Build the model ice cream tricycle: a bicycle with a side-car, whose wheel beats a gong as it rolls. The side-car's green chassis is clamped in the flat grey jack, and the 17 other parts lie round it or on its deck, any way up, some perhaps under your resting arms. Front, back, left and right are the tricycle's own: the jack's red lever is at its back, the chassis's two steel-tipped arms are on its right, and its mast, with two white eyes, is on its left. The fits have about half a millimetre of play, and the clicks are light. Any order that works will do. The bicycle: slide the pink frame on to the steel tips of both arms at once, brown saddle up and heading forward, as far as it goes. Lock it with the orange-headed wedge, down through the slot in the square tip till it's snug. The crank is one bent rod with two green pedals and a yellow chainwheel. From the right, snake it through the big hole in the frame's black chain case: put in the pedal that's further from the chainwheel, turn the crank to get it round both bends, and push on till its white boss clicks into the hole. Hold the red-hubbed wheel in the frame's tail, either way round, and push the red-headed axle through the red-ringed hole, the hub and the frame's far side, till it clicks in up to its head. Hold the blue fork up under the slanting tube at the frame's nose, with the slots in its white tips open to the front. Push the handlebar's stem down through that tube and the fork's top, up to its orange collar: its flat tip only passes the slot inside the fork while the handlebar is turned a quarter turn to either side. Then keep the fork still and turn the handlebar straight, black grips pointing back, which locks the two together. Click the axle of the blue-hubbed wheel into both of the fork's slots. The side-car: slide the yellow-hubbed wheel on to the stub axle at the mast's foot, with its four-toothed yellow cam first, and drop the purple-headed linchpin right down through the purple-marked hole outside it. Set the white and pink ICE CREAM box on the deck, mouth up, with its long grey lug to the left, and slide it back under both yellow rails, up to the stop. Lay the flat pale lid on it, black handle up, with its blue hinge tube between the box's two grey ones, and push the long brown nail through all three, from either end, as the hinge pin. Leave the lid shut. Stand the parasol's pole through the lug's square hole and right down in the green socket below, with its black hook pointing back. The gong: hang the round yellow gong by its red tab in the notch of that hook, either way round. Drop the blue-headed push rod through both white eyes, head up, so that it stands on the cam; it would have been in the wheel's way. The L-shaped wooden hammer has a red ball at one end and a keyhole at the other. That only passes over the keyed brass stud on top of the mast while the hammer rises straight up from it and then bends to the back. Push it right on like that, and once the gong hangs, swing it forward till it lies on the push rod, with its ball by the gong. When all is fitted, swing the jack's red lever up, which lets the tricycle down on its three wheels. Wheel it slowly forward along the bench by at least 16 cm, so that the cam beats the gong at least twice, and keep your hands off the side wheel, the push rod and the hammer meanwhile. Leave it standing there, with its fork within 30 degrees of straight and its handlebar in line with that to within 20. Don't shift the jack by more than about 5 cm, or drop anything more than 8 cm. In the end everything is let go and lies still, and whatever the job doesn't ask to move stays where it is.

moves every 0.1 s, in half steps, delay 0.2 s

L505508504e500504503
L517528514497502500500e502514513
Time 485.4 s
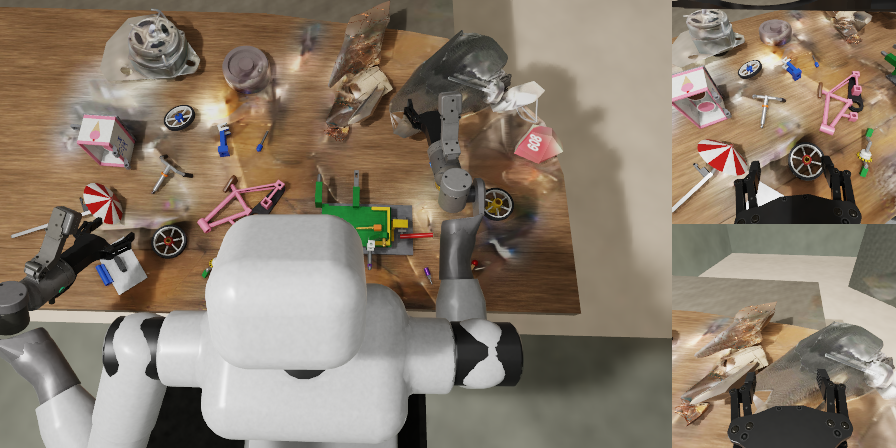C571 R552748409491527596599497510073e559743266 L386751336536559573590499457073e406723222

L536556526494506498500e506528526
L558576540493510496500e511538539
L579586552493514496500e513544549
L598586561493518499500e515546556
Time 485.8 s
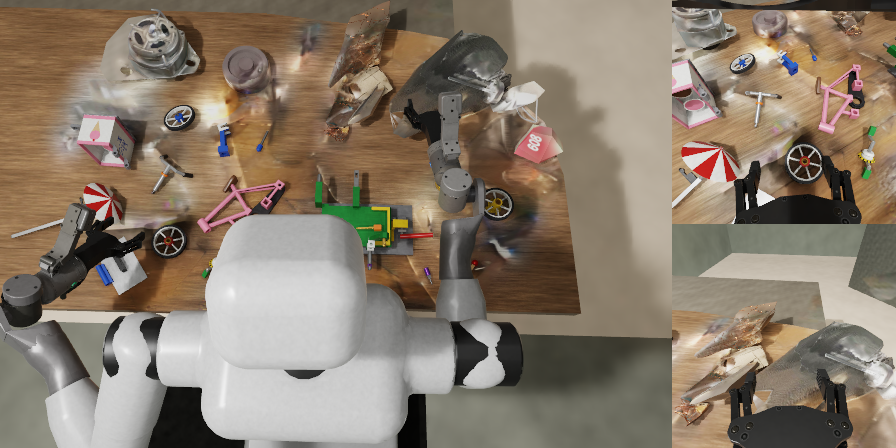C571 R552748409491527596599497510073e559743266 L390760339537562569589497455073e407726226

L611582564495522503500e517544560
L618570562496524505500e517540563
L615556557498524506500e517534560
L602540551499522507500e514528554
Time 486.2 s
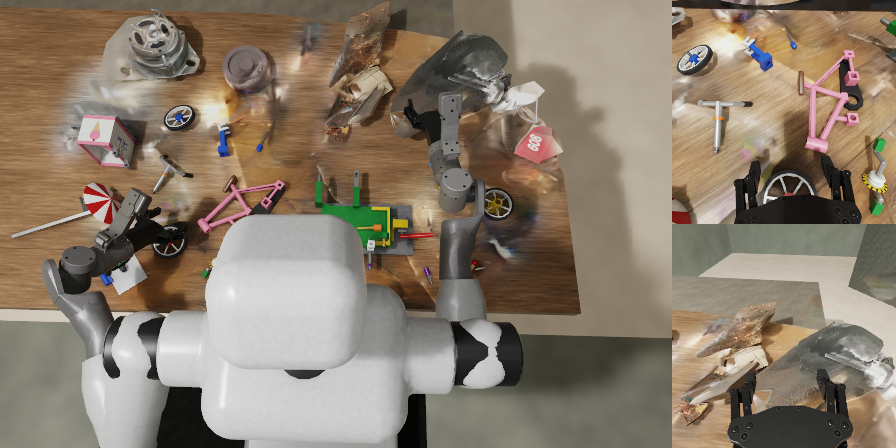C571 R552748409491527596599497510073e559743266 L412780352545567559581497442073e410736238

L579526540502520507500e510520543
L550514525502512504500e508512528
L522506511e504506511
L506500502
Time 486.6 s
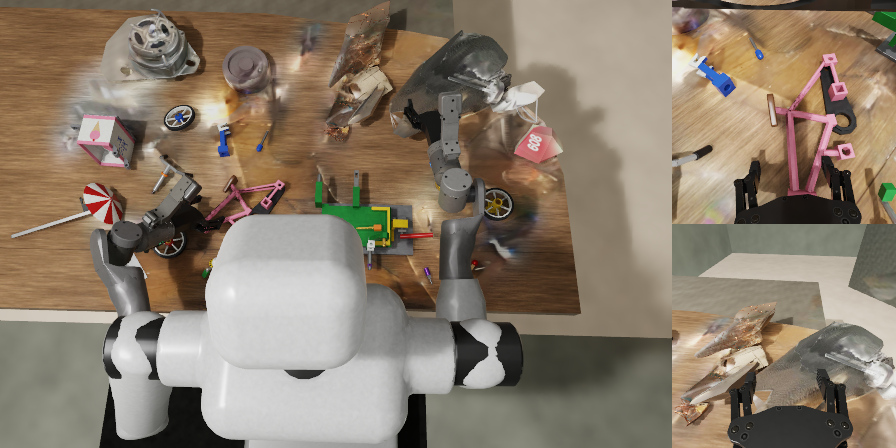C571 R552748409491527596599497510073e559743266 L427786359548570553573501432073e412740246

L502500501
hold
hold
L502502504500500500460
L503506505500500500460
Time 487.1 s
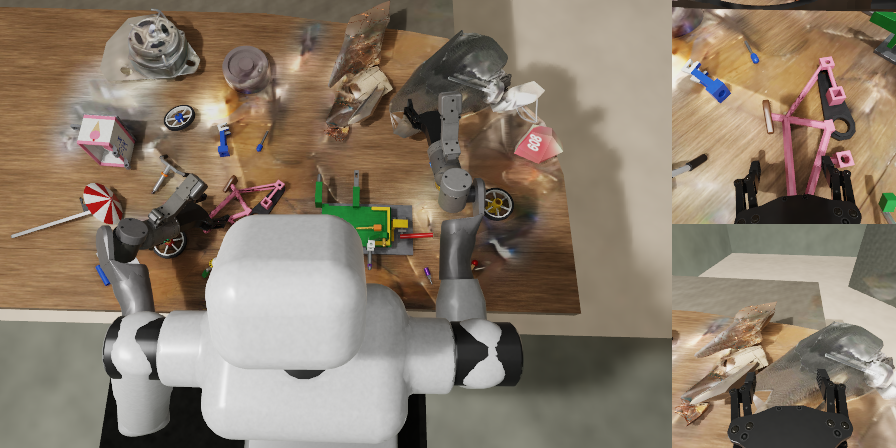C571 R552748409491527596599497510073e559743266 L429787360549570552573501431073e412740247

L503508505500500500462
L503506505500500500480e477492502
L505506507500502500492e472490502
L503512500
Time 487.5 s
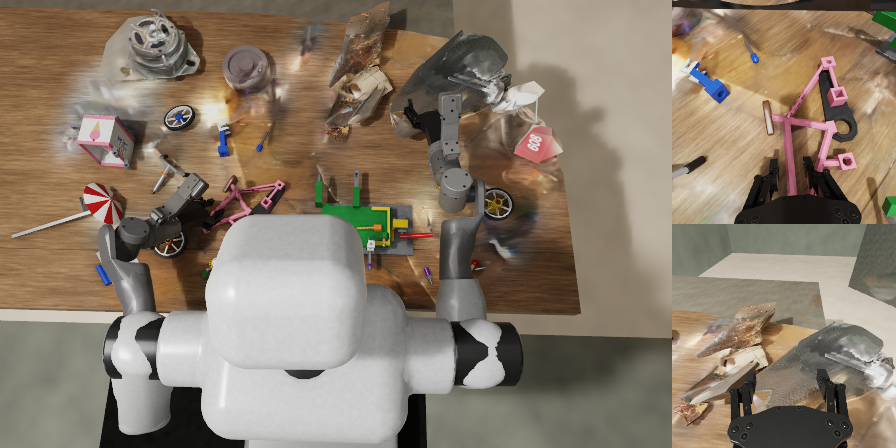C571 R552748409491527596599497510073e559743266 L430787362549569553573501432024e412740248

L508516507
L509516513
L509512511
L511510509
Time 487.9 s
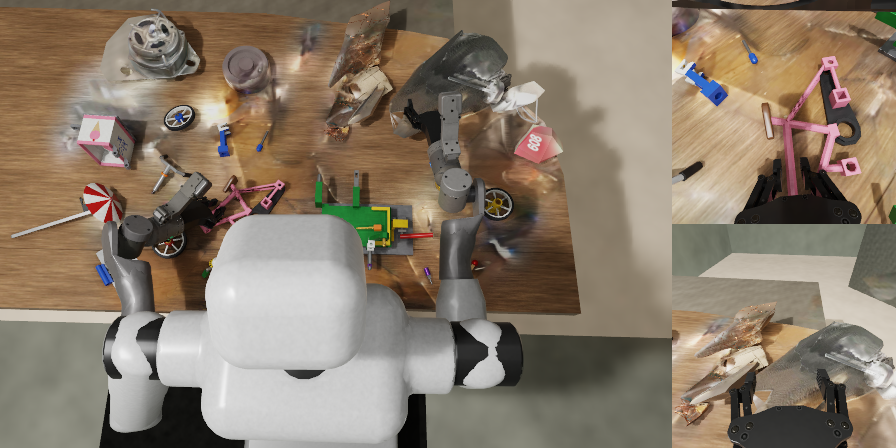C571 R552748409491527596599497510073e559743266 L431790363549570552572501431023e409740249

L509512511e493500508
L508508507e492498503
L502506504
L502506504
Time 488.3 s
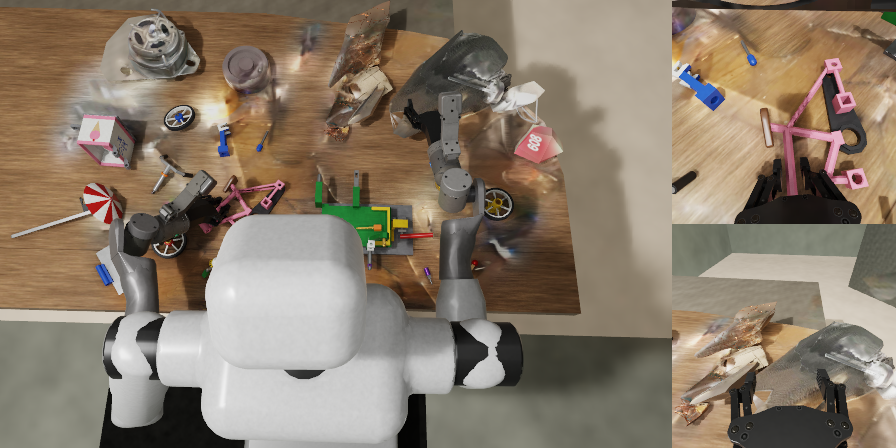C571 R552748409491527596599497510073e559743266 L432792364549570552572501431023e409740250

L502504504502500501491
L502504504502500501491
L503502503500500500481
L502502501500500500485
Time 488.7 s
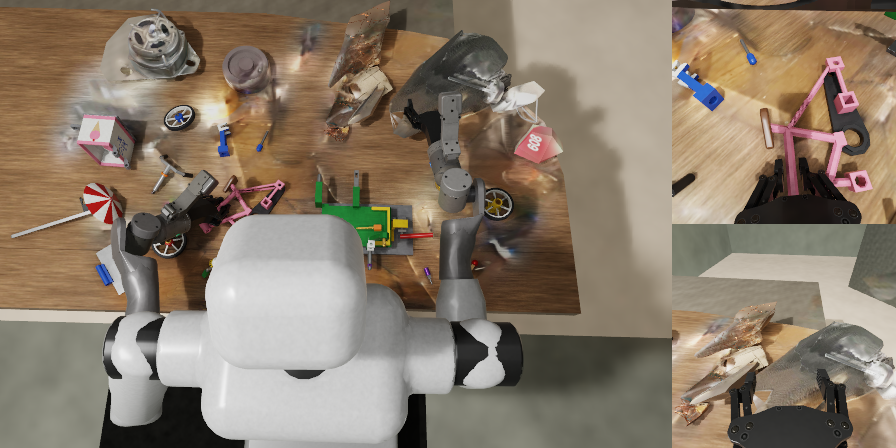C571 R552748409491527596599497510073e559743266 L433793365549570552572501431017e409740251

L502500501500500500490
L502500501500500500490
L502500501500500500490
L500488500
L500476500
L500474500
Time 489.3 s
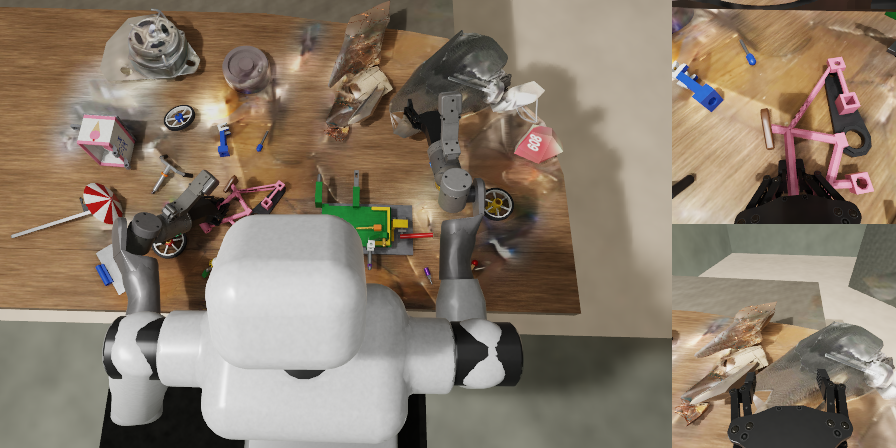C571 R552748409491527596599497510073e559743266 L433793365549570552572501431011e409740251

L499474502
L498472499
L498474499
L498488499
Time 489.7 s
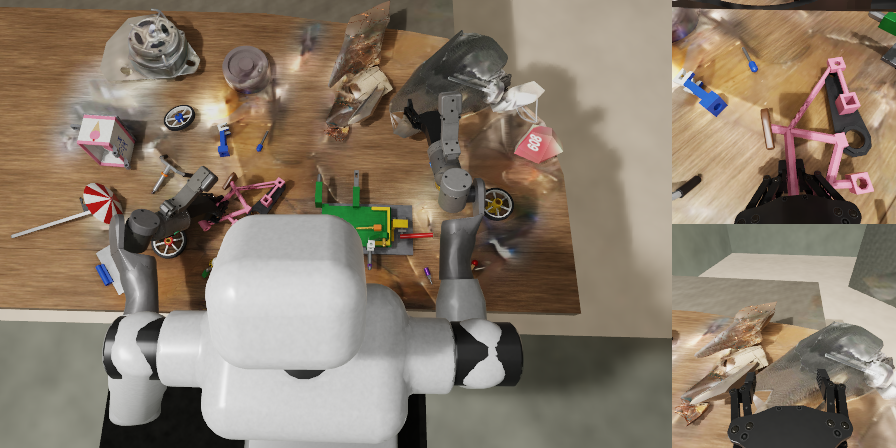C571 R552748409491527596599497510073e559743266 L433787365549570552572501431011e408740251

Le489494498
Le489494498
hold
hold
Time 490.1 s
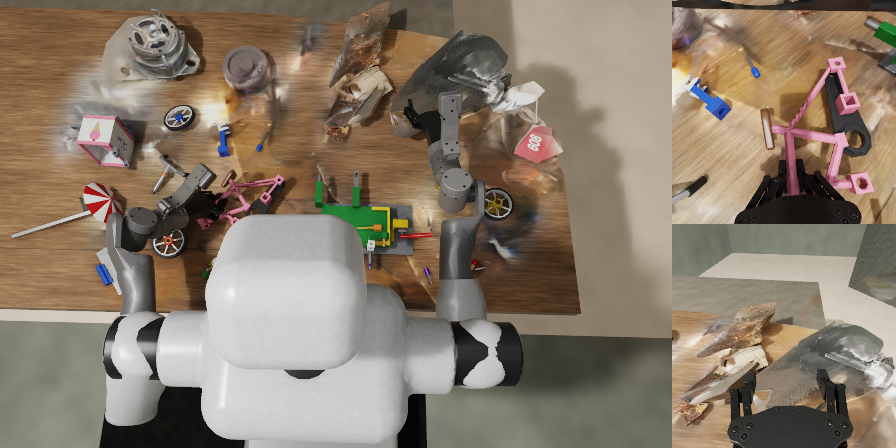C571 R552748409491527596599497510073e559743266 L433785365549570552572501431011e407740251

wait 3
L505496510508504507490e499500502
L518482537526512528490e499500504
L547454565550524546490e498500509
L591412578569534549490e495502512
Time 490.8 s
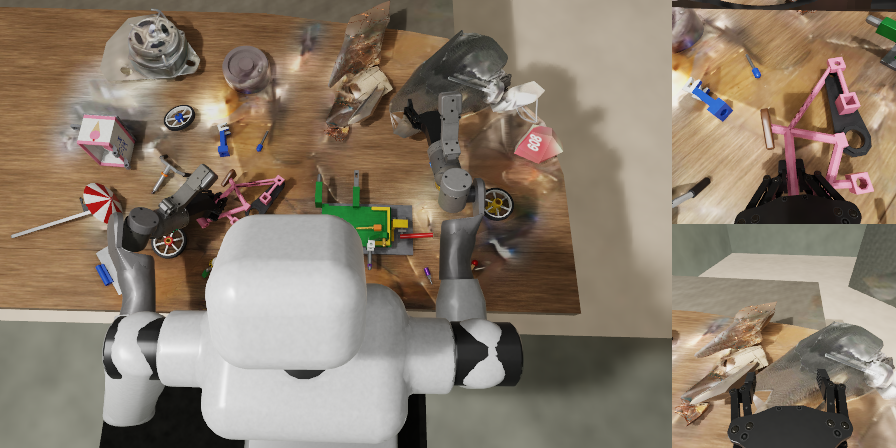C571 R552748409491527596599497510073e559743266 L433785368543571557569514429011e406739251

L620380566574538543490e494502513
L625376539566536528490e495500512
L591412517544524514490e498500509
L539464504517510504490e499500504
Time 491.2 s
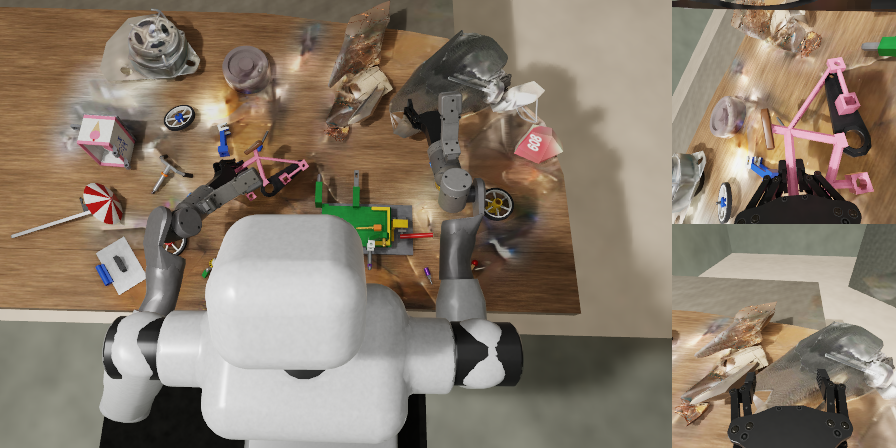C571 R552748409491527596599497510073e559743266 L453764382540548578540567438011e406739253

L509490502
L500496503
L500496503
L500496503
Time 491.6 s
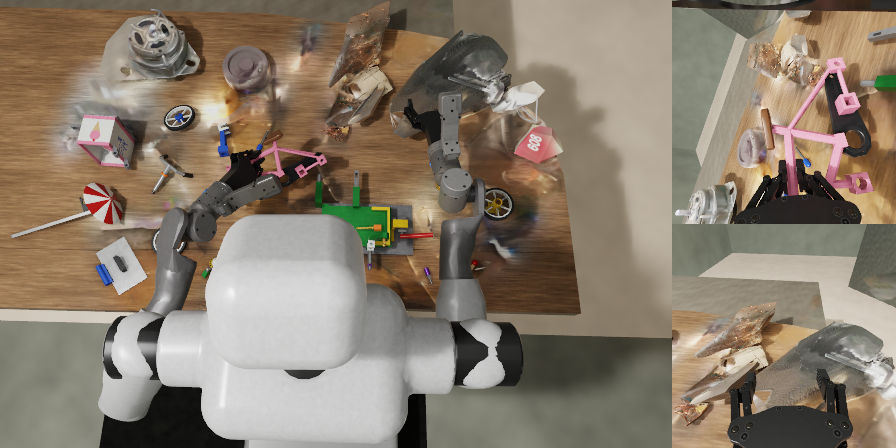C571 R552748409491527596599497510073e559743266 L458759382543544579536573441011e405739253

L500496503
L500496503
L500496503
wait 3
L502500507503500503490e502502504
L507502522513502509490e504504514
L521504540524506515490e506508526
L542506549533512520490e509510539
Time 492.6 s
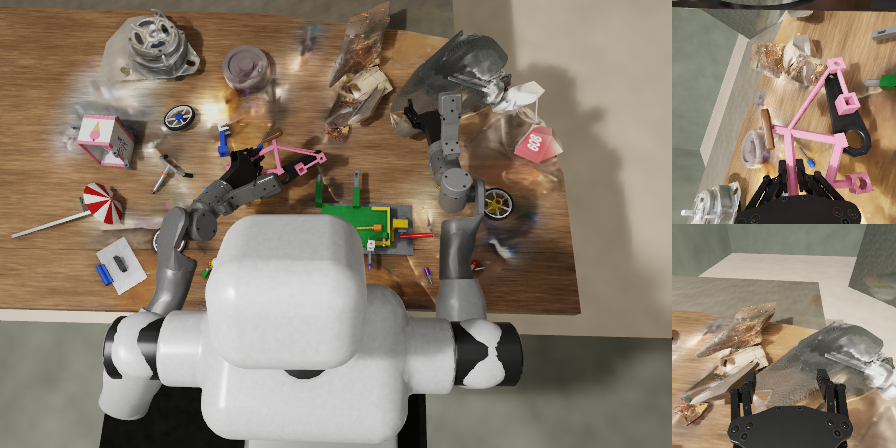C571 R552748409491527596599497510073e559743266 L459758385541540582533577445011e406740255

L565504551541520522490e511512549
L589506540543526524490e514510554
L608508522543532524490e514508557
L621510501543540521490e514506557
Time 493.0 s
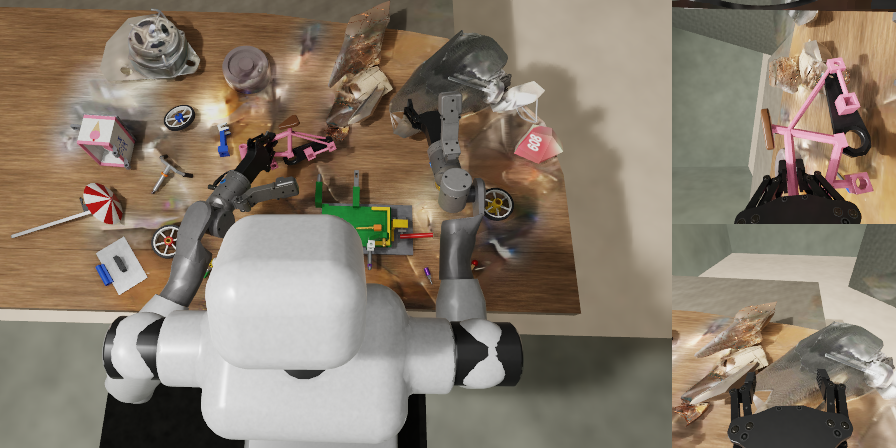C571 R552748409491527596599497510073e559743266 L471758395547523585512594469011e407742264

L618520483537542519490e512504553
L603526473527538515490e510502546
L577524472518530510490e508500536
L545516481510518506490e506500521
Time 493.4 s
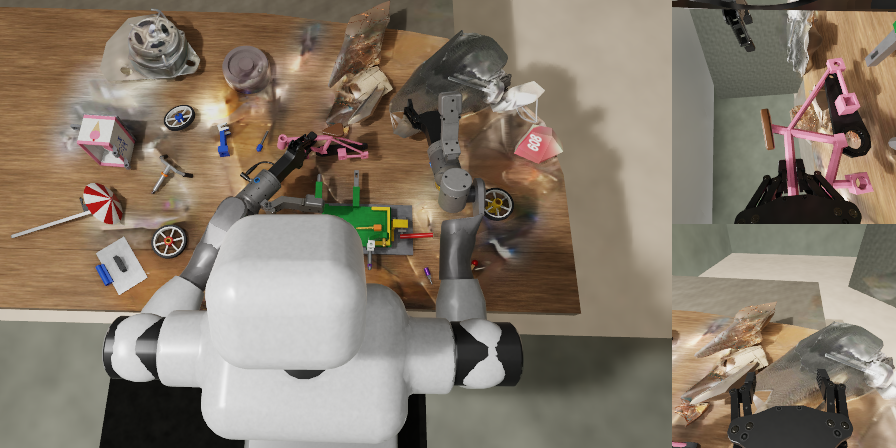C571 R552748409491527596599497510073e559743266 L495761392568508572493600496011e410743273

L518508494503508503490e503500508
L506502500
hold
hold
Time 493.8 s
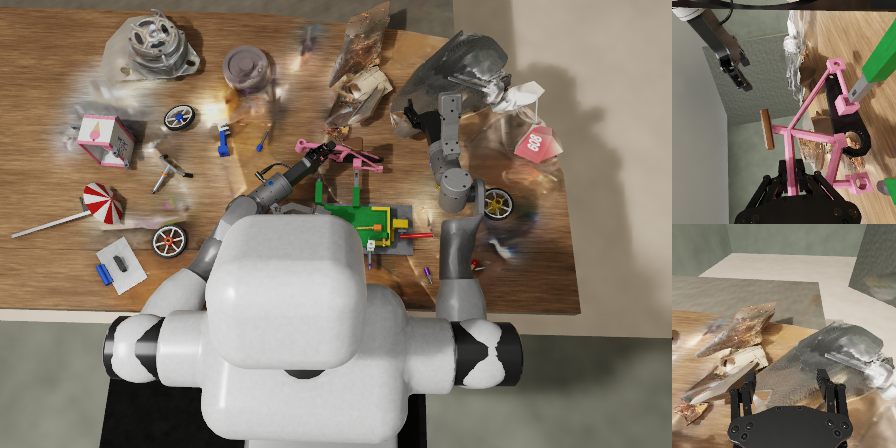C571 R552748409491527596599497510073e559743266 L501762389574507566490599501011e410743277

hold
L497500497
L497500495
L497500495
L497502495
L495502493
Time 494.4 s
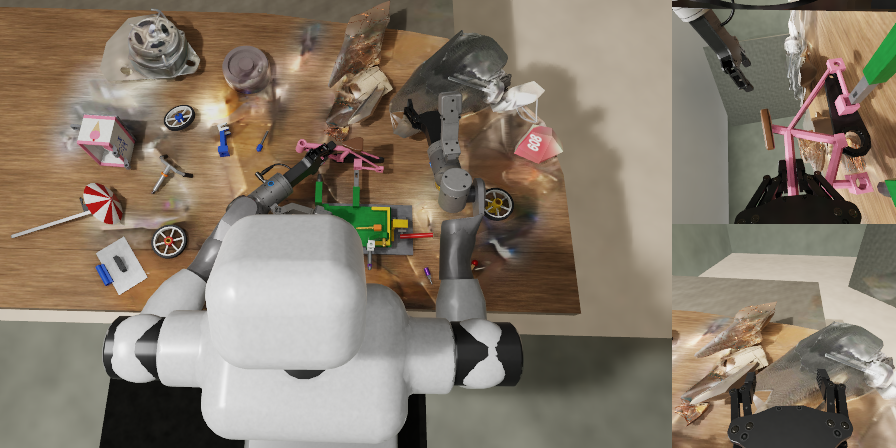C571 R552748409491527596599497510073e559743266 L501762389574506566490600501011e410743276

L495502493
L497502497
hold
hold
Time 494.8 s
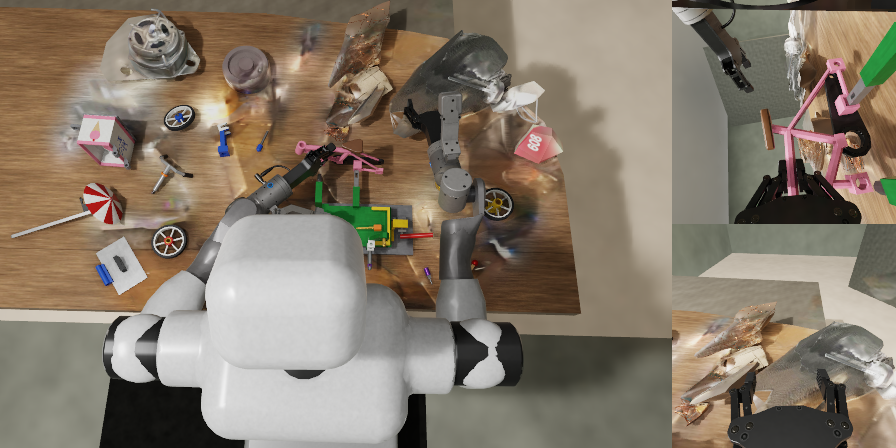C571 R552748409491527596599497510073e559743266 L500762388575506566490600501011e410743276

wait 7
L498500499499500502490
L498500496
L498500496
L500502494
L500502494
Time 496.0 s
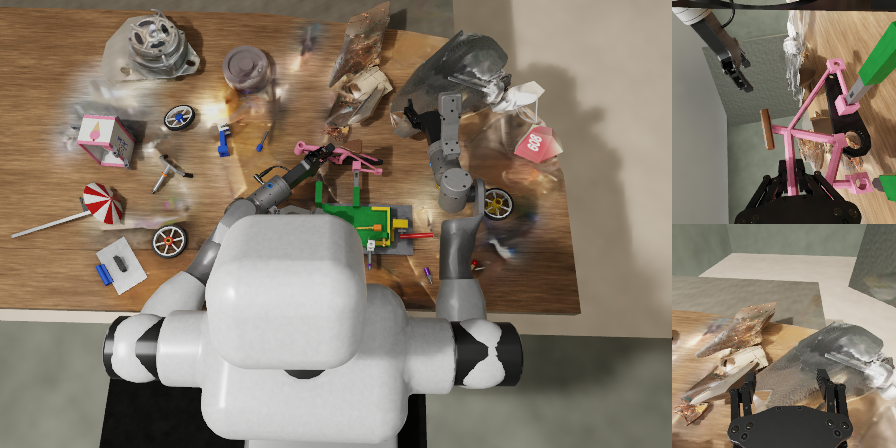C571 R552748409491527596599497510073e559743266 L500762387574507567490599501011e409742275

L501502493
L501502490
L502504489
L502504491
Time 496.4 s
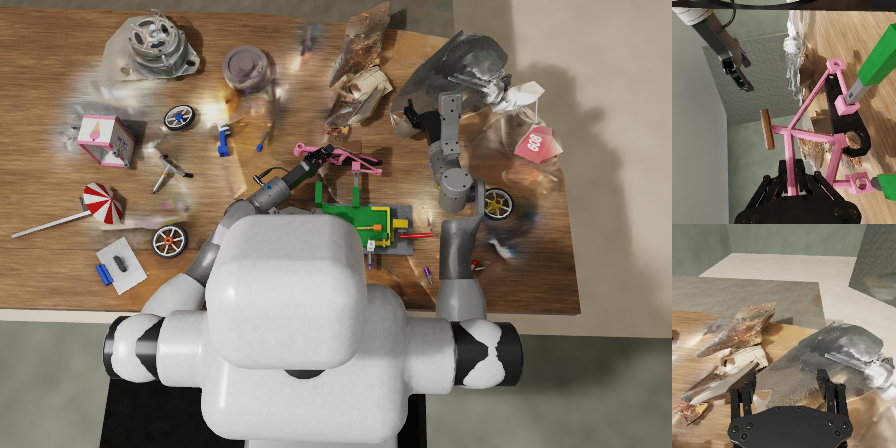C571 R552748409491527596599497510073e559743266 L499762387574507567490599501011e409742274

L504504495
L504504495
L504504495
L504504495
L504504495
L504504495
L504504495
L503504497
hold
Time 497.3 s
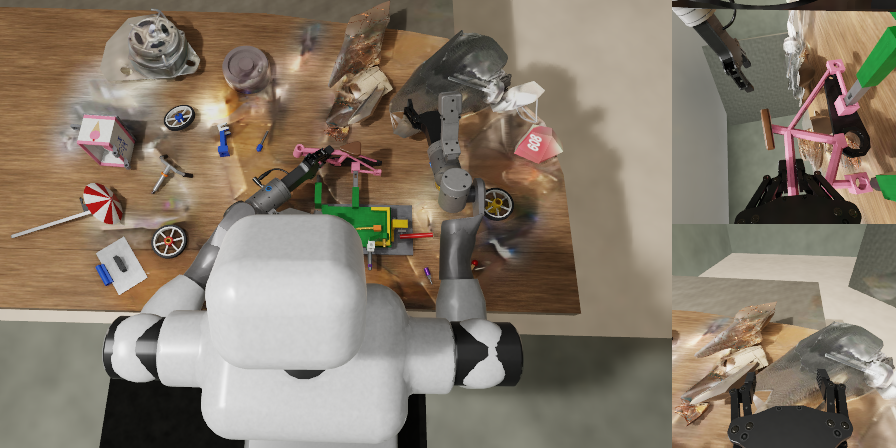C571 R552748409491527596599497510073e559743266 L499762386574507567490599501011e409742274

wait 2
L498500493
L499500486
L499500489
L499500489
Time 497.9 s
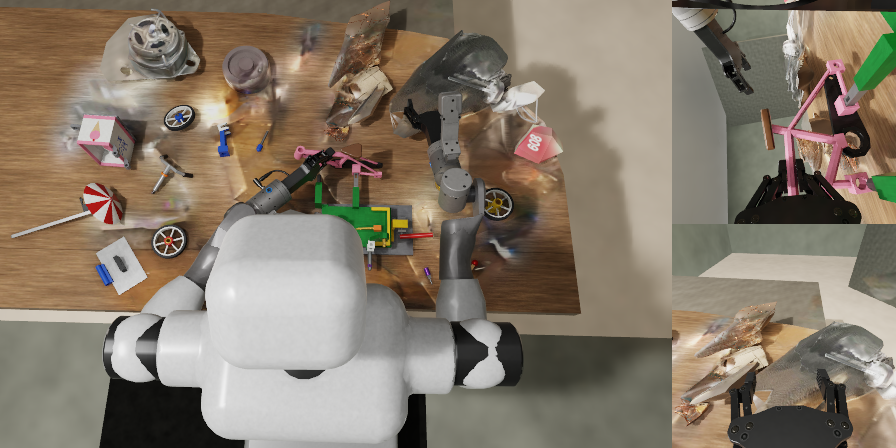C571 R552748409491527596599497510073e559743266 L500763384574507566490599501011e408742273

L499500486
L498502487
L498502487
L498500487
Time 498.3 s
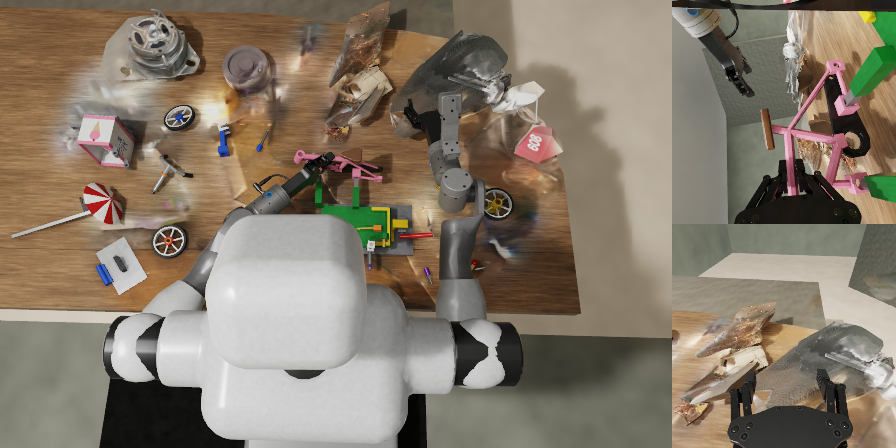C571 R552748409491527596599497510073e559743266 L500763382574507566490599501011e408742271

L498500490
L498502493
L498502493
L499500492
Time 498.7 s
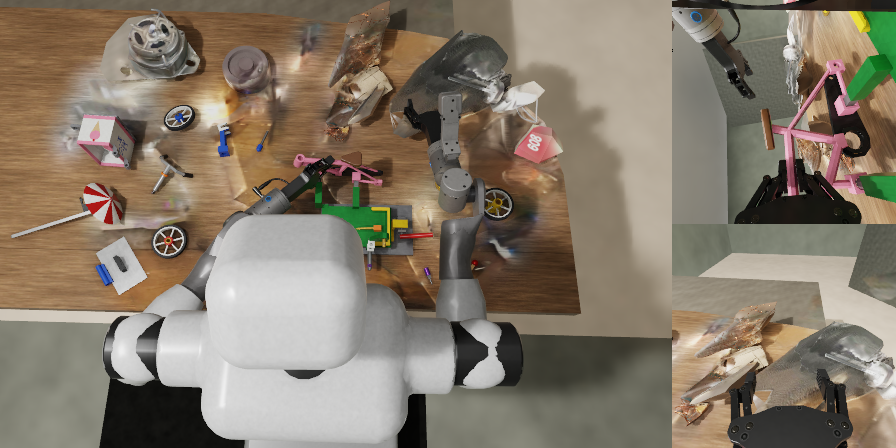C571 R552748409491527596599497510073e559743266 L500763380574507567490599501011e407742269

L499500489
L499502489
L501502490
L501502493
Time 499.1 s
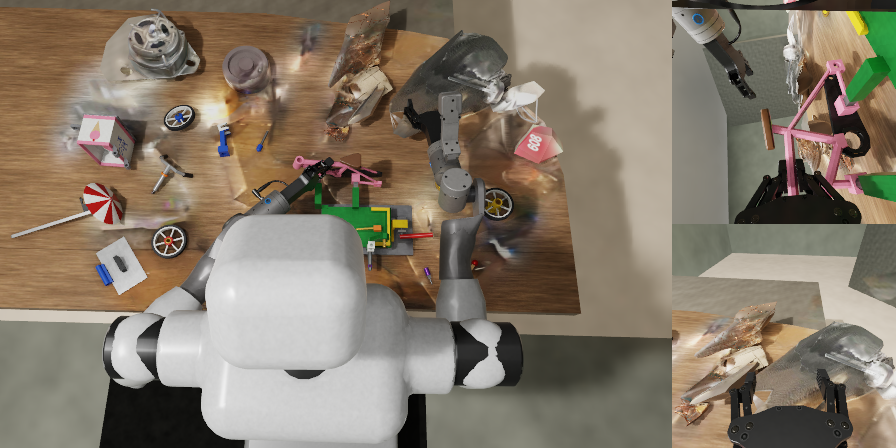C571 R552748409491527596599497510073e559743266 L499763378574507567490599501011e406742268

L501502490
L502502489
L502502489
L502502491
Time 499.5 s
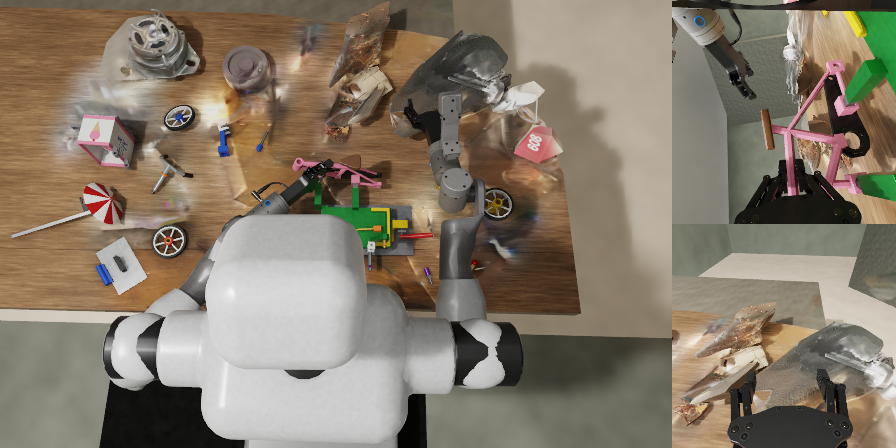C571 R552748409491527596599497510073e559743266 L499762378574507567490599501011e406741267

L502502489
L503504487
L502504489
L502504491
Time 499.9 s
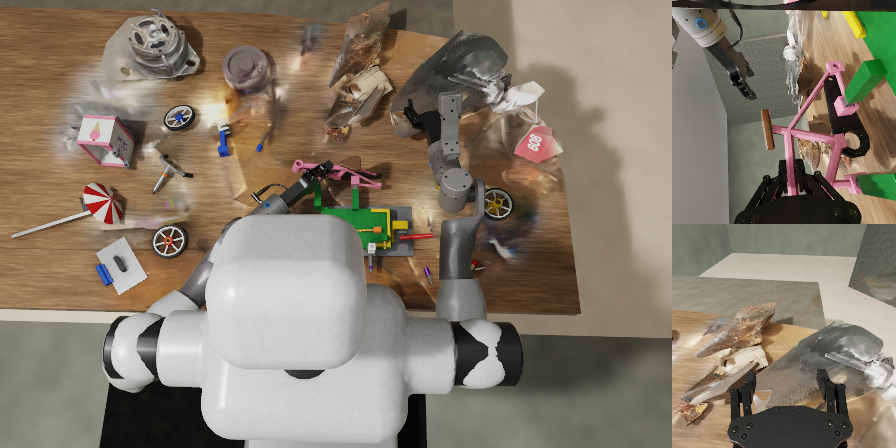C571 R552748409491527596599497510073e559743266 L499762376574507567490599501011e405741266

L504504493
L504502495
L504504495
L504504495
L504502495
L504502495
L504502495
L504502495
L504504495
L504504495
L503502497
L501502496
L502502501497498500490
L502502507
L501500508500498500490
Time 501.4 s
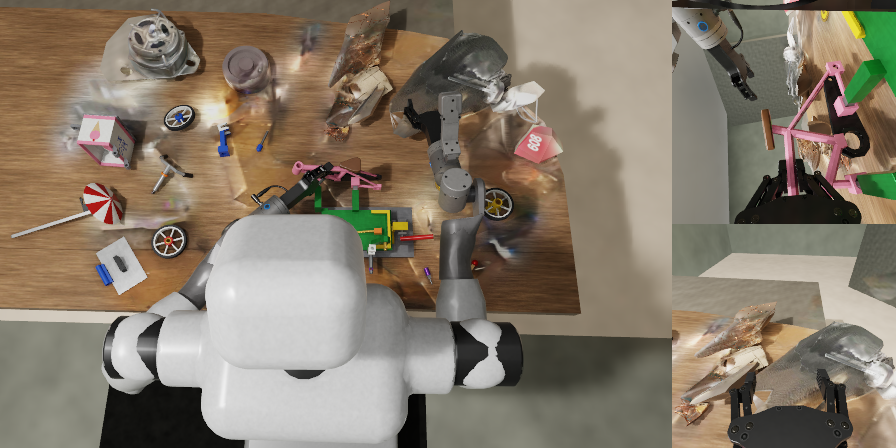C571 R552748409491527596599497510073e559743266 L499762376574507567489599501011e405741266

L499500507
L498498509502496501490
L498498506
L499498502
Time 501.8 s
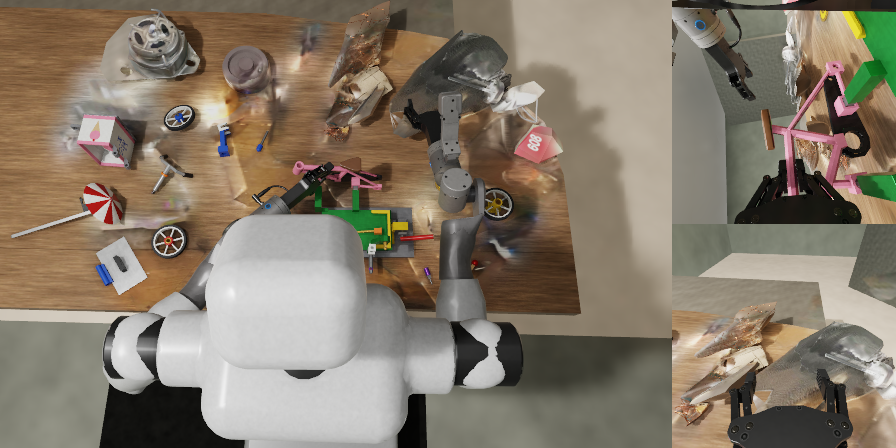C571 R552748409491527596599497510073e559743266 L499763376573508568489599500011e406741266

L498498499
L497498497
L498500496
L500500494
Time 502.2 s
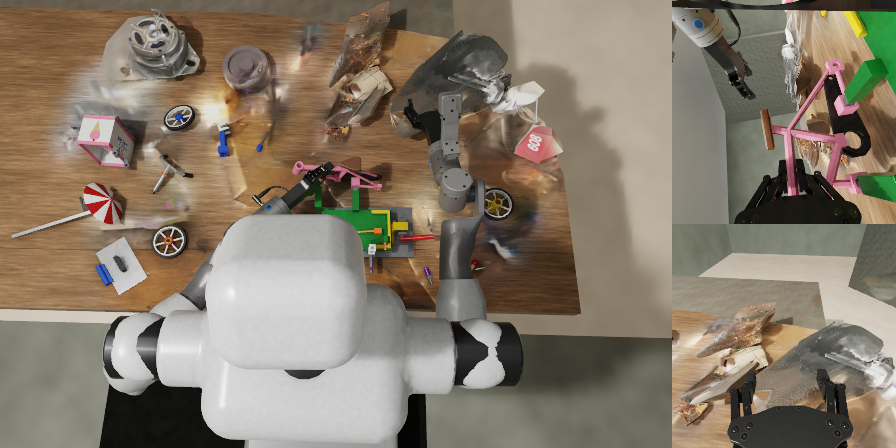C571 R552748409491527596599497510073e559743266 L499763376572508569489599500011e406741265

L498500496
L500500494
L498500493
L500500494
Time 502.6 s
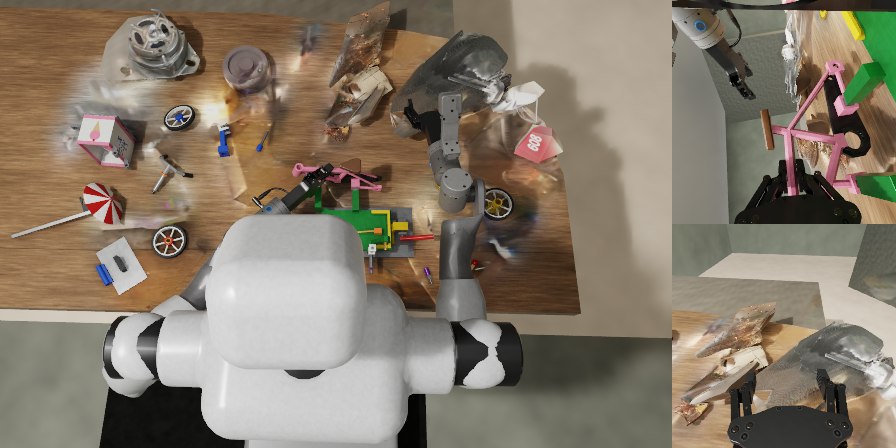C571 R552748409491527596599497510073e559743266 L499763375572508569489599500011e406741264

L500500494
L500500494
L500500494
L501500493
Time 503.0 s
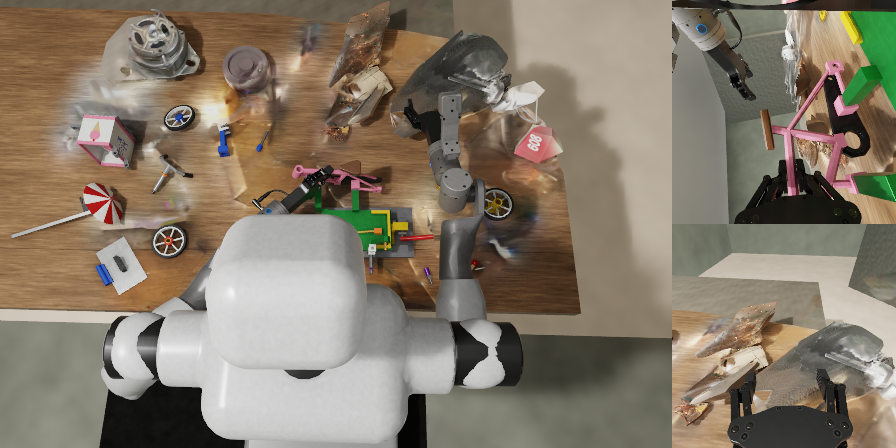C571 R552748409491527596599497510073e559743266 L499763373572508569489599500011e405741263

L499500492
L501500493
hold
hold
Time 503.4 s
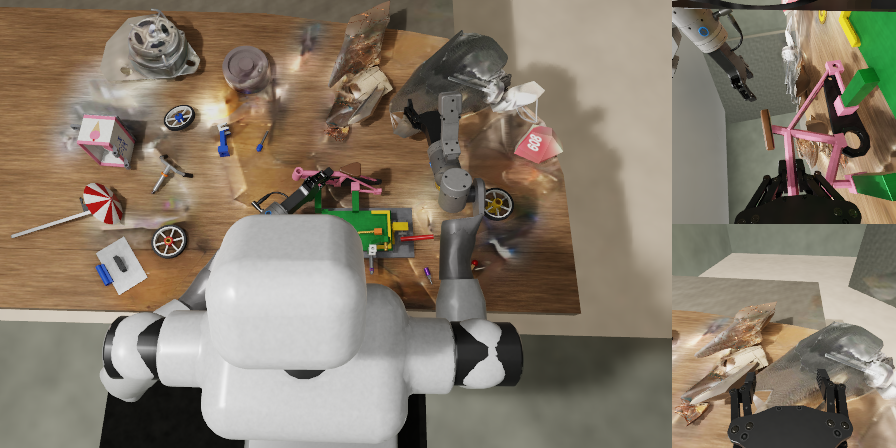C571 R552748409491527596599497510073e559743266 L499763372572508569489599500011e405741262

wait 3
L500500500
L500500500500500500514
L500500500500500500507
hold
L492496509
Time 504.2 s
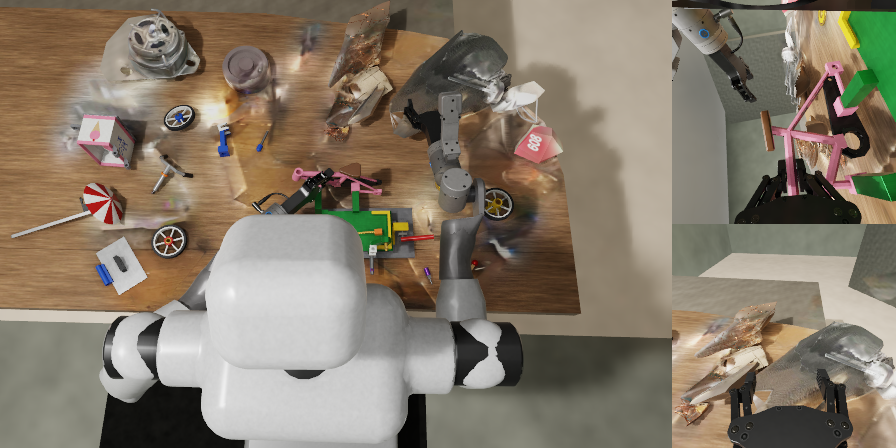C571 R552748409491527596599497510073e559743266 L500763371573508568489599500019e405741262

L492496509
L493496508
L493498502
L493498499
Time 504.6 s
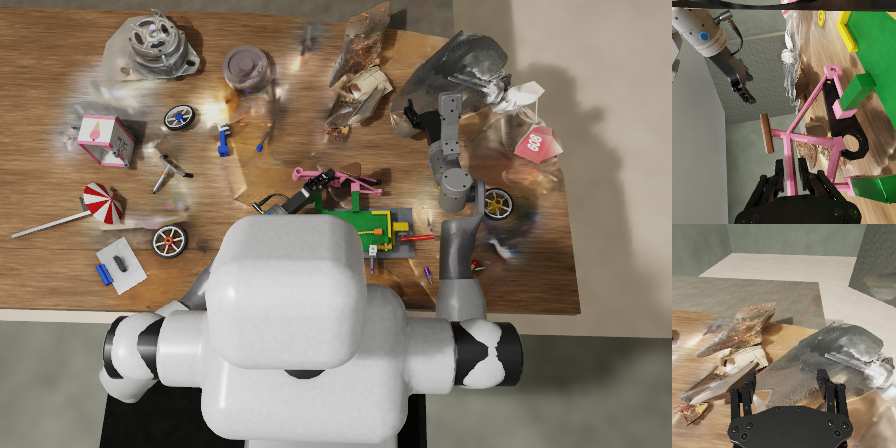C571 R552748409491527596599497510073e559743266 L499763371573508568489599500018e405741262

L490498494
L488498492
L488500492
L490500494
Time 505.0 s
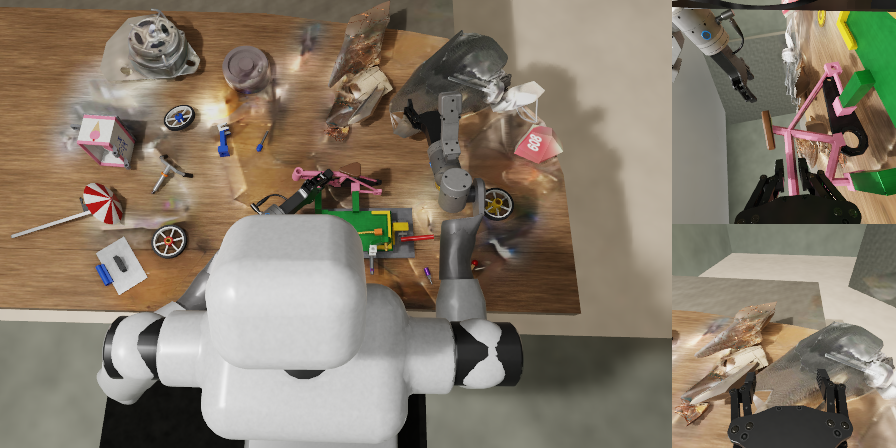C571 R552748409491527596599497510073e559743266 L498762370572508568489599500018e404740261

L492500493
L492498493
L493498496
L493500496
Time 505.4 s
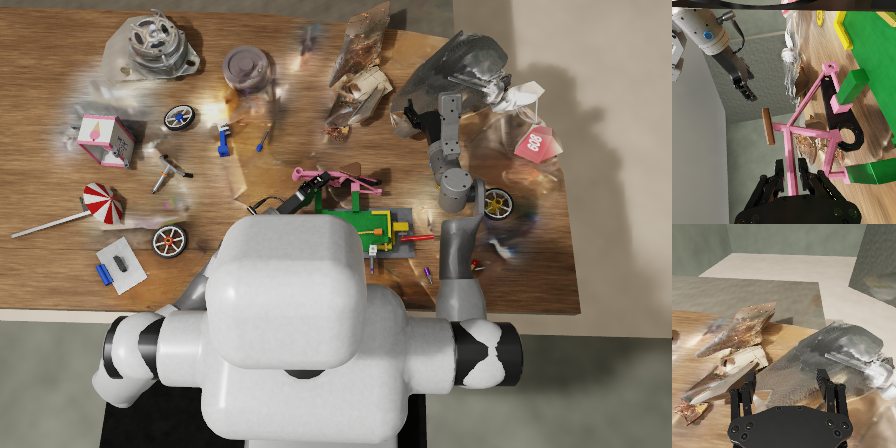C571 R552748409491527596599497510073e559743266 L496762369573508568489599500018e402739260

L493500496
L493500496
L493498496
L492500493
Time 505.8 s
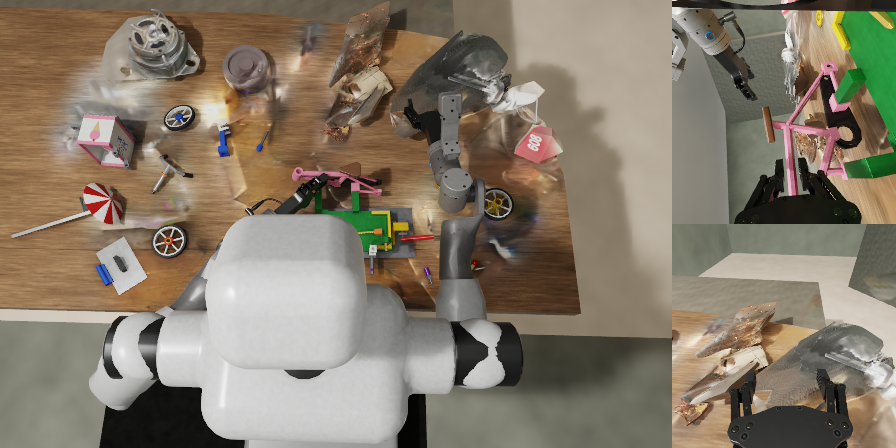C571 R552748409491527596599497510073e559743266 L495762368572508568489599500018e401739259

L492500493
L493500496
L493498496
L493500496
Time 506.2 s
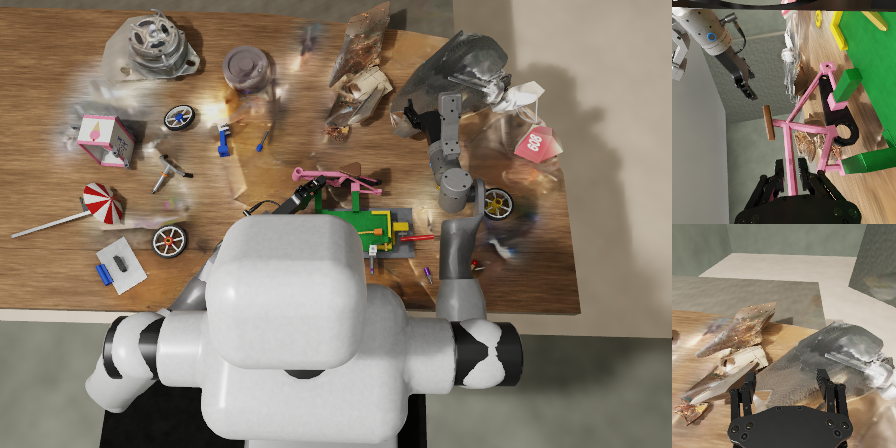C571 R552748409491527596599497510073e559743266 L494762367572508568489599500018e400738258

L494500498
hold
hold
hold
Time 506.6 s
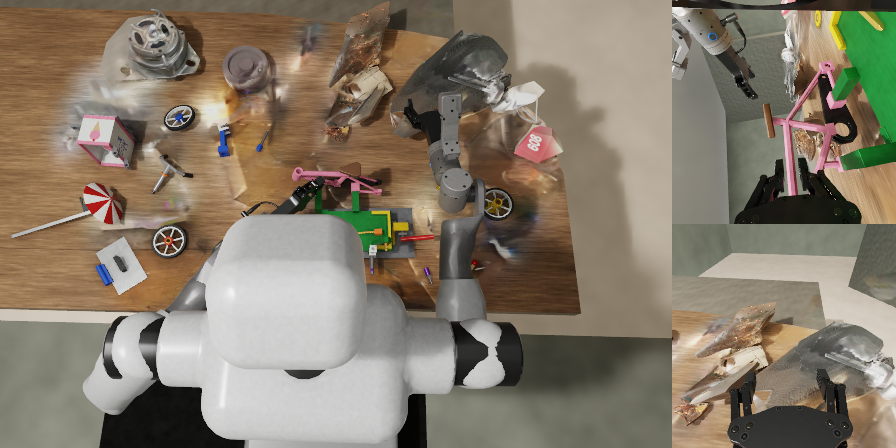C571 R552748409491527596599497510073e559743266 L493762366572508569489599500018e399737258

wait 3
L508494497503504503500e498500506
L532480485513516509500e489498522
L562466469526534519500e479494545
L580460450536548529500e471488565
L582470433544556538500e463480579
L566492420547562546500e457468587
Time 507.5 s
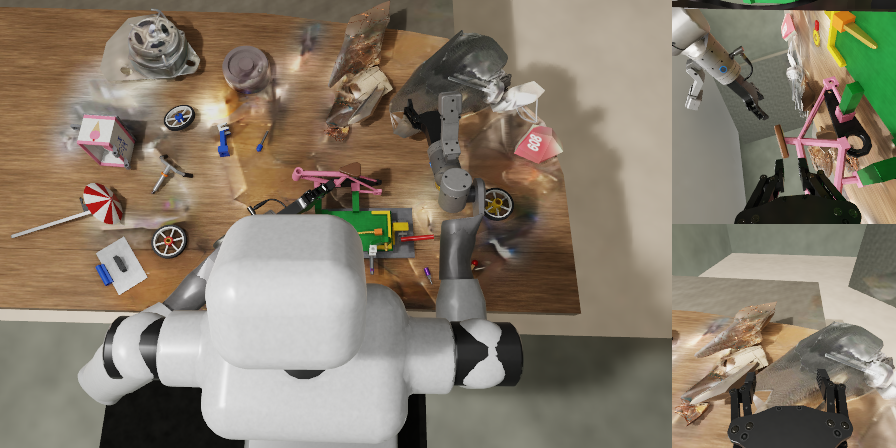C571 R552748409491527596599497510073e559743266 L504757360584509553477595520018e395735265

L538518416551562554500e455456588
L502544428551558560500e454446584
L466564444549554566500e455436577
L434574469546548566500e458432567
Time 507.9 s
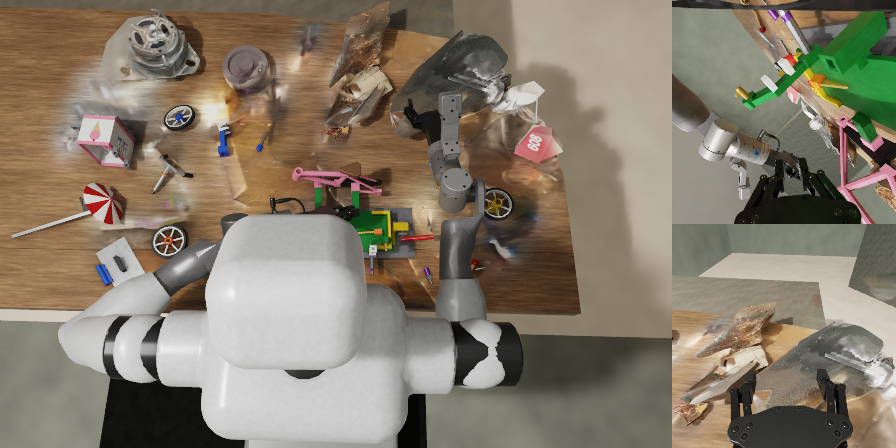C571 R552748409491527596599497510073e559743266 L512761343593532519463567564018e387727281

L412570492543538564500e461432554
L400560512537528558500e466436539
L407544522529520549500e474444527
L424526524522514535500e481458518
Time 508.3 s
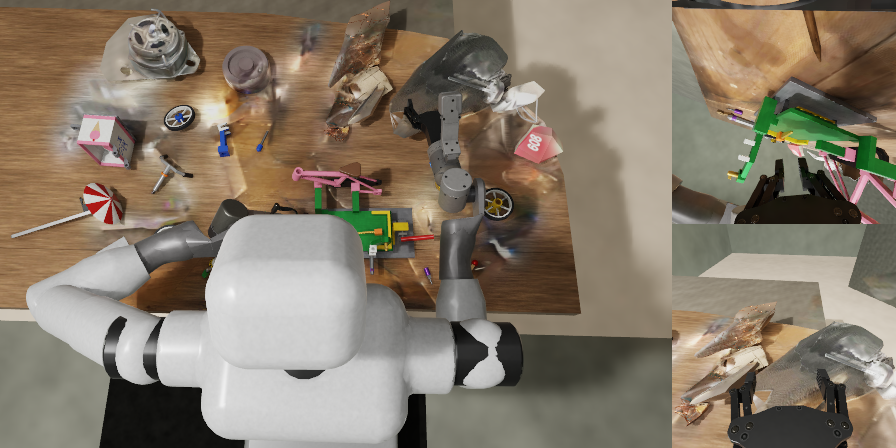C571 R552748409491527596599497510073e559743266 L497775339576565510464530588018e380716292

L454512516514508520500e488474511
L481504507505502510500e496490505
L495502503
hold
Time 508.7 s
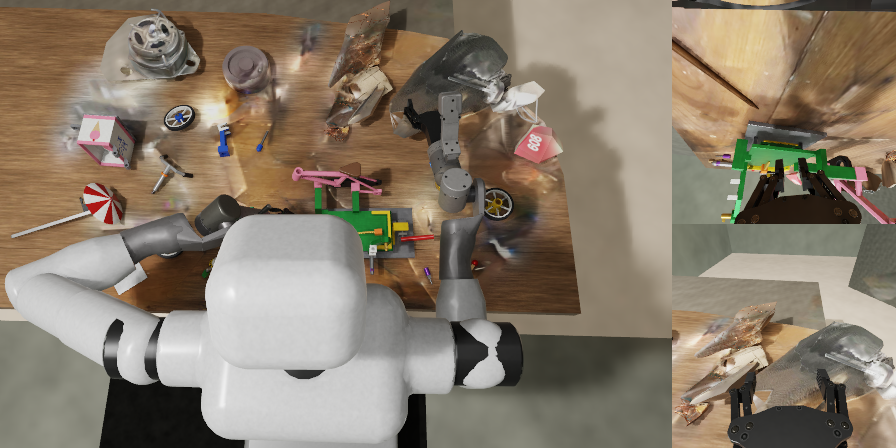C571 R552748409491527596599497510073e559743266 L484781342561578513467510594018e376708295

hold
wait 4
L517498502500504497500e509504513
L558492503501514496500e532510546
L603488500504528495500e560512584
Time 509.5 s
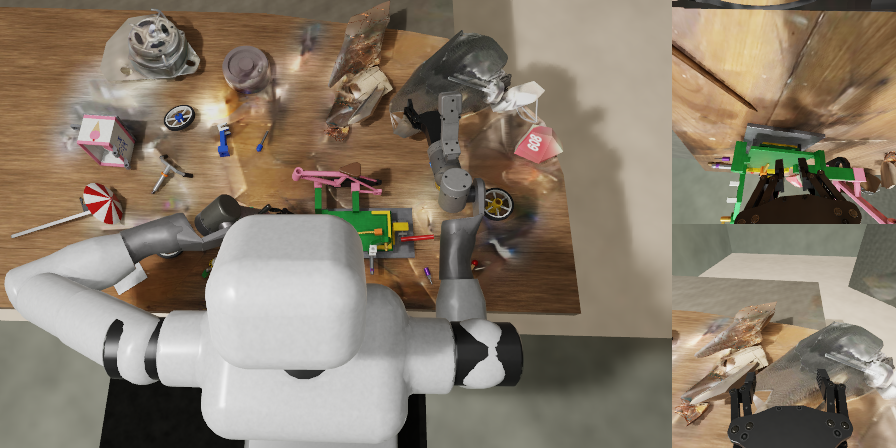C571 R552748409491527596599497510073e559743266 L485781343561578513468509594018e378709299

L625484497507538501500e582500610
L615488496510540506500e592480614
L586492498512536510500e584466596
L548498502511524509500e556470561
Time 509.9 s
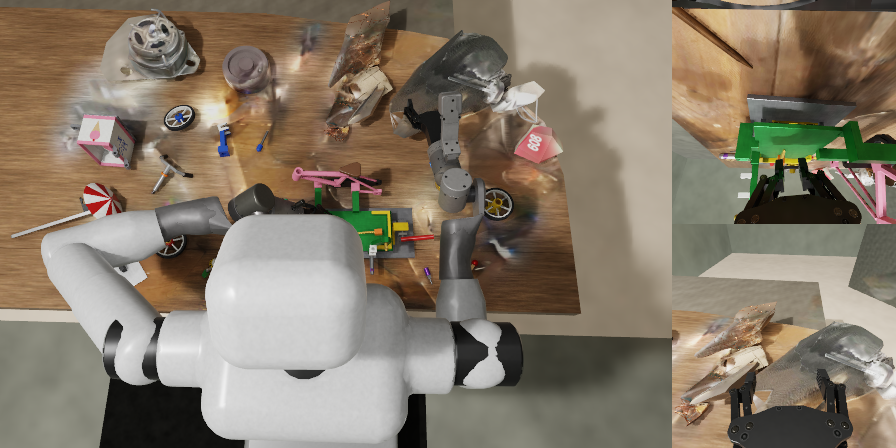C571 R552748409491527596599497510073e559743266 L508778342562578502491505599018e390709313

L516500503506510505500e523484525
hold
hold
hold
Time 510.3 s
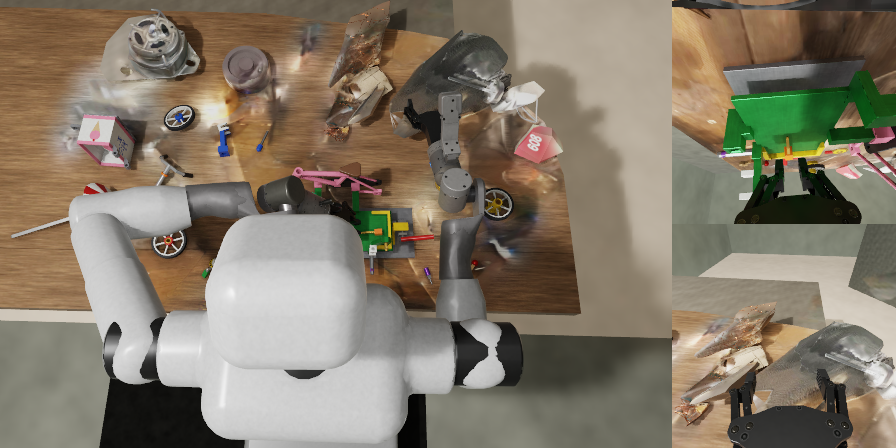C571 R552748409491527596599497510073e559743266 L514778342559581499501500600018e399705324

hold
L507510498
L514520499500498497500
L513520498
L511520494e512494510
L515520497500498497500e515492513
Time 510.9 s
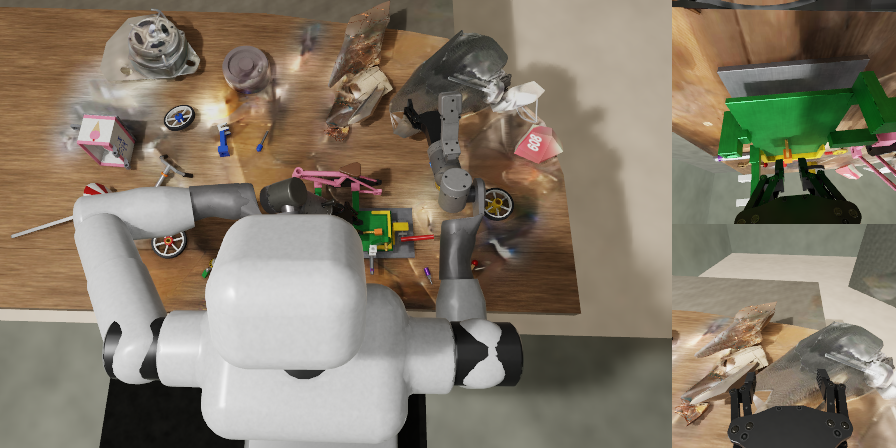C571 R552748409491527596599497510073e559743266 L516780342560580500501500600018e400706324

L507514501
L504512501
L510512501
L508512499
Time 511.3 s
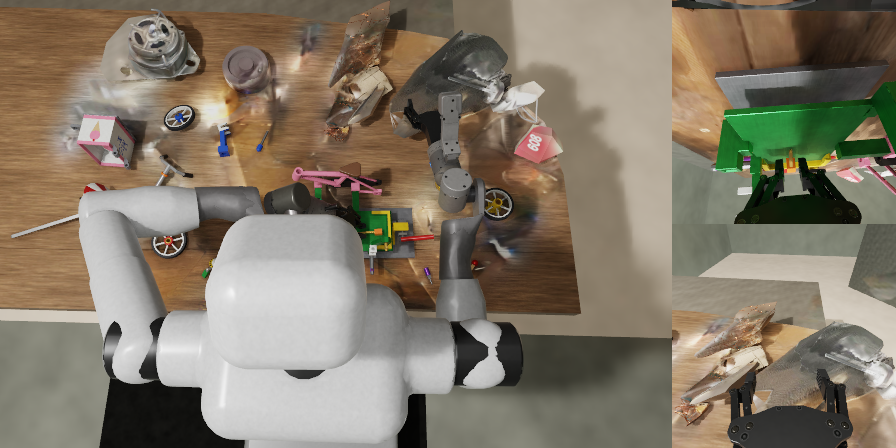C571 R552748409491527596599497510073e559743266 L518783342561579500500500600018e402706325

L505510497e509490511
L506508500500500500491e509488511
L503510500502502501491
L501508498500500500486
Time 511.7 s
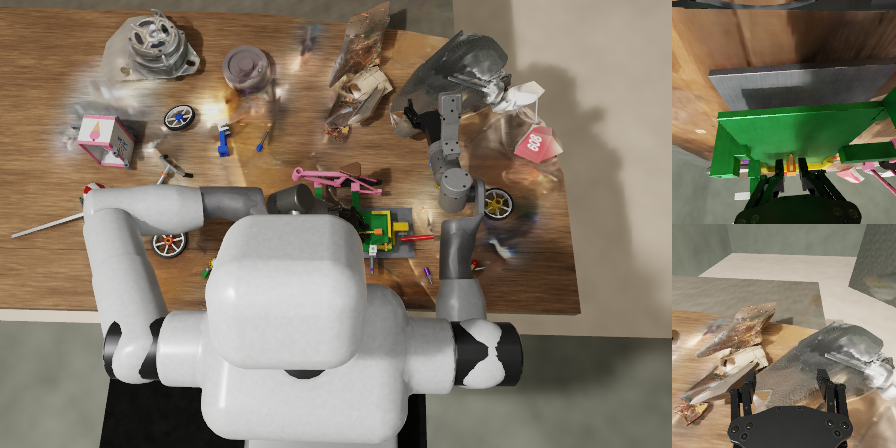C571 R552748409491527596599497510073e559743266 L519784342561579500500500600016e404705326

L497506497499500502491
L497504497
L498504499
L498504499
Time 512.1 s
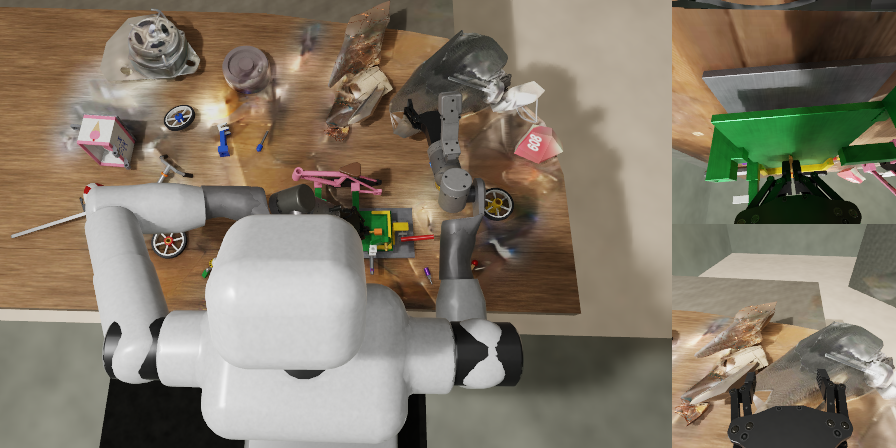C571 R552748409491527596599497510073e559743266 L520785342561579501500499600003e404705327

L497492497
L497480497
L500476500
L500472503
L499470502
L500476503
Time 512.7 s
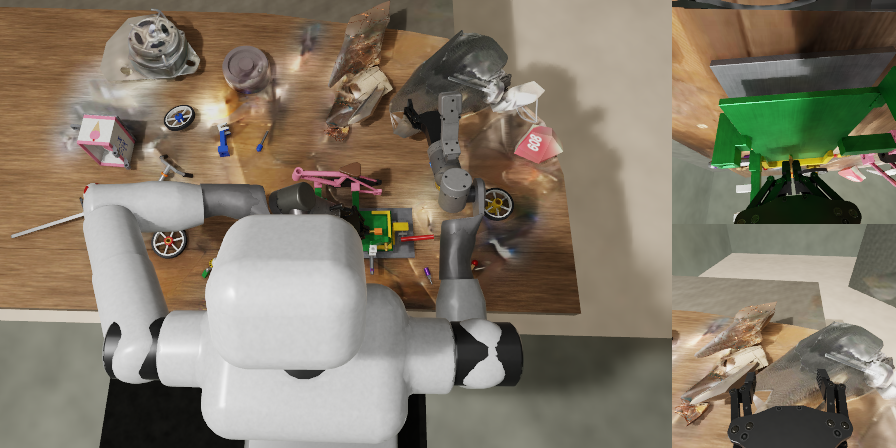C571 R552748409491527596599497510073e559743266 L520782341560580500500500600003e404704327

L500488503
L499496502
hold
hold
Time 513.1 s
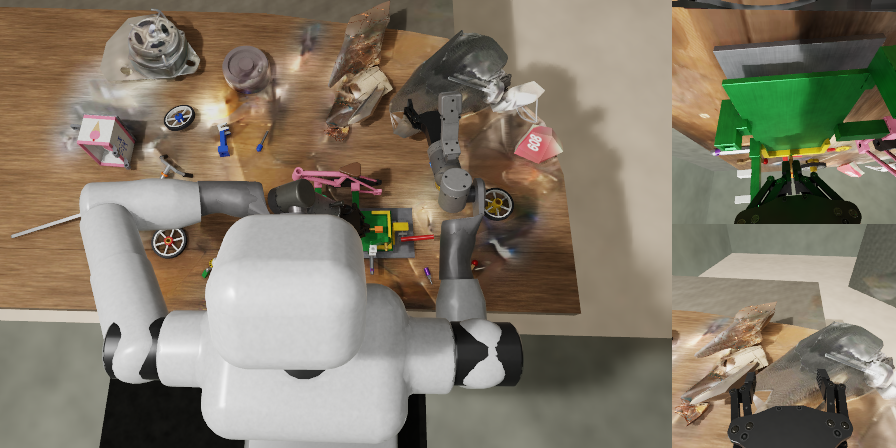C571 R552748409491527596599497510073e560743266 L519778342561580500500500600003e403702328

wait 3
R507492501502500494500e507498501
R524468505511500478500e527494499
R540434508522500456500e551488499
R543402508532496438500e574478500
R529372504541490425500e592468500
R502356491548484414500e605454498
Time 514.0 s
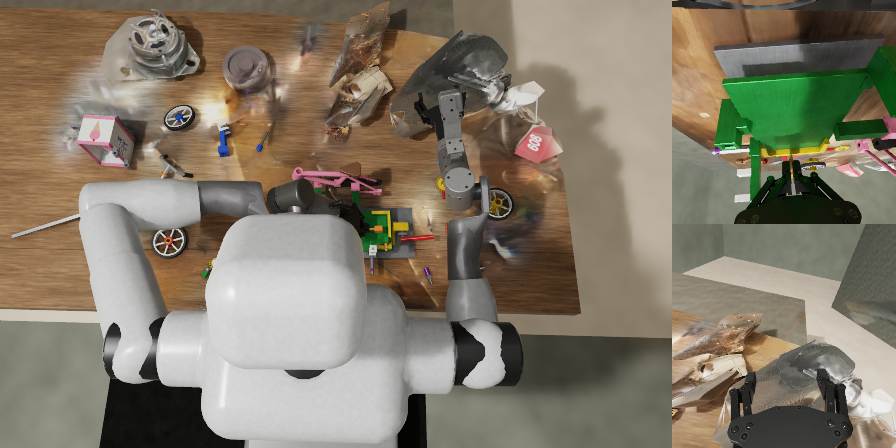C571 R560735411496514599594467508073e570740266 L519778342561580500500500600003e403702328

R463356476550474408500e610440498
R422376456550466403500e610426498
R392410436547458403500e606414499
R373458417539450406500e596404499
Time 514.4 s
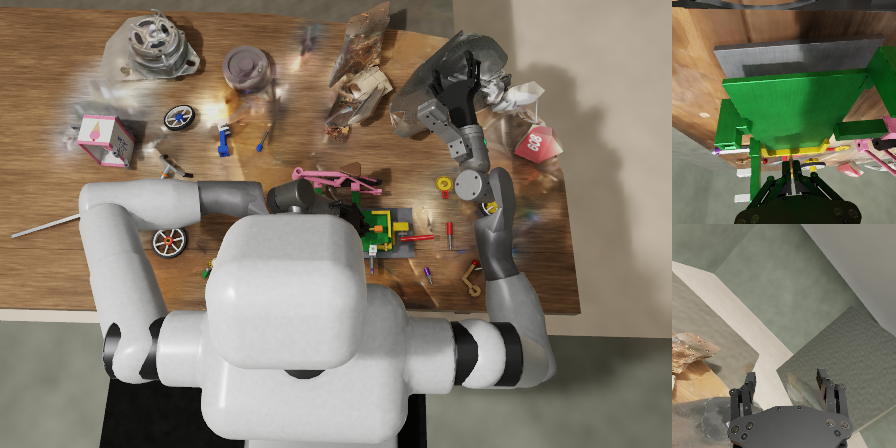C571 R554706406478483596551414497073e590728266 L519778342561580500500500600003e403702328

R377502404530446410500e584400498
R393540397522448416500e569400499
R422562401515452428500e554408499
R447570409506458441500e538420499
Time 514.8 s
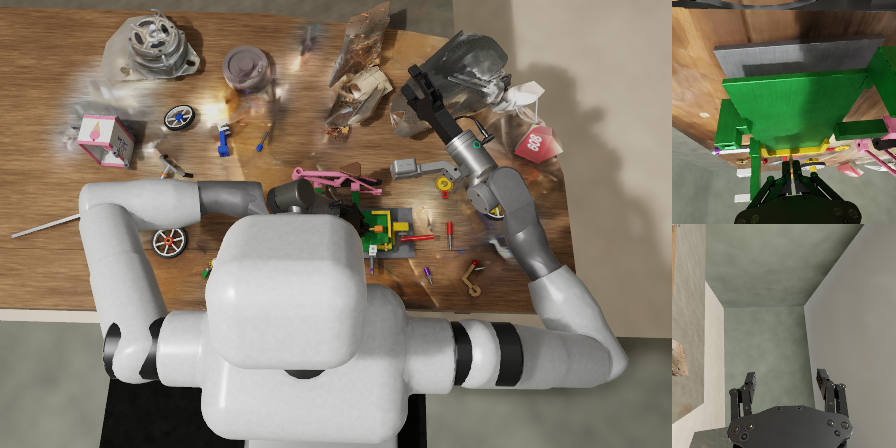C571 R529703387434492575490402481073e607710265 L519778342561580500500500600003e403702328

R472558431503470457500e525440498
R486536459502484476500e514464499
R496516483501494490500e506484500
R498506496
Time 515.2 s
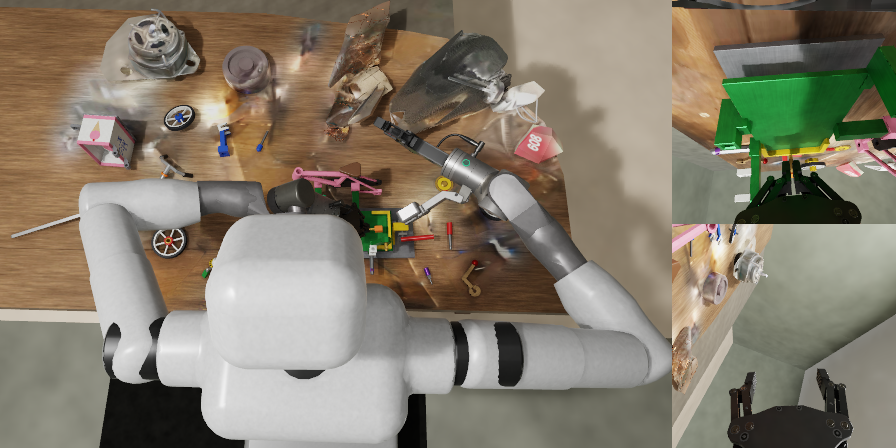C571 R521715372420513558465411472073e614697265 L519778342561580500500500600003e403702328

R498502499
hold
hold
L500488503501498498498
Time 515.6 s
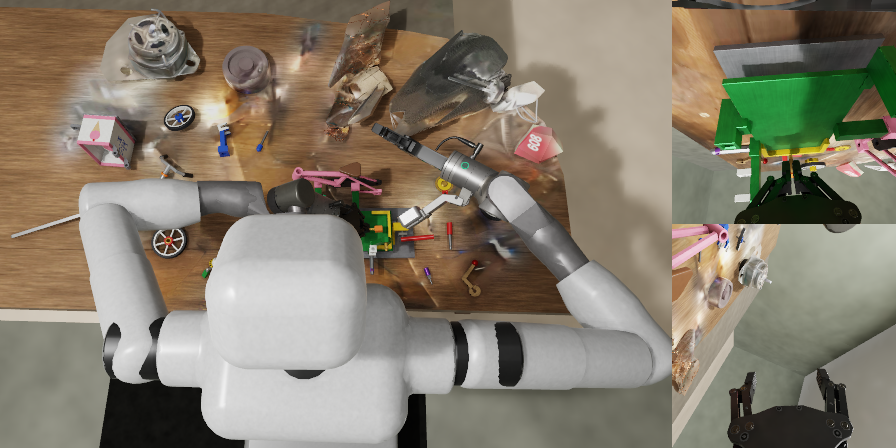C571 R521715372420514558464411472073e615696265 L519778342561580500500500600003e403702327

L499476504501498496498
L499470507502500494498
L500474506
L500474506501498496498
L498474509502498494498
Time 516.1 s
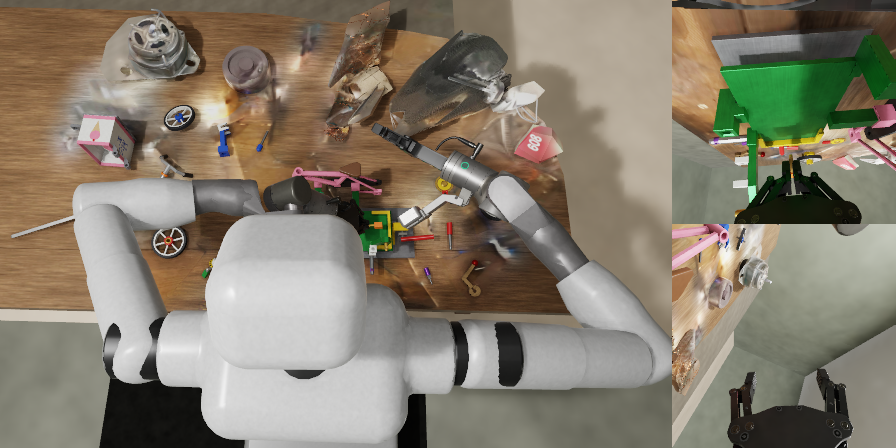C571 R521716372420514558464411472073e615696265 L519773343563578502499498600003e401701327

L497474513504498495498
L500472513504498495498
L499472510
L498472511503496497498
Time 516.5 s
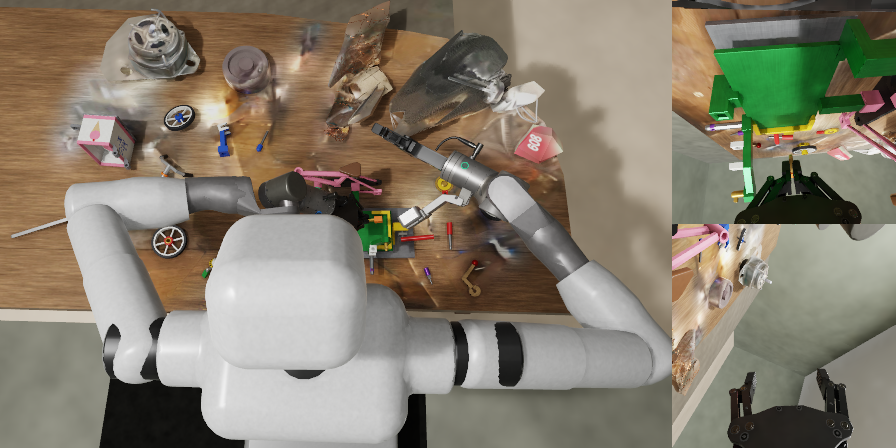C571 R521716372420514558464411472073e615696265 L519768345565576504498497600003e398699326

L498480509
L498482509501498496498
L498478511501498496498
L497474513504498495498
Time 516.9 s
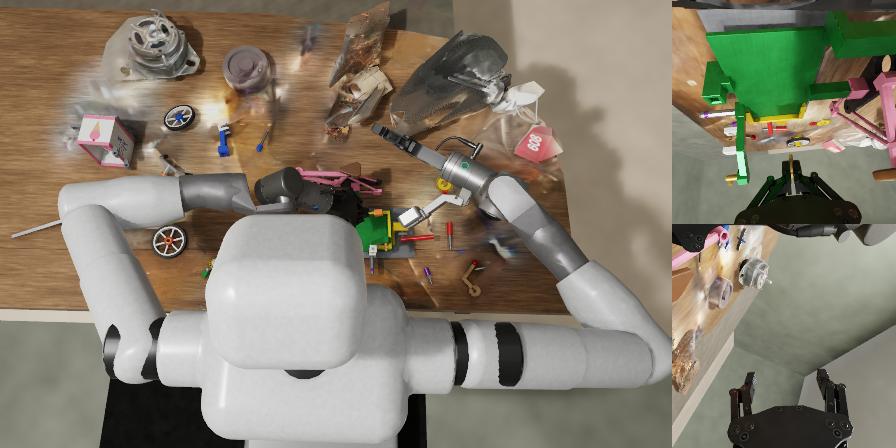C571 R521716372420514558464411472073e615696265 L518763347567574506495496600003e397698326

L497472513504498495498
L497472513504498495498
L498472514504496495498
L498476511
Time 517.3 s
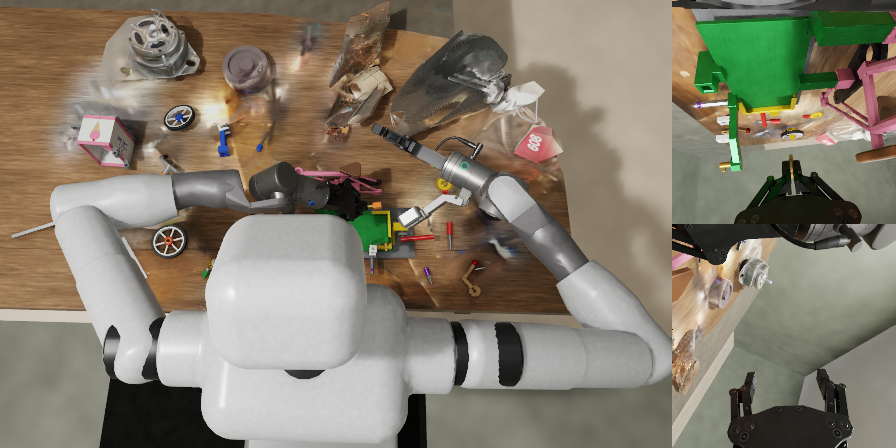C571 R521716372420514558464411472073e615696265 L517758349569572509494493600003e394696325

L497476513503498497498
L495474515504498495498
L494474513504496495498
L495474512504496495498
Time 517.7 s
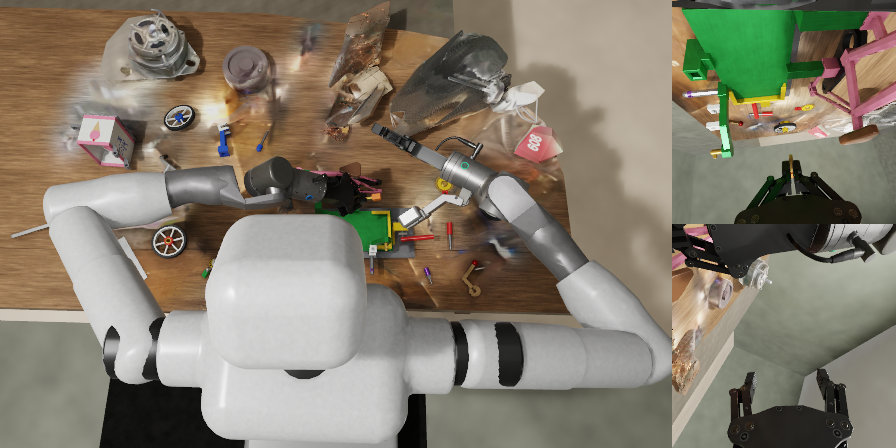C571 R521716372420514558464411472073e615696265 L517753352570570512491491599003e393695324

L497474513
L495474515503496497498
L495476515504496495498
L494478513504496495498
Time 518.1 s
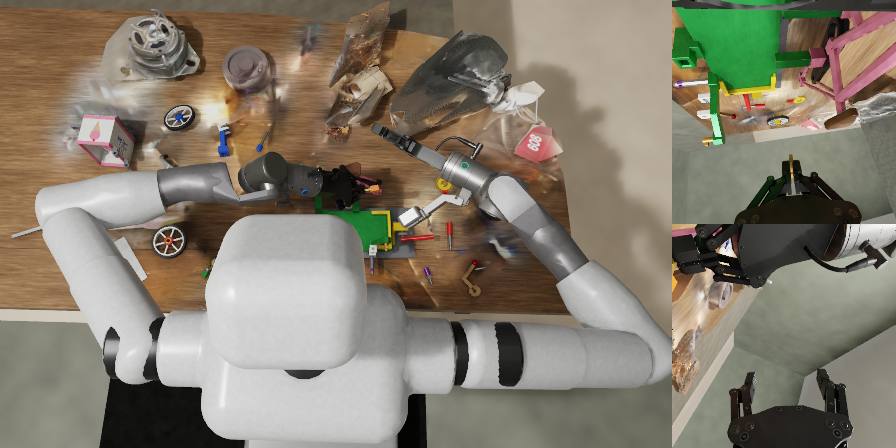C571 R521716372420514558464411472073e615696265 L516747355572568516488490599003e391694323

L494476516
L494474516503496497498
L494474516504496495498
L493476515504496495498
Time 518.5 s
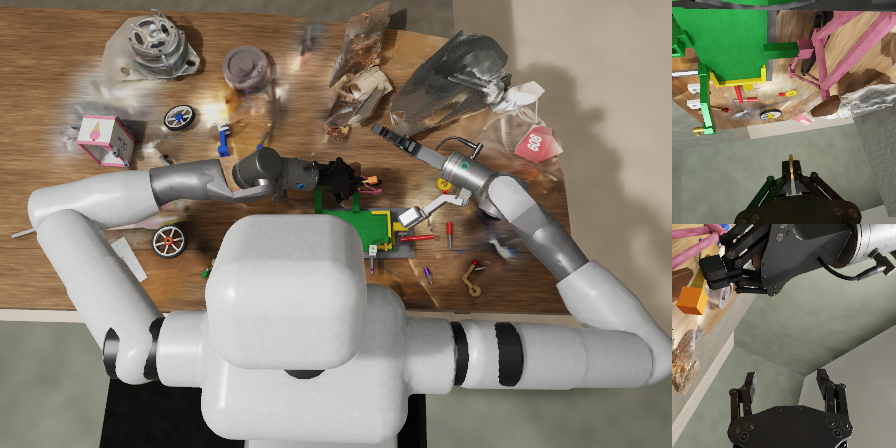C571 R521716372420514558464411472073e615696265 L514743358573566519485488598003e389692322

L494474516504496495498
L495476515504496495498
L495476515
L494476516503496497498
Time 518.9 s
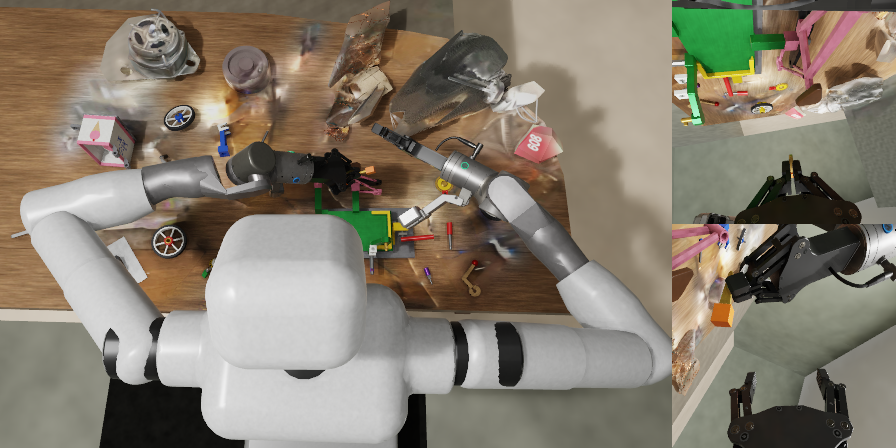C571 R521716372420514558464411472073e615696265 L513738361574563523482486597003e387691321

L493476518504494495498
L491476516504496495498
L493476515503496497498
L493476515503496497498
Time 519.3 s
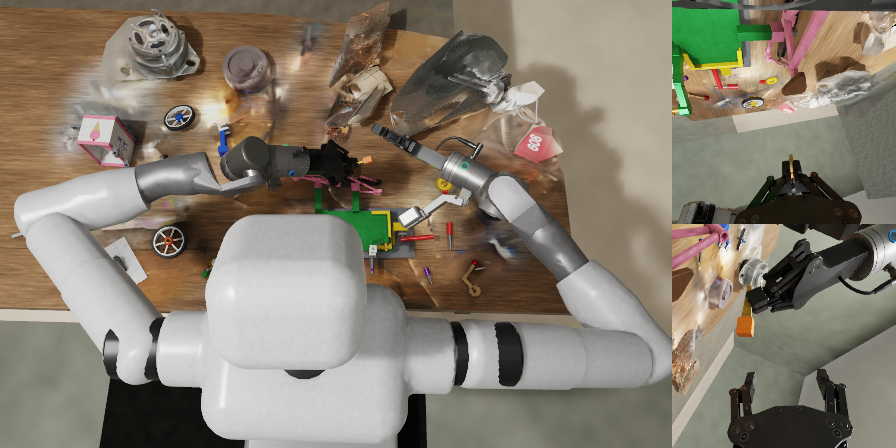C571 R521716372420514558464411472073e615696265 L511733364575561526479484596003e386690320

L494478513503496497498
L494478516504496495498
L493476518504496495498
L493476518503494497498
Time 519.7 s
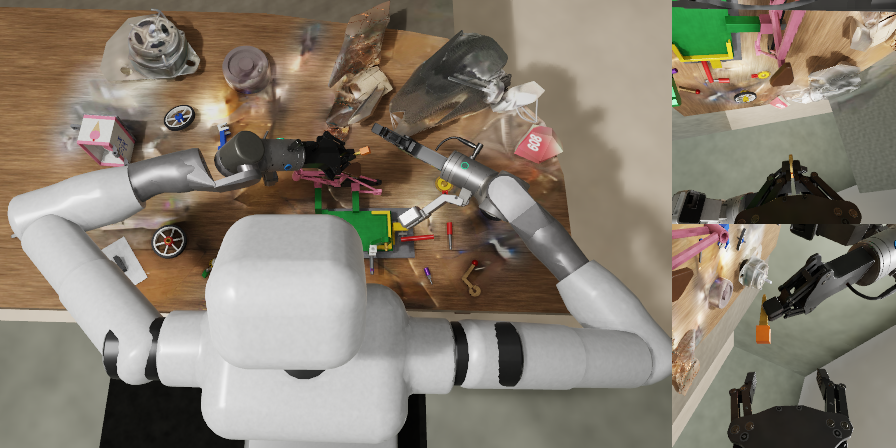C571 R521716372420514558464411472073e615696265 L510729367575559529476483596003e384689319

L494474519504494495498
L496476517504496495498
L497484513
L503484515501496496498
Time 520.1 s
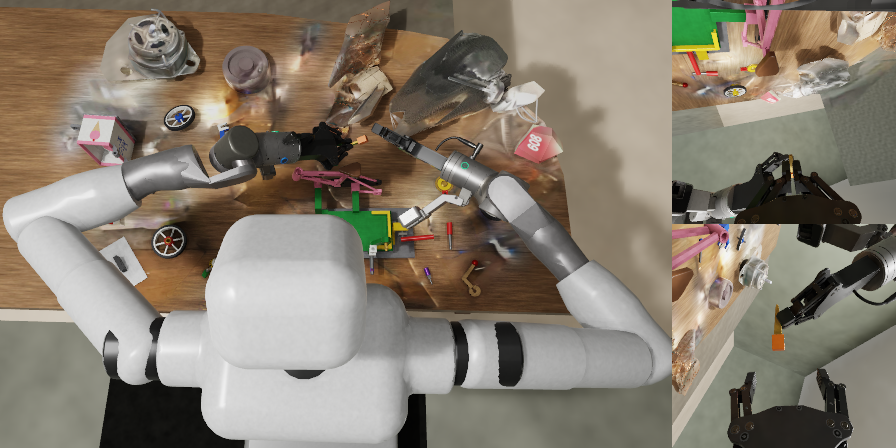C571 R521716372420514558464411472073e615696265 L509724370576556533472482594003e383688318

L509482521498494493498
L510486516500496494498
L506496508
L503502503
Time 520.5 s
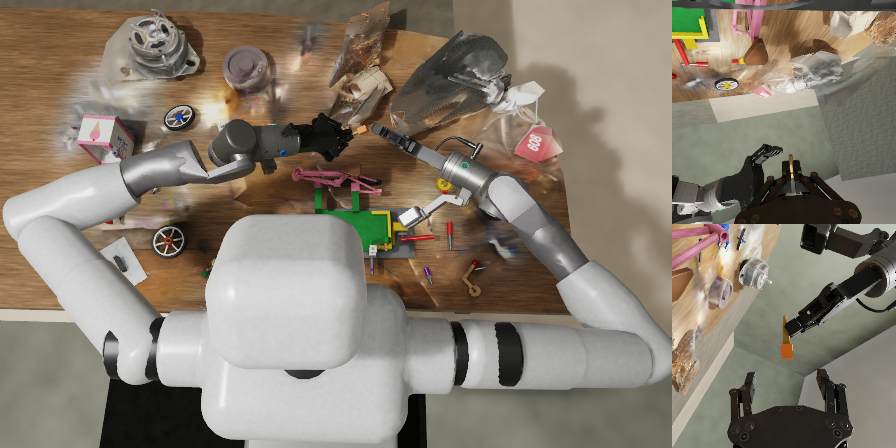C571 R521716372420514558464411472073e615696265 L509720373577553536469483593003e384688319

hold
hold
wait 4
R496500502500500500460
R493500505500500500460
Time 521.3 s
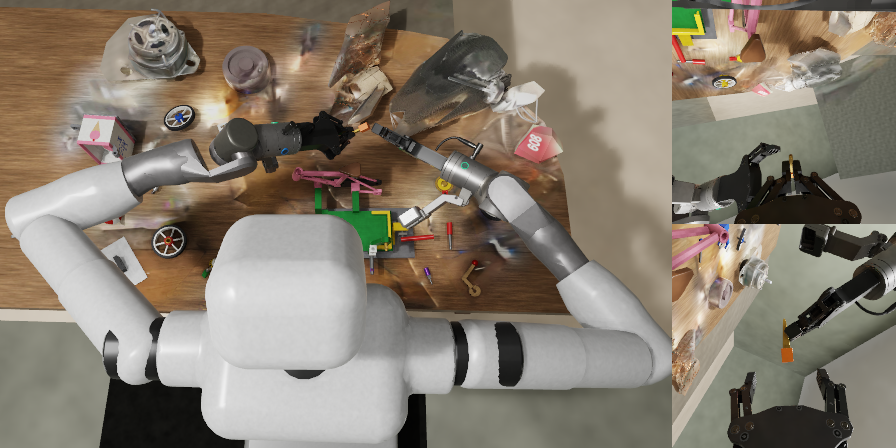C571 R521716372420514558464411472073e614696265 L510720374577553536468483593003e384689319

R492500503501500498472
R493500505501500498491
R492500506
R492500506
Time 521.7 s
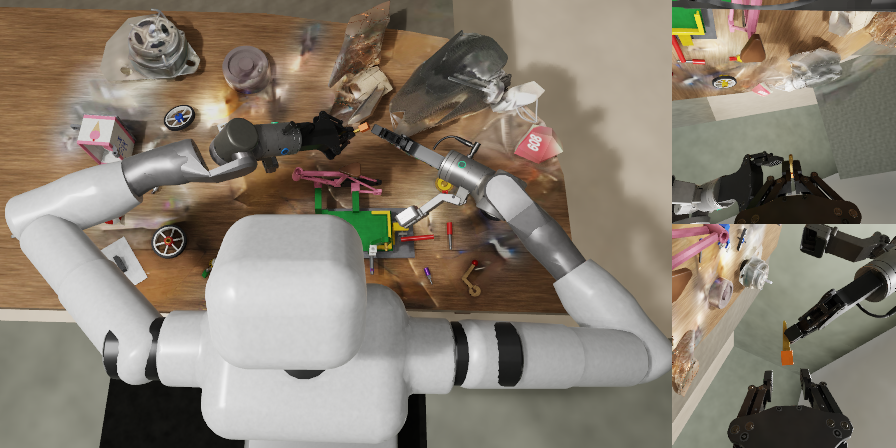C571 R520716373420515558463411472032e614698266 L510720374577553536468483593003e384689319

R492500506500500497500
R492500506
R487500509
R484502513
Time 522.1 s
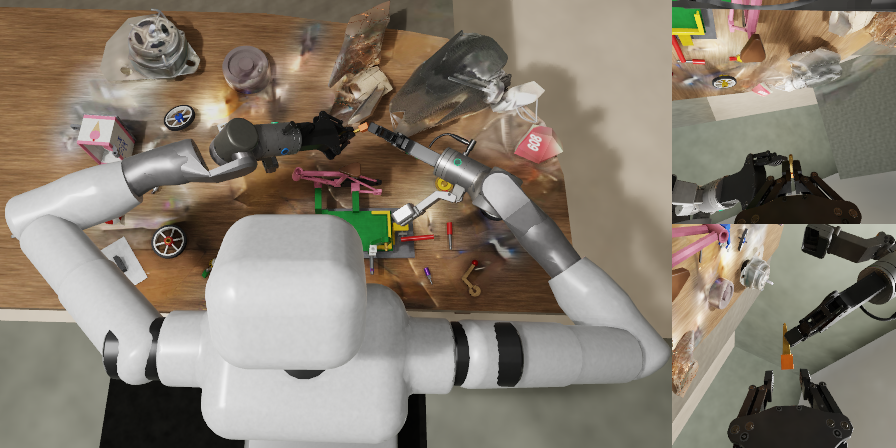C571 R518716374420516558462412472032e613701267 L510720374577553536468483593003e384689319

R488502511
R489502509
R489502509
R491500508
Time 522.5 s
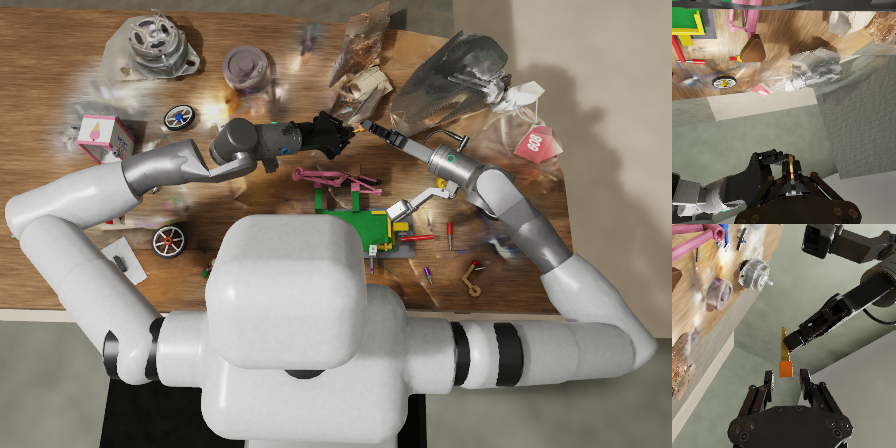C571 R515716376420516558462412472032e611704270 L510720374577553536468483593003e384689319

R495500506
R496502505
R496504505500500500486
R496502505500500500486
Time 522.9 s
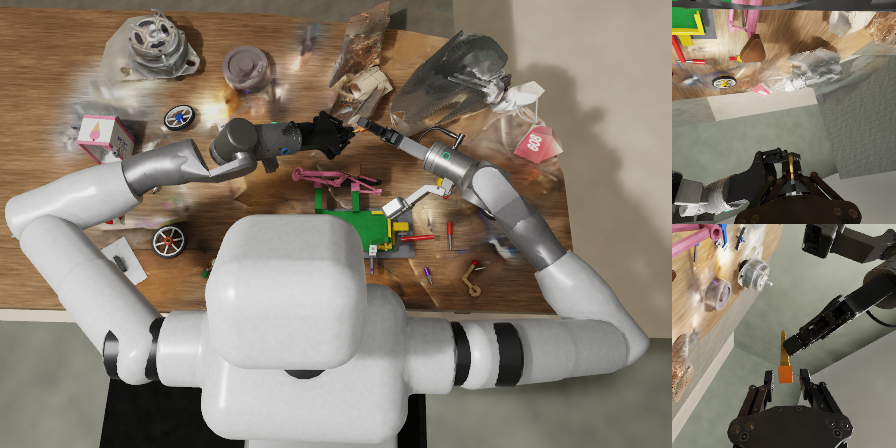C571 R513716377420516558462412472032e610706271 L510720374577553536468483593003e384689319

R497502503500500500474
R499502502500500500480
R500500500500500500487
R500500500500500500487
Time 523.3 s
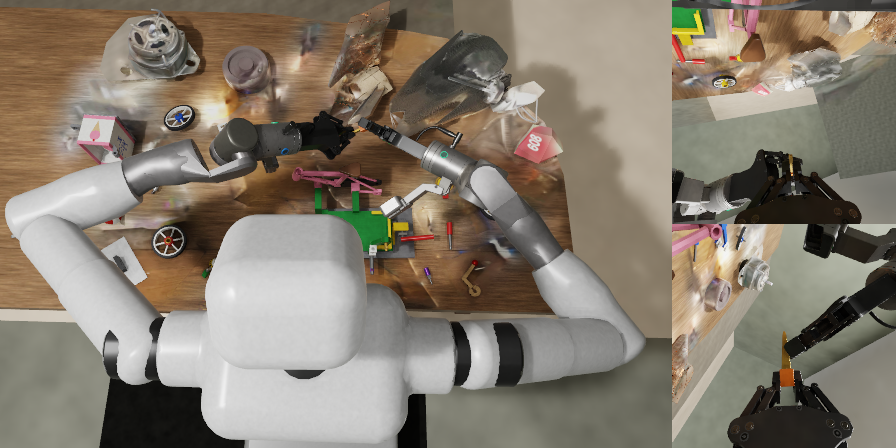C571 R513717377420516558462412471015e609707272 L510720374577553536468483593003e384689319

R500500500500500500487
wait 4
L491494495500500500514
L484488491500500500509
L479484490500500500506
L478482492
L484486494
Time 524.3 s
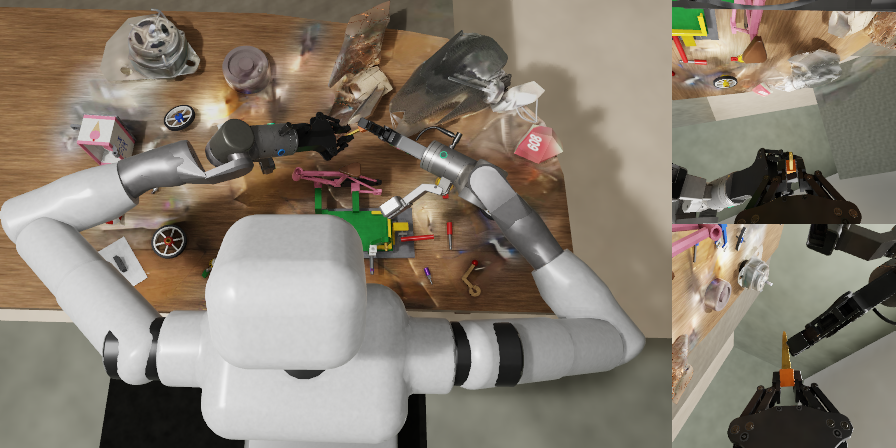C571 R512717377420516557462412471014e609707272 L507719372577553536468483593012e382688317

L485486493
L481484489
L487488494
L496494499
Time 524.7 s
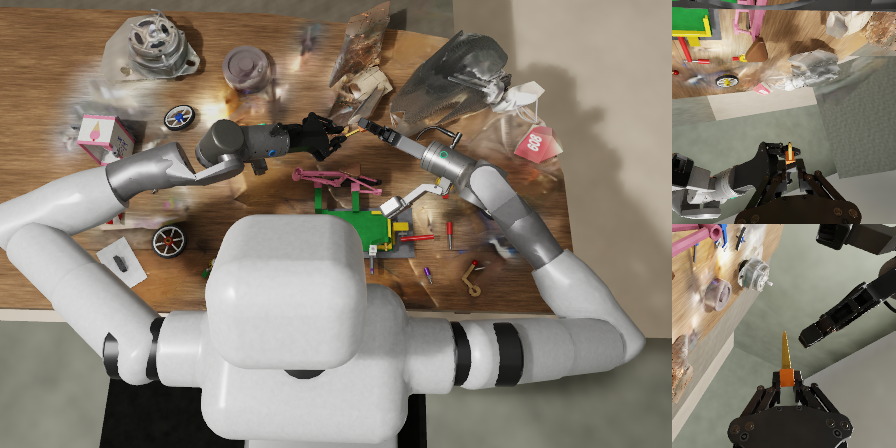C571 R512717377420516557462412471014e609707272 L504717371577553536468483593012e380687315

L498496499
L498496499
hold
hold
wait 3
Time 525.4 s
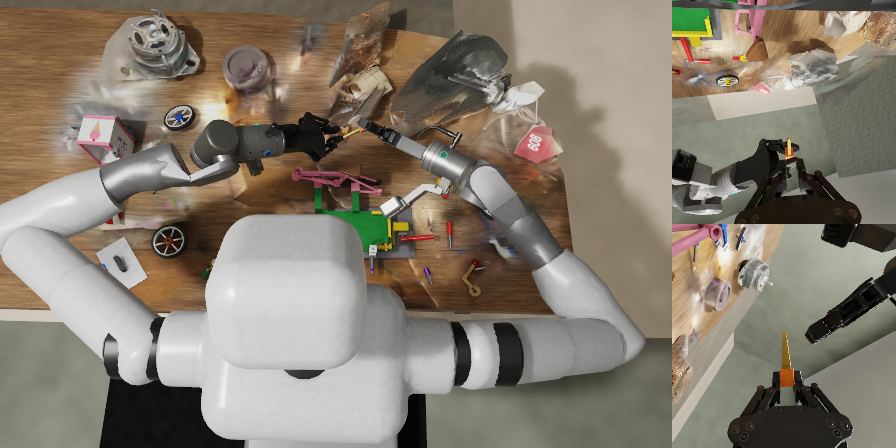C571 R512717377420516557462412471014e609707272 L503716371577553536468483593012e379686314

hold
R505496504508498497490
R509492508515496492490
R527502521520496486490
R542512534524498481490
R550526540523498480490
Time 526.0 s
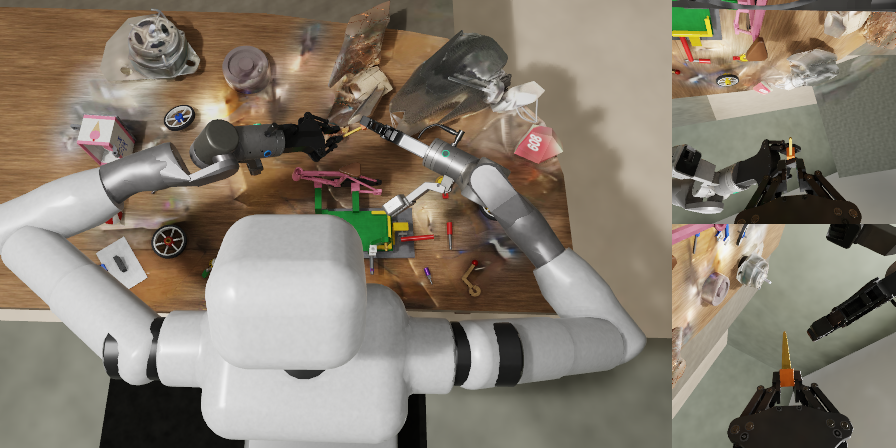C571 R515716379419514557458418461014e609707273 L503716371577553536468483593012e379686314

R550532540520498480490
R541528535515498486490
R535534530515494486490
R538546533517492480490
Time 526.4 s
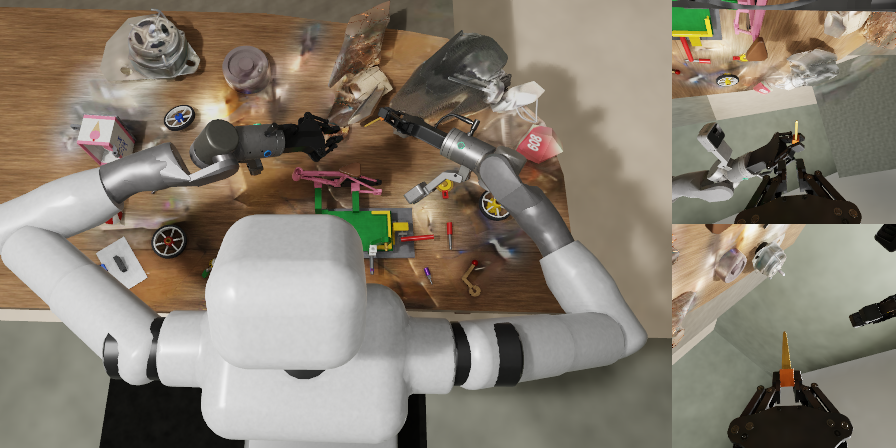C571 R524720386420516558449430450014e609706275 L503716371577553536468483593012e379686314

R529538528513494485490
R520538523513490485490
R516550519515482479490
R507556514513478479490
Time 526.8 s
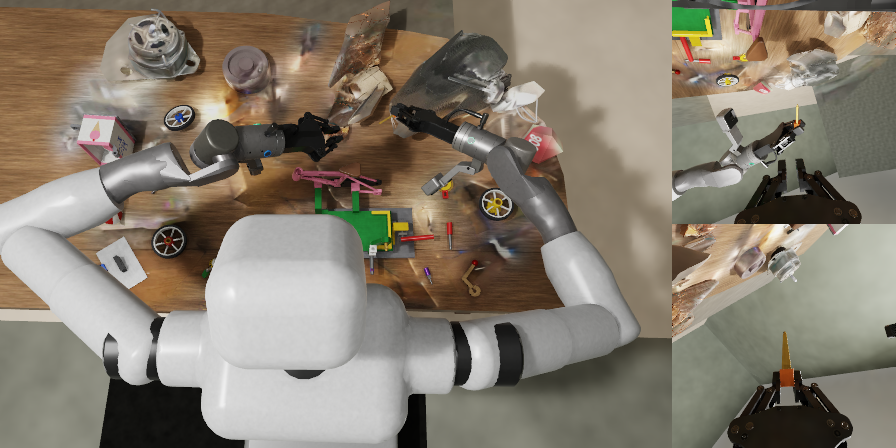C571 R531728392419520555445443439014e608707279 L503716371577553536468483593012e379686314

R496552507510476479490
R486548501510474479490
R480544496509474481490
R472544489506472481490
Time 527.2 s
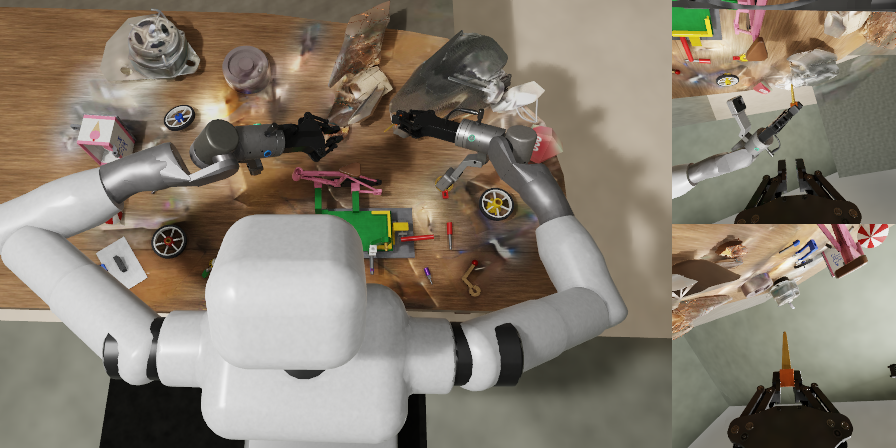C571 R531741393414530541450460423014e604708288 L503716371577553536468483593012e379686314

R468542485506470481490
R465538483504470483490
R463538481503470484490
R462536480504468483490
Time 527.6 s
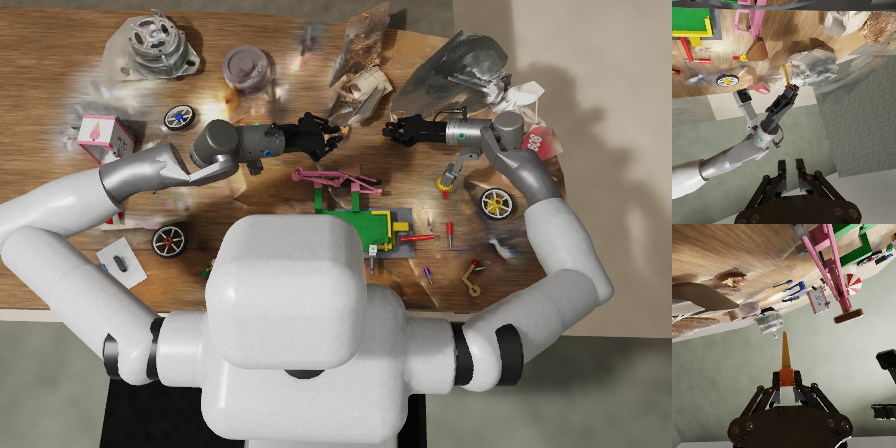C571 R526750389412541523463470412014e600707297 L503716371577553536468483593012e379686314

R460536479503468481490e478474553
R460534479502468483490e478470553
R464536477503468481490
R476520488502482489490
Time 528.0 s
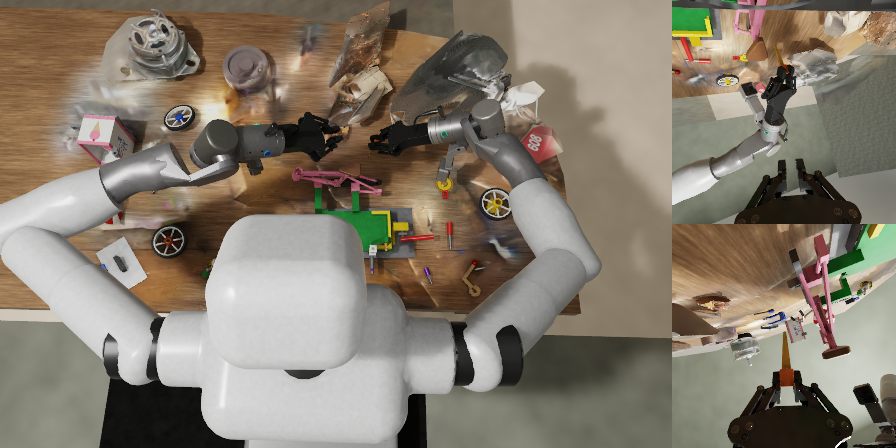C571 R518758385415552503481475405014e595705306 L503716371577553536468483593012e379686314

R479516487501486493490
R479524485501482490490e483474532
R479518487501486493490e487468531
R491516492501488490490
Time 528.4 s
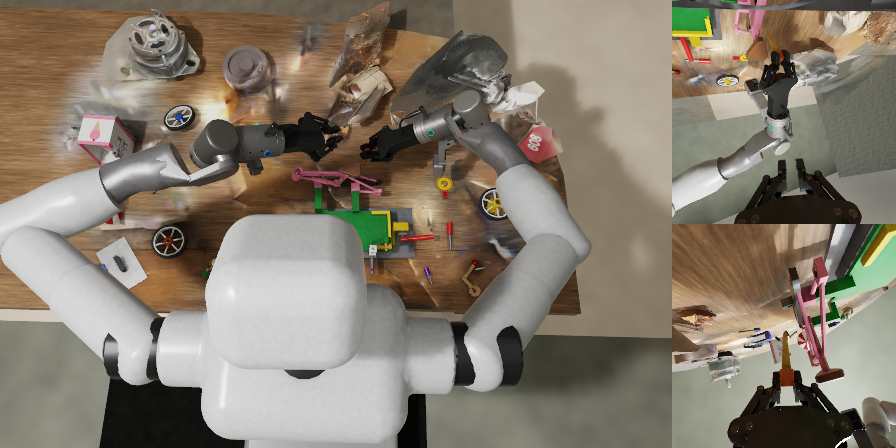C571 R513763381419558492493477403014e591702312 L503716371577553536468483593012e379686314

R489516491501488490490
R487512494502490494490
R491512495e493480515
R492514493498498499490e494476516
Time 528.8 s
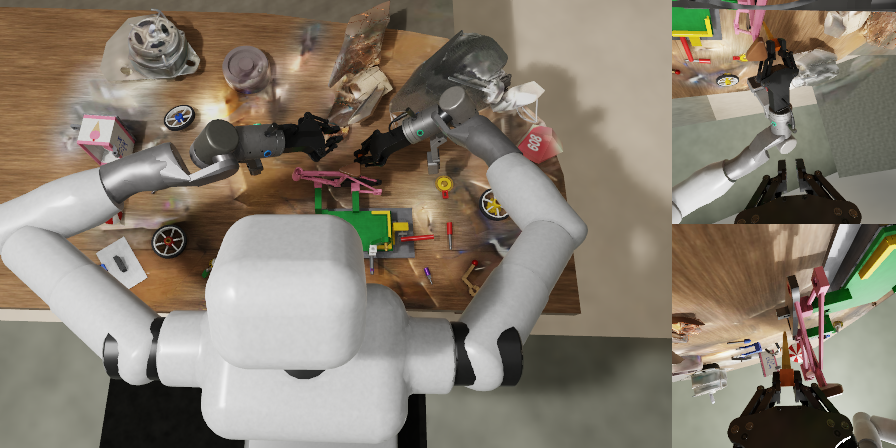C571 R511765380423562487499478402015e588698317 L503716371577553536468483593012e379686314

R498516493497496495490
R494514495
R491514495
R495512496e495484509
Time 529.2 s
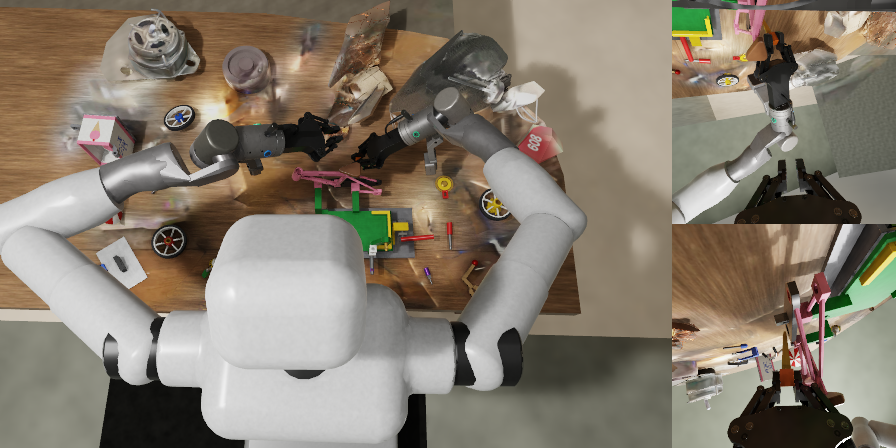C571 R510768379424563485500477403015e587696319 L503716371577553536468483593012e379686314

R497508495e498484509
R503504500
hold
hold
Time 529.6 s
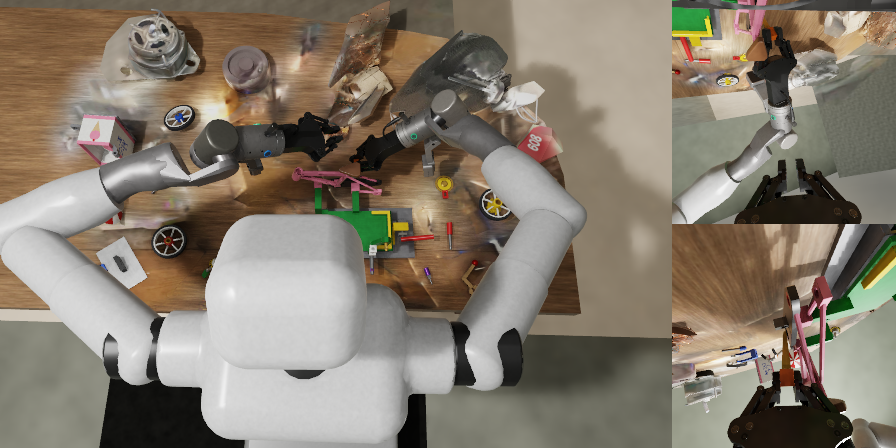C571 R509769378424563485500477403015e586694320 L503716371577553536468483593012e379686314

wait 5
R500504497500500497490
R500506494
R501504496
hold
hold
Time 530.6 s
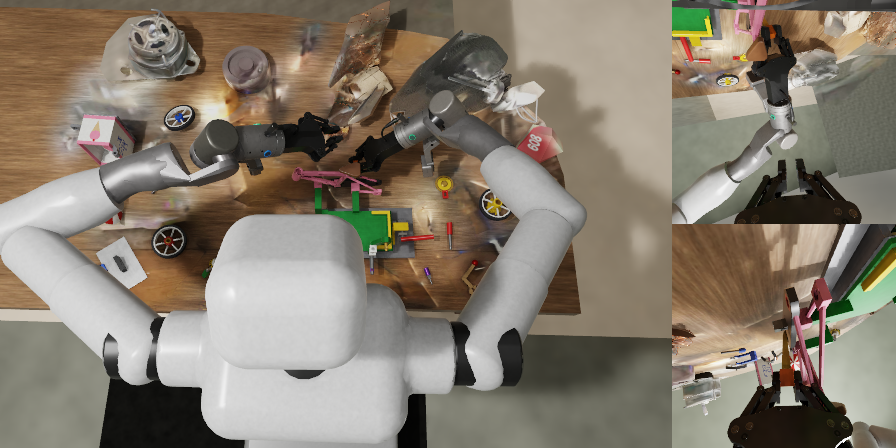C571 R509770378425564485500477403015e586694320 L503716371577553536468483593012e379686314

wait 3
R501504498
R501504498
R498506499
R498506499
R498506499e498488506
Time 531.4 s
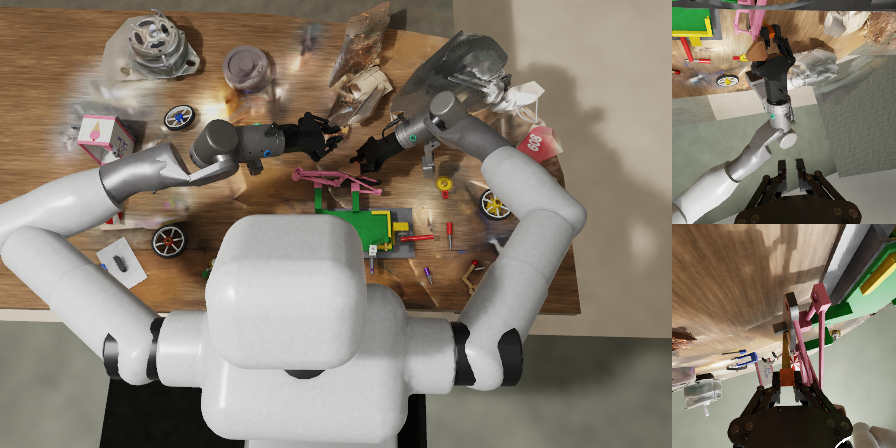C571 R510770378425564485500477403015e586694320 L503716371577553536468483593012e379686314

R498508499e498488506
R502506501
R502504501
hold
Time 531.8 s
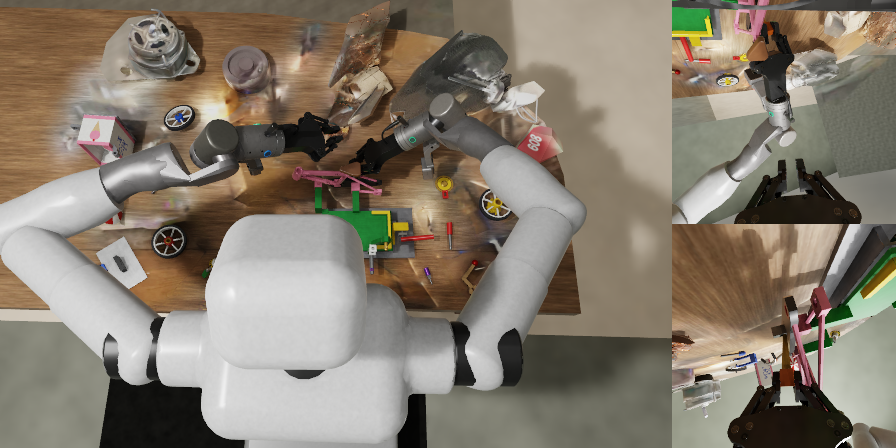C571 R509772377425564484500476403015e586693321 L503716371577553536468483593012e379686314

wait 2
R502504501
R502506501
R502508501
R501508498
R501508498
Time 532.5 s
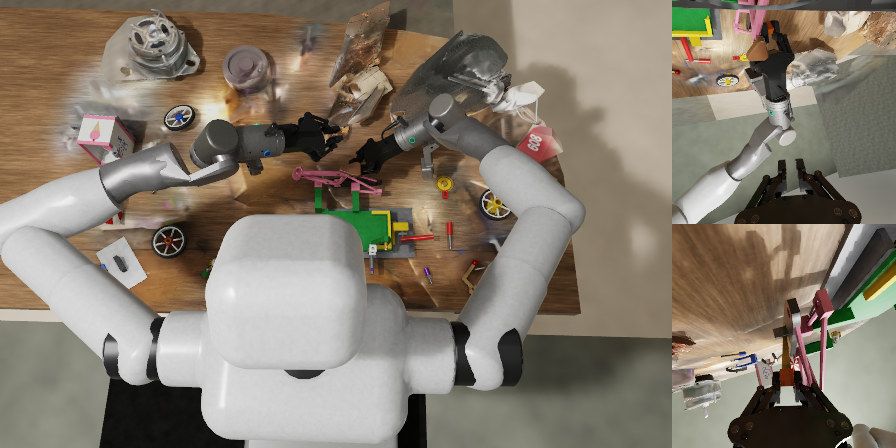C571 R509772378425564485500477403015e586694321 L503716371577553536468483593012e379686314

R501508498
R501506498498502499514
R503502500500502500508
R501500498500500500505
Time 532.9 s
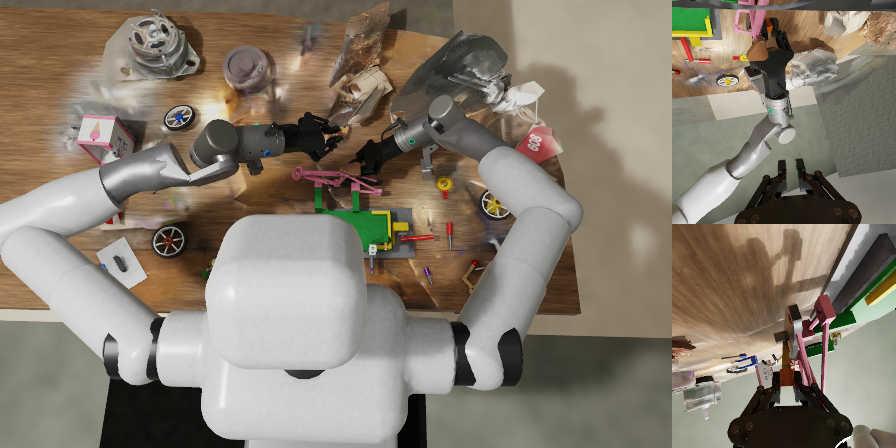C571 R509774378425564485500477403015e585694321 L503716371577553536468483593012e379686314

R497498497
R496498499
R496498499
R501492498
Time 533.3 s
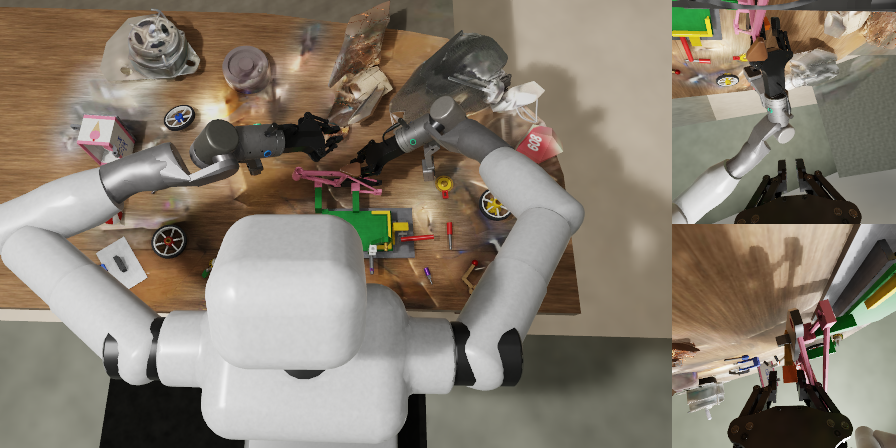C571 R510774378425564486499476403023e586694321 L503716371577553536468483593012e379686314

R508486499
R507488501
R499494502e502488504
R497496500e499490504
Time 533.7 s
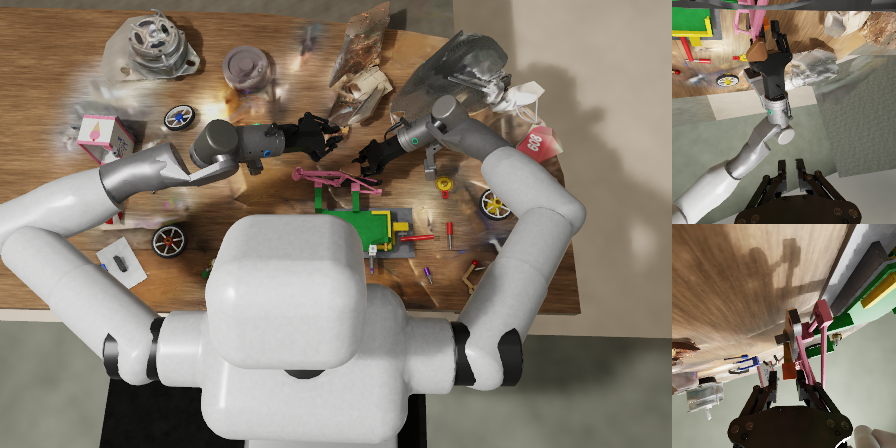C571 R511773378425565485499476403023e586694320 L503716371577553536468483593012e379686314

R497496500
R496494502
R496494502
R494496500
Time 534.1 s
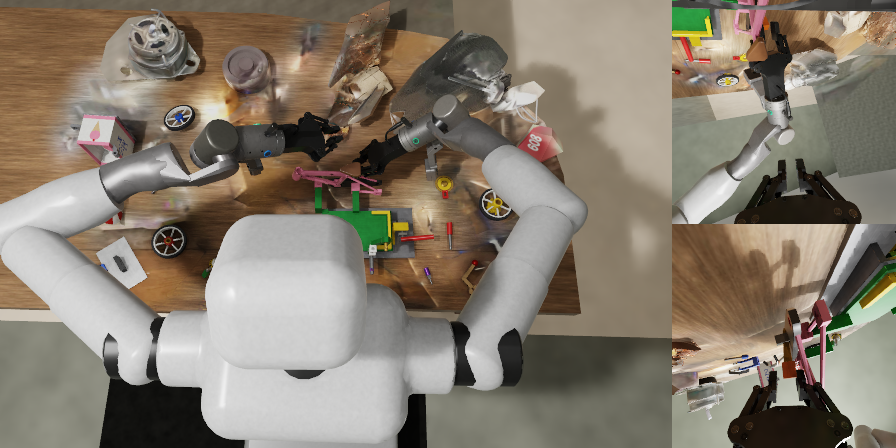C571 R511773378425565485499476403023e586693321 L503716371577553536468483593012e379686314

R494496500
R494494500
R496494499
R497496500
R497496500
R496496502
R494496500
R496496499
R494494498504500501500
R494492498507500501500
R495492493508498499500
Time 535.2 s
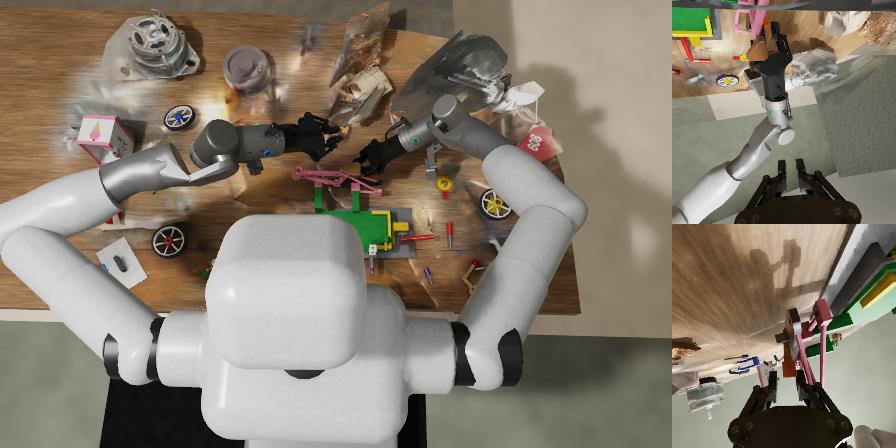C571 R511773378425565486498477403023e587692320 L503716371577553536468483593012e379686314

R494492495510498501500
R494492495509498502500
R495492493507500501500
R494492492508500499500
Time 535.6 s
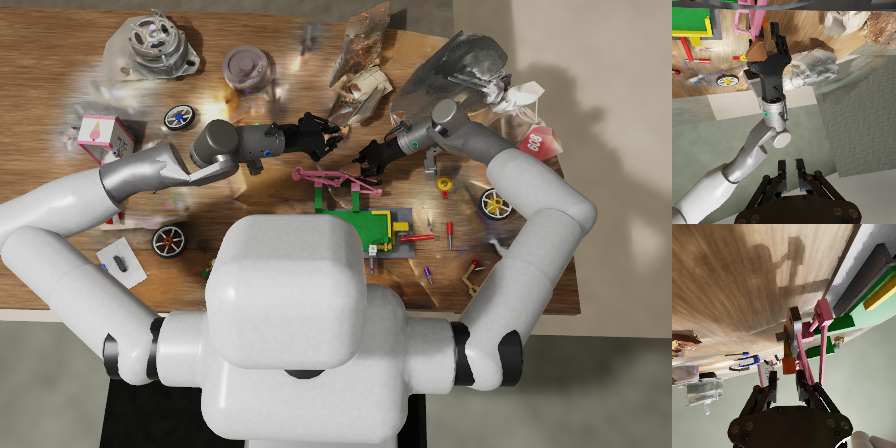C571 R511773377425566490499484401022e590691319 L503716371577553536468483593012e379686314

R494492492507498501500
R492492491507498501500
R492492491507498501500
R492494491504498501479
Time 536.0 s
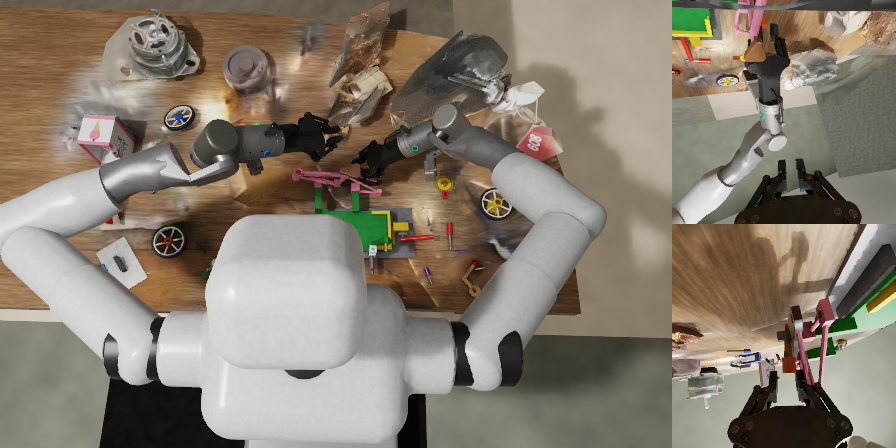C571 R511772377426567495497490401022e592690317 L503716371577553536468483593012e379686314

R494494492502496501479
R495494496500498503487
R494494498500498503487
R496494499499498502487
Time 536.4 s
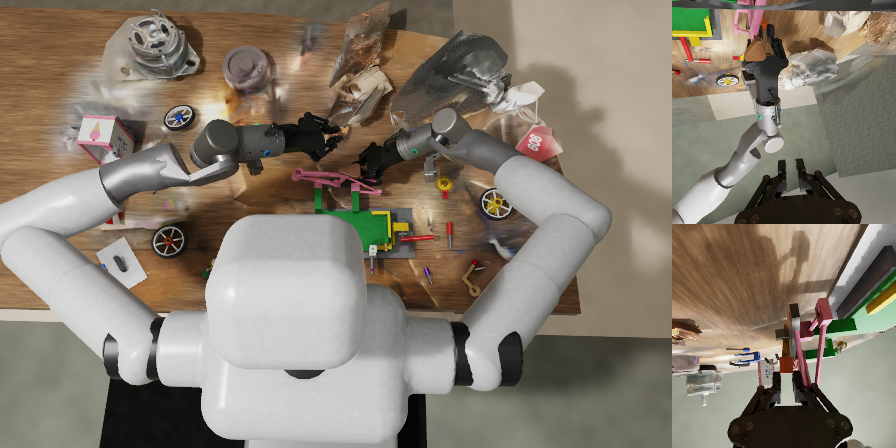C571 R511772376426567496498492400014e594690316 L503716371577553536468483593012e379686314

R494498498
R494502498
R494506498
R495506496
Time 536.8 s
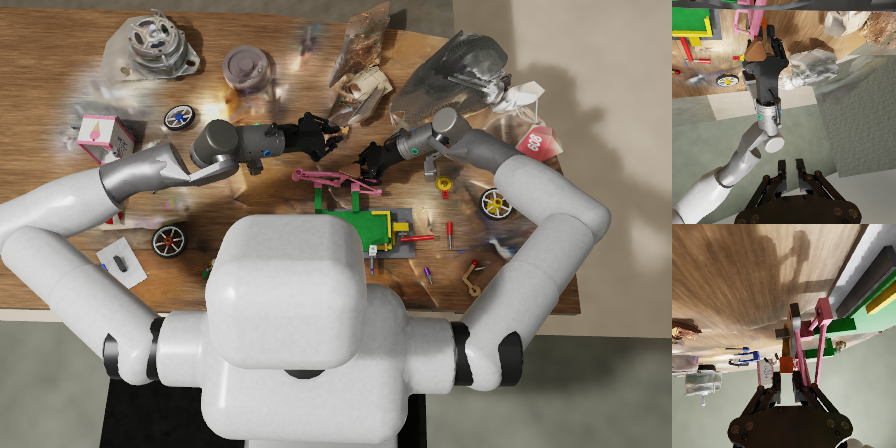C571 R511772376426567495499492400014e593690316 L503716371577553536468483593012e379686314

R495508496
R495510496
R495500496
R495490496
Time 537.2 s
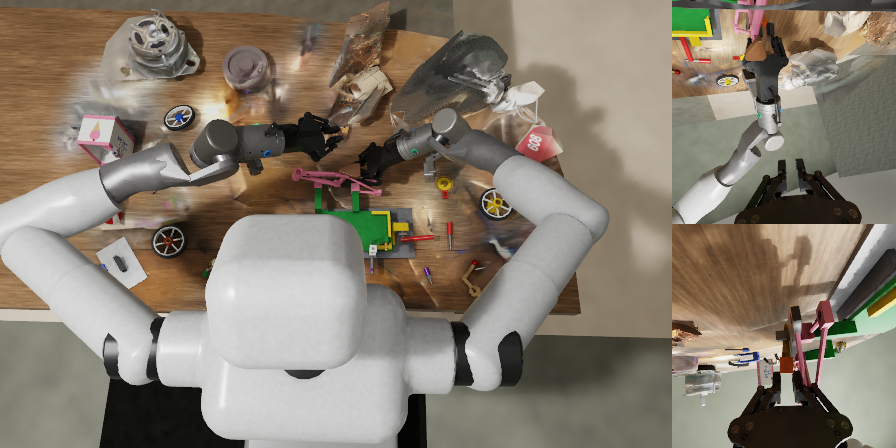C571 R510773376425566495499492400014e593690316 L503716371577553536468483593012e379686314

R497476497
R497462497
R494472498e508480499
R494486498
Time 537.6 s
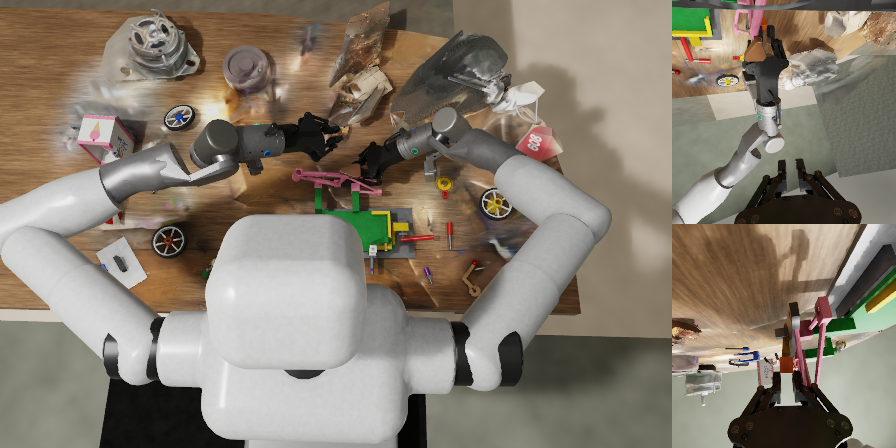C571 R511770376426567495499492400014e594689316 L503716371577553536468483593012e379686314

R497496497
R494496498
R494496498
R494496498
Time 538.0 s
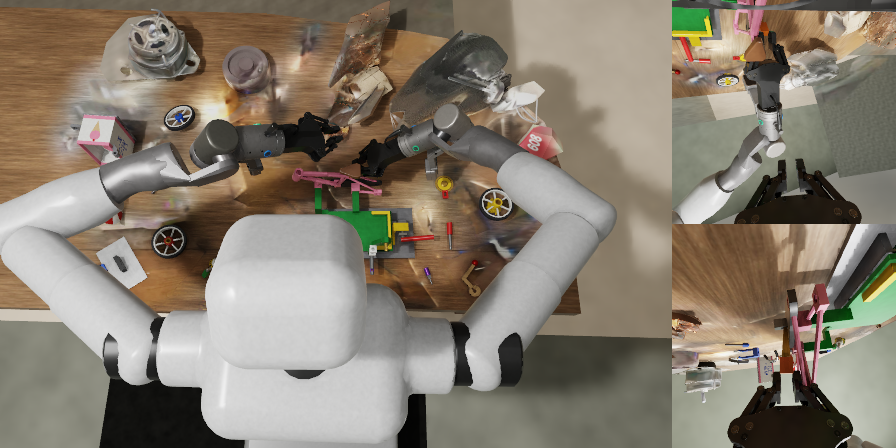C571 R510768376426567495499492400014e594688316 L503716371577553536468483593012e379686314

R494496498
R494496498
R496496499
R497496497
R497496497
R497498497
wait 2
R498502499
R498506499
R498510499
R498512499
R498514496
R498512496
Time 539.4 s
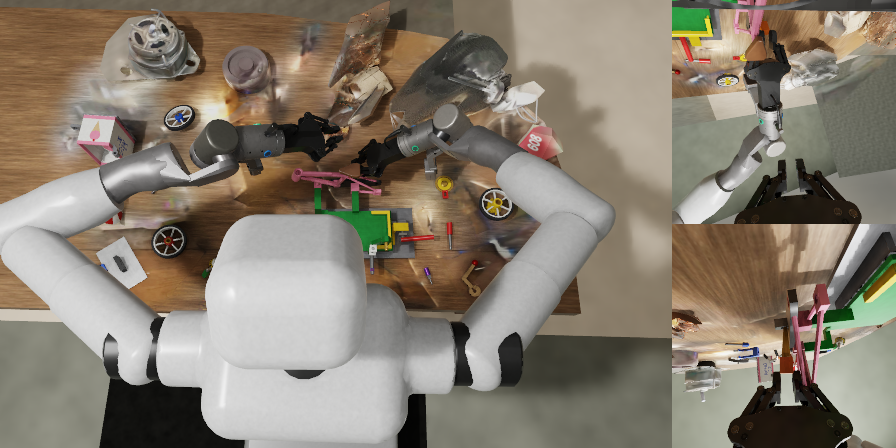C571 R510769376425566495499492400014e594688316 L503716371577553536468483593012e379686314

R498508499500500500514
R499506502500500500507
R499504502
R498504496
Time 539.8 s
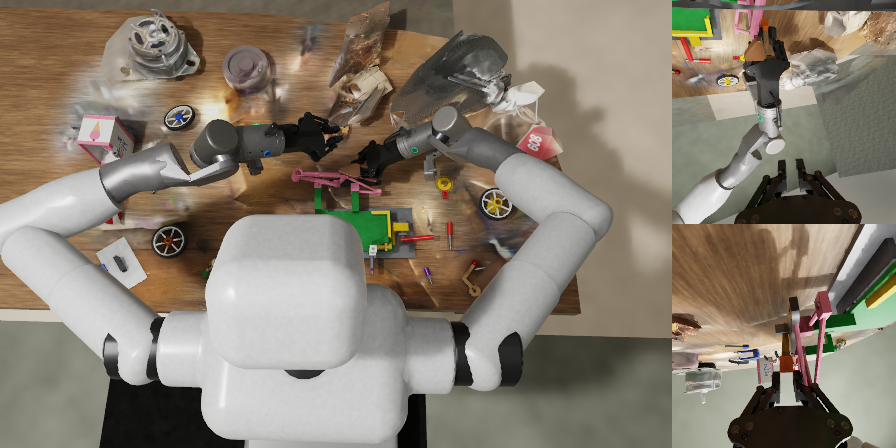C571 R510770377425566496498492400021e593689316 L503716371577553536468483593012e379686314

R501496496
R501490496
R500486497
R500486497
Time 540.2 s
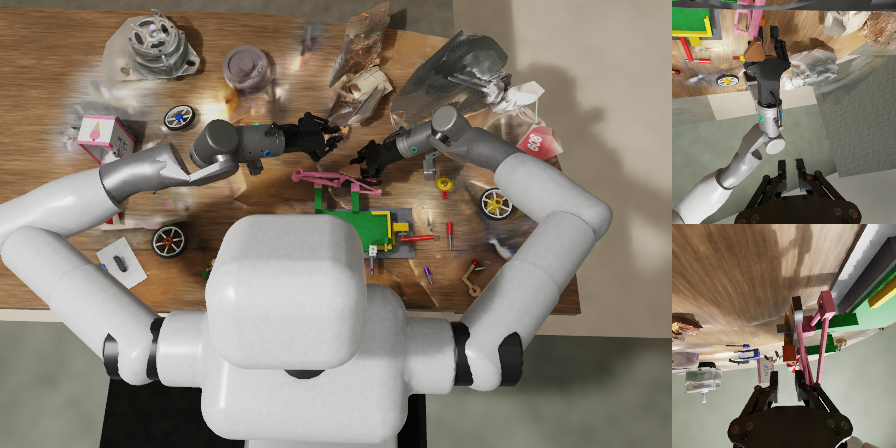C571 R510770376425566496499492400020e593688316 L503716371577553536468483593012e379686314

R500490497
R500496497
hold
hold
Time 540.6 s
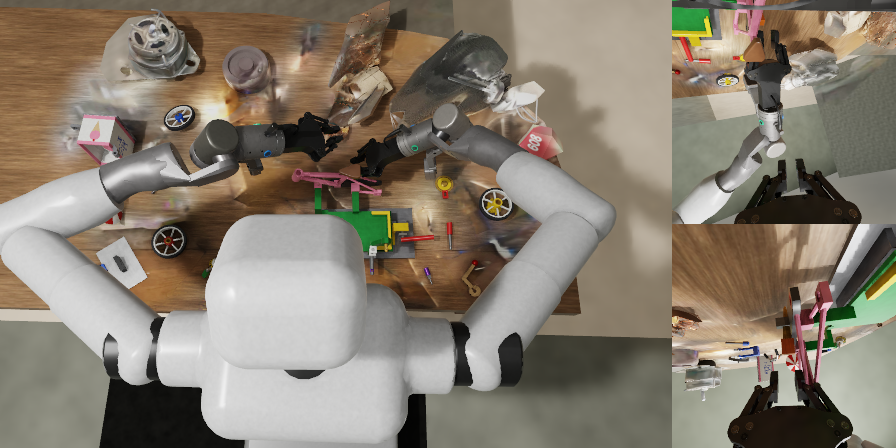C571 R510768376425566496499492400020e594687316 L503716371577553536468483593012e379686314

R501498498500500500480
R501500498500500500480
R502500501500500500492
hold
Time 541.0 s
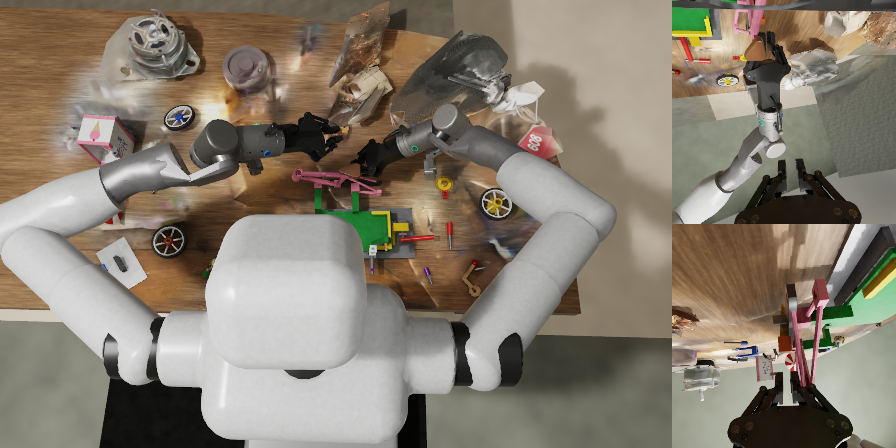C571 R510768376425566495499492400000e594687316 L503716371577553536468483593012e379686314

R502500504
R502500504
R502504504501498498500
R502506501501494498500
R500508500500492500500
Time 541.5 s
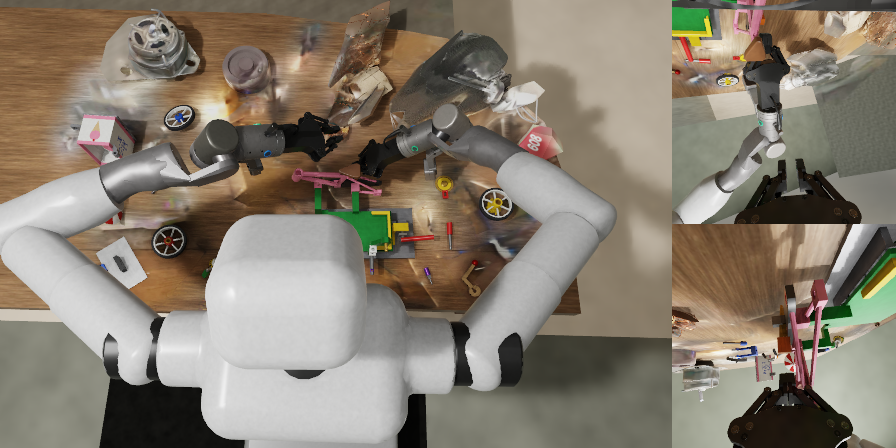C571 R510768376425566495500492400000e594688316 L503716371577553536468483593012e379686314

R502510501500492500500
R501512498500490500500
R503512497501490498500
R501512498501492498500
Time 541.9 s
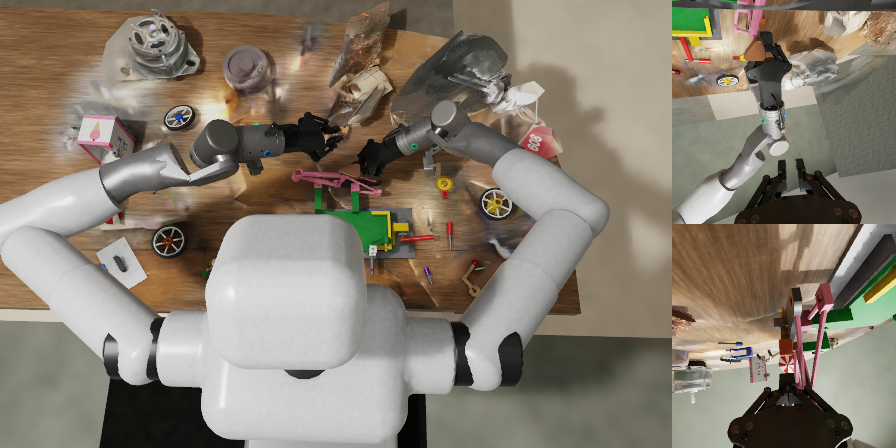C571 R510769375426566489507492401000e591688318 L503716371577553536468483593012e379686314

R501510498500492500500
R501512498500492500500
R501512498501494498500
R501512498e489494509
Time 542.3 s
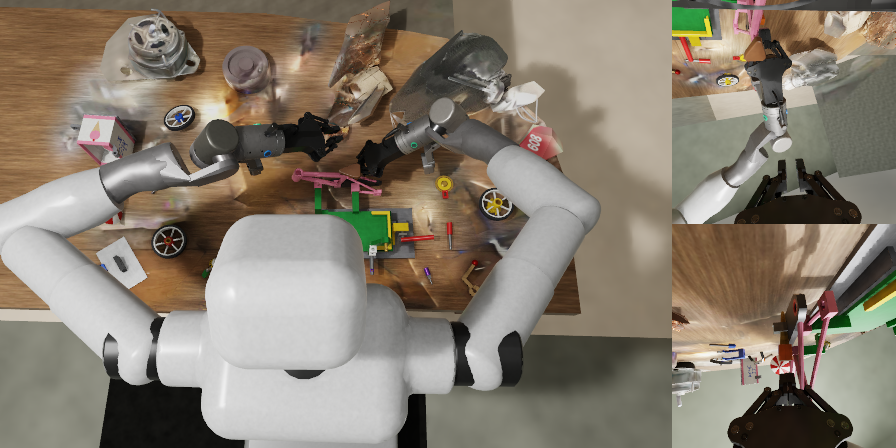C571 R510770375426566485513492401000e589689320 L503716371577553536468483593012e379686314

R503512500e489492509
R503512503
R503510503
R502498501
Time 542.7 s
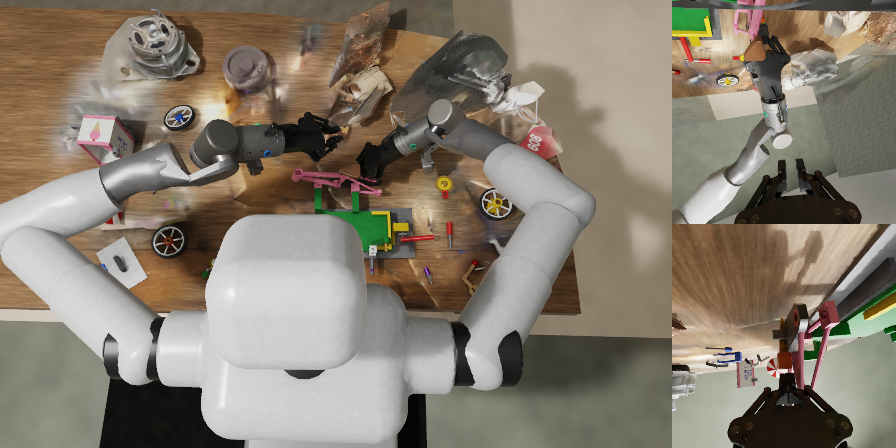C571 R510773375427566484514492401000e587689321 L503716371577553536468483593012e379686314

R500488500
R502474501
R503466503
R502476504
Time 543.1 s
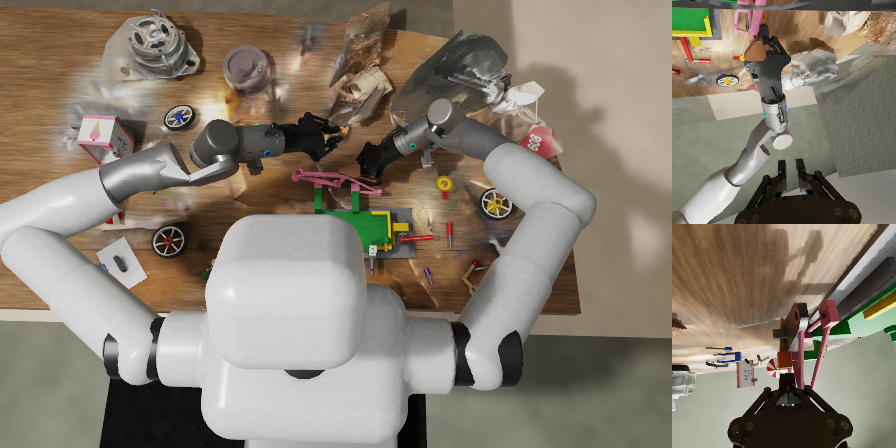C571 R510771374427567484514492401000e588688321 L503716371577553536468483593012e379686314

R500490503
hold
hold
hold
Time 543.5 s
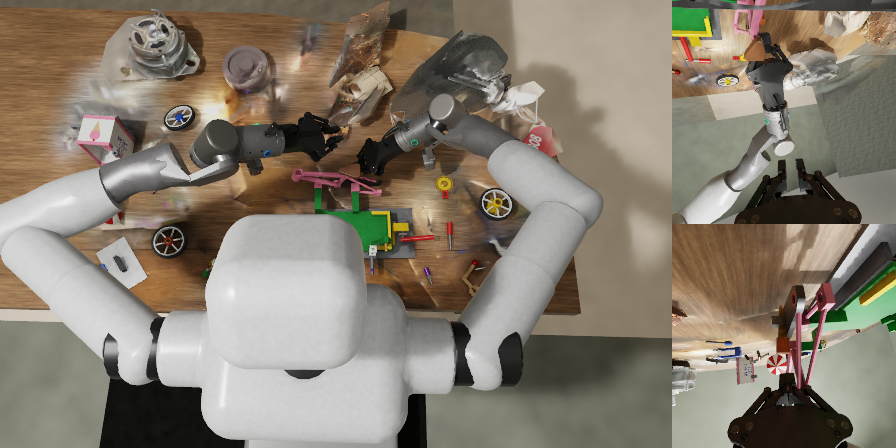C571 R510768375427566484514492401000e589686321 L503716371577553536468483593012e378686314

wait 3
L494512500496498502500e500498500
L479548497487490509500e497492497
L450596494476480522500e494486495
L422636480467472529500e489480491
L391662461460468540500e486476488
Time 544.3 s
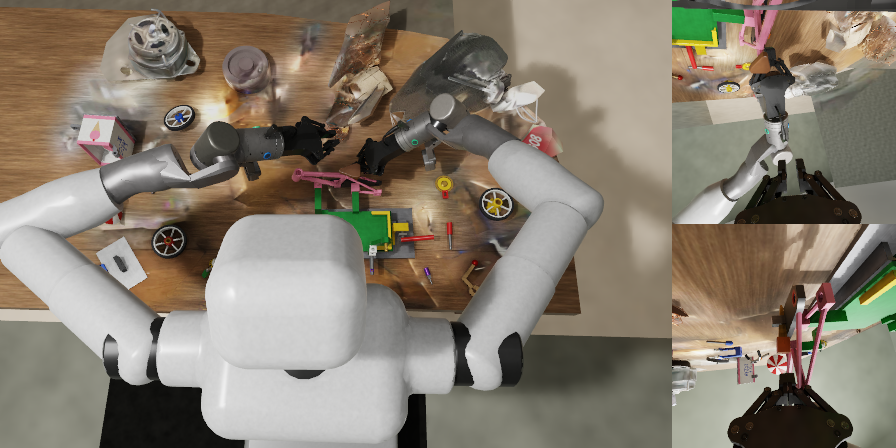C571 R510768375427567484514493401000e589686321 L498726370570562536462490592012e378684313

L361674438455468549500e486476485
L342664417456468551500e485474484
L332644397459472554500e486476483
L337614389460478553500e486478483
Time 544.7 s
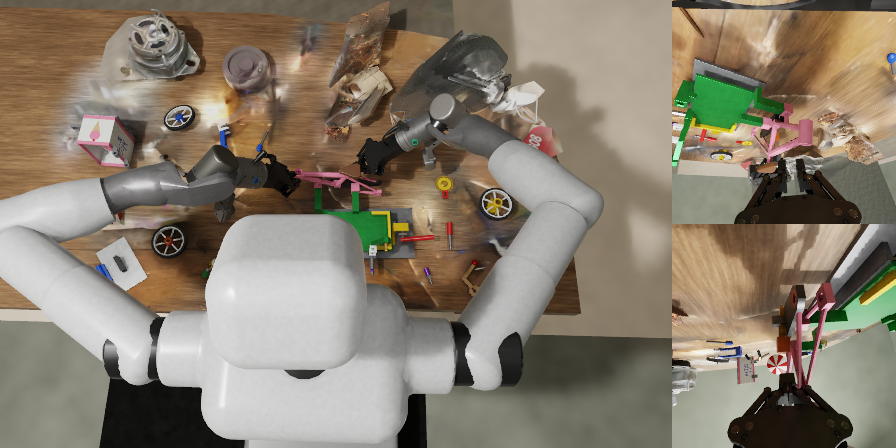C571 R510768375427567485514493401000e589686321 L471760358537590525441502581012e375680310

L359582394465484544500e489482485
L392552414474490533500e491486487
L434526445483494520500e494492489
L476508479493498508500e497496495
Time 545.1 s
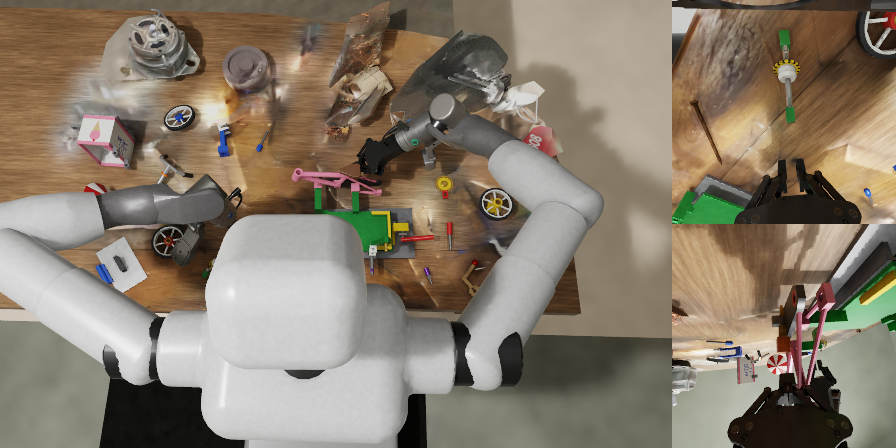C571 R510768375427567485514493401000e589686321 L441779337504600503431500572012e373676307

L494502498
hold
hold
hold
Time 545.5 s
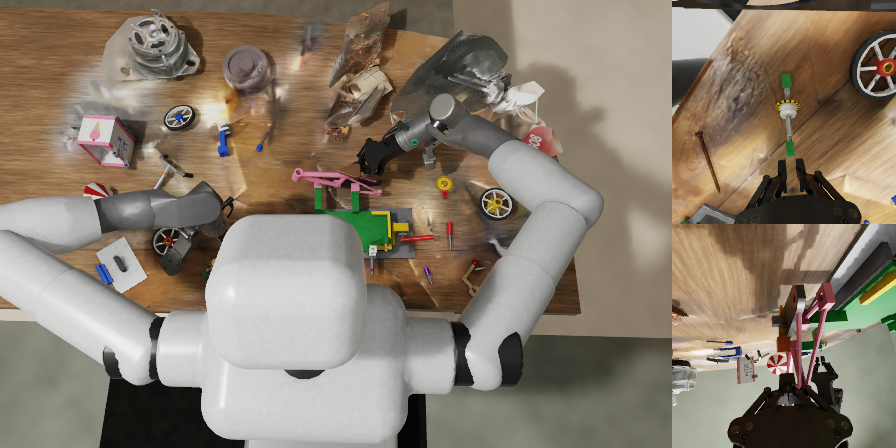C571 R510768375427567485514493401000e589686321 L438780334500600500430500571012e373676307

L500512500500500503515
L499524502500500506515
L498530499499502504509
L500528497
L500522497e511496515
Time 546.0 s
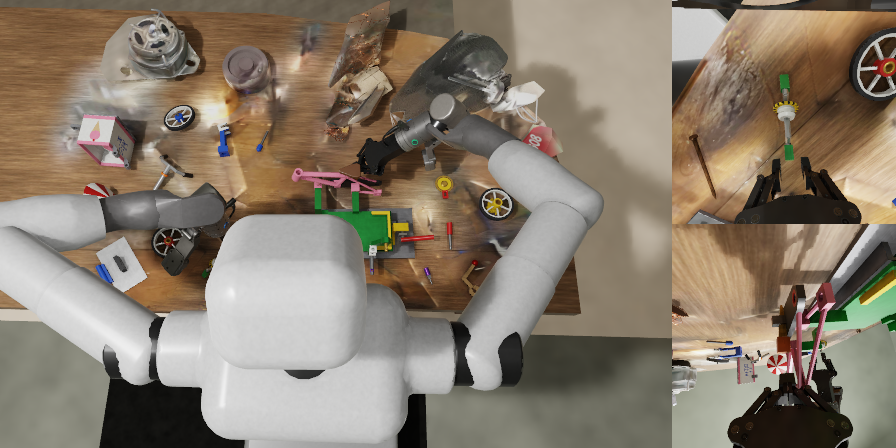C571 R510768375427567485514493401000e589686321 L438783335498600501430498572026e374676309

L500520497e511494515
L499518502
L502512501
L501508498
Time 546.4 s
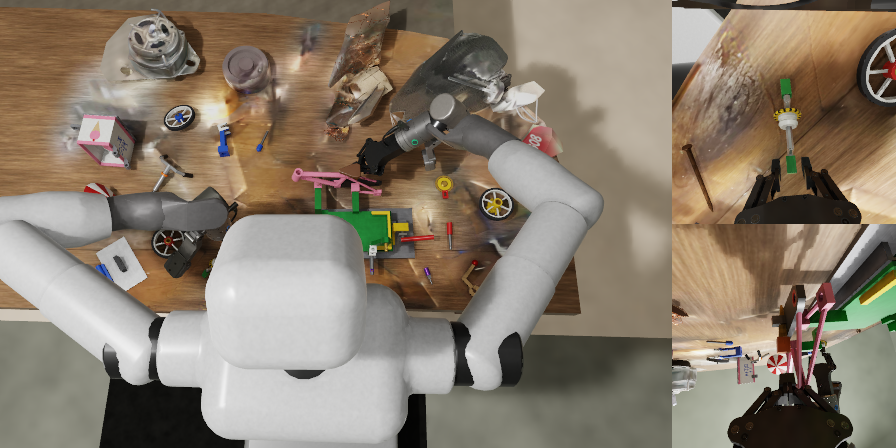C571 R510768375427567485514493401000e589686321 L438787335498600500430498572026e376677311

L501508498
L501510498500500500488
L501510498500500500488
L500506497500500500478
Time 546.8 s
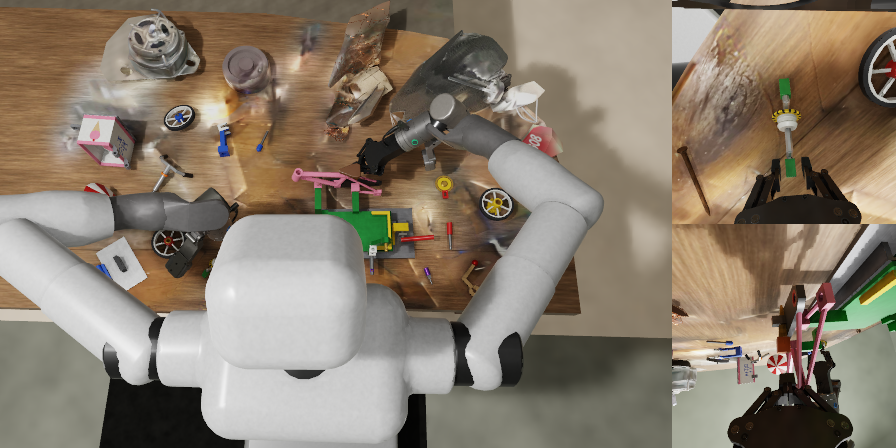C571 R510768375427567485514493401000e589686321 L438789335498600501430498572022e376677312

L500502497500500500484
L501502498500500500490
L501502498500500500490
L501502498500500500490
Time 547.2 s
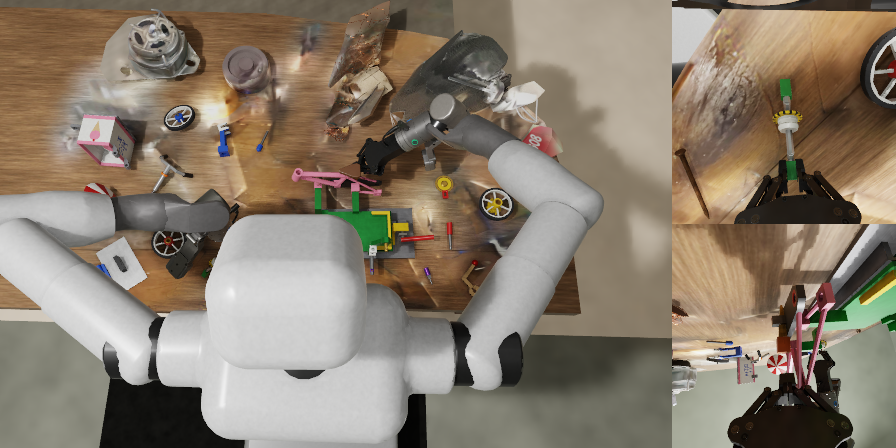C571 R510768375427567485514493401000e589686321 L438789335498600501430498572011e376677312

L501490498
L501478498
L499474502
L500472506
L500470503
L502476504
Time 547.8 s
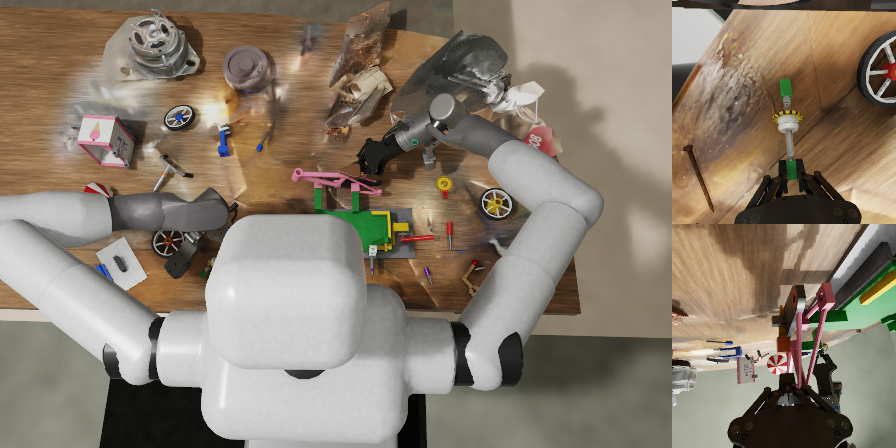C571 R510768375427567485514493401000e589686321 L438785334497600500430498572011e375676311

L500488506
L499494504e503490503
L500496503e503490503
hold
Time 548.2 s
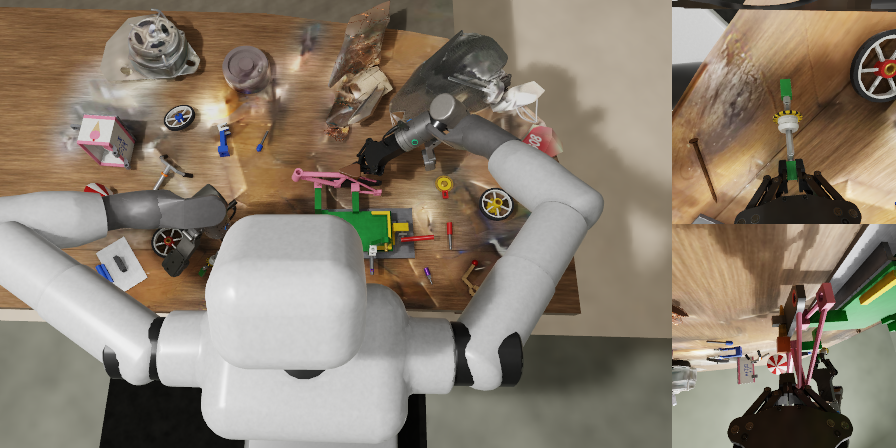C571 R510768375427567485514493401000e589686321 L438782334498600501430498572011e375674310

hold
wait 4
R506490505500504503500 L503492503500490494490
R511480509502508507500 L505484504498482490490
R508486509500508506500 L500488506500488494490
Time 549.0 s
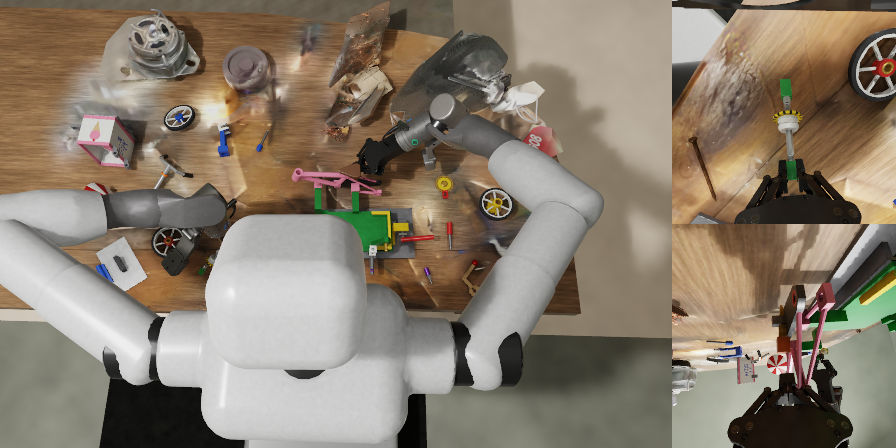C571 R510767375426566485513493401000e590686320 L438782334499600500429499570011e374673310

R506488508500508506524 L505488510499482492490
R506484511502510507524 L509486511497470485490
R514482512502512507518 L506486518499466483490
R512480513501512508500 L506486518496464483490
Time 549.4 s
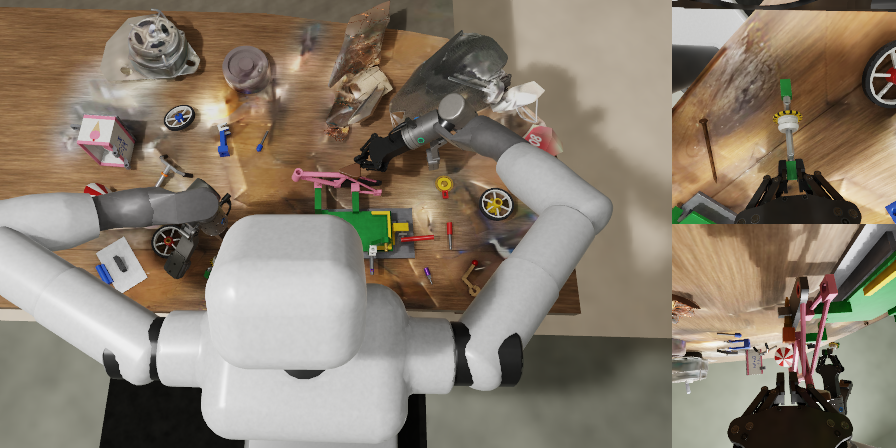C571 R512764378423563491507495400021e593685318 L440779335507600498419507558011e372673306

R512482513502514510500 L505488515496470486490
R511482515503514508500 L504490517499476489490
R512482513502512507500 L504492514496476489490
R513480516501512508500 L502494513497480492490
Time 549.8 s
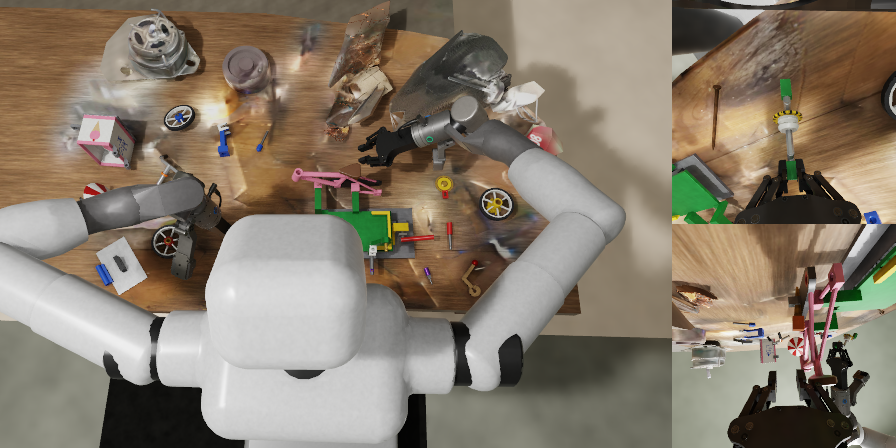C571 R515760381419558500497497400024e597685314 L442777337519598498410518539011e369673301

R513482516501514508500 L501494511498484493490
R513484516502514507500 L502494510498484493490
R512482513502512507500 L502496510498484493490
R511486512502510507500 L501498508498486493490
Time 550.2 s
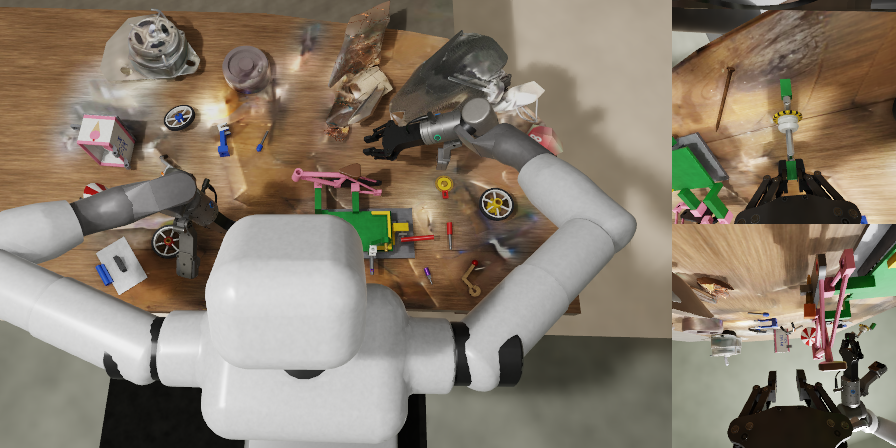C571 R518755385416554509488498401024e600684311 L443775339525597498407524527011e368673299

R509486513501512508500 L501496508498486493490
R511482515501514508500 L501496508498486493490
R513482516503514508500 L502496510498484493490
R511482515502514510500 L503498508495484493490
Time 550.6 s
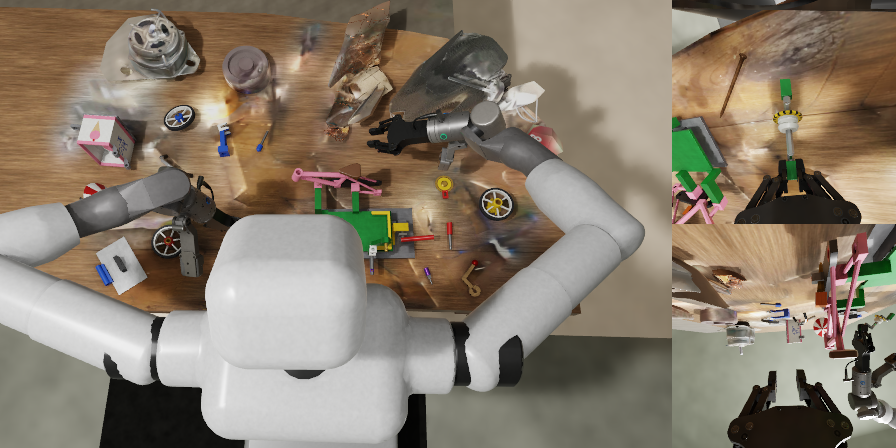C571 R520752388415549518479498402024e602684308 L444774340530595500406530517011e367674297

R508486512501510508500 L499498507497488495490
R509484513502510507500 L501498508497488495490
R510482516501514508500 L503496508495484493490
R510482516501514508500 L504496511497484492490
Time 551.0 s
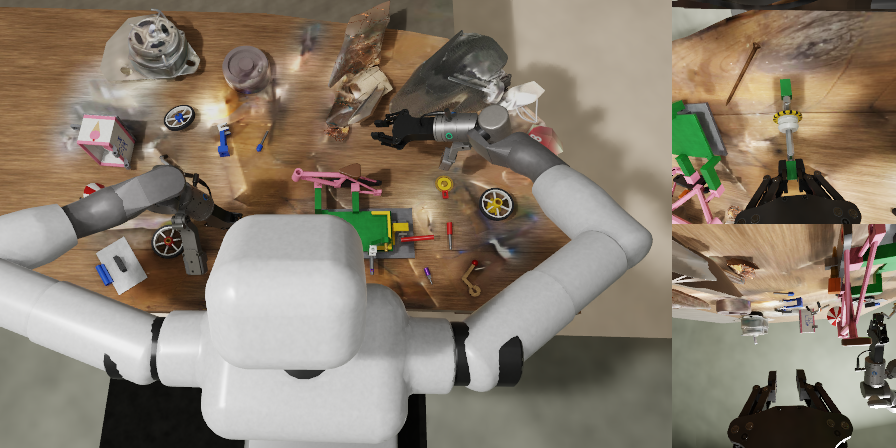C571 R522748392414544526470499405024e604684305 L446773342535594500406535507011e367674296

R510482516501514508500 L501496511497484492490
R506486511501510508500 L499498507497488495490
R506488511501510508500 L501498508497486495490
R508484515501514508500 L505498510495484493490
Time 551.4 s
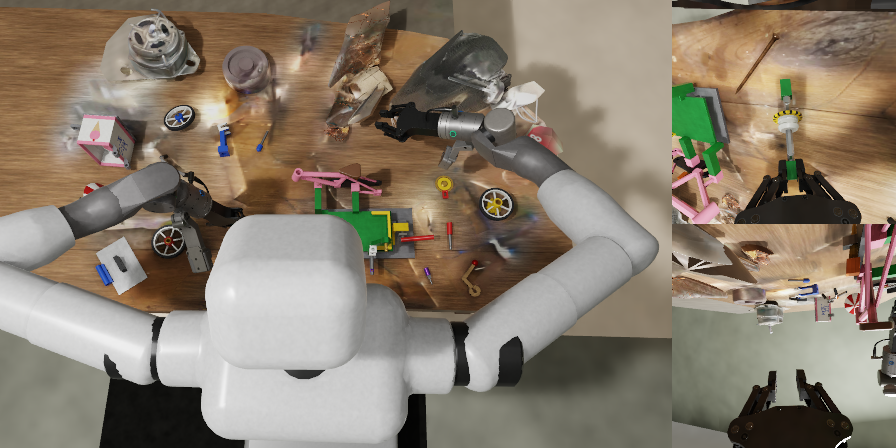C571 R524744395415539535461497408024e606684303 L447772343540592501408540497011e366674295

R508480515499516510500 L504496511495482493490
R508480515499516510500 L504496511495482493490
R505482515501516511500 L502496513494482492490
R504480517500516513500 L502496513494482492490
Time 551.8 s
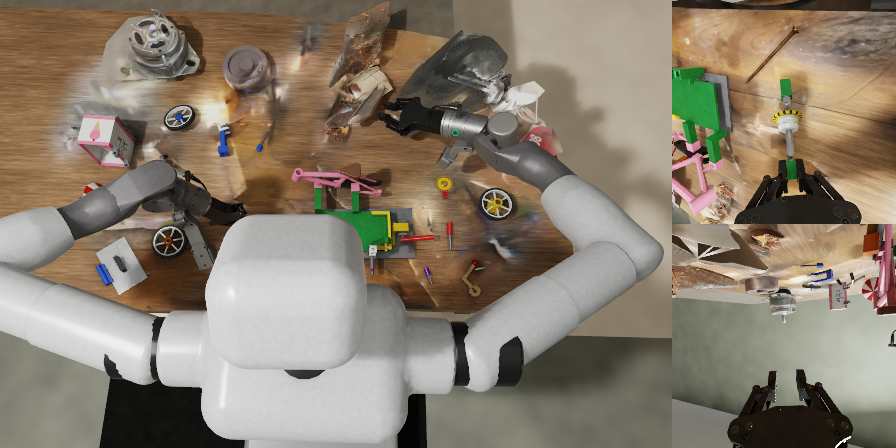C571 R526741399416534543453495412024e607684301 L449771345544590503411544486011e366674294

R504480514498516514500 L504496514495480490490
R504484511499512510500 L502498510495484493490
R501484511496514510500 L502498510494484492490
R500478516495518515500 L505494515492480491490
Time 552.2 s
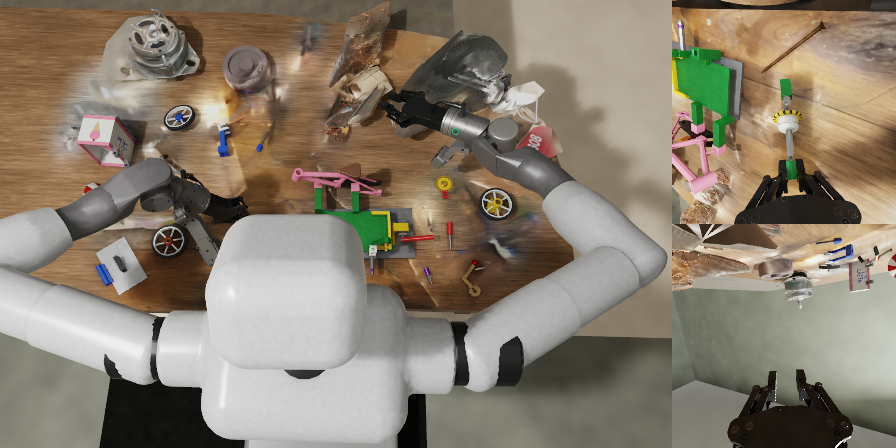C571 R527736402420526554442490419024e608685299 L450770347549587505417549472011e366675293

R497478513497518516500 L504494517491478489490
R492480512496518517500 L507494517491478489490
R488478511493518518500 L508496518489476488490
R489482506494516513500 L505496515492480491490
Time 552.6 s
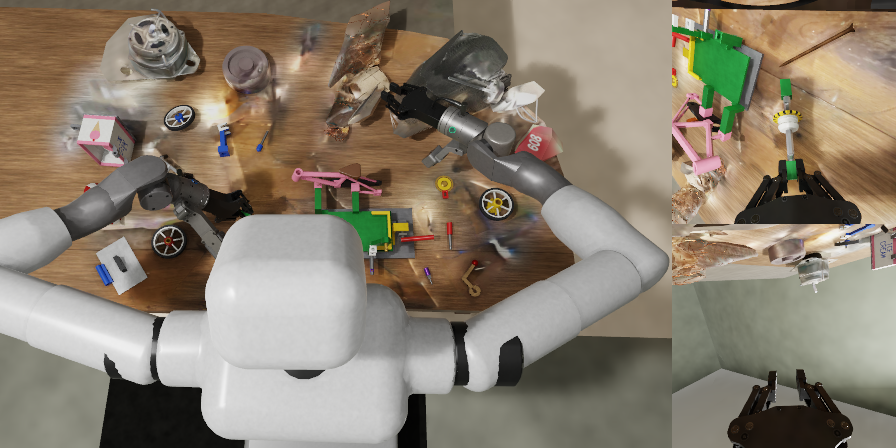C571 R527731406426519564433481428024e609685297 L452768350555583508427553456011e366675293

R485484503493514515500 L505496515492482491490
R479484503490516518500 L510494516489478488490
R477486502491514516500 L507498517491480489490
R471488496491512513500 L507498514492484491490
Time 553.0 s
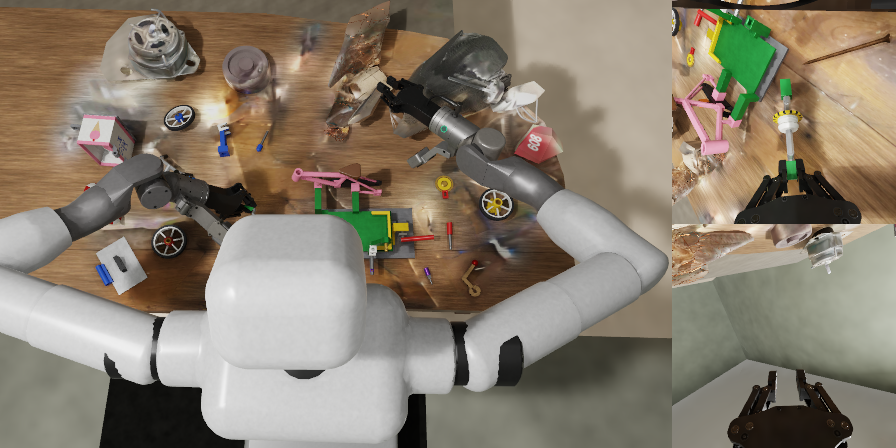C571 R525727408433516572427469439024e609686297 L455767353561579511440555442011e366675294

R470492495488512514500 L505496512489484491490
R466490494488510514500 L507496514489484491490
R473492495491508511500 L504498511494486492490
R472494492492506509500e495514503 L502498510495488493490
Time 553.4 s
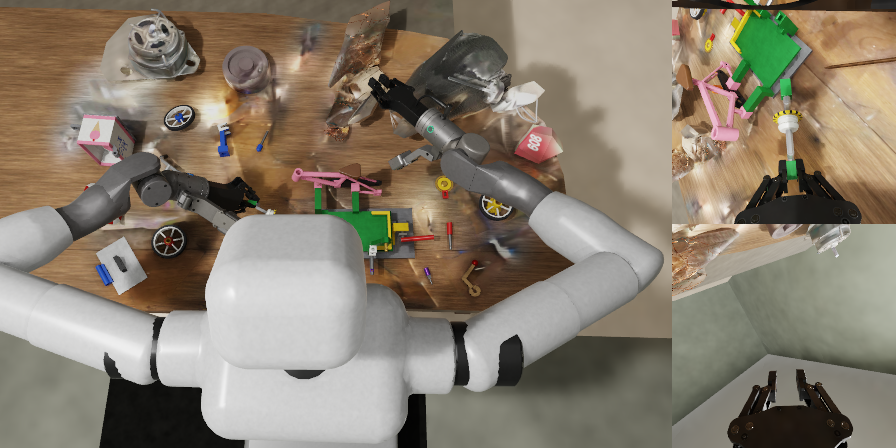C571 R521725408438515577425459448024e609687297 L456766355565575513450554432011e366676294

R471498491489506509500e495516503 L502498510492488493490
R467500490489506509500 L504498511492488493490
R468498491489506509500 L504500511494488492490
R469498489489504509500 L502500510494490492490
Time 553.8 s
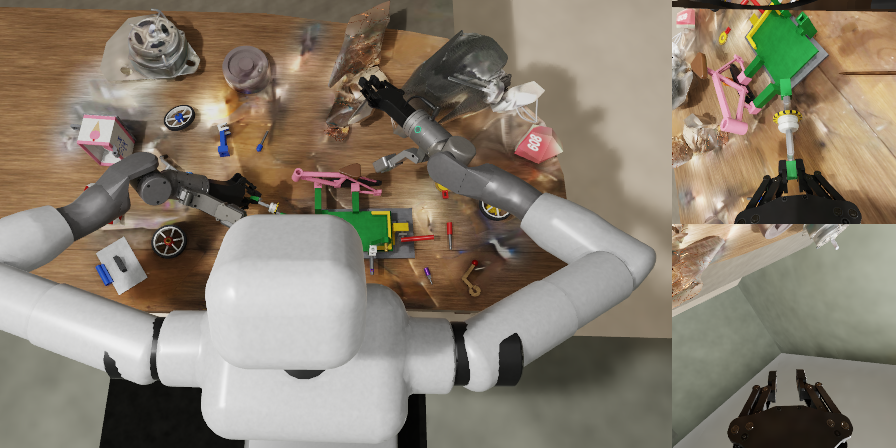C571 R515724407442517580425450456024e607689299 L458765358568572515461553425011e366676295

R469498489489504506500 L502500507494490495490
R469500489489504504500 L503498508494492495490
R467498490490502505500 L505498507494492495490
R468498491490502505500 L503498508494492495490
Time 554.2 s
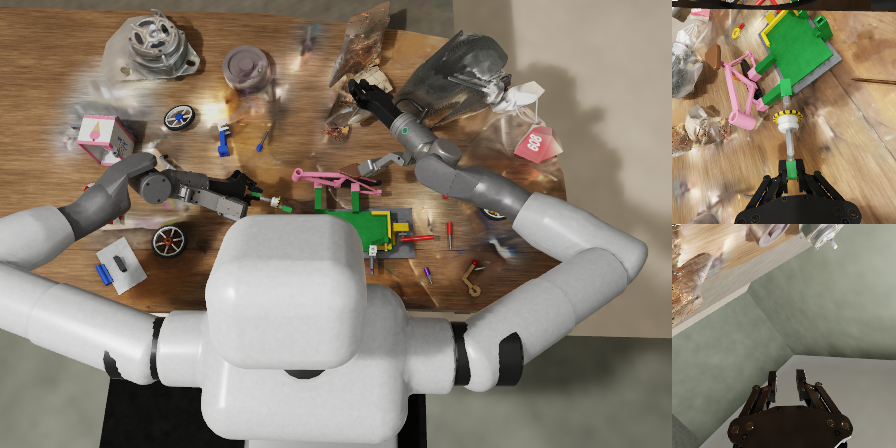C571 R509725405444522580426444464024e606691301 L459764359570569517469551420011e367677295

R469500489492504503500 L505498507495492493490
R468498488492504503500 L503500508495492493490
R471498491492502503500 L500500506495492496490
R474498493492502503500 L500500506495494496490
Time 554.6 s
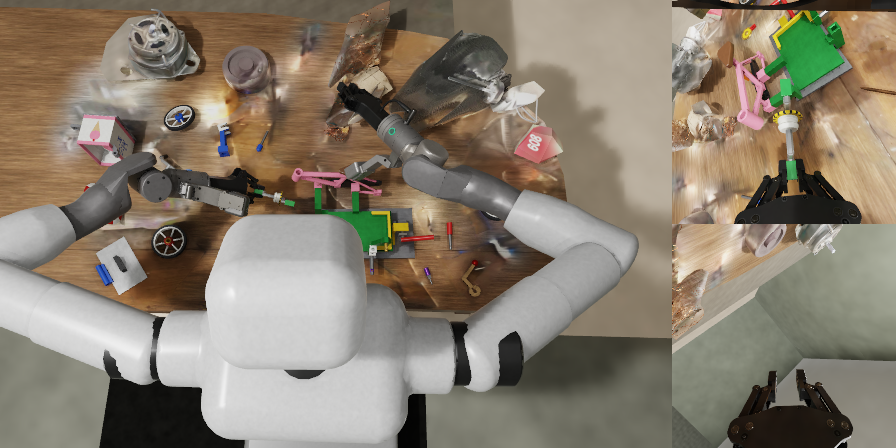C571 R504725403446526580426440470024e604692304 L460763361573566518476549416011e367677296

R472502492492502503500 L503498505495494493490
R468502488492502501500 L502500507495492493490
R469502489492502501500 L502500507495492496490
R468500491492502503500 L502500507495494496490
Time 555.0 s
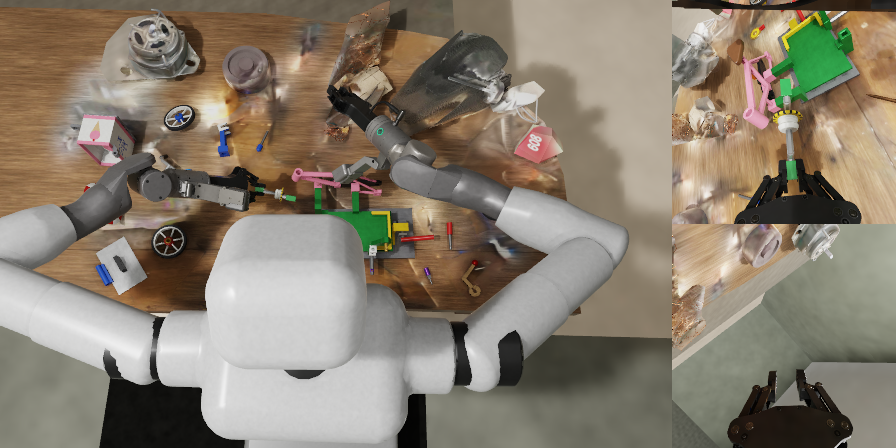C571 R499726402447530580426437475024e601693306 L461763362574564519482547414011e367677296

R470502492490502502500 L505498507495494493490
R468502491492502501500 L502498507495492493490
R477500493 L502500504495494496490
R477502493493502502500 L500500506495494496490
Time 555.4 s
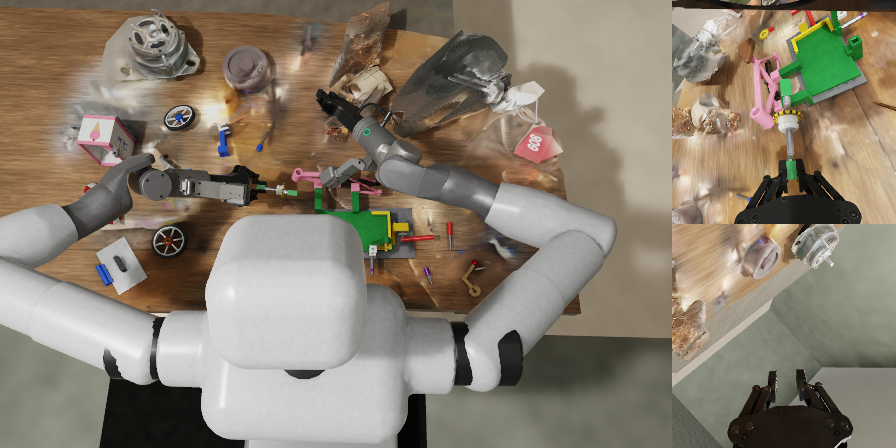C571 R493727400449536579426436481024e598694310 L462762363576562521489544411011e367678296

R474508493489504501500 L503498508494492492490
R468506494490504499500 L504498511492490491490
R471506496490504499500 L503500508494490492490
R469506497490504499500e470516519 L503498508494490492490
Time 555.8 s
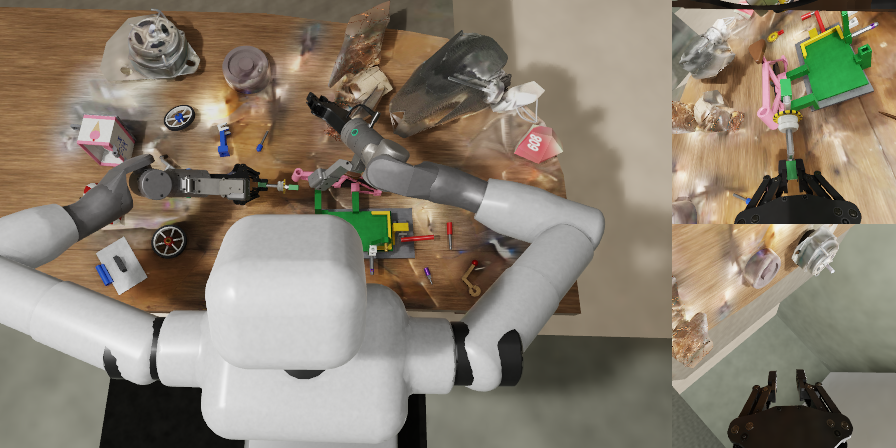C571 R488728398451541577425435487024e594695314 L462762364578559523496540408011e367678297

R482502500e481514510 L502500504495494496490
R483510501493504499500 L502498510492492491490
R485518505490508496500 L507496514487484484490
R485508503493506499500 L507498517486482483490
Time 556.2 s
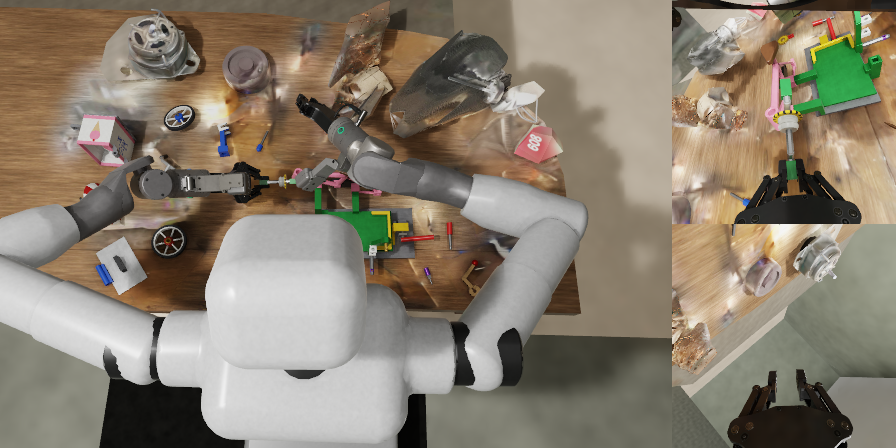C571 R485730398455546576424436494024e589696317 L464761366580555525504535407011e368679297

R493500502 L509498513486484483490
L510496516484482481490
L510496516483480477490
L508496518481480476490
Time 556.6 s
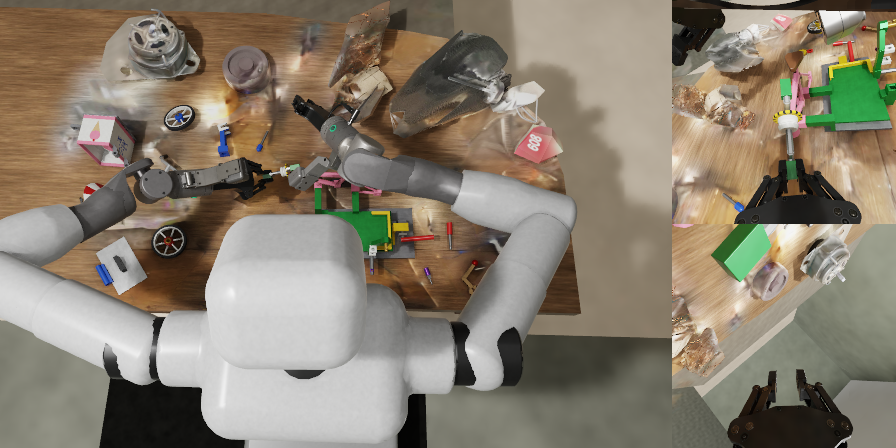C571 R483731398457548576423436497024e586697319 L466760369583547530522523405011e368681299

L507498517481480476490
L508496518483482474490
L508498518483482474490
L510498516483482474490
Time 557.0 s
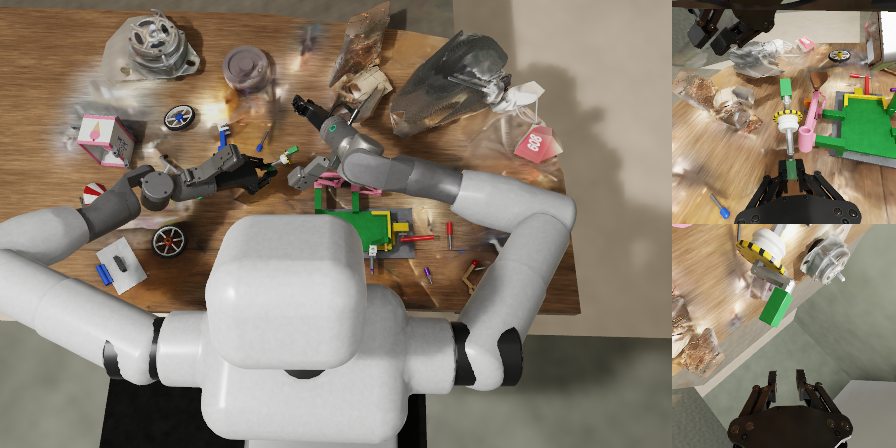C571 R483731399457549576423436497024e586697319 L468758373586537536537506407011e369683300

L510498516481482473490
L510498516482484472490
L510498516482486472490
L511498518481486473490
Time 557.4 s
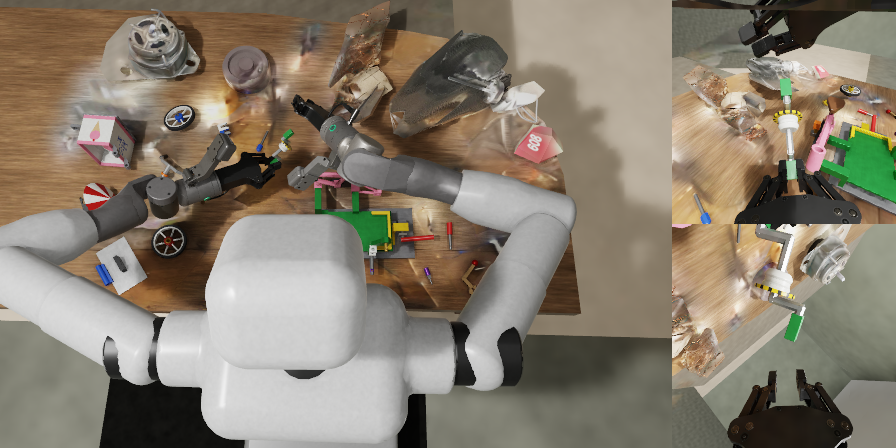C571 R483731399457549576423436497024e586697319 L470756377586523545549482415011e371687303

L511498518482486472490
L513496519485488474490
L514498520487488475490
L513494519490492481490
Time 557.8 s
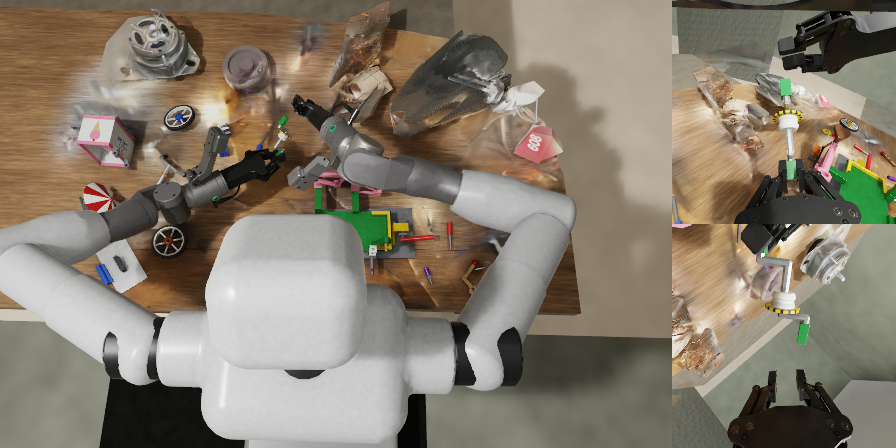C571 R483731399457549576423436498024e586697319 L473755381585512551551461424011e374692305

L514500515495496490490
L513498519498498493490
L513496519500498494490
L510496516501498496490
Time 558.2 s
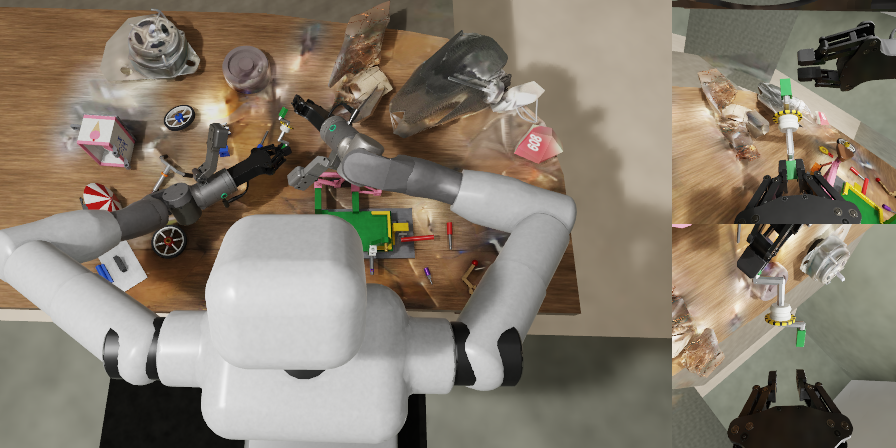C571 R483731399457549576423436498024e586697319 L476754385584505554550451428011e377696307

L511498515
L509498513500498497490
L508496512498498496490
L505498512
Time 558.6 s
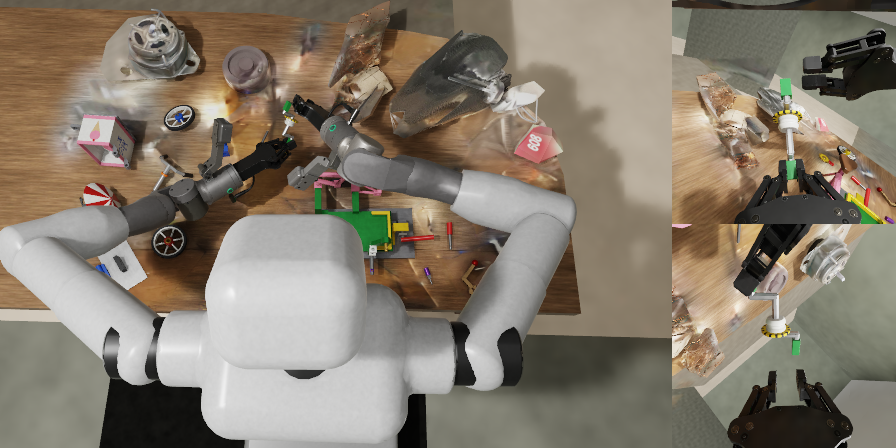C571 R483731399457549576423436498024e586697319 L478753388583503555549450429011e379697309

L506500511500498497490
L505498510
L506500505
L505500507500500497490
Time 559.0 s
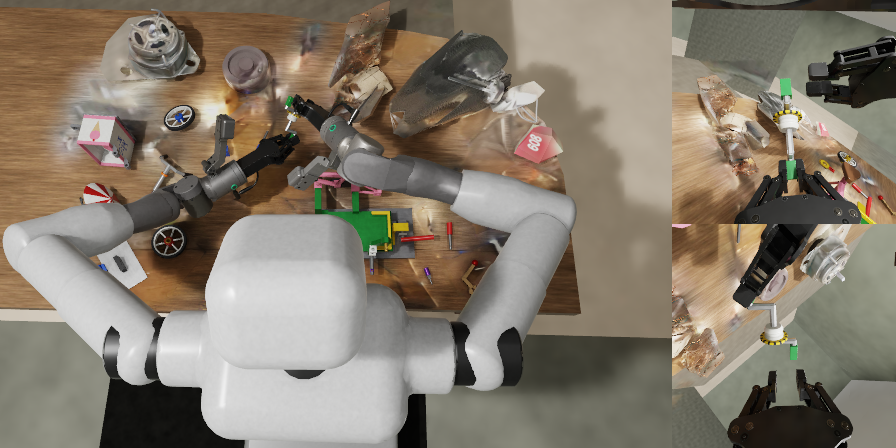C571 R483731399457549576423436498024e586697319 L480753390583502556549449429011e380698311

L505500507
L505502504
L505500504
L503502505
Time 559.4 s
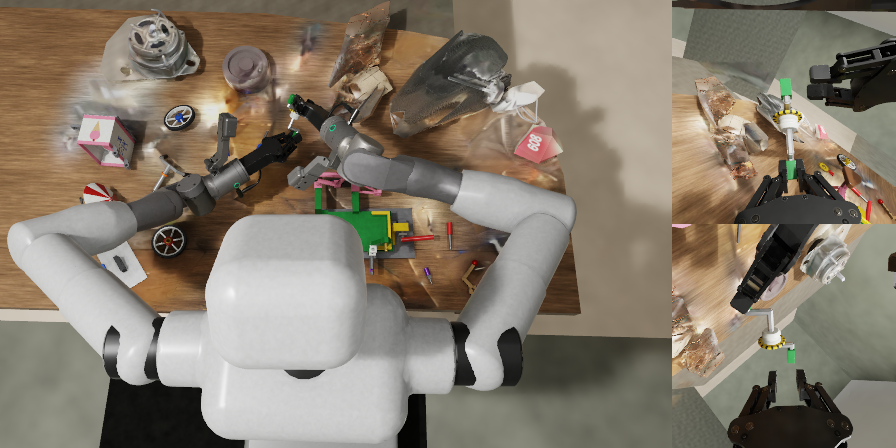C571 R483731399457549576423436498024e586697319 L481752391583501556548448429011e381699312

L505500507500498497490
L505500507
L505502504
L503500505
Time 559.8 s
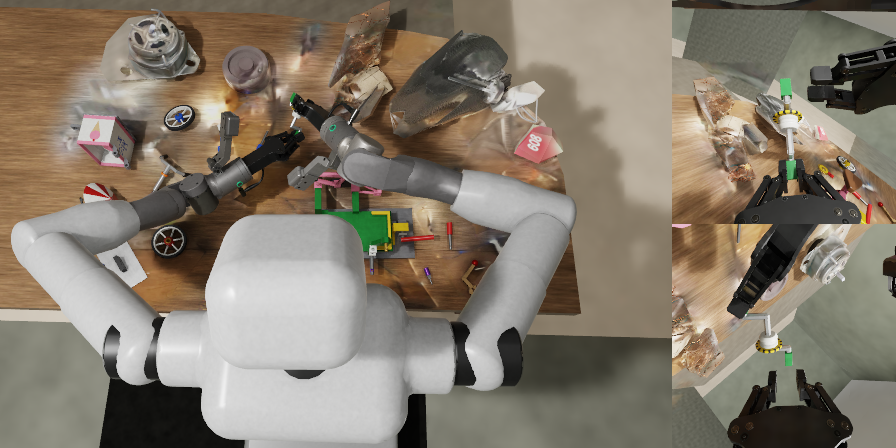C571 R483731399457549576424436498024e586697319 L483752392583500556548447430011e382700312

L505500507
L505500507
L500500506
L499500504
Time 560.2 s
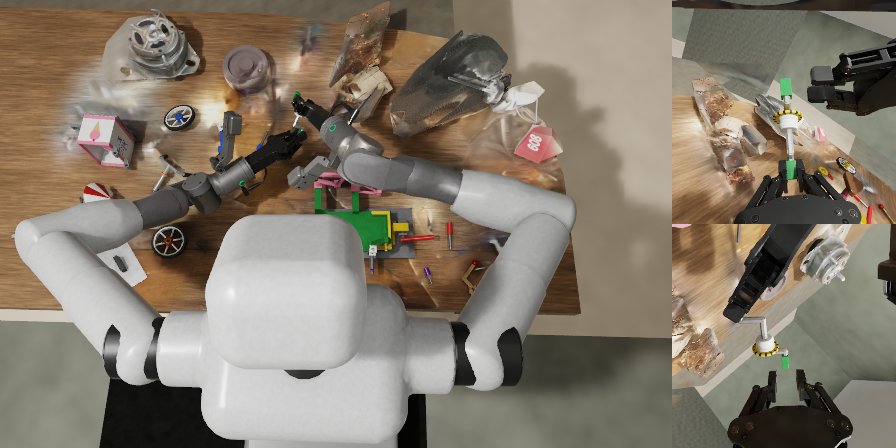C571 R483731399457549576424436498024e586697319 L484752392583500556548447430011e383700313

hold
hold
hold
hold
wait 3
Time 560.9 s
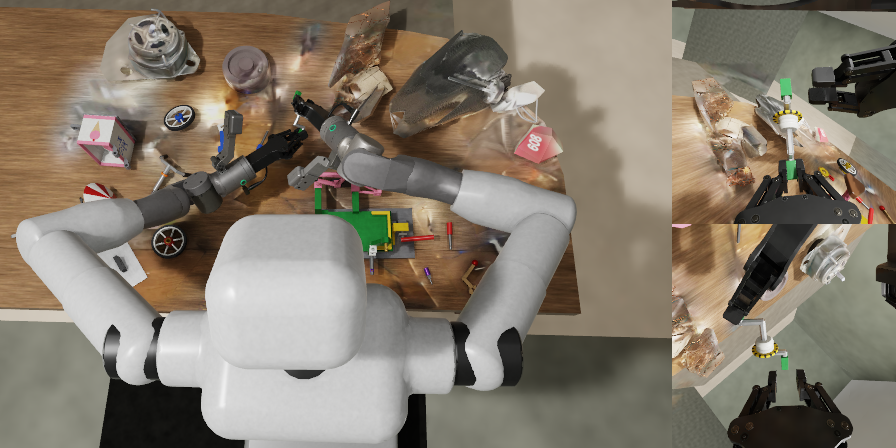C571 R483731399457549576424436498024e586697319 L484752393583500556548447430011e383700313

hold
R494508510500498503500
R489512519
R494514513
R494512510
R492514512499500502500
R492512509
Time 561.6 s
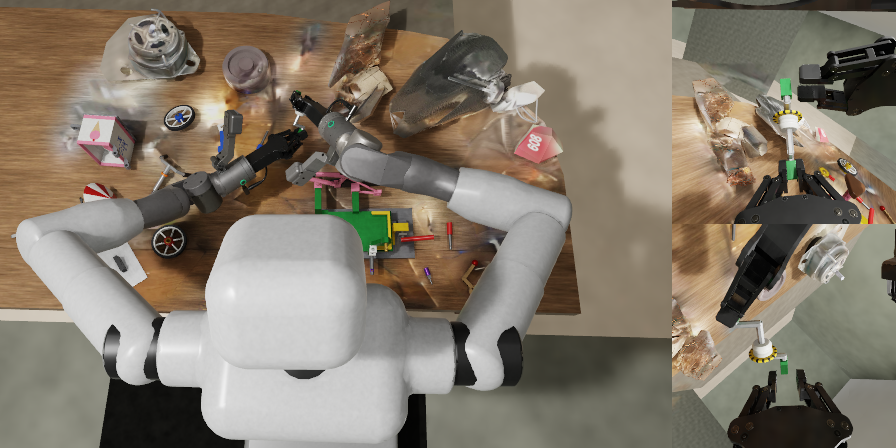C571 R481732402456547576425434497024e584698320 L484752393583500556548447430011e383700313

R493512508
R492510509
R493510505
R495510503
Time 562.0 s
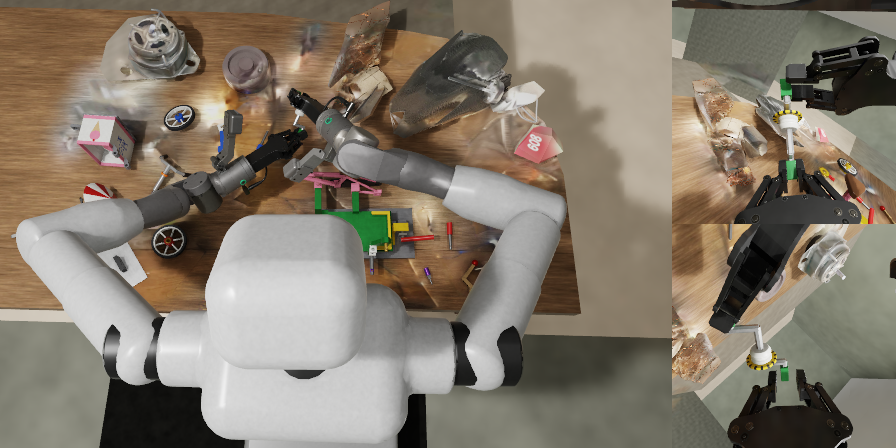C571 R480733405456547576425434497024e582699321 L484752393583500556548447430011e383700313

R496510502
R496510502500498500488
R496510502500498500488
R497508500498500499481
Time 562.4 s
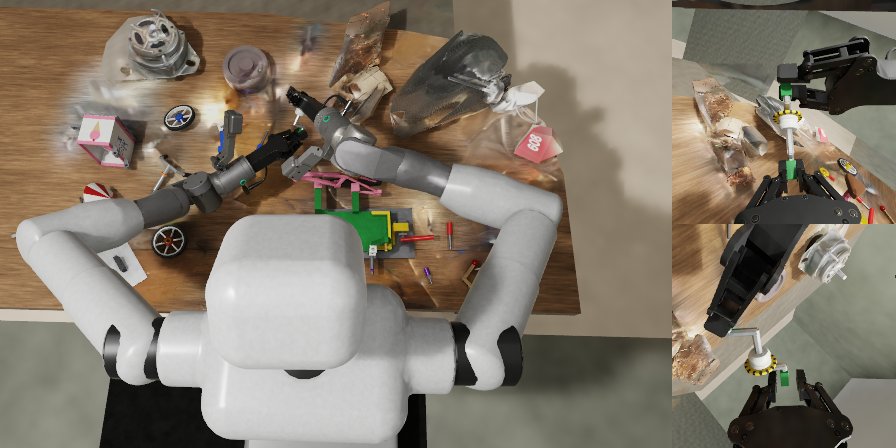C571 R479734406455547576425433497020e581699321 L484752393583500556548447430011e383700313

R498506499498500499487
R495502496500498500492
R495502496500498500492
R497502497500498500492
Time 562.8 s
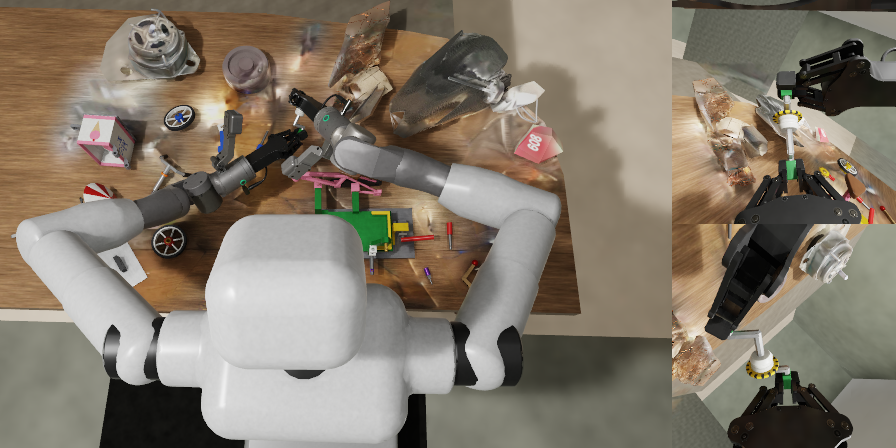C571 R479735406456547576425434497009e581699322 L484752393582500557548447430011e383700313

R497502497
R497502497
R497502497
R498502496
R498502496
R497502497
R497502497
R497502497
R497502497
R497502497
R498502496
R498502496
R497500497
L494500495498500499514
L488500492498500499509
L487500491500500500506
L488504495
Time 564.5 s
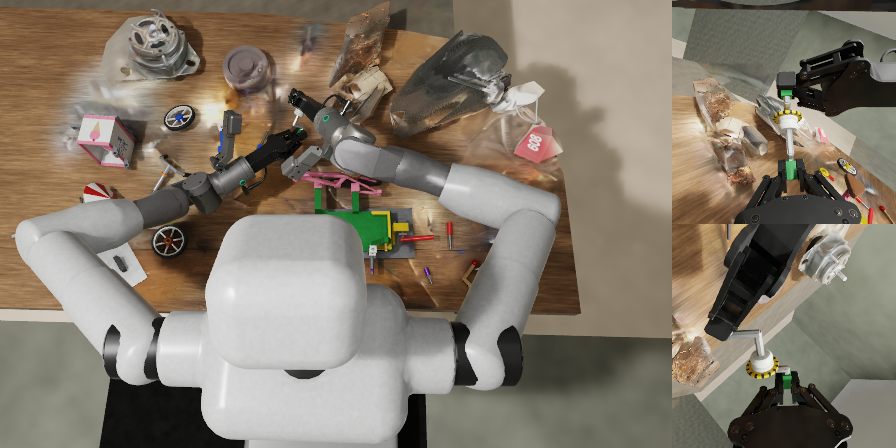C571 R478735406455547576425434497009e581699322 L483752392583500556548447430019e383700313

L490502494
L488504492
L488504492
L488504492
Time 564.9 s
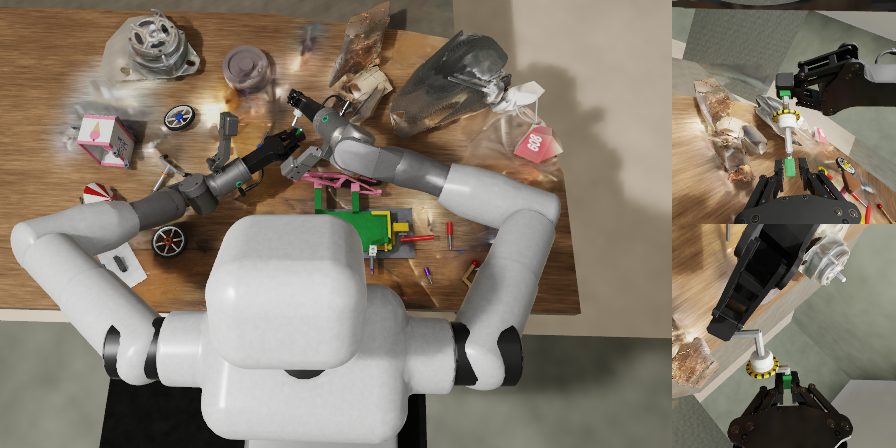C571 R478735406455547576425434497009e581699322 L482752391583500556548447430019e381699311

L490504494
L490504494
L491504492
L493504496
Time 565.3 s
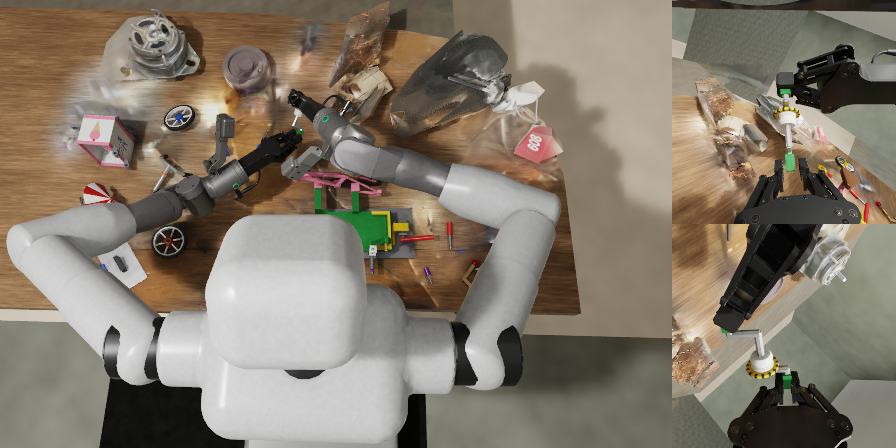C571 R478735406455547576425434497009e581699322 L480752390583500556548447430019e380699310

L493504496
L491504495
L490504494
L490504494
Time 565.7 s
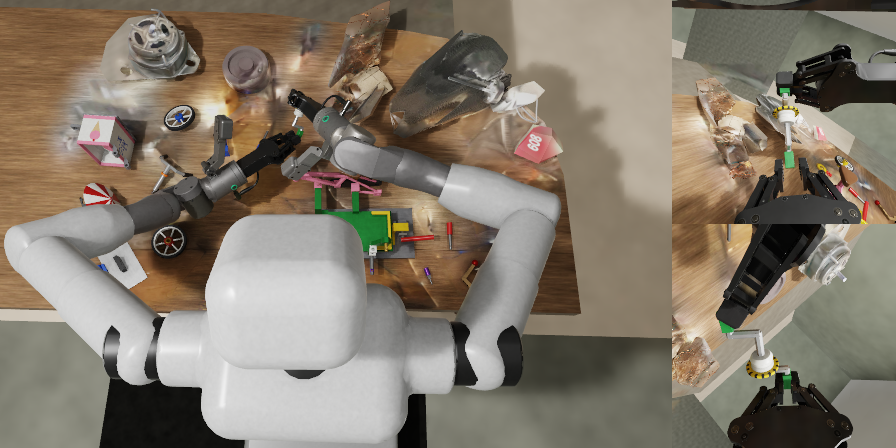C571 R478735406455547576425434497009e581699322 L479752390583500556548447430019e380699310

L490504494
L490504494
L491504492
L494504495
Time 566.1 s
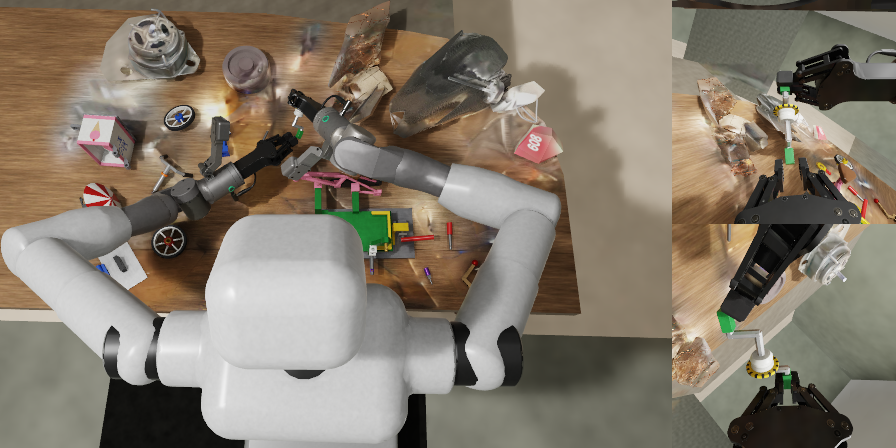C571 R478735406455547576425434497009e581699322 L478752389583500556548447430019e379698309

L495504496
L496502499
L496502499
L496504499
L498504499
L497504500
L497504500
L497504500
L497504500
L497504500
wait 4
R503502505493500496492
R508502512487500494492
R513514525480500493492
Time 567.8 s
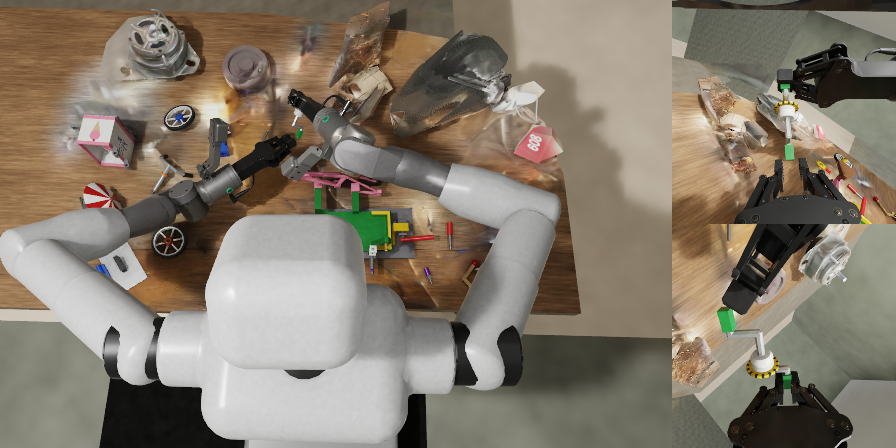C571 R479737406456551574424435499009e580699322 L477752388583500556548447430019e378698308

R516540530472498489492
R522552530471500488492
R522556527474500488492
R516540519482500493492
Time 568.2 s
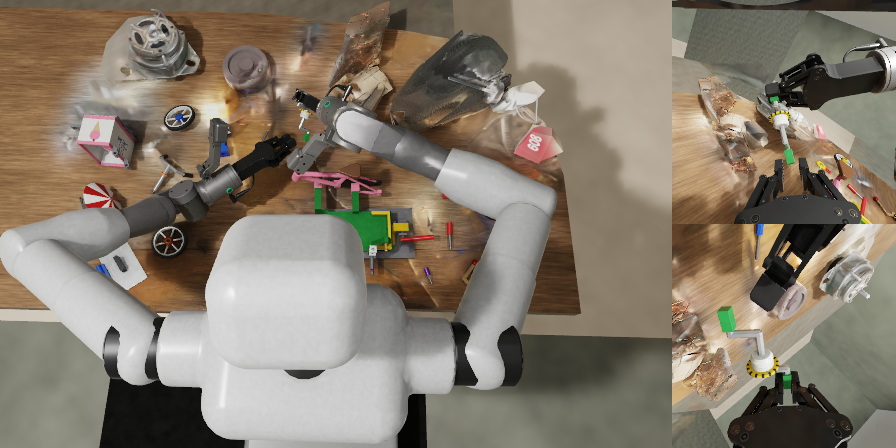C571 R482743409458565564420440509009e577696325 L477752388583500556548447430019e378698308

R516544512482500493492
R520558504477498490492
R519550506481500491492
R520550501481500491492
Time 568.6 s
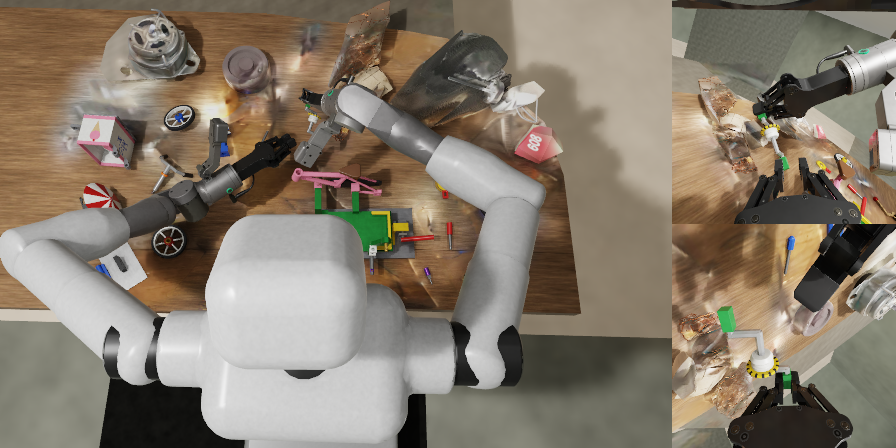C571 R486756411463579549416449518009e571696328 L477752388583500556548447430019e378698308

R521560494475500489492
R521552497479500490492
R521550491481500491492
R524556484477500490492
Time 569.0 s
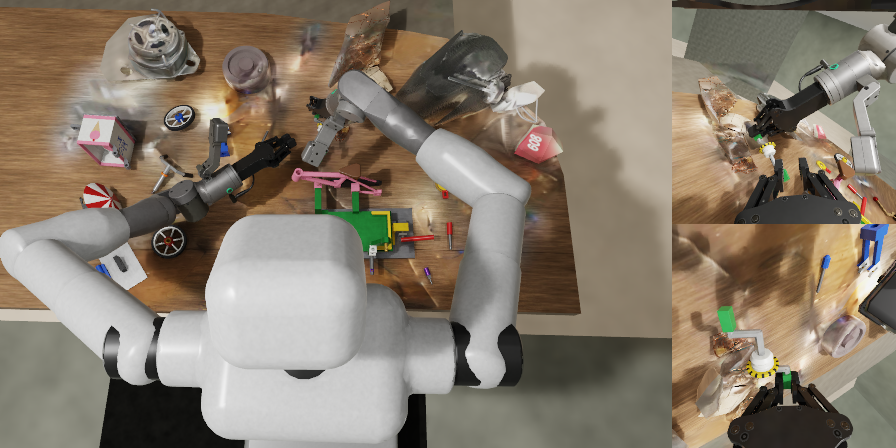C571 R490766411468587538413457524009e566696329 L477752388583500556548447430019e378698308

R519550484480500493492
R514542483482500493492
R511536481485500493492
R507530482488498495492
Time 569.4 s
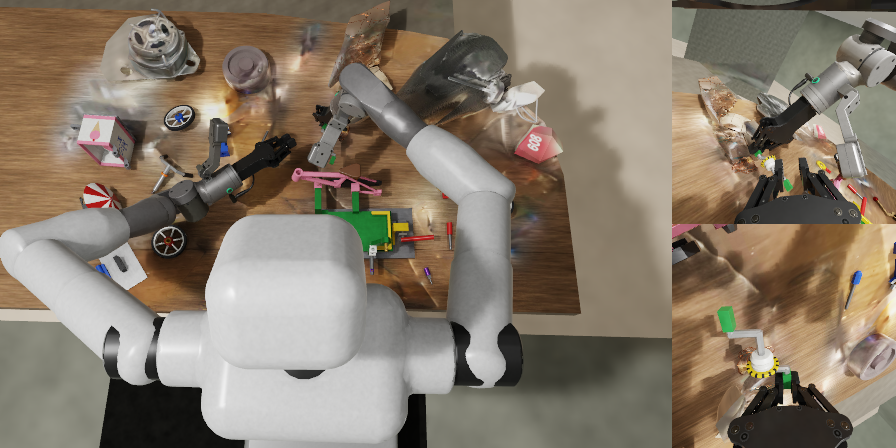C571 R495777407474594523410468530009e559697331 L477752388583500556548447430019e378698308

R507524485490498496492
R506518490493500496492
R502514489494500498492
R500512487494500498492
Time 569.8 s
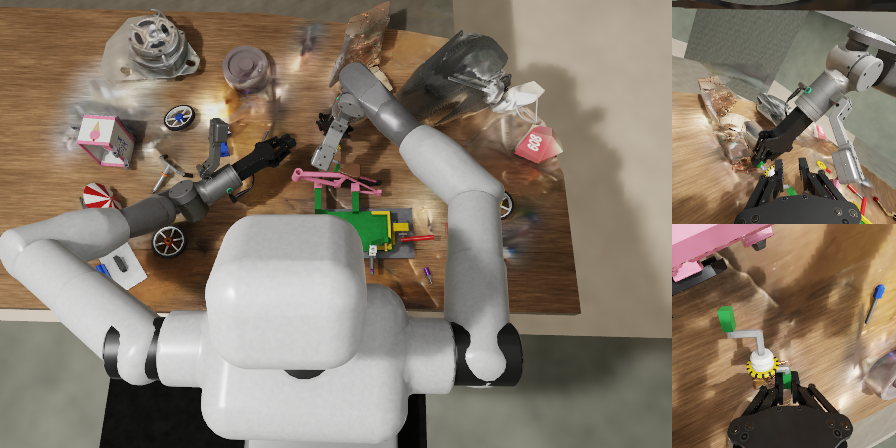C571 R496782404477596516409473532009e555698331 L477752388583500556548447430019e378698308

R500510487494500498492
R499510486493500499492
R499510486494500498492
R499508492
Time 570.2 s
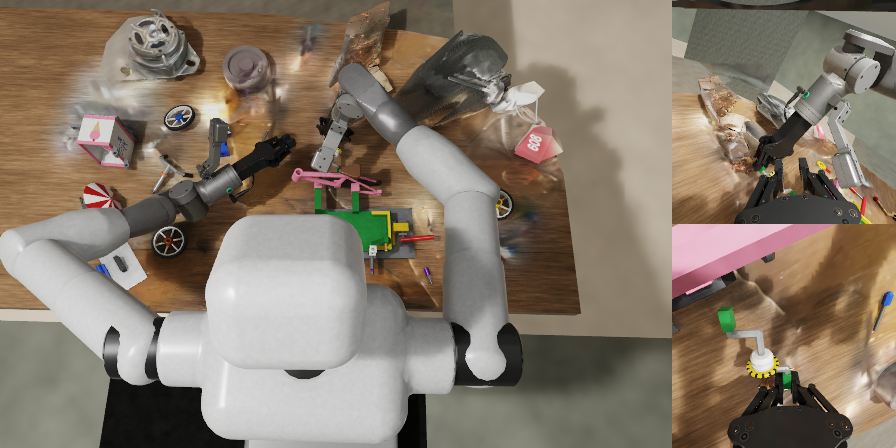C571 R497784402478597511409476533009e554698331 L477752388583500556548447430019e378698308

R498504496
hold
hold
hold
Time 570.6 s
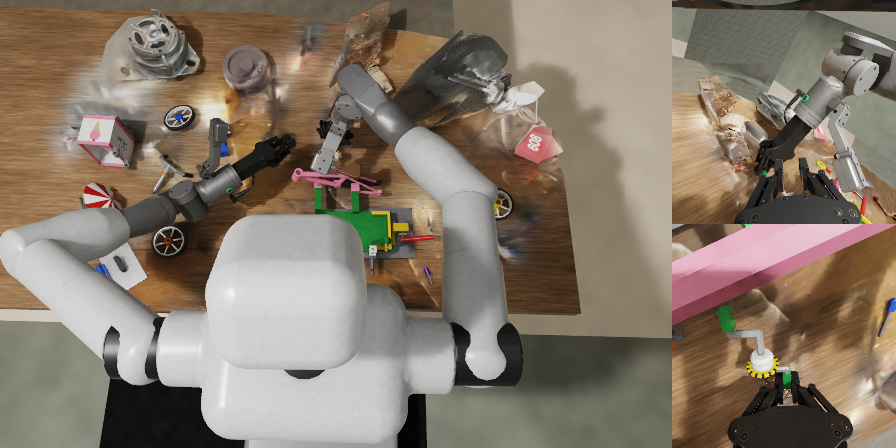C571 R497784401479597510409477533009e554699331 L477752388583500556548447430019e378698308

R497500495
R496500489
R497500479
R499500470
R501502474499506502492
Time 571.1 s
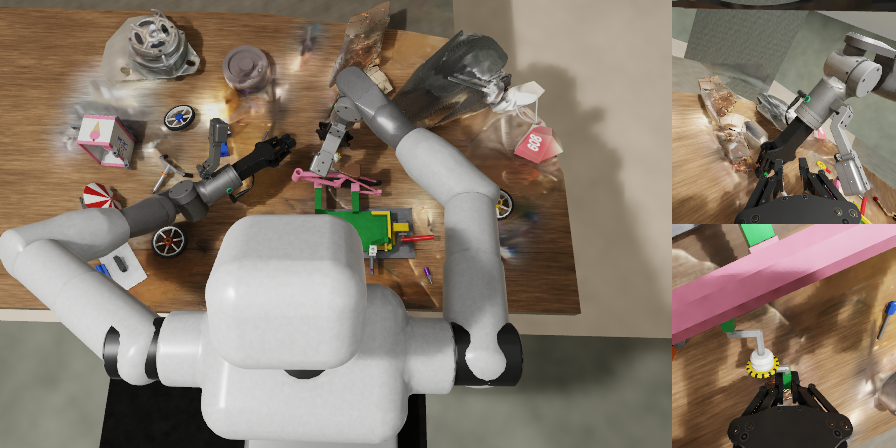C571 R497784399479597510409477533009e555699331 L477752388583500556548447430019e378698308

R503502481496510502492
R505500488496512502492
R505500494496512502492
R505502497496512502492
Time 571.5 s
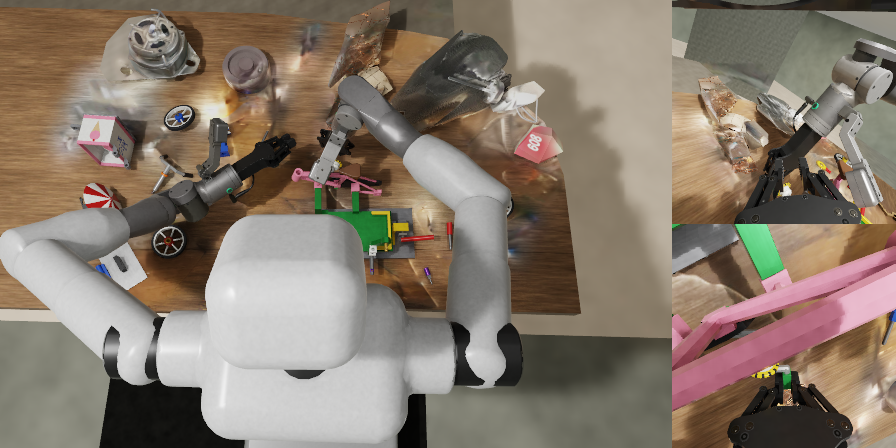C571 R497785394480597510411477540009e560701329 L477752388583500556548447430019e378698308

R507502498497514500492
R510502498497514500492e509490502
R507500498496512502492e507488504
R513498503498512499492
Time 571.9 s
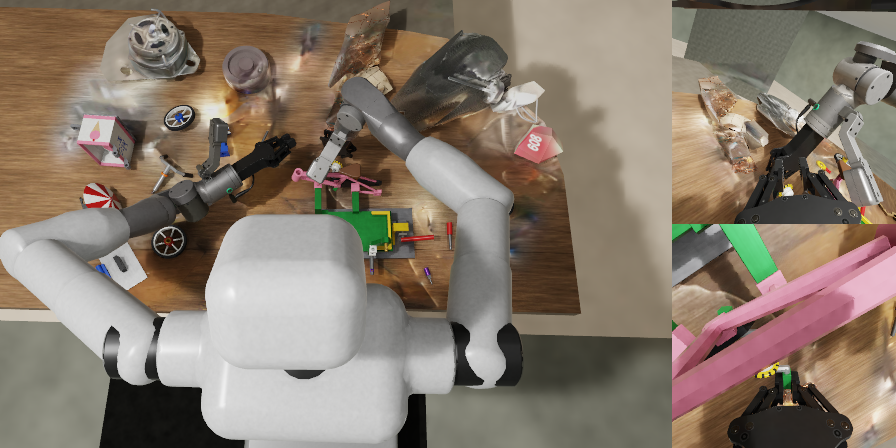C571 R499786393479597509416478549009e561701329 L477752388583500556548447430019e378698308

R510500501498512499492
R508502499497512500492
R507502498496514502492
R510500498496514502492
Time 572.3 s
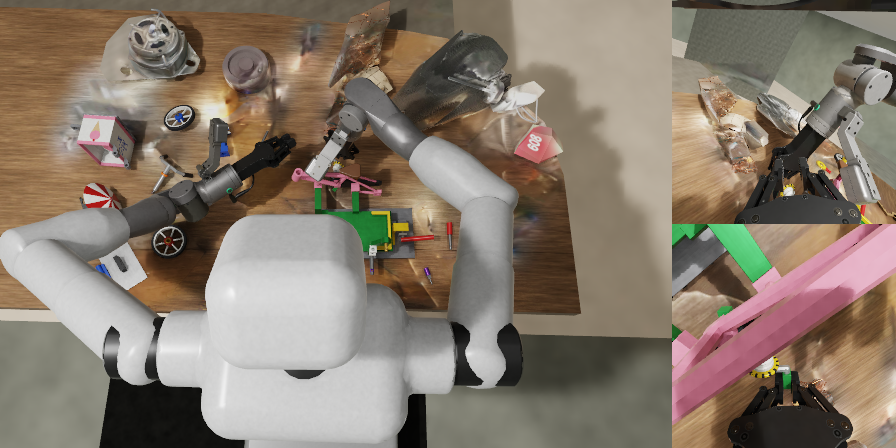C571 R501786393481598509420480556009e563700329 L477752388583500556548447430019e378698308

R510500498497512500492e506490502
R508502497497512500492e507488504
R511500499498512499492
R513502498497512500492
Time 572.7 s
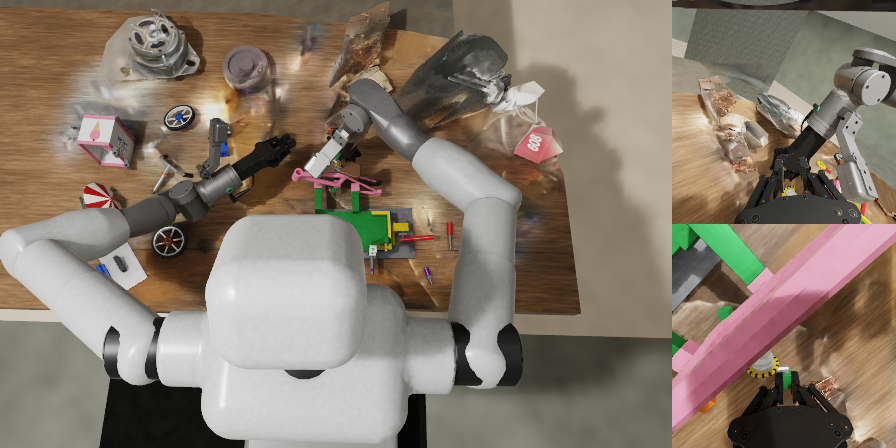C571 R503787392481598508426481565009e564700328 L477752388583500556548447430019e378698308

R512502492497512500492
R512502489497510500492
R509502489497508500492
R505500491500500500492e511486502
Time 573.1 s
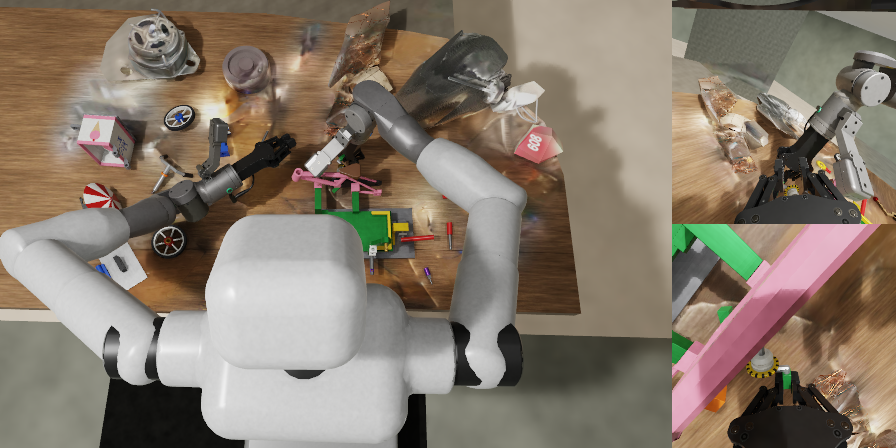C571 R506787391482598507432482571009e567699328 L477752388583500556548447430019e378698308

R499498492502490501492e512482505
R501496498504486498492
R497496500506486500492
R492496501504486501492
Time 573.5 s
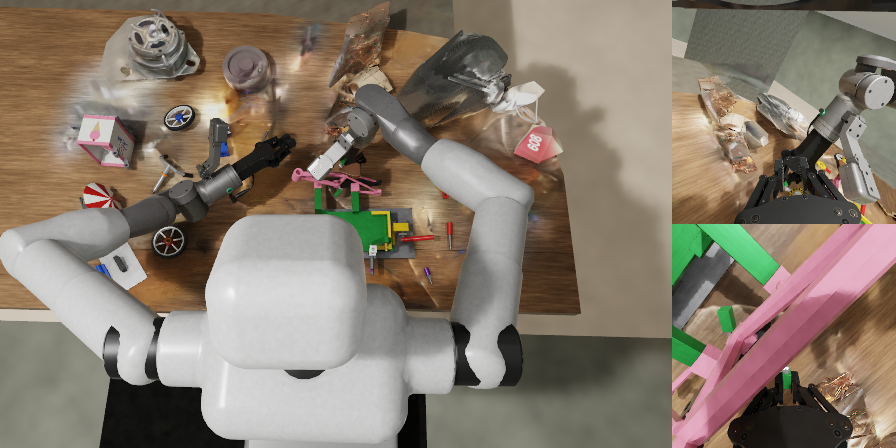C571 R506787389482598507429482568009e568698328 L477752388583500556548447430019e378698308

R493496502503488500492
R492496503504488498492
R490496502506486500492
R490496502504486501492
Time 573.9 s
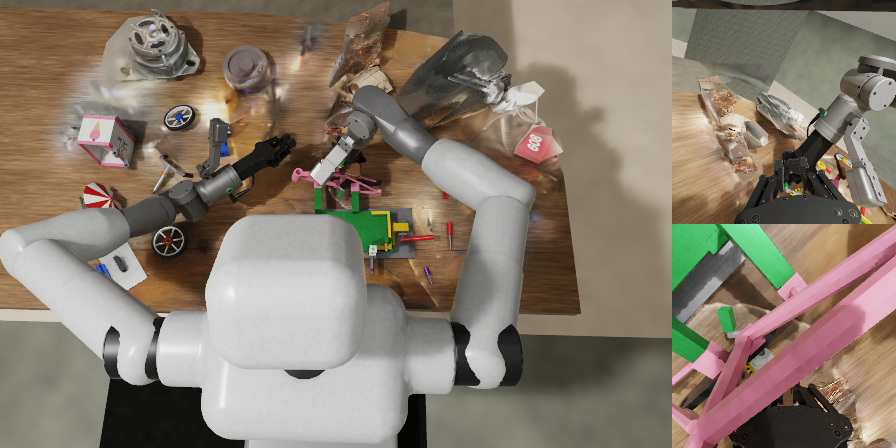C571 R505787389482598508423481561009e569697328 L477752388583500556548447430019e378698308

R492496501504486501492e498484506
R492496503506488500492e496484507
R493494502504486498492
R490494502503486500492
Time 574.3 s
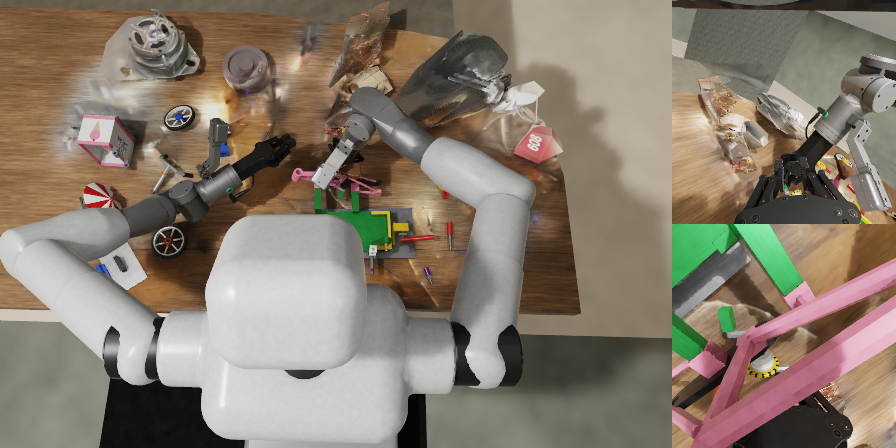C571 R503787389481598509418479553009e568696329 L477752388583500556548447430019e378698308

R490496502504486501492
R492496503506486500492
R492496501504488498492
R490496502503488500492
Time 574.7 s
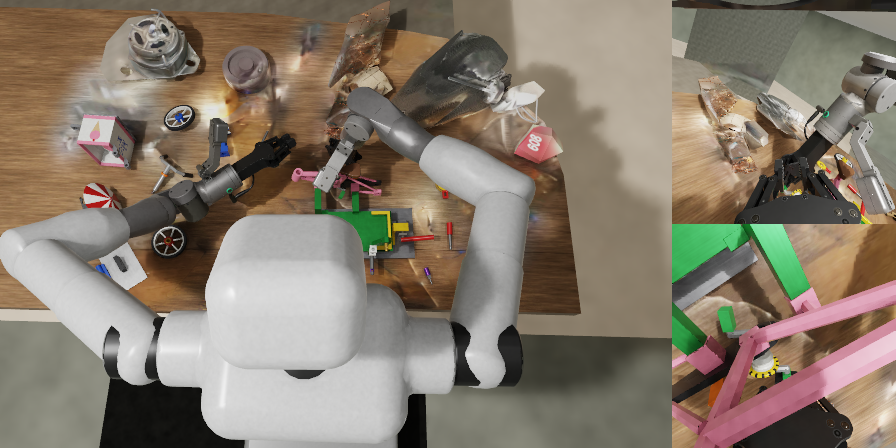C571 R502786389480597509413478544009e568694329 L477752388583500556548447430019e378698308

R489496501504486501492
R493496502506486500492
R492494501503486500492
R493496499503486500492
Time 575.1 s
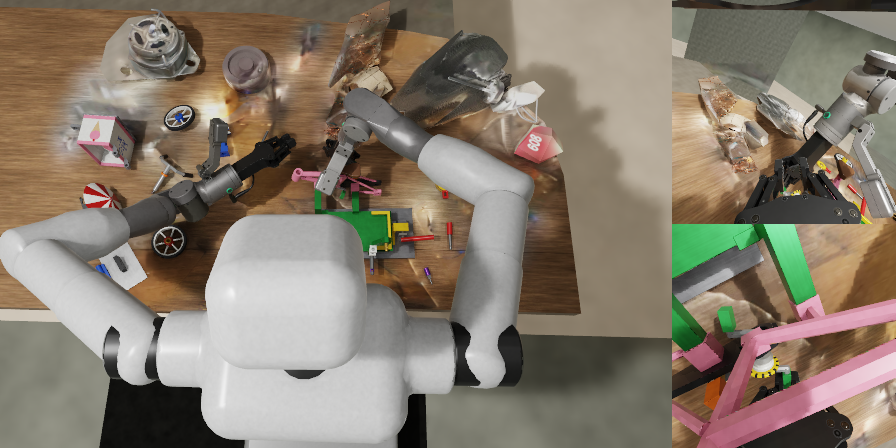C571 R500786389479597510409477535009e567694330 L477752388583500556548447430019e378698308

R493496499506488500492
R493496496504488501492
R493496496503486500492
R494496498504486498492
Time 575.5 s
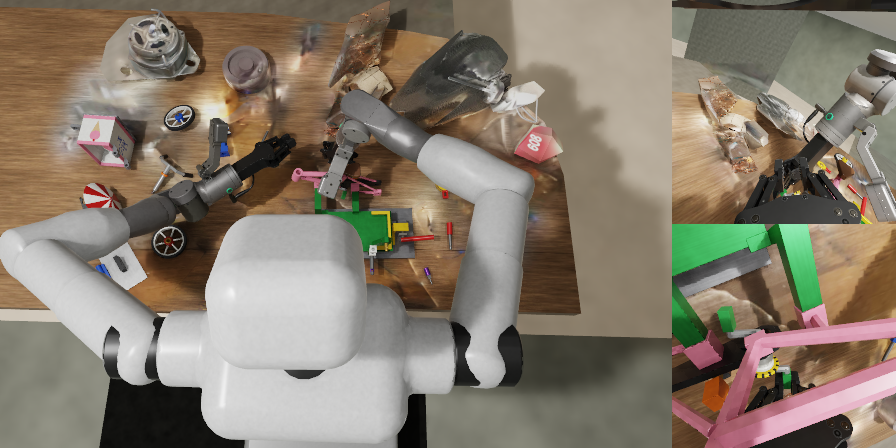C571 R499786388478597510406476526009e567693330 L477752388583500556548447430019e378698308

R491496498504486501492
R490496496504486501492
R494496498504488498492
R493496496503486500492
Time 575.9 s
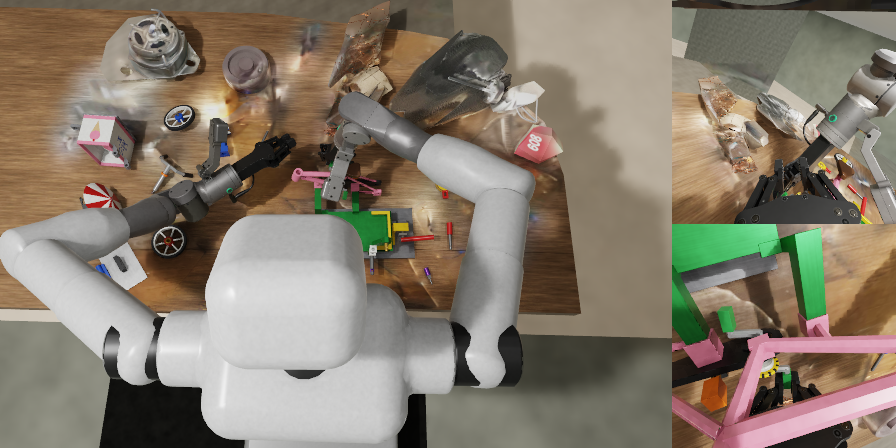C571 R497785387477597511405475517009e567692330 L477752388583500556548447430019e378698308

R490496496504486501492
R493496496504486501492
R493496496503486500492
R495496496504488498492
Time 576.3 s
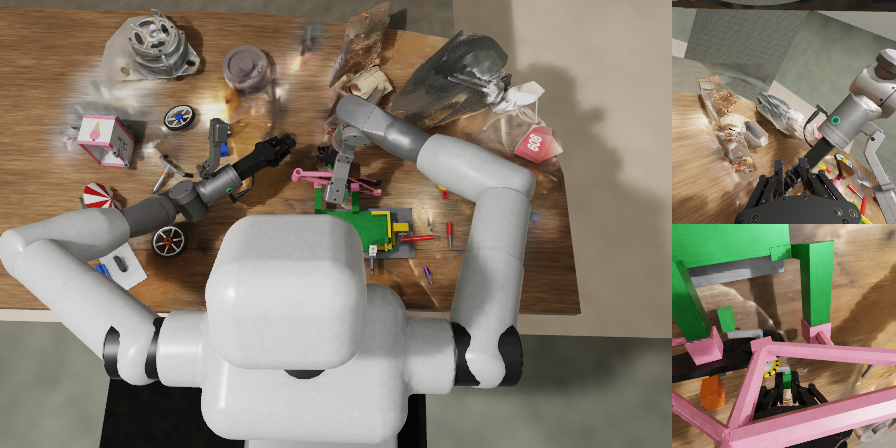C571 R496785386476596511403475506009e567692330 L477752388583500556548447430019e378698308

R492496493504490498492
R495496493502494501492
R498498499
hold
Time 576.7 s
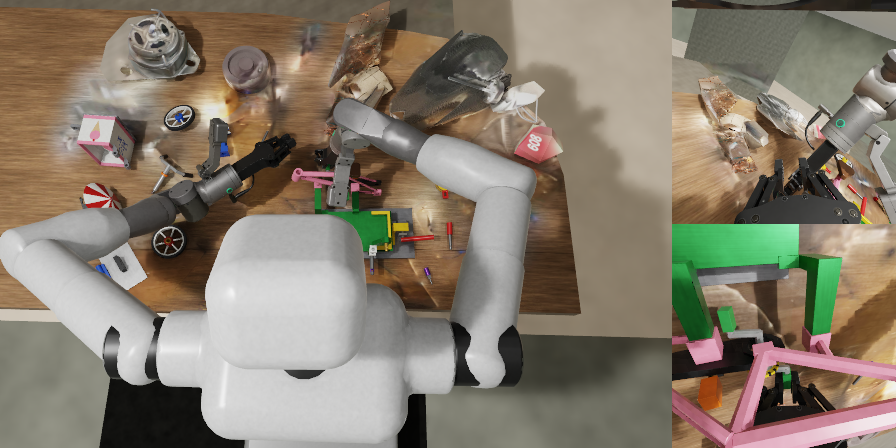C571 R495784385475596511403475499009e568691331 L477752388583500556548447430019e378698308

hold
hold
R499498502501498498492
R498500499
R497500495500498500492
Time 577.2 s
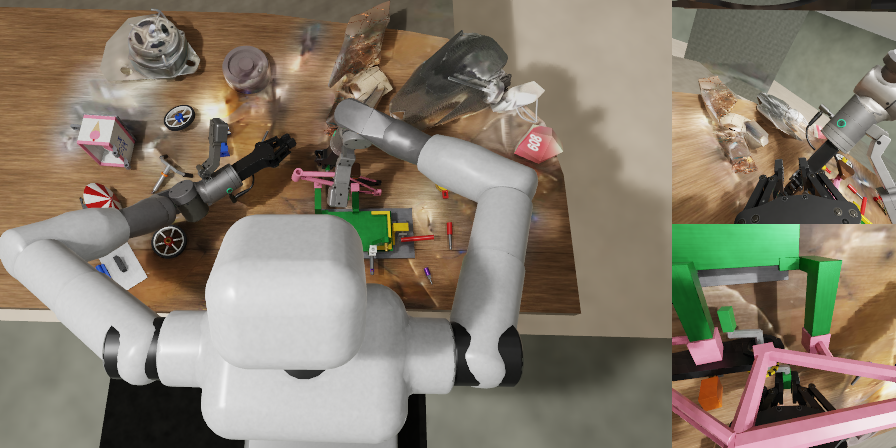C571 R495784385475596511403475499009e568691330 L477752388583500556548447430019e378698308

R498500493
R500500494
R501500496
R502500494
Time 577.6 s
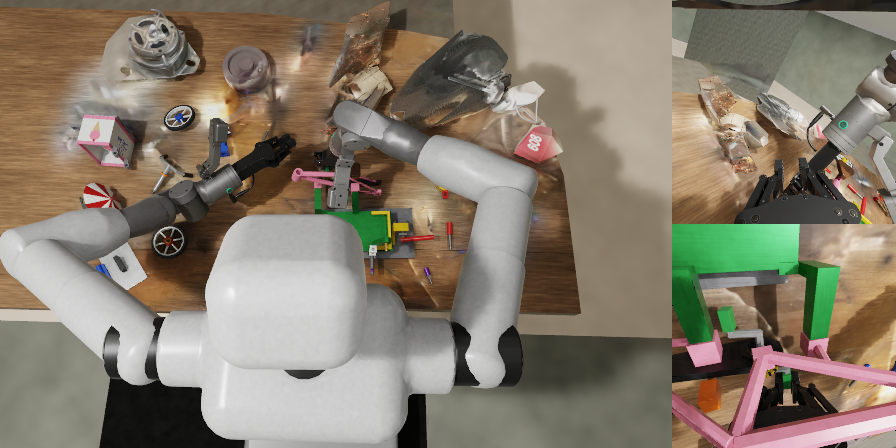C571 R494784384475596511403475498009e568691330 L477752388583500556548447430019e378698308

R502500494
R501500496
hold
hold
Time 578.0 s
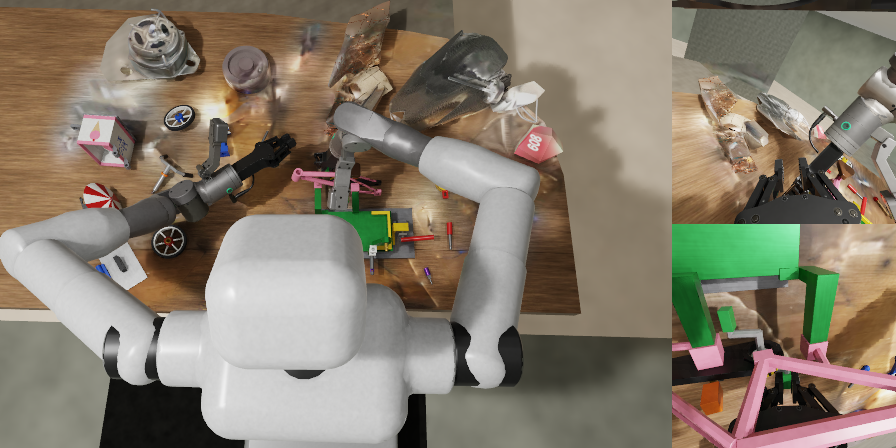C571 R494784383475596511403475498009e569691330 L477752388583500556548447430019e378698308

hold
R500502494
R499502489498498499492
R500502487
R500500487
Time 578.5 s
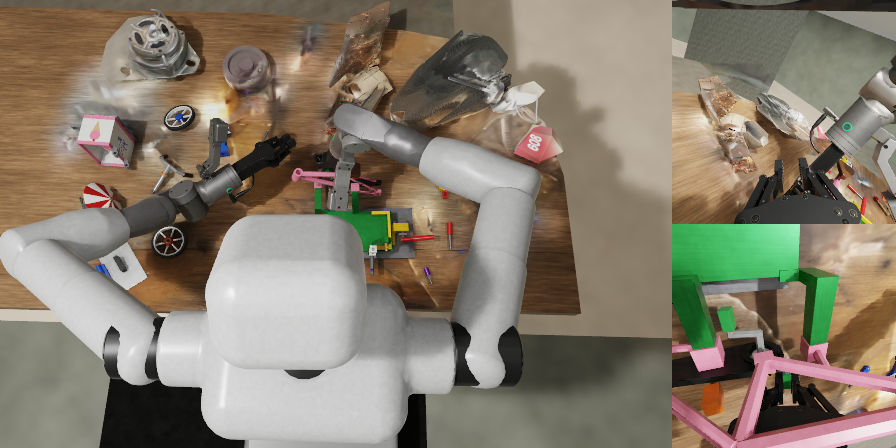C571 R495784382475596511403475498009e569691330 L477752388583500556548447430019e378698308

R499500489
R499500492
R499500492
R500502494
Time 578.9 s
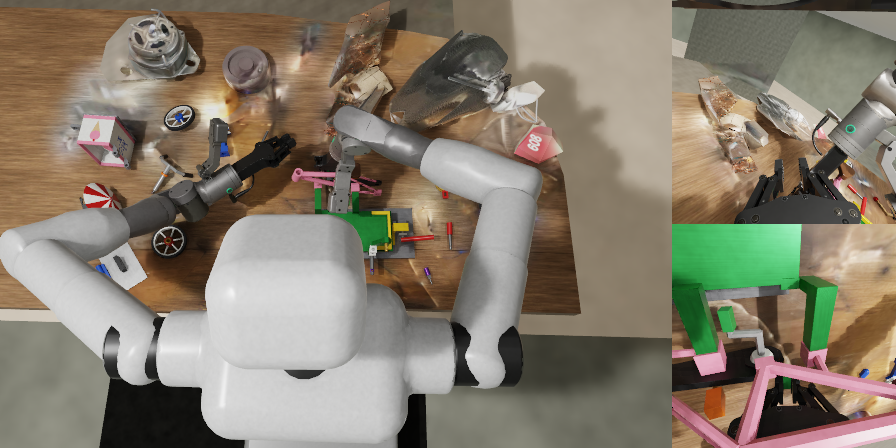C571 R495784381475596511403476497009e570691330 L477752388583500556548447430019e378698308

R500502494
R500502494
R500502497
R500502497
R500502494
R500502494
R500502497
R500502497
R500502494
R500502494
R500502497
R500500497
R498500499
R498500499500500500514
R498500499500500500507
hold
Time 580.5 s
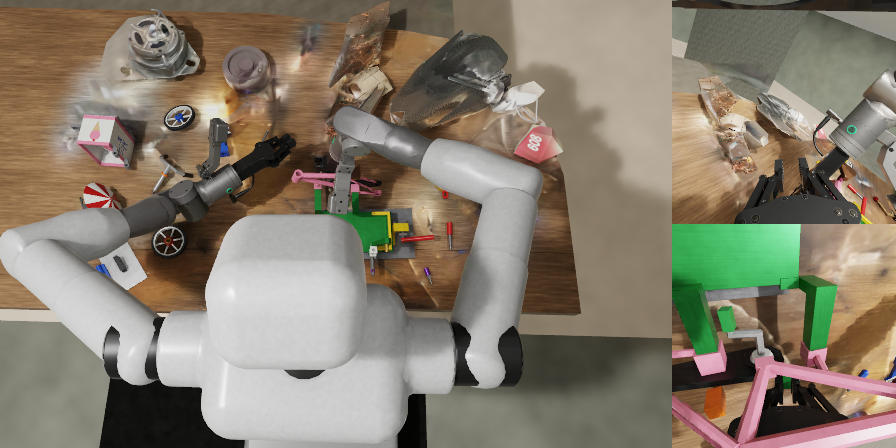C571 R494784380475596511403476497010e570691330 L477752388583500556548447430019e378698308

hold
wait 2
R501498498500500500509
R501494498500500500509
R504482498500500500506
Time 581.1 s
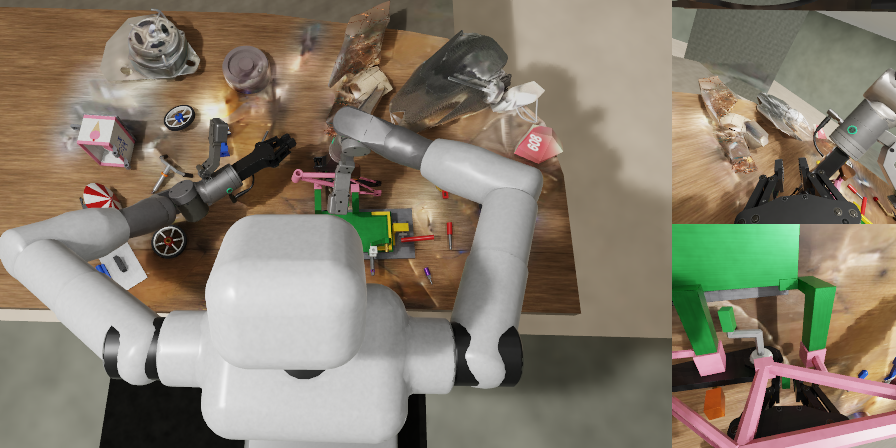C571 R494784380475596511403476497017e570691330 L477752388583500556548447430019e378698308

R506470500
R507462501
R508460499
R504474501
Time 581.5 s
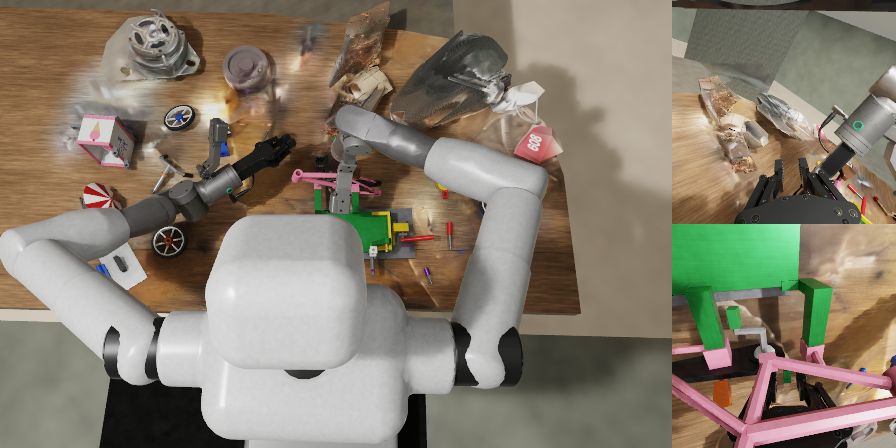C571 R496780379476597510403476497024e572689329 L477752388583500556548447430019e378698308

R499488502
R497496500
R499496502
R499496502
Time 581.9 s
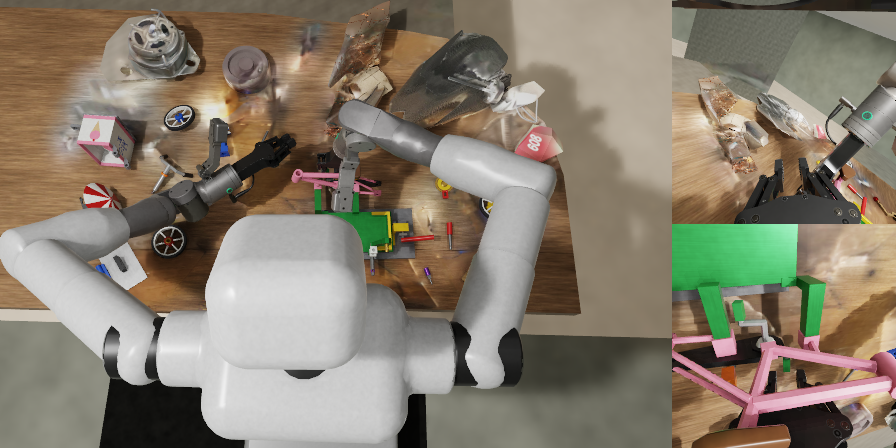C571 R497777379476596510403476497024e574687329 L477752388583500556548447430019e378698308

R499496502
R499496502
R499496502
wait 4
L491502498503502503500e497498497
L467512493511506512500e489488491
L432526487519512527500e479476485
L401540480524516539500e471464475
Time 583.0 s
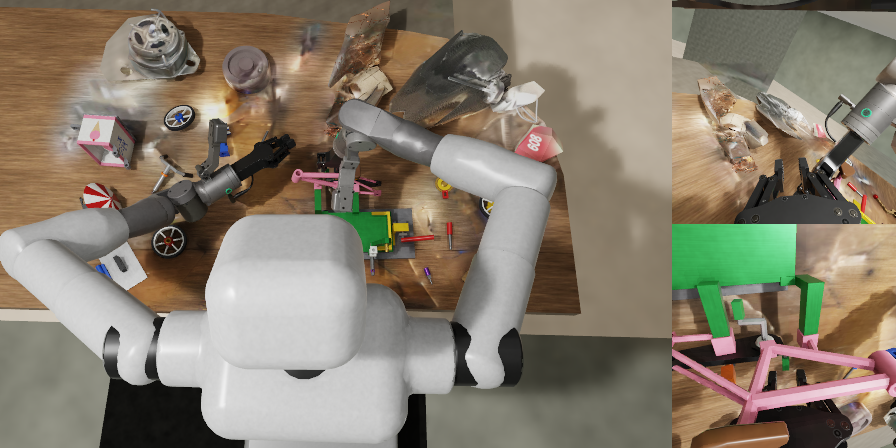C571 R497776379476596511403476497024e574687329 L475753387584501554548451427019e377697307

L370554470525520548500e468458467
L342568453523524556500e464454459
L318578441516526561500e465454451
L305578426509526560500e468458448
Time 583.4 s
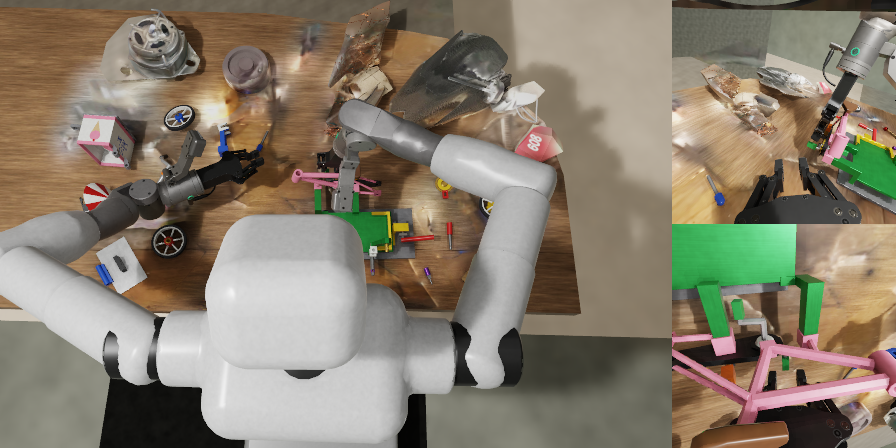C571 R497776379476596511403476497024e574687329 L450765378588523541545482413019e371690301

L301574412501522557500e472462447
L310566405494518550500e478468446
L336552408490514542500e482476453
L374534426491510532500e489482464
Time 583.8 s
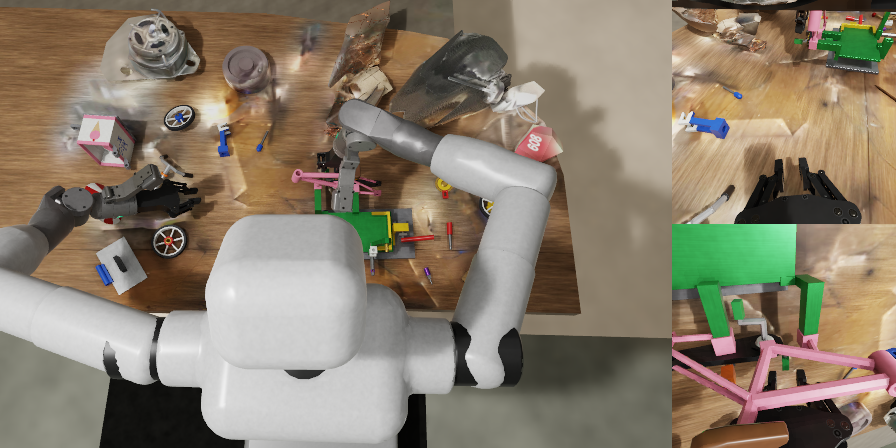C571 R497776379476596511403476497024e574687329 L410782359578558525531500405019e366682291

L426516454494506519500e493490478
L473502485498502506500e497496492
L497498500
hold
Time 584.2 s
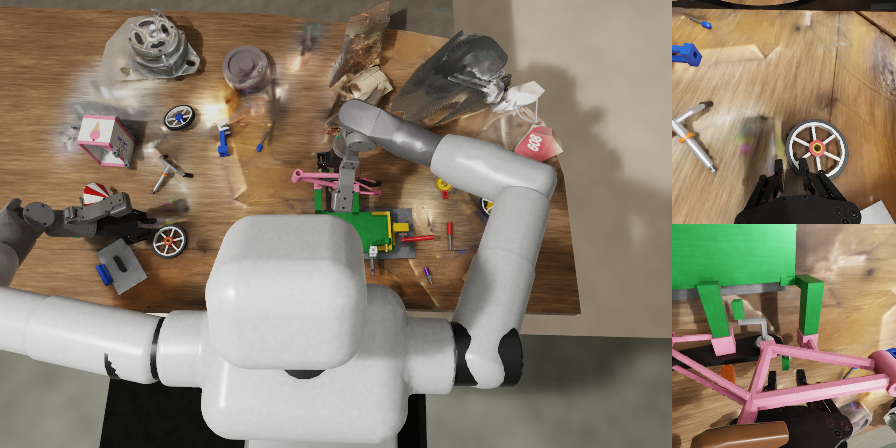C571 R497776379476596511403476497024e574687329 L393787348569570518526499403019e364679285

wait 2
L509506505
L519514506
L519516503502500501500
L517518499
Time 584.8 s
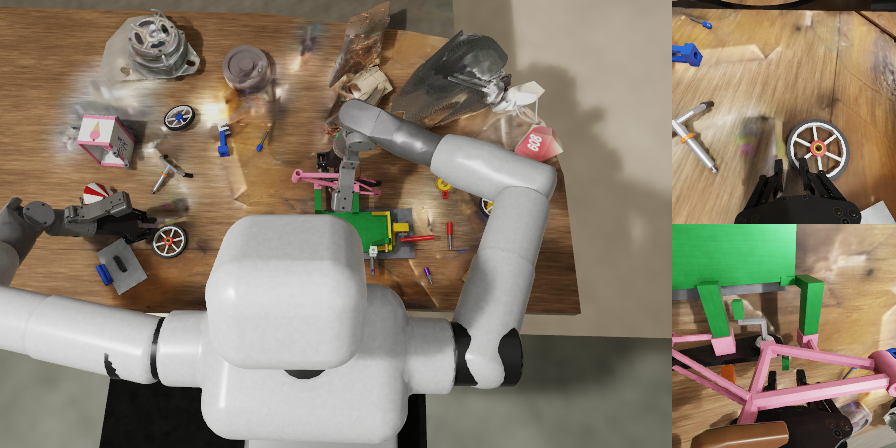C571 R496776379476596511403476497024e574687329 L393787349569570518526500403019e364680286

L518518500
L514514499
L511512499
L513512500
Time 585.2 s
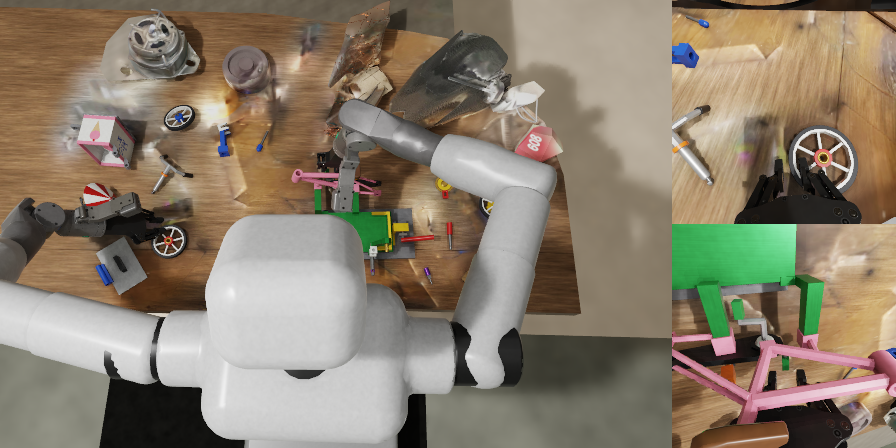C571 R496776379476596511403476497024e574687329 L397791350568571519526500403019e364681288

L510510501
L508508499
L506506500500500500493
L504506498500500500493e500510494
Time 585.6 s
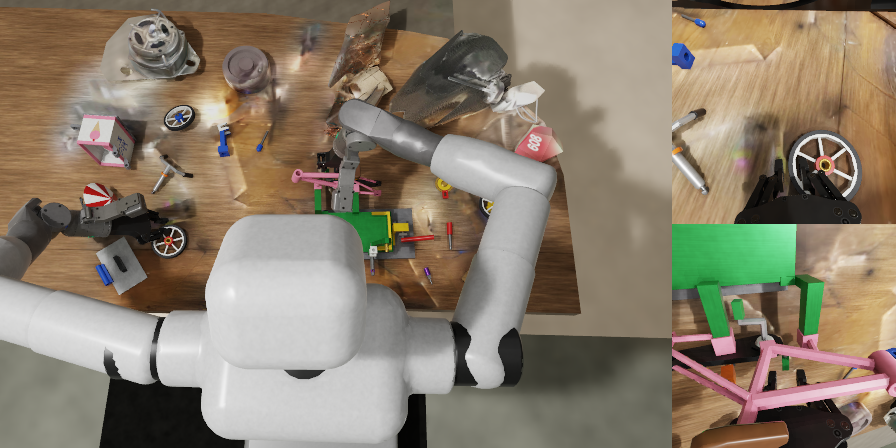C571 R496776379476596511403476497024e574687329 L399792350568570519526500403019e365682289

L504504498500500500484e500508494
L501502498498500499487
L500502497498500499492
L500502497500500500492
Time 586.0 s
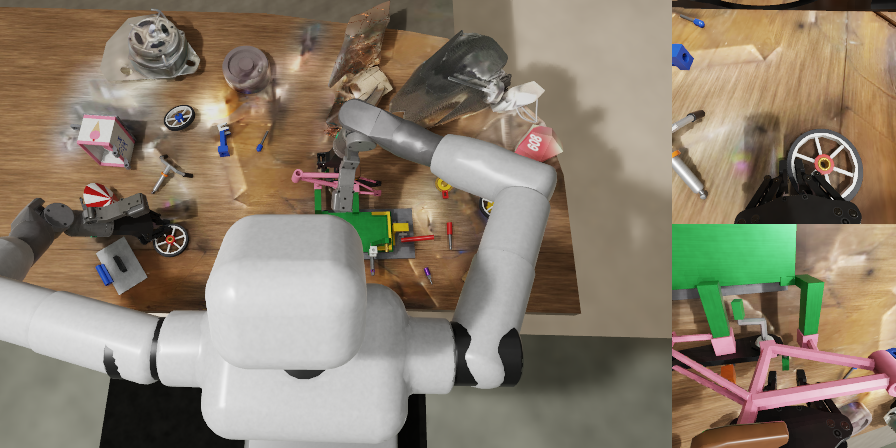C571 R496776379476596511403476497024e574687329 L399793350569570519526500403009e365682289

L500502497500500500492
L501488498
L501476498
L502472501
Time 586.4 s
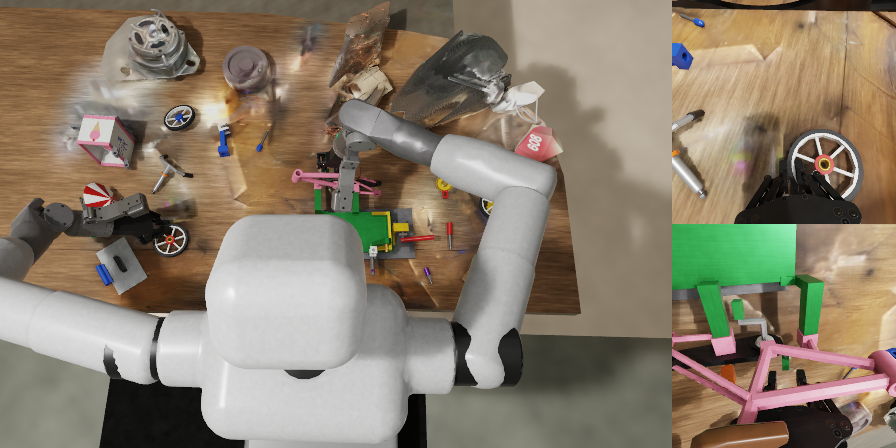C571 R496776379476596511403476497024e574687329 L399793350569571518526500403009e365682288

L502472504
L502470501
L500474503
L502486504
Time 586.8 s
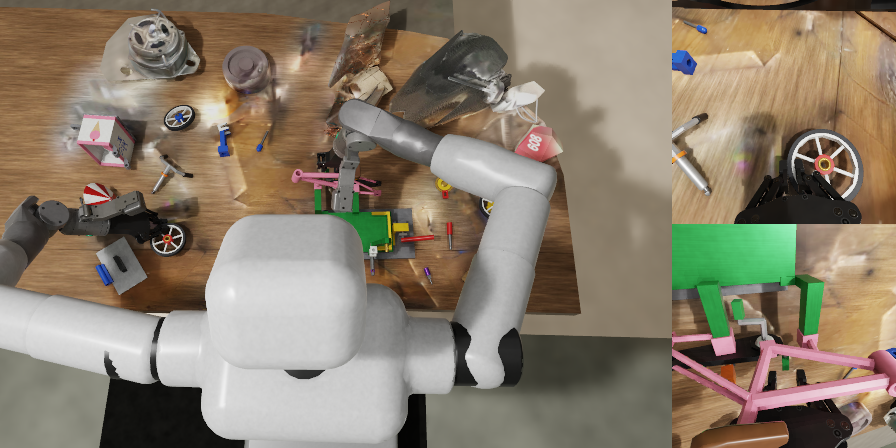C571 R496776379476596511403476497024e574687329 L399787349568571518526500403009e364680285

L503496503
hold
hold
hold
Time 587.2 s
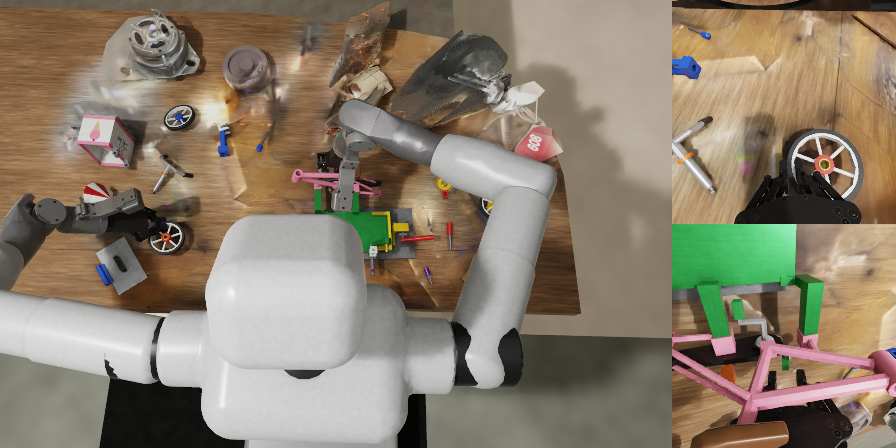C571 R496776379476596511403476497024e575687329 L399786350569570518526500403009e363679283

R493492502502498504500e504500498
R478472504509496513500e519496493
R459442504517490526500e537492485
R443408501524484537500e551488475
R433376495530480545500e560486467
R430350480538476548500e565484461
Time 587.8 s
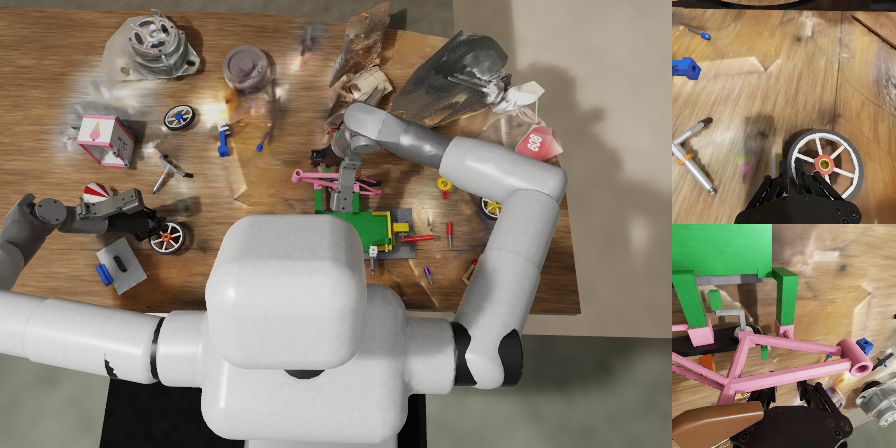C571 R488765380458589519409460486024e581685326 L399786350569570518526500403009e363679283

R436332461540472548500e566482454
R446326440540470545500e562482453
R458334429540470540500e555484452
R469360423535472533500e545486457
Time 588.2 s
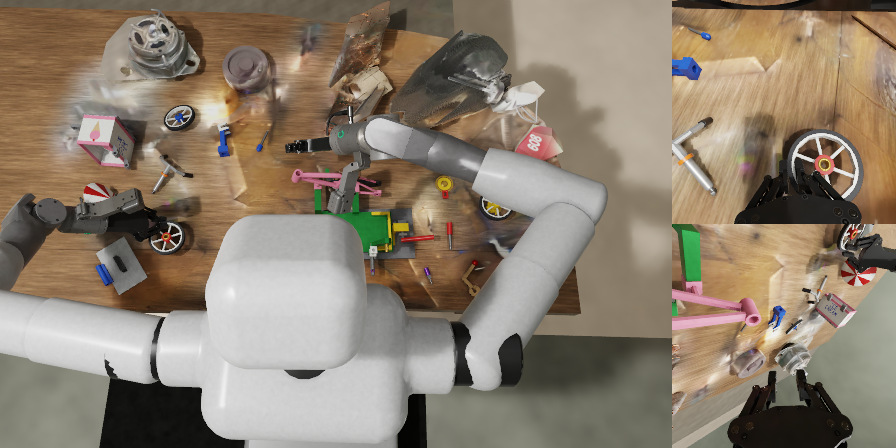C571 R476736374429565528430441459024e592683319 L399786350569570519526500403009e363679283

R481394431527478524500e533490465
R491438455516486512500e520494477
R497476485506494505500e508498491
R500496497
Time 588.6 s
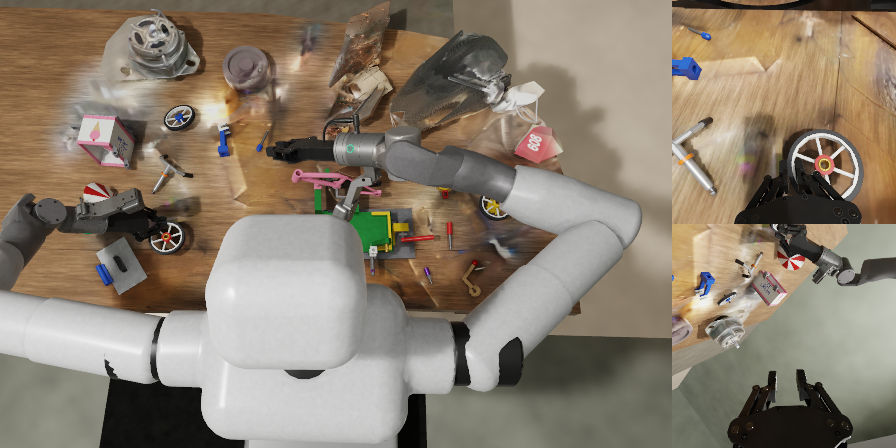C571 R470709359412541525454441434024e601680311 L399786350569570519526500403009e363679283

hold
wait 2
L529472528512508495492e500498503
L607390590543528484492e502496510
L696280640579550473492e504492517
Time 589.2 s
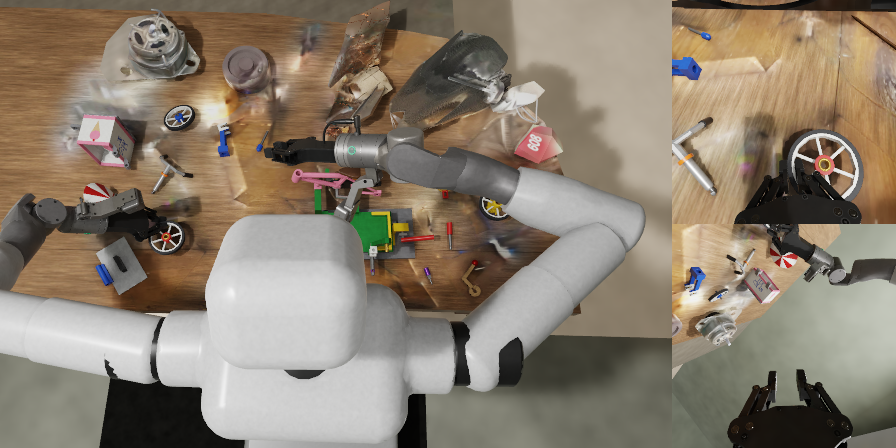C571 R470708358412540525455441433024e602680310 L401784351570569519524502403009e363679284

L643334594555536479492e504494514
L653296561564542478492e504492517
L691226530589560476492e504488517
L640290518564542481492e504492514
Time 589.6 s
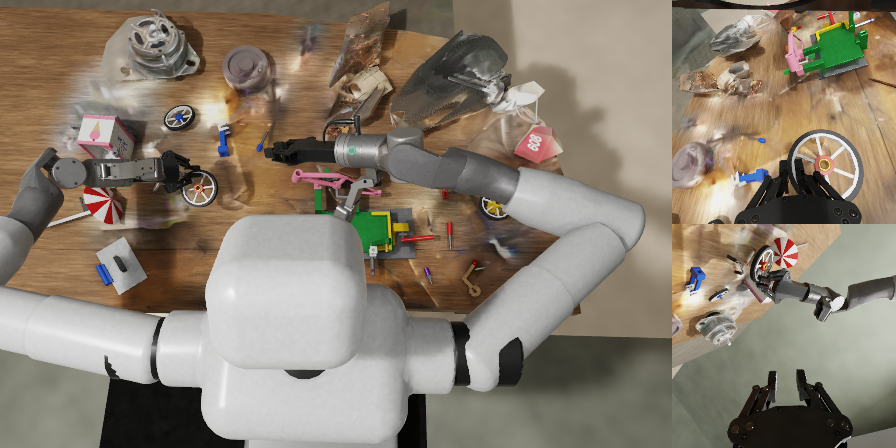C571 R470708358412540525454441433024e602680310 L432748371585548523499544410009e364677286

L596346477547534488492e504492511
L577376466543532493492e503492508
L550418479526518494492e502496507
L511486494
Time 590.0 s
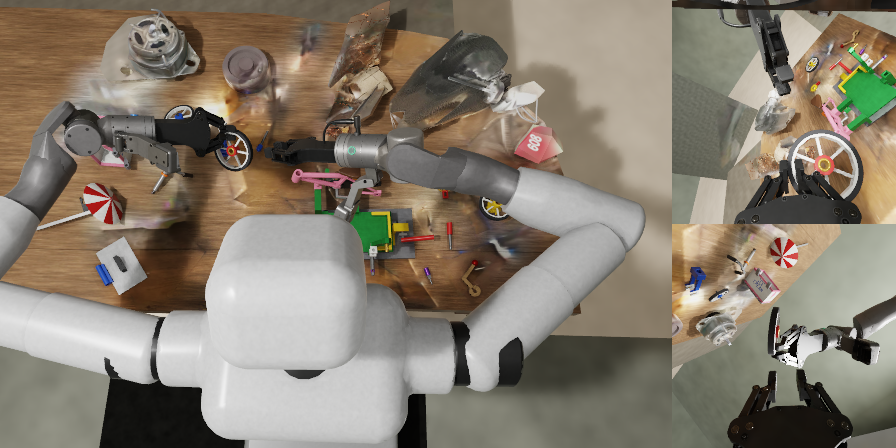C571 R470708358412540525454441433024e602680310 L458707370595529512483580442009e364676288

hold
hold
hold
hold
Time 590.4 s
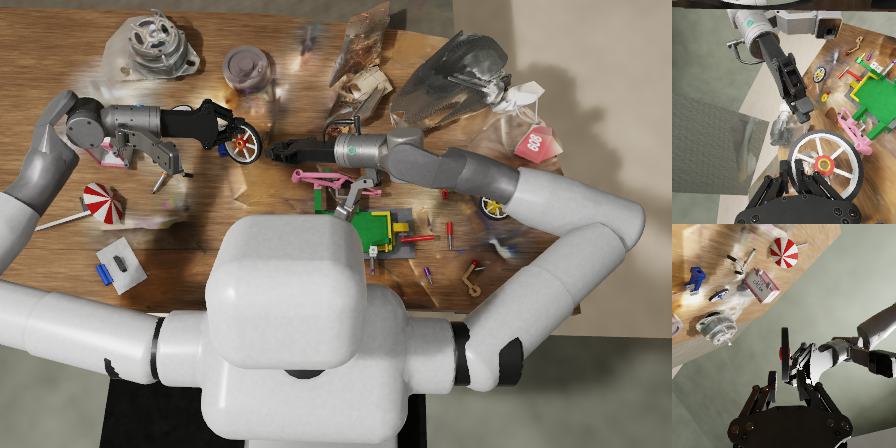C571 R470708358412540525454441433024e601680311 L460705369595528511483581444009e364675288

R488504505502502501500
R477508509500502503500
R480508501
R483508504
R483508507
R485506505499500502500
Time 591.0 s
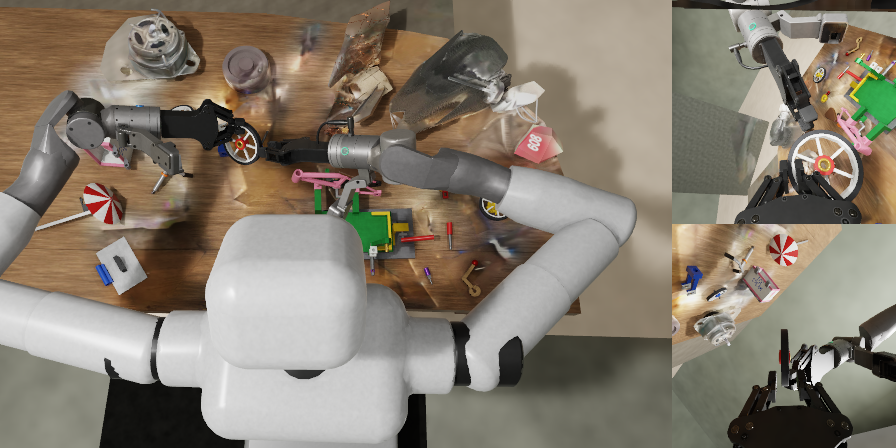C571 R466709360412539526454441434024e599681313 L460705369595528511483581444009e364675288

R486506504
R486506504
R490504502
R493502502
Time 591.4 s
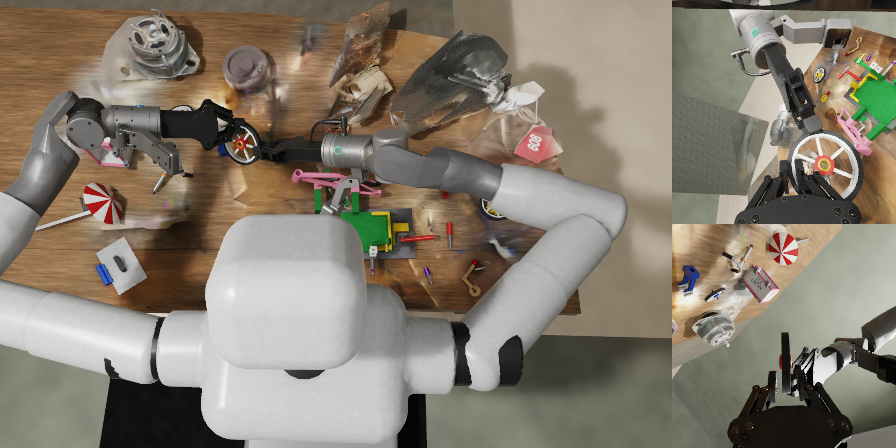C571 R463711361411539525455440434024e597682315 L460705369595528511483581444009e364675288

R493504502
R490504502500500500489
R490502502500500500489
R494500500500500500480
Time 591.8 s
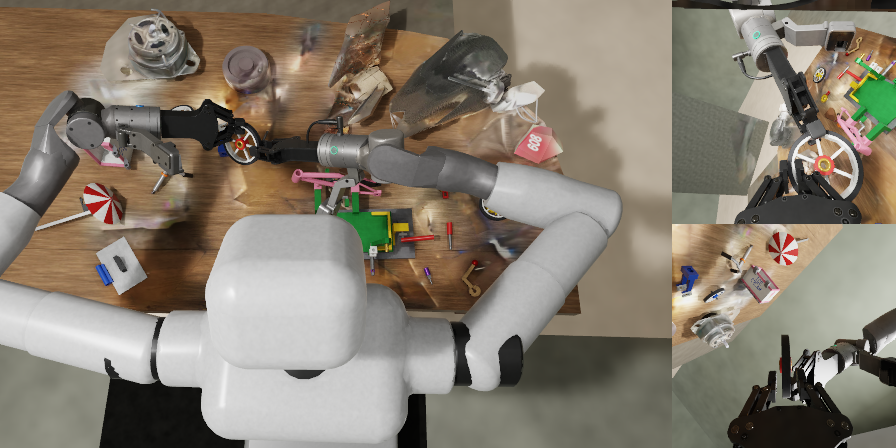C571 R462711361411539526455440434022e596683316 L460705369595528511483581444009e364675288

R499500502500500500486
R498500499500500500491
R498500499500500500491
R498500499500500500491
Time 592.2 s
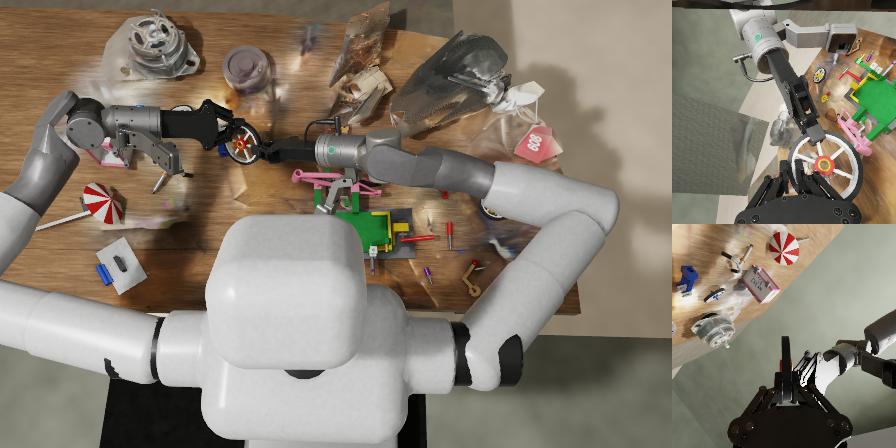C571 R461712361412539526454440434010e595683316 L460705369595528511483581444009e364675288

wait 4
L493498499500500500514
L487496500500500500509
L484494500500500500506
L489494501
L490492502
L490492502
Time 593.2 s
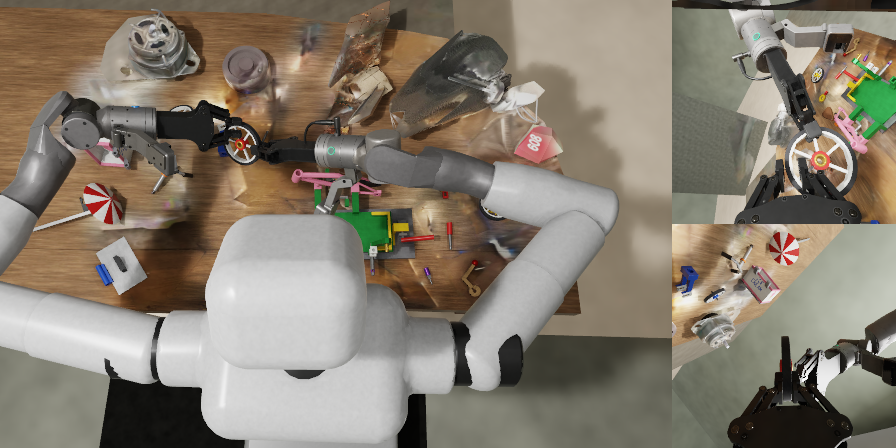C571 R461712361412539526454440434010e595683316 L457705369595529511482580443017e364675287

L489492501
L489494501
L492494501
L493492499
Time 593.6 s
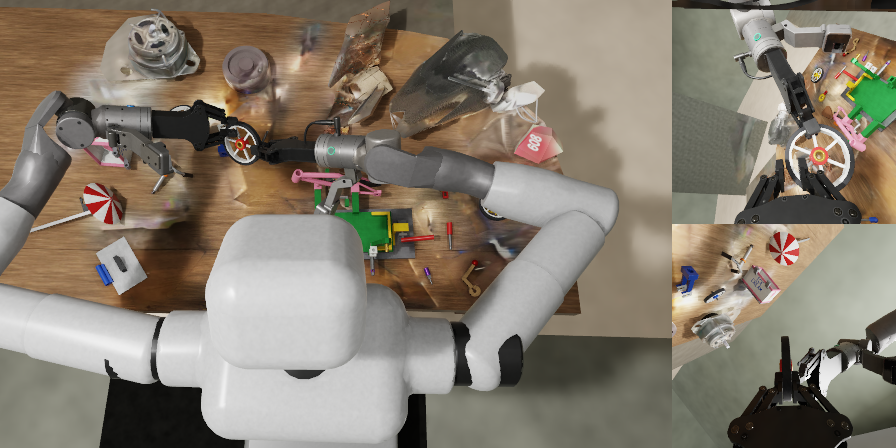C571 R461712361412539526454440434010e595683316 L455705369595529511482580443017e364675287

L492492501
L496492502
L496492502
L494492500
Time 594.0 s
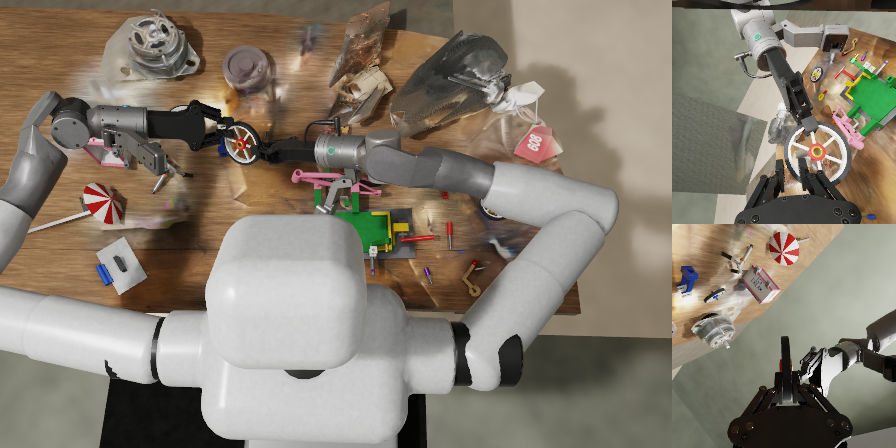C571 R461712361412539526454440434010e595683316 L454704369595529511482580443017e364675286

L492492501
L492492501
L492492501
L493492499
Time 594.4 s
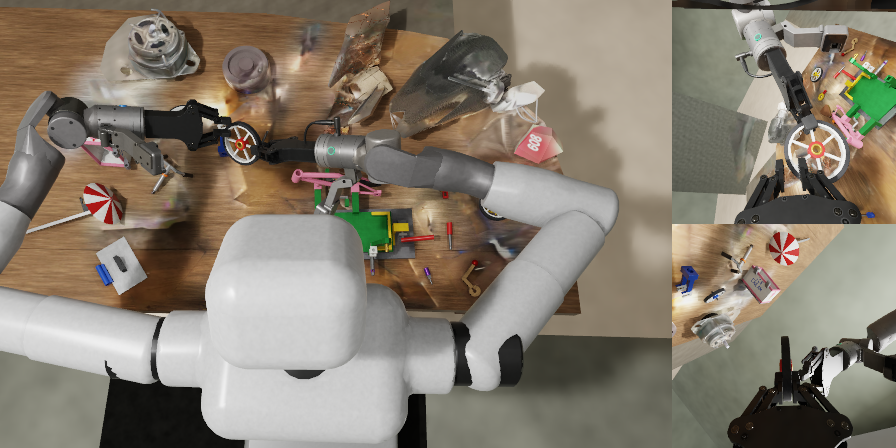C571 R461712361412539526454440434010e595683316 L453704368595529511482580443017e363675285

L494492500
L496492502
L497494500
L499494502
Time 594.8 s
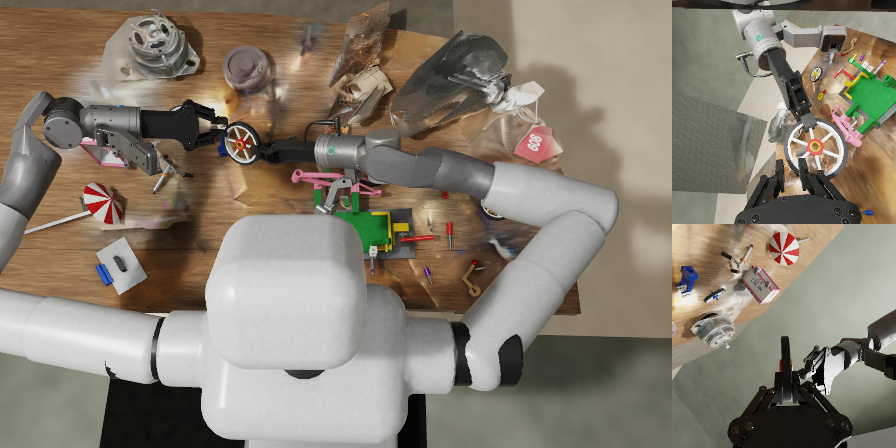C571 R461712361412539526454440434010e595683316 L451703368595529511482580443017e363675285

L500494500
L502494501
L502494501
L502494501
L502494501
L502494501
hold
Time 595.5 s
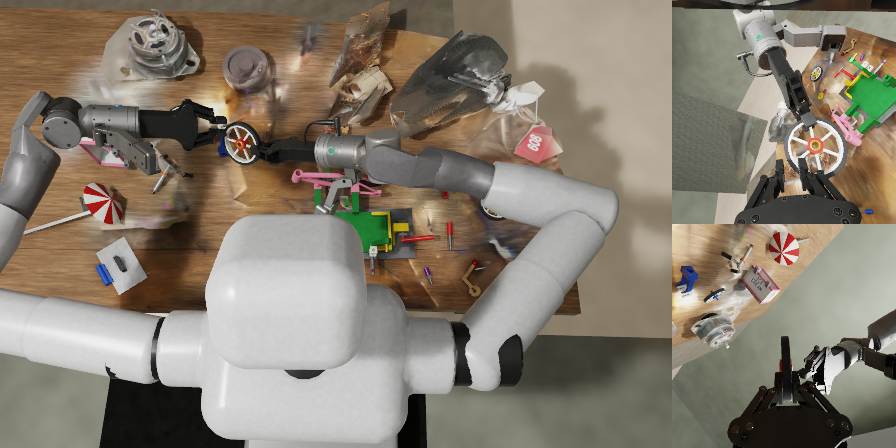C571 R461712361412539526454440434010e595683316 L451703368595529511482580443017e363675285

hold
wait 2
R504498501507498498491 L489496501497498497500
R507498504514498493491 L477494502491494495500
R510500504514498493491 L475496505491492498500
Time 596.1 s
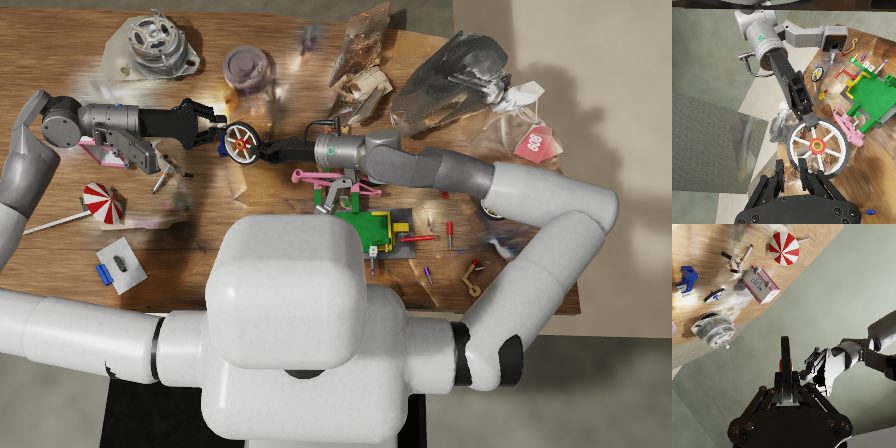C571 R461711361412539526455442433010e595683316 L451702368596528511483580443017e363675284

R510506504515498492491 L479510506489494498509
R513514503518496489491 L482520506483496498509
R511516502519496487491 L481530507480494499506
R509510502511498491491 L489522504487496500500
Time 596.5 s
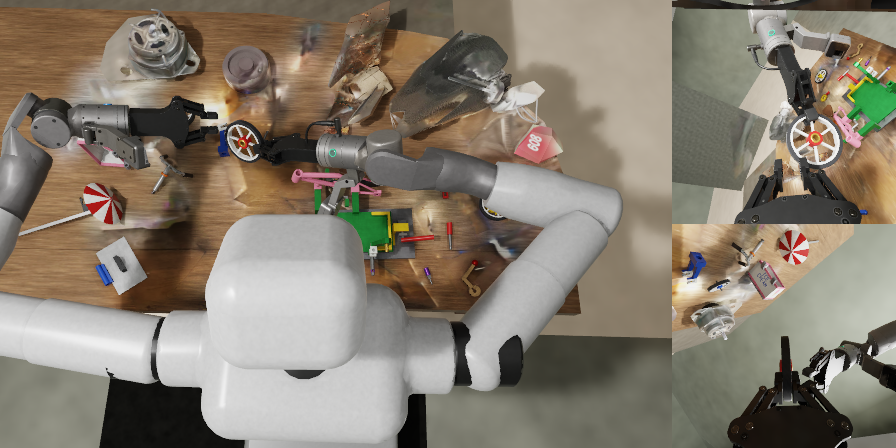C571 R463712362413541529453453425010e596682316 L446702369596527512487575436025e363675283

R507512501509496492491 L492524501487498500500
R509518505515496489491 L492528501483498498500
R512522505517496486491 L489536504482496500500
R509514502513496491491 L493528502486498501500
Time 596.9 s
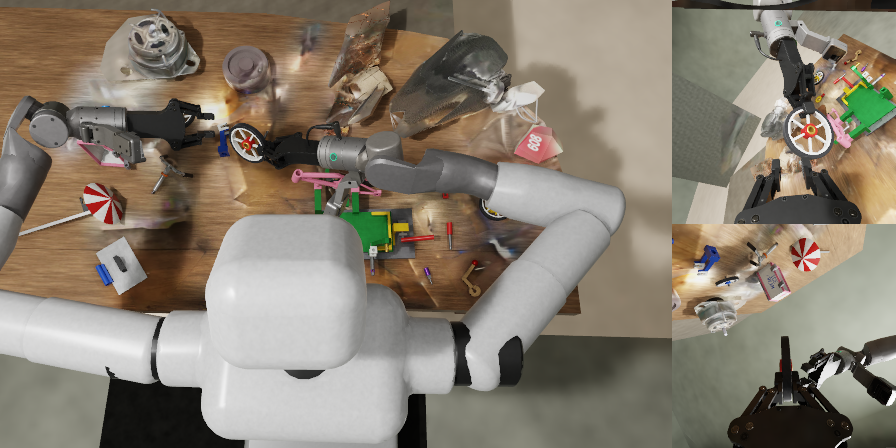C571 R464714362415543530453463420010e596681316 L445706370596526512489570429026e363675284

R509514502512496492491 L496528499486498501500
R510520504515494489491 L496532499483498501500
R510522504516494487491 L494536498480500501500
R509516502512496489491 L496528499486500501500
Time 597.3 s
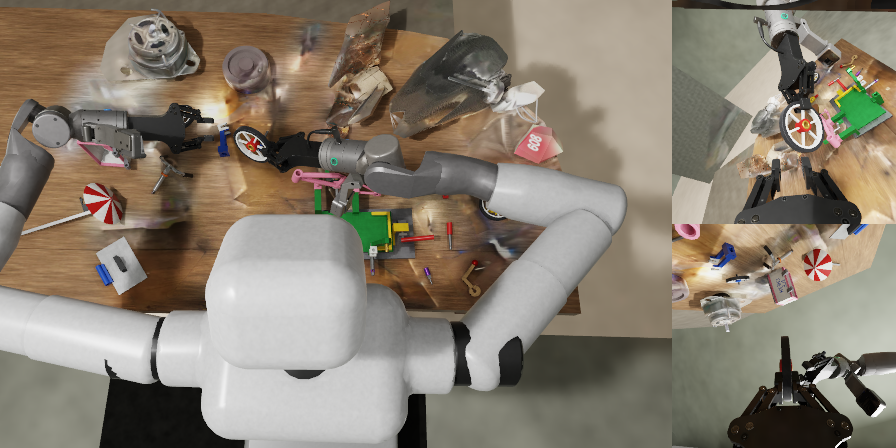C571 R466718363418546533453477414010e596679316 L443712370595528510491561421026e364676286

R507516501511494491491 L498530499486500501500
R506518502513492491491 L500532497483500501500
R507522504513494488491 L503536497482500503500
R507520504513494488491 L503534497483500504500
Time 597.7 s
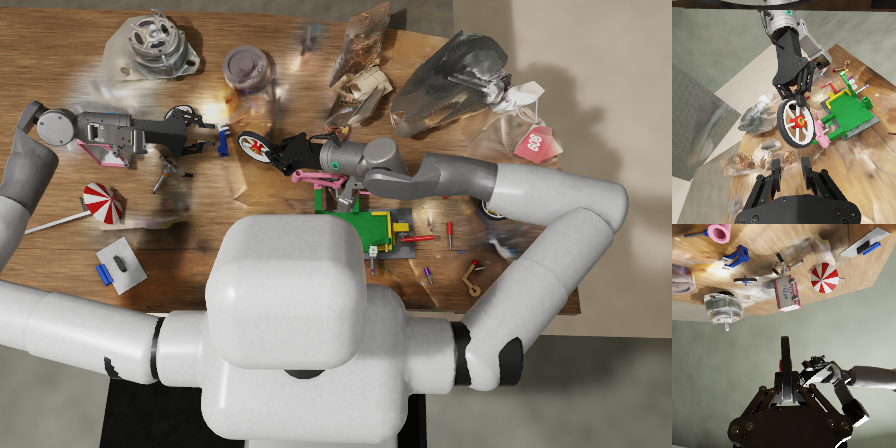C571 R467721364419549534456490411010e596678316 L443717370595529507490552415026e365676289

R505518504512494489491 L507530495486502504500
R505518504511494491491 L510526495487504502500
R506516502511494491491 L512524495487504502500
R506516502511494491491 L511524496489502504500
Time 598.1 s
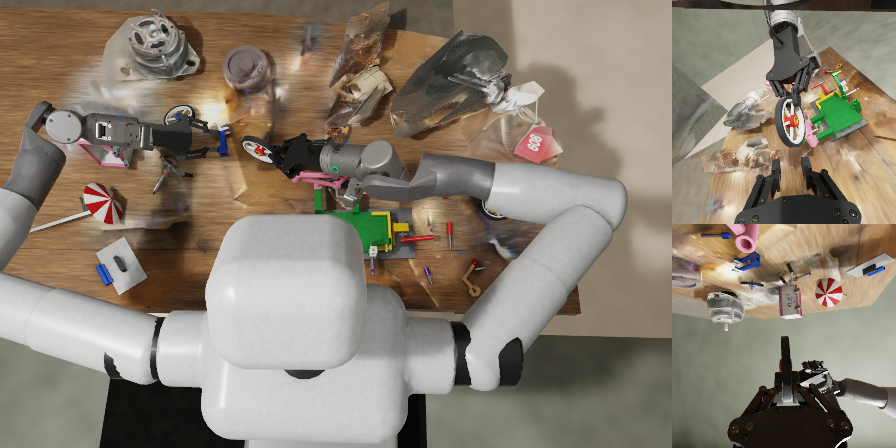C571 R468724364422552535460500408010e596678317 L444721370595531503488545411026e365677292

R503514503509494492491 L508522497490502502500
R503508503504496495491 L505514497493502502500
R503508503505496494491 L505512497
R502512504509496492491 L508512497496502502500
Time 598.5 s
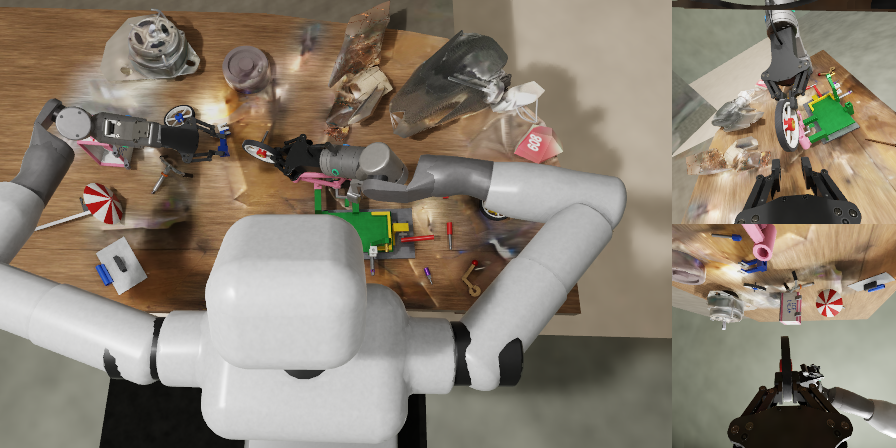C571 R469727365423554534464508407010e595677317 L446725369594533499485538409026e367677295

R502514501508494494491 L511512496496504502500e505492515
R503512503507494492491 L511512496495504503500e505492515
R503510505507496492491 L508508499
R502508504507496495491 L507506498497502500500
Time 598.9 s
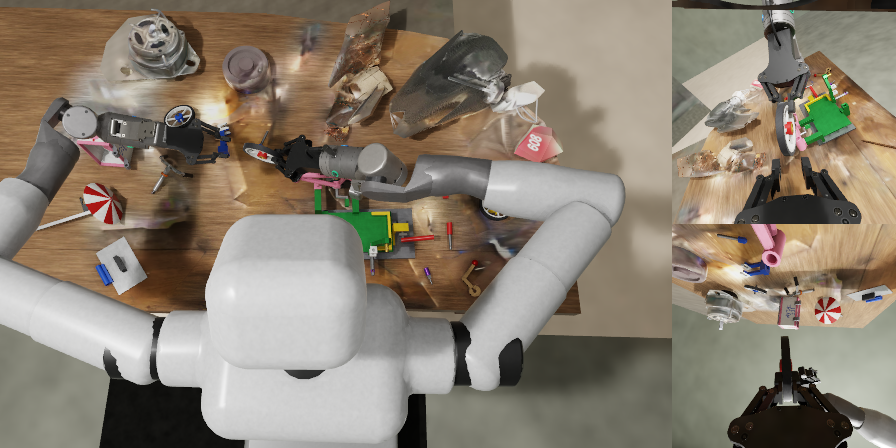C571 R469729365424555534469516406010e594676318 L448727369594534496483536408026e368677297

R502508501505496497491 L506508500
R500508503507496495491 L504508498
R500508503508496494491 L500506497
R500510503507496495491 L500506497
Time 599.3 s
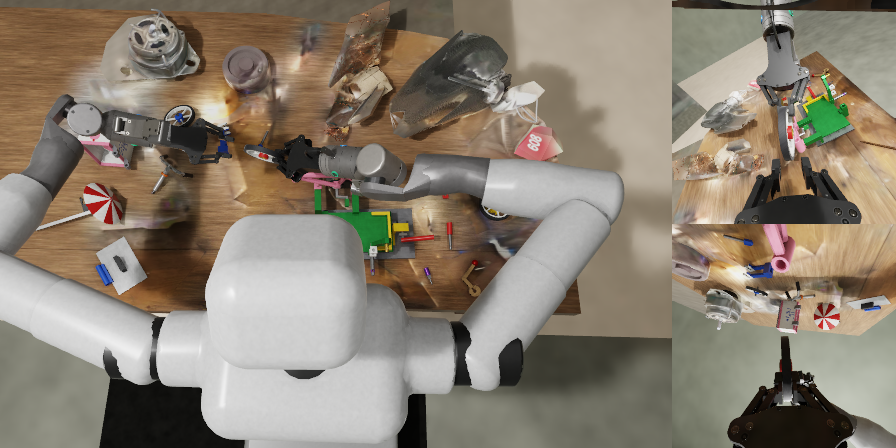C571 R469730366425556535472521406010e593675319 L449727369594534494482535408026e368677299

R499510502505494494491 L500506497
R497508503505494494491 L500506497
R499508504508496494491 L500504497e502490504
R499510504508494494491 L500504497e502488504
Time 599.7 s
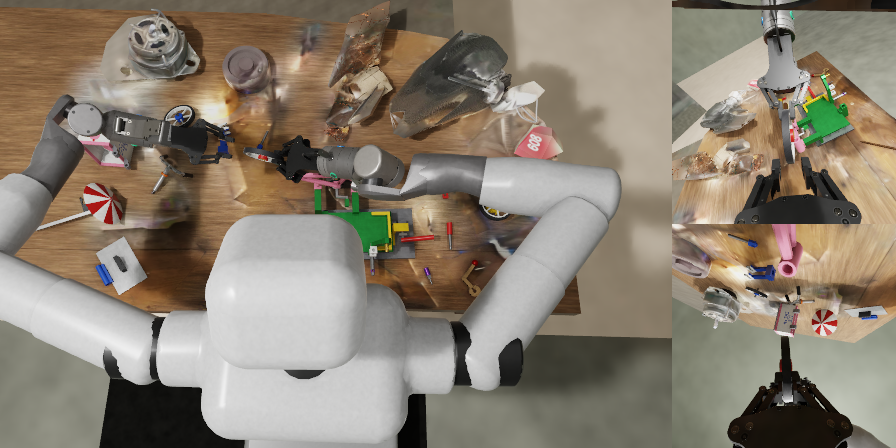C571 R469731366426557534476526406010e592674320 L449727369594534494482535408026e368677299

R497508503507494495491
R498506506507494495491
R497506503505496497491
hold
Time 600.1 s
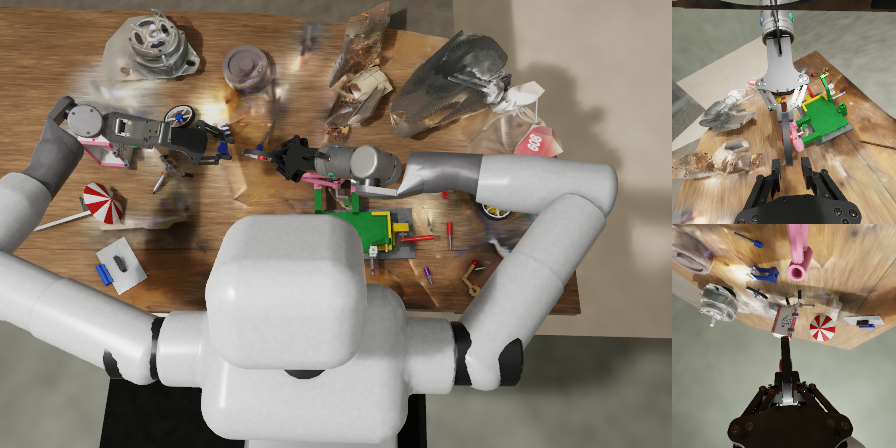C571 R468733366427559534482532407010e591674321 L449728369594534494482534408026e368675299

hold
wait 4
L507502501499500502500
L513504500
L515506497
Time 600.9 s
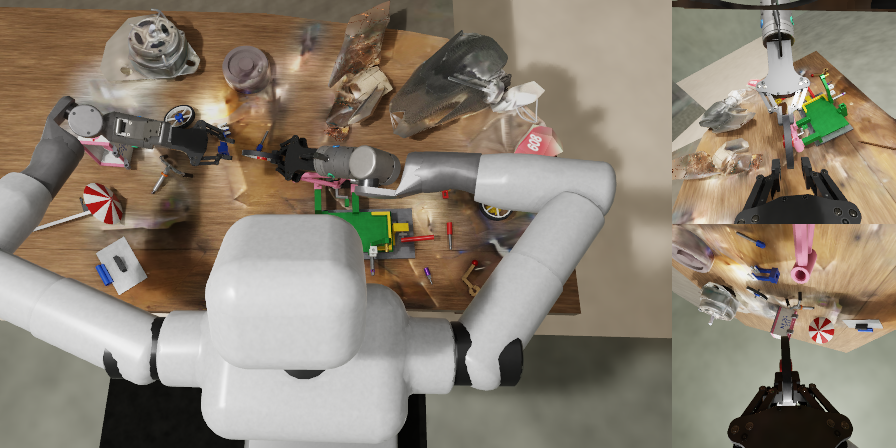C571 R468733367427559535483533407010e591673321 L450728369594534495482534408026e368675299

L513508498499500502500
L510506498
L508506499
L508506499497498500500
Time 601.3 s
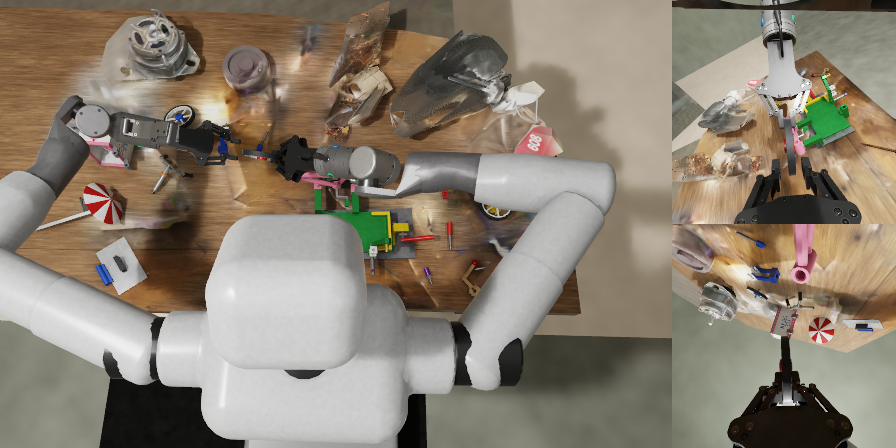C571 R468733367427559535483533407010e591673321 L453728369594535494482534408026e369675300

L508508497
L508508497
L507508498
L505506497
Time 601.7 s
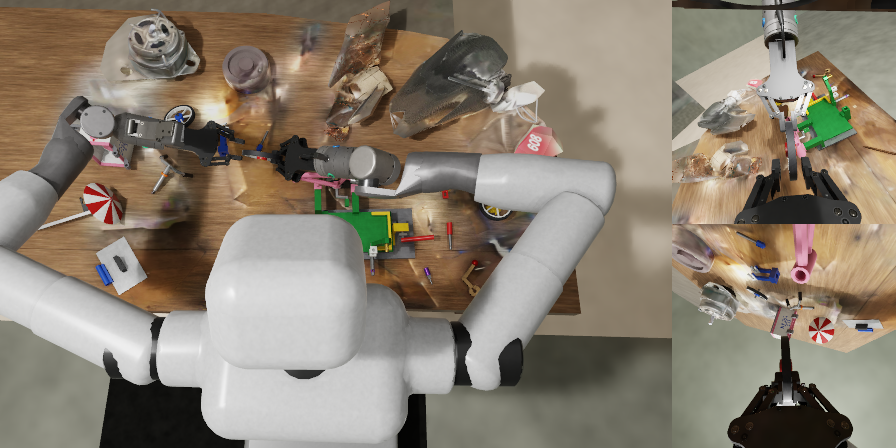C571 R468733367427559535483533407010e591673321 L454729369594535495483534407026e369675301

L505506497
L505508497e505490507
L505508497e503490508
L506504500
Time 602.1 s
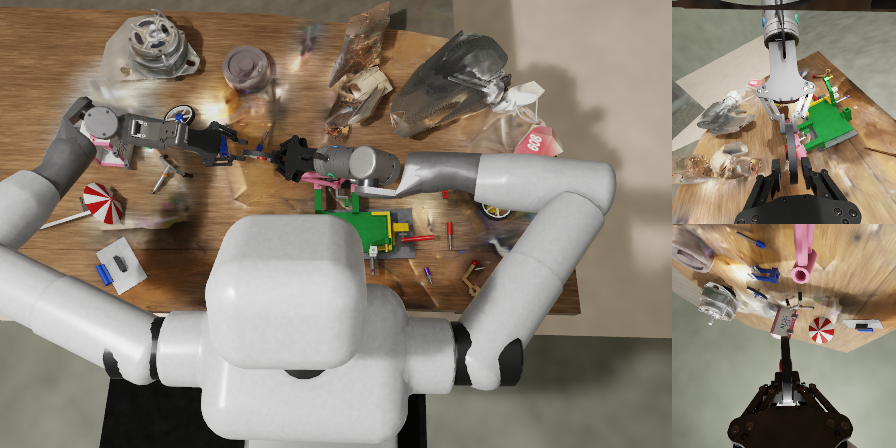C571 R468733367427559535483533407010e591673321 L456729368594535495483533407026e369675301

L504502501
L506504500
L507504498
L507504498499502502488
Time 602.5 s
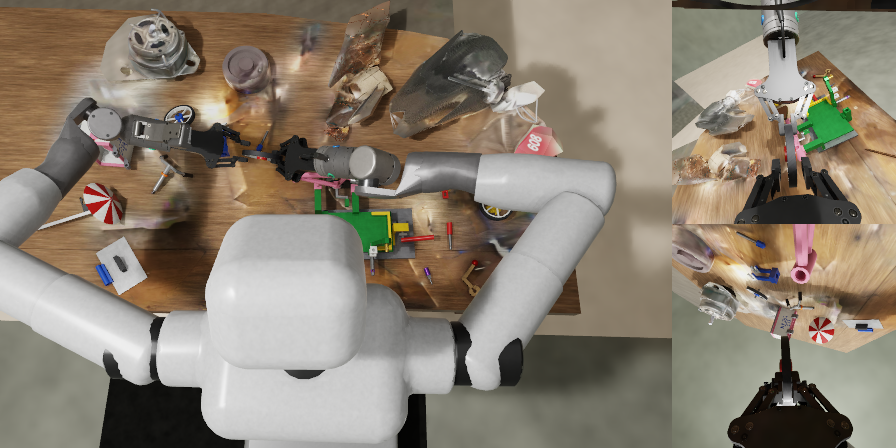C571 R468733367427559535483533407010e591673321 L457730369594535495483533407026e370674302

L504506498499500502488
L501506498499500502479
L498504499499500502485
L497502500499500502491
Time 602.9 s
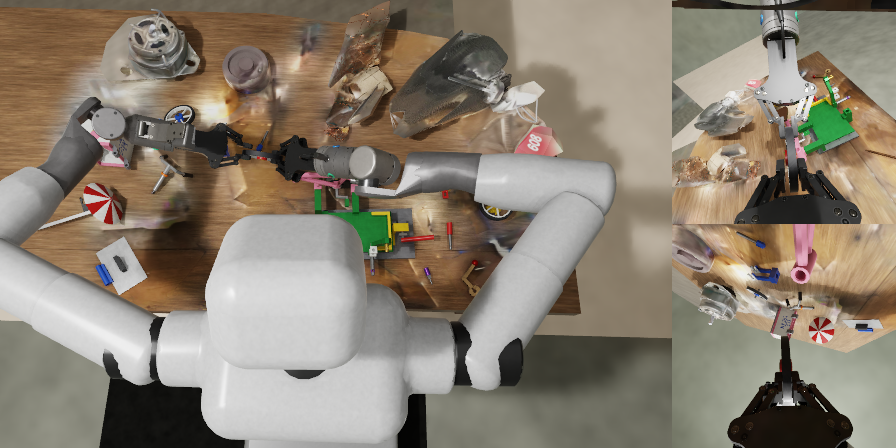C571 R468733367427558535483534407010e591673321 L459730368594535494482533407010e370674303

L497504500499500502491
L497504500499500502491
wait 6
R508492497500500500514
R515486492500500500509
R521482491500500500506
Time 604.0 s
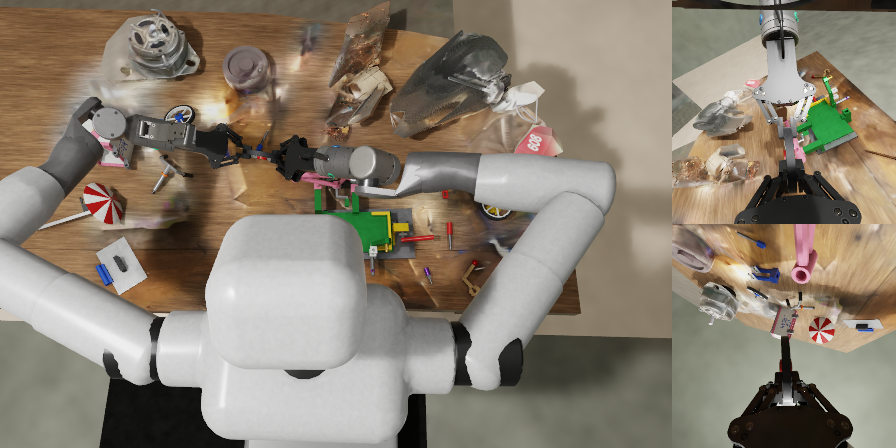C571 R468733366427559534483533407012e591673320 L459731368593536494481532407010e370674303

R523480491
R525478493
R522480493
R513488498
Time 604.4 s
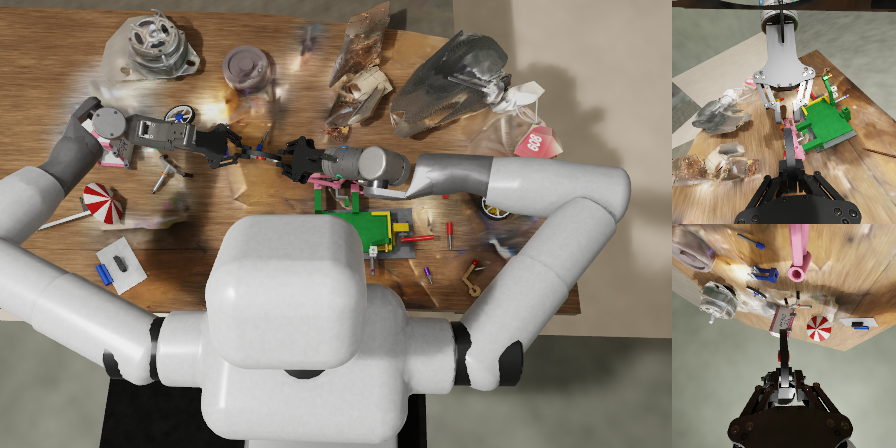C571 R473730364427559534484533407019e595671318 L458731368593536494482532407010e370674303

R504494501
hold
hold
hold
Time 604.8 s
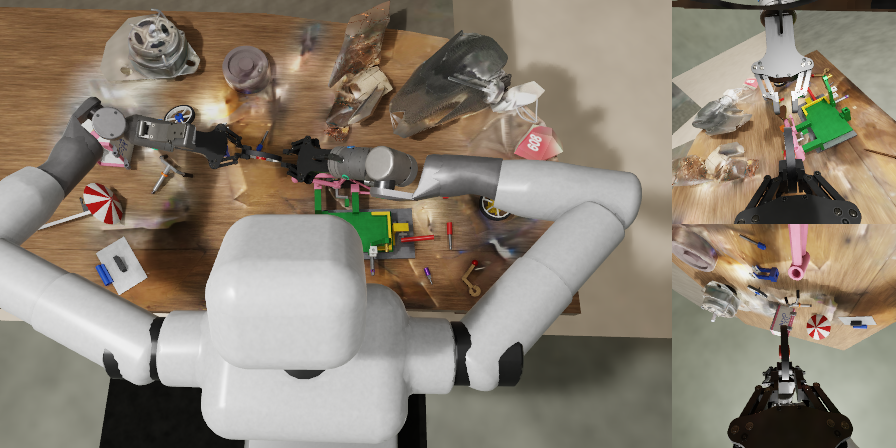C571 R474728364427559534483533407019e597670316 L458731368593536494482532407010e370674303

hold
R516500503497508503500
R530498505493514505500
R546512508488522505511
R553522512483528507511
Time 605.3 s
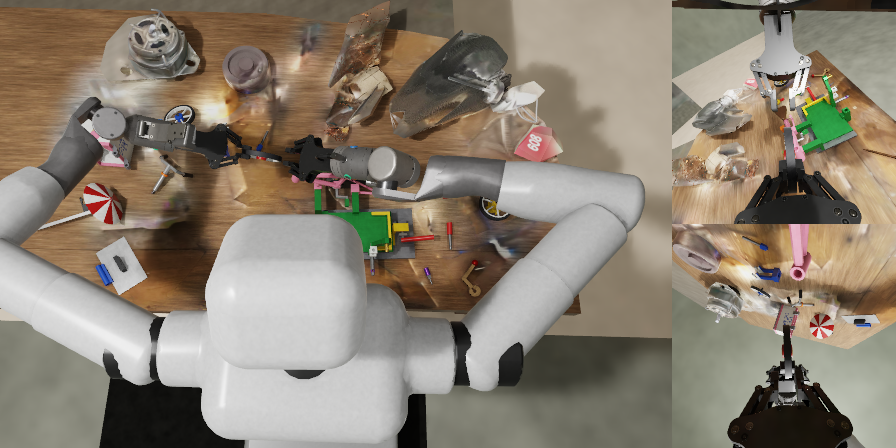C571 R477728364427558537478531407019e599671313 L458731368593536494482532407010e370674303

R559534511482530506507
R562538511480530504500
R539526504487518502500
R539526504490518502500
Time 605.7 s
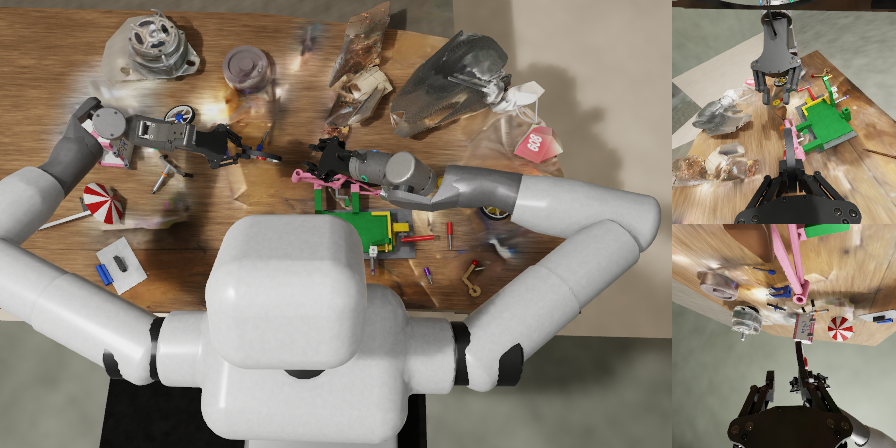C571 R489733367434560544457517411029e604673307 L458731368593536494482532407010e370674303

R551534505485524503500
R540528503487518502500
R543530500489518501500
R555538497484524500500
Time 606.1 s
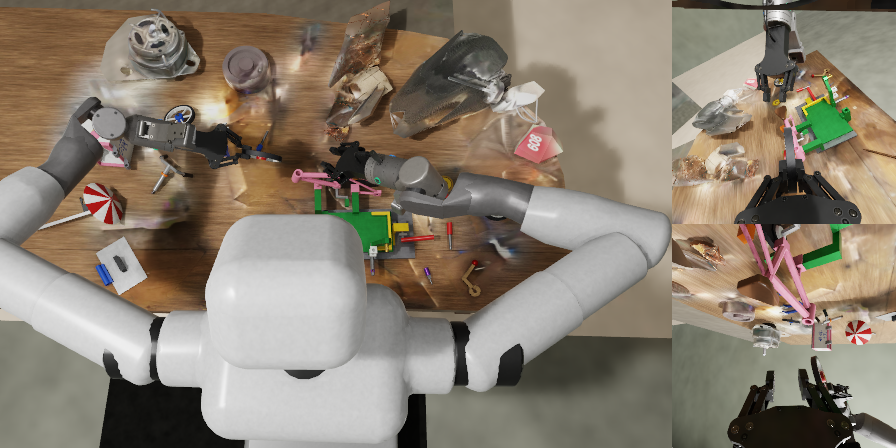C571 R497737368438563547446511416029e607675303 L458731368593536494482532407010e370674303

R544532498487520500500
R544532495487518500500
R555540492484524500500
R549536492487520500500
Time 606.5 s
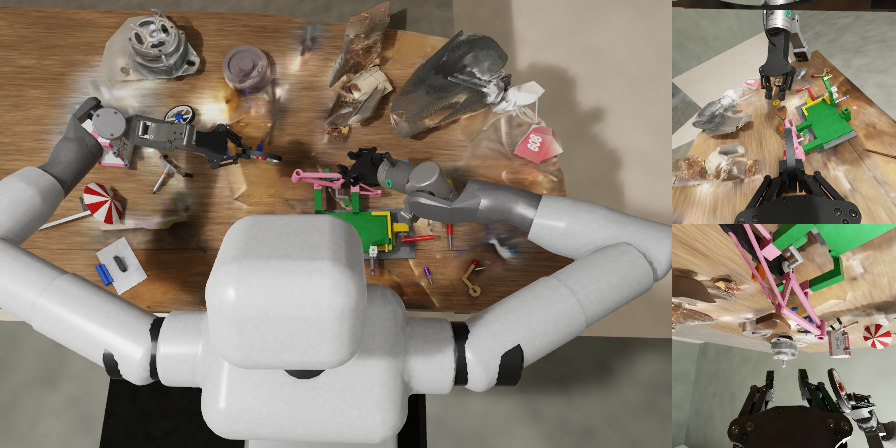C571 R507744368446567550434502425029e610676298 L458731368593536494482532407010e370674303

R547534488487518500500
R557538489486524498500
R546532490489520498500
R544532485489518498500
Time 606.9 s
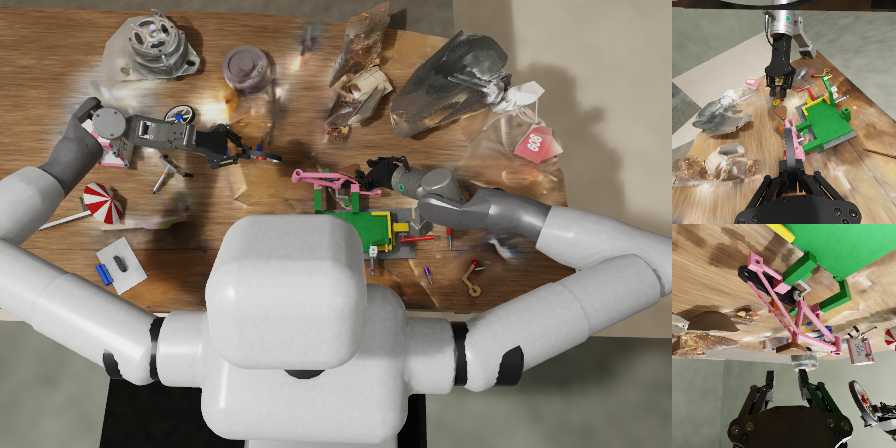C571 R518751367455573551422496438029e612677293 L458731368593536494482532407010e370674303

R554536483486522498500
R551536483487520497500
R551534483487520497500
R558538479485522495500
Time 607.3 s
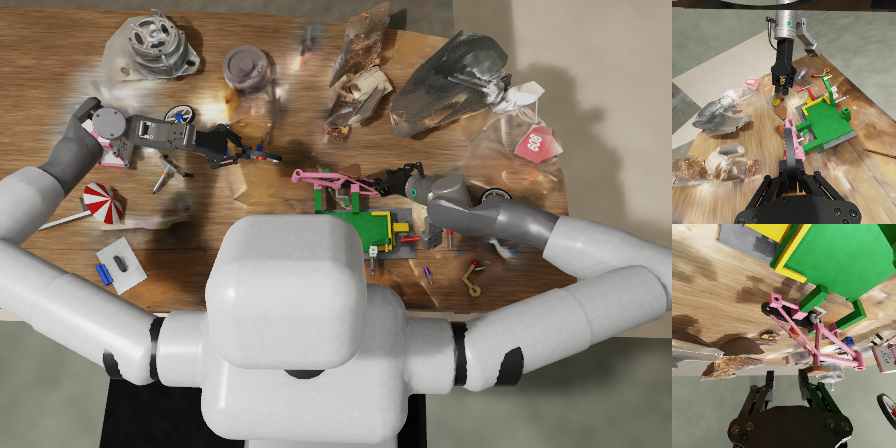C571 R528757364463578551414492450029e614677288 L458731368593536494482532407010e370674303

R554536480487520497500
R552536479487520497500
R559538477485522495500
R555536476487520494500
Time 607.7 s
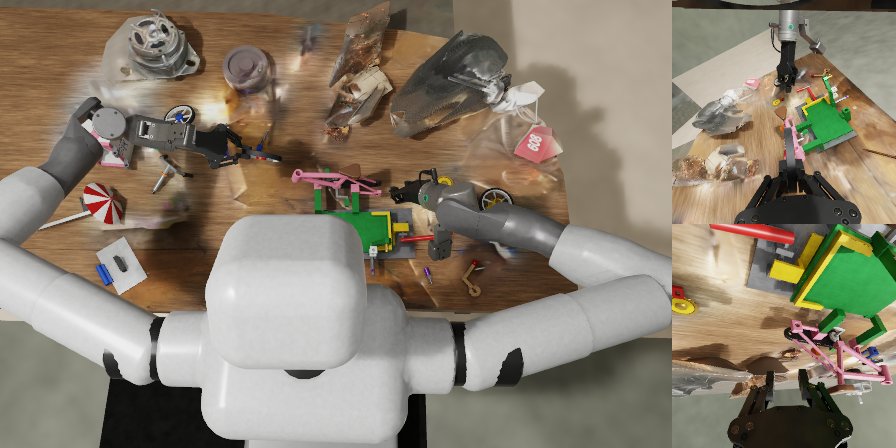C571 R539763360473583548407490464029e616677284 L458731368593536494482532407010e370674303

R555536476487520494500
R558538473485522495500
R556536475487522494500
R555538473485520493500
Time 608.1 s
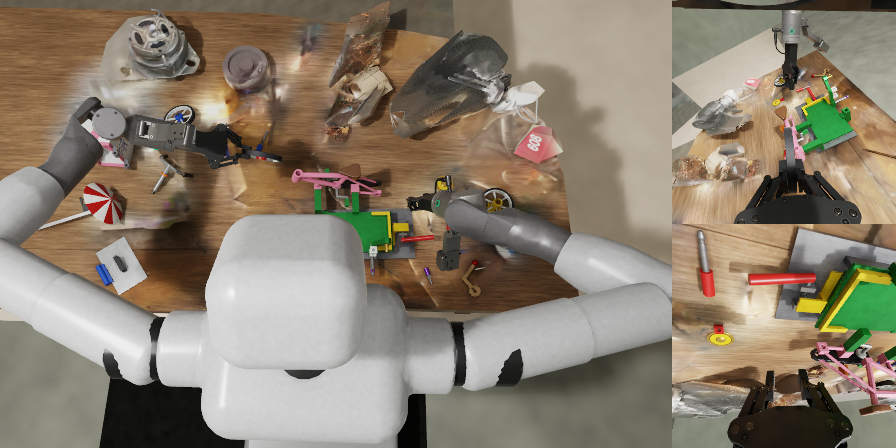C571 R550770355482589543403491479029e616677281 L458731368593536494482532407010e370674303

R555538473485520493500
R553536475485520493500
R530522484493510496500
R525520487494508495500
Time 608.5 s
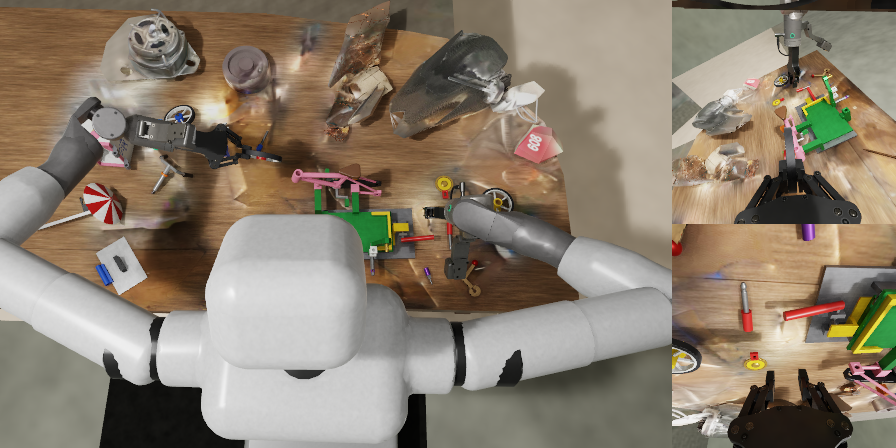C571 R561777350493593535400494494029e617677279 L458731368593536494482532407010e370674303

R527524484491512495500
R525524487493510496500
R520520489493508496500
R518516489494508498500
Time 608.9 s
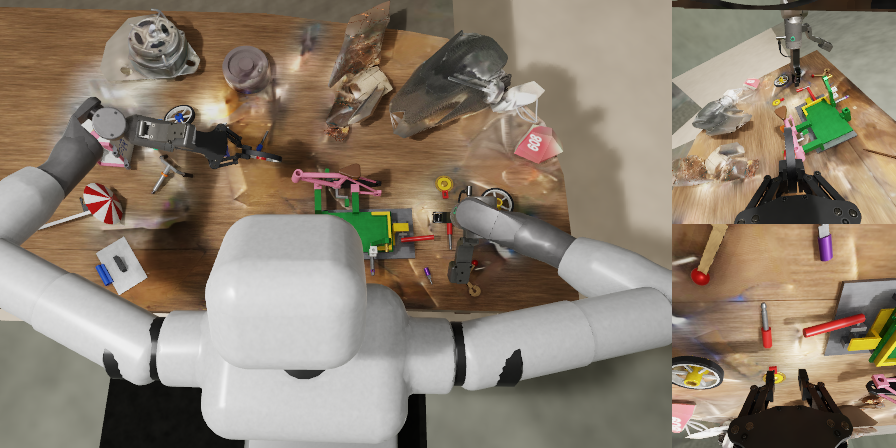C571 R566781348497595531400497501029e617677280 L458731368593536494482532407010e370674303

R511510494
R509512492497504497500
R511514494494506498500
R510516495494506498500
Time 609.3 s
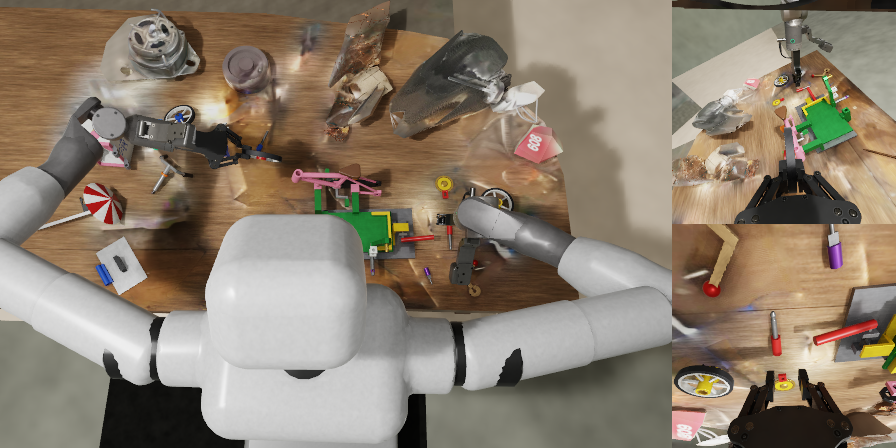C571 R568783347500596529400498505029e617678280 L458731368593536494482532407010e370674303

R510516495495504496500
R508514494494504498500
R505508494
R503504497
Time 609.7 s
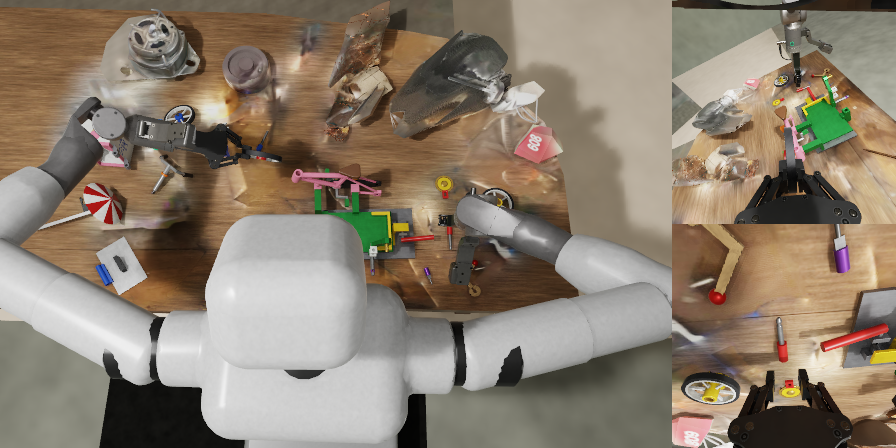C571 R570785346502597525400500509029e616678282 L458731368593536494482532407010e370674303

hold
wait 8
R500506503500494500500
R502512504500490500500
R502516504498490499500
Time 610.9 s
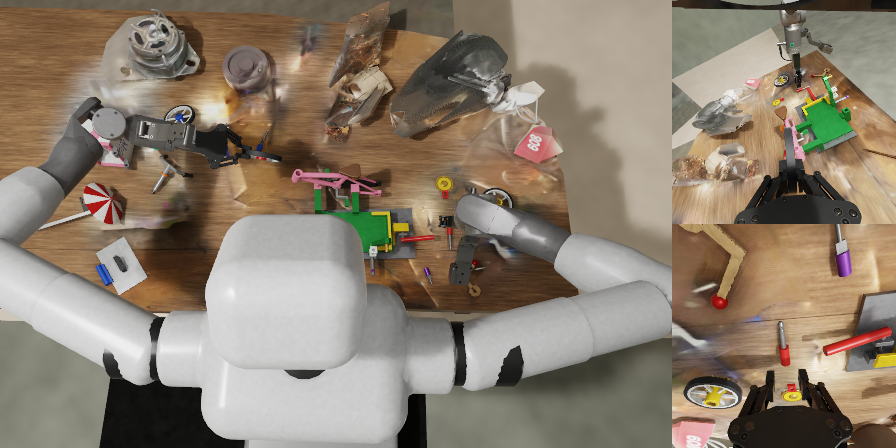C571 R570786346502597525400500507029e616679283 L458731368593536494482532407010e370674303

R502516504497492500500
R500520506
R502522507
R499520504
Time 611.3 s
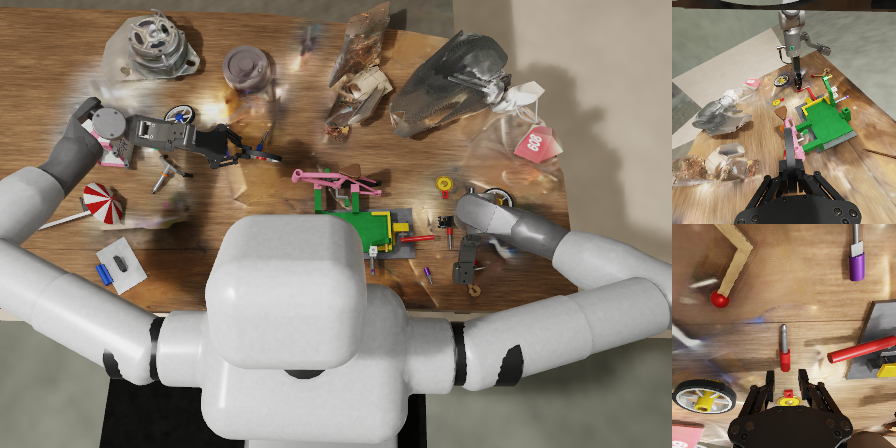C571 R570789347500597523400500502029e615680284 L458731368593536494482532407010e370674303

R499518504
R500512503
R500508503
R500506503500500500487
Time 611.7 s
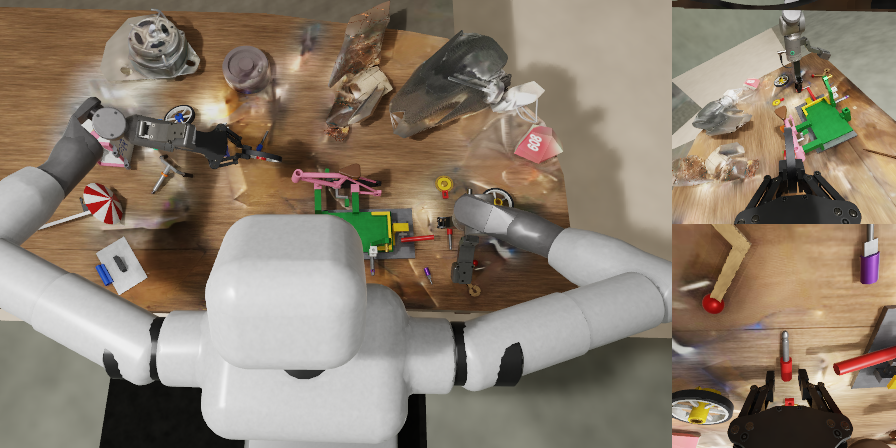C571 R570793348500597523400500502029e614681286 L458731368593536494482532407010e370674303

R500506503500500500487
R500504503500500500476
R499502502502500501483
R499500502502500501489
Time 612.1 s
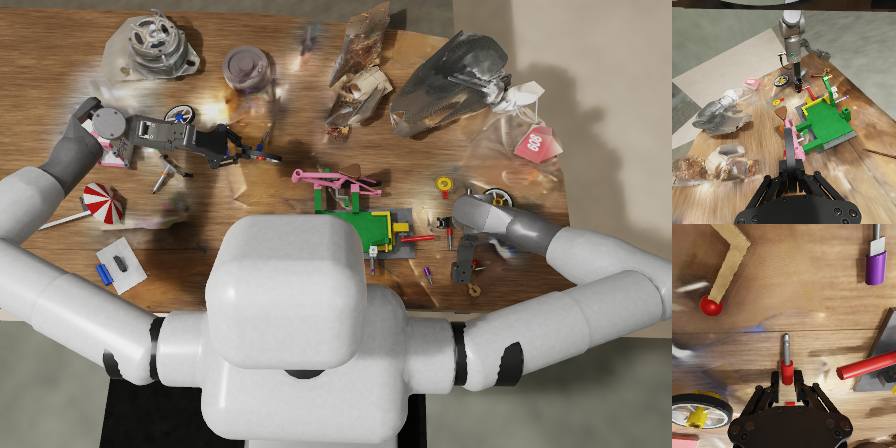C571 R571794348501597523400500502012e614681287 L458731368593536494482532407010e370674303

R500500500501500498489
R500500500501500498489
R498484499
R498470499
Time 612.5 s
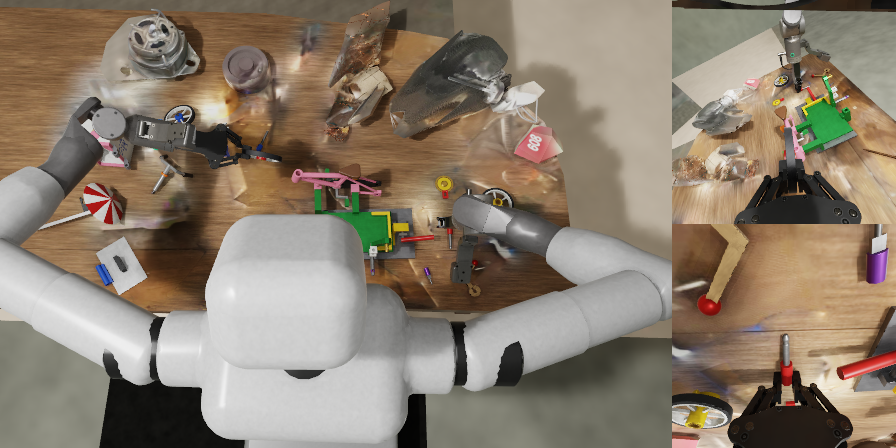C571 R570794349501597524400500502013e614681287 L458731368593536494482532407010e370674303

R500460503
R499460507
R499474507
R499488507
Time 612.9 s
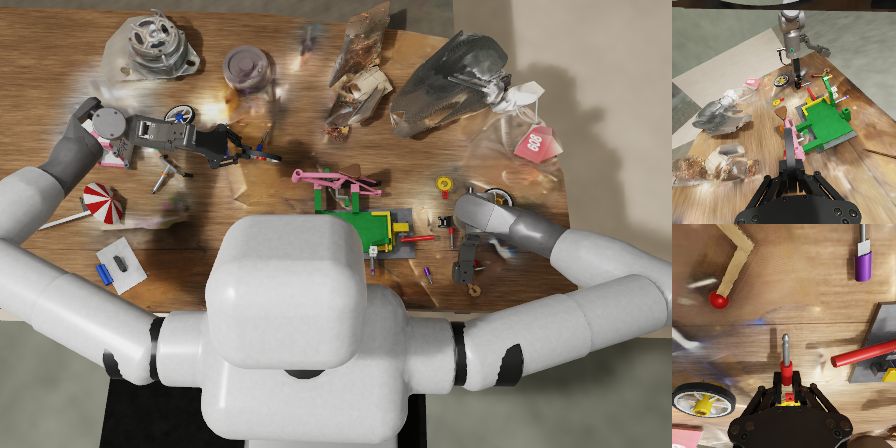C571 R570788347501597523400501502013e615680285 L458731368593536494482532407010e370674303

R500496503
R500496503
R499496504
R499496504
R499496504
R499496504
R499496504
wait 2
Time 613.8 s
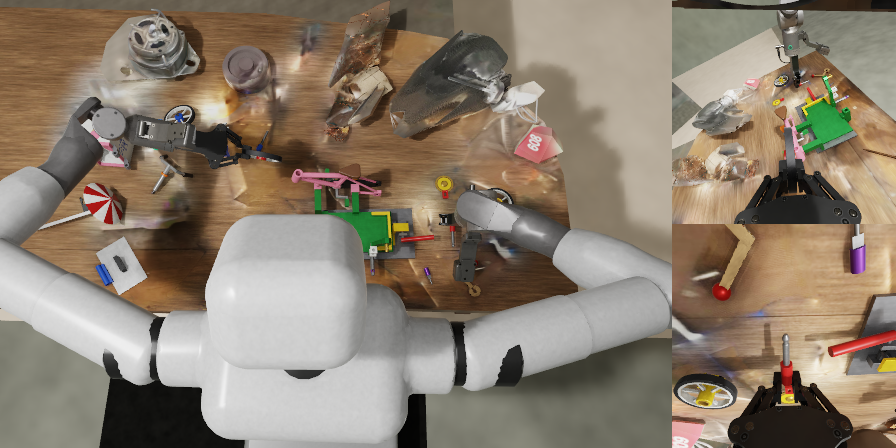C571 R570787348501597524400500502013e616679284 L458731368593536494482532407010e370674303

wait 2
R497494503499498504490 L508492499
R495486506498498509490 L518484500500500503491
R498484511501500508490 L523476501500502506491
R498484511501500508490 L523474501
R499490507 L516482500
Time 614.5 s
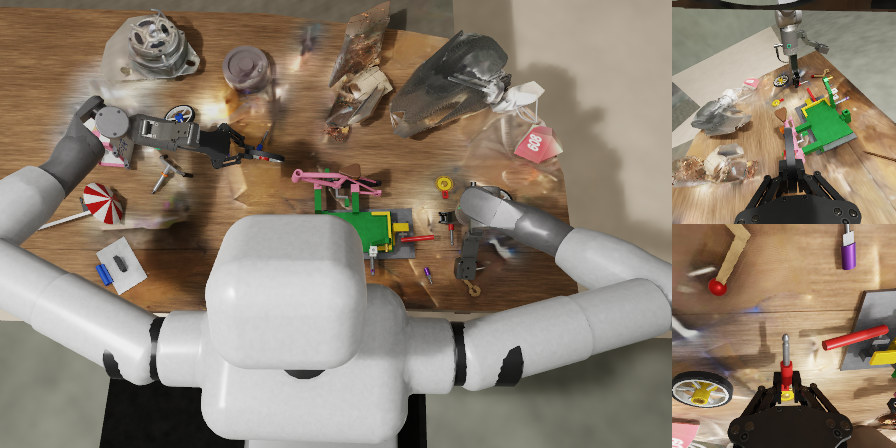C571 R569785349496597523400496501013e616678283 L461729368593537494481531407010e370673303

R496492510500502506490 L518490500499502504491
R490492512501500508490 L527492502498502506491
R491492516501500508490 L534490500499504504491
R491492516501500508490 L531492501499504504491
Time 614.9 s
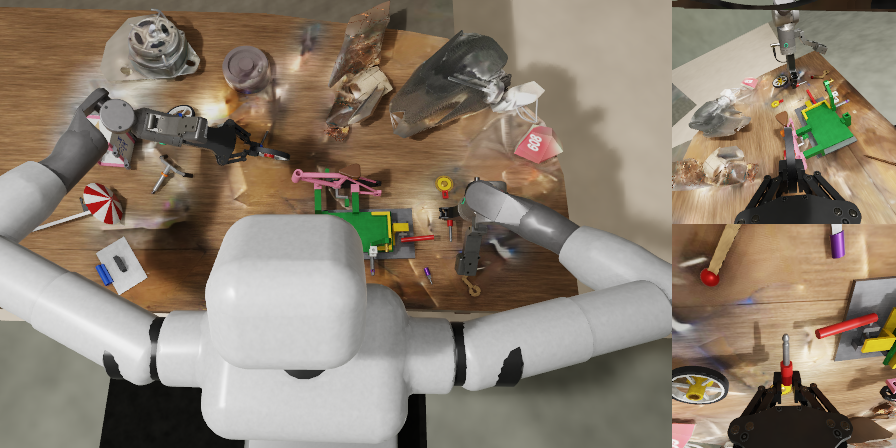C571 R567783351491597523400490501013e616678282 L465727368591540492479529407010e371672304

R488492516501500508490 L531490501500504506491
R488492516498500509490 L531490501500504506491
R488492516498500509490 L531490501499504504491
R494494513 L523492501
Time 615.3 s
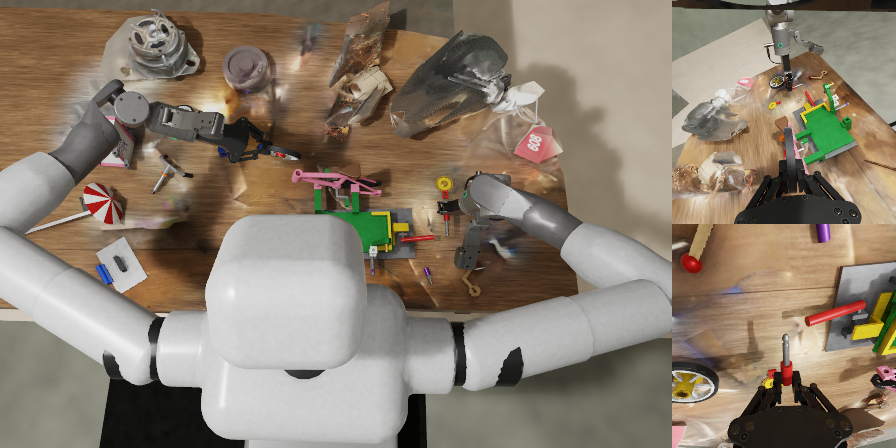C571 R565781353485596522401485501013e616677283 L470726368590543490477528407010e373671307

R492496512500500506490 L523494501500502503491
R486496517501498508490 L528498501500504506491
R486496519501500508490 L533496499500504506491
R486496519501500508490 L531496501500502506491
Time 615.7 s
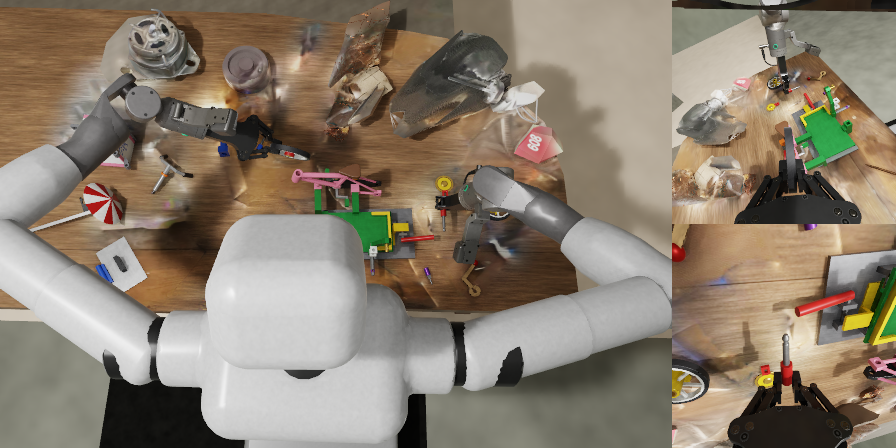C571 R563780356479595522402479500013e615678285 L475726368588545488474526407010e376669311

R484496518499500510490 L531496501499504507491
R486496519499500510490 L531496501499504507491
R486496519501498508490 L530496502500502506491
R488498516499500507490 L527496502500502503491
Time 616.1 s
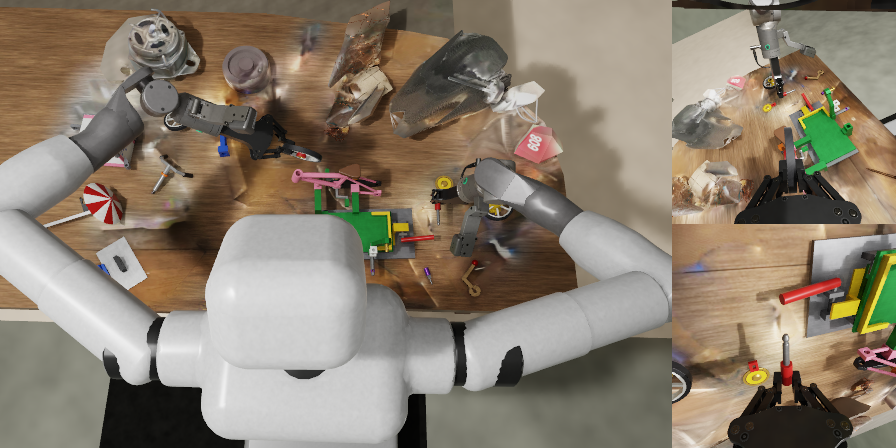C571 R560779360473594522404472500013e615678287 L481726368586549485471523407010e379668315

R488498516499500507490 L528498501499504504491
R486498519501500508490 L529500504499502507491
R484500518501500508490 L530500502500500506491
R484502518498500509490 L530498502500500506491
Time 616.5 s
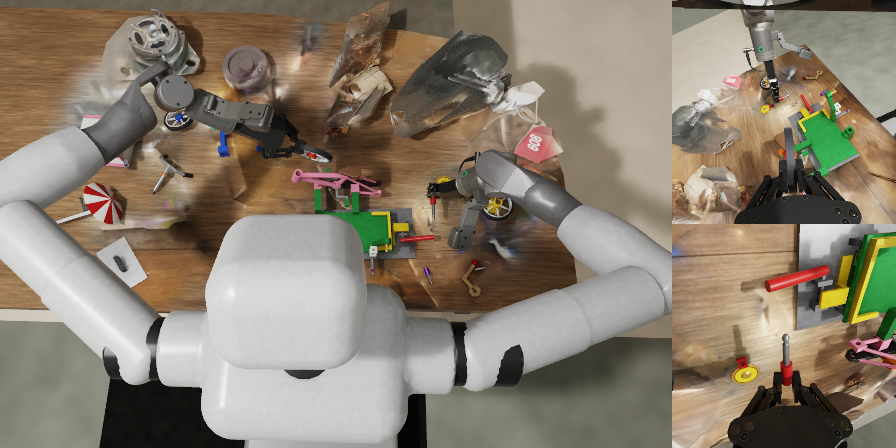C571 R557778364467592522406466500013e614679290 L487726368584552484469521407010e382667318

R483502517498498509490 L531500498499502507491
R484500518499498510490 L531498501500502506491
R486500517499500510490 L531500503500502506491
R490502515500500506490 L526500504500502506491
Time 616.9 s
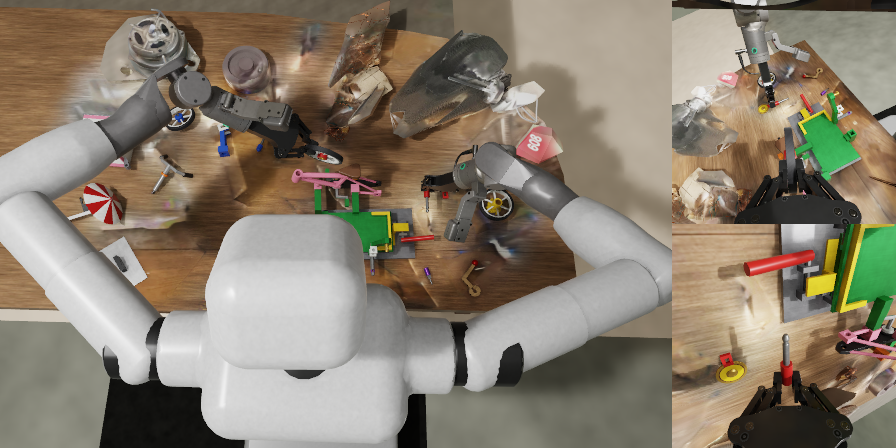C571 R553778367460589521409460499013e612680293 L493727367581556483468519407010e386665322

R487502515499500507490 L526500504500500506491
R484502515498500509490 L527502505500498506491
R484504518498500509490 L530504502502500507491
R484504518501500508490 L530504502501500508491
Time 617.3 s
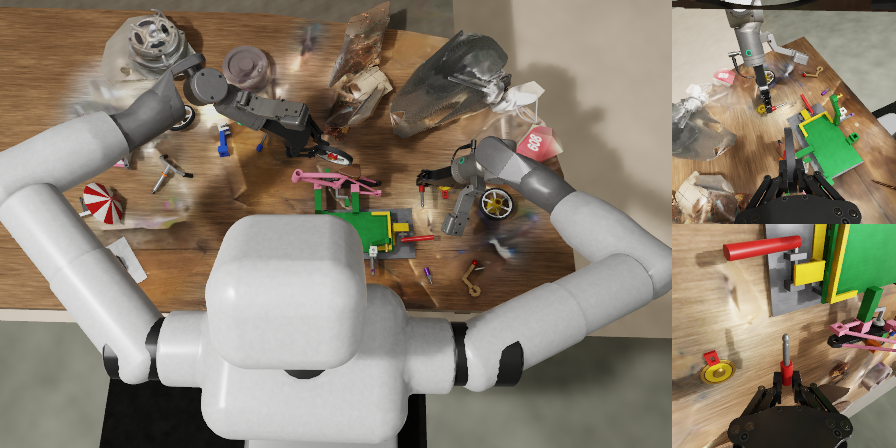C571 R550778371455587520411455499013e611681295 L498728368579559483467517407010e390664325

R486504517501500508490 L530502502499500507491
R486504517499498510490 L530502505500500506491
R484504518498498509490 L530504505502500507491
R487504515499500507490 L526502504500500506491
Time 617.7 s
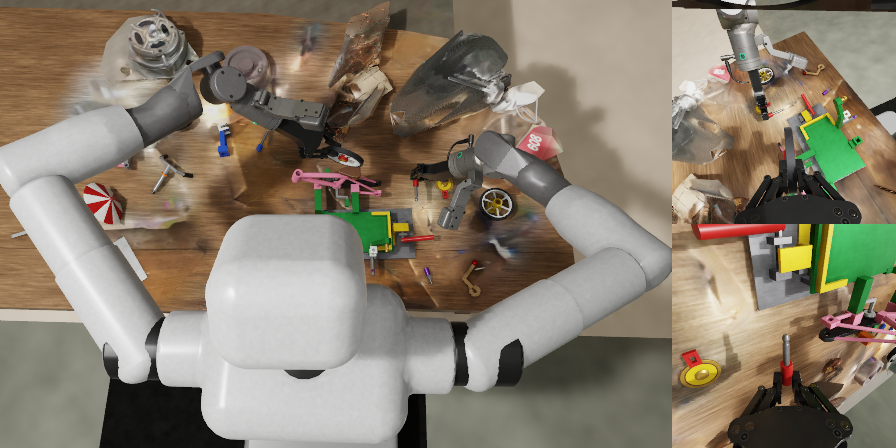C571 R547778375449584520415448499013e609683298 L504729368576563482466515407010e395663328

R485502514499500507490 L524504502500498506491
R487504515499500507490 L526508504501498508491
R484504515501500508490 L528508501501498508491
R484506515501500508490 L529508504502498507491
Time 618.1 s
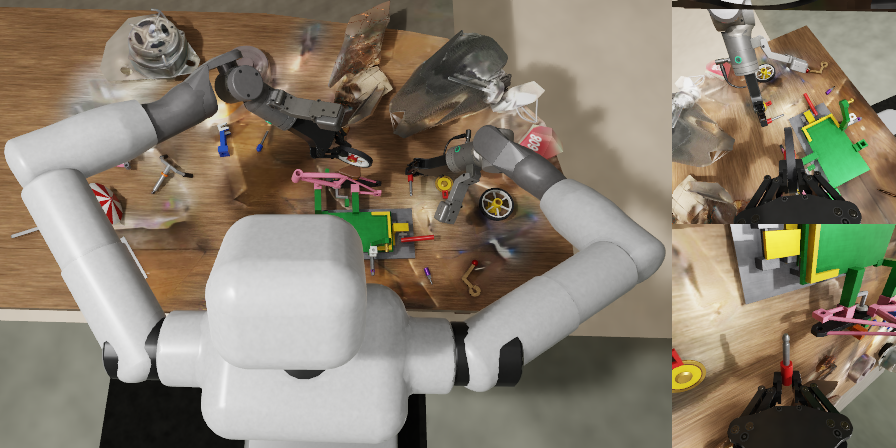C571 R544778378444581519418443499013e607684302 L509731368573567483466513407010e400662331

R484508515498500509490 L529508504499498507491
R486506517498500509490 L529508504499498507491
R486506517499500507490 L529508504501498508491
R488506514499498507490 L524508502500498506491
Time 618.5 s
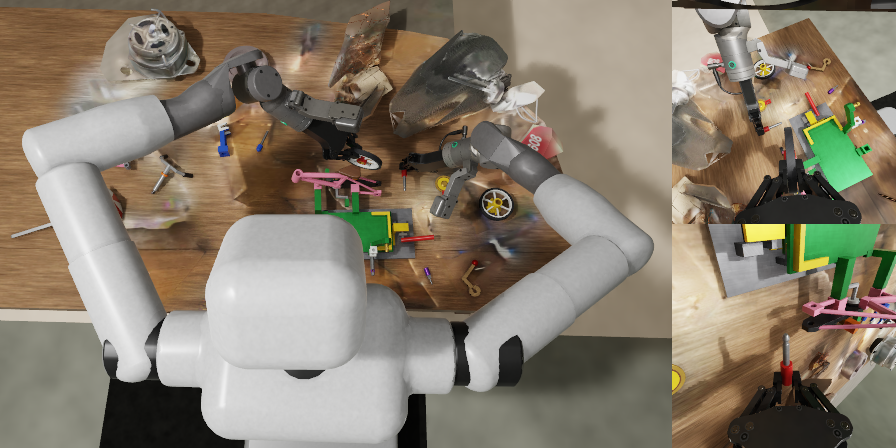C571 R540778381439577519422438499013e604686305 L514733368569570484467511406010e406661334

R485506511499498507490 L524510502500496506491
R485508514499500507490 L523514504501494508491
R484506513499500510490 L524516500499496510491
R485508514499500510490 L526516501499496510491
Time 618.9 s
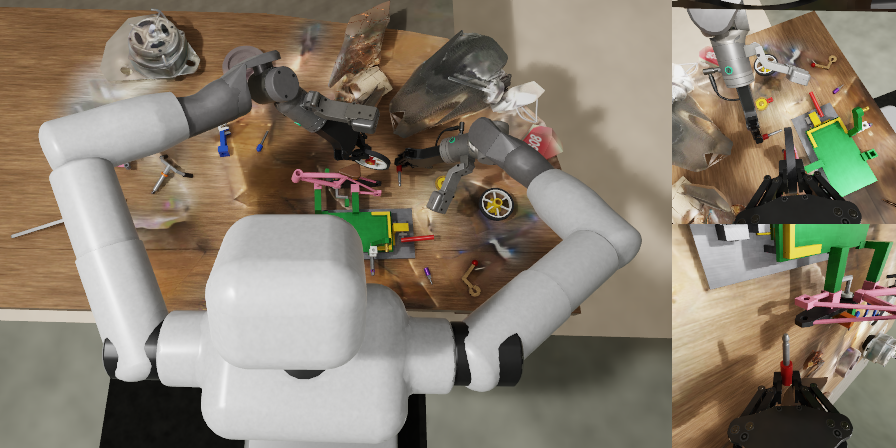C571 R537779384434573518425433498013e601689308 L519736369566574486470509405010e412661336

R485508514498500509490 L526518501501494508491
R485508514498500509490 L526518501501496508491
R485508514501498508490 L524518500499496510491
R491508508 L517510502499496507491
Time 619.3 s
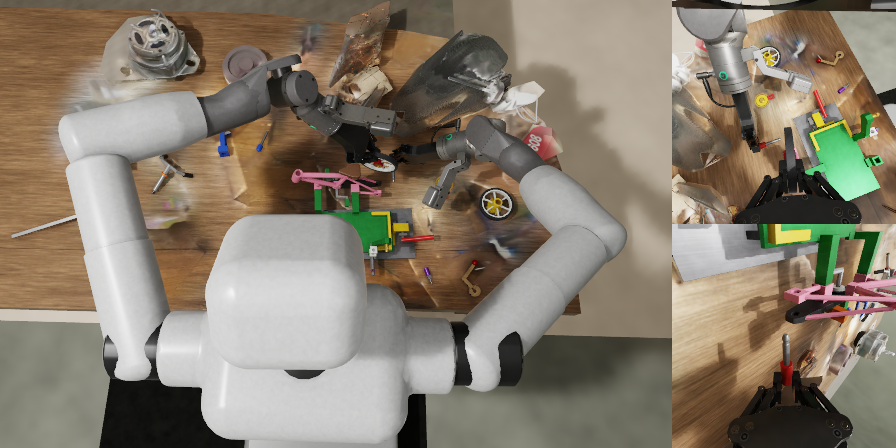C571 R534779388429568517431428499013e598691311 L524739369561578488473507404010e418661337

R492508506499500504490 L514514502499496507491
R489506506498500509490 L516520503501494508491
R486508507498500509490 L520524501499494510491
R488510508499500507490 L518524500499492510491
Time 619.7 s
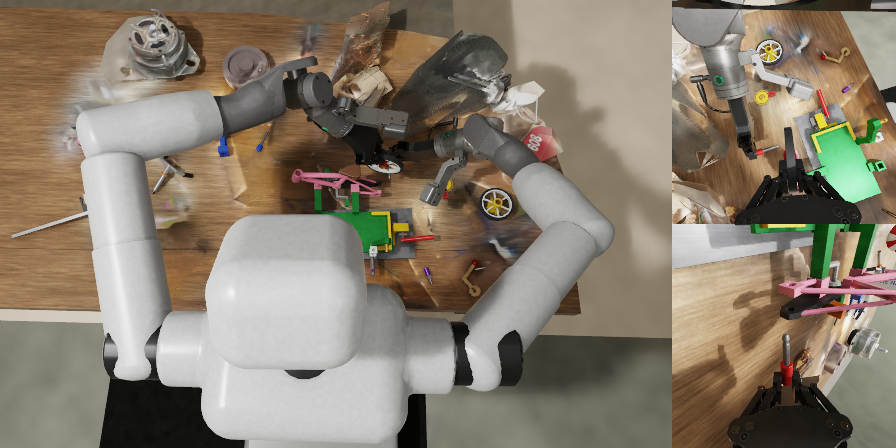C571 R531780390425564517434424498013e594694313 L527742369557581490476505403010e424661339

R488510508501500508490 L519524503501492511491
R488510508498500509490 L518522500501494511491
R493508505 L513514500500496506491
R493510502499500504490 L510518501499496507491
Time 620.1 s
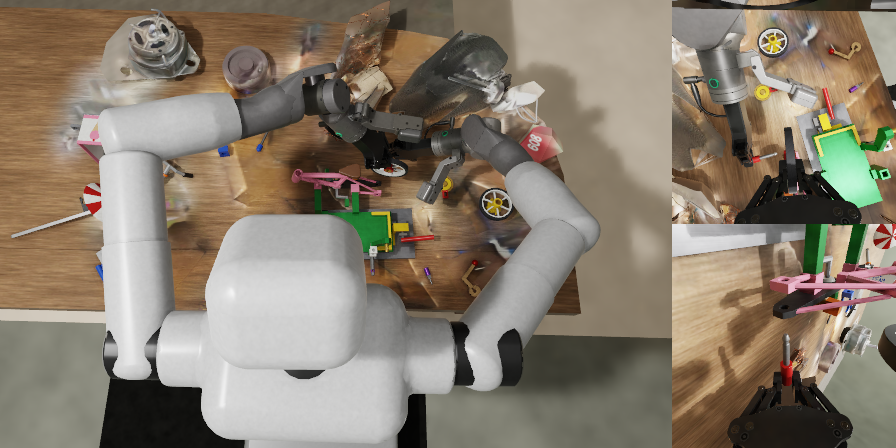C571 R529781392421559517440420499013e591696316 L531747369551586493481503402010e430662339

R492510501499498507490 L510524504499492510491
R489514498499498507490 L514526502501492511491e529522504
R491512498499500507490 L511526502501492511491e527524502
R493512499499500507490 L515520497498492509491
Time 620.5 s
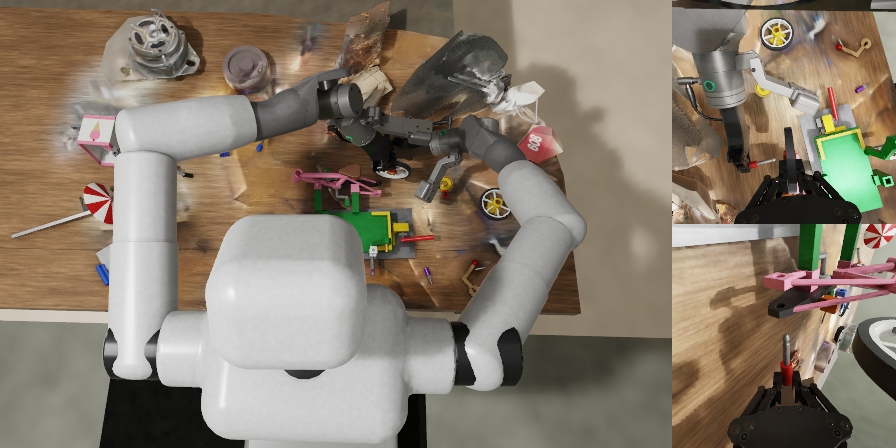C571 R526781393418555516444417498013e587699318 L532752370545589495485502401010e435664340

R494512500500500506490 L513518498499494507491
R497510497 L509512502502496504491
R500510494499500502490 L504512501500496506491
R498508493499498504490 L503514500499494507491
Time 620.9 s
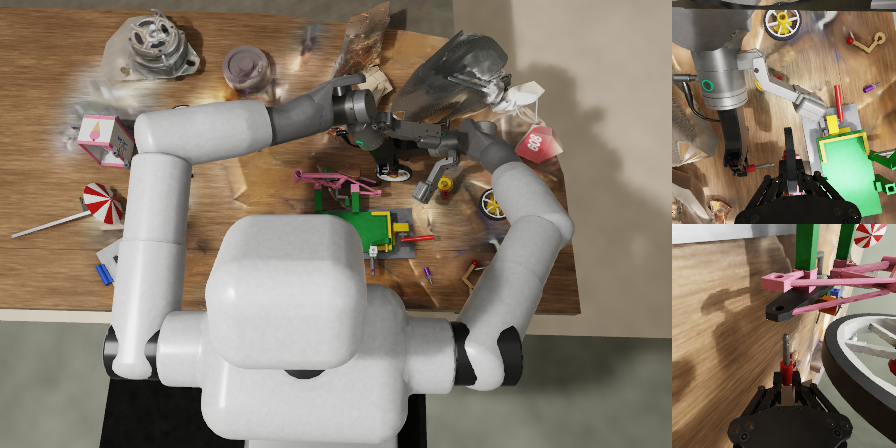C571 R525782393416552516448415498013e584701318 L534755370541591497490501401010e440667340

R498510490 L503516500499494507491e513524500
R499510492499500502490 L502516501500496506491e510526501
R501508493 L508512497499496504491
R500506494500500503490 L507510498500496506491
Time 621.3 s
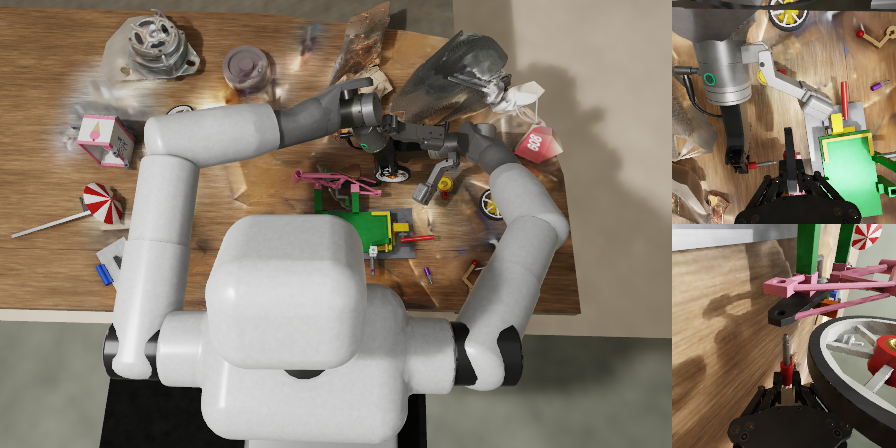C571 R524783392414550515450414498013e583702319 L535758370537593498494501400010e443670340

R500506494 L506510500
R500508494499500502490 L503510500500496503491
R500508494 L502508501
R500508494 L503508500500498503491
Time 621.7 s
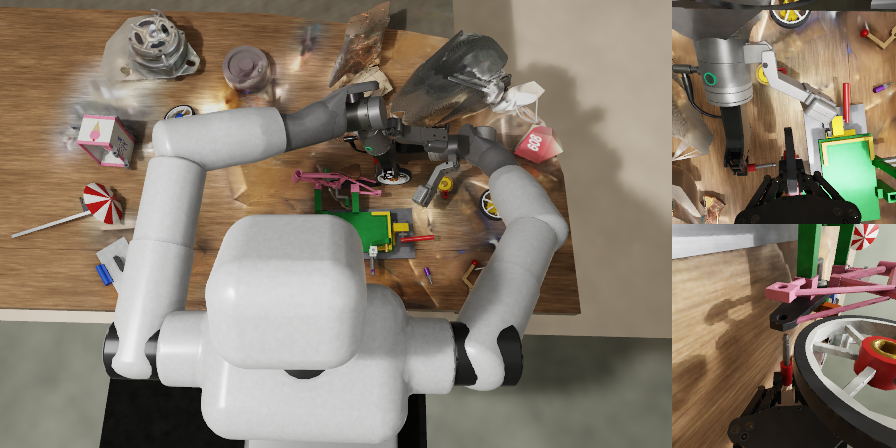C571 R524783391413548516452413498013e583703318 L535760370534594499496501400010e445672340

R500506494 L502508501499498504491e507516498
R500504494 L500508500499498504491e506518500
R501504496 L504506495499496502491
R501504498e493500505 L503506497500496503491
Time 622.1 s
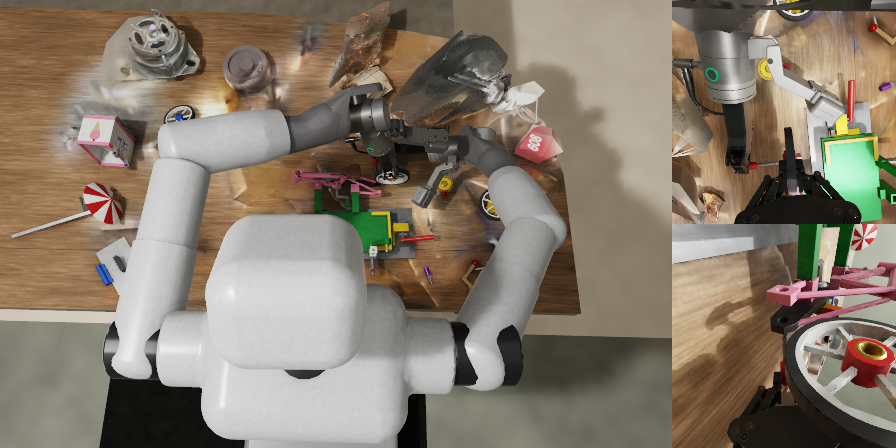C571 R524784391413548515452413499013e582703318 L535762371532595500498500400010e446674340

L503508497
L501508498500498503491
L500508500500498506491
L500506500
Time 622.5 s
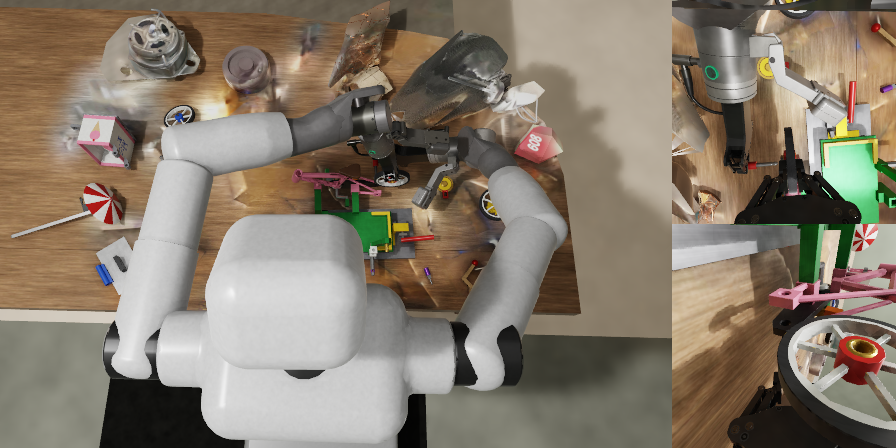C571 R524784390413548515452413499013e582703318 L535763370530595500500500400010e447675339

L498504499500498503491
hold
hold
hold
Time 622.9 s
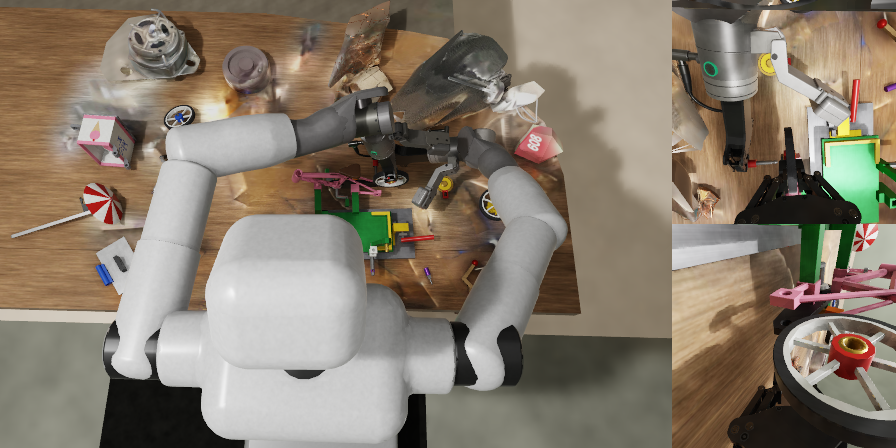C571 R524784390413548515451413499013e582703319 L534764370528596501501501400010e448676339

hold
L503506497499500502491
L501512498496498502491
L496516499
L492514501
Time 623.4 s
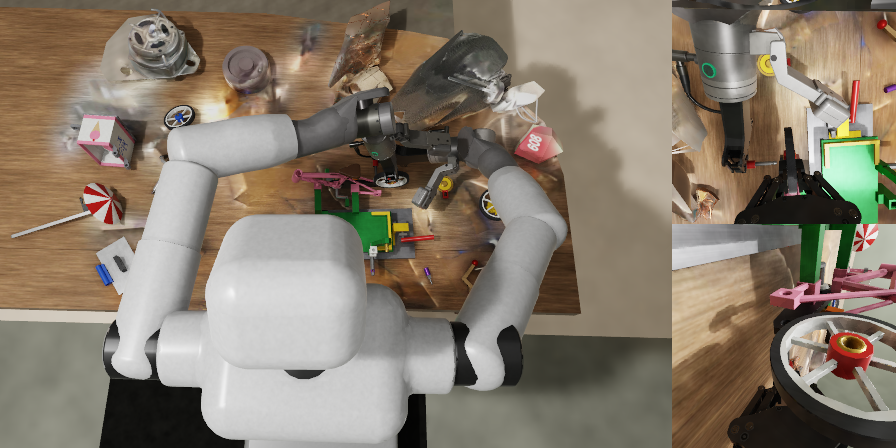C571 R524784390413548515451413499013e582703319 L535765370527596500502499400010e449676339

L492512501
L492510503
L495508503
L495508503
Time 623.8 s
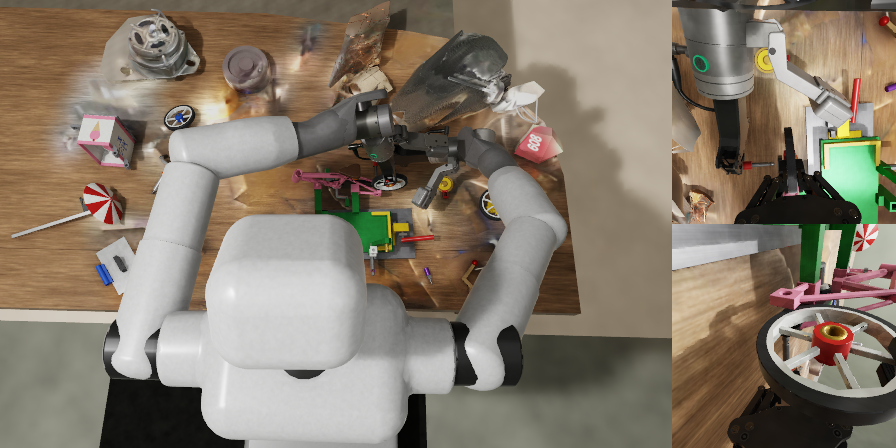C571 R524784390413548515451413499013e582703319 L534768370527596499502499400010e449677339

L492508503
L492508503
L493508502
L493508502
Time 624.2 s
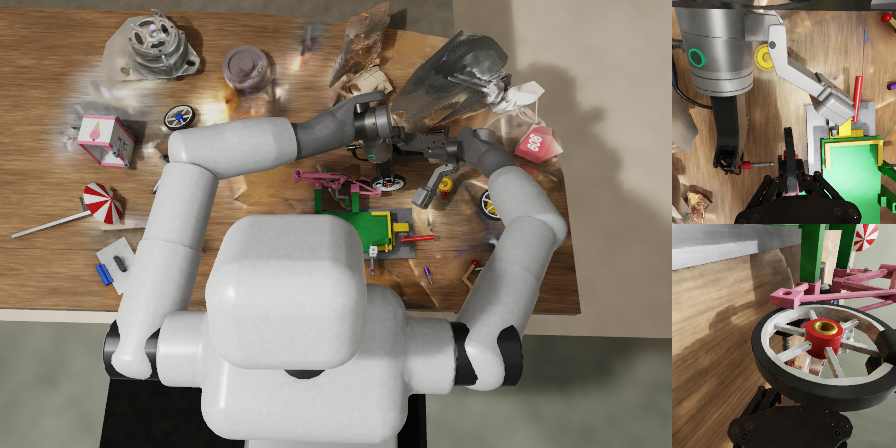C571 R524784390413548515451413499013e582703319 L533769370527596499502499400010e448678339

L493508502
L496506502
L496506502
L495508503
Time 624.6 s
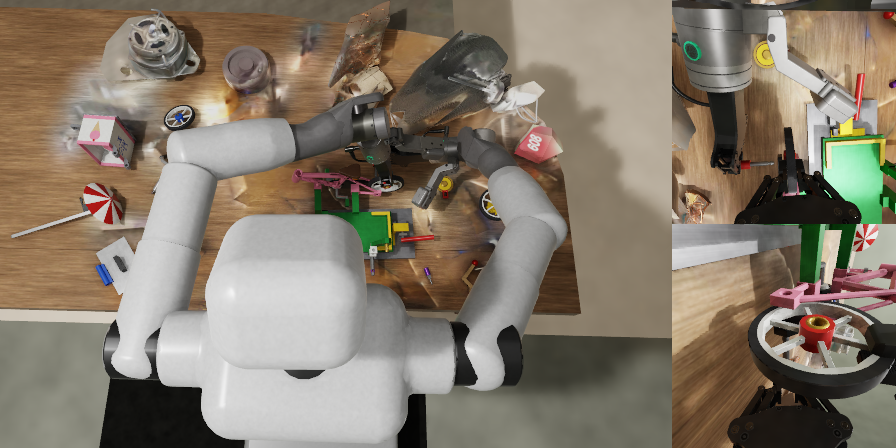C571 R524784390413548515451413499013e582703319 L533770370527596499502499400010e447679339

L492508503
L493506502
L495506503
L495508503
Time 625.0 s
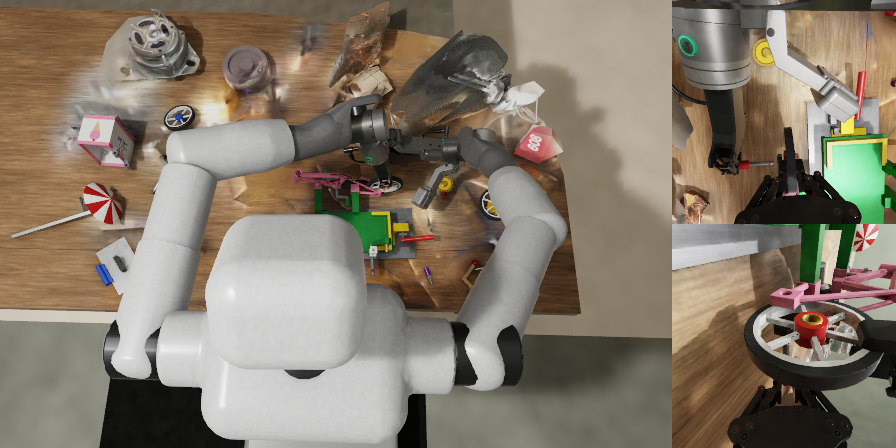C571 R524784390413548515451413499013e582703319 L532771370527596499502499400010e447679339

L495506503
L495504503
L497502503
hold
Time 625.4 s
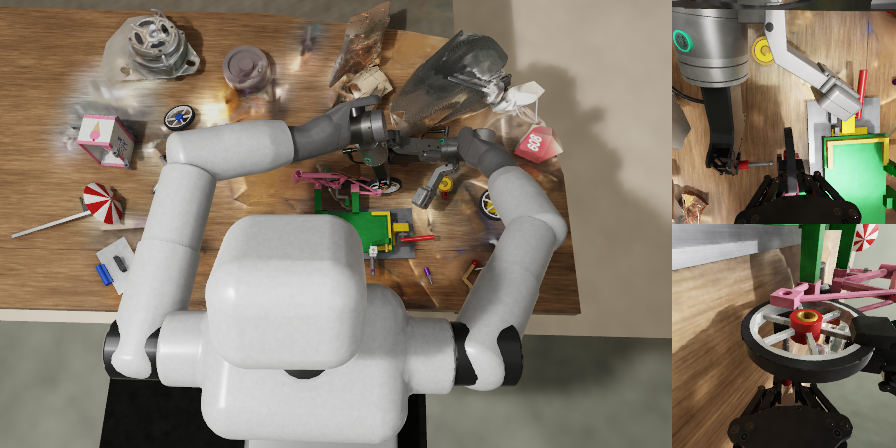C571 R524784390413548515451413499013e582703319 L531772370527596499502499400010e447680339

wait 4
L497500503
L497500503
L496502502
L496504502
L494506500
L494506500
L494506500
L496506499
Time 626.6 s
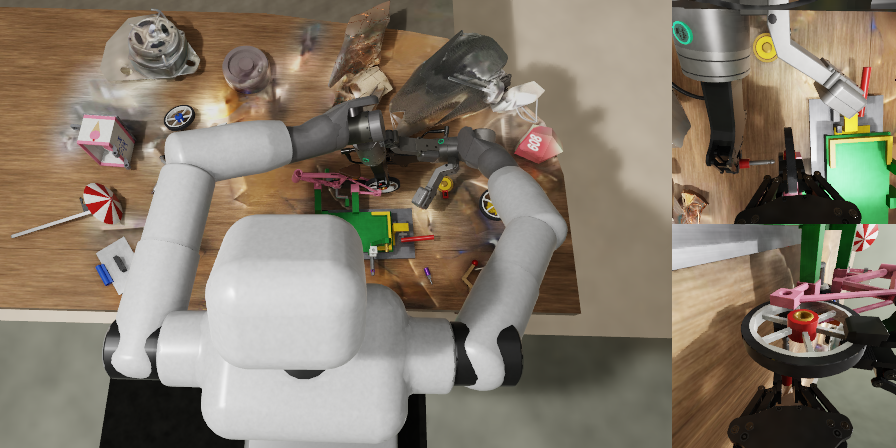C571 R524784390413548515451413499013e582703319 L530773370527596500503499400010e446680339

L498506499
L498506499
L497506500
L494506500
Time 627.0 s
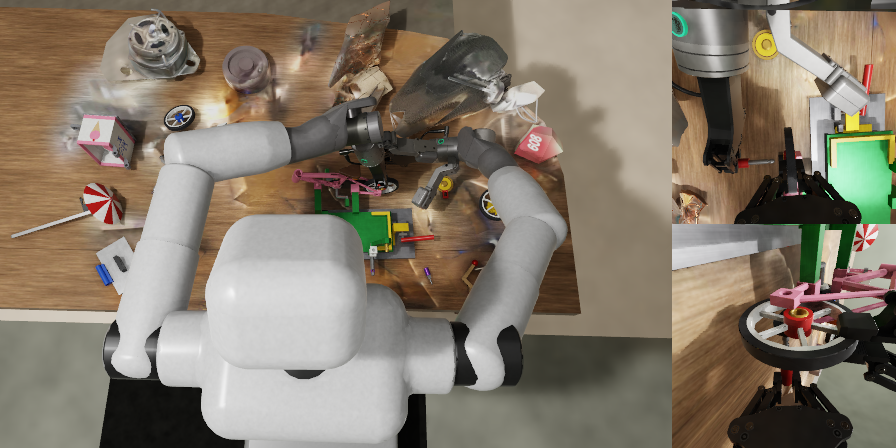C571 R524784390413548515451413499013e582703319 L530774370527596500502499400010e446681339

L496504502
hold
hold
hold
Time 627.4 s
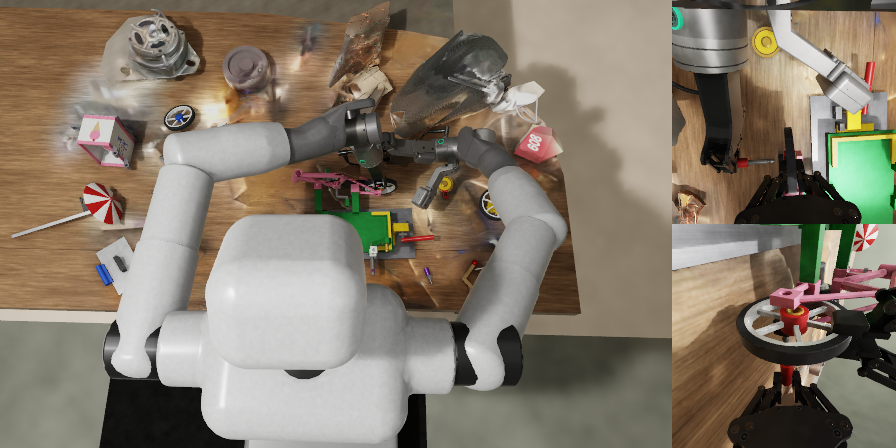C571 R524784390413548515451413499013e582703319 L529775370527596500502499400010e445681339

L498502499500502500508
L497504500
L496506499
L496506499
L496506499
L497506500
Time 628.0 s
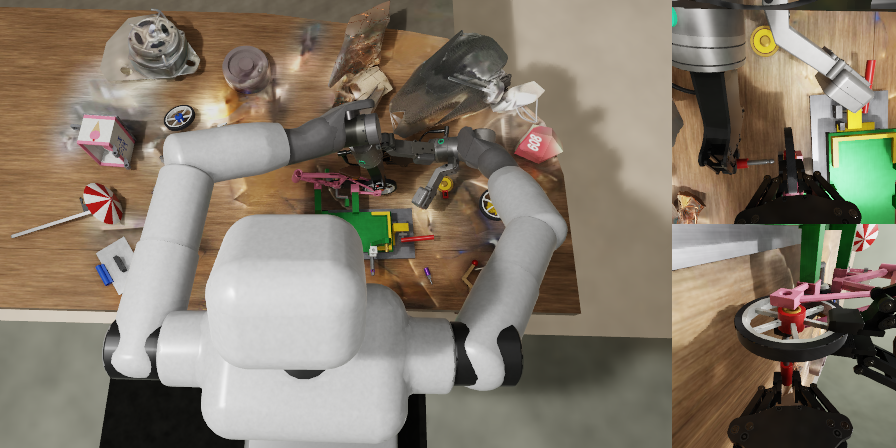C571 R524784390413548515451413499013e582703319 L529776370527596499502499400010e445681339

L496506499
L496506499
L496506499
L498504499
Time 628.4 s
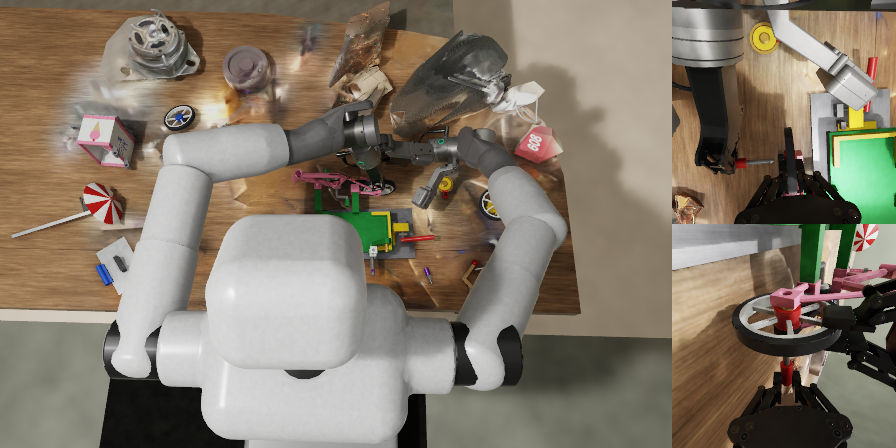C571 R524784390413548515451413499013e582703319 L528777370527596499502499400010e445682339

hold
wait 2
R501500498500500503490
hold
R501504496499498502490
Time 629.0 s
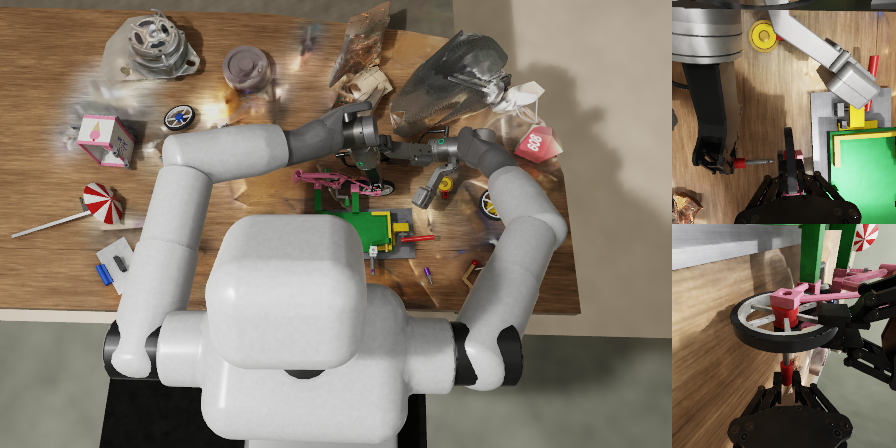C571 R524784391413547515453412499013e582703319 L528778370527596499502499400010e445682339

R500504494499498504490
R501504496
R502506494
R501504493499500502490
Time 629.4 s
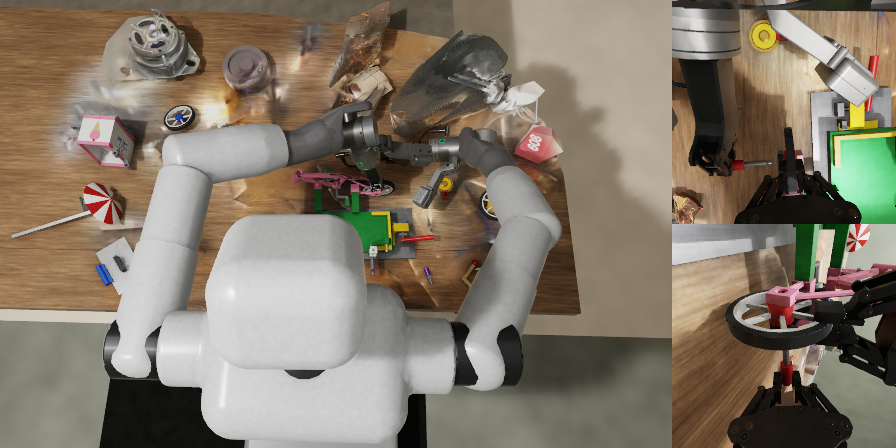C571 R524783391412545515455411498013e580704319 L528778370527596499502499400010e445682339

R502504494499498504490
R502504494
R501506496
R501504496497500503490
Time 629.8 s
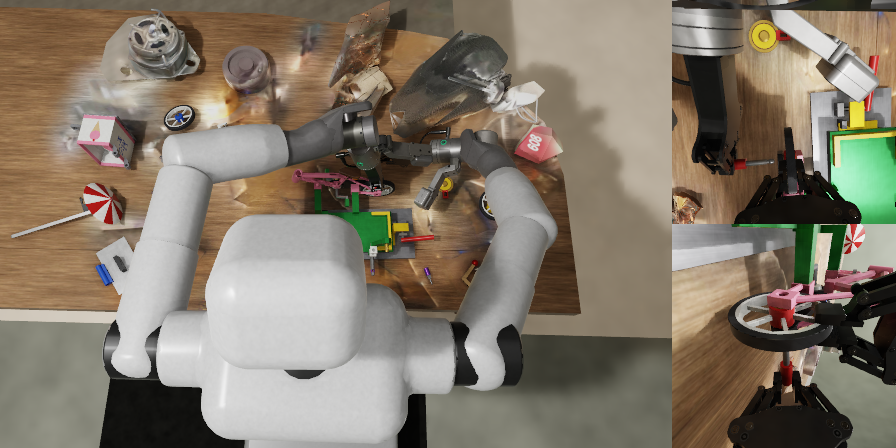C571 R524783390411543514457410498013e579705319 L528778370527596499502499400010e445682339

R502502494
R501506493
R503502497
hold
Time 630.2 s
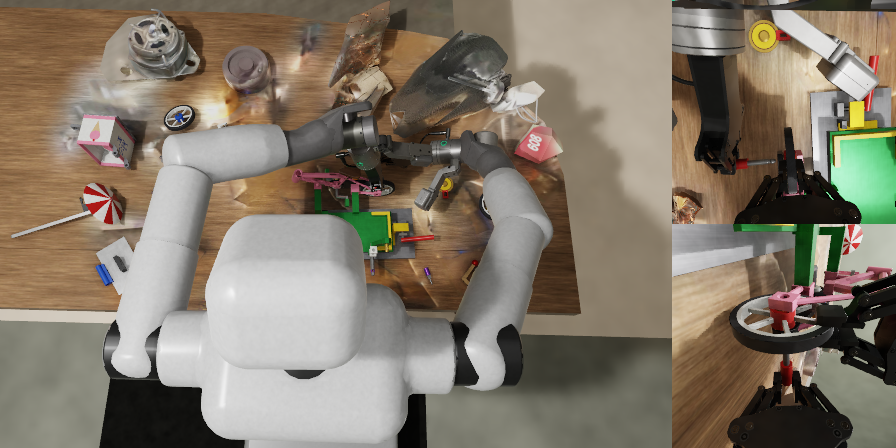C571 R524784389410542514458409499013e578706319 L528778370527596499502499400010e445682339

hold
R500502497
R500502497
hold
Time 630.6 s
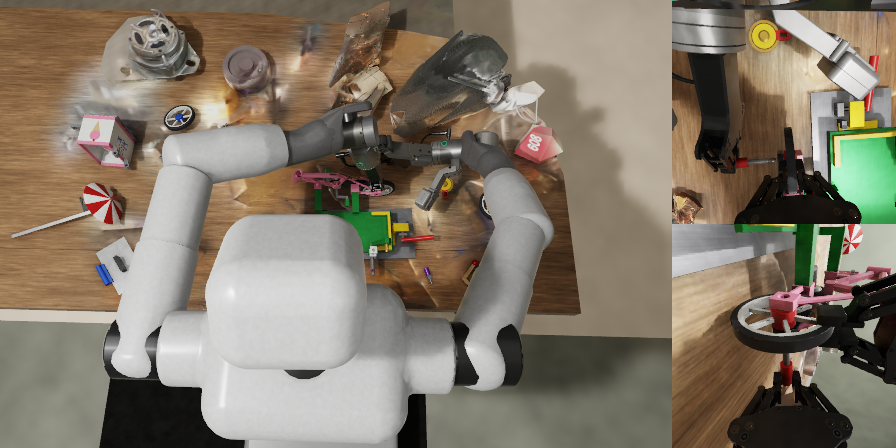C571 R524784389410542514458409499013e578706319 L528778370527596499502499400010e445682339

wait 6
R500502500
hold
R498500499500500503490
hold
R498502496
R500500494
R501498496
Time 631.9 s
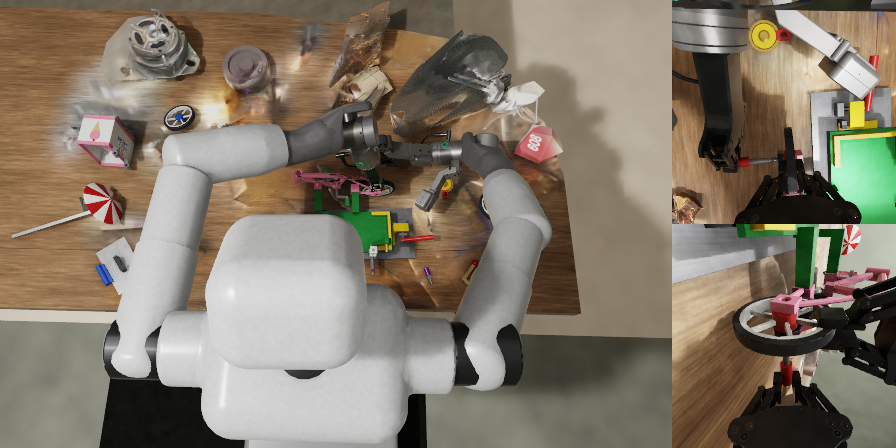C571 R524784388410541513458409499013e578707319 L528778370527596499502499400010e445682339

R500498497
R501498496
R501498496
hold
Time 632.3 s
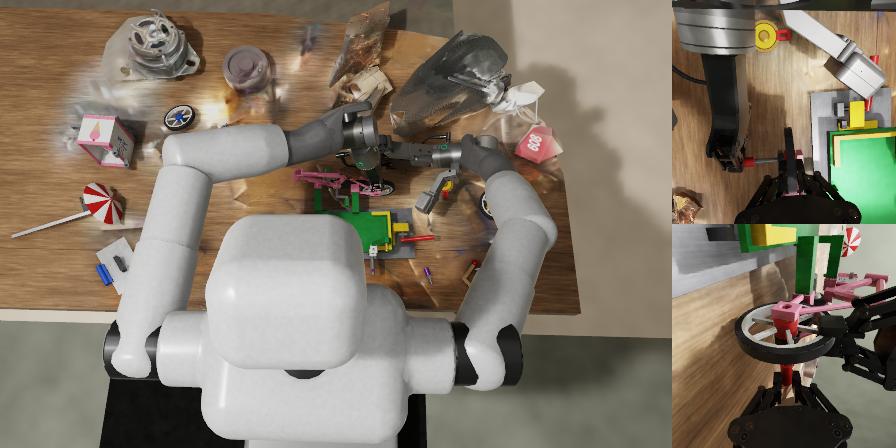C571 R524784387410541513459409499013e580706318 L528778370527596499502499400010e445682339

hold
hold
hold
hold
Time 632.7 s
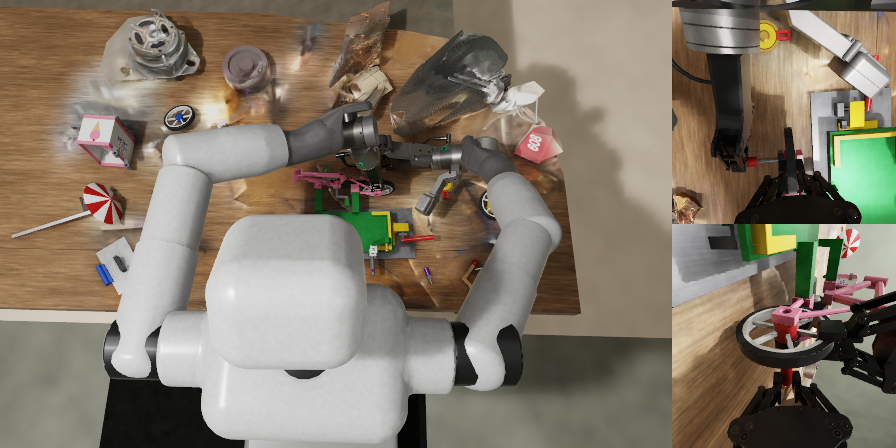C571 R524784386410541513459409499013e581706318 L528778370527596499502499400010e445682339

R501498498
R502498494
R502500491
R501500493
R499500492
R499500489
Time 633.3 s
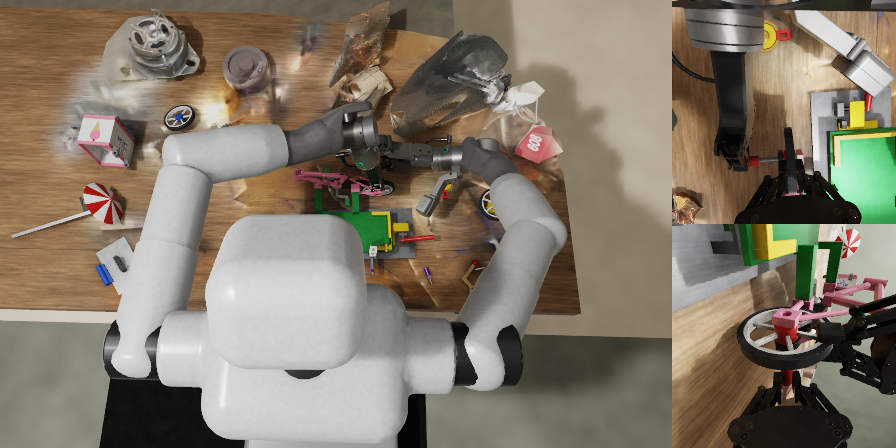C571 R524784385410541514459409499013e583705317 L528778370527596499502499400010e445682339

R500500494
hold
hold
hold
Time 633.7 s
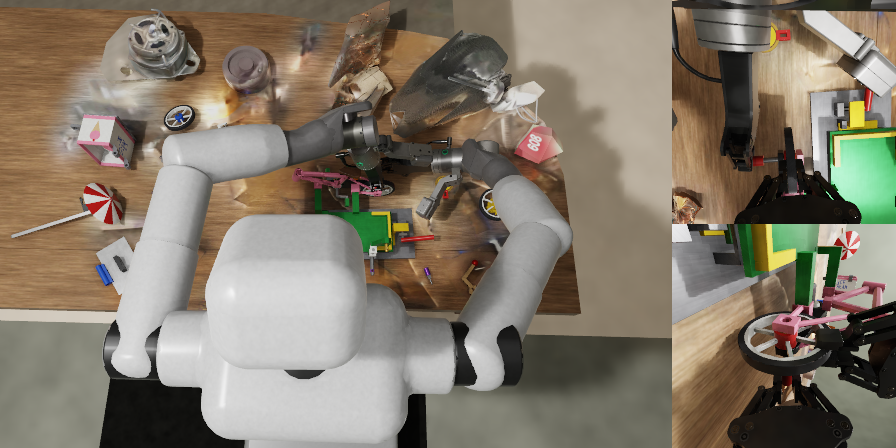C571 R524784384410541514459409499013e585705316 L528778370527596499502499400010e445682339

L500500500500500500490
L501500498
L501500498500500500514
L501500498500500500507
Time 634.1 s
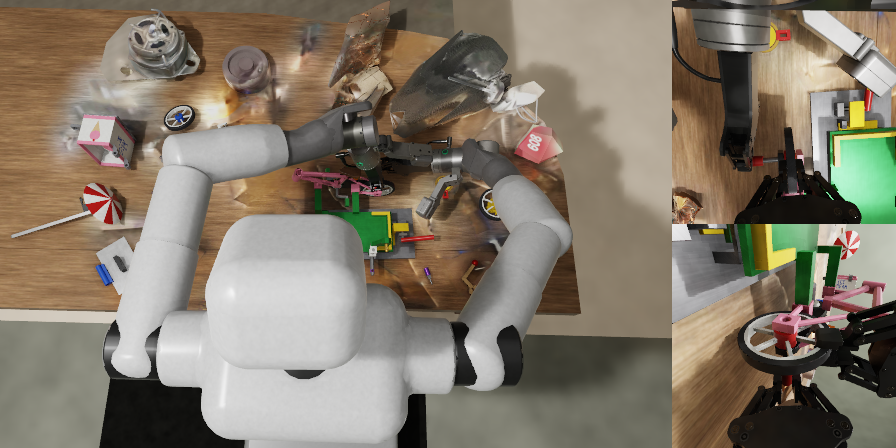C571 R524784384410541514459409499013e585705316 L528778370527596500502499400010e445682339

L501500498500500500505
hold
hold
hold
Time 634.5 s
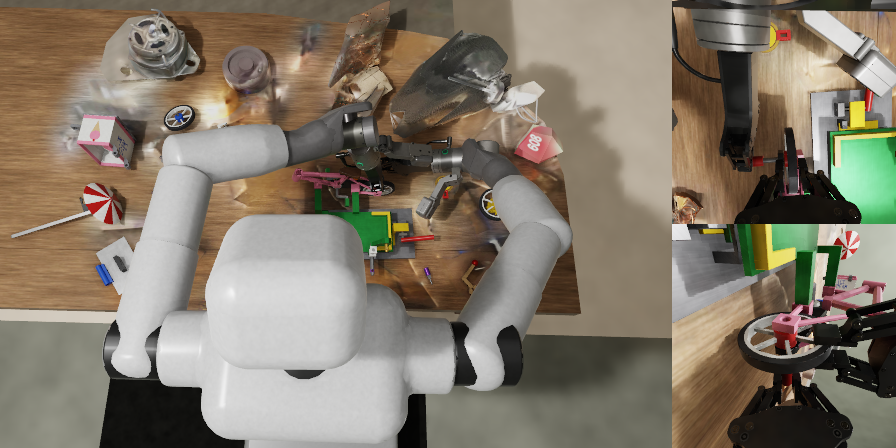C571 R524784384410541514459409499013e585705316 L528778370527596500502499400018e445682339

L500498500500500500509
L498494499500500500509
L497484500500500500506
L495476503
L493470505
L492468503
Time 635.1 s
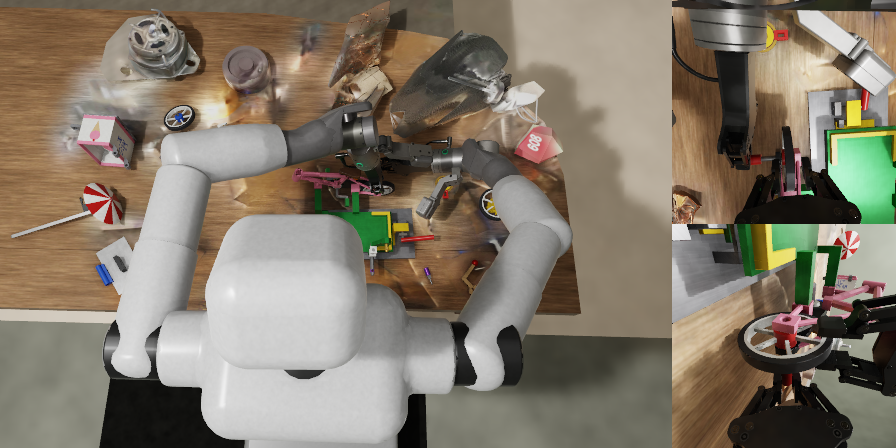C571 R524784384410541514459409499013e585705316 L528776369527596499501499400025e444681340

L493472502
L493474502
L493472502
L495476503
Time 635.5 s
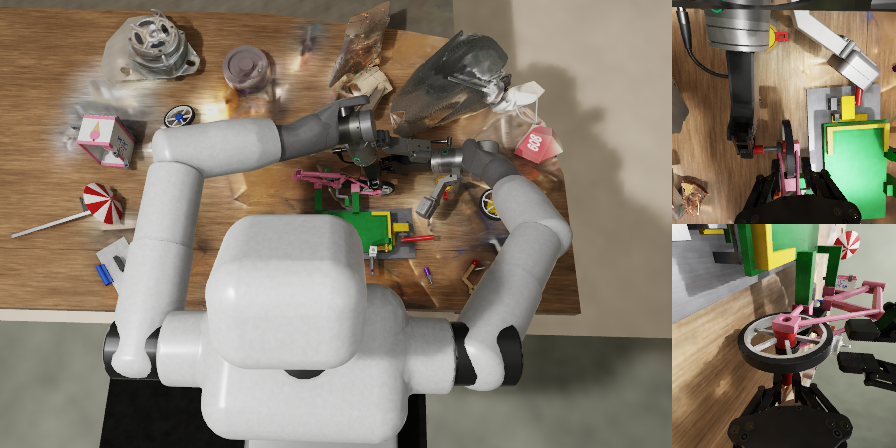C571 R524784384410541514459409499013e585705316 L526771369527596499501499400026e441678340

L497486503
L499494502
L500496500
L500496500
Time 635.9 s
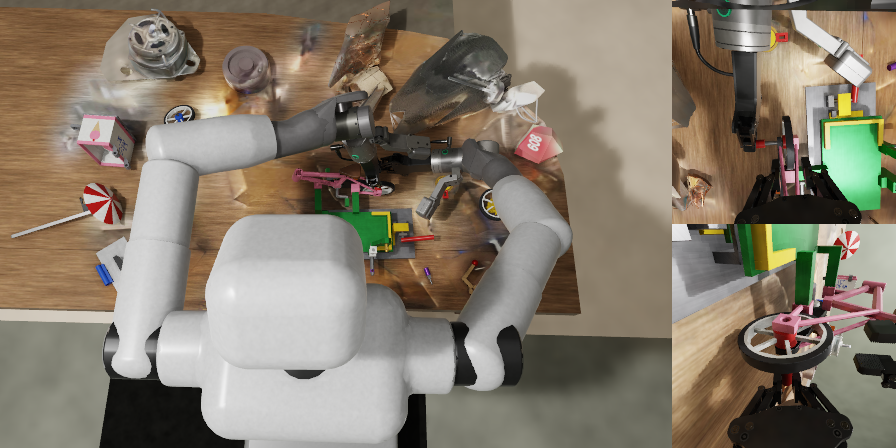C571 R524784384410541514459409499013e585705316 L525768370527596500501499400026e440676340

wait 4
R501500496500500500507
R501500490
R502500489
R502498489500502503500
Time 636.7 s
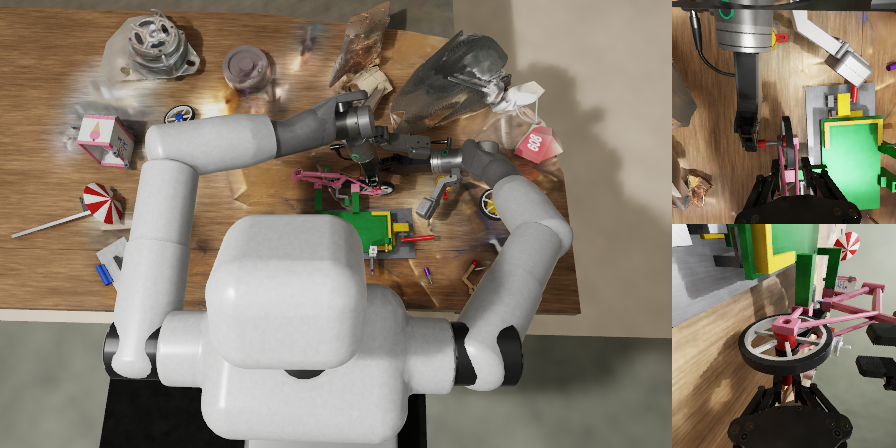C571 R524784383410541513459409499013e586704315 L525768370527596500501499400026e440676340

R502498489
R504500490
R502498491
R504500490
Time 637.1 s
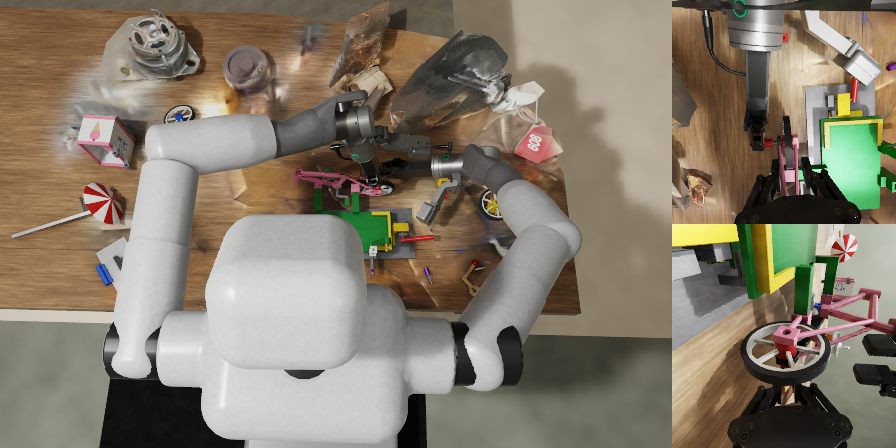C571 R524784381409540514460408499013e588704314 L525768370527596500501499400026e440676340

R502500491
R502500491
R502500491
R502500491
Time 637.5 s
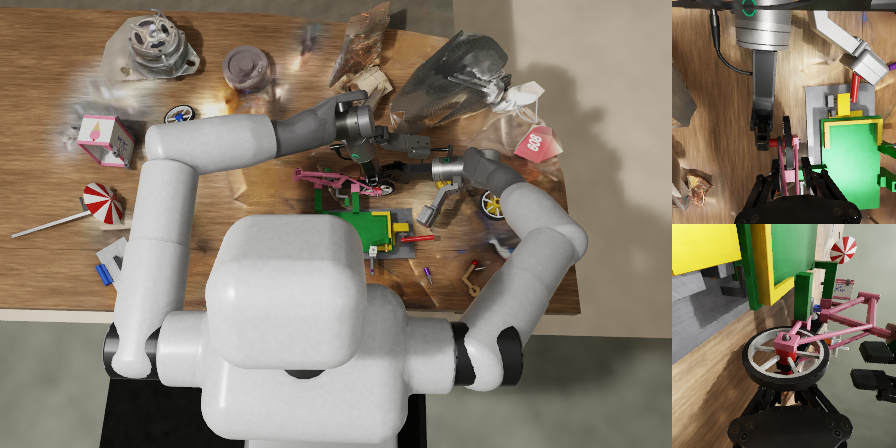C571 R525784379409540514460409499013e590703312 L525768370527596500501499400026e440676340

R501500493
R500502494
R498502496
R498502496
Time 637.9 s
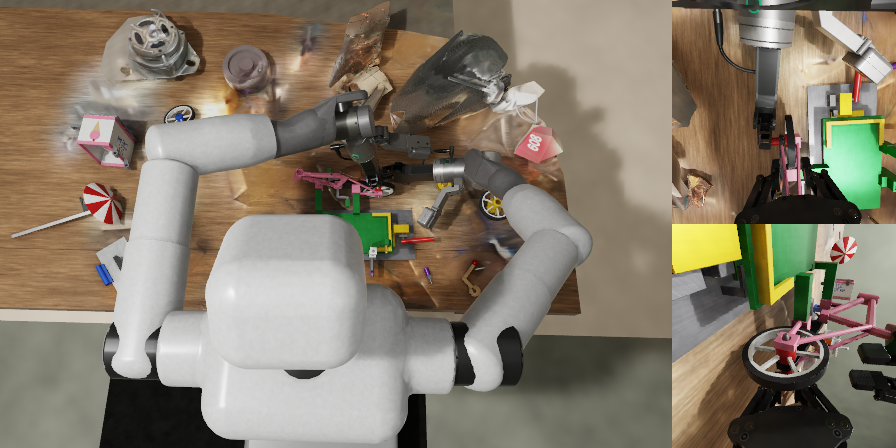C571 R525784378409540514459409499013e591703312 L525768370527596500501499400026e440676340

R498500496
R498500496
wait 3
R500500500500500500490
hold
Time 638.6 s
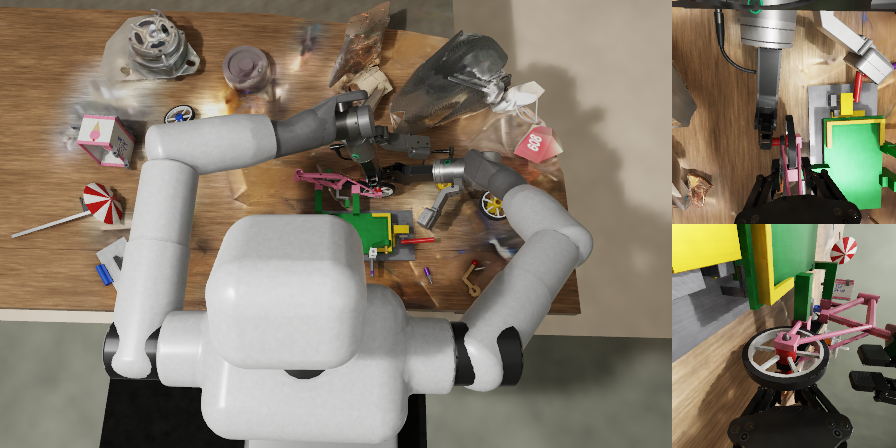C571 R525784378409540514460409499013e591703312 L525768370527596500501499400026e440676340

R500500500500500500514
R500500500500500500508
R502500501500500500505
R503500503
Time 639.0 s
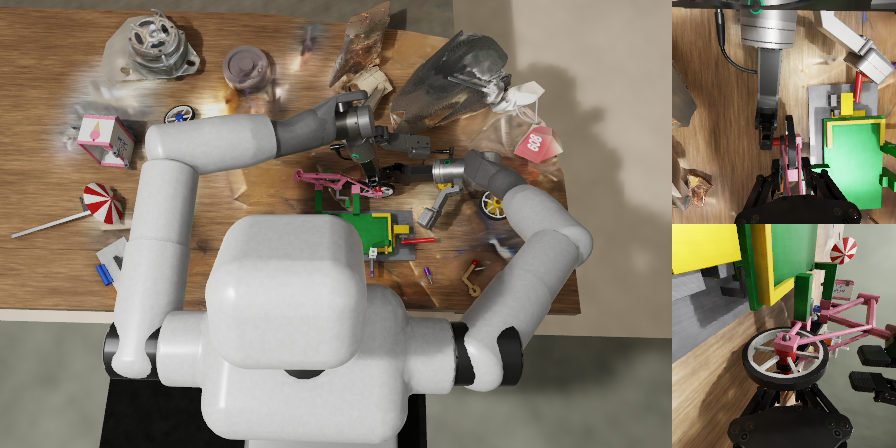C571 R525784378409540514460408499021e591703311 L525768370527596500501499400026e440676340

hold
hold
R504498501500500500509
R507498501500500500509
R517494502501500498506
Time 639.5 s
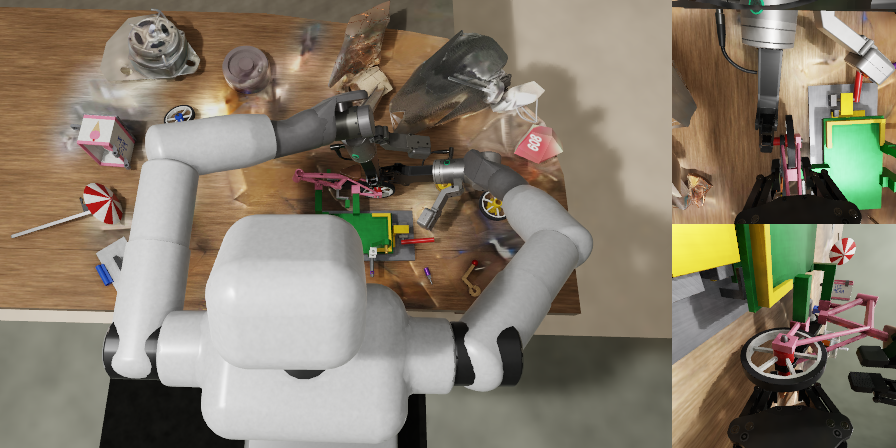C571 R525784378409539514460408499023e592703311 L525768370527596500501499400026e440676340

R524492500
R523490501
R518492500
R516492500
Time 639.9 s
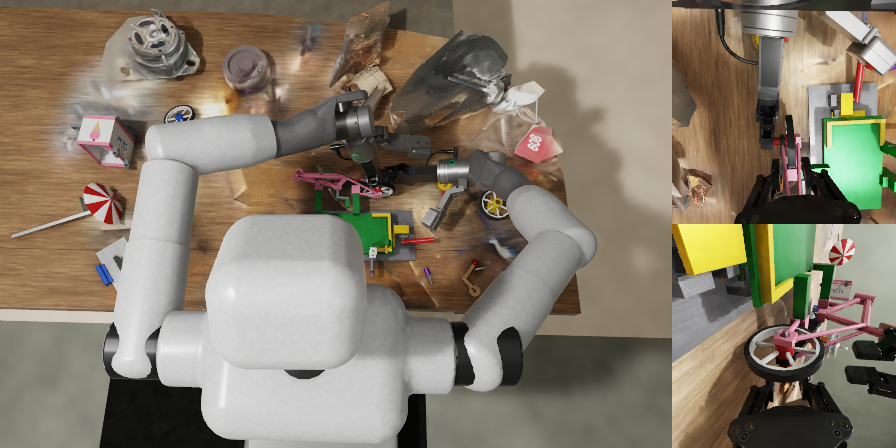C571 R528783377409540514460408499029e593702311 L525768370527596500501499400026e440676340

R516492500
R516492500
R516494500
R510496501
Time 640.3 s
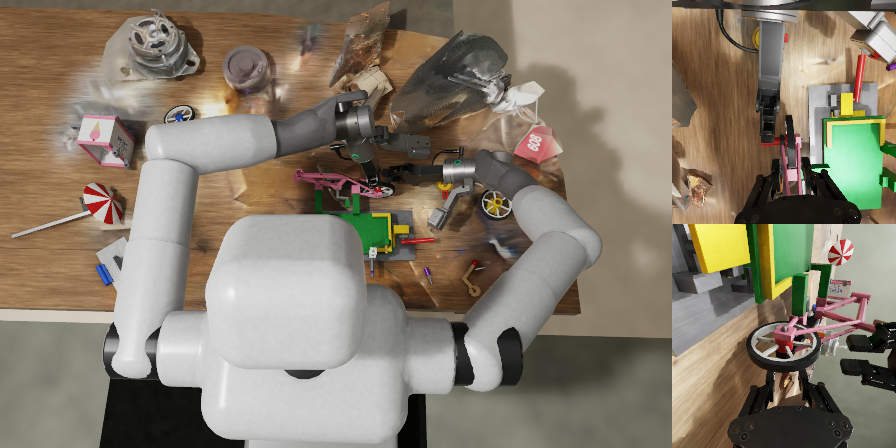C571 R531781377409540514460408499029e594701310 L525768370527596500501499400026e440676340

R506498502
R503498503
R503498503
R503498503
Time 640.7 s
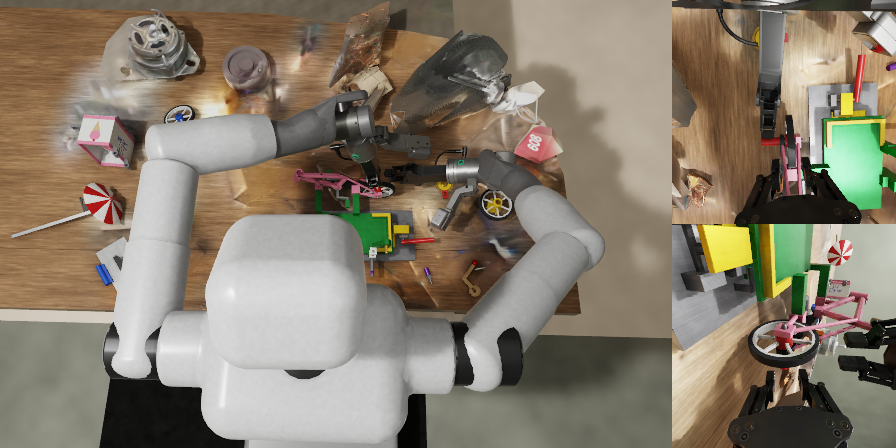C571 R532781377409540514460408499029e595700310 L525768370527596500501499400026e438674340

R503498503
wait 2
R503500503
R503500503
L497474516498496496500e489488501
L487400552500490484500e455456500
L474304591503482469500e412420495
L463226601509480455500e387400481
L456196578515486452500e383400465
L458224543517494456500e400418456
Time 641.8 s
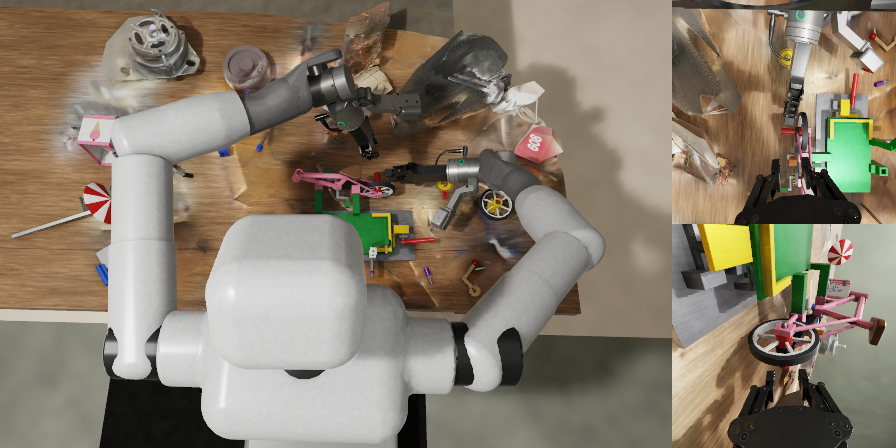C571 R532781377409540514460409499029e595700310 L520733383546589503512498401026e426664338

L470316516514498472500e437448466
L486426504506500490500e476480485
L500488497
hold
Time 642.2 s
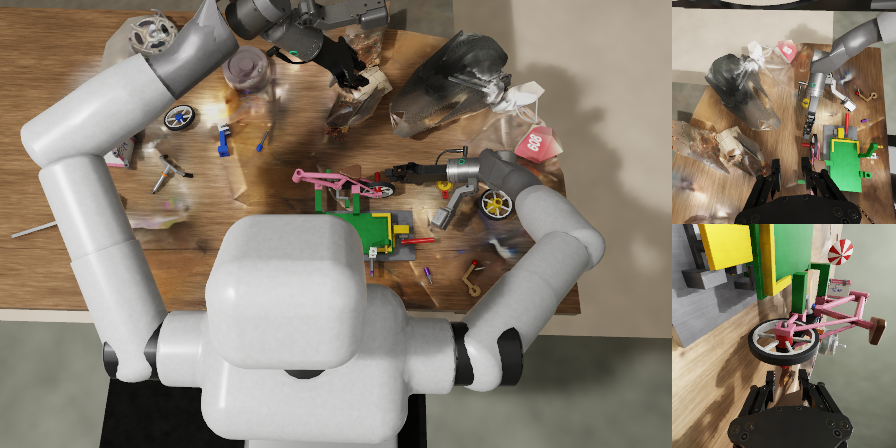C571 R532781377409540514460409499029e595700310 L514694389563577512515503401026e411652333

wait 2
L477522514499494502500e489506498
L409574556496478510500e463520491
L311648596491458519500e428540480
L226716594485444527500e401556465
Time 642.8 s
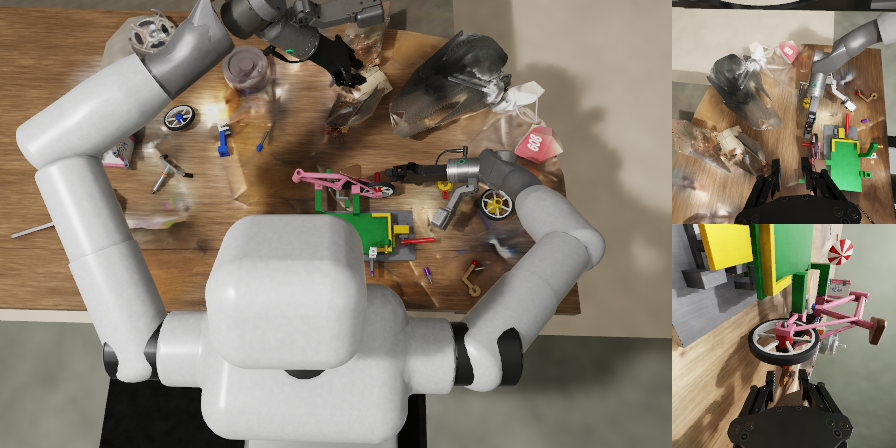C571 R532781377409540514460409499029e595700310 L507699394560578515521503402026e406653331

L315648546489464519500e437536475
L287666509483462522500e434540464
L199724472478448531500e412552440
L263678465481460526500e434540454
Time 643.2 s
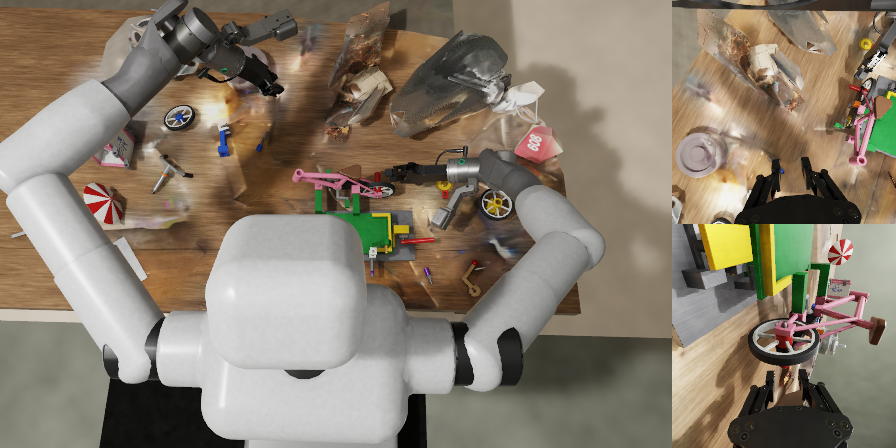C571 R532781377409540514460409499029e595700310 L464732406542587524549501413026e391661325

L295656416478470523500e445534450
L260670377476464527500e438536434
L315630396479470521500e455528451
L385584406484482513500e473518464
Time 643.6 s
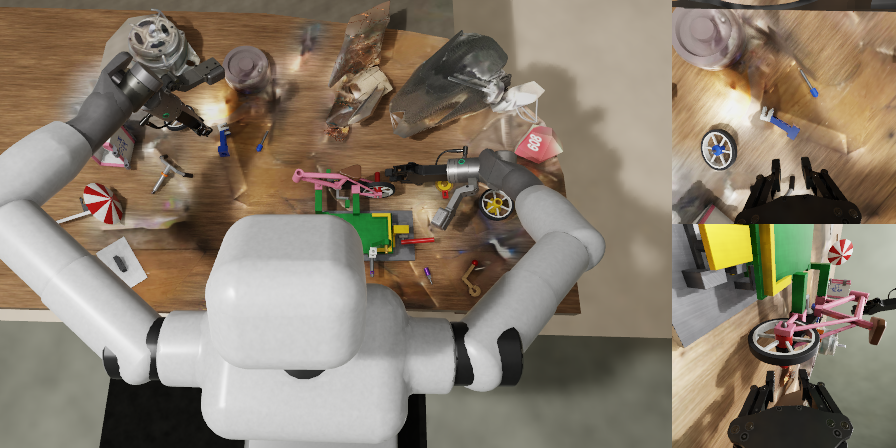C571 R532781377409540514460409499029e595700310 L407772391514597518574502432026e379668315

L411562429488488511500e478514470
L434546445491490508500e487510481
L489508488
L499498502
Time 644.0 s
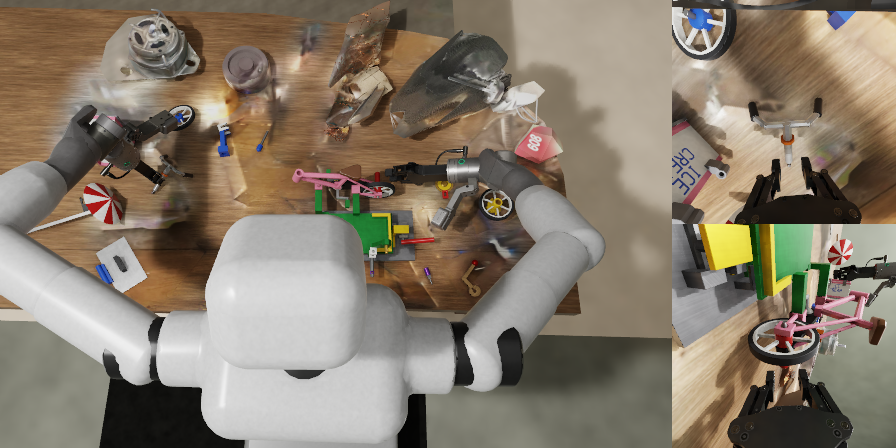C571 R532781377409540514460409499029e595700310 L390785377506599510580501440026e373672307

hold
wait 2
L499512504499502502500
L499524504
L500524500
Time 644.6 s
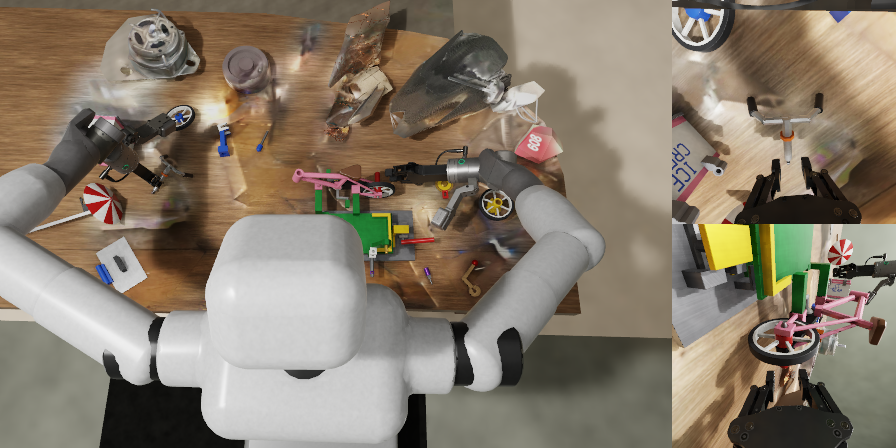C571 R532781377409540514460409499029e595700310 L390785378506599511579502439026e373672308

L498524499500502500500
L500524503e502524501
L500518500e500522500
L503516497
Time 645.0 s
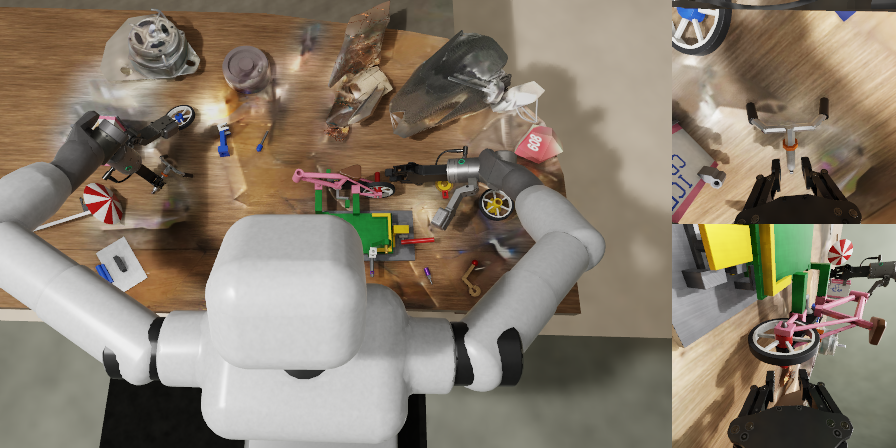C571 R532781377409540514460409499029e595700310 L390790378506599511578502438026e374674309

L500518497
L500516500
L502510501
L502508501500502500489
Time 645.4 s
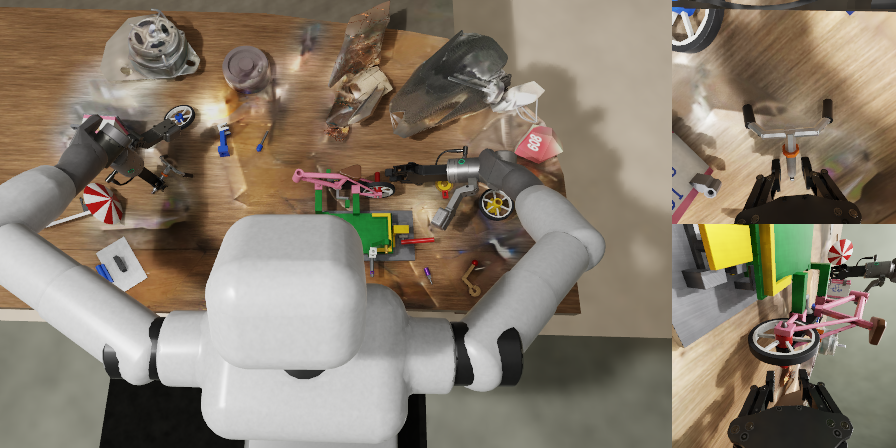C571 R532781377409540514460409499029e595700310 L390793378506599511579501438026e375677310

L502508501500502500489
L500506500500500500478
L501504498500500500484
L500502500500500500490
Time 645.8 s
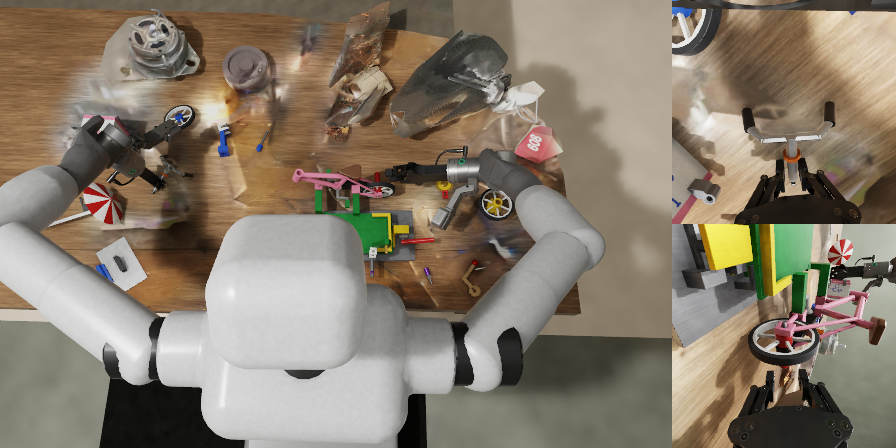C571 R532781377409540514460409499029e595700310 L390794378506599511578502438014e375677310

L500502500500500500490
L501502498500500500490
L501490498
L501478498
L500474503
L502474501
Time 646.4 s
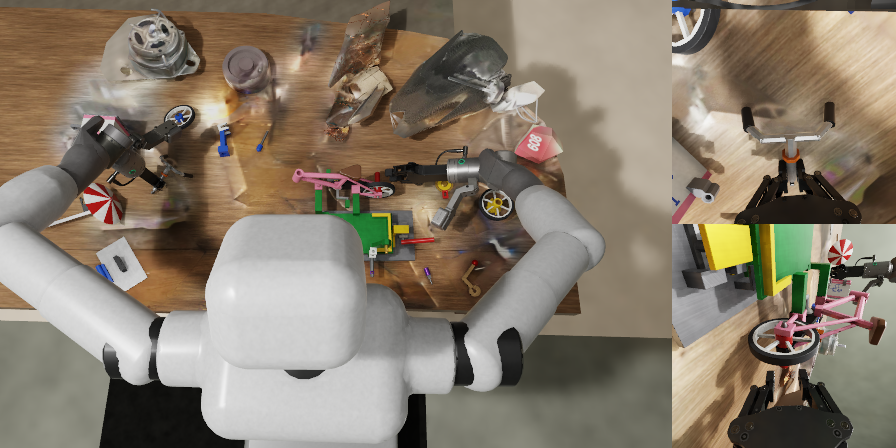C571 R532781377409540514460409499029e595700310 L390792378506599511578502438011e375677310

L500472500
L500478500
L500490500
hold
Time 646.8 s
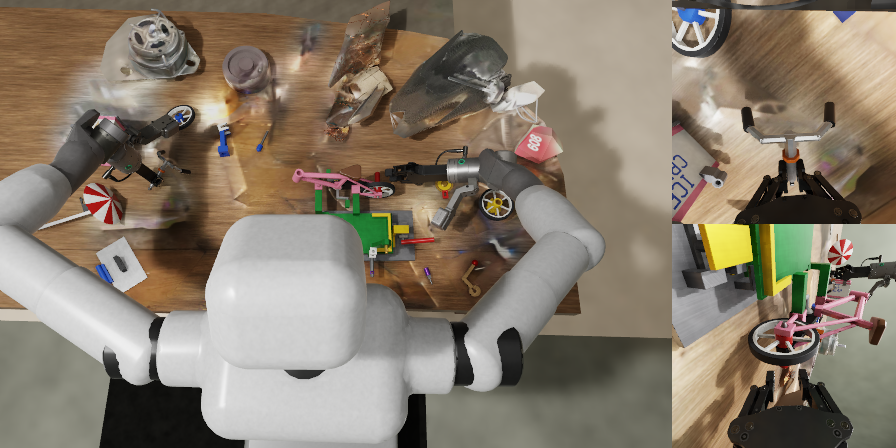C571 R532781377409540514460409499029e595700310 L390787378506599511578502438011e374675308

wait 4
R495480512503500497500
R490462521504498493500
R473442537508496491500
R457434550512494489500
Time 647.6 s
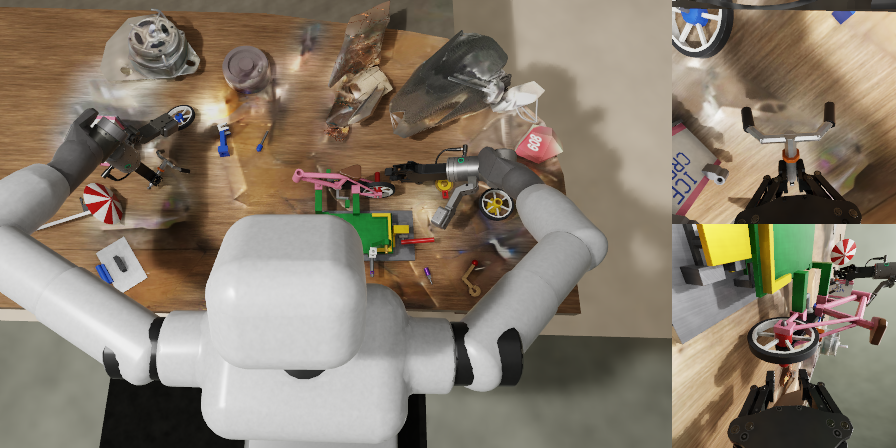C571 R532778378411543514456410498029e595698310 L390787378506599511578502438011e373674308

R446428554515492489500
R440428554516492487500
R437426549516490485500
R436424543516490482500
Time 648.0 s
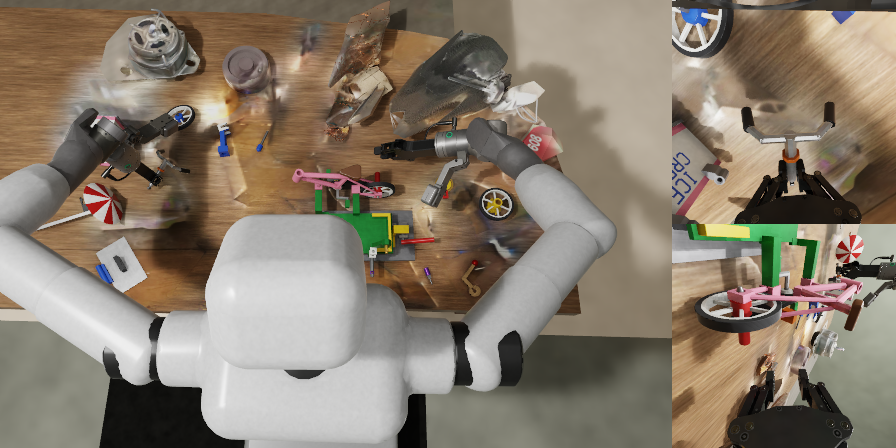C571 R524768387415550514449415489029e596691313 L390787378506599511578502438011e373674308

R437418533515490479500
R438416520514490475500
R444420504512488474500
R451428492512488474500
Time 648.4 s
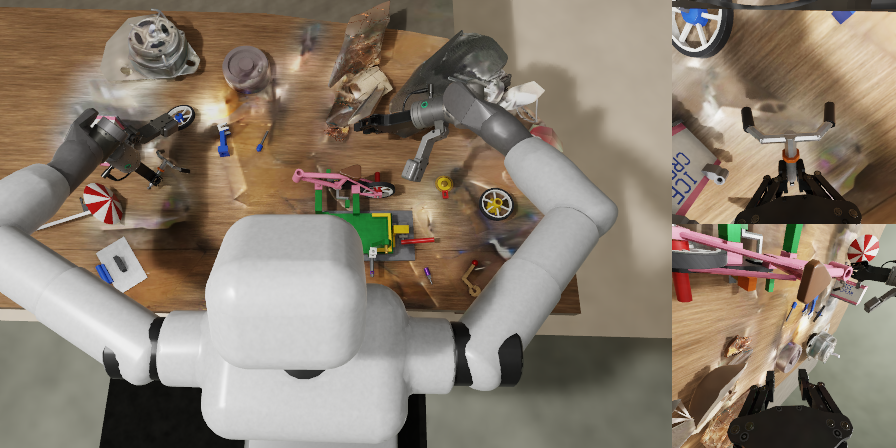C571 R513754395423562515436426478029e593683318 L390787378506599511578502438011e373674308

R462450489509490474500
R468466485507492477500
R477488490506494481500
R481500494505496485500
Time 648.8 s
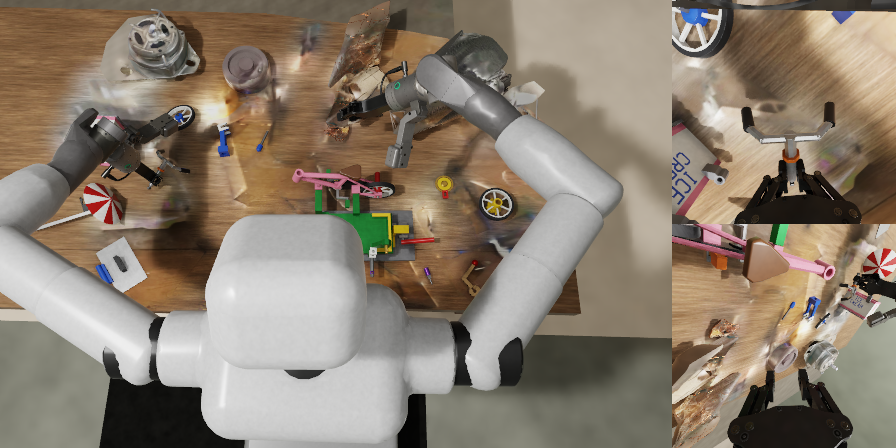C571 R504742394438577515423444469029e590674321 L390787378506599511578502438011e373674308

R489504498501498493500
R494500498
Re499490502
Re499490502
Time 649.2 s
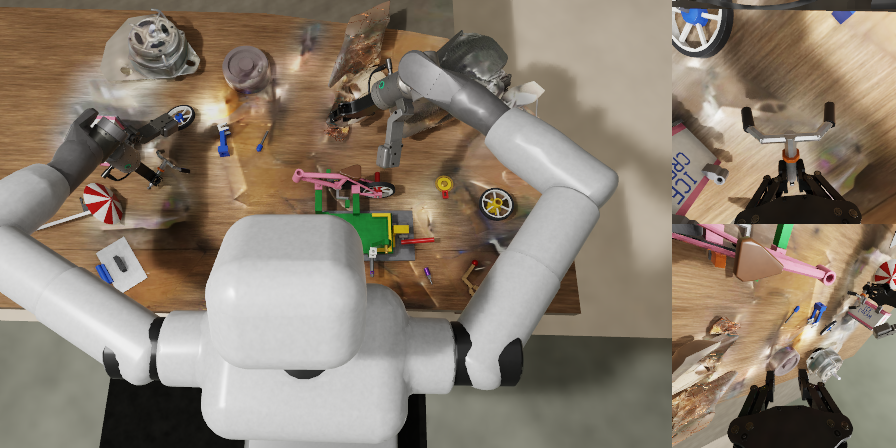C571 R502742394442580515421449466029e588671323 L390787378506599511578502438011e373674308

hold
R496500499
R496500499
hold
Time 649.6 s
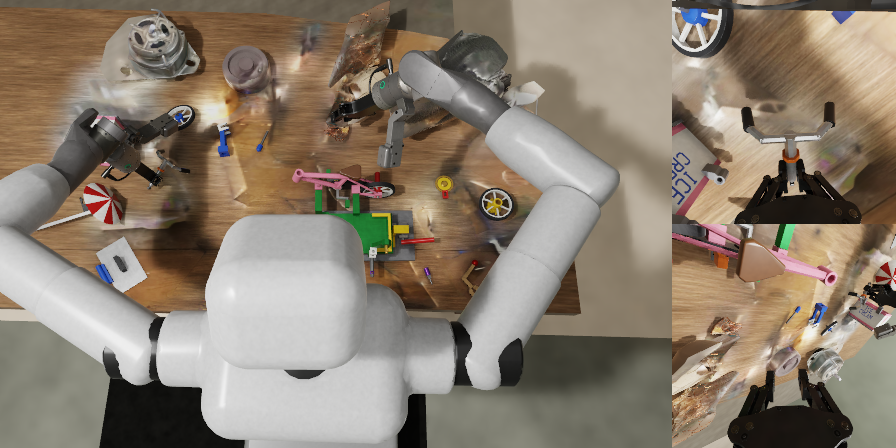C571 R502742394442580515421450466029e588670323 L390787378506599511578502438011e373675308

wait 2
L555494529507512495490e511502518
L701476589528540479490e536512550
L882438624551568457490e567526582
L777452565532546466490e549520556
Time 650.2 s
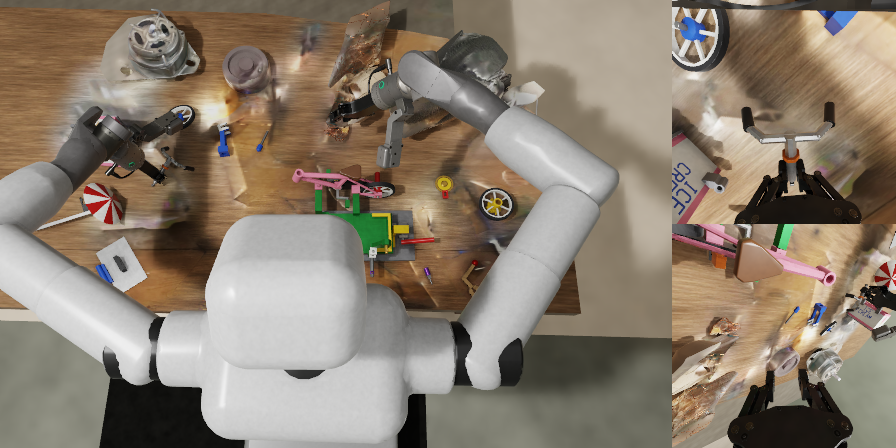C571 R502742394442580515421449466029e588670323 L406784387513597519571504429011e377676312

L802428518531544458490e556528551
L698450512523528470490e538522533
L770410475522538459490e554526541
L712418477521526463490e546526532
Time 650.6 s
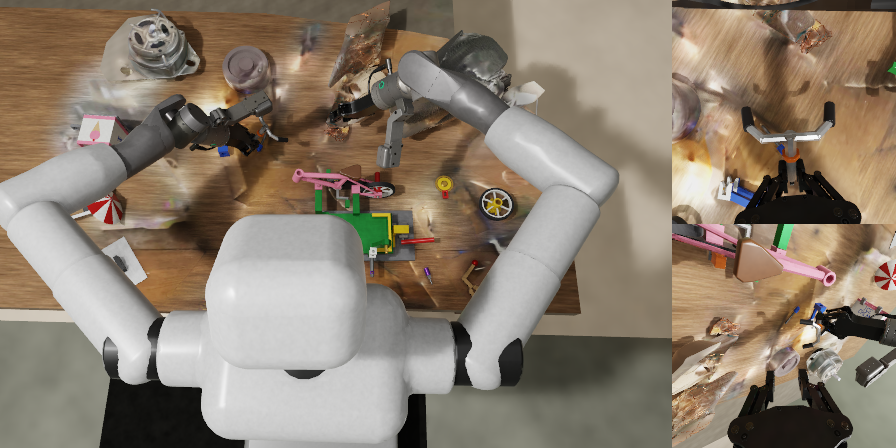C571 R502742394442580515421449466029e588670323 L468770397549582531544508411011e387680323

L645444470511520475490e531516522
L522496496
L500504500
hold
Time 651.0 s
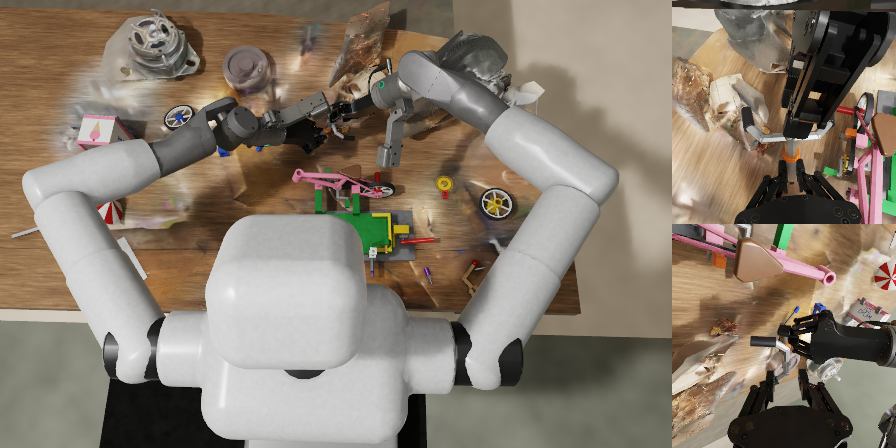C571 R502742394442580515421449466029e587670323 L495760394564570532535510407011e393683327

hold
R492510501
R485520503
R490520499
R493516502
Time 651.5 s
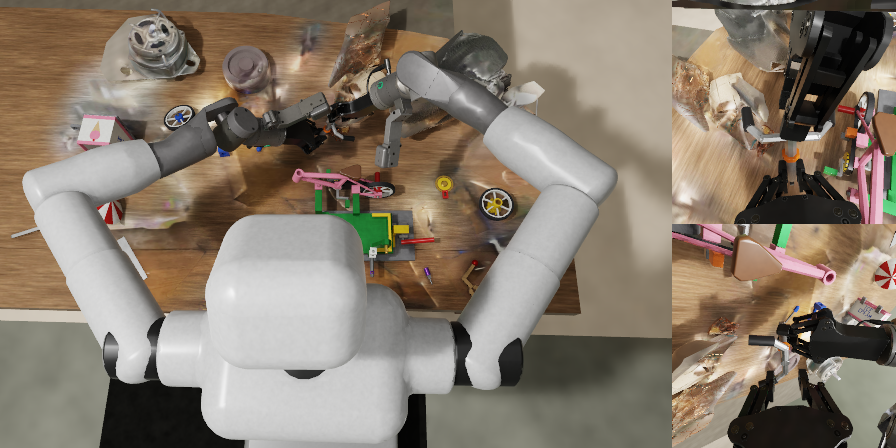C571 R500744394442580515421449466029e587671324 L494760394564570532535510407011e393683327

R492516503
R492516501
R493514499
R493512502
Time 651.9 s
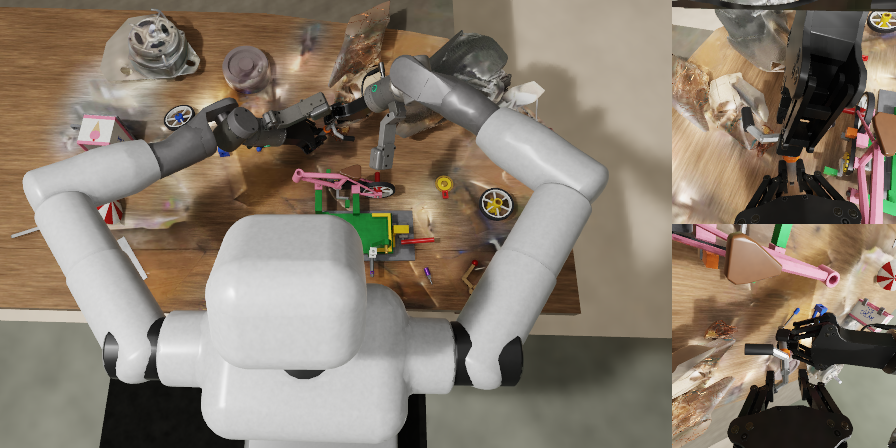C571 R498746394442580515421449466029e585672325 L494760394564570532535510407011e393683327

R496510502
R497508500
R497508500
R497508500502500501485
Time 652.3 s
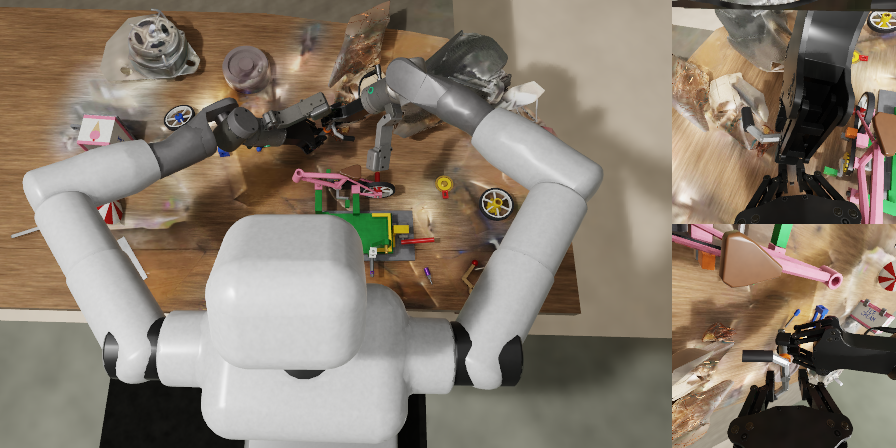C571 R497748395442580515421449466029e584673326 L495760394564570532535510407011e393683327

R497508500502500501485
R498506499500500500477
R500502500498500499484
R498500499500500500490
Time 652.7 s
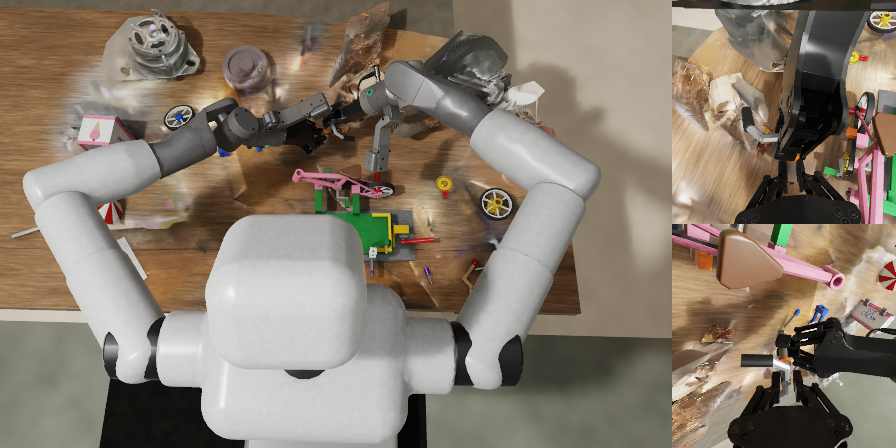C571 R496749395442580516421449466011e584674326 L495760394564570532535510407011e393683327

R498500499500500500490
R498500499500500500490
hold
hold
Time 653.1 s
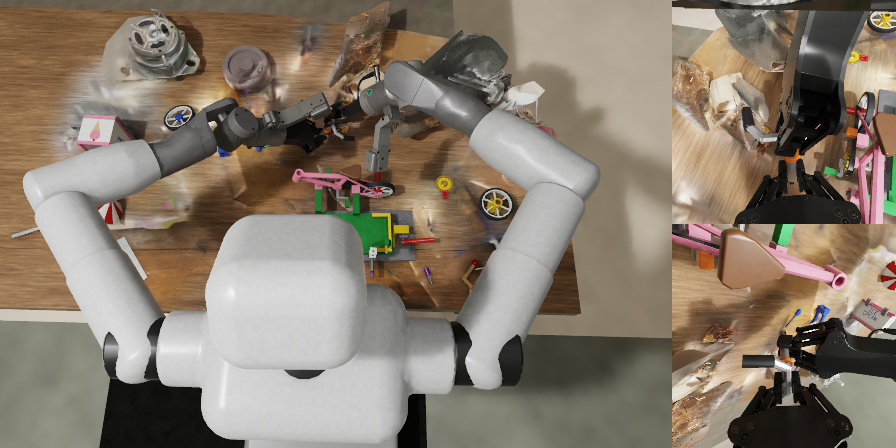C571 R496749395442580516421449466011e583674326 L494760394564570532535510407011e393683327

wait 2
L493492496500500500514
L487484494500500500509
L482478493500500500506
L481478491
L487484494
L487484494
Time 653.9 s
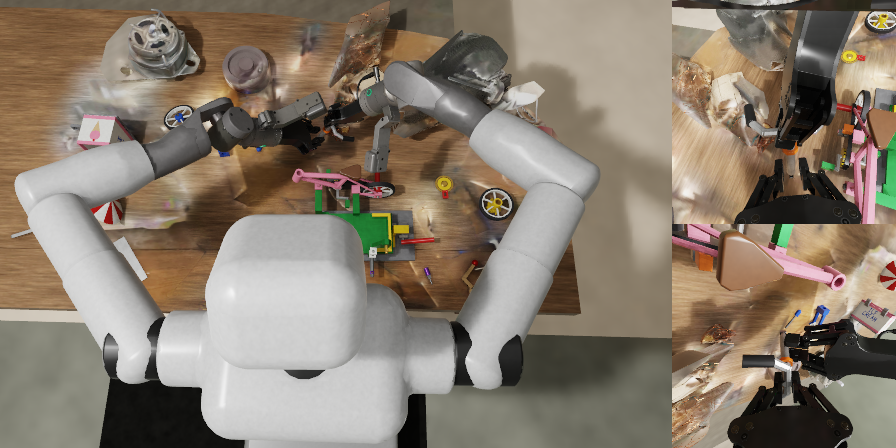C571 R496750395442580516421449466011e583674326 L492757392564570532536510407019e390681326

L484480491
L485484495
L496492499
L498498499
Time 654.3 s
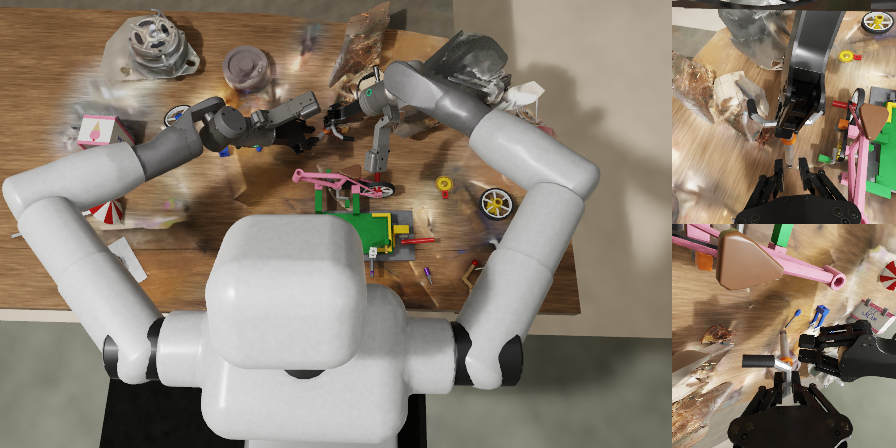C571 R496749395442580516421449466011e583674326 L489754391564570532536510407019e388680324

hold
L488496508507504501500e492496493
L462494520526514501500e479490482
L442494521536522504500e467484471
L448500508526518507500e473486474
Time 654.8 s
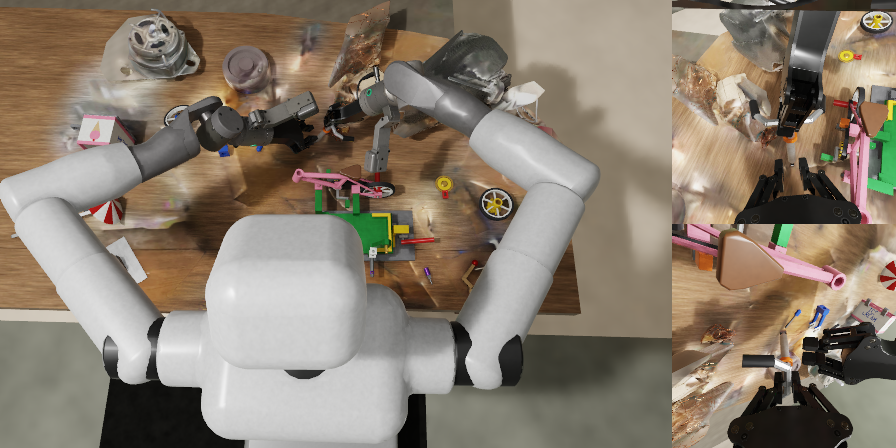C571 R496749395442580516421449466011e583674326 L487753393566566535530519407019e386679322

L476500500511506502500e486494488
L494500498
hold
hold
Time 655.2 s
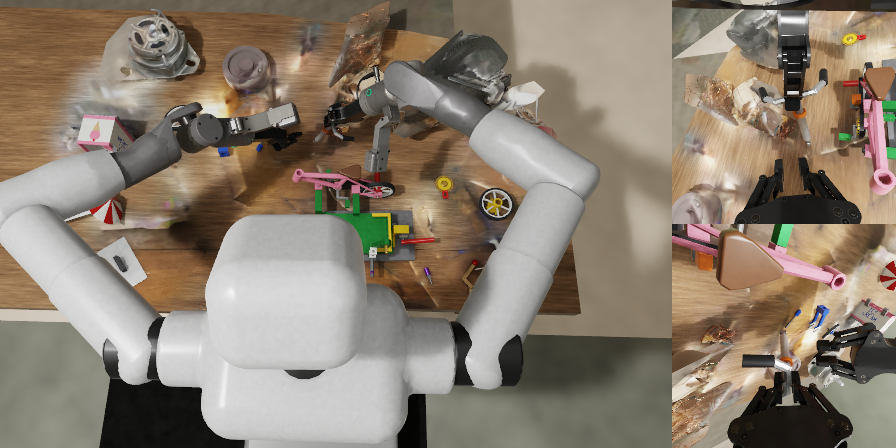C571 R496749395442580516421449466011e583674326 L481753394567564538523531408019e382677319

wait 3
L497500503502502501500e502498501
L498502511506506502500e506500505
L498506524513512506500e511500512
L499512531519516509500e517502517
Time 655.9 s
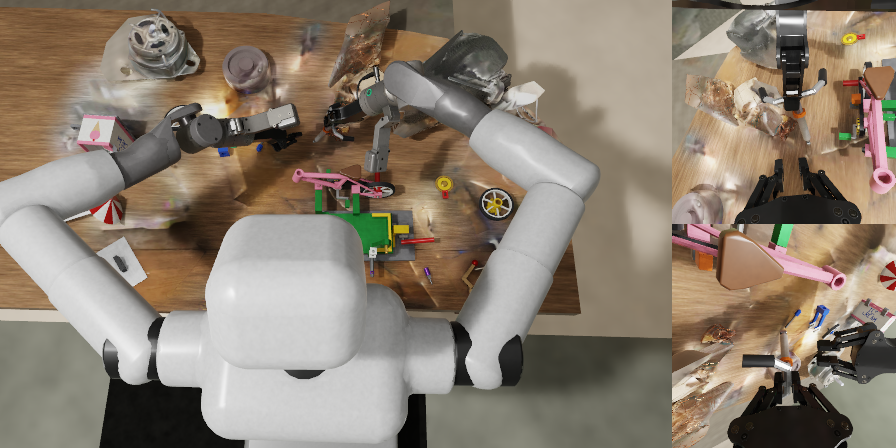C571 R496749395442580516421449466011e583674326 L480753395567563538521533408019e383677319

L497518534522522511500e521502521
L494524534525530517500e527502524
L490532533527536521500e530502526
L486540528527540526500e535502527
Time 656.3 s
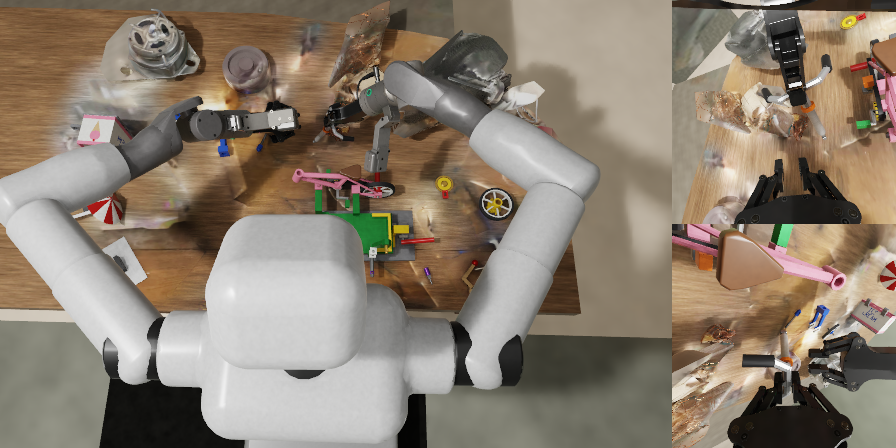C571 R496749395442580516421449466011e583674326 L480756402569562537502550413019e387678323

L476550522525544532500e537500527
L465556512522550535500e539500528
L450560509520552541500e540500527
L434564506516552546500e542500525
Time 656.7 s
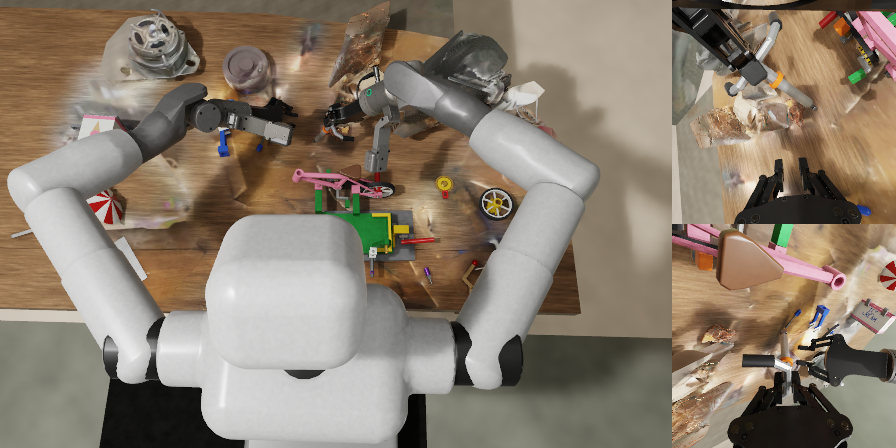C571 R496749395442580516421449466011e583674326 L475765405566571527462562431019e394678328

L420560504511550549500e543500524
L405554506507546551500e543500521
L398542507504544551500e541500520
L391530509501540551500e538500517
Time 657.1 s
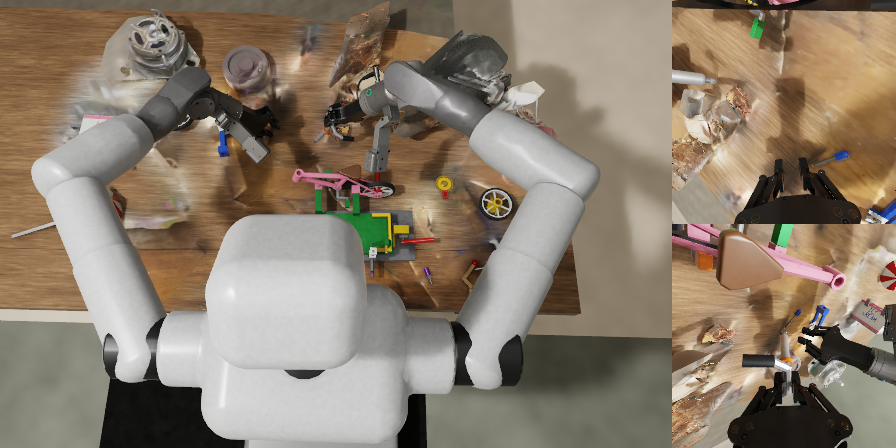C571 R496749395442580516421449466011e583674326 L459778405545589512420545460019e402678333

L395516512499532547500e535500514
L403504511497526543500e529500512
L419496512498522536500e525500508
L441492510499514526500e519500506
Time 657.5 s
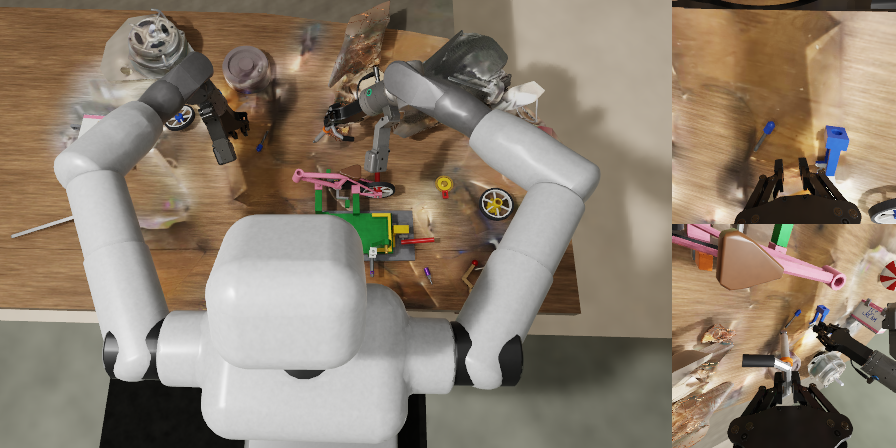C571 R496749395442580516421449466011e583674326 L437783406513599503402513483019e409678336

L466494505500508516500e512500505
L488496505499502507500e506500502
hold
hold
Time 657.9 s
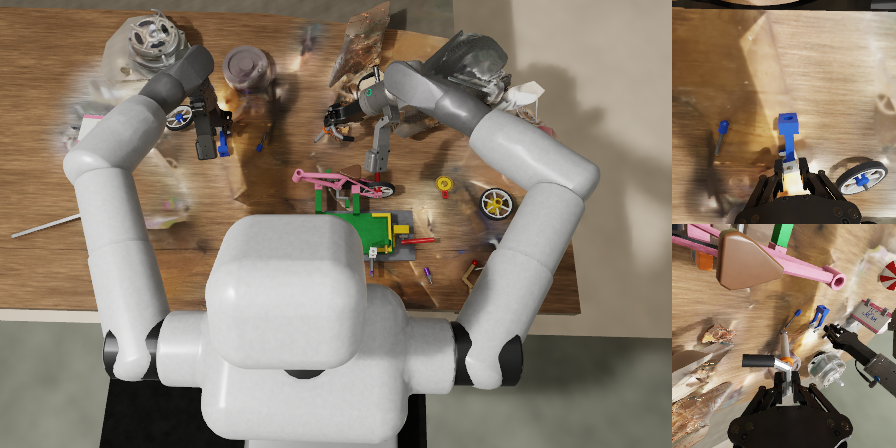C571 R496749395442580516421449466011e583674326 L428781408501600502401501490019e412678337

L501504498
hold
hold
hold
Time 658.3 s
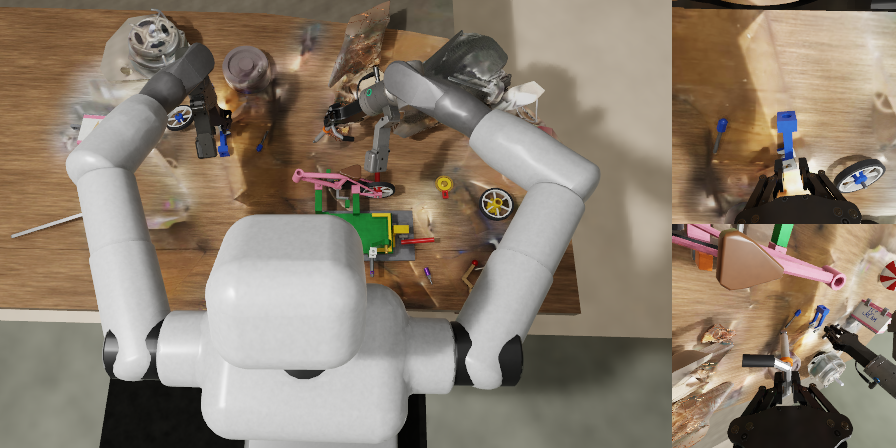C571 R496749395442580516421449466011e583674326 L428781408500600502401501490019e412679337

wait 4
L500512500500502500509
L500524500500502500509
L503524497500500500506
L501522498
L502522501
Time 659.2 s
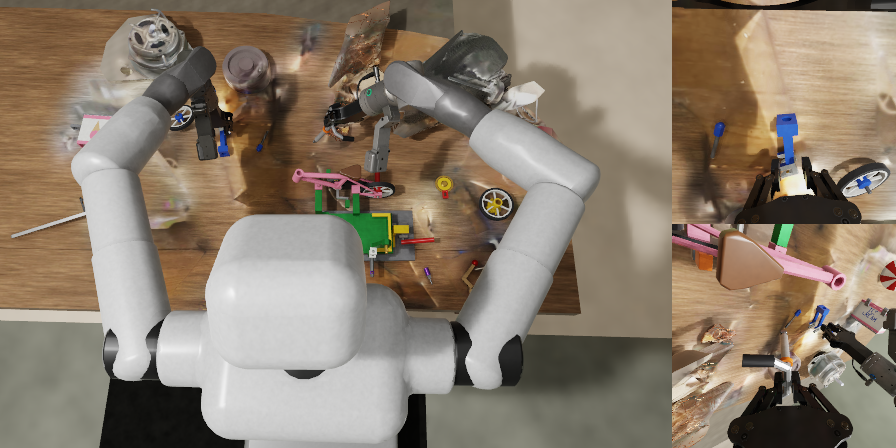C571 R496749395442580516421449466011e583674326 L429784408500600501400500491027e413680337

L502518501
L500516500e507524498
L500516500e507524498
L503514497
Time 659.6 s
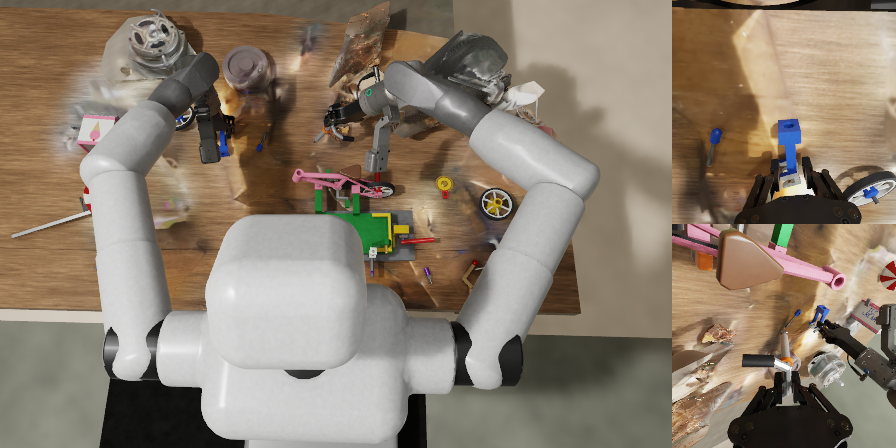C571 R496749395442580516421449466011e583674326 L429788408499600502400499491027e415684338

L500510500
L502508501500500500488
L503506500499500502488
L501504498498500499477
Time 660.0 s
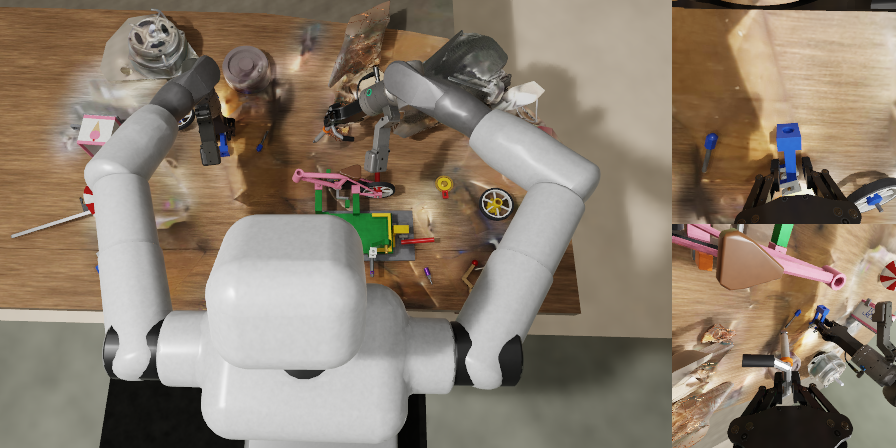C571 R496749395442580516421449466011e583674326 L429791408500600502400500490024e416686337

L500502500500500500483
L499500502500500500490
L499500502500500500490
L500502500500500500490
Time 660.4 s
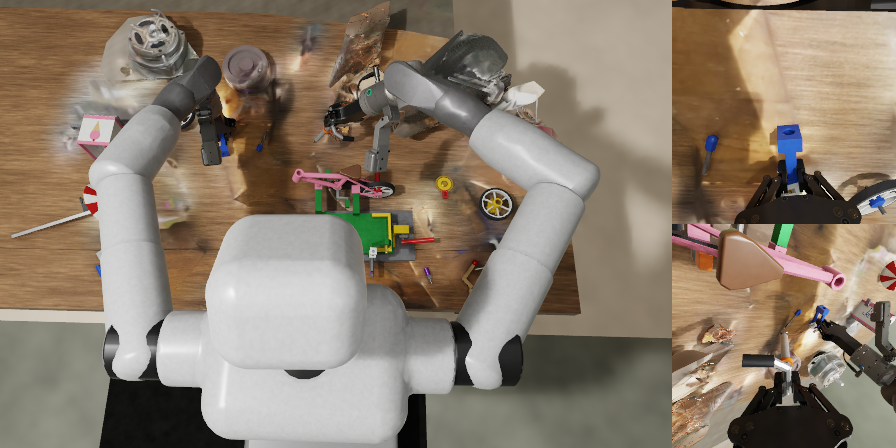C571 R496749395442580516421449466011e583674326 L429791408499600501400500491011e417687337

L500490500
L500476500
L499472502
L499470504
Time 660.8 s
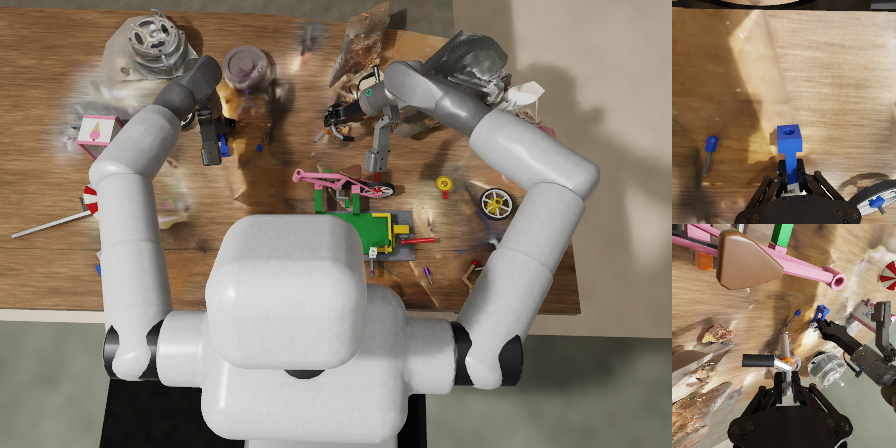C571 R496749395442580516421449466011e583674326 L429790407499600500400499491011e416686337

L500468503
L499474504
L499486504
L499494504
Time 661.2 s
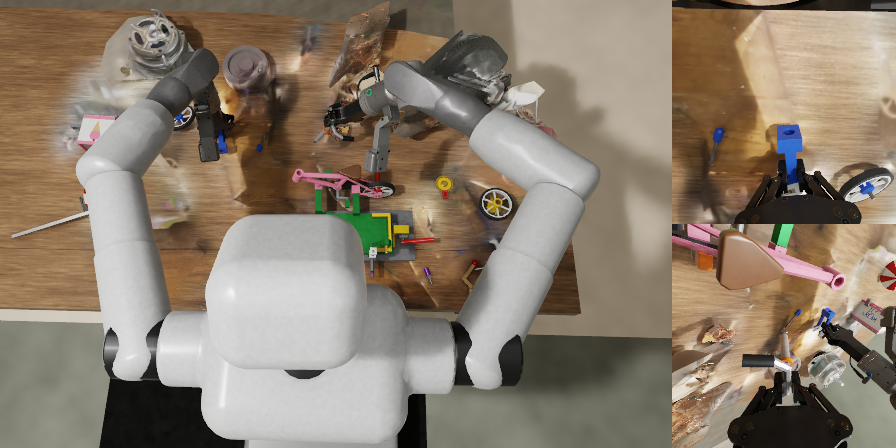C571 R496749395442580516421449466011e583674326 L429784408499600500400499491011e414682337

L499496504
L500496503
hold
hold
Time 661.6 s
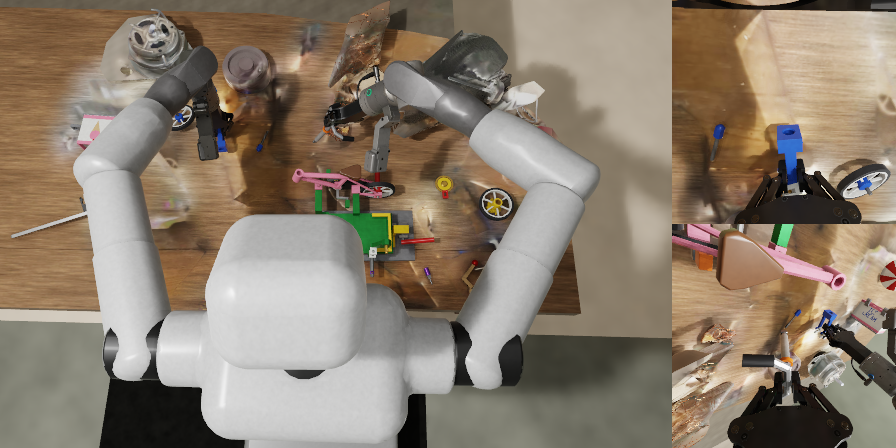C571 R496749395442580516421449466011e583674326 L429784408499600501400499491011e413681337

L500496503
L500496503
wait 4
R498488496504494498490 L502490501501496493490
R497478492510488498490 L503478503502494486490
R497476495508490499490 L499478504503494487490
R495478490510490498490 L505484504503494487490
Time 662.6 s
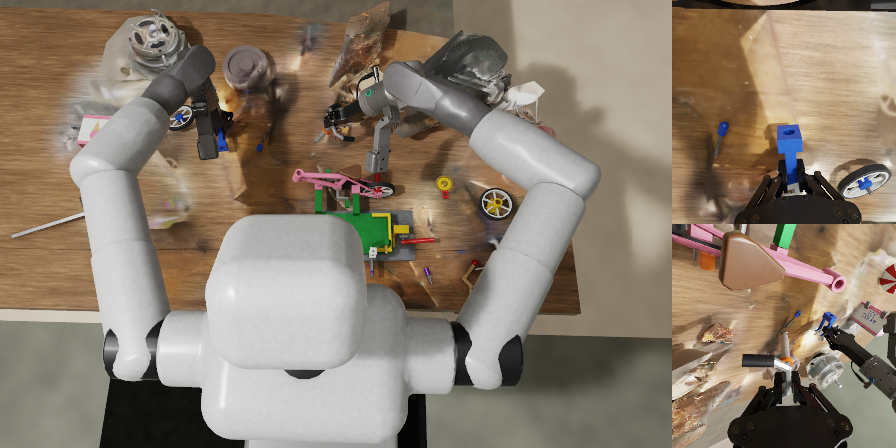C571 R496748394442580516422451461011e584673326 L429782408504600501401504488011e411680337

R492478485511486496490 L507484504504492483490
R489474482511484496490 L506482505503490481490
R493478486508488497490 L505486504502492486490
R490482484510488498490 L506488505502494486490
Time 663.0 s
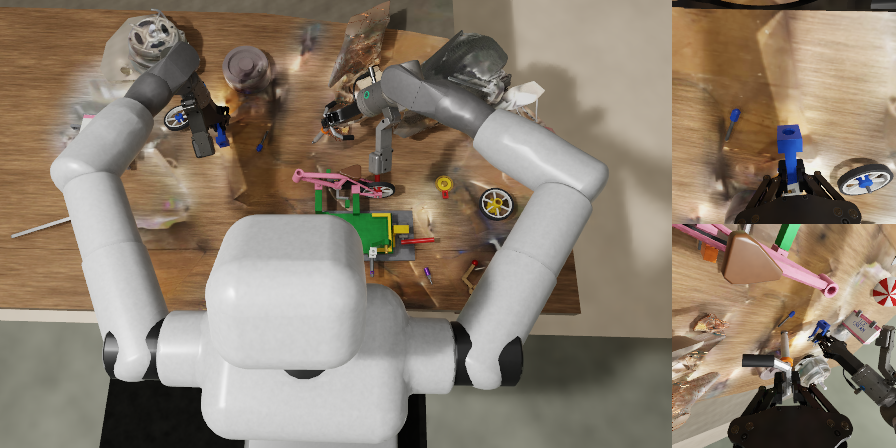C571 R495744391443580516425456451011e585671325 L430778409515599505403516483011e406678335

R490482481511484496490 L506486505504492483490
R487480478511482496490 L505488507504488483490
R492484482508486497490 L505490504503490484490
R491486479508486497490 L507490504503492484490
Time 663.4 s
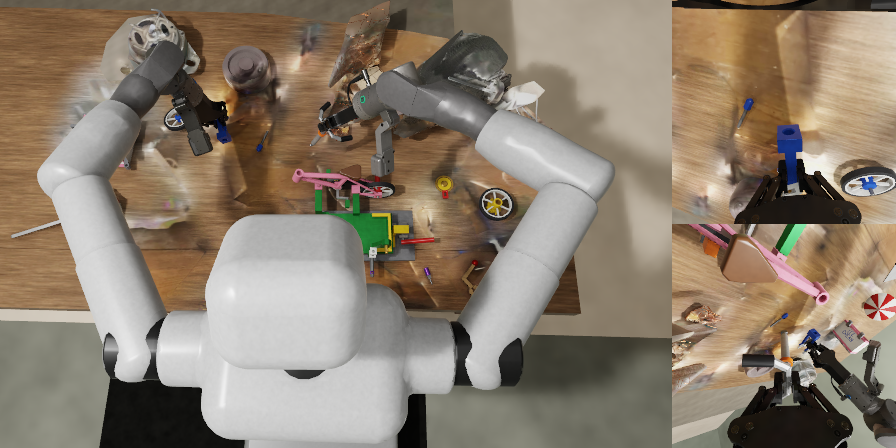C571 R493741387443581516429463440011e586669324 L431776410526596508406527477011e401678333

R490486478510482495490 L507490504503490484490
R487488475510482495490 L507492504503490481490
R490490481508486497490 L506496502503492484490
R490492478508484497490 L504496501502492486490
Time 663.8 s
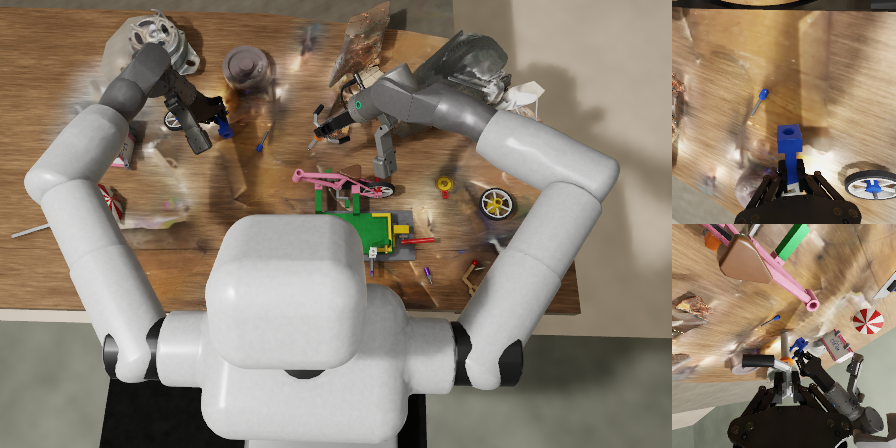C571 R490738383444582515436469430011e587667324 L433773412537592513412539472011e397678331

R491492477510482495490 L510492504503490481490e488498492
R488492474508480494490 L509492505503488481490
R492496482507486495490 L499498502502492489490
R490498481507486495490 L503494503503492487490
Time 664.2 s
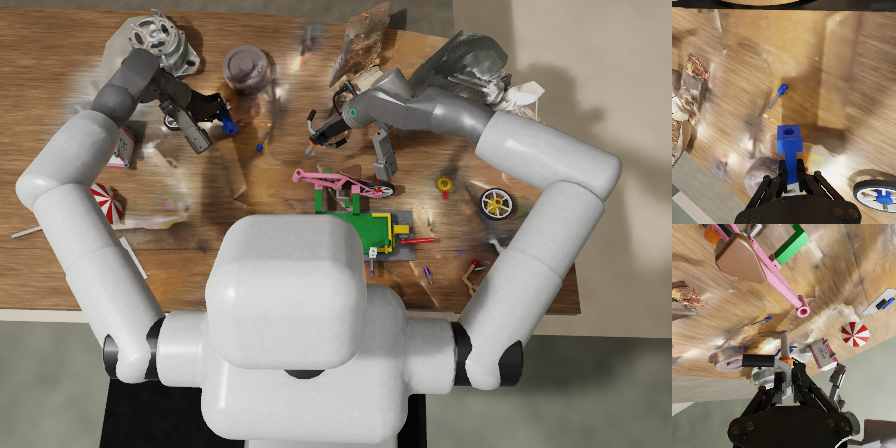C571 R488737379445582513445476420011e587665324 L434771413546587518420550467011e394679329

R488500477508480494490 L509494502503488481490
R485498474509478492490 L510494504503488479490
R485504474509478492490 L510494504504486477490
R487508473509476492490 L512492505505484473490
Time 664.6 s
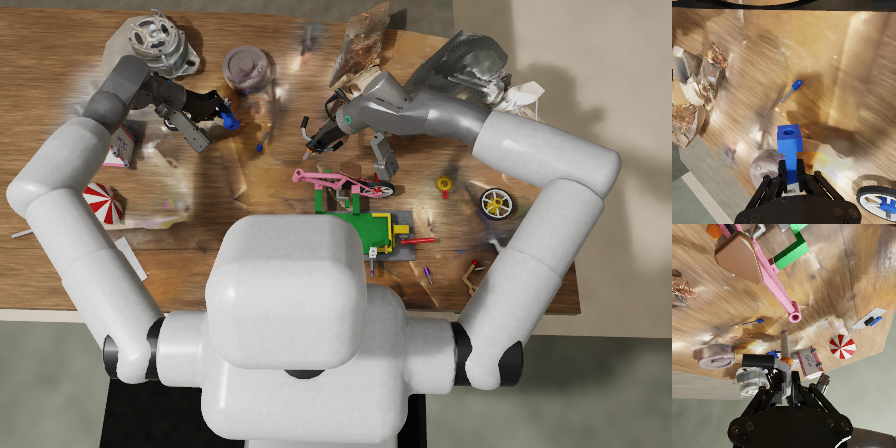C571 R486736374447584511455483413011e585663324 L435768414555580525430560463011e391680326

R492508482505484494490 L507496501503490481490
R494510489505488494490 L508498499501488480490
R494516492505486494490 L517492504505482470490
R494512492501492496490 L513496500503482469490
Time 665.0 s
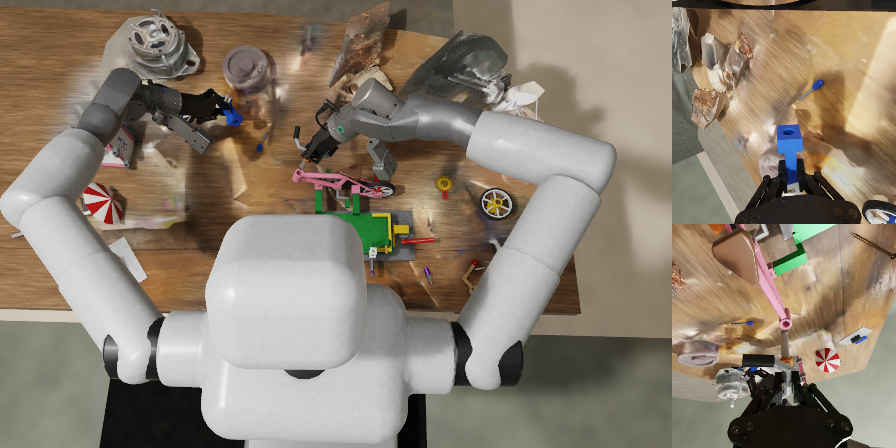C571 R484738371450586509466490407011e583661325 L438766416565568533445572459011e387682323

R498504499 L515498497503482469490
L517496499503482469490
L518500492502482470490
L518502492502480470490
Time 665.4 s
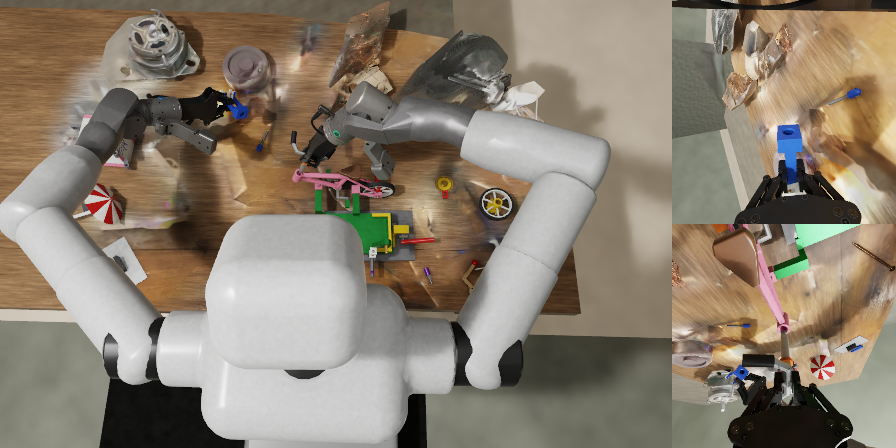C571 R483740370451587508469491405011e582661326 L441763417573550545470584455011e384687319

L519502487501482469490
L522506484499482467490
L521508481499482467490
L522512477499482470490
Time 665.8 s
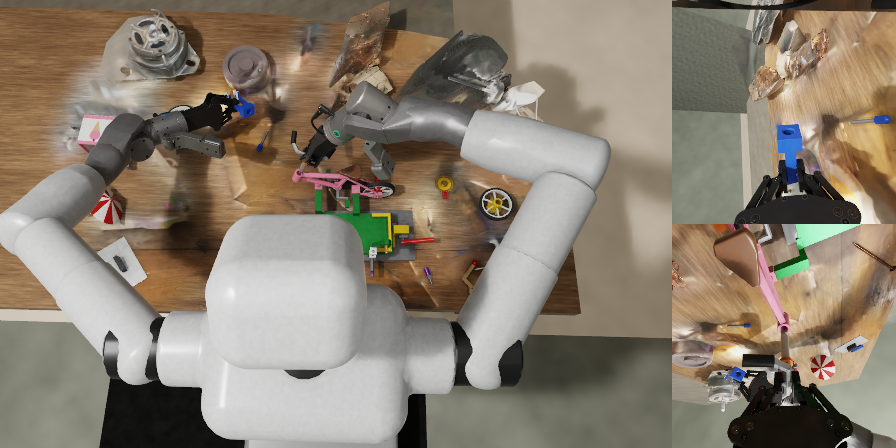C571 R483740370451587508469491405011e582661326 L444762416575532557497589455011e382691316

L521512476498482472490
L515510479497490482490
L514512478496492483490
L514506481497486479490
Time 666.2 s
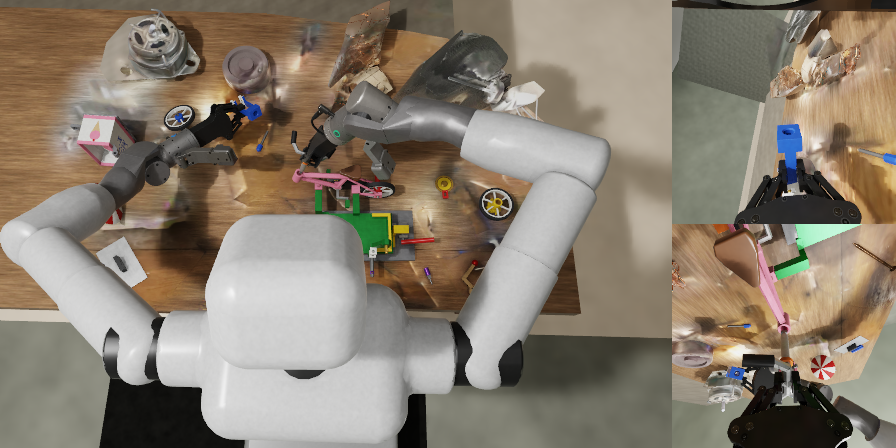C571 R483740370451587508469491405011e582661326 L449763412573519565518587455011e381696313

L518514473496488480490
L518514473494490482490
L515512476494488482490
L518512473494488482490
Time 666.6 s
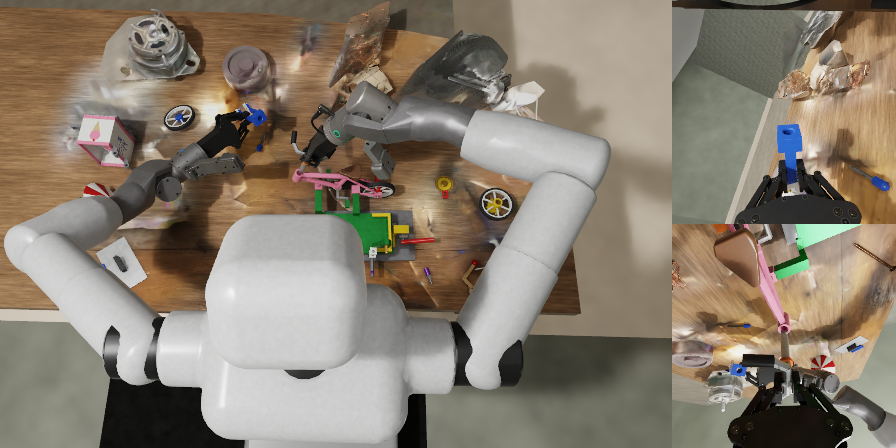C571 R483740370451587508469491405011e582661326 L451764409569510572535583456011e381700311

L515512476496492486490
L515512476495494488490
L515512476495492485490
L518514473495490485490
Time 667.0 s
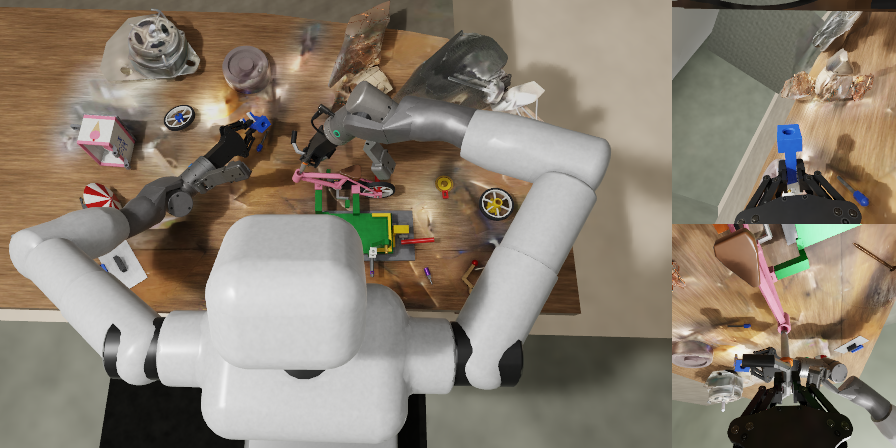C571 R483740370451587508469491405011e582661326 L453766405564505577546577456011e381703309

L519514472495490485490
L519512472495492485490
L518514470493492486490
L516514472492492488490
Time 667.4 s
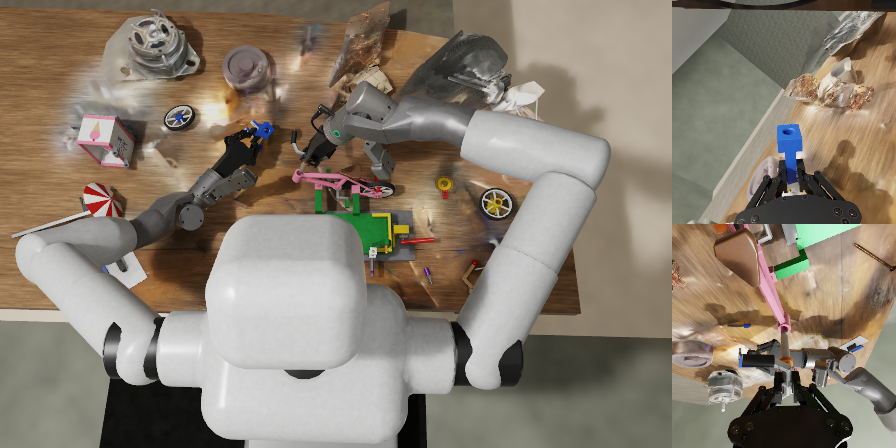C571 R483740370451587508469491405011e582661326 L456768400558501581558570458011e382706308

L519514472492492488490
L514512478494494489490
L515512476494494489490
L514510475495492488490
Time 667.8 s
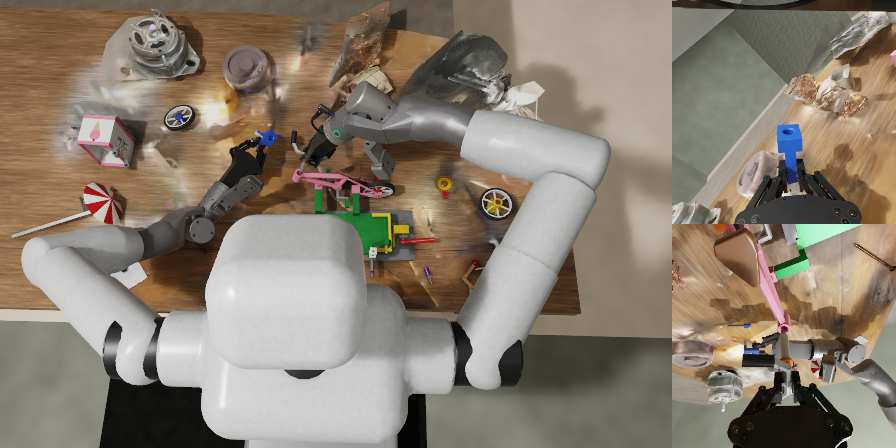C571 R483740370451587508469491405011e582661326 L458770396554501584565563458011e383708307

L518514470494492489490
L516514472492492488490
L516512472492492488490
L516512472494494489490
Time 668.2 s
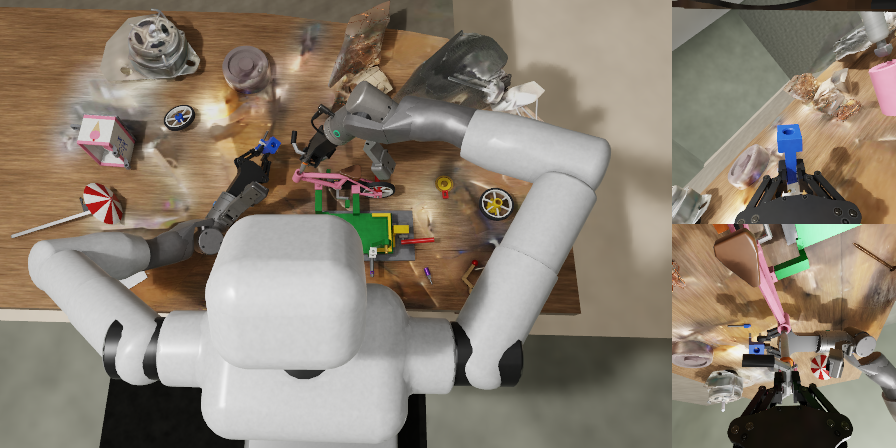C571 R483740370451587508469491405011e582661326 L460772391548500588573556460011e384711305

L516514472492494491490
L516514472491492489490
L516512472492492488490
L516512472492492491490
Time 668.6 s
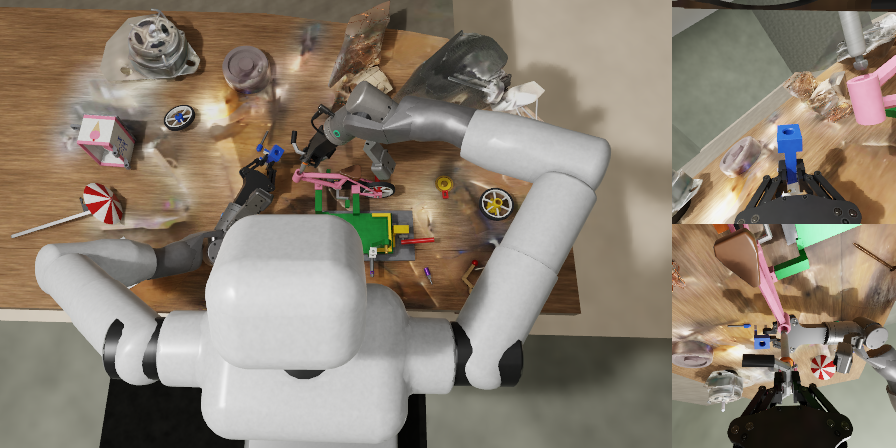C571 R483740370451587508469491405011e582661326 L463774386543502590579548462011e385714304

L513510479495496493490
L513508479494496492490
L512510476492492491490
L519512472492492491490
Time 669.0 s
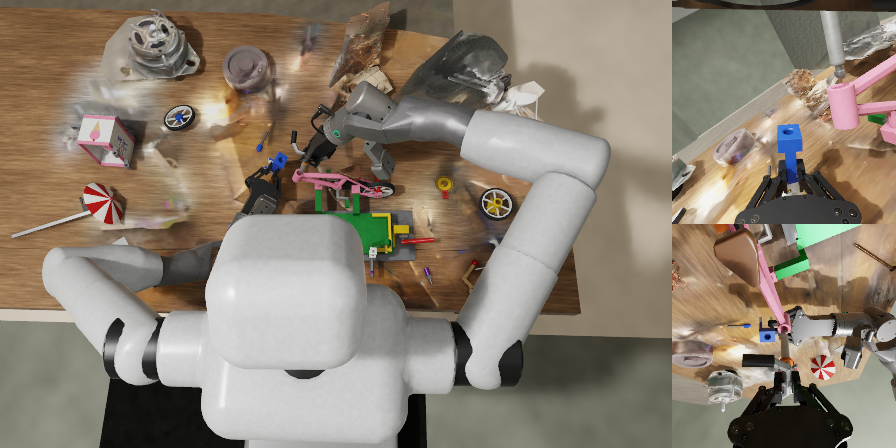C571 R483740370451587508469491405011e582661326 L465776382539503592583542464011e386716303

L518512473492494491490
L514510475492494493490
L509506484495496496490
L512506486497498495490e501516480
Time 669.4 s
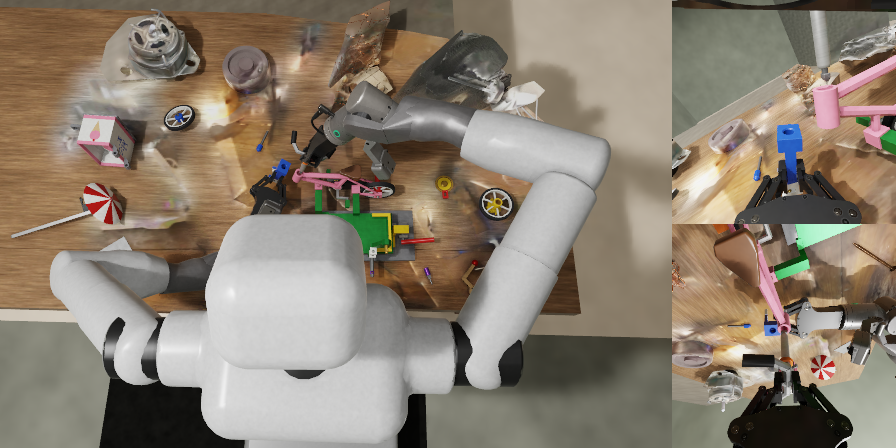C571 R483740370451587508469491405011e582661326 L467777378534506594587536466011e388719302

L509506487495496493490e502518476
L510510482494496495490
L512508484494496495490
L510506485494496495490
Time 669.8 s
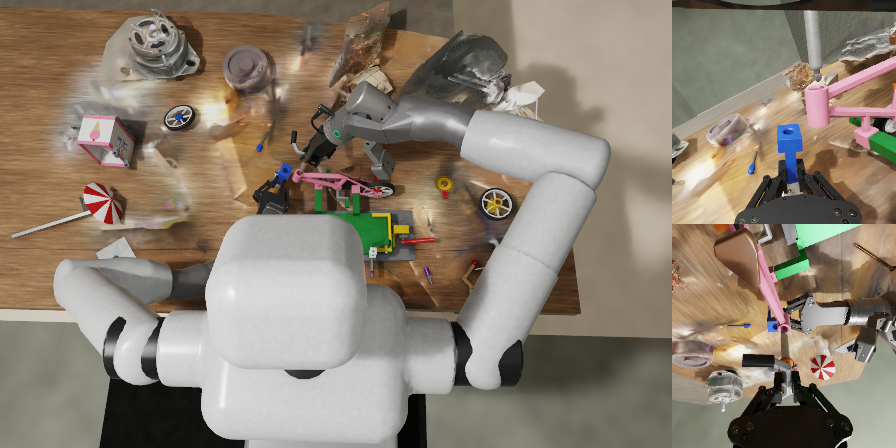C571 R483740370451587508469491405011e582661326 L469778375532507594589532467011e388721299

L510504485495496496490
L509504487498498496490e504516480
L508506488498498496490e503514479
L505508491
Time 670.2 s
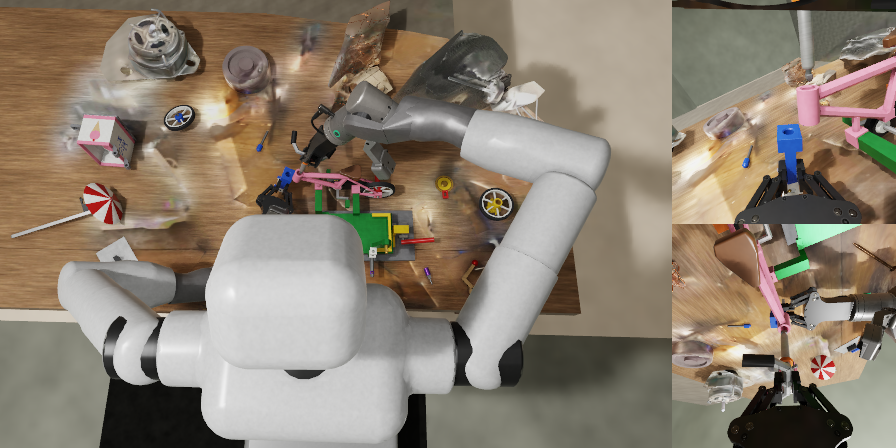C571 R483740370451587508469491405011e582661326 L471779373531509595590529468011e389723298

L507504492497500497490
L507502492
L507502492
L507504492e502510483
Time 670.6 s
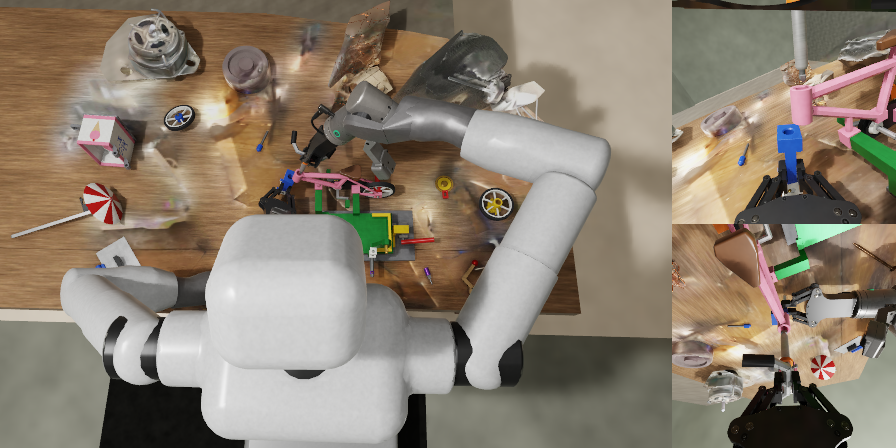C571 R483740370451587508469491405011e582661326 L472779372530510595591527468011e389725296

L509502492498500499490e501512480
L508504491
L511502491497500497490
L511502491
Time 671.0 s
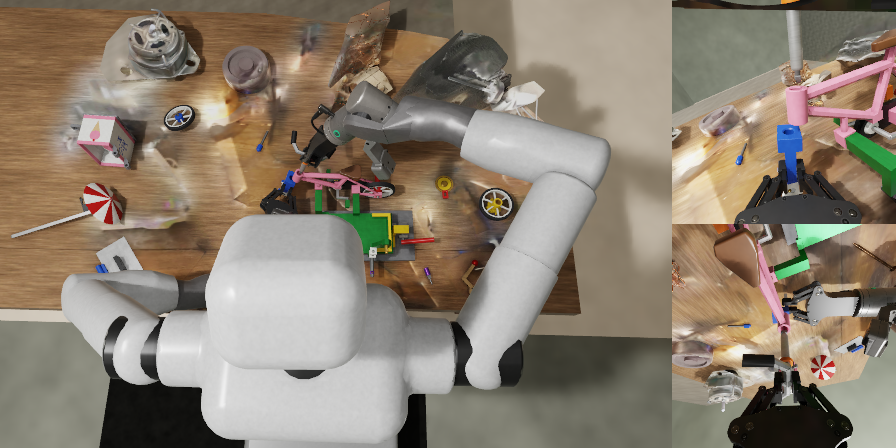C571 R483740370451587508469491405011e582661326 L473779371530510595591527468011e390726294

L509502492
L509502492498500496490
L507502492e500508484
L505502494e500508484
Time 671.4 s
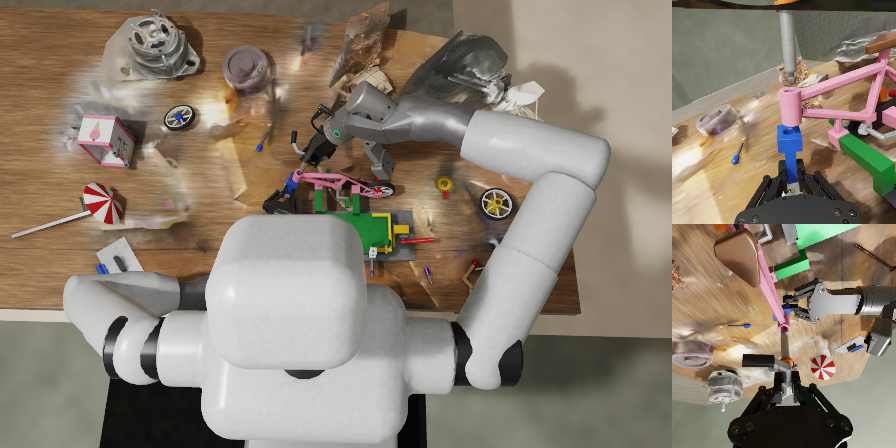C571 R483740370451587508469491405011e582661326 L474780370530511595591525468011e390726293

L502502494
L503502497
L503502497
L503502497
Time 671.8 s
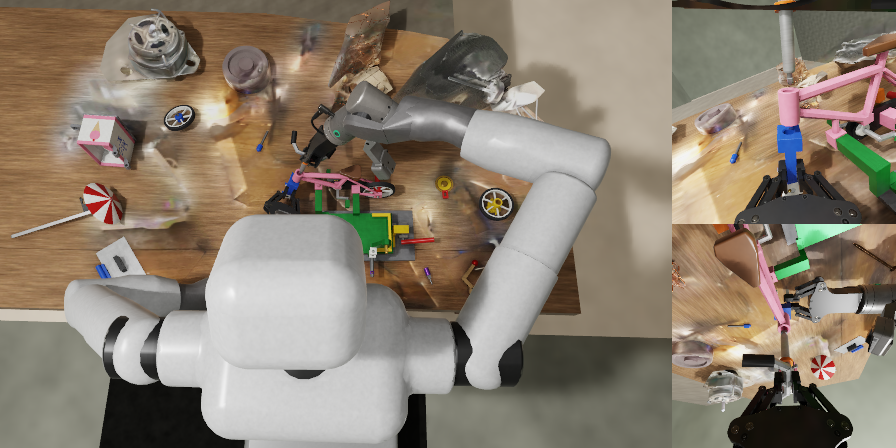C571 R483740370451587508469491405011e582661326 L474780370530511595592524468011e390727292

L503502497
L503502497
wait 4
L500496500
L501492498
L501490498
L500490500
L499490502
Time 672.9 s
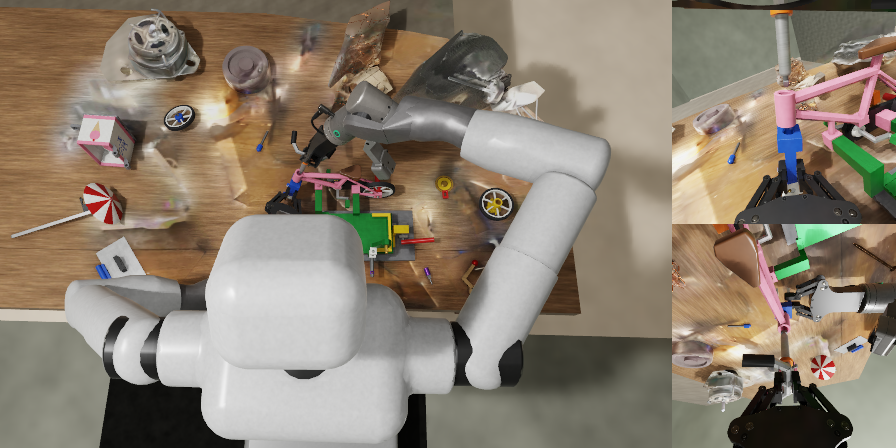C571 R483740370451587508469491405011e582661326 L475779369531511595592524467011e390727292

L499488502
L497492503
L499494504
L497496503e497500492
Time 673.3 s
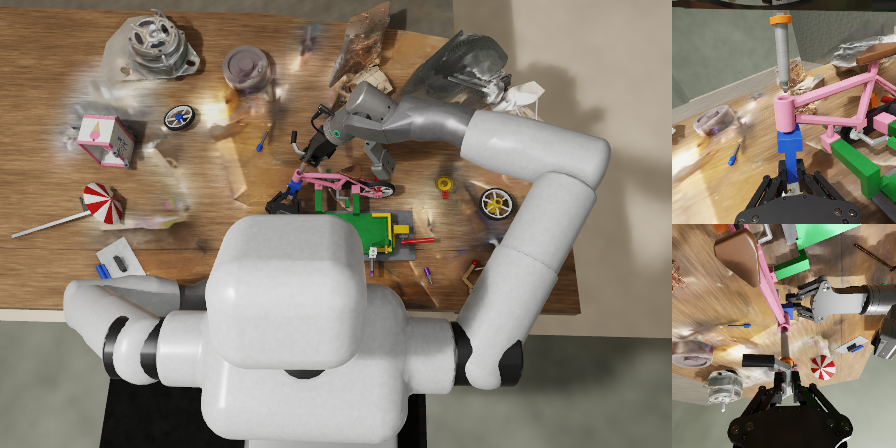C571 R483740370451587508469491405011e582661326 L476778369531511594592524467011e390727291

L497496503e497500492
hold
hold
hold
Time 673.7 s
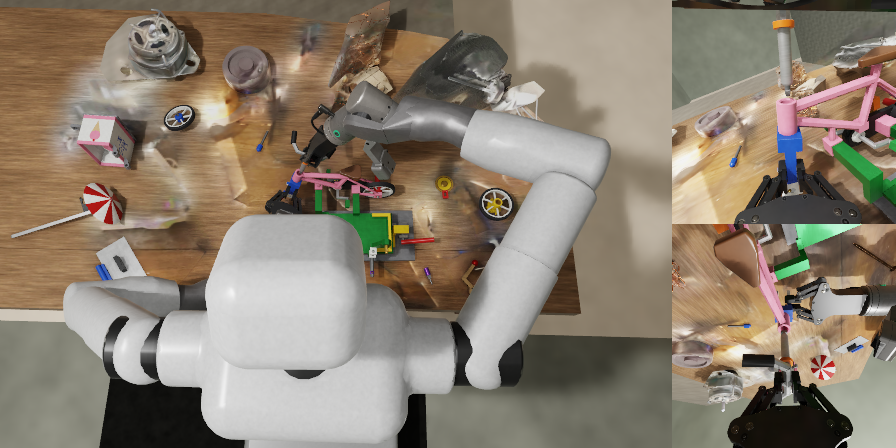C571 R483740370451587508469491405011e582661326 L476777369530511595592524468011e390727291

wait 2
R497504500
R497506500500500503490
R497508500
R500510500
R498510499
R498510499
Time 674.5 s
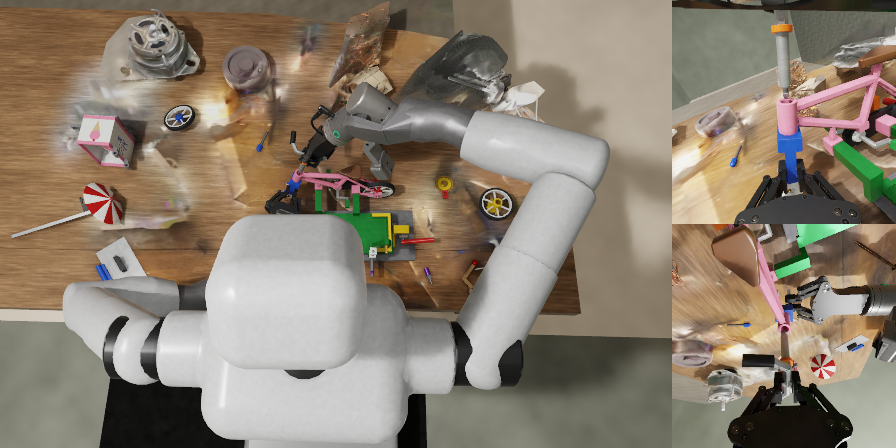C571 R483741370450586508469491405011e582662326 L475777369530511595592524468011e389727291

R500510500
R500508500
R497508500
R497508500
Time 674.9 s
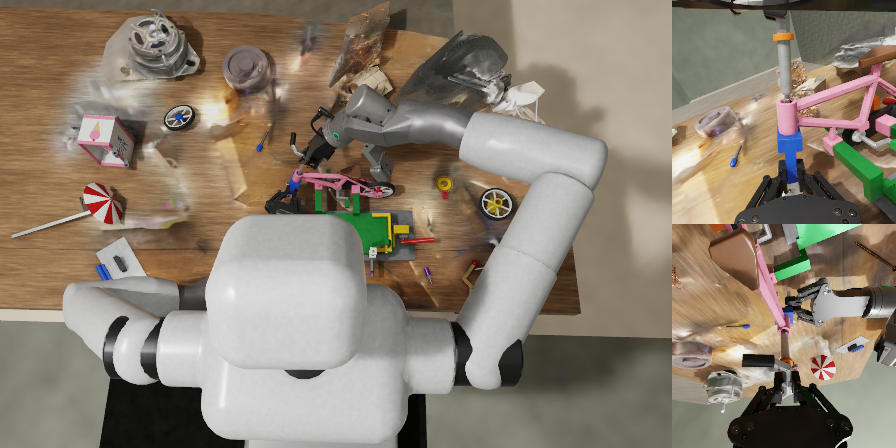C571 R483742370450586508469491405011e582662327 L475777369530511595592524468011e389727291

R498510499
R500510500
R498508499
R497508500
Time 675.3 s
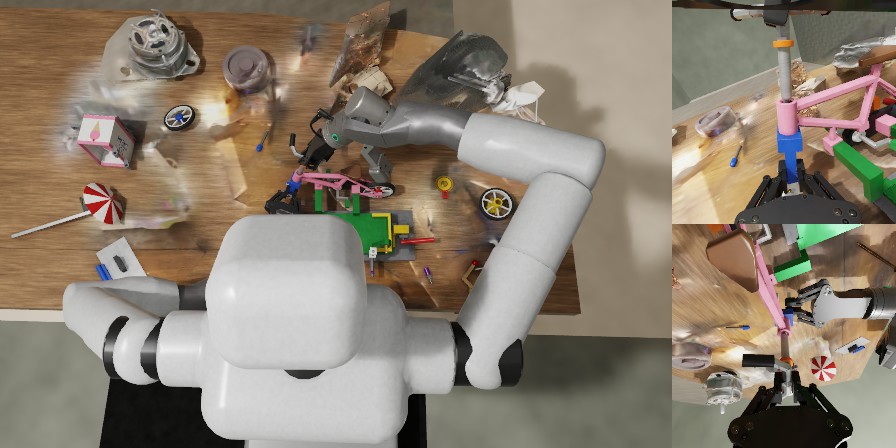C571 R482743370450586508469491405011e581663327 L475777369530511595592524468011e389727291

R497508500
R499510502
R499510502
R498508499
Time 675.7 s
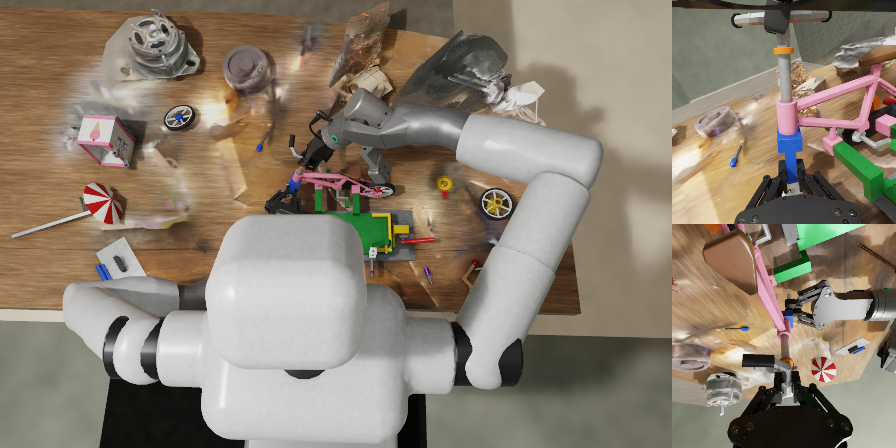C571 R482745370450586508469491405011e581664327 L475777369530511595592524468011e389727291

R498506499
hold
hold
hold
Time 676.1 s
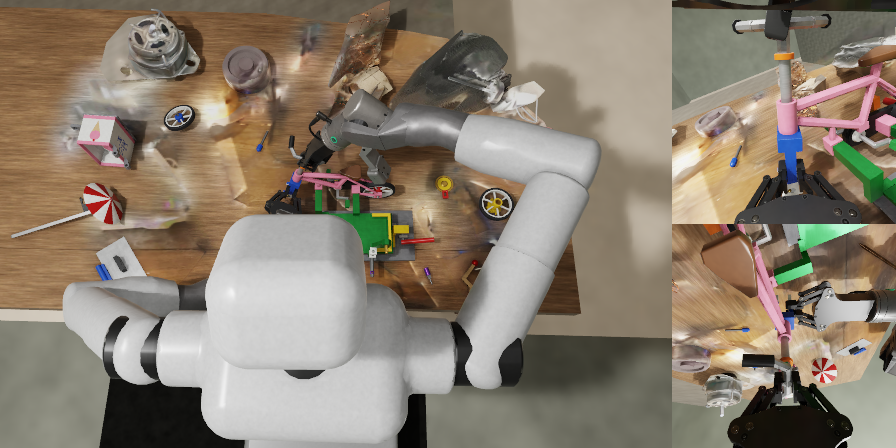C571 R482746370450586508469491405011e580664327 L475777369530511595592524468011e389727291

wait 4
R500506500
R497512500
R497514500
R497514500
R497514500
R497516500
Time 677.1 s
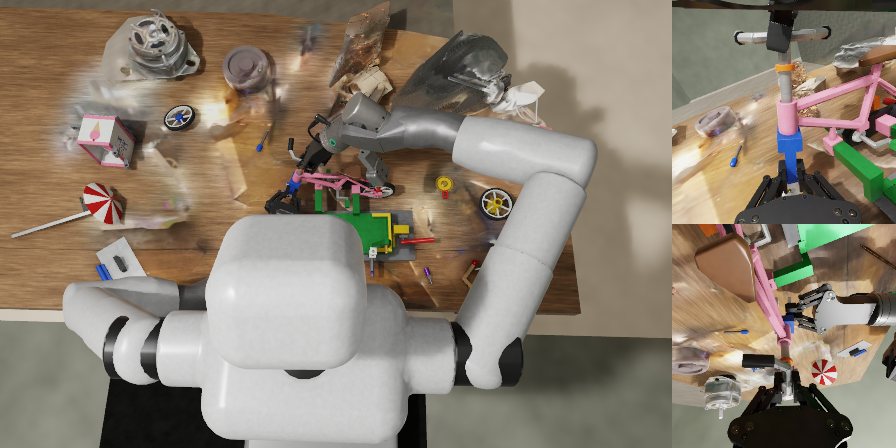C571 R481748370450586508469491405011e580666328 L475777369530511595592524468011e389727291

R497516500
R497514500
R497514500
R497514500
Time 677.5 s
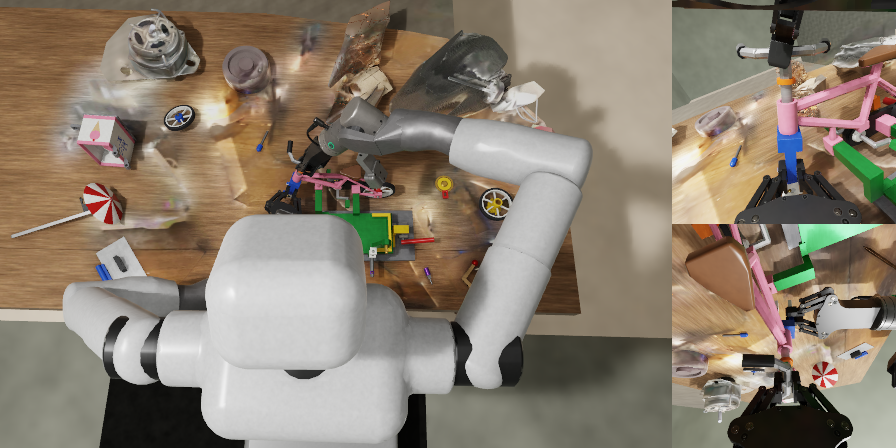C571 R480751370450586508469491405011e579667328 L475777369530511595592524468011e389727291

R497510500
R499508502
R499508502
R499510502
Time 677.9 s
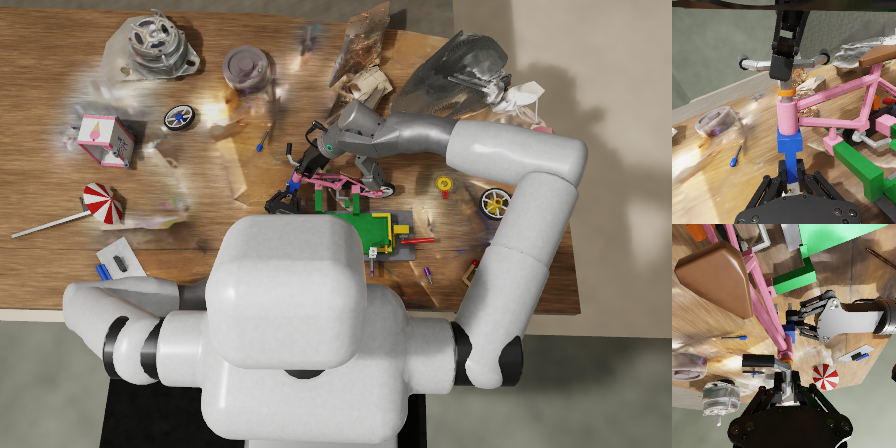C571 R479753370450586508469491405011e578668329 L475777369530511595592524468011e389727291

R499510502
R500506500
hold
hold
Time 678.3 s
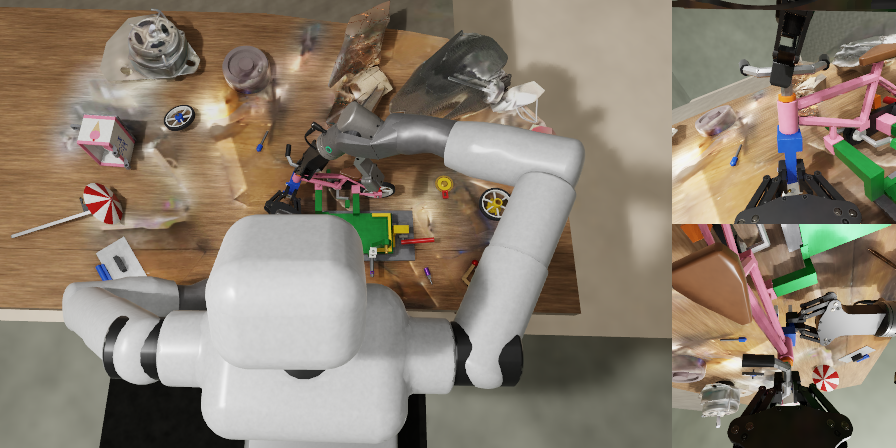C571 R479755370450586508469491405011e578669329 L475777369530511595592524468011e389727291

hold
L503498500500502500490
L503496500
L503496500
L503496500
R500502500500502500490
R500502500500504500490
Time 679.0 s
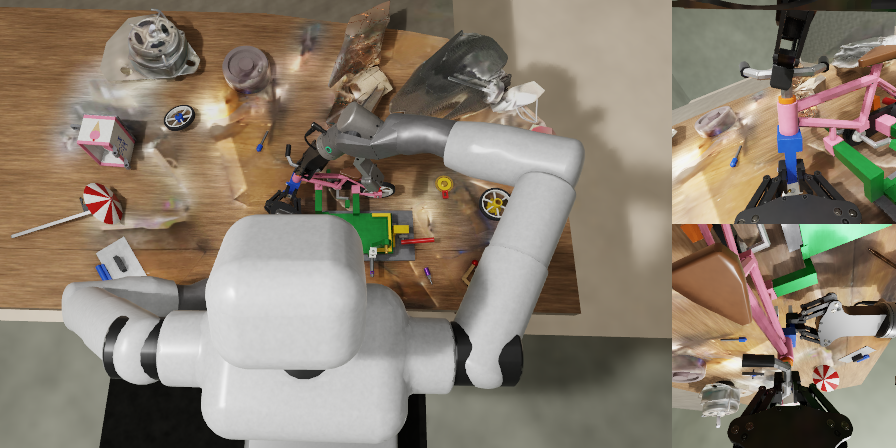C571 R479755370450586508469491405011e578669329 L475777369531511595591524467011e389727291

R500502500497512500490
R503502500494520500490
R503502500493522499490
R500502500493522499490
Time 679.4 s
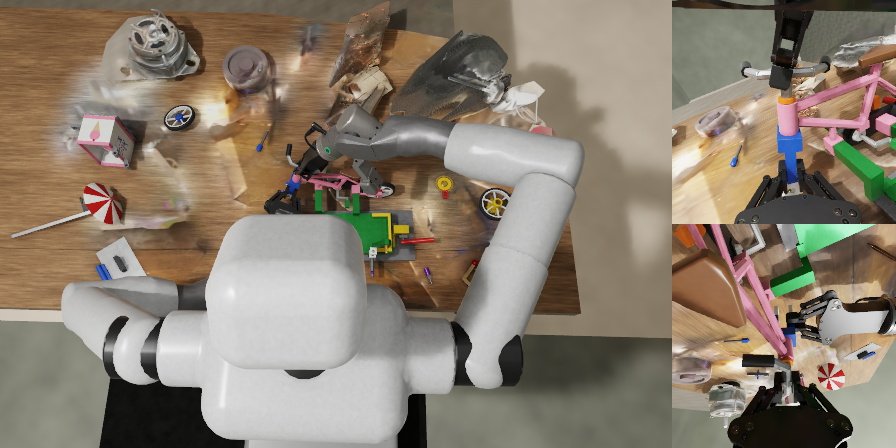C571 R479755370451586511461489409011e578670329 L475777369531511594591524467011e389727291

R500502500493524499490 Le499504489
R501502498494524500490 Le498504487
R501502498494522500490
R501502498493522499490
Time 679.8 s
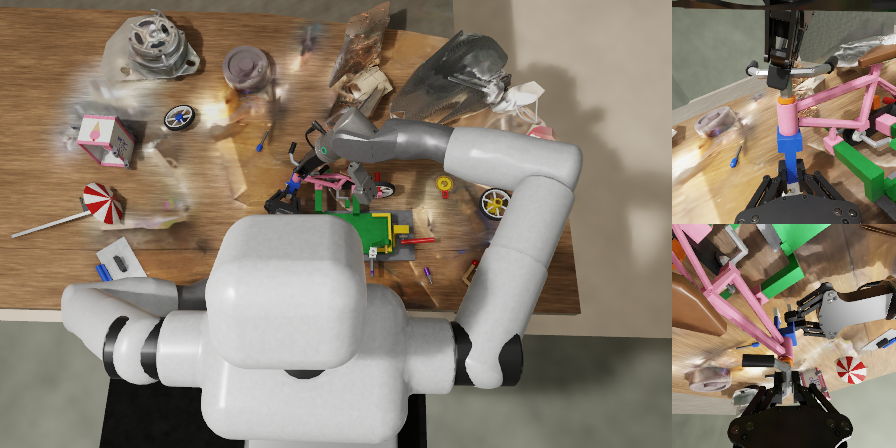C571 R479755370454587515445485418011e579673329 L475777369531511594591524467011e389727290

R500502500493522499490
R500502500494522500490
R500502500494524500490 L500500500
R500500500493526499490 L500502500
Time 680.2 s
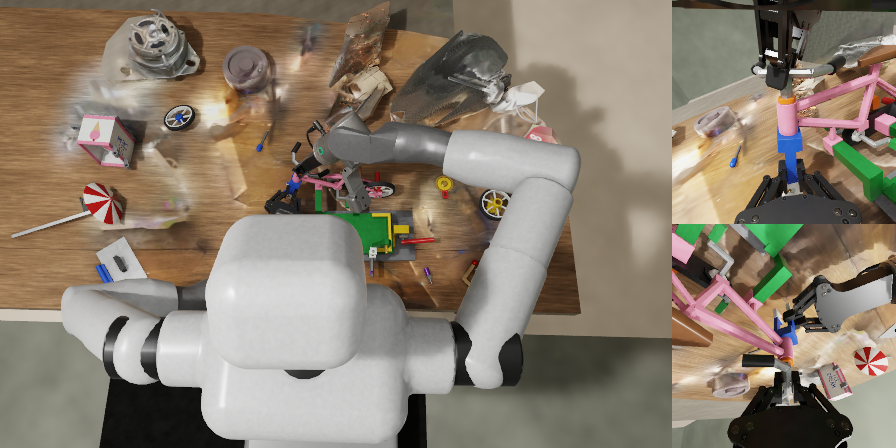C571 R480755370457588519431481430011e579674329 L475777369531512594591524467011e389727289

R500500500492528501490
R500500500492532501490
R500500500492534501490
R500500500492532501490
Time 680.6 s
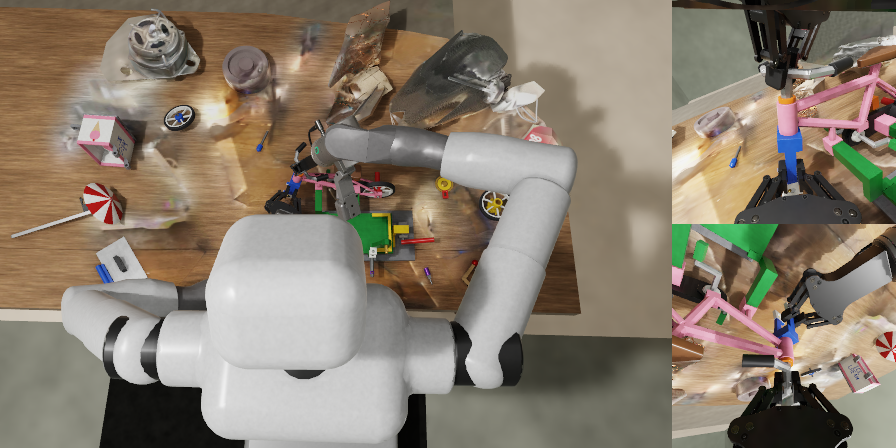C571 R480755370461589523417477448011e578675329 L475777369531511594591524467011e389727289

R500500500490532499490
R498500499490534499490
R498500499492534501490 L497504500
R498500499492534501490
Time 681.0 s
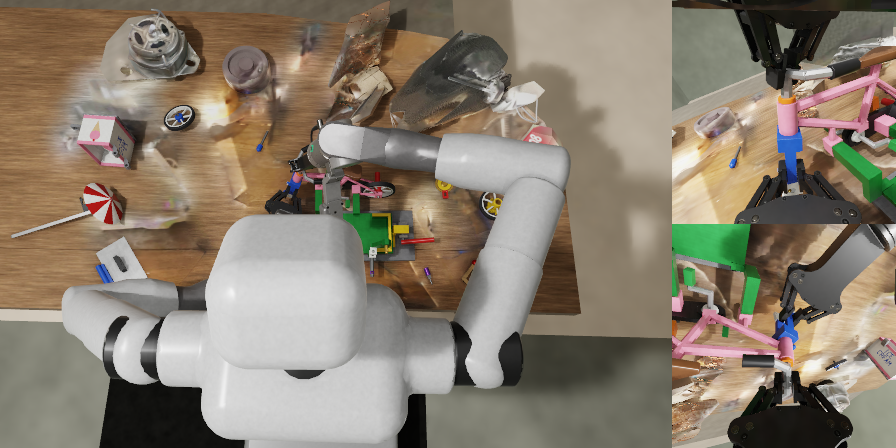C571 R481755371468591525407475473011e576677330 L476777369531511594591524467011e389727289

R498500499490534499490
R498500499490534499490
R498500499492534501490
R498500499490532502490
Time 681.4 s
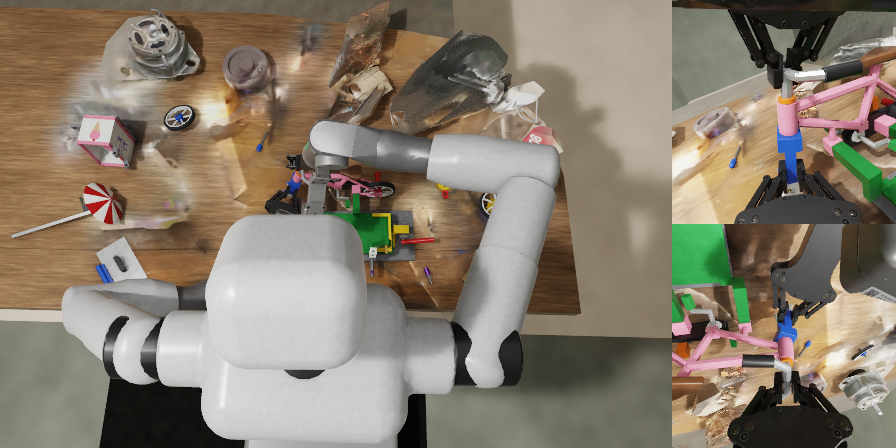C571 R481755371475593527403475500011e573678331 L476777369531511594591524467011e389728289

R498500499490530502490e482484508 Le499504489
R498500499492530501490e479476509 Le499504489
R498498499496522499490
R498498499496516499490
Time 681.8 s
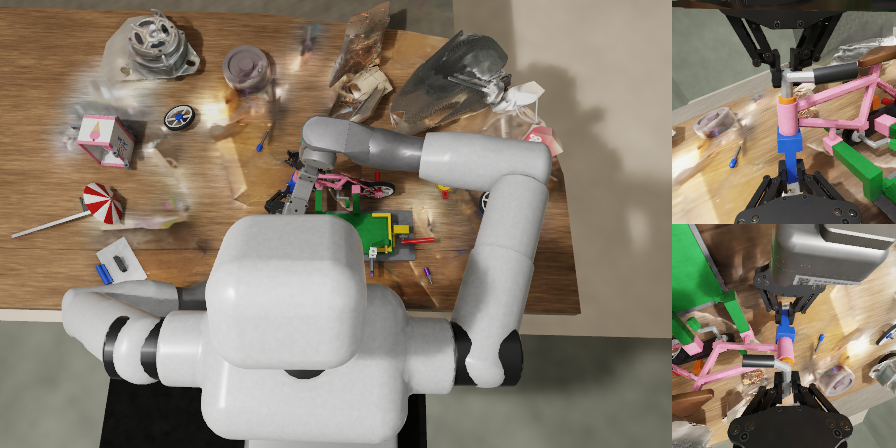C571 R481755371481595526407475525011e570678332 L475777369531511594591524467011e389728288

R497498500497508500490
Re496486502
Re499486502
hold
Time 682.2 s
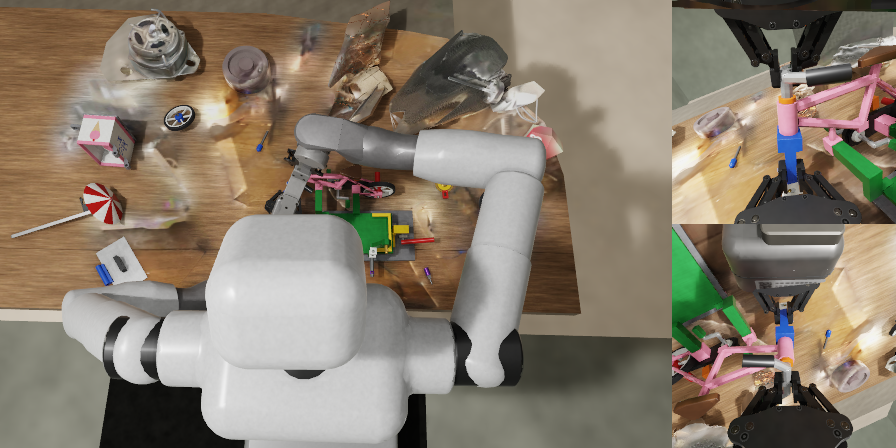C571 R482755371483595525409476532011e568676333 L475777369531511594591524467011e389728288

hold
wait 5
L500500500500500500514
Re497486500 L500500500500500500508
Re497488500 L500500500500500500505
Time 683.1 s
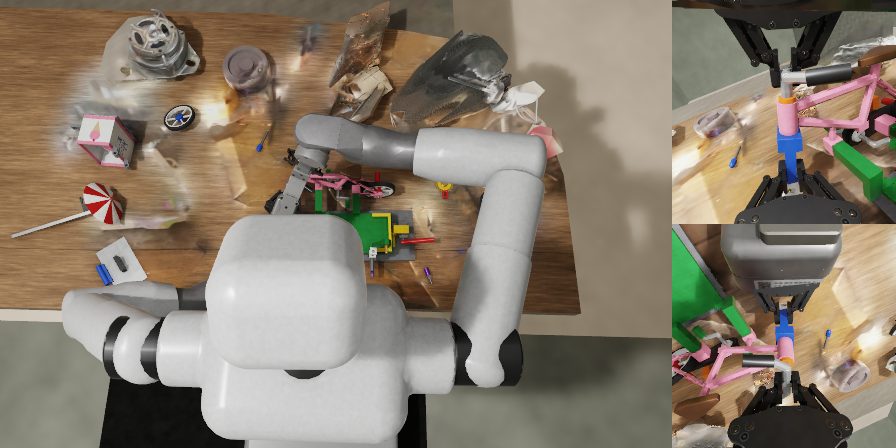C571 R481755371483595525409476532011e567674333 L475777369531511594591524467013e389728288

hold
hold
hold
L500498497500500500509
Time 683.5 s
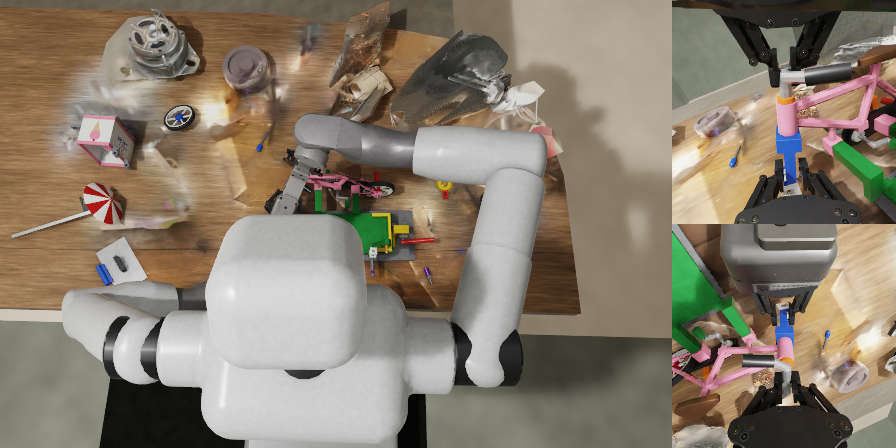C571 R481755370483595525409475532011e567673333 L475777369531511594591524467019e389728288

L500498494500500500509
L496498489500500500506
Re496478502 L493498486
Re494474500 L496500486
L498498487
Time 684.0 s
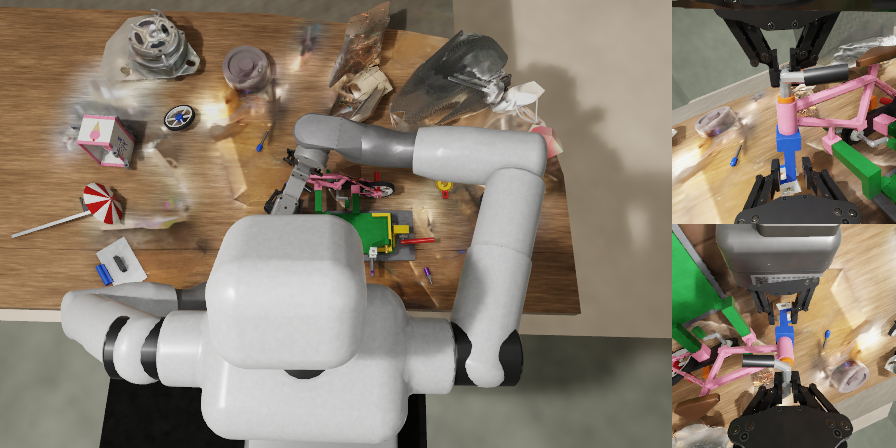C571 R481755370483595525409475532011e567673333 L475777368531511594591524467027e388728287

L498498487
L496498489
L497498492
R500502500500496500490e497482500 L497498492
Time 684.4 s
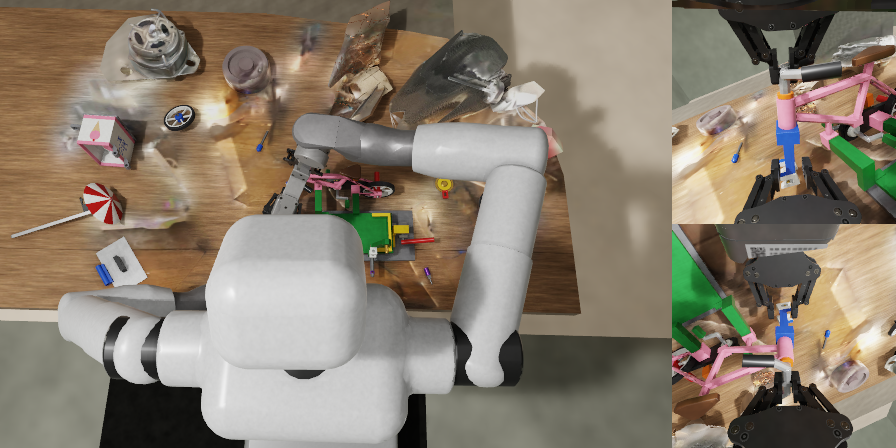C571 R481755371483595525408475532011e566670334 L474777365531511594591524467027e388727286

Re497480500 L498498490
R502500501501496498490 L498500490
R500500500501496498490 L498498490
R500500500501496498490 L498498490e496502483
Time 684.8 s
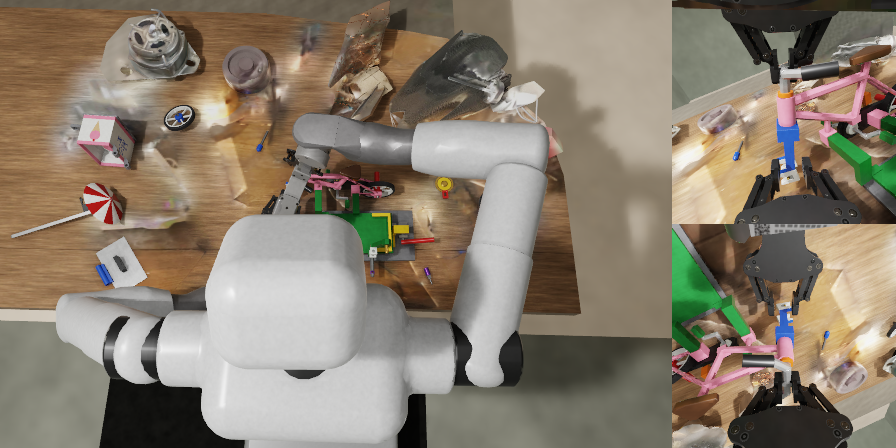C571 R481755371483595525408475530011e566668334 L474776364531511594591524467027e387727285

R500500500503496500490 L499498492e497502482
R502500501502496501490 L497500492
R502500501500496500490 L497498492
Re498488499 L497498495
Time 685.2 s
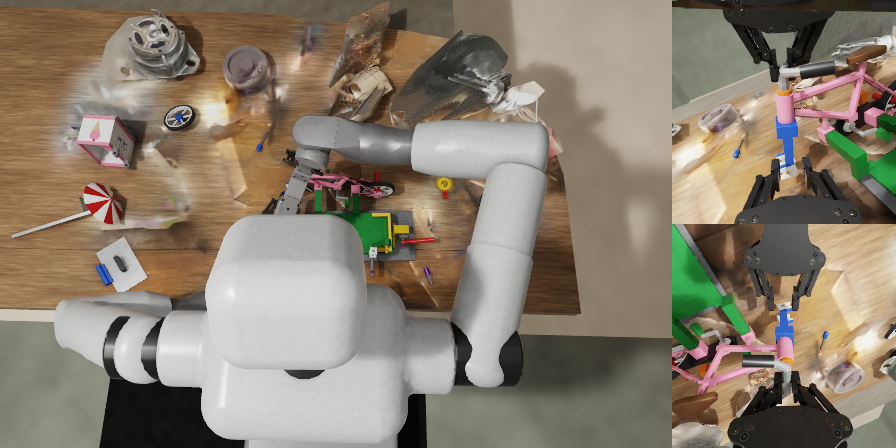C571 R481755371482595526407475527011e566667334 L473776362531511594591524467027e386727283

R502500501504486498490 L498498496
R502500501507474498490
R502500501507474501490
R502500501507476501490
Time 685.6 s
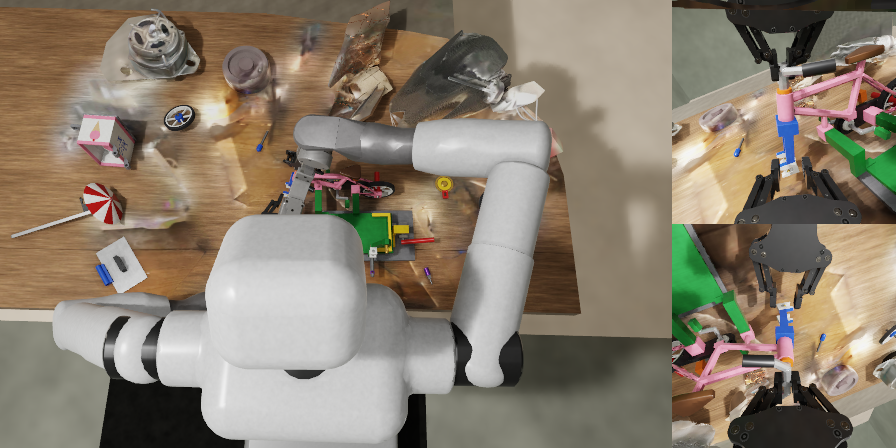C571 R481755371480594526405475517011e566665333 L473776362531511594591524467027e386727283

R502500501506482500490
R502500501503486500490
R502500501501492498490
hold
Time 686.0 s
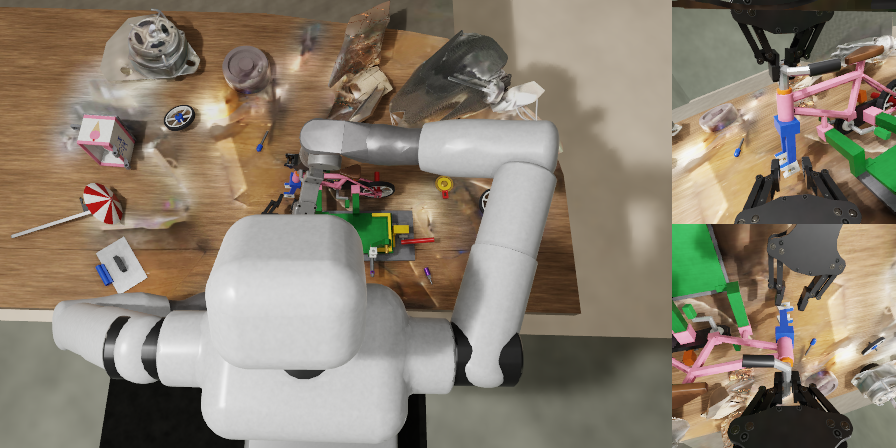C571 R481755371476593526403474502011e568664333 L473776361531511594591524467027e386727283

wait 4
R500500500
R500500500500500500514
R500500500500500500508
R500500500500500500505
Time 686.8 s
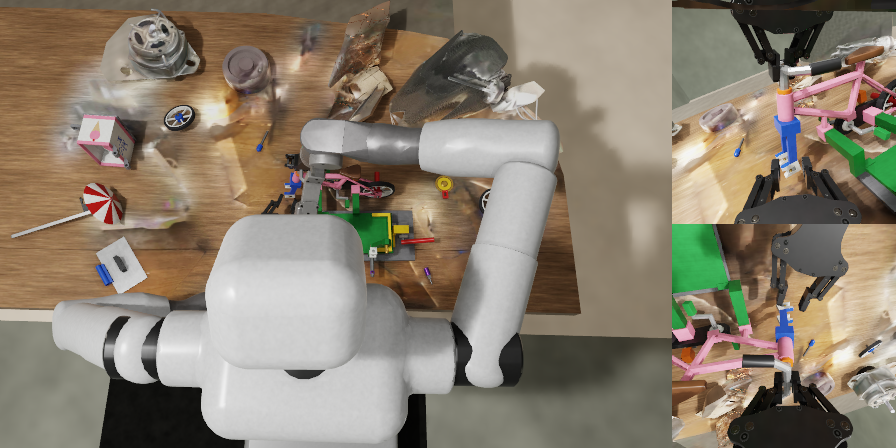C571 R481755371476593526403475501012e568664333 L473776361531511594591524467027e386727283

hold
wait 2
R500498500500500500509
R501494498500500500509
R504482495500500500506
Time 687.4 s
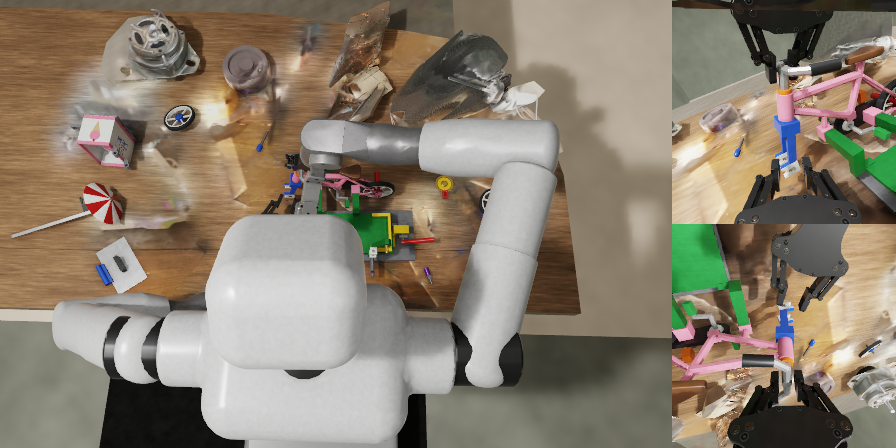C571 R481755371476593526403475501021e568664332 L473776361531511594591524467027e386727283

R505472491
R506466490
R509464489
R505476494
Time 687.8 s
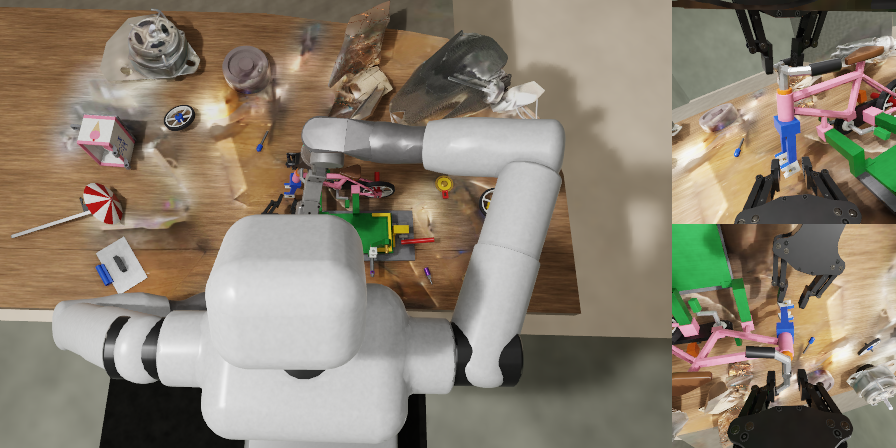C571 R482751369476594527403475501027e570662332 L473776361531511594591524467027e386727283

R500490497
hold
hold
hold
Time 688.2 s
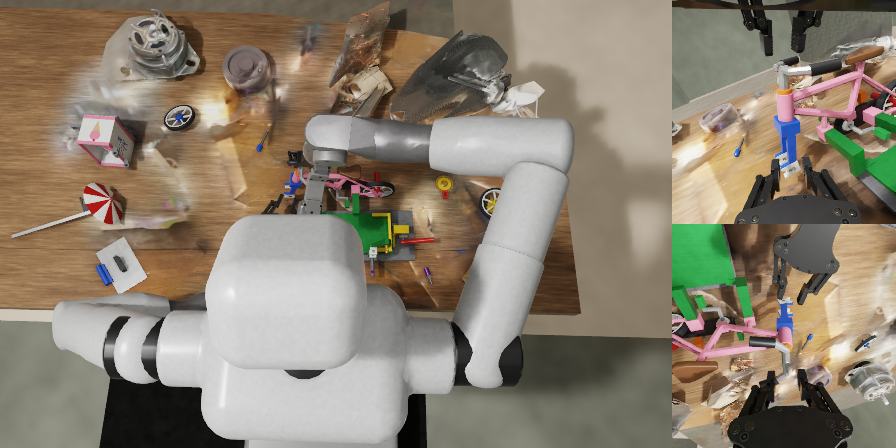C571 R483748369476593527403475501027e571660331 L473776361531511594591524467027e385726282

L489498498495496496500e492496491
L457490492483488486500e472482468
L429474484470480474500e451460444
L422454475465480467500e440442435
L438436470471486467500e442432439
L461432472479490472500e454436455
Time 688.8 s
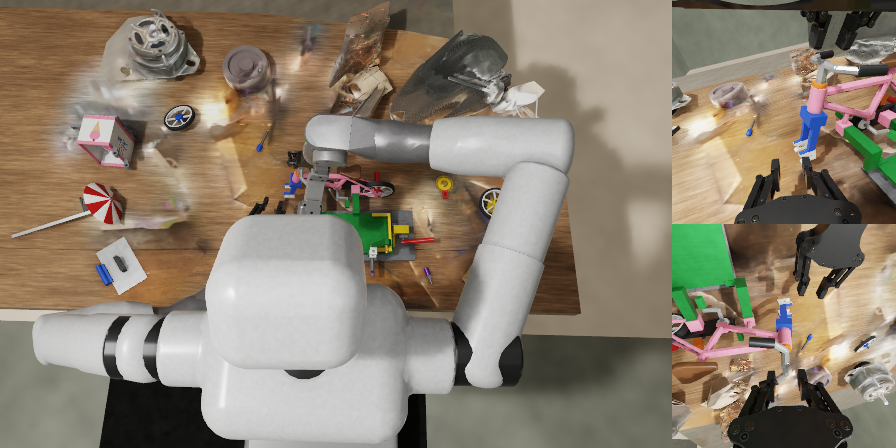C571 R483748369476593526403475501027e571660331 L461772358523526594597502476027e378720274

L484450478487496481500e473456474
L498478490495500493500e488480490
L500494500
hold
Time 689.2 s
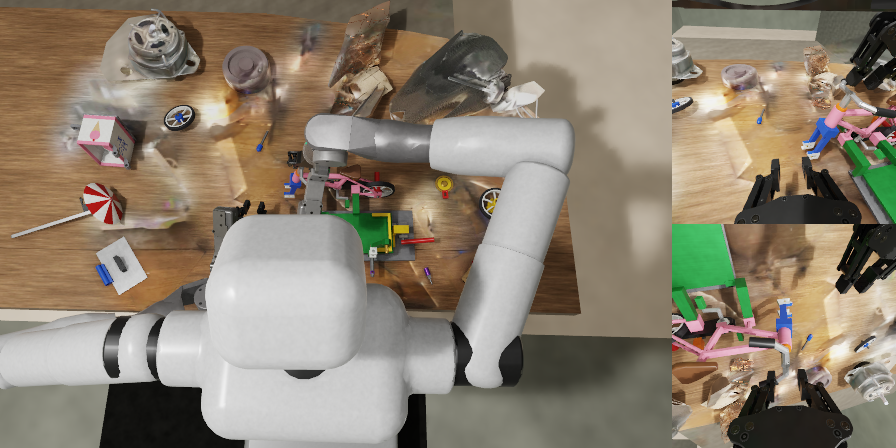C571 R483748369476593526403475501027e571660331 L456763354523532592597486480027e371711267

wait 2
L501500508500500497500e502504501
L501502530501496490500e509516502
L499506562503490481500e523536504
L494504593505482473500e536554507
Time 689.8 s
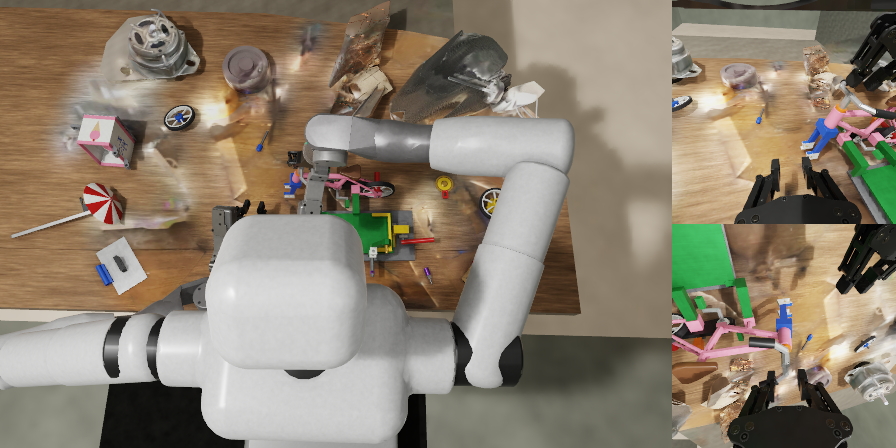C571 R483748369476593526403475501027e571660331 L456763356523532592597483482027e373713267

L485498619507476464500e549566511
L473490638509472455500e562572514
L453482652510464448500e574574519
L432476655513458440500e587574525
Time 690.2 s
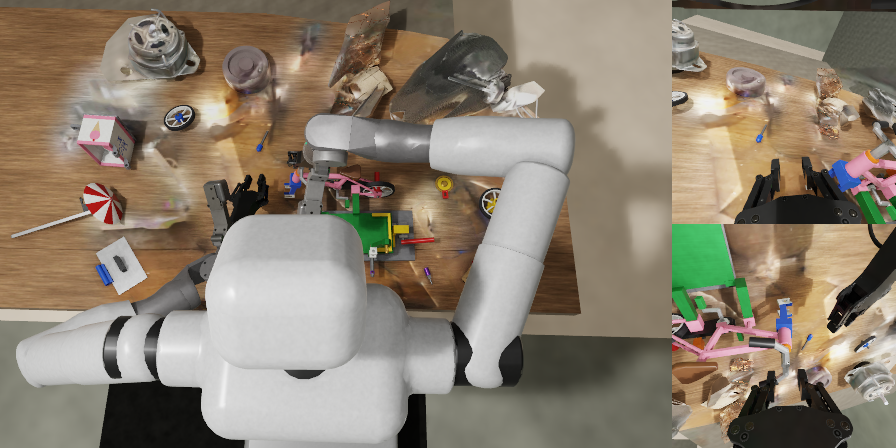C571 R483748369476593526403475501027e571660331 L454764378516524596591458495027e382724269

L412478648515452434500e596570530
L392490631513448432500e603562534
L383508605513444432500e607550535
L381532574511442433500e607540535
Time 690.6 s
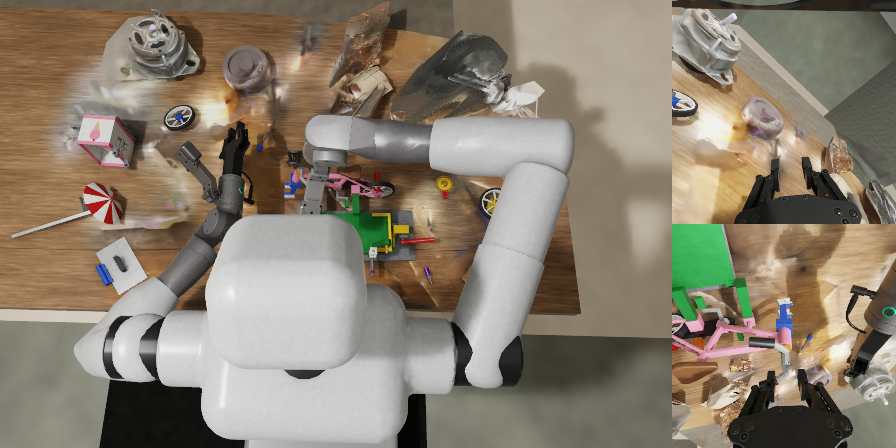C571 R483748369476593526403475501027e571660331 L438761407493514599559420515027e400737274

L394560543508444436500e604528532
L413578518504448443500e596518530
L439588497498454451500e586510526
L461584484496462459500e571504522
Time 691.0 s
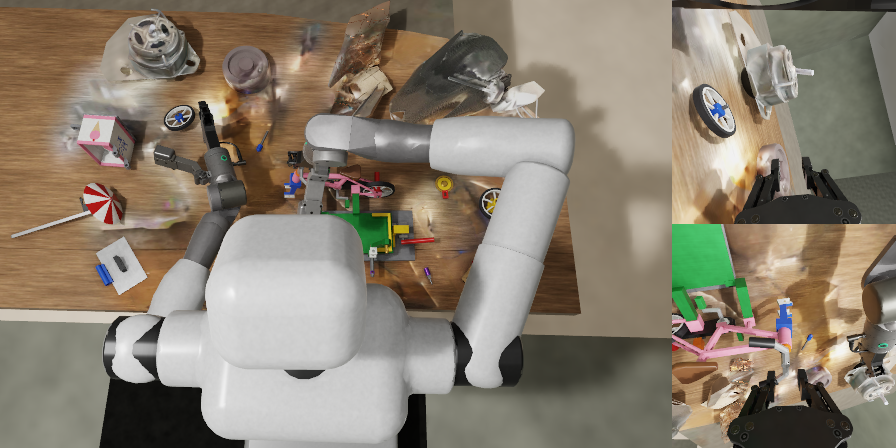C571 R483748369476593526403475501027e571660331 L416771418461519590507403523027e420744280

L479568482496470470500e552500516
L491542487497482485500e531500511
L498516496500494494500e513500506
L498504499
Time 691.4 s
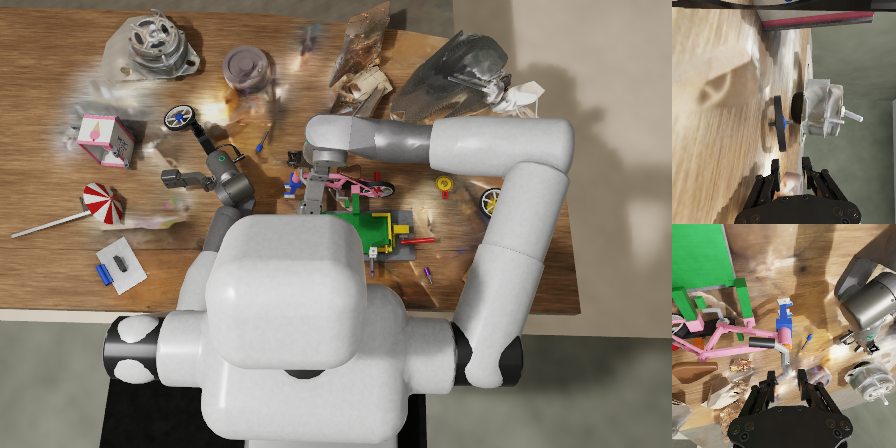C571 R483748369476593526403475501027e571660331 L411785415449531580481405524027e431745284

hold
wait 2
L494504510500496500493
L490508521500494500493
L490506521500494500495
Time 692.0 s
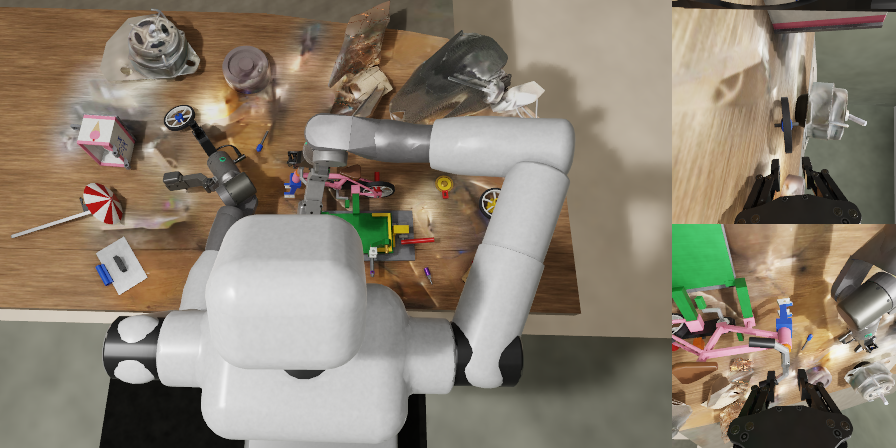C571 R483748369476593526403475501027e571660331 L410786415448531579480405524025e433745286

L490506518e487490531
L487506518e479490527
L487500515
L491502513
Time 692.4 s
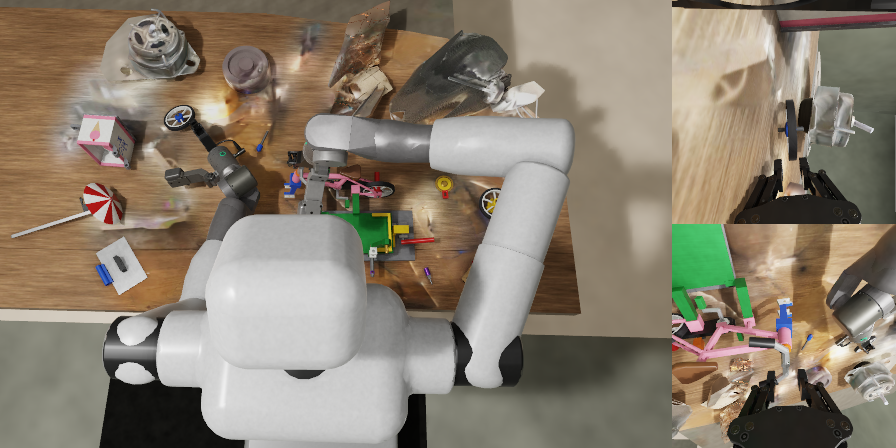C571 R483748369476593526403475501027e571660331 L408788419446532578478405523021e433743291

L490504515
L490502512
L491500508
L493500505499500502493e481494510
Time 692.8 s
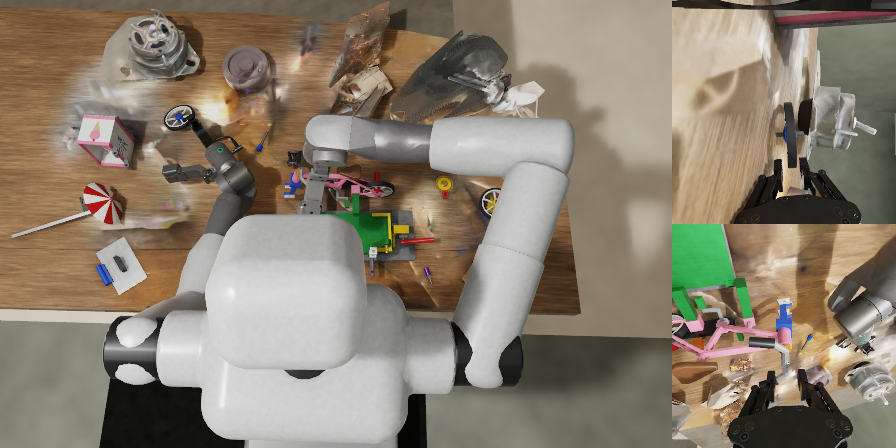C571 R483748369476593526403475501027e571660331 L407789422446531578479405523021e431742294

L493500505499500502493e480494511
L495496506500500503482
L497498503502500501485
L497498500500500500491
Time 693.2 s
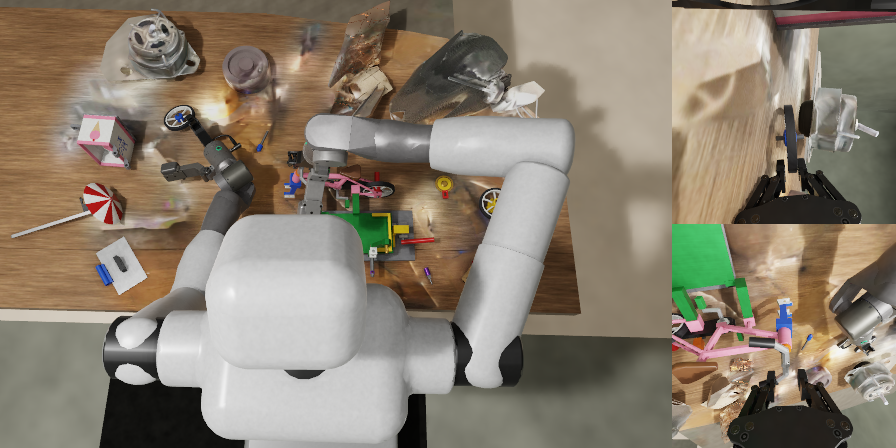C571 R483748369476593526403475501027e571660331 L406789422446532578479405524010e429742295

L498500499500500500491
L498498499500500500491
L498488499
L497476497
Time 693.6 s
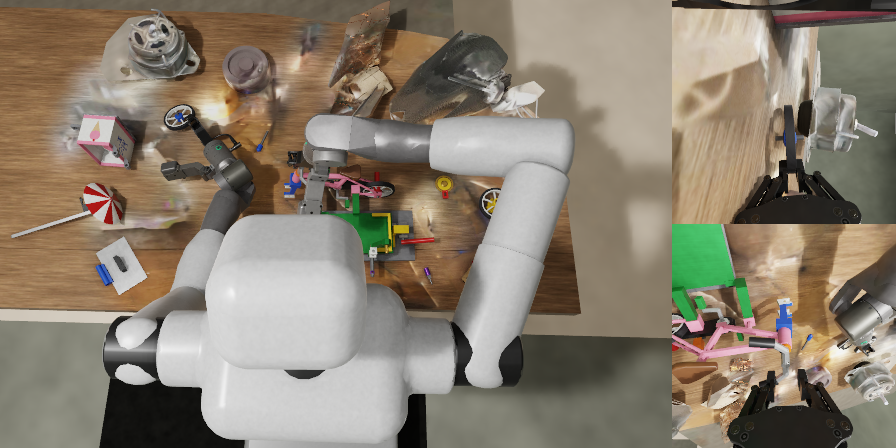C571 R483748369476593526403475501027e571660331 L406789423446531578479405523010e429742295

L497474500
L498476499
L498474499
L498478499
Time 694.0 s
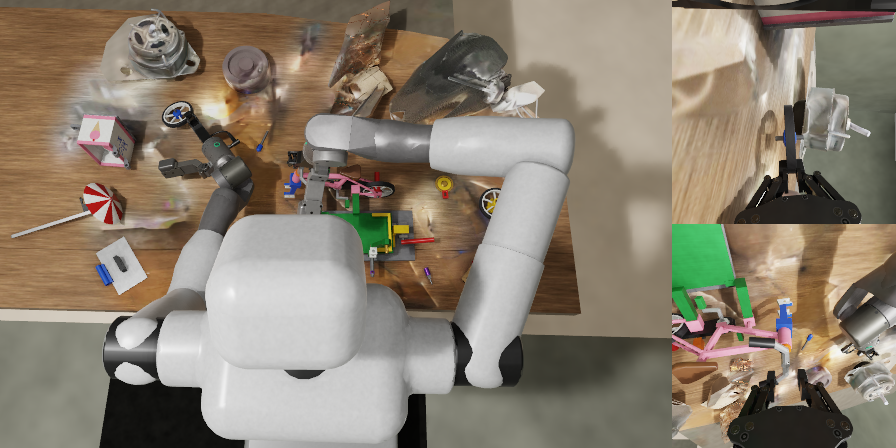C571 R483748369476593526403475501027e571660331 L406784423446532578478405524010e428742294

L498488499
Le487498502
L497502497e489498501
L497496500
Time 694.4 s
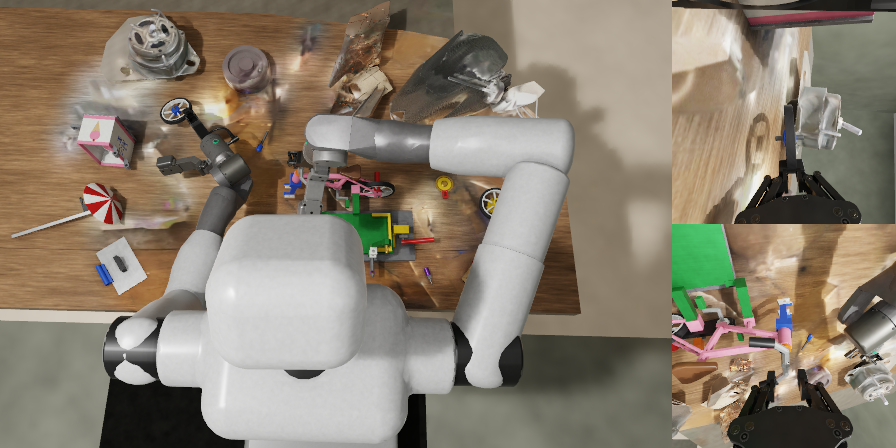C571 R483748369476593526403475501027e571660331 L406782422446532578478406524010e426742294

L499496502
L499496502
L499496502
L497496500
L497496500
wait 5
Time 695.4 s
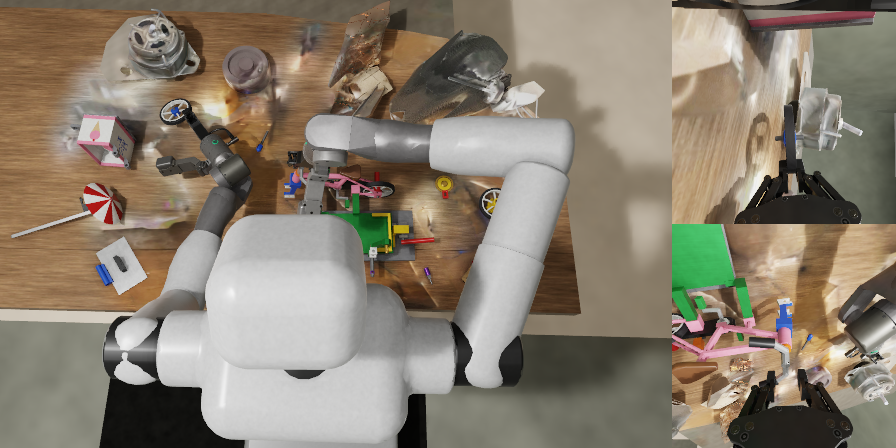C571 R483748369476593526403475501027e571660331 L406781422446532578479405524010e424742294

hold
L493492502502500504491e497500500
L478468507507504517491e480498499
L457436513514510533491e457494495
L446406517518516547491e434490491
L450386515520522560491e420482486
L465372510522530569491e405474481
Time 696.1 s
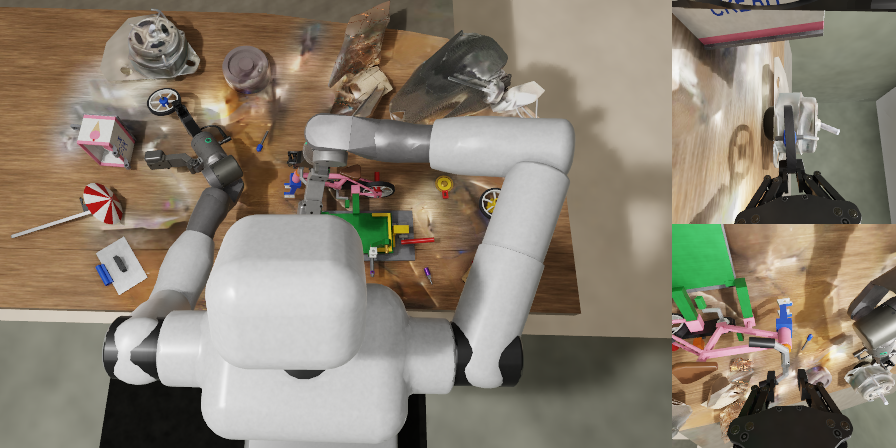C571 R483748369476593526403475501027e571660331 L398768425446512583502401516010e416740293

L490376499520536575491e396462476
L519390487517542581491e392450472
L546414474513548583491e393436471
L563450454506552582491e396424468
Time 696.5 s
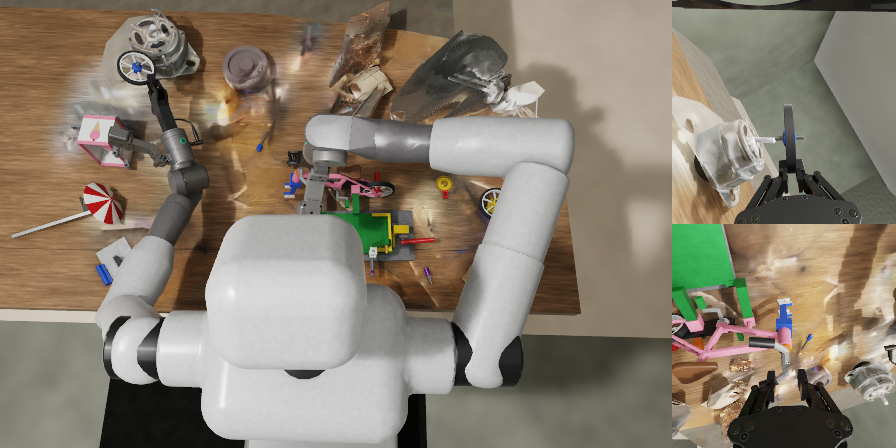C571 R483748369476593526403475501027e571660331 L396741426474474593555417493010e396732289

L572488435500556579491e403414466
L569524417493558576491e414408468
L557554401487554570491e427404468
L539570391483550562491e440404472
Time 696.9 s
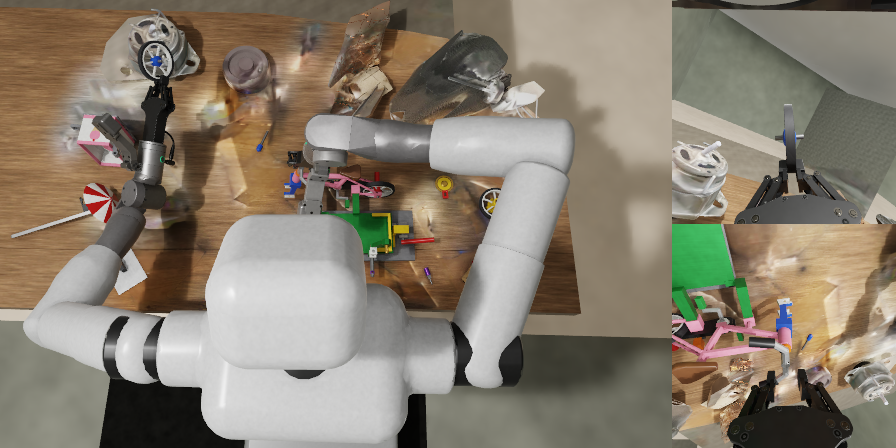C571 R483748369476593526403475501027e571660331 L409735415523470593582455465010e378718283

L521580386480546554491e453410475
L505576390479538545491e466418478
L496564404480530536491e476432482
L490548426483522525491e485450487
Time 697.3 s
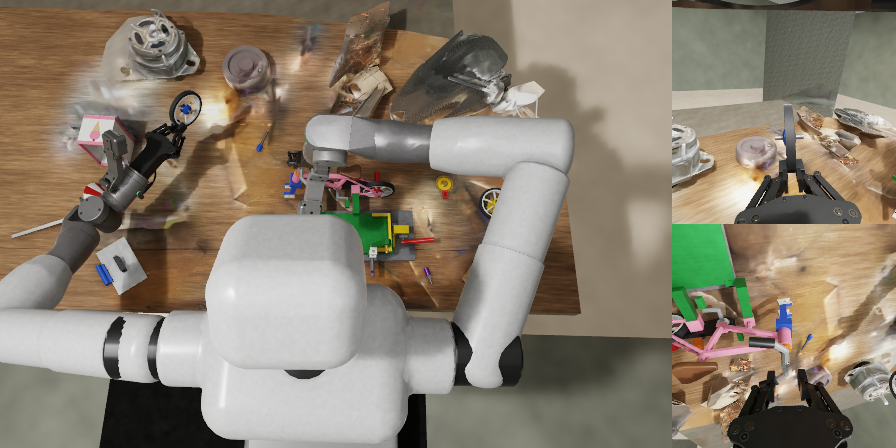C571 R483748369476593526403475501027e571660331 L416750390564503577576488437010e366698277

L491528455488512514491e491470492
L497512482496504505491e497488497
L502504494
hold
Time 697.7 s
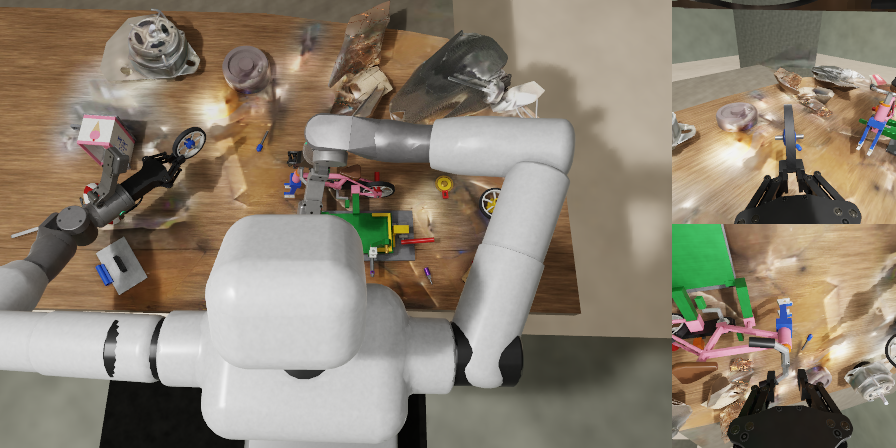C571 R483748369476593526403475501027e571660331 L415757380571517569571491430010e363690275

hold
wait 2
L510506498499504502491e502506504
L536526492499516504491e508524515
L570552484498534509491e517546533
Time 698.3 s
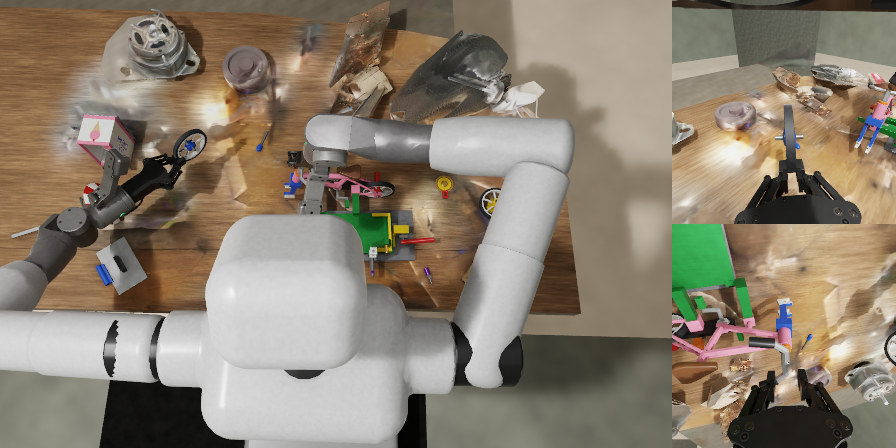C571 R483748369476593526403475501027e571660331 L416757380571518568570492429010e364692277

L598570479495546512491e528562553
L613576479497556516491e538562572
L615576477499562523491e548552589
L598568481499562528491e551534594
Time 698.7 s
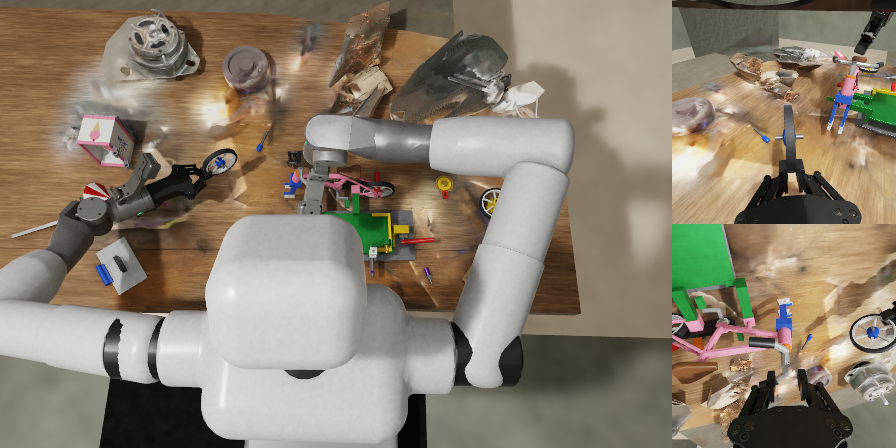C571 R483748369476593526403475501027e571660331 L435772373588527540543495410010e369700286

L572554491498556530491e552518590
L544538498499544528491e544506575
L520520504501524520491e527498545
L506506505502508507491e511498518
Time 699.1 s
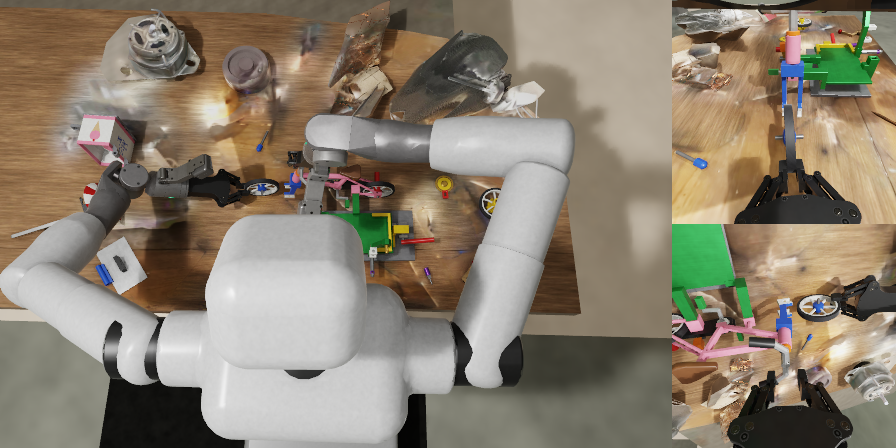C571 R483748369476593526403475501027e571660331 L451784369589546502503499400010e378706301

hold
hold
hold
hold
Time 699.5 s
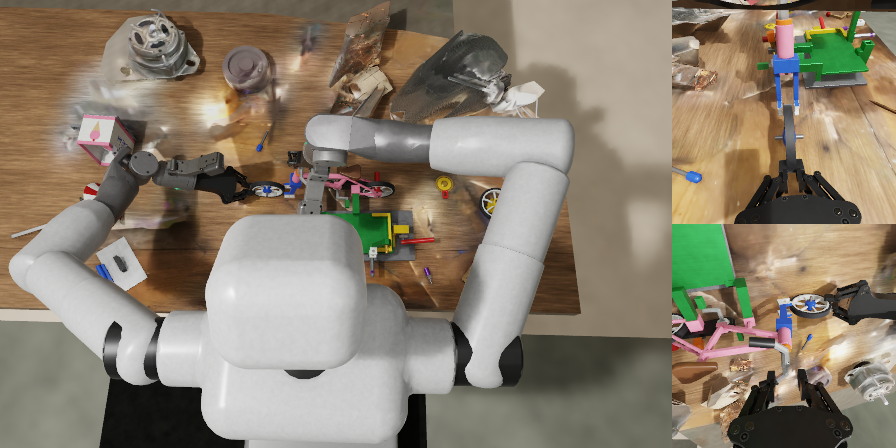C571 R483748369476593526403475501027e571660331 L452785370587549500500500400010e380706305

L511502499
L522502496497500500491
L520500496
L517498499
L520500501
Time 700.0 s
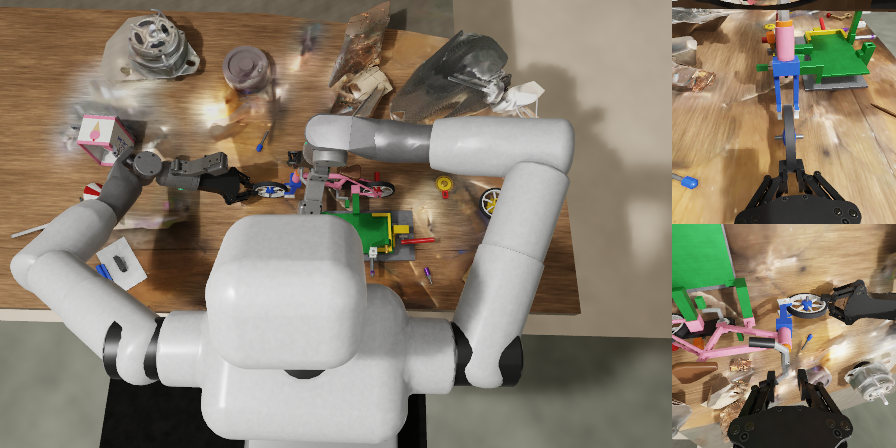C571 R483748369476593527403475501027e571660331 L455785369587549499500498400010e380706306

L524500500
L514500499
L513500498
L516500500
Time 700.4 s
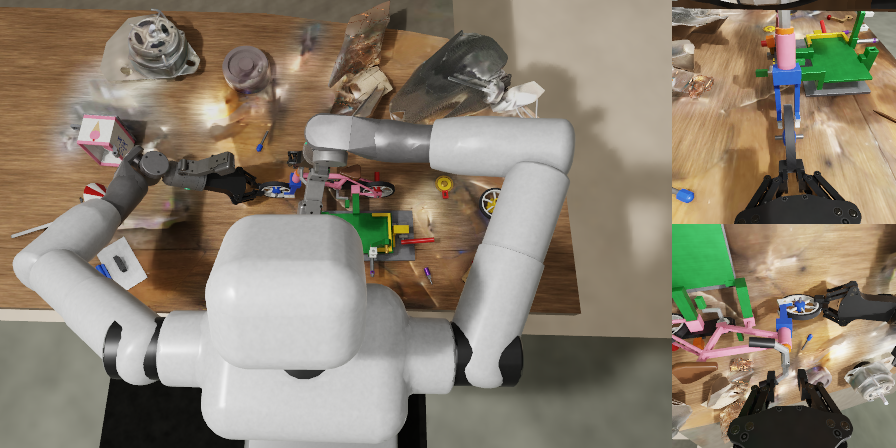C571 R483748369476593527403475501027e571660331 L458785370587549499500498400010e381706306

L517500499
L516500500
L511500499
L511500499
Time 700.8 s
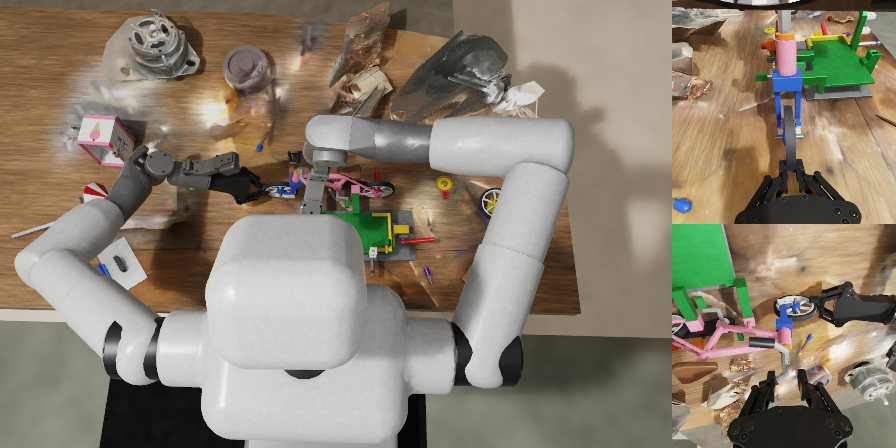C571 R483748369476593527403475501027e571660331 L461785370587549499500498400010e381707306

L511500499
L511500499
L511500499
L511500499
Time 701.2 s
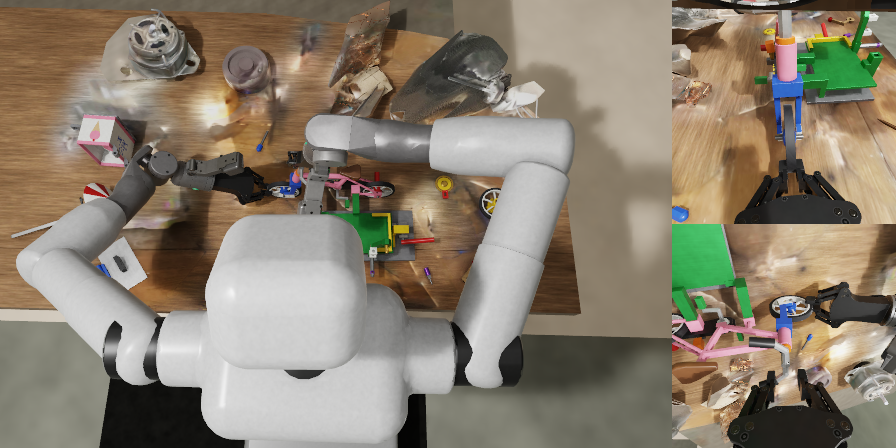C571 R483748369476593527403475501027e571660331 L463785369587549499500498400010e382707307

L508500499
L508498499
L510498501
L510498501
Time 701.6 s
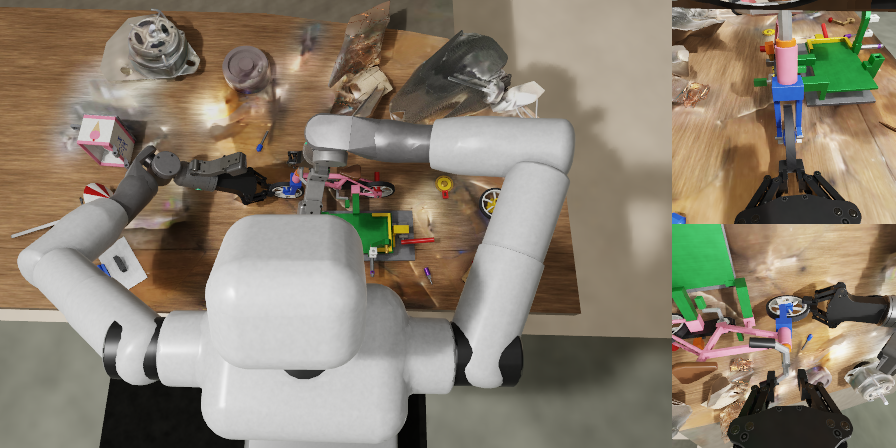C571 R483748369476593527403475501027e571660331 L464785369587549499500498400010e382707307

L510500501
L510500501
L508498499
L510498501
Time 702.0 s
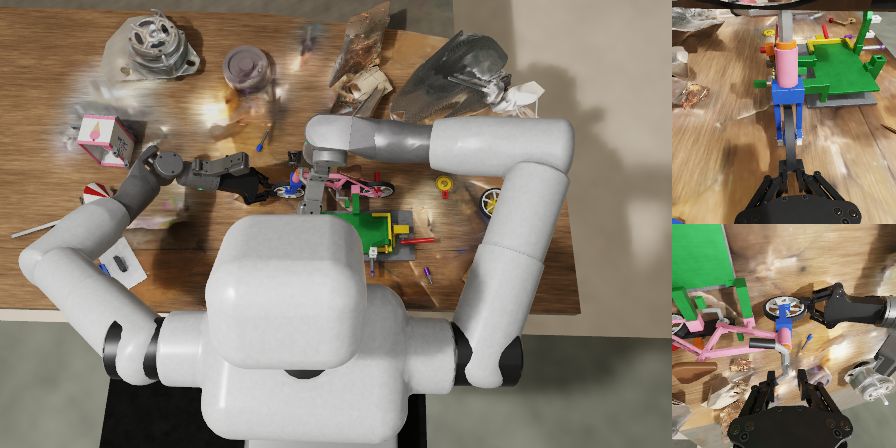C571 R483748369476593527403475501027e571660331 L465786369587549499500498400010e382707307

L511498499
L511496499
L508496499
L506498500
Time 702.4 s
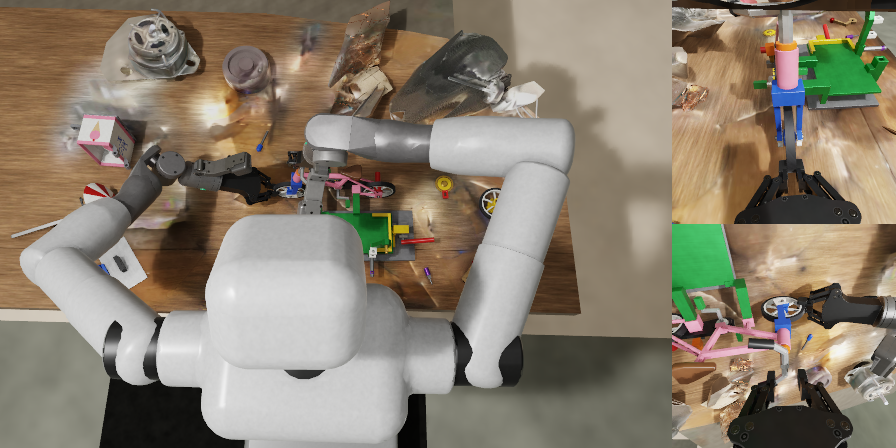C571 R483748369476593527403475501027e571660331 L466786369587550499500498400010e383708307

L503498500
hold
hold
hold
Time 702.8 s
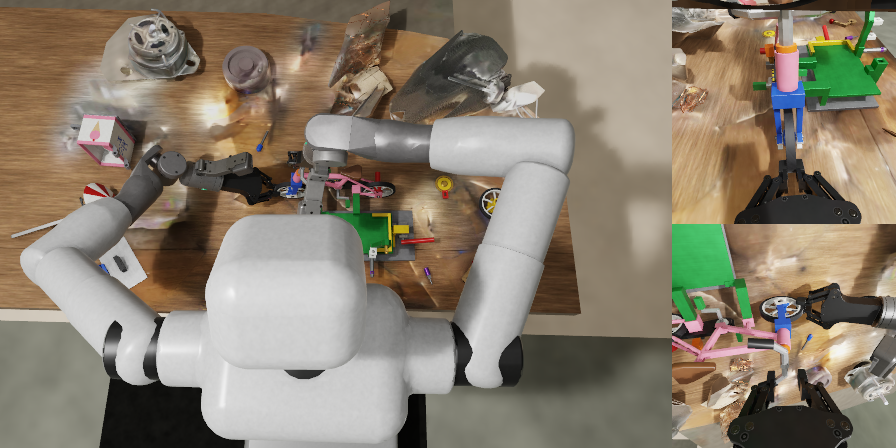C571 R483748369476593527403475501027e571660331 L467785369587549499500498400010e383708308

hold
hold
hold
hold
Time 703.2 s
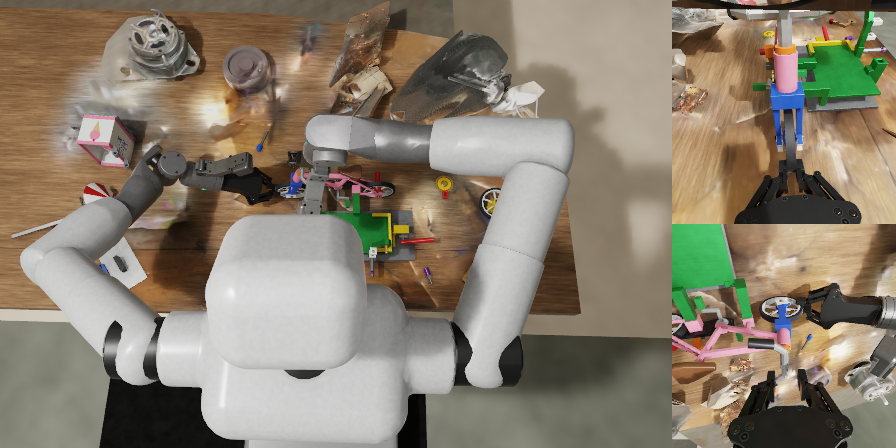C571 R483748369476593527403475501027e571660331 L467785369587549499500498400010e383707307

hold
L497500500
L496500499502496501491
L496500499502496501514
L497500497499500502508
L498502499499500502505
hold
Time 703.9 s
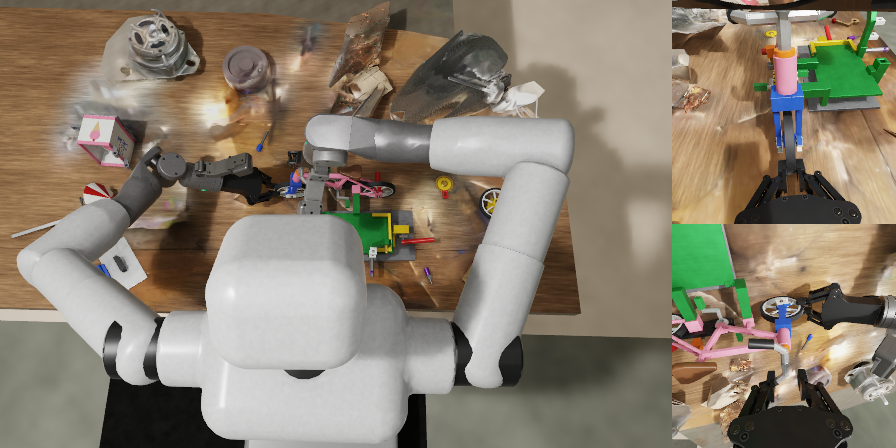C571 R483748369476593527403475501027e571660331 L467785369587550501501499400018e382707307

hold
L496502499
L493500499
L489498501
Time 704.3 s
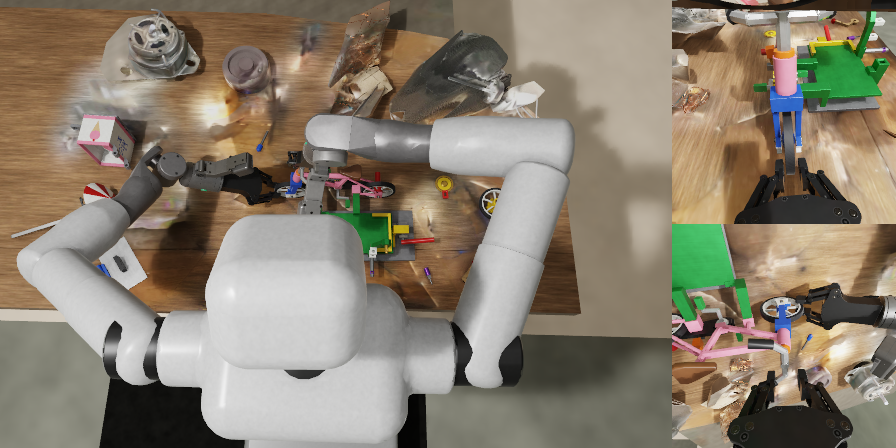C571 R483748369476593527403475501027e571660331 L467785369587550501501499400018e382707307

L482492500
L474486499
L479488500
L487494502
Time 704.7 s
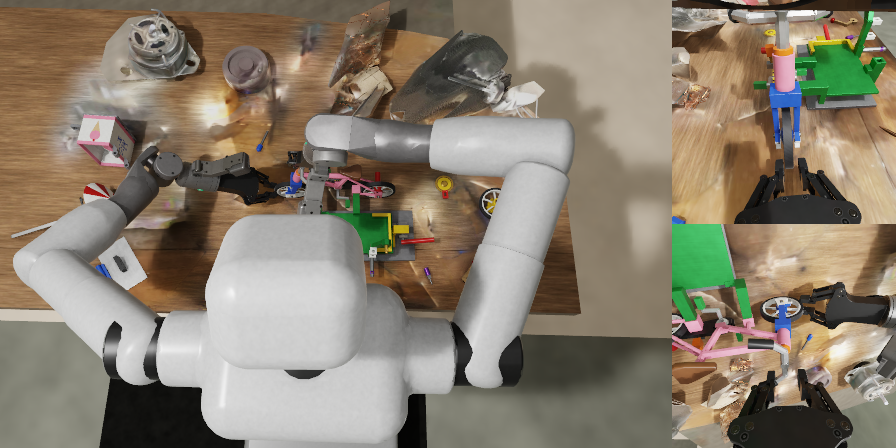C571 R483748369476593527403475501027e571660331 L464784369586550501502499400018e381706306

L492494501
L492496501
L492496501
L493494499
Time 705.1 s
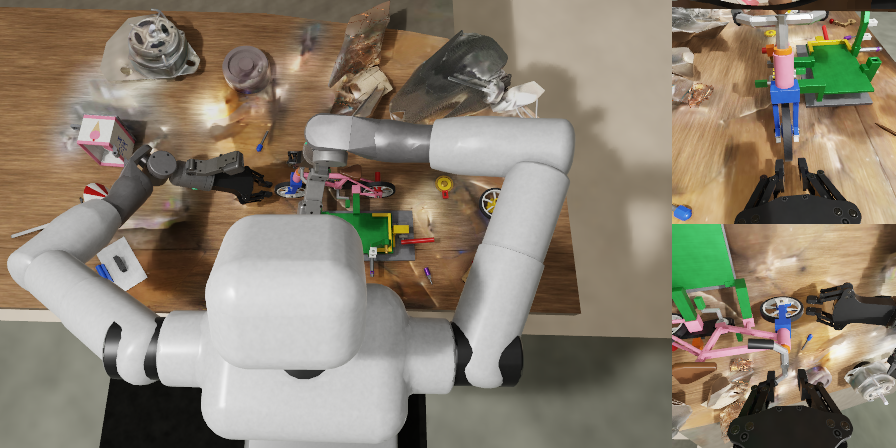C571 R483748369476593527403475501027e571660331 L462783369586550501502499400018e379705305

L492494501
L492494501
L492494501
L492496501
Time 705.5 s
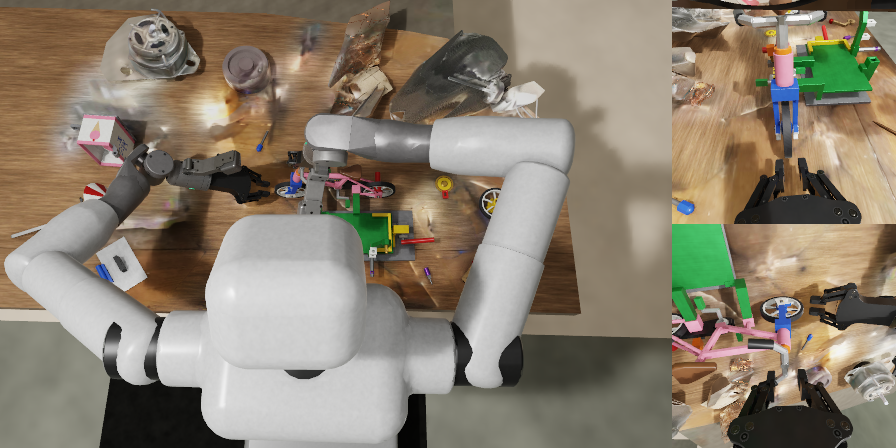C571 R483748369476593527403475501027e571660331 L460782369586550501502499400018e379704305

L496498502
hold
hold
hold
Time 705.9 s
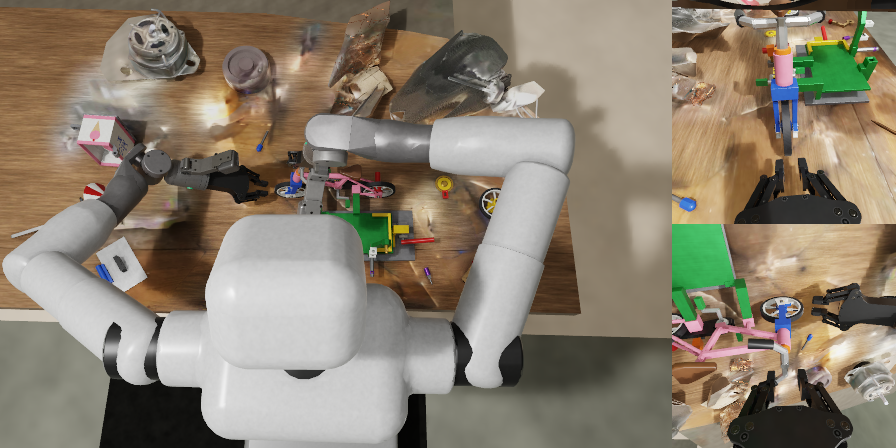C571 R483748369476593527403475501027e573660330 L459781369586550501502499400018e378704305

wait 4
R509494502495506506500
R517486502489512509500
R536486507484520513510
R551490512480524514510
R564498518478528513507
R568502519480530511500
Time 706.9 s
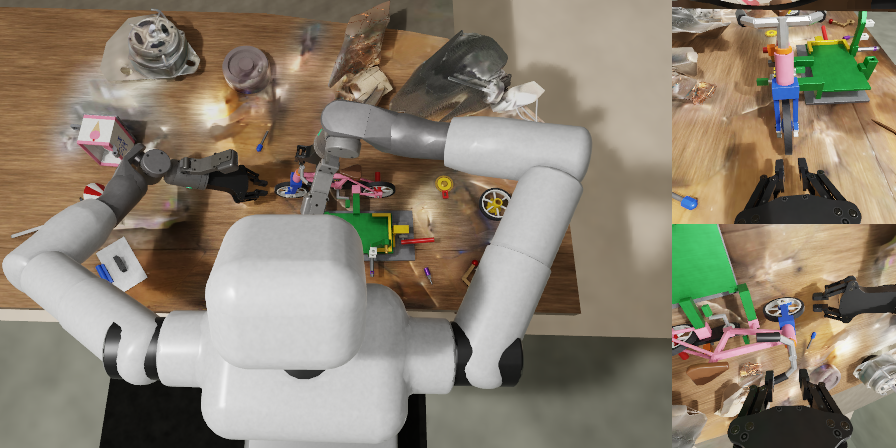C571 R490745369471594519407468516035e579661328 L459781369586550501502499400018e378704305

R542504513489518506500
R543506511489516506500
R556508511482524511500
R546508514488520508500
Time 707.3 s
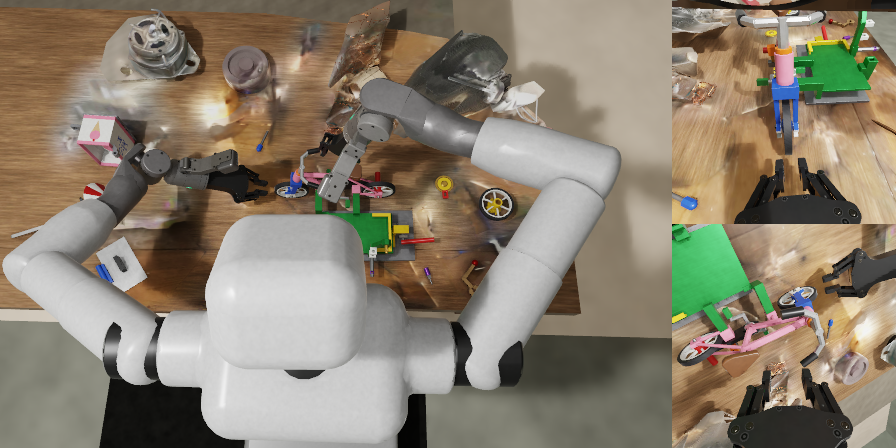C571 R500746372468594513413465534037e587663323 L460781369586550501502499400018e379704305

R546508511489518506500
R559510508485524511500
R551510512489520509500
R547512506488518508500
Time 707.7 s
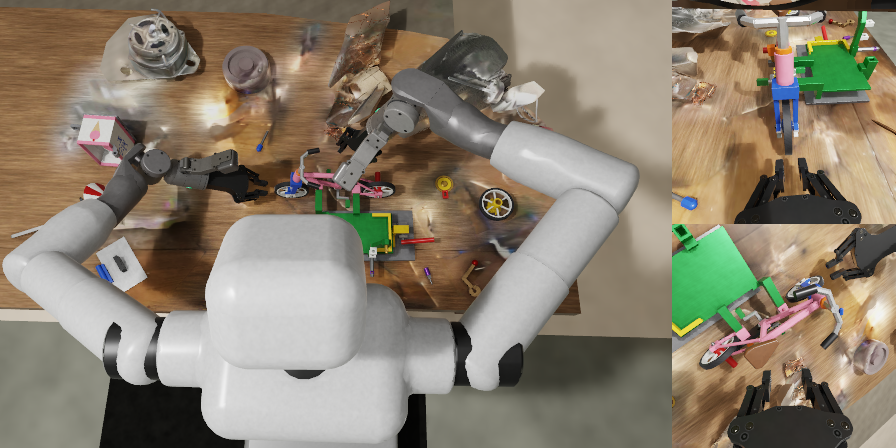C571 R511747375463592510423464552037e594666318 L460781369586550501502499400018e379704305

R559514506485524511500
R552512508488520508500
R551514505488520508500
R560516504487524512500
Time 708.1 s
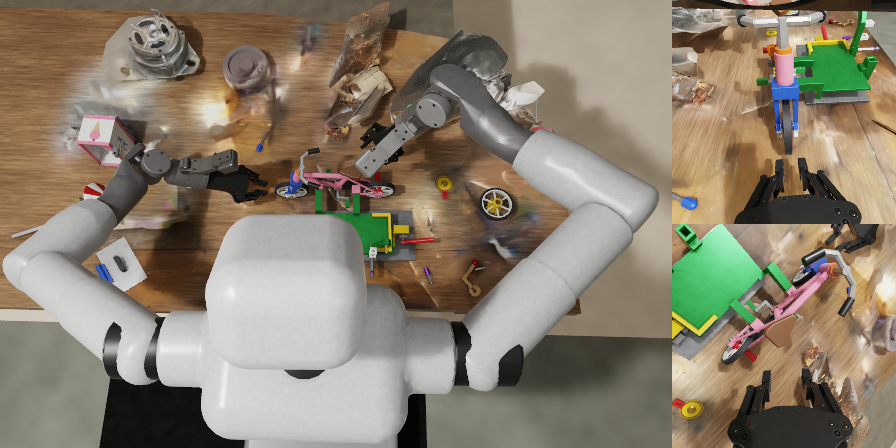C571 R522749376458591507433464565037e600668313 L460781369586550501502499400018e379704305

R554516505491520508500
R554516502489520506500
R561516500487524512500
R558518500489520509500
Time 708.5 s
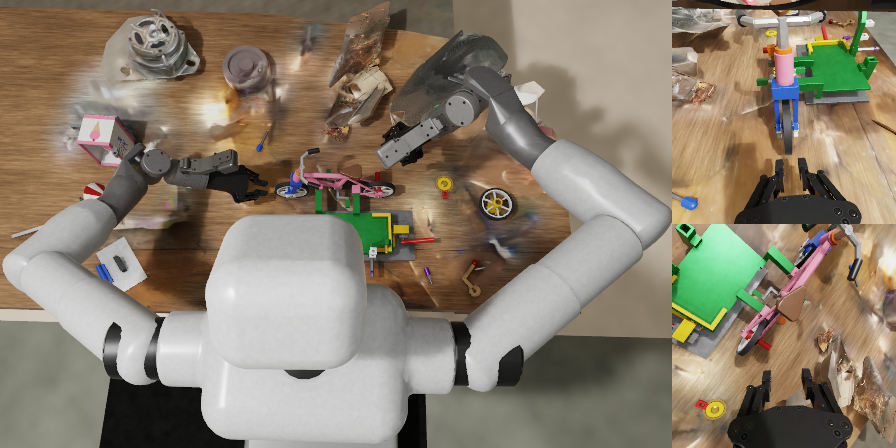C571 R532751377453588507447465577037e604670308 L460781369586550501502499400018e379704305

R555520497489520506500
R562520495488524511500
R561520494489522509500
R559522493491520508500
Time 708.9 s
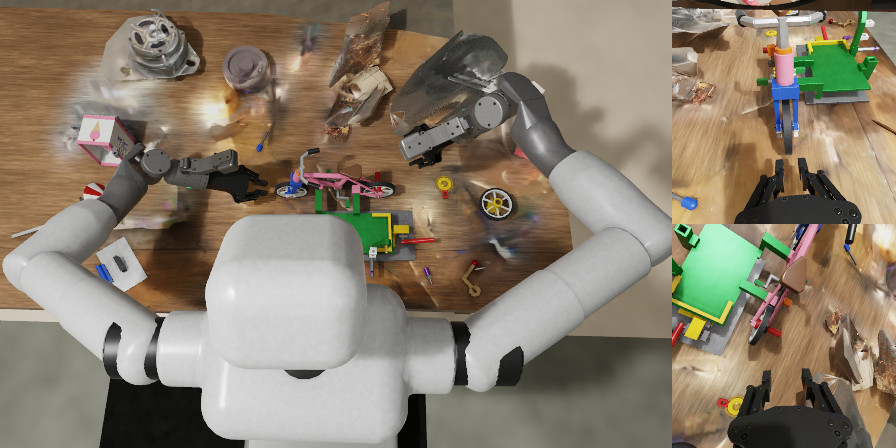C571 R544754377447585508463468587037e607672302 L460781369586550501502499400018e379704305

R563522491489522509500
R563522491488522508500
R561522487488522508500
R566524485489522509500
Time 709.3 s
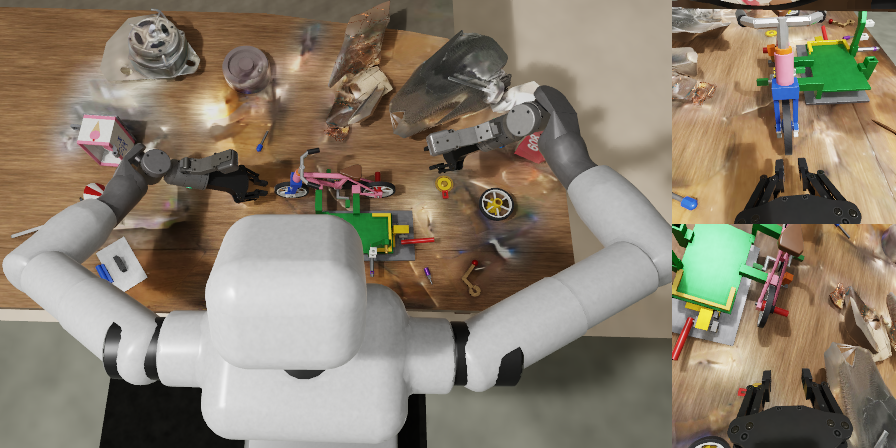C571 R556758376443582510479473594037e611674297 L460781369586550501502499400018e379704305

R565526482491522508500
R564526481491522508500
R565526480491522508500
R566528478489524506500
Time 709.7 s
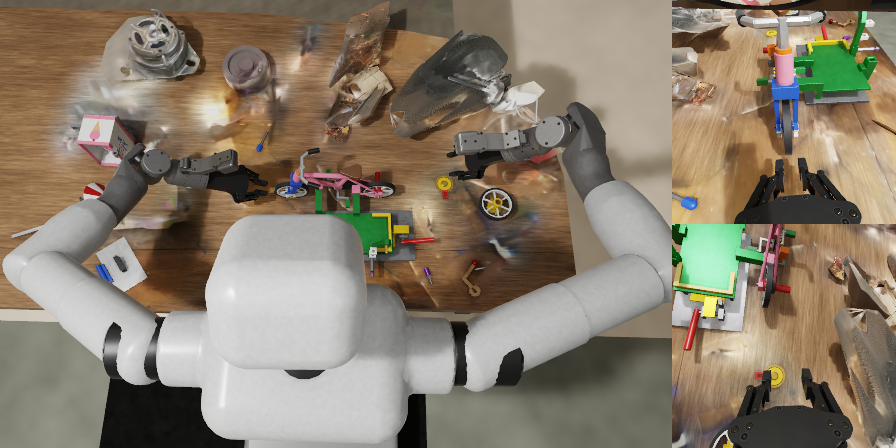C571 R568761373439578515496478598037e613676292 L460781369586550501502499400018e379704305

R563528476489524506500
R566530472491522508500
R567532471491522508500
R542522478493514502500
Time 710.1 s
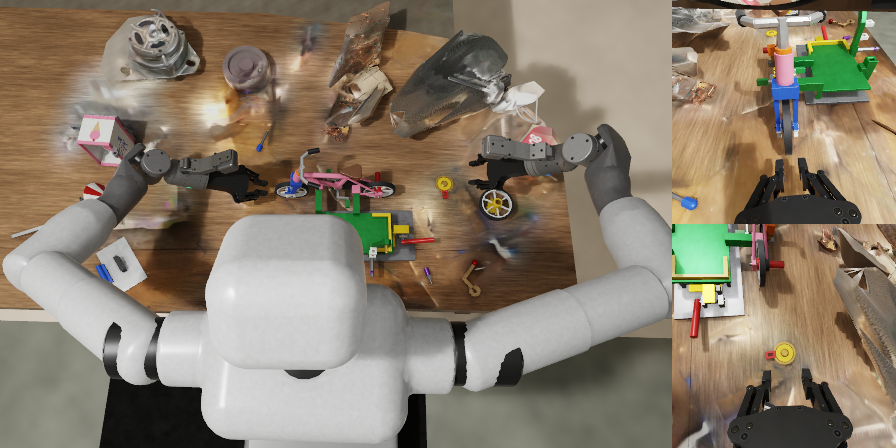C571 R582766369438576520513485598037e614677288 L460781369586550501502499400018e379704305

R540522479493514502500
R548526475492520506500
R560534467490520505500
R539524476493512502500
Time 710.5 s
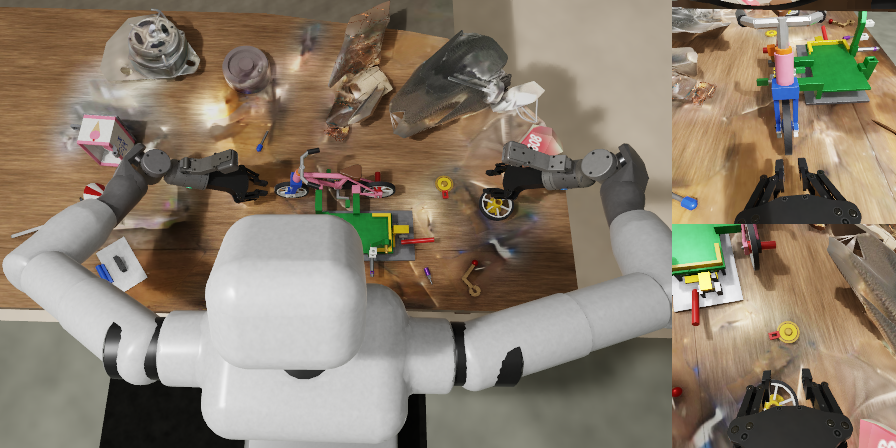C571 R591770365438574525527490596037e615678285 L460781369586550501502499400018e379704305

R531522482496512502500
R527522484496514505500
R530524481495512503500
R522520484497510503500
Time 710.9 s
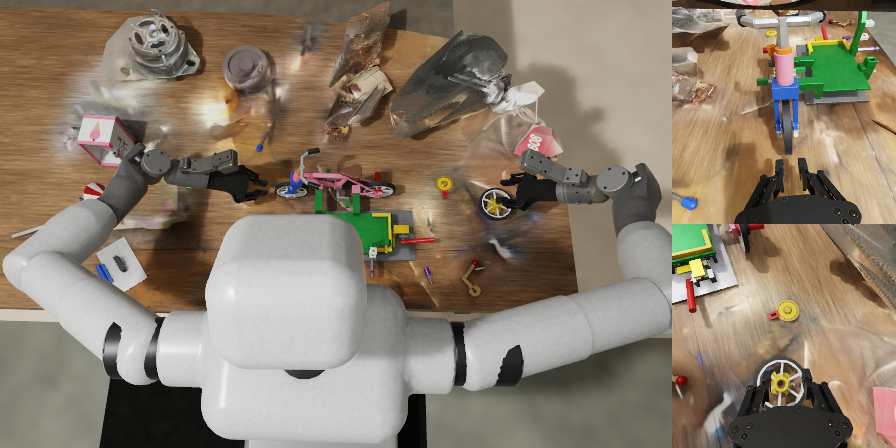C571 R599775361438573528536495593037e616679283 L460781369586550501502499400018e379704305

R516516487497508503500
R515514489496506502500
R509514492497504503500
R502516494499506504500
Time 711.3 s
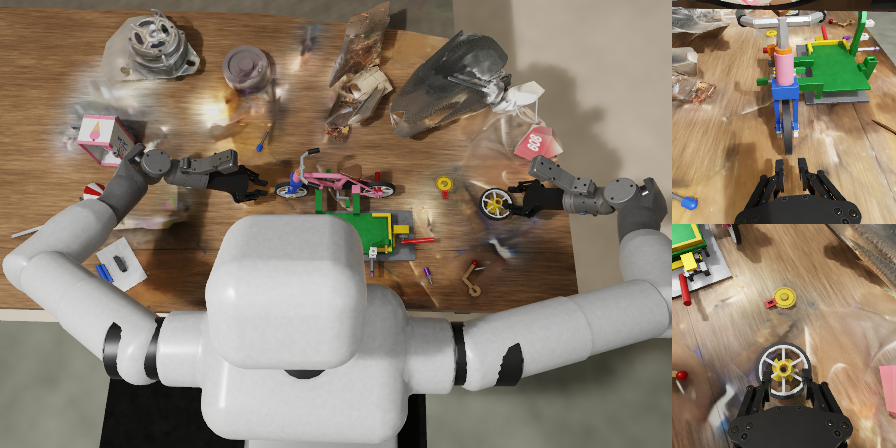C571 R603778359439573531542497591037e616681283 L460781369586550501502499400018e379704305

R504518493497506503500
R502518494497506503500
R501512496
R501506496
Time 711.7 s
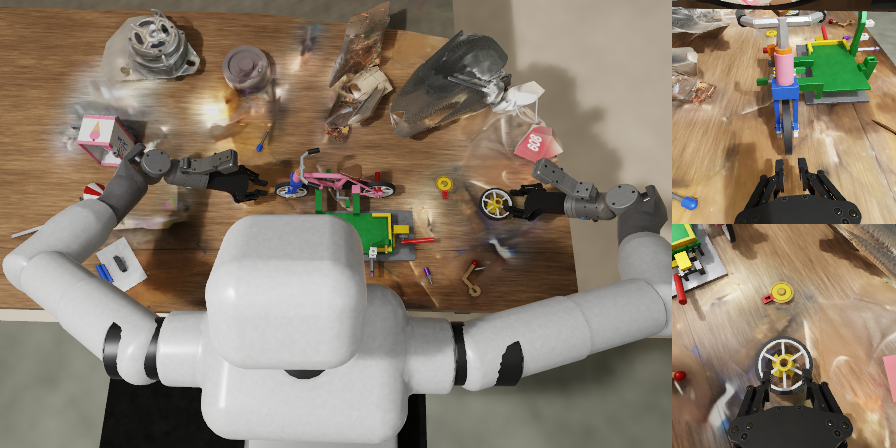C571 R603780359438571533546499589037e615682283 L460781369586550501502499400018e379704305

hold
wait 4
R489512504499498502500
R479522509
R478526507499496502500
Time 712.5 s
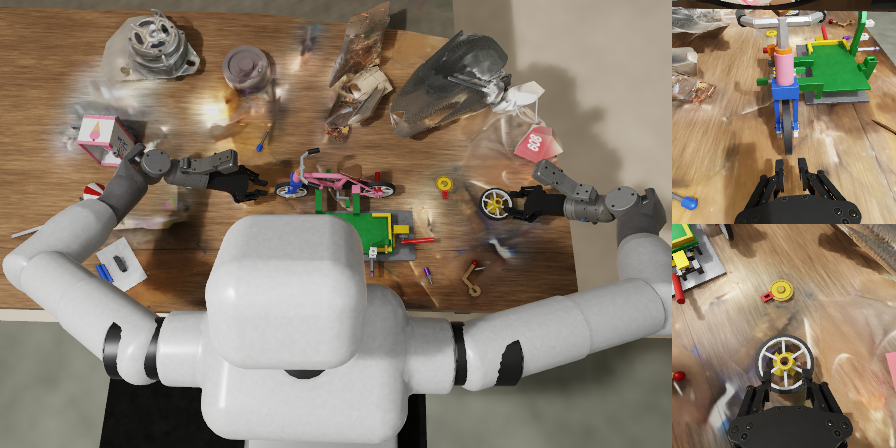C571 R603781359438571533546500589037e615683285 L460781369586550501502499400018e379704305

R483522507
R486518507
R488514505
R492510503
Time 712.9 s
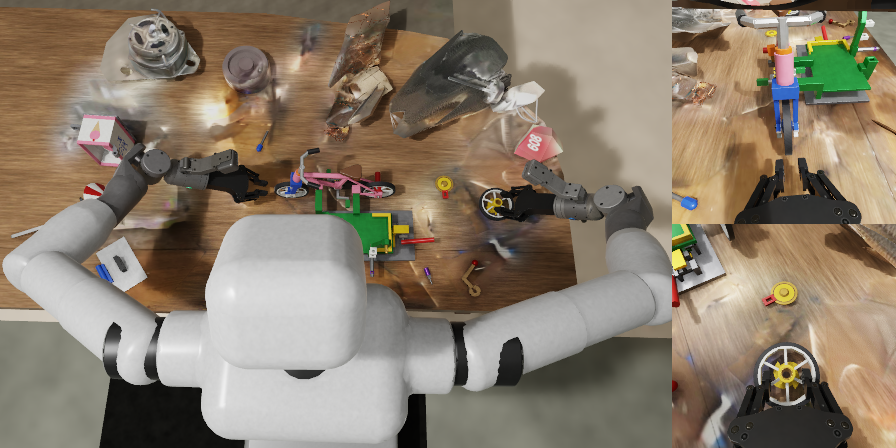C571 R599786361437571531545501589037e613686288 L460781369586550501502499400018e379704305

R495508503
R497506503500500500487
R497504503500500500487
R499502502500500500468
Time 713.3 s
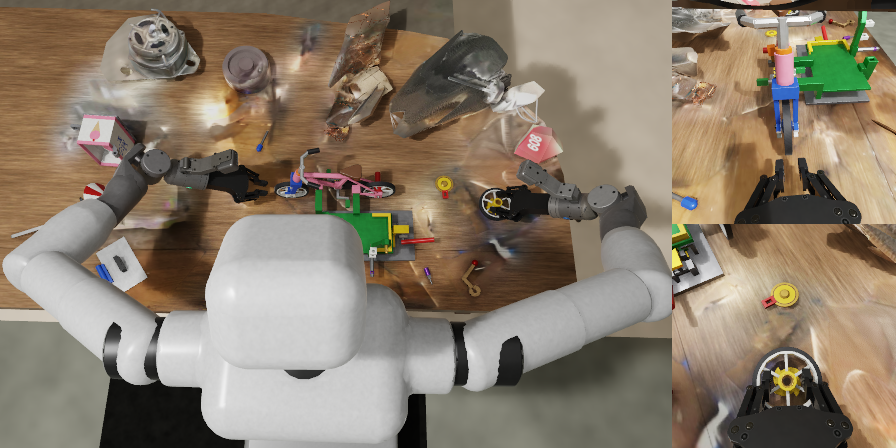C571 R598787361437571531545501589033e613687289 L460781369586550501502499400018e379704305

R500502500500500500474
R500500500500500500480
R500500500500500500480
R500500500500500500480
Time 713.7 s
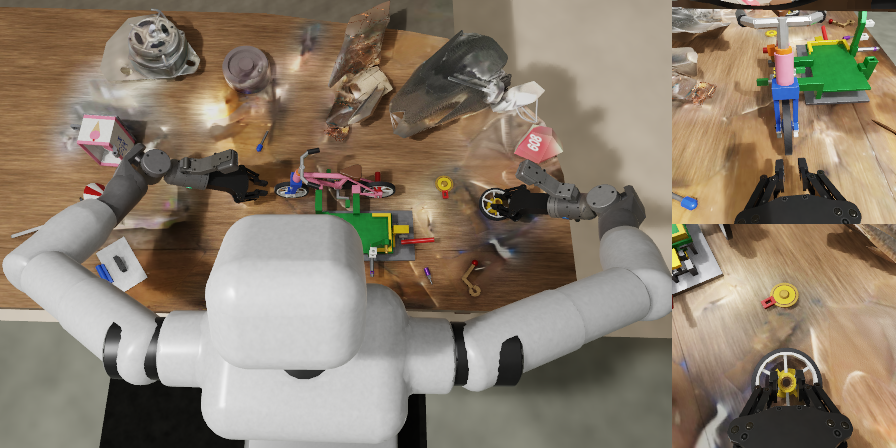C571 R597788361436571531545501590021e613686289 L460781369586550501502499400018e379704305

R500486500
R500470500
R503460503
R502460504
R500474506
R499488507
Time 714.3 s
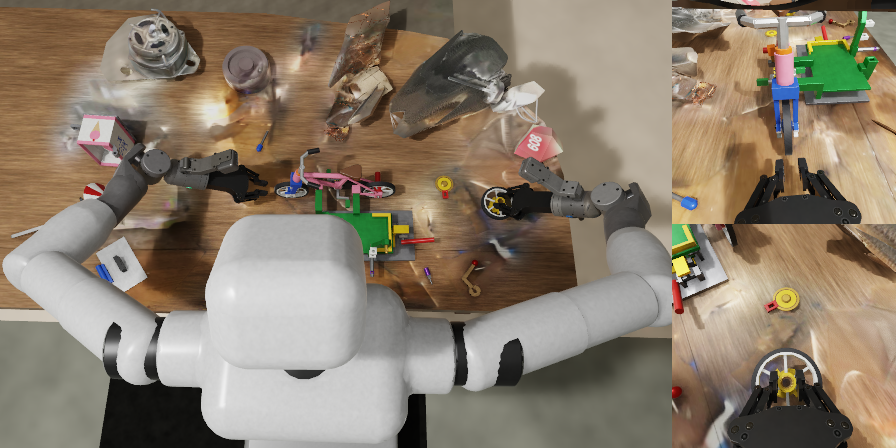C571 R598782361436571531544501590021e614684286 L460781369586550501502499400018e379704305

R500496503
R500496503
R500496503
R500496503
R500496503
R500498503
R500498503
R500498503
R500498503
R500498503
R500496503
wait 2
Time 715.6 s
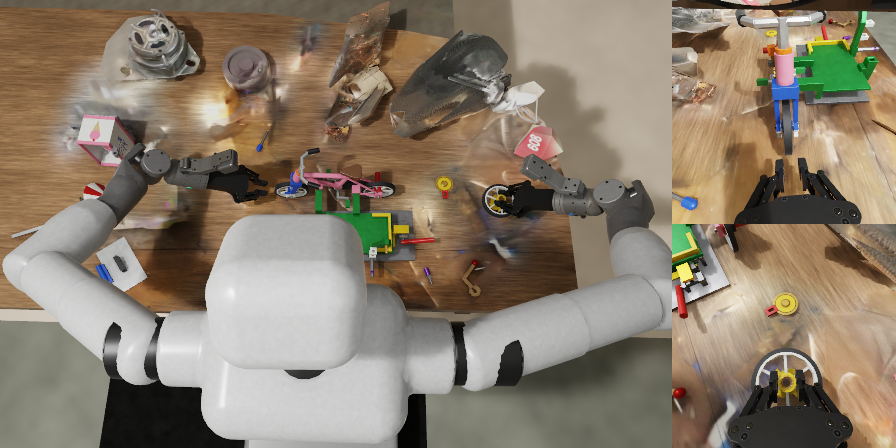C571 R597781361436571531544501590021e615682285 L460781369586550501502499400018e379704305

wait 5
R491490492507496495490
R482478484512492489490
R464474469515486486490
R449480458516482482490
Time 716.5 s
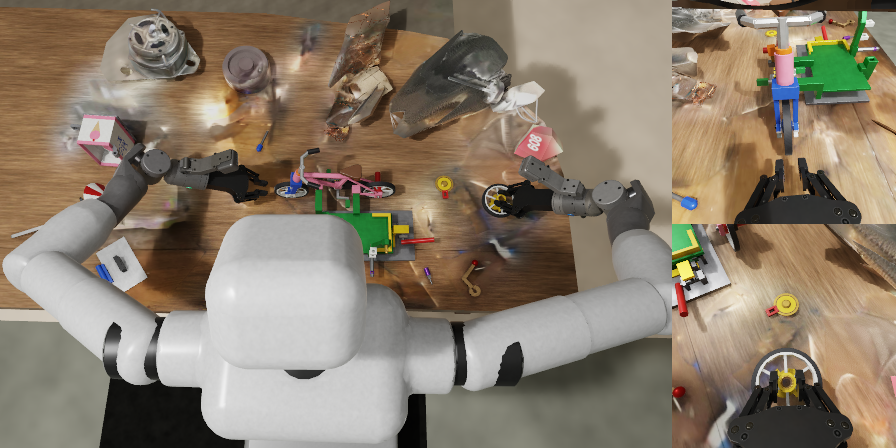C571 R596779360439572532542495591021e616680281 L460781369586550501502499400018e379704305

R461488469511488491490
R460490470509486492490
R452496458513480482490
R460494470509488489490
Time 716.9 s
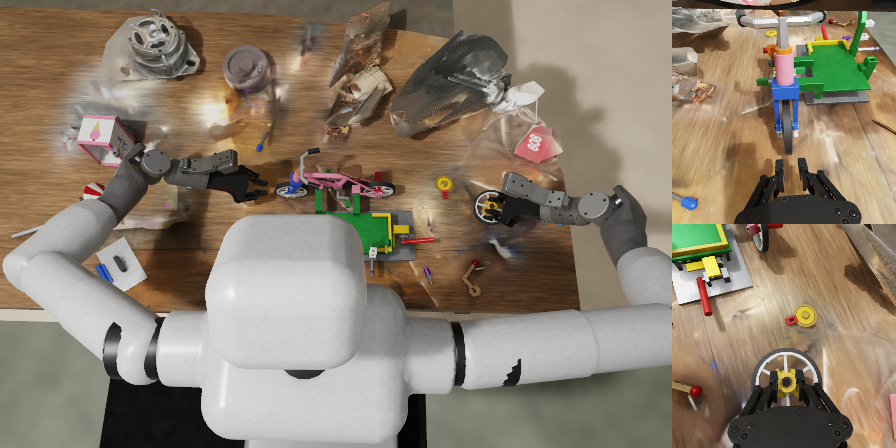C571 R589776353444576533530482594021e618675270 L460781369586550501502499400018e379704305

R458494469511488491490
R453500459514480483490
R459498468508486491490
R459500468509486489490
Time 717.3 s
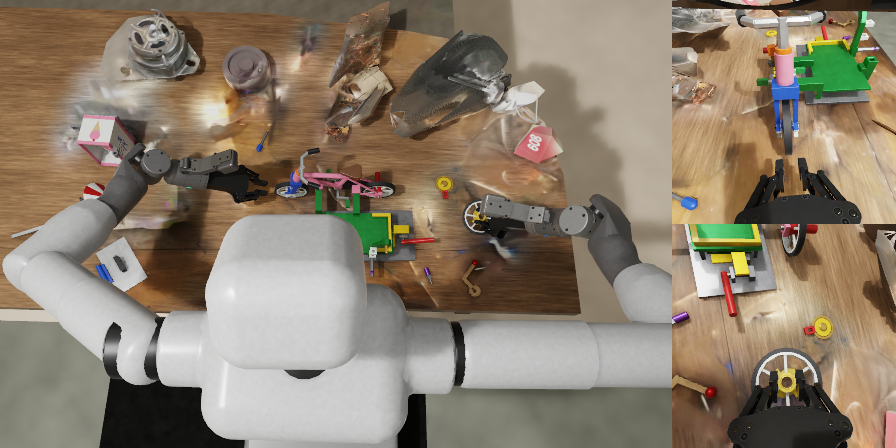C571 R580776346449579534515470594021e619672263 L460781369586550501502499400018e379704305

R454504458516480485490
R459502465509486492490
R462504464508488494490
R456506459515482489490
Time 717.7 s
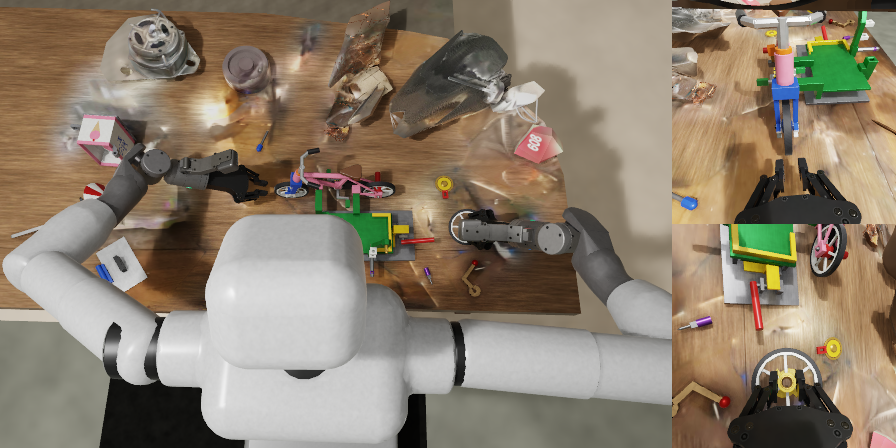C571 R572775340452580535502461592021e618670257 L460781369586550501502499400018e379704305

R444508449516480490490
R444508449515480492490
R442508448515480495490
R439508448520480496490
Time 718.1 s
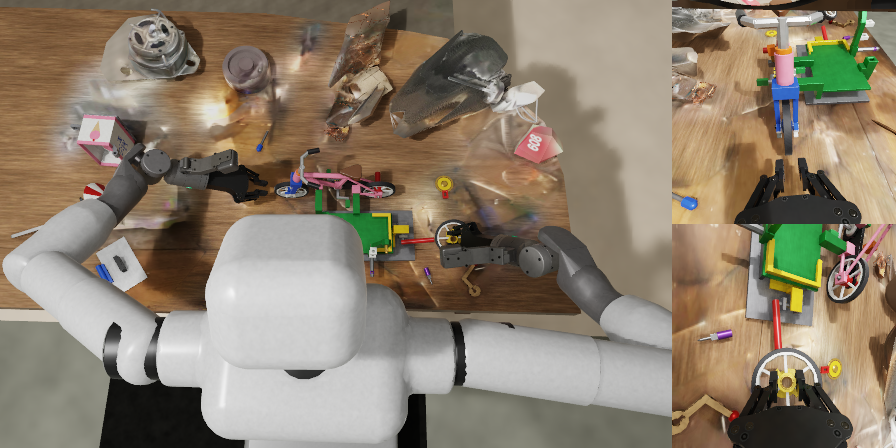C571 R564776334454580539488451586021e618669253 L460781369586550501502499400018e379704305

R463508463510488498490
R462510462509490502490
R452508458518484500490
R453510454511486502490
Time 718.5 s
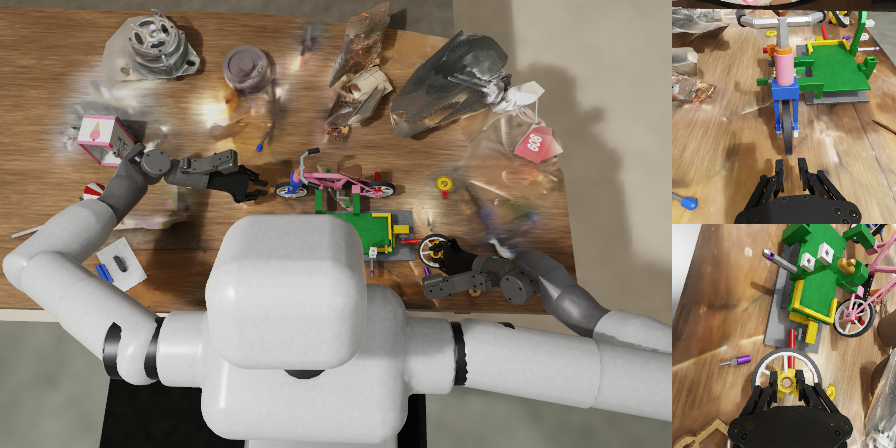C571 R554777326451575545475439575021e618668252 L460781369586550501502499400018e379704305

R453510457513486506490
R447512454520484507490
R460514458512490505490
R459514459515490507490
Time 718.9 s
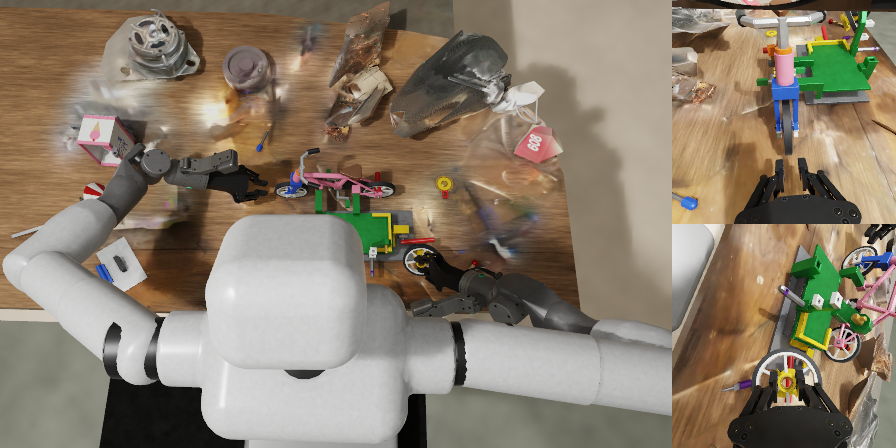C571 R543778319444566550469427562021e618669255 L460781369586550501502499400018e379704305

R447512457525488511490
R464516459510492506490
R470516464509496505490
R464510471519496509490
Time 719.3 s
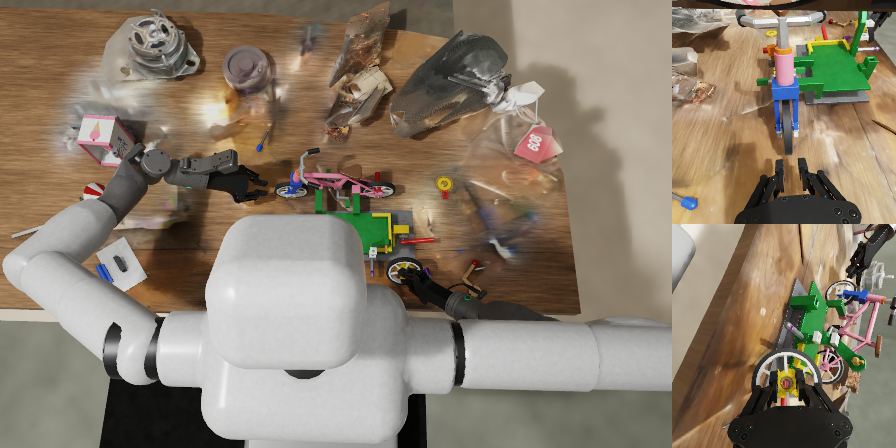C571 R535779312437556554470419550021e618675264 L460781369586550501502499400018e379704305

R456514459519494511490
R462516462519496509490e488566526
R466518466516498506490e488564508
R472514471516502506490
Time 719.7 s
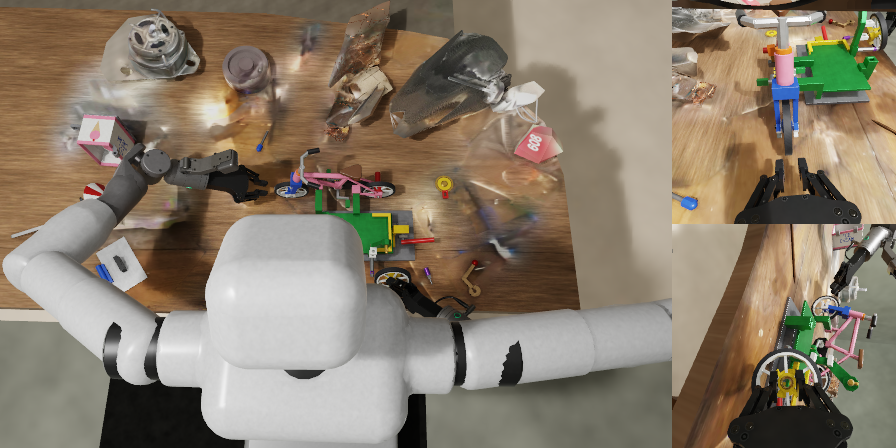C571 R528780309433542561474409534021e617685272 L460781369586550501502499400018e379704305

R473512476516502506490
R476512479515500505490
R479510485514500502490
R484510488513502500490
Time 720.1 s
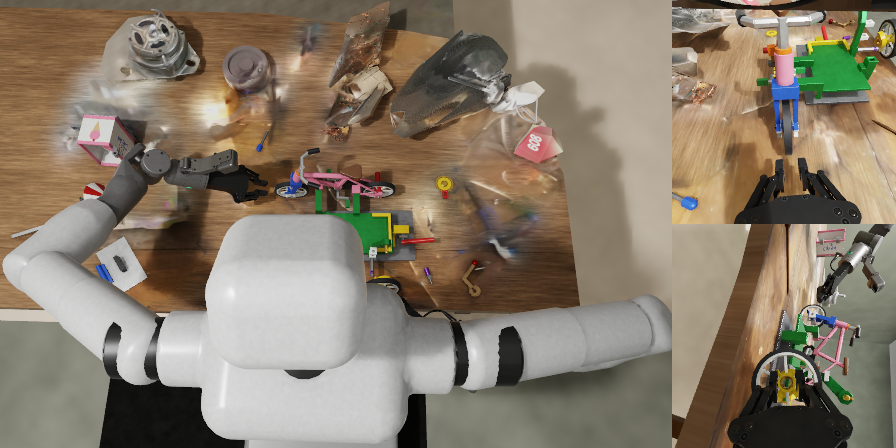C571 R523781305432530567478405521021e614696275 L460781369586550501502499400018e379704305

R488508492507500501490
R490508494506500500490
R490506496511502499490
R488506495513500500490
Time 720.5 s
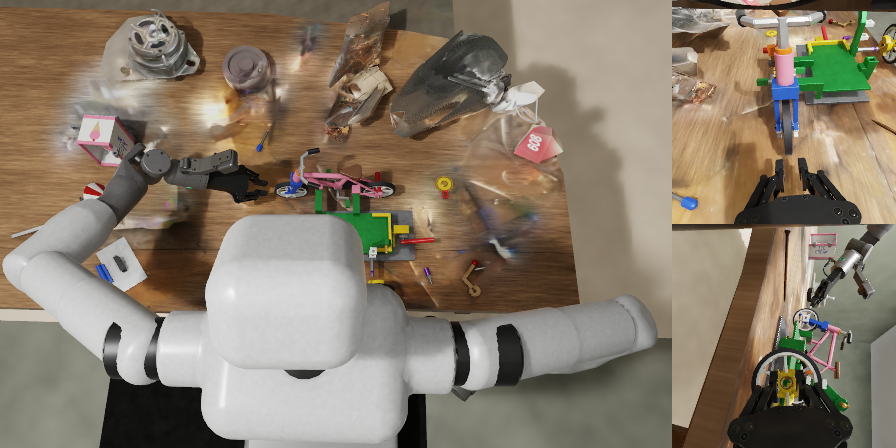C571 R520782304433526569478403515021e611702276 L460781369586550501502499400018e379704305

R491508498513500498490
R493508502511502496490
R495508503511502496490
R496506502507500498490
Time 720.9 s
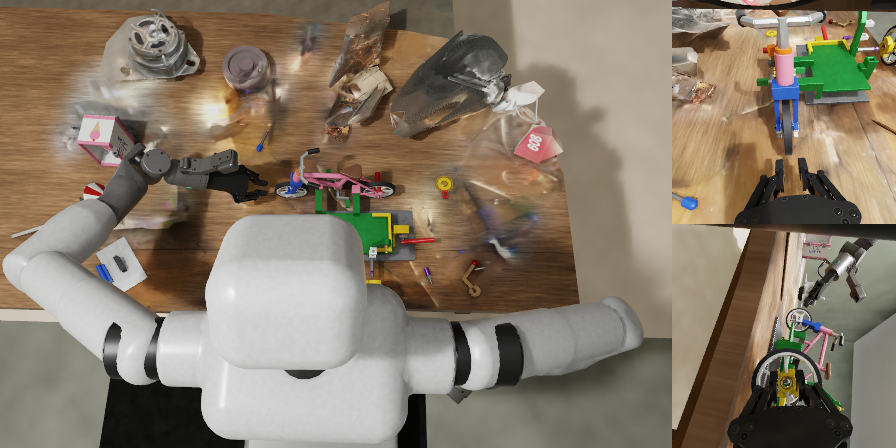C571 R519783305434519573477403504021e608707275 L460781369586550501502499400018e379704305

R498504499e500504487
Re502500489
R503504497
R500504497
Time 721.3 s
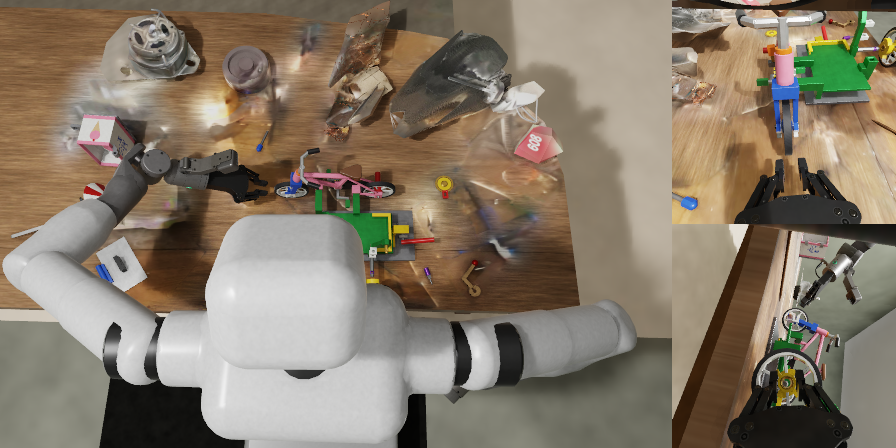C571 R518784305434517573476403500021e607709275 L460781369586550501502499400018e379704305

R500504497
R500504497
R500502497
R498502496
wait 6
R502502501
R502500504500498500490
R501500508498496499490
R502500510
R502498510
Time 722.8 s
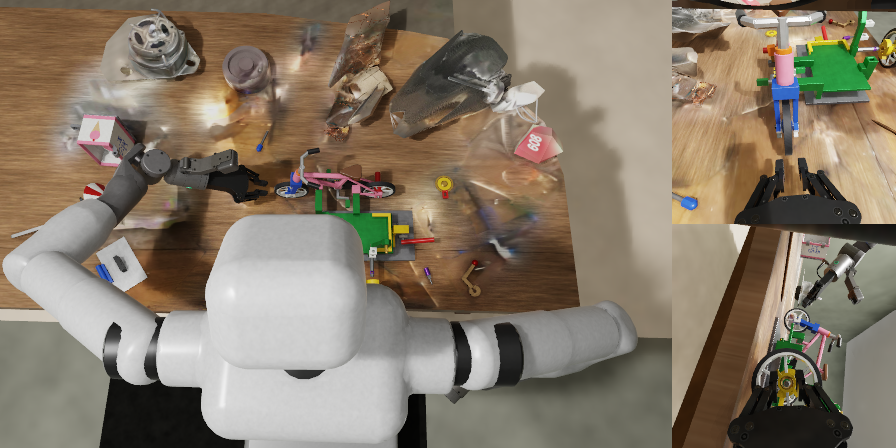C571 R518784305433518572476403502021e608709275 L460781369586550501502499400018e379704305

R502498507
R501498508
R499498507
R499498507
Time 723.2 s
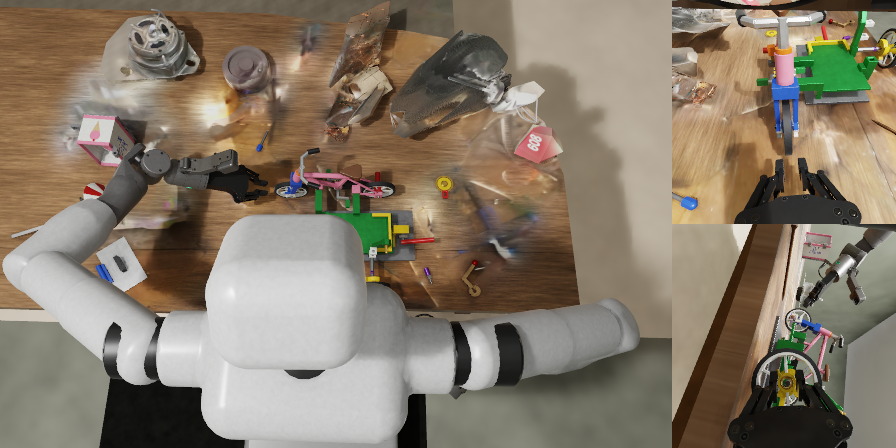C571 R518784307433518572475403502021e608708275 L460781369586550501502499400018e379704305

R501498508
R501498511
R501498511
R501500508
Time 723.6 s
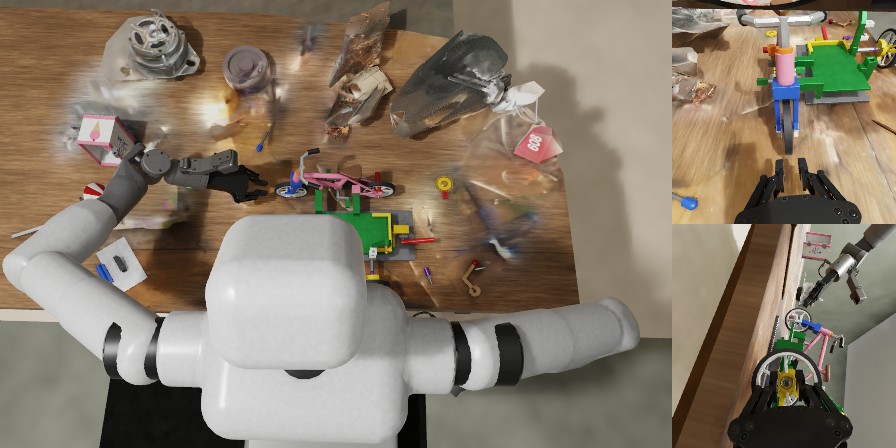C571 R518784308433518572476403502021e608708276 L460781369586550501502499400018e379704305

R500500506
Re502498491
Re502498491
hold
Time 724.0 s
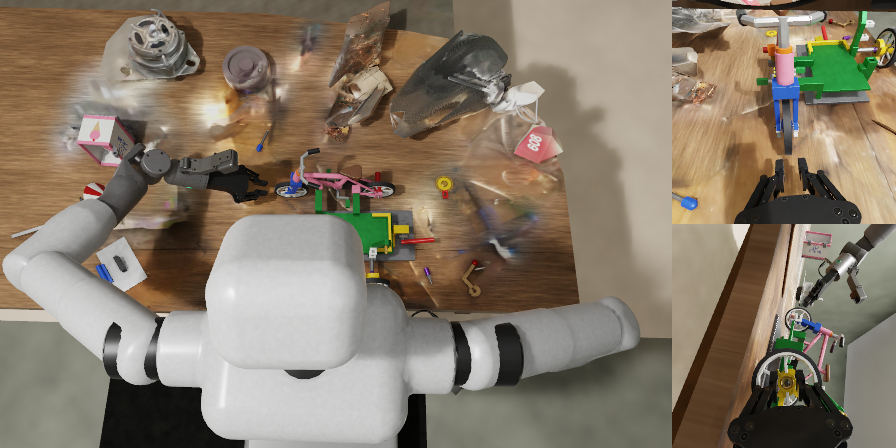C571 R518784309433518572475403501021e608708276 L460781369586550501502499400018e379704305

hold
hold
R501500511
R500502524
R499502531
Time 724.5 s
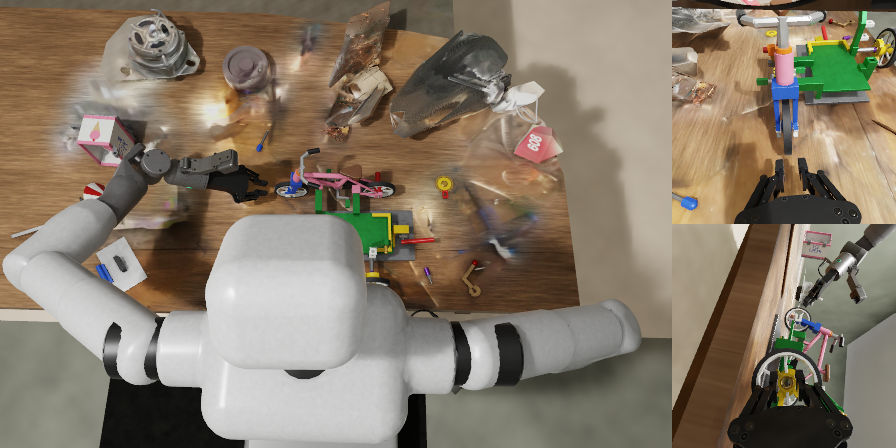C571 R518784309433518572476403502021e608707275 L460781369586550501502499400018e379704305

R499500531
R501500520
R501500517
R500500518
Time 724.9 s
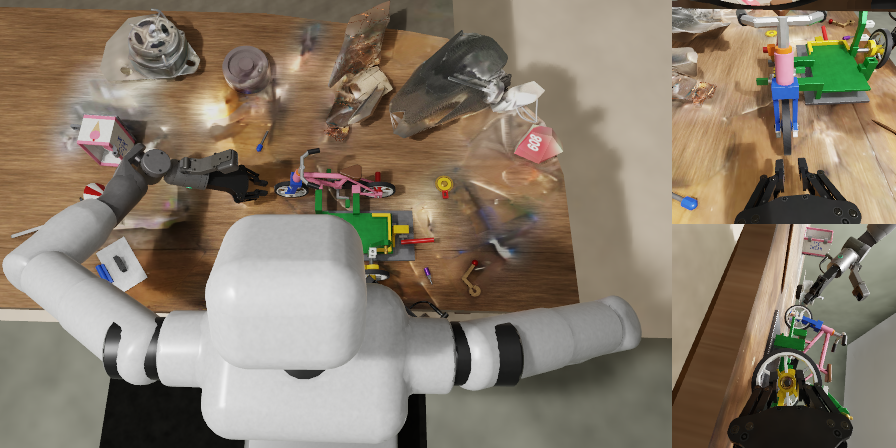C571 R518784314433518572476403501021e608707276 L460781369586550501502499400018e379704305

R500500521
R501500514
R502500513
R501502514
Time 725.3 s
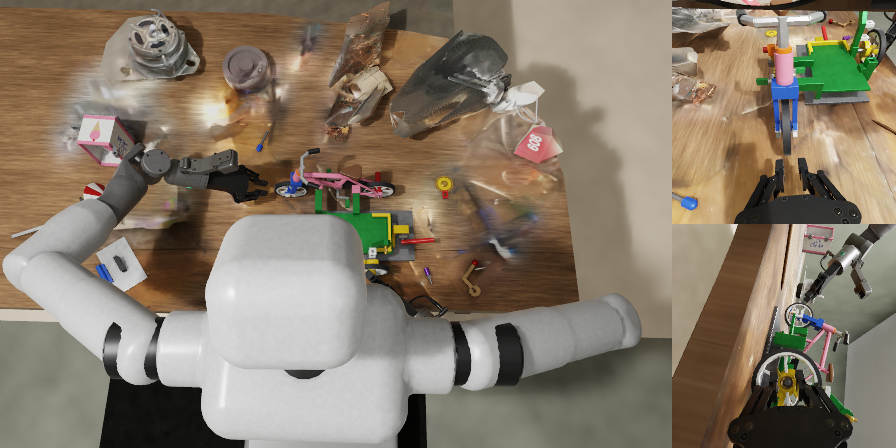C571 R518784317433518572476403501021e608706277 L460781369586550501502499400018e379704305

R501502514
R501500514
R502500513
R501500508
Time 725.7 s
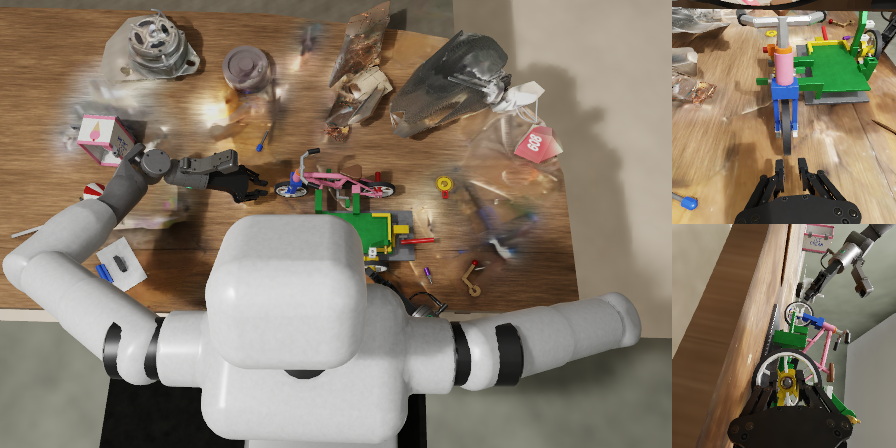C571 R518784319433518572476403501021e608706278 L460781369586550501502499400018e379704305

R500500506
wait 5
R500500500
hold
R500500500500500500514
R500500500500500500508
R498500499500500500505
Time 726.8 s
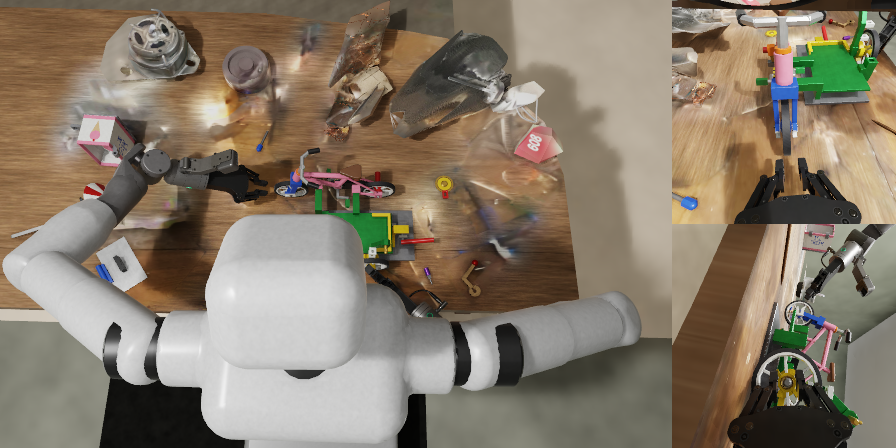C571 R518784320433518572476403501022e608706278 L460781369586550501502499400018e379704305

hold
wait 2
R502498494500500500509
R505498491500500500509
R512498484500500500506
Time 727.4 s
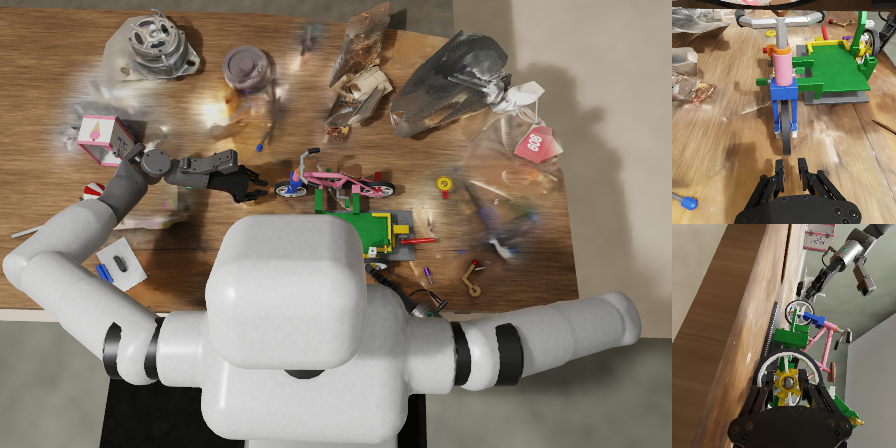C571 R518784320433518572476403501031e609706278 L460781369586550501502499400018e379704305

R515496479
R515498479
R509498487
R508500488
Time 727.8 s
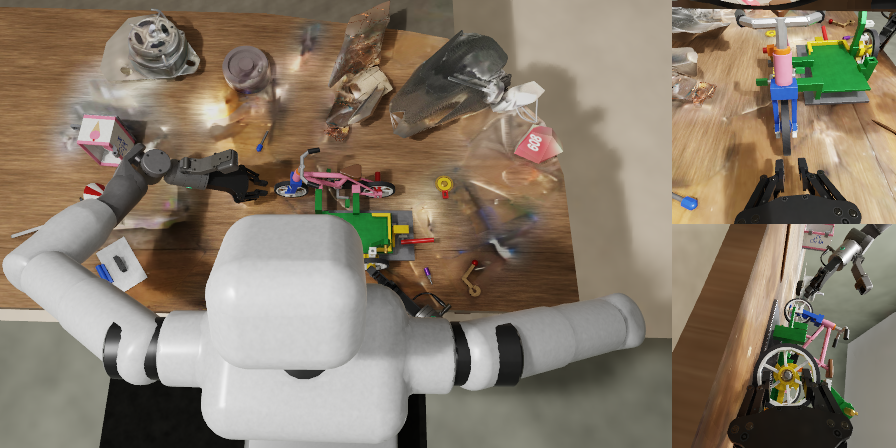C571 R521783318433518572476403501037e609705277 L460781369586550501502499400018e379704305

R507498485
R509498484
R512498484
R509498487
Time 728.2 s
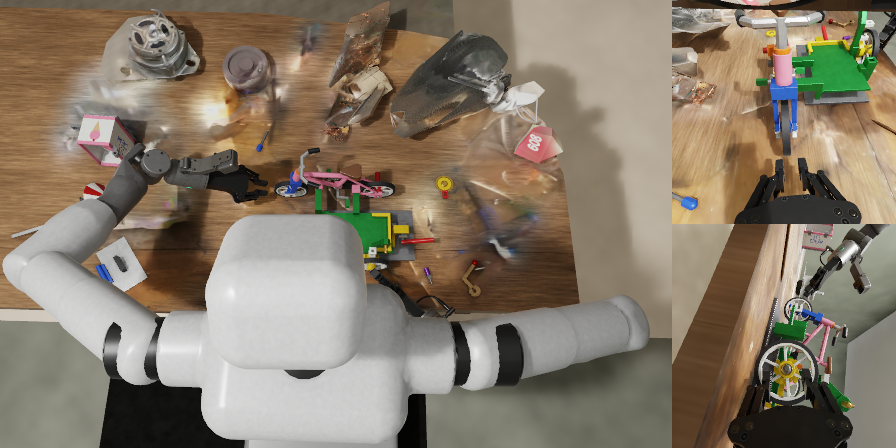C571 R522783316433518572476403501037e610704276 L460781369586550501502499400018e379704305

R504500490
R501500493
R500500494
R500500494
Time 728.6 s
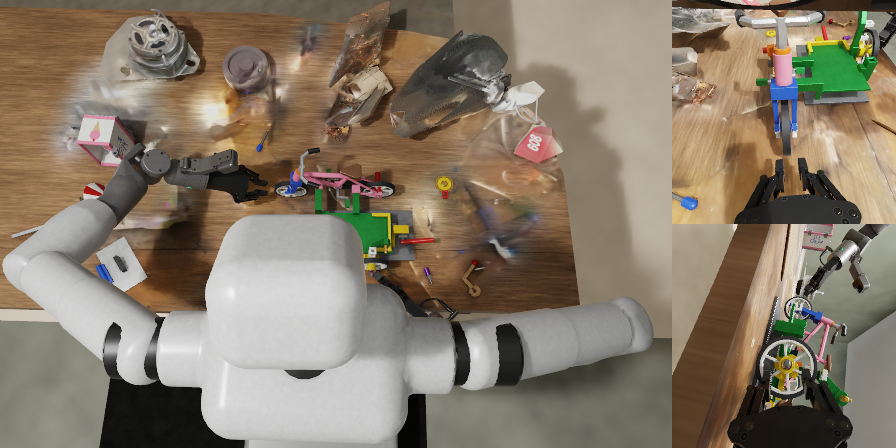C571 R523783315433518572475403501037e611703275 L460781369586550501502499400018e379704305

R500500494
R500500494
R500500494
hold
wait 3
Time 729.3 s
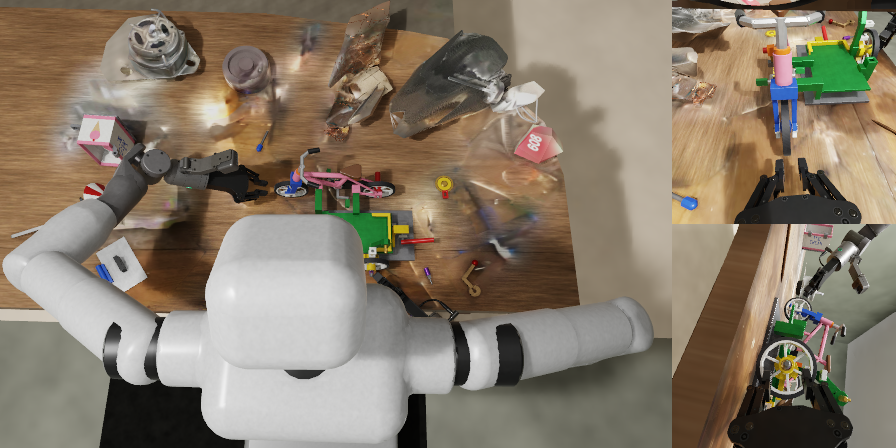C571 R523783314433518572475403501037e611702274 L460781369586550501502499400018e379704305

R508498494e504494495
R530492481497502497500e513476485
R557484465494506492500e525452471
R576474449492508488500e530430460
R589462440491510487500e529412454
R592450437489510485500e525396453
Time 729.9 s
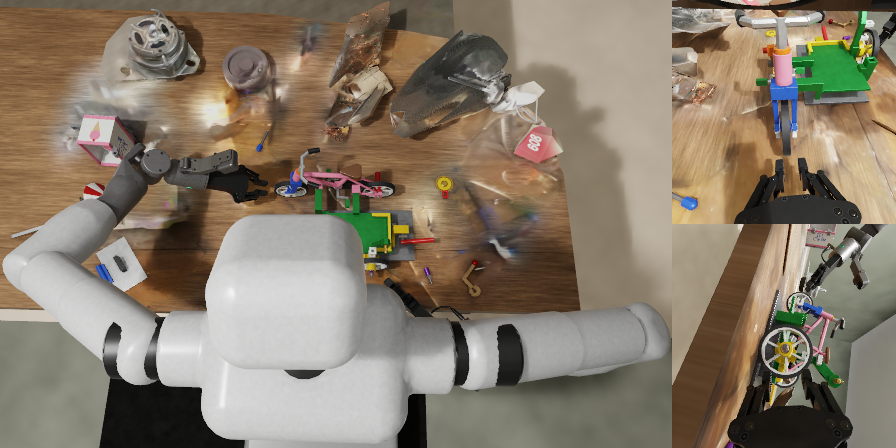C571 R533779308436523573471404505037e615693270 L460781369586550501502499400018e379704305

R588442438490510484500e517388456
R580436445493512483500e507388461
R566438454493510483500e496394470
R550444464493508486500e491406477
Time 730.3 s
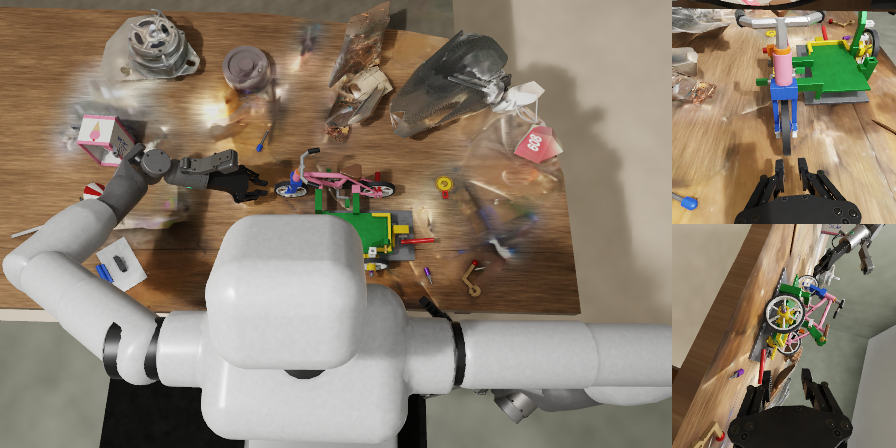C571 R551767295445534576461409513037e618673261 L460781369586550501502499400018e379704305

R537454479496508489500e489428485
R520472489498504493500e492456493
R508490494e497482497
hold
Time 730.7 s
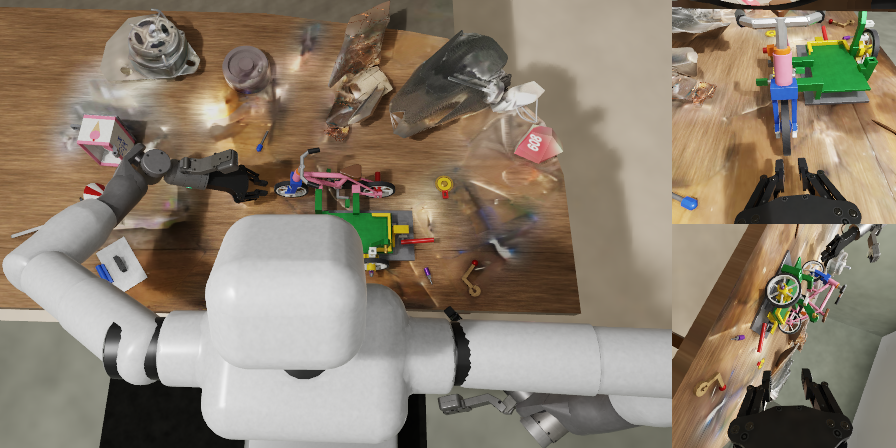C571 R559758290451541577455413518037e617658257 L460781369586550501502499400018e379704305

hold
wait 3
R502500504e500500500
R506500511500504500500e500500500
R511502520501508498500e501504498
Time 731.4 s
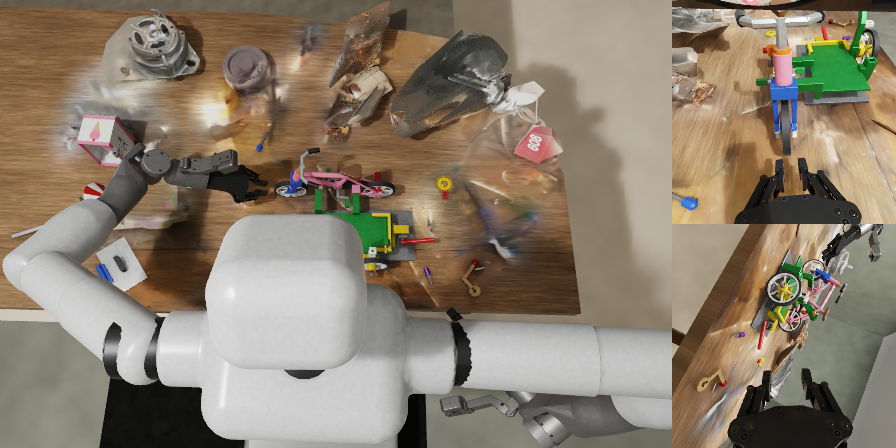C571 R559758290451541577455413518037e617657257 L460781369586550501502499400018e379704305

R516504530504512498500e501508498
R522504542506514500500e503512500
R525504548506518500500e503512500
R530502555507520498500e503514500
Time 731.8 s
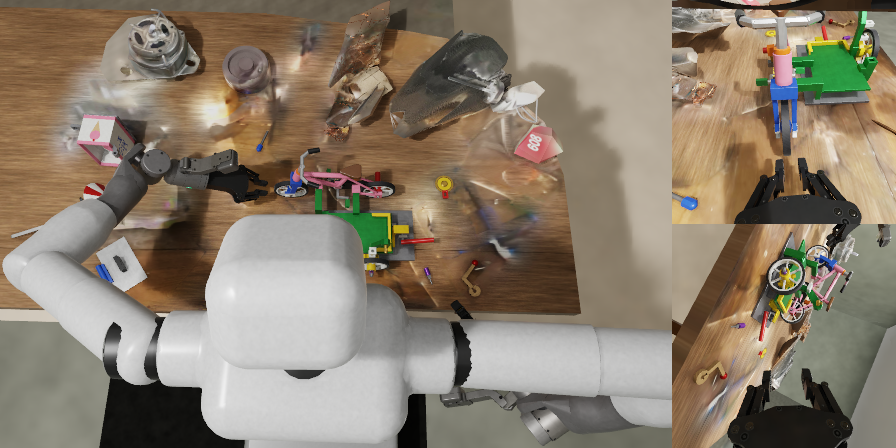C571 R563758295458540582456413520037e617658257 L460781369586550501502499400018e379704305

R534502558508524499500e503516503
R540502564507526501500e503518503
R540500567507526501500e503516503
R545498568507530501500e503518503
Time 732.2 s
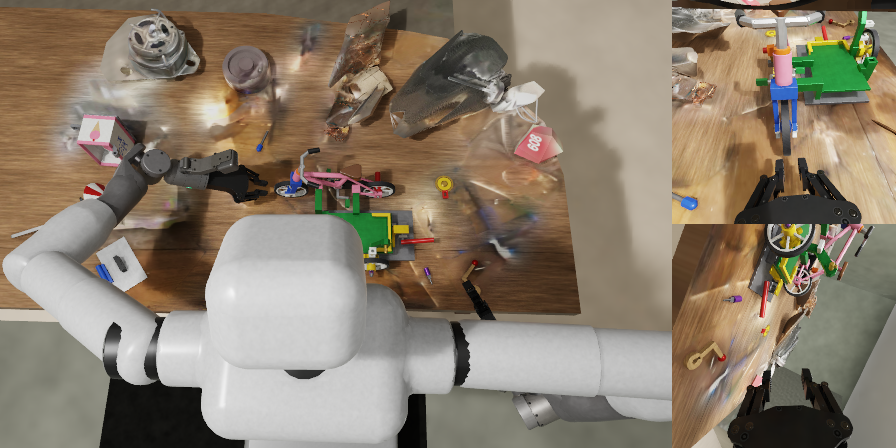C571 R571760307474537589459412525037e617661257 L460781369586550501502499400018e379704305

R547498567507532501500e502522504
R549498566507532501500e503522505
R549498563507534504500e502524507
R548498560506534505500e503524508
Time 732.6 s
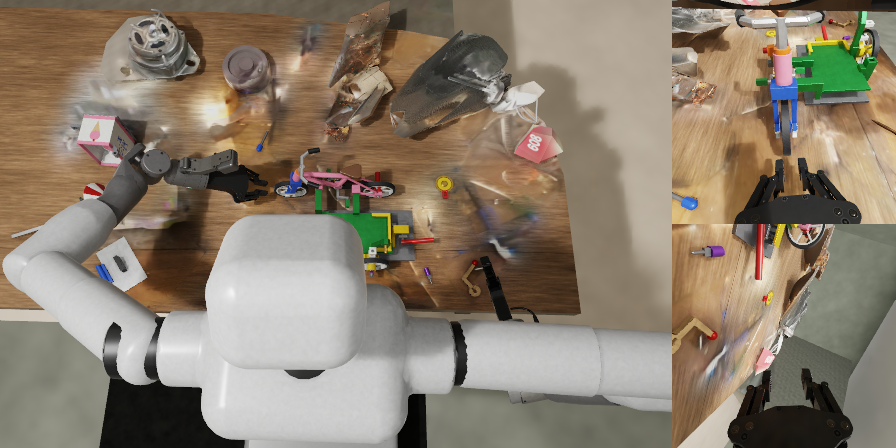C571 R583760320497534594465411531037e618665258 L460781369586550501502499400018e379704305

R545500555503534505500e502522510
R545500549502534507500e501522511
R539502544502534510500e502522513
R535504539499534510500e501524514
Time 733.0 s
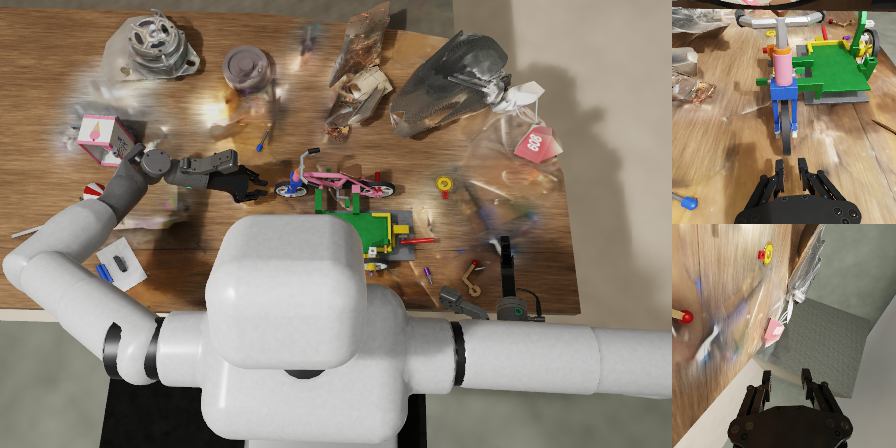C571 R594761330521533592478410537037e618670260 L460781369586550501502499400018e379704305

R528506535498532511500e500522516
R524508531497532513500e500522516
R516510527495530515500e500522518
R506510524495528515500e499520520
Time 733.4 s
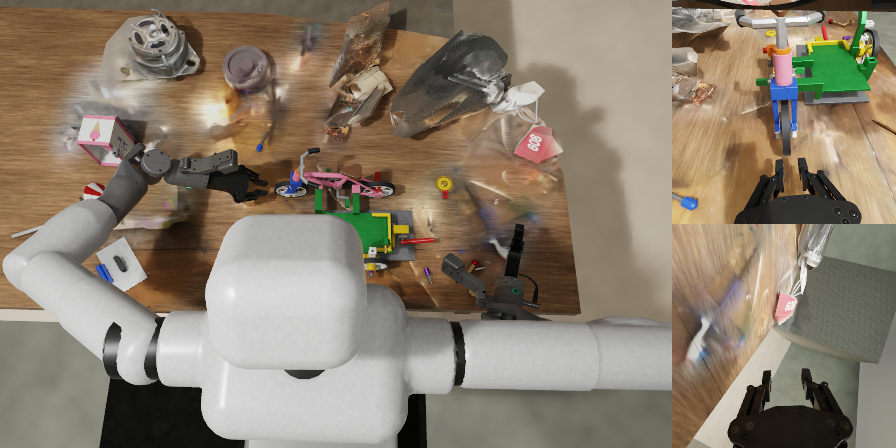C571 R601763335539538584494410543037e619673262 L460781369586550501502499400018e379704305

R500512521493526515500e499520523
R491512519491524516500e499516523
R487512512490522518500e497514521
R478512510490520518500e497512521
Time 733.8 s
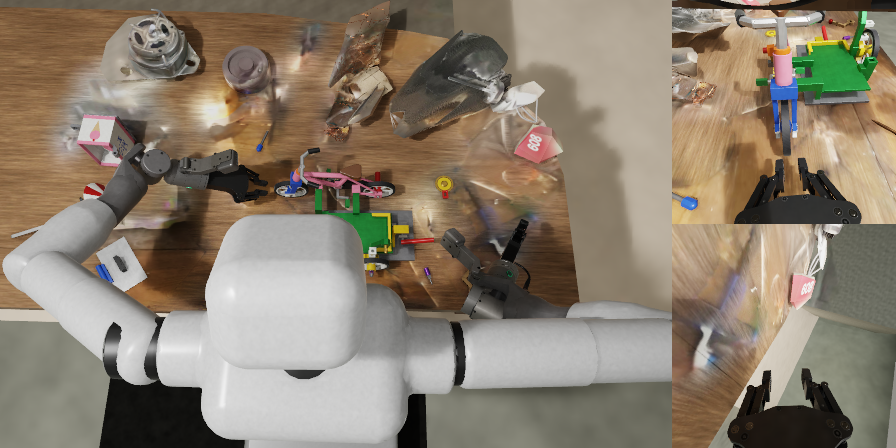C571 R604768338553549569516414549037e618678267 L460781369586550501502499400018e379704305

R474510509490518518500e497514521
R468508509490514518500e497512521
R466508505488512516500e497510521
R464506506490512515500e497508521
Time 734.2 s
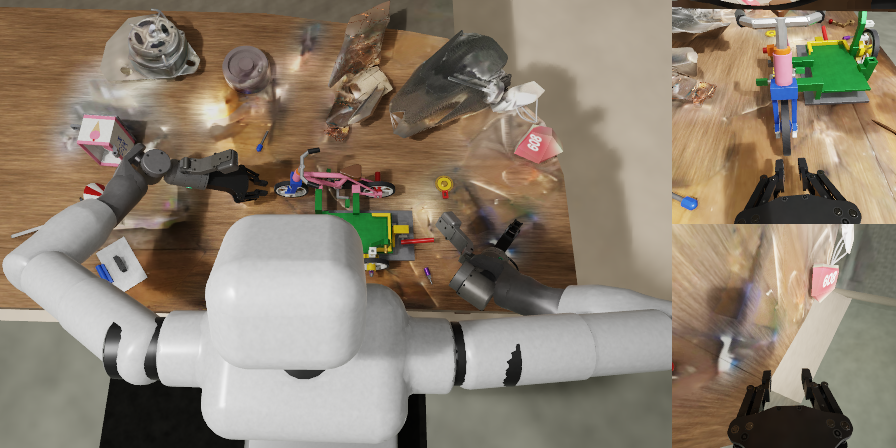C571 R599771338555562556534422553037e618680271 L460781369586550501502499400018e379704305

R462504504490510515500e496508520
R462502504490506515500e497504516
R465500501491506513500e498502514
R465500501492506512500e497502516
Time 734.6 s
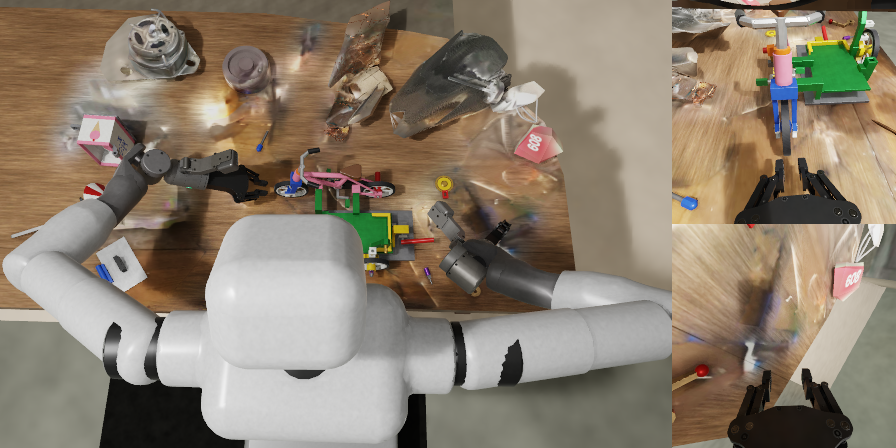C571 R592773337551573545546432557037e617682275 L460781369586550501502499400018e379704305

R467498501492504512500e497502513
R472496502494502510500e498500509
R477498502496502507500e499500507
R483498501498500506500e499502507
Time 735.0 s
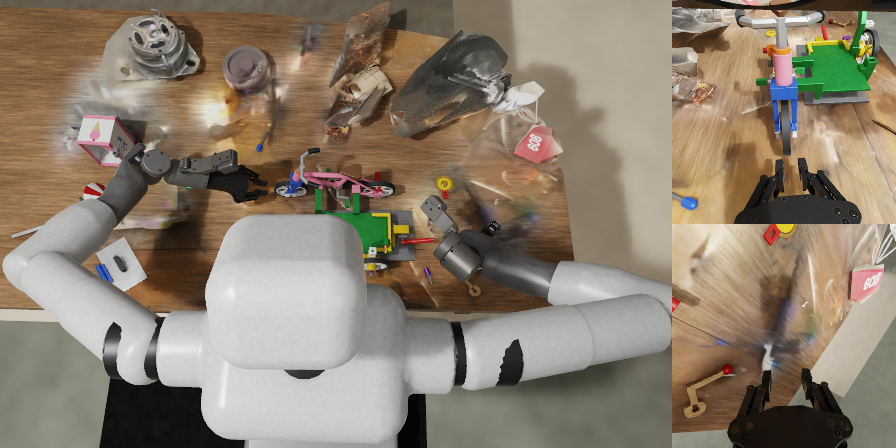C571 R587773336547580538554440559037e617682277 L460781369586550501502499400018e379704305

R489498501e499500504
R496498502e500500503
hold
hold
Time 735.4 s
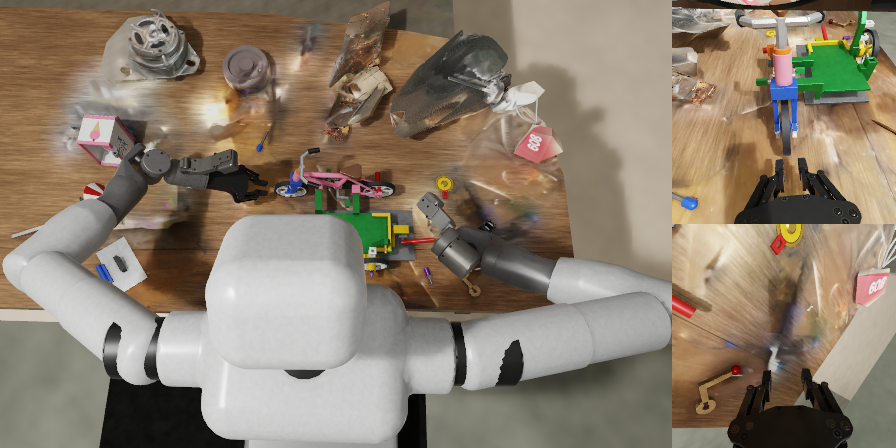C571 R584773336545581538555441560037e617682278 L460781369586550501502499400018e379704305

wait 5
R494508495496504505500e499502504
R483524480488514514500e498502511
R468538467482526524500e496504517
R450546457478534531500e493504523
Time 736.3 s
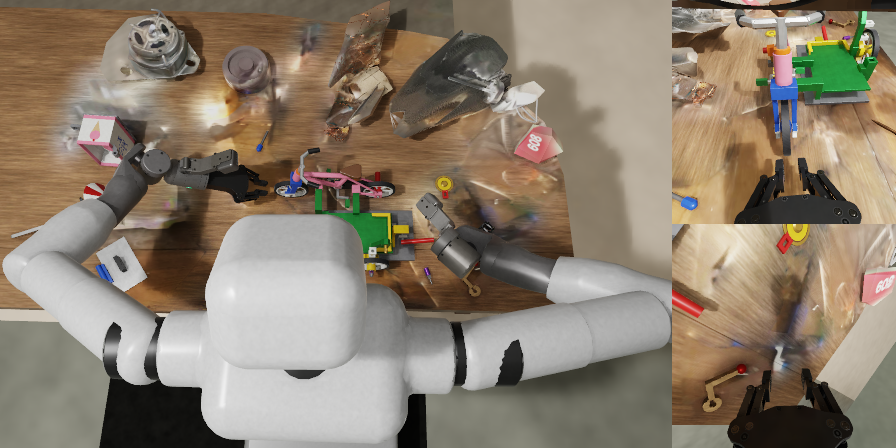C571 R583775334543584534559446560037e616682279 L460781369586550501502499400018e379704305

R433542455476542537500e492502528
R422532462476546540500e492500530
R419520475479544537500e491498529
R427510484482540530500e492498528
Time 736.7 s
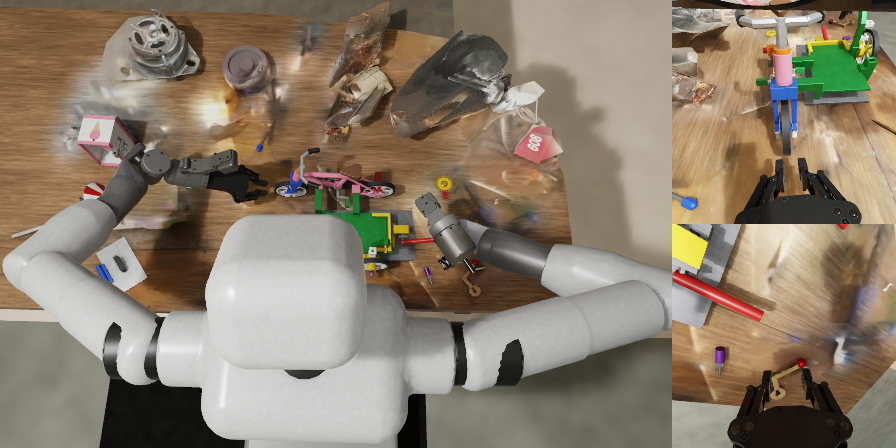C571 R568785322521598504588479543037e615683285 L460781369586550501502499400018e379704305

R440502496486532522500e493498523
R465498501493520515500e495498515
R490498505499508504500e499498504
hold
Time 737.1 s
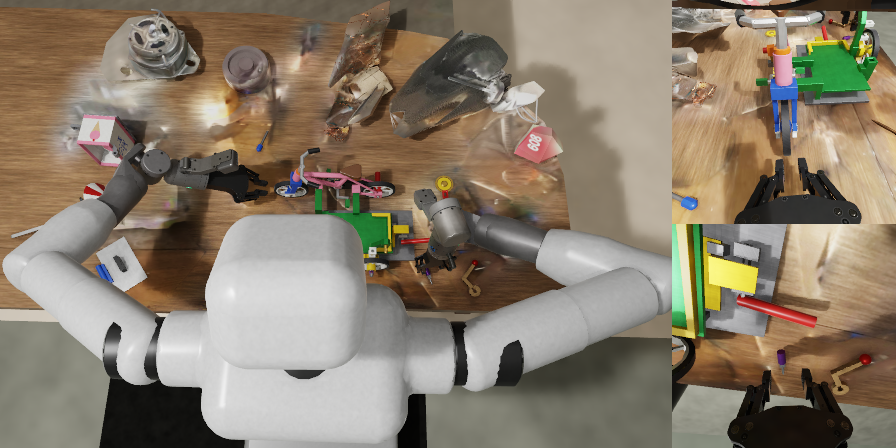C571 R554786320502599490597500523037e613682289 L460781369586550501502499400018e379704305

hold
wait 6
R500514500500494500491
R501528498500490500491
R499532492499494502494
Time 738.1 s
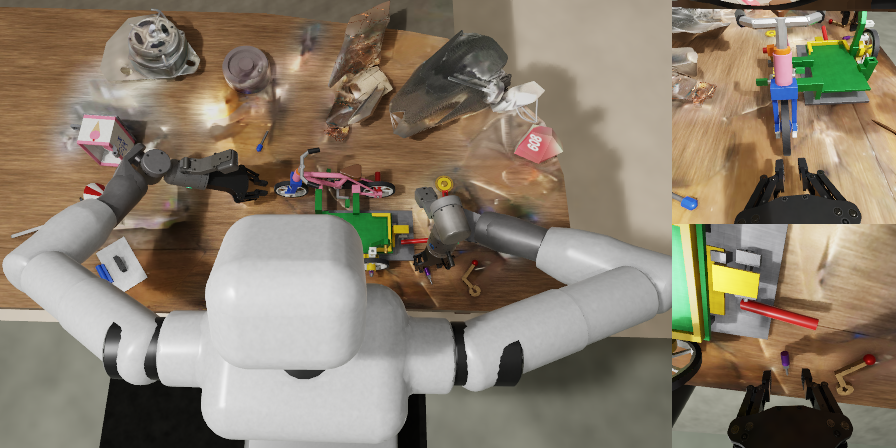C571 R555786321502600491597500523034e613683290 L460781369586550501502499400018e379704305

R501530490
R501524493
R500520494
R500516494
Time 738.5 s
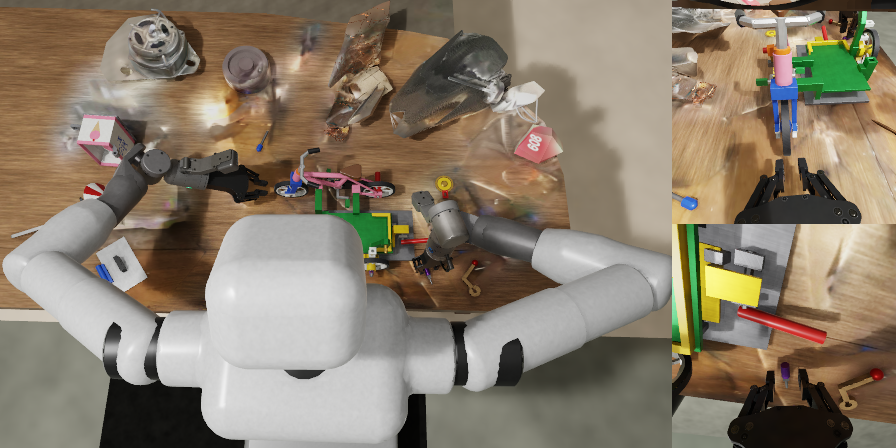C571 R555792320502600490597500525029e612685291 L460781369586550501502499400018e379704305

R501512496
R501508496498500499486
R500508497498500499486
R498506496500498500477
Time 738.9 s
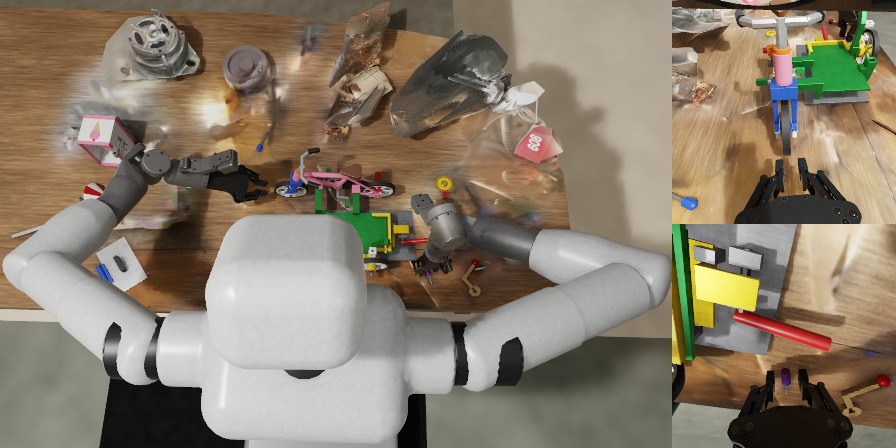C571 R555794320502599490597500525023e612686291 L460781369586550501502499400018e379704305

R500502497500498500484
R501500496500500500491
R501500496500500500491
R500502497499500502491
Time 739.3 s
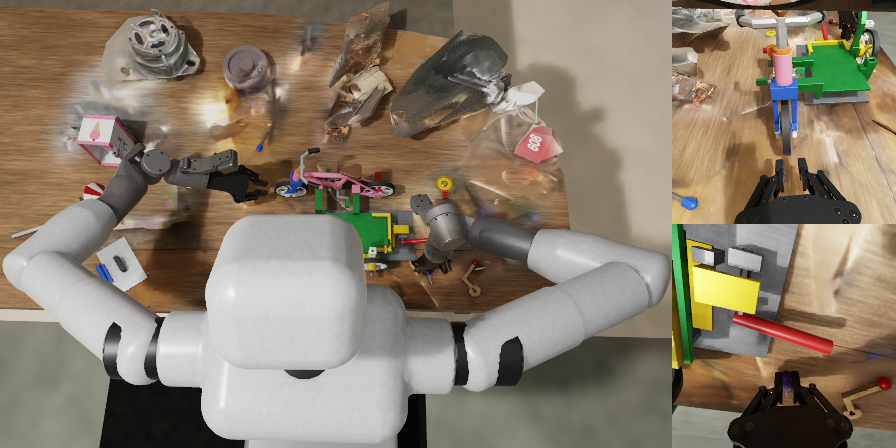C571 R555795320503600491597500526010e612686292 L460781369586550501502499400018e379704305

R500486497
R503470497
R499462502
R499462504
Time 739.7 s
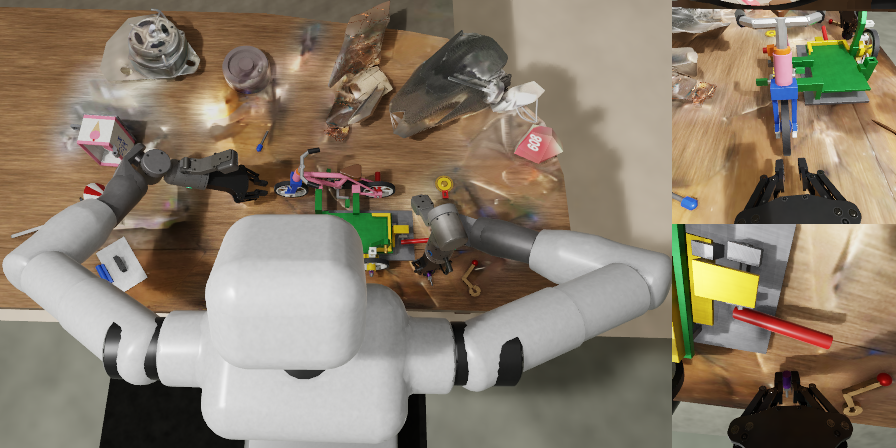C571 R555792319502599489597501525010e612685291 L460781369586550501502499400018e379704305

R500478503
R500492503
hold
hold
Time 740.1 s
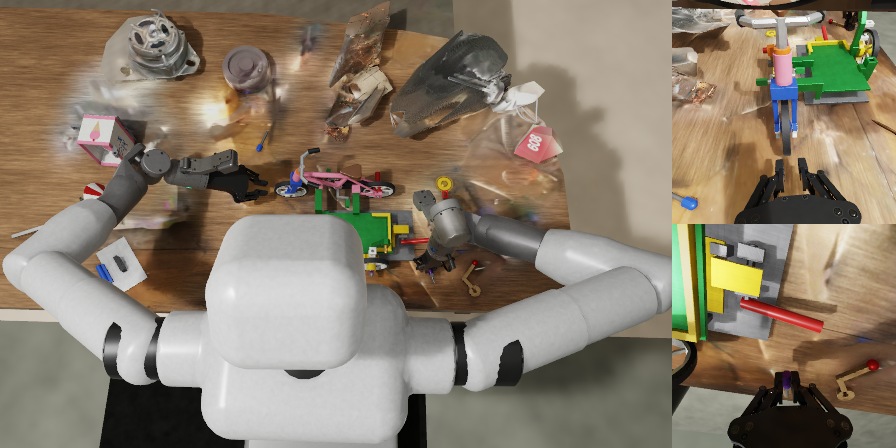C571 R555788319502599490597501525010e613683289 L460781369586550501502499400018e379704305

R502494507504506498491
R505488515510514498491
R514484523514522499491
R522482527517528499491
R529484533517530499491
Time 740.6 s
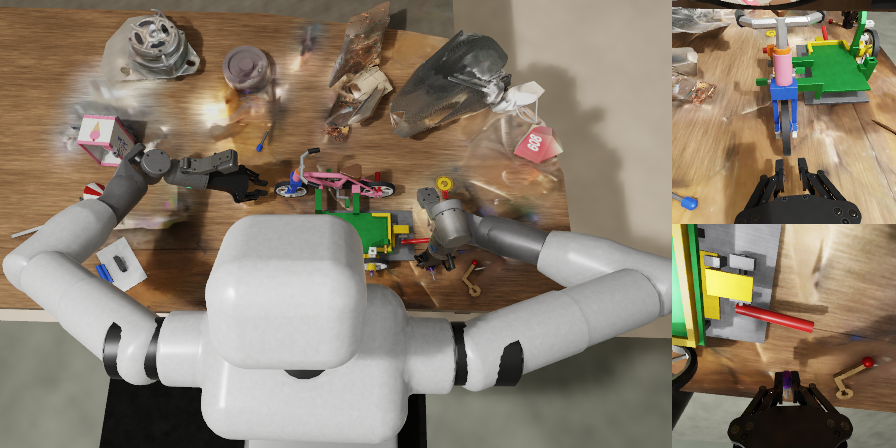C571 R556786322502600496599499516010e614682286 L460781369586550501502499400018e379704305

R534490537518530500491
R539496544520532501491
R540502545517530502491
R545504552520528501491
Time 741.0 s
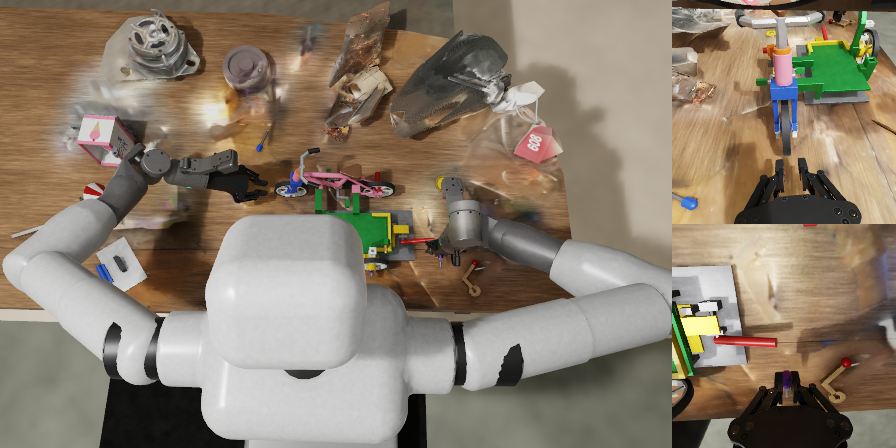C571 R563784330503600509600498492010e616679280 L460781369586550501502499400018e379704305

R547502556523528501491
R531502532514518499491
R527500536516512500491
R530500555523514501491
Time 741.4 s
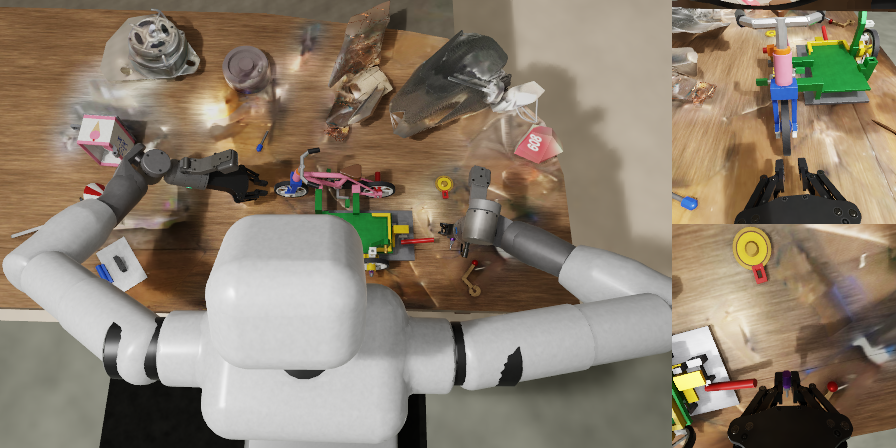C571 R571784340505597522597501474010e617678277 L460781369586550501502499400018e379704305

R527500539517512499491
R497500540520502501491
R476500558530498505491
R478504534519498503491
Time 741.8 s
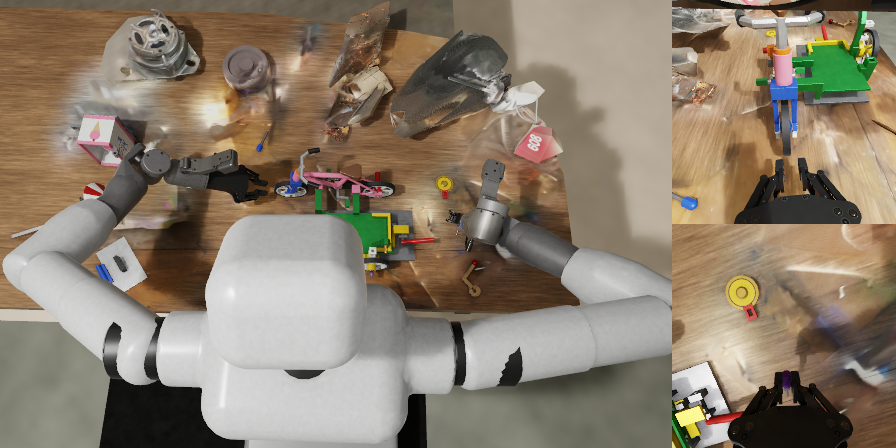C571 R574783351506593537595507468010e617679277 L460781369586550501502499400018e379704305

R469504524516494503491
R452498538526490507491
R455502525519492506491
R455500519518494507491
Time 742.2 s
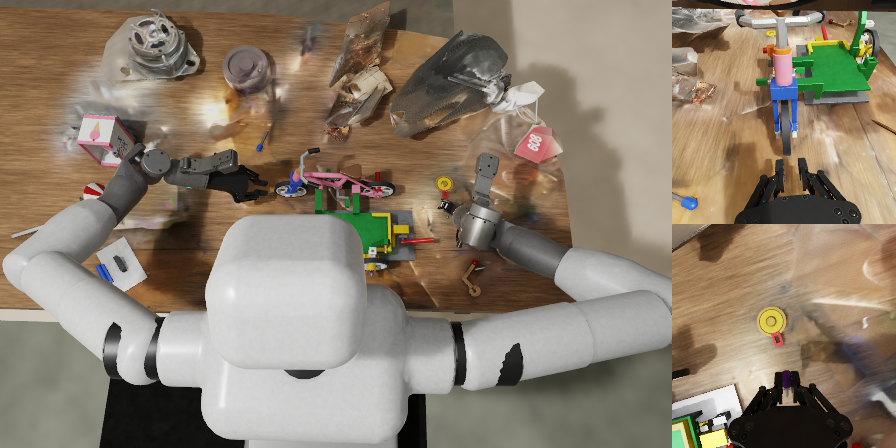C571 R569782359502586551595514473010e617681279 L460781369586550501502499400018e379704305

R444490531526492509491
R457496519518492507491
R457492513518492507491
R448478521529494509491
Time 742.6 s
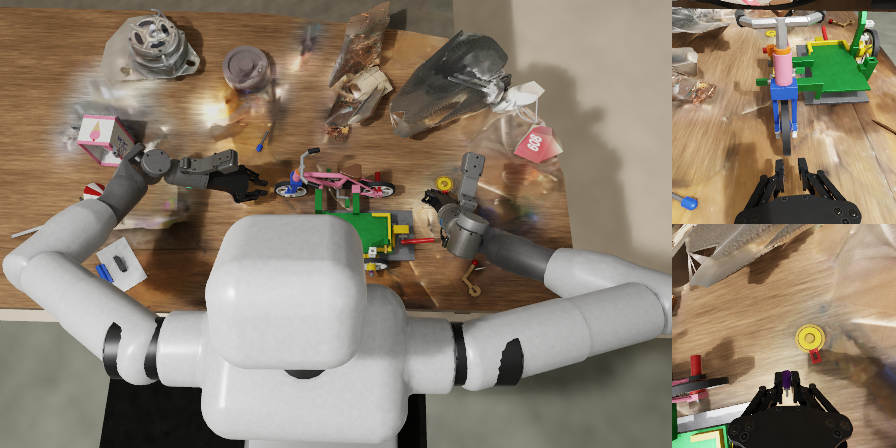C571 R558780366494575566595524482010e615684283 L460781369586550501502499400018e379704305

R459490507518494507491
R459488502518494507491
R453468512529494509491
R448464502531494511491
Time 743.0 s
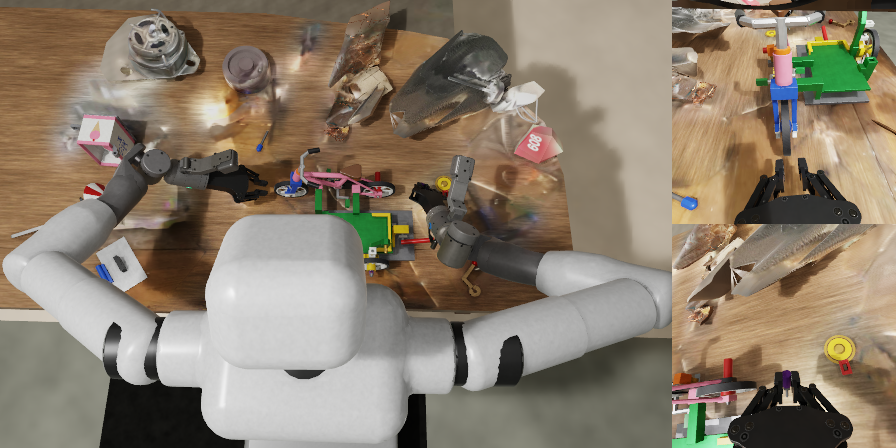C571 R550775370488561578594531490010e614688285 L460781369586550501502499400018e379704305

R454460495532496509491
R461458484533496507491
R467458477533498505491
R478460468533500502491
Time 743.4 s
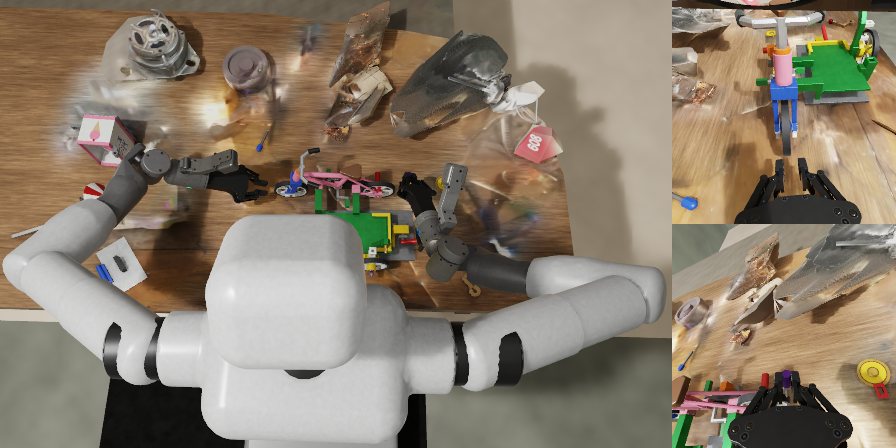C571 R541764371482537591592538503010e612692286 L460781369586550501502499400018e379704305

R483458459533500499491
R493464447531500492491
R498468438530500489491
R500482429524500484491
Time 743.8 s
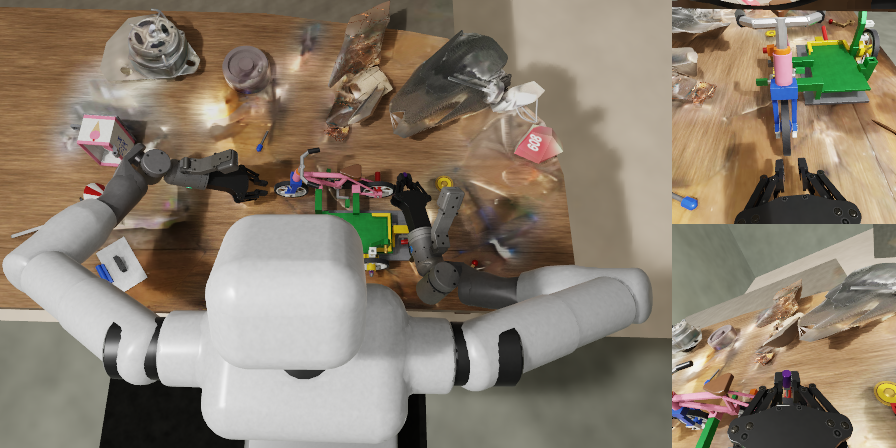C571 R537753364482511598593534513010e610698285 L460781369586550501502499400018e379704305

R500490429520500480491
R502496449510500485491e505516451
R500506448507498482491e506512447
R495504432510496477491
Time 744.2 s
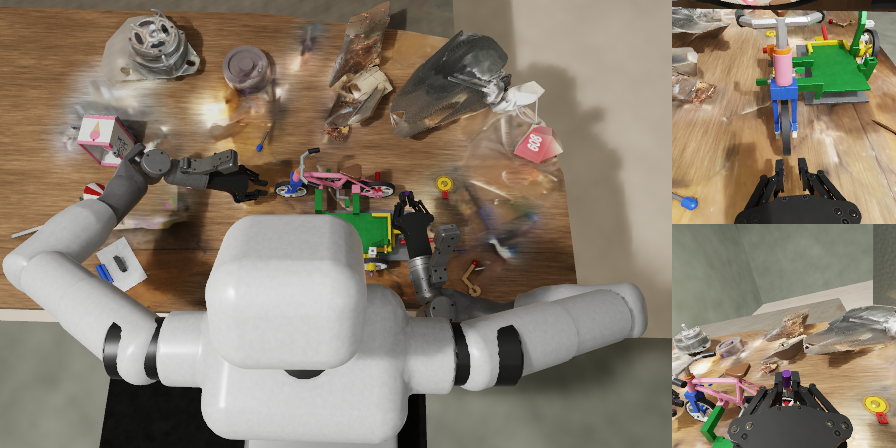C571 R537749352482498598596520518010e610701279 L460781369586550501502499400018e379704305

R497510439504496480491
R492514442501494480491
R485518434502492476491e503504457
R485520437500492479491e502504454
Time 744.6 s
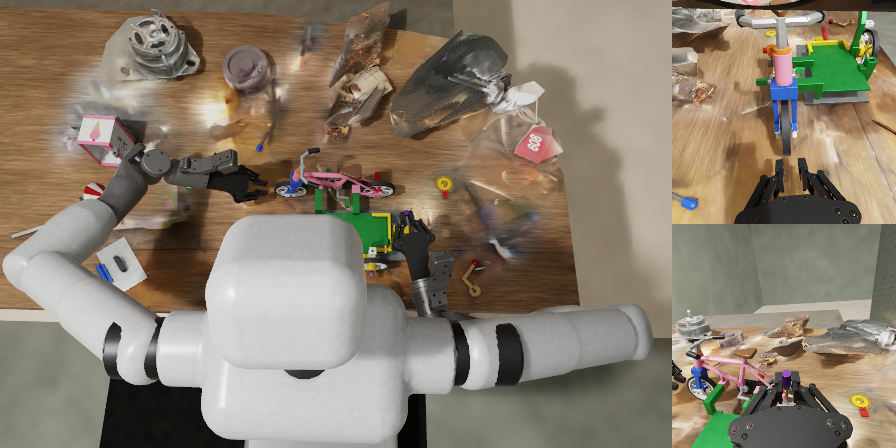C571 R536749340478494597597503522010e611702271 L460781369586550501502499400018e379704305

R486528440497492482491
R477530438496490480491
R484524460496494486491
R482522469497494492491e495508472
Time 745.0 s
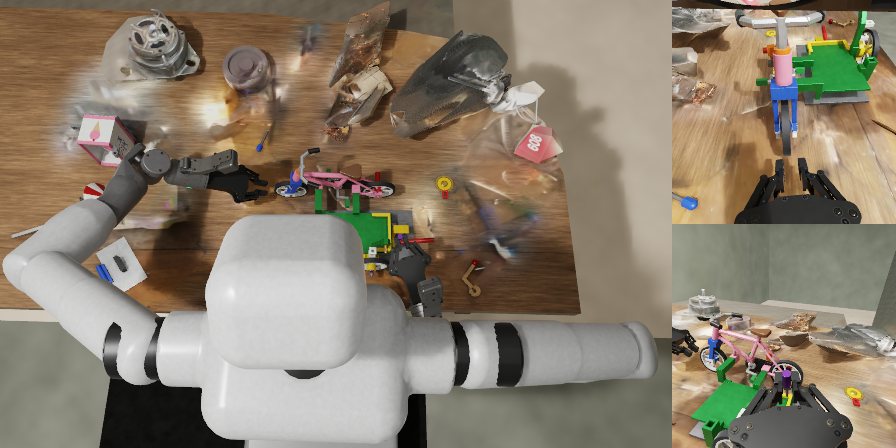C571 R532753327471498596595488529010e612703265 L460781369586550501502499400018e379704305

R473526466497490492491e495512466
R468542464493492496491
R461548472492492501491
R458552472489492504491
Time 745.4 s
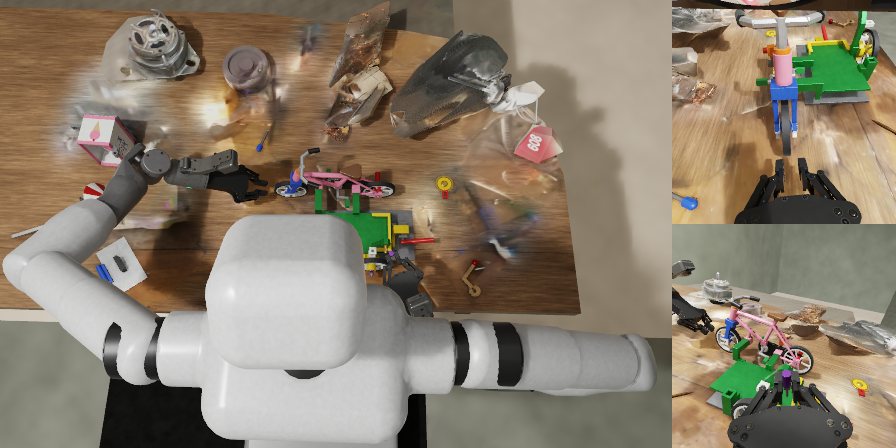C571 R527759321466503594593485534010e610706261 L460781369586550501502499400018e379704305

R465554470488492505491
R474538478492494503491e487520473
R482532481490498505491e486516467
R487532481489502506491
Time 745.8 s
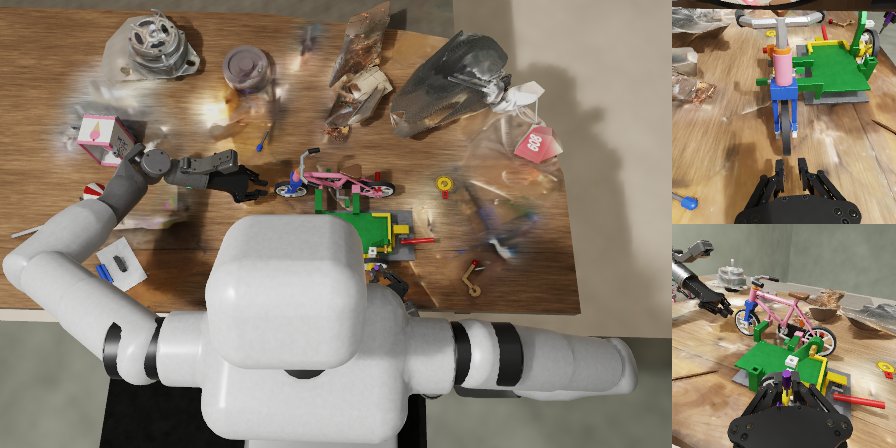C571 R520769316461508592591489540010e607712259 L460781369586550501502499400018e379704305

R487530481490502505491
R493516496493506508491
R498506509494508510491
R502498513498506509491e494504479
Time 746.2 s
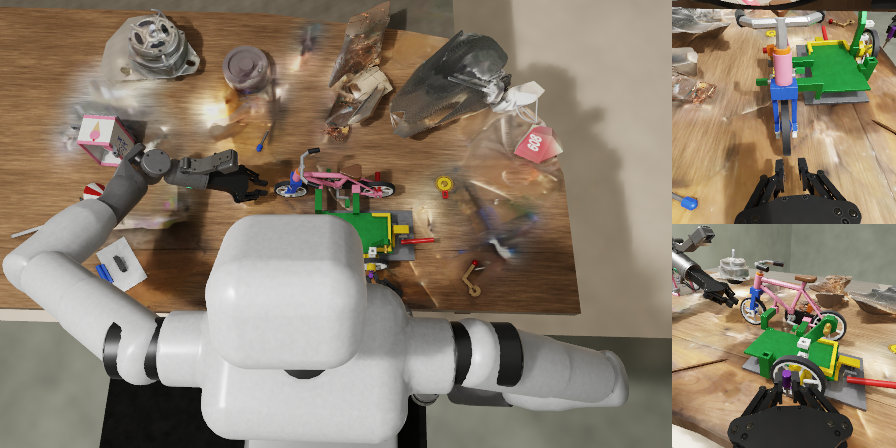C571 R518774314463512592593496538010e604714255 L460781369586550501502499400018e379704305

R502492513e497500476
R505494510502504501491
R504492511
R502492510502502501491
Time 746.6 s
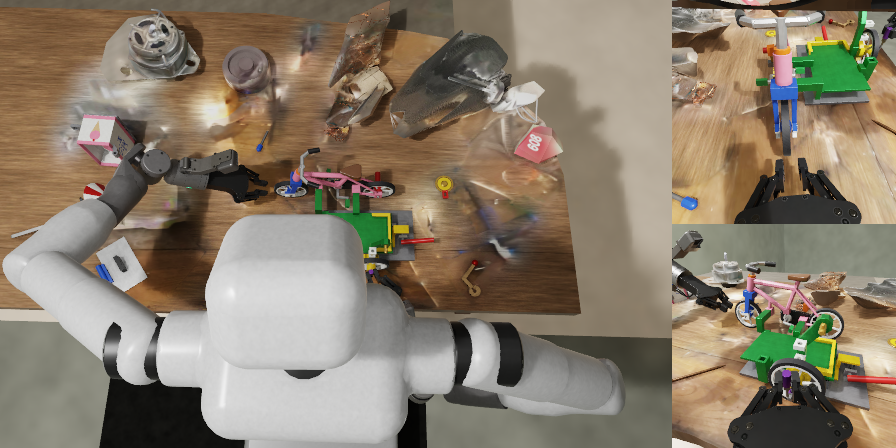C571 R519773317466511593594500534010e603715253 L460781369586550501502499400018e379704305

R502492510503502500491
R500496506e498502487
Re498500487
hold
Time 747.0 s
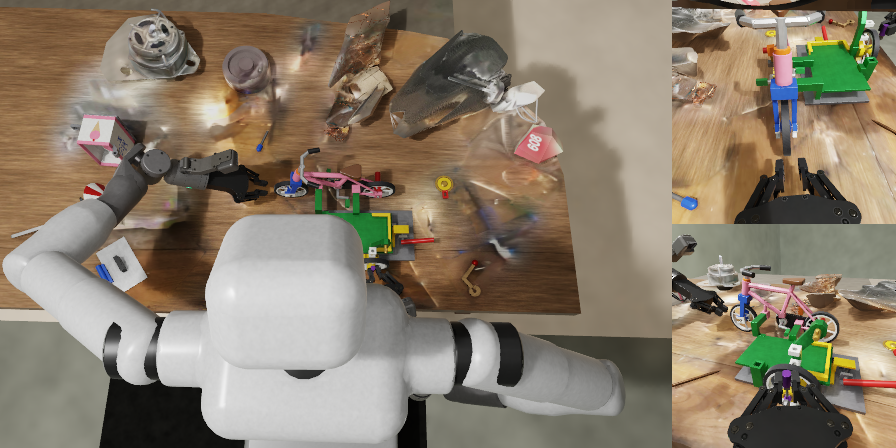C571 R520772319467510594594500533010e603715253 L460781369586550501502499400018e379704305

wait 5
R500502500
R502506501497500500491
R502506501
R502504501497500500491
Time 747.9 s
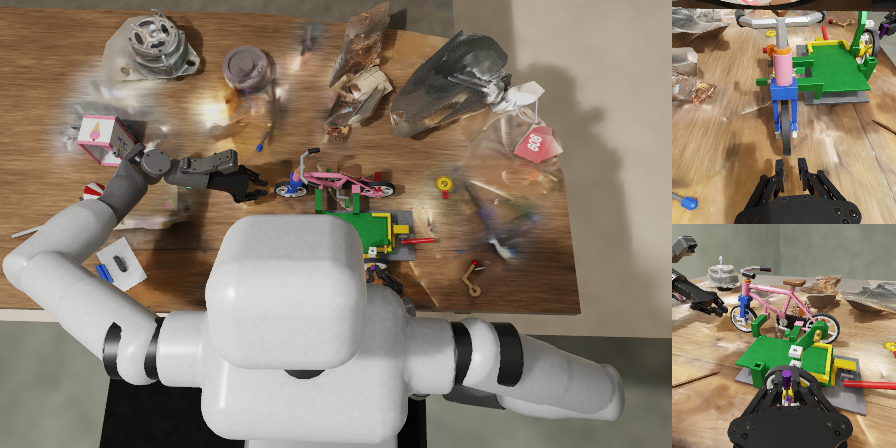C571 R520773318467511594594500533010e603715252 L460781369586550501502499400018e379704305

R502504501
R502500501
hold
hold
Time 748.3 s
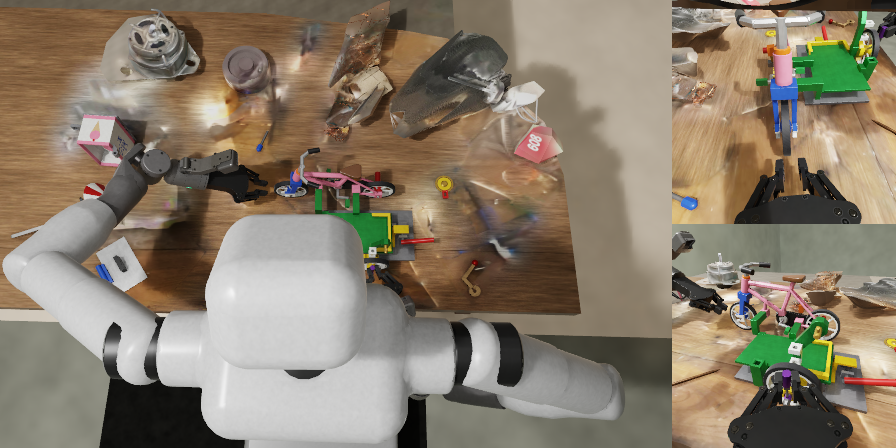C571 R520773318467512594594500533010e603715252 L460781369586550501502499400018e379704305

R500502503
hold
R500504500
R500506500
R500506500
R500506500
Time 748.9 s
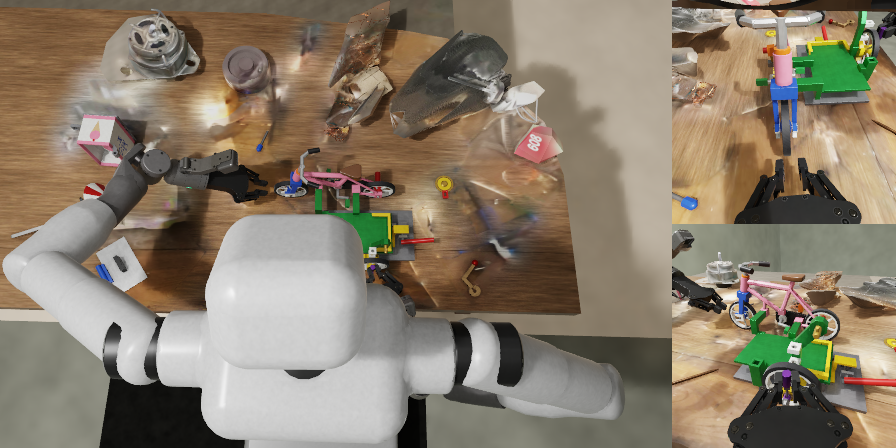C571 R520774319467512594594500533010e603715252 L460781369586550501502499400018e379704305

R500506500e496502486
R500506500e495502485
R502506501
R502504501
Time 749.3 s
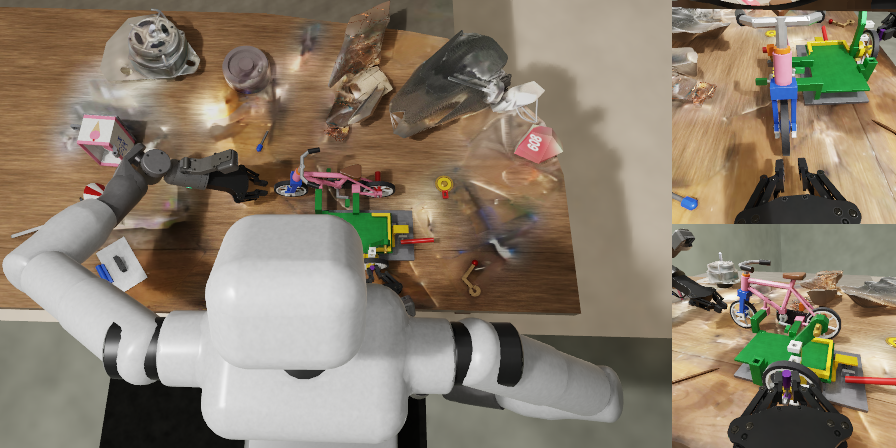C571 R520775319467512594594500533010e602716251 L460781369586550501502499400018e379704305

hold
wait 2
R500504500
R500508500
R500508500
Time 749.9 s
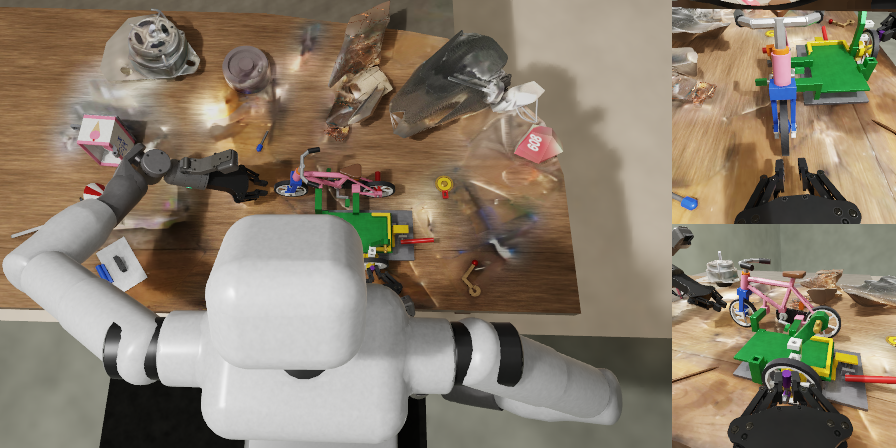C571 R520776319467512594594500533010e602716250 L460781369586550501502499400018e379704305

R498508499
R498506499498500499514
R500502500498500499508
R500500500500500500506
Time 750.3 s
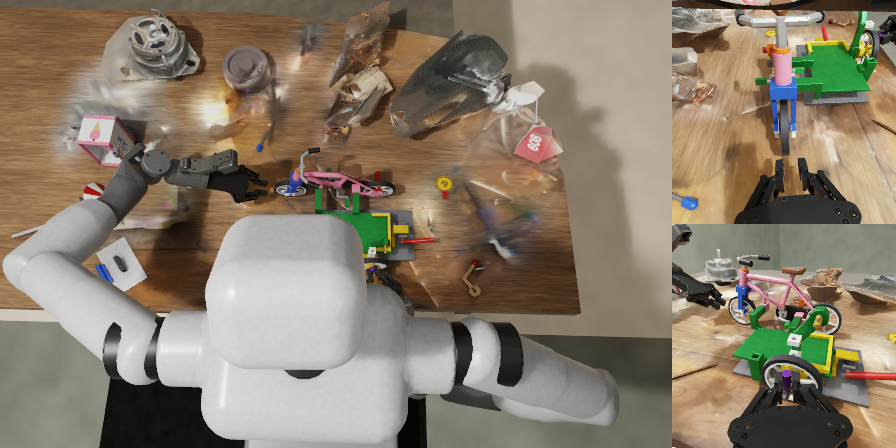C571 R520777319467512594594500533012e601717250 L460781369586550501502499400018e379704305

hold
hold
hold
R498498496
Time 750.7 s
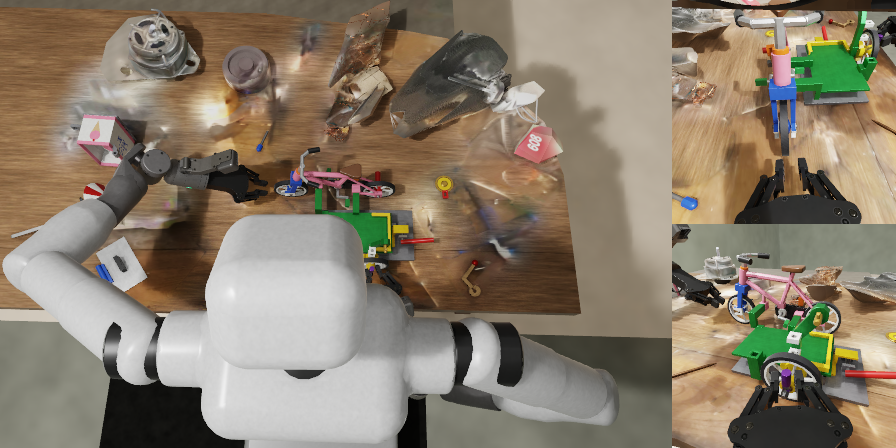C571 R520778319467513594594500533019e601717250 L460781369586550501502499400018e379704305

R501498493
R504498483
R508498475
R508500475e501490480
R505500485e499494480
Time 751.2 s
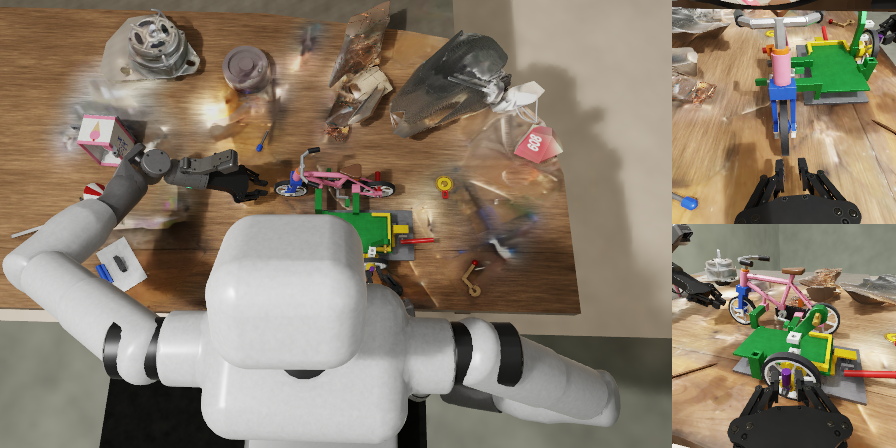C571 R521777316467512594594500533019e601716249 L460781369586550501502499400018e379704305

R504500490
R503498487
R505498485
R505498485
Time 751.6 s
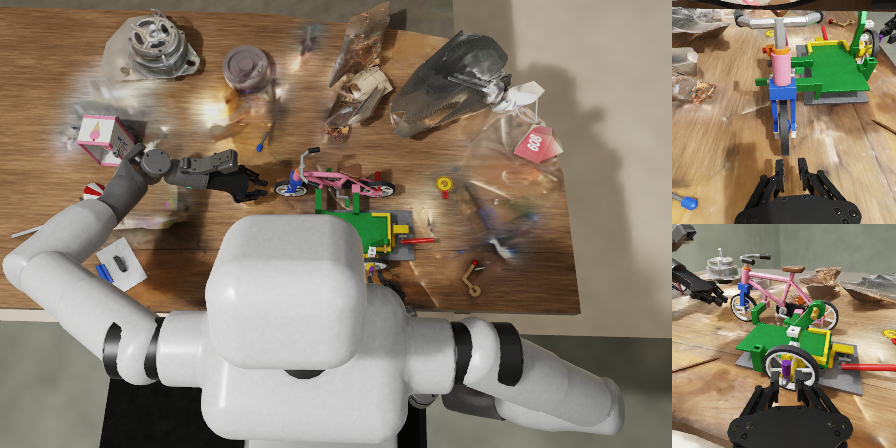C571 R521777314467512594594500533019e602715246 L460781369586550501502499400018e379704305

R506498487
R504500490
R501500496e498498490
hold
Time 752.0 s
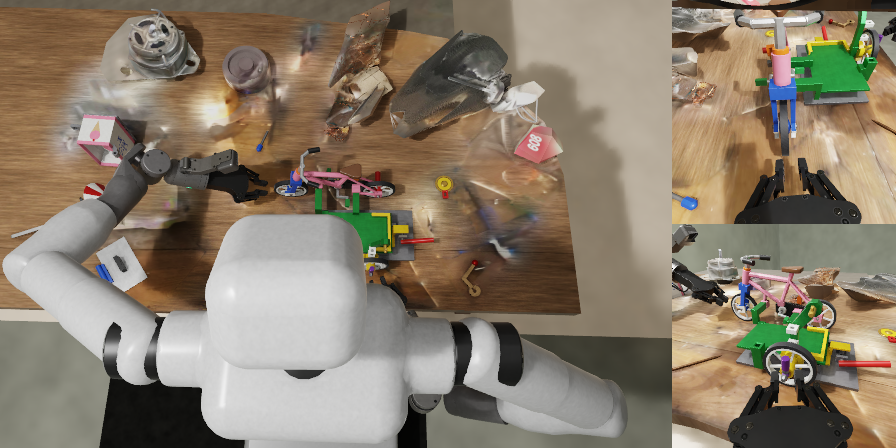C571 R522776312467512594594500533019e602714245 L460781369586550501502499400018e379704305

hold
hold
hold
L493502499502500501500e497498497
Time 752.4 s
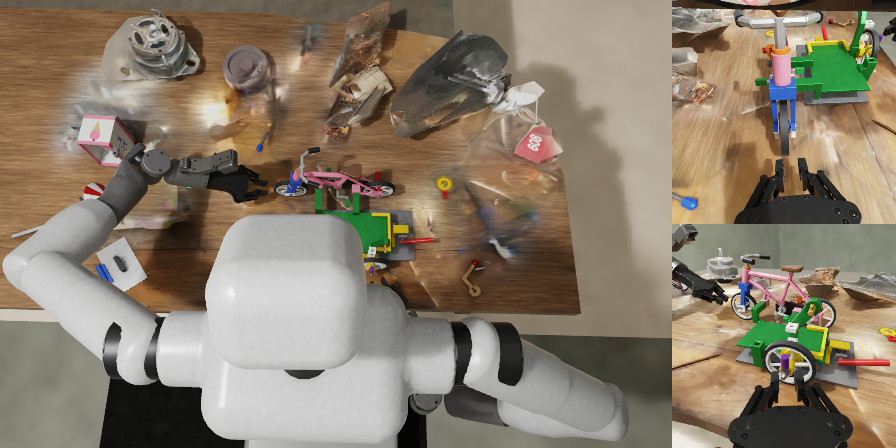C571 R523776311467513594594500533019e602714244 L460781369586550501502499400018e378703304

L475506502506500508500e490490494
L445512508513498519500e479476485
L420512513519498527500e470464477
L398508515524498534500e463456466
L378502516528496538500e460448458
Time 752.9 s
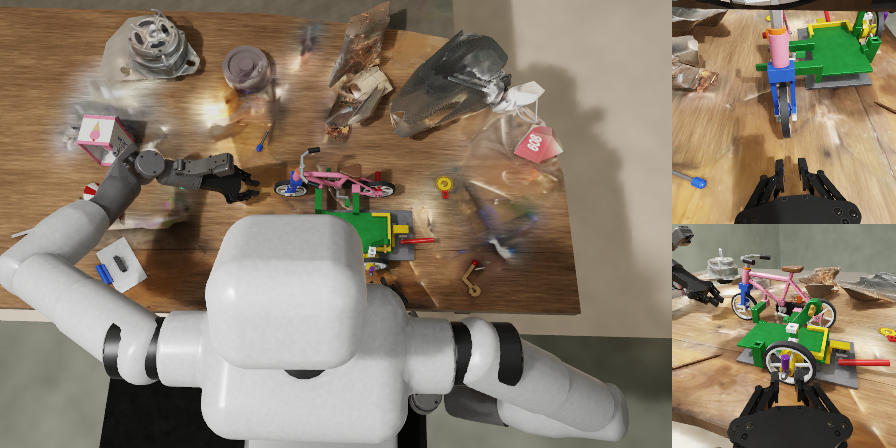C571 R522776311467512594594500533019e602714244 L450784370580560506501508400018e375699301

L362492516533496542500e458440448
L354482514536498544500e460438436
L353466511539500544500e465438427
L357452506541500544500e470436419
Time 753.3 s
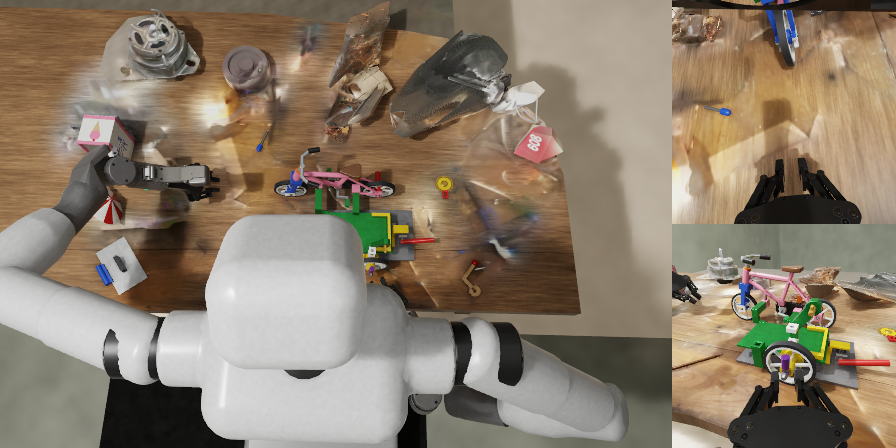C571 R522776311467512594594500533019e602714244 L421783374557578524497532405018e367688290

L369438498543502542500e476440411
L384428490541504538500e485446405
L405422484542506534500e493452404
L425420480541508532500e501460403
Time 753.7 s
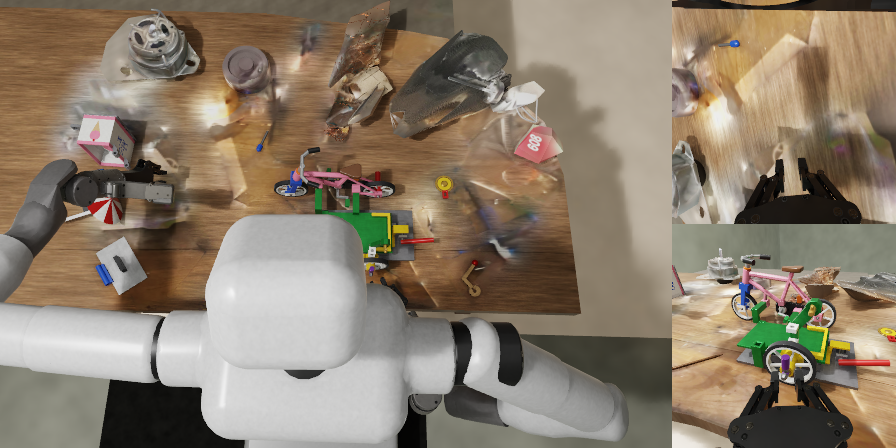C571 R522776311467512594594500533019e602714244 L393772375532581549480556420018e362677273

L446420474536508529500e509468407
L464422474534510522500e514474414
L481430473531510519500e517480422
L491440474525508517500e519486432
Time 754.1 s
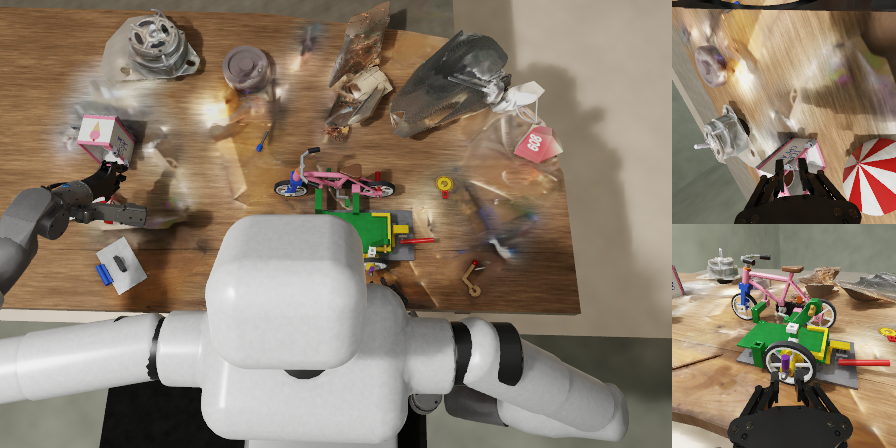C571 R522776311467512594594500533019e602714244 L380755371520570569461570440018e363669255

L500450479521506513500e519492445
L503462484515504507500e514496459
L504478490509504502500e510498477
L501492496e504500490
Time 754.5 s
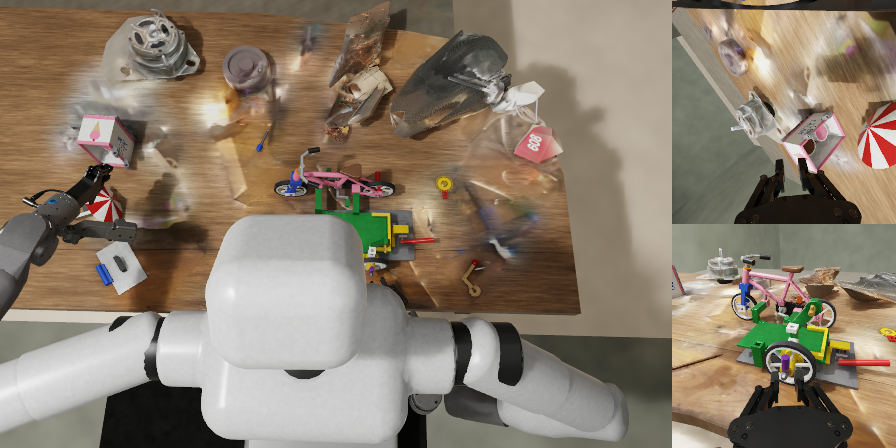C571 R522776311467512594594500533019e602714244 L379745366517560578450574454018e366667244

hold
hold
hold
hold
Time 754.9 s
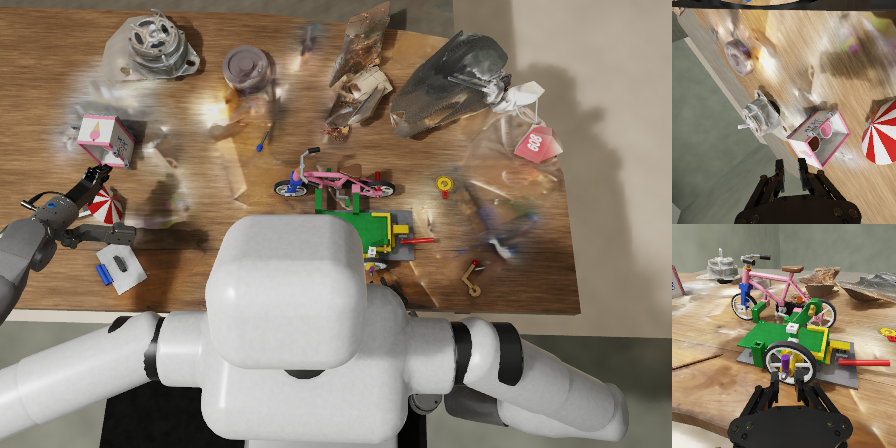C571 R522776311467512594594500533019e602714244 L380744366518559579450574456018e367667242

L496502502500500503500e499502502
L484508510502502510500e496504510
L469518521503506518500e490510523
L458528530503512524500e486514535
L452534538505516531500e485518545
L446542541504520535500e484520552
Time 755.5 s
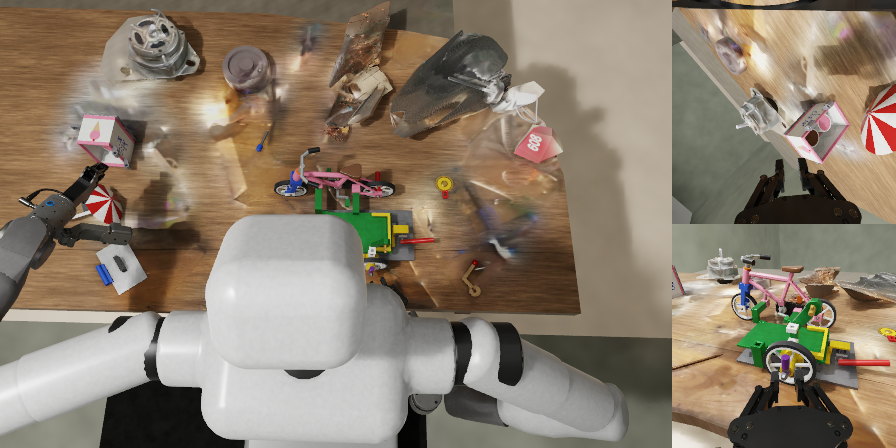C571 R522776311467512594594500533019e602714244 L374747369515559579439568460018e365668246

L445546545503522539500e485520561
L444548547500526543500e486520565
L448546545499530544500e491520566
L451544542499530544500e493516566
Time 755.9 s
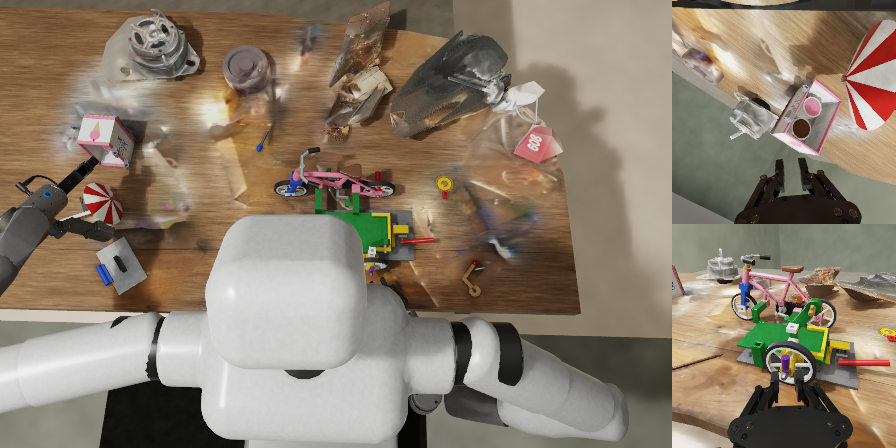C571 R522776311467512594594500533019e602714244 L363756378511562578415547475018e362672258

L456542539496530541500e498514564
L461542533494528540500e500514561
L465534531493526536500e502512552
L472528523494522529500e503508545
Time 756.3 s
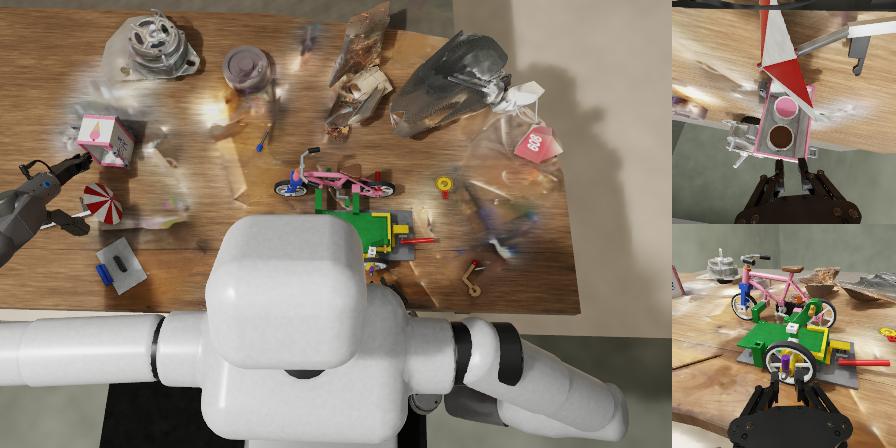C571 R522776311467512594594500533019e602714244 L355764385508566575402520493018e361675269

L479518519496516520500e502506534
L487508512497510513500e503502521
L495500509500504506500e502500510
hold
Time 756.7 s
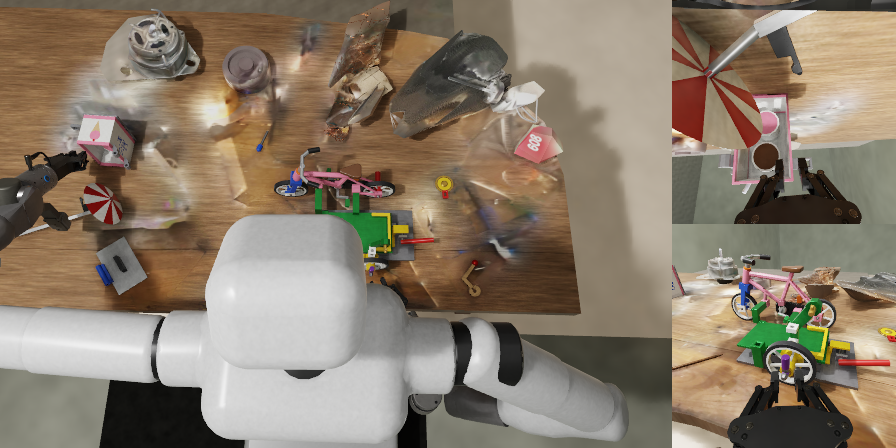C571 R522776311467512594594500533019e602714244 L349769389506570571400500508018e362677277

hold
L502498504
hold
hold
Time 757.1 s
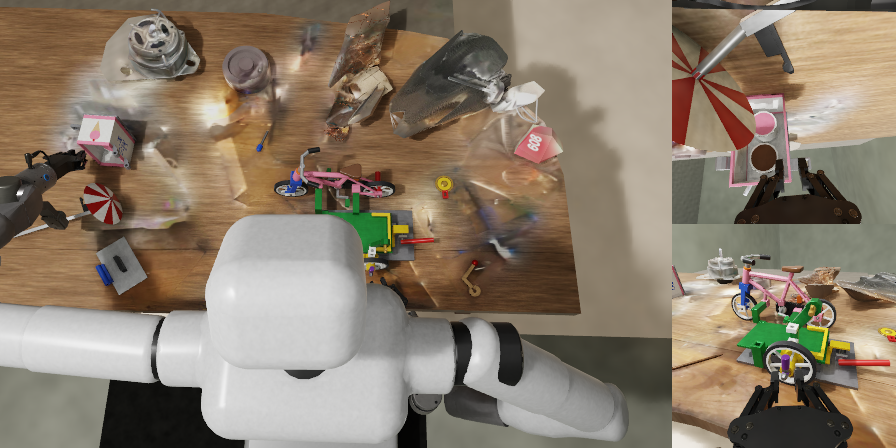C571 R522776311467512594594500533019e602714244 L349769389506570571400499509018e362677278

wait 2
L503506508
L506514518501500498500
L505516515
L502520510
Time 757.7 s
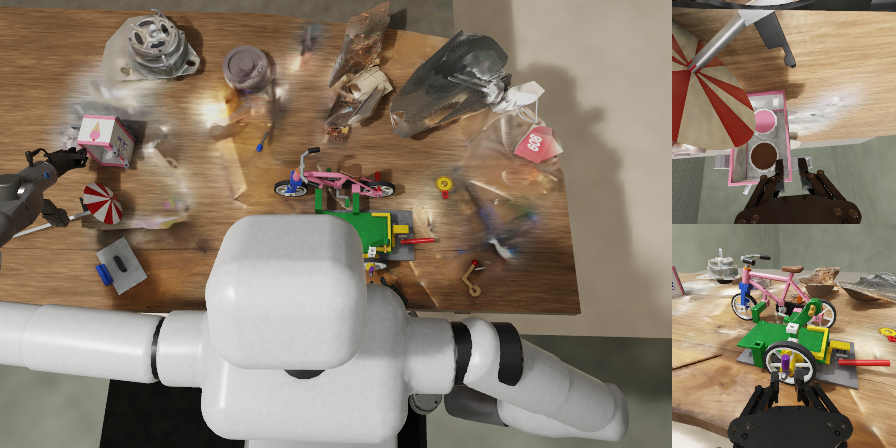C571 R522776311467512594594500533019e602714244 L350770392506569572400500509018e362677280

L500520513
L500516506
L499514504
L499516507
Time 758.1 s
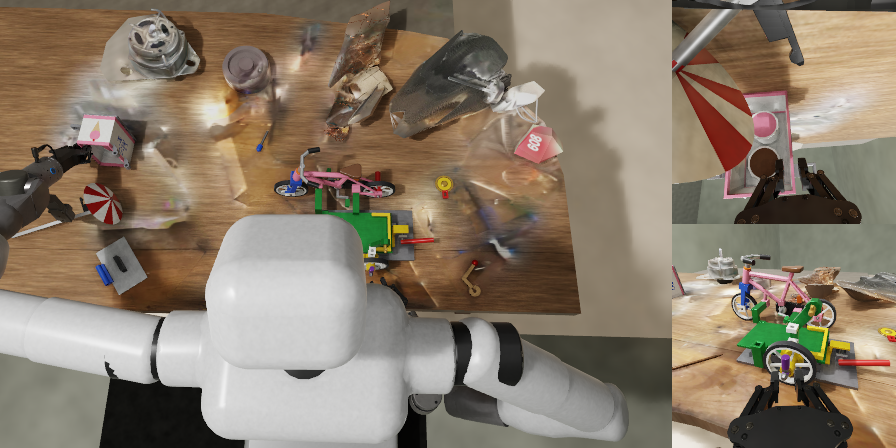C571 R522776311467512594594500533019e602714244 L350772395506569572400500509018e363678285

L500514506
L500512500
L500512500500500500491
L500512503500500500491
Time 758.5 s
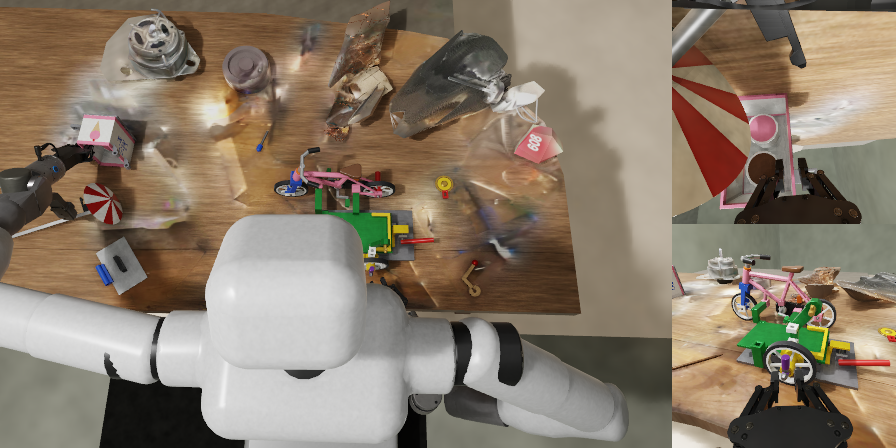C571 R522776311467512594594500533019e602714244 L350774396506569572400500509018e364679287

L500510500499500502487
L500506497499500502492
L498504496
L500504497
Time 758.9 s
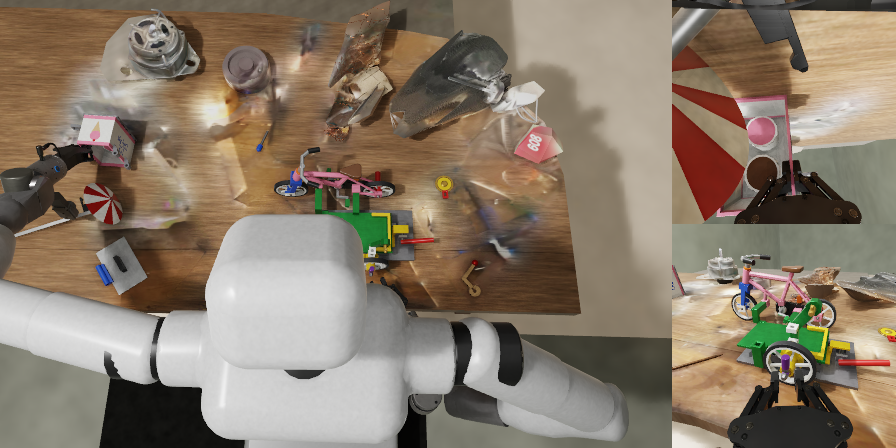C571 R522776311467512594594500533019e602714244 L350775397506569572400500509003e364680288

L500504497
L500492497
L500480497
L500476497
L497468503
L499468502
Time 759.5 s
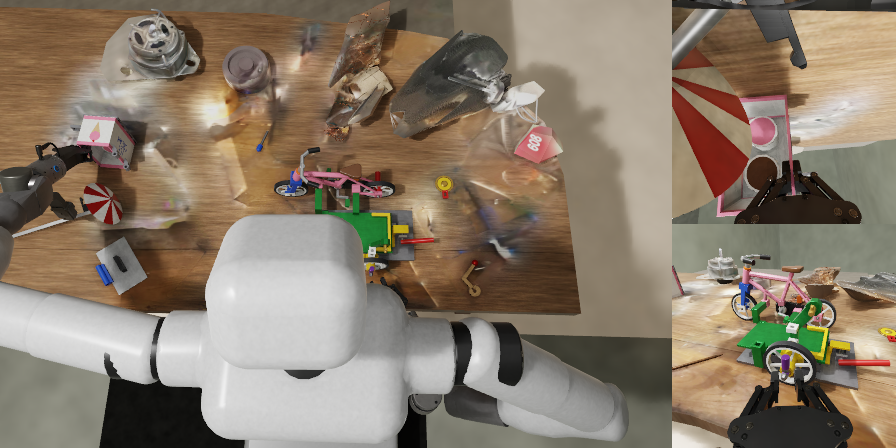C571 R522776311467512594594500533019e602714244 L351774396506570571400500509003e364679287

L497472503
L500484503
L499494502
hold
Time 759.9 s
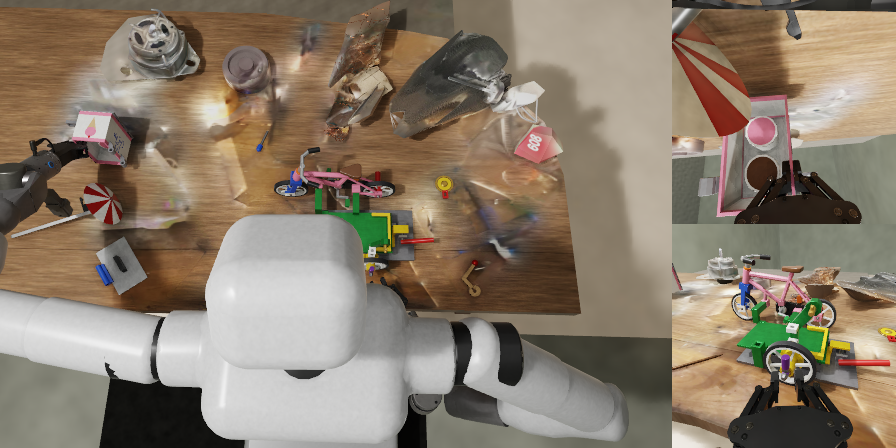C571 R522776311467512594594500533019e602714244 L351769396506570571400500509003e363678284

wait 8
R515498492e505490494
R551490475496504499500e522462484
R587480454493506496500e538428480
R602466443491504498500e544406485
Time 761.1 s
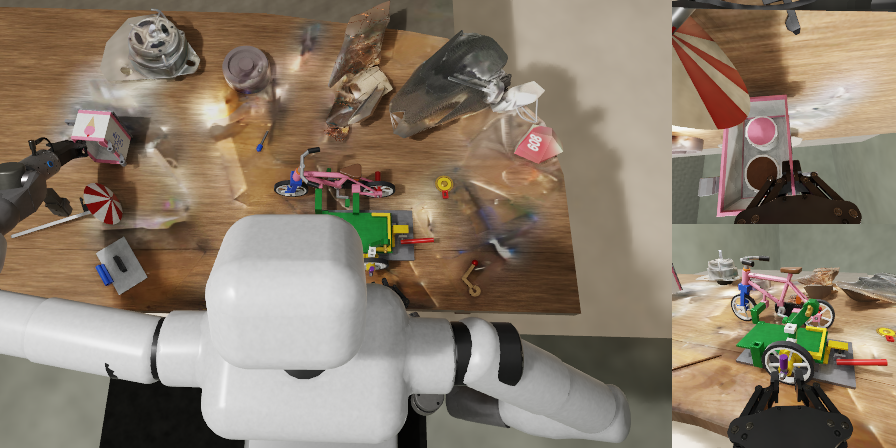C571 R527775309468513594595501532019e604709243 L350768396506570572400500509003e363678284

R594460444491500498500e544402498
R569460454493496499500e535416512
R538474472494496500500e521446513
R515490489e508478507
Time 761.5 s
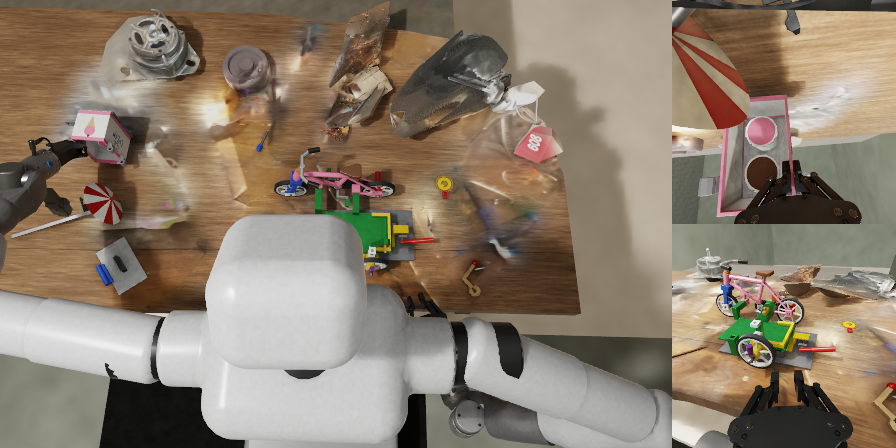C571 R545767299469518593595502531019e611695242 L350768396506570572400500509003e363678284

R503498497
hold
hold
hold
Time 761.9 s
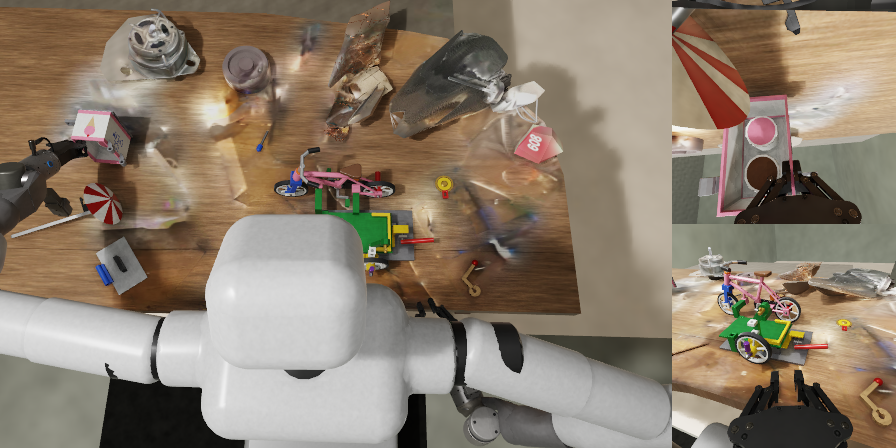C571 R546766298468519593595502532019e613690243 L350768396506570572400500509003e363678283

L493490502503498497498
L486480504505498497498
L480474504505496497498
L481472507505496497498
L486480507505498497498
L491480508505498497498
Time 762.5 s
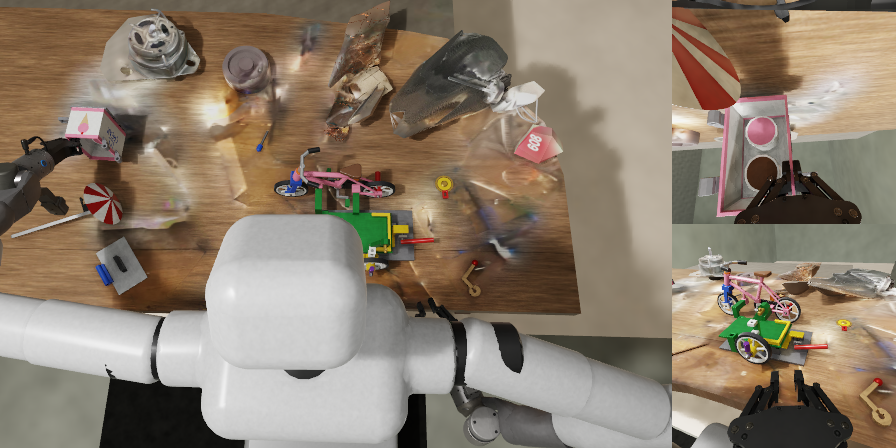C571 R546766298468519593595502532019e613690243 L348764397506567574400502507003e363677282

L492476512507496495498
L493470515508496494498
L493470515510496495498
L491470513508496497498
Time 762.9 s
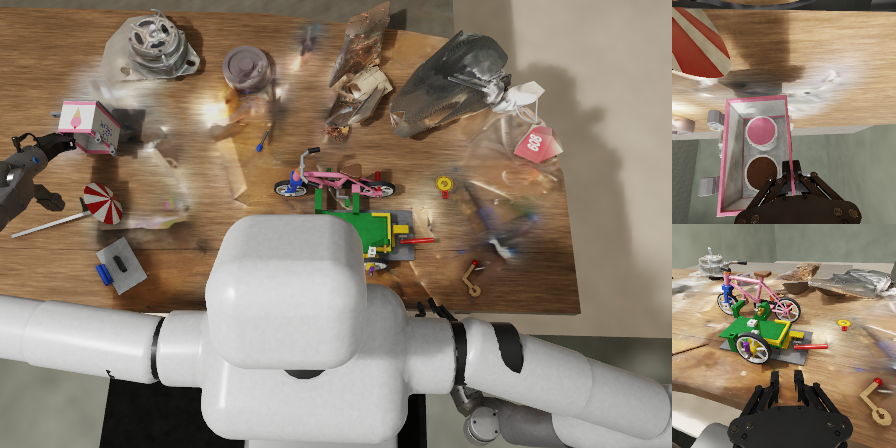C571 R546766298468519593595502532019e613690243 L346760399507563577400505505003e363677281

L493470515507496495498
L495470515508496494498
L501474517508498494498
L507476519507498492498
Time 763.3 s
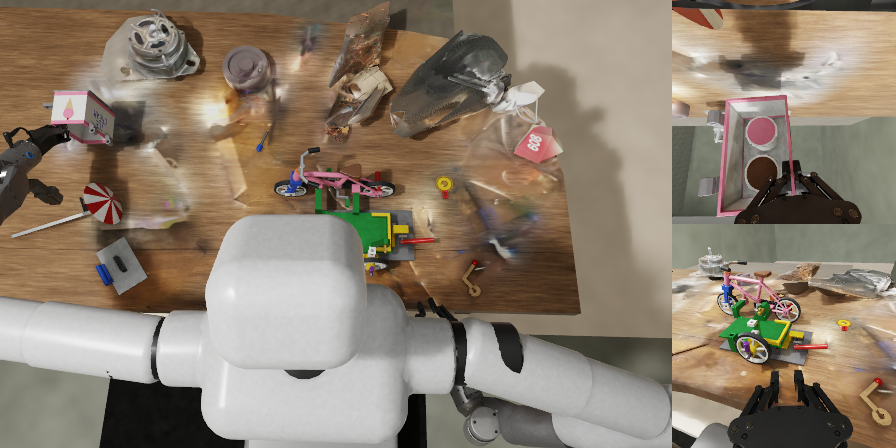C571 R546766298468519593595502532019e613690243 L345755401506559580400507502003e363677281

L513476522507498492498
L516476522508498494498
L516478522508498494498
L517478523507498492498
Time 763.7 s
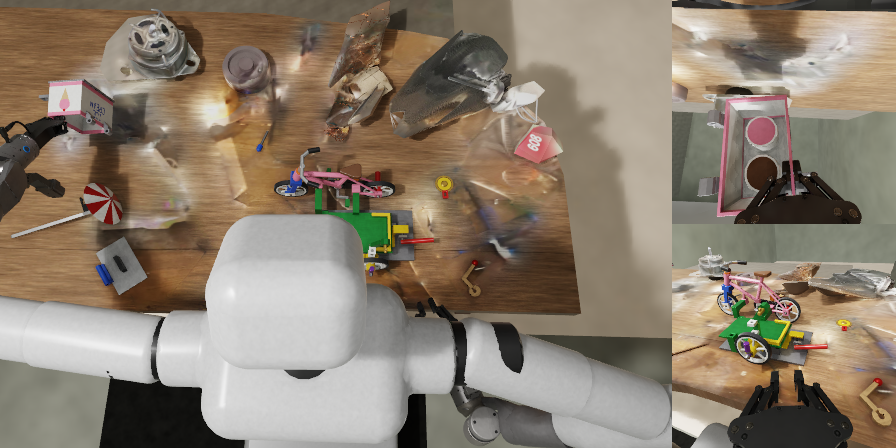C571 R546766298468519593595502532019e613690243 L346750405507555584401512500003e363677281

L514476523507498492498
L513480519504500495498
L517484517504500495498
L521486518504498493498
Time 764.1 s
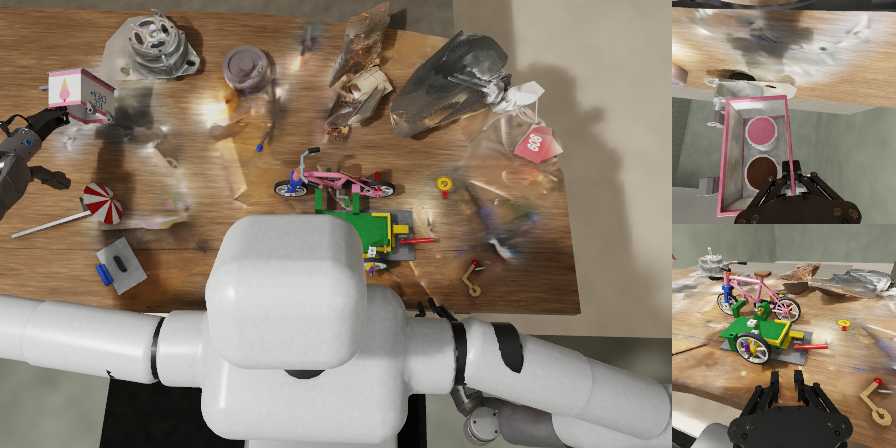C571 R546766298468519593595502532019e613690243 L348747408508551586401517499003e363677282

L527484521505498491498
L526484522507500492498
L526484522507500492498
L526486519505500491498
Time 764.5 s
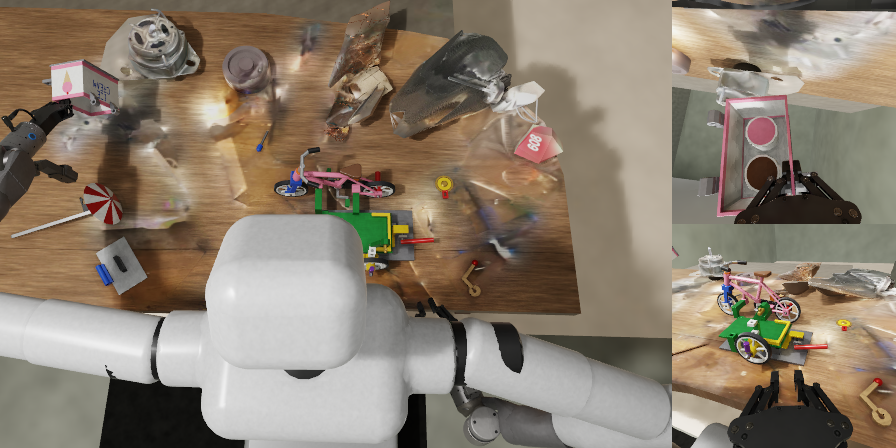C571 R546766298468519593595502532019e613690243 L352744412509548587402522498003e363677283

L526488519504500493498
L521490515502500494498
L522492514504500493498
L527492515502498491498
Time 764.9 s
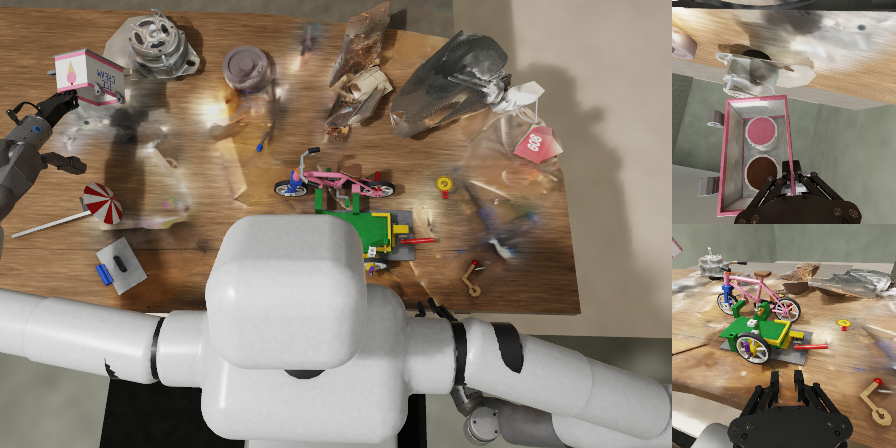C571 R546766298468519593595502532019e613690243 L356741415511545589404527498003e363677285

L531492516502500491498
L534492516502500491498
L531490516502500491498
L531492516502500491498
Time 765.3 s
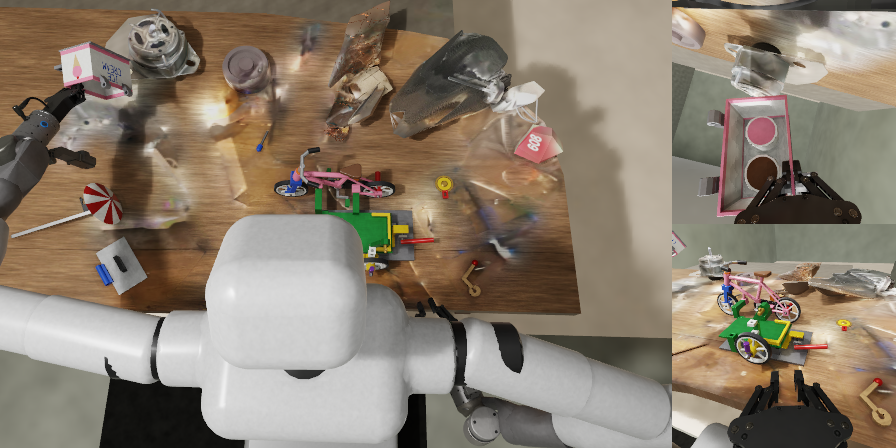C571 R546766298468519593595502532019e613690243 L360739418512542590406533497003e364677286

L528492516504500490498
L524494512502500491498
L528496511501500493498
L529494512501500493498
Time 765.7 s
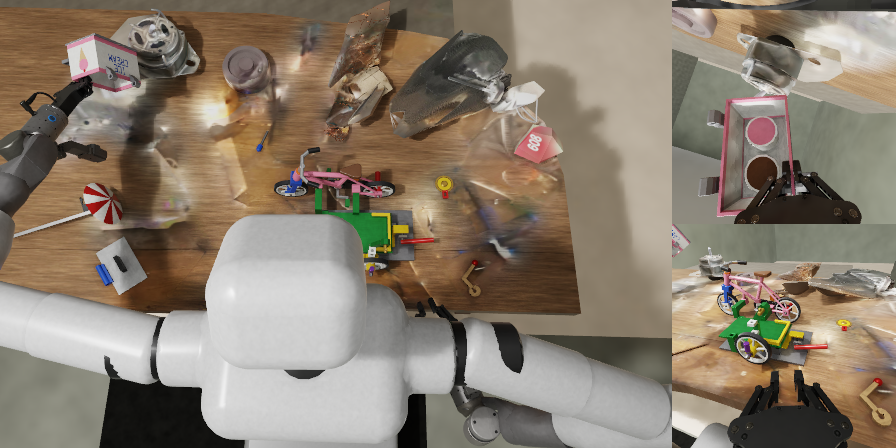C571 R546766298468519593595502532019e613690243 L365738420513540591408538497003e364677288

L534494513502500491498
L531494513501500490498
L534496513501500490498
L534494513501500490498
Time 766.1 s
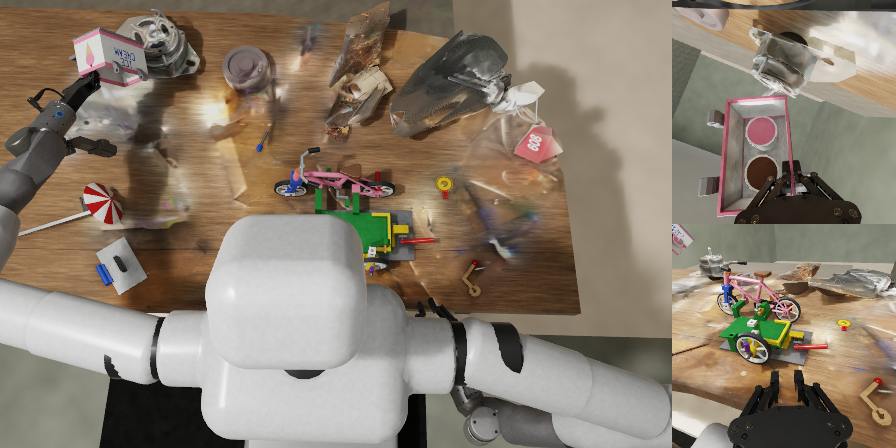C571 R546766298468519593595502532019e613690243 L369737423515538591410544496003e364678289

L534496513501500490498
L526496509501500493498
L528498508501500493498
L531498511501500490498
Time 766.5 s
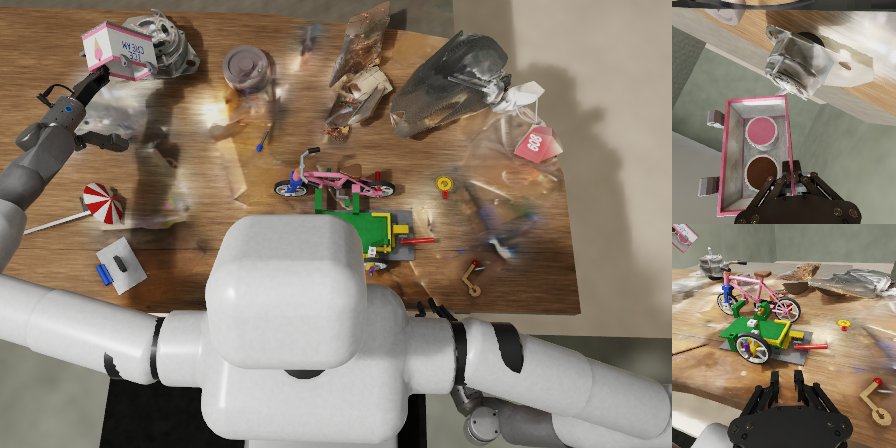C571 R546766298468519593595502532019e613690243 L375736425516537592413550495003e365678291

L536498510499500489498
L535496509499500489498
L535496509501500490498
L533496510501500490498
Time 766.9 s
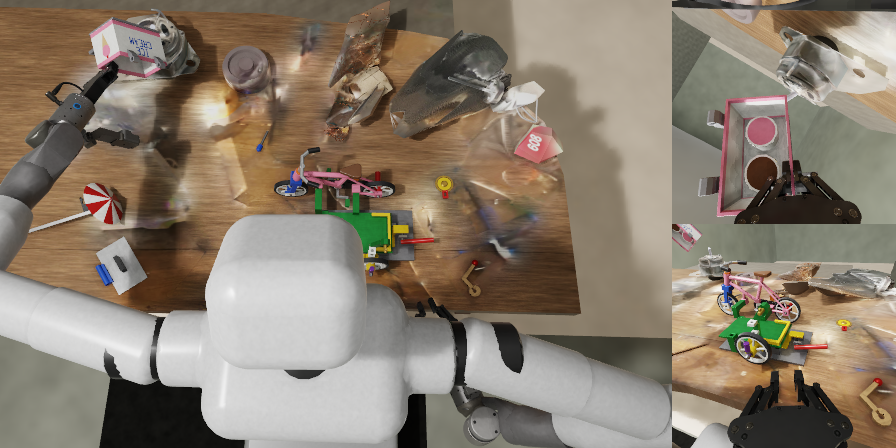C571 R546766298468519593595502532019e613690243 L381735427518536592418557494003e366678292

L535498509498502490498
L528498508498502493498
L529498506499500492498
L532498506501500490498
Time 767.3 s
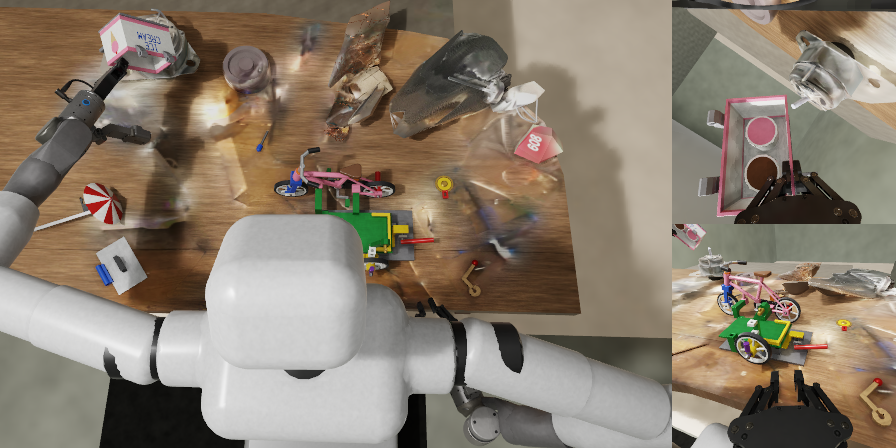C571 R546766298468519593595502532019e613690243 L386735428520535592421562493003e366679294

L537500506498500490498
L536500504498500490498
L537496506499502489498
L534498506499500489498
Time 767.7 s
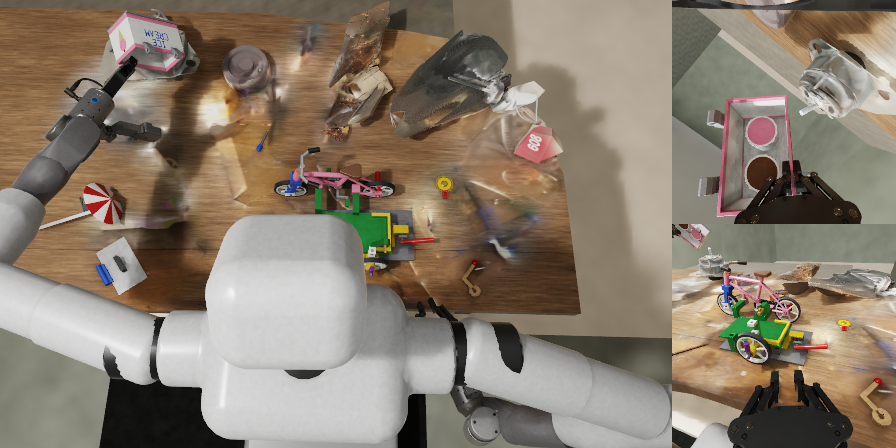C571 R546766298468519593595502532019e613690243 L392735429521534592426567492003e367679295

L536500507498500490498
L527500505498502493498
L527500502498502493498
L531502501498500490498
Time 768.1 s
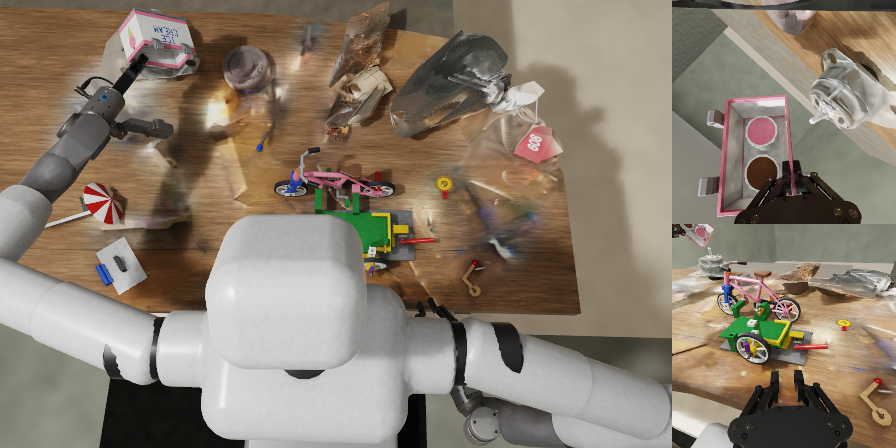C571 R546766298468519593595502532019e613690243 L397734430523534591431572491003e368680297

L538502501496502489498
L537500503496502489498
L534500503498500490498
L536500502497500492498
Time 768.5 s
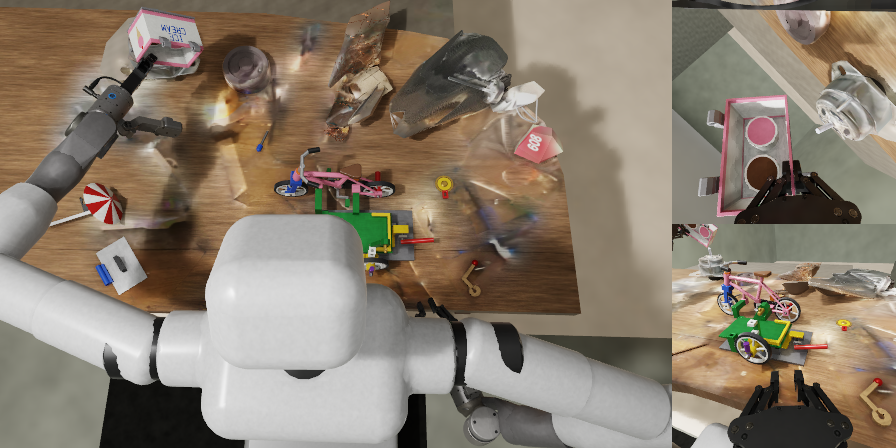C571 R546766298468519593595502532019e613690243 L402735430525535590436576488003e368680298

L537502500495502490498
L528498501498502493498
L528500501498502493498
L531502501497502492498
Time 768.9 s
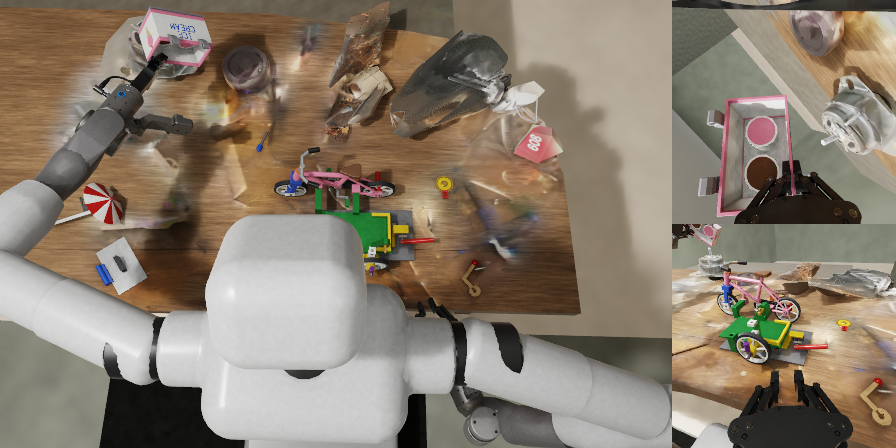C571 R546766298468519593595502532019e613690243 L408735431527535590441579486003e369680300

L535502499495502490498
L537502497496502489498
L537502497496502489498
L537502497497502492498
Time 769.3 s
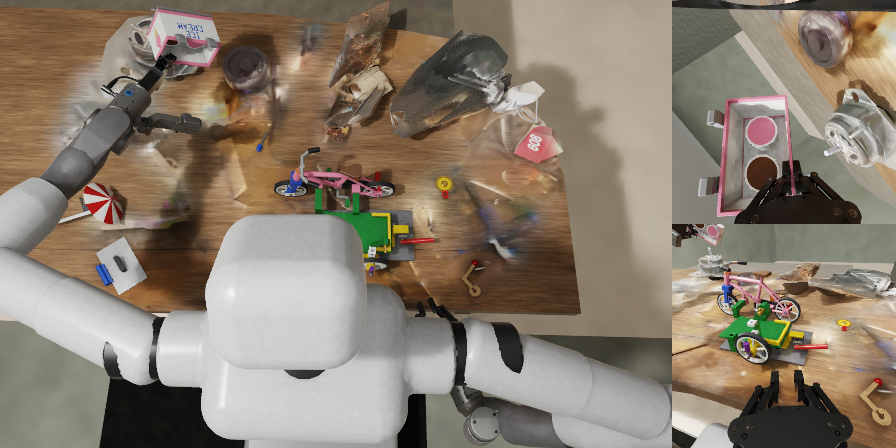C571 R546766298468519593595502532019e613690243 L413736430529536589446583484003e370681301

L535502499497500492498
L528502501497500492498
L528502498497502492498
L531502495497502492498
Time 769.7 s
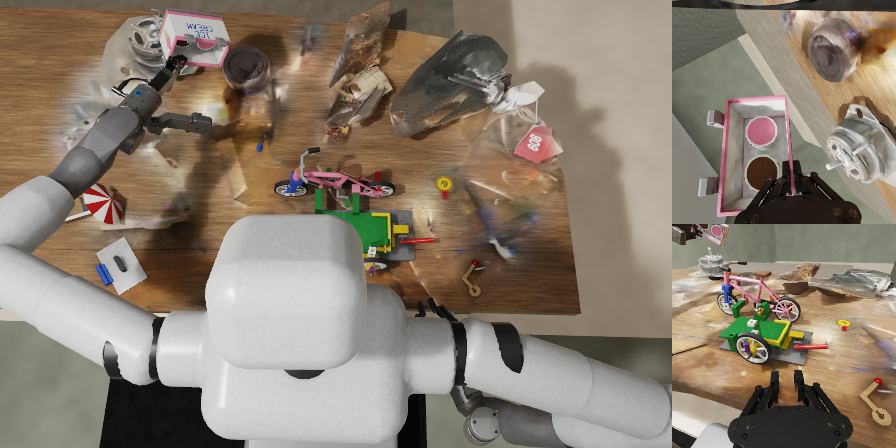C571 R546766298468519593595502532019e613690243 L419736430531537588452585481003e370681302

L536502494494504492498
L538502496494502492498
L537500497497502492498
L538500496497502492498
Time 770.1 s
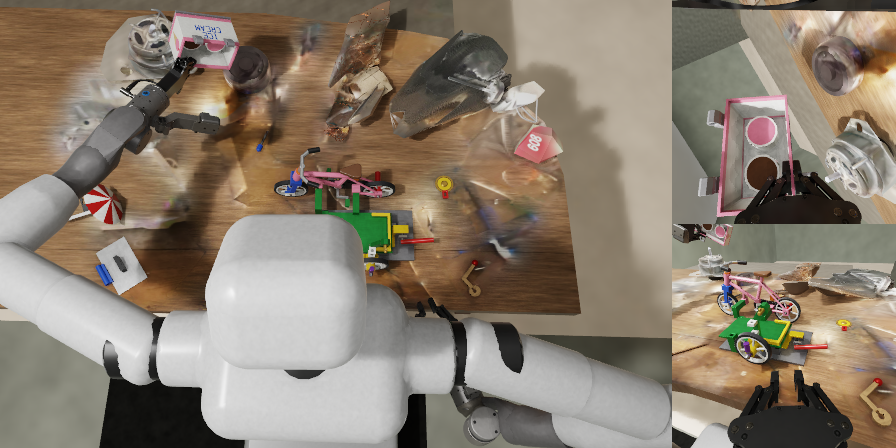C571 R546766298468519593595502532019e613690243 L424737429533539586456587477003e371682303

L535502493495502490498
L530500496497502492498
L528502495495502493498
L532502493495502493498
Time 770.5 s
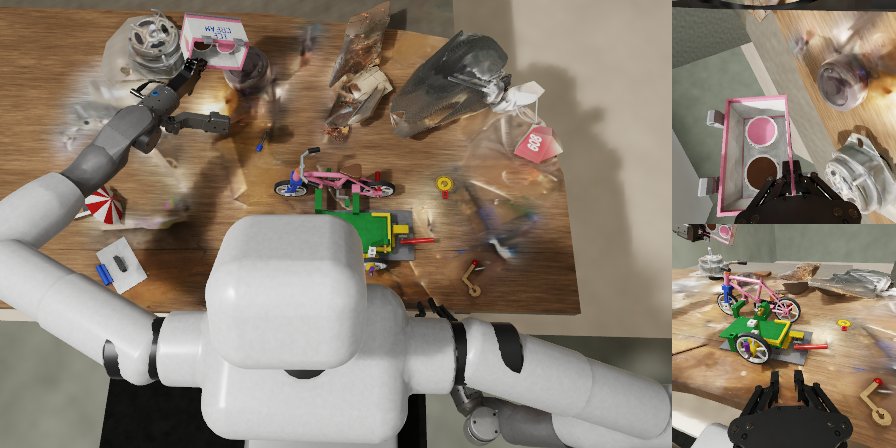C571 R546766298468519593595502532019e613690243 L430737428536539585462589475003e372682305

L536500492497504492498
L536502492495504490498
L535502490494502492498
L536502492494502492498
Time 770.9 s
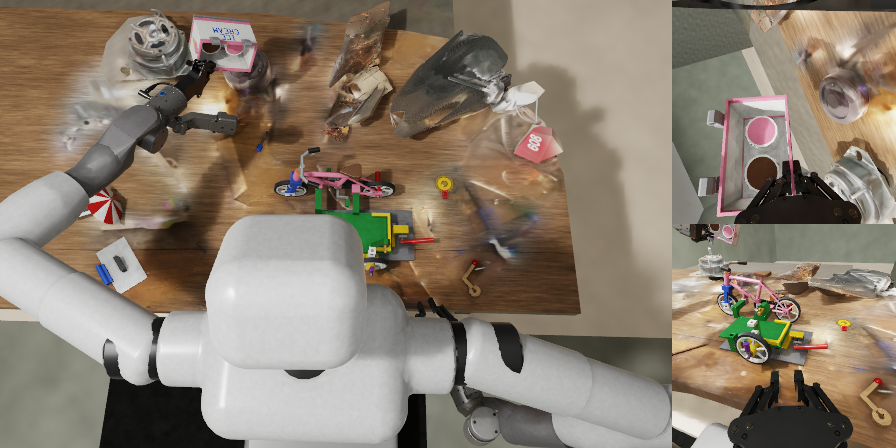C571 R546766298468519593595502532019e613690243 L435738427538540583466590472003e372683306

L536500492495504490498
L529500494495504493498
L529502491495502493498
L532500491495502493498
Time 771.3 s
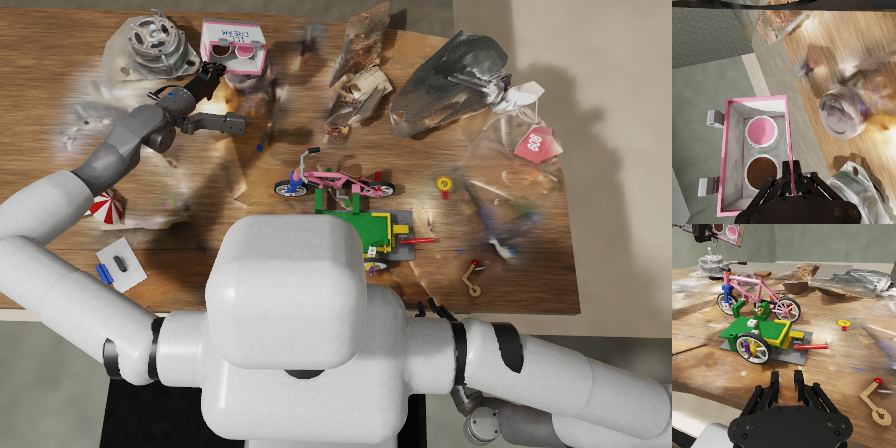C571 R546766298468519593595502532019e613690243 L440739425541542581471590468003e373683307

L536500489495504493498
L535500490494504492498
L533502489494504492498
L535500488494504492498
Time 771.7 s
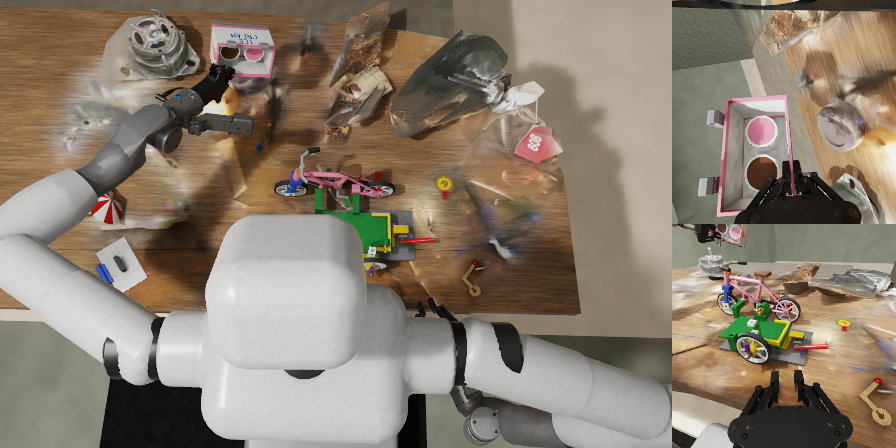C571 R546766298468519593595502532019e613690243 L446739423544544578475590464003e374684308

L536500489494504492498
L531500492498502493498
L528500489497502495498
L530500486494504492498
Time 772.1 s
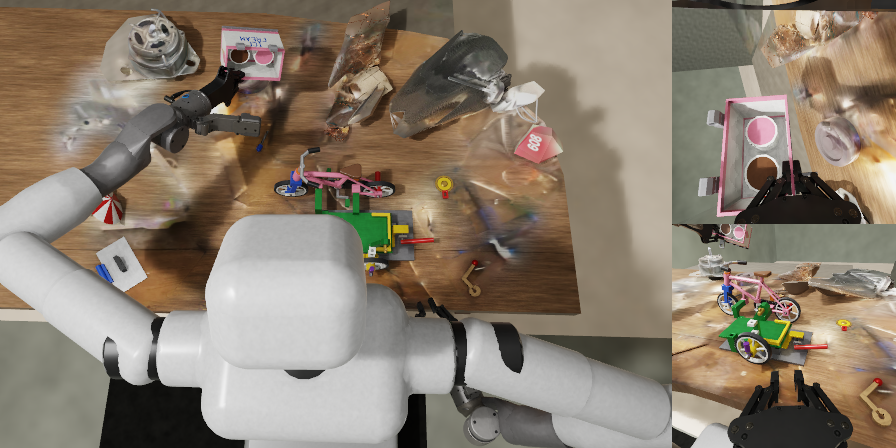C571 R546766298468519593595502532019e613690243 L451740421547544576479590461003e375684309

L535498488494504492498
L536500486495504493498
L534500485494504492498
L533500486494504492498
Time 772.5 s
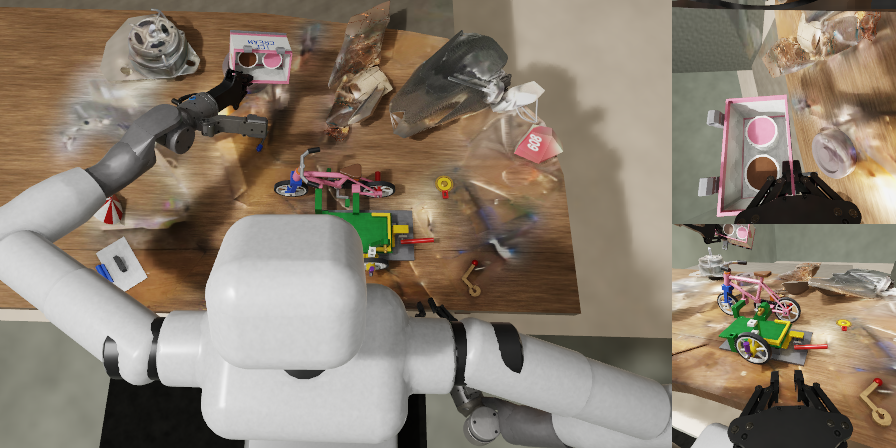C571 R546766298468519593595502532019e613690243 L456740419550545574483589457003e375685310

L533498486495504493498
L529498488495504493498
L526498488494504495498
L530498486494504495498
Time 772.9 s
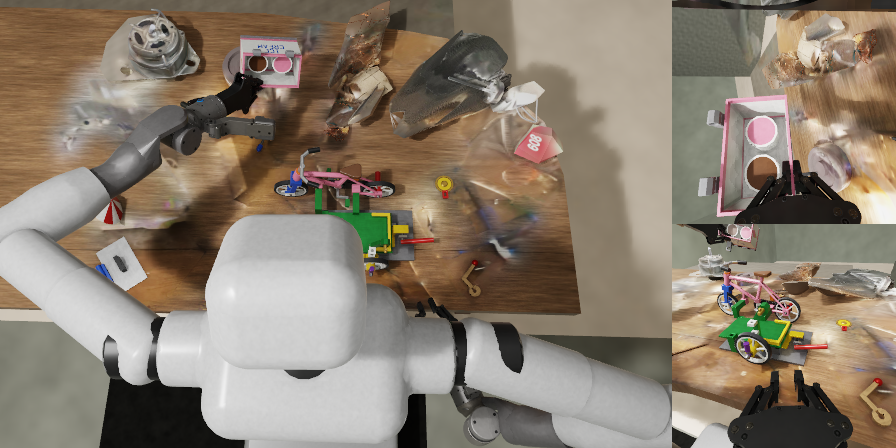C571 R546766298468519593595502532019e613690243 L461740416554546571486587453003e376685311

L534496485495504493498
L533496483495504493498
L531500482494504492498
L533498483494504492498
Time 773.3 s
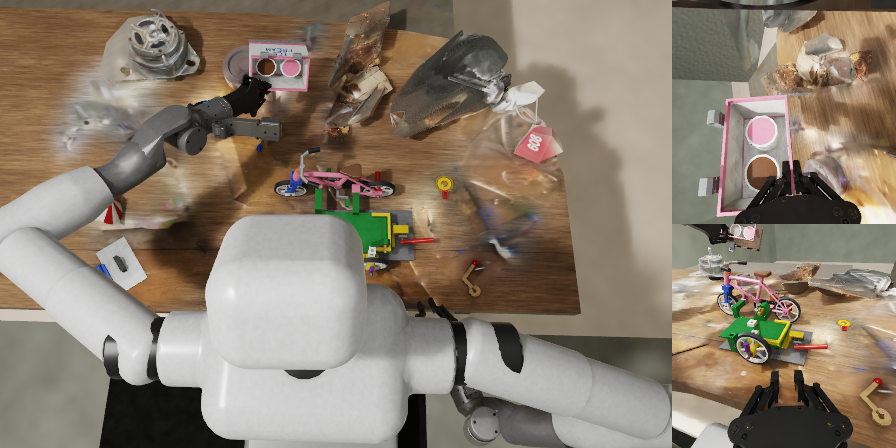C571 R546766298468519593595502532019e613690243 L466740413557547568489586450003e377686311

L533498483494504495498
L527498487495504496498
L527496487495504493498
L529496485494504492498
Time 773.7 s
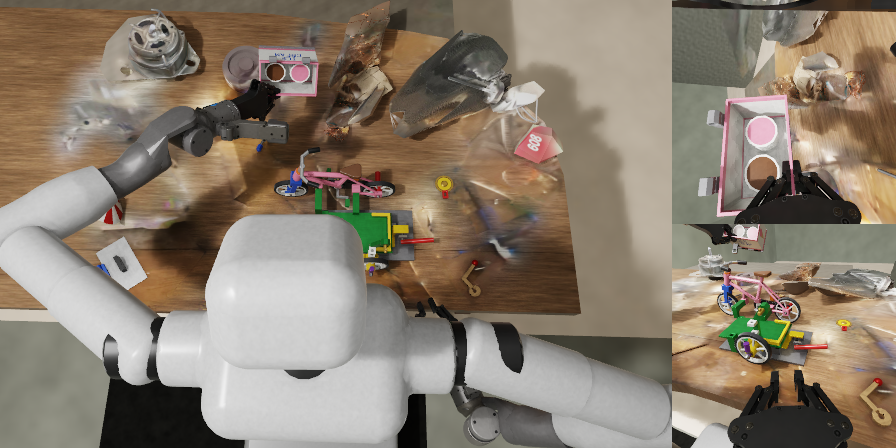C571 R546766298468519593595502532019e613690243 L471741410560548564491584446003e378686312

L533496481494504495498
L531496479494504495498
L533496481494506492498
L531496482494506492498
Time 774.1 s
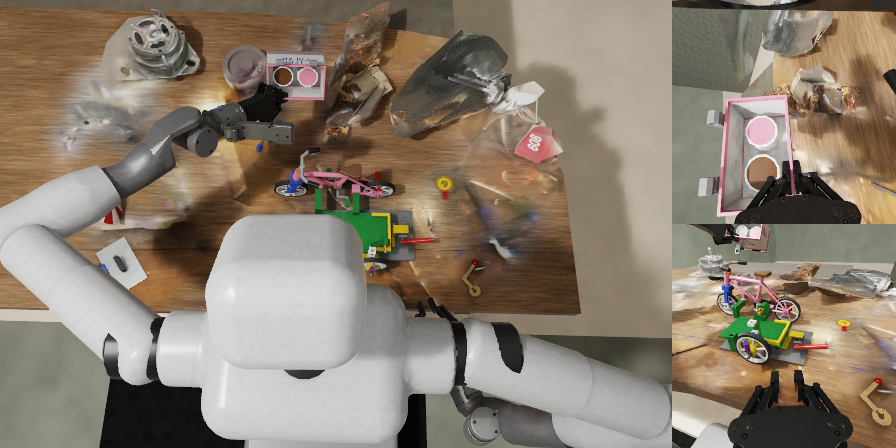C571 R546766298468519593595502532019e613690243 L475740408562549561493581442003e378687313

L528496482494504495498
L526496485497504495498
L527494484497504495498
L527494481494504495498
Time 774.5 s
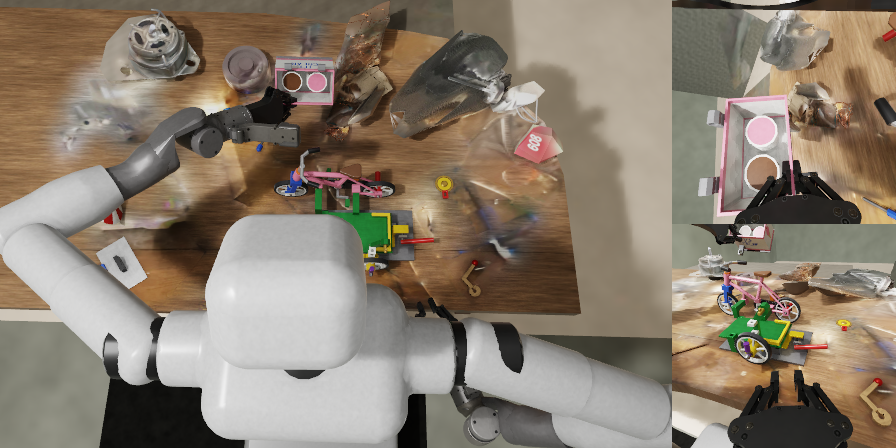C571 R546766298468519593595502532019e613690243 L480740404566549558495579439003e379687314

L528494479492506493498
L528494479494504492498
L530492481495504493498
L531494479494506495498
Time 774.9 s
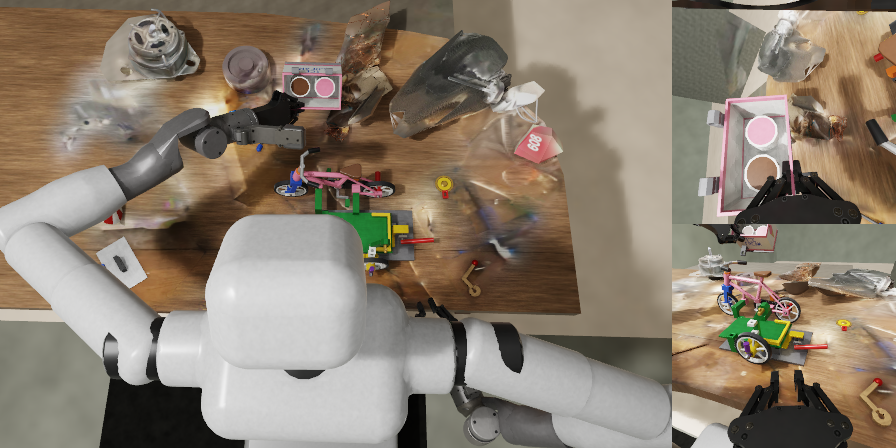C571 R546766298468519593595502532019e613690243 L485740400569549553497575434003e380688314

L528494479494506495498
L524494484497504495498
L524492484495504493498
L525492480494504495498
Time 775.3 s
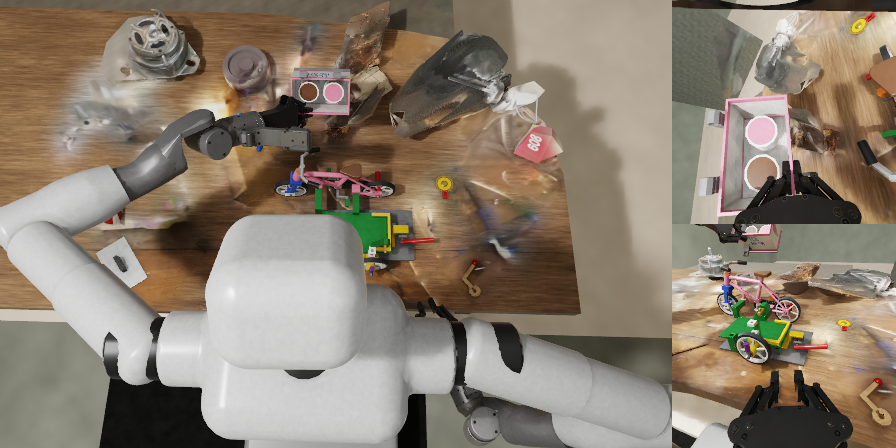C571 R546766298468519593595502532019e613690243 L489739397572549550498573431003e380688315

L528492477494506495498
L528492477495506493498
L527492478495506493498
L528492477492506493498
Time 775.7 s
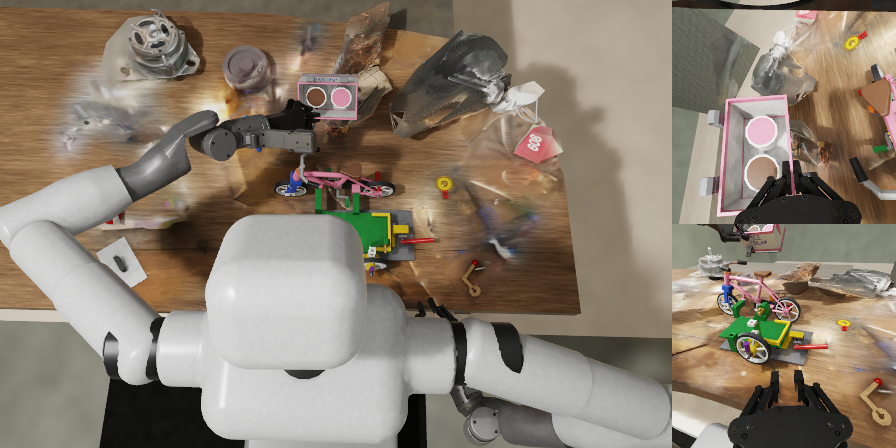C571 R546766298468519593595502532019e613690243 L494738393575549545498570428003e381689316

L528492477492506493498
L523492483497504495498
L523494480495504496498
L524492476494504495498
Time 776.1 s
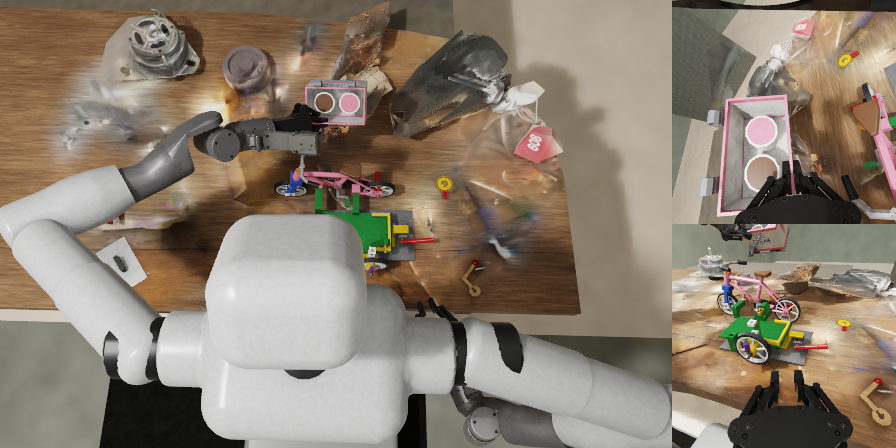C571 R546766298468519593595502532019e613690243 L498737389577548541499566425003e382689316

L524492473492506493498
L522494474492506493498
L524494476494504495498
L525492474493504496498
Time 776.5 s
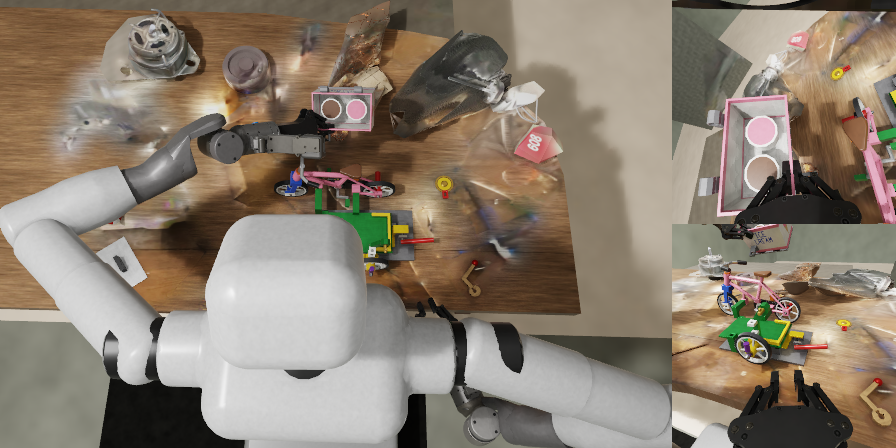C571 R546766298468519593595502532019e613690243 L501737385580548536499562421003e382689316

L524492473491506495498
L520494480494504495498
L517494480495504496498
L519494474494504495498
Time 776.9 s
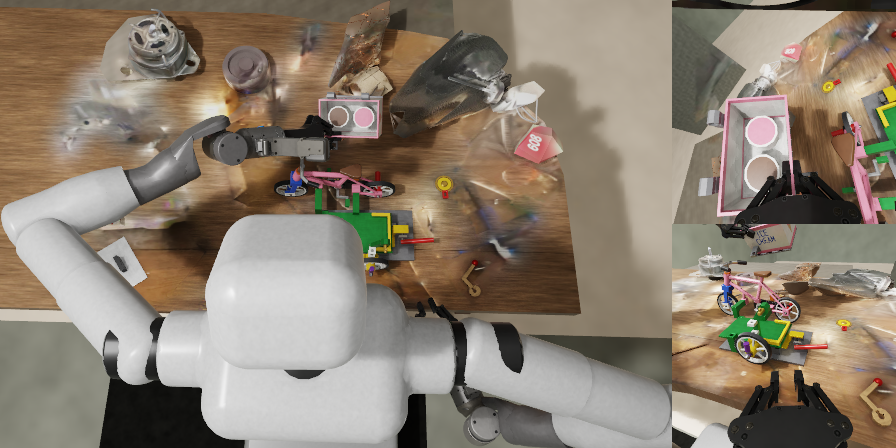C571 R546766298468519593595502532019e613690243 L505736380582548532499557418003e383690317

L521492473492506493498
L521494473491506495498
L521494473493504496498
L521494470493504496498
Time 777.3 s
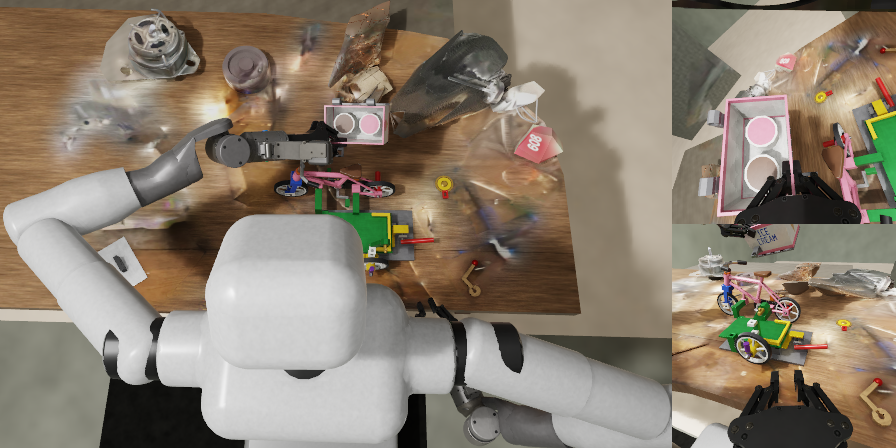C571 R546766298468519593595502532019e613690243 L507735375584547527498552415003e383690317

L521492470491506495498
L517494478494504495498
L515494479494504495498
L516494472493504496498
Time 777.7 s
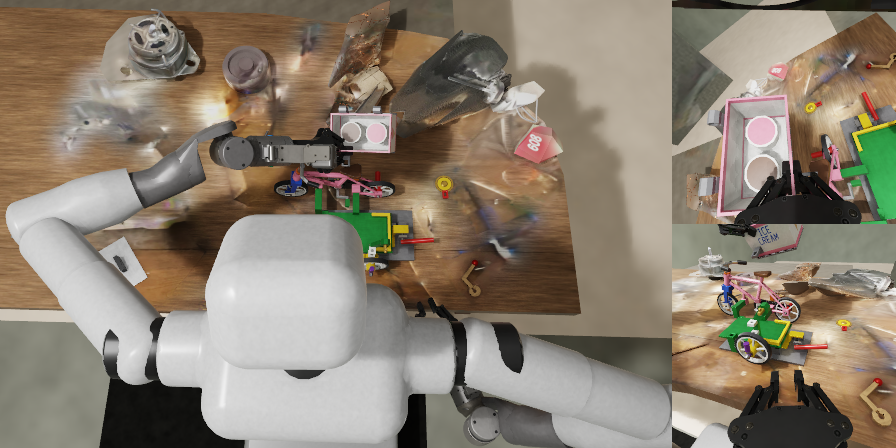C571 R546766298468519593595502532019e613690243 L510734370586547522497548412003e383691318

L518492470493506496498
L518492470491506495498
L516492472491504495498
L517494468493506496498
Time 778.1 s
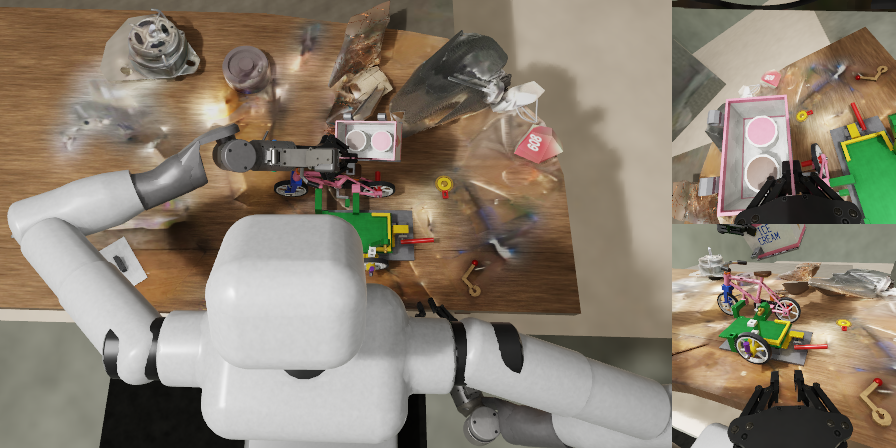C571 R546766298468519593595502532019e613690243 L513734365587546517496542409003e384691318

L517494468493506496498
L514494475493504496498
L511496475491504498498
L511498472490504499498
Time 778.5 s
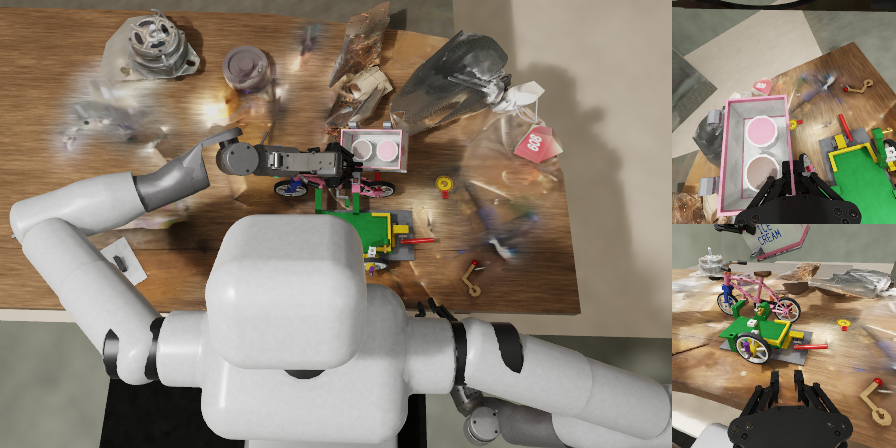C571 R546766298468519593595502532019e613690243 L515733360588545513494537407003e384692318

L512498468491504498498
L510498467491504498498
L509500468489504498498
L509500471489504498498
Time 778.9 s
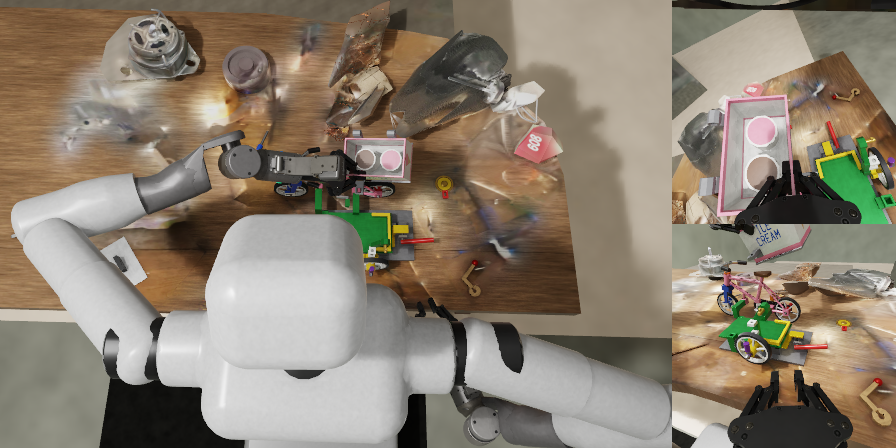C571 R546766298468519593595502532019e613690243 L516733354589546507492530405003e384692318

L509500471491504498498
L505504470492502501498
L501512472489500504498
L497514476489500504498
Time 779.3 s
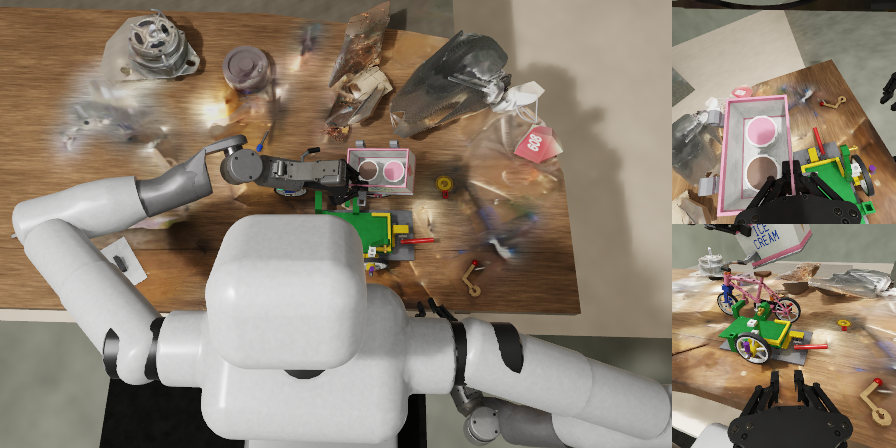C571 R546766298468519593595502532019e613690243 L517734348589546502490523403003e384693317

L494516476489500504498
L494516474489500504498
L497514476492500503498
L493518483493500505498
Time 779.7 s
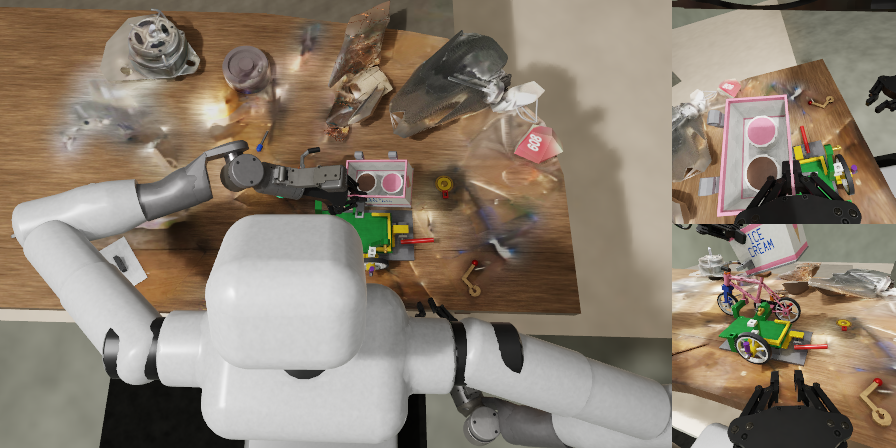C571 R546766298468519593595502532019e613690243 L516737344587549499490515402003e384693317

L491522489495498506498
L489526488495496506498
L489524488495496506498
L488524487493498508498
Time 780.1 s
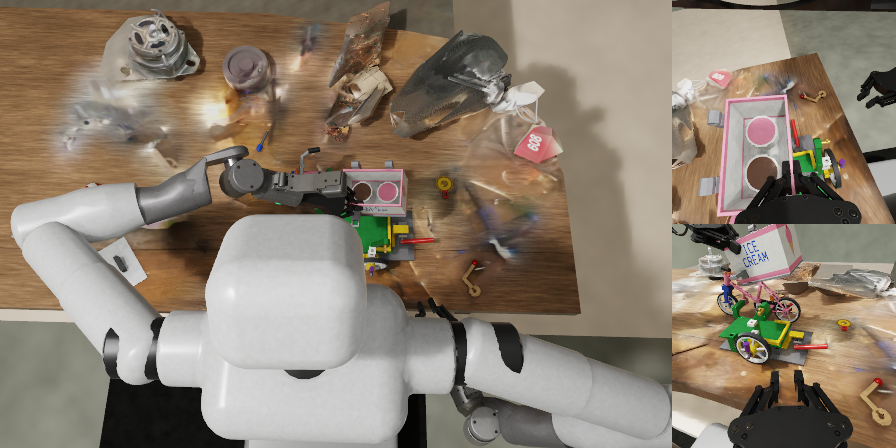C571 R546766298468519593595502532019e613690243 L514741341585553498491510401003e383694316

L491520489495498506498
L491522492496498505498
L490526494498496506498
L488528495499496507498
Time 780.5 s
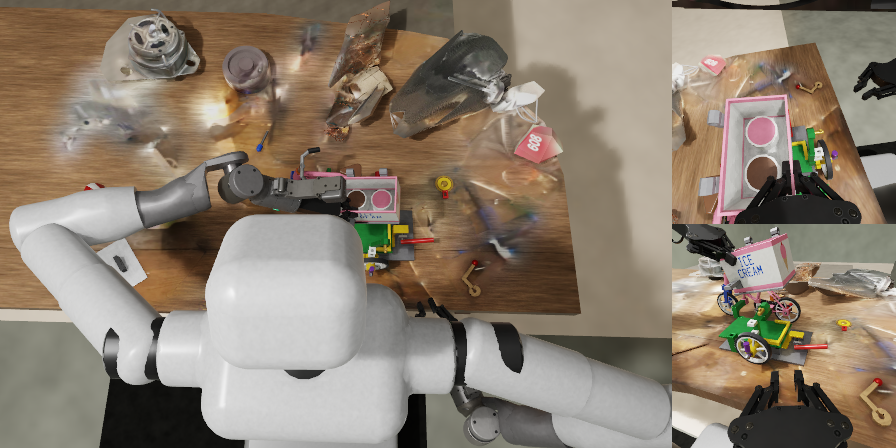C571 R546766298468519593595502532019e613690243 L512746339582557497492506400003e382694315

L488526492498498506498
L490526494496498507498
L488528495498496509498
L491526495499496507498
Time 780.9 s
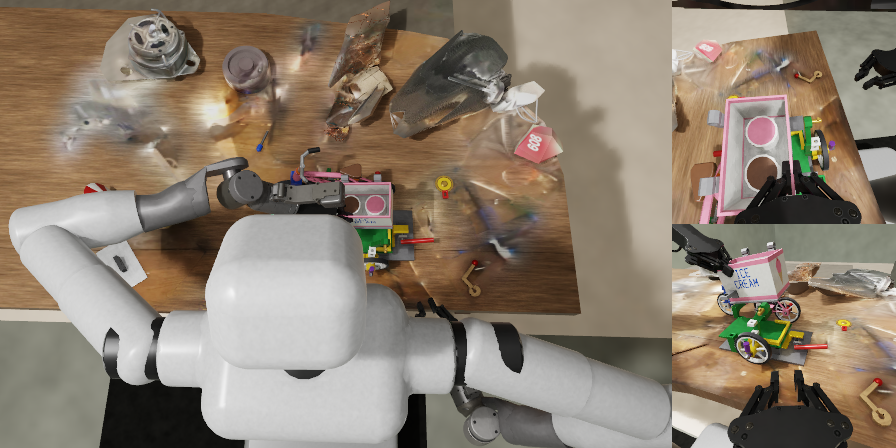C571 R546766298468519593595502532019e613690243 L509752339579562498495504400003e382694315

L497516492
L495516493499500502498
L491522495499500504498
L490526496499498507498
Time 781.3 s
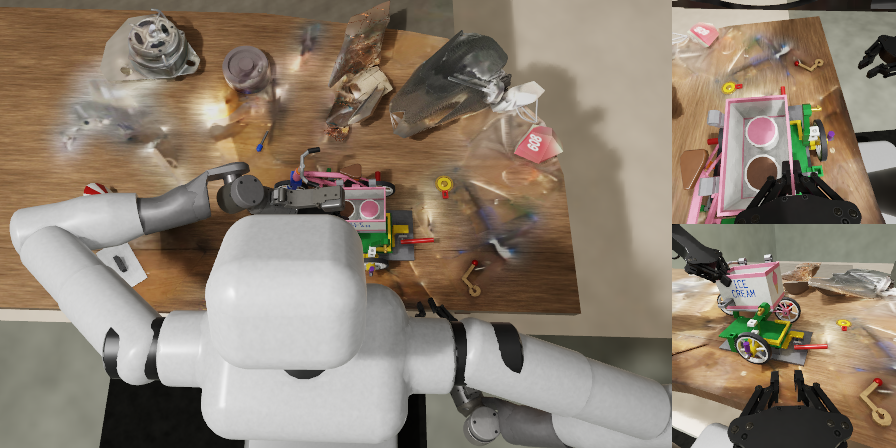C571 R546766298468519593595502532019e613690243 L507755338576565499496504400003e382695314

L491524498500498506498
L494520495499498504498
L497516495
L497514495500500503498
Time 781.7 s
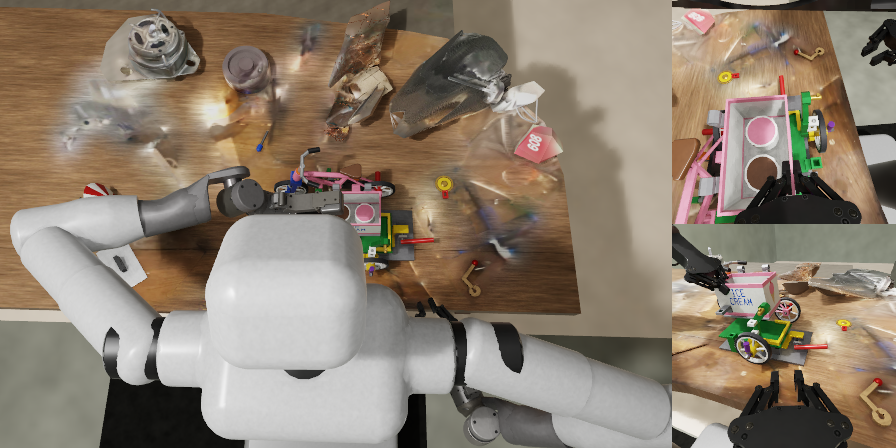C571 R546766298468519593595502532019e613690243 L504760337573568500497503400003e382695314

L494514495500500503498
L494514495497500503498
L494512495
L495512496499500502498
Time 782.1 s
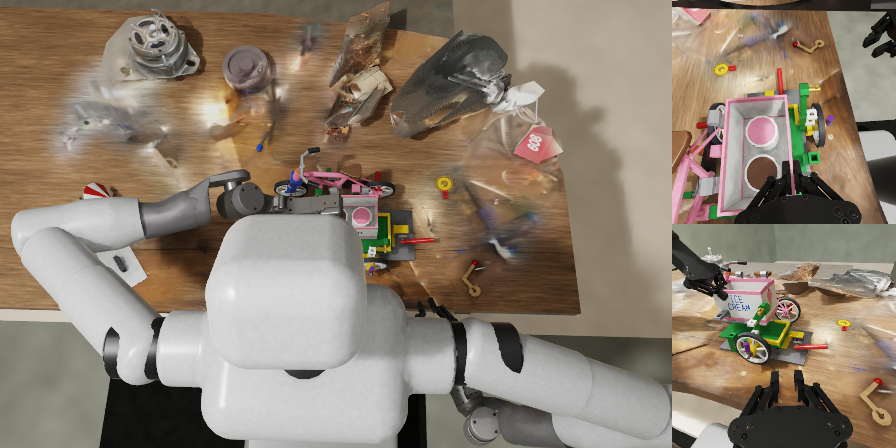C571 R546766298468519593595502532019e613690243 L503763336572570500498502400003e382696314

L495510496499500502498
L497508497
L495508496497500503498
L494510495
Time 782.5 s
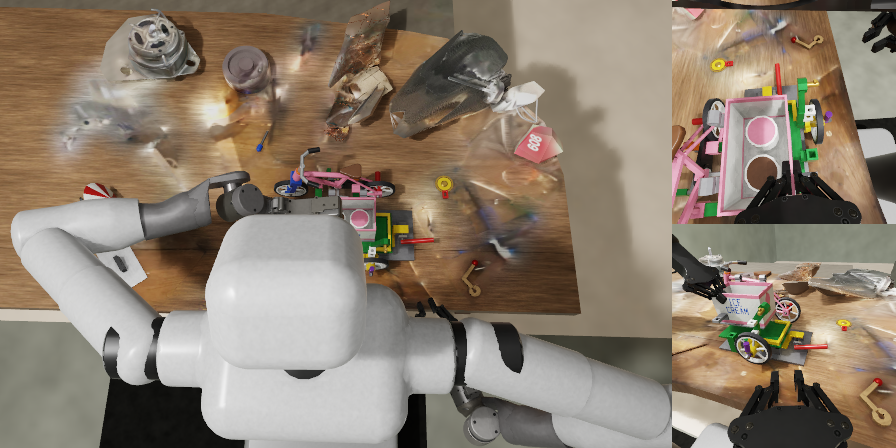C571 R546766298468519593595502532019e613690243 L503764336571570499497502400003e382696314

L493510496
L493512496497498503498
L491514495
L490514494
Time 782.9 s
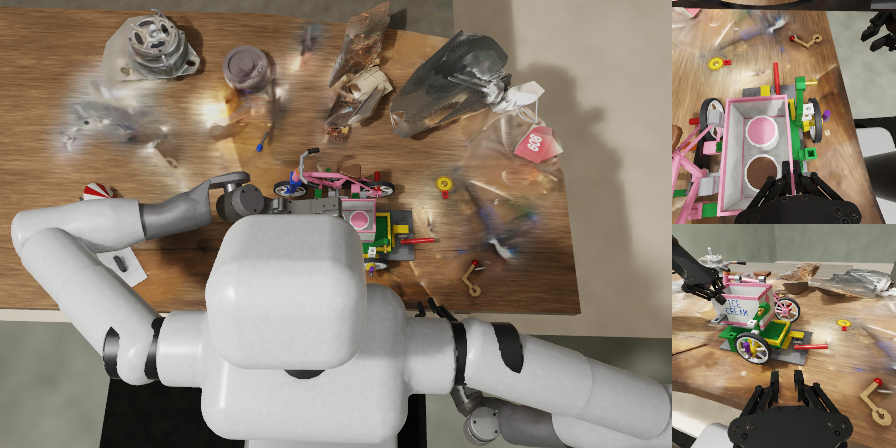C571 R546766298468519593595502532019e613690243 L502765335571571499497501400003e382696314

L488514495497500503498
L488514495496498505498
L489514498
L489516498
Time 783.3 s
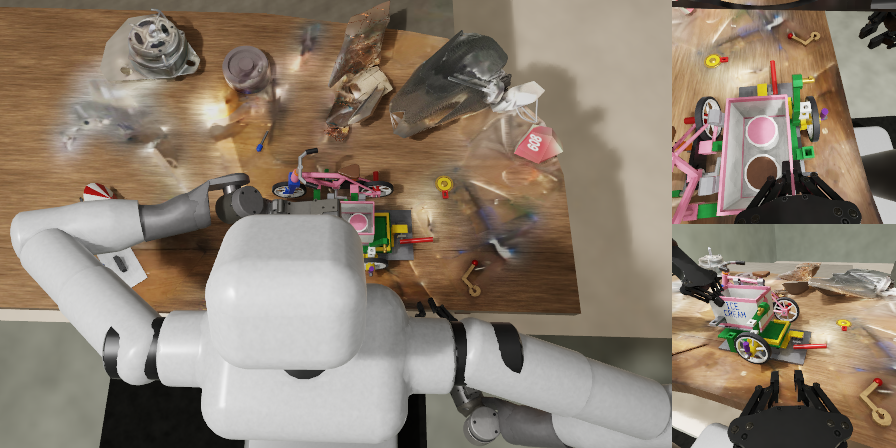C571 R546766298468519593595502532019e613690243 L502766334570571498497500400003e381696313

L489516498499500504498
L490514499
L492510501
L493508502
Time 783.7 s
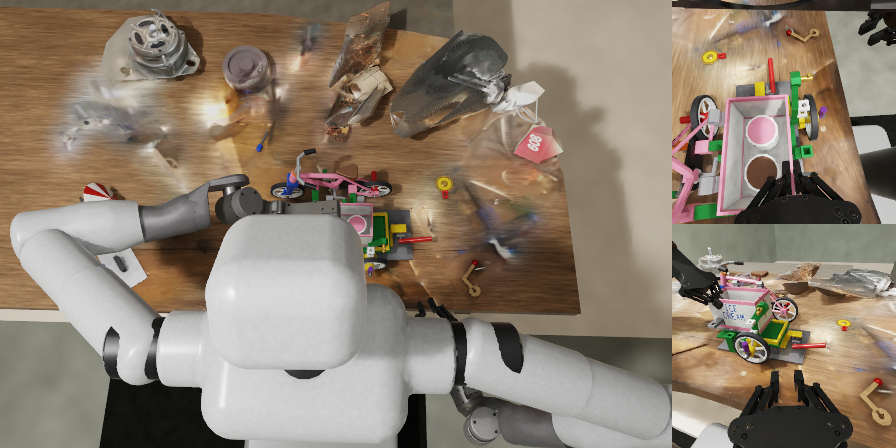C571 R546766298468519593595502532019e613690243 L500767333569572497497499400003e381696313

hold
hold
hold
hold
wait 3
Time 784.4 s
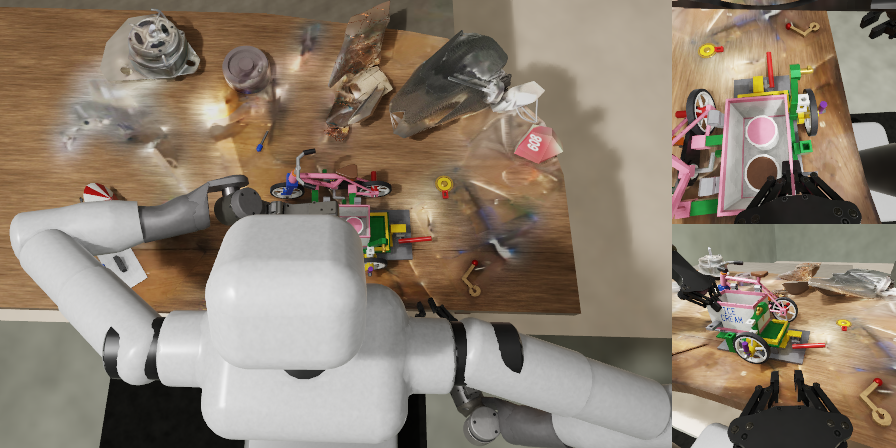C571 R546766298468519593595502532019e613690243 L499768333568573497498498400003e381696313

L502502501
L500506500500498500498
L500504500
L498506499
L500508497500498500498
L498506499
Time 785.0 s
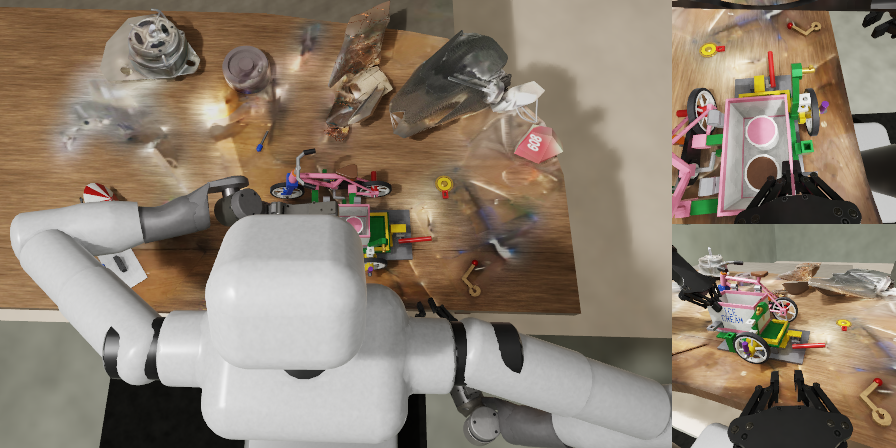C571 R546766298468519593595502532019e613690243 L499769334568573498498499400003e381696313

L497506497
L498508496500498500498
L500506497
L500502497
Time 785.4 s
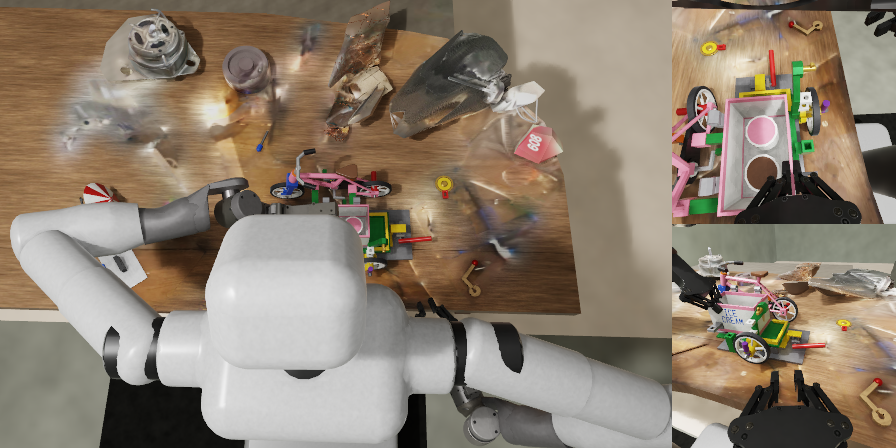C571 R546766298468519593595502532019e613690243 L499770334568573499500499400003e381697313

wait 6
L501502496
L500502494
L503502497
L506502500
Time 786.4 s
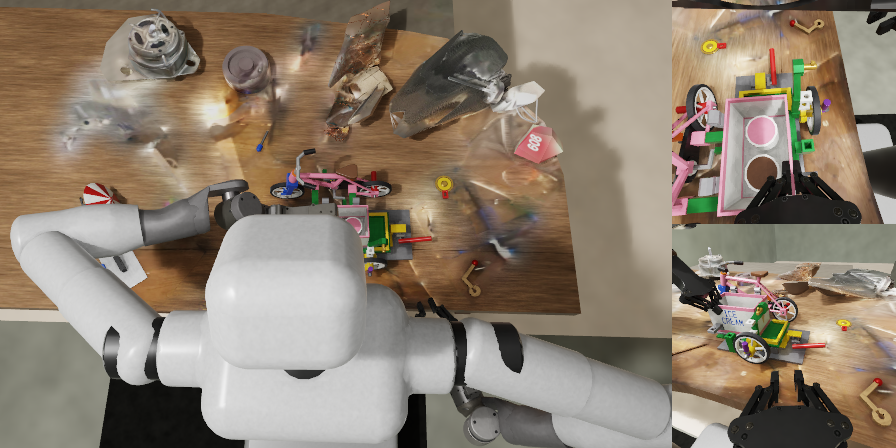C571 R546766298468519593595502532019e613690243 L499770334568573499500499400003e381697312

L507502498
L508502499
L508502499
L508502499
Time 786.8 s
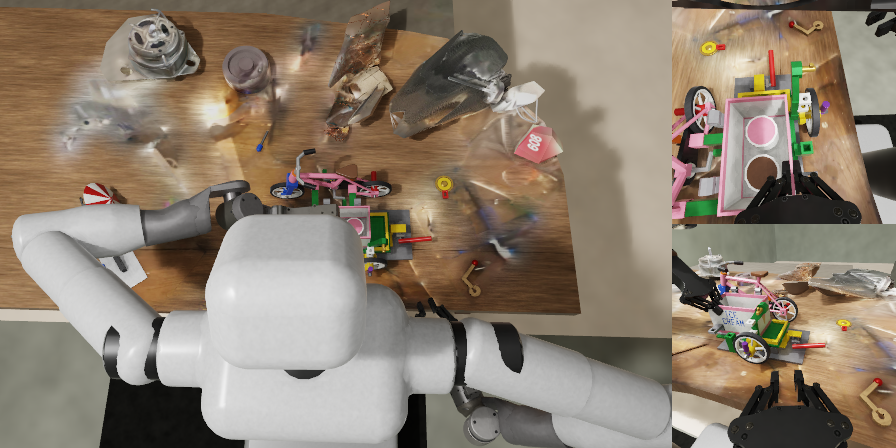C571 R546766298468519593595502532019e613690243 L500770333568573499500499400003e382698313

L507502501
L507502501
L507502501
L507502501
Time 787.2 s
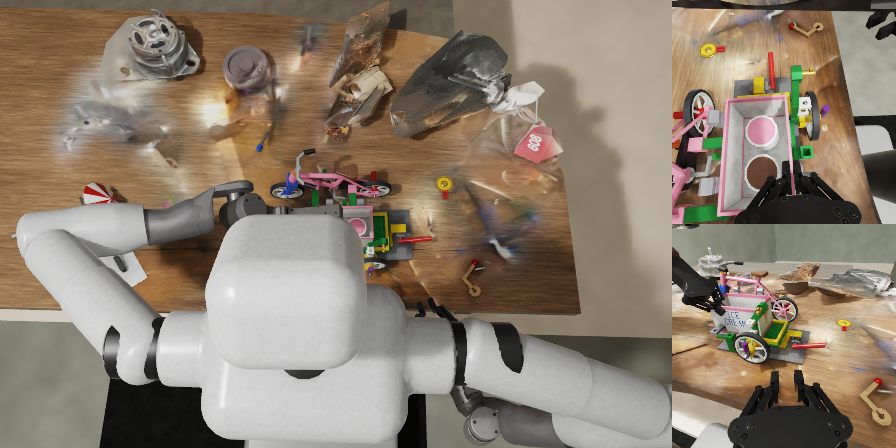C571 R546766298468519593595502532019e613690243 L502770333568573499500499400003e383698314

L506502500
hold
hold
hold
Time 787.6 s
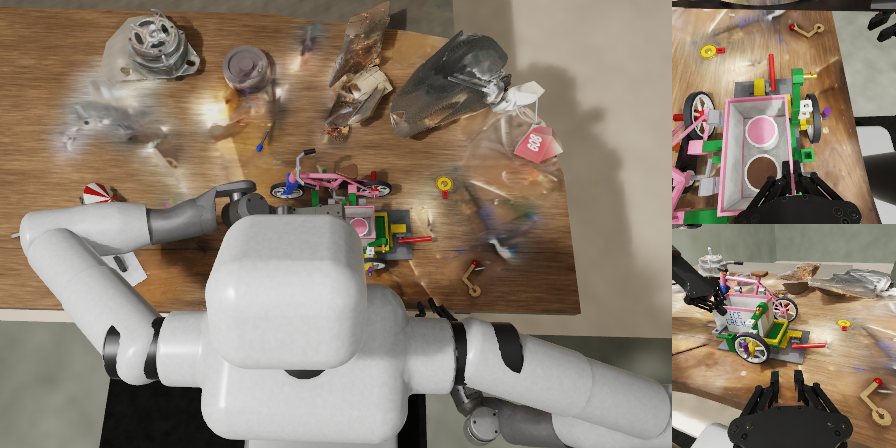C571 R546766298468519593595502532019e613690243 L503770333568573499500499400003e384699314

L508502499
L513502500
L514500499
L511500499
L508502499
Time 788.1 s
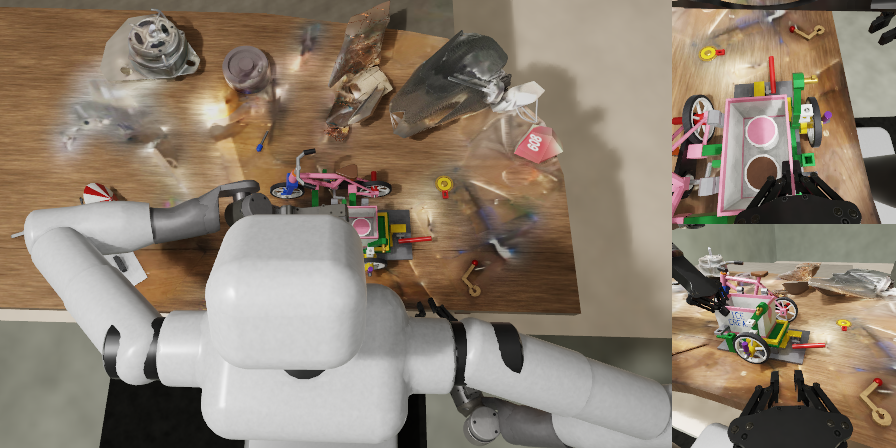C571 R546766298468519593595502532019e613690243 L505770333568573499500499400003e385700315

L507502501
L508500499
L508500499
L508500499
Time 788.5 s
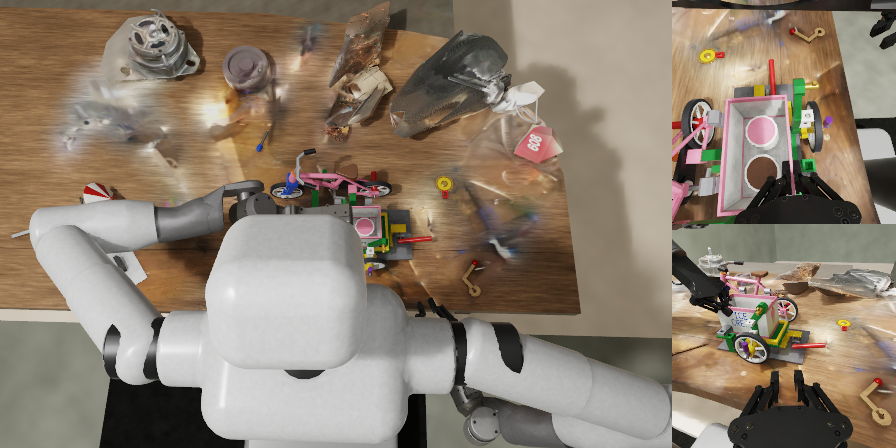C571 R546766298468519593595502532019e613690243 L506770333568573499500499400003e386700316

L508500499
L507500501
L507500501
L507500501
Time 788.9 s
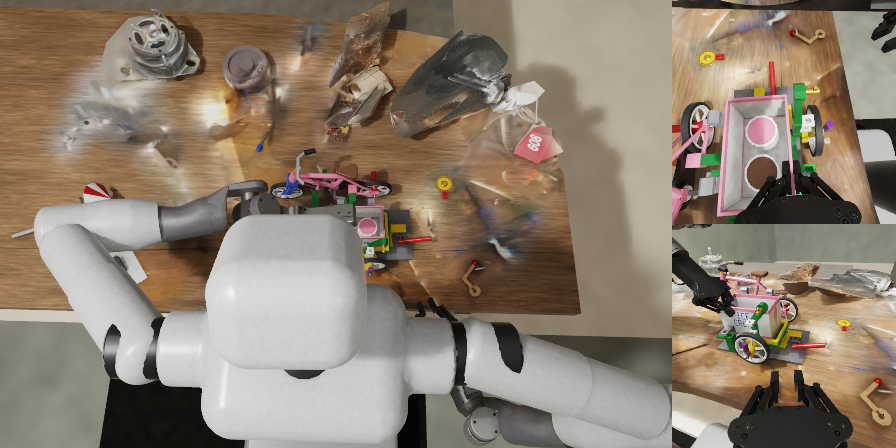C571 R546766298468519593595502532019e613690243 L508770333568573499500499400003e388701317

L508500499
L508500499501500498498
L507500501
L507500501
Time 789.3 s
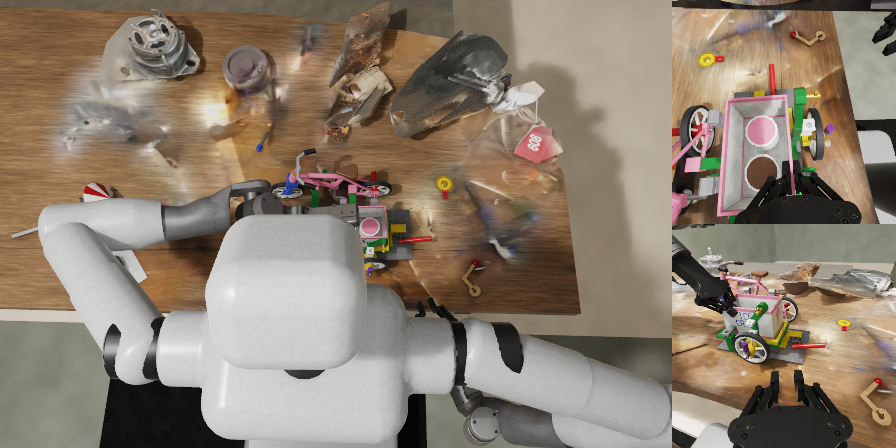C571 R546766298468519593595502532019e613690243 L509770333568573499500499400003e389702318

L508500499
L507500501
L504500501
hold
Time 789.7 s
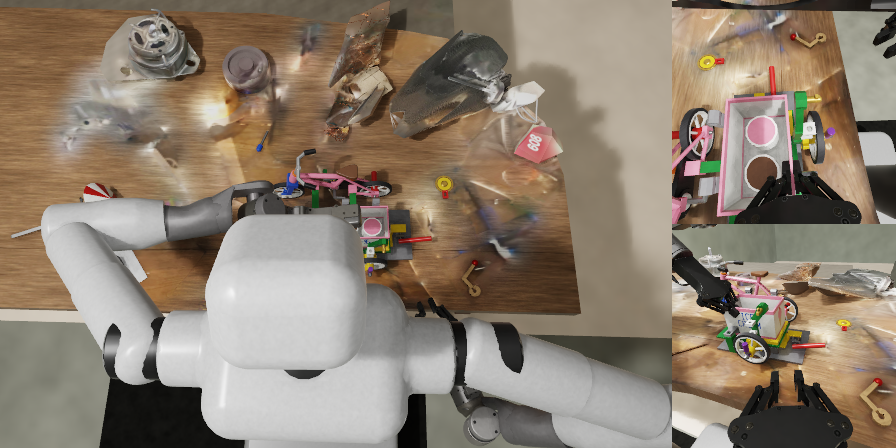C571 R546766298468519593595502532019e613690243 L510770333569573500500499400003e389702318

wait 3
L500500500
L500500500500500500514
L500500500500500500508
L500500500500500500505
hold
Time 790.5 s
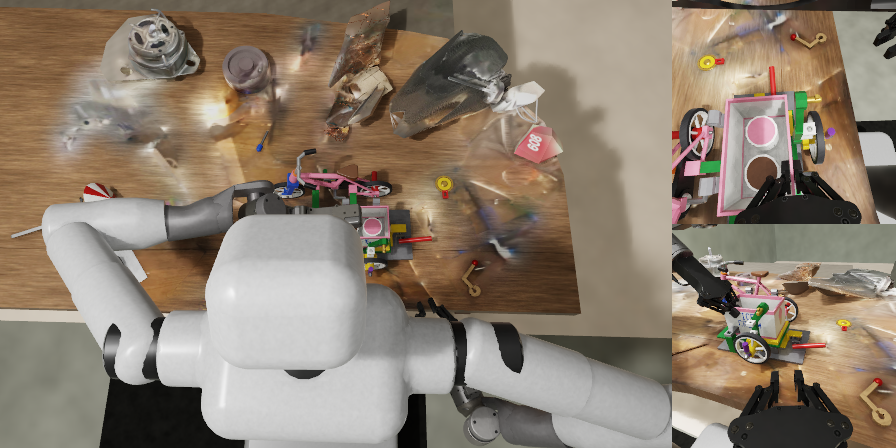C571 R546766298468519593595502532019e613690243 L511770333569573500500499400011e389702318

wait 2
L499498502500500500508
L497496500500500500508
L494494500500500500506
L493492502
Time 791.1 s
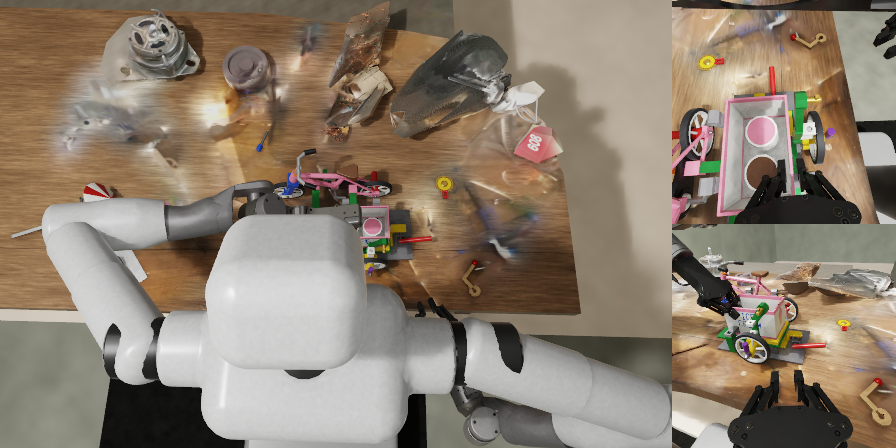C571 R546766298468519593595502532019e613690243 L511770333569573500500499400015e389702318

L486484504
L479478503
L483484504
L485484503
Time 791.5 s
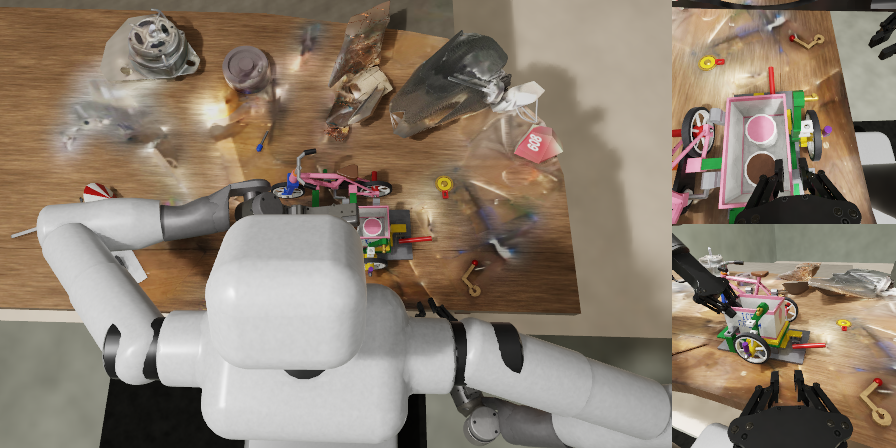C571 R546766298468519593595502532019e613690243 L508768333569573499500499400019e387701317

L482480503
L486486504
L495494503
hold
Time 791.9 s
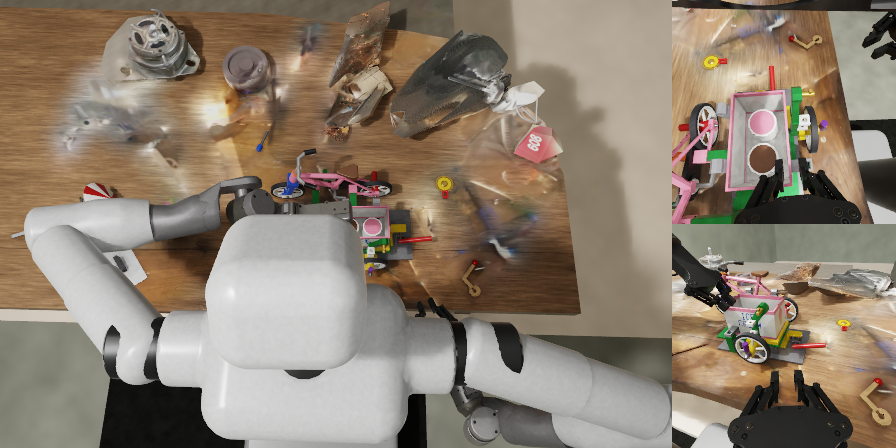C571 R546766298468519593595502532019e613690243 L506765333569573499500499400019e384698315

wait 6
L486486501503498497500e483490486
L463460503508494494500e456474462
L461454503511492494500e453472457
L479474503505496497500e476484476
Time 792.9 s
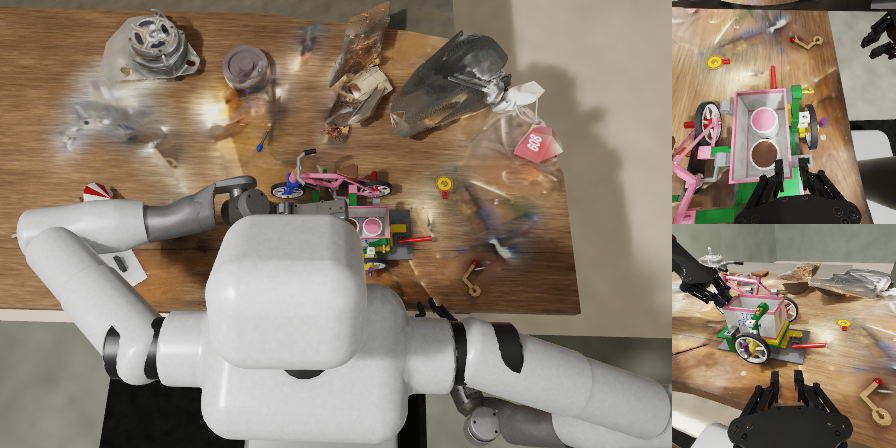C571 R546766298468519593595502532019e613690243 L502761333570571502502501400019e382696313

L497494500
hold
hold
hold
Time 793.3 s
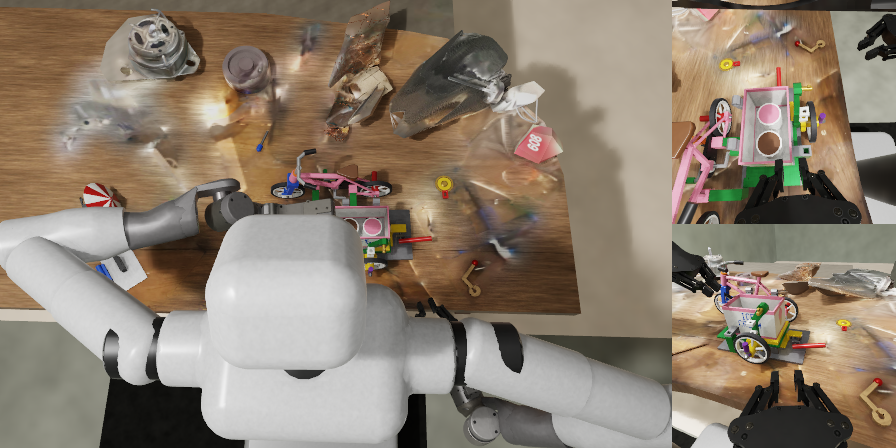C571 R546766298468519593595502532019e613690243 L499758333571570505504503400019e377694309

L496502505500496500500e497500497
L484506513497490500500e491496489
L466512521492480501500e481490479
L448520532487468500500e475486468
L428528544486460501500e468480457
L404536550482452503500e465476449
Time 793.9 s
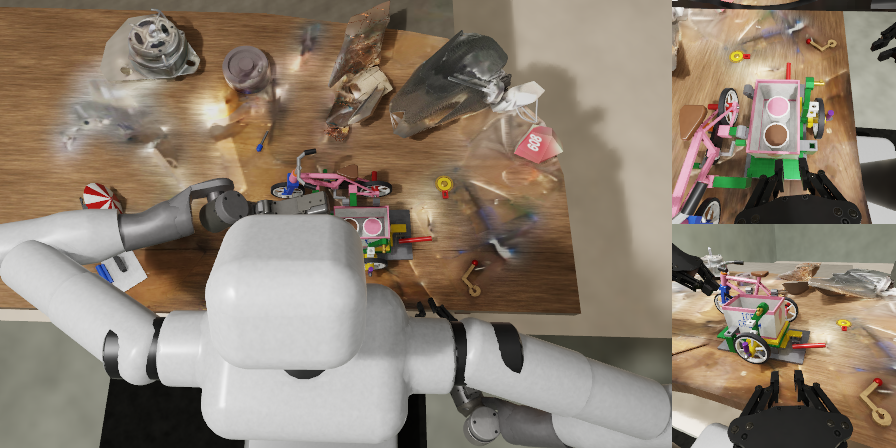C571 R546766298468519593595502532019e613690243 L495759337571570510515499401019e375692306

L385540551480442504500e464472440
L363544551479434506500e465468433
L344546543478430507500e468464427
L322550534478426510500e472462423
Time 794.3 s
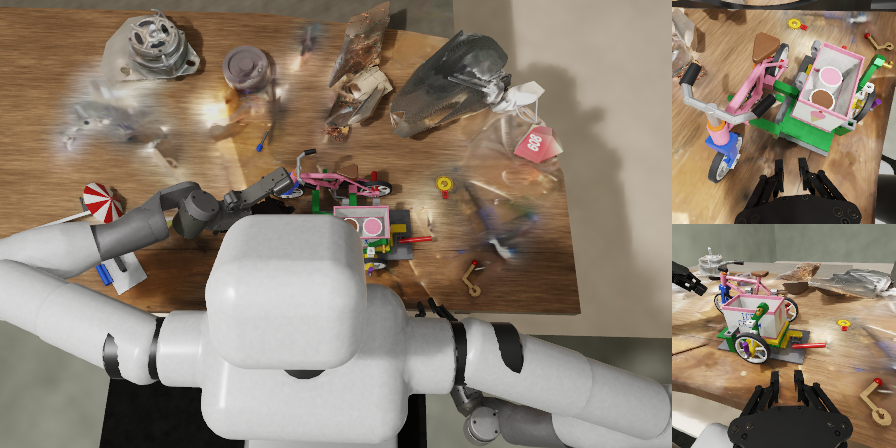C571 R546766298468519593595502532019e613690243 L471766349561574529556485419019e367686293

L308548517477422512500e477462419
L300544496475420513500e483460419
L298542471476420516500e488460419
L302536451476422516500e494460421
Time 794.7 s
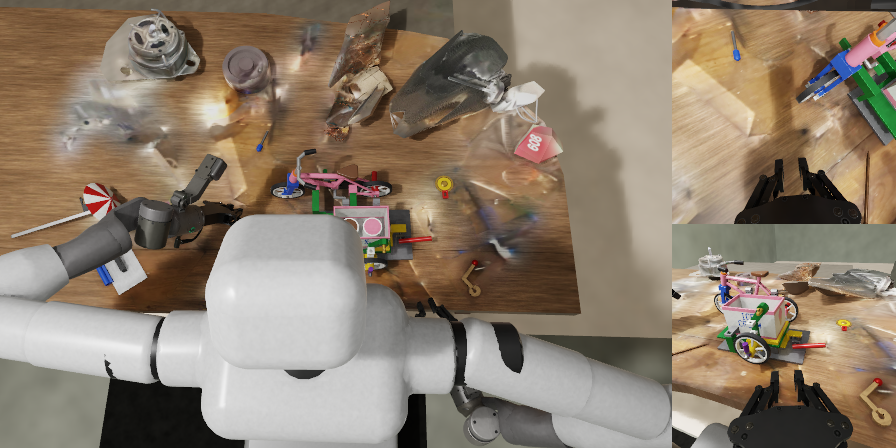C571 R546766298468519593595502532019e613690243 L433776353534584542592480466019e362678277

L316530428477426514500e500462423
L332522416478430513500e505466427
L357516408480438511500e508470436
L383510412481446510500e510474445
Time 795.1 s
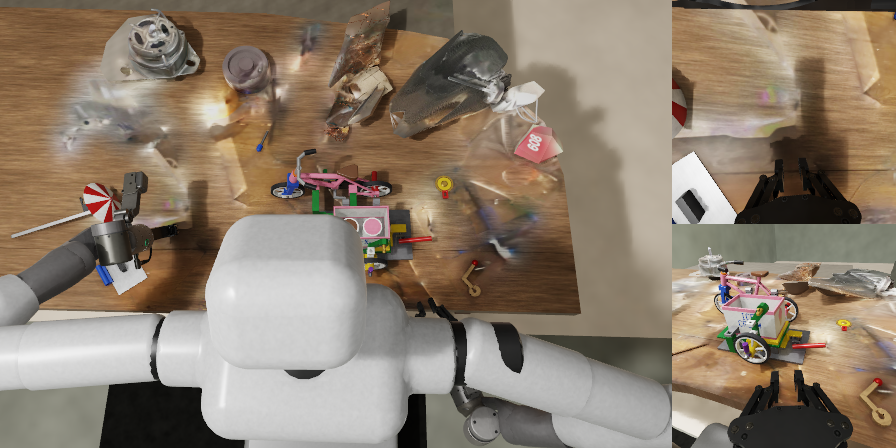C571 R546766298468519593595502532019e613690243 L395782339503593536597488523019e362671262

L412504421483456507500e510480458
L436502439489468506500e509484468
L462502462493482505500e506492481
L484502481496494502500e502496491
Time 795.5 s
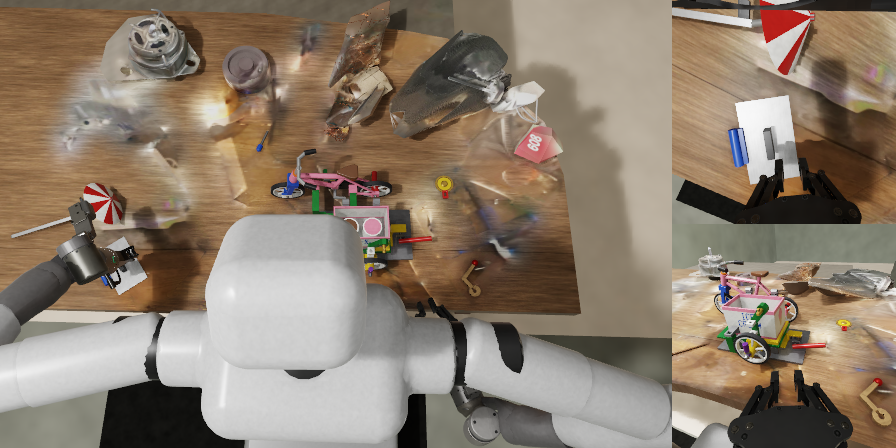C571 R546766298468519593595502532019e613690243 L376783324488596524585498553019e363667253

L495500496
hold
hold
hold
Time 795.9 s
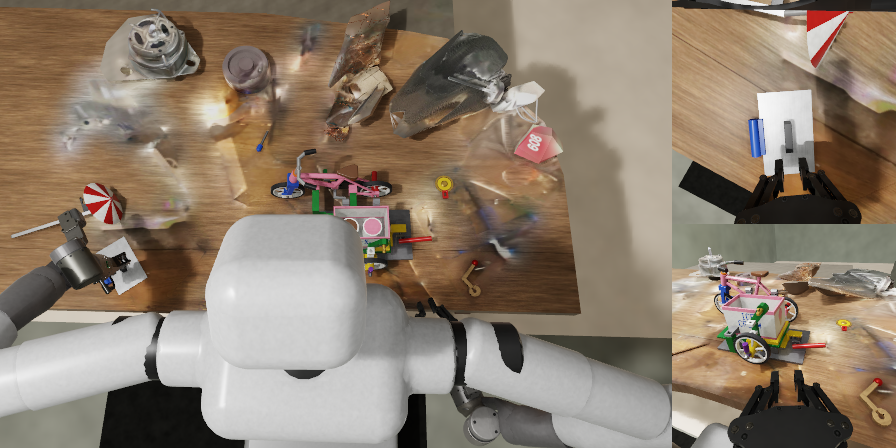C571 R546766298468519593595502532019e613690243 L374783322486597522583499556019e364666252

hold
L496510505500500500507
L495520509500500500507
L498520509
L498522506
L499526504
L500520500
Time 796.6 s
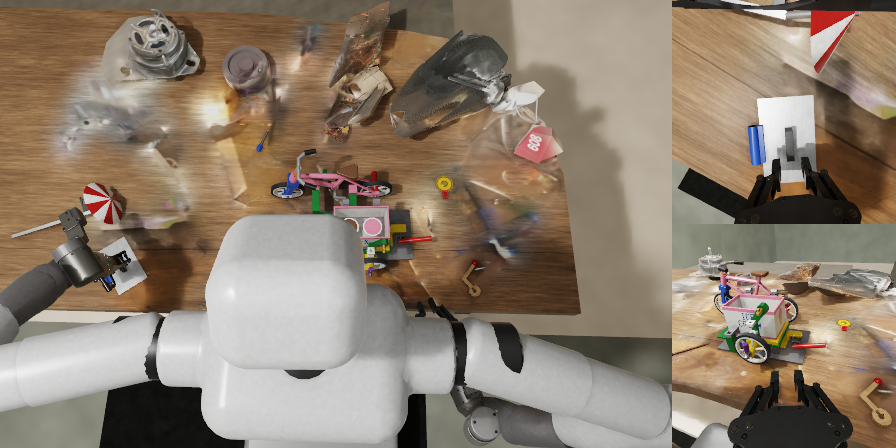C571 R546766298468519593595502532019e613690243 L373787324486597522583499556025e363667255

L500516500
L499518502
L500516500
L501512498
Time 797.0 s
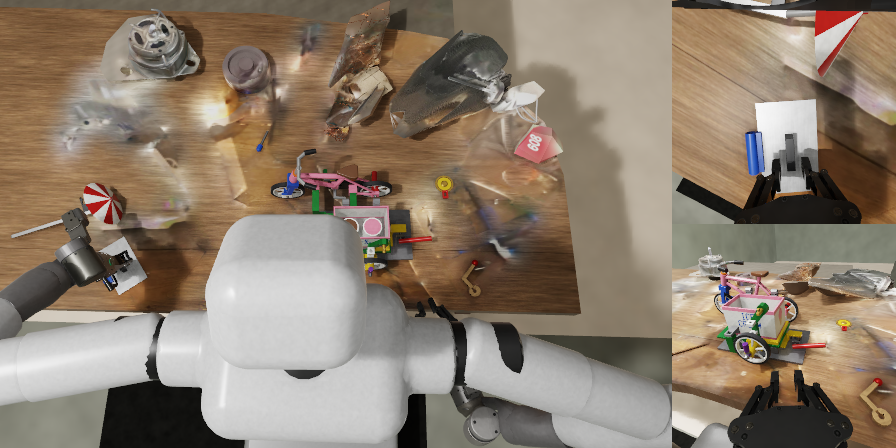C571 R546766298468519593595502532019e613690243 L373790325486597522583499556025e362669258

L501510498500502500487
L500510500500502500487
L500506497500500500480
L501504498500500500486
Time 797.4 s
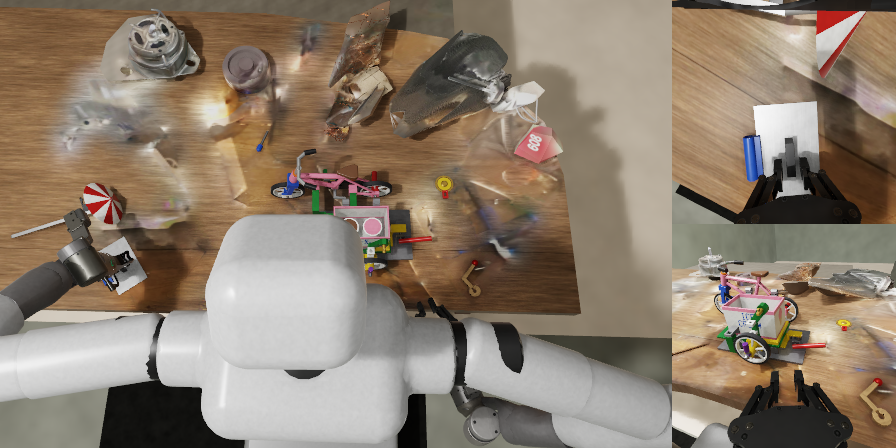C571 R546766298468519593595502532019e613690243 L373792325486597522583499555018e362669259

L503504497498500499491
L503502497498500499491
L503502497500500500491
L503492497
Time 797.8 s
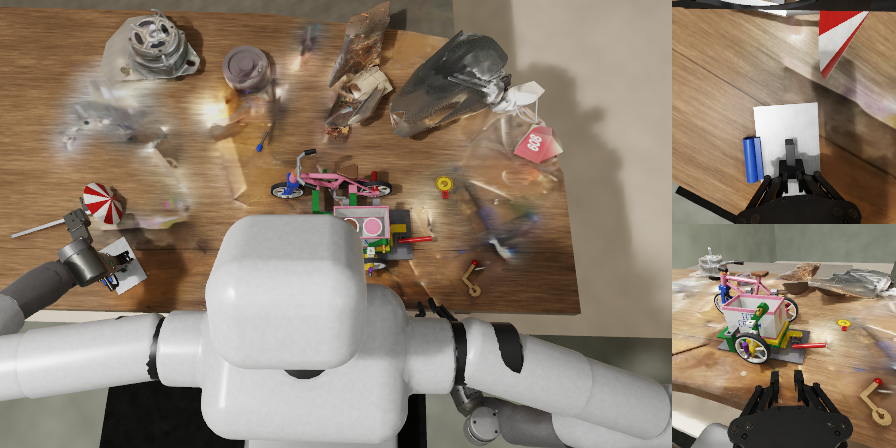C571 R546766298468519593595502532019e613690243 L372792325486597522583499555010e362670259

L503480497
L501476498
L503472503
L502470501
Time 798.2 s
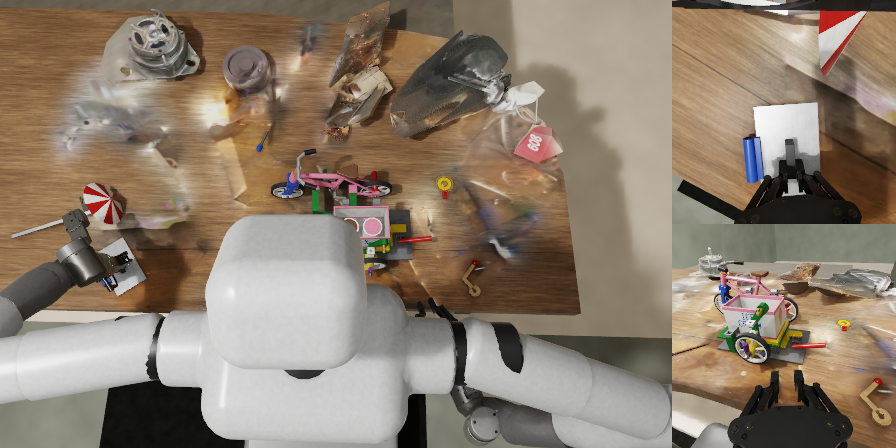C571 R546766298468519593595502532019e613690243 L372789324486597522583500556010e362669257

L502476504
L502490504
L502498501
hold
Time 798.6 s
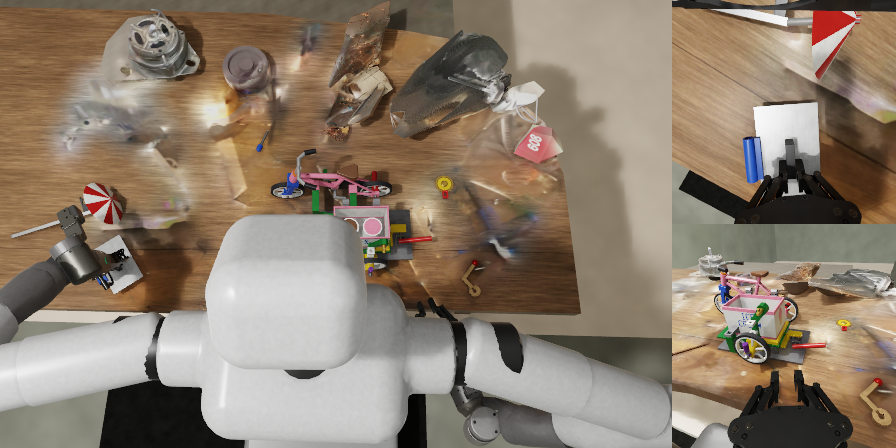C571 R546766298468519593595502532019e613690243 L372785324486597522583500556010e363668255

hold
L521498513502506494491e500504503
L573494541506518484491e497516516
L640484576511536472491e493530536
L703464596516554461491e491536556
L738438592519568456491e493534573
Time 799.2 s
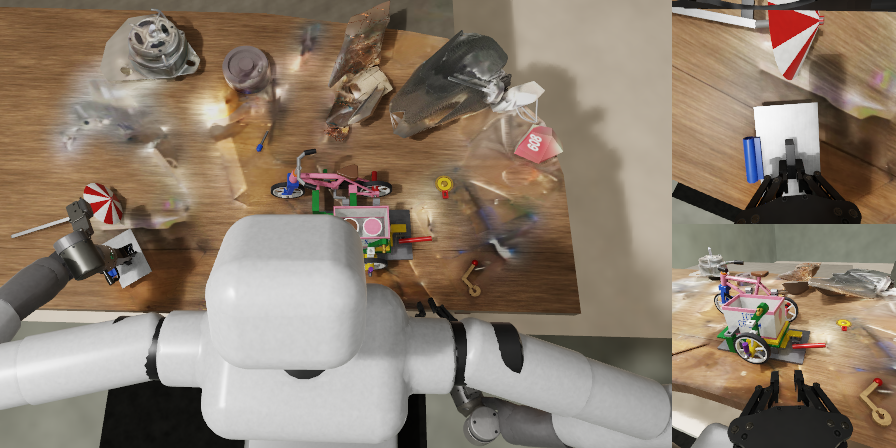C571 R546766298468519593595502532019e613690243 L387784332500597526589488544010e362670259

L749412567518578458491e498526585
L742392529514584462491e503514595
L713386489512584471491e510500596
L671392458509580481491e515478592
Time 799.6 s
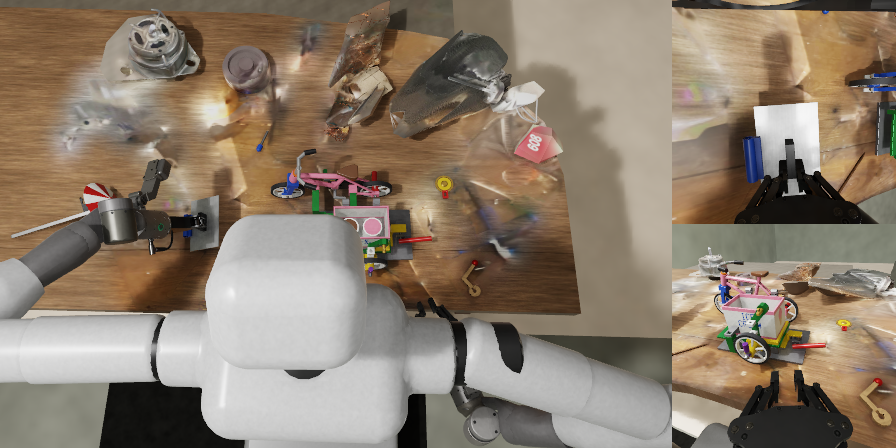C571 R546766298468519593595502532019e613690243 L437768345544587524590457490010e362674274

L627406438505576491491e521462586
L583426437504564498491e522460569
L546452447502546501491e518466547
L523472467500526503491e512478526
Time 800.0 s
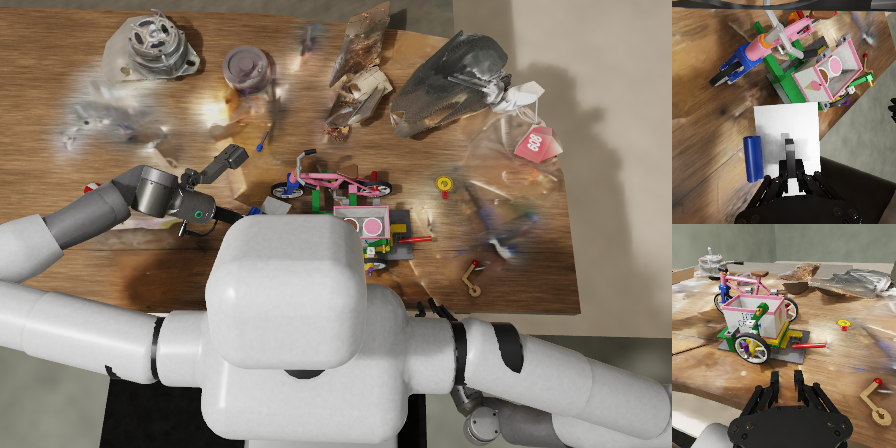C571 R546766298468519593595502532019e613690243 L464749333557582498568451446010e365671290

L508490488500510503491e505490512
L503498497
hold
hold
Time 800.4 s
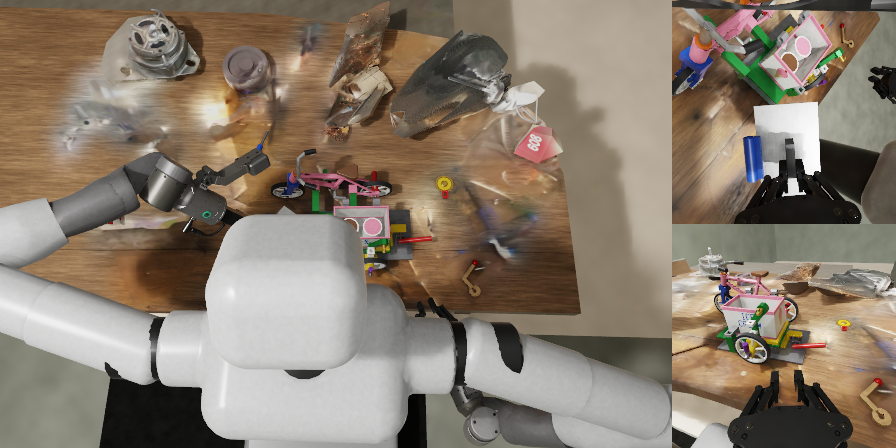C571 R546766298468519593595502532019e613690243 L467746329556583492562451439010e367667295

hold
L502500501502504501491e503498505
L506498508506512505491e512488523
L514494520512520510491e526476549
L524488531518530516491e541464569
L534484537523536520491e558456582
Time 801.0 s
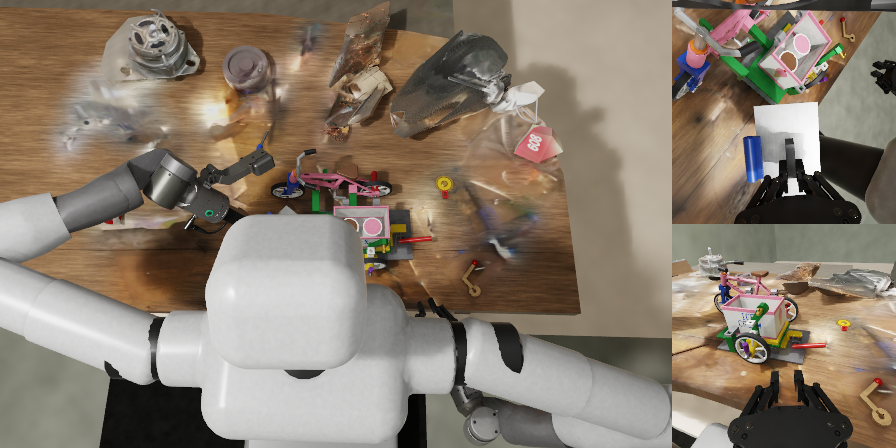C571 R546766298468519593595502532019e613690243 L468746331551585491559457432010e370664300

L544478541524540521491e574448585
L553476540524542524491e588444584
L561472537527542524491e598444574
L566472528527540521491e601448561
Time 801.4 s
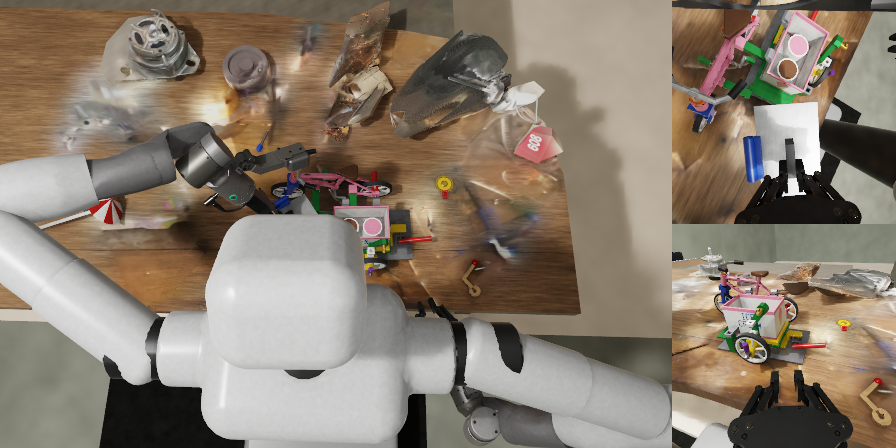C571 R546766298468519593595502532019e613690243 L476742338534594493541478412010e384655316

L564474518523536520491e597454547
L557480510518532516491e588462533
L547484506515524510491e568472522
L529490504509512508491e541484511
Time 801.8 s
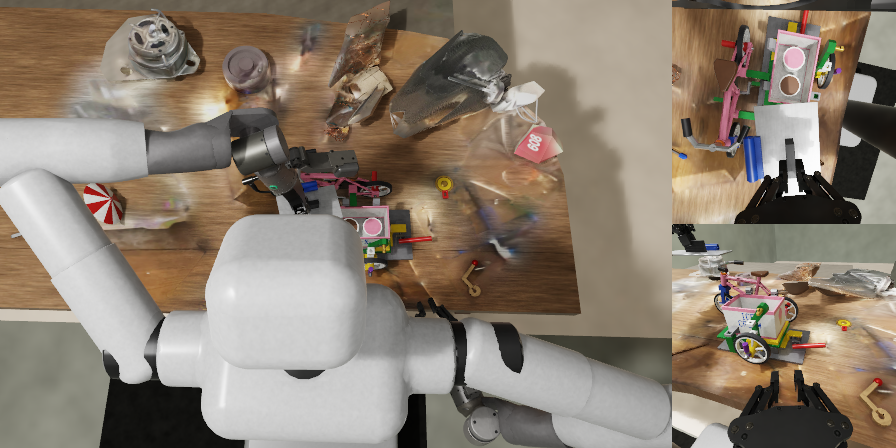C571 R546766298468519593595502532019e613690243 L488737342520598502517499402010e402646326

L513496503503504503491e517494504
L505498504
hold
hold
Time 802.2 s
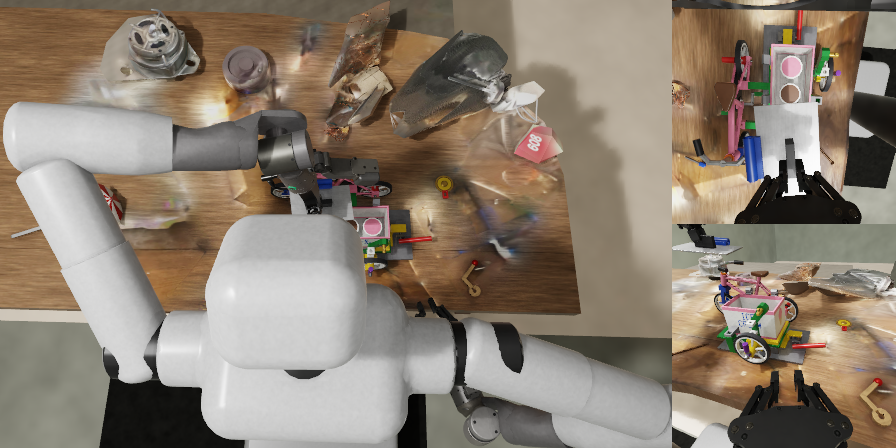C571 R546766298468519593595502532019e613690243 L492736343517598505512503401010e409643329

hold
L513512503e515504507
L543542505497506500491e550516525
L577578503496512502491e590534543
L596598493494514500491e610548544
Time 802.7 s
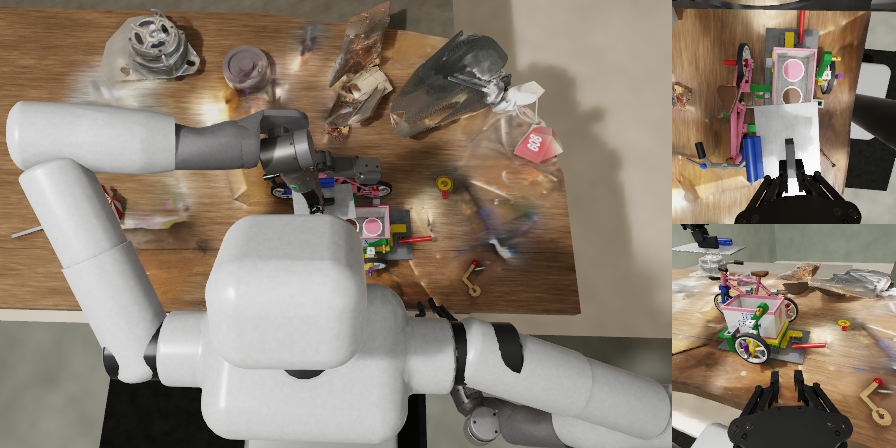C571 R546766298468519593595502532019e613690243 L496739344518598505510503401010e414645331

L591594483494514498491e603552534
L563566483496510499491e571538519
L525530490e532518506
L507508495
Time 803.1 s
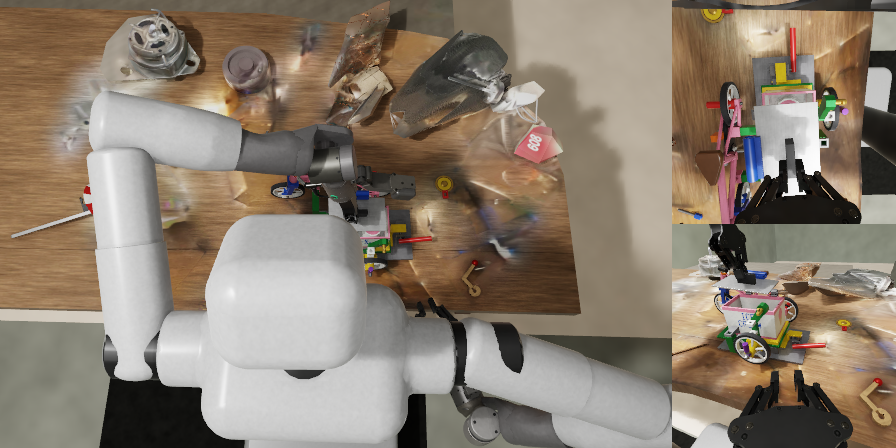C571 R546766298468519593595502532019e613690243 L513756342519598501501500400010e430652337

hold
hold
hold
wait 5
L499504502
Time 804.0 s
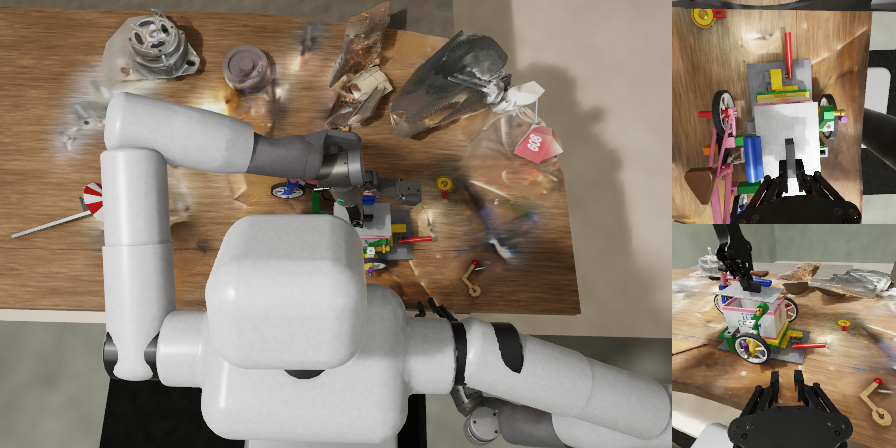C571 R546766298468519593595502532019e613690243 L514757342519598500500500400010e433653337

L497508500
L497506500
L497506500500500503491
L497506500e511492496
L497504500e508490497
L497502503
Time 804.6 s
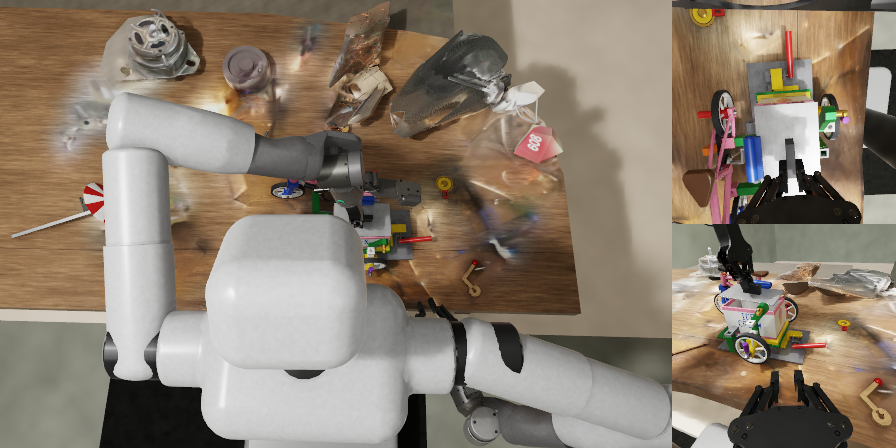C571 R546766298468519593595502532019e613690243 L514759341518598500501500400010e434654338

L499504502
L502504501
L504502501
L504502501
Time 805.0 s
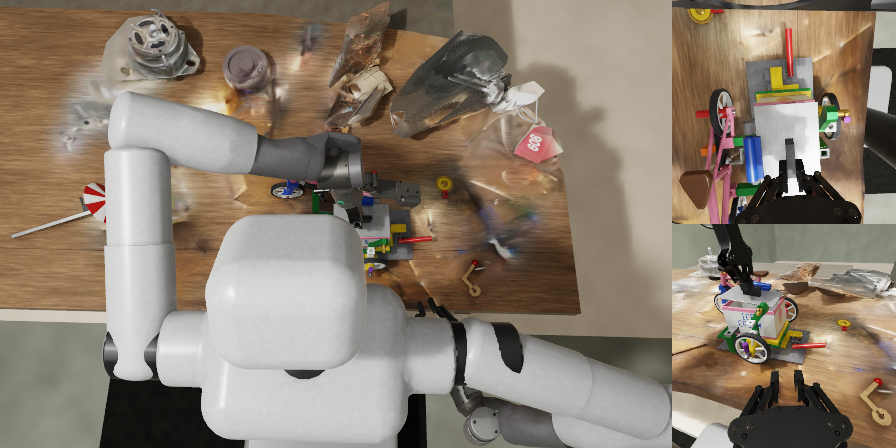C571 R546766298468519593595502532019e613690243 L513759342517598500501500400010e435653337

hold
L501502498500500497491
hold
L500502497498502496491
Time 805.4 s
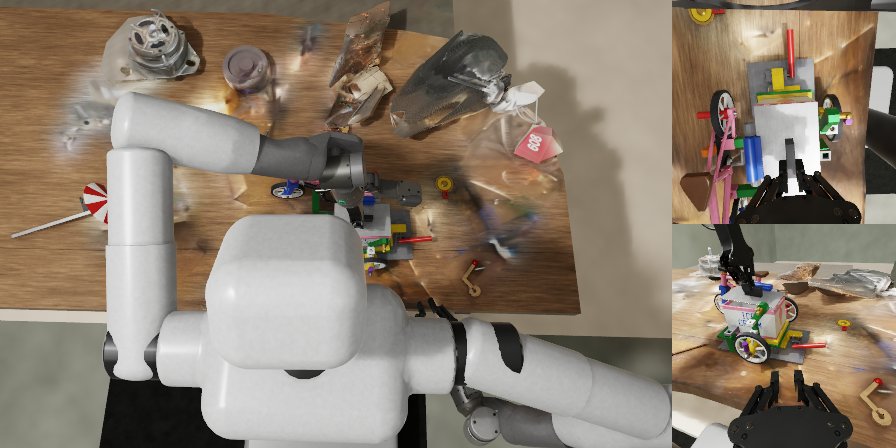C571 R546766298468519593595502532019e613690243 L514760342518598500501500400010e435653337

hold
hold
L500500497500500497491
L500502497
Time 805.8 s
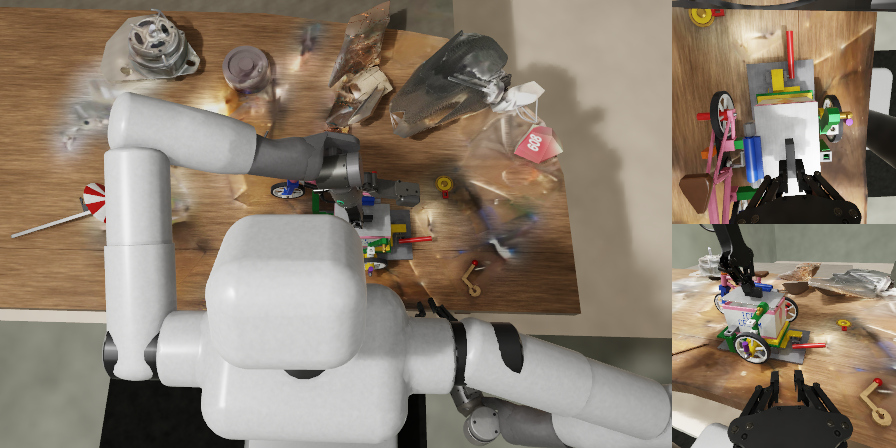C571 R546766298468519593595502532019e613690243 L514760342519598500500500400010e434654338

L501502498500500497491
L501502498500500497491
L500500500498500496491
L500500500
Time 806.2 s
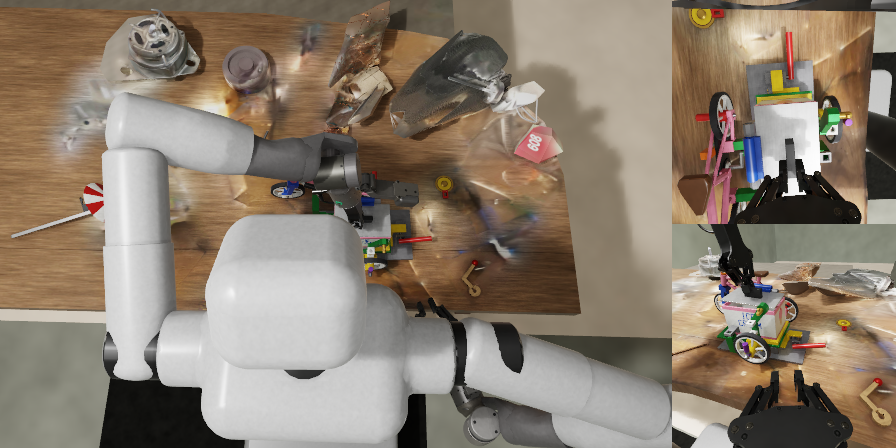C571 R546766298468519593595502532019e613690243 L514760342521598500500500400010e433654338

L501500498500500497491
L500502497
L500502497501500496491
hold
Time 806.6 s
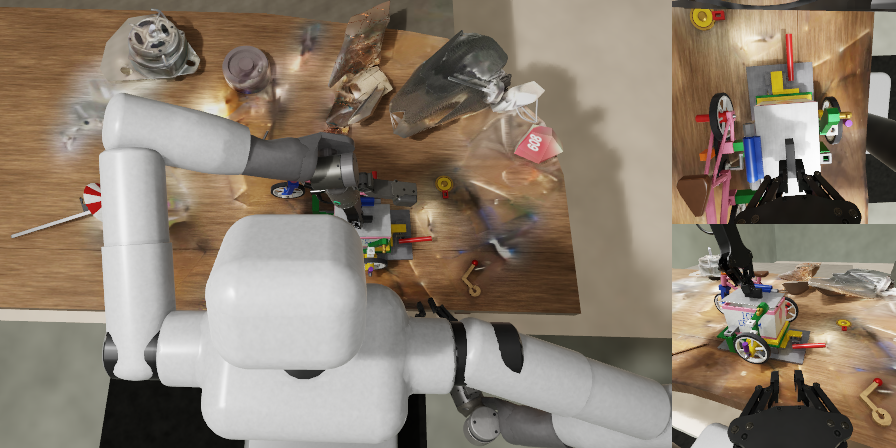C571 R546766298468519593595502532019e613690243 L514761342523597500500499400010e432655338

hold
L500500500500500497491e487512502
Le485514503
hold
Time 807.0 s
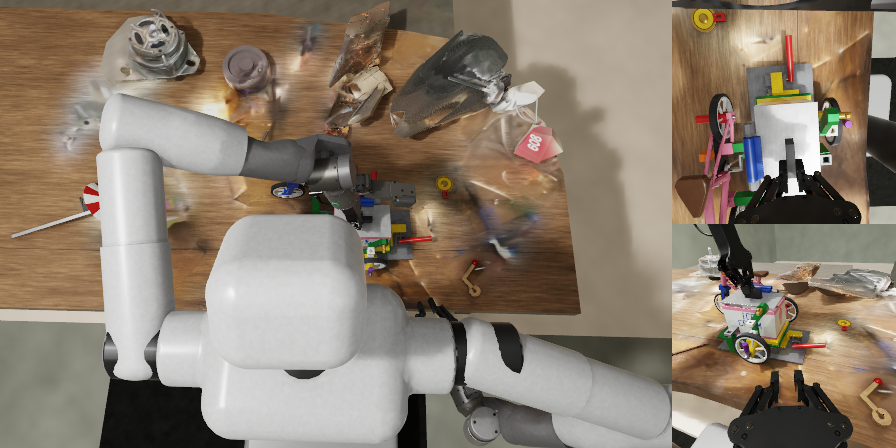C571 R546766298468519593595502532019e613690243 L514761342525597500500500400010e431655338

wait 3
L500504500
L499508502
L499510502
L499510502
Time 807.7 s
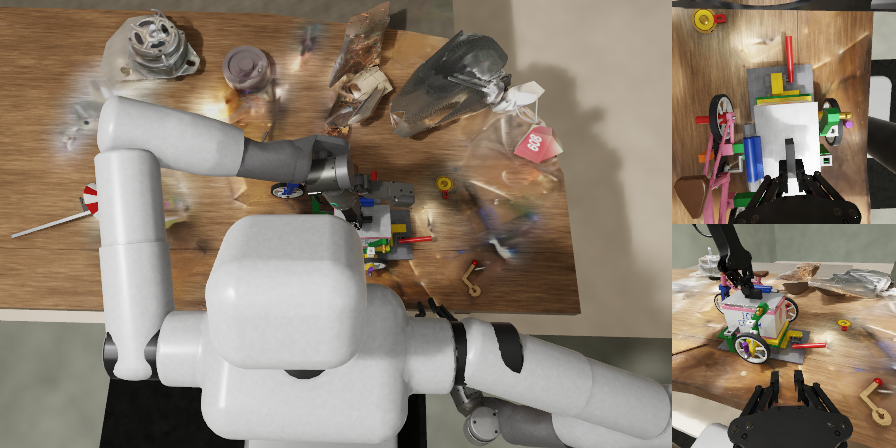C571 R546766298468519593595502532019e613690243 L514761342525597500500500400010e429657338

L499506502500500500514
L500502500500500500507
hold
hold
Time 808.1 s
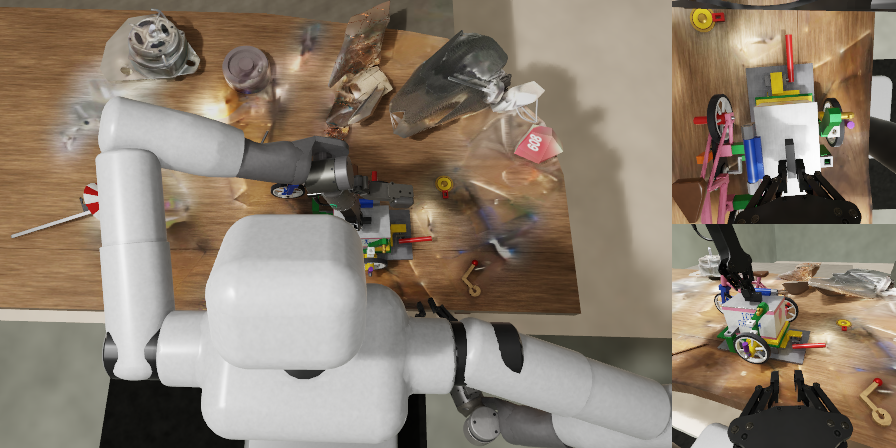C571 R546766298468519593595502532019e613690243 L514763342526597500500500400018e429658339

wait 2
L499498502500500500509
L499496502500500500509
L494484500500500500506
L492474501
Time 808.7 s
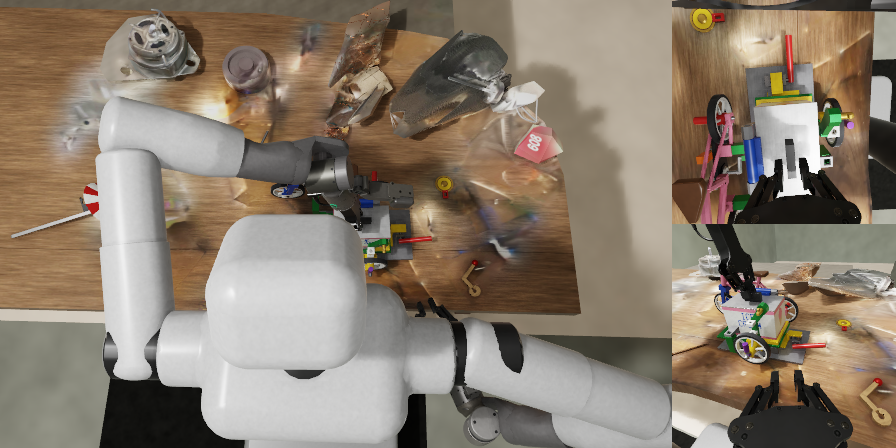C571 R546766298468519593595502532019e613690243 L514762342526597500500500400024e429657338

L493478502
L493478502
L492474501
L493474502
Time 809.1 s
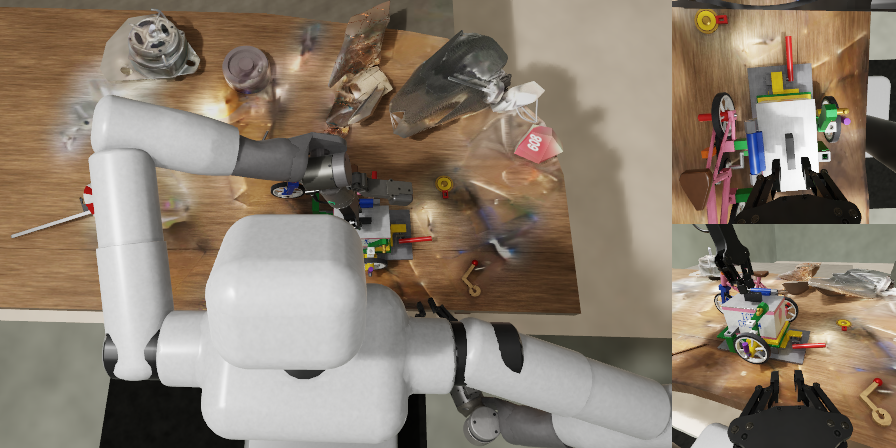C571 R546766298468519593595502532019e613690243 L512758342526597500500500400025e427655338

L496486502
L497494500
hold
hold
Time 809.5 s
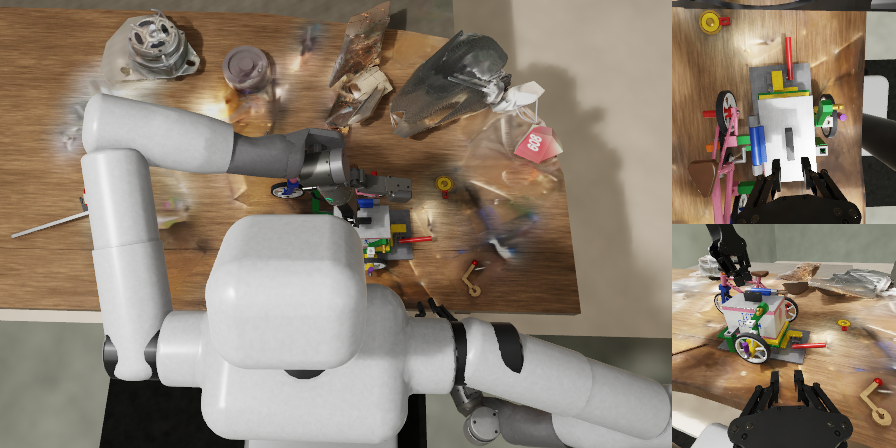C571 R546766298468519593595502532019e613690243 L512755342526597500500500400025e426653337

L499498504e498498499
L503498515504500498500e496498499
L507496532511502494500e493500499
L511492549515502489500e489498498
L510490559518502489500e487498497
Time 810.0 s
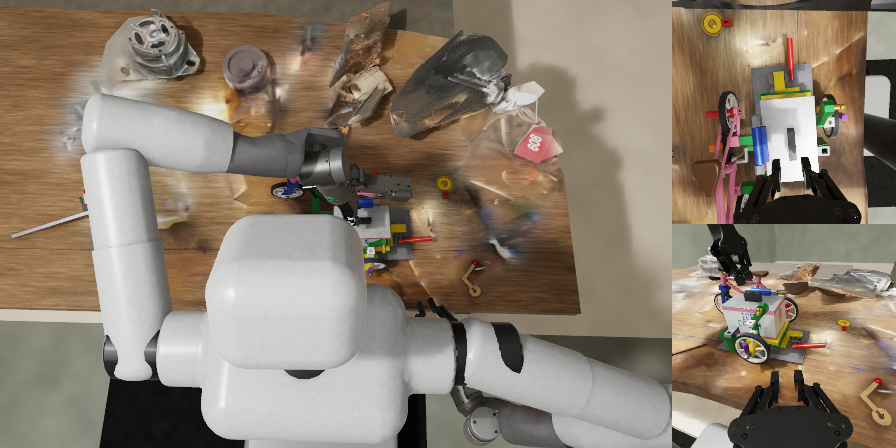C571 R546766298468519593595502532019e613690243 L513755345528596503499504400025e425653337

L514484570520504489500e486500498
L514478578523508486500e484500497
L515474584527510484500e480500496
L509472587530510484500e478500494
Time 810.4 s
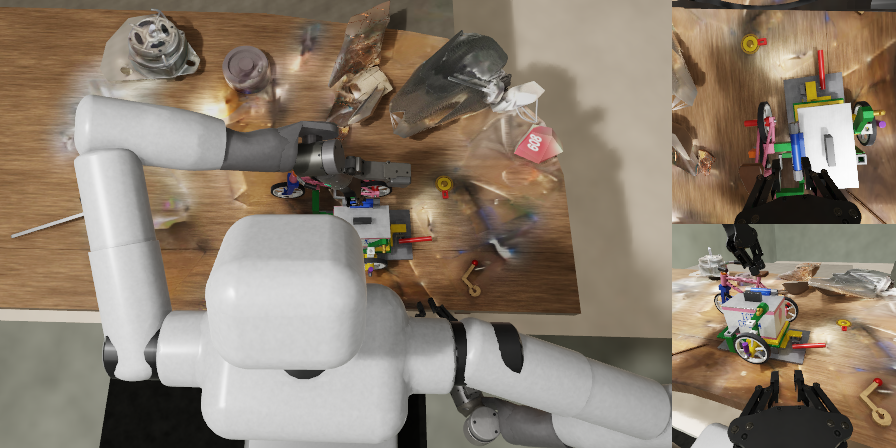C571 R546766298468519593595502532019e613690243 L517751359538591516495519402025e423653336

L509466587532514485500e477498496
L503462585533516486500e476498495
L502458581535520488500e474500493
L496458575533522492500e472500492
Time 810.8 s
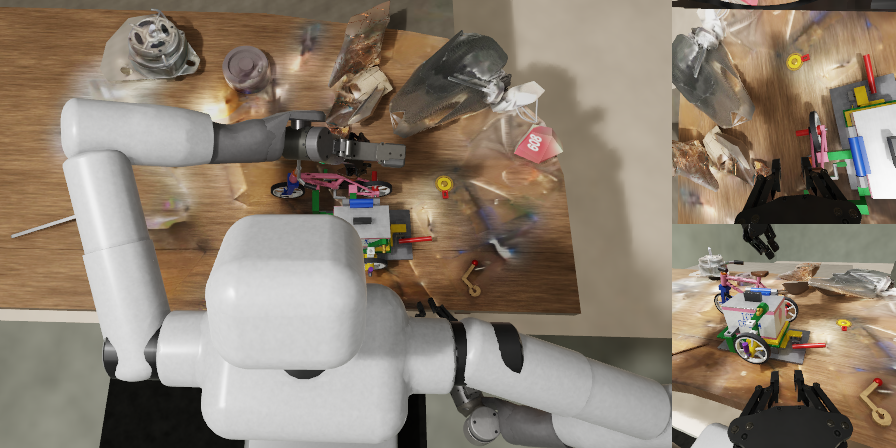C571 R546766298468519593595502532019e613690243 L520744377551580532488543411025e418653336

L489460567534524495500e472500492
L484462558534528498500e471500491
L478470547533530502500e471500491
L472478539533532505500e472500489
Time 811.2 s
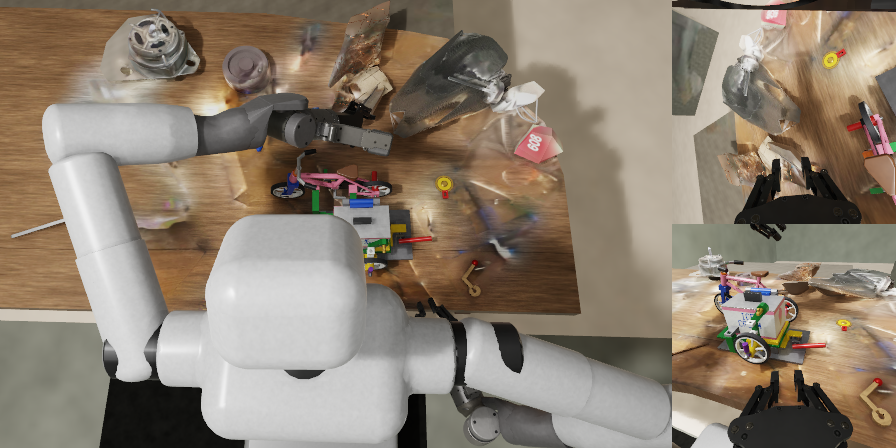C571 R546766298468519593595502532019e613690243 L519735390562568539474565429025e413653334

L465488531529532509500e472500489
L455498525527532515500e472500489
L450504518527532518500e472500489
L443514514524530521500e474502488
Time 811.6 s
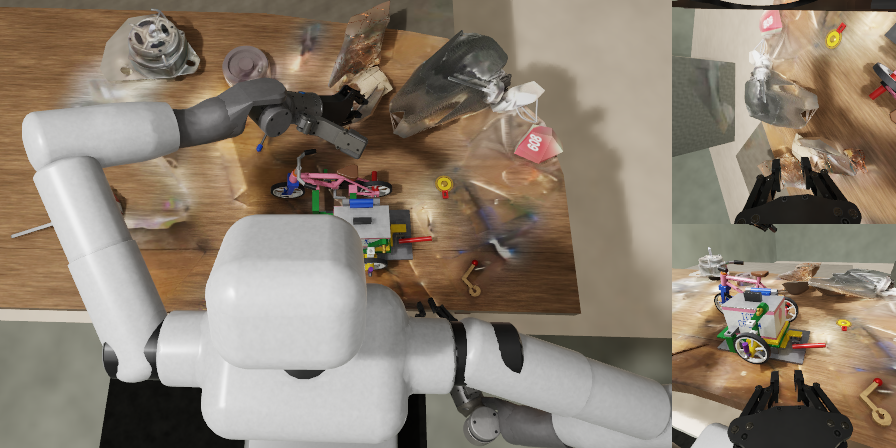C571 R546766298468519593595502532019e613690243 L513732396568563537454577456025e407654332

L437524509520530523500e475502489
L430530508517528526500e475502489
L423534507515526529500e478502489
L421534506512524529500e478502489
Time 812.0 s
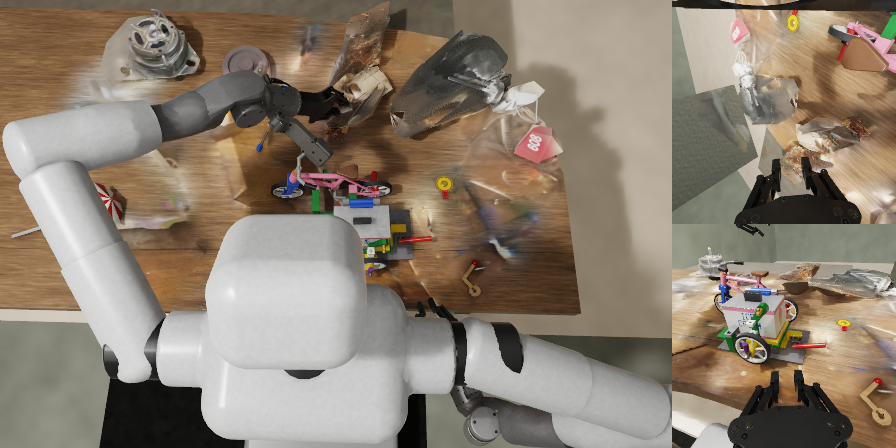C571 R546766298468519593595502532019e613690243 L501736397566569532433572482025e402654330

L418536506511522528500e481502489
L420536504509518526500e482502490
L422532504507516525500e484502491
L431528504506514524500e487502491
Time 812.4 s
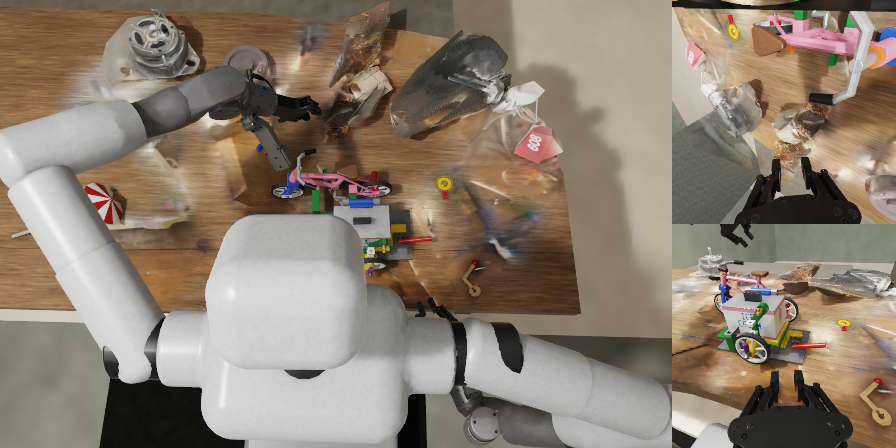C571 R546766298468519593595502532019e613690243 L485744397555579527418557501025e398655328

L438524505504510522500e490502494
L448518502504508517500e491500495
L461512503502506513500e493500496
L476508503500502506500e497500497
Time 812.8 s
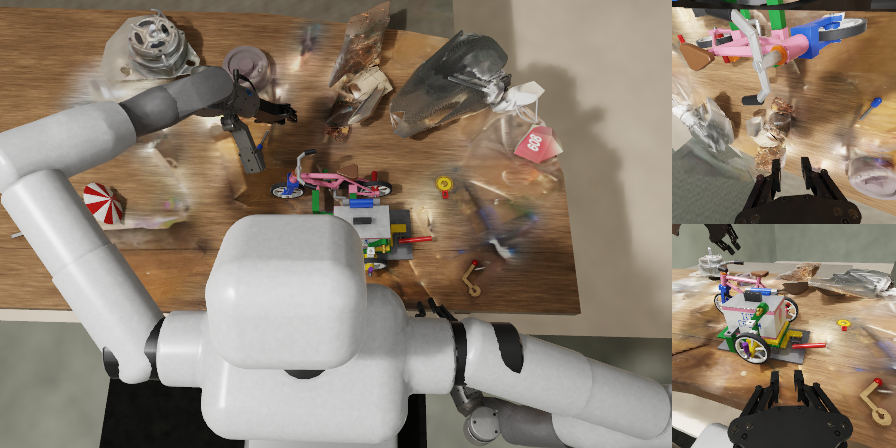C571 R546766298468519593595502532019e613690243 L473749397545586525411544512025e396655327

L489502504e498500499
L493502502
L496500502
hold
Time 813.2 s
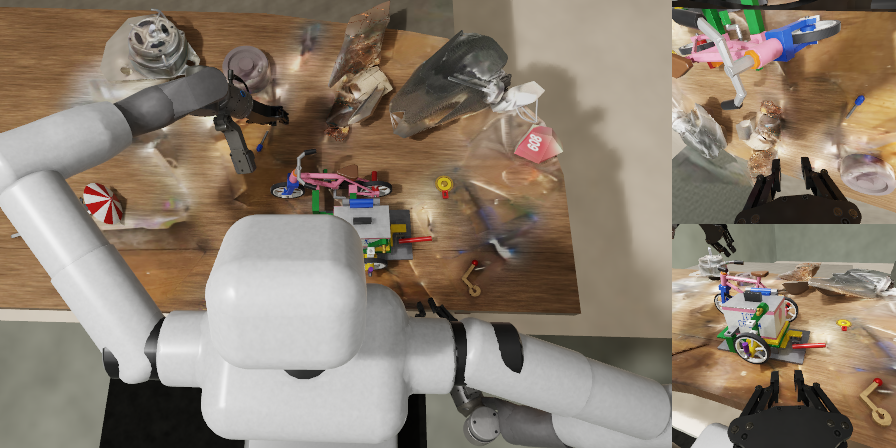C571 R546766298468519593595502532019e613690243 L470750397543587525410542512025e395655326

hold
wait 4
L492516503500502506500e508506507
L472560511501510520500e520524520
L448612511500520537500e535550536
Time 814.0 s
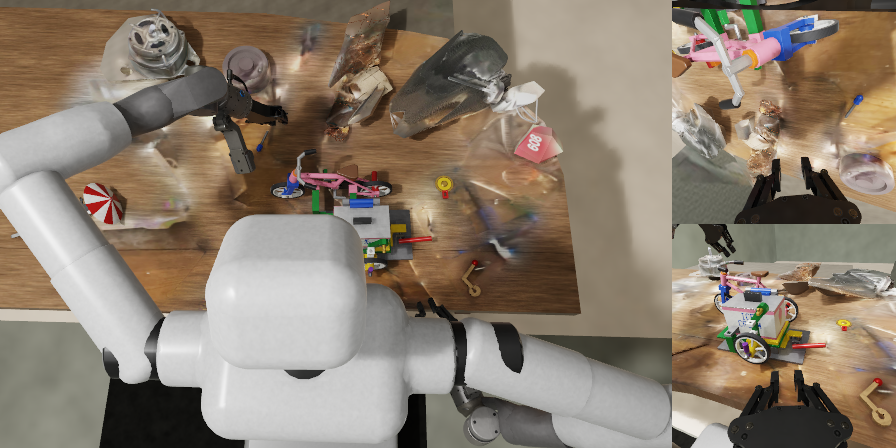C571 R546766298468519593595502532019e613690243 L469751398542587525409540513025e396657327

L434642509499524547500e544570541
L432644505499524547500e545578536
L443624498497520540500e540572527
L464580496496512526500e528550516
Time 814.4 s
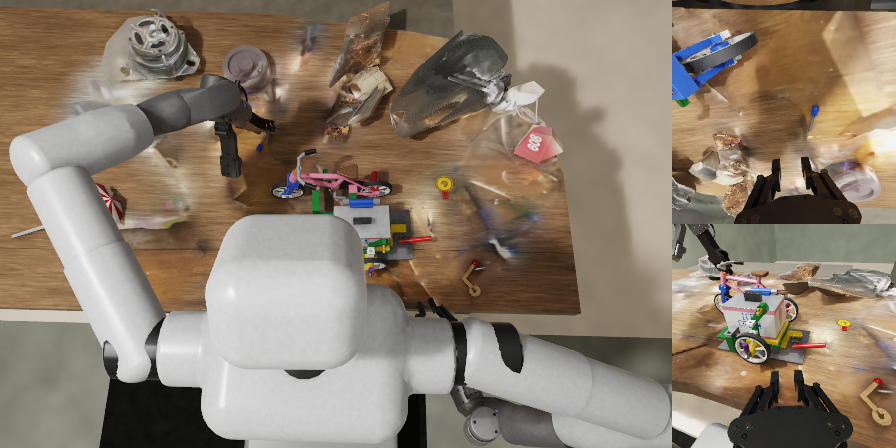C571 R546766298468519593595502532019e613690243 L456776401517596522405510530025e402665332

L490534496498504509500e513522506
L501508498
hold
hold
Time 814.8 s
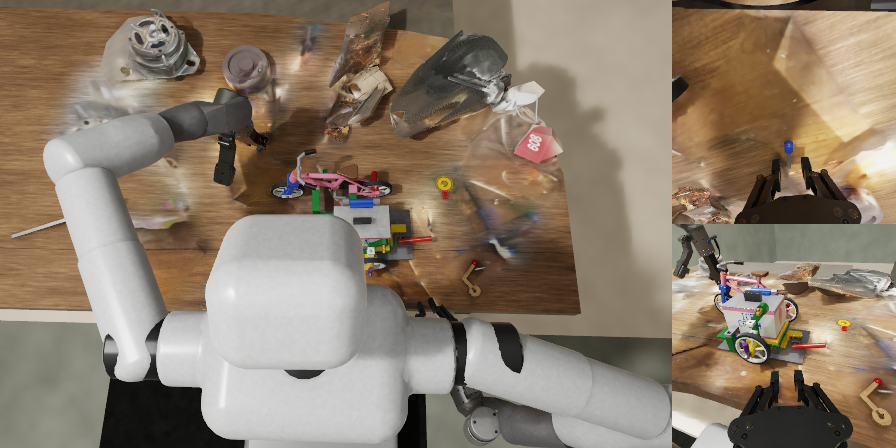C571 R546766298468519593595502532019e613690243 L451785401507598521406500534025e407673335

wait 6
L499512502499504502500
L500524503499508502500
L496524502499506502500
L496522502e497530497
L499522504e497532497
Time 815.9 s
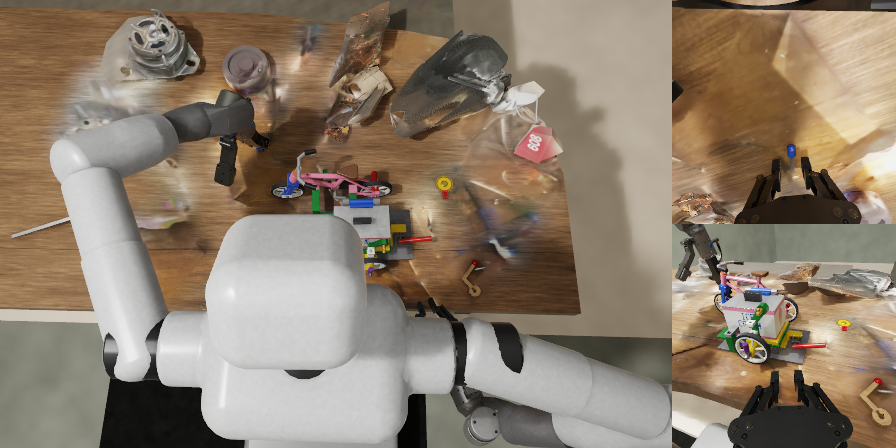C571 R546766298468519593595502532019e613690243 L452789401508598520408499538025e408676336

L500518503
L499514504
L502514504
L500512503
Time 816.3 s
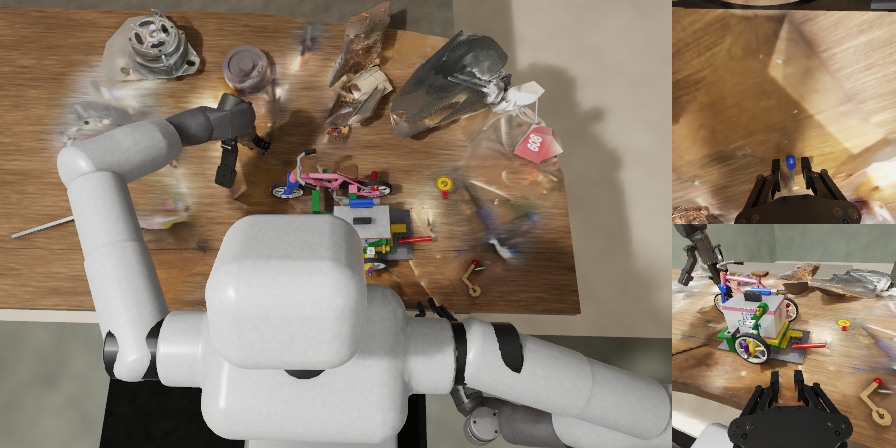C571 R546766298468519593595502532019e613690243 L451793401507598519408499538025e408680336

L500508503
L499506504500500500490
L499506504500500500490
L499506502500500500478
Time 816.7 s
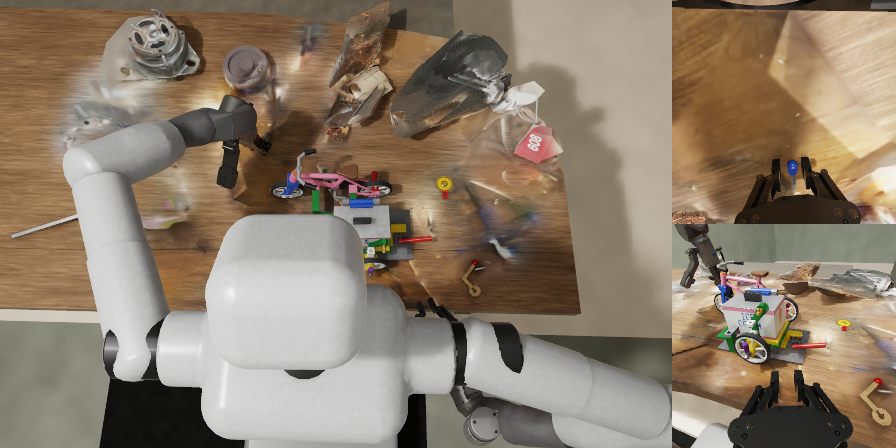C571 R546766298468519593595502532019e613690243 L452794402507598520408499538022e409681336

L500504497498500499483e494508498
L498502499498500499490
L497502497500498500490
L496502499500500500490
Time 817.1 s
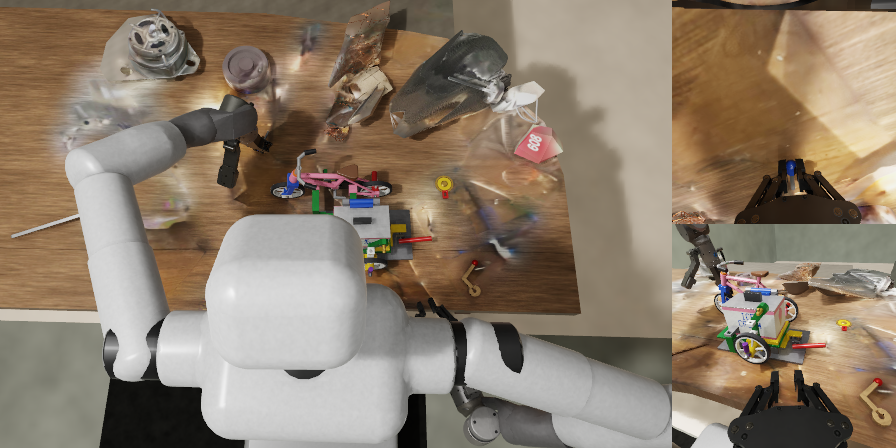C571 R546766298468519593595502532019e613690243 L452795402508598519408500539011e409682336

L496490499
L496478499
L496472502
L496470505
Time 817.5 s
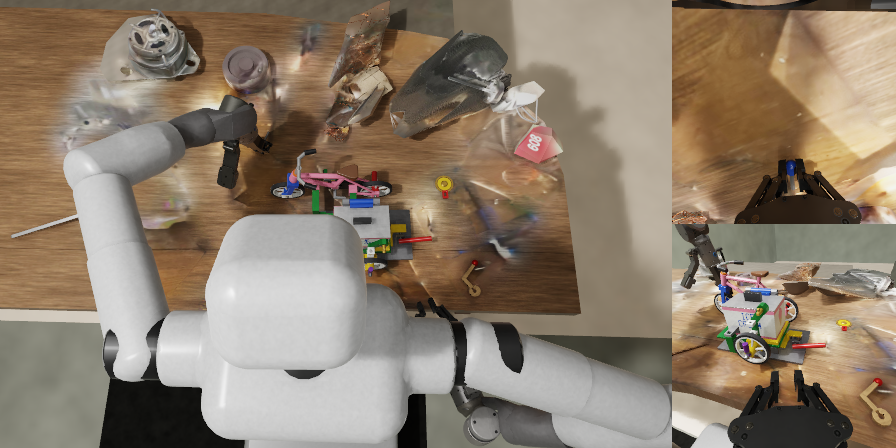C571 R546766298468519593595502532019e613690243 L452794401508598519408500539011e408681336

L497468503
L498472506
L498484506
L497494503
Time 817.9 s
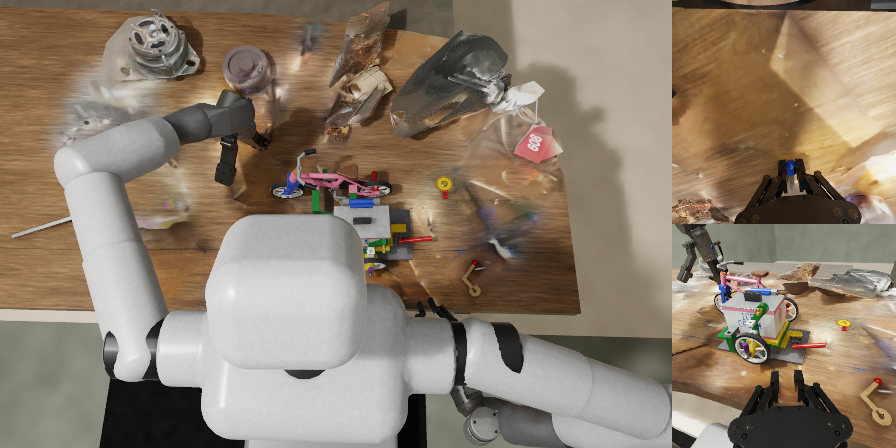C571 R546766298468519593595502532019e613690243 L452789402508598519408500539011e407679335

L496496502
L496496502
L497496503
L497496503
L497496503
L497496503
L497496503
L497496503
L497496503
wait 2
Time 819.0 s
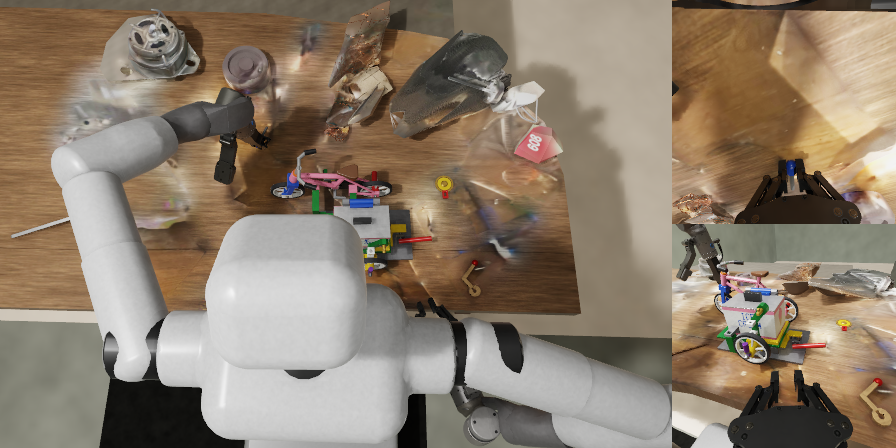C571 R546766298468519593595502532019e613690243 L452788402508598519408500539011e406678335

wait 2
L503490500498496496490e494496498
L511460496496486480490e472484489
L524416497491478461490e446470474
L536368502492472445490e426460460
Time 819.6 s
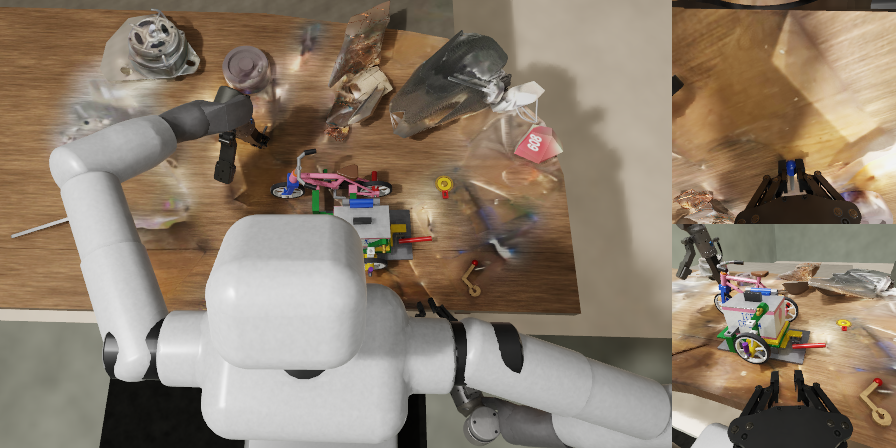C571 R546766298468519593595502532019e613690243 L453785401513598518406506534011e403676333

L544324507494470434490e417456447
L547290506496472428490e416458435
L540274506500478429490e421466429
L530282499505484436490e433476431
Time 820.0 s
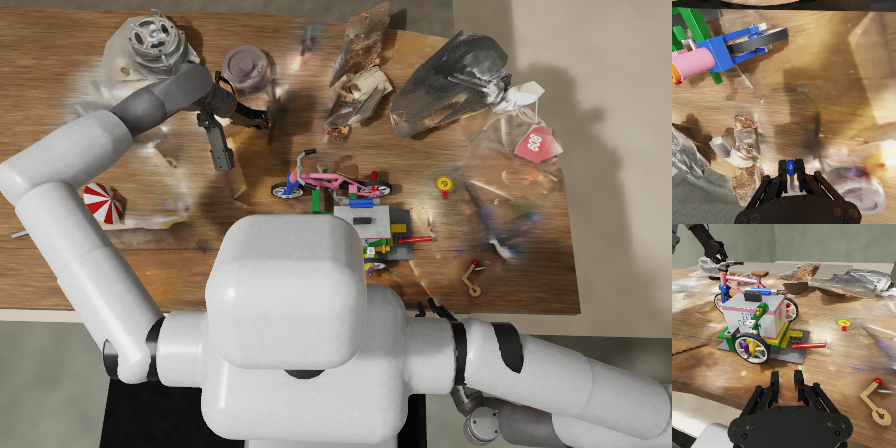C571 R546766298468519593595502532019e613690243 L462751401553583518415551512011e389669324

L517322493508490448490e450484441
L506388490505496470490e469490463
L501458493502498489490e489496485
L501492498
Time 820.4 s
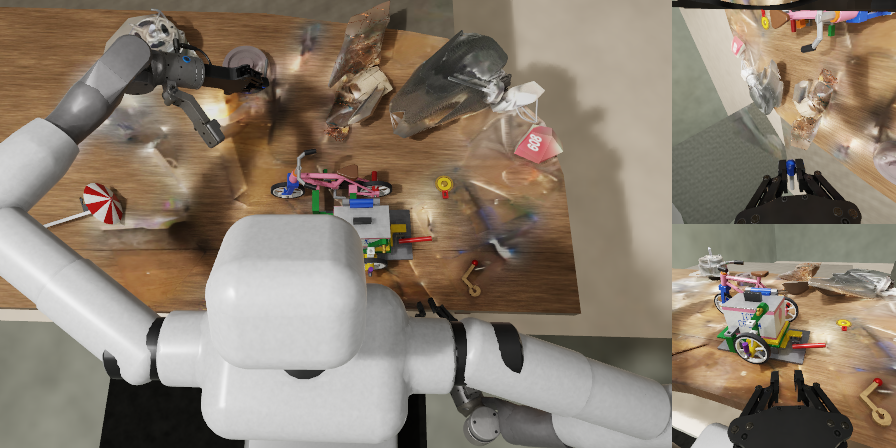C571 R546766298468519593595502532019e613690243 L466715400577558526439579508011e378665313

hold
hold
hold
L508500494497500497490e500502500
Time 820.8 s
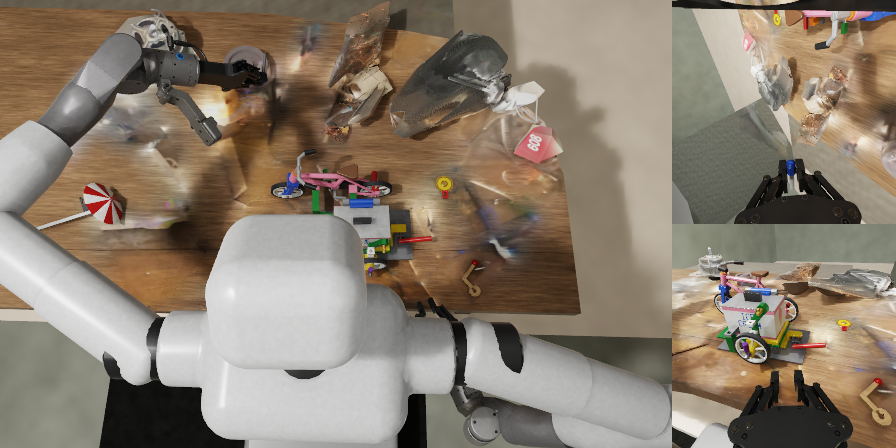C571 R546766298468519593595502532019e613690243 L466713400578557526440579508011e377665312

L525494474492502488490e494508495
L546488444486504477490e486518485
L561478420479504466490e478526476
L569464401473504458490e476530469
L568452387467504453490e475532462
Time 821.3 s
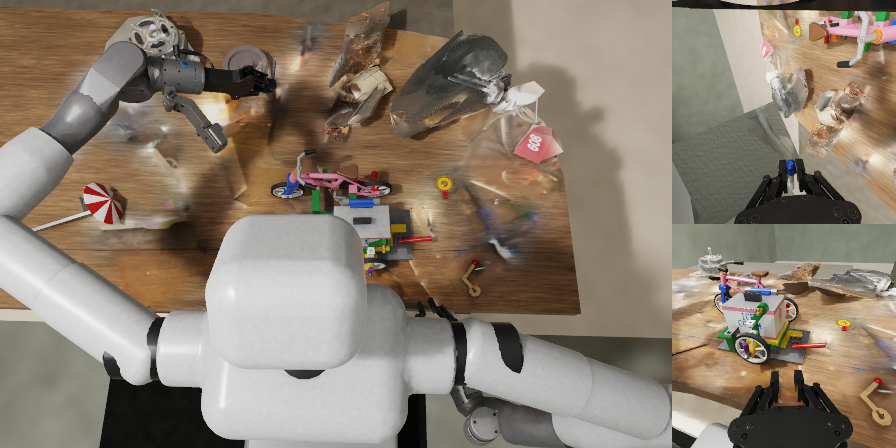C571 R546766298468519593595502532019e613690243 L475709390587546520453588501011e374668309

L562440382462504452490e471532457
L554432380458504453490e472530452
L542430381457504458490e475526449
L531434387459504462490e476520448
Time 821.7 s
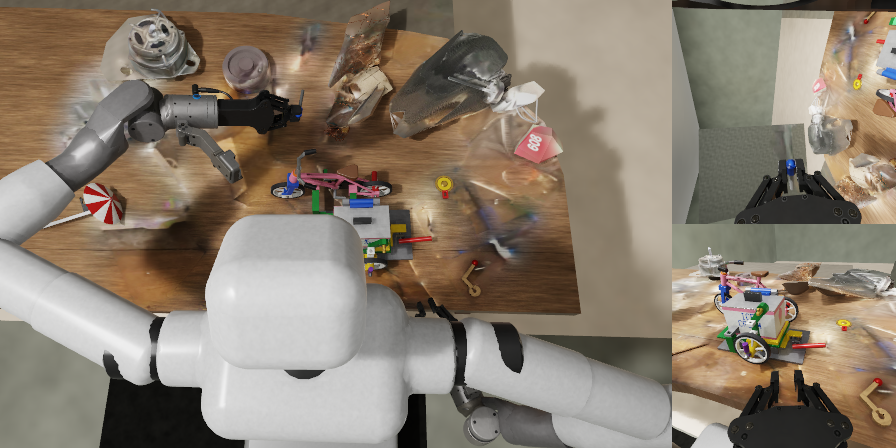C571 R546766298468519593595502532019e613690243 L488696367598515510487596475011e369673301

L525438397461504466490e479516450
L519446411463504473490e484510454
L512456425467504480490e489506461
L509470444478504486490e491504471
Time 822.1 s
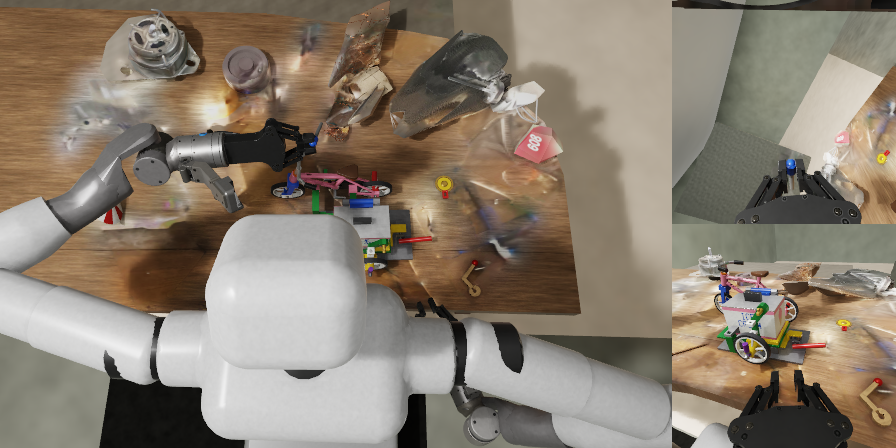C571 R546766298468519593595502532019e613690243 L493683348600494507508587451011e366677292

L506486466487502491490e496502483
L502496486494500498490e498500493
hold
hold
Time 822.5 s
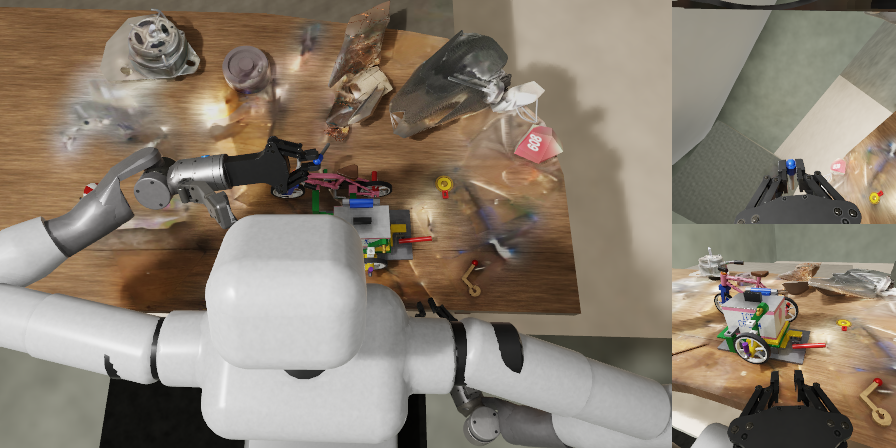C571 R546766298468519593595502532019e613690243 L494677339599486506515578439011e364677287

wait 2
L508514509491498498490e504504511
L529556528469492497490e513518537
L556620543440486499490e526540568
L576686531421482506490e542566583
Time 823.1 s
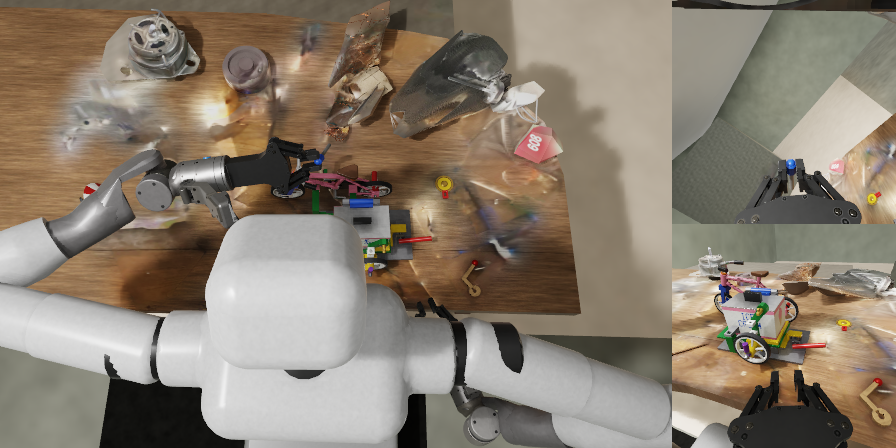C571 R546766298468519593595502532019e613690243 L497682342598486511518571432011e366680291

L588738496412482514490e556588582
L590758445412486522490e567602569
L579742399425492528490e569604546
L562690385444498525490e560590525
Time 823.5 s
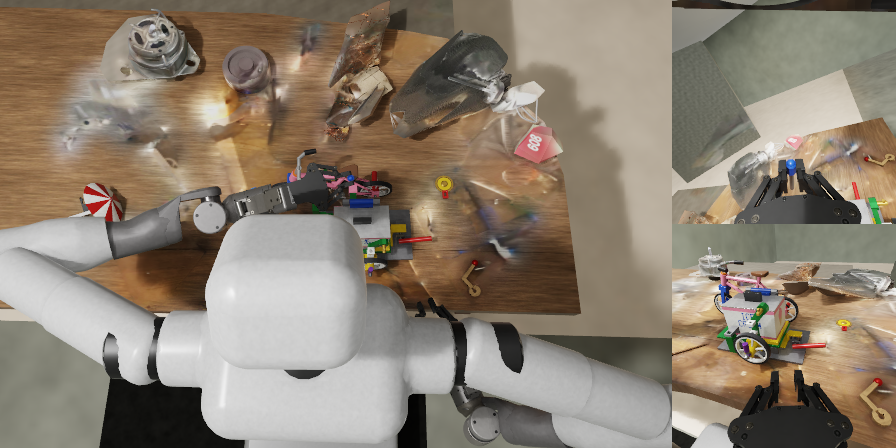C571 R546766298468519593595502532019e613690243 L513726343596507528526524406011e375694304

L539616412466502515490e541558511
L516546461486502507490e517524504
L502512491
hold
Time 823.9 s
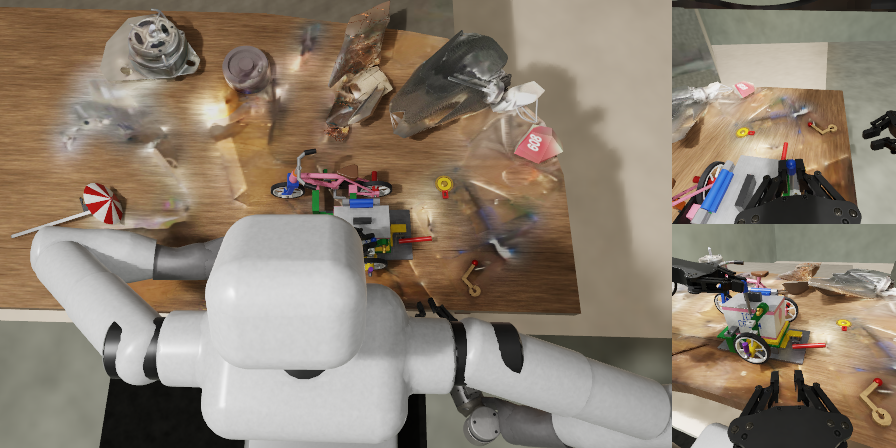C571 R546766298468519593595502532019e613690243 L522752327593527524525501403011e384707309

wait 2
L500504500
L500506500
L500506500
L500506500
L500508500
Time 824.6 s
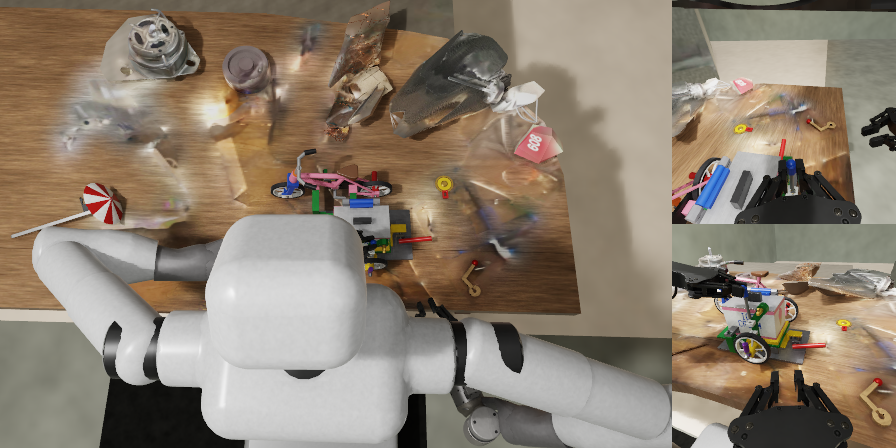C571 R546766298468519593595502532019e613690243 L521753327593527524525501403011e384707309

L500506500
L500504497
hold
hold
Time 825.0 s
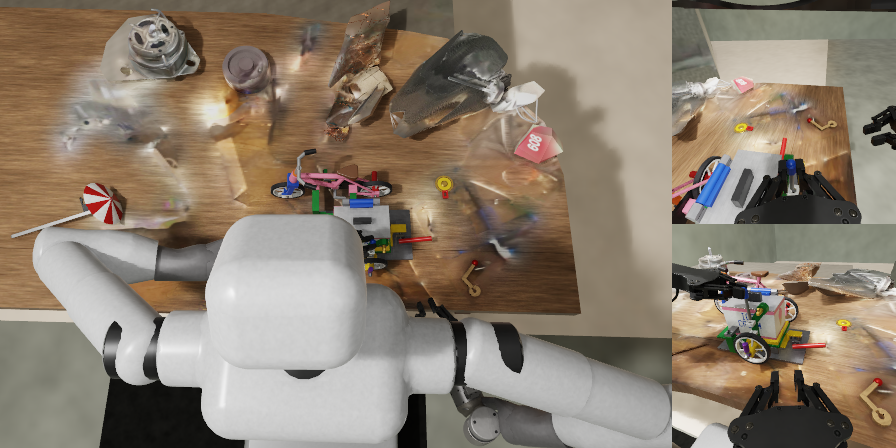C571 R546766298468519593595502532019e613690243 L521754327593527524525501403011e384707309

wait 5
L500500500500498500490
hold
L501502498
hold
L501504498
L502506501
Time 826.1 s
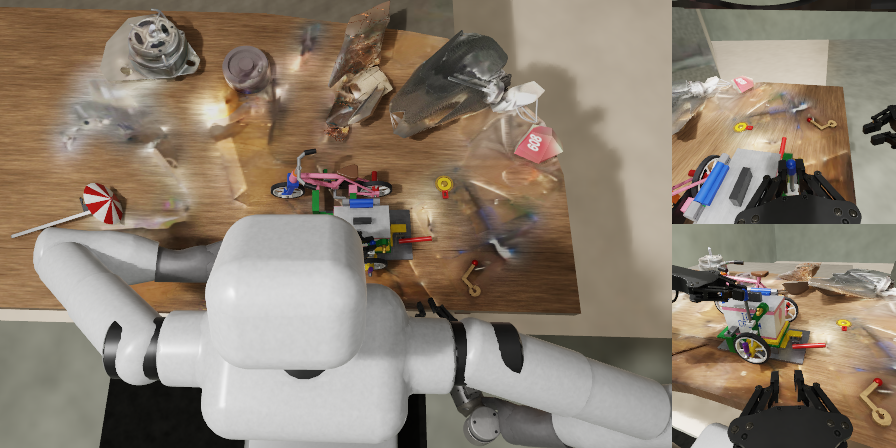C571 R546766298468519593595502532019e613690243 L521755327593527525526501403011e384708309

L500506503
L500506503
L500506500
L500508500
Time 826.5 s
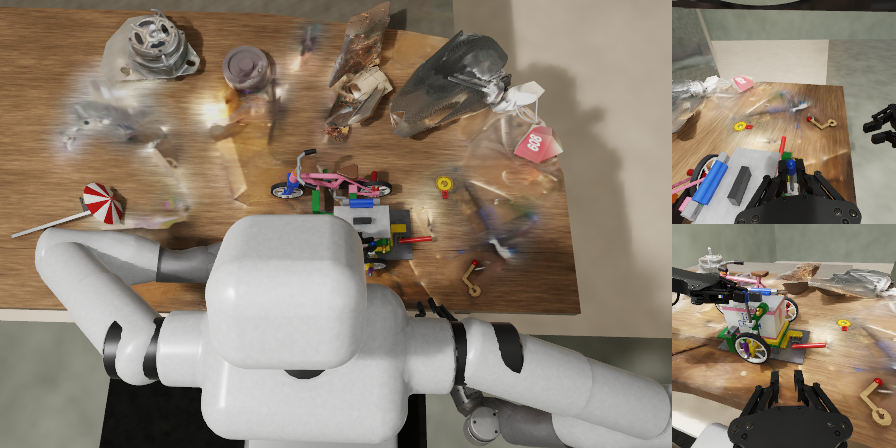C571 R546766298468519593595502532019e613690243 L521756327593527525526501403011e384708309

hold
hold
hold
hold
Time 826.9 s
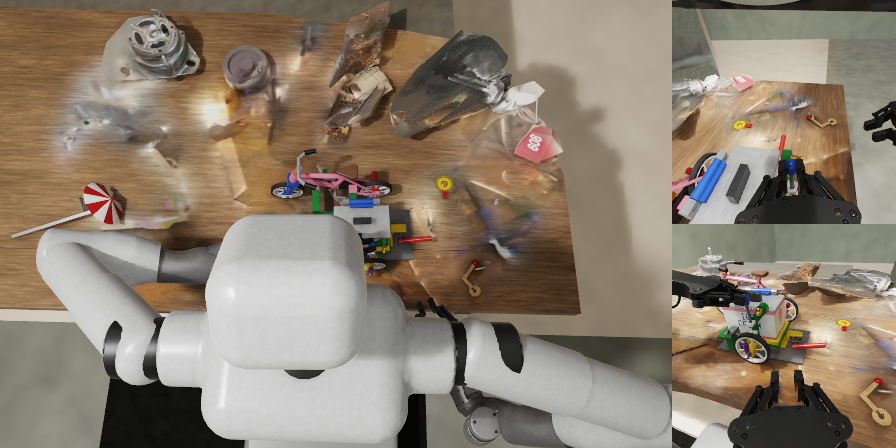C571 R546766298468519593595502532019e613690243 L521757327593527525526501403011e385709309

L500506500
L500510500
L500510500
L500510500
L500512500
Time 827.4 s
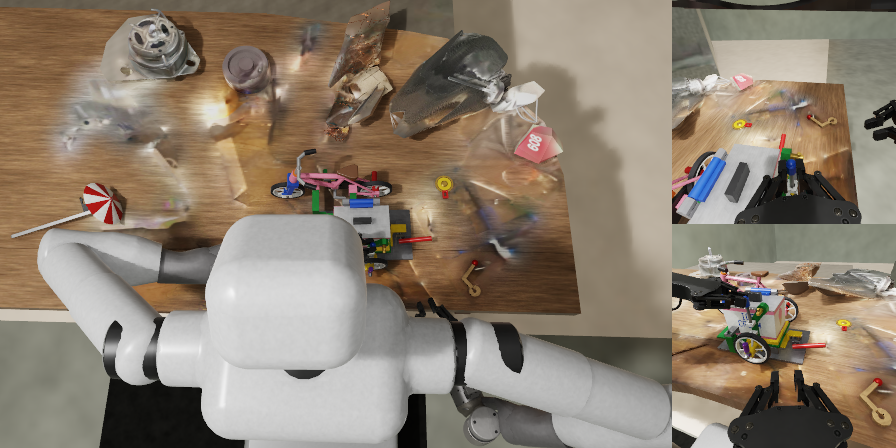C571 R546766298468519593595502532019e613690243 L521758327593527525526501403011e385709309

L500512500
L500508500
L500506500
L500508500
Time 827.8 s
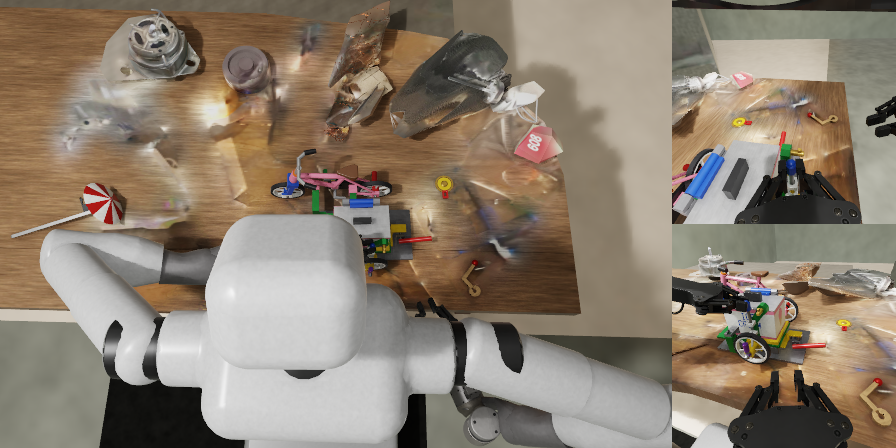C571 R546766298468519593595502532019e613690243 L521760327593527525526501403011e386710309

L500508500
L500508500
L500506500
L500506500
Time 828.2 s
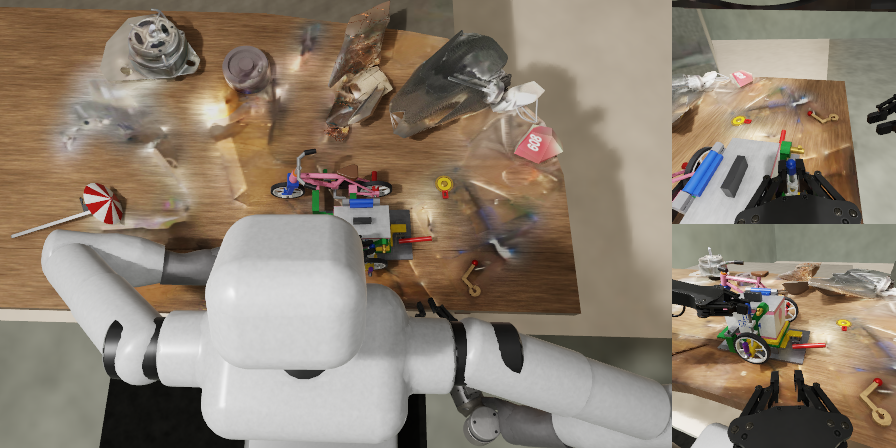C571 R546766298468519593595502532019e613690243 L521762327593527525526501403011e386710309

L500508500
L500510500
L500508500
L500504500
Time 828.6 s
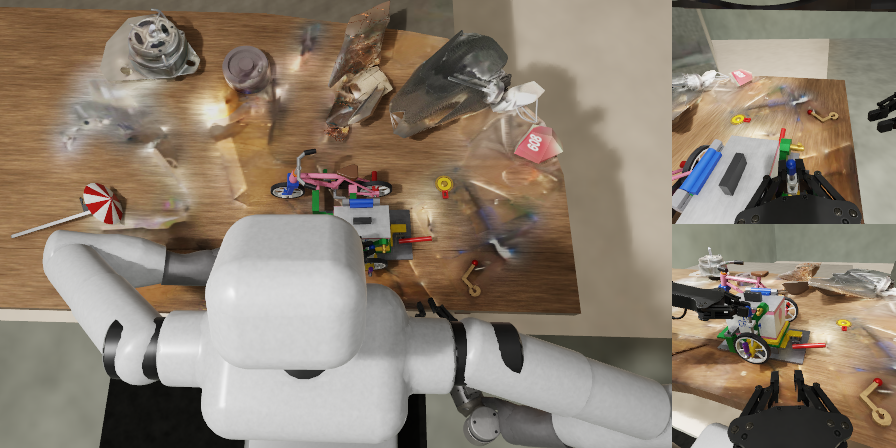C571 R546766298468519593595502532019e613690243 L521763327593527525526501403011e386711309

L500506500
L500508500
L500504500
hold
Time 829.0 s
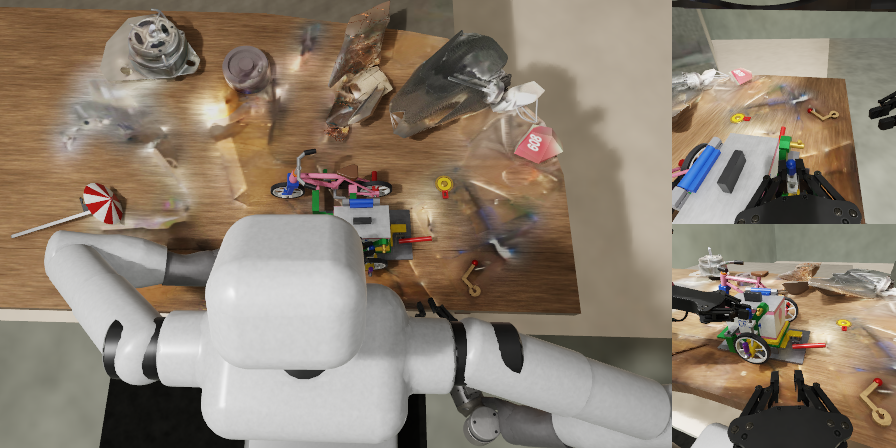C571 R546766298468519593595502532019e613690243 L521764327593527525526501403011e387711309

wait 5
L500500500500500500514
L500500500500500500508
L500500500500500500506
hold
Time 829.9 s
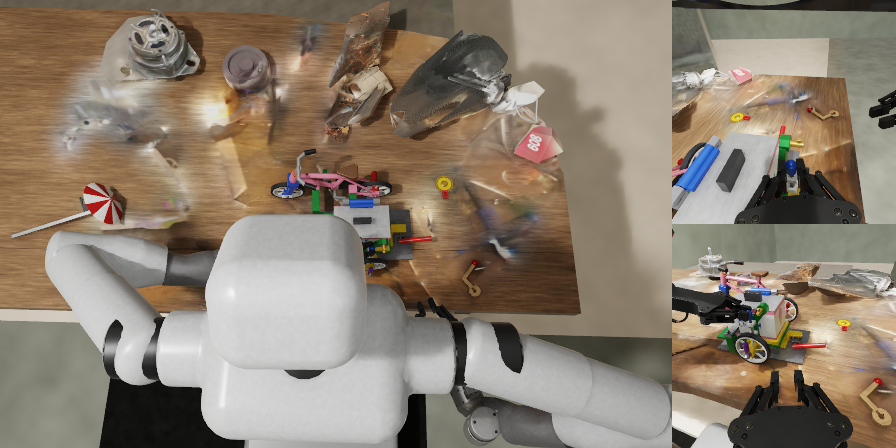C571 R546766298468519593595502532019e613690243 L521764327593527525526501403019e387712309

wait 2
L497500500
L494498498
L489496498
L487496497
L487496497
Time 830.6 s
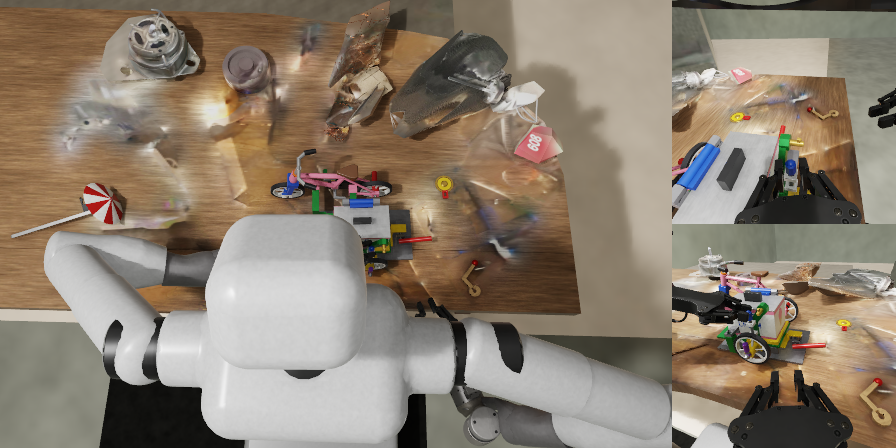C571 R546766298468519593595502532019e613690243 L520764327593527525526501403019e386711308

L489496498
L490496499
L490496499
L493496499
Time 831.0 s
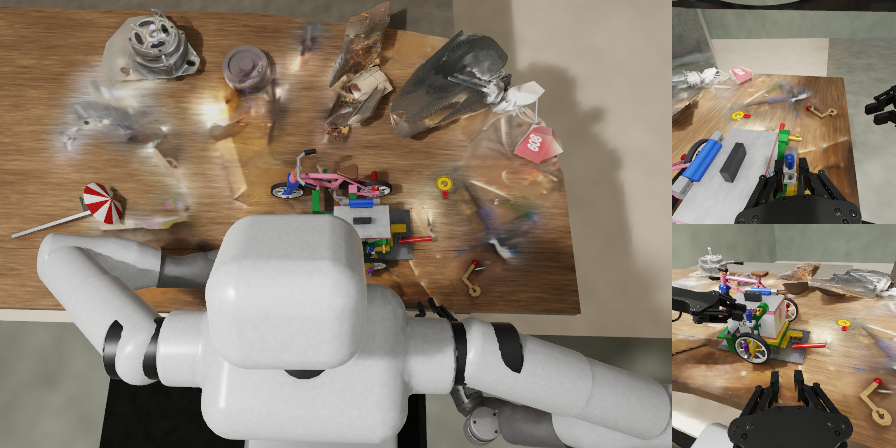C571 R546766298468519593595502532019e613690243 L518764326593527525526501403019e384710307

L493498499
L493496499
L493496499
L493496499
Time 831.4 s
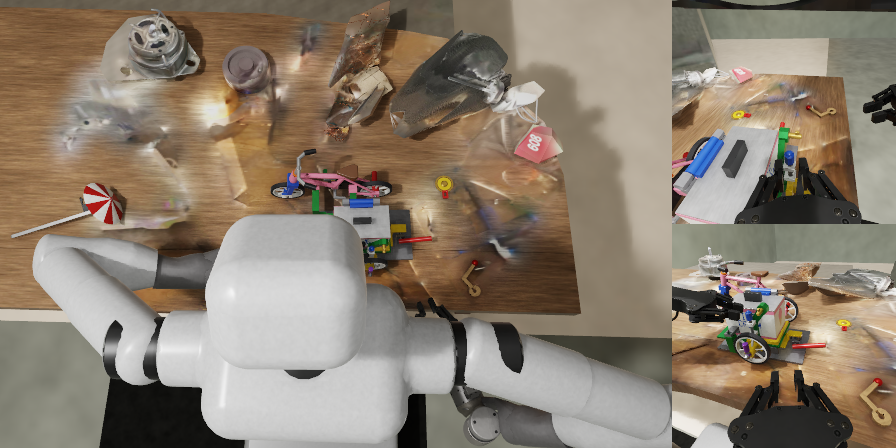C571 R546766298468519593595502532019e613690243 L517763326593527525526501403019e383709307

L491498498
L491496498
L491496498
L493496499
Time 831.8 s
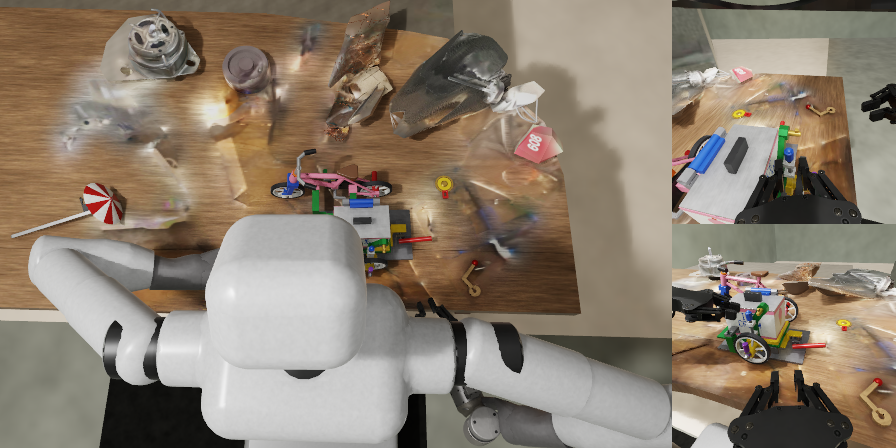C571 R546766298468519593595502532019e613690243 L515763325593527525526501403019e382708306

L492498501
L494498500
hold
hold
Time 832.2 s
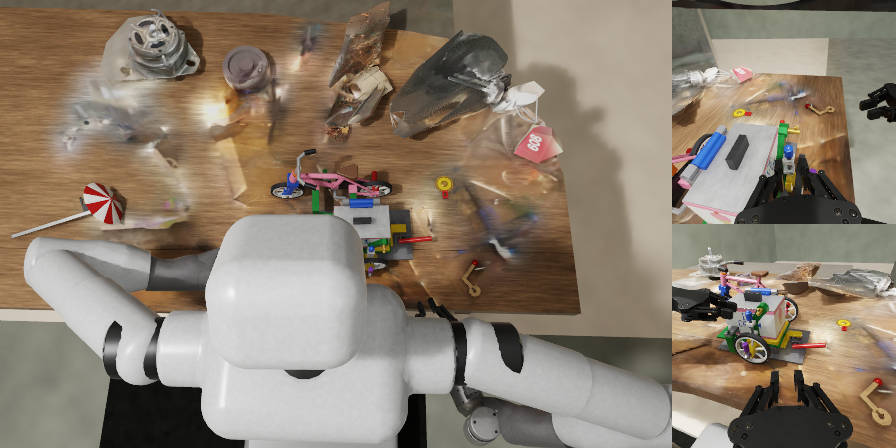C571 R546766298468519593595502532019e613690243 L514763325593527525526501403019e381707305

hold
L474512491503500505500e483490483
L418540461511504518500e452466448
L376562433512508529500e433446421
L395552438505506525500e445450432
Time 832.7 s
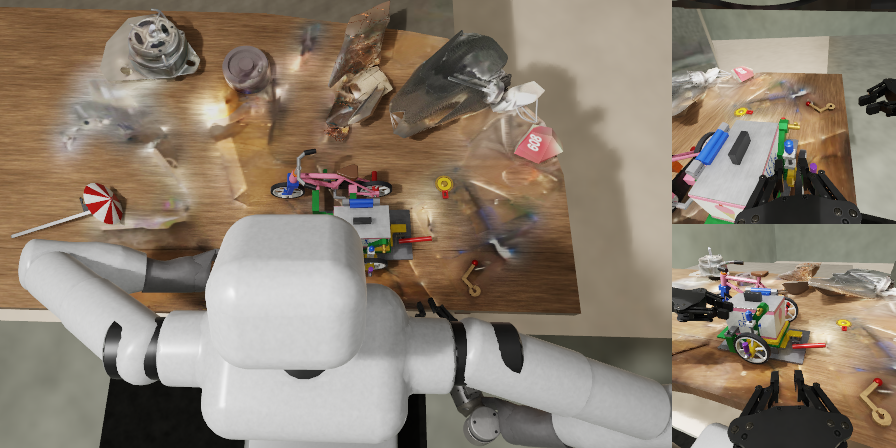C571 R546766298468519593595502532019e613690243 L507765322592530525524508403019e377704301

L451524471501502511500e478476468
L489506491
hold
hold
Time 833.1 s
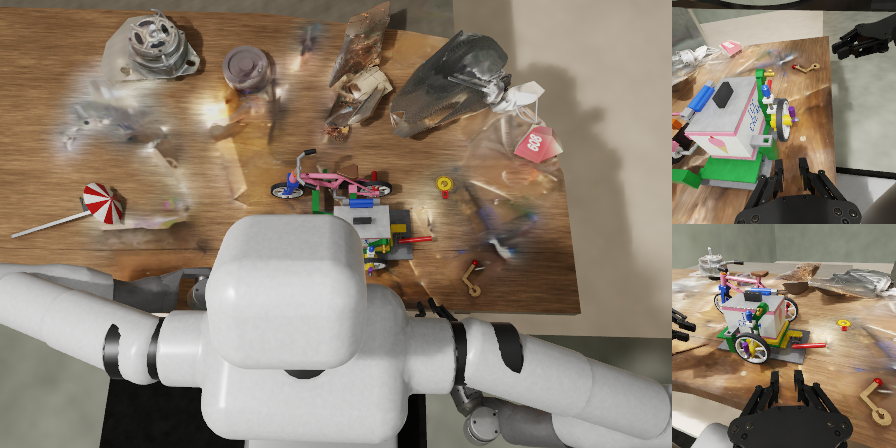C571 R546766298468519593595502532019e613690243 L494772314589540523520513403019e370698292

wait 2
L489506504499500502500e495494493
L457520516499500510500e486480477
L410538531500498518500e474462454
L361552539501498527500e467440437
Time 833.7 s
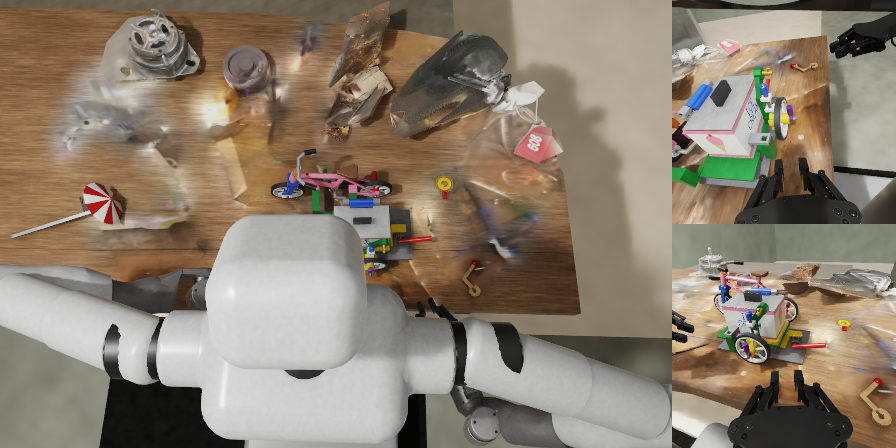C571 R546766298468519593595502532019e613690243 L492773314588541522519513403019e369696290

L318556536500498537500e469422426
L284550527498500546500e474406420
L261536510494502550500e486396424
L253514495490504552500e498392432
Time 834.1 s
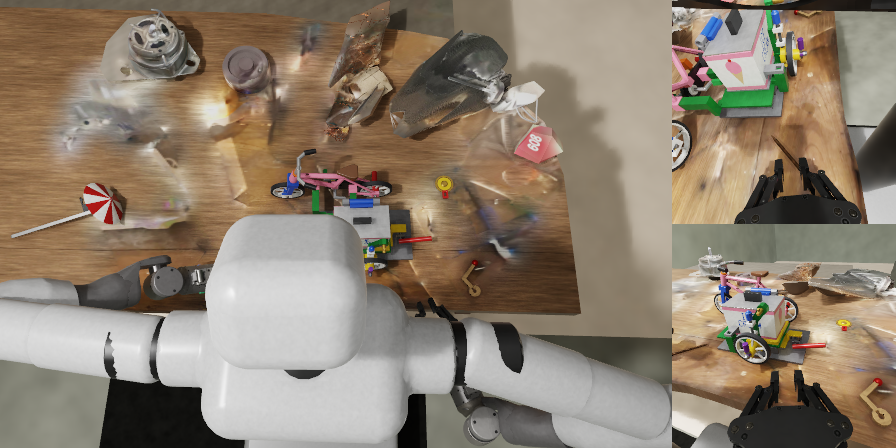C571 R546766298468519593595502532019e613690243 L456784320575563520514515402019e363681276

L263492483488504551500e509394444
L293474480488504545500e515406458
L341468479488504535500e516428472
L403476490494502522500e513456485
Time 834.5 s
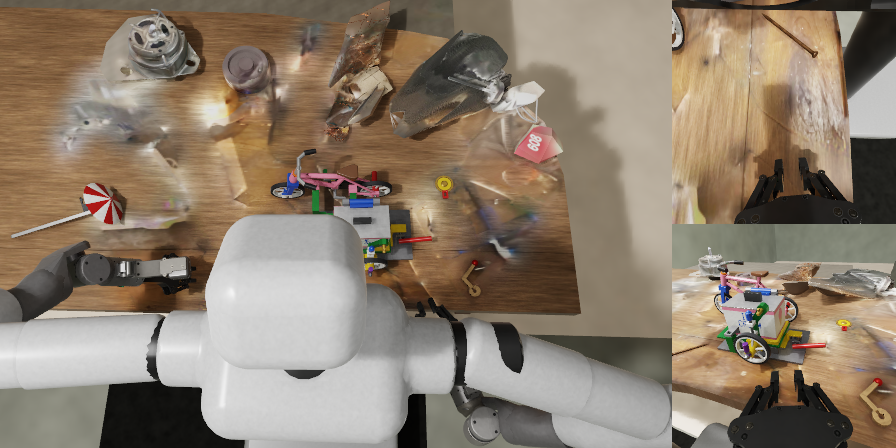C571 R546766298468519593595502532019e613690243 L409783316549586511505509401019e363662264

L462490499498500509500e505484494
L492498501
hold
L497498503
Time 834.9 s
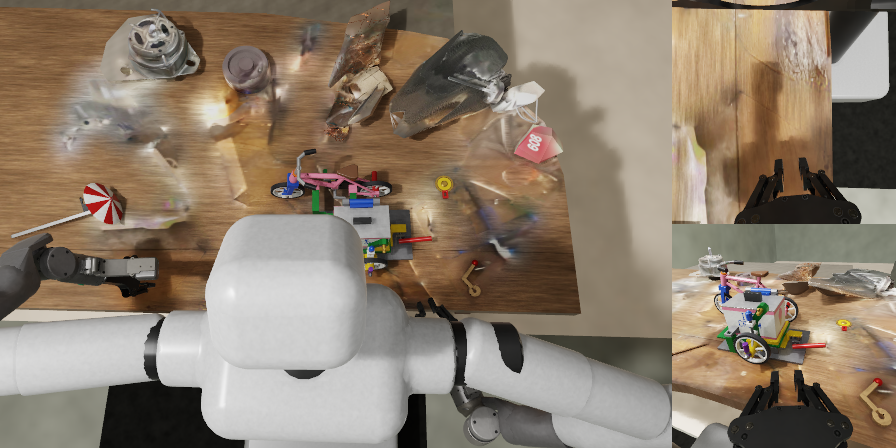C571 R546766298468519593595502532019e613690243 L397780314541591507503507400019e364654262

L497498503
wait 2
L489502509500500503500e499502504
L460508528503498508500e497506513
L421516551507494514500e495512524
L388520575510488519500e494518532
L369520590513484522500e491526537
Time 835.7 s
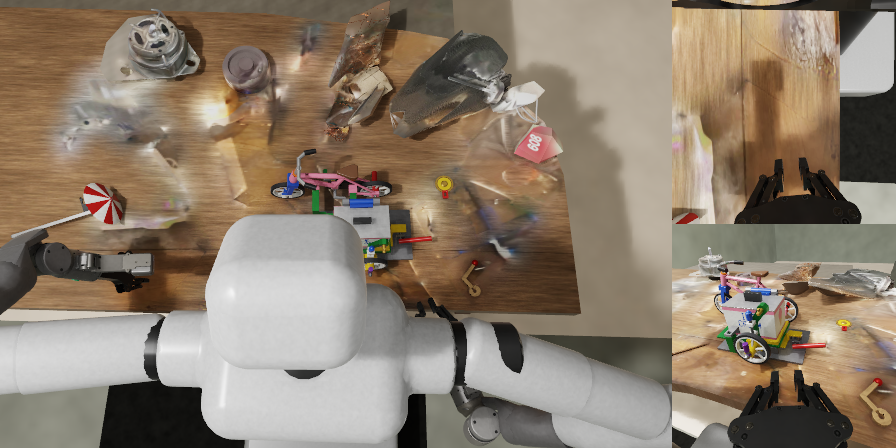C571 R546766298468519593595502532019e613690243 L388782320536593511505509401019e364656264

L357516596514482523500e491532537
L349512592514480523500e493536533
L351506580516476522500e495538527
L361502563514476517500e496538520
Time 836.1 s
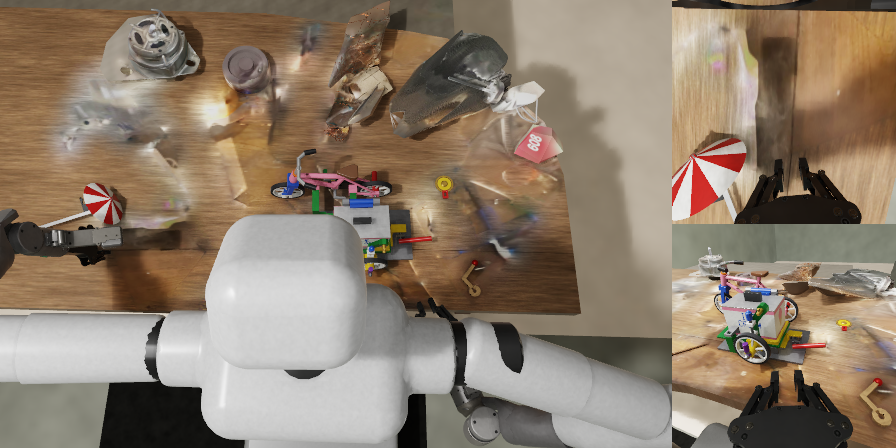C571 R546766298468519593595502532019e613690243 L359784340518595524515521403019e363661270

L378500543512478513500e497534513
L405500524509482511500e498526509
L442502508505488507500e499516504
L477502502503494503500e500508500
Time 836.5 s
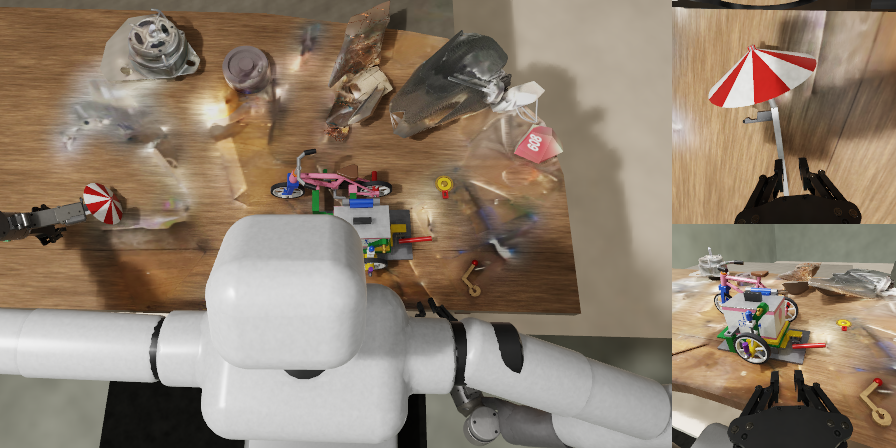C571 R546766298468519593595502532019e613690243 L334783350503594534527532409019e362667274

L496504499
hold
L503502503
L503502503
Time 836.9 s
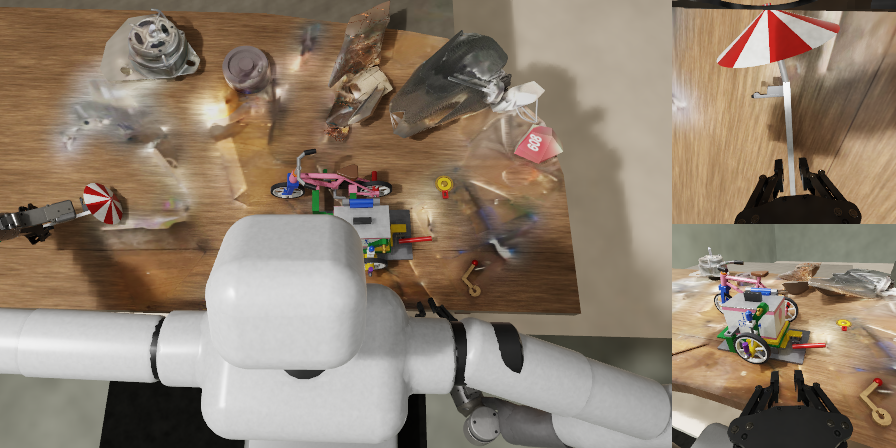C571 R546766298468519593595502532019e613690243 L330783350501593535529534410019e362669274

L503502500
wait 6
L502512504500500500505
L503524508501502498505
L505522507
L502518510
L501520511
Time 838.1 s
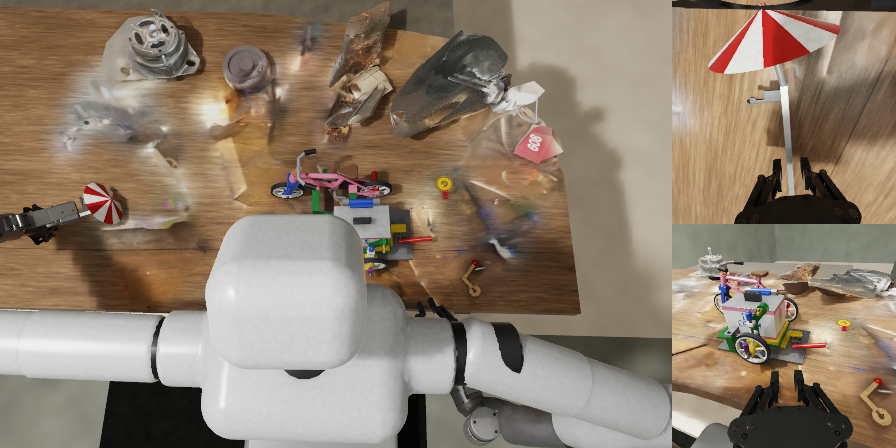C571 R546766298468519593595502532019e613690243 L331787351502593536528534410023e362673273

L501514508
L499510507
L498512509
L502514507
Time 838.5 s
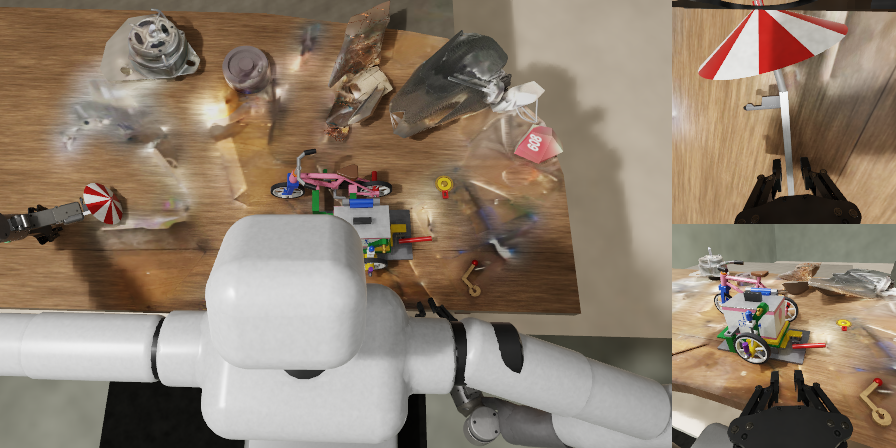C571 R546766298468519593595502532019e613690243 L331790352502593536528534410023e362678273

L500508506
L499506504500498500488
L499506504500498500488
L500504503501500498481
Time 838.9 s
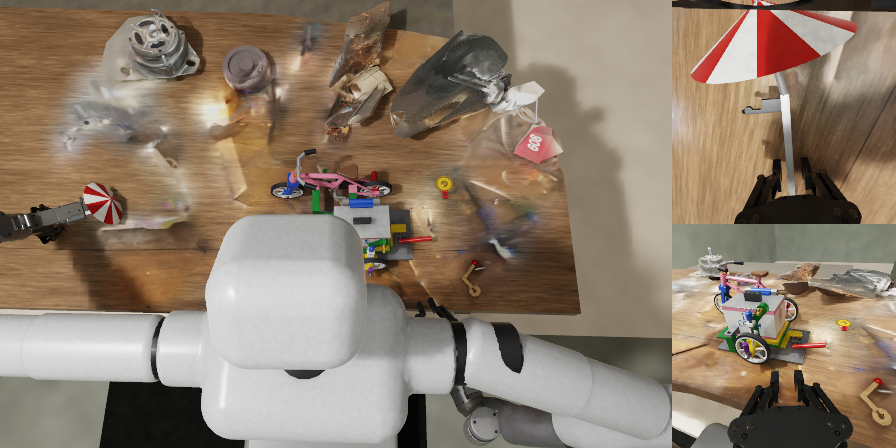C571 R546766298468519593595502532019e613690243 L331792353502593536528534410020e362681273

L499502502500500500487
L499500502500500500493
L500500500500500500493
L500500500500500500493
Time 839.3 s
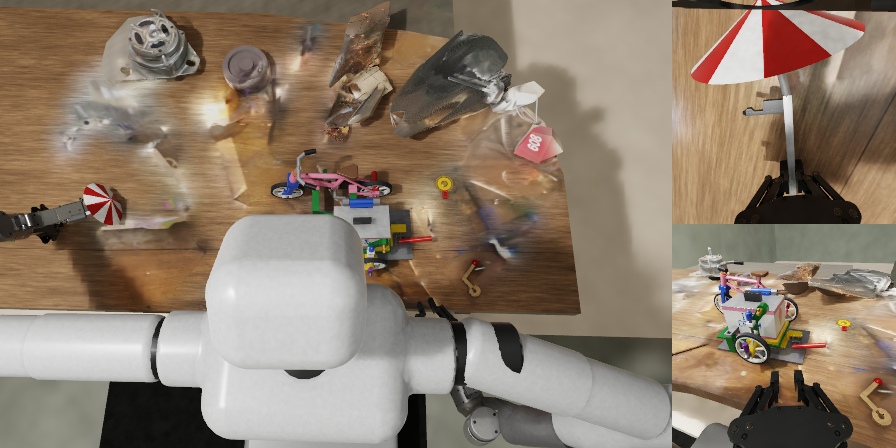C571 R546766298468519593595502532019e613690243 L331793353502593536528534410008e362681273

L500488500
L500476500
L497476500
L497478497
L500474497
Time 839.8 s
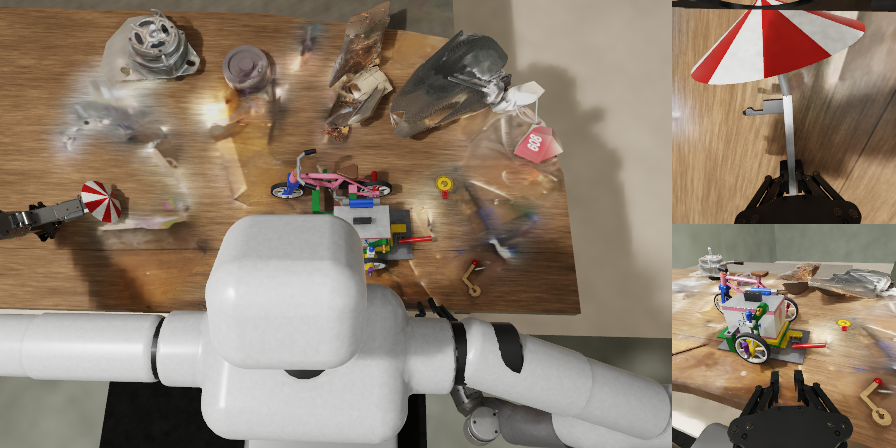C571 R546766298468519593595502532019e613690243 L332790354502593537528535411008e362679273

L500478497
L500492497
L498502496
hold
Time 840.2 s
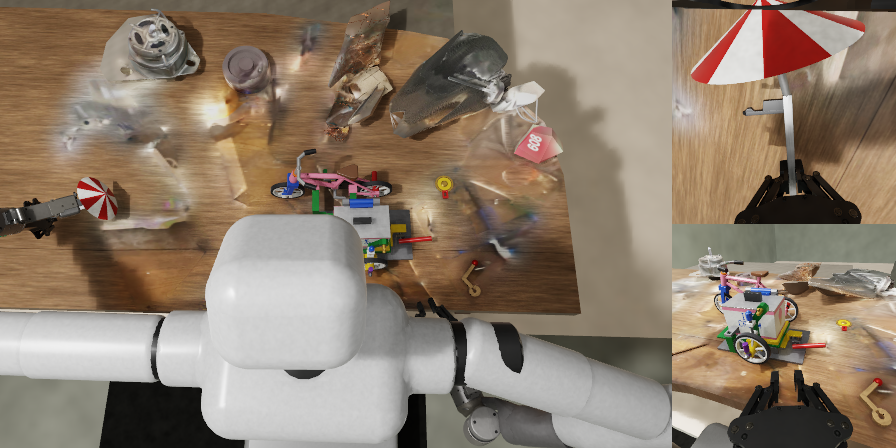C571 R546766298468519593595502532019e613690243 L332785354502593537528535411008e362674273

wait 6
L502500501e500502500
L506500508502504501493e500504500
L511500520506508502493e500508500
L519500533510510504493e500514500
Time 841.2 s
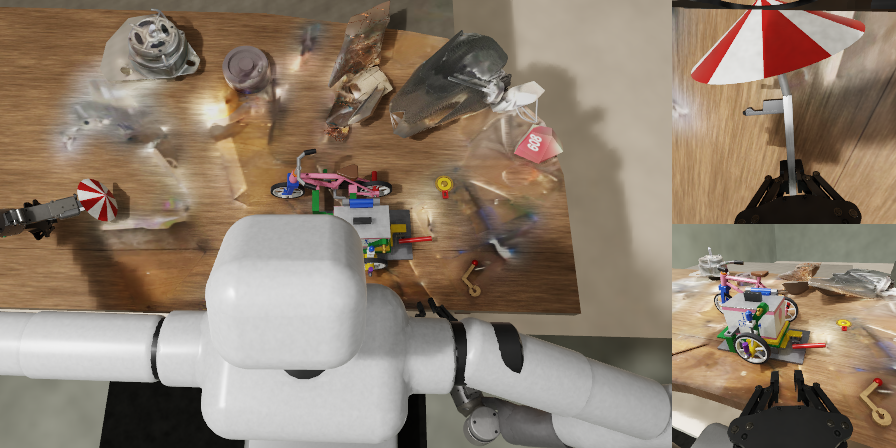C571 R546766298468519593595502532019e613690243 L331786353502593536527534410008e362675273

L526500543513514503493e500518500
L532498552516518506493e501522498
L540494561519520506493e501524498
L550490567520524507493e503528500
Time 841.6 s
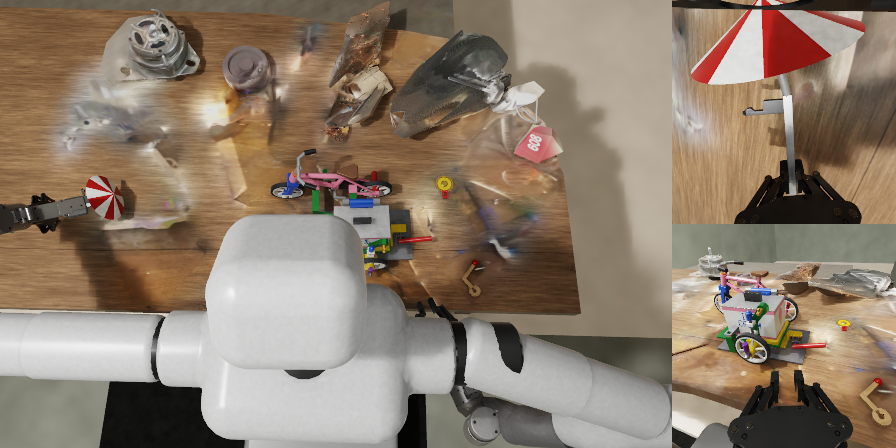C571 R546766298468519593595502532019e613690243 L335786361502590543516542411008e362678273

L558486574525526508493e503530500
L568476583529528506493e504532501
L577470588530530508493e505536504
L588460591533532507493e506538505
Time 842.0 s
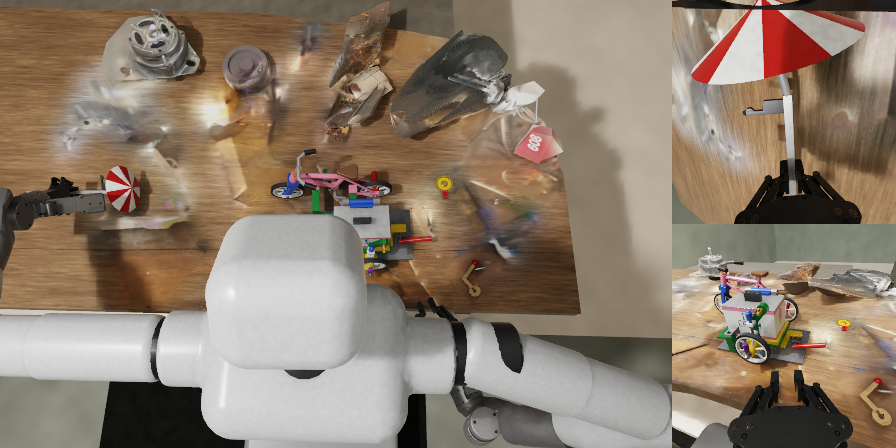C571 R546766298468519593595502532019e613690243 L346784375506582556495557418008e362684273

L596450594536536507493e508540507
L603440592537536509493e511542509
L611428588540536508493e512542510
L621418583543538508493e514542512
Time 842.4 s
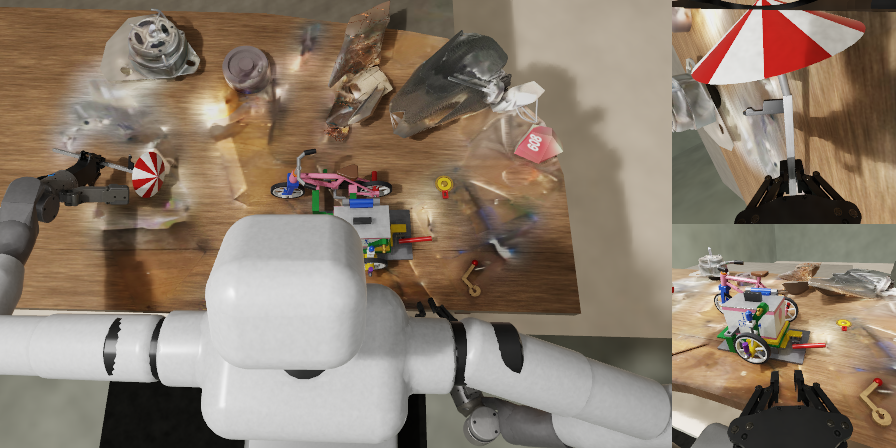C571 R546766298468519593595502532019e613690243 L364776392516568572471573438008e364693274

L623412575543538508493e515544513
L627404564543538508493e518542516
L627398554545538509493e520542517
L628394545545538509493e520540520
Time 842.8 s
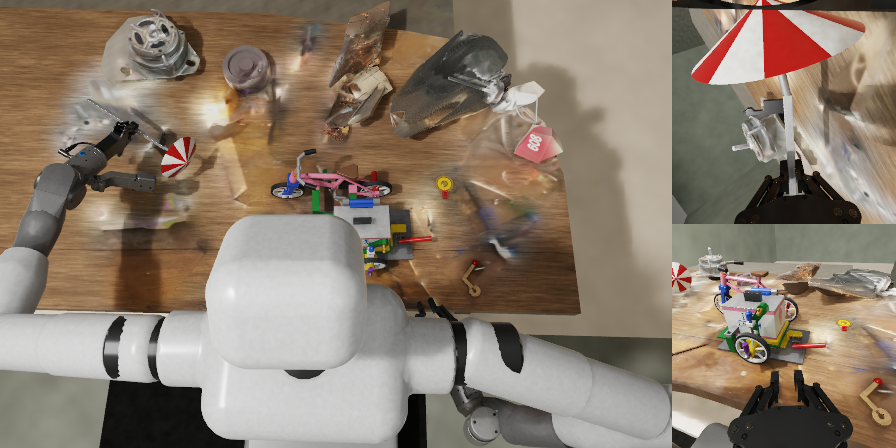C571 R546766298468519593595502532019e613690243 L389760407534547582451583473008e367701277

L627394533543536508493e521538521
L621394522543536511493e523536522
L617396511543534511493e526536522
L611400503542532510493e526534522
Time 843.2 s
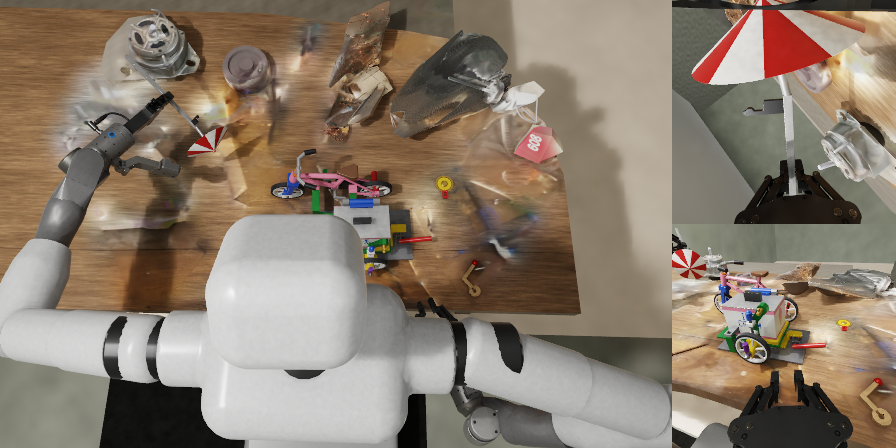C571 R546766298468519593595502532019e613690243 L415741413553526581441579514008e372709281

L605406495538532511493e526530525
L594412489536528513493e526528525
L586418487536526513493e526526522
L579428481532524512493e526522522
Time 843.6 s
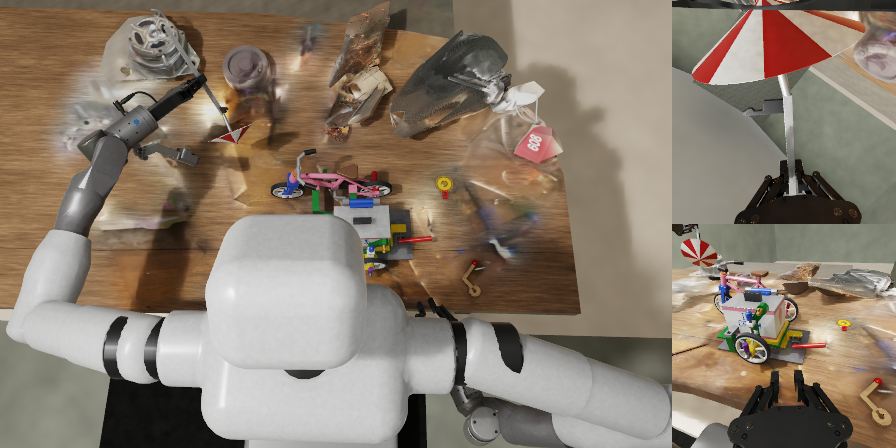C571 R546766298468519593595502532019e613690243 L436724412569511572440564548008e377716285

L568434482529522512493e524520524
L561442481529520512493e523518522
L551448483525516511493e523516520
L546454484521514510493e520512517
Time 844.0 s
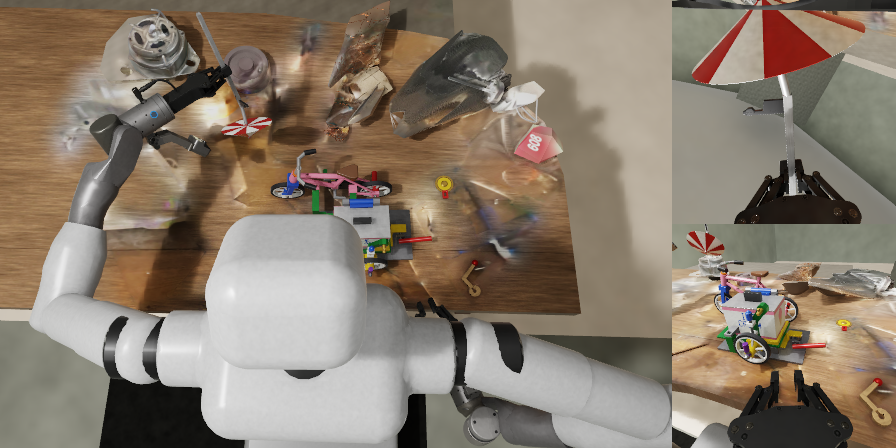C571 R546766298468519593595502532019e613690243 L451714408579506561443545569008e382720289

L539458486519512509493e518510516
L532466488518510507493e515508513
L525472490513508506493e512506510
L517478493510504504493e508504507
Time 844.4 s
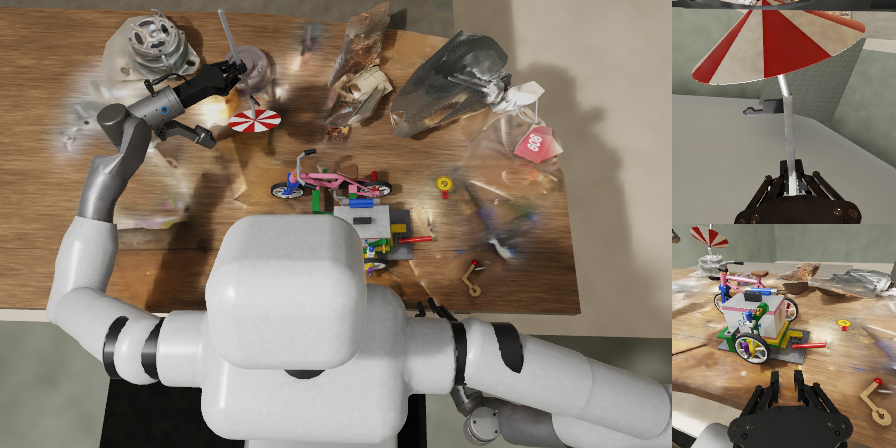C571 R546766298468519593595502532019e613690243 L459708405584505555447531579008e386723292

L510482495506502502493e505502504
L505488497e503500503
L503490497
L501492498
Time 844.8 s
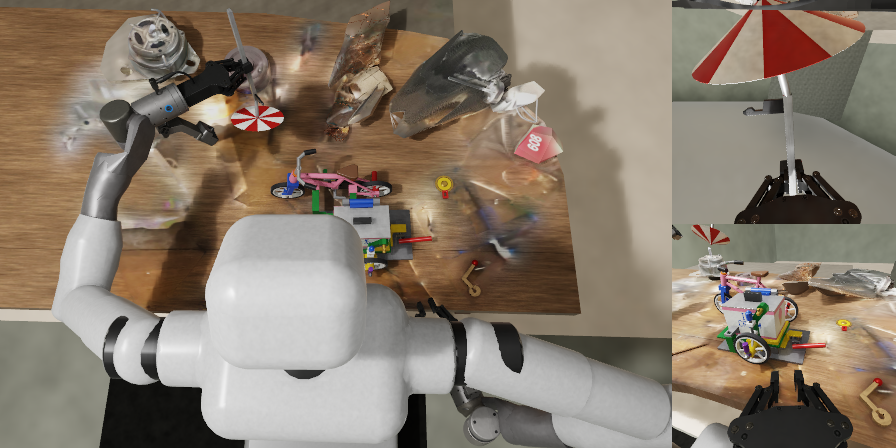C571 R546766298468519593595502532019e613690243 L461706405584505554447527580008e387724293

L501492498
L501492498
L501492498
L501492498
L501494498
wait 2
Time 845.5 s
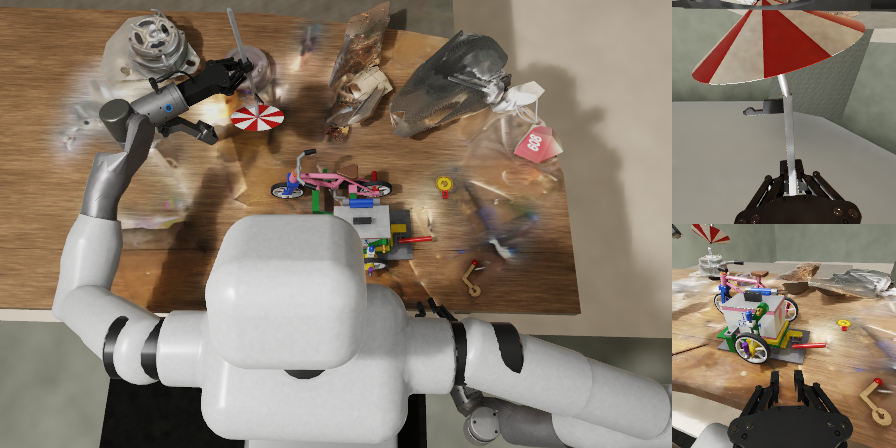C571 R546766298468519593595502532019e614689244 L461705404584505553447527581008e387724294

hold
R499476504497498503500
R498452509496496507500
R486438535500500506506
R473434562504502501506
R465432578510508501500
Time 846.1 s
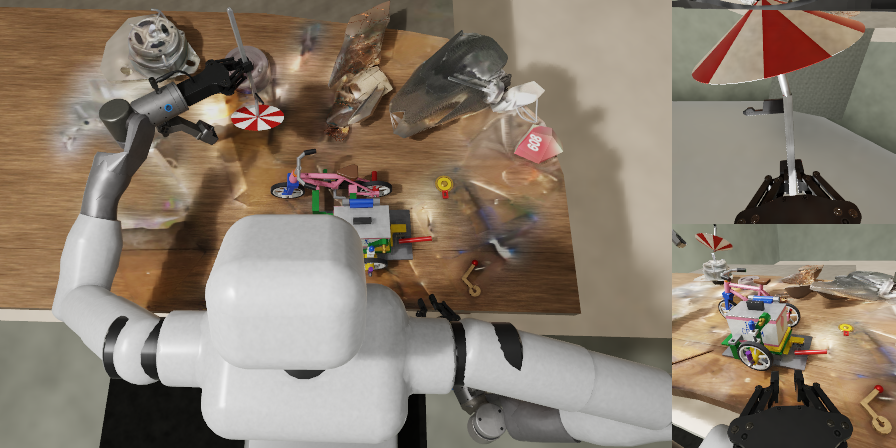C571 R545758301467519592594505533020e615685247 L461705404585504553448527581008e387724294

R461434585511512502500
R463446576512510505500
R465454565513506503500e488530471
R469460558511506502500e483534467
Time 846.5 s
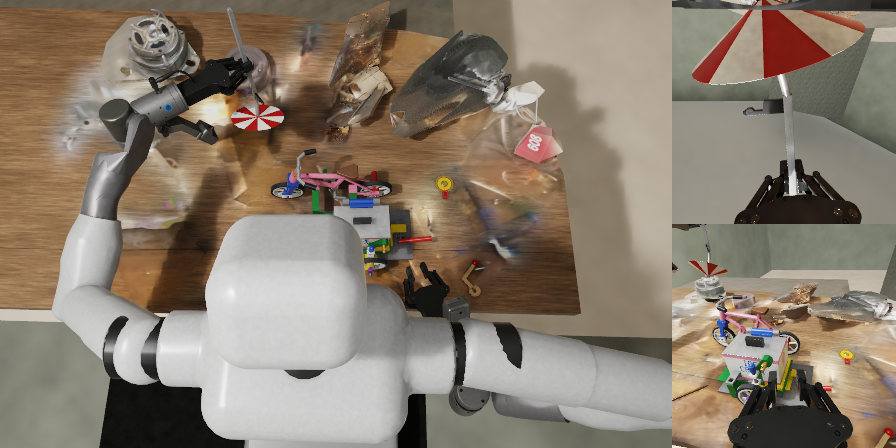C571 R538746316473513595596504527024e616686249 L461705404585504553448527581008e387724294

R484474534507504504500
R480476536510502504500
R471472549513500503500
R466464558515500505500
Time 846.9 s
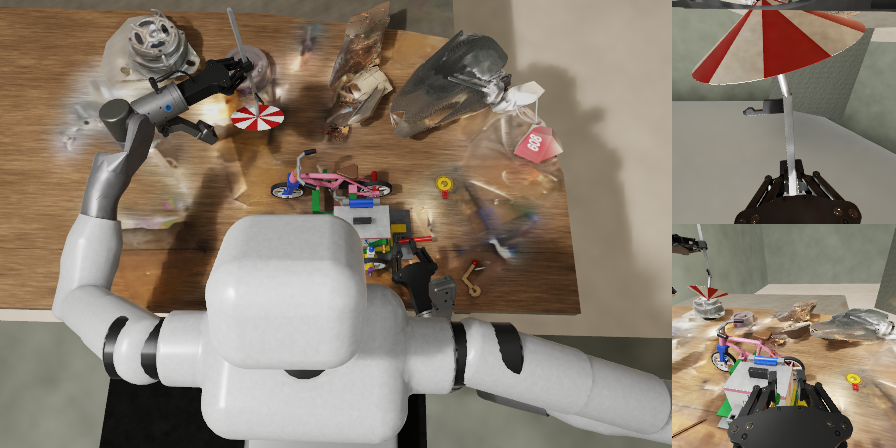C571 R532740325474506596597503525024e613692244 L461705404585504553448527581008e387724294

R481476537510500504500
R480476536509500505500
R465474547509500505500
R460466555509500505500
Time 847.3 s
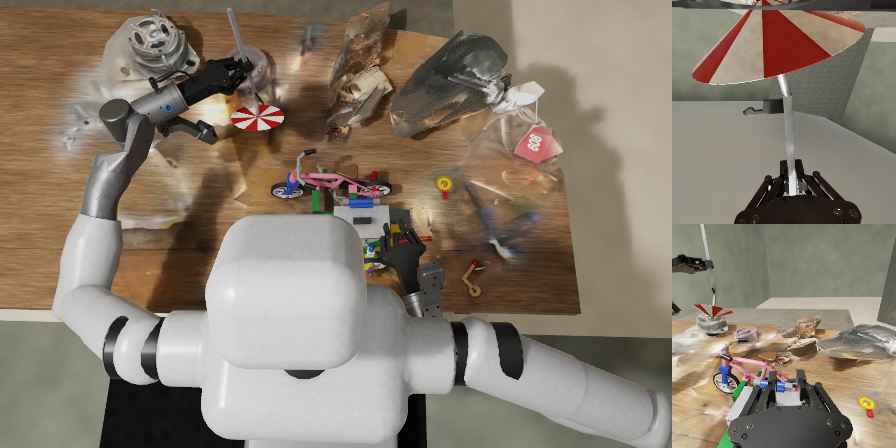C571 R527736334474499596596504526024e609700242 L461705404585504553448527581008e387724294

R478478534506500505500
R475478532505500504500
R461478543503498503500
R456468551505496504500
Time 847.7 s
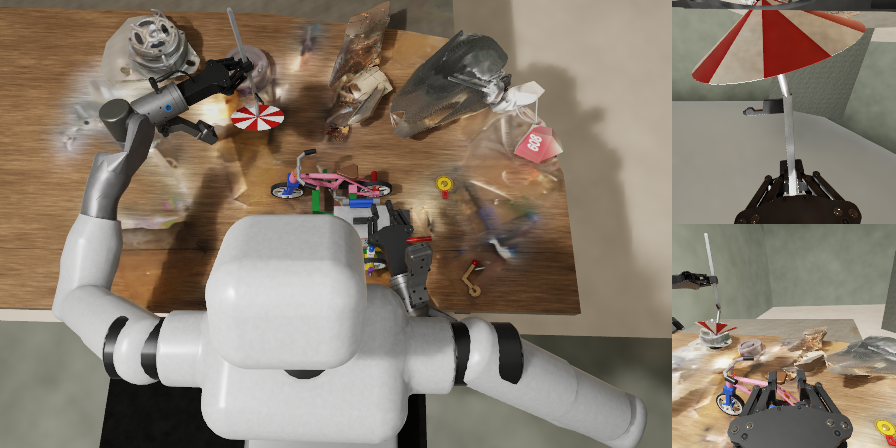C571 R520731342474494596596505527024e604709242 L461705404585504553448527581008e387724294

R473478532
R471480530502496501500
R458480540500494500500
R453468549502494501500
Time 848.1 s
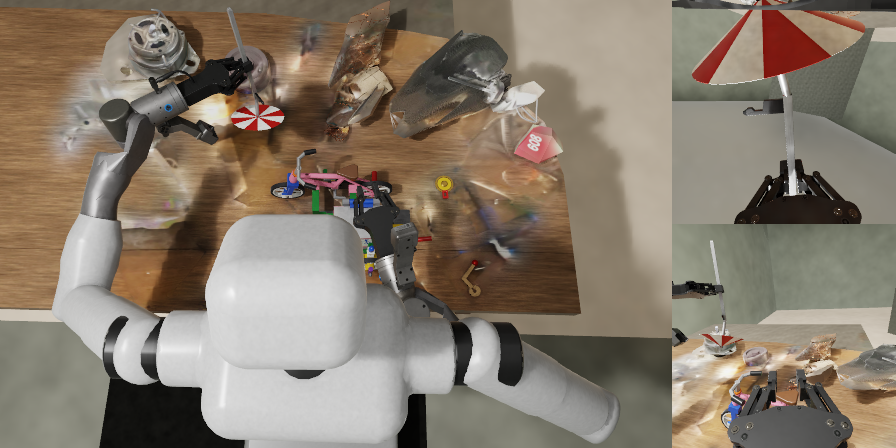C571 R514727349472493596596506529024e600717245 L461705404585504553448527581008e387724294

R471480530
R470480529498494499500
R453484539495490493500
R447470546498490496500
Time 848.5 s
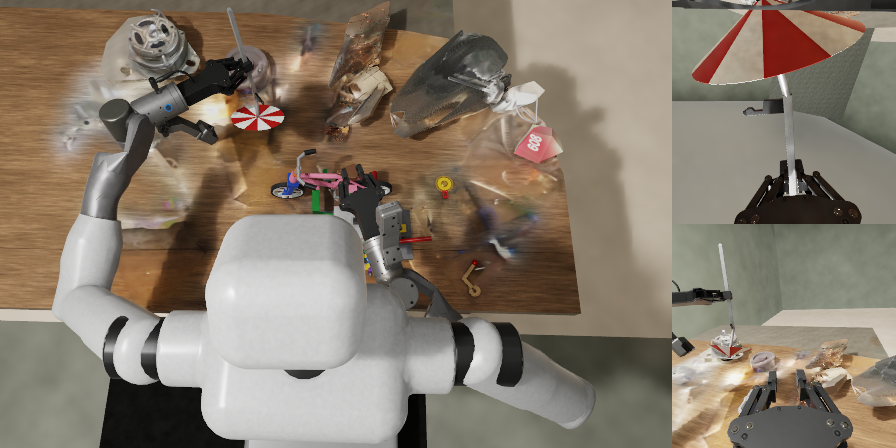C571 R505724357467495594594506533024e594725251 L461705404585504553448527581008e387724294

R470478529
R468480528501494498500
R453484539500490497500
R445476545500490500500
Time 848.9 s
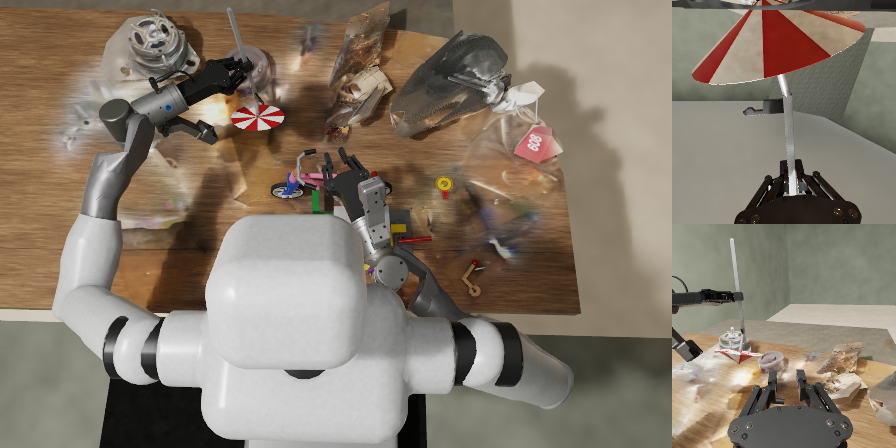C571 R497720365461498592592504539024e588730258 L461705404585504553448527581008e387724294

R468484528
R466484527500494500500
R450488536498490499500
R444480544500490500500
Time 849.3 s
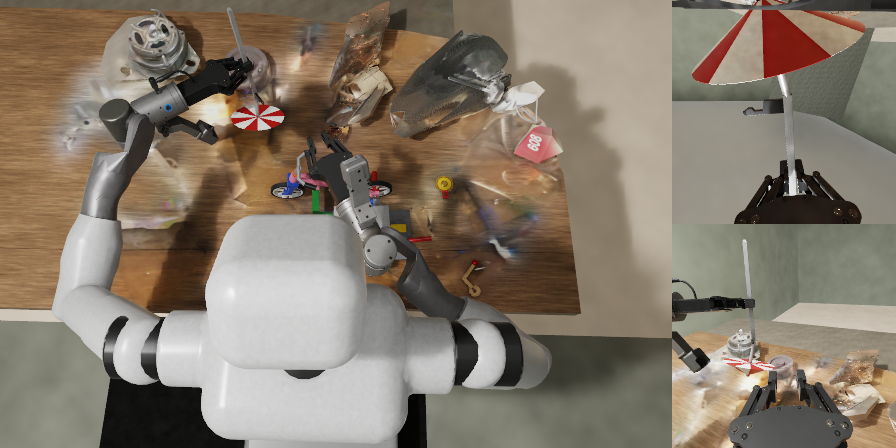C571 R488718372456499590590504544024e582735267 L461705404585504553448527581008e387724294

R465486528500494500500
R465488528500494500500
R452492538498494499500
R444486544500494500500
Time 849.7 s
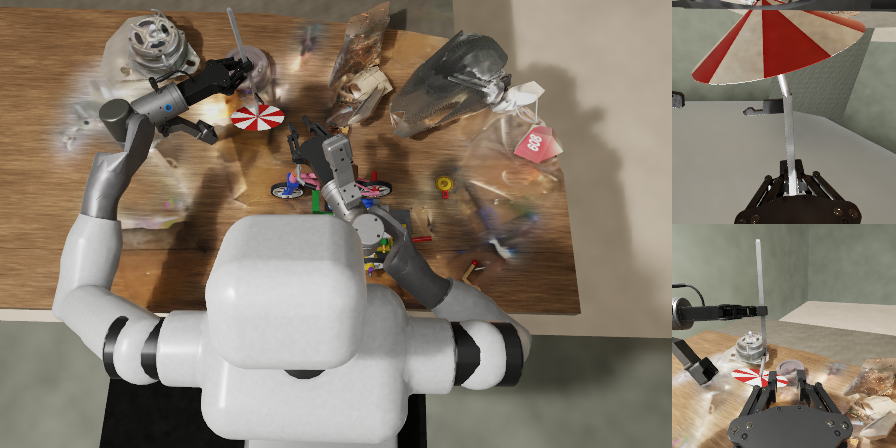C571 R480715379451499587587504549024e575737276 L461705404585504553448527581008e387724294

R464490527
R471496525
R465500528
R464498527
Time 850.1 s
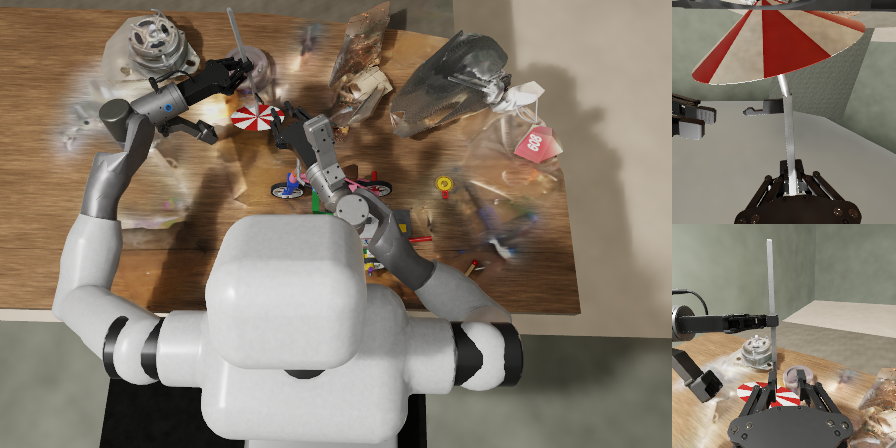C571 R471713386449499586586504551024e568738283 L461705404585504553448527581008e387724294

R472498521500498500500
R478500516
R483502514
R485504511498498499500
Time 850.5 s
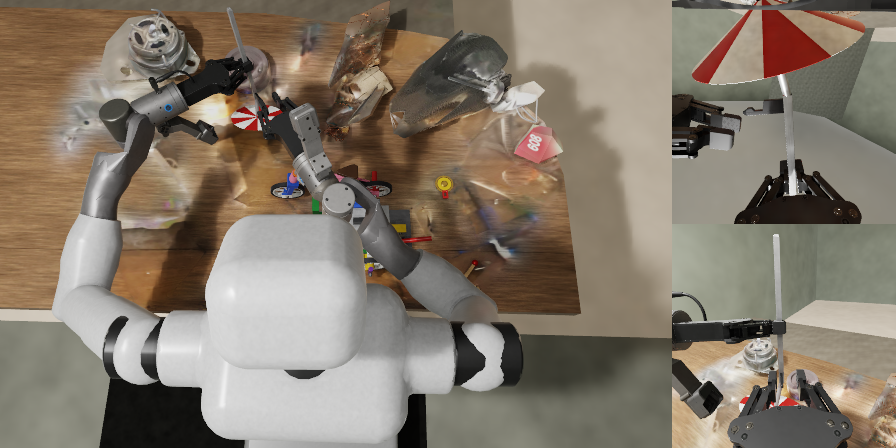C571 R466713390449500586586504551024e563738288 L461705404585504553448527581008e387724294

R488504511
R489504509
R489504509
R488504508498500499500
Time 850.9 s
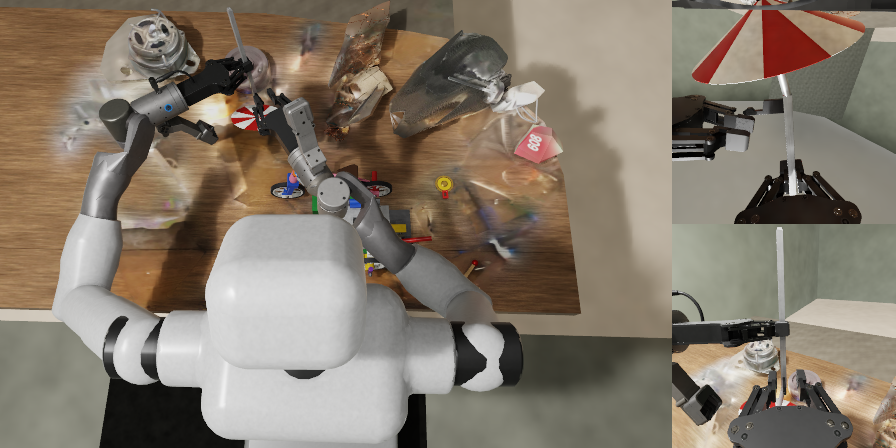C571 R464714393448501586586504552024e560738290 L461705404585504553448527581008e387724294

R492502506
R495500503
hold
hold
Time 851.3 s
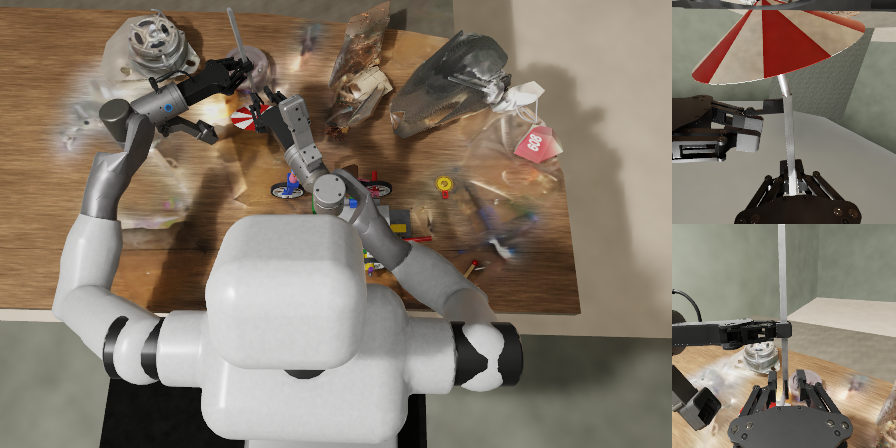C571 R462715394448501586586504552024e559738291 L461705404585504553448527581008e387724294

hold
R491502511
R486502522502498501500
R488498516
R493500515
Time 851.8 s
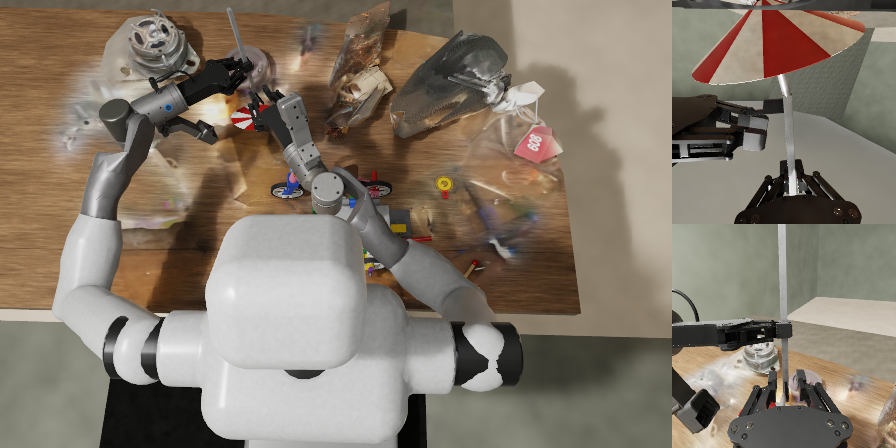C571 R461715396448501585585504552024e558738293 L461705404585504553448527581008e387724294

R490498515500498503500
R491498513
R495498515e501490520
R495498515e503490521
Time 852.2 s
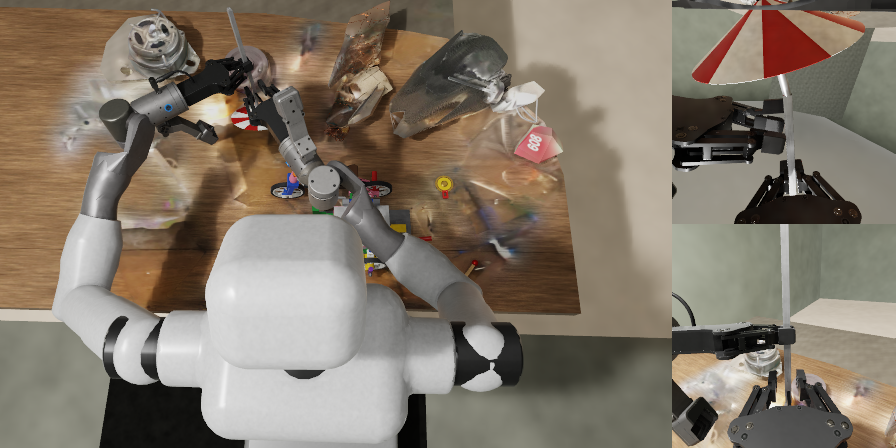C571 R459715399447500585585504553024e556737295 L461705404585504553448527581008e387724294

R495498512
R496500507
R495498506
R495498506500500500488
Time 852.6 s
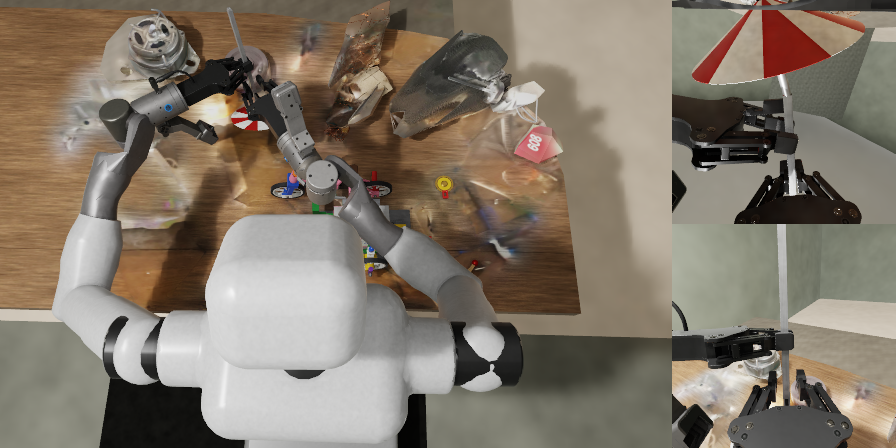C571 R458715401447500585585505553024e556735298 L461705404585504553448527581008e387724294

R493498505500500500488
R496500502500500500481e506494511
R499500502500498500487e508494509
R500500500500498500493
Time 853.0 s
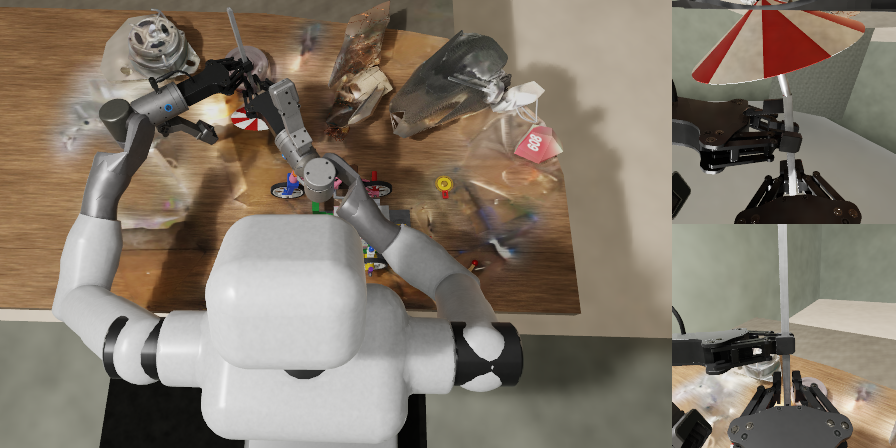C571 R457715402447500585585505552008e555735299 L461705404585504553448526581008e387723294

R500500500500500500493
R500500500500500500493
hold
hold
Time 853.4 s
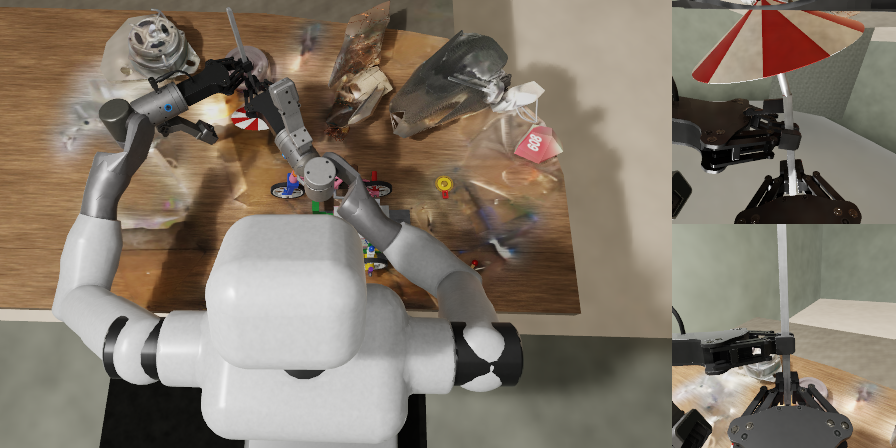C571 R457715402447500585585505553008e556734300 L461705404585504553448526581008e387723293

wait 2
L495500496500500500514
L490500494500500500509
L487500491498500499506
L490502494
L492504493
L491504492
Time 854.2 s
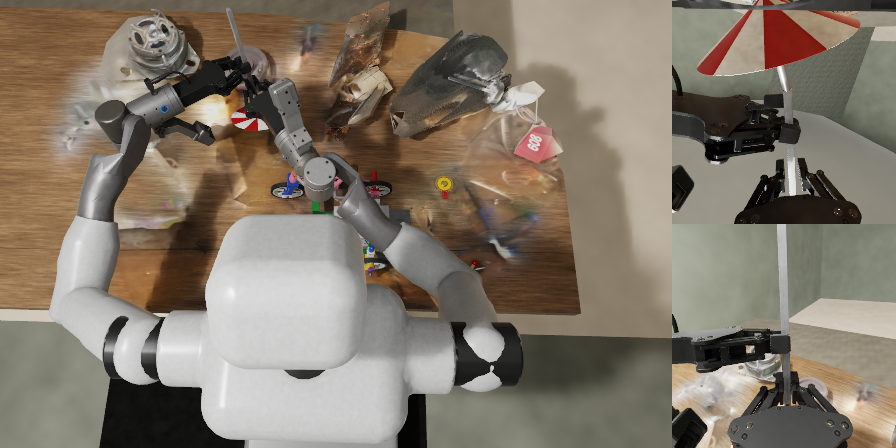C571 R457715402447500585584505553008e556734300 L459704403584504553448527581016e386723292

L490504494
L490502494
L492502493
L492502493
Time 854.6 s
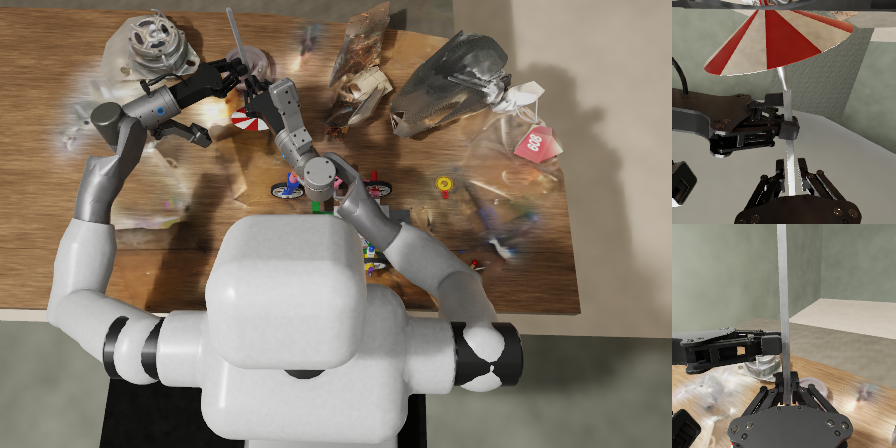C571 R457715402447500585585505553008e556734300 L457704402584504553448527581016e385723291

L494502495
L495502496
L495502496
L494502495
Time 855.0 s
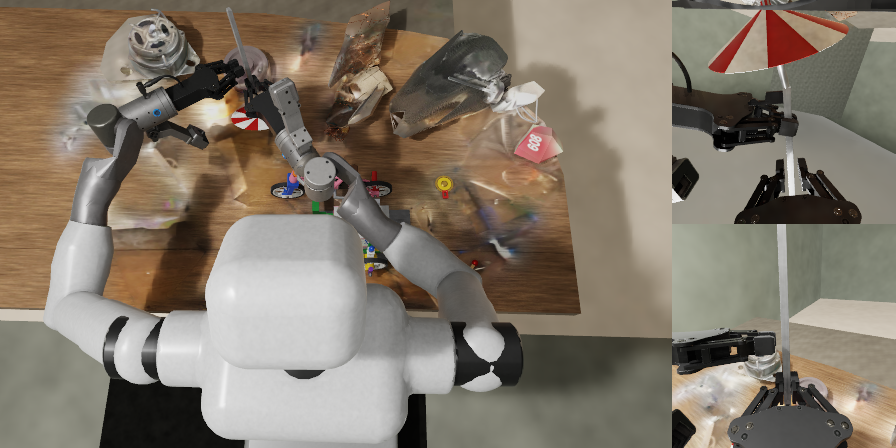C571 R457715402447500585585505553008e556734300 L456704401584504553448527581016e384722290

L492502493
L492502493
L493502496
L493502496
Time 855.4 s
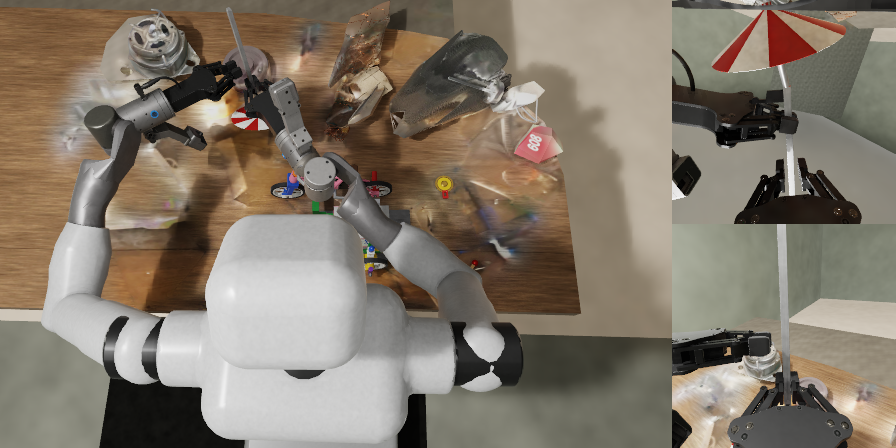C571 R457715402447500585585505553008e556734300 L455704401584504553448527581016e383722289

L491502495
L494504495
L498502496
L501502498
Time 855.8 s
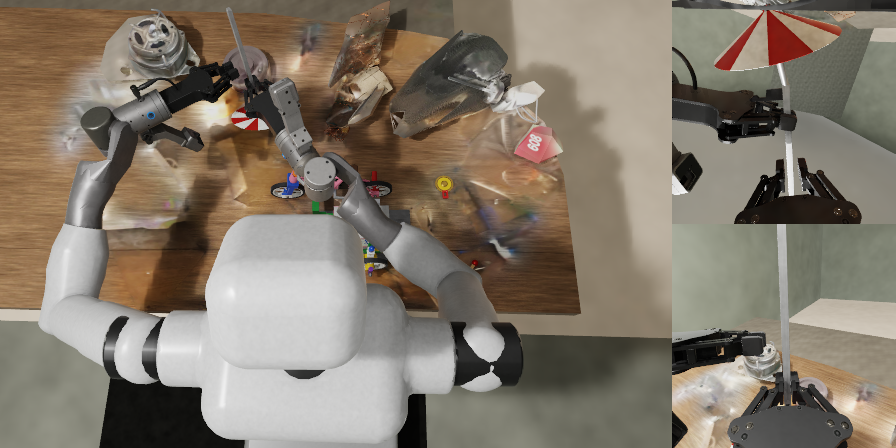C571 R457715402447500585585505553008e556734300 L453704400584504553448527581016e383722288

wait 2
R512490489505500497493
R525480477512500495493
R528486471517500486493
R524494473522500477493
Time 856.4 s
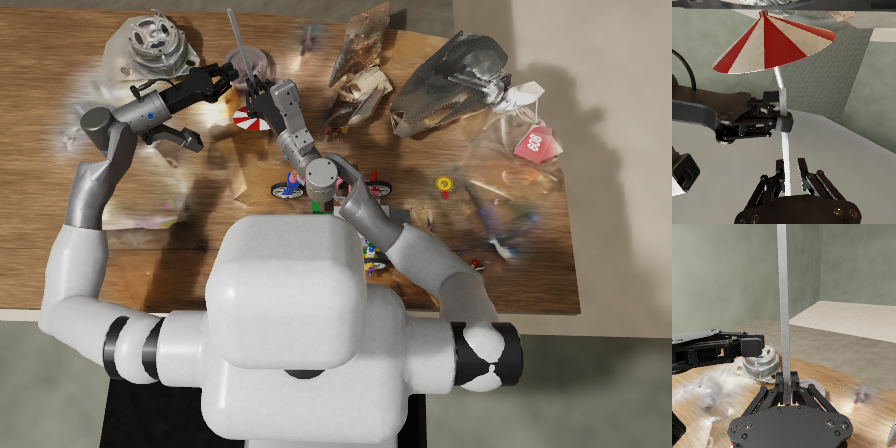C571 R460713400447498585585501553008e559734299 L453704400585504553448527581016e383722288

R524496473525500474493
R525496474525502474493
R524496473525500474493
R522498471525500471493
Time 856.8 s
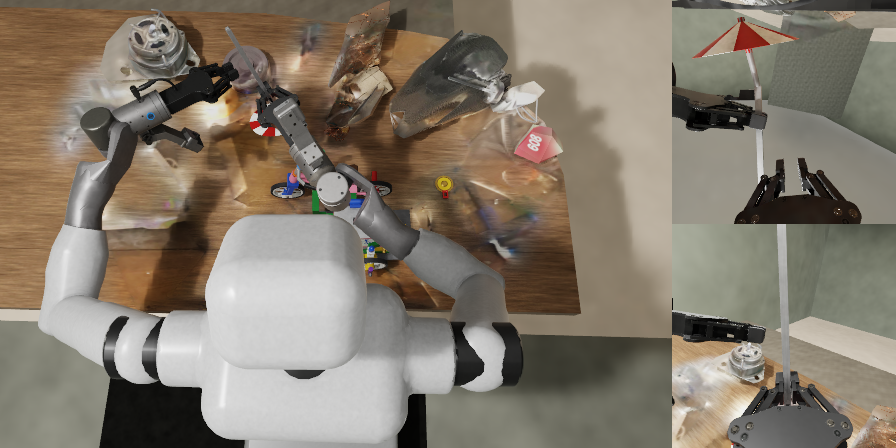C571 R465712395447492584583476550008e568732298 L453704400585504553448527581016e383722288

R524498473525500471493
R524498473525500474493
R526500473525500474493
R525502471525498471493
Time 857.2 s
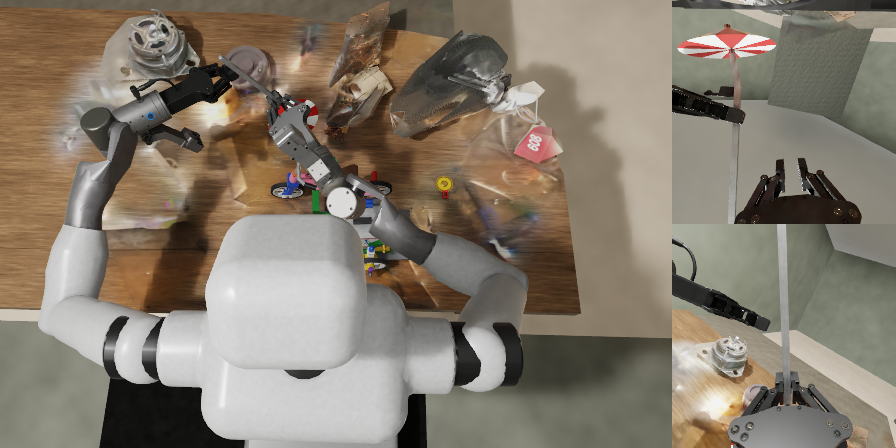C571 R470711390445487583576451543008e578728297 L453704400585504553448527581016e383722288

R523502470525498471493
R522502471525500474493
R522502471525500474493
R525504471525498474493
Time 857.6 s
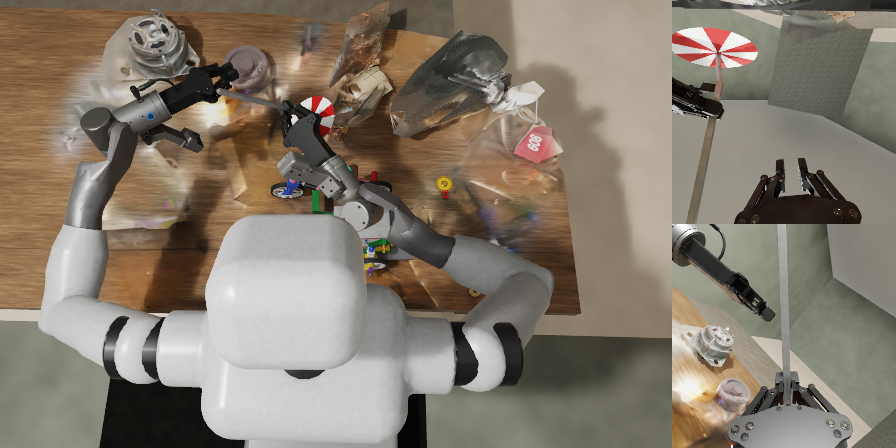C571 R475711384442483580564430531008e587723296 L453704400585504553448527581016e383722288

R525504471525498474493
R523504470525498474493
R523504470525496474493
R523506470524496473493
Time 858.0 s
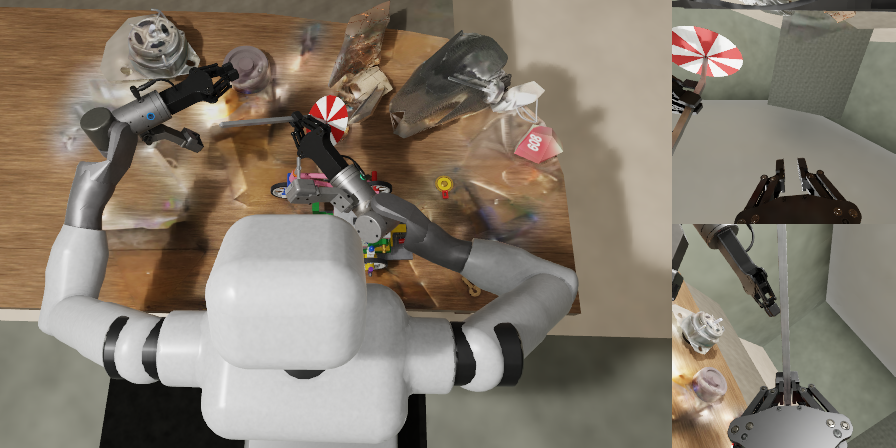C571 R480711377437480575548414517008e595717293 L453704400585504553448527581016e383722288

R522504469525496474493
R522504469525496474493
R522506469525496474493
R522506469527496475493
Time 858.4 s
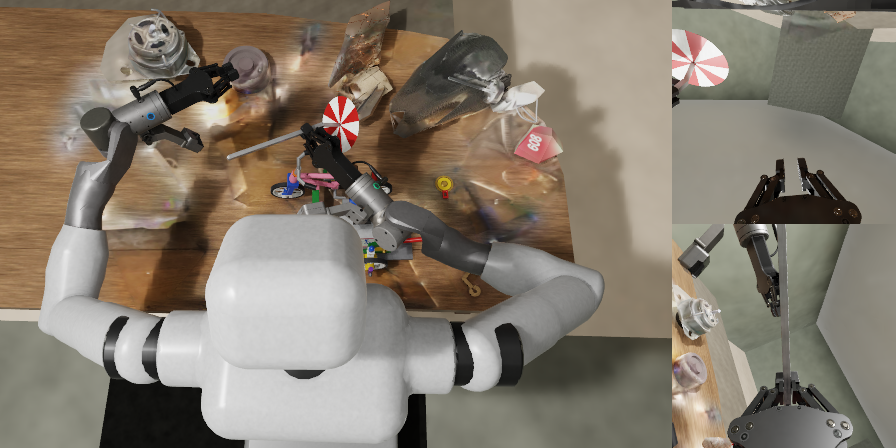C571 R485712371431479569530405500008e602710291 L453704400585504553448527581016e383722288

R522508469527494475493
R520510467525494474493
R520508467527494475493
R519508466525494477493
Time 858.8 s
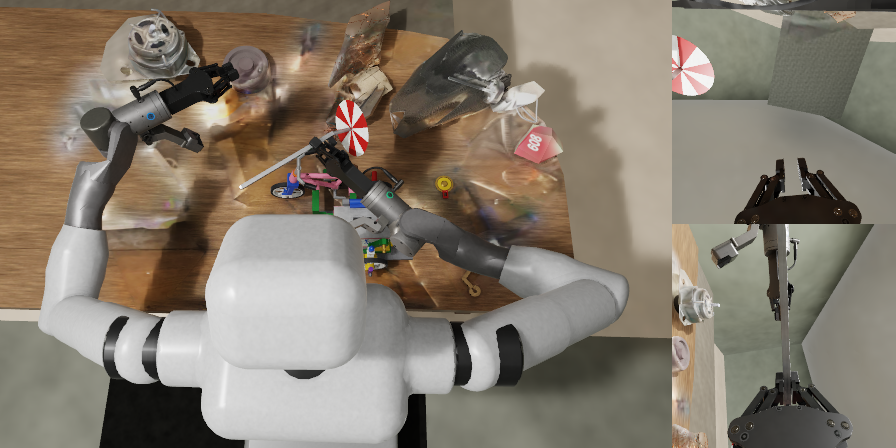C571 R489714364424479562511402481008e607703287 L453704400585504553448527581016e383722288

R519510466525492477493
R519508466525492477493
R519510466525492477493
R517510465527490478493
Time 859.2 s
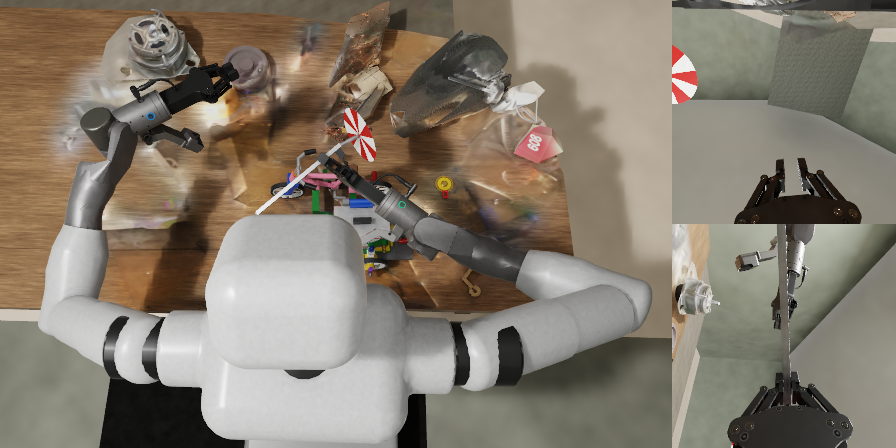C571 R493715357418482554496407463008e611697283 L453704400585504553448527581016e383722288

R516512466527490478493
R516514466525490477493
R516514466527490478493
R514512465527488478493
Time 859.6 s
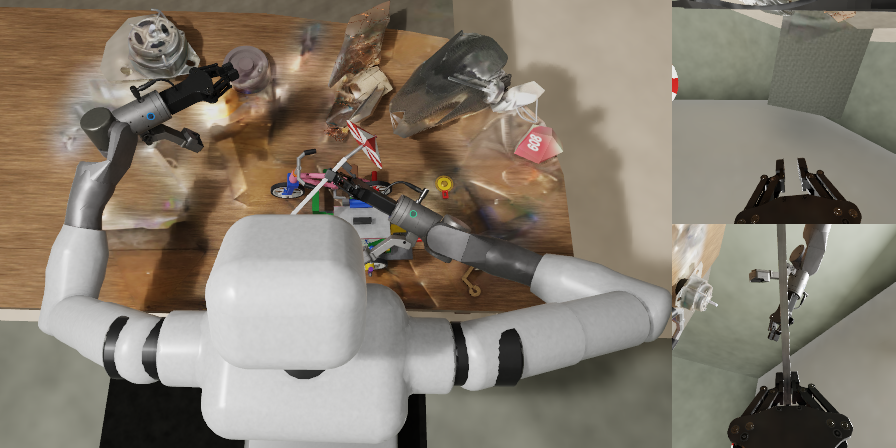C571 R495717351412486545486417446008e614692280 L453704400585504553448527581016e383722288

R515514468525488480493
R512512468527488481493
R512514468527488481493
R512514468527486481493
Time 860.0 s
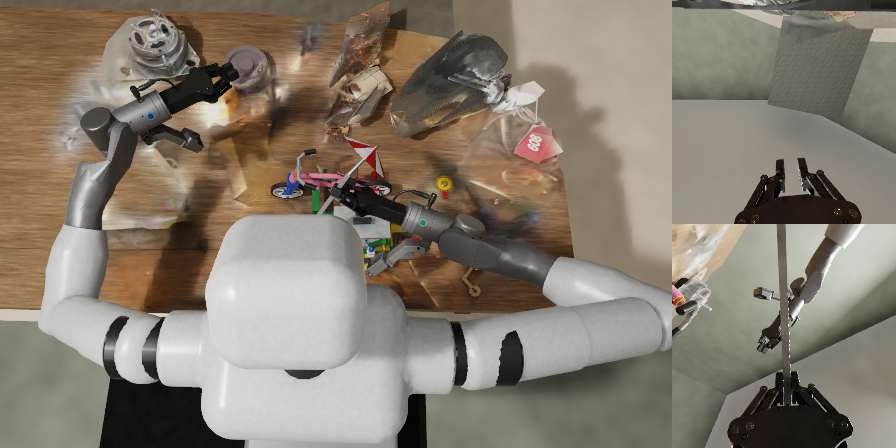C571 R498721342406493533479435427008e616687276 L453704400585504553448527581016e383722288

R511516469527486481493
R509516471527486481493
R508516472526486483493
R507516474526484483493
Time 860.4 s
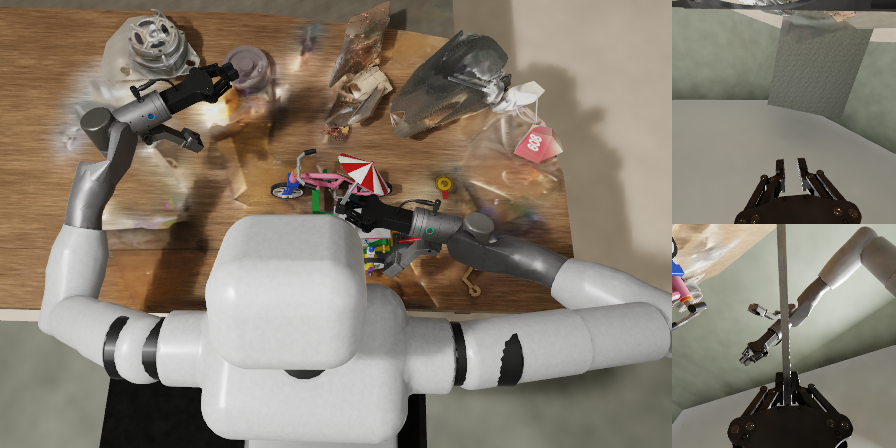C571 R500725335402502522480455413008e617684274 L453704400585504553448527581016e383722288

R507518474526484483493
R508518478528484482493
R505508488516490490493
R502506494512492492493
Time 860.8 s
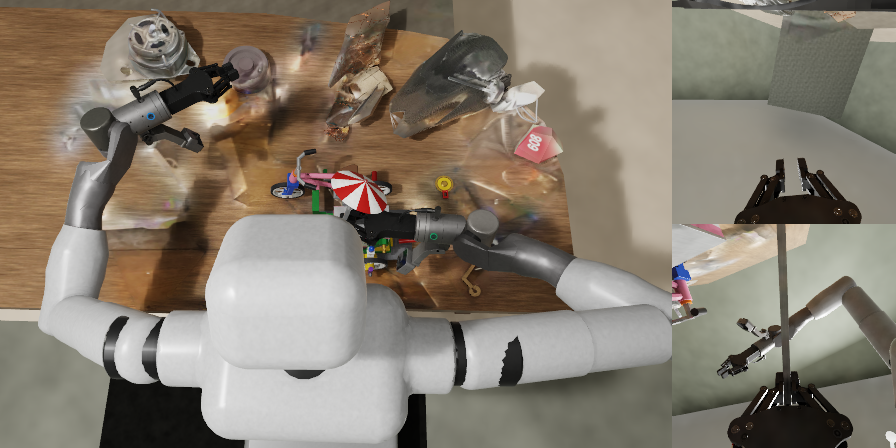C571 R501729329401512511487476404008e617682273 L453704400585504553448527581016e383722288

R504514490518488489493
R502512491516488490493
R502508494513490491493
R501510496513492491493
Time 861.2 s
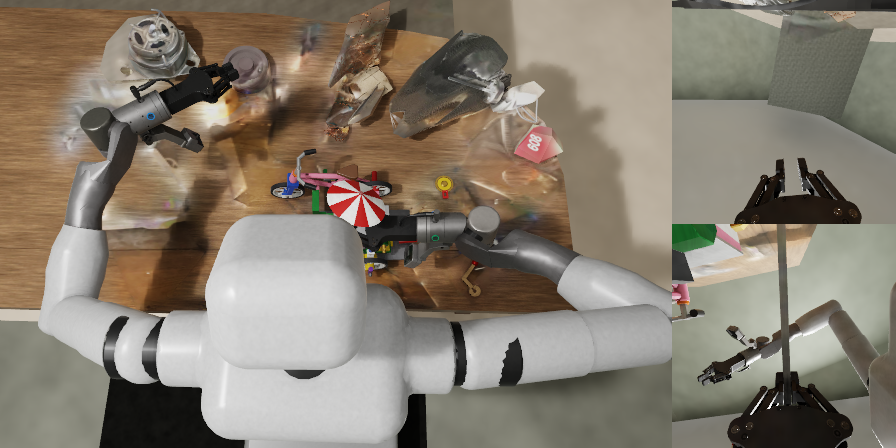C571 R502732327402518505492487401008e617682273 L453704400585504553448527581016e383722288

R501510496512492492493
R500510497511490494493
R500510497512490492493
R500506500507496495493
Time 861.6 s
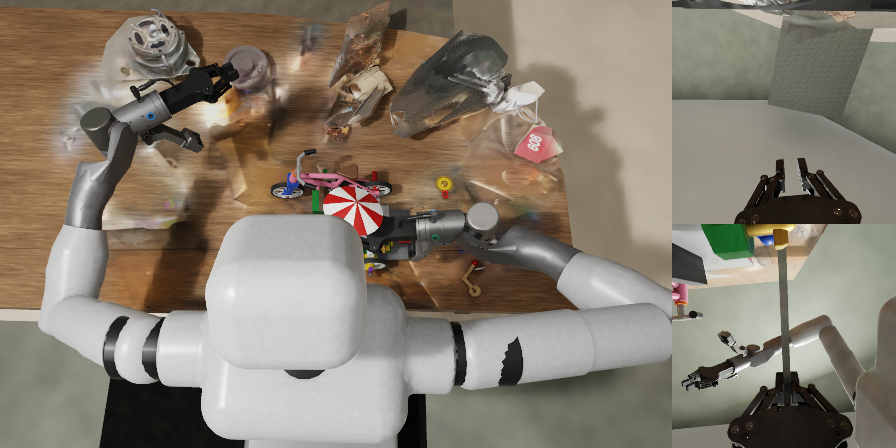C571 R502734326403524500499496400008e617682274 L453704400585504553448527581016e383722288

hold
hold
hold
L504498498e499496502
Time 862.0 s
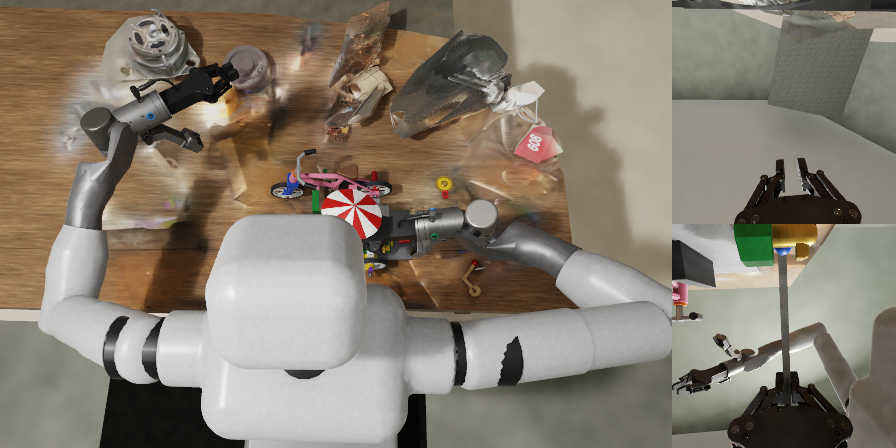C571 R502735326403526499500499400008e617682275 L453704400585504553448527581016e382721288

L520494496500502503500e492490506
L541490493499504507500e485478514
L559486487496506510500e480466520
L571492476493506515500e475456520
L574506466491504519500e470448519
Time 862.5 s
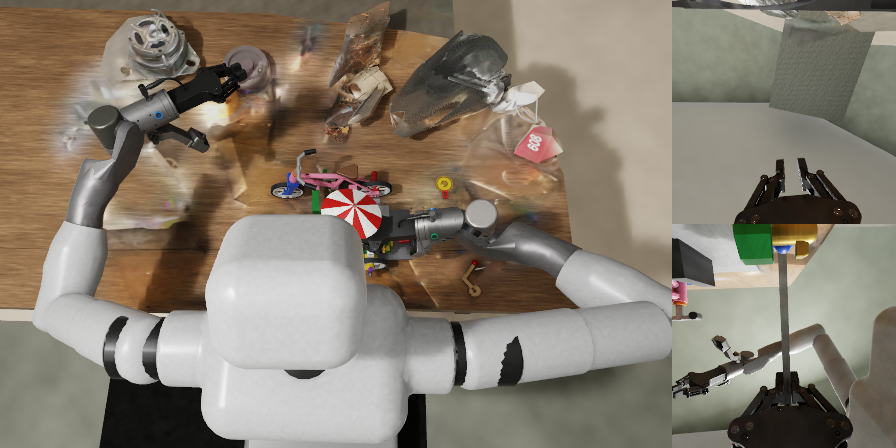C571 R502735326403526499500499400008e617682275 L461703398585508551449528581016e380718290

L570524455488504524500e468442515
L561546444482504527500e468438512
L545562436479500530500e468434507
L525580429477498533500e469434499
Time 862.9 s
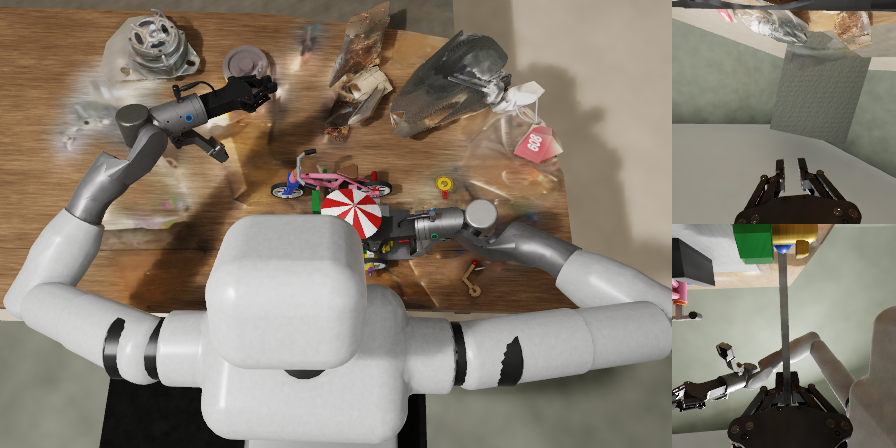C571 R502735326403526499500499400008e617682275 L475709390584526548446529579016e374707293

L504590422476496534500e471436491
L484594420474492533500e473438485
L470590419474492533500e477444480
L459584419475492532500e481452479
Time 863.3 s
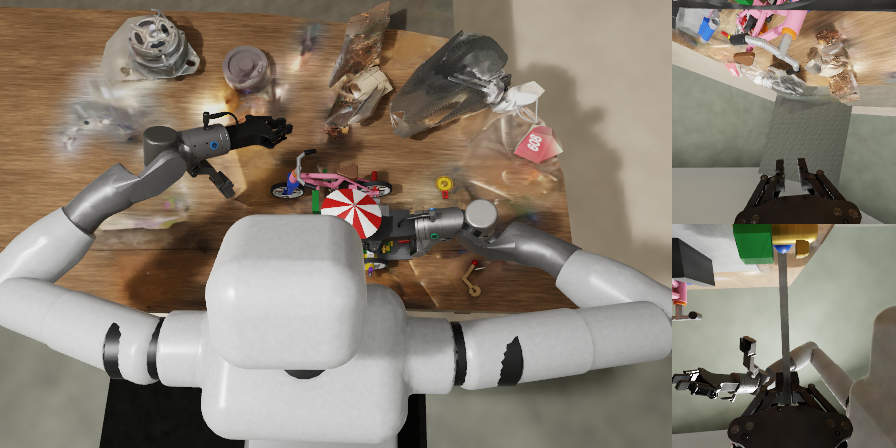C571 R502735326403526499500499400008e617682275 L476727375573553544435530570016e369695292

L456568425479492527500e484458476
L458556435483492522500e487466478
L468538451487494518500e492476482
L481520470494496510500e495486490
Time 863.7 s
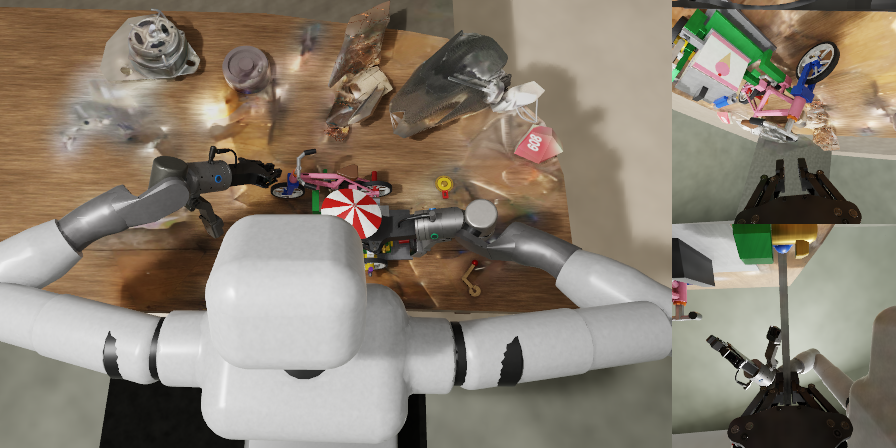C571 R502735326403526499500499400008e617682275 L468743360557573538425527561016e365686288

L491504489e497494495
L496500499
hold
hold
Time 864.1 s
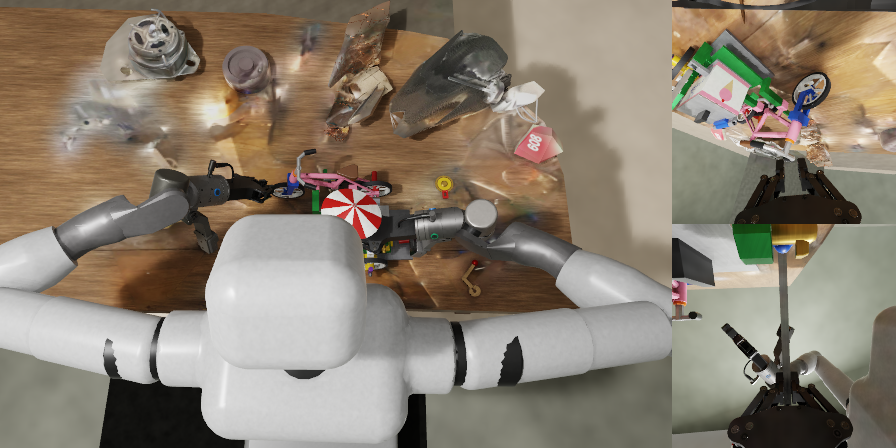C571 R502735326403526499500499400008e617682275 L466746356554576536423526559016e364684286

hold
L505504497497500500500e503504508
L526524488489500501500e511516530
L550550472482502503500e524528558
L567572453475506507500e539534581
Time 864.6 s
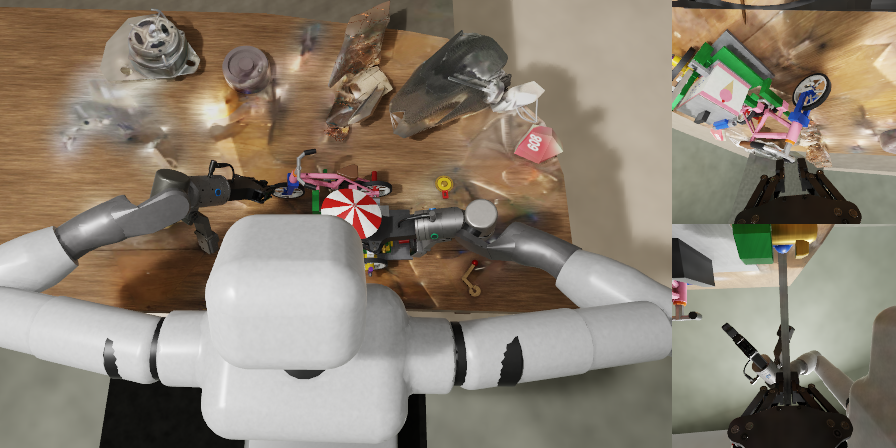C571 R502735326403526499500499400008e617682275 L468748355553578534423528557016e366686290

L573588431470512516500e554532600
L562598416471516528500e571524611
L539602406474520539500e583512612
L506596407481526550500e593500604
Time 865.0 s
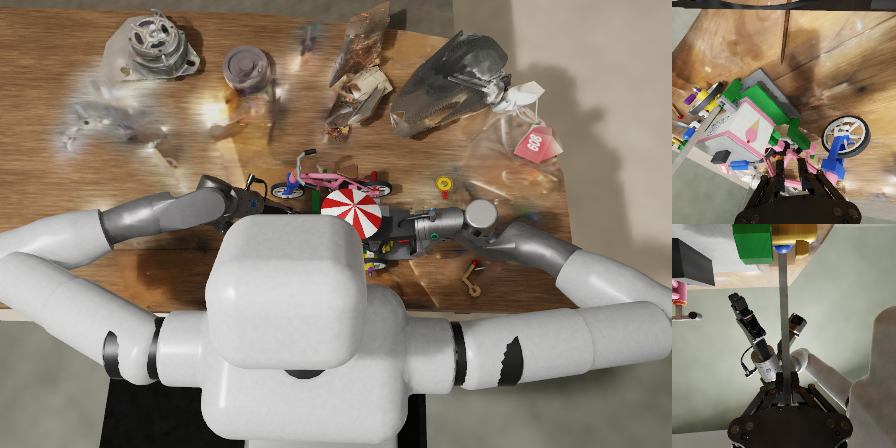C571 R502735326403526499500499400008e617682275 L481766341544589513423530556016e376691307

L476584424488528553500e593490591
L458564448497524550500e585482573
L451544471502518541500e567480550
L465524488502512525500e540486530
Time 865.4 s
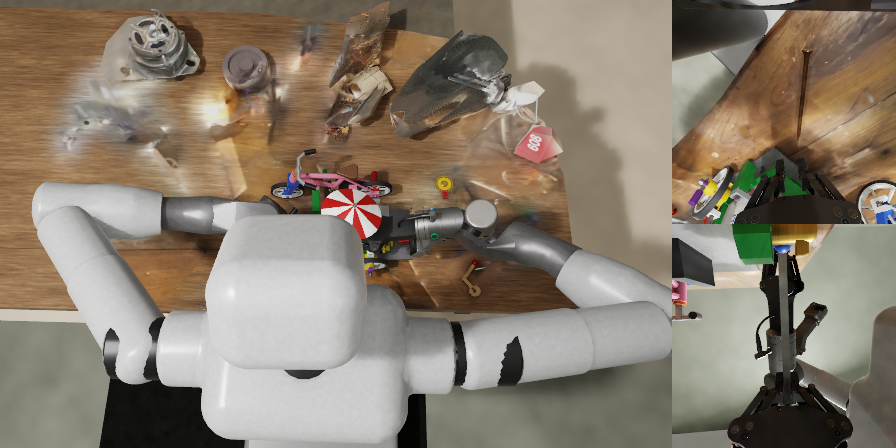C571 R502735326403526499500499400008e617682275 L478784324510599498426509567016e392691325

L484508500501506511500e518492513
L497500503
hold
hold
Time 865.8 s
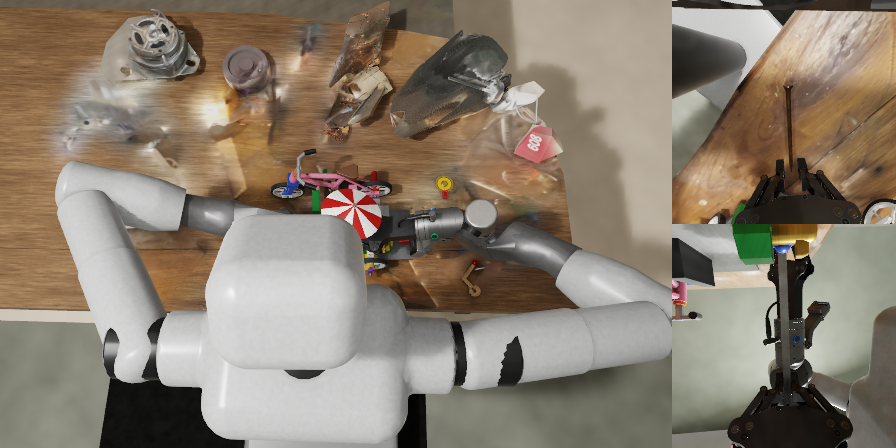C571 R502735326403526499500499400008e617682275 L474787323499600499429500571016e399690330

L497500503
L497500503
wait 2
R500502500
R499506502
R499510502501500498493
R500510500
R500506500
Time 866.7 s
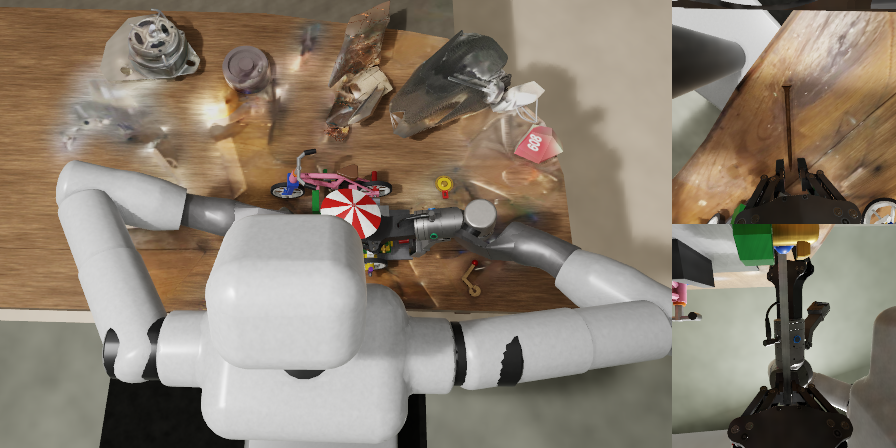C571 R502736326404526499501500400008e617683275 L473787323499600499429500571016e400689330

hold
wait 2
R501504498
R503504500
R503504500
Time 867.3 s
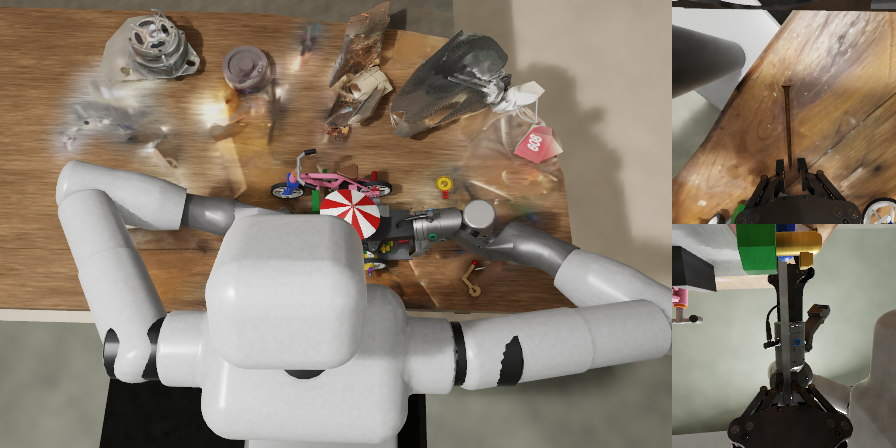C571 R501737326404526499501500400008e617683275 L473787323499600499429500571016e400689330

R501506498
R501508498
R500508500
R500508500
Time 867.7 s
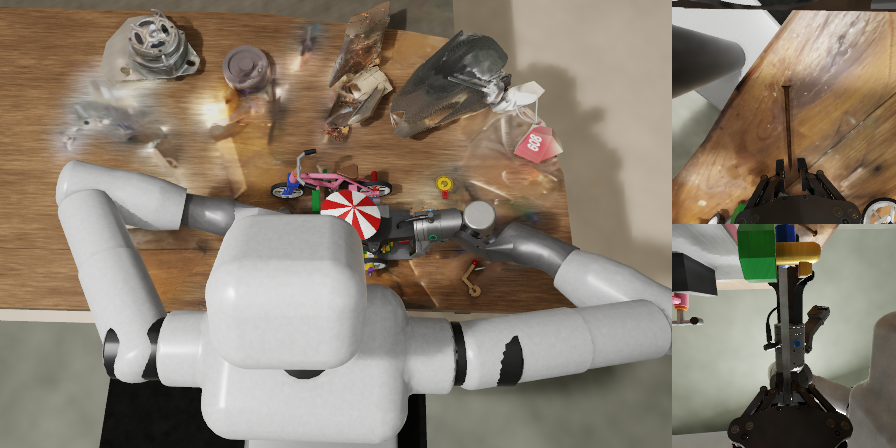C571 R502737326404526500500500400008e617683275 L473787323499600499429500571016e400689330

R501508498
R501508498
R501510498
R502510501
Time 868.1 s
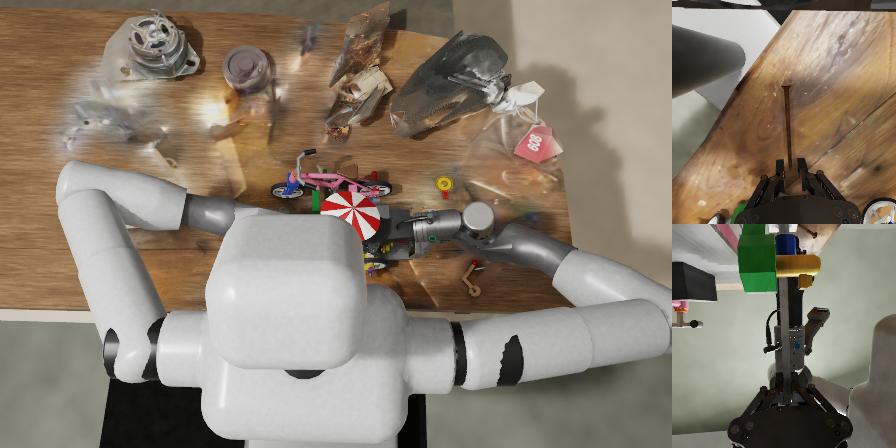C571 R502739326404526499501500400008e617684276 L473787323499600499429500571016e400689330

R502510501
R501508498
R501508498
R500506500
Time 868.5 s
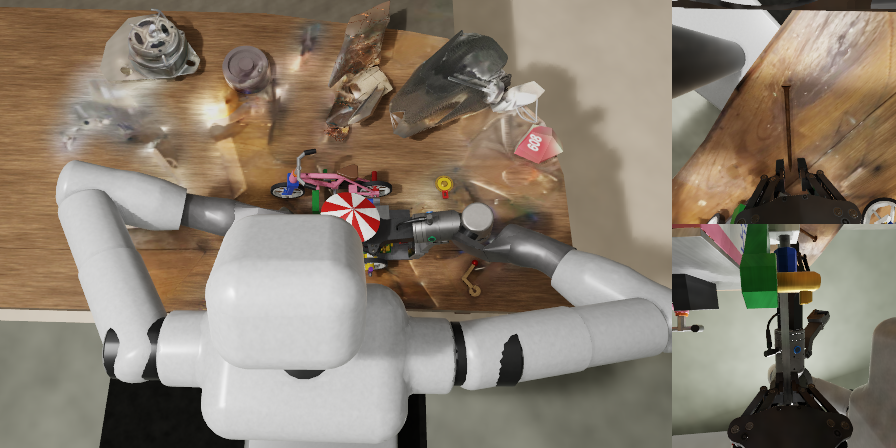C571 R502740326403526500501500400008e616684276 L473787323499600499429500571016e400689330

R502504501
hold
hold
hold
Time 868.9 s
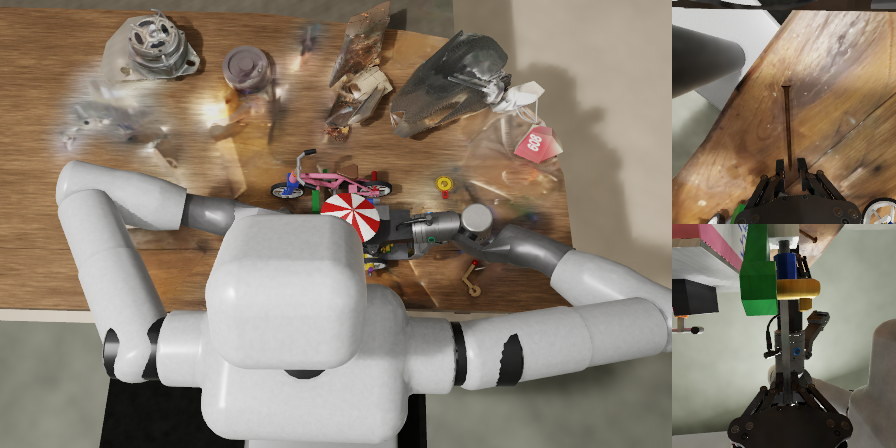C571 R502741326403526499501500400008e616685277 L473787323499600499429500571016e400689330

R503510500
R501516498
R500518500
R500518500
R500518500
R500516500
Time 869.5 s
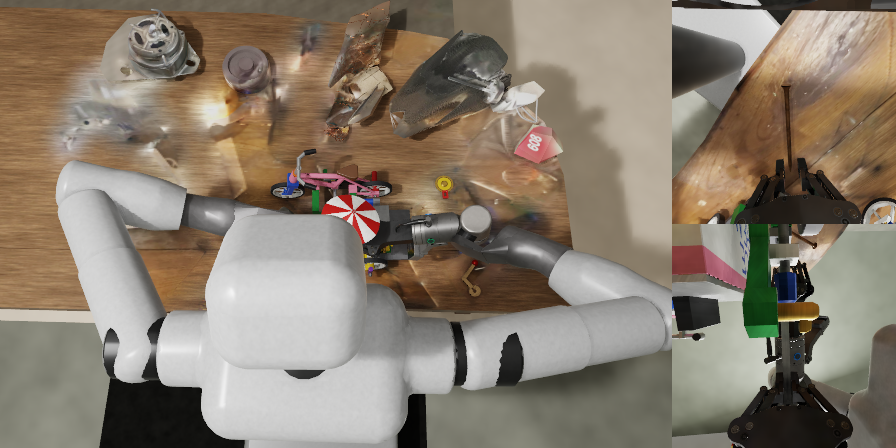C571 R502744326404527499501500400008e616686277 L473787323499600499429500571016e400689330

R500516500
R500516500
R498510499
R498510499
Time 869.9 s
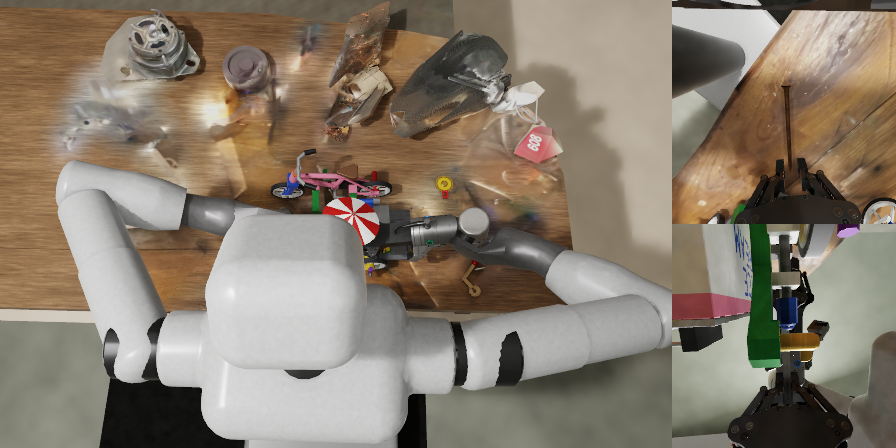C571 R502747326404527499501500400008e615688278 L473787323499600499429500571016e400689330

R500512500
R500508500
R498506499
R498508499
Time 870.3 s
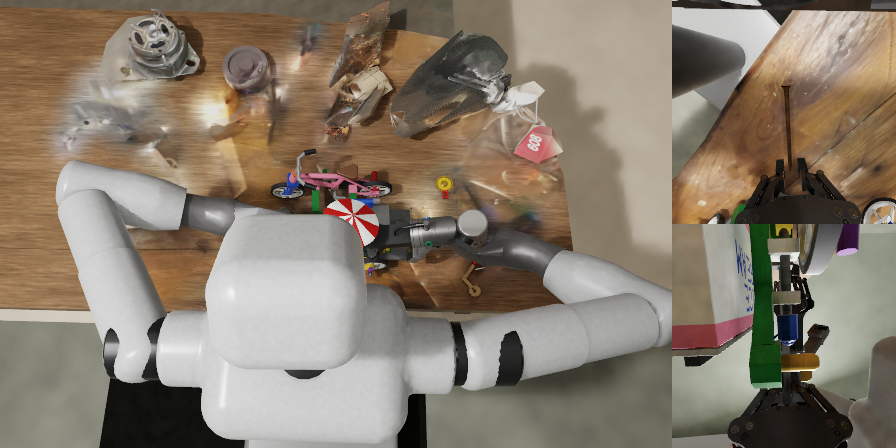C571 R502749326404527500500500400008e615689279 L473787323499600499429500571016e400689330

R500504500
R500500500
hold
hold
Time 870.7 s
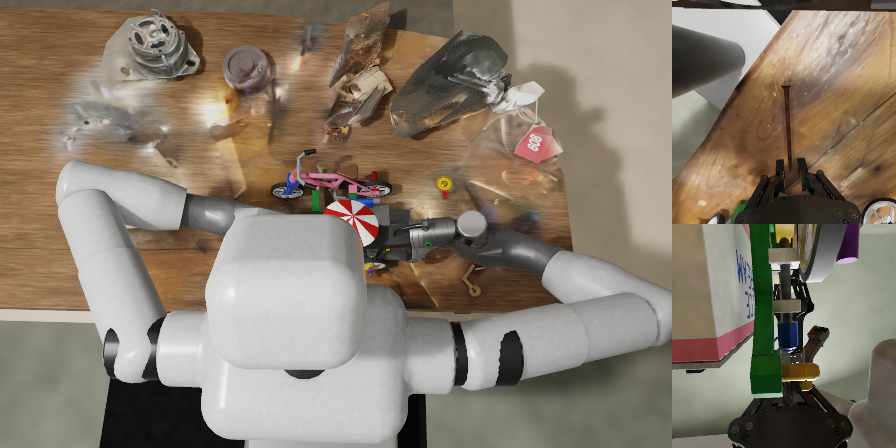C571 R502750326404527500500500400008e615689279 L473787323499600499429500571016e400689330

hold
hold
R500500500500500500514
R500500500500500500508
R500500500500500500505
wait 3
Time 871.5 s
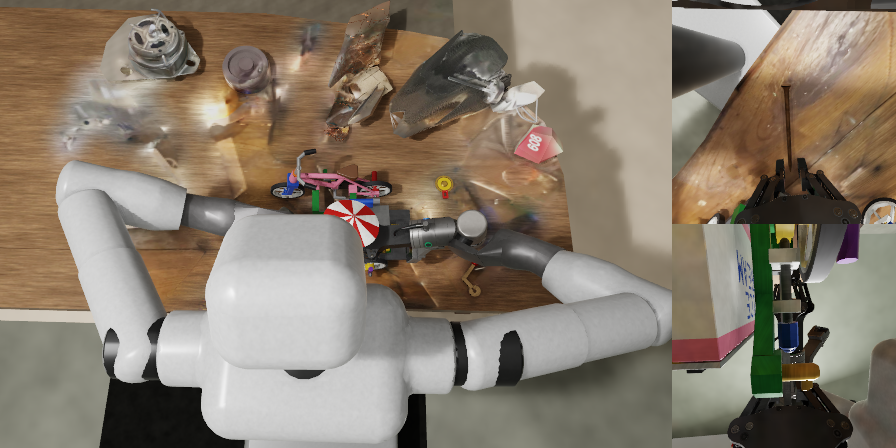C571 R502750326404527500500500400016e615689279 L473787323499600499429500571016e400689330

R503498500500500500509
R506498500500500500509
R516494500500500500506
R521492500
R520494504
R517494504
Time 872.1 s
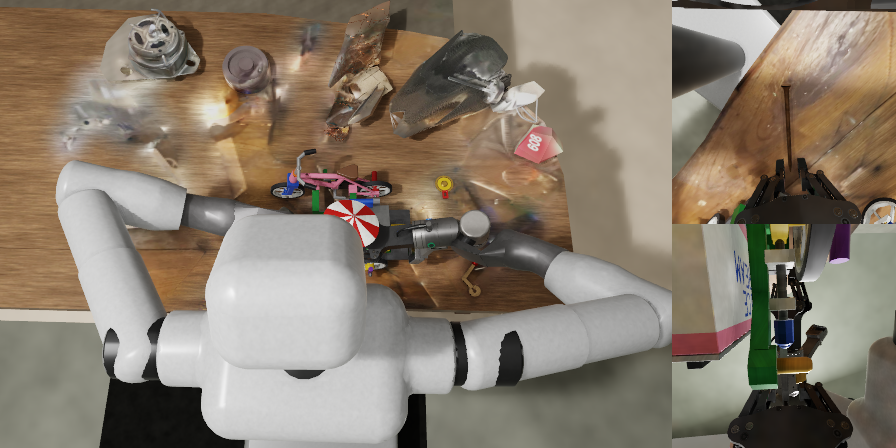C571 R504749325404526499501499400024e615688278 L473787323499600499429500571016e400689330

R516494503
R515494505
R515494505
R515494505
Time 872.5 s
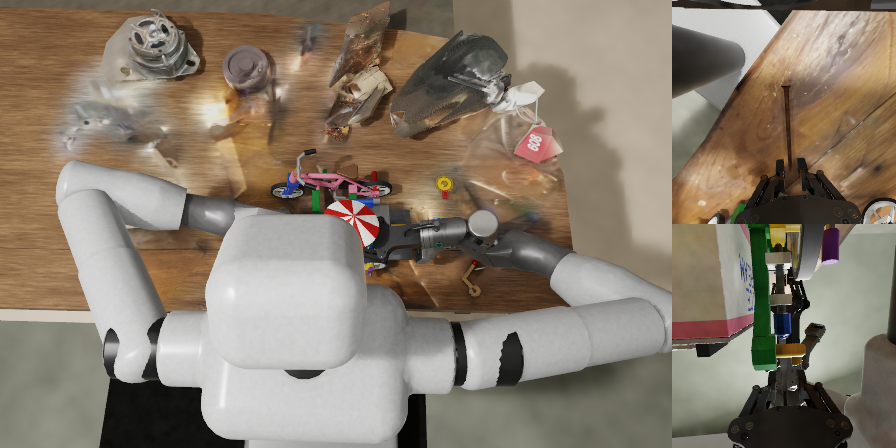C571 R507749325404526499501499400024e616686276 L473787323499600499429500571016e400689330

R512496505
R506496505
R503498503
hold
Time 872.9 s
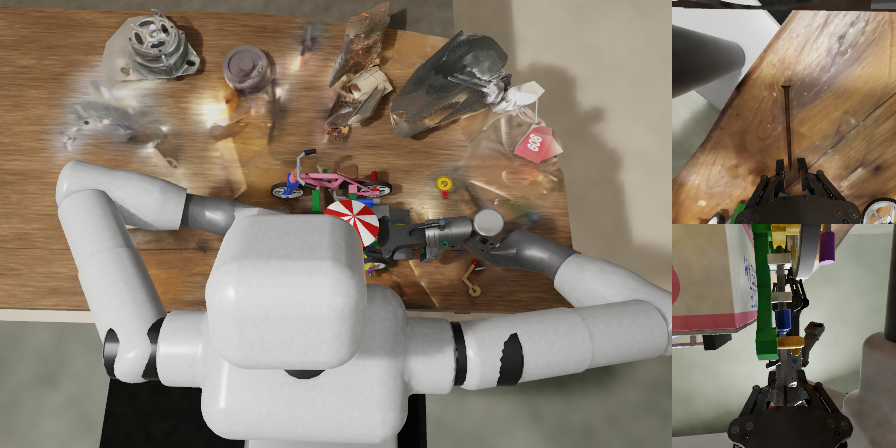C571 R509748326404527499501499400024e617685275 L473787323499600499429500571016e399689330

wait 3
L489500491e490500494
L470498471500502500500e470498482
L465498461e467496480
L481500473e482498490
L496500489
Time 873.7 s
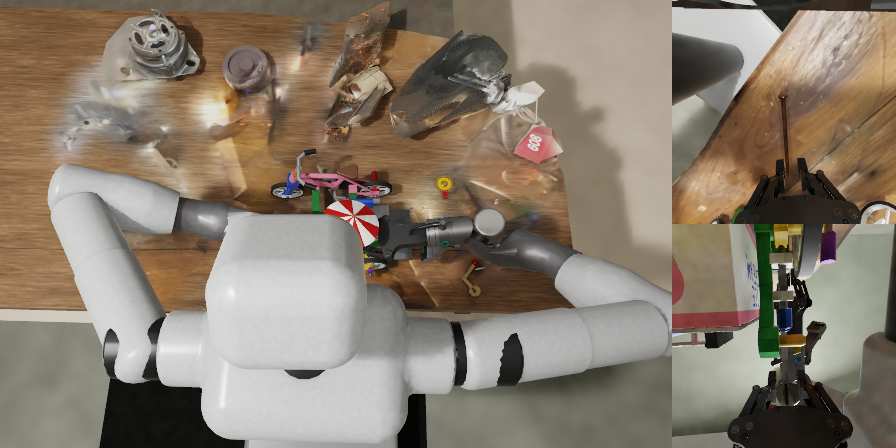C571 R509748326404527499501500400024e617685275 L469786319499600499430499571016e396689328

L503500497
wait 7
L501512496500502500506
L501524496500502500506
L500522494
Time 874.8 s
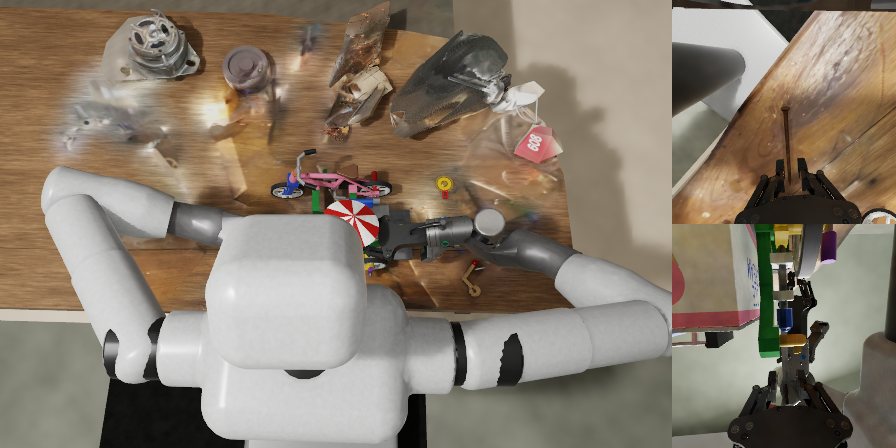C571 R509748326404527499501500400024e617685275 L468787318499600500430500572018e395689328

L500520497e512496508
L500524500e515494510
L495514506
L496512505
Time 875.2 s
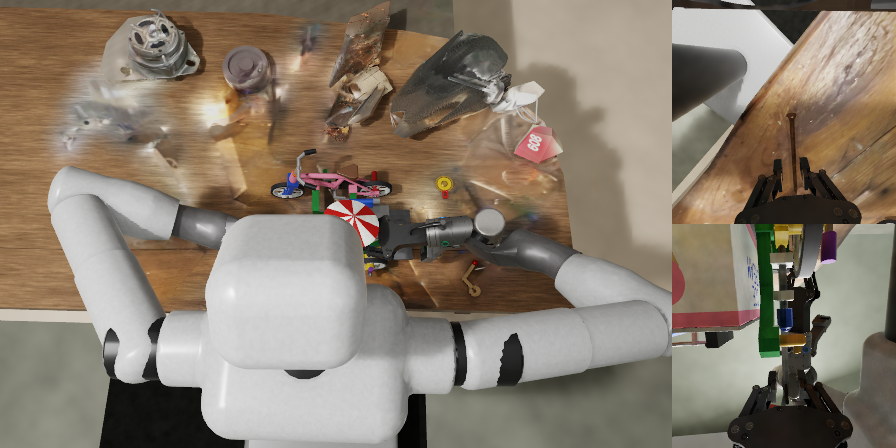C571 R509748326404527499501500400024e617685275 L469792317499600499431500572021e397690328

L499514504
L500514500
L498510499
L500510500500500500488
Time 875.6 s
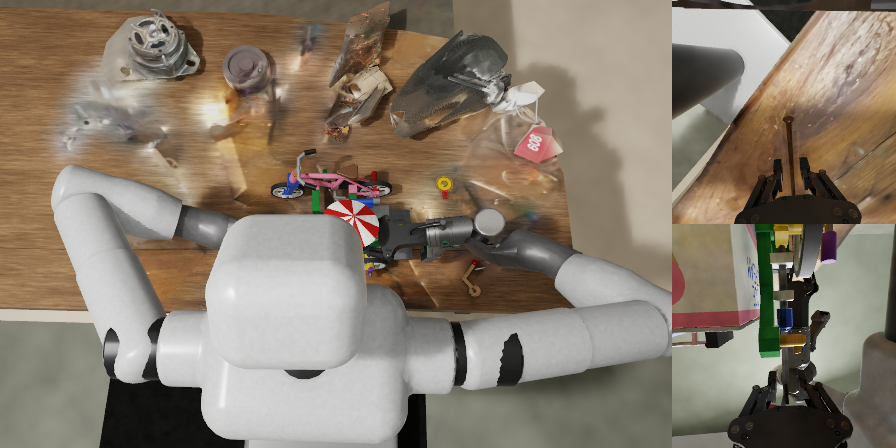C571 R510748326404527499501500400024e617685275 L468794317499600499431500572021e398691329

L499510502500500500488e508494507
L500506500497500500483e508492507
L497504500499500502489
L497502500500500500495
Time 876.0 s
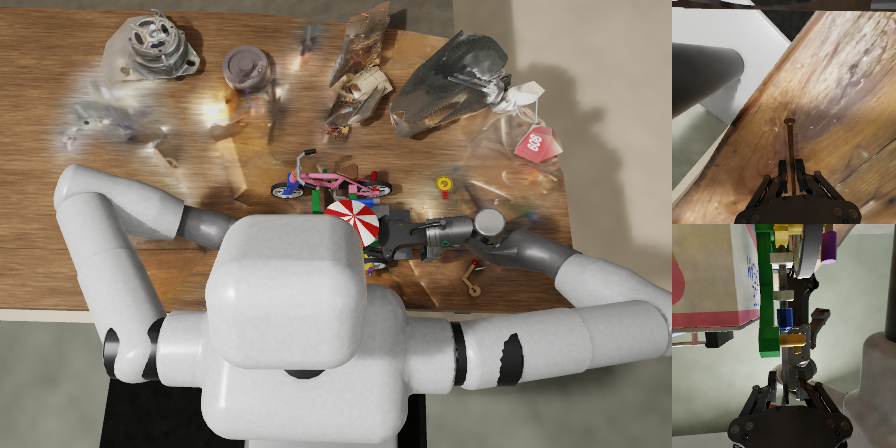C571 R510748326404527499501500400024e617685275 L469796317499600499431500572006e398691329

L497502500500500500495
L497502500500500500495
L497490500
L497478500
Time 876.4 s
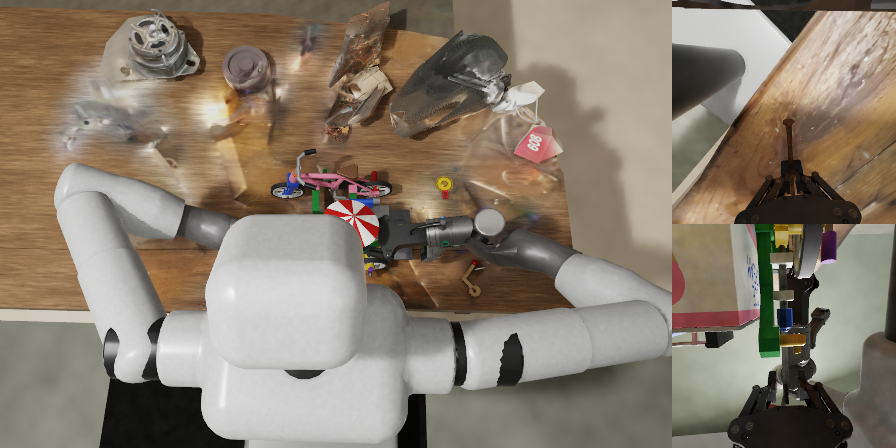C571 R510748326404527499501500400024e617685275 L469796317499600499431500572006e398690329

L498474506
L499472507
L499470504
L500476506e505474507
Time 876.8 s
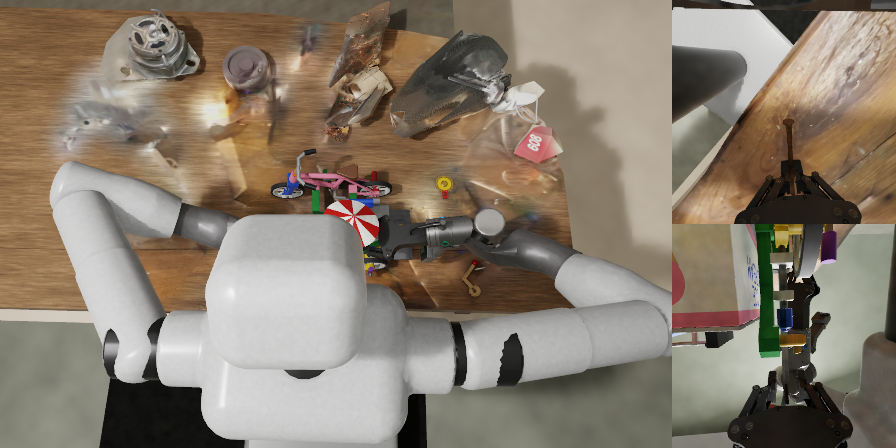C571 R510748326404527499501500400024e617685275 L468791317499600498431501572006e398688330

L499488507e506480508
L499496504
hold
hold
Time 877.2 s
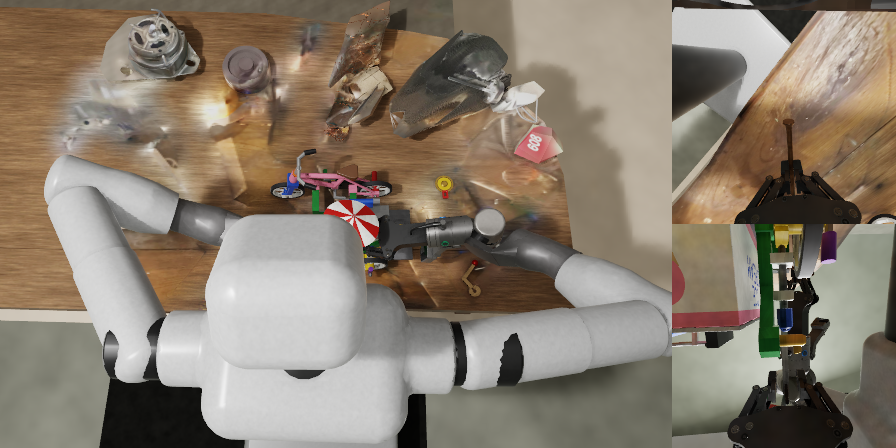C571 R510748326404527499501500400024e617685275 L468789317499600499431501572006e397684330

L498490514503494497495e490492496
L494468550508480488495e457474476
L487436592515464476495e420456446
L482408622525456468495e401448422
L481392623529456464495e405454408
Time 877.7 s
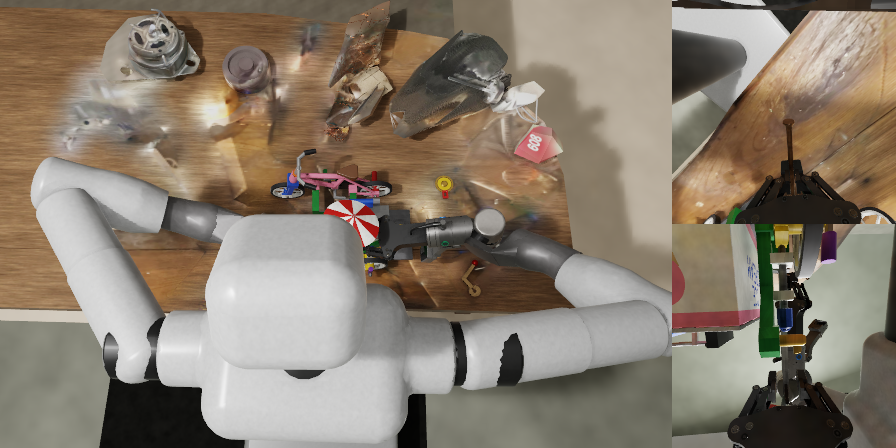C571 R510748326404527499501500400024e617685275 L467782326508600504422504562006e389680324

L481396605527464468495e424466411
L485426569520476480495e453482438
L494466529509490489495e481494473
L499492507
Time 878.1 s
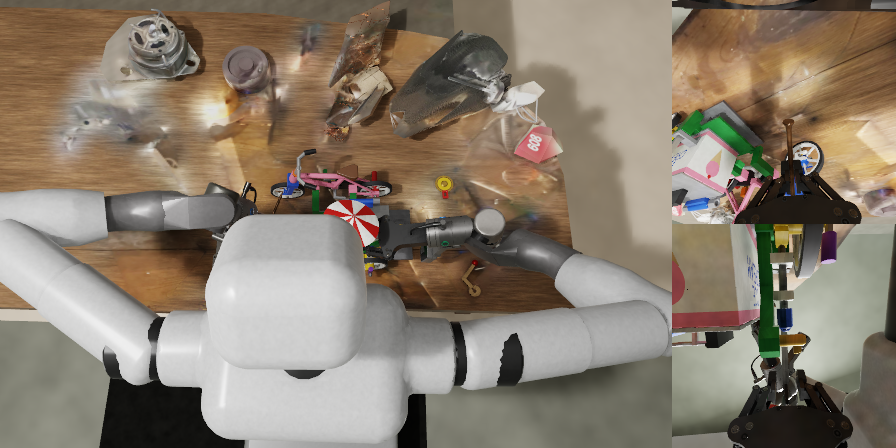C571 R510748326404527499501500400024e617685275 L464764346525594525410513542006e375673310

hold
hold
hold
hold
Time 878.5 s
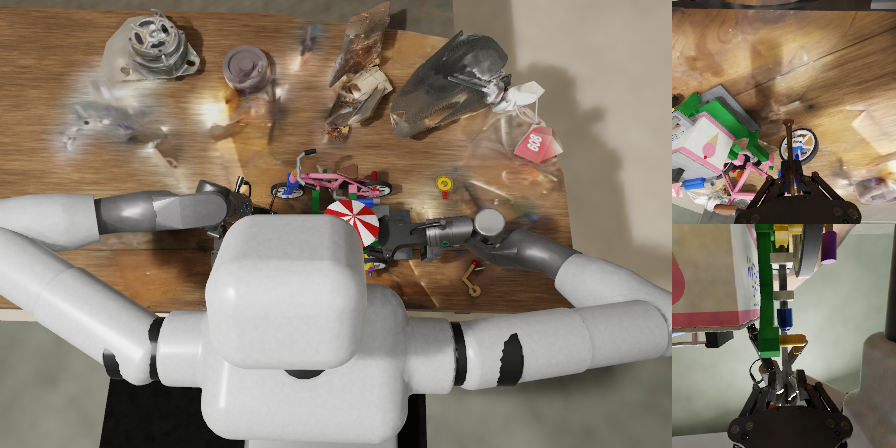C571 R510748326404527499501500400024e617685275 L464763347527593526410514542006e373673308

hold
L503496515504498498495e500502500
L512486547513492491495e500508500
L524472589527484478495e498516496
L525452624539478470495e495524493
L521432645547476464495e495530490
L510410651554478462495e495534488
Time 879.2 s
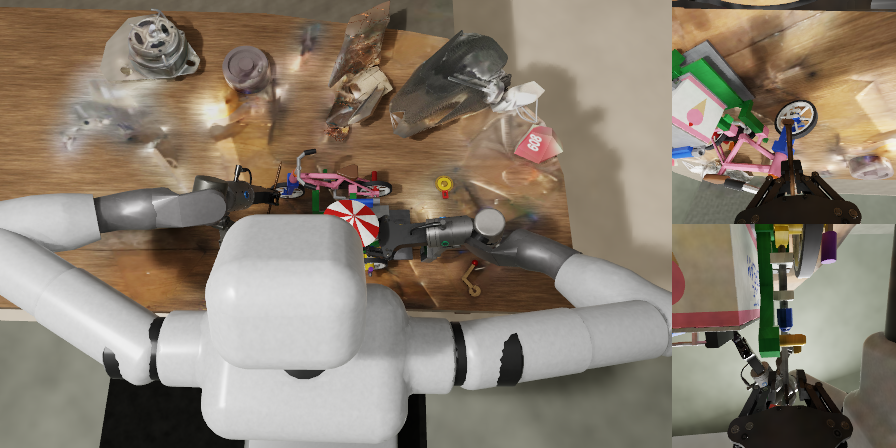C571 R510748326404527499501500400024e617685275 L468755365536581547409519536006e373675307

L495392641558482463495e493532483
L482382619558486466495e493530483
L473386593556490472495e493528483
L471400565550494479495e495524485
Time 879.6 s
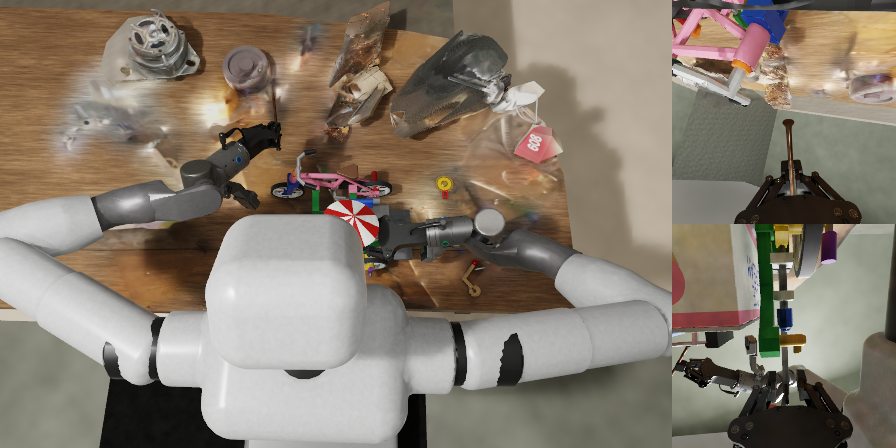C571 R510748326404527499501500400024e617685275 L469731395545540580411529536006e371681304

L474426539537496485495e496518489
L481458518521498491495e498510493
L492488506507498498495e498504496
hold
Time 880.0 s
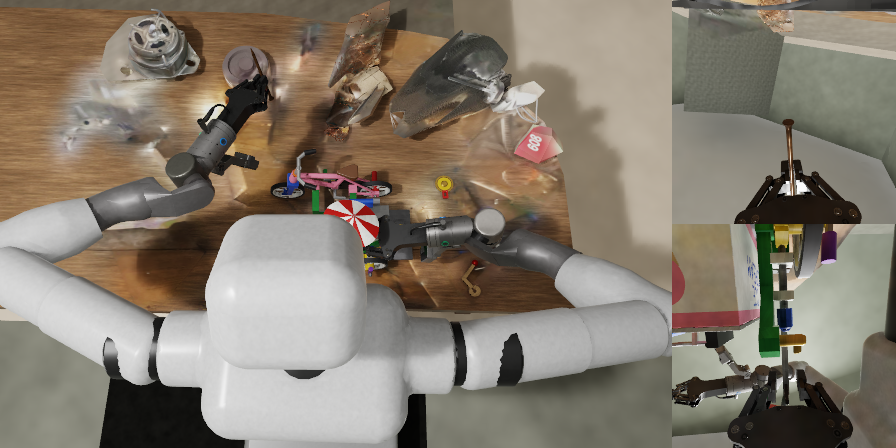C571 R510748326404527499501500400024e617685275 L465714404547510588414528542006e371685302

hold
hold
hold
hold
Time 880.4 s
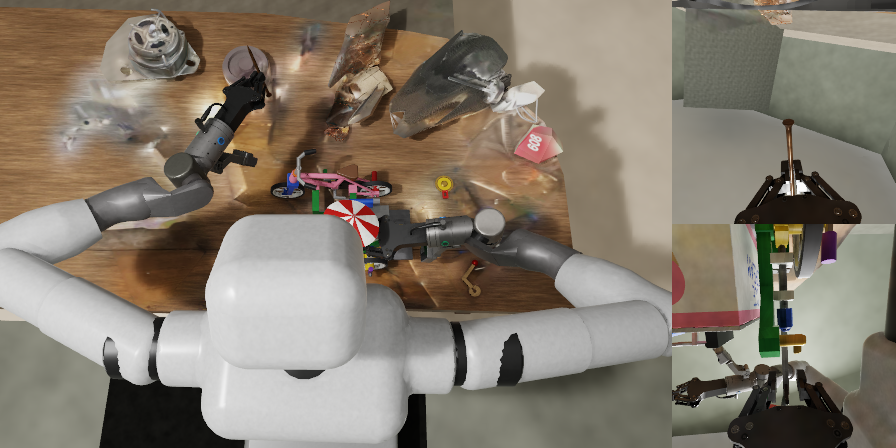C571 R510748326404527499501500400024e617685275 L464714405546510588414528542006e370685302

hold
R511504515496510499500
R521508528491518498500
R520500544489524504500
R517488557491526508500
R512478563494524510500
R506472563495524512500
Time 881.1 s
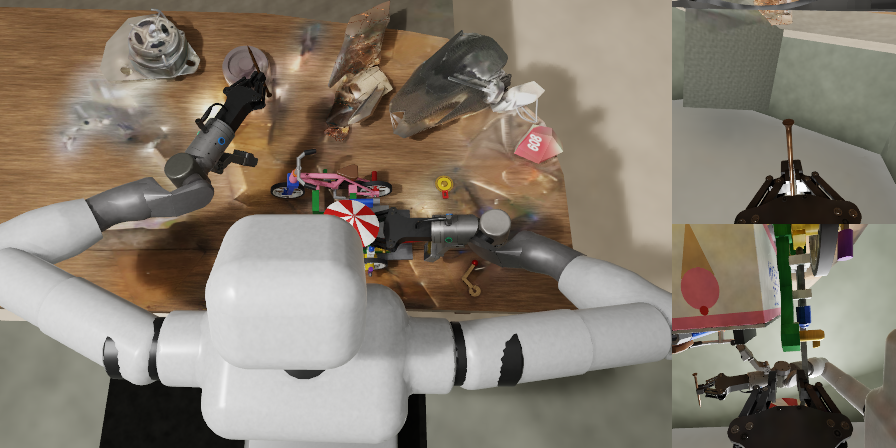C571 R513747335404524513485493401024e617684274 L464714405546510588414528542006e371685302

R503472558495520512500
R501470557494518513500
R505466562495520515500
R503468558495520515500
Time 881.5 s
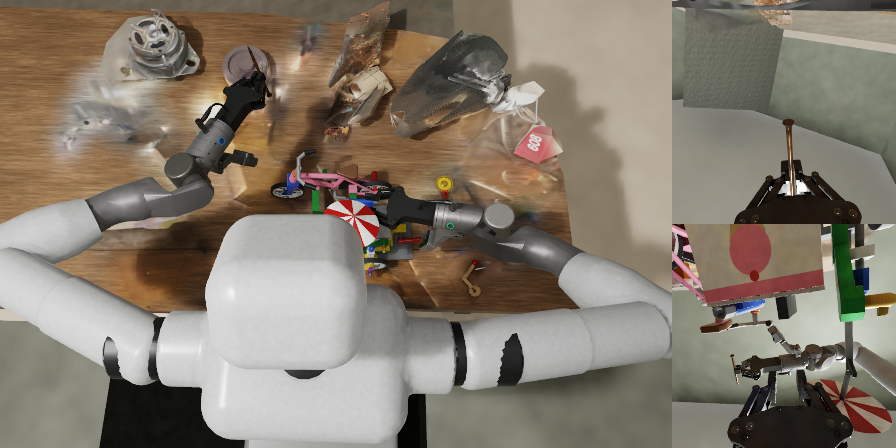C571 R514741348405516528470487406024e617685275 L464714405546510588414528542006e371685302

R503460566494522519500
R503452576492524522500
R506452579490526523500
R508454576489526525500
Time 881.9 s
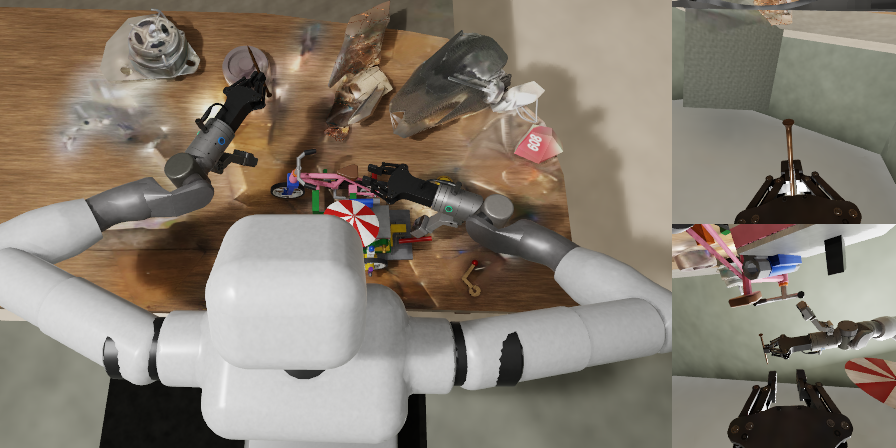C571 R516732362410505543457477413024e616687277 L464714405546510588414528542006e371685302

R512460569489522525500
R512466563490520523500
R507478543493514515500
R510480543491514516500
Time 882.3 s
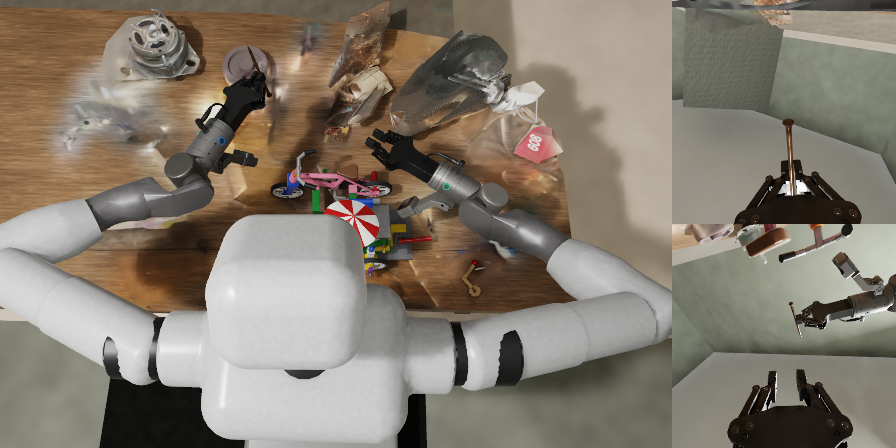C571 R518723378419494559447462424024e614690280 L464714405546510588414528542006e371685302

R517476557486520522500
R510482538491514516500
R511486536491512516500e492520503
R520486554483518522500
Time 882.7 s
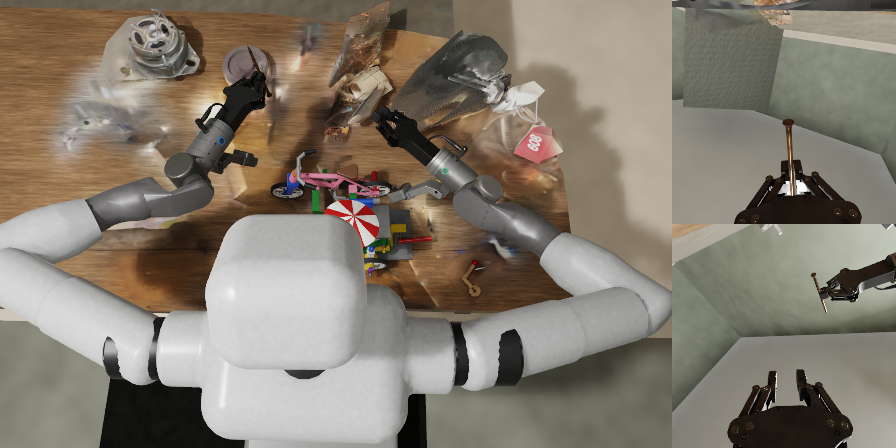C571 R521719386427489568445450433024e613693283 L464714405546510588414528542006e371685302

R521486558481520526500
R521488552481520526500
R521494550481518526500
R521498550481518526500
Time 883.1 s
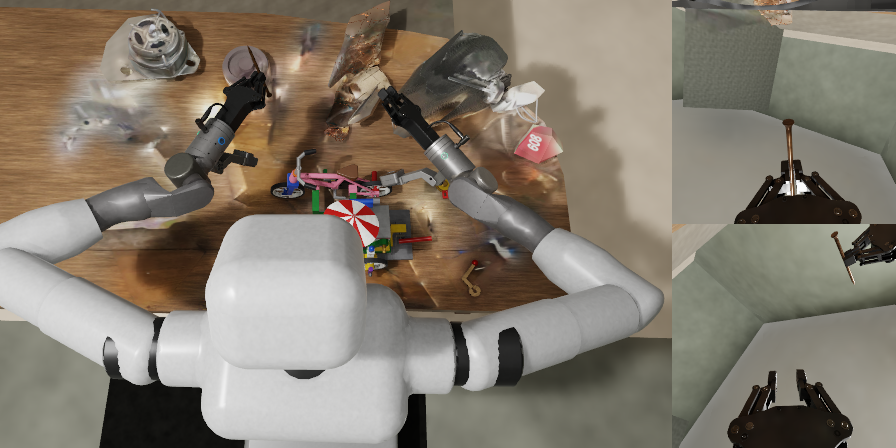C571 R526716398440487579447433449024e611696285 L464714405546510588414528542006e371685302

R520504547481518526500
R519504543479516527500
R516510540476514527500
R513512537478514526500
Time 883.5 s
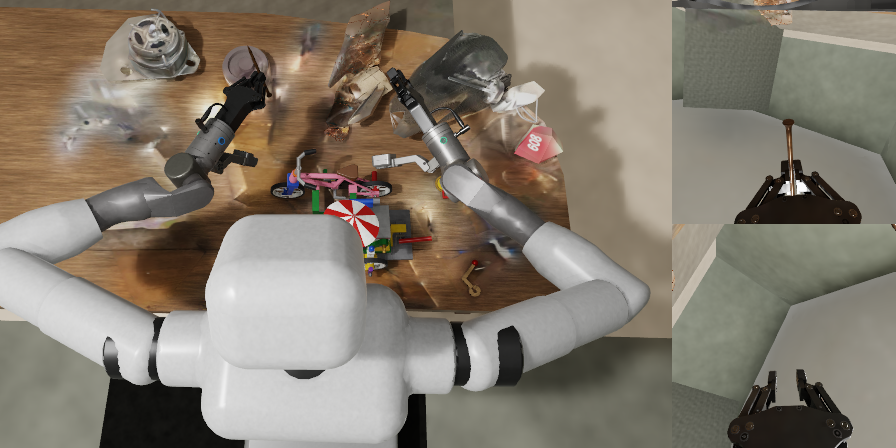C571 R531716408454489588456417467024e608700288 L464714405546510588414528542006e371685302

R508518531478512526500
R506520529476512527500
R503522527475510526500
R500522524475510526500
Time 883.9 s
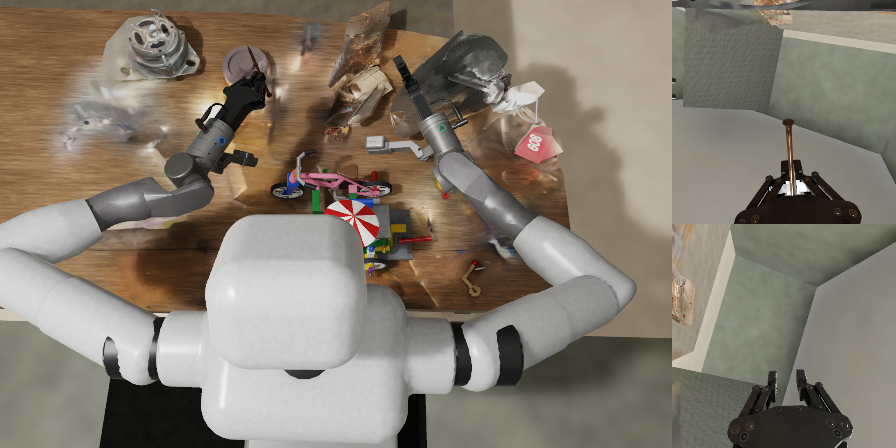C571 R534719415464497593471405486024e606703291 L464714405546510588414528542006e371685302

R496526520475508526500
R490526518476508527500
R487528515474506527500
R482530511474506527500
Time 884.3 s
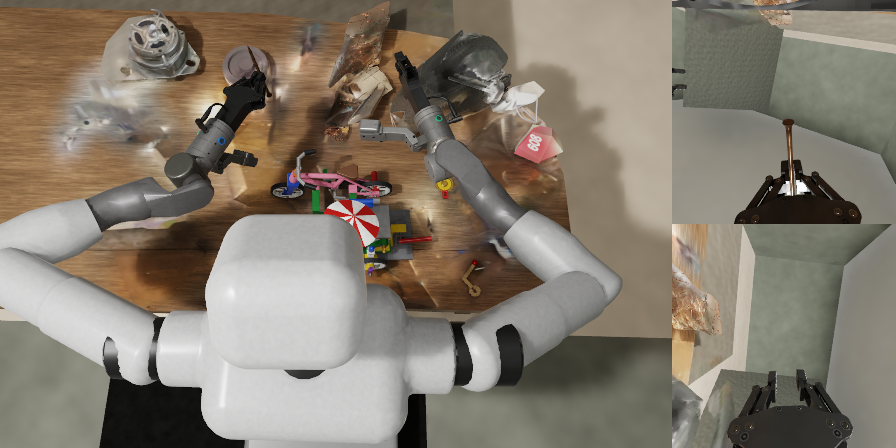C571 R533724419469507595488401503024e603706293 L464714405546510588414528542006e371685302

R478526507475504526500
R473528503474502527500
R472526502474502527500
R467526498474502527500
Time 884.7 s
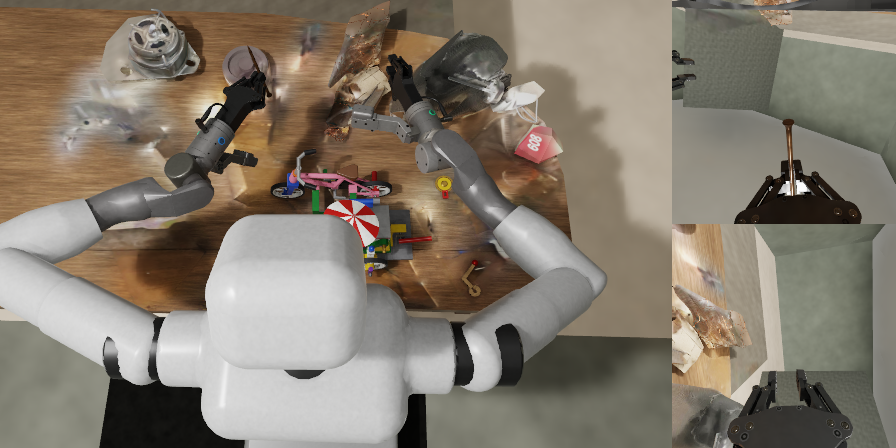C571 R529730421470521593510404526024e598710296 L464714405546510588414528542006e371685302

R461524496474500527500
R458522493474498527500
R455518491474498527500
R454516489475498529500e472524508
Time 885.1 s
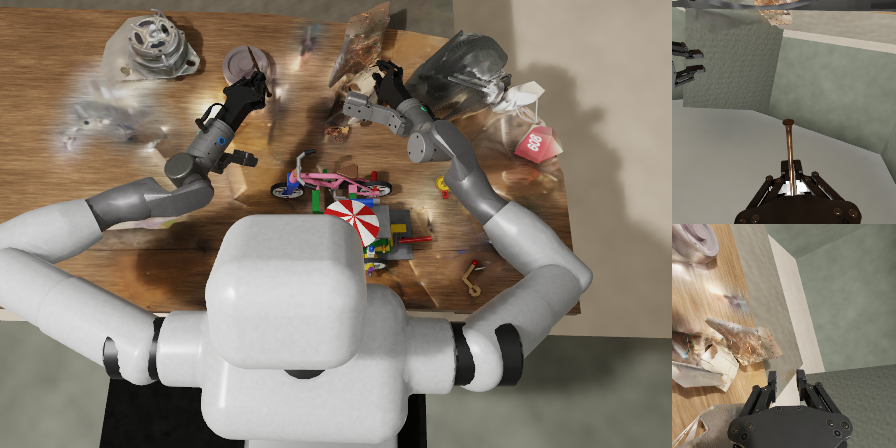C571 R522735421464533587529415544024e594714299 L464714405546510588414528542006e371685302

R448512487475496529500e471524506
R446510483474496527500
R445504481476496527500
R442500479476494527500
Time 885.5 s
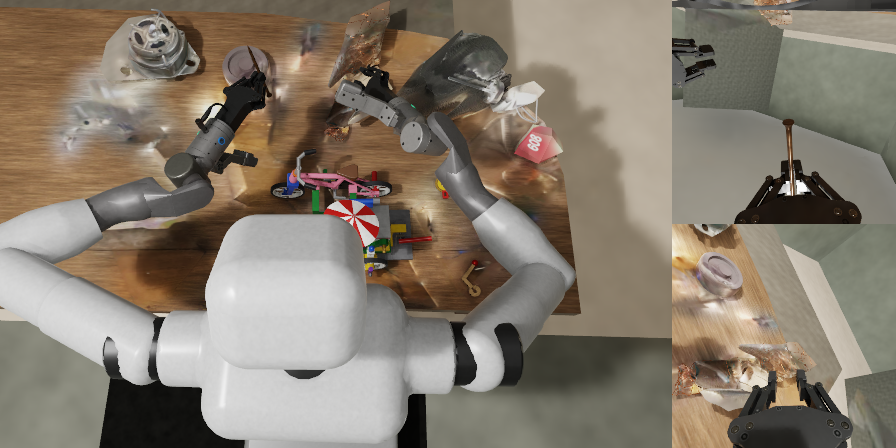C571 R511738418455541579543432560024e589717301 L464714405546510588414528542006e371685302

R439498476475492529500
R439490476475492529500
R440486475475492529500
R440482472478490529500
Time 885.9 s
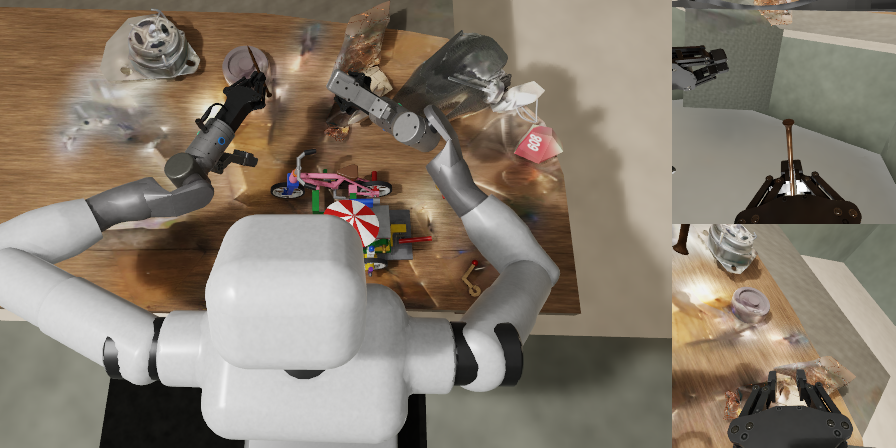C571 R499737413442544569552455573024e584720303 L464714405546510588414528542006e371685302

R440476472478490529500
R441474470477490530500
R465482483487494518500
R466482481488494516500
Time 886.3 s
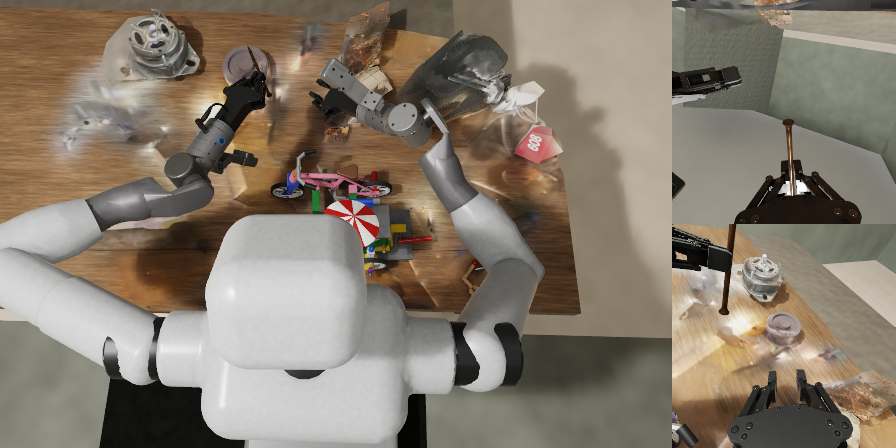C571 R486732407428540557553479582024e579723304 L464714405546510588414528542006e371685302

R451470471481488526500
R445462469479488527500
R454460474483490525500
R463462476486490522500
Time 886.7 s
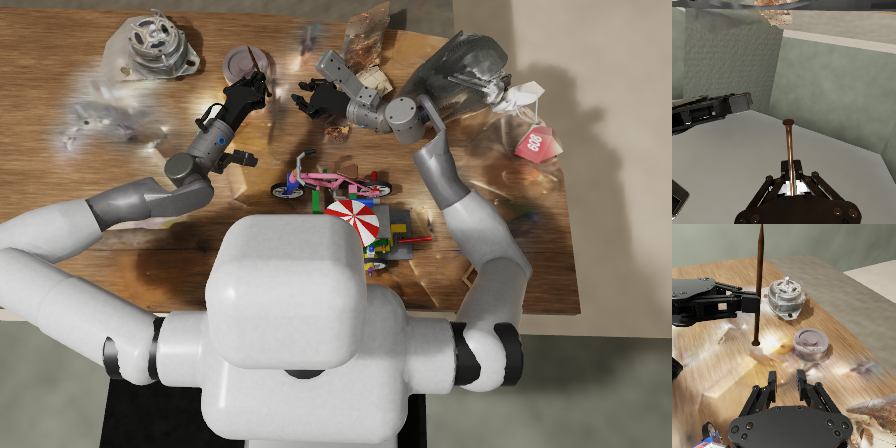C571 R478727401419535547549497587024e574724305 L464714405546510588414528542006e371685302

R472472481487492518500
R484486491495496509500
R494496498
hold
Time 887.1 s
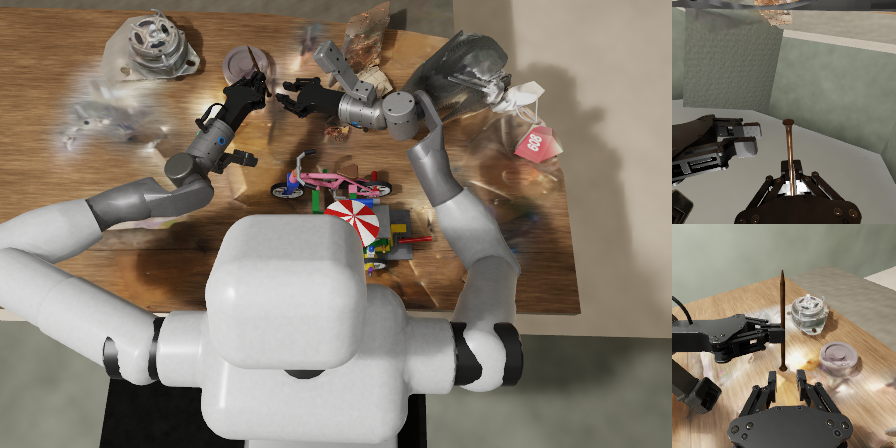C571 R472721398413528540544509589024e571725306 L464714405546510588414528542006e371685302

hold
R489506501497506500500
R478510504497512500500
R472510502500506500500
R473508503
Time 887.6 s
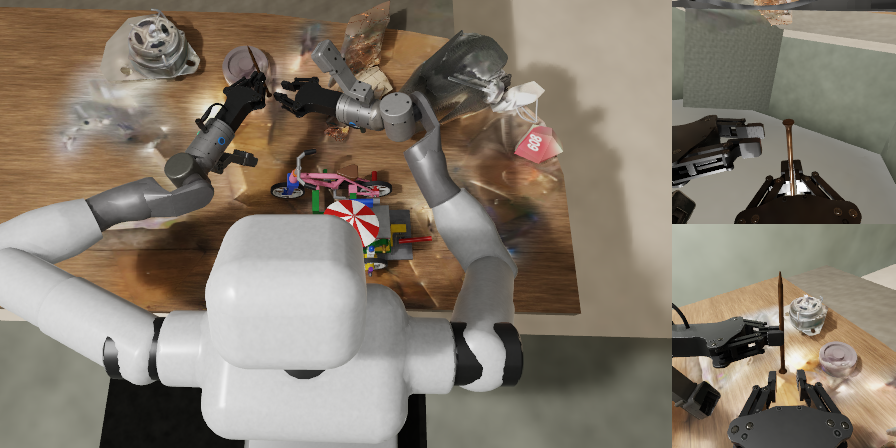C571 R470722399415528544548510587024e569726306 L464714405546510588414528542006e371685302

R479508506500502500500
R482504506
R485506505
R488506505
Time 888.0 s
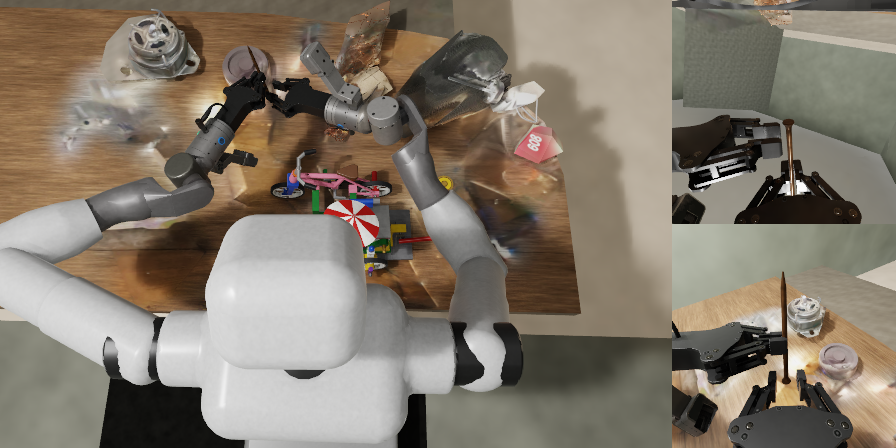C571 R466723400415528545550510586024e565727306 L464714405546510588414528542006e371685302

R489504504
R490502502
R490502502500500500486
R490502502500500500486
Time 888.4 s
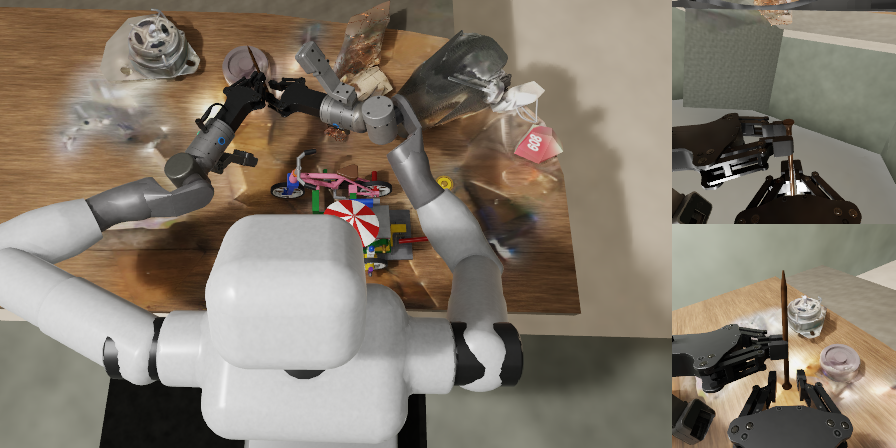C571 R464724401415528545550510586024e564727307 L464714405546510588414528542006e371685302

R493502502500498500481
R497500500500498500488
hold
hold
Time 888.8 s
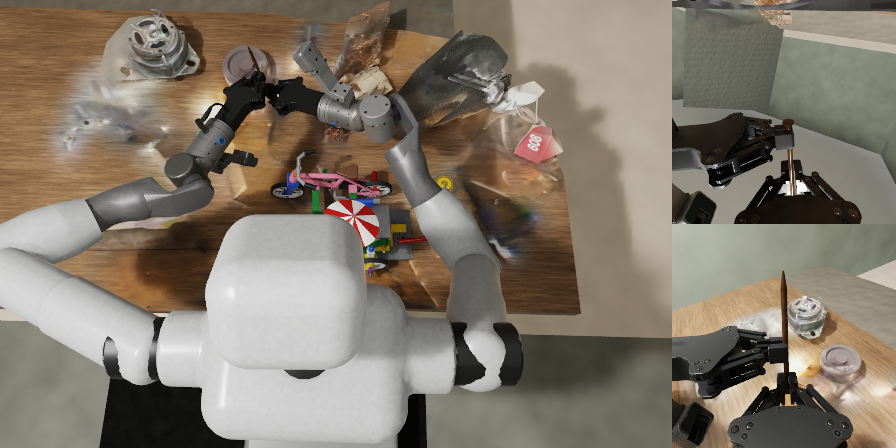C571 R463724401415528545549510586005e563727308 L464714405546510588414528542006e371685302

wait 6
L495500493500502500514
L495500488500502500509
L492500485500500500506
L496500489
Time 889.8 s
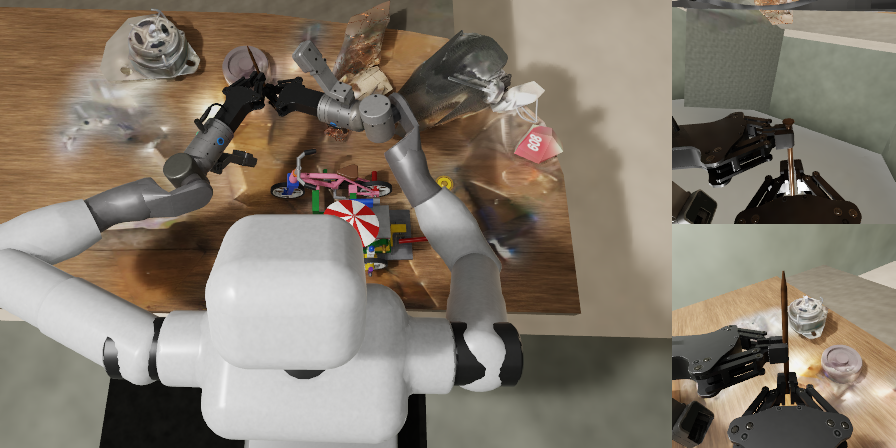C571 R463724401415528545549510587005e563727308 L464714404546509588414528542014e370685301

L495500490
L494500489
L494502489
L495502490
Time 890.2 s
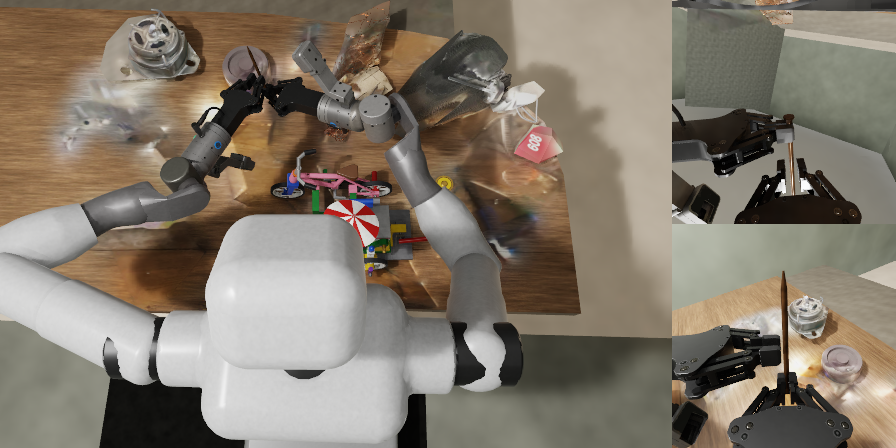C571 R463724401415528545549510587005e563727308 L463713402546509588414528542014e369684299

L495500490
L495500490
L498500490
L498502493
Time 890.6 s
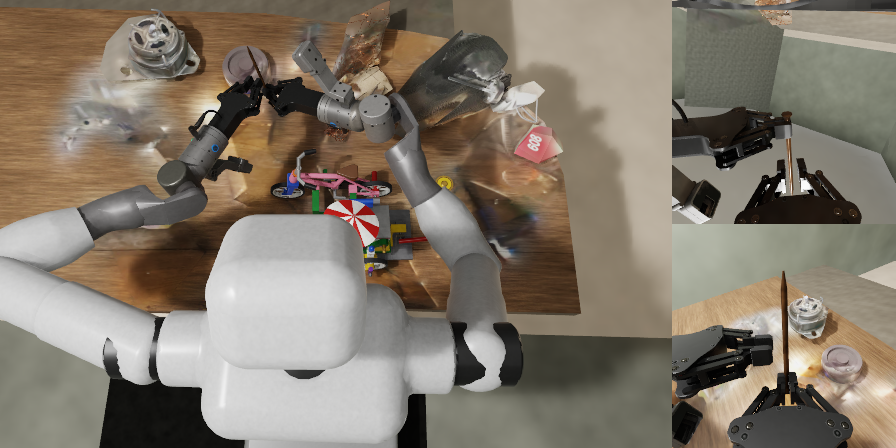C571 R463724401415528545549510587005e563727308 L462713400546509588414528542014e368684297

L498502493
L497500492
L497500492
L497500492
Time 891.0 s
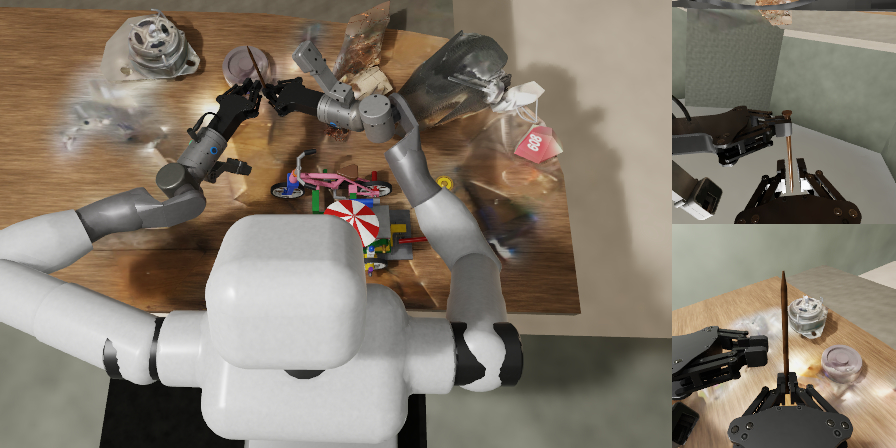C571 R463724401415528545549510587005e563727308 L461713399546509588414528542014e368684296

L498500490
L498500490
L497502492
L498502493
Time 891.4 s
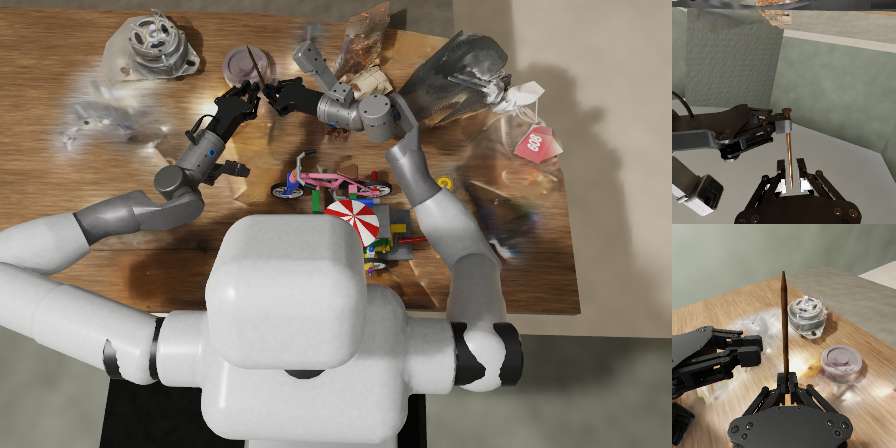C571 R463724401415528545549510587005e563727308 L460713398546509588414528542014e367683295

L500502494
hold
hold
hold
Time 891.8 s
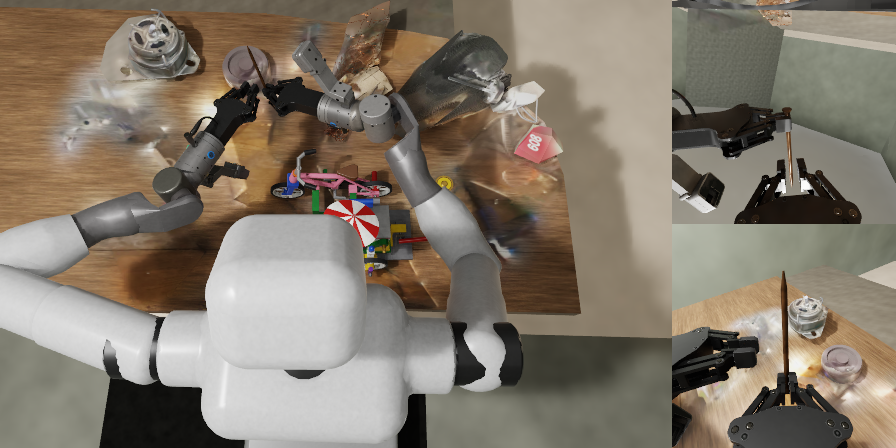C571 R463724401415528545549510587005e564726308 L460713397546509588414528542014e367683294

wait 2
R510492501505498494496
R521486500509496489496
R538492496513492479496
R549504495514490472496
R559512496512490468496
R563518494509490465496
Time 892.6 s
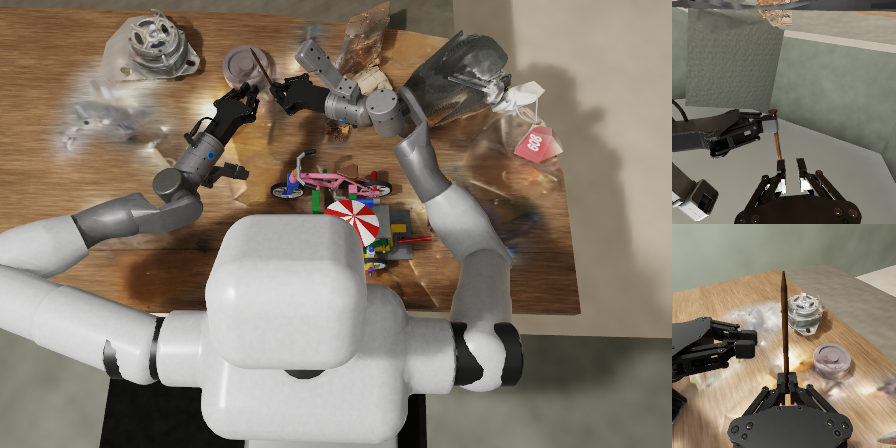C571 R470722401417536543545496589005e570722310 L460713397546509588414528542014e367683294

R566522494507490467497
R569524491506490466497
R545516494503494479497
R543514493501496480497
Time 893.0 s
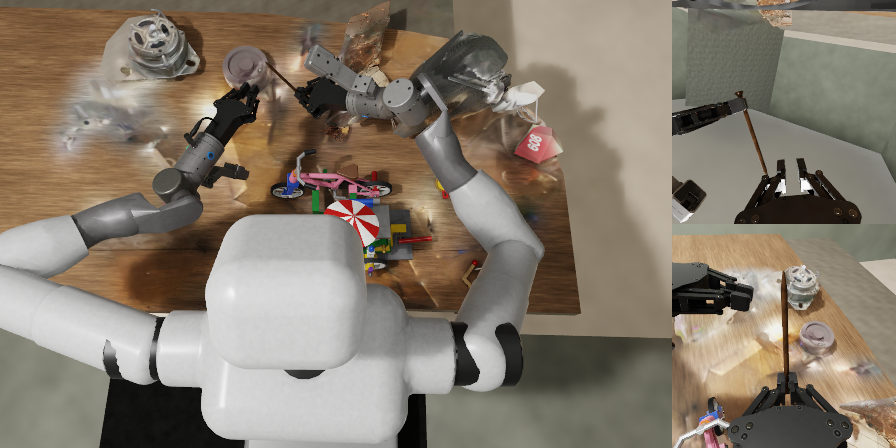C571 R483727399425553539535481592005e580714312 L460713397546509588414528542014e367683294

R557526486499492473497
R550520491501494477497
R550520488500496479497
R558528479497494476497
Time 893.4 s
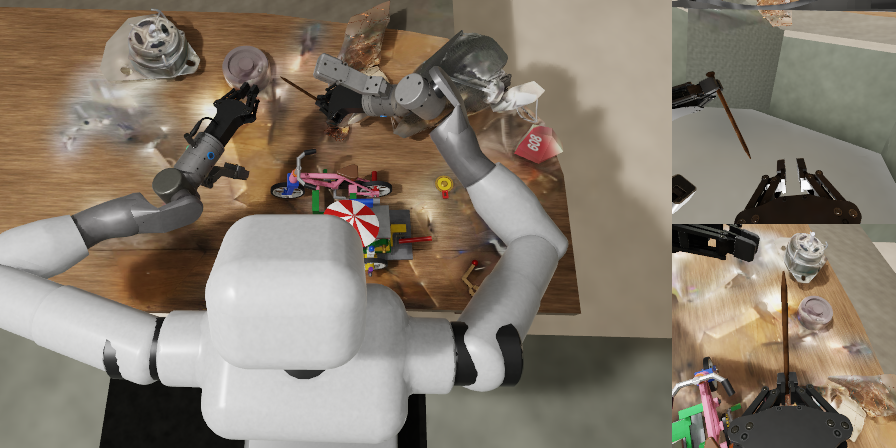C571 R493730397432563537528476593005e587707312 L460713397546509588414528542014e367683294

R558526484497496476497
R555526482496496478497
R559528474493496478497
R562528474493496478497
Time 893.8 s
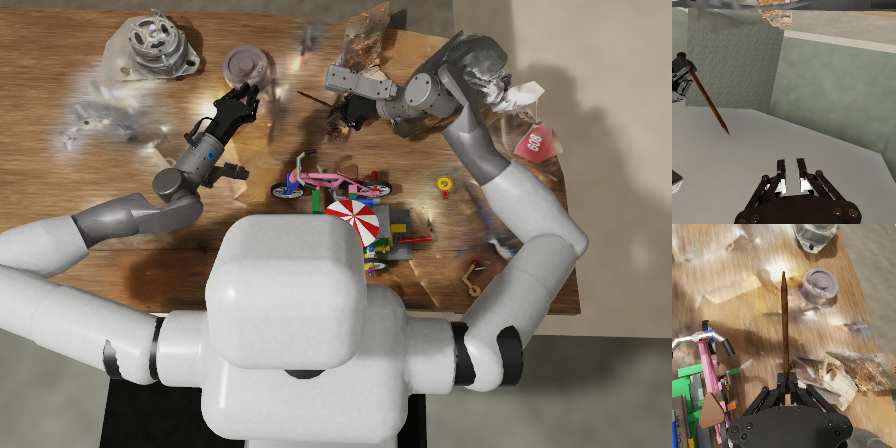C571 R504736393442574533520474594005e593702311 L460713397546509588414528542014e367683294

R560528473491496479497
R560530470490496478497
R557528470490498481497
R557528467489498482496
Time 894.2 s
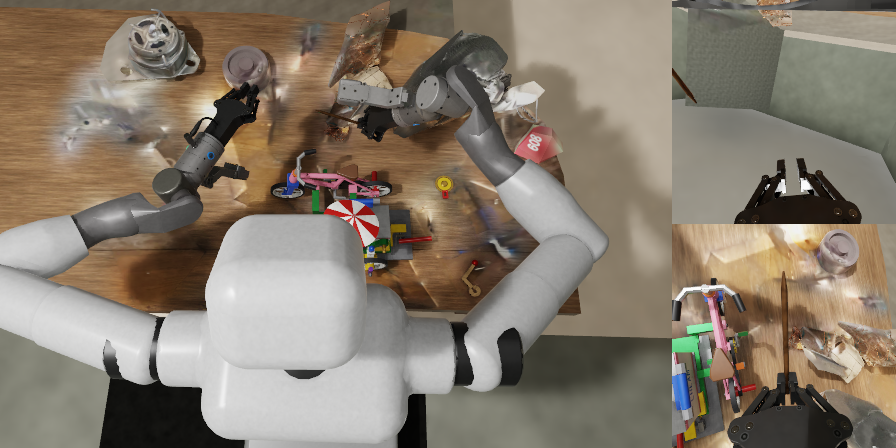C571 R516742387453584526513477597005e597696309 L460713397546509588414528542014e367683294

R560530464487498481497e525458490
R557528465487498481497e523456491
R558526463487498481497
R555528461486498483497
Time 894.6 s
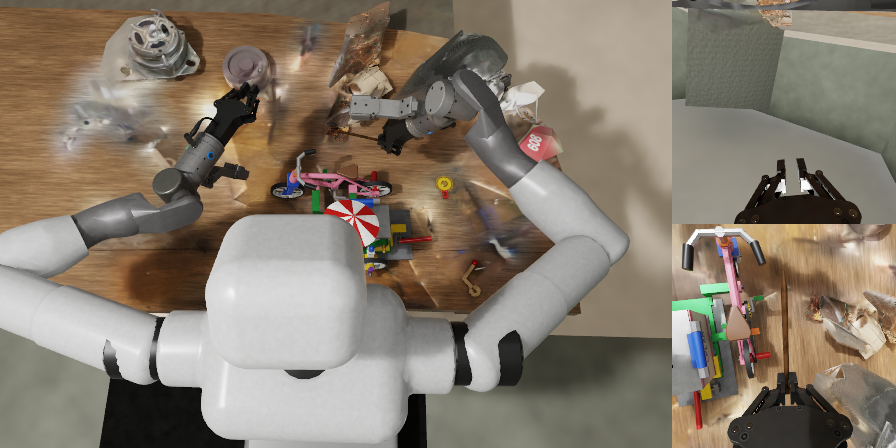C571 R528747380464592518509484598005e602691307 L460713397546509588414528542014e367683294

R554528462487500484497
R552528458486500485497e515466489
R553530454483500486497e514462493
R554528459486498483497
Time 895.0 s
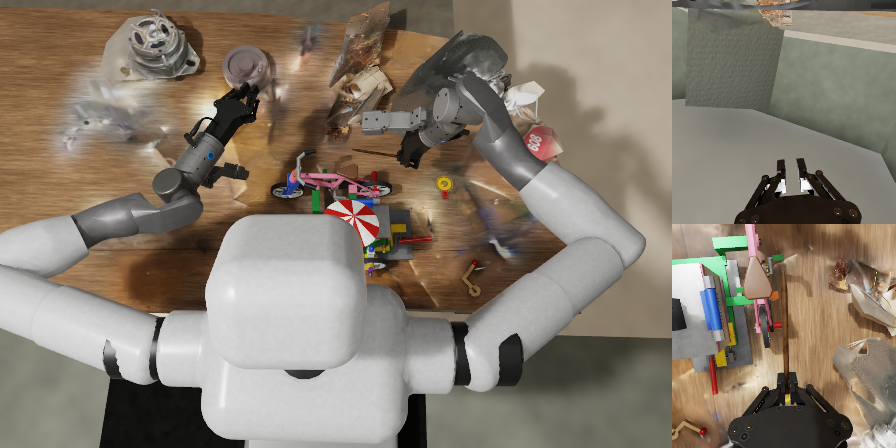C571 R538753371474596508506494600005e604686305 L460713397546509588414528542014e367683294

R549528455483498483497
R544528456483498486497
R537524463486500488497e504470501
R528516474489500491497e502466504
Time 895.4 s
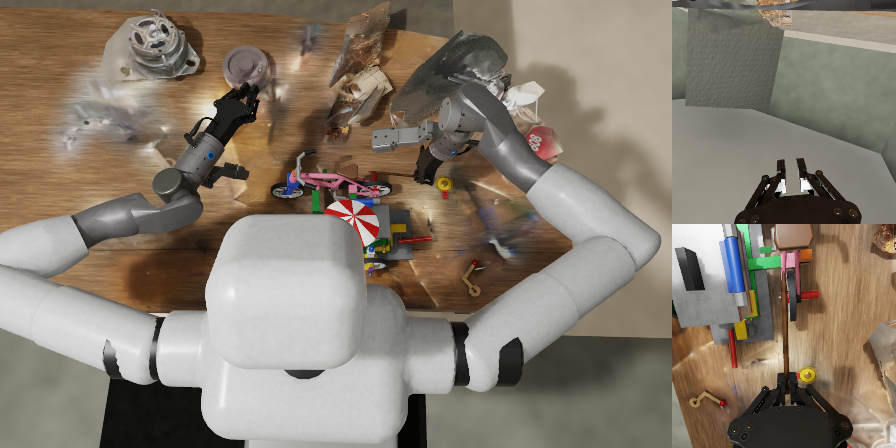C571 R547759363486599497504504600005e606681304 L460713397546509588414528542014e367683294

R527510481492498491497
R520512480492498491497
R517514480494498492497
R512510484494498495497e495474509
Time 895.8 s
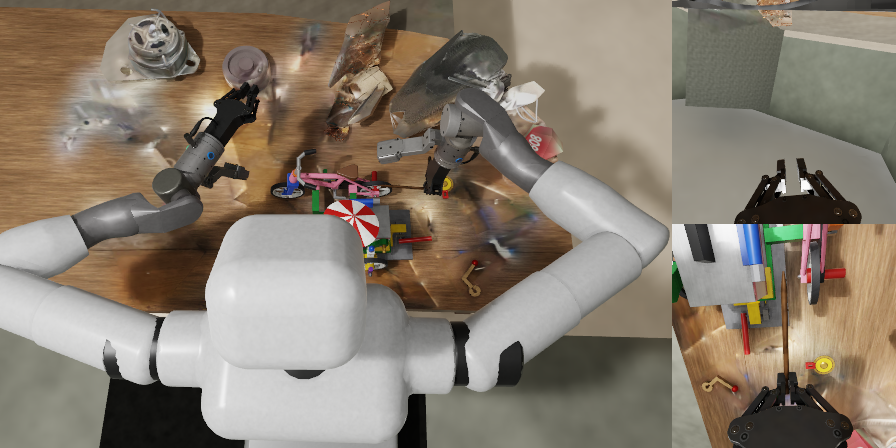C571 R552762358492599490504510599005e606677304 L460713397546509588414528542014e367683294

R510508485494498495497e494468510
R512504495497498495497
R507506492495498496497
R504510490494496495497
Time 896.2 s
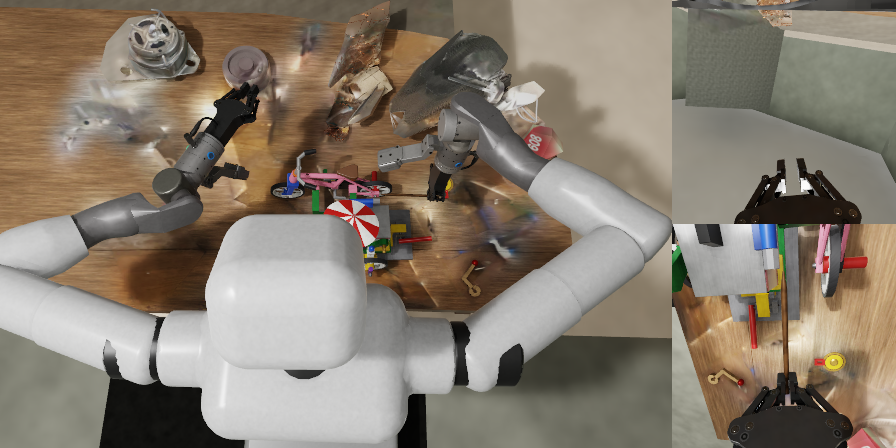C571 R554763355496599487502513599005e605674306 L460713397546509588414528542014e367683294

R502510489494494495497e487474518
R502506491e490468515
R508500499
R504500501
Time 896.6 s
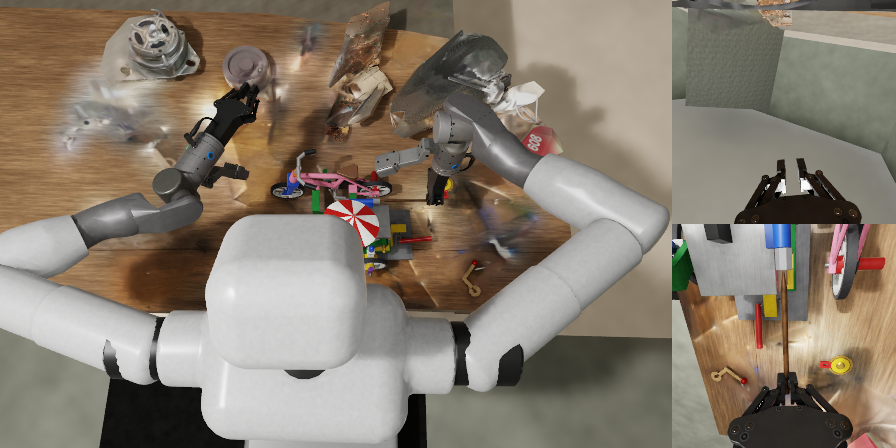C571 R554765353499599483499517599005e604671308 L460713397546509588414528542014e367683294

hold
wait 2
R498500499
R496500499
R494500500
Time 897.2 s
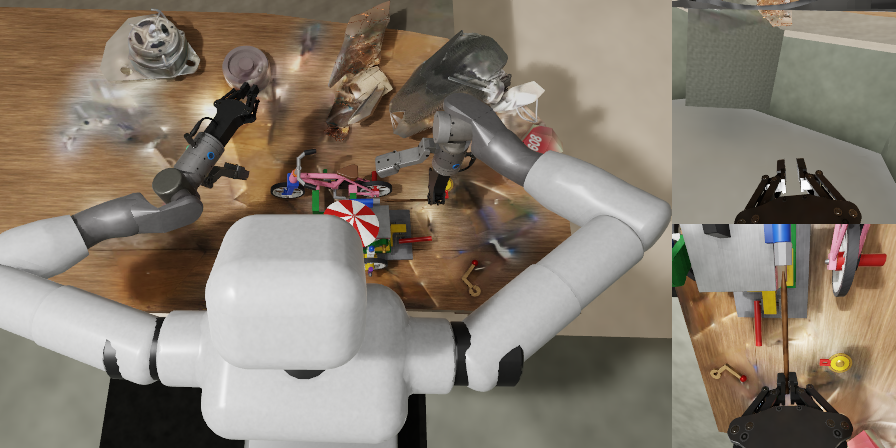C571 R554765353499599483499517599005e603670309 L460713397546509588414528542014e367683294

R494500500e491478511
R496500502e492478509
R503498503
hold
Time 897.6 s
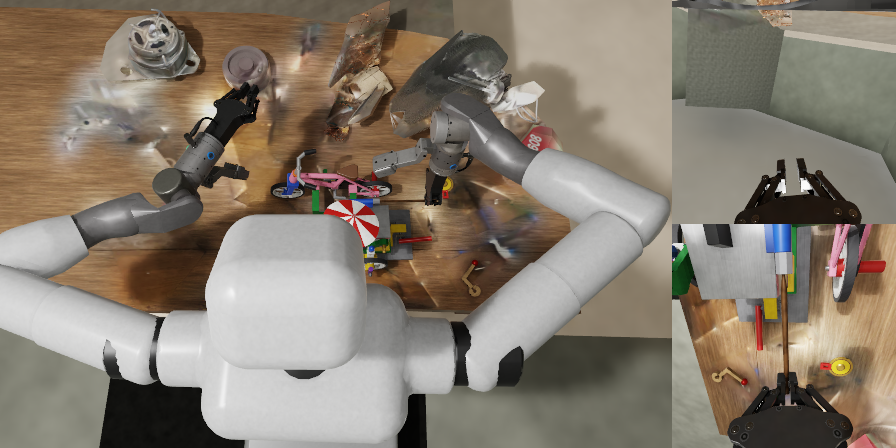C571 R553765353499599483500517599005e602668310 L460713397546509588414528542014e367683294

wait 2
R498500499
R496500499
R494500500
R494500500e491482508
R493500499500498500497e489478509
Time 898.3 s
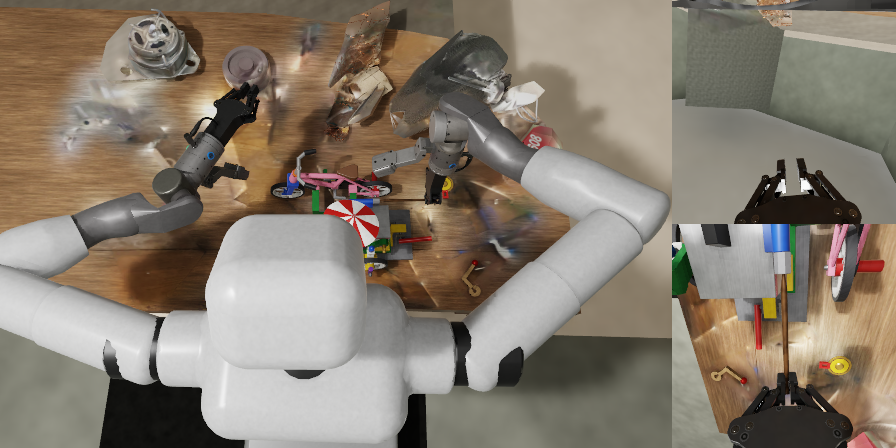C571 R552765353499599483500517599005e601667311 L460713397546509588414528542014e367683294

R496496502
R493498502
R492498501
R494498500
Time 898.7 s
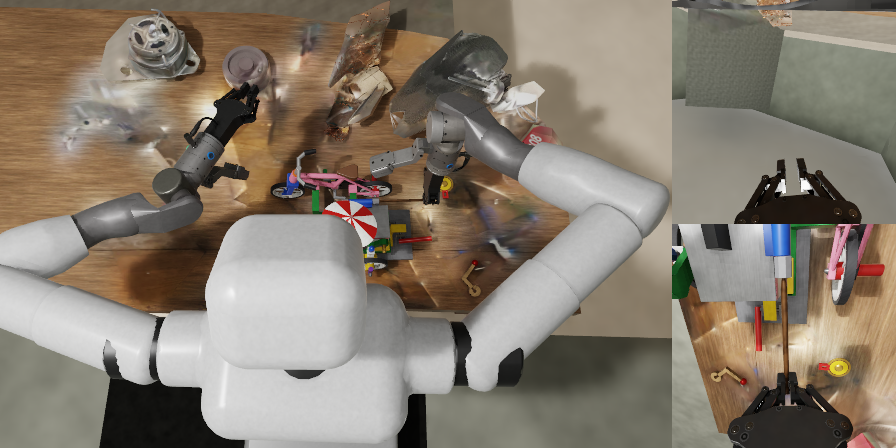C571 R551765353500599483499517599005e600664312 L460713397546509588414528542014e367683294

Re496488502
Re496488502
hold
hold
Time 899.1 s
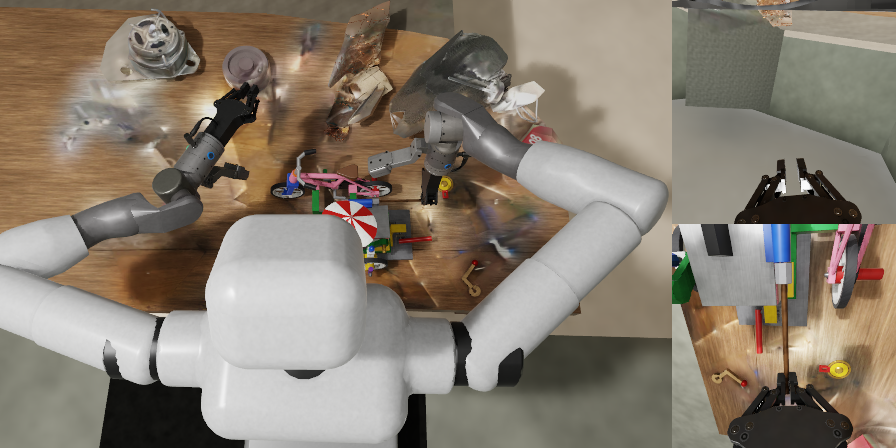C571 R550765353499599483499517599005e599663313 L460713397546509588414528542014e367683294

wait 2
R490500499
R482500500
R474500499
R474500499
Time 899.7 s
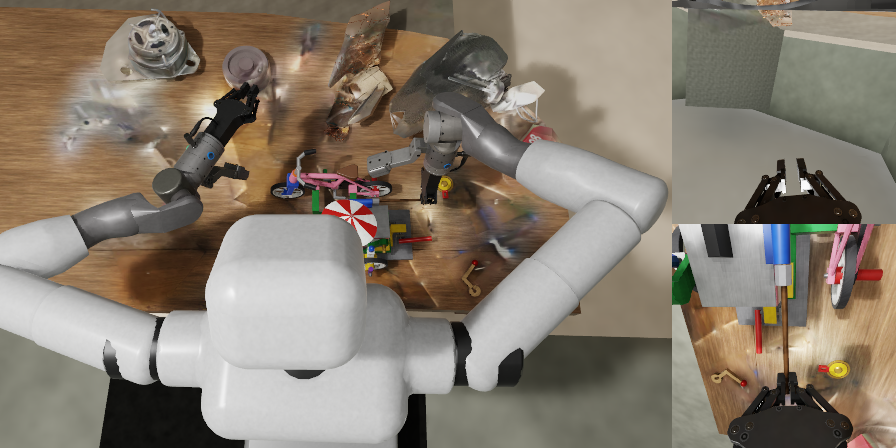C571 R549765354499599483499517599005e598663314 L460713397546509588414528542014e367683294

R474500499
R476500498e481488516
R476500498e481486516
R482498500
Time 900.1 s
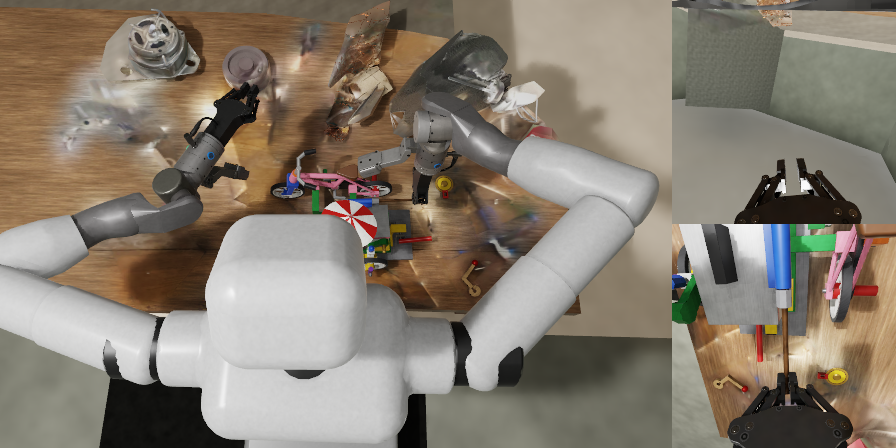C571 R543765353498599483499517599005e596663316 L460713397546509588414528542014e367683294

R480500499
R480500499
R484500500
R486500498
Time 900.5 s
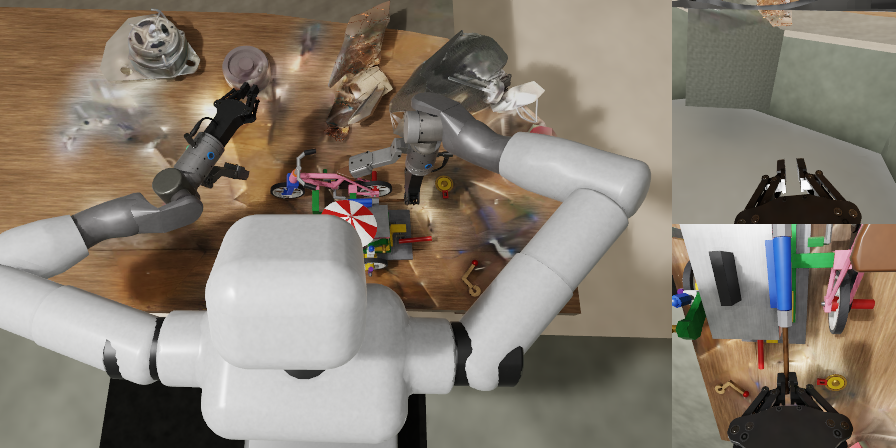C571 R540765353500599484499516599005e593661318 L460713397546509588414528542014e367683294

R483500498
R483500498e485494511
R486500498e487492509
R493500499
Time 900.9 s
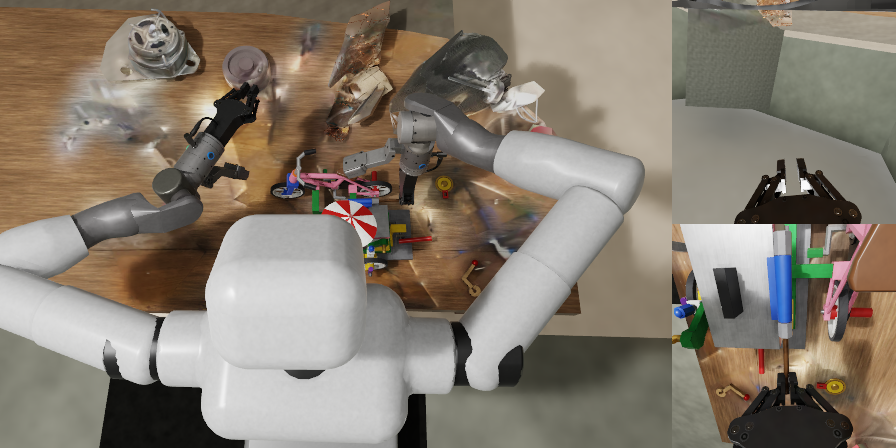C571 R537765353499599483499517599005e592661319 L460713397546509588414528542014e367683294

R496500499
hold
hold
hold
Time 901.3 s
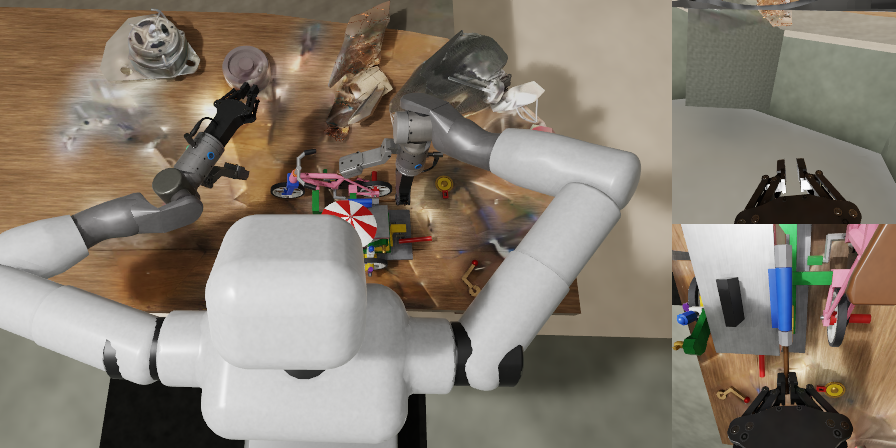C571 R536765353499599483499517599005e590661321 L460713397546509588414528542014e367683294

R492502501
R484502500
R480500499
R480500499
R482502500
R483502498
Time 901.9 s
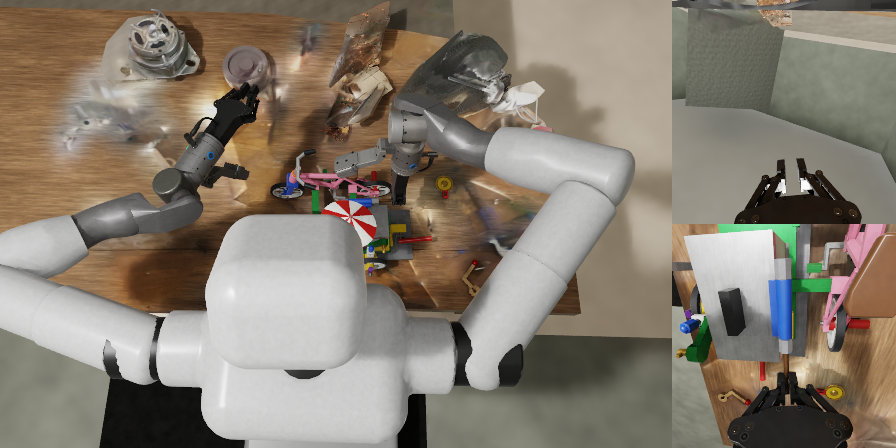C571 R533765353500599483499517599005e589661322 L460713397546509588414528542014e367683294

R489500498
R487500500
R484500500
R487500500
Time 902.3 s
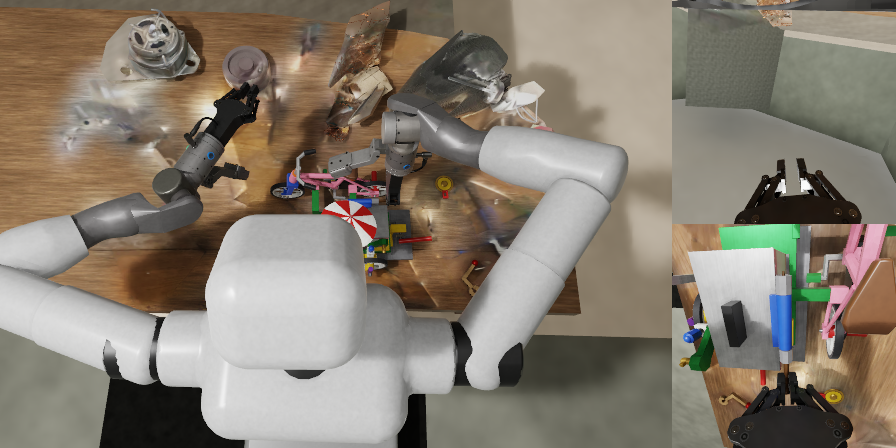C571 R530765353499599483499517599005e587661323 L460713397546509588414528542014e367683294

R490500499
R490500499
R494500500
hold
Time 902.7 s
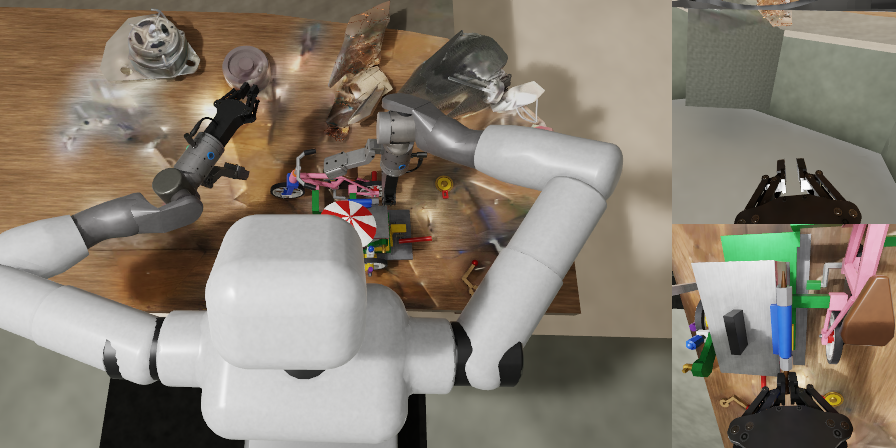C571 R528765353500599483499517599005e586662324 L460713397546509588414528542014e367683294

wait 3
R498500499
R498500499500500500514
R500500500500500500509
R501500498500500500505
hold
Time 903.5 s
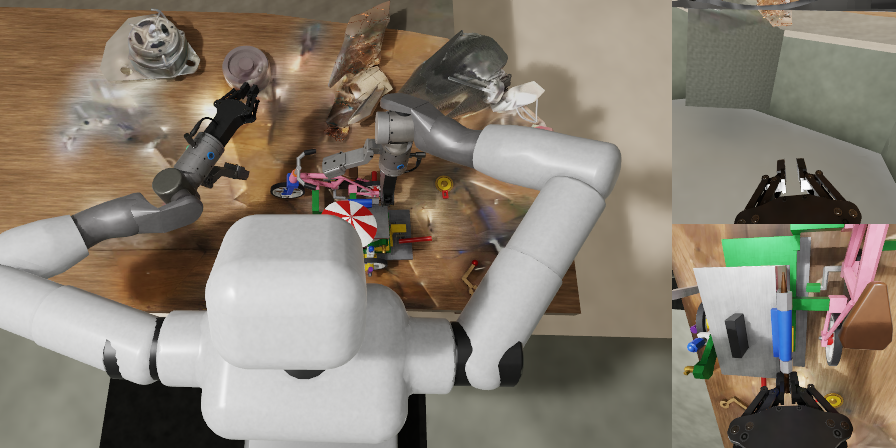C571 R527765353499599483499517599014e586662324 L460713397546509588414528542014e367683294

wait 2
R503498500500500500509
R502496501500500500509
R502484504501500498506
R502474504
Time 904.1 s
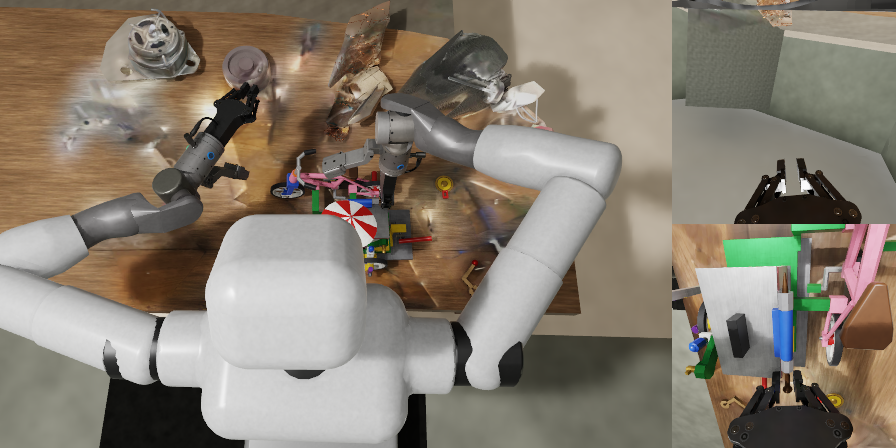C571 R527764353499599483499517599020e586661324 L460713397546509588414528542014e367683294

R502466507
R502462510
R502476507
R502492504e494484500
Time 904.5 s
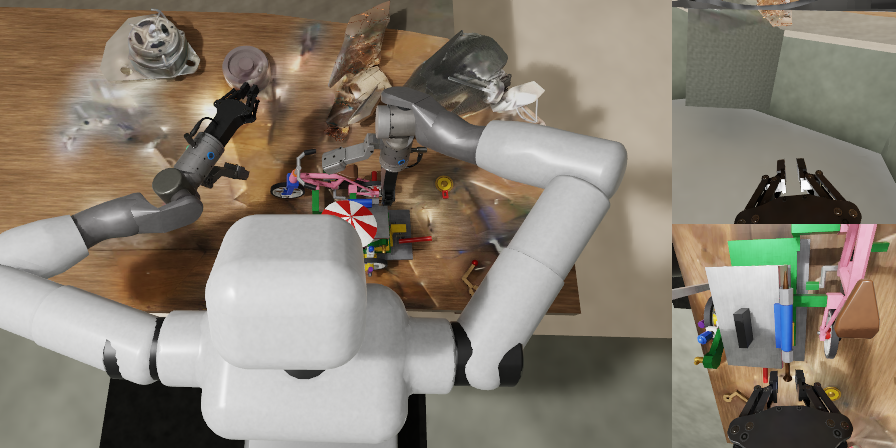C571 R528758354500599483499517599021e586658323 L460713397546509588414528542014e367683294

Re494490500
R503500503
hold
hold
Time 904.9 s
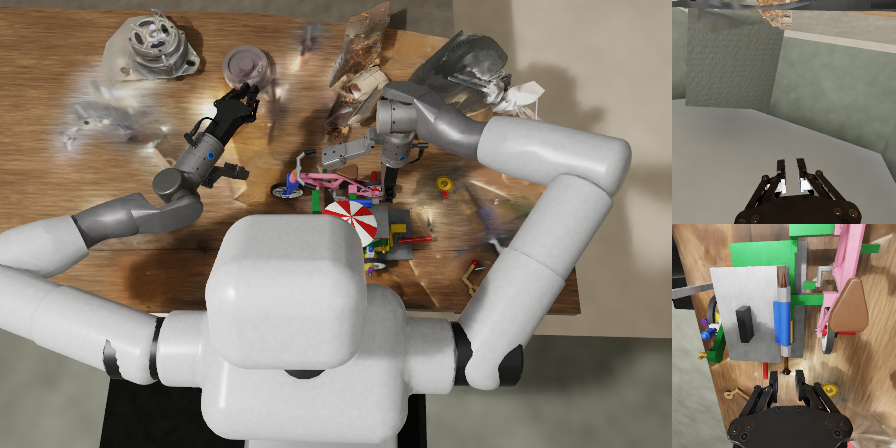C571 R527757354499599484499516599021e586656322 L460713397546509588414528542014e367683294

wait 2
R508492507504492501500
R514482512510486504500
R520484517515478505509
R524492521517472504509
R529500522517470504506
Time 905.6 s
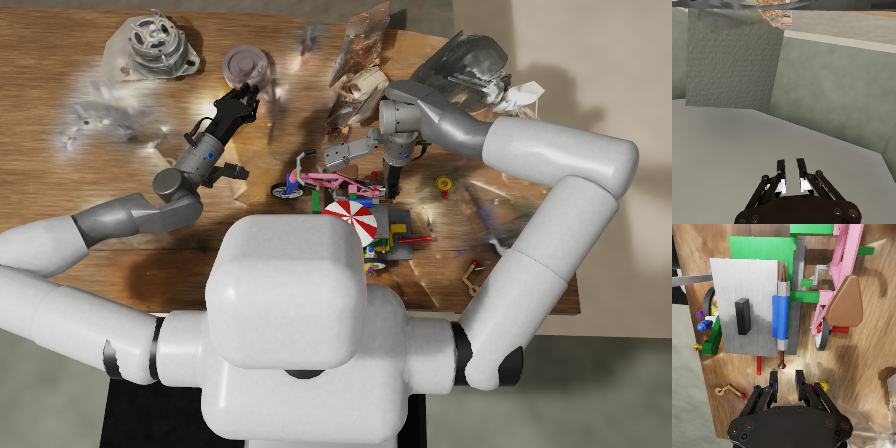C571 R530755357499600490488510599024e588654320 L460713397546509588414528542014e367683294

R533506523519470506500
R536510523517470504500
R537514521516470503500
R537516521515470505500
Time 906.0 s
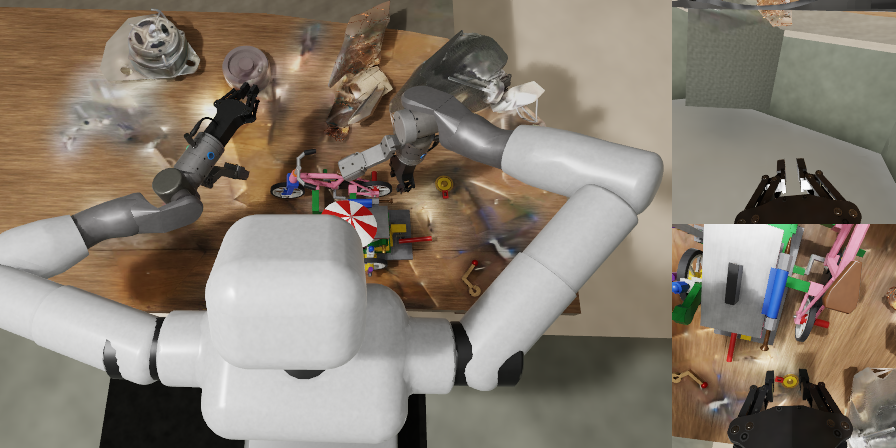C571 R536756362496600504465495593030e594653315 L460713397546509588414528542014e367683294

R538518517513470503500
R535518514510474501500e531526474
R533518510509476502500e531532476
R532524509509474502500
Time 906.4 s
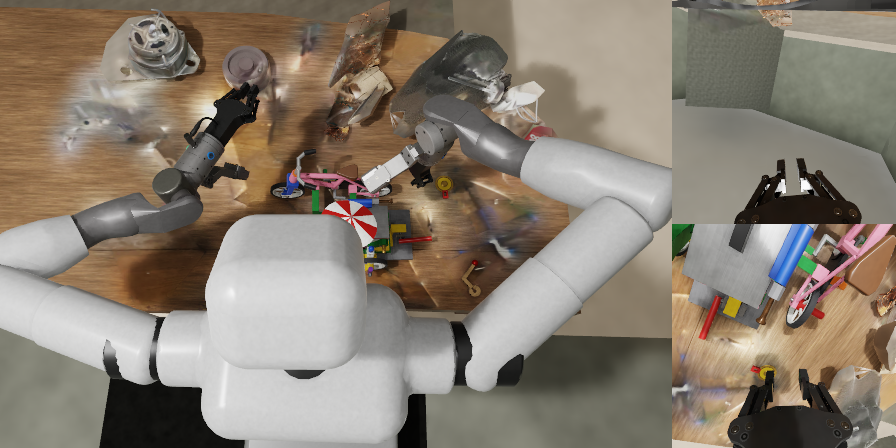C571 R543758367493599512447486583030e599654311 L460713397546509588414528542014e367683294

R536526510508470499500
R540530506506468500500
R541532504504468498500e522532477
R543534500504466495500e520536483
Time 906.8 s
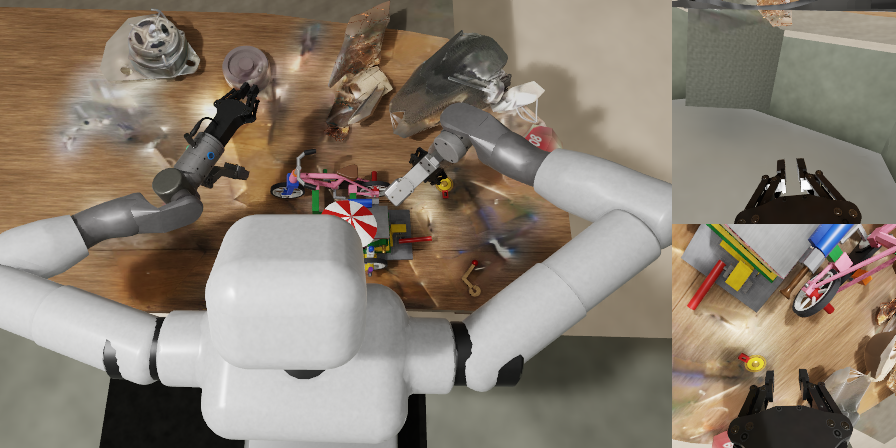C571 R551763370489598517427480565030e604659306 L460713397546509588414528542014e367683294

R537536497501466496500
R535534496498468496500
R538536493497468492500
R536538492495466490500e500524506
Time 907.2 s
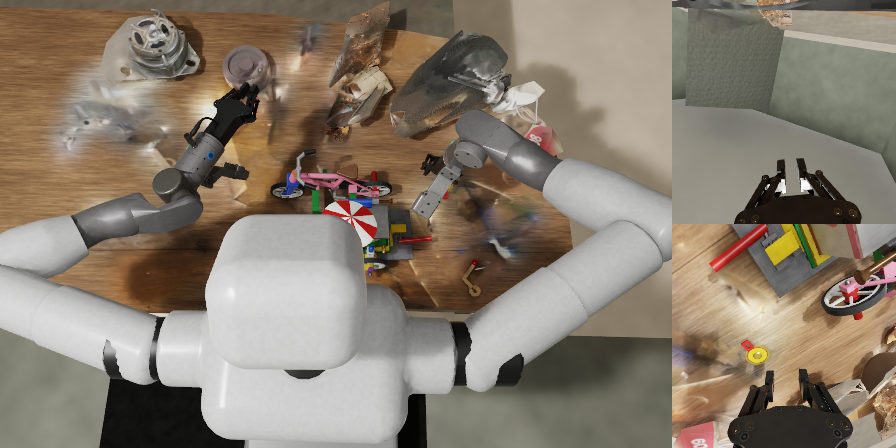C571 R558769370488598517413482546030e606663304 L460713397546509588414528542014e367683294

R532538491492466491500e498528509
R526536491491470492500
R519532493491474492500
R514524493494482492500
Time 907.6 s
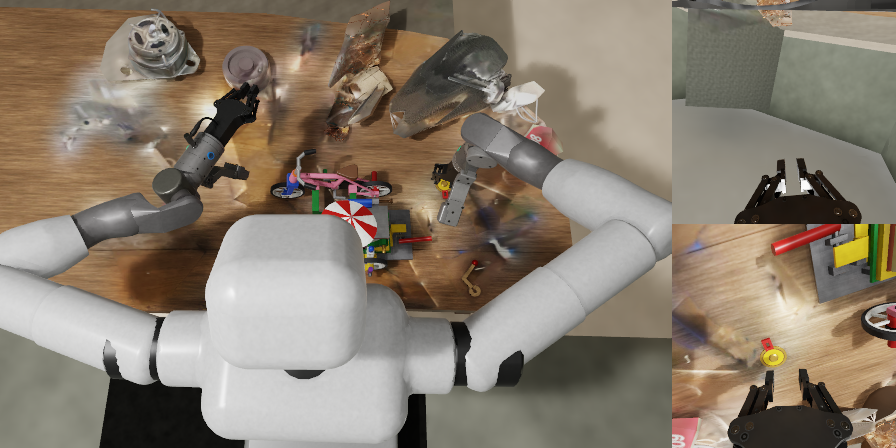C571 R566777369492599509403490520030e605667306 L460713397546509588414528542014e367683294

R511522494494484492500
R508520494494484495500e494518510
R507518495495488496500e496520507
R504516495494492498500
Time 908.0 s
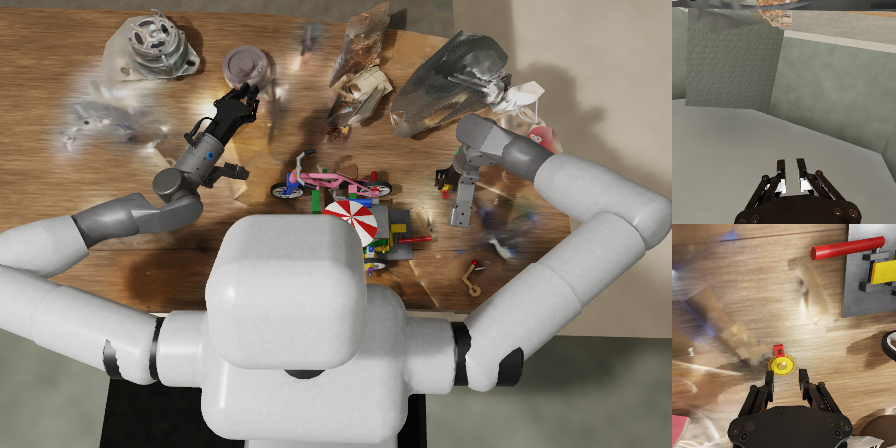C571 R569781368497600504400497507030e602668310 L460713397546509588414528542014e367683294

R501510498496494499500
R501510498497494497500
R503514497495490496500
R501516496495490496500
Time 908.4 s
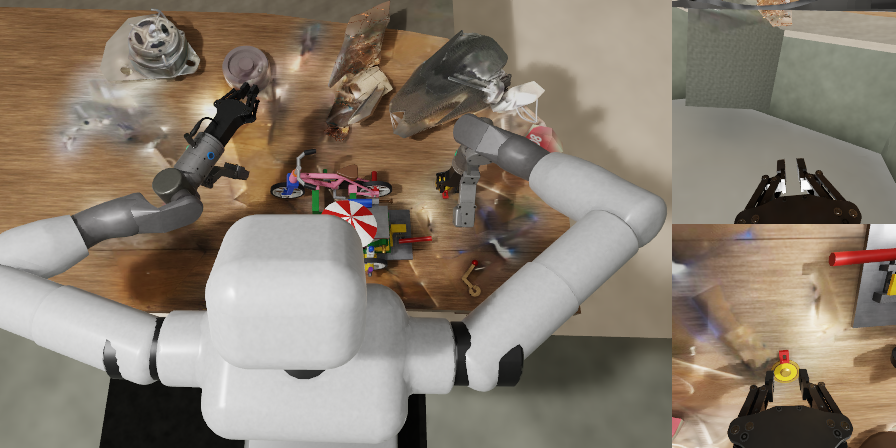C571 R570784368499600502400499502030e601670311 L460713397546509588414528542014e367683294

R501510496
R498504496
R500502497
hold
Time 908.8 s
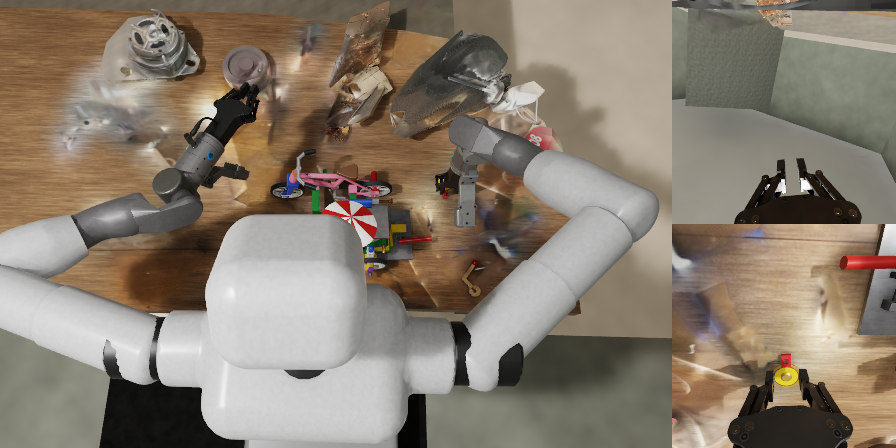C571 R570785368501600500400501497030e599671313 L460713397546509588414528542014e367683294

hold
R500502497
R500502497
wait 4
R500514500500498500500
R500530500498496499500
R500532497
R501528498498498499500
R503524500
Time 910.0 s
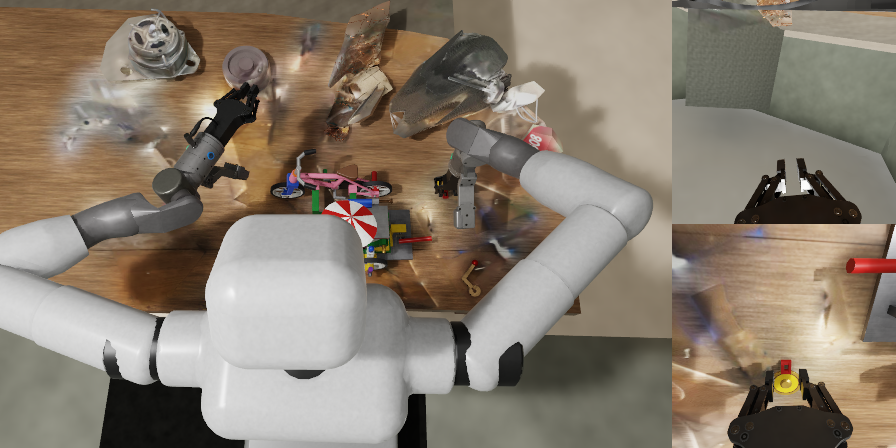C571 R570790367501600499400501496030e598673314 L460713397546509588414528542014e367683294

R500520500
R500514500
R502510501e503512497
R502508501502500501488e504512495
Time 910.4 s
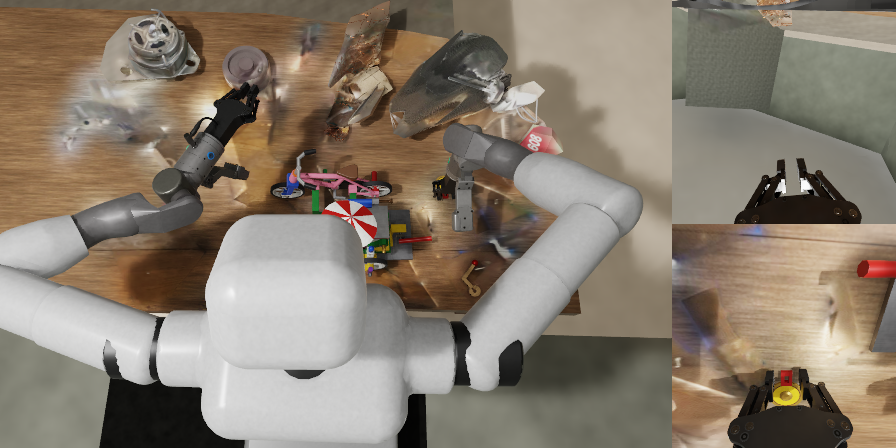C571 R570794367501600498400501495030e597675315 L460713397546509588414528542014e367683294

R500506500502500501488
R502502501500500500475
R502500501500500500481
R502500501501500498487
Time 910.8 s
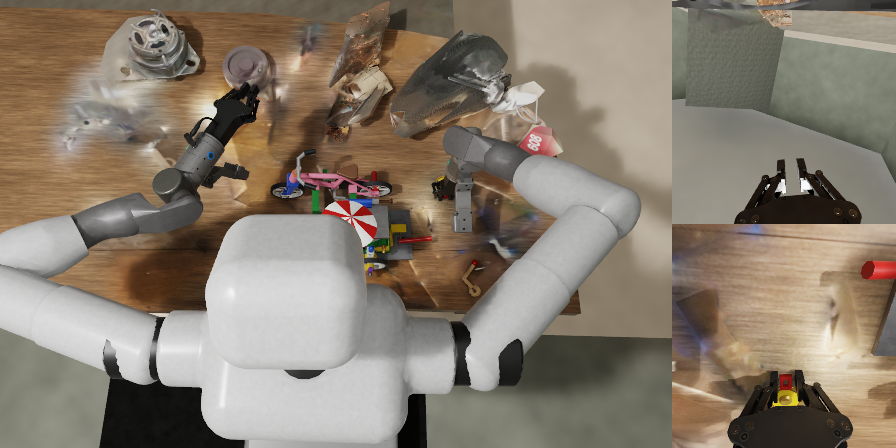C571 R570795367501600499400501495014e597677315 L460713397546509588414528542014e367683294

R502500501501500498487
R500500503500500500487
R500484503
R500468500
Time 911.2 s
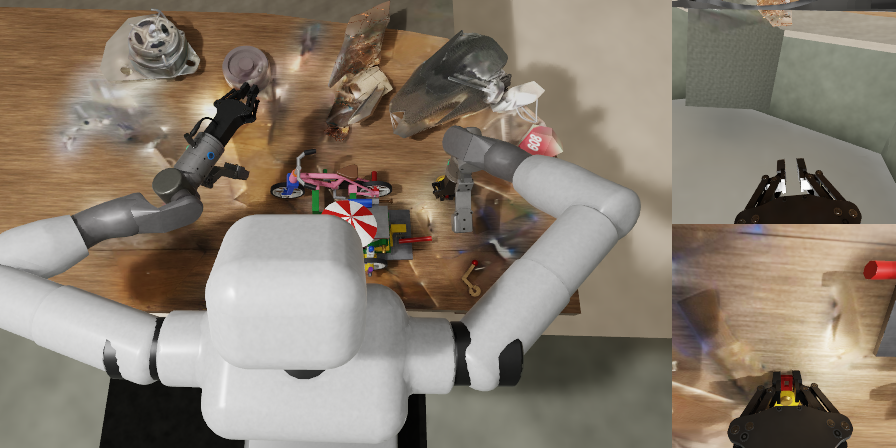C571 R570795367501600499400501494014e597676315 L460713397546509588414528542014e367683294

R500460503
R500460506
R499476507
R498490506
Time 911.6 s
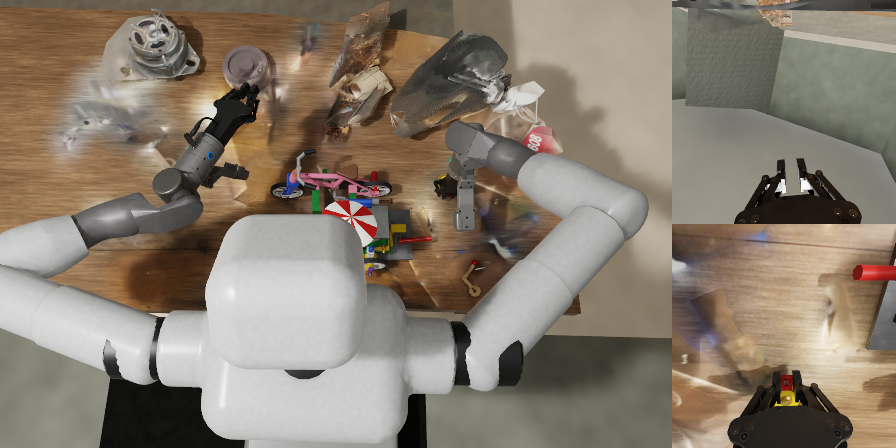C571 R570790366502600498400502494014e599674314 L460713397546509588414528542014e367683294

R497496503
R499496504
R499496504
R499496504
R499496504
R499496504
R499496504
R500498503
hold
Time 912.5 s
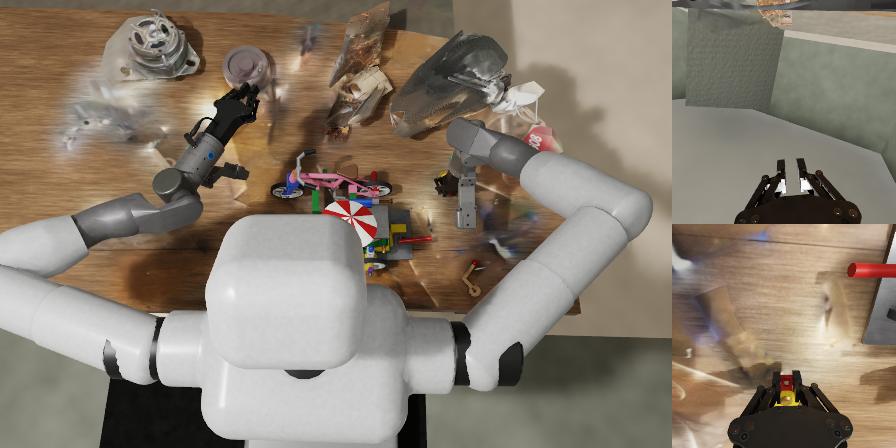C571 R570788367501600498400501494014e599673313 L460713397546509588414528542014e367683294

hold
R496488499500508506490
R491478498499514510490
R485468495497520516490
R476464488494522522490
R470462482495524524490
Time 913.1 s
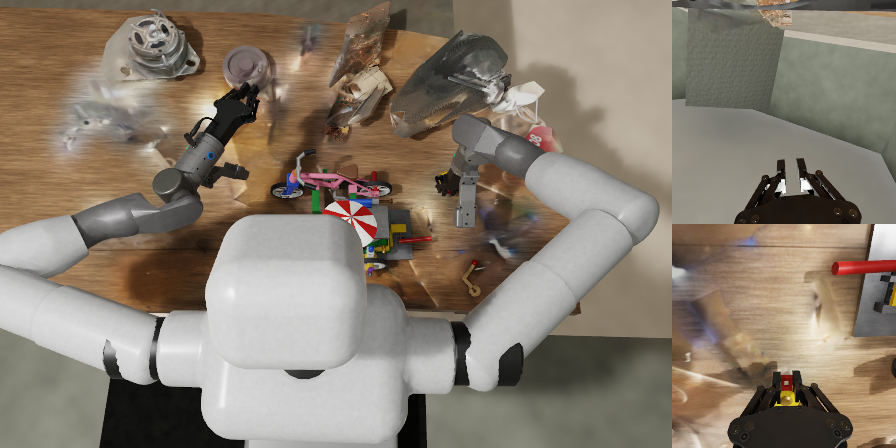C571 R568784366494600497400494504014e602672311 L460713397546509588414528542014e367683294

R466460478493524526490
R463460479492522525490
R461462477491520526490
R458464475489520528490
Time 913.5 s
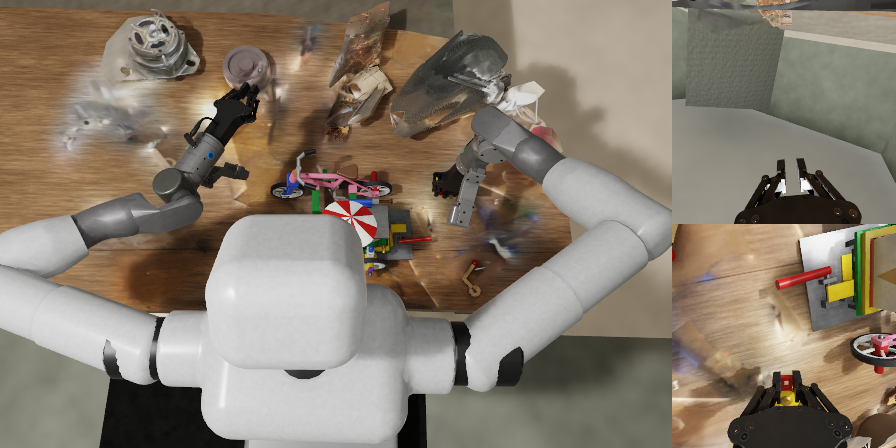C571 R560776361474596494406476523014e606670305 L460713397546509588414528542014e367683294

R460464473488520526490
R458464472486518525490
R460466470486518525490
R462468467485518527490
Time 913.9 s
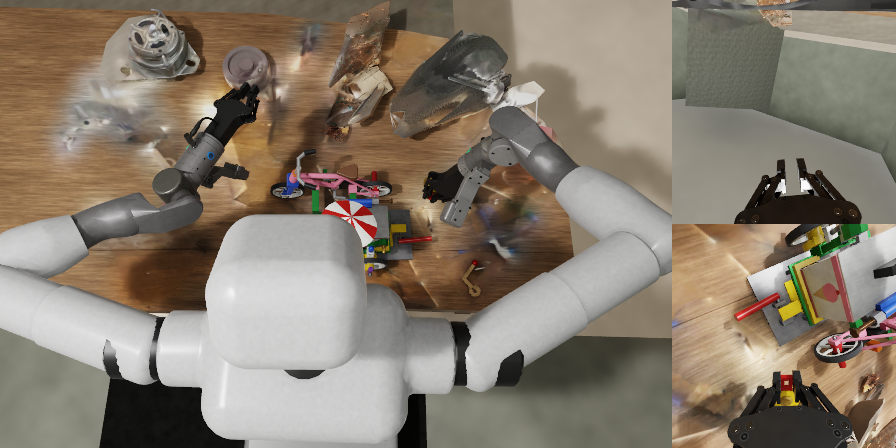C571 R552769357456589492415462537014e609669300 L460713397546509588414528542014e367683294

R465470467483518525490
R465472467482518524490
R465472467481516526490
R468472467481516526490
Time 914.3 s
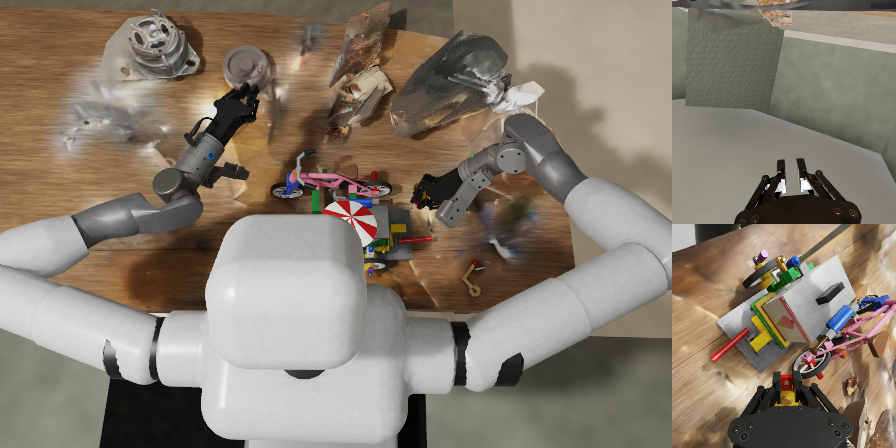C571 R542761350436576489432451555014e611670295 L460713397546509588414528542014e367683294

R468474464479516524490
R468476464479514524490
R469476465479514524490
R473478466478514523490
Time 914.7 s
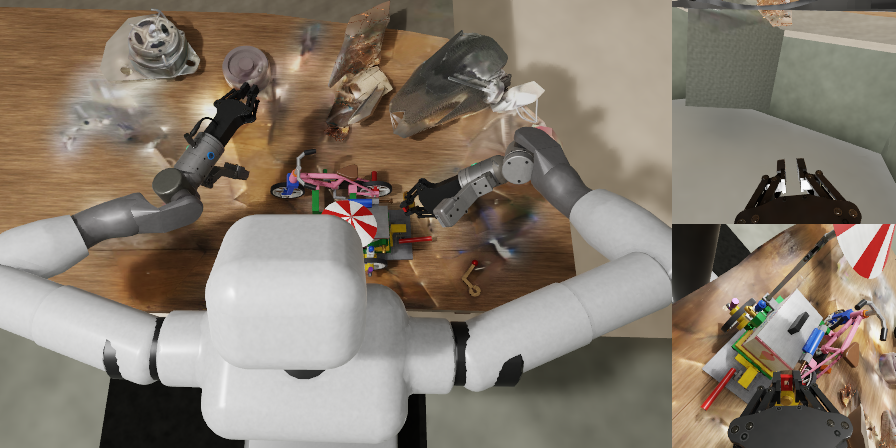C571 R534754344421561488450448569014e613670292 L460713397546509588414528542014e367683294

R475478465476512522490
R473478466473512522490
R473480466473514522490e506518481
R478482468475512520490e507520480
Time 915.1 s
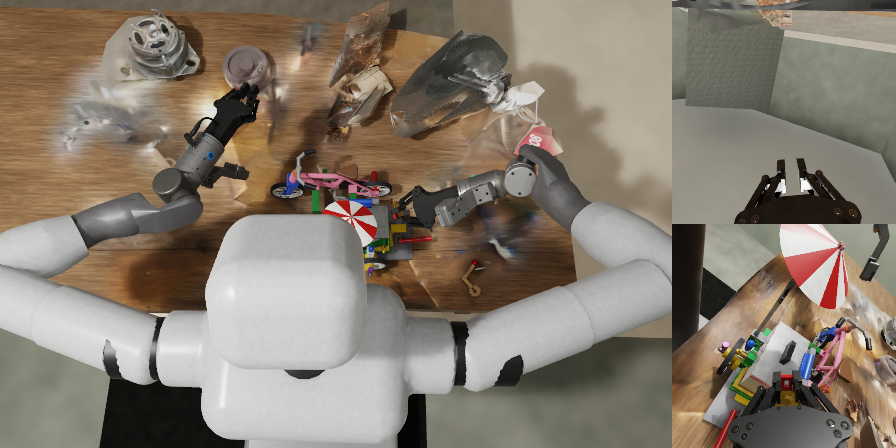C571 R528748338411544488466454582014e614672289 L460713397546509588414528542014e367683294

R478482470475512520490
R480486475479510519490
R484490476478508516490
R484490478478508516490
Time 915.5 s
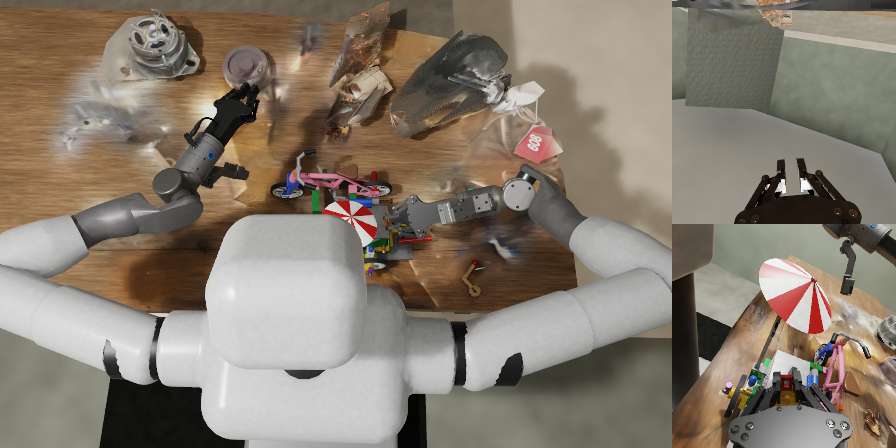C571 R524743333405528490480465592014e615674286 L460713397546509588414528542014e367683294

R484492478480506514490
R483494477478506513490
R483494480478506513490
R486496483482504511490e501516493
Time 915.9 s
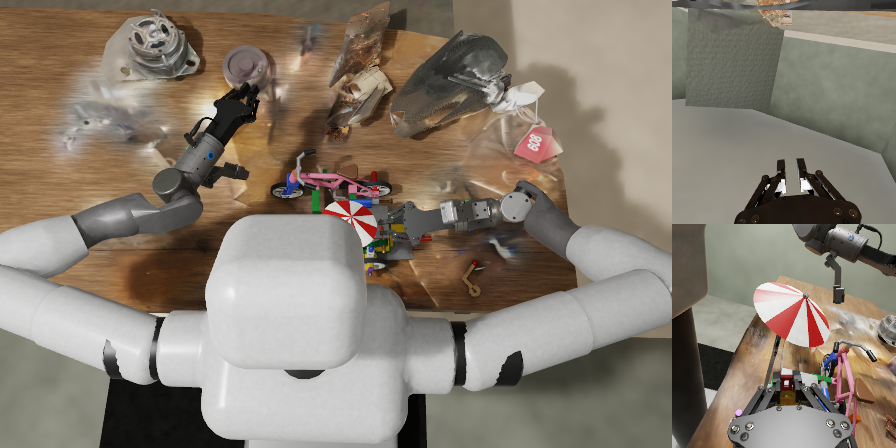C571 R520741330402516493489478597014e615676286 L460713397546509588414528542014e367683294

R488498487484504510490e501516493
R489498491484506510490
R488500490484504510490
R489500491490502505490
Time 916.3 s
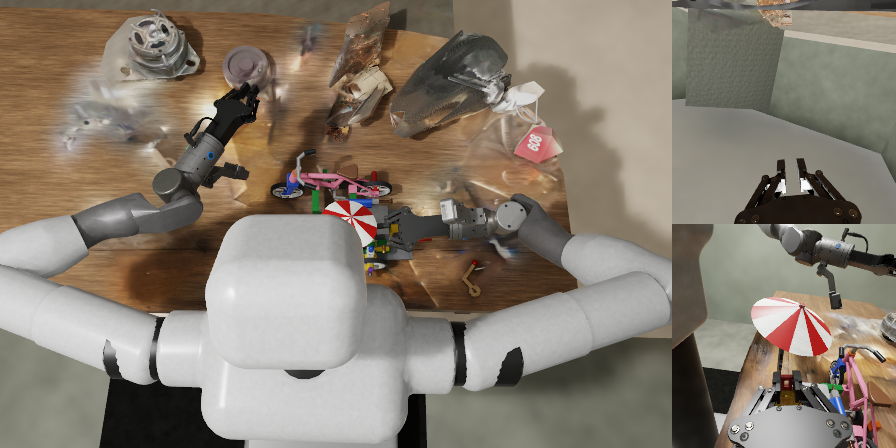C571 R518740328400508495494488599014e615678286 L460713397546509588414528542014e367683294

R492504491492502503490
R491504495486504507490
R492504493490502505490
R498504493
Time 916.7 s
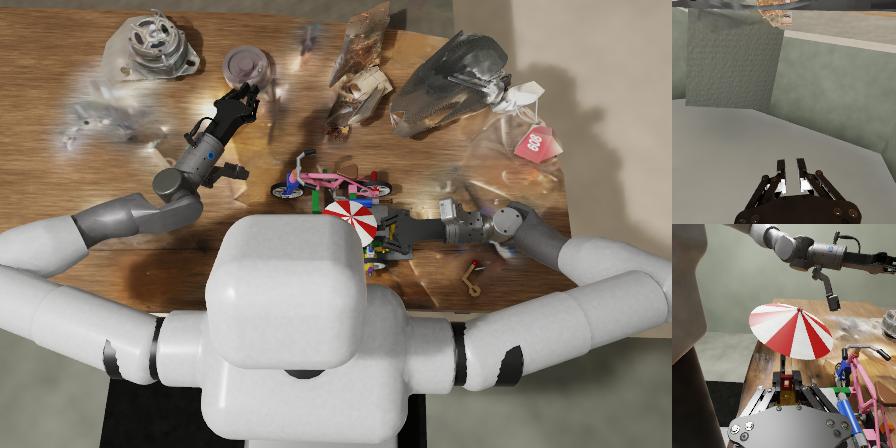C571 R516739327400502498498497600014e615679286 L460713397546509588414528542014e367683294

hold
hold
hold
hold
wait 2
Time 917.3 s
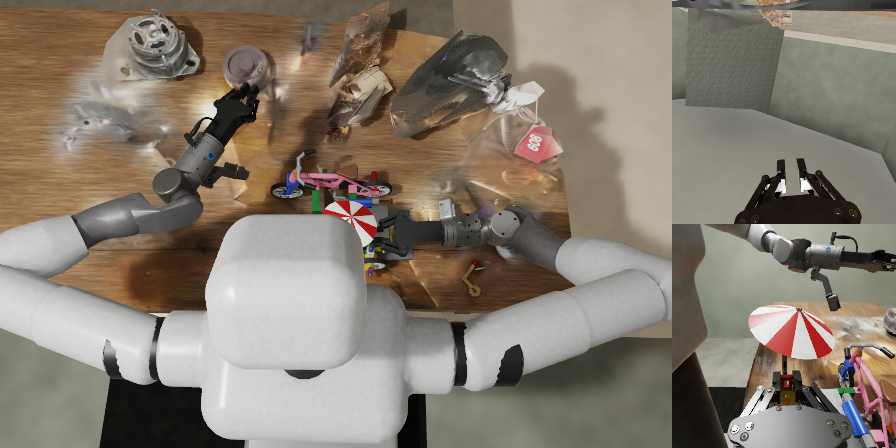C571 R516740326400502498498498600014e614680287 L460713397546509588414528542014e367683294

hold
R497500500
R494500500
R493500499
R491500498
R494500498
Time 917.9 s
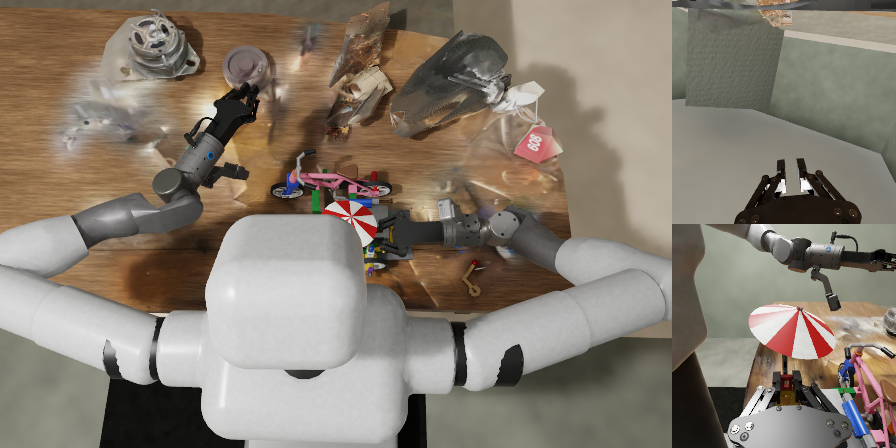C571 R515740326400502498498498600014e614680287 L460713397546509588414528542014e367683294

hold
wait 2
R496500502
R494500500
R493500499
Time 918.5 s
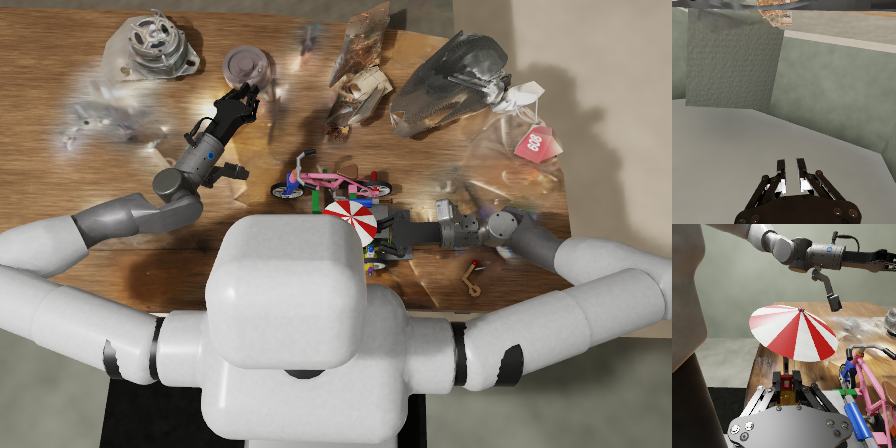C571 R514740326400502498498498600014e614680287 L460713397546509588414528542014e367683294

R493500499
R492500501
R492500501
R492498501
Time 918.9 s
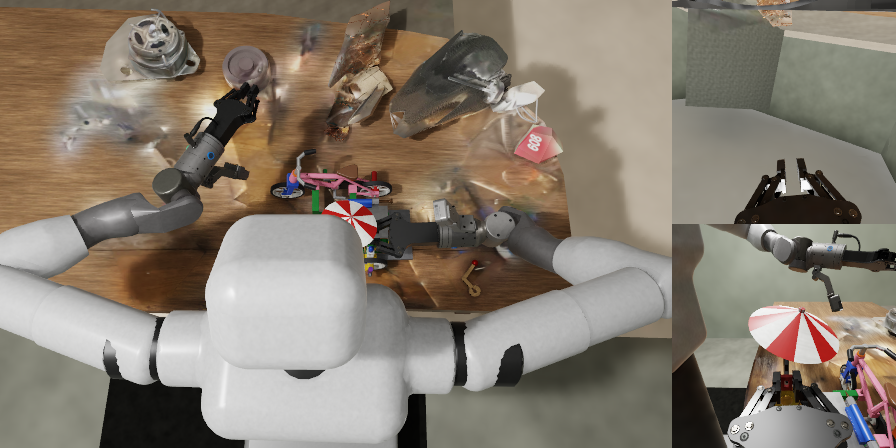C571 R513740326400502498498498600014e614680288 L460713397546509588414528542014e367683294

R494498500
R494498500
R492498501
R492498501
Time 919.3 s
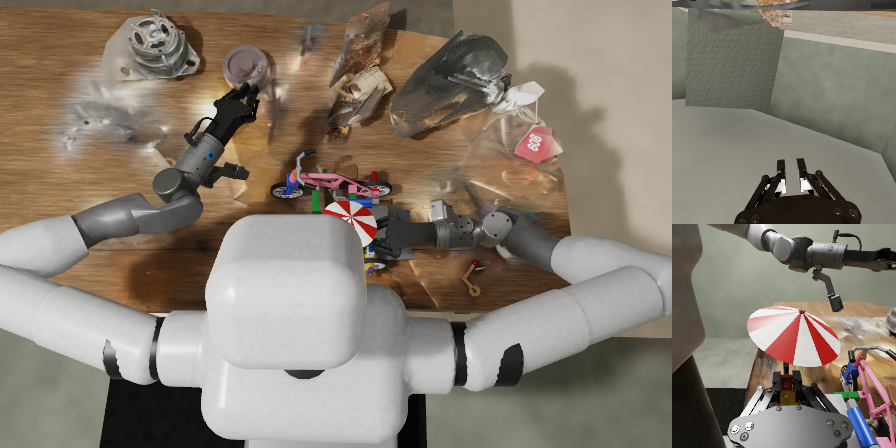C571 R512740326400502498498498600014e614681288 L460713397546509588414528542014e367683294

R492498501
R493498502
R493498502
R494500500e501510496
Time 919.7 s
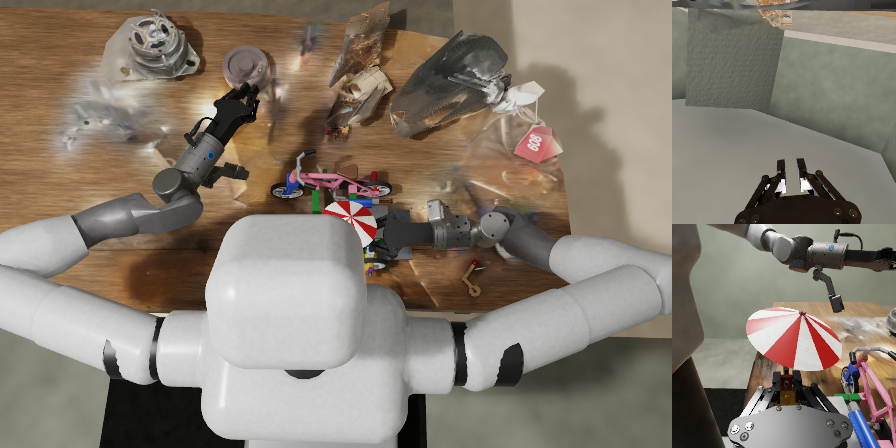C571 R510740326400502498498498600014e614681289 L460713397546509588414528542014e367683294

Re500508494
hold
hold
hold
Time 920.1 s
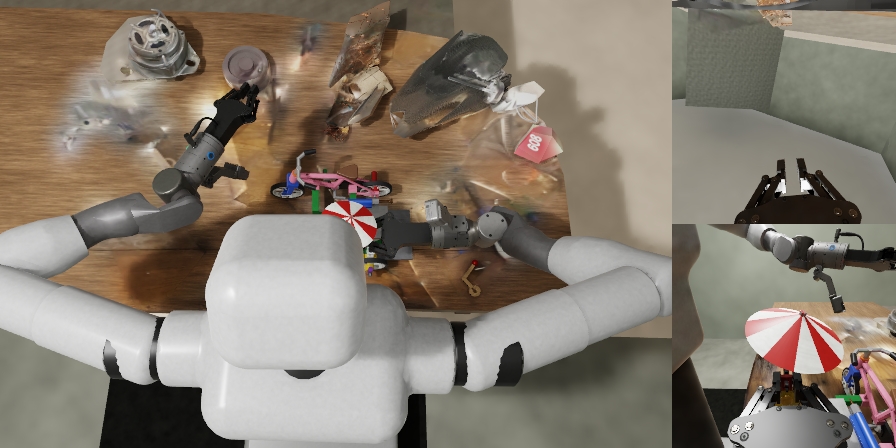C571 R510740326400502498498498600014e614682289 L460713397546509588414528542014e367683294

hold
R500502500500500503490
hold
R498504499500498503490
R500502500502498501514
R499502502500500500508
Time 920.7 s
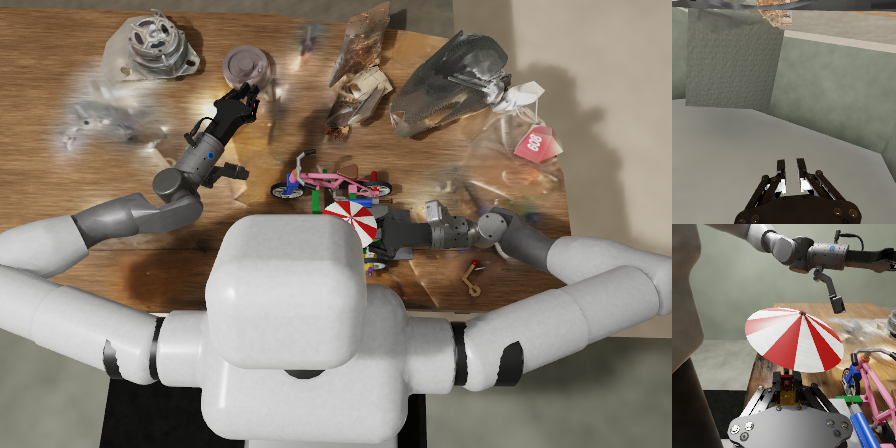C571 R510740325400500497497498600014e613682289 L460713397546509588414528542014e367683294

R499500502500500500505
hold
hold
hold
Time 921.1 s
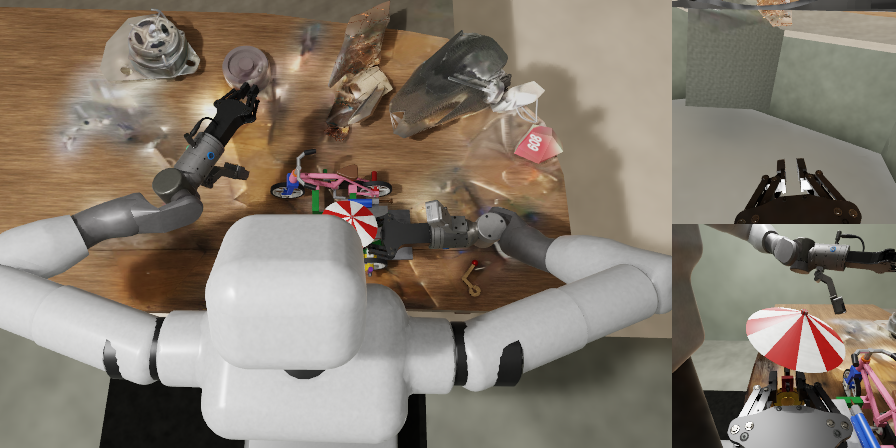C571 R510740325400500497497498600022e613683289 L460713397546509588414528542014e367683294

R503500500500500500509
R507500501500500500509
R517500502500502500506
R524500502
R524502502
R519502503
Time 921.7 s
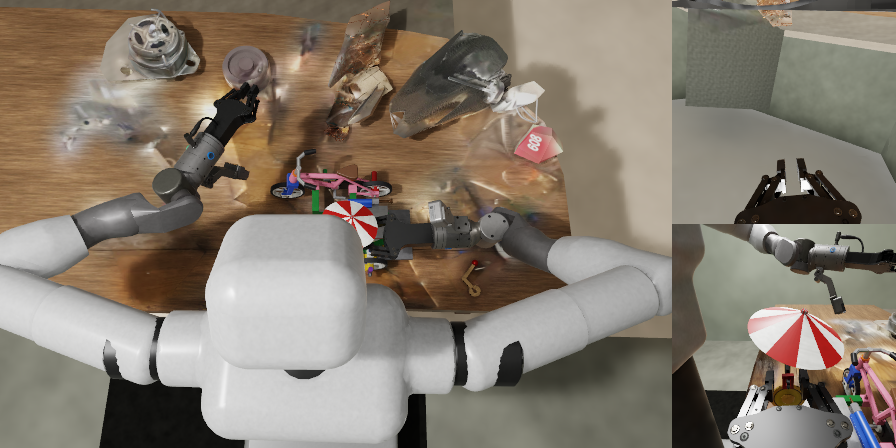C571 R512740325400500497497498600030e614682288 L460713397546509588414528542014e367683294

R517502502
R517502502
R517502502
R516500500e505506485
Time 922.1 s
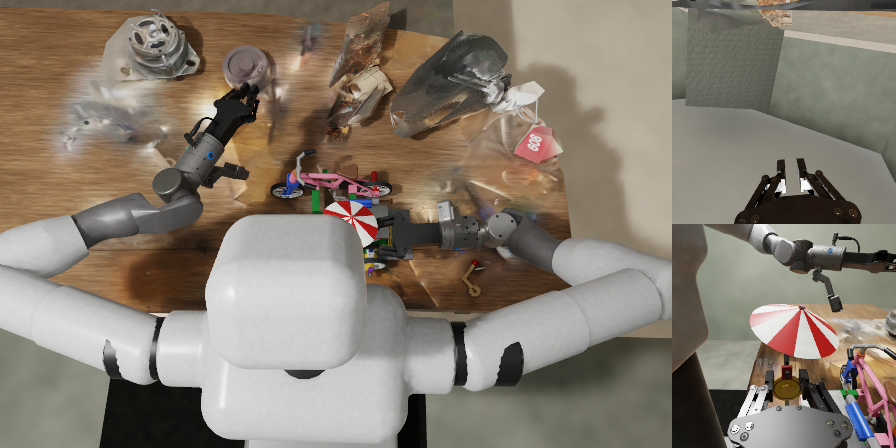C571 R516740326400500497497498600030e614682287 L460713397546509588414528542014e367683294

R510500501e503506487
R504502501
hold
hold
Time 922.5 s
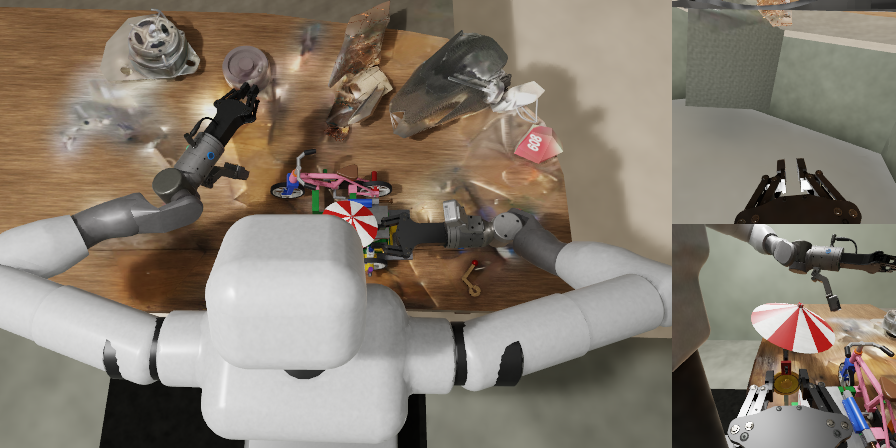C571 R517740326400500497497498600030e615682285 L460713397546509588414528542014e367683294

hold
R514498496508496497500
R528494492515494492500
R539502489520490486495
R542514478523484483495
R548526478523484480500
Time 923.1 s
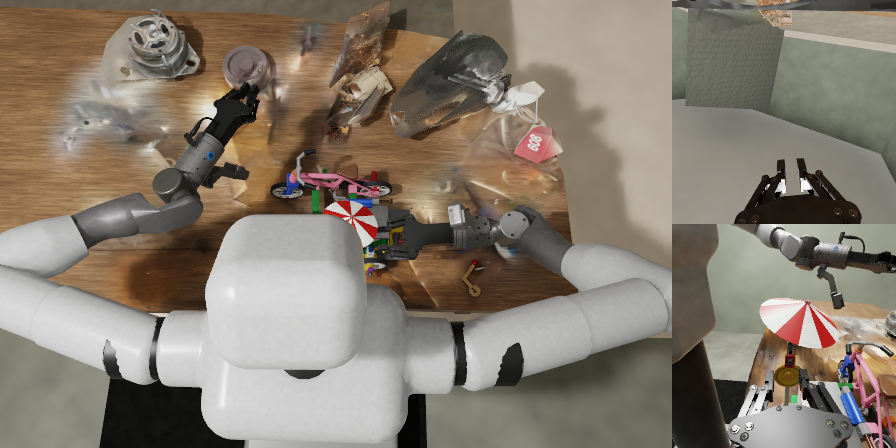C571 R521741324400505494493491599029e616680283 L460713397546509588414528542014e367683294

R552534479520484477500
R532520491512490486500
R532522496510490488500
R547536488514486481500
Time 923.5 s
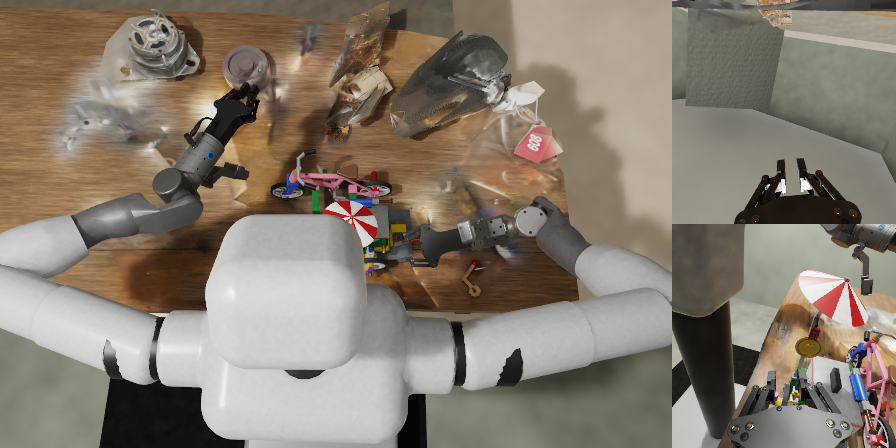C571 R531747319404522483479479595026e617678279 L460713397546509588414528542014e367683294

R538528493512490484500
R538526499509490484500
R549538498510486479500
R544532501509490484500
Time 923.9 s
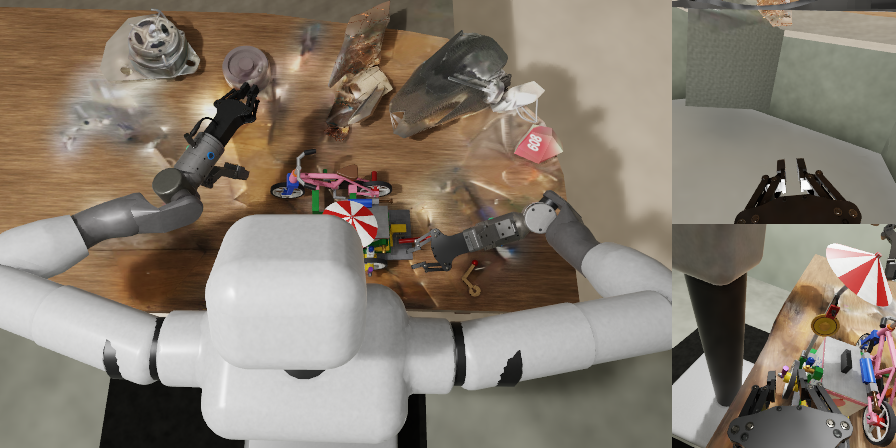C571 R540754316410536476467476591026e617677278 L460713397546509588414528542014e367683294

R543530505507490482500
R553536506508488478500
R547532509509490481500
R548532512506490481500
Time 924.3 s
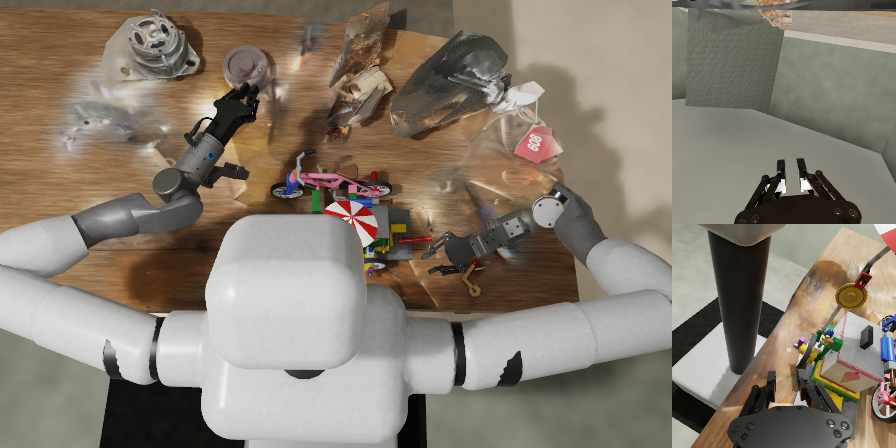C571 R551762316418550471455477586026e617677279 L460713397546509588414528542014e367683294

R554536515506488478500
R551532515506488481500
R549530516504488480500
R554536517504486477500
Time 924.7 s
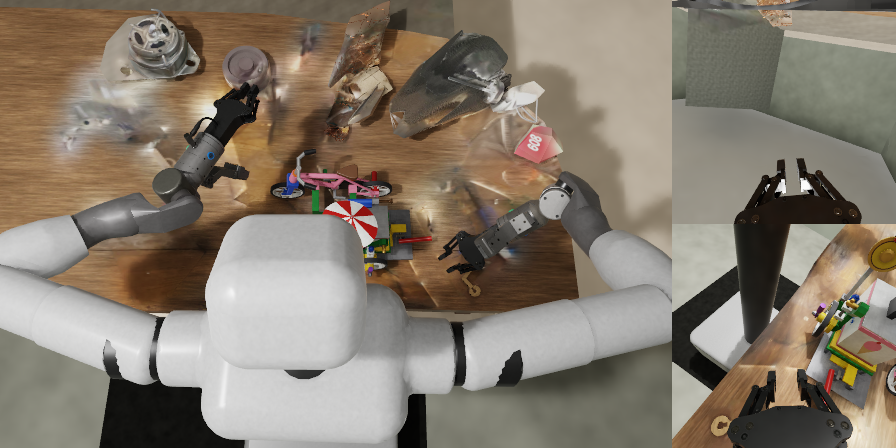C571 R562769318429563467445481582026e616677281 L460713397546509588414528542014e367683294

R545530518503490481500
R544530517501488480500
R545530515501486480500
R537526516500490484500
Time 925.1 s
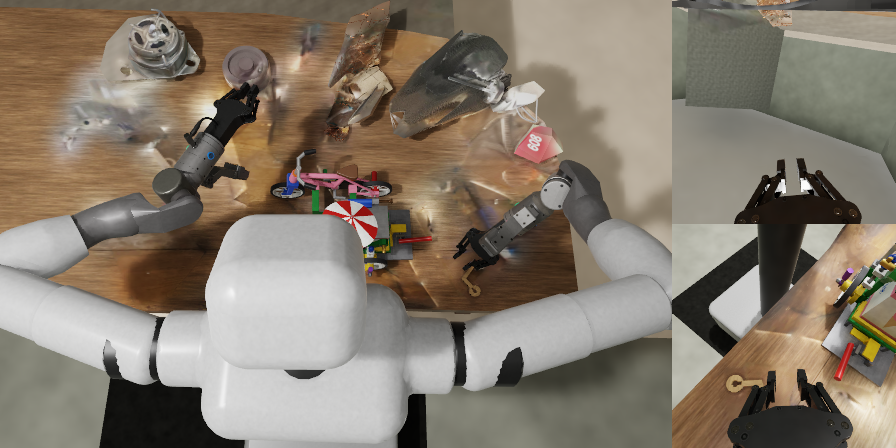C571 R572777320444573462435489576026e615678286 L460713397546509588414528542014e367683294

R523518510501494490500
R517516504499492492500
R516518503498490490500
R514516502498490490500
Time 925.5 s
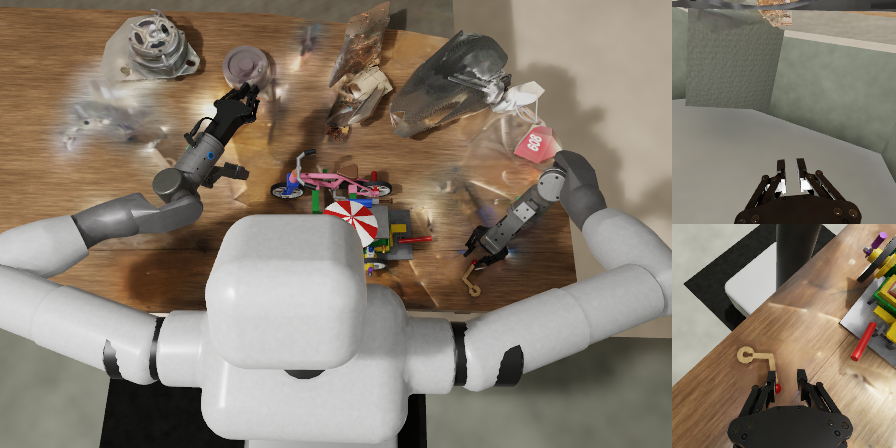C571 R578781323453578459430495572026e613679290 L460713397546509588414528542014e367683294

R513514500498494493500
R513512500500494494500
R508510499500496494500
R504510498498494496500e490490523
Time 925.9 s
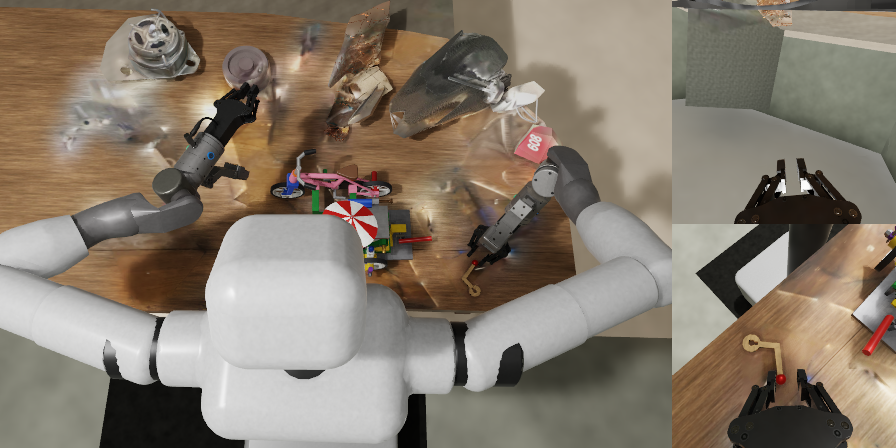C571 R582784324460581456426500568026e612680294 L460713397546509588414528542014e367683294

R504512498497490495500e488490529
R507510501498490493500
R503506500
hold
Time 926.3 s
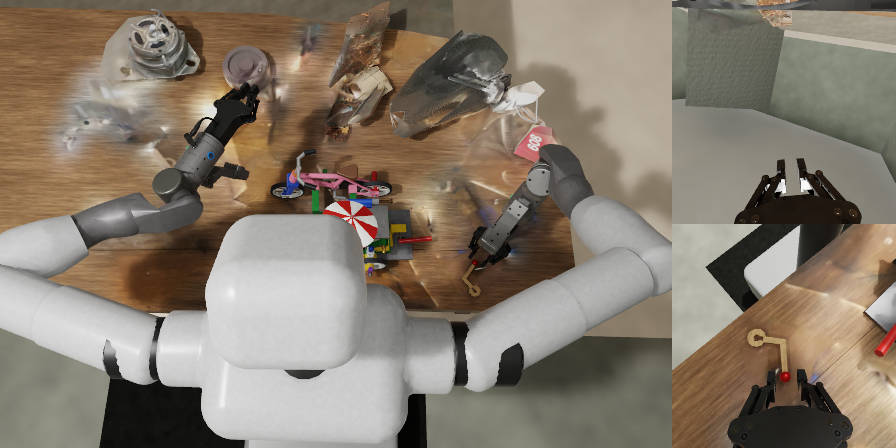C571 R583786324466582454423504564026e610679297 L460713397546509588414528542014e367683294

hold
hold
R494512492
R489524485
R487526481497498503500
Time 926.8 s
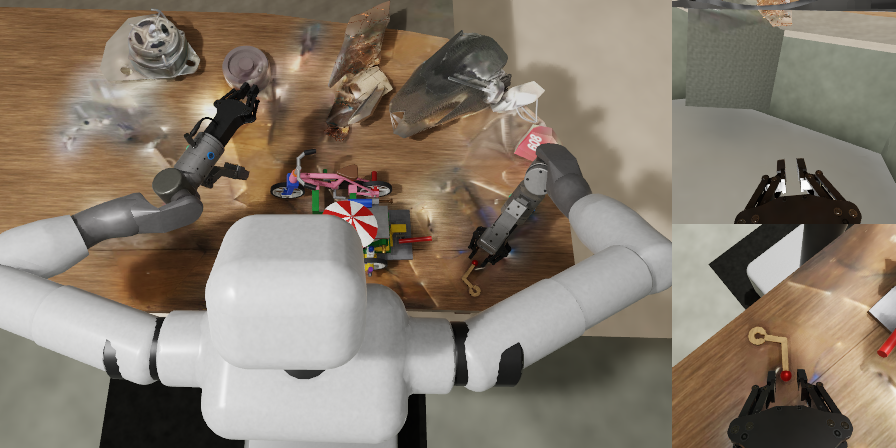C571 R583787323466582454423504564026e610680297 L460713397546509588414528542014e367683294

R489522482
R492518488
R492514491
R491510495
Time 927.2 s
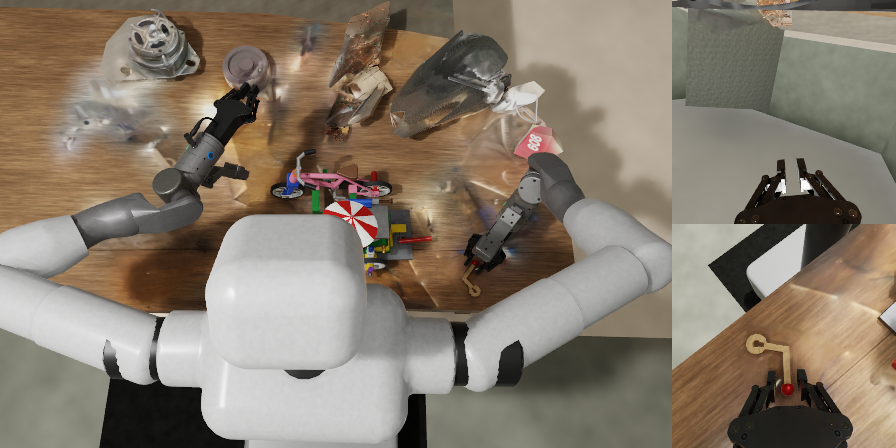C571 R581792320466581453422504563026e610681298 L460713397546509588414528542014e367683294

R493508496
R494506498500500500486
R495506496500500500487
R500506494498498499481
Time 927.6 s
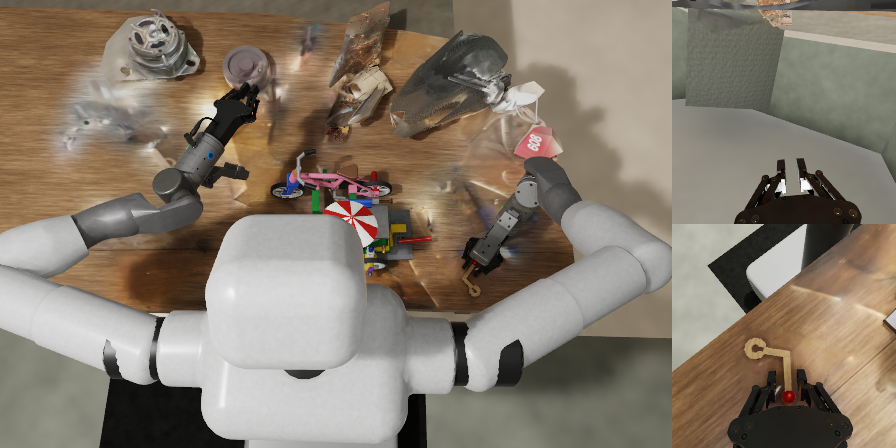C571 R579793319465581453423503563020e609682298 L460713397546509588414528542014e367683294

R501504496498498499487
R500502497500500500493
R500500497500500500494
R501500498500500500494
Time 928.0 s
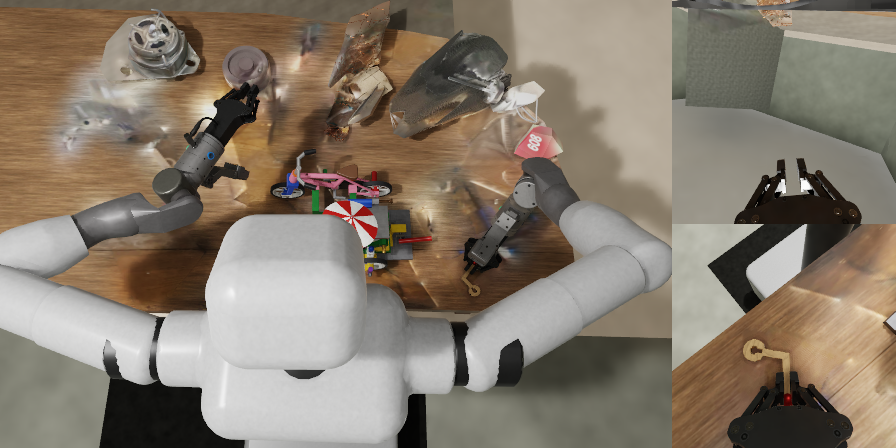C571 R579794319466581453422504563007e609682298 L460713397546509588414528542014e367683294

R501486498
R501470498
R499462502
R497462503
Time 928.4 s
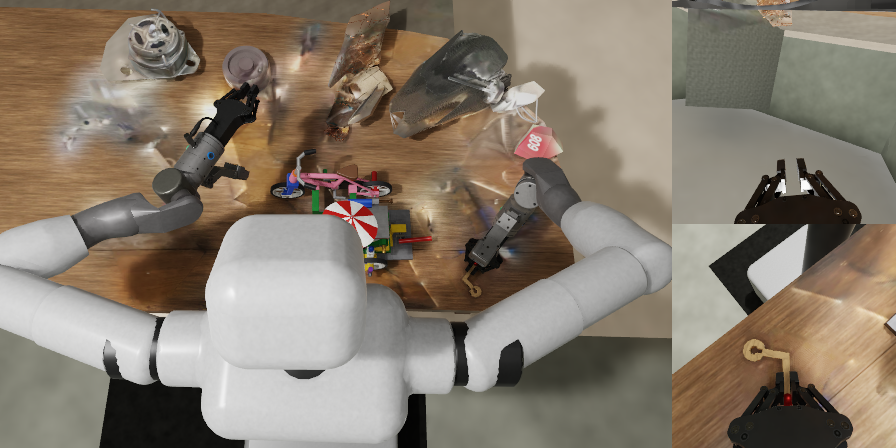C571 R580791318466581452422504563007e610681297 L460713397546509588414528542014e367683294

R497478503
R499494502e499490504
Re498492506
hold
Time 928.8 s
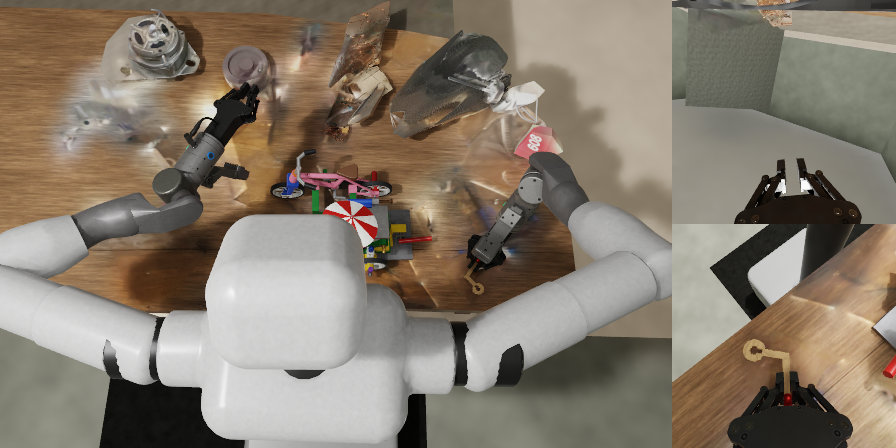C571 R580787319466581453423504563007e611679295 L460713397546509588414528542014e367683294

R497498503
R496498502
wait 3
R492488503506506505494
R485478508512512510494
R481474513519518511494
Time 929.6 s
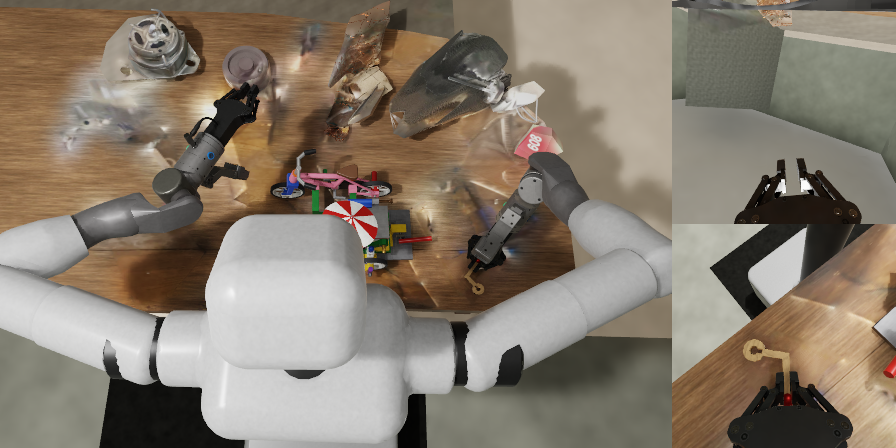C571 R578786319464581454423502564007e612677293 L460713397546509588414528542014e367683294

R473474516524524512494
R467474517524526512494
R465472520525524511494
R460470521528522511494
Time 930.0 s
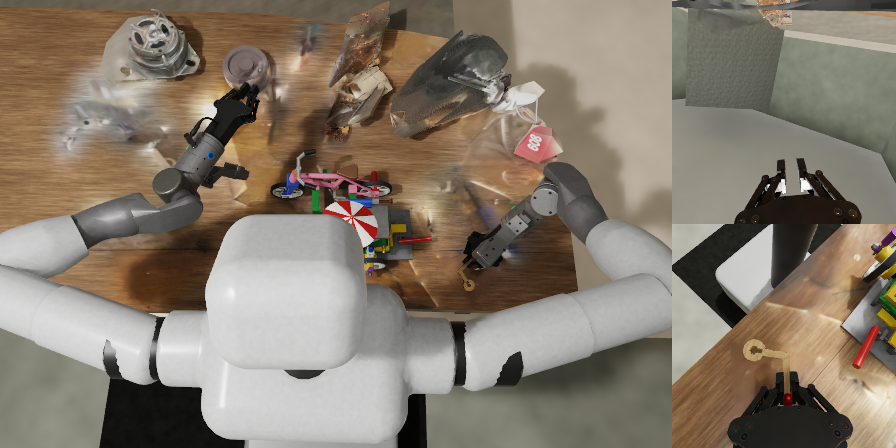C571 R574782321453583471433488573007e616675282 L460713397546509588414528542014e367683294

R458468522531522511494
R452468519530520508494
R449466519532518506494
R446464517534514506494
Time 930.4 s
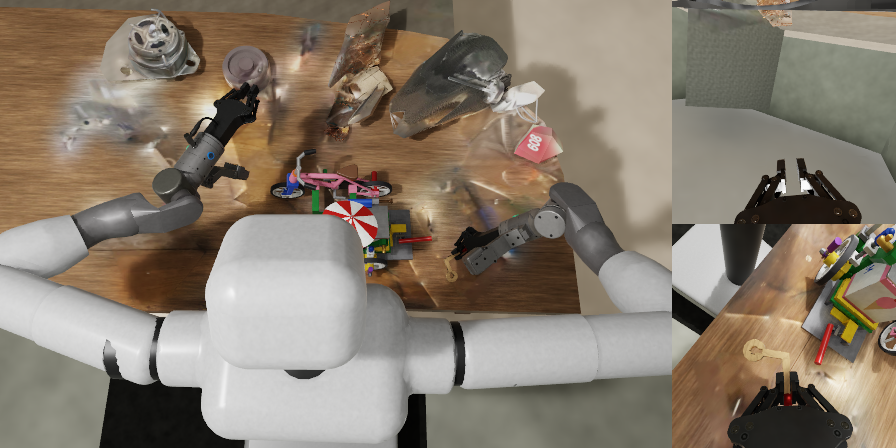C571 R565776326444583500449465579007e618673266 L460713397546509588414528542014e367683294

R444462513536510504494
R442464506534508503494
R445466500534506503494
R447466491534504503494
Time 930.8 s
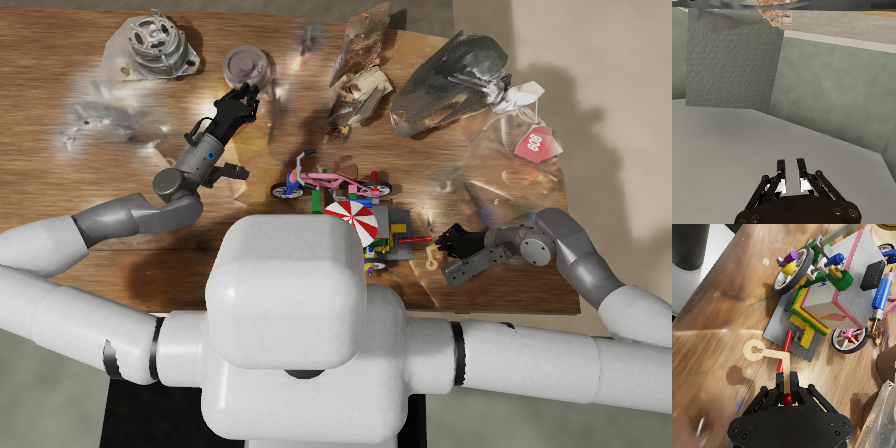C571 R554768330443577527457443570007e618671252 L460713397546509588414528542014e367683294

R448468487534502503494
R452470482533496507494e492480472
R457472479532494512494e495478485
R467478474529494512494
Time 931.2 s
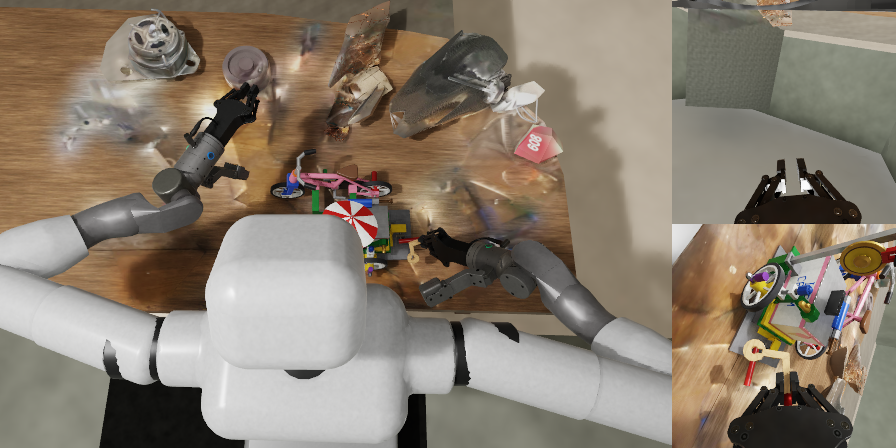C571 R543761329440565547459425552007e616669244 L460713397546509588414528542014e367683294

R470482471528494514494
R475486473526496509494
R481488473524498505494
R483488477524498505494e508486531
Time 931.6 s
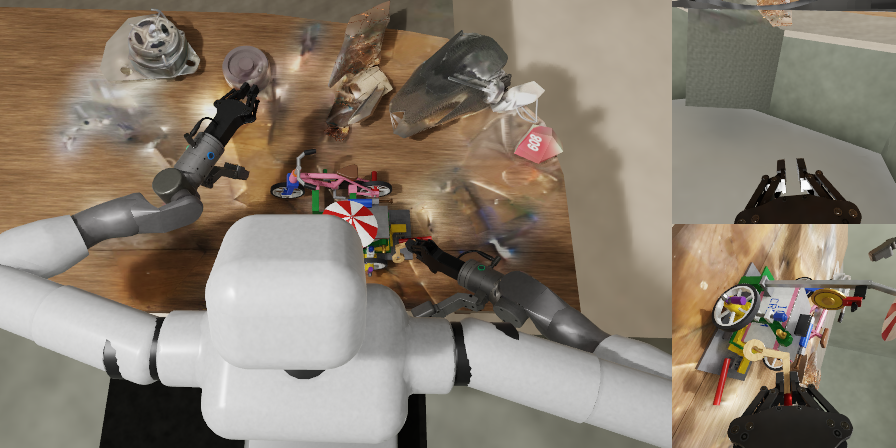C571 R537756325433547558464412530007e615667243 L460713397546509588414528542014e367683294

R484492478520500504494e512488542
R487500478511498502494
R490498484512500505494
R492496488516504506494
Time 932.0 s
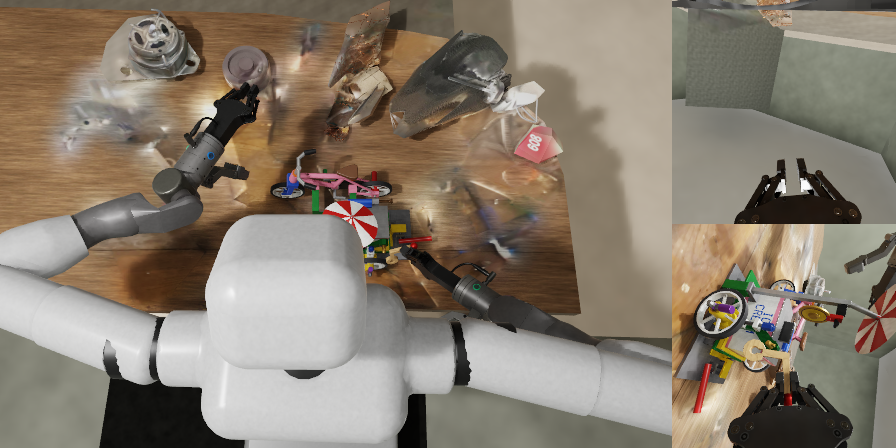C571 R533753322432535564467407516007e616666247 L460713397546509588414528542014e367683294

R491498487513504506494
R491500489513506509494e510524562
R492500493516510512494e510538574
R489506491512510510494
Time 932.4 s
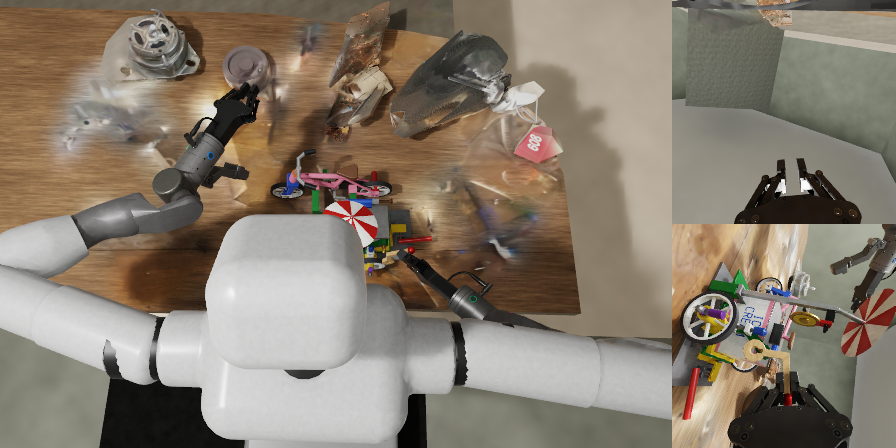C571 R532750321434522571472404504007e618670254 L460713397546509588414528542014e367683294

R494510495506512508494
R496506499502506504494
R495504496
hold
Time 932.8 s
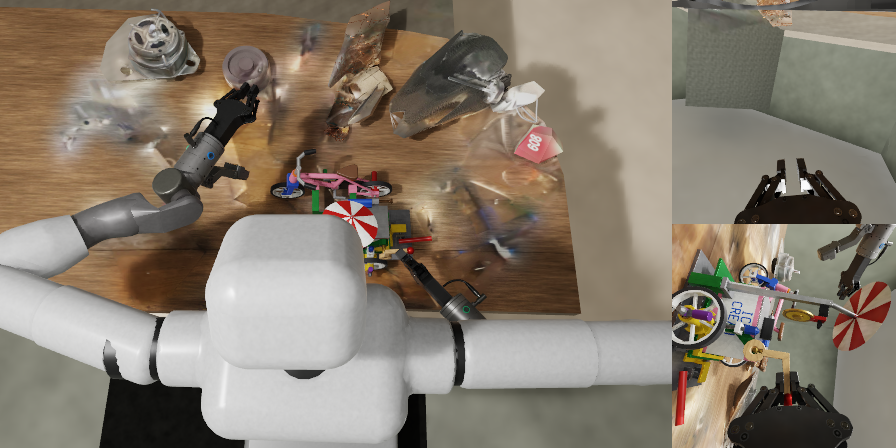C571 R531751321438514577478402500007e619676264 L460713397546509588414528542014e367683294

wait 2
R502502501
R500502506
R501502508
R499500510
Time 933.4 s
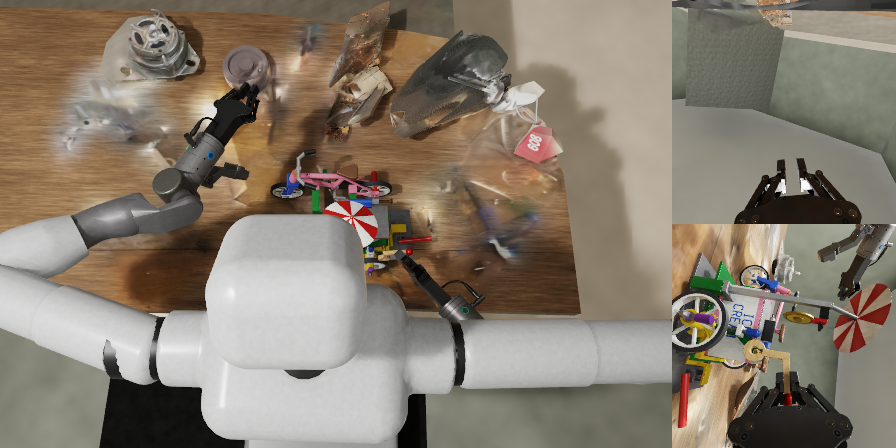C571 R531751321438514577478402500007e619676265 L460713397546509588414528542014e367683294

R500500506
R502500504
hold
hold
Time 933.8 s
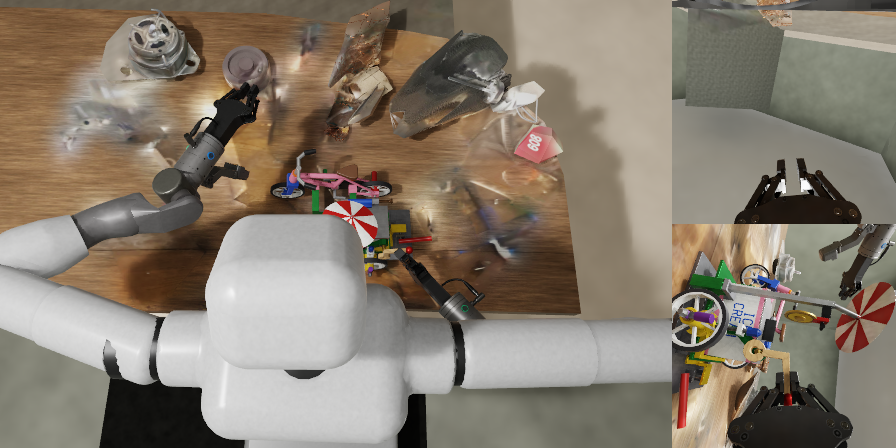C571 R531752322438514577478402500007e619676265 L460713397546509588414528542014e367683294

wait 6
R499498502
R499498502500498500494
hold
R500500503
R502500504
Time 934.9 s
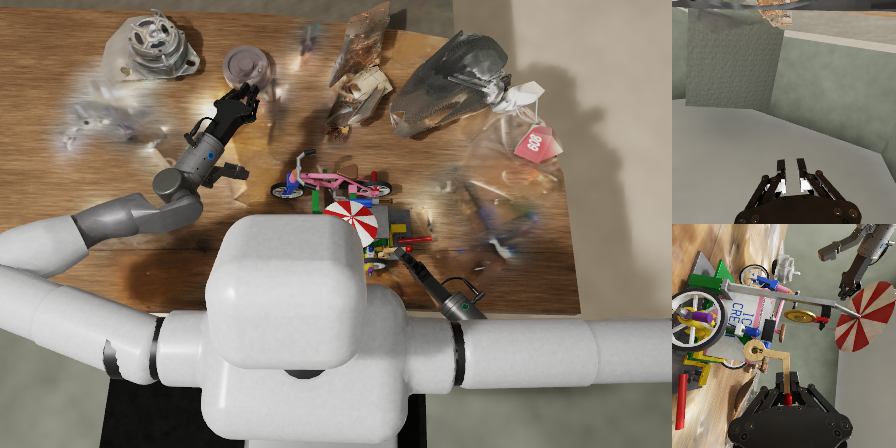C571 R531751322437514576478402500007e619676265 L460713397546509588414528542014e367683294

R500500506
R502502507
R502502507
R499500507
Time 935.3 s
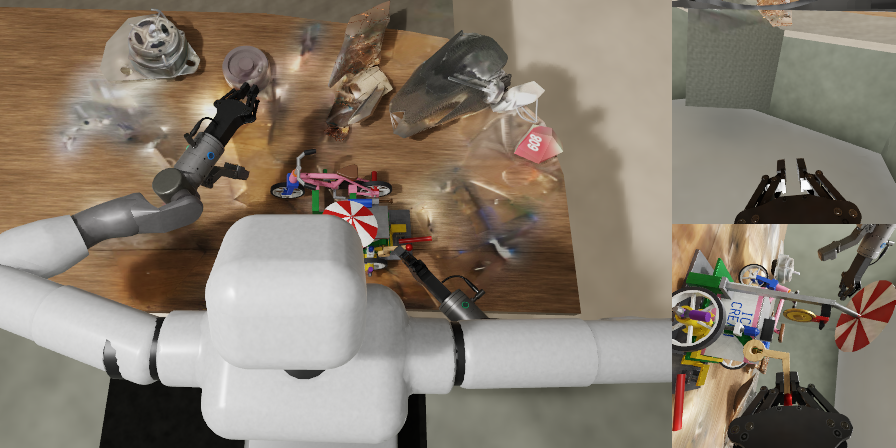C571 R531751323437514576478402500007e619676265 L460713397546509588414528542014e367683294

R500500506
hold
hold
hold
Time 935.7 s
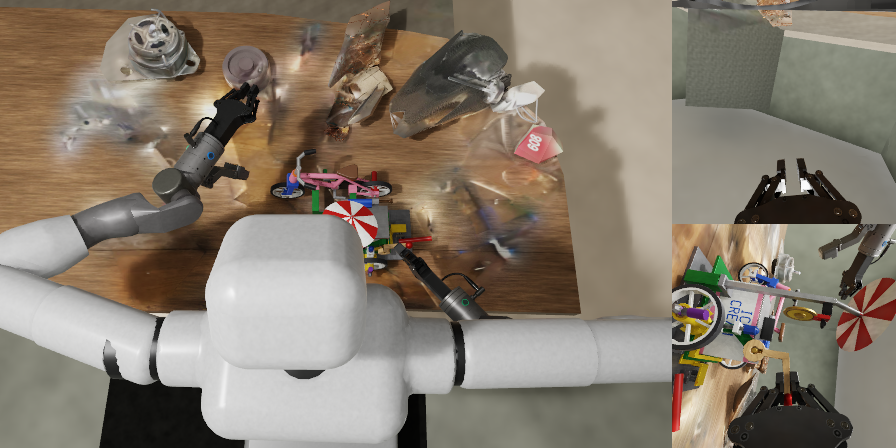C571 R531751324437514576478402500007e619676265 L460713397546509588414528542014e367683294

R502502504500498500494
R501502508
R501500511502498501494
R501500508
R501500508
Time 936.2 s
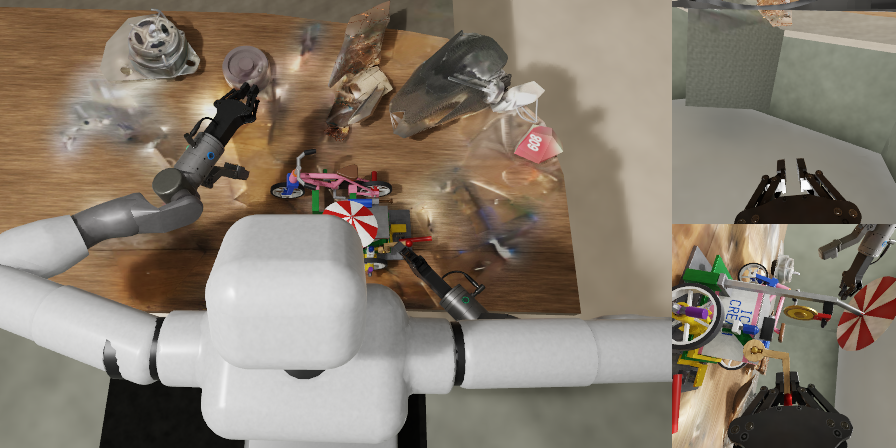C571 R531751326436513575479402499007e619676265 L460713397546509588414528542014e367683294

R501500508
R499500504
hold
hold
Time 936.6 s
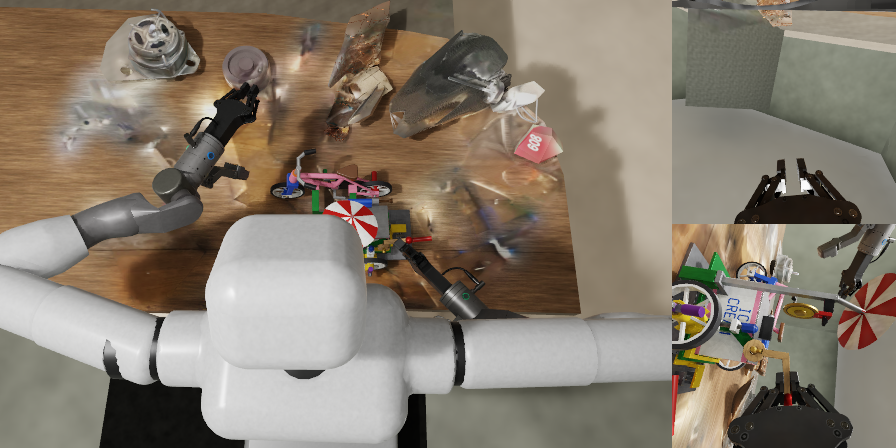C571 R531751327436513575479402499007e618676265 L460713397546509588414528542014e367683294

hold
R499500502500500497494
R499500502500500494494
R499500502499500492494
R499500502499502492494
R499498502498502493494
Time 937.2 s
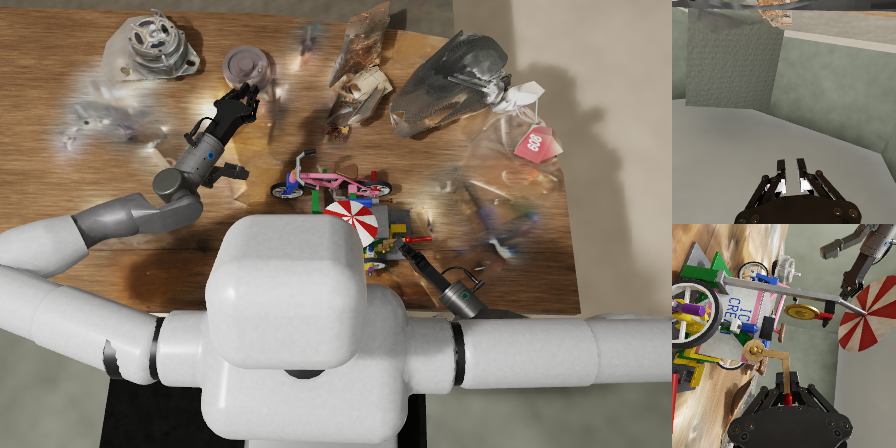C571 R531751327436515575476403499007e619675265 L460713397546509588414528542014e367683294

R499500502498500493494
R499498502501500493494
R499498502501500493494
R499500502501500493494
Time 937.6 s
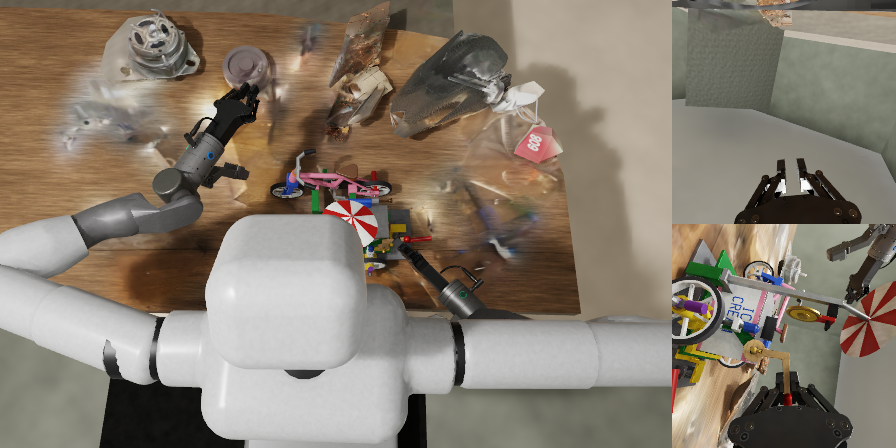C571 R530751327437519575471404500007e619674263 L460713397546509588414528542014e367683294

R499500502501502493494
R499500502501502493494
R498500499498500493494
R498500499498500493494
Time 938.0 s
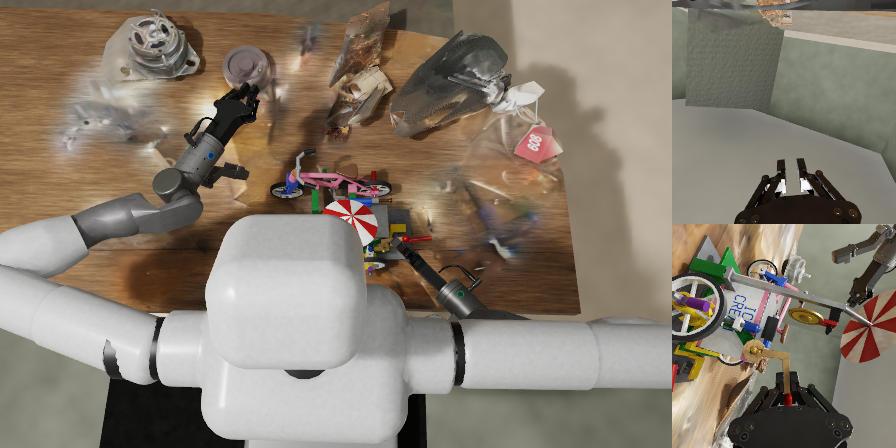C571 R530751327438521576466406499007e619673262 L460713397546509588414528542014e367683294

R500498500501500493494
R500500500501500493494
R500500500500500494494
hold
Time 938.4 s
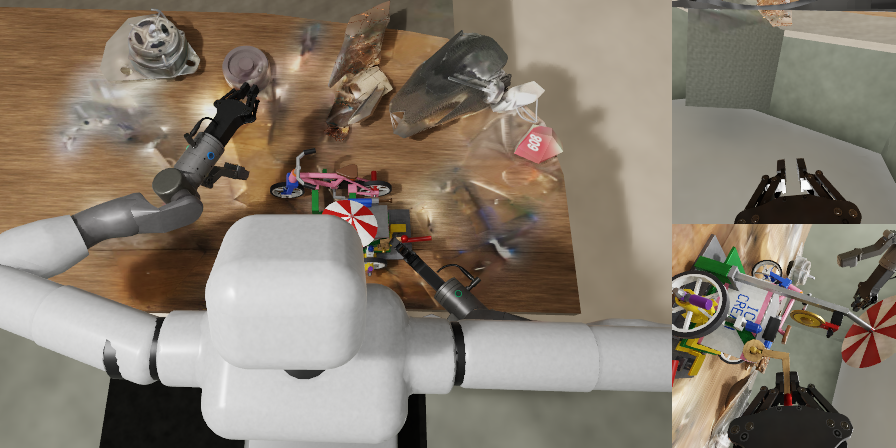C571 R529751327439525575461408499007e619672261 L460713397546509588414528542014e367683294

hold
hold
hold
R500500500501500498514
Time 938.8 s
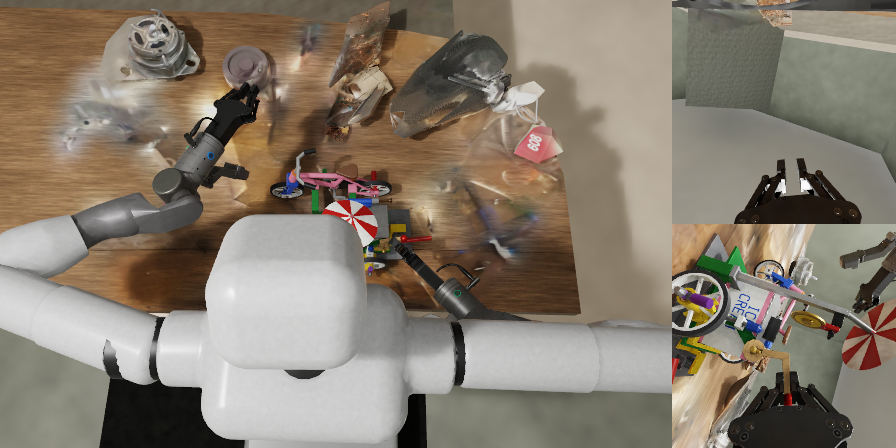C571 R529751327440525575460408499007e619672261 L460713397546509588414528542014e367683294

R500500500501500498511
R500500500500500500508
hold
hold
hold
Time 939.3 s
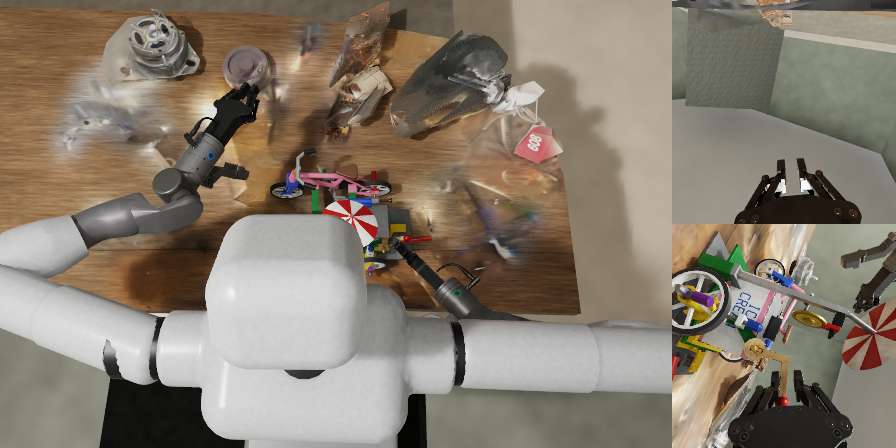C571 R529751327440526576460408499017e619672261 L460713397546509588414528542014e367683294

R497498503503498497500
R496498507508496494500
R495498506512492489500
R493498502515488486500
R495496503516488487500
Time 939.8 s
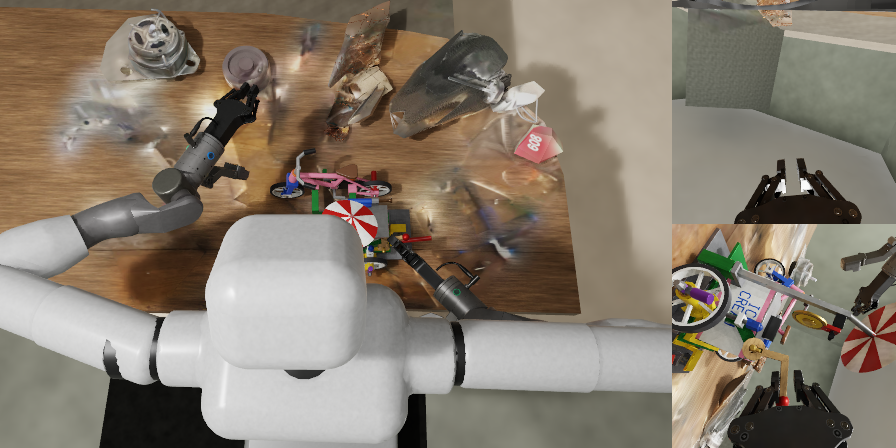C571 R528750328438525575456411493017e619672261 L460713397546509588414528542014e367683294

R496498502515490486500
R494500500515490486500
R493498502515490489500
R493498502515488489500
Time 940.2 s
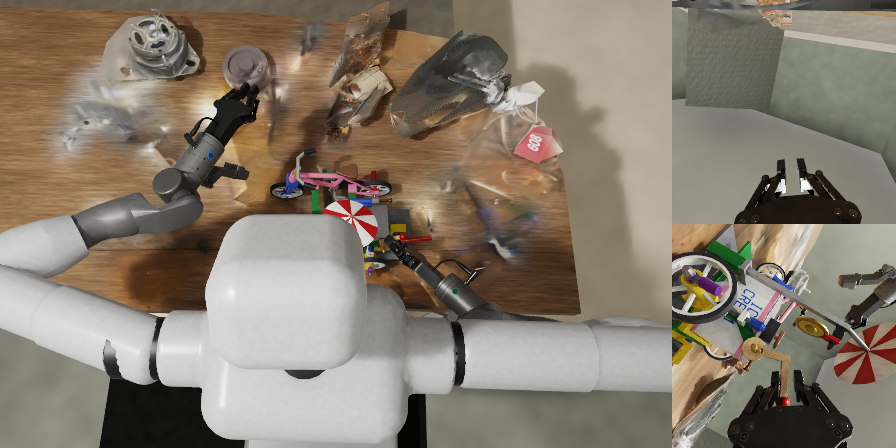C571 R527750328434523572448417479017e619673261 L460713397546509588414528542014e367683294

R494498500516488487500
R494500500516490487500
R493500502516490487500
R493500502515490489500
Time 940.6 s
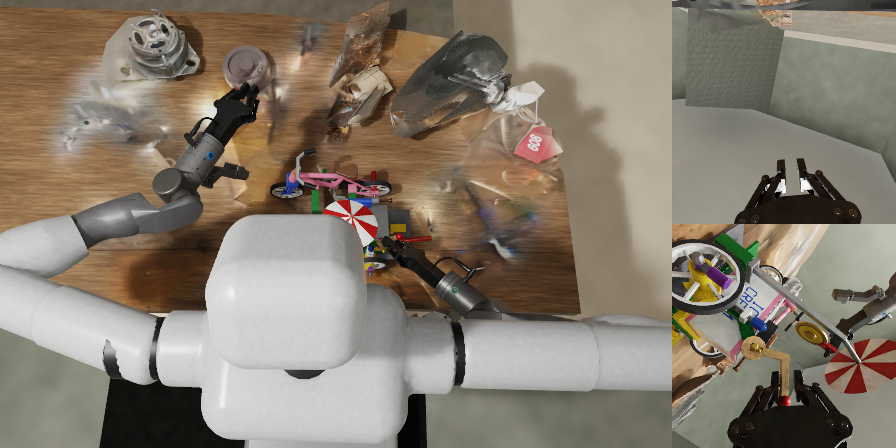C571 R526750328431521569443425466017e619673262 L460713397546509588414528542014e367683294

R494498500516490490500
R494498500518488489500
R493500502518488489500
R493500502516490490500
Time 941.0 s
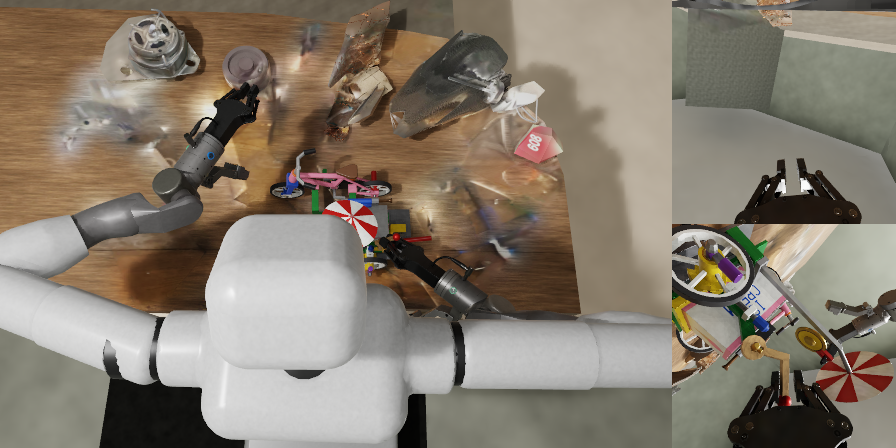C571 R524749328427519565441435452017e619674263 L460713397546509588414528542014e367683294

R492500501516490490500
R492500501516488490500
R492500501518488492500
R493500502518490492500
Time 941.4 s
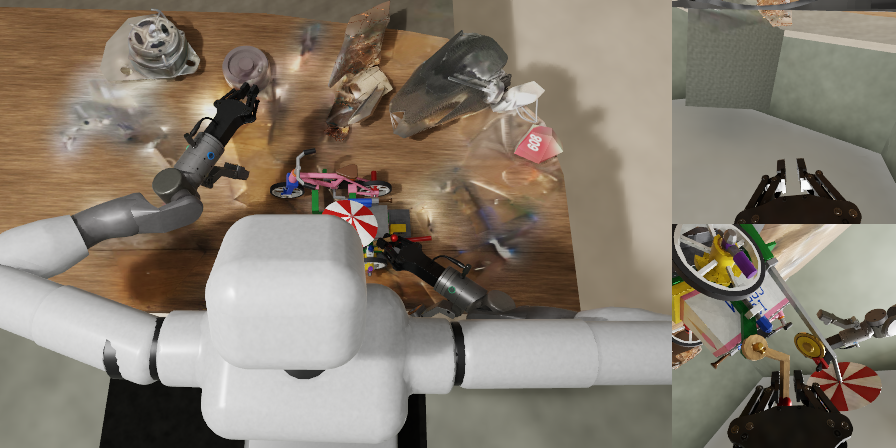C571 R523750328423517561441446440017e619675265 L460713397546509588414528542014e367683294

R492502501518488492500
R489502501518488492500
R489502501518490492500
R486502501517494493500
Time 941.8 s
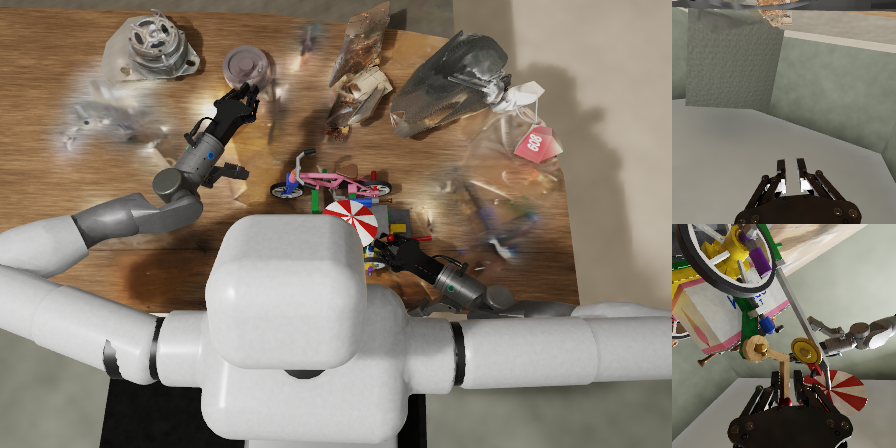C571 R521750328419515556443459429017e618677267 L460713397546509588414528542014e367683294

R486504501515498492500
R486506498512498492500
R487506497508498494500
R484506497508498494500
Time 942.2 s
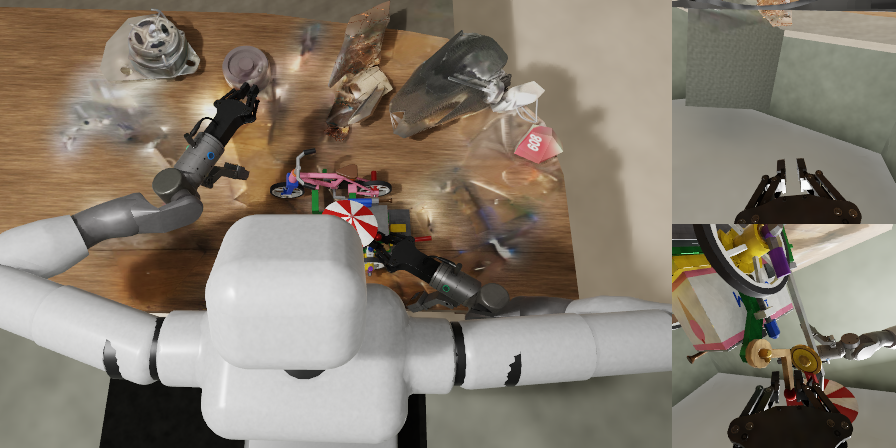C571 R518751328418514556443471423017e618679270 L460713397546509588414528542014e367683294

R487508497507498495500
R491504495
R497502497
hold
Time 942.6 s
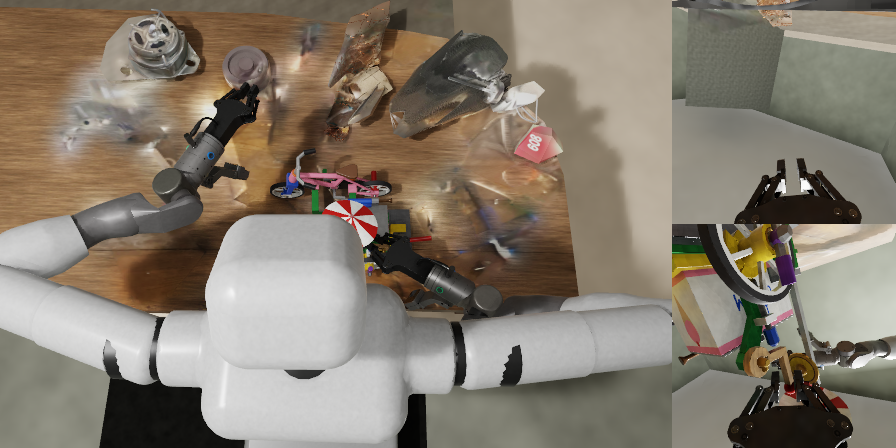C571 R516752328418514556442477422017e618680271 L460713397546509588414528542014e367683294

hold
R505498494
R512498489
R517498486
R516500485
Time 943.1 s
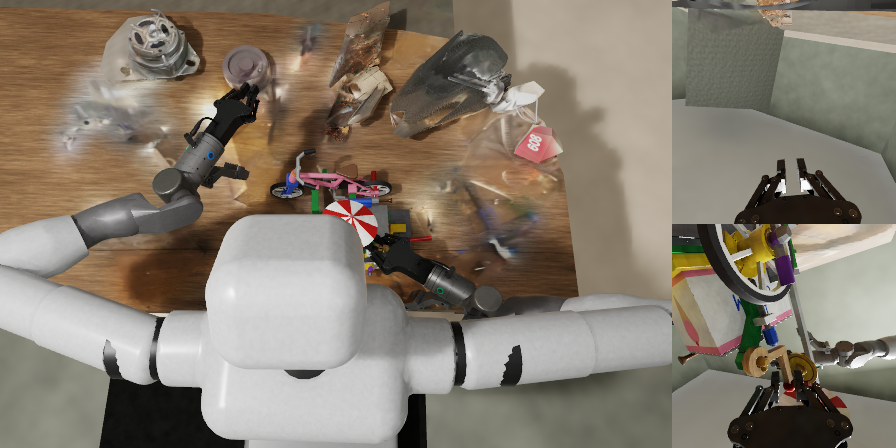C571 R517751327418514556443477421017e618680271 L460713397546509588414528542014e367683294

R513500488
R512500489
R512500489
R512502489
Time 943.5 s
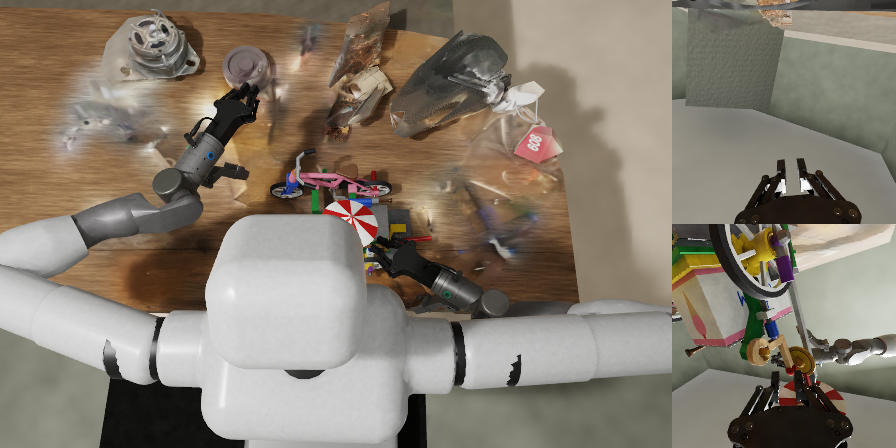C571 R520751325418514556443477421017e618678268 L460713397546509588414528542014e367683294

R512502489
R511500491
R505502494
R501502496
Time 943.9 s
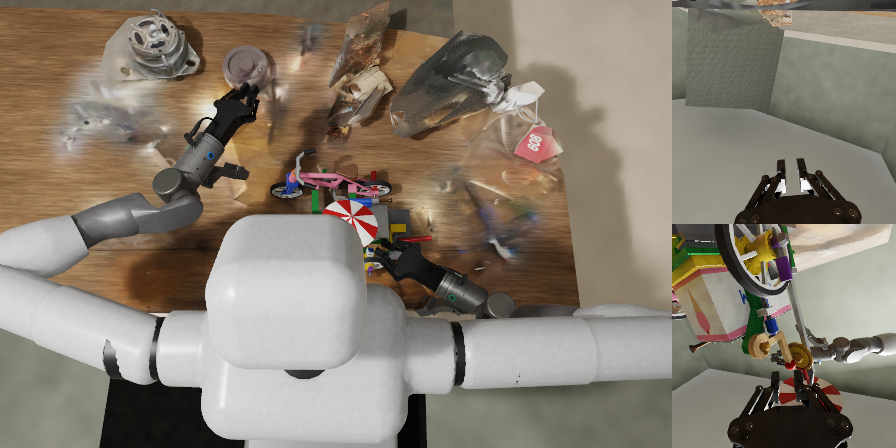C571 R522751324418514556443477421017e618677266 L460713397546509588414528542014e367683294

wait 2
R503502503e500500500
R513506519497506497500e500498497
R524510542492514493500e501494493
R538514560488520490500e501488490
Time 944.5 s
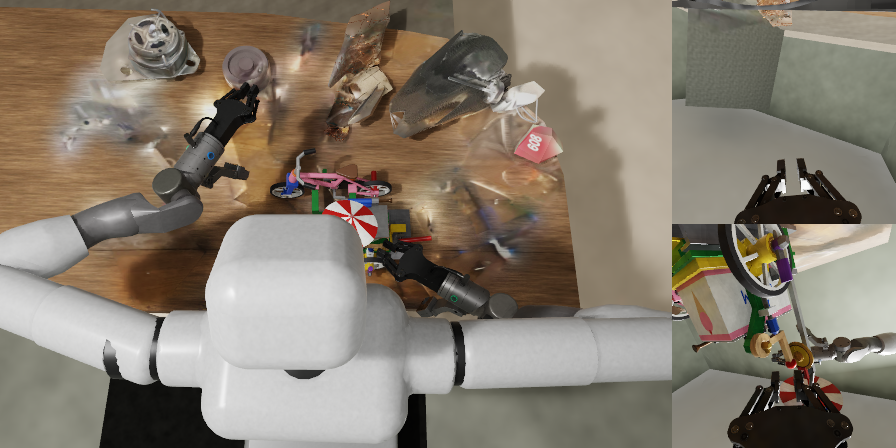C571 R524751325419515557441476423017e619676265 L460713397546509588414528542014e367683294

R548512570485524490500e500486487
R558508579482528490500e500484484
R564502579480530493500e500484482
R565496575477532496500e500482479
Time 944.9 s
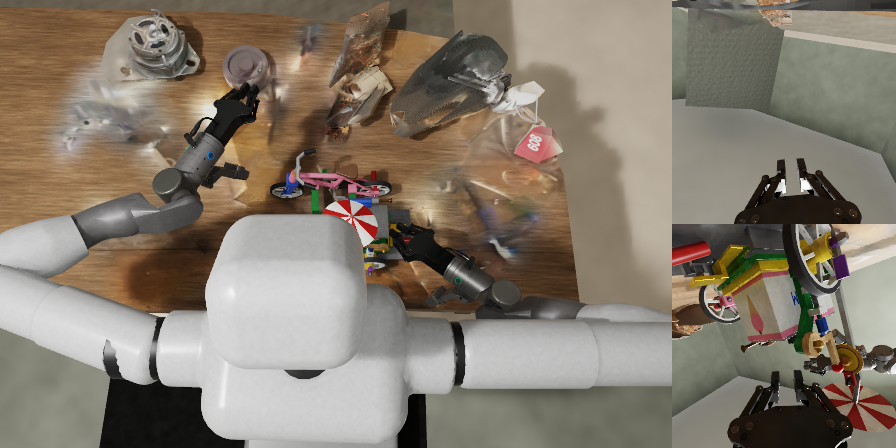C571 R534756339432529567427472438017e619673263 L460713397546509588414528542014e367683294

R563492565473530498500e498482477
R555484553472526502500e498482475
R547476541472524508500e497482473
R532468527472522511500e497482473
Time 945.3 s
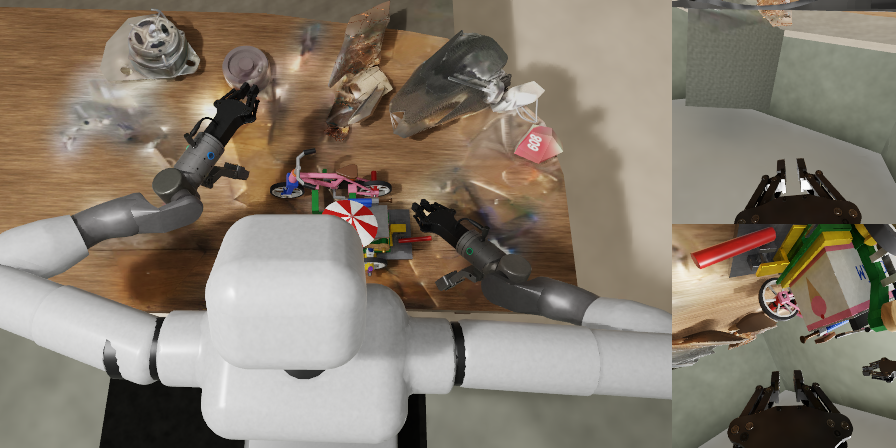C571 R546756351447544573416463461017e618670259 L460713397546509588414528542014e367683294

R518462516471518512500e495484472
R505456504473512516500e495486472
R494448498477506517500e494486474
R487448491479504519500e495488475
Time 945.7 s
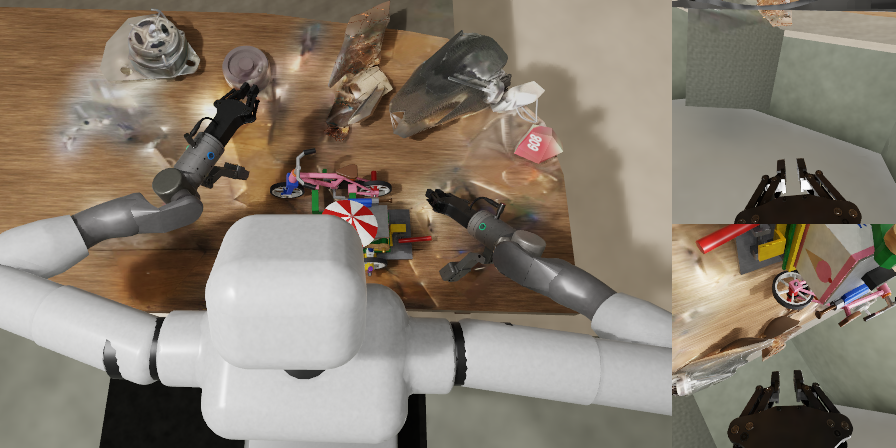C571 R552750354453557567416447487017e618667253 L460713397546509588414528542014e367683294

R481448486483500517500e496490478
R479452485487498515500e496492480
R481458486488498514500e496494483
R484468488492498509500e496498489
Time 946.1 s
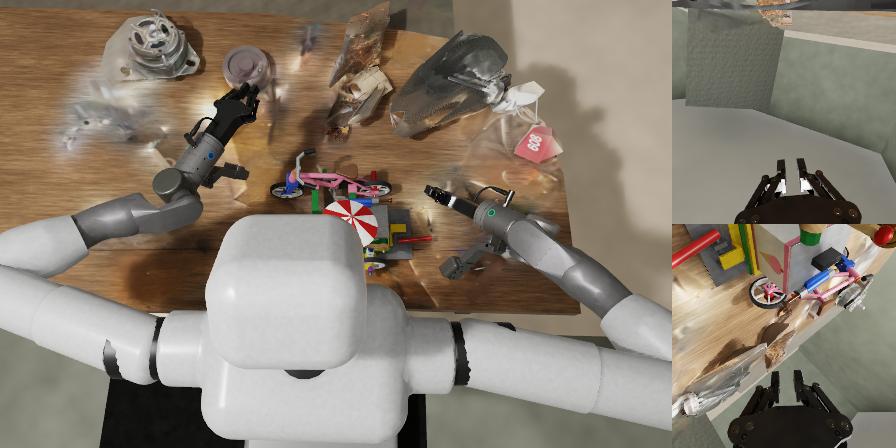C571 R548740351446560559424435496017e617664248 L460713397546509588414528542014e367683294

R490478494496498505500e498498493
R496490499e500500497
hold
hold
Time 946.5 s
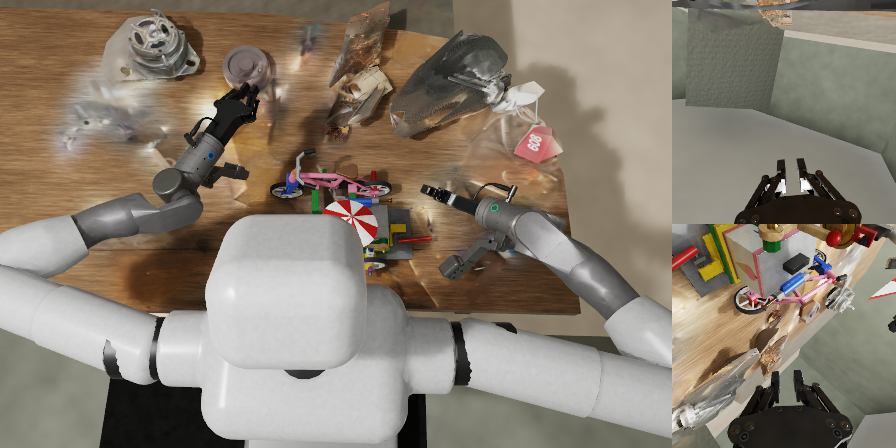C571 R546736349442560556427432498017e616664246 L460713397546509588414528542014e367683294

hold
hold
R503504500e502500501
R512514505494506500500e502502507
R526530509486512501500e504504514
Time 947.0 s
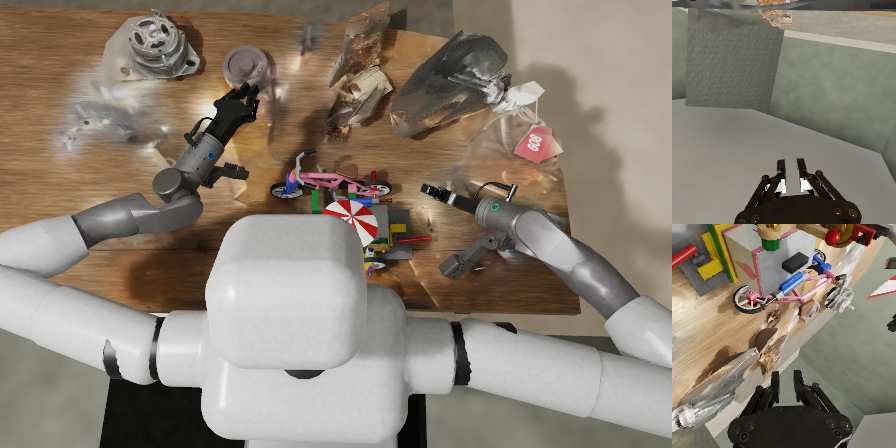C571 R546736350442560556427432498017e616664247 L460713397546509588414528542014e367683294

R538542514479516503500e506506524
R549554516473520503500e506508529
R556564514468524504500e507512535
R559572511462528504500e507514541
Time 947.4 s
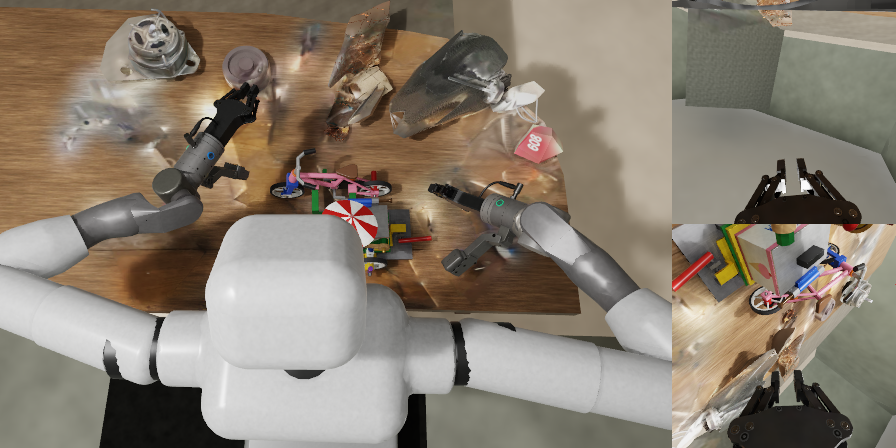C571 R553744352448567553430431517017e617666251 L460713397546509588414528542014e367683294

R557578504461528506500e506518542
R552582498458528509500e505524544
R546582490453530512500e503530545
R537578485451528513500e502534547
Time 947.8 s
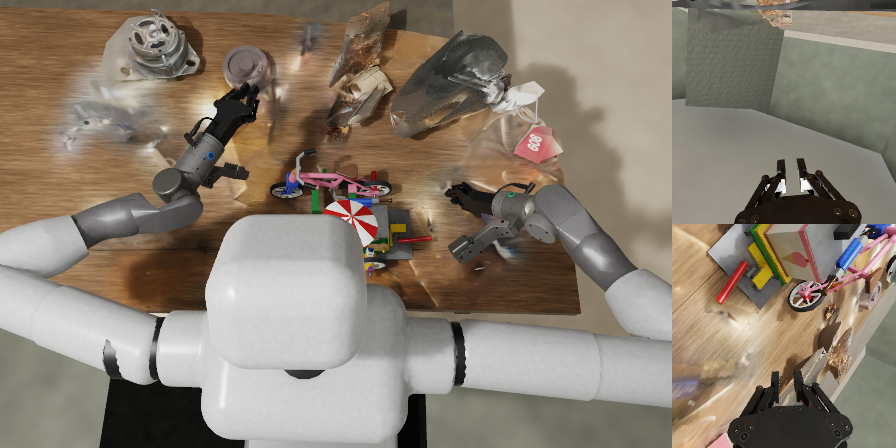C571 R564758353453577543439437547017e618669259 L460713397546509588414528542014e367683294

R527576478452528516500e499538544
R515570473452526519500e496542541
R505562470455524522500e494546537
R494554471458524524500e493548533
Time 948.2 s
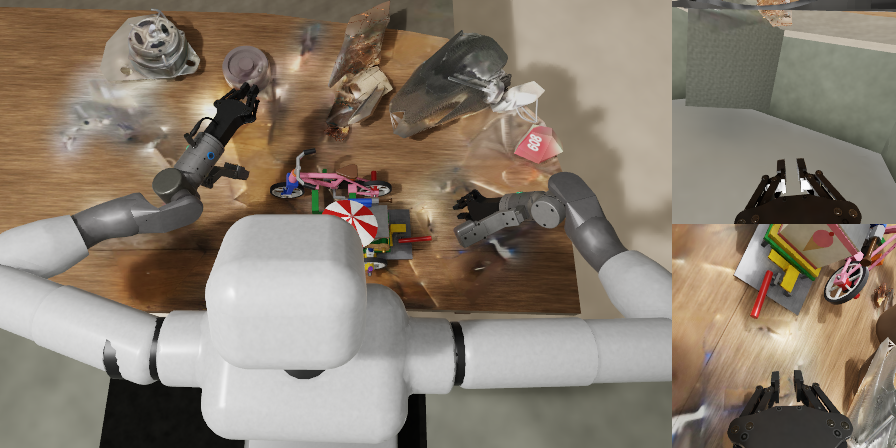C571 R570775348449584520461457582017e618677269 L460713397546509588414528542014e367683294

R488546471459522526500e489548531
R483538474461520527500e488548526
R481530479466518527500e486546522
R482522481472516526500e487542515
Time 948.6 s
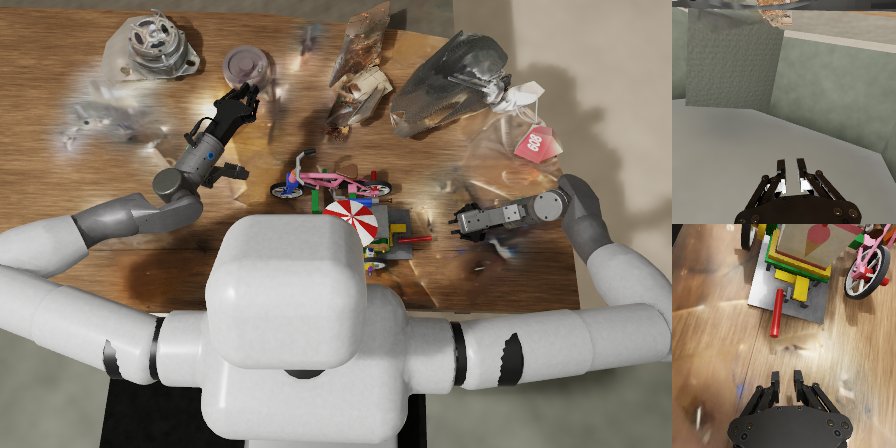C571 R567784342435576505483479596017e616686275 L460713397546509588414528542014e367683294

R485516484478514523500e488538511
R486514488480514520500e488532508
R487510491486512517500e489526506
R492508493490508512500e492520503
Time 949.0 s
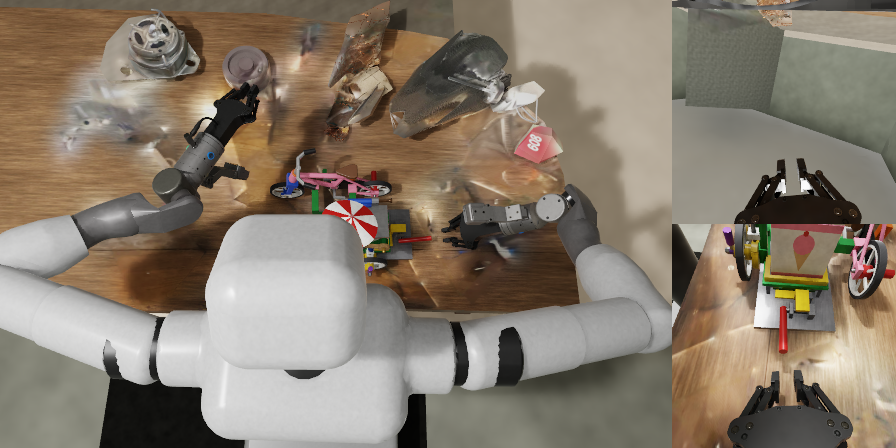C571 R563787339423563500496495600017e614694278 L460713397546509588414528542014e367683294

R495504496493504508500e495512503
Re497506500
hold
hold
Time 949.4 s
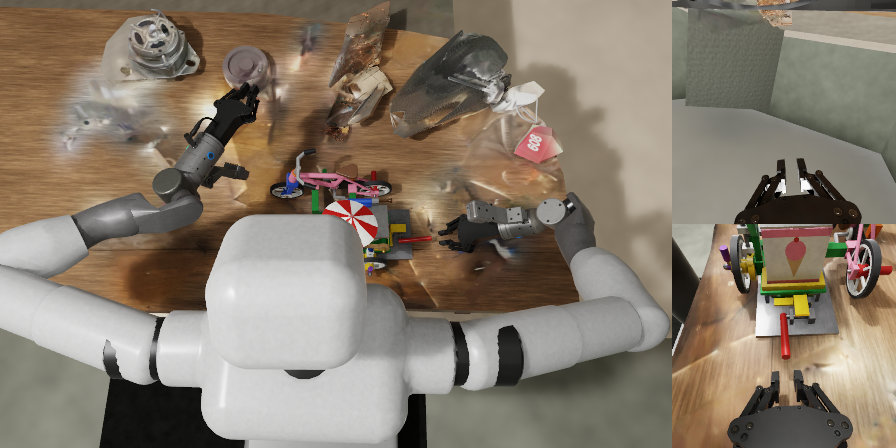C571 R562788338419559500500500600017e612697279 L460713397546509588414528542014e367683294

hold
hold
R492508501500500500483
R482514503500498500483
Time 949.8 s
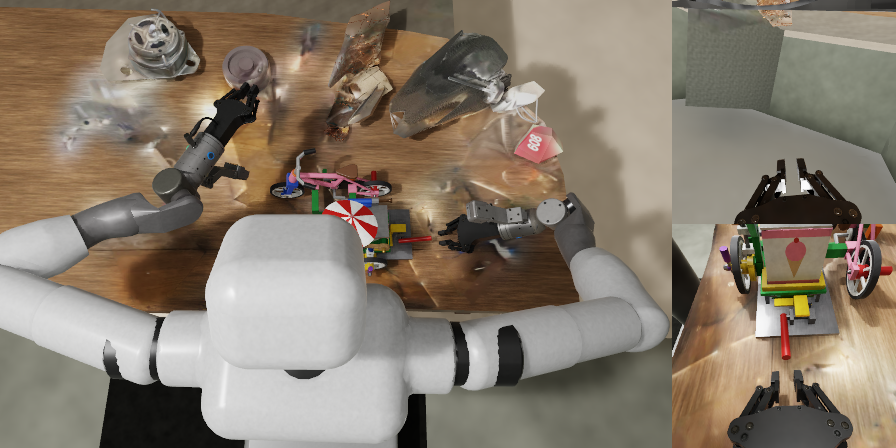C571 R562788338419558500500500600017e612697279 L460713397546509588414528542014e367683294

R486510501499500502493
R494504500
R492508501
R483514498
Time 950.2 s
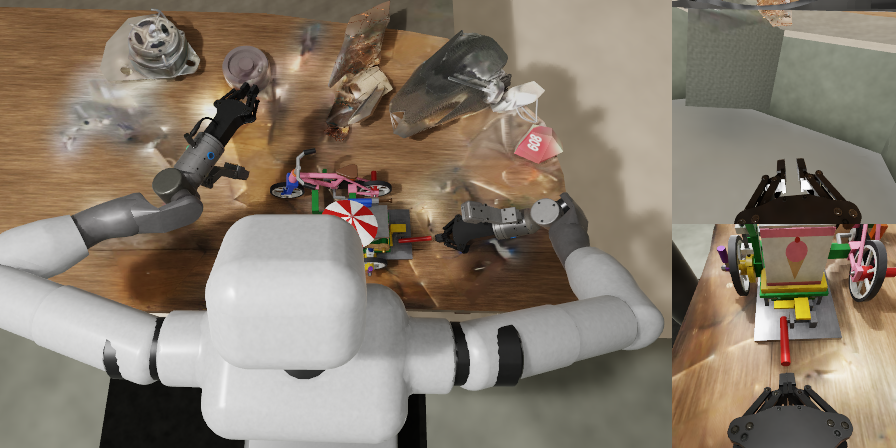C571 R560789338419558499499500600000e611699280 L460713397546509588414528542014e367683294

R480514496
R480512496
R484494497
R489478498
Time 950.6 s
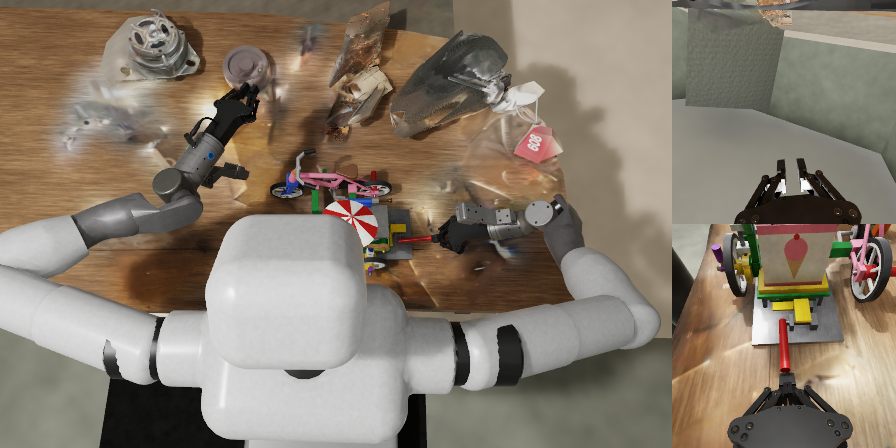C571 R556792339419558500500500600000e611700280 L460713397546509588414528542014e367683294

R492470501
R489468504
R483468504
R483470504
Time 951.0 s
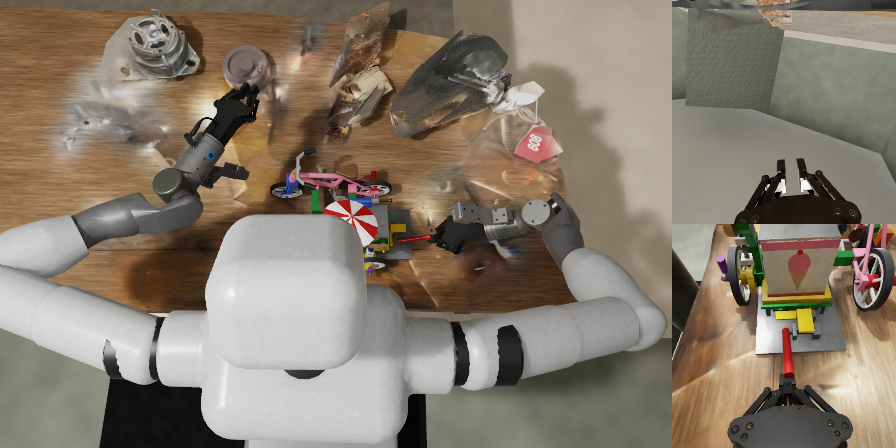C571 R554788338419558499499501600000e612698279 L460713397546509588414528542014e367683294

R480472504
R479474503
R476476503
R476478503
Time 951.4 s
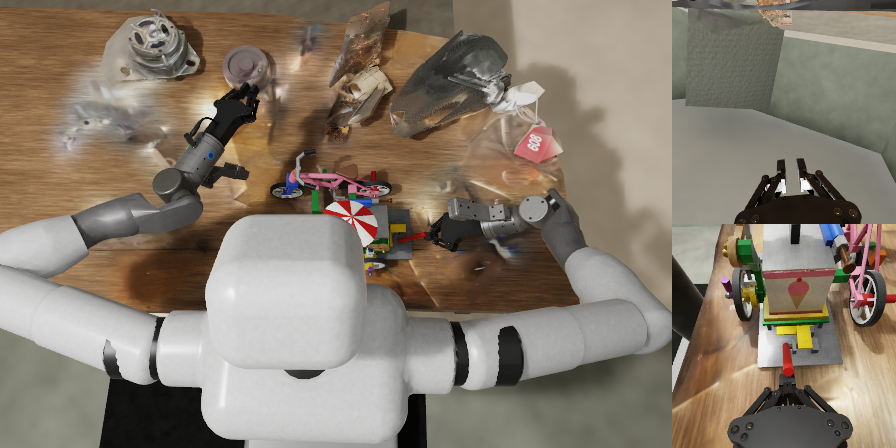C571 R550782338419558499499501600000e614695277 L460713397546509588414528542014e367683294

R473482503
R472484502
R470488501
R472490502
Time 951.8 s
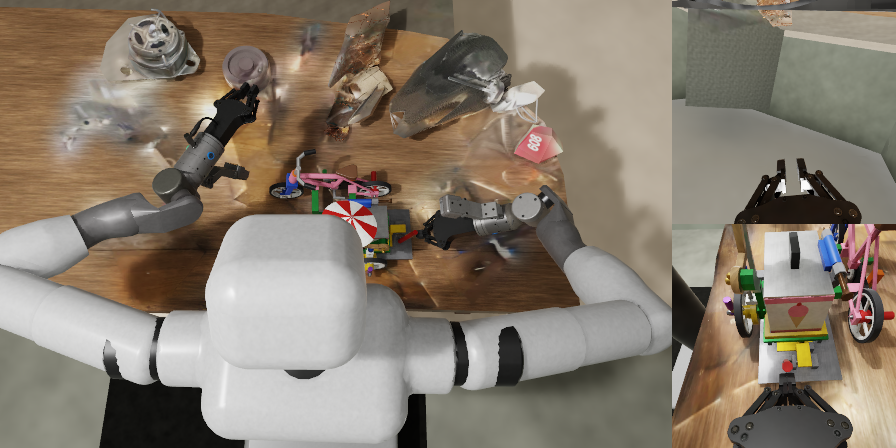C571 R545779338419558499500501600000e614693277 L460713397546509588414528542014e367683294

R475492502
R477494502
R487496502
R496498502
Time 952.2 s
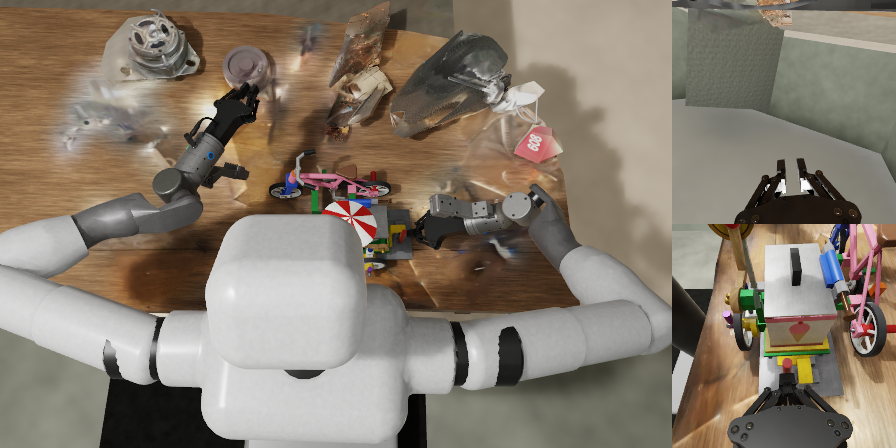C571 R540778338419558499500501600000e614693277 L460713397546509588414528542014e367683294

R511488502503500500520
R524480502503500500520
R531476503500500500515
R531476503
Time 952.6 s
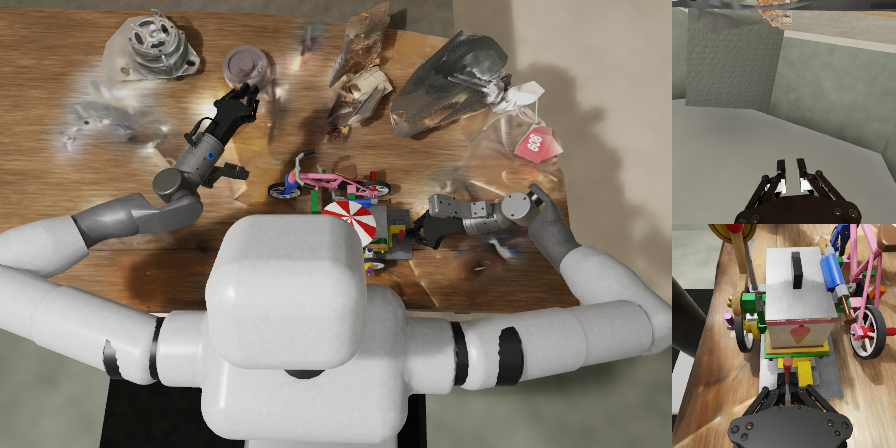C571 R542776338419558499499500600017e615692276 L460713397546509588414528542014e367683294

R520484504
R507494504
R500498503
R500498503
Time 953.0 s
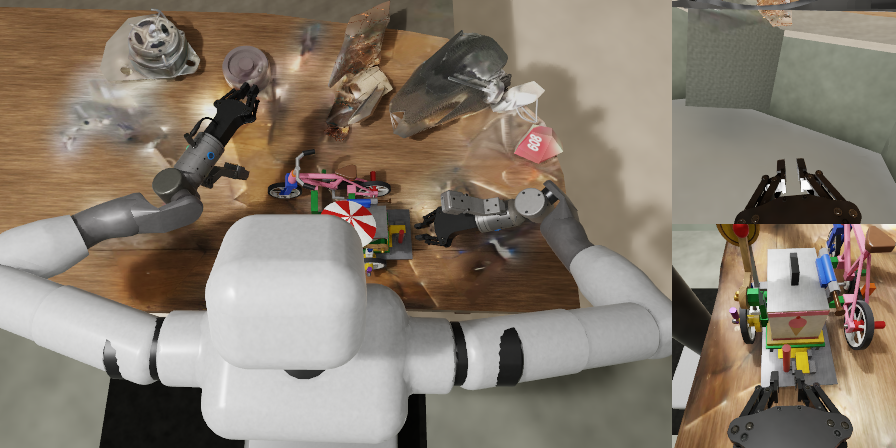C571 R546774338419558499499501600019e616690275 L460713397546509588414528542014e366683293

R500496503
R499496502
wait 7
L485484505e495492488
L447446515500498503500e483476456
L406392520502496504500e473462418
L385350504e474456390
L391336480e483462379
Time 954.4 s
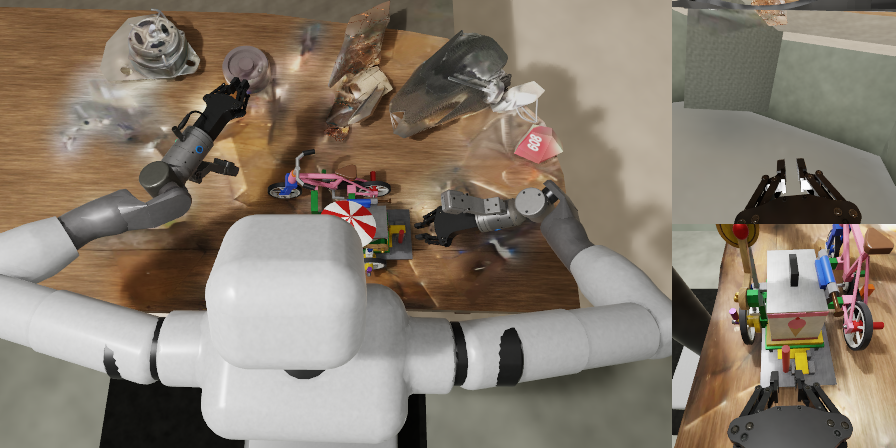C571 R546773338419558499499500600019e616689275 L450705399546513588413528541014e364679285

L415352464505500497500e494476394
L449398467505502497500e500488429
L480456483e501494469
L497490495
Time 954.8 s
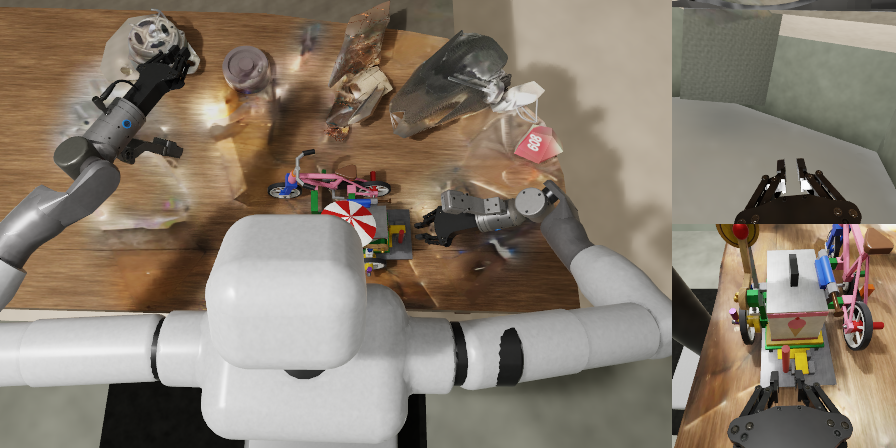C571 R546773338419558499499500600019e616689275 L433678393546510588414528542014e361674267

hold
hold
hold
R506486508504494493500
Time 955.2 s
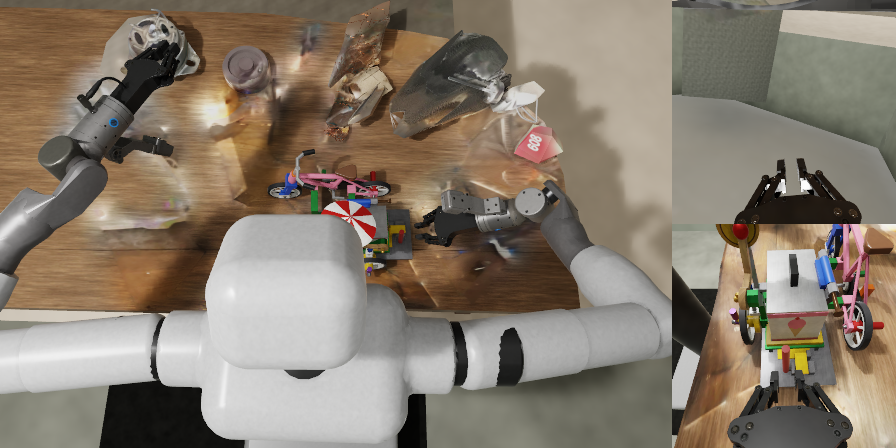C571 R546773338419558499499500600019e616689275 L432676393546510588414528542014e361673264

R511472515509490487500
R494460540516486482481
R479458555517480478481
R461458561517480480492
R456466560516484482500
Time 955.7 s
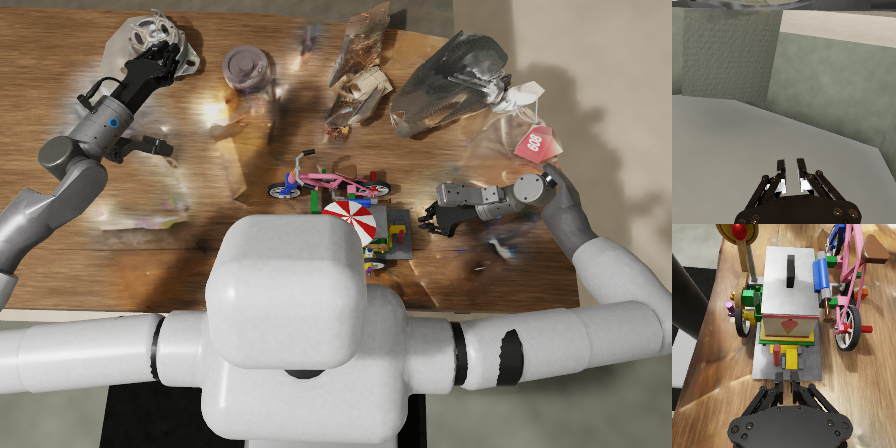C571 R546767344428569496488493599000e615688278 L432677393546510588414528542014e361673264

R458476548513486485500
R454478547512486484500
R450482549511484481500
R459486536510488488500
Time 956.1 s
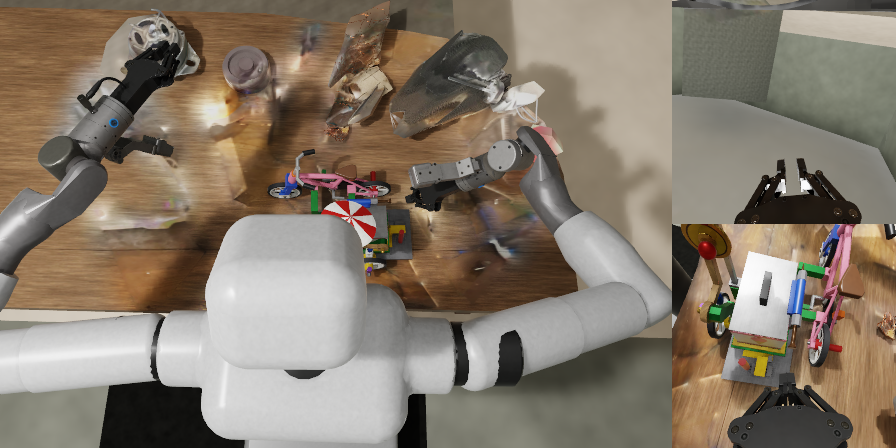C571 R538762355439579496477486596000e612691288 L433677393546510588414528542014e361673264

R458492530509488487500e478490553
R455496530510486479500e472486560
R458492530510488482500
R465496520506490487500
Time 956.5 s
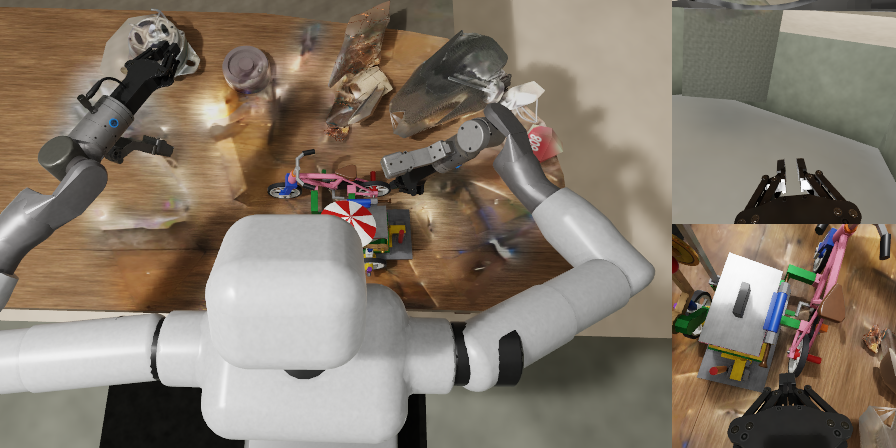C571 R530760362447585497468483593000e607692297 L433677393546510588414528542014e361673264

R470502514506490487500
R473502513505492488500e480482536
R478504510504494490500e484476531
R487502509504496493500
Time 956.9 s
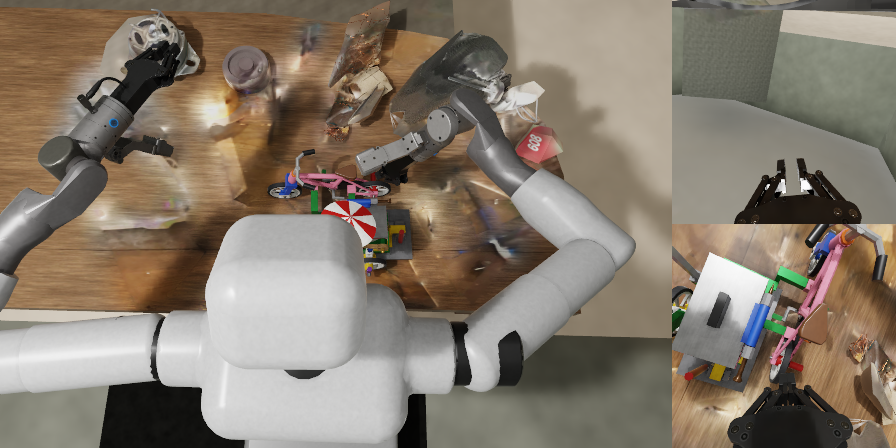C571 R523759366456590499459481589000e602691306 L433677393546510588414528542014e361673264

R489504504502496494500
R489506504502496494500
R487508502501496493500e487480521
R487508502501496493500e487476521
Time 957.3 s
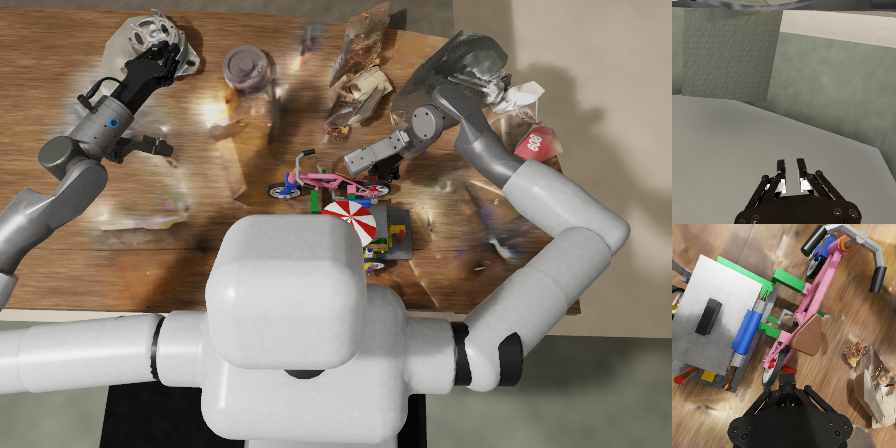C571 R519759368460592500456481588000e599688310 L433677393546510588414528542014e361673264

R492504503504496493500
R496504502
R498504499
hold
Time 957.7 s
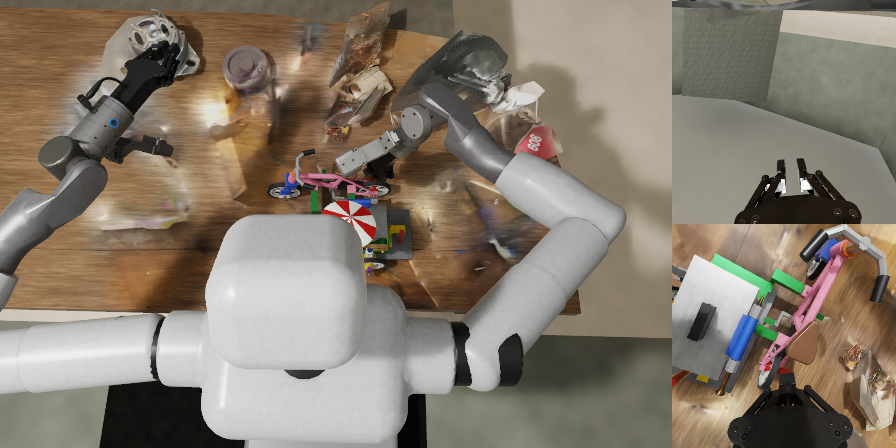C571 R517760369464593500453481586000e597686313 L433677393546510588414528542014e361673264

hold
hold
hold
hold
hold
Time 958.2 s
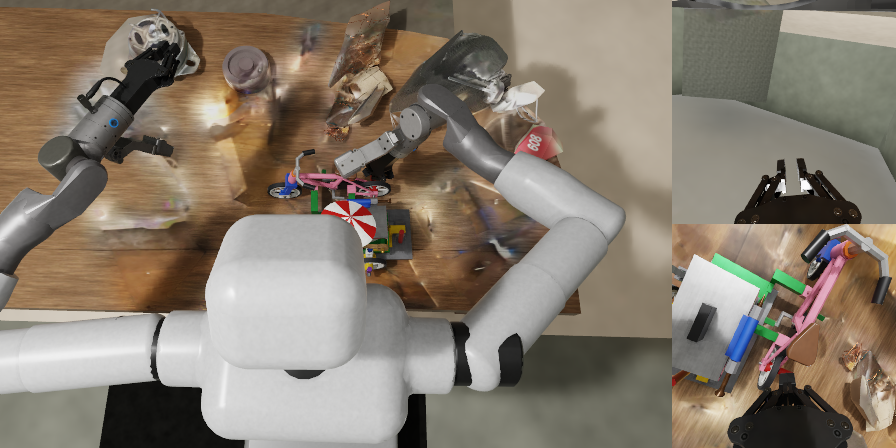C571 R517761369464593500453482586000e597686314 L433677393546510588414528542014e361673264

R493502499
R484502500
R480502499
R480500499
R480500499e488484516
R479500500e488480516
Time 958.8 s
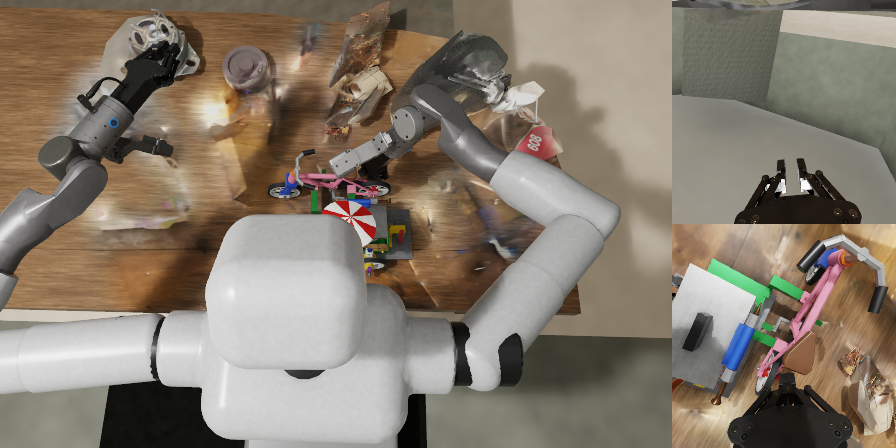C571 R514761369465594500453482586000e595686315 L433677393546510588414528542014e361673264

R482500503
R480500501
R480500499
R479498497
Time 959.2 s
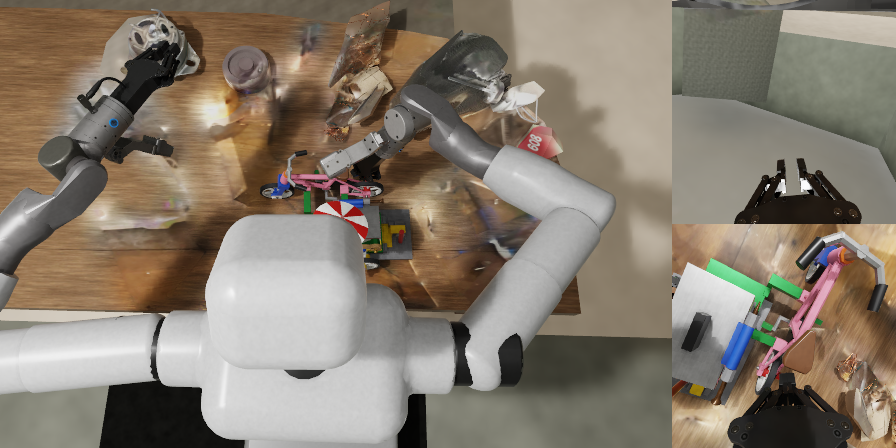C571 R509761369465594501453482586000e593684318 L433677393546510588414528542014e361673264

R477498499e487486512
R479500500e485484514
R483500501
R482500500
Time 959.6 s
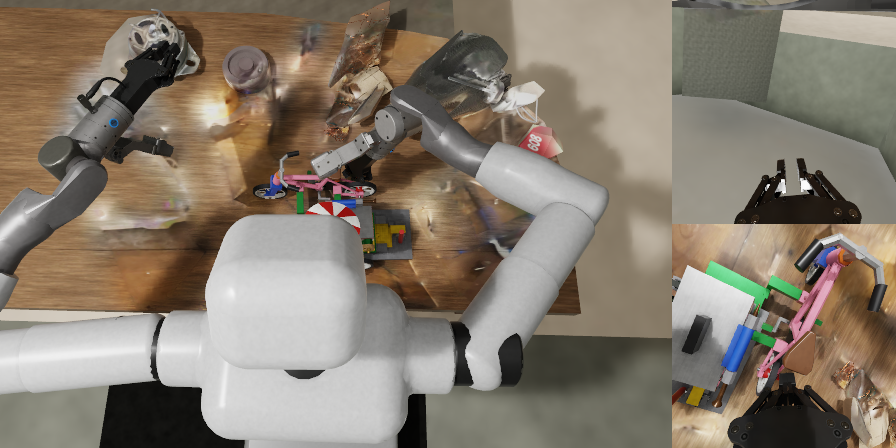C571 R505761368464593500453482586000e590683320 L433677393546510588414528542014e361673264

R479498500
R479498500
R479498500
R477498499
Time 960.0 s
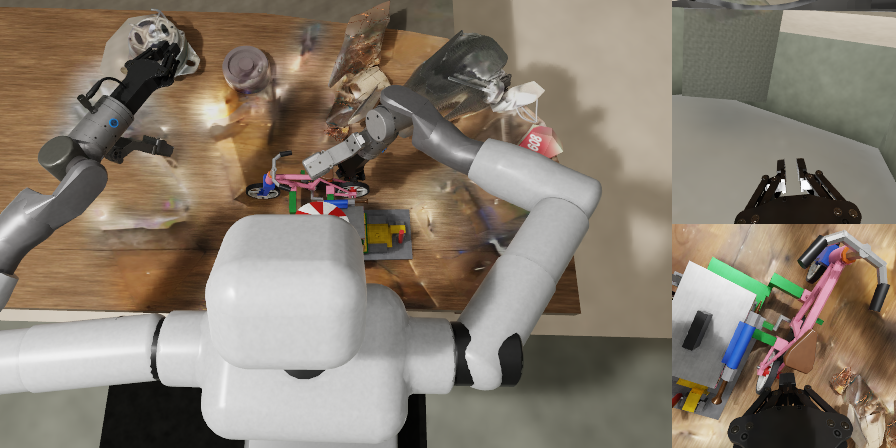C571 R501761368465594500453482586000e588683322 L433677393546510588414528542014e361673264

R477498499
R477498499e484488513
R479498500e484488513
R480498501
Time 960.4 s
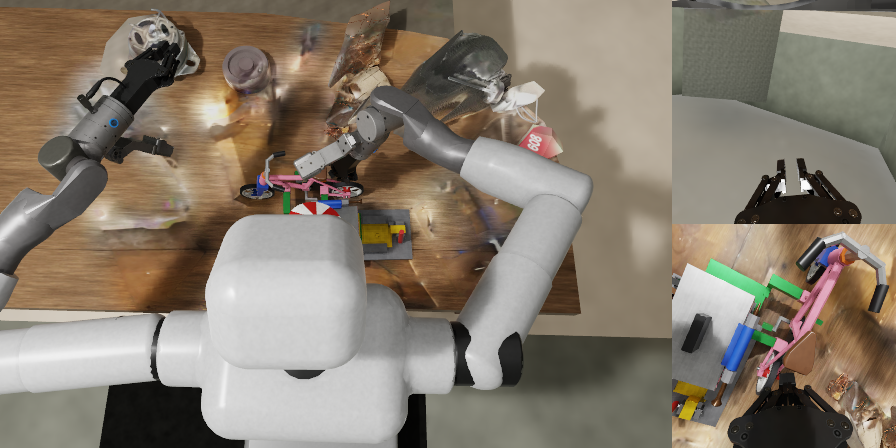C571 R496761368464593500453482586000e585683324 L433677393546510588414528542014e361673264

R479500500
R479500500
R480500499
R480498499
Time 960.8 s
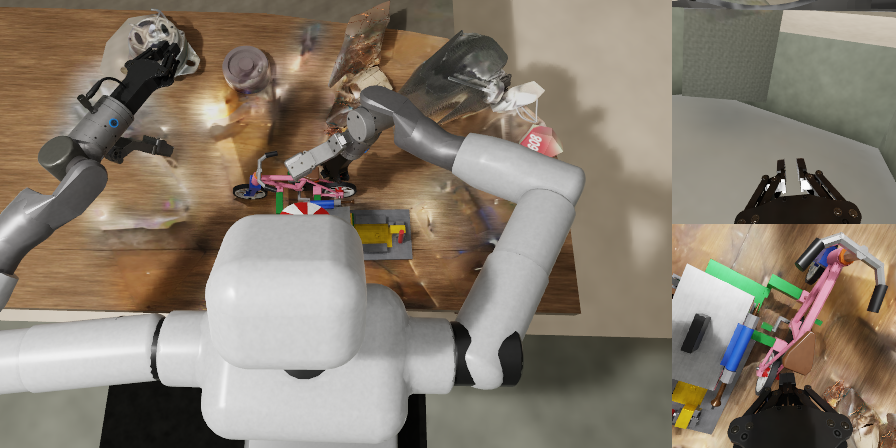C571 R493761368465594501453482586000e582682326 L433677393546510588414528542014e361673264

R477498499
R476498500
R477498499
R477500499
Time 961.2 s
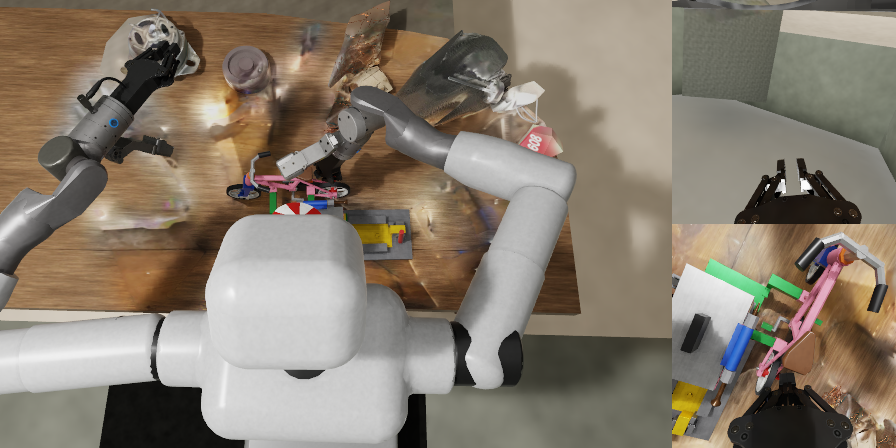C571 R489761368465594501452482586000e579682328 L433677393546510588414528542014e361673264

R477500499
R477498499
R477498499
R477498499
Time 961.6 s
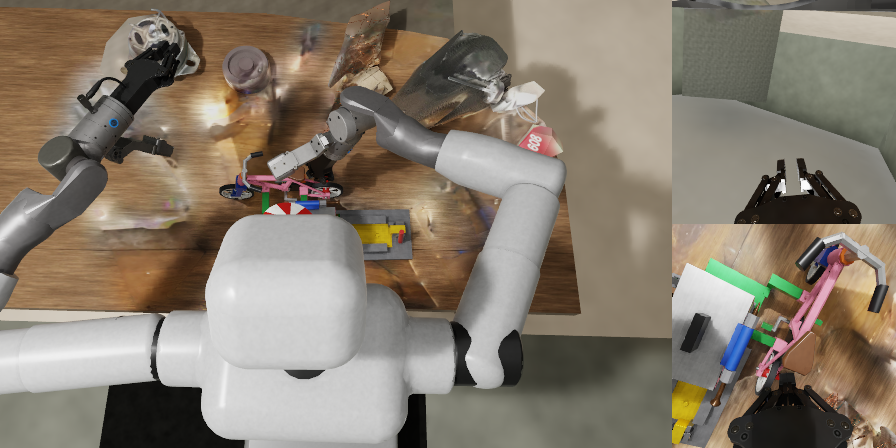C571 R484761368465594501452482586000e576683329 L433677393546510588414528542014e361673264

R477498499
R477498499
R477500499
R477500499
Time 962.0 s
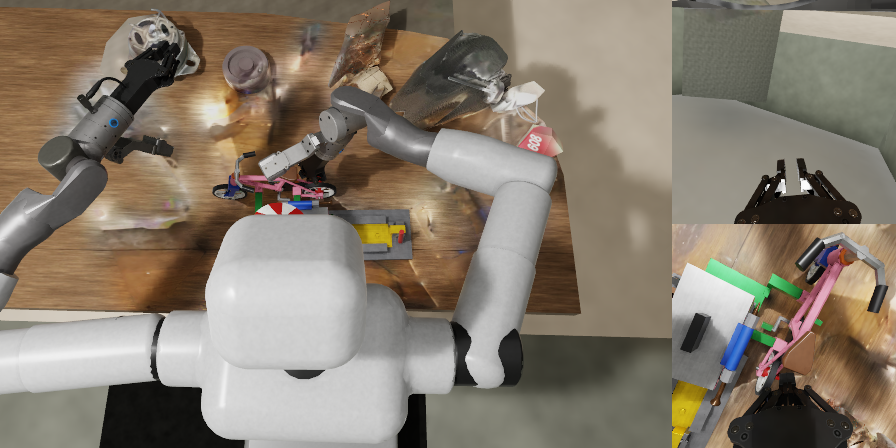C571 R480761368465594501452482586000e572683331 L433677393546510588414528542014e361673264

R477498499e482494508
R477498499e482494508
R482500500
R480500499
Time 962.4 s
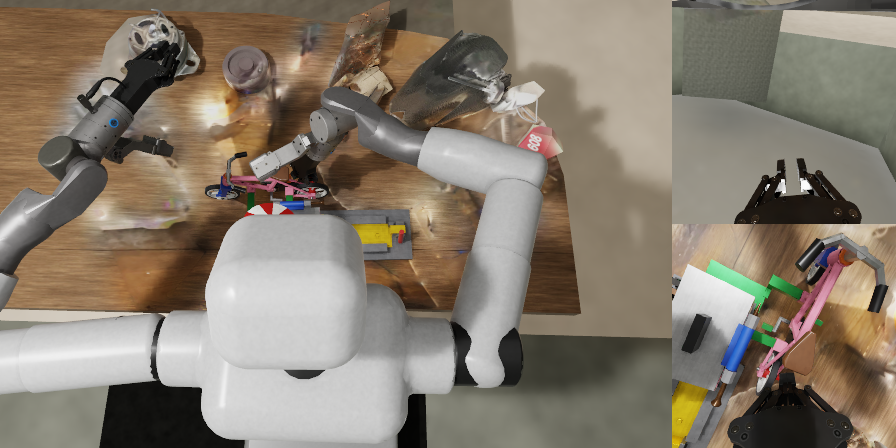C571 R476761368464593500453482586000e569683332 L433677393546510588414528542014e361673264

R479500500
R477500499
R479500497
R479498497
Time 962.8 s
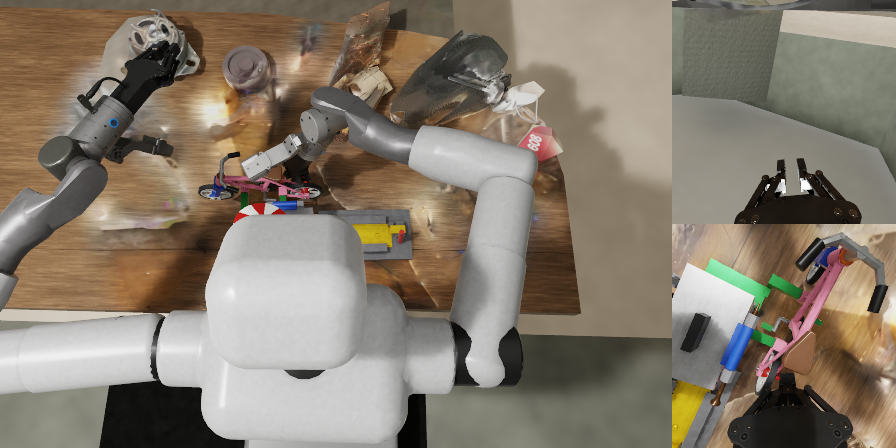C571 R472761368465594501452482586000e565683333 L433677393546510588414528542014e361673264

R477498499
R477498499
R477498499
R477500499
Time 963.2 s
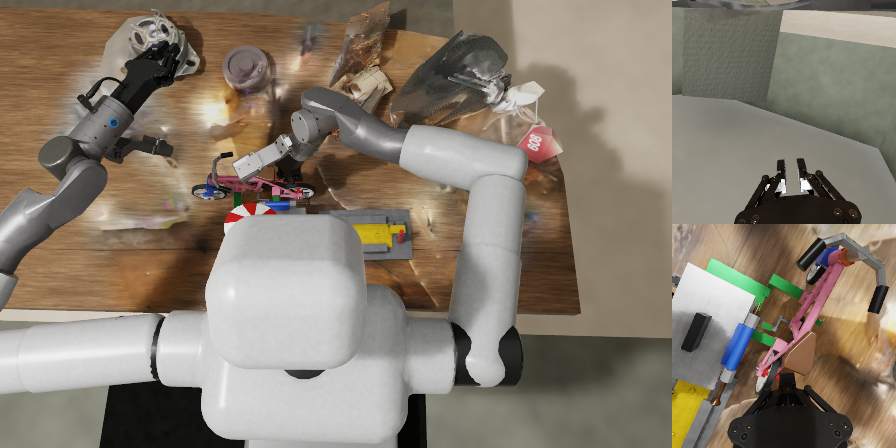C571 R468761368465594501452482586000e562683334 L433677393546510588414528542014e361673264

R480498499
R483494498
R500480500
R514468499
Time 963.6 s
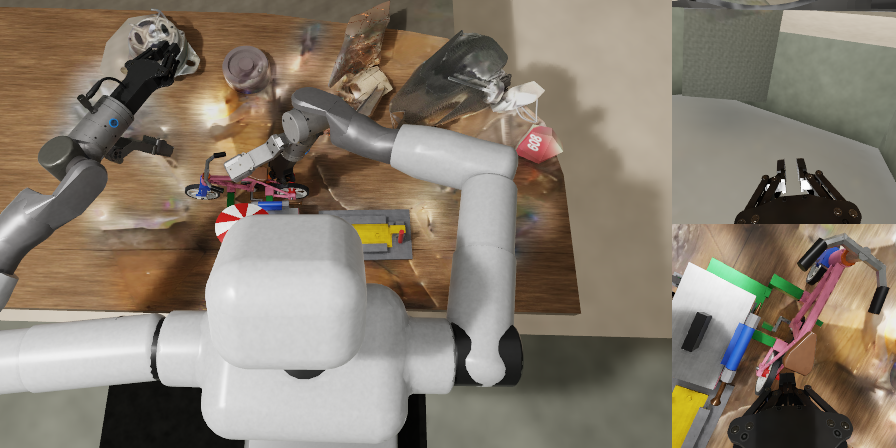C571 R464761368465594501453482586000e560683334 L433677393546510588414528542014e361673264

R523460501499500502520
R524460500499500502520
R523462501499500502515
R521462503
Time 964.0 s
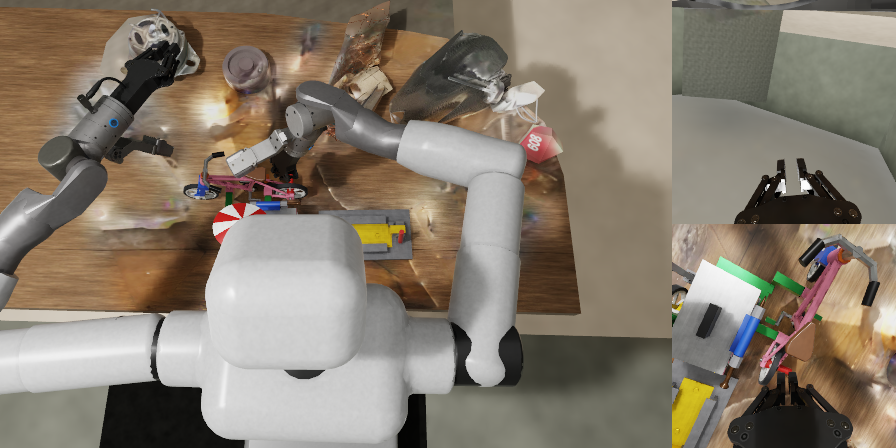C571 R468754368465594500452482586018e562680334 L433677393546510588414528542014e361673264

R511476502
R502490501
hold
hold
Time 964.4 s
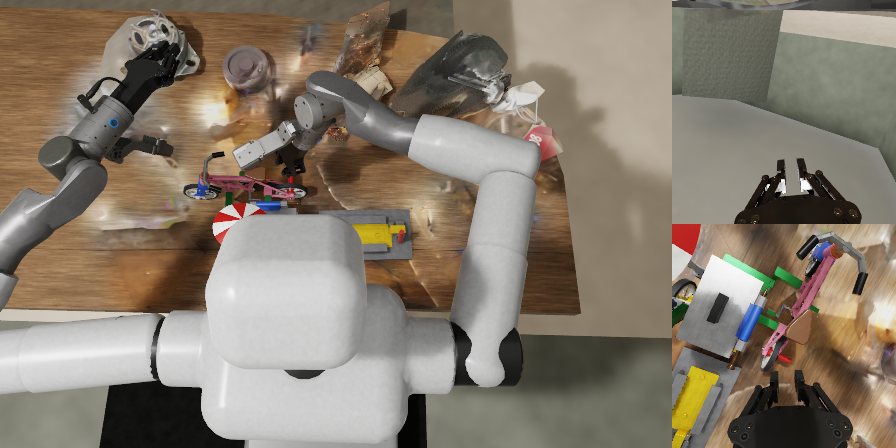C571 R471750368465593500453482586020e565677334 L433677393546510588414528542014e361673264

hold
hold
hold
hold
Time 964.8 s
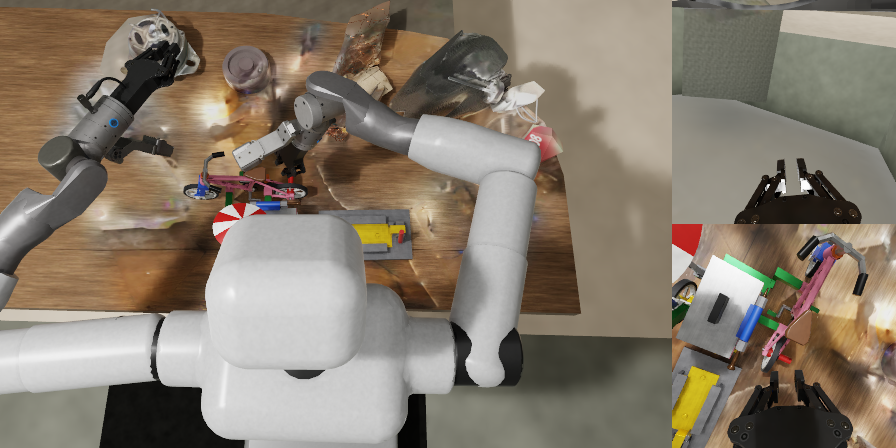C571 R471750368464593499453482586020e565677334 L433677393546510588414528542014e361673264

hold
hold
hold
hold
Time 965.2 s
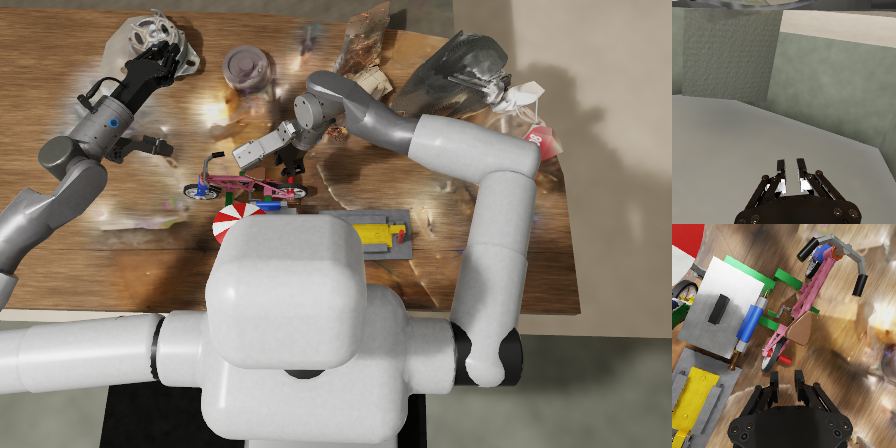C571 R470750368464593499452482586020e565677334 L433677393546510588414528542014e361673264

hold
hold
hold
hold
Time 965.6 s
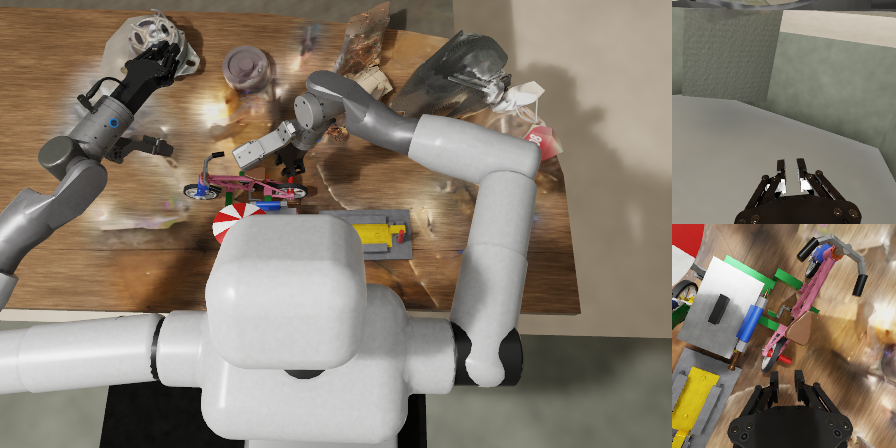C571 R470750368464593499453482586020e565677334 L433677393546510588414528542014e361673264

done
